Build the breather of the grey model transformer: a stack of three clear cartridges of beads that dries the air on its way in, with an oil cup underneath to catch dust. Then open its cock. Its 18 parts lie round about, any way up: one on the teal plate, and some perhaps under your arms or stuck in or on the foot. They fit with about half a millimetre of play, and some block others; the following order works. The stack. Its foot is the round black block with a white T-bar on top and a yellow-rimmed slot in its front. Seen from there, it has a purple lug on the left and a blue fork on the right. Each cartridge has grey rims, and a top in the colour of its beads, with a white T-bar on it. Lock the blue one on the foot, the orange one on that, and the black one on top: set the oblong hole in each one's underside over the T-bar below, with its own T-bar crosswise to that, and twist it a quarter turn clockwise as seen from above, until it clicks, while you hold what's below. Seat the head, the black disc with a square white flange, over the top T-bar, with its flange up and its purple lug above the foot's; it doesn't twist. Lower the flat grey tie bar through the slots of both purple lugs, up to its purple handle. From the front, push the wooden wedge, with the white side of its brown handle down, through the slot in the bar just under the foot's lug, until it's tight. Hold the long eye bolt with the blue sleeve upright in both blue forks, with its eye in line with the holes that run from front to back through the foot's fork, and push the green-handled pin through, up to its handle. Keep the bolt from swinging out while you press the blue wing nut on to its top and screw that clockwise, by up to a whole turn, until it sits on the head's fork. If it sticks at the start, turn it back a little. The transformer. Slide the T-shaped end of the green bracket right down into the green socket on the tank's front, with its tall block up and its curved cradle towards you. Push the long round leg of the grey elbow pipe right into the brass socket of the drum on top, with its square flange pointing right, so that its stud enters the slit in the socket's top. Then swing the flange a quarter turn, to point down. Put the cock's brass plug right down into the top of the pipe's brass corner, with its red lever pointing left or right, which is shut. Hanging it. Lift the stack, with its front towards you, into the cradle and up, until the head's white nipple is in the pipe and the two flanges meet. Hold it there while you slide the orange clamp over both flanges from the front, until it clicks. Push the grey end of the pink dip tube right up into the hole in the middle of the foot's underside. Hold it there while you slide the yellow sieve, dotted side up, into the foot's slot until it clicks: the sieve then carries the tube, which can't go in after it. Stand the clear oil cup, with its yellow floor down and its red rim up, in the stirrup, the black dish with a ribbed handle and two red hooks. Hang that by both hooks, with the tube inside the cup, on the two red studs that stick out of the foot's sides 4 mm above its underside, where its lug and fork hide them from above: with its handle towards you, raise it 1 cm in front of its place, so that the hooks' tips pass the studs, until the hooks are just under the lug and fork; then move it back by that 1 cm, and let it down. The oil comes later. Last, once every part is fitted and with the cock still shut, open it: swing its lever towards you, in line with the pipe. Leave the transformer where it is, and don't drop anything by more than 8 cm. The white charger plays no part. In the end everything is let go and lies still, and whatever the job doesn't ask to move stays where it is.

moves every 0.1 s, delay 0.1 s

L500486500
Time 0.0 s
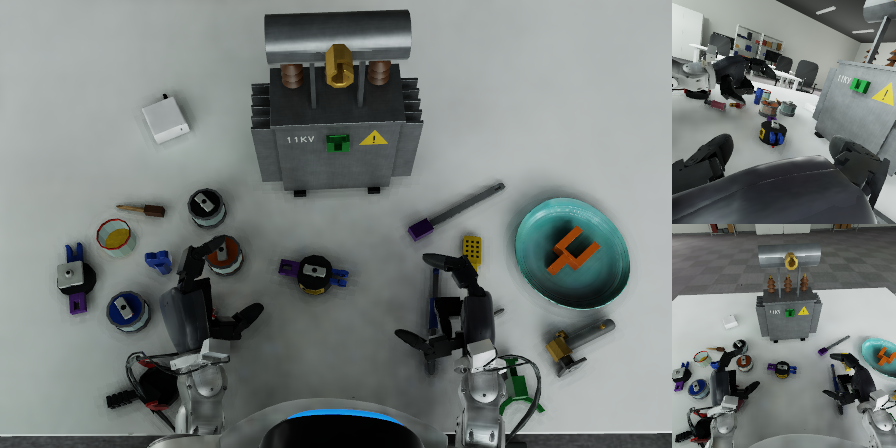C566 R528697312407496537536473589095e542696235 L469696319573521565457440567095e462696238

Re500500500 L500486500e498499498
L499475500
L498479501497500503500
L496479502496500505500
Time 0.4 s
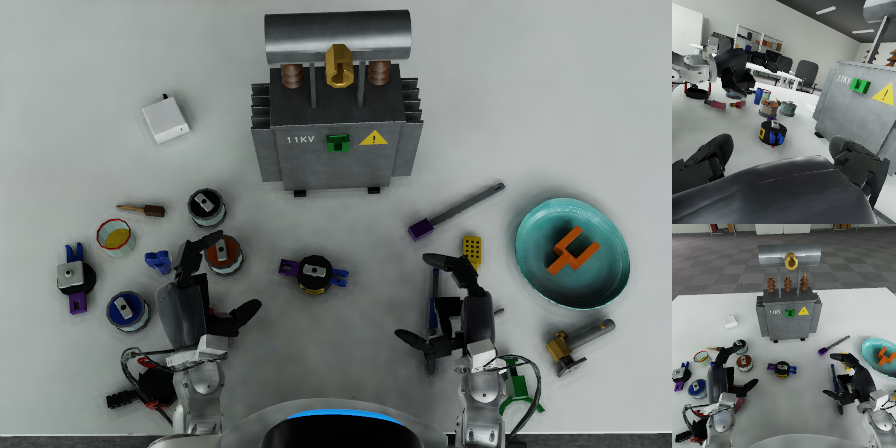C566 R528697312407496537536473589095e542696235 L468691319573522565458440567095e462696238

L494488503494500508500
L492492504493500510500
L490495504492499510500
L490495505492499510500
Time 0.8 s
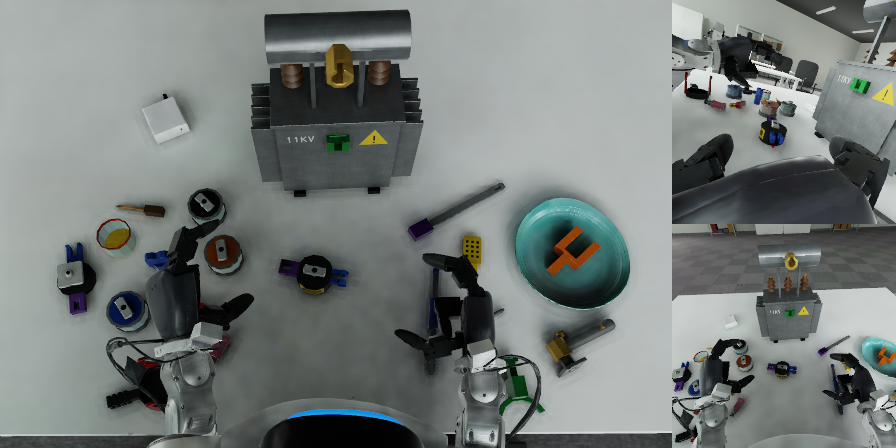C566 R528697312407496537536473589095e542696235 L467686320571533562464441572095e460696240

L490495504493499510500
L491495504493499510500
L493497503495498507500
L492497503495498507500
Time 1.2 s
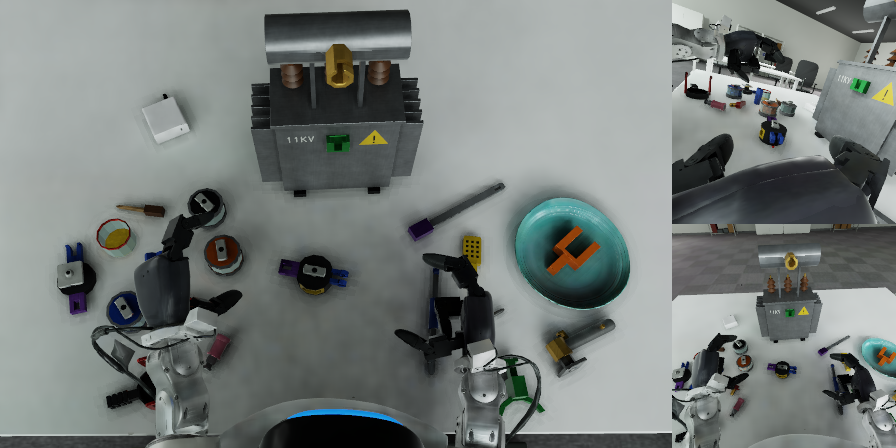C566 R528697312407496537536473589095e542696235 L464685322566546559471443577095e456696243

L492496503494499508500
L493496503495499507500
L495497501497499504500
L497499500
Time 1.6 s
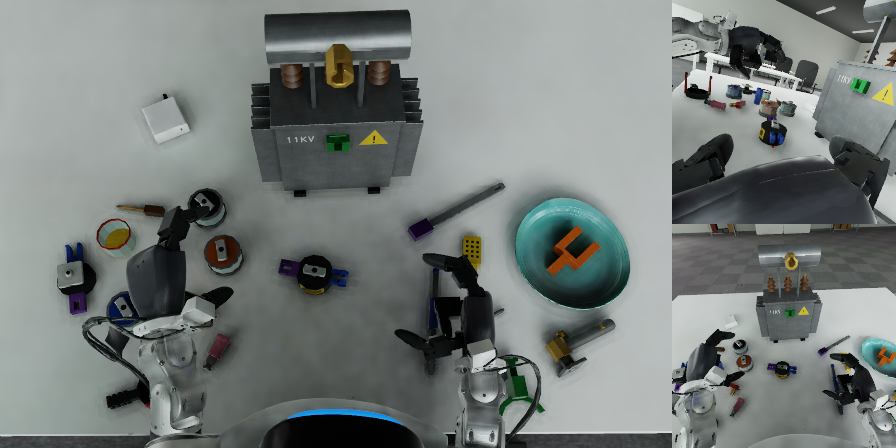C566 R528697312407496537536473589095e542696235 L462684323562554557475446580095e453696246

L498498501
L498498501
L498498501
hold
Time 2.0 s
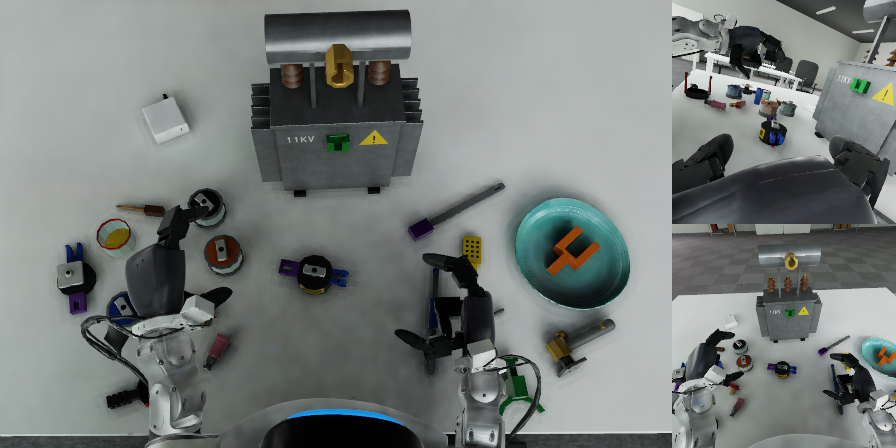C566 R528697312407496537536473589095e542696235 L462684323562555556475446580095e453696247

hold
Le486495498
Le475491497
L502501500
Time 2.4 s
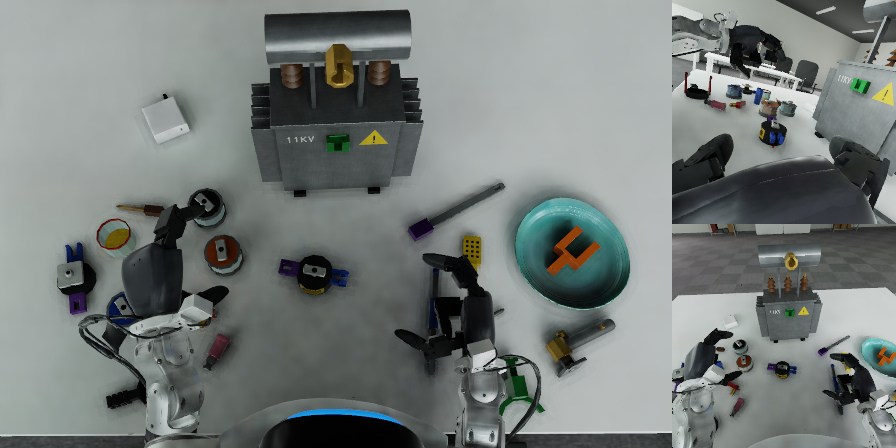C566 R528697312407496537536473589095e542696235 L461683323560556557476445580095e451696247

L503503499
hold
L498501500
hold
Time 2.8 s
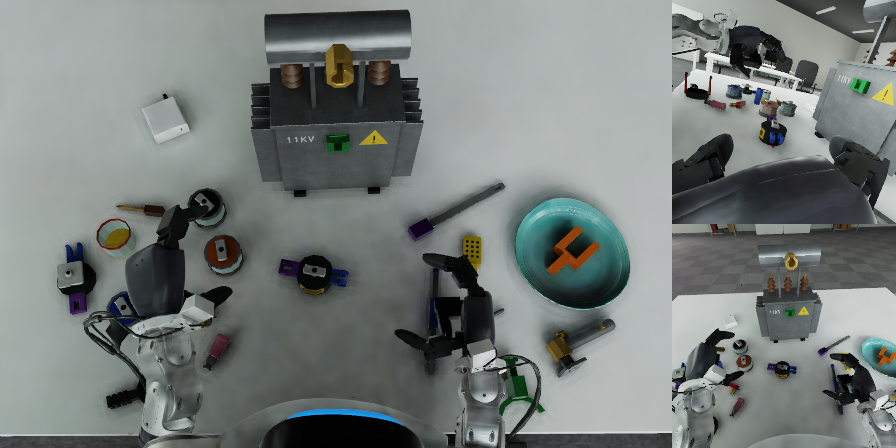C566 R528697312407496537536473589095e542696235 L462683323561555556475446580095e448694246

hold
hold
hold
L486499496496498500500
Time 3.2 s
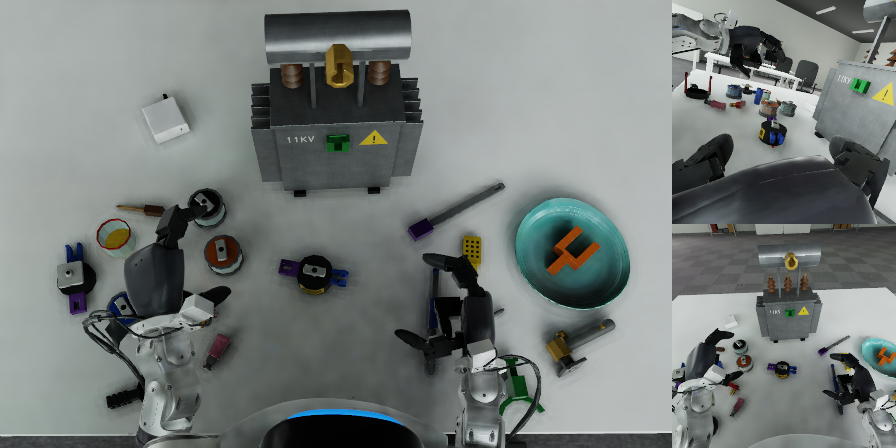C566 R528697312407496537536473589095e542696235 L462684323561556557475446580095e446694246

L471499492492497499500
L464498491490496499500
R500487500 L461499490489495499500
R500474500 L460501490488494498500
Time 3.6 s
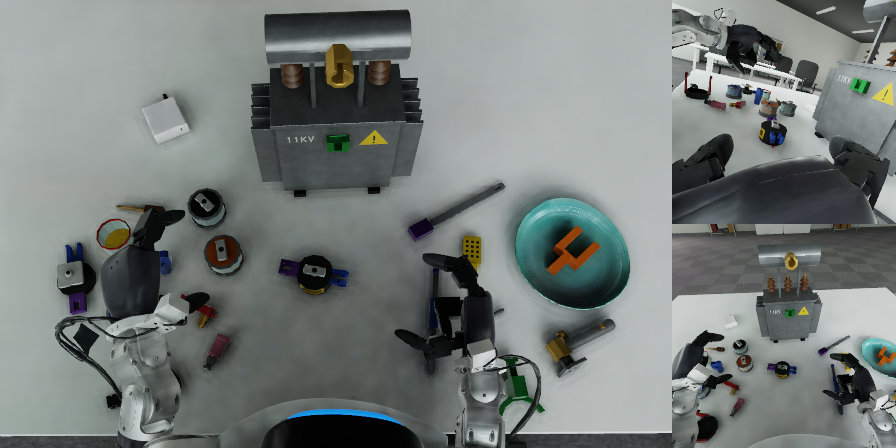C566 R528697312407496537536473589095e542696235 L453683321560561553473453584095e443692245

R500468499 L462503490489494498500
R501480499 L461507489488493498488
R501491500 L460511488487492498488
R501498500 L465510489489493498491
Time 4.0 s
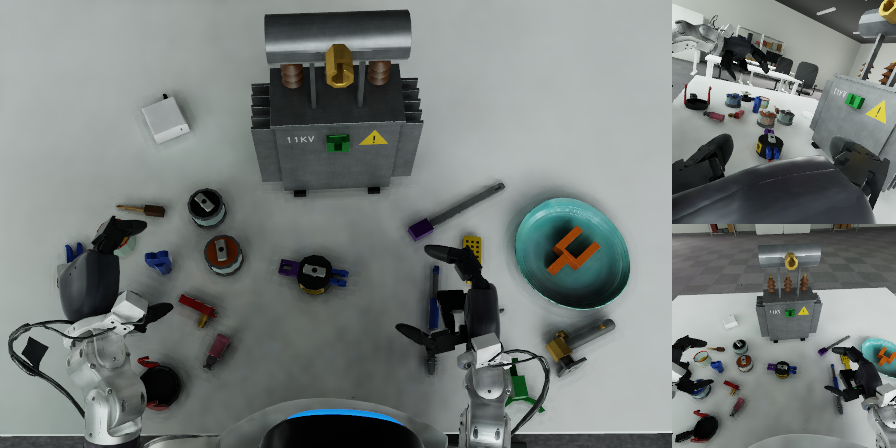C566 R527689312407497536536473589095e542696235 L441685318557567547467466588091e438688244

R502498500 L467514489489492497487
R502498500 L467519487488491497490
R502499500 L472516489490492498493
R501499500 L475521488490491498492
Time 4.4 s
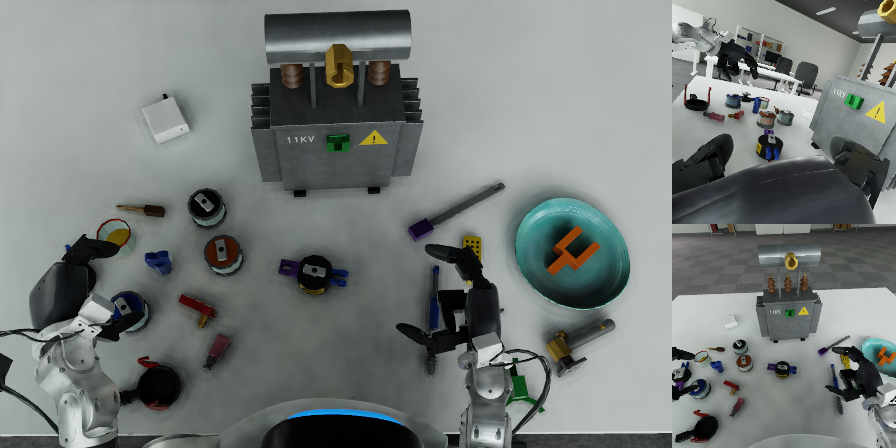C566 R528689312407497537536473589095e543696235 L431691314556572542459480589079e436686241

L479524488490491498493
L480525488490491498495
L484523490492492499500
L488520492494493499500
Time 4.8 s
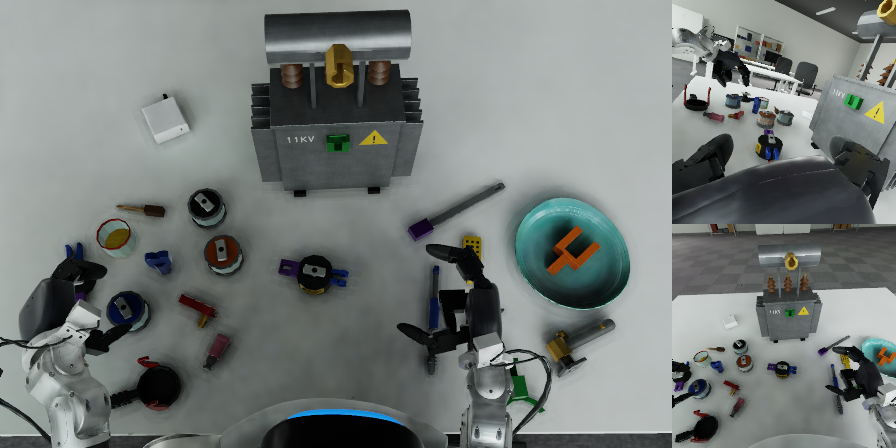C566 R528688312407497537536473589095e543696235 L425699311554575538451492587073e435685240

L491517493495494499500
L492514495496495500500
L493512495497495500500
L493510495497496501500
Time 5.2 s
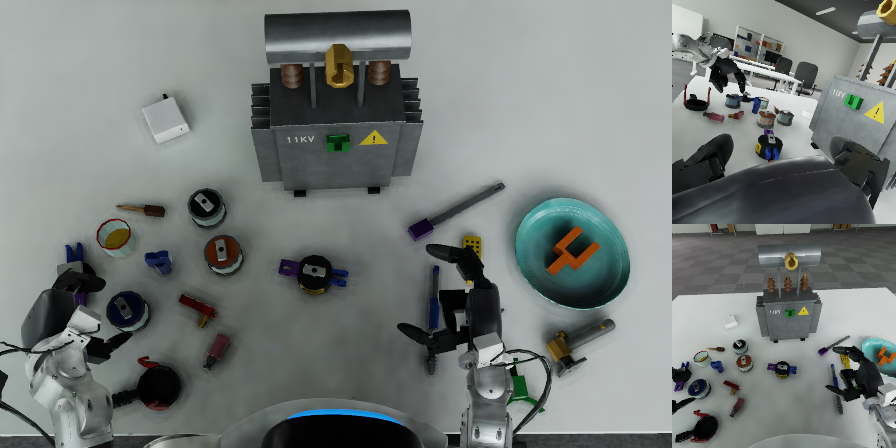C566 R528688312407497537536473589095e543696235 L423705309554576537446497584072e437686239

L493508495498496501500
L493508496498497501500
L493508496498497500500
L494507496498497500500
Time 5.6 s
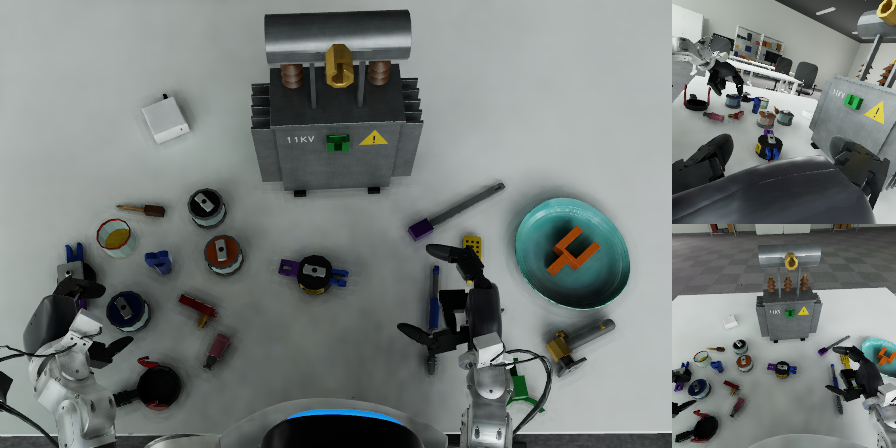C566 R528688312407497537536473589095e543696235 L422708308553576537444500583072e437686239

L495504497
L495501498
L495500498
L495500498
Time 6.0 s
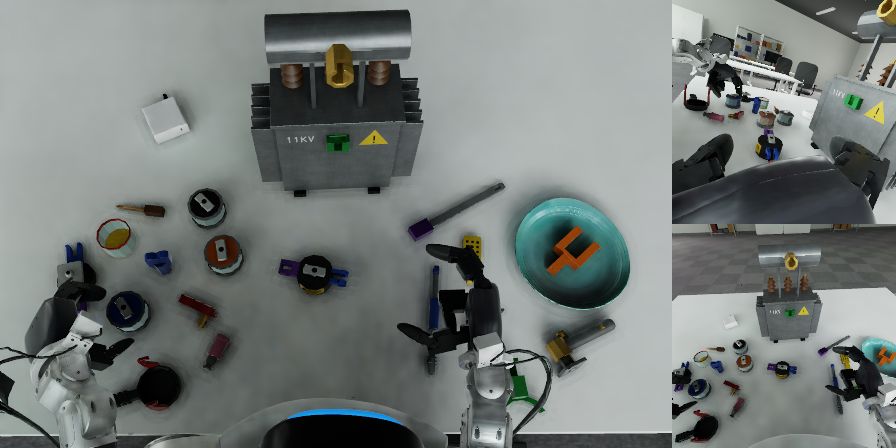C566 R528688312407497537536473589095e543696235 L422709308554576537443501582072e438687239

L495500498
L496500499
L497499499
L498499499
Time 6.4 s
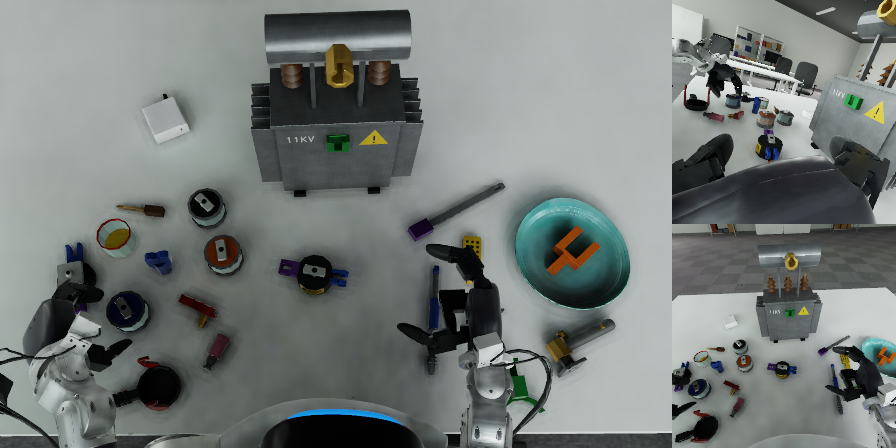C566 R528688312407497537536473589095e543696235 L421709307553577537442501581072e438687239

hold
hold
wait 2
L505502504500500500490
L508504506500500500490
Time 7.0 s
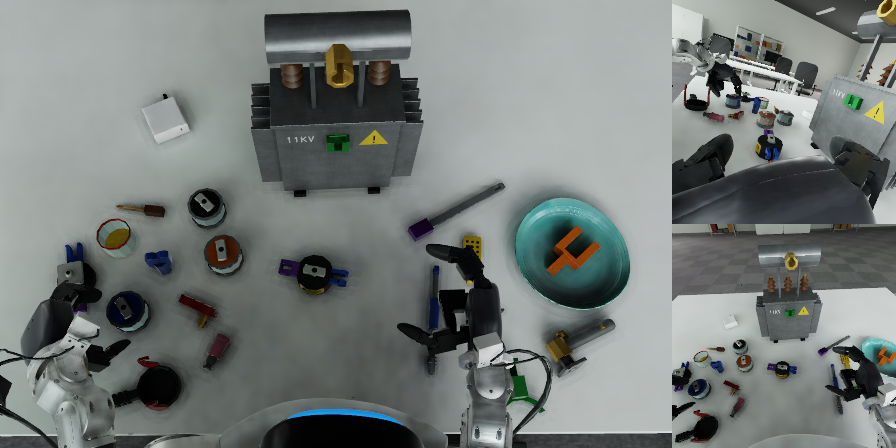C566 R528688312407497537536473589095e543696235 L421709307552577537442501581071e438687239

L511504508500500500493
L510504507
L509503506
L508503505
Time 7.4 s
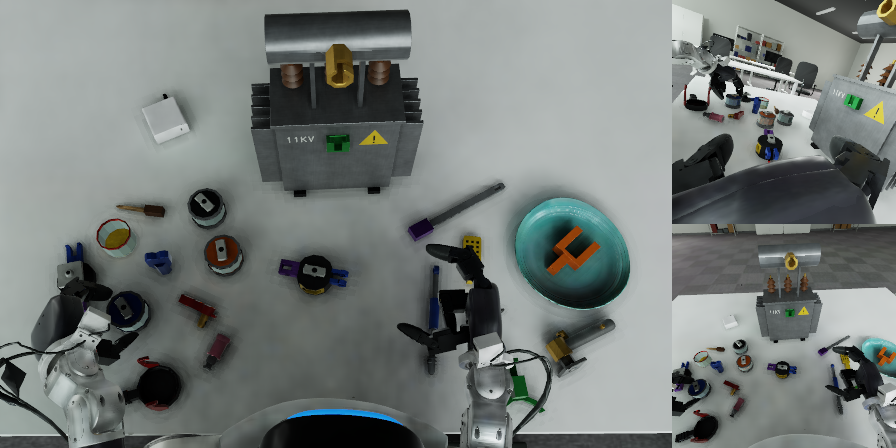C566 R528688312407497537536473589095e543696235 L424710309552577537442501581064e438688240

L508503506
L508503507
L507502506
L505501503500500499460
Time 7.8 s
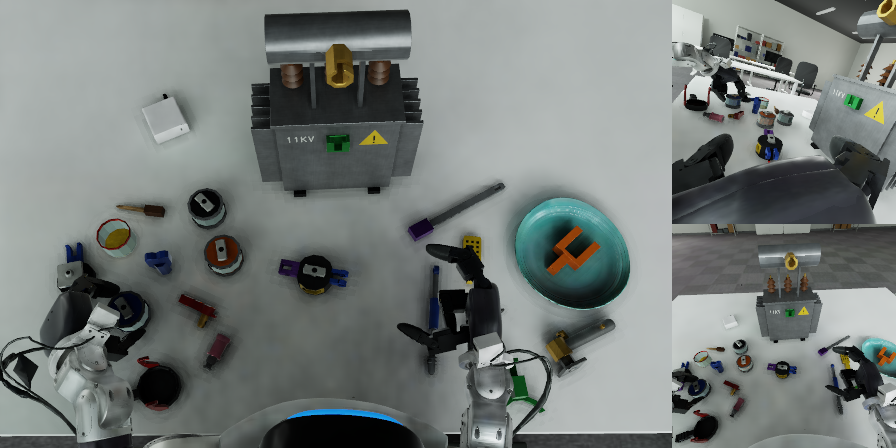C566 R528688312407497537536473589095e543696235 L426711311552577537442501581064e439689241

L503501502500500499460
L503500502501501500460
L503500502501501500460
L503500502501501500460
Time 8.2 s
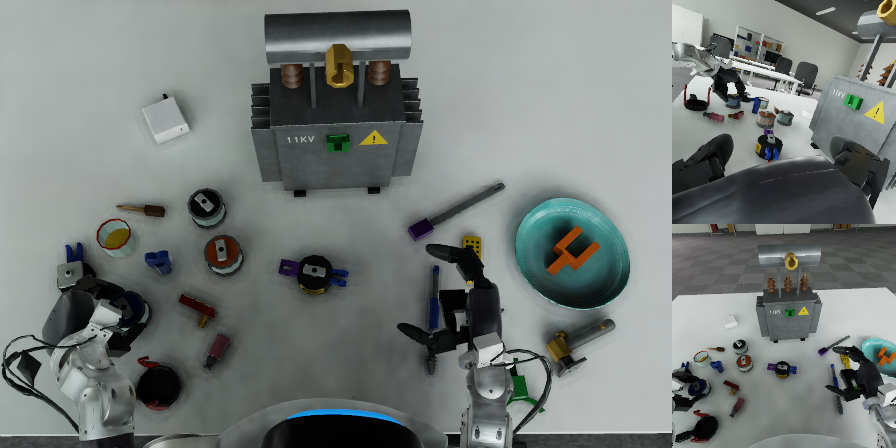C566 R528688312407497537536473589095e543696235 L426712311552577536442501581050e439689242

L502500501500500500460
hold
hold
hold
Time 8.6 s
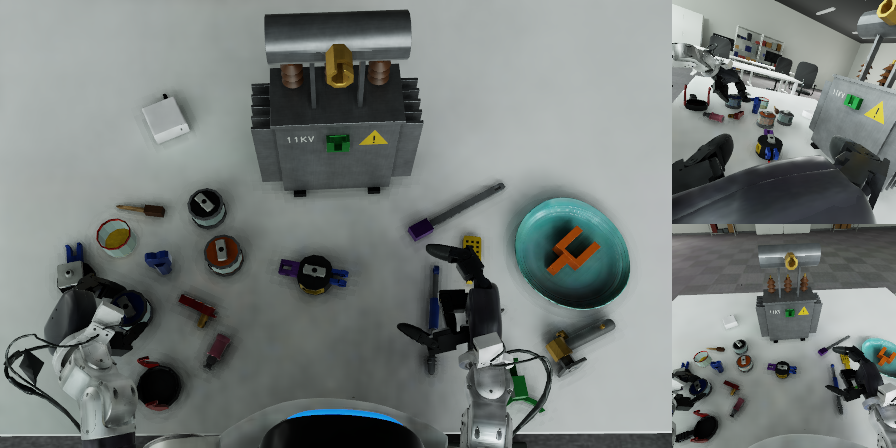C566 R528688312407497537536473589095e543696235 L427712311552577537442501581050e439689242

hold
R503483494500502498500 L501485500
R506465488499505496500 L503470501500501500490
R503464488496503492488 L514465504501506500490
R498476492493500490488 L524469506501509500490
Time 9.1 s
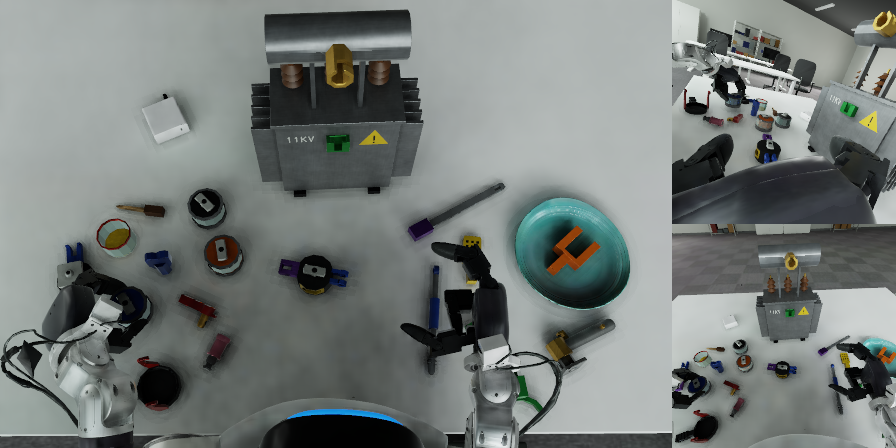C566 R529681310408500539537471588094e545695235 L428706312553577535443501582050e438688243

R497490496493500493491 L520483504500507500490
R498494497494501496495e578457509 L515489502500505500490
R492493497493499495488e584441518 L520491504500507500490
R488494497490496495488 L530487507500511501490
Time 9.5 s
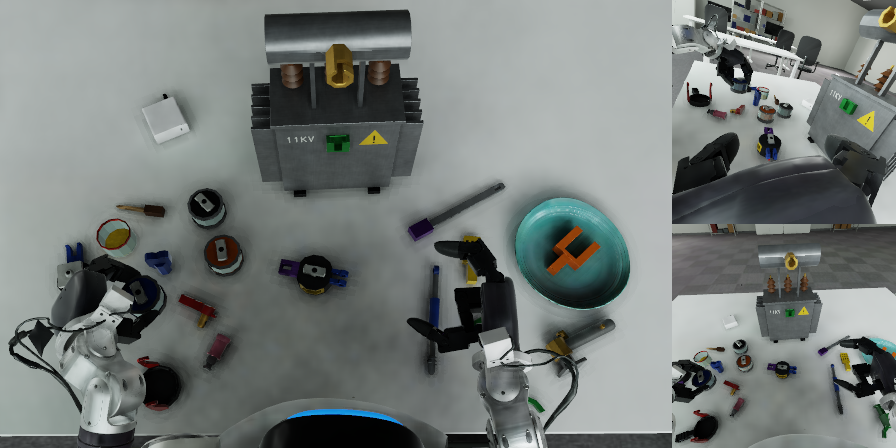C566 R529677309409516538533473590084e561689239 L436699313557576531451501587050e435686246

R489494500491498499491 L533487508500512501490
R490500500491498495487 L535490507500512501490
R489503501492497493489 L537493507500513500490
R489506501491496491492 L536494507500513500490
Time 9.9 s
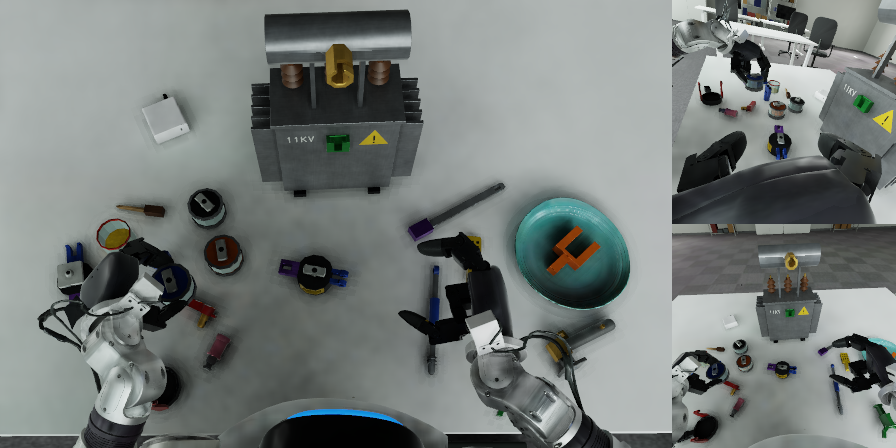C566 R525676310409525532528480594070e577673250 L448695316560576523465500594050e433685252

R490508503491497490488 L536497507499513501490
R491511505491497489489 L537499508499513501490
R493514507490498490492 L536501507499513501490
R493516510490500489488 L536503507500513501490
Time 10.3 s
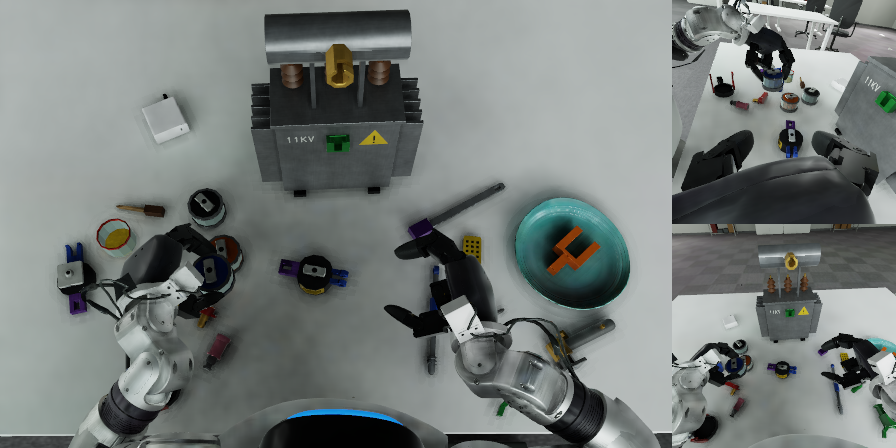C566 R520677310410537523519486597058e576671261 L461693318563576513481499598050e433685260

R492518512490500488490 L537505508500513501490e515508521
R492519512491500489492 L535506508500512501490e517508520
R491523515491501489493 L535508509500513501490
R490524517492502489495 L534509509500513502490
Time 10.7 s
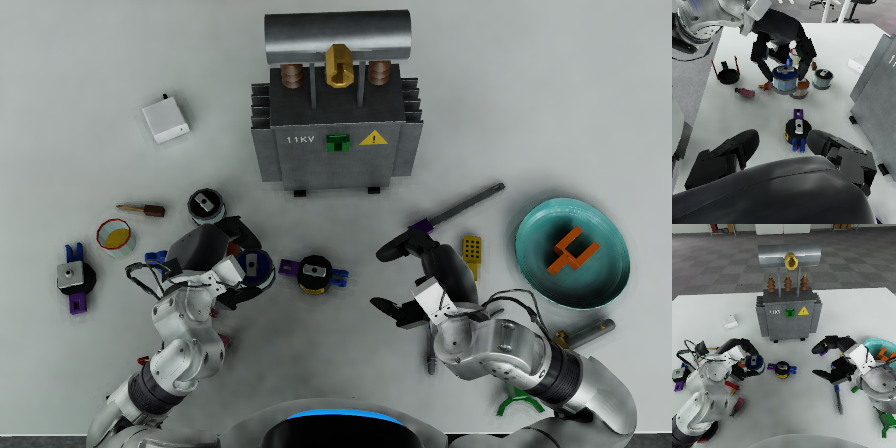C566 R515682313415550514514495599048e572671272 L475694320565576503497499600050e438687268

R490524518493503489500 L533509509500512501490
R496517514496504492500 L522507506500508502490
R497515514497505495500 L518507505500507501490
R497513514499505496500 L517506505500506501490
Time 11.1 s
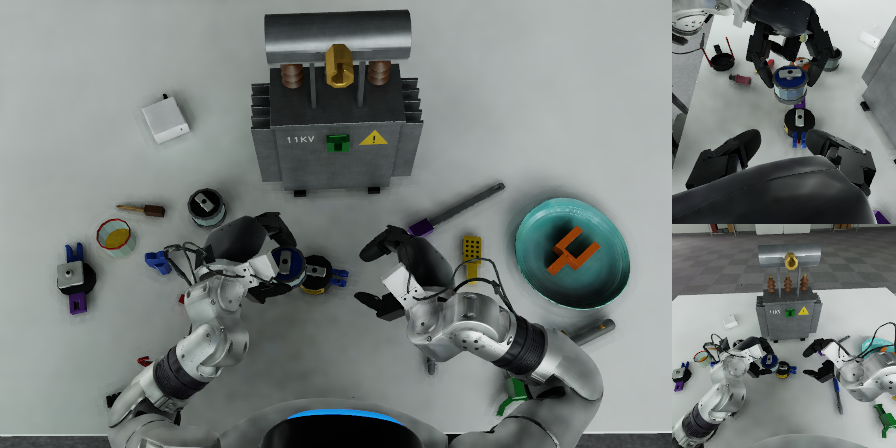C566 R511690316420559509514503599046e566673279 L485696322564576495510499600050e443688272

R496511515501505497500 L517505505501506500490
R499509515502505497500e494499506 L514504504501505500490
R499506514502505498500e495498506 L512504504501505500490
R499504513502504499500 L510502504501504500490
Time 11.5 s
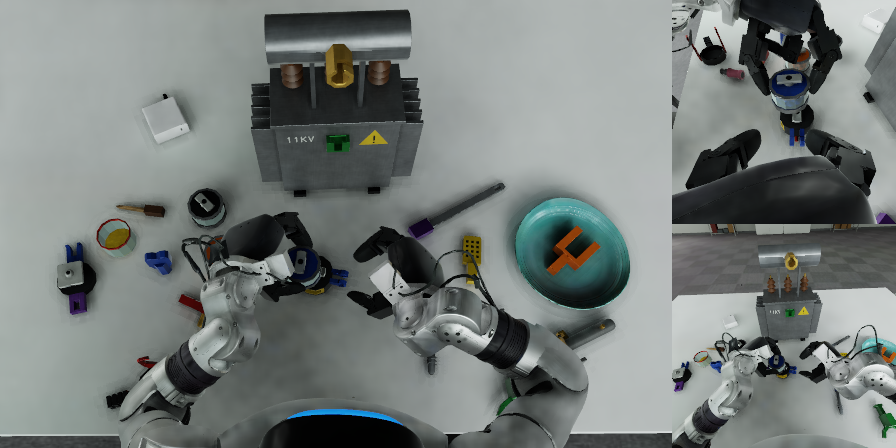C566 R509695318422562510516505599046e563675281 L490699323564576491516499599050e446689274

R499504512501504499500 L509501504501504500490
R498502512502504499500 L509501503501504500490
R498502512502504499500 L510501503501504500490
R500501512502504499500 L508501503
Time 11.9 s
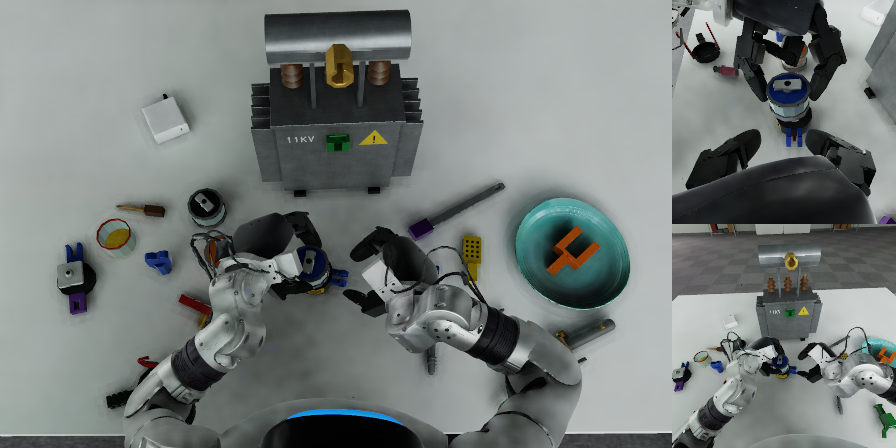C566 R507698320423564510518506598046e561675282 L493700324563577488520499598050e447689274

R501498510503503499500 L506499503
R501496509503503500500 L503499502
R501495508503502500500 L503498502
R502495508503502500500 L502498501
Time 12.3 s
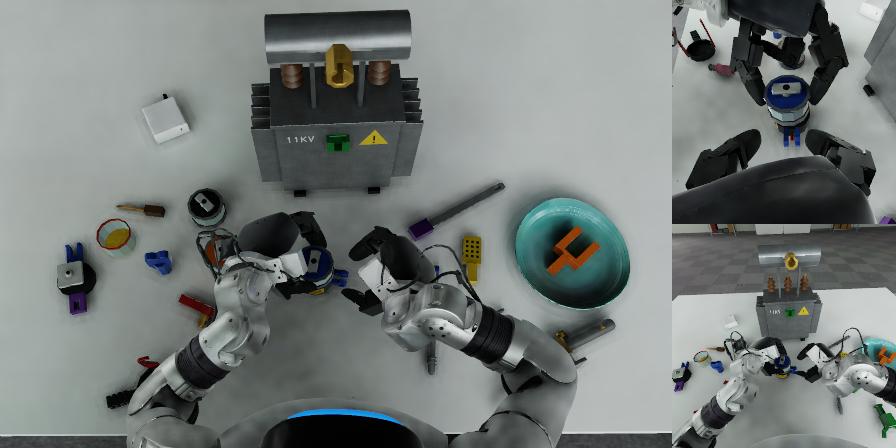C566 R507699320424564511519506598046e560676283 L494700324563577487521499598050e448689275

R502495508503502500500 L502498501
R502495508502502500500 L501498501
R502496507 L501498501
R501497504
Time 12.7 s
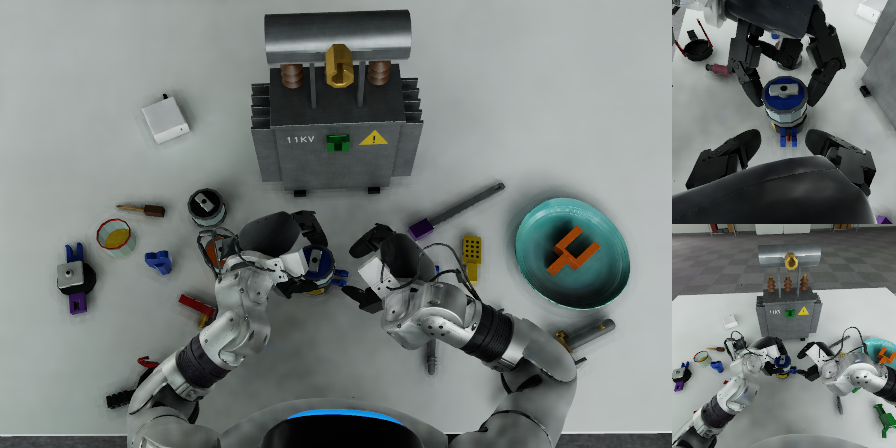C566 R507699321425565512520505598046e560675283 L494700324563577487522498598050e448689275

R500498502
hold
hold
hold
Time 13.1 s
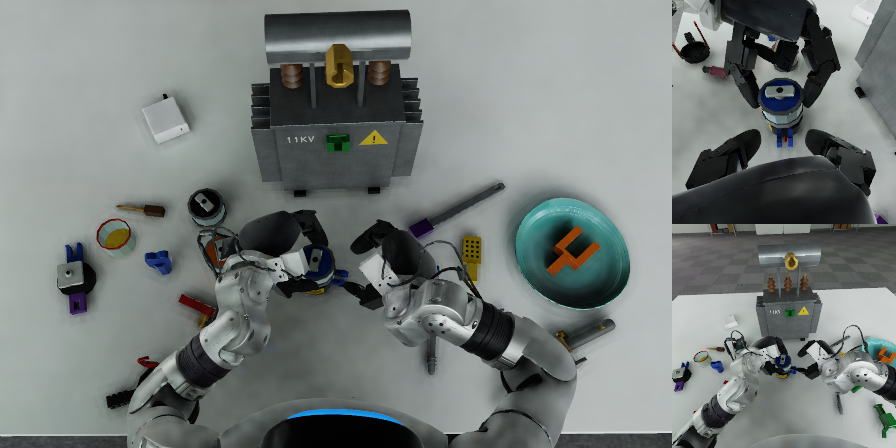C566 R508698322425564513521504598045e560675283 L494700324563577488522498598050e448689275

hold
R497510500
R495519500499499500500
R496518500
R497517500
R496516500
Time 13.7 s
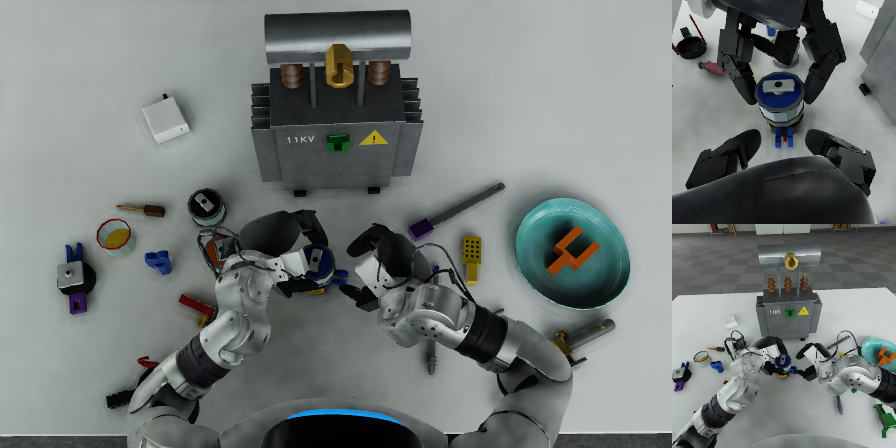C566 R506702323424564513520505598045e559677283 L494700324563577488522498598050e448689275

R495517499
R496515499
R497511499
R498509499
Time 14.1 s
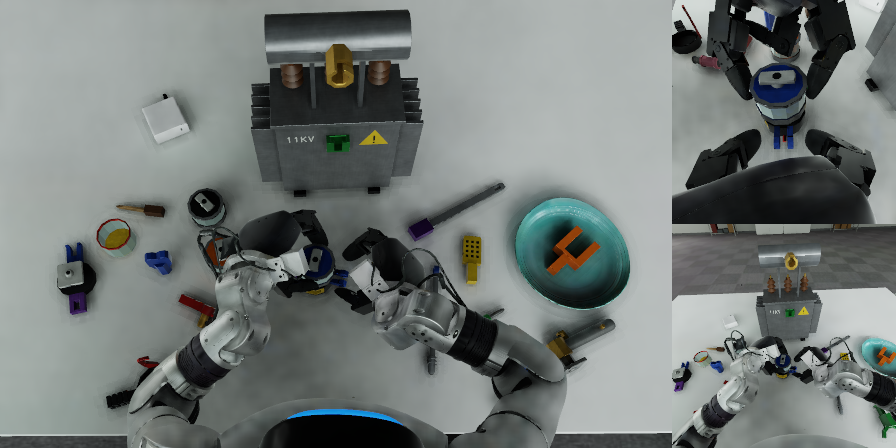C566 R505707323424564513520505598045e558679282 L494700324563577488522498598050e448689275

R497509499
R497510498
R497511498
R498510498
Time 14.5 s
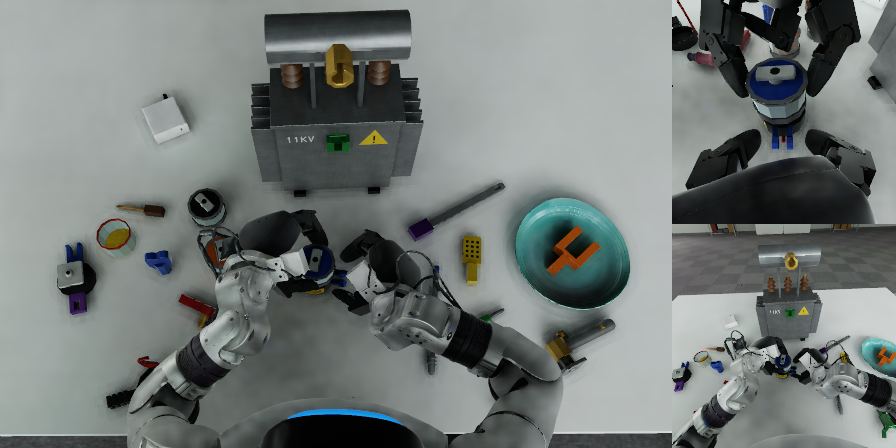C566 R504709323425564513520504598045e557679282 L494700324563577488522498598050e448689275

R498506498499499500460
R499504498499499500460
R499503498499499500469
R500502498500500500482
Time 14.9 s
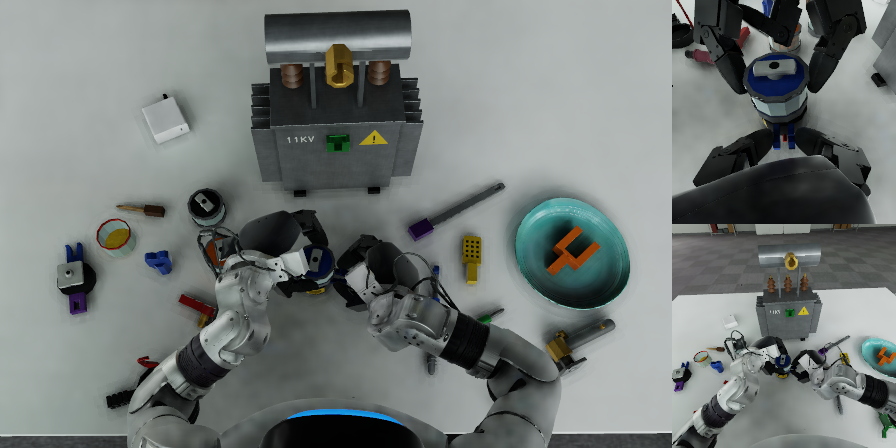C566 R503711323424564512520505598021e556680282 L494700324563577488522498598050e448689275

R500502498500500500482
R500502498500500500482
R500502498
R500502498
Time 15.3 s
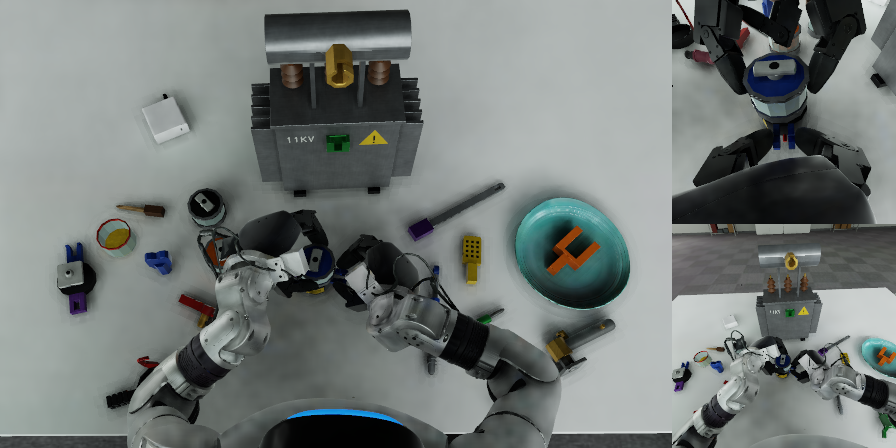C566 R503711323424564513520505598021e556680282 L494700324563577488522498598050e448689275

R500502498
R500502498
R500502498
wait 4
L498501501500498502490
L496502501500496504490
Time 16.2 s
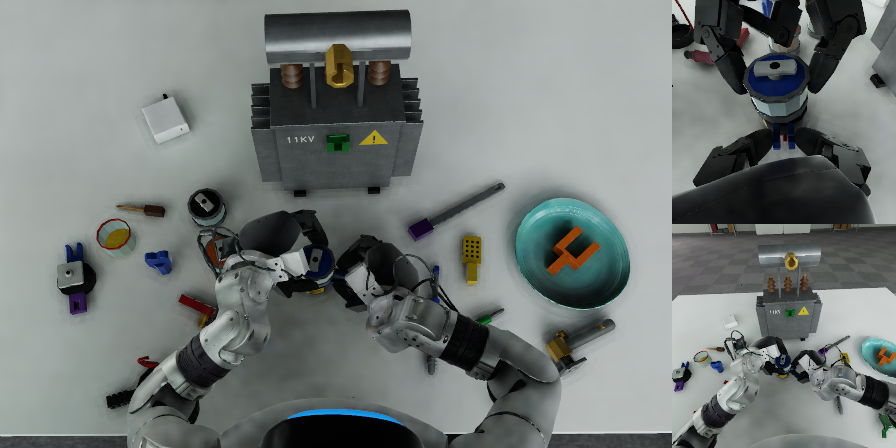C566 R503711323424564513520504598021e556680281 L494700324563577488522498598050e448689275

L496503501500497503490
L497503501
L498503501
L498503502
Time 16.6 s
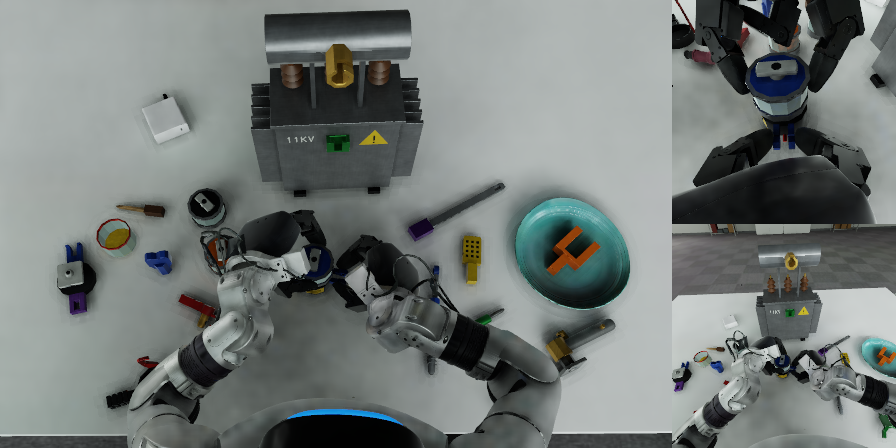C566 R503711323424564513521504598021e556680281 L494701325561578489519499598050e448689276

L499503501
L500502500
L500502499
L499502498
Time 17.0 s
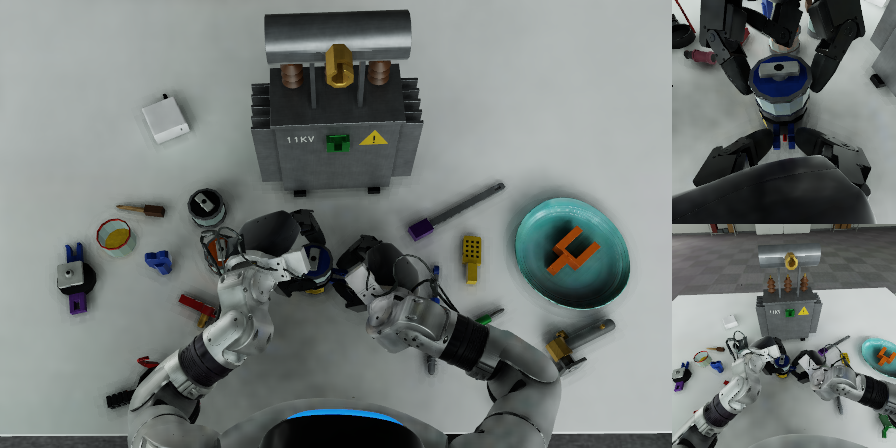C566 R503711323424564513521504598021e556680281 L494701325561579489519498598050e448689276

L499502498
L499501499
L498501500
L498501501
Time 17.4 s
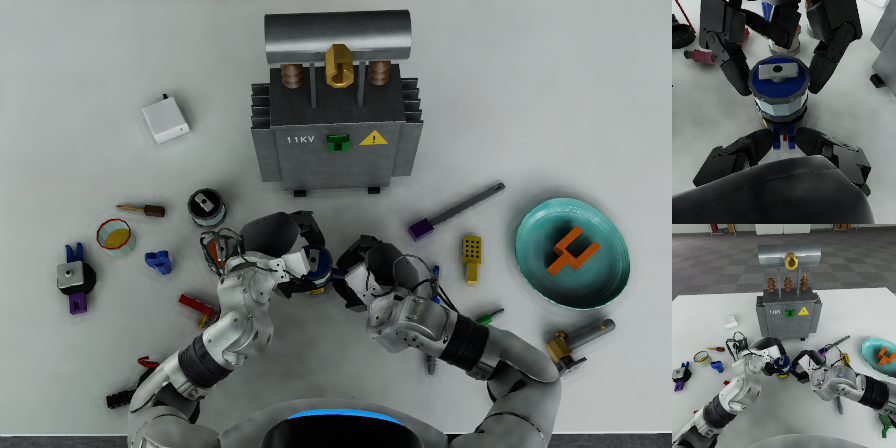C566 R503711323424564513521504598021e556680281 L494702325561579489519499598050e448689275

L498501501
L499502502
L500502501
L501501501
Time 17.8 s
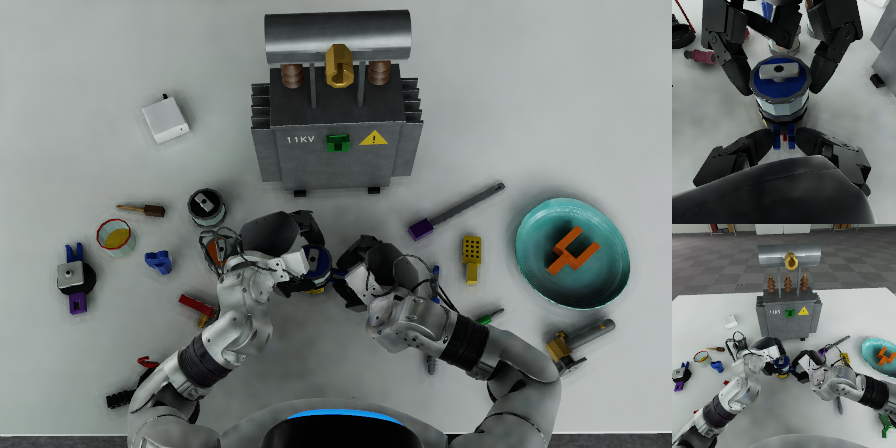C566 R503711323424564513521504598021e556680281 L493702325561579489519499598050e448689275

L501501499
hold
L500502499
L499502499
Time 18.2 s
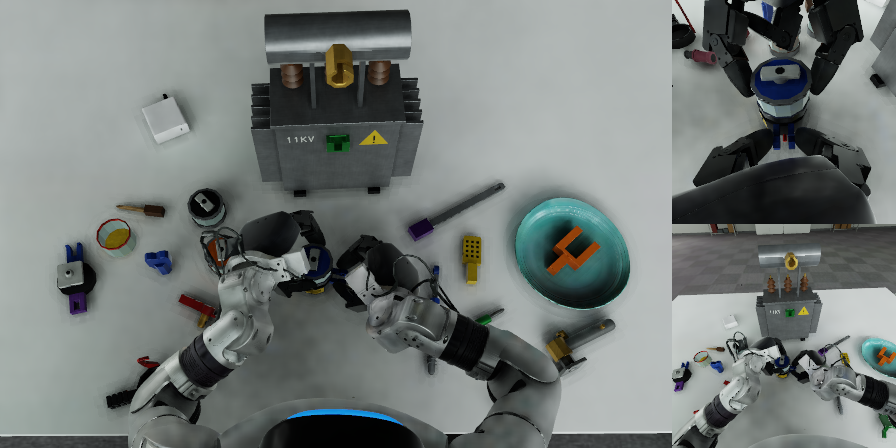C566 R503711323424564513521504598021e556680281 L494702325561579489519499598050e448689275

L499502499
hold
hold
hold
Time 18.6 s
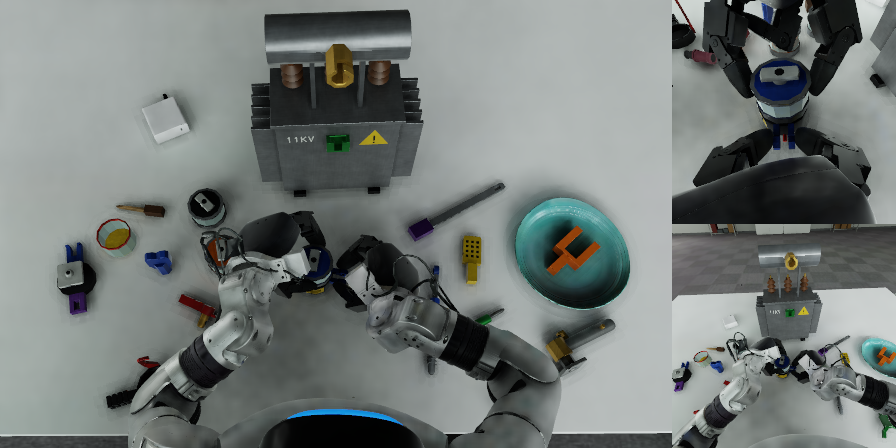C566 R503711323424564513521504598021e556680281 L494702325561579489519498598050e448689275

hold
L499496499
L498490497
L499491498
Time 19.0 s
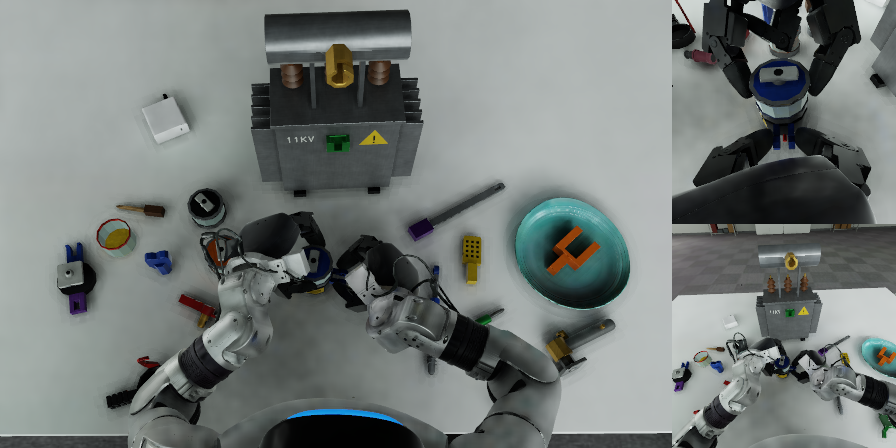C566 R503711323424564513521504598021e556680281 L493702325561578489519499598050e448689275

L500494499
L501498500
L501498500
hold
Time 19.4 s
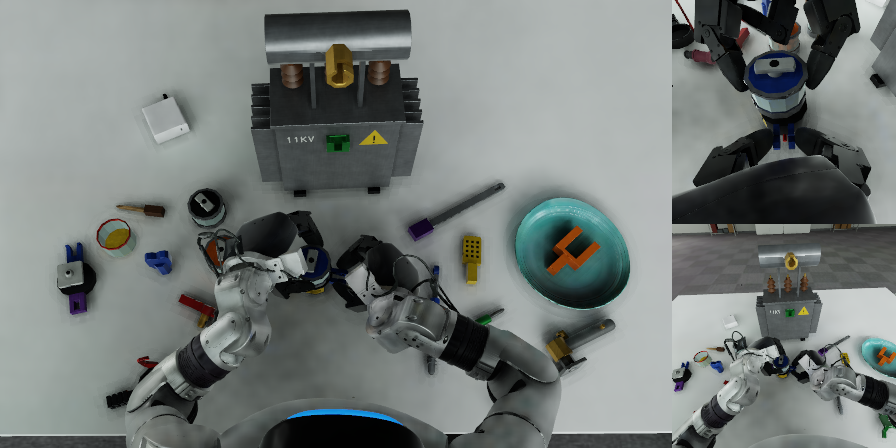C566 R503711323424564513521504598021e556680281 L493701324561578489519499598050e448689276

hold
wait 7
L501501501
L501502501500500501490
L501503502
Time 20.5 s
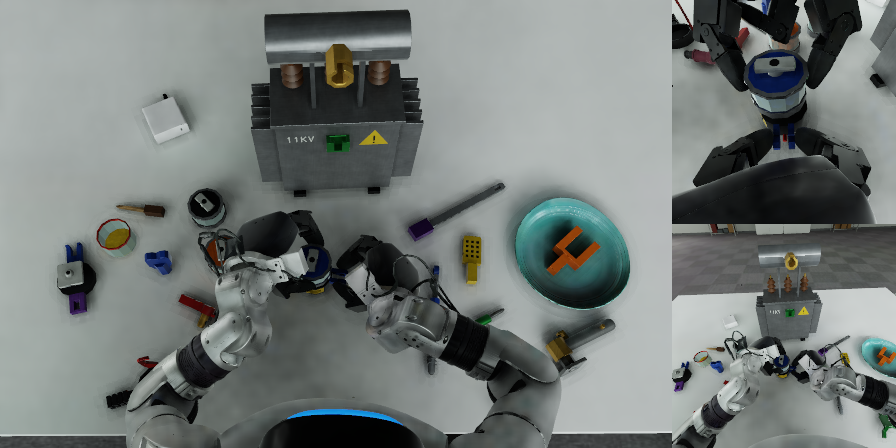C566 R503711323424564513521504598021e556680281 L493700324561578489519499598050e448689276

L500504502
L499504502
L499503502
L499503500
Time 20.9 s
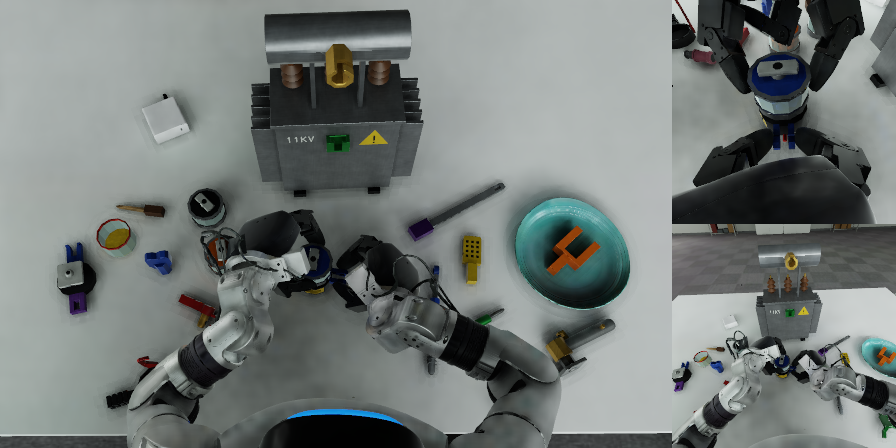C566 R503711323424564513521504598021e556680281 L493701325560579490519498598050e448689276

L499503499
L500503498
L500503498
L501502499
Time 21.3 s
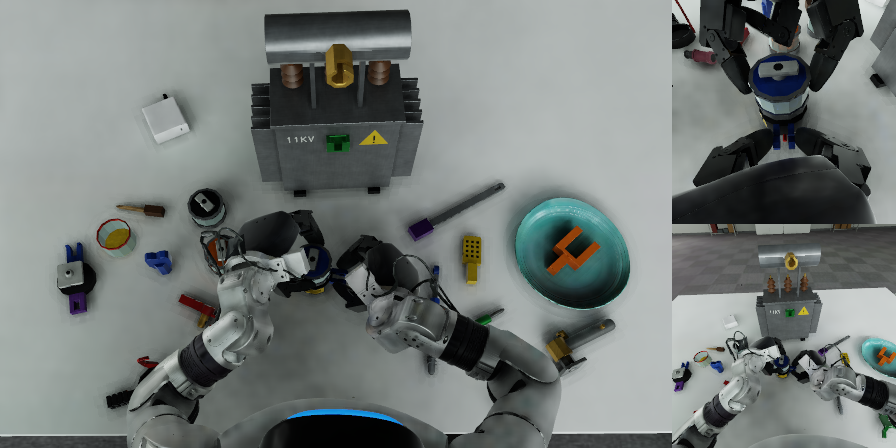C566 R503711323424564513521504598021e556680281 L493701325560579490519498598050e448689276

L502502499
L502502500
L501502502
L499502502
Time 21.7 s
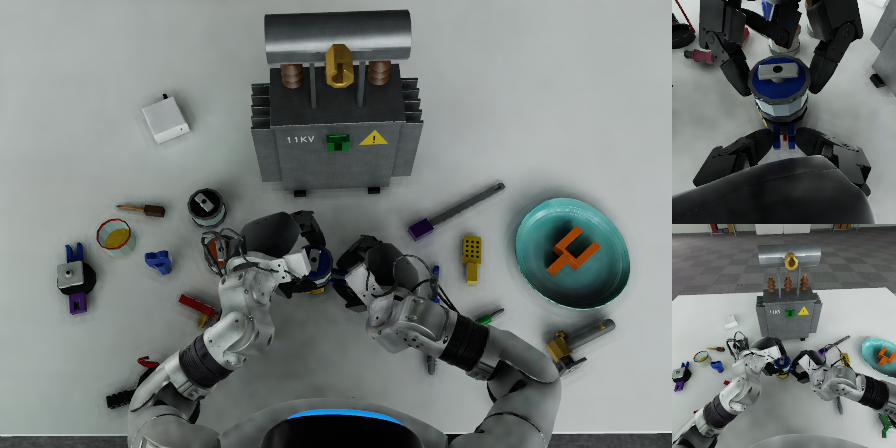C566 R503711323424564513521504598021e556680281 L494702325560579490519498598050e448689276

L499502501
L498501500
L498502499
L499503499
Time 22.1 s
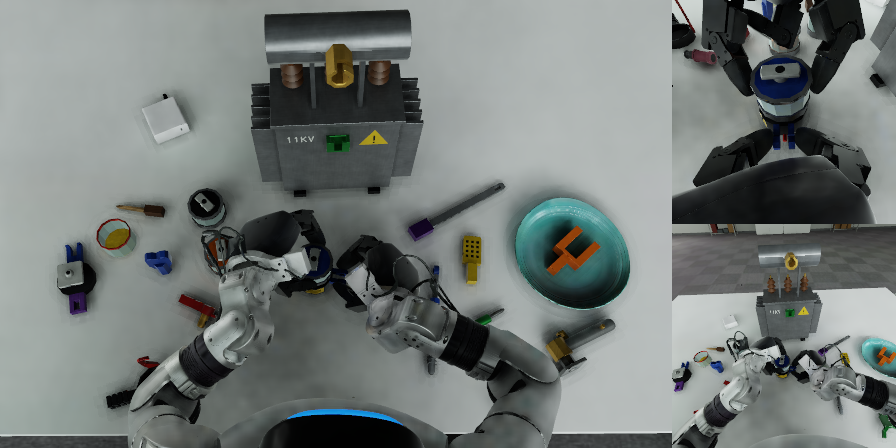C566 R503711323424564513521504598021e556680281 L494702325560579490519498598050e448689276

L500504499
L500503499
L500503499
L500503499
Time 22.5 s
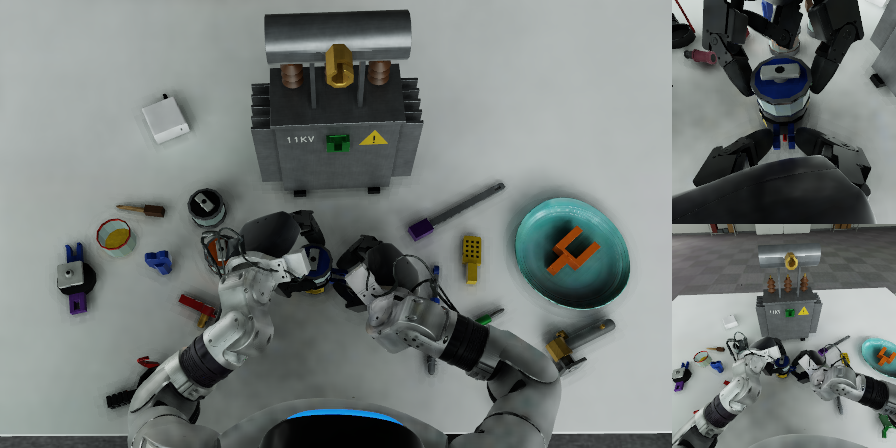C566 R503711323424564513521504598021e556680281 L494702325560579490519498598050e448689275

L500503499
L500503499
L500503499
hold
hold
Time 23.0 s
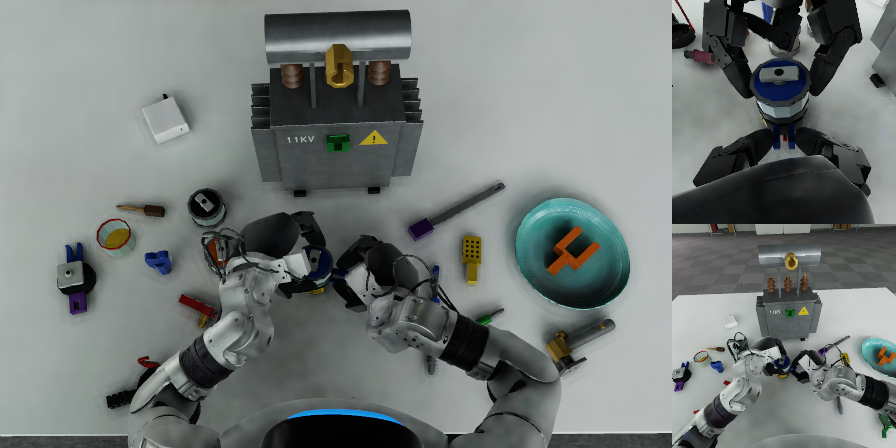C566 R503711323424564513521504598021e556680281 L494702325560579489519498598050e448689275

hold
hold
L499503500
L499506500
L500506500
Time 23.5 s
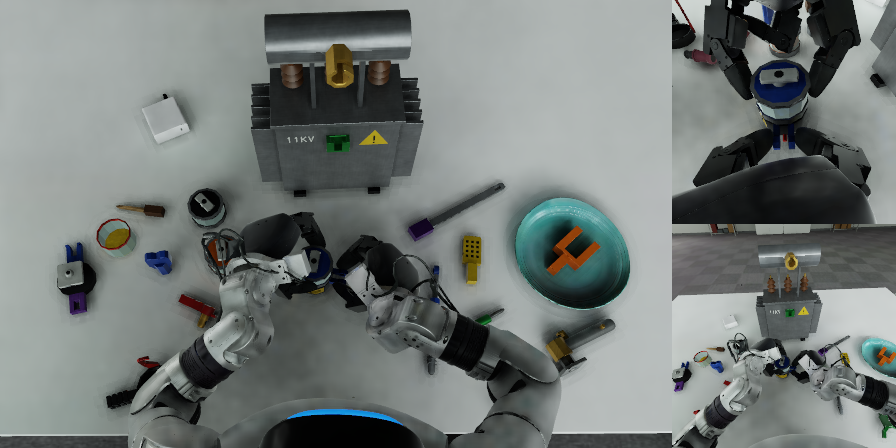C566 R503711323424564513521504598021e556680281 L494703325560579489519498598050e448689275

L500503500
hold
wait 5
L500501499500506500490
L500501499500513500490
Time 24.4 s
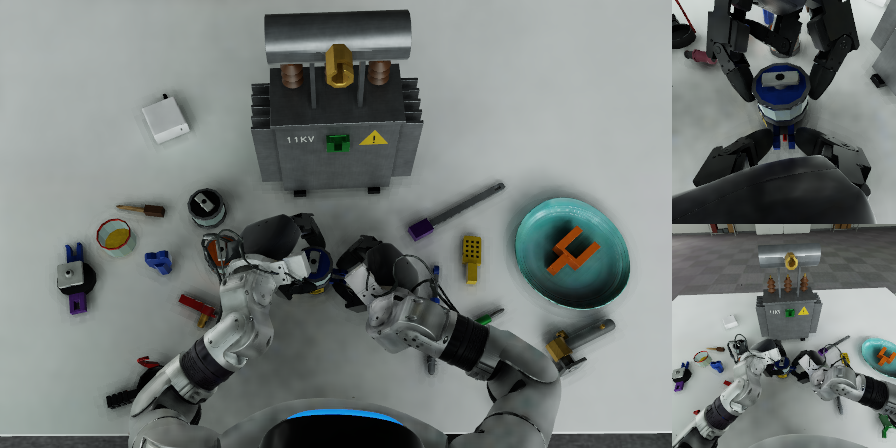C566 R503711323424564513520504598021e556680281 L494704325560579489520498598050e448690274

L500501499500517500490
L500501499499518500490
L500501499499518500490
L500500499499518500490
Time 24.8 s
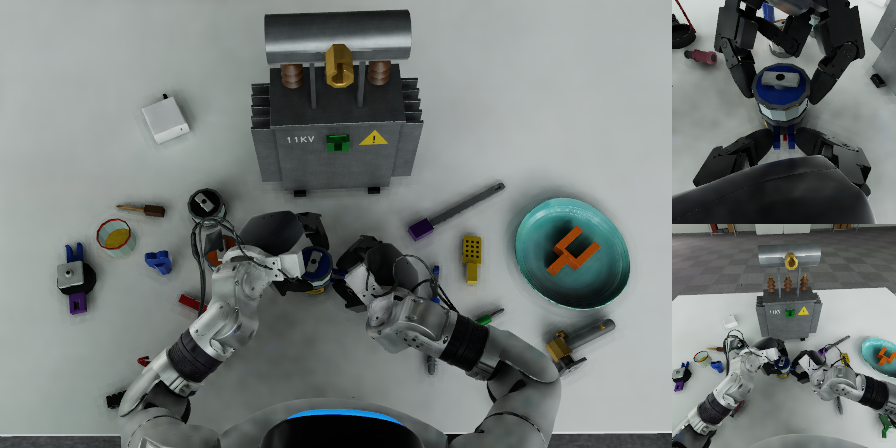C566 R503711323424564513520504598021e556680281 L494704325557579479538497593050e445688275

L500500499499518500490
L500500499499518500490
L500500498499512500490
L500500498499506500490
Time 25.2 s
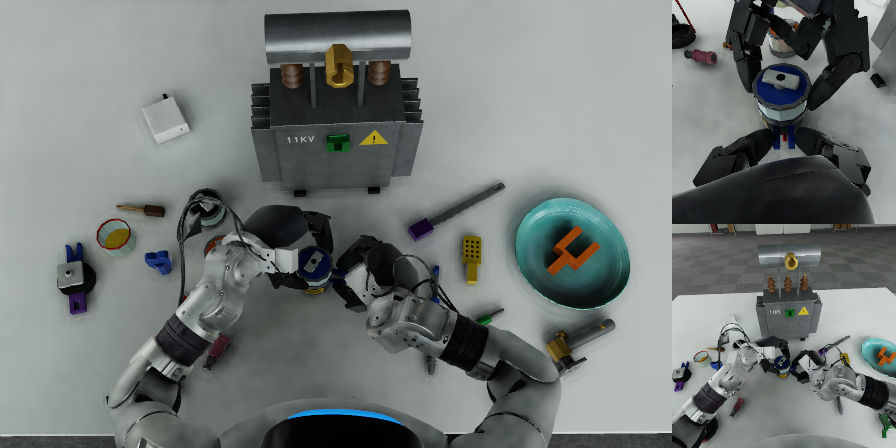C566 R503711323424564513520504598021e556680281 L494704325551579468556498583050e443685277

hold
hold
hold
L499500499499501500517
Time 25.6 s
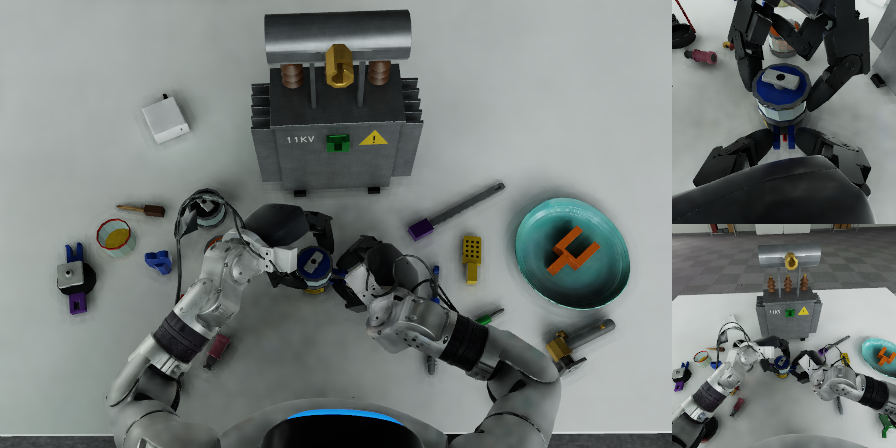C566 R503711323424564513520504598021e556680281 L494704325551579467558497582050e443684278

L499500499499501500517
L499500499499501500513
L500499500499500500509
L500499500500500500507
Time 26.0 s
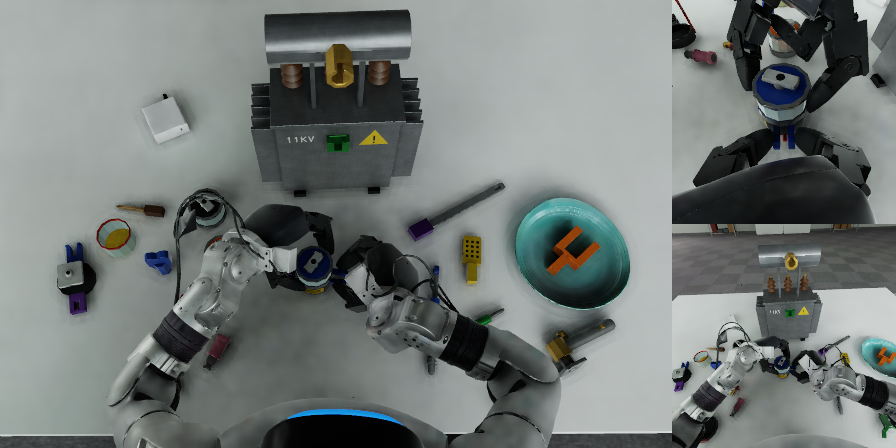C566 R503711323424564513520504598021e556680281 L494704325550579465559498581054e443684278

L500499501500500500506
L500499501501500500505
L500499501501500500505
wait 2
L495500503501498500500
L492500506501496500500
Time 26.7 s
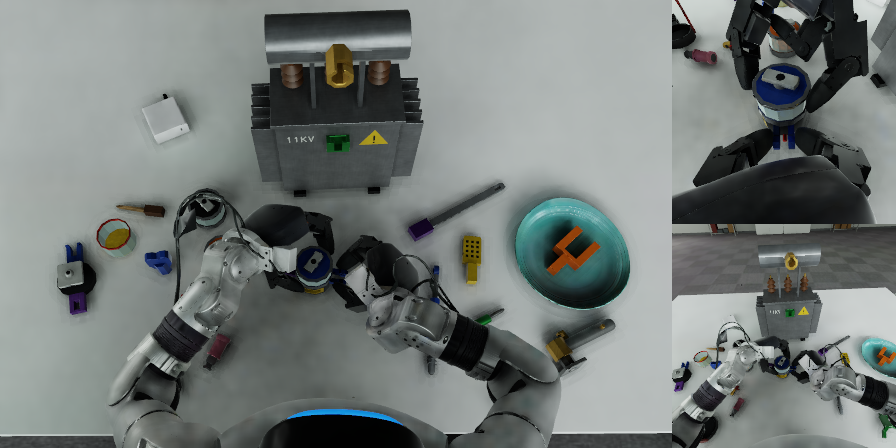C566 R503711323424564513520504598021e556680281 L493704325550579465559499581057e443684278

L492500506501496500500
L495500504501492501500
L498500502501488502500
L500499501502486503500
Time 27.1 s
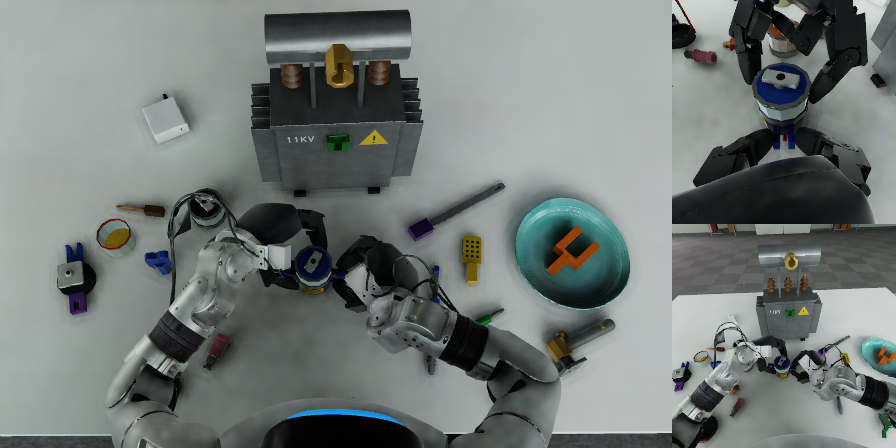C566 R503711323424564513520504598021e556680281 L491705326551580468553499585057e442684277

L501499500503486503500
L500499500503486503500
L500499500503486503500
L500499500503486504500
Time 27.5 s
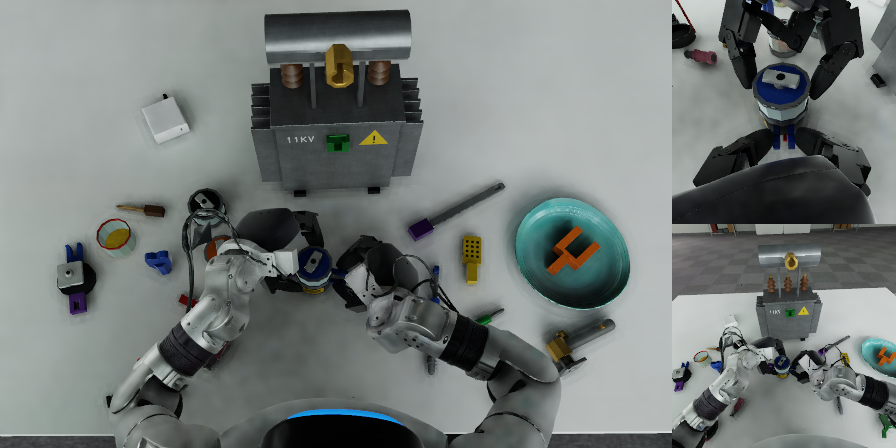C566 R503711323424564513520504598021e556680281 L491705326553582478539499592057e444686276

L500500500503485504500
L500500500503485504500
L500500500503485503500
L501500500503487503500
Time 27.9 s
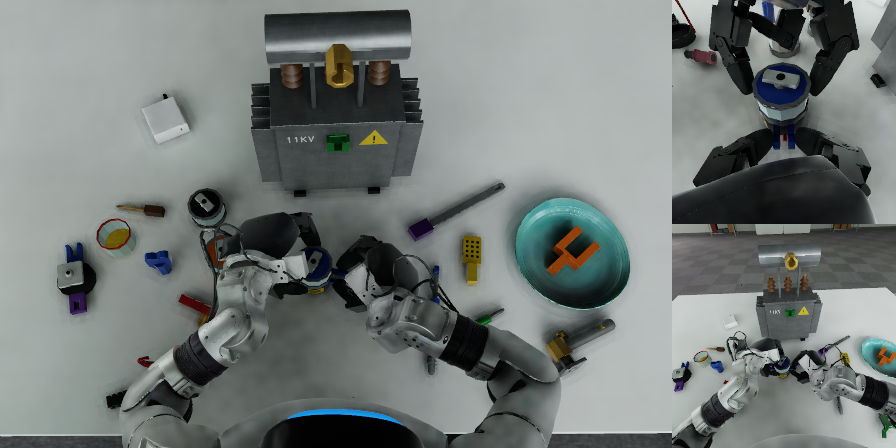C566 R503711323424564513520504598021e556680281 L491705325553584488523499597057e447688276

L503498500503488503500
L505498500503492503500
L507499500502495502500
L508500500
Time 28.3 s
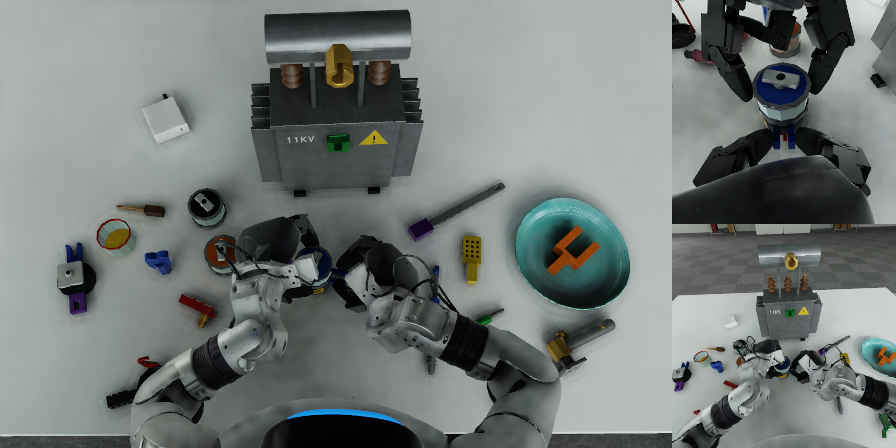C566 R503711323424564513520504598021e556680281 L492705325551586496511498599057e450689277

L506499500
L504500500
L502499501
L502499501502500501460
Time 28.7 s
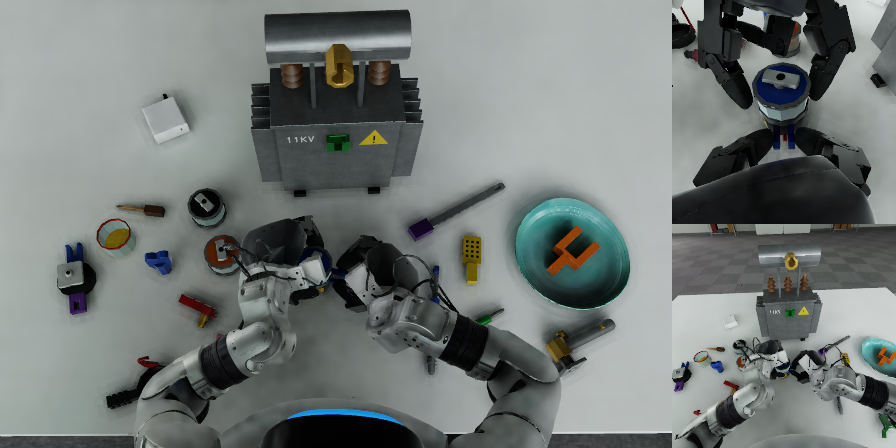C566 R503711323424564513520504598021e556680281 L494705325551586497509498600057e452689278

L501499501502500501460
L501499500501500500460
L501499500501500500460
L501499500501500500460
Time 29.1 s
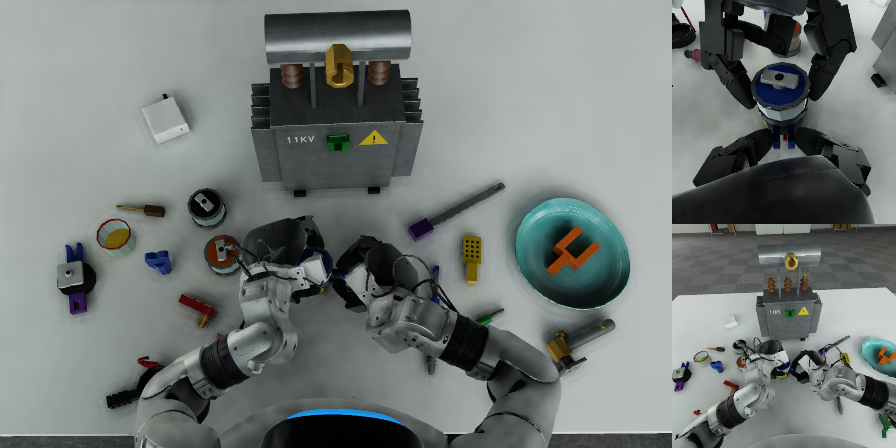C566 R503711323424564513520504598021e556680281 L494705325551586498509497600050e452689278

hold
hold
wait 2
L500499500500508500490
L500499500500515500490
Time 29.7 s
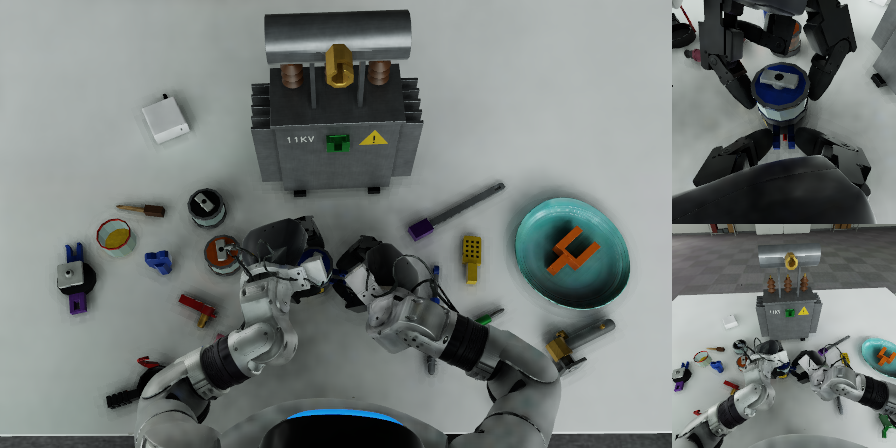C566 R503711323424564513520504598021e556680281 L494705325550586498510497599050e451689278

L502499499500522500490
L501499499500522499490
L501499499500523499490
L500499499499522499490
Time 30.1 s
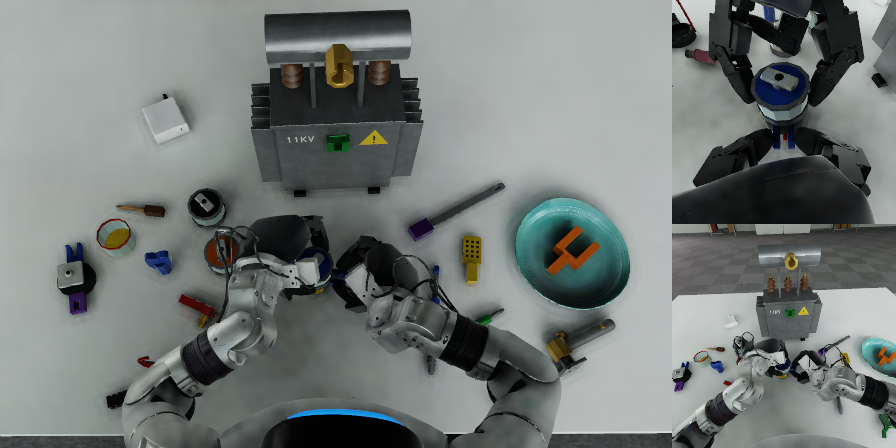C566 R503711323424564513520504598021e556680281 L494705325548587487533496594050e447687277

L501499499499523499490
L500499499499522499490
L500499499499522498490
L500499498499522498490
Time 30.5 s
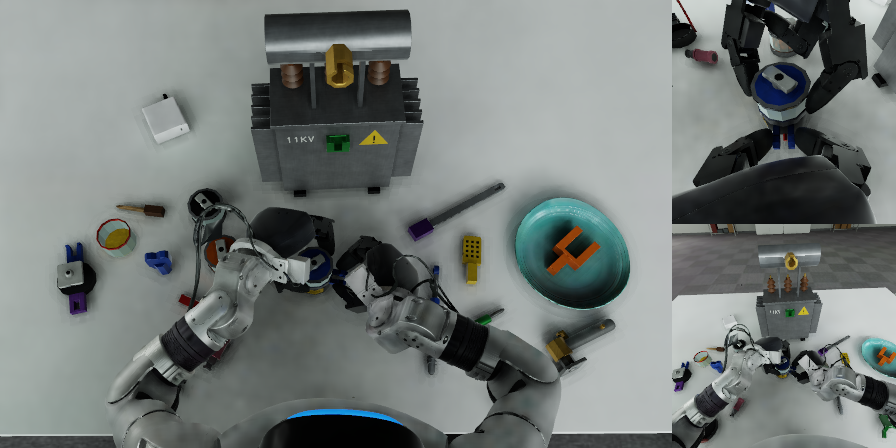C566 R503711323424564513520504598021e556680281 L494705324542587475557496582050e443684278

L500499498499523498490
L500498498498523499490
L499498499498522499490
L499498499498522498490
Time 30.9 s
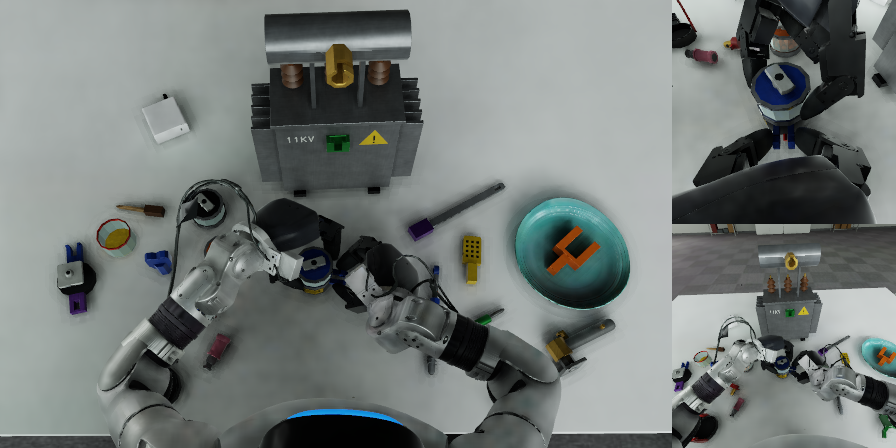C566 R503711323424564513520504598021e556680281 L494705324533587465577497564050e441680282

L499498498498522498490
L499498498499522498490
L499498499498521498490
L499498498498521498490
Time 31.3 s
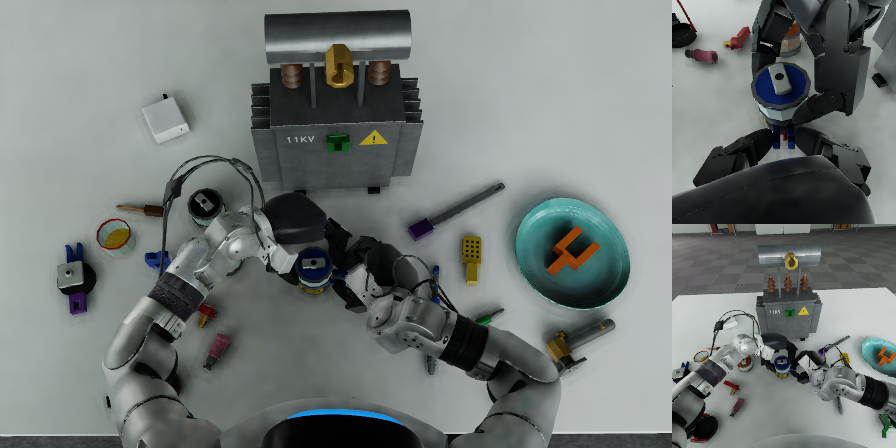C566 R503711323424564513520504598021e556680281 L494705324522588457591497541050e444676288

L499498498498521498490
L499498499498521497490
L498498499498514497490
L497498499498505498490
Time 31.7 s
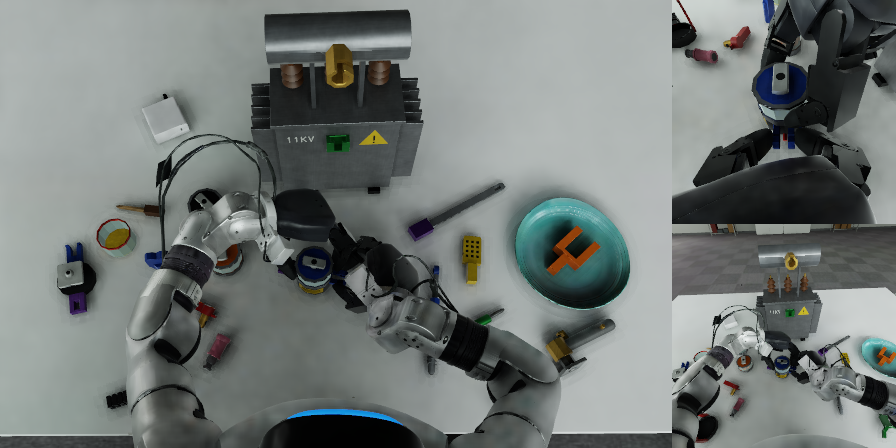C566 R503711323424564513520504598021e556680281 L494705324510587452599498517050e451671294

L499497497
L499497497
L500497498
R501499502 L500497498
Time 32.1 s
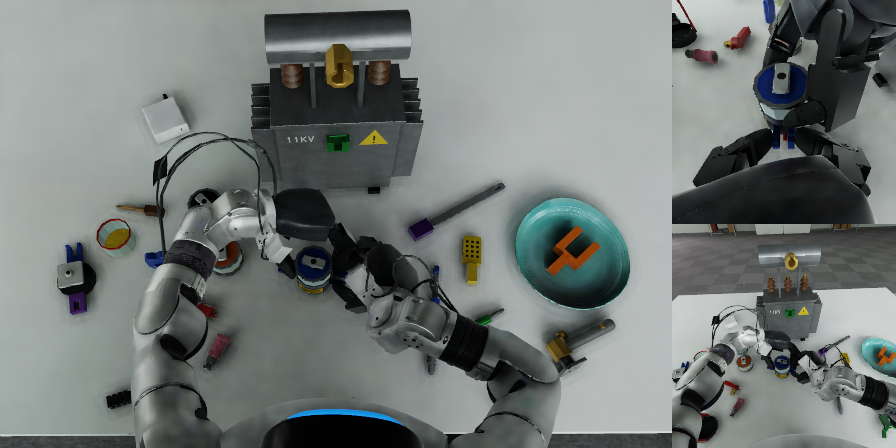C566 R503711323424564512520505598021e556680281 L494705324510587452599497515050e453670296

R501499502 L500497498
R501499502 L501497499
R501499502 L501497500
R502499503 L501498500
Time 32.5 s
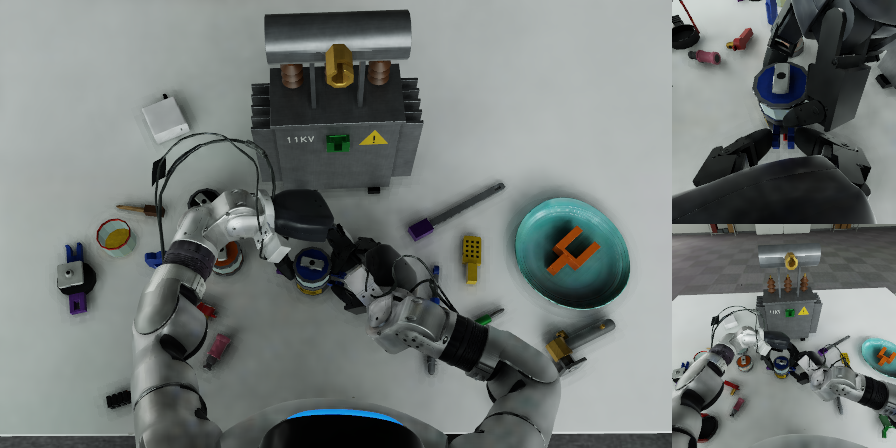C566 R503711322423563511519506598021e556680281 L493705324509586450599498515050e453670296

R502499503 L501498500
R502499503 L501498500
R502499503 L501498500
R502499503 L502498501
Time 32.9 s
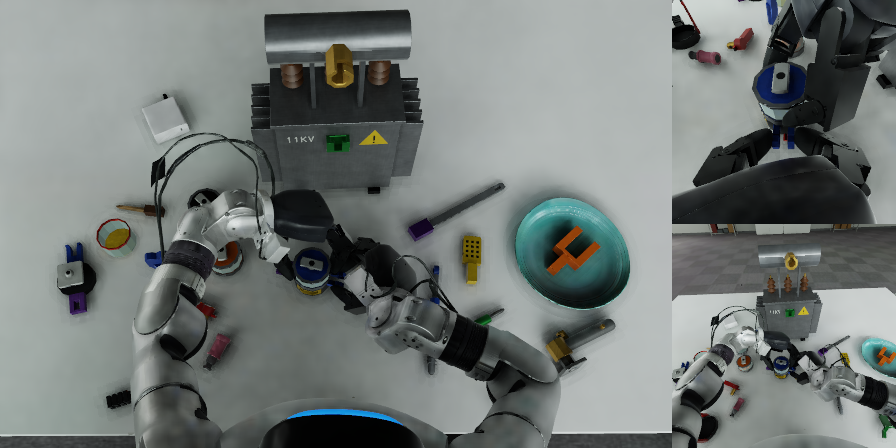C566 R503711322423563511519506598021e556680281 L493705324509586450599498514050e453670296

R503498503 L502499501
R503498503
R503499503 L501499501
R503499504
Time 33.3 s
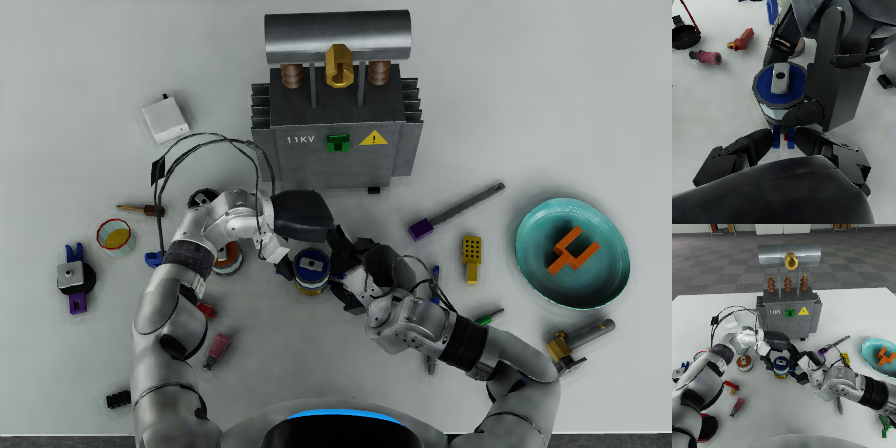C566 R502711322423563511519506598021e556680281 L493705324509586450599498514050e453670296

R503499504 L501499501
R503499503
R503498503
R503498503
R503499503
R503499504 L501499501500500499518
R503499504 L501499501500500499518
R503499503 L500499501500499500515
R502498503 L497502502499498502510
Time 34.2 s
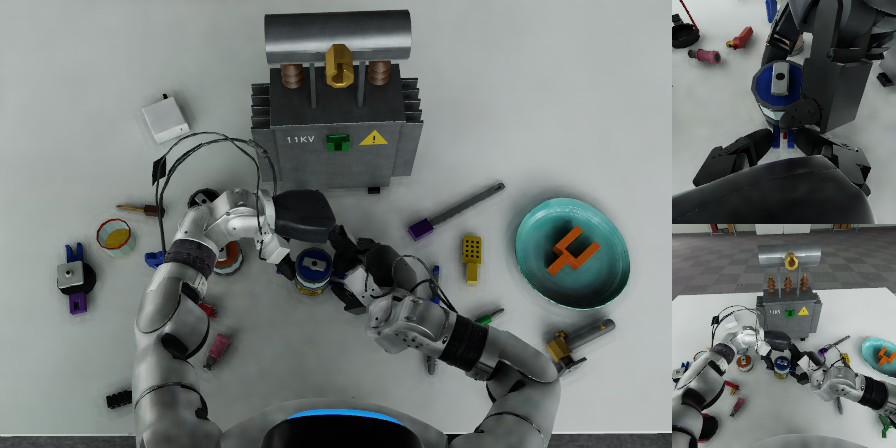C566 R503712322424564511519506598021e556680281 L494704323510587451599495511055e453670296

R501497503 L496504501499498502507
R501497503 L495504500499498502506
R501497502 L497503500499499502505
R501497502 L498503500499500502505
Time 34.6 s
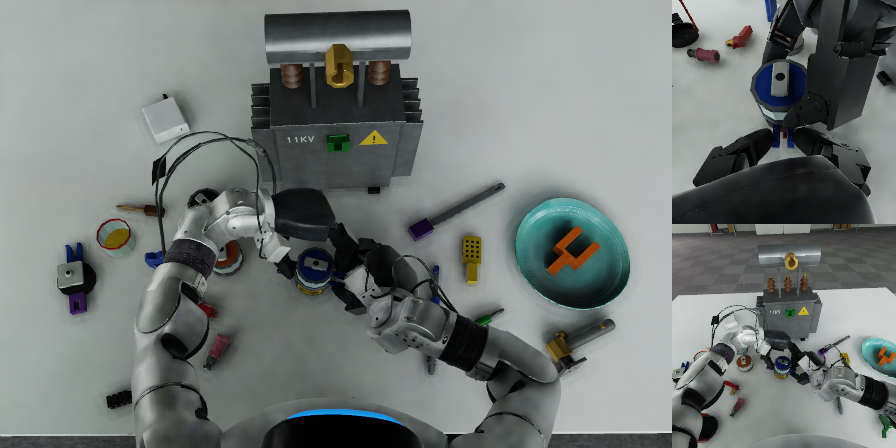C566 R503712322424564511519506598021e556680281 L494704324511587451599495513058e453670296

R500498502 L498502500499500501505
R500498502 L499500500500500501505
R500498502 L499493502
R500498502 L498487504
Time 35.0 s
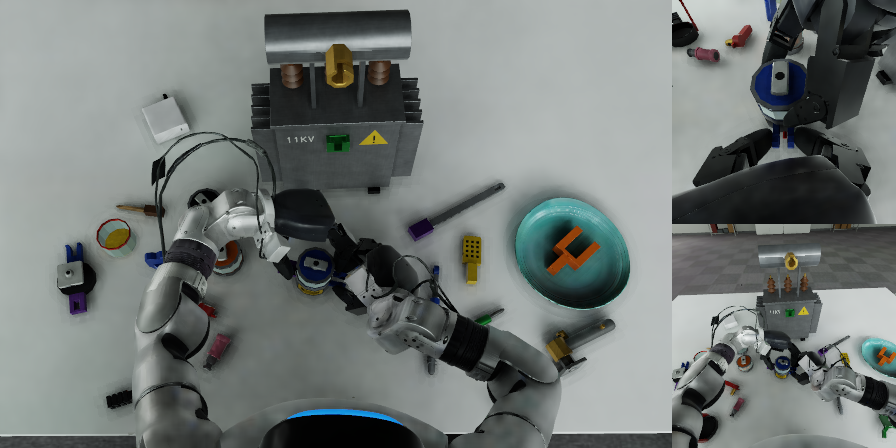C566 R503712322424564511520506598021e556680281 L494704324510586450599497513059e453670296

R500498502 L496474509
R500498502 L495462514501498498500
L489460512502491499500
L483465507501484500500
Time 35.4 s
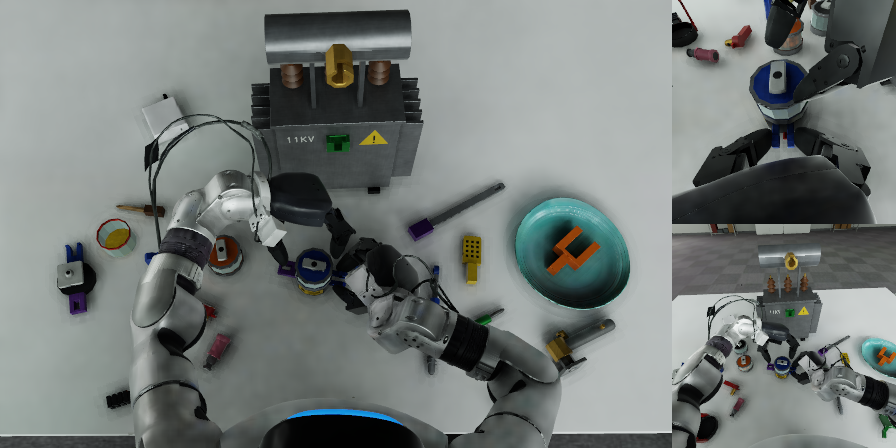C566 R503712323424564512520505598021e557680281 L491696327509587451599498515059e451667297

L482470503502481500500
L482474503502479500500
L482480503503479500505
L481484503503478500505
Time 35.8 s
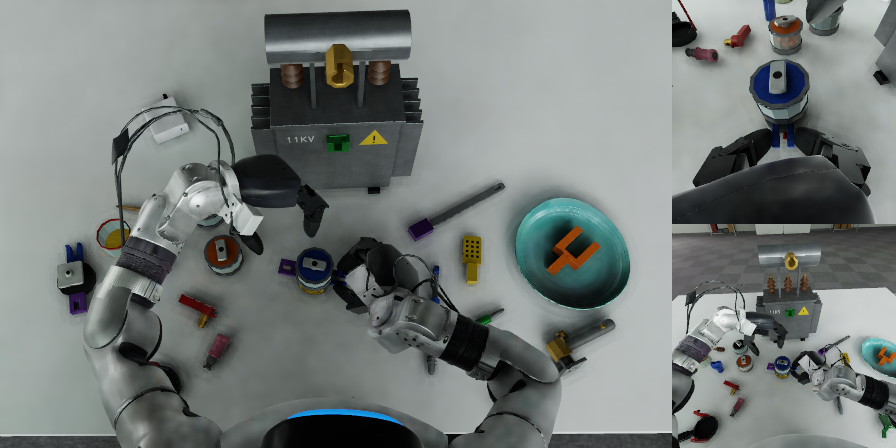C566 R504712323424564512520505598021e557680281 L483687329517588456593501538059e440665291

L480491504503478501506
L478495505503477501506
L478502506504478502506
L476506507504477502506
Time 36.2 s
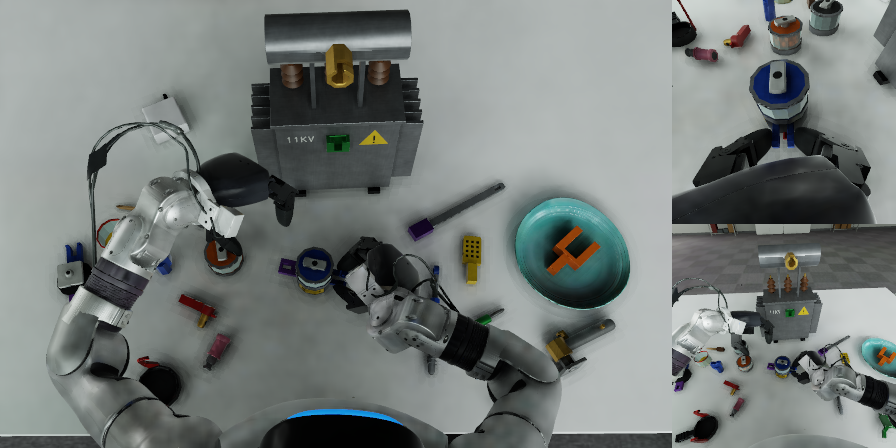C566 R504711323425564512520505598021e557680281 L476685329525590464580502561060e432664285

L475512507504477503506
L474516507505476503506
L475521507505477503506
L477521507505480503505
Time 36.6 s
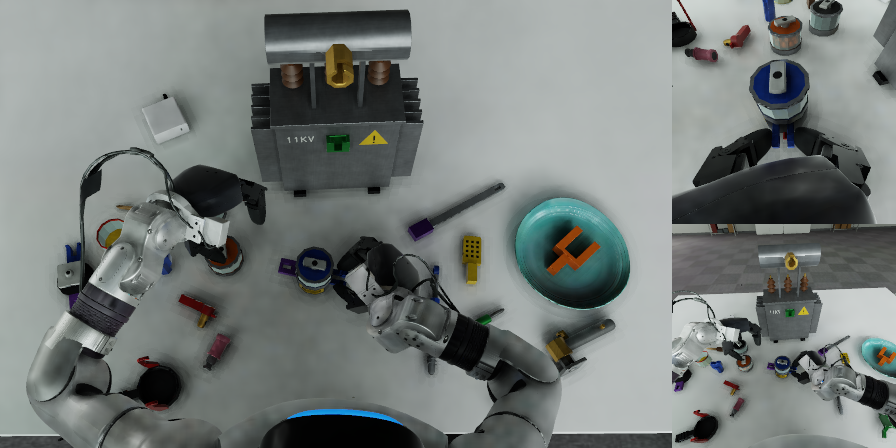C566 R504711323424564512520505598021e557680281 L468691330531591473561503580062e428666278

L481517507504484503505
L484514506504487503505
L486513505503489502505
L489512504503492502505
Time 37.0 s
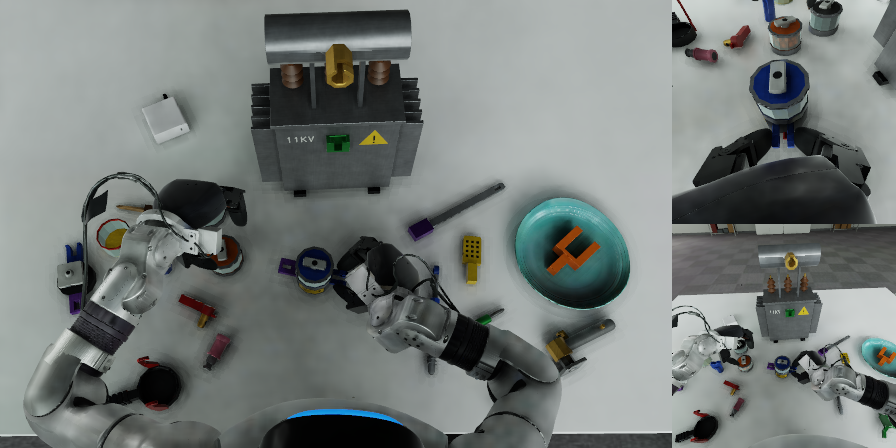C566 R504711323424564512520505598021e557680281 L462698332533593481545502589062e427669275

L490510504502493502505
L490509503502494502500
L491509502501494501500
L491509502501495501500
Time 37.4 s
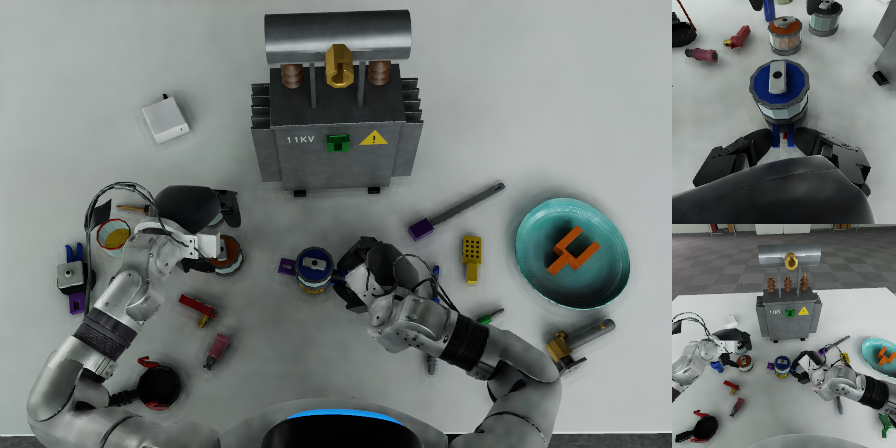C566 R504711323424564512520505598021e557680281 L460702333534593485539501592063e427670273

L491508502501495502500
L491508502501495502500
L494506502501496502500
L495503501501497501500
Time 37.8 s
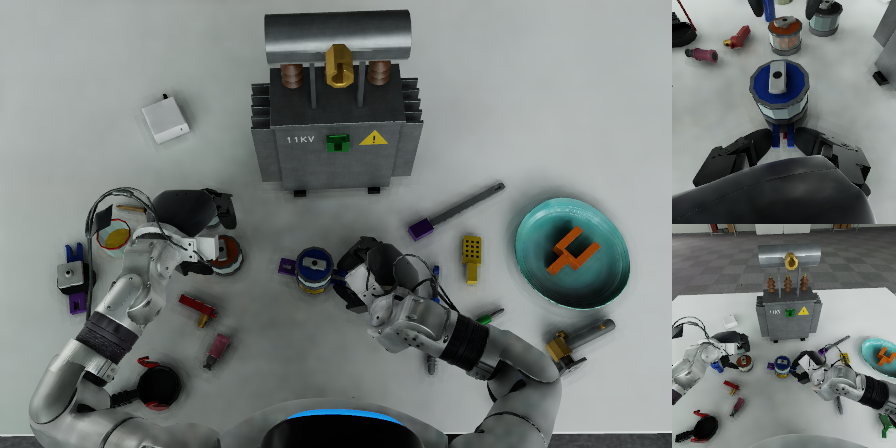C566 R504711323424564512520505598021e557680281 L459704333534593487535501594063e428671273

L495502501
L496501501
L496500501
L496500501
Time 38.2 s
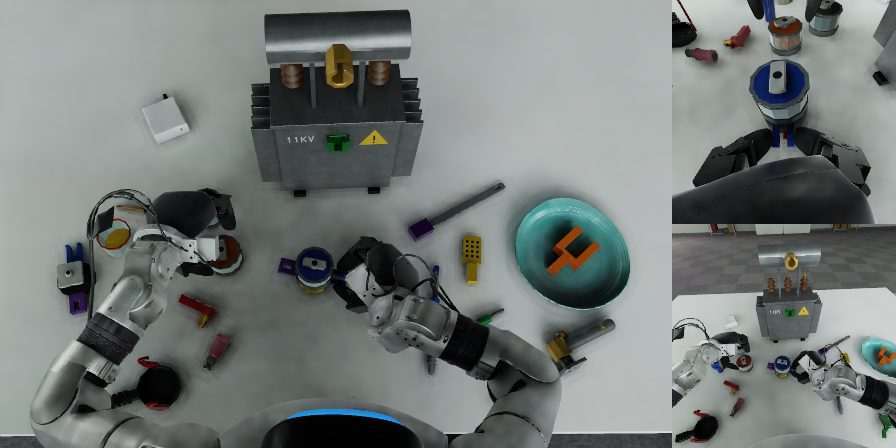C566 R504711323424564512520505598021e557680281 L459705333534593487534501594063e428672273

L497499501
L498499501
hold
hold
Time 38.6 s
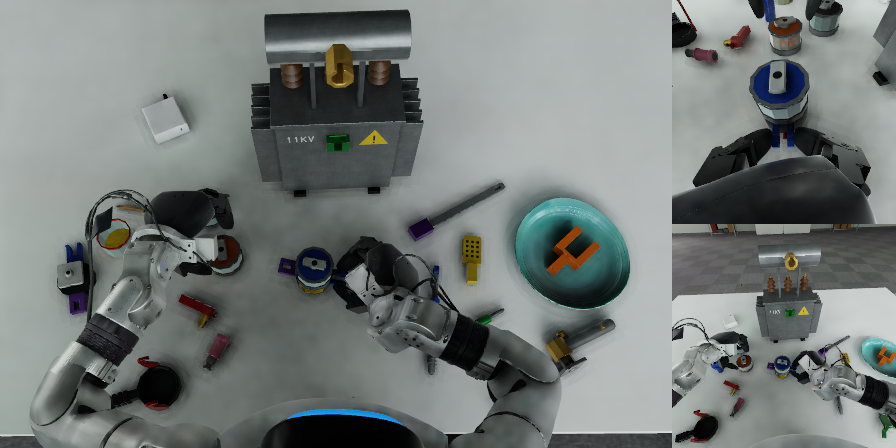C566 R504711323424564512520505598021e557680281 L458705333533594488533500594063e428672272

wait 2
L502506500500500500496
L503510499
L504513498
L504512498
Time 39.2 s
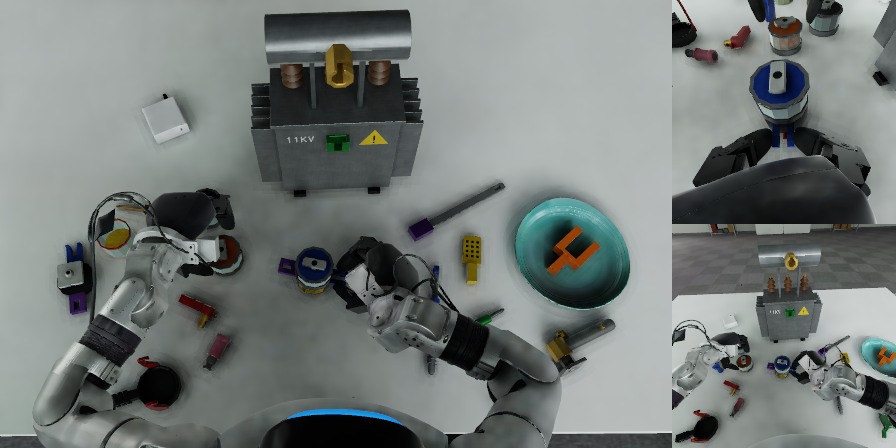C566 R504711323424564512520505598021e556680281 L458706333534594489532500595063e428673272

L504510498
L503509498
L503509498
L504510499
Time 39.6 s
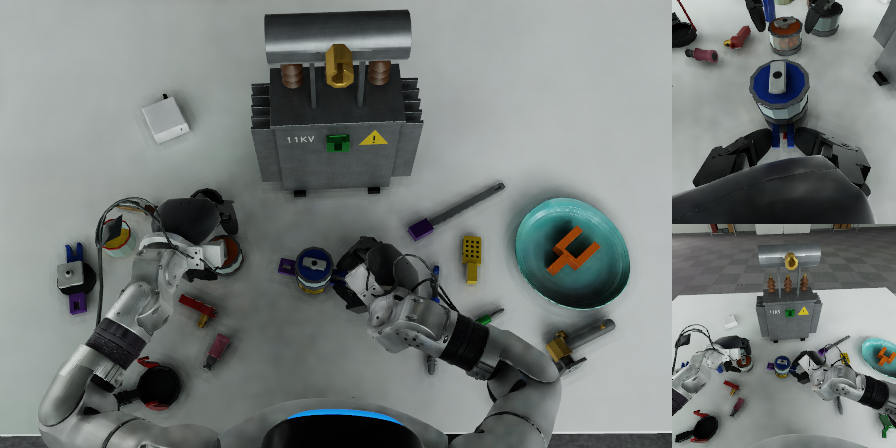C566 R503711323424564512520505598021e556680281 L459709333533594489532500595063e429674272

L504509498
L502506498499501500460
L501503499500501500460
L502502499500501500460
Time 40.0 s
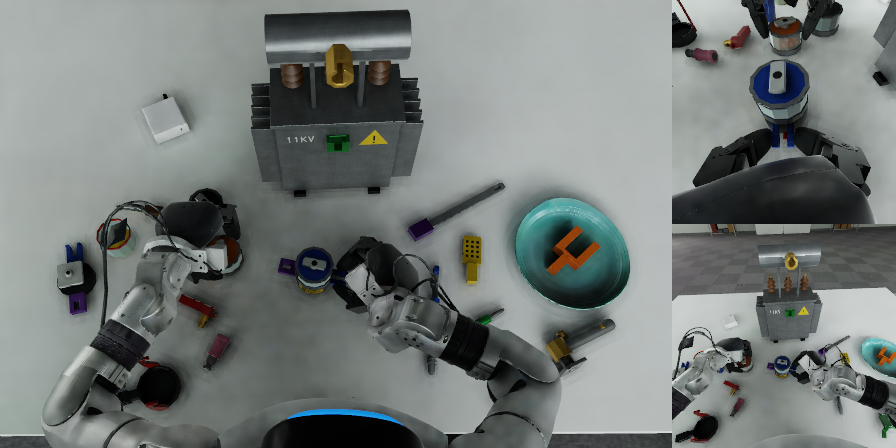C566 R503711323424564512520505598021e556680281 L460711333533594489533500595052e429675272

L501502499499500500460
L501502499499500500460
L501502499499500500460
L501502499
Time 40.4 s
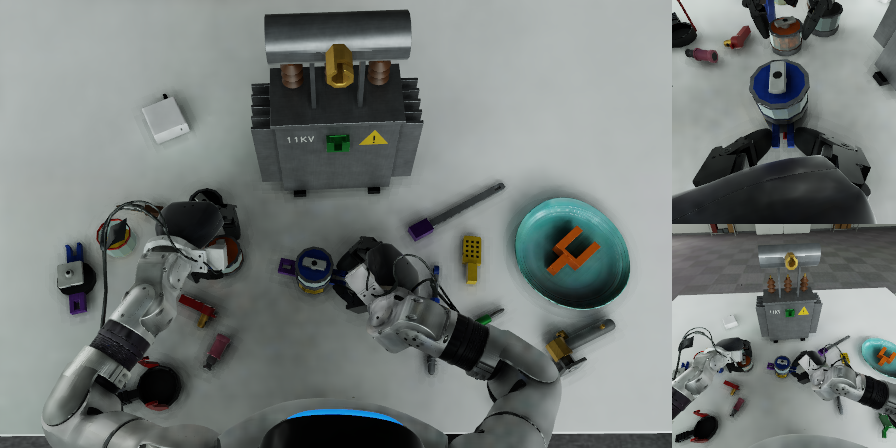C566 R503711323424564512520505598021e556680281 L460711333533594489533499595051e430675272

L501501499
L501501499
L501501499
L501501498
L501501499
hold
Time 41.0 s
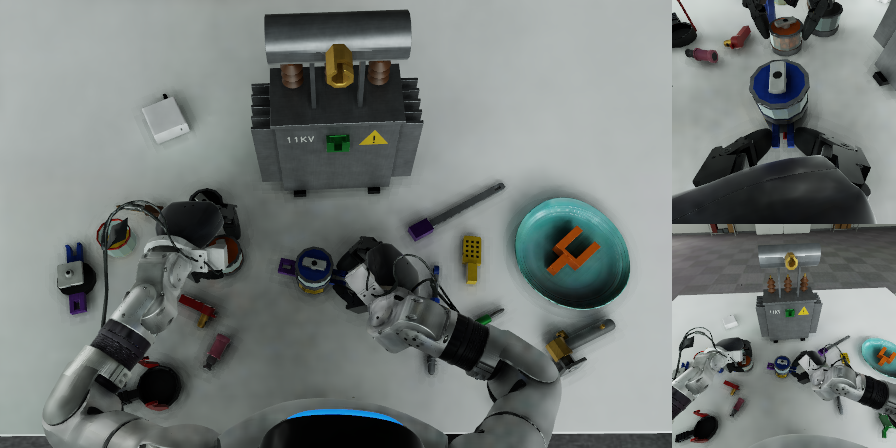C566 R503711323424564512520505598021e556680281 L460711333533594489532499595051e429675272

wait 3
L501485499
L502469499500501500490
L509453499502503500490
L516443502505505500490
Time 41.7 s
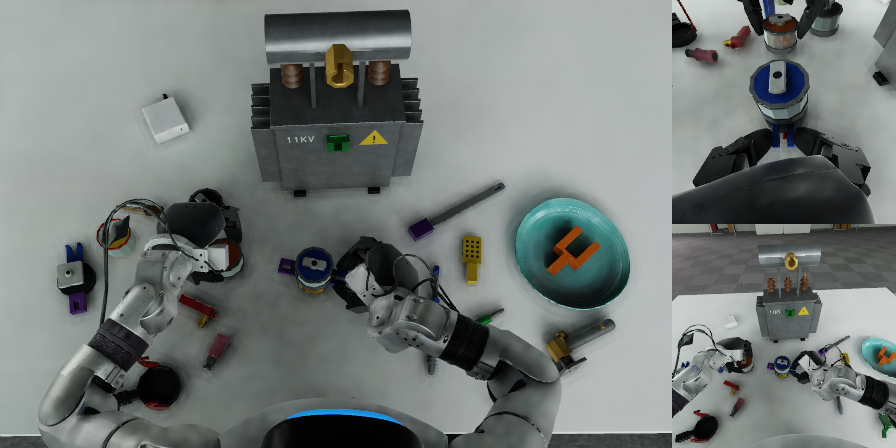C566 R503711323424564512520505598021e556680281 L461707331532593485534504594051e429673272

L526443499505509500490
L530446496505510500490
L532457495505511500490
L533467495504511501490
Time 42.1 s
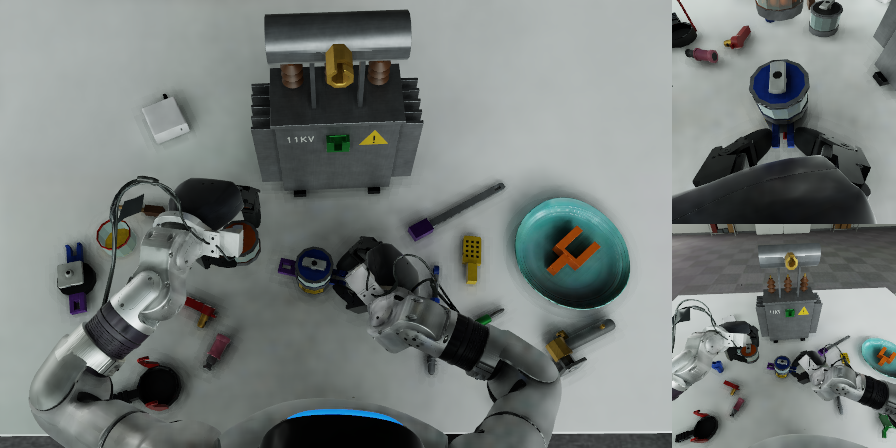C566 R503711323424564512520505598021e556680281 L470690329530594484545501589051e429668277

L529477496503510501490
L530489496504510501490
L530499496504509501490
L529503497505509501490
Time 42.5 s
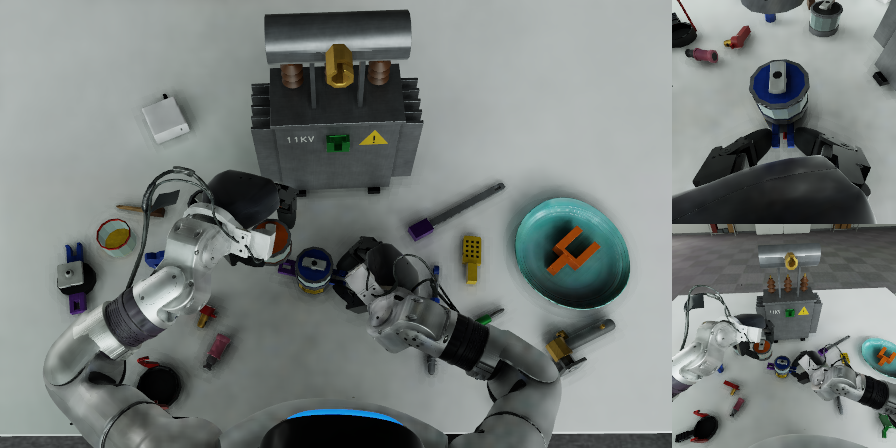C566 R503711323424564512520505598021e556680281 L482684326527594480558501582051e432667283

L518500500505505501490
L512502502505504501490
L510503503505503500490
L510503503505503500490
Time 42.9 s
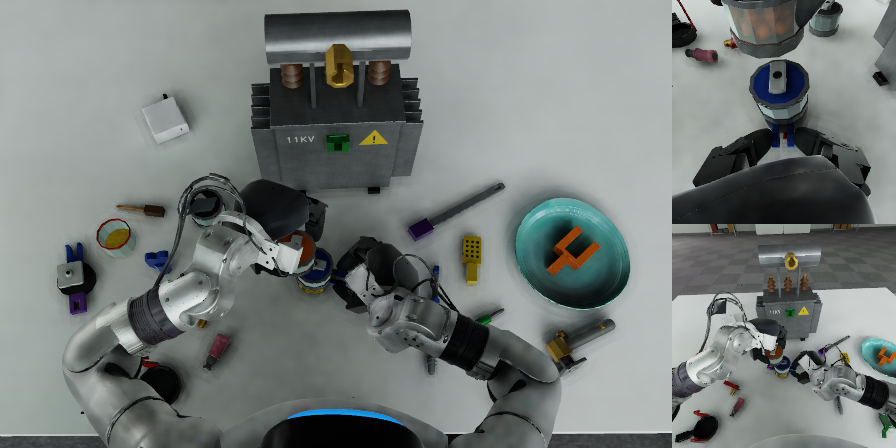C566 R503711323424564512520505598021e556680281 L489687323524595478565501576051e436669286

L508502504505502500490
L506502504504501500490
L506501504504501499490
L505501504504501499490
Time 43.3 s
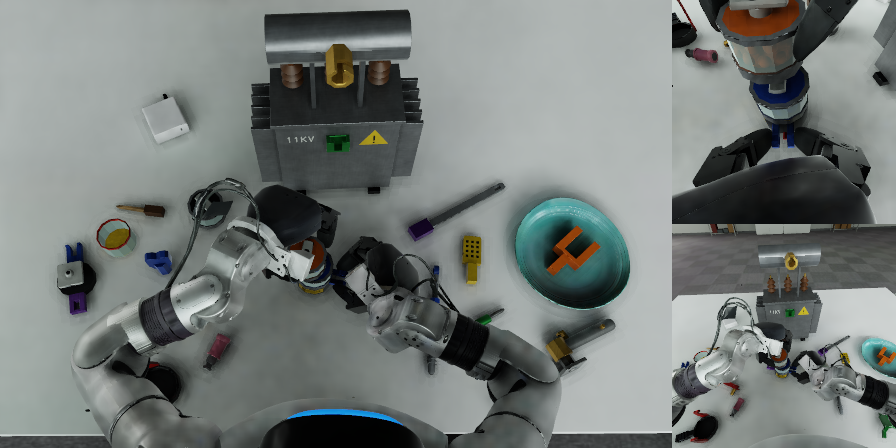C566 R503711323424564512520505598021e556680281 L493690323523595479568500574051e437670287

L505501504504501499490
L505501504504501499490
L503498505504500499490
L501496505504499500490
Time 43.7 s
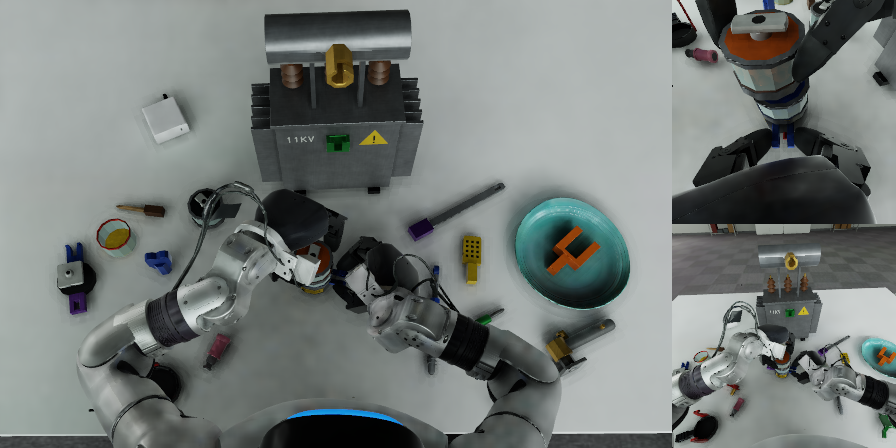C566 R503711323424564512520505598021e556680281 L494692322522595478570500572051e438671287

L500495505504499500490
L500495505504499499490
L500495505503499499490
L500495505503499499490
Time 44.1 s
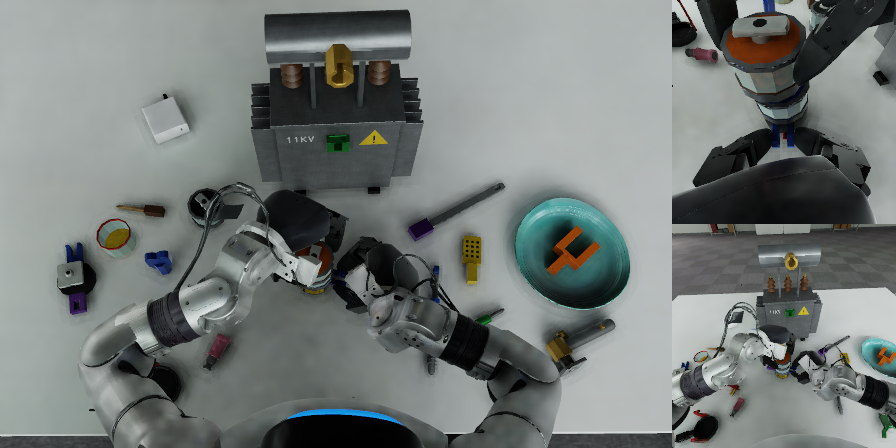C566 R504711323424564512520505598021e556680281 L495692322522595479570500572051e438672287

L500495504
L500495504
L500496503
L500498502
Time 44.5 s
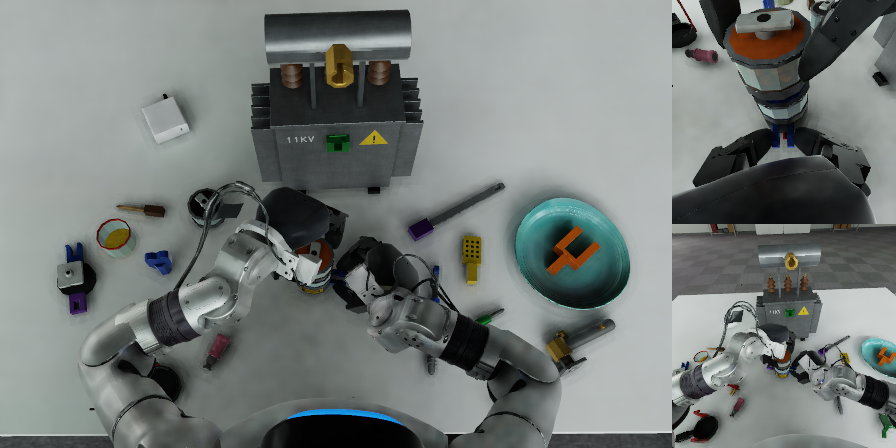C566 R503711323424564512520505598021e556680281 L495691323523595481569498572051e439671287

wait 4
L500502500
L499505501500500501490
L500505501
L500505500
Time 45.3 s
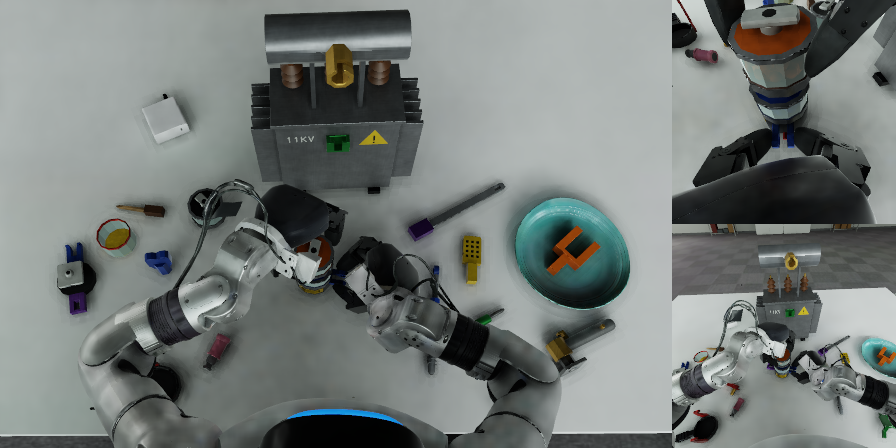C566 R503711323424564512520505598021e556680281 L495691324523596482569497573051e439671287

L501504498
L501504498
L500504497
L499504497
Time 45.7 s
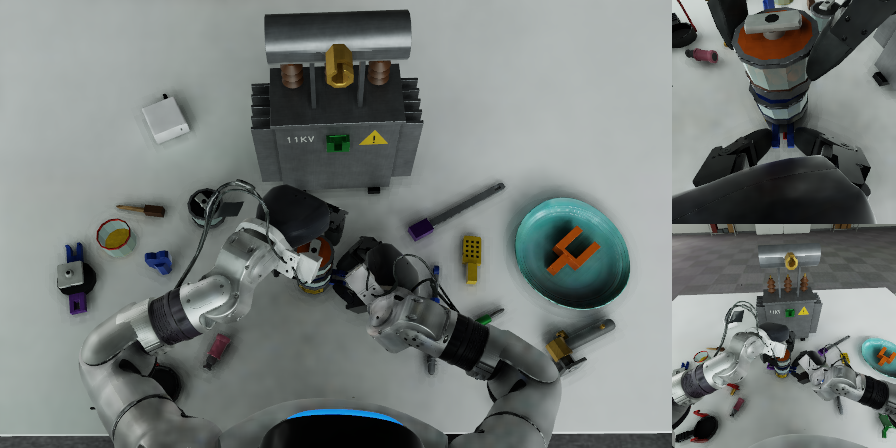C566 R503711323424564512520505598021e556680281 L495692324522596483569497573051e439672287

L499503498
L498503499
L499503499
L499503500
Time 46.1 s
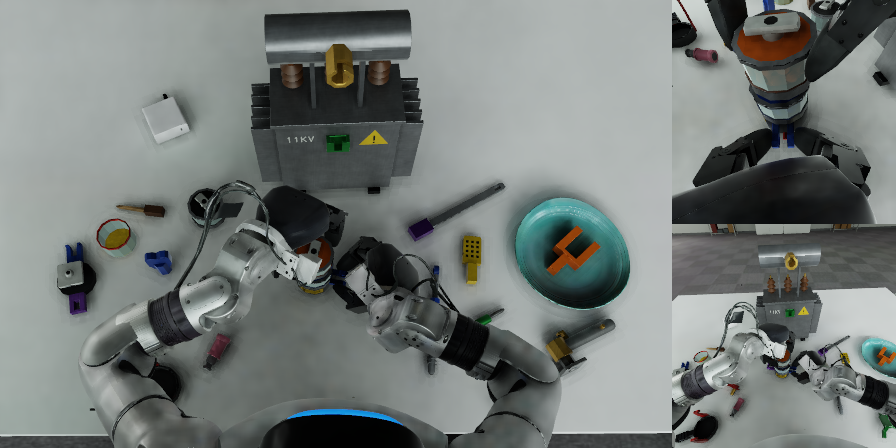C566 R503711323424564512520505598021e556680281 L495692324522596483569497572051e439672287

L500503500
L501503499
L501503498
L501503497
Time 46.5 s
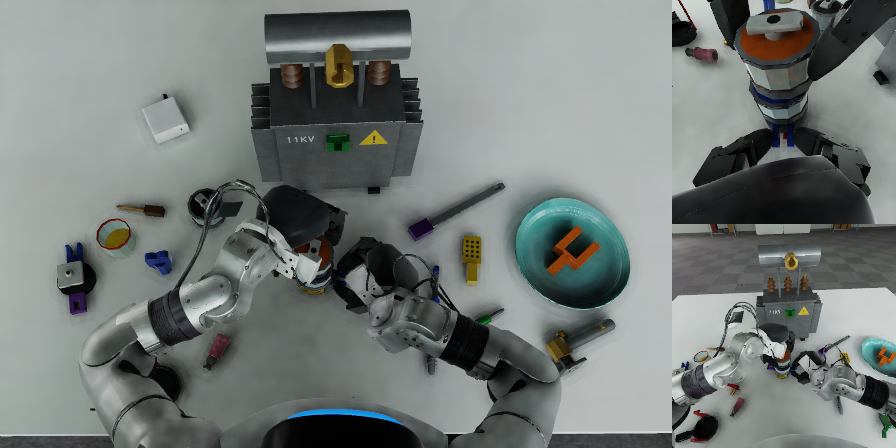C566 R504711323425565512520505598021e556680281 L495692324523596483569497572051e439672287

L500504497
L500505498
L500505498
L499505497
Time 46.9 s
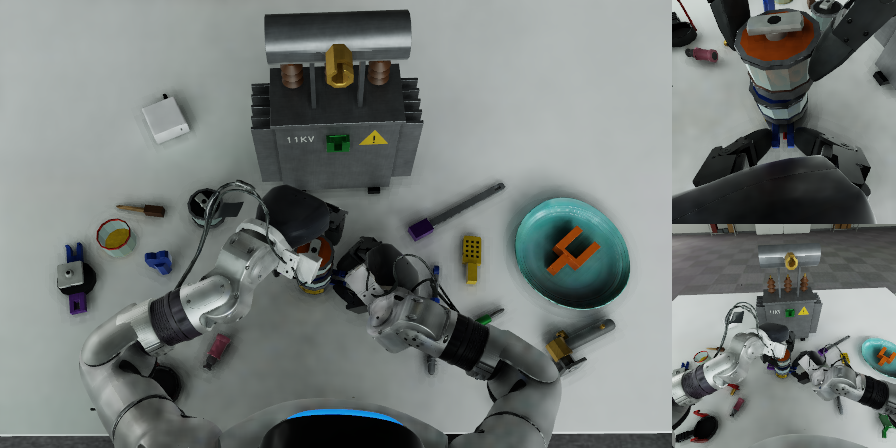C566 R504711323424564512520505598021e556680281 L495692324523596483569496573051e439672287

L499505497
L499505497
L499505497
L499504497
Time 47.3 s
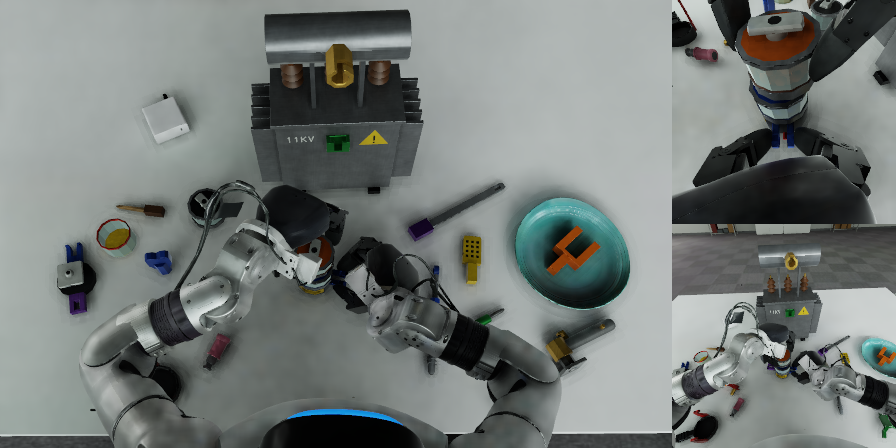C566 R504712323425565512520505598021e556680281 L495692324523596484569496572051e439672287

L499504497
L500504497
L500503498
L500502498
L500502498
L500502498
L500502498
L500502498
L500502499
L500502499
L500502498
L500502499
L500497498
L500492497
L500492497
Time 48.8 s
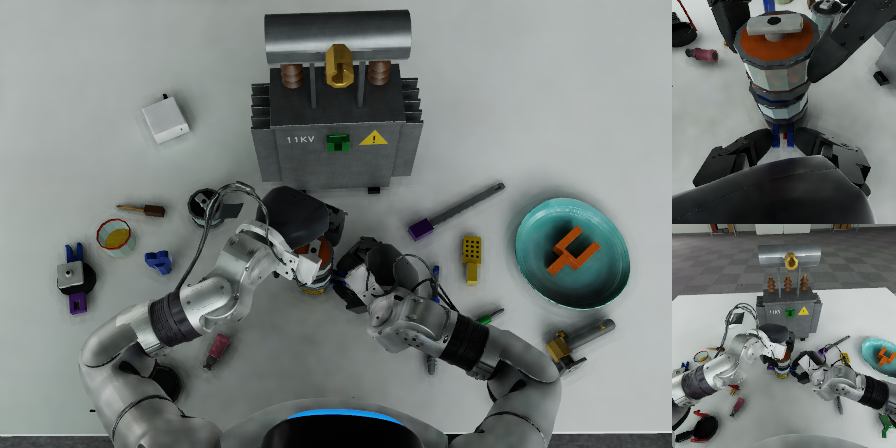C566 R503711323424564512520505598021e556680281 L494693324522596482569497573050e439672287

L501491500
R502501500 L502492502
R502501500 L502493502
L502493502
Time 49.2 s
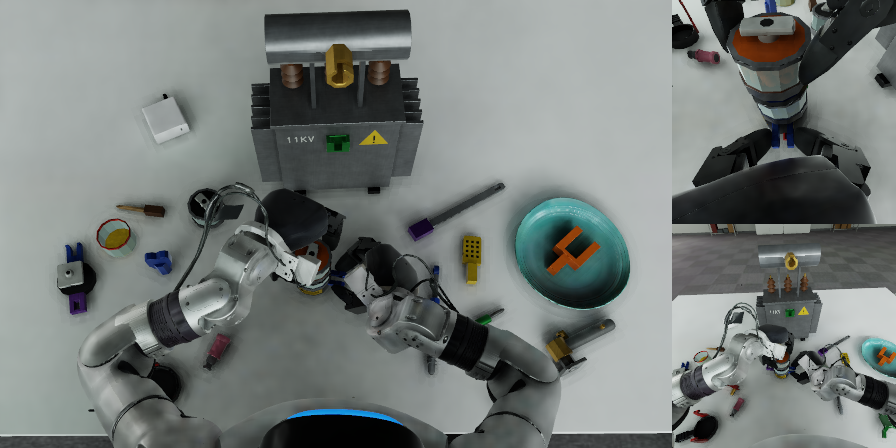C566 R503711323424564512519505598021e556680281 L494693323521596480568500573050e438672287

L502494502
L502494502
L501495504
L501496503
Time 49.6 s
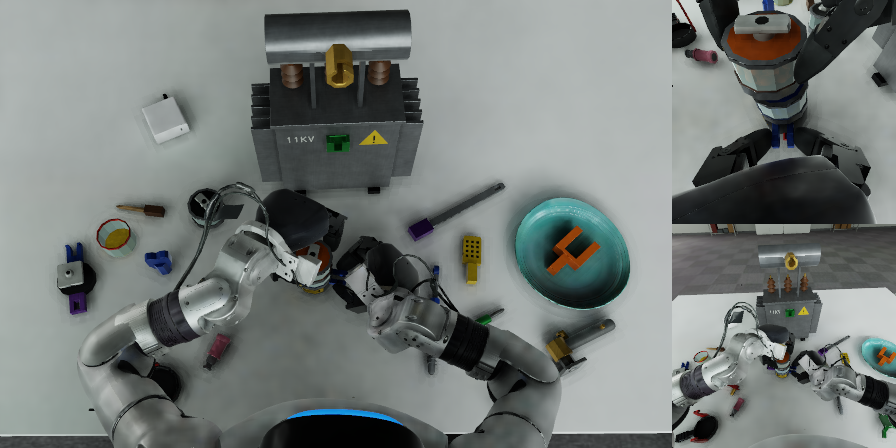C566 R503711323424564513520505598021e556680281 L494692323521596480569500572050e438671287

L501498502
L501498502
L501499501
hold
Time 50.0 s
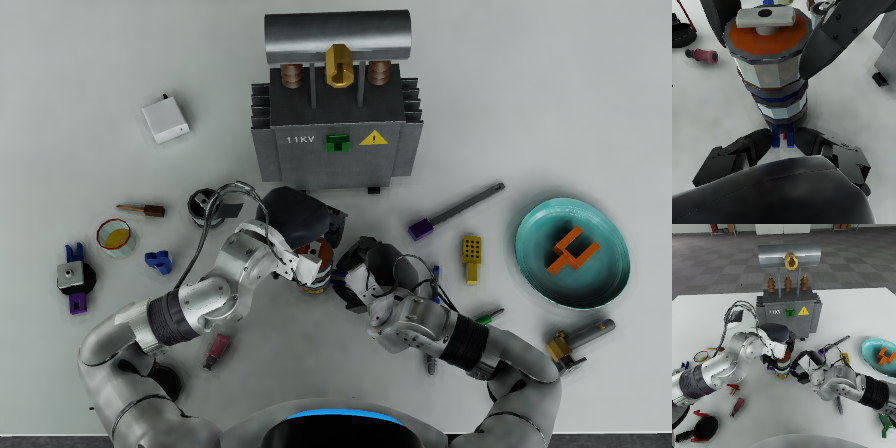C566 R503711323424564512520505598021e557680281 L495691323522596481569498572050e438671287

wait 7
L499501499501498499490
L498502498503496498490
L498501498503497499490
L499501500
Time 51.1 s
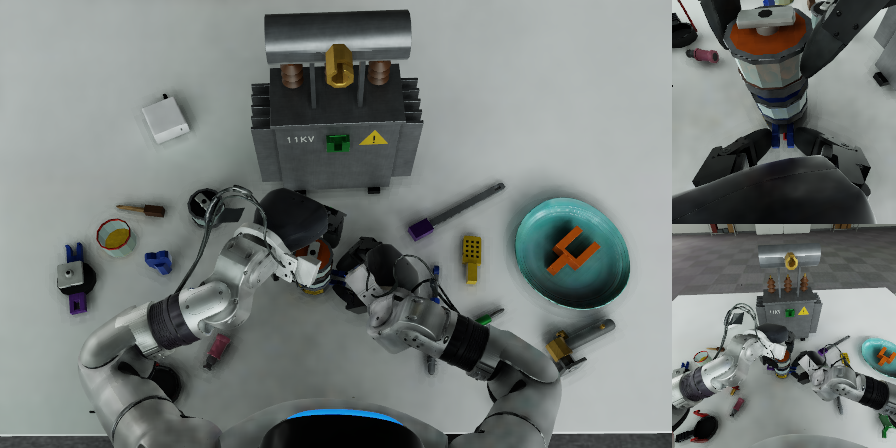C566 R503711323424564512520505598021e557680281 L494692323524596484567496574050e438672286

L499502502
L500503502
L499503501
L498502500
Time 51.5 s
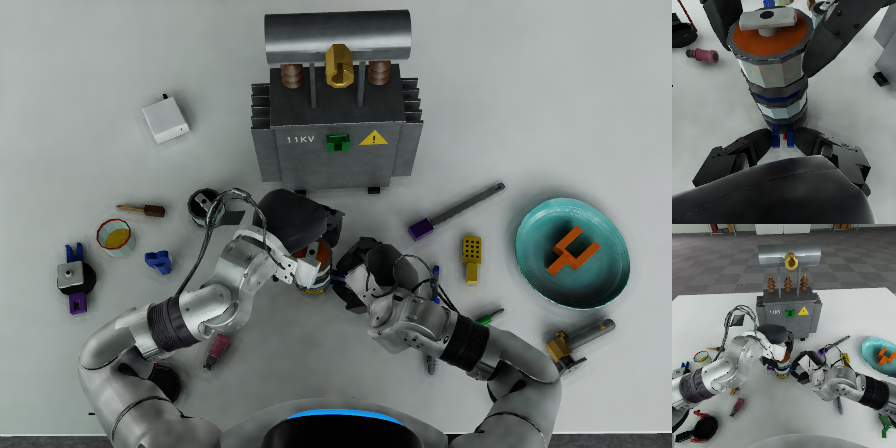C566 R503711323424564512520505598021e557680281 L494692323524596485566495575050e438673286

L498502499
L498501499
L500501499
L501501499
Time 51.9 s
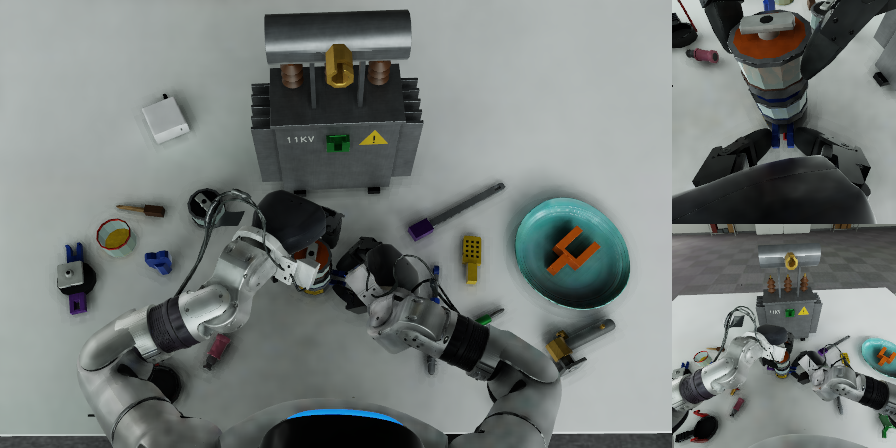C566 R503711323424564512520505598021e557680281 L494693323524596485566495575050e438673286

L502501500
L502501500
L501501501
L499500502
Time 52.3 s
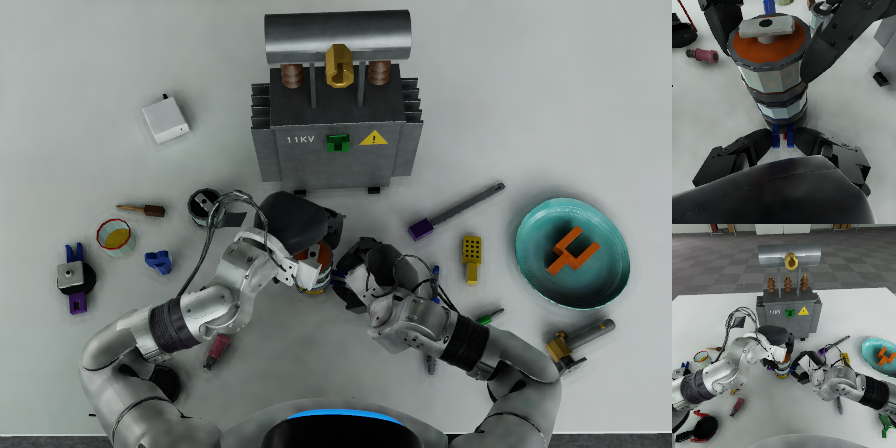C566 R503711323424564512520505598021e557680281 L494693323524596485566495575050e438673286

L499500502
L499500501
L498500500
L498500499
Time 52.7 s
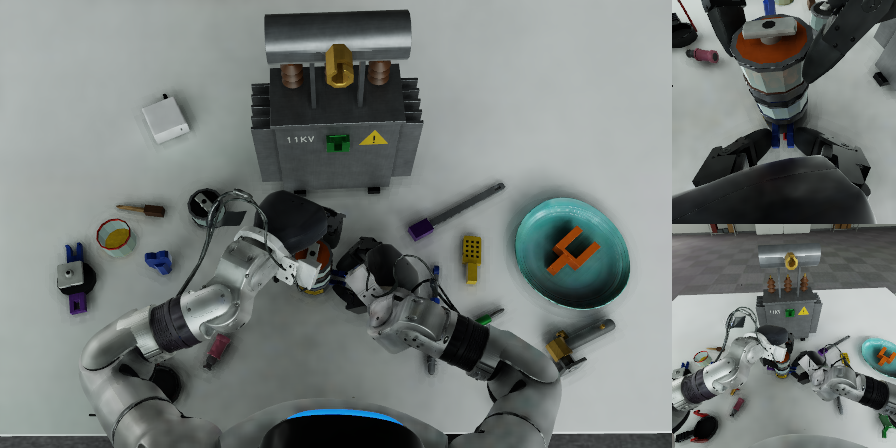C566 R503711323424564512520505598021e557680281 L494693323524596485566495575050e438673286

L499501499
L500502499
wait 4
L500504500
L500507500
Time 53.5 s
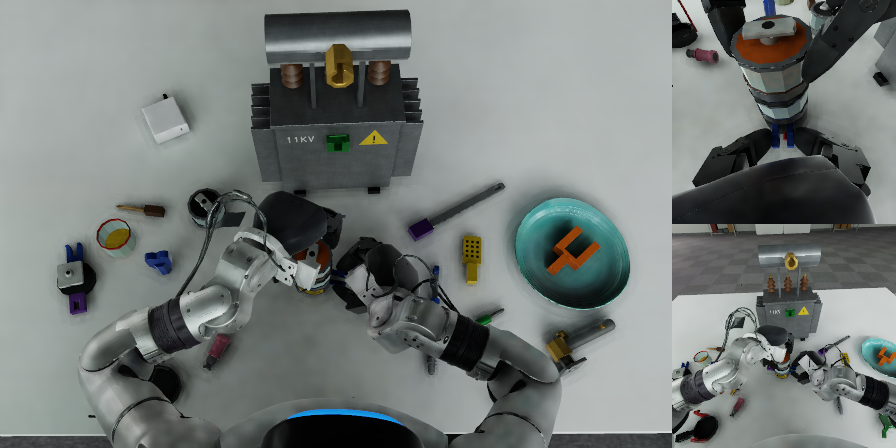C566 R503711323424564512520505598021e557680281 L494693323524596486566494575050e438673285

L500507500
L500503500
hold
hold
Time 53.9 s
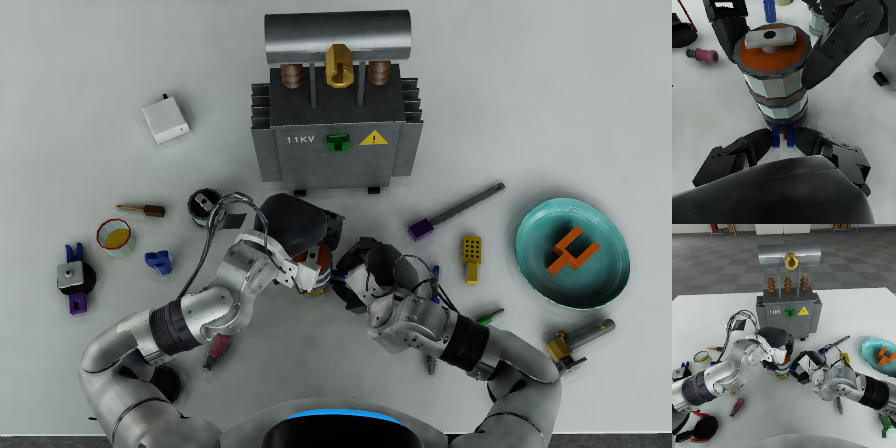C566 R503711323424564512520505598021e557680281 L494695323524596486566494575050e438674285

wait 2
L499501499500506500490
L499501499500513500490
L499501499499517500490
L499501499498517500490
L499501499498517500490
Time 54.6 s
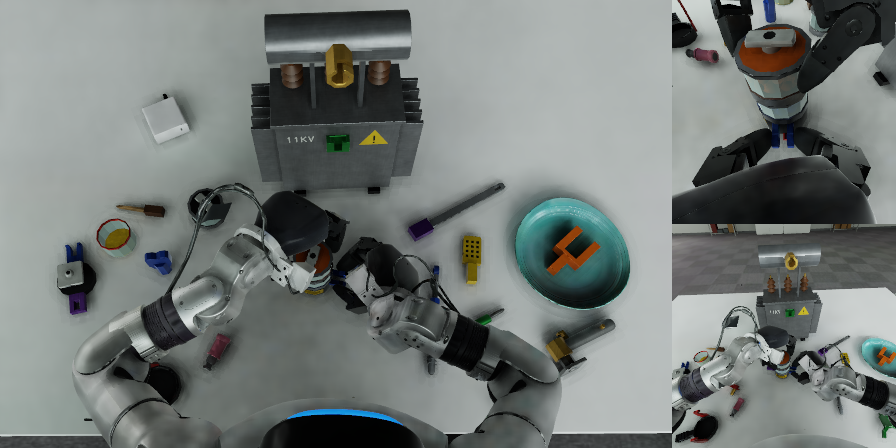C566 R503711323424564512520505598021e557680281 L494695323522596483577494564050e437672285

L499500499499518500490
L499500499499518500490
L499500498499518499490
L499500498499512499490
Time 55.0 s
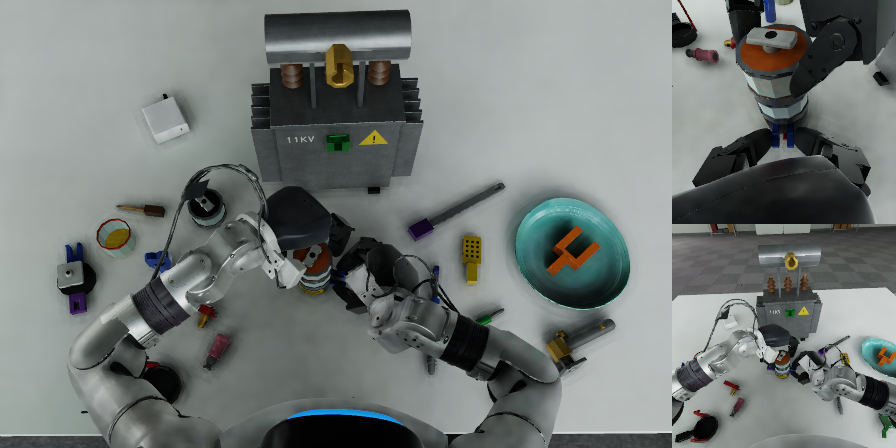C566 R503711323424564512520505598021e557680281 L494695323517596479589494546050e436670286

L499500499499505499490
hold
hold
hold
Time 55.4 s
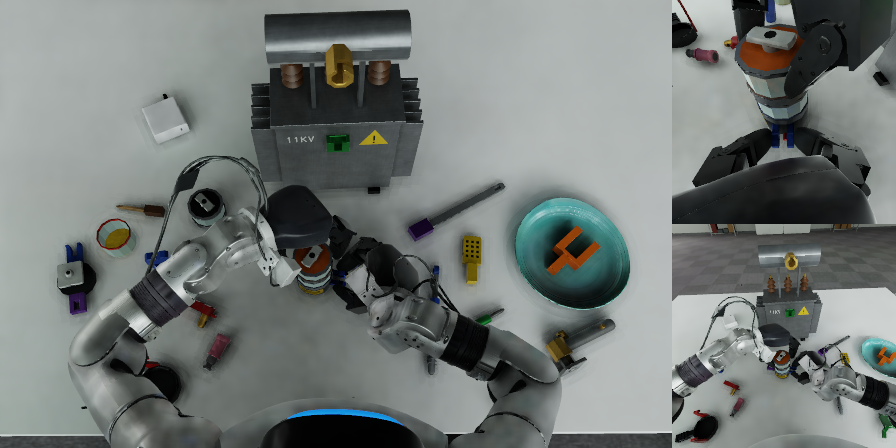C566 R503711323424564512520505598021e557680281 L494695323516596478592494539050e437669287

L499500499498500500516
L499500499499500500516
L500500499499500500513
L500499500500500500509
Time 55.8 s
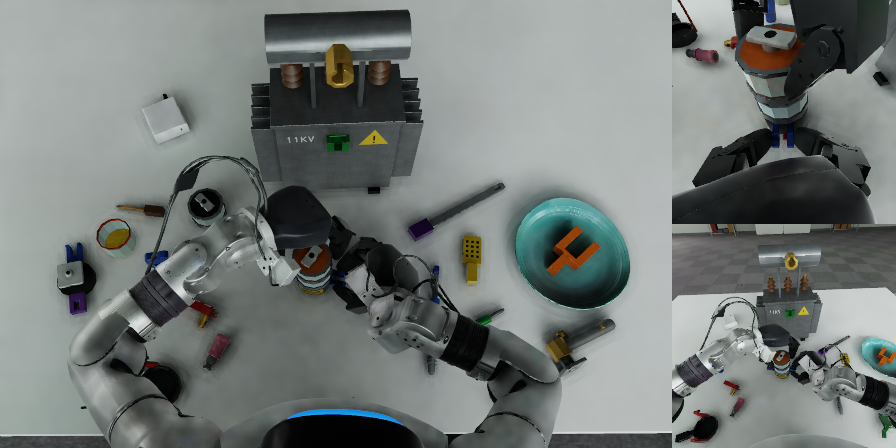C566 R503711323424564512520505598021e557680281 L494695323516596477592494540053e437669287

L501498500500500499507
L501498500500500499506
L501498500500500499505
L501498501501500500505
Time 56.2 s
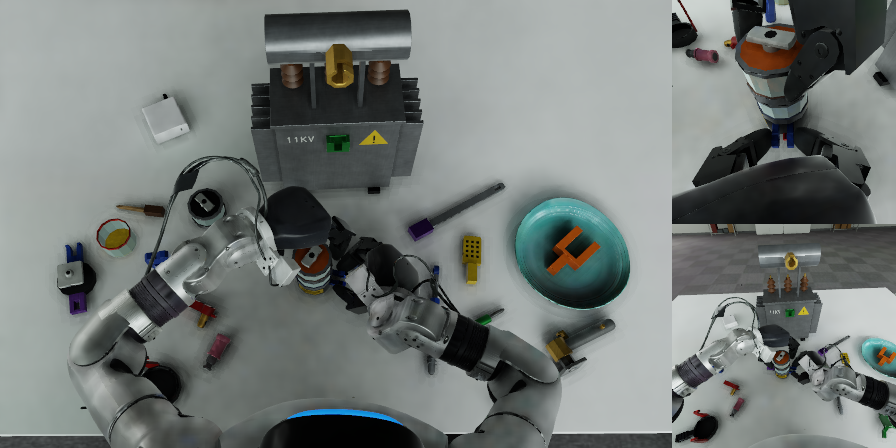C566 R503711323424564512520505598021e557680281 L494696323516596476592495540056e437669287

L500498501501500500505
L500499501501500500505
L500491499503500500505
L500483498505499500500
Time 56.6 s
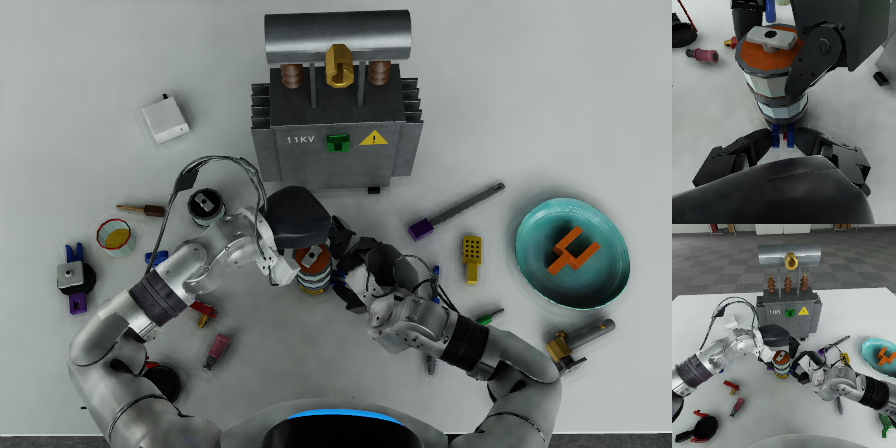C566 R503711323424564512520505598021e557680281 L494695323516596477592494540056e436669287

L500480495509498499500
L501482494512496498500
L501484493514495498500
L501485494514494498500
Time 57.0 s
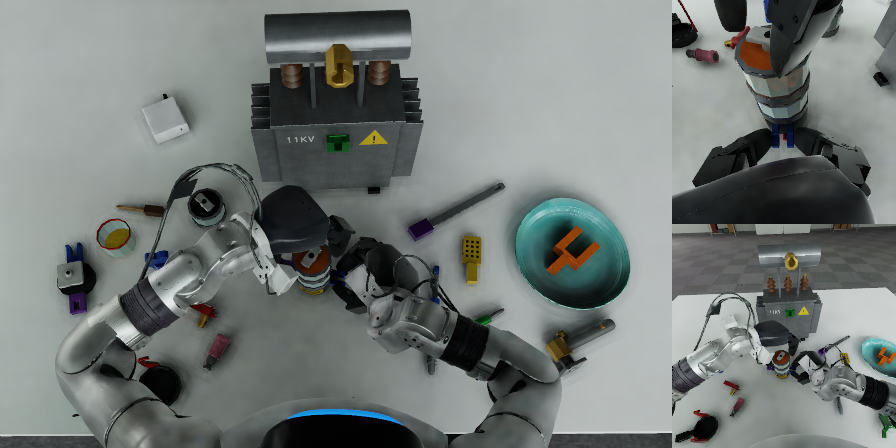C566 R503711323424564512520505598021e557680281 L493689321518597487590489542057e434668285

L500485495514493499500
L499485496513492499500
L498486497512490498500
L497487498510488498500
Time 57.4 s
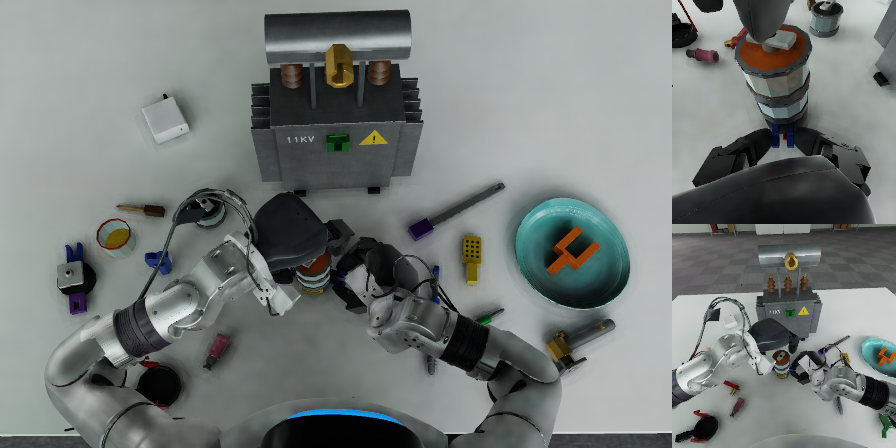C566 R503711323424564512520505598021e557680281 L494684318521598503586480546057e432668282

L496488499508487498500
L495490500506486499500
L495495501503485499500
L495497502501485499500
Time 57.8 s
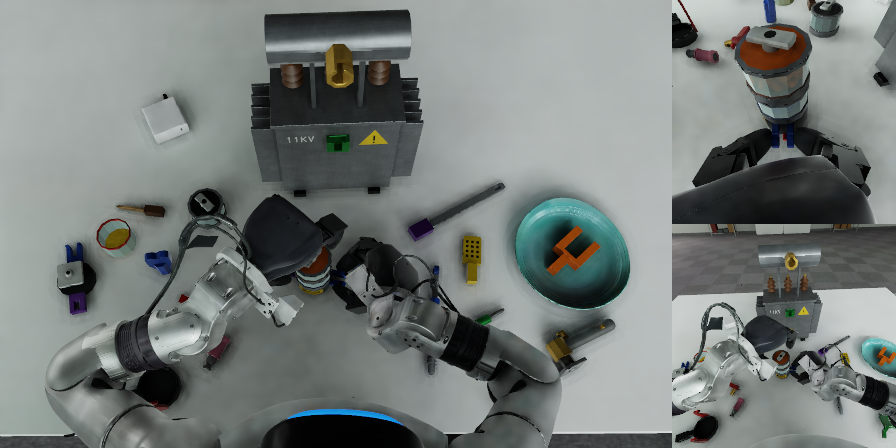C566 R503711323424564512520505598021e557680281 L492680318522596514578474557057e432670281

L494498504500485499500
L494499505499485499500
L495502505497485498500e511510506
L495503505496486498500e512510506
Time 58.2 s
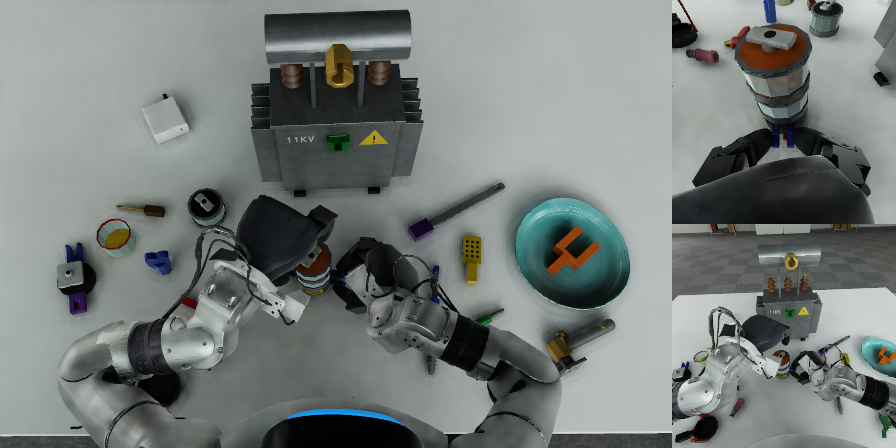C566 R503711323424564512520505598021e557680281 L491679319521596517566474570057e434671283

L495504506496486498500
L493506507495486499500
L495507507494487498500
L496508507494487498500
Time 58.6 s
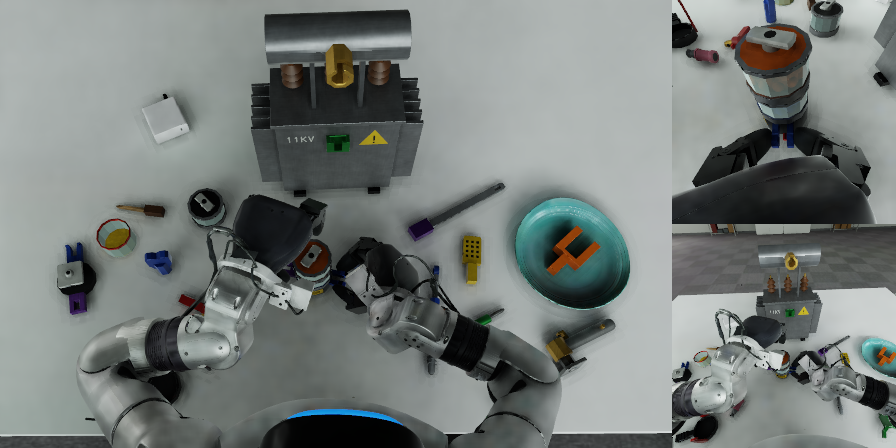C566 R503711323424564512520505598021e557680281 L490680321521597513554477581057e438674285

L497509506494487497500
L497510506494487496500
L497512506493487496500
L498512506494488495500
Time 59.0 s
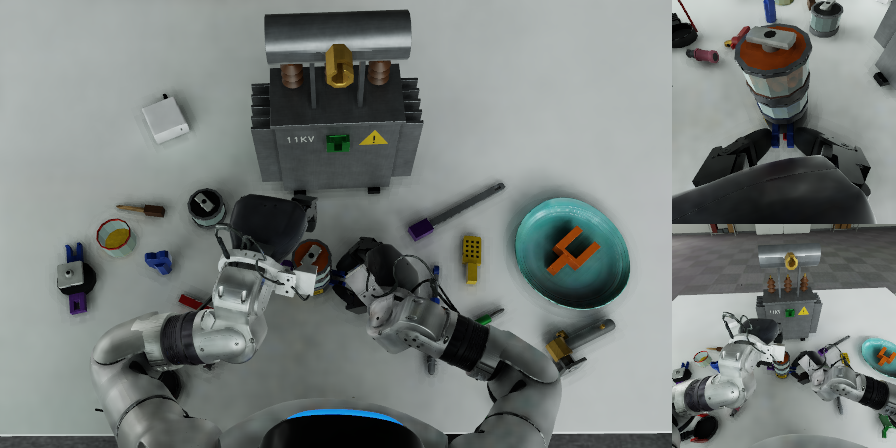C566 R503711323424564512520505598021e557680281 L489683323524597508540483590057e441675287

L499512505494489494500e511513498
L500513504494489493500
L500514504495490492500
L501513504496491492500
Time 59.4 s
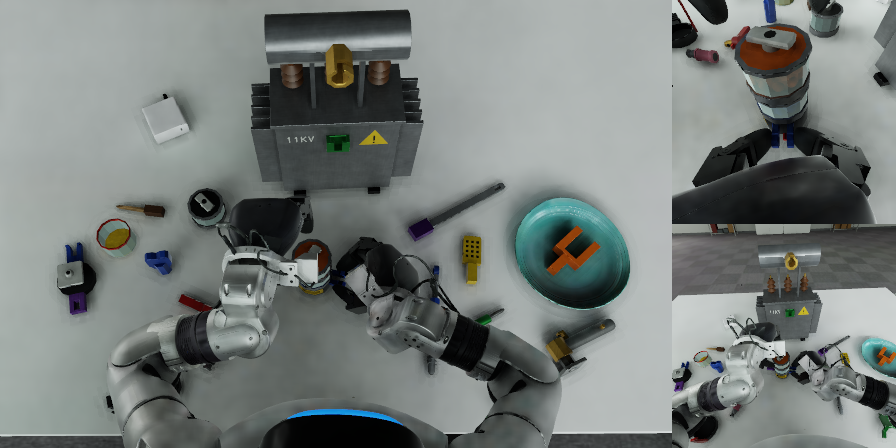C566 R503711323424564512520505598021e557680281 L489688324532595502527489596057e445679286

L503515502496492490500
L504515500496493489500e513521484
L503510500498496493500e510517486
L504507500500498495500
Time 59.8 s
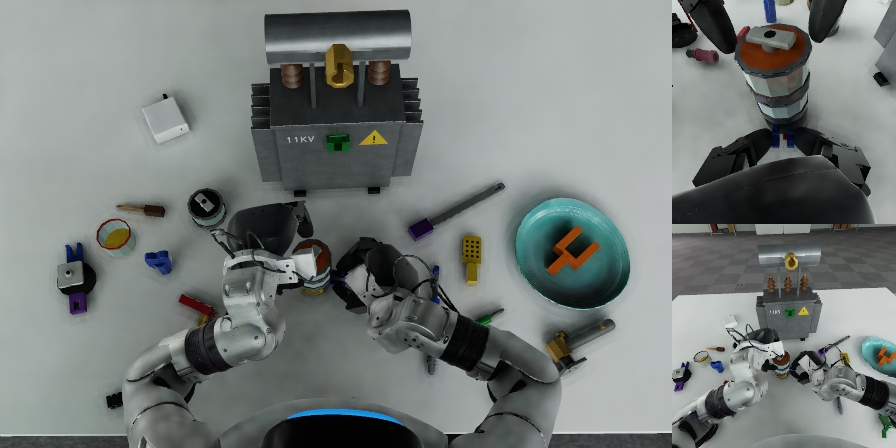C566 R503711323424564512520505598021e557680281 L490693324544590499516493598057e448684282

L504505501501498495500
L506508498500498494500
L507506498500500496500
L509504498
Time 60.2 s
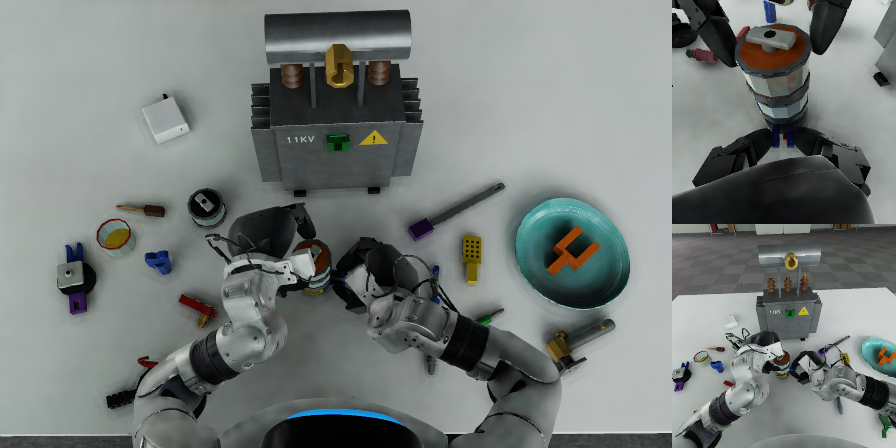C566 R503711323424564512520505598021e557680281 L491694325550586501512492599057e451688279

L510503498
L509504497500500500500
L506502498e508504498
L504501498
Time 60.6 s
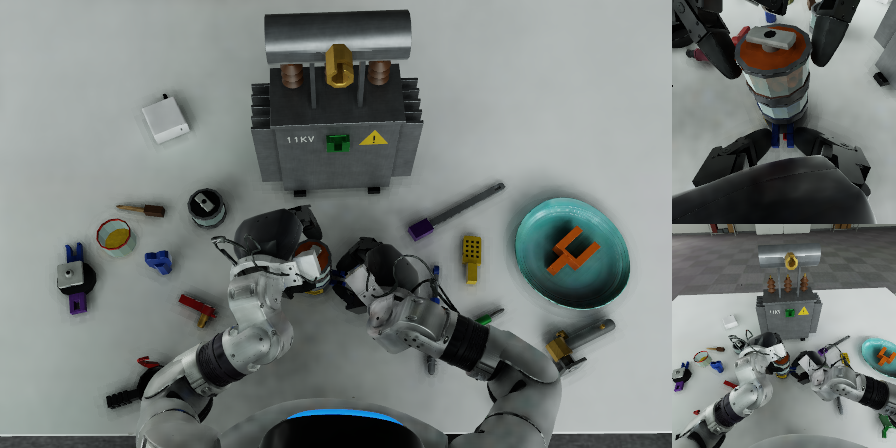C566 R503711323424564512520505598021e557680281 L494695324552585500512493599057e453689278

L502501498501501502460
L502501499501501502460
L502502498500501502460
L503502498500501501460
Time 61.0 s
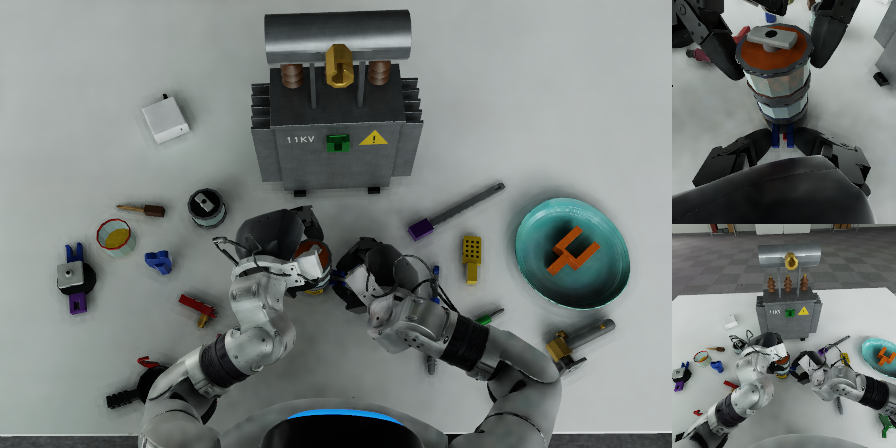C566 R503711323424564512520505598021e557680281 L494695324552585501511492599050e454690278

L502502498500501501460
L502502498500501501460
L502502499
L501501499
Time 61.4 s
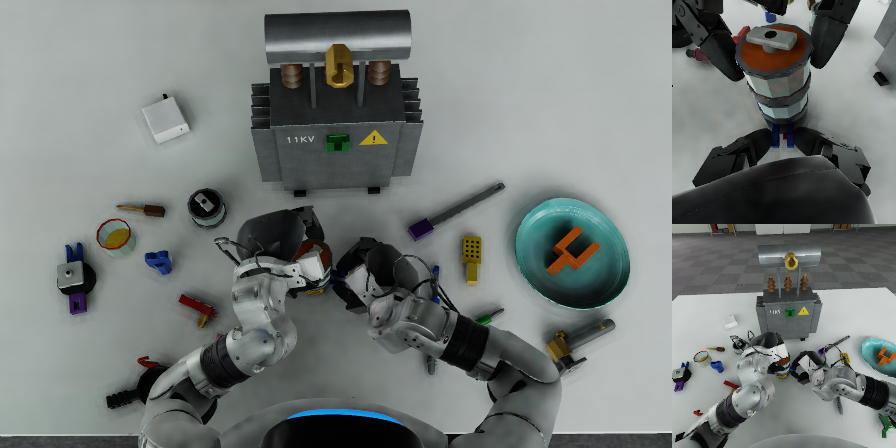C566 R503711323424564512520505598021e557680281 L494695324551586501512491599050e454690278

L501501499
L501501499
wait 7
L500501499500508500490
L500501499500515500490
L500500498500521500490
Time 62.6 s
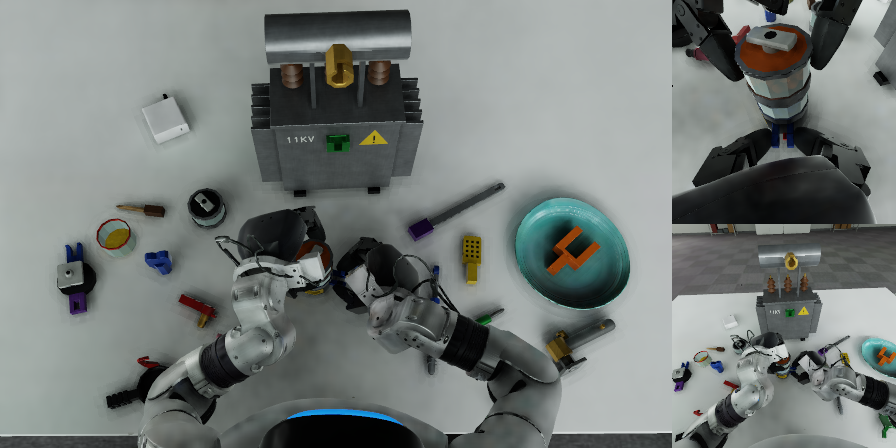C566 R504711323424564512520505598021e557680281 L494695324551586499517491598050e453689278

L500500499499522499490
L500500499500522499490
L500500499500522499490
L500500499500522499490
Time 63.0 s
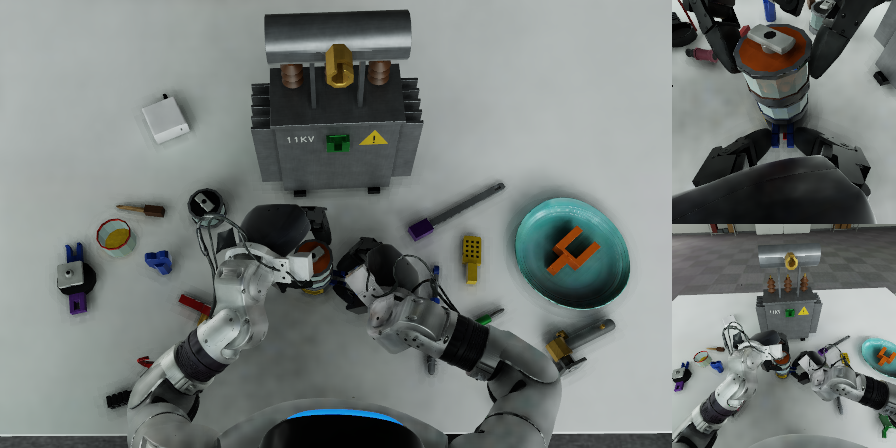C566 R504711323424564512520505598021e557680281 L494695324548586486542492591050e448688277

L500500499500522499490
L500500499500522499490
L500500499500521499490
L499500499499521499490
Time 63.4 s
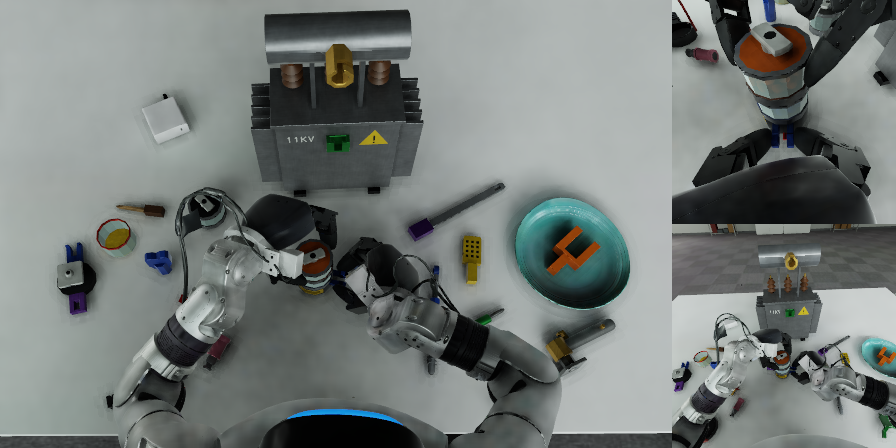C566 R504711323424564512520505598021e557680281 L494695324542587473564492576050e444685279

L499500499500521499490
L499500499500521499490
L499499499500522499490
L499500499499522499490
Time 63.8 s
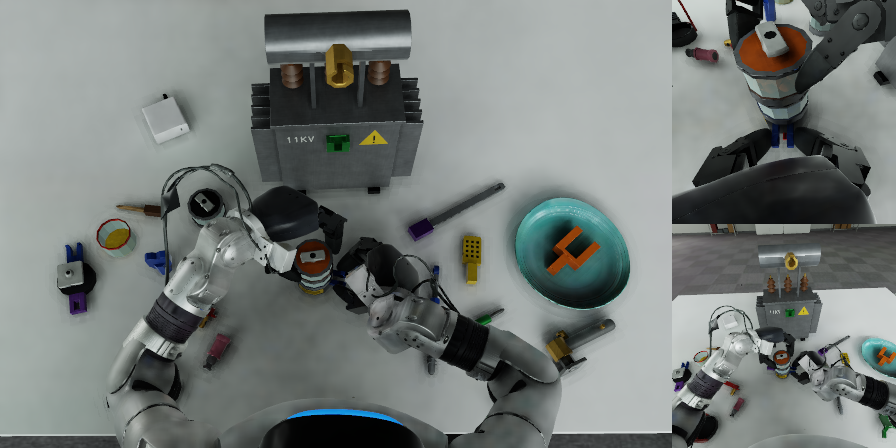C566 R504711323424564512520505598021e557680281 L494695323534587463582493557050e443681283

L499500498499521498490
L499499499500521498490
L499499499500521498490
L499500499500521498490
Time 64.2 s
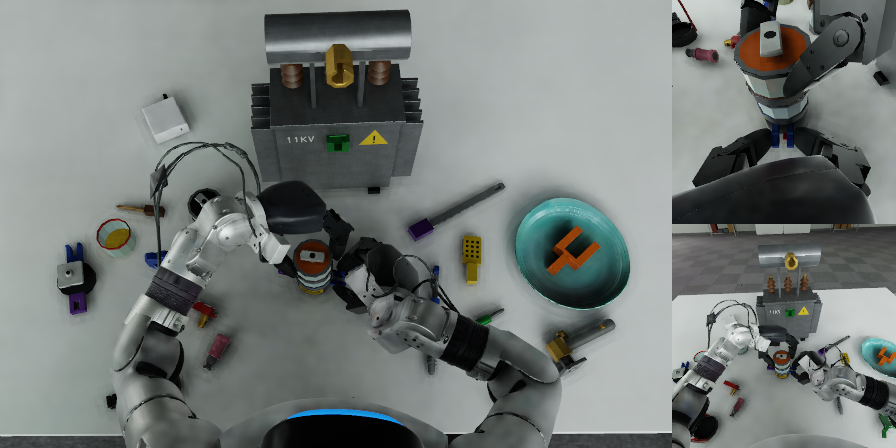C566 R504711323424564512520505598021e557680281 L494695323522587455594493534050e445676289

L499500498499521498490
L499499498500514498490
L500499497500508498490
L500499497501504498490
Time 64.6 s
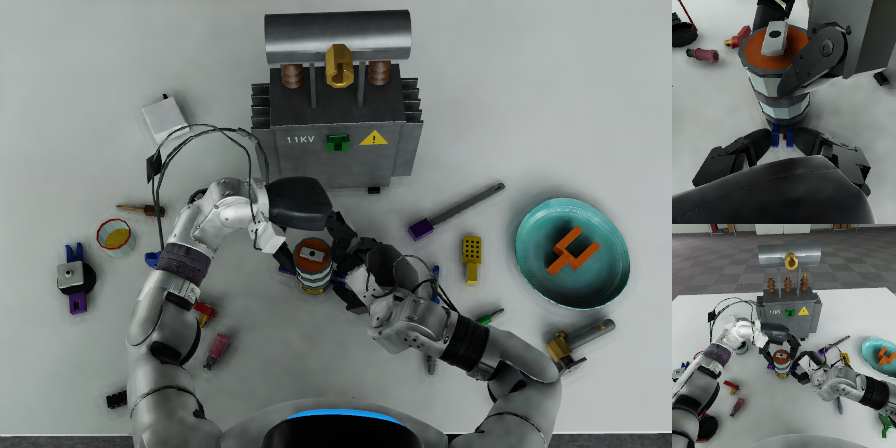C566 R503711323424564512520505598021e557680281 L494695324514586451598492516050e450672294

L501499498501503499490
L501499498
L501499498
L501498498
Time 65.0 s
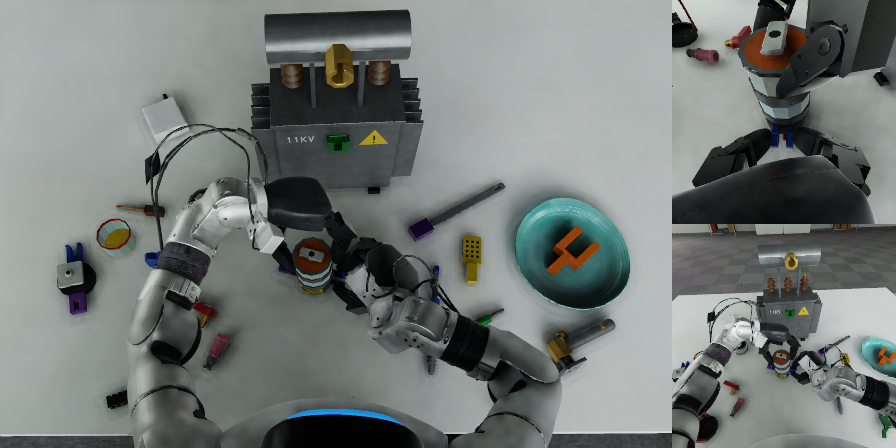C566 R503711323424564512520505598021e557680281 L494695324515586451599492515050e450672294

L501498498
L501499498
L501499498
L501499498
L501498498
L501498498
L501499498
L501499498
L501498498
L501498498
L501498498
L501499498501502500531
L501499498501502500531
L501498498501502499527
L502493503502499496516
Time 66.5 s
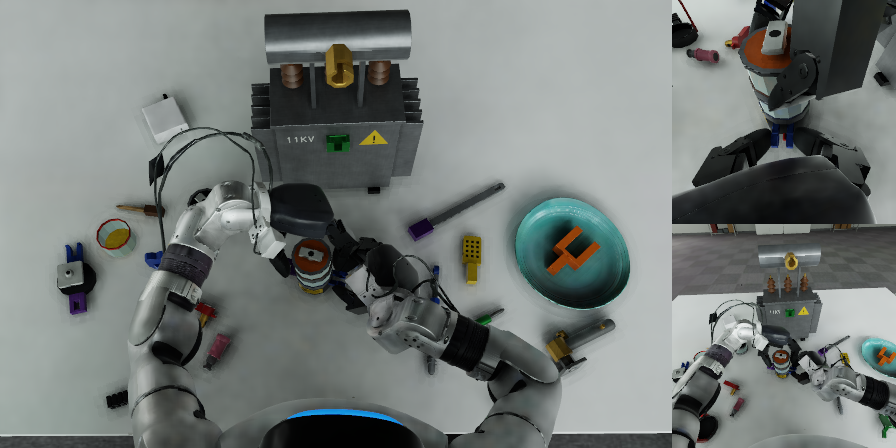C566 R503711323424564512520505598021e557680281 L493697322510586450599495511062e451672294

L502492504502498496511
L501494503501499498508
L501497502500499499507
L500498502500500500506
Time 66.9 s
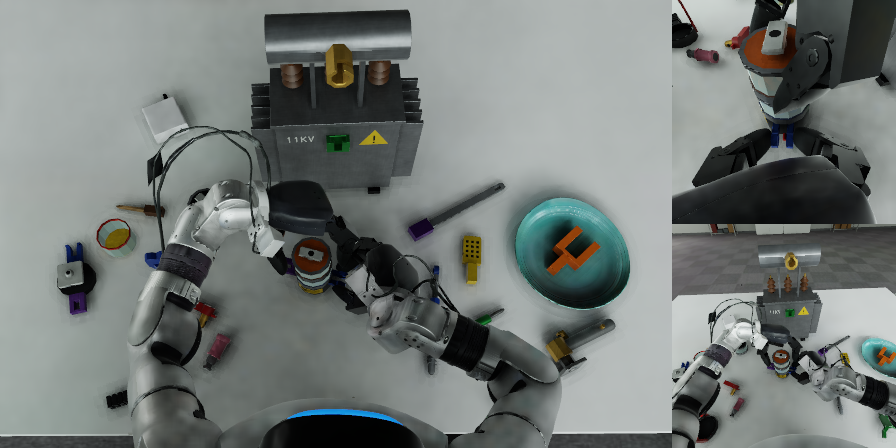C566 R503711323424564512520505598021e557680281 L494696322513586451599492512069e450672294

L500499501500500500506
L500499500500500500505
L500500499500500500505
L500500500500500500505
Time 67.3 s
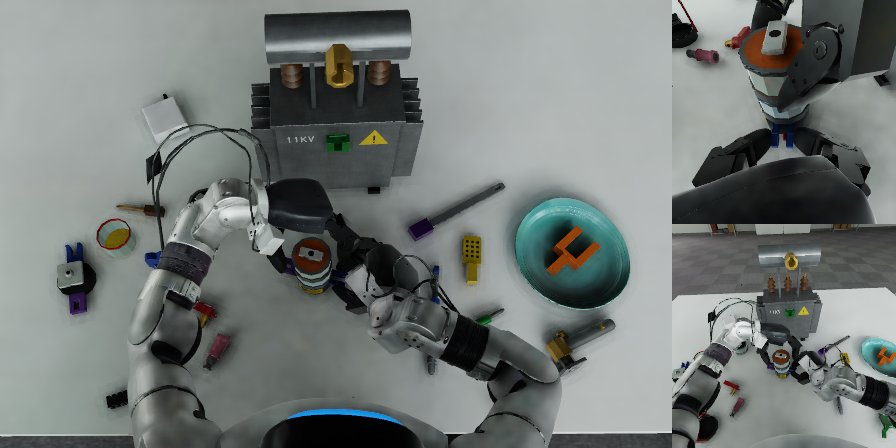C566 R503711323424564512520505598021e557680281 L494695323513586451599492512071e450672294

L499495501500500500505
L498490503500500500505
L496477507
L494467510500499500500
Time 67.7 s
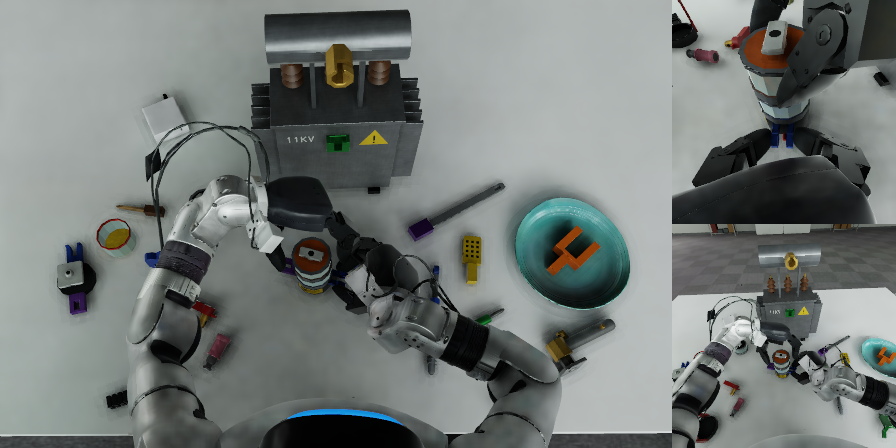C566 R503711323424564512520505598021e557680281 L493693323513586451599492512071e450671294

L481466513500492501500
L471470514500487501500
L464477515501483502500
L466481514501483502500
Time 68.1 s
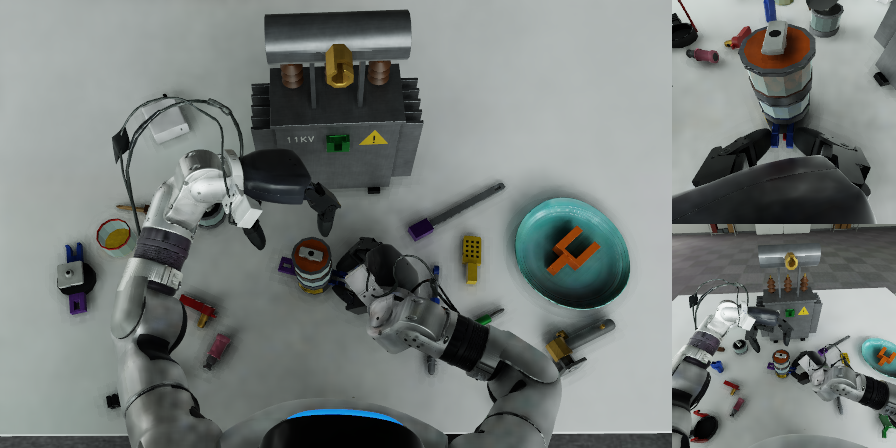C566 R503711323424564512520505598021e557680281 L486682328516587453597494522071e447665295

L475488511501487501500
L476492511501486501500
L472494514501484502500
L466497517502479503500
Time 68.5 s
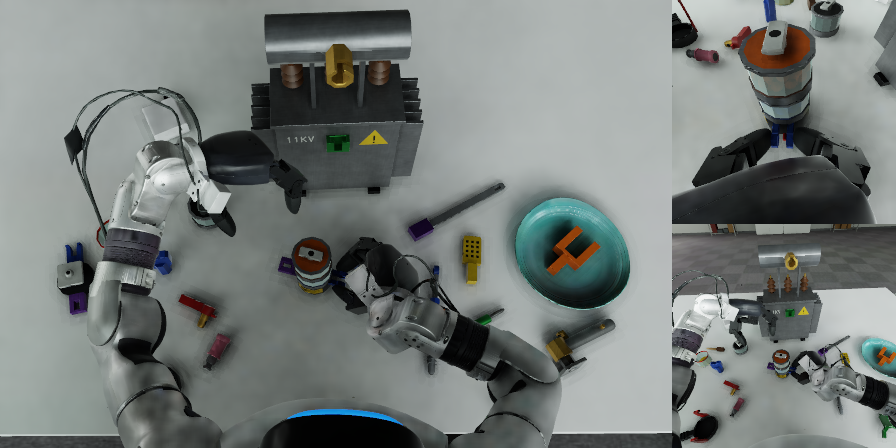C566 R503711323424564512520505598021e557680281 L476678333522588458592495539071e441663294

L467502518501479504500
L470506518502478504496
L472510518501478504500
L474514518502478504500
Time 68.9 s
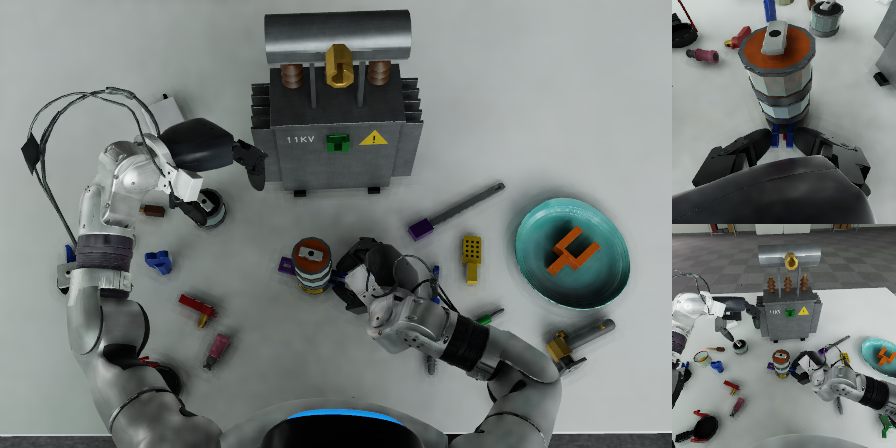C566 R503711323424564512520505598021e557680281 L466679339529589465580498560071e438661291

L476518518502478504500
L478524519501478504500
L480526519501478505500
L484530518502479505500
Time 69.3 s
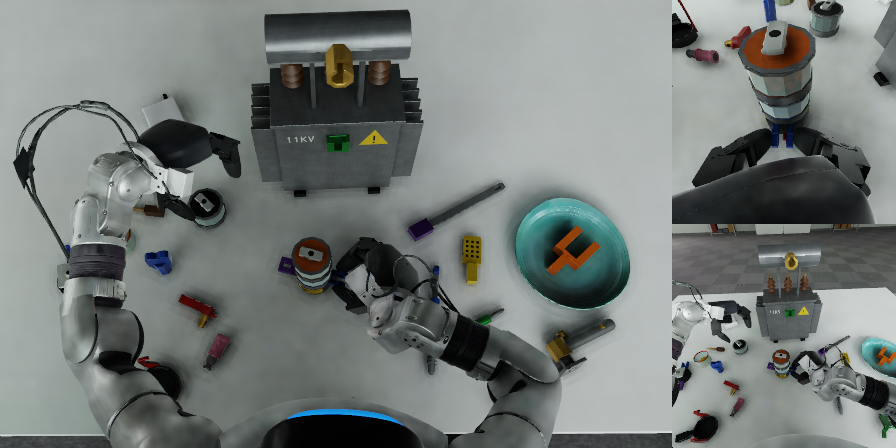C566 R503711323424564512520505598021e557680281 L459685345534591475562498578071e436663289

L487531515501481505500
L491525512501485504500
L493520510501488504500
L493519508501490503500
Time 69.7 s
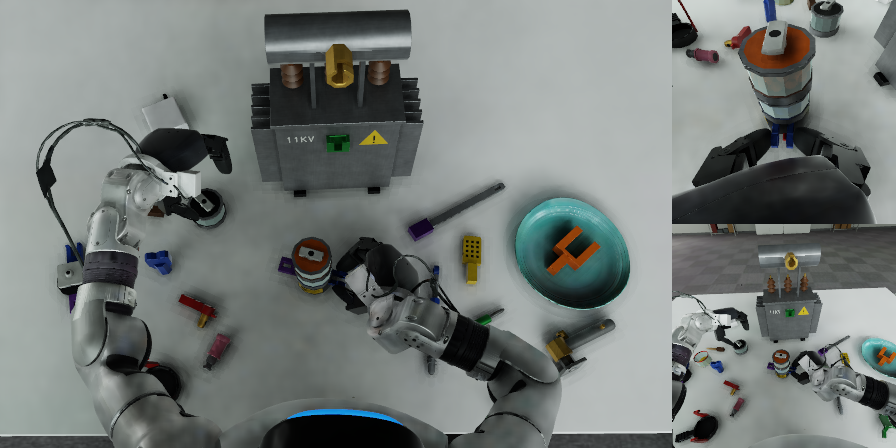C566 R503711323424564512520505598021e557680281 L456694350536592483545499589071e438667289

L494517506500492503500
L494514504500494503500
L495512503500495504500
L495511503500495503500
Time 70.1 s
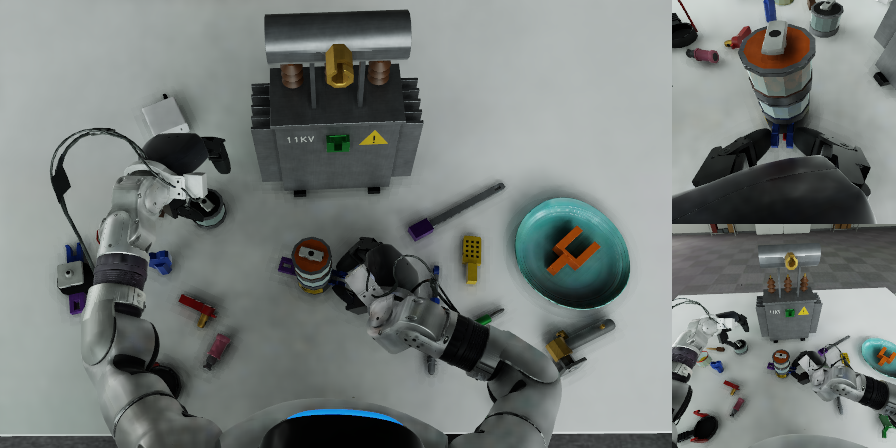C566 R503711323424564512520505598021e557680281 L456699352536592487537499593071e439669289

L496511503500496503500
L495511503500496503500
L495510502500496503500
L496506501500497503500
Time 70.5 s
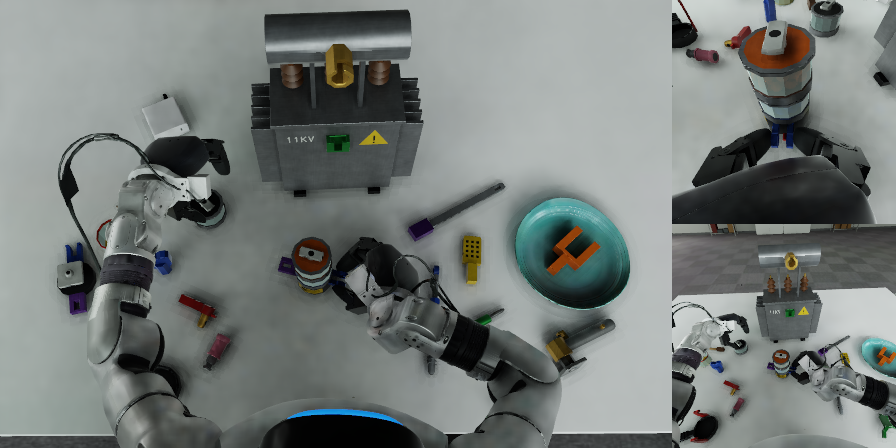C566 R503711323424564512520505598021e557680281 L455702354536593489533499594071e440670290

L497504500
L498503500
L498502500
L498502500
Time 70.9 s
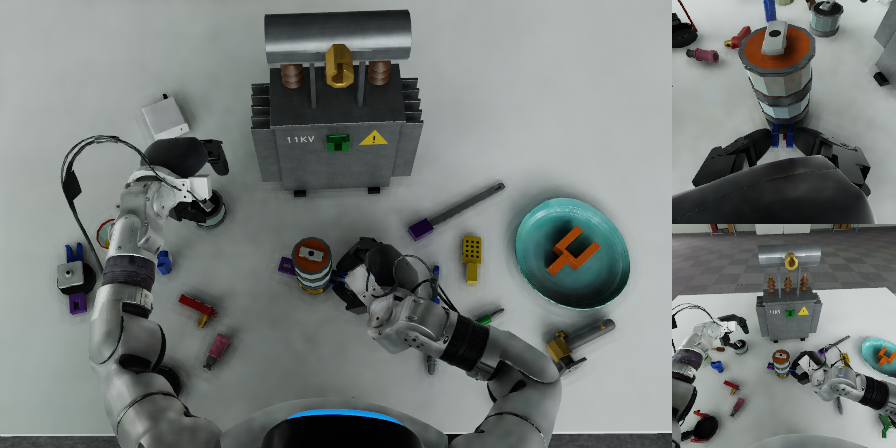C566 R503711323424564512520505598021e557680281 L455703354536593489531499595071e441670290

L497502500
L498501500
hold
hold
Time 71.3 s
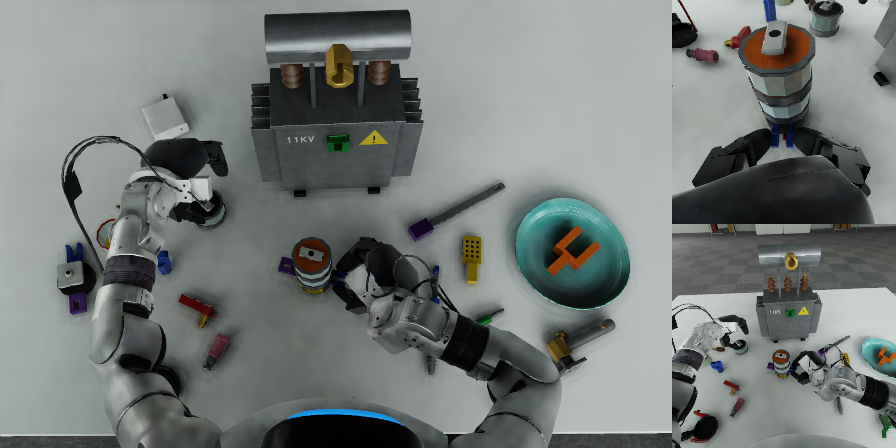C566 R503711323424564512520505598021e557680281 L455704354534593489531500595071e441670290

hold
L493506499500500500492
L488511498500500500492
L486513498500500500495
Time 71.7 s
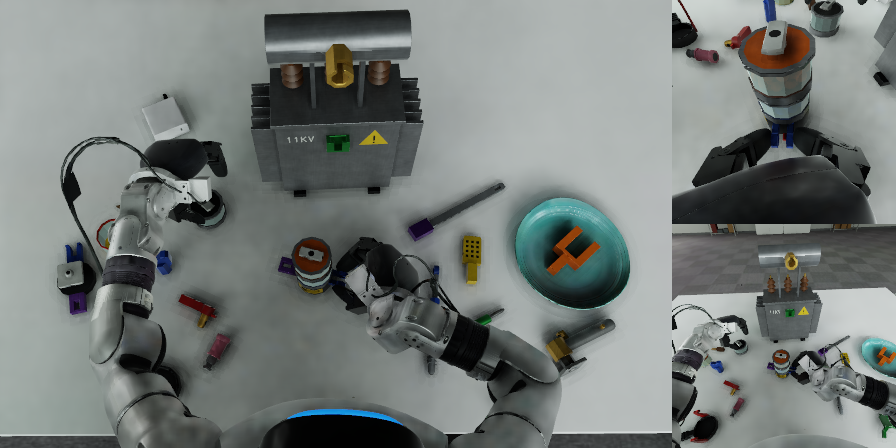C566 R503711323424564512520505598021e557680281 L454705354534593489531499595068e441670290

L489510499
L496509498
L501509498
L504509498
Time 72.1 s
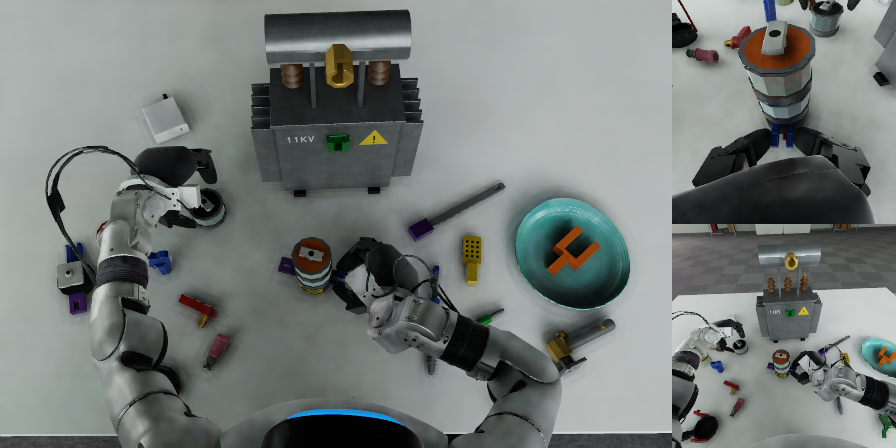C566 R503711323424564512520505598021e557680281 L450708353534594490531499595066e441669290

L503508497
L504507497
L506507497
L506506498
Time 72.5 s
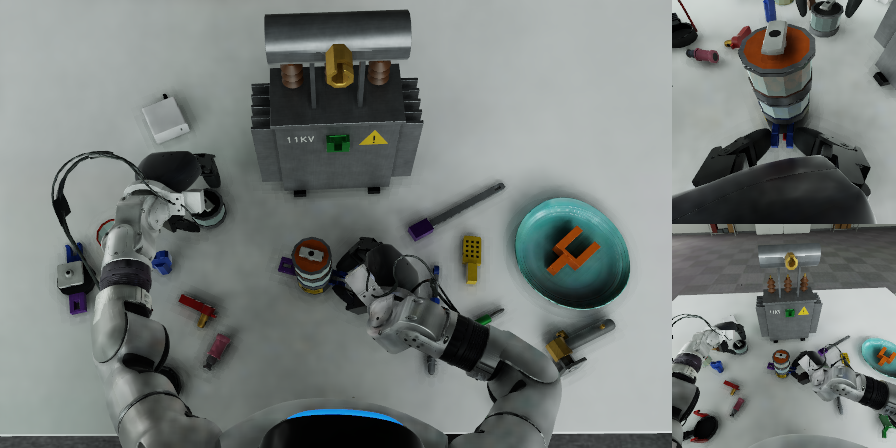C566 R503711323424564512520505598021e557680281 L451710352534594490531499595066e442671290

L505504499499500500460
L503502499499500500460
L501502499499500500460
L502502499499500499460
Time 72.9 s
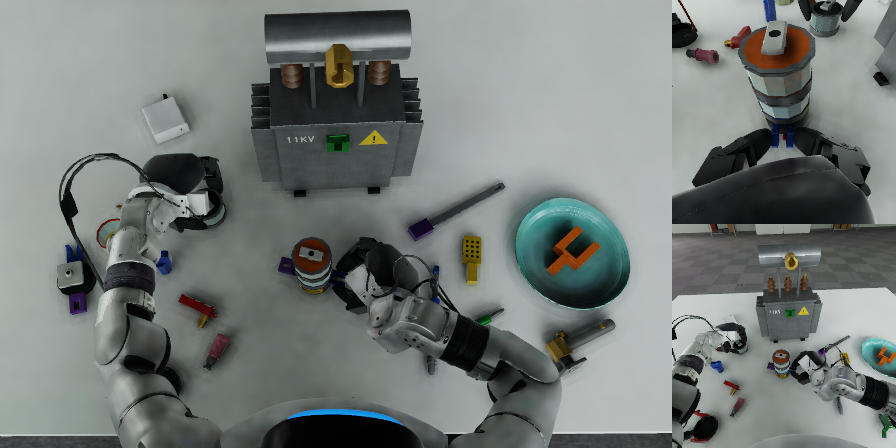C566 R503711323424564512520505598021e557680281 L452711352534594490531499595051e442672289

L501502499499500499460
L501502499499500499460
L501502499
L501502499
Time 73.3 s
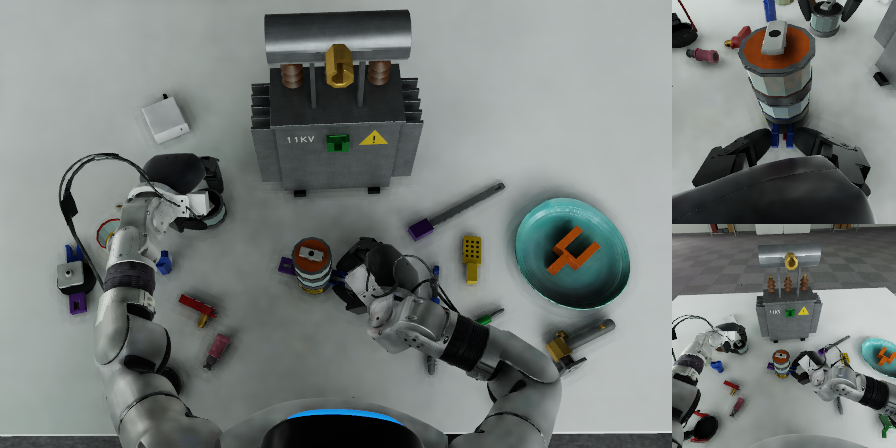C566 R503711323424564512520505598021e557680281 L452711352534594490531499595051e442672289

L501501499
L501502499
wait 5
L501484498500501500490
L501467497500502500490
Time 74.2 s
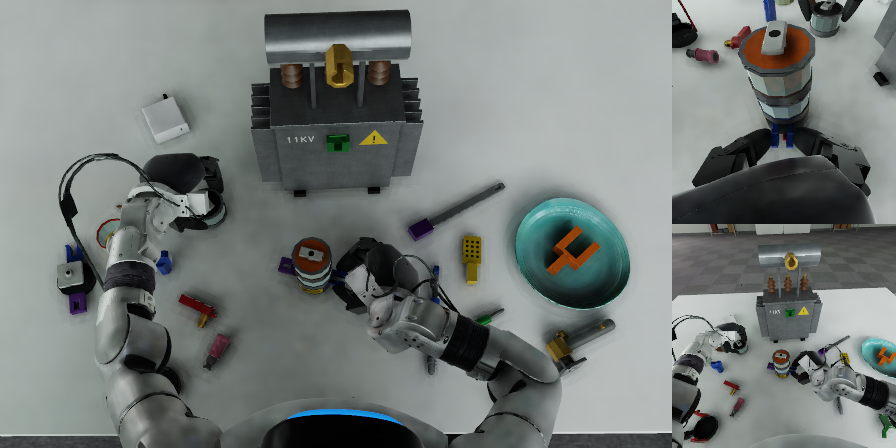C566 R503711323424564512520505598021e557680281 L452711352534593489531500595050e441671289

L505449493502509500490
L503440492505513500490
L509443486504518499490
L513447483504521499490
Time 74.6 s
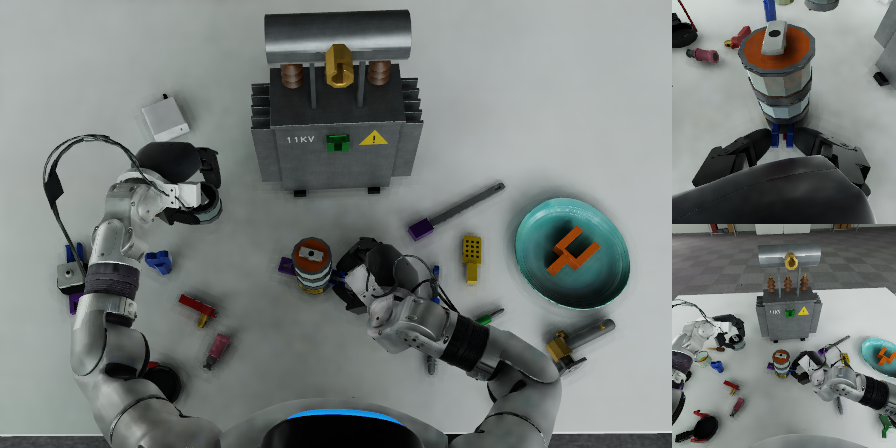C566 R503711323424564512520505598021e557680281 L453698348532593483541503591050e436669286

L517451482505522499490
L520455482506522499490
L524462482505522499490
L526467482505522499490
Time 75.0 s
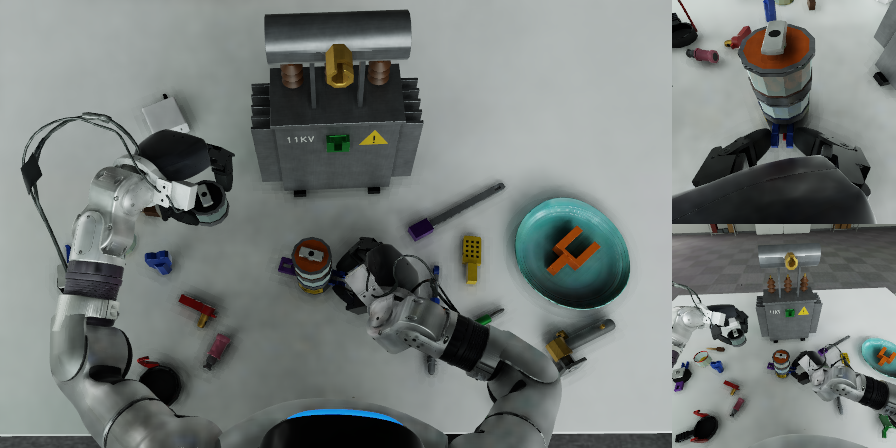C566 R503711323424564512520505598021e557680281 L459685341527593476563501578050e433665285

L529474482505522499490
L531479481505521499490
L535485482504520498490
L537491483504520499490
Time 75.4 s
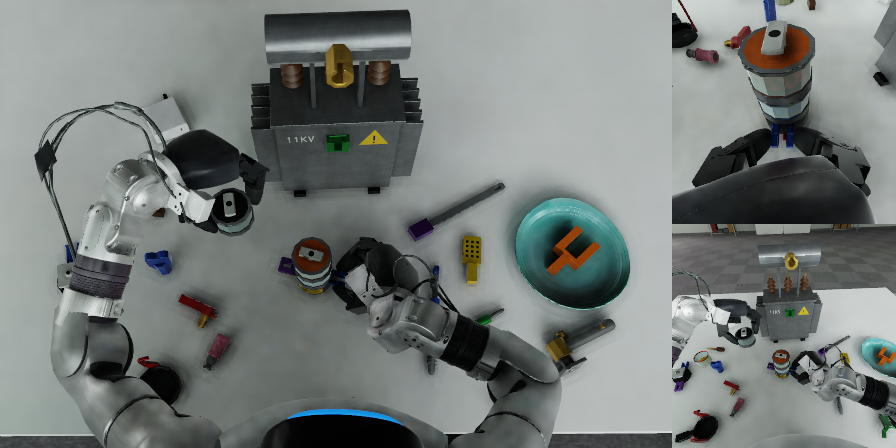C566 R503711323424564512520505598021e557680281 L469678333521594472581500558050e434664286

L527493489504514499490
L526497490504513499490
L526500491503512499490
L527500491504512499490
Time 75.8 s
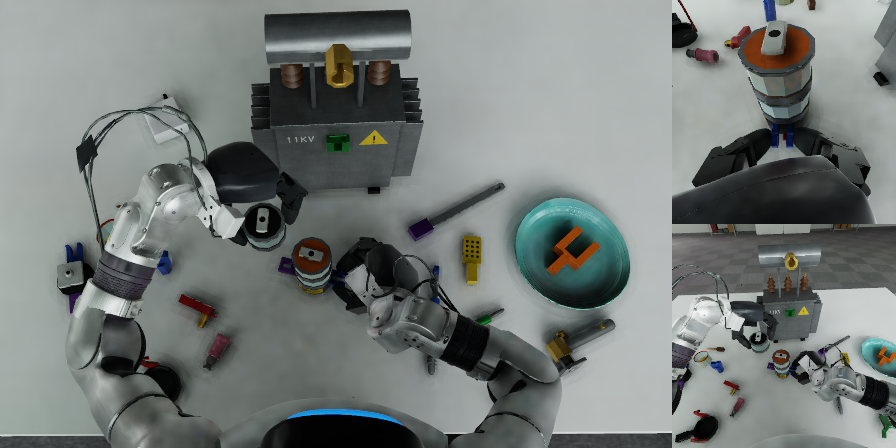C566 R503711323424564512520505598021e557680281 L480679328516594469591499541050e437666288

L518499495504508500490
L515499497504506499490
L513499498504505499490
L512498498504504499490
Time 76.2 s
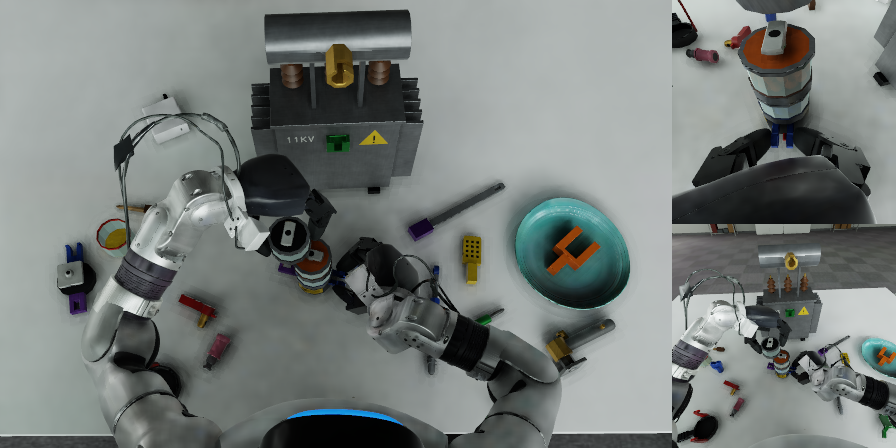C566 R503711323424564512520505598021e557680281 L487681325512594468595498531050e440668290

L510498499503503499490
L508497500503503499490
L507497501503502499490
L507497501503502499490
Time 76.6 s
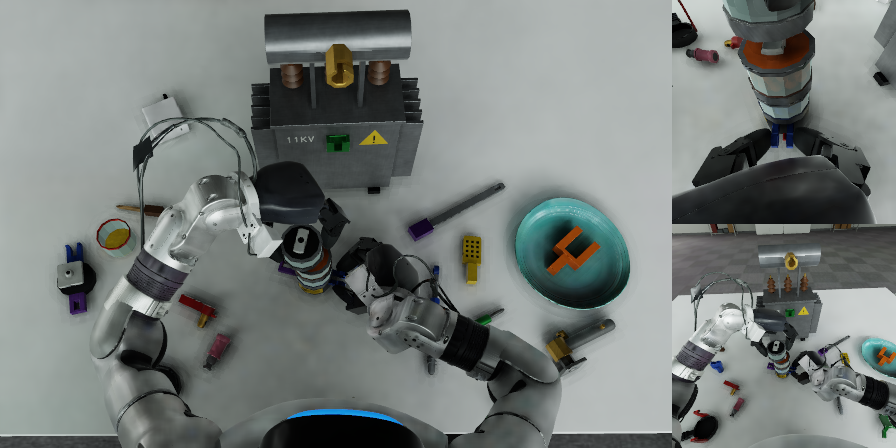C566 R503711323424564512520505598021e557680281 L491682323510594467597498526050e441669291

L507497501503502499490
L506496502503502499490
L503495503504501498490
L501494503503500498490
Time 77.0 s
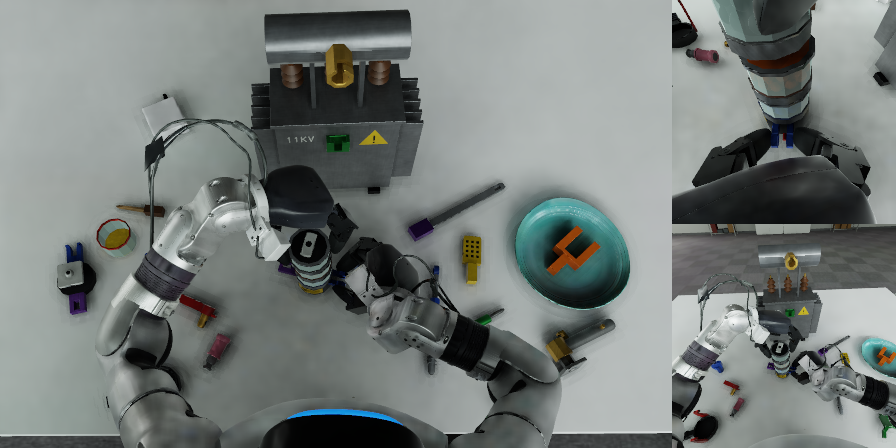C566 R503711323424564512520505598021e557680281 L493683322509594467597499523050e443669291

L500494503503499498490
L499494503503499499490
L499494503503499499490
L499495503
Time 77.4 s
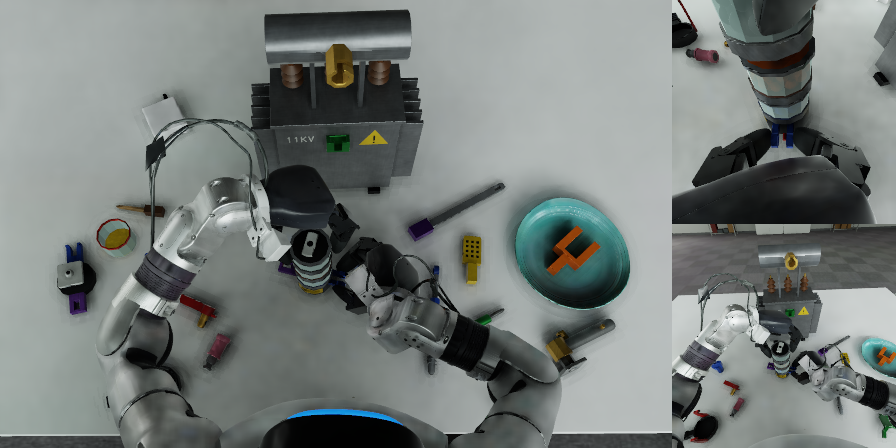C566 R503711323424564512520505598021e557680281 L493683322509594468597498522050e443669291

L500496503
L500498502
hold
hold
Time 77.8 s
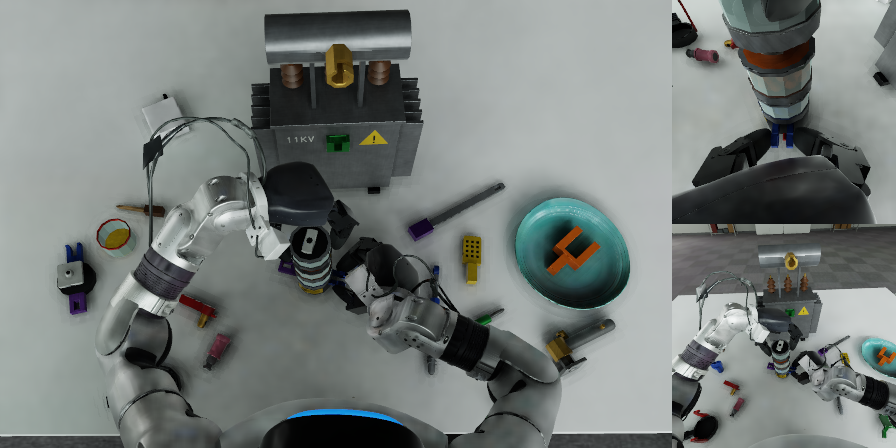C566 R503711323424564512520505598021e557680281 L493682323510595470597497523050e443669292

hold
L500501499
L500502498501501501490
L500503499
L500505500
L500505500
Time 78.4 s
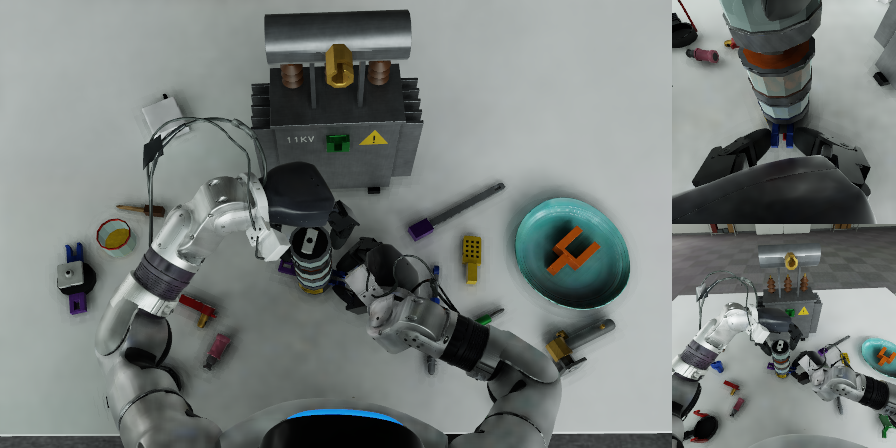C566 R503711323424564512520505598021e557680281 L493682323510595472597497522050e443669292

L501505500
L502505499
L501504498
L500504497
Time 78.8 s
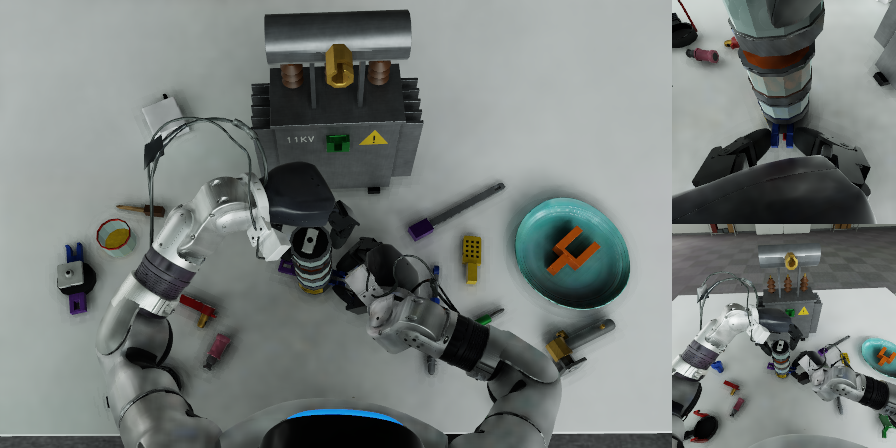C566 R503711323424564512520505598021e557680281 L493683323510595472597497522050e443669292

L499504497
L499503499
L499503500
L499503500
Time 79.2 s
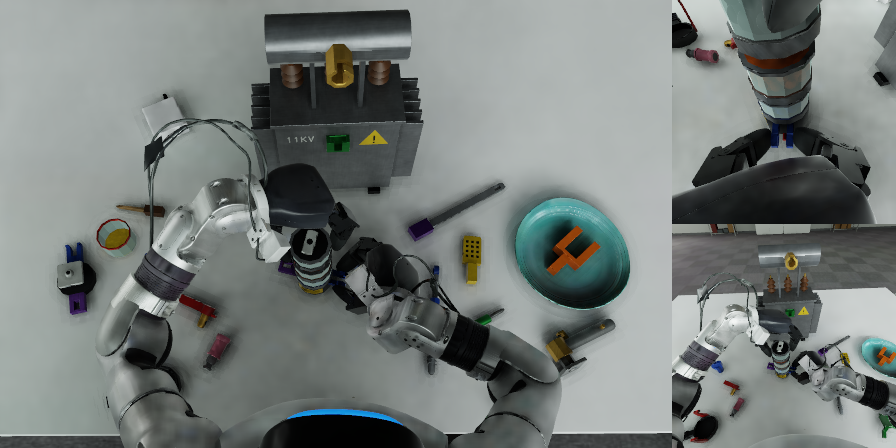C566 R503711323424564512520505598021e557680281 L493683323510595472597497522050e443669291

L500503501
L501503500
L502503500
L502502499
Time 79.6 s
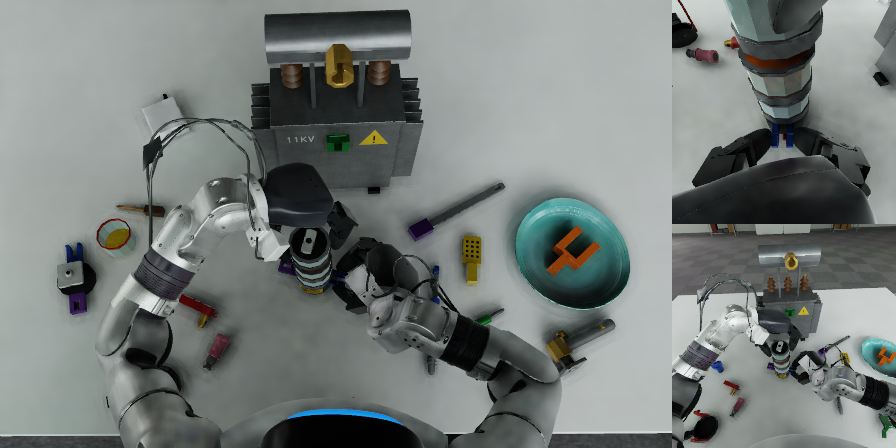C566 R503711323424564512520505598021e557680281 L493683323510595472597497522050e443669291

L502503498
L501504498
L500504498
L500504498
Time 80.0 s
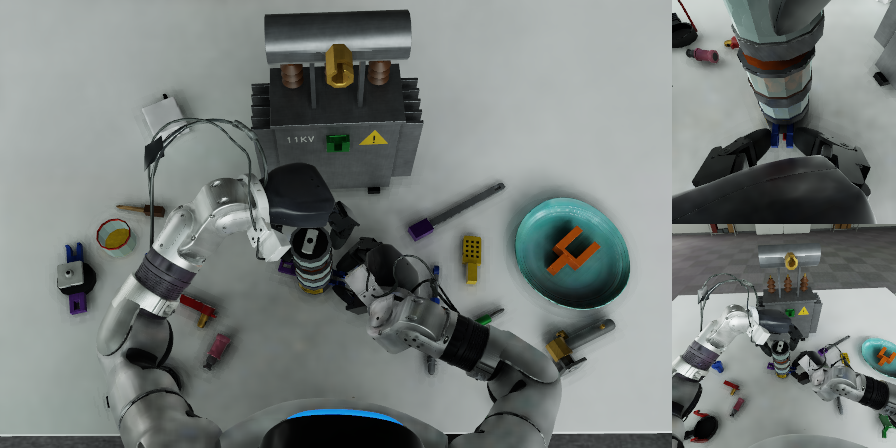C566 R503711323424564512520505598021e557680281 L493683323510595472597496522050e443669291

L500504498
L500504498
L500504498
L500504498
L500504498
L499504498
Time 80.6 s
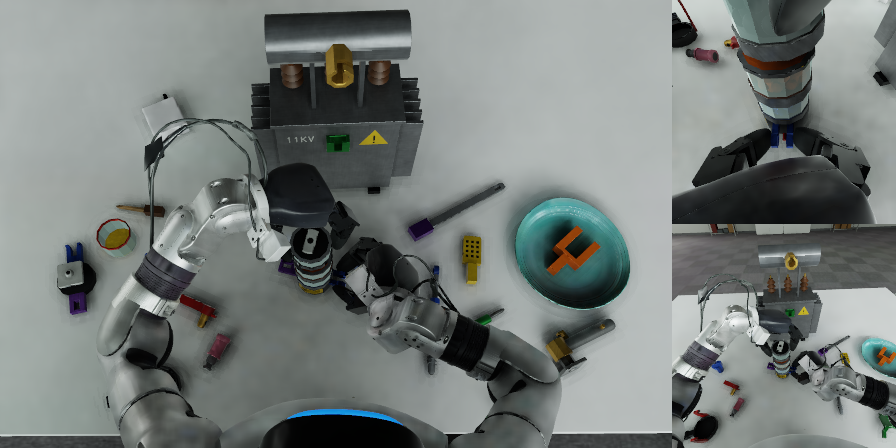C566 R503711323424564512520505598021e557680281 L493684323511595472597496522050e443669291

L499503498
L499503498
L499502499
L499502499
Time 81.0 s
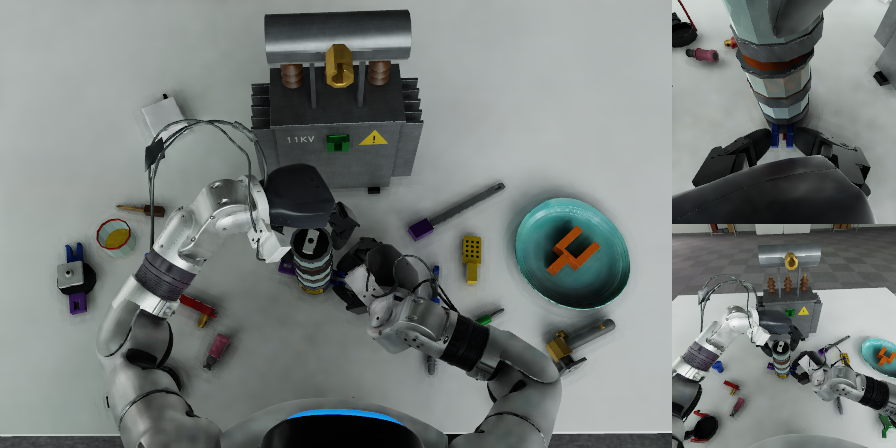C566 R503711323424564512520505598021e557680281 L494684323511595472597495522050e443670291

L499502499
L499502499
L499502499
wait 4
L499502499
L500505499
L500508499
L500508500
L499507500
L499507499
L499507499
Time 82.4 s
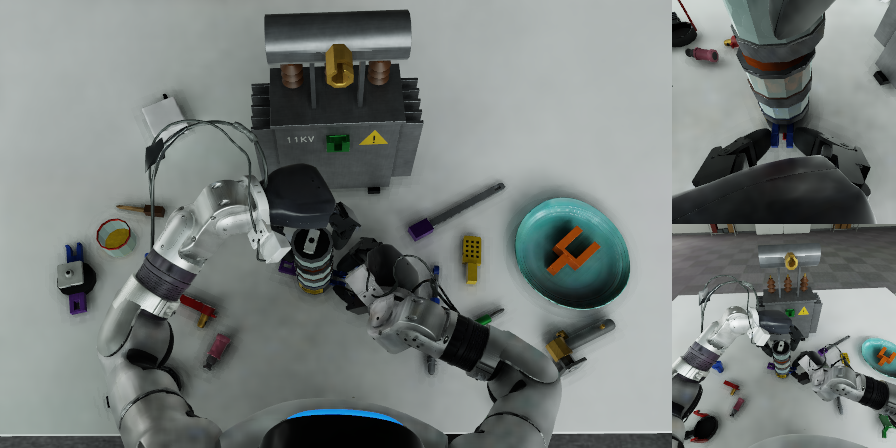C566 R504711323424564512520505598021e557680281 L494684324512596473597494522050e443670291

L499506499
L499506499
L499506499
L499506499
L499506499
L499506499
L499506499
L499506499
L499506499
L498506499
L498501498
L498497497
L498493497
L498490497
L500490500
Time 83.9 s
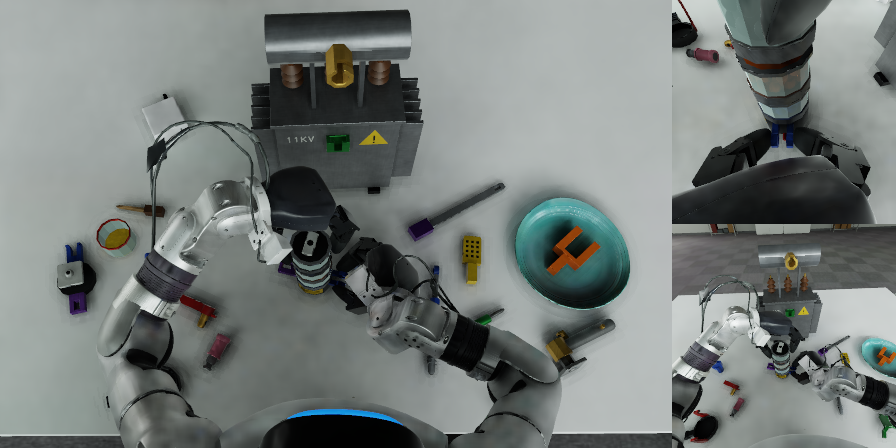C566 R503711323424564512520505598021e557680281 L493684322508595470598498522050e443670291

L501490502
L502491503502500497490
L502491503502500497490
L502491503502500497490
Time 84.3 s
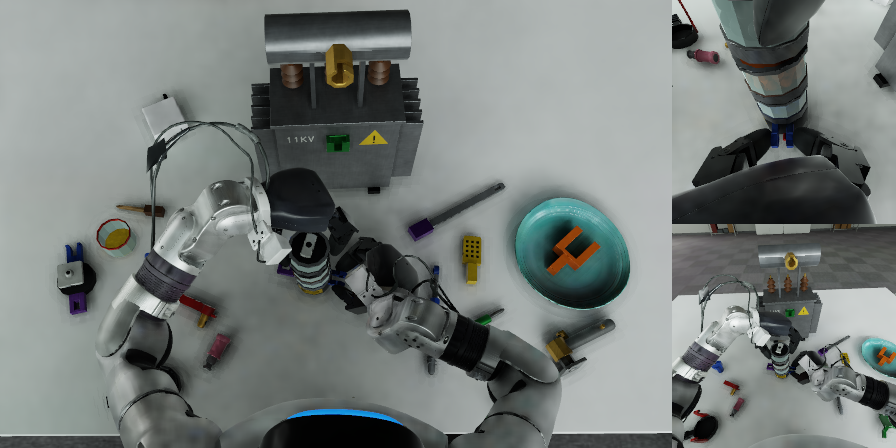C566 R503711323424564512520505598021e557680281 L493684322507595469598500522050e443670291

L502491503503500497490
L501492503502500497490
L501495502
L500497502
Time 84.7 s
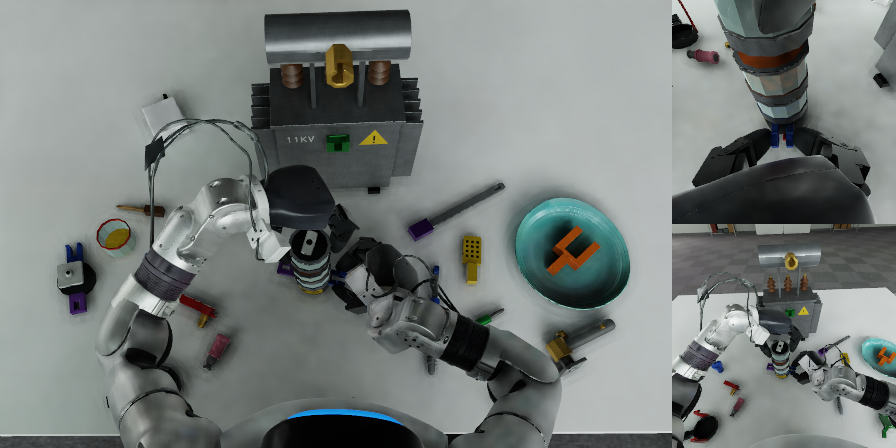C566 R503711323424564512520505598021e557680281 L493683322509595470598497521050e443669291

hold
hold
hold
hold
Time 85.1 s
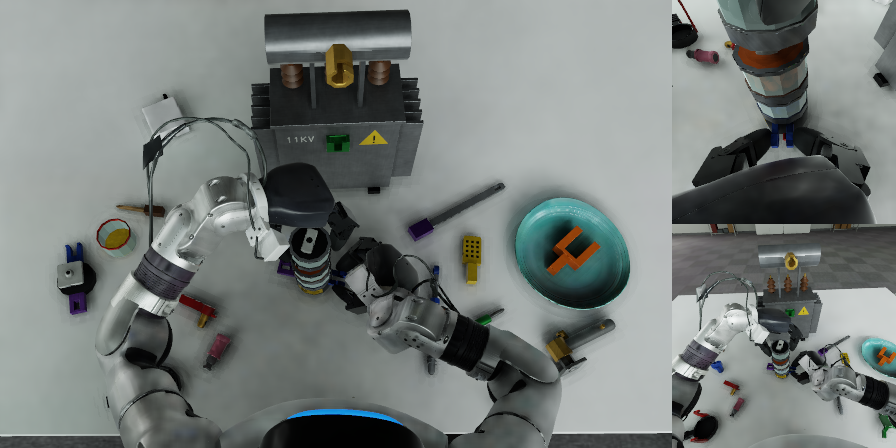C566 R503711323424564512520505598021e557680281 L493682323510595471598497521050e442669291

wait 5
L500501497504497499490
L500502495508495498490
L500503496507496498490
L500502498504498499490
L500503501
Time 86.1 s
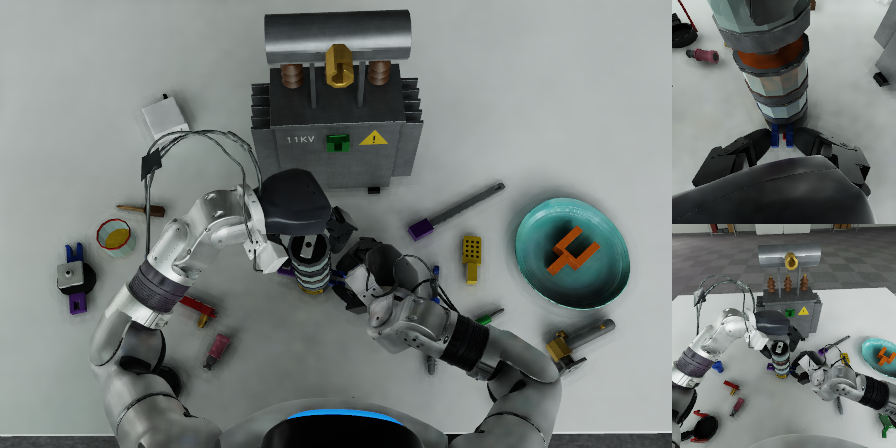C566 R503711323424564512520505598021e557680281 L493682321514596477597492525050e440671289

L500505501
L499506501
L499506501
L499506499
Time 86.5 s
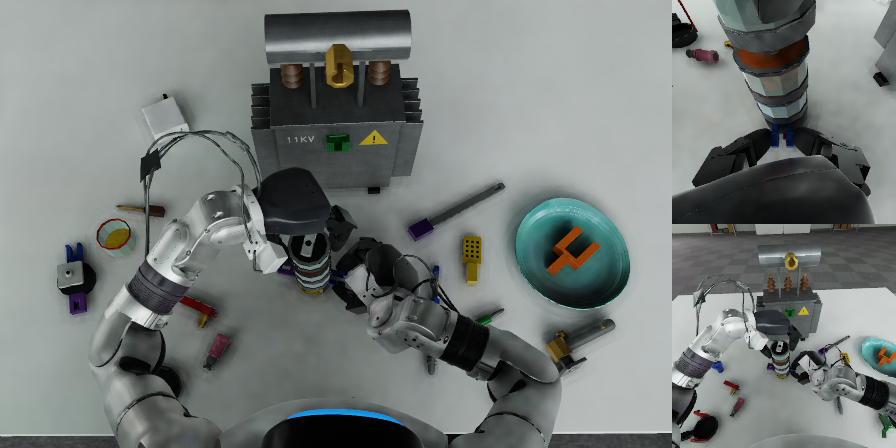C566 R503711323424564512520505598021e557680281 L493683322514597478596491525050e440671289

L499505498
L500505498
L501504498
L501504499
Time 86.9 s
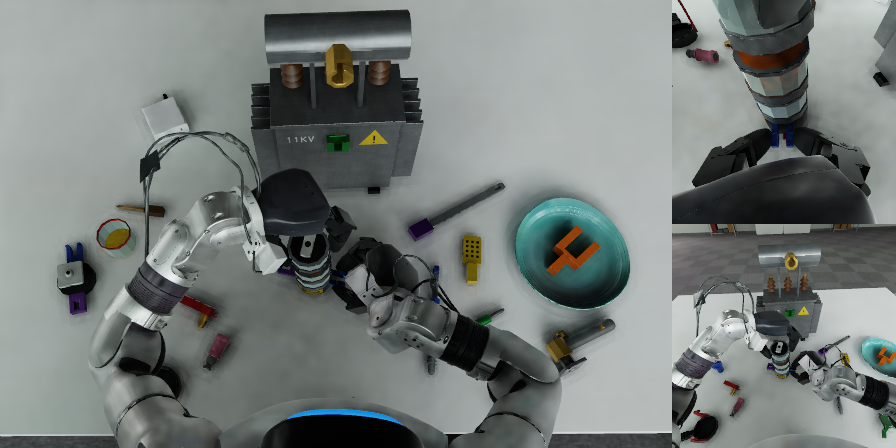C566 R503711323424564512520505598021e557680281 L493683322514597478596491525050e440671289

L502504499
L501505500
L501504501
L499504501
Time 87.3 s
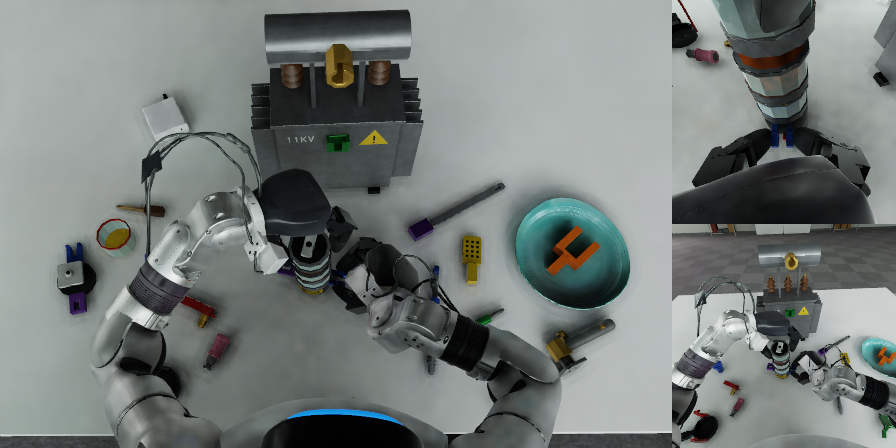C566 R503711323424564512520505598021e557680281 L493683322514596478596491525050e440671289

L499504500
L499503499
L499503498
L499504498
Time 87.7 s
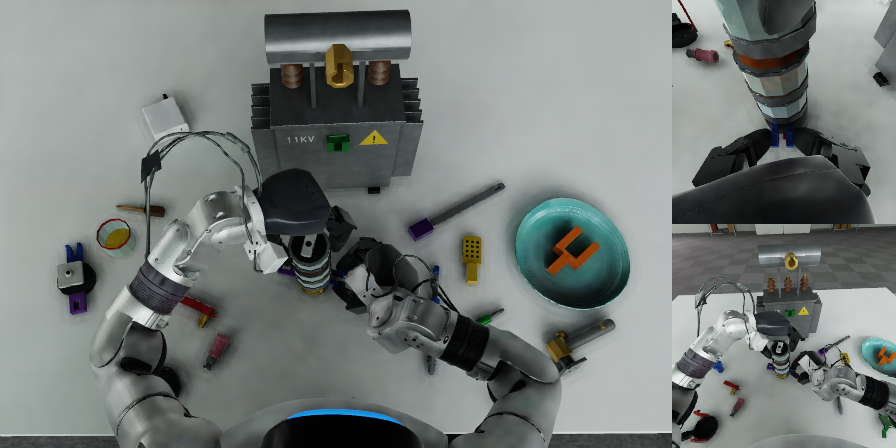C566 R503711323424564512520505598021e557680281 L493684322514596478596491525050e441671289

L500505498
L500505499
L500504499
L500504499
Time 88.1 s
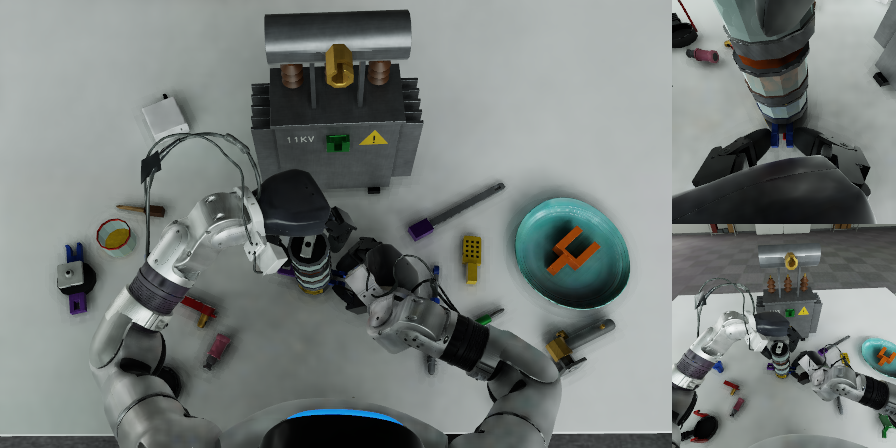C566 R503711323424564512520505598021e557680281 L493684322514597478596491525050e440672288

L501504499
L500504499
L500504499
L500503499
L500503499
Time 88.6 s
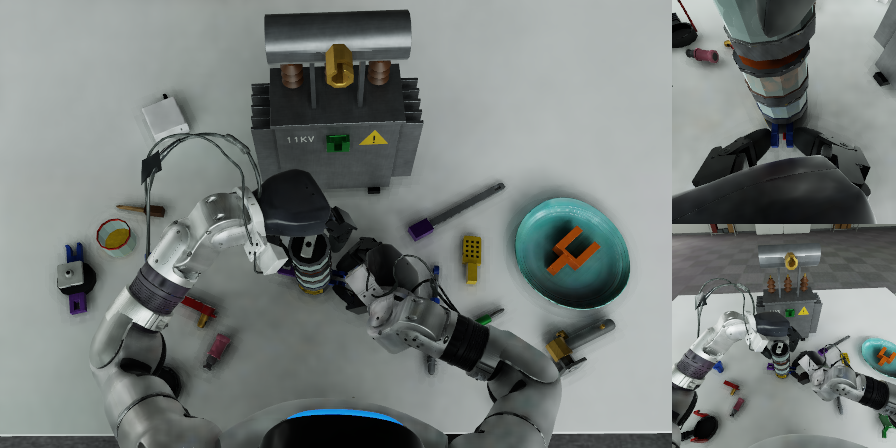C566 R503711323424564512520505598021e557680281 L493684322515597478596491525050e440672288

L500503498
L500503499
L500503499
L500503499
L500502499
L500503499
L500503499
L499497498
L499492497
L499493497
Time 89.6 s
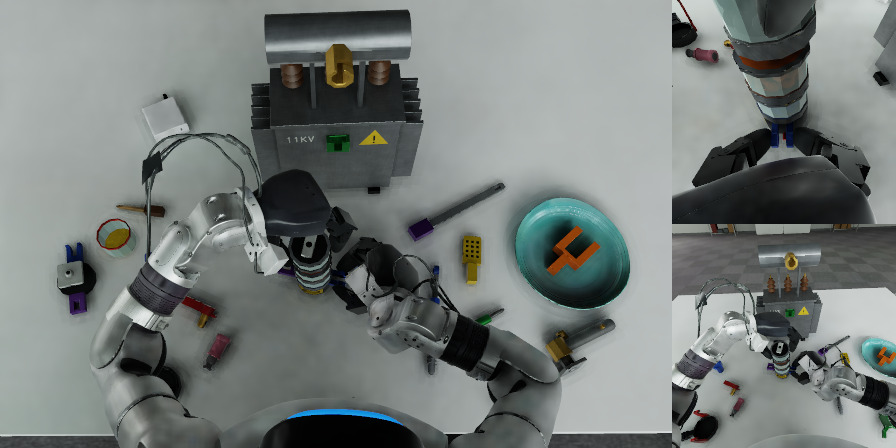C566 R503711323424564512520505598021e557680281 L493684322514597478596492525050e440672288

L500493499
L501493501
L500493502
L500493502
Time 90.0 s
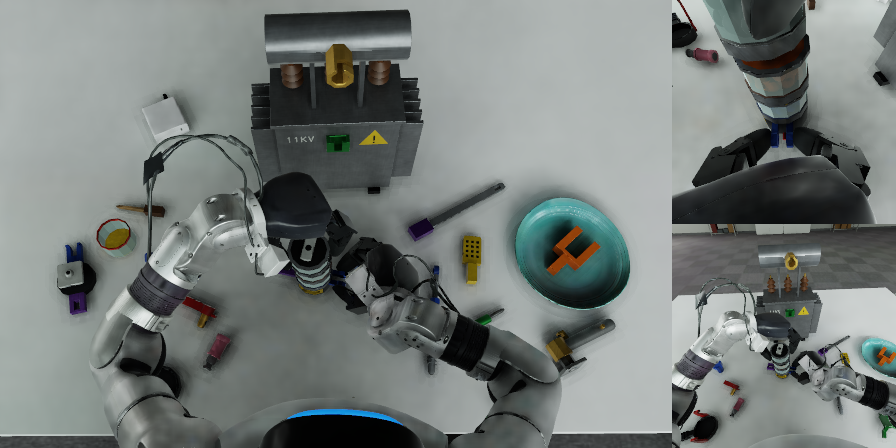C566 R503711323424564512520505598021e557680281 L493684321512596476597494525050e440672288

L500493502
L500494502
L501496501
L500498500
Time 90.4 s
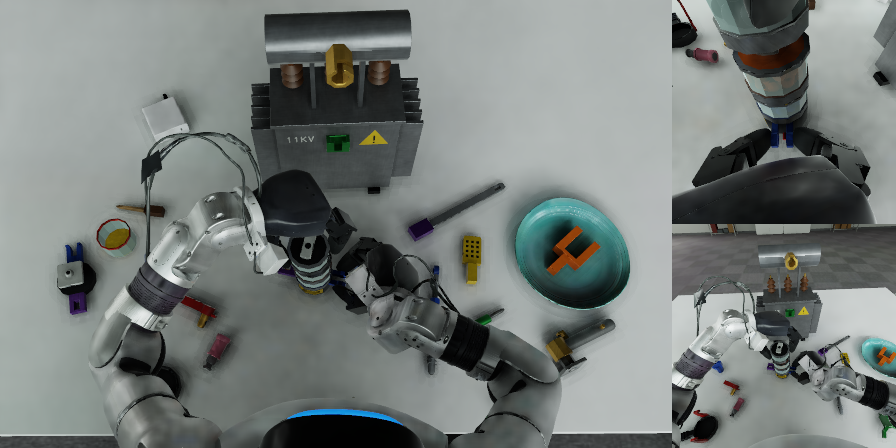C566 R503711323424564512520505598021e557680281 L493683321513596477596493525050e440671289

hold
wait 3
L501501500
L502502500500499502490
L502504501
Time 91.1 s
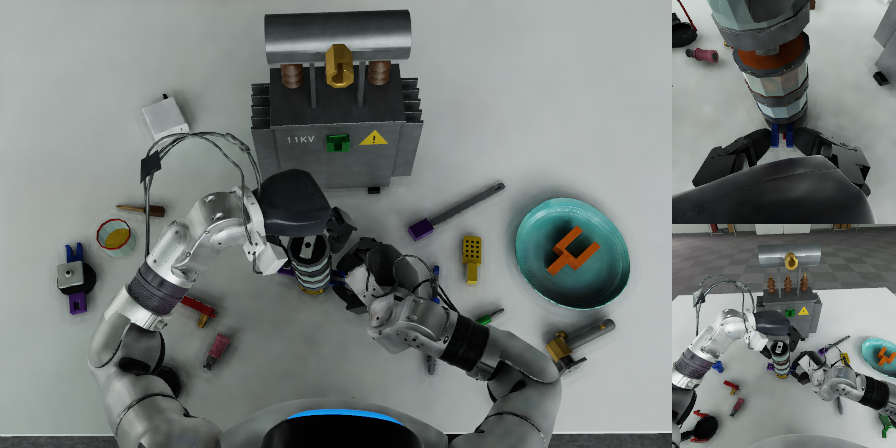C566 R503711323424564512520505598021e557680281 L493682321514596478596492526050e440671289

L501505502
L501505502
L501504502
L501504500
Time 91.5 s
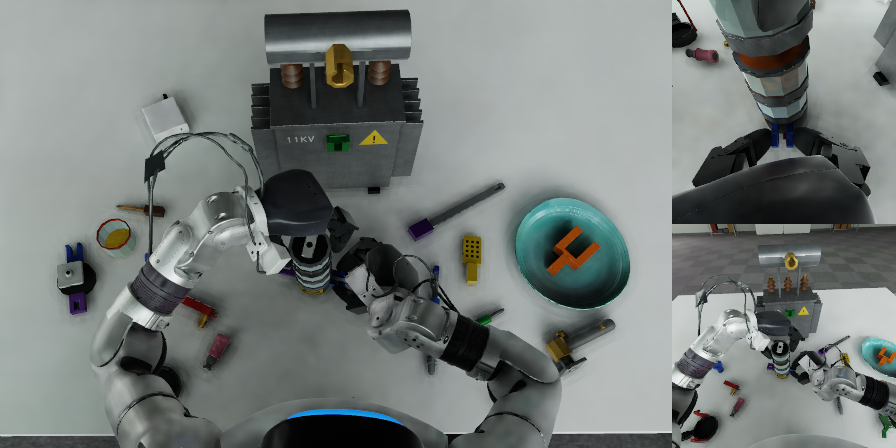C566 R503711323424564512520505598021e557680281 L493683322513597478596493526050e441671289

L501503499
L500503499
L499503498
L498504499
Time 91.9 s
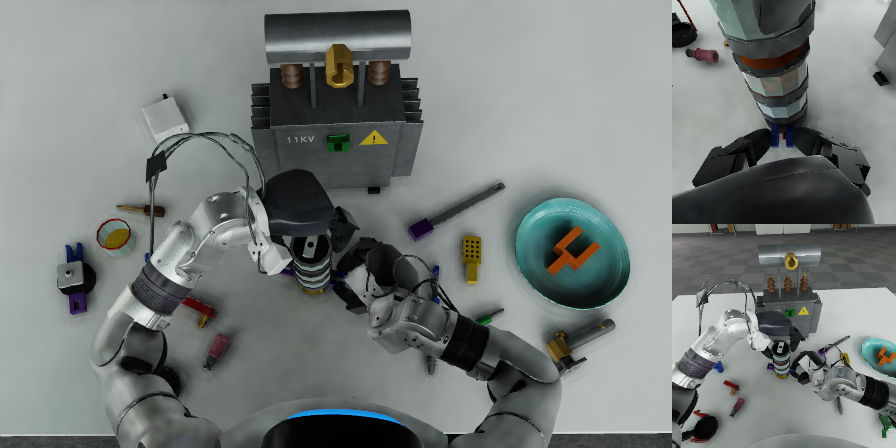C566 R503711323424564512520505598021e557680281 L494683322513597478596493526050e441671289

L497504500
L498504502
L499504503
L500503502
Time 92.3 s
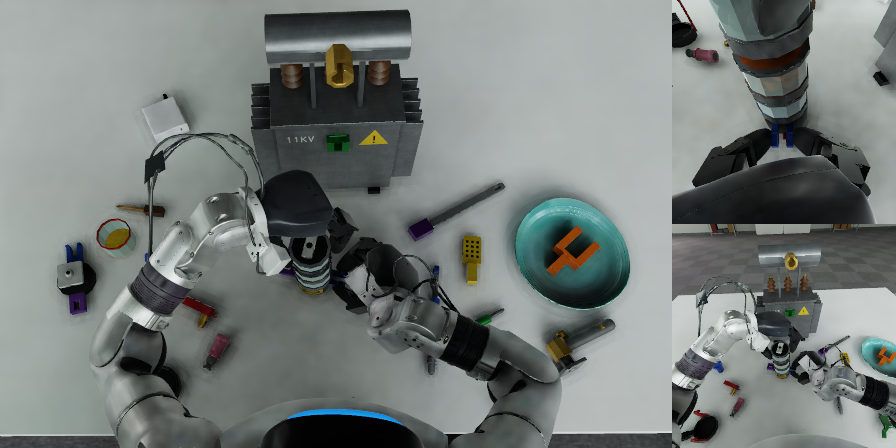C566 R503711323424564512520505598021e557680281 L493684322513597478596493526050e441671289

L502502501
L502502499
L502503498
L500503499
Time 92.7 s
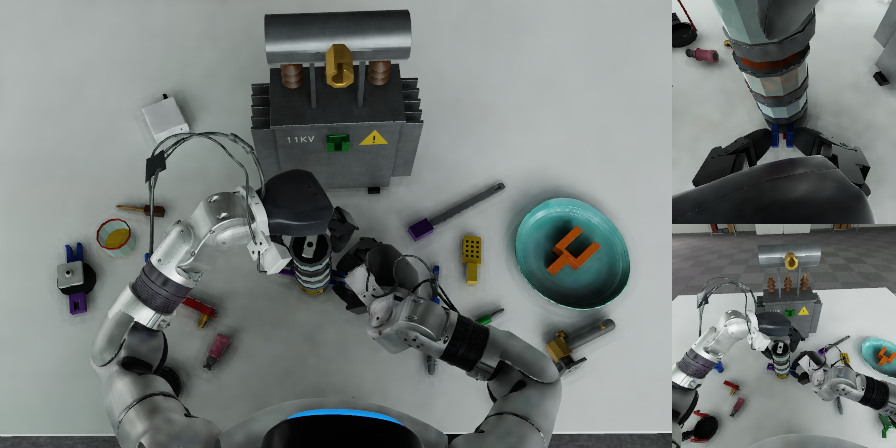C566 R503711323424564512520505598021e557680281 L494684322513597478596493526050e441671289

L499505499
L499505500
L499505500
L499504500
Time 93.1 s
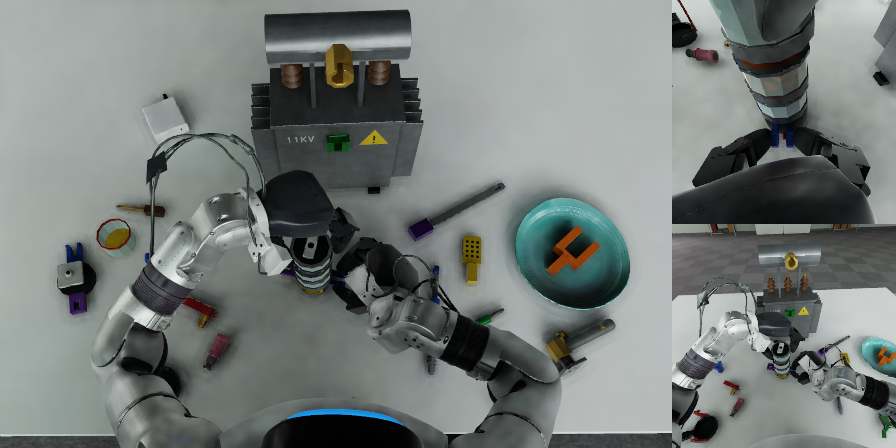C566 R503711323424564512520505598021e557680281 L494684322513597478596493526050e441672289

L499504500
L499504500
L499504500
L499503499
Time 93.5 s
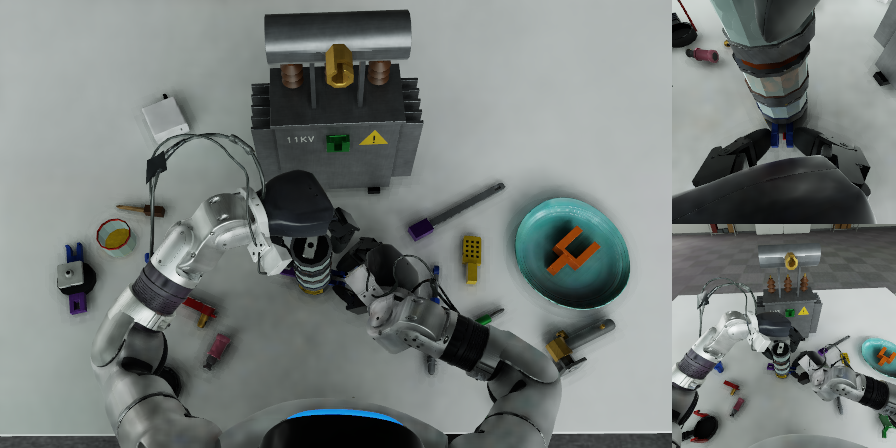C566 R503711323424564512520505598021e557680281 L494684322513597479596493526050e441672289

L499503499
L499503499
L499503499
L499503499
L499503499
L499503499
L499497498
L499492497
L499492497
L501492498
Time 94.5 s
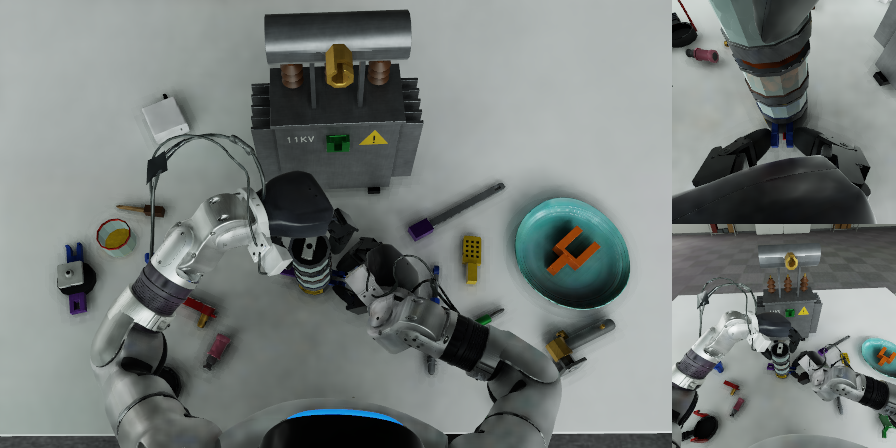C566 R503711323424564512520505598021e557680281 L493684322511597477596495527050e441672289

L501493500
L501494501
L501494501
L501494501
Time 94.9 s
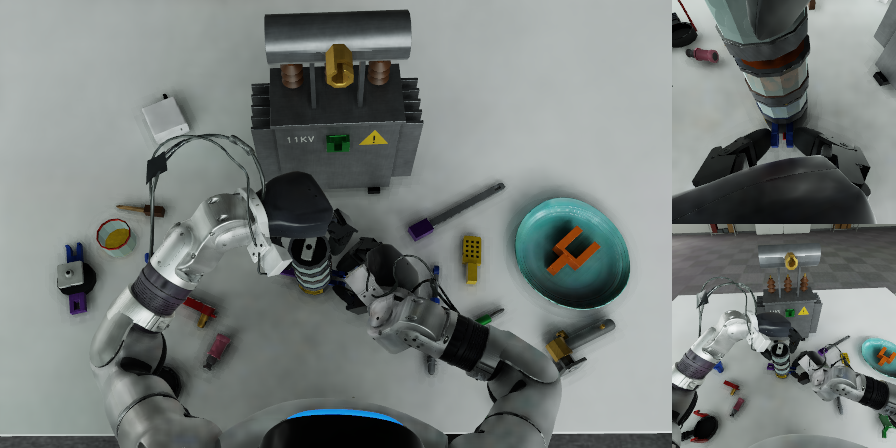C566 R503711323424564512520505598021e557680281 L493684321511597477596495527050e441671289

L501495500
L500497500
hold
hold
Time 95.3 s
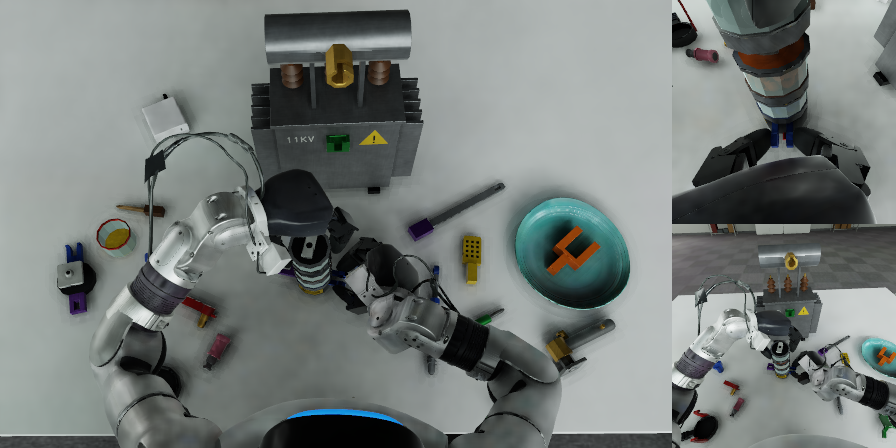C566 R503711323424564512520505598021e557680281 L493683321512597478596494526050e441671289

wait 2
L500502501
L501505502
L500505503
L500505503
L499504500
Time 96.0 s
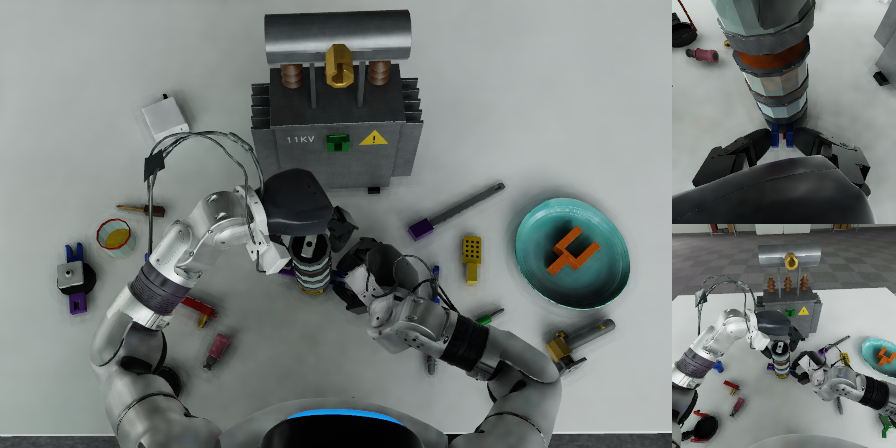C566 R503711323424564512520505598021e557680281 L493683322512597478596494526050e441671289

L499504499
L500503498
L501503498
L502503499
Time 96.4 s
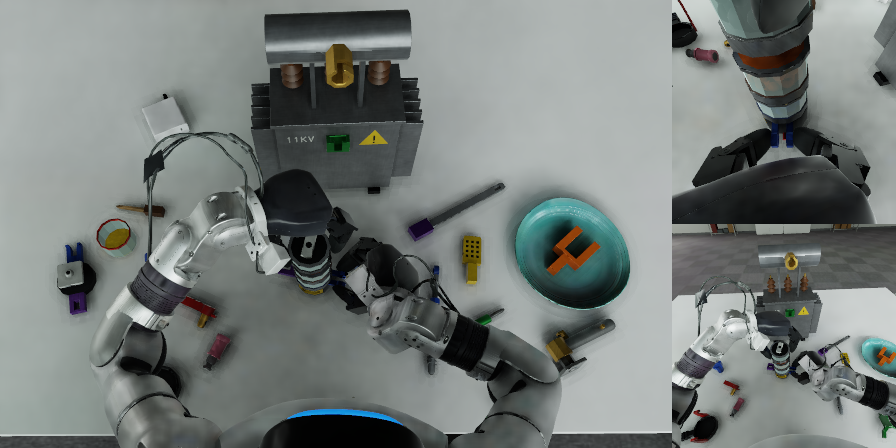C566 R503711323424564512520505598021e557680281 L493683322512597478596494526050e441671289

L502504500
L501504501
L501504502
L499504503
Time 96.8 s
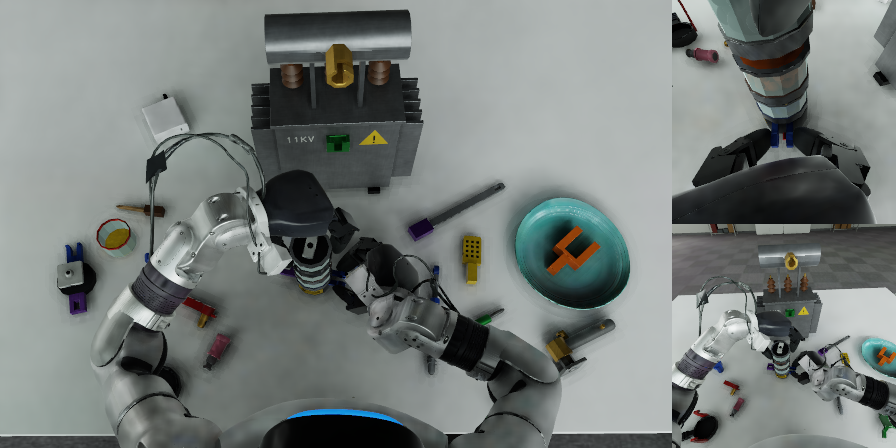C566 R503711323424564512520505598021e557680281 L494684322512597478596494526050e441671289

L498503502
L498503500
L498502499
L500503499
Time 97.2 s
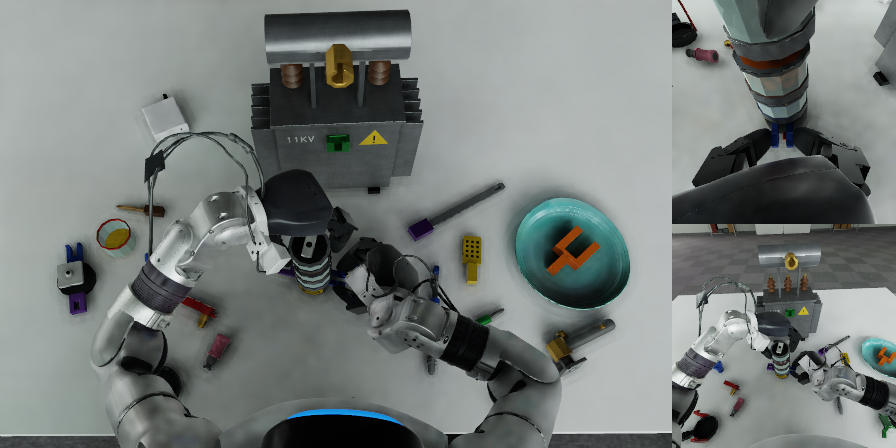C566 R503711323424564512520505598021e557680281 L493684322512597478596494526050e441671289

L501504499
L501504499
L501504499
L501504499
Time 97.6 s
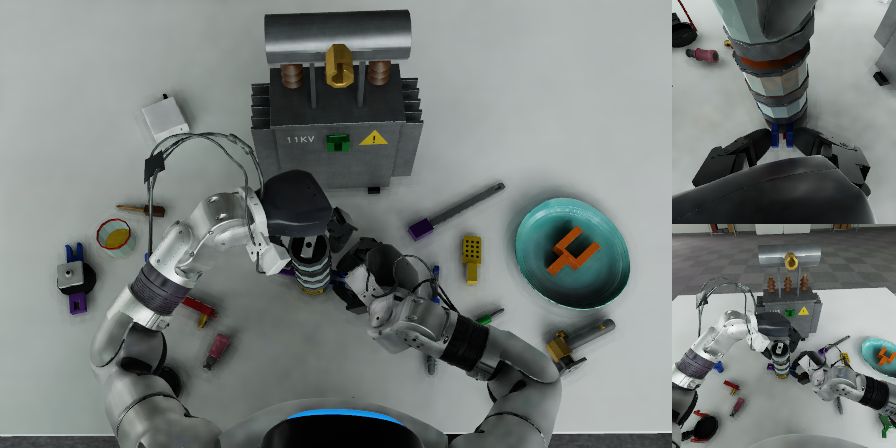C566 R503711323424564512520505598021e557680281 L493684322512597478596494526050e441672289

L501503499
L501503499
L500503500
L500502500
hold
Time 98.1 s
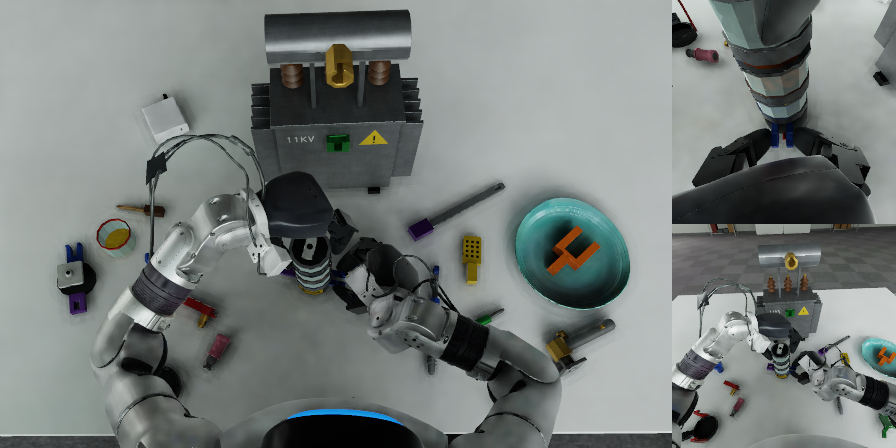C566 R503711323424564512520505598021e557680281 L493685322512597478596494526050e441672288

hold
L500504500
L500506501
L500505501
L500502500
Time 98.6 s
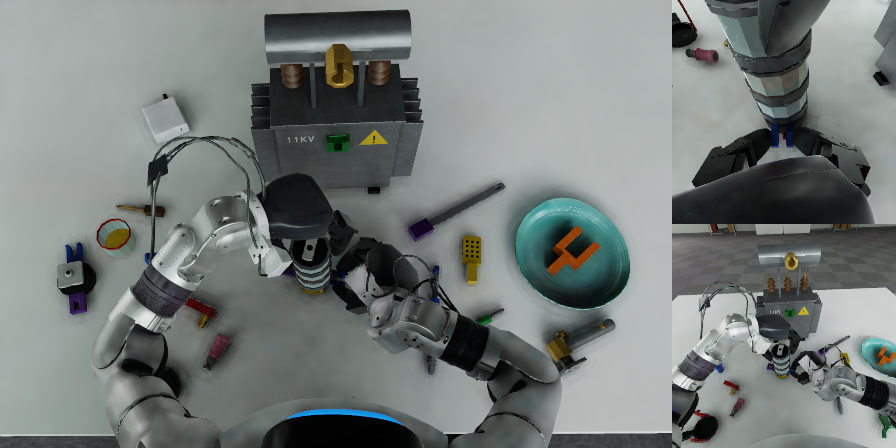C566 R503711323424564512520505598021e557680281 L493686322512597478596494526050e441672288

hold
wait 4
L500501499500506500490
L499501499499512500490
L499501499499516501490
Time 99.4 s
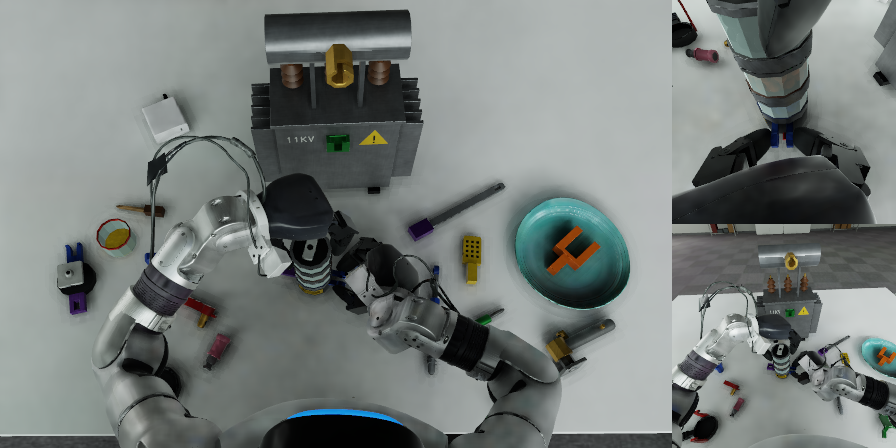C566 R503711323424564512520505598021e557680281 L493686322512597478597493523050e441672289

L498501499499517501490
L498501499499518500490
L498501499499518500490
L498501499499518500490
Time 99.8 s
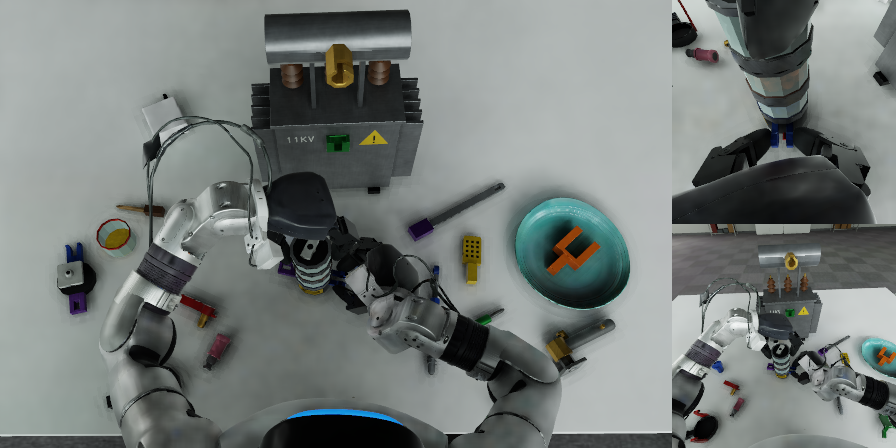C566 R504711323424564512520505598021e557680281 L493686322506597476600494502050e444669293

L499501499499518500490
L499501499499512500490
L499501498499506499490
L499501498
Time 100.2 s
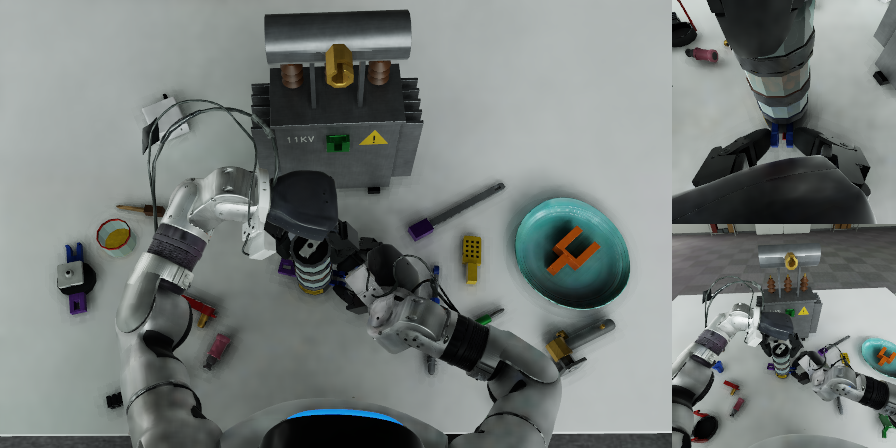C566 R504711323424564512520505598021e557680281 L493686322502597476599495485050e449665297

hold
hold
hold
hold
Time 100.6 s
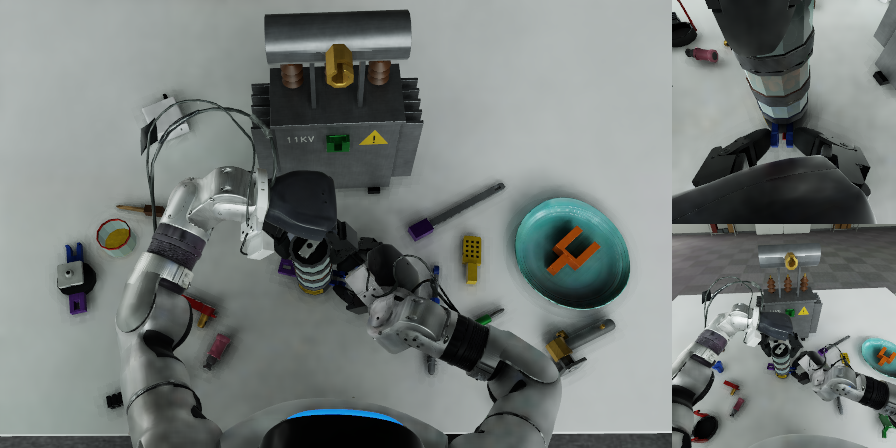C566 R504711323424564512520505598021e557680281 L493686322502597476599494485050e449665297

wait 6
L500501498499501501517
L500501498499501501517
L500501498499501501514
L501498500500500499509
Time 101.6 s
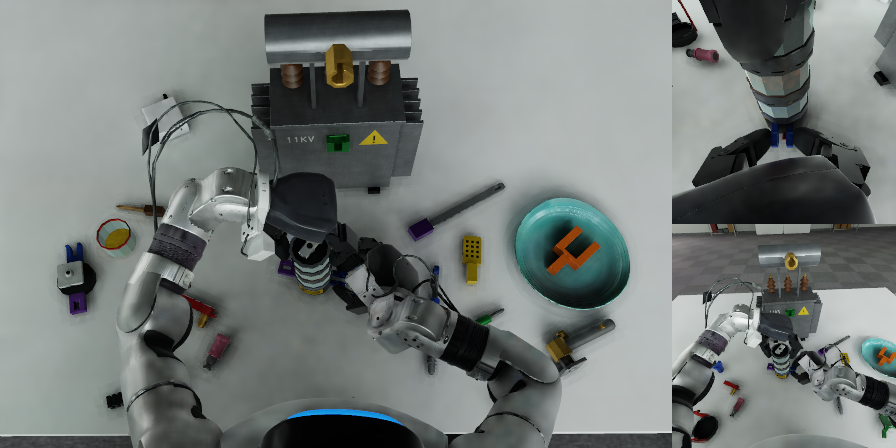C566 R503711323424564512520505598021e557680281 L493687322501597475599495484053e449665297

L501496500500500499507
L501497500500500499506
L501497500500500499505
L500498501500500499505
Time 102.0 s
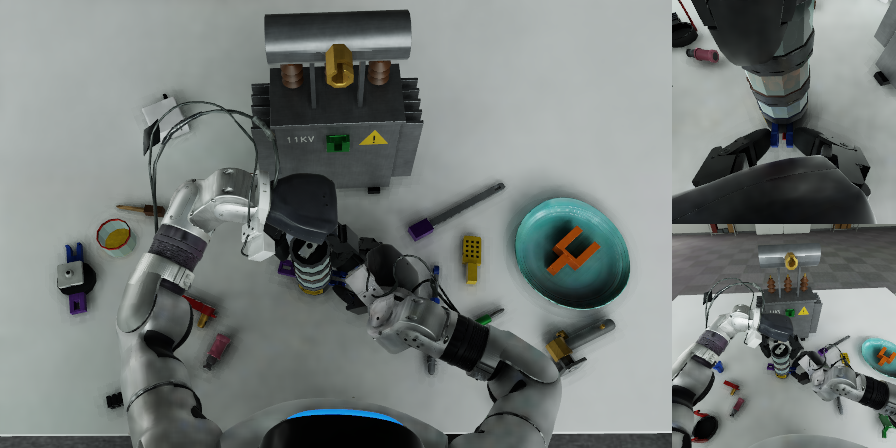C566 R503711323424564512520505598021e557680281 L493687322501597474599495484056e449666296

L500498501500492500505
L500499501500485500505
L501500501501480500505
L502499502502479500505
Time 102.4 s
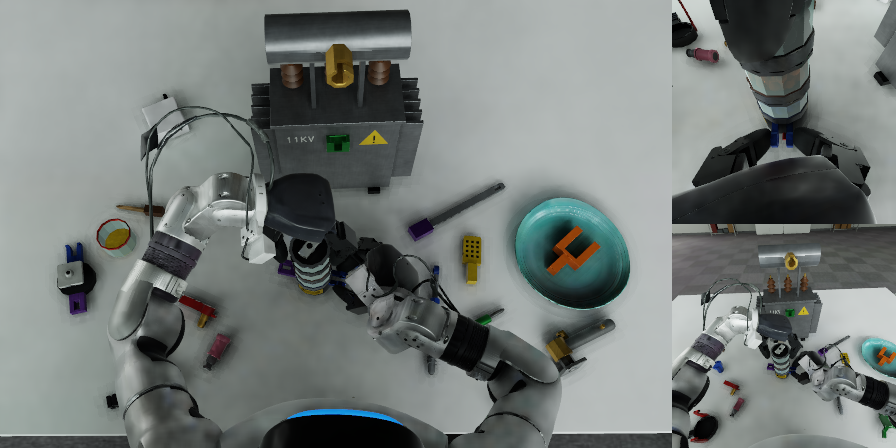C566 R503711323424564512520505598021e557680281 L492687321504596473600494495056e446667294

L502498502502478500505
L502497502501478500500
L502498503501478500500
L501498504502477500500
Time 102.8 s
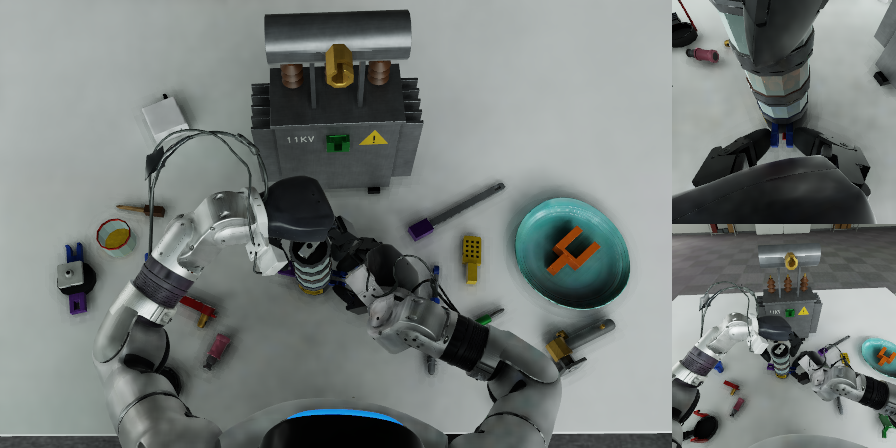C566 R503711323424564512520505598021e557680281 L493687321510596475598494519056e441672289

L500499504502477500500
L499498504502477501500
L499499504501477501500
L499500503501477501500
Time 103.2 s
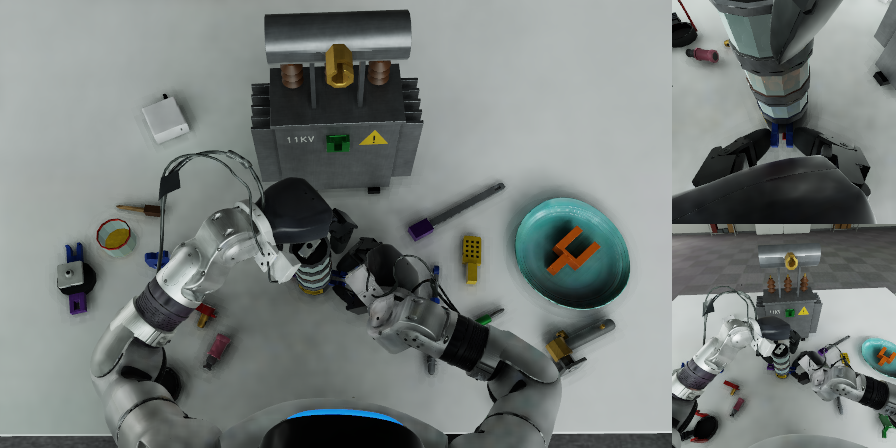C566 R504711323424564512520505598021e557680281 L494687321516596479590494544056e440675286

L498500503501477501500
L498501503502477501500
L498501503502476501500
L498501503501476501500
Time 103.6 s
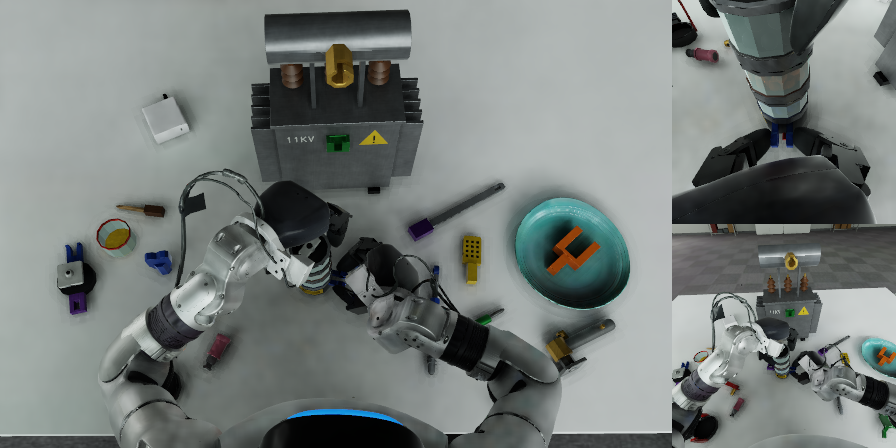C566 R504711323424564512520505598021e557680281 L494687322521596483576495565056e442678285

L498501503501484501500
L498500502502492501500
L498500502502497501460
L499500501502499501460
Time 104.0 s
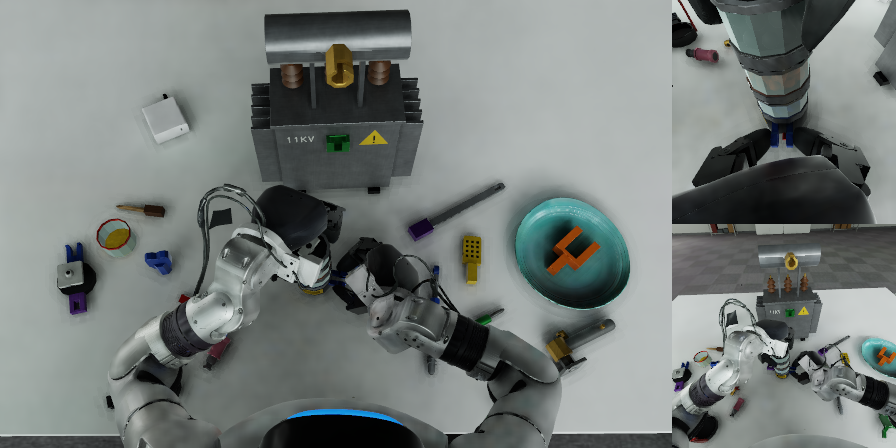C566 R503711323424564512520505598021e557680281 L494687322523596486564495577053e444679285

L499500501502499501460
L499500501502499501460
L499500501501499500460
hold
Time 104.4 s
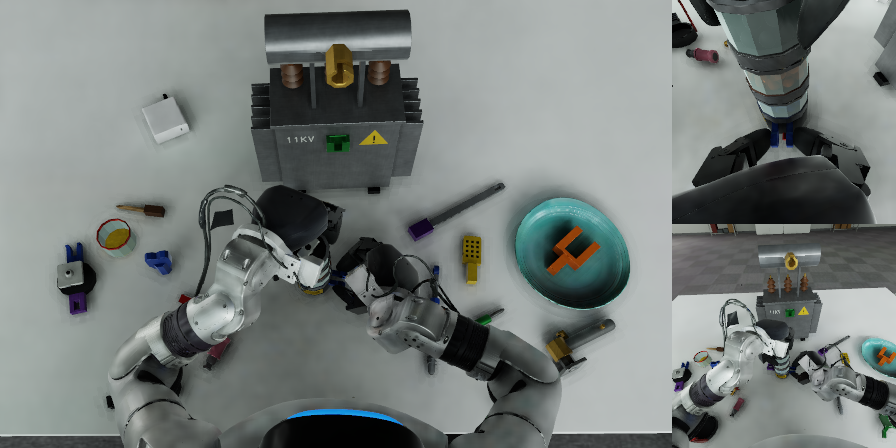C566 R503711323424564512520505598021e557680281 L494687322523597487564495577050e444680285

hold
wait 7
L500500500500507501490
L500500499501514501490
L500500498500520500490
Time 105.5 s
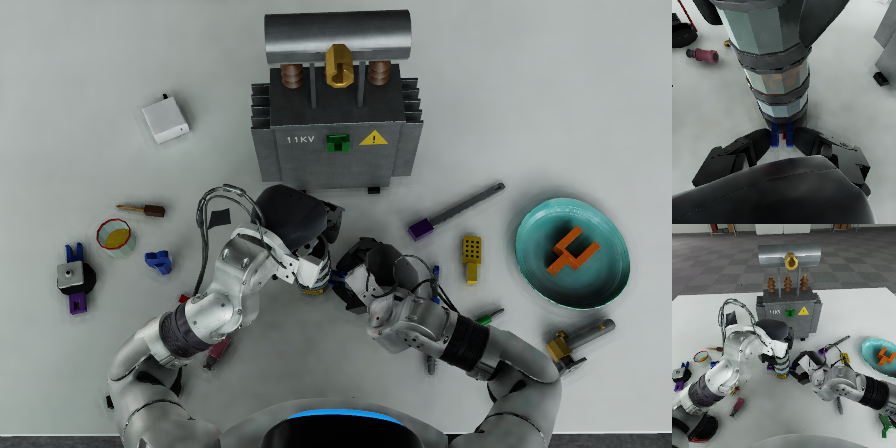C566 R503711323424564512520505598021e557680281 L494687323522597488566494575050e444679285

L500500498499522500490
L500500498499522499490
L500500498499522499490
L500500497499522499490
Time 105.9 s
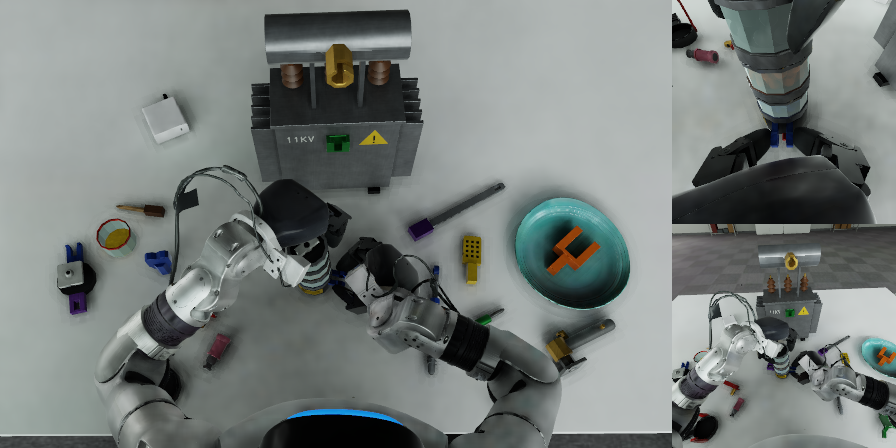C566 R503711323424564512520505598021e557680281 L494687322518597483583494556050e441677285

L500500497499522500490
L500500497499521500490
L499500497498521500490
L499499498498521499490
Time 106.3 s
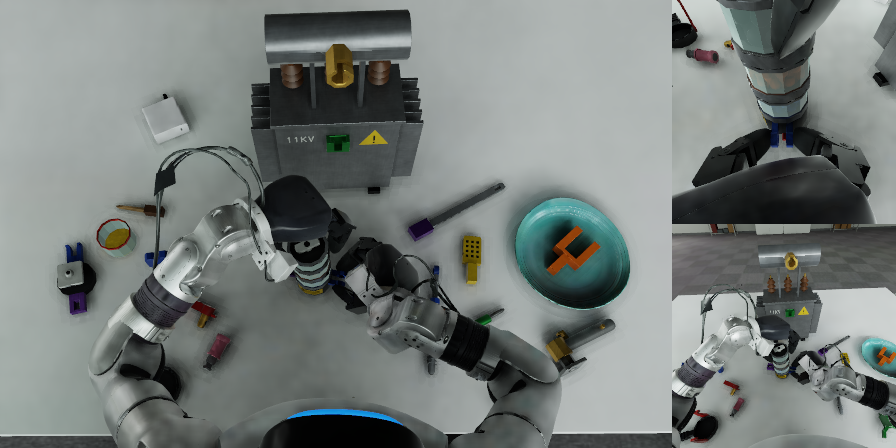C566 R503711323424564512520505598021e557680281 L493687322513597480594495534050e440673287

L499499498498522499490
L499500497498522499490
L499499497498522499490
L499499497498521499490
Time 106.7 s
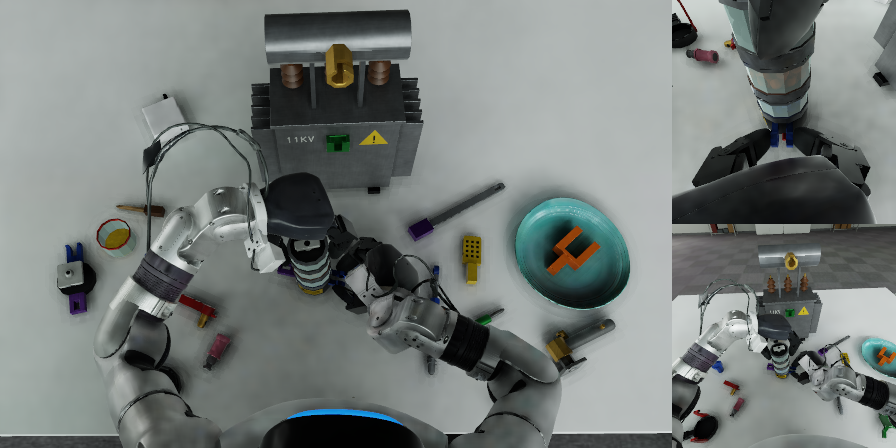C566 R503711323424564512520505598021e557680281 L493687322507597477599495509050e443669291

L499499497498521499490
L499499497498521499490
L499499498498521499490
L499499498499514499490
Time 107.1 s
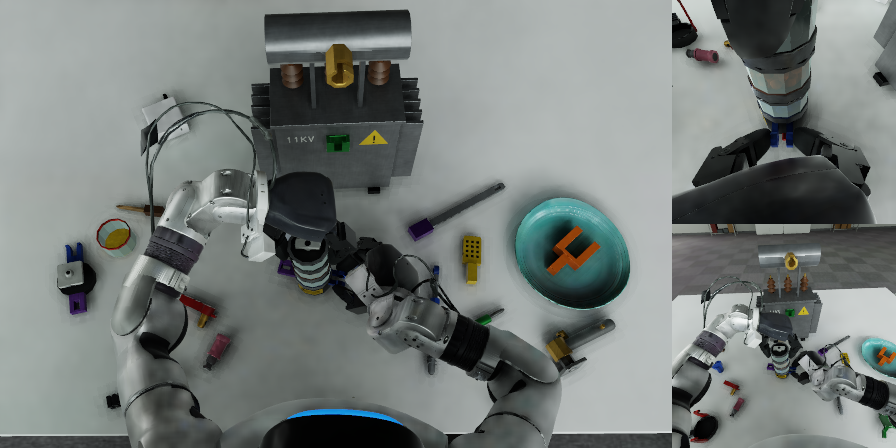C566 R503711323424564512520505598021e557680281 L492687322500597476599496484050e448665296

L500499498499507498490
L500499498
L501499498
L501499498
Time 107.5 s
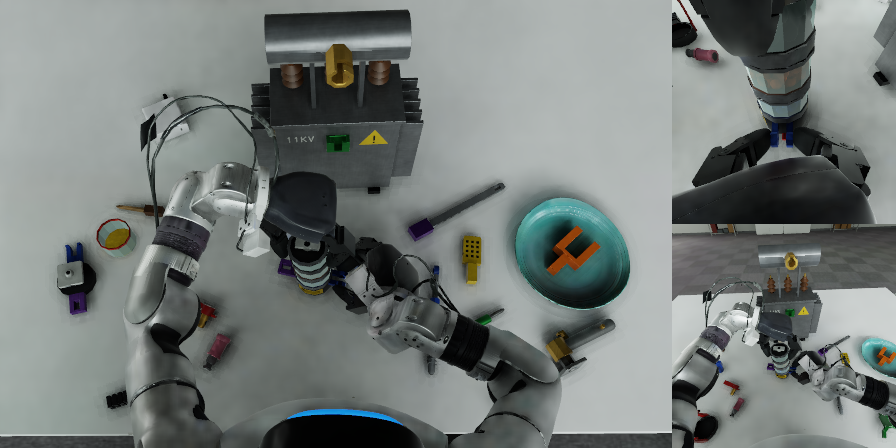C566 R504711323424564512520505598021e557680281 L492687322499597475597495476050e452663298

L501499499
hold
hold
hold
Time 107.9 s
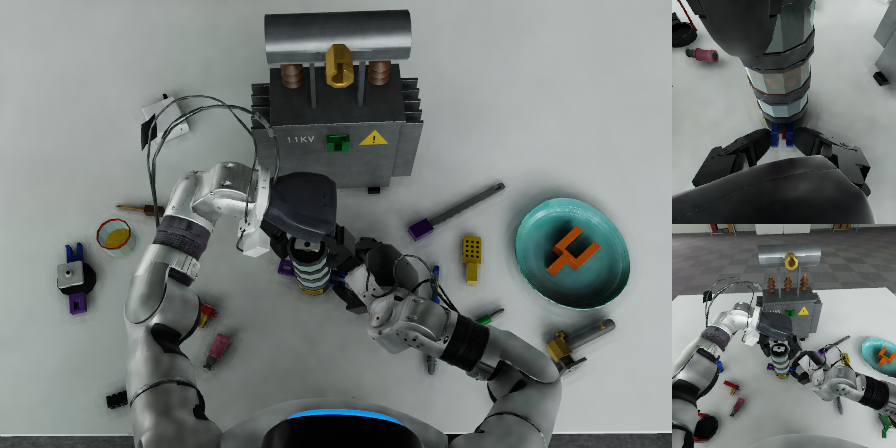C566 R504711323424564512520505598021e557680281 L492687322499597475597495476050e452663298

hold
L501499499500501500516
L501499500500500500516
L501499500500500500513
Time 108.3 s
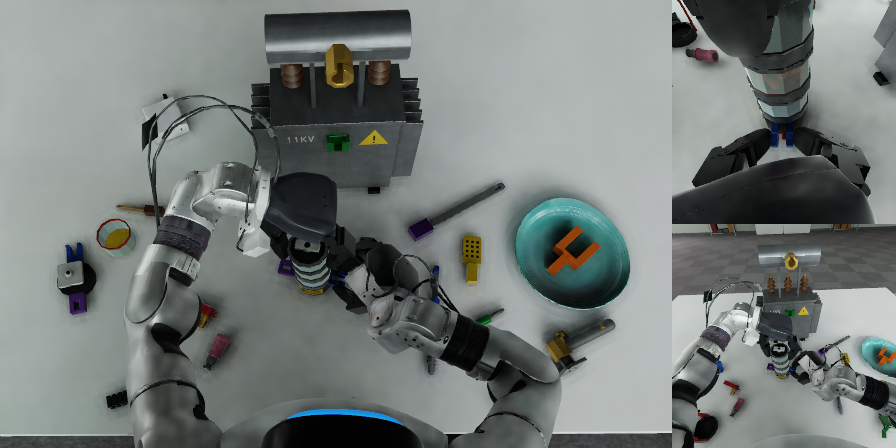C566 R503711323424564512520505598021e557680281 L492687321499597474597495475051e452663298

L500499501500500499509
L500499501500499499507
L500498501500499499506
L500498501501499500505
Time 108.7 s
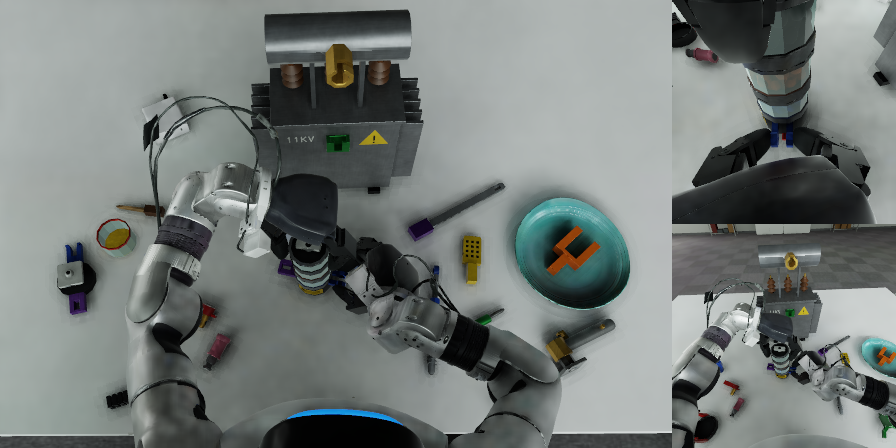C566 R503711323424564512520505598021e557680281 L492687321499597474597495475055e452663298

L500499501500500500505
L500500500500492500505
L500500500500485500505
L502500500501480500505
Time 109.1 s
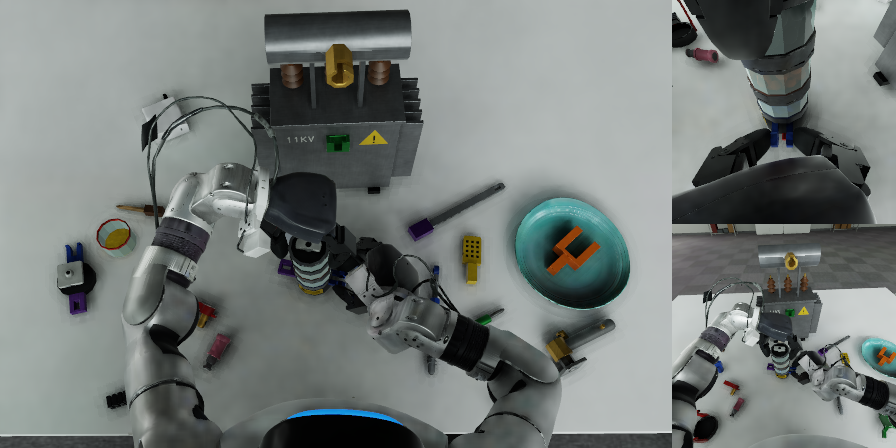C566 R503711323424564512520505598021e557680281 L492687321501596474598494480056e450664297

L504498501501479500505
L503498502501479500505
L503497502501479500505
L503498502502478500500
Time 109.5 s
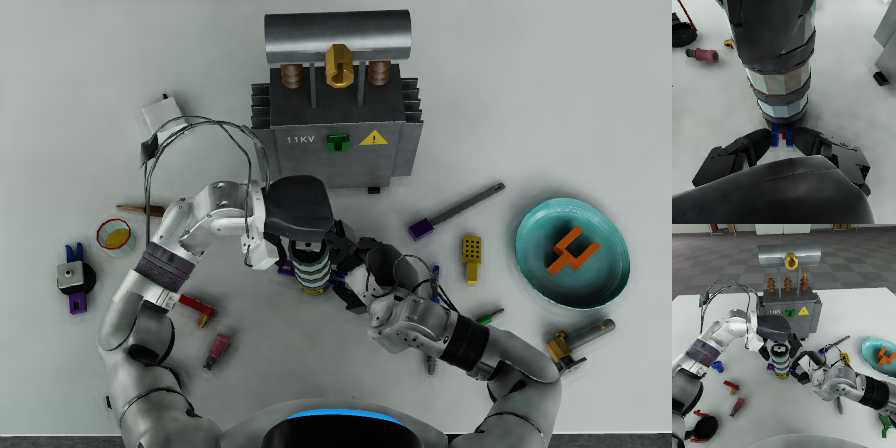C566 R503711323424564512520505598021e557680281 L492687321507596474600494505056e443669292

L502498502502478500500
L501498502502485501500
L500498503502492501500
L498500502501497501460
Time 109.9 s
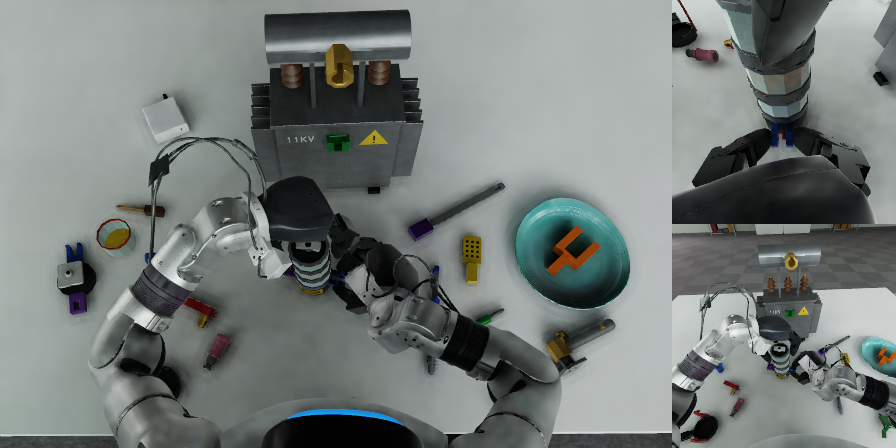C566 R503711323424564512520505598021e557680281 L494687321512596477597494525056e440672288

L498501502501499501460
L498501501500499501460
L498501501500499500460
L498501501500499500460
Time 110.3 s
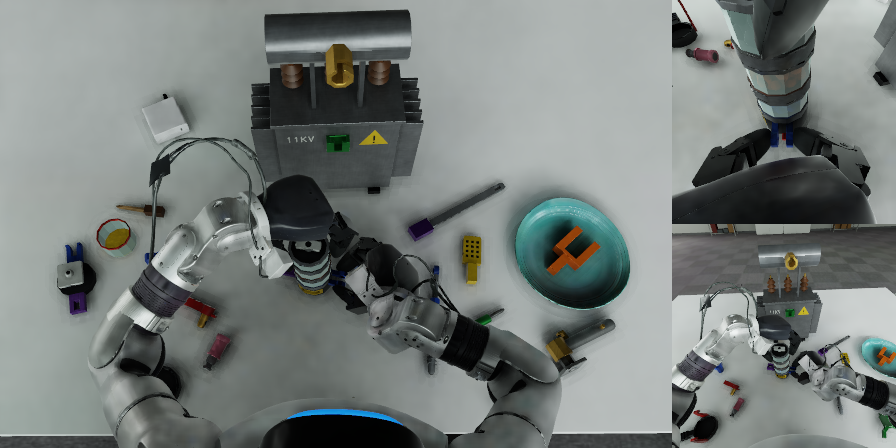C566 R503711323424564512520505598021e557680281 L493687321512597477596494526049e440672288

L499501501500500500460
hold
hold
hold
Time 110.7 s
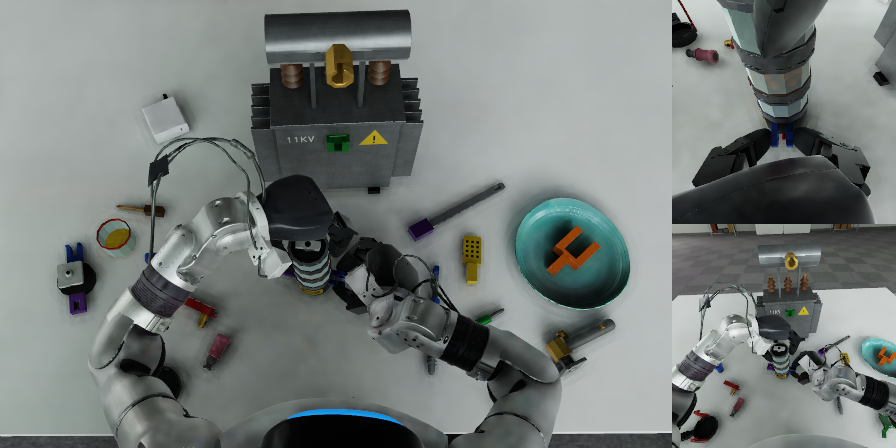C566 R503711323424564512520505598021e557680281 L493687322513597477596494526049e440672288

hold
L499500500500506501490
L498500500500513501490
L498501499500511501490
L499501499500506500490
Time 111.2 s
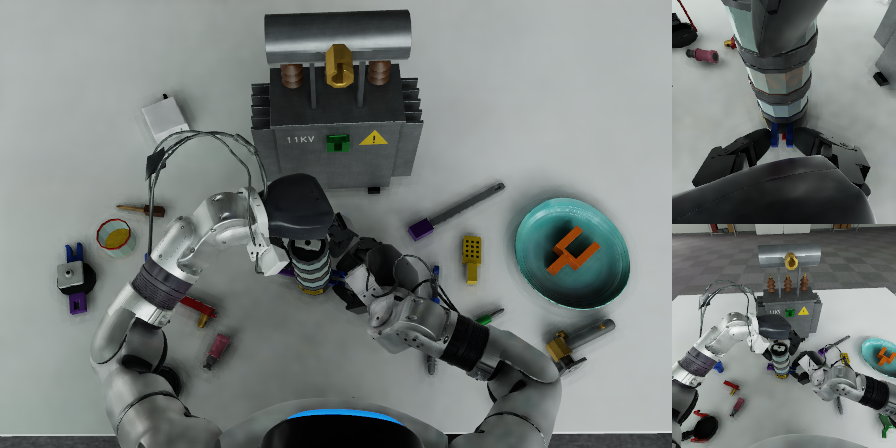C566 R503711323424564512520505598021e557680281 L493686322510597477598494518049e441671289

hold
hold
hold
hold
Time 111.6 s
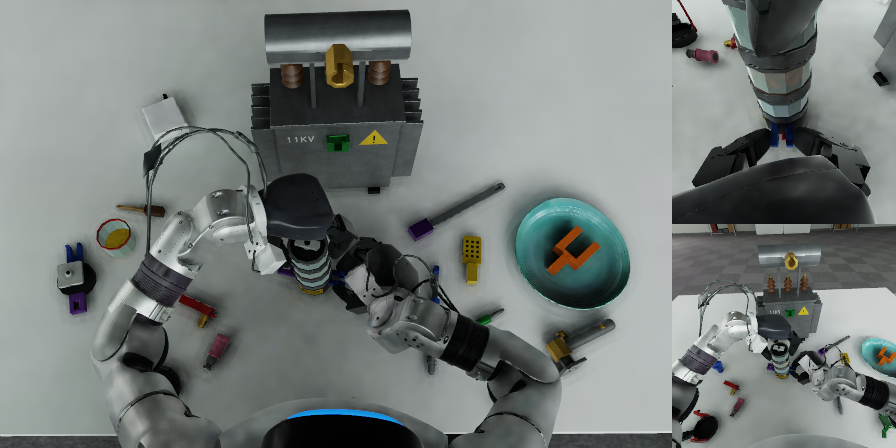C566 R503711323424564512520505598021e557680281 L493687322509597477599494515049e441670290

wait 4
L500500499499500500532
L500500499499500500532
L500500499500500500526
L501498500501500498517
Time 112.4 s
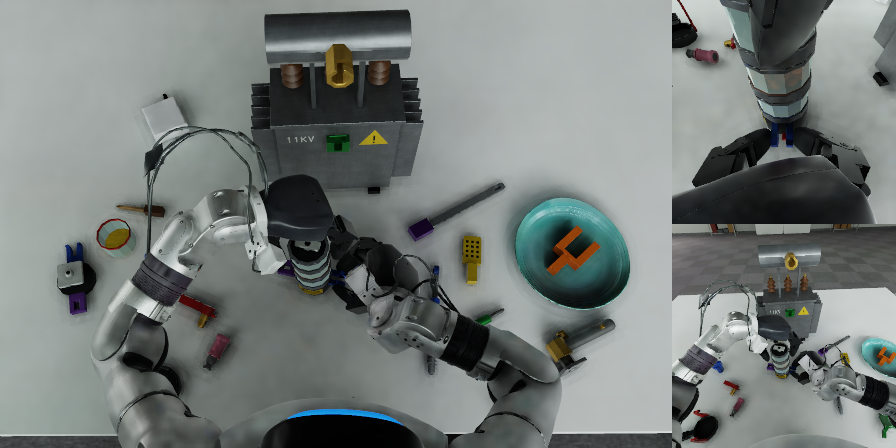C566 R503711323424564512520505598021e557680281 L492687322508597476599496515061e441670290

L502498500501500498511
L502498500501500499508
L501498500500500499507
L501499500500500500506
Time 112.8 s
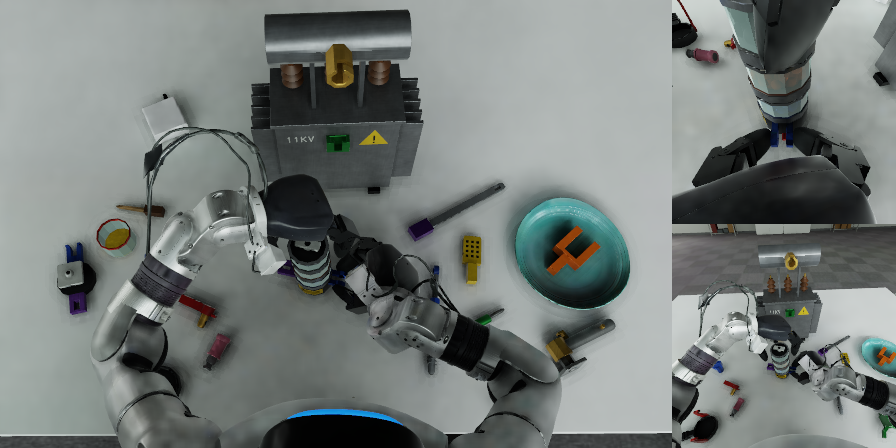C566 R503711323424564512520505598021e557680281 L493687322509597476599495516069e441670290

L500500500500500500506
R500500500500500500524 L500500500500500500505
R500500500500500500524 L500500500500500500505
R500500500500500500518 L500500500500500500505
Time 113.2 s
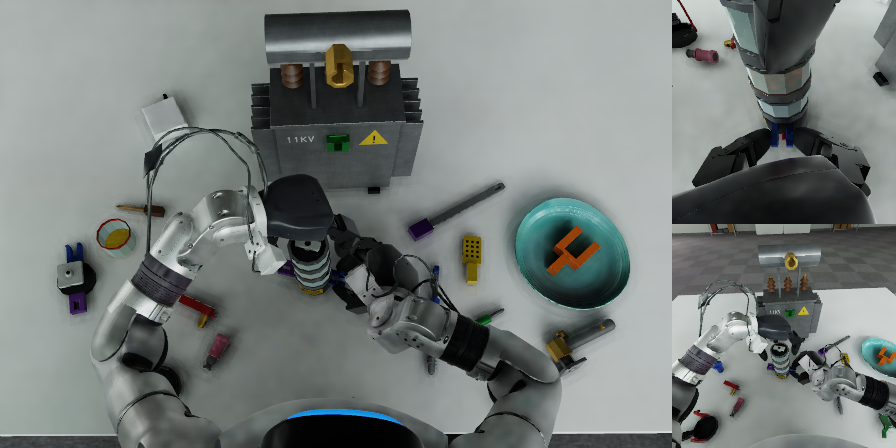C566 R503711323424564512520505598024e557680281 L493687322509597476599495516071e441670290

R500500500500500500513 L500500500500500500505
R500500501500500500509 L500500500500500500505
R500500501500500500507
R500500500500500500506
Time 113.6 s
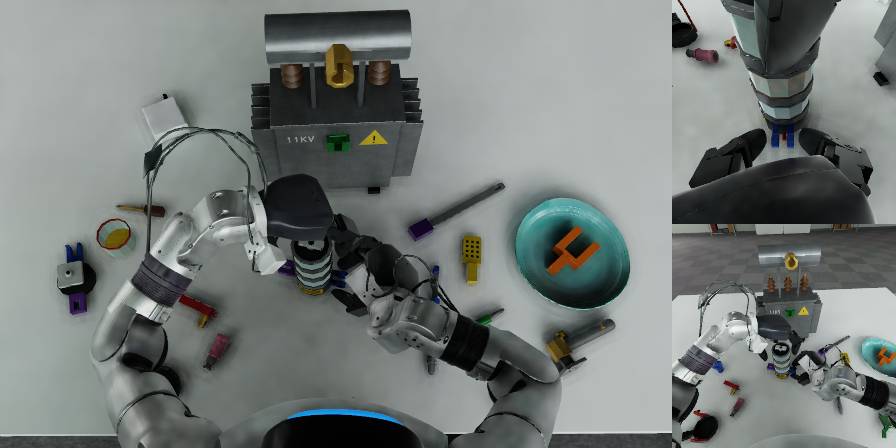C566 R503711323424564512520505598033e557680281 L493687322509597476599494516071e441670290

R500500501500500500505
R500500501500500500505
R501495501500500500505 L499497505
R502490501500500500505 L498494510
R504479500500500500505 L497489516
R505470500500500500505 L496488518
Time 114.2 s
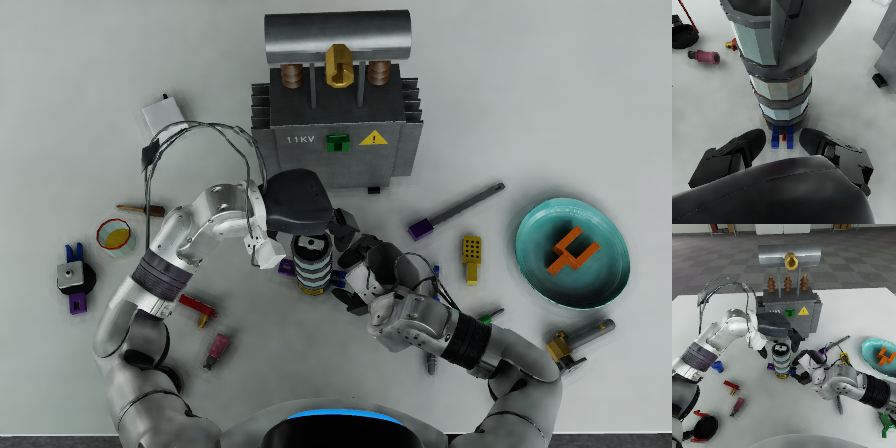C566 R504709323424564512520505598035e557679282 L493685324509597477599495516071e443669291

R503477499 L493484525
R501489498 L491482530
R501497499 L491486525
L479495514498494501500
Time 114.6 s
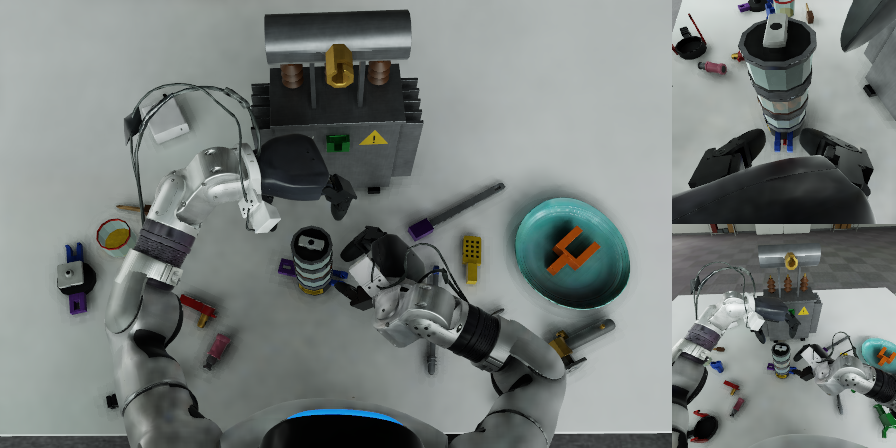C566 R505703323424564512519505598035e558677283 L491679333510597478599494515071e446662296

L467501507499489501500
L473500504500491500500
L473501500501490500500
L470504497501488500500
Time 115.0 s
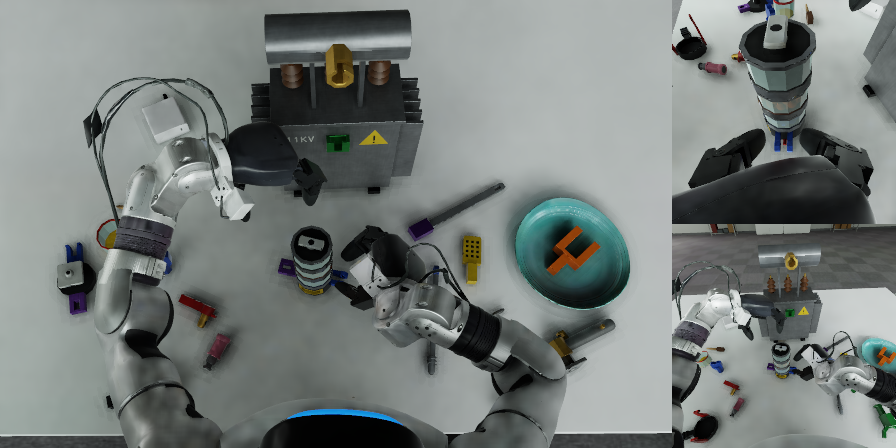C566 R505703323424564512520505598035e558678283 L482679336510597477596496526071e444660295

Re498505497 L466505495501486501500
Re498505497 L467503496501486500500
L466504496501485500500
L468504497502486500500
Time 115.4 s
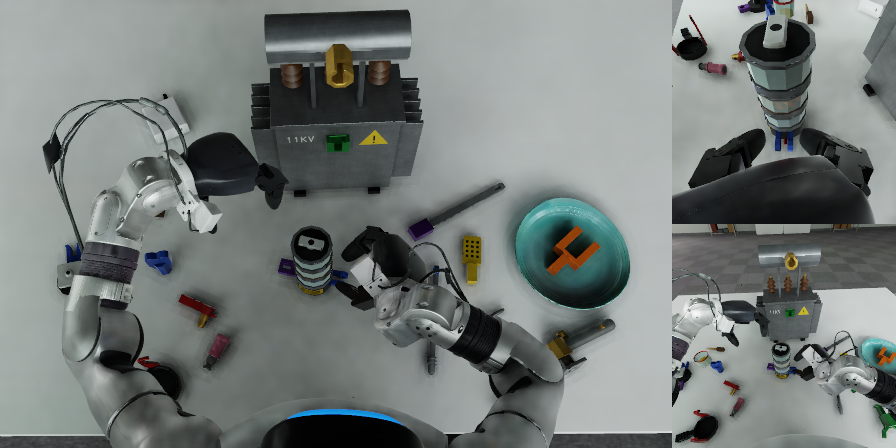C566 R505703323424564512520506598035e557678283 L469682335513597478591498542071e435663289

L467504496502485500496
L466505496502484501500
L468504497501486501500
L469504497502486501500
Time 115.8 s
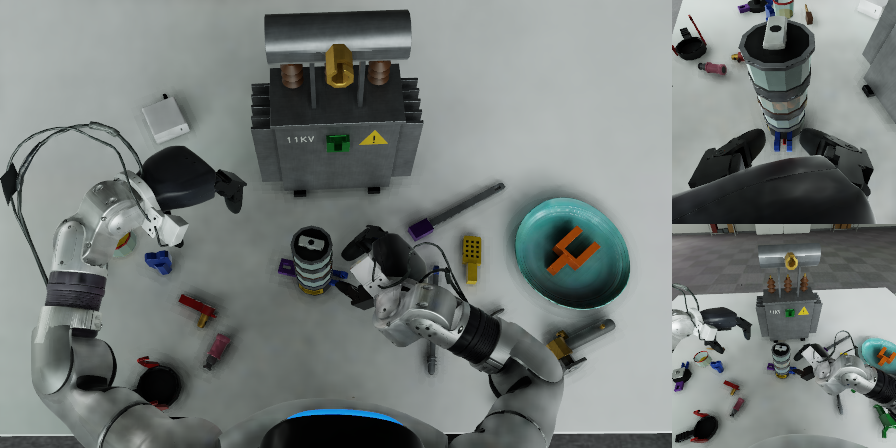C566 R505703323424564512520505598035e557678283 L457685333516597481581498558071e429664281

L465507496502483501500
L469506496501485502500
L470504497502485502495
L465505497502483502495
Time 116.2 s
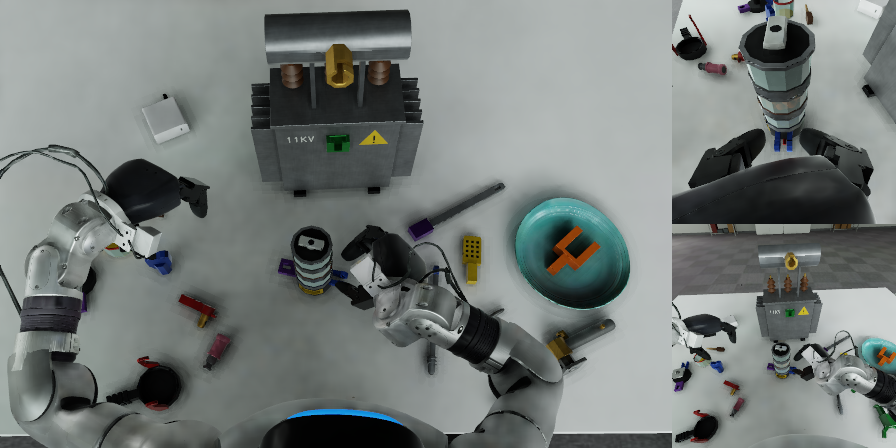C566 R505703323424564512520505598035e557679283 L446688331519597484570498572071e425664274

L470505497501485502500
L470505497501484502494
L465507495501481502494
L471505496501486502500
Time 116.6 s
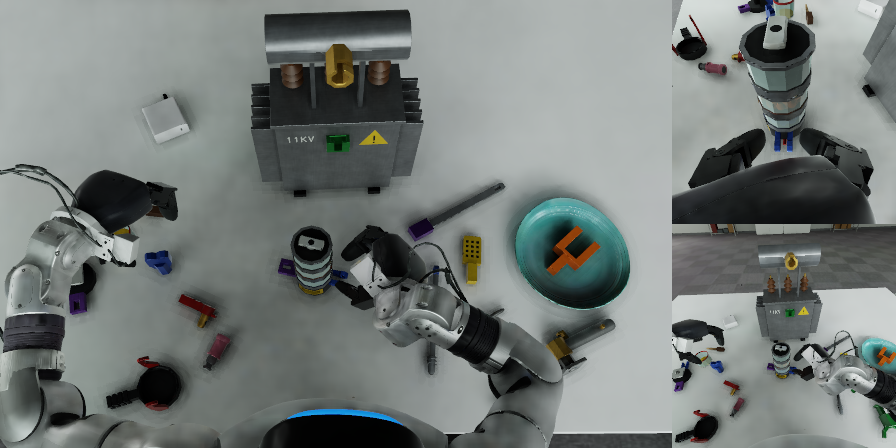C566 R505703323424564512520505598035e557679283 L436692330520597488555499584066e423663269

L471504497502485502494
L467507496502482502495
L460510493501477503493
L460508494501476503495
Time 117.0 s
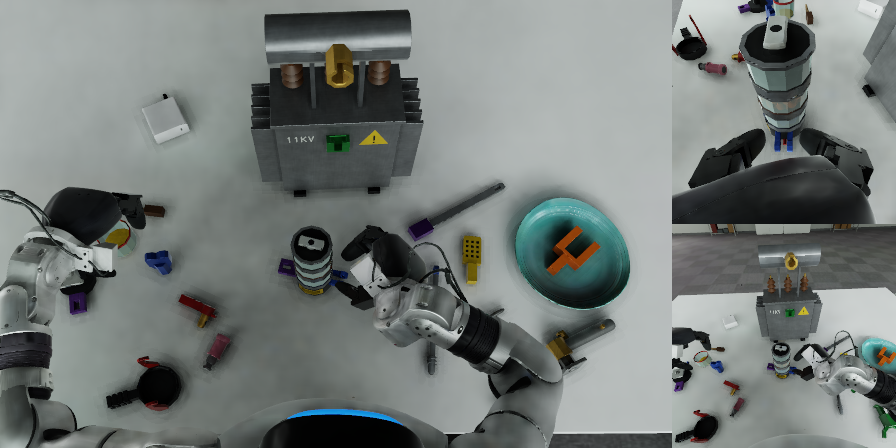C566 R505703323424564512520505598035e557679283 L426695328522597492537499593061e422664265

L461508494501476504495
L464508494501477504500
L474505496500485503500
L478505496500486503500
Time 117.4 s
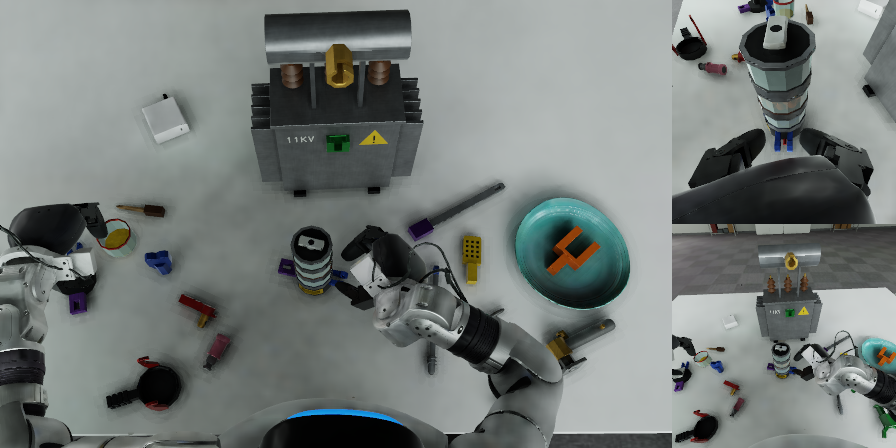C566 R505703323424564512520505598035e557679283 L415699327521598499512499599057e421664261

L479506495500486503500
L479507494500486503500
L484504496500491503500
L486503496500492503500
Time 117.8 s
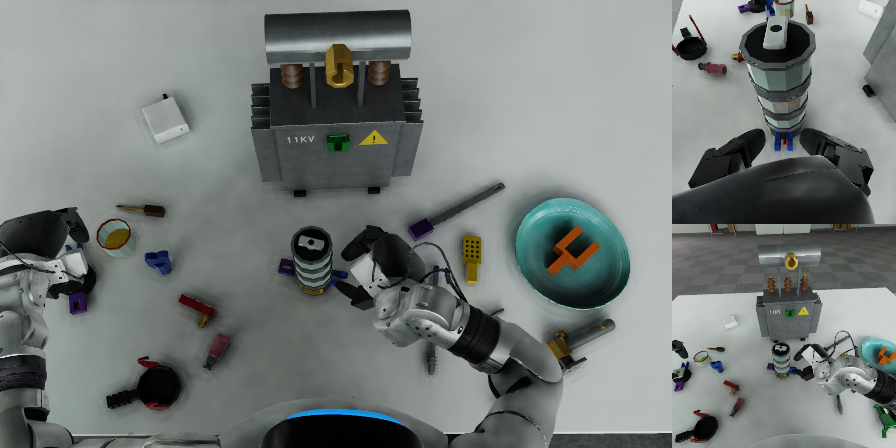C566 R505703323424564512520505598035e557679283 L410701326521598502497498600057e421665260

L486504495499492503500
L486504495499491503500
L488503496499492503500
L487503495499493503500
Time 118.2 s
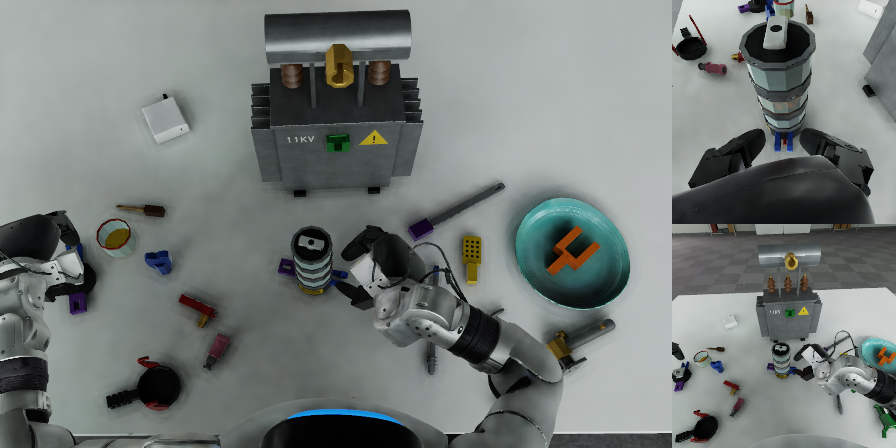C566 R505703323424564512520505598035e557679283 L407702325520598504488498599057e422666260

L488503496499493503500
L489503496499494502500
L491502496499496502500
L493500497499498503500
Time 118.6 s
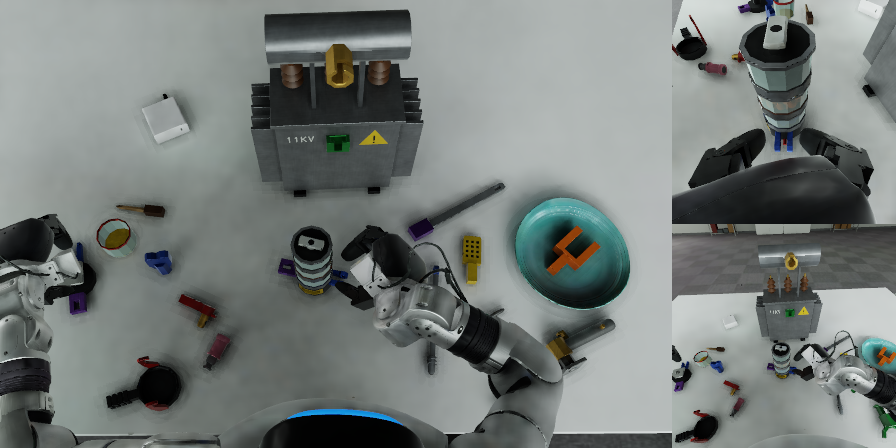C566 R505703323424564512520505598035e557679283 L405704325519598505481499598057e422667259

L494499498
L495499498
L496499498
L496499498
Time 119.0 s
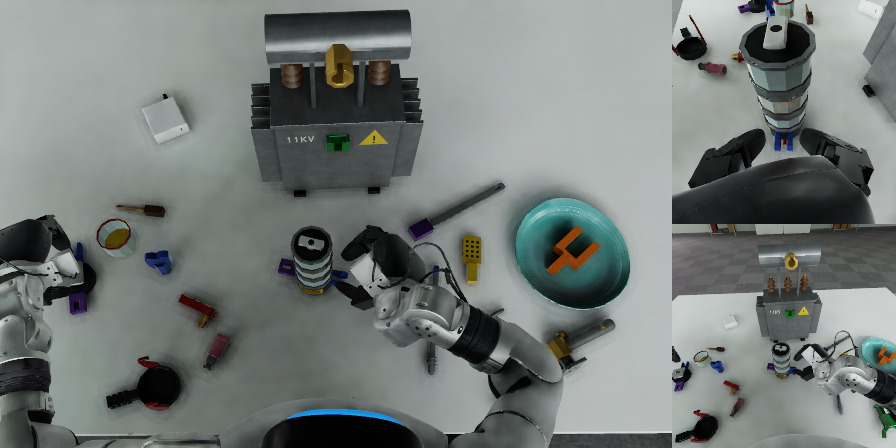C566 R505703323424564512520505598035e557679283 L404704324519598505480499598057e422667259

L496499498
L497500498
L498500499
hold
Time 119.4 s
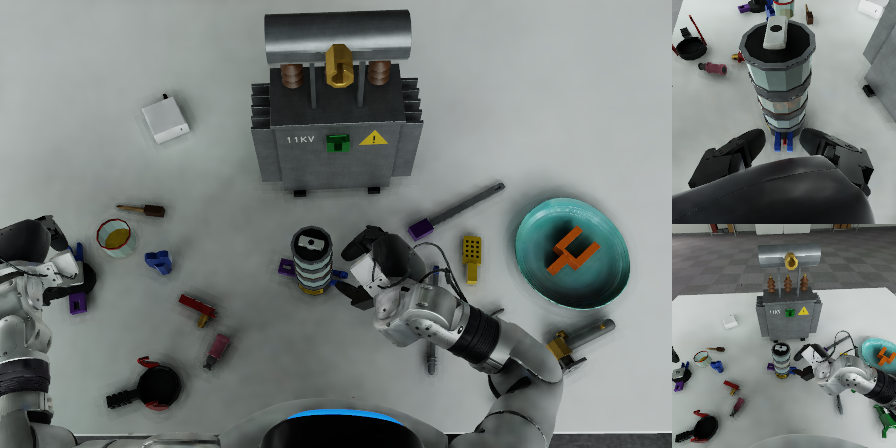C566 R505703323424564512520505598035e557679283 L403704324517598505480499598057e422667259

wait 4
L501506500500500500491
L502511500500500500491
L503513501500500499493
L504512501
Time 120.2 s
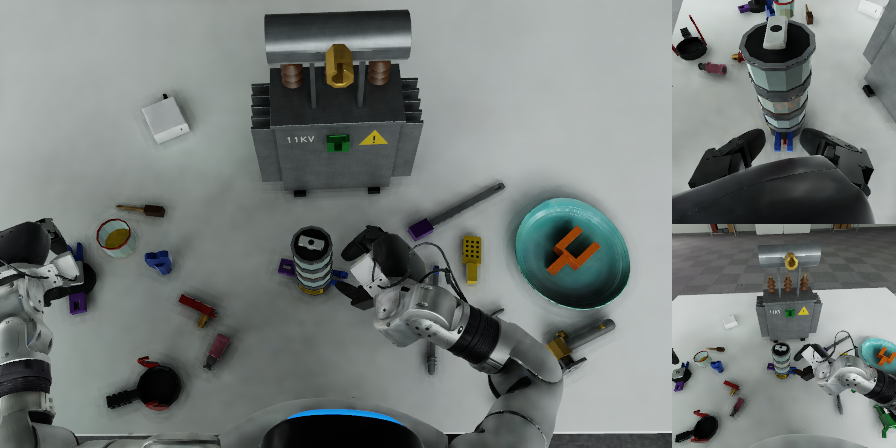C566 R505703323424564512520505598035e557679283 L403705324517599505479499598050e422668259

L503509501
L503509501
L504510502
L504510502
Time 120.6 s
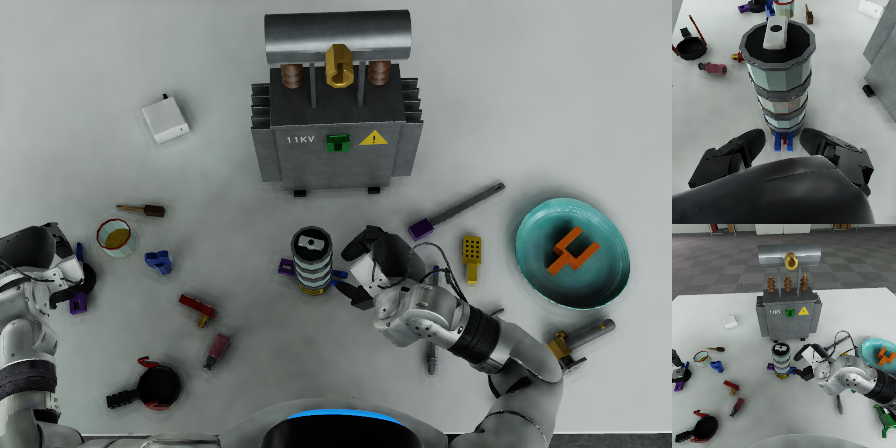C566 R505703323424564512520505598035e557679283 L403708324517598505479499598049e423669260

L503508501
L503505501500501500460
L503503501500501500460
L503502502500501499465
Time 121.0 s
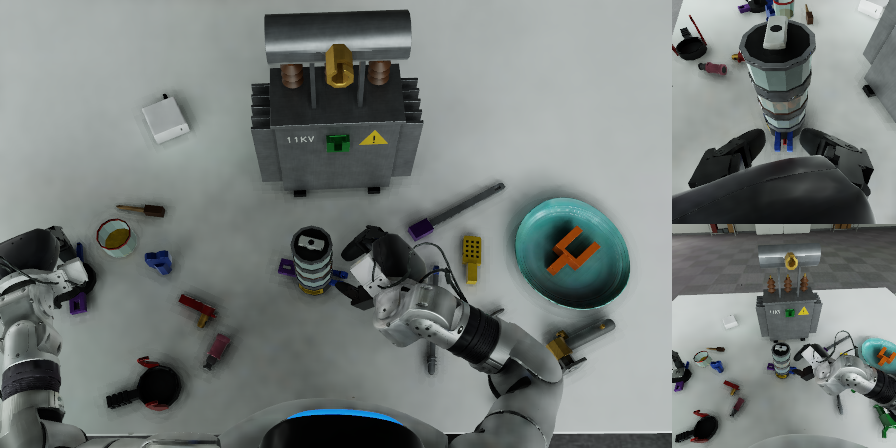C566 R505703323424564512520505598035e557679283 L403711324517599505479499598036e423670260

L503501502500501499470
L503502501500501499470
L503502500500501499470
L503501500
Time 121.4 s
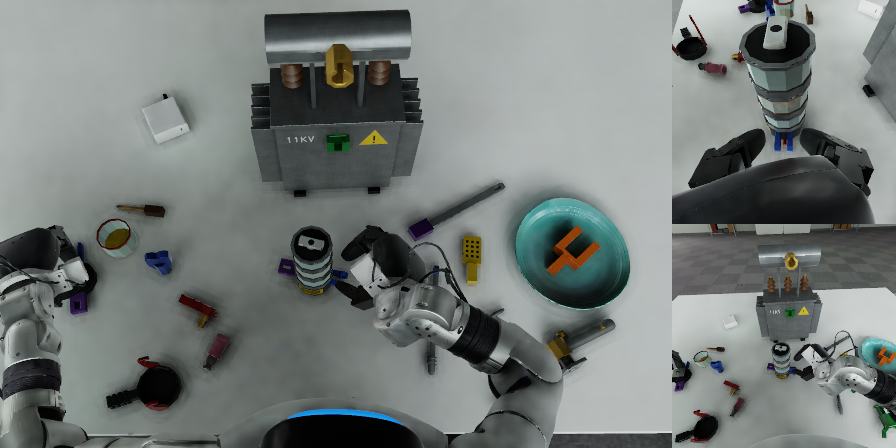C566 R505703323424564512520505598035e557679283 L404711324517598505480499598034e423670261

L502501500
L502501500
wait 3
L501486499
L503471499500501500490
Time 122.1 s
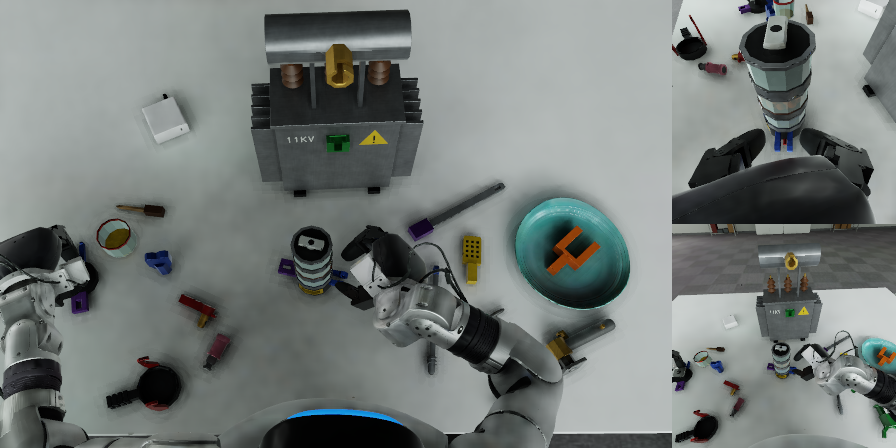C566 R505703323424564512520505598035e557679283 L404710324517598504480499598034e423670260

L503469501
R514494502 L507464505503506501490
R528488503 L515465504502511501490
R530487503 L515466503502511501490
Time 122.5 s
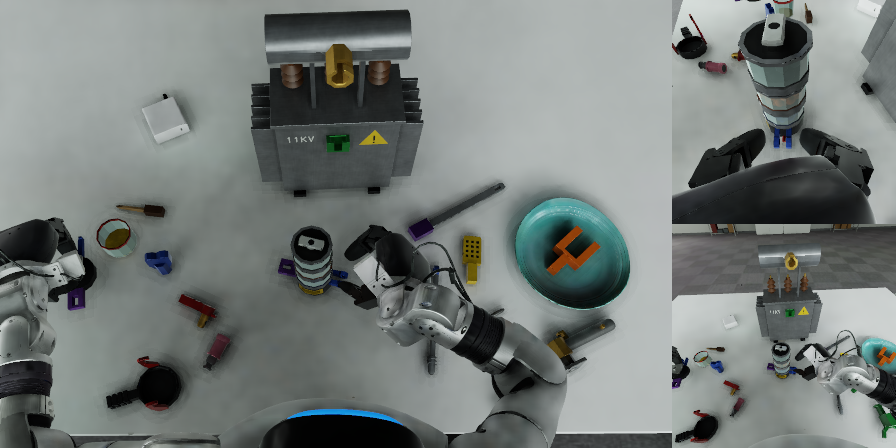C566 R508702323425565512520505598035e559677282 L407702324518598502485500599034e421666258

R527484502 L519468503502513500490
R529482504 L521467503502514500490
R530482505 L521468503502514501490
R529481506 L522469503502514500490
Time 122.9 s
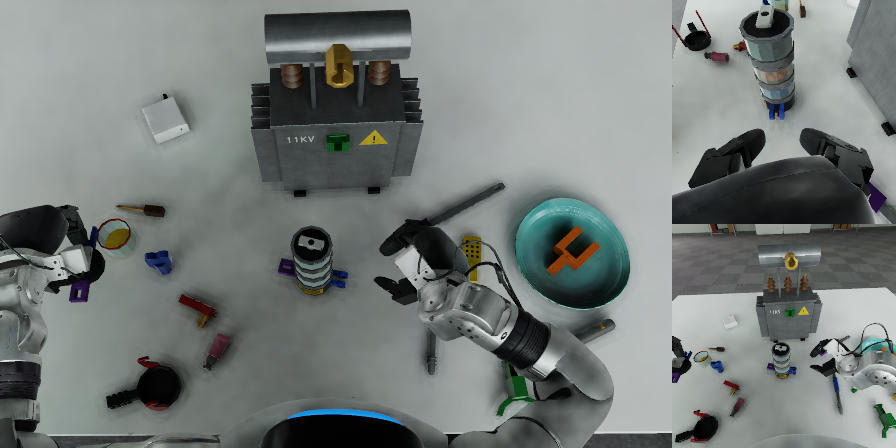C566 R520698323425565511520507598035e569670277 L414692324518598499501501600034e420661257

R532480506 L522469503502515500490
R532481507 L521471502502514500490
R531481506 L522472503502515501490
R533481506 L523472503502516501490
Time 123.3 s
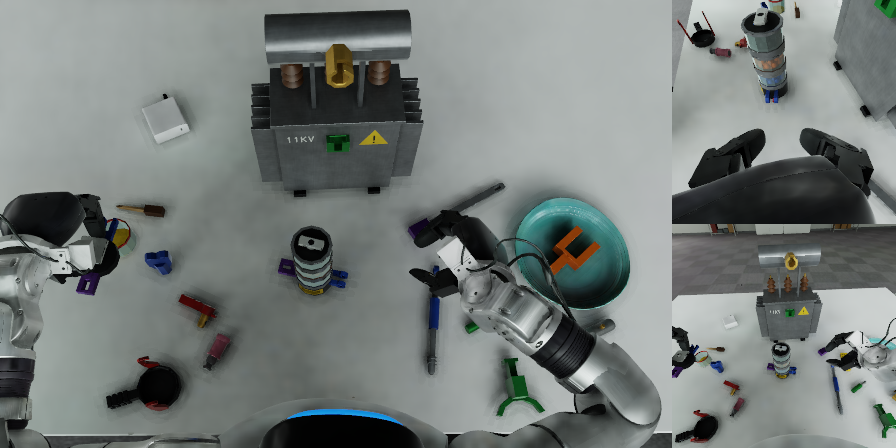C566 R531692324424565510519507598035e576662271 L421684324518598496519501598034e419658257

R535483507 L521474503502514500490
R534482508 L521477502502514500490
R536481508 L522478501501515500490
R536482508502502499500 L521479501501514500490
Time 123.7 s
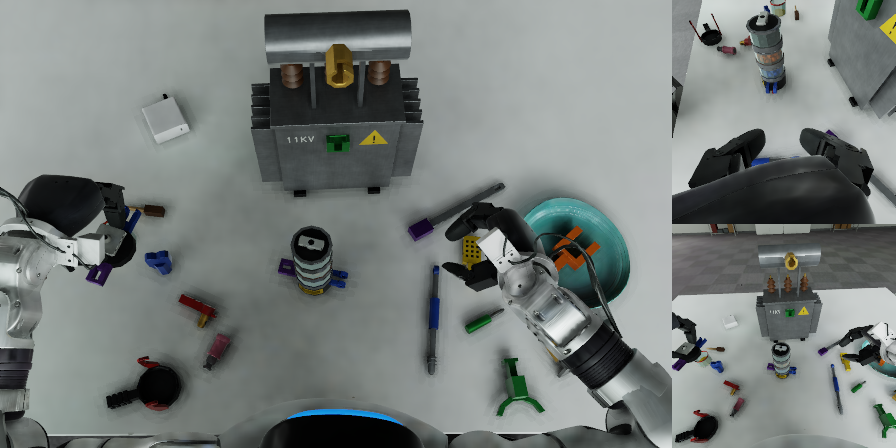C566 R542687324424564509518507598035e579655265 L429676324517598494537500593034e419655260

R522488506 L525480501501516500490
R512493504 L528479501501519500490
R507496503 L532479501501521500490
R506496503 L532482500500521500490
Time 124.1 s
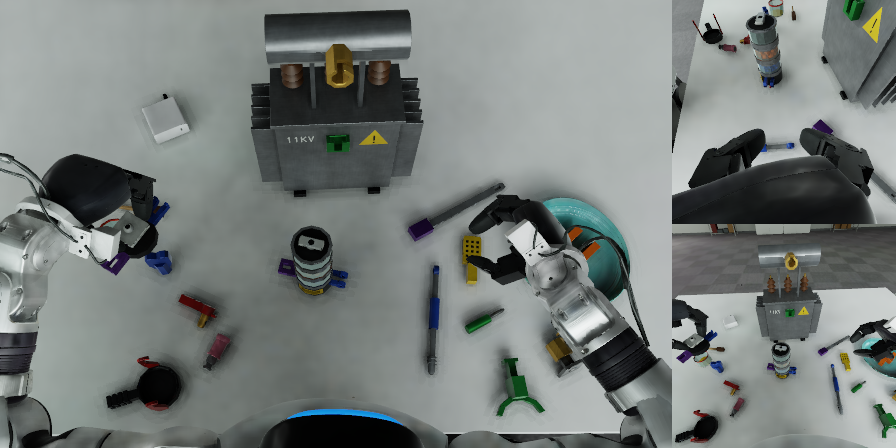C566 R547684325424564509518507598035e580652262 L439669324514599492556499583034e420654264

R506496503 L532486500499521500490
R506497503 L532487500499521500490
R505498502 L531491500499521499490
R503499502 L531492500499521499490
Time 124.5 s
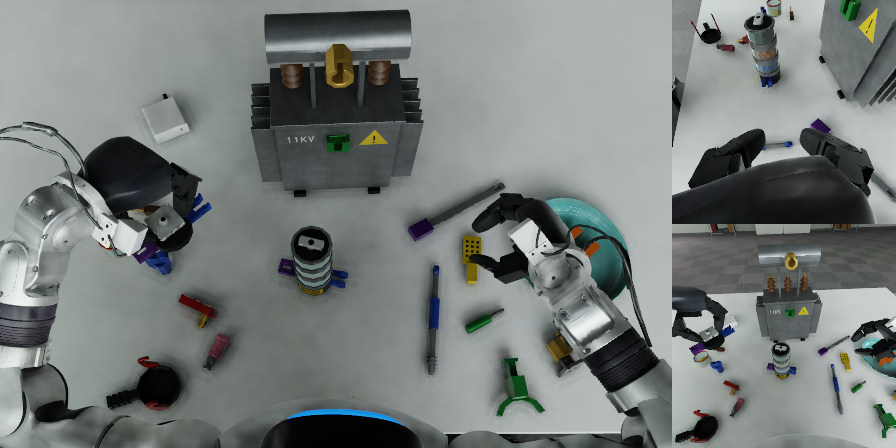C566 R548683326424564511519506598035e580652262 L451664324511599488576499564034e423654273

L531494501500521499490
L532495501500521500490
L531498501500521500490
L532499501500521500490
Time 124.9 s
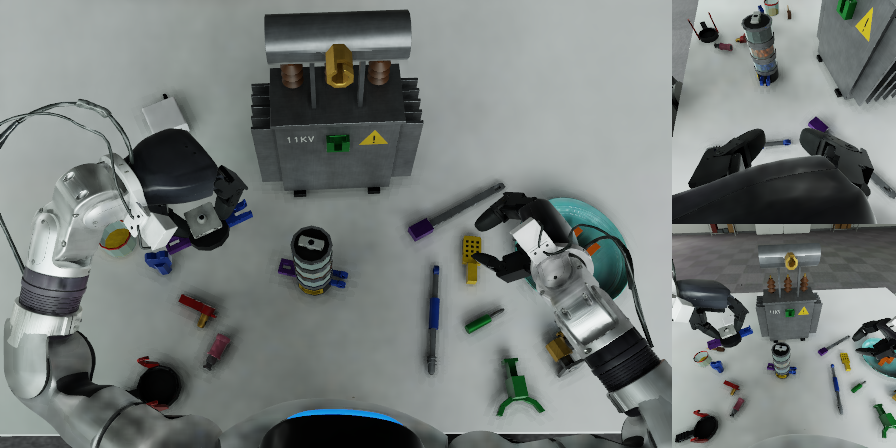C566 R549683326424564512520505598035e580652262 L463663324508599485591499542034e428656282

L532501501500521500490
L532502501500521500490
L532505501500521499490
L532507501501521499490
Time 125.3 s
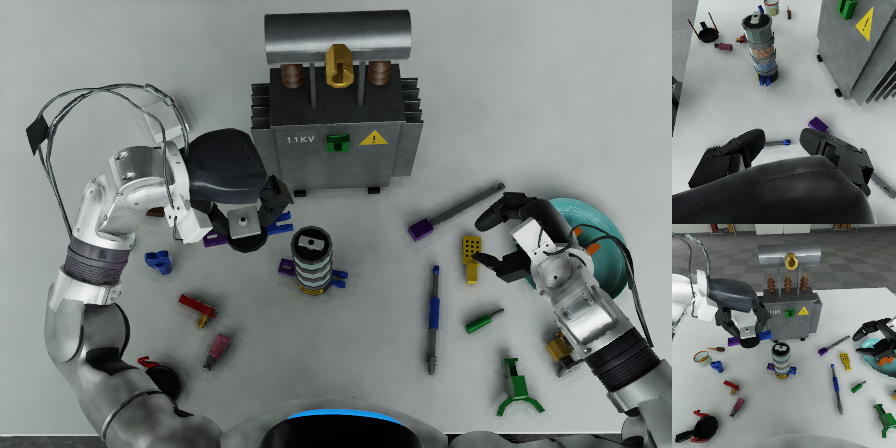C566 R549683326424564512520505598035e580652262 L475665324503598483599500516034e435657290

L530508501501520499490
L525507502501517500490
L520506502501514500490
L513502501501509500490
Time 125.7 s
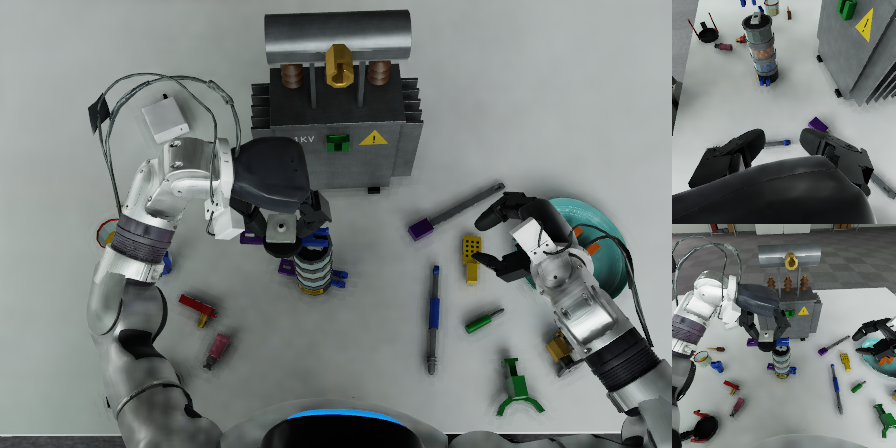C566 R549683326424564512520505598035e580652262 L485669324499598482600499493034e444658296

L510501501501506500490
L510501501501506500490
L511501502502507499490
L509500502502506499490
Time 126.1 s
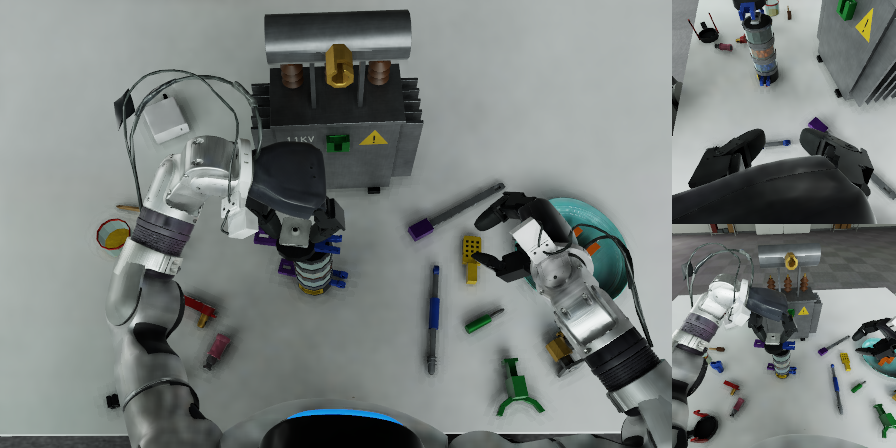C566 R549683326424564512519505598035e580652262 L489671324497598481599500484034e448659298

L509499501502505500490
L509499501501505500490
L509499501501505500490
L507498501501504499490
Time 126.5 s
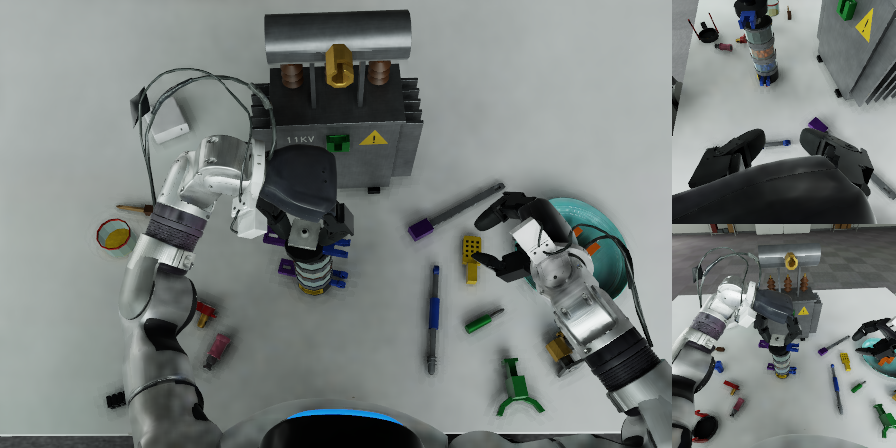C566 R549683326424564512519505598035e580652262 L492673324496598482598500478034e451659299

L505497501501503499490
L503496501
L503495501
L503494500
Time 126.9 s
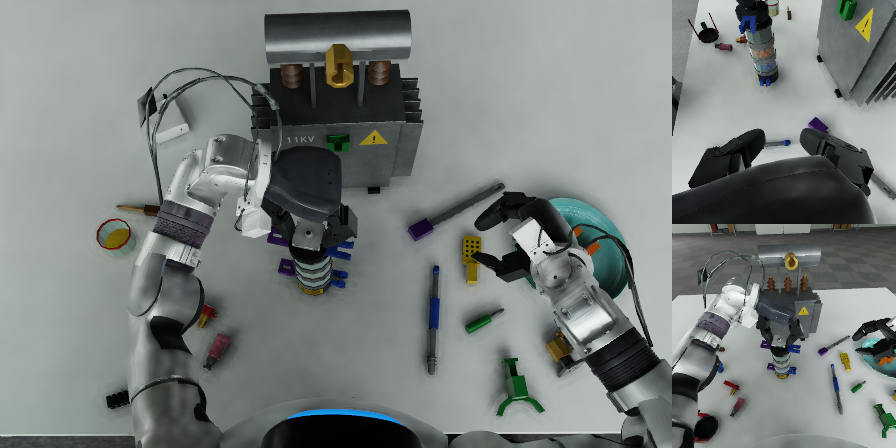C566 R549683326424564512519505598035e580652262 L492674324495598482597500476034e453658300

L503493500
L503493500
L503495500
L501497500
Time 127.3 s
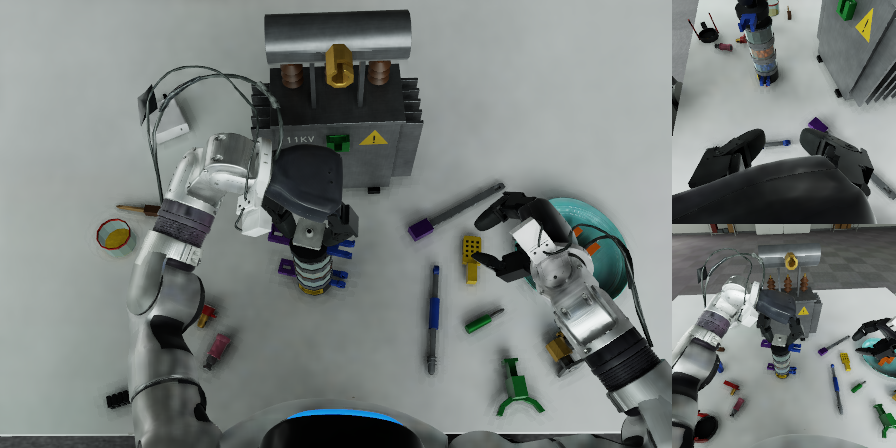C566 R549683326424564512519505598035e580652262 L493673324496598483597500475034e453658300

hold
hold
hold
hold
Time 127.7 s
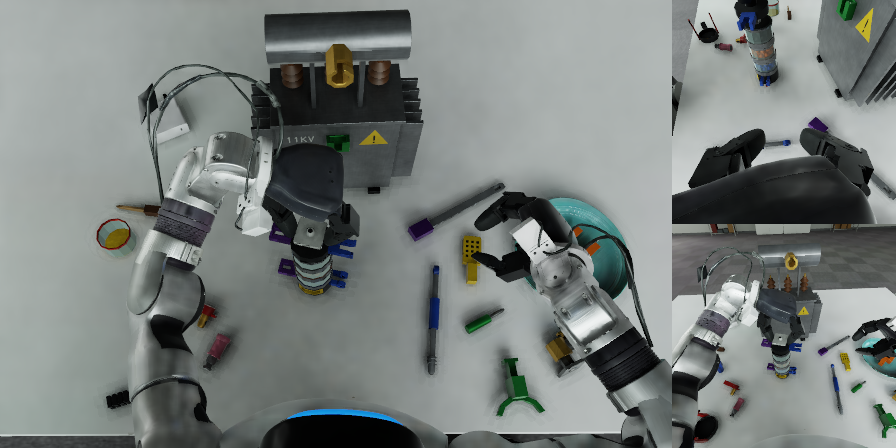C566 R549683326424564512519505598035e580652262 L493672324496598483597499475034e454658300

L500503501
L500505501499501500490
L499506501
L499506502
L500505501
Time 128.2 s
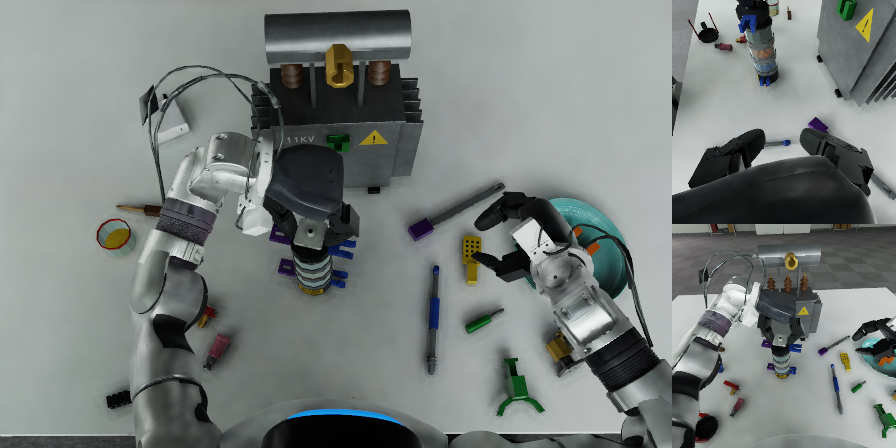C566 R549683326424564512519505598036e580652262 L493673324496598482597499474034e454658300

L500506500
L500507500
L500509500
L499508500
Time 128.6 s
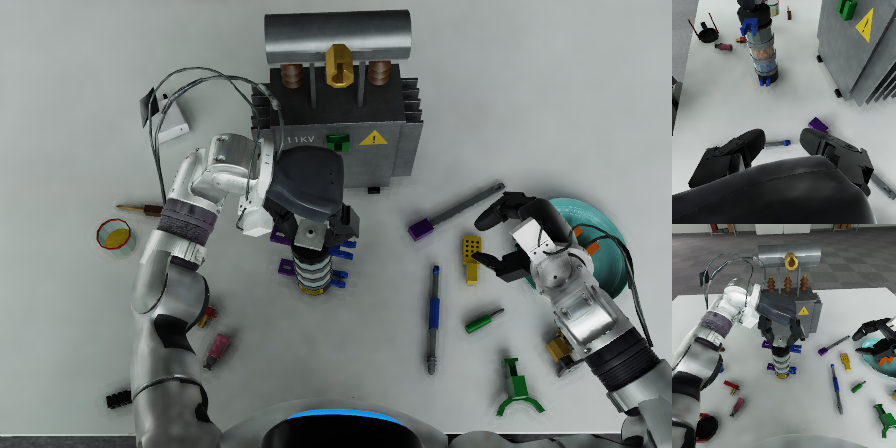C566 R549683326424564512519505598036e580652262 L493674324496598483596499474034e455658300

L499506499
L500502500
L500502500
L499502500
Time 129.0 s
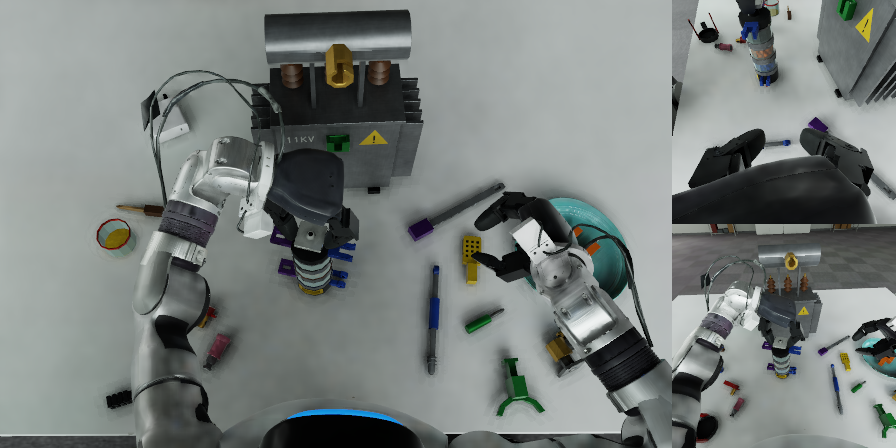C566 R549683326424564512519505598036e580652262 L493676324496598482596499474034e455659300

hold
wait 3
R496507505501494496500
R492514510502488492500
R491520514503485489500 L500501500500500500531
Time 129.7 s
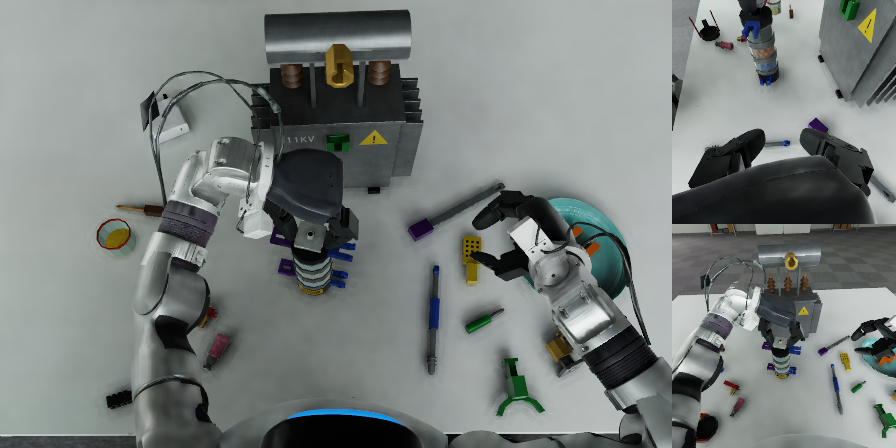C566 R548684327425566509515504599036e580653263 L493676324496598482596499474034e455659300

R493522514503485488500 L500501500500500500531
R492522514503484488500 L500501500500500500525
R492522515503484487500 L500499500500500500517
R492522515503484487500 L501492500500500500512
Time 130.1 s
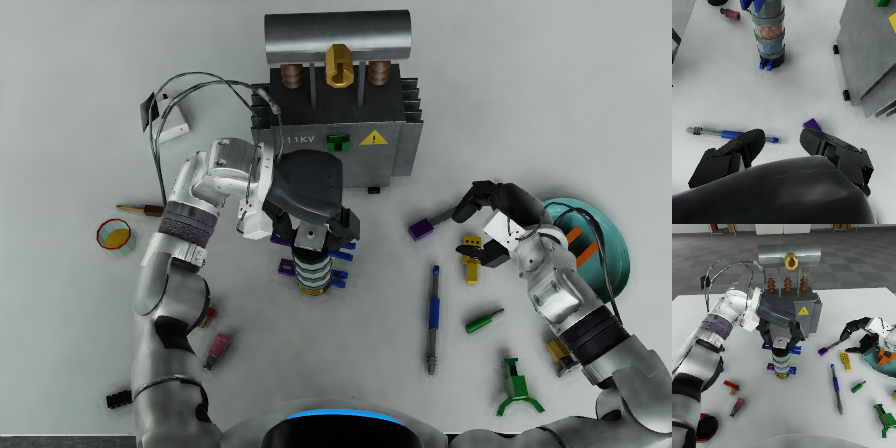C566 R544691333433574498497500600036e577657270 L493676324496598482596499474049e455659300

R492522514502484487500 L501486501500500500509
R493521513502485487500 L501472502500500500507
R495519512502486488500 L501467503500500499506
R496515509502489491500 L500470502499499499505
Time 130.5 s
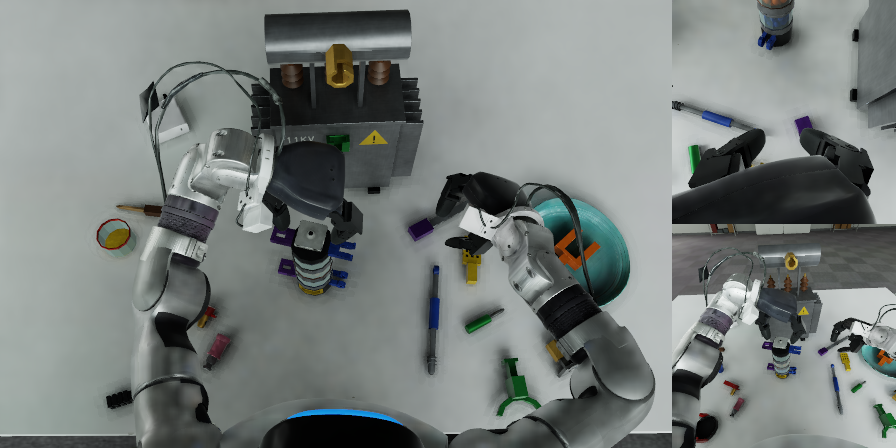C566 R541698338446583489479500598036e573661277 L493670325496598483596500473054e455656301

R495514509502489492500 L499484501499499499505
R494513509502489492500 L499493500499500500505
R493512509502489492500 L499497500500500500505
R497508506501493495500 L500498500500500500505
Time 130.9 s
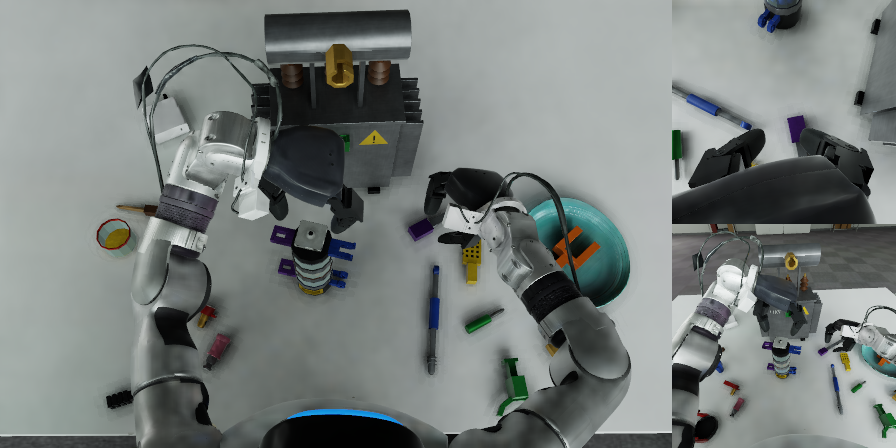C566 R539703342456588484466500594036e569663282 L493665325496598482597499474055e456652302

R498506505501494496500 L501498500500500500505
R496505504501494496500 L500498501500500500505
R496506505501494496500 L500498501500500500505
R496505505501494496500 L500499500500500500505
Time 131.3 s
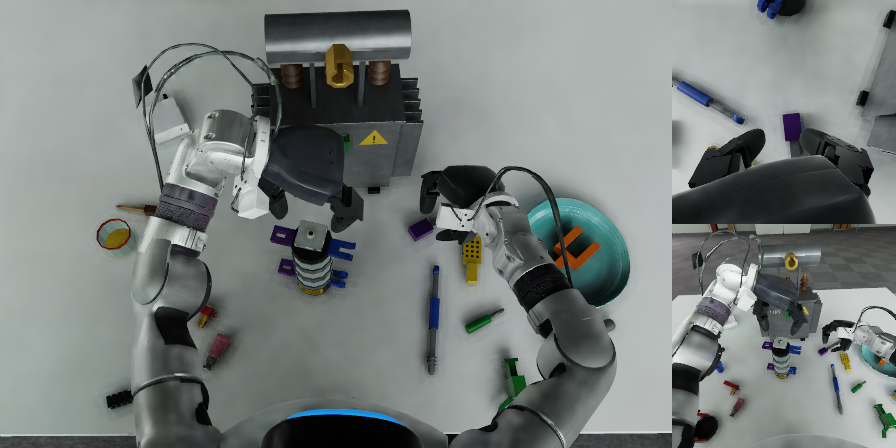C566 R538706344462591482459501591036e566663285 L493665325497598482597499474055e456652302

R496505505501495496500 L501500499500500500505
R496505504501495496500 L501500499
R496504503501495497500
R498501502501497499500 L499502501e497496499
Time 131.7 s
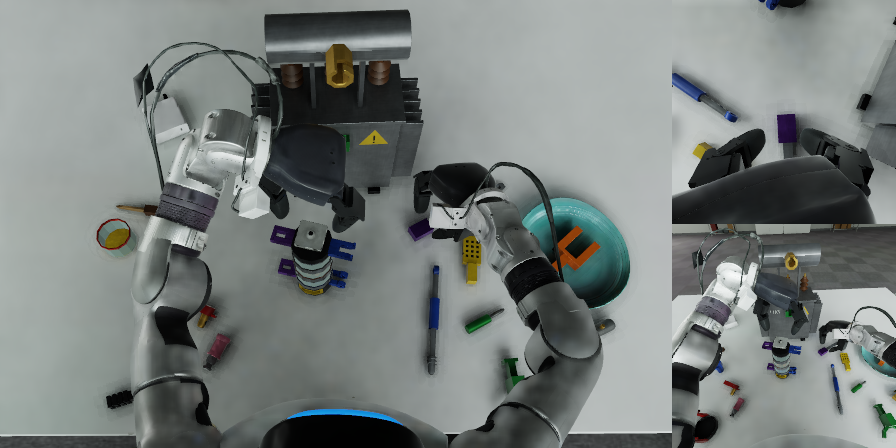C566 R537708345467592480454503589036e563664287 L494664325497598483596498473055e456652302

R499499501 L499502501e497496499
R498498501
R498498501 L501498499
R499498500 L500498500
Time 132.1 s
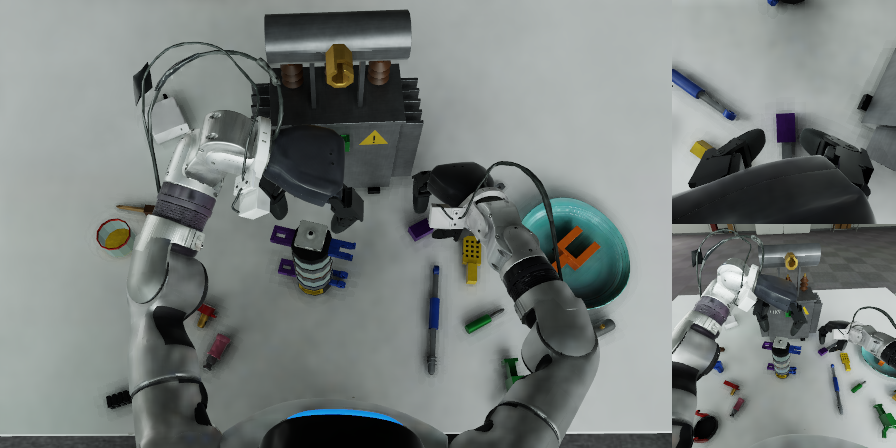C566 R537709345468593480453503588036e562664288 L493665325496598482597499474055e456651302

R498499500
R498499500
hold
hold
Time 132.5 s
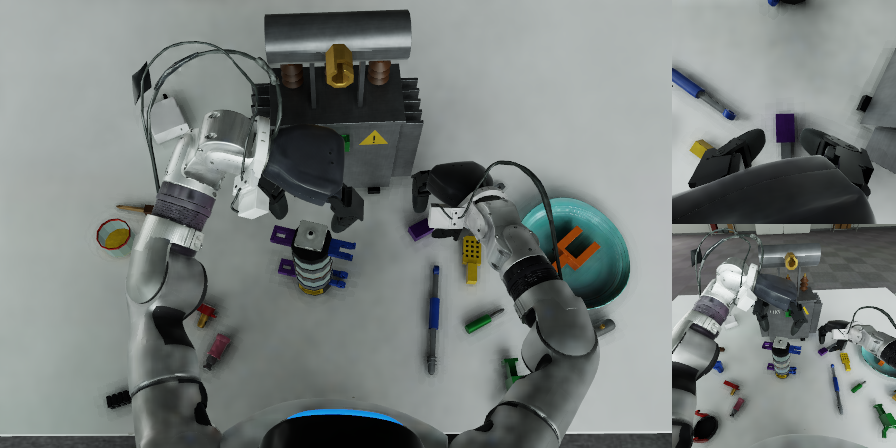C566 R537708345469593480452503588036e562664288 L493665325497598482597498474055e456651302

hold
hold
R499506499499500500495
R499511499500500500495
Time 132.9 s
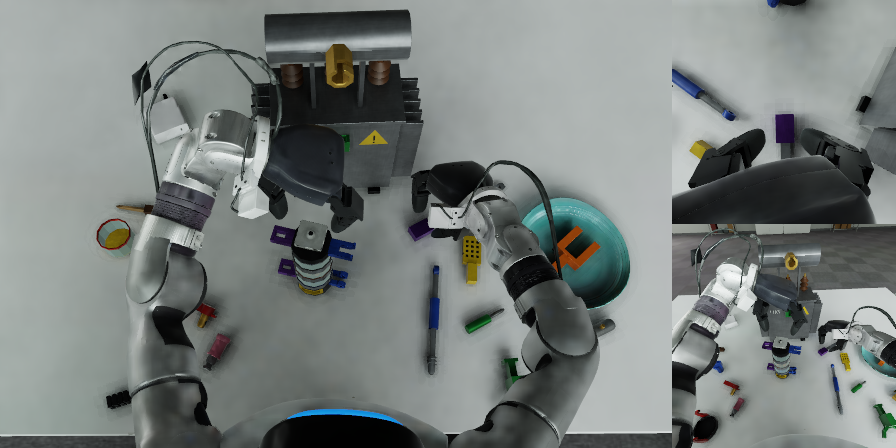C566 R537709345468593480452503588036e562664288 L493665325497598482597499474055e456651302

R499513499
R500513498
R501511498
R501511498
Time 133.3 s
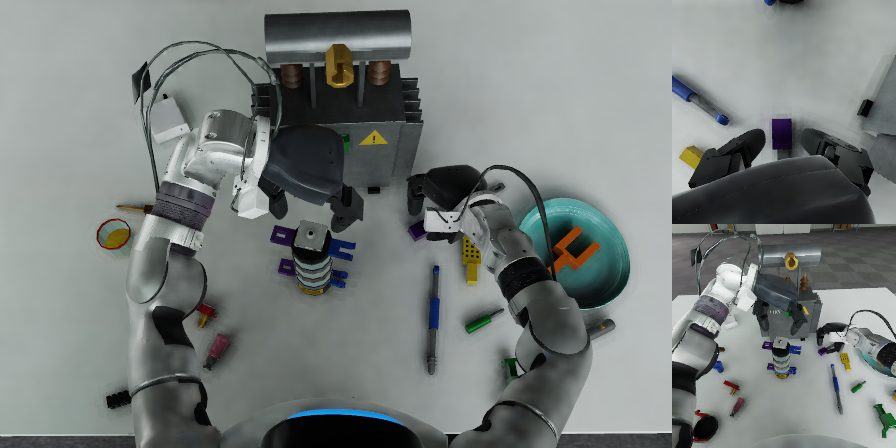C566 R535711345467593481452501588036e561666288 L493665325497598482597499474055e456651302

R501512498
R501512498
R501510498
R501507497499500498466
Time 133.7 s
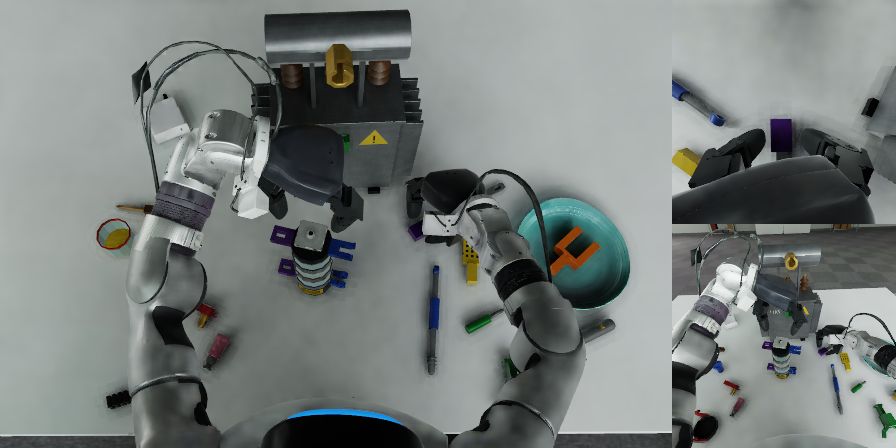C566 R535714346467593481452501588035e559667288 L493665325497598482597499474055e456651302

R501505497499500499466
R502504498499500499478
R503504498499500499482
R502504498499500499482
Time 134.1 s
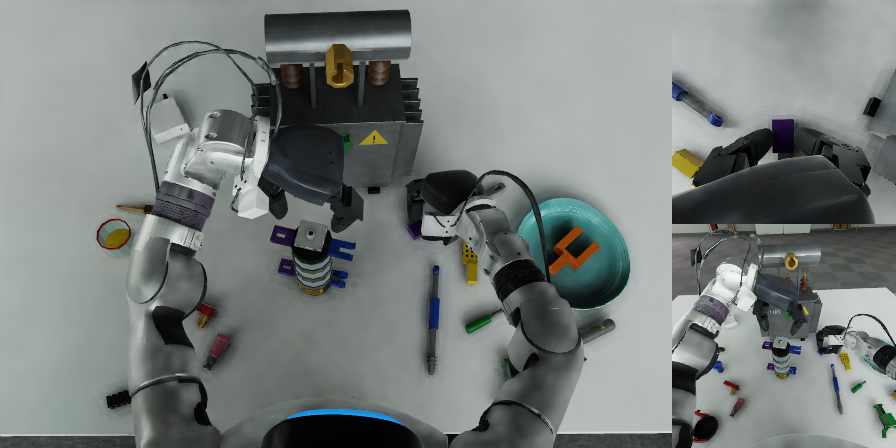C566 R535715346468593481453501588021e559667288 L493665325497598482597499474055e456651302

R501504497499499499482
R501504498
R501503498
R501503498
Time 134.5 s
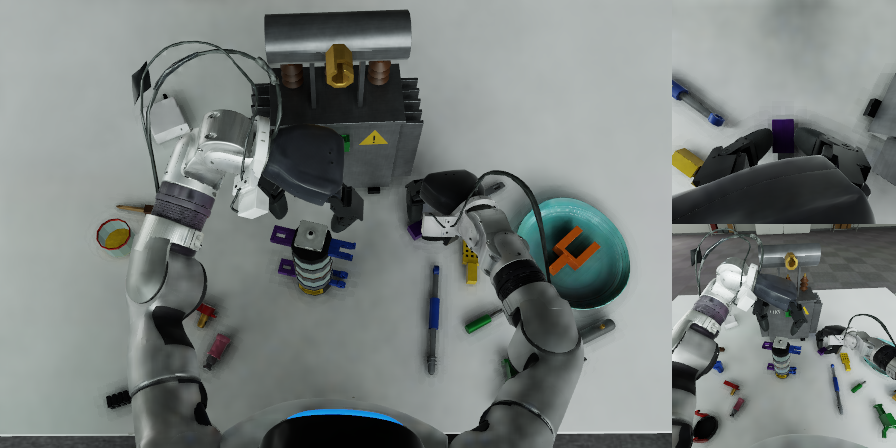C566 R535715345468593481452501588021e559667288 L493665325497598482597499474055e456651302

R500503498
R501503498
R501503498
R500503498
R501503498
R500503498
R500503498
R501503498
R501503498
R500503498
R501485498
R501468498
R497470499
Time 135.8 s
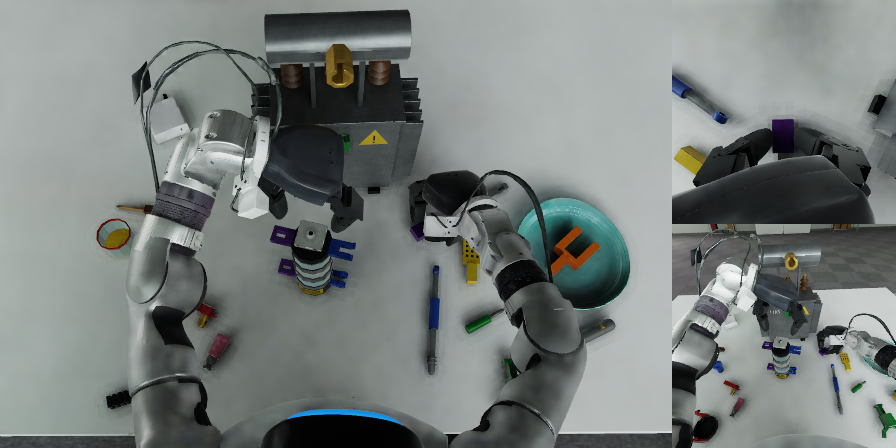C566 R537714344470593479453505588021e560667288 L493665325497598482597499474055e456651302

R492478504502499503490
R494487505502500503490
R497488506503501502490
R497488506503501502490
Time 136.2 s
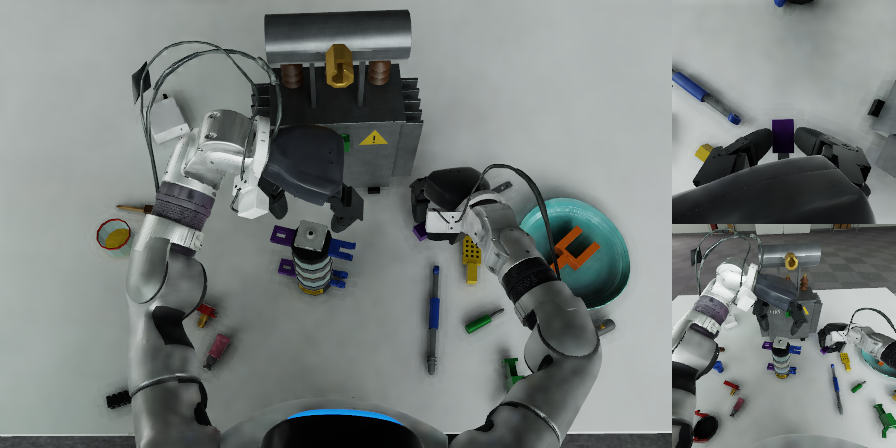C566 R537710343471593477452507588021e563664287 L493665325497598482597499474055e456651302

R497488506504500502490
R499492505503500502490
R499495503
R500497502
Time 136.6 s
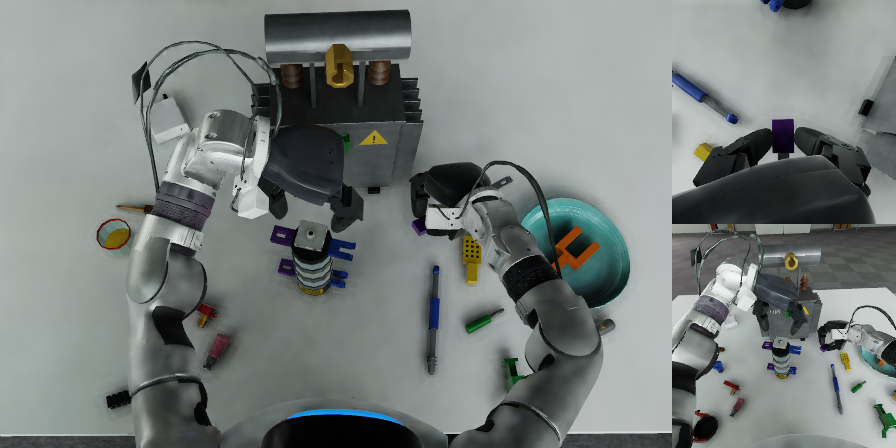C566 R536708344469593479452504588021e563663287 L493665325497598482597499474055e456651302

hold
hold
hold
hold
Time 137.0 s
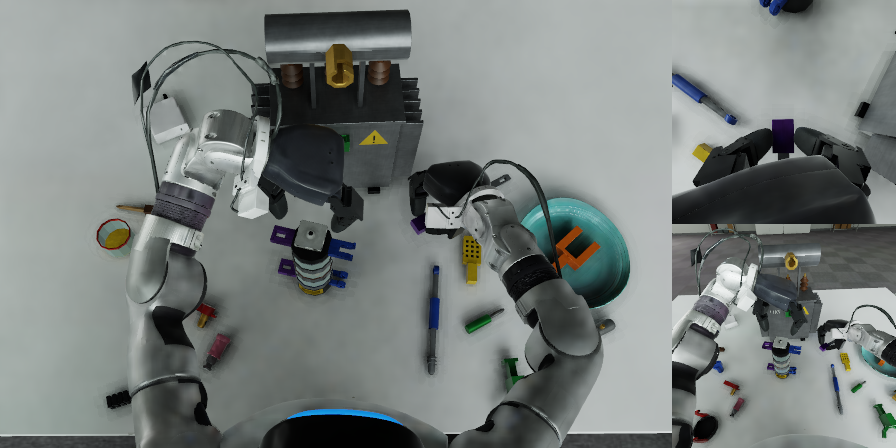C566 R535707345469593480452503588021e563664287 L493665325497598482597499474055e456651302

Re498514496
Re494528492
R501498502
R503497502
R503501499
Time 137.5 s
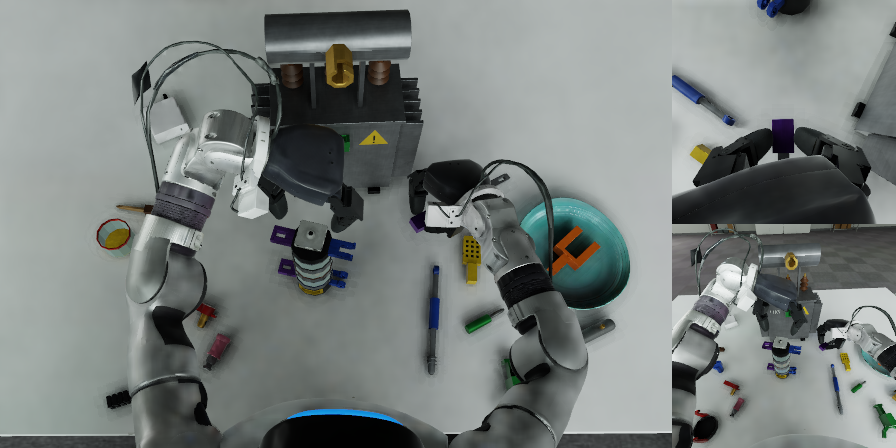C566 R536706346468593481452501588021e561669286 L493665325497598482597499474055e456651302

R499508494497500499490
R499509494496499499490
R499506496
R500504497
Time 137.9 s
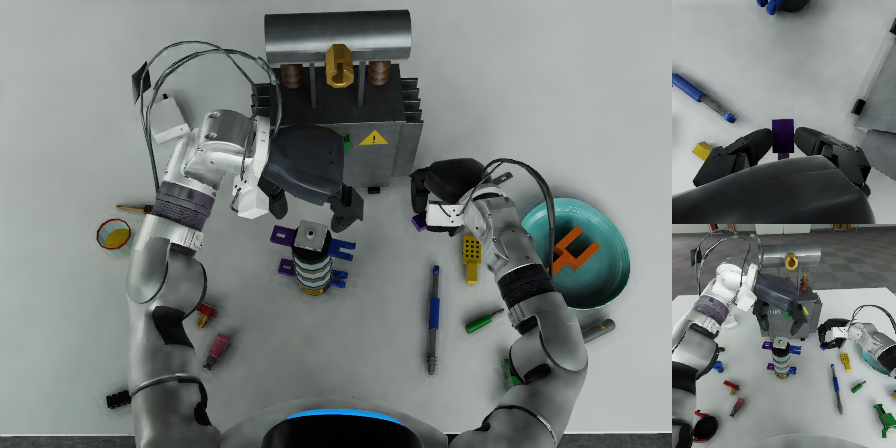C566 R536706345469593480452502588021e561670286 L493665325497598482597499474055e456651302

R501503498
R500502499
hold
hold
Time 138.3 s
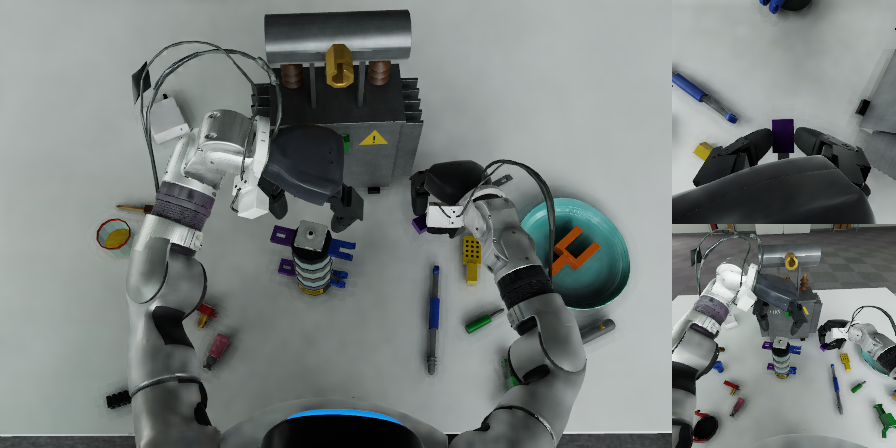C566 R536707345469593479452504588021e561670286 L493665325497598482597499474055e455651301

L501493499499497496500
L501486497497494493500
L501482495496492490500
L502483495495492489500
L503483495495493488500
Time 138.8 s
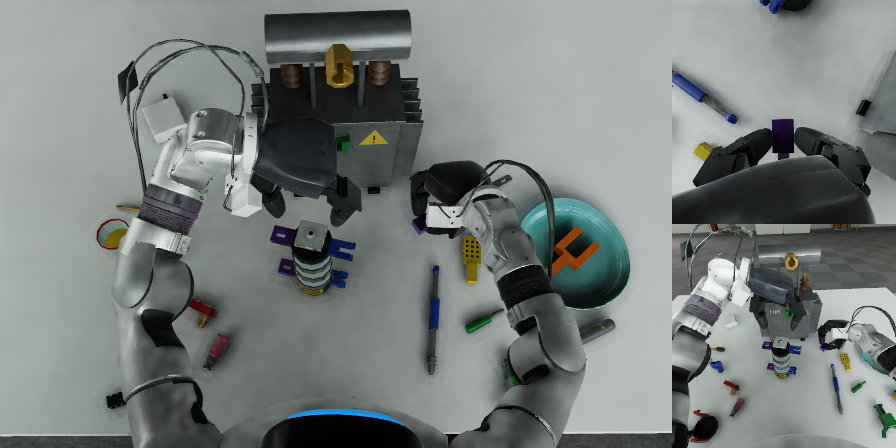C566 R536707345469593479452504588021e561670286 L493660325505598480598491481055e451651300

L503483495495493488500
L501484495495492488500
L501485495496491488500
L502486495496492488496
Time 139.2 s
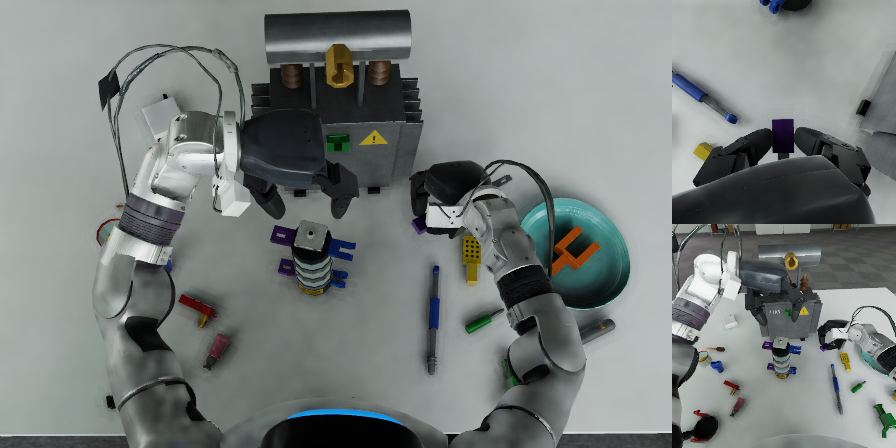C566 R536707345469593479452504588021e561670286 L493654323521595475597477492055e446652298

L502486495496492488500
L502486496495492488495
L501487496495491488500
L501488496496492488494
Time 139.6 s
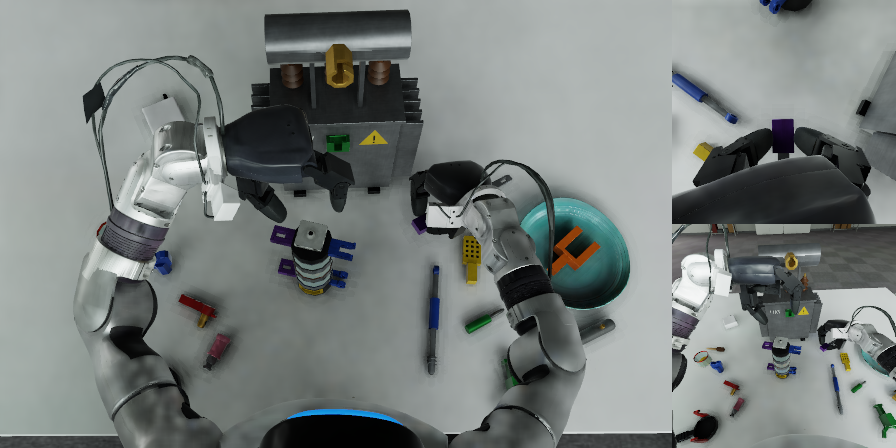C566 R536707345469593479452504588021e561670286 L494650322535590473593464503055e441653295

L500489496496491488495
R493487495498498503490 L501490496496492489492
R487474490495497505490 L501492497496493490494
R483465488493495508490 L501493497497494491500
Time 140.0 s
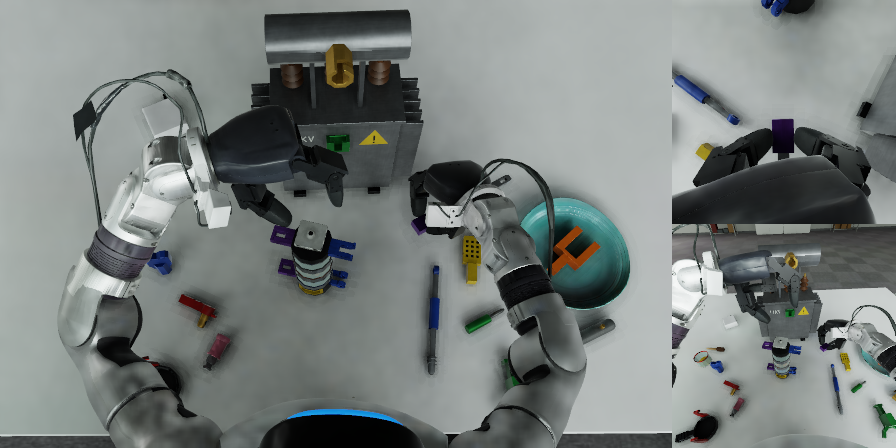C566 R535706344468592477451505587021e561669286 L494646320549583473587453514049e437655292

R483463487492495508490 L500494498497494491494
R483464486491495508490 L499494498497493491494
R483466485492496508490 L499494498497493491495
R483466485491496509490 L499494497497493491493
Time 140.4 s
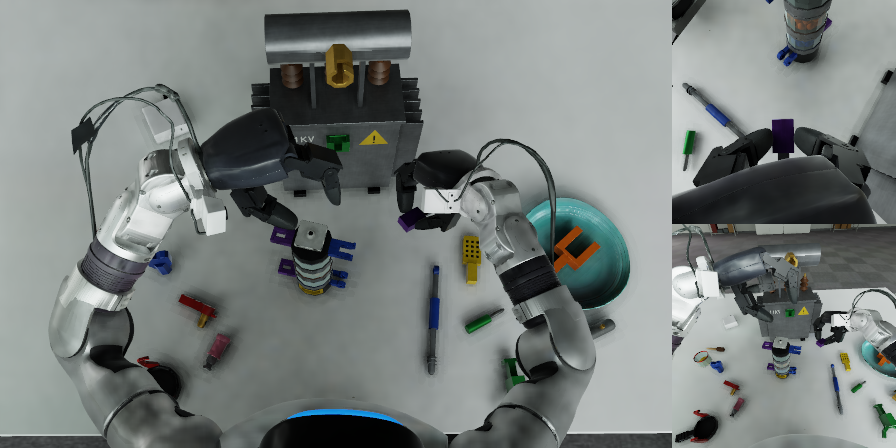C566 R528693340462586467445508583021e563666287 L494644319559576473581445522044e435657290

R483465485491495509490 L500495497497493491494
R483465486491495508490 L499496498497493491500
R482466485491495508490 L499496498498493491495
R481467484490495509490 L499496498498493491495
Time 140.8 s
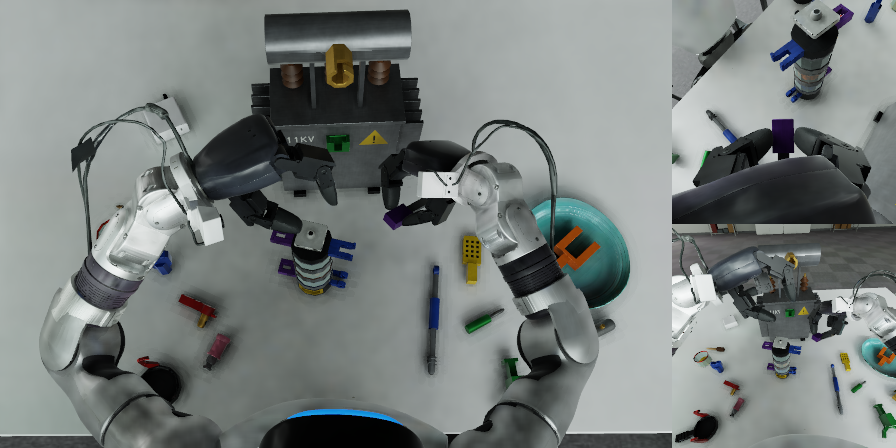C566 R522681335457579456439510579021e562662288 L495643318568568475573439531038e432659287

R480468483490495509490 L499497498498493492500
R480468483489494509490 L499498498497493492500
R480468483489494510490 L499499498497493492500
R481469484489494510490 L499499499498493493500
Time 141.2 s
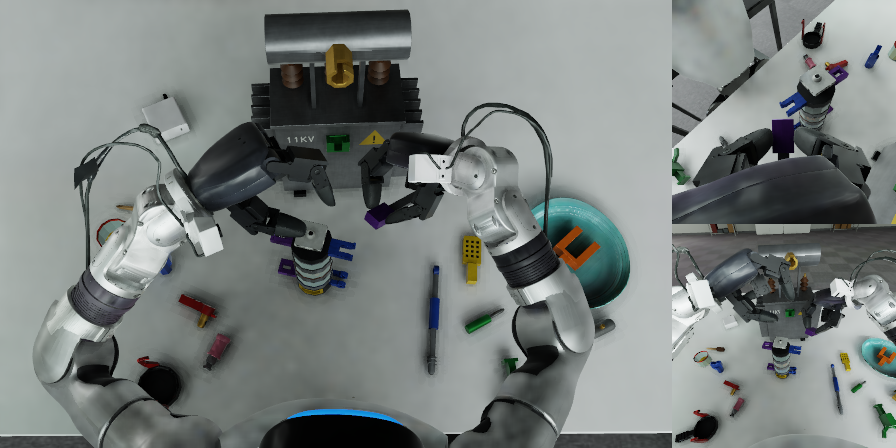C566 R515670330453569445433512573021e560658291 L495642317576560477564433538035e430661284

R481470484489495509490 L498499499498493493500
R481470484489495509490 L498499499498493493500e499511493
R482473485489495509490 L498500499498493493500e499512493
R489482490492497506490 L498499500499495495500
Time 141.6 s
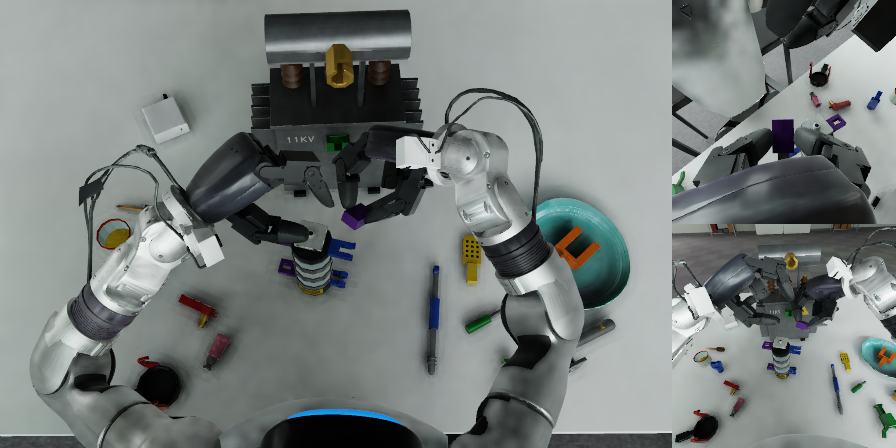C566 R507659325450557434426512566021e556654294 L495642316583553480555430545035e429663282

R491486492493498505490 L498500501499495496500
R492487492494498505490 L498501501499495496500
R490486492494497505490 L498502500499496496500
R492488493495498504490 L498502500499496497500
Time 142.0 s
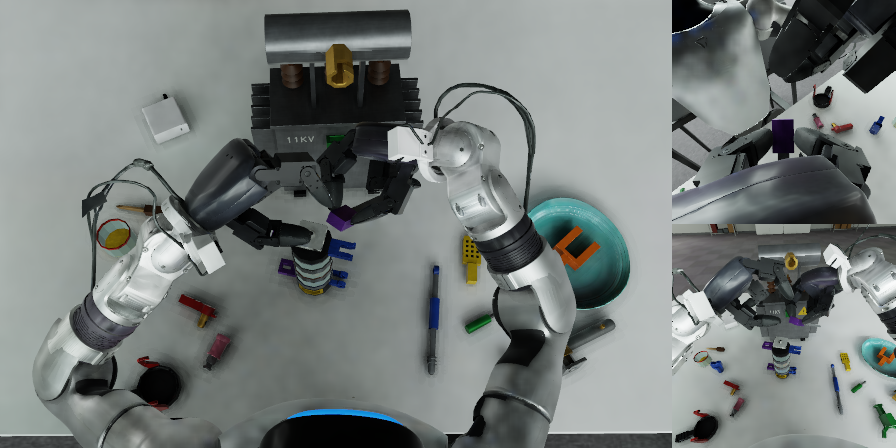C566 R504653322450549429423512563021e554652295 L495642315586548483550428548035e429665281

R494490494495498504490 L498501500499497497500
R495492495496499503490 L498502501499497498500
R495492496497498503490 L498502501500497498500
R496493496497499503490 L498502501500497498500
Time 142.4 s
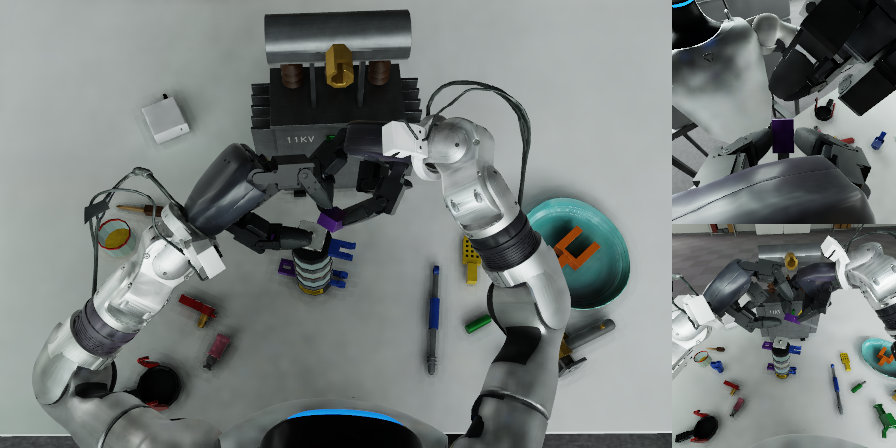C566 R501650320450544426421512560021e552651296 L495642315588545485546427550035e429666280

R497495497497499502490 L498501501500497498500
R498497498 L498503500498495495500
R499498499 L499504499497493492500
L500503498498495494500
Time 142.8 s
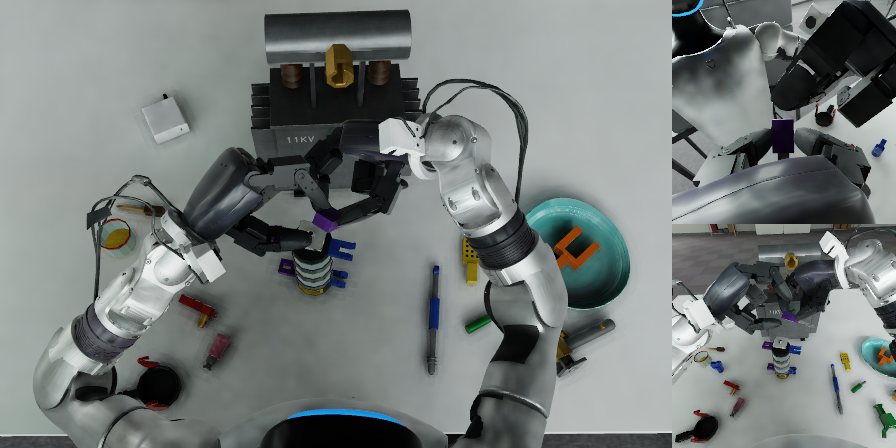C566 R500649319450542424420511559021e552651296 L495642315590541487541426553035e429667279

L500500499500497497500
hold
hold
hold
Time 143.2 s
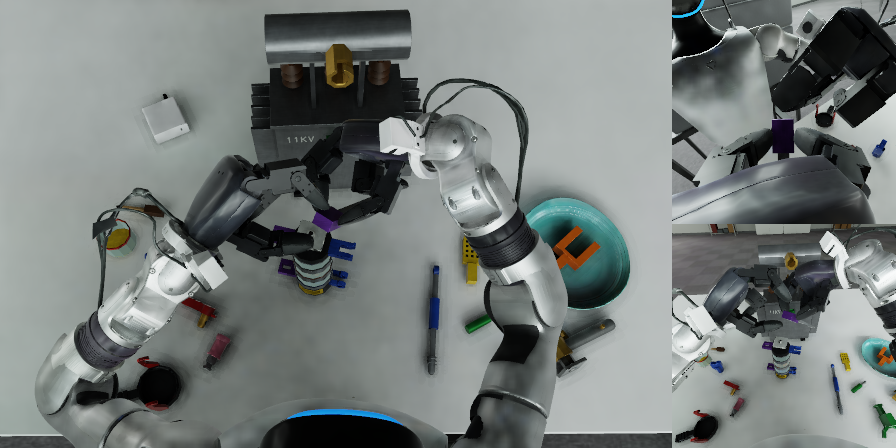C566 R500648320450541424420511559021e552651296 L495643314592538490537425555035e429669277

hold
hold
hold
hold
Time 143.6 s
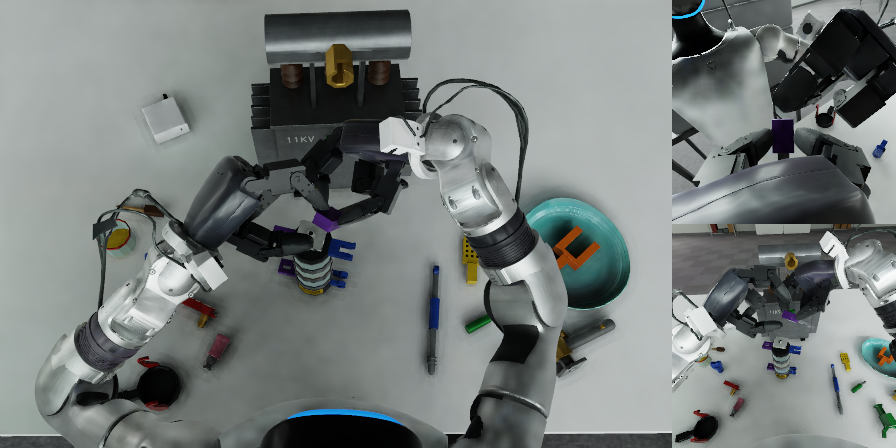C566 R500648319450541424420512559021e552651296 L495643314592537490536425556035e429669277

L503505502500500499494
L506509505500500499494
L507511506
L506510506
L504507503
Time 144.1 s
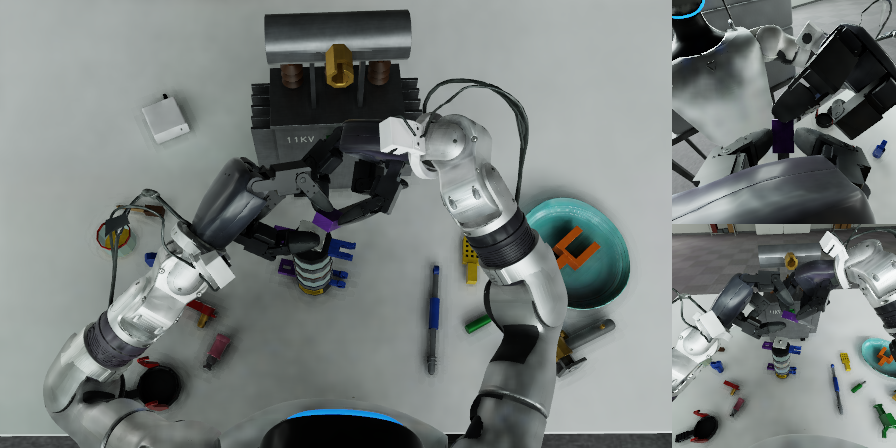C566 R500648319450541424420511559021e552651296 L497645316593536490535425556031e430671278

L504505503501500500500
L505505504
L505506505
L505506504
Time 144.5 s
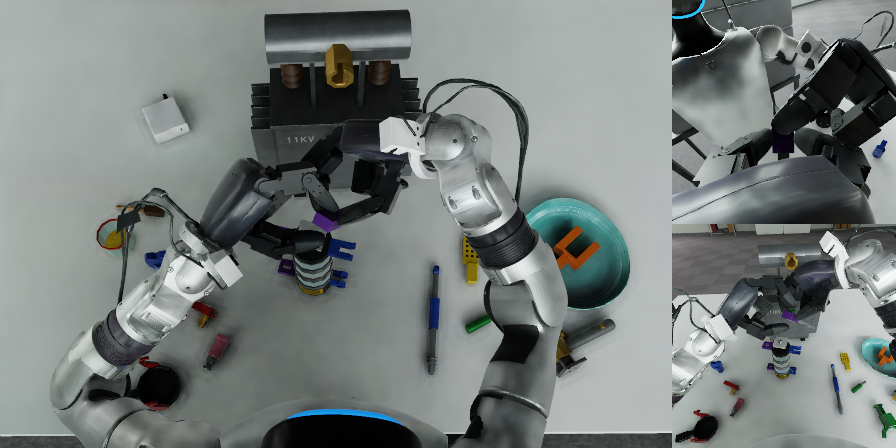C566 R500648319450541424420511559021e552651296 L498647317593535490534425556031e431672278

L504503503
L503501501
hold
L501500499501501500471
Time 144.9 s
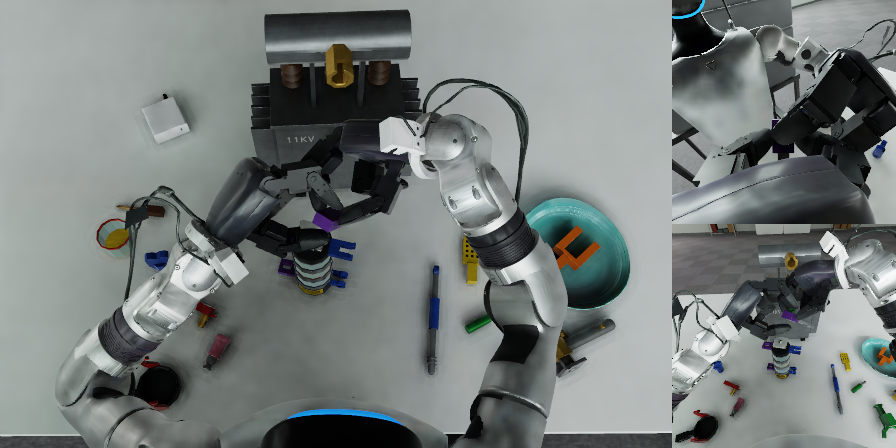C566 R500648319450541424420511559021e552651296 L499649318593535490534425556031e432673279

L501500499501501500471
L501500500501501500482
L501500500501500500490
L501500500501500500490
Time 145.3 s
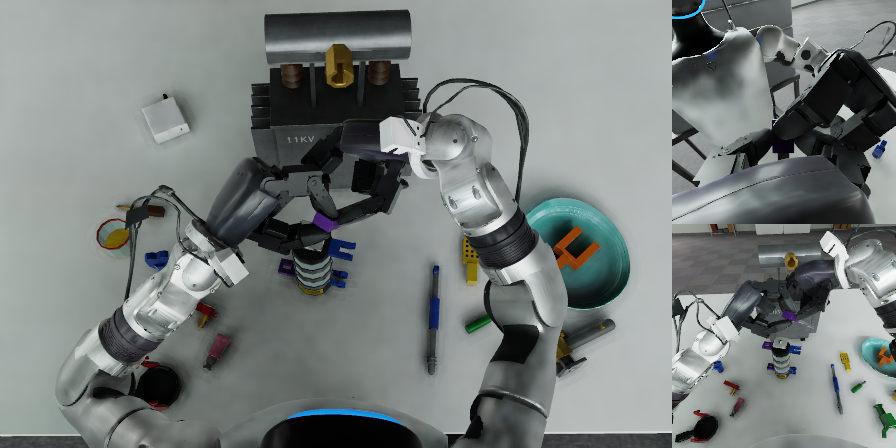C566 R500648320449541424420511559021e552651296 L499649318593535490535424556013e432673279

L501500500500500500490
hold
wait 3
R499500499500500500524
R499500499500500500524
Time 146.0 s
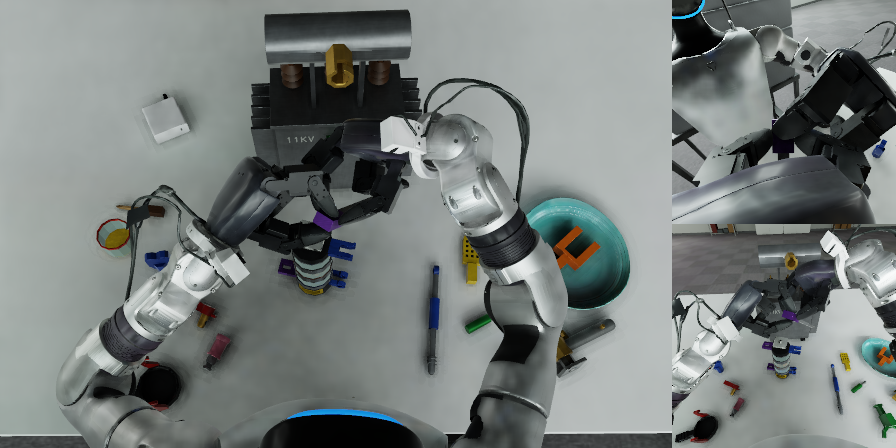C566 R500648320449541424420511559021e552651296 L499649318593535490535424555013e432673279

R499500499500500500518
R501500501500500500512
R501500501500500500509
R501500501500501500507
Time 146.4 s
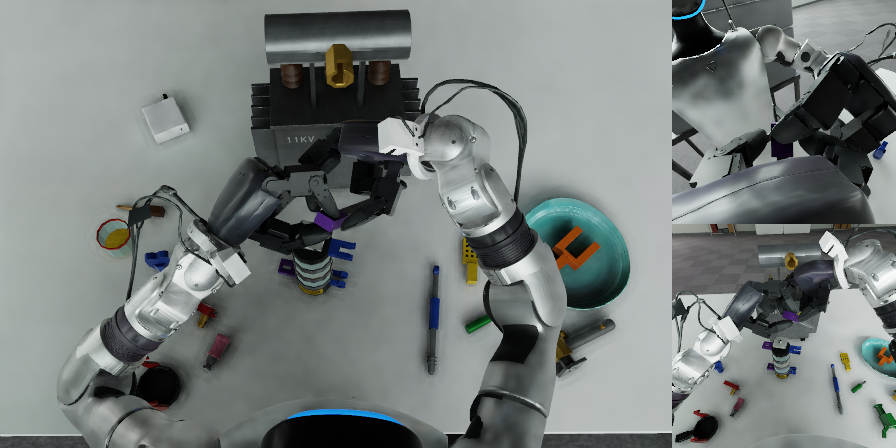C566 R500648319450541424420511559032e551651296 L499649318593535490535425556013e432673279

R501500501500501500506
R501500501500500500505
R501500500500500500505
R504501505500500500505
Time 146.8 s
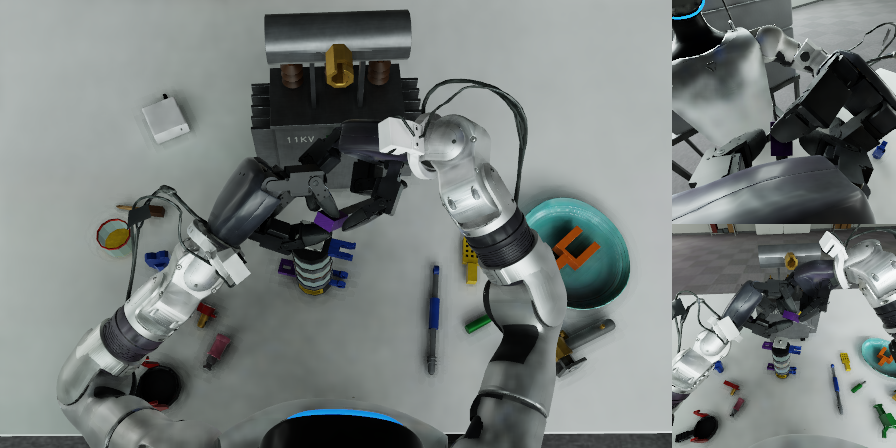C566 R500648319450541424420511559034e551651296 L499649318593535490535424555013e432673279

R506501509500500500505
R508502512500500500505
R508503511500500500505
R506503509
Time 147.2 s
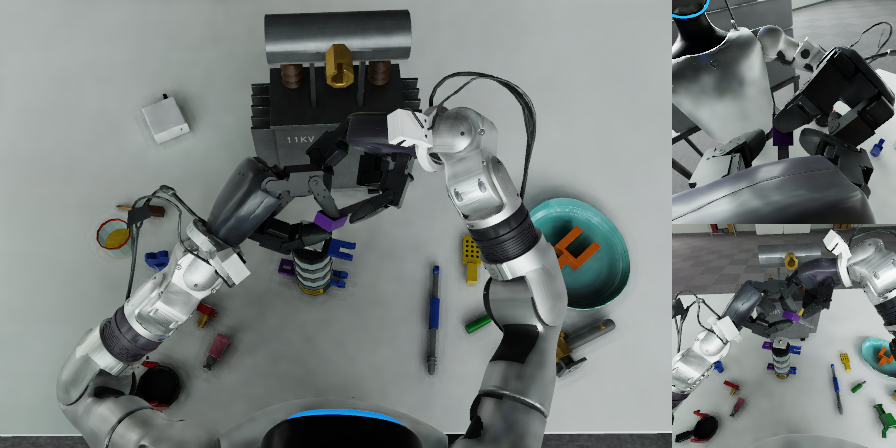C566 R502648322449540424420511559035e551650296 L499649318593535490535424555013e432673279

R505502508
R504502507
R504503507
R504503507
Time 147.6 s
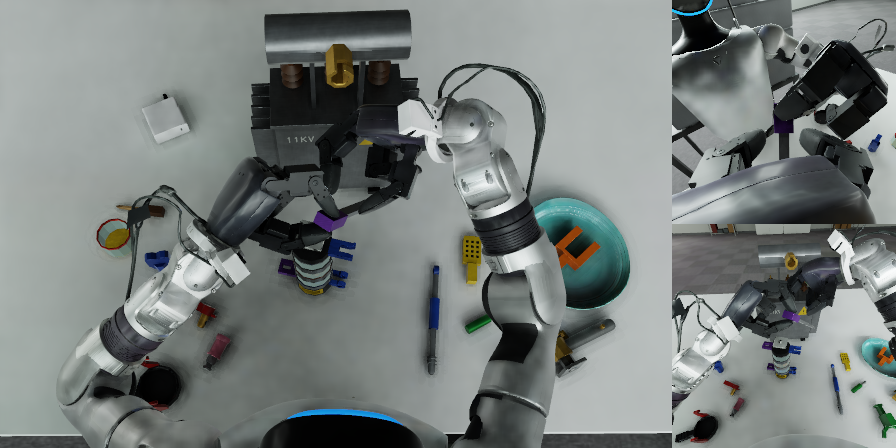C566 R504649325449540424420510559035e551649296 L499649318593535490535424555013e432673279

R503503505
R501502503
hold
R499501500
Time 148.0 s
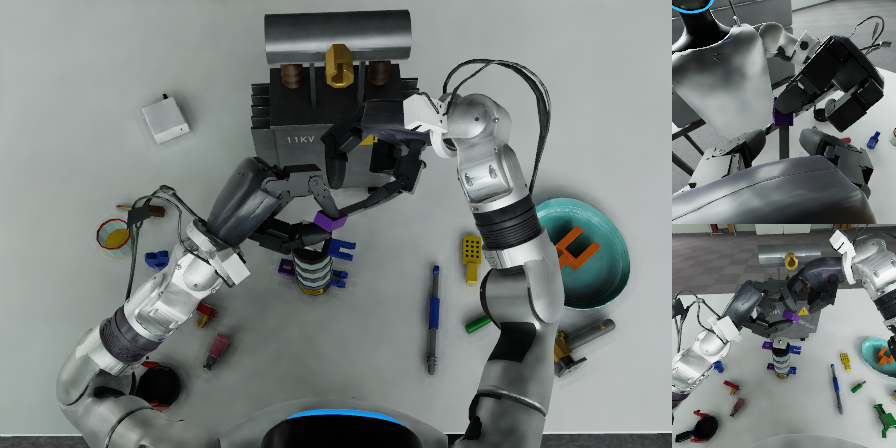C566 R506649326449540424420510559035e550649297 L499649318593535490535424555013e432673279

R499502499
R499502499
hold
hold
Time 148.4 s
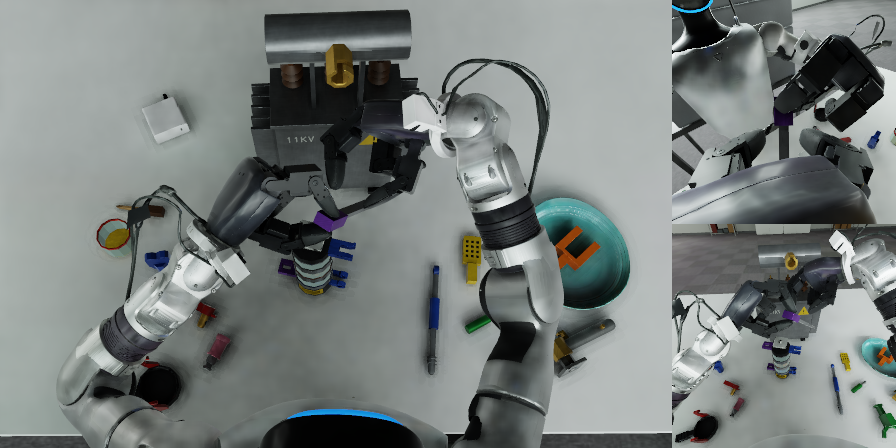C566 R506649326449540424420511559035e550649297 L499649318593535490535424555013e433673279

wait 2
Le508512500
Le518523501
Le527529501
L498500502e530527501
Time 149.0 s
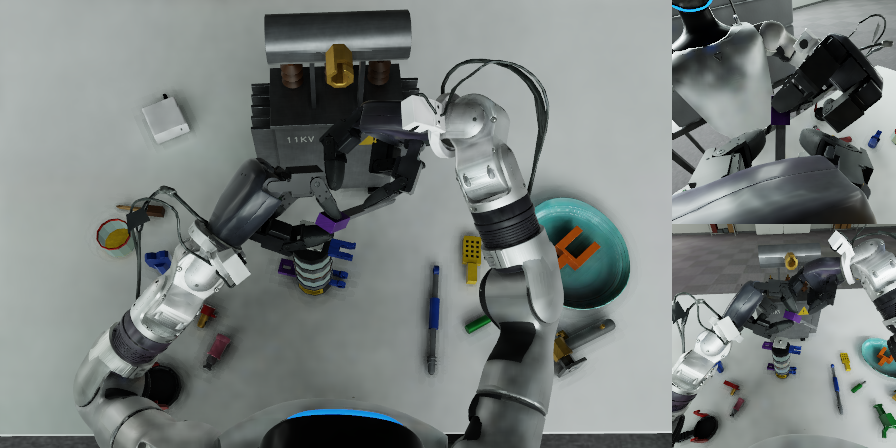C566 R505649326450540424420511559035e550649297 L500648317593534489535424555013e436678279

Le535527501
L498501501e539525501
L498503501e543523501
L498503501e542519501
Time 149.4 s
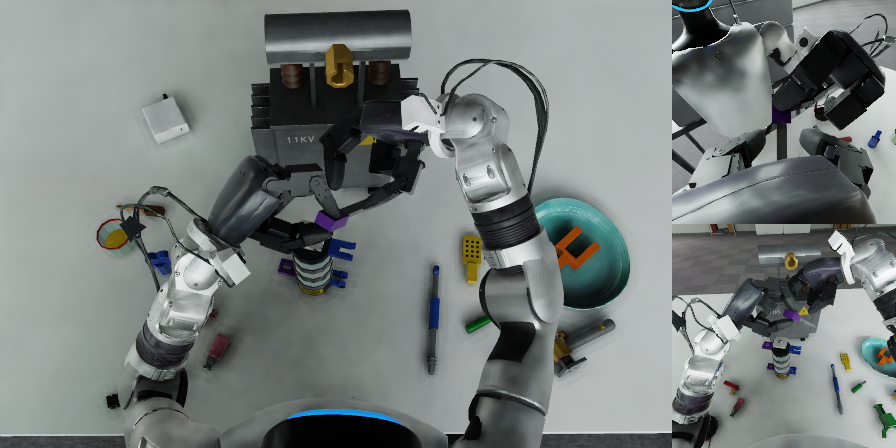C566 R505649326450540424420511559035e550649297 L500648317593535490535423554013e446685280

L499503501
L500503500
L501503499
L502501499
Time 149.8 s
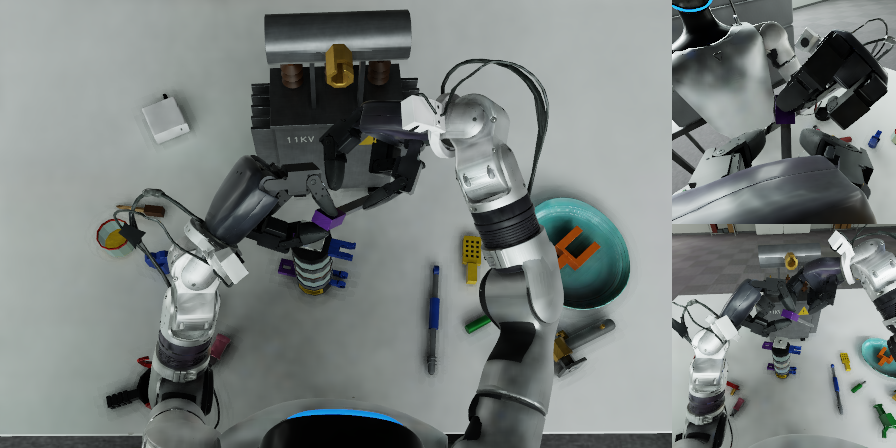C566 R505649326450540424420511559035e550649297 L499648318593536491535424555013e453688280

hold
hold
L485490501497497507491
L469481503494494514491
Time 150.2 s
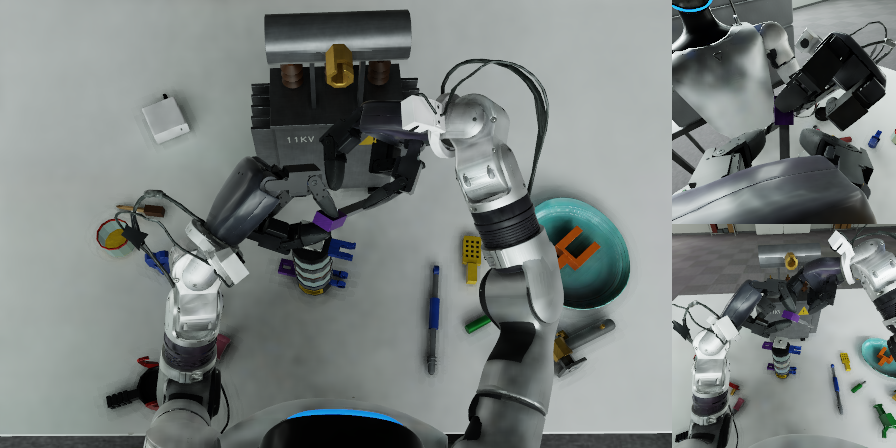C566 R505649326450540424420511559035e550649297 L499648318592537490536425556013e454688281

L459473504493492517491
L460472504491492516491
L463474505490490515491
L466476507489488514491
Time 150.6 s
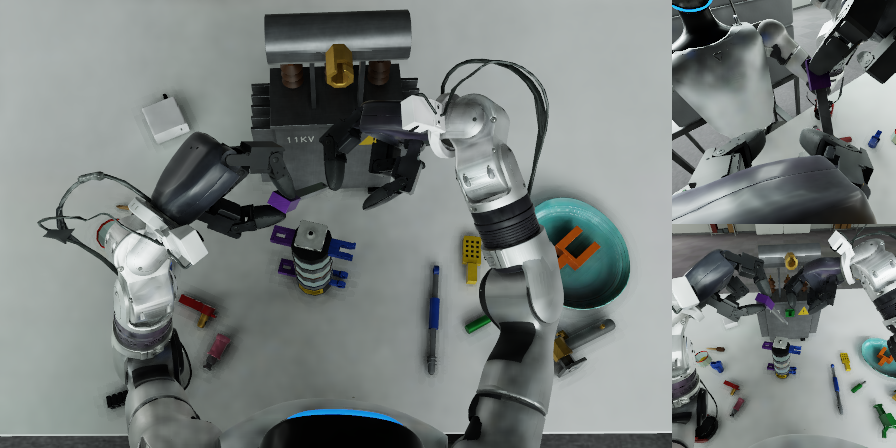C566 R505649326450540424420511559035e550649297 L486639320582557497546437563013e443675288

L473479509489487512491
L477481510489486511491
L485486512487485508491
L490490513485483506491
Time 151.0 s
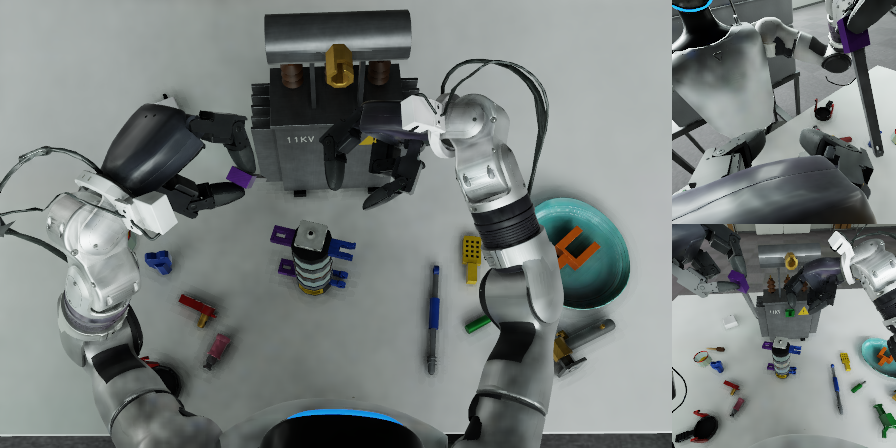C566 R505649326450540424420511559035e550649297 L477631322570571502545453576013e436659290

L499499513483484501491
L504505513481485498491
L509511510481489494491
L509511508484492493491
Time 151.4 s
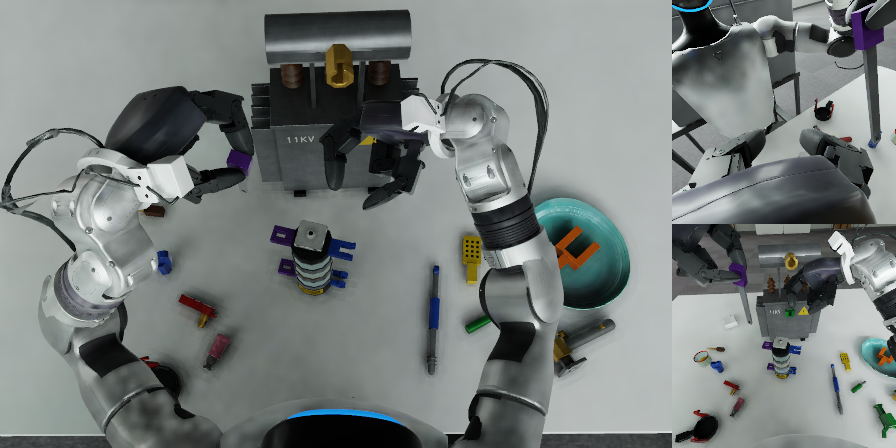C566 R505649326450540424420511559035e550649297 L478631325567574499534470589013e435649291

L508511506486494493491
L504505504492496495491
L503502503494497496491
L503502502495498495491
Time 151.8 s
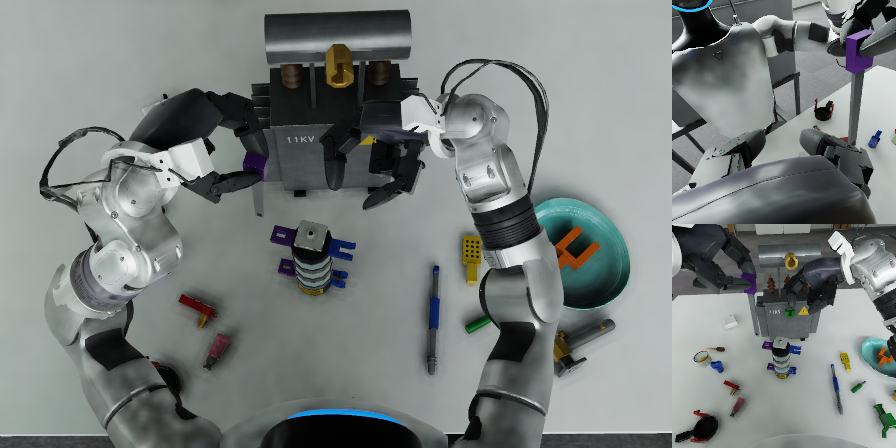C566 R505649326450540424420511559035e550649297 L480635326571570492527484595013e437648293

L504502502495498495491
L504503502495498495491
L503504502494498495491
L503503502495499496491
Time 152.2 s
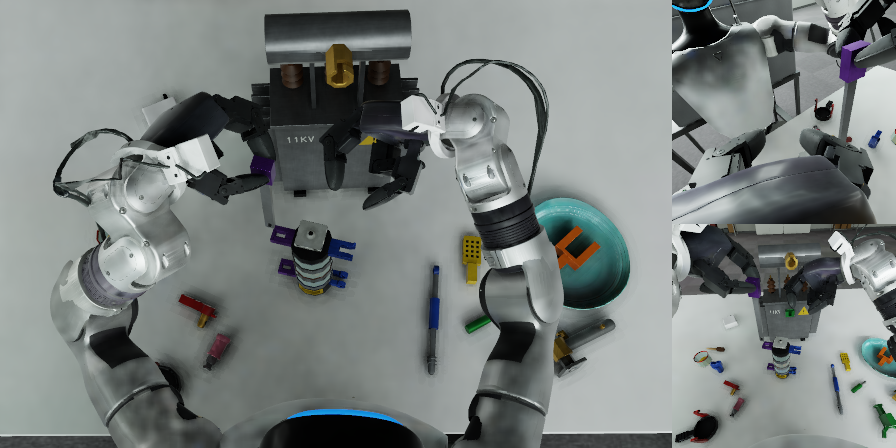C566 R505649326450540424420511559035e550649297 L482637327573567488526489596013e438648294

L501501502497499497491
L500499502498499498491
L499498502
L499498502
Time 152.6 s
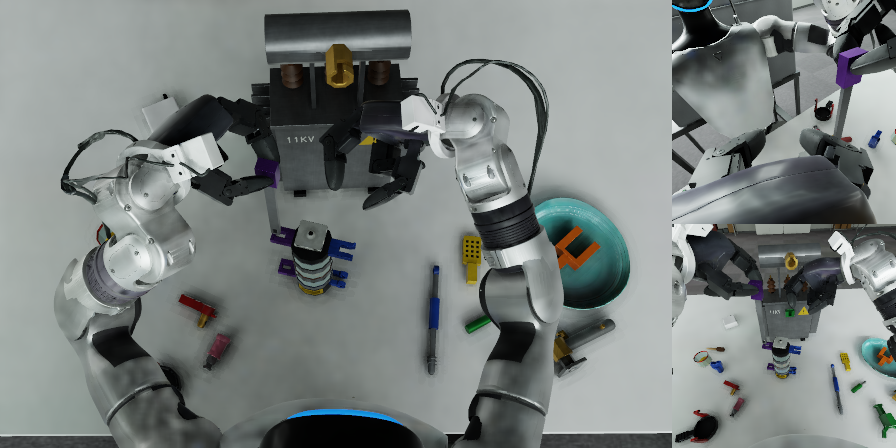C566 R505649326450540424420511559035e550649297 L483638327574565485526492596013e439649294

L499497501
L500497501
L500497501
L499497501
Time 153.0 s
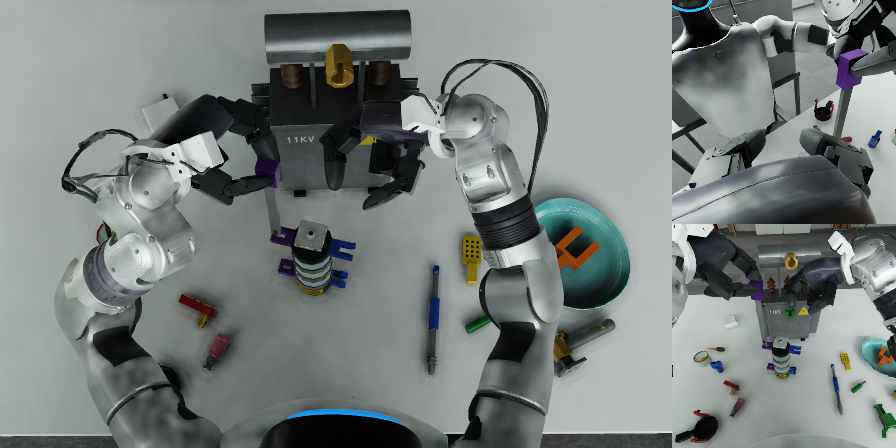C566 R505649326450540424420511559035e550649297 L483638327575565485525493597013e439649294

L499497500
hold
hold
hold
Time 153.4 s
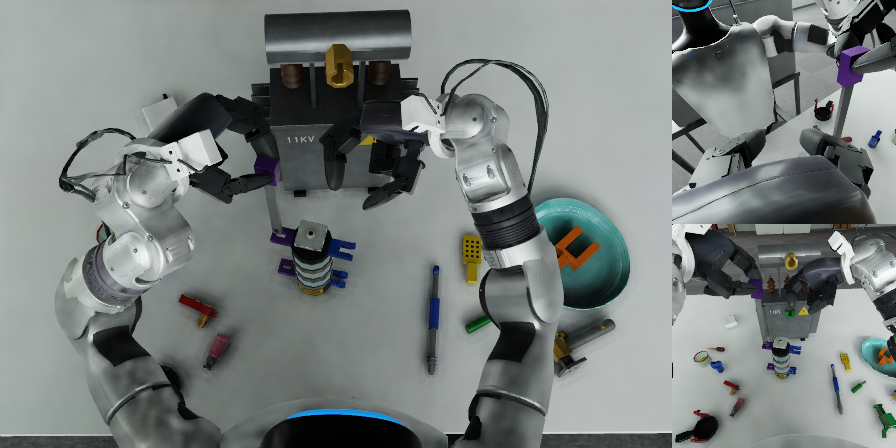C566 R505649326450540424420511559035e550649297 L483638327575564485525493597013e439649294

hold
L500502500500499499491
L500503500
L500504501
L500505502
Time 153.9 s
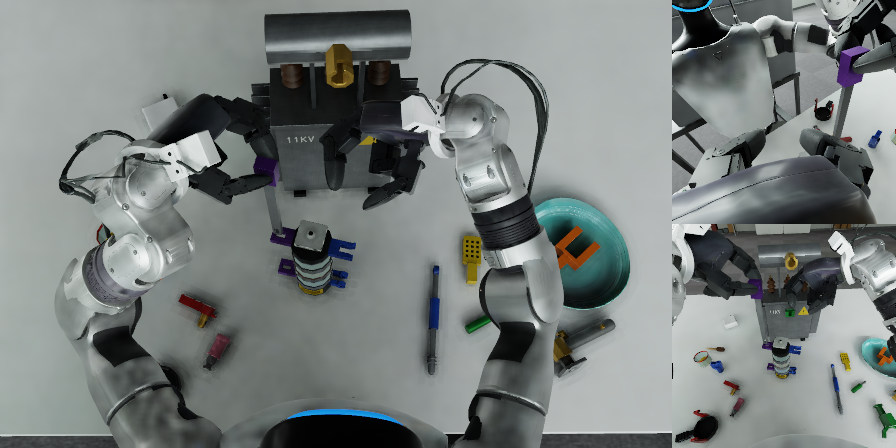C566 R505649326450540424420511559035e550649297 L483638327576564486524492597013e439649294

L500506501
L500507500
L500505500
L500503500
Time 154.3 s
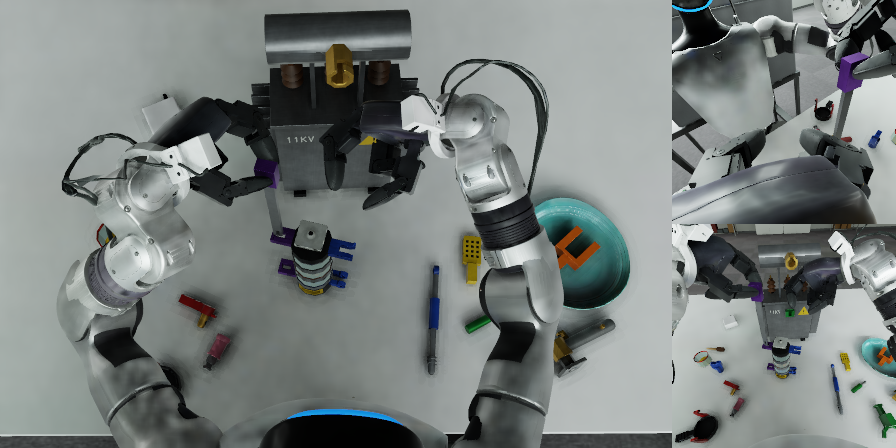C566 R505649326450540424420511559035e550649297 L483640327576563486524493597013e439650294

hold
hold
hold
hold
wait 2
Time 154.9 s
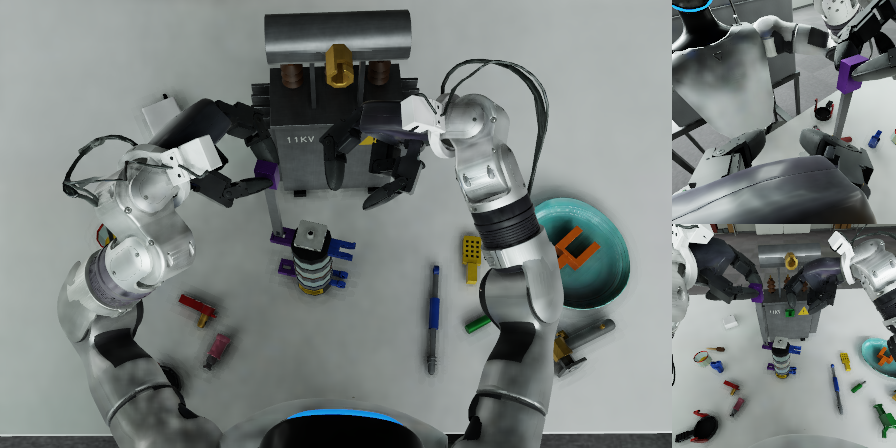C566 R505649326450540424420511559035e550649297 L483640327576563486524493597013e439651294

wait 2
L501509500
L501519500
L500524500
L500523500
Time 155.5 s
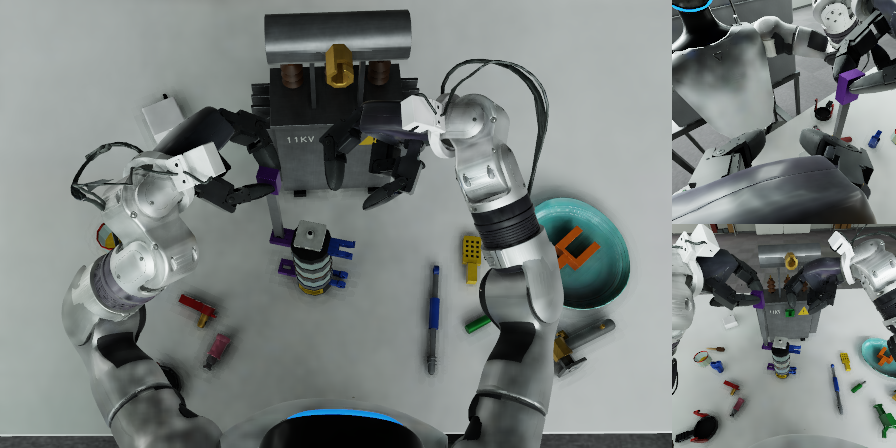C566 R505649326450540424420511559035e550649297 L483645327576563485524494597013e439655293

L501522500
L501523500502500499491
L501523499
L500521499
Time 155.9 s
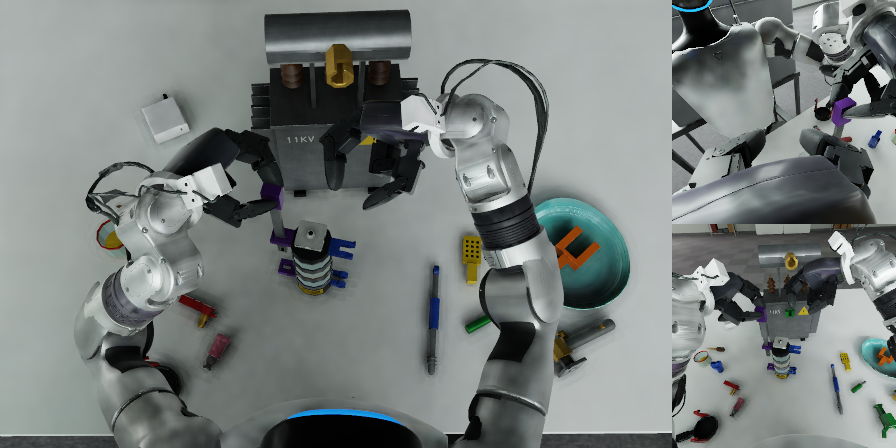C566 R505649326450540424420511559035e550649297 L483655327577563485523494597013e439664291

L501512499
L501510500
L501510500
L500512500
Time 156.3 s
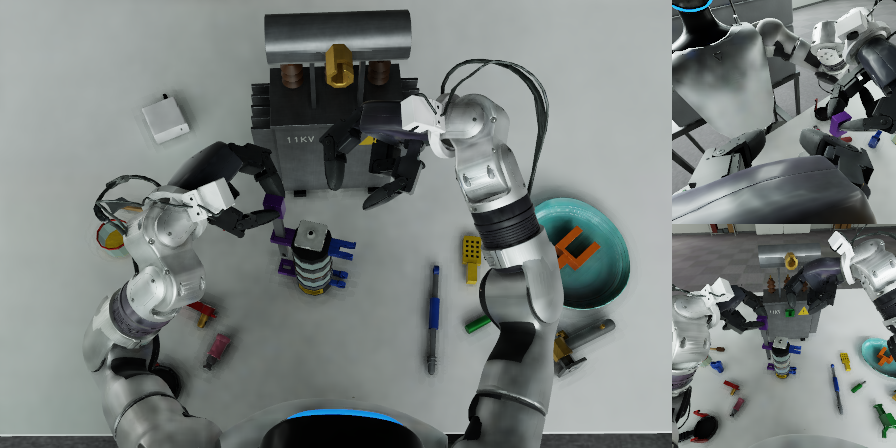C566 R505649326450540424420511559035e550649297 L483660327577562486523493597013e439670289

L501509499
L501505499
L501505499
L501506499
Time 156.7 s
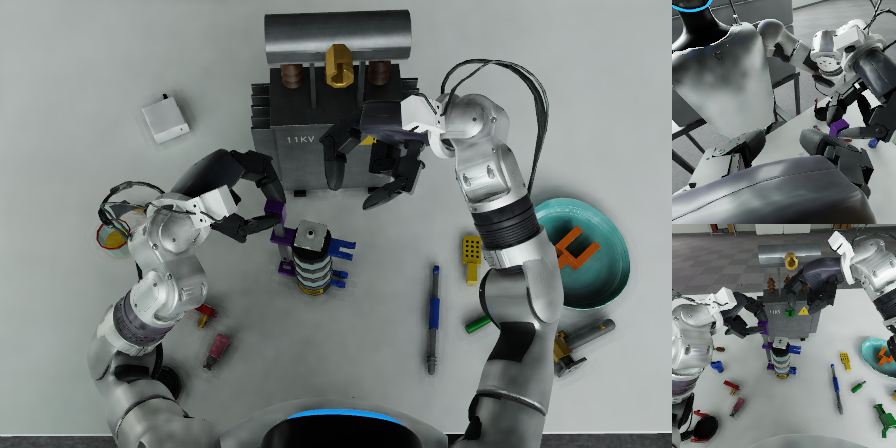C566 R505649326450540424420511559035e550649297 L483664327577562486523493597013e439673287

L501508499
L501507499
L501504499
hold
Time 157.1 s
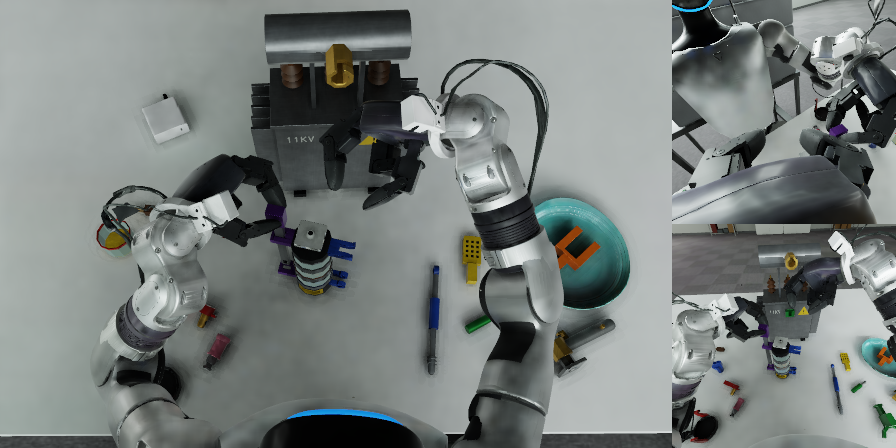C566 R505649326450540424420511559035e550649297 L483667327577562486523493597013e439675285

hold
hold
hold
hold
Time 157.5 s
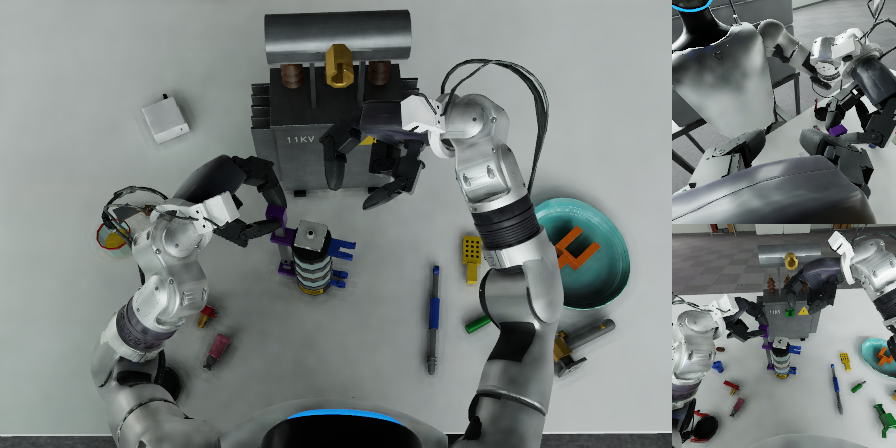C566 R505649326450540424420511559035e550649297 L483667327577563486523492597013e439675285

hold
L500502499
L500504498498500501491
L500504499
L500504500
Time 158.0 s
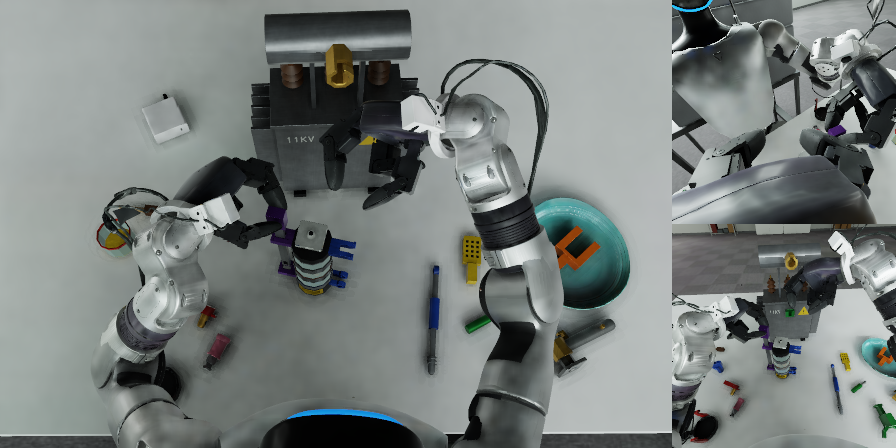C566 R505649326450540424420511559035e550649297 L483667327577563486524493597013e439675285

L499504501
L499506501
L499506501
L500505501
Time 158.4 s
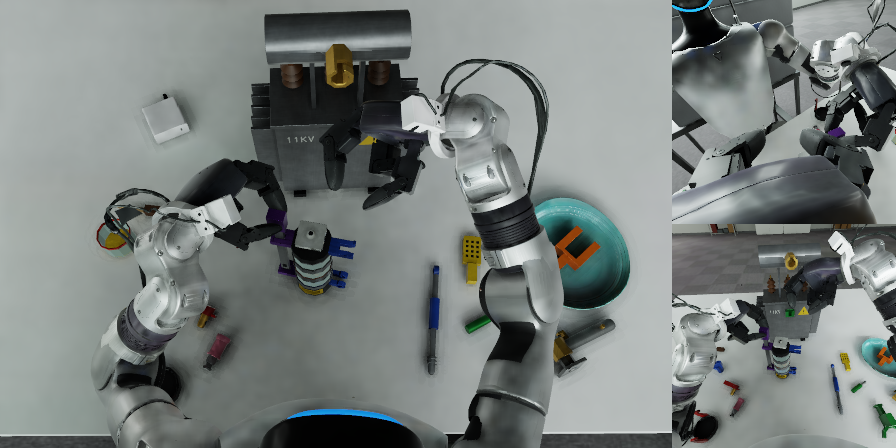C566 R505649326450540424420511559035e550649297 L483669327576563485524494597013e439676284

L500506501
L500508501
L500506501
L500503500
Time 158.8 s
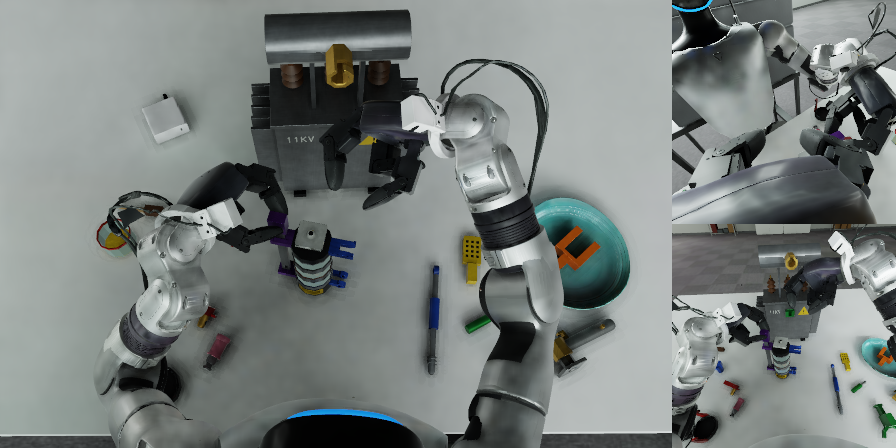C566 R505649326450540424420511559035e550649297 L483671327576563486524494597013e440678283

L500501500
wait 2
L500504500
L500507500
L500506500
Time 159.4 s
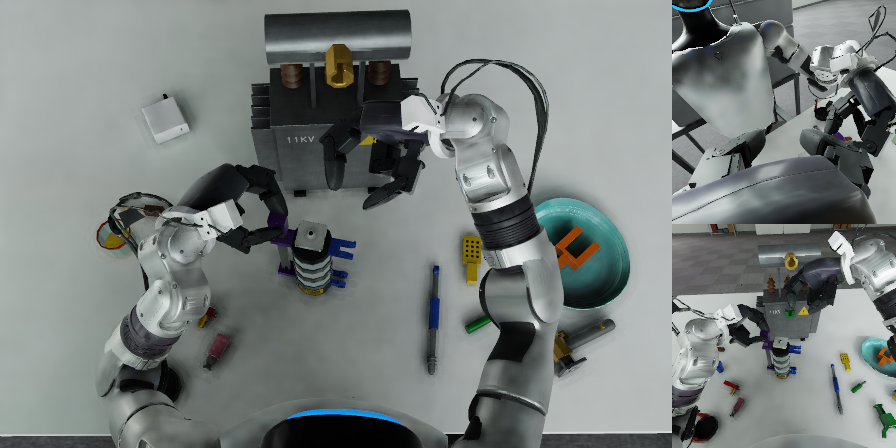C566 R505649326450540424420511559035e550649297 L483672327576563486523494597013e440678283

L500506500
L500507501
L500506501
L500506501
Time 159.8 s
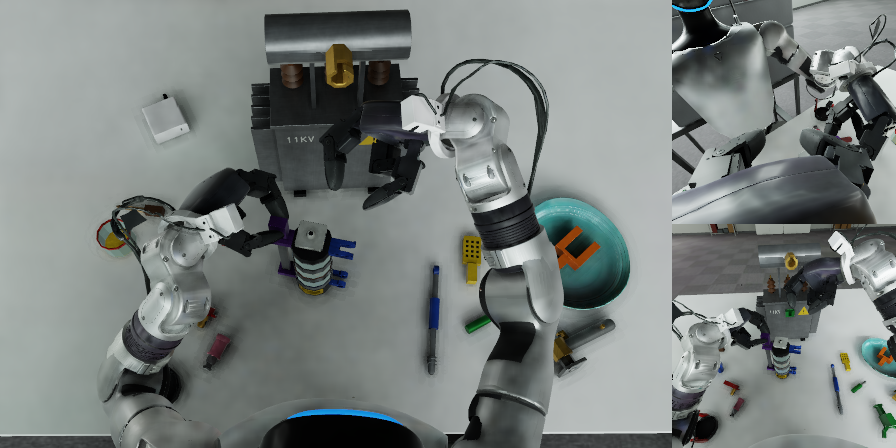C566 R505649326450540424420511559035e550649297 L483674327576563485524494597013e440680281

L500506500
L500505500
hold
hold
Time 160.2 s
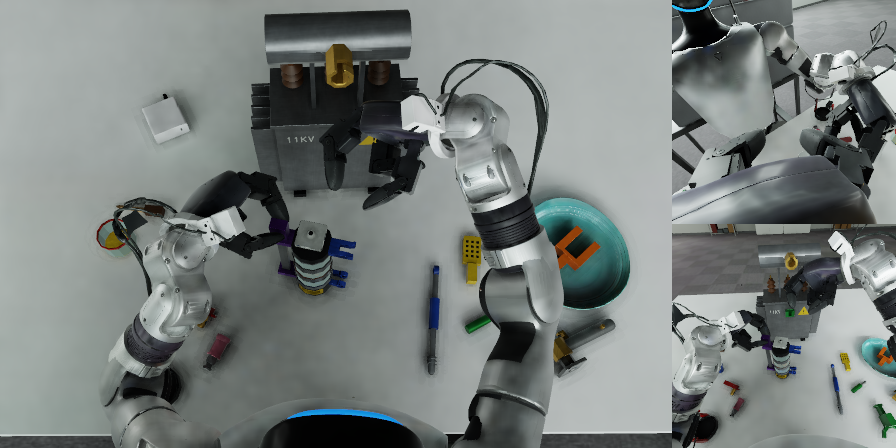C566 R505649326450540424420511559035e550649297 L483676327576563486524494597013e440681280

hold
L500501500500500499524
L500501500500500499524
L499501500500500500517
L499499500500500500513
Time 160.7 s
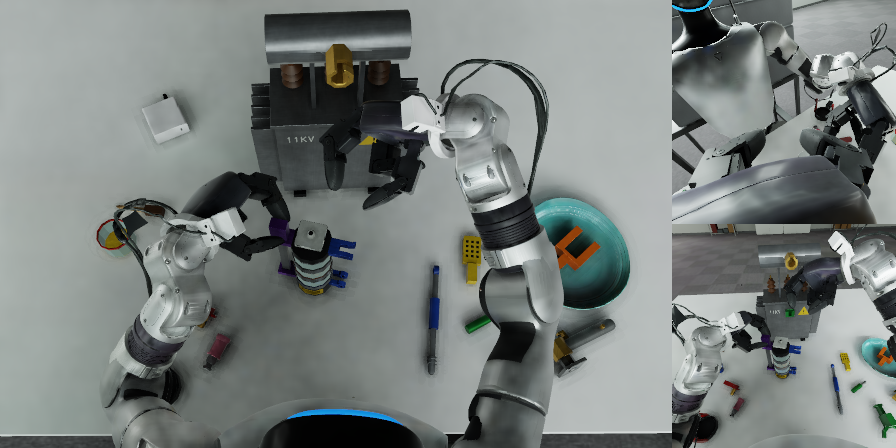C566 R505649326450540424420511559035e550649297 L483676327577563486524494597021e441681280

L500499500500500500509
L500499500500500500507
L500499500500501500506
L500499500500501500505
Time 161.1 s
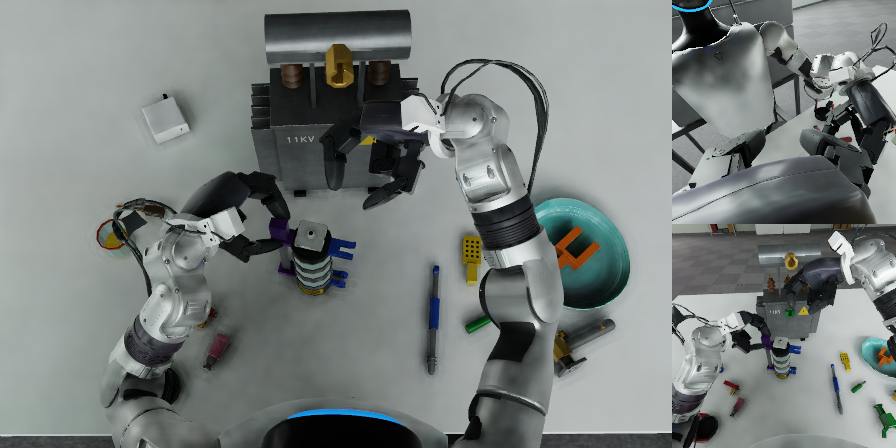C566 R505649326450540424420511559035e550649297 L483676327576563486523494597026e440681280

L501499500500501500505
L501491499500500500505
L501483498500500500505
L496478498501502498505
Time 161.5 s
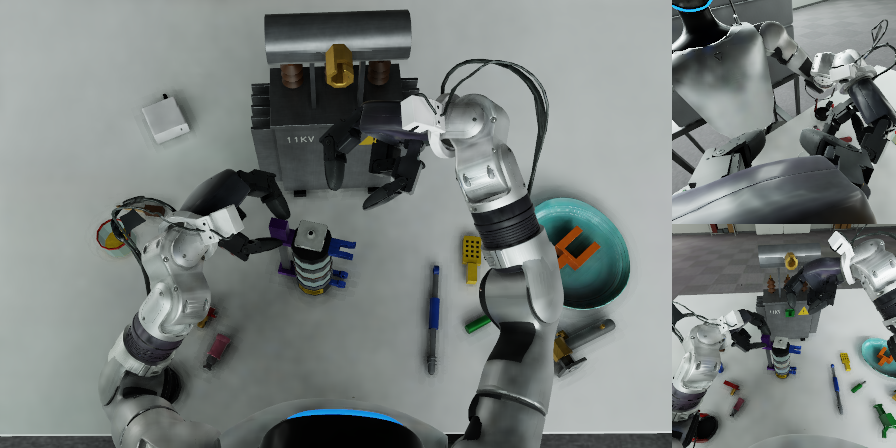C566 R505649326450540424420511559035e550649297 L483674327576563486524493597027e440680281

L490479498502504495505
L477489500505507491500
L467497501507510488500
L461500499509511485505
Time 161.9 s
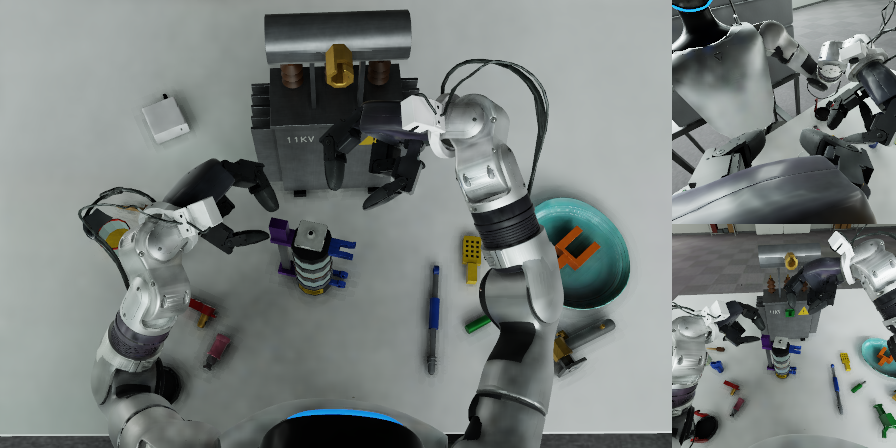C566 R505649326450540424420511559035e550649297 L478669327580558483528489595027e439679280

L459496497511511484505
L472496497508508488500
L474492490507504489513
L474489482506502488513
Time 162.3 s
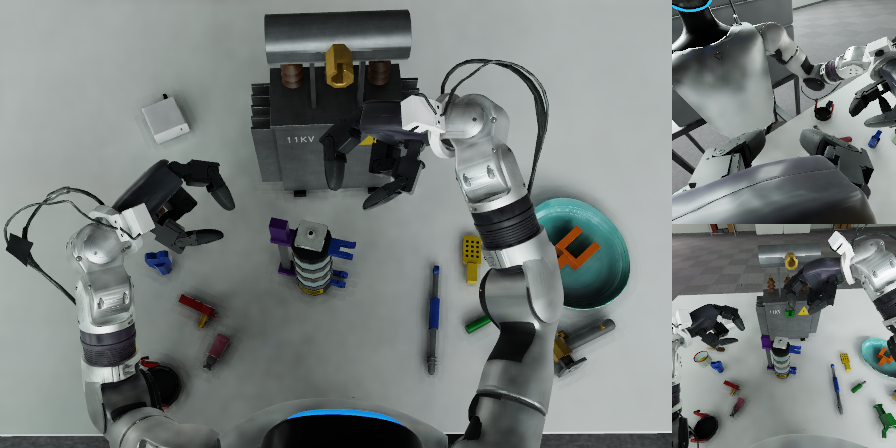C566 R505649326450540424420511559035e550649297 L465669327586546480534475591029e437683274

L475489481505501488511
L485485475504494490520
L494483469501488492519
L506486468498483494524
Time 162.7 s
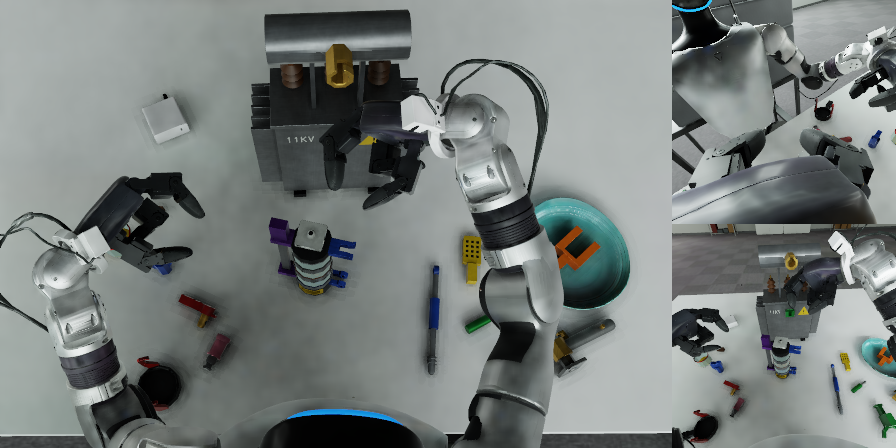C566 R505649326450540424420511559035e550649297 L458665320592536486527468591039e436685268

L515491473497481495520
L521503481494481495522
L524512487492480496518
L524523496491481495515
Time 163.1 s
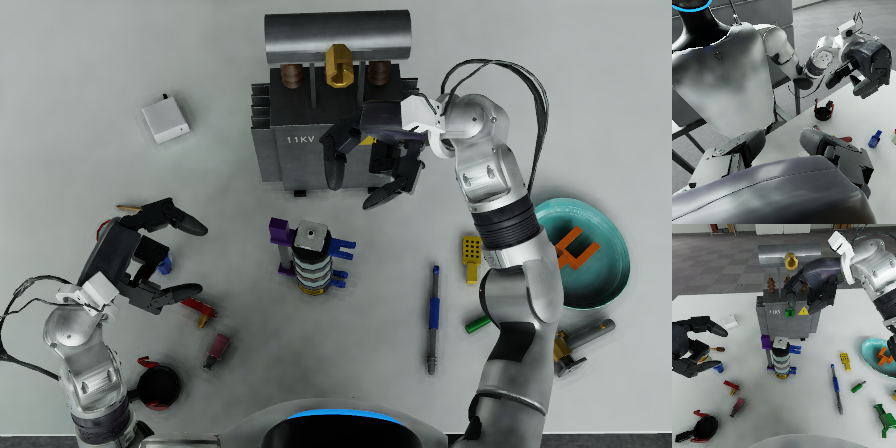C566 R505649326450540424420511559035e550649297 L462663312596529506503471596057e439689259

L524533502491485494512
L517524502493490496509
L513512499497495499507e469478474
L513515502497495499506e469479477
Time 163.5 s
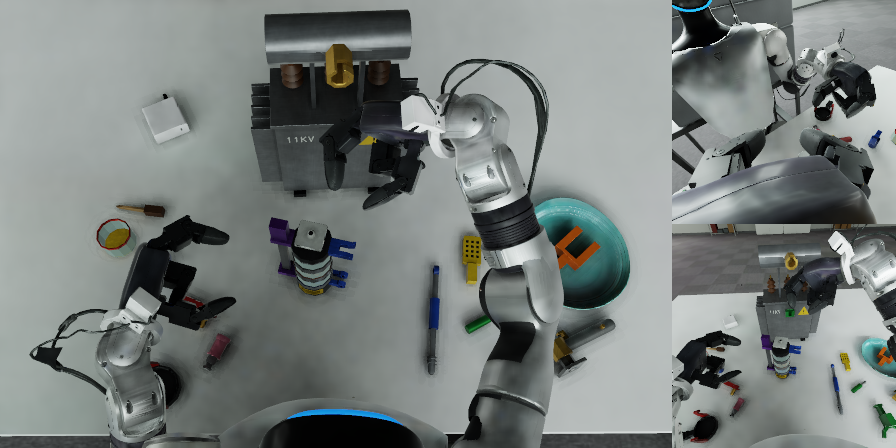C566 R505649326450540424420511559035e550649297 L467672313594525522483480596065e444693253

L523526503493498492505
L521530510494494488505
L512525507494496495505
L508523505495497497505
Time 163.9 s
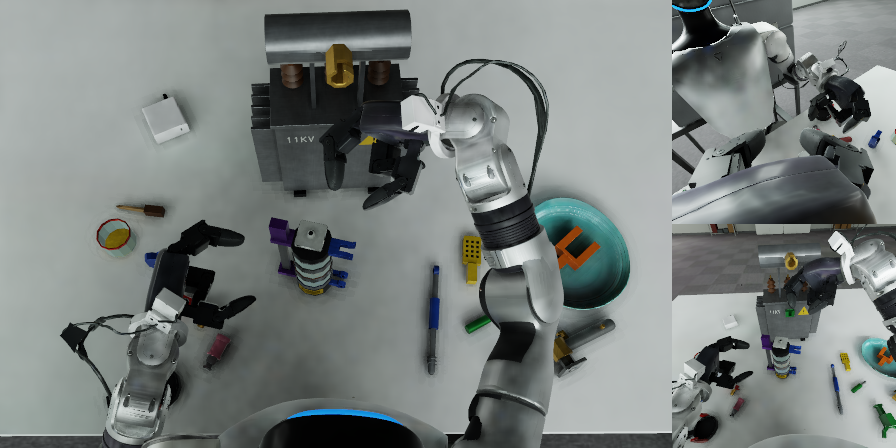C566 R505649326450540424420511559035e550649297 L472679315594521526476487596066e439690248

L506521505495498497505
L506521506496498496505
L505519505496499497505
L505514503497499498500
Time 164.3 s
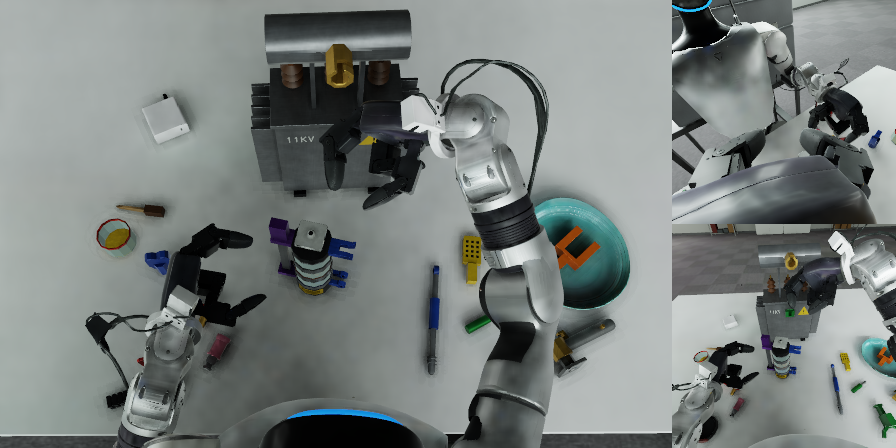C566 R505649326450540424420511559035e550649297 L474685318594519528473492596066e442692248

L504512502
L504510502498499498500
L504509502
L504509502498500498500e500500499
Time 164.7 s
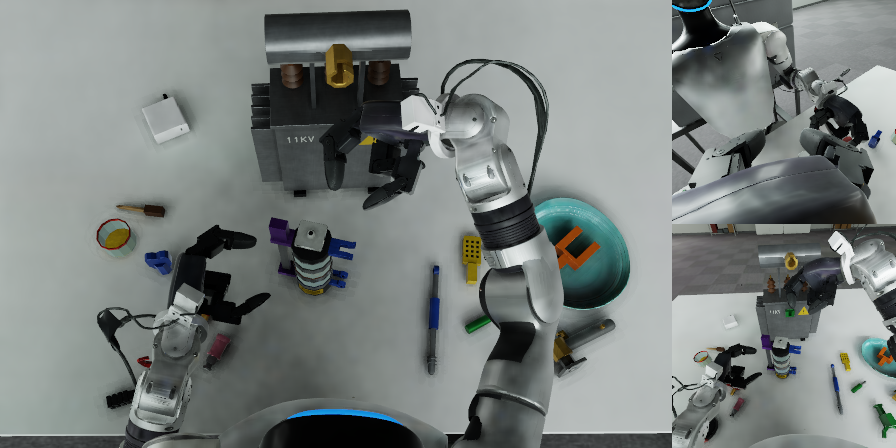C566 R505649326450540424420511559035e550649297 L475689319594518529471495596066e443692248

L504509501
L505506499
L504503498
L504502498
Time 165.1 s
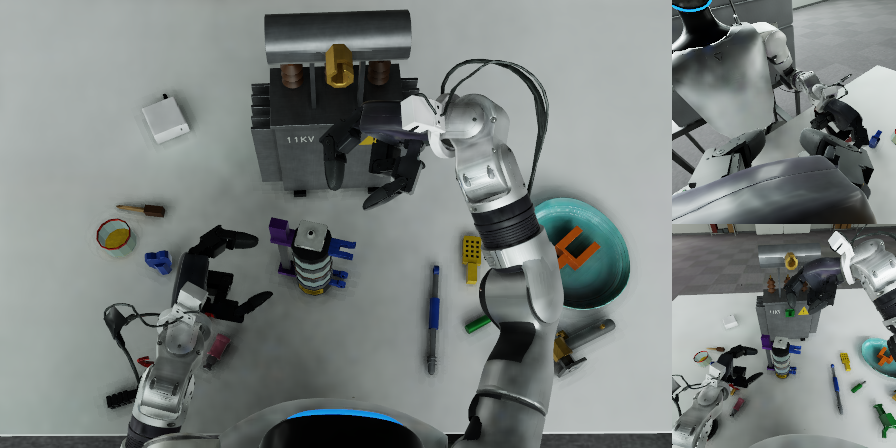C566 R505649326450540424420511559035e550649297 L475691320594518530471496596066e443692248

L503501498
L503501498
L503501497
L503501498
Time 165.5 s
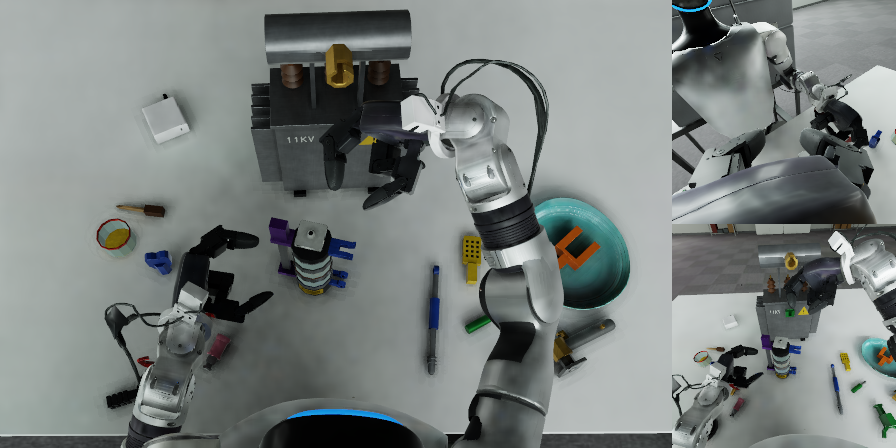C566 R505649326450540424420511559035e550649297 L475691320594518529471496596066e443692248

L502501498
hold
hold
hold
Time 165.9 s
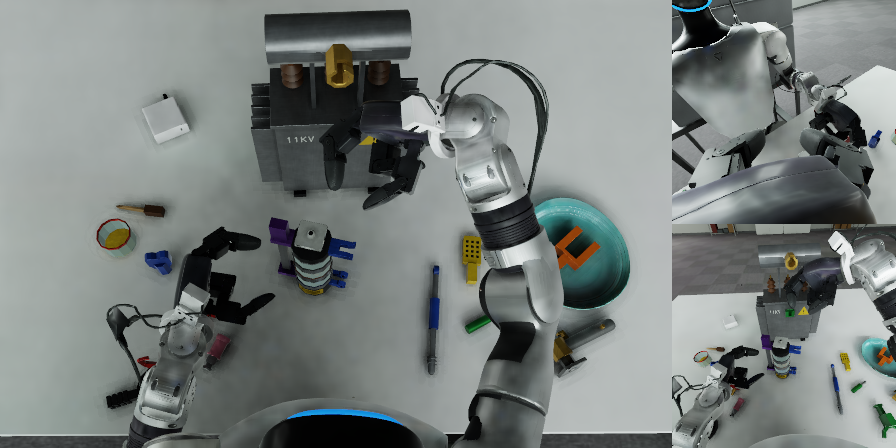C566 R505649326450540424420511559035e550649297 L476692320594518529471497596066e444693248

hold
L510502503
L519503507
L526505510
L524508510
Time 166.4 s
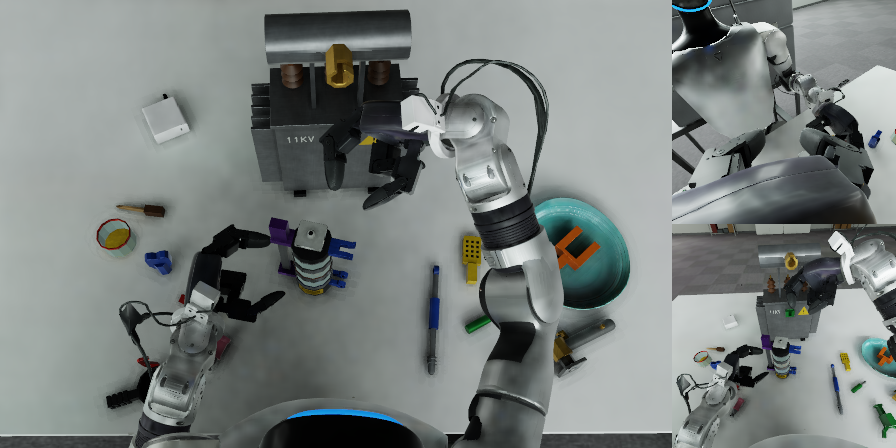C566 R505649326450540424420511559035e550649297 L480691321595516529472497596066e445694250

L517507506
L514507505
L513505505
L514504506499499501500
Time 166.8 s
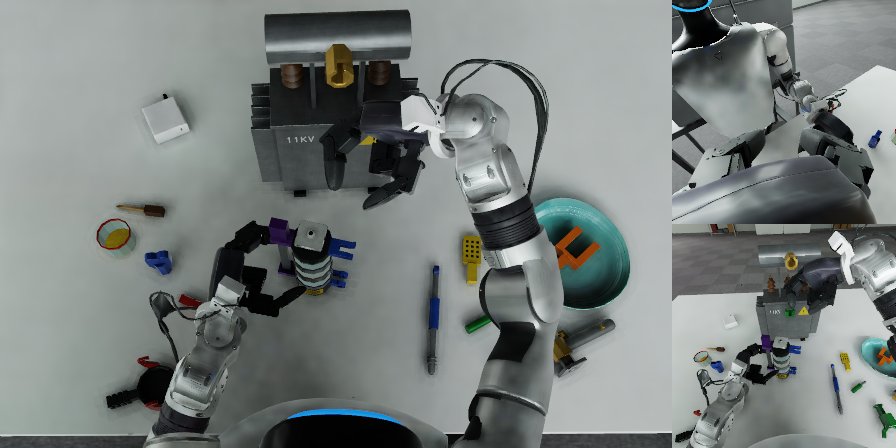C566 R505649326450540424420511559035e550649297 L487693323594516529471497596067e449695253

L511504505
L508504503
L507503503
L507502503
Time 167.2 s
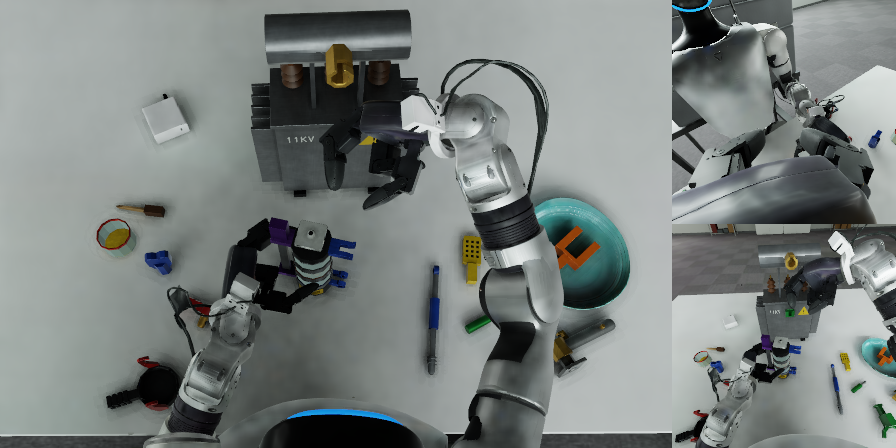C566 R505649326450540424420511559035e550649297 L490694324594517529470498596067e452696255

L508502503
L508503503
L507502503
L504502502500500501460
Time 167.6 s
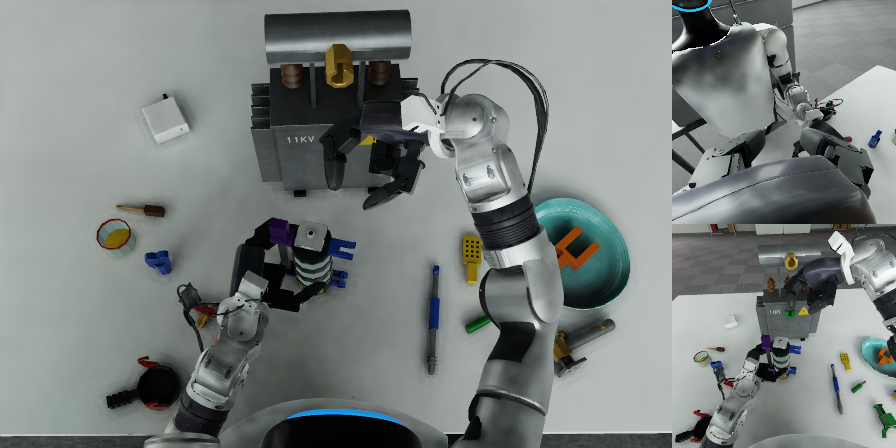C566 R505649326450540424420511559035e550649297 L493694325594517530470498595067e453696256

L502501501501500501460
L501500501501501501460
L501500501500501500460
L501500500500501500460
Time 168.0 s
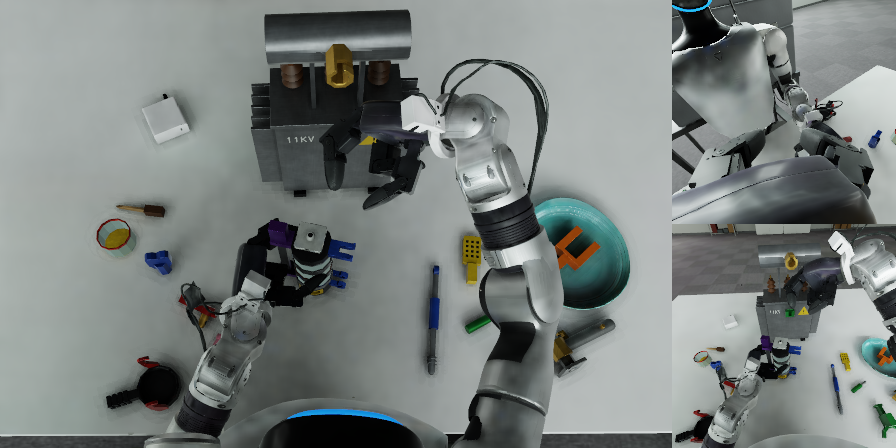C566 R505649326450540424420511559035e550649297 L493695325594517530470497595050e454696257

L501500500500500500460
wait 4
L500497500500503500490
L500494501500505500490
L500493501500510500490
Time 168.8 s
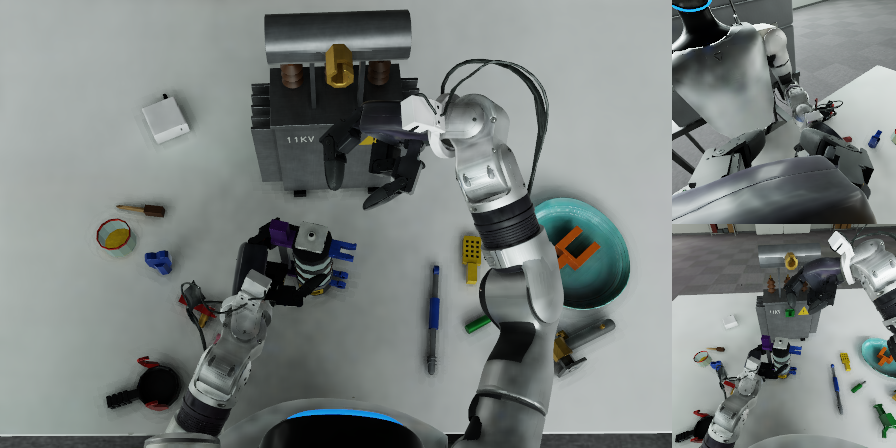C566 R505649326450540424420511559036e550649297 L494695325594518528472498596050e453696257

L500494502501513499490
L499494503502516499490
L500494503502517498490
L499494503502517498490
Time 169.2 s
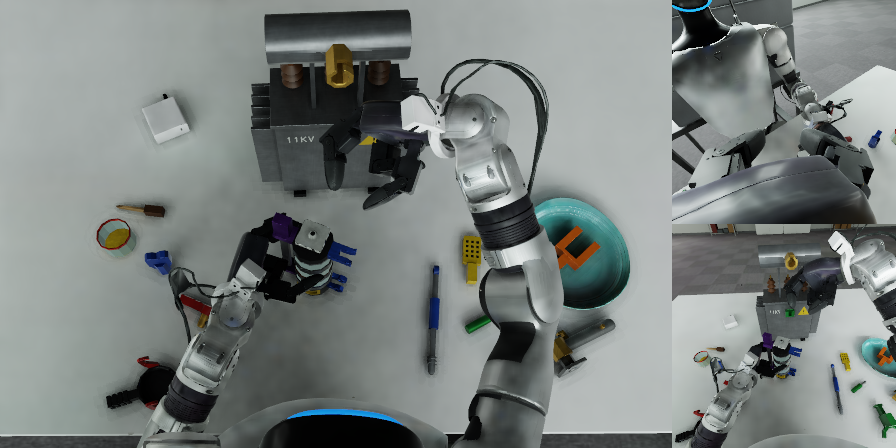C566 R505649326450540424420511559036e550649297 L494695325597520512488499599050e448694261

L499494503502517498490
L499494503502516498490
L499494503502516498490
L499494503502516498490
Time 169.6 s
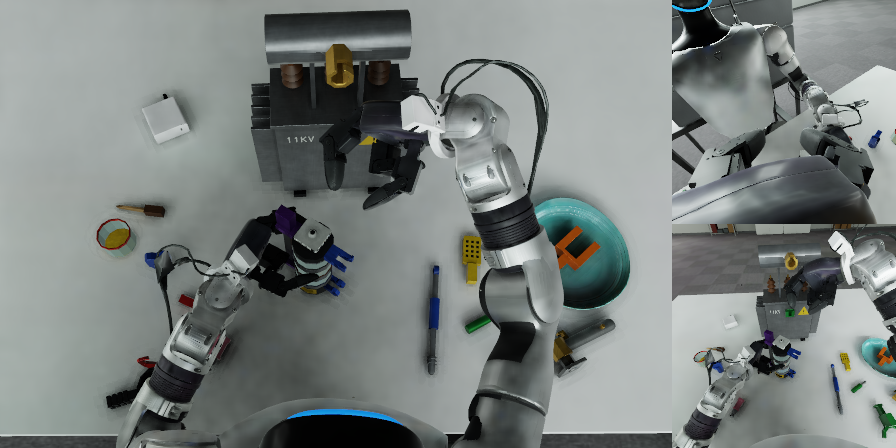C566 R505649326450540424420511559036e550649297 L494695326598520491509499600050e444691266

L499494503502517498490
L498494503502517498490
L498494503501517498490
L498494504501516498490
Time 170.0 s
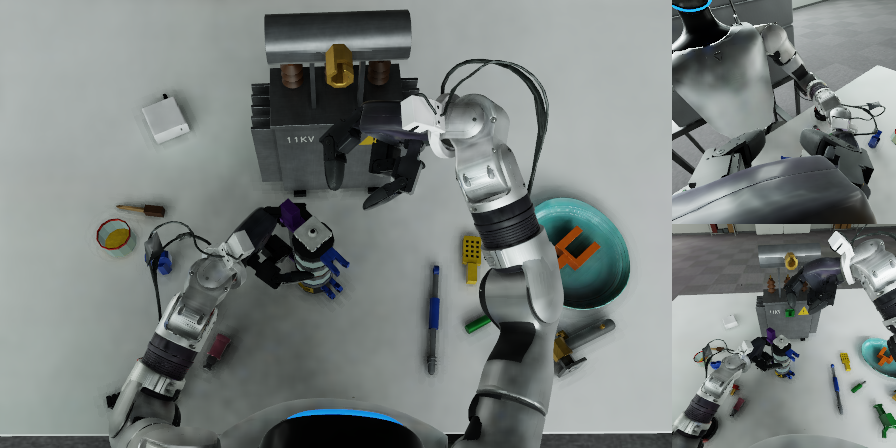C566 R505649326450540424420511559036e550649297 L494695326594519471530499595050e443688271

L497494504501516498490
L497493504502516498490
L497493504502516498490
L497493504502516498490
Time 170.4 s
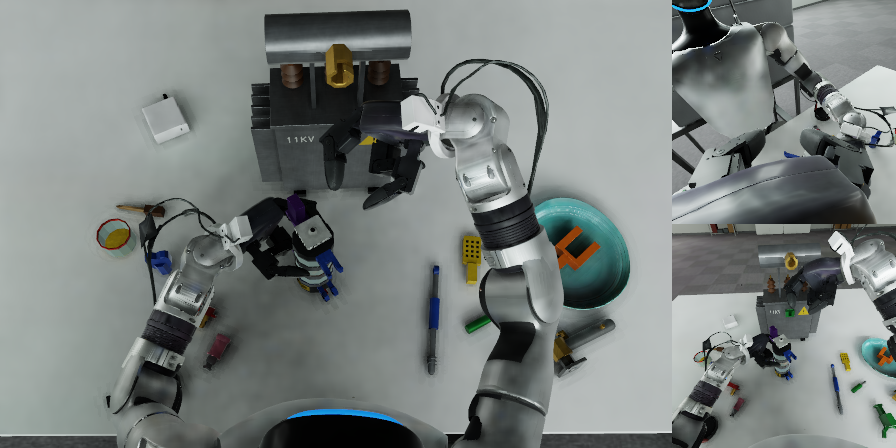C566 R505649326450540424420511559036e550649297 L494695326585519452549500587050e443685278

L498494504502516497490
L498494505502516497490
L497494505502516498490
L497494505502516498490
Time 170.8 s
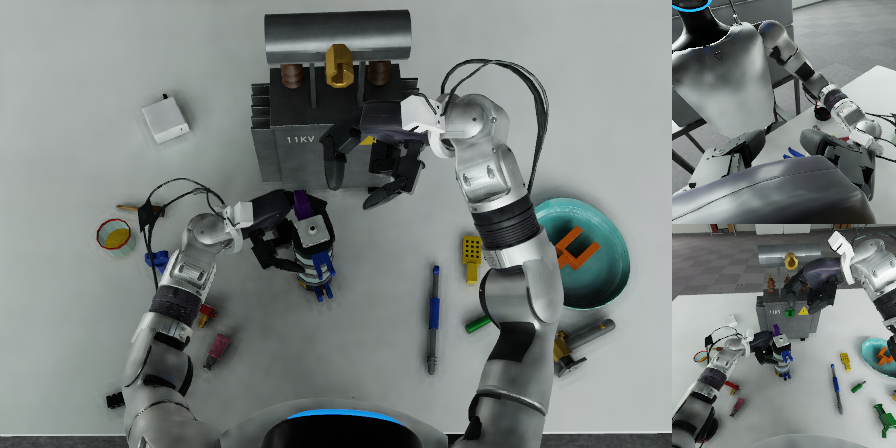C566 R505649326450540424420511559036e550649297 L494695327573518435567500575050e447681285

L497494505502516498490
L497494504502510498490
L495495503502503498490
L496494503
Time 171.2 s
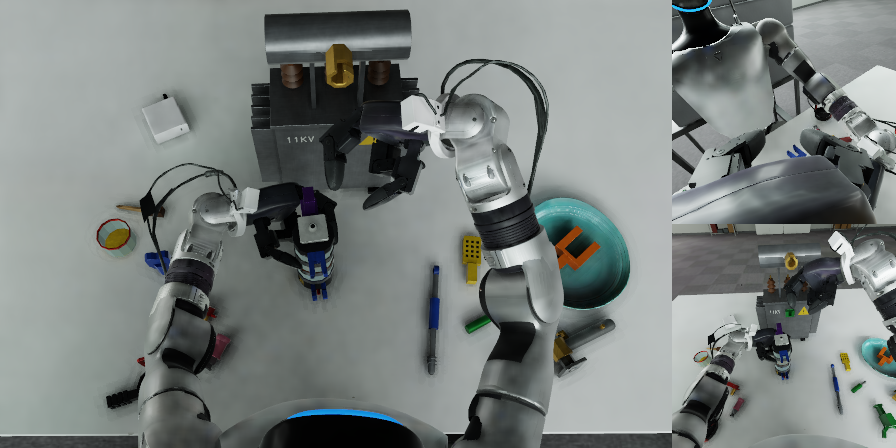C566 R505649326450540424420511559036e550649297 L494695327561518423578500562050e454676292

L498493504
L498493504
L498493504
L499493504
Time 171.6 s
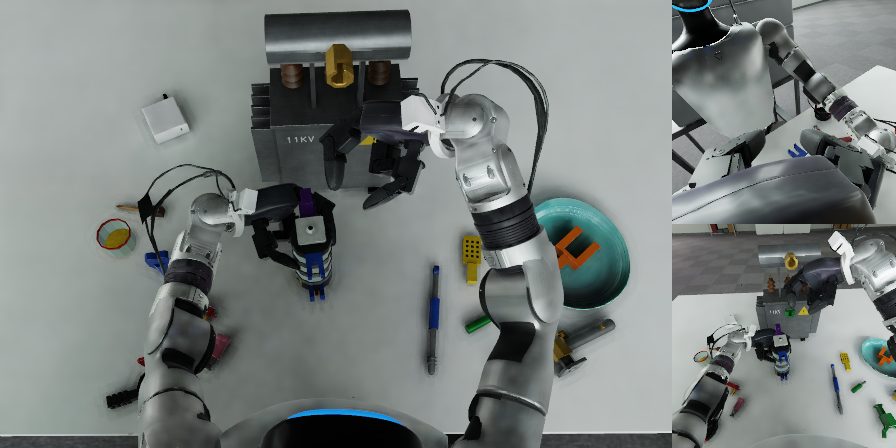C566 R505649326450540424420511559036e550649297 L493695327561518423579500562050e454676292

L500494503
L500496502
L500497501
L500498501
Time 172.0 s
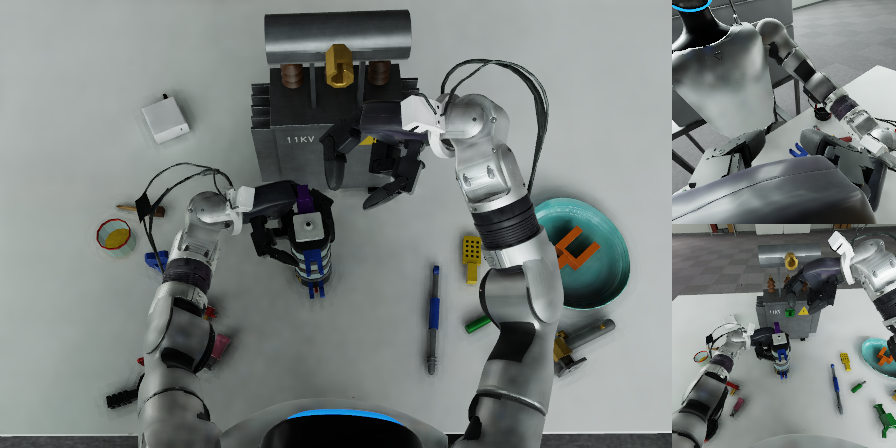C566 R505649326450540424420511559036e550649297 L493693328562518423578498563050e454676293

hold
hold
hold
hold
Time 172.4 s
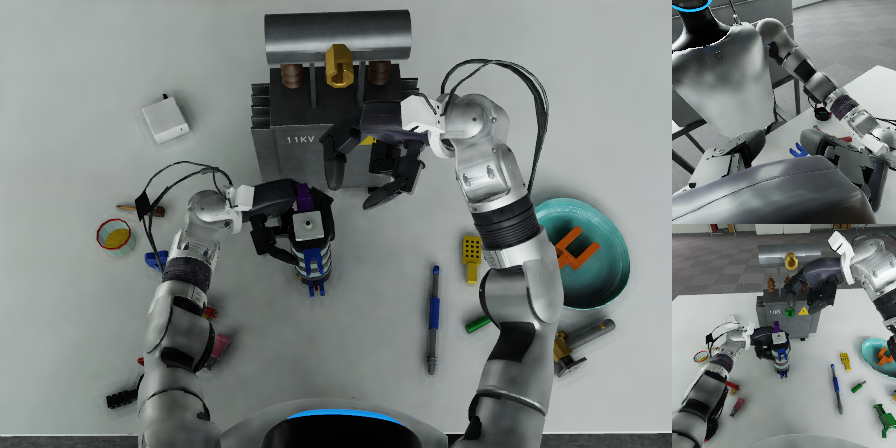C566 R505649326450540424420511559036e550649297 L493693328562518424578497562050e454676293

L500503501499499501490
L500505502498498501490
L500506502
L500506501
L500505501
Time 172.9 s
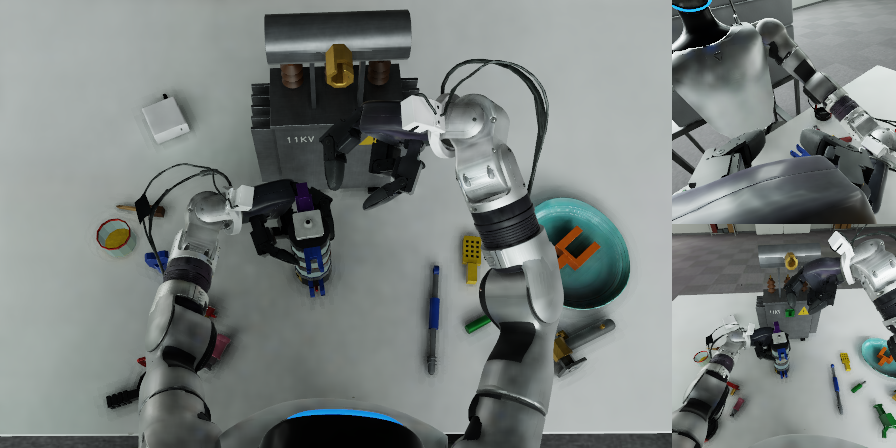C566 R505649326450540424420511559036e550649297 L493694328563517424577498564050e454675293

L500503500
L500502499
L500502499
L499502499
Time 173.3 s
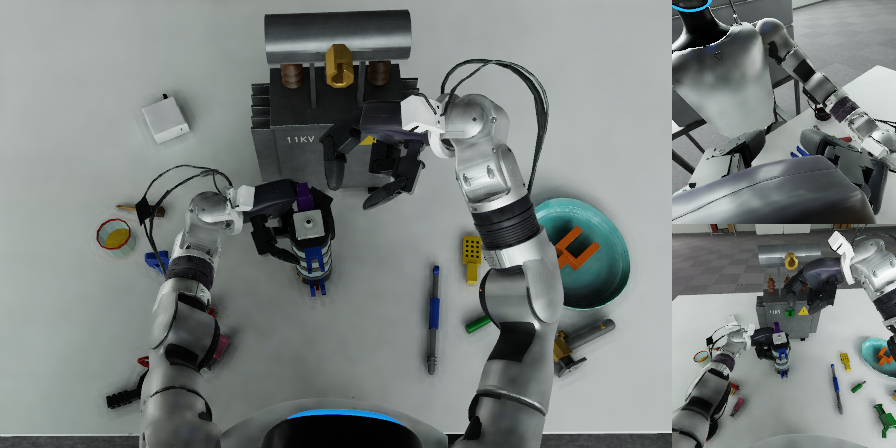C566 R505649326450540424420511559036e550649297 L493694329563517424577498564050e455675294

L499502499
hold
hold
hold
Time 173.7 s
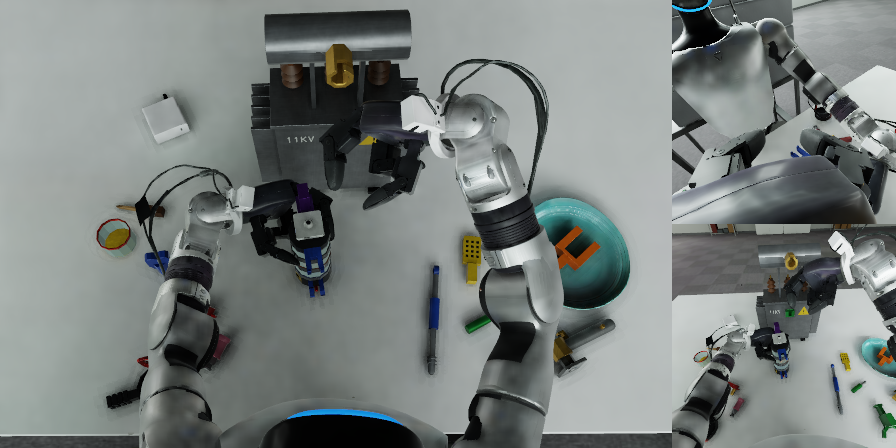C566 R505649326450540424420511559036e550649297 L493695328563517424577499564050e455675294

hold
L500501500500499501540
L500501500500499501540
L500501500500500500540
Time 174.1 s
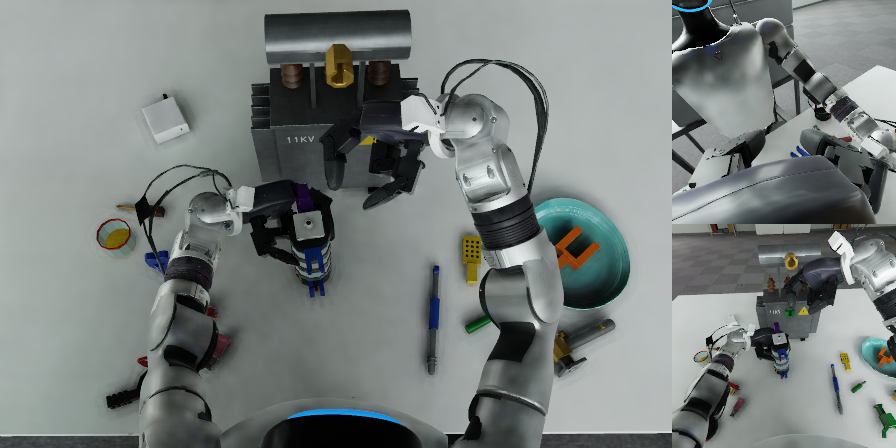C566 R505649326450540424420511559036e550649297 L493695329563518425577499564057e455675293

L500502499499500500530
L499502500499500500521
L501499500500500500514
L500500500500500500510
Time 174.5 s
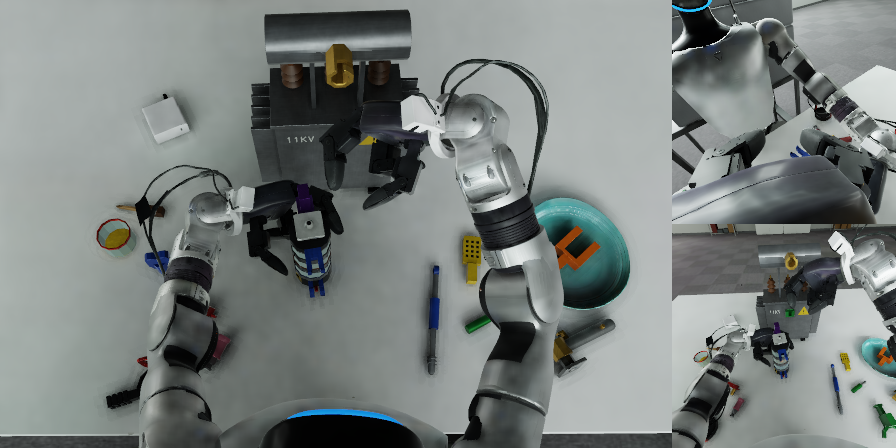C566 R505649326450540424420511559036e550649297 L493695328563518425577499564085e455675293

L500499500500500500507
L500501500500500500506
L500501500500500500505
L500500500500500500505
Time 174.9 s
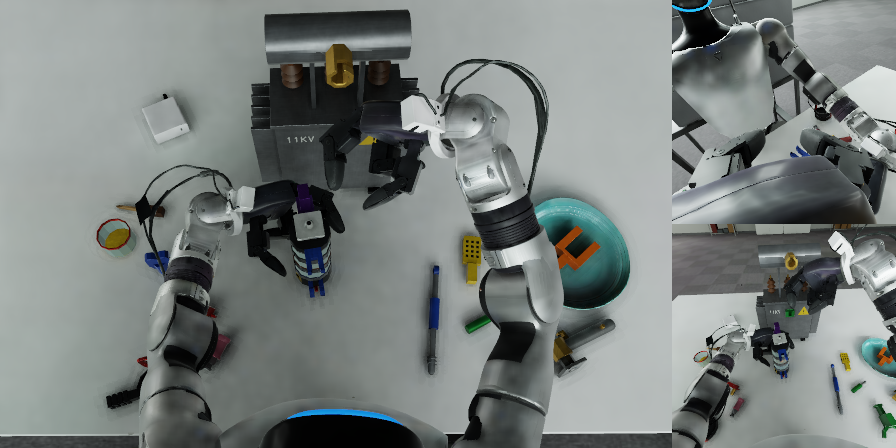C566 R505649326450540424420511559036e550649297 L493695328563518425577499564088e455675293

L501499500500500500505
L501499500500500500505
L497495501500500500505
L494492502500500500505
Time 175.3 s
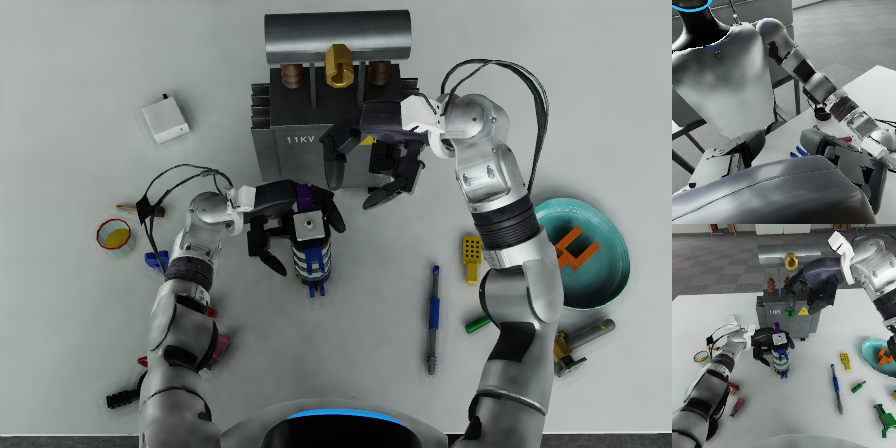C566 R505649326450540424420511559036e550649297 L493695328563518425577499564089e454675293

L493485505
L494481509
L496477512
L496478513
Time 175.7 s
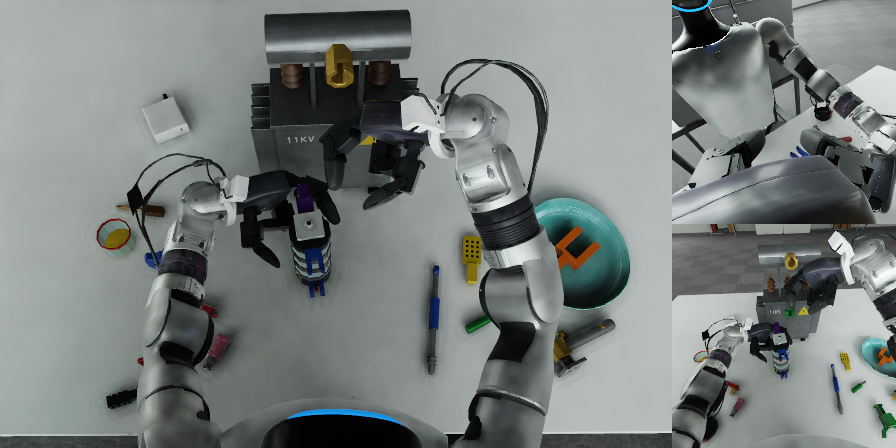C566 R505649326450540424420511559036e550649297 L491690331563519424577499564089e454673295

L496481511499496499500
L495484508500493498500
L495484506501492498500
L496482506501491498500
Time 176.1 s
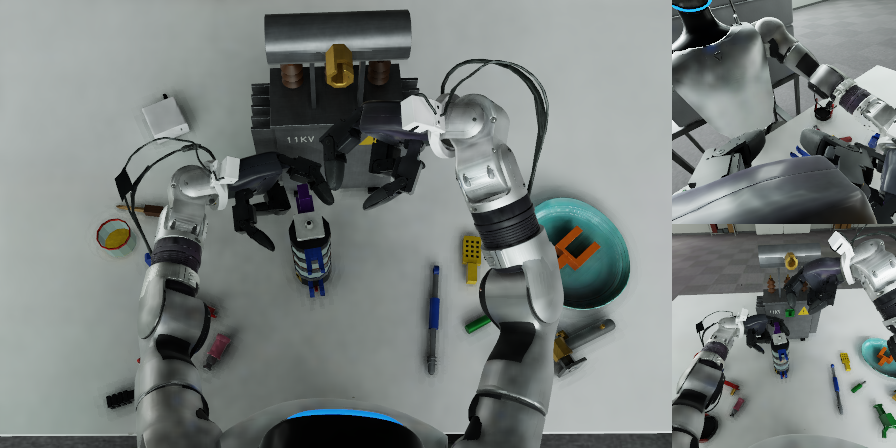C566 R505649326450540424420511559036e550649297 L489684334567518428573499568089e452670296

L495482505501490497500
L494482504501490497500
L491480503501493498500
L489478502501497498500
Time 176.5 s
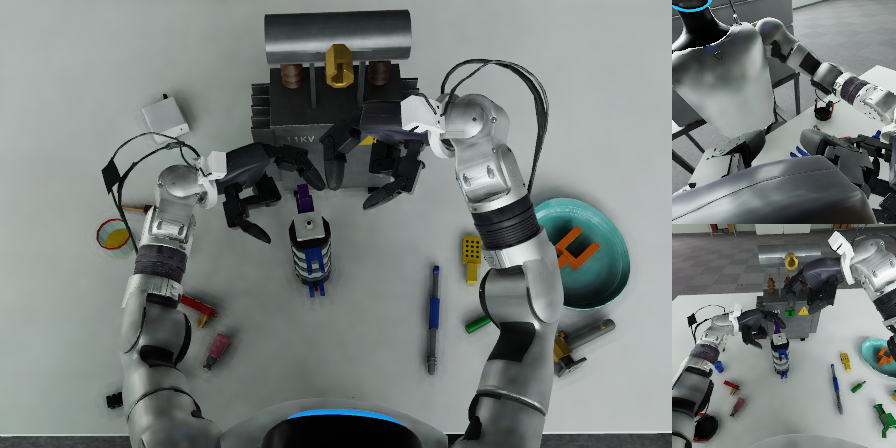C566 R505649326450540424420511559036e550649297 L487679336575518436565497576089e447671293

L485477501
L485476499
L483477497
L483478495
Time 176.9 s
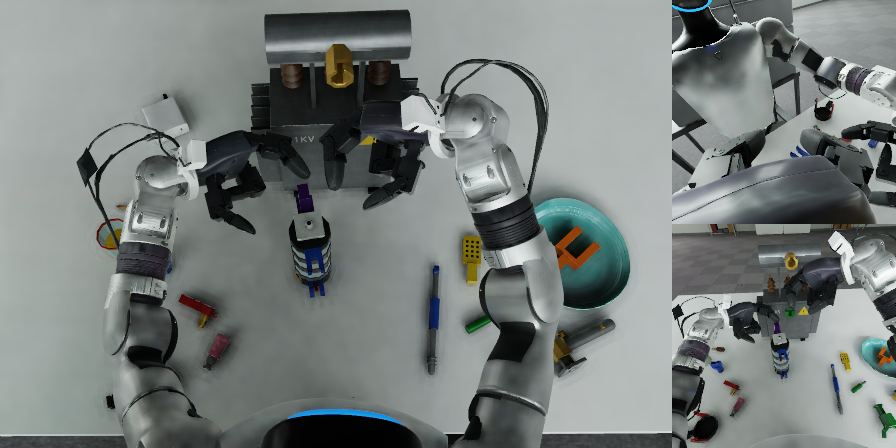C566 R505649326450540424420511559036e550649297 L482672336576518438564497577089e444668292

L486483495
L491487495
L494491496
L493493496
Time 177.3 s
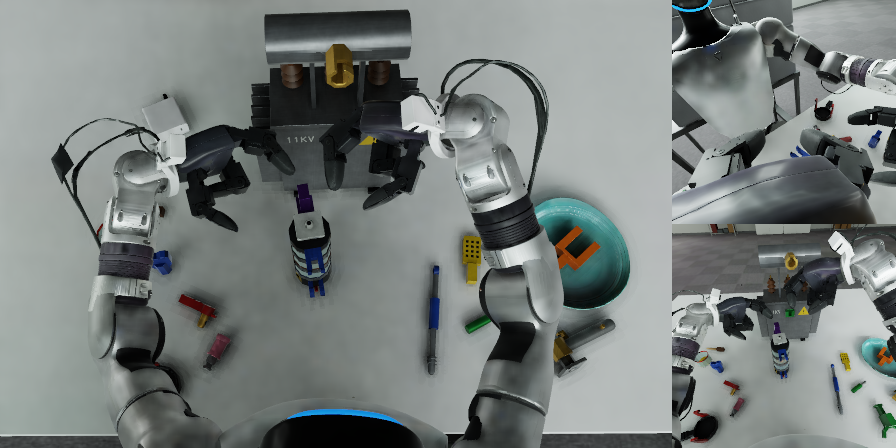C566 R505649326450540424420511559036e550649297 L478667335576518437564496577089e441667291

L492495495
L493495496
L496496498
L498497499
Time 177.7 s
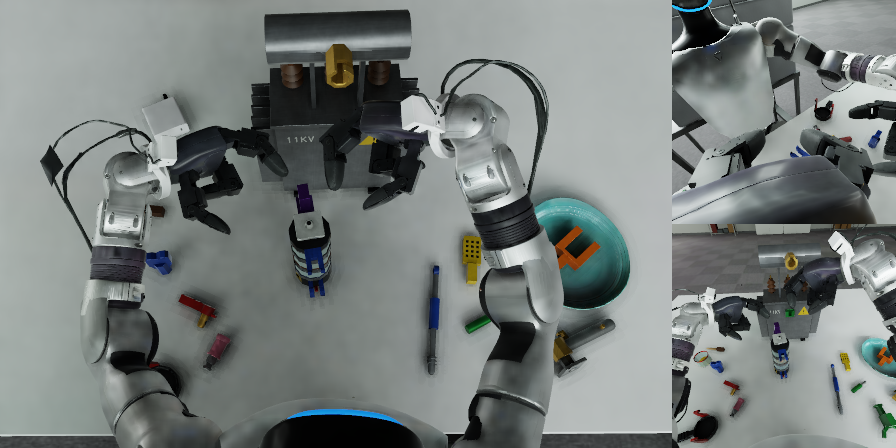C566 R505649326450540424420511559036e550649297 L476666334576518437564496577089e439666290

L498498500
L498498500
L497498500
L498498500
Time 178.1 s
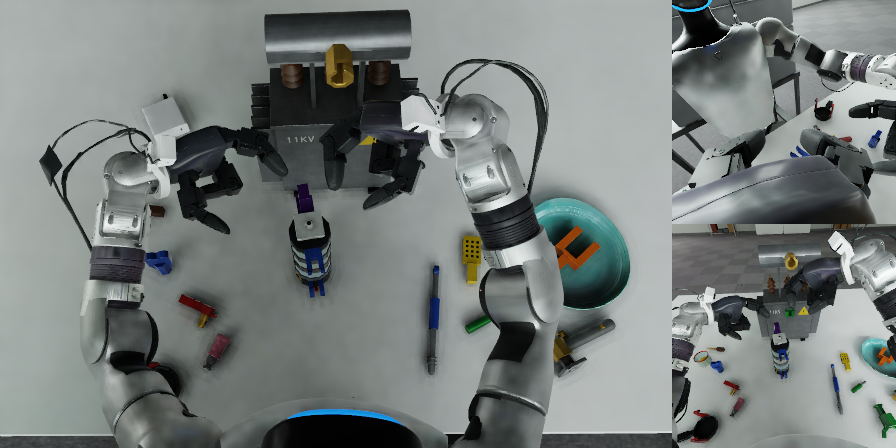C566 R505649326450540424420511559036e550649297 L476666334576518437564496577089e439666290

hold
hold
hold
L494501502503498507500
L490502505505497514500
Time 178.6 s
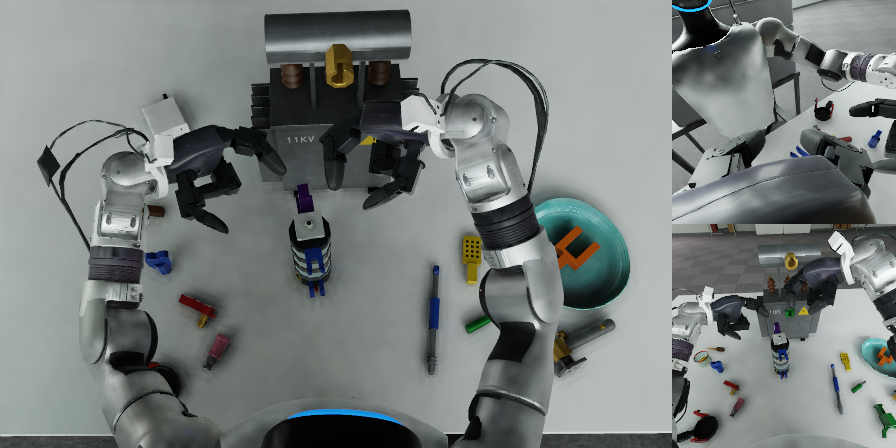C566 R505649326450540424420511559036e550649297 L475665334576518438564496577089e439666290

L487504507508496520500
L488505507509497521500
L487507507509496521500
L488507507509496521500
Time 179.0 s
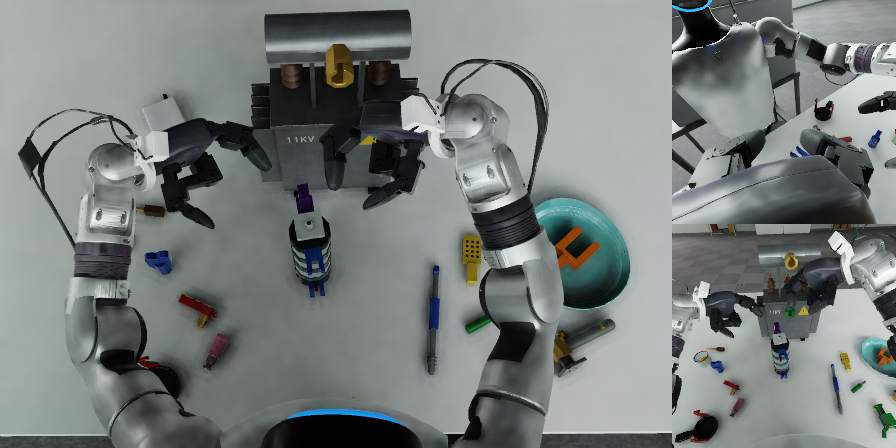C566 R505649326450540424420511559036e550649297 L471666336573538444560502580089e437662290

L488507507509496521496
L487507508509496520500
L487508508509496520490
L487509508509496521492
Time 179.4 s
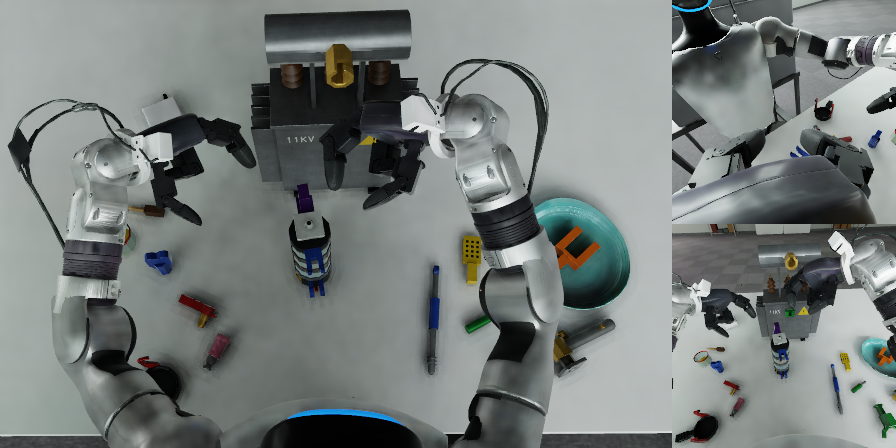C566 R505649326450540424420511559036e550649297 L466669338565560452555507583088e435660289

L486510508509496521486
L486510508509496521489
L486511509509496521485
L486511509509496521489
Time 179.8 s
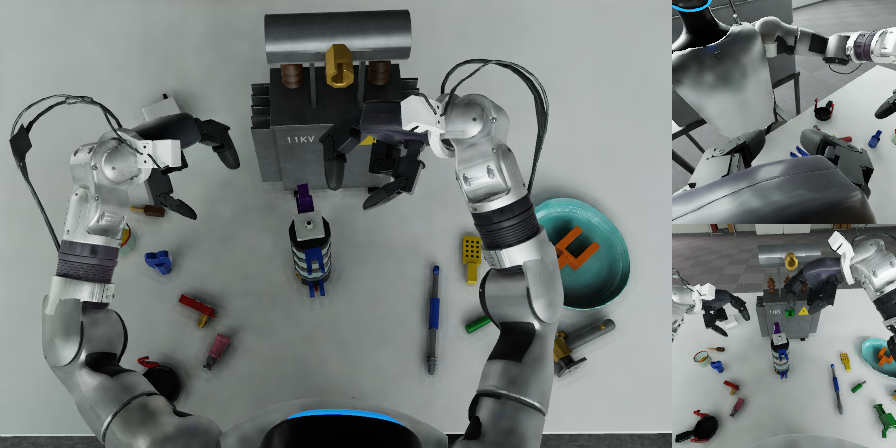C566 R505649326450540424420511559036e550649297 L461673340550578462549510586075e433658288

L486512509509496521485
L485513508510496521489
L484515508509495521486
L484516508509495521490
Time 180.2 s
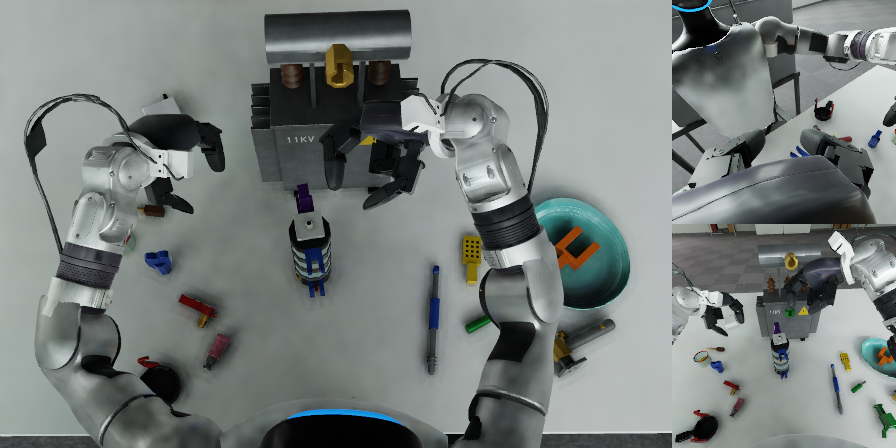C566 R505649326450540424420511559036e550649297 L457677343532591473543511589059e432658287

L484516509509495521486
L483517509510495521489
L483518509510495521486
L483518508510495521490
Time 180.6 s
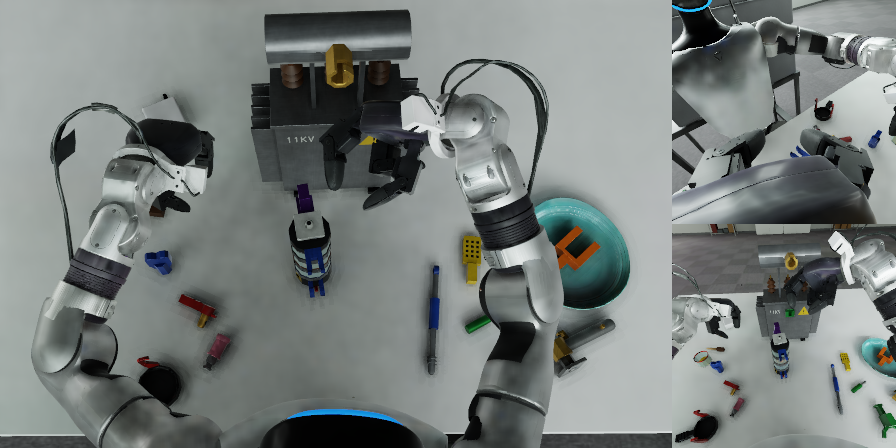C566 R505649326450540424420511559036e550649297 L452684345511598484536511592045e431659286

L483518509510495521491
L484519509510495521495
L484520509510495522500
L483520509510495522500
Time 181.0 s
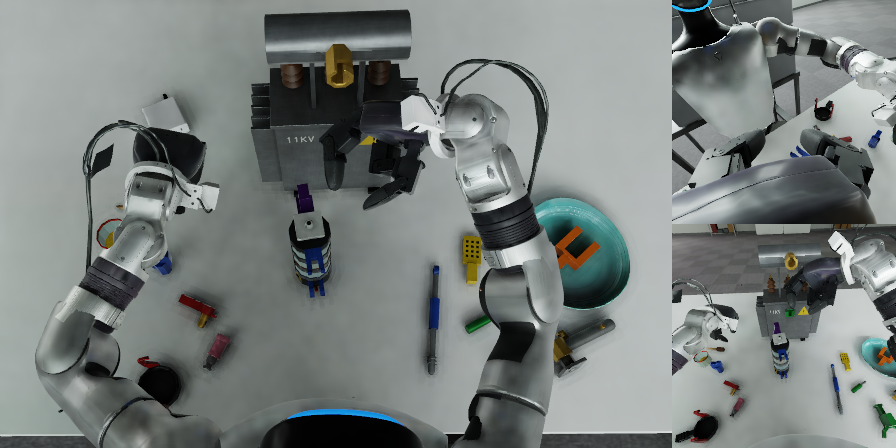C566 R505649326450540424420511559036e550649297 L447691348489599494529509595036e432662285

L484519509510496521500
L485516509509496518500
L486513507508496515500
L489506505505497510500
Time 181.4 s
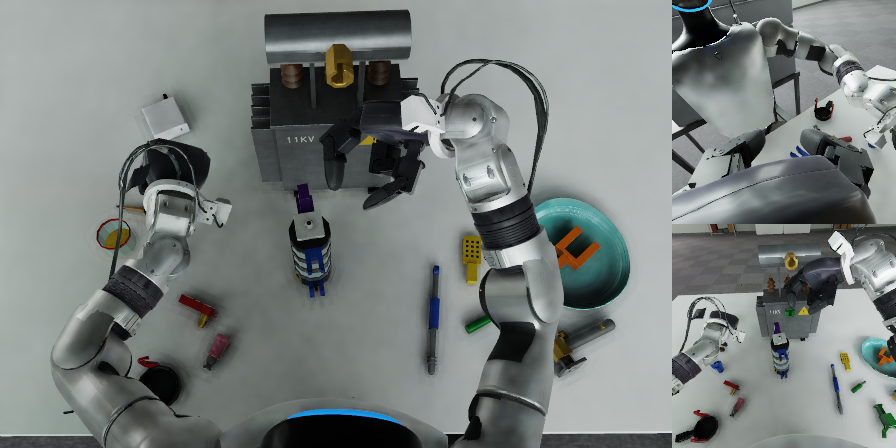C566 R505649326450540424420511559036e550649297 L443699350469595503524505597036e434666286

L491505504504498509500
L493505504504499508500
L493505504505499509500
L492505504504498508500
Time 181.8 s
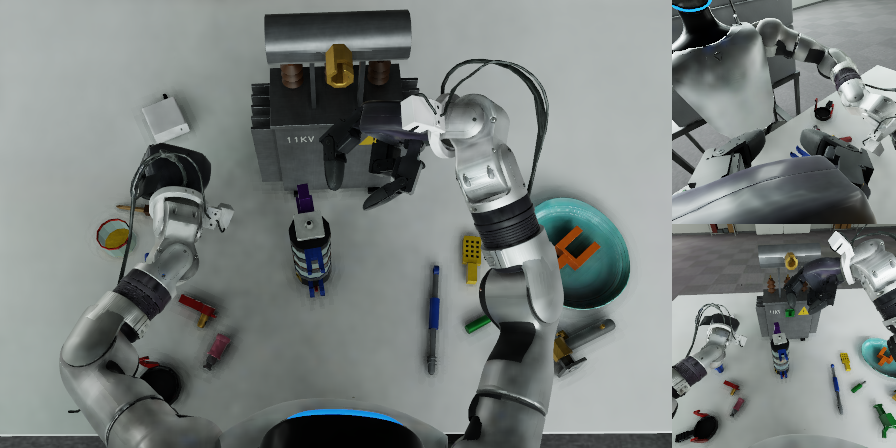C566 R505649326450540424420511559036e550649297 L441702351461592506521503598036e435668286

L493505504504499508500
L493505504504499508500
L494504503504499507500
L496502502503499505500
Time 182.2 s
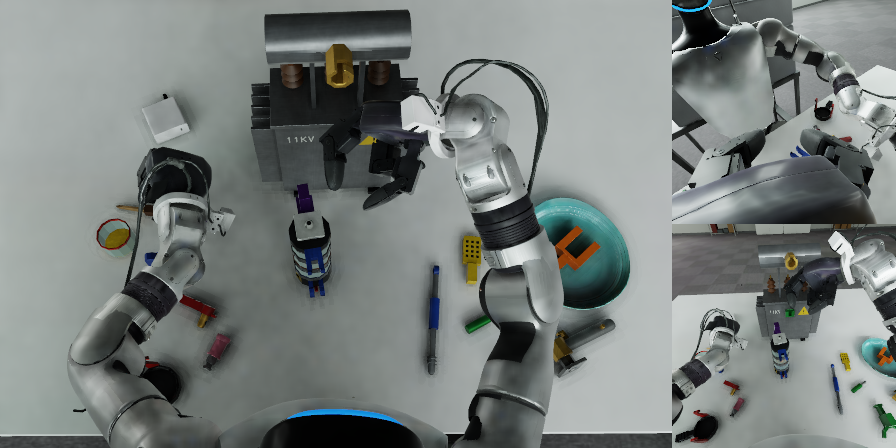C566 R505649326450540424420511559036e550649297 L440704352455589508520501598036e437670286

L497500502502500504500
L498498502501500503500
L498498502
L499498502
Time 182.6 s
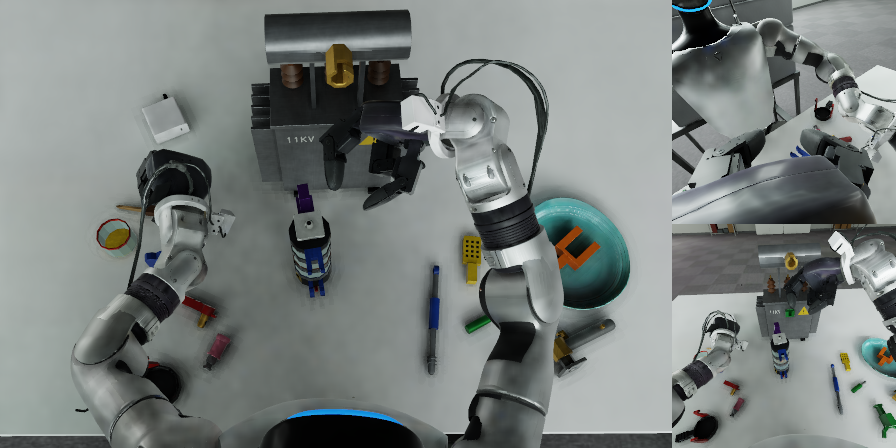C566 R505649326450540424420511559036e550649297 L439705352453588508519501598036e437671286

L500498502
L500498502
L500498501
L500498501
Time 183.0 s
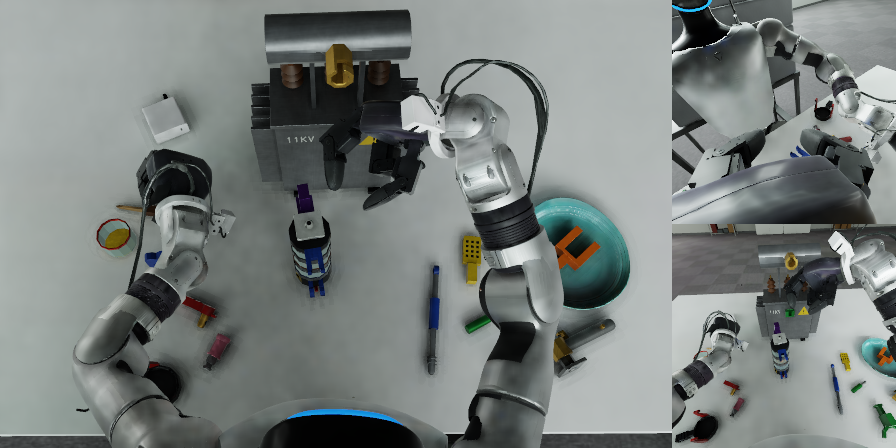C566 R505649326450540424420511559036e550649297 L439705352452587509519501598036e437671286

hold
hold
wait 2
L491507500500500500492
L485513500500500500492
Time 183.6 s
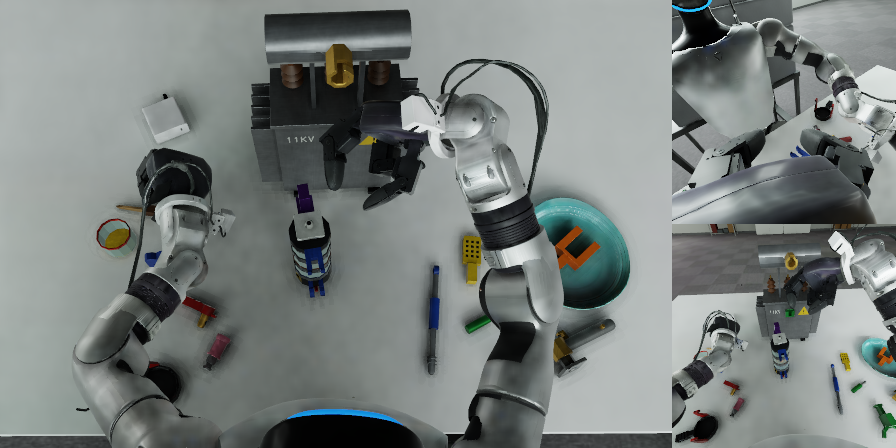C566 R505649326450540424420511559036e550649297 L439705353451587510519500598035e437671286

L481518498500499499494
L485515498
L490514498
L493513498
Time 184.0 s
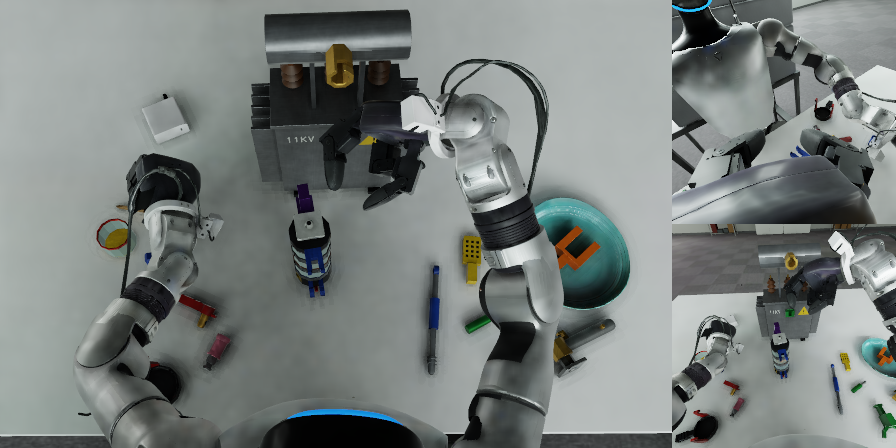C566 R505649326450540424420511559036e550649297 L434709353451586511519499598029e438672286

L494514498
L494512498
L495510498
L496510497
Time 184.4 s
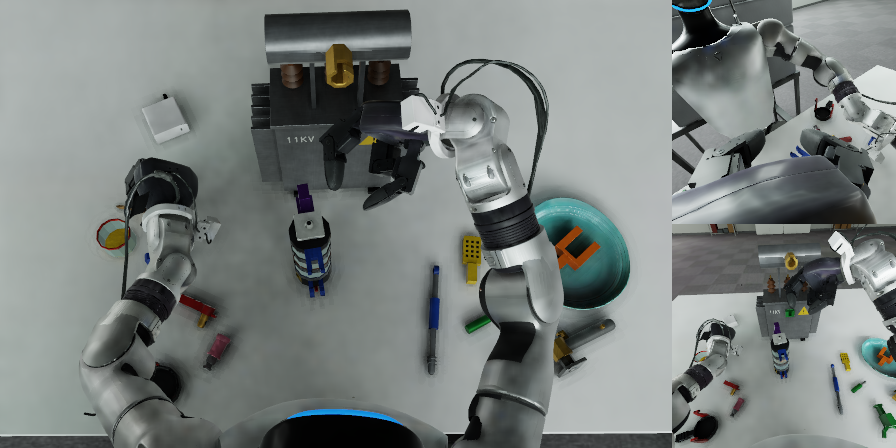C566 R505649326450540424420511559036e550649297 L432712353451586511519499598029e439673286

L498511497
L498512497
L499510497
L498507497498499500473
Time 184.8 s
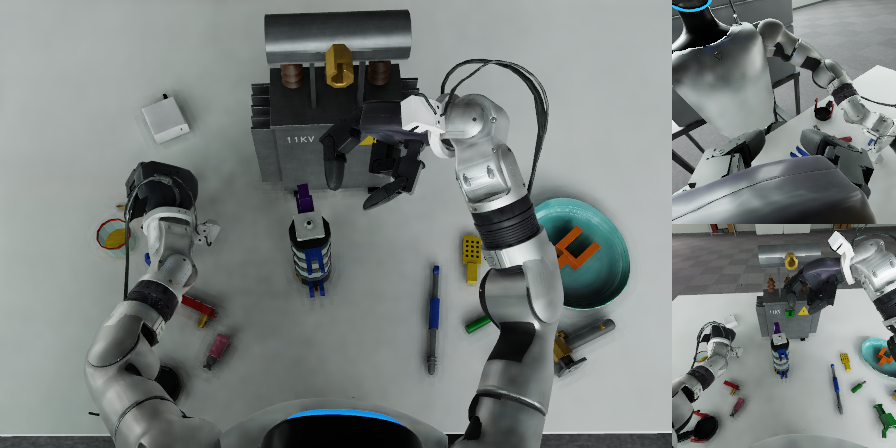C566 R505649326450540424420511559036e550649297 L432714353451587511519499598029e440674286

L499505497499500500473
L499504498499500500483
L499504498499500500492
L499504498499500499492
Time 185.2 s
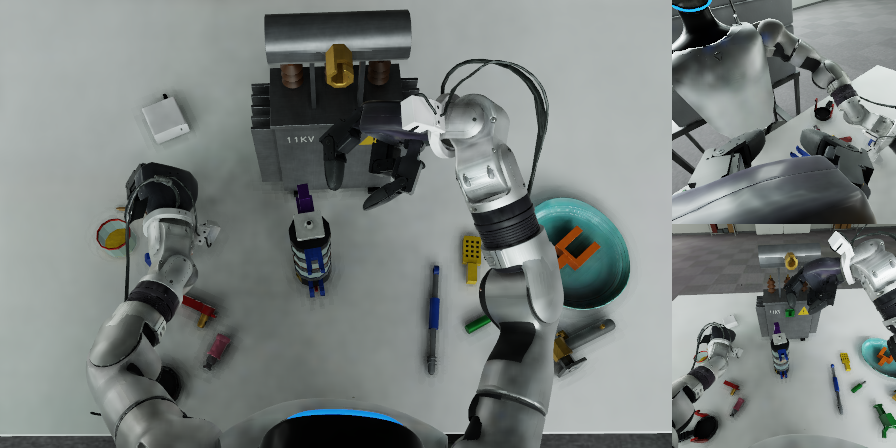C566 R505649326450540424420511559036e550649297 L432715353451586511519499598012e440675286

L500504498499500499492
L500503498
L500503498
L500503498
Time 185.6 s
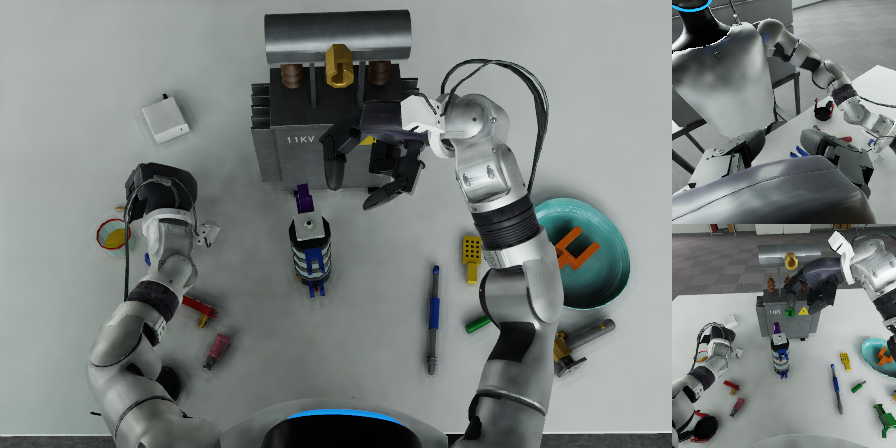C566 R505649326450540424420511559036e550649297 L432715353451587511519498598012e440675286

L500503498
L500503498
L500502498
L500502498
L500502498
L500502499
L500502499
L500502499
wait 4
L499486499
L498471498499501500492
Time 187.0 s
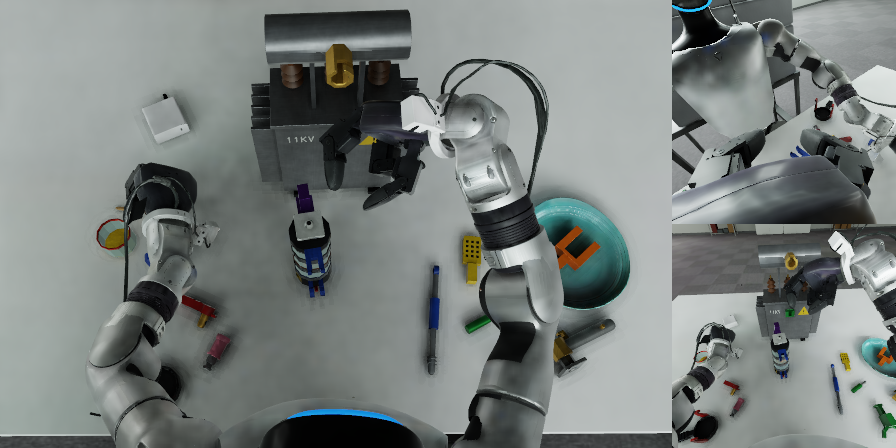C566 R505649326450540424420511559036e550649297 L431715353451587510519499598012e439674285

L492462495501508501492
L483456495505513501492
L482465489505519499492
L483472486506522498492
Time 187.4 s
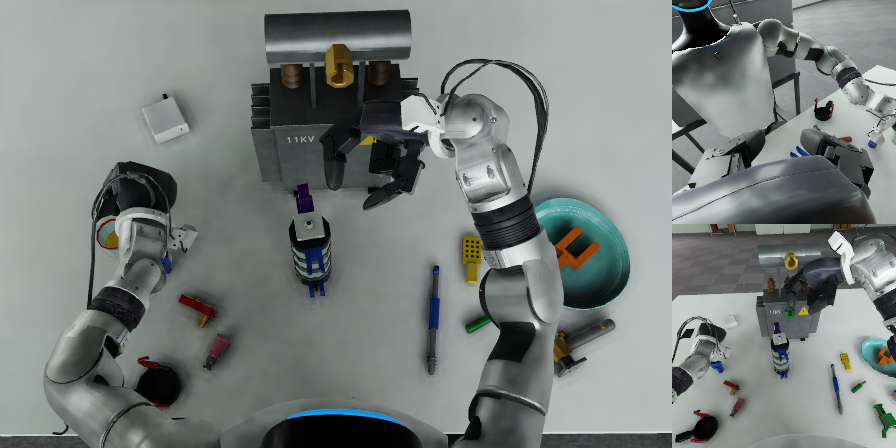C566 R505649326450540424420511559036e550649297 L425707347451587509526505596012e430668280

L490479491506516498492
L491482490506515498492
L486484484507515499492
L482485483506513500492
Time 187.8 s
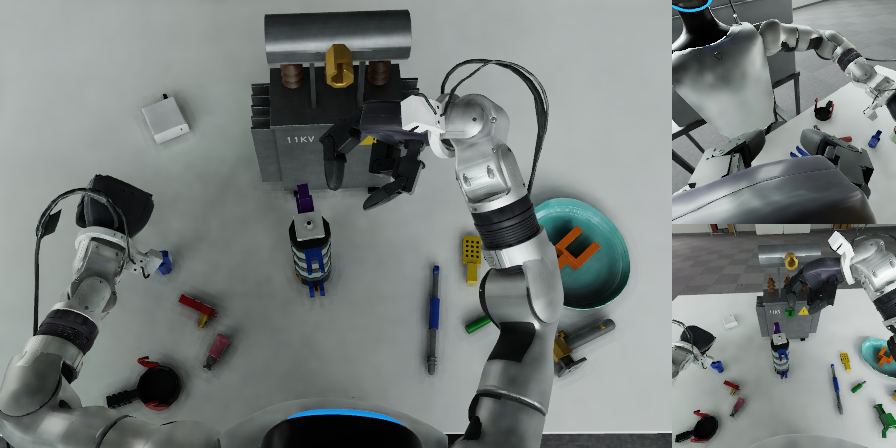C566 R505649326450540424420511559036e550649297 L419704340455588518545505589012e423661271

L487488483507514499492
L486492481507514499492
L481494477506512500492
L483495478507512500492
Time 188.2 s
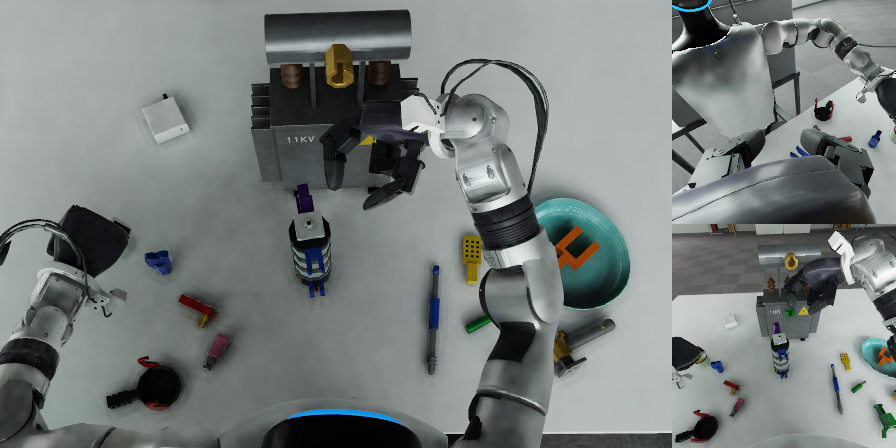C566 R505649326450540424420511559036e550649297 L412705329460588525559504581011e420656264

L483498477506511500492
L483499477505511501492
L487496487505508502492
L488496490505506503492
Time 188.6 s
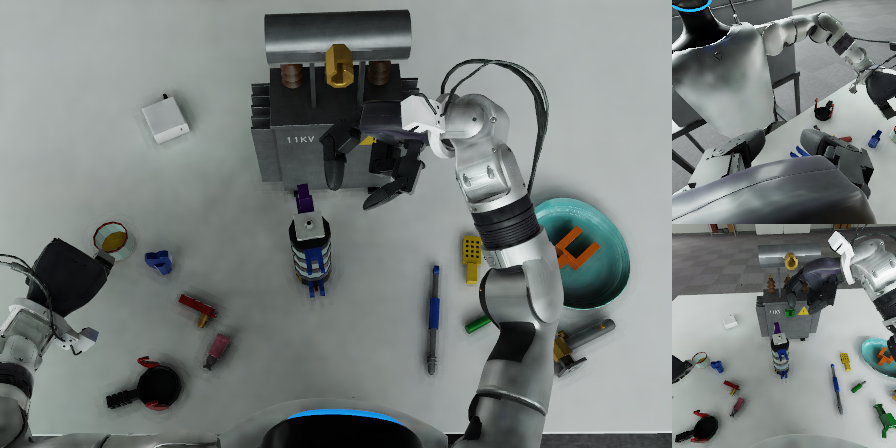C566 R505649326450540424420511559036e550649297 L408708320466589531568500573011e419654260

L489497491505505502492
L489498489504504502492
L490497492503504502492
L491497494503504503492
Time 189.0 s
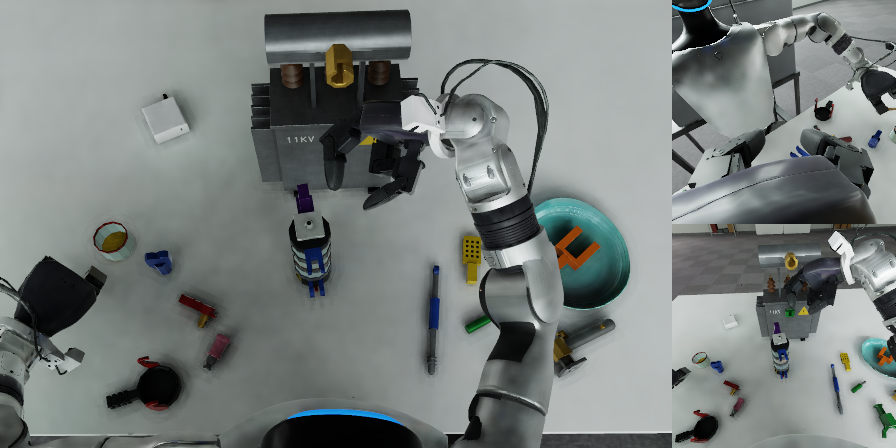C566 R505649326450540424420511559036e550649297 L405710315468589534572499569011e419654259

L491496496503503503492
L493496496504503503492
L493496496503502502492
L493496496503502502492
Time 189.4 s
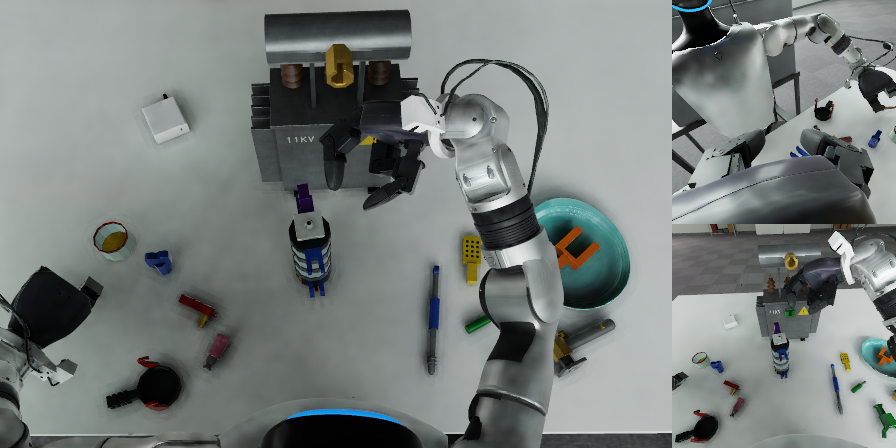C566 R505649326450540424420511559036e550649297 L404711312469588535575499567011e419655258

L493496498503502502492
L494495500503502502492
L495494502503501503492
L495493503503501503492
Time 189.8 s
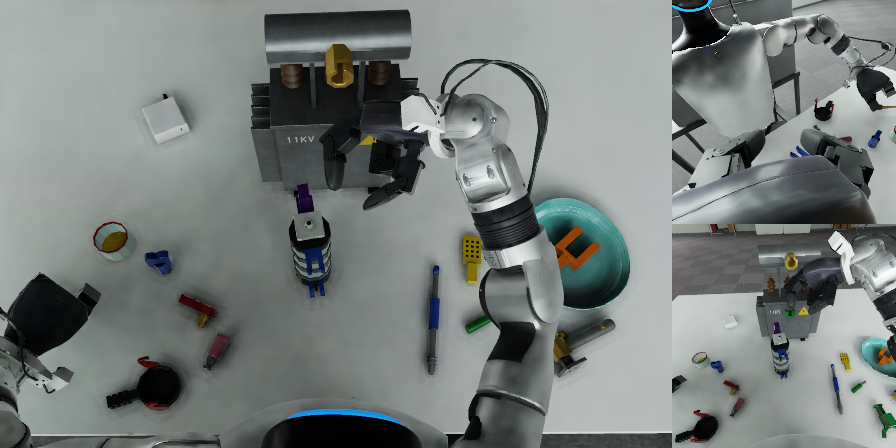C566 R505649326450540424420511559036e550649297 L403712310470589536575499566011e419656258

L496493504504501503492
L495492504503500503492
L496493504503500502492
L498496502
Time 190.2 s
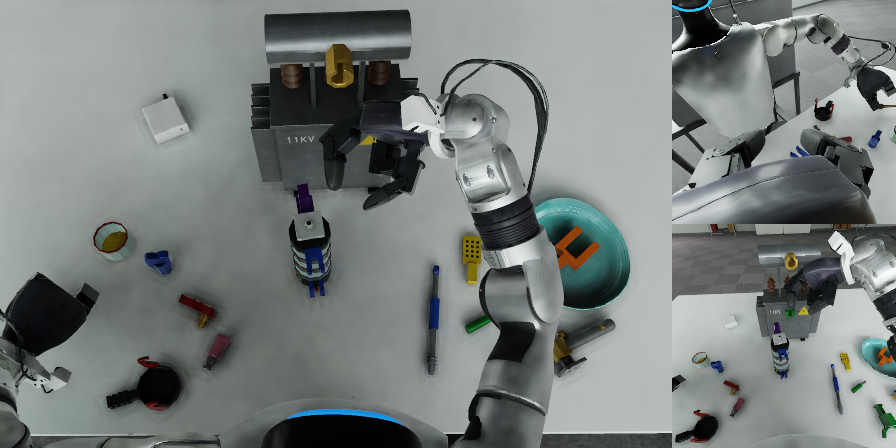C566 R505649326450540424420511559036e550649297 L402711310469587537576499565011e419655258

L498497502
L499498502
hold
hold
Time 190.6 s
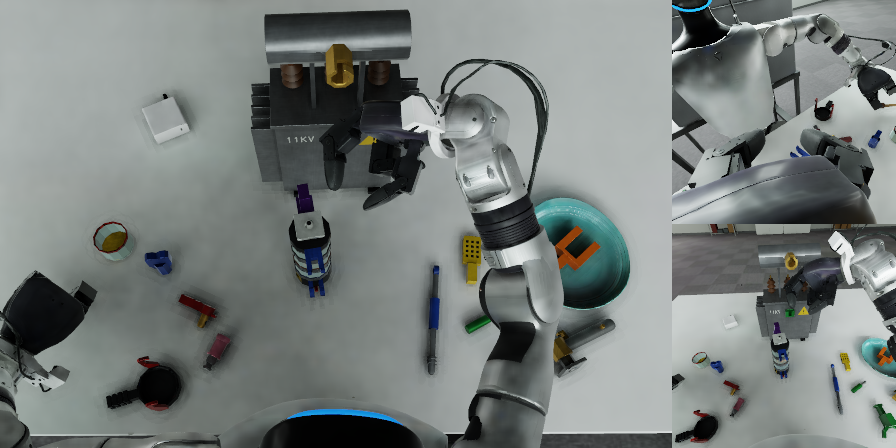C566 R505649326450540424420511559036e550649297 L402710311468587539576499565011e419655258

hold
L500504500
L500507500
L499509500
L500510499
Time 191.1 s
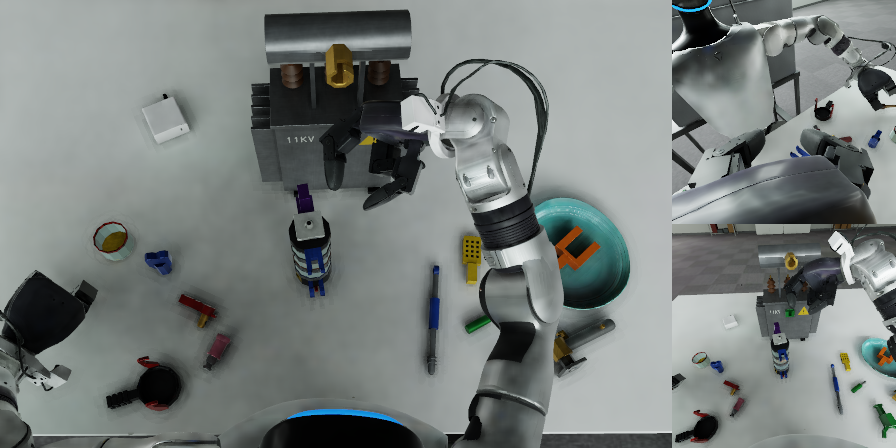C566 R505649326450540424420511559036e550649297 L402711312469586539575498566011e419656258

L500508498
L500508498
L500509498
L501508498
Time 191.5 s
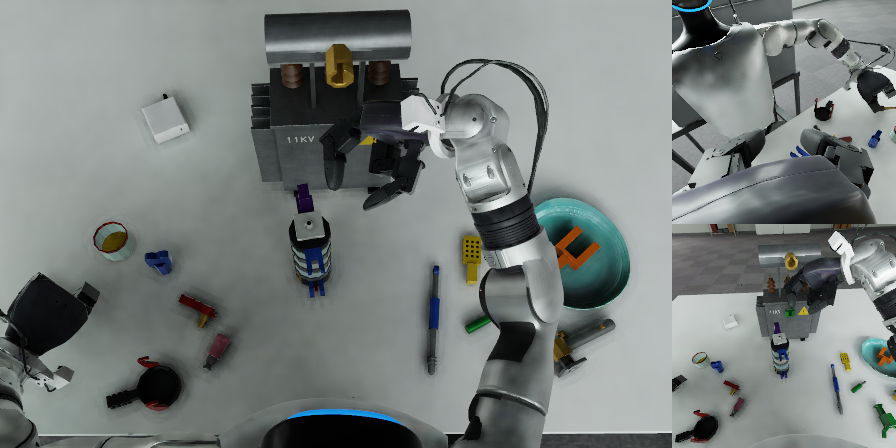C566 R505649326450540424420511559036e550649297 L402714312469586539575498566011e420659259

L500504498
L500502498
L500502498
L500502498
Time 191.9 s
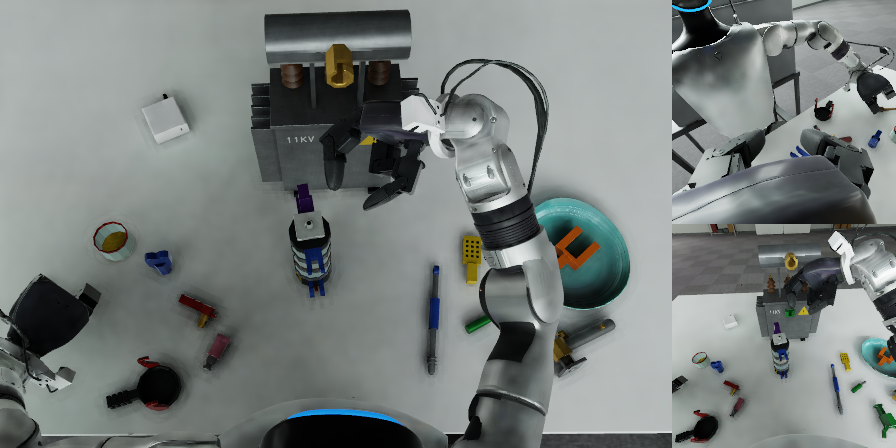C566 R505649326450540424420511559036e550649297 L402715312468586539575498566011e420660259

L501503499
L501502499
L501502499
L501502499
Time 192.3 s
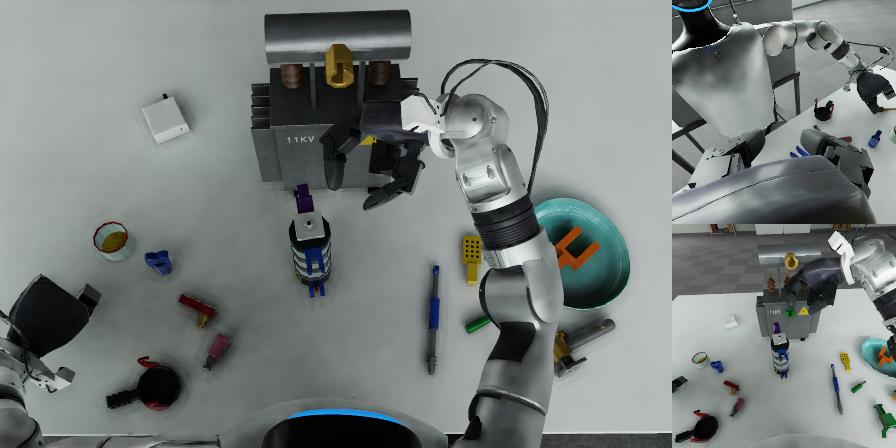C566 R505649326450540424420511559036e550649297 L402715312468586539576498565011e420660259

L501501499
L501501499
L501501499
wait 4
L500501499500500500525
L500501499500500500525
L500501499500500500517
L499498502501500500512
L498498501501500500509
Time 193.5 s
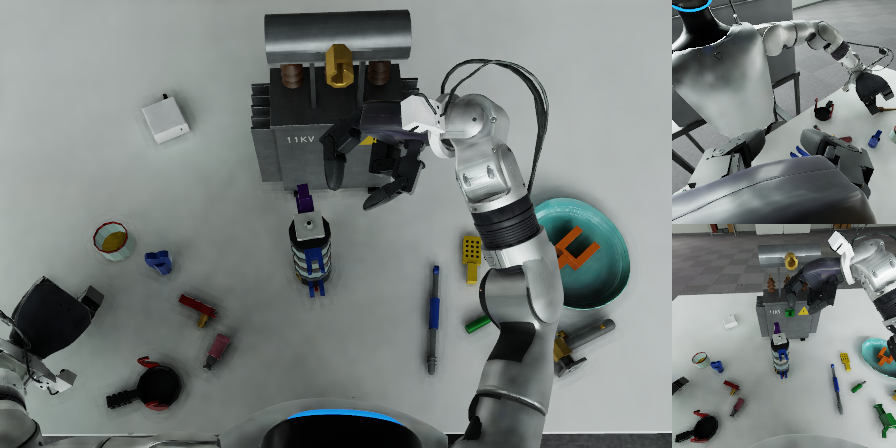C566 R505649326450540424420511559036e550649297 L403716311469587539576498565022e420660259

L498499501500500501508
L499499502501500500507
L500499502501500500506
L500499501501500500505
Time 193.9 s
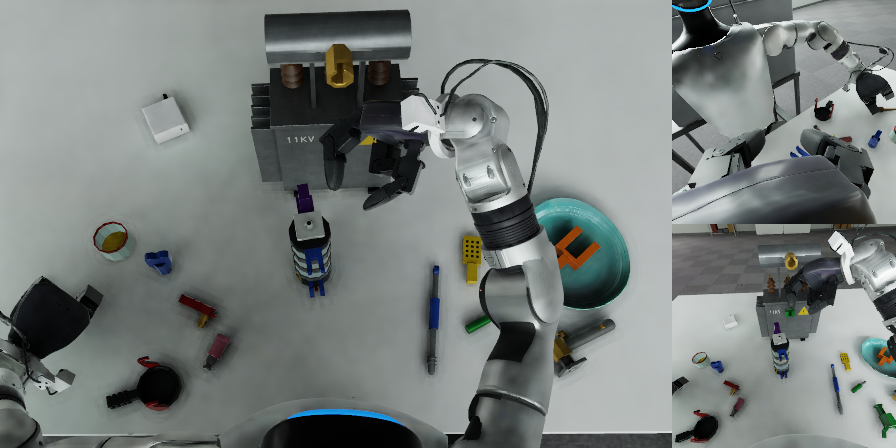C566 R505649326450540424420511559036e550649297 L402716311469587538576499565026e420660259

L501499501500500500505
L500494502500500500505
L498490502500500500505
L497486503500500500505
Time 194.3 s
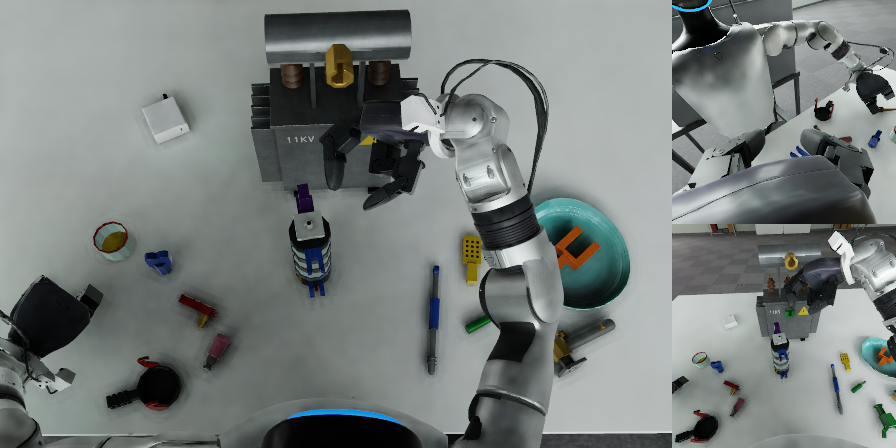C566 R505649326450540424420511559036e550649297 L402715311469587539576499565026e420659259

L497486503501500499505
L497478505501500499505
L495472506
L494463509
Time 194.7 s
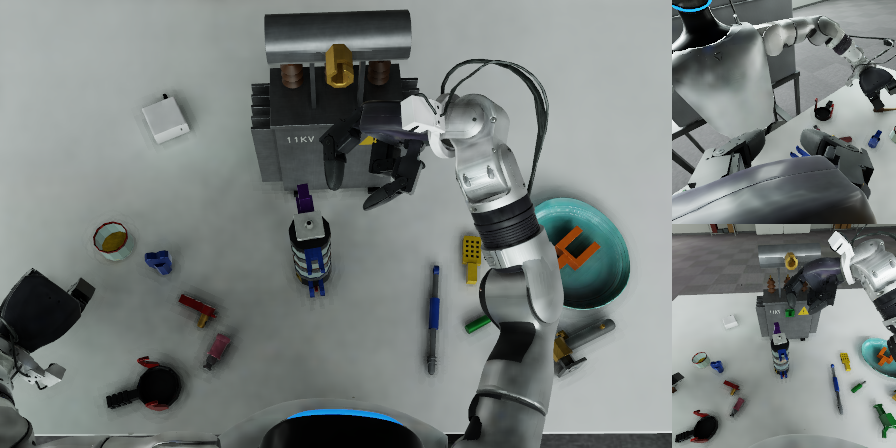C566 R505649326450540424420511559036e550649297 L400709312468587539576499565026e419655259

L494460510
L497473506
L499489502
L499497500
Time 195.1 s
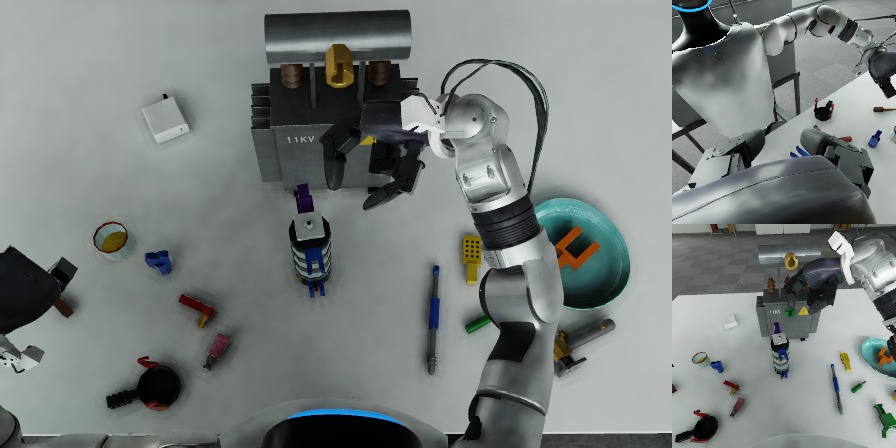C566 R505649326450540424420511559036e550649297 L399698315469587539577498564027e419649259

L499497500
L498497501
L498497501
L499498501
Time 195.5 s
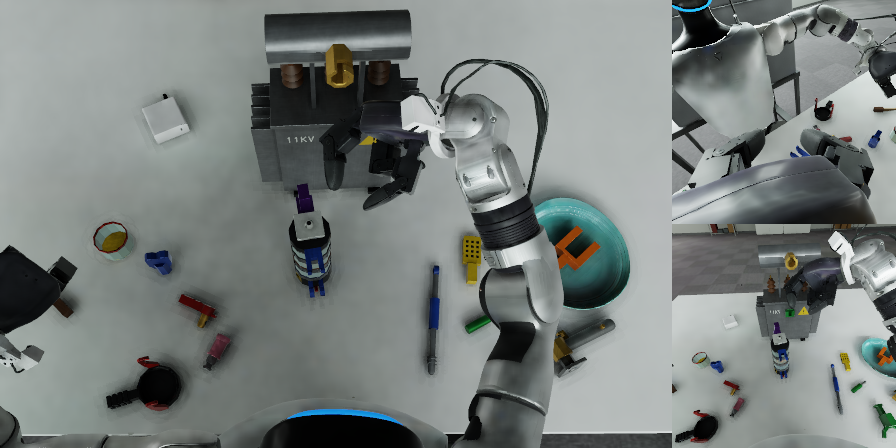C566 R505649326450540424420511559036e550649297 L399697315469587539576498565027e419649259

L500499500
hold
hold
hold
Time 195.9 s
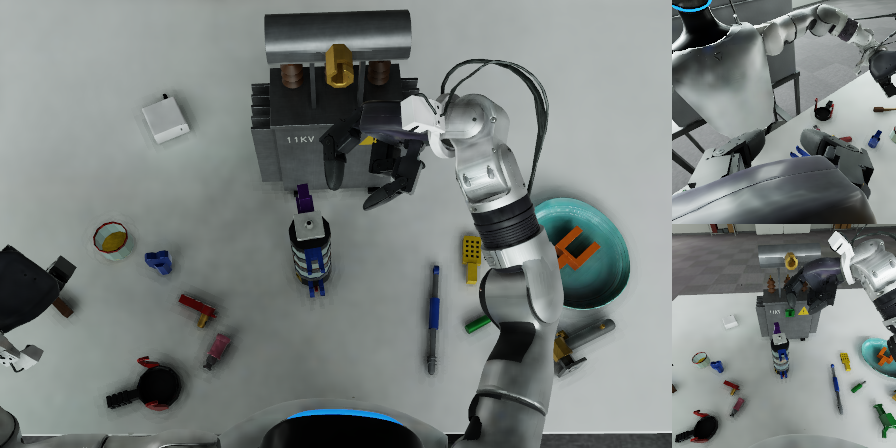C566 R505649326450540424420511559036e550649297 L399697315469587539576498565027e419649259

L497494500505496495500
L495488501509493489500
L493484501513490486500
L493482502514490486500
L495485502515489486500
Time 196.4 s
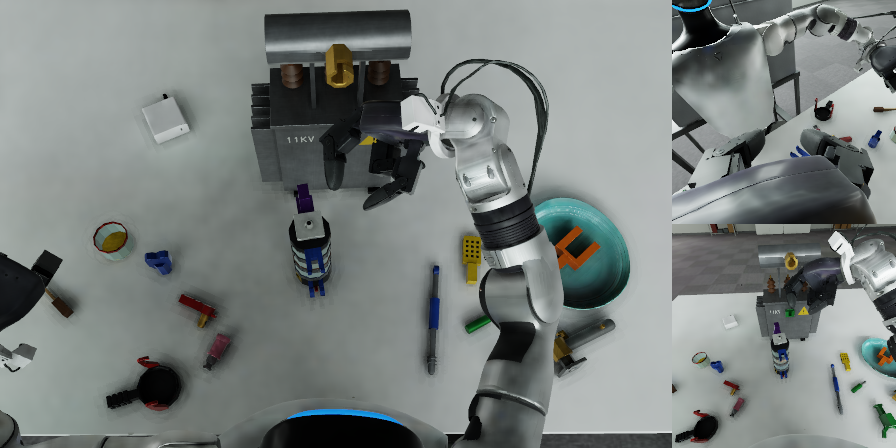C566 R505649326450540424420511559036e550649297 L397693315476586545569483570027e419649258

L494483504516488487500
L495485503516487488500
L495484504517487489500
L496485504517486491500
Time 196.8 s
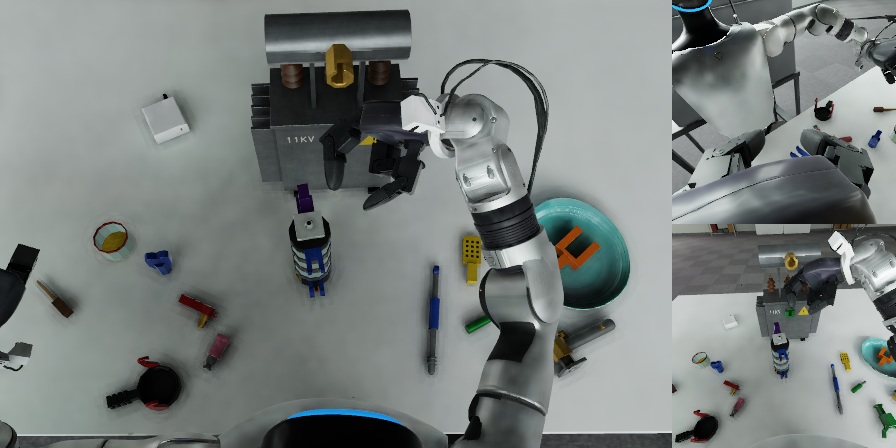C566 R505649326450540424420511559036e550649297 L395689315481581556554461574027e419649256

L495486505516485491500
L496487505516485492500
L496488504516484492500
L496489503515484493500
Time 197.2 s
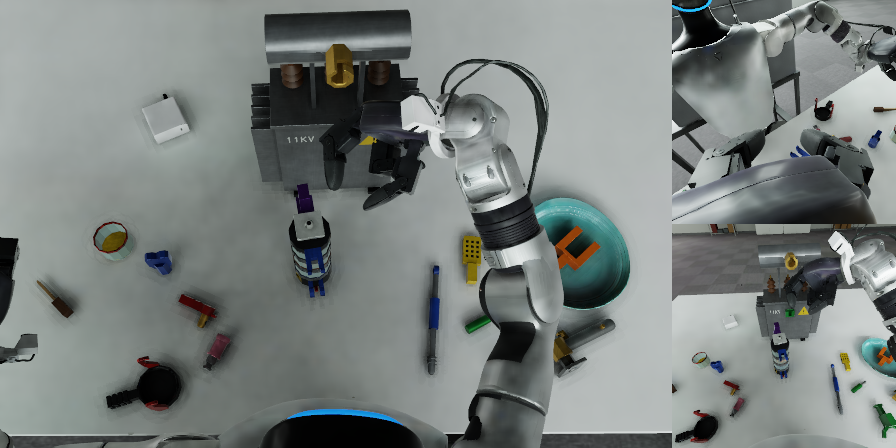C566 R505649326450540424420511559036e550649297 L394684317479571567535442573027e419647255

L496490503515484493500
L496491503515483494500
L496492502514483494500
L497495502513483494500
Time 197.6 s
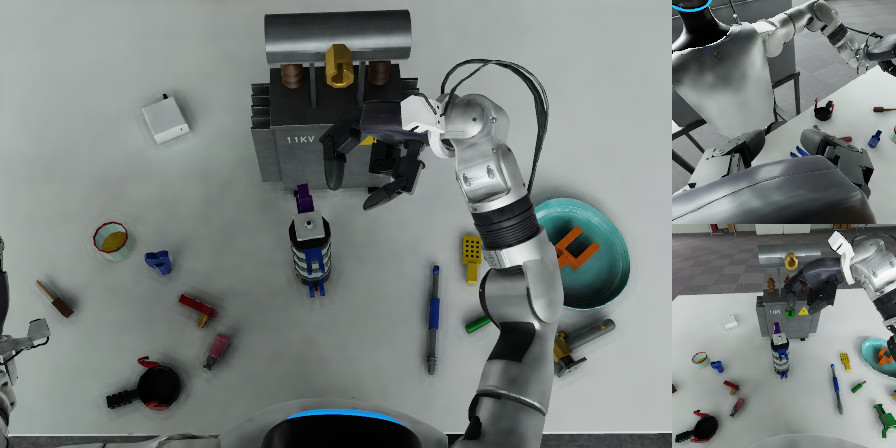C566 R505649326450540424420511559036e550649297 L392680318470561574516427566027e419647254

L498496502513483495500
L498495503513482495500
L499495503513482495500
L499495503513483495500e501526497
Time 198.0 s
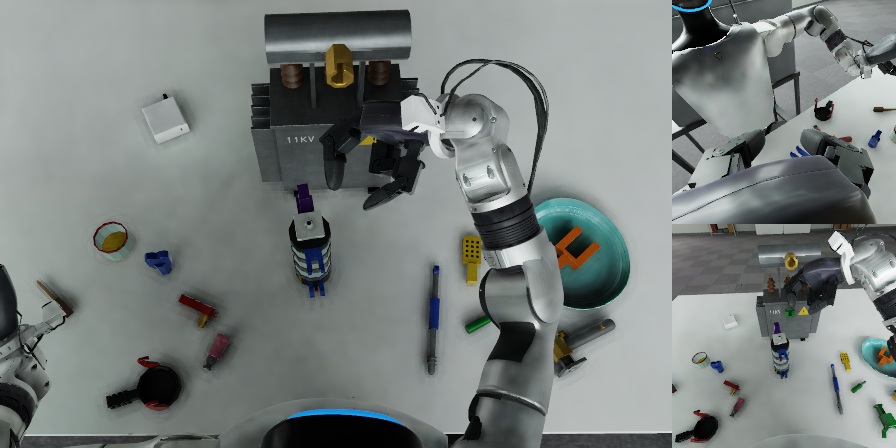C566 R505649326450540424420511559036e550649297 L391678319458552575496417555027e419651254

L499496502513483496500e502531498
L499490504514483498500
L500488505513483498500
L501493503512483496500
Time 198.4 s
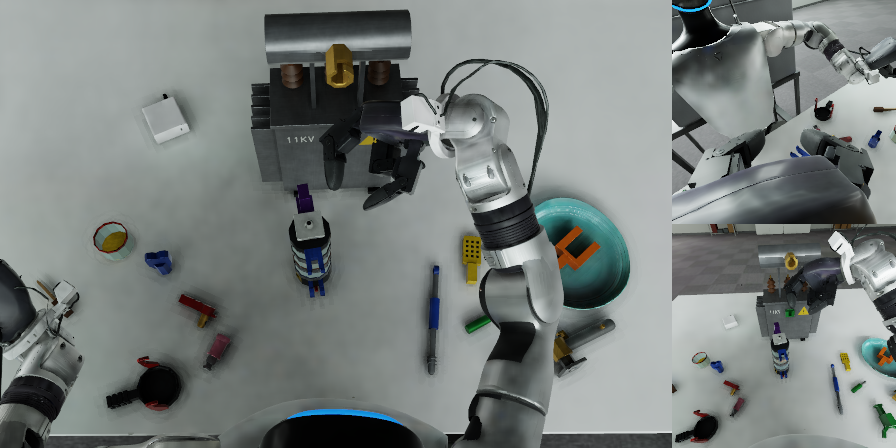C566 R505649326450540424420511559036e550649297 L390678320445544571478411539027e420661255

L500495502512483496500e511533513
L501498502512483495500e515535515
L499493502512482498500
L499490502512482498500
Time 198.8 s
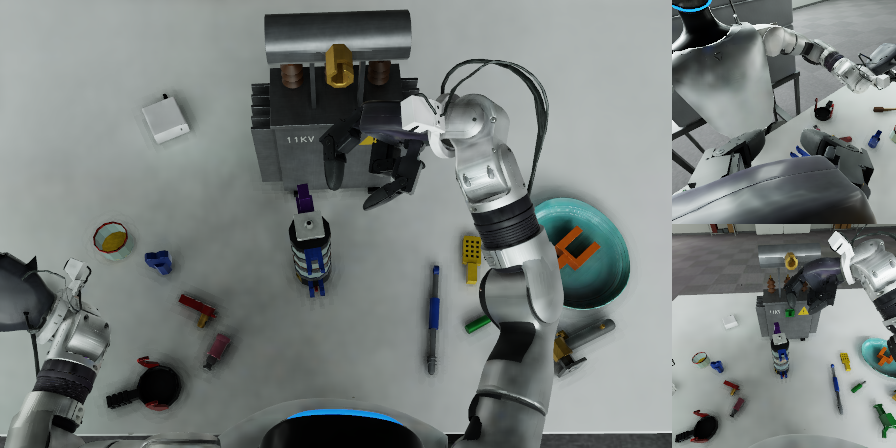C566 R505649326450540424420511559036e550649297 L390679321435541564463409520027e424672260

L500494501512483497500
L501498501512483495500
L501495501512483496500
L502497501512483496500
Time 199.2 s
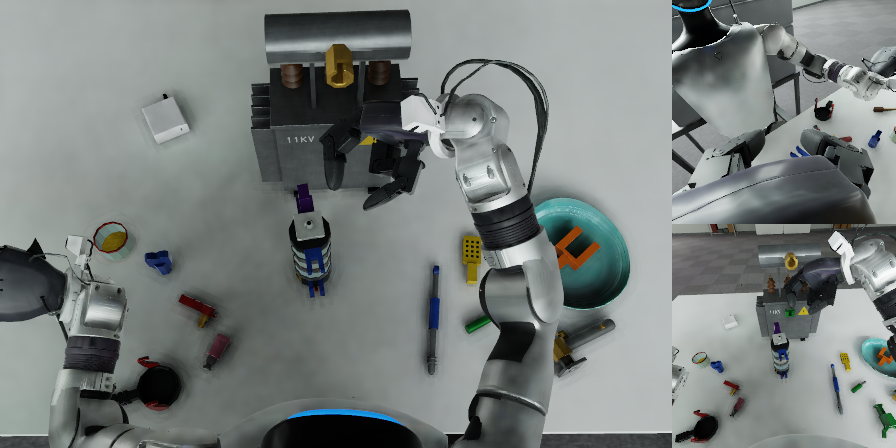C566 R505649326450540424420511559036e550649297 L390679322426540554452412499027e431679269

L502497501512484496500
L502497500512484495500
L503498500512484494500
L504499500512485494500
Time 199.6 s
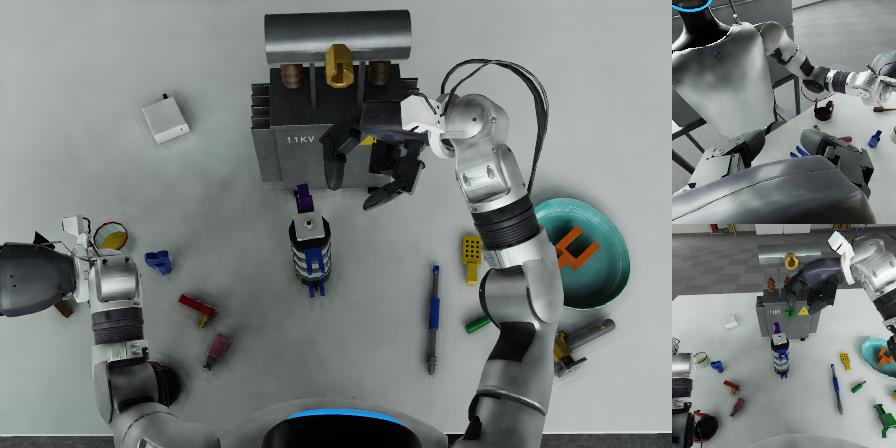C566 R505649326450540424420511559036e550649297 L390681322420542543445420476027e440682278

L504499500512485494500
L505501501512487493500
L505501500512487492500
L506503500512489492500
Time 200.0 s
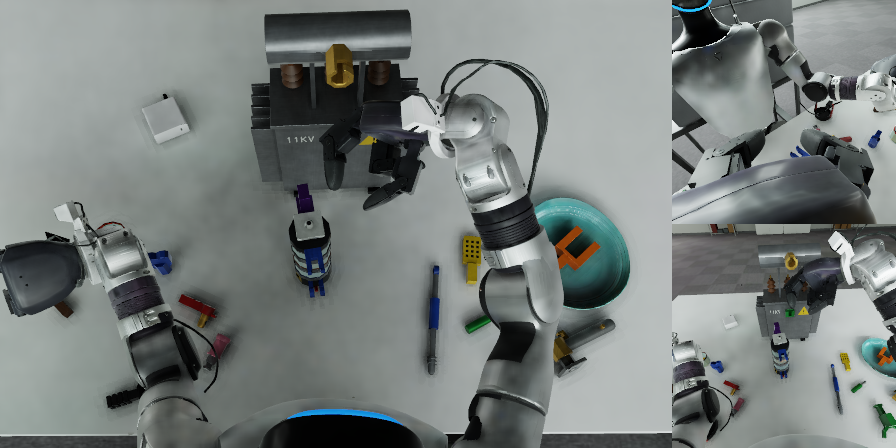C566 R505649326450540424420511559036e550649297 L391684321420549534440434454027e449680288

L508504501512490491500
L508506500512491490500
L508506500512492490500
L509509498511494489500
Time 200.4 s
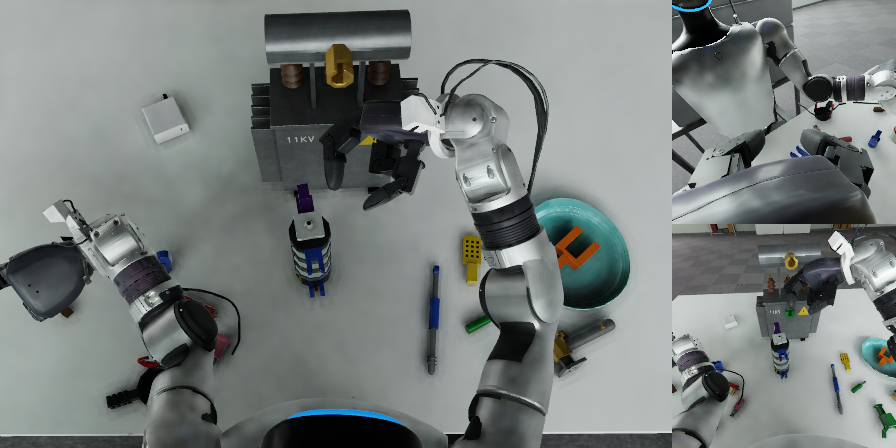C566 R505649326450540424420511559036e550649297 L393690319425559530437453437027e454676293

L511511498512496488500
L512514497512499487500
L512514498511501488500e515501503
L509508499508502492500e514500504
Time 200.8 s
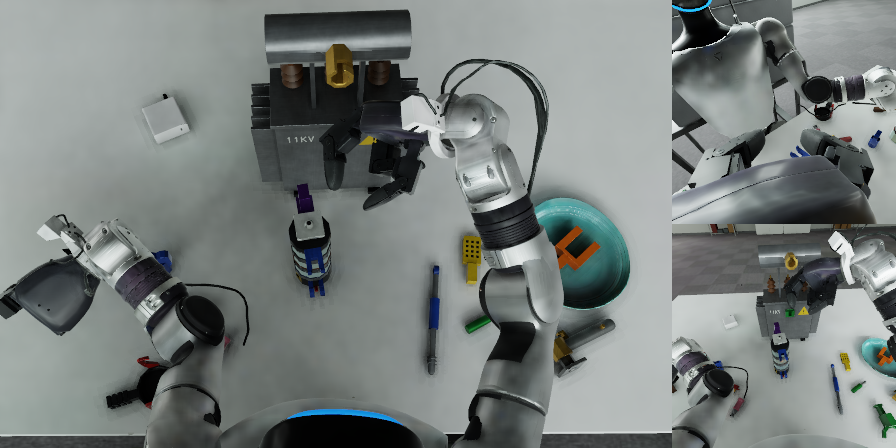C566 R505649326450540424420511559036e550649297 L397699316437570534434476429027e457676293

L507504498504502496500
L504501498503503499500
L504500500502504499500
L503498502502504500500
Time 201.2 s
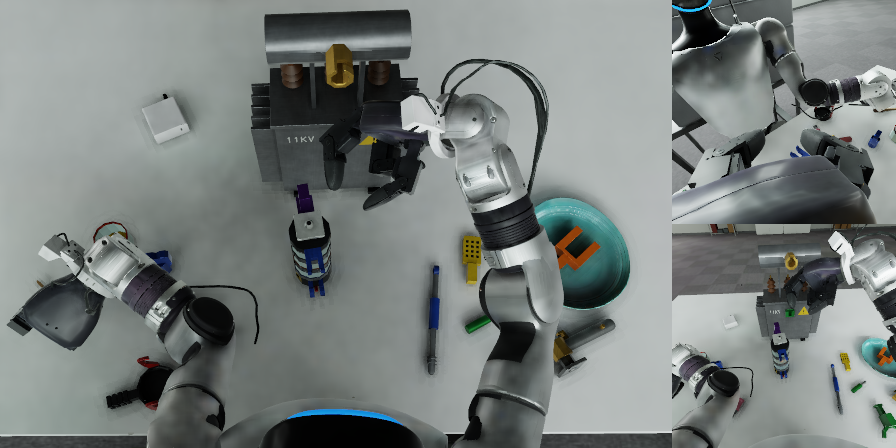C566 R505649326450540424420511559036e550649297 L399706313447576538432488428027e460678293

L503496504502504501500
L503495504502504502500
L503495505502504502500
L502494505502504502500
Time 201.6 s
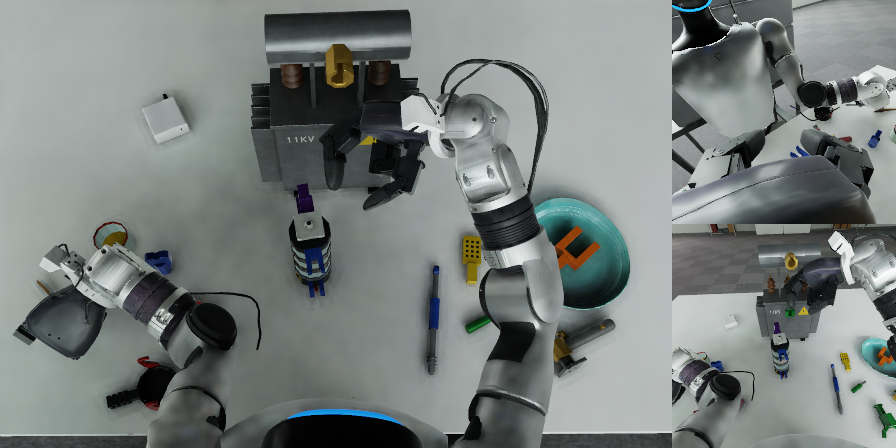C566 R505649326450540424420511559036e550649297 L401709311451578540431493428027e460679292

L502494506502504502500
L502492507501503503500e506498503
L501490508501503504500
L499488507500503505500
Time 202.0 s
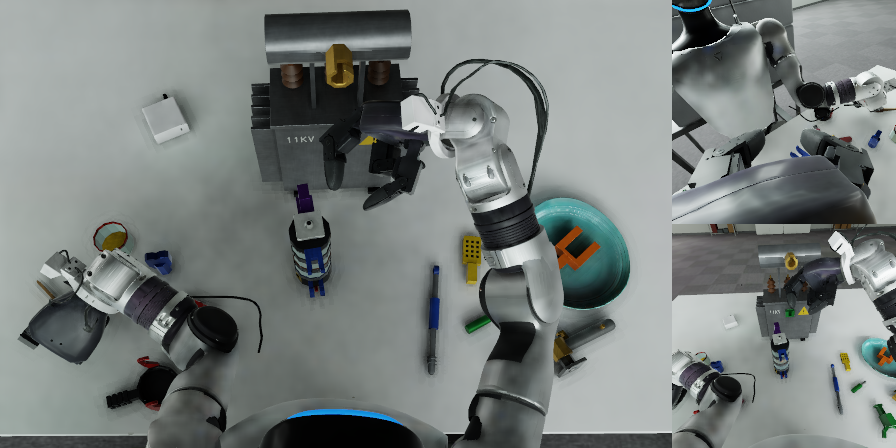C566 R505649326450540424420511559036e550649297 L401711311454579541430497429027e461680291

L499488508500503506500
L499487508500503506500
L499487508500503506500
L499489507500502505500
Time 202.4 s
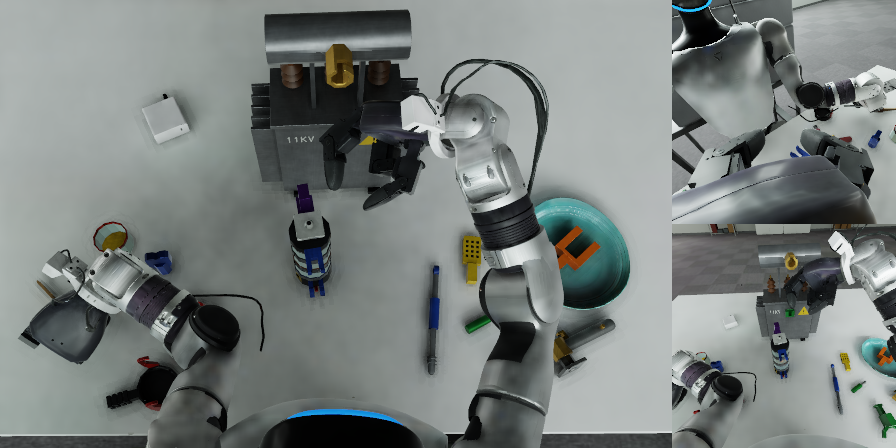C566 R505649326450540424420511559036e550649297 L402710311453578542429496429027e461680292

L500493505500501503500
L500496502
hold
hold
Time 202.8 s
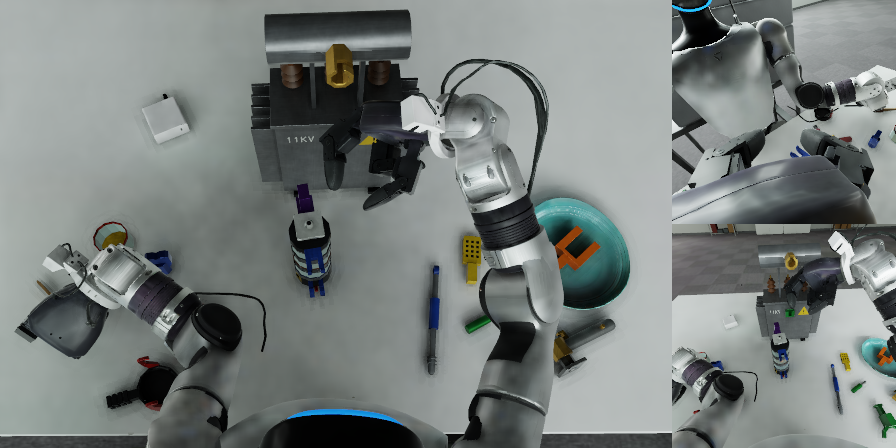C566 R505649326450540424420511559036e550649297 L401708312451576542429493430027e462680292

hold
hold
L500506501500499499495
L500511501500498499495
L499514501500497499500
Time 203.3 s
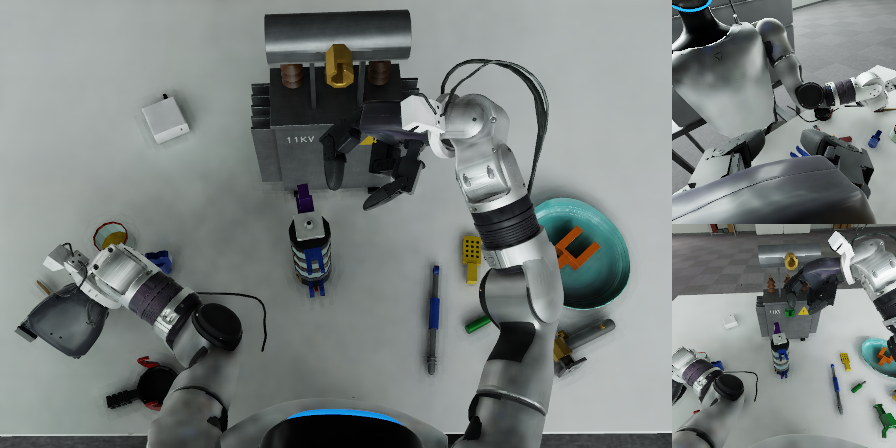C566 R505649326450540424420511559036e550649297 L401709312451576542429493430027e462680292

L499512501500497500500
L499508501
L500507501
L499508500
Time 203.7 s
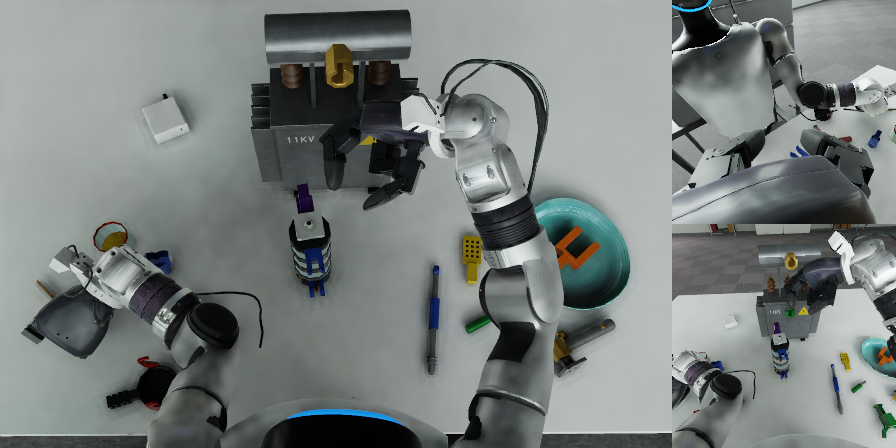C566 R505649326450540424420511559036e550649297 L401712313450577540431492428026e461680292

L499509500
L499509499
L499506498501499499475
L499504498500499499475
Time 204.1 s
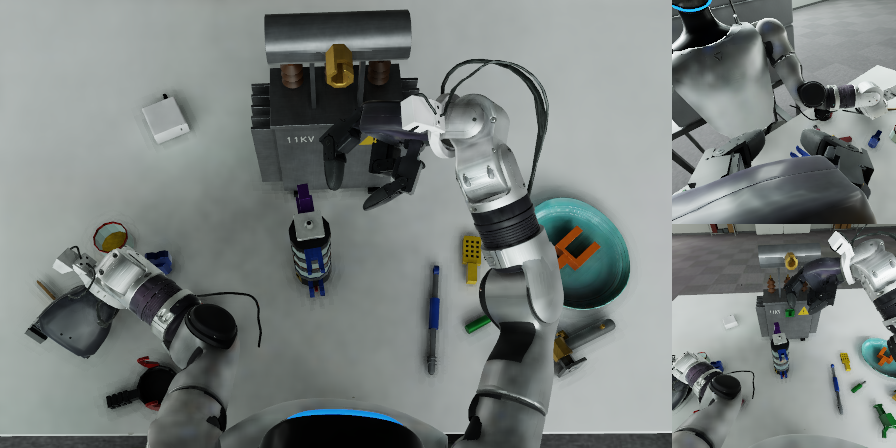C566 R505649326450540424420511559036e550649297 L401714313450577541430493429022e461680292

L499502498500499500485
L499502498500499500492
L500502498500499500492
L500503498500499499492
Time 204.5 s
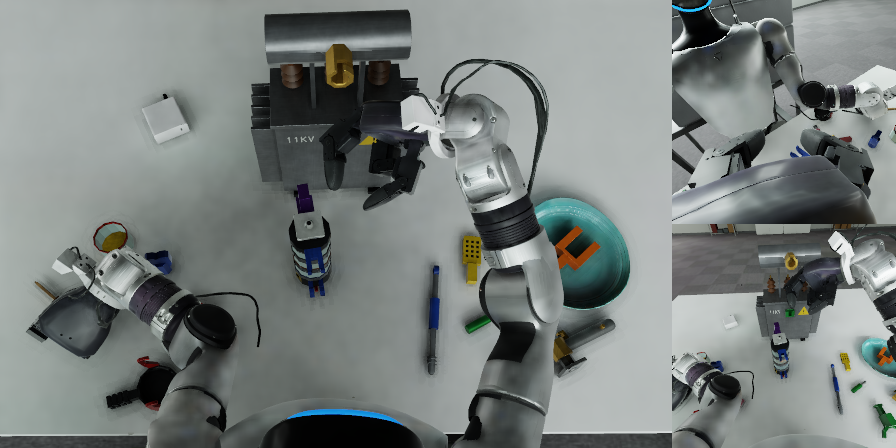C566 R505649326450540424420511559036e550649297 L401714313450576540431492428011e460680292

L500502498
L500502499
L500502499
hold
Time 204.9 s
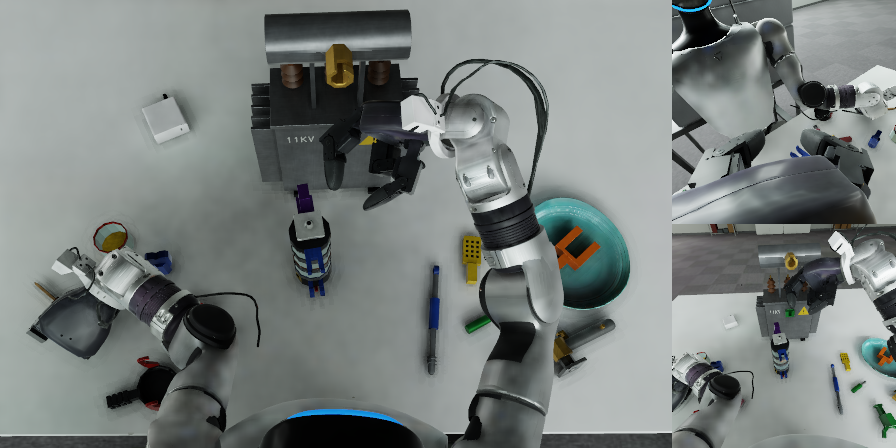C566 R505649326450540424420511559036e550649297 L401715313449576540431492428011e460680292

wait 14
R495494499501508501500
R491487499501516502500
R491486498500520502500 L500486499
R493488498499520502500 L500471499
R496493499499515502500 L499467499
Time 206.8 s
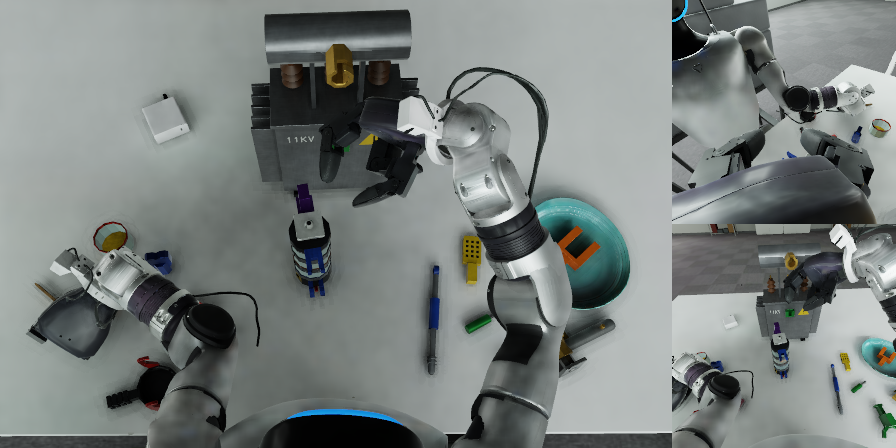C566 R503646326437541434431509572036e552649296 L401713312451577540431494427011e460679292

R499496500499517502505 L499477502
R502498502498520502505 L499489502
R506502502498523501509 L499493502
R509506503498523500509 L499493502
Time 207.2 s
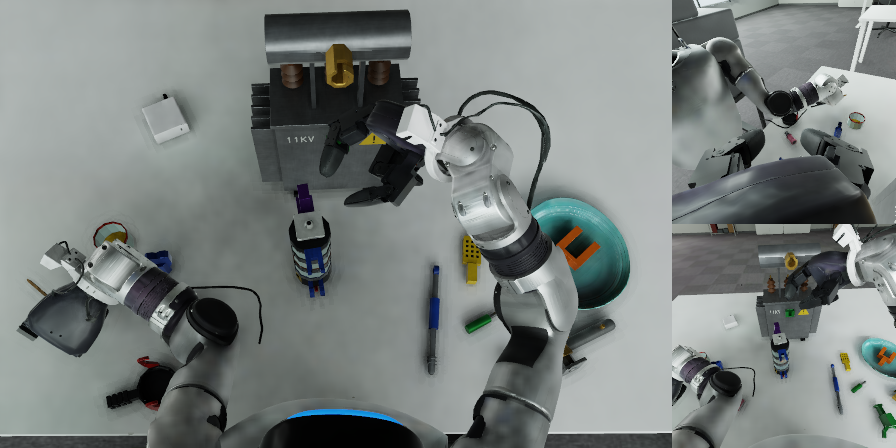C566 R502645326423539449448509585037e554650295 L401708312451578540431494428011e461678293

R513512504498523500513 L499493502
R515516505498524500512 L499494503
R517522506499524500516 L500496503
R518525507500524501513 L500498502
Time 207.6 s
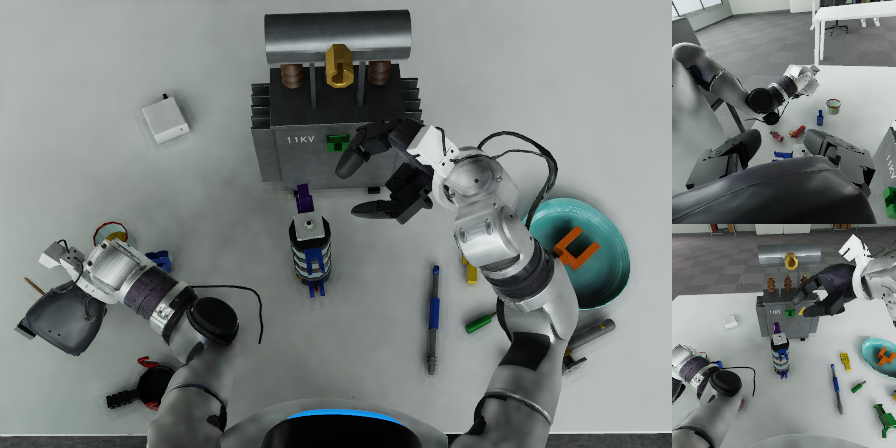C566 R506650328412538471474512596045e556655294 L401707312450577540431493428011e461678293

R516531502499522502517
R513534498498520504514
R505524495499511504511
R505523497502511505514
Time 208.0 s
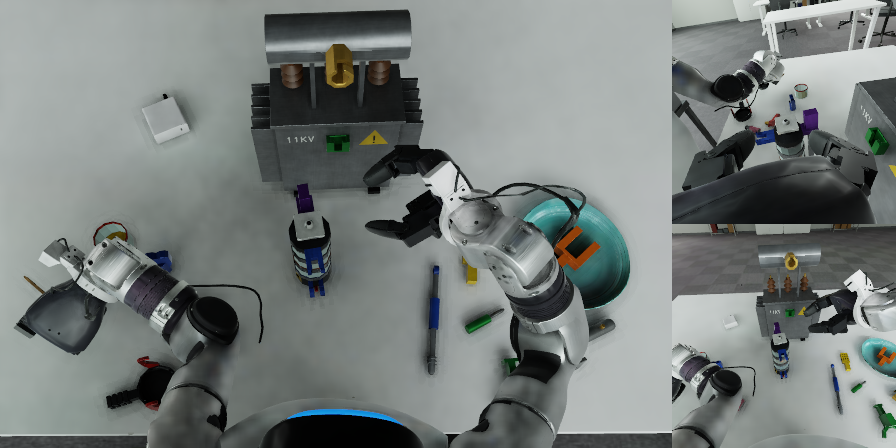C566 R512662329407537496501514599056e561663289 L401706313450577540431493428011e461678293

R504529498504513506513
R503528498504512506510e508529478
R501526498506513507509e511525473
R495531496507511510508
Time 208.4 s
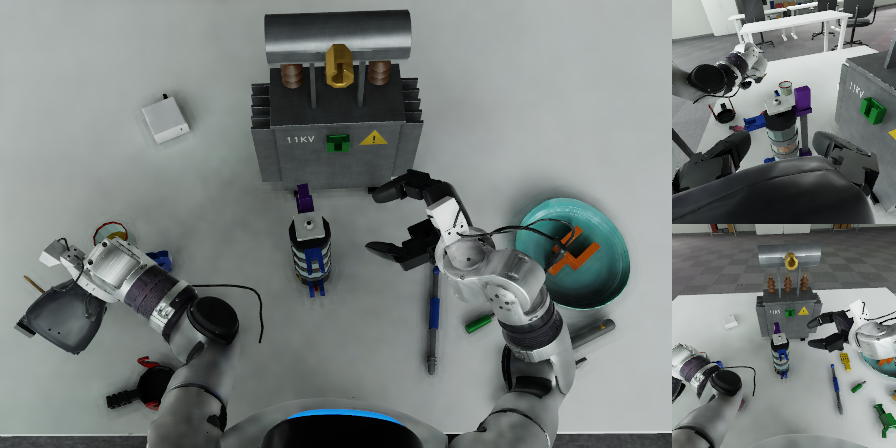C566 R515673329406532512516511598063e561675282 L401706313450577540431493428011e461678293

R491528494506509510507
R490523496508509510506
R488521495508507510505
R488523494507507510505
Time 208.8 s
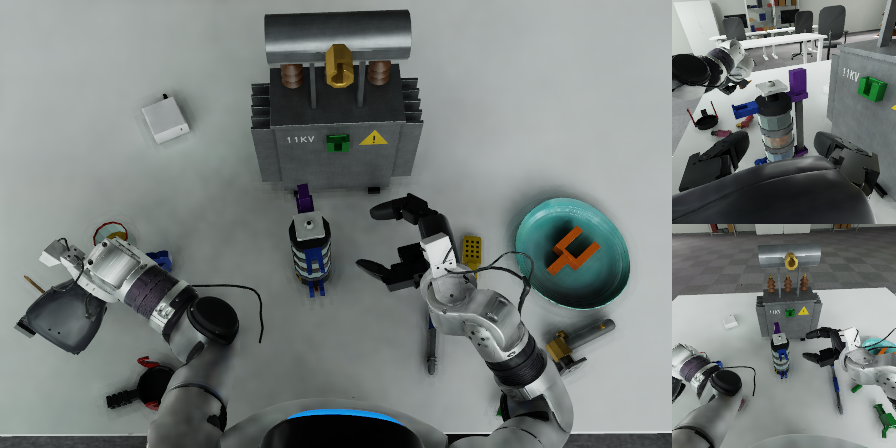C566 R512684327405520524527508596066e561684272 L401706313450577540431493428011e461677293

R491512496506504506505 Le503497503
R491509496505503506500 Le503497503
R492511495504502506500
R492513494503502506500 L499502498
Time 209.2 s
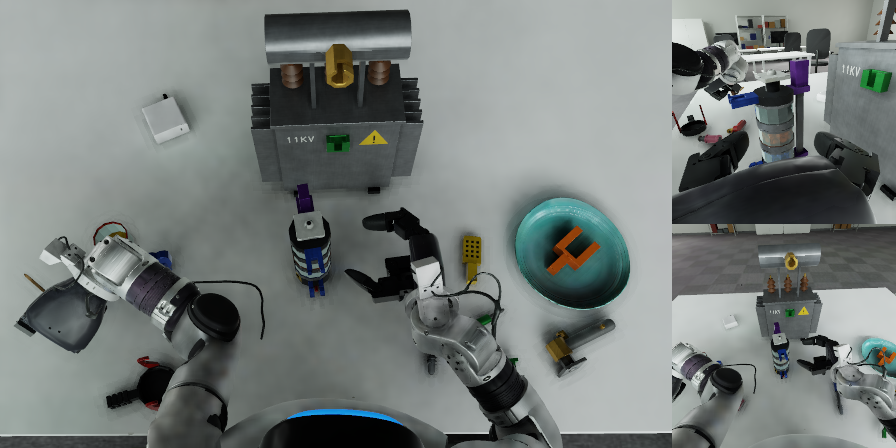C566 R509689326406510531532505595066e559690265 L401706313450577540431493428011e462677294

R492510495503502505500
R493508496502501504500
R493508495502501504500
R493509495502501504500
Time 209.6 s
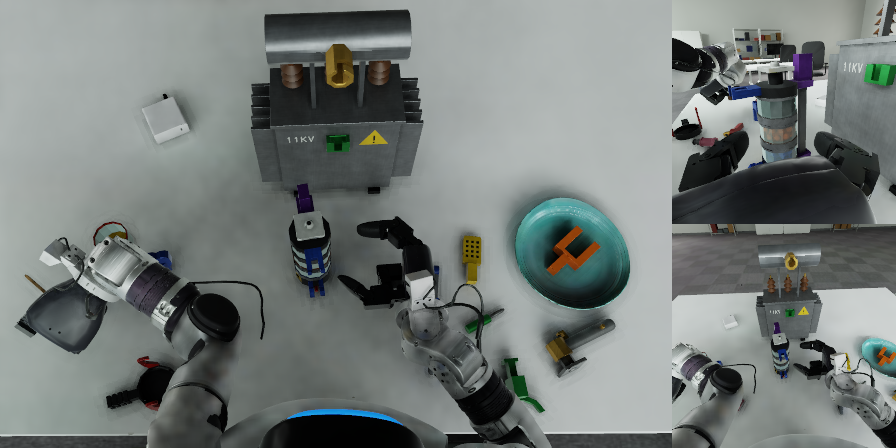C566 R508692325406503535535503594066e557692261 L401706313450577540431493428011e462677294

R493508494502501504500
R494506495501500503500
R496504495
R497503496
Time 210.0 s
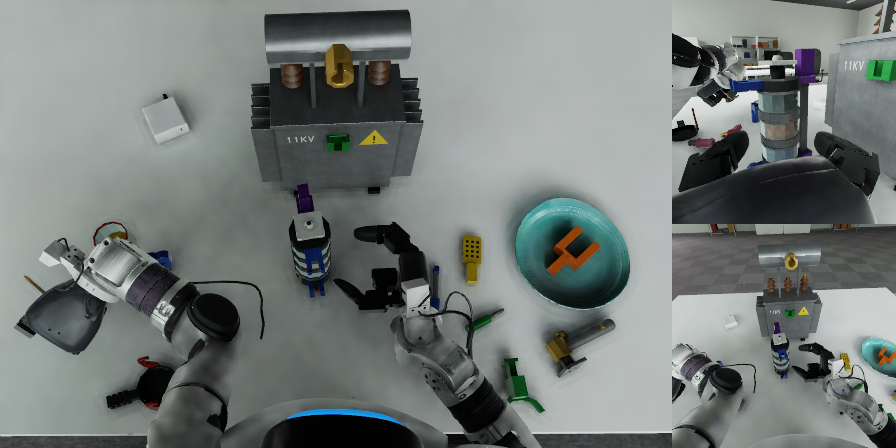C566 R506694325407499536536502593066e555693259 L401706313450577540431493428011e462677294

R497502496
R497502496
R497502496
R497501497
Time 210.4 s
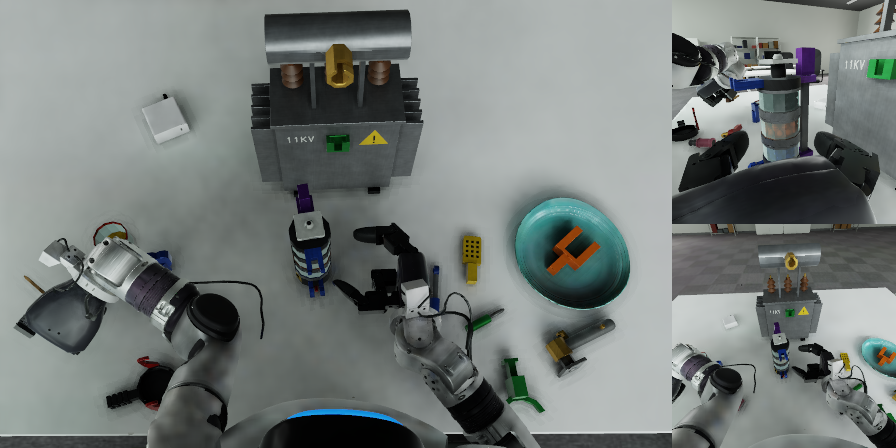C566 R506695324407499536536503593066e555693259 L401706313450577540431493428011e462677294

R498500498
R499499499
hold
hold
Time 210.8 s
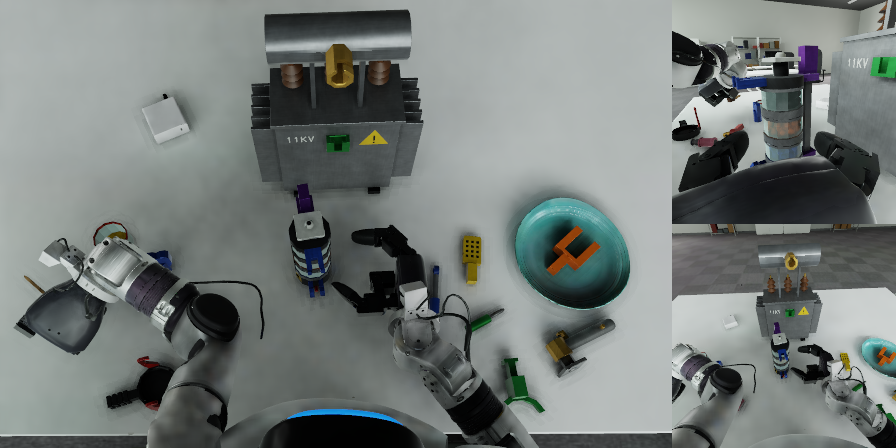C566 R506695324407499536536503593066e555694258 L401706313450577540431493428011e462677294

hold
hold
R490500503500501499500
R482500506
R484502505
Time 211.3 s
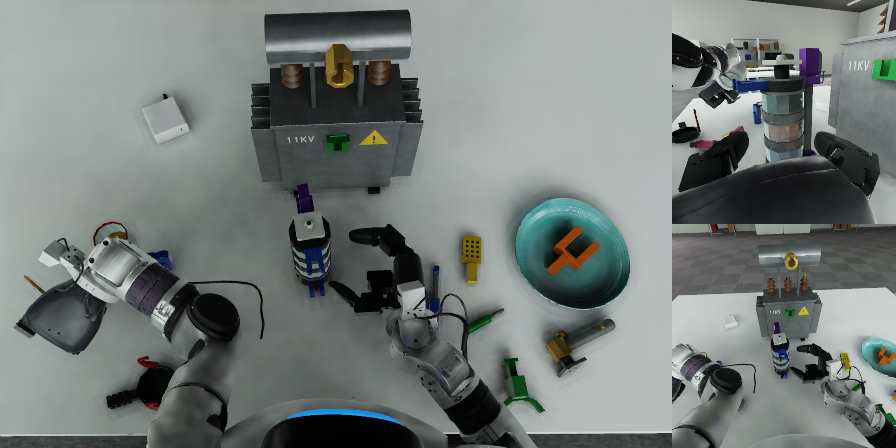C566 R503694324407498536536503593066e554694259 L401706313450577540431493428011e462677294

R487505505
R487504505
R486502506
R489503505
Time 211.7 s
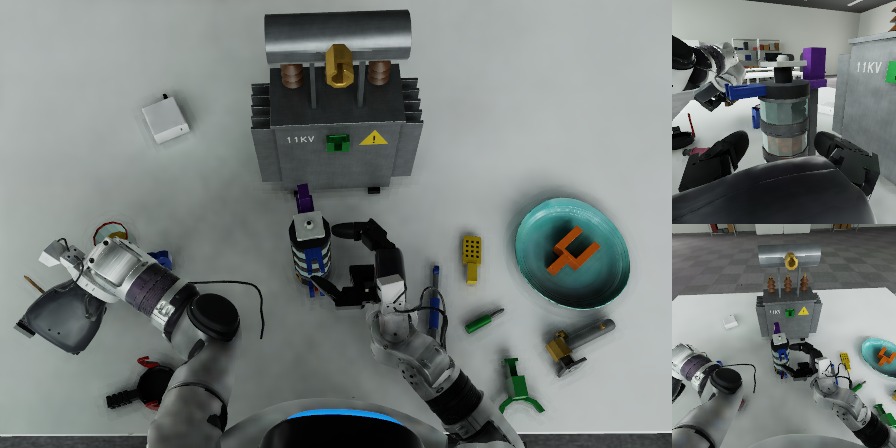C566 R498694326407498536536502593066e549695262 L401706313450577540431493428011e462677294

R493503503
R494503503
R493502503
R491501504
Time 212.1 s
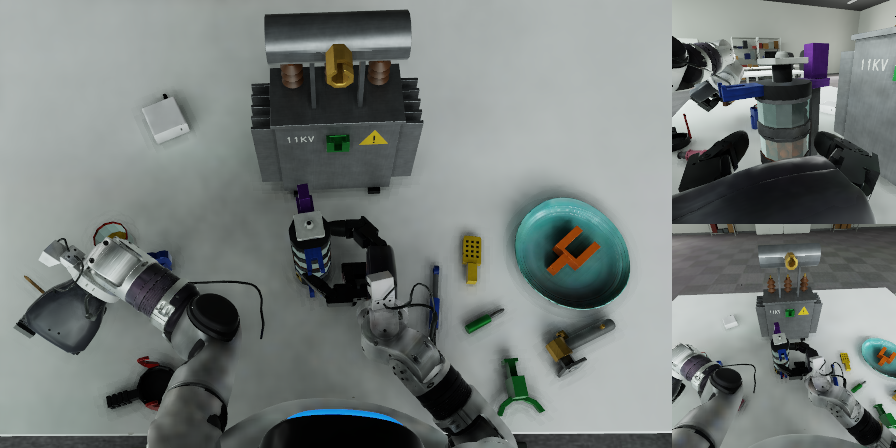C566 R495695327407499536536503593066e547695264 L401706313450577540431493428011e462677294

R491501504
R493501503
R496501502501500498460
R498502501501500499460
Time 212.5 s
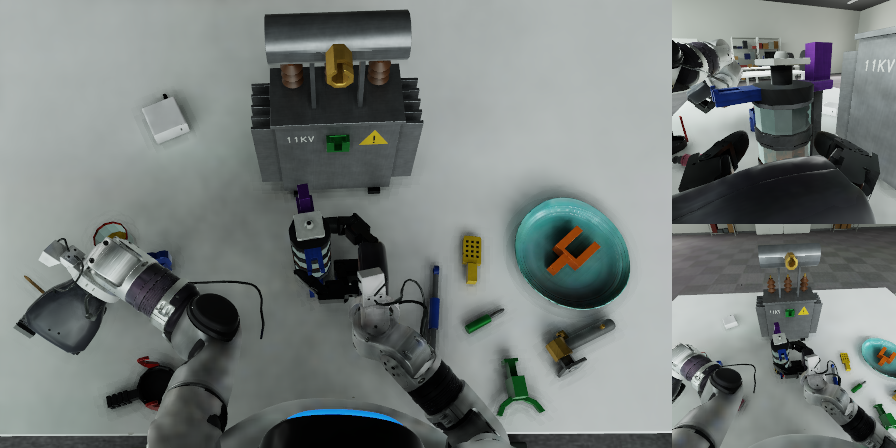C566 R493695328407499536536503593063e545695266 L401706313450577540431493428011e462677294

R499501501501500499460
R499500501500500499460
R499501500500500499460
R499501500500499500460
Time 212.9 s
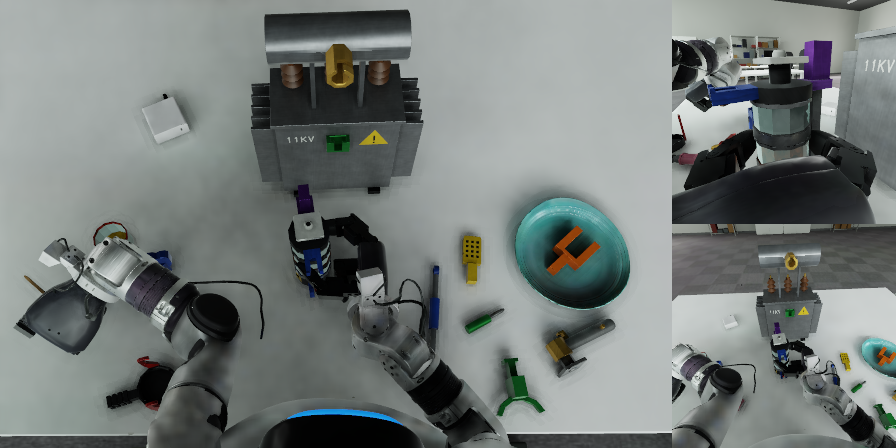C566 R493695328407499536536502593050e545695266 L401706313450577540431493428011e462677294

hold
hold
hold
hold
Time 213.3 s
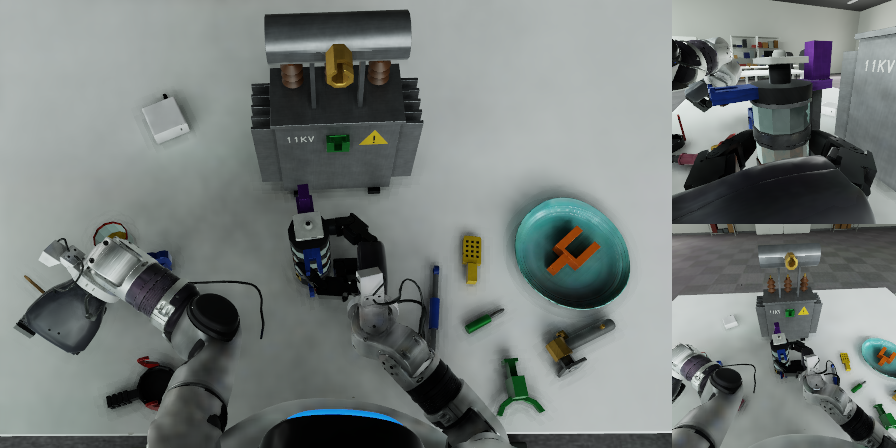C566 R493695329407499536536502593050e544695266 L401706313450577540431493428011e462677294

L503495511502508502492
L505490522503515504492
L507486527503520506492
L507486528502522506492
L508486528502523505492
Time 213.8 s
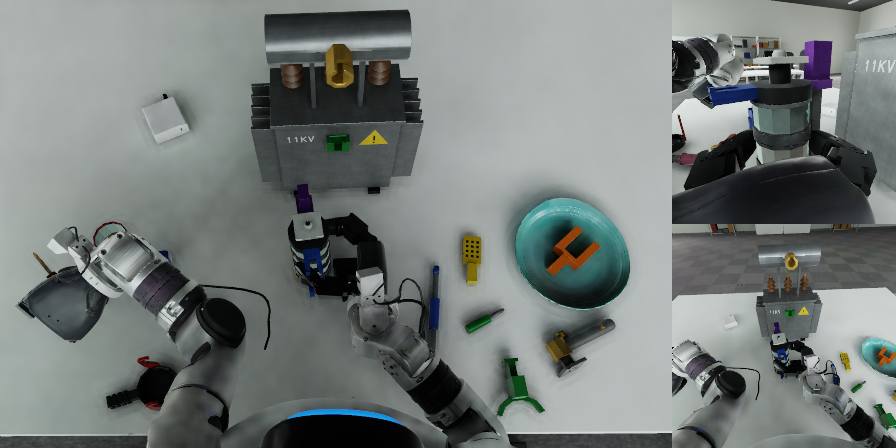C566 R493695329407499536536502593050e545695266 L403703320455573551420493440011e463678293

L509486527502523505492
L510485526502522504492
L511486524501522504492
L512486523501522504492
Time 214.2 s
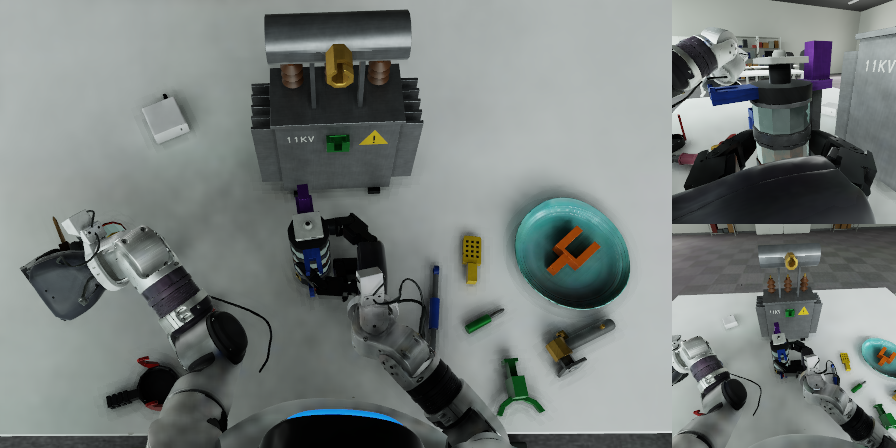C566 R493695329407499536536502593050e545695266 L406699329468570564407490464011e462681290

L513488521501522504492
L514488520501523503492
L514489519500523502492
L515489517499523501492e492503494
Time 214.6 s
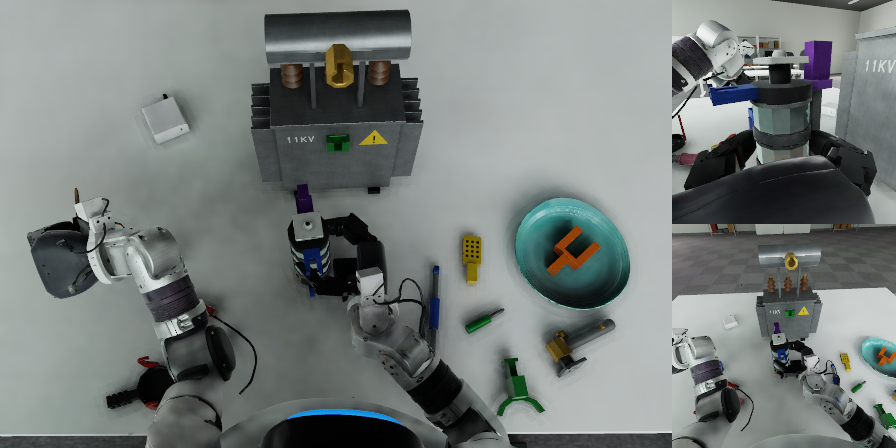C566 R493695329407499536536501593050e545695266 L410695337484568571401486491011e458684288

L516490516499522501492e493502495
L516492513499522501492
L515491513500522501492
L517491512500522501492
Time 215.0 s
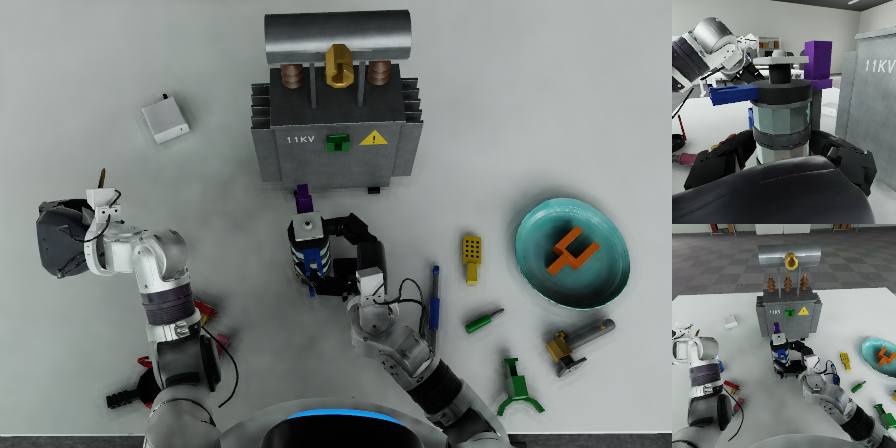C566 R493695329407499536536501593050e545695266 L416691342504569572403485519011e454684285

L519493511500522500492
L520494509499523499492
L520494508499523498492
L521495507499522498492e492500494
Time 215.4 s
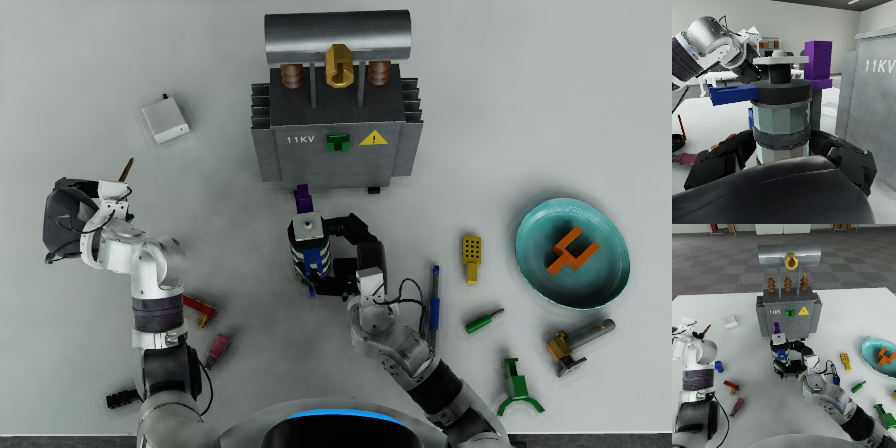C566 R493695329407499536536501593050e545695266 L423689346522570567412484545011e449684283

L521496506500522497492e494501495
L520496503500521498492
L520496502500522498492
L523498500500522497492
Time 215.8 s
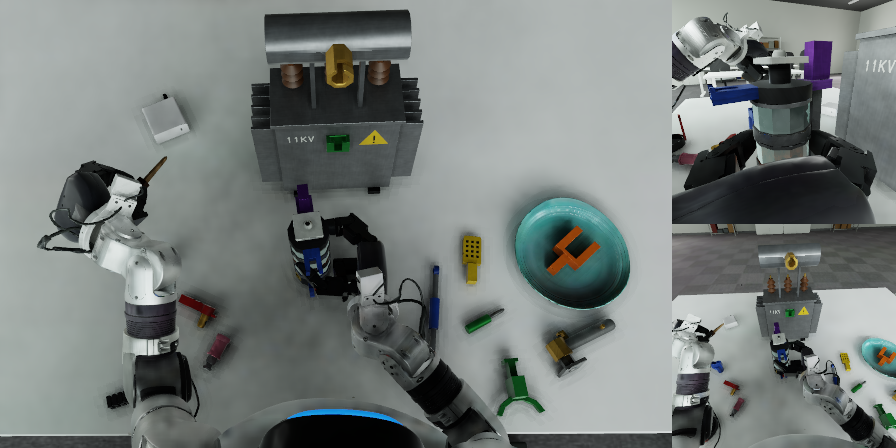C566 R493695329407499536536501593050e545695266 L431688348541572557428487568011e446684281

L524500499499522497492
L526502497500521497492
L527503496500521497492
L530507493500522496492
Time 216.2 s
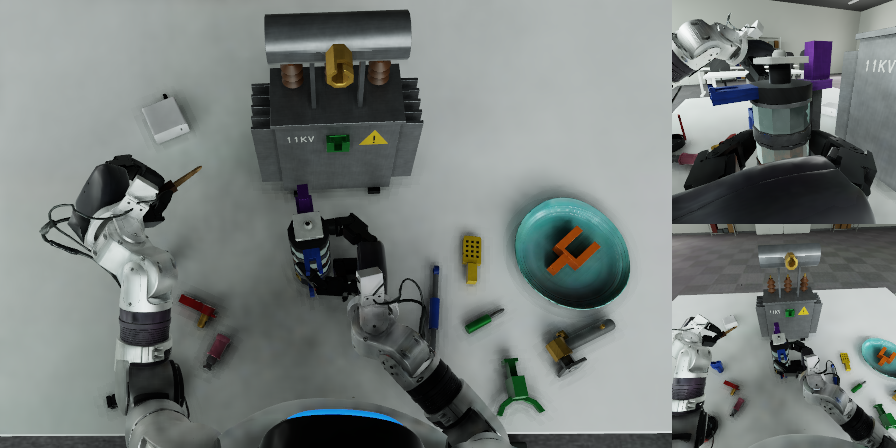C566 R493695329407499536536501593050e545695266 L441689348556572541450490586011e444685279

L533510492500522496492
L532514490501519498492
L532516489502517498492
L527514490502513499492
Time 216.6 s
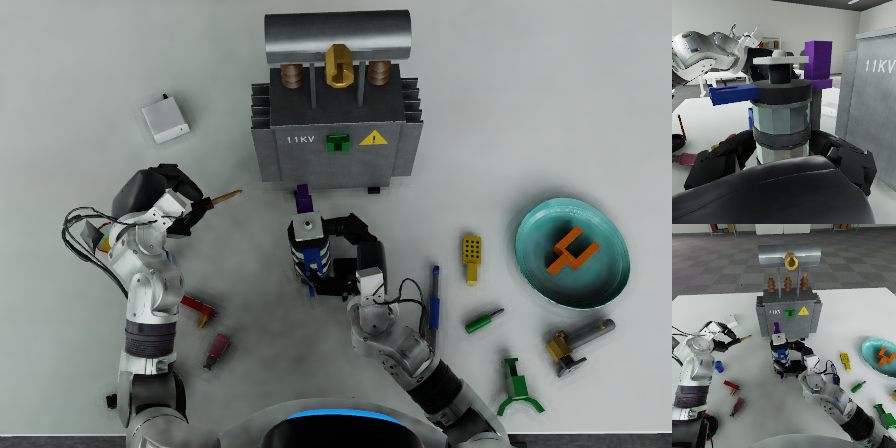C566 R493695329407499536536501593050e545695266 L453695344566572523474493596011e445687275

L524515491502510500492
L523518491502507501492
L521520490502506501492
L513513493502503501492
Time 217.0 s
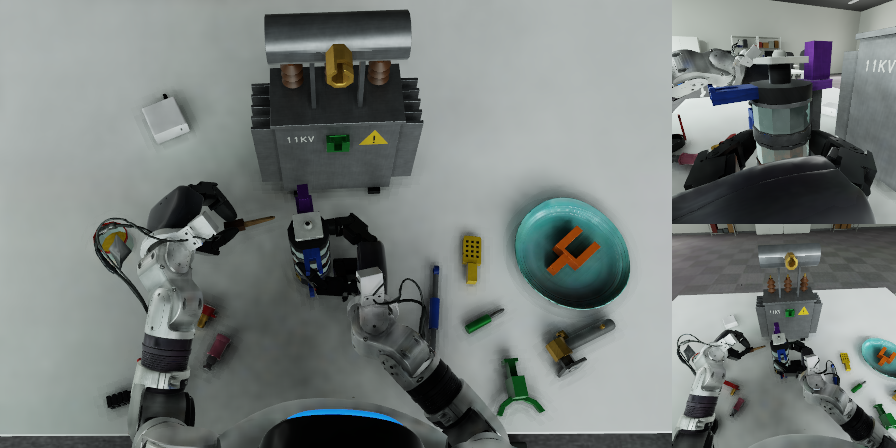C566 R493695329407499536536501593050e545695266 L464703340567573512489494599011e447691271

L508510495502501501492
L506509496502500501492
L505509496502500501492
L503508497
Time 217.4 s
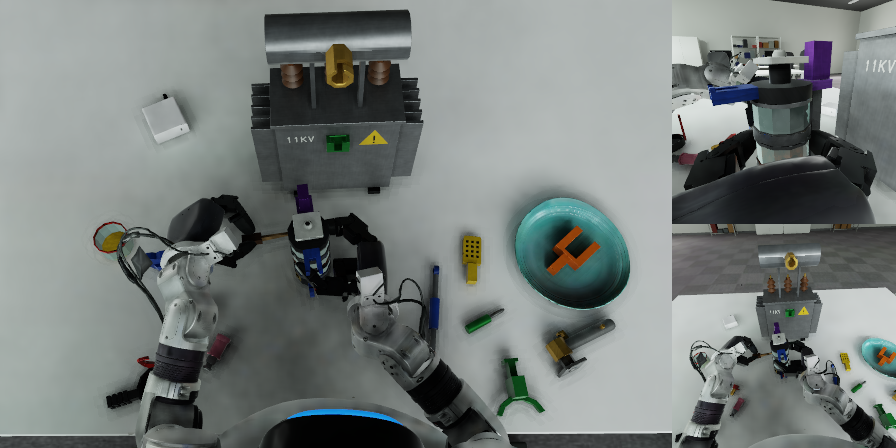C566 R493695329407499536536501593050e545695266 L469708337566575509494493600011e449693268

L501507498501498501492
L500505498
L500504498
L499504498501498500492
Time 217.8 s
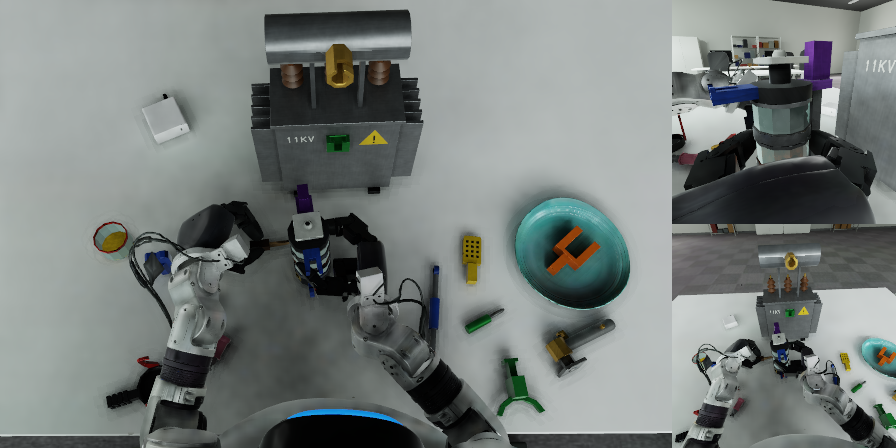C566 R493695329407499536536501593050e545695266 L472711336564576509496492600011e450693267

L499504498
L499503499
L496501500
L495499501
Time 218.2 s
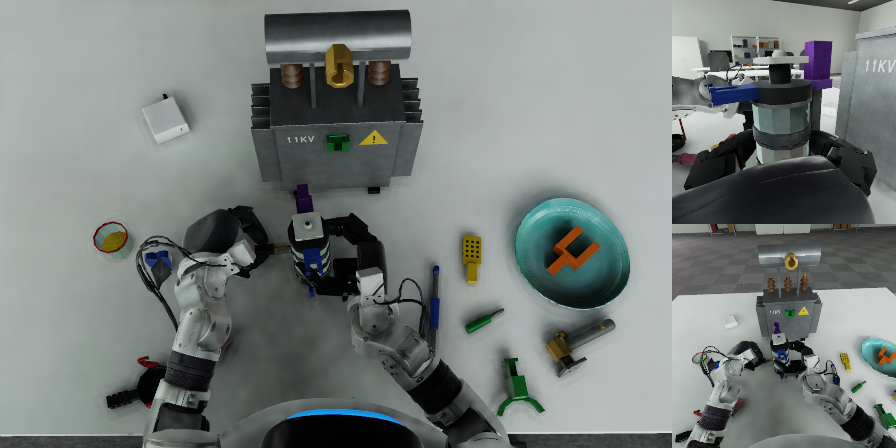C566 R493695329407499536536501593050e545695266 L473713335563577508497492600011e451694266

L495499500
L494499500500497499492
L494498501500497499492
L495498501
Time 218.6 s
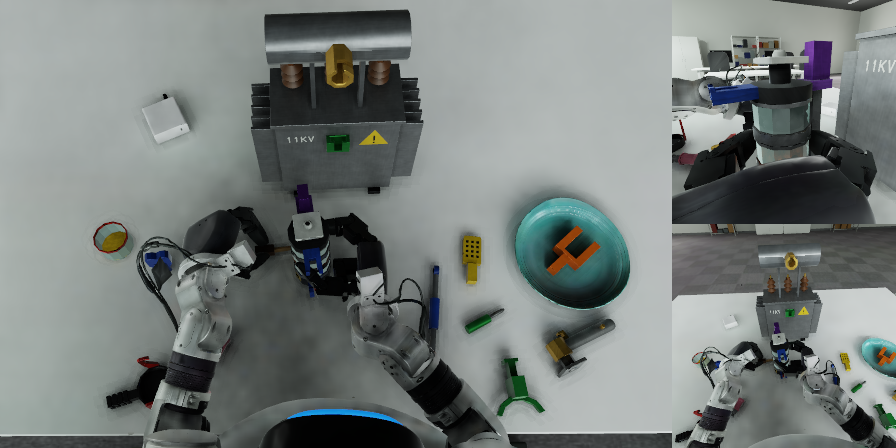C566 R493695329407499536536501593050e545695266 L473713335563577509496492600011e451694266

L497498501
hold
hold
hold
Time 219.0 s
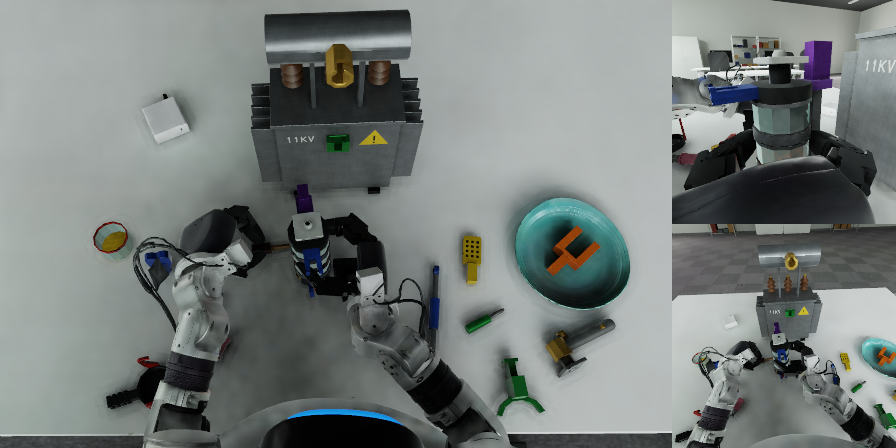C566 R493695329407499536536501593050e545695266 L472713336564576510494492599011e451694266

hold
L501500501501500499492
L503501502502500498492
L504501502
L505502501
L506501500
L507501501
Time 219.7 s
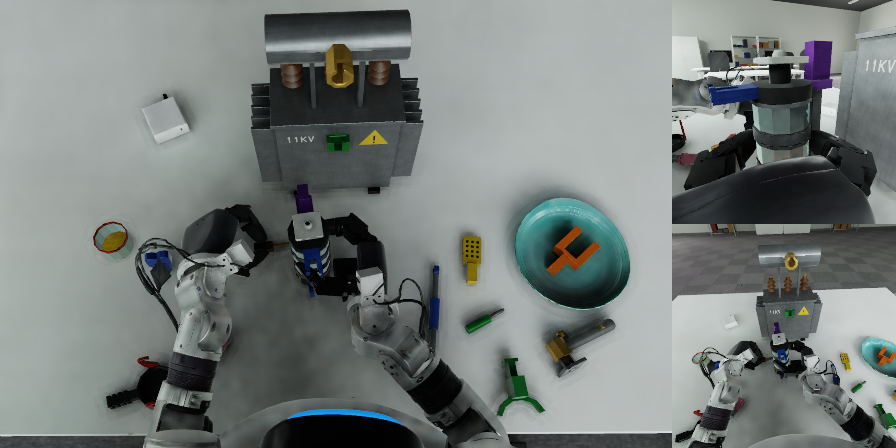C566 R493695329407499536536501593050e545695266 L473713336565575512494490599011e452694266

L507501501
L507499502
L509499502
L510498502
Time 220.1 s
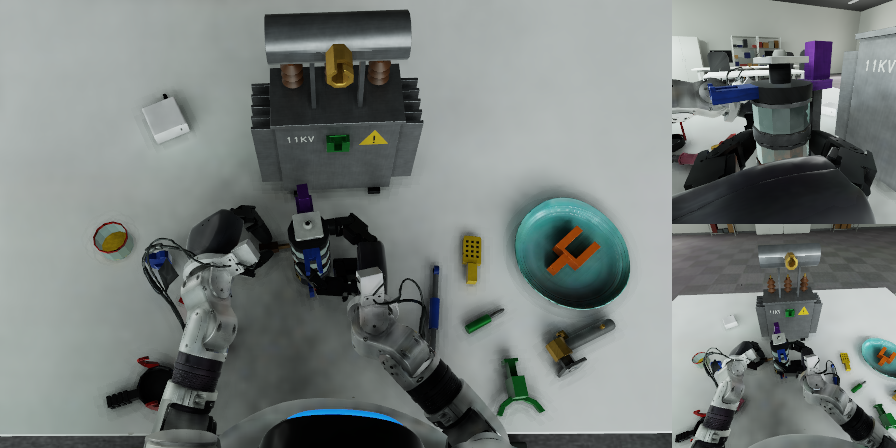C566 R493695329407499536536501593050e545695266 L475713336565575512493491599011e453695266

L510498502
L507499502
L505499501
L503499501
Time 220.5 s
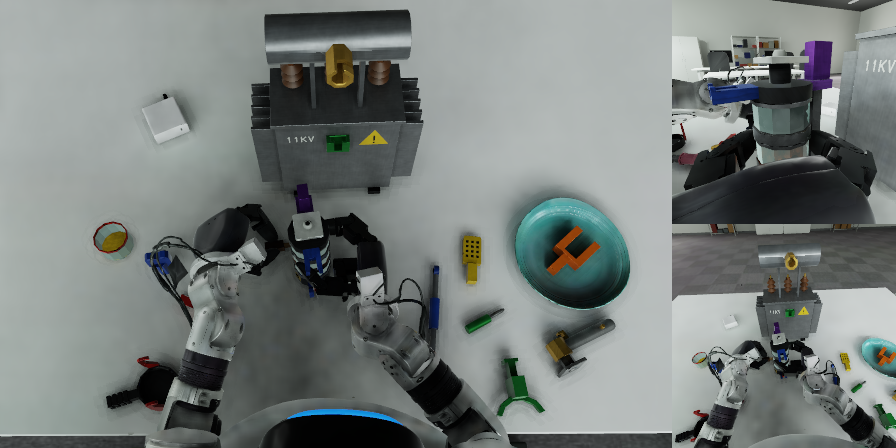C566 R493695329407499536536501593050e545695266 L477713337565575512493491599011e455695267

L503499501
L503499500
L503500500
L502500500
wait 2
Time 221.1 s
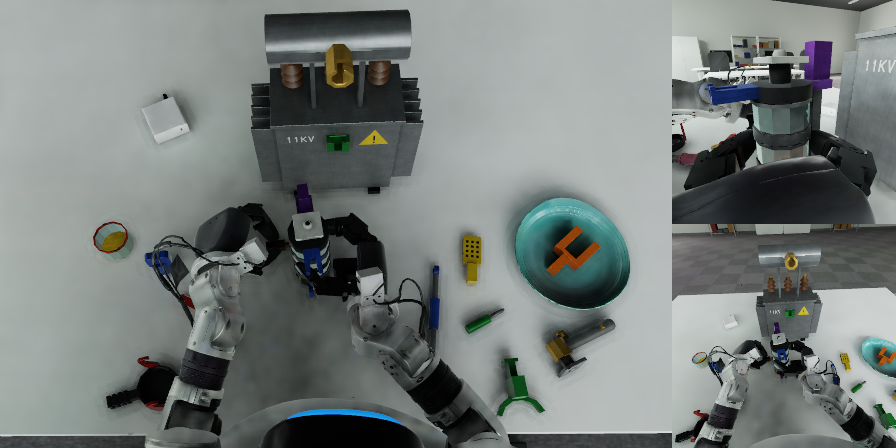C566 R493695329407499536536502593050e545695266 L477713337565575512494490599011e455695267

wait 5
L503499500
L506499501
L505499501
L506499501500499501492
L506499501
L506499502
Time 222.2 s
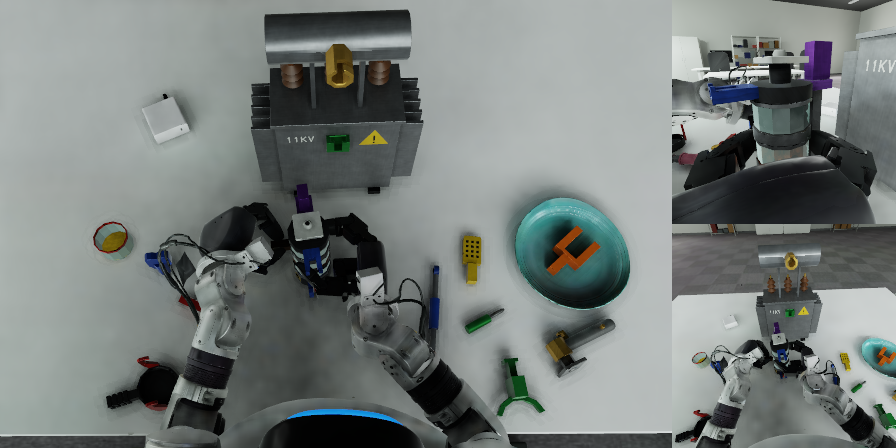C566 R493695329407499536536502593050e545695266 L480712337565575511493491599011e456695268

L506499501
L504499501
hold
hold
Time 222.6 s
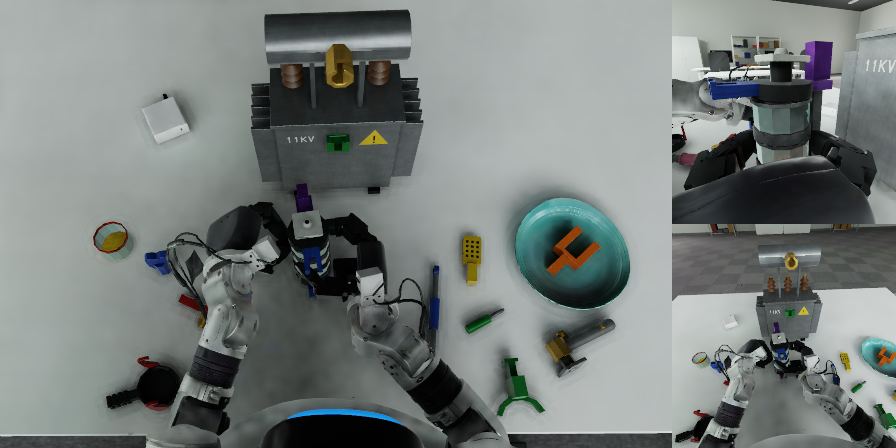C566 R493695329407499536536502593050e545695266 L481712337564576512493491599011e457695268

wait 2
L498499500
L497500500
L498500500
L498499500
L498500500
L498500500
L498500500
hold
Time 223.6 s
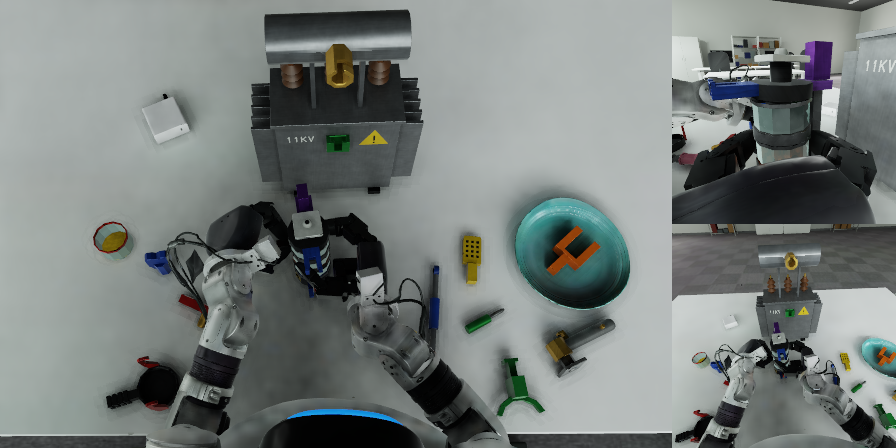C566 R493695329407499536536502593050e545695266 L481712337564576511493491599011e457695268

hold
hold
hold
R500499500500500500530 L499500500500500500525
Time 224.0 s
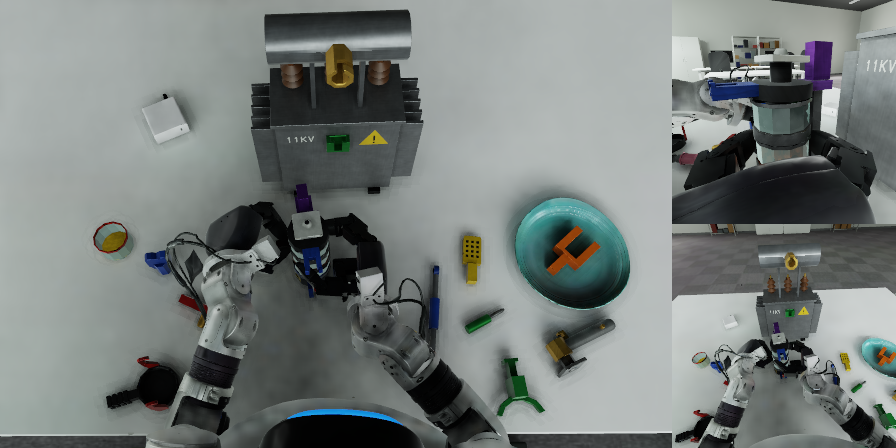C566 R492695328407499536536502593050e545695266 L481712337565576511494491599011e457695268

R500499500500500500530 L499500500500500500525
R500500500500500500524 L499500500500500500518
R499496500501500501516 L501500500500500500513
R499496500501501501511 L501500499500500500509
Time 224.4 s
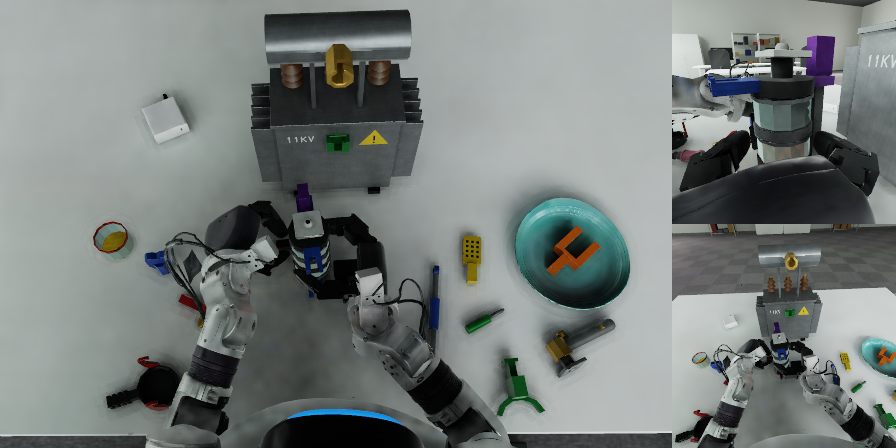C566 R493696328406501535535502593065e545695266 L481712337564576512493490599022e457695268

R499497500501500501508 L501500499500500500507
R499497500501500501507 L501500500500500500506
R499498500500500501506 L500500500500500500506
R499499500500500500505 L500501500500500500505
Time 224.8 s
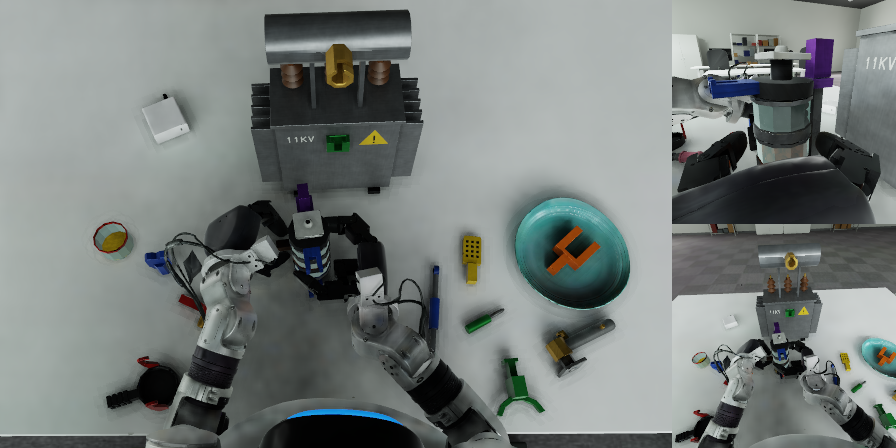C566 R493695328407500536536502593070e545695266 L481712337565575512493490599026e457695268

R499499500500500500505 L500500500500500500505
R500499500500500500505 L499496499500500500505
L498491499499500500505
R506499499 L498487499500500500505
R512500497 L497485499500500501505
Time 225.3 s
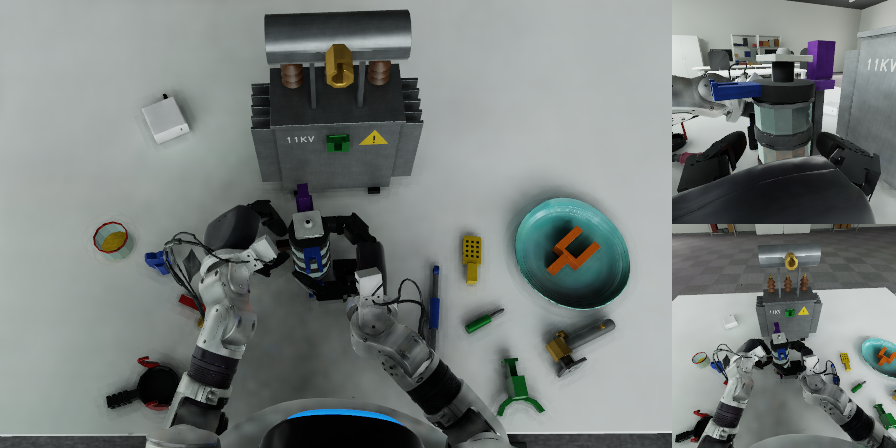C566 R492695328407500536536502593070e545695266 L481711337565575511493491599026e456695269

R518500495 L496478498
R522501493 L495471498
R529499491 L494465497
R535498489 L494462497
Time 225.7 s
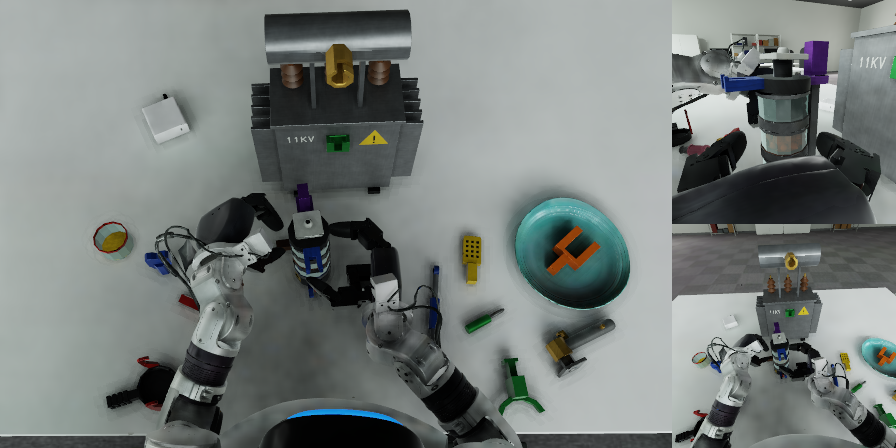C566 R499695326407501536536502593071e550695262 L479703336564576511494491599027e454694270

R530497491 L494470497
R528497492502497496500 L497483498
R529500493502494491500 L498494499
R531504493502492485500 L498497501
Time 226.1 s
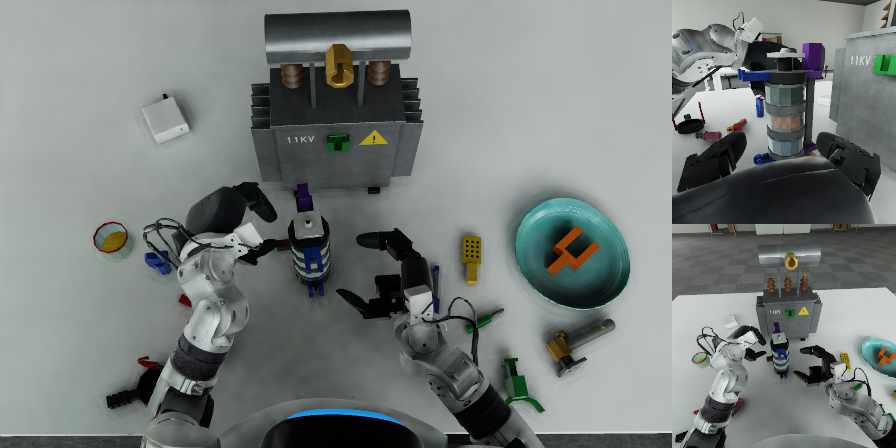C566 R509696322406504533533501594071e558692257 L478694335564576511494491599027e452691274

R528505494501491484500 L498498501
R526506495501490482500 L498498501
R526506496502490481500 L498499501
R527506497503490481492 L499499501
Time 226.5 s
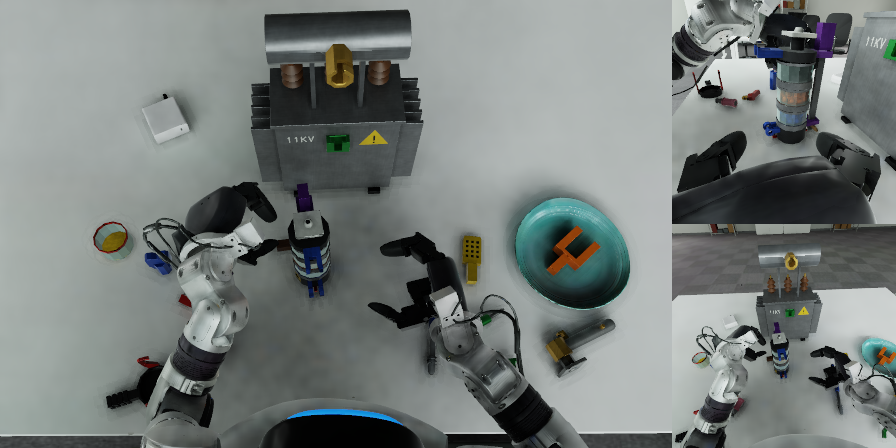C566 R518698318405522521520496598071e568684255 L478694335564576511494491599027e452691274

R527505497503490481492
R528505497503490481488
R529506498503491480489
R530507498503491479485
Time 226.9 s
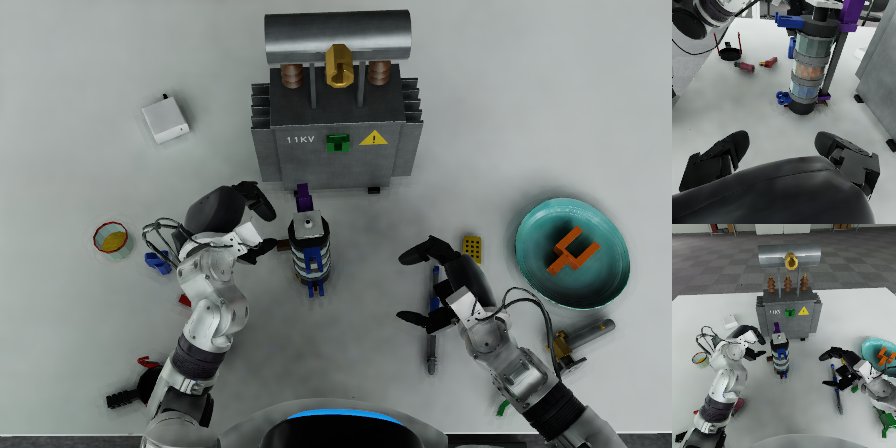C566 R526700316410543508505492600064e575676255 L478694335564576511493491599027e452691274

R529507498503490479489
R529507498503490479485
R530507498503490479489
R530507498503490480486
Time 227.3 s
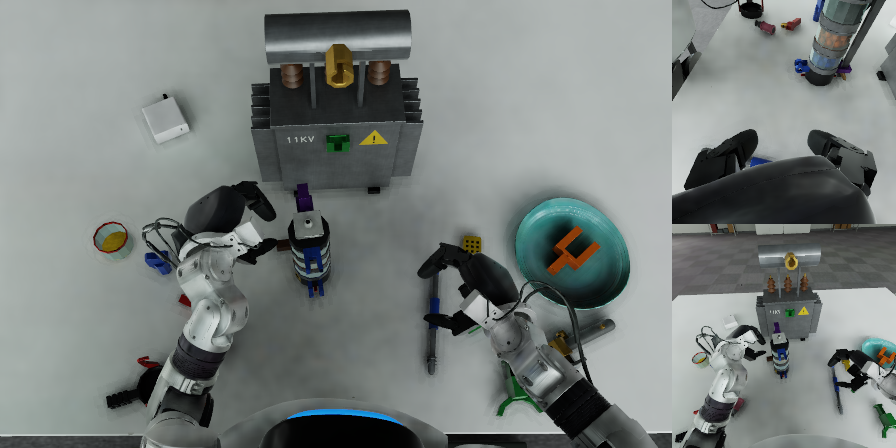C566 R535703313422563497489492599048e578669254 L478694335564576511493491599027e452691274

R531506498503490479490
R531506498503490479490
R532506498503490479494
R530506498503491480500
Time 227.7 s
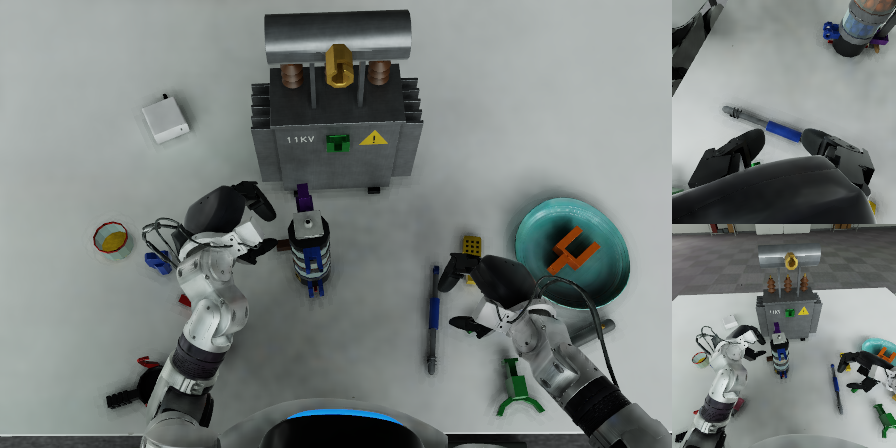C566 R543706311439579488474495596036e580663254 L478694335564576511493491599027e452691274

R528505499503493482500
R524503500503494485500
R518501502502497490500
R517500503502498491500
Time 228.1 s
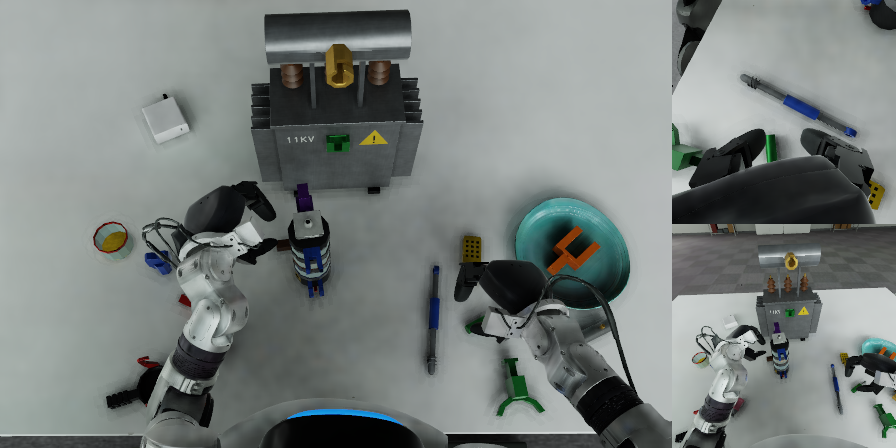C566 R549708309455588483463499593035e581660253 L478694335564576511493491599027e452691274

R517500503502498491500
R518500502502498490500
R517500502502498491500
R517500502502498491500
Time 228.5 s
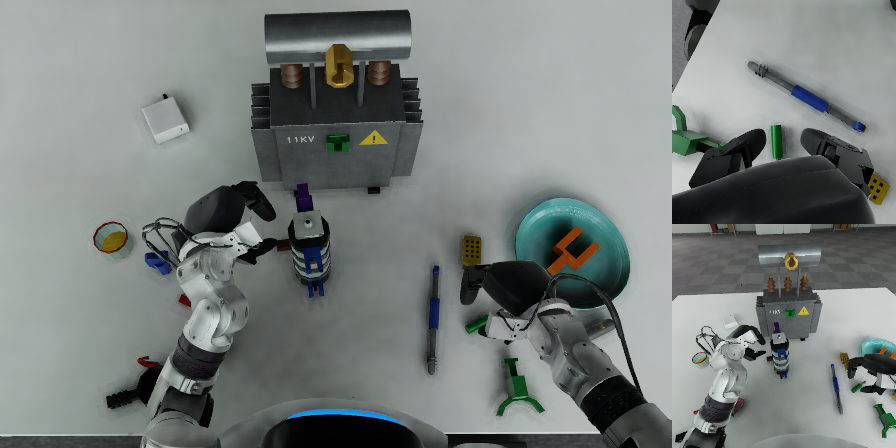C566 R552709308463591481459502591035e581659253 L478694335564576511493491599027e452691274

R517499503502498491500
R515498503502500493500
R512498504502501495500
R511498504501502496500
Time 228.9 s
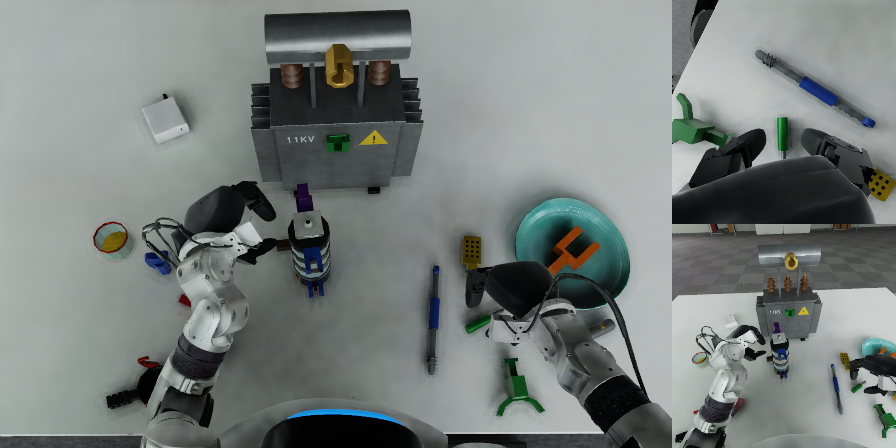C566 R554710308469593480456504590035e581658253 L478694335564576511493491599027e452691274

R510498504501502497500
R509497504501502497500
R509497504502502497500
R507497504502501498500
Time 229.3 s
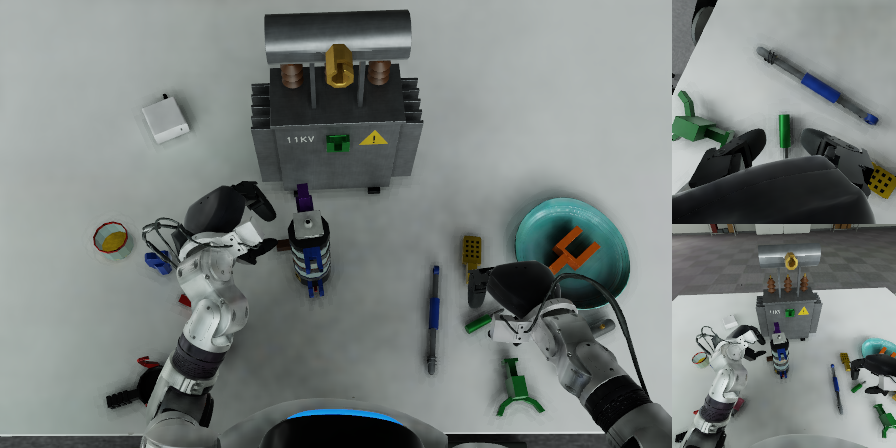C566 R555710308470593480456505590035e581658253 L478694335564576511493491599027e452691274

R505498503
R503499502
hold
hold
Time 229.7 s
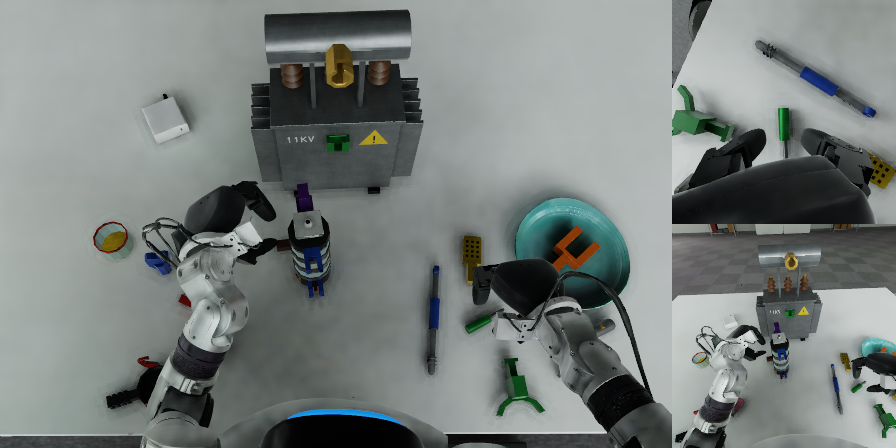C566 R556709308471594482457504590035e581657253 L478694335564576511493491599027e452691274

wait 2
R500506499500500500490
R500511499499500500490
R499513499499500500493
R498513498
R498510499
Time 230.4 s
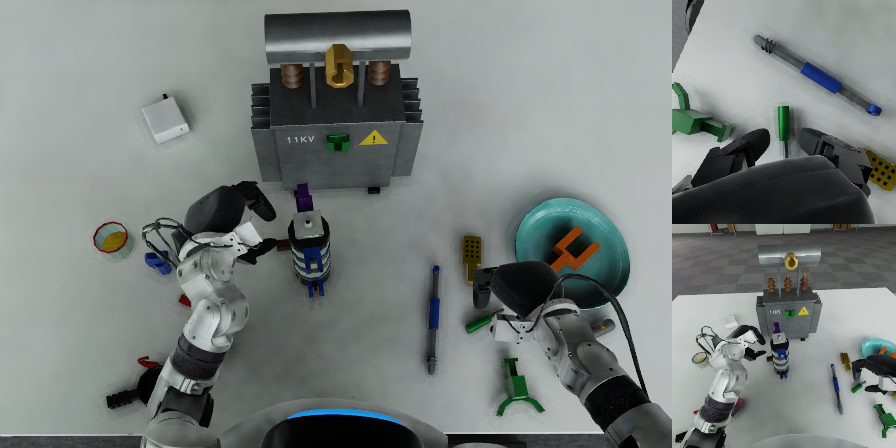C566 R557712308472594482457505590027e581659253 L478694335564576511493491599027e452691274

R498509499
R498509499
R497510498
R497509498
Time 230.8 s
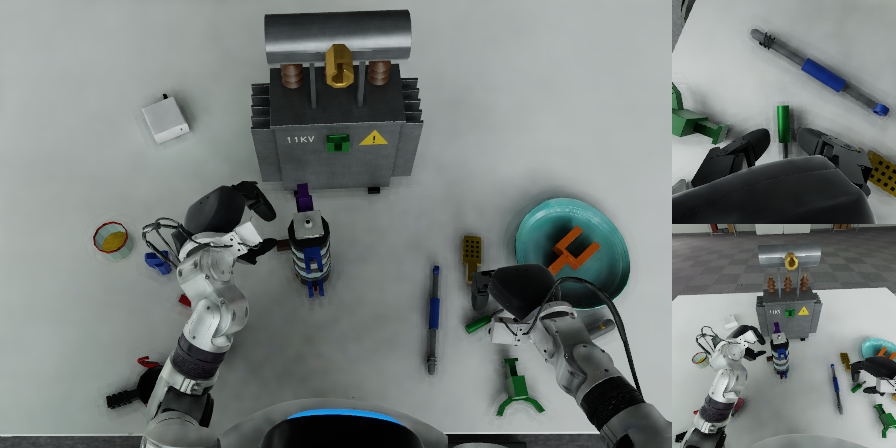C566 R557715308472594482457505590027e581661254 L478694335564576511493491599027e452691274

R498506498499500501474
R498503498499500501474
R497502499499500501484
R497502498499500501492
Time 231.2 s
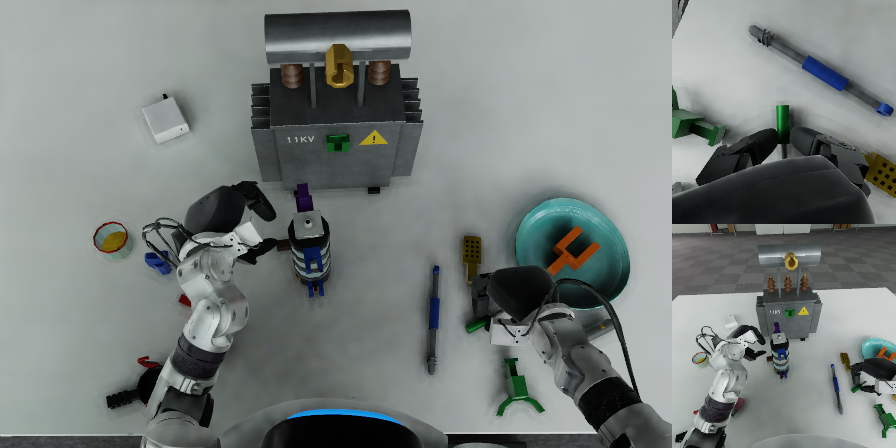C566 R557716308472594482457505590011e580662254 L478694335564576511493491599027e452691274

R497502498499500501492
R497502498499500501492
R497502498
R498502498
R498502498
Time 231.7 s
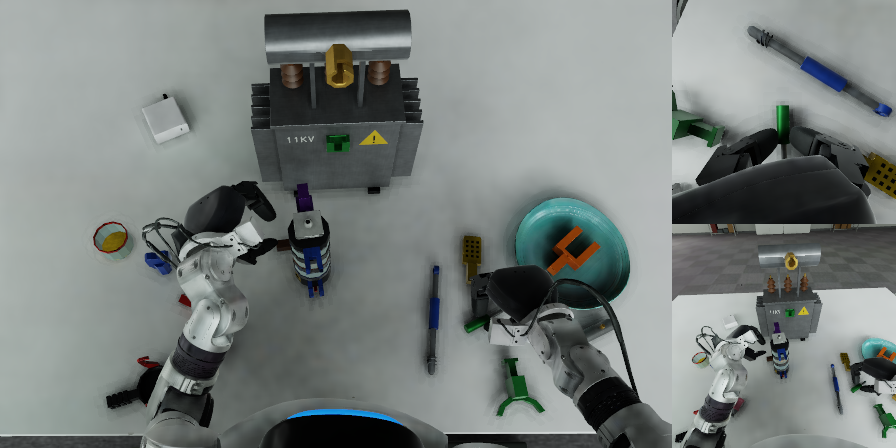C566 R557716309472594482457504590011e581662254 L478694335564576511493491599027e452691274

R499502498
R499502498
R499502498
R499502498
R499502498
R499502498
R499502498
R499502498
R499502498
R499502498
R498486499 L499488498503502503500
R497471499498500501492 L499476497506504506500
R489464503495502506492 L500464495509506509500
R483465510494504509492 L500461493510506511500
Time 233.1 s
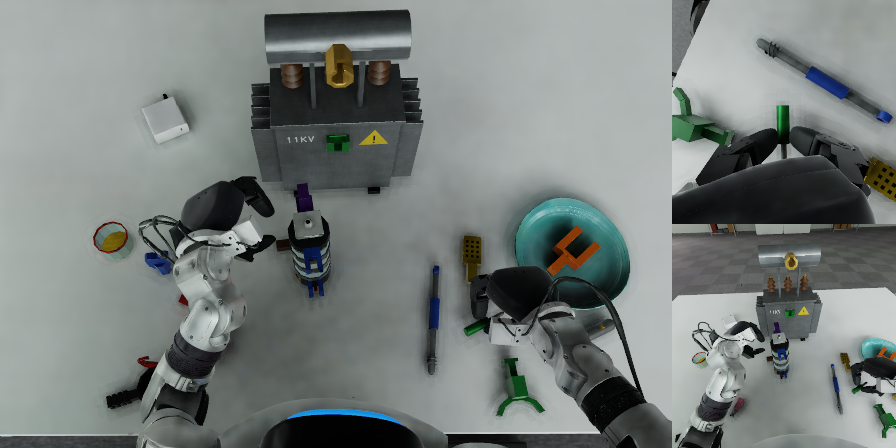C566 R555712307471593478457508590011e581659254 L477689335561578513497486599027e450689276

R477470512491506513492 L501460492511507512500
R476474511489507514492 L502461492511508513500
R475475511488508514492 L504462492511508513500
R475475511488508514492 L504464492512508514500
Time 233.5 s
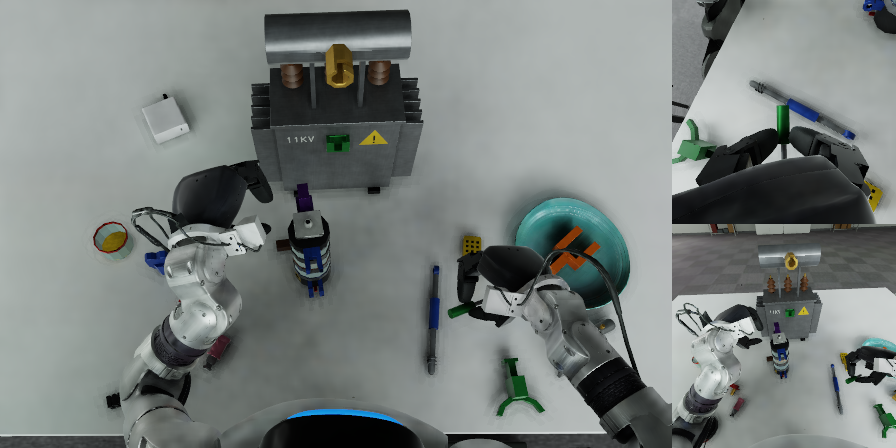C566 R547702310456584469461513591011e581659258 L478674333551584520510472595027e445683282

R476475511488508514492 L507469492512508514500
R476476511488508514492 L507472493512508514500
R476475511488508514492 L509476493513508514500
R477476512488509514492 L510479493513508515500
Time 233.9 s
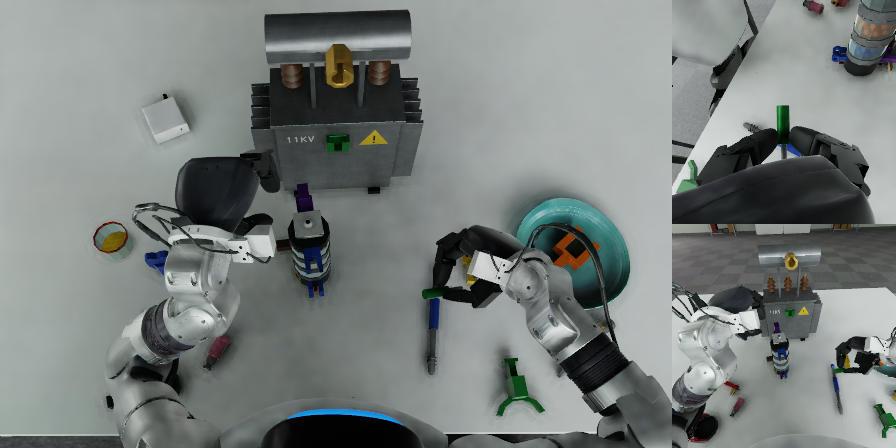C566 R537695314439569461465521591011e579662265 L481662330539587529526459588027e443676287

R478476512488509514492 L512484493513508515500
R478476512487509514492 L513486494512507515500
R478475512487509514492 L515491495512507514500
R477475512488508515492 L516493495513507514500
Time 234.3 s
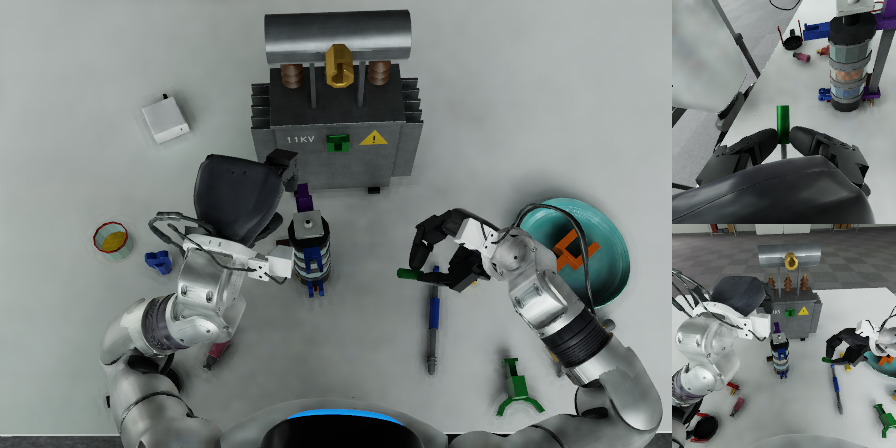C566 R528688317425550457469530590011e575664272 L486656327528587540543451576027e443672290

R477475512488509515492 L517498495513507514500
R477474512488509514492 L520500495514508514500
R477473513488509514492 L522505495514508515500
R477474513488509514492 L523508495514508515500
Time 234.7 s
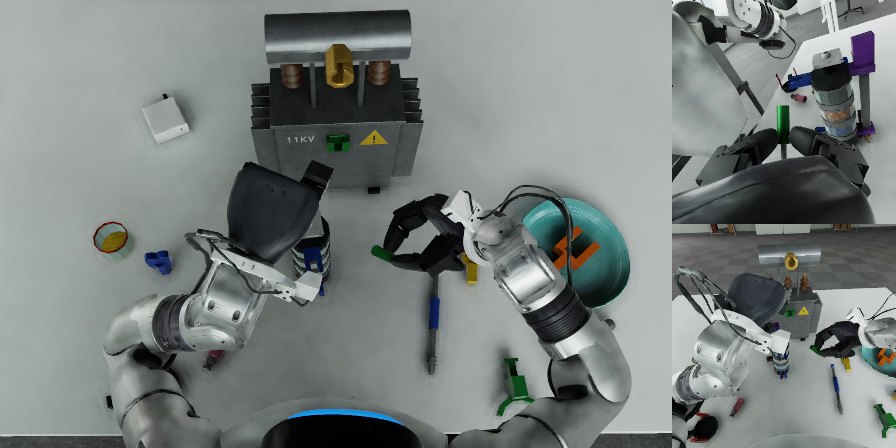C566 R519681320414529458470539587011e570665280 L493655325518583552559448562027e445672291

R487481509493506510492 L524512496513507514500e512511500
R497488506498504504492 L522512497512506512500e512512499
R502492504 L517512499509504510500
R501493504 L512511500507502508500
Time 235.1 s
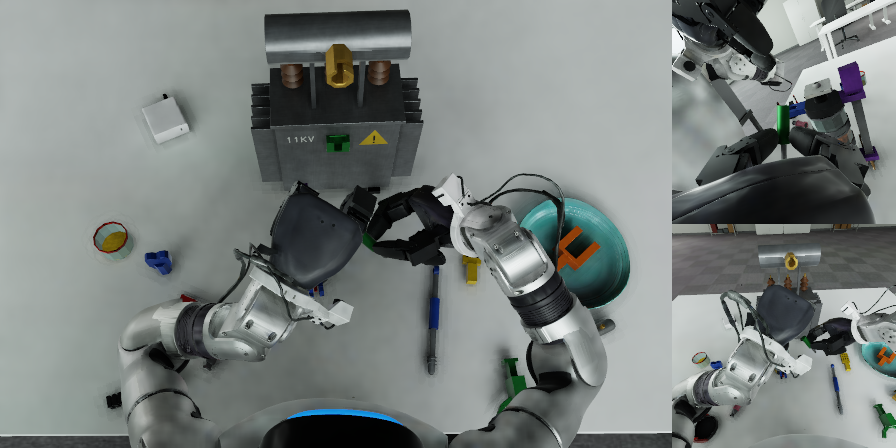C566 R514677322409515460470544585011e566666284 L502659322512576563573450547027e448675291

R501493504 L510510500505502506500
R501493503 L508509501504501504500
R501495503 L506508501503501504500
R500496502 L505507501503500503500
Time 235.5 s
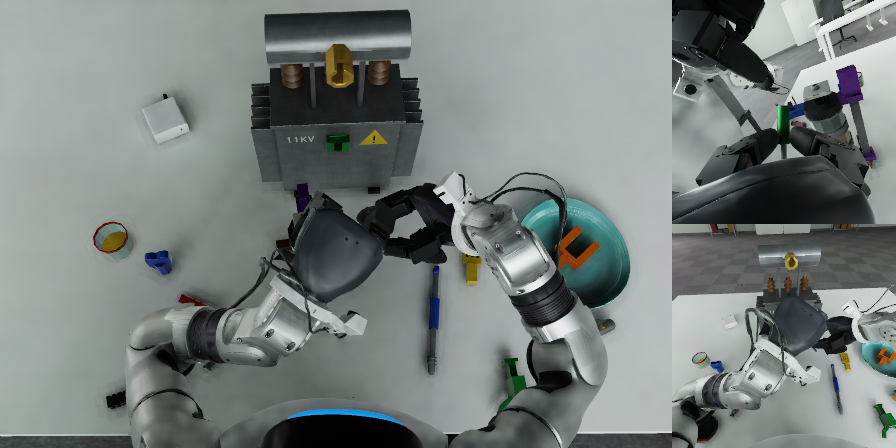C566 R514676323409516461471543586011e566666284 L506662321509572568578452540027e450676291

R500498501 L504506501503500503500
L504506501502500502500
L505506501502500502500
L503504502
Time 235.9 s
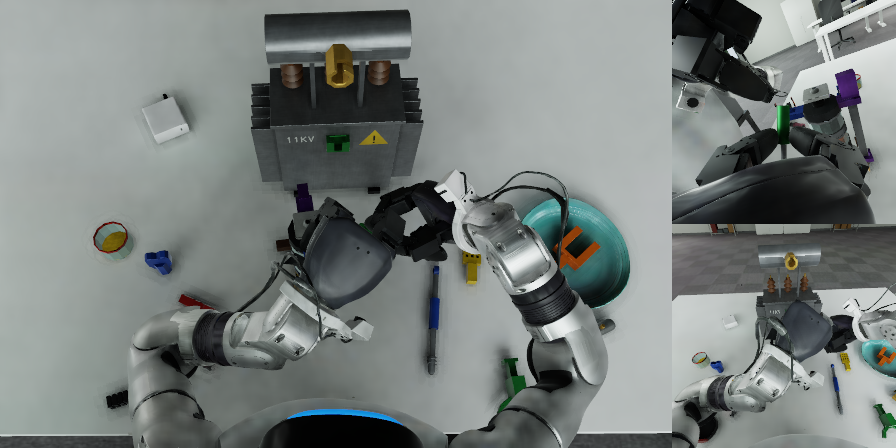C566 R514675323409516462472542586011e566666284 L508664321508570571581454537027e451677291

L500502502
L498501502
L498501502
L498501502
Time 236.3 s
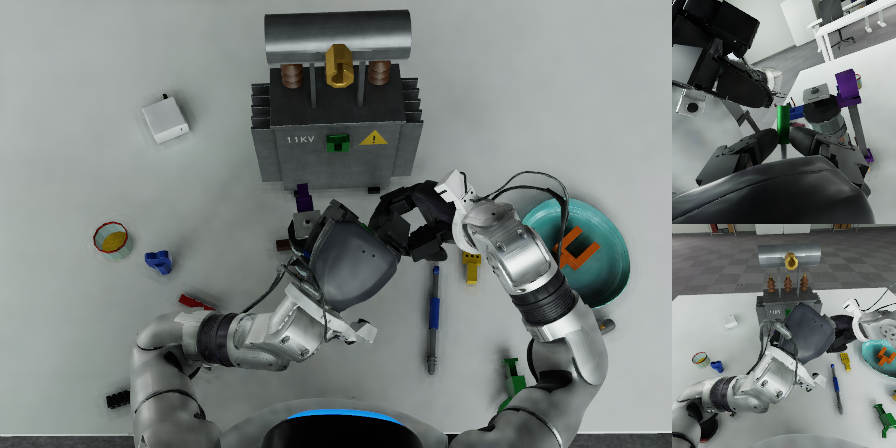C566 R514675323409516462472542586011e566666284 L509665320508570571581454536027e452678291

L498500502
L498500502
L498499502
hold
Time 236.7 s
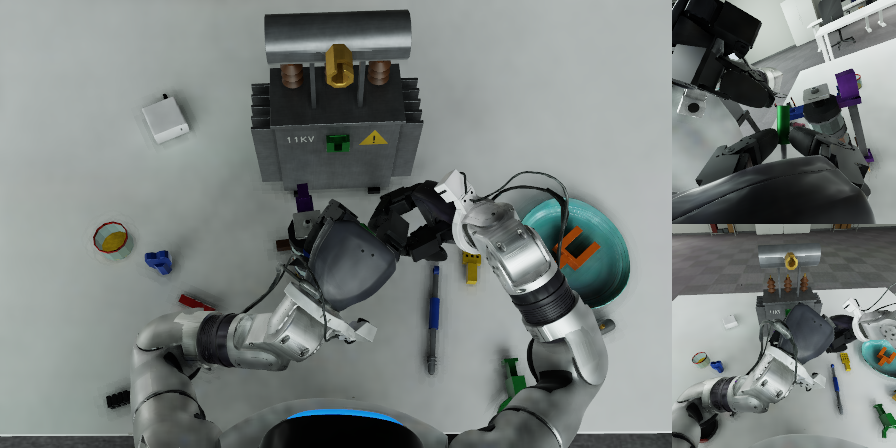C566 R514675323409516462472542586011e566666284 L509665321507570571581454537027e452678290

hold
hold
hold
L502506503500501500496
L503510505
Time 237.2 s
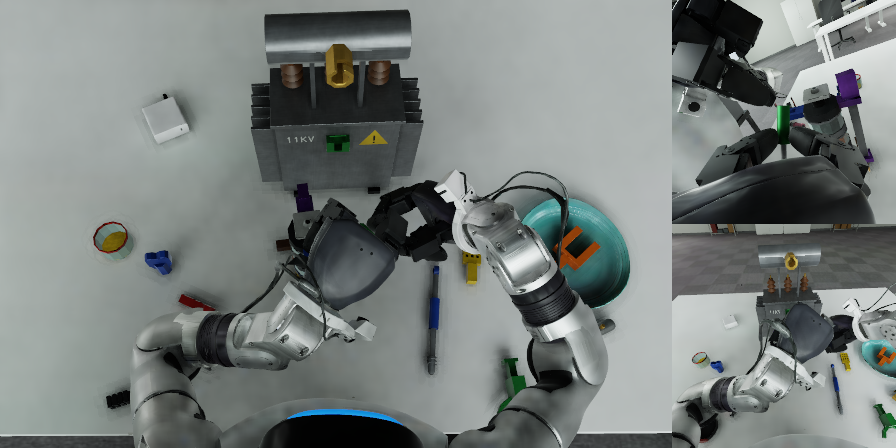C566 R514675323409516462471542586011e566666284 L508665321507569572581454537027e452678290

L503512505
L503510504
L503507502
L503506502
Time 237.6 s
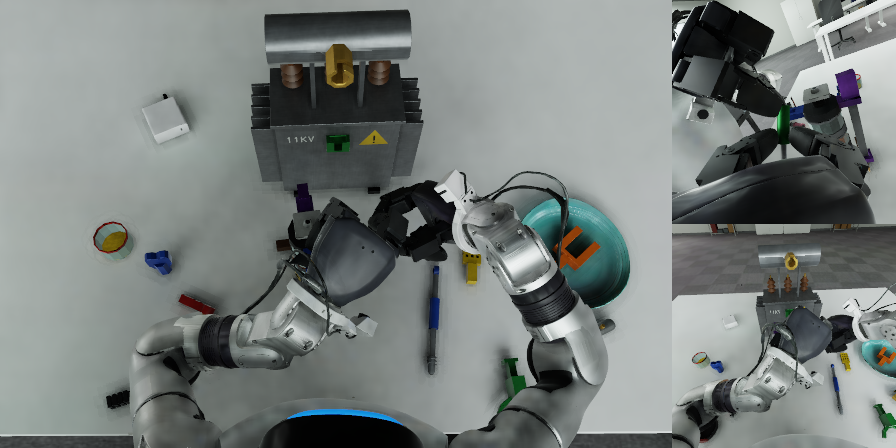C566 R514675323409516462471542586011e566666284 L509668323507569572581454537027e451679289

L503507502
L503508503
L503507503500500499500
L503505501
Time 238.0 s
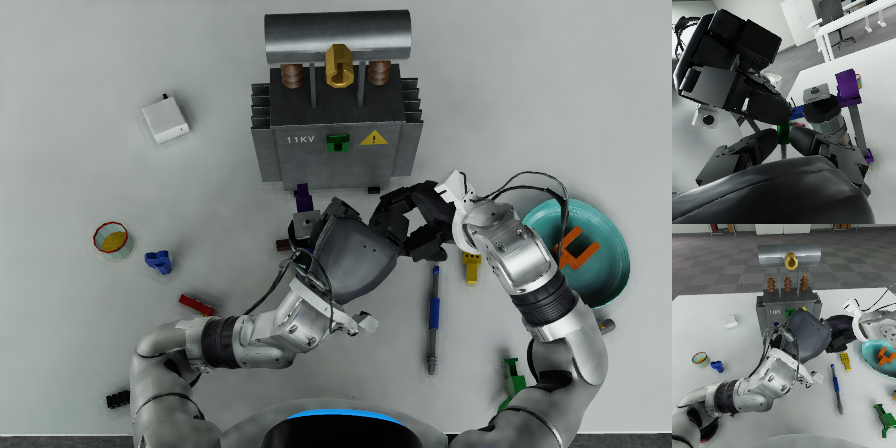C566 R514675323409516462471542586011e566666284 L510671324507569572581454537027e451680288

L502502500e500497502
L501500499500501500474e499496503
L501499499500501500474
L502500498499501500484
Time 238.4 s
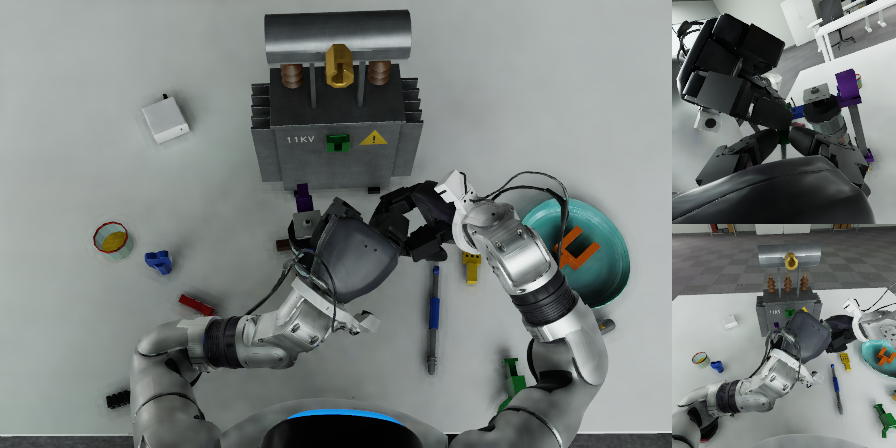C566 R514675323409516462472542586011e566666284 L510671325507569572580453537015e451680288

L502499498500501500492
L501499499500501500492
L501500499500501500492
hold
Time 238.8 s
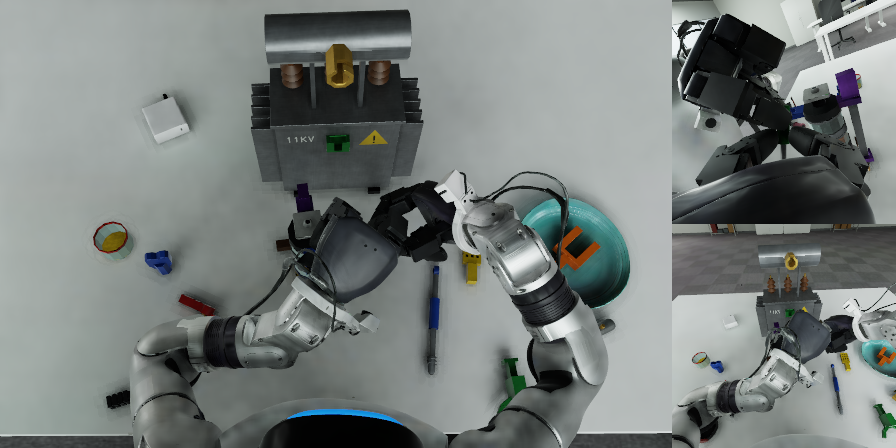C566 R514675323409516462472542586010e566666284 L510672325507570571580454537012e451680289

hold
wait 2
R500500501500500500526
R500500501500500500526
R500500500500500500518
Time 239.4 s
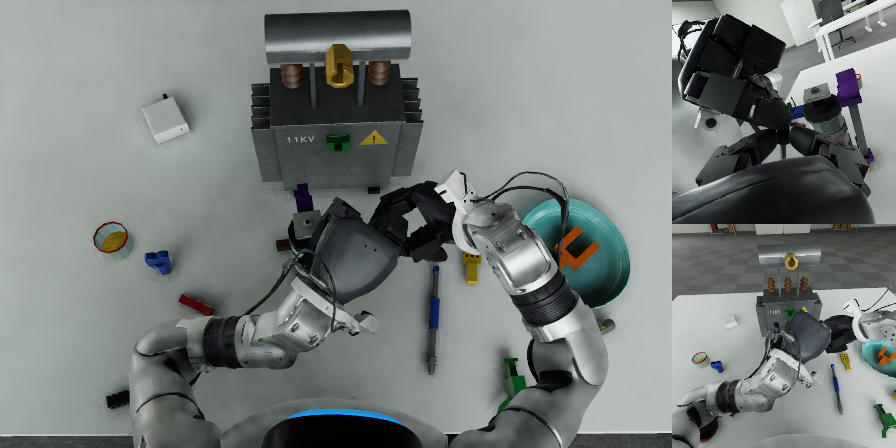C566 R514675323409516462471542586014e566666284 L510672324508570571581454536012e451680289

R500500500500500500513 L499499501
R500500500500500500509 L499499501
R500500500500500500507 L499499501
R500500500500500500506 L498499501
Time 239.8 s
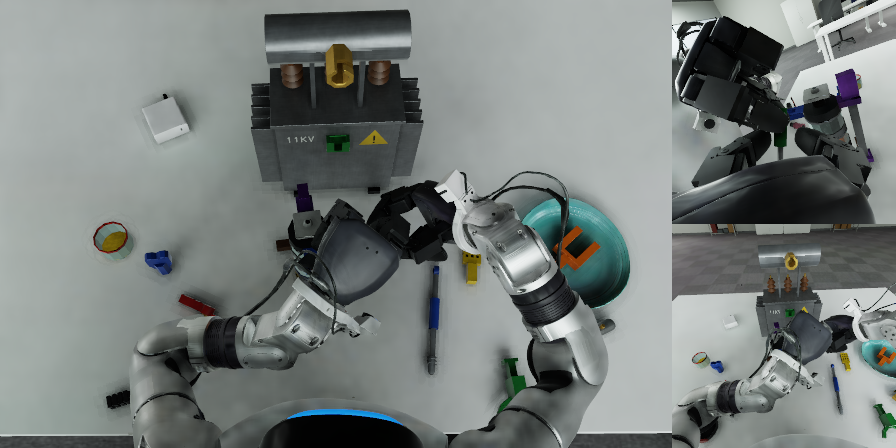C566 R514675323409516462471542586024e566666284 L511672324508570571581454536012e451680289

R500500500500500500506 L499499501
R500500500500500500506
R505499502500500500505
R509498504500500500505
R515498507500500500505
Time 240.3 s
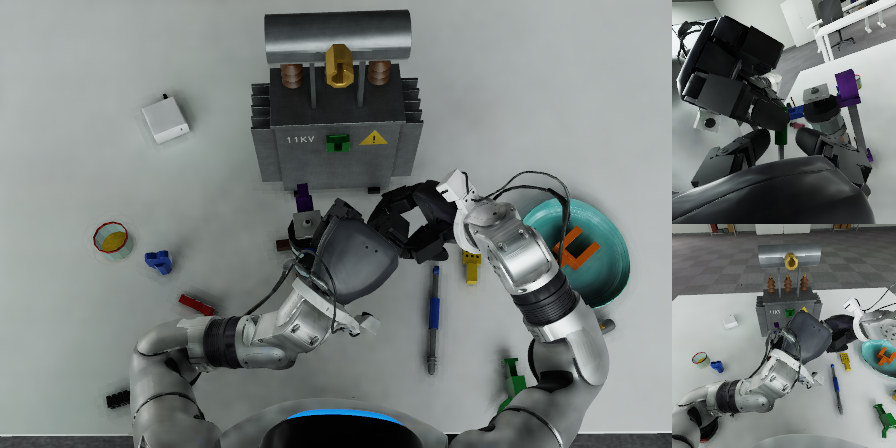C566 R515675323409516462471542586026e566665284 L510671324508570571581454536012e451680289

R519498509500500500505
R514499507500500500505
R513499507
R512498506
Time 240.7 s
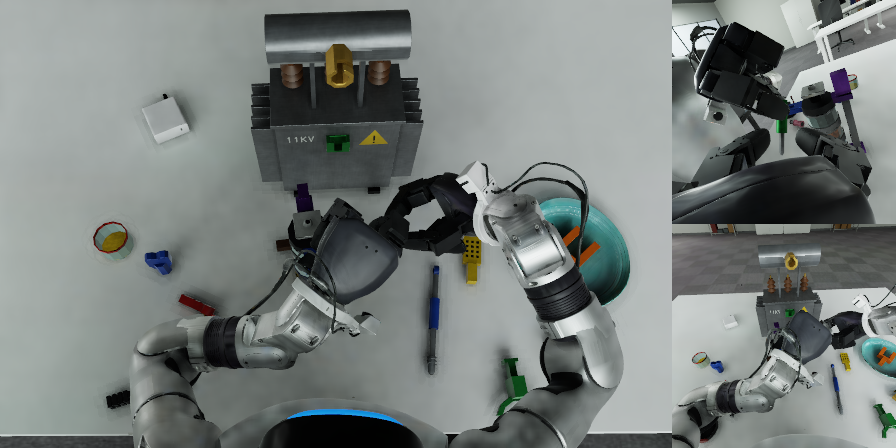C566 R520674326409515462471542586026e568662283 L510671324508570571581454536012e451680289

R514498507
R512499506
R510499505
R509499504
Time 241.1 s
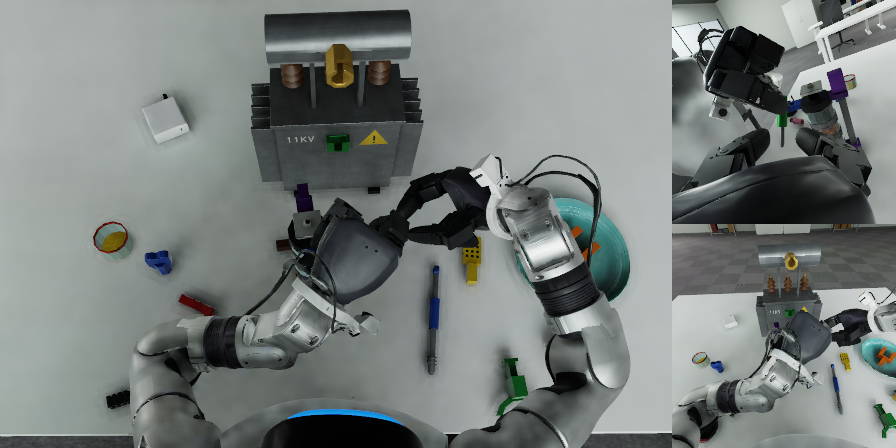C566 R524673327409515462471542586026e569661282 L510671324508570571581454536012e451680289

R509499504
R509499505
R508499504
R505499503
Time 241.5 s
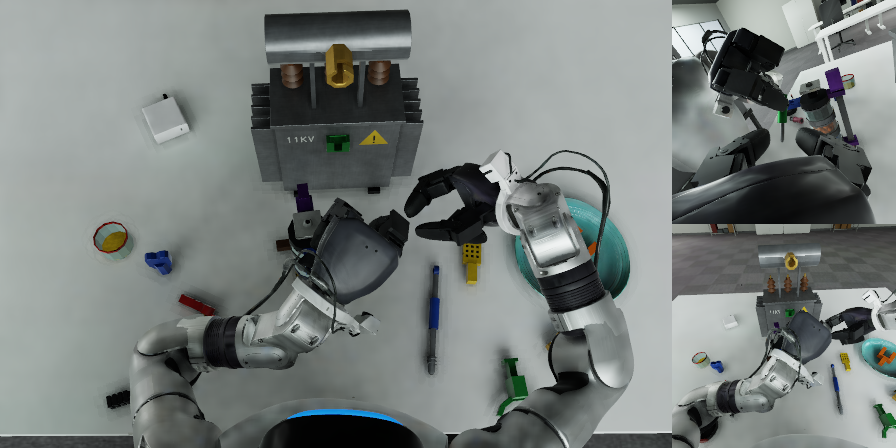C566 R527673329409515462471542586026e569660282 L510671324508570571581454536012e451680289

R503500501
hold
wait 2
L487486502493500499492
L474472504486501499492
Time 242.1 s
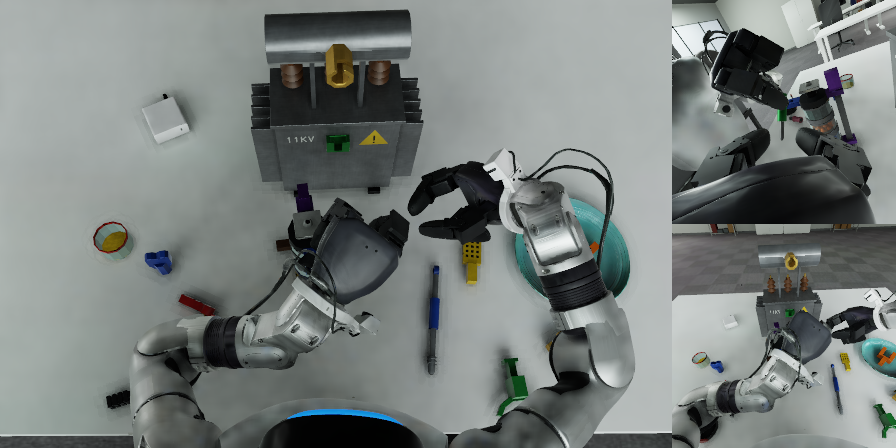C566 R528673329409515462471542586026e569659282 L510671325508570571581454537012e450678289

L466465503480503498492
L467468500477504497492
L467475499477503496492
L466479499477503496492
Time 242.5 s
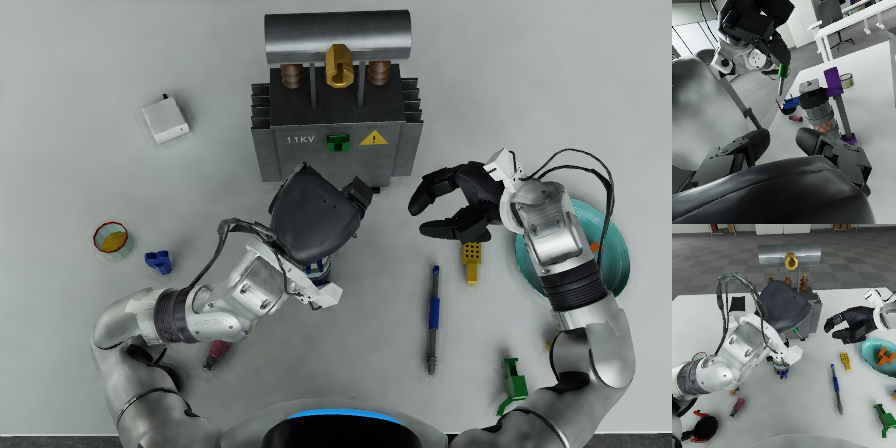C566 R528673329409516462471542586026e569659282 L498660327508583555580462546011e442667291

L478487499485502497492
L478492499485501496492
L473495499483499496492
L465502499480497495492
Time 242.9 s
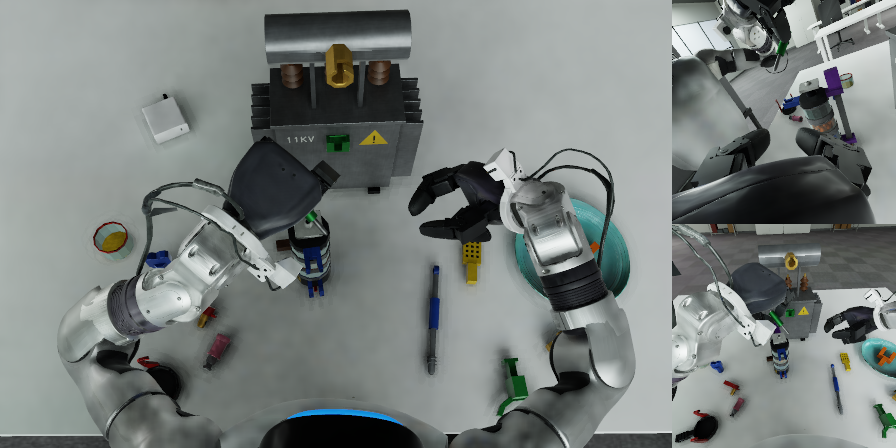C566 R528673329409516462471542586026e570659282 L489655327512592537580469552011e435661289

L466507498479497493492
L468517497480496491492
L470523497481495490492
L475529496484494490492
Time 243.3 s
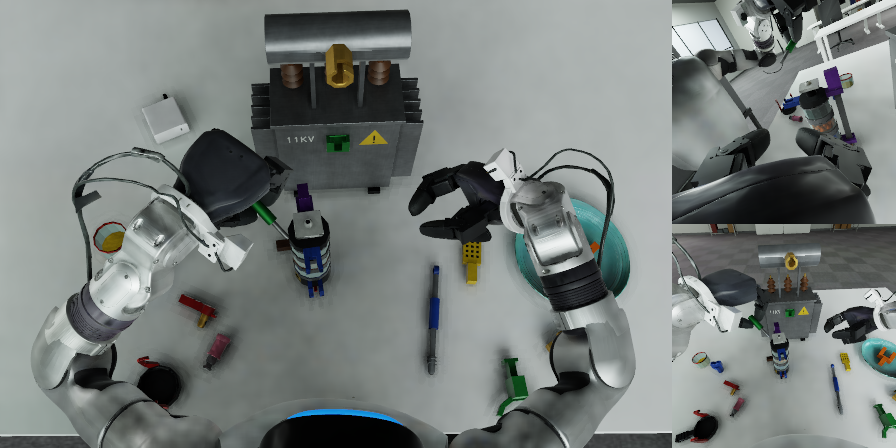C566 R528673329409516462471542586026e570659282 L477659327517598513575479563011e430662282

L479530496487494491492
L485525497490495493492
L488527498492495493492
L489532498492495492492
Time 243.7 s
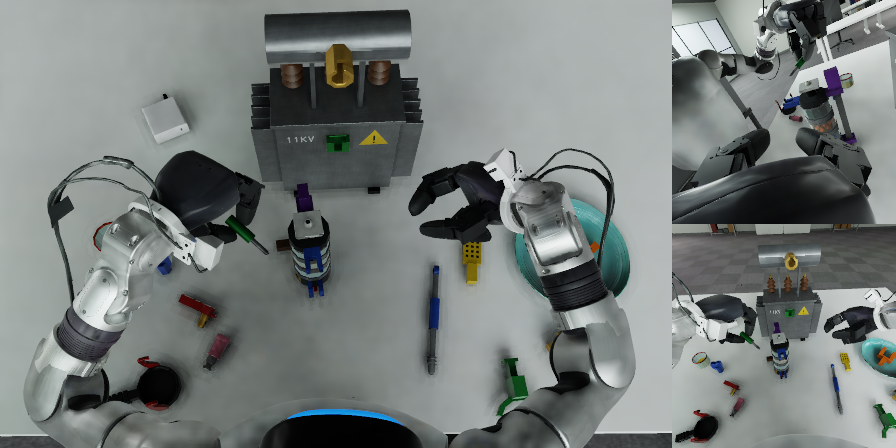C566 R528673329409516462471542586026e570659282 L470671326525597498568483571011e427667275

L490534497492495492492
L492534498493495493492
L494536498493495494492
L495537498493496495492
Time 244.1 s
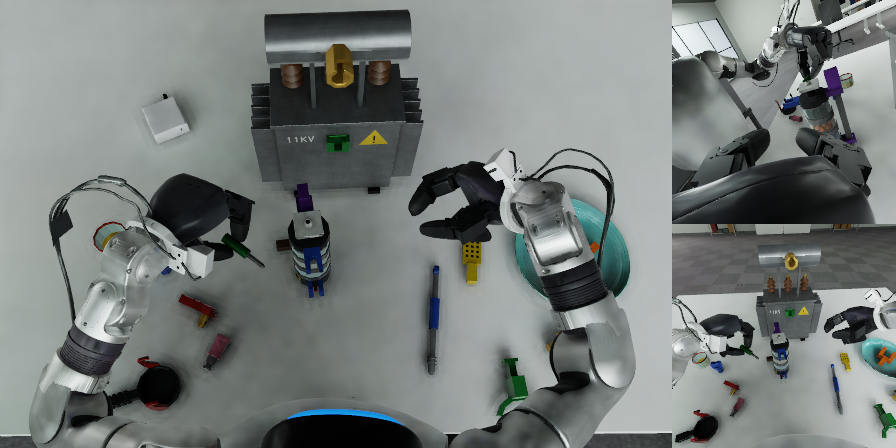C566 R528673329409516462471542586026e570659282 L467683325534593490562485577011e427673270

L496539497493496495492
L498539497493497495492
L499537497494497496492
L499525498496498498492
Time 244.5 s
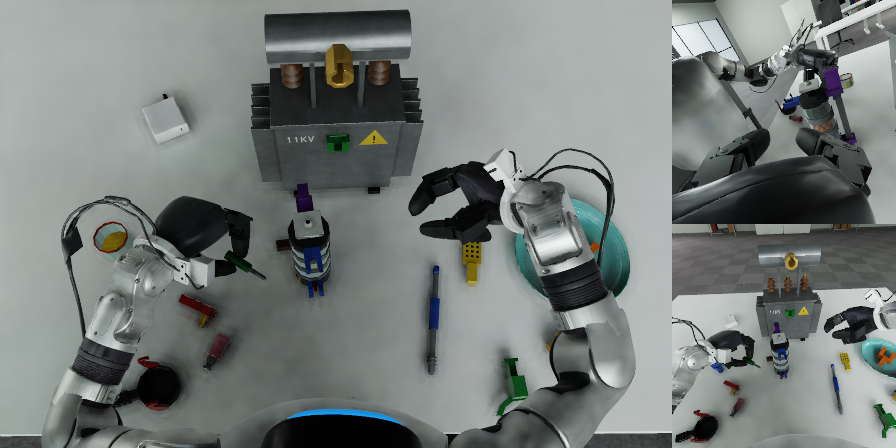C566 R528673329409516462471542586026e570659282 L466697324541590484557488581011e429678266

L499521497496499498492
L500519497497499498492
L501520497497499498492
L501517497497499498492
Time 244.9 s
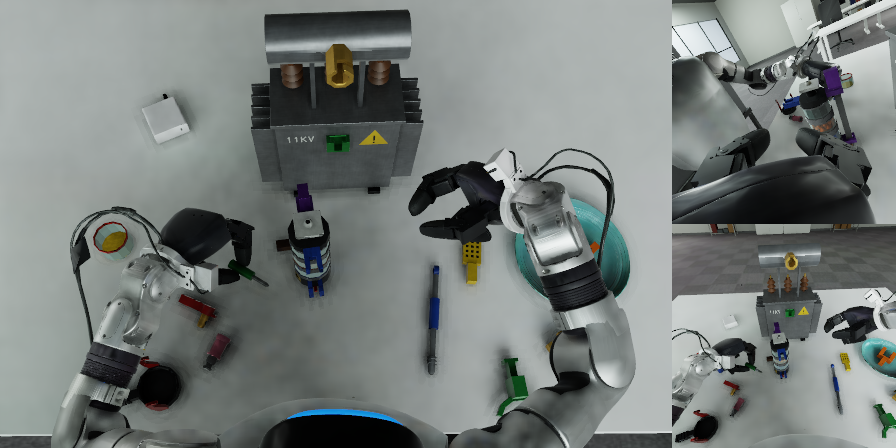C566 R528673329409516462471542586026e570659282 L466704324543588482555490583012e431680266

L500514498497499499492
L500512497
L500510497498500499492
L501509497
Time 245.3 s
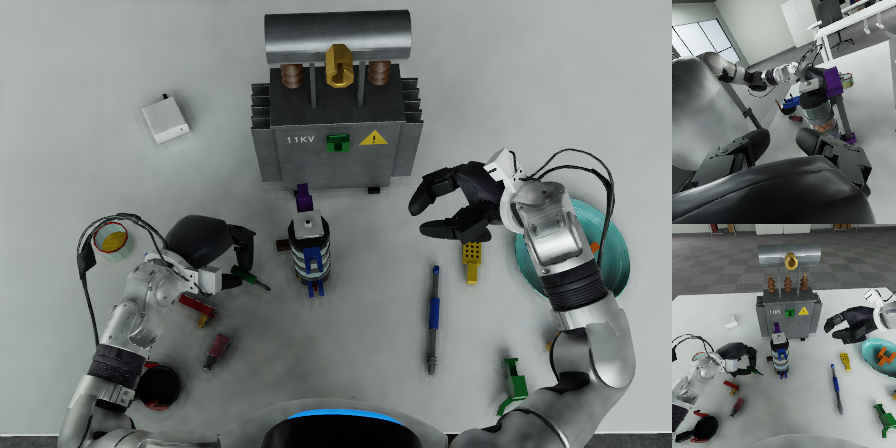C566 R528673329409516462471542586026e570659282 L466709324544588480553492584012e432682265

L500509497498500498492
L501509497
L500506497
L500503497
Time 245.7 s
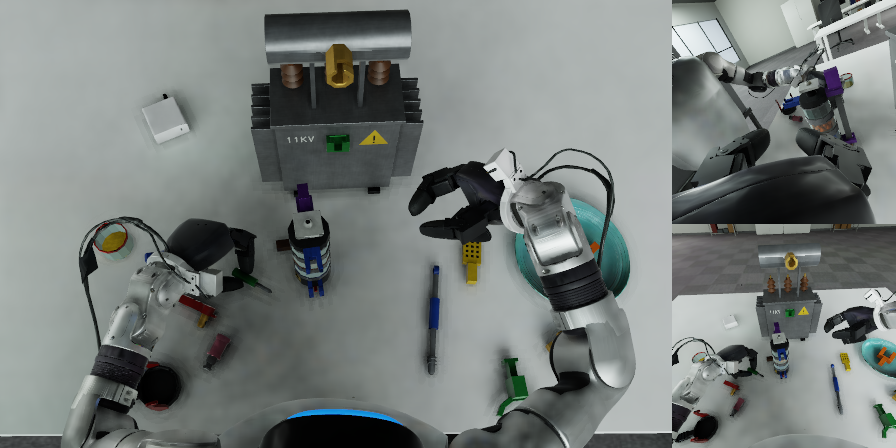C566 R528673329409516462471542586026e570659282 L466711324545587480553493585012e432682265

L500501497
L500501497
L500501497
hold
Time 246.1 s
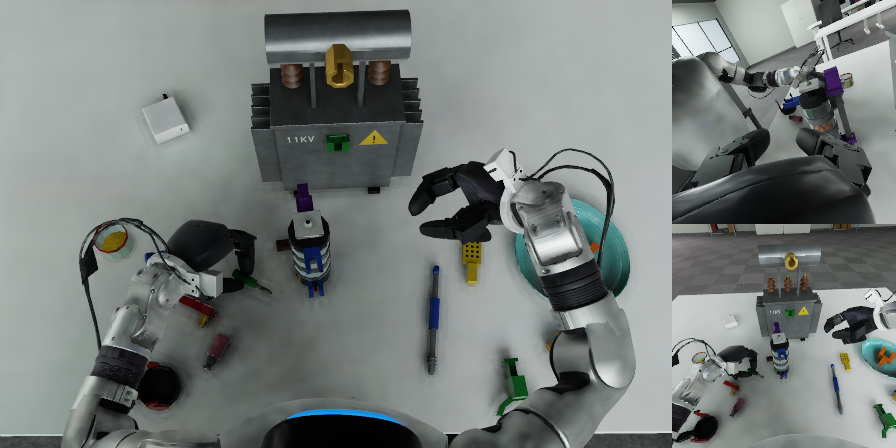C566 R528673329409516462471542586026e570659282 L466712323545587479553493584012e432682265

hold
hold
hold
hold
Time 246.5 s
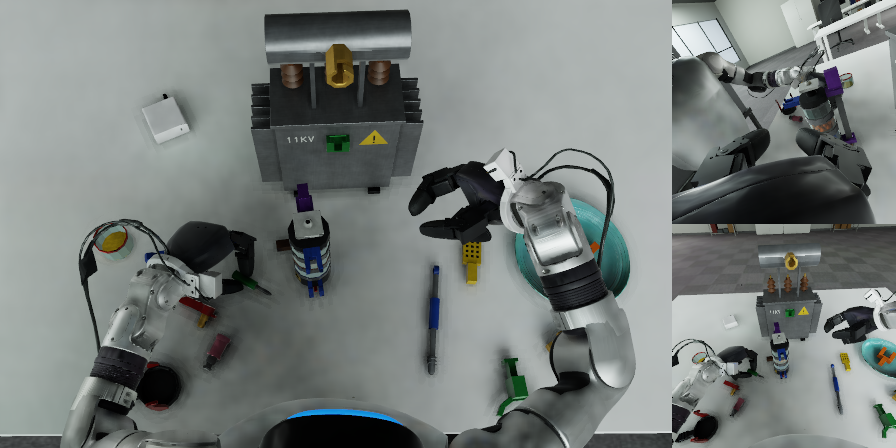C566 R528673329409516462471542586026e570659282 L466712323545587479553493584012e432682265

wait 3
L501504500
L502507500
L501509500
L501510499
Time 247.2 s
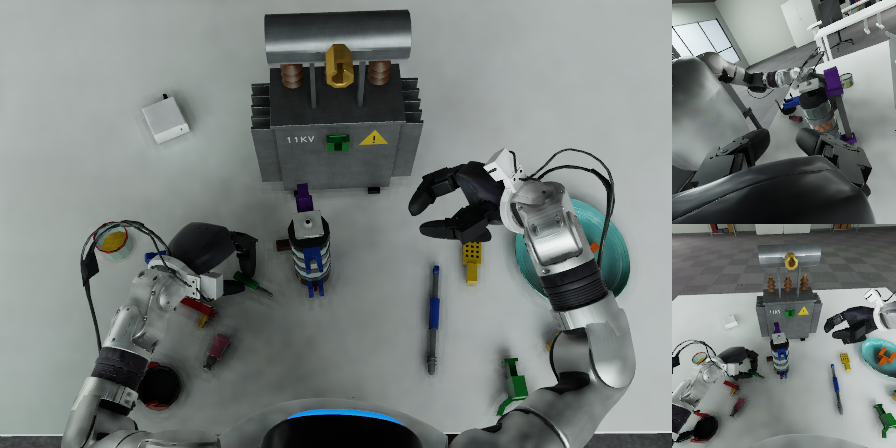C566 R528673329409516462471542586026e570659282 L467713323546586479553492584012e432683265

L501507499
L501507500
L500508500
L500506500
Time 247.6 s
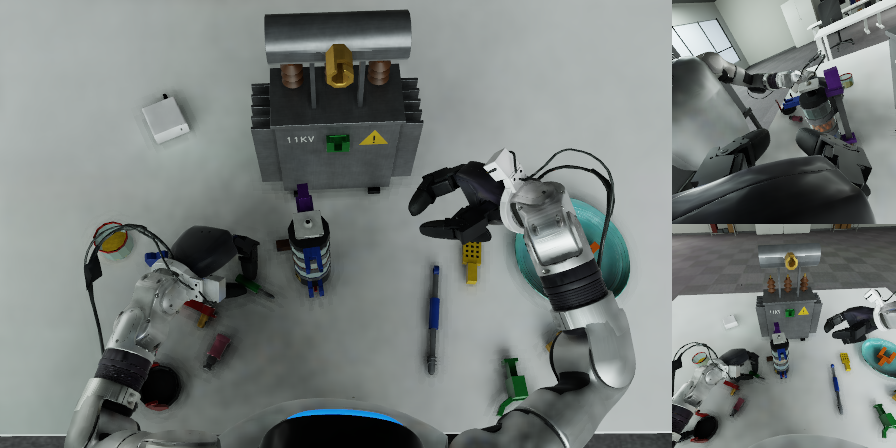C566 R528673329409516462471542586026e570659282 L467715323546586479553493584012e433683265

L500503500
hold
hold
hold
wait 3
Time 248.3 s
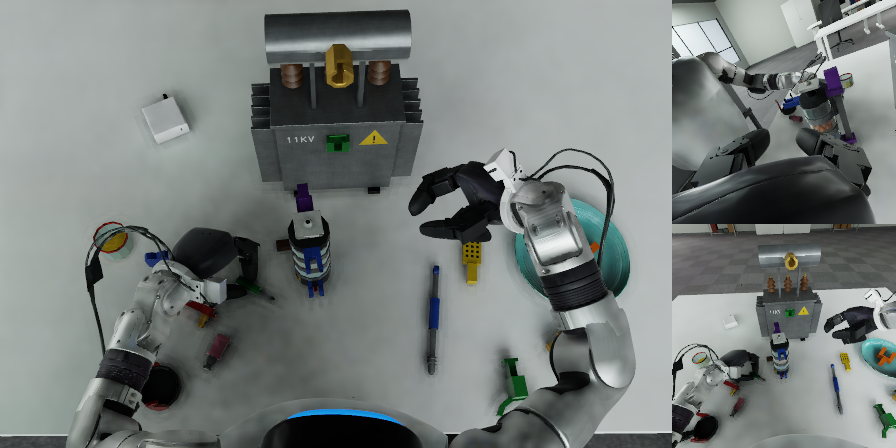C566 R528673329409516462471542586026e570659282 L467716322545587479553493584012e433683265

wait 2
L500500501500500501520
L500500501500500501520
L500500501500500501513
L500500500500500500510
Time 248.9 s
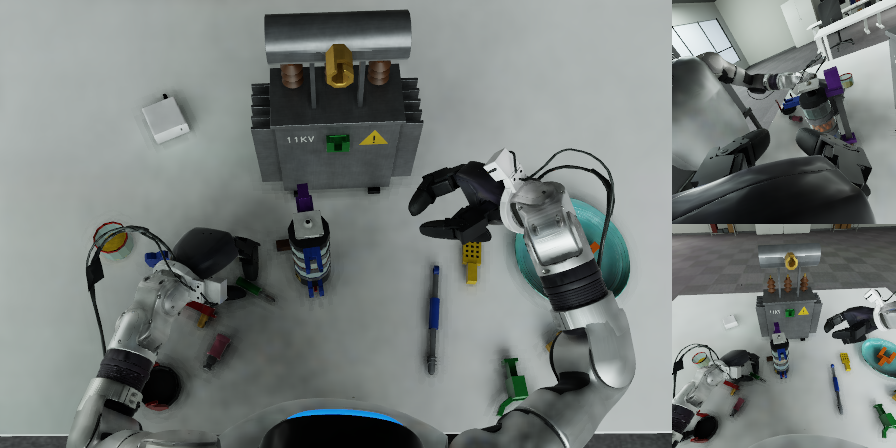C566 R528673329409516462471542586026e570659282 L467717323545587479553493584017e433684265

L500500500500499500508
L500500499500499500507
L499501499500500500506
L500501499500500500505
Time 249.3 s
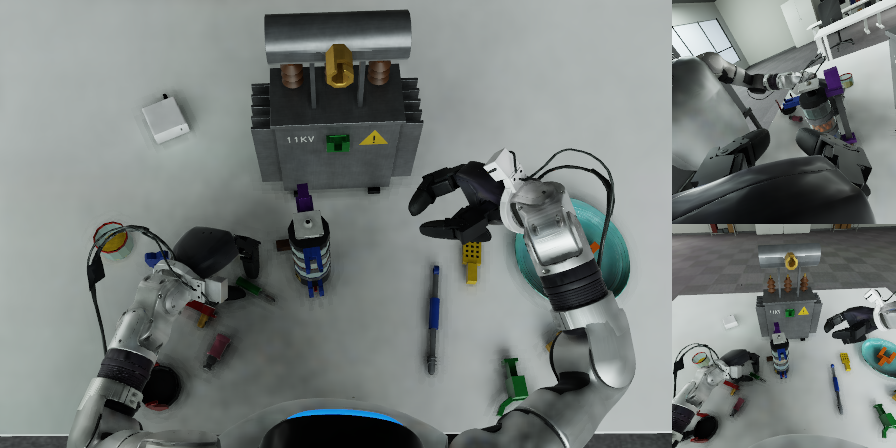C566 R528673329409516462471542586026e570659282 L467716323545587479553493585020e433684265

L499495499500500500505
L499488498500500500505
L499480498500500500505
L501474500501500499505
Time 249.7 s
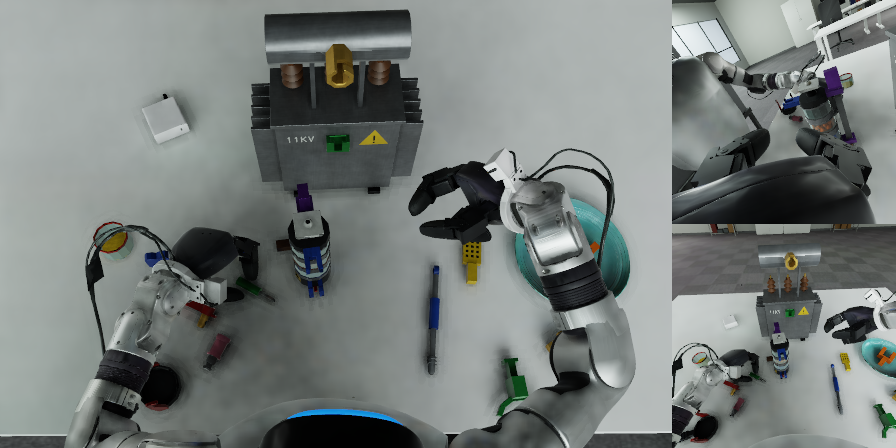C566 R528673329409516462471542586026e570659282 L467715322544587479553494584021e433683264

L501462498501500499505
L501452496501501499505
L504446492503506501505
L508447487505511502505
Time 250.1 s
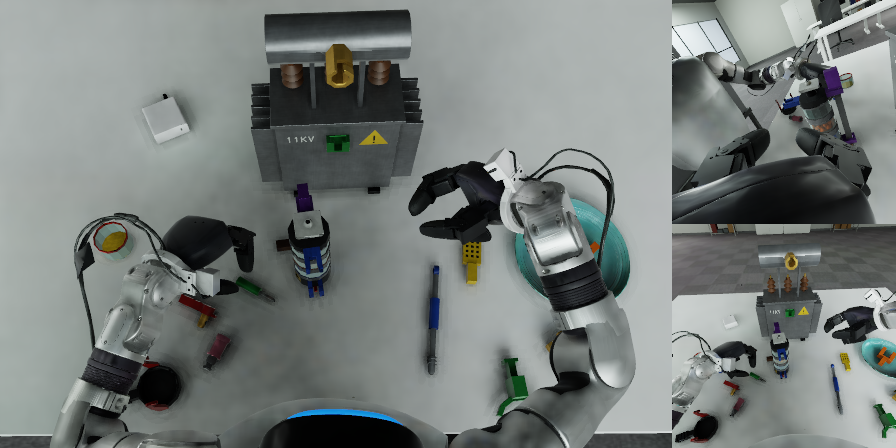C566 R528673329409516462471542586026e570659282 L467702321543588478555494583021e430680264

L511447484508516503500
L513449483509518503500
L515451483511519503500
L515453483513519503500
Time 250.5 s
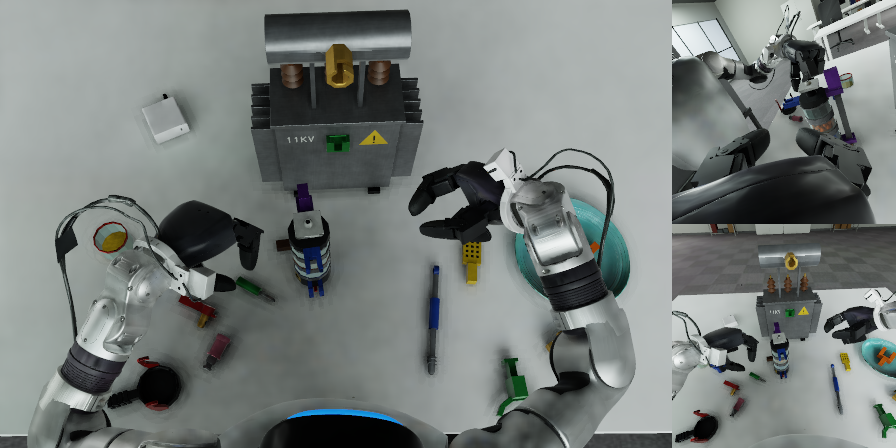C566 R528673329409516462471542586026e570659282 L470685315535591479570490571022e426674266

L516456485514518503505
L516459486515517503505
L517464488515516503505
L517467490516515504505
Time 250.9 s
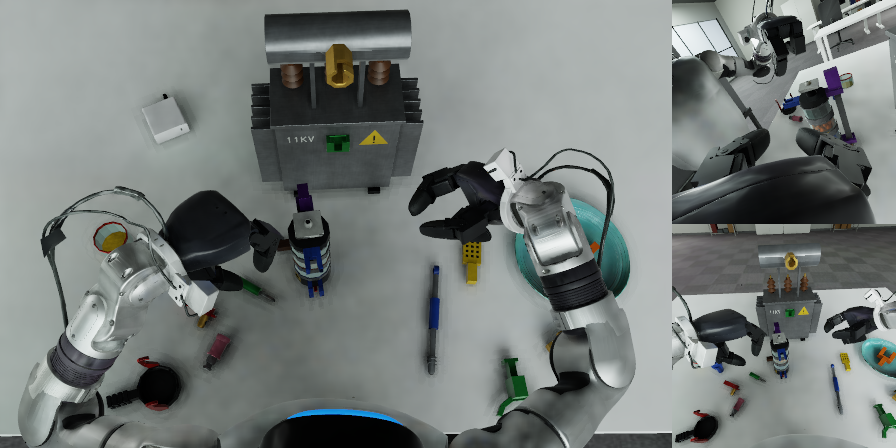C566 R528673329409516462471542586026e570659282 L476669310527595488584482551022e426669271

L519472493517513504506
L519477494517512504506
L521485496517511504506
L522489498519510504506
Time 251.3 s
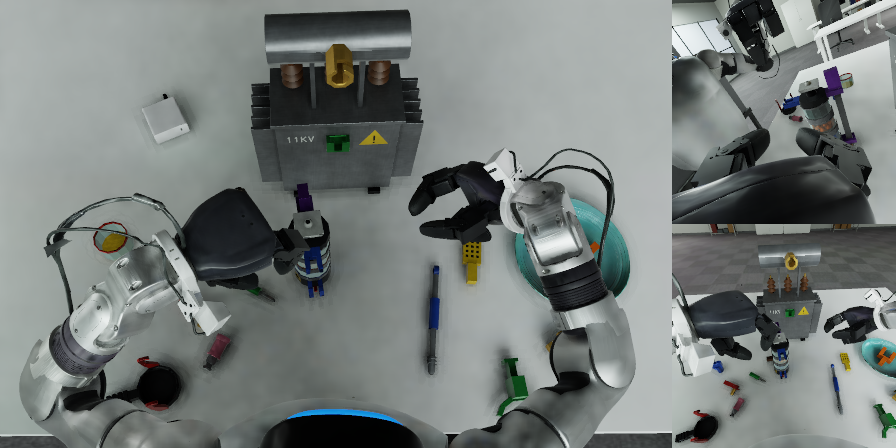C566 R528673329409516462471542586026e570659282 L483659307522597505592477531023e427665277

L525496500519509505506
L526501502519508505506
L529511504519507506506
L532519505519507507506
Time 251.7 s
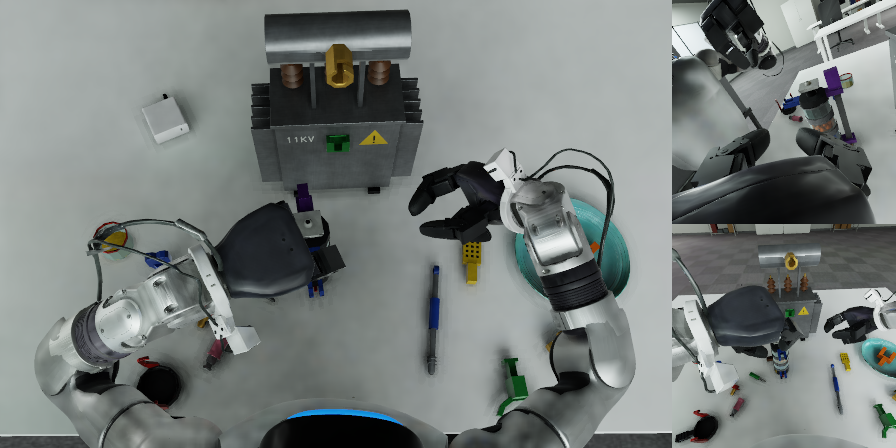C566 R528673329409516462471542586027e570659282 L492658306519595526596477514024e431664283

L531527505517506508506
L529530506514506507506
L525530506512505507506
L524532505509505507505
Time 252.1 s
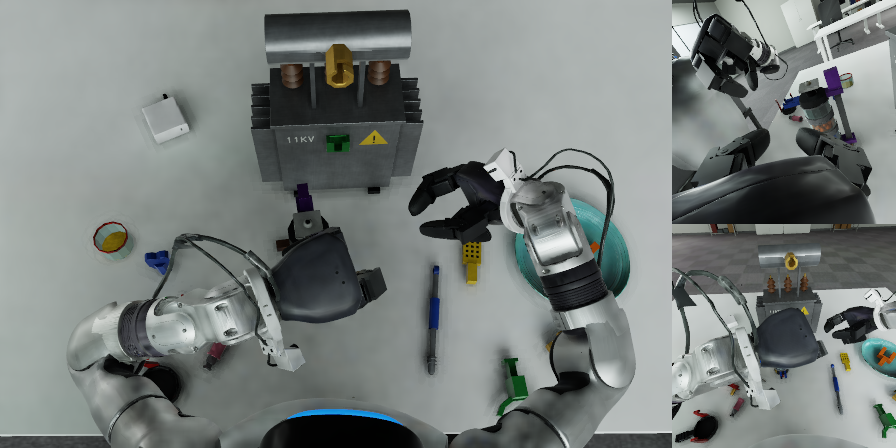C566 R528673329409516462471542586027e570659282 L502667306515590542599483501026e437668288

L522534505507504507505e520522502
L522537504506504507505e520523499
L514525504505503505505
L513525503504503505505
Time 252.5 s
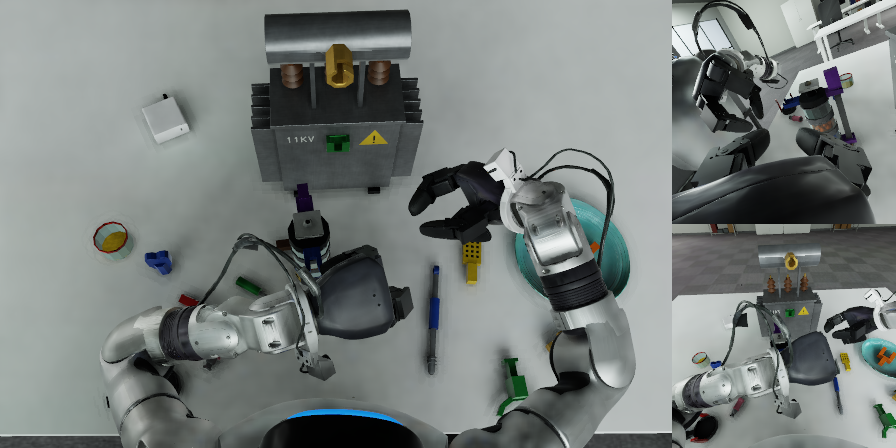C566 R528673329409516462471542586027e570659282 L510678306511587548599491494026e444675288

L516529501503505504505
L519534501502505504500
L514526501502504504500
L512522501501503503500
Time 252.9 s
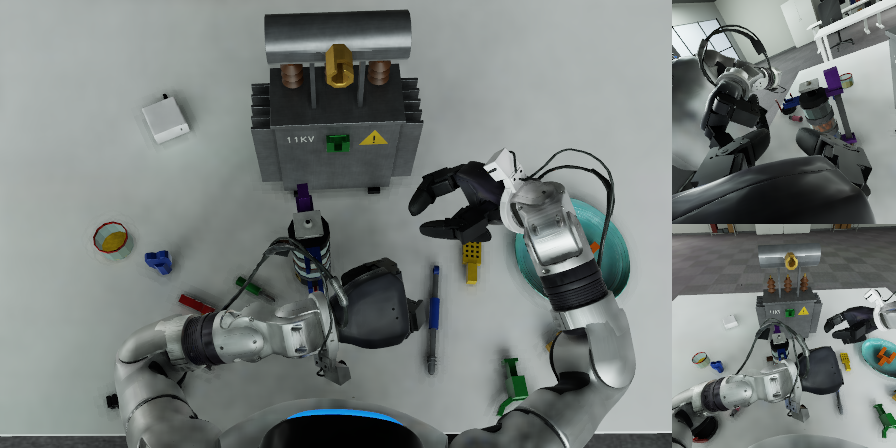C566 R528673329409516462471542586027e570659282 L515688306509586550599496489027e447679287

L511519500501504502500
L511518500500504502500
L508515500500503502500
L508512499
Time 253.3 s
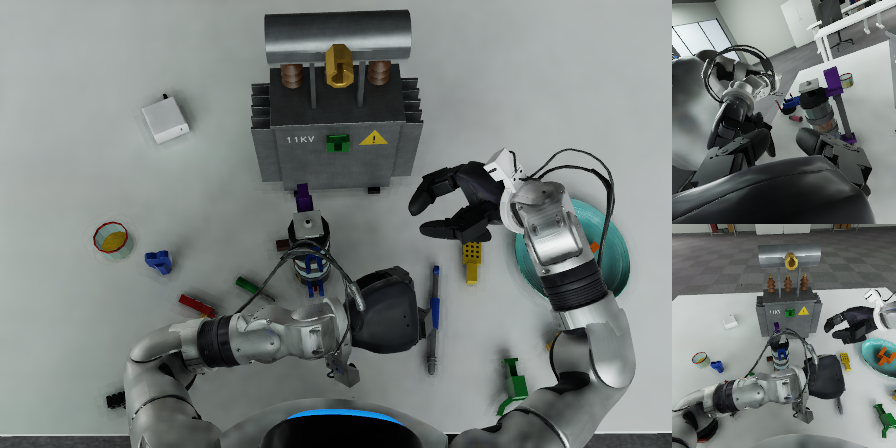C566 R528673329409516462471542586027e570659282 L519695307508586550599500485027e450681287

L506509499501502501500
L506508499
L506507499
L506507499500502500500
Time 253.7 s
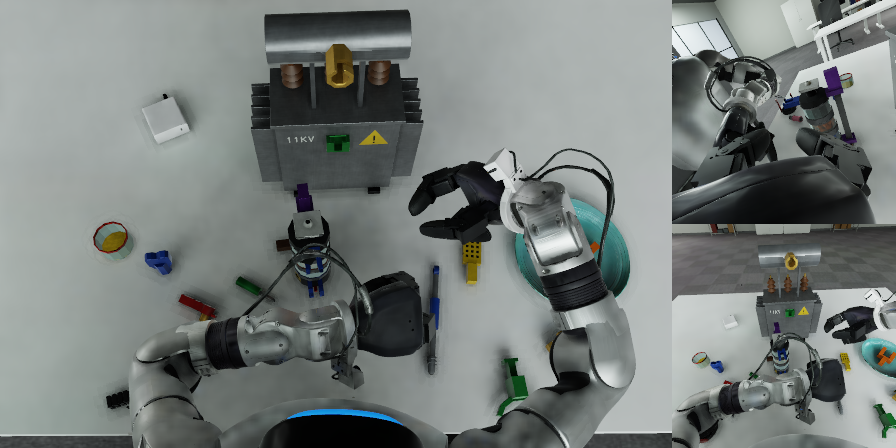C566 R528673329409516462471542586027e570659282 L520699306507586550599501483027e451682287

L506507500
L505504500
L504501499
L503499499
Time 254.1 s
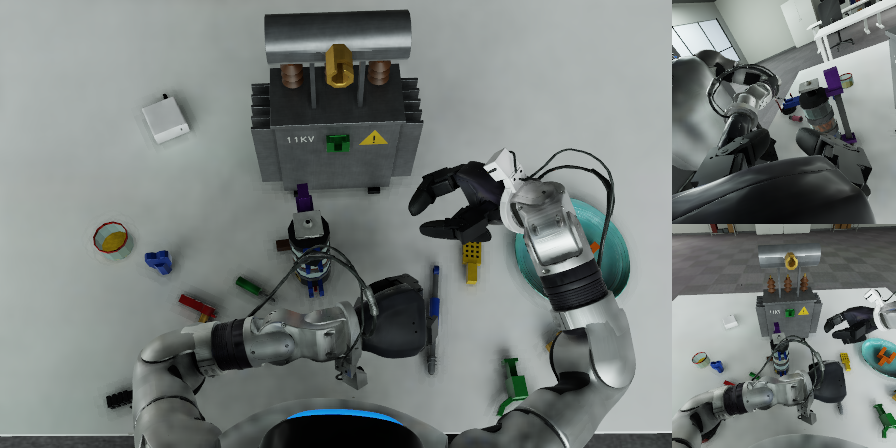C566 R528673329409516462471542586027e570659282 L521701306507587549598502483027e452682286

L503499499
L502499499
L502499499
L502499499
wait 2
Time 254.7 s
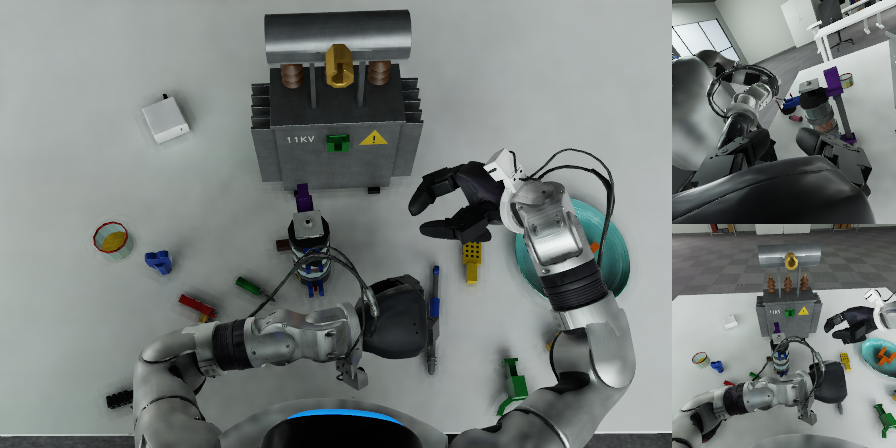C566 R528673329409516462471542586027e570659282 L522701306508586550598502482027e453683286

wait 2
L513508501
L525516502500501499500
L522515503
L517516505500499501496
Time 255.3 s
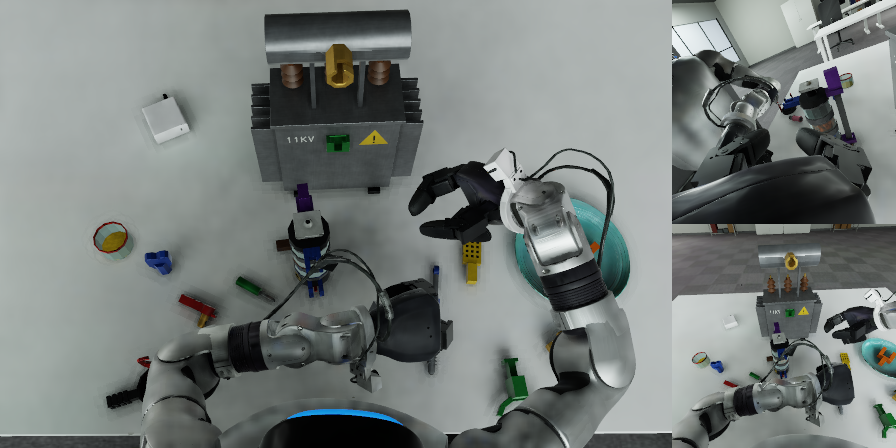C566 R528673329409516462471542586027e570659282 L527704306510587549598500480027e457684286

L518514504
L520514503
L512511504
L508511504
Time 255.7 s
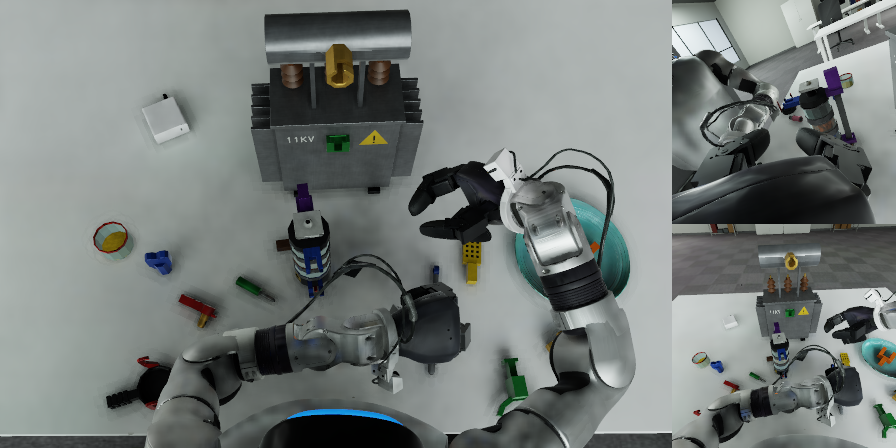C566 R528673329409516462471542586027e570659282 L534709306510587548598500481027e463686286

L506510503
L506509503
L505508502
L504506501
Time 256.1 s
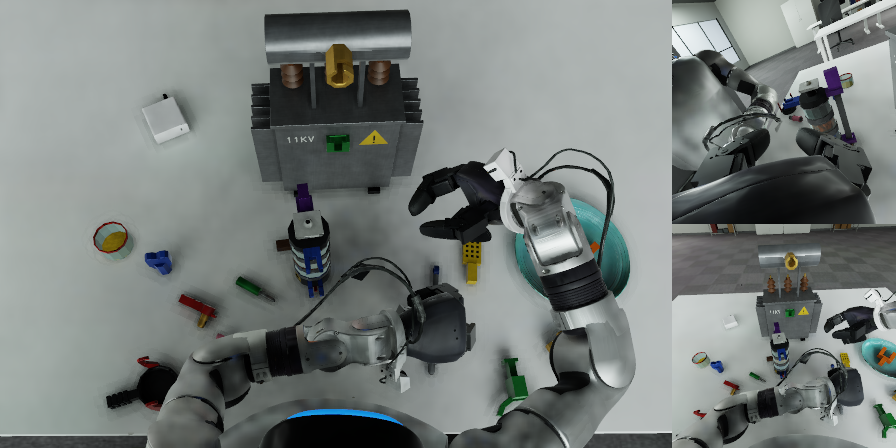C566 R528673329409516462471542586027e570659282 L536712307509587549598501481027e466686285

L502506501
L501507501
L501508501
L502506500
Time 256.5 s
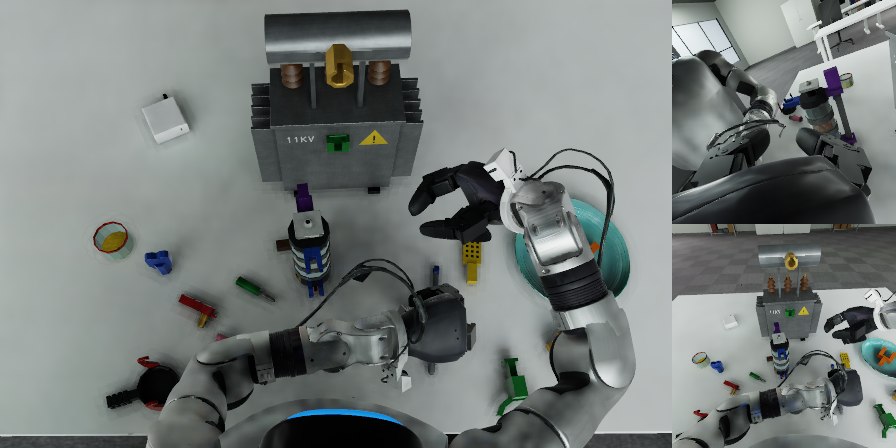C566 R528673329409516462471542586027e570659282 L537715308509587549598501481027e467686285

L502503499500500499474
L501501499500500499474
L501500499500500499484
L501500499500500500490
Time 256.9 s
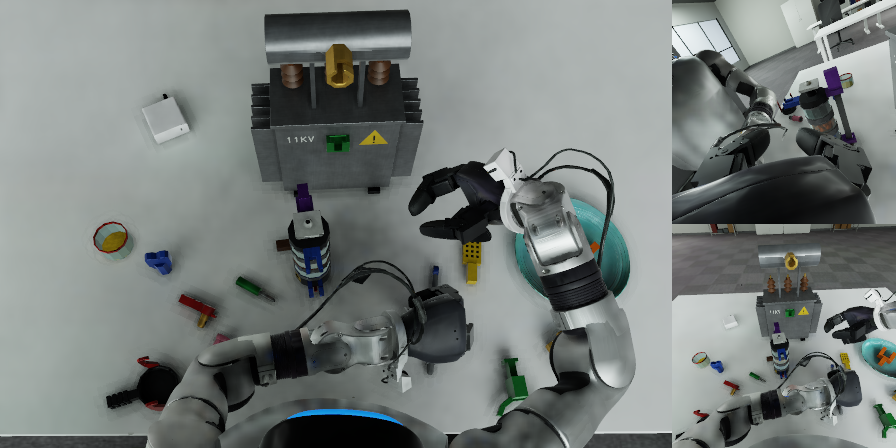C566 R528673329409516462471542586027e570659282 L537716308509587549598500481013e467687284

L500500499500500500490
L500500499500500500490
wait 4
R504498502504500493500
R508497503508500486500
R511498504511500481500 L499485500500501499490
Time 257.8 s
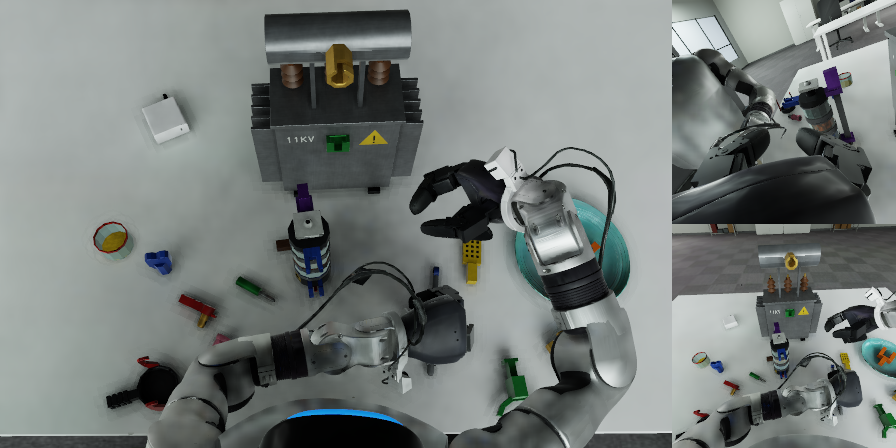C566 R529672329409520463473541587027e570658282 L537716307509587549598500481013e467687285

R511500503511500480500 L498470500
R508501502507500487500 L499473499
R507501501508500487500 L495481497504503494490
R507501502510500486500 L487488496509505491490
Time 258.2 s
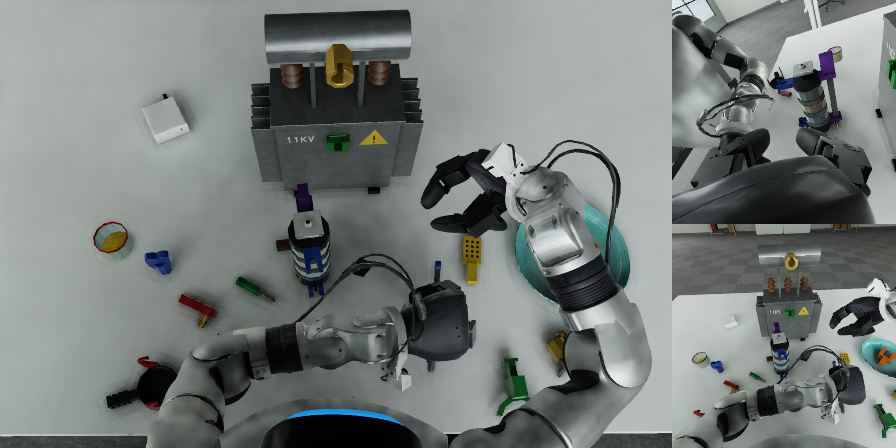C566 R532671330416541465480536591027e571654282 L536709307511586550598499480013e465685286

R509499502514499483500 L479488495512507487490
R509500502515499483500 L479487490513510484490
R508499501516498483500 L477485488510510484490
R507498501517498484500 L475484488508510485490
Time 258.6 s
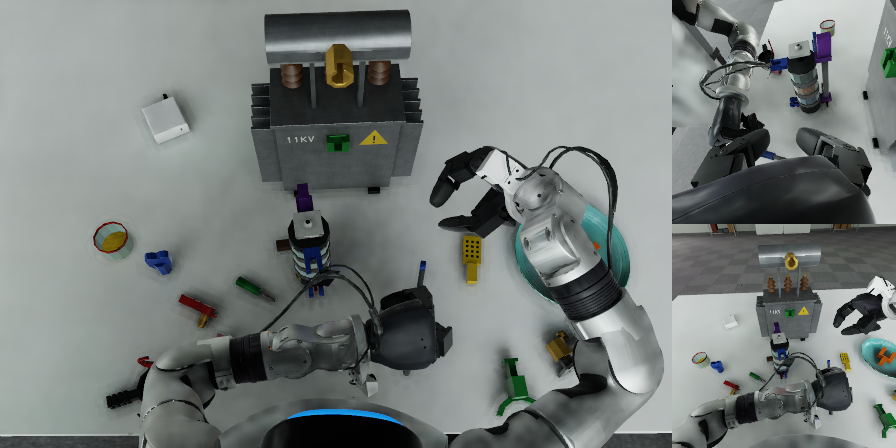C566 R535671330426561472485525596027e572652280 L528707305526578557595489472013e454686283

R506498501518498484500 L477481487503509487490
R507499501518498485500 L477481488499507489490e469484494
R506501500518497486500 L477478488493506491490e471480497
R506501500518497486500 L477477487489506492490
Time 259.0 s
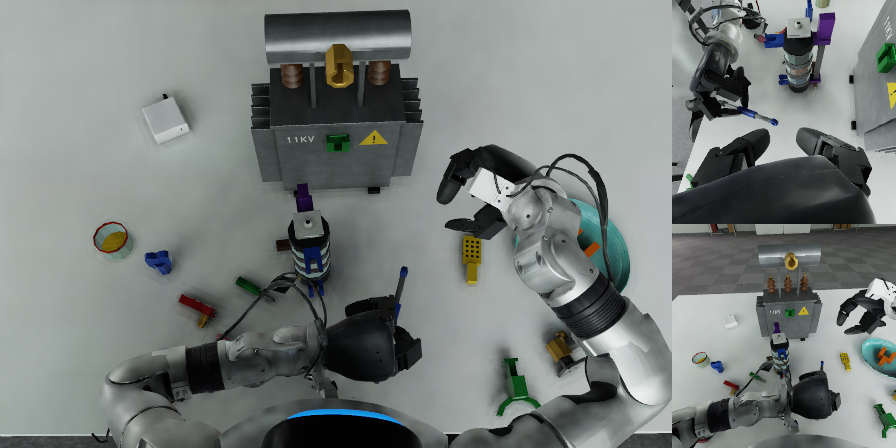C566 R537670330440578484485509598027e574650277 L518702302541572556590477462013e441682279

R505499499519496486500 L478475486484506494490
R505499499519496487500 L478473487482505495490
R504500499519496487500 L480473488479504496490
R503499499520496488500 L481474489478503497490
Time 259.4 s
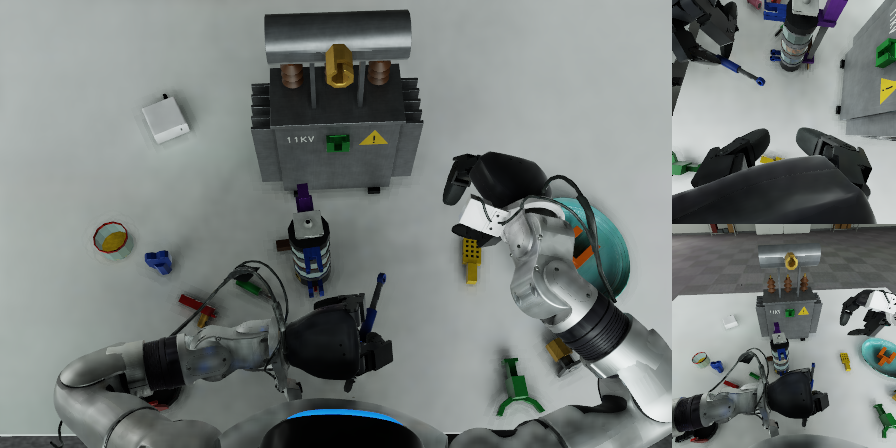C566 R539670329454589499480491598027e577650273 L509694297547579540587467463013e432673278

R503499499520496488500 L484475491477502498490
R504499498520496488500 L485476493477501499490
R503499498521495488500 L488477495477500500490
R503499498520495489500 L488478496477500500490
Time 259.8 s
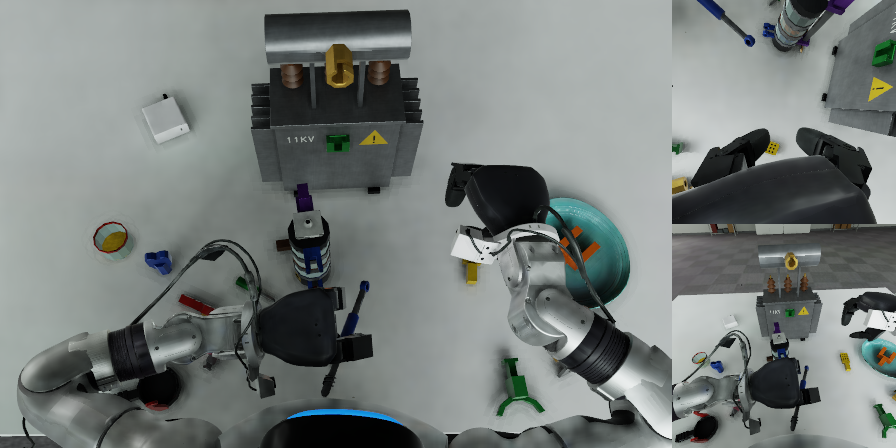C566 R540670328467593518473473592027e578650269 L503686294548586517586458471013e427664277

R501499497520494489500 L490479497477499500490
R501498497520494489500 L490480499477498501490
R501499497521494489500 L491480501477497502490
R501499497521493489500 L492479503477497501490
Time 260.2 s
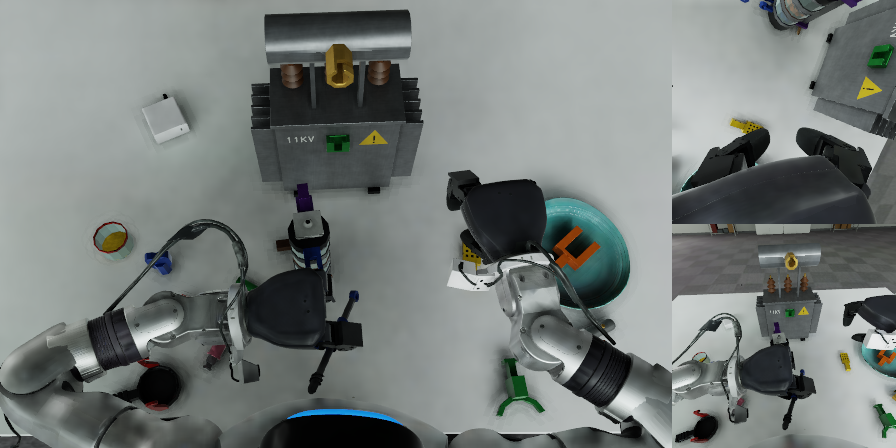C566 R540669327478590537462457582027e580650264 L500680292545589494587455482013e425657278

R501499496520493489500 L494479504477496501490
R500499496520493489500 L495480506477496501490
R500500495520492490500 L496480507477495501490
R500501495520492490500 L497481509477495501490
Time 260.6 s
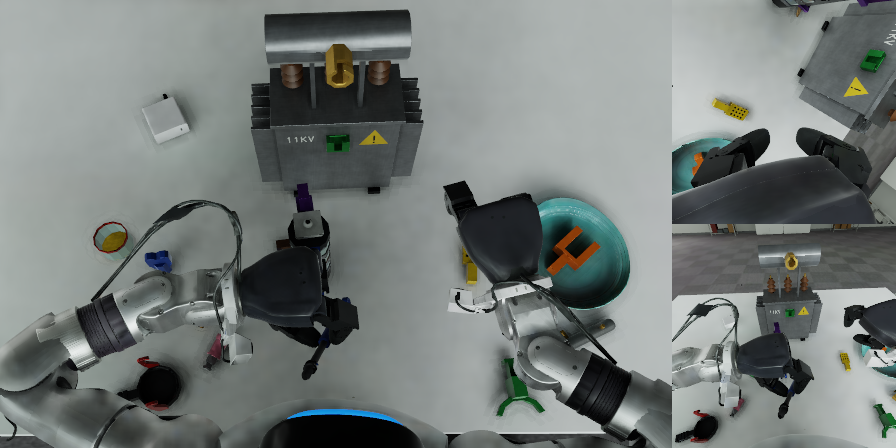C566 R541669326486582556449445567027e581650260 L498673292542586472589455496013e425653279

R499501494519492489500 L499481511477495501490
R499501495519492489500 L501481514477494501490
R500501494519492489500 L505481518477493501490
R500502494518492489500 L509481522477493501490
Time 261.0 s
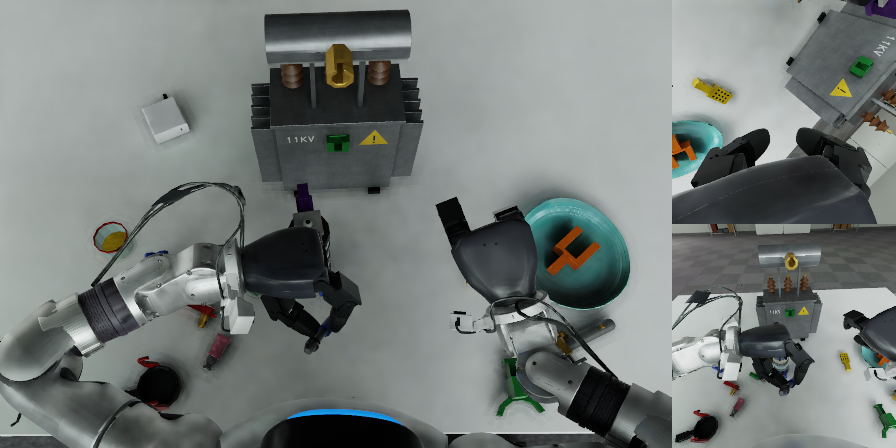C566 R540668324489568572436439547027e581651258 L499668294540577451591460510013e428651282

R500502494517492490500 L515484529480494500490e518507523
R500503494516492490500 L520486535483493499490e523509526
R500504495512494492500 L517488532489494498490
R499504495510495493500 L516490535495494498490
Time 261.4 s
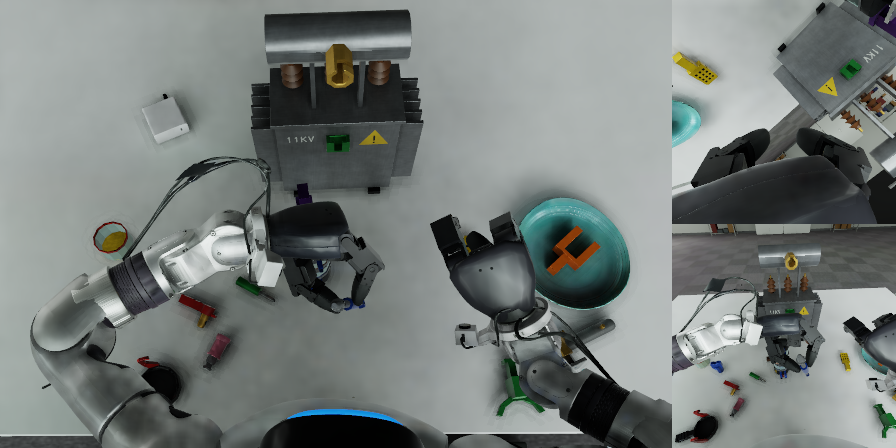C566 R540668323489554584425440528027e581652257 L505665301540564435591466522013e434654290

R498504495510494493500 L519493535499496497490
R499504495511494493500 L523494538500497496490
R498504494513493491500 L513496528501497497490
R497505493514492490500 L504495518502497498490
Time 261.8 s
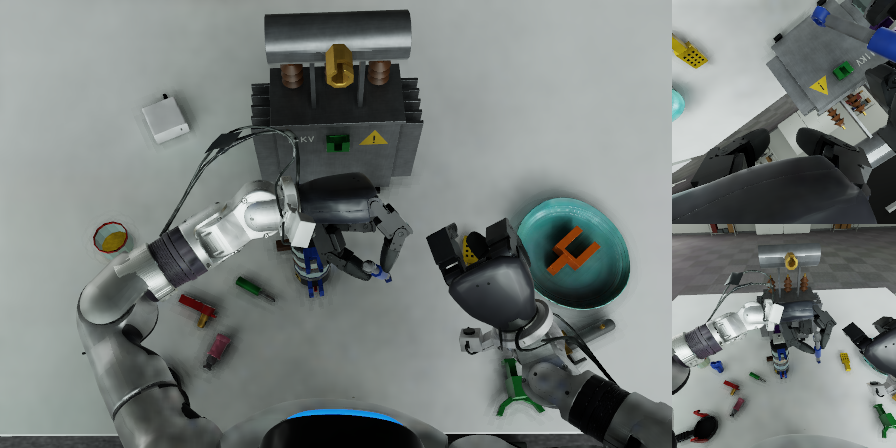C566 R539668322487543589419444515027e581653256 L514664310542560432590465525013e443656296

R497505492515490489500 L498494510502497499490
R497505492515490489500 L499493506502498499490
R496505492515490488500e500509498 L499492505502498499490
R495506491515490488500 L499492505502498499490
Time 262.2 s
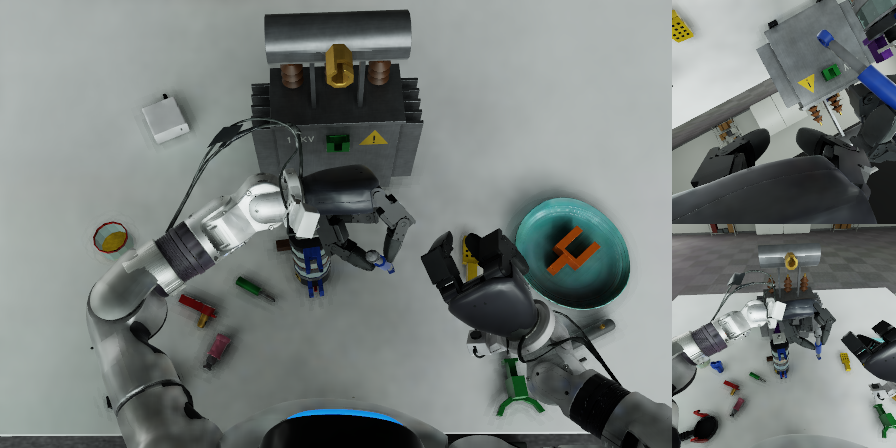C566 R538668320481527594411454495027e581654257 L514664312543561433590465526013e445656297

R495503492515489487500 L499494505
R494501493516489487500 L499495503
R494503492514489487500 L499496502
R493503492514489487500 L500498500
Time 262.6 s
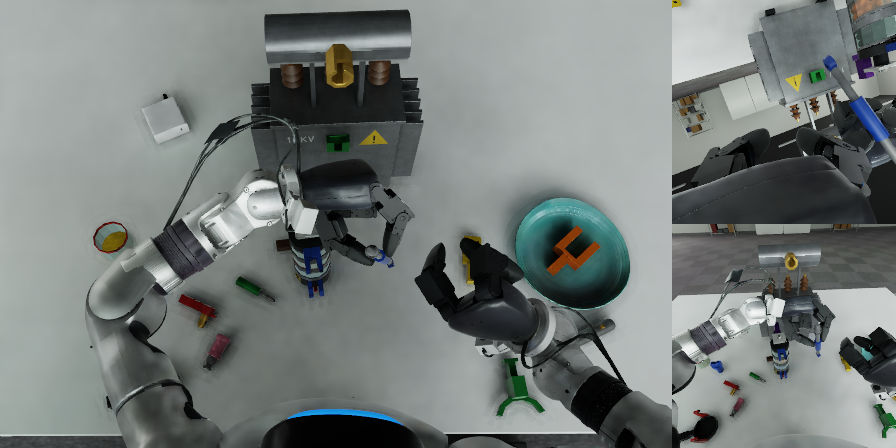C566 R536668317471514595407472476027e581656257 L514663314544561434589464527013e445656297

R493503492513489486500
R492504491512488486500
R491504491510488485500
R490503492510488485500
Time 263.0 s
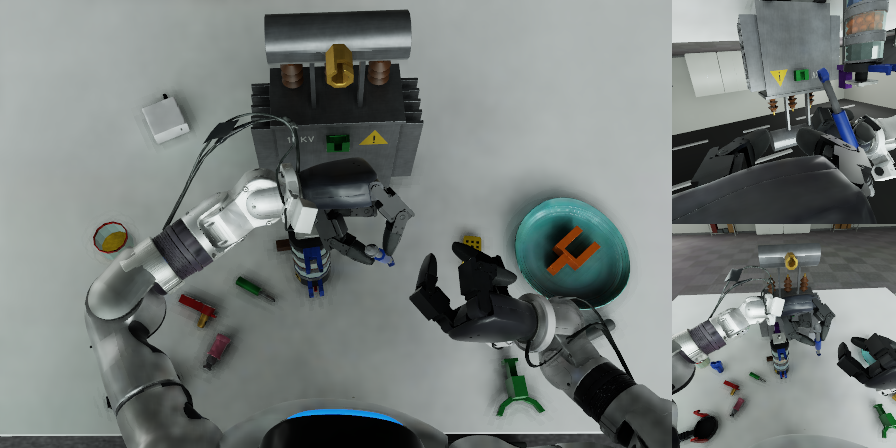C566 R533668315460504591409493460027e581656258 L514663314545561435589464527013e445655297

R489503492509488485500
R488503492508488484500
R486503491505487484500
R487503492503488486500
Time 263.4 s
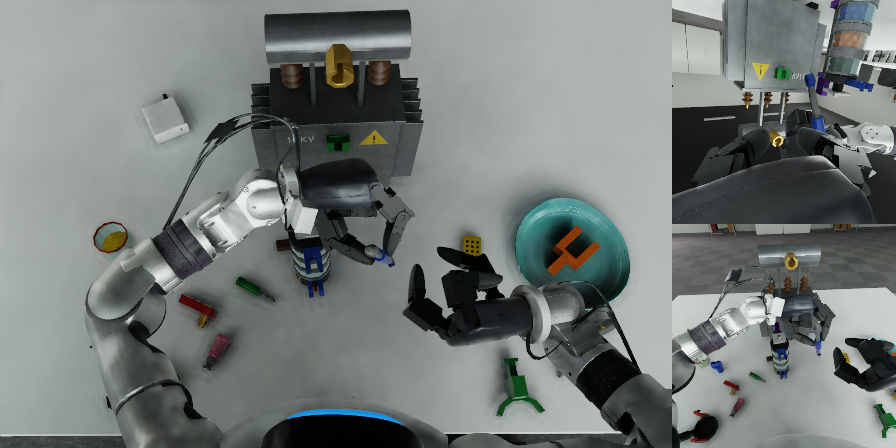C566 R528667312446503584417515447027e581654260 L514663314545561435589464527013e445655297

R489504493501491489500
R491504495499493492500
R491502496498494494500
R491502497497494495500
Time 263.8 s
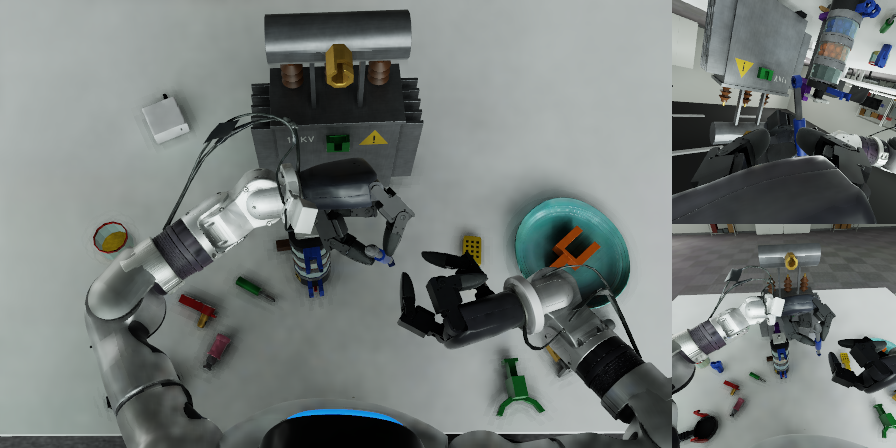C566 R524667311438509578426528438027e580653262 L514663314545561435589464527013e445655297

R492502497497494496500
R492502497497494496500
R493501497497495496500
R495502498498497498500
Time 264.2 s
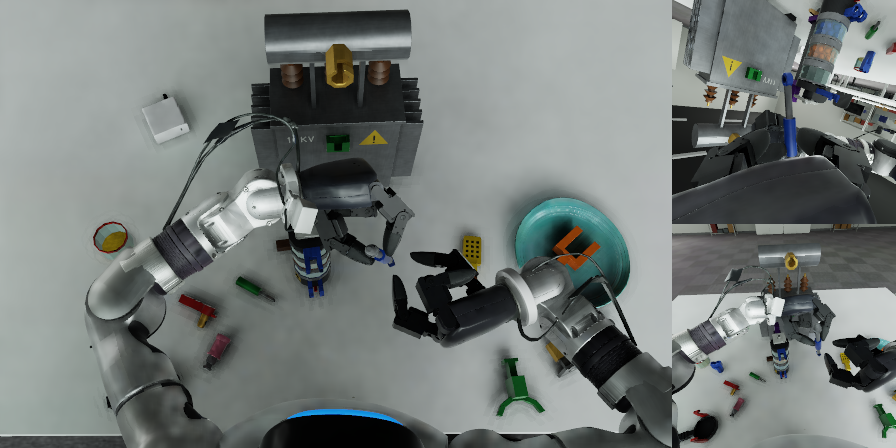C566 R521667310433514573433531433027e580652264 L514663314545561435589464527013e445655297

R498502498
R499502499
hold
hold
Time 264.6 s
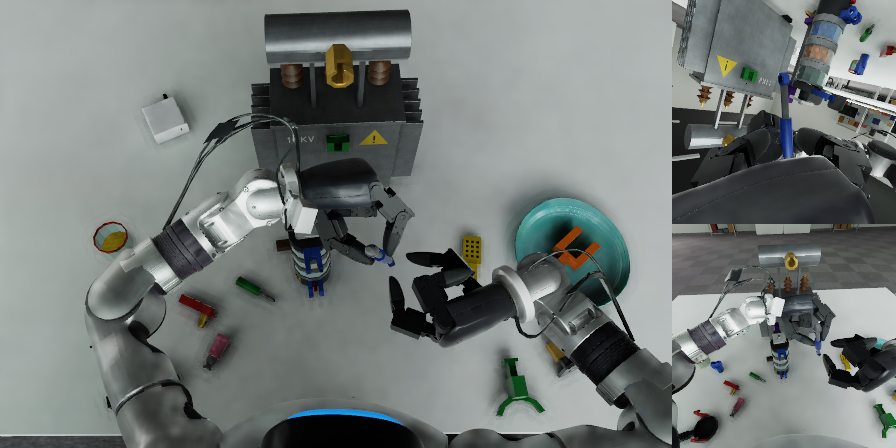C566 R521667310432516572434531431027e579652265 L514663314545561435589464527013e445655297

R495502503
R492502507
R491502509501500500500
R494503509
R497503506
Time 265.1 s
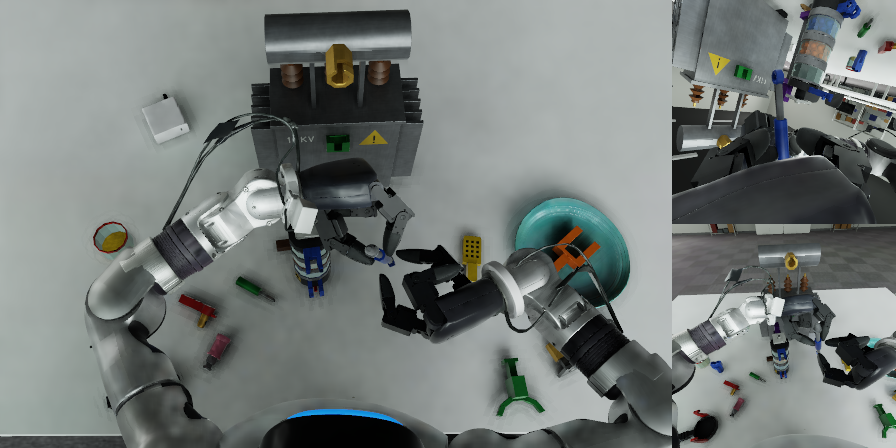C566 R517667311431515570436531430027e579654268 L514663314545561435589464527013e445655297

R497503505
R496502506
R494502507e496496509
R495503506e496495508
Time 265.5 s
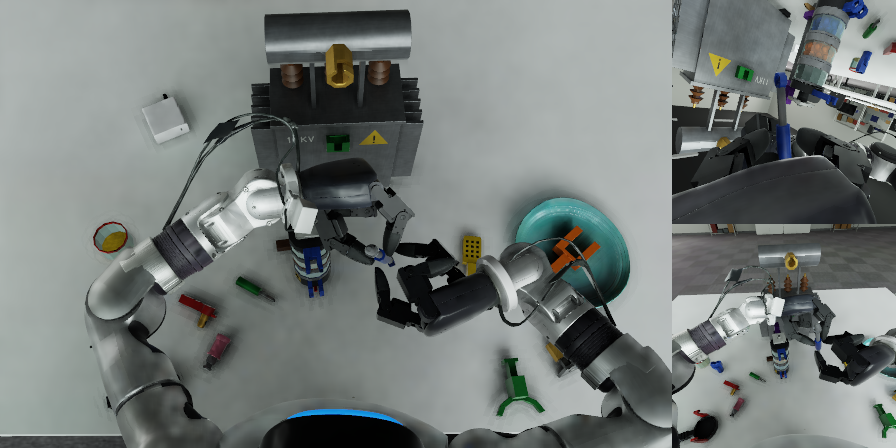C566 R516668313431515571435532431027e578655270 L514663314545561435589464527013e445655297

R497503504
R499503502
R500500501499501500471
R500499501500501501471
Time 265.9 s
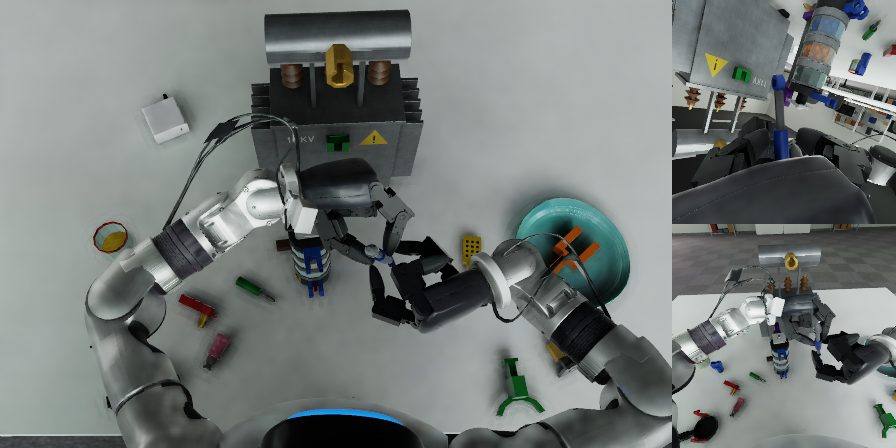C566 R515669314431515571436532430023e577654272 L514663314545561435589464527013e445655297

R500500501500501501482
R501500501500500500490
R500500500500500500490
R500500500499500500490
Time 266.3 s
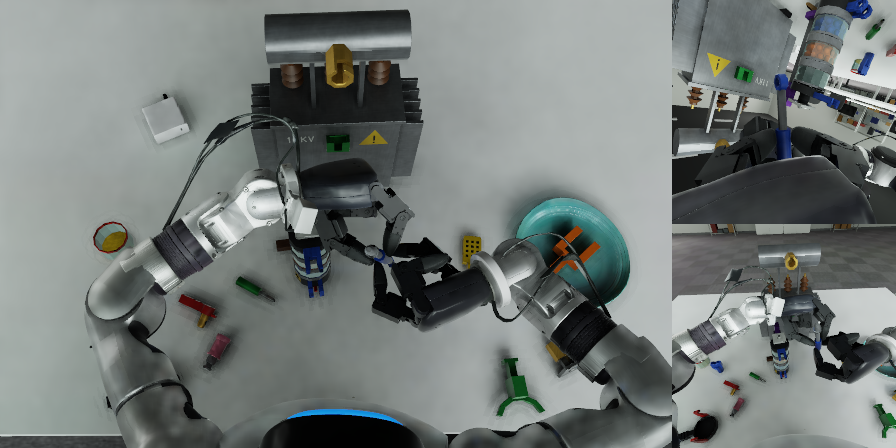C566 R515669315432515571435532431013e577654272 L514663313544561434589464527013e445655297

hold
hold
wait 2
L500500500500500500525
L500500500500500500525
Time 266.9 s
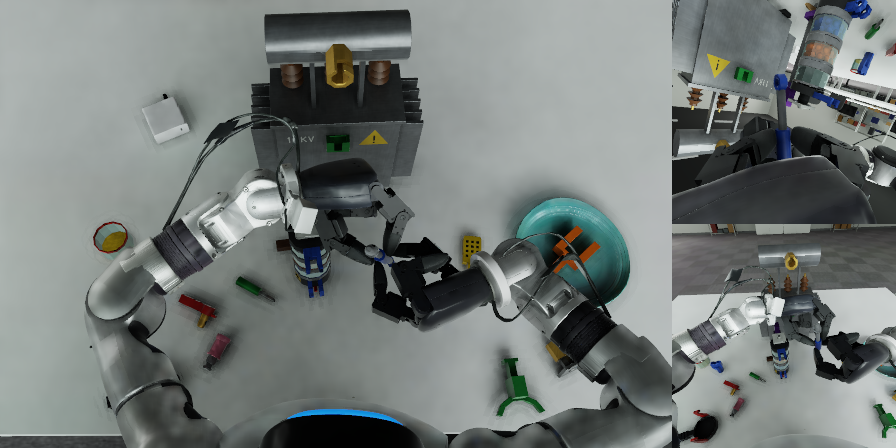C566 R515669315432515571435531431013e577654272 L514663313544561435589464527013e445655297

L500500500500500500517
L500499500500500500512
L500499500500500500509
L500500500500500500507
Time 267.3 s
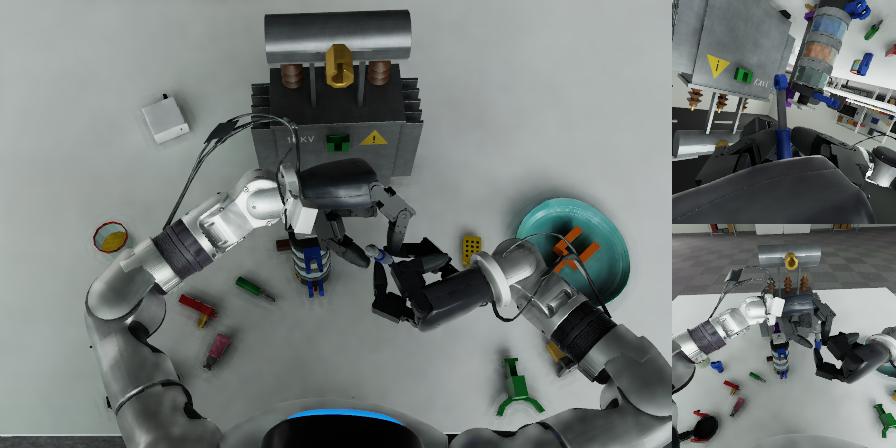C566 R515669315432516571435531431013e577654272 L514663314545561435589464527025e445655297

L500500500500500500506
L500500500500500500505
L500500500500500500505
L498496503500500500505
L495492505500500500505
L494489506500500499505
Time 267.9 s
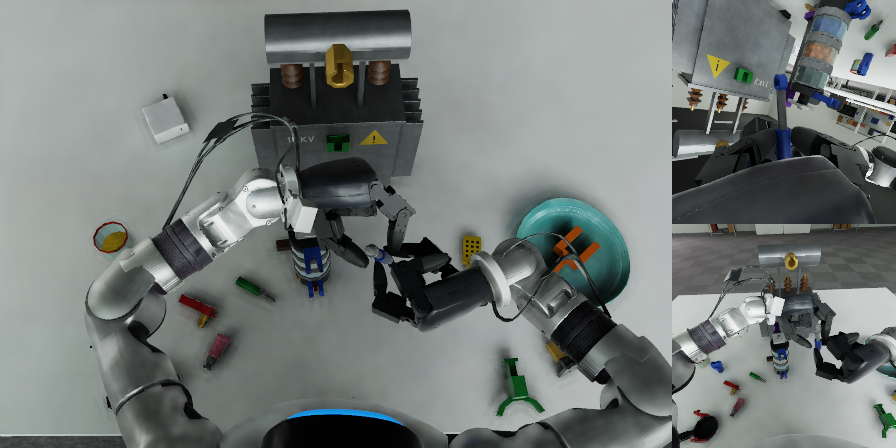C566 R515669315432516571435531431013e577654272 L513662314545561434589464527027e445655297

L493488506501500499505
L490483509501500500505
L487478512
L483471516
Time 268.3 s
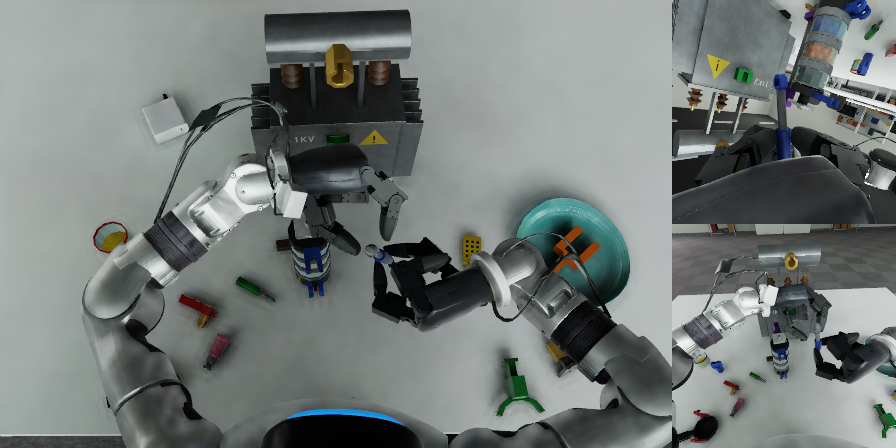C566 R515669315432516571435531431013e577654272 L511658317545561435589464527028e445653297

L480467519
L486477514
L493490507
L499499500
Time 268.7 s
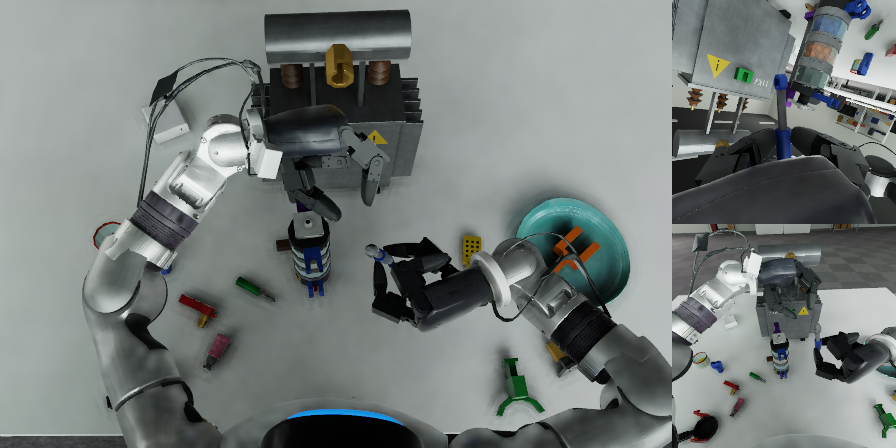C566 R515669315432516571435531431013e577654272 L505649322545562435589464528028e446649298

L500499499
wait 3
L486502499500496503500
L471504499501491505500
L466506498500490506500
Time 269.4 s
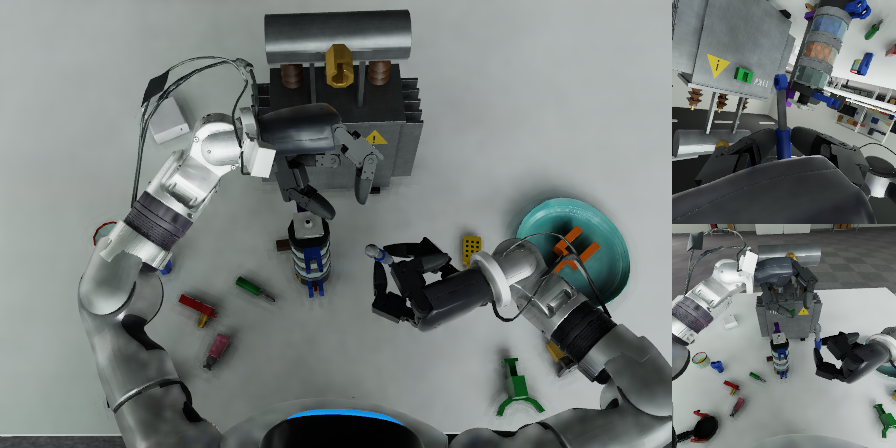C566 R515669315432516571435531431013e577654272 L502648323546563437589465530028e444648297

L468511497500489506500
L468514497500488507500
L471514498501489506500
L475520498501489507500
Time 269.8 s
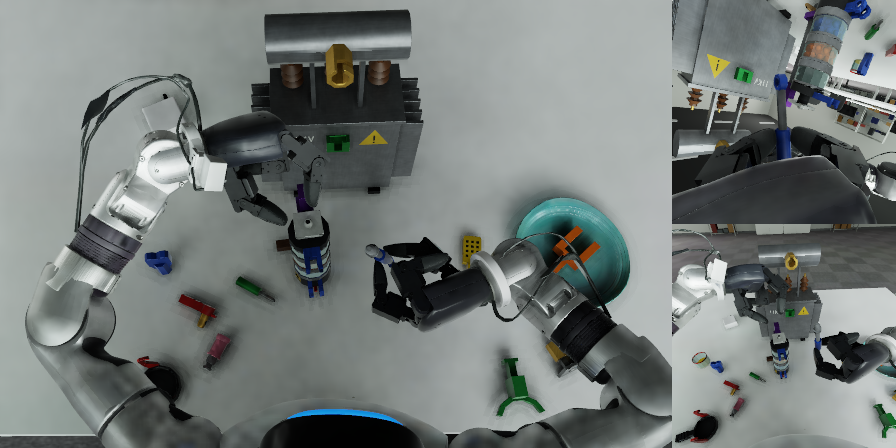C566 R515669315432516571435531431013e577654272 L489652322550567445586472543028e434647289

L473525499501488507500
L476524499501489507500
L479527499501490507500
L479532500501489508500
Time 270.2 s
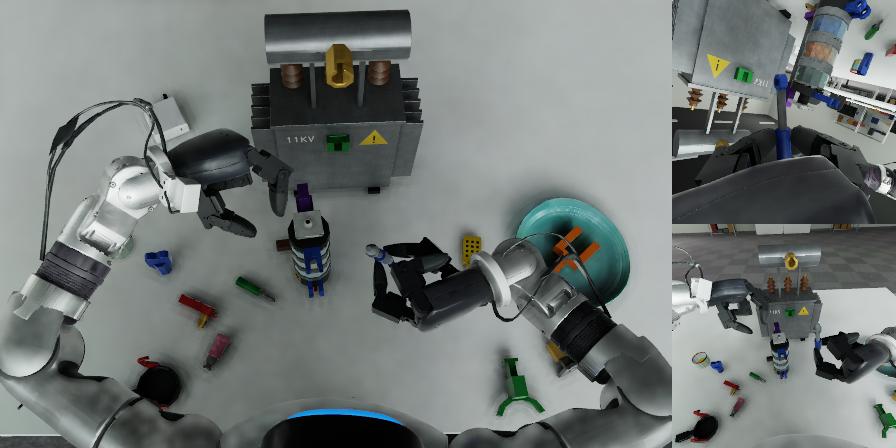C566 R515669315432516571435531431013e577654272 L480659322552571453581477554028e428647282

L480533499501489507500
L483535499501489507500
L485538499501489507500
L485538500501489507500
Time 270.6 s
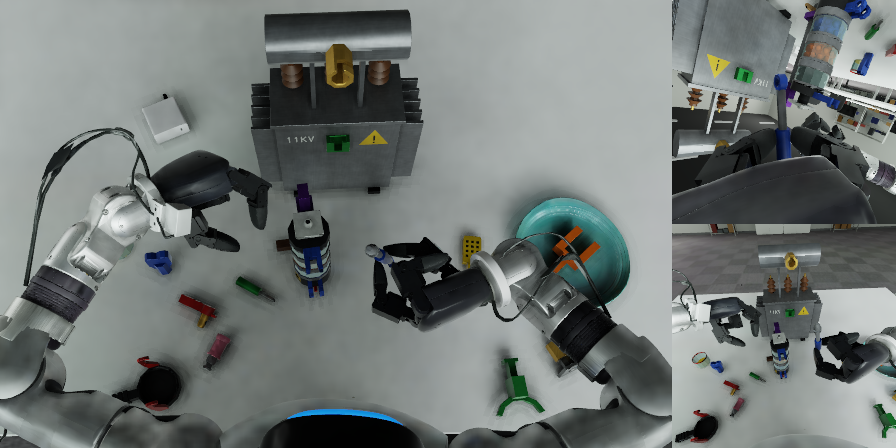C566 R515669315432516571435531431013e577654272 L473670322552576461574482564028e424648277

L487540500501489507500
L488542500501489507500
L489541500501490507500e498514493
L490541500501491507500e499516495
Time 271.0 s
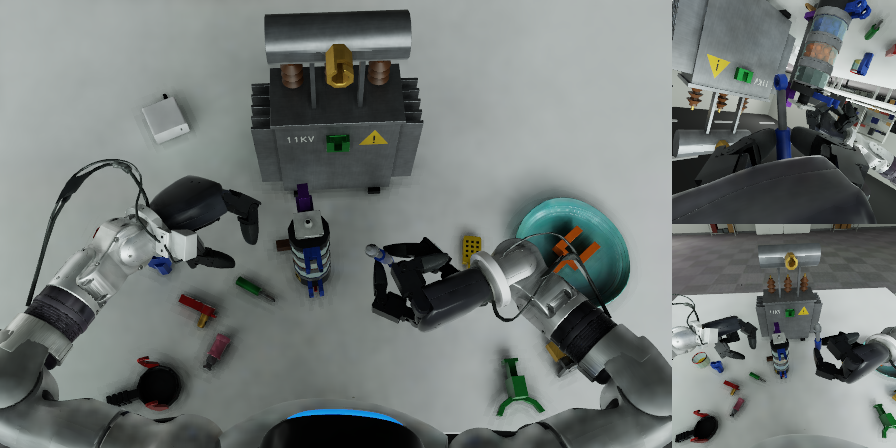C566 R515669315432516571435531431013e577654272 L470683322551580468567487573028e423650274

L493540501502491507500
L494535502503492506500
L495527499501494505500
L495524498500496504500
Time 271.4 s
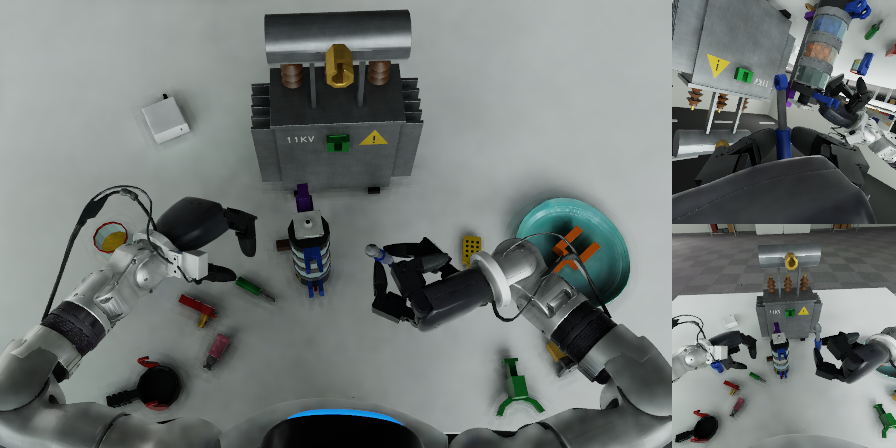C566 R515669315432516571435531431013e577654272 L468695323550583475560488580028e423655273

L495523499500496504500
L496523498499496504500
L496520498499496504500
L496518498499497503500
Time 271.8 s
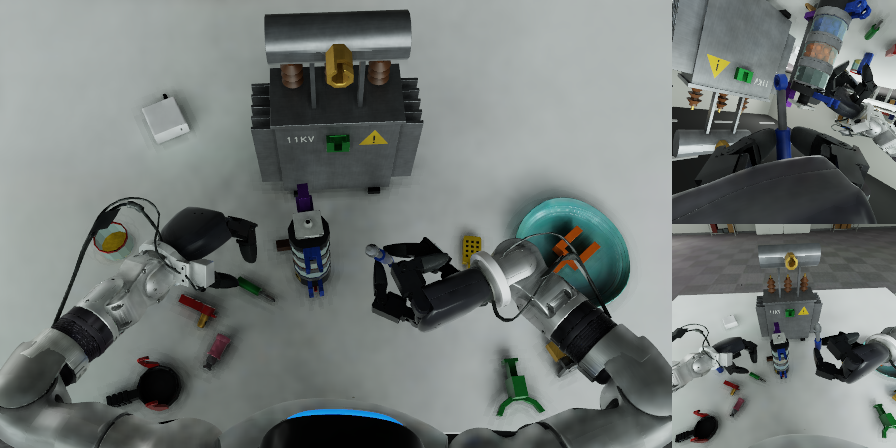C566 R515669315432516571435531431013e577654272 L468702323549584477556490582028e423658273

L497516497500498503500
L496514497500498503500
L496513497500498503500
L497513497
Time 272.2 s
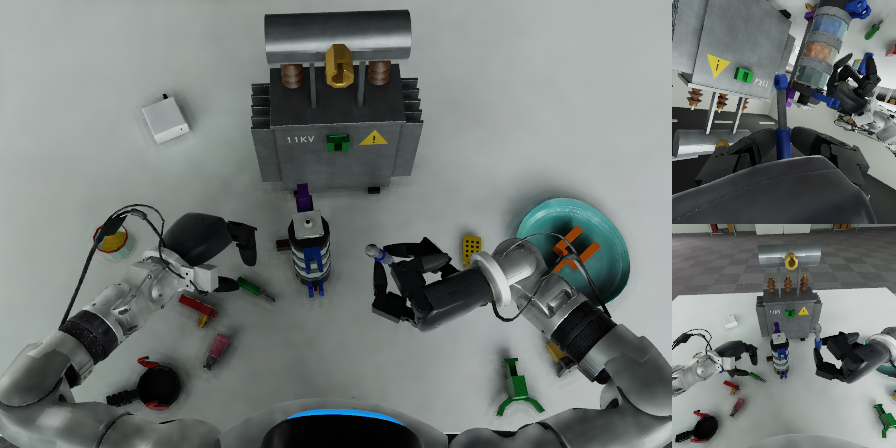C566 R515669315432516571435531431013e577654272 L467705323548585479554490584028e424660273

L497513497499498502500
L497510497
L498507497
L498506497
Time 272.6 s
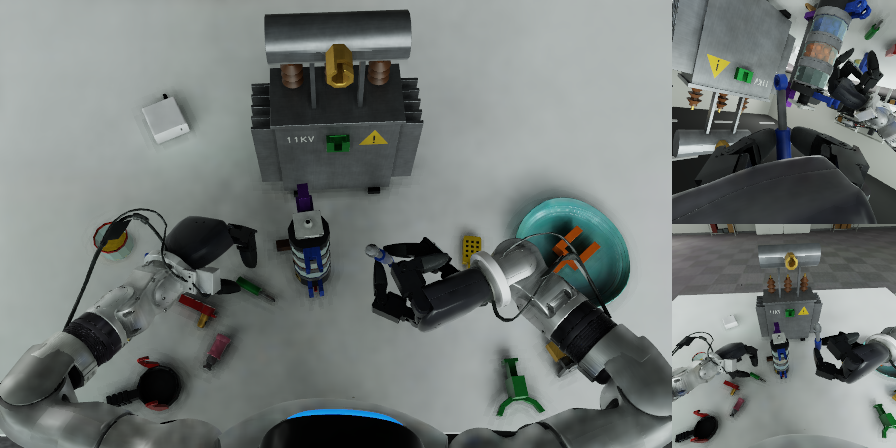C566 R515669315432516571435531431013e577654272 L467708323548586480553490585028e424661273

L498505496
L497505496
L497505496
L498504497
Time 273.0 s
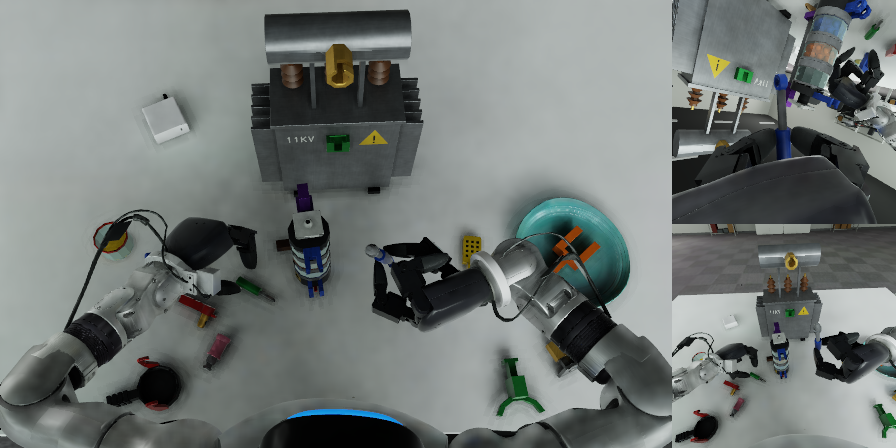C566 R515669315432516571435531431013e577654272 L467708323547586480552491585028e424661273

L499502499
hold
hold
hold
L500506500500500500494
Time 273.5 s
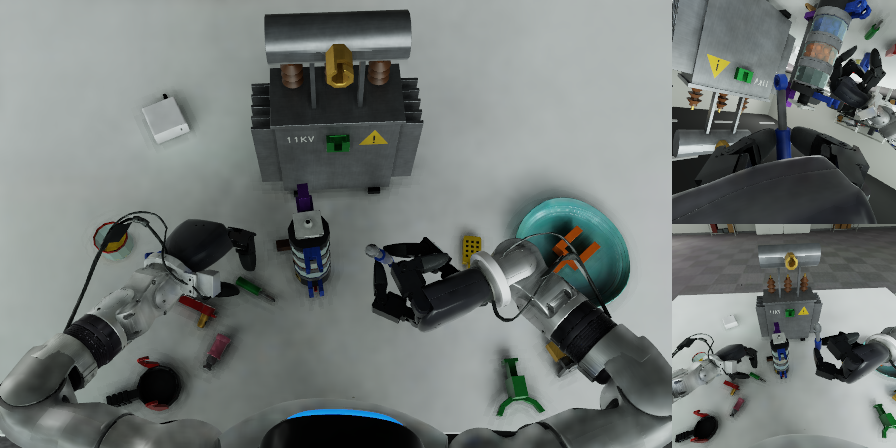C566 R515669315432516571435531431013e577654272 L467709323547586480553492585028e424661273

L500511500500500500494
L499513500
L500511500
L500509500
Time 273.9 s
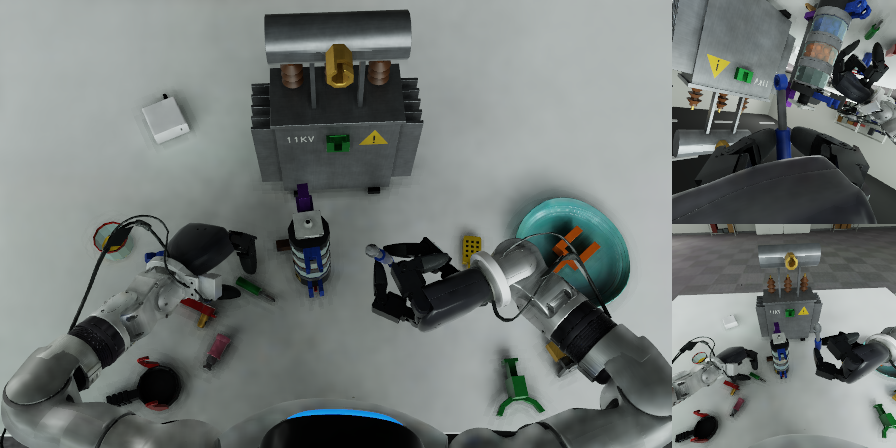C566 R515669315432516571435531431013e577654272 L466712322547586479552492585027e425663273

L500508501
L500508500
L500509500
L500507500
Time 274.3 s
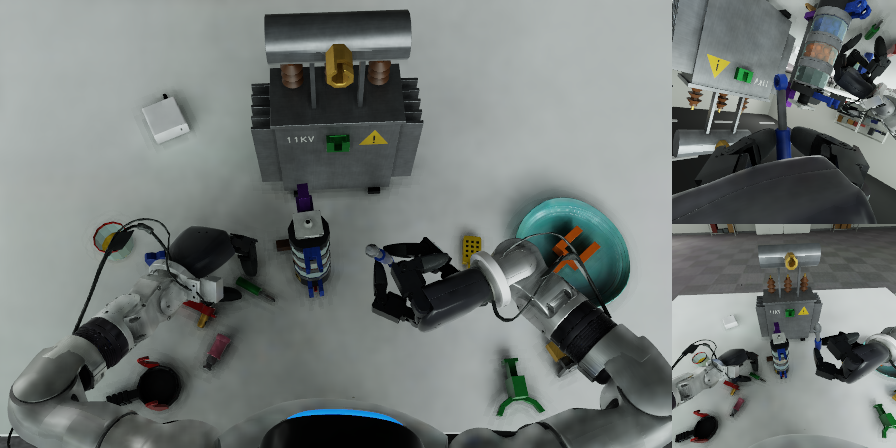C566 R515669315432516571435531431013e577654272 L466715323546586480552492585027e425665274

L500504500500501500475
L500502500500500500475
L501501500500500500484
L502500500500500500491
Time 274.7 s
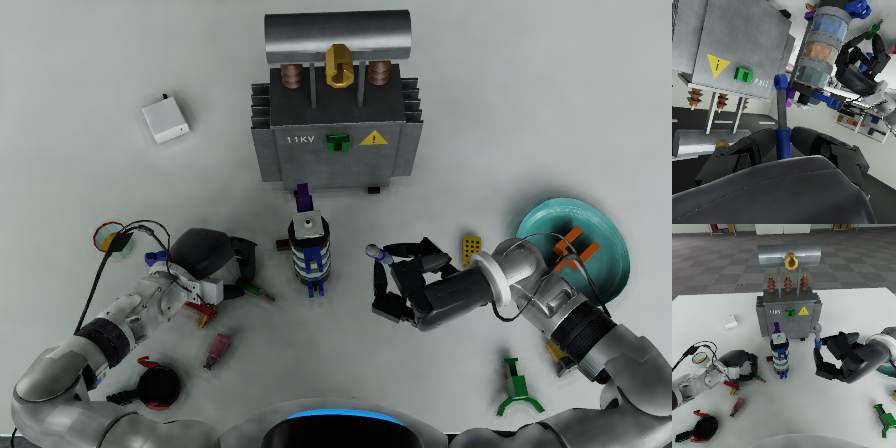C566 R515669315432516571435531431013e577654272 L466716323546586480553492585012e426666274

L502500500500500500491
L501500500500501500491
hold
hold
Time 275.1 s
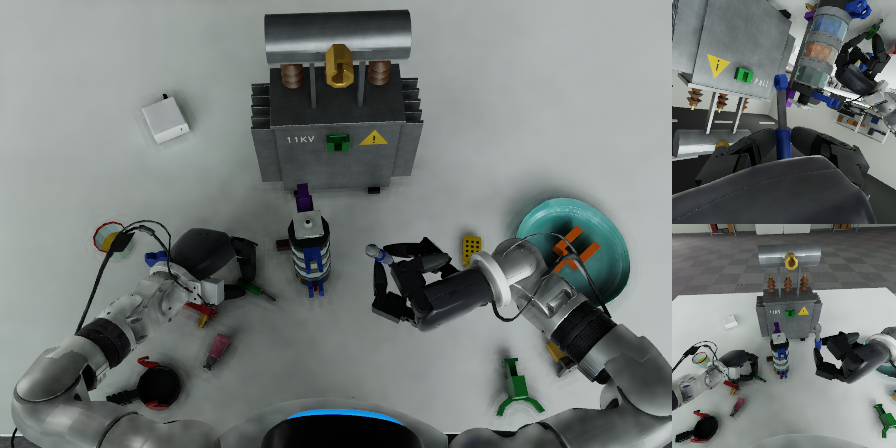C566 R515669315432516571435531431013e577654272 L466716323546586480553492584012e426666274

hold
hold
R495512493498503503490 L500488499500499500491
R489524485496506506490 L500477498
R486529480495506507490 L503470498500498498491
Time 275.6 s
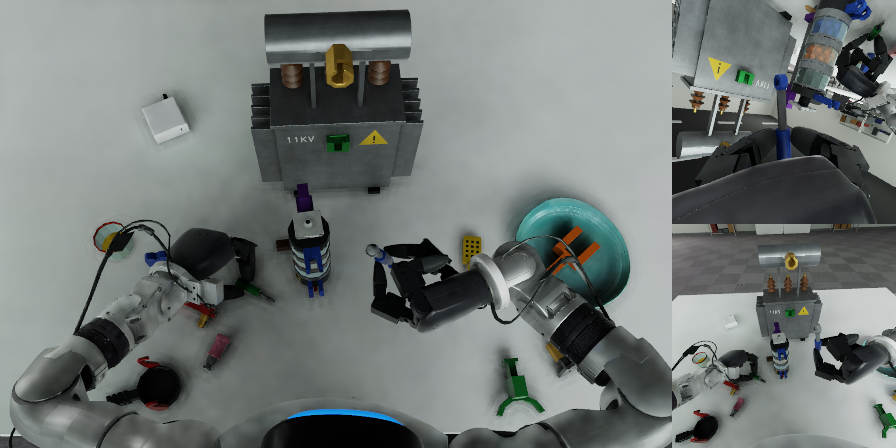C566 R515671314434515573432529433013e577655271 L466715322545587479553493584012e425665274

R481528482495506508490 L506473496501494495491
R479529484494506509490 L506479492502490493491
R479527486494505508490 L506483491502489493491
R479529492493504507490 L506486490501488493491
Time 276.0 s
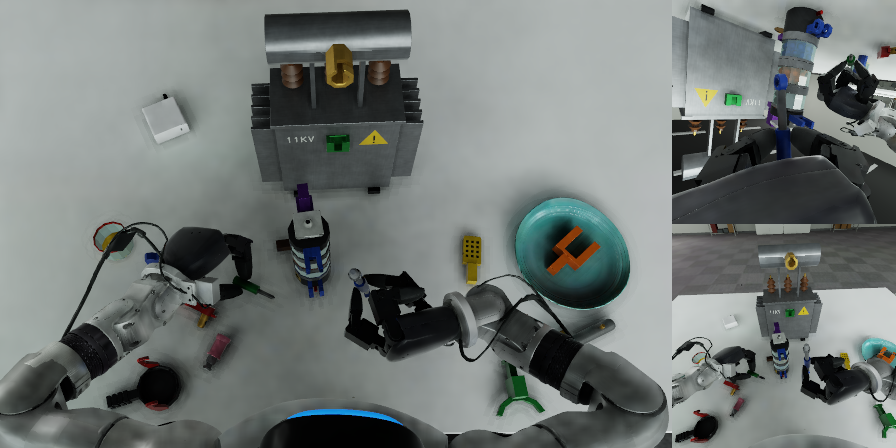C566 R508681309439513578424517437013e575663272 L467707320550585483546490588012e422659270

R478535495490504507490 L506487489500486492491
R479535497489504507490 L505490489500486493491
R480531504491504506490 L506490489499485493491
R478529510491503506490 L506491489498483494491
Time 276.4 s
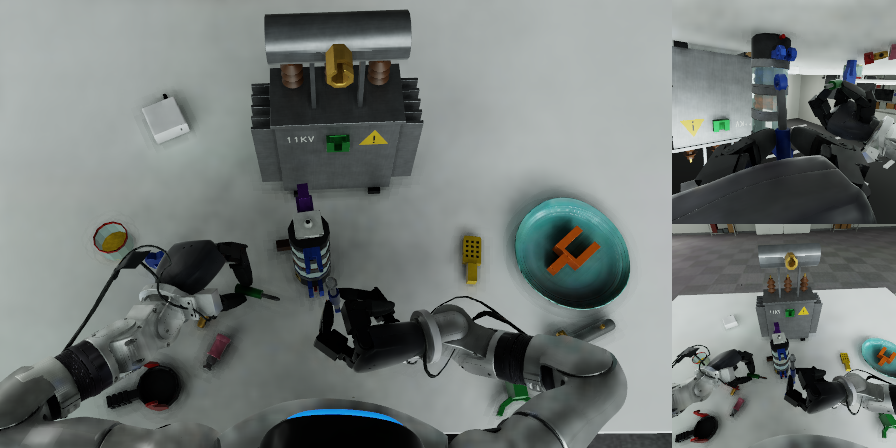C566 R500691309441515579420504440013e568669279 L468704316559581492531488594012e421657266

R483522510493502504490 L505493491497487495491
R493511506497501501490 L505496491495486497491
R499503501e495496508 L505498491493483498491
R498501497e495494509 L507504491488482500491
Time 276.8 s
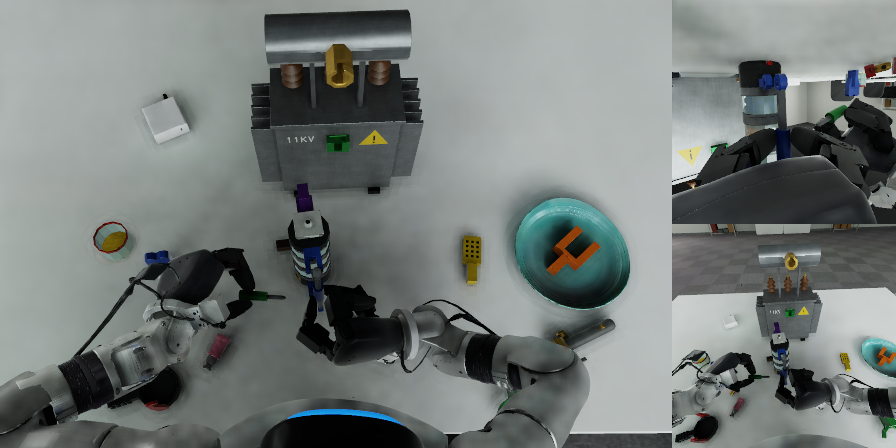C566 R495697312443518580418497443013e562675281 L470701313564577499513490599012e421657266

R498502496 L508509494485483501491
R499504494 L507514500485487505491
R498502495 L504517502486491507491
R498500496 L501517503488494508491
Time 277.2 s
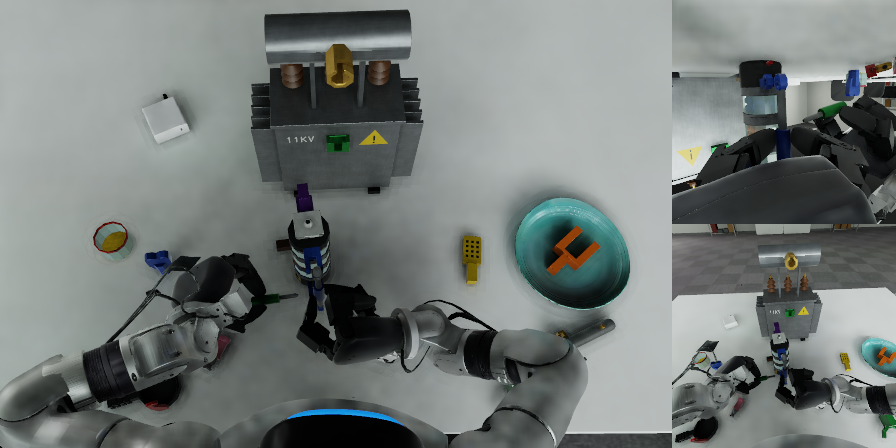C566 R495698312443518580418497443013e561674283 L475704312563577499495506600012e424663271

R498500497e495495507 L498515504491496507491
R499499498e495494508 L498512504494498506491
L498510504496499505491
R502502500 L499509503496500504491
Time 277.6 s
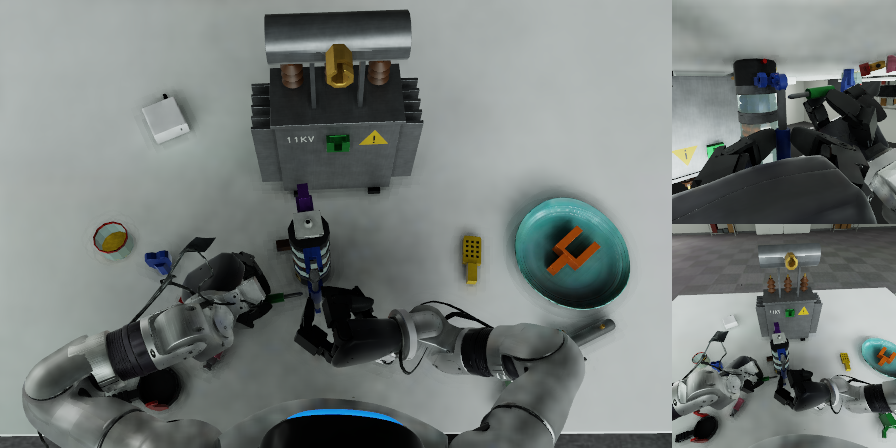C566 R494697311442518579419496441013e560673285 L475709314557582493491515598012e428667277

L500508503496500504491
L500508503496500504491
Re495495507 L501507502497500503491
Re495495506 L499505501
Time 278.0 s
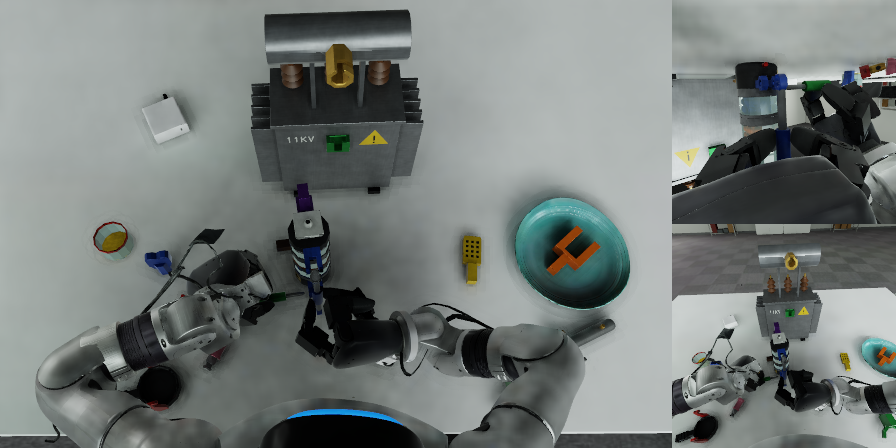C566 R495698311442518579419496442013e560673285 L476711315554584490490519598012e430668279

L500502500
hold
hold
hold
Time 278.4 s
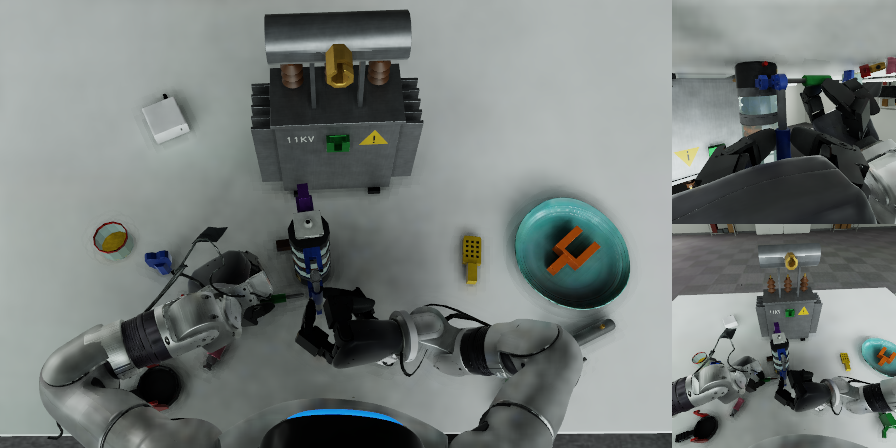C566 R495698311442518579419496442013e559672286 L476712315553584488490520597012e431668280

hold
hold
hold
hold
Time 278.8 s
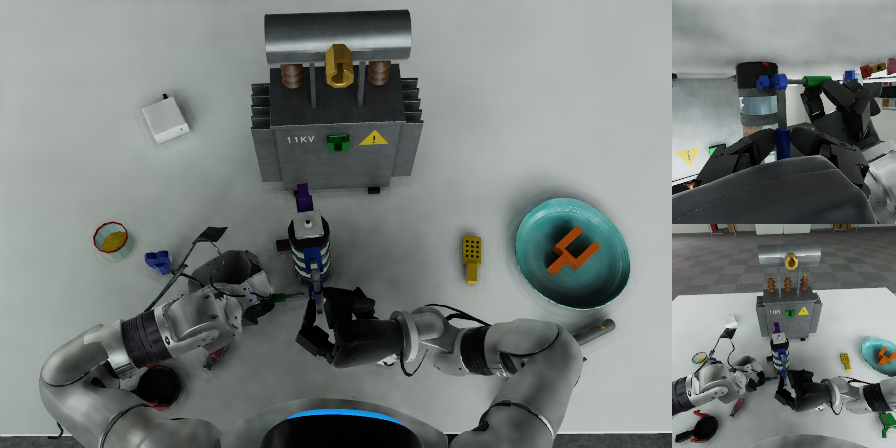C566 R495698311442518580419496442013e559672286 L476712315553584489490520597012e431668280

hold
R499500503499503501490
R498499505499506501490
R499500507499506500490
R499500506
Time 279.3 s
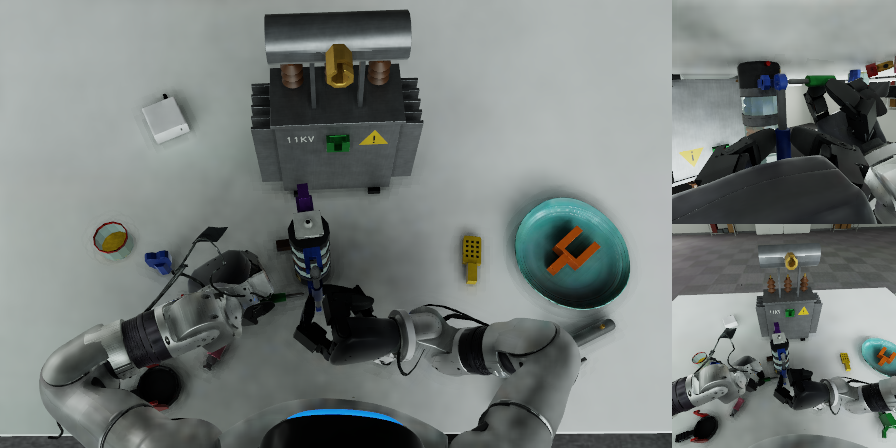C566 R495698313446519582416495446013e559672286 L476712315553584489490520597012e431668280

R498500505
R498500506e494497505
R499499508e493497506
R499500508
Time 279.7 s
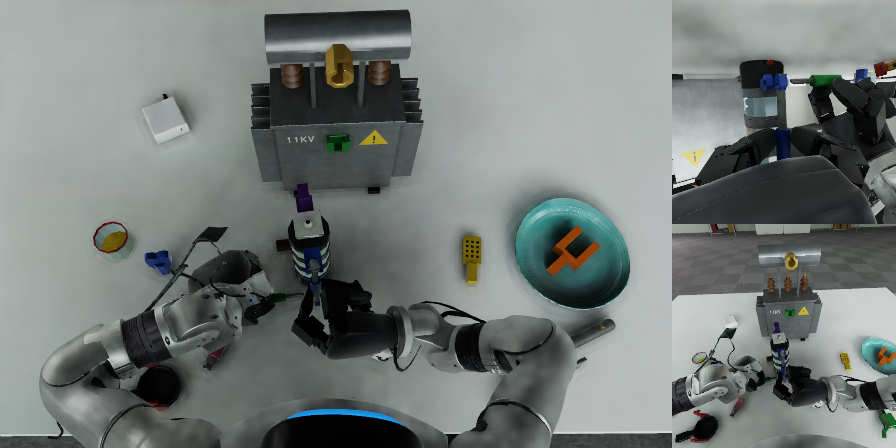C566 R494698315447519583416496447013e558672287 L476712315553584489490520597012e431668280

R500501505
R500501503
hold
hold
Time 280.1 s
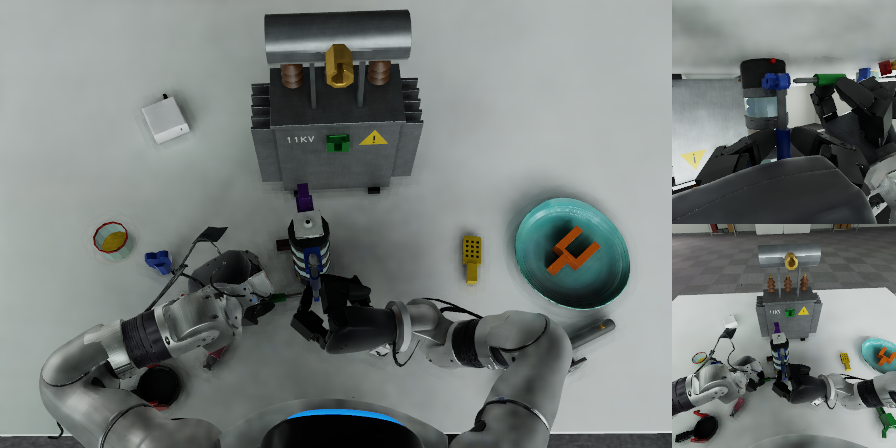C566 R494698316447519583415495447013e557671288 L476712315553584489490520597012e431668280

R500500502
R499500504
R499500505
R499499505
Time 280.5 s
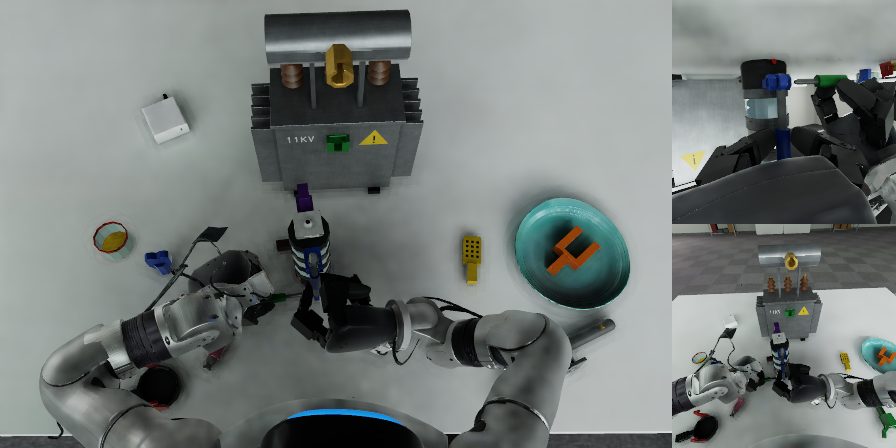C566 R494698317447519583415495447013e556671288 L476712315553584489490520597012e431668280

R499499504
R499499502
R500499502
hold
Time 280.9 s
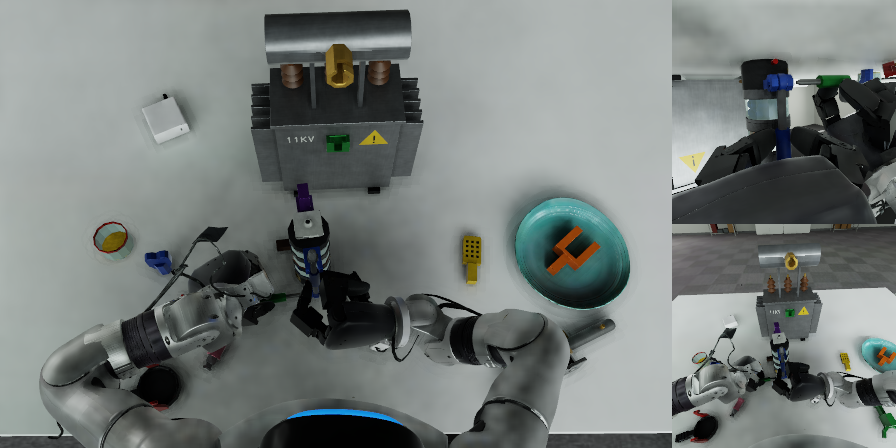C566 R494698318447519582416495447013e556671288 L476712315553584489490520597012e431668280

hold
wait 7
L501499501
L502498502500501499491
L502498502
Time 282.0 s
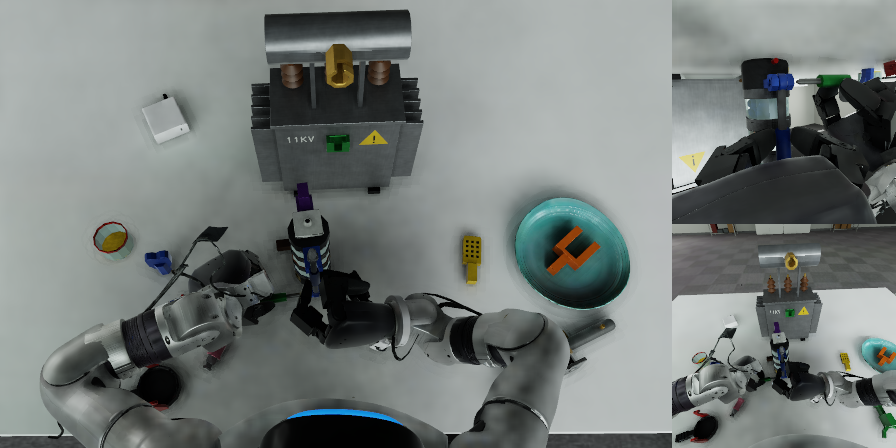C566 R494698318447519583416495447013e556671288 L476712315553584488490520598012e431668280

L502499501
L501501501
L503501501
L504501502
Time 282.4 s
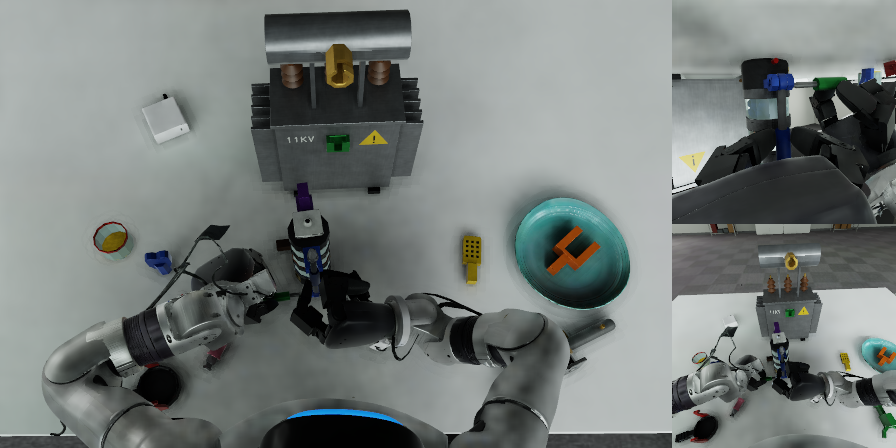C566 R494698318447519583416495447013e556671288 L477711315553584488491520598012e431669281

L505501502
L507500502
L509500501
L510499501e505498507
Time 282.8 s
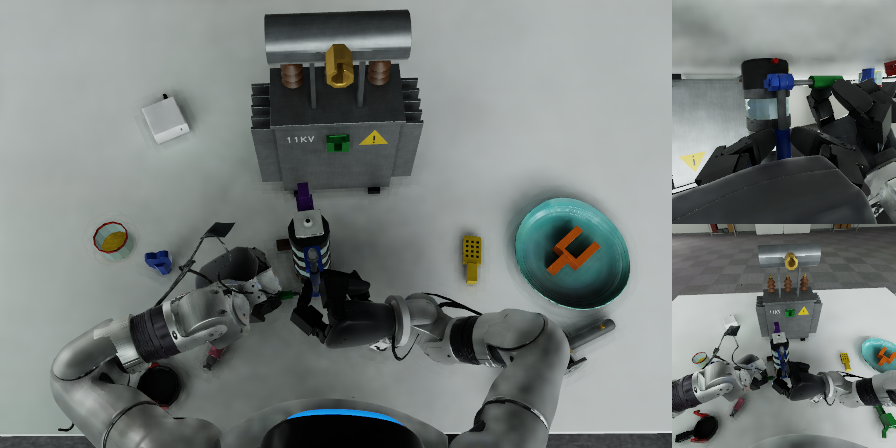C566 R494698318447519583415495447013e556671288 L478712316552584489490519598012e433670282

L510499501e505497508
L506501500
L505501499
L504501499
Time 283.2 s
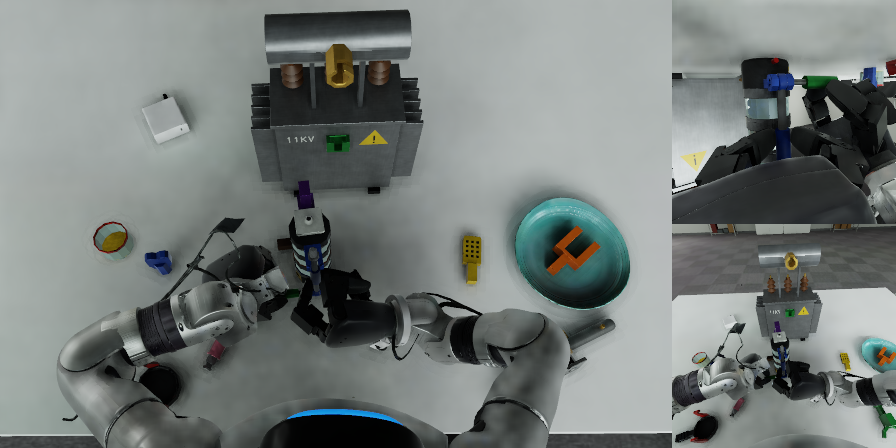C566 R494698318447519583415495447013e556671288 L480711316552585489490519598012e434669284

L504500499
L503500499
L504500499
L503500500
L503500500
L503500500
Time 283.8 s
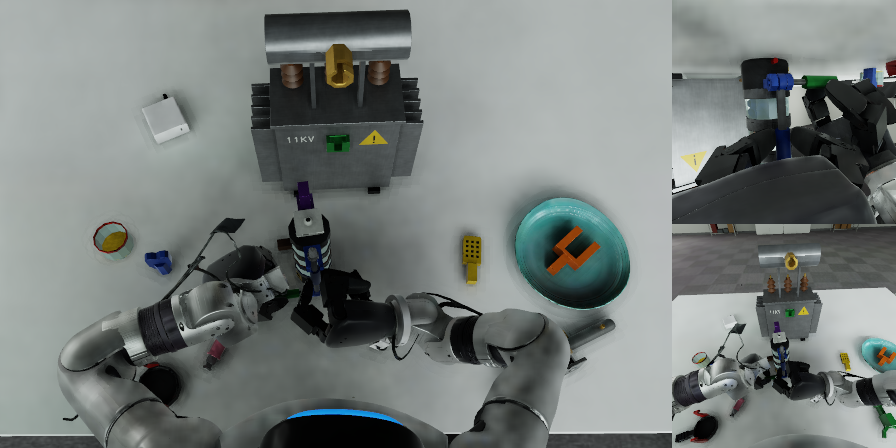C566 R494698318447519583415496447013e556671288 L481712316552584489490519598012e434669284

L502500499
L502500499
hold
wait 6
L504500501
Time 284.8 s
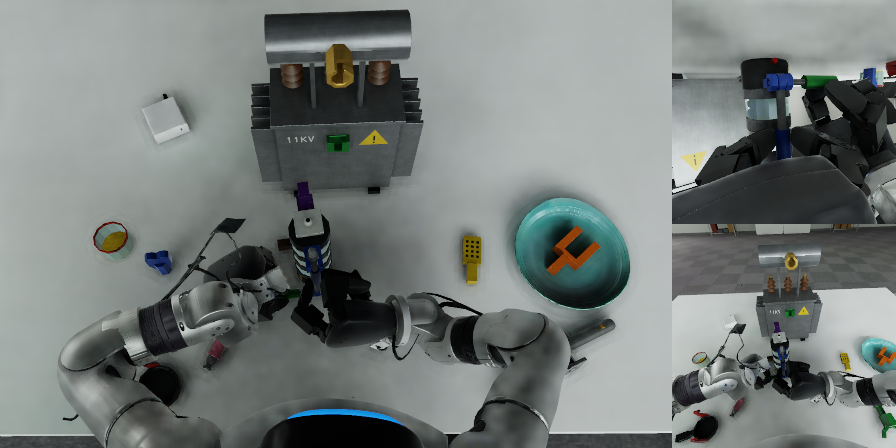C566 R494698318447519583415495447013e556671288 L481711316554584488491520598012e435669284

L502501502500499501491
L501501502
L500501503
L501500503
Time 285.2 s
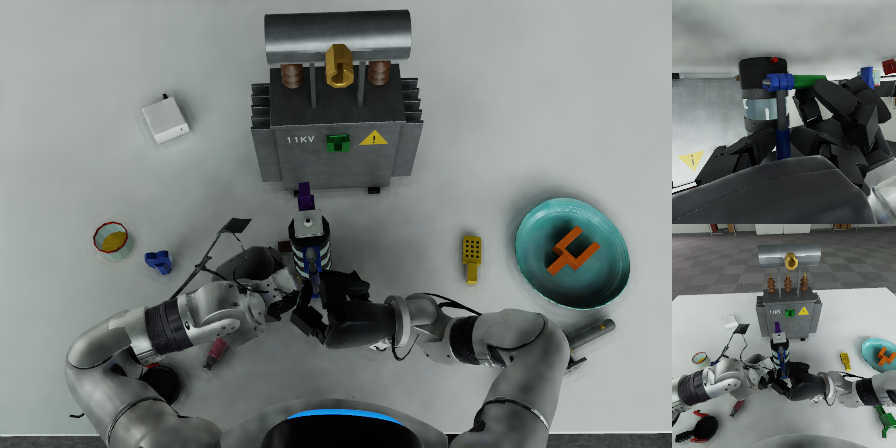C566 R493698318446519582416495446013e556671288 L484711316555583488492520598012e436670285

L503500504e504496507
L505500504e504495507
L504500503
L502500502
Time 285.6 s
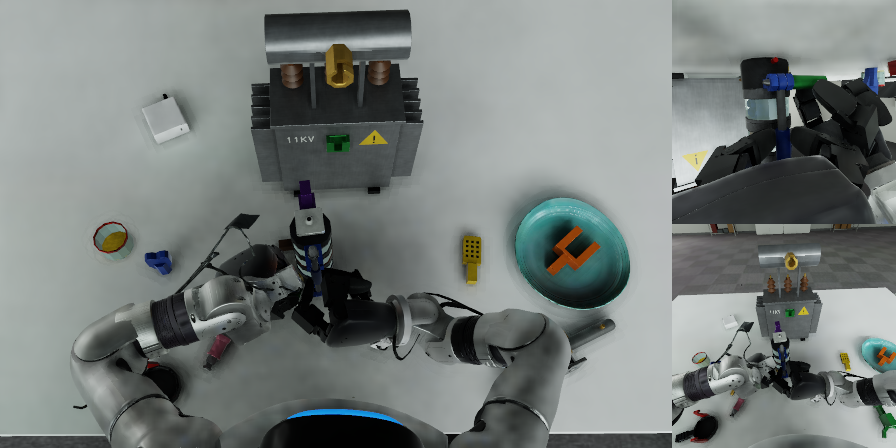C566 R494698319448519583415496448013e556671288 L485712317553584488490520598012e437670287

R498500498
R498500498
hold
hold
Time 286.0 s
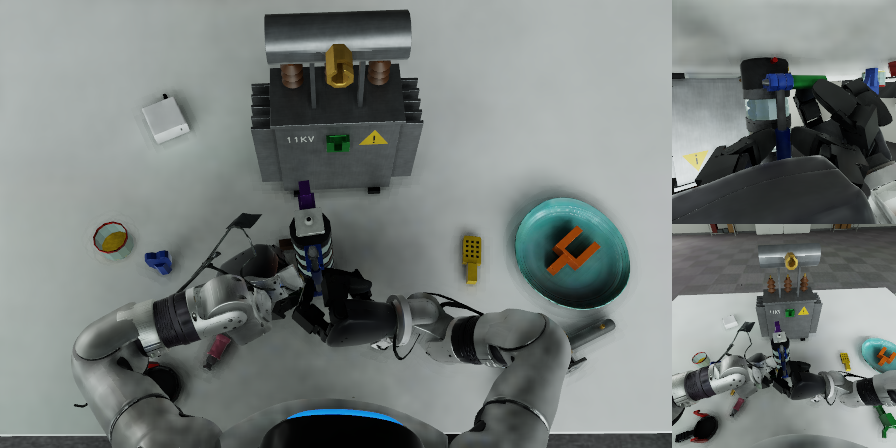C566 R494698319448519583415496448013e556671288 L485712317553584488490520597012e438670287

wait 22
R501500499 L501499501500500499524
R502500500 L501499501500500499524
R503500500 L496498500501500499519
R507500503 L486498500501500502513
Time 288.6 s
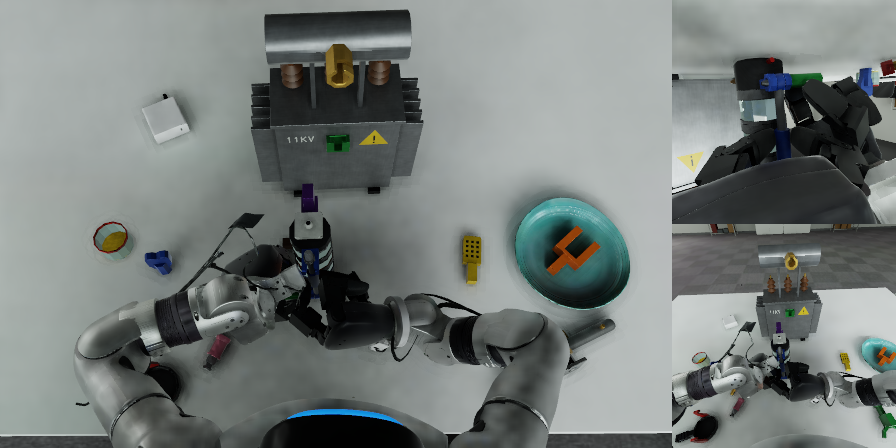C566 R493698318446519582416495446013e556671288 L487711317556582487491521597020e438670287

R507500504 L483497500501500502509
R506500505501503500490 L480498499500499503507
R507500506501504500490 L475496498500499503506
R507500506501504500490 L471495497500499503506
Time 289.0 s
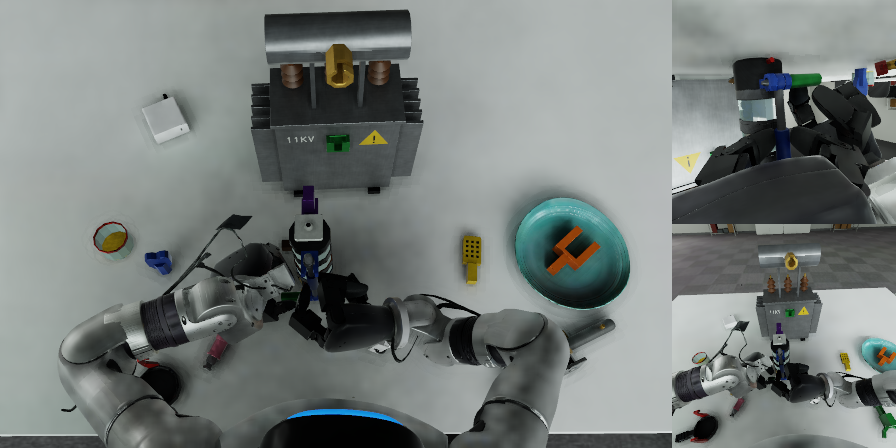C566 R493698317445519581417495445013e556671288 L483709317556582487492521598025e434667286

R507500506501504500490 L475496497500500502505
R506500506501503499490 L478497498500500502505
R505500505 L481498498500499502505
R503500504 L480499498500499503505
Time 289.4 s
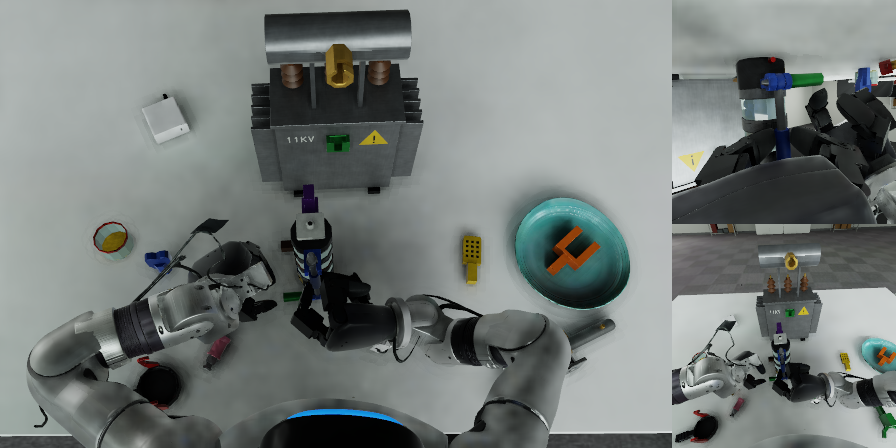C566 R494698317446519582416495446013e556671288 L476707316556582487492520598026e429662282

R502500503 L482500498500499503505
R502499503 L483500499500499503500
R501499502 L484501498500498503500
L484501498500498503500
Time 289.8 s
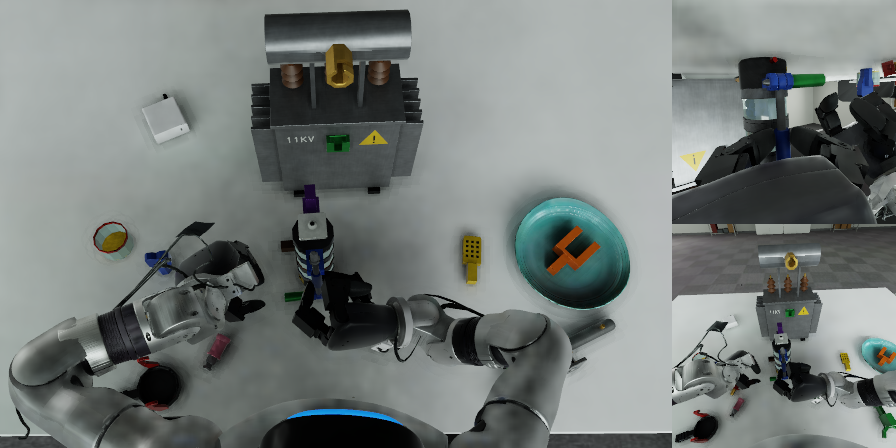C566 R494698318446519582416496446013e557671288 L473706316557582488493520598027e427659279

L484501498499498503500
L485501499499498504500
L488502499499498503500
L490502500500498503500
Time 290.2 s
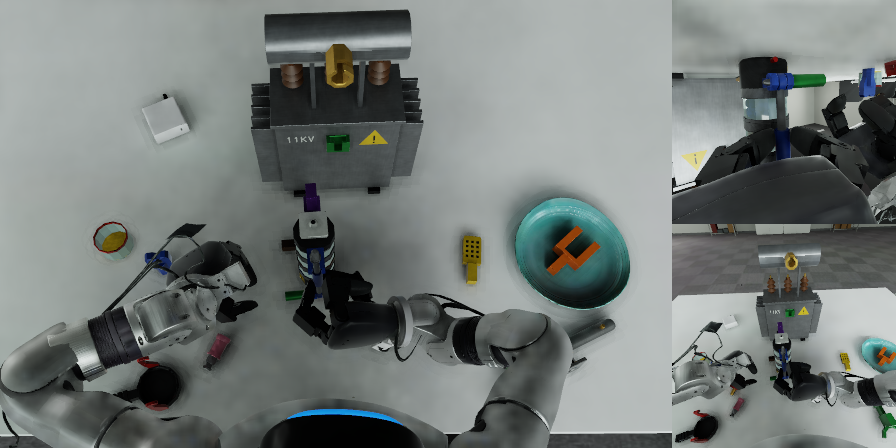C566 R494698318447519583415496447013e557671288 L470705315557581487493520598027e425658277

L490502500500498504500
L490503500500498504500
L490503500500498504500
L493502500500499503500
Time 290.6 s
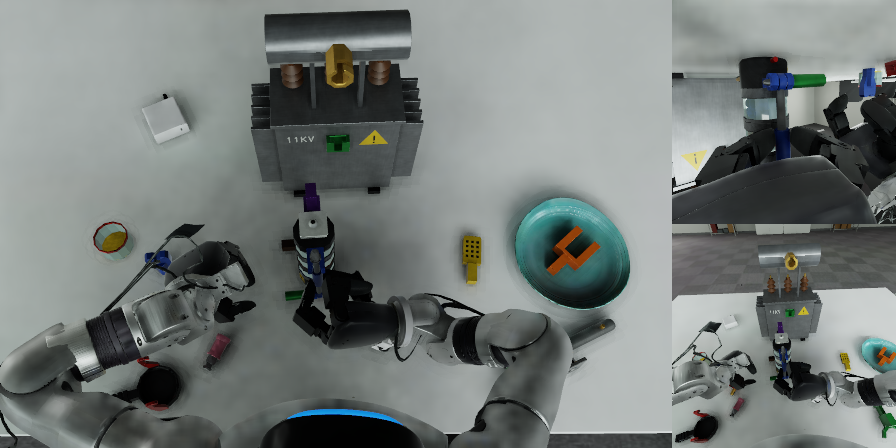C566 R494698318447519583415496447013e557671288 L470705315556582487492520598027e425657277

L495502500
L497501500
hold
hold
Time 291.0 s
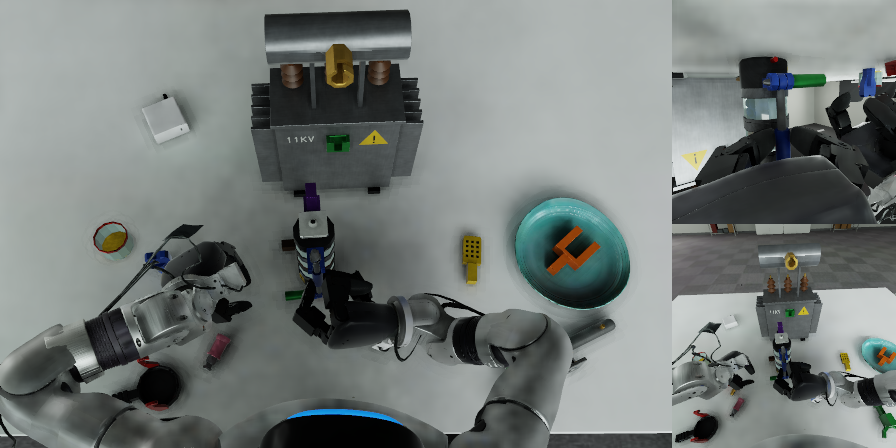C566 R494698318447519583415496447013e557671288 L468706315554583488491520598027e425657277

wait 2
L488484511503498501500
L476468521507497502500
L465459529511496505500
L465460529511498506500
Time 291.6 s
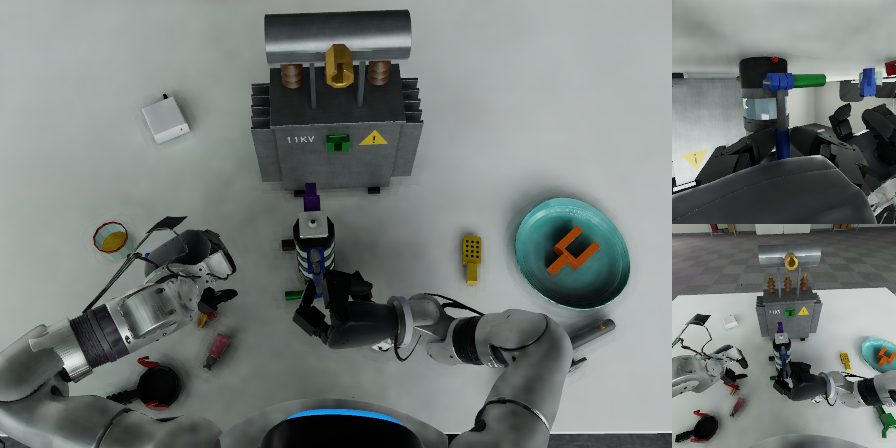C566 R494698318447519583415496447013e557671288 L462700320552585493488516598027e424652275

L464472524510499508500
L463482519509500510500
L465489515508501510500
L465499510507502512500
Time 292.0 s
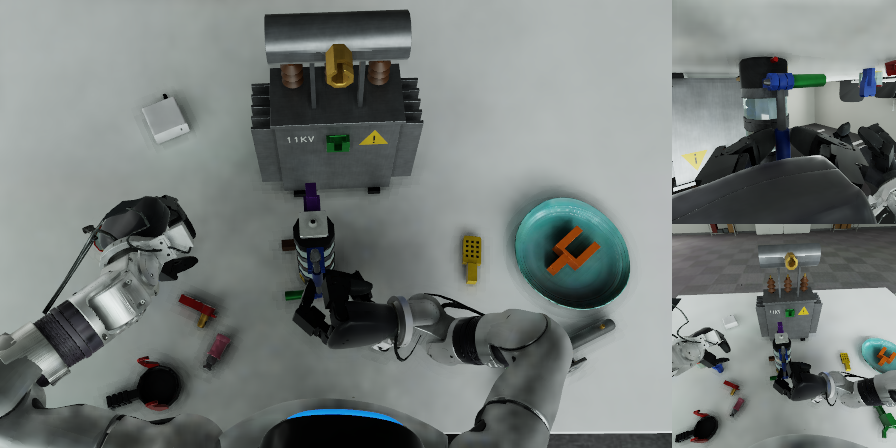C566 R494698318447519583415496447013e557671288 L449690327544590504485503599027e422646271

L465508506505502513500
L466513502504502513500
L478508502503502509500
L484509500502502508500
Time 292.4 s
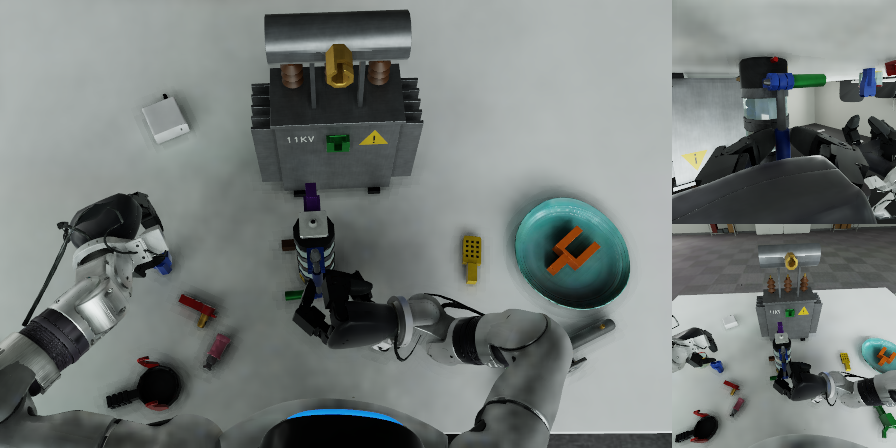C566 R494698318447519583415496447013e557671288 L438693329531595508487496599027e421645268

L486510499501501507500
L486512498501501507500
L489510499501501505500
L491508499501501504500
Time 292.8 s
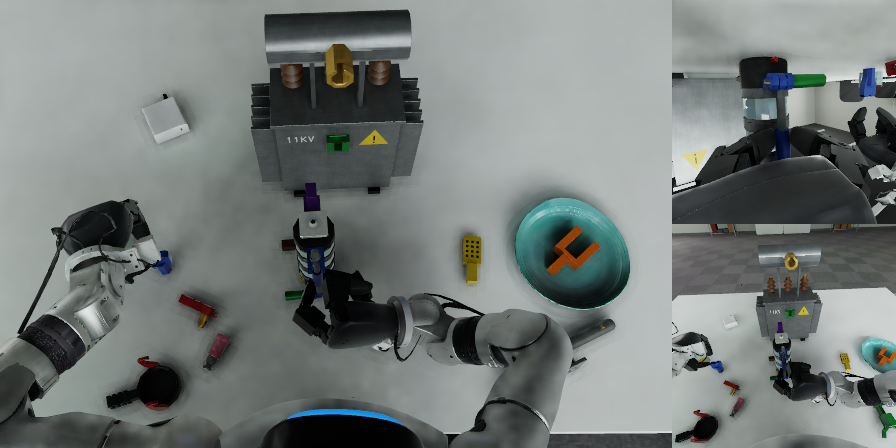C566 R494698318447519583415496447013e557671288 L433697328523597508489495599027e421646267

L492507500501501504500
L493506500501501503500
L493506500501501503500
L494505500501500503500
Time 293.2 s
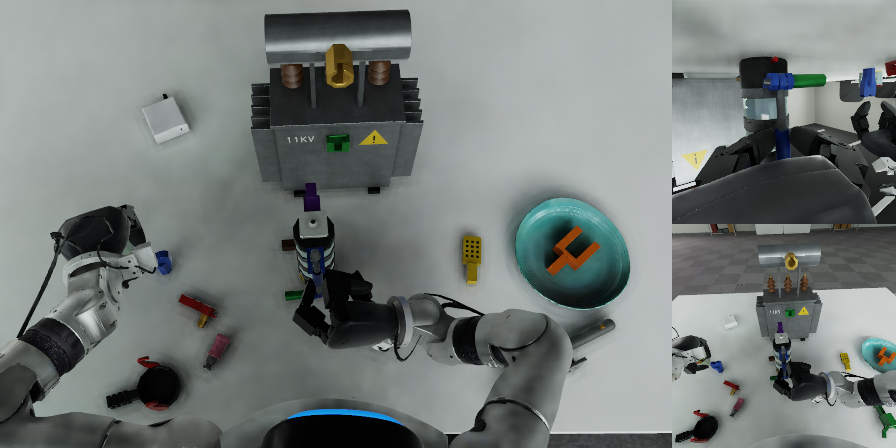C566 R494698318447519583415496447013e557671288 L431700328520598508490494599027e421647267

L494505500501500503500
L496503500
L497501500
hold
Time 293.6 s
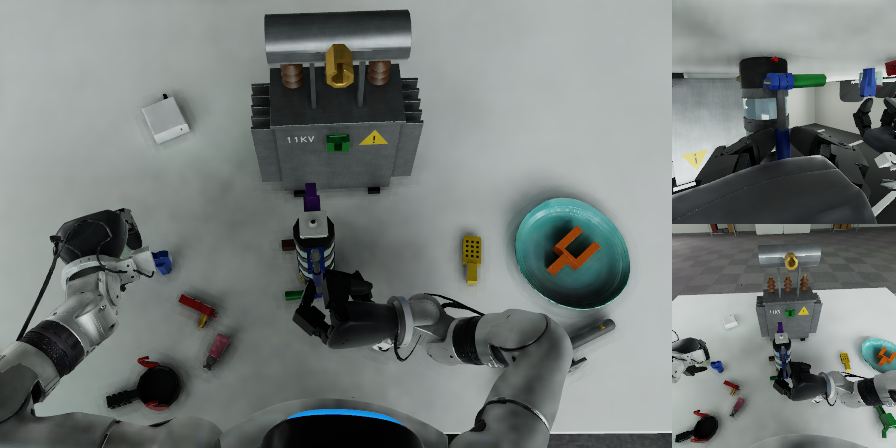C566 R494698318447519583415496447013e557671288 L429702328517598508490493599027e421648267

hold
L503504502500500501493
L506508503500500501493
L506509503
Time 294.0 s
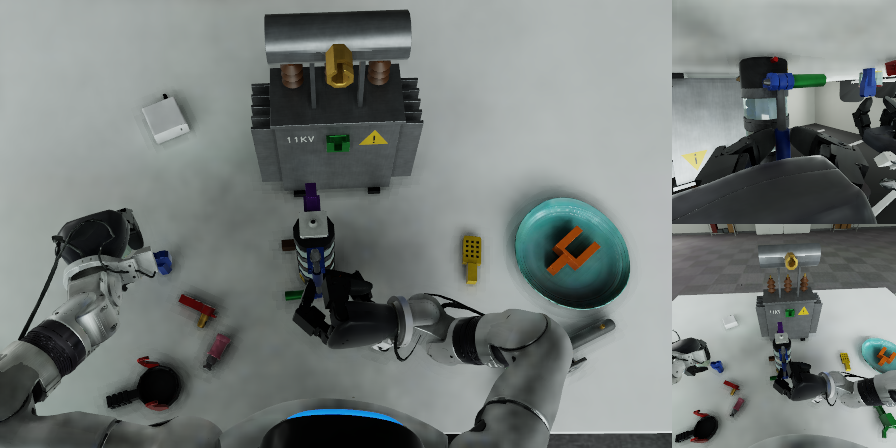C566 R494698318447519583415496447013e557671288 L430703328517598508491493599026e421648268

L505507502
L503506501
L503506501
L505506502
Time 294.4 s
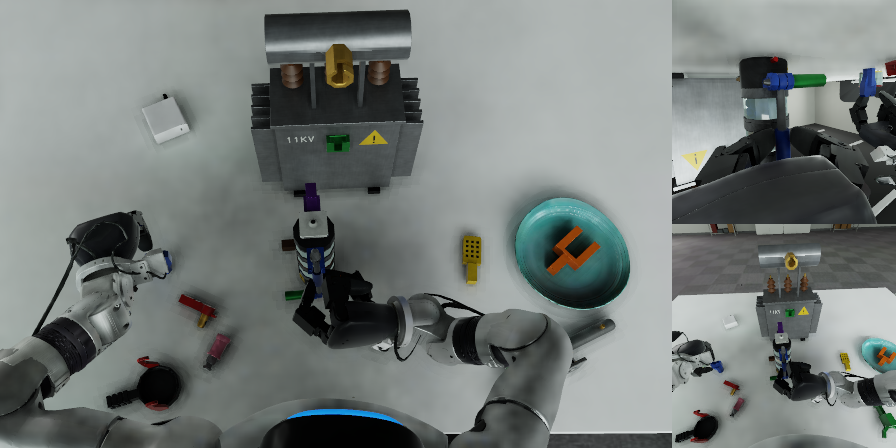C566 R494698318447519583415496447013e557671288 L432705328517598508491493599025e421651270

L504506502
L502504501
L500502501500500500477
L500501501500500500477
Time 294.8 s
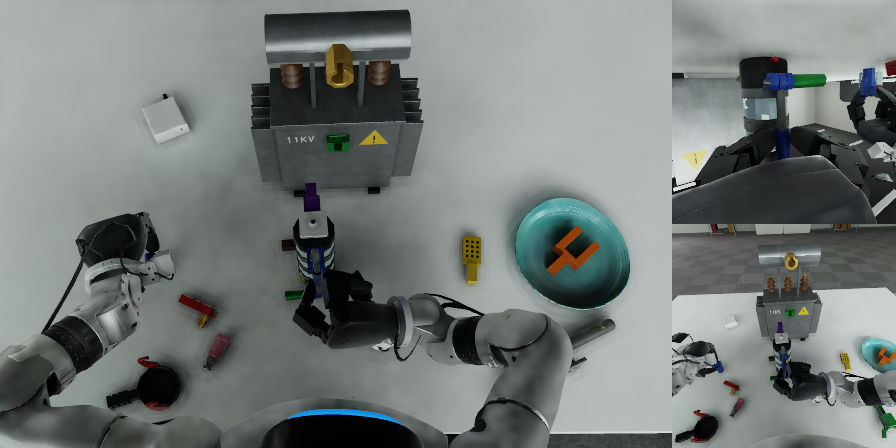C566 R494698318447519583415496447013e557671288 L434707329517598508491493599020e422652271

L500501500500500500486
L501500500500500500493
L501500500500500500493
L500501500500500500493
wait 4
L501483500
L501465500
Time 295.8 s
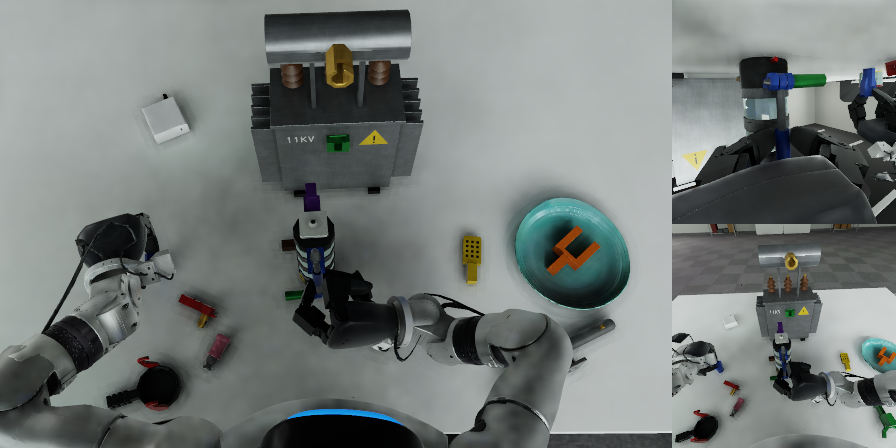C566 R494698318447519583415496447013e557671288 L433707329516598508491493599010e422652271

L502469500
L501484501
L502497500
L499496501
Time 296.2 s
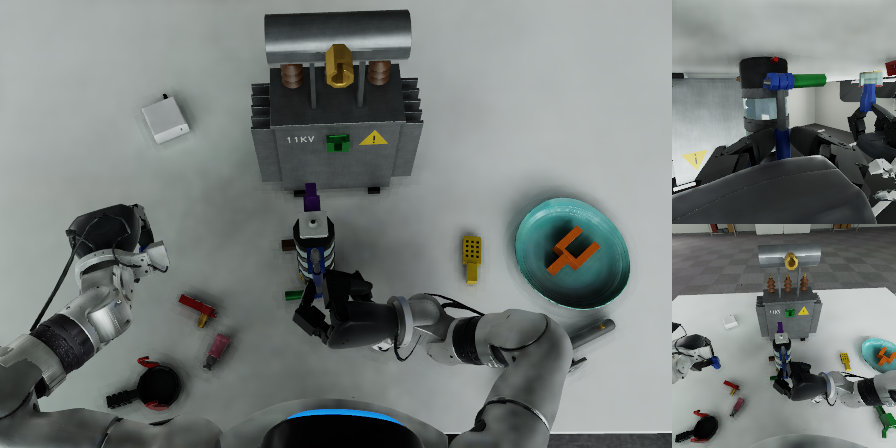C566 R494698318447519583415496447013e557671288 L434699328516598508491494599010e421647269

L499496501
L499496501
L500497502
L500498501
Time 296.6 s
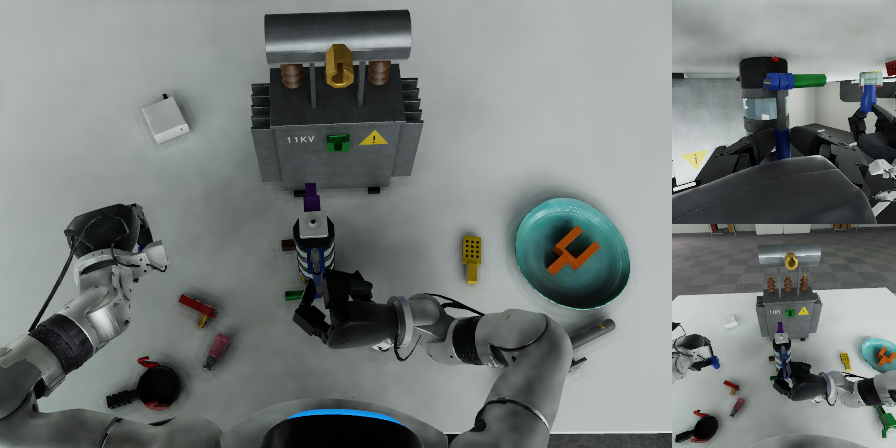C566 R494698318447519583415496447013e557671288 L433699328517598508491494599010e421647269

hold
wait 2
Le498514495
Le497528489
L499497502e498537487
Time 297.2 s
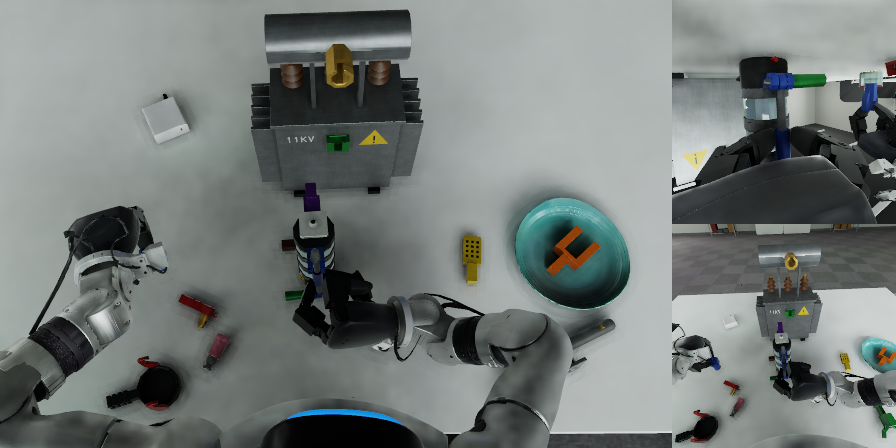C566 R494698318447519583415496447013e557671288 L434701327518598505490497599010e421649268

L499485510506500502494
L496488508505499502494
L497497500
L499505496
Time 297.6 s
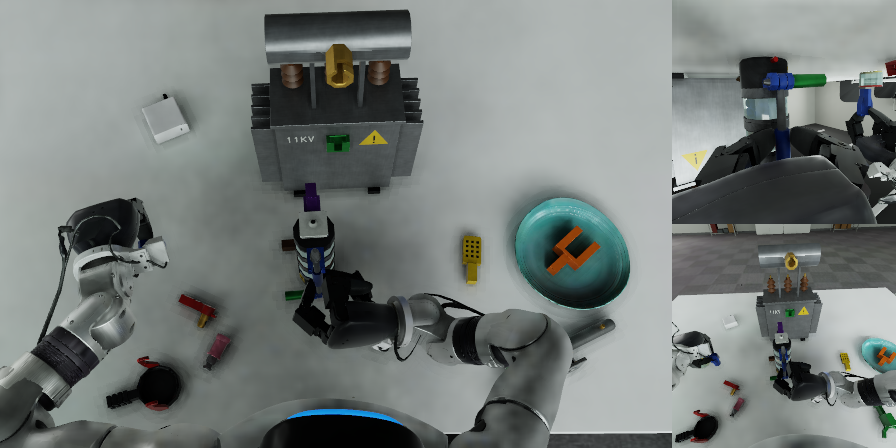C566 R494698318447519583415496447013e557671288 L434697330516598510491491599010e420656266

L499505496
L499502498
L500502499
L500501499
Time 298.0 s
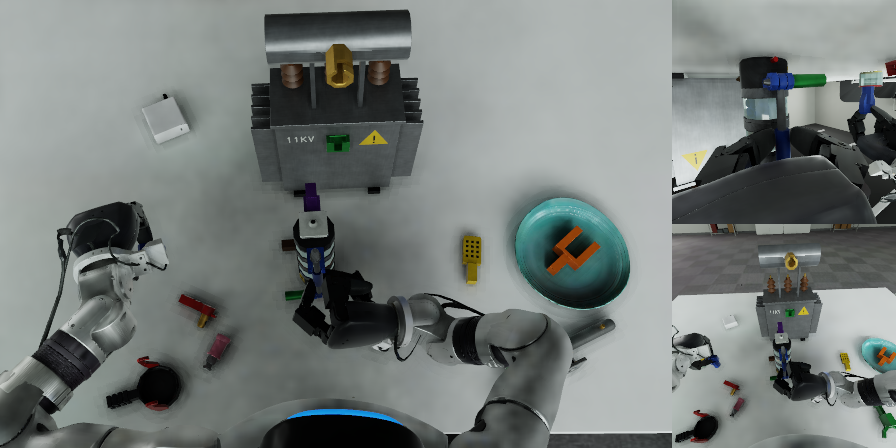C566 R494698318447519583415496447013e557671288 L433698329517598509491493599010e420657265

hold
hold
hold
hold
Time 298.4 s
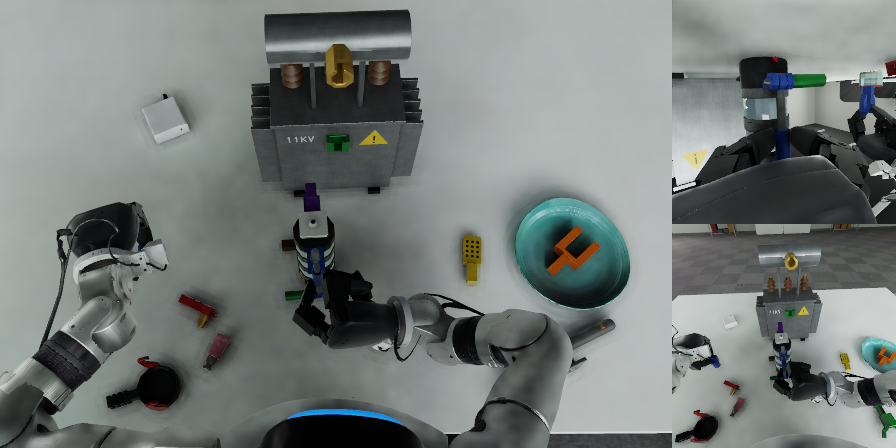C566 R494698318447519583415496447013e557671288 L433698329517598509490493599010e420657265

L510480503499506497494
L520459507499512494494
L530446509500517491494
L534446508500518490494
L536448506499520491494
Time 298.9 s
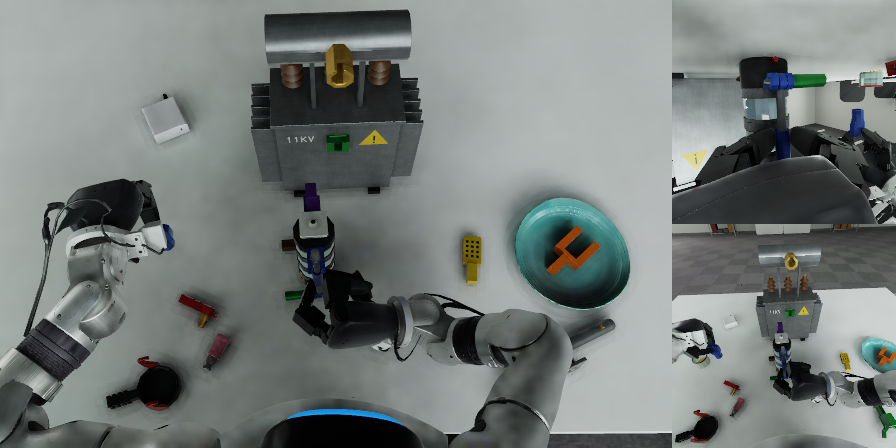C566 R494698318447519583415496447013e557671288 L440685331524597506504493600010e420651266

L536448505499521492494
L535453503499521493494
L536458501498521494494
L537465499498522496494
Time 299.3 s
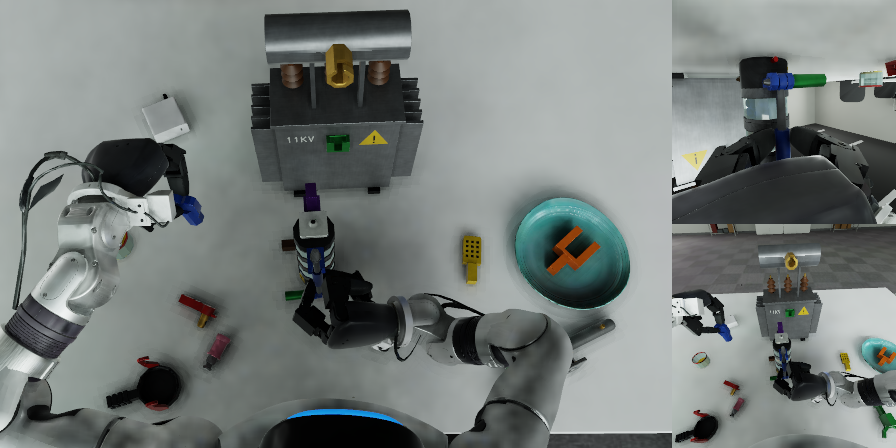C566 R494698318447519583415496447013e557671288 L453666333532595499529492595010e422648271

L536470497499522498494
L536479495499521500494
L536483494500520501494
L525491495500514501494
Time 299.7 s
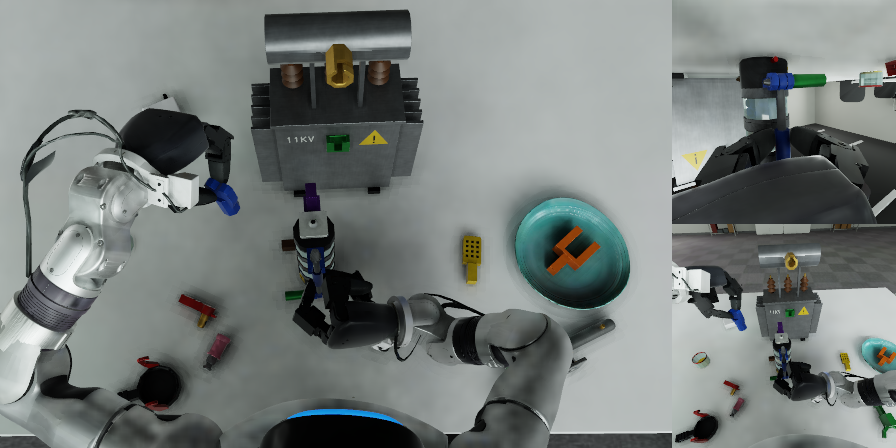C566 R494698318447519583415496447013e557671288 L467655331533594490553491584010e425646279

L525496493501514502494
L531499491501516503494
L527498492501514503494
L526504490502513504494
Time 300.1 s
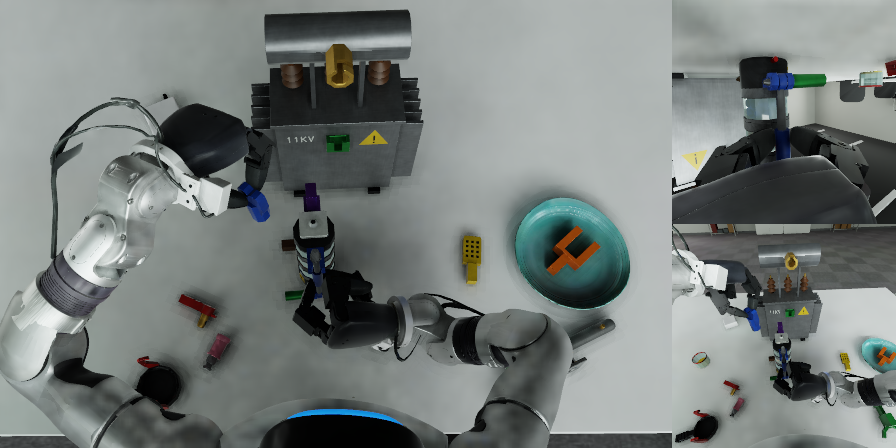C566 R494698318447519583415496447013e557671288 L477653328528595486568491573010e429646284

L526508489503512504494
L529508488503513504494
L520504493502509502494
L515505494502506502494
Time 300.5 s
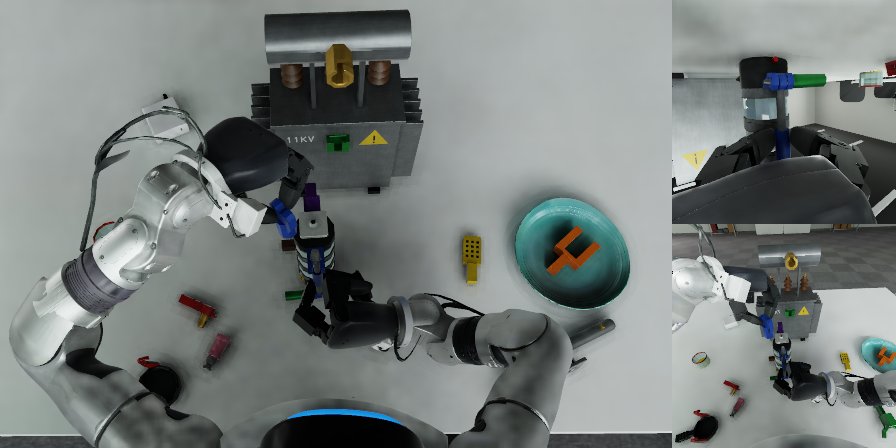C566 R494698318447519583415496447013e557671288 L485656324521597485578493562010e431647287

L513506494502505502494
L514506494502505502494
L512505495502505502494
L510504496501504501494
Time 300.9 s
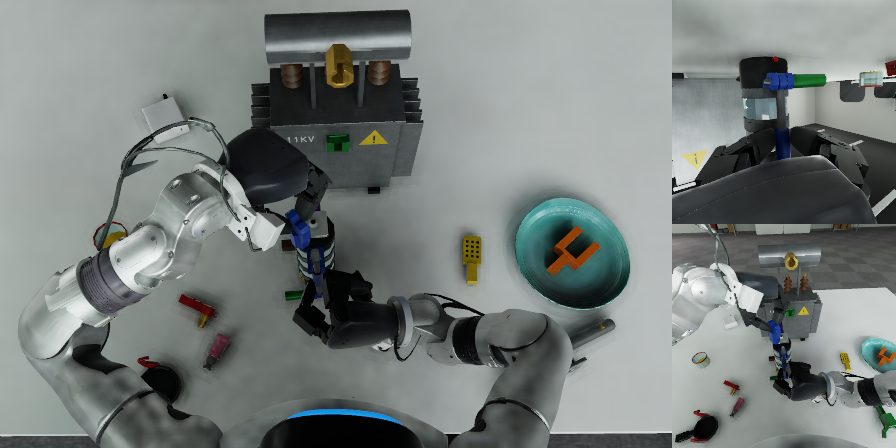C566 R494698318447519583415496447013e557671288 L489658322518597485582494557010e433648288

L509503496501504501494
L509502497501503501494
L509503497501503501494
L508503497501503501494
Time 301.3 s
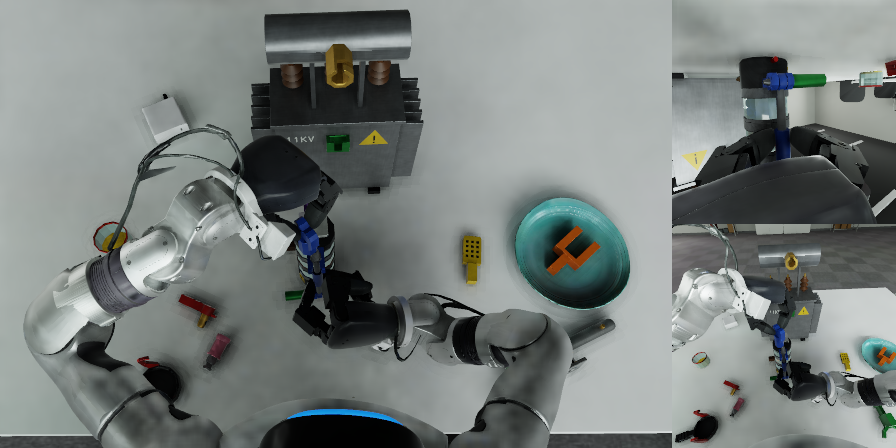C566 R494698318447519583415496447013e557671288 L491660321515598486584495554010e434648289

L506501498
L504499499
L503499500
L503499500
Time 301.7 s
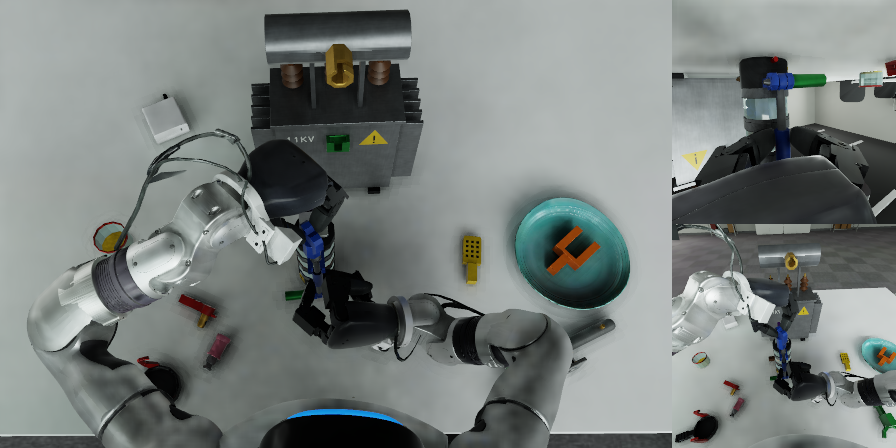C566 R494698318447519583415496447013e557671288 L492661320514598486585495553010e434648290

L503498500
L502499500
hold
hold
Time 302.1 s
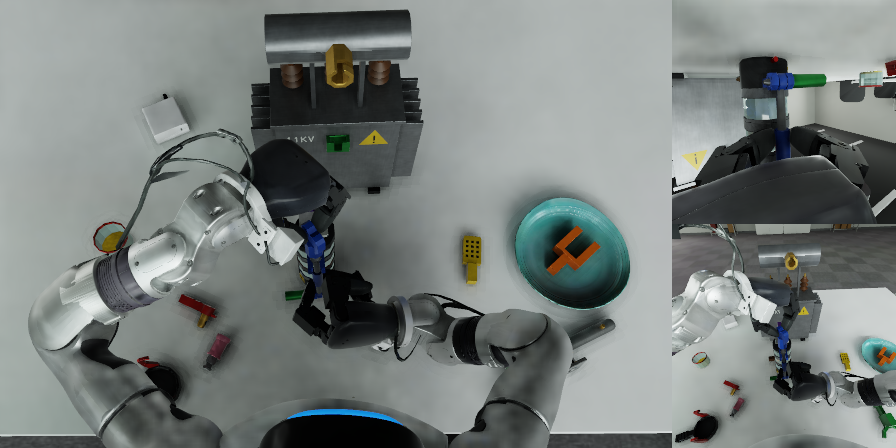C566 R494698318447519583415496447013e557671288 L493660320514598487585495552010e434648290

hold
L500501500499498500494
L499502500498496500494
L499504501498497500494
L500505501
L500508500
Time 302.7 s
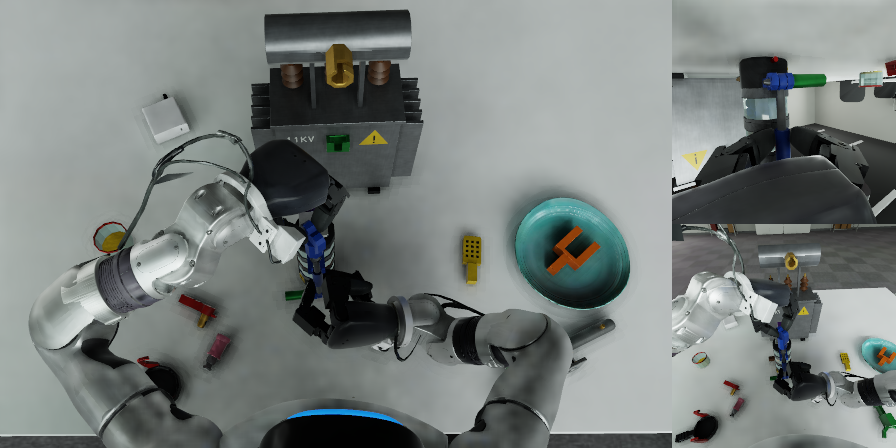C566 R494698318447519583415496447013e557671288 L493661320515598485584495555010e434648290

L500511500
L499512500
L499510500
L499510500
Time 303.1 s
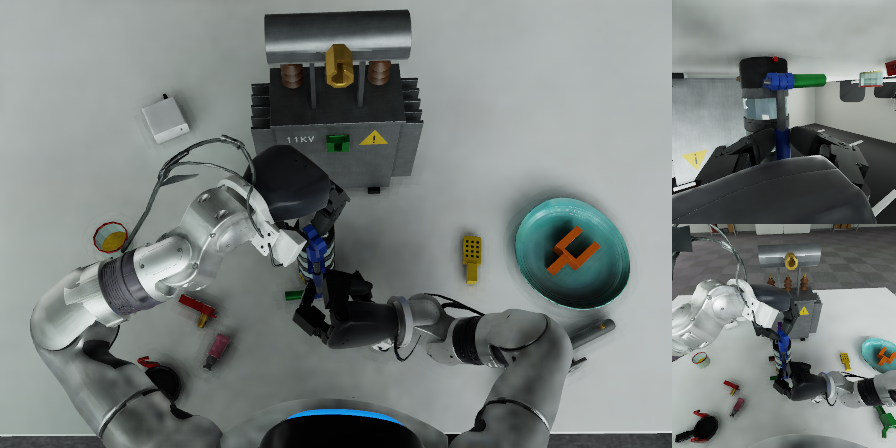C566 R494698318447519583415496447013e557671288 L493664320515598485584496555010e434650290

L499507500
L499507500
L500509500
L500508500
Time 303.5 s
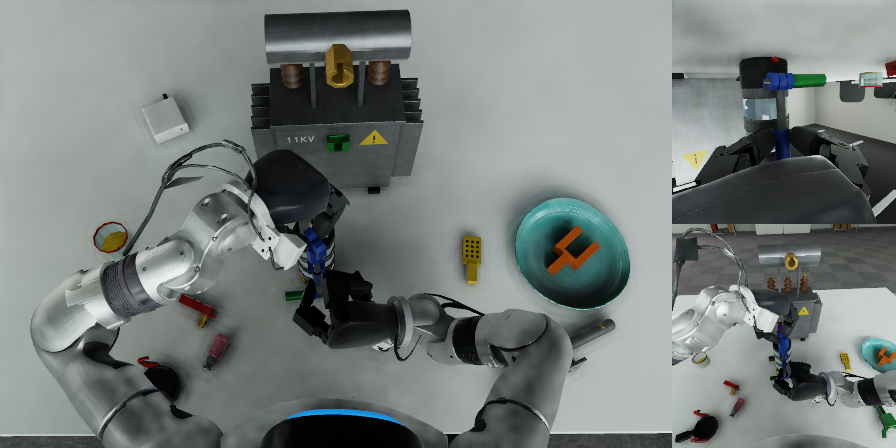C566 R494698318447519583415496447013e557671288 L493667320515598485583496555010e434651290

L500505499
L499503499
L499503499
L499503499
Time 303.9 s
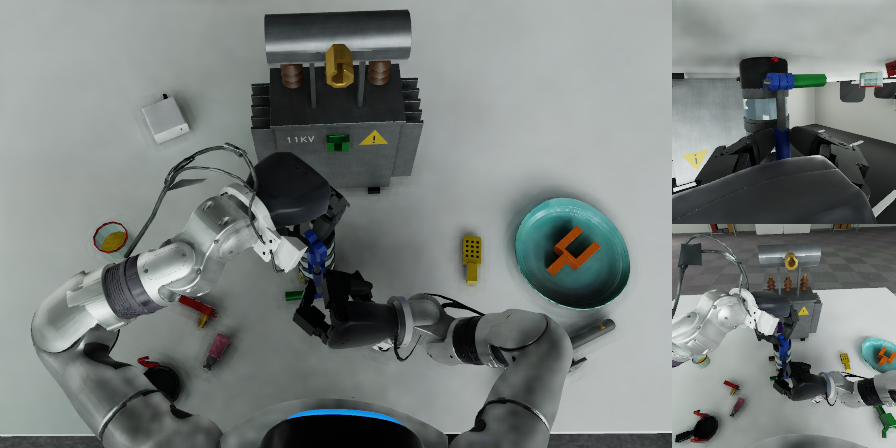C566 R494698318447519583415496447013e557671288 L493667320515598485583495555010e434652290

L499503500
L499503500
L499503500
L499502499
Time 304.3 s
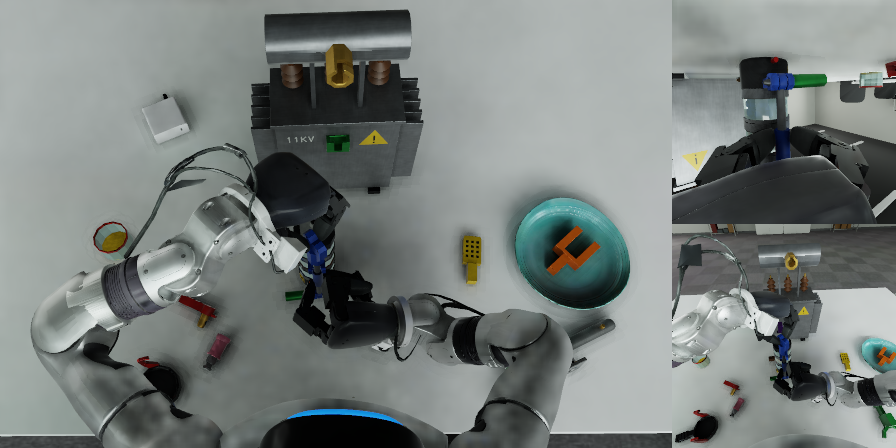C566 R495698318447519583415496447013e557671288 L493668320515598486584495555010e434652290

L499502499
L499502499
L499502500
L499502500
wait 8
L500501500500507500494
L501501500500515501494
L501502500499520500494
L502501500499521500494
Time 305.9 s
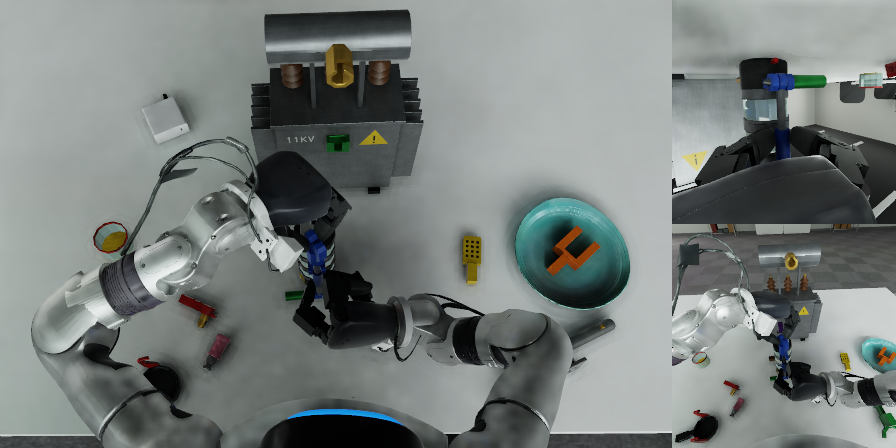C566 R494698318447519583415496447013e557671288 L493668321514598485589494546010e434652290

L502501500499522500494
L502501499499522501494
L501501499499522501494
L501501499499522501494
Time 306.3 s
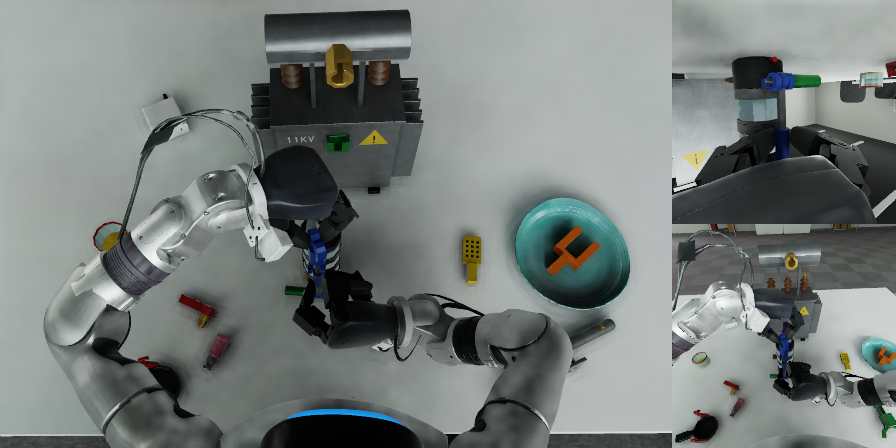C566 R495698318447519583415496447013e557671288 L494668321510598482597494522010e437653292

L501502499499523501494
L500502499500523501494
L500502498500523501494
L500502499499522501494
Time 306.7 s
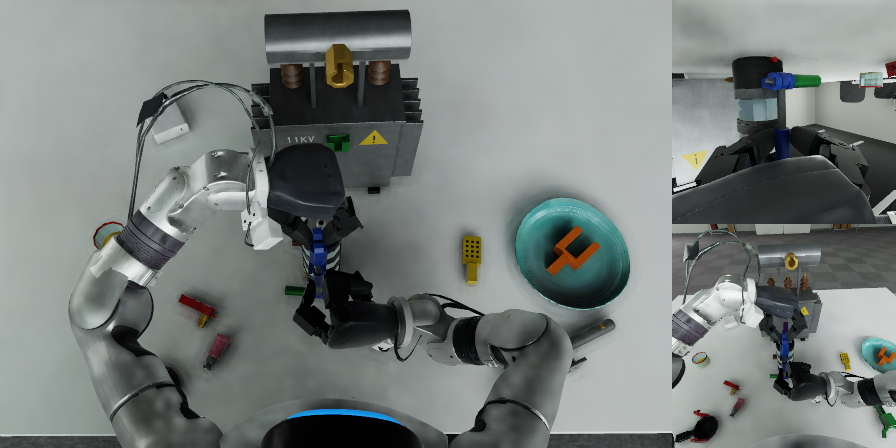C566 R495698318447519583415496447013e557671288 L496668321505598481600494496010e443653296

L500502499499522502494
L499502499500521502494
L499503498500522501494
L499503498500522501494
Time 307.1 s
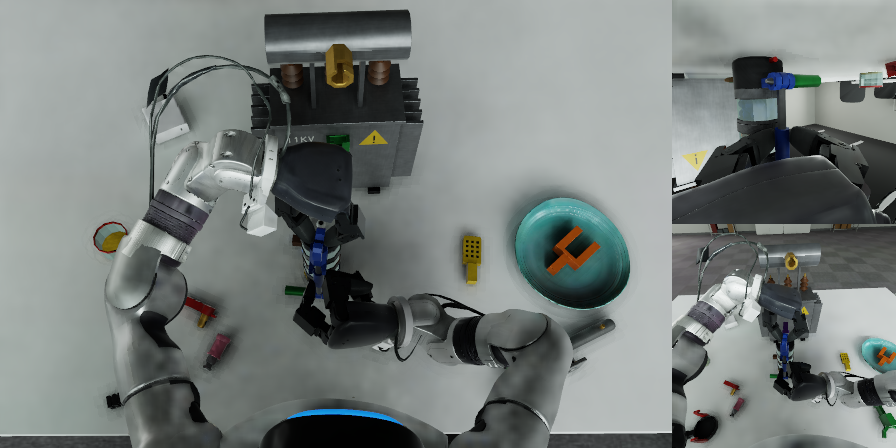C566 R495698318447519583415496447013e557671288 L496668321500598479595494470010e452652300

L499503499500515501494
L497502501501506500494
L497502500
L497502500502501502494
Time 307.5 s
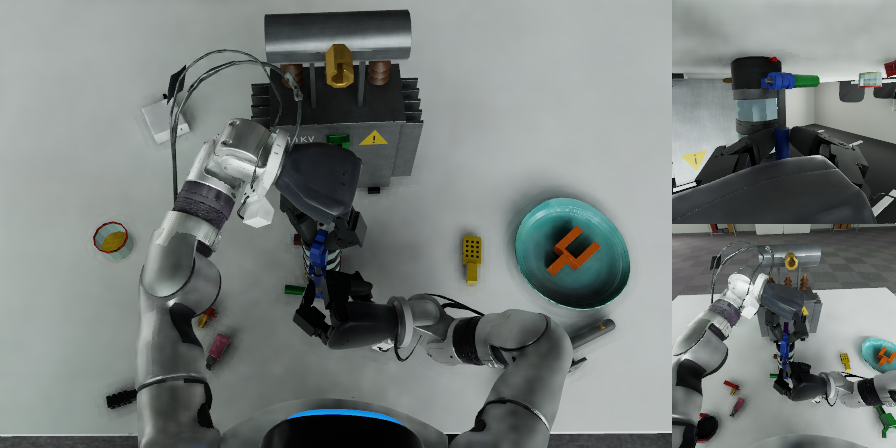C566 R494698318447519583415496447013e557671288 L497668321498598479590492457010e460651302

L497502500501501503494
L498502500501501503494
L498502500501501503494
L498502500501501503494
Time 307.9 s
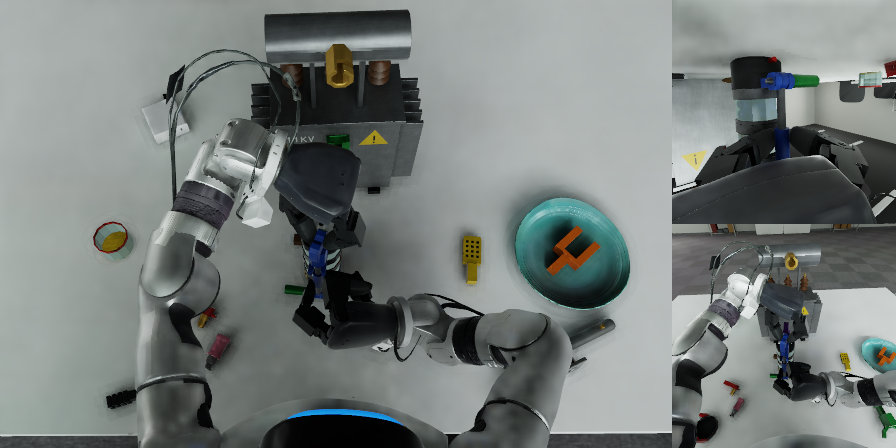C566 R494698318447519583415496447013e557671288 L497668321498598479590492457010e460651302

L498502500501501503494
L498502500501501503494
L498502499501501503494
L498502499501501503494
L498502500501501503494
L499502500
L499502500
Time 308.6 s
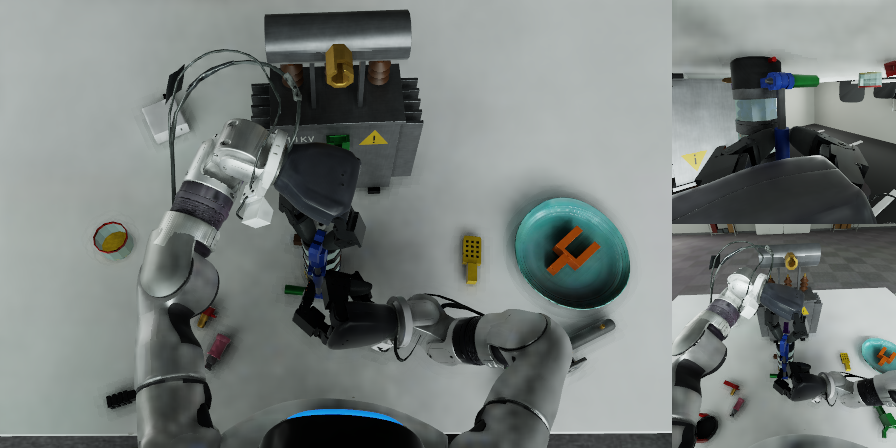C566 R494698318447519583415496447013e557671288 L496668321498598479590493457010e459651302

L499502499501502502494
L499502499501502502494
L499502499501502502523
L499502500501501502523
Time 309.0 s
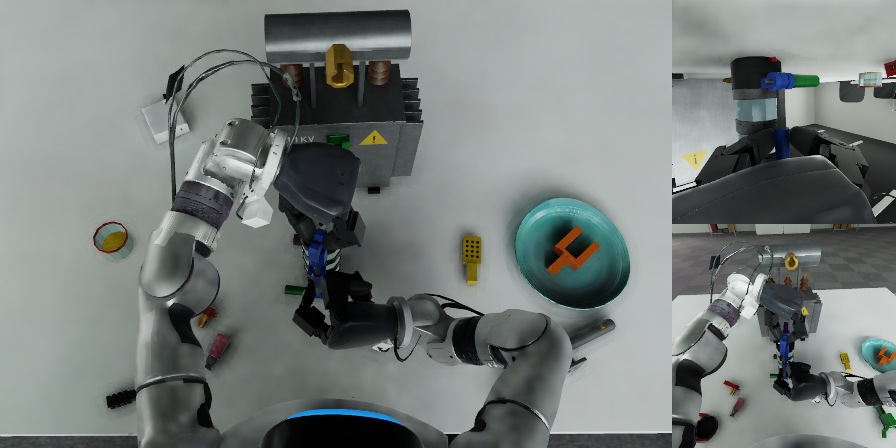C566 R494698318447519583415496447013e557671288 L496668321498598479590492457010e460651302

L499502500501501502516
L501498500501501500511
L501498499501501500509
L501499499501501500508
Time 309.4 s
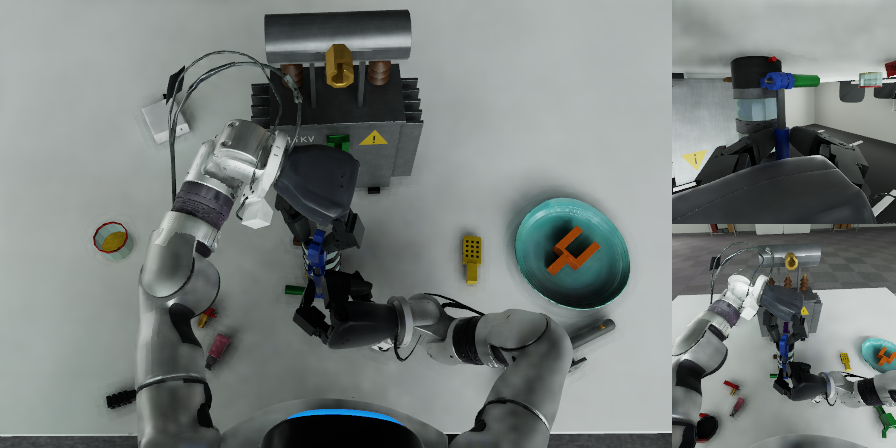C566 R494698318447519583415496447013e557671288 L496669321495598480590495456020e460651302

L501499499501501500507
L500499500500500500506
L500499500500500500505
L501490503501500500505
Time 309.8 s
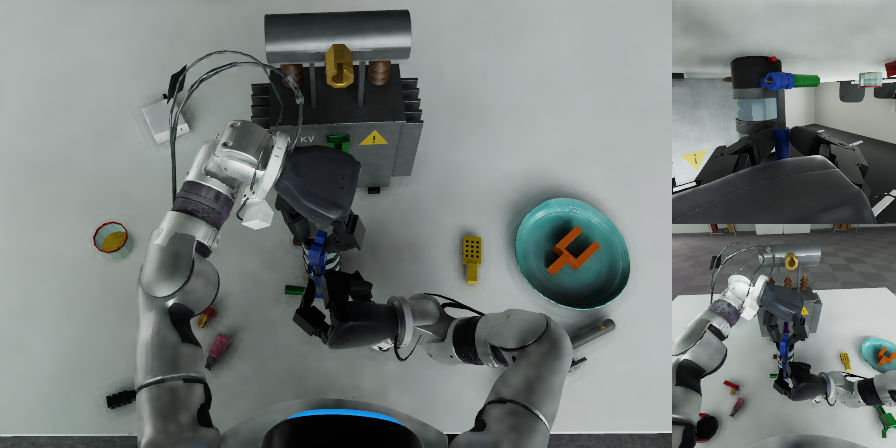C566 R494698318447519583415496447013e557671288 L496669321495598480590495456022e460650302

L502481505502499499505
L504479508506497497505
L505480509509495495505
L506485510512495496505
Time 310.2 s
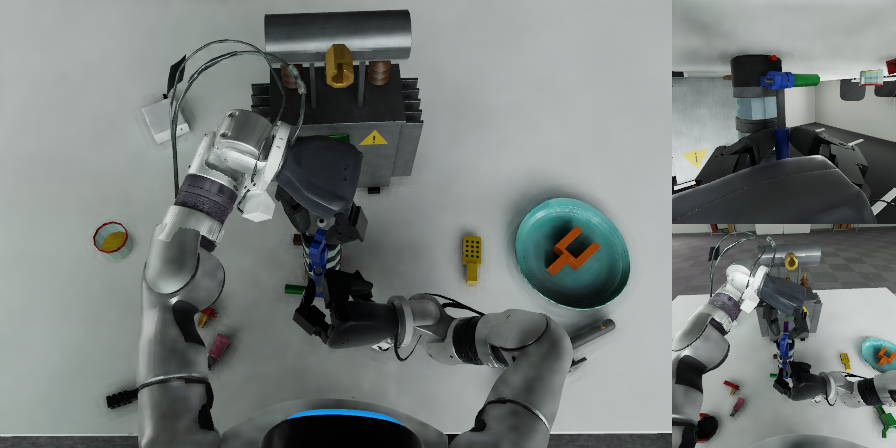C566 R495697318447518583415496447013e557671288 L496665322495599485590498457022e461648303

L506487510513495496505
L507487510514495496505
L506487510514494496505
L507486510515495496500
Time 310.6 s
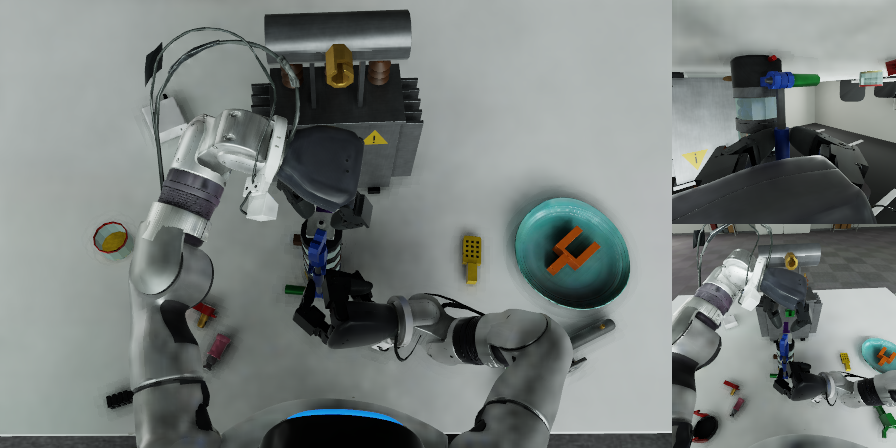C566 R494698318447519583415496447013e557671288 L498661326498600499593502462023e458645302

L507486510515495495500
L505487510512494494500
L503486509511494493500
L499484504505494490500
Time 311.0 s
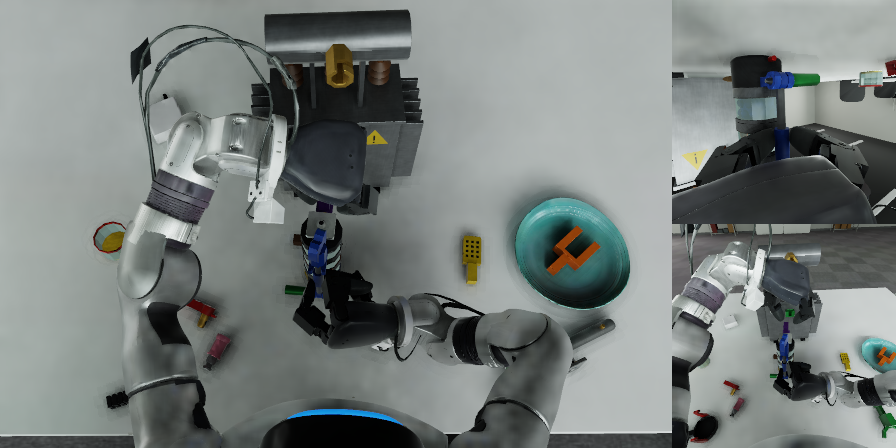C566 R494698318447519583415496447013e557671288 L499658329501599515595504469023e455645301

L495484500501494487500
L493483497497494485500
L494482496495494484500
L494482496495494484500
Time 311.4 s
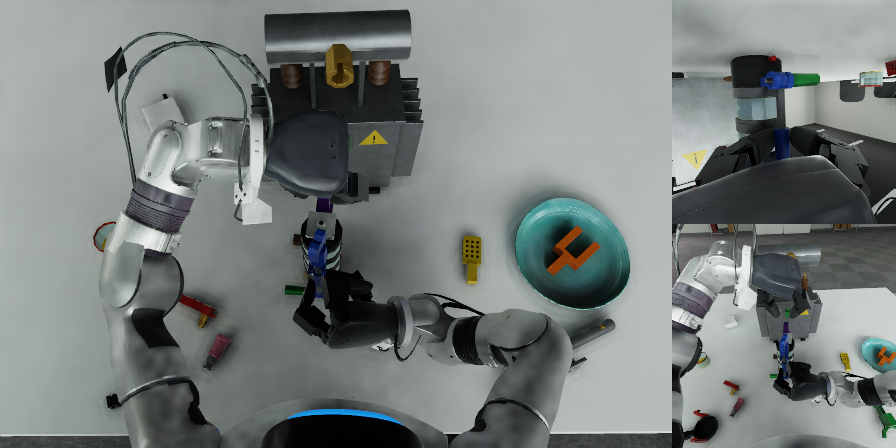C566 R494698318447519583415496447013e557671288 L496655330510598515597494477023e450647300

L494482496494494484500
L494483495494495484500
L494483495494495484500
L494484496494494484506
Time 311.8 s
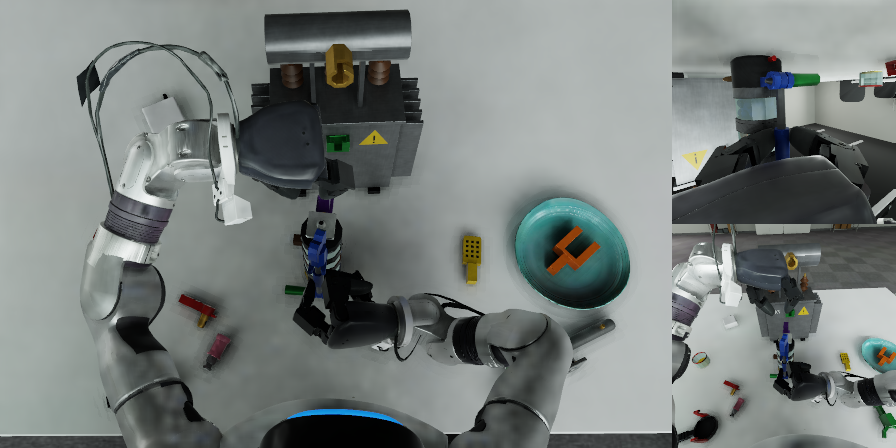C566 R494698318447519583415496447013e557671288 L493652329523597508597479486023e444649297

L494484496494494484506
L494484496494494485507
L494485496493494485507
L494486496493493486508
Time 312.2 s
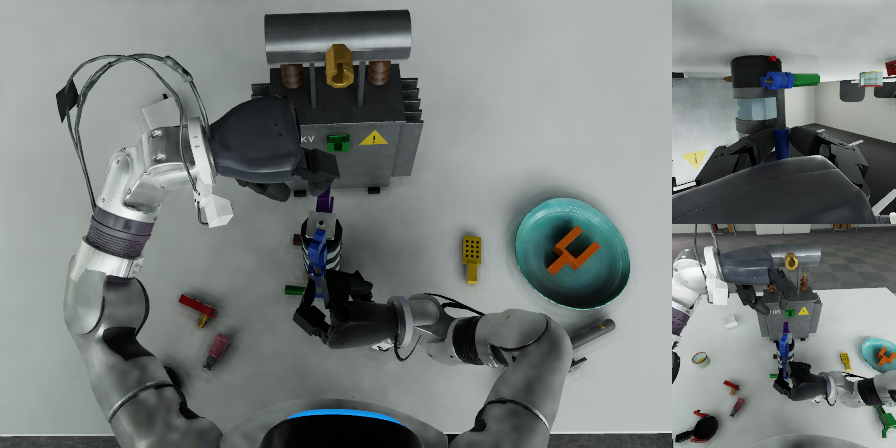C566 R494698318447519583415496447013e557671288 L491650328535594501593465497025e440652295

L494487496492493486508
L495487496492493487509
L495488496492493487508
L495489497492492488509
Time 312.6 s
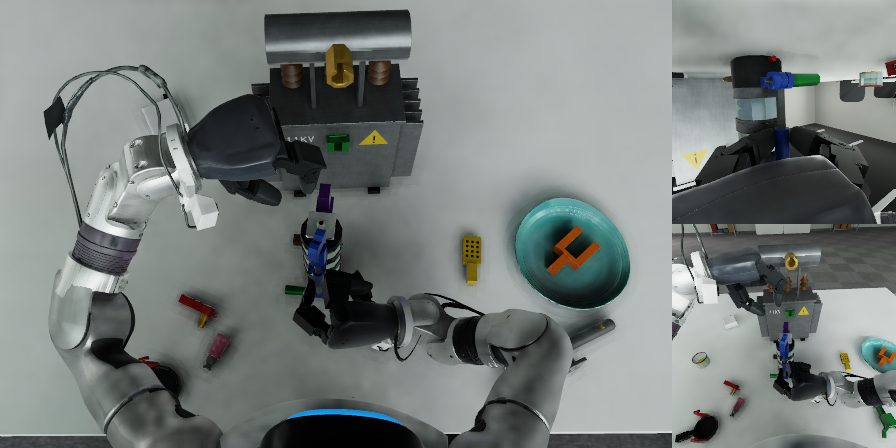C566 R494698318447519583415496447013e557671288 L489648327546588494588454510028e436654291

L496490497492492488508
L496491497492492489510
L496492497491492490509
L496493497491491491510
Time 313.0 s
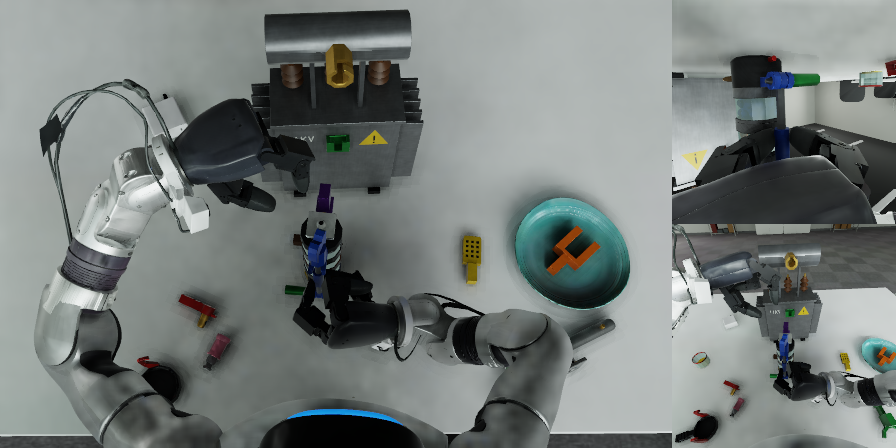C566 R494698318447519583415496447013e557671288 L487648325555582488582448524033e432655288

L497494497491491491508
L497495497490490492509
L497496497490490493508
L498497498490490494510
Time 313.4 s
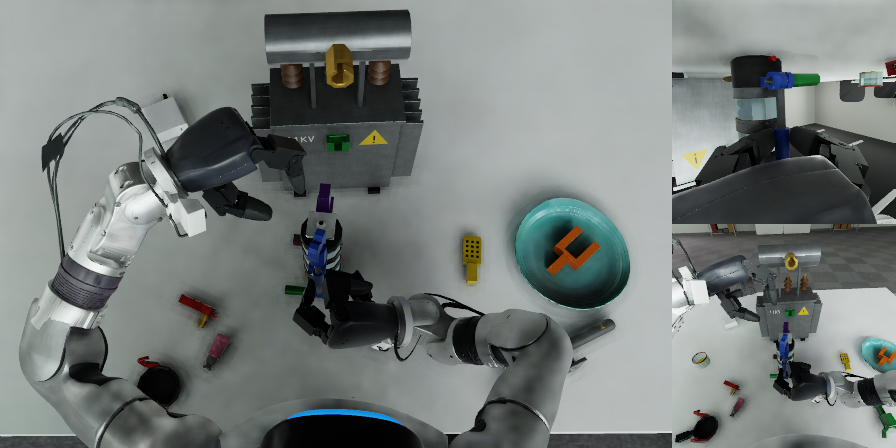C566 R494698318447519583415496447013e557671288 L486648324562577483575448539037e429656284

L499498498491490495509
L499499498490490496510
L498501498490490497509
L499502499490489498509
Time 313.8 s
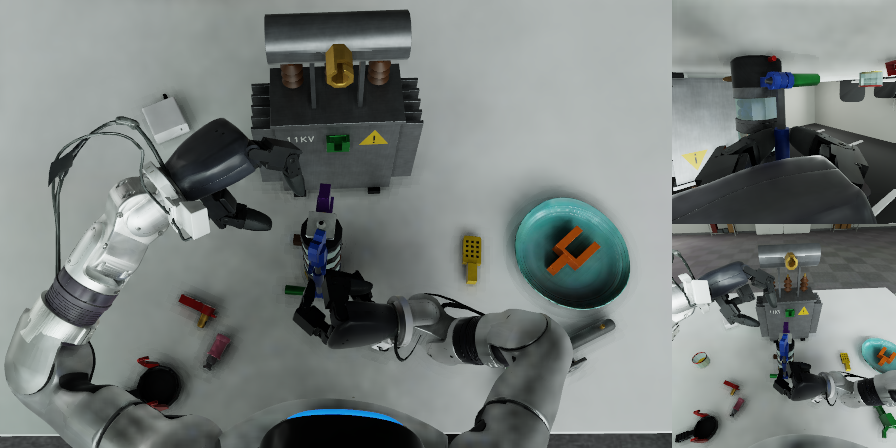C566 R494698318447519583415496447013e557671288 L486650323566572479569452554042e427655281

L500503499490489499508
L500504499490489500508
L500506499490489501507
L501507500491489502507
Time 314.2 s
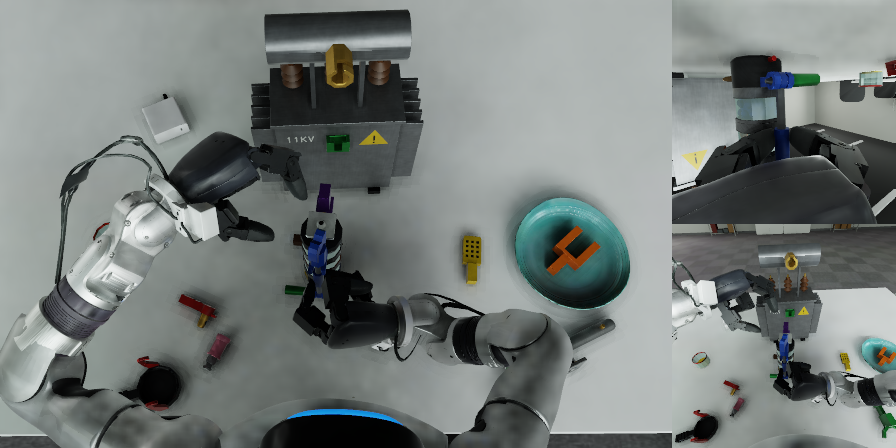C566 R494698318447519583415496447013e557671288 L487653321568570476563462568045e426654279

L502507500491489503506
L502508500491488504506
L501509501491488505506
L501511501492488506505
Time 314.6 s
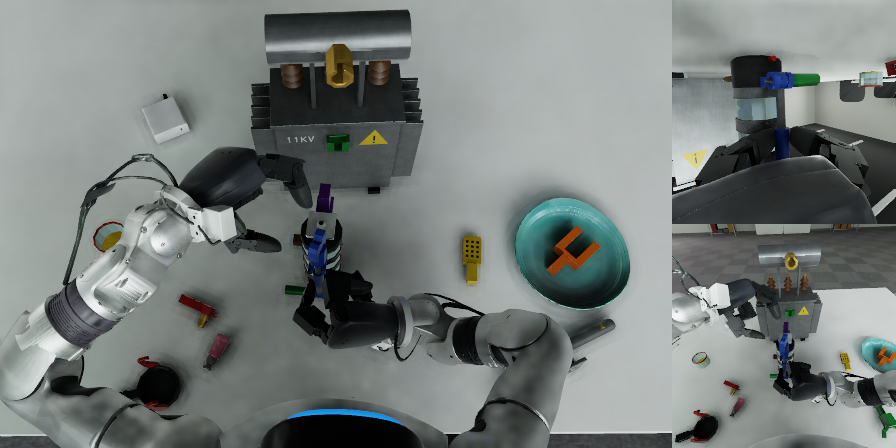C566 R494698318447519583415496447013e557671288 L488656320567570474557475578047e426652280

L501511502492488506505
L502511501493489506505
L502509502494491506505
L501508503496492505505
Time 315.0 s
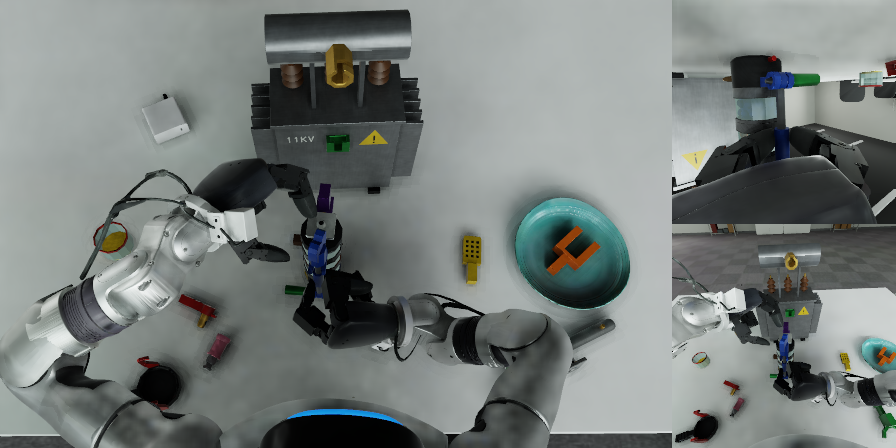C566 R494698318447519583415496447013e557671288 L490661319564572473550489586047e428650282

L499504504499494503505
L498503504499494503505
L499502504499494503505
L501503504499494503505
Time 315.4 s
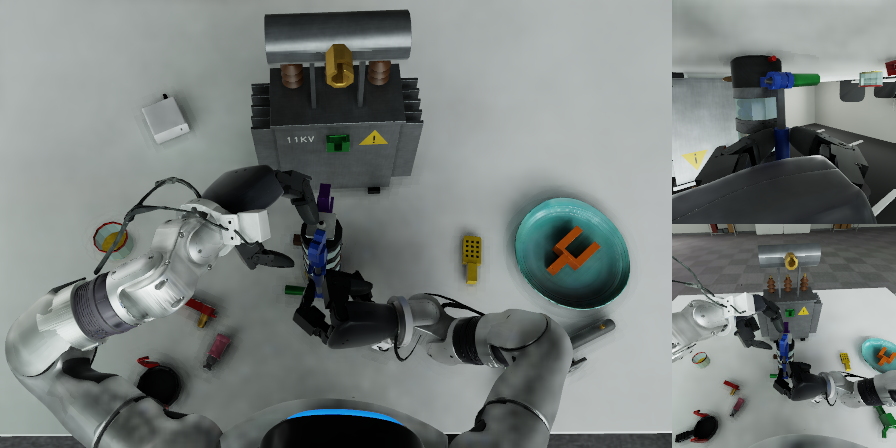C566 R494698318447519583415496447013e557671288 L490664319561574472546496589047e429650285

L501504503499494504505
L499501504500495503505
L498498504501496501505
L497497505502497500505
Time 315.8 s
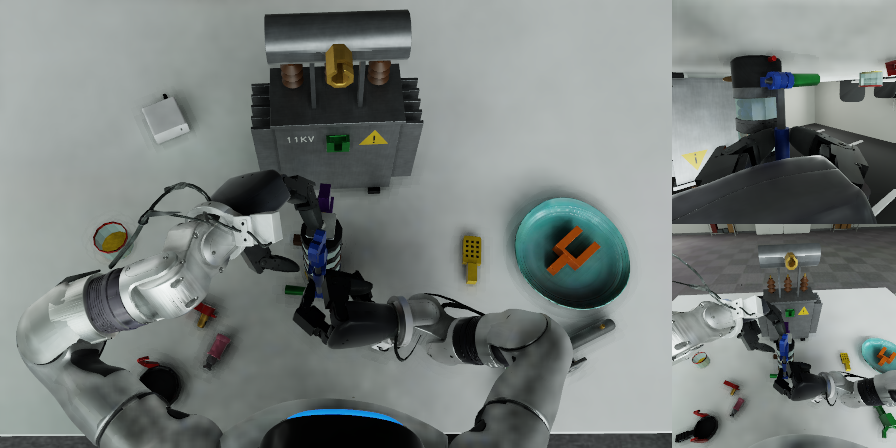C566 R494698318447519583415496447013e557671288 L491666318559576471543502590047e431650287

L498496505503498499505
L499495505504498499505
L498495505504498499505
L498495505503498499500
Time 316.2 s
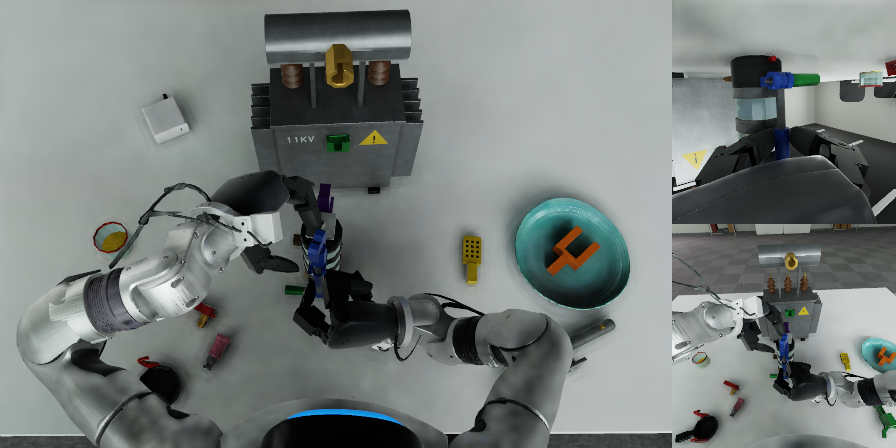C566 R494698318447519583415496447013e557671288 L491666318559576471542502591048e431650287

L499497503
L499499502
hold
hold
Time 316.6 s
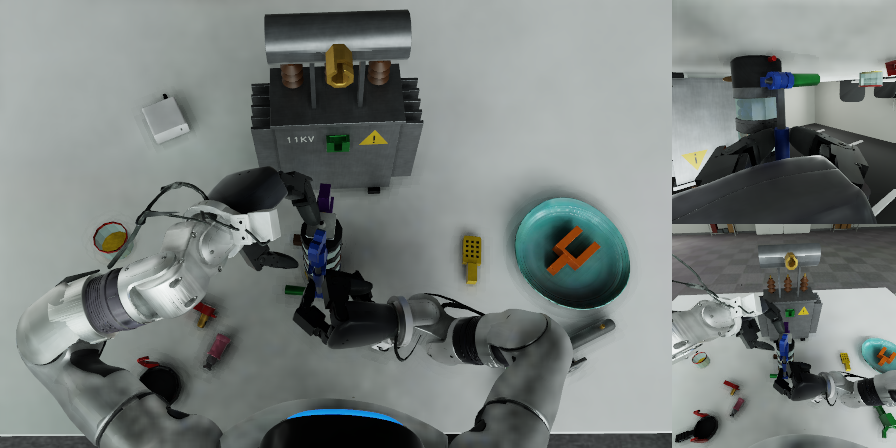C566 R494698318447519583415496447013e557671288 L491665319560576473541500591048e431650287

hold
hold
L503501499501504500500
L507502498501507501500
L508504496501510501500
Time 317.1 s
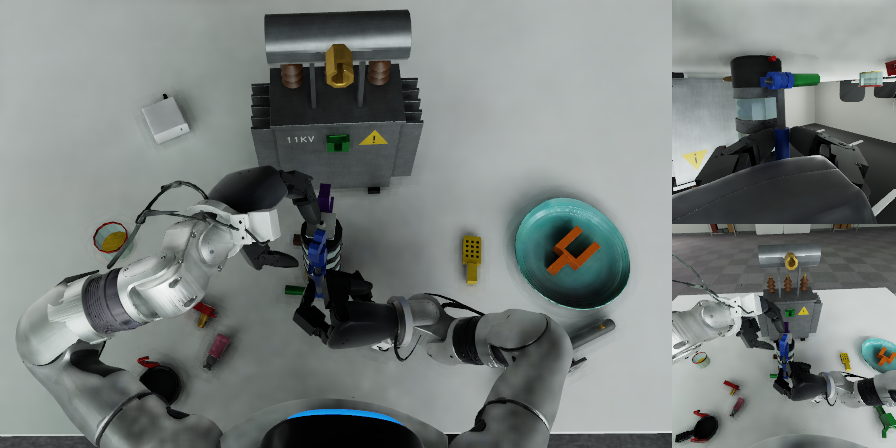C566 R494698318447519583415496447013e557671288 L491665319559576473543499590048e431650287

L509504496500510501500
L507503496501508501500
L507504497500507501500
L508503496501509501500
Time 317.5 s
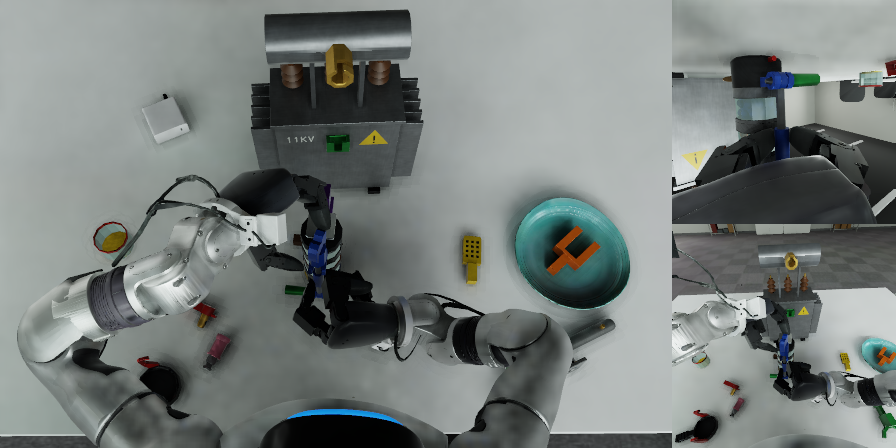C566 R494698318447519583415496447013e557671288 L494666318556577468551498586048e432650288

L508502496501508500500
L505501497500505500460
L503500498500503500460
L501501499499502501461
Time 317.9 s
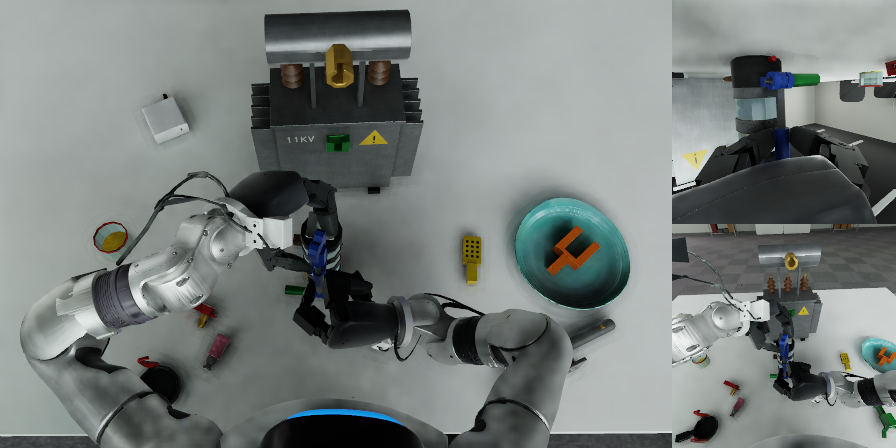C566 R494698318447519583415496447013e557671288 L495667317554577465557497582037e432650288

L501501499500501501470
L501501499500501500470
L501500499500500500470
hold
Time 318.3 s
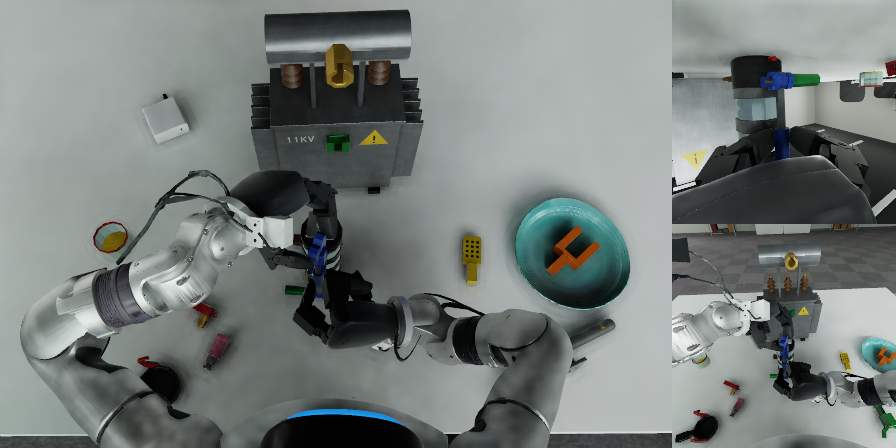C566 R494698318447519583415496447013e557671288 L496667317553577465558498582033e432650288

hold
hold
hold
L500500499499508500490
L500500499499516500490
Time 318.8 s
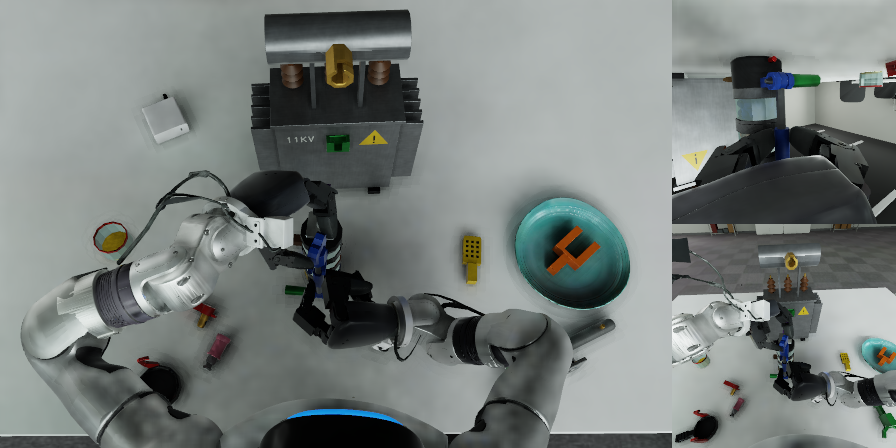C566 R494698318447519583415496447013e557671288 L496667317553577464558498581033e432650288

L500501499500522500490
L500501499501523500490
L500501499501524500490
L500501499500523500490
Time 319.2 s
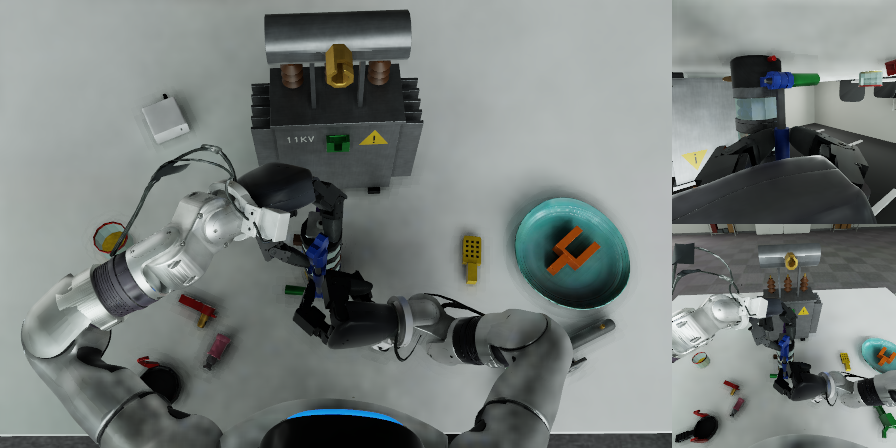C566 R494698318447519583415496447013e557671288 L496667317543577453575498566033e433651289

L500501499500523500490
L499501499501523501490
L499501499501523501490
L498500499501523500490
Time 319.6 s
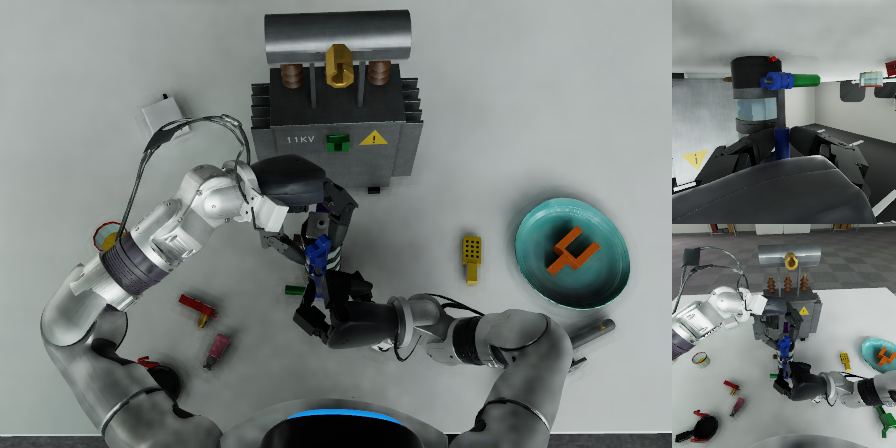C566 R495698318447519583415496447013e557671288 L496667317529577443590498543033e436653292

L499501499500523500490
L498501499500523500490
L498501499500523500490
L497501500500522500490
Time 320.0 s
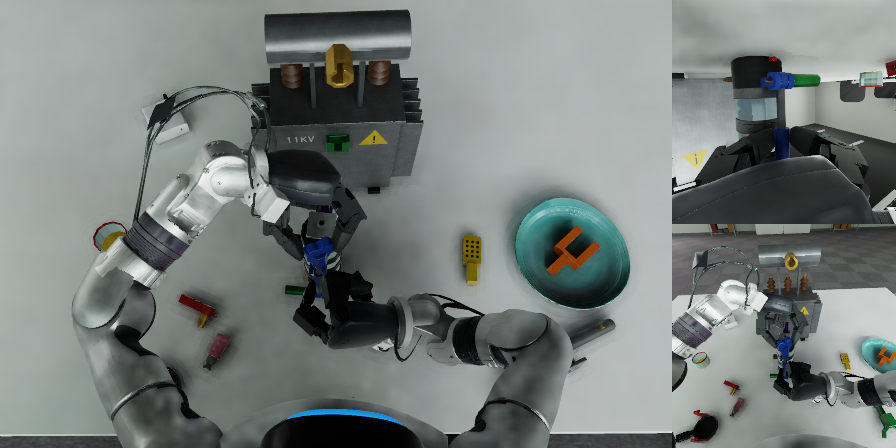C566 R495698318447519583415496447013e557671288 L496667317512578438599498516033e443654296

L497501500500522500490
L498501500500522500490
L497501500499522500490
L497501500499522500490
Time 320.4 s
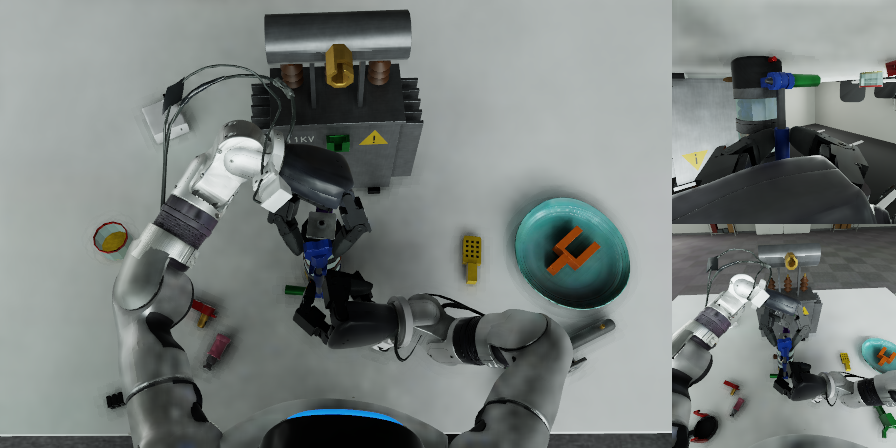C566 R495698318447519583415496447013e557671288 L496668317494578437599499489033e453654300

L497501500500514499490
L497501501500506499490
L498501500
hold
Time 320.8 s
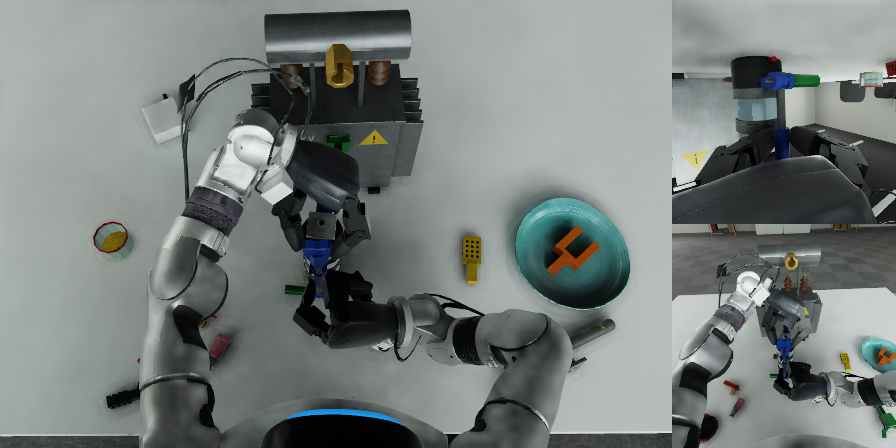C566 R495698318447519583415496447013e557671288 L496668317485577438597498475033e461654302

hold
L499501499
hold
hold
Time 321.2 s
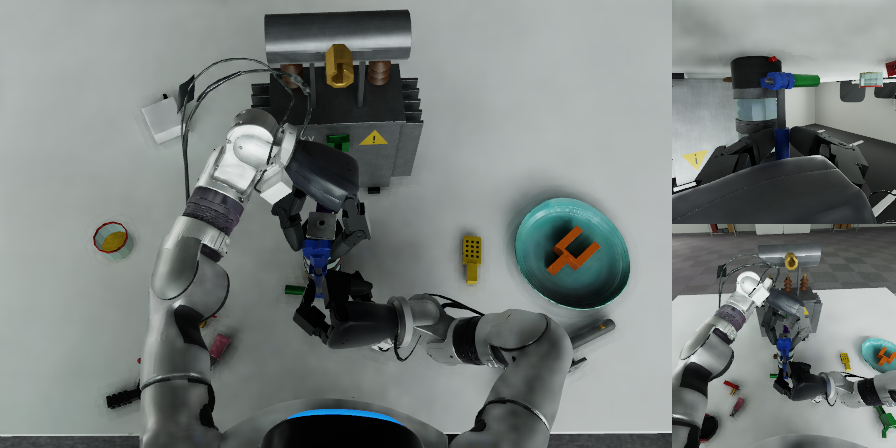C566 R495698318447519583415496447013e557671288 L496668317485577438597498474033e461654302

hold
hold
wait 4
L499500500500500500523
L499500500500500500523
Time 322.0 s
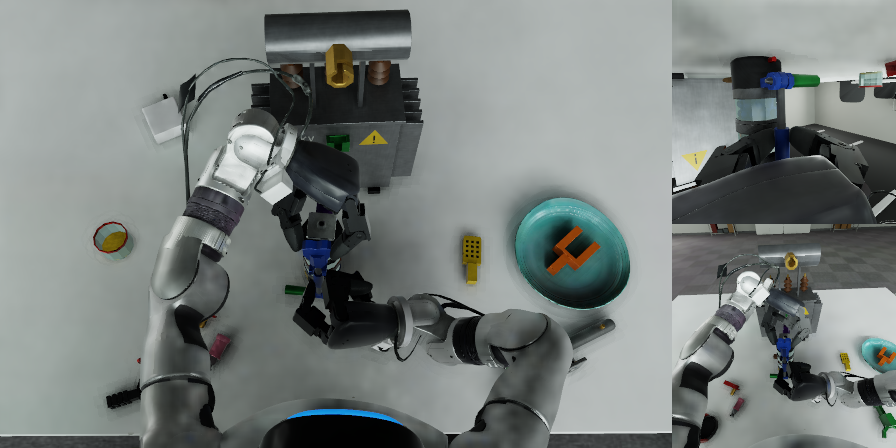C566 R494698318447519583415496447012e557671288 L496668317485577438596498474033e461654302

L500500500500500500519
L502498500500499498512
L501498500500499498509
L501498500500499499507
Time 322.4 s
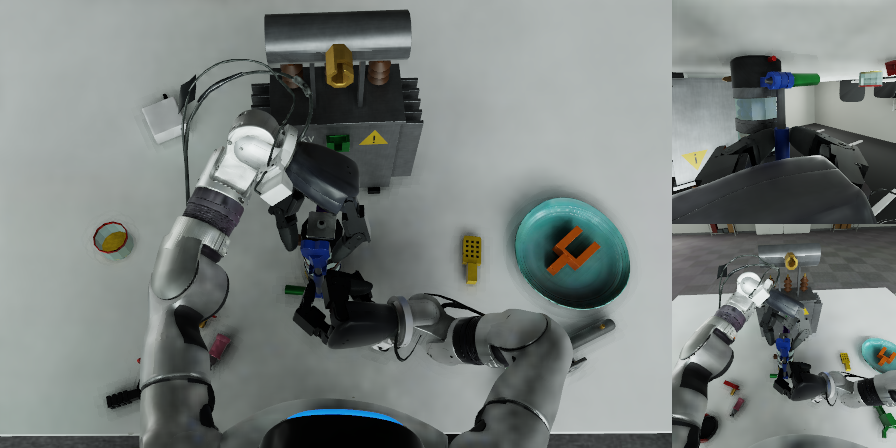C566 R494698318447519583415496447012e557671288 L495668317484577439596499473044e461654302

L500499500500499499506
L500499500500499500506
L500499500500500500506
L501498499508499499505
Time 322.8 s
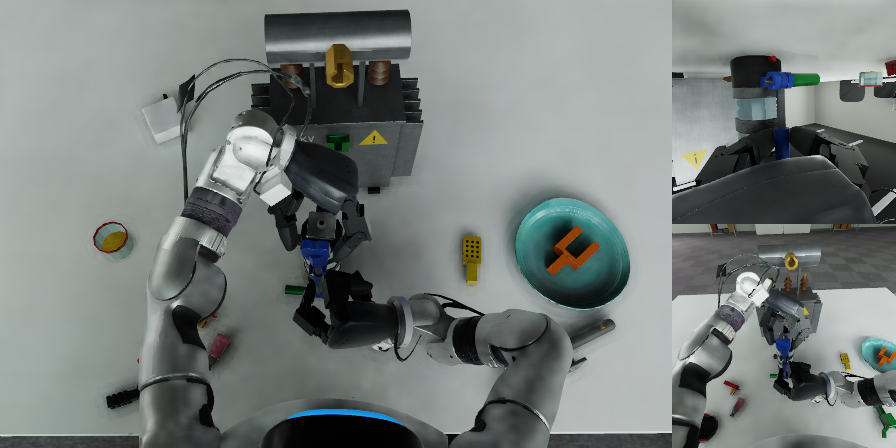C566 R494698318447519583415496447012e557671288 L495668317485578439596498474045e460654302

L501496497516498497505
L501498496521498497505
L504500495522499497505
L503501498522498496505
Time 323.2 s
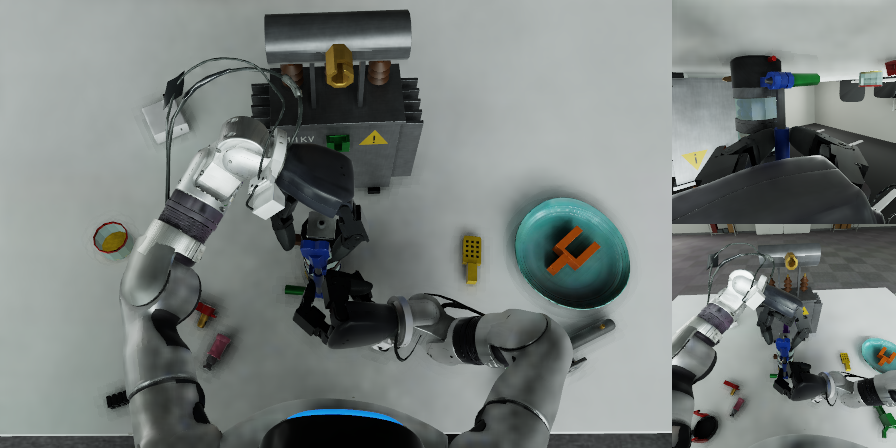C566 R494698318447519583415496447012e557671288 L495667317490588453597499477046e453653301

L502501498523498496505
L502500499523498496505
L502499499523497496505
L502499500523497496505
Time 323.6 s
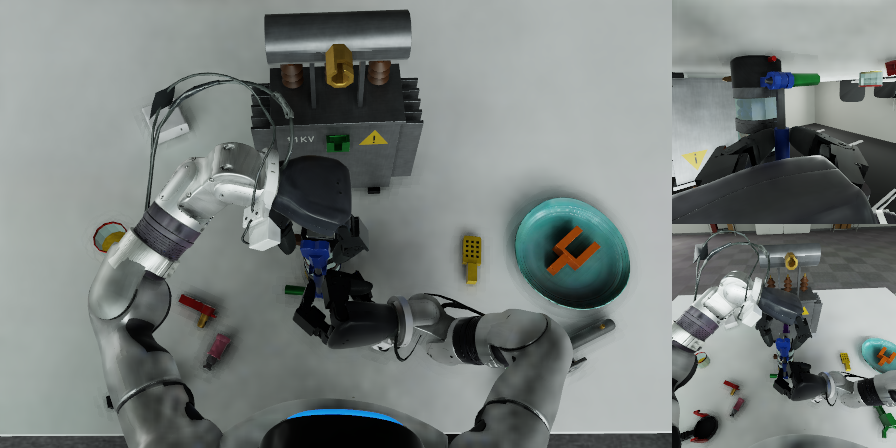C566 R494698318447519583415496447012e557671288 L495668316495597478598501479046e445654298

L502499500523497496505
L502498501524497496505
L501498502524496497505
L501498502524496497505
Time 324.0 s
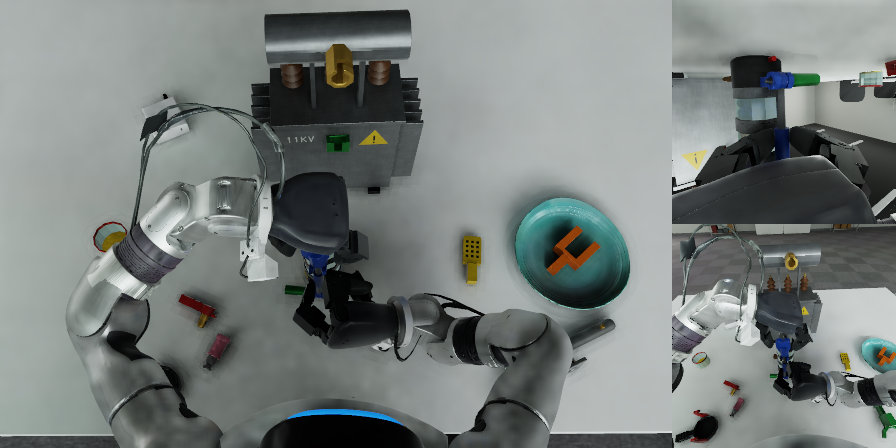C566 R494698318447519583415496447012e557671288 L495668316499600504598501483046e439655294

L501498502524496497505
L501497502524496497505
L501497502525496497505
L500497503525496497500
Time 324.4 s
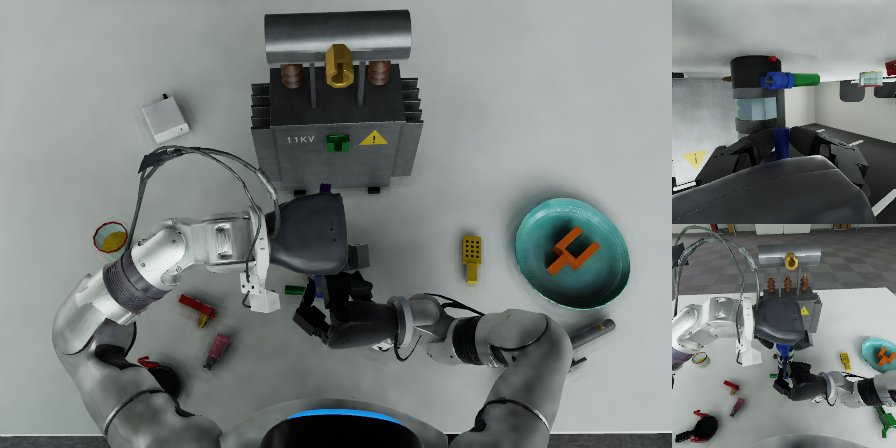C566 R494698318447519583415496447012e557671288 L495669316502595531599502487046e435658290

L499497503525496498500e491507488
L499497503525496498500e492507489
L500497503524495498500
L500497503524496499500
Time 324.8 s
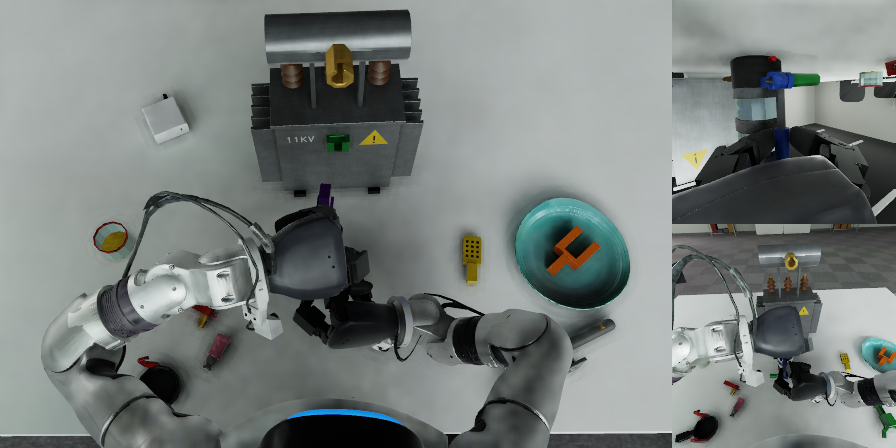C566 R494698318447519583415496447012e557671288 L495669316503583556600502491046e432661286

L499495504525496499500
L498496504517497499500
L499496503509498499500
L499497503503499499500
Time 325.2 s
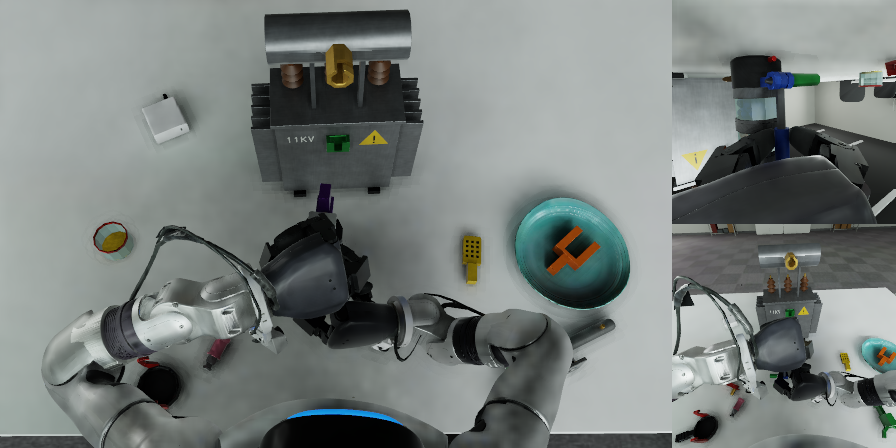C566 R494698318447519583415496447012e557671288 L495668316502568573600503494046e431665283

L499499502
L499499502
L498500502
hold
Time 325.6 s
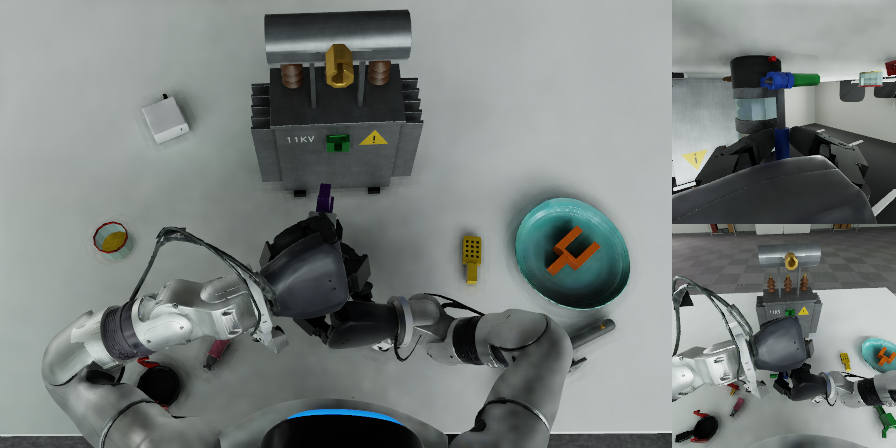C566 R494698318447519583415496447012e557671288 L496668317503567574600502494046e431665283

hold
hold
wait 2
L501501500500503500500
L501503500500507500500
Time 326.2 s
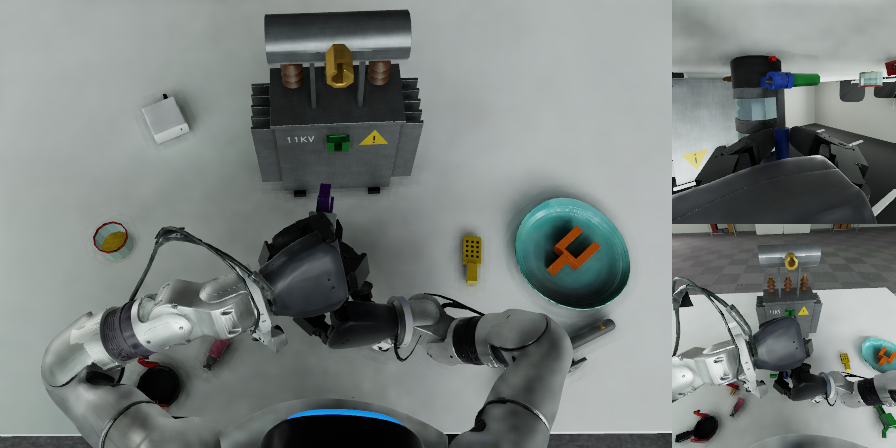C566 R494698318447519583415496447012e557671288 L495668317503567574600502495046e431665283

L501505500500510501500
L502505499500511501500
L502503499500507500460
L501502499499503500460
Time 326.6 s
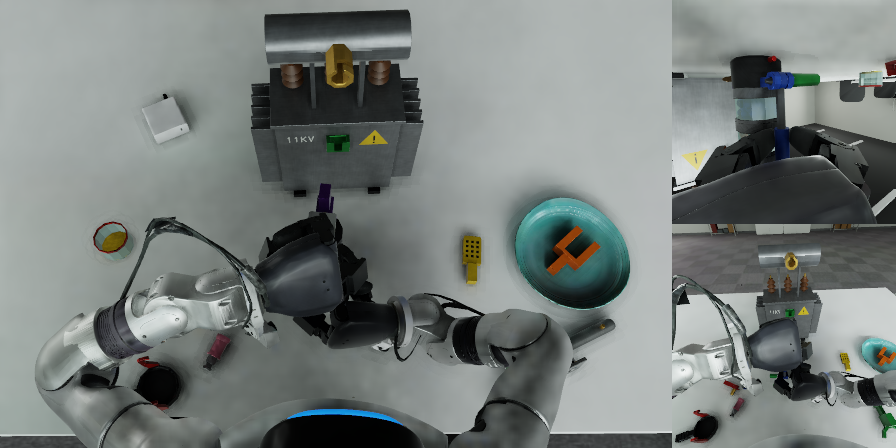C566 R494698318447519583415496447012e557671288 L496669317510567574599502485042e430665282

L500501499499501500464
L500501499500501501471
L500501499500501501471
L500501499500500501471
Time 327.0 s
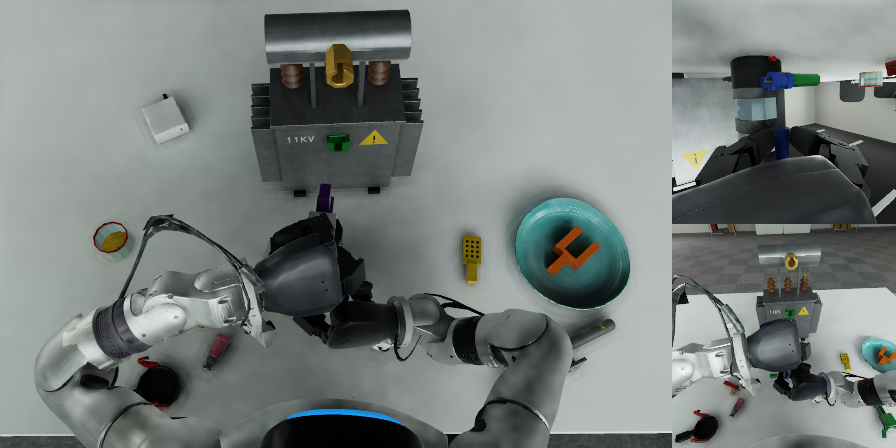C566 R494698318447519583415496447012e557671288 L496669317512567574599502483033e430665282

hold
hold
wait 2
L501500499500508500490
L500500500500516500490
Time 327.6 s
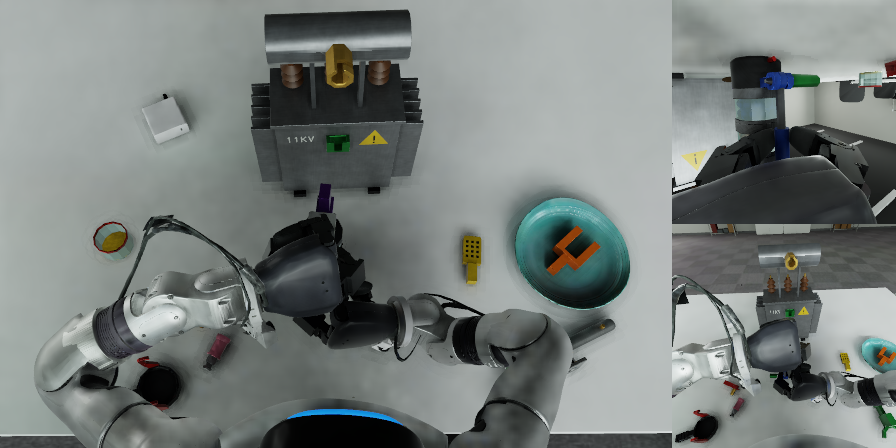C566 R494698318447519583415496447012e557671288 L496669317512566574598502482033e430664282

L500501500499522500490
L500501500499523500490
L500501500499523500490
L499501500499522500490
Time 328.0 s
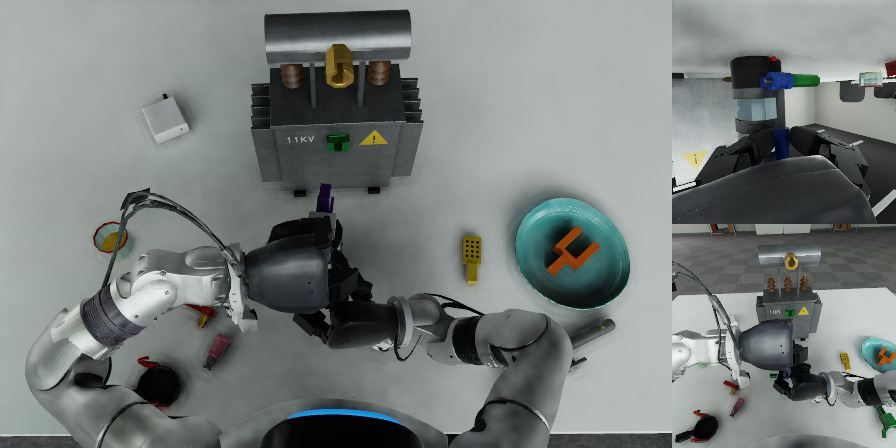C566 R494698318447519583415496447012e557671288 L496669317529566569591503459033e429661282

L499501500499522500490
L499501500499522500490
L499501500499522500490
L499502500499522500490
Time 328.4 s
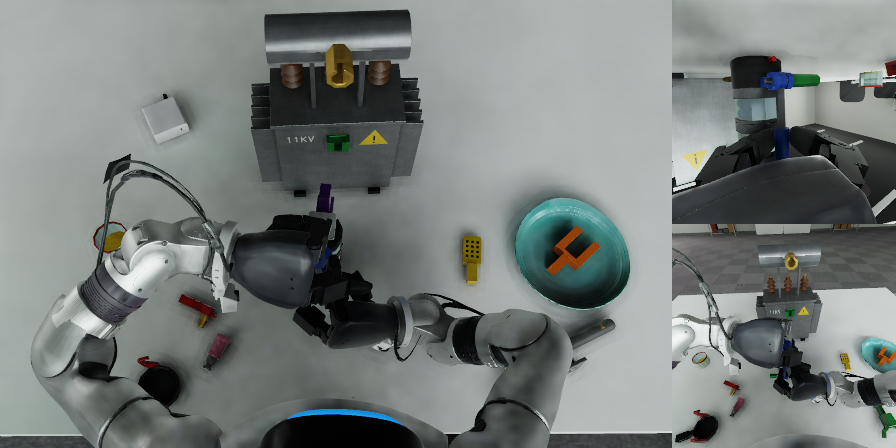C566 R494698318447519583415496447012e557671288 L496669317546567558577503436033e431659286

L499502500499522500490
L499502501499522500490
L499502501499522500490
L499501500500522500490
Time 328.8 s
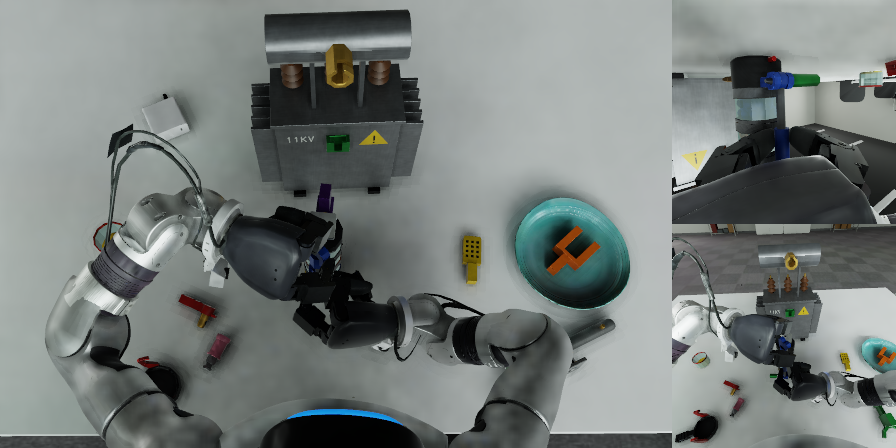C566 R494698318447519583415496447012e557671288 L496670317560567543556502417033e435657290

L499502501500514500490
L499502501500507500490e502492503
Le499493500
hold
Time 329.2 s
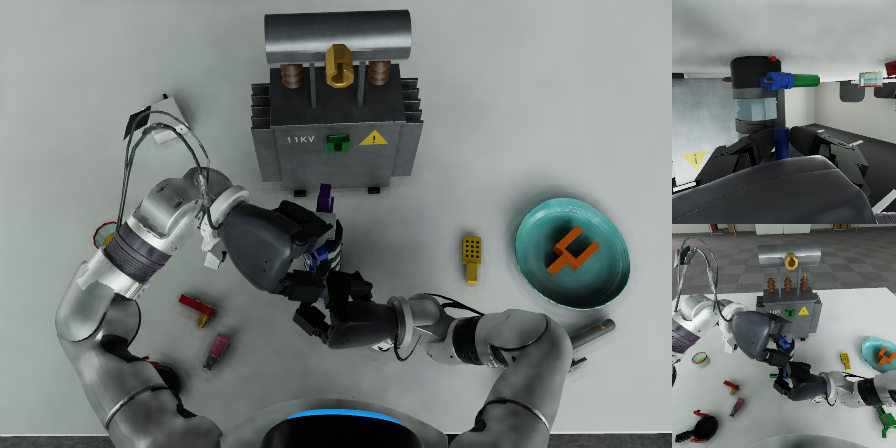C566 R494698318447519583415496447012e557671288 L496670317567567533542502409033e438654293

hold
hold
hold
L500500500499499500523
L500500500500500500523
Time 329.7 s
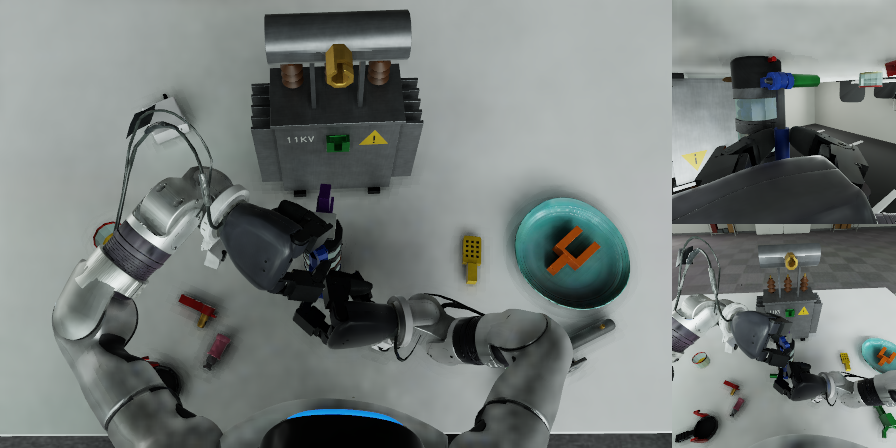C566 R494698318447519583415496447012e557671288 L496670317567567532542502409033e438653293

L500500500500500500520
L501497499501501499513
L501497500501500499510
L501497500501500499507
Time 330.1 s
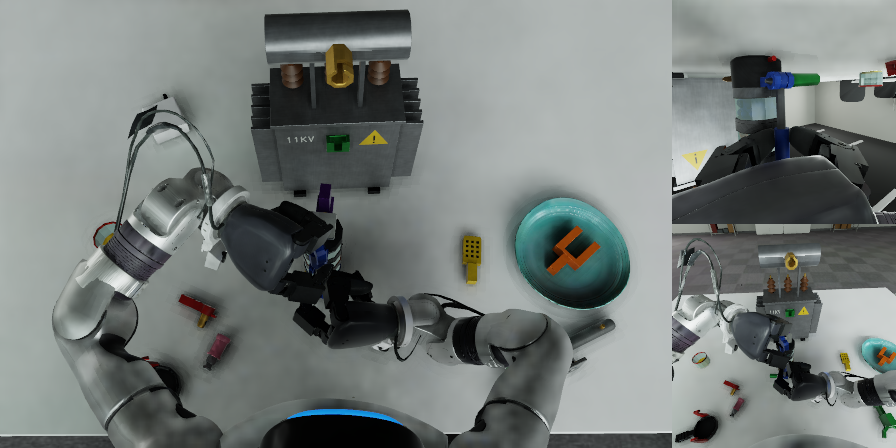C566 R494698318447519583415496447012e557671288 L495671317566568532543501410044e438653293

L501497500501500499506
L500498500500500499506
L500499500500500500505
L499496498500492500505
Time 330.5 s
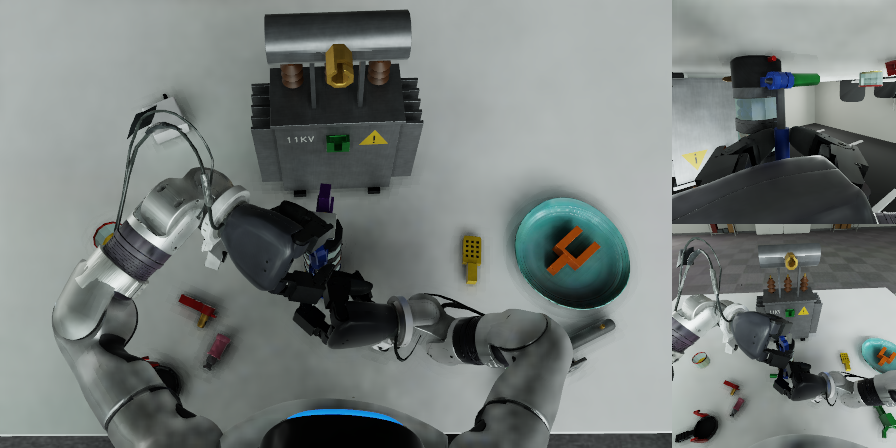C566 R494698318447519583415496447012e557671288 L496670317566567533543502410045e437653292

L499493497500485499505
L500494495499480499505
L502496496499480499505
L502498497499479499505
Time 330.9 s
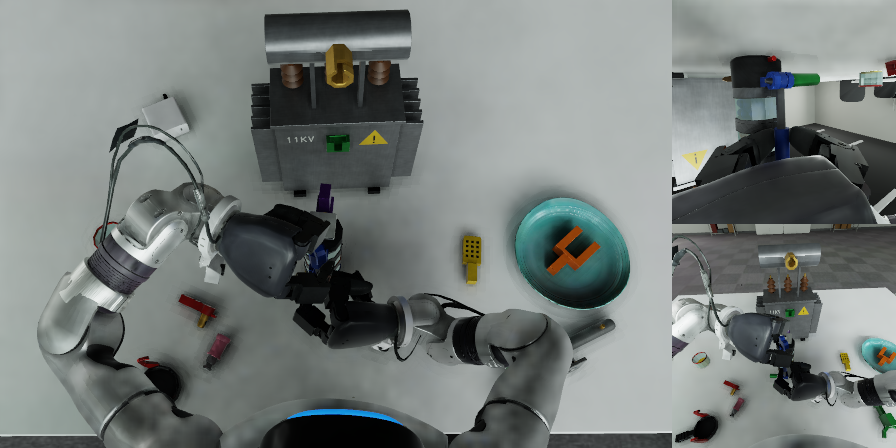C566 R494698318447519583415496447012e557671288 L495669317559567545559502419045e434654289

L502498498500479499505
L503497498500479499505
L503497499500479499505
L502498499500479499505
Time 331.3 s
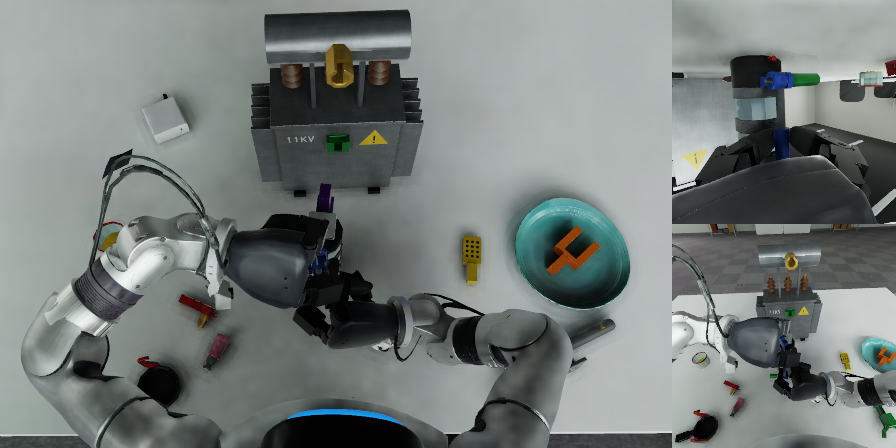C566 R494698318447519583415496447012e557671288 L495669316545567559578502437045e430656284

L502498499500478499505
L502498499500478499505
L502499499500478499505
L500500500499478499505
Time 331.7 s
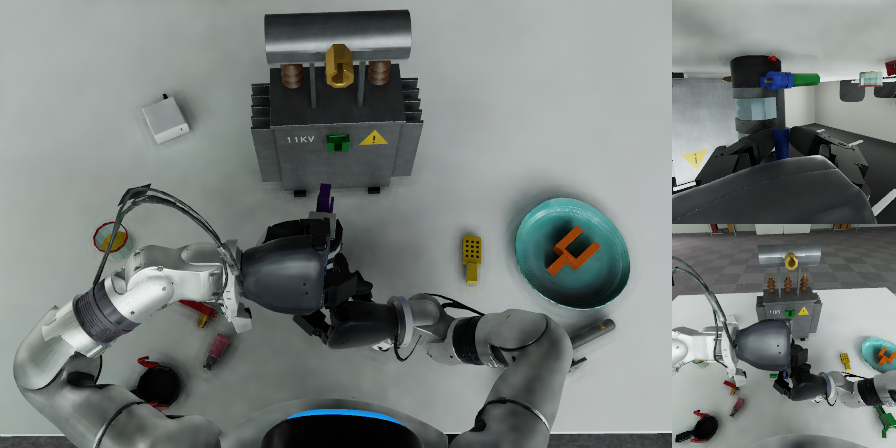C566 R494698318447519583415496447012e557671288 L496668316528567569592503460045e428658282

L500500500499478499505e501506500
L501500500499478499505
L501502500499478499505
L501502500500478499500
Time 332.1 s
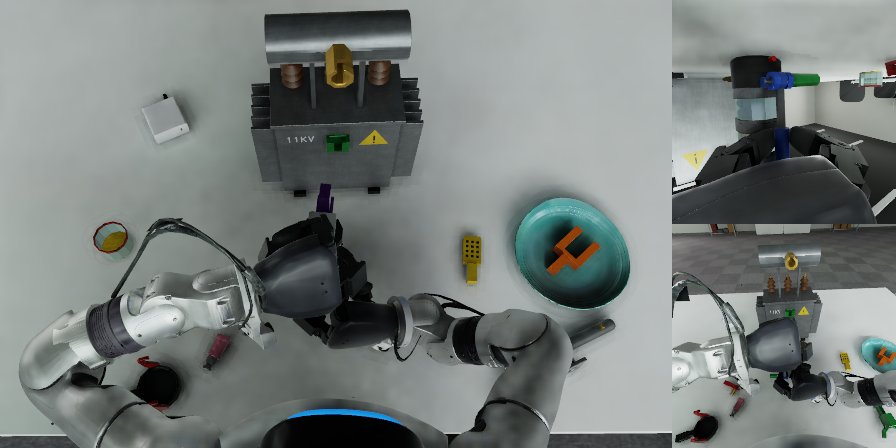C566 R494698318447519583415496447012e557671288 L496668316510567573599502486046e429661282

L499501501501477500500
L499501501501477501492
L499501501501477501492
L498499502501477501490
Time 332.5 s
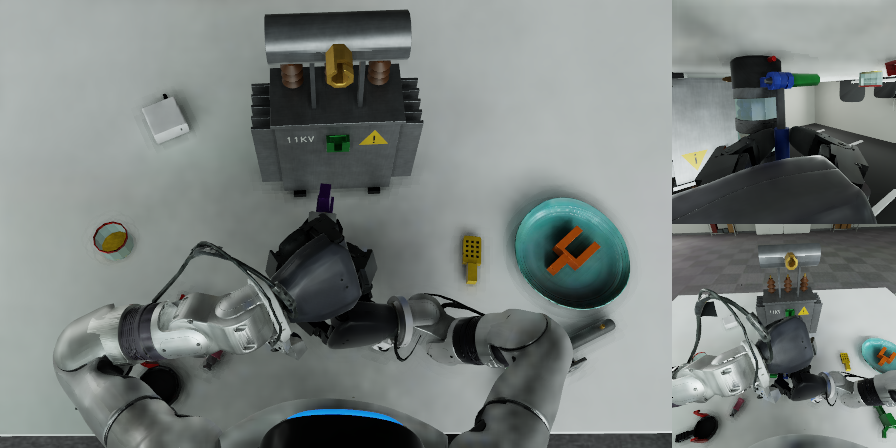C566 R494698318447519583415496447012e557671288 L497668316490568573599501512045e435666287

L495497505501477501492
L495498504501484501495
L496500503500492501500
L497501502501497501500
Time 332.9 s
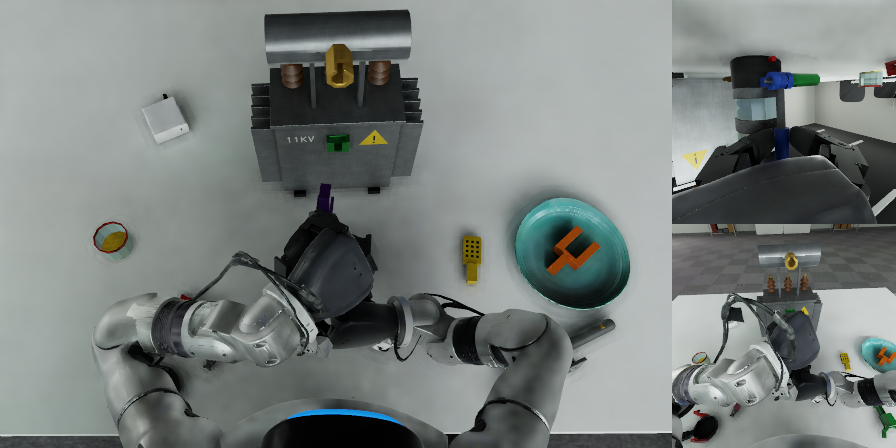C566 R494698318447519583415496447012e557671288 L496667317474567569594502534038e443669292

L500500501
hold
hold
hold
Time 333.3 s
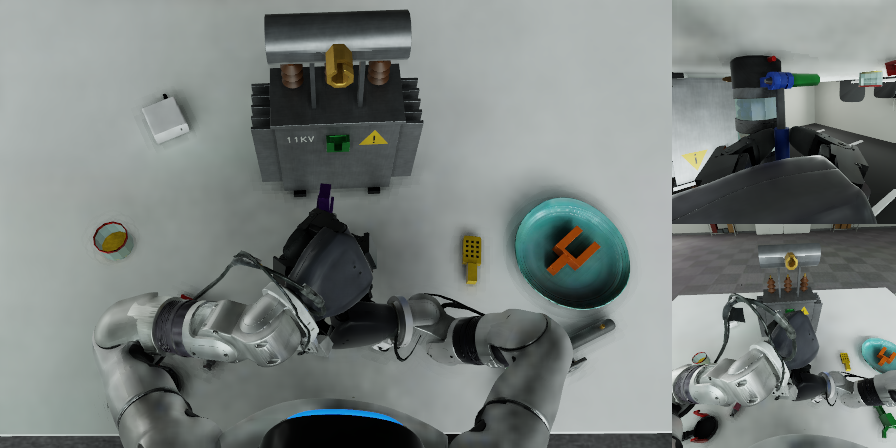C566 R494698318447519583415496447012e557671288 L495667317472567569594503535038e443668292

hold
hold
L500500499
L500500499500500500464
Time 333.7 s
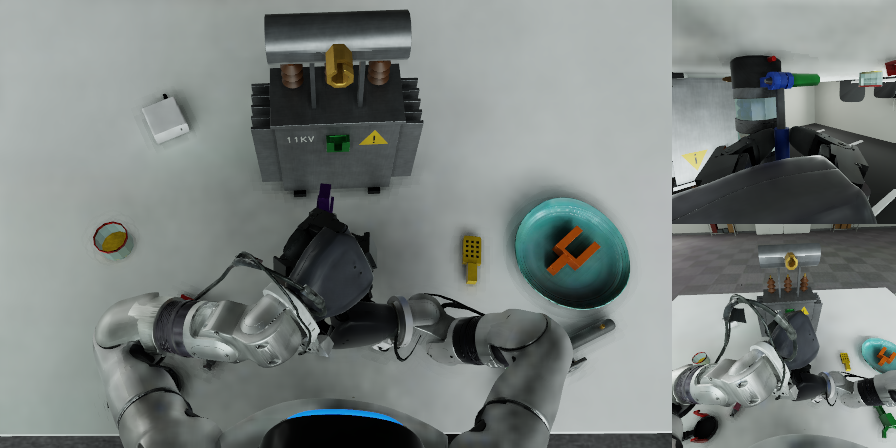C566 R494698318447519583415496447012e557671288 L495667317472566569594502535038e443669292

L500500500500500500464
L501500500500500500476
L501500499500500500494
L500500500500500500494
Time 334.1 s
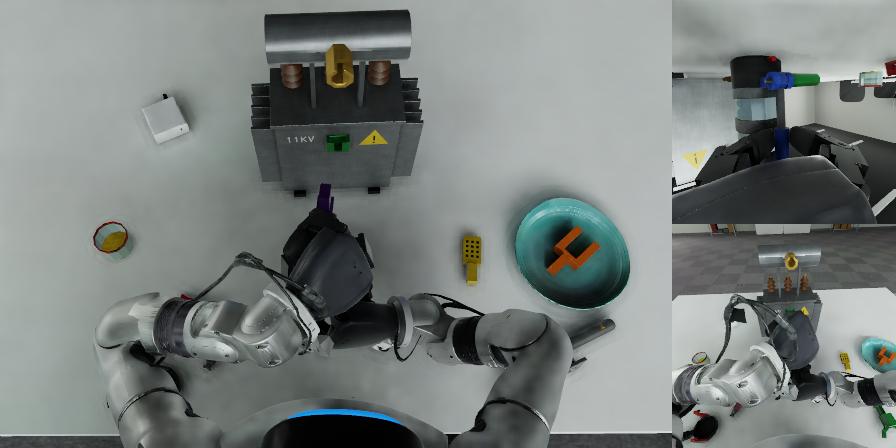C566 R494698318447519583415496447012e557671288 L495667317472566569593502536010e443669292

L500500500500500500494
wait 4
L500500499500508500494
L500500500500516500494
L500500500499521500494
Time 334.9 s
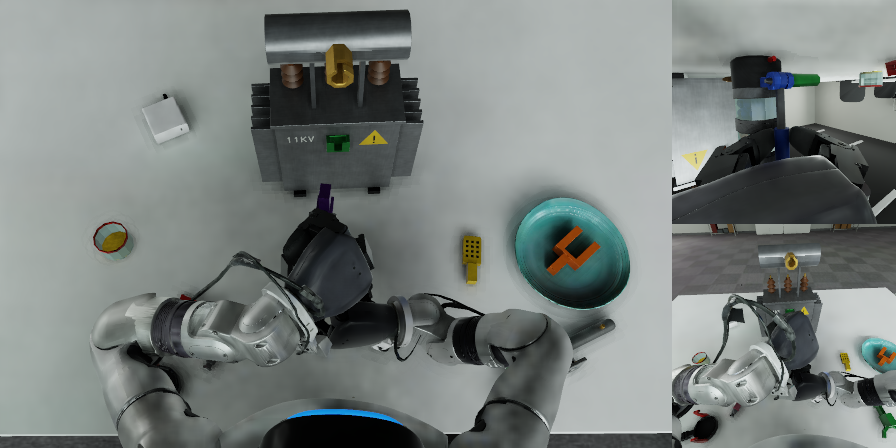C566 R494698318447519583415496447012e557671288 L495667317475566571595502531010e441668291

L501500499499522500494
L501500499499522500494
L501500499499522500494
L501500500499522500494
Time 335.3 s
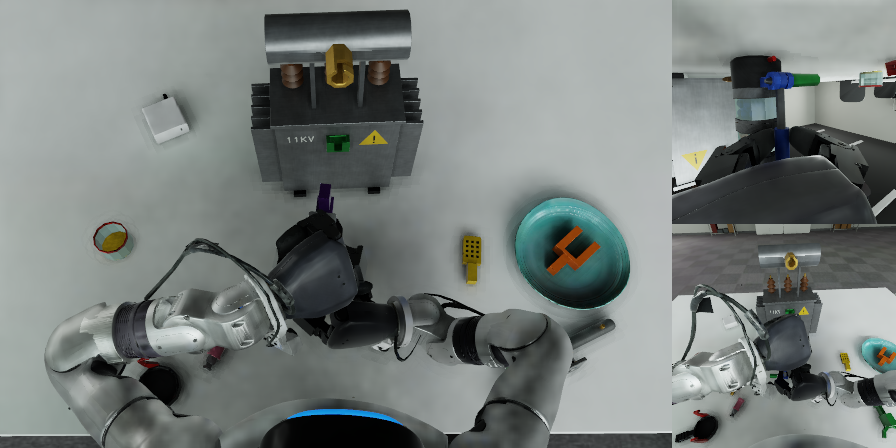C566 R494698318447519583415496447012e557671288 L495667317494566575600503505010e432663285

L501501500499522499494
L501500500499522499494
L500501500499522499494
L500500499498522499494
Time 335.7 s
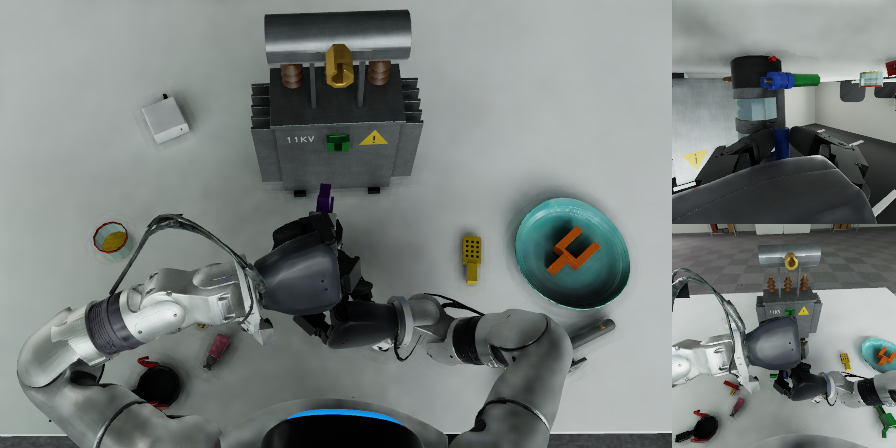C566 R495698318447519583415496447012e557671288 L496668317514566574598504478010e428659282

L500500500499522500494
L500501499499523500494
L500501499499523500494
L499501500498522500494
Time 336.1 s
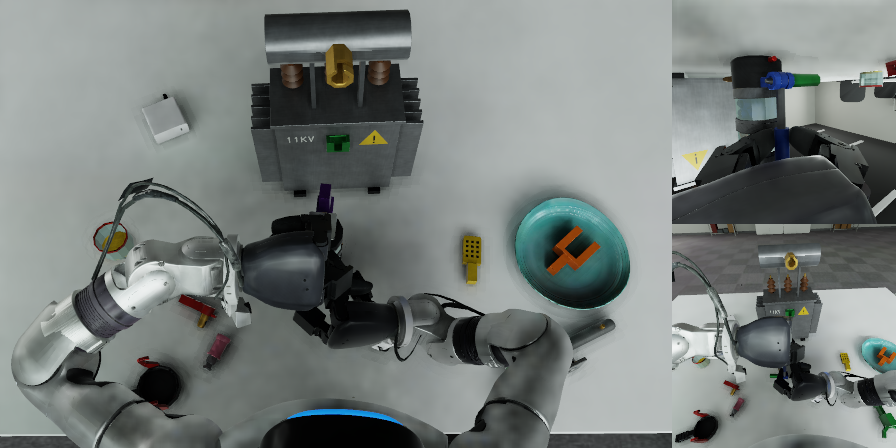C566 R495698318447519583415496447012e557671288 L496668317533566567588504453010e428656283

L499501500498522500494
L499501500498522500494
L499501500499521500494
L499501499499521500494
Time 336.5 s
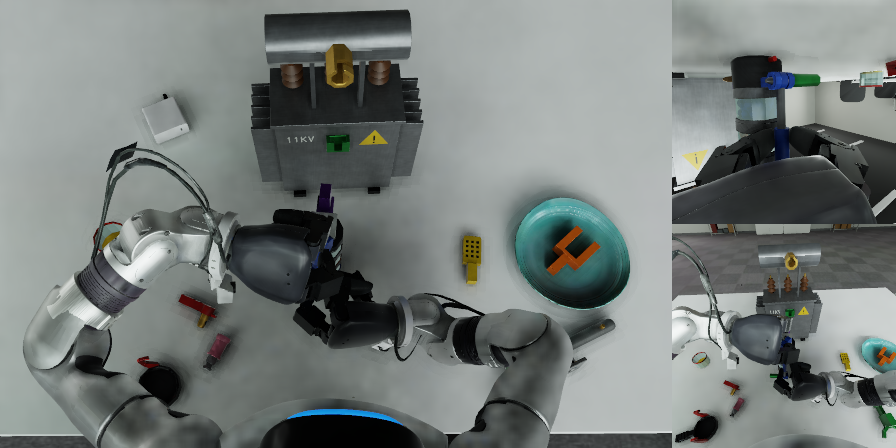C566 R495698318447519583415496447012e557671288 L496668317550567555572504431010e431655287

L499501499499521500494
L499501499498522500494
L498502500498522500494
L499501500498514500494
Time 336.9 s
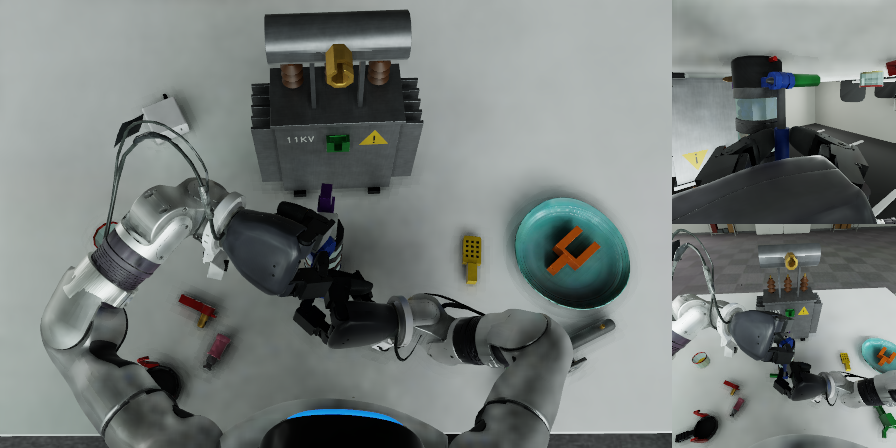C566 R495698318447519583415496447012e557671288 L496668317562567540551504414010e435653291

L498501500499506500494
hold
hold
hold
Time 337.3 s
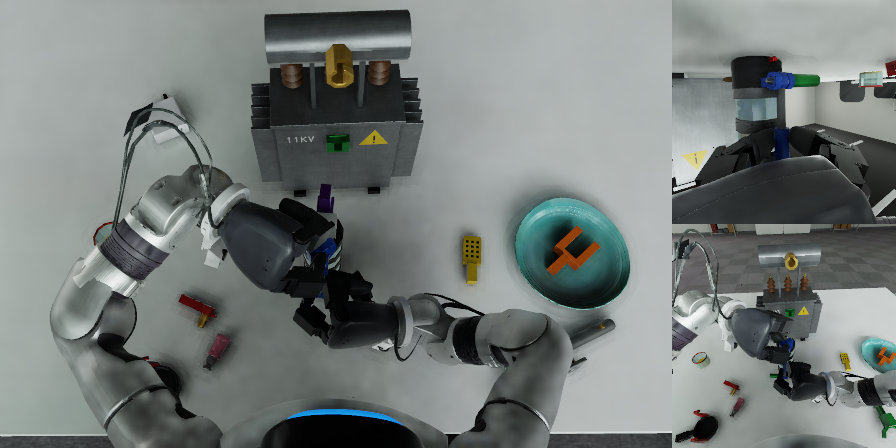C566 R495698318447519583415496447012e557671288 L496668317566567534543503410010e438652293

hold
L500500500498499500540
L500500500499499500540
L500499500499500499538
L501498500500500499527
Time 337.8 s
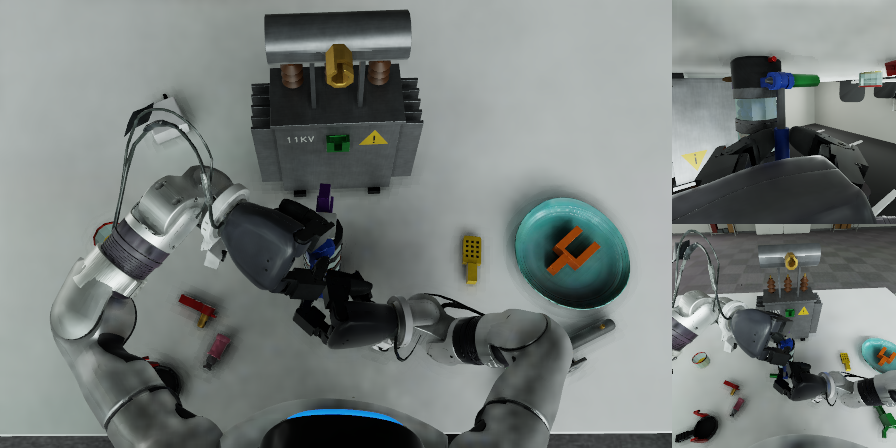C566 R494698318447519583415496447012e557671288 L496669317565568534544503410028e438652293

L500498500500500499519
L501498500500500499513
L500499501501500499509
L500499501501500500507
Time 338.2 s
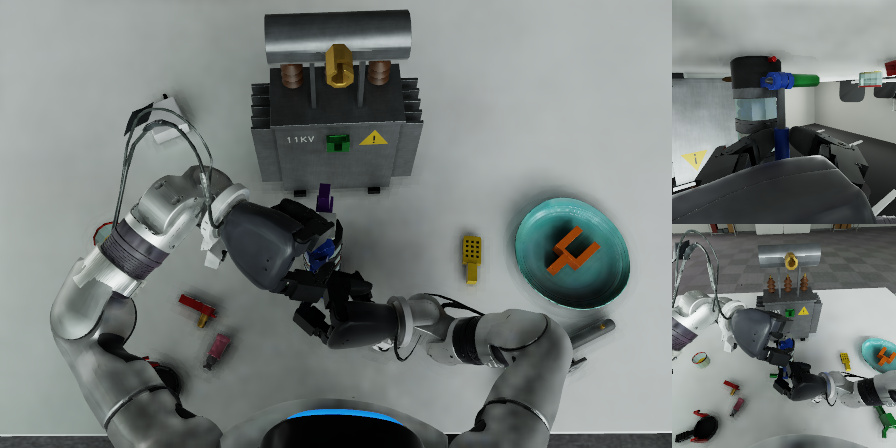C566 R494698318447519583415496447012e557671288 L496668317566568533544502410044e438652293

L500500500500500500506
L500500500500500500506
L500500500500500500506
L500500500500500500505
L500500500500500500505
L499501499500493500505
L499503499500485499505
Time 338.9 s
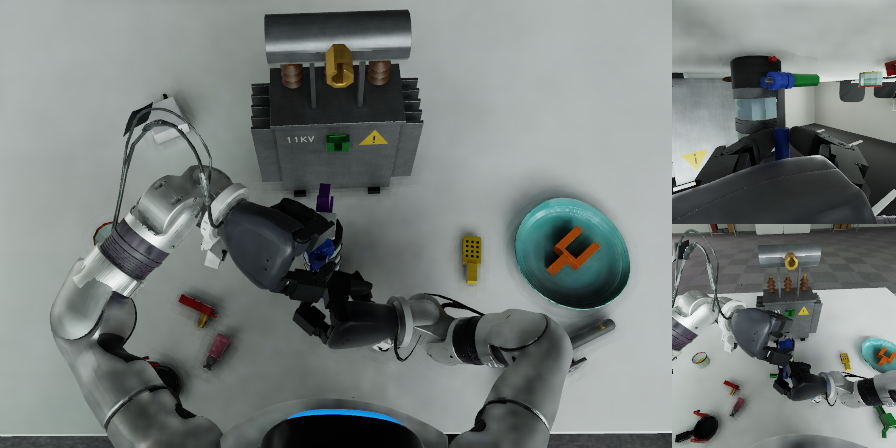C566 R494698318447519583415496447012e557671288 L496668317565567535545502411045e437653292

L501501496499481498505
L502498496500480498505
L503496497500480498505
L503496498500480499505
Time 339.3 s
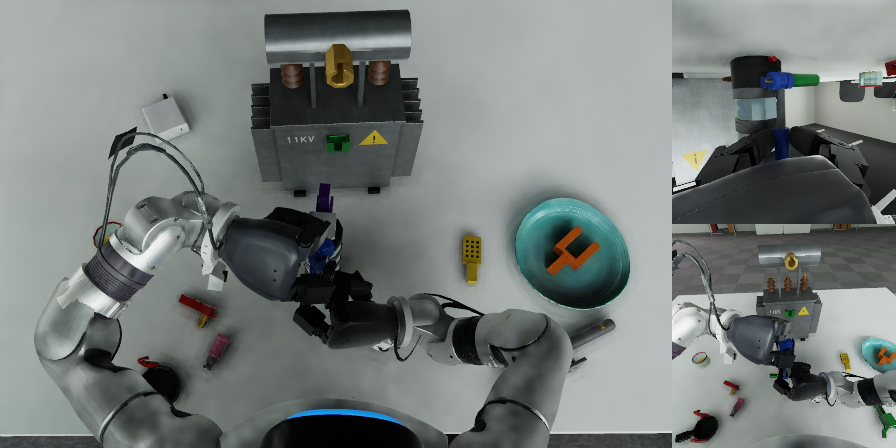C566 R494698318447519583415496447012e557671288 L495670317555568549565502424046e433656288

L503496498500480498505
L502497499500480499505
L502497499500479499505
L503496498500480499505
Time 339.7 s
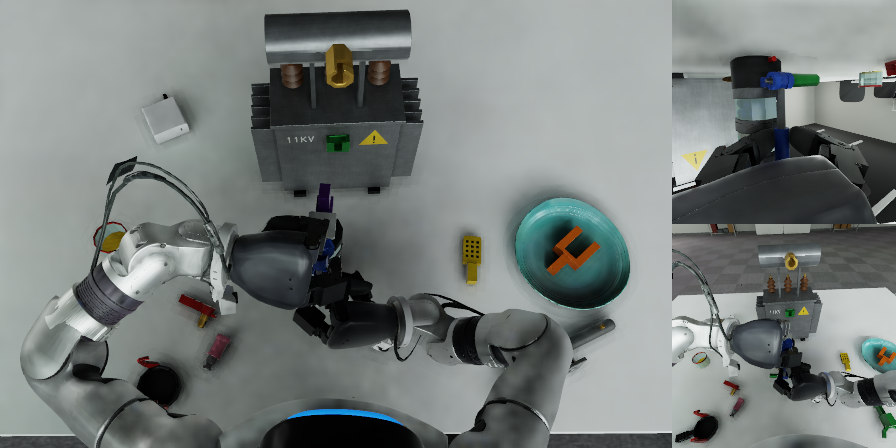C566 R494698318447519583415496447012e557671288 L495670317541567561582502442046e429657284

L502498498500479499505
L502498499500479499505
L501498499500479499505
L501498499500479499505
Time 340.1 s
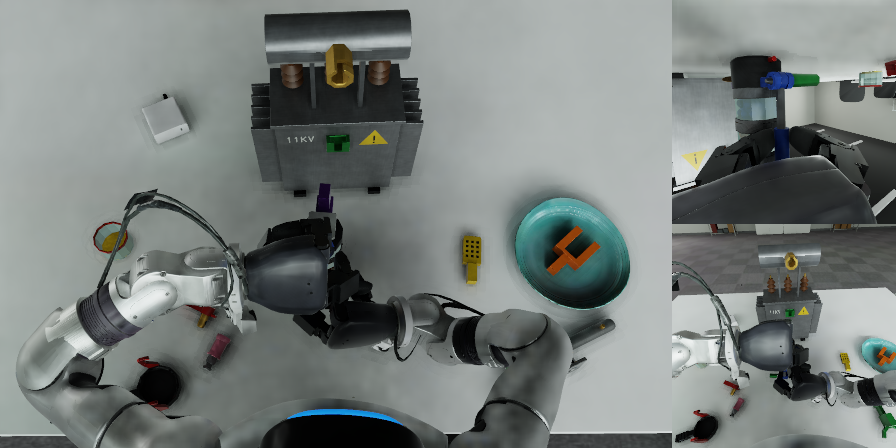C566 R494698318447519583415496447012e557671288 L496669317524567570594503465046e428660282

L501500499499479498505
L501501499499478499505
L500502500499478500505
L500501500500478500505
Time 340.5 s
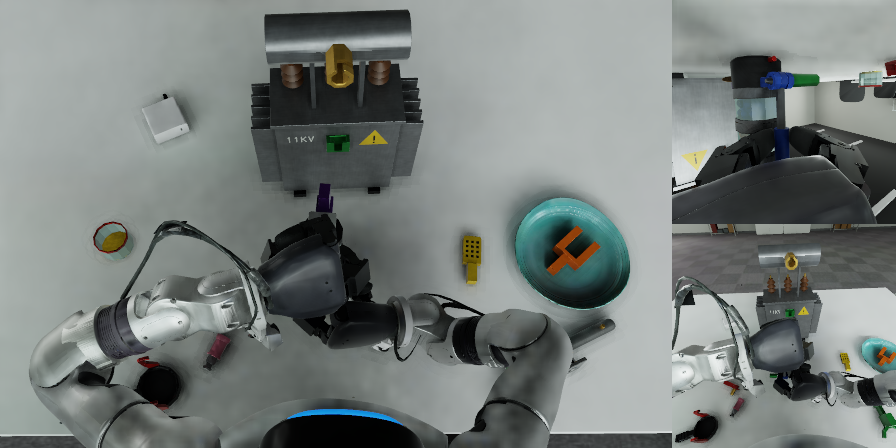C566 R494698318447519583415496447012e557671288 L496669317507567574599501490046e430663283

L500501500500478500500
L499501500501478500500
L498500501501478501500
L498500501501478501500
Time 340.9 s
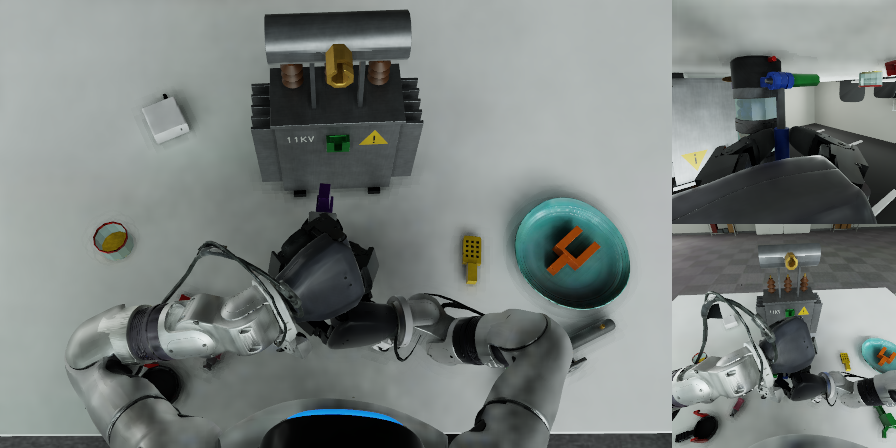C566 R494698318447519583415496447012e557671288 L497669317488568573599501516046e437668287

L498499501501478501500
L497499501501477500500
L497499501501485500460
L497501501501492501460
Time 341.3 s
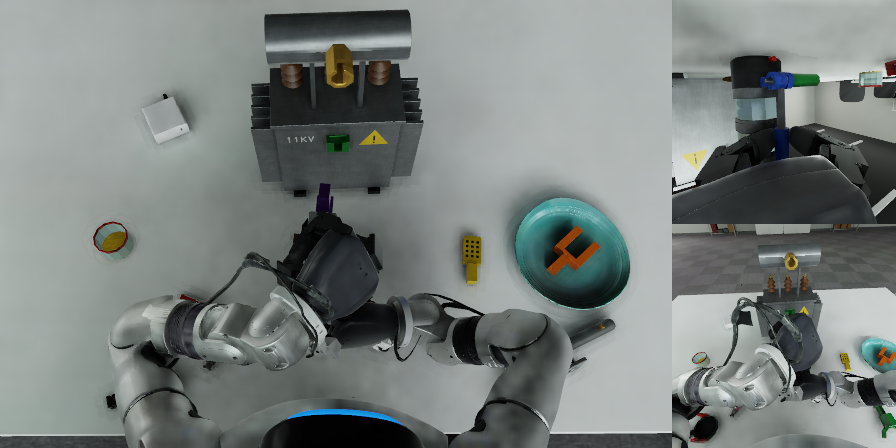C566 R494698318447519583415496447012e557671288 L497668317470567567592501539042e446672292

L497501500501497501464
L499500500501499501471
L499500500500499500471
L499500500500499501471
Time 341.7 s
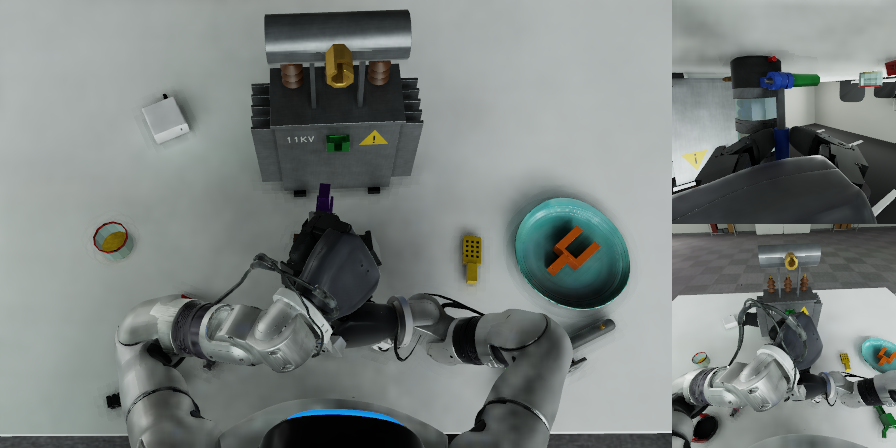C566 R494698318447519583415496447012e557671288 L496668317467567567590501543033e448672293

hold
hold
hold
hold
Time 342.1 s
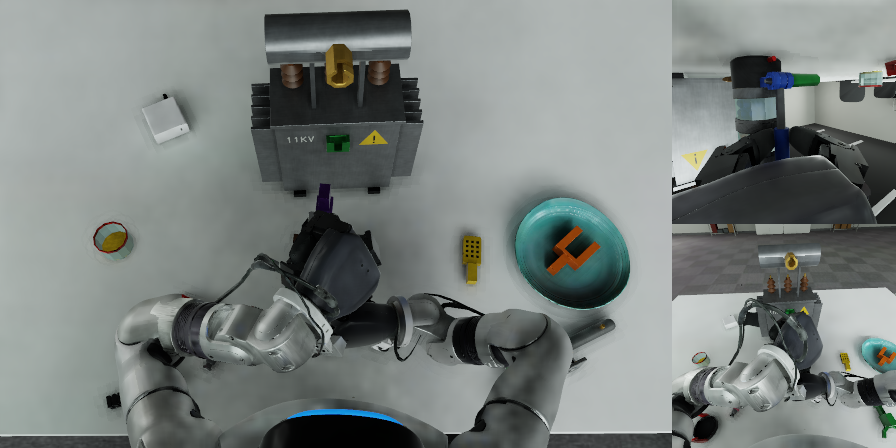C566 R494698318447519583415496447012e557671288 L496668317467567566590502543033e447672292

L500500500501507500490
L500500500501515500490
L500501499500521500490
L501500498499522499490
L501501497498522499490
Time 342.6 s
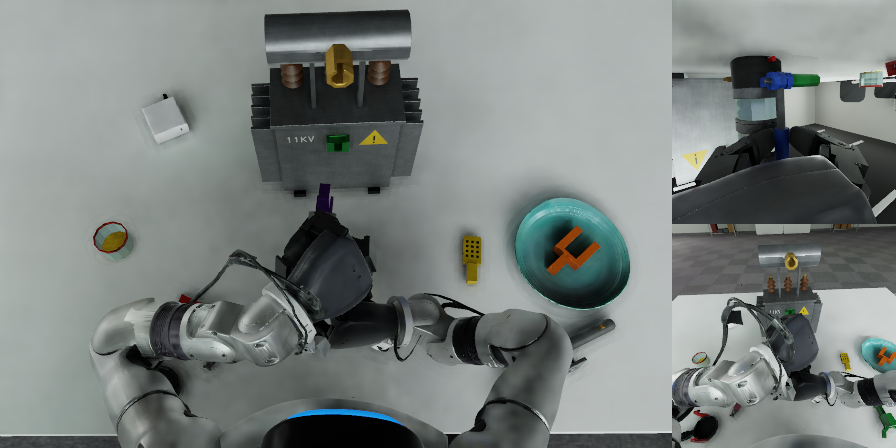C566 R494698318447519583415496447012e557671288 L496668317478566572596502528032e441669290

L500501498498522499490
L501501498498522499490
L501501498498522499490
L501501498498522499490
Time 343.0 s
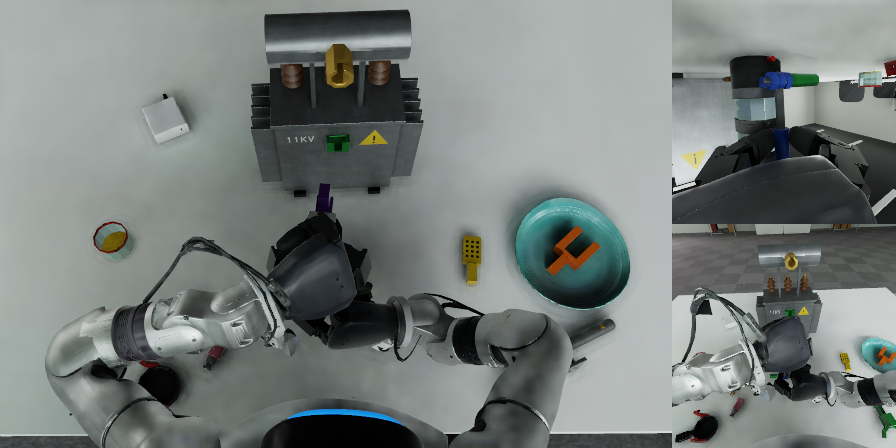C566 R494698318447519583415496447012e557671288 L496668317497566575600502502032e432664284

L501501498498522499490
L501501498498522499490
L500501498498522499490
L500501498498522500490
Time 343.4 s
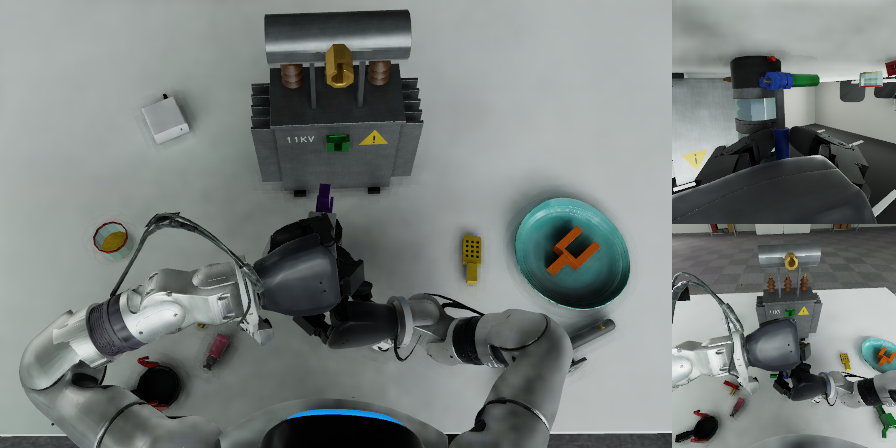C566 R494698318447519583415496447012e557671288 L496669317516566574597503476032e428660282

L500501498498522500490
L500501498498522500490
L499501499498522499490
L499502499498522499490
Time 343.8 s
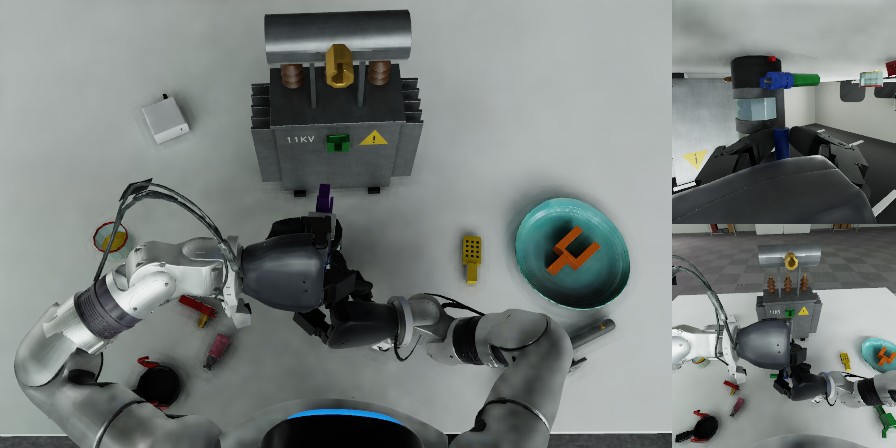C566 R495698318447519583415496447012e557671288 L496669317534566567588503452032e429657283

L499502499498522500490
L499501499498522500490
L498502499497521500490
L498502499497521500490
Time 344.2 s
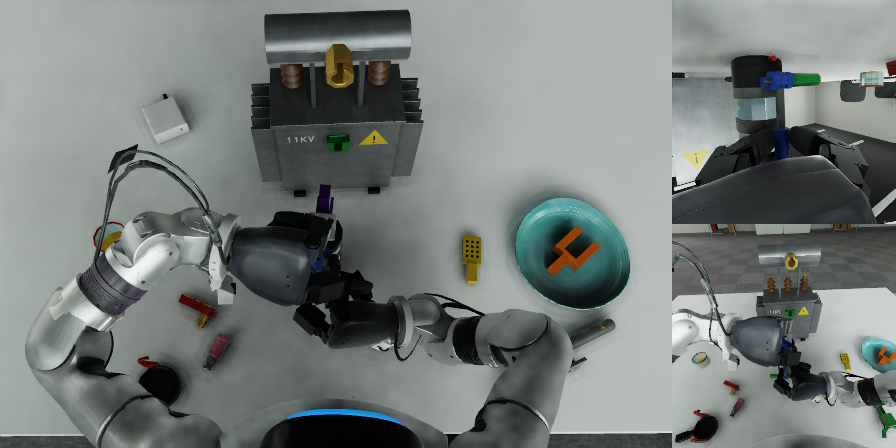C566 R495698318447519583415496447012e557671288 L496669317551566555571503430032e431656287

L498502499498521500490
L498502499498521500490
L498502499498521500490
L498502499498513500490
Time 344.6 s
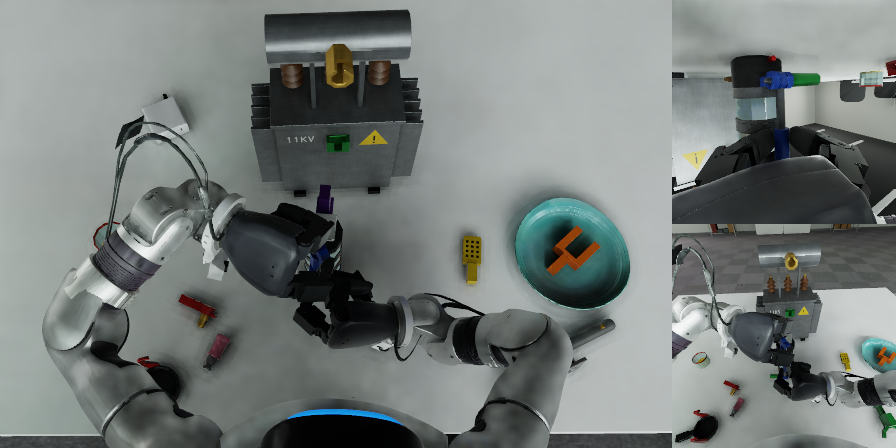C566 R495698318447519583415496447012e557671288 L496669317563566540551503414032e435654291

L498501499498506500490
hold
hold
hold
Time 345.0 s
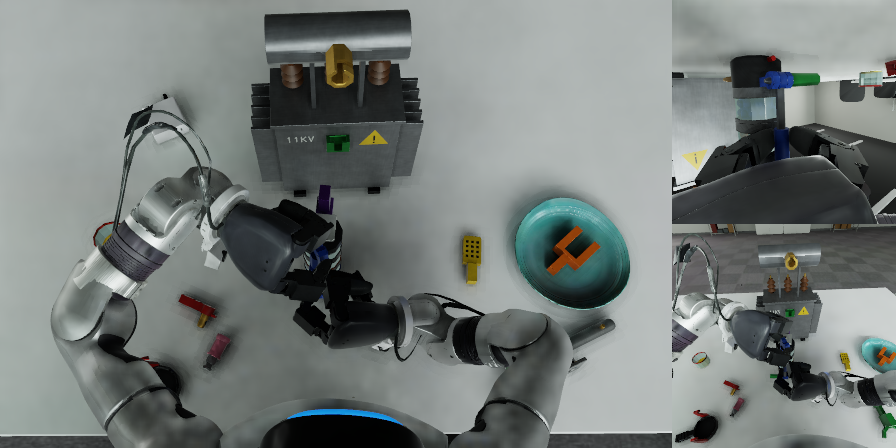C566 R495698318447519583415496447012e557671288 L496669317567566534543503410032e437653293

hold
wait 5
L500501500500500500524
L500501500500500500524
L500501500500500500520
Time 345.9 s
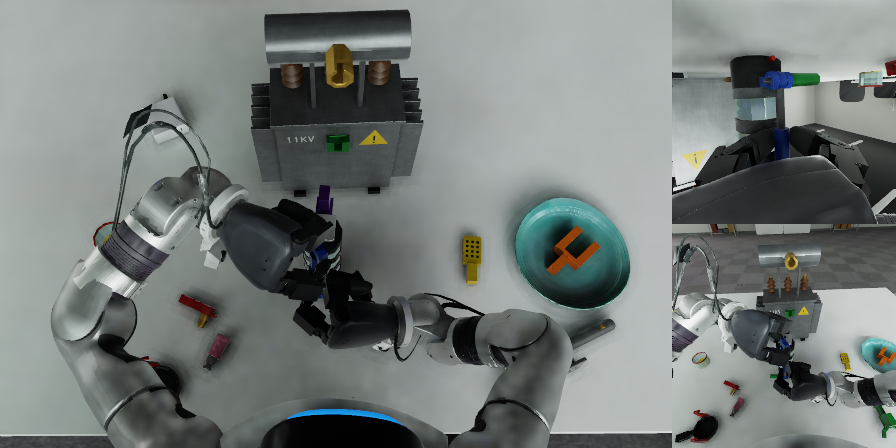C566 R494698318447519583415496447012e557671288 L495670317566568533544501410035e437653293

L501496501502500498513
L502495501502500498509
L501496500501500498507
L501497500501500499506
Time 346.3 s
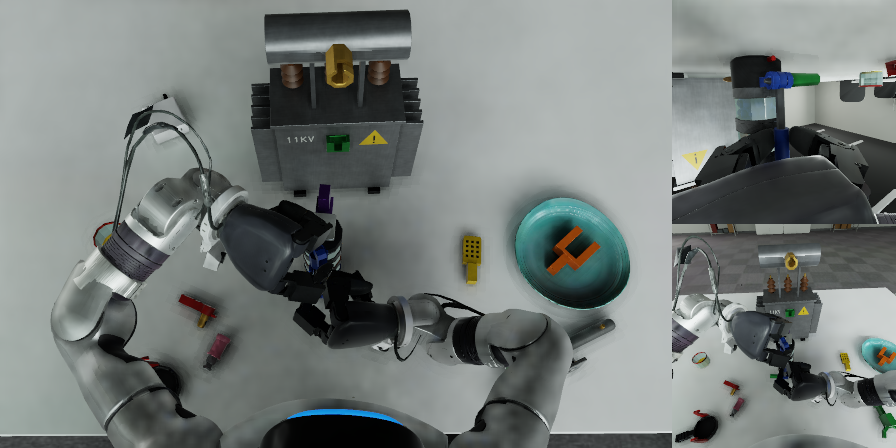C566 R494698318447519583415496447012e557671288 L495670317565568533544502410044e437653293

L501498500500501499506
L500499500500500500506
L499500498500493499505
L499500497500485500505
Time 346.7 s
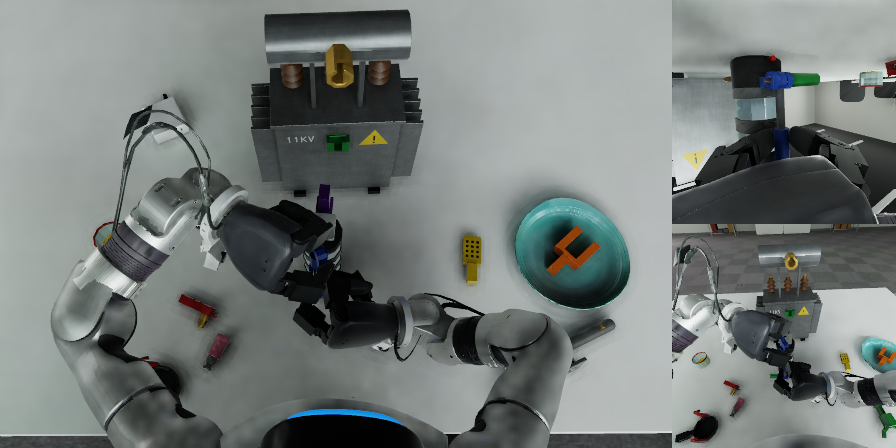C566 R494698318447519583415496447012e557671288 L495670317565567534545502411045e437654292

L500499495500481499505
L502498496500480499505
L502497497500480499505
L503496498500480499505
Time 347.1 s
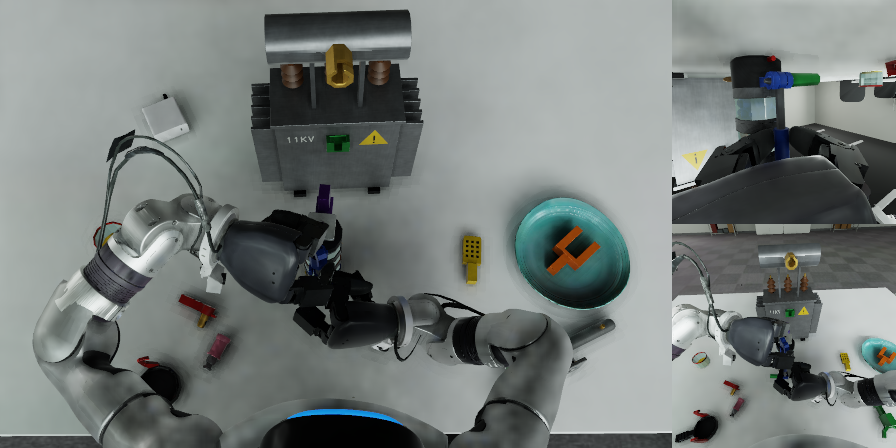C566 R494698318447519583415496447012e557671288 L494671316555568549565502424045e432656287

L503496498500480499505
L503497498500480498505
L502498499500480498505
L502497499500479498505
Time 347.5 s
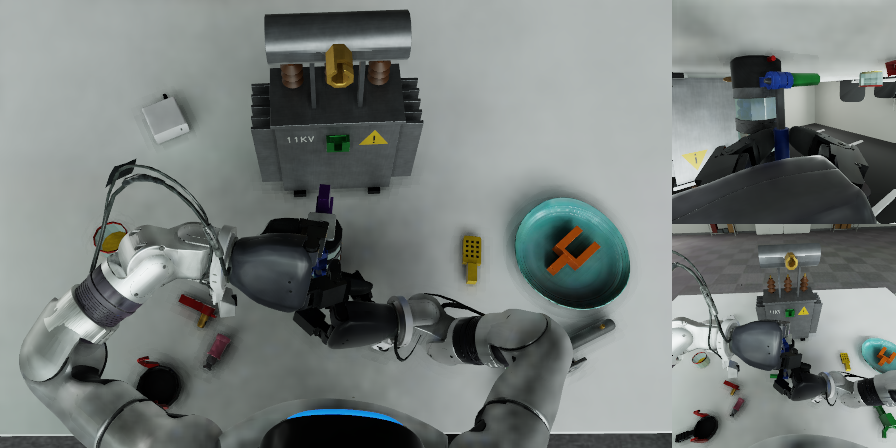C566 R494698318447519583415496447012e557671288 L495670316541568561582502442046e429658283

L501498500500479499505
L501498499500479499505
L501499500500479500505
L501499500500479499505
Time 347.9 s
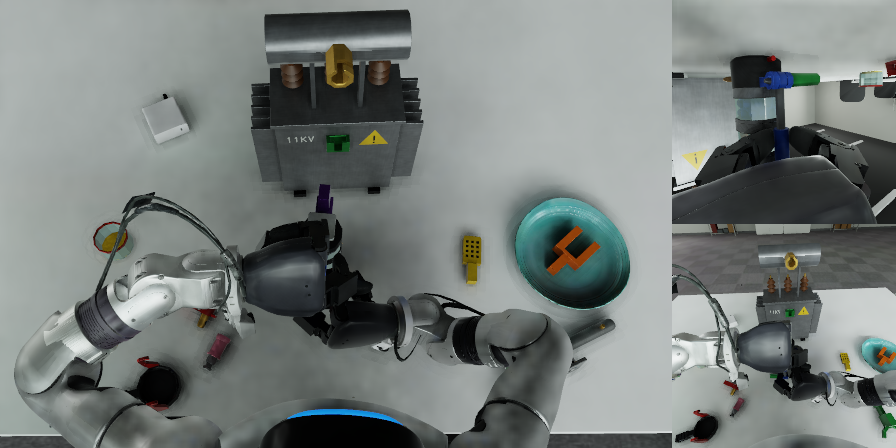C566 R494698318447519583415496447012e557671288 L495670316525567570594502465046e428660281

L501500500499479499505
L500502500499478499505
L500501500499478500500
L499502500500478501500
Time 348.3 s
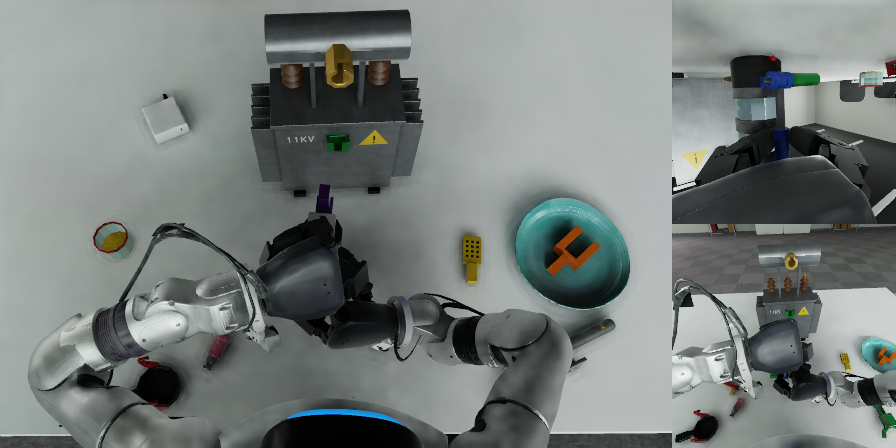C566 R494698318447519583415496447012e557671288 L496669316507567574599501490046e430664282

L500502500500478501491
L499501501501478500491
L497499503501478501490
L496496505501478502493
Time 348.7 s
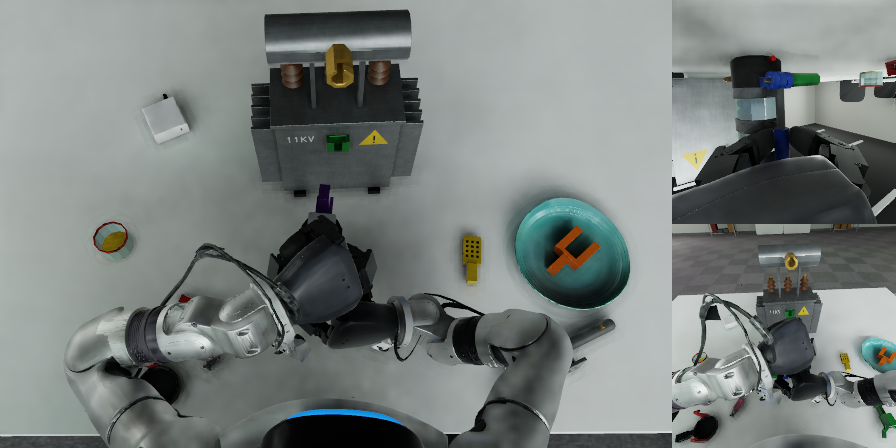C566 R494698318447519583415496447012e557671288 L496669316487568572599501516043e436669287

L496497504501485502461
L497500502501492501463
L497502501501497501476
L499501501501499500493
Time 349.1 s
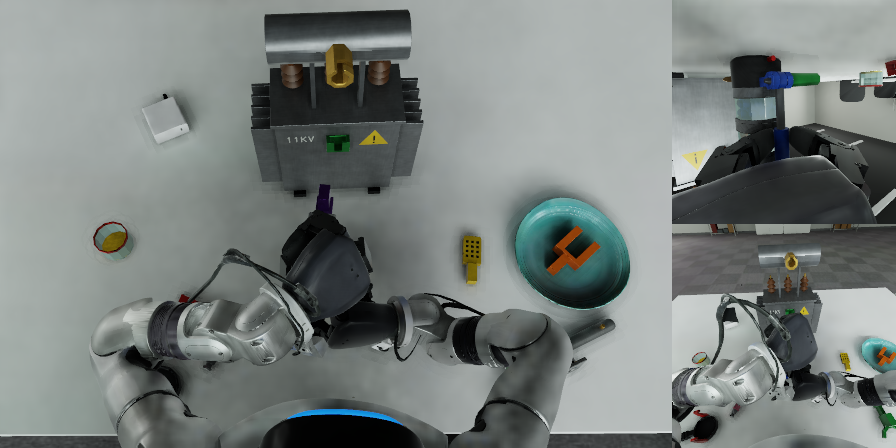C566 R494698318447519583415496447012e557671288 L495668317475567570595503531010e442670290

L499500500501499500494
L499500500501499500494
L500501500
L500501500
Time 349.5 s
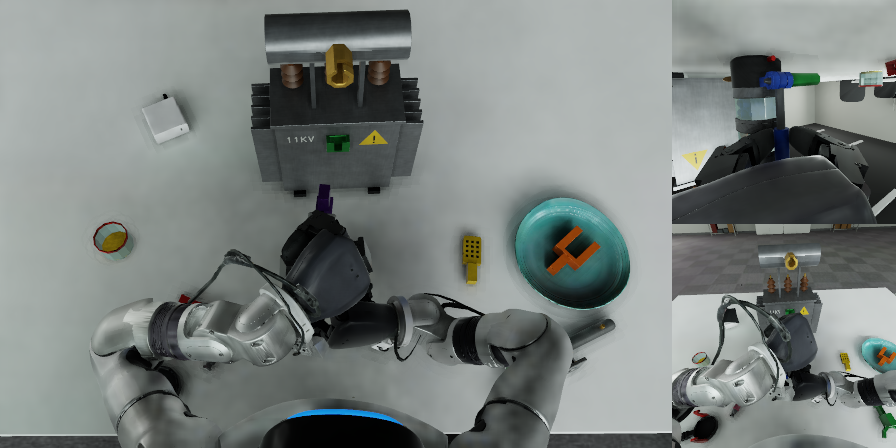C566 R494698318447519583415496447012e557671288 L495668317475567570595502531010e442670290

hold
hold
hold
L500500500500508500494
L500501500500515500494
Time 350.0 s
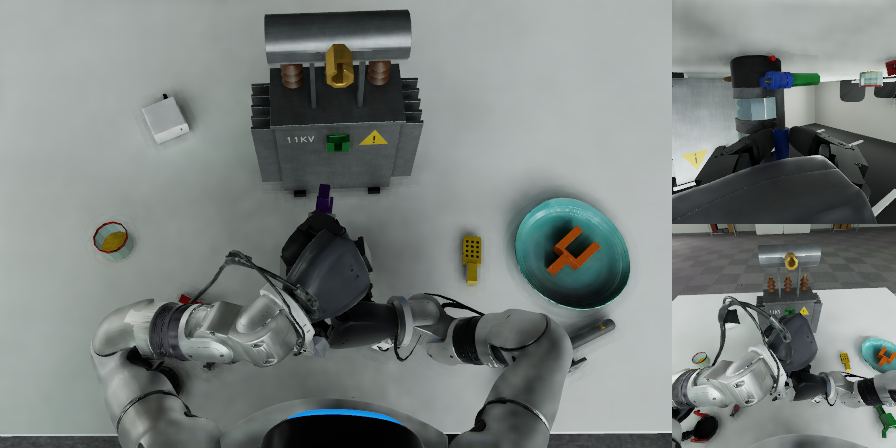C566 R494698318447519583415496447012e557671288 L495668317476567571595502531010e441670290

L500501500499520500494
L501501499499520500494
L501501499498521500494
L501501499498521500494
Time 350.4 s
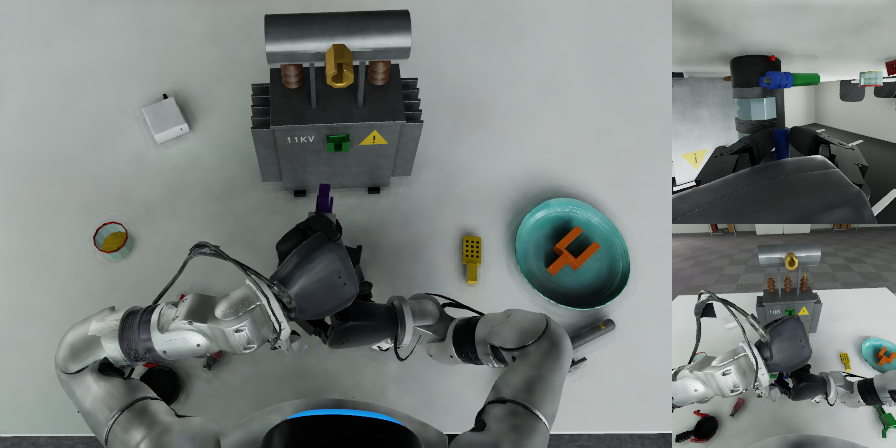C566 R494698318447519583415496447012e557671288 L495668317492566575600502509010e433666285

L501501499498521500494
L501501499499521500494
L501501499499521500494
L501501499498522500494
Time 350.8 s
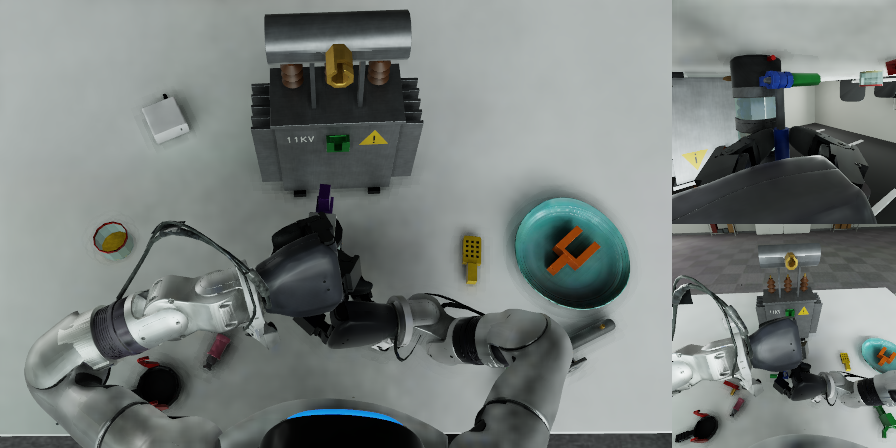C566 R494697318447519583415496447012e557671288 L495668317510566575599503484010e429661282

L500501499498521500494
L500501499498522500494
L500502499498521500494
L500502499498521501494
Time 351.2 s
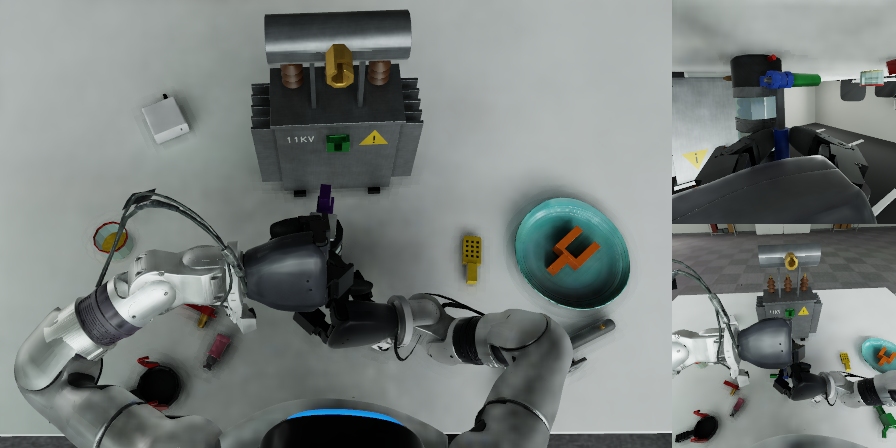C566 R495697318447518583415496447012e557671288 L495668317528566570592503460010e428658282

L500502498498521501494
L500503498498521501494
L499503498498514500494
L499502499498507500494
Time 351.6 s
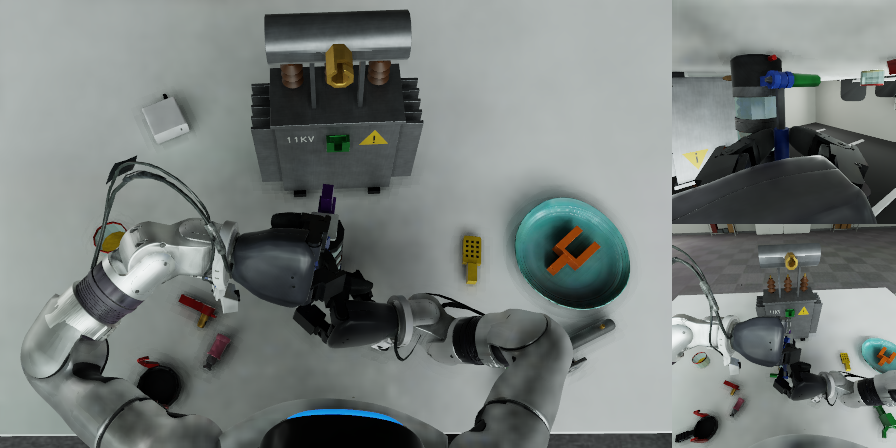C566 R495697318448518583415496447012e557671288 L496668317544566561579503439010e430657285

L500502498
L500502498
L500502498
L500502498
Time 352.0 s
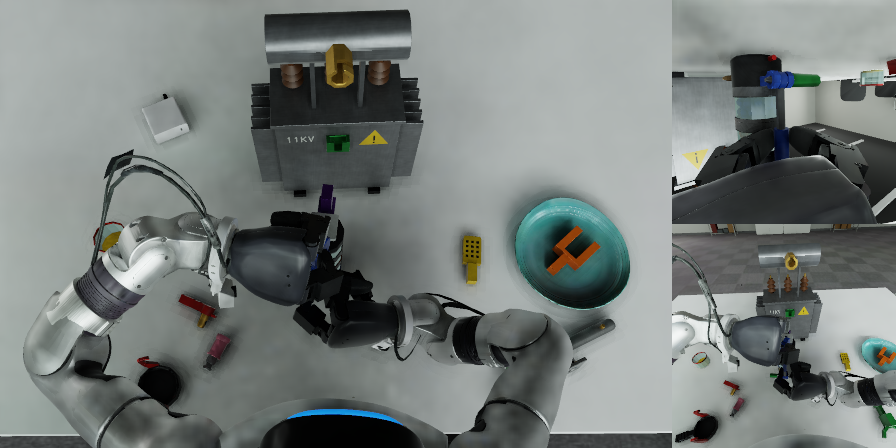C566 R495697318447518583415496447012e557671288 L496668317546566559577502436010e430657285

L500502499
L500502499
L500502499
L500502499
L500502499
L500502499
L500502499
L500502499
L500502498
L500502498
L500501499
hold
L500502499499507501494
L500502499499515501494
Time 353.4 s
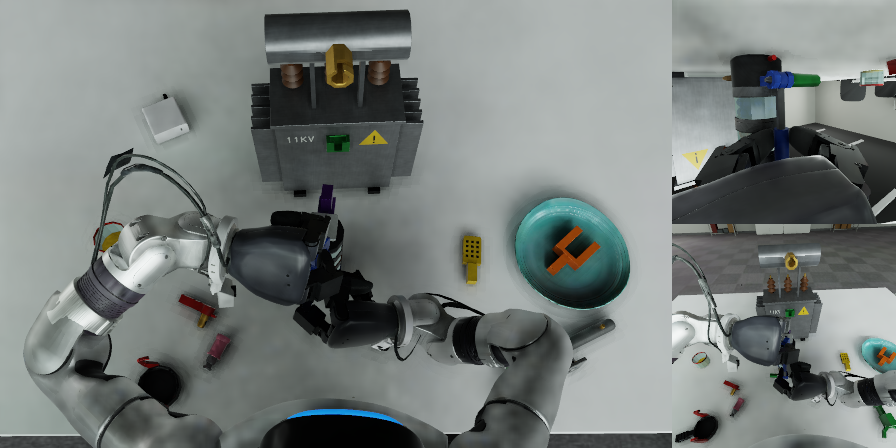C566 R495697318447518583415496447012e557671288 L496668317547566558576502435010e431656286

L500502499499520501494
L499502500499521501494
L499503500499520501494
L499502499499521500494
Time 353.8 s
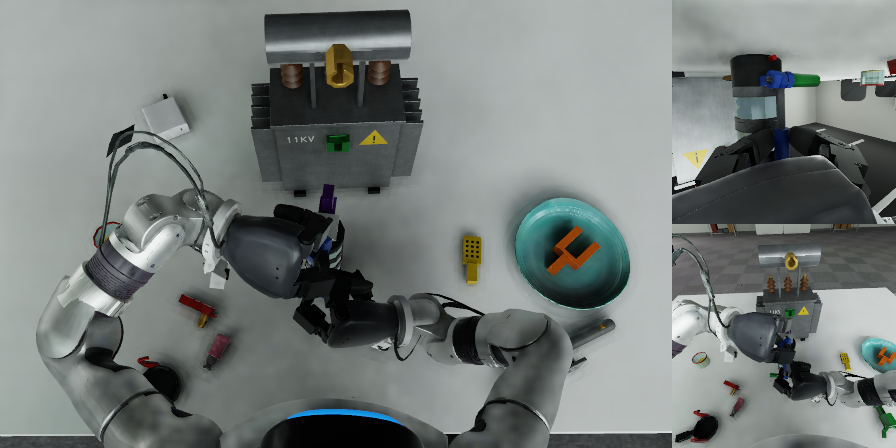C566 R495697318448518583415496447012e557671288 L496668317558567546560502420010e434655289

L499502500500513500493
L499502500500506500493
hold
hold
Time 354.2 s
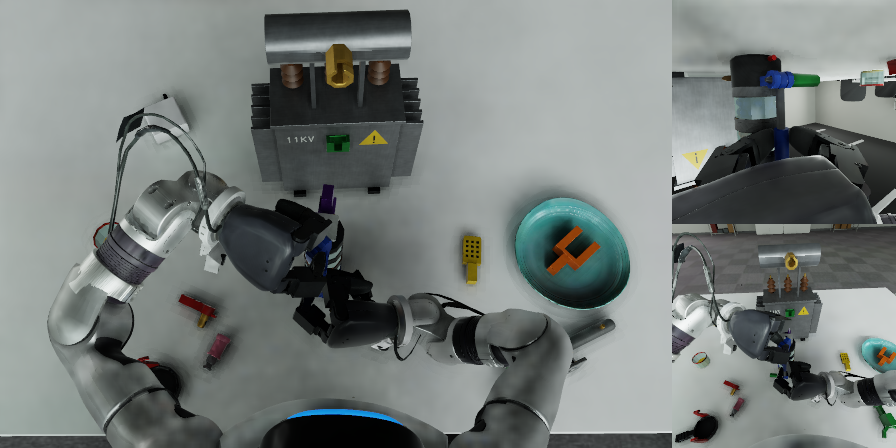C566 R494697318448519583415496447012e557671288 L495668317565567537548502412010e437654292

hold
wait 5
R500500500500500500514
R500500500500500500513
R500500500500500501509
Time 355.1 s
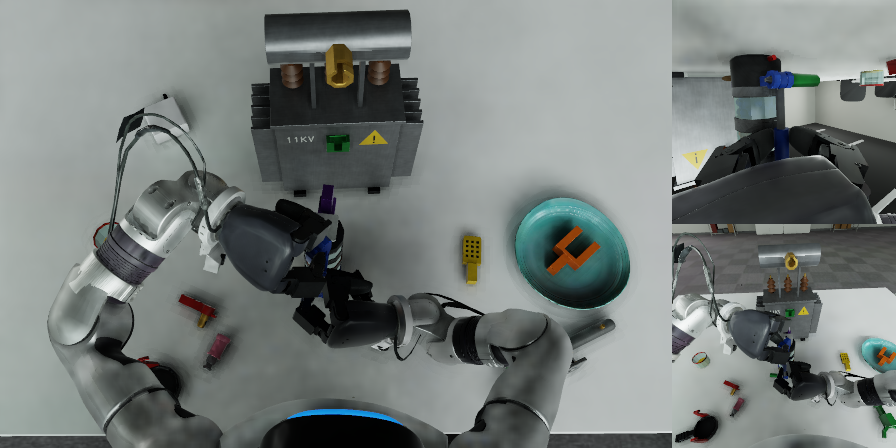C566 R494698318447519583415496447013e557671288 L495669317565567537548502412010e437654292

R500499501500501501506
R500498502500501501505
R500497502
R500497502
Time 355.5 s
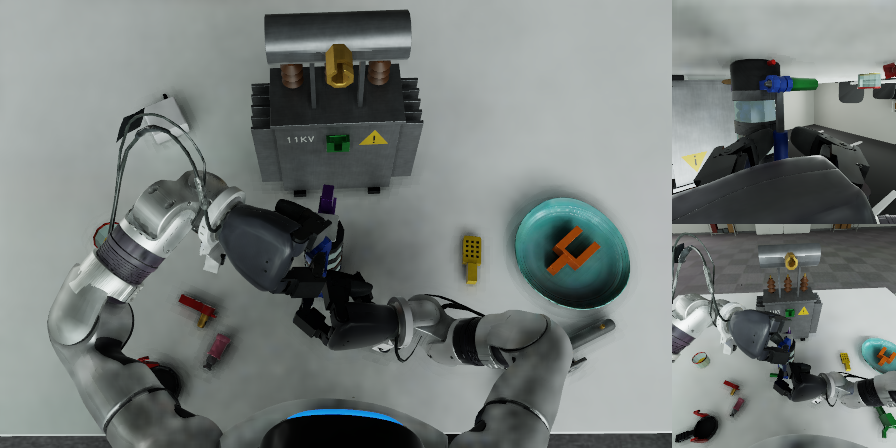C566 R495698318447520582416496447016e557671288 L495669317565567537548502412010e437654292

R502497499500501501508 L501501500500500501523
R504496497501501501508 L501501500500500501523
R506496493501500501509 L501496500500500500516
R508496491501500500508 L503485500501501498512
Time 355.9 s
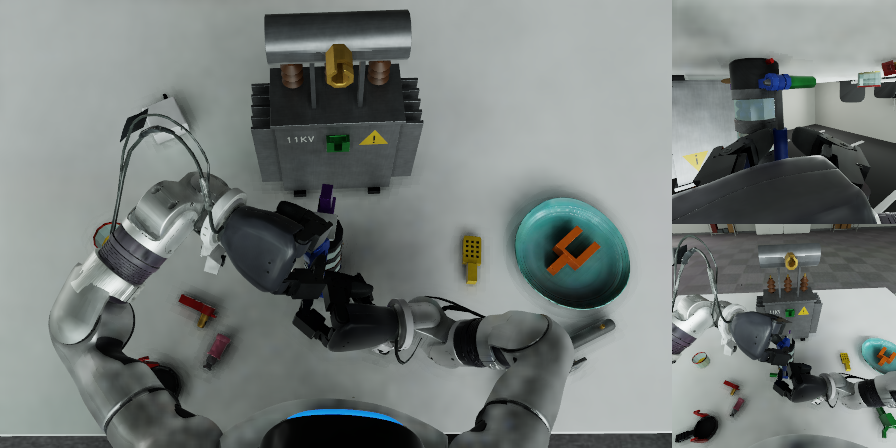C566 R495698317447519583415495447019e557671288 L495670317562569537549502413018e437653292

R512495485501500500507 L504477501501501498509e502483503
R514494482501500500507 L504472502501501497507e503480503
R510495485501500501506 L503480501500501497506
R508496487500499501505 L503482500500500497505
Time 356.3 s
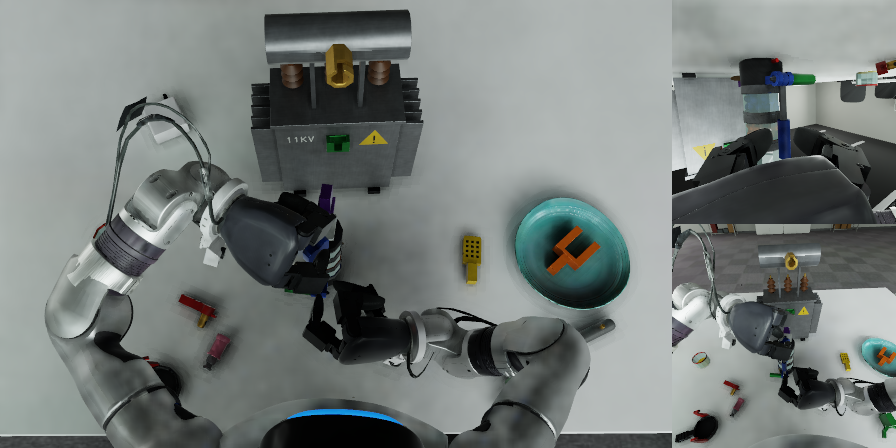C566 R499697312448519583415496447021e561669286 L496665318563569536548503412023e438649293

R508496488500500500505e504494500 L503481500501500498505
R509497488500500500505e504493500 L503479500501500498505
R508497489500500500505 L503480501501501498505
R508499491500500500505 L503482501501501497505
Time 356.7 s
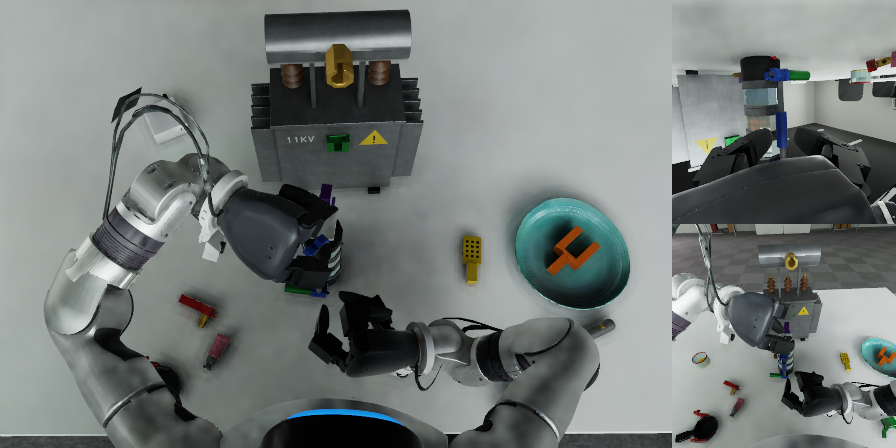C566 R501695308447519583415496447022e563667286 L496661318562569536548502413024e438647294

R507498493500500500505 L503484500501501497505
R506498493500500501505 L502485500501501497500
R506498493 L503483499502501497500
R505498494 L503485500502501497500
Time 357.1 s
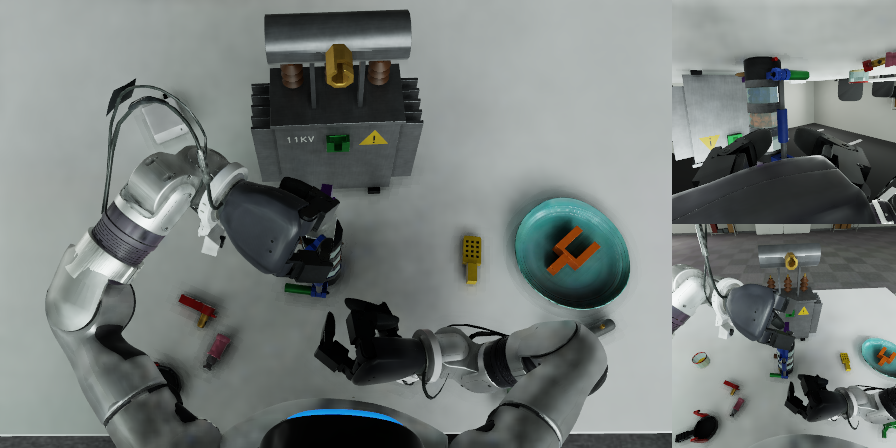C566 R502695306447519583416495447022e564667285 L497658318562570536548502413024e439645294

R504499496 L503488499502501497500
R503500498 L502491500
R502501499 L502491499
R502501499 L502491499
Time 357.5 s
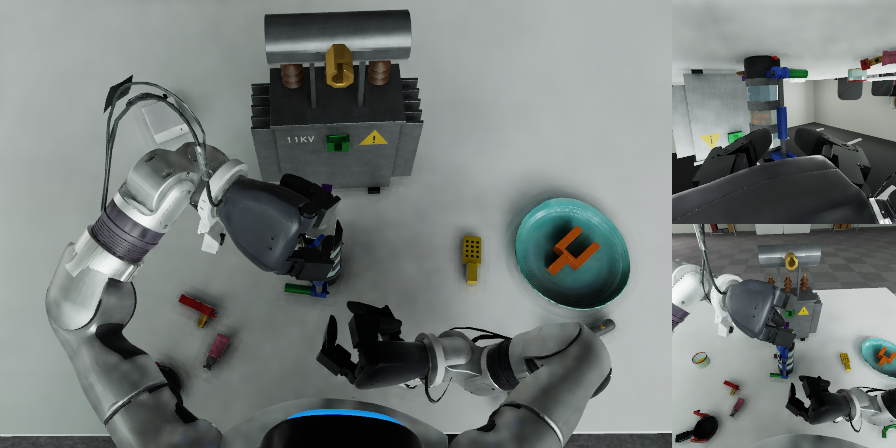C566 R503694305447519582416495446022e565666284 L497657318562569536548502413024e440644294

R502501499 L502491499
R502501499 L501494500
L500496500
L500498500
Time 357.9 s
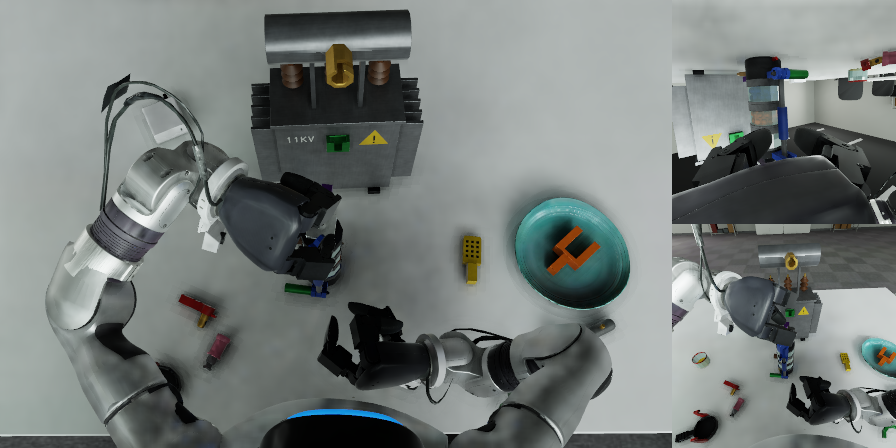C566 R503695304447519583415495447022e565667284 L498655318564568536548502412024e440644294

hold
hold
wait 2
L502504514496494498500
L505509528493488495500
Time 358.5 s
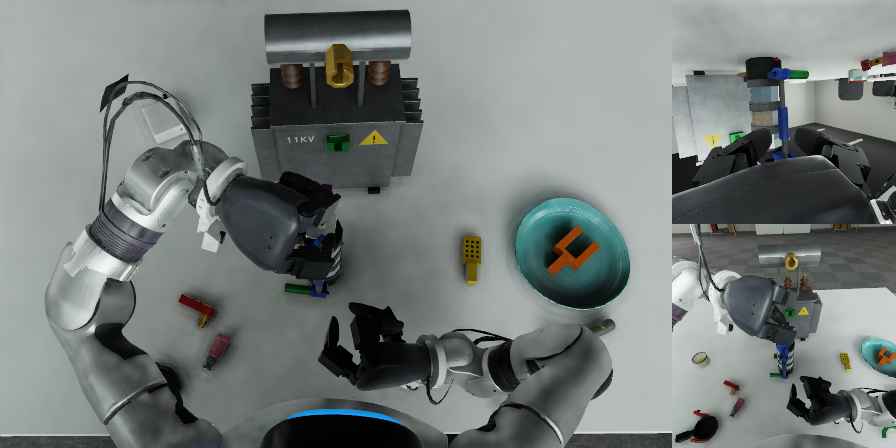C566 R504695304447519583415495447022e565667284 L498654318565567537548501412024e440644295

L504510526493489496500
L502511525493487497500
L502511526492484498500
L504511526490481499506
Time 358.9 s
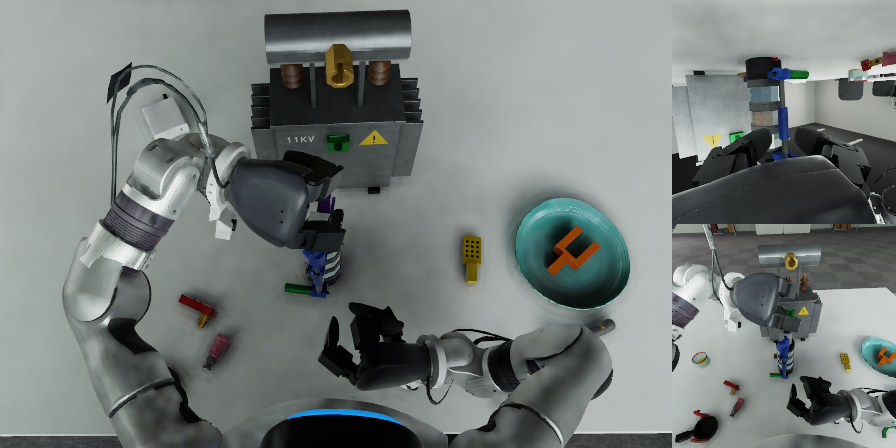C566 R504695304447519583415495447022e565667284 L500657327562567541560493420024e443646297

L503509523489480499506
L502508518489481501510
L502507515489481501509
L502505511489482502511
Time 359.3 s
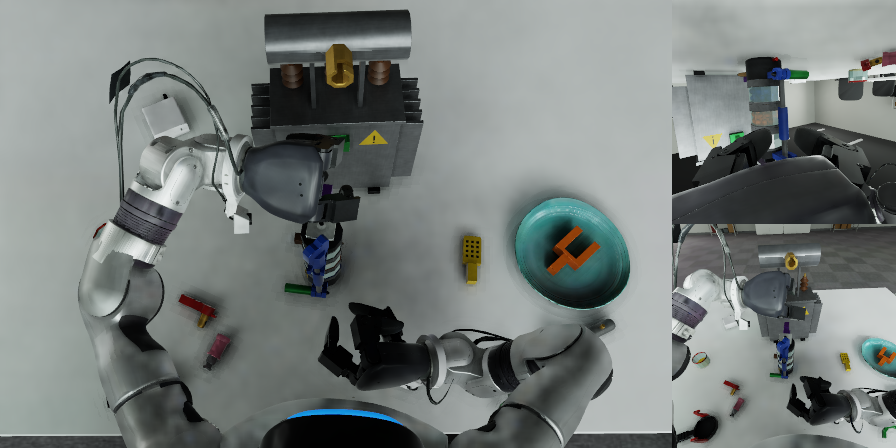C566 R504695304447519583415495447022e565667284 L501660335551572546577485438027e445648298

L502504509489482502510
L502503506488482503512
L502503504488483503510
L503501501488484504512
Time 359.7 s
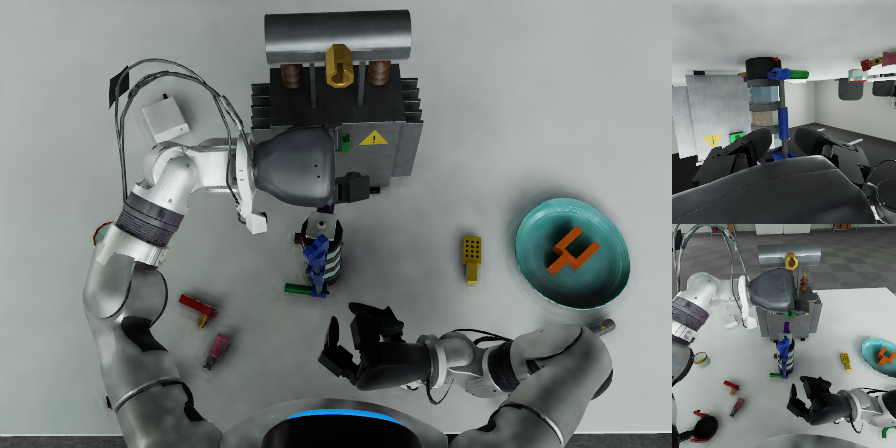C566 R504695304447519583415495447022e565667284 L501662339536580547590482461033e446650298

L502501500487484504510
L502501497486485504513
L501502496485485504511
L500503493484487505513
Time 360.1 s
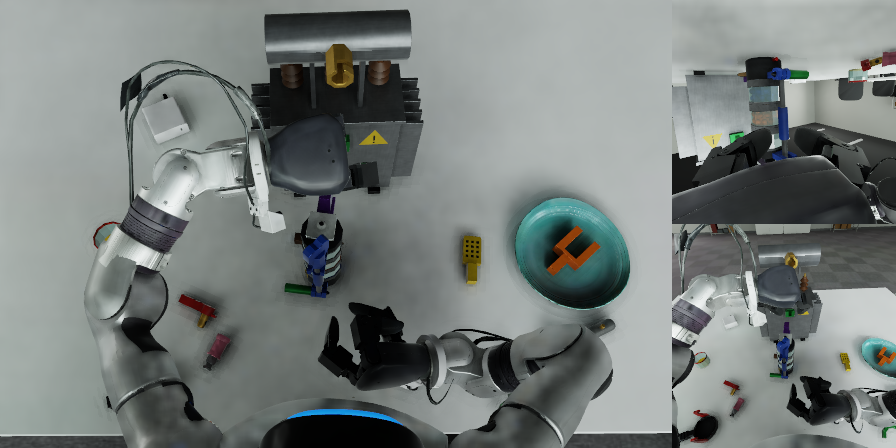C566 R504695304447519583415495447022e565667284 L501662340522589541597484482039e446651298

L499505492482488506512
L498505489481492506513
L498504488480495506511
L498504486480500506509
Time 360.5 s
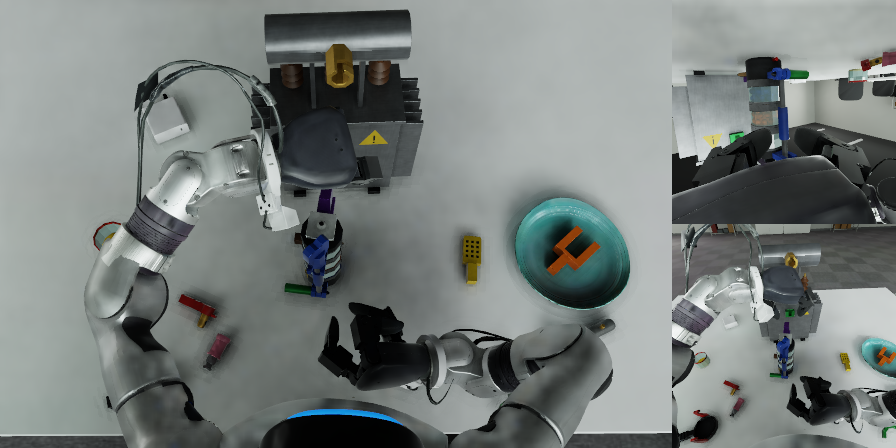C566 R504695304447519583415495447022e565667284 L500663337510597524599490499047e446651298

L497505486480503506507
L497504489486503504506
L498504490488506503506
L498504490490507503505
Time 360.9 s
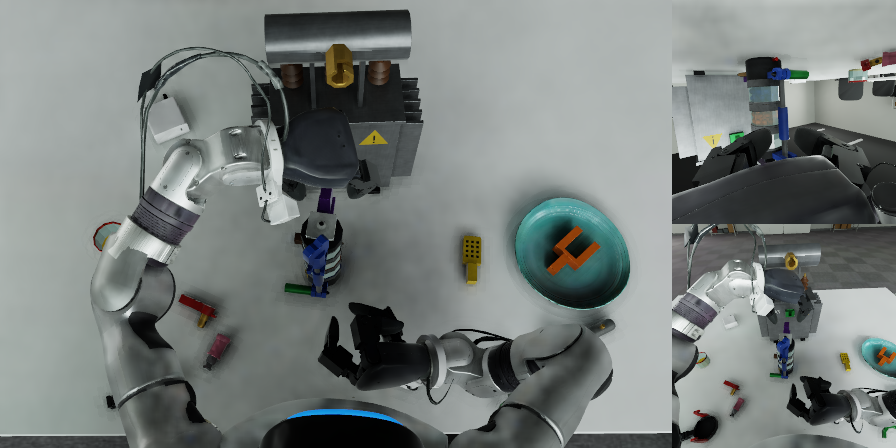C566 R504695304447519583415495447022e565667284 L499664333504600504600496499050e448649299

L498504491490508503505
L498503493493506502505
L498503494493507501505
L498504493493509502505
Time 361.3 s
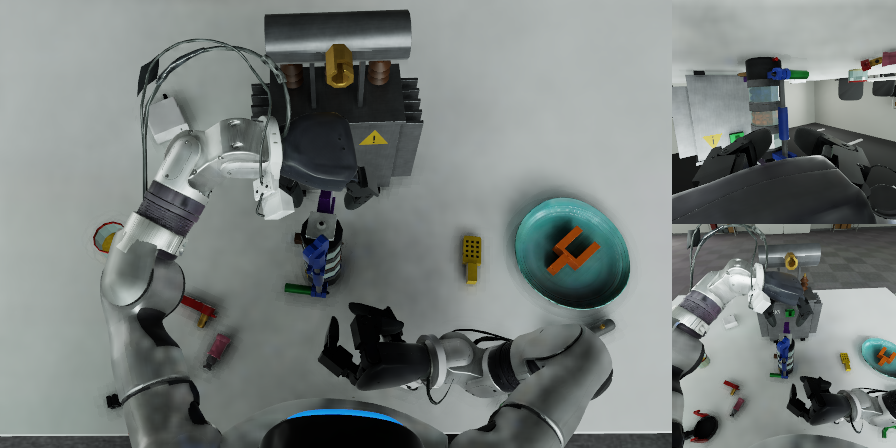C566 R504695304447519583415495447022e565667284 L498665331501600493600498493050e451648300

L498504491492510502505
L498503493494508502505
L498502496496505501505
L499501498499502501505
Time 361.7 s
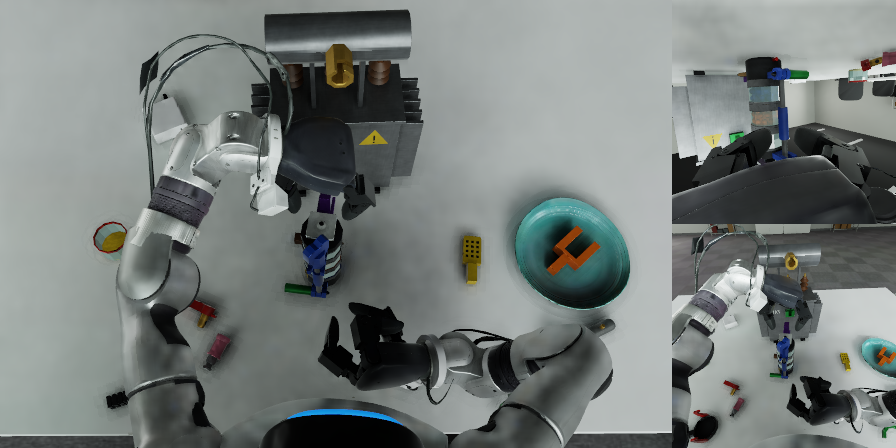C566 R504695304447519583415495447022e565667284 L497666329499599485599499484050e455647301

L500500499500501501505
L501500498500501501505
L501501499500501501505
L501501499500501500505
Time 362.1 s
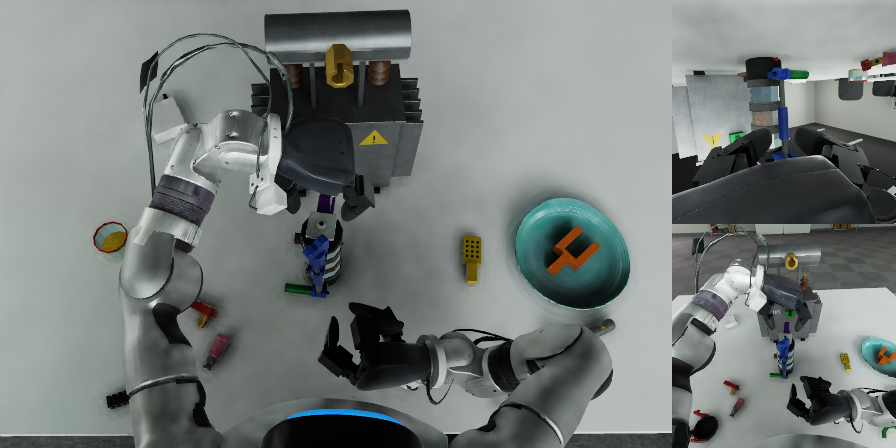C566 R504695304447519583415495447022e565667284 L497666329498599484599499483050e456647302

L500500499500501500505
L500500500500501500505
L500500500500500500505
L500500500500500500505
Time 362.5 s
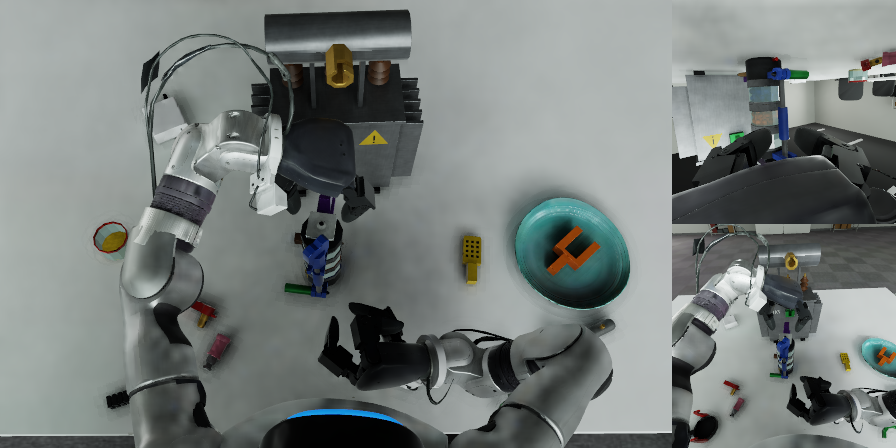C566 R504695304447519583415495447022e565667284 L497666329498599484598499482051e456647302

L499500500500500500505
L500501500500500500505
L500501500500500500505
L500500500500500500505
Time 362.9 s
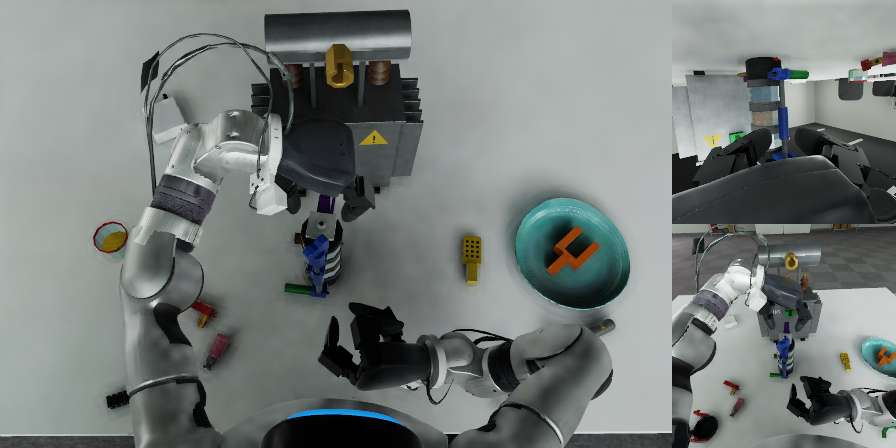C566 R504695304447519583415495447022e565667284 L497666329498599484598499482051e456647302

L500501500500500500505
L500501500500500500505
L500508499500500500505
L499515498500500500505
L499513498500500501505
L499511499500500501505
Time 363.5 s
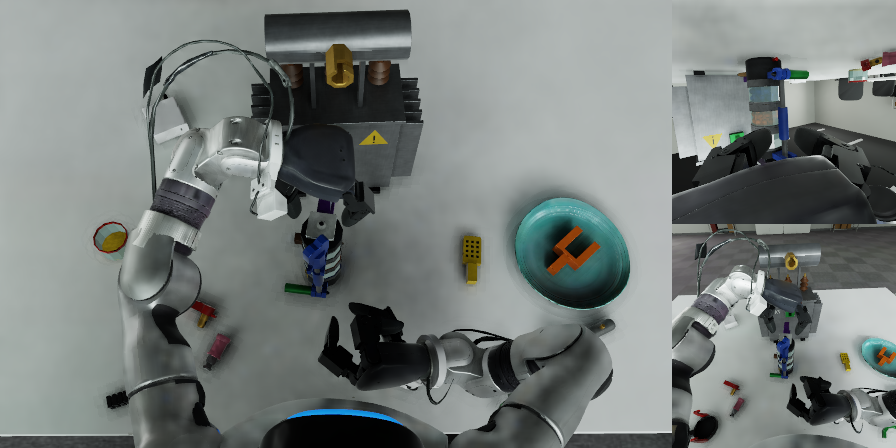C566 R504695304447519583415495447022e565667284 L497669328498599484598499482051e455649301

L500510499
L499511498
L500510498
L500506499
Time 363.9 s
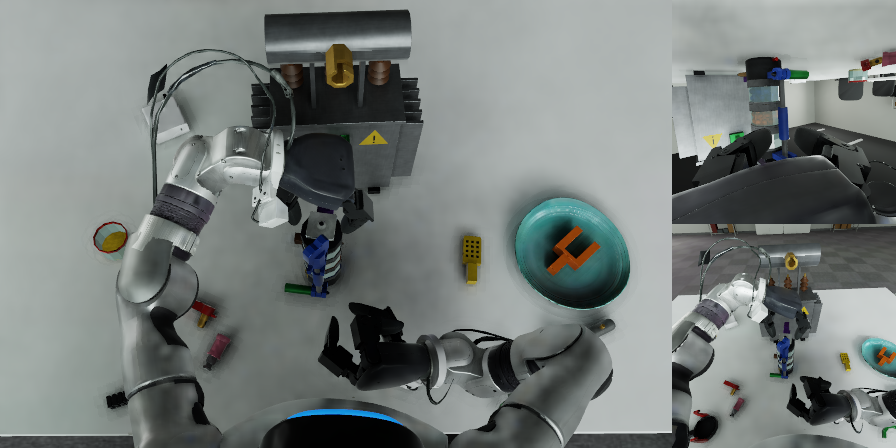C566 R504695304447519583415495447022e565667284 L497673328497599484598499482051e454651301

L500506499
L500507499
L499508499
L500505500500499500460
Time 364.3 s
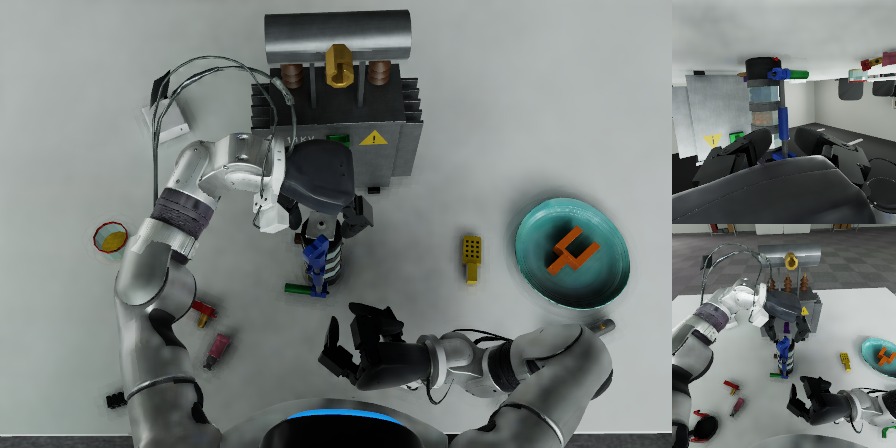C566 R504695304447519583415495447022e565667284 L497675327497599484598500482051e453652301

L500502500500499499460
L500500500500499499460
L500500500500500499469
L500499500500500500469
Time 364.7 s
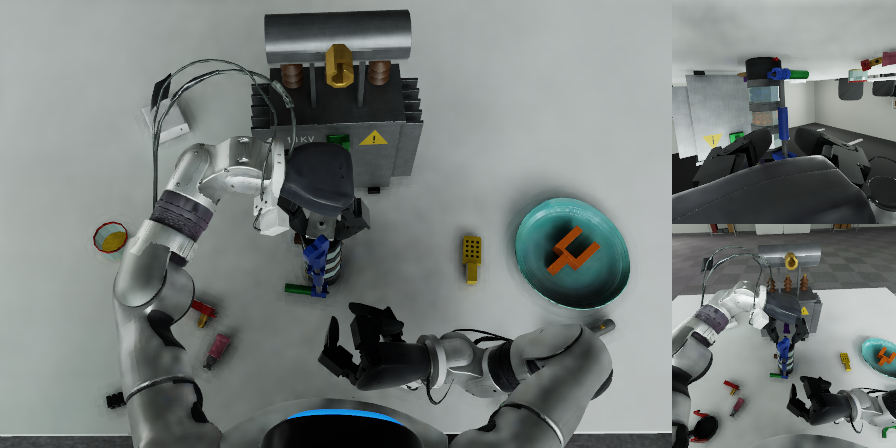C566 R504695304447519583415495447022e565667284 L497676327497599484598500482034e452653301

L500499500500500499469
hold
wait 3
L500496500500497500490
L500493500500495500490
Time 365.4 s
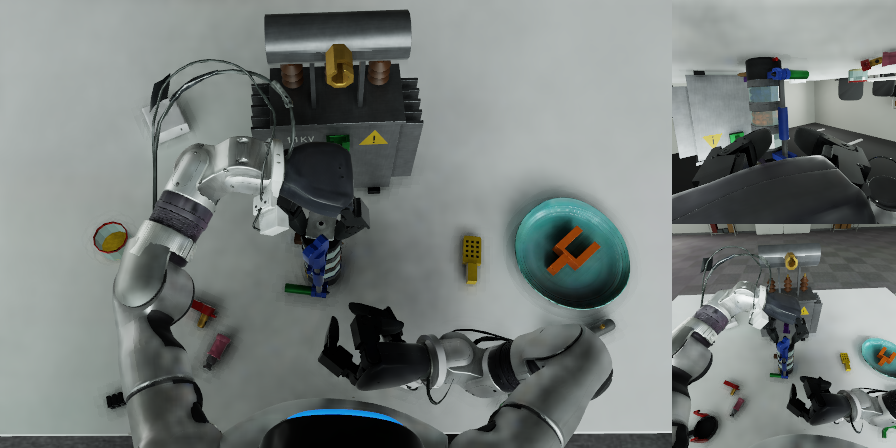C566 R504695304447519583415495447023e565667284 L496676327498599484599499483034e452653300

L500493499500489500490
L500494498500485499490
L500495498501482499490
L503495498502483498490
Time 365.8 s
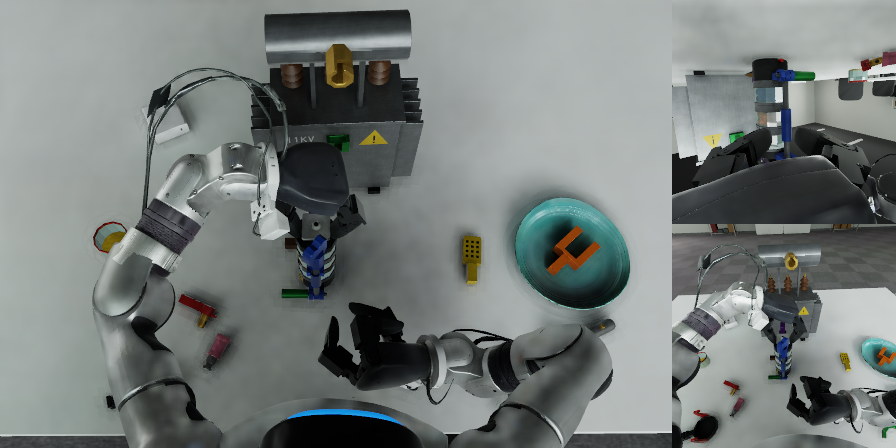C566 R504695304447519583415495447023e565667284 L495676326498598482600501497034e446654298

L503494499502482498490
L501494500502482499490
L500494501502481499490
L500495501502481499490
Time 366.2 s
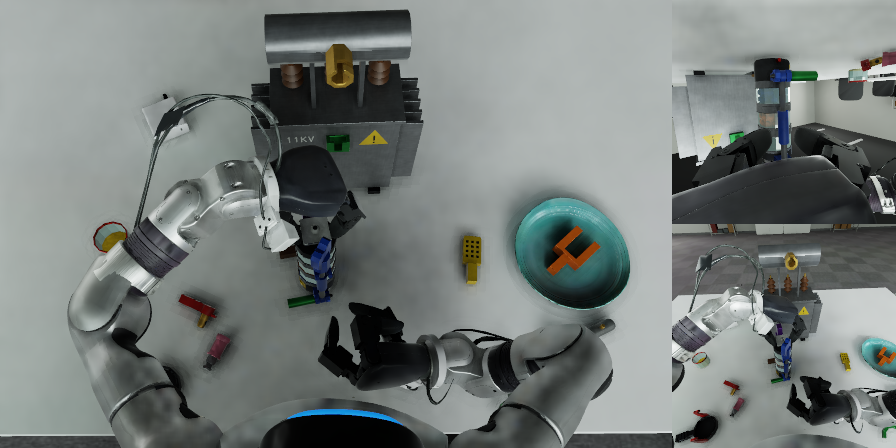C566 R504695304447519583415495447023e565667284 L495675325502598482598501518034e440655295

L500496501502481499490
L499495501502481499490
L499495501503481499490
L498495502503480500490
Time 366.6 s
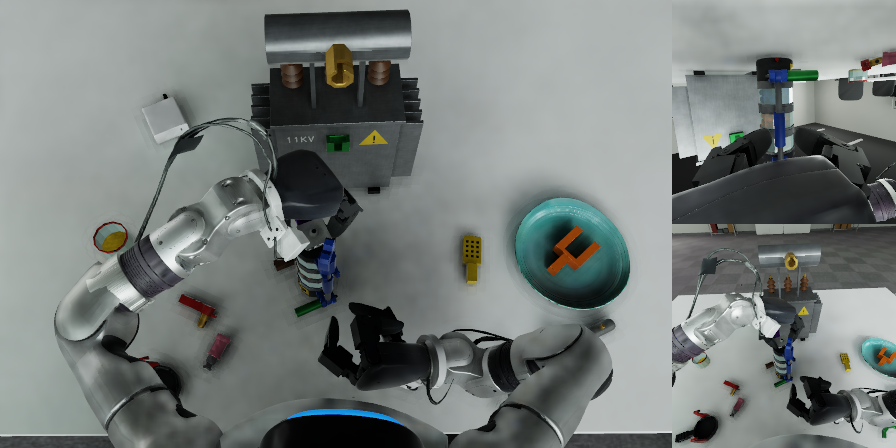C566 R504695304447519583415495447023e565667284 L495675324507598482592501539034e438655293

L498495502503480500490
L497496503503480500490
L496497503503480500490
L496497503503480500490
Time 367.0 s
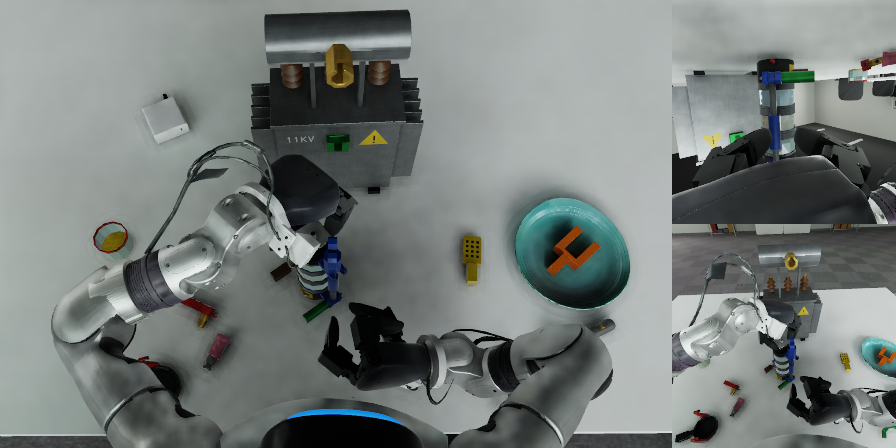C566 R504695304447519583415495447023e565667284 L494675323510598483581501558034e437655292

L497496502503480500490
L497494503504480501490
L497494504504486501490
L498495505504493500490
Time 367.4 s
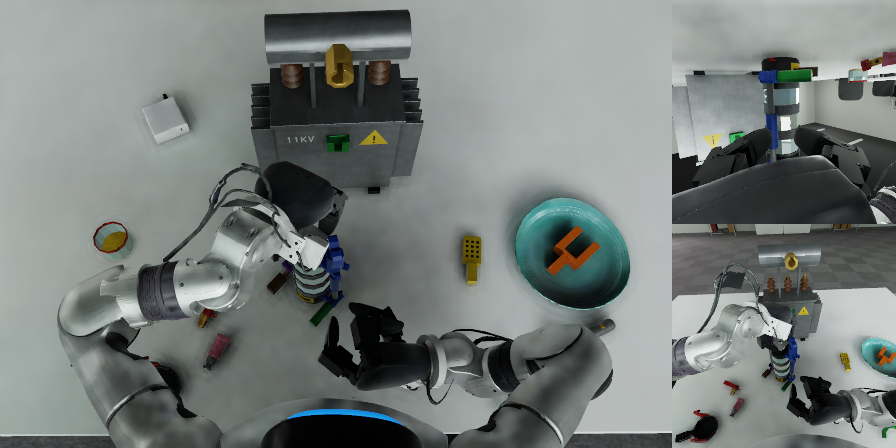C566 R504695304447519583415495447023e565667284 L494675323513598485567503574034e439655293

L499496505504498500490
L500495505505499500490
L500495505505499500490
L500495505504499499490
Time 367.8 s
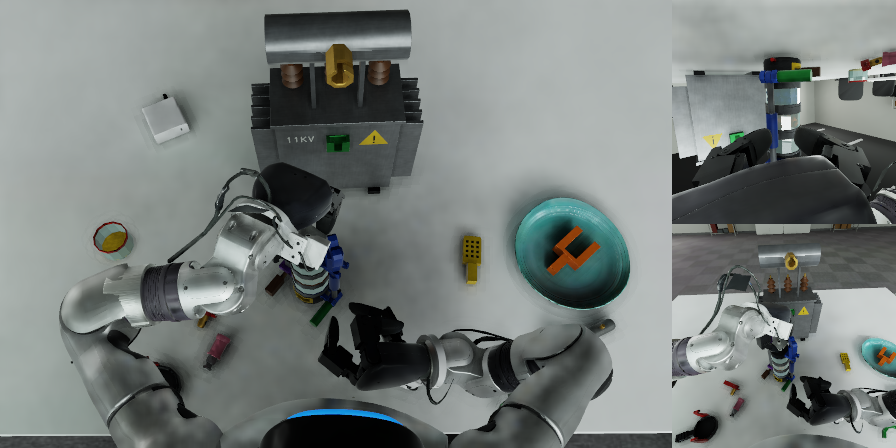C566 R504695304447519583415495447023e565667284 L493675323513598486564503577034e439654294

L500496504503499499490
L500496503
L500498502
hold
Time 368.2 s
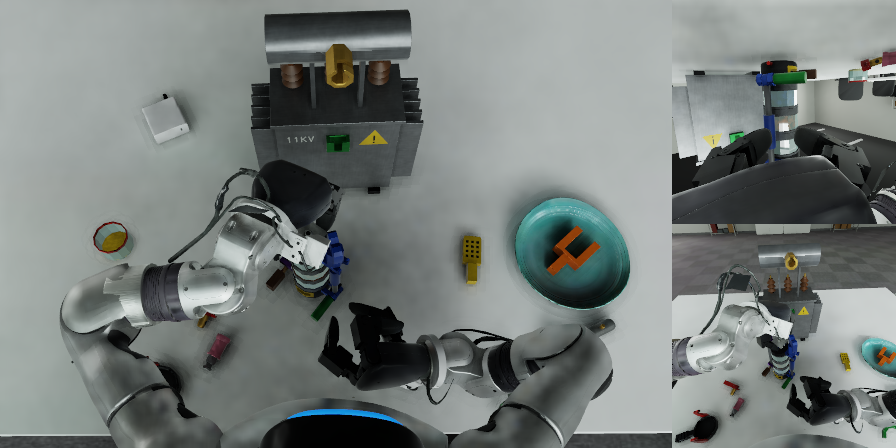C566 R504695304447519583415495447023e565667284 L493674324513598488564501577034e439654294

hold
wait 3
L501502500501502500490
L501505500501503501490
L501505500
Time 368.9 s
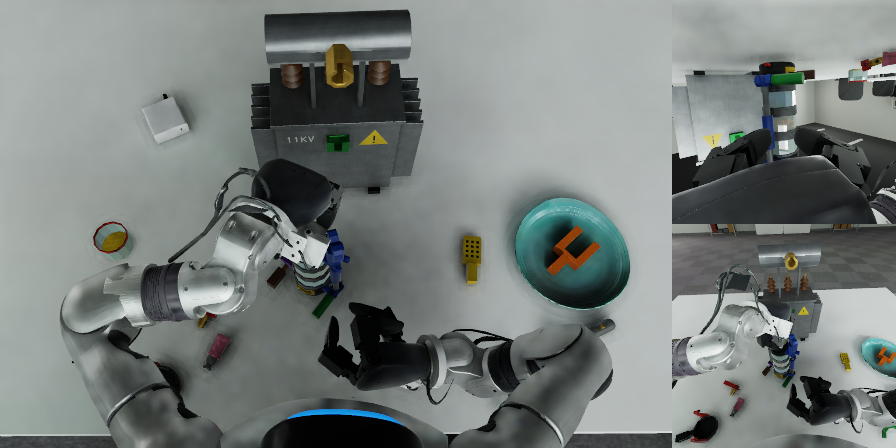C566 R504695304447519583415495447023e565667284 L494674324514598489564499577034e439654294

L500504500
L500503499
L500503499
L499503499
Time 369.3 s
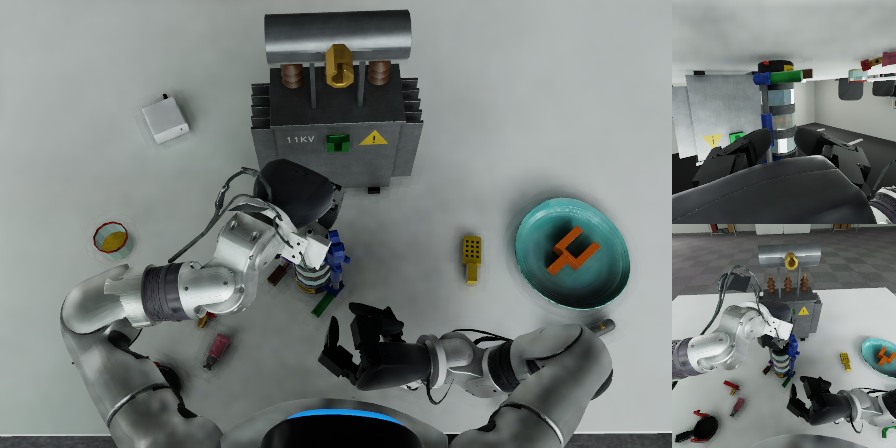C566 R504695304447519583415495447023e565667284 L494675324513599490565499576034e439655294

L499502499
L499502499
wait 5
R512495507496498500500
R525491514491495501500
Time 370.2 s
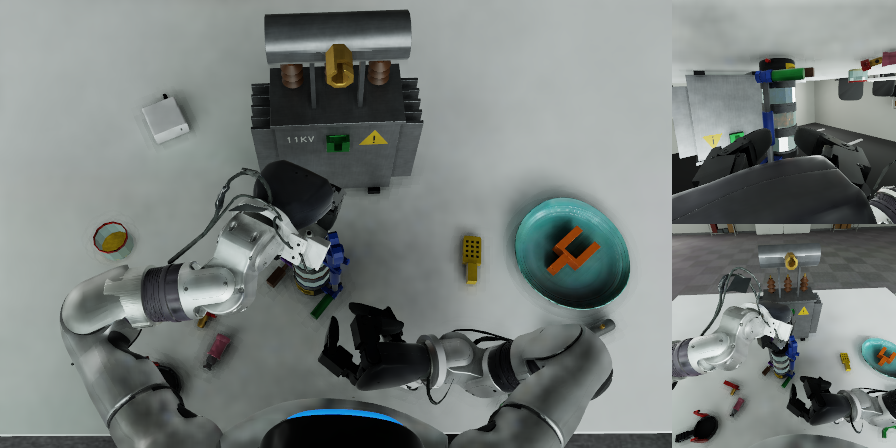C566 R504694304446519582416495446023e566666284 L494675324513599489565500576034e439655294

R531490519487495501500
R534494512484496500505 L500500500500500500531
R537495507483497498505e522478479 L500500500500500500531
R533493503485497499505e519482478 L500500500500500500523
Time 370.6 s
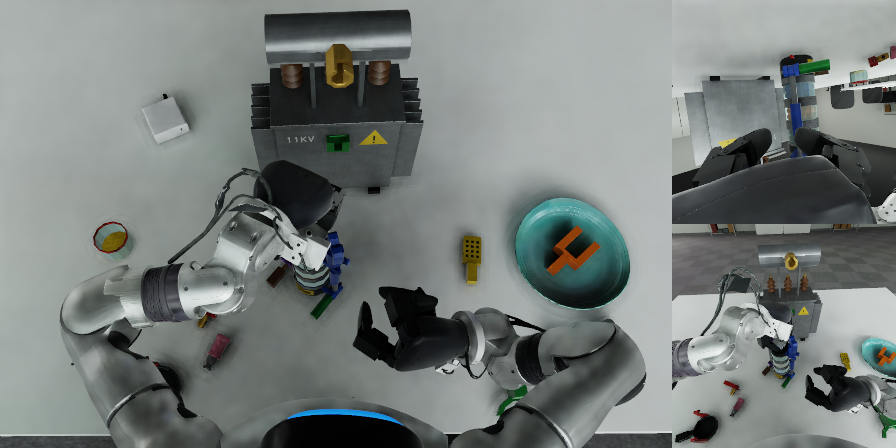C566 R516691309442530576419488443023e571657281 L494675324513599490565499576039e439655294

R531494497485497498506 L500500499500500500517
R533497492485498496506 L500500499500500500511
R534498491487500495506 L500500500500500500509
R532502485486501494507 L500497500500499500507
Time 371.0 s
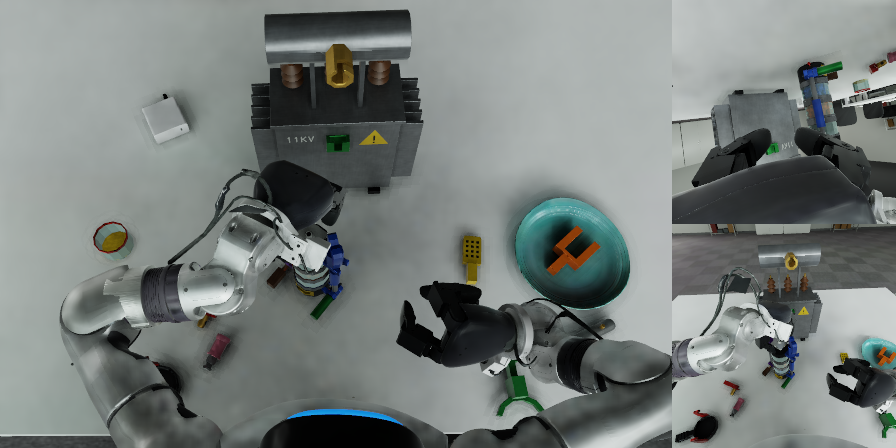C566 R529689307442544569419481444024e577650272 L494675324513599490566499576053e439655294

R533504483486502492507 L499493500500499500506
R532503483488502491506 L499491500500500500505
R528503482489502491507 L499484500499500500505
R529503481491503491507 L499478500499500500505
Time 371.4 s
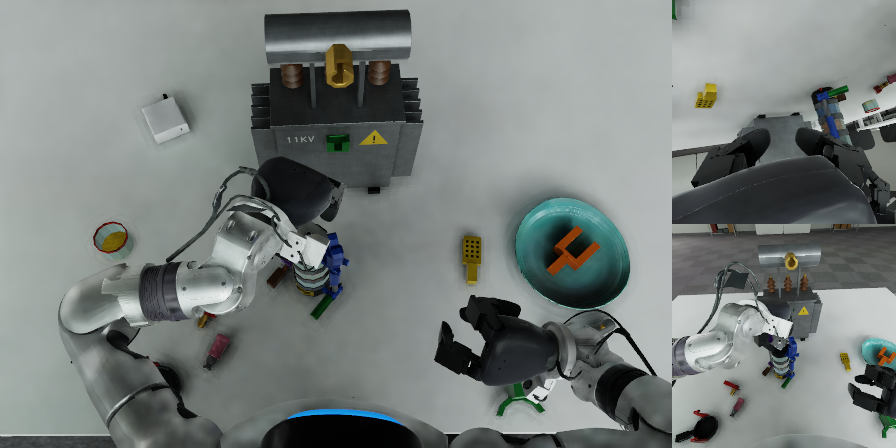C566 R541691300451561563414479453026e580647260 L493672324513599491565498576055e439653294

R525502484493503492506 L499479501499500500505
R525505483493505492507 L499489500498500500505
R527507482492507492507 L500497500498500500505
R522506485494506493506 L500500500499500500505
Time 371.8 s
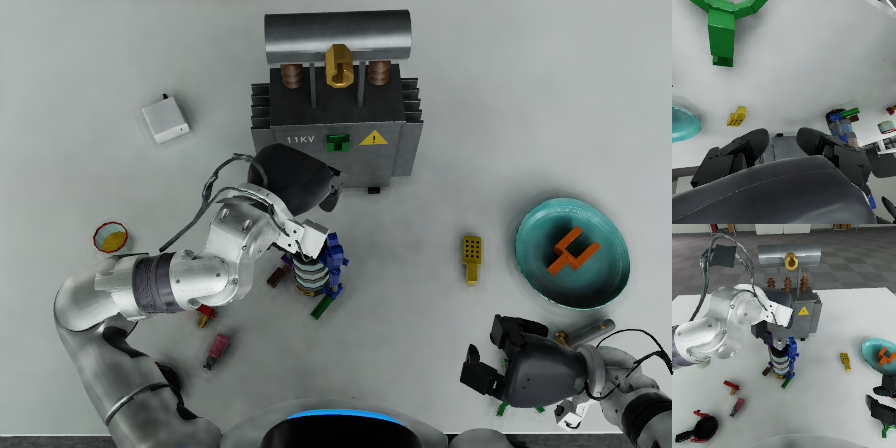C566 R550693293463572558409484461028e581643252 L493666324513599491565499576055e439650294

R520509484494508493506 L500500500499500500505
R520511483493510493506
R519511485494510493505
R515512488495510493505
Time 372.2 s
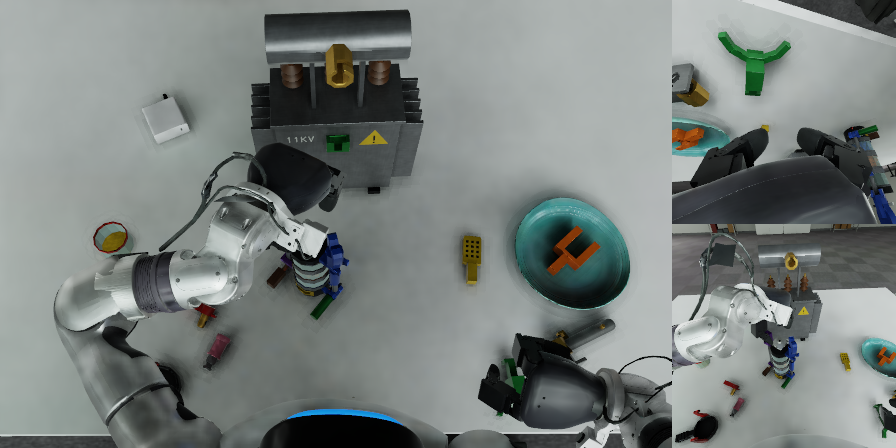C566 R557696287475579555405490472029e580640247 L493666325513599490565499576055e440650294

R513512489495511493505
R512512489495511494505
R510509492496509495505
R508509494497508496505
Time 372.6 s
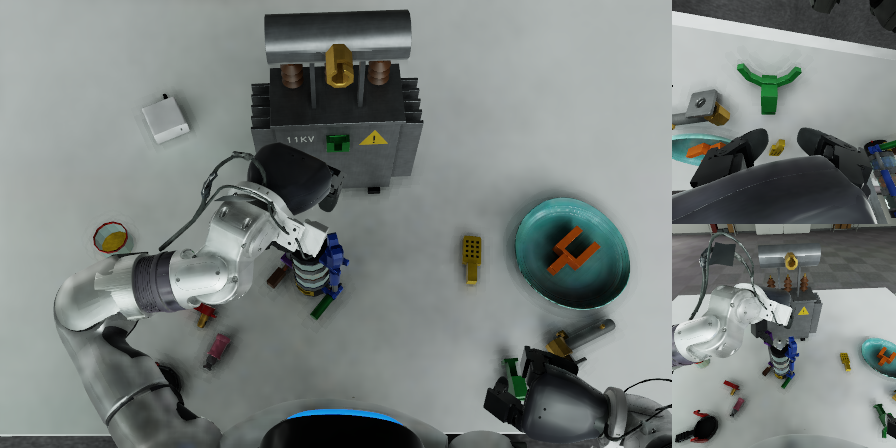C566 R560700284486584553402495482030e579639246 L493666324513599490565500576055e440650294

R507509495497508496500
R507509495497509497500
R506509496497509497500
R506509496497509497500
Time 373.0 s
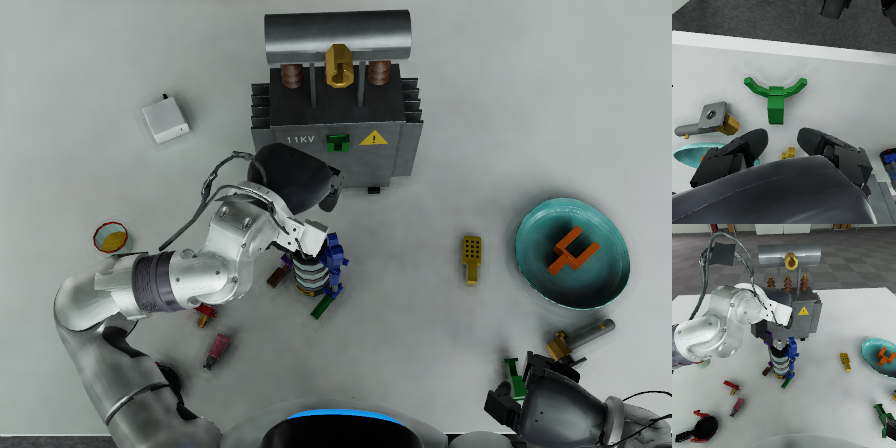C566 R562702282494585552400499490030e579639245 L493666324513599490565500576055e440650294

R505508496497508497500
R503506496498505499500
R502503497499503500500
R502502497
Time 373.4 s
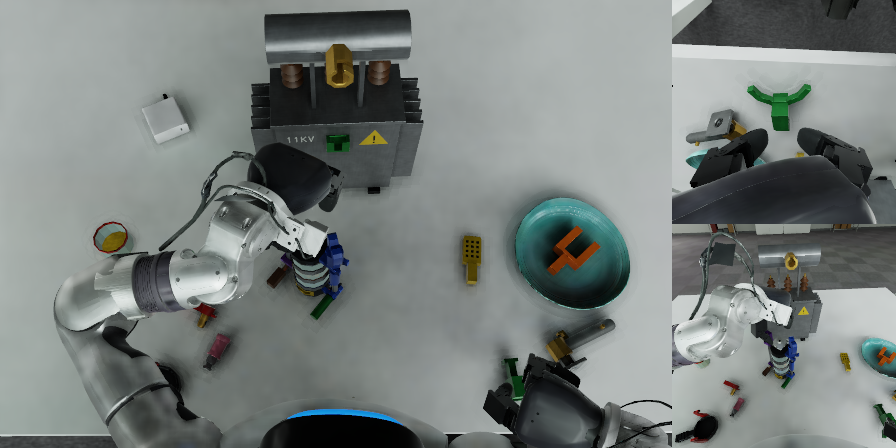C566 R563704282499586551400501497030e579639245 L493666324513599490565500576055e440650294

R503502497
R502502497
R502502498
R502501499
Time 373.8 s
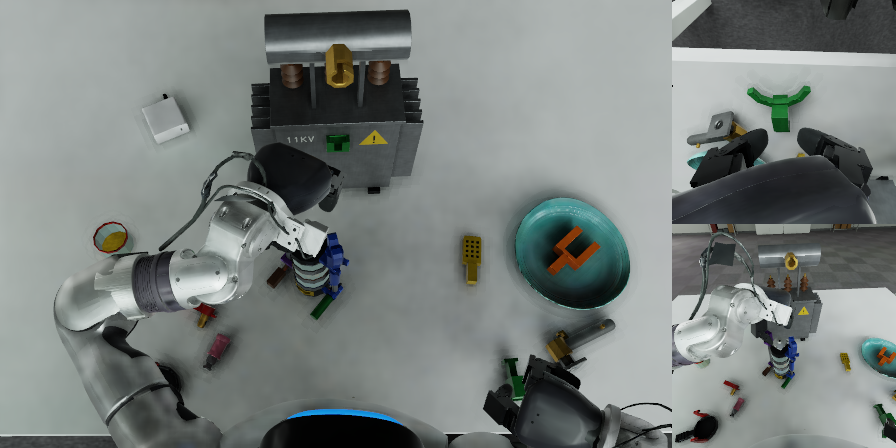C566 R563704281500586551400501498030e579639245 L493666324513599490565500576055e440650294

R502501499
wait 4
R500505503499500500496
R500509505
R501511506
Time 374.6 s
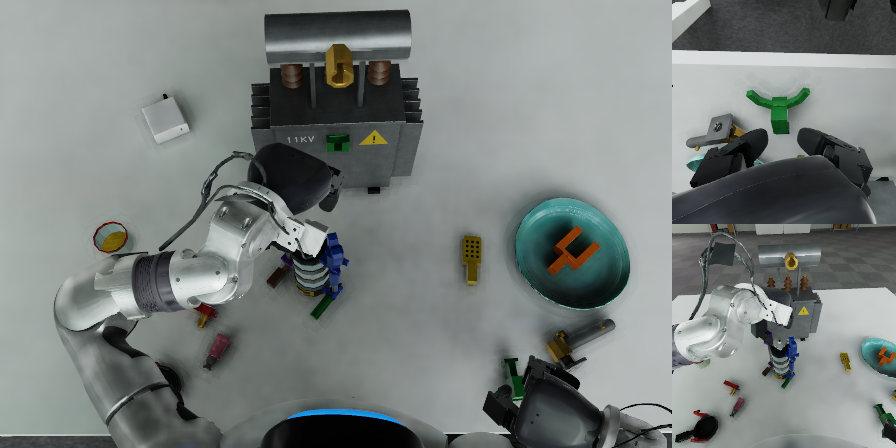C566 R563705282499586550400500498030e579640246 L493666324513599490565500576055e440650294

R502509506
R502507505
R502507504
R502507504
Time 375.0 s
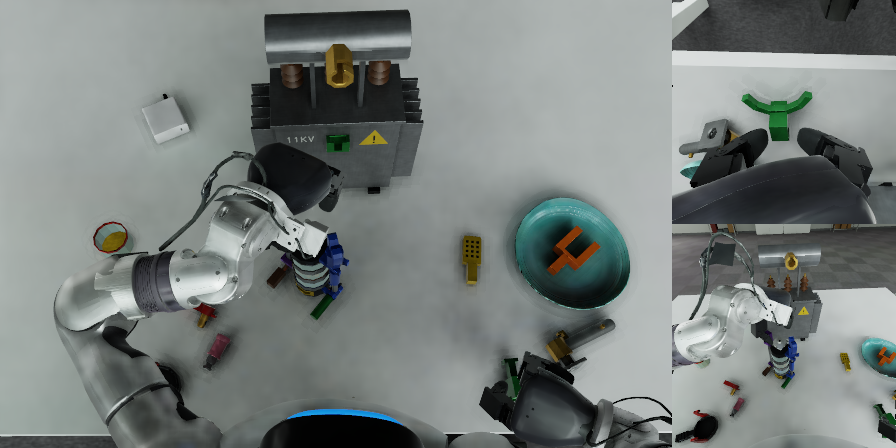C566 R563708283499587550400500498030e580643248 L493666324513599490565500576055e440650294

R501507505
R501505504
R501503503500500499471
R502501501500500499471
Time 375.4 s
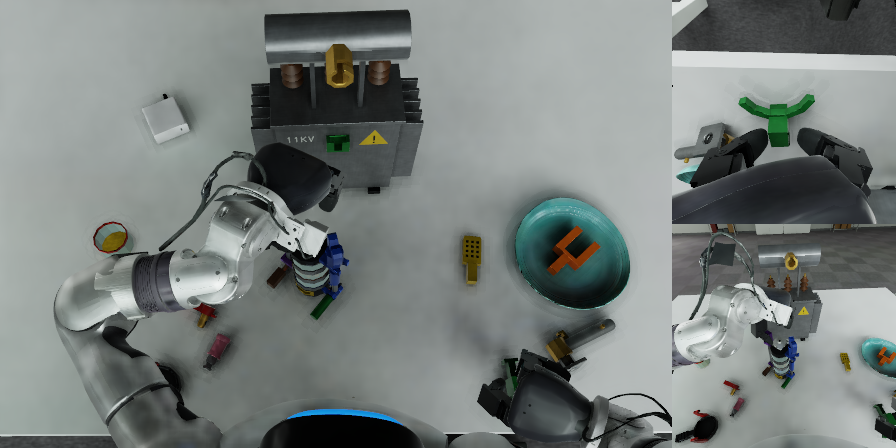C566 R563711285499587550400500498025e581645250 L493666324513599490565500576055e440650294

R501500501500499499482
R500500501500499500486
R500500501500500500486
R500500501500500499486
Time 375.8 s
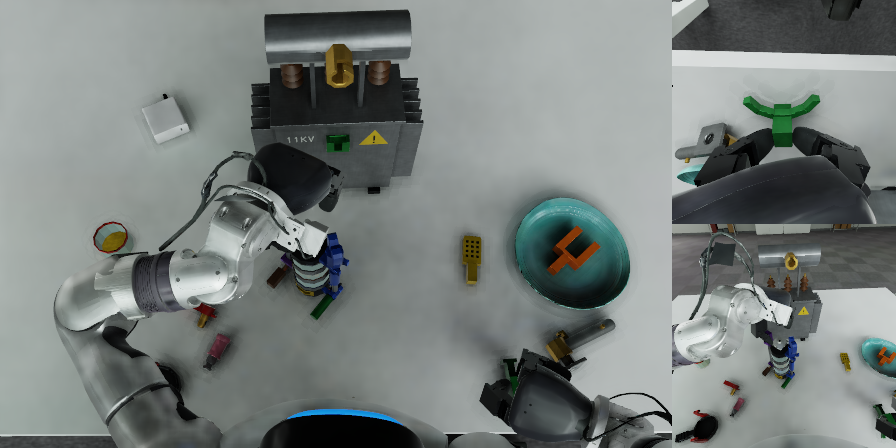C566 R563711285499587550400500497017e581645250 L493666324513599490565500576055e440650294

hold
hold
hold
hold
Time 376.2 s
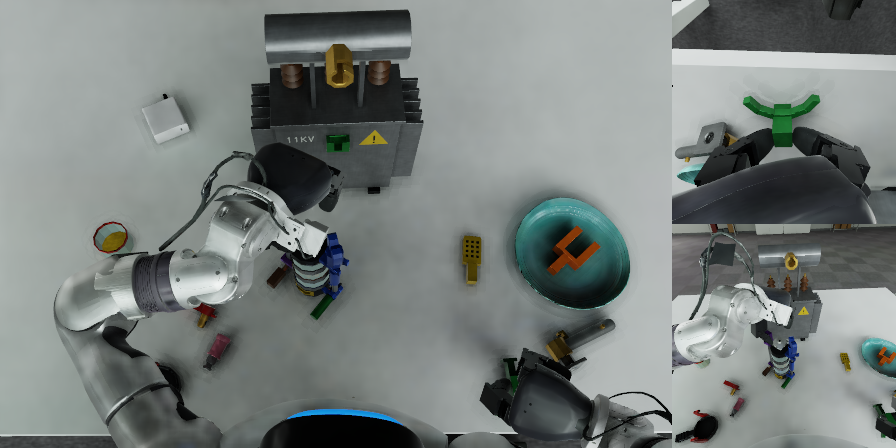C566 R563711285499587550400501497017e581645250 L493666324513599490565500576055e440650294

R506487510
R511475520
R509472526500501499490
R505478528498503497490
R498490531497507491490
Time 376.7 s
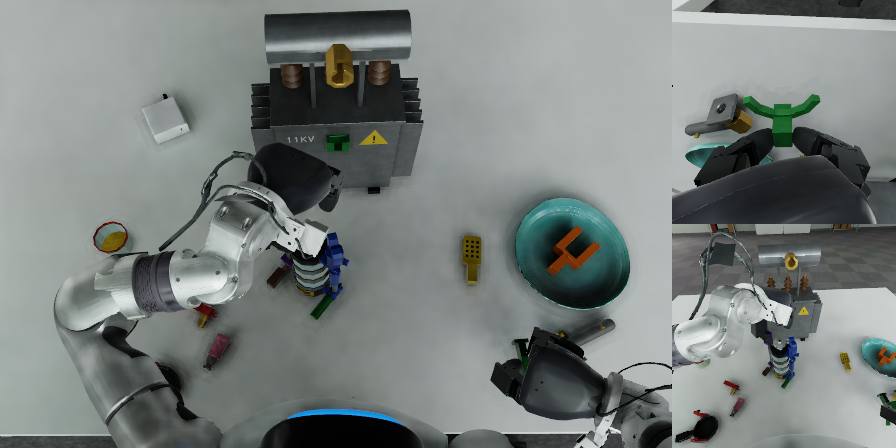C566 R566704292503587549400504498017e580642249 L493666324513599490565500576055e440650294

R492498532497510487490
R486501530497511486490
R484501529498512485490
R484499527499513485490
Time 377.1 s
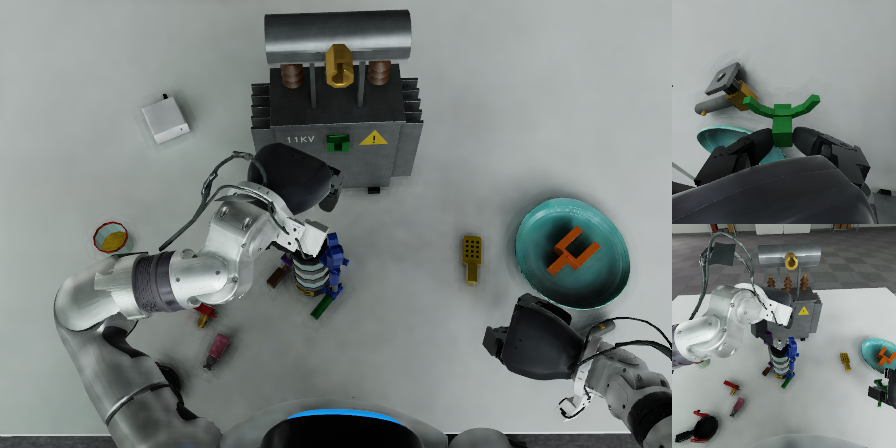C566 R566704302525587543403522510017e580642251 L493666324513599490565500576055e440650294

R483497524499513486490
R484495521500513486490
R483493519500513486490
R483492517501514486490
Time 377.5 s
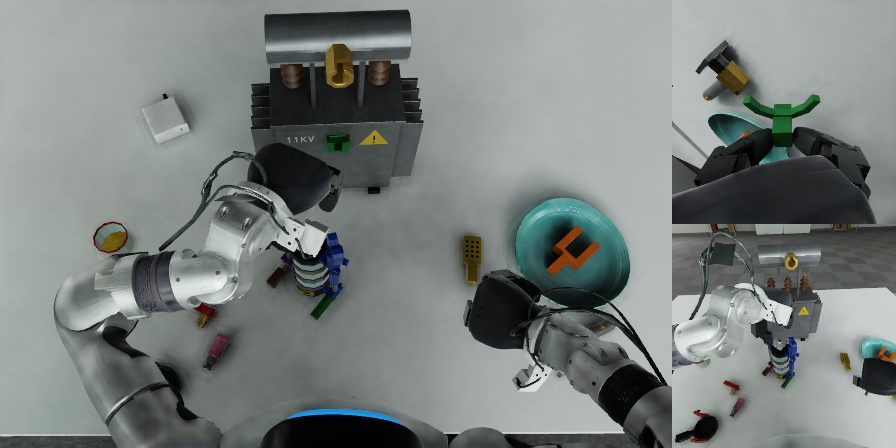C566 R562705309548581533413542524017e580644257 L493666324513599490565500576055e440650294

R483489515502515487490
R483488512502515487490
R482486511502516487490
R480484508502516488490
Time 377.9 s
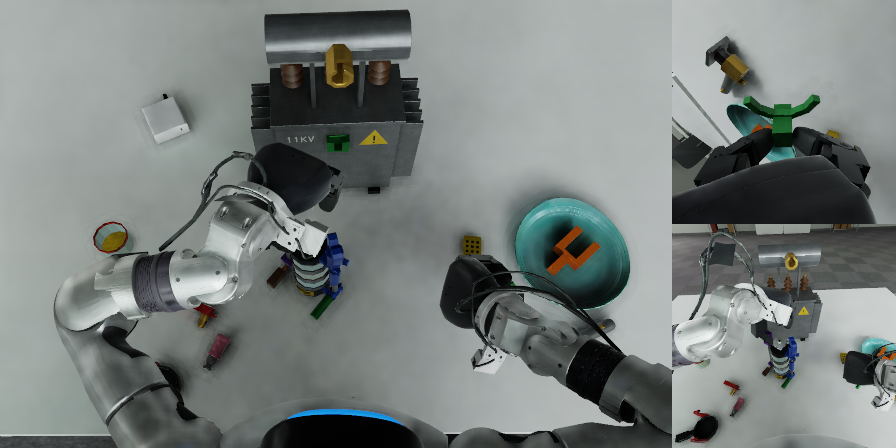C566 R557703313568570521428559537017e579648266 L493666324513599490565500576055e440650294

R481482506502517489490
R479477503502518491490
R477474501502519492490
R473468497501519496490
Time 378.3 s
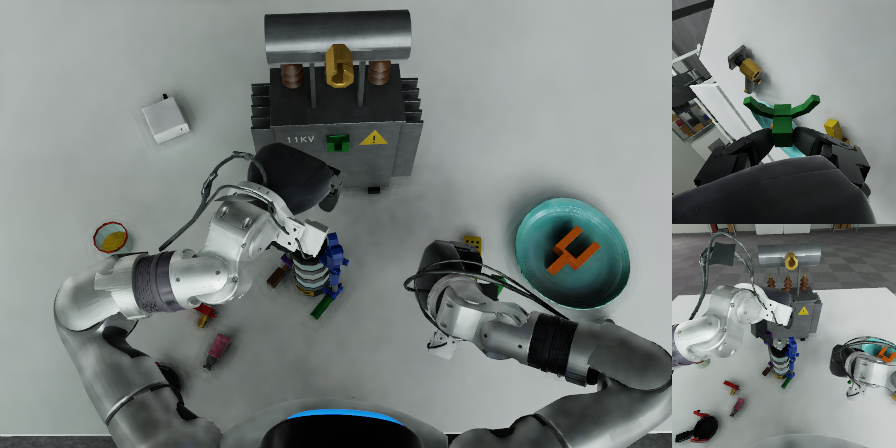C566 R551698314581558505447570549017e574651277 L493666324513599490565500576055e440650294

R469462494499518500490e475497527
R469460495497512509490e483489517
R470460497495506516490
R476465501495499520490
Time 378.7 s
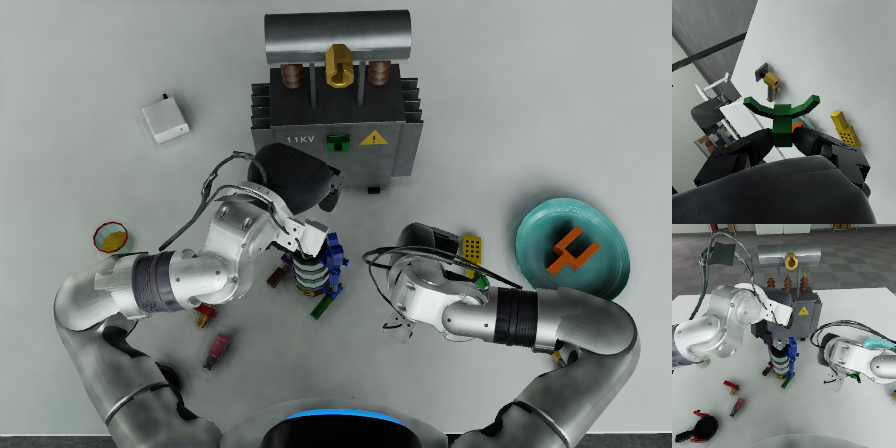C566 R541687312580558488457572555017e567651286 L493666324513599490565500576055e440650294

R478471504495494522490
R482476508497490522490
R483478510498488521490
R485479512499487521490
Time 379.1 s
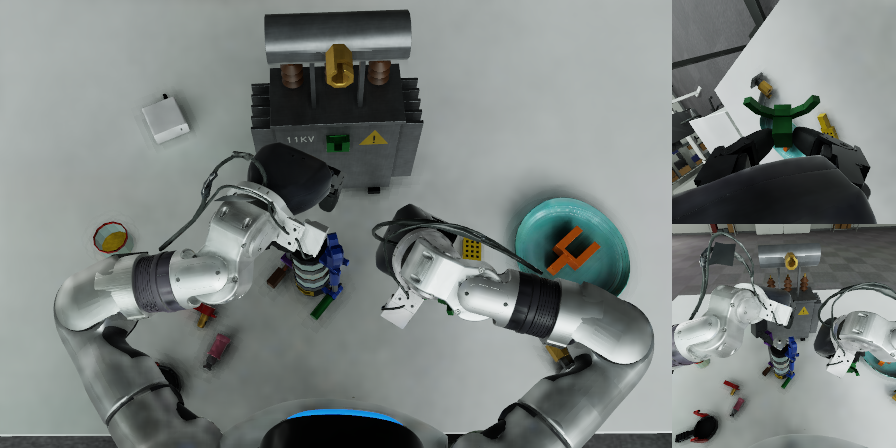C566 R535679313566574486438564546017e568646285 L493666324513599490565500576055e440650294

R486480512500486521490
R488482513501486521490
R488483513501485520490
R489484514502485520490
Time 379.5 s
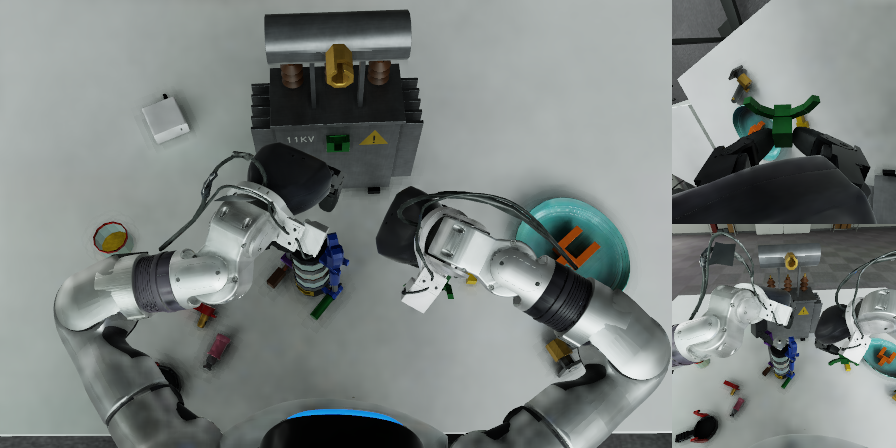C566 R533675316550586493420549534017e571645282 L493666324513599490565500576055e440650294

R489483515502486520490
R491484515502486520490
R491484515503486521490
R491486514503486520490
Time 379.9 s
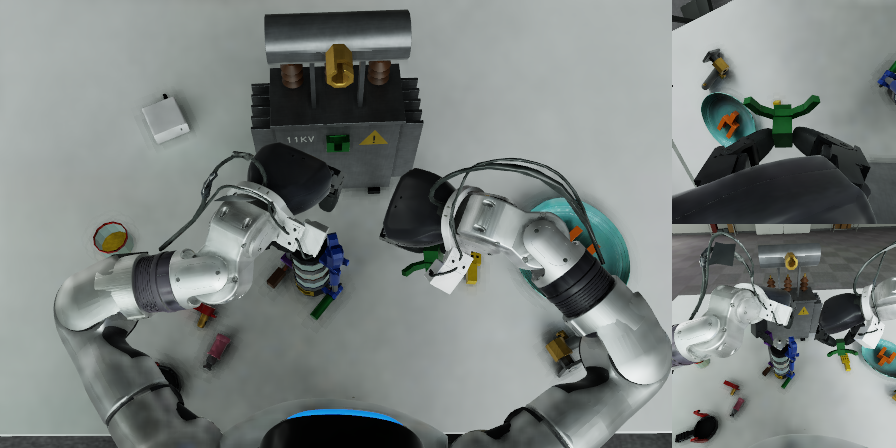C566 R531672321532595499408532521017e571646281 L493666324513599490565500576055e440650294

R491486512503487518490
R492486511504489515490
R493488507503493511490
R494489506503494510490
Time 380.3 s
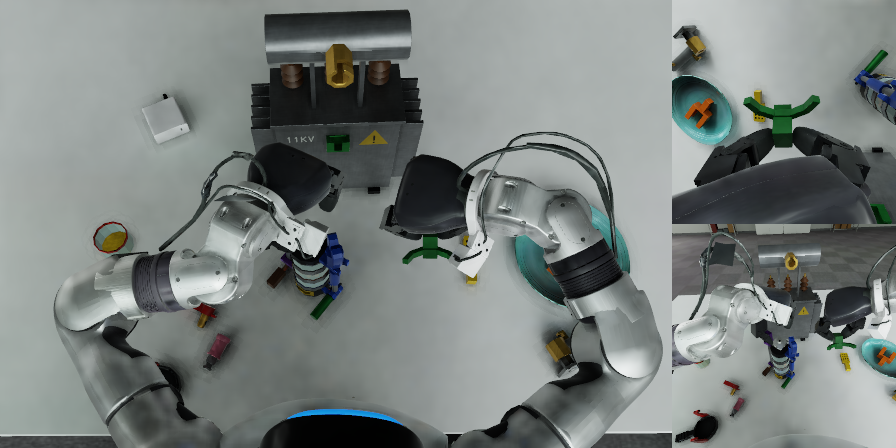C566 R530671325516599504402516509017e570647283 L493666324513599490565500576055e440650294

R494488507503493511490
R493488509504492512490
R493488508504493512490
R494488506503495509490
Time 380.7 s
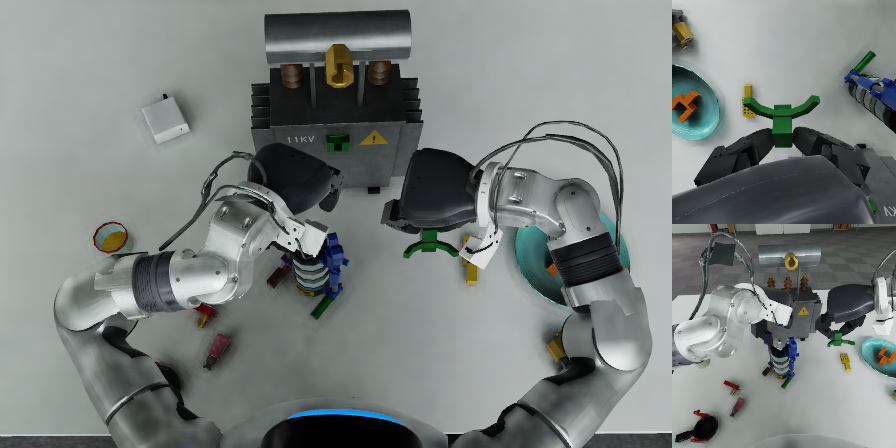C566 R530670327507600505400507502017e568648285 L493666324513599490565500576055e440650294

R495489503503497506490
R495489502503498504490
R494489501503499504490
R494489502503499504490
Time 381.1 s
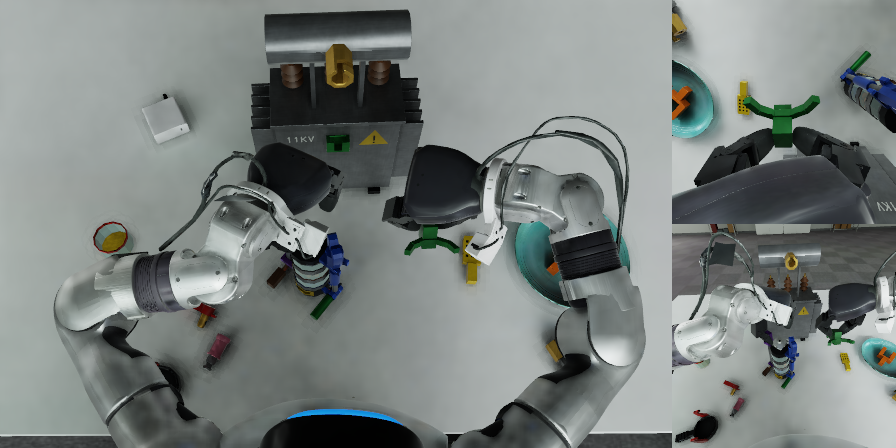C566 R530670327504600505400504499017e567649286 L493666324513599490565500576055e440650294

R494488502503499504490
R495490501502499503490
R496494500
R498497500
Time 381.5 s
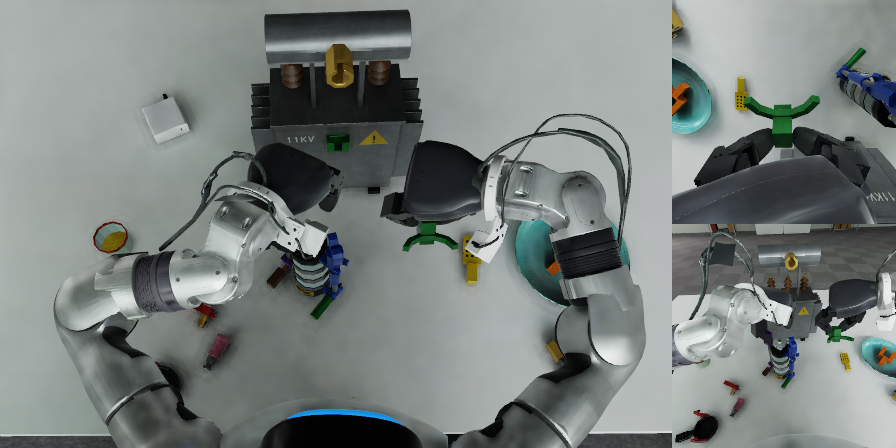C566 R529668328502600508400502499017e567648286 L493666324513599490565500576055e440650294

hold
hold
hold
hold
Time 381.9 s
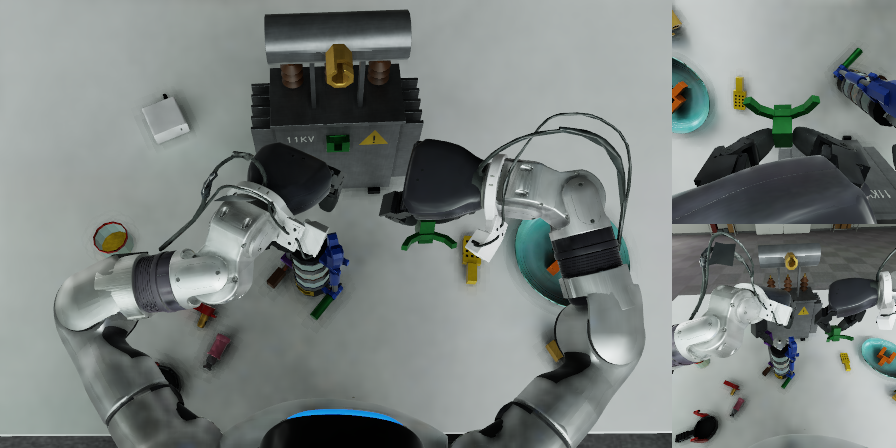C566 R528668328501600508400501499017e567648286 L493666324513599490565500576056e439650294

R491500506505500500490 L487498506
R483499512509501501490 L474495513
R480499517512502501490 L468494517
R479500518513501500490 L466497514
R479500519513501500490 L464501511
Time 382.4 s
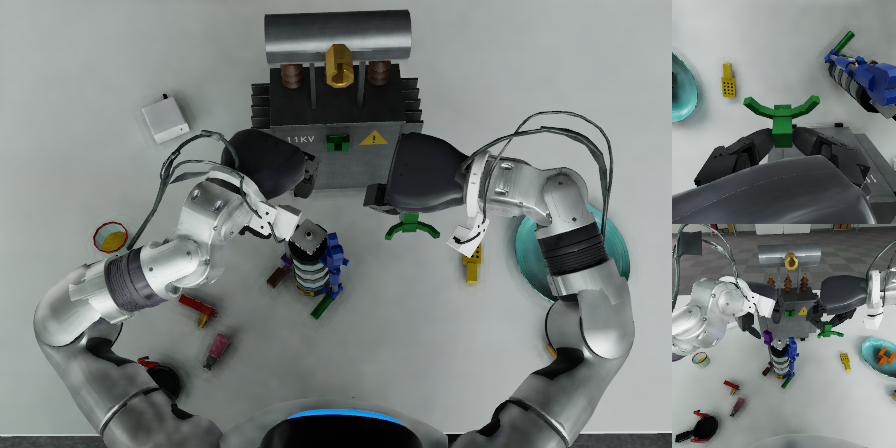C566 R523667332499598517400499499017e565649288 L484665329512599490564500577056e434650290

R481500518513502500490 L465502509
R480499518513502500490 L467507504
R479498519514502500490 L466512500
R480499519513501499490 L467514498
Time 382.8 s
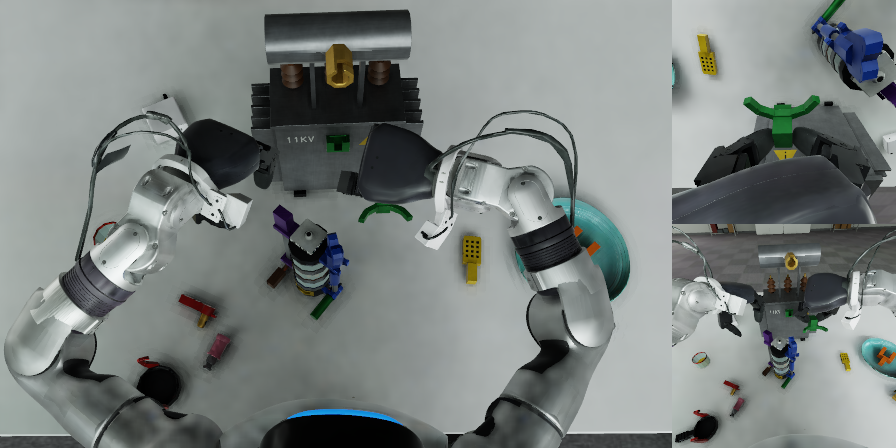C566 R515667338499595531400499499017e561650291 L471667332512599490564500577056e428650283

R482497519513501500490 L471515495
R482497518512501500490 L471518492
R484499518511502499490 L472520490
R490501516508503499490 L478518490
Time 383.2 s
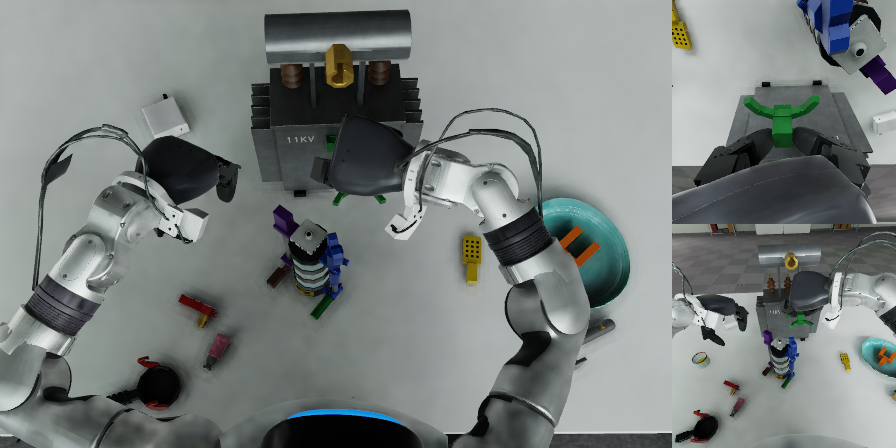C566 R507666344498590544400498498017e556651294 L459675331511599489564501577056e424651275

R494502512505502499490 L483515490
R498501509503501499490 L486512491
R499501508 L489510493
R499501506 L491508494
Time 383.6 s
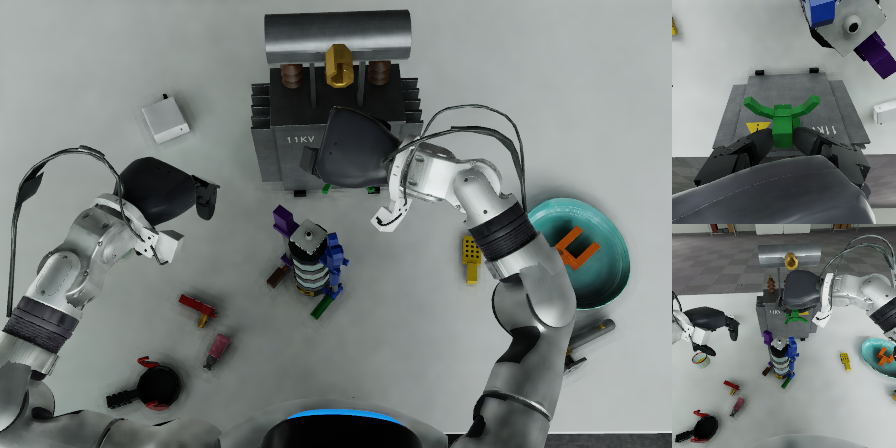C566 R504666348498587549400498500017e553651296 L452681328511599490565500576056e421650269

R499502504 L492507495
R499501503 L494505496
R498502505 L496502497
R497502507 L498501498
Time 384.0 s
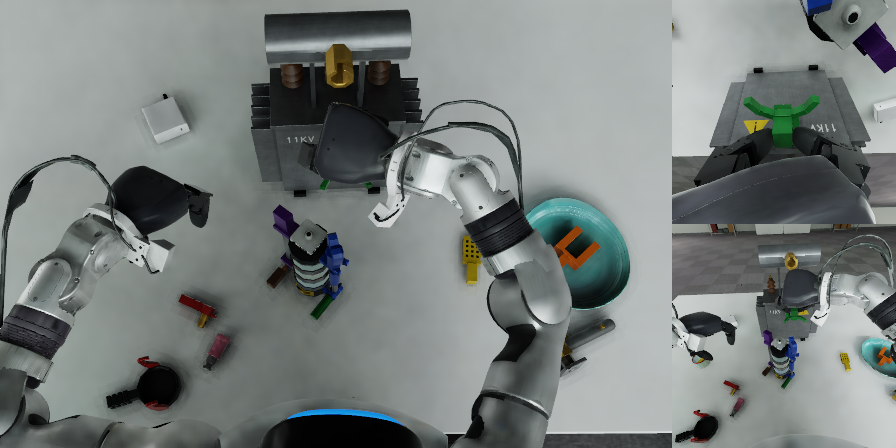C566 R504666349498587549400498500017e551650296 L450683327512599490566500575056e421650268

R497502508 L498500499
R498503508
R500503506
R501502504
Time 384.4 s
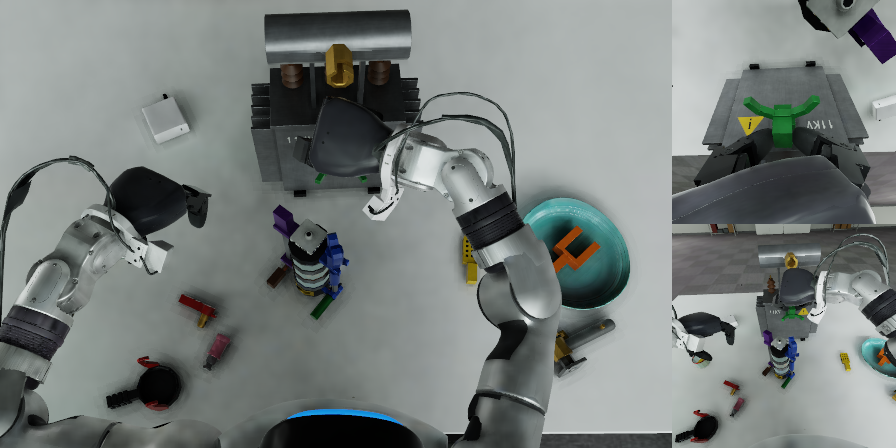C566 R502666351498587549400498500017e549649297 L450683327512599490566500576056e421650267

R502501502
hold
hold
hold
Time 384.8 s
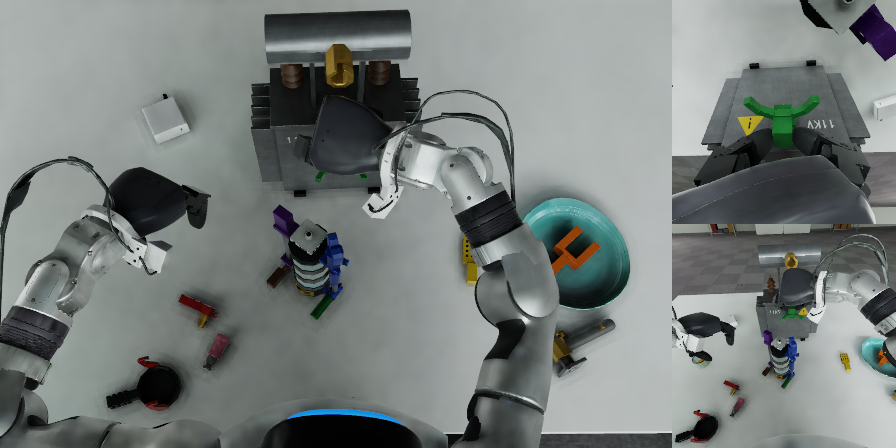C566 R502666352498587549400498500017e548649297 L450683326513599490565499576056e421650267

hold
hold
hold
hold
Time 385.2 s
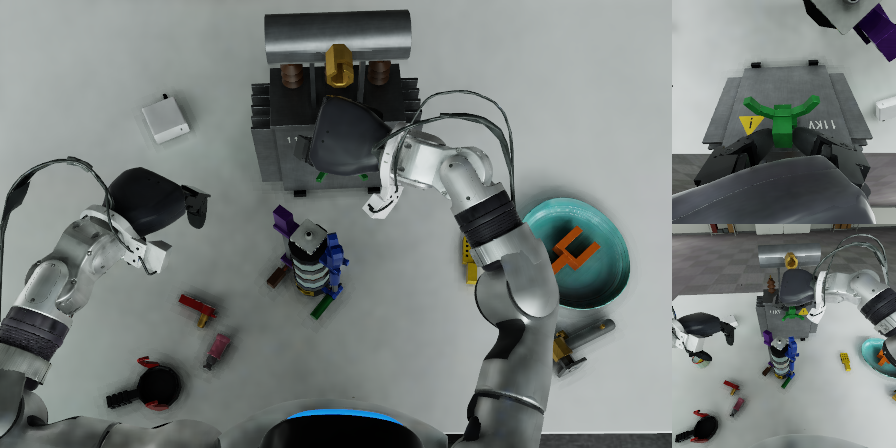C566 R503667352500587549400500500017e548649297 L449683326513599490565499576056e421650267

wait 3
R499501501
R499501502
R499503502
R499504502
R499505502
R500506502
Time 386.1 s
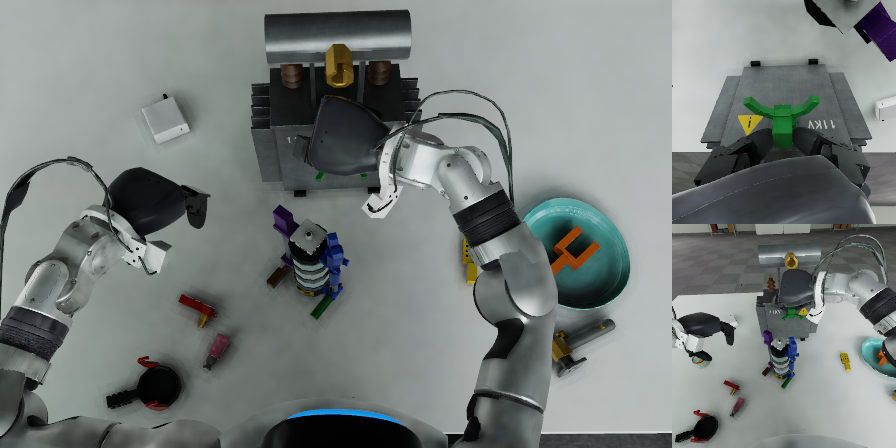C566 R502667352500587550400500499017e548649297 L449683326513599490565499576056e421650267

R500507502
R499508501
R500511500
R500512500
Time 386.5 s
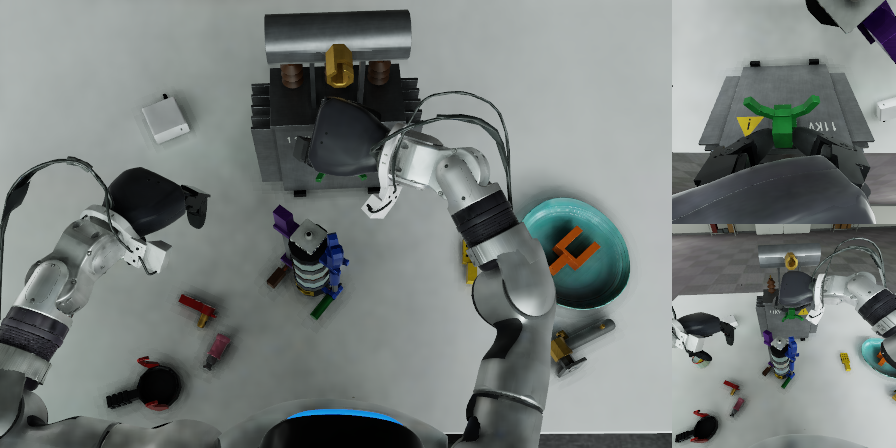C566 R502669353500587550400500500017e547649297 L449683326513599490565499576056e421650267

R499508499
R500508500
R500509500
R500509500
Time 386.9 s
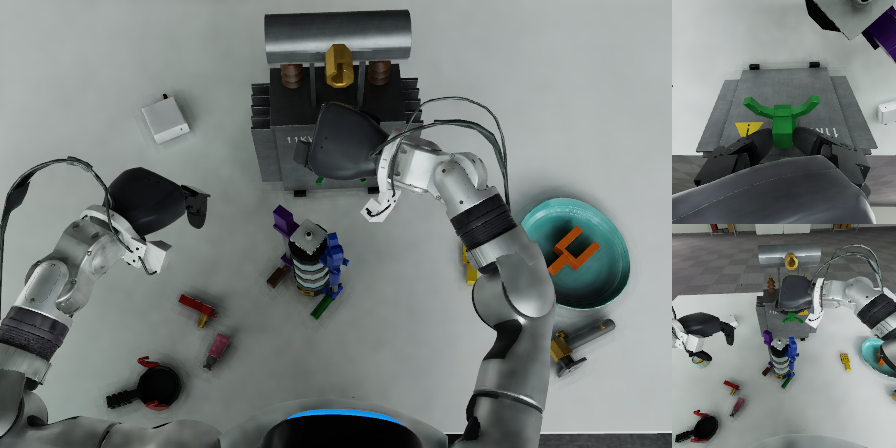C566 R502671353500587550400500500017e548651297 L449683326513599490565499576056e421650267

R500508500
R500509500
R500508500
R500506500
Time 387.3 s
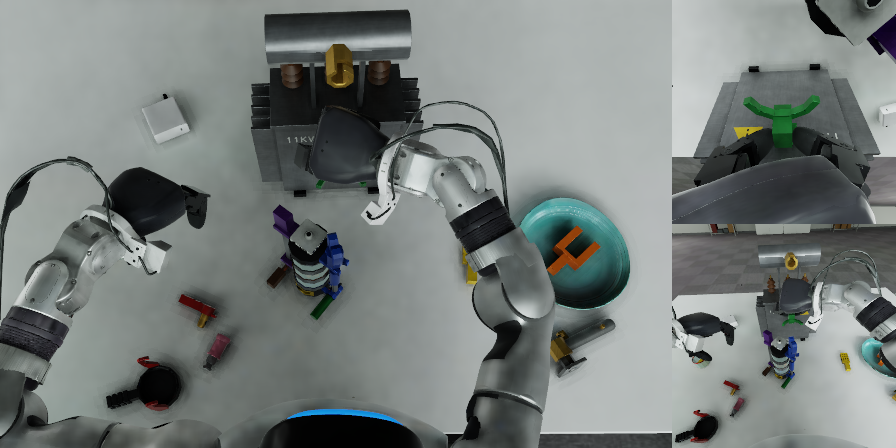C566 R502673353499587550400500499017e548652297 L449683326513599490565499576056e421650267

R500504500
R500504500
R500504500
R500503500
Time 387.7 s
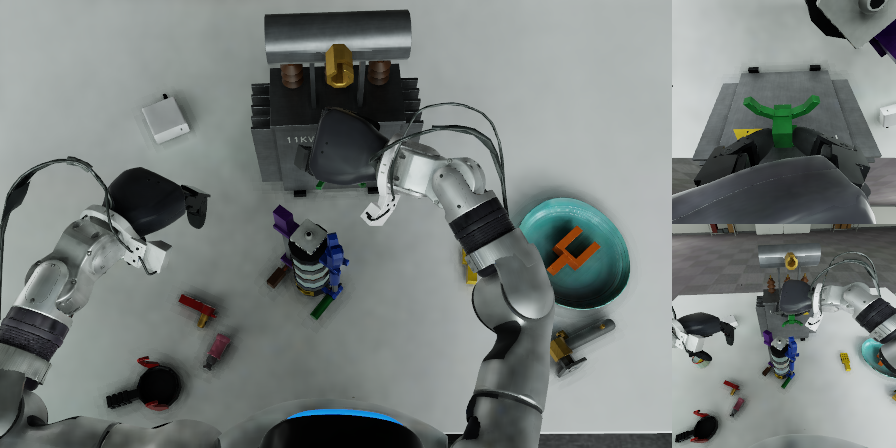C566 R502674353499587550400500499017e548652297 L449683326513599490565499576056e421650267

hold
hold
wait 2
R500501499499501499524
R500501500499501499524
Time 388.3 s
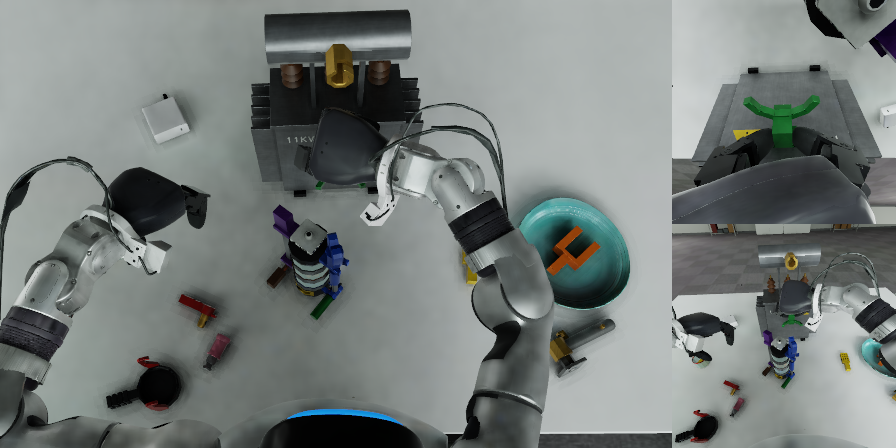C566 R502674353499587550400500500017e548653297 L449683326513599490565499576056e421650267

R500501499500500500517
R498498499501499501513
R499497500501499501509
R501497501500500500507
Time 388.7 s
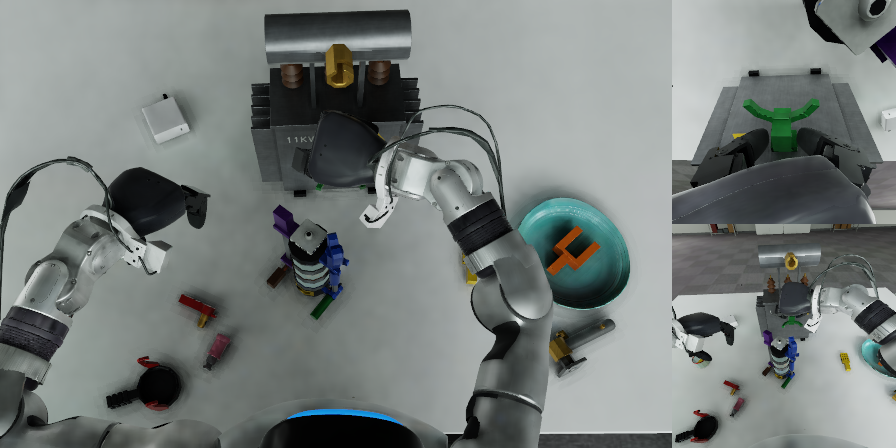C566 R502675352500587549400500500029e548653297 L449683326513599490565499576056e421650267

R501498501500500500506
R500499500500500500505
R499499500500500500505
R500495496500500500505
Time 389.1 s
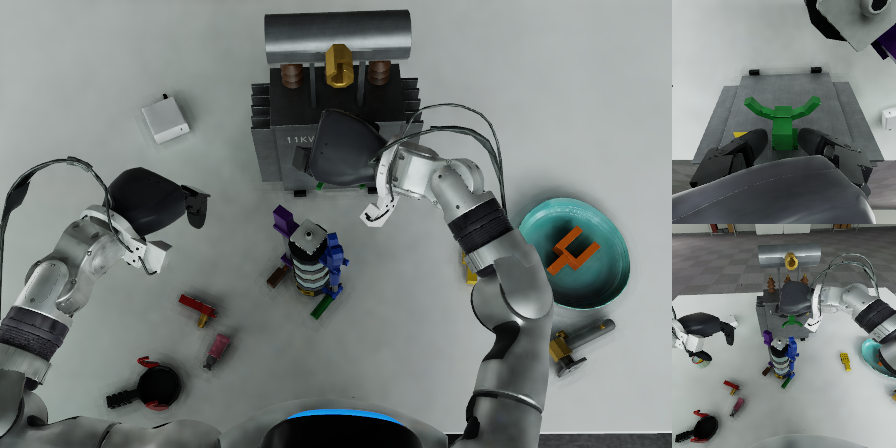C566 R502674353500587549400500500030e548653297 L449683326513599490565499576056e421650267

R500490491500500500505
R500481482501500501505
R503476476500501502505
R516477478498505505505
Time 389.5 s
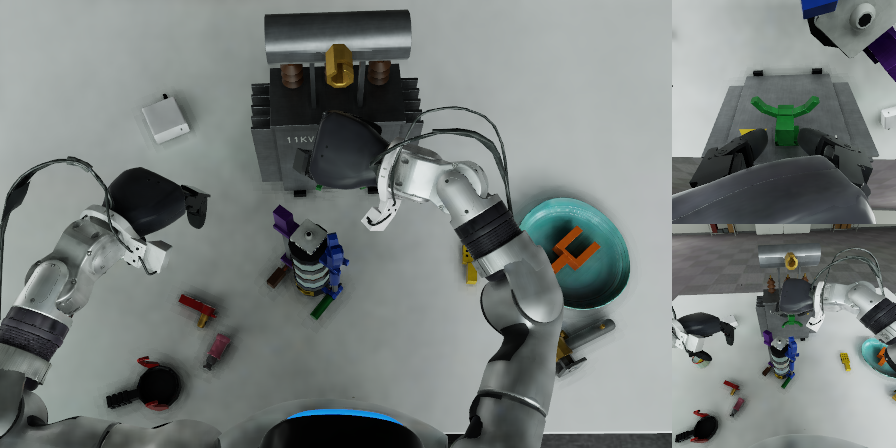C566 R503671349502587549400501501031e551653296 L449683326513599490565499576056e421650267

R524481481497508508505
R524488489497509507500
R524493490497508507500
R530496491497510508500
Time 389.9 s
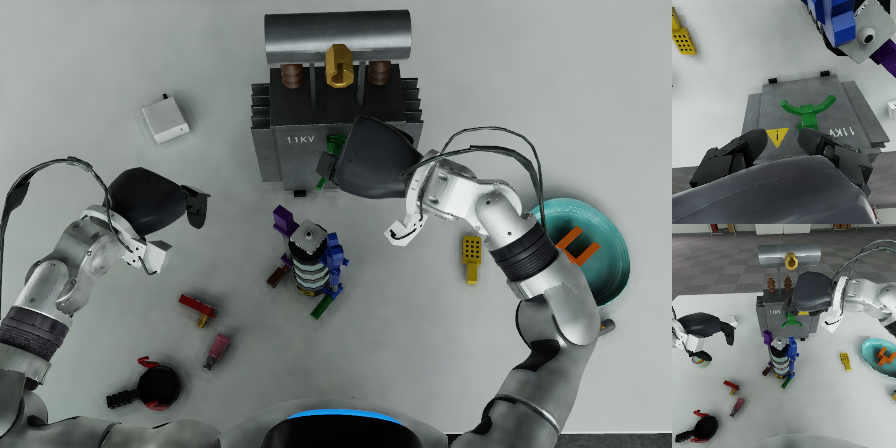C566 R511666343501589546401496510031e561654291 L449683326513599490565499576056e421650267

R533498492497511508500
R531499490497511509500
R533499490497512509500
R533501490497511508500
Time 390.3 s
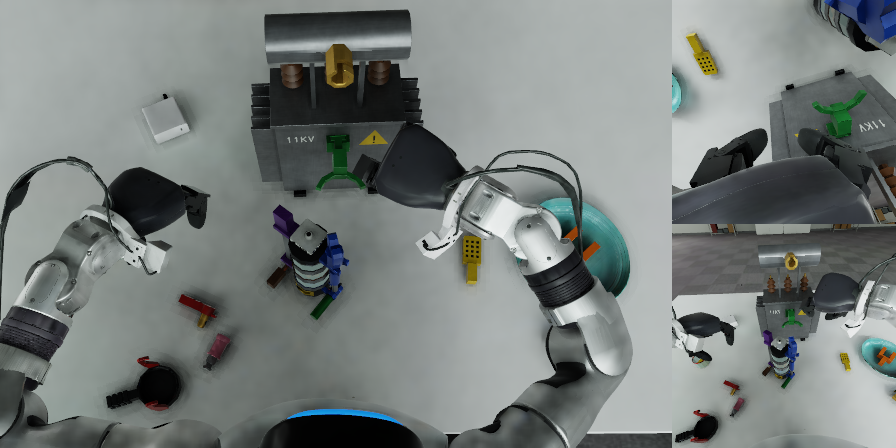C566 R523666340499591542404488524031e569657284 L449683326513599490565499576056e421650267

R531502489498511508500
R533505488498511509500
R533506488498511508500
R532505488499511508500
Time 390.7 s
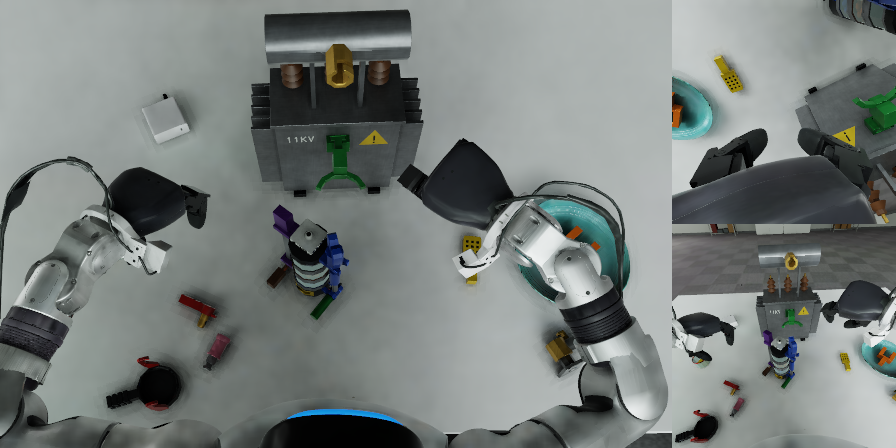C566 R536669335497592538410481539031e576658273 L449683326513599490565499576056e421650267

R533508487498511508500
R533509487498511508500
R532510487499511508500
R532511486499511508500
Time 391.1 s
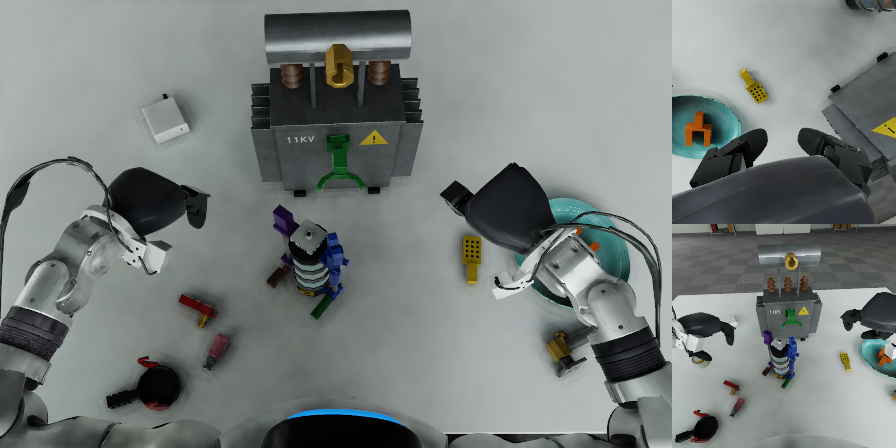C566 R548674329494594535418476552031e580656262 L449683326513599490565499576056e421650267

R532512486499511507500
R531512487499511507500
R531514486499511507500
R532514486499511506500
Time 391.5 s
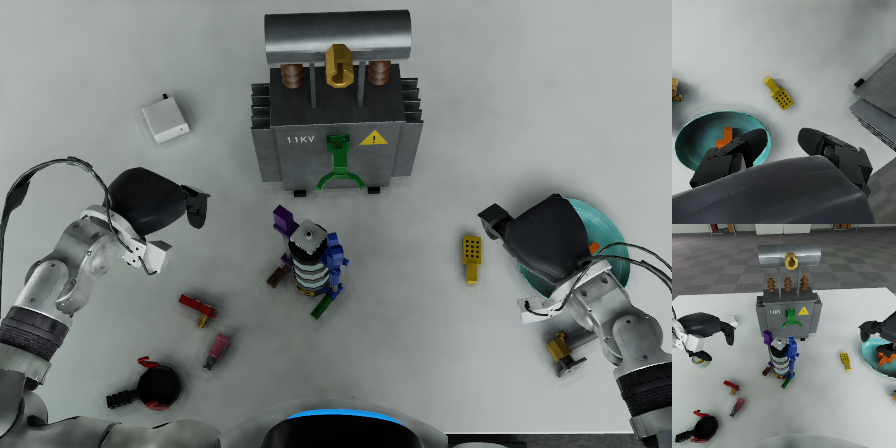C566 R558680323490594532428471563031e582652252 L449683326513599490565499576056e421650267

R532515487499510506500e499490487
R532516487500510506500e499495490
R531517486500510506500
R531518485499510504500
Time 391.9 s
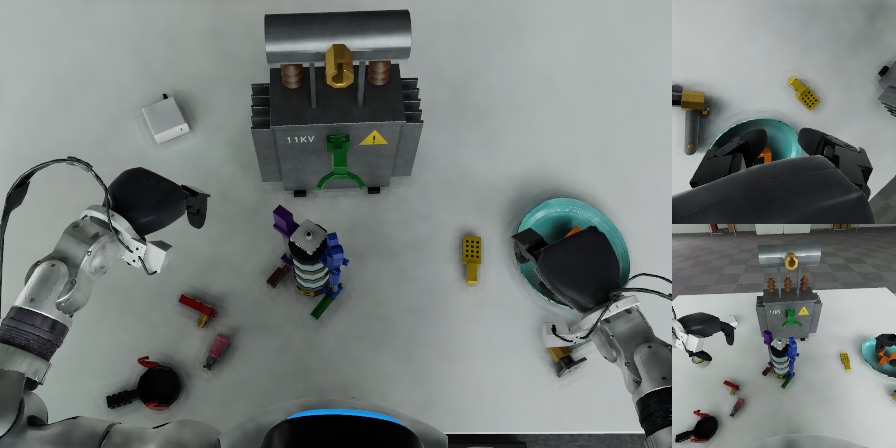C566 R568688316486594530439468572031e581648247 L449683326513599490565499576056e421650267

R531519485499509504500
R531521484498509504500
R532526481497509505500
R531530478495509504500
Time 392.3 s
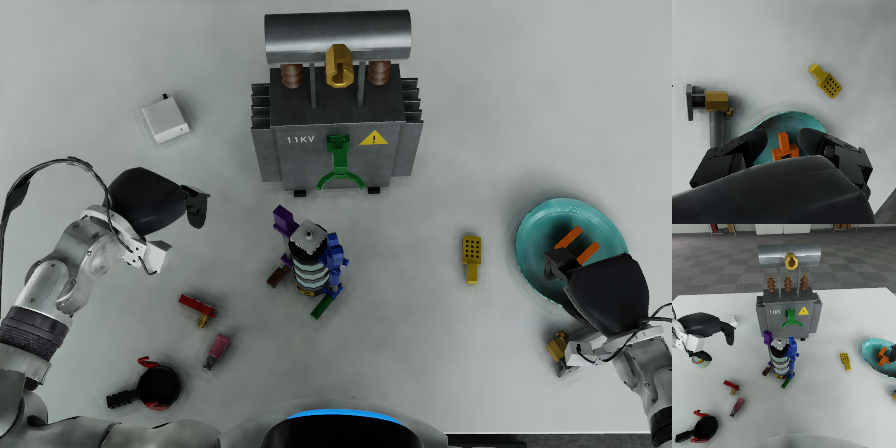C566 R578693312483593533450463578031e581650245 L449683326513599490565499576056e421650267

R529529478494508503500
R521520483495505501500
R517518485496505501500
R515517485496504501500
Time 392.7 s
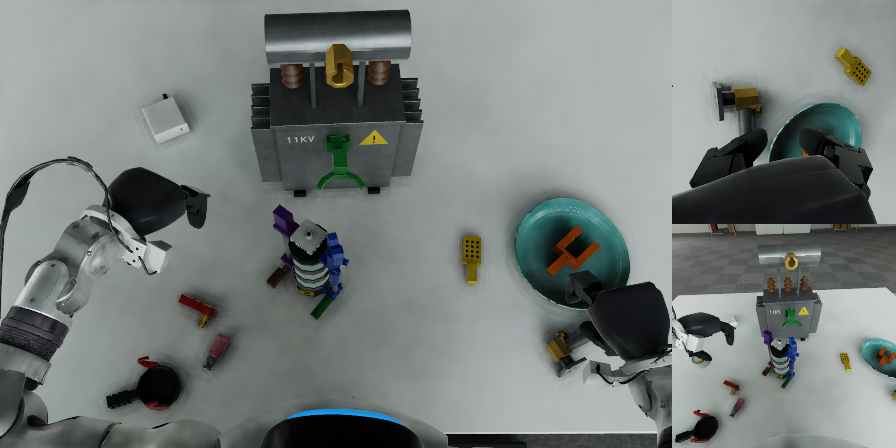C566 R586701306481593532459463583031e581655244 L449683326513599490565499576056e421650267

R515516486496504501500
R514515487496503500500
R512513488496503500500
R510512488496503500500
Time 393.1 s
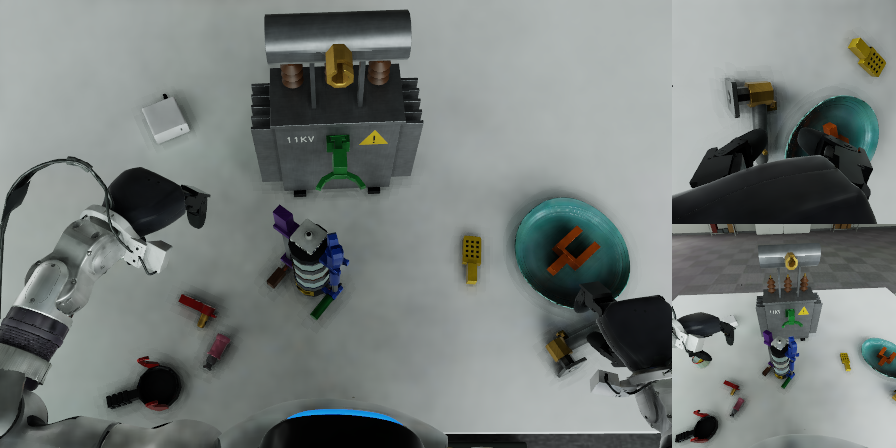C566 R589705304480593532463463585031e581658244 L449683326513599490565499576056e421650267

R509511488496502500500
R508510489497502500500
R508510489497502500500
R508510490497502500500
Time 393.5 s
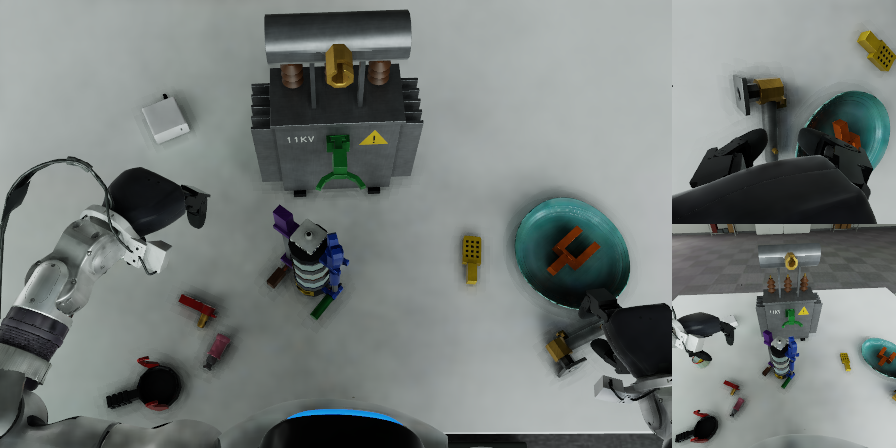C566 R591707302479593531466463586031e581660244 L449683326513599490565499576056e421650267

R506508491497501499500
R505506492496501499500
R503505492496501499500
R503505492496501499500
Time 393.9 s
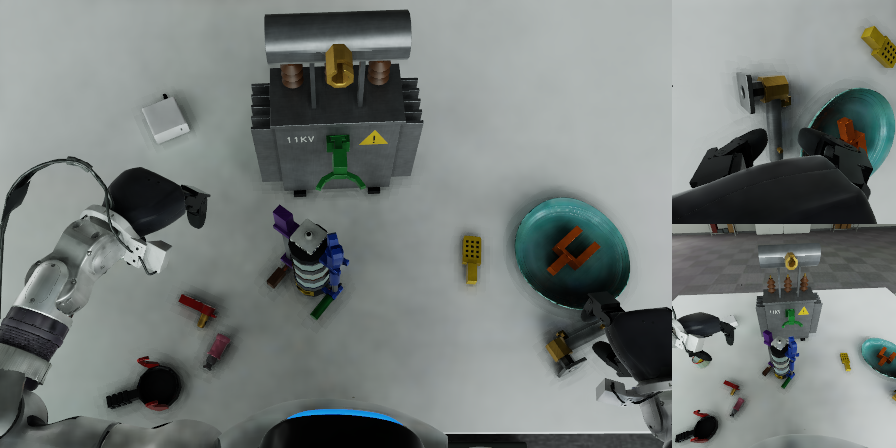C566 R592708302479592532467463587031e580661244 L449683326513599490565499576056e421650267

R504504493497501499500
R504503494
R503502495
R501502496
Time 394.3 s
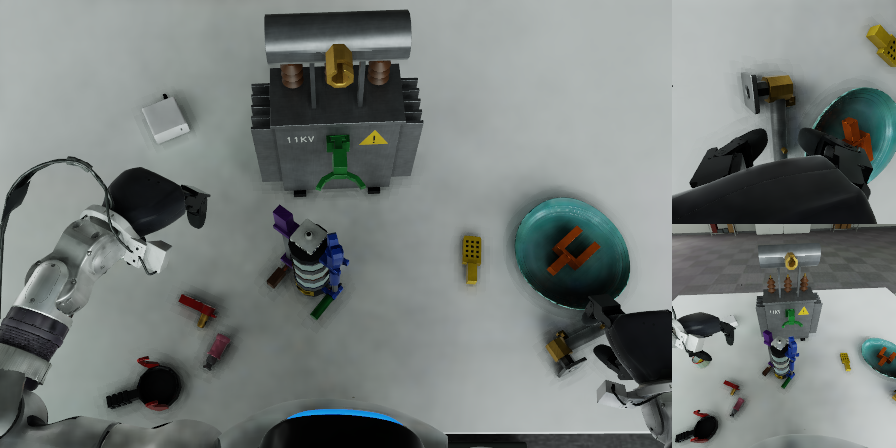C566 R593709300479593530467465588031e580661244 L449683326513599490565499576056e421650267

hold
hold
hold
R497505500500500500496
R493509501
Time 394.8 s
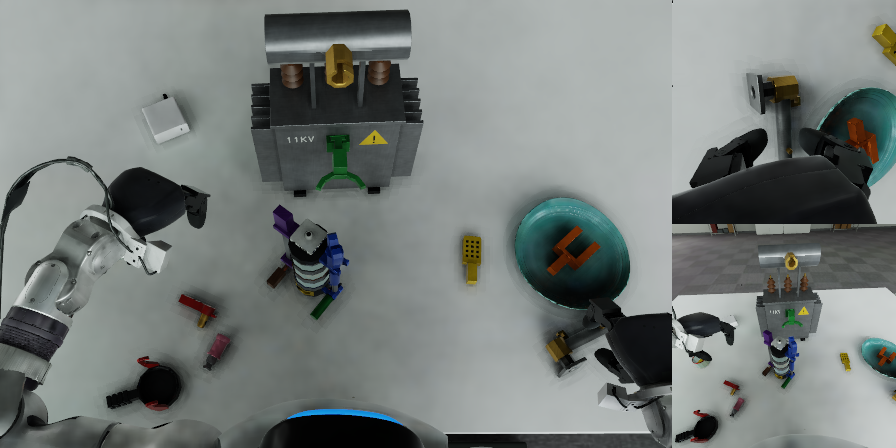C566 R593709300480594529467466588031e580661243 L449683326513599490565499576056e421650267

R491511501
R490511500
R493508499
R493508499
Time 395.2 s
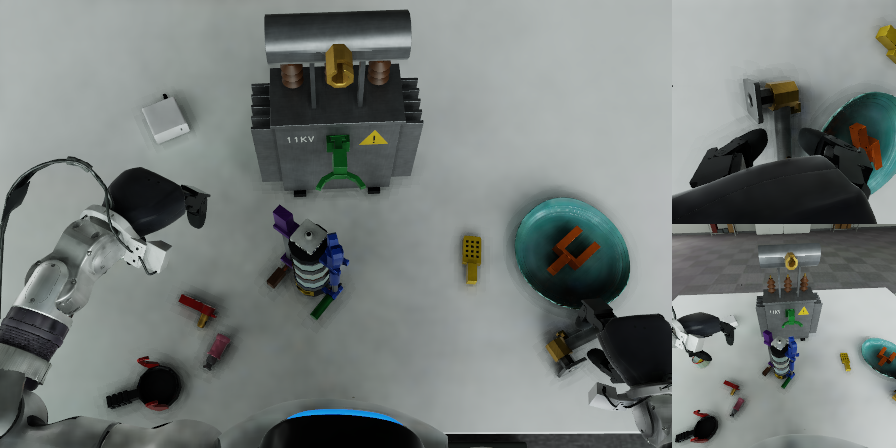C566 R591712300480594529468466588031e580662243 L449683326513599490565499576056e421650267

R492508500
R492509500
R493508499
R495505499500499500470
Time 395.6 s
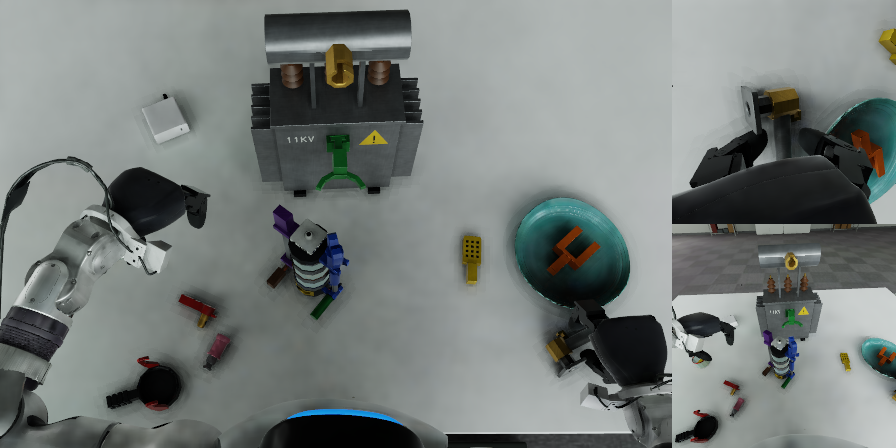C566 R589714300480594529468466588031e580663243 L449683326513599490565499576056e421650267

R496503500500499500470
R497502499500499500481
R497502499500499500487
R497502499500499500487
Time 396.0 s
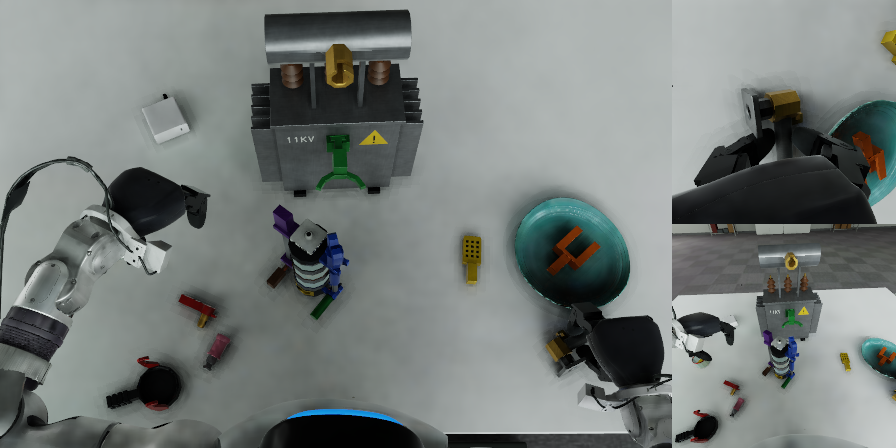C566 R589714300481594529467466588017e580664243 L449683326513599490565499576056e421650267

R497503499499499500487
R498503499
R498502499
R499502499
R499502499
R499502499
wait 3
R497486500
R495471501500499501490
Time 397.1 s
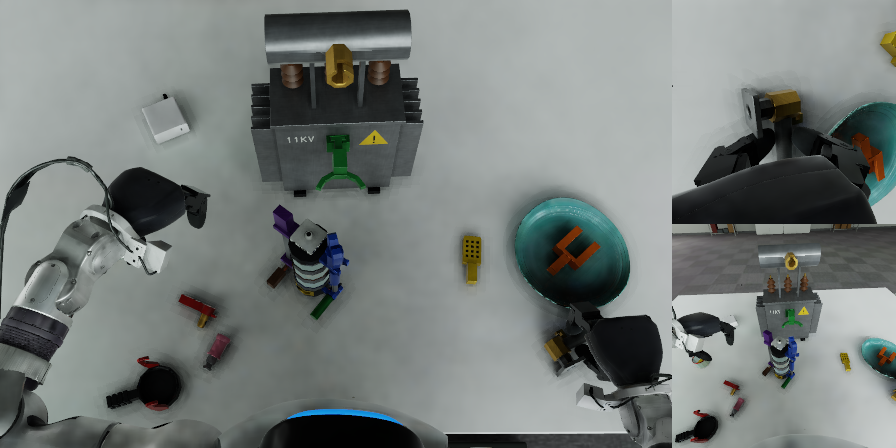C566 R588714300481594529467466588017e580663242 L449683326513599490565499576056e421650267

R495472503
R484463520508498503490 L502489497504505496500
R473460526510496504490 L503477495508511493500
R466461527510494505490 L505473494510513490500
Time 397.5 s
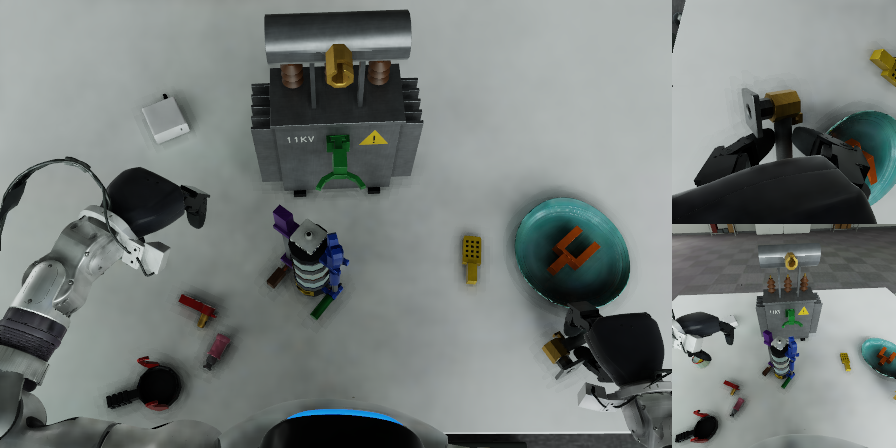C566 R585708299479595524465469588017e581656241 L449681326514599491567497574056e420649266

R465464526510494505490 L506474495510513490500
R468468524509495504490 L506478495509511490500
R468468522508494504490 L507479495509510491500
R467468521509494505490 L507479495508509491500
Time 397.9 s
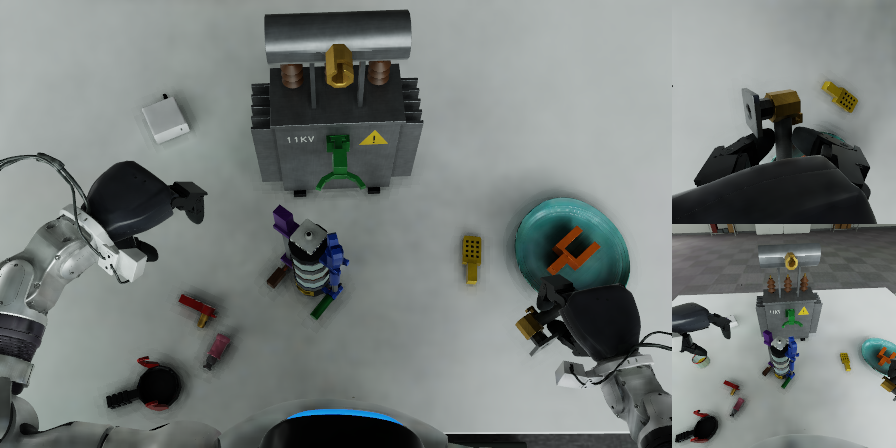C566 R573699306472592528460462584017e581650242 L451673324524597500576481562056e420647265

R468468520509494504490 L507479496508509491500
R467468519508494504490 L508480496509508490496
R466468518508494504490 L509480496510508489500
R466469517508494504490 L510482495509508490500
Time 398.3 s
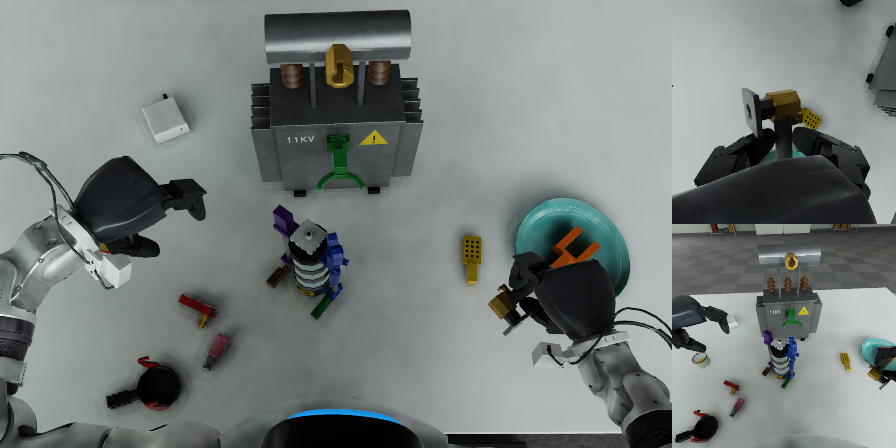C566 R562691312465588531457455578017e581650244 L453667322534594506579468551056e420646264

R466471514507494504490 L510482495509508489500
R466472512506494505490 L511483495509508489500
R467473510506494505490 L511484495509507489500
R467473509506494505490 L513484496510507489500
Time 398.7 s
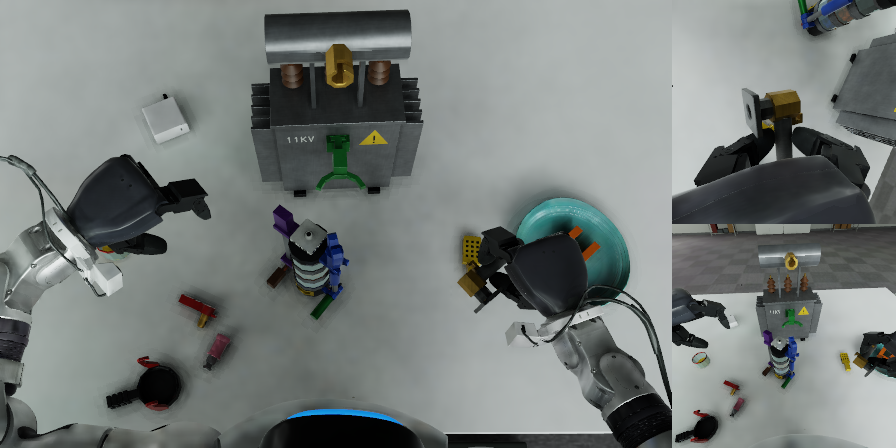C566 R550682317459585534453448572017e581652247 L457661321546588512579454540056e420647264

R467473508506494504490 L514484495510506489500
R467473507506494504490 L515486495510506489500
R467473506506494504490 L515488495509506490493
R466473505506494504490 L517487495510506489493
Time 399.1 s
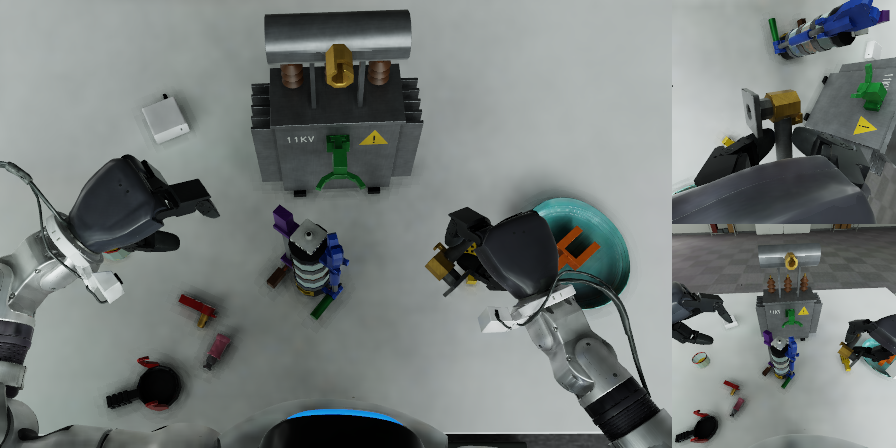C566 R538674320451580534451442565017e581657252 L461656319558580518575440528055e420648264

R467473505507494504490 L517488495510505489495
R468473504507494504490 L518489495510505489494
R468473503507495503490 L519489495510504489495
R469473503507495503490 L519490495510504490500
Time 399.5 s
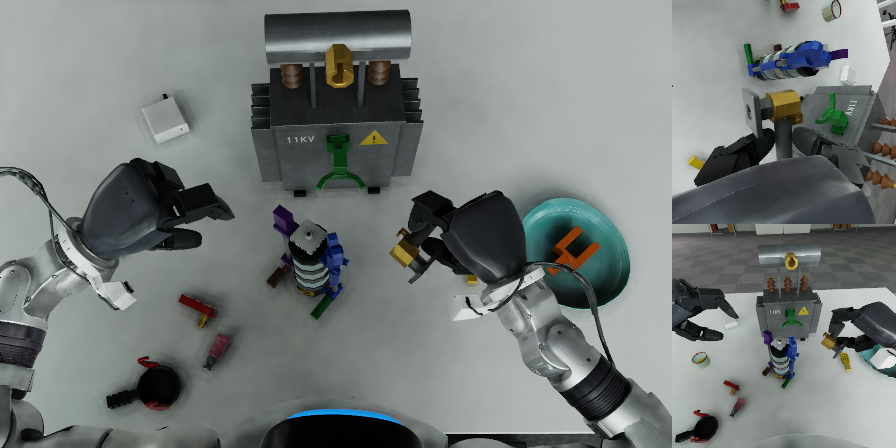C566 R526666322444576533449437558017e579663261 L467652317569569523567427516050e420651264

R469473502507495503490 L520492495510503489500
R469472501507495504490 L522492496510503489500
R469472500508495504490 L522493495510502489500
R469472500508495504490 L523494495510501490500e504523505
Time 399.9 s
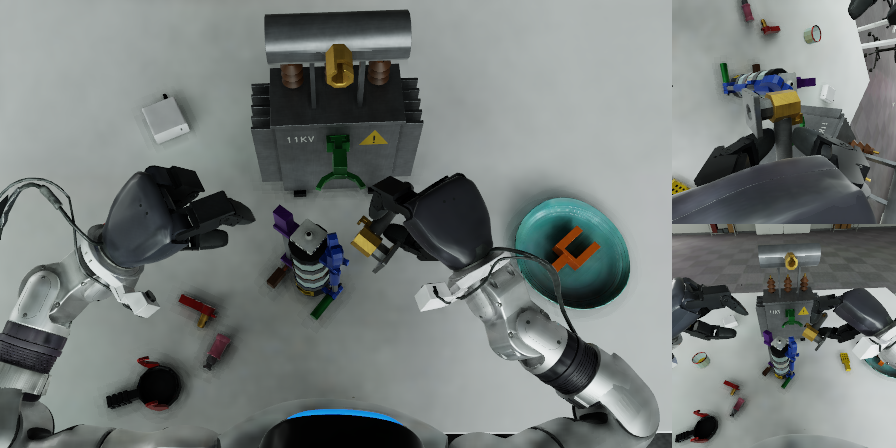C566 R514658322438572531447432551017e575665272 L474649315578556527557418504048e420655265

R472473500508496504490 L522495495509501490500e505524506
R476475500507497504490 L520496496508501492500
R482479501506498503490 L517497497507500494500
R490484501506500503490 L517498497506500494500
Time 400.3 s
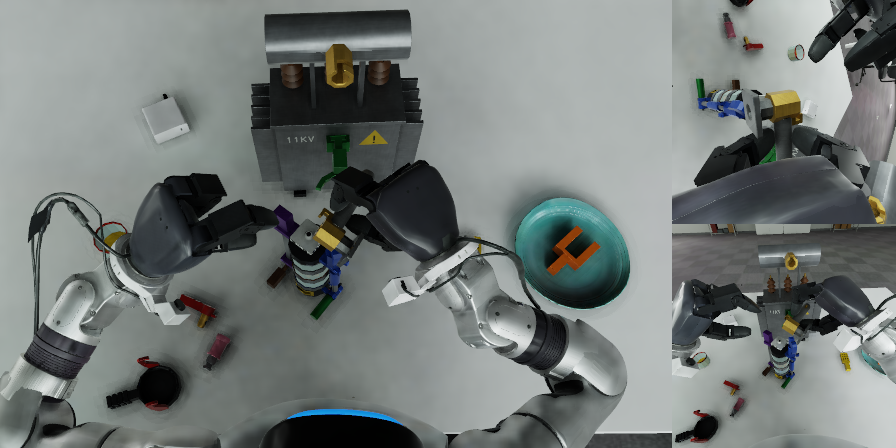C566 R503652322433568529446428544017e569665281 L481647314585542532546412494048e422663267

R498488502505501502490 L517500497505501494500
R501490502505502502490 L516500496505501495500
R501489501505501502490 L513501497504501496500
R501489501505501502490 L512501497503501497500
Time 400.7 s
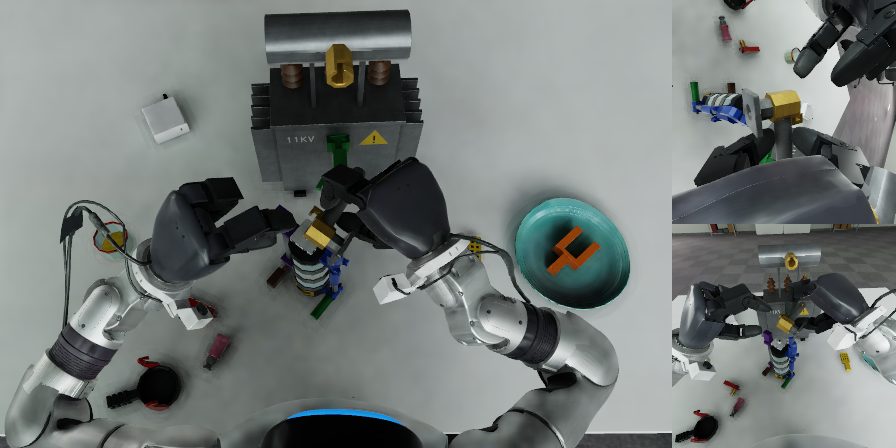C566 R501651322433568529446428544017e567665283 L486646313587534535540409488048e424667269

R500488501506501502490 L511501497502501497500
R500489501505501502490 L511501496502501497500
R501492501503501501490 L511501496503501497500
R501496500 L509501497502501498500
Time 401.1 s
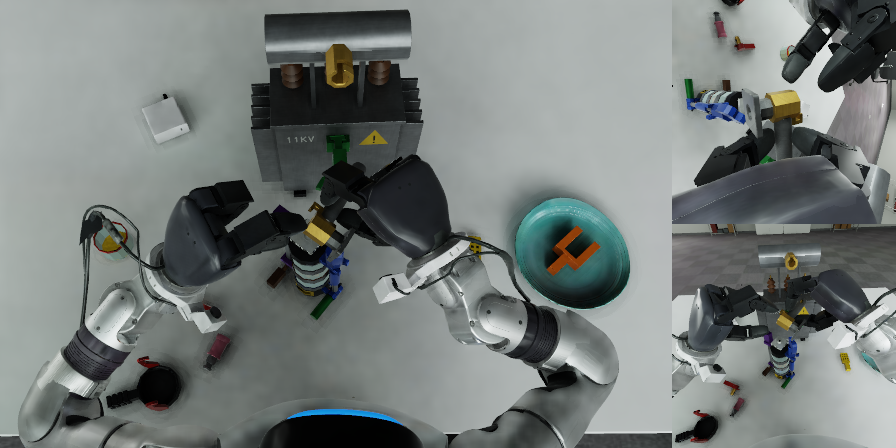C566 R501649322432566532448426542017e567664283 L489646313588529536536408486048e426670270

L506501497
L504501498
L504500497
L503501498
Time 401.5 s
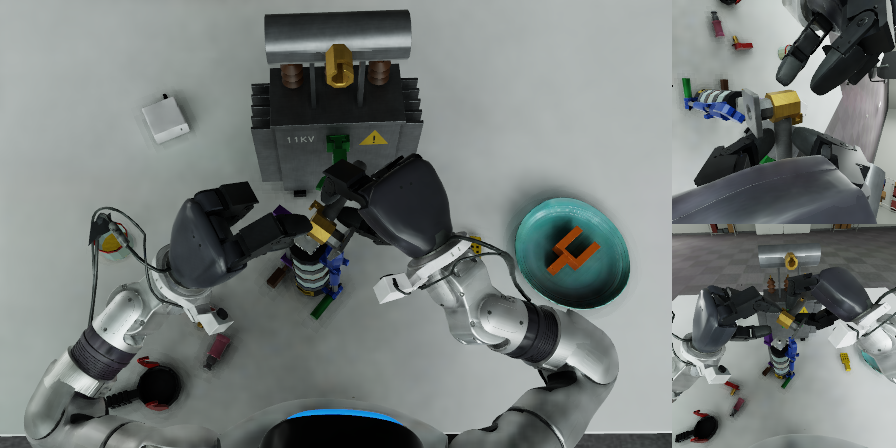C566 R501648322432565533448425541017e567664283 L490646313589528537536408484048e426671270

L503501498
L502501498
L502500498
hold
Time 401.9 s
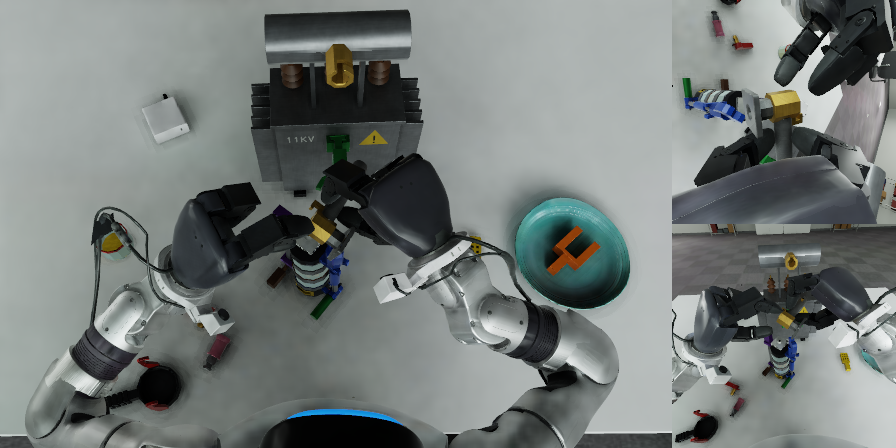C566 R502648322432566533448425541017e567664283 L490646312589528536535408484048e427671270

hold
hold
hold
L505502503500500500494
L508504505499501500494
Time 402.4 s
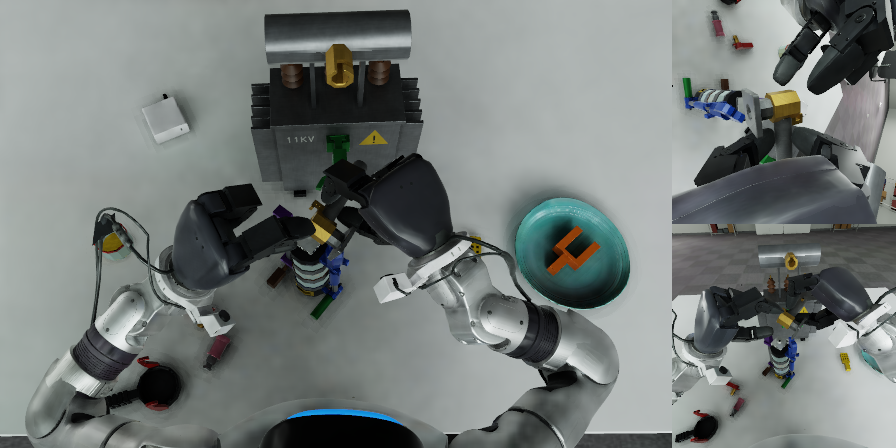C566 R502649322432566533448425541017e567664283 L491646312589527536535408484047e427672271

L510505506499500500495
L508506506
L505504504
L505504504
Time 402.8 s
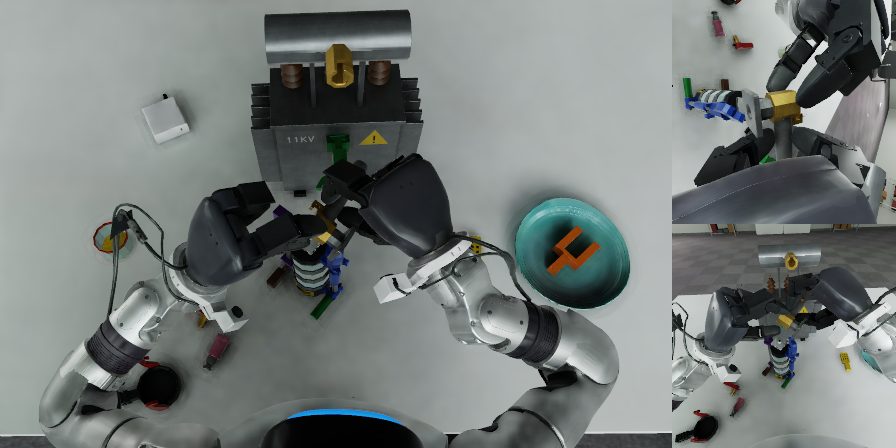C566 R502649322432566533448425541017e567664283 L494647313590527535534407484043e429673273

L505504504
L507504505
L506503504
L504502503
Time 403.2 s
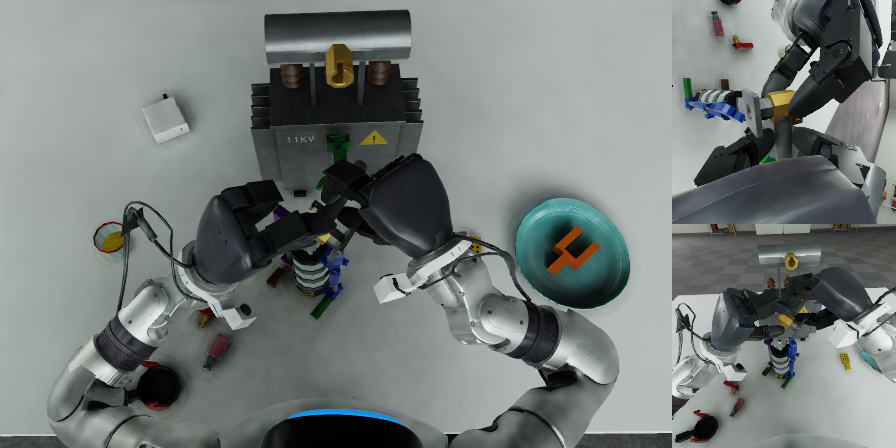C566 R502649322432566533448425541017e567664283 L496648314590527535534407484043e430674275

L501502502
L500501501500500500460
L500501501500501500460
L500500500500501500472
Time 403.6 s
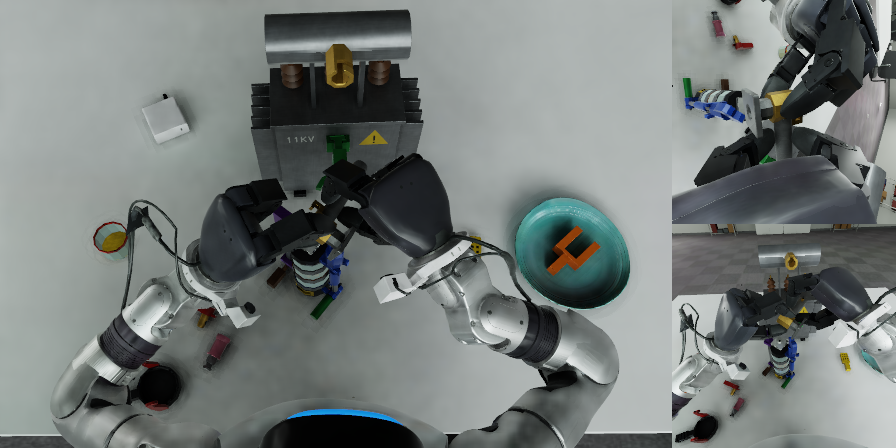C566 R502648322432566533448425541017e567664283 L497649315590528535534407485028e431675275

L500500500500501500479
L500500500500500500479
L500500500500500500479
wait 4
R499501500500499500524
R499500500500499500524
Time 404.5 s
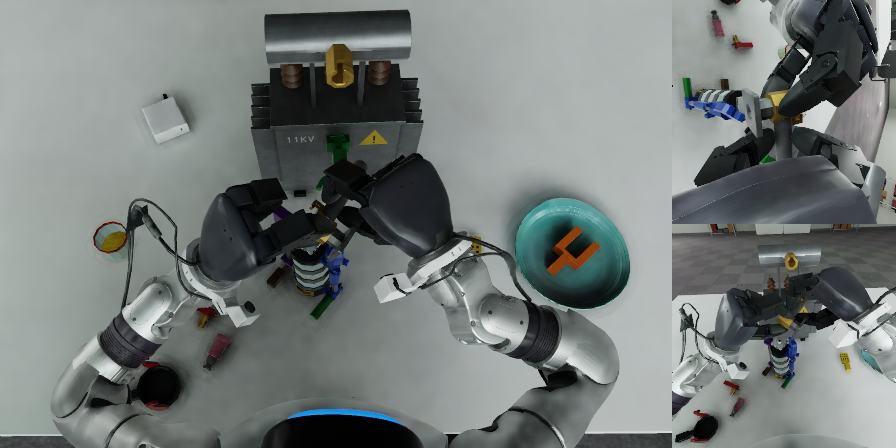C566 R502648322432566533448425541017e567664283 L497649315590528535535407484025e431675275

R499501500500500500517
R501501501499501500513
R501501502499501500509
R500501500500500500507
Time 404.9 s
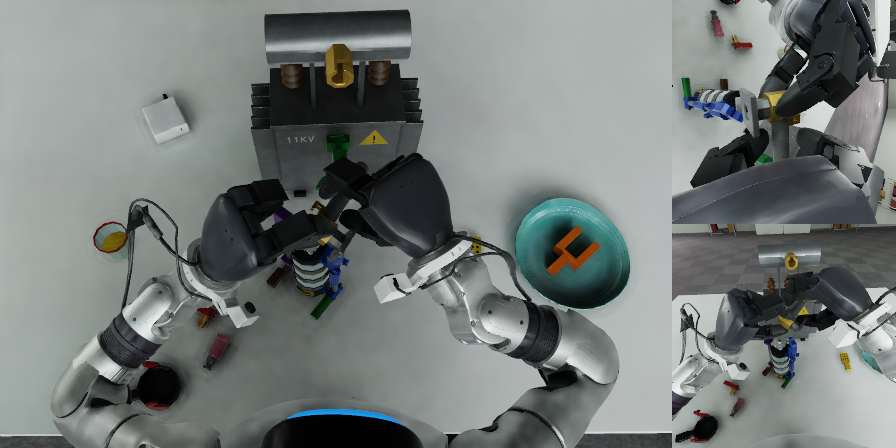C566 R502648322432565533448425541029e567664283 L497649315590528534535408485025e431675275

R500501500500500500506
R500501500500500500505
R500501500500500500505
R503499502500500500505
R507496505500500500505
R510493507500500500505
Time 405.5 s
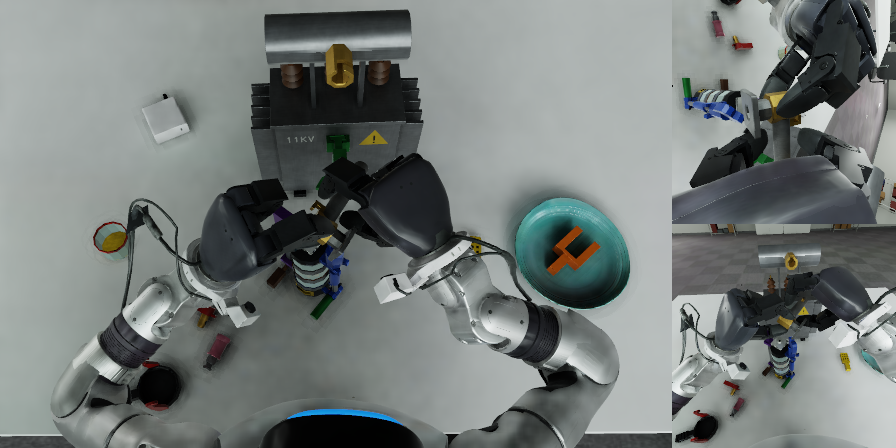C566 R502648322432565533448425540031e568664283 L497649315590528534535408485025e431675275

R511493508499500500505
R515490510499500500505
R518488512
R516489511
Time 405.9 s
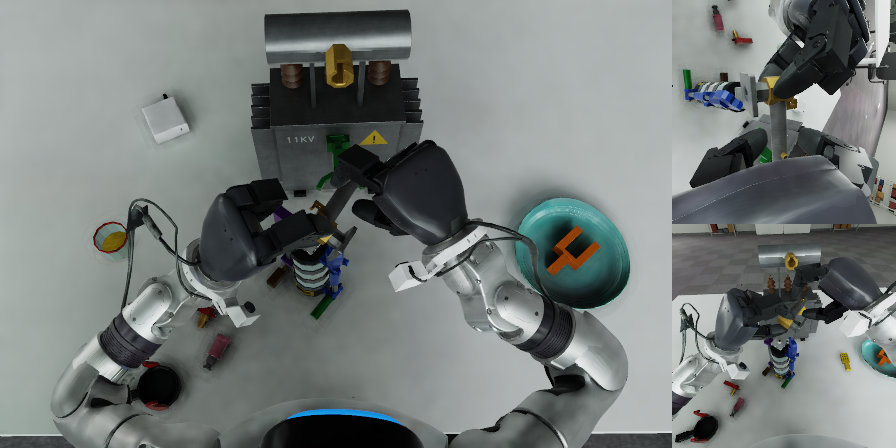C566 R506645325432566533447425540031e569662282 L497649315590528535535408484025e431675275

R514490509
R512490508
R511490507
R509491505
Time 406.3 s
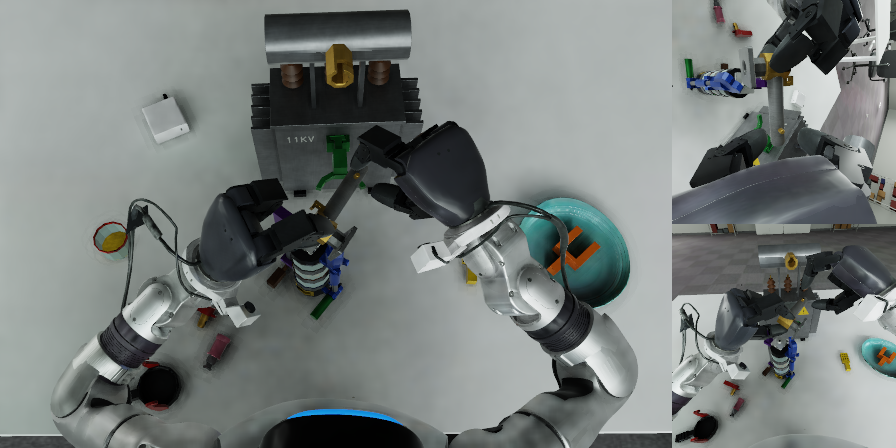C566 R511643328432566533447425541031e571661281 L497649315590528535535408484025e431675275

R508492504
R508493504
R508493504
R508493504
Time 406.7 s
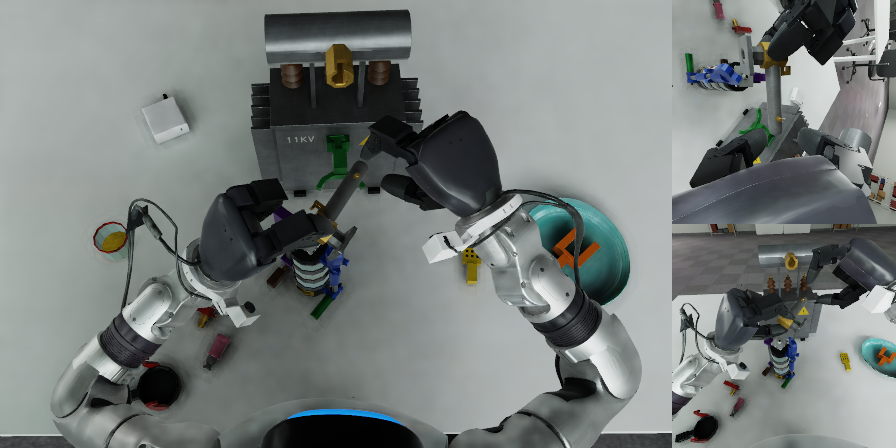C566 R513641330432566532447425541031e571660280 L497649315590528535535408484025e431675275

R506493503
R504494501
R502496500
R501496500
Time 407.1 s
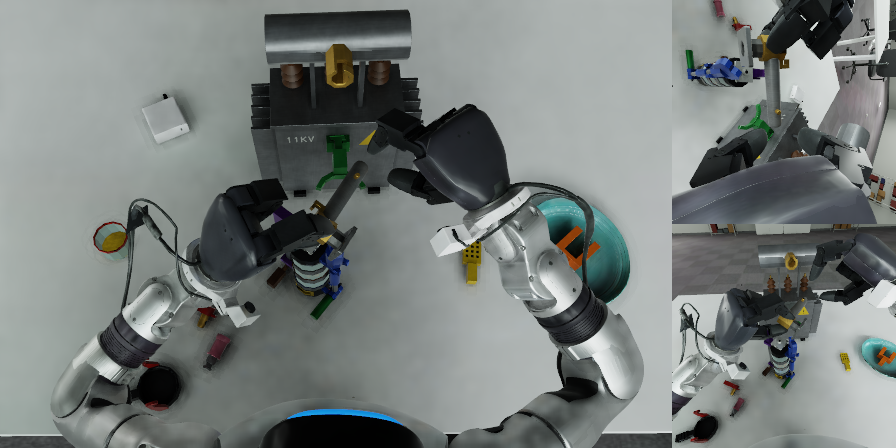C566 R515640331432566532447425541031e571659280 L497649315590528535535408484025e431675275

R501497500
R501497499
R501498499
hold
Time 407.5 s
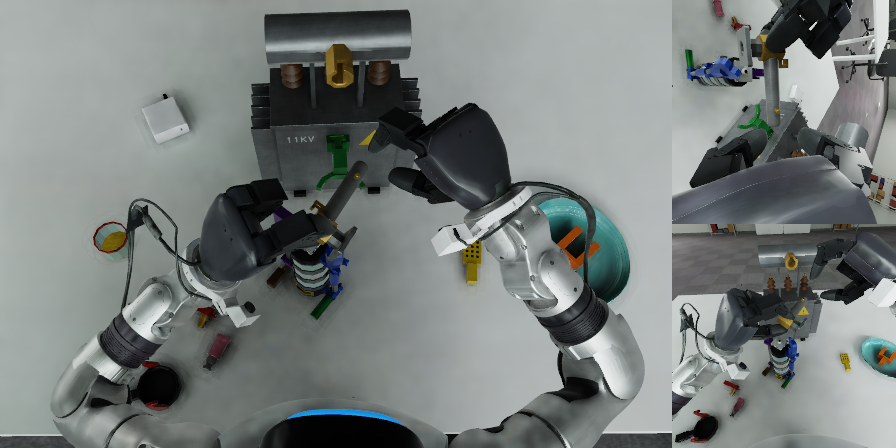C566 R515639331432566533447425541031e571659280 L497649315590528535535408484025e431675275

hold
hold
L499505496506502496490
L498510493513504493490
R512508498 L501513493516503493490
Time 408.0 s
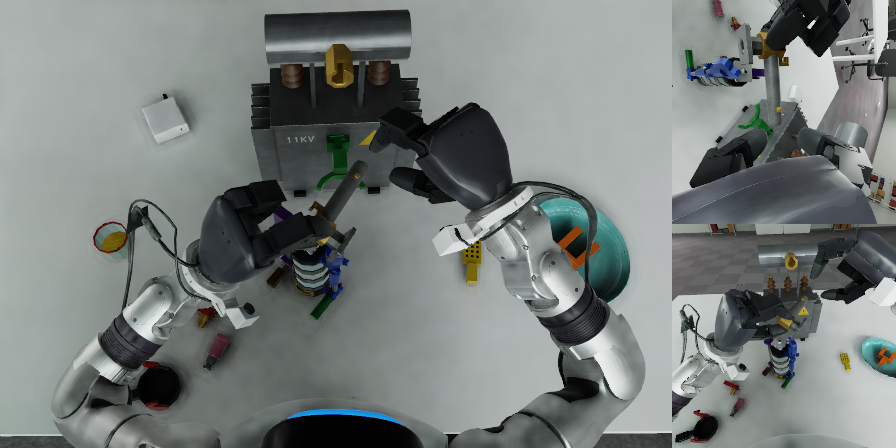C566 R515639331432565533448425541031e572659279 L497649314591523535531407480025e432676275

R525516495 L504512494516502495490
R527518493 L505509495513500496490
R526516492 L509504499511496497490
R528516492 L513500502510492498490
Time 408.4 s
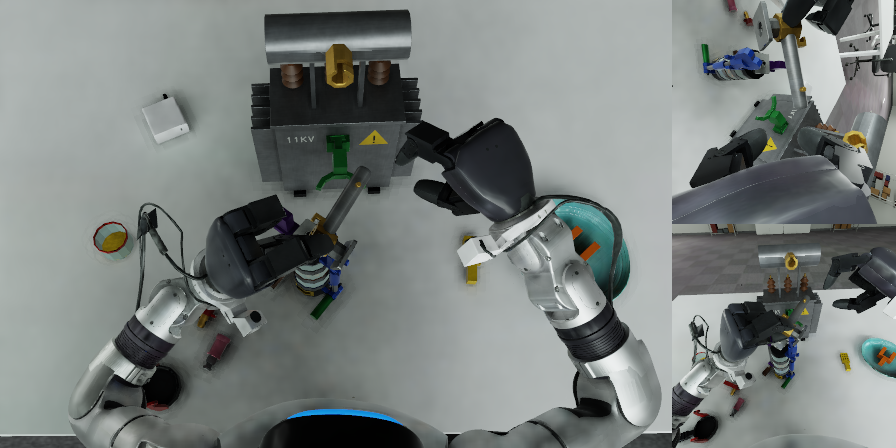C566 R523645330433566533448426543031e575661273 L497652312593509536523410463025e435680275

R527516492 L514497503509491498490
R528515492 L515492504507489499490
R529517491 L517488507505486499490
R527516492 L516487507503487499490
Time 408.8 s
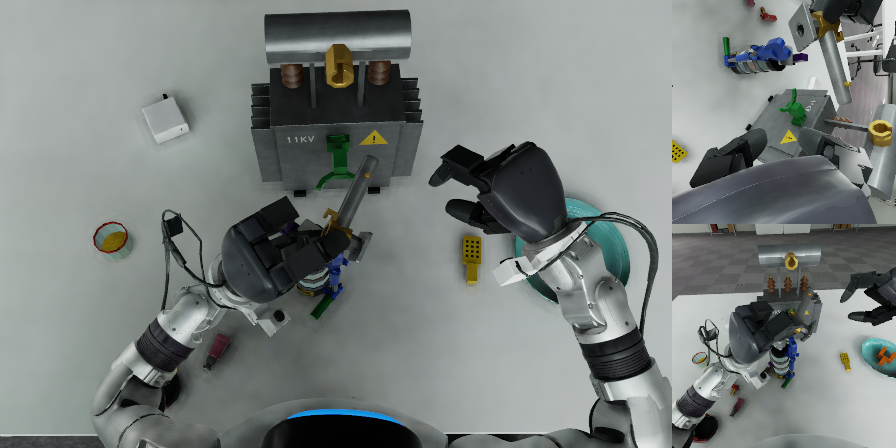C566 R533652327433566533448426542031e578662265 L502650314588502548525413457025e440683276

R528516492 L515486510501486499490
R530517492 L515485512499485499490
R529518493 L513486510498486498490
R530518493 L510487511496487496490
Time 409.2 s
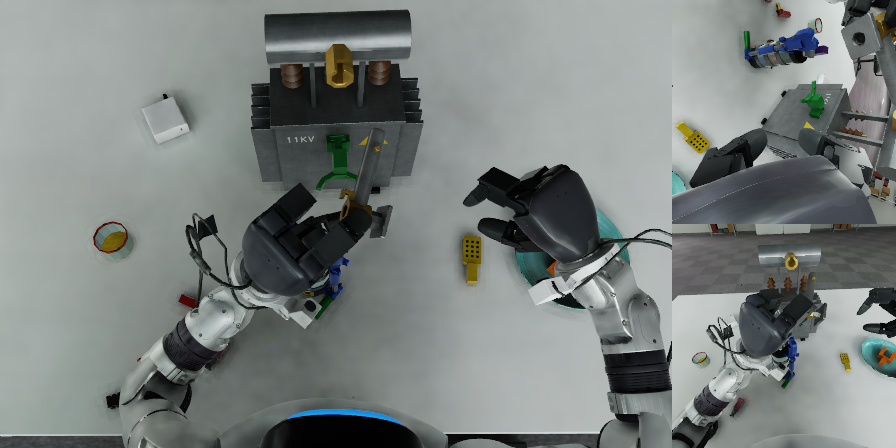C566 R544659324432566533448425542031e580663259 L507644317578499562530413461025e447686279

R530519492 L508487512495488495490
R529520492 L508487511495489495490
R517513494 L504489512492490493490
R508507496 L501490514490490490490
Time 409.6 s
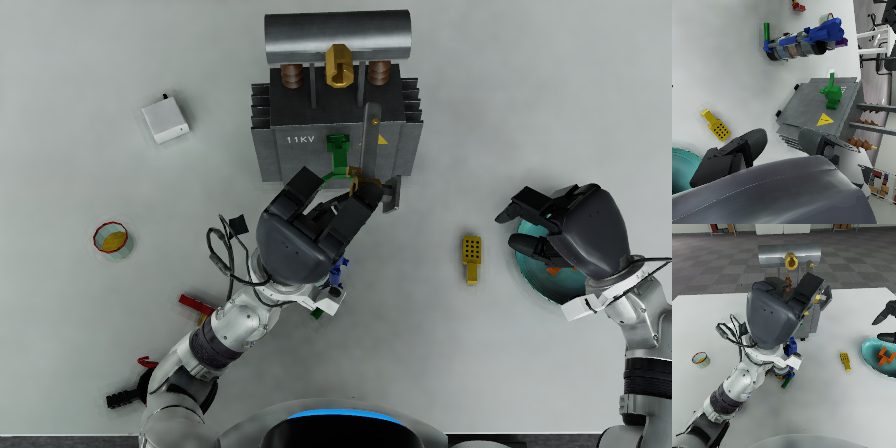C566 R554665322433566533448425541031e579665258 L509639322568499573529409472025e454688281

R501503498 L500494510493493492490
R500502499 L498497508493496492490
L497499507493498492490
L496498506492499490490
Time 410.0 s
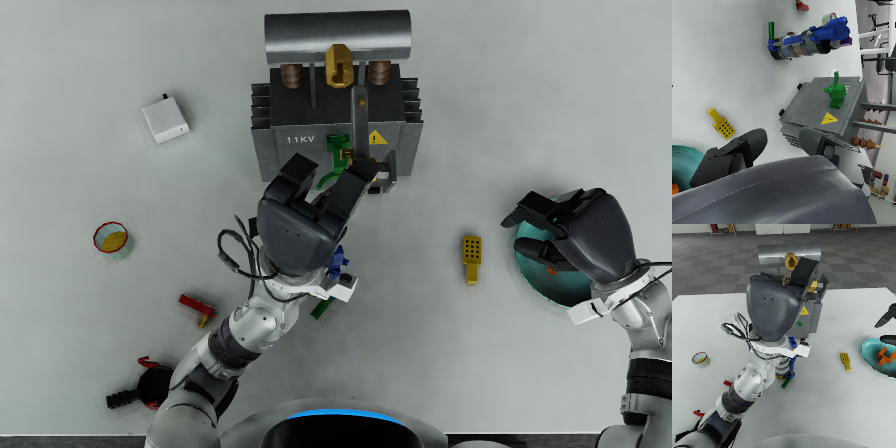C566 R555666322433566533447425541031e579665258 L508637326561499579520404483025e460688282

L498500504495500494490
L499502502496500495490
L499502501496501495490
L498502502495501493490
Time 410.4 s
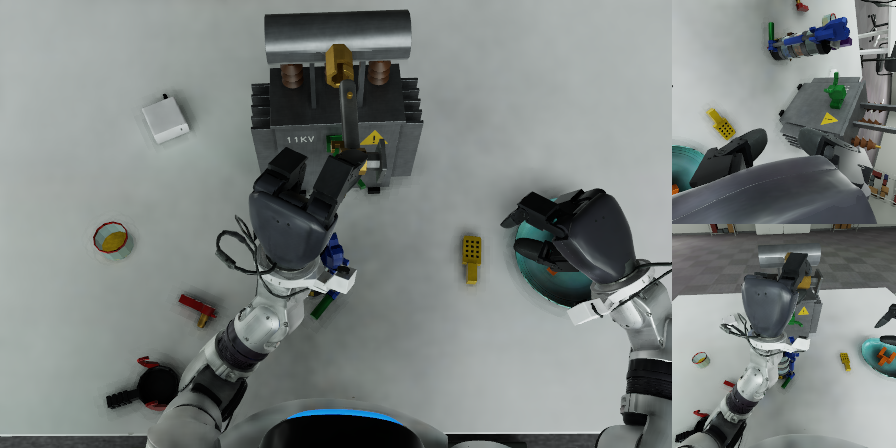C566 R555666321432566533448425541031e579665258 L505636328560499580512401490025e462689281

L498501502495502493490
L498501501495502493490
L501501499497502496490
L504500497
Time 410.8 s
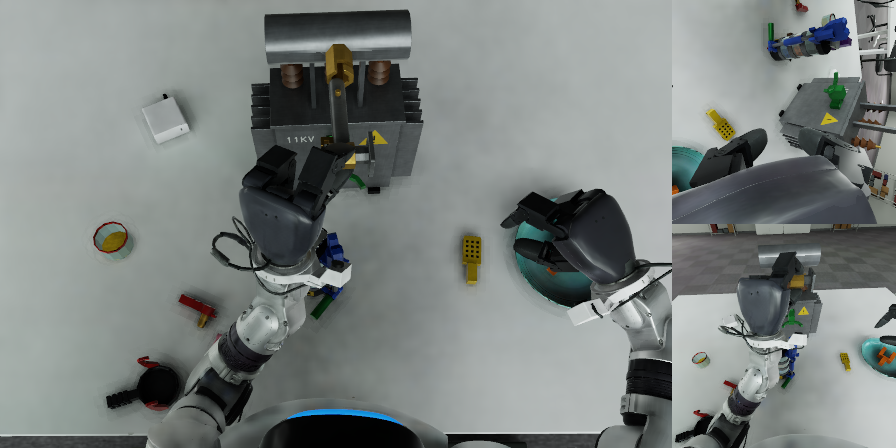C566 R555666321432565533448425541031e579665258 L503637330559500581503400497025e464690280

L506500496
L506500496
L506500496
L506500496
L505500497
L504500498
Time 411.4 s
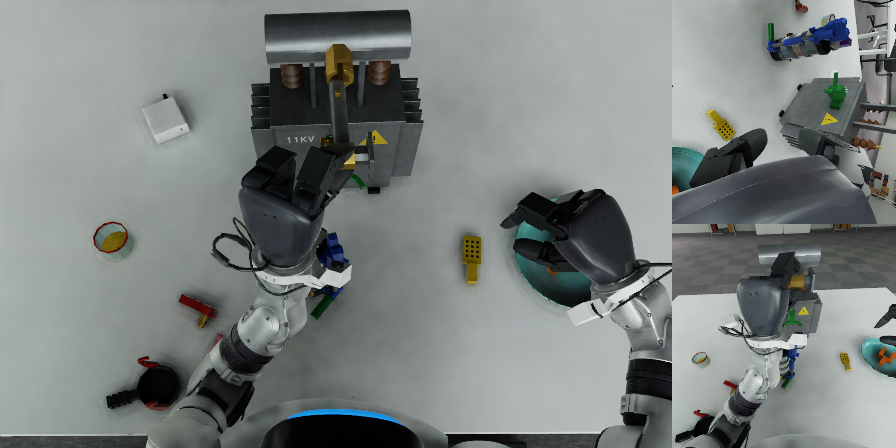C566 R555666321432565533448425541031e579665258 L503637330560499580502400498025e464690280

L502500499
hold
hold
hold
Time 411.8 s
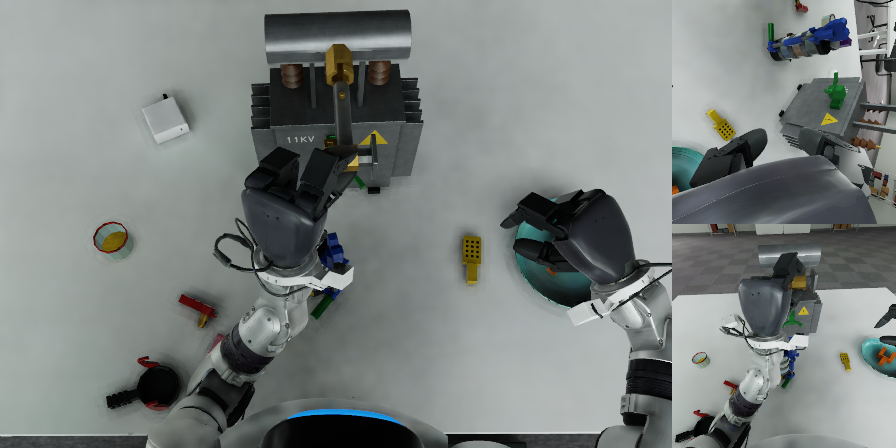C566 R555666321432565533448425541031e579665258 L504637330561500579502400498025e465690280

L500499501501500500490
L500498502502500500490
L499499504
L499499505
L499500506
L499501506
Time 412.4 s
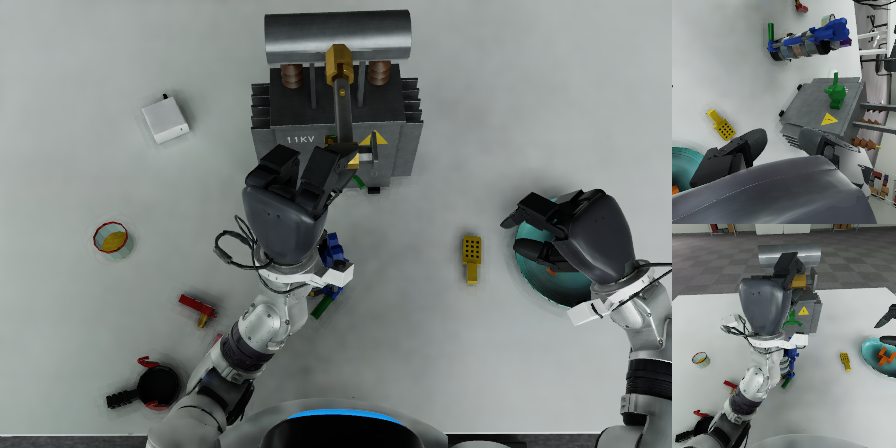C566 R555666321432565533448425541031e579665258 L504637330561498579503400496025e464690281

L499501508
L499499509
L498499512
L498499514
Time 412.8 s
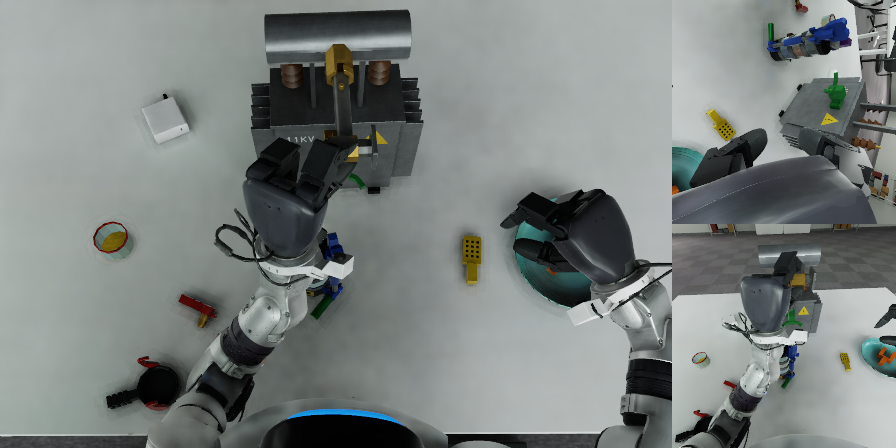C566 R555666321432565533448425541031e579665258 L504637333561498580503400496025e464689282

L499499511
L499499510
L499499509
L498499510
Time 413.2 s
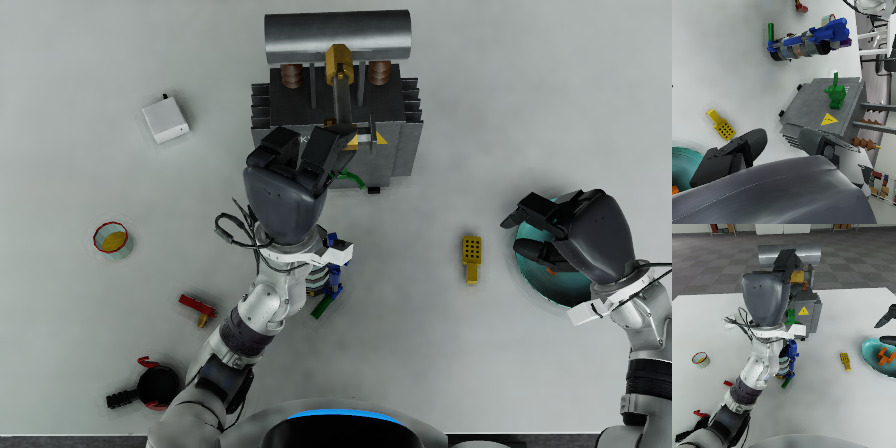C566 R555666321432565533448425541031e579665258 L504637337560498580503400496025e464688284

L498499508
L499499508
L499499509
L499499507
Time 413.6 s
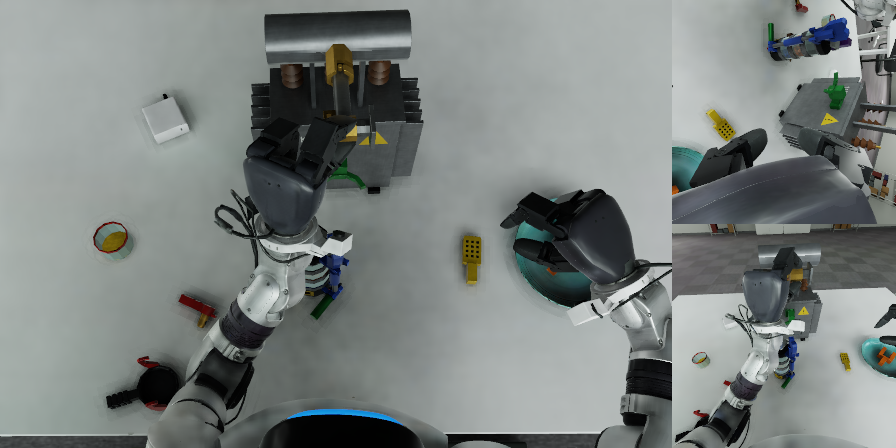C566 R555666321432565533448425541031e579665258 L504637339561498580502400496025e464687285

L499499504
L499498502
L499498502
L499498502
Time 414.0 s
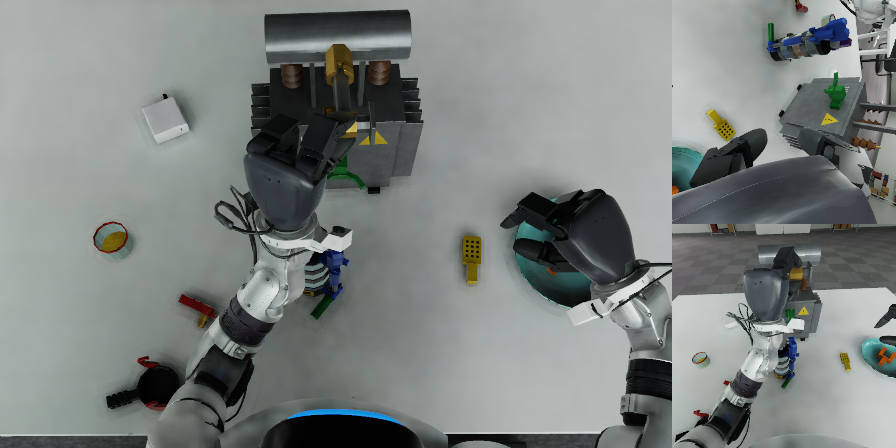C566 R555666321432565533448425541031e579665258 L504637340561498579502400495025e464686286

L499499502
L499499502
L499499502
L499499502
L499499502
L499499502
L499499502
L499499502
L499499502
L499499501499499508490
L499499501499499516490
L500499501498500521490
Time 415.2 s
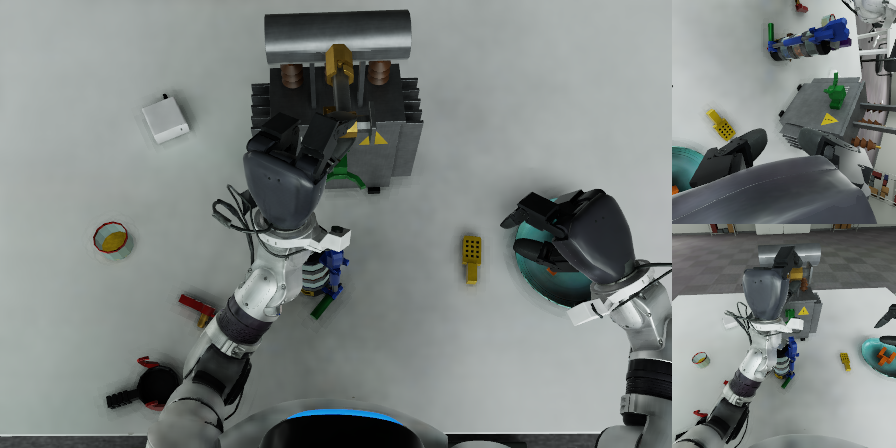C566 R555666321432565533448425541031e579665258 L504637340561501579508400496025e463685286

L500499501498499522490
L499499501498499522490
L499499501498499522490
L499499501498500522490
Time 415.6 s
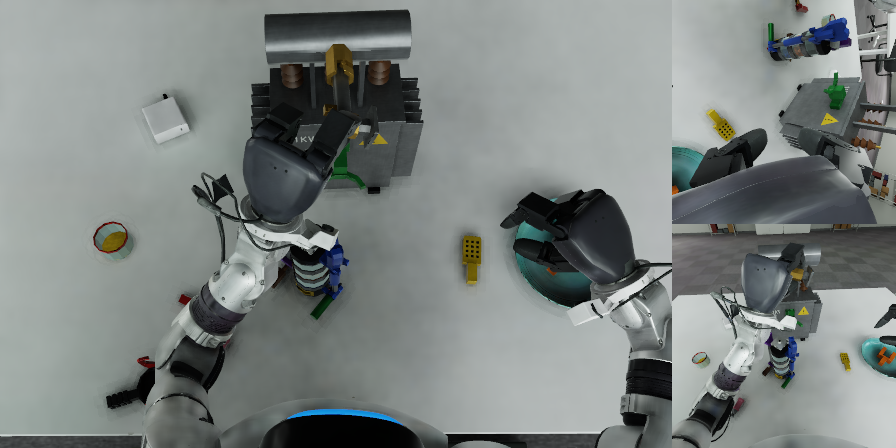C566 R555666321432565533448425541031e579665258 L504637340558519579535406497025e455681289

L499499501498500521490
L499499501498500521490
L499499501498500521490
L499499501498500522490
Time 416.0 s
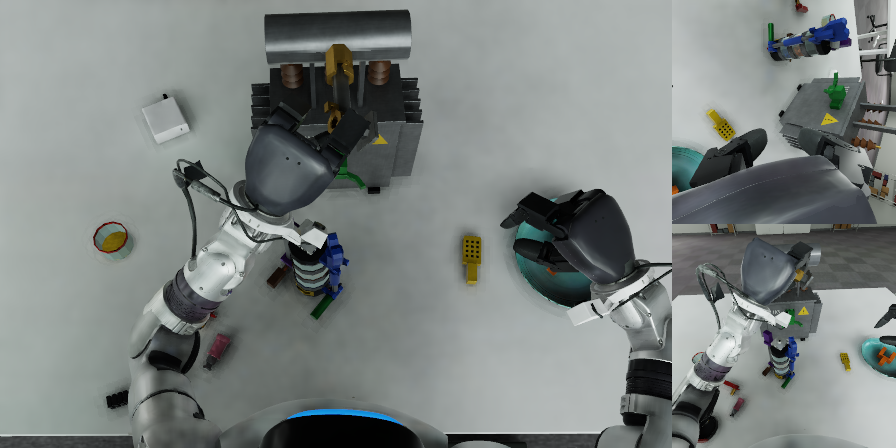C566 R555666321432565533448425541031e579665258 L504637340551535579559419498025e449674292

L499498501498500521490
L499498502498500521490
L499498502497500521490
L499498502498500521490
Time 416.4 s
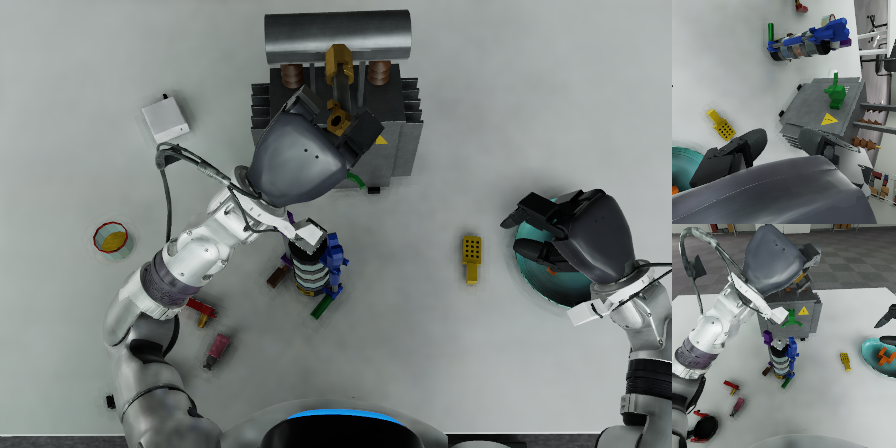C566 R555666321432565533448425541031e579665258 L503638340539548579579439498025e445665294

L499499502497500520490
L499499502498500520490
L499498501497500520490
L499498501497500520490
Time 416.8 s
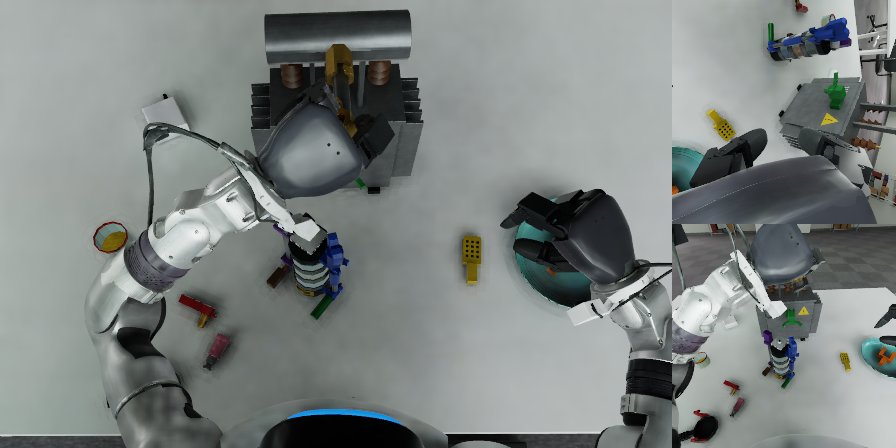C566 R555666321432565533448425541031e579665258 L503638340523558578593464499025e443655296

L499498502497500520490
L498498502497500520490
L498498502497500520490
L499498501497500520490
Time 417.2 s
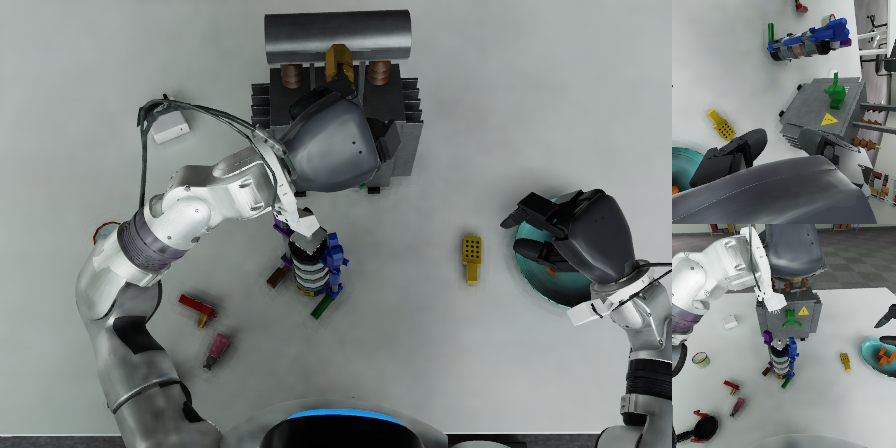C566 R555666321432565533448425541031e579665258 L503638340506563578600491499025e445646298

L499498501497500519490
L499498501498499511490
L498499502498499504490
L499498501
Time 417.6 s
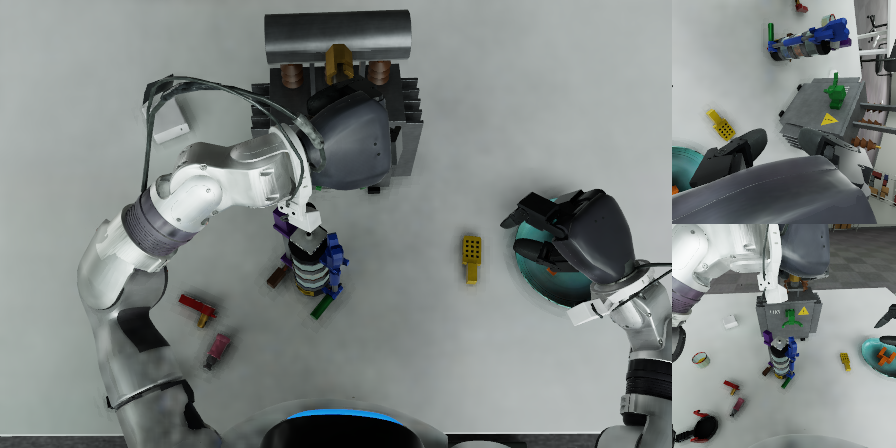C566 R555666321432565533448425541031e579665258 L503637340493563577599512499025e448639298

L499498501
L499498501
L499498501
L499498501
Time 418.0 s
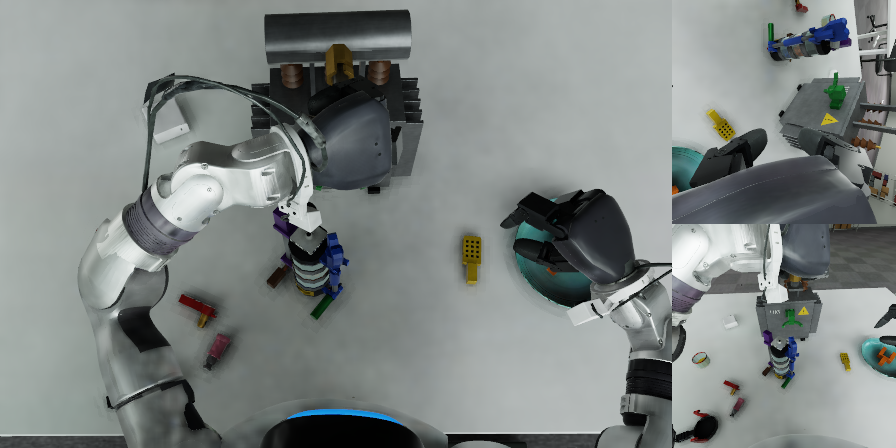C566 R555666321432565533448425541031e579665258 L503638340492563577599513500025e449638298

L499498501
L499498501
L499498501
L499498501
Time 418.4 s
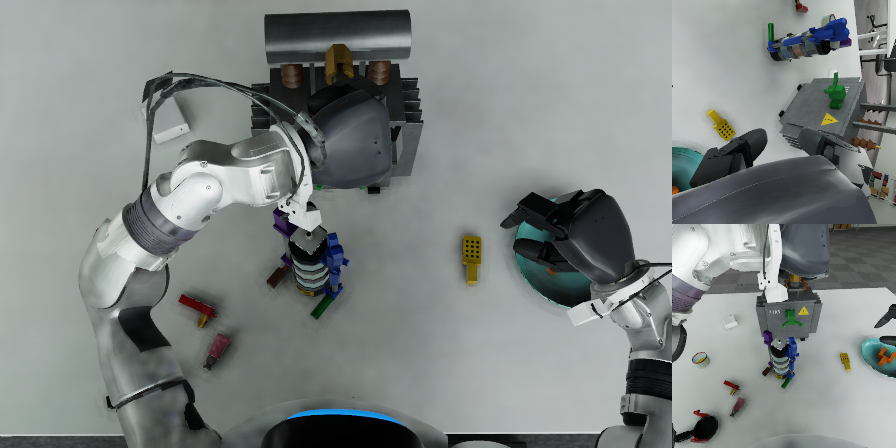C566 R555666321432565533448425541031e579665258 L503638340492564576599513499025e449638298

L499498501
L499498501
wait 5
L499499500500500500524
L499499500500500500524
L499499500500500500520
L501501499501501501513
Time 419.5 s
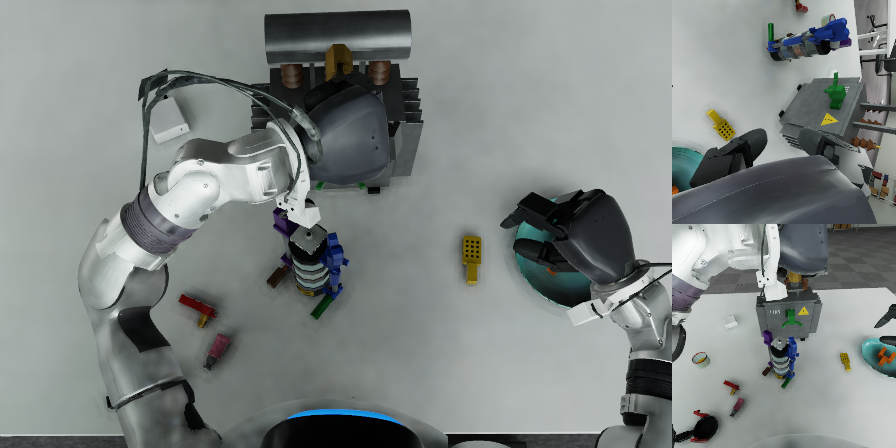C566 R555666321432565533448425541031e579665258 L503637341493565576599511500032e449638298

L502501498501501501510
L501501499500501501508
L501502499500501501506
L500502500500500501506
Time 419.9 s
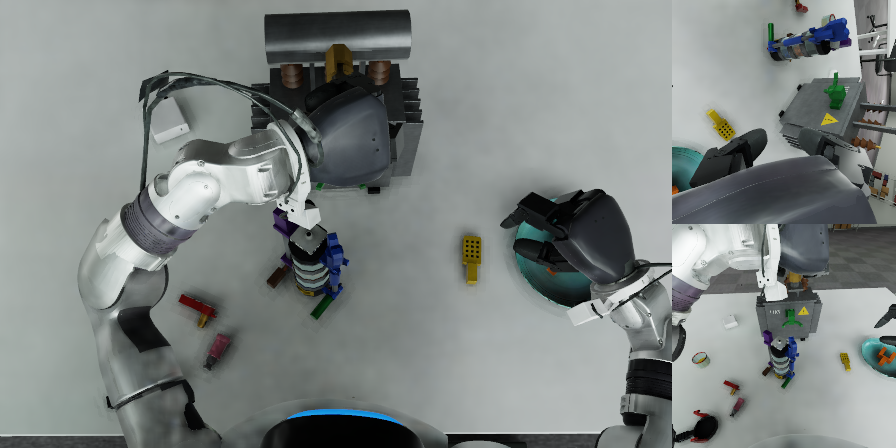C566 R555666321432565533448425541031e579665258 L503637341493564576599511500038e449638298

L500501500500500500505
L501500492500500500505
L501498485499500500505
L497501473498499497505
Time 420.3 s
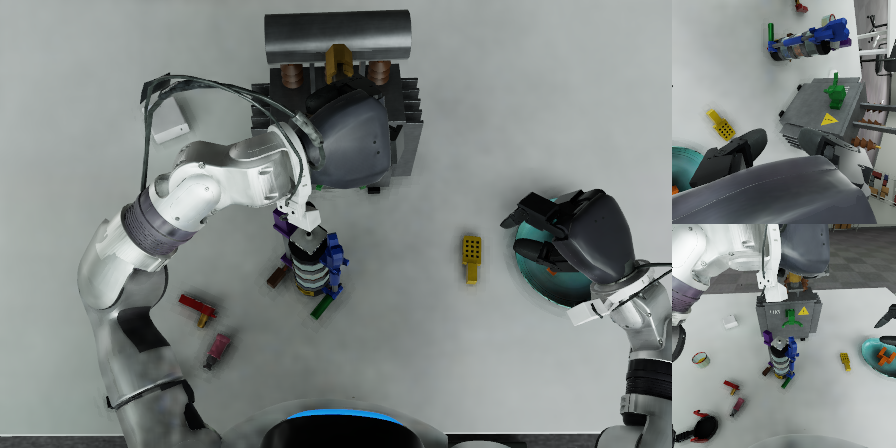C566 R555666321432565533448425541031e579665258 L503637339492564577599512500038e448639298

L492505467496497495505
L486514468493494492505
L481520473491491490505
L484516483493493491505
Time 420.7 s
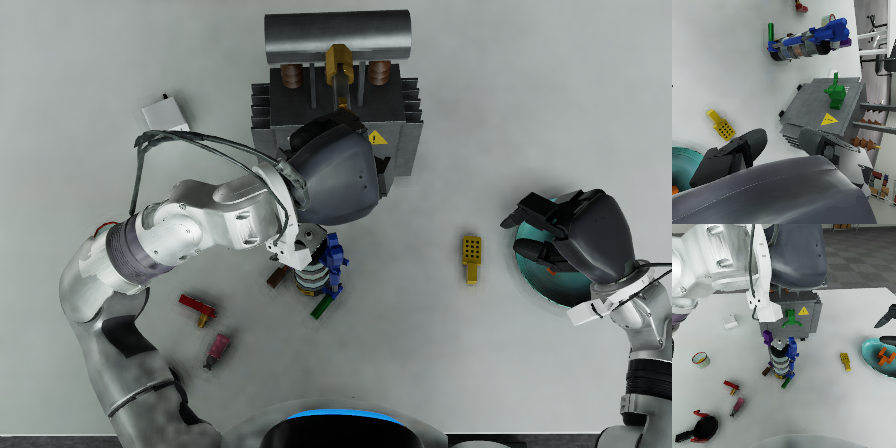C566 R555666321432565533448425541032e579665258 L499640330491568572600507505039e442643295

L484516484494493491505
L481520484493491490500
L483518487493492491500
L483517487494493490500
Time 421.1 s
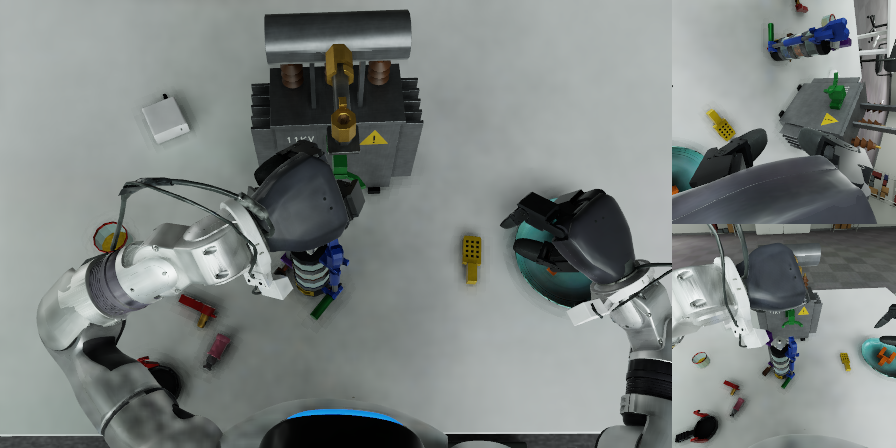C566 R555666321432565533448425541032e579665258 L491648324492576564599498516039e434650290

L480520487493491489500
L483518489494493492500
L484517489495493491500
L480521489493492490500
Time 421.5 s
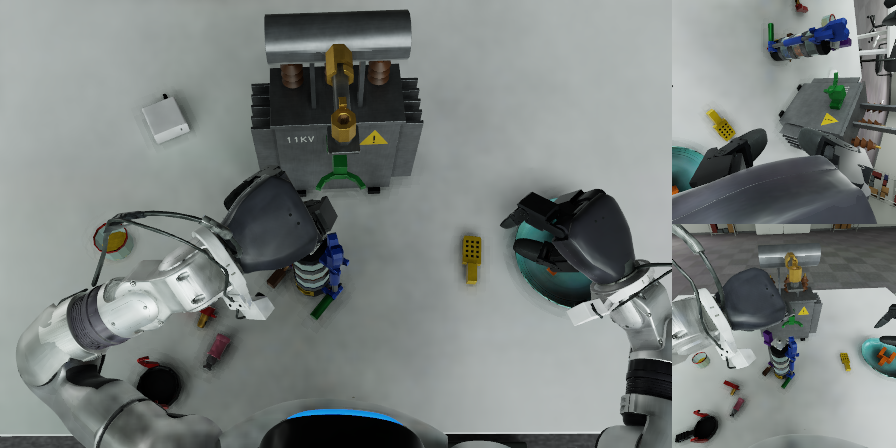C566 R555666321432565533448425541032e579665258 L485655321494582557596489526039e428657282

L483519491494492491500
L484517491495493491496
L481521491494491490500
L482520493494492492500
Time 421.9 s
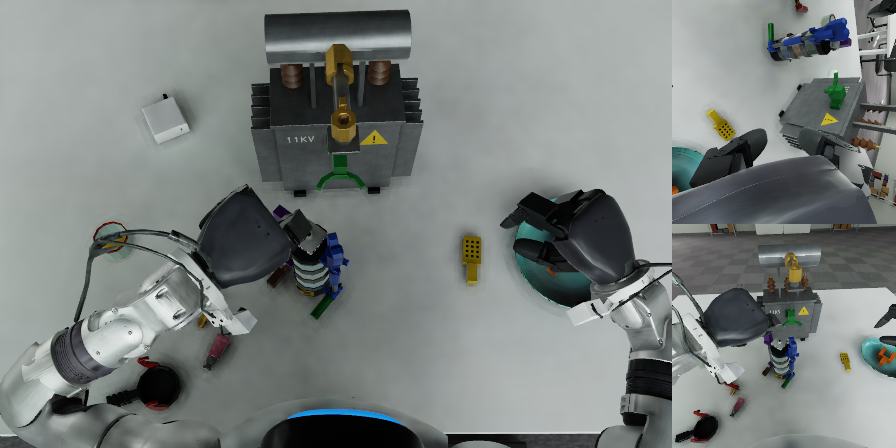C566 R555666321432565533448425541032e579665258 L478663317498588547591482537039e424661272

L483517494496493492500
L480522494494492491500
L482521494494493493500
L482520496495492493500
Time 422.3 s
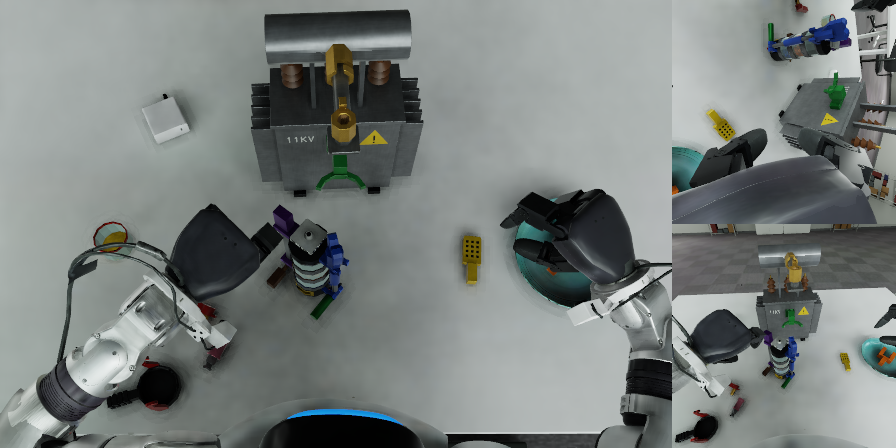C566 R555666321432565533448425541032e579665258 L471672315504592538584476549039e421665261

L479525496494491492500
L481524496494492493500
L481523497494493493494
L480526497493492491494
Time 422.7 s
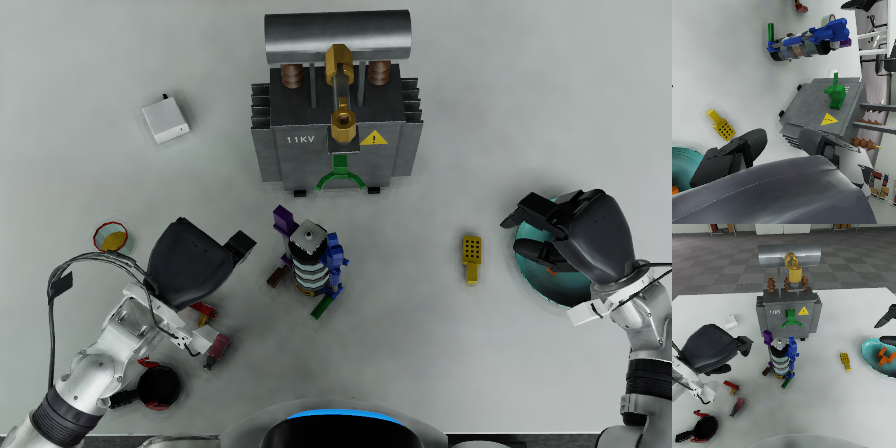C566 R555666321432565533448425541032e579665258 L464680314509594532576473559038e422668252

L482526496493493492500
L482526497493493492500
L480529497492493491500
L483528496492493492500
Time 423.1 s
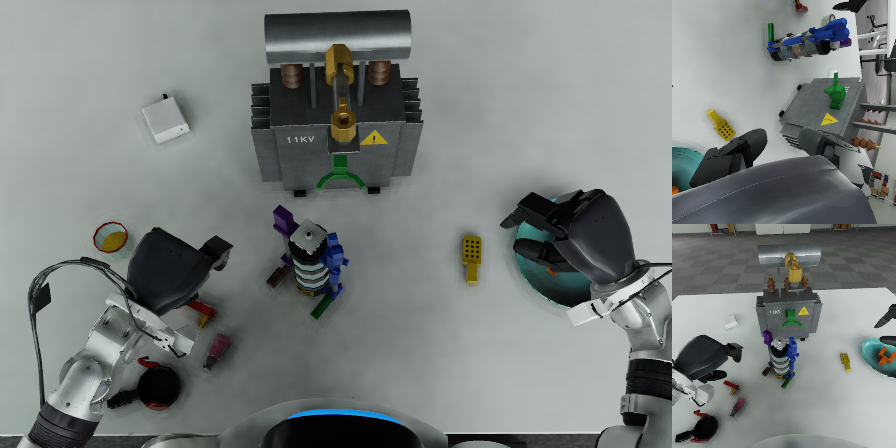C566 R555666321432565533448425541032e579665258 L457688314516595526566470569035e423671247

L483529496491493491500
L484529497491493491500
L483530497491493491500
L491520496494497494500
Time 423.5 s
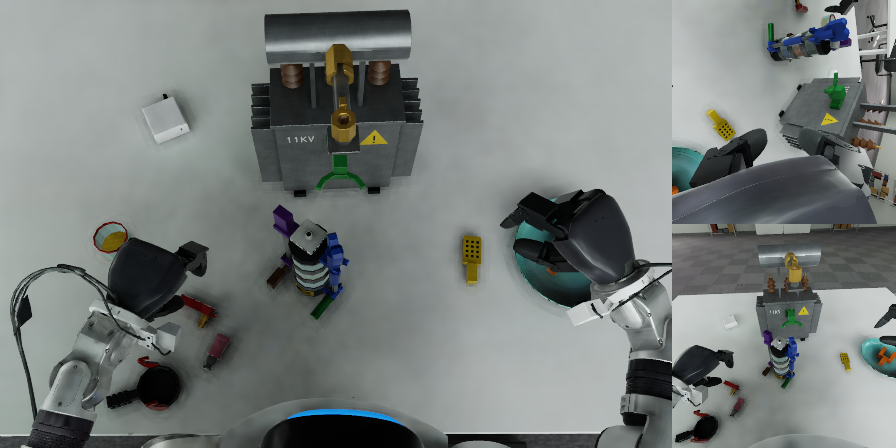C566 R555666321432565533448425541032e579665258 L450698315523595519556471578035e424672245

L494516496495498495500
L495514497496498495500
L494515498496497495500
L495513497496498496500
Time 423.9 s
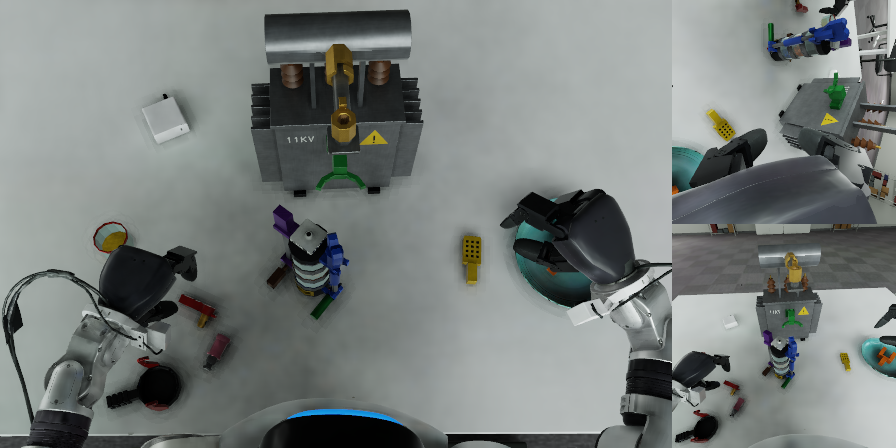C566 R555666321432565533448425541032e579665258 L446703315527595516550472582035e425673246

L497511497496498496500
L498509497496499497500
L498509497497499497500
L498509497497499497500
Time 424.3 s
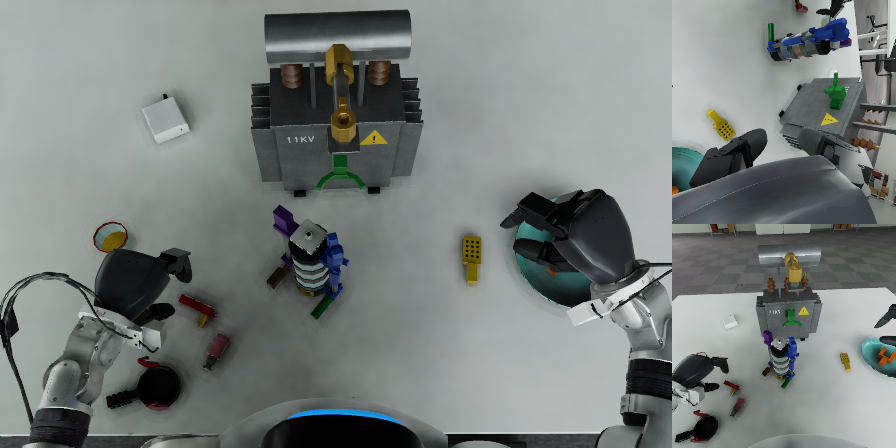C566 R555666321432565533448425541032e579665258 L444706316530595513547473584035e425674247

L498509497497499497500
L500506497498500497500
L501503496
L502502496
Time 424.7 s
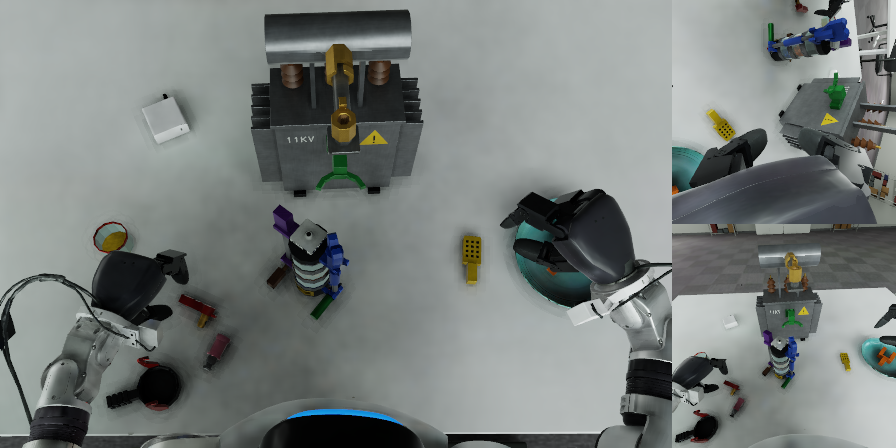C566 R555666321432565533448425541032e579665258 L443709316531594512545474586035e425675248

L503501497
L502501497
L503501497
L503501497
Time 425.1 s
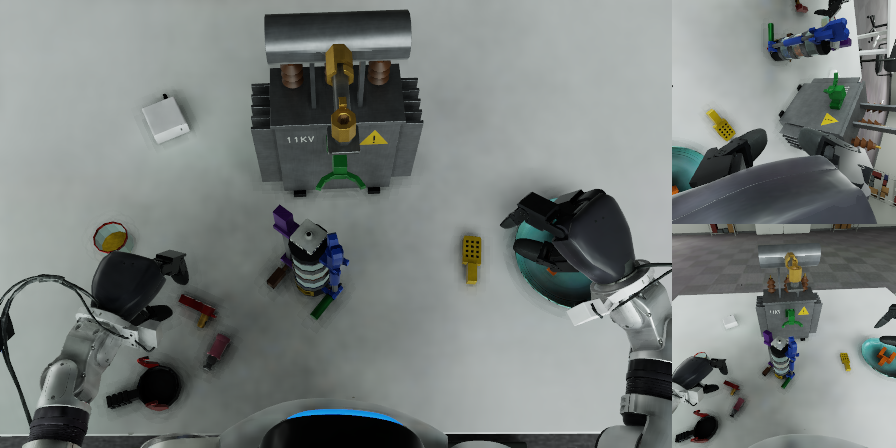C566 R555666321432565533448425541032e579665258 L443709316532594512545474586035e425675247

L502501498
hold
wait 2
L502505500500500501491
L503510501500500501491
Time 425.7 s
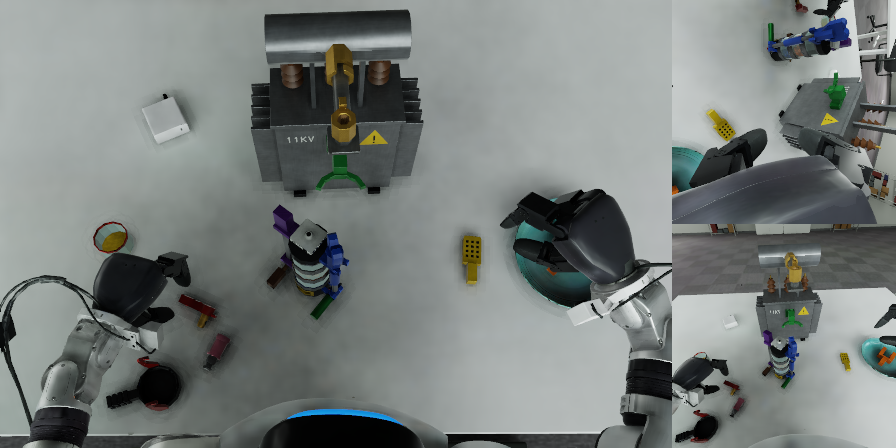C566 R555666321432565533448425541032e579665258 L443709315533594511545474585034e425675247

L503512502500500501493
L503512502
L502509501
L502509501
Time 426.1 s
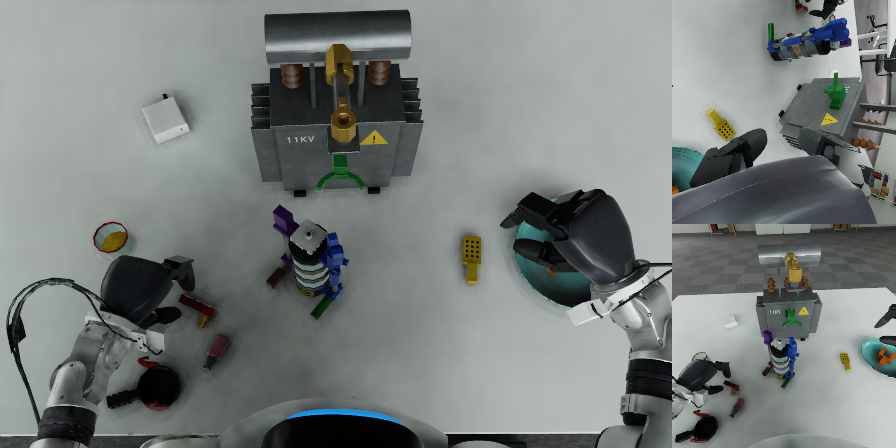C566 R555666321432565533448425541032e579665258 L445712315533594511545474585027e426676248

L502509502
L503509502
L502507501
L501504501500500501475
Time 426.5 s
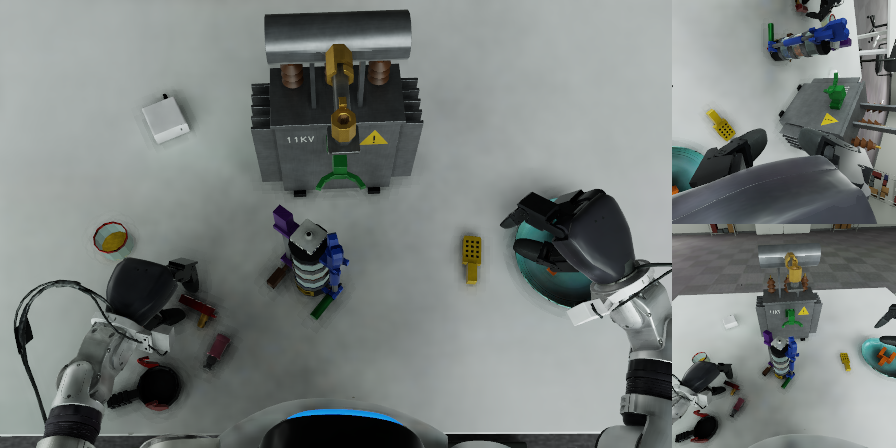C566 R555666321432565533448425541032e579665258 L445715315533594511545474585027e427678249

L501503501500500501475
L501501501500500501485
L500501501500500501492
L501501501500500501492
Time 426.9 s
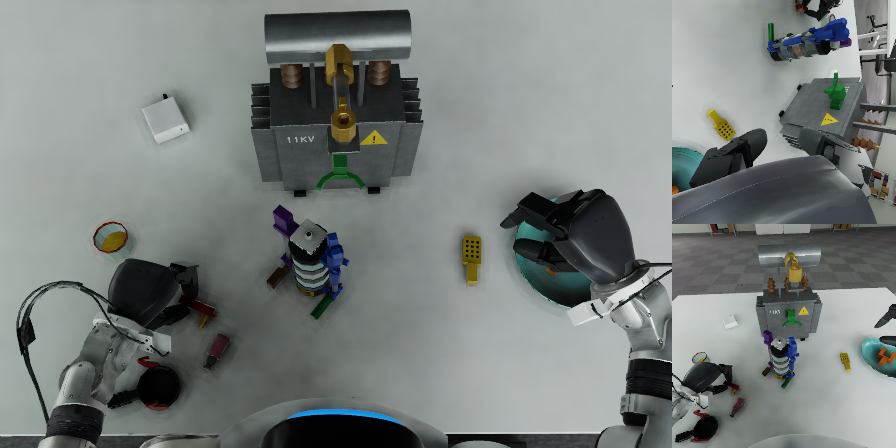C566 R555666321432565533448425541032e579665258 L446716315532594511545474585011e427678249

L500501501500500501492
hold
hold
hold
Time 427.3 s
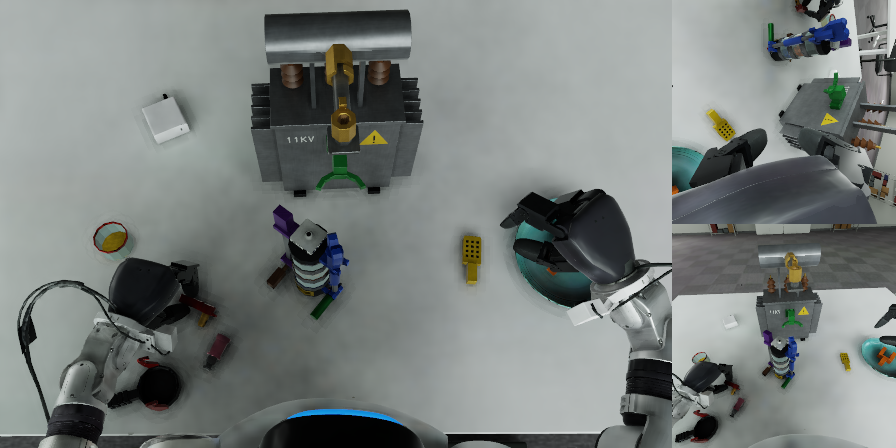C566 R555666321432565533448425541032e579665258 L446716316532594512545474585011e427678249

hold
L501484500501499499492
L502467501
L507454506509498497492
L511450512516496495492
L514453513519494494492
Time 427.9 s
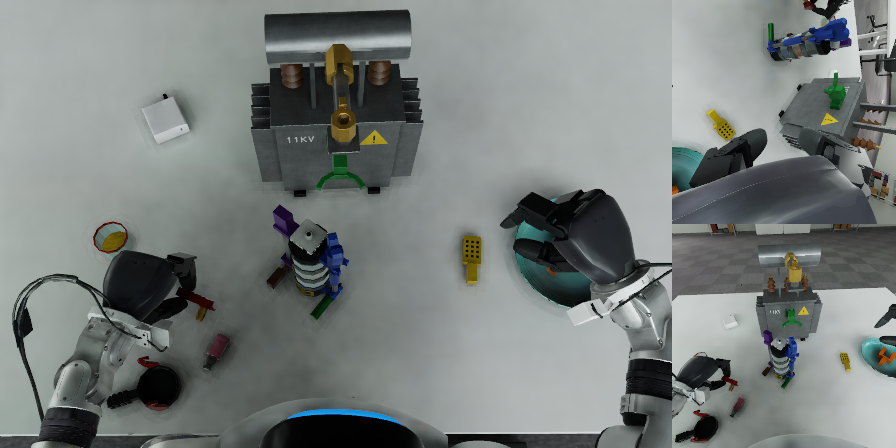C566 R555666321432565533448425541032e579665258 L447706316532593516544471585011e426676247

L515451515521493494492
L516449515522493494492
L516448514522493494492
L516445514523492494492
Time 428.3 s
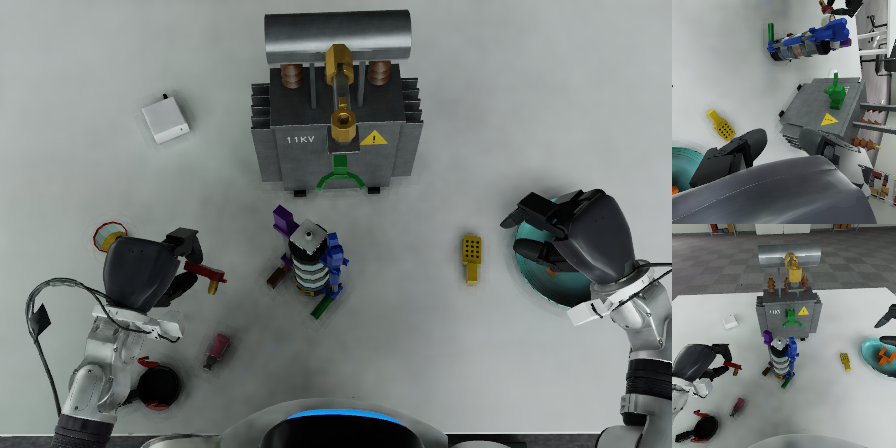C566 R555666321432565533448425541032e579665258 L453691321538584538533449579011e428679246

L516444514522492494492
L517443513522492495492
L518444512520492495492
L519443511520492495492
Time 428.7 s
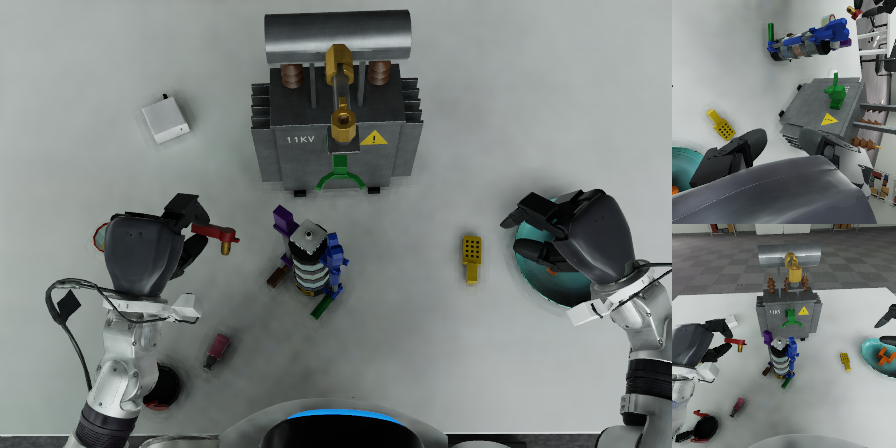C566 R555666321432565533448425541032e579665258 L459671327540567563521427565011e432684253

L520443510519492495492
L521444510519491495492
L522446510518490495492
L524449511518489496492
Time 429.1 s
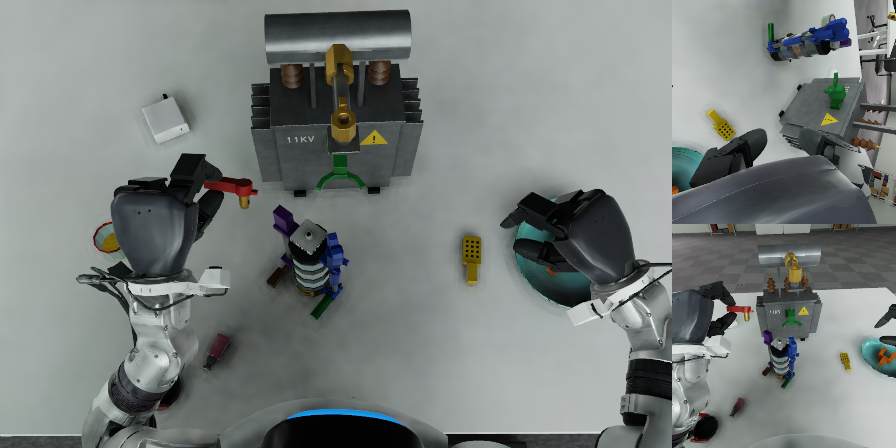C566 R555666321432565533448425541032e579665258 L467649331538546580510412546011e438685270

L525452511518489497492
L528460513518488499492
L530465513518488501492
L530476512517488504492
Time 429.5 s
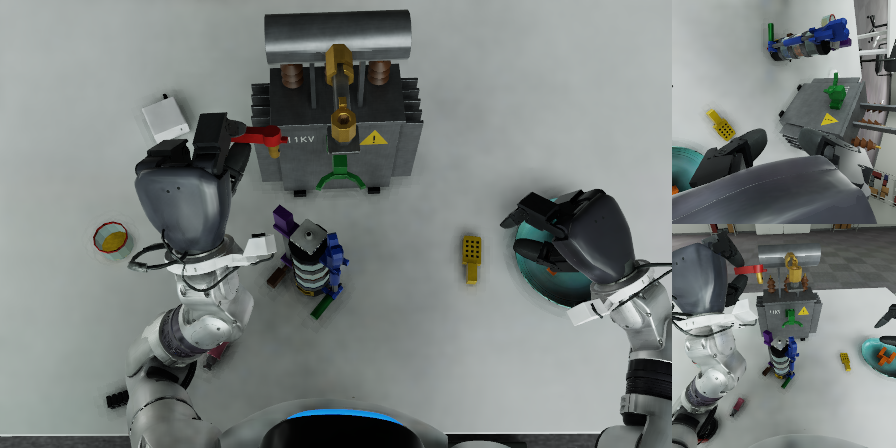C566 R555666321432565533448425541032e579665258 L477631334530524592500403525011e449680288

L527484510515490505492
L523490508513492505492
L517492504509495504492
L515495503508496504492e507493506
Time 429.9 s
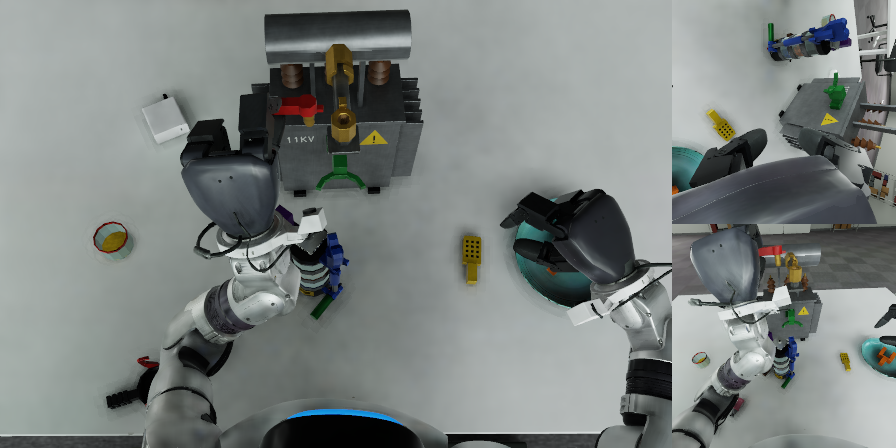C566 R555666321432565533448425541032e579665258 L485626338520510598500400510011e459677293

L515496502508497504492e505493506
L515498502507497504492
L514499502506498503492
L513498501506499503492
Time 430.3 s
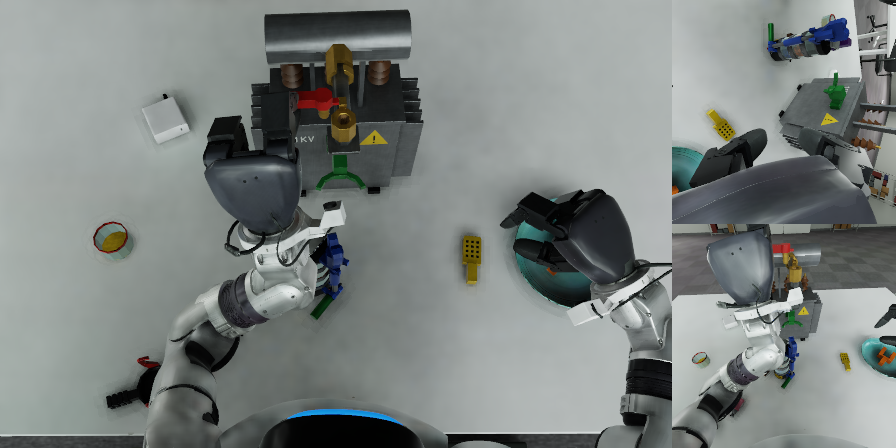C566 R555666321432565533448425541032e579665258 L489626339515503599503400503011e462676294

L512497500506499503492
L512497500506499503492
L511496500505499502492
L508496499504500502492
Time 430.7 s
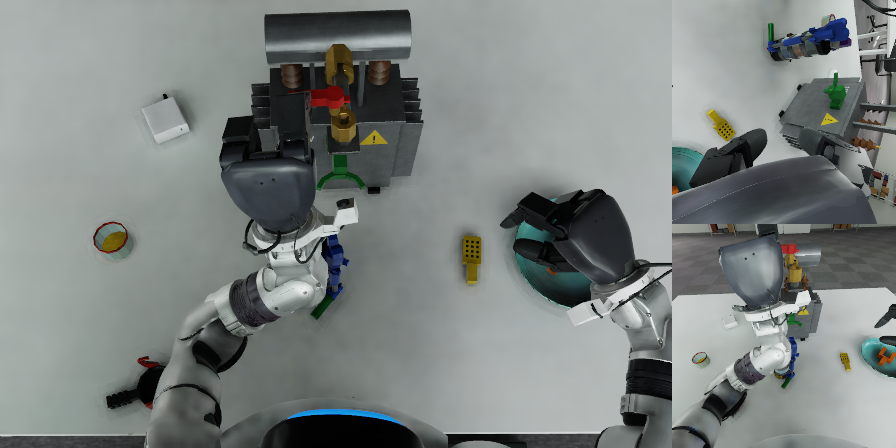C566 R555666321432565533448425541032e579665258 L492626340513499599505400498011e464676294

L506496498
L505496498
L505497498
L505497498
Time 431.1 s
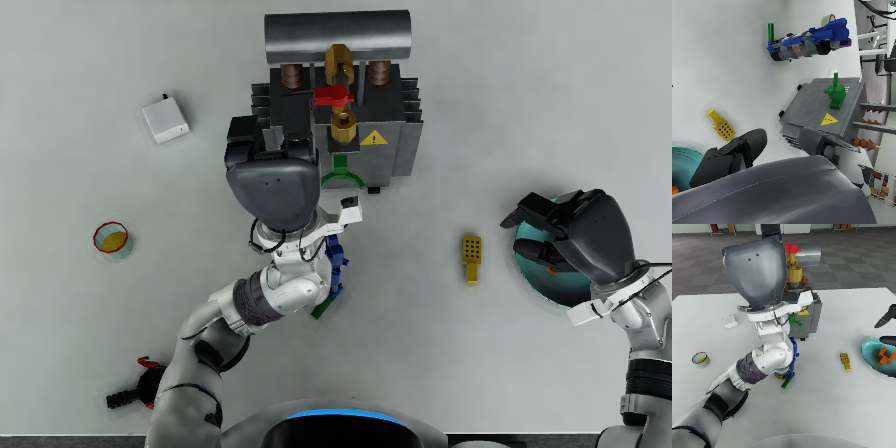C566 R555666321432565533448425541032e579665258 L492626340512497599506400497011e465676294

L505496498
L504497498
L503498499
hold
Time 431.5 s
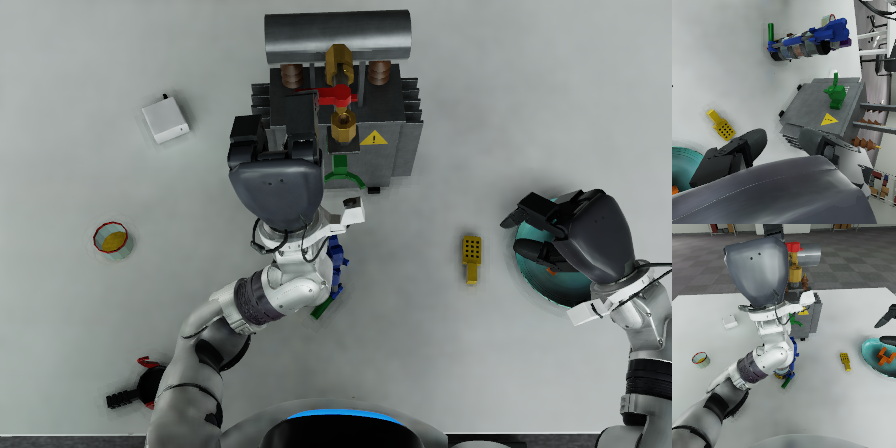C566 R555666321432565533448425541032e579665258 L493625340513496599507400495011e465676295

hold
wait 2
L500502497501499499492
L501504495
L500504496
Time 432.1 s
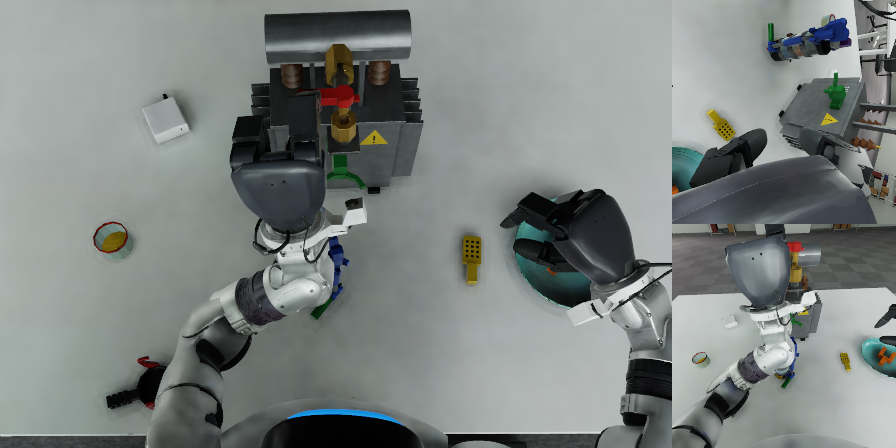C566 R555666321432565533448425541032e579665258 L494625339513495599506400494011e465676295

L499504498
L498505500
L498507501
L499507501
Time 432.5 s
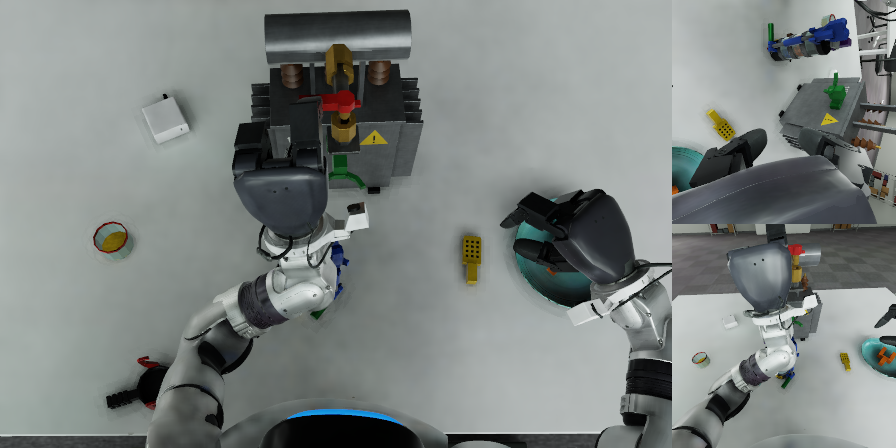C566 R555666321432565533448425541032e579665258 L494626339512494599506400493011e465677294

L500508502e497499500
L499509501e497500500
L499511501
L499510500
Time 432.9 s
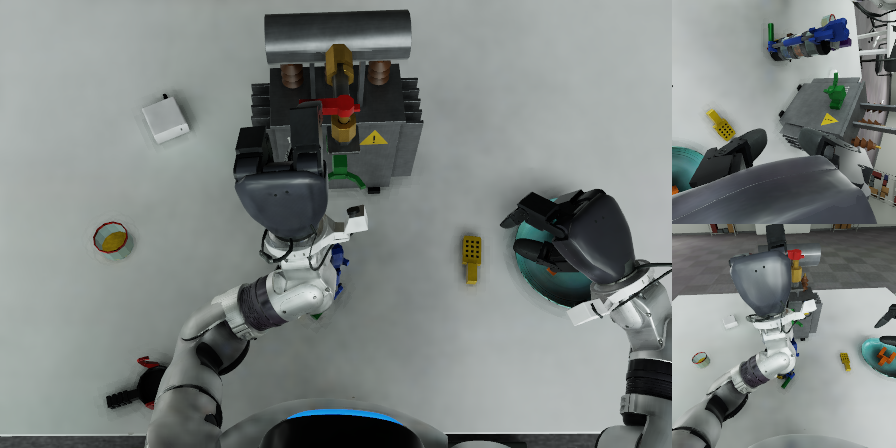C566 R555666321432565533448425541032e579665258 L494628339512494599506400493011e465677294

L499511501
L500509501
L500509501
L500510501
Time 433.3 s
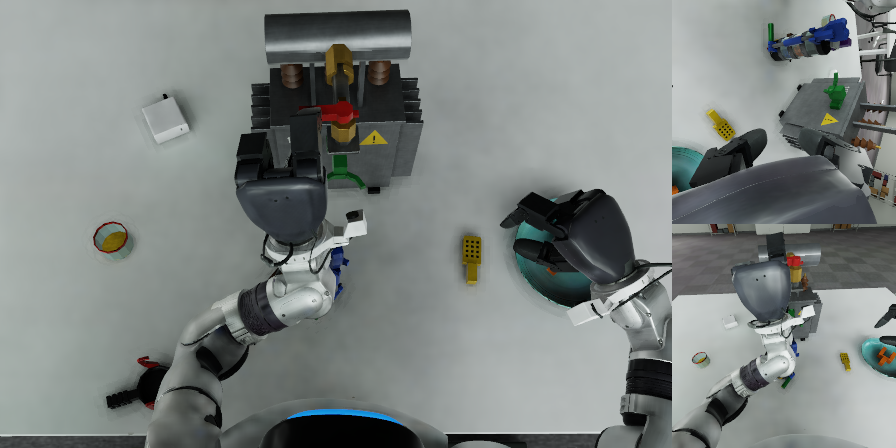C566 R555666321432565533448425541032e579665258 L494631339512494599506400493011e464679292

L499508501
L500506501
L500506501
L500506501
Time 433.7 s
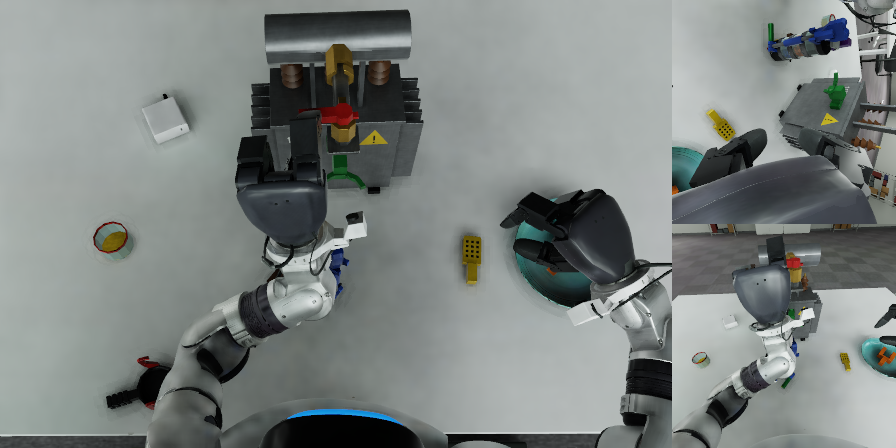C566 R555666321432565533448425541032e579665258 L494632339512493599506400492011e464679292

L500505501
L500505501
L500505501
L500504501
L500503501
L500503501
L500502501
L500502501
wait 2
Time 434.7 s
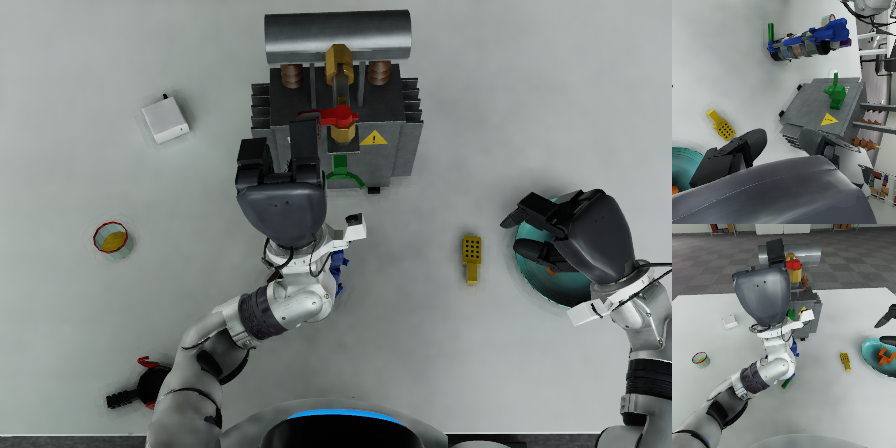C566 R555666321432565533448425541032e579665258 L494633339512494599506400493011e464680291

hold
R509510503498503493500 L500501501500499499524
R517520506497506486500 L500500501500499499524
R524527509495508481506 L496500498500499500518
R526528510495509479506 L491498495501500500512
R527528510495509479512 L488496491502500500509
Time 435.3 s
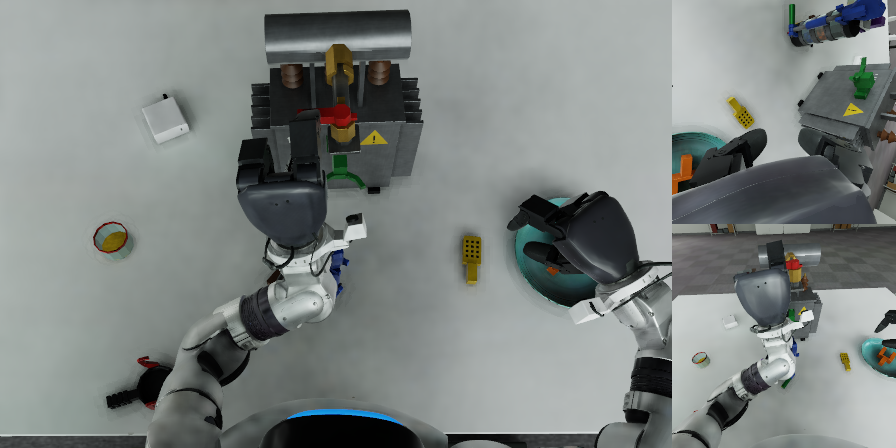C566 R560672323444576534440435548032e579665259 L493635339512496599506400496022e464680291

R526530509495509479511 L487493489503500499507
R527529510495509479516 L481492485504500499506
R526529510495509479514 L475491482504500499505
R526529510495509480517 L469491478504500499505
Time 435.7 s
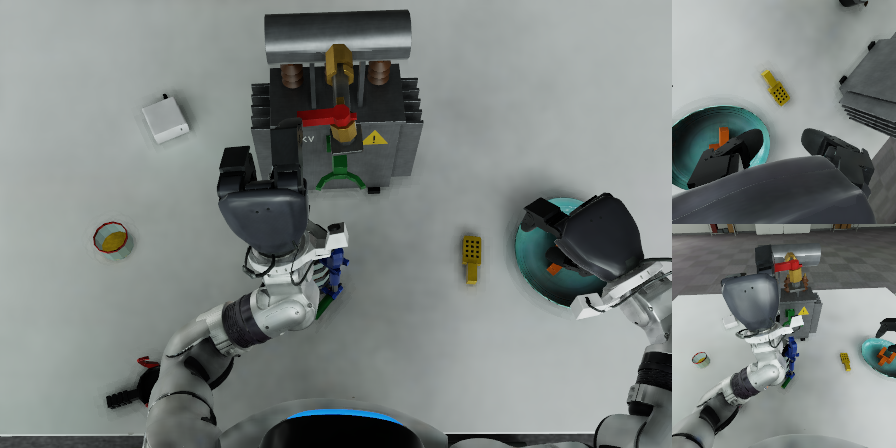C566 R569682326468589533432454558041e579664260 L488636337512498599507400498025e458682289

R525530509495509481514 L465489476505499498505
R518520507497506487511 L474489481505500498505
R518521507496506486514 L487489488505500498505
R521523508496507484513 L496492495503500498505
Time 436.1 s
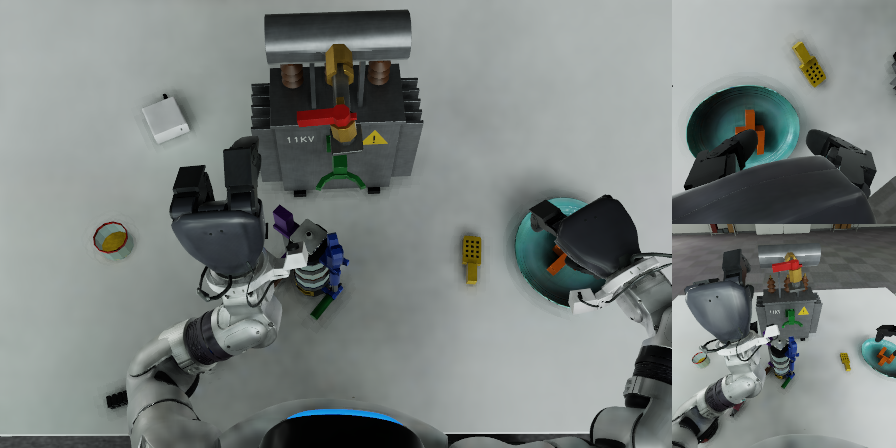C566 R577690328489595529430472566051e579664262 L478635331512497599507400497026e449683285

R516518506497506487510 L497493497503499499500
R516517505497506487509 L497493496504499499500
R515516506497505488508 L497493496504499499500
R515518507497505487507 L497493496504499499500
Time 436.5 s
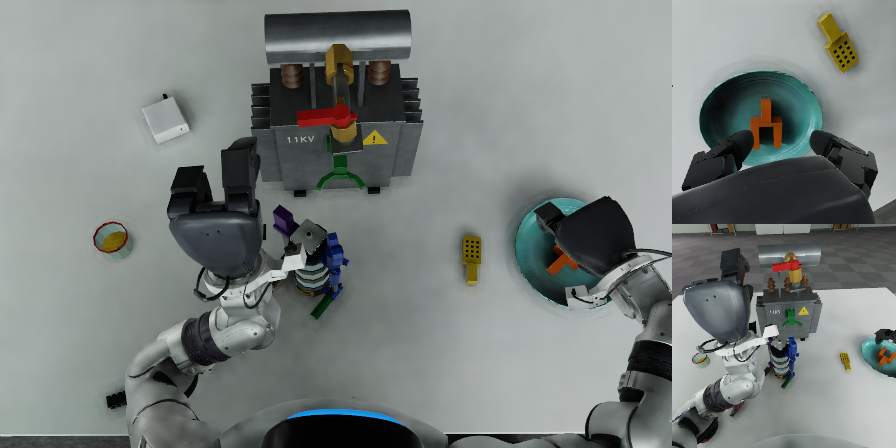C566 R582697330505597525432485572057e578665264 L478635331512498599506400497026e449682285

R511511504498503491506 L497494497503499499500
R510510503499503492505 L498495498
R509508504499503493505 L499497499
R509508505499503493500
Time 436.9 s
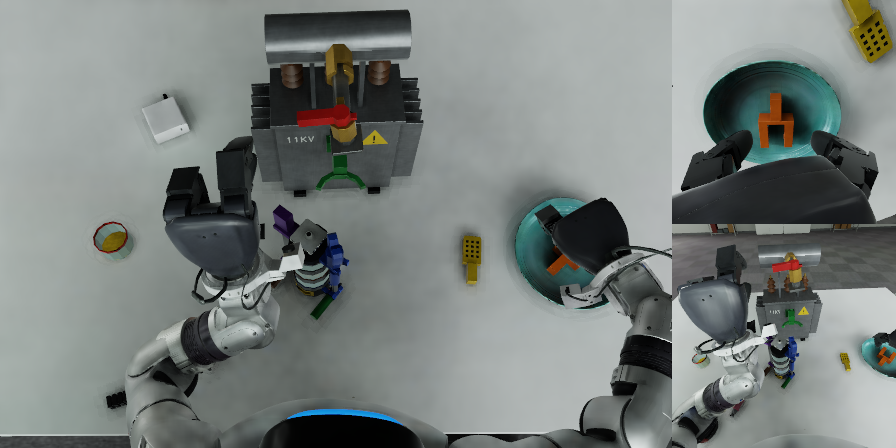C566 R586701331516596522434494575059e577666266 L477633330512495599505400494026e449682285

R508507504499502494500
R507506503499502494500
R506506503499502495500
R506506503499502495500
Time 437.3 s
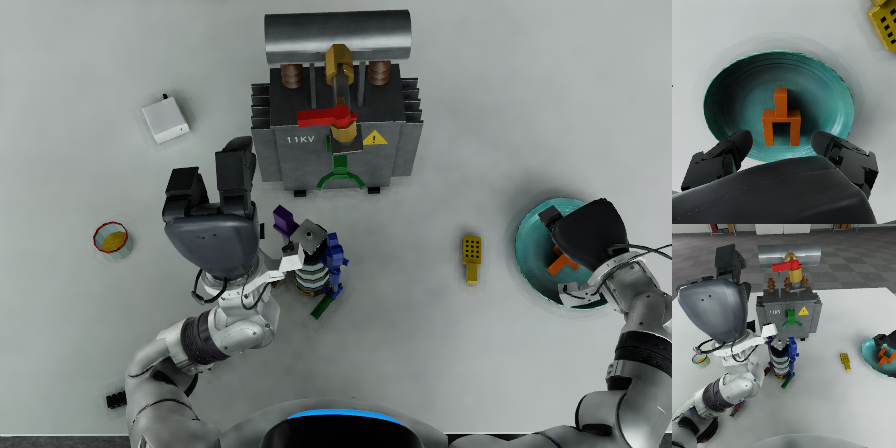C566 R589704332523595520436500577059e576666267 L477633330511495599505400494026e449682285

R505505503499502495500
R504503502499501496500
R502501502
hold
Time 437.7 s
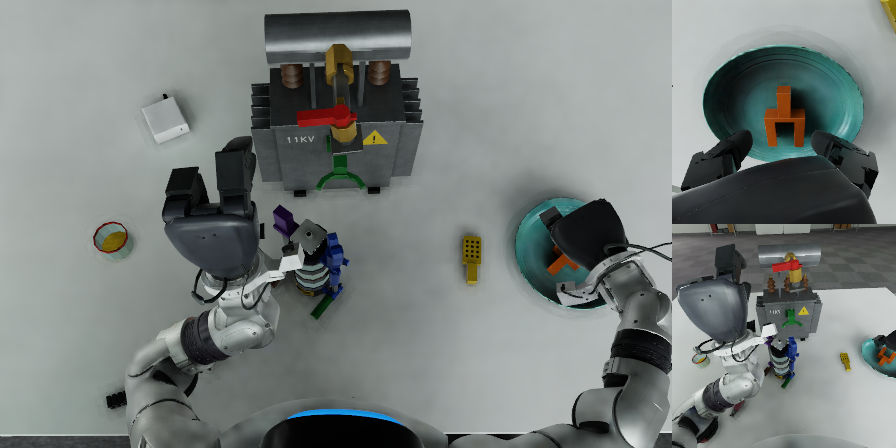C566 R590706333527595518438503578059e576667268 L477633330511494599505400494026e449682285

hold
hold
hold
hold
hold
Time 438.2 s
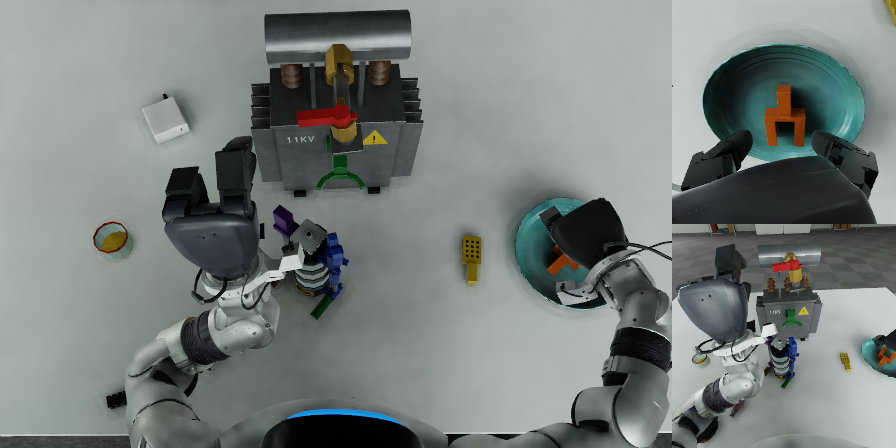C566 R590706333528594517438504578059e576667268 L477633330512495599505400494026e449682285

hold
R500505501501500500496
R500510501
R501512501
R502511500
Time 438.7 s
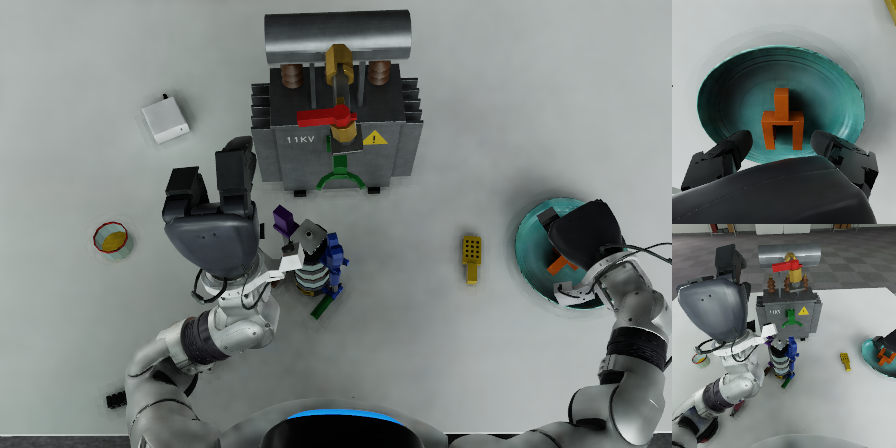C566 R590708333527594518437503578059e575668269 L477633330512495599505400494026e449682285

R502508500
R502508500
R502508501
R501509500
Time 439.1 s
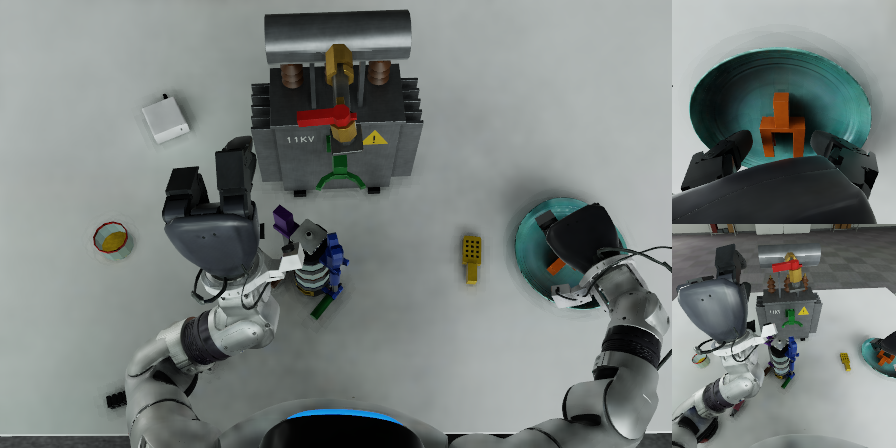C566 R590711333528594519437503578059e574668270 L477633330512495599505400494026e449682285

R502508499
R501504499499500499460
R501502499499500499460
R500501500499499500460
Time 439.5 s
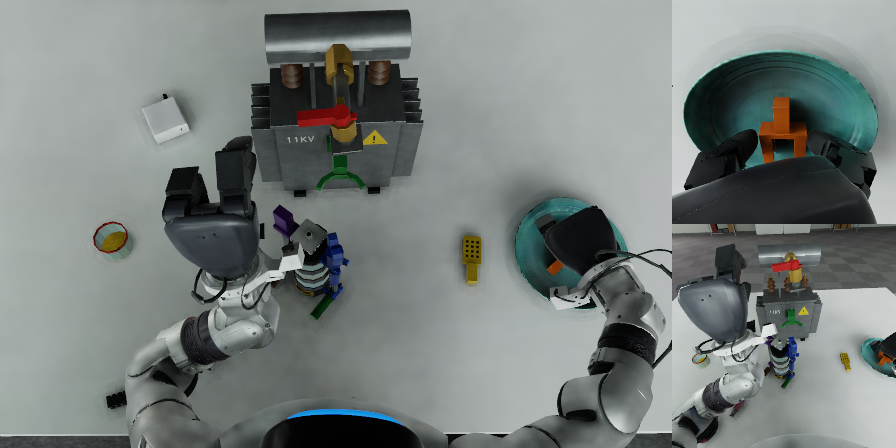C566 R591713333528594518438503578048e573669272 L477633330512495599505400494026e449682285

R500501500500499500460
R500501499500500500460
R499501499500500500460
hold
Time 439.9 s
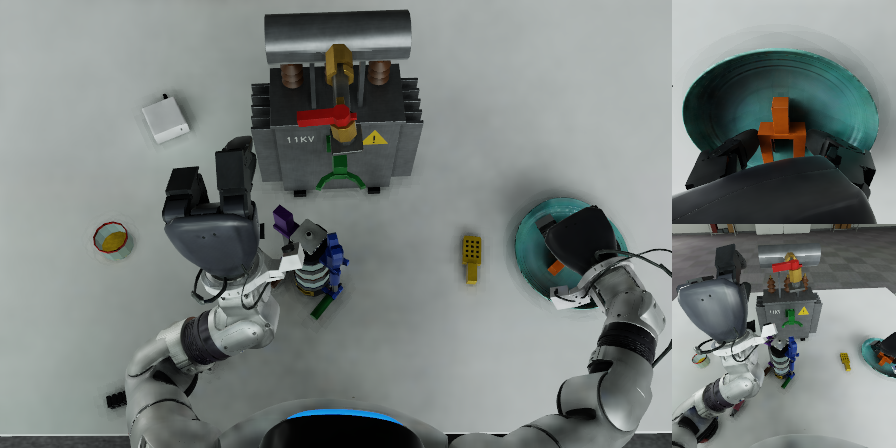C566 R591713334528594518437504578046e573669272 L477633330512495599505400494026e449682285

hold
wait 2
R499485498
R497470497500499500490
R494470500
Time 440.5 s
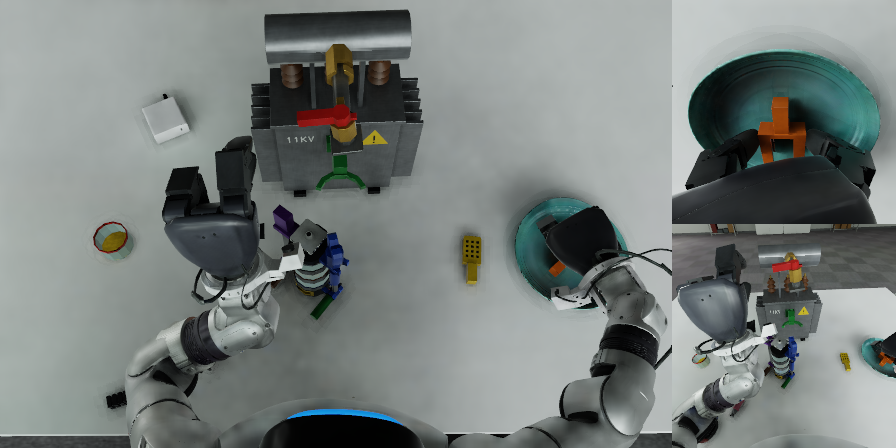C566 R591711332529594516438505578046e574668270 L477633330512495599505400494026e448682284

R485468500504495502490 L497505494502504504500
R478470494505494503490 L494511488503507508500
R476466493506493503490 L493514486503510510500
R470463496508491504490 L498512484504512509500
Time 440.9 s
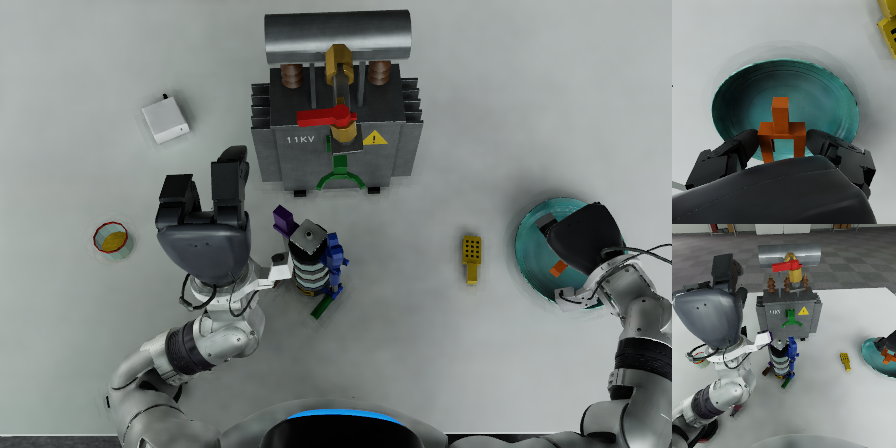C566 R586703330526595518434504575046e578666264 L475636328515493599512401492026e443683280

R471464495508492503490 L500511483505512508500
R469466492508491503490 L501512482505512507500
R468464493508491504490 L505512482505513507500
R468464493508491504490 L508512482505513507500
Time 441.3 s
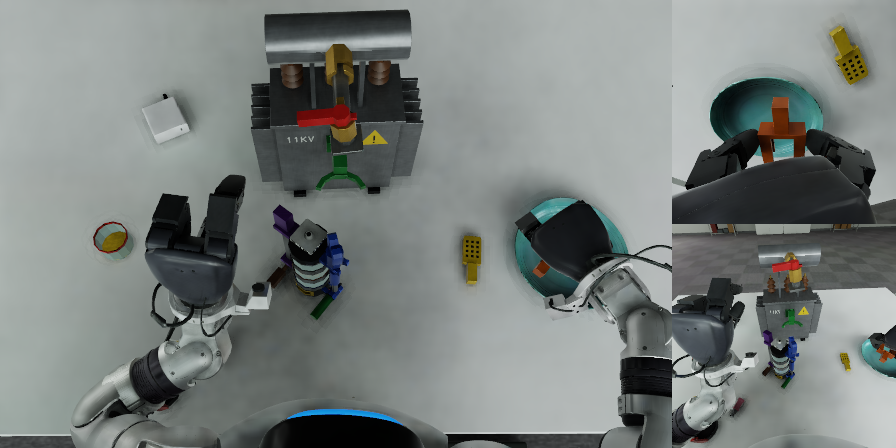C566 R576693327520594526426497567046e580663257 L474641323529491595521404484026e434682270

R468465493508491504490 L510511482505513507500
R468466493508491504490 L513511483504512508500
R468466494508491504490 L516511484503512509500
R468467493508491504490 L519511485502512509500
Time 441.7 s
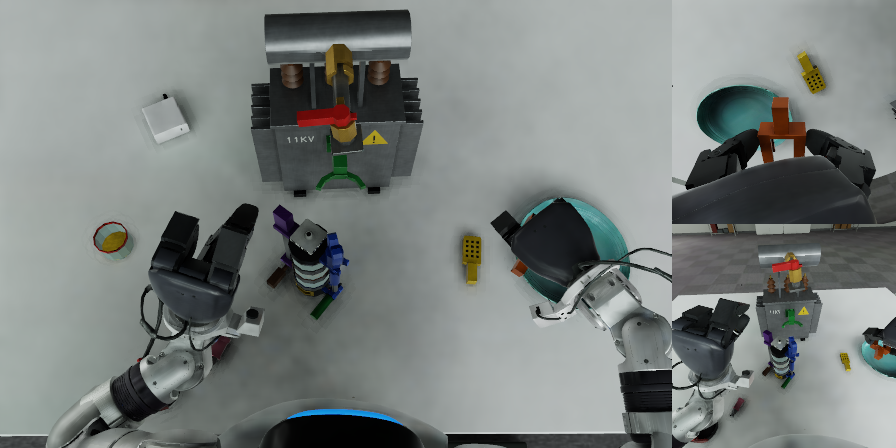C566 R565683324512593535419489558046e581661254 L478645317543488589528407474026e430680265

R468469493508491504490 L522511486500512509500
R468470493508490503490 L524510488499512510500
R468471494508491503490 L525509488499512510500
R467472495507491503490 L526508489498511511500
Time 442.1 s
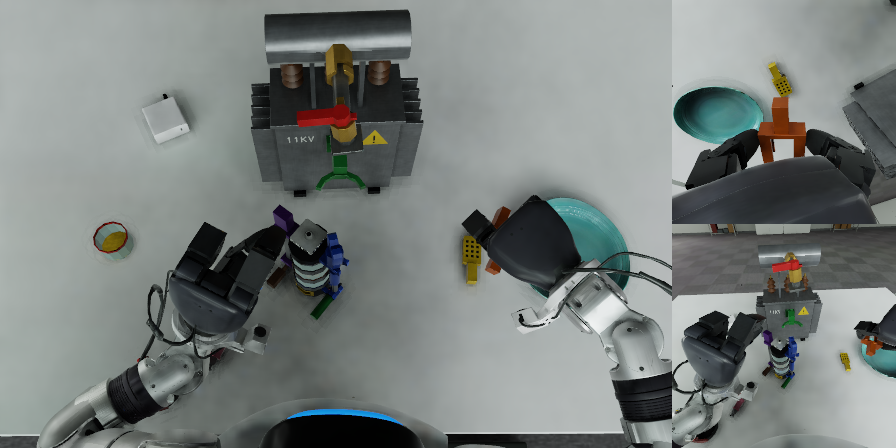C566 R553674322504590543413482546046e581659253 L485648313557493582534411469026e429678265

R466473495507491504490 L527507490497510511500
R466476495506490505490 L527506491496510512500
R465479495505490505490 L517505494497507507500
R465480497505490504490 L508504496498503503500
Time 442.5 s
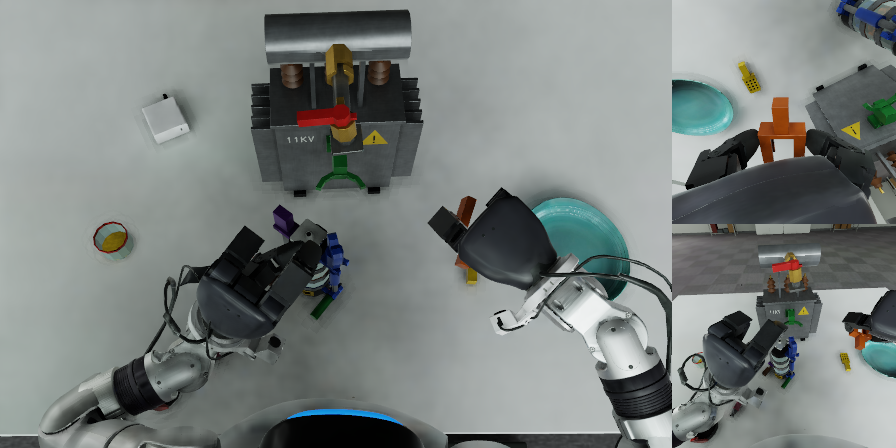C566 R541664320494586551409475532046e581659257 L494649310566502575541416466026e429677268

R465481497505490504490 L502503498
R465484498505490504490
R464485499505490505490
R464485501505490504490
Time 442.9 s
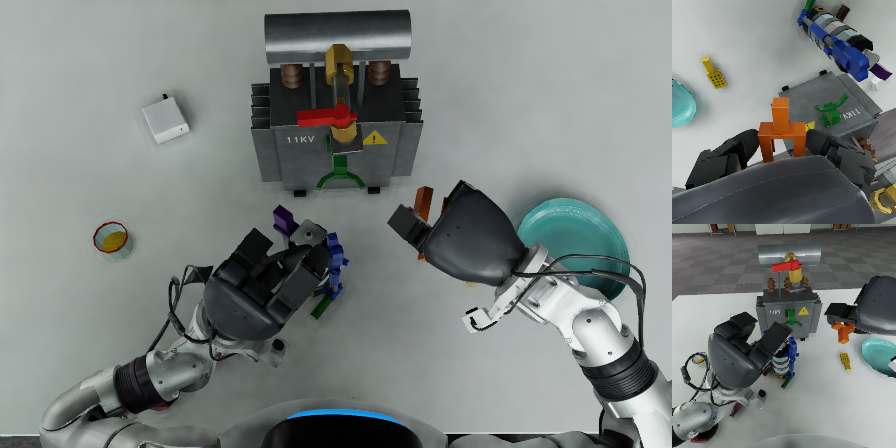C566 R527656320482581556407468517046e579660265 L495650309567504574542416466026e429677269

R465486503505491504490
R465487504505491503490
R467489505505492503490
R479492506504495502490
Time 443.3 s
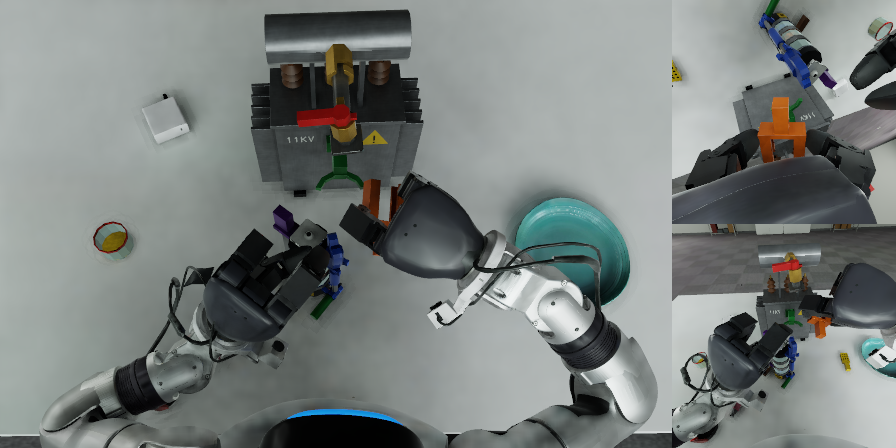C566 R513651319470576557407463500046e574661276 L495650309567504574542416466026e429677269

R483495507503497502490 Le502505497
R484494507503497502490 Le502505497
R482492505504496503490
R486494506503497502490
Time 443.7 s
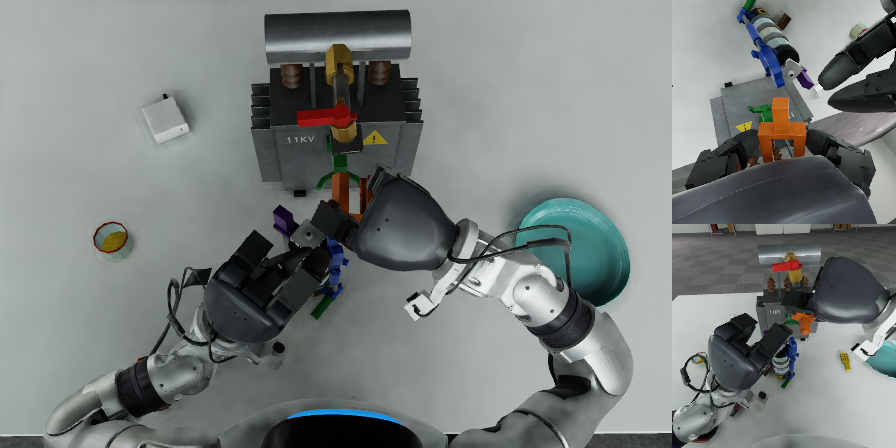C566 R506649321464574557408461492046e570661282 L495650309568504574542416466026e430678268

R489495505503498502490
R491495504503498501490
R492495504503499501490
R492494504503499501490
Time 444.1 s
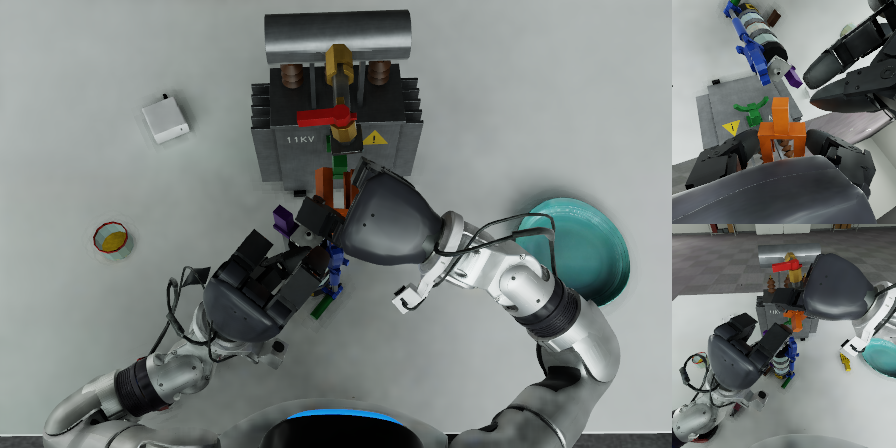C566 R502648321461572557409460488046e567661285 L495650309567504574542416466026e430678268

R492495504503499502490
R492495503503498502490
R495495503
R497496503
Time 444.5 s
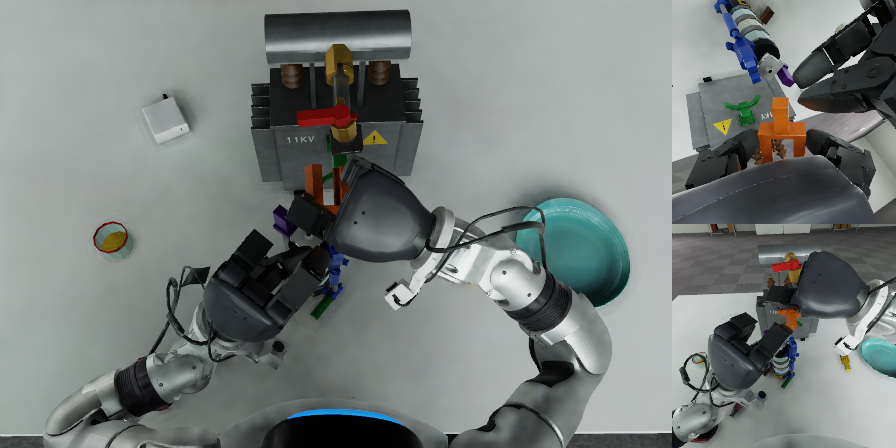C566 R499647322459570558410459485046e565661286 L495650309567504574542416466026e430678268

R499497502
R499496502
R499496501
R499496502
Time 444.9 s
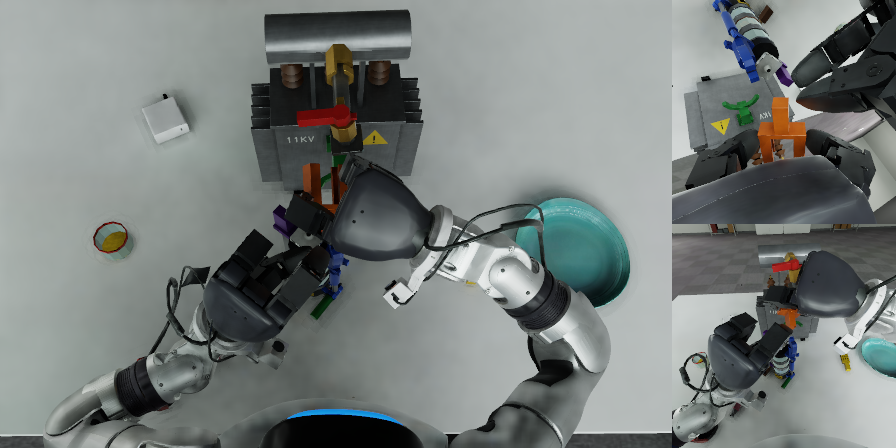C566 R499647322458570558410459484046e565661287 L495650309567504574542416466026e430678268

R500497501
R500498501
hold
hold
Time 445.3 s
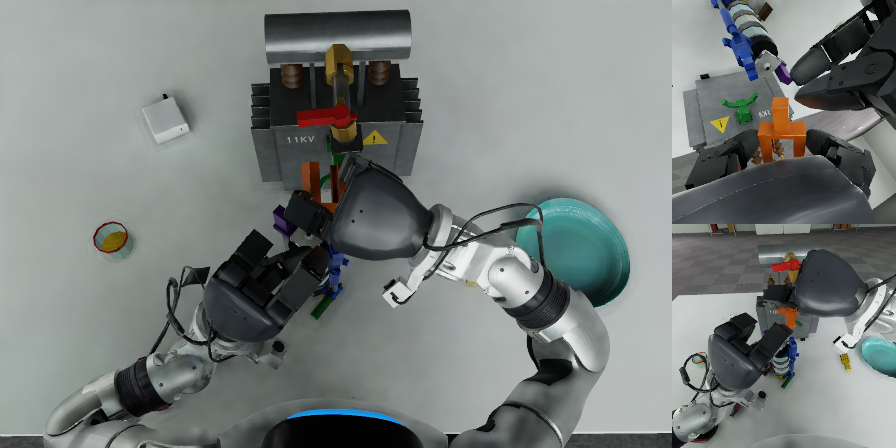C566 R499647323458570558410460484046e565661287 L495650309567504574542416466026e430678268

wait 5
L503500506500500503500
L505500510501500504500
L506500511501500505500
L505501510500499504500
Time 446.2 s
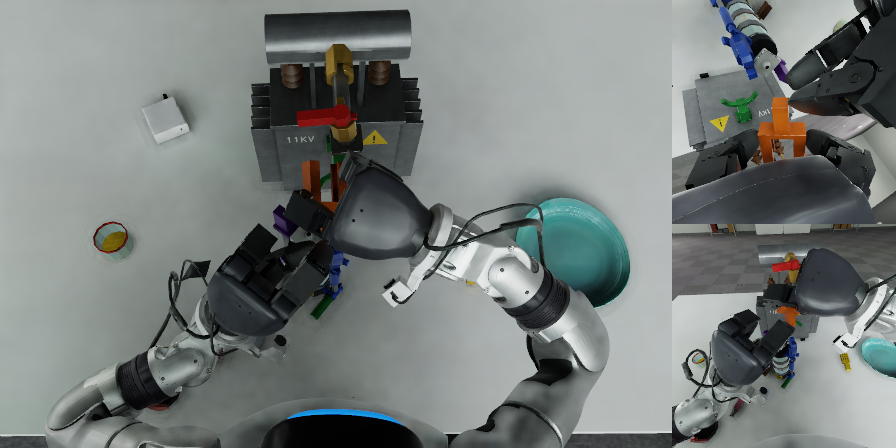C566 R499646323458569559410459484046e565661287 L496650311567505574545418465026e430678270

L504501506
L504501506
L505501506
L505500507501500501500
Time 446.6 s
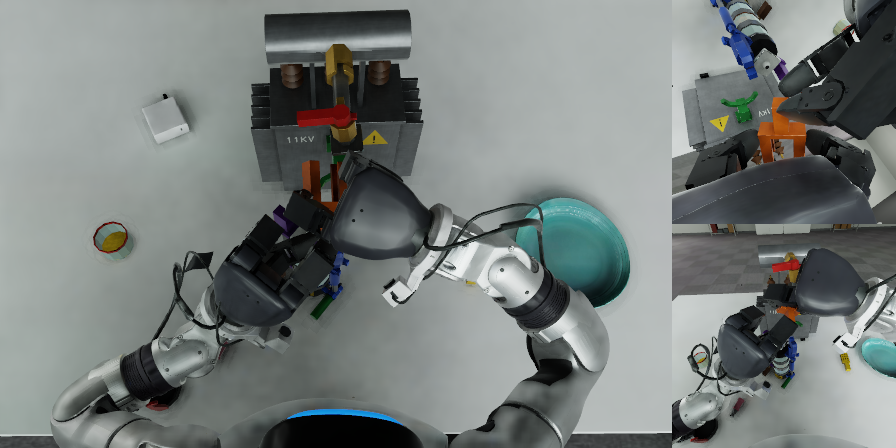C566 R499646323458569559410459484046e565661287 L497650313566507575547419466026e431678272

L505501506
L503500504
L502500501
L501499500500500501472
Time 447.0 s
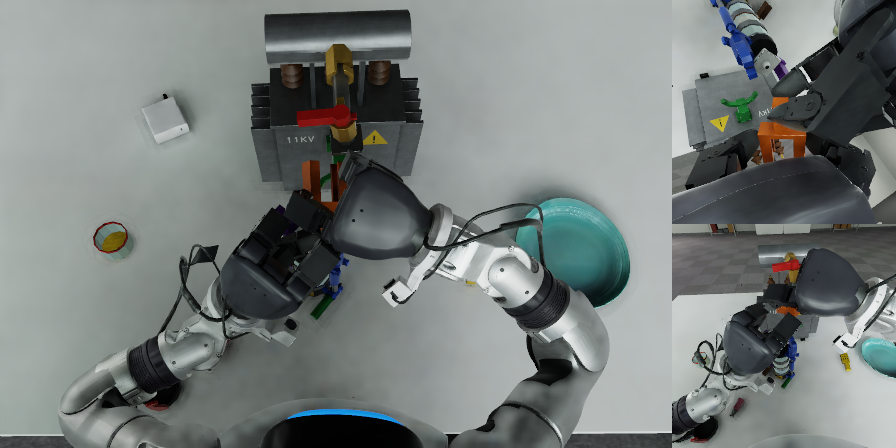C566 R499646323458569559410459484046e565661287 L499651315566507575548419466026e433678274

L501499500500500501472
L501498500501501501482
L501499500501501501488
L501499499501501500488
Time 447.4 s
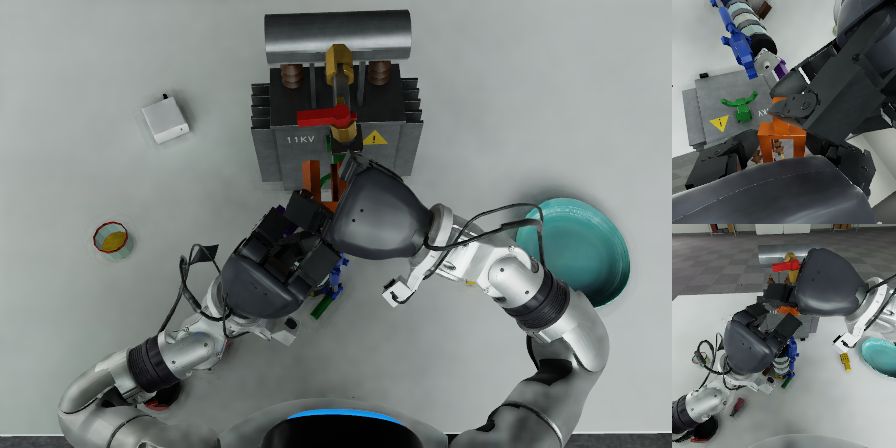C566 R499646323458569559410459484046e565661287 L499651315566508575549420466015e433678274

L501499499500501500488
hold
hold
hold
hold
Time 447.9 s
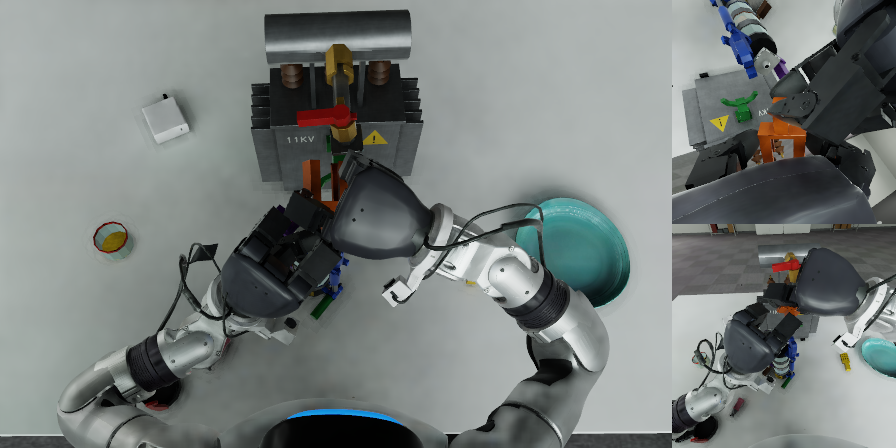C566 R499646323458569559410459484046e565661287 L499651315566508575549420466015e433677274

R500500500500500499531
R500500500500500499531
R500500500500500500526
R500500500500500500517 L498500502
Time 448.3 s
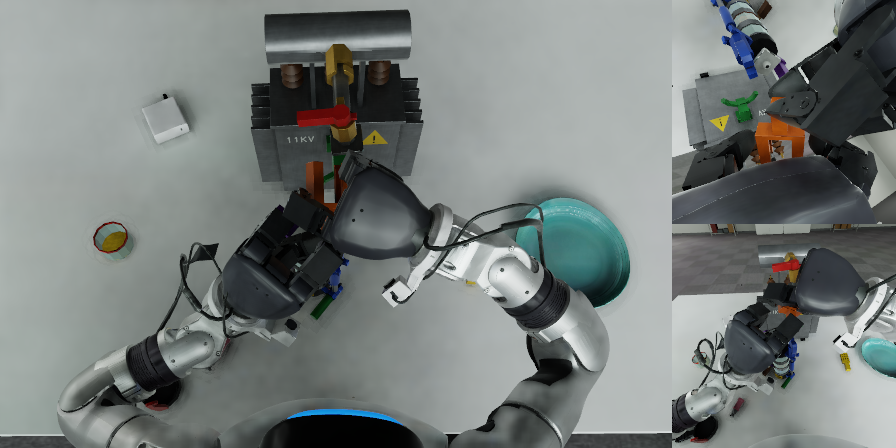C566 R499646323458569559410459484057e565661287 L499651315567508574549420465015e433677275

R500500500500500500512 L498501502
R500500500500500500509 L498501502
R500500500500500500507 L499501502
R500500500500500500506
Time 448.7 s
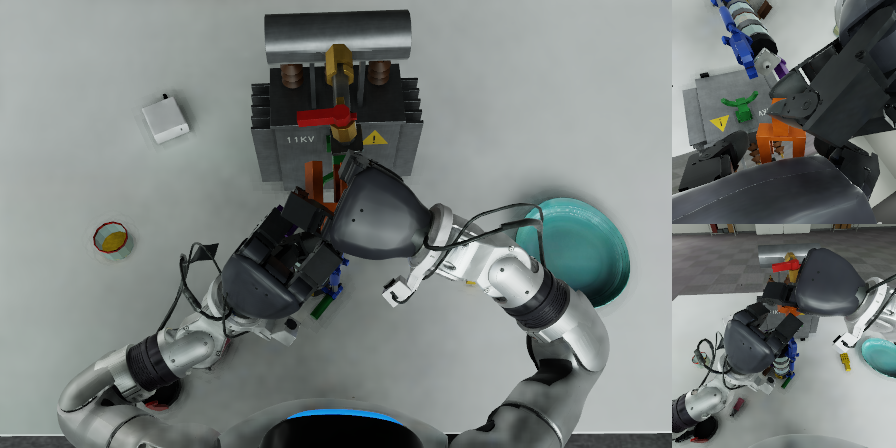C566 R499646323458569559410459484066e565661287 L499650315567508574548420465015e433677275

R500500500500500500505
R500500500500500500505
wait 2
R501495499
R502490498
R503487498
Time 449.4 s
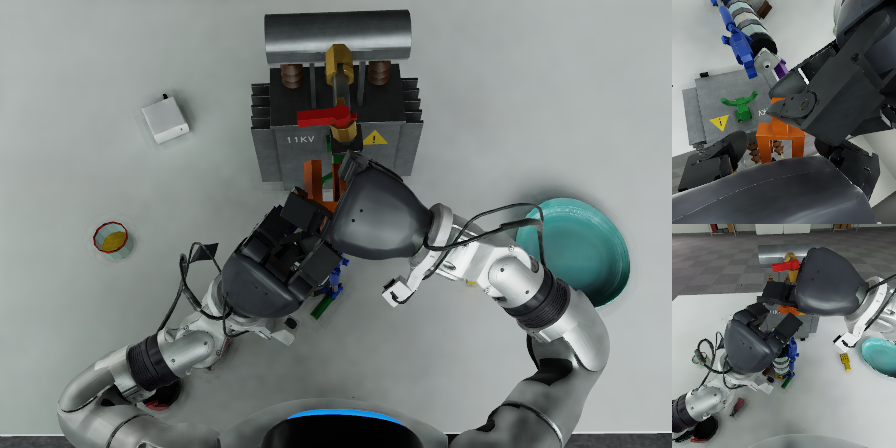C566 R499646322458569559410460484068e565660287 L499651315566508574549420465015e433677274

R504486498
R506480497
R507473495
R509464493
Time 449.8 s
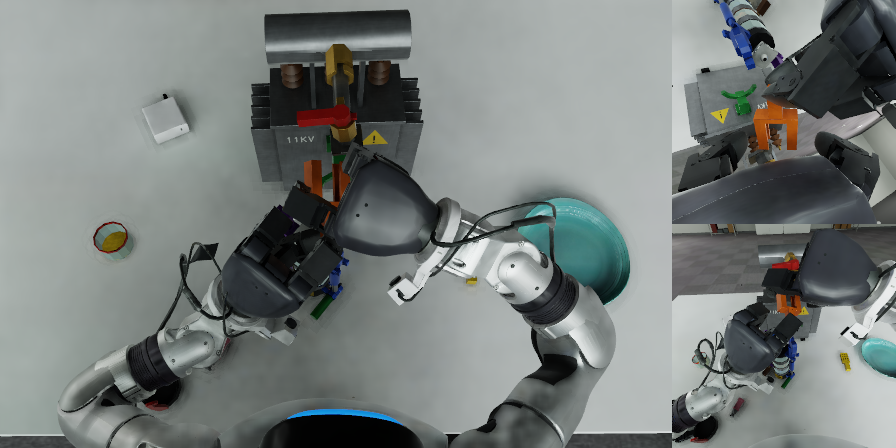C566 R500640321459569559410460484068e565656288 L499651315566508574549420465015e433677274

R510461493
R508474496
R505489499
R502499500
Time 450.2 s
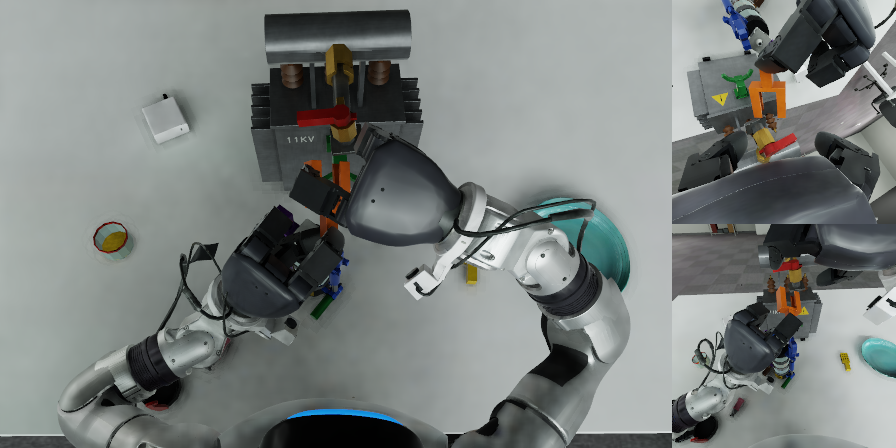C566 R502628319458569560410460483068e565649288 L499651315566508574549420465015e433677274

hold
hold
hold
R506501503493497502500
R511502506487492504500
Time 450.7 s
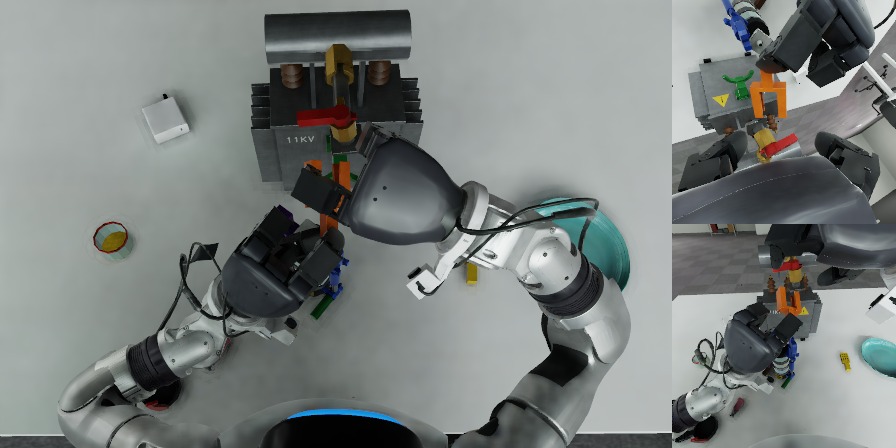C566 R503628319458570558410459484068e565649288 L499651315566508574549420465015e432677274

R513503506485490506500 L489489498499499497490
R512504505486491506500 L478479496499499494490
R510504503487492505500 L472471495499499492490
R510504503487493505500 L471469494499500493490
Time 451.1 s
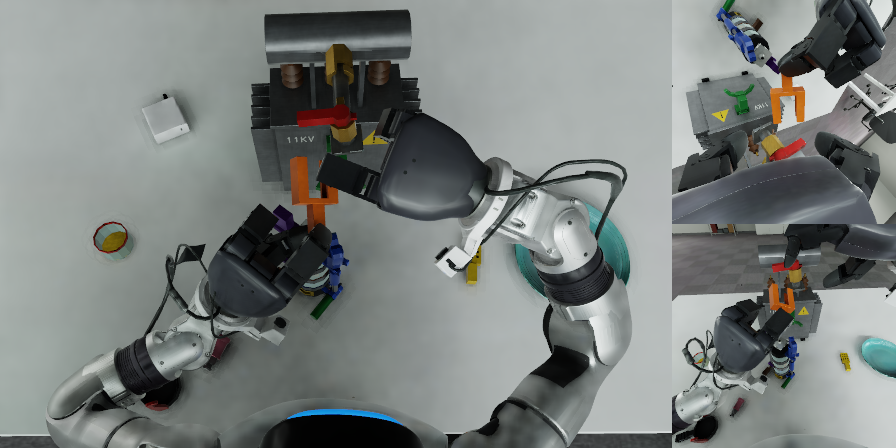C566 R507629321449575542415451483068e566650288 L494647315565508575547418468015e430675272

R510506503487493505500 L470470494498500494490
R509508502487493505500 L470470494498500495490
R508508501486494505500 L468472493498501497490
R508509499486495506500 L465474493499501499490
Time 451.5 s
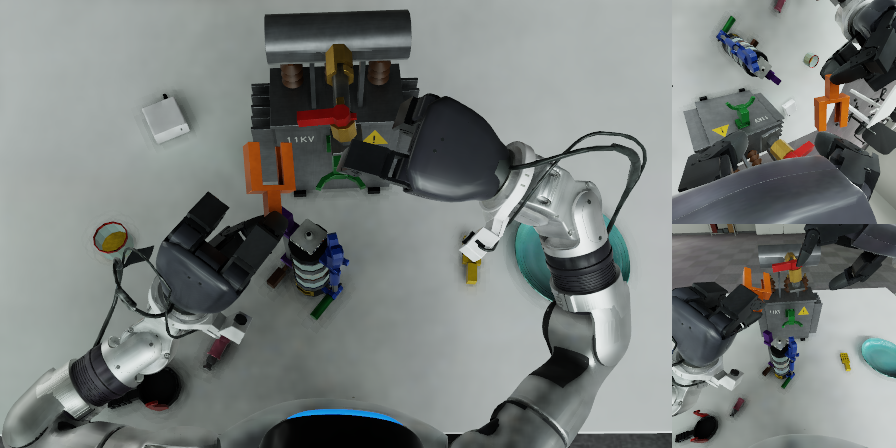C566 R511631322441576528419443485068e566651287 L484639314564507576543414472015e423666266

R508509499486495506500 L466475493499501500490
R509510498486497506500 L463480495499500502490
R509510498486498506500 L461484495500500505490
R508511498487499506500 L462486495501500506490
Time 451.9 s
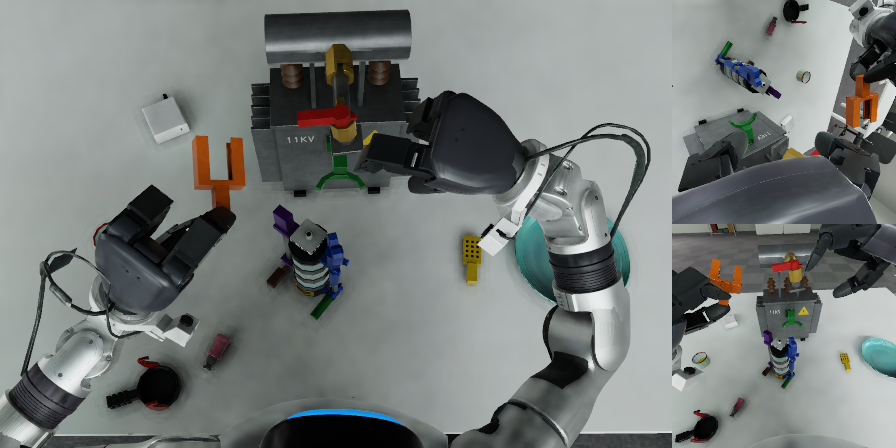C566 R515634323434574513425434493068e567653286 L471635313564514576545414478015e419656255

R507511496488500507505 L464495496501501506490
R507513494487501507505 L465507499499500506490
R506511494488501507505 L467515502498499507490
R505510493490502508505 L472523504497499504490
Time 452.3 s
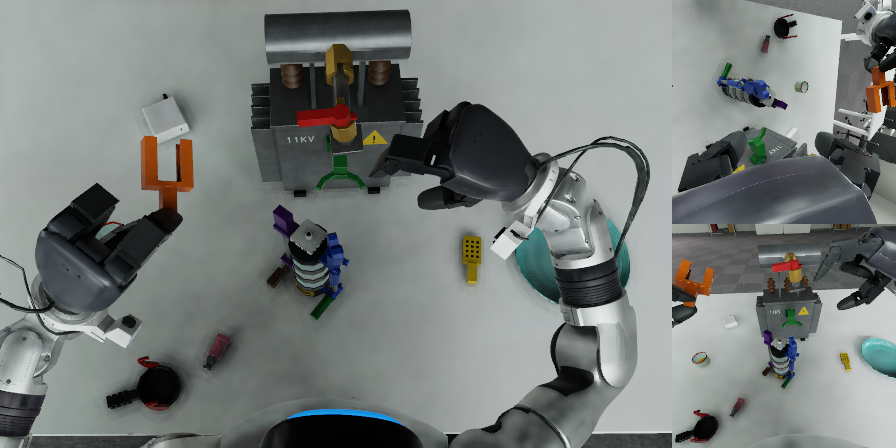C566 R518639322429570503430429507068e570658282 L458635313563519575551417479015e419655250

R505511492490504508505 L476529506497499501490
R504511492491505508505 L479533508496499499490
R502511491491506508505 L482535509496499497490
R502512491491507509505 L484537510496499494490
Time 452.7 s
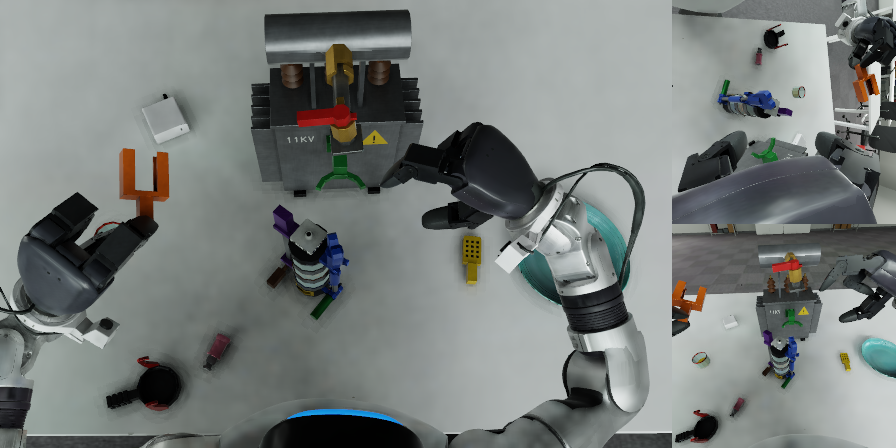C566 R520645321422563499438424521069e573661276 L450645315562522575552417482015e419658250

R501512491492507508505 L486539510496499493490
R500511491493507508505 L488539511496499492490
R500512491493507508505 L489540511496499490490e510531514
R500512491493508508505 L490539511496499489490e513532516
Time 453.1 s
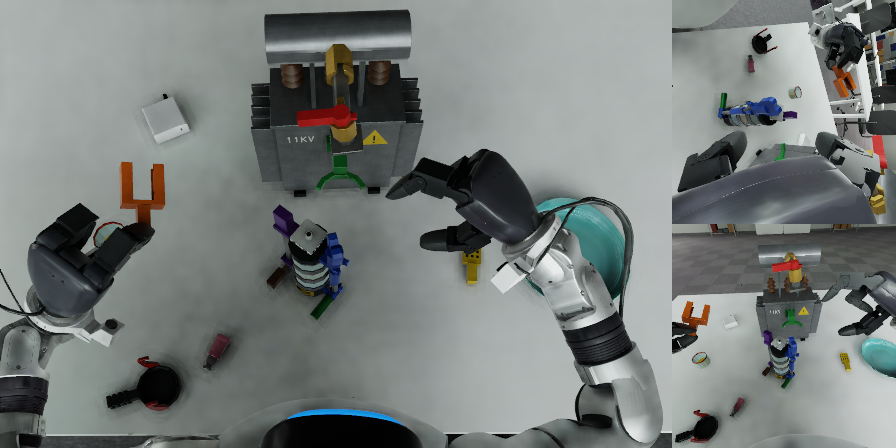C566 R522651319416555501449422536069e576665269 L446658319563518575543411485015e421665254

R498515491492510509506 L494525507497500494490
R497519490491511510505 L496511503
R496522489490513511506 L498501500
R495522490490513511505 L499498500
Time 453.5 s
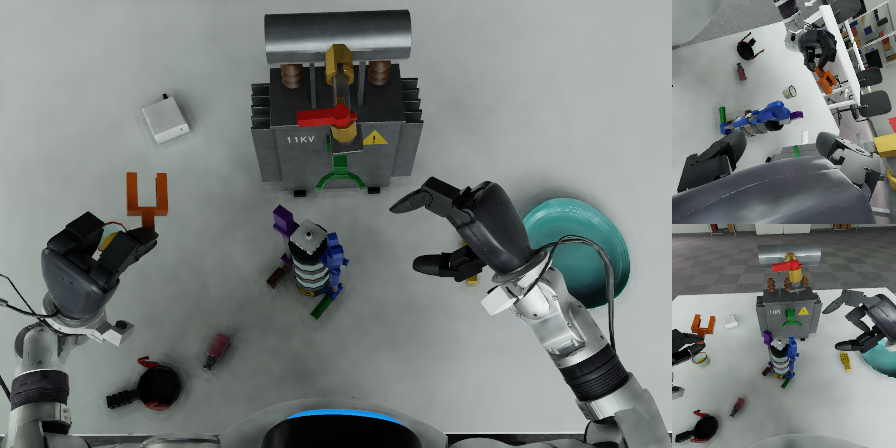C566 R522658316411544506465422552070e578667261 L445667321564517575537408489015e424673257

R493522490490513510506 L499497500e504507500
R491523491490513510505 L499497500e505509501
R488525492488512510506 L498497500
R487525493487511510505 L498498500
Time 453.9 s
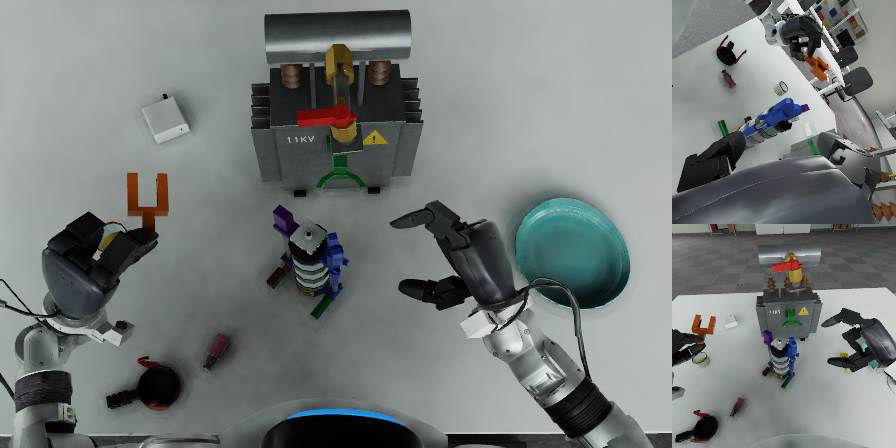C566 R520666314407533517486427567072e577672255 L445666321565516575536408489015e425674257

R486525494485510510505
R485526495484509509505
R483525497483507508505
R482525499482506508505 Le505508501
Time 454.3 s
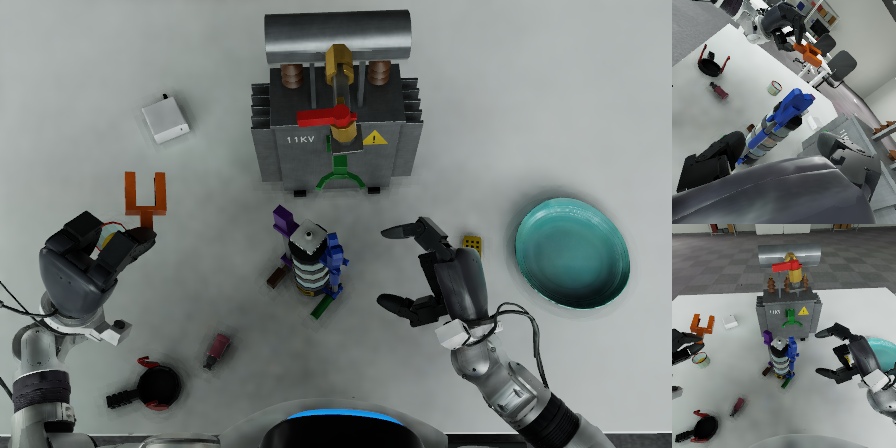C566 R516675314406525525505439579073e573680253 L444666321564517575537408489015e425675258

R481523500480504507505 Le505509501
R480522502479503506500
R479520504478501505500
R479519504478500504500
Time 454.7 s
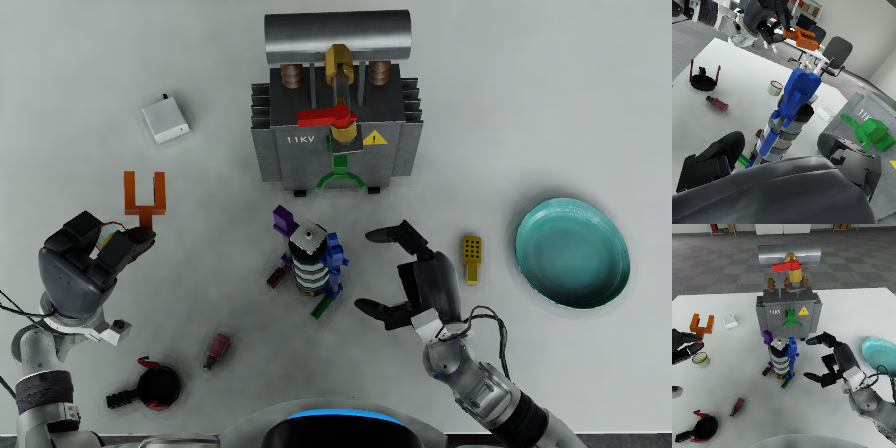C566 R510682316406521526516460590073e567686257 L444666321564516575537408489015e426676258

R487514502485500502500
R488512502486499501500
R488509504487498501500
R487508504487498501500
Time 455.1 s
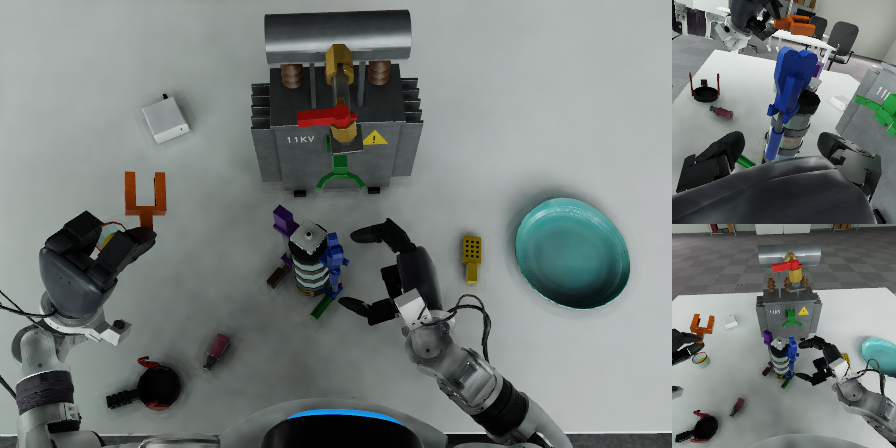C566 R506687319405523522518479596074e561689262 L444666321564517575537408489015e426677258

R492507501491498500500 Le504506501
R493505500493498500500 Le504507501
R492503501493498501500
R491502502493498501500
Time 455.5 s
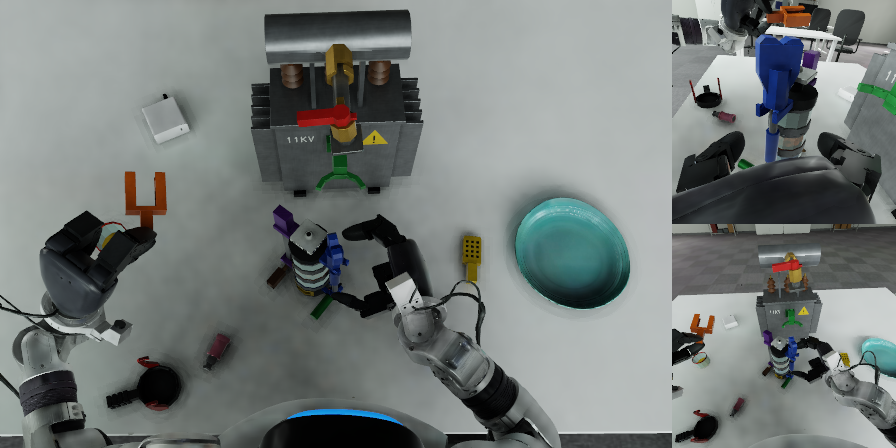C566 R503689321405525519517490598074e558690266 L444666321564516575537408489015e427678258

R491503501493498501500
R492504501493498500500
R492503501493498501500
R494502500496498501500
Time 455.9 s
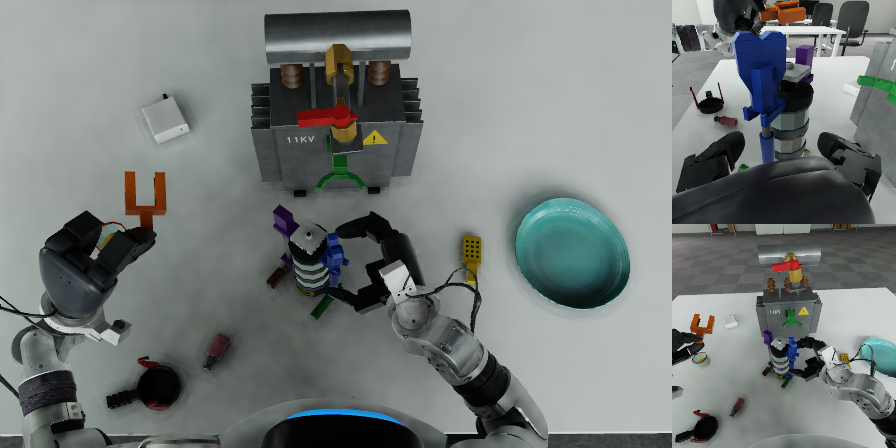C566 R501691322405526516516499599074e555690269 L444666321564517575537408489015e427678258

R495500498
R496499497
R496498497
R496498497
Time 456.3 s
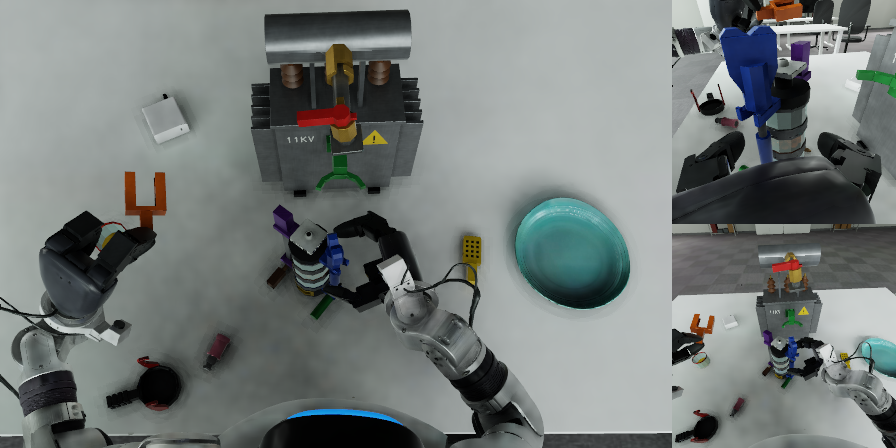C566 R501691323404526514516503599074e554690270 L444666321564517575537408489015e427678258

R496497497
R496497497
R497498497
R498499498
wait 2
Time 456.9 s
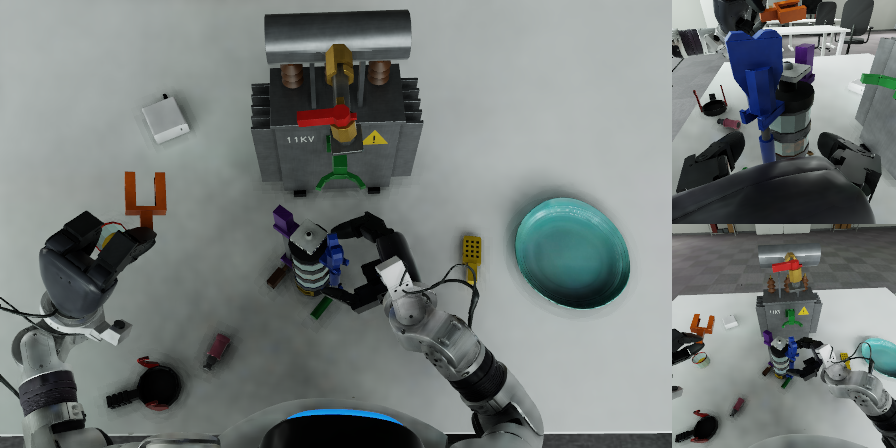C566 R500691322404525513514502599074e554690270 L444666321564517575537408489015e427678258

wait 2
R494499503
R489498505
R489499506
R492503504
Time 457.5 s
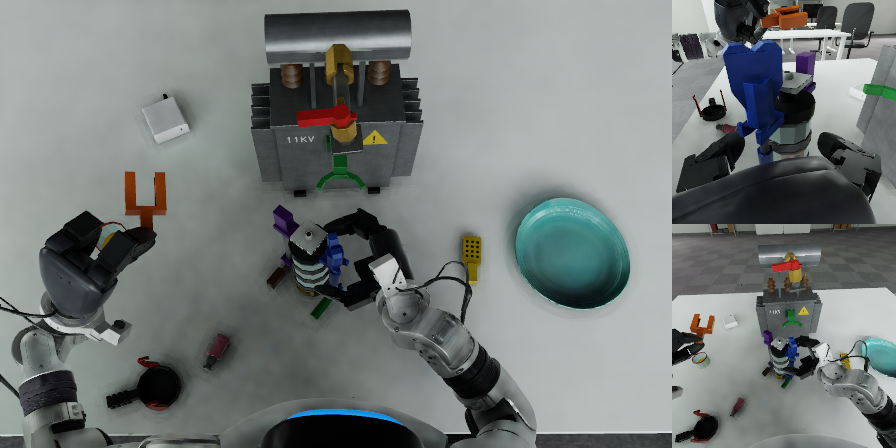C566 R497689323404524513514501599074e552690272 L444666321564517575537408489015e427678258

R493503503
R493502503
R495501503
R495503502
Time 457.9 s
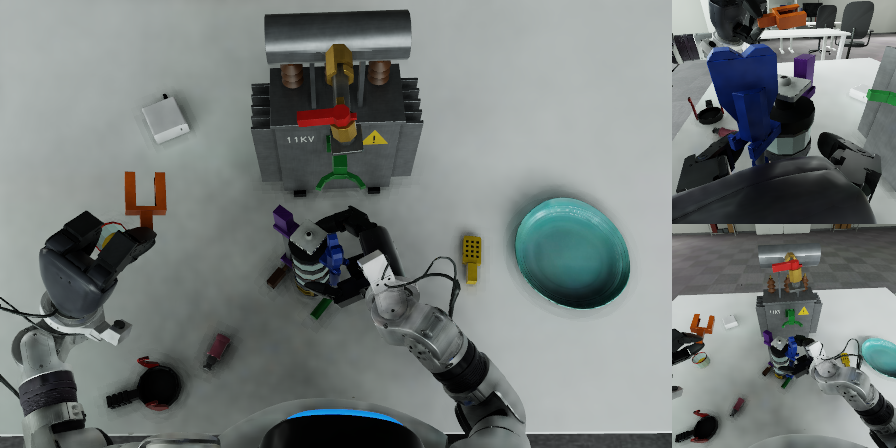C566 R494689324404524513514502599074e549690273 L444666321564517575537408489015e427678258

R494504502
R493503502
R495502502500500499460
R499501501500500499460
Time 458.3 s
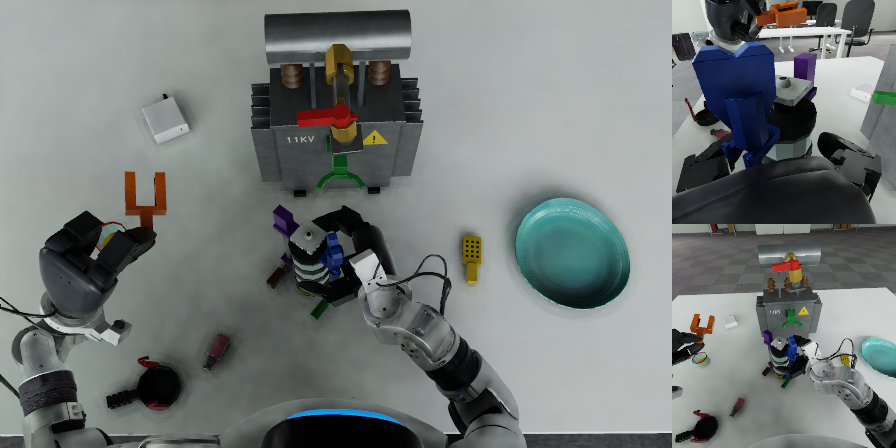C566 R492690324404525513514502599070e547690274 L444666321564517575537408489015e427678258

R500501501500500499460
R500501501500500500460
R500501501500500499460
R500500501500500500460
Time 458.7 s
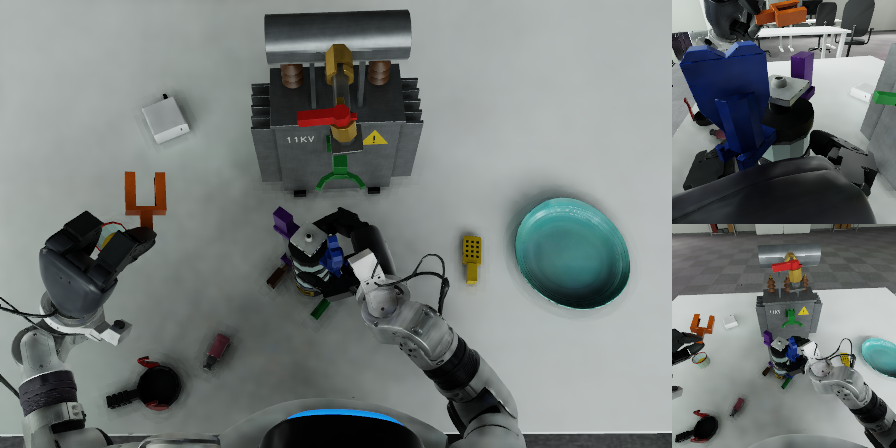C566 R492690324404525513514502599053e547690275 L444666321564517575537408489015e427678258

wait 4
R501492500
R501483500
R501475500
R498469499
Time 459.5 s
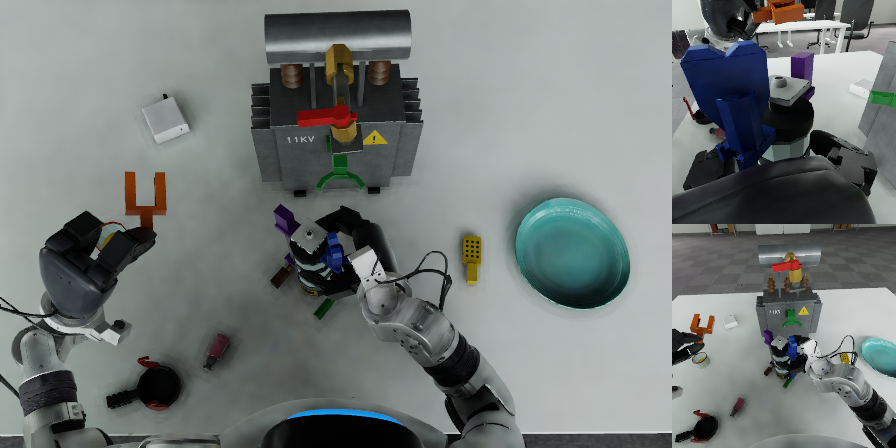C566 R493689325405528514515503599053e546690276 L444666321564517575537408489015e427678258

R499478499
R500488499
R499493499
R497493499
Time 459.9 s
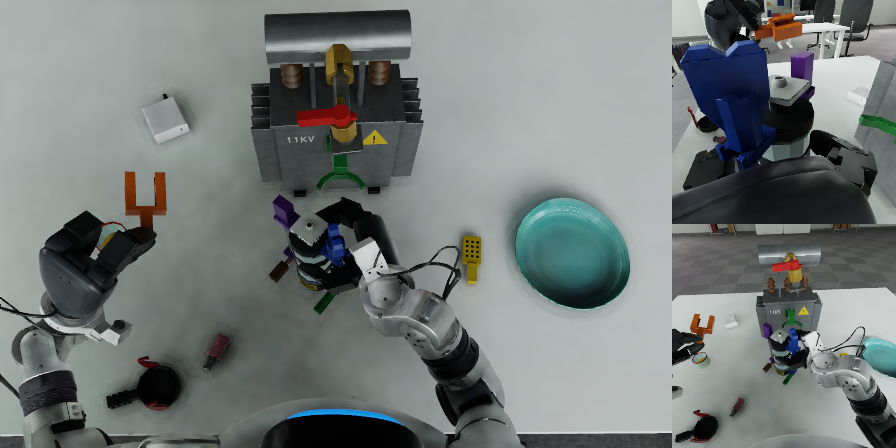C566 R493684325405527514515504599053e543689278 L444666321564517575537408489015e427678258

R497493499502499502490
R497493499502499502490
R497494499
R498496499
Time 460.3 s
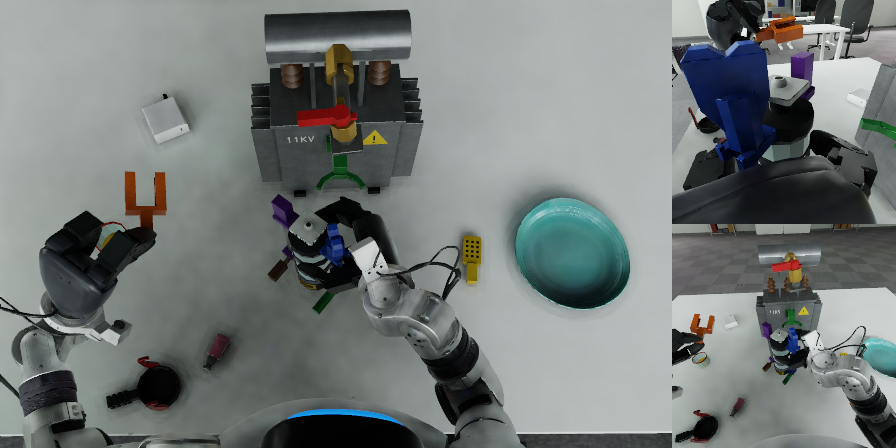C566 R492683325405527514515503599053e543689279 L444666321564517575537408489015e427678258

R499498500
hold
hold
hold
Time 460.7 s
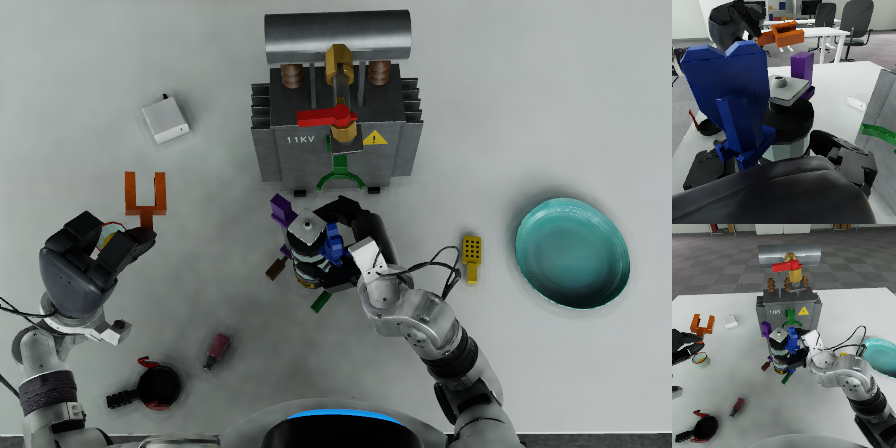C566 R492682325404525514515502599053e543688279 L444666321564517575537408489015e427678258

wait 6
R504494493500493500490
R509488487499486500490
R511483485499481500490
R511482486499481500490
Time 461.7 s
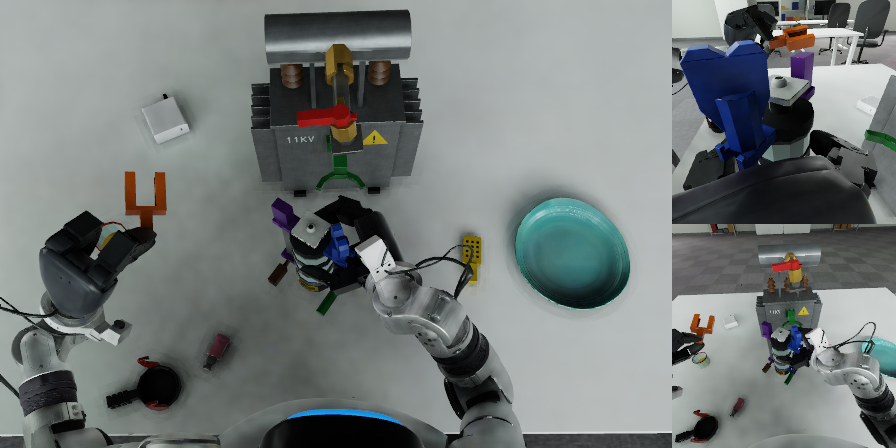C566 R494679322403526504504502600053e547686280 L444666321564517575537408489015e427678258

R511482491499481501490
R511481495499480502490e534469508
R511481503498481502490e530466508
R509482506497480502490
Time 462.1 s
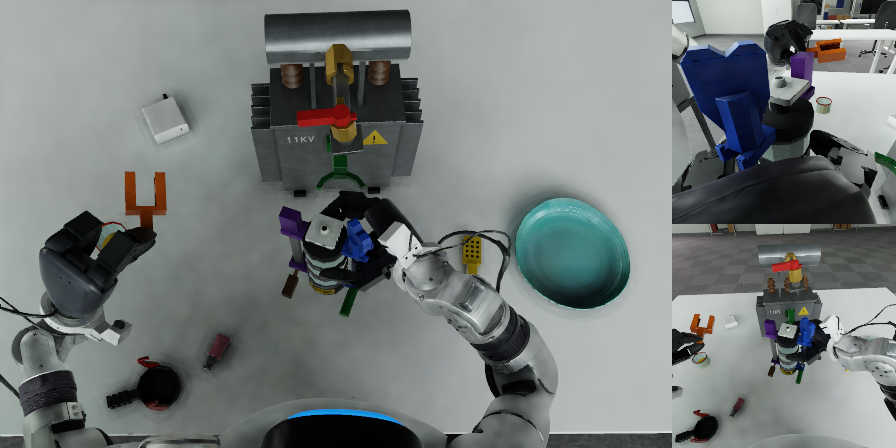C566 R498673320405526481481502598053e558677283 L444666321564517575537408489015e427678258

R508482512497481502490
R513483520499483501490
R514483526499483501490
R515484530499483500490
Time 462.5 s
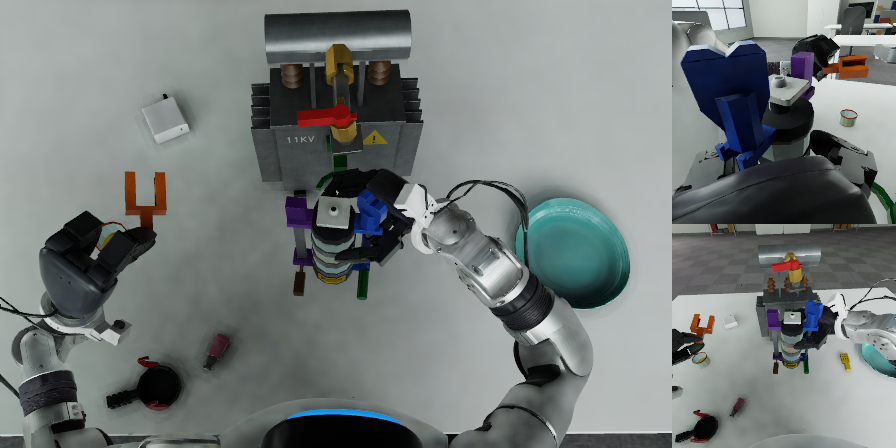C566 R500666323413523456456505590053e562666287 L444666321564517575537408489015e427678258

R512490522500490500490
R509497513
R506499505
R504497504
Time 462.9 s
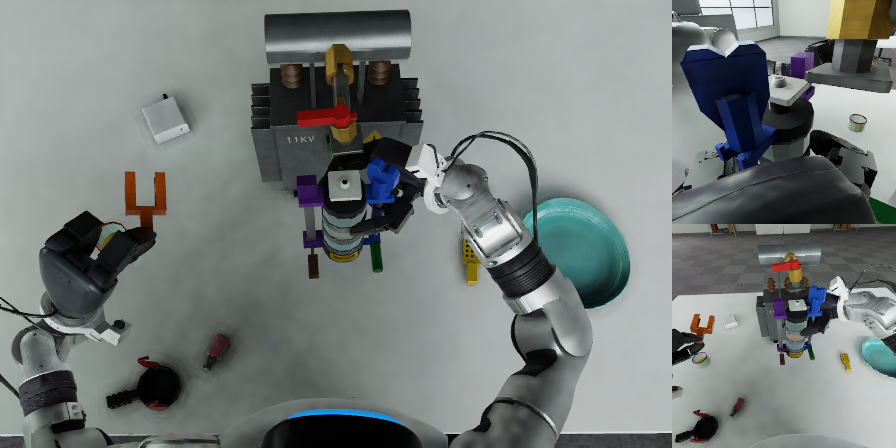C566 R503664328420524445444505583053e561661290 L444666321564517575537408489015e427678258

R503497503
R503496503
R503496503
R503497503
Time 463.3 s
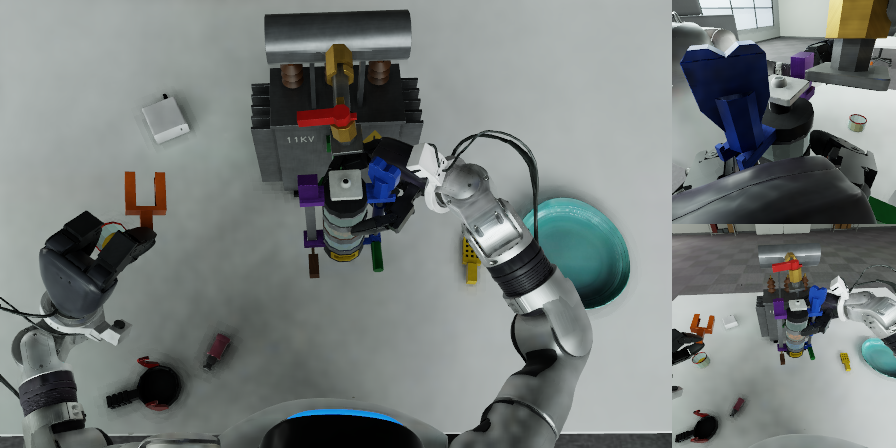C566 R503664329420523445445505583053e561661290 L444666321564517575537408489015e427678258

R502498502
hold
hold
hold
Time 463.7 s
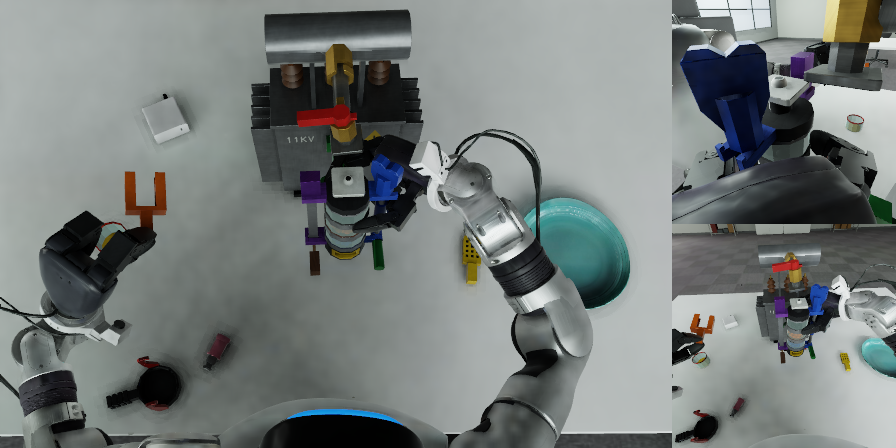C566 R504663329419523446446505584053e560661290 L444666321564517575537408489015e427678258

hold
R499499504499500501490
R498499507
R497499512
R497500513499499501490
R498502515
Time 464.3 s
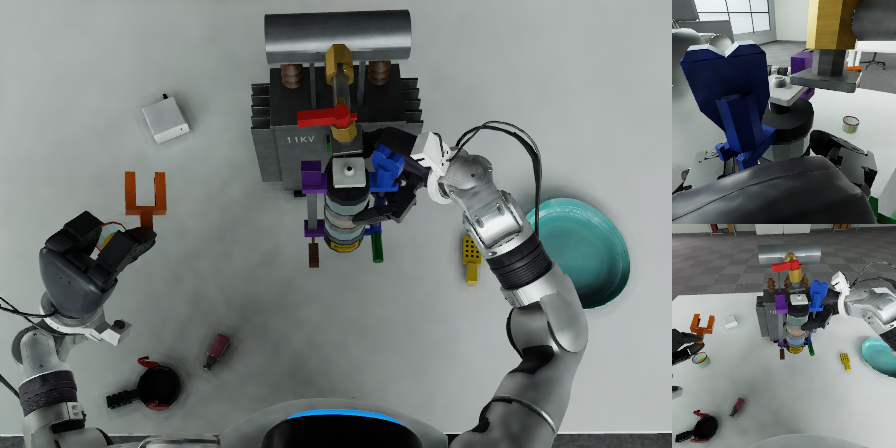C566 R503662332418521446446505584053e559660291 L444666321564517575537408489015e427678258

R498503513
R498503511
R498503506
R498503505
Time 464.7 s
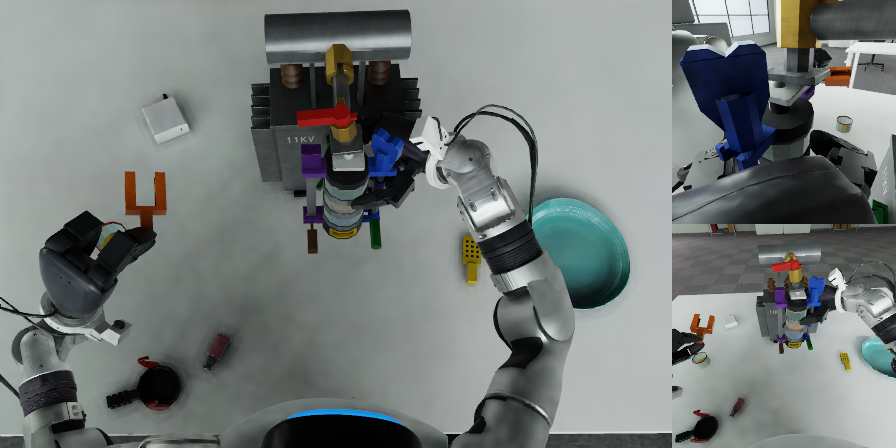C566 R503662337418520447446505584053e555658294 L444666321564517575537408489015e427678258

R498502505
R497501505
R498501506
R497502505
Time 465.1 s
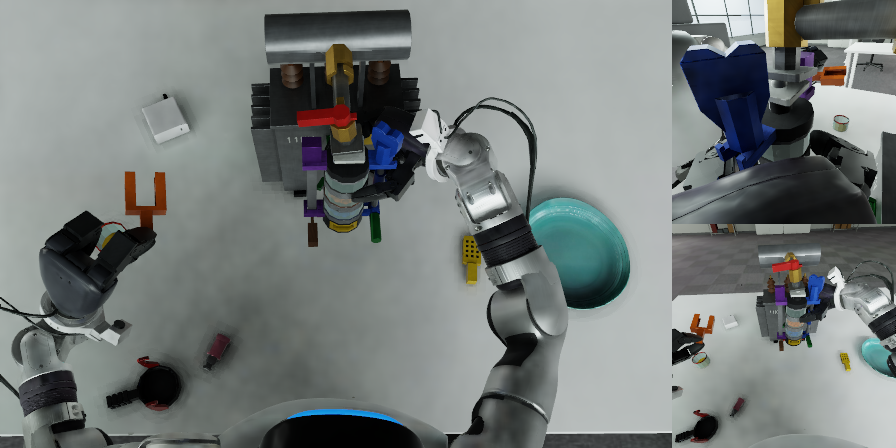C566 R504662339418520447447505584053e553657295 L444666321564517575537408489015e427678258

R497502503
R498502500
R498502499
R497502498
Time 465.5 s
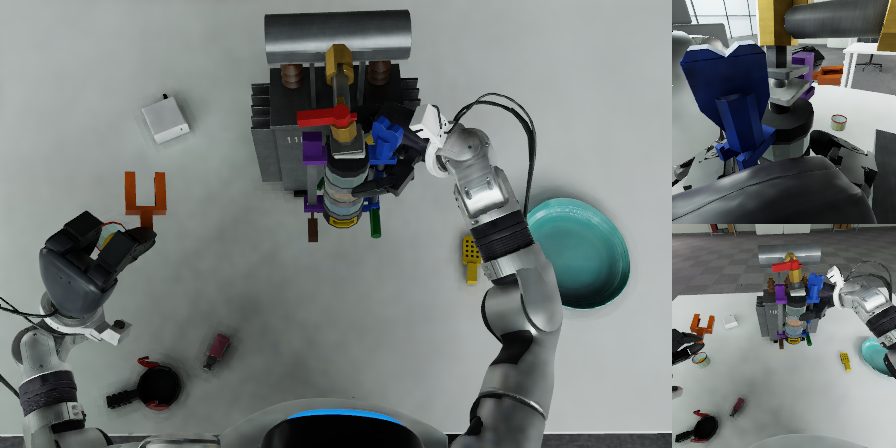C566 R504662341418520447447505584053e552657295 L444666321564517575537408489015e427678258

R497502498
R497501498
R497501498
R498500499
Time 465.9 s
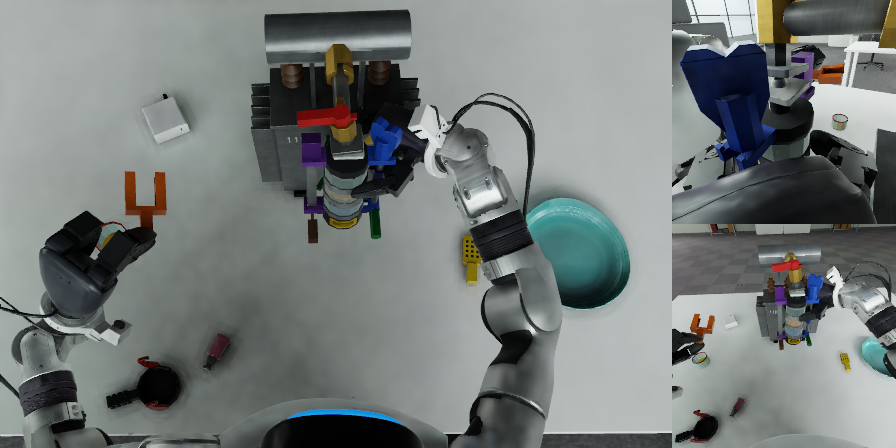C566 R503663340418520446446505584053e552657295 L444666321564517575537408489015e427678258

hold
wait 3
R501499500
hold
R501498500
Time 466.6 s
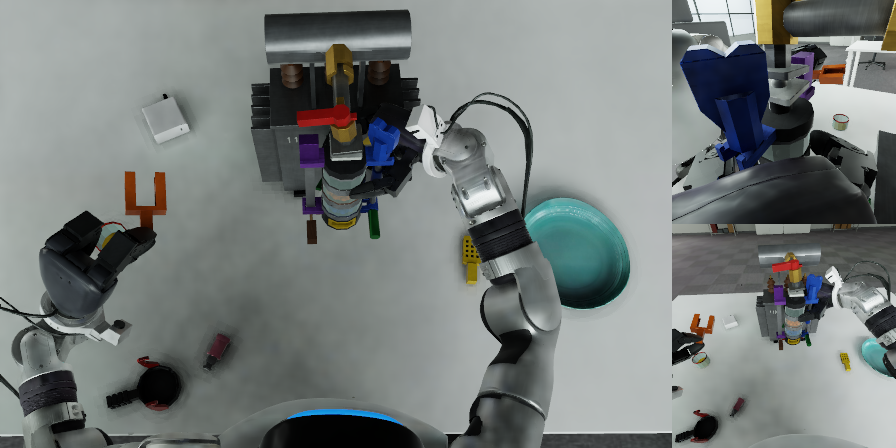C566 R503662340419521446446505584053e552657296 L444666321564517575537408489015e427678258

R501498501
R501497501
R501496501
R499496500
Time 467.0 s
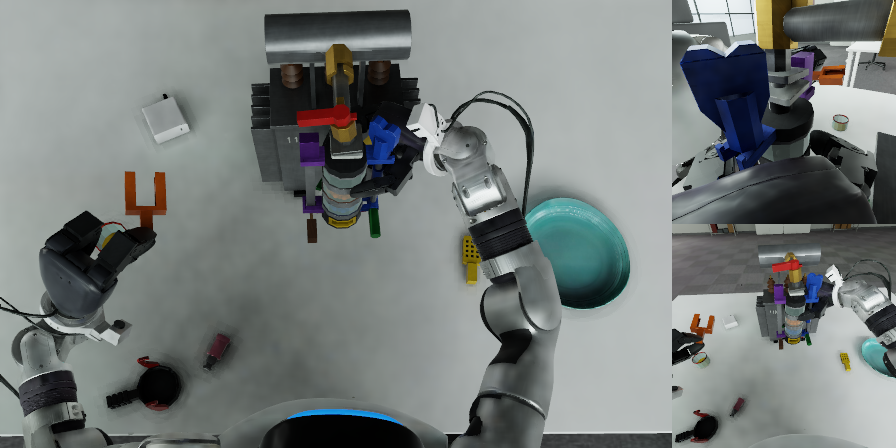C566 R503662340419521446445505584053e551656296 L444666321564517575537408489015e427678258

R499496500
R498497500500500500490
R498496500501500499490
R498497500
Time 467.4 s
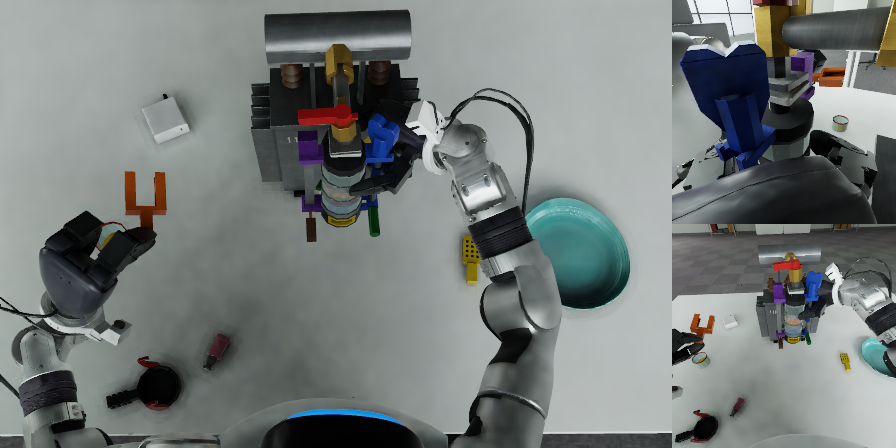C566 R502661340419521446445505584053e551655296 L444666321564517575537408489015e427678258

R499498501
R500498501
R500498501
hold
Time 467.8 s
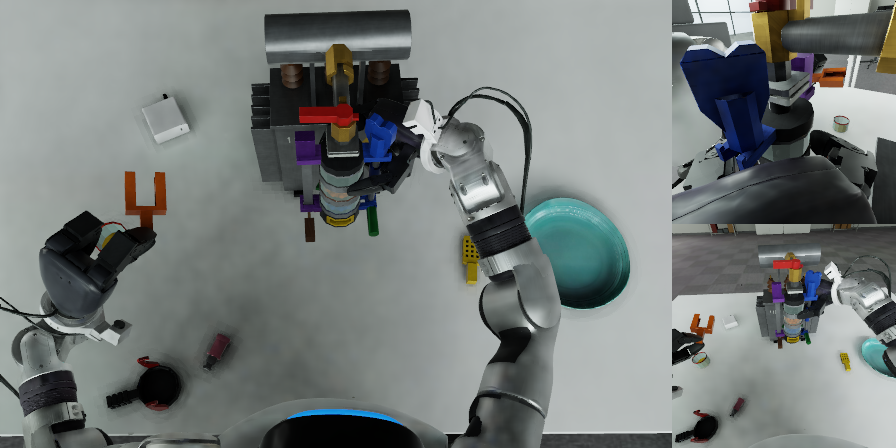C566 R502660340419522445445505583053e551655296 L444666321564517575537408489015e427678258

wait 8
L500485498500501499490
L499470497500502499490
L498460495502503498490
L500458494502504497490
R500499501501500500490 L503458494501504496490
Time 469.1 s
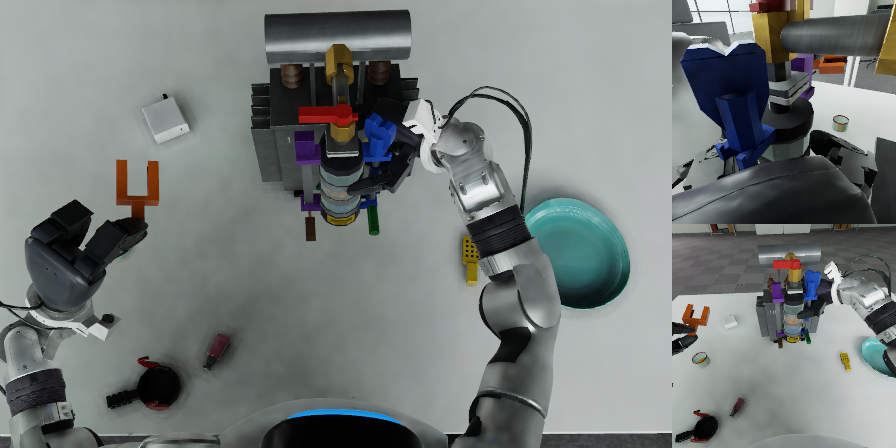C566 R502660340419522446445505583053e551655296 L444657320566516573536408488015e425675258

L505459494501503495490
L510462493502502494490
L515462492502502493490
L517465493502502494490
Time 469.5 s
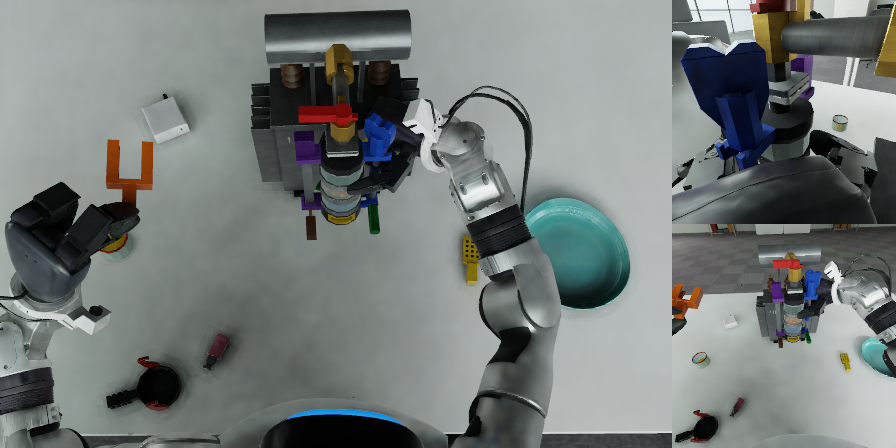C566 R502660340419523446445505584053e551655296 L447643318570512571531406485015e423671257

L523470493501501494490
L529475493501501493490
L531479493500501493490
L534487496499500493490
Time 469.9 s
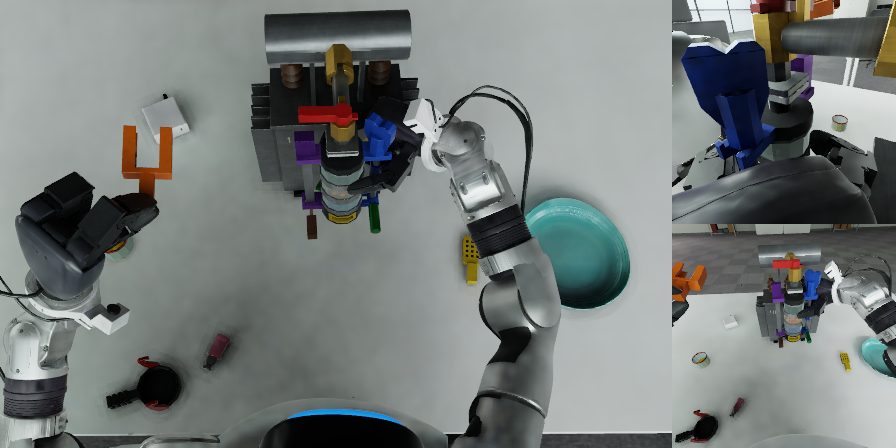C566 R502660340419523446445505584053e551655296 L456633315572505569523404482015e423671256

L537494497498500493490
L538499498498500493490
L539505499498499495490
L540510501497499496490
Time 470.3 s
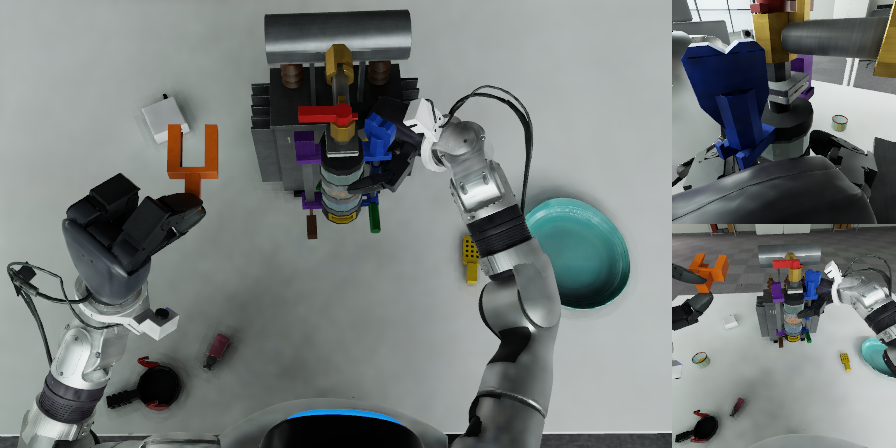C566 R502660340419523446445505584053e551655296 L468630313573499568514402483015e426675260

L538512501497499496490
L538515502497500497490
L538519503496500497490
L537519503496500498490
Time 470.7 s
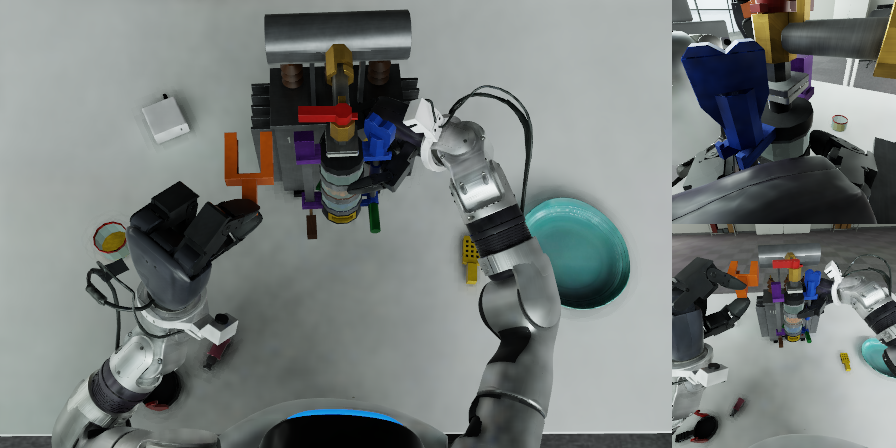C566 R502660340419523446445505584053e551655296 L482633313574496568507401486015e432681267

L536520502496500499490
L533519502497500499490
L529518502
L522514502498499501490
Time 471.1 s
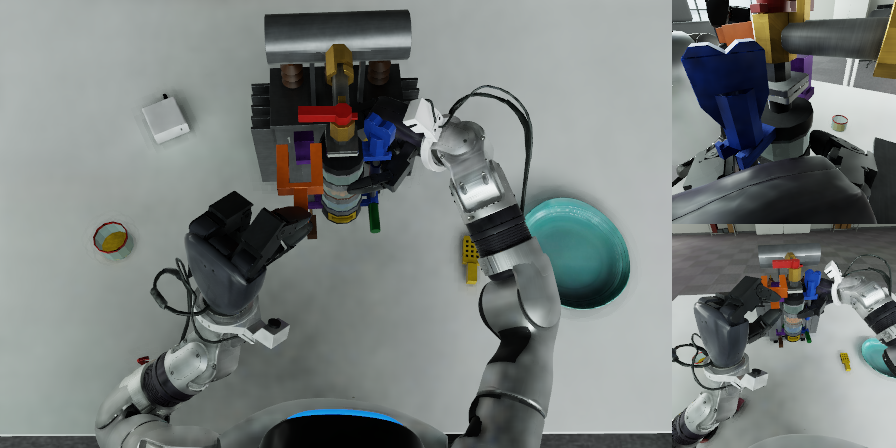C566 R502660340419523446445505584053e551655296 L493639314574497567504400492015e441686272

L518511500
L515508500499500500490
L513507500
L511505499
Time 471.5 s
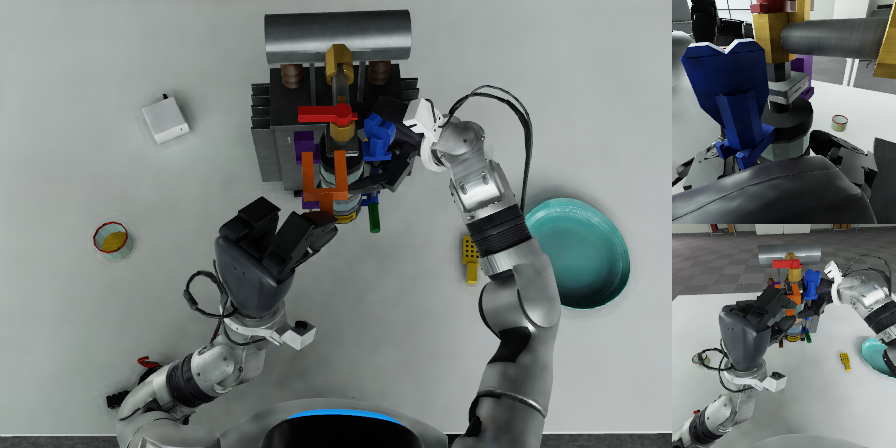C566 R502660340419523446445505584053e551655296 L499643315574499568504400495015e446689273

L510505499501500500490
L509504499
L509503499500500499490
L509503498
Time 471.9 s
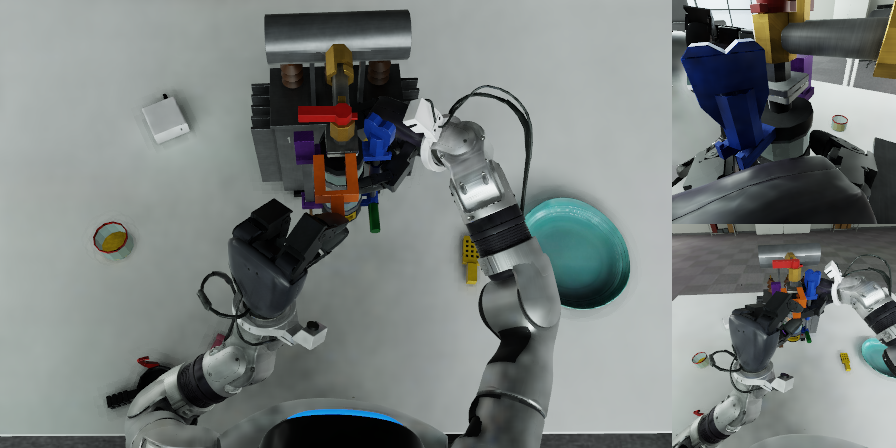C566 R502660340419523446445505584053e551655296 L502645315574500568503400496015e448690273

L507501498
L504500497
L502499497
L502498497
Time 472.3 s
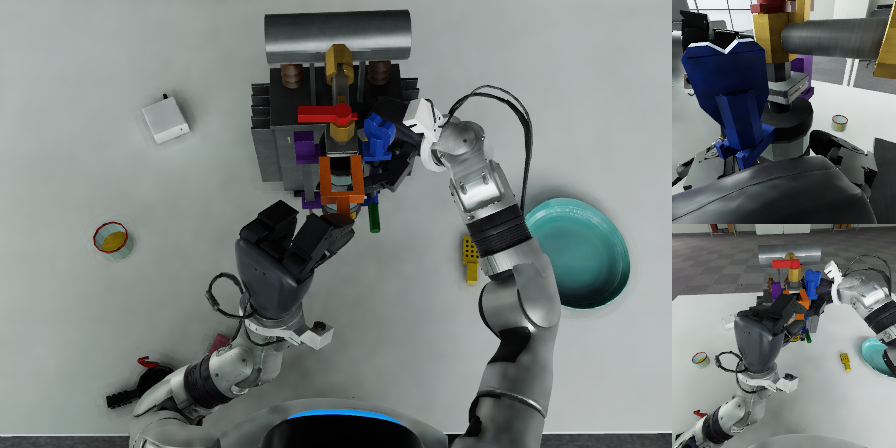C566 R502660340419523446445505584053e551655296 L503646316573500568503400497015e449691273

L502498497
L502498497
L502498497
L502499498
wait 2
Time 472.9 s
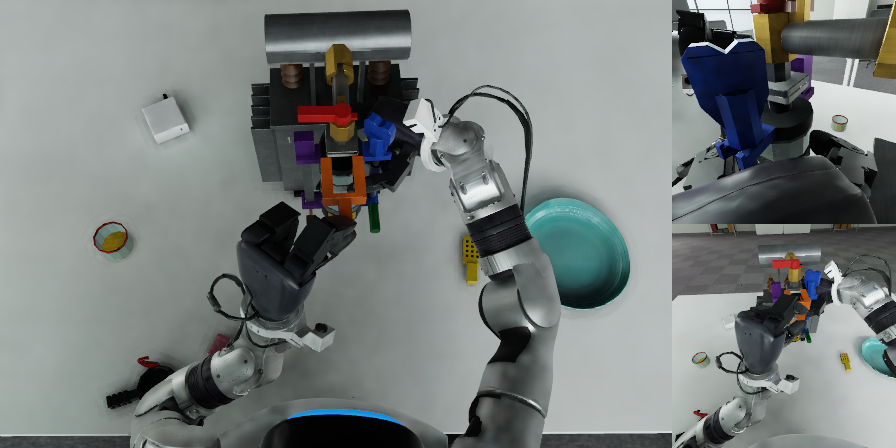C566 R502660340419523446445505584053e551655296 L504646315574499568503400496015e450691273

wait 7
L499499501500501500490
L498498502499502500490
L498499504
L498500505
L499501506
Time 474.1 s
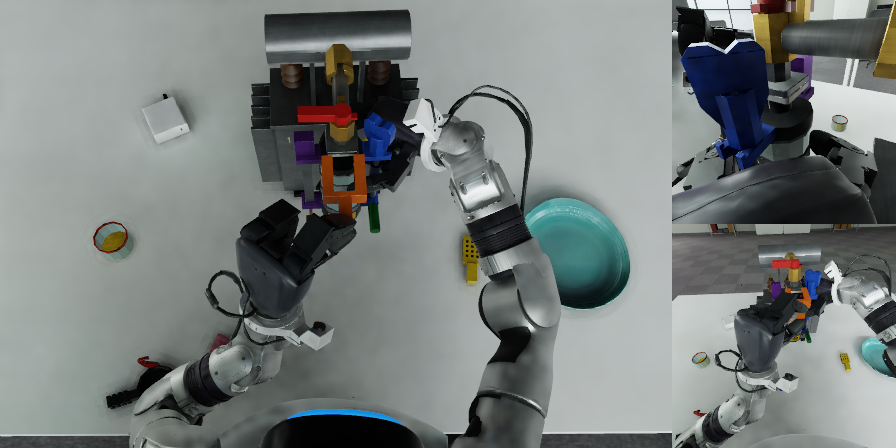C566 R502660340419523446445505584053e551655296 L504645315575499566503400495015e449690274

L499501507
L499501509
L499501510
L498501513
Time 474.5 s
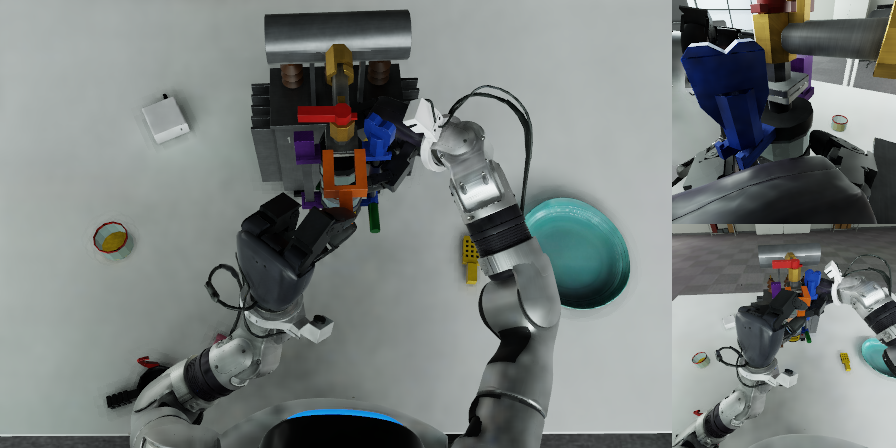C566 R502660340419523446445505584053e551655296 L504645317575499566503400495015e450690275

L498501516
L498500517
L497500517
L497500512
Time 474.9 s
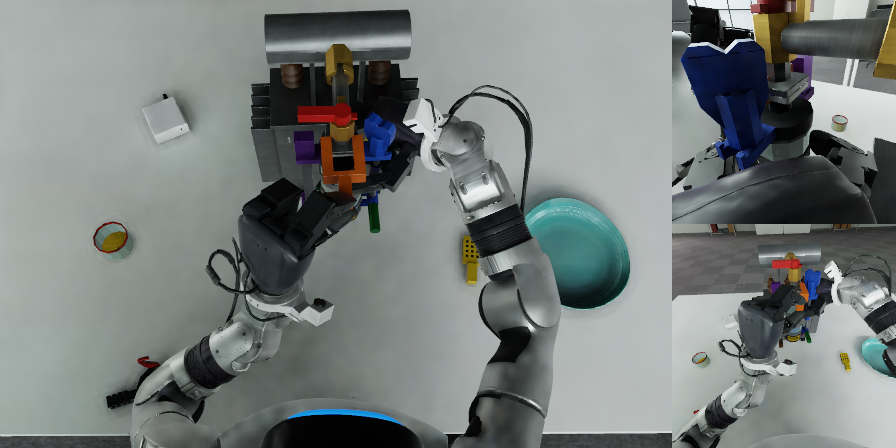C566 R502660340419523446445505584053e551655296 L504645322575499566503400496015e450689277

L498500510
L497500511
L496500514
L495500514
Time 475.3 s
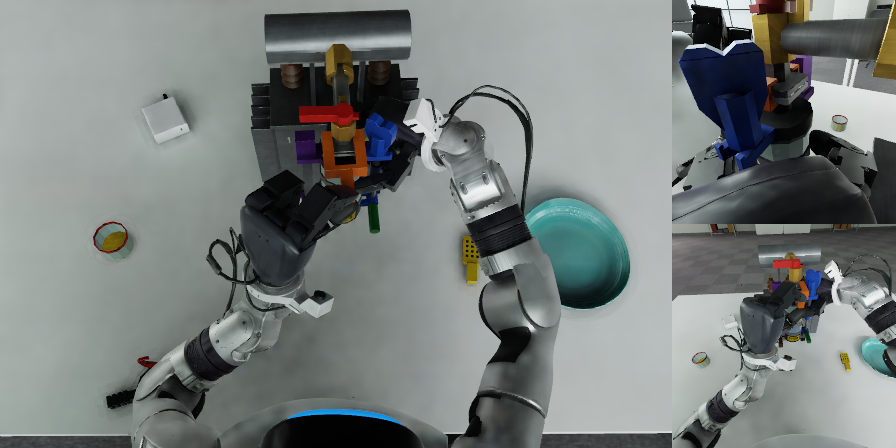C566 R502660341419523446445505584053e551655296 L505645323577498564503400494015e450688279

L494500515498497499490
L493501518497496499490
L493501517497495500490
L492501517496494500490
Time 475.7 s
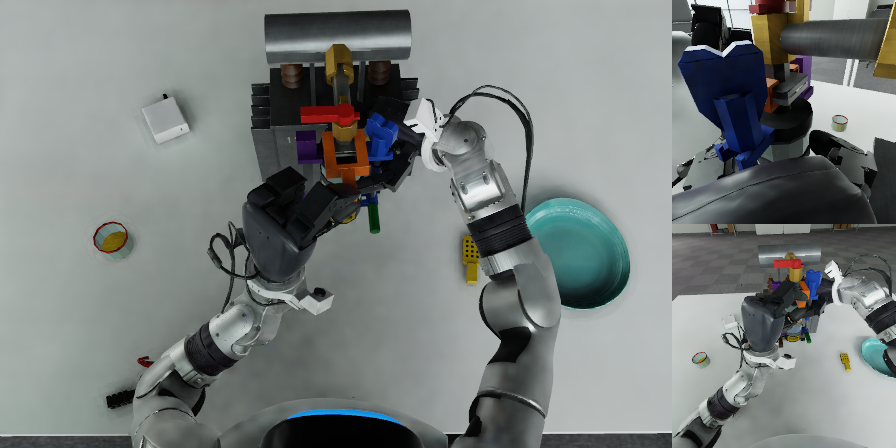C566 R502660340419523446445505584053e551655296 L505644324579495561501400491015e450687279

L492502516495494500490
L492502516495494500490
L492502516495494501490
L492502516495493501490
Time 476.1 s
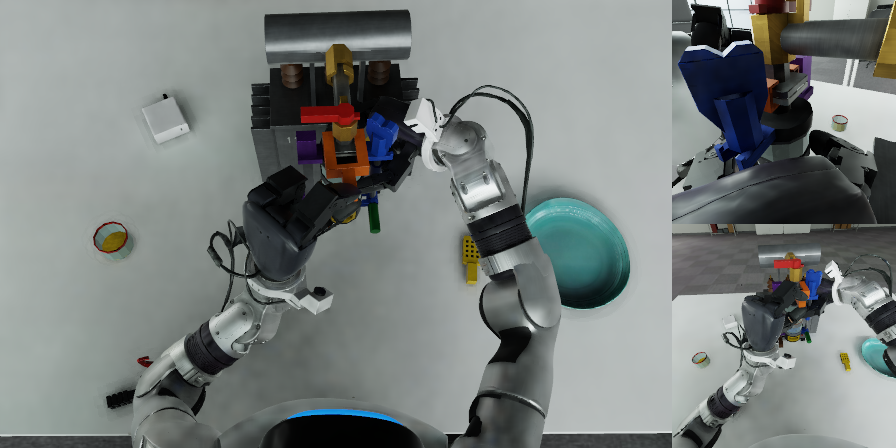C566 R502660340419523446445505584053e551655296 L505644324579495561501400490015e450687280

L492502516495494500490
L492502516495494500490
L492502516495493500490
L492502516495493500490
L491502516495493501490
L492502516495493501490
L492502516495493501490
L492502513495494500490
L492502510495494500490
L493502508495493500490
L493502505496494500490
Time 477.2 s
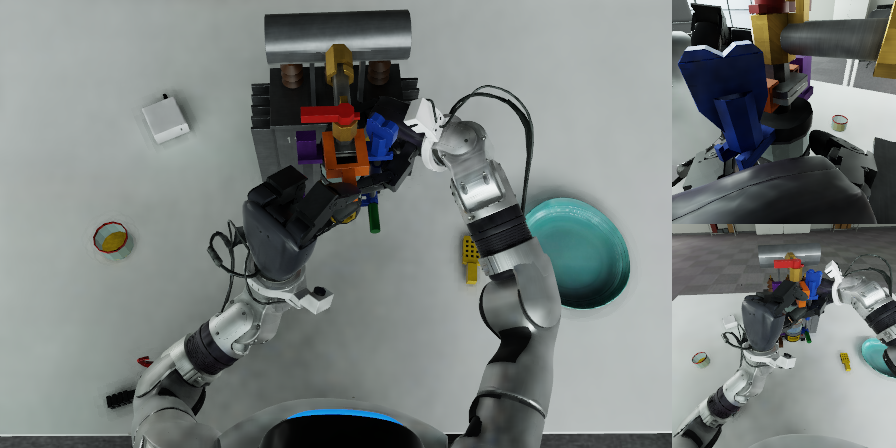C566 R502660340419523446445505584053e551655296 L505644324579496561501400491015e450687280

L493503502496494500490
L494503500497495500490
L495503501498497500490
L497502501
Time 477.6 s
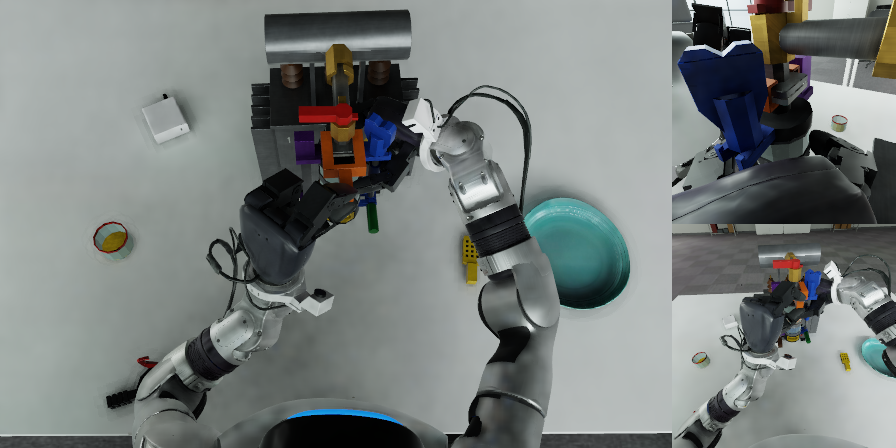C566 R502660341419523446445505584053e551655296 L504645324576498565502400494015e450688279

L498501501
L498501502
L498501502
L498501502
L498501501
L498501501
L498501501
hold
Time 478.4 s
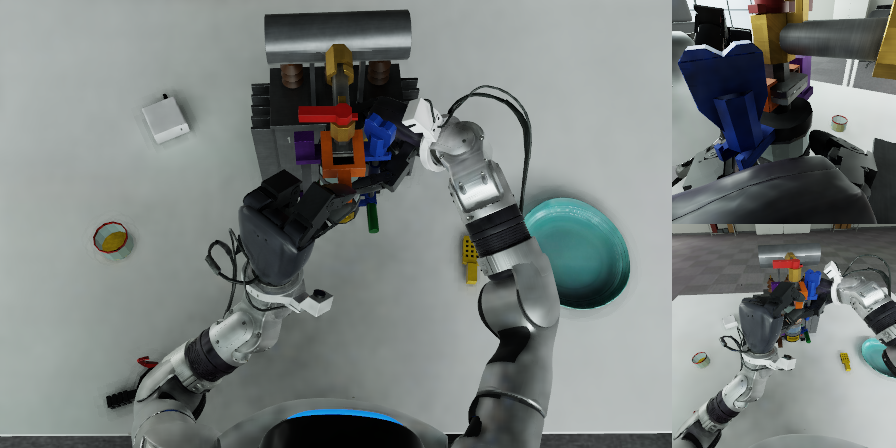C566 R502660341419523446445505584053e551655296 L504645324576498565502400495015e450688278

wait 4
L499500501
L499500502
L499499503
L500500504
L500500504
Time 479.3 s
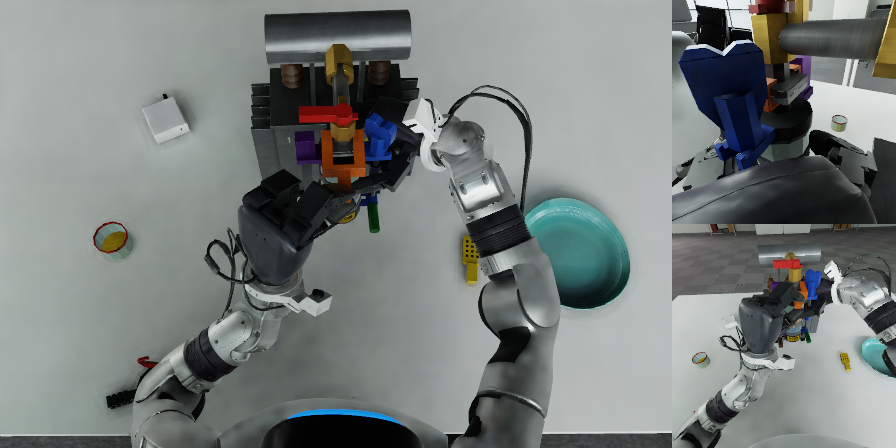C566 R502660341419523446446505584053e551655296 L504645324576498565502400495015e450688278

L499501505
L499501506
L499501506
L498500506
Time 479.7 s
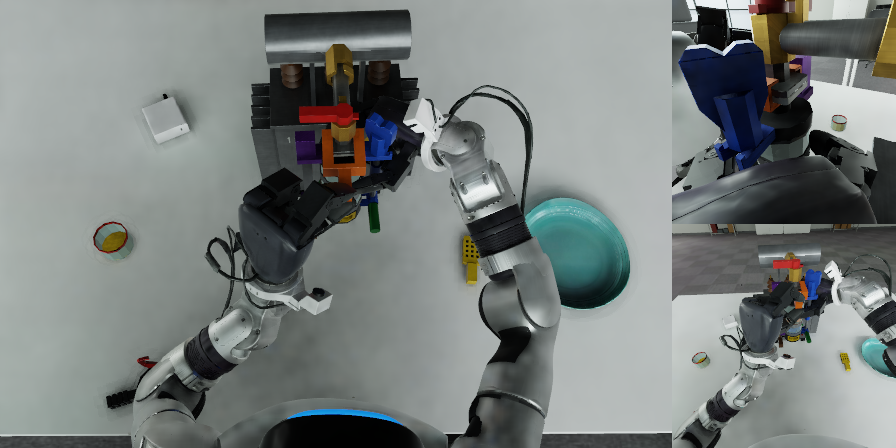C566 R502660341419523446446505584053e551655296 L504645324576498565502400494015e450688278

L498500505
L499500504
L499500504
L499500504
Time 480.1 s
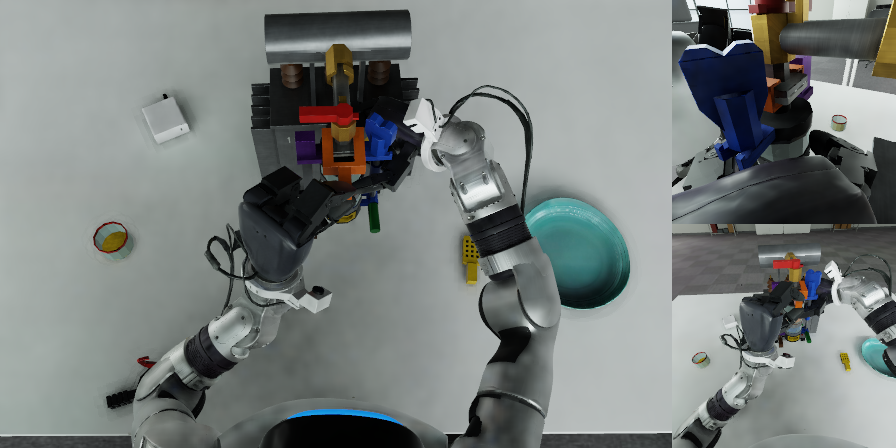C566 R502660341419523446446505584053e551655296 L504645325576498564502400494015e450688279

L498500504
L499500502
hold
hold
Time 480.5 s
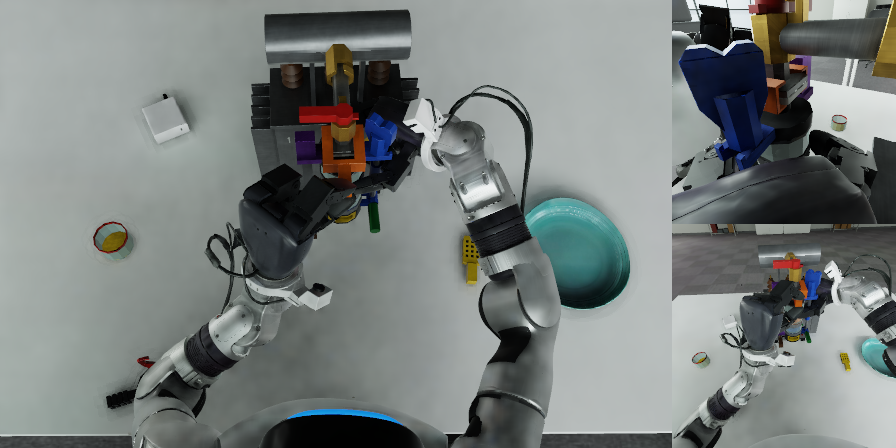C566 R502660341419523446446505584053e551655296 L504645326576498565502400495015e450688279

hold
L499500502500501500490
L499500502
L499500503
L499500504
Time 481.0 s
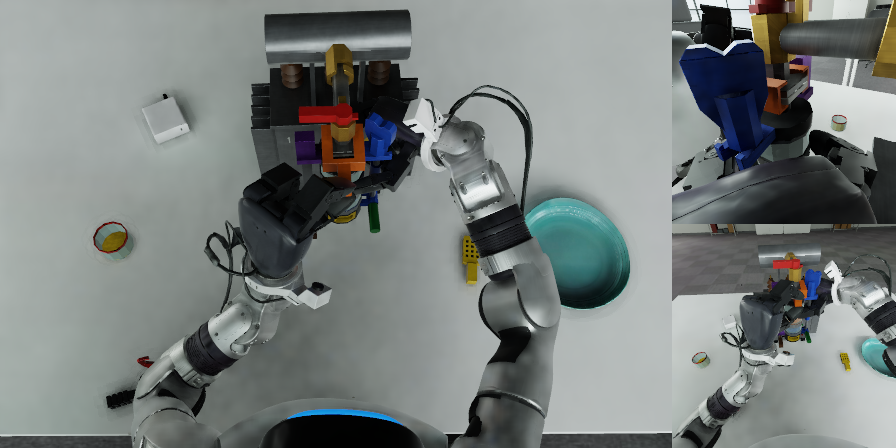C566 R502660341419523446446505584053e551655296 L504645326577498564502400495015e450687279

L499500504
L500500504
L499500504
L499500504
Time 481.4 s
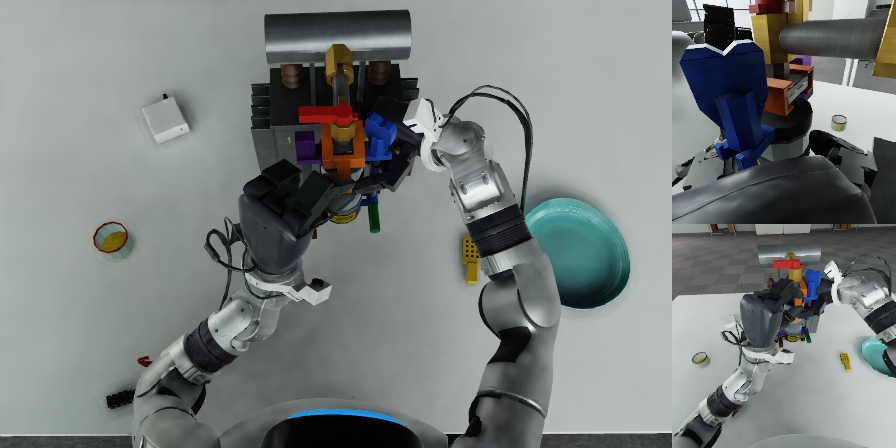C566 R502660341419523446446505584053e551655296 L504645327576498564502400495015e450687280

L499500503
L499500503
L499500503
L499500504
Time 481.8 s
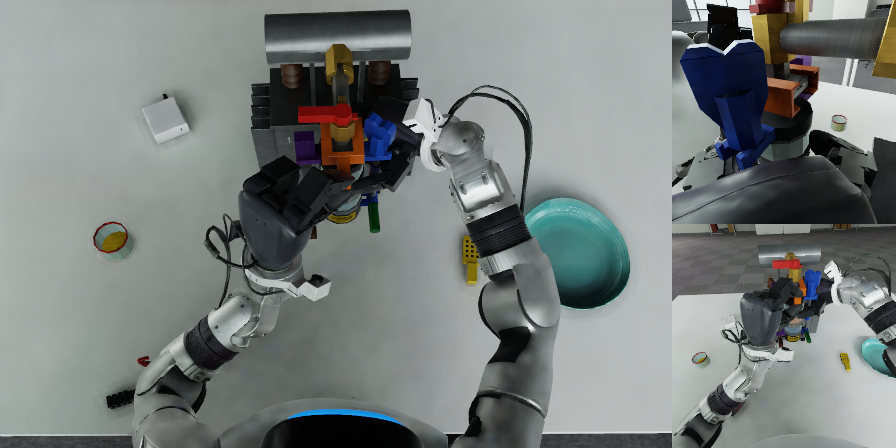C566 R502660341419523446446505584053e551655296 L504645328576498564502400495015e450687280

L499500503
L499500502
L499500502
L499500502
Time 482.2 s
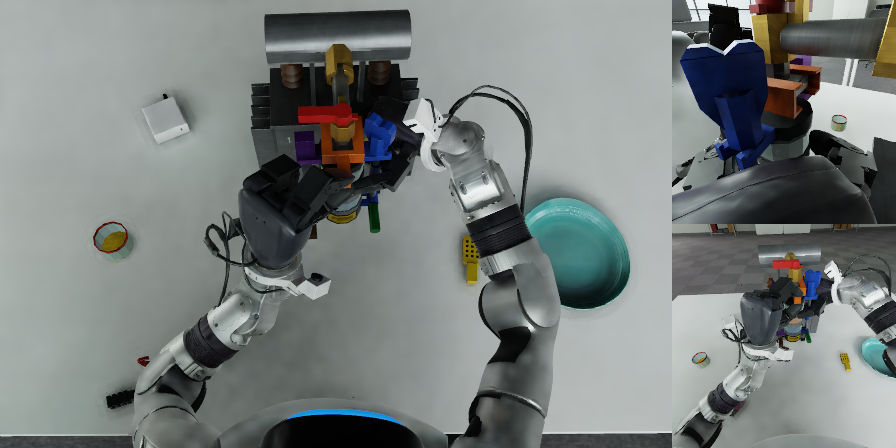C566 R502660341419523446446505584053e551655296 L504645328577498564502400494015e450687281

L499500502
L499500502
L499500502
L499500502
L499500502
L499500502
L499500502
L499500502
L499500502
L499500502500499500524
L499500502500499500524
L499500502500499500517
L506498494502504501512
L506498493502504501509
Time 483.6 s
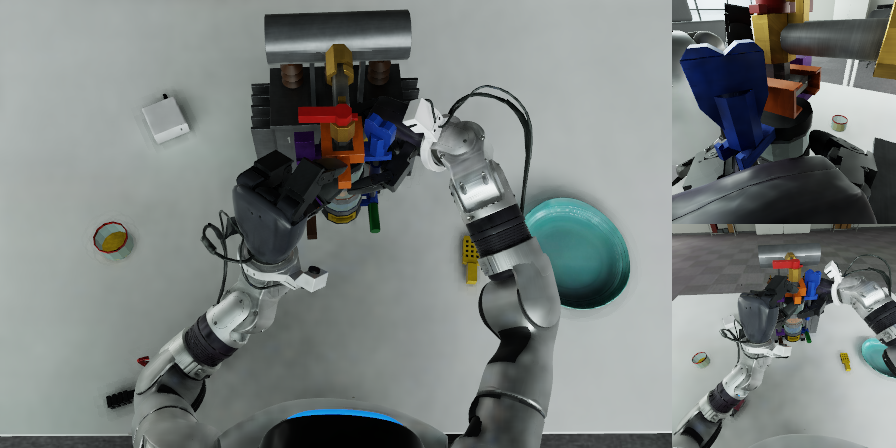C566 R502660340419523446445505584053e551655296 L502646331574499568502400497025e450686281

L504498495501503501507
L503498497501502500506
L502499498501501500506
L501499499501500500505
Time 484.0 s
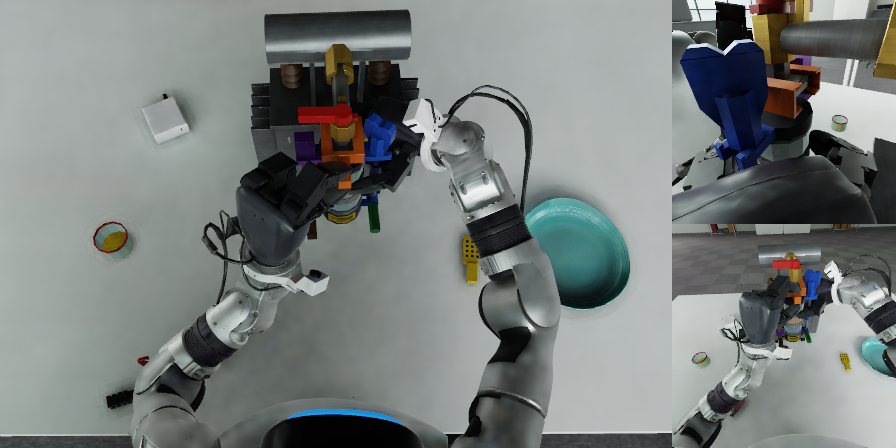C566 R502660340419523446445505584053e551655296 L503645330576499565502400495029e450686281

L496500494500500500505
L492500488500500500505
L489500484500500500505
L489500486500499500505
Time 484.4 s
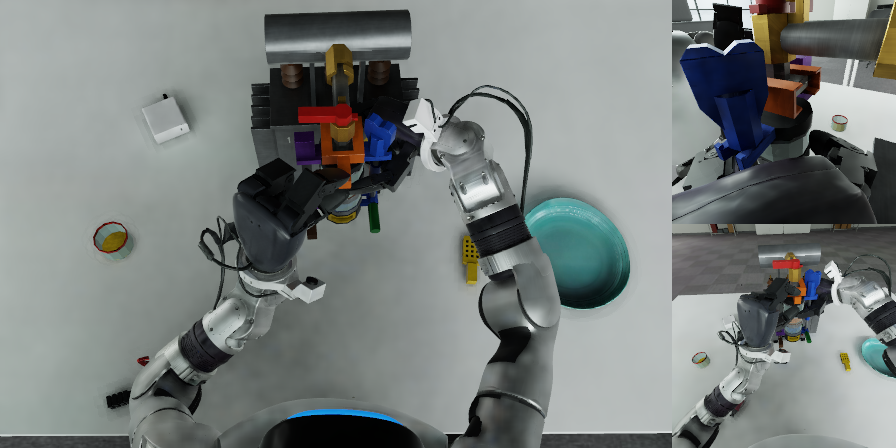C566 R502660340419523446445505584053e551655296 L502646327576499565502400495029e448687279

L491499488
L492499490
L493500492
L493501493
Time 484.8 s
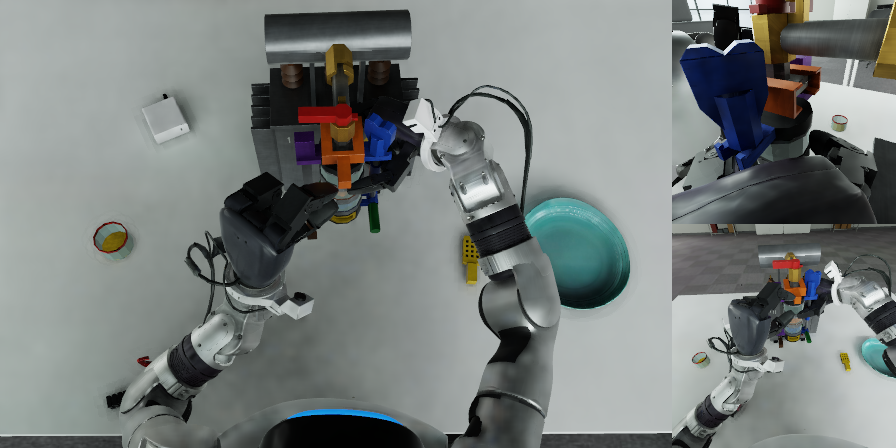C566 R502660340419523446445505584053e551655296 L499645323576499565502400495029e446688275

L494501493
L494501493
L495500494
L496500497
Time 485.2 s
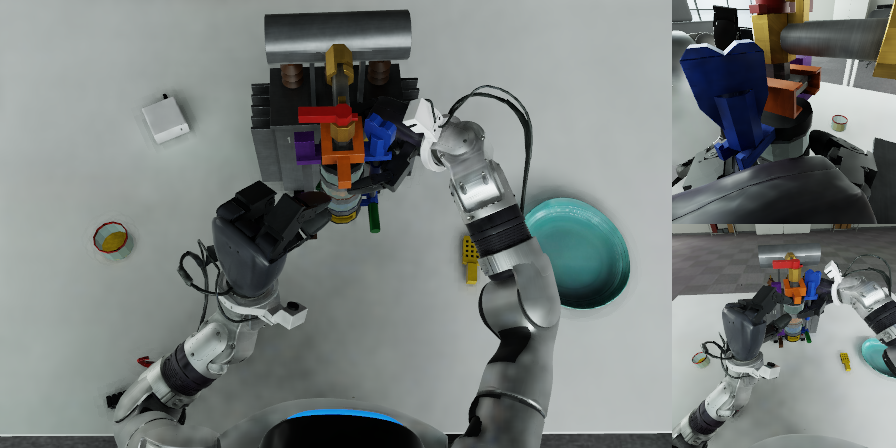C566 R502660341419523446445505584053e551655296 L497645320576498565502400495030e444688273

L497501499
L498502500
L498502501
L498502501
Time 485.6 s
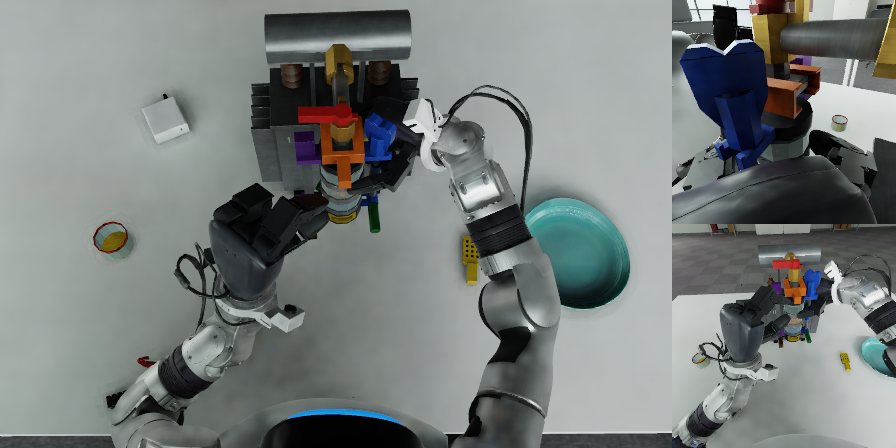C566 R502660341419523446445505584053e551655296 L496645320576498565502400495030e444688272

L498502501
hold
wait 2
L496509498500503507500
L491518495499507514500
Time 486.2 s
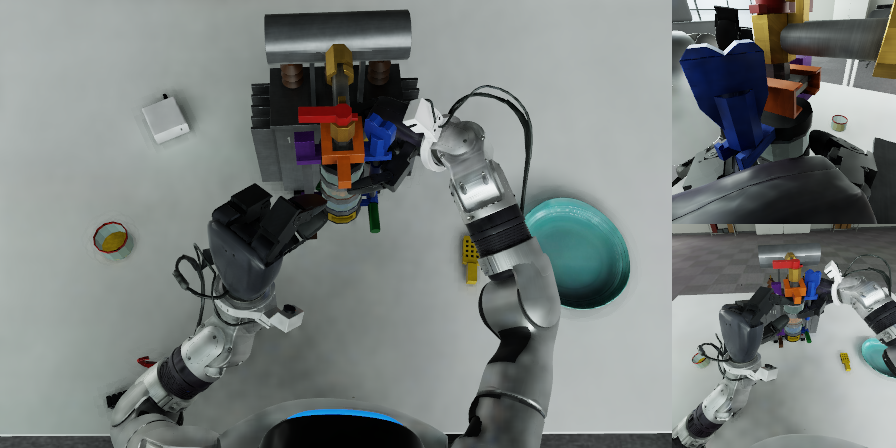C566 R502660341419523446445505584053e551655296 L496646320576499565504400495030e442688271

R500500500501500500529 L488524494498509518500
R500500500501500500529 L488522493498510518500
R500500500501500500522 L488521493498511518500
R501505500499500499516 L487522493498511518500
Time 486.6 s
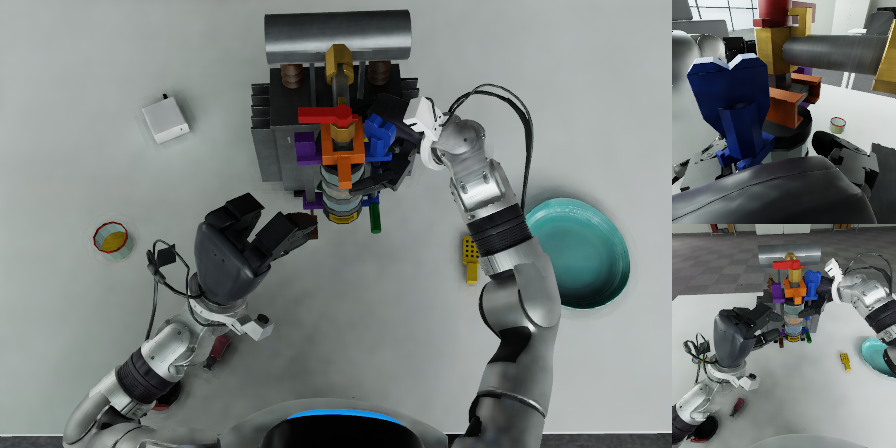C566 R502659341419523446445502584064e551654296 L492655318580519558527404494030e432681267

R507506502499501499511 L487522494498510518505
R513507504499501499508 L486522494498510518505
R515509506500506500506 L486522494498509518505
R514511507500510500505 L486523495498509518505
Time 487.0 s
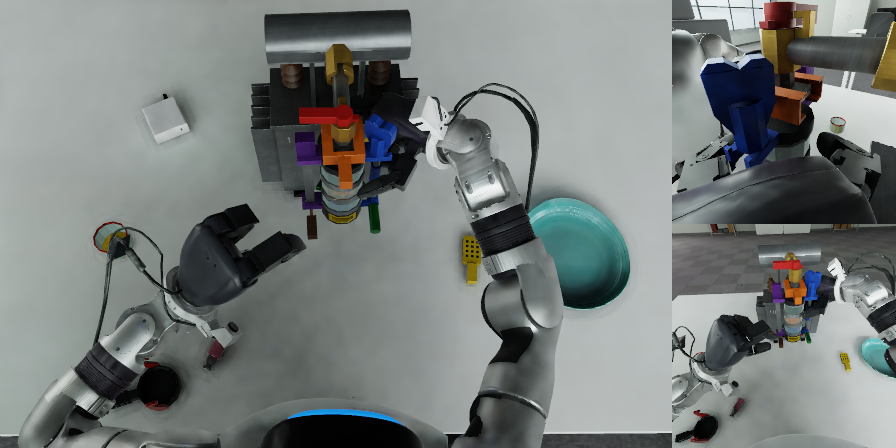C566 R504659341418523447446502584072e552655296 L487664315579540547549413491030e425672265

R510508505501513501505 L486522495498509518505
R507504504502514502505 L486523495498509519505
R504502502501509502505 L485523495498509519505
R501501500500504501500 L485523495498509519505
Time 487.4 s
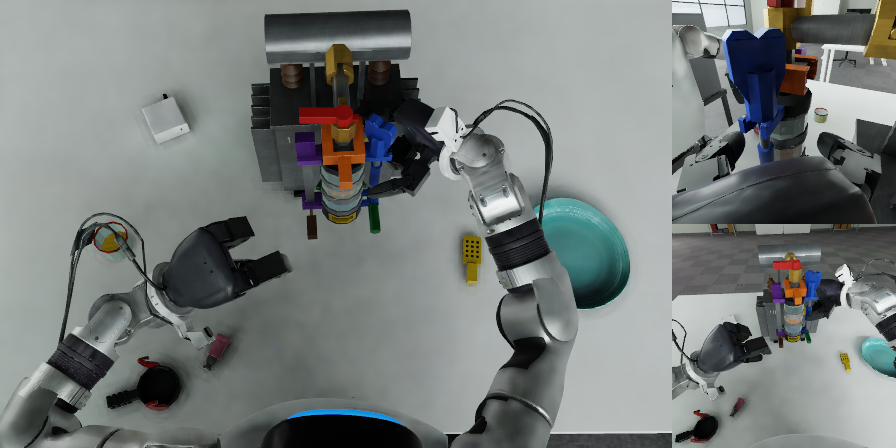C566 R508661343411524460459499591073e556658293 L483672313572559537567427485030e422665265

R500502500 L485524495498509519505
R501503500 L485524495498508520505
R502504501 L485524496499508520506
R502504501 L485523496499508520506
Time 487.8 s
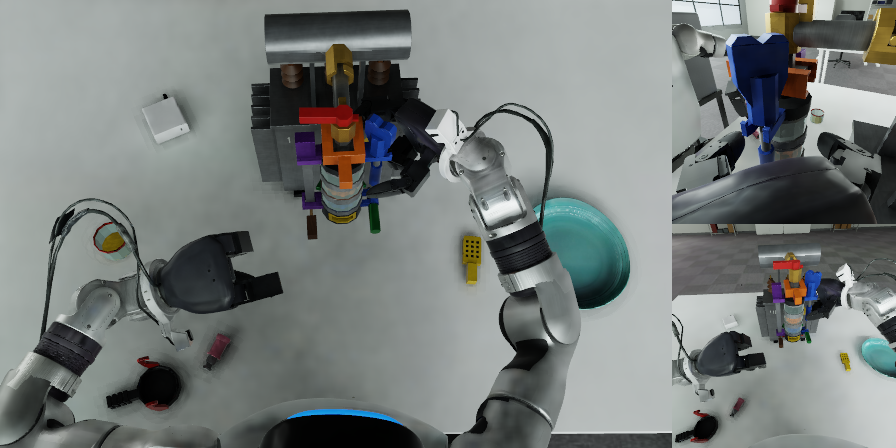C566 R508660343411524462460498592073e557658293 L478682310559576529581446477031e422662267

R501503501 L485524496498508519506
R501502500 L485524495498508520505
L485523495498508520505
L486523496498508520505
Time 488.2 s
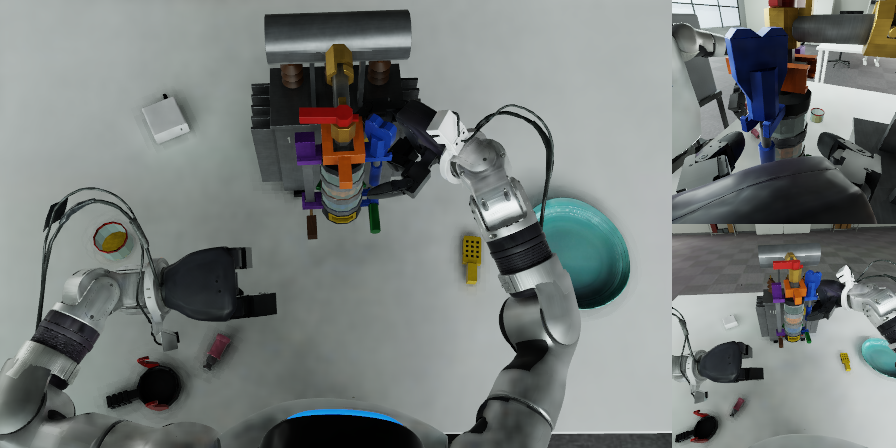C566 R508661343410523462461499592073e557658293 L473691308541589522589467467032e422660270

L486523496498507518505
L488520497498506516505
L490515498499505513505
L494508500500503508500
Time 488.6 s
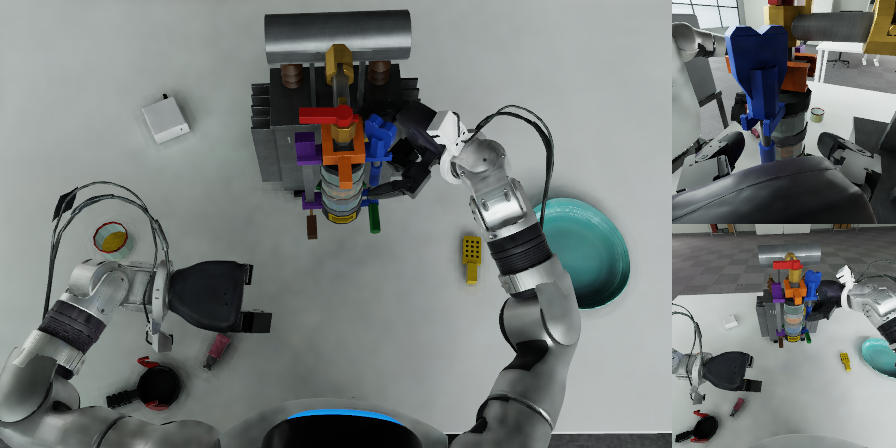C566 R508661343410523462461499592073e557659293 L469699306522596517590487458032e423660272

L495506500500502506500
L496505501500501505500
L496505501500502505500
L496505501500502505500
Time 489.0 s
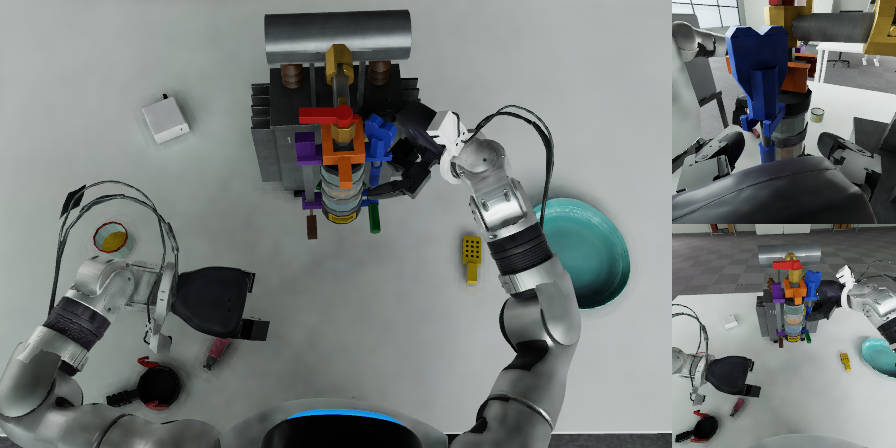C566 R508661343410523462461499592073e557659293 L467702305514598516589495455032e424660274

L496505501500502505500
L497504501500501505500
L497503501500501504500
L499500502
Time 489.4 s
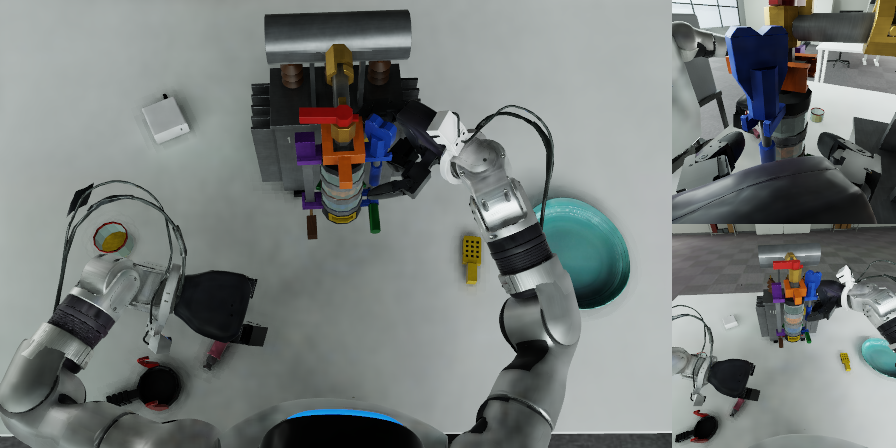C566 R508661343410523462461499592073e557659293 L465705305507599516588501452032e424661274

L500498502
L501497503
L501497503
L501497503
L501497503
L501497502
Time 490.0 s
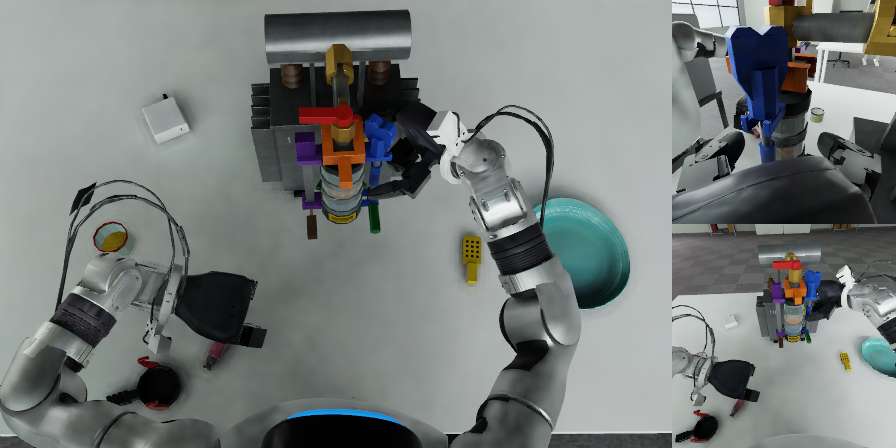C566 R508661343410523462461499592073e557659293 L465705305505599516587503451032e425661275

L501497502
L501498501
L500498501
hold
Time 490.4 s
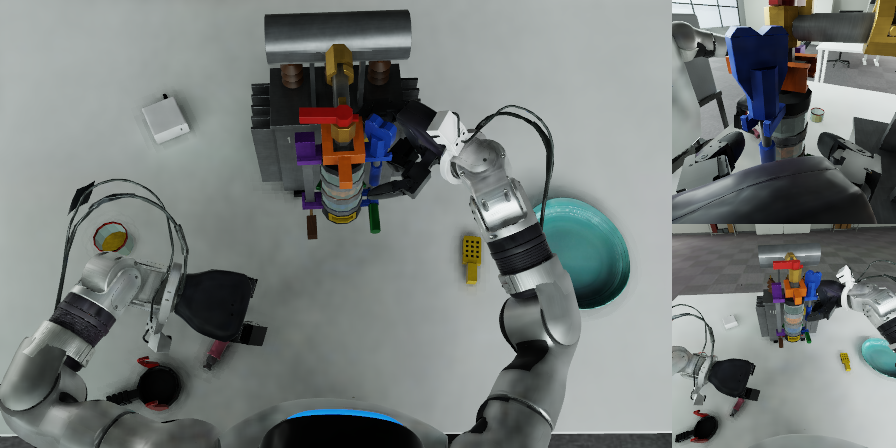C566 R508661343410523462461499592073e557659293 L465705305506599516587502451032e425661275

hold
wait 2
L495508494500500500496
L490514489
L487518488
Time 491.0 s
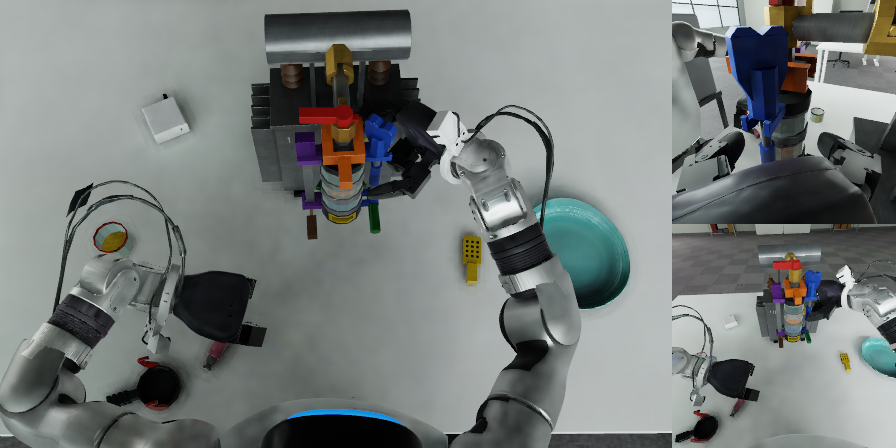C566 R508661343410523462461499592073e557659293 L464706304507599515588501452032e424661274

L491513492
L494512495501501500500
L495513496
L495513496
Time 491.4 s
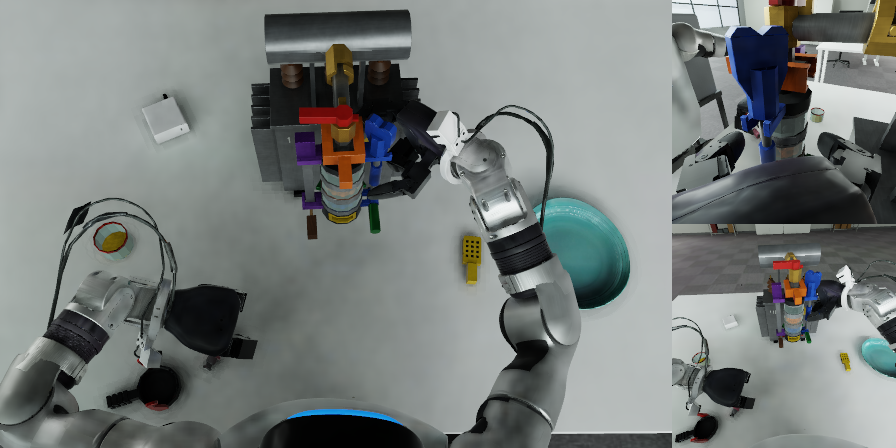C566 R508661343410523462461499592073e557659293 L462710302508598516588501452032e423661271

L496513496
L497510497
L498510498
L499510498
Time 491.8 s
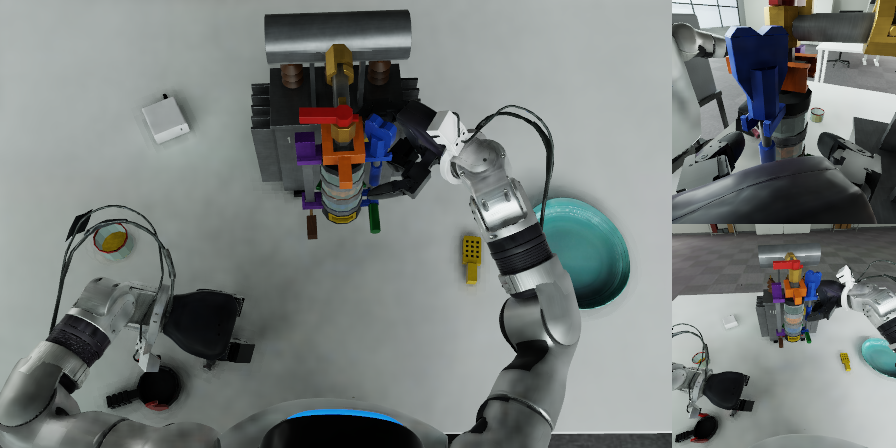C566 R508661343410523462461499592073e557659293 L461713301508598517588501452032e423663270

L499511498
L499509498
L499507498499500501469e500498503
L499505498498500501469e500496502
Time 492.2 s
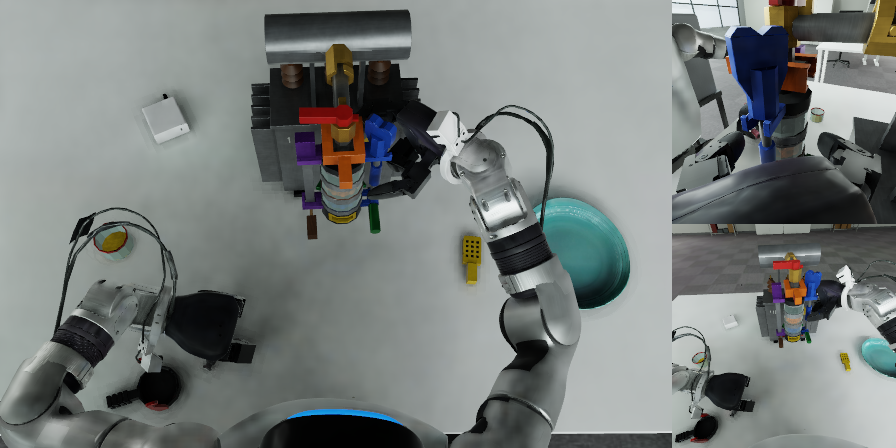C566 R508661343410523462461499592073e557659293 L461715301508598517588501452027e424664271

L500504497498500500480
L499503497498500500485
L499503497499500500485
L499503497499500501485
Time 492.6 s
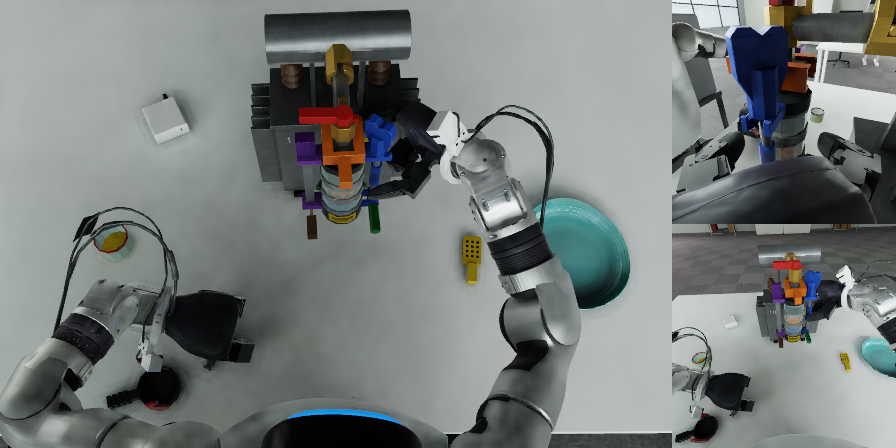C566 R508661343410523462461499592073e557659293 L461715302508598516588501452019e424663271

L499502498
L499502498
L499502498
L499502498
L499502498
L499502498
L499502498
L499502498
L499502498
L499502498
L499502498
L499502498
L499502498
R511498502 L499487498
R521495503 L499472498
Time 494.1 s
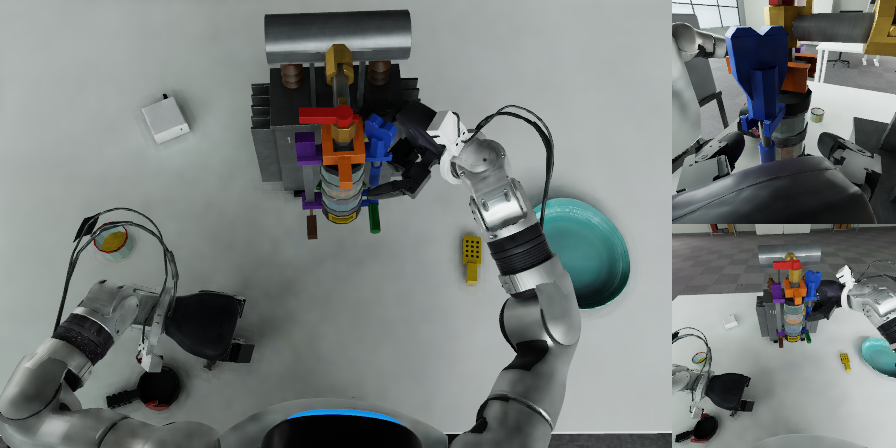C566 R509661343410523462461499592073e557658292 L460715301507598516588501452019e423662271

R521495504 L502469499
R526493504 L505479502501501497490
R532491505 L504490502
R530492505 L502494503
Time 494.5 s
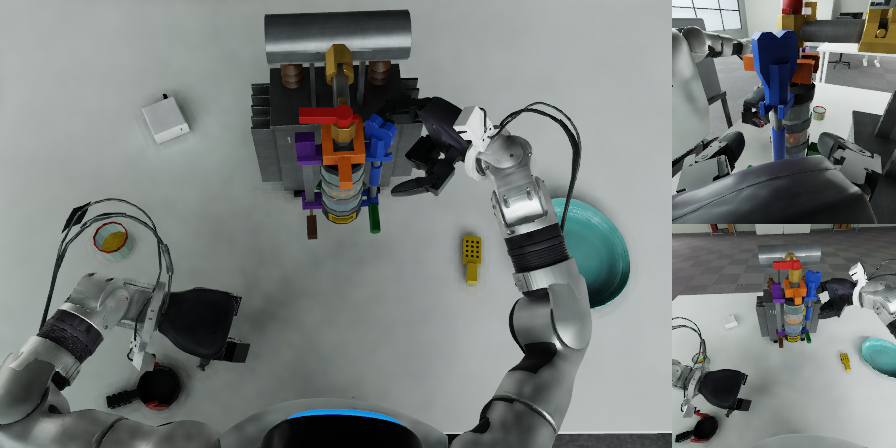C566 R517660344410522462461500592073e560657291 L460709300506599514587501452019e422658270

R526498502505499496500 L502495503
R524503500509497493500 L502495503
R520509497514495489500 L501495504
R514516495516494487500 L501496503
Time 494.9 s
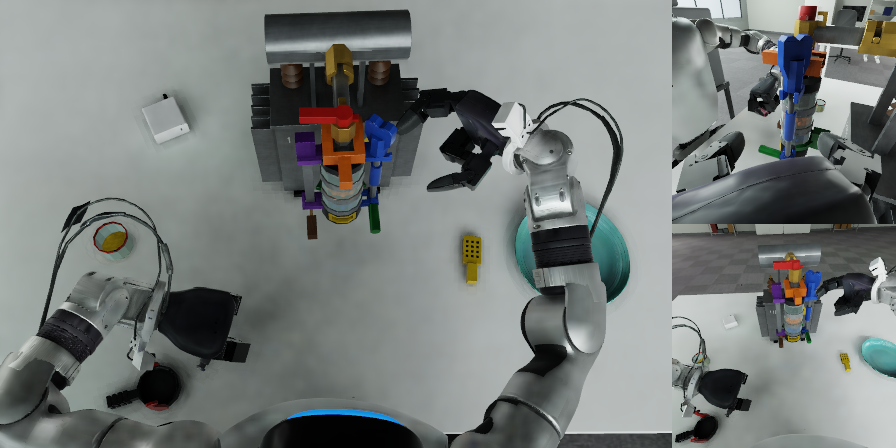C566 R527659344412529462459495591073e562655290 L460708300507599514587501451019e422658271

R510520492517493486500 L501498502
R508520492518493486500
R508518492518493486500
R508518493518493486500
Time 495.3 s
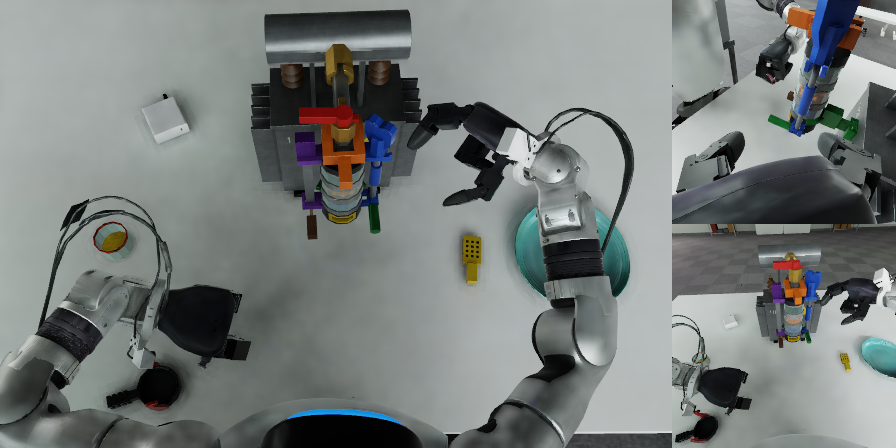C566 R531665342421549464452486587073e565658287 L460707301508599515587500451019e422658271

R508518493518492486495
R508519492519492486495
R508519492519493486492
R508519492518493486493
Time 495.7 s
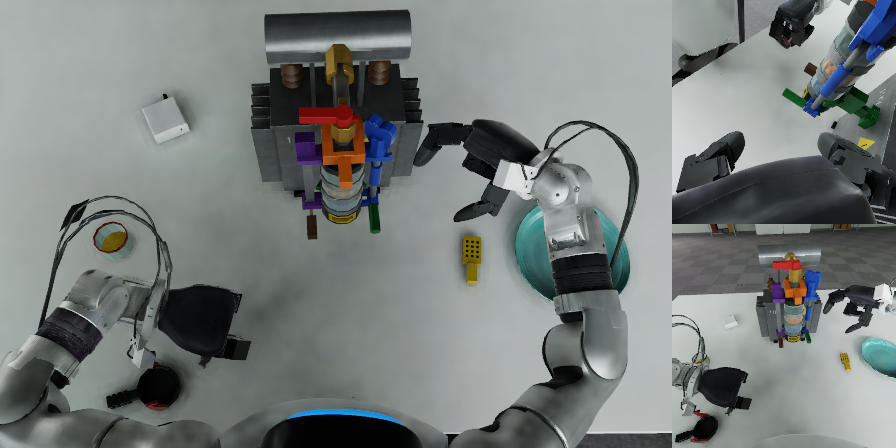C566 R535672339433569471442477578073e568660284 L460707301508599515587501451019e422658271

R508518492518492486489
R509519492518493487491
R508519492518492487489
R508519492518492486492
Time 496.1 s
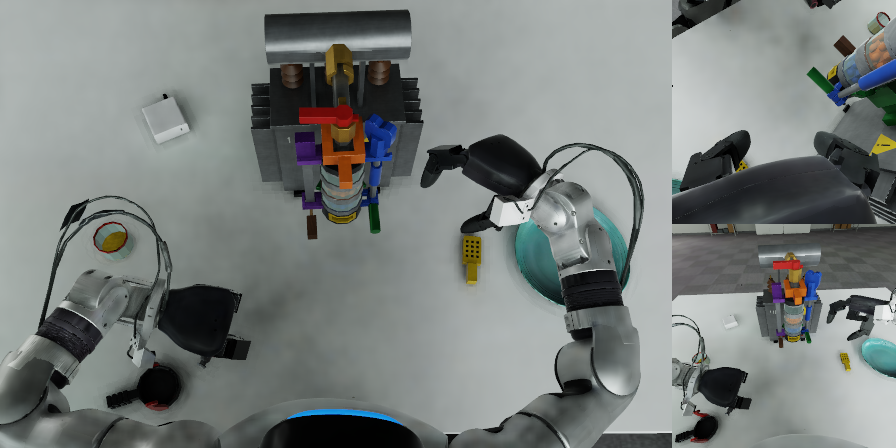C566 R538678336448584482432472568063e571661280 L460707301508599515587501451019e422658271

R509518492518493486489
R509519492518493486492
R508519492517493487490
R509518492518493487492
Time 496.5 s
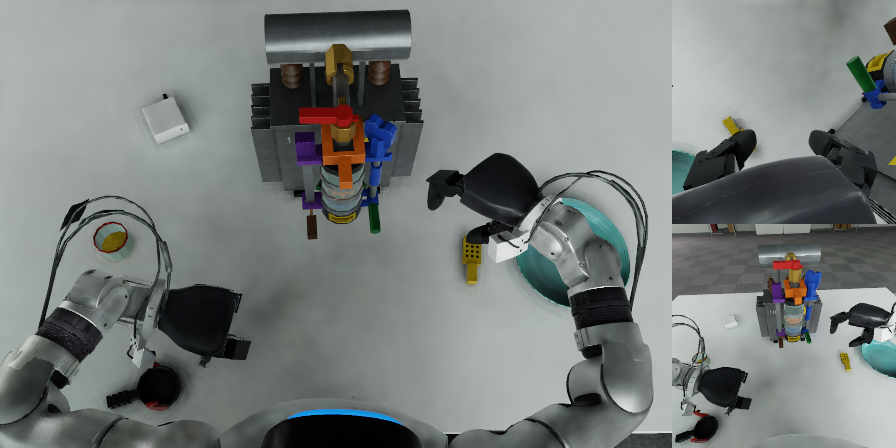C566 R541685334464593497422472556052e574662275 L460707301508599515587501451019e422658271

R510518492518493487489
R509517493518493487492
R509516494518493487490
R510516494518494487493
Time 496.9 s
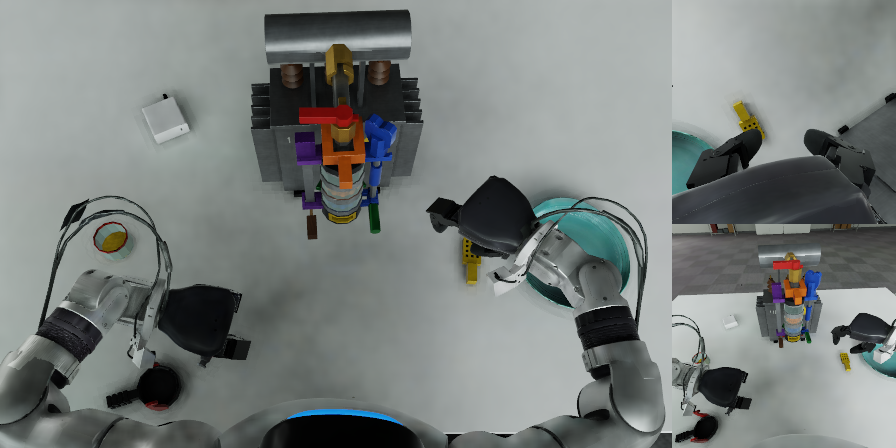C566 R544692330479597514414475544042e576663270 L460707301508599515587501451019e422658271

R511516495519494487494
R510516495519494487500
R511516495519494486500
R511516494519495486500
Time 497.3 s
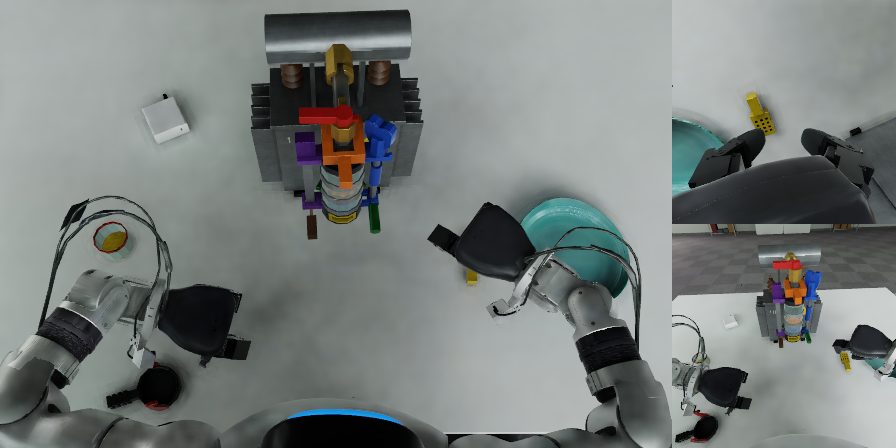C566 R547698328493594533407482532036e578665265 L460707301508599515587501451019e422658271

R511515495518495487500
R509512496516495489500
R508510498513496491500
R506507498507498494500
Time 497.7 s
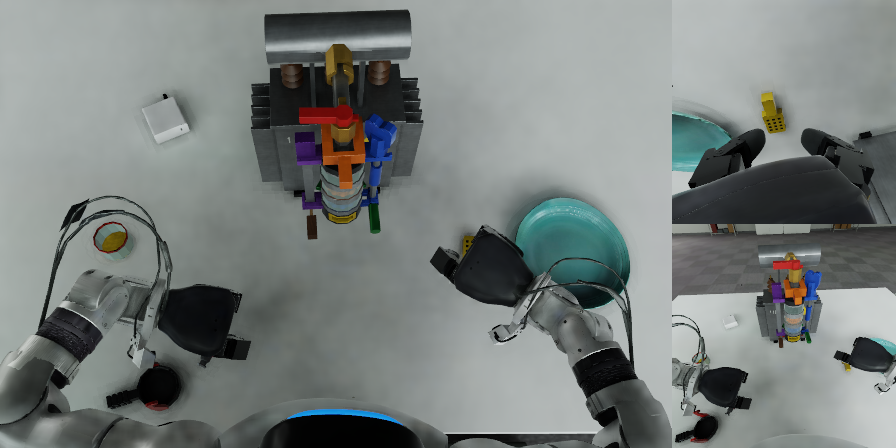C566 R550703326503586550403490523036e579666260 L460707301508599515587501451019e422658271

R505507497506499495500
R504508496505498495500
R505510495506498494500
R505510496506498494500
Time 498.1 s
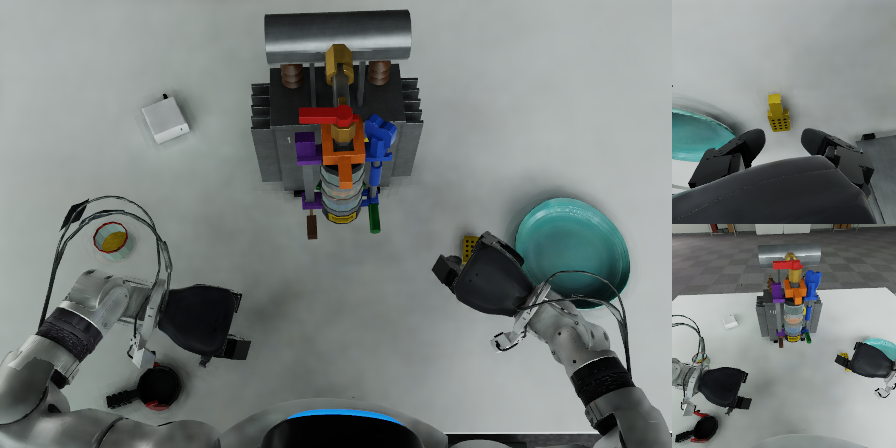C566 R551705325507581558402495520036e579667258 L460707301508599515587501451019e422658271

R505510495506498495500
R503508496504498496500
R502506497
R502505498
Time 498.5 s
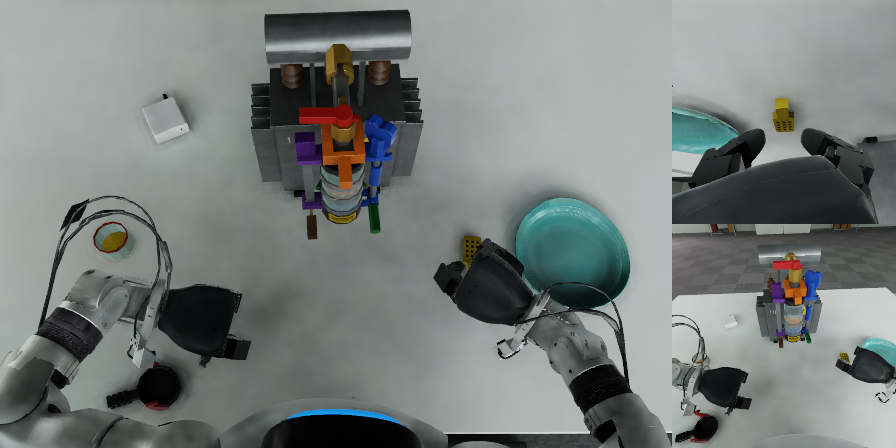C566 R552707324510577563401499517036e579668257 L460707301508599515587501451018e422658271

R501505498
R501505498
R501504498
R502503498
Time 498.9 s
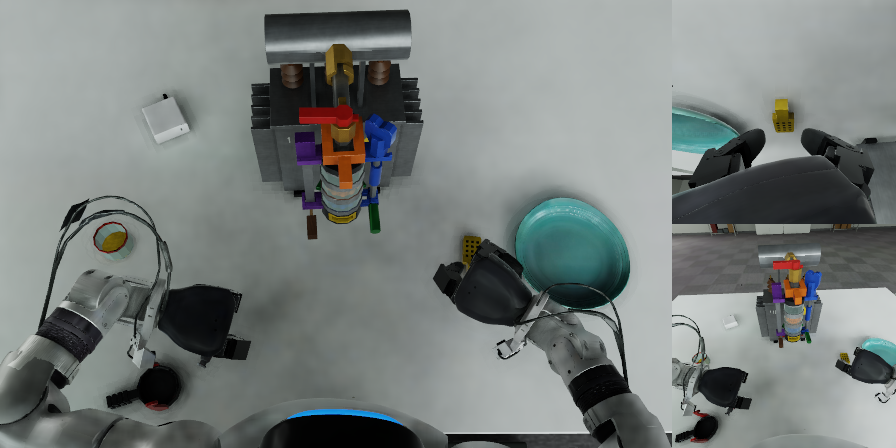C566 R552707324510577563401500517036e578668257 L460707301508599515587501451018e422658271

R501503498
R501502499
hold
hold
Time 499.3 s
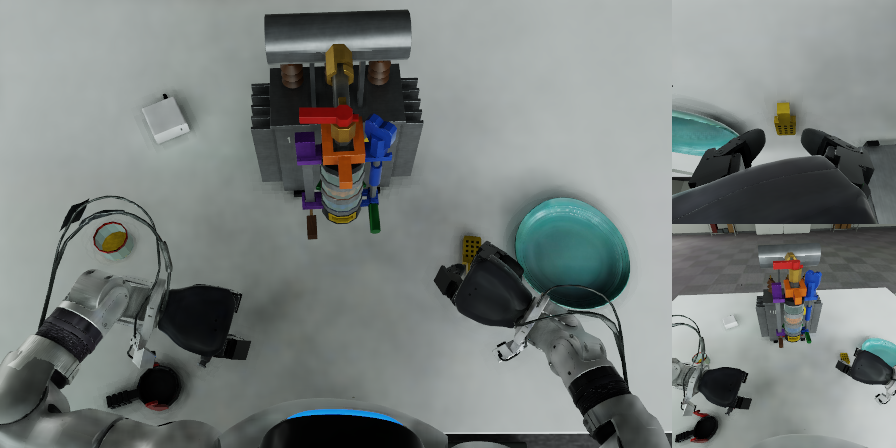C566 R553708324511577563402500517036e578668257 L460707301508599515587501451018e422658271

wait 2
R500506500500500500490
R500511500500501500490
R500513500501501500493
R501511500
R501508500
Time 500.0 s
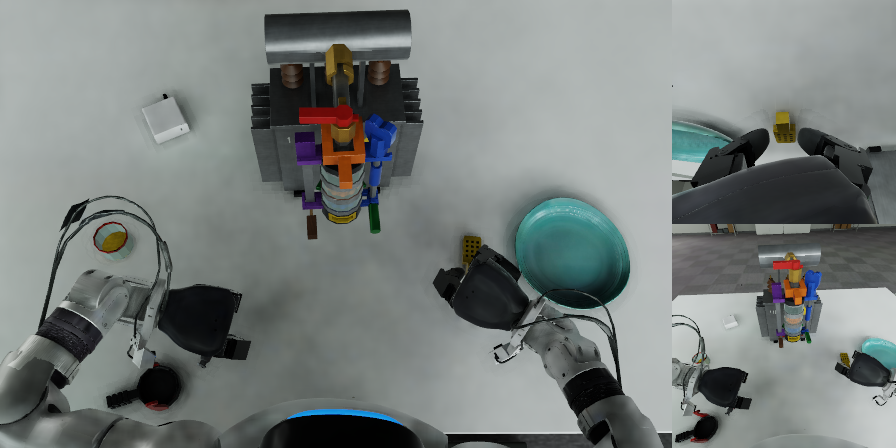C566 R552711324511577563402499518028e578670257 L460707301508599515587501451018e422658271

R501508500
R500508500
R500509500
R500506500
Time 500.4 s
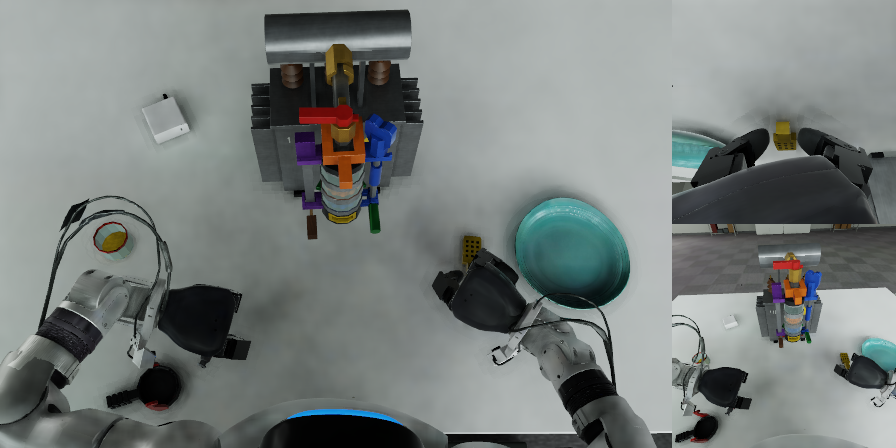C566 R553714324511577563402499518028e577672258 L460707301508599515587501451018e422658271

R500503500500500499473
R500501500500500499473
R500500500500500499483
R500500500500500500490
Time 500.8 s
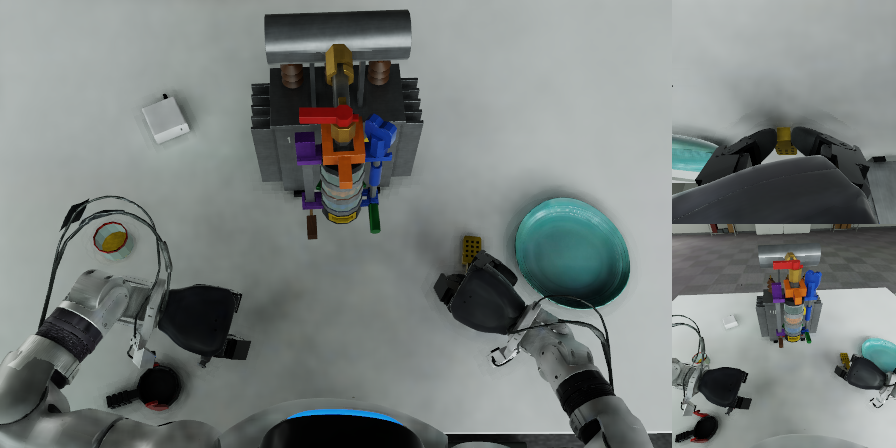C566 R553715324512577563402500518013e576672258 L460707301508599515587501451018e422658271

R499500500500500500490
R499500500500500500490
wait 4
R498485499 L505499495495499496490
R497470498500498501490 L510497491490498491490
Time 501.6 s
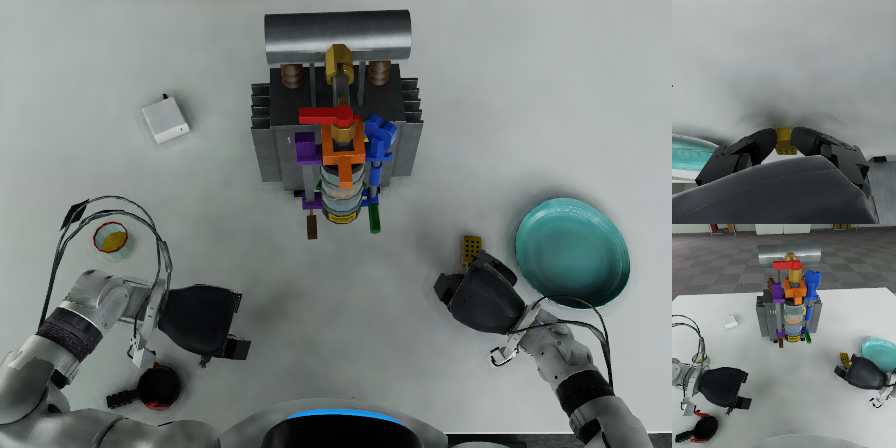C566 R553715324512577563402501518013e577672258 L461707301508599515587500451018e422658271

R497470499 L510498491490498491490
R488472495500496505490 L509498491489498492490
R481471491501494507491 L509498491487498493490
R481470489501494507491 L509498491487498493490
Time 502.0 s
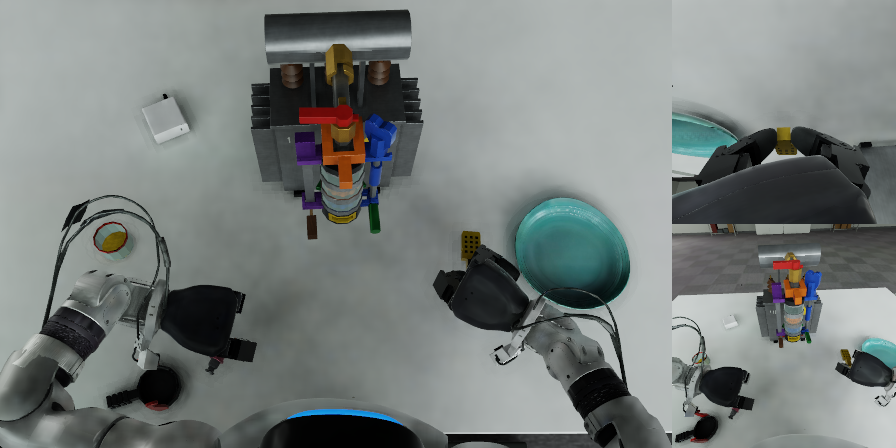C566 R550706322508577563401499514013e579666256 L464706298517599504588487454018e423660272

R478471487501493508491 L508499492486497494490
R476471486501492508491 L508499493486497495490
R475471485502492508491 L508499494486497496490
R474471485502491508491 L507499494485496498490
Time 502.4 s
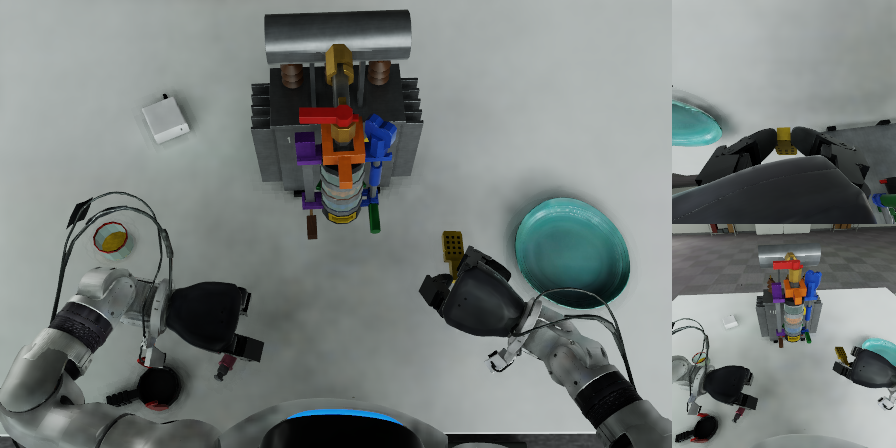C566 R542697317496576564401491505013e581661254 L467706296523597489588474460018e424662274

R474469485502491509491 L506500495484495499490
R475470485501491509491 L507500495485495499490
R484480490501495506491 L507500496483494499490
R493490496500498503491 L508499497481492500490
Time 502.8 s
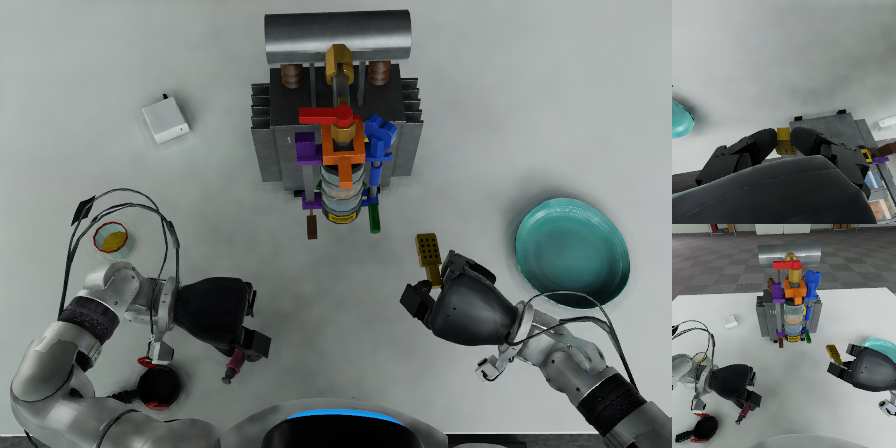C566 R533688312482574565402482494013e581657253 L469706295525593474590468470018e426664276

R499496500 L509499500480490501490
R501498502 L509499501479489502490
R501498501 L509500503480489502490
R501498501 L509500505480488502490
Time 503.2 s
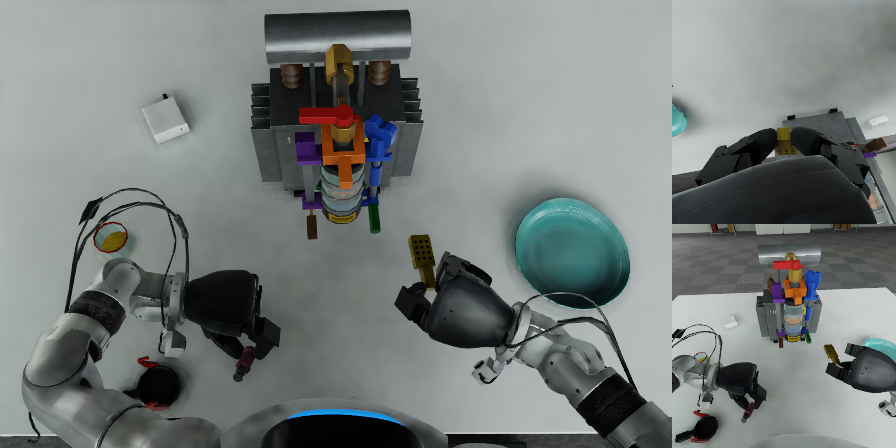C566 R532686312480574564402481493013e581657253 L472706295526587457593466488018e428664279

R501498501 L509501506481486502490
L509500508482485503490
L510500510482485503490
L511500512483485502490
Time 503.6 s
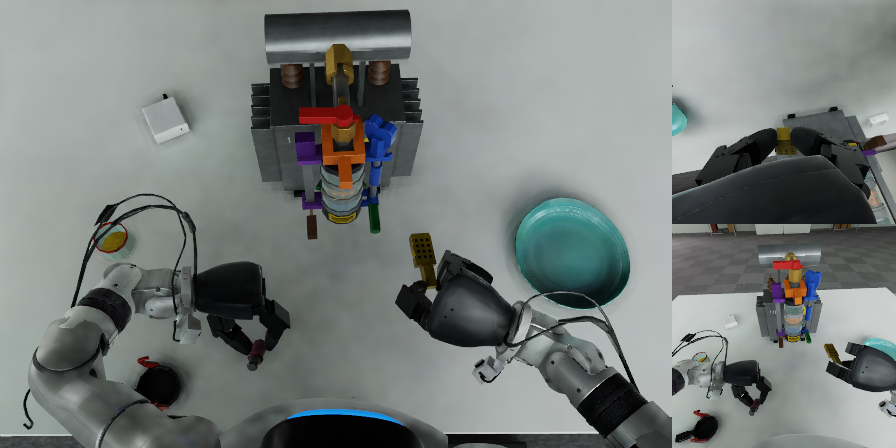C566 R532686312481574564402480493013e581657253 L475706297530577444595470510018e430664282

L512500513483484501490
L511500515484483501490
L513499517484484500490
L514498518484484499490
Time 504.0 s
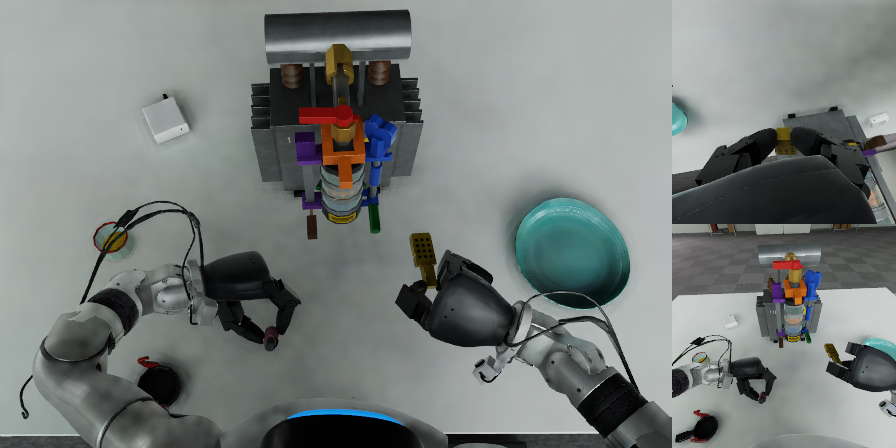C566 R532686312481574565402480493013e581657253 L479706302540567437591477533018e431664284

L515498520485483499490
L515498521486482498490
L518497522487483497490
L518497523487483496490
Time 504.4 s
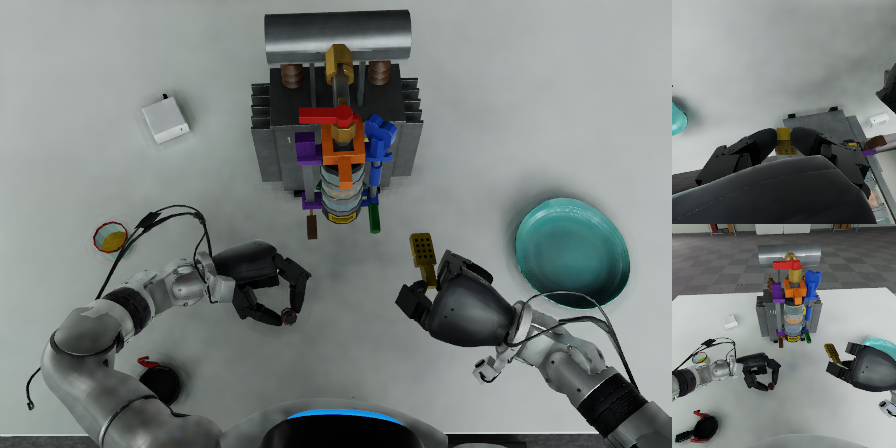C566 R532686312481574565402480493013e581657253 L485705309554555436582483555018e433664285

L519496524487483495490
L519496526488483494490
L520494528489483492490
L520494528491484492490
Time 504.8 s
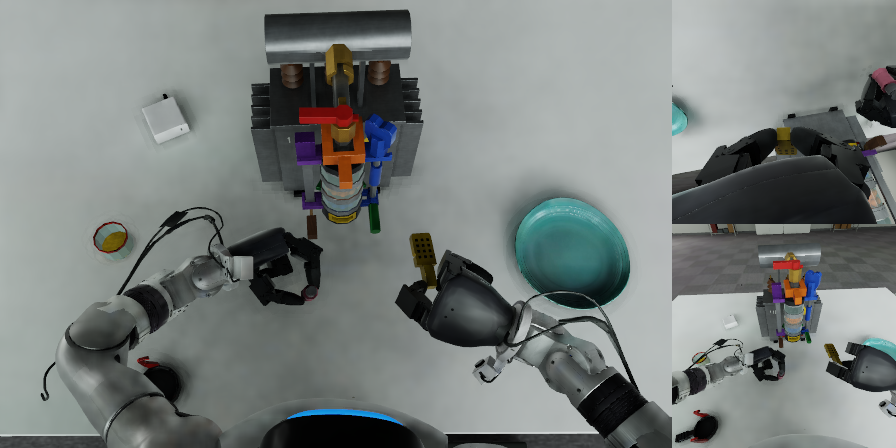C566 R532686312481574564402480493013e581657253 L492705316569541441568490572018e436667287

L512495520494489494490
L510495517495491495490
L510495517496492494490
L512496516496492494490
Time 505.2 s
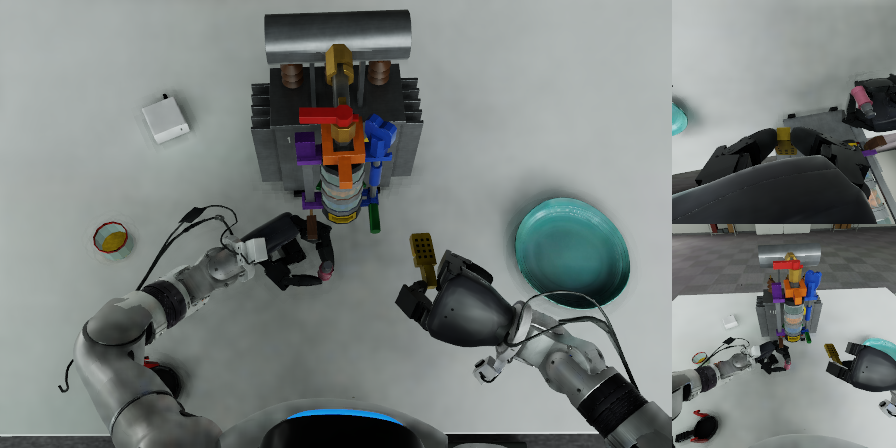C566 R532686312481574564402480493013e581657253 L498704323580530448557492582018e439669289

L507497512498494496490
L505498509498495497490
L505498508498496497490
L506497508498496497490
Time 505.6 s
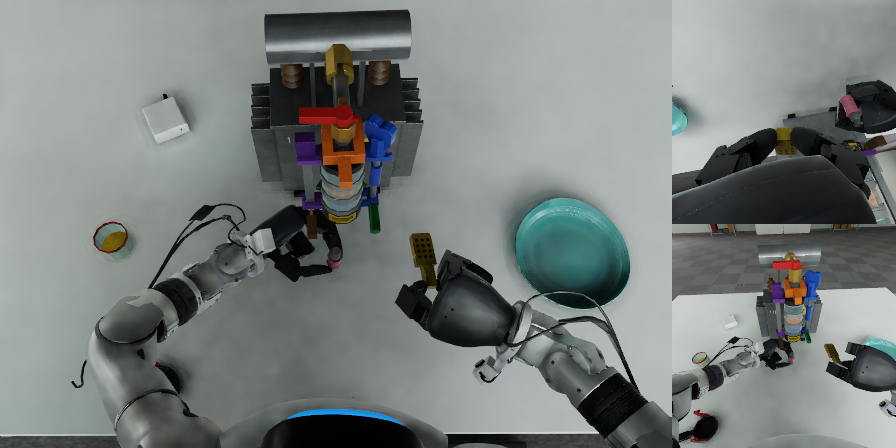C566 R532686312481574564402480493013e581657253 L500703327585524453550493586018e442671290

L506497508498496497490
L506498507499497497490
L507498507499497497490
L505498506499497498490
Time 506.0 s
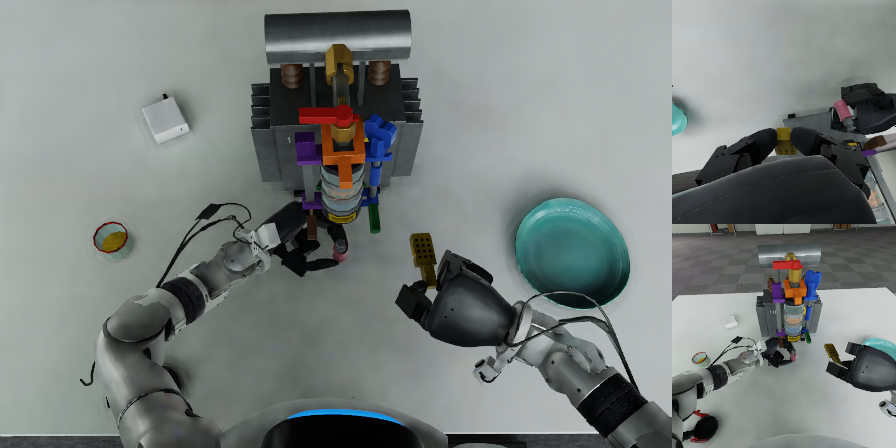C566 R532686312481574564402480493013e581657253 L503702329588520456546494589018e444672291

L503498504
L502498502
L502498501
L502498500
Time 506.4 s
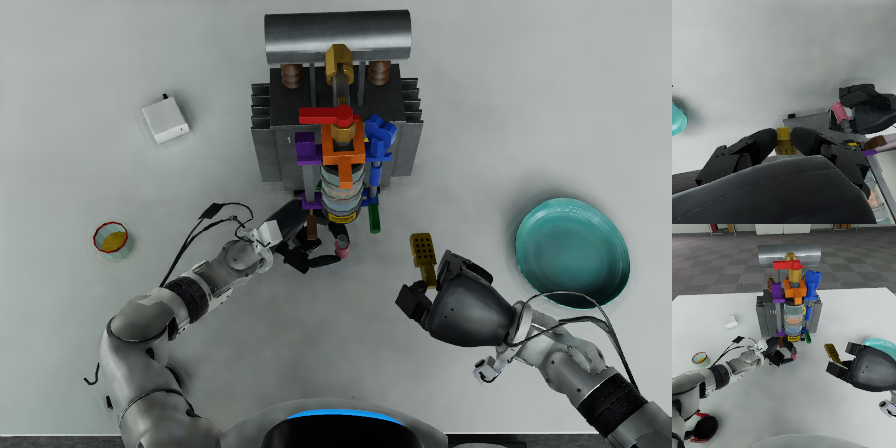C566 R532686312481574564402480493013e581657253 L503702330589518458543495590018e444672291

L502498500
L502498500
L502498500
L501499500
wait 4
L500499505
L499499509499501500490
L498499515
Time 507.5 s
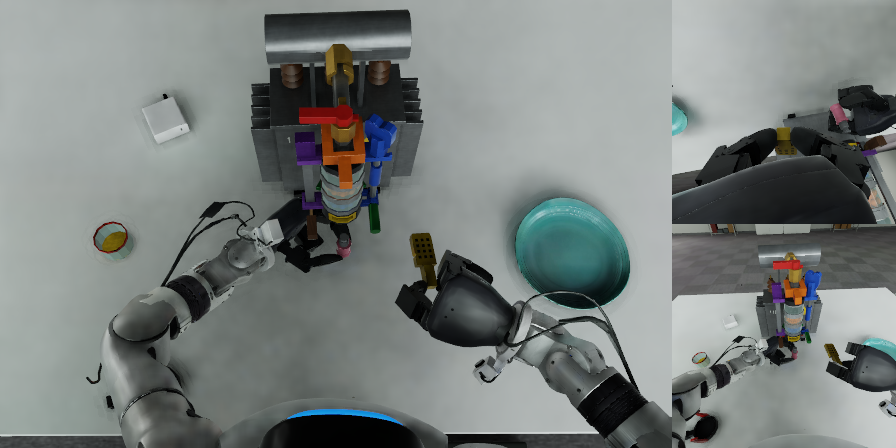C566 R532686312481574564402480493013e581657253 L504702331588518457545494589018e446672291

L496499517
L495500516
L495500514
L496500512
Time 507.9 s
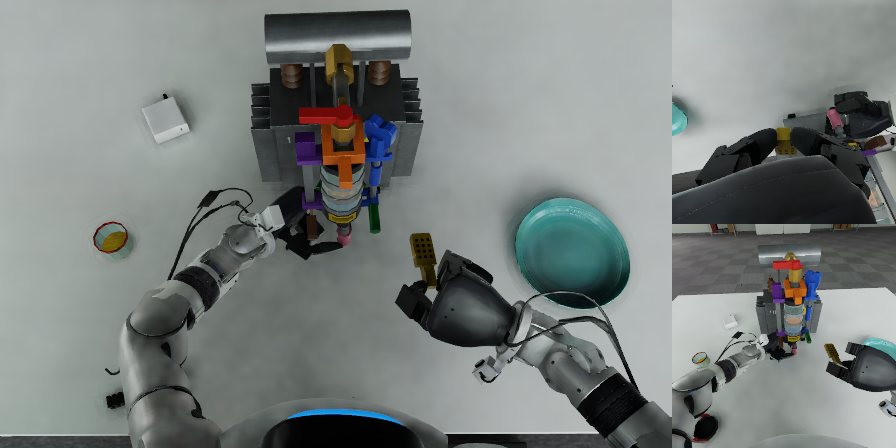C566 R532686312481574564402480493013e581657253 L504702335588518456545495589018e450673293

L497499511
L496500510
L496500510
L496500510
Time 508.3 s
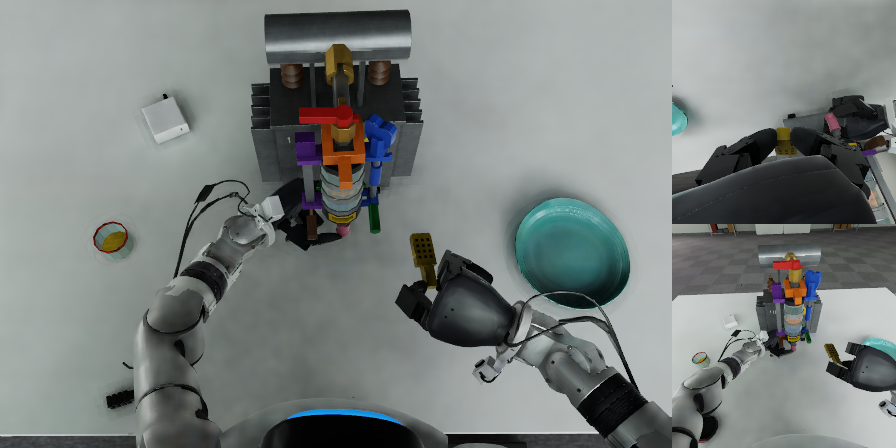C566 R532686312481574564402480493013e581657253 L503702339588518456545495589018e455674294

L497500507
L496500504
L497500502
hold
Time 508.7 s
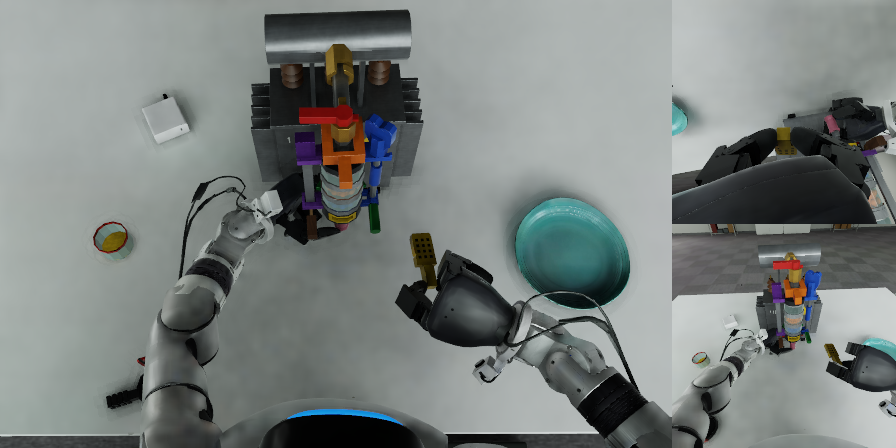C566 R532686312481574564402480493012e581657253 L503702341588518457545495589018e458674295

hold
hold
hold
L500498499
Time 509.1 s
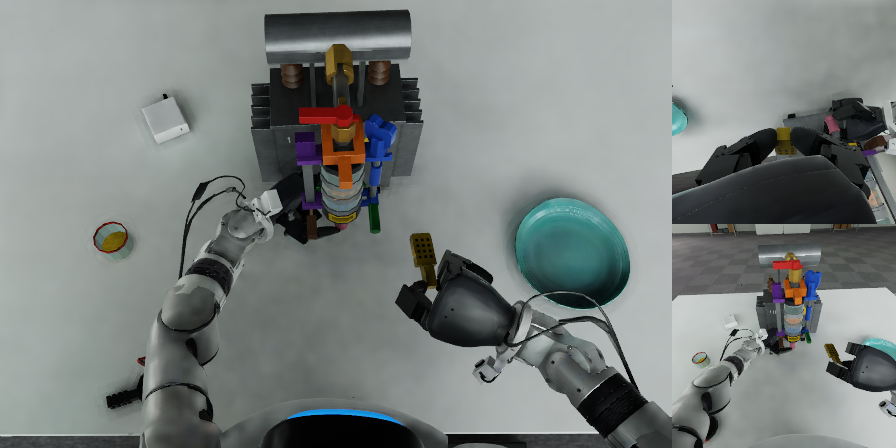C566 R532686312481574564402480493012e581657253 L503702341589517457544495589018e458674295

L500495500
L501493499
L502494499
L501493498
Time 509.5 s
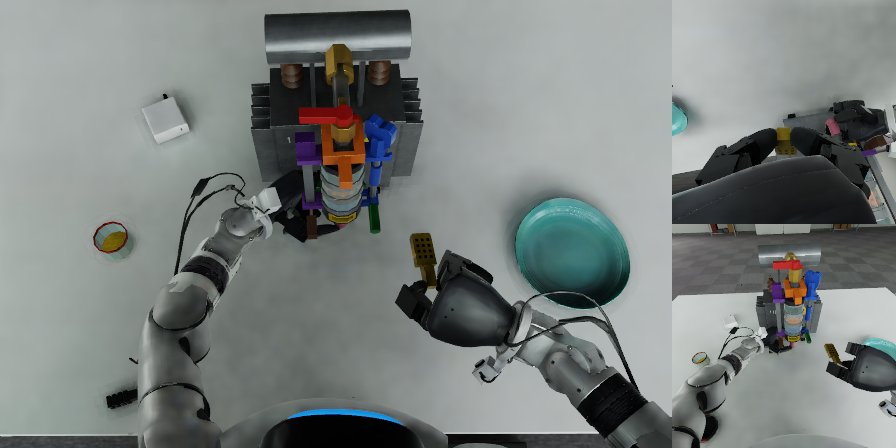C566 R532686312481574564402480493012e581657253 L503700341589518457544495589018e456673295

L502491499
L502494499
L501497500
hold
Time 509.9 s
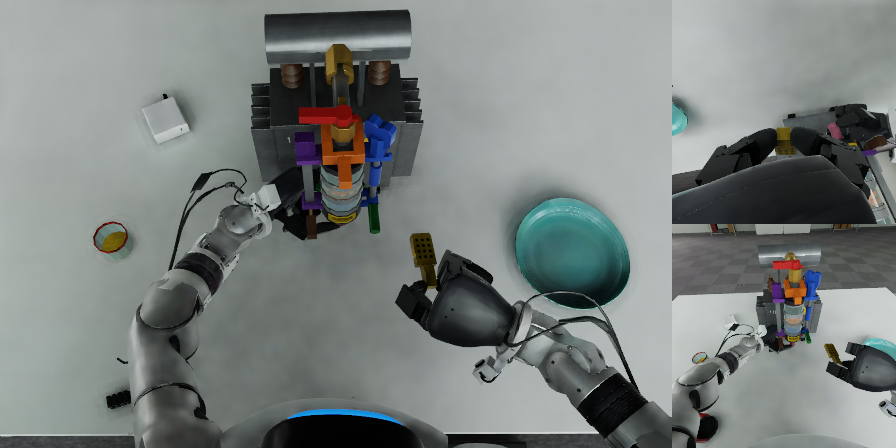C566 R532686312481574564402480493012e581657253 L503698341589517457544495589018e453671295

hold
L500497500
L500494500
L501492500
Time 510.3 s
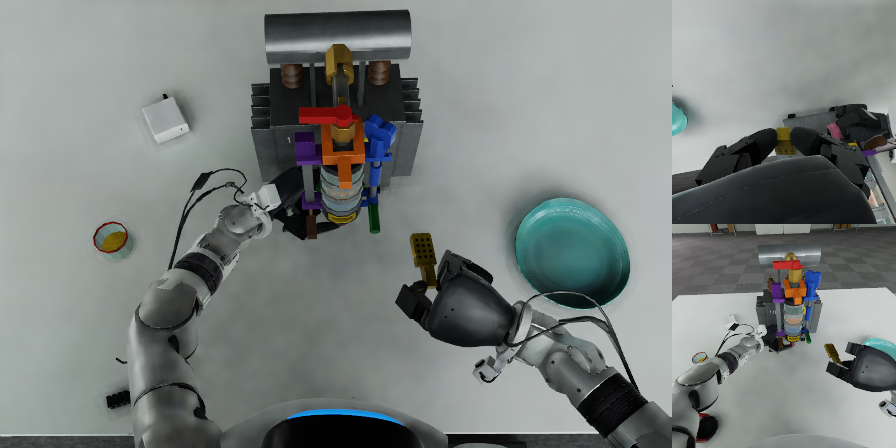C566 R532686312481574564402480493012e581657253 L503697341589518457544495590018e452671295

L501492499
L501495500
L501497500
L501498500
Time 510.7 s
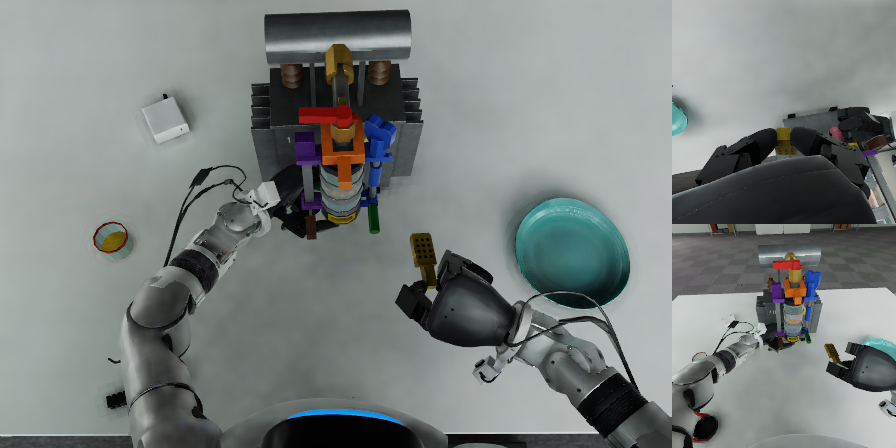C566 R532686312481574564402480493012e581657253 L502696341589518457544496590018e451670295

L501498500
L501498500
L501498500
L501498500
L501498500
L501498500
hold
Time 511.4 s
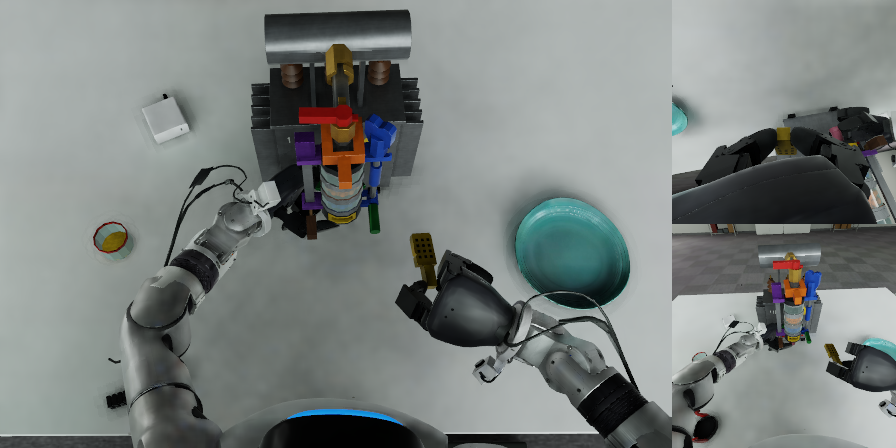C566 R532686312481574564402480493012e581656253 L503696341588518457544496589018e451670295

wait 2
R495484503496500506491
R489467506492501511491
R482453505489500513491
R478450501488498512491
R472453493491493506491
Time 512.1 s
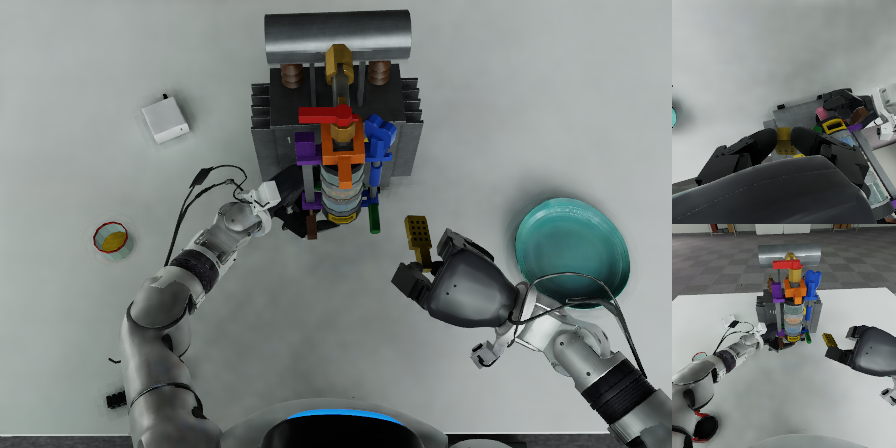C566 R528674314473576560405469496012e581654256 L503695341588518457545496589018e451670295

R468458488495491501491
R465476485499491494491
R466491485503493488491
R470513490505498485491
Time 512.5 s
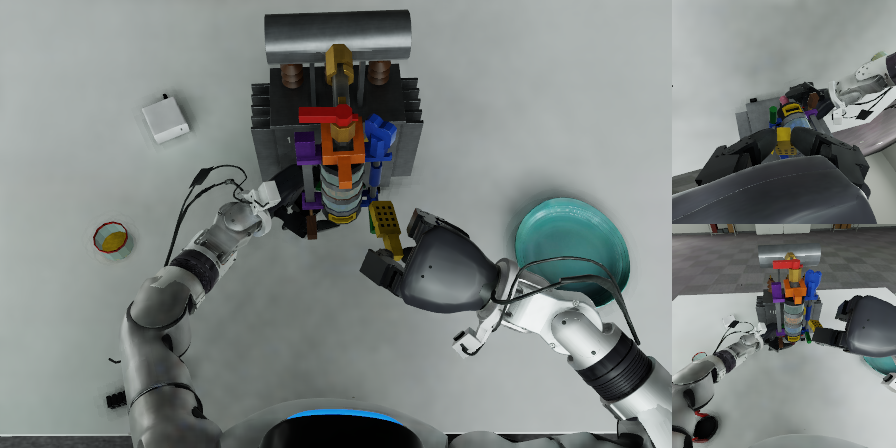C566 R517660312468577555405470487012e580653264 L503695341588518457545496589018e451670295

R474527495506503483491
R481535502506507485491
R487532506506508489491
R492528508505509491491
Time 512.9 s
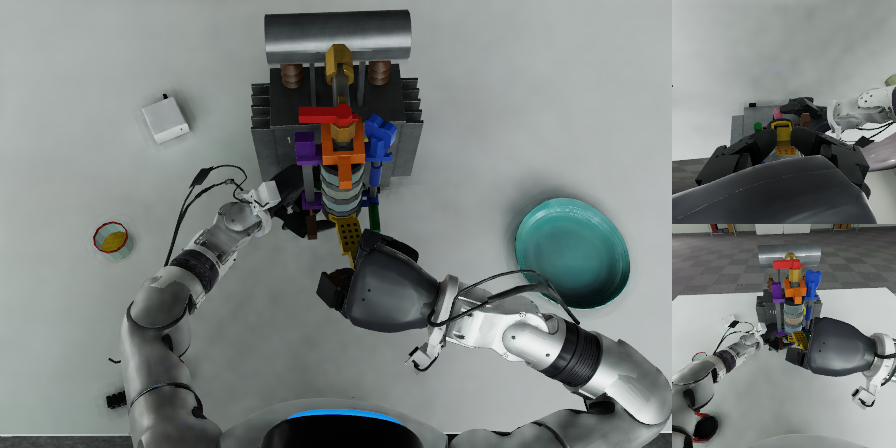C566 R508668310483579559401488488012e576659273 L503695341588518457545496589018e451670295

R494520506504507494491
R495515504504505496491
R496514504503504497491
R496512504503504497491
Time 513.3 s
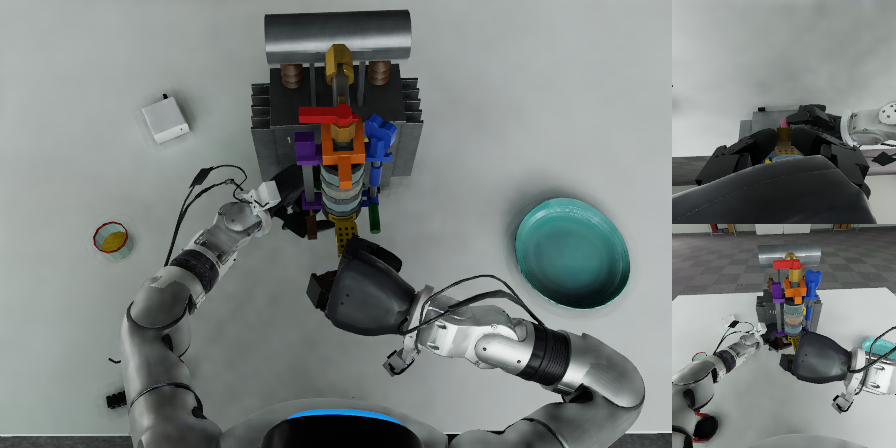C566 R506676312494578562400495496012e572665276 L503695341588518457545496589018e451670295

R496510504502503498491
R497508504502503498491
R497508503502503498491e493512501
R497507503502503498491e492513501
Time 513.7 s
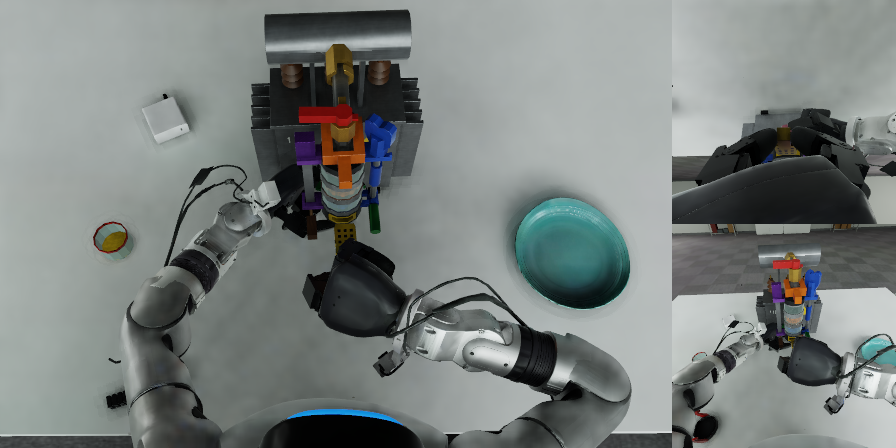C566 R505680313498578563400498500012e570668277 L503695341588518457545496589018e451670295

R497507503502502498491
R498502504503501499491
R498500502
R498500500
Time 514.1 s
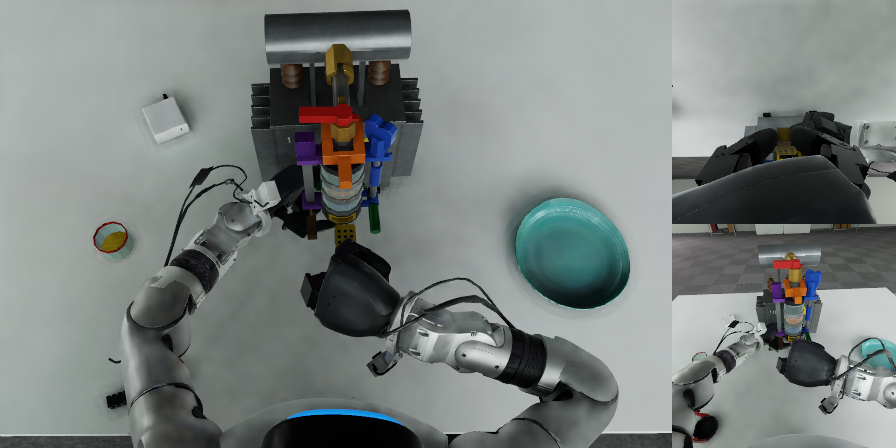C566 R505682314501577563400499503012e569671277 L503695341588518457545496589018e451670295

R498500499
R497499499
R497499499
R498499500
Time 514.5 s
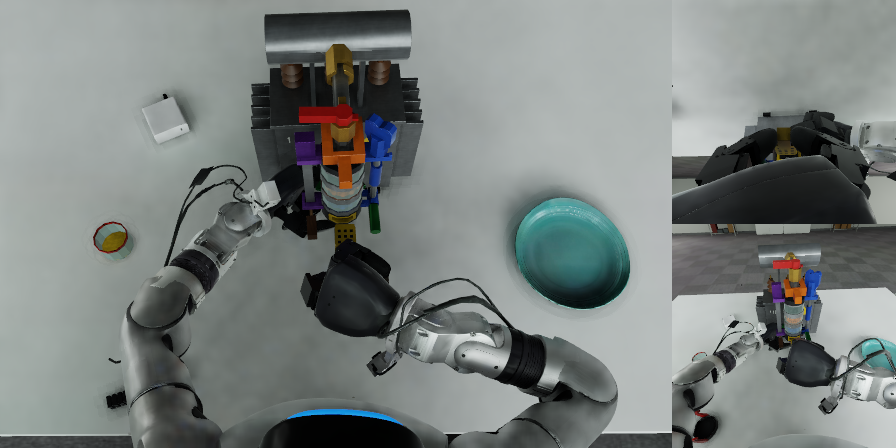C566 R505682314501577564400499503012e569672277 L503695341588518457545496589018e451670295

hold
hold
hold
hold
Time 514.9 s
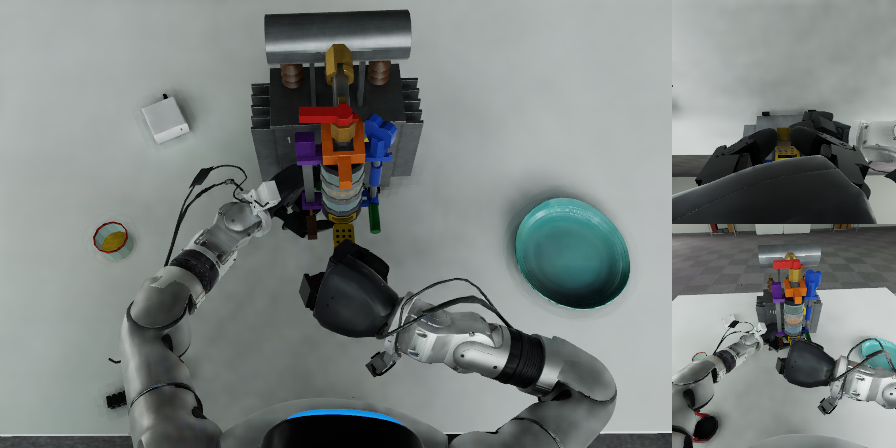C566 R504682314501577564400499502012e568672277 L503695341588518457544496589018e451670295

hold
R500499503
R501498505
R501499504
R500499503
R501500504
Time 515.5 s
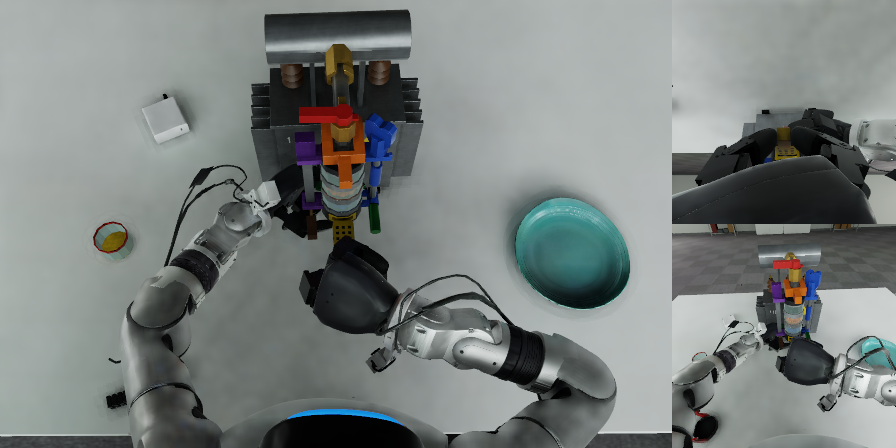C566 R504682315501576565400500502012e568671278 L503695341588518457544496589018e451670295

R500500505
R500500505
R500500505
R500500506
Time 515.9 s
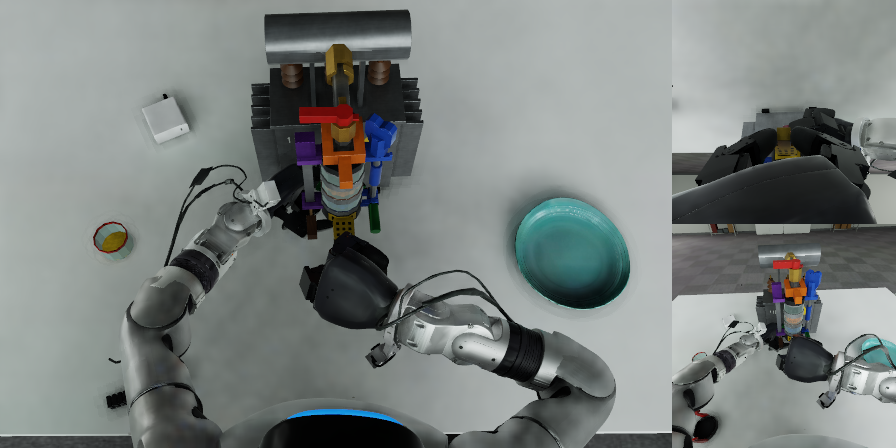C566 R504682316501576565400500502012e568671278 L503695341589518457544495590018e451670295

R500500508
R500499506
R500499503
hold
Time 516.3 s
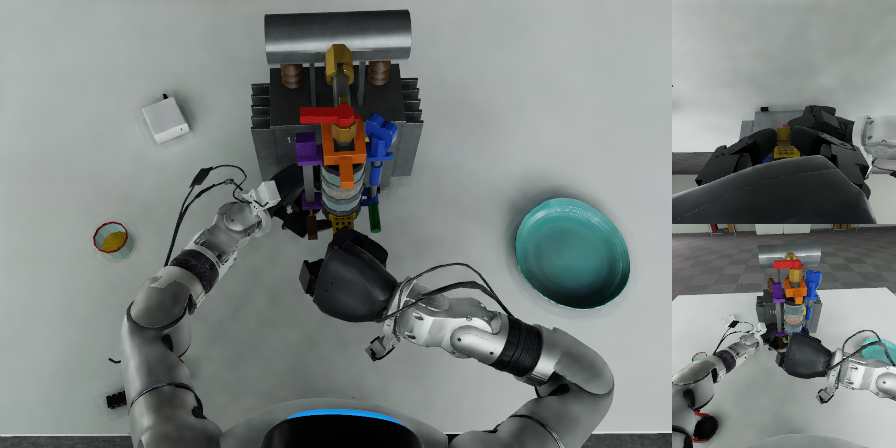C566 R504682318501576565400500502012e568670279 L503695341589518457544496590018e451670295

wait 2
R500500504
R500500507
R500500510500499501491
R500499510
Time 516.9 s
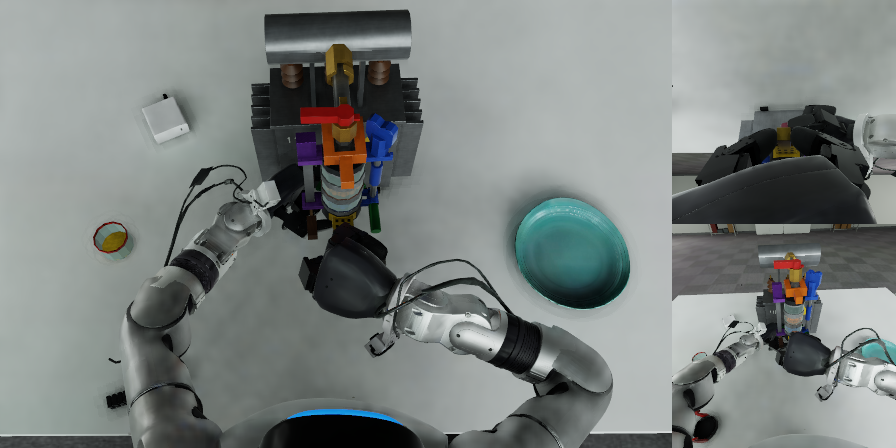C566 R504682320501576564400500502012e567670280 L503695341589518457544495590018e451670295

R500499508
R500498508
R500498509500500501491
R500498508
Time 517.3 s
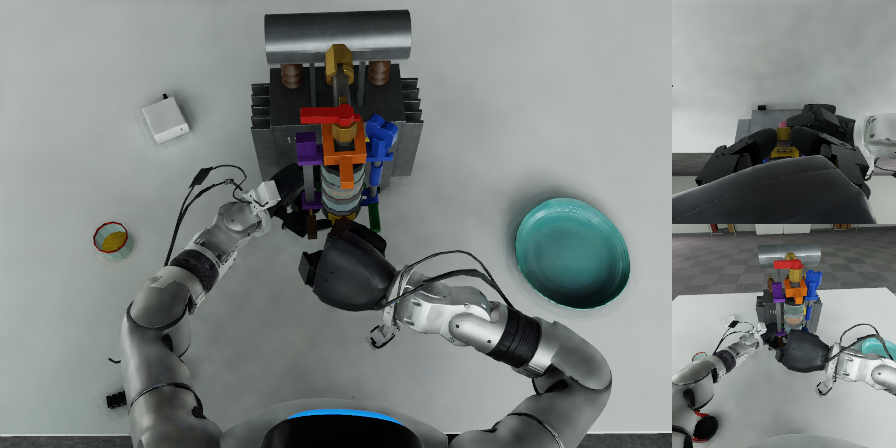C566 R504682322500577564400500500012e567670281 L503695341589518457544495590018e451670295

R501498505
R501499503
R501498502
R501498502
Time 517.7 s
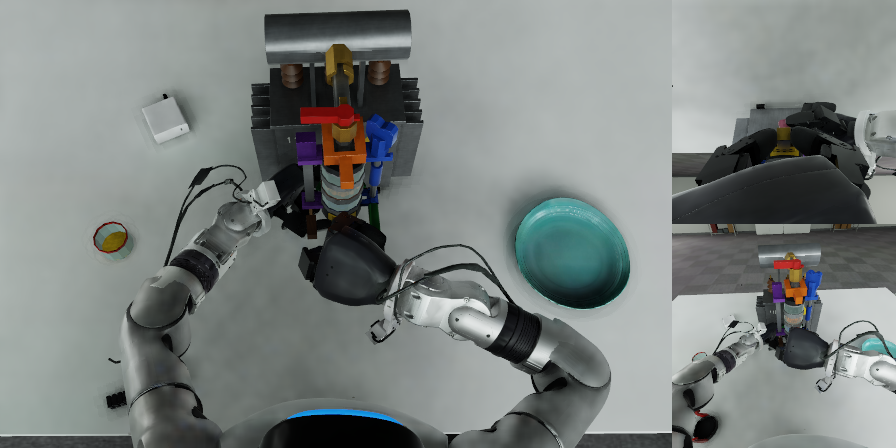C566 R504682323499577564400499499012e567669281 L502695341589518457544495590018e451670295

R501498502
R501499502
R501499502
R501499502
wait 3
R500499503
R500499506
R499499508
R499499508
R499500507
R499501506
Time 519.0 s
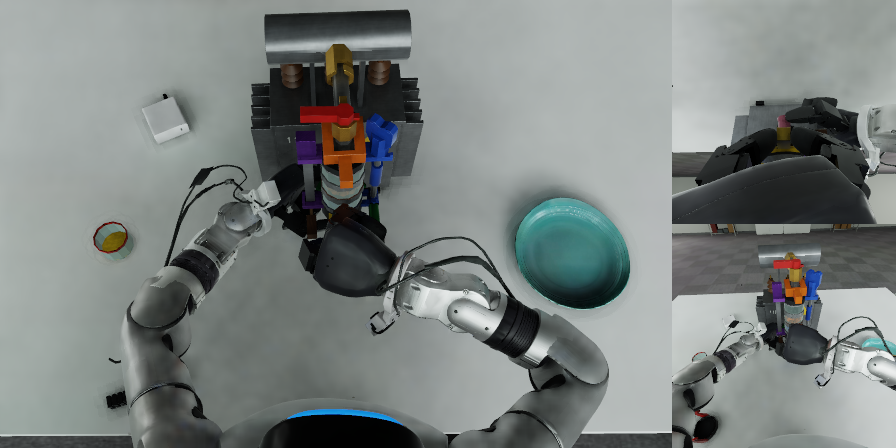C566 R504682326499577564400498500012e566669282 L503695341589518457544495590018e451670295

R499501506
R499501506
R499500503
R500500503
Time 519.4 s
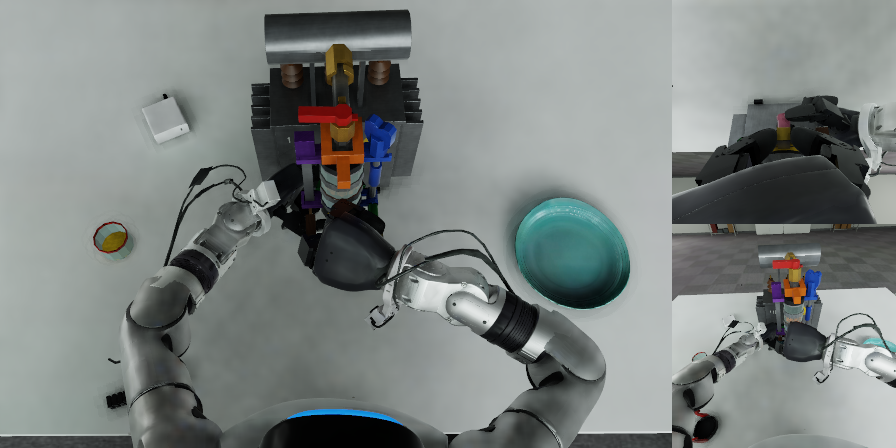C566 R503682327498577564400499498012e565668283 L502695341589518458544495590018e451670295

R500500503
R500500503
R501500503
R501500503
R501500503
R501500503
R501500503
R501500503
R501500503
R501500503
R501500503
R501500503500501500517
R501500503500501500517
R501500503500501500512
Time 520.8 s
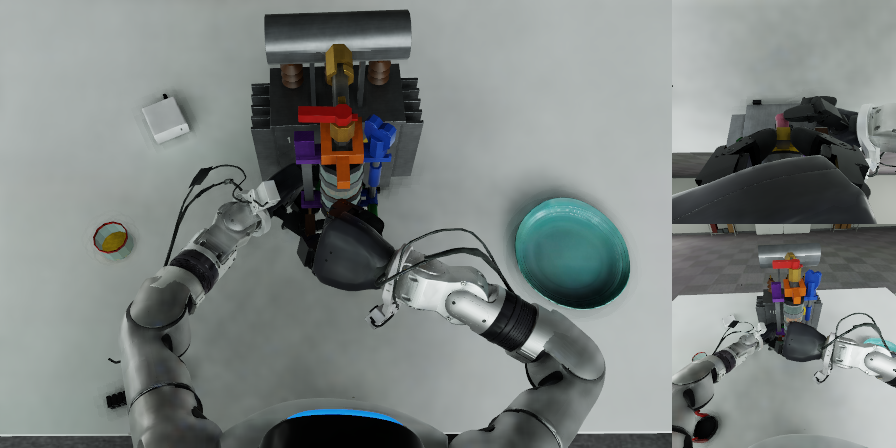C566 R503682328498577564400498499014e565668283 L503695341589518457544495590018e451670295

R500501499500500499508 L497500501
R500501499500500499507 L498500501
R500501499500500499506 L498500501
R500501499500500500505
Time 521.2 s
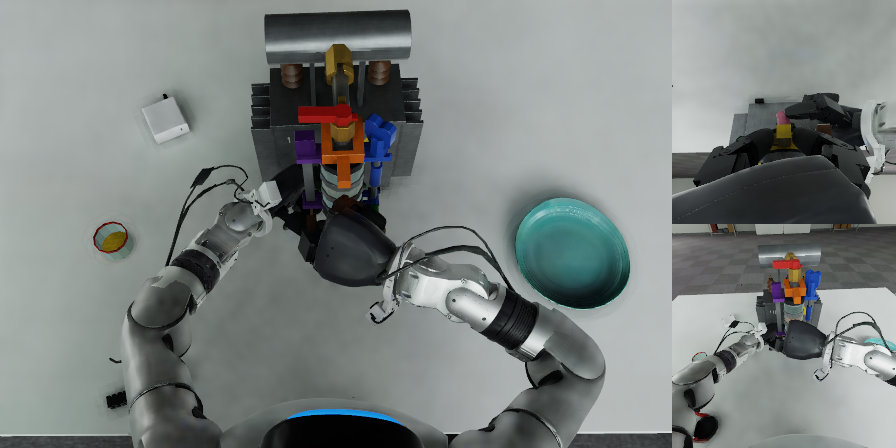C566 R504682328499577564400498500019e565668283 L503695341589517457544496589018e451670295

R500500499500500500505
R500497497500500500508
R500493494500500500508
R500488490500499500511
R500484487500499501510
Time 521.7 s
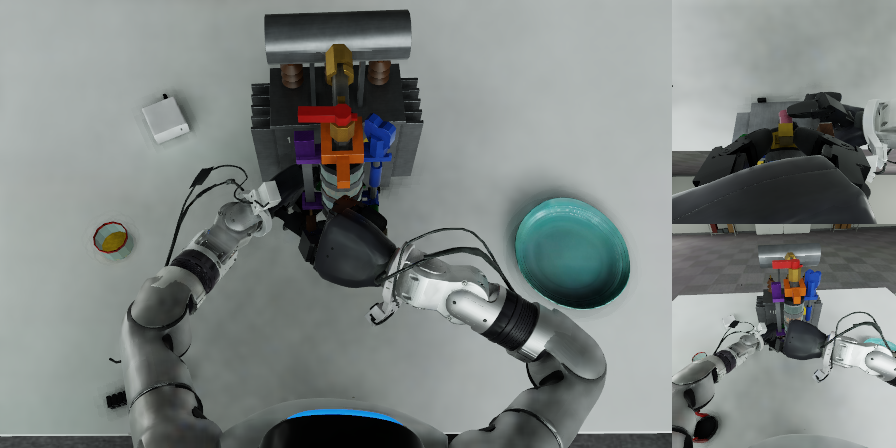C566 R504681328500577564400499501021e566667283 L503695340588517456545495589018e451670295

R504477483499499501509
R508472479499499501508
R519476480499498500507
R524484483499497501506
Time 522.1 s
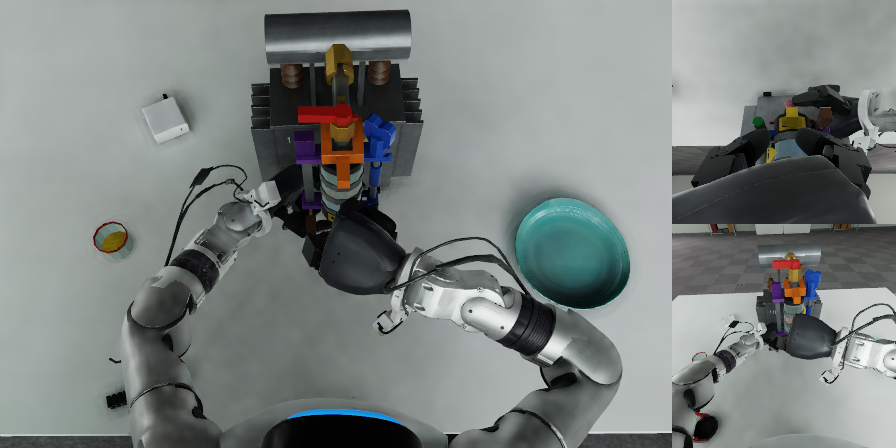C566 R507673323501576565400499502026e569664281 L503695341588518457545495589018e451670295

R523492488499497501505
R517496490499497501505
R515498493499497501505
R514500495499498500505
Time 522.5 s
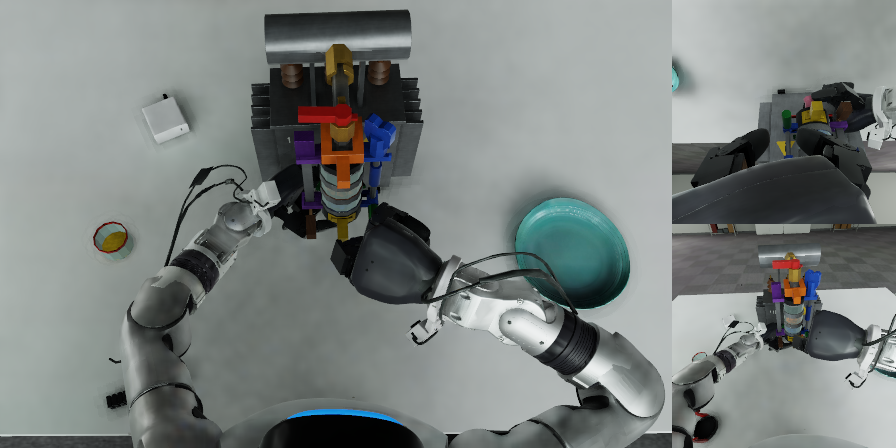C566 R515669320501576565400499502027e575659274 L503695341588518457545495589018e451670295

R511501496499498501505
R509501496499498501505
R508501497
R508501497
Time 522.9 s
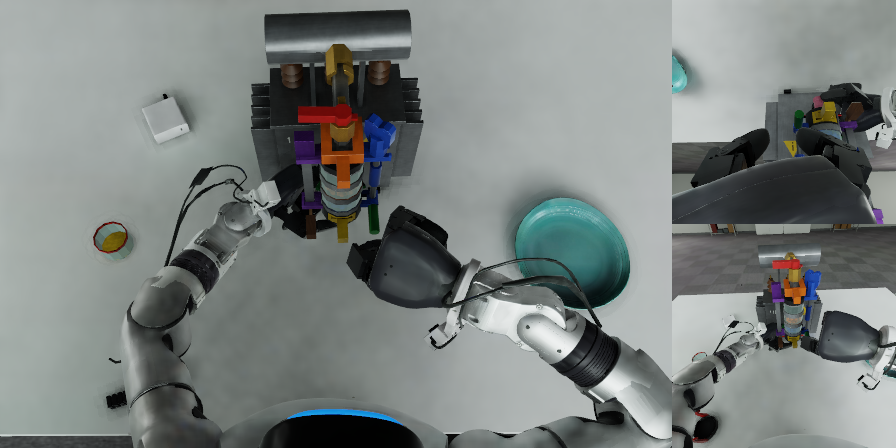C566 R520669318500576565400499501027e578657269 L503695341588518457545495589018e451670295

R507502497
R508503497
R505502498
R503502498
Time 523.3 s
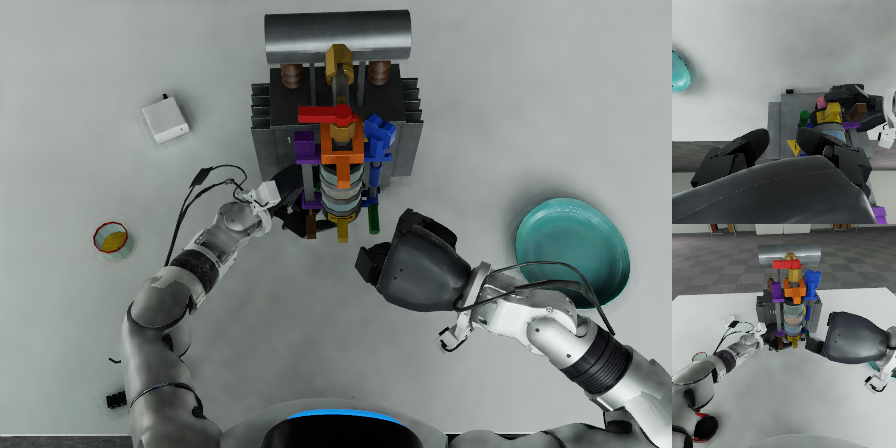C566 R522669318499575566400499500027e579655267 L503695341588518457545495589018e451670295

R501502498
R501503499
R501503499
R501503499
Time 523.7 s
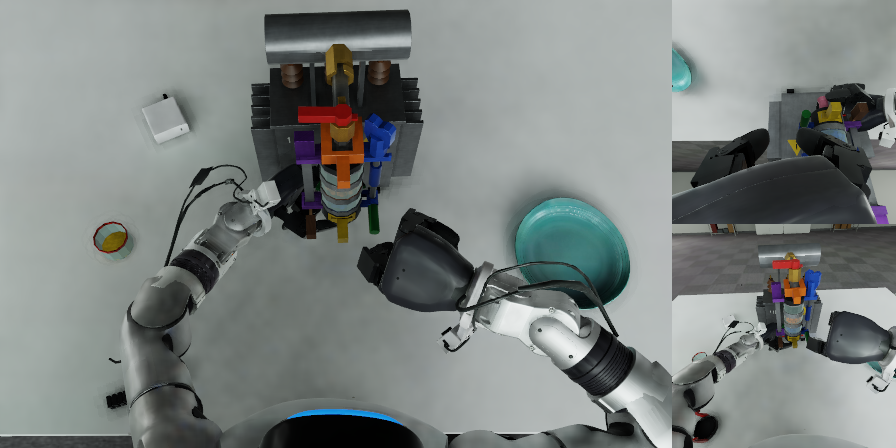C566 R522669318499575566400499500027e579655266 L503695341588518457545495589018e451670295

R500503499
hold
hold
hold
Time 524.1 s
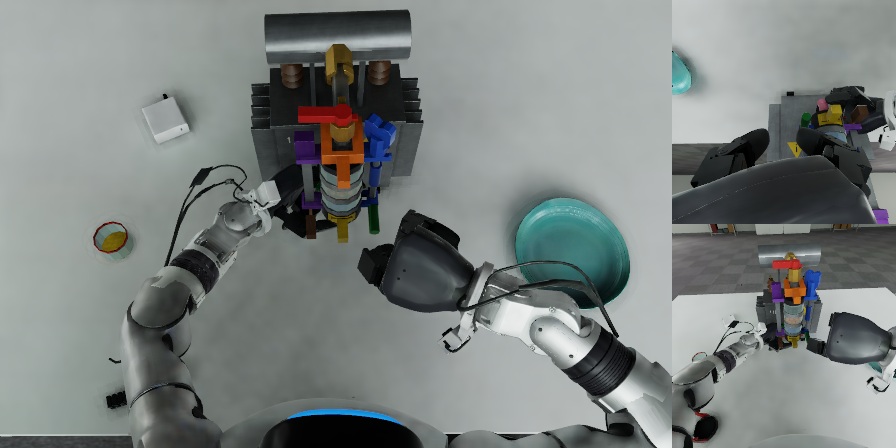C566 R522669317499576565400499499027e579655266 L503695341588518457545495589018e451670295

hold
L500503500
L500506500
L500506499
L500506499
L500505498
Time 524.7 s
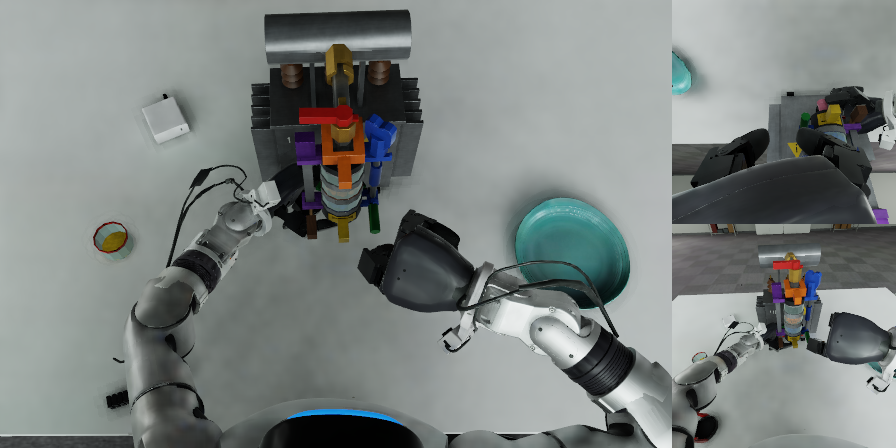C566 R522669317499576564400499499027e579655266 L503696341589517457545494589018e452670295

L500505498
L500505498
L499505498
L499505498
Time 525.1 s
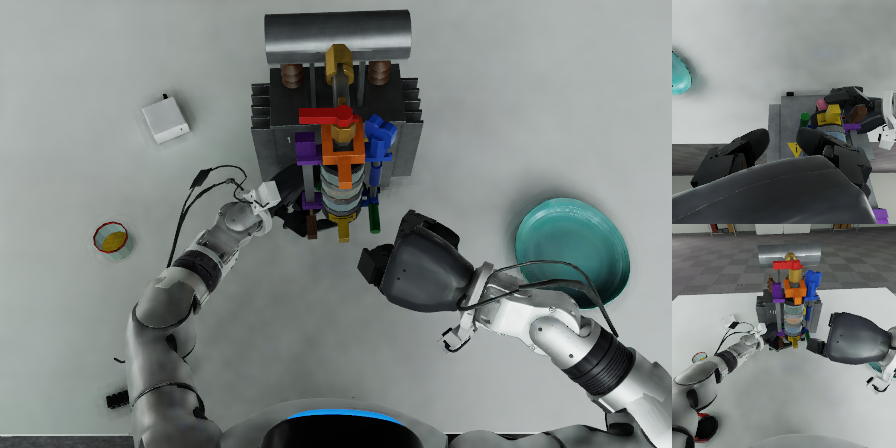C566 R522669317498576564400499499027e579655266 L503696341589517457544494589018e452670295

L500505498
L500504499
L500504499
L500504499
L500503499
L499503499
L499503499
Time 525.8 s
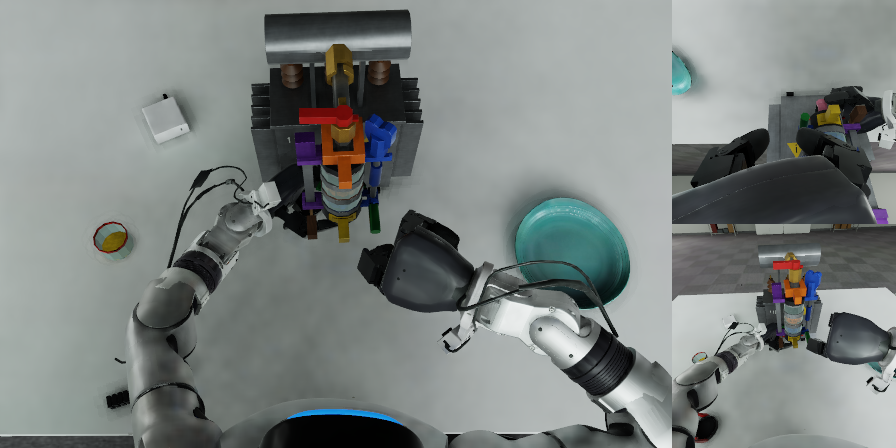C566 R522669317498577564400499499027e579655266 L503696341589517457544494589018e452671295

L499503499
L500503499
L499502499
L499502499
L500502499
L500502499
L500502499
L500502499
L500502499
L500502499
L499502499499500500525
L500502499499500500525
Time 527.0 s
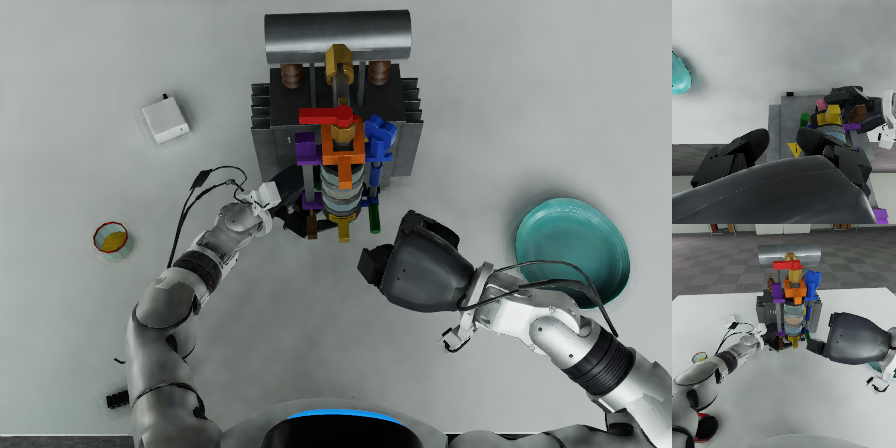C566 R522669317498577564400499499027e579655266 L503696341589517457544494589018e452671295

L500502500500500500518
L502492503503500498513
L502489504504500498509
L501491503503500498507
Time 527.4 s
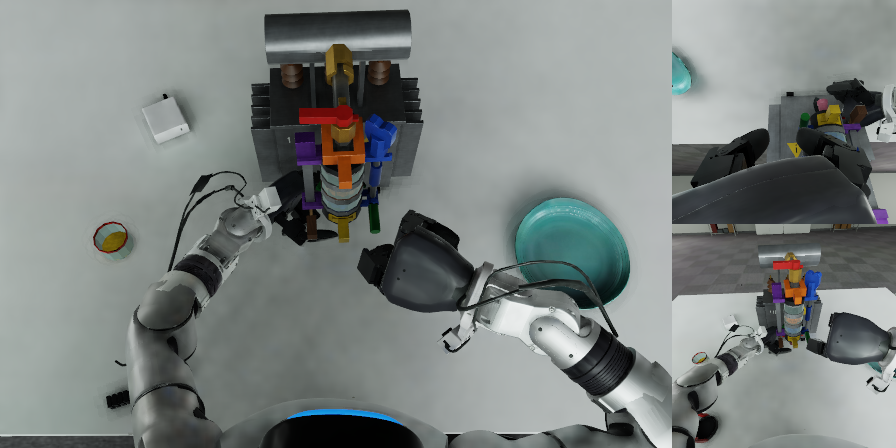C566 R522669317498577564400499499027e579655266 L503699340588518457545497590031e452671295

L500494503502500499506
L500497502501500499506
L500498501500500500505
L494500500500500500505
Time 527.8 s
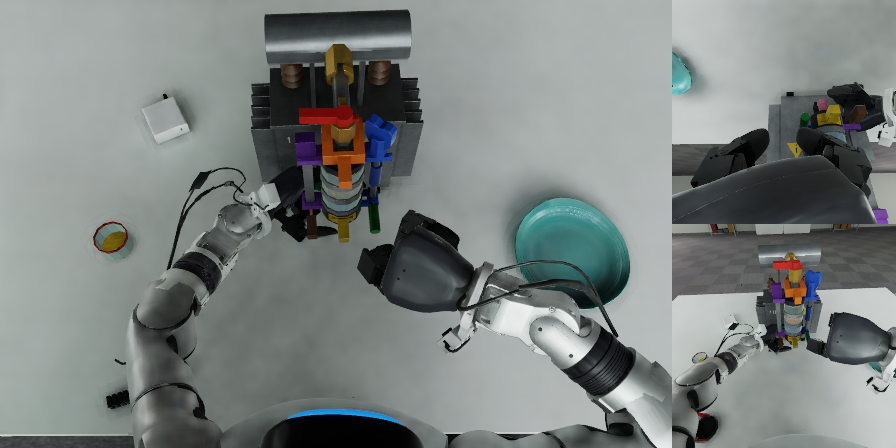C566 R522669317498577564400499499027e579655266 L503697341589518457544495589033e452671295

L487502499500500500505
L474505498500500500505
L464508498499500500505
L460502494499503500505
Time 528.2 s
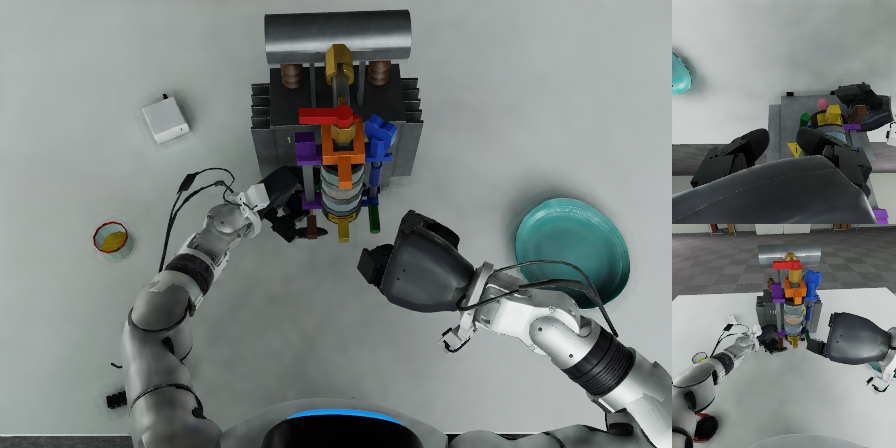C566 R522669317498577564400499499027e579655266 L497697341588518456545495589033e450671294

L460494490499505500505
L468491487499506499500
L471488485498506498500
L472485484498506497500
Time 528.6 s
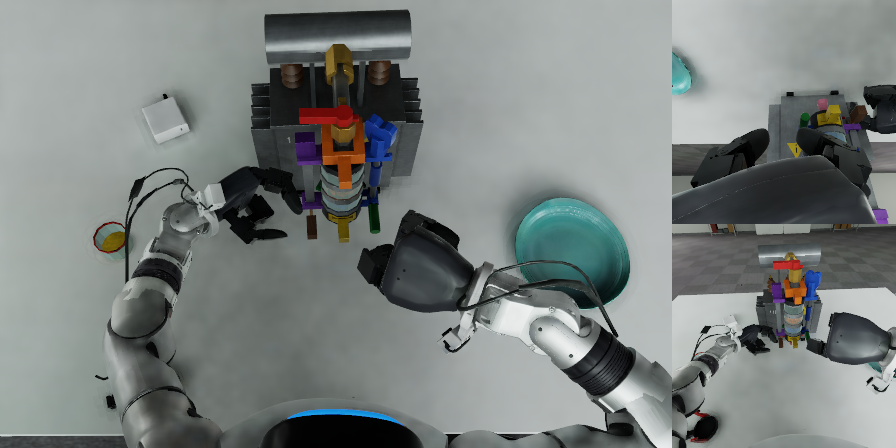C566 R522669317498577564400499499027e579655266 L484695338586517452549495587033e445670292

L470483483498506496500
L465479481498503493500
L459474479499501491500
L456470478500496489500
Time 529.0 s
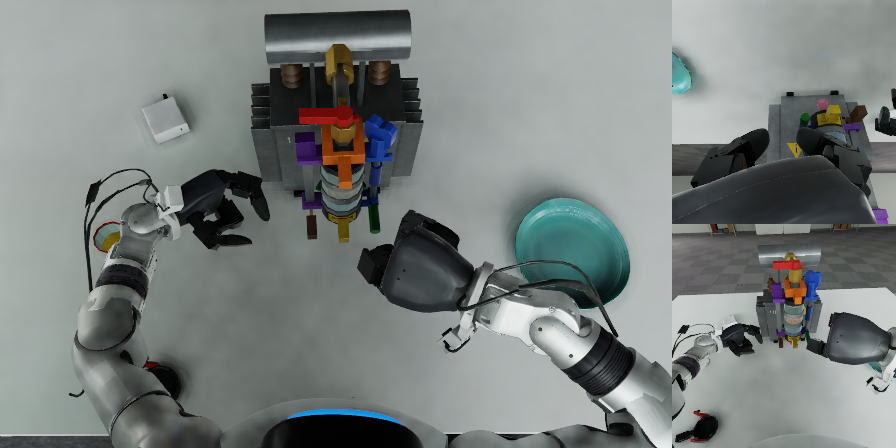C566 R522669317498577564400499499027e579655266 L471688333584513447554494584033e437667288

L458469478501492486500
L461472479503487486496
L469474481505485486500
L482483488504490491500
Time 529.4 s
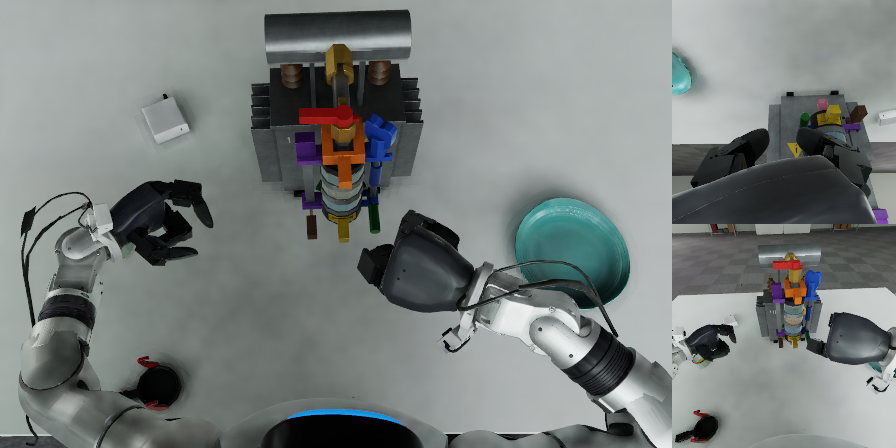C566 R522669317498577564400499499027e579655266 L456679326591501458542487590033e427663277

L485486489504488493500
L482489487504484494500
L479491481504480495500
L482491481504480495500
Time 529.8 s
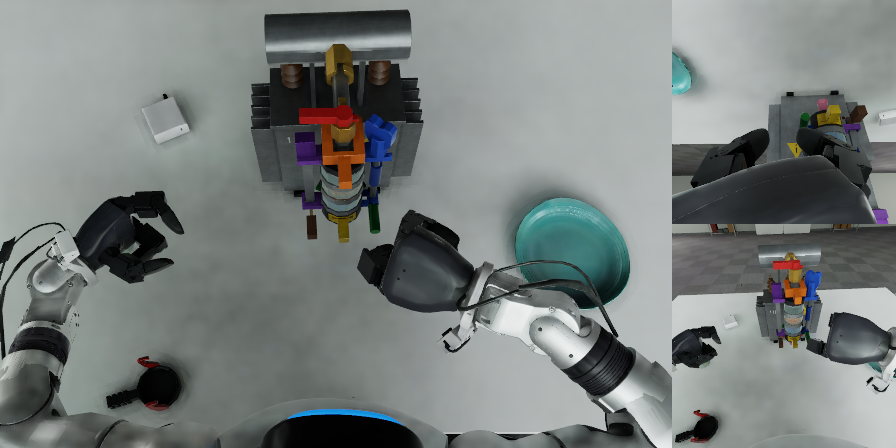C566 R522669317498577564400499499027e579655266 L449675321596495474525481595033e422660268

L485494479504480498494
L487497478503479500494
L489501476502479504494
L491506474501480505495
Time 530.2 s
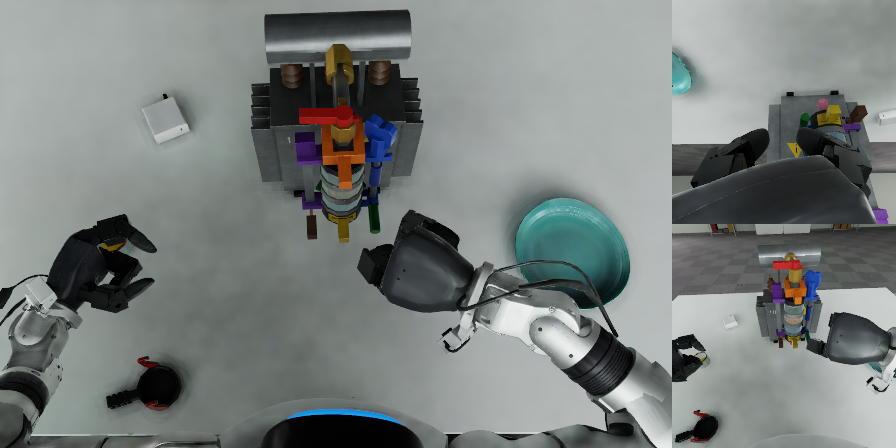C566 R522669317498577564400499499027e579655266 L443674313600494499499478598030e419652258

L493511470499482509500
L495516467496483511500
L497521464494486513500
L500525462493489513500
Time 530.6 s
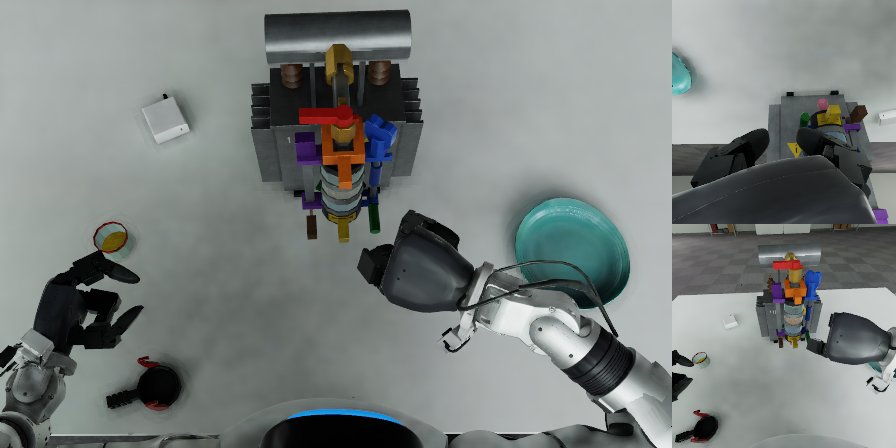C566 R522669317498577564400499499027e579655266 L440677304597504523478477595027e419646254

L500519471494493510500
L501521471492496511500
L500525468490495513500
L501525468490496512500
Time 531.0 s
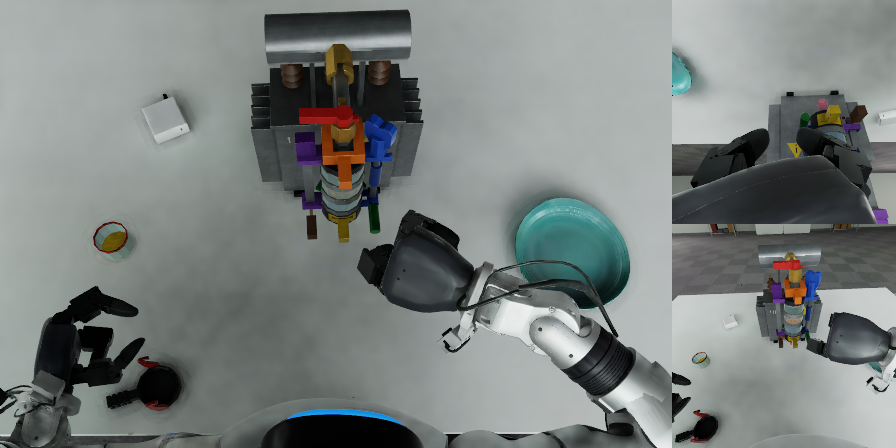C566 R522669317498577564400499499027e579655266 L439683296593517534470478593027e420644252

L501526468490498512500
L501526468490498512500
L501527468489499512500
L501520476491500509500
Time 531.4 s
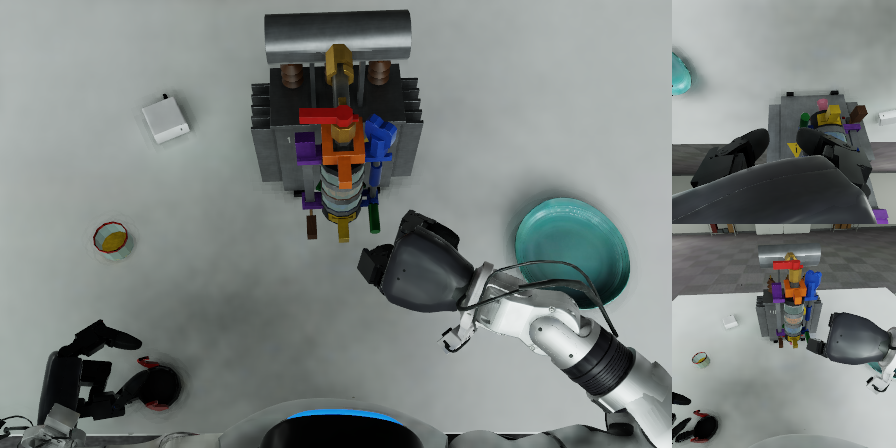C566 R522669317498577564400499499027e579655266 L440690287588531536469480593027e420644251

L501517478492500507500
L500516479492500506500
L501516478492500506500
L501515480492500505500
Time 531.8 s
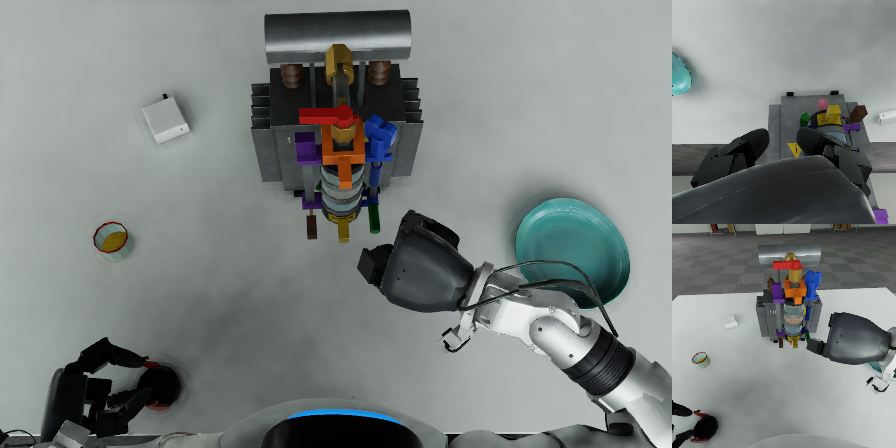C566 R522669317498577564400499499028e579655266 L440694283585540536470480593027e419644250

L501513481492500504500
L500512482493500504500
L500512482493500504500
L500512481493500504500
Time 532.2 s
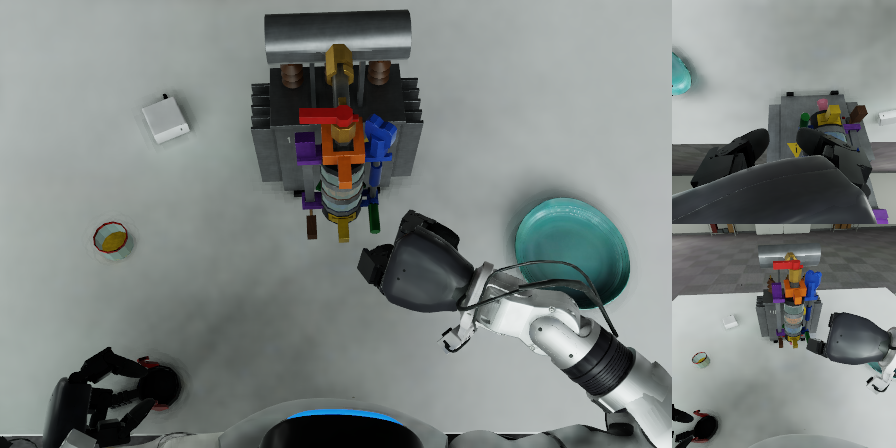C566 R522669317498577564400499499028e579655266 L440697281583544535471481594027e419645250

L500511482493499503500
L500509484493500502500
L500507486494500501500
L500506487494500501500
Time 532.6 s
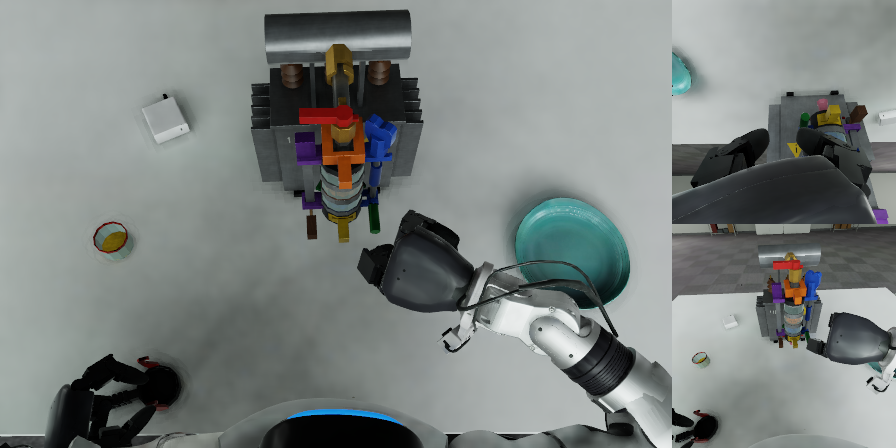C566 R522669317498577564400499499028e579655266 L440698279581547535471481594027e419645249

L500506488494500501500
L500506488494500501500
L499505488494500501500
L500503491496500500500
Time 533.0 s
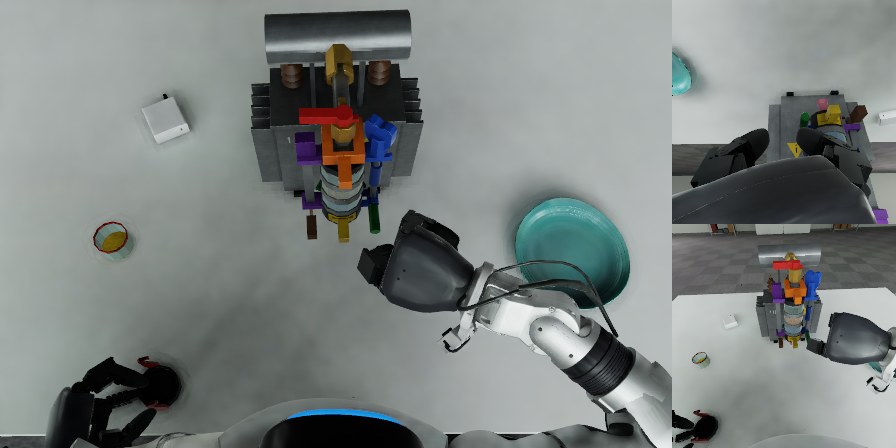C566 R522669317498577564400499499028e579655266 L440699278581548534470483594027e419645249

L500502494
L500501497
hold
hold
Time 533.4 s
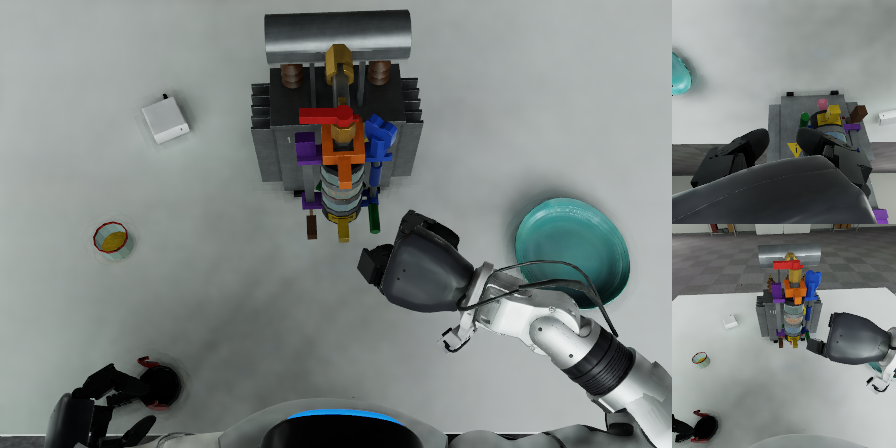C566 R522669317498577564400499499028e579655266 L440700276581549533471485594027e419645249

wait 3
L500506501500500501490
L500511501499500501490
L500513502499500501493
L498511502
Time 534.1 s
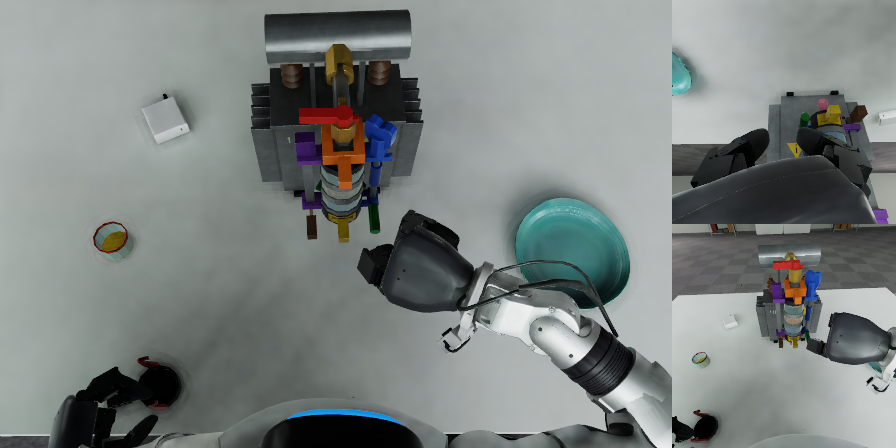C566 R522669317498577564400499499028e579655266 L441702276581549532471486595020e419647248

L499509502
L498509502
L499508503
L498509503
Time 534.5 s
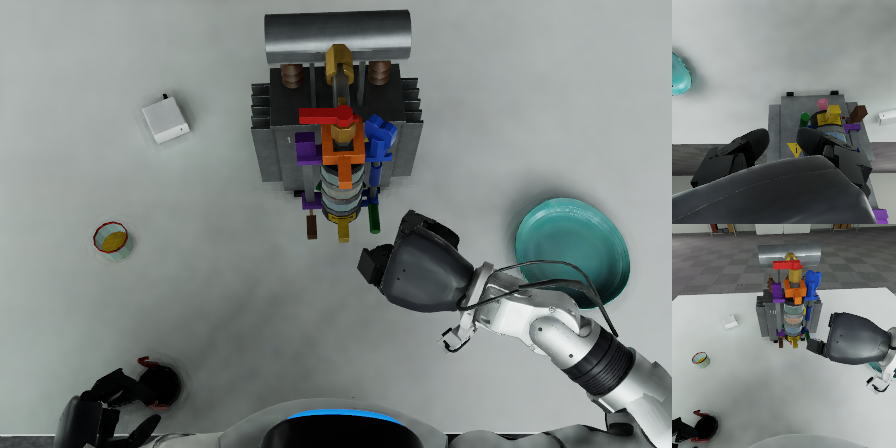C566 R522669317498577564400499499028e579655266 L441705276581549532471486595019e419650247

L499507503
L498504502500500501483
L499501501500500501483
L499500502501500501490
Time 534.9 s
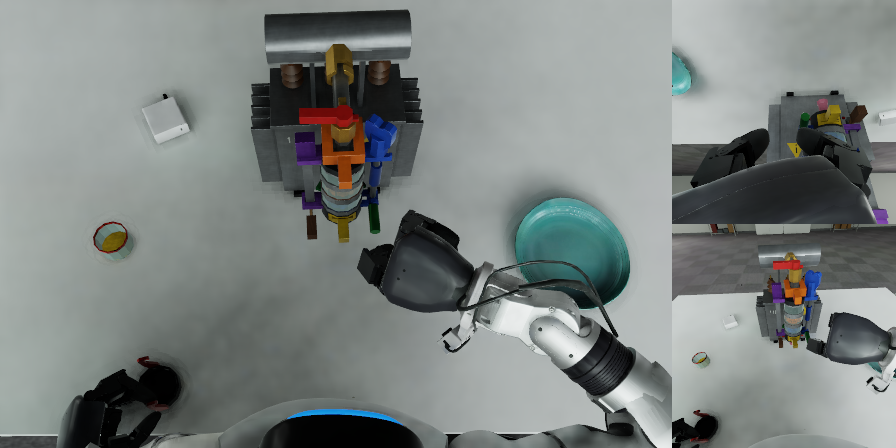C566 R522669317498577564400499499028e579655266 L441707276581549532471486595007e419652246

L499500502
L499500502
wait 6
L500482500
L501465500
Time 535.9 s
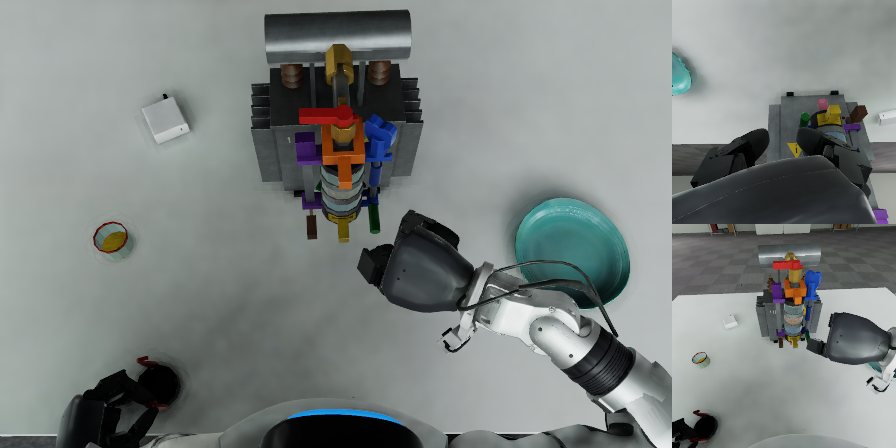C566 R522669317498577564400499499028e579655266 L440707277580550533471485594003e419651246

L504470500
L506485500500500497500
L503497500
hold
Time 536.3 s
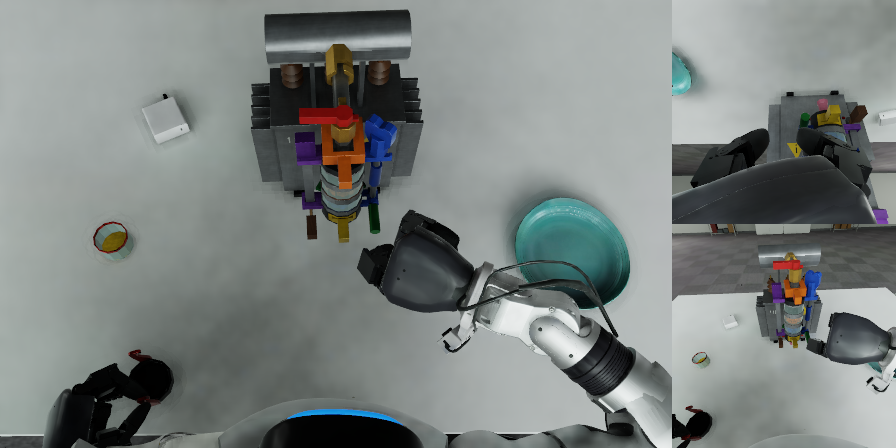C566 R522669317498577564400499499028e579655266 L440699277580551532471485595003e420644250

hold
hold
hold
hold
hold
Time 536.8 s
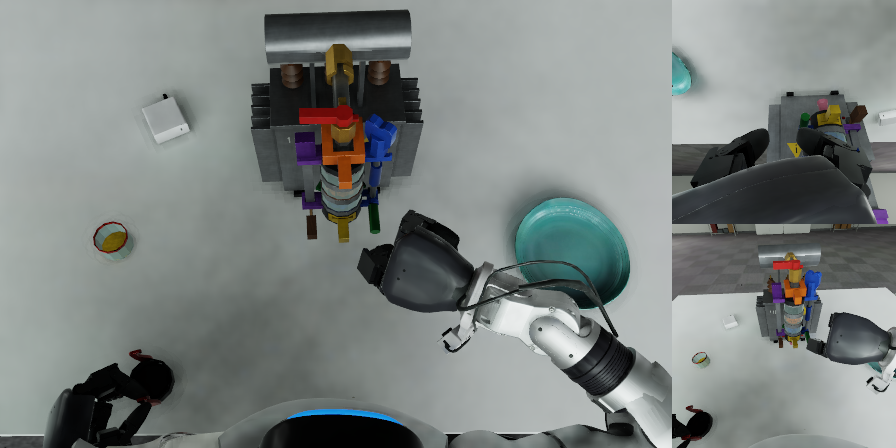C566 R522669317498577564400499499028e579655266 L440699277580550532471485595003e420644250

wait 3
R492488494497502504500 L498501502504502503500
R485477489494503508500 L496502505507504506500
R479468485493503512500 L495503506510505509500
R474471484490503511500 L494503508511506511500
R471474485487504510500 L495504509512506512500
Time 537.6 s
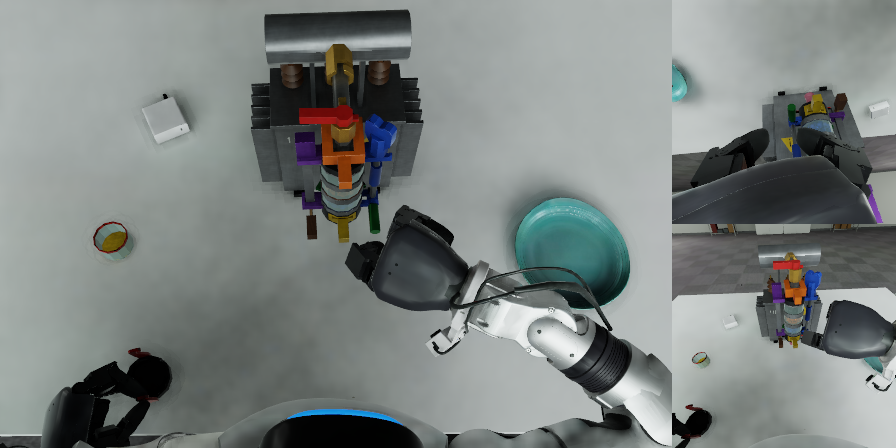C566 R517662315494580560401490503028e578654270 L439699278578553533476477594003e419645249

R474480488487503508500 L495504509511506511500
R473488490483505506500 L496504510511506512500
R469490492481506505500 L496504512512506514500
R476493495485505504500 L497503510510505511500
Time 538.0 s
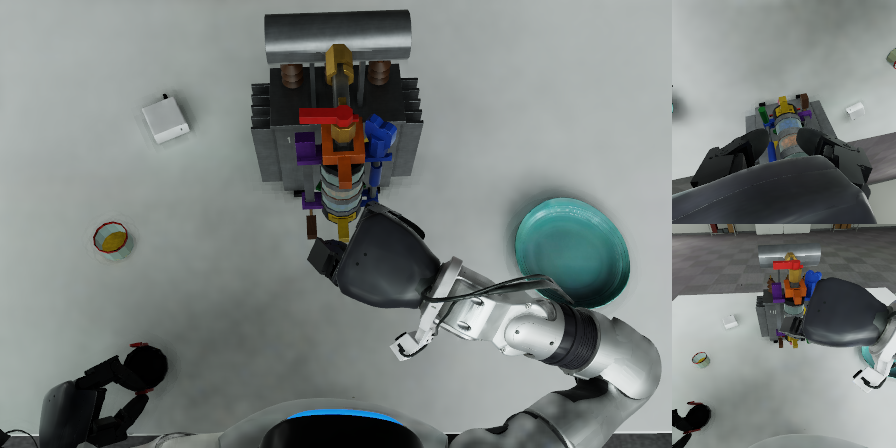C566 R506654310486586549402480508028e571653281 L438701281574558535486463592003e419647249

R478498499484507502500 L499504511510504512500
R474500502481508501500 L500504514511504515500e500506493
R465501502479508501505 L503504518512505518500e501505493
R466505506478510500505 L505503522513505520500
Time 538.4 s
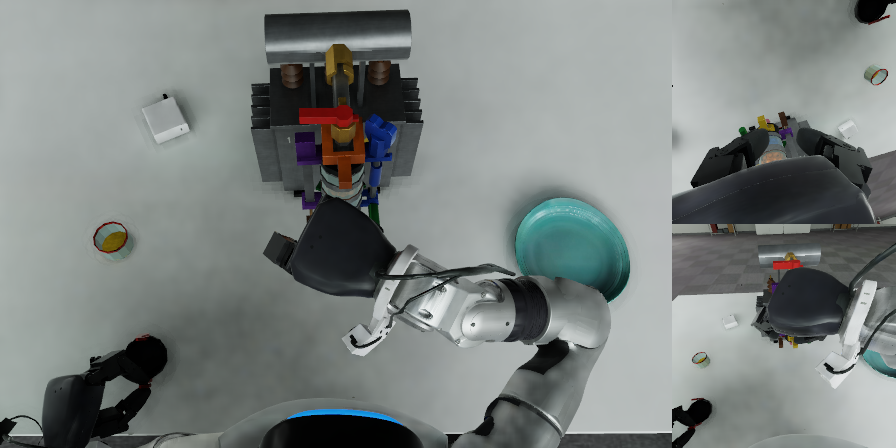C566 R495652308485594531404479516028e559651292 L438703283566565538497452588003e419649248

R469509511479512499505 L509501527513505521500
R470511514479513498505 L512502525511503521500
R472514517480513497505 L516501526508502522500
R472516517481512497500 L519499527507502522500
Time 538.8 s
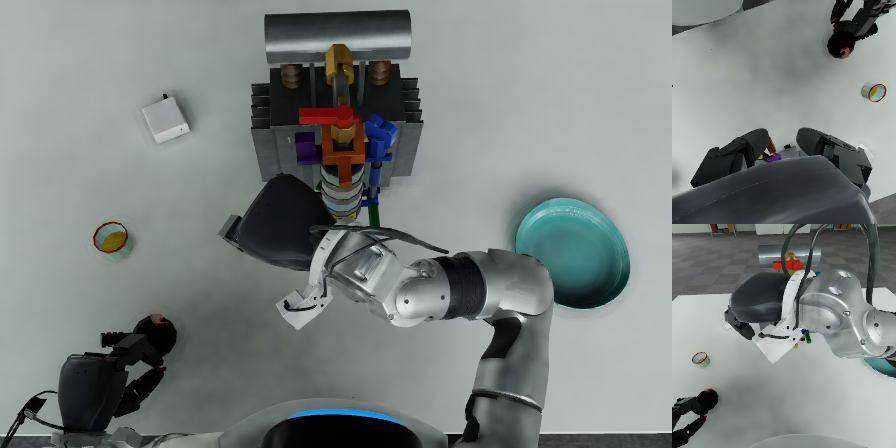C566 R483655311487599506406486532028e545648298 L441705290552574543514443581003e419650247

R475519521482513497500 L522496528506502523500
R476521523483514497500 L525494529505502523500e501516496
R478523526484514496500 L527491529505502523500e502522497
R480524528485514496500 L526487531506502523500
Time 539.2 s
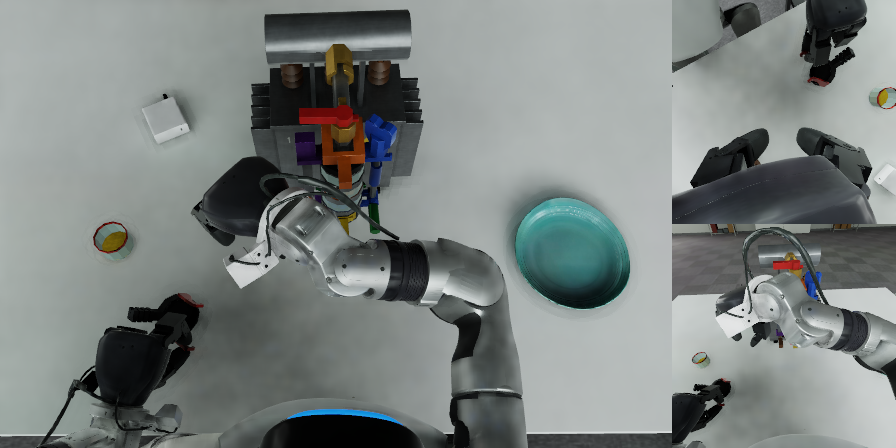C566 R473663317490598483412499547028e533649299 L450706298532584544531447579003e419654247

R488515521491510497500 L517487523505501516500
R490516521492510498500 L518487519504501515500
R489519523492510497500 L521486521504502516500
R489517520492509497500 L520484521506502514500
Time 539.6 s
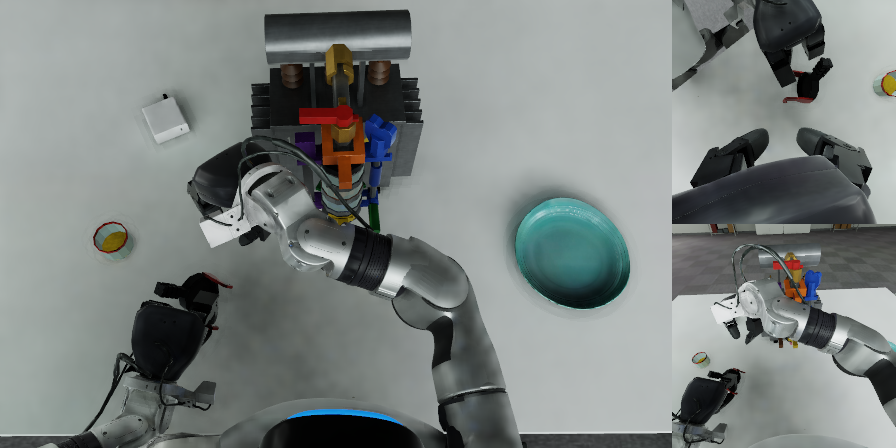C566 R468671325489595470419509558028e525650298 L457704305515588545543453577003e420661249

R497507515497506498500 L518484518505502514500
R501500507 L518483517505502514500
R500497502 L520480519506503513500
R499496500 L512485511505501508500
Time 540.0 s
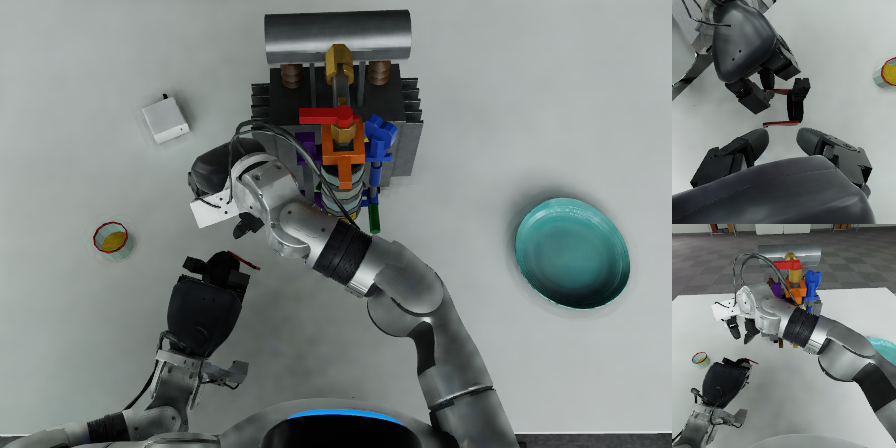C566 R467675329489593464424515563028e519650297 L464701311501588547554460574003e422669256

R499497500 L509486510506501506500
R499497500 L509485511506501505500
R499497501 L511483513507502505500
R499497501 L509484511506502505500
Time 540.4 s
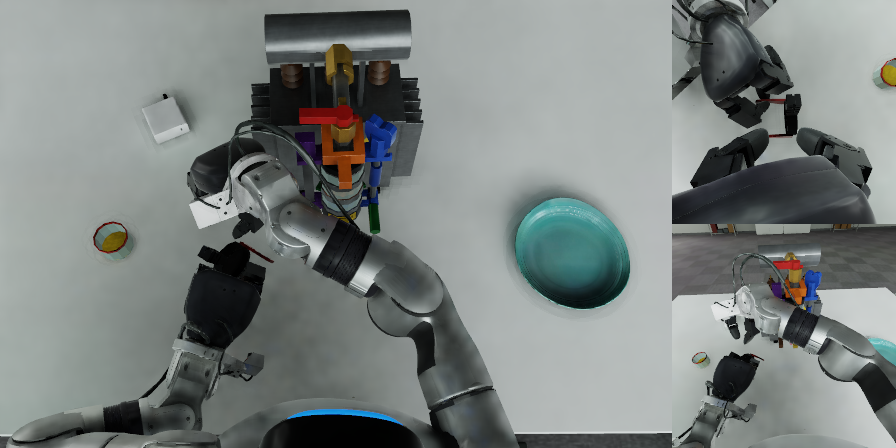C566 R467675329489593465423515563028e519650296 L468699314494587548559464573003e424672261

L508485510506502504500
L508485510507502503500
L508486510507501502500
L508485510506501503500
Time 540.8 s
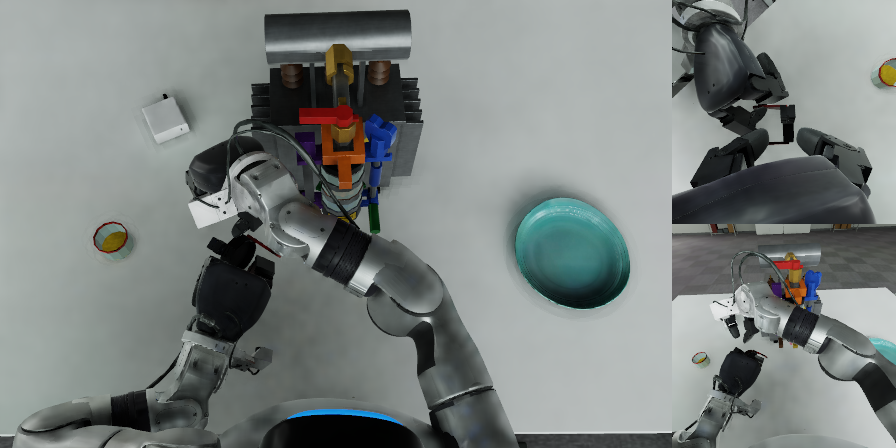C566 R467674329489593466423514563028e519649296 L470697315489586550562467571003e425673264

L507486508506501502500
L505487507506501500500
L504489505505501499500
L503488505505501498500
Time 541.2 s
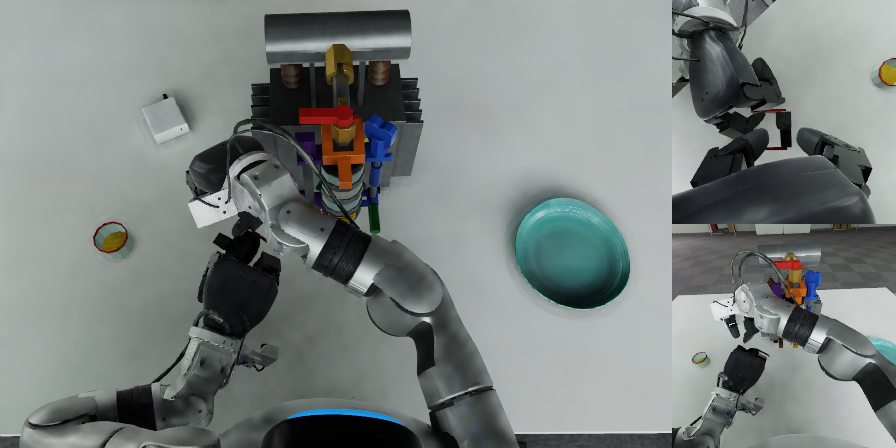C566 R467674329489593466423514563028e519649296 L471697316487585551564468570003e426674266

L503488505505501498500
L503488505505501498500
L502490505504500498500
L502494503503500499500
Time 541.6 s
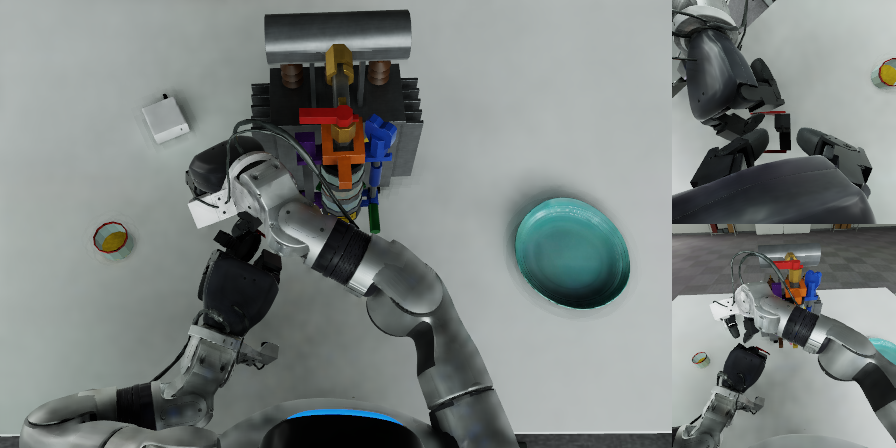C566 R466674329489593466423514563028e519649296 L471695317488584553564466569003e426673266

L501496502
L500498501
hold
hold
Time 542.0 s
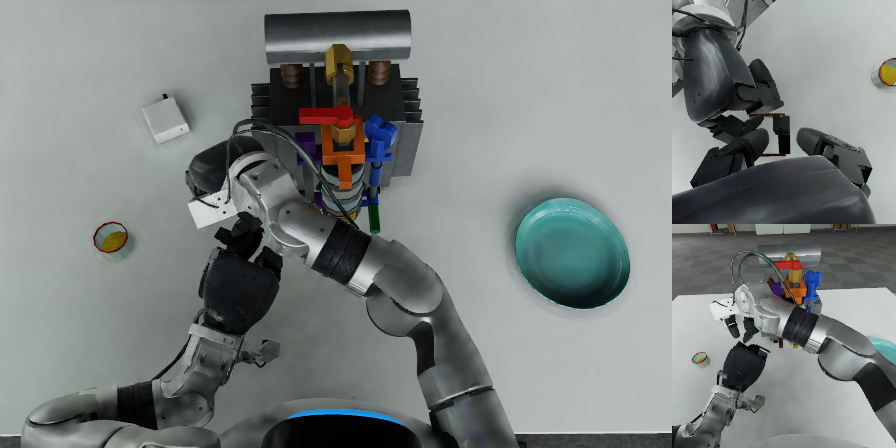C566 R466674329489593466423514563028e519650296 L472694318489583554564464568003e426674266

hold
R500506497
R500511495
R500513494
R501512497500500501500
R502508499
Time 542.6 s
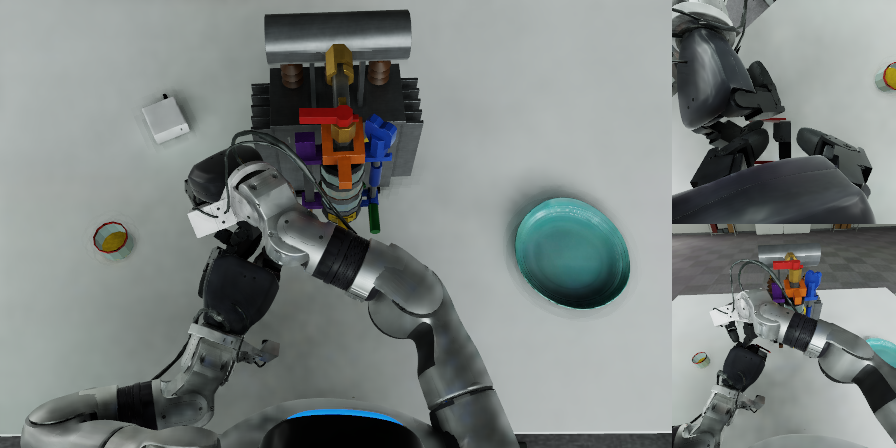C566 R466677327489593466423514562028e520652297 L472694318489583554564464568003e426674266

R501507498
R501507498
R501509498
R501509497
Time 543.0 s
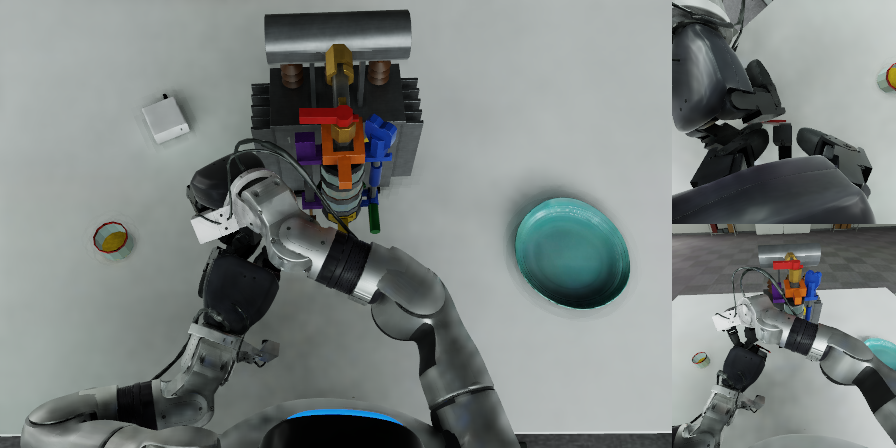C566 R466679327488593466423513562028e520654297 L472694318489583554564464568003e426674266

R501507498
R500504499
R501502500
R501502500500501500469
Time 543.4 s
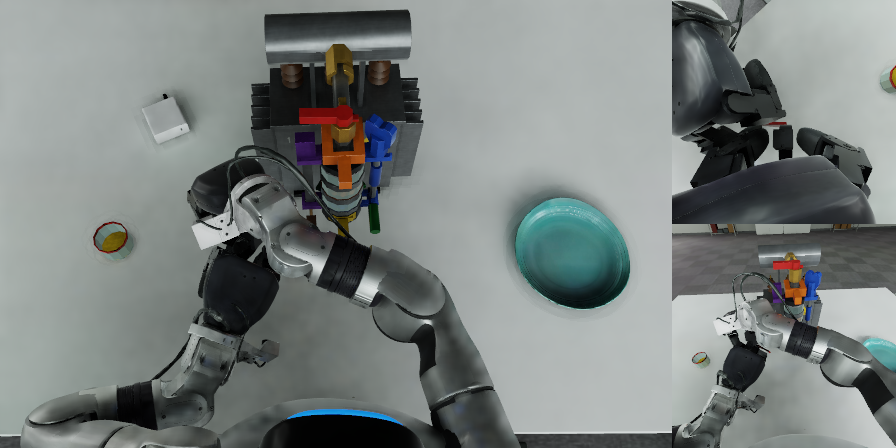C566 R466681326488593466423513562028e521655297 L472694318488583554564464568003e426674266

R501502500500501500469
R501502500499501500481
R501502500499500500486
R501501499499500500486
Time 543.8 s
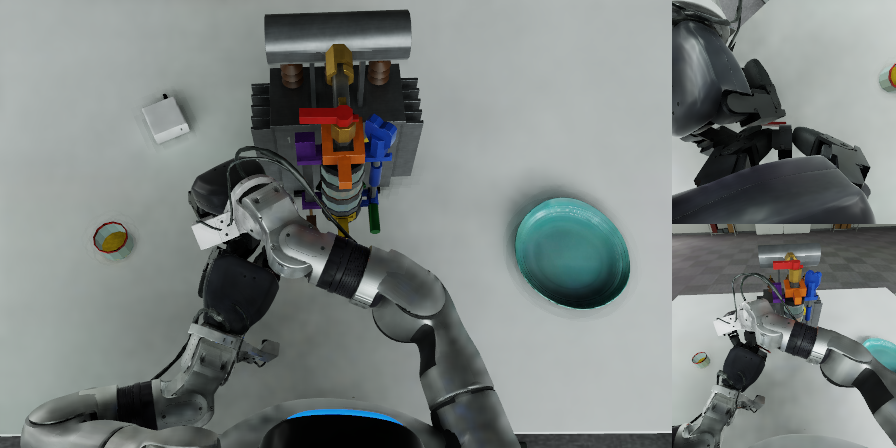C566 R466681326488593466423512563017e521655297 L472694318488583554564464568003e426674266

R501501500499500500486
hold
hold
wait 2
L500499500500500499524
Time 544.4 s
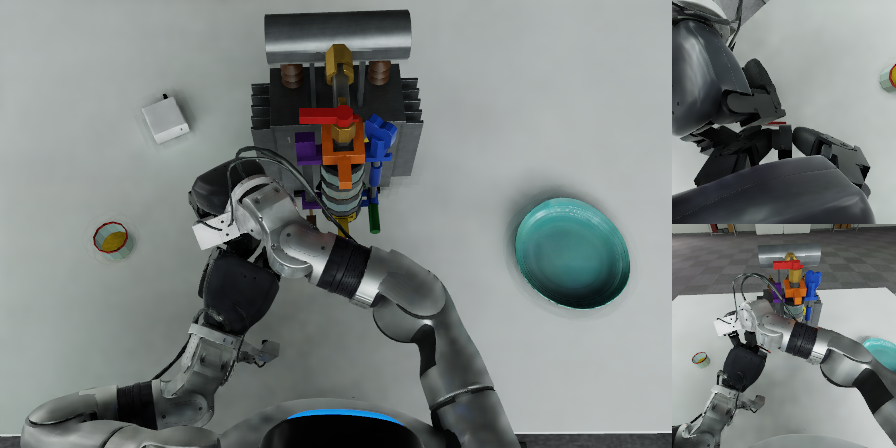C566 R466681326488593466423512562017e521655297 L472694318488583554564465568003e426673266

L500499500500500500524
L500500500500500500518
R498498500 L501502499499500500512
R498498500 L501501499499500500509
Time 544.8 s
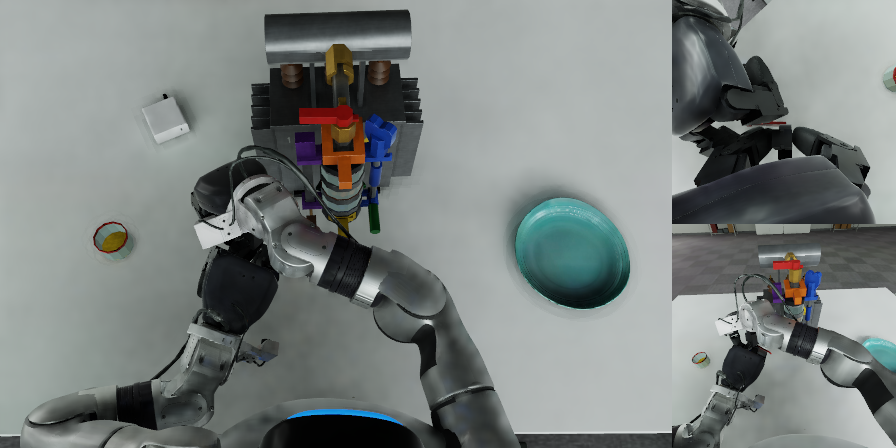C566 R466682326488593465423514562017e521656297 L471693318489583555563463568014e426673266

R499498500 L501501499499500500507
L501501499500500500506
L501500500500501500505
L500501500500500500505
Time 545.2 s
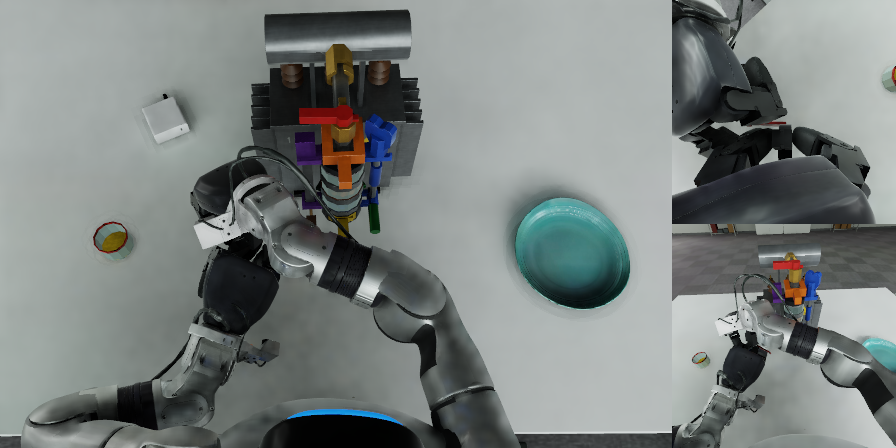C566 R466682326488593465423514563017e521656297 L472693318489583555563464568017e426674266

L500495496499500500505
L502489492500500500505
L504476484500500500505
L505467479501500500505
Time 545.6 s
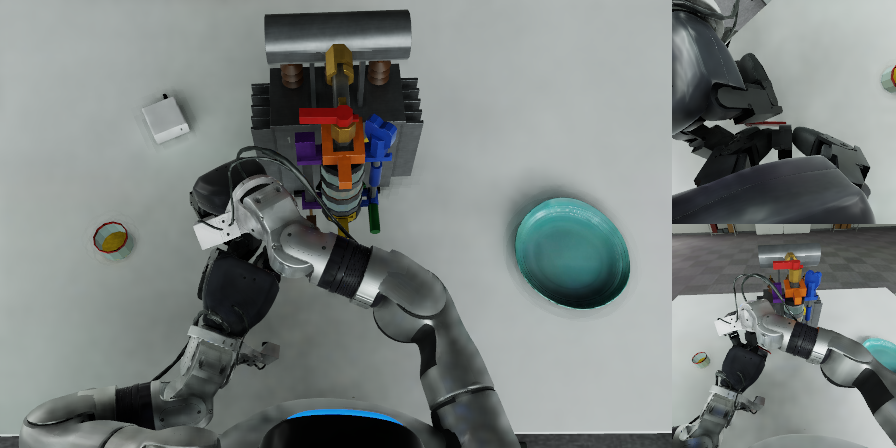C566 R466681326488593465423513562017e521655297 L472691316488584554564465569017e426673266

L504474484501500500505
L502485493
L500497498
hold
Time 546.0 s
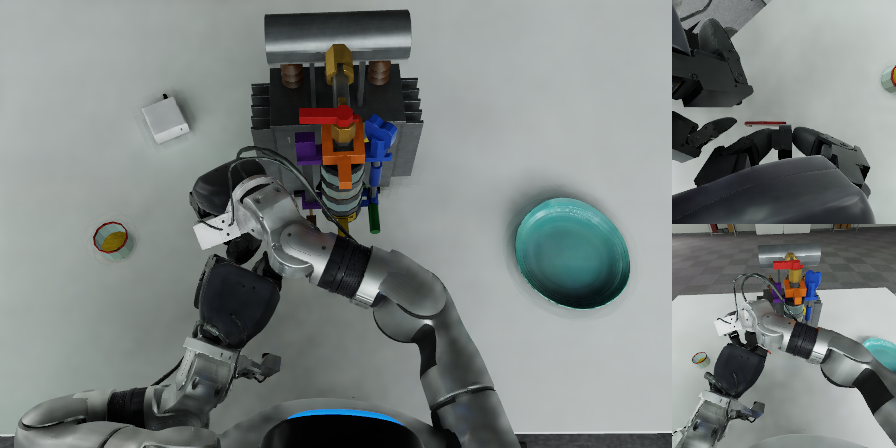C566 R466681326488593465423513562017e521655297 L473684311488583554563464568018e425672266

hold
hold
hold
L487504493505502505500
L475508487510504511500
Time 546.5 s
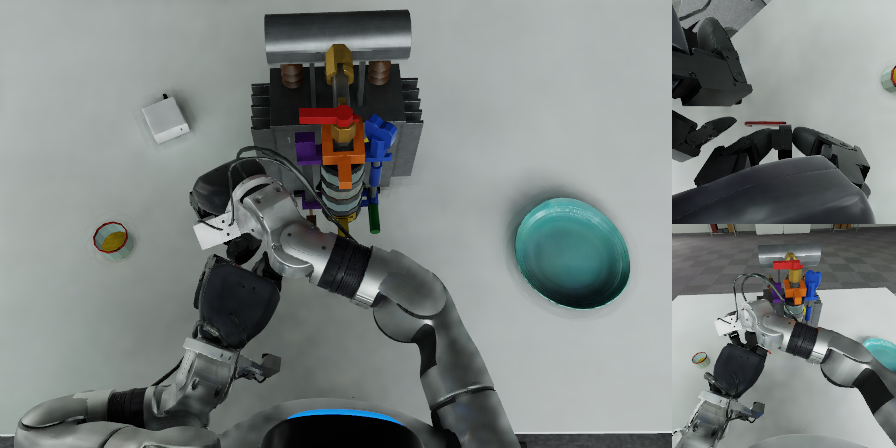C566 R466681326488593465423513562017e521655297 L472684311488582555564464568018e425671264

L467511484511504515500
L469510486511505515500
L469511490508504517508
L468514492505504518508
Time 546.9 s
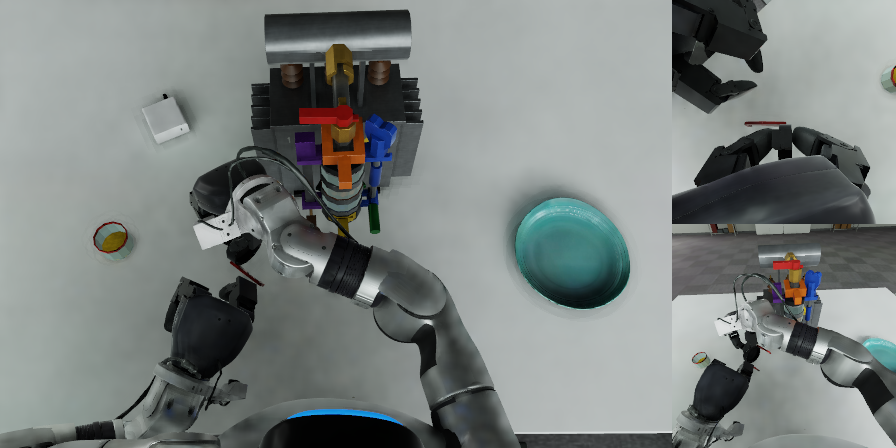C566 R466681326488593465423513562017e521655297 L461688306477572566574469560018e420660256

L468517495501502519515
L467519497498501520514
L468520502494500520519
L467521505490499520516
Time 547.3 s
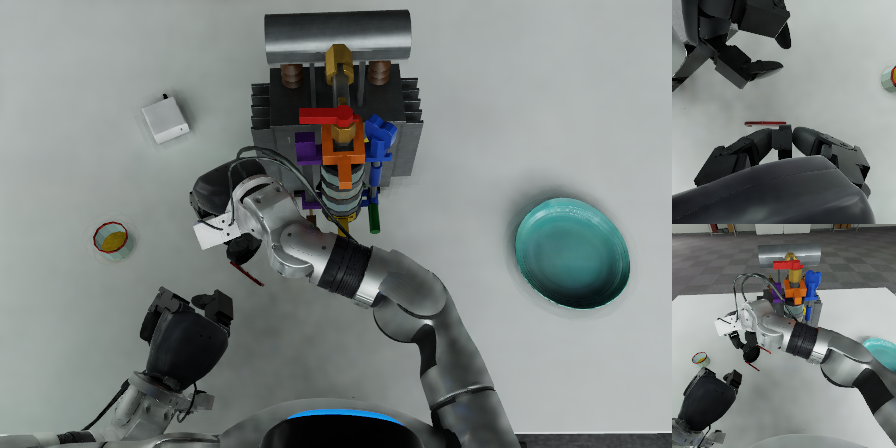C566 R466681326488593465423513562017e521655297 L451692305464563569581484556027e419653254

L468521511486498517522
L467521515483497514519
L467520520481496509525
L467520523480494504521
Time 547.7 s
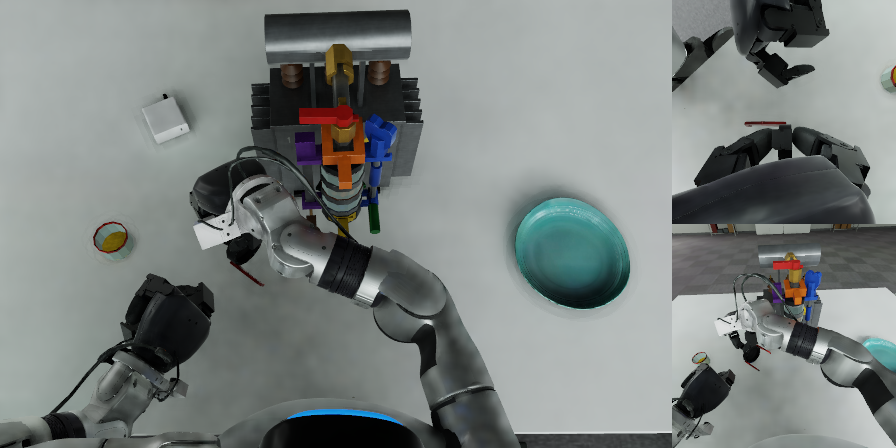C566 R466681326488593465423513562017e521655297 L441698310452563560582509557042e419649256

L474515517485494501516
L474512519487493497517
L473510524487493493514
L477506521490493494511
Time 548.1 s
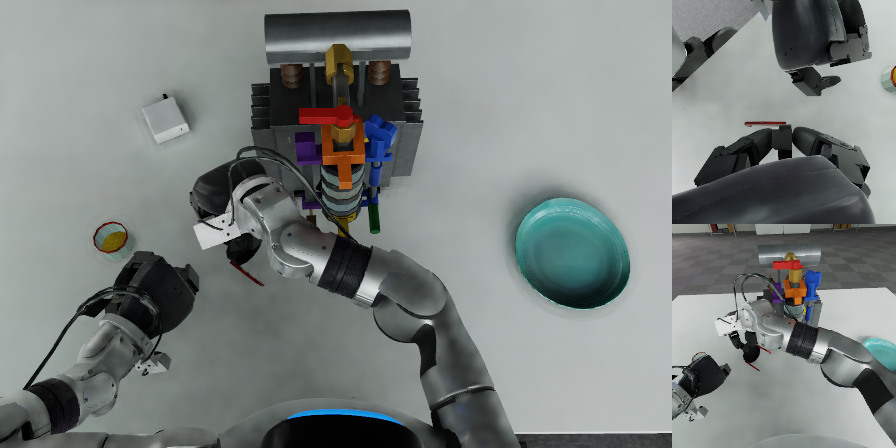C566 R466681326488593465423513562017e521655297 L434703318449572546579520557057e419648259

L477504520491492490509
L477502522493492487507
L479500520495493489506
L480498518497493489505
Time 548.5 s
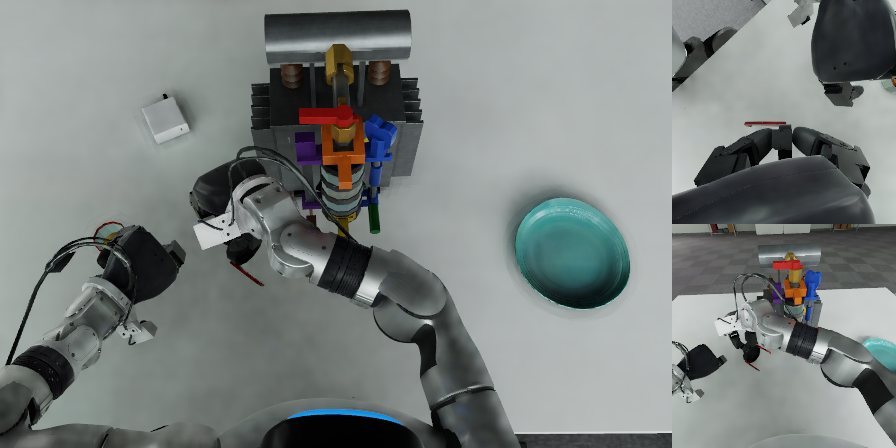C566 R466681326488593465423513562017e521655297 L428706325455583534578518560061e420650264

L482496518498493489505
L482494519499492488505
L484493513500493491505
L486493511501494492505
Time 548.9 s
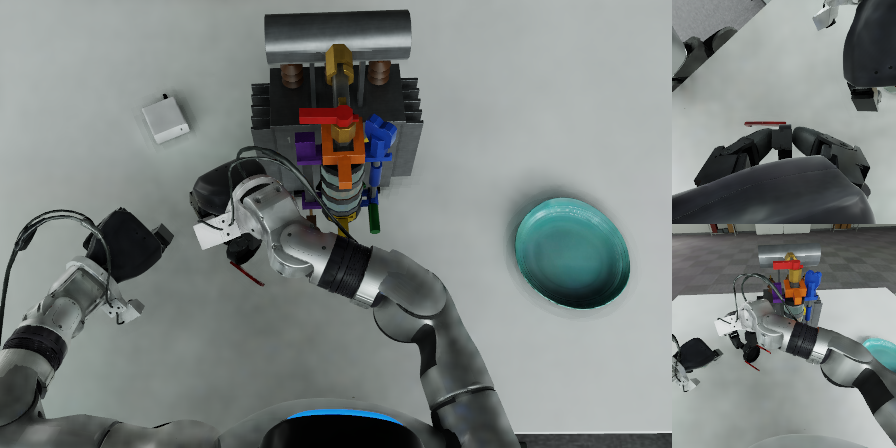C566 R466681326488593465423513562017e521655297 L424707330464589527577512563062e421653267

L488492512502495493505
L489491513503495493505
L489492512502495493505
L489492511502495493505
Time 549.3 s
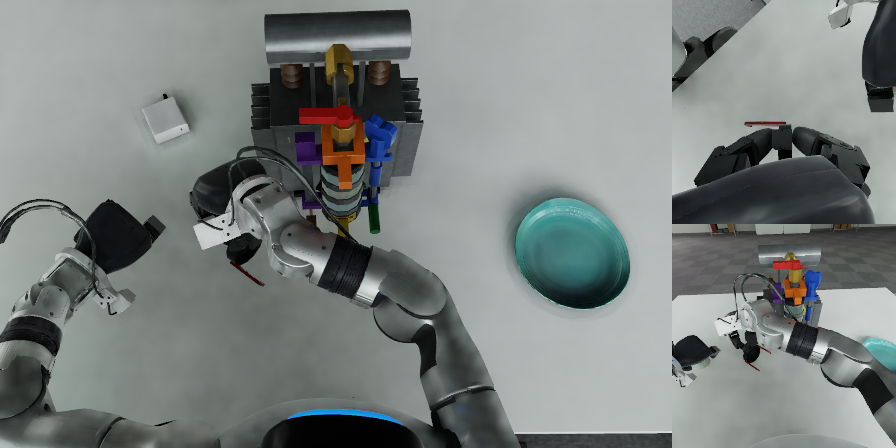C566 R466681326488593465423513562017e521655297 L422707332470592525576507565062e422655270

L489491512502494493505
L490491509503495494500
L492491507503496496500
L493491506503496498500
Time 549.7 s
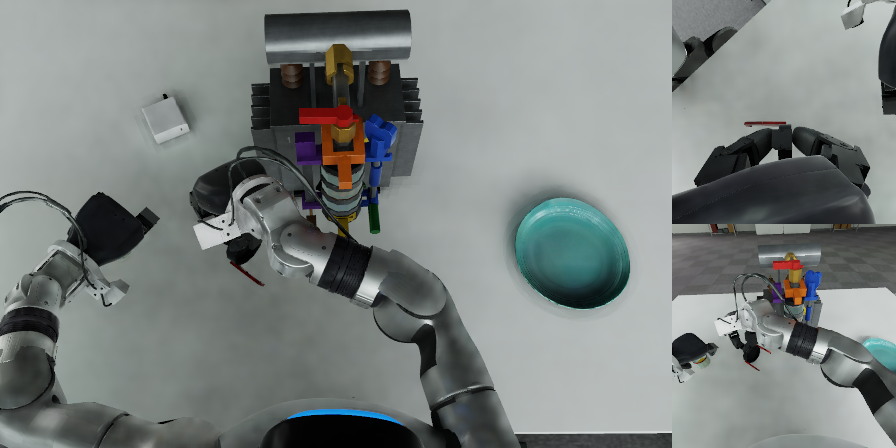C566 R466681326488593466423513562017e521655297 L421707334475594523575504566062e423656273

L495491506503497498500
L496491506504497498500
L496492506504497499500
L496491506504497499500
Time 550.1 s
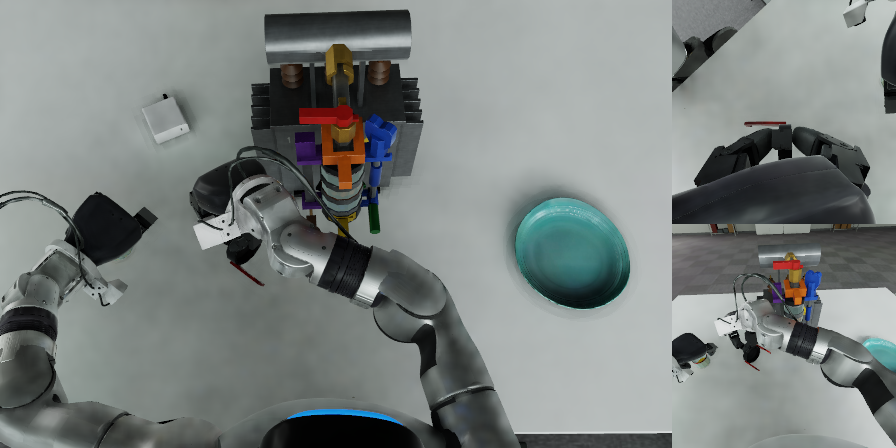C566 R466681326488593466423513562017e521655297 L420707335476594523574503567062e423657273

L496493504503497499500
L497495502
L497497501
L498499501
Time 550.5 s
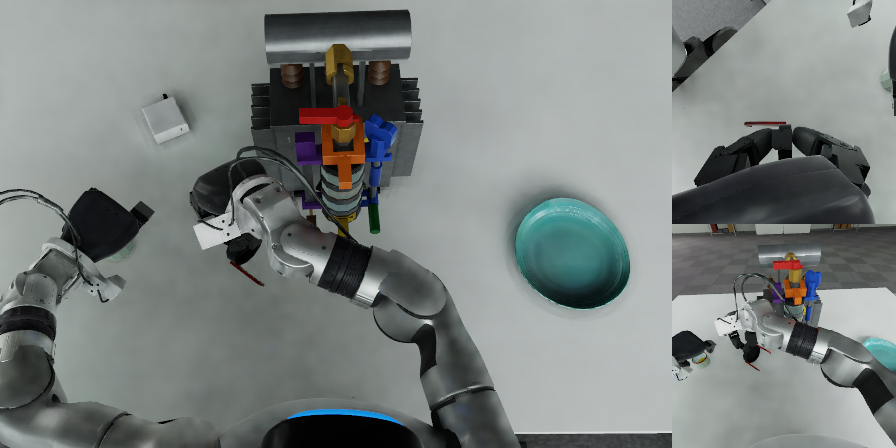C566 R466681326488593466423513562017e521655297 L420705336476594525573500569062e423656273

hold
hold
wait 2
L499506501500501500496
L498510502
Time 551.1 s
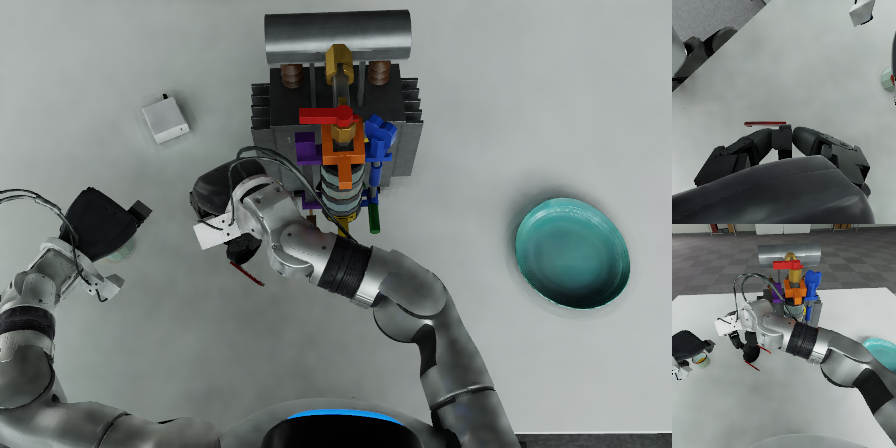C566 R466681326488593466423513562017e521655297 L419705336476594525572500569062e423657273

L497513502
L495512500
L497511500
L497510499
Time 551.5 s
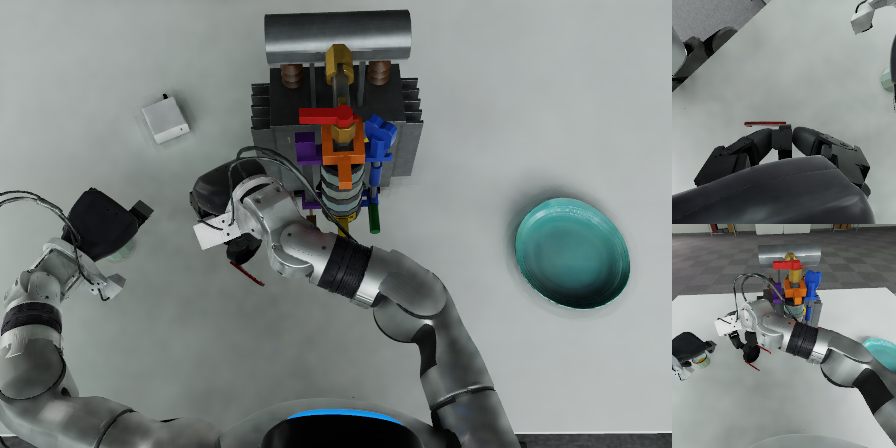C566 R466681326488593466423513562017e521655297 L419708338477594526573499569062e425659276

L497510500
L497510500
L497508499
L497506498498500501460
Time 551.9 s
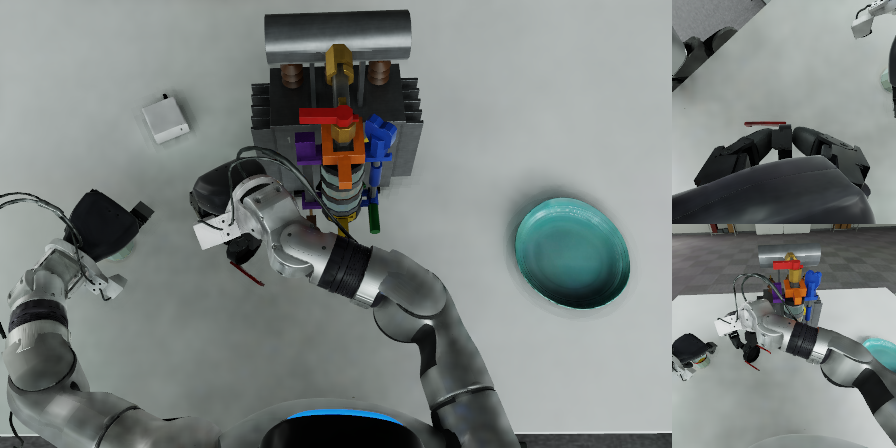C566 R466681326488593466423513562017e521655297 L418711338477594526572499569062e426661278

L499504498498500501460
L500503498499501501460
L500503498499501501460
L499503497499501501460
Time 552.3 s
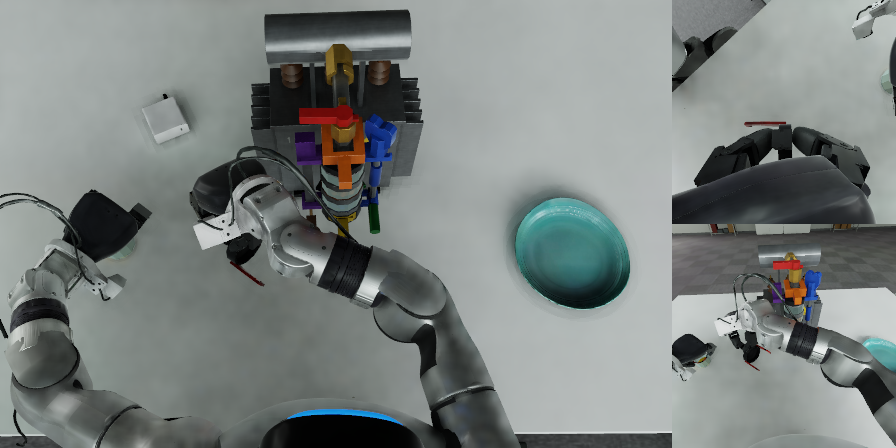C566 R466681326488593466423513562017e521655297 L418711339477594526572499569049e427662278

L499503497498500501460
L500503498
L500503498
L499502498
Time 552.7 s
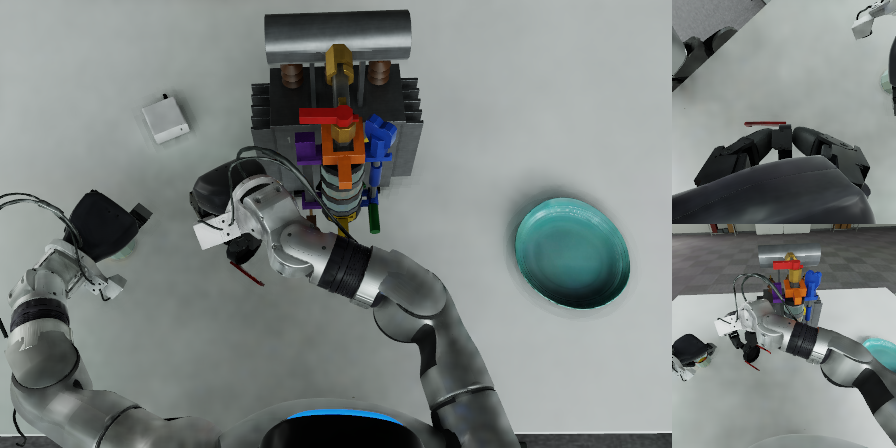C566 R466681326488593466423513562017e521655297 L418711339476594526573499569048e427662278

L500502498
L500502498
L500502498
L500502498
L500502498
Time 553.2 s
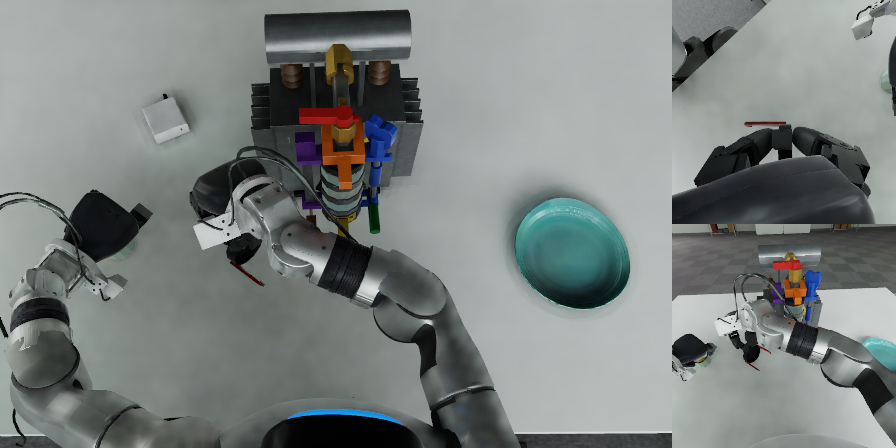C566 R466681326488593466423513562017e521655297 L418711338476594526573500569048e427661278

L500502499
hold
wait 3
L500484499
L500466499
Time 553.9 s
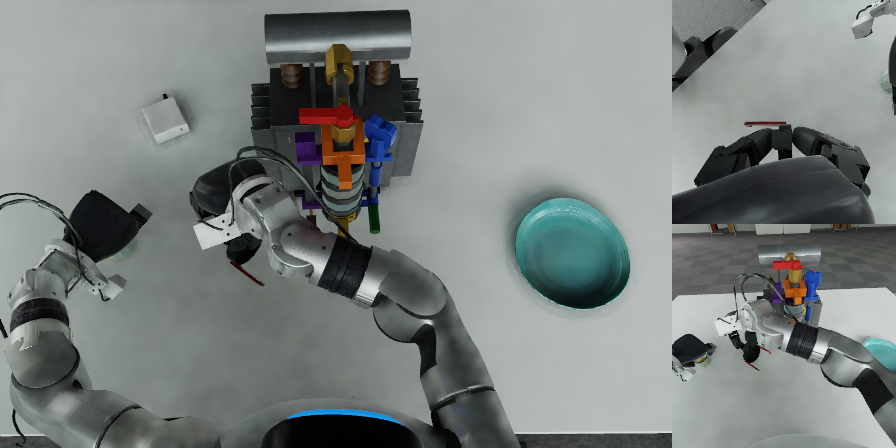C566 R466681326488593466423513562017e521655297 L417711338475594525572501569048e426661278

L505469502
L508477510506502497490
L505486510506501497490
L502486510506500498490
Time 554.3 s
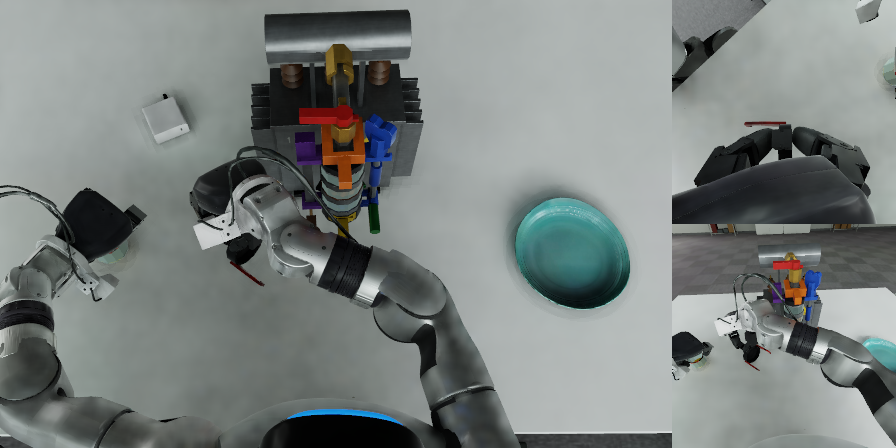C566 R466681326488593466423513562017e521655297 L417707335475595520572505569048e424657275

L502486510506500498490
L502486510507500499490
L501490508505500499490
L500494505503500500490
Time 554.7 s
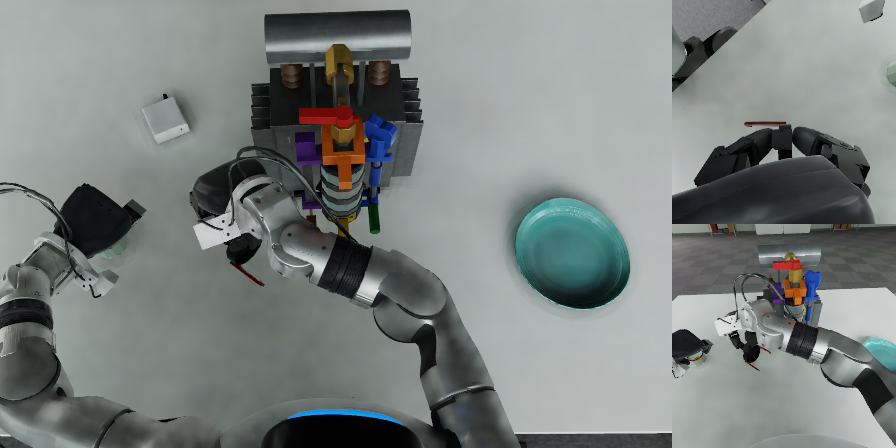C566 R466681326488593466423513562017e521655297 L417704337476594523572502569048e424656275

L500498502
hold
hold
Le500510496
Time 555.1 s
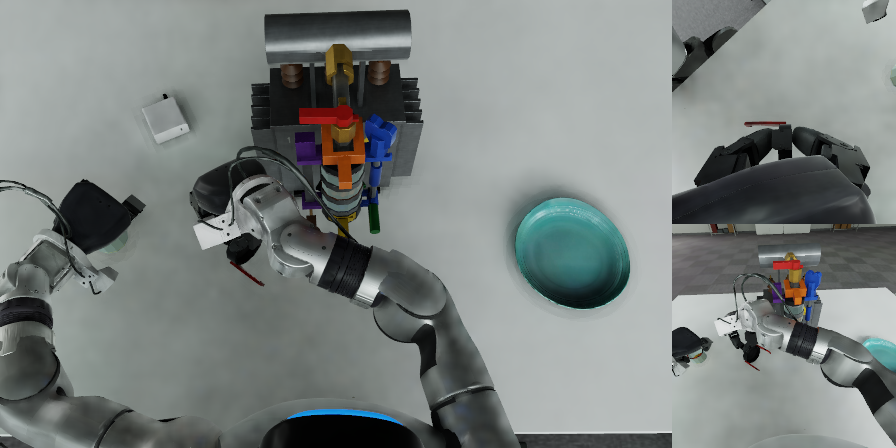C566 R466681326488593466423513562017e521655297 L418703338476594525572500569048e424657275

hold
hold
L498496502
L500503498
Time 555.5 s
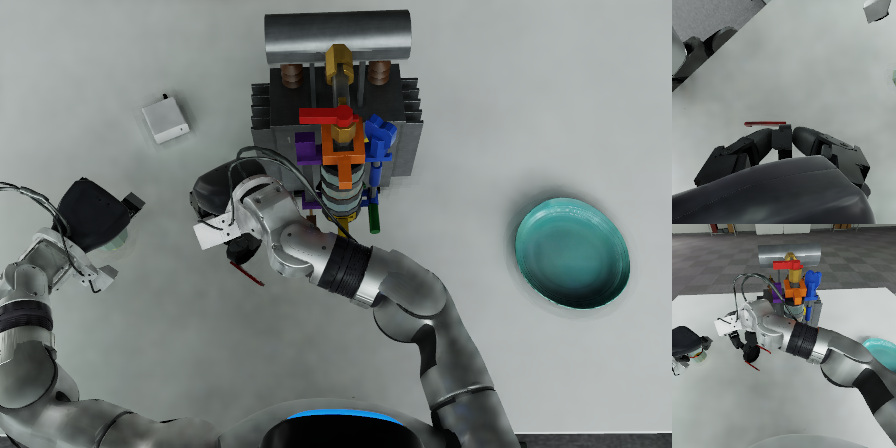C566 R466681326488593466423513562017e521655297 L418702338476594526573499569048e424658275

L500504497
L500504497
L500503498
hold
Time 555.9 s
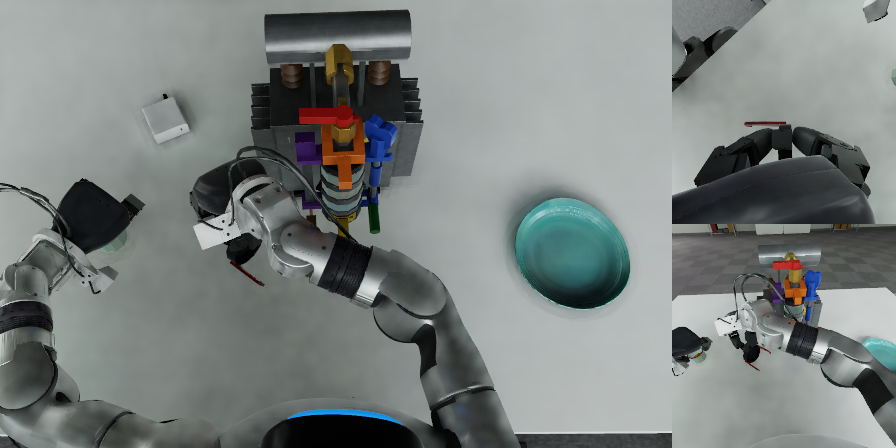C566 R466681326488593466423513562017e521656297 L417703338476594525572500569048e424658274

hold
Re495513496
Re488525490
R500499503e488523490
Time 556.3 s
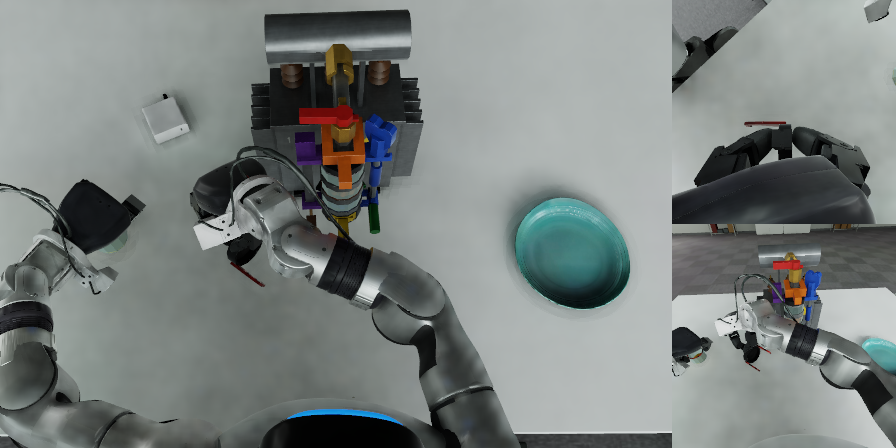C566 R466682325488593465423514562017e520657296 L417703338476594525572501569048e424659274

R503498505
R503501501
R499504494497499499490
R497504493497498500490
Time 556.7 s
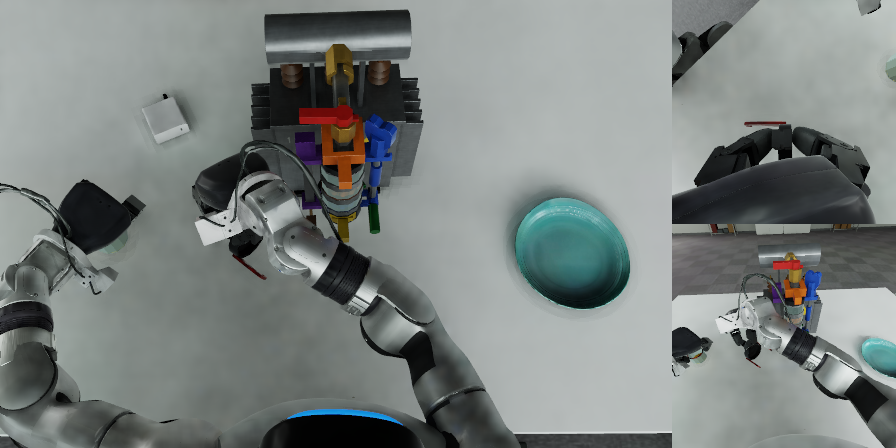C566 R467681327488594468424512564017e518661295 L418703338476594525573501569048e424659274

R498503495
R499503497
R500501498
hold
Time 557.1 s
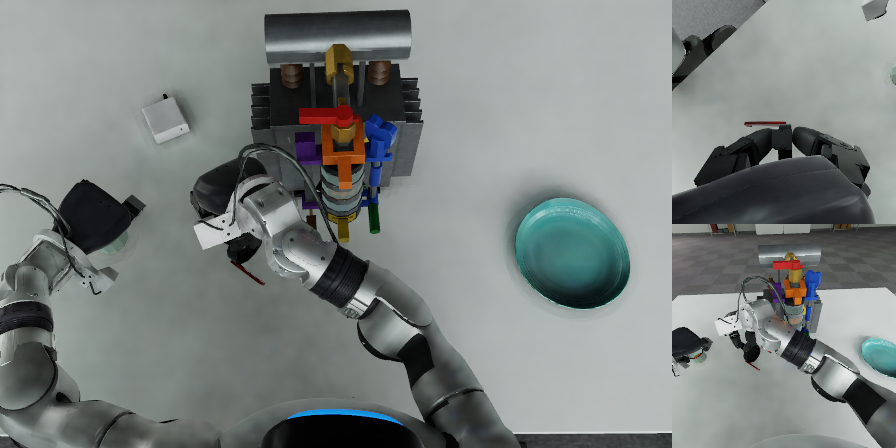C566 R466681326488593466423513563017e518662294 L418703338476594525573501569048e424659274

hold
hold
hold
R501501498504497502490
R503502496508494503490
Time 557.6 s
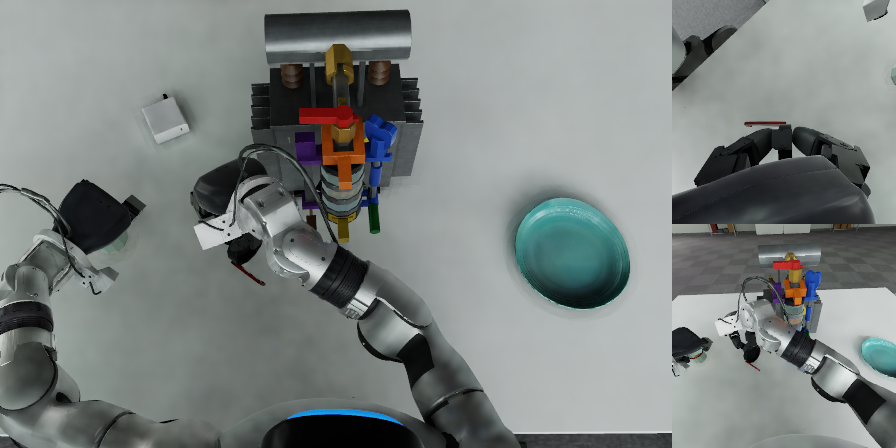C566 R466682326488593466423513562017e518663294 L418703338476594525573501569048e424659274

R504502495511492504490
R504501496513491504490
R503502495513491504490
R503502494513490504490
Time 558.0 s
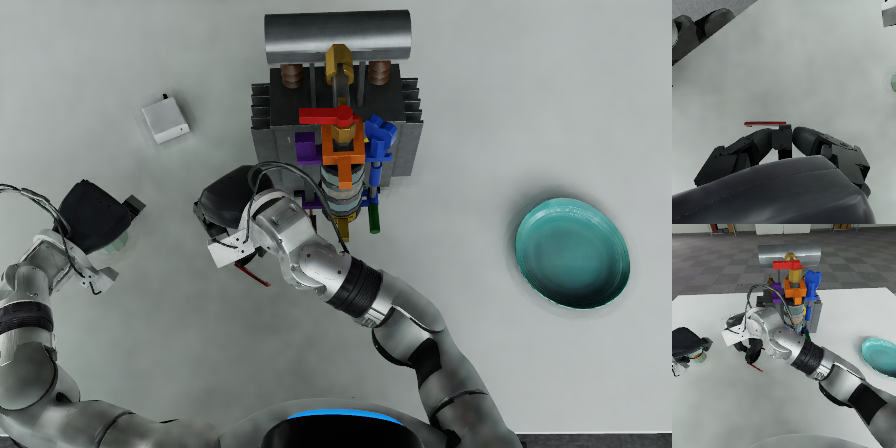C566 R468683324486596475417503556017e523668294 L418703338476594525573501569048e424659274

R503502494513491504490
R503502494513491504490
R503503494514492503490
R503503494514492503490
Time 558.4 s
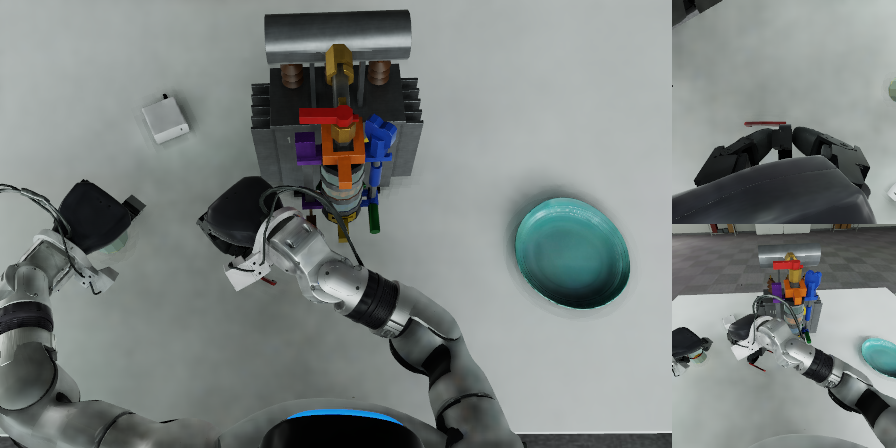C566 R470685323484598488412492548017e528673292 L418703338476594525573501569048e424659274

R502504494514492503490
R502504494514493502490
R502504495513494501490 L508487499501505498490
R502503495512495501490 L517475498501510497490
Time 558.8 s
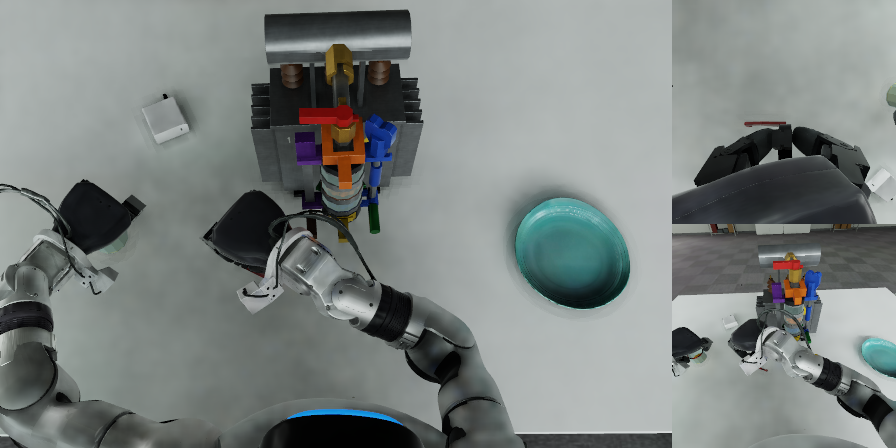C566 R471686321483598503409483538017e533677291 L418703338476594525573501569048e424658274

R502504496510496501490 L522467499502513496490
R501504496510496500490 L526465500502515495490
R501504497511496499490 L527465499502516495490
R502504497509497499490 L524470498502514495490
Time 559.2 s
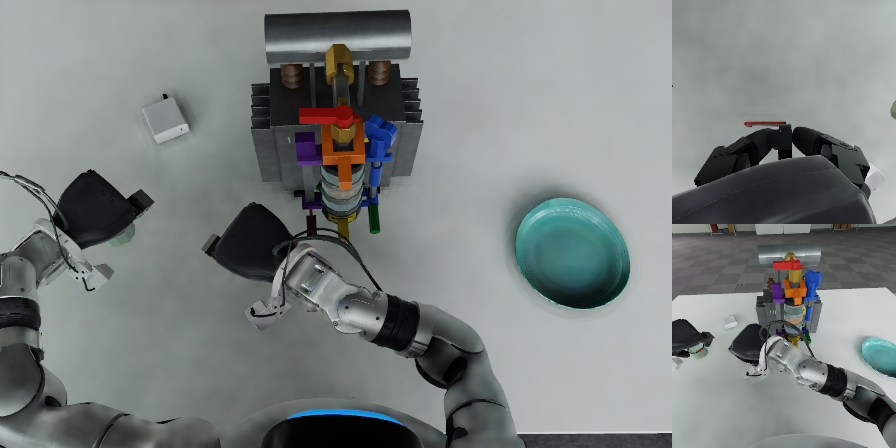C566 R472688319483597515407479531017e536679289 L424693337483594528582498557048e423654273

R502505497510497498490 L526471498502514495490
R501506496511497498490 L528470498502516495490
R501505498509498498490 L523473499502513497490
R502506498509498497490 L524476497501515497490
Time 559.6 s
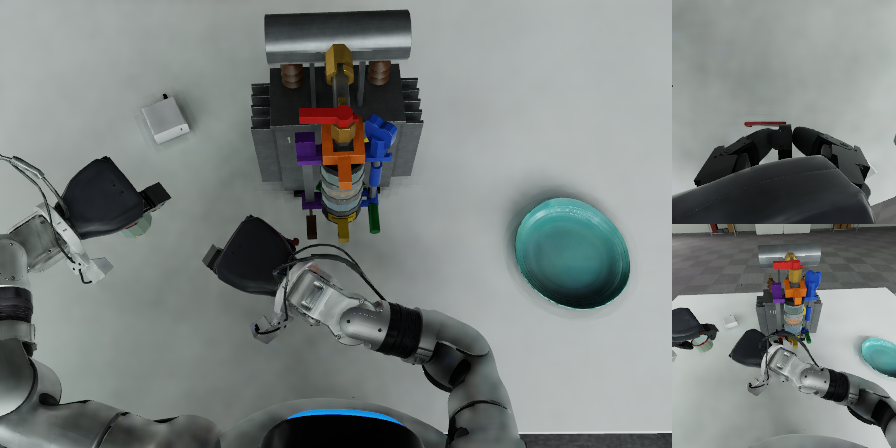C566 R472690318485596526405479525017e537680288 L433683336493595532591493542048e423650274

R502506498511498496490 L527476496501517498490
R501505498508499497490 L522481497501513498490
R501505498508499496490 L523484497501514499490
R501506498509499494490 L529482497501517499490
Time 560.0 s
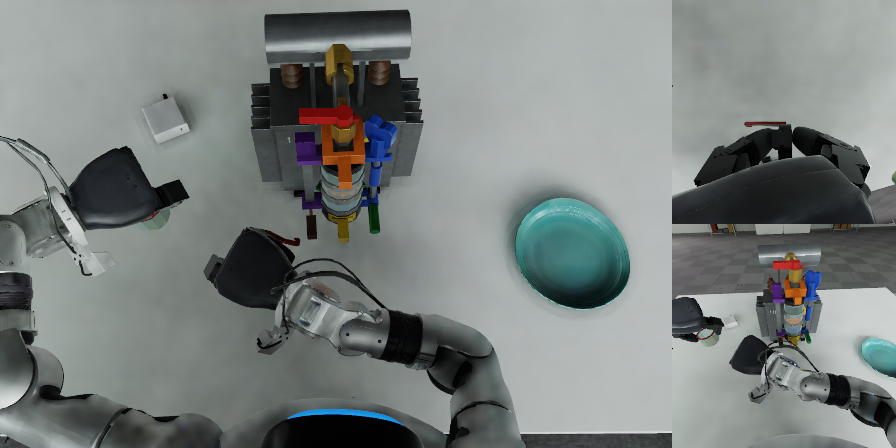C566 R473692318489593535404481520017e538681288 L440676334500594533596491526048e424647276

R501508498511499492490 L536481497502521500490
R501508499511499490490 L535485495501520501490
R501507500511499490490 L535490495501521502490
R500507500510499489490 L537492495501521502490
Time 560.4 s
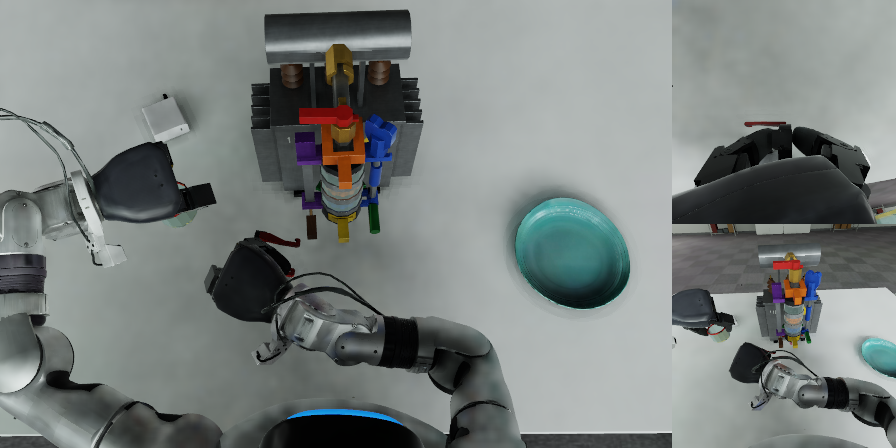C566 R473694317498589546402489516017e538680288 L451671333507594534600491503048e427646281

R500508500509499488490 L536498495501521504490
R500508500508499487490 L537502495501521505490
R500507501508499486490 L538508495502521506490
R500507501507499485490 L538511495502520507490
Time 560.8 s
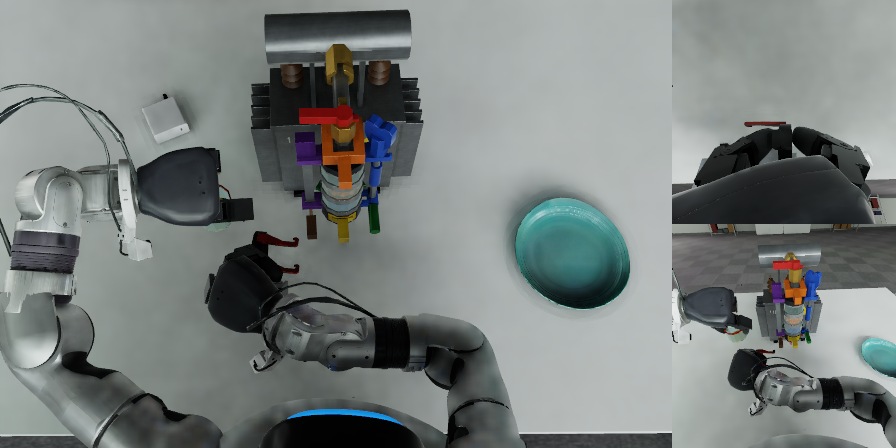C566 R473697316510583555401503514017e536679289 L464670331512594532597495478048e431645286

R501505502505499490490 L524507497502513505490
R501506502504499488490 L512501500502506502490
R501506502505498486490 L503498501
R501507503506497481490 L504497500e500493499
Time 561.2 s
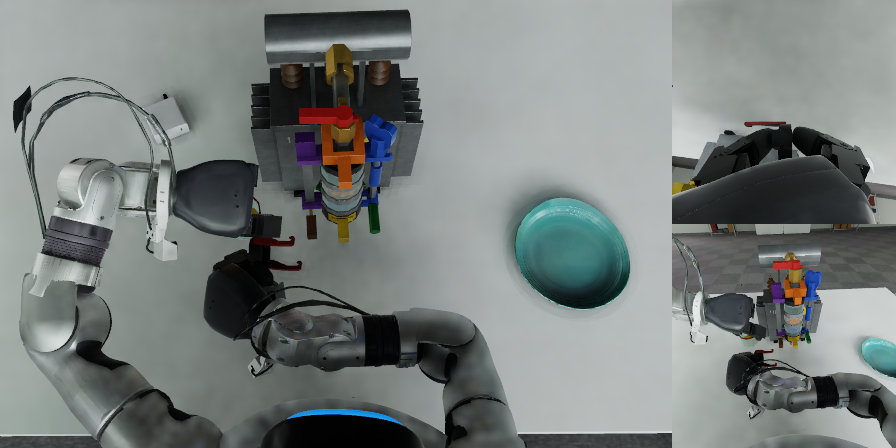C566 R473698316521577561402517512017e533677291 L471673330511594531594501465048e433646289

R501508503505496480490 L503497500e500493499
R502508503505496479490 L504497500
R503508503504495478490 L503499500
R503507504504495479490
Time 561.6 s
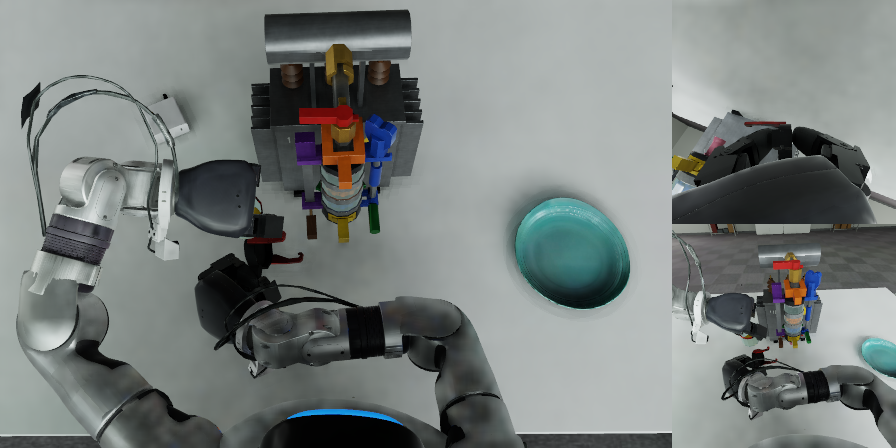C566 R473700317534565568408539508017e529672293 L472673330511594532593501464048e433645289

R503506503503494479490
R504506504503494479490
R505505504503493479490
R505504504503492480490
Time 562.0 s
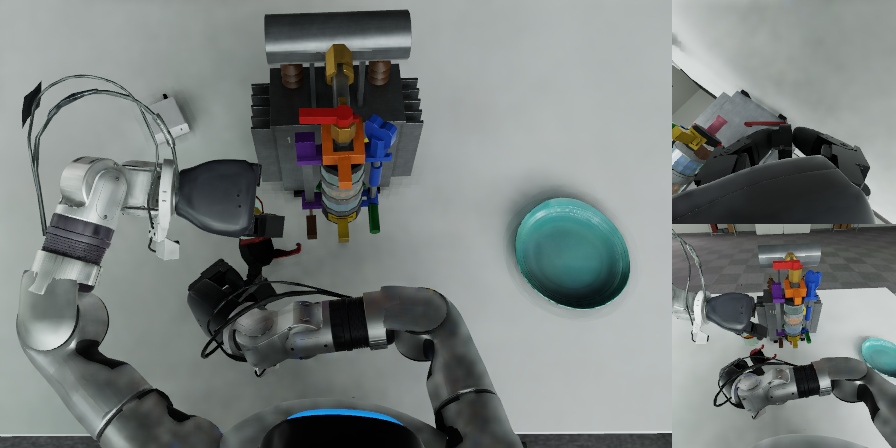C566 R473701318542552575421561502017e524667295 L472673330512594532593501464048e434645289

R505503504503491480490
R505502504503491481490
R506502504503491481490
R507501505504490482490
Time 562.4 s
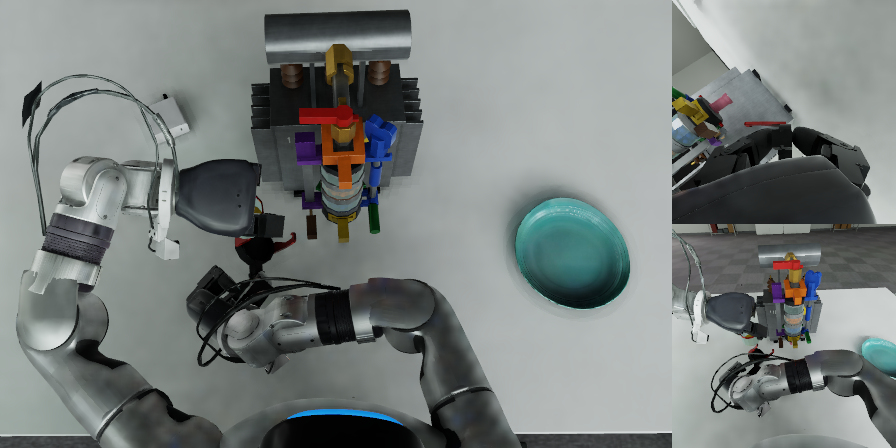C566 R474701319542538582437578496017e521662295 L472673330512594532593501464048e434645289

R506500505504489482490
R506500504505488482490
R507499504505489483490
R508499504505488484490
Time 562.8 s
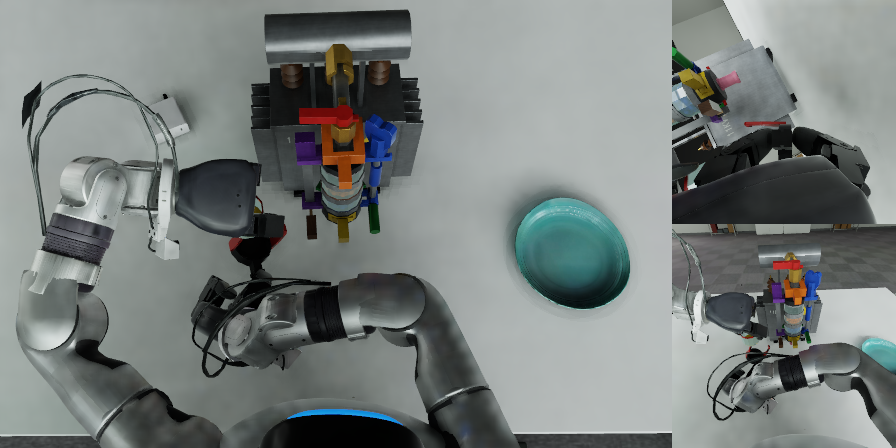C566 R475700319534525591457590492017e518657295 L472673330512594532593501464048e434645289

R508498505506488484490 Le500495499
R508497505507487485490 Le500494499
R508496506508487486490
R508495505508487487490 L501502499
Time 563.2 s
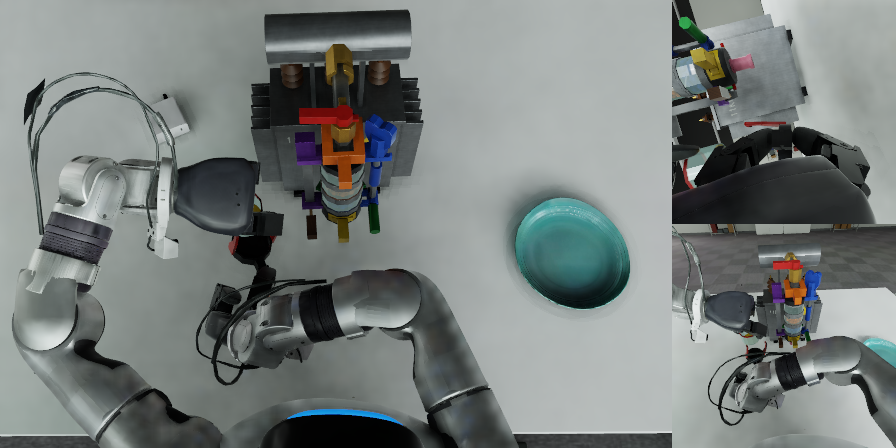C566 R477700320522513597476597493017e517653296 L472672330512594533593501464048e433643289

R509494506508487488490
R509494506508487488490
R509495506508487489490
R506497505506492493490
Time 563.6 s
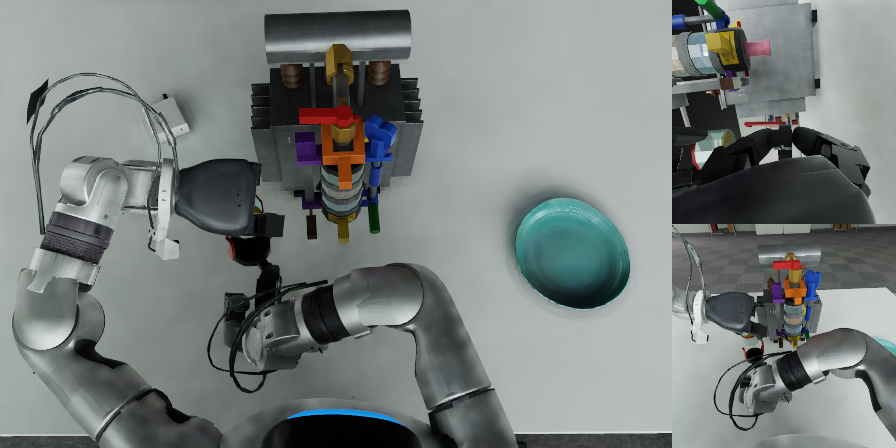C566 R479698320504502600492600498017e518650296 L472673330512594532593501464048e433643289

R504498505504498497490
R502498505
R502498505
R502498504
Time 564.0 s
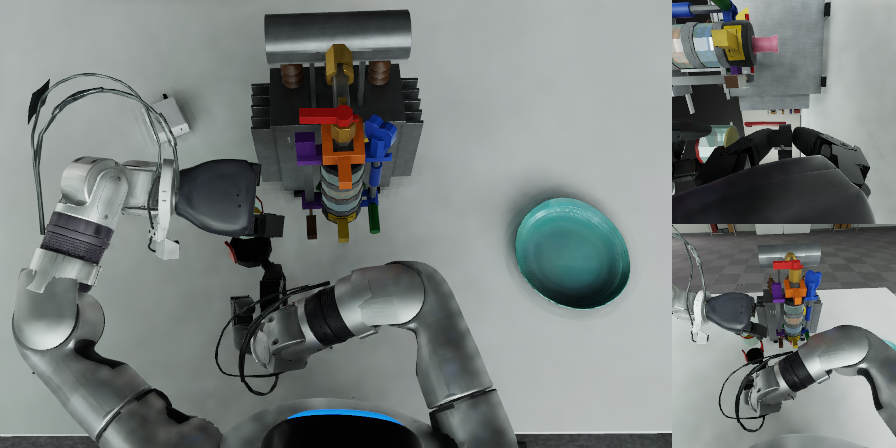C566 R480698320499499600496600501017e518649296 L472673330512594532593501464048e433643289

R502498504
R501499504
R501499503
R501500502
hold
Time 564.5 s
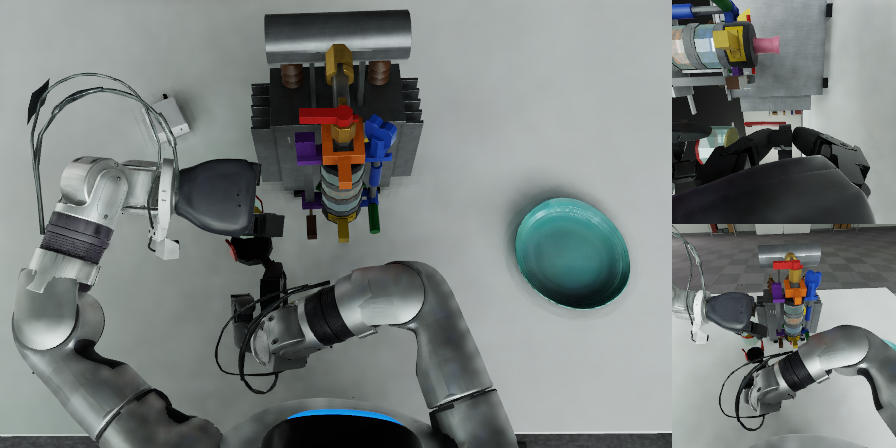C566 R480697321499498600496600502017e518649296 L472673330512594532593501464048e433643289

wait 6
L499503500
L498506499500501499490
L497511500
L496515500499500500490
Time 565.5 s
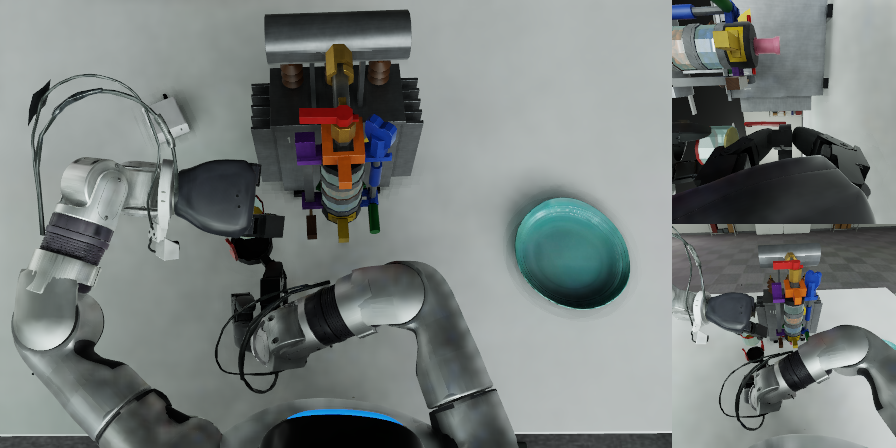C566 R480697321500498600496600502017e518649296 L472673330513594532593499464048e433644289

L498518500
L500520500
L500519500
L500517500
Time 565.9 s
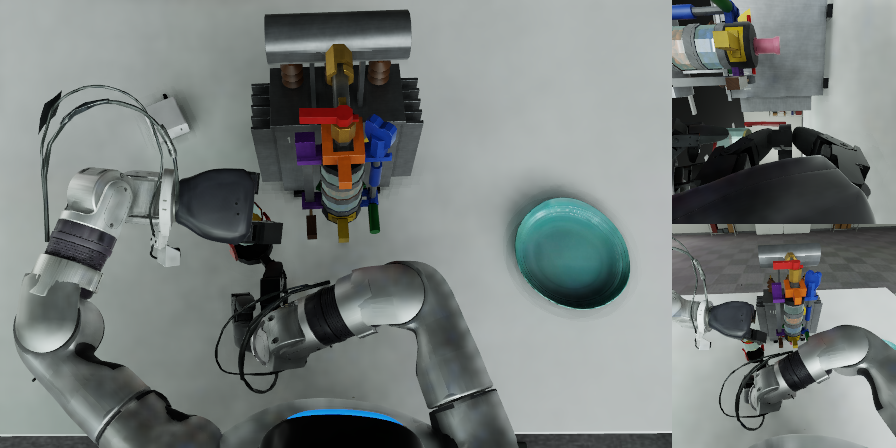C566 R480697321500498600496600502017e518649296 L471679330514594532593498464048e433646288

L500515500
L500510500
L500509500
L499510499
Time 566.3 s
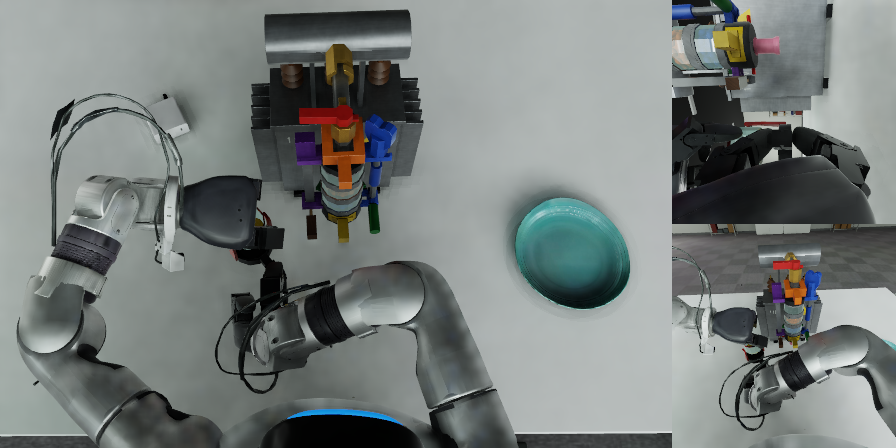C566 R480697321500498600496600502017e518649296 L471682330514594532593499464048e432648288

L499512499
L500511499
L500509500
L500507499
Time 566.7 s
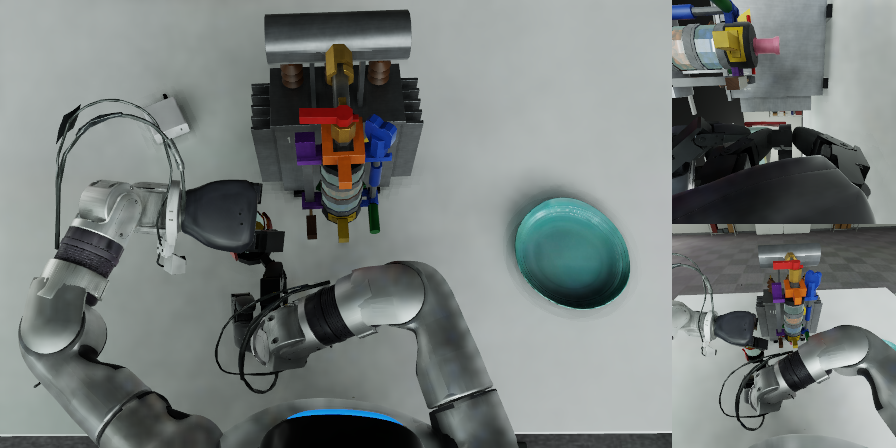C566 R480697321500498600496600502017e518649296 L471685330514594532593499464048e432650288

L499505499
L499504499
L499503499
L499503499
L499503499
L499503500
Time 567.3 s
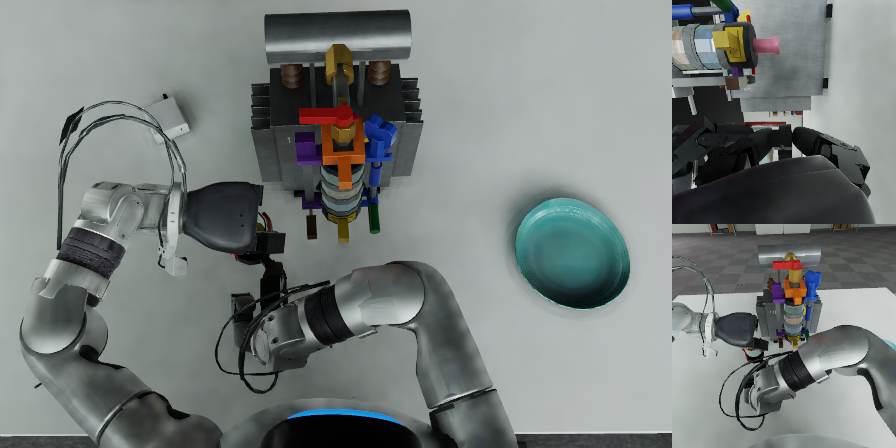C566 R480697321500498600496600502017e518649296 L472686330514594532593499464048e432650288

hold
hold
hold
hold
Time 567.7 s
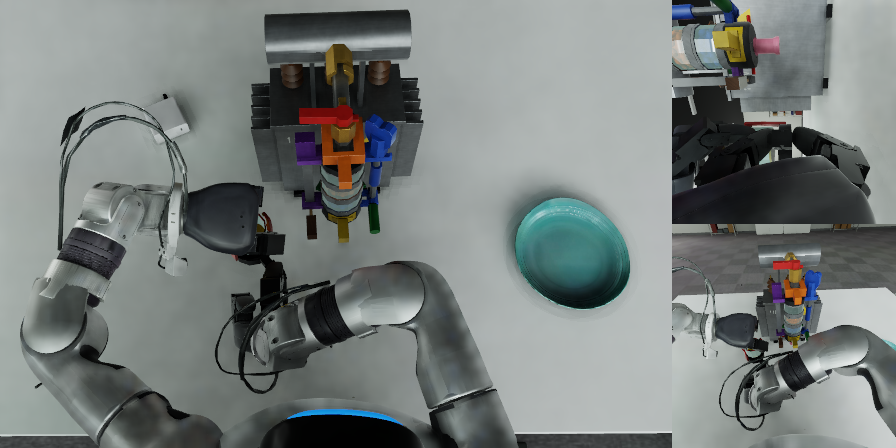C566 R480697321500498600496600502017e518649296 L471686330513594532593499463048e432650288

L500503499
L500507499
L500507500
L500505501
L501505501
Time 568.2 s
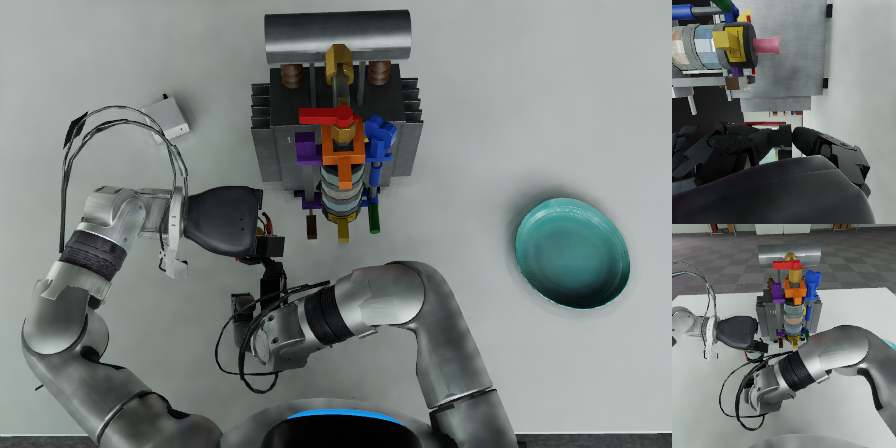C566 R480697321500498600496600502017e518649296 L471689330513594531593499464048e432651288

L500506500
L500508500
L500508501
L500505501
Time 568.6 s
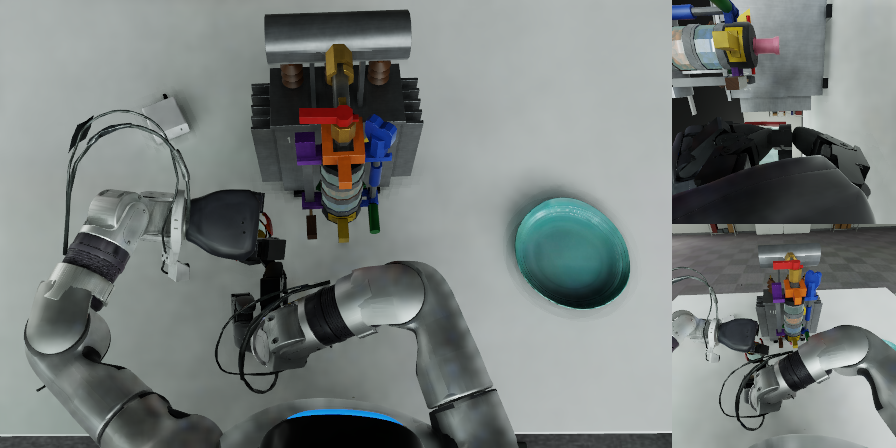C566 R480697321500498600496600502017e518649296 L471691330514594531593498464048e432652288

L499502501
hold
hold
hold
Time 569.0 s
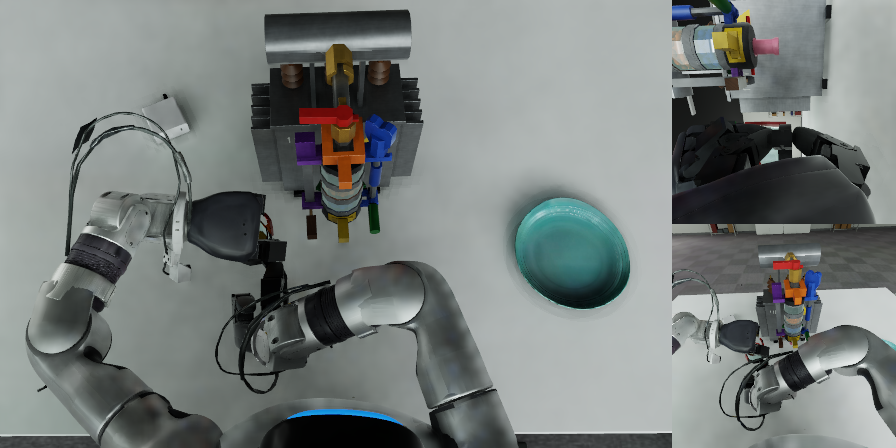C566 R480698321500498600496600502017e518649296 L472692330514594531593498463048e432653288

L499501501500499500526
L499501501500499500526
L499500501500499500523
L500500499500500500514
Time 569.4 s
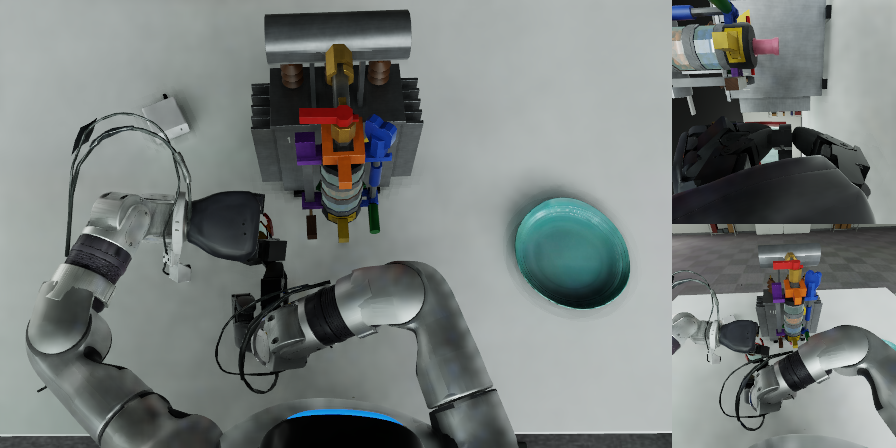C566 R480698321500498600497600502017e518649296 L471692330514594532593499464057e432653288

L501500499500500500510
L501499500500500500508
L501498500500500499507
L501498500500500499506
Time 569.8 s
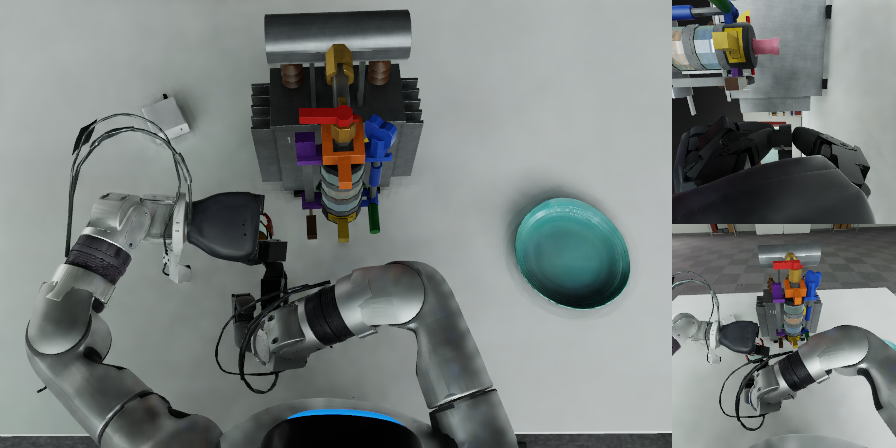C566 R480698321500498600497600502017e518649296 L471692330513594532593499464064e432653288

L501498500500500499505
L500499500500500499505
L500499500500500500505
L500499500500500500505
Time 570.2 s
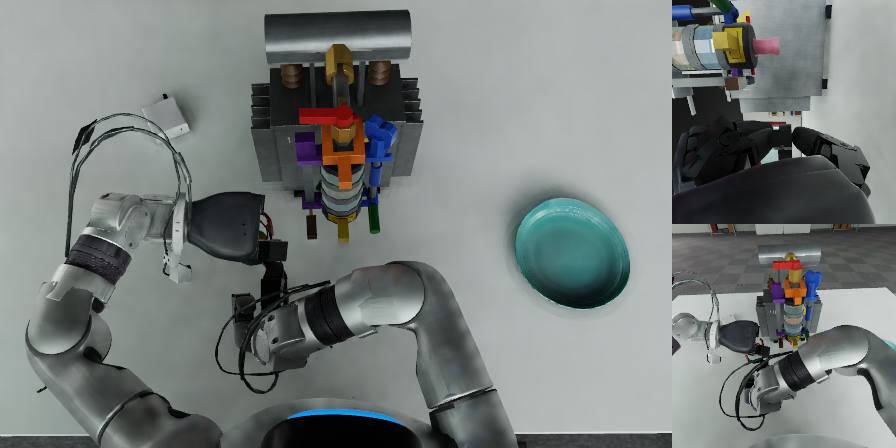C566 R480698321500498600497600502017e518649296 L471692330514594531593498464064e432653288

L501494499500500500505
L502487499501500500505
L504479497
L505474496
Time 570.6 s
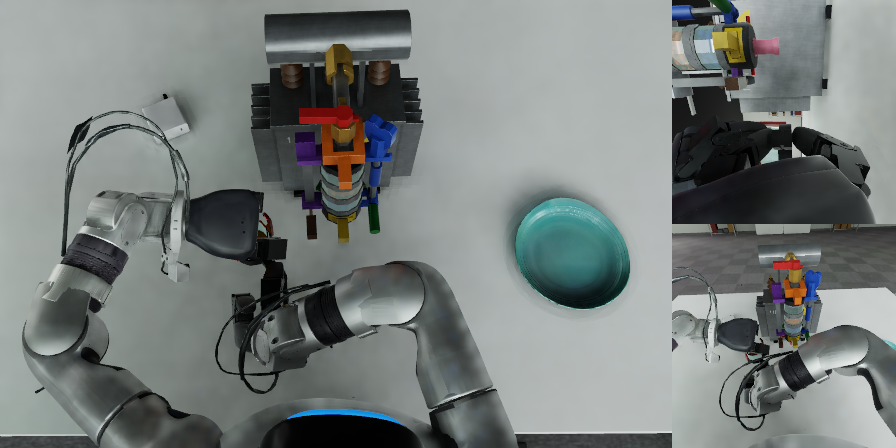C566 R480697321500498600496600502017e518649296 L471689330513594532594499465065e432652288

L503472494
L500472493
L487478492
L477485491
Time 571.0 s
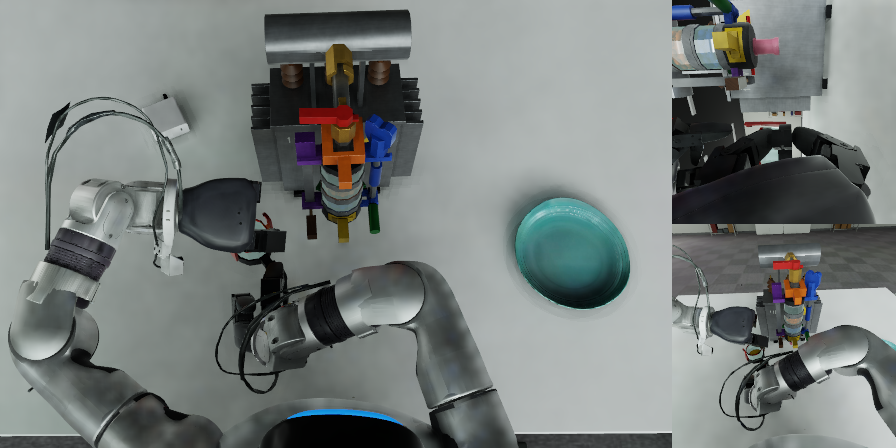C566 R480697321500498600496600502017e518649296 L471679328514594533593499464065e431647286

L473491493
L477494495
L481496496
L483498497
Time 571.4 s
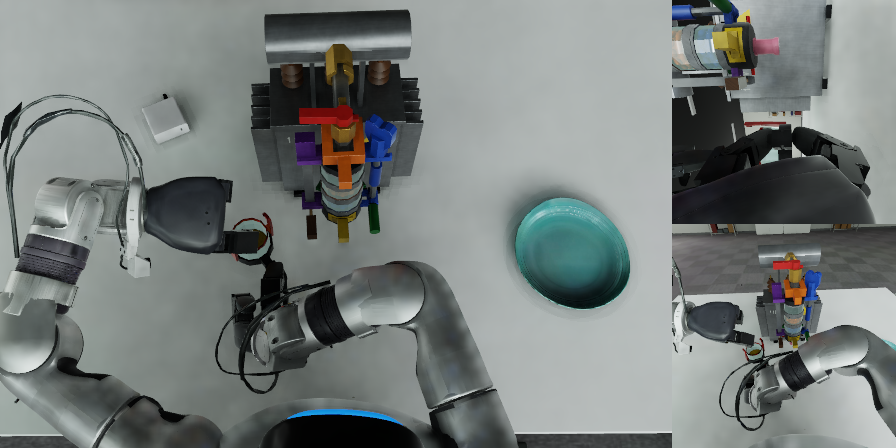C566 R480697321500498600496600502017e518649296 L463675326515594532593498464065e429644283

L486499498
L488499498
L489500498
L490500498
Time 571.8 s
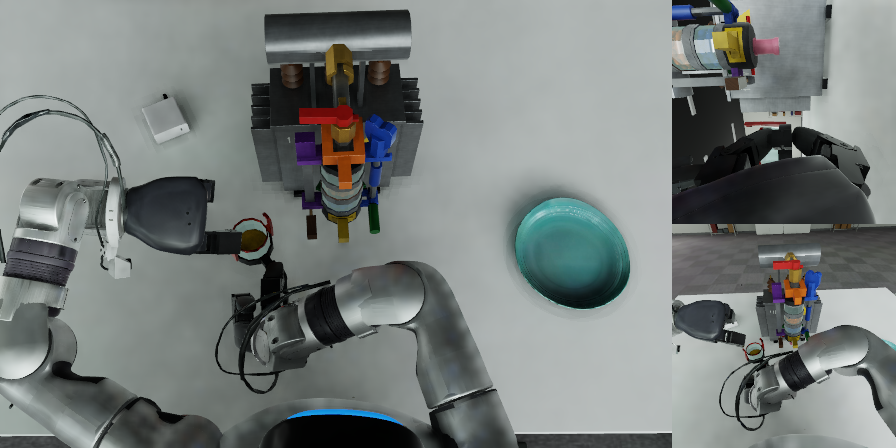C566 R480697321500498600496600502017e518649296 L459674325515593532593498464065e428643282

L490501498
L490501498
L492501499
L495502500
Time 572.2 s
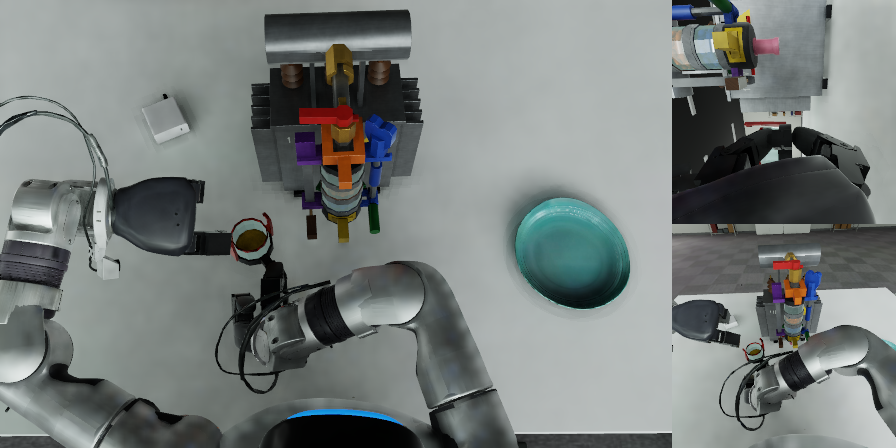C566 R480697321500498600496600502017e518649296 L456673325515593532593498464065e427642281

L497502500
L498503500
L498502500
L498503500
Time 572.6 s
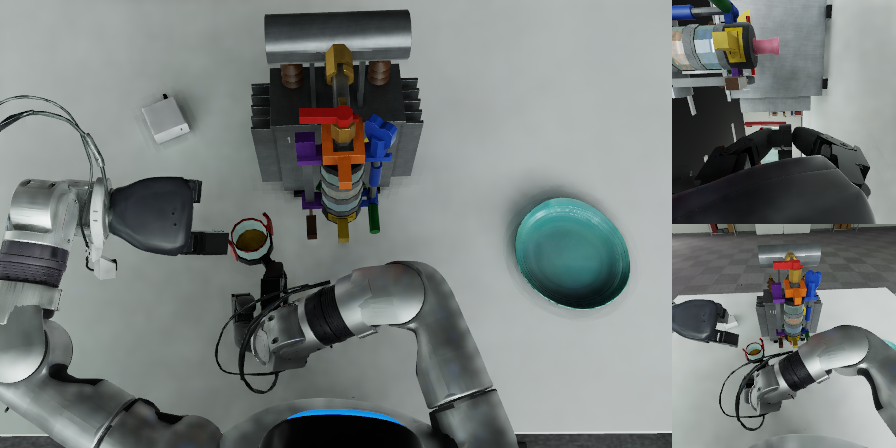C566 R480697321500498600496600502017e518649296 L456673325515593532593498464065e427642281

L499502500
hold
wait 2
R508503500499505499490
R515507499498511499490
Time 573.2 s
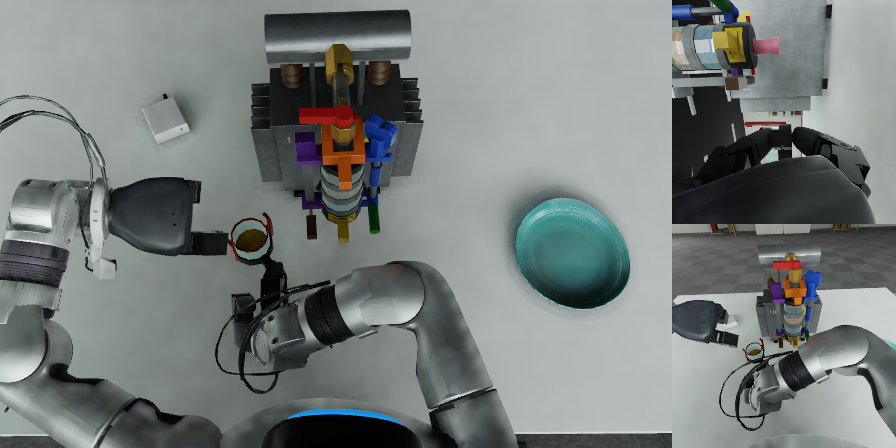C566 R480697321500497600496600503017e519649296 L455673325514594532593498464065e427642281

R522512498496516499490
R524513498496517498490
R524512498497517498490
R523511497497517498490
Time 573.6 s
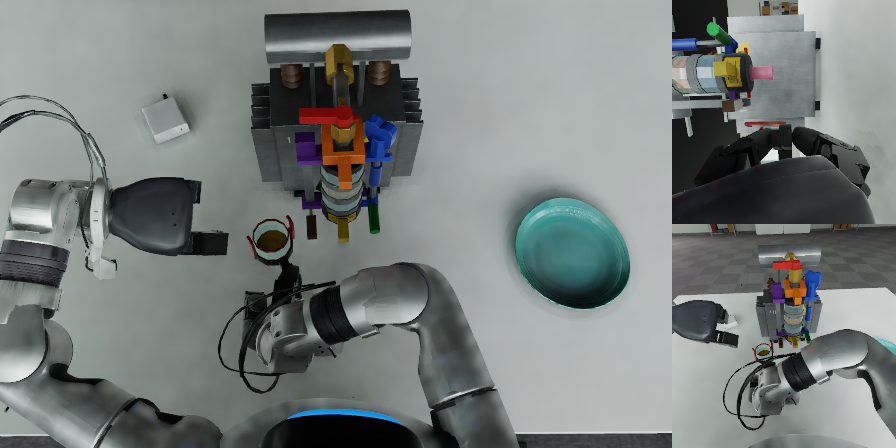C566 R487700321516500599497600501017e520652297 L455673325514594532593498464065e427642281

R523508495497516498490
R523506494497516498490
R522504493496515498490
R521503492496515498490
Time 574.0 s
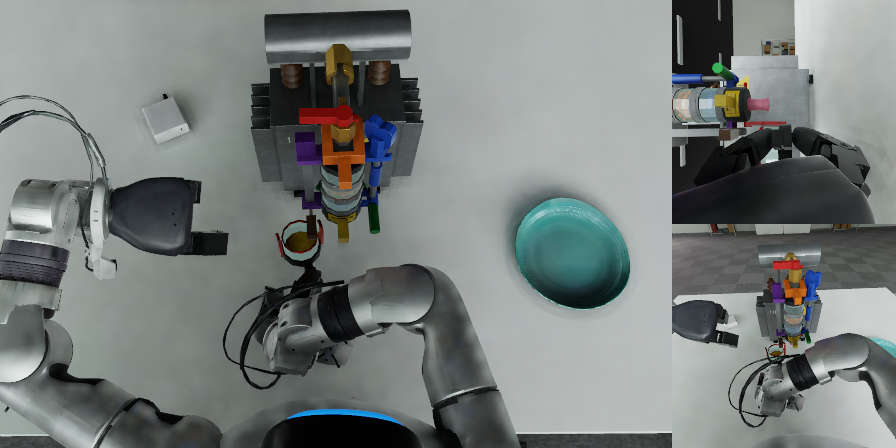C566 R494702320536501593499600500017e522654297 L455673325514594532593498464065e427642281

R513502493497510499490
R511503492497508499490
R511503493497508499490
R512503493496508499490
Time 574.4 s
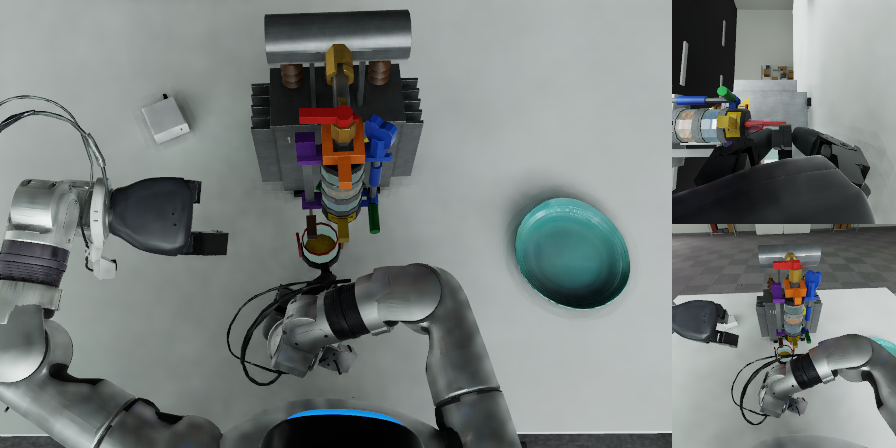C566 R499702318548502588500600498017e524655297 L455673325514594532593498464065e427642281

R509503494497506500490
R507503494497505500490
R507503494497505500490
R508502494497506499490
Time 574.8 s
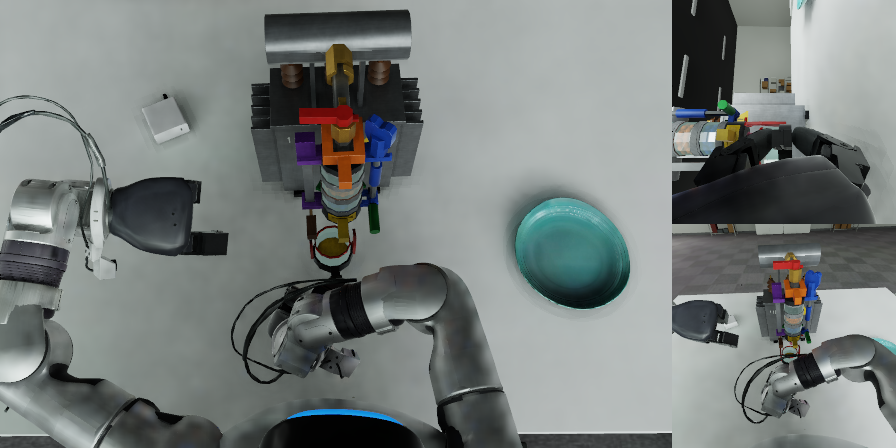C566 R502702317554503584499600497017e525656298 L455673325514594532593498464065e427642281

R509502494497506499490
R506503494497504499490
R504503495498502500490
R501502496
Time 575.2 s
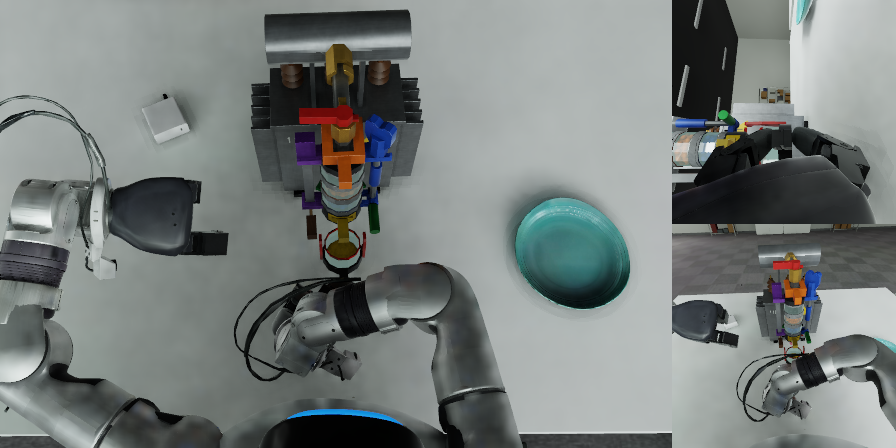C566 R505702316559503581500600496017e526656298 L455673325514594532593498464065e427642281

R501502497
R501502497
R500502497
R500502497
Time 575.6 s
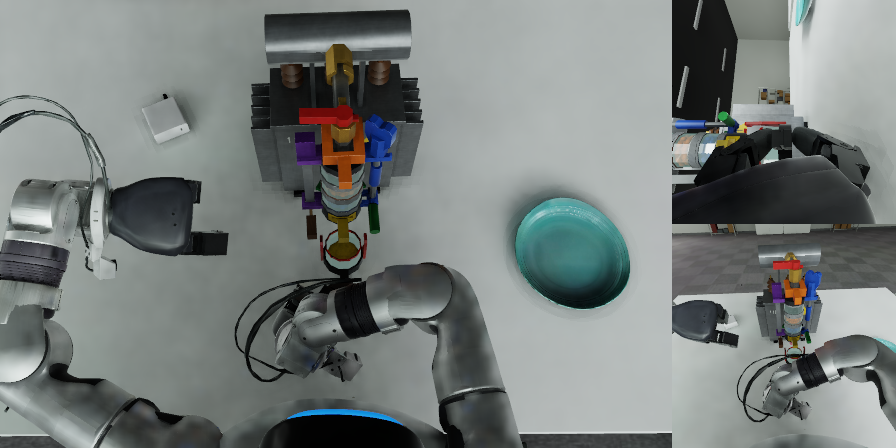C566 R505702316559504580500600496017e526656298 L455673325514594532593498464065e427642281

R500501498
hold
hold
hold
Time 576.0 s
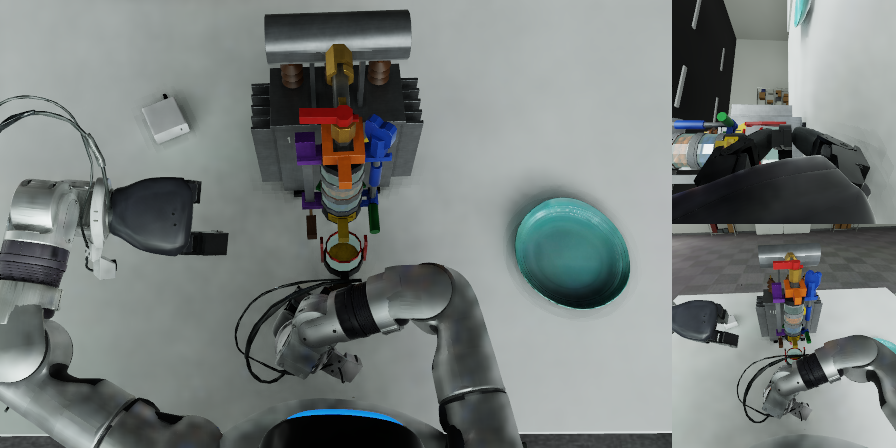C566 R505703315559504580500600495017e526656298 L455673325514594532593498464065e427642281

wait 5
R499501503
R499502506499499500490
R499502511
R500500516
R500498518
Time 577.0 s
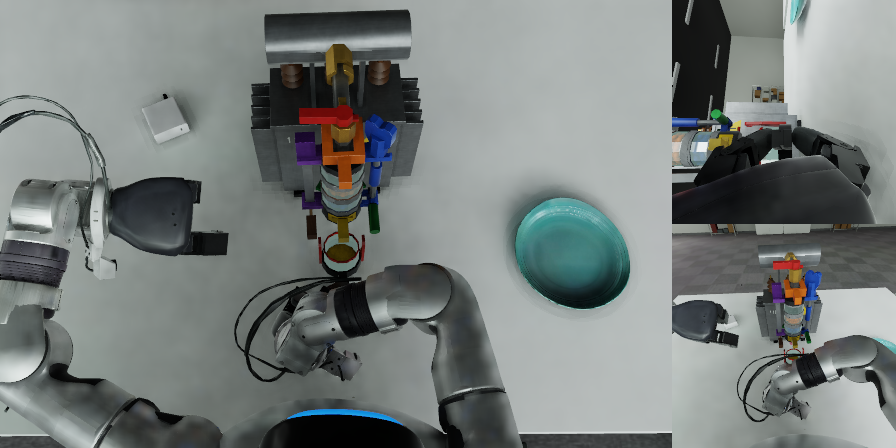C566 R504704316558507581499600492017e526656298 L455673325514594532593498464065e427642281

R500498519
R499498518
R499497518
R501497514
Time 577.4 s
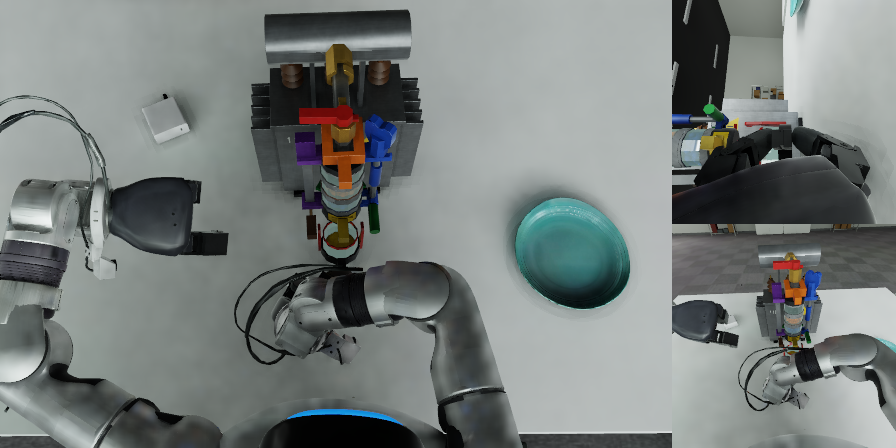C566 R504704321558508581499600492017e526655298 L455673325514594532593498464065e427642281

R502497509
R502496506506499499490
R502493505510500500490
R501491505510500500490
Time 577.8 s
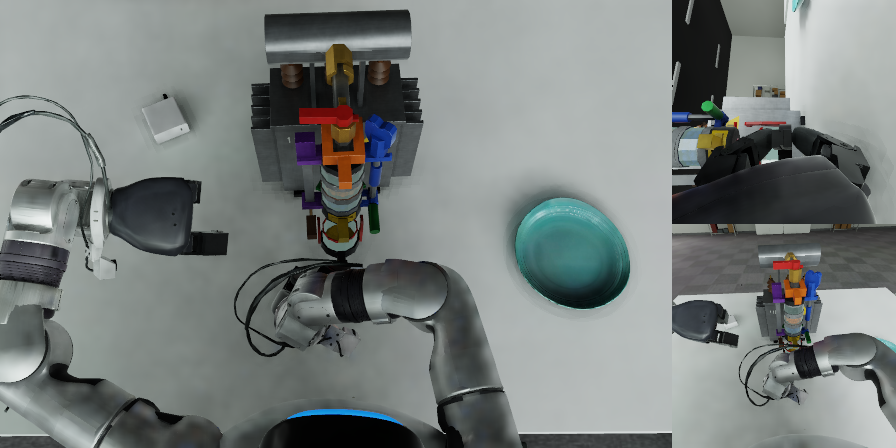C566 R504703324558505581499600495017e525655298 L455673325514594532593498464065e427642281

R502491504507500500490
R502490504505500499490
R502489505505500500490
R501489504505500500490
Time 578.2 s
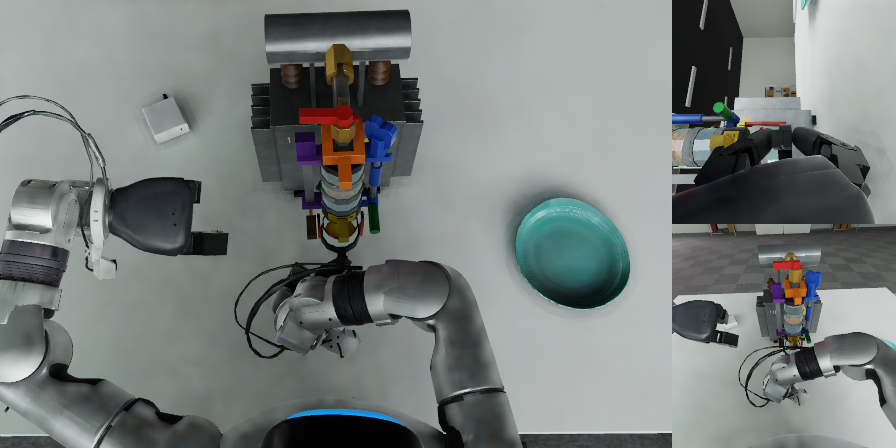C566 R504701324558499581499600502017e526655298 L455673325514594532593498464065e427642281

R501489504505501500490
R501492504503501500490
R501494503
R501496503
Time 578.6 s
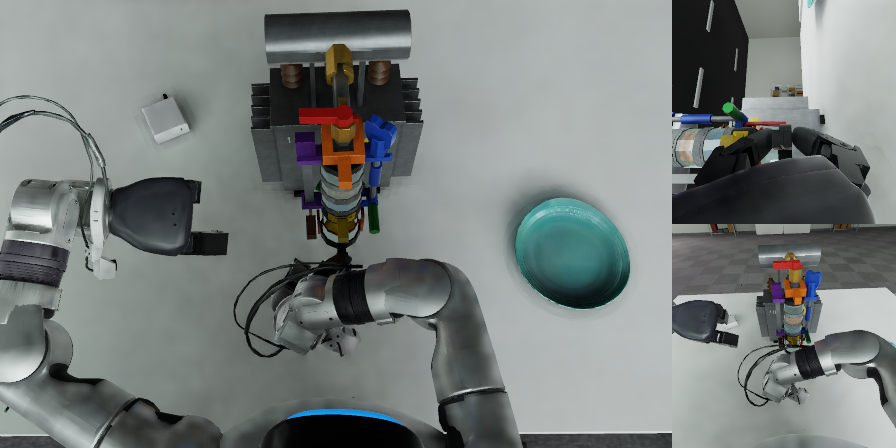C566 R504699325558496581499600505017e526654298 L455673325514594532593498464065e427642281

R501497503
R502497503
R502497503
R501498503
R500499502
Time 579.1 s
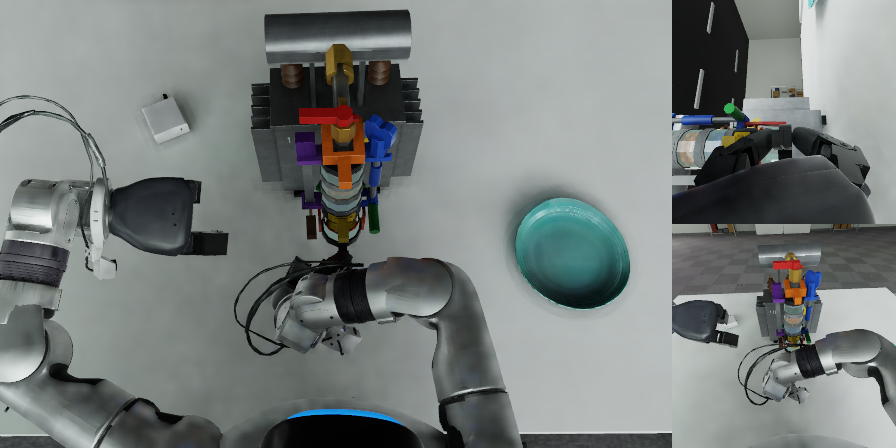C566 R504698325559496581499600505017e526653298 L455673325514594532593498464065e427642281

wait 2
R500499501
R500498503
R500499505
R500499506
R500499507
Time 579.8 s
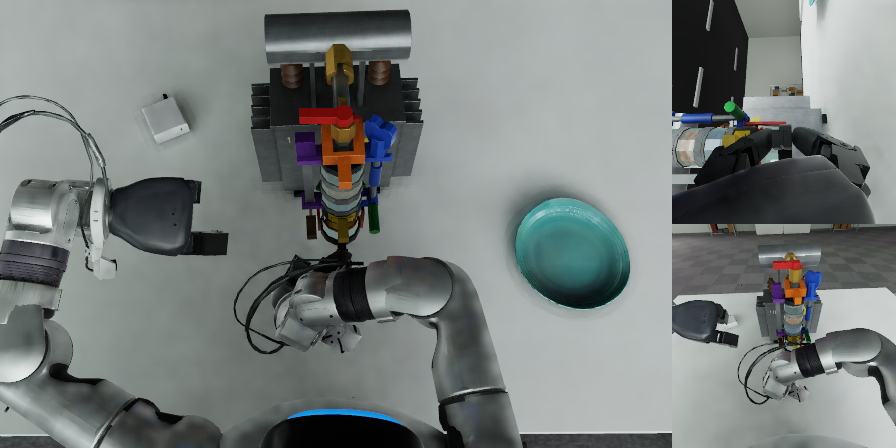C566 R504698326558497581499600505017e526653298 L455673325514594532593498464065e427642281

R500499506
R499500504
R499500503
R500502502
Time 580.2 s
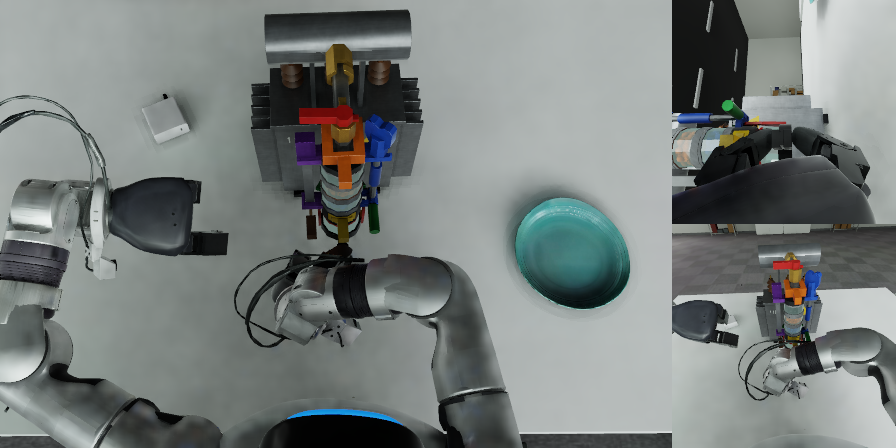C566 R504698327558497581499600505017e526652298 L455673325514594532593498464065e427642281

R500503501
R500505501
R500506500
R501505500
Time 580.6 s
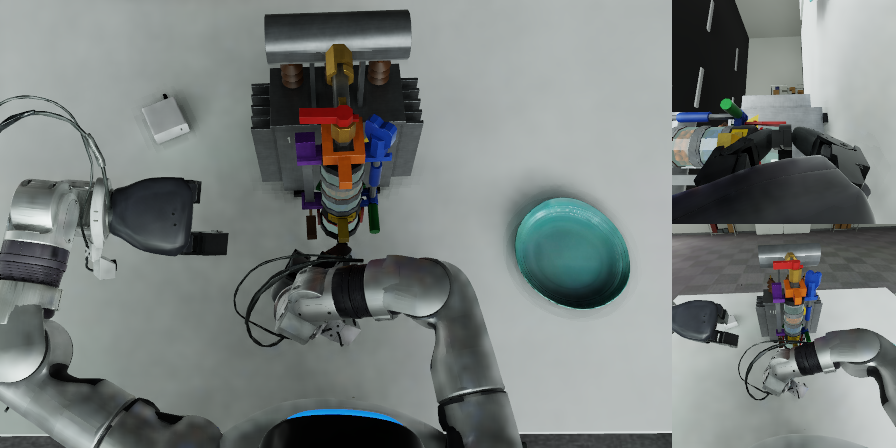C566 R504698328558496581499600505017e525653298 L455673325514594532593498464065e427642281

R501503500
R501502500
R501502500
R501502500
hold
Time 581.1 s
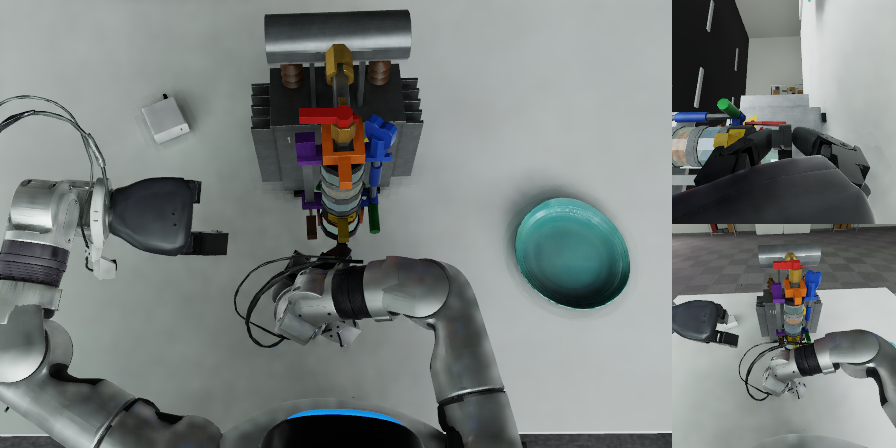C566 R504699328558496581499600505017e525653298 L455673325514594532593498464065e427642281

hold
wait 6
R500500500500500500524
R500500500500500500524
R500500500500500500518
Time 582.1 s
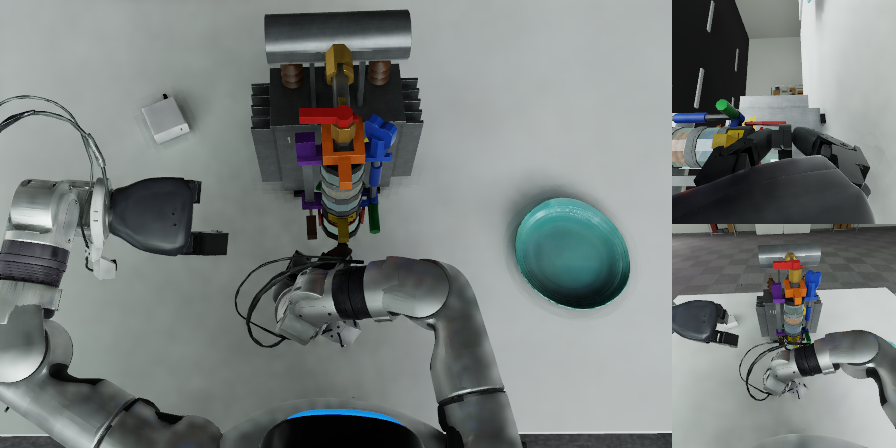C566 R504699328558496581499600505020e525653298 L455673325514594532593498464065e427642281

R499500500500500500513
R500500500500500500510
R500500500500500500508
R500500500500500500506
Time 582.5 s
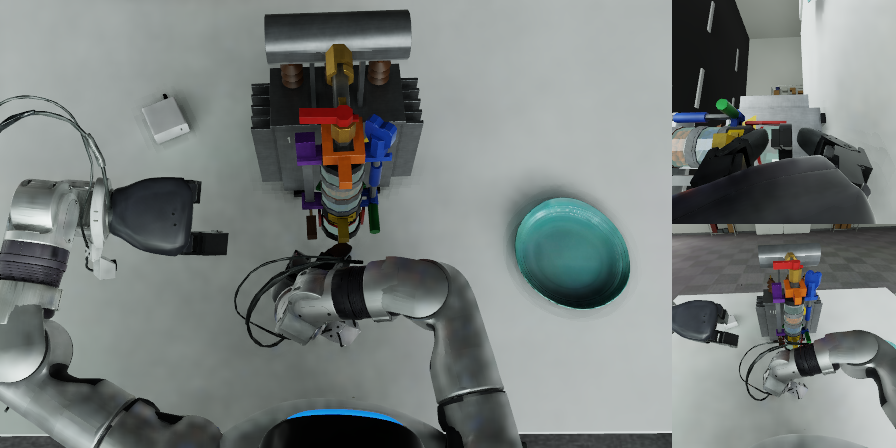C566 R504699328558496581499600506030e525654298 L455673325514594532593498464065e427642281

R500500500500500500505
R500500500500500500505
R500500500500500500505
R500501494500500500505
R500501489500500500505
R500502478499500500505
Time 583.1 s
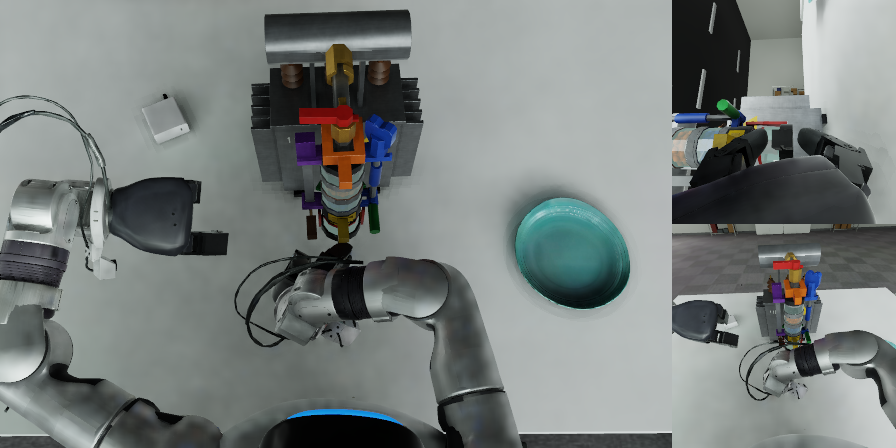C566 R504699327559495581499600507031e525654298 L455673325514594532593498464065e427642281

R500502470498500500505
R510500471498501501505
R521498477499501501505
R533496489499501501505
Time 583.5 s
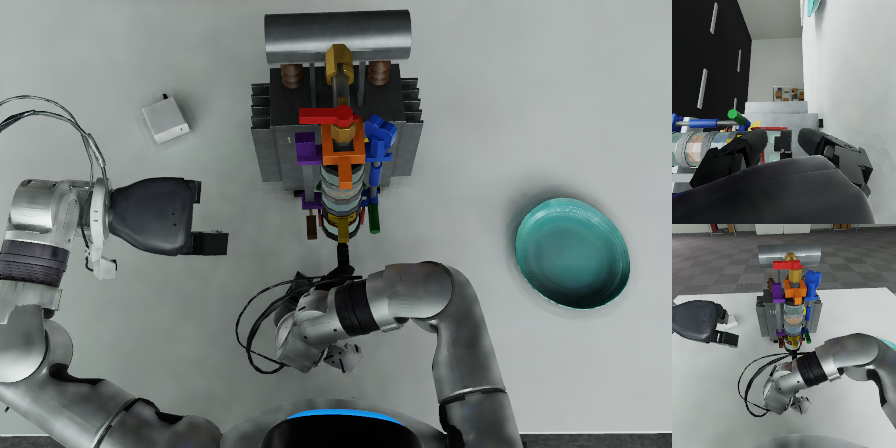C566 R506699319559495581500600507031e528655298 L455673325514594532593498464065e427642281

R535496495
R529496500
R525497502499497500500
R525497504
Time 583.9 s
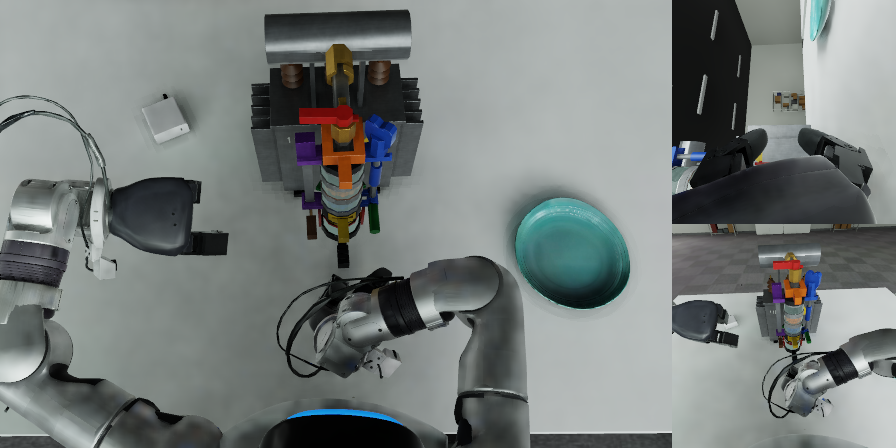C566 R518698318560495579499600506031e539654299 L455673325514594532593498464065e427642281

R526497506
R514497503
R511498503
R511498503
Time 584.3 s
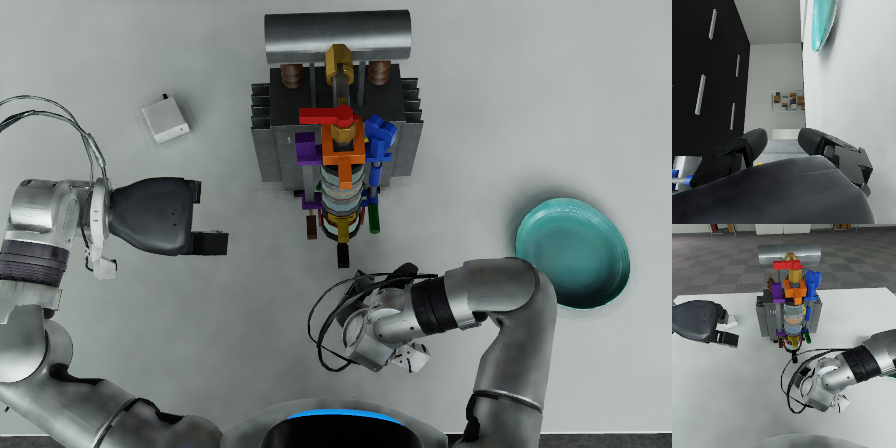C566 R526697319560496580499600505031e547651297 L455673325514594532593498464065e427642281

R514497504
R510497503
R508498503
R507498503
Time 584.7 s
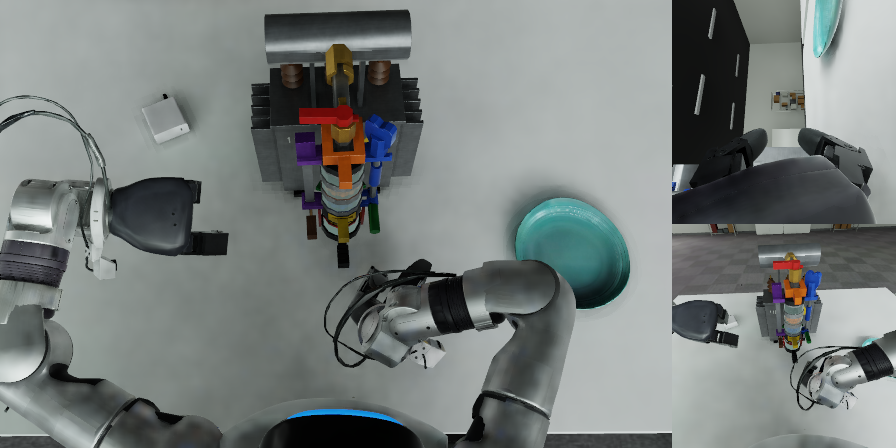C566 R531696320560496580499600505031e551650296 L455673325514594532593498464065e427642281

R507498502
R507498502
R506498502
R504499501
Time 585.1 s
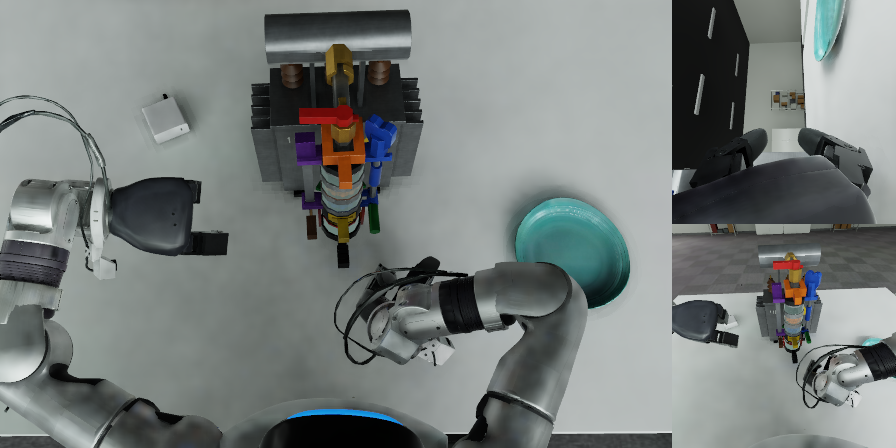C566 R534696321560496580499600505031e554649295 L455673325514594532593498464065e427642281

R501499500
hold
hold
L504494506507498498500
L508487513514496495500
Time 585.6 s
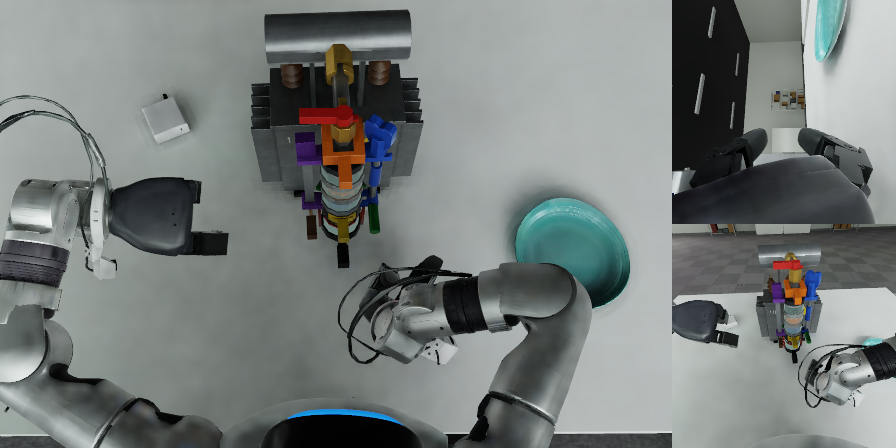C566 R534696321559496580499600505031e555649295 L455673325514594533594499465065e427642281

L512481518519494492500
L513478519520492490500
L514477518518490488500
L514476518517489487500
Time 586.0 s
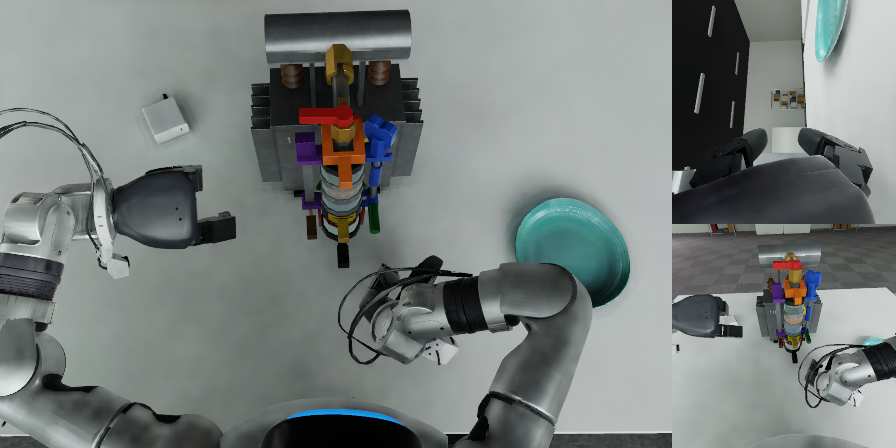C566 R534696321559496581500600505031e555649295 L458669330518585550596496472065e425644278

L514476517514487485500
L513476516512486484500
L513475514508486483496
L512475513506486482500
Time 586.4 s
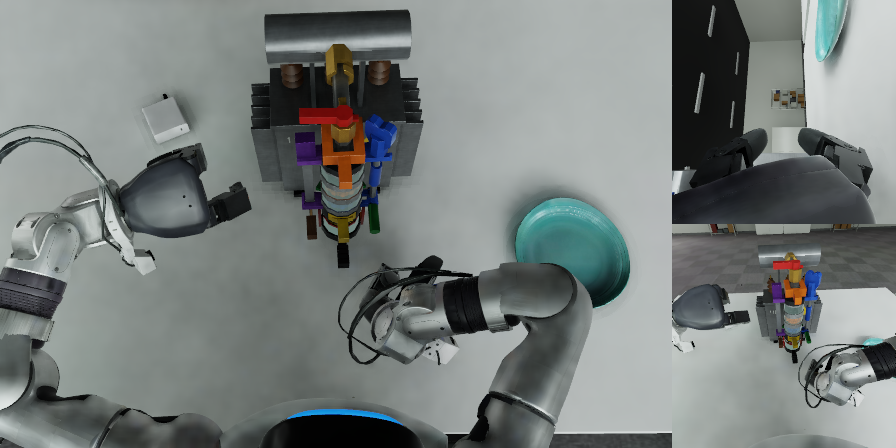C566 R534696321559496581500600505031e555648295 L463664336522574564598483486065e424646275

L511476512502486482495
L511478511500486481500
L511478510497487481494
L511480508495488481495
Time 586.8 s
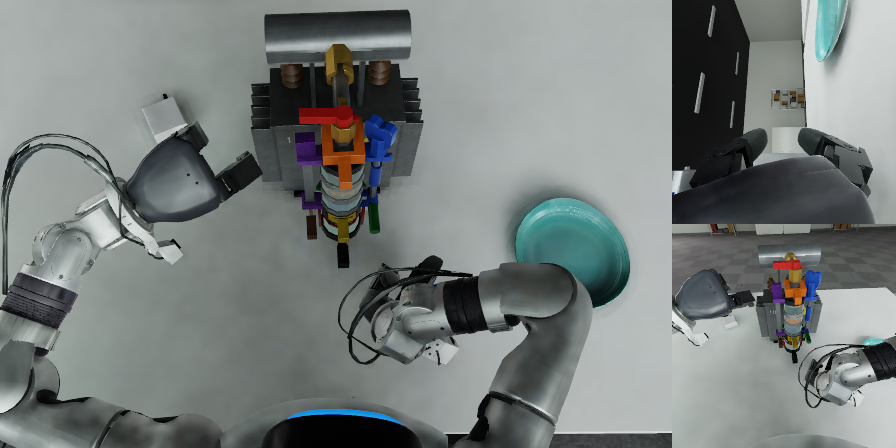C566 R534696321559496581500600505031e555648295 L467657339525568569593463502063e423647275

L510480507492489481494
L509481506490491481495
L509482506488493482494
L509481505488494483495
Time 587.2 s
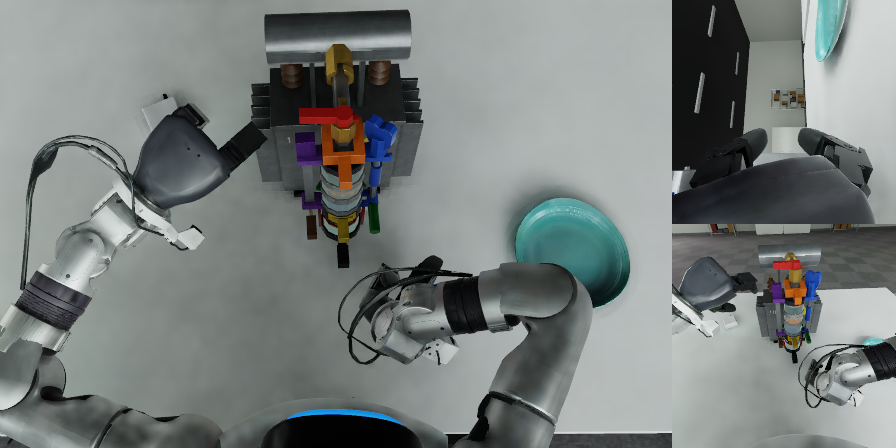C566 R534696321559496581500600505031e555648295 L471652342532570564582446519058e424649276

L509481504487495483494
L508481503486497484500
L509482502485499484495
L508482502484500485500
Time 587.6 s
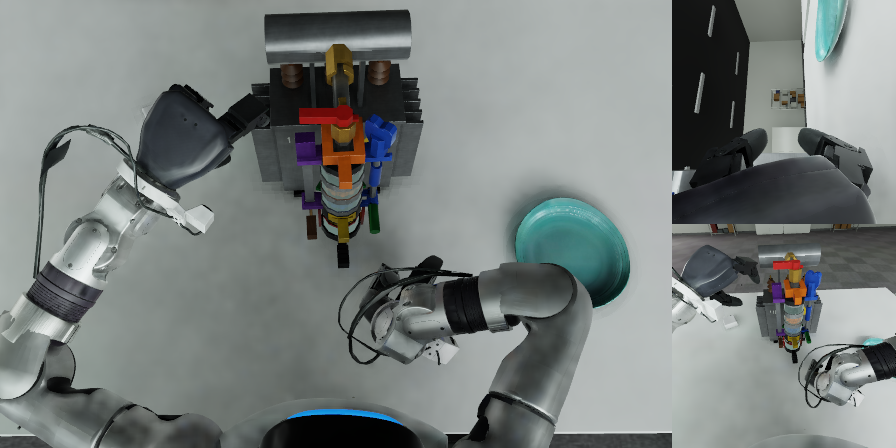C566 R534696321559496581500600505031e555648295 L475647343543574552569436534053e425649279

L507483502484501486500
L506483502484503486500
L506484501484504487500
L506484501483505487500
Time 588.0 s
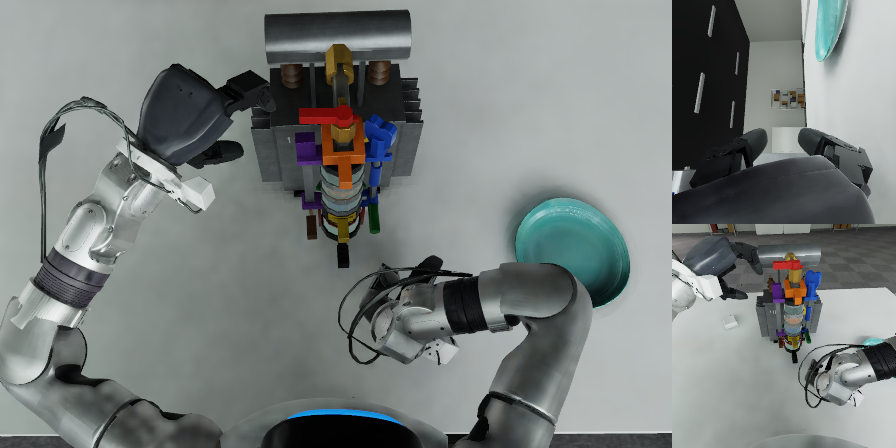C566 R534696321559496581500600505031e555648295 L478643344556576534559435547052e428649283

L506484500484507488500
L506484500484508488500
L506485499484510489500
L506484498485511489500
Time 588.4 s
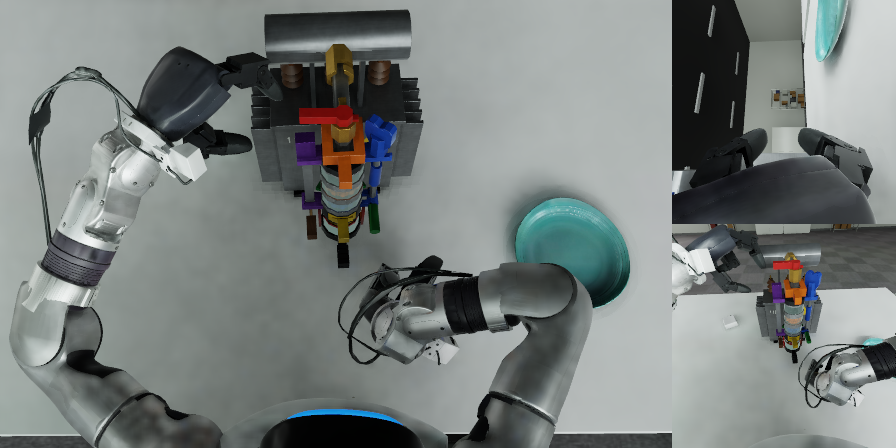C566 R534696321559496581500600505031e555648295 L480639344568573512555439557051e431648287

L506485498485512489500
L505485497486512489500
L506485497486513490500
L506485497487514491500
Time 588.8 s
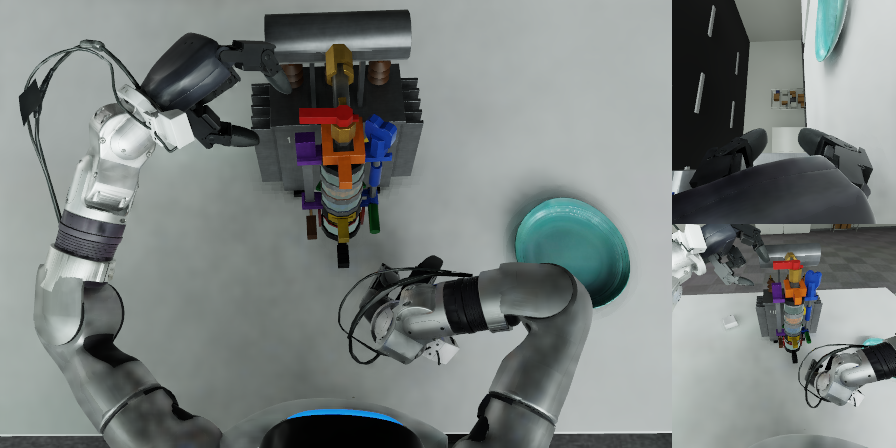C566 R534696321559496581500600505031e555648295 L483635344576564488556444561051e436647292

L504489497492510494500
L501493498497504497500
L500495498
L501496498
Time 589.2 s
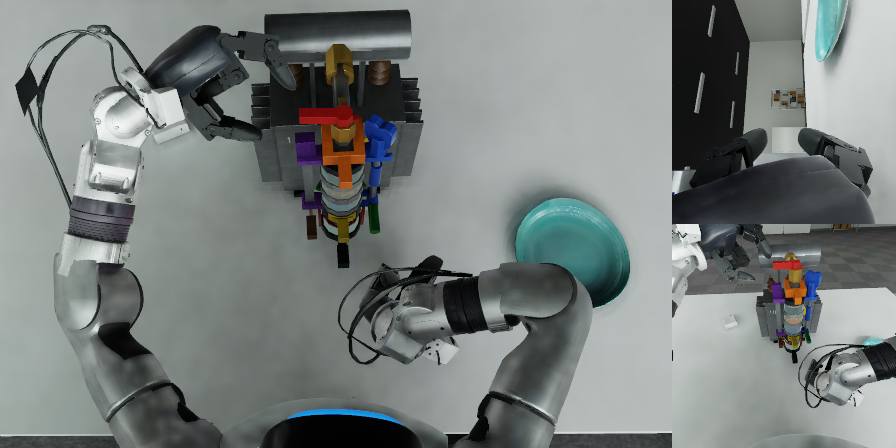C566 R534696321559496581500600505031e555648295 L484633343579556474558447562051e441646295

L501496498
L501495498
L501496498
L501497499
hold
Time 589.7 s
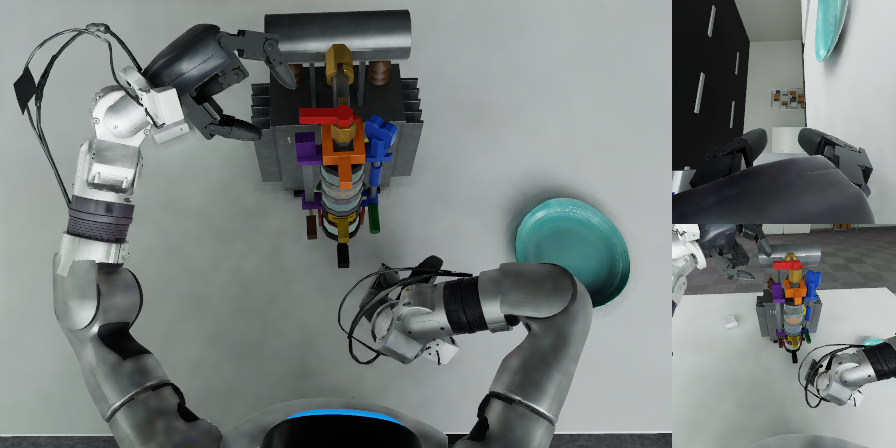C566 R534696321559496581500600505031e555648295 L484632343578556474559447561051e440646295

hold
hold
hold
L503504498
L507508496
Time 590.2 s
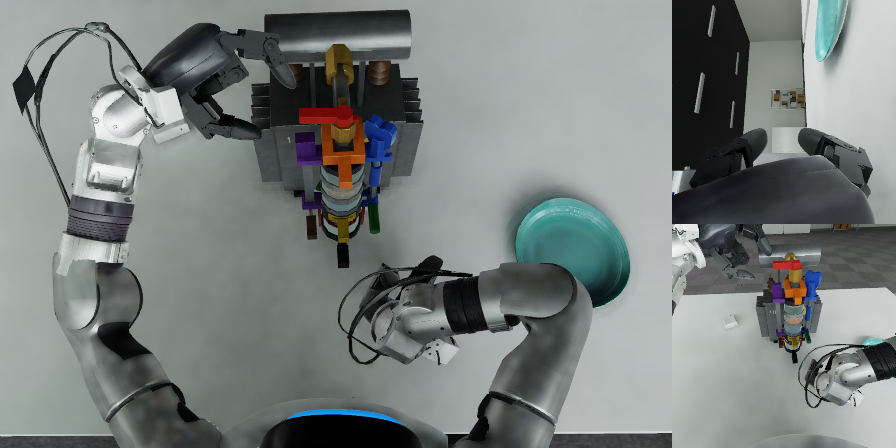C566 R534696321559496581500600505031e555648295 L484632343578557474559446561051e440646295

L511511495
L512511496
L509509494500498500500
L504507493500497500500
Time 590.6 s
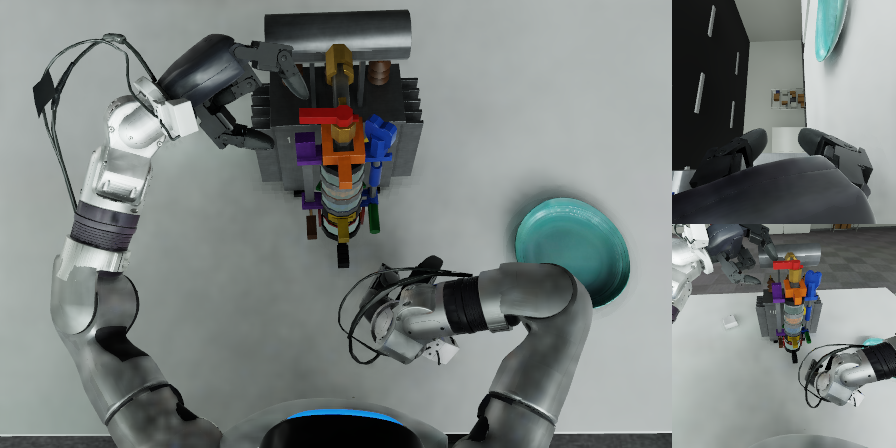C566 R534696321559496581500600505031e555648295 L487634341578557475559446560051e439647294

L501505490499496500500
L501503489499496500500
L501502488499495500500
L501501488500494499500
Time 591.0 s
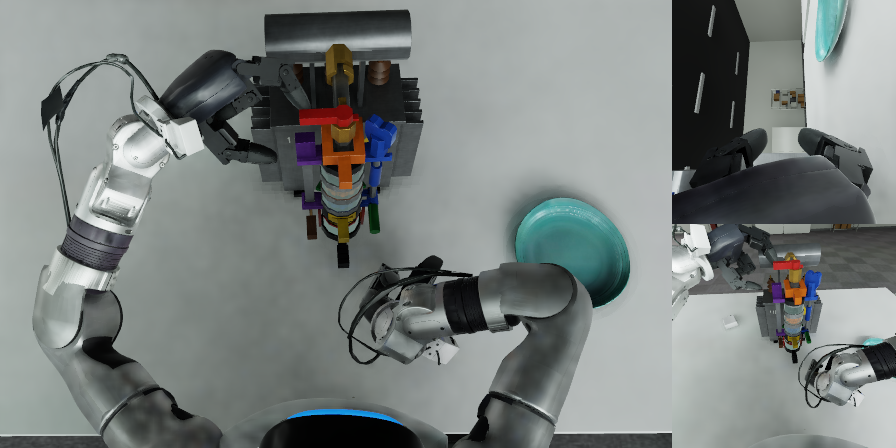C566 R534696321559496581500600505031e555648295 L488636337579557478556446563051e435648290

L502501488500494499500
L503501488499495499500
L504501489499495499500
L503501490499494499500
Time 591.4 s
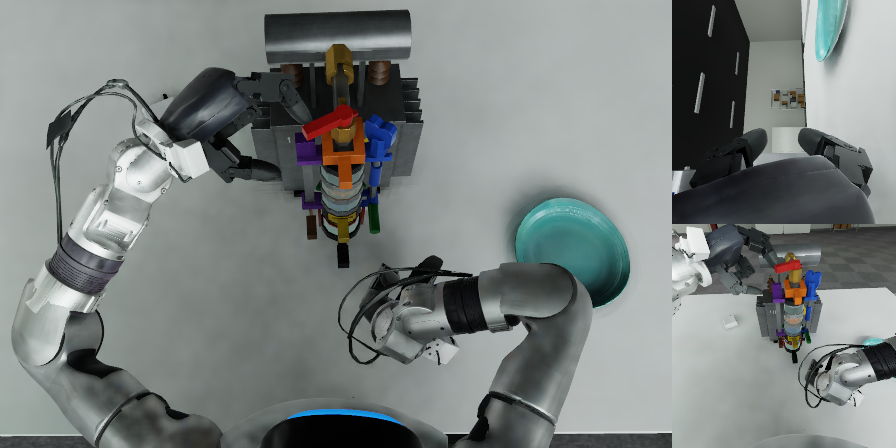C566 R534696321559496581500600505031e555648295 L489636333580557483552446566051e431648287

L505502491500494500500
L505502491500494500500
L506502492499494499500
L506502493499493499500
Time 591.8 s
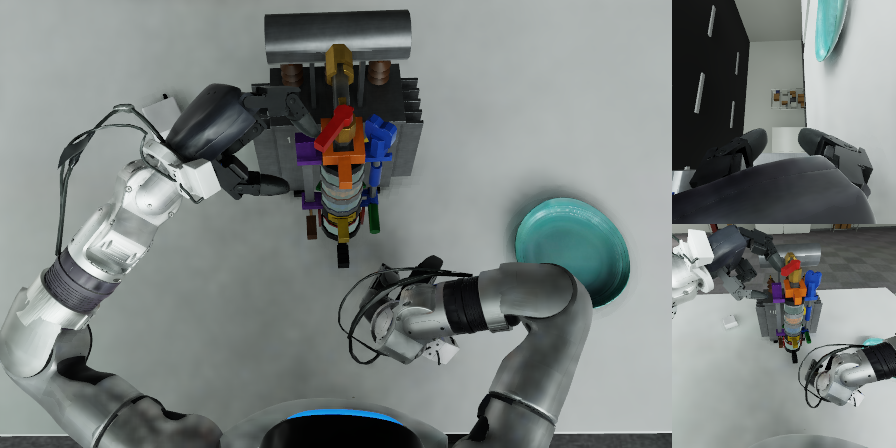C566 R534696321559496581500600505031e555648295 L491636329581557488548445568051e429647284

L504502497499495500500
L503502499500495500500
L503500499500495500500
L503501499500496500500
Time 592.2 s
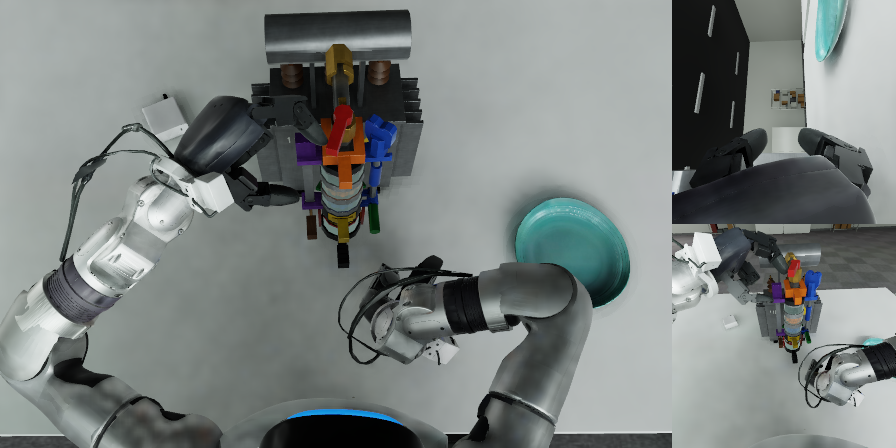C566 R534696321559496581500600505031e555648295 L493636327582556491545446571051e428646283

L503500500500496500500
L502500501500496500500
L504501500500496500500
L504501500500496500500
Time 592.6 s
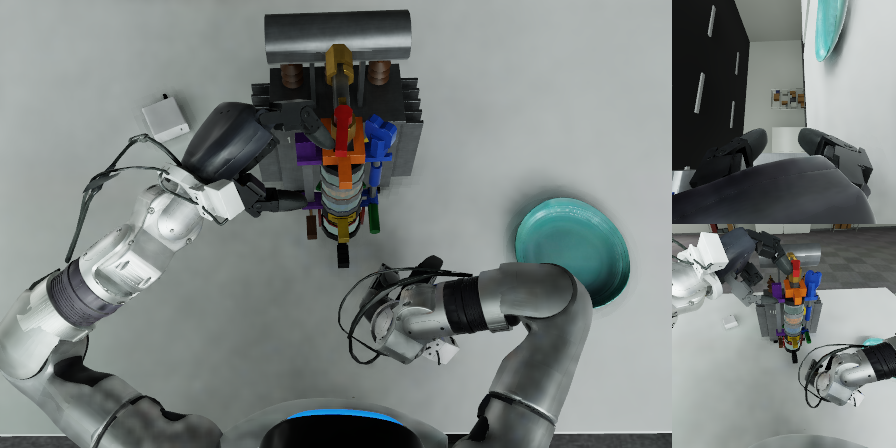C566 R534696321559496581500600505031e555648295 L495636325582556493543446572051e429645284

L502502502500496500500
L499502503
L498502503
L498501503
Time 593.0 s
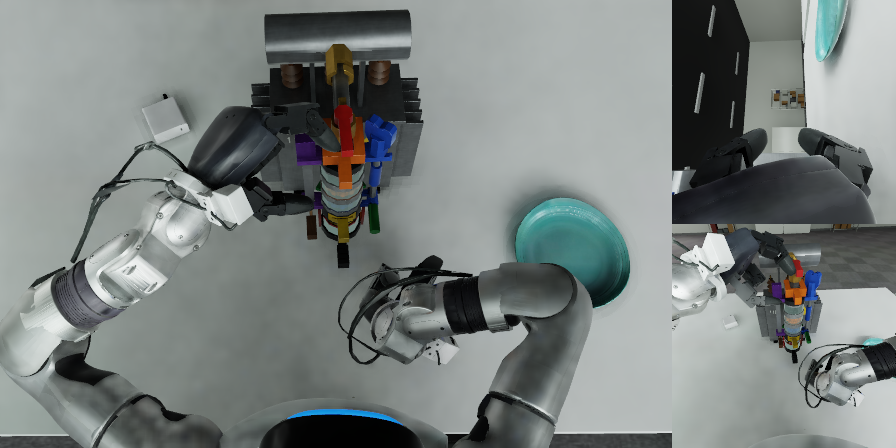C566 R534696321559496581500600505031e555648295 L496636325582556495542446573051e429645284

L498501503
L498501503
L498501503
L498501502
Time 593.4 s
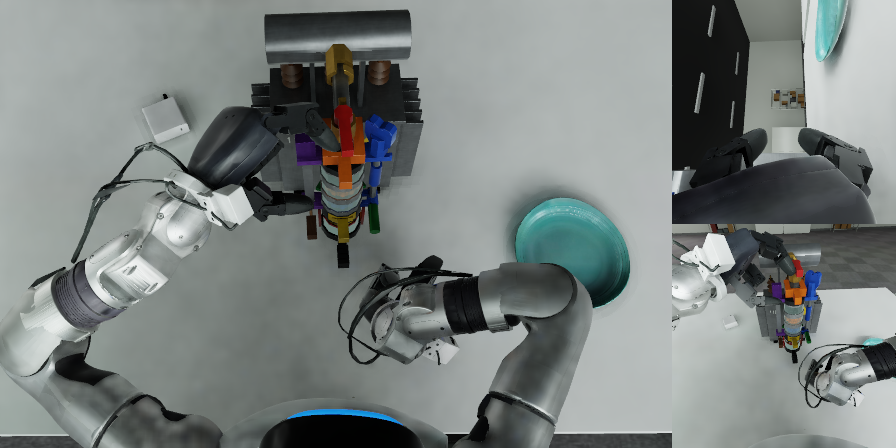C566 R534696321559496581500600505031e555648295 L496636325582556496541446574051e429645284

hold
hold
hold
hold
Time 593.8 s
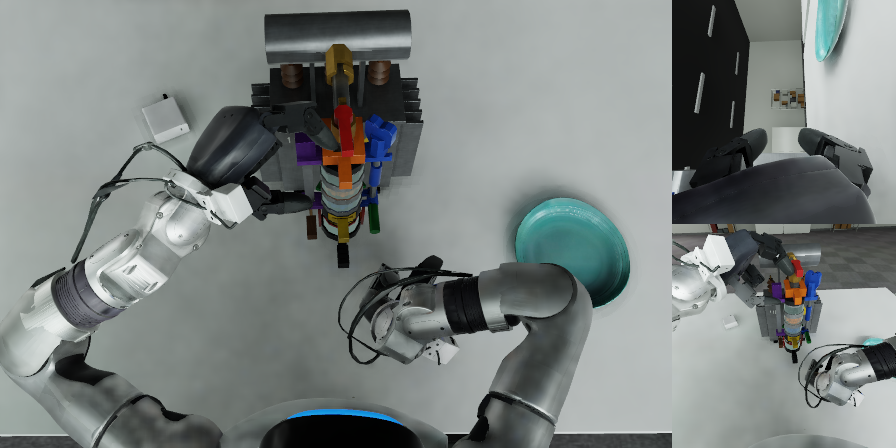C566 R534696321559496581500600505031e555648295 L496636325582556496540446574051e429645284

L494499499
L487499499
L475499497
L466497495
L476496495
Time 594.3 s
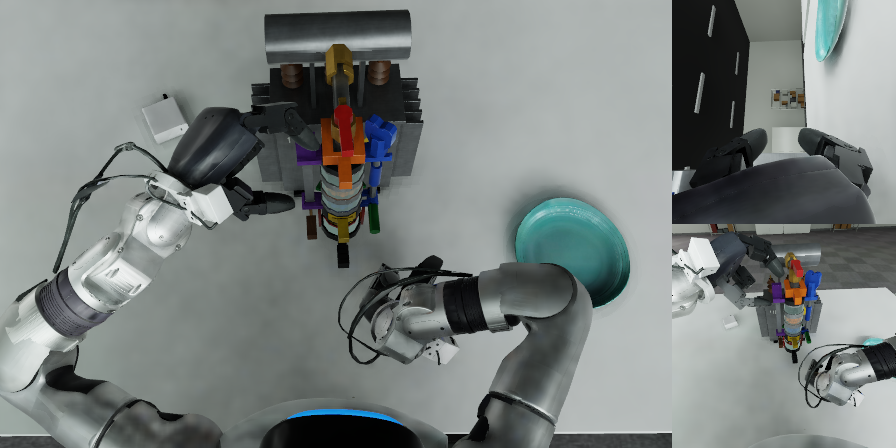C566 R534696321559496581500600505031e555648295 L489637326582557497539447575051e426645280

L477497493501503499500
L472501492501503499500
L466503492
L479497493502502498500
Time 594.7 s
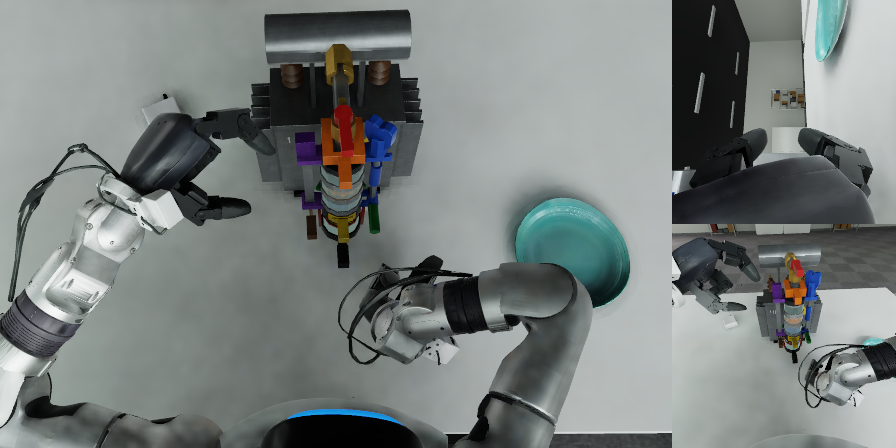C566 R534696321559496581500600505031e555648295 L478639325582558497540448575051e422644271

L484496493502502498500
L484498494
L482500495
L486498495
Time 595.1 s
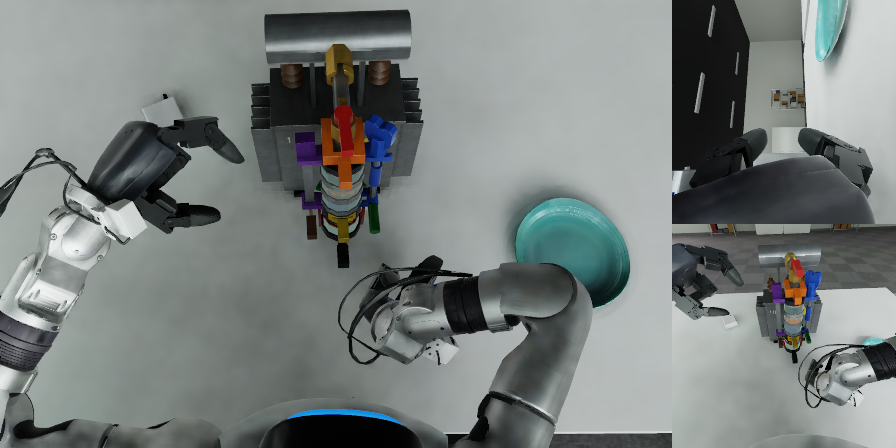C566 R534696321559496581500600505031e555648295 L471640323582558497540447574051e421642265

L488497496
L490498497
L491498498
L492498498
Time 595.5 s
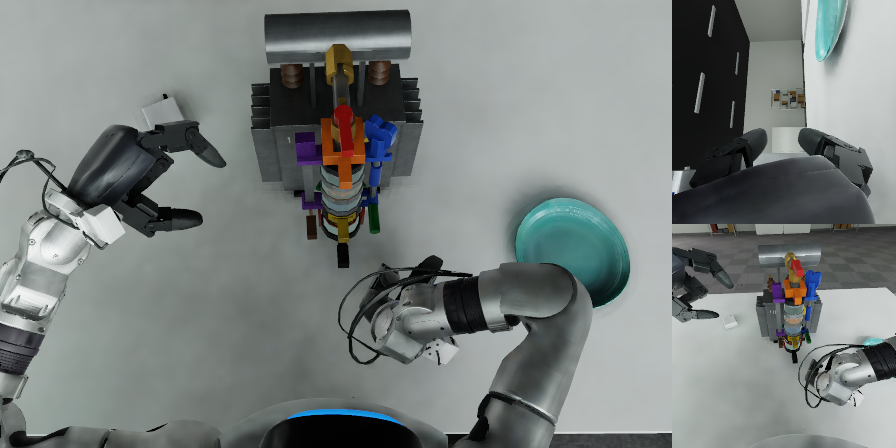C566 R534696321559496581500600505031e555648295 L466640322582558497541446574051e421641262

L492498498
L492498498
L495498498
L497497499
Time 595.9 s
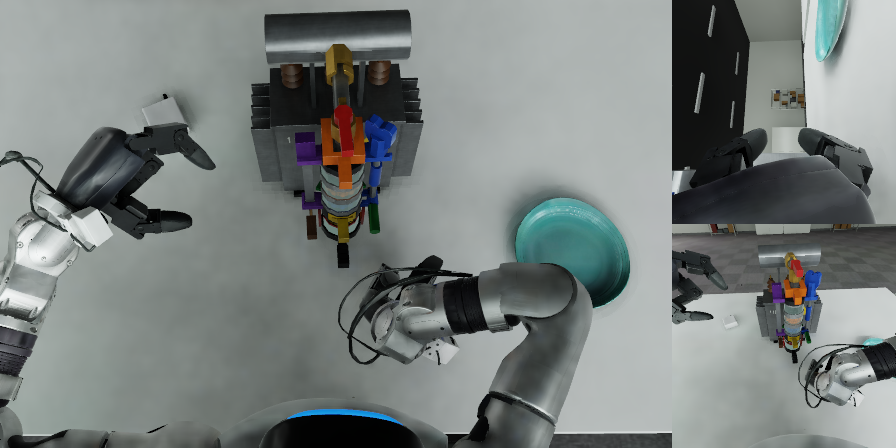C566 R534696321559496581500600505031e555648295 L464641322582558497541446574051e421640261

L499497499
L499497499
L500498499
L500498500
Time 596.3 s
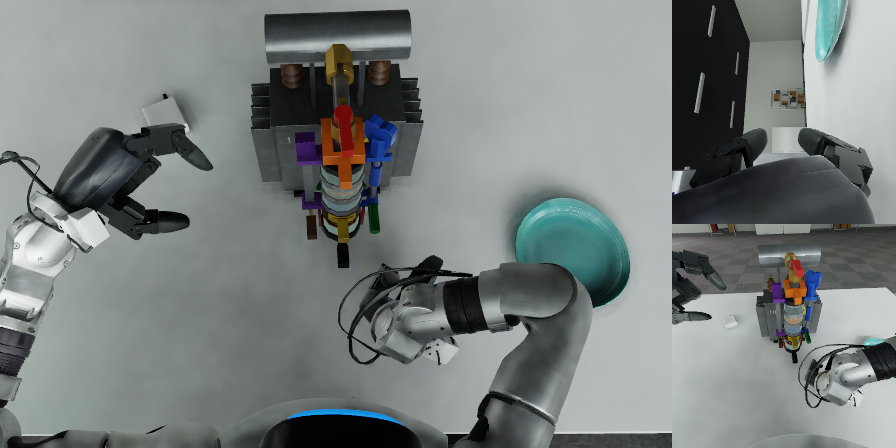C566 R534696321559496581500600505031e555648295 L463640322582557497541446573051e421640261

hold
hold
hold
hold
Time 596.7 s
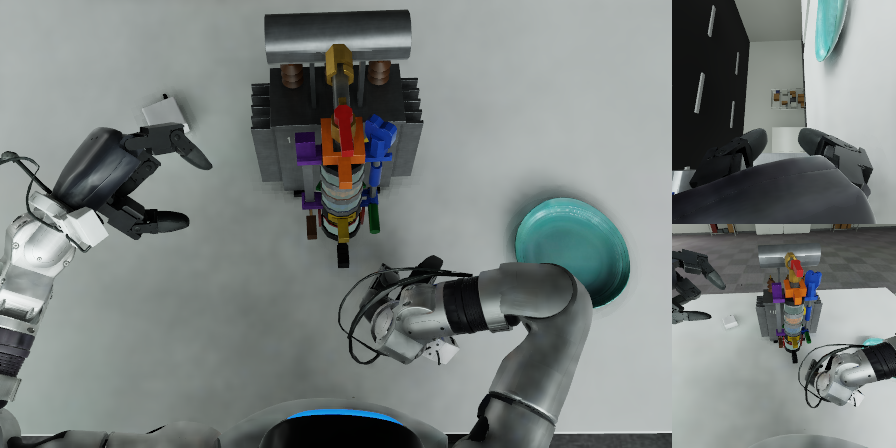C566 R534696321559496581500600505031e555648295 L463640322582557497540446574051e421640261

hold
hold
hold
hold
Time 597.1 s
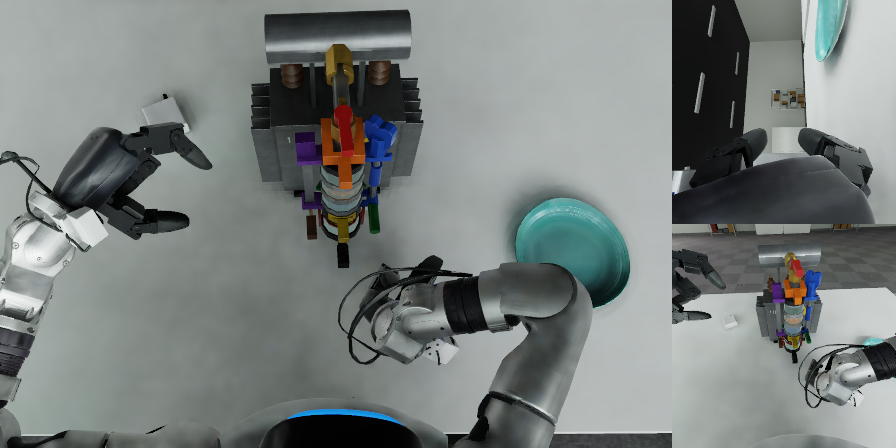C566 R534696321559496581500600505031e555648295 L463640322582557497540446574051e421640261

hold
hold
hold
hold
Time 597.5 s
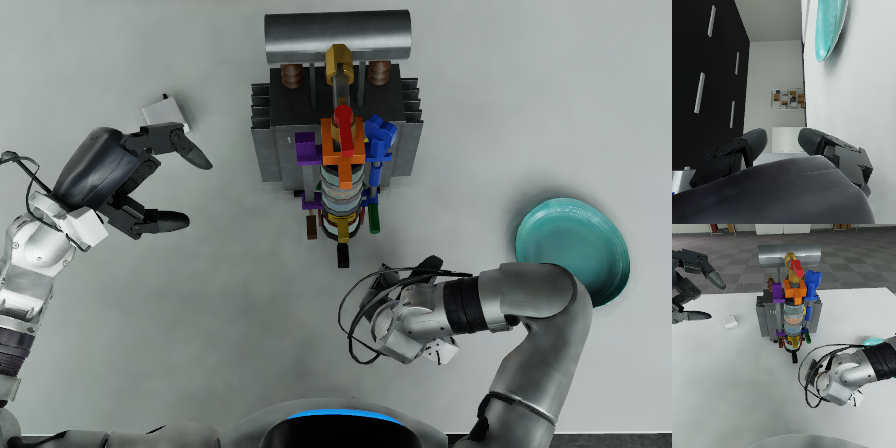C566 R534696321559496581500600505031e555648295 L463640322582556497540446574051e421640261

hold
hold
hold
hold
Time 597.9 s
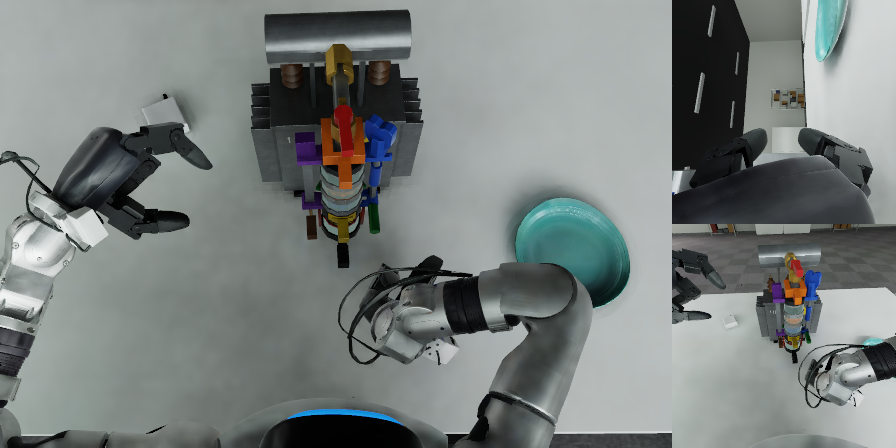C566 R534696321559496581500600505031e555648295 L463640322582556497540446574051e421640261

done
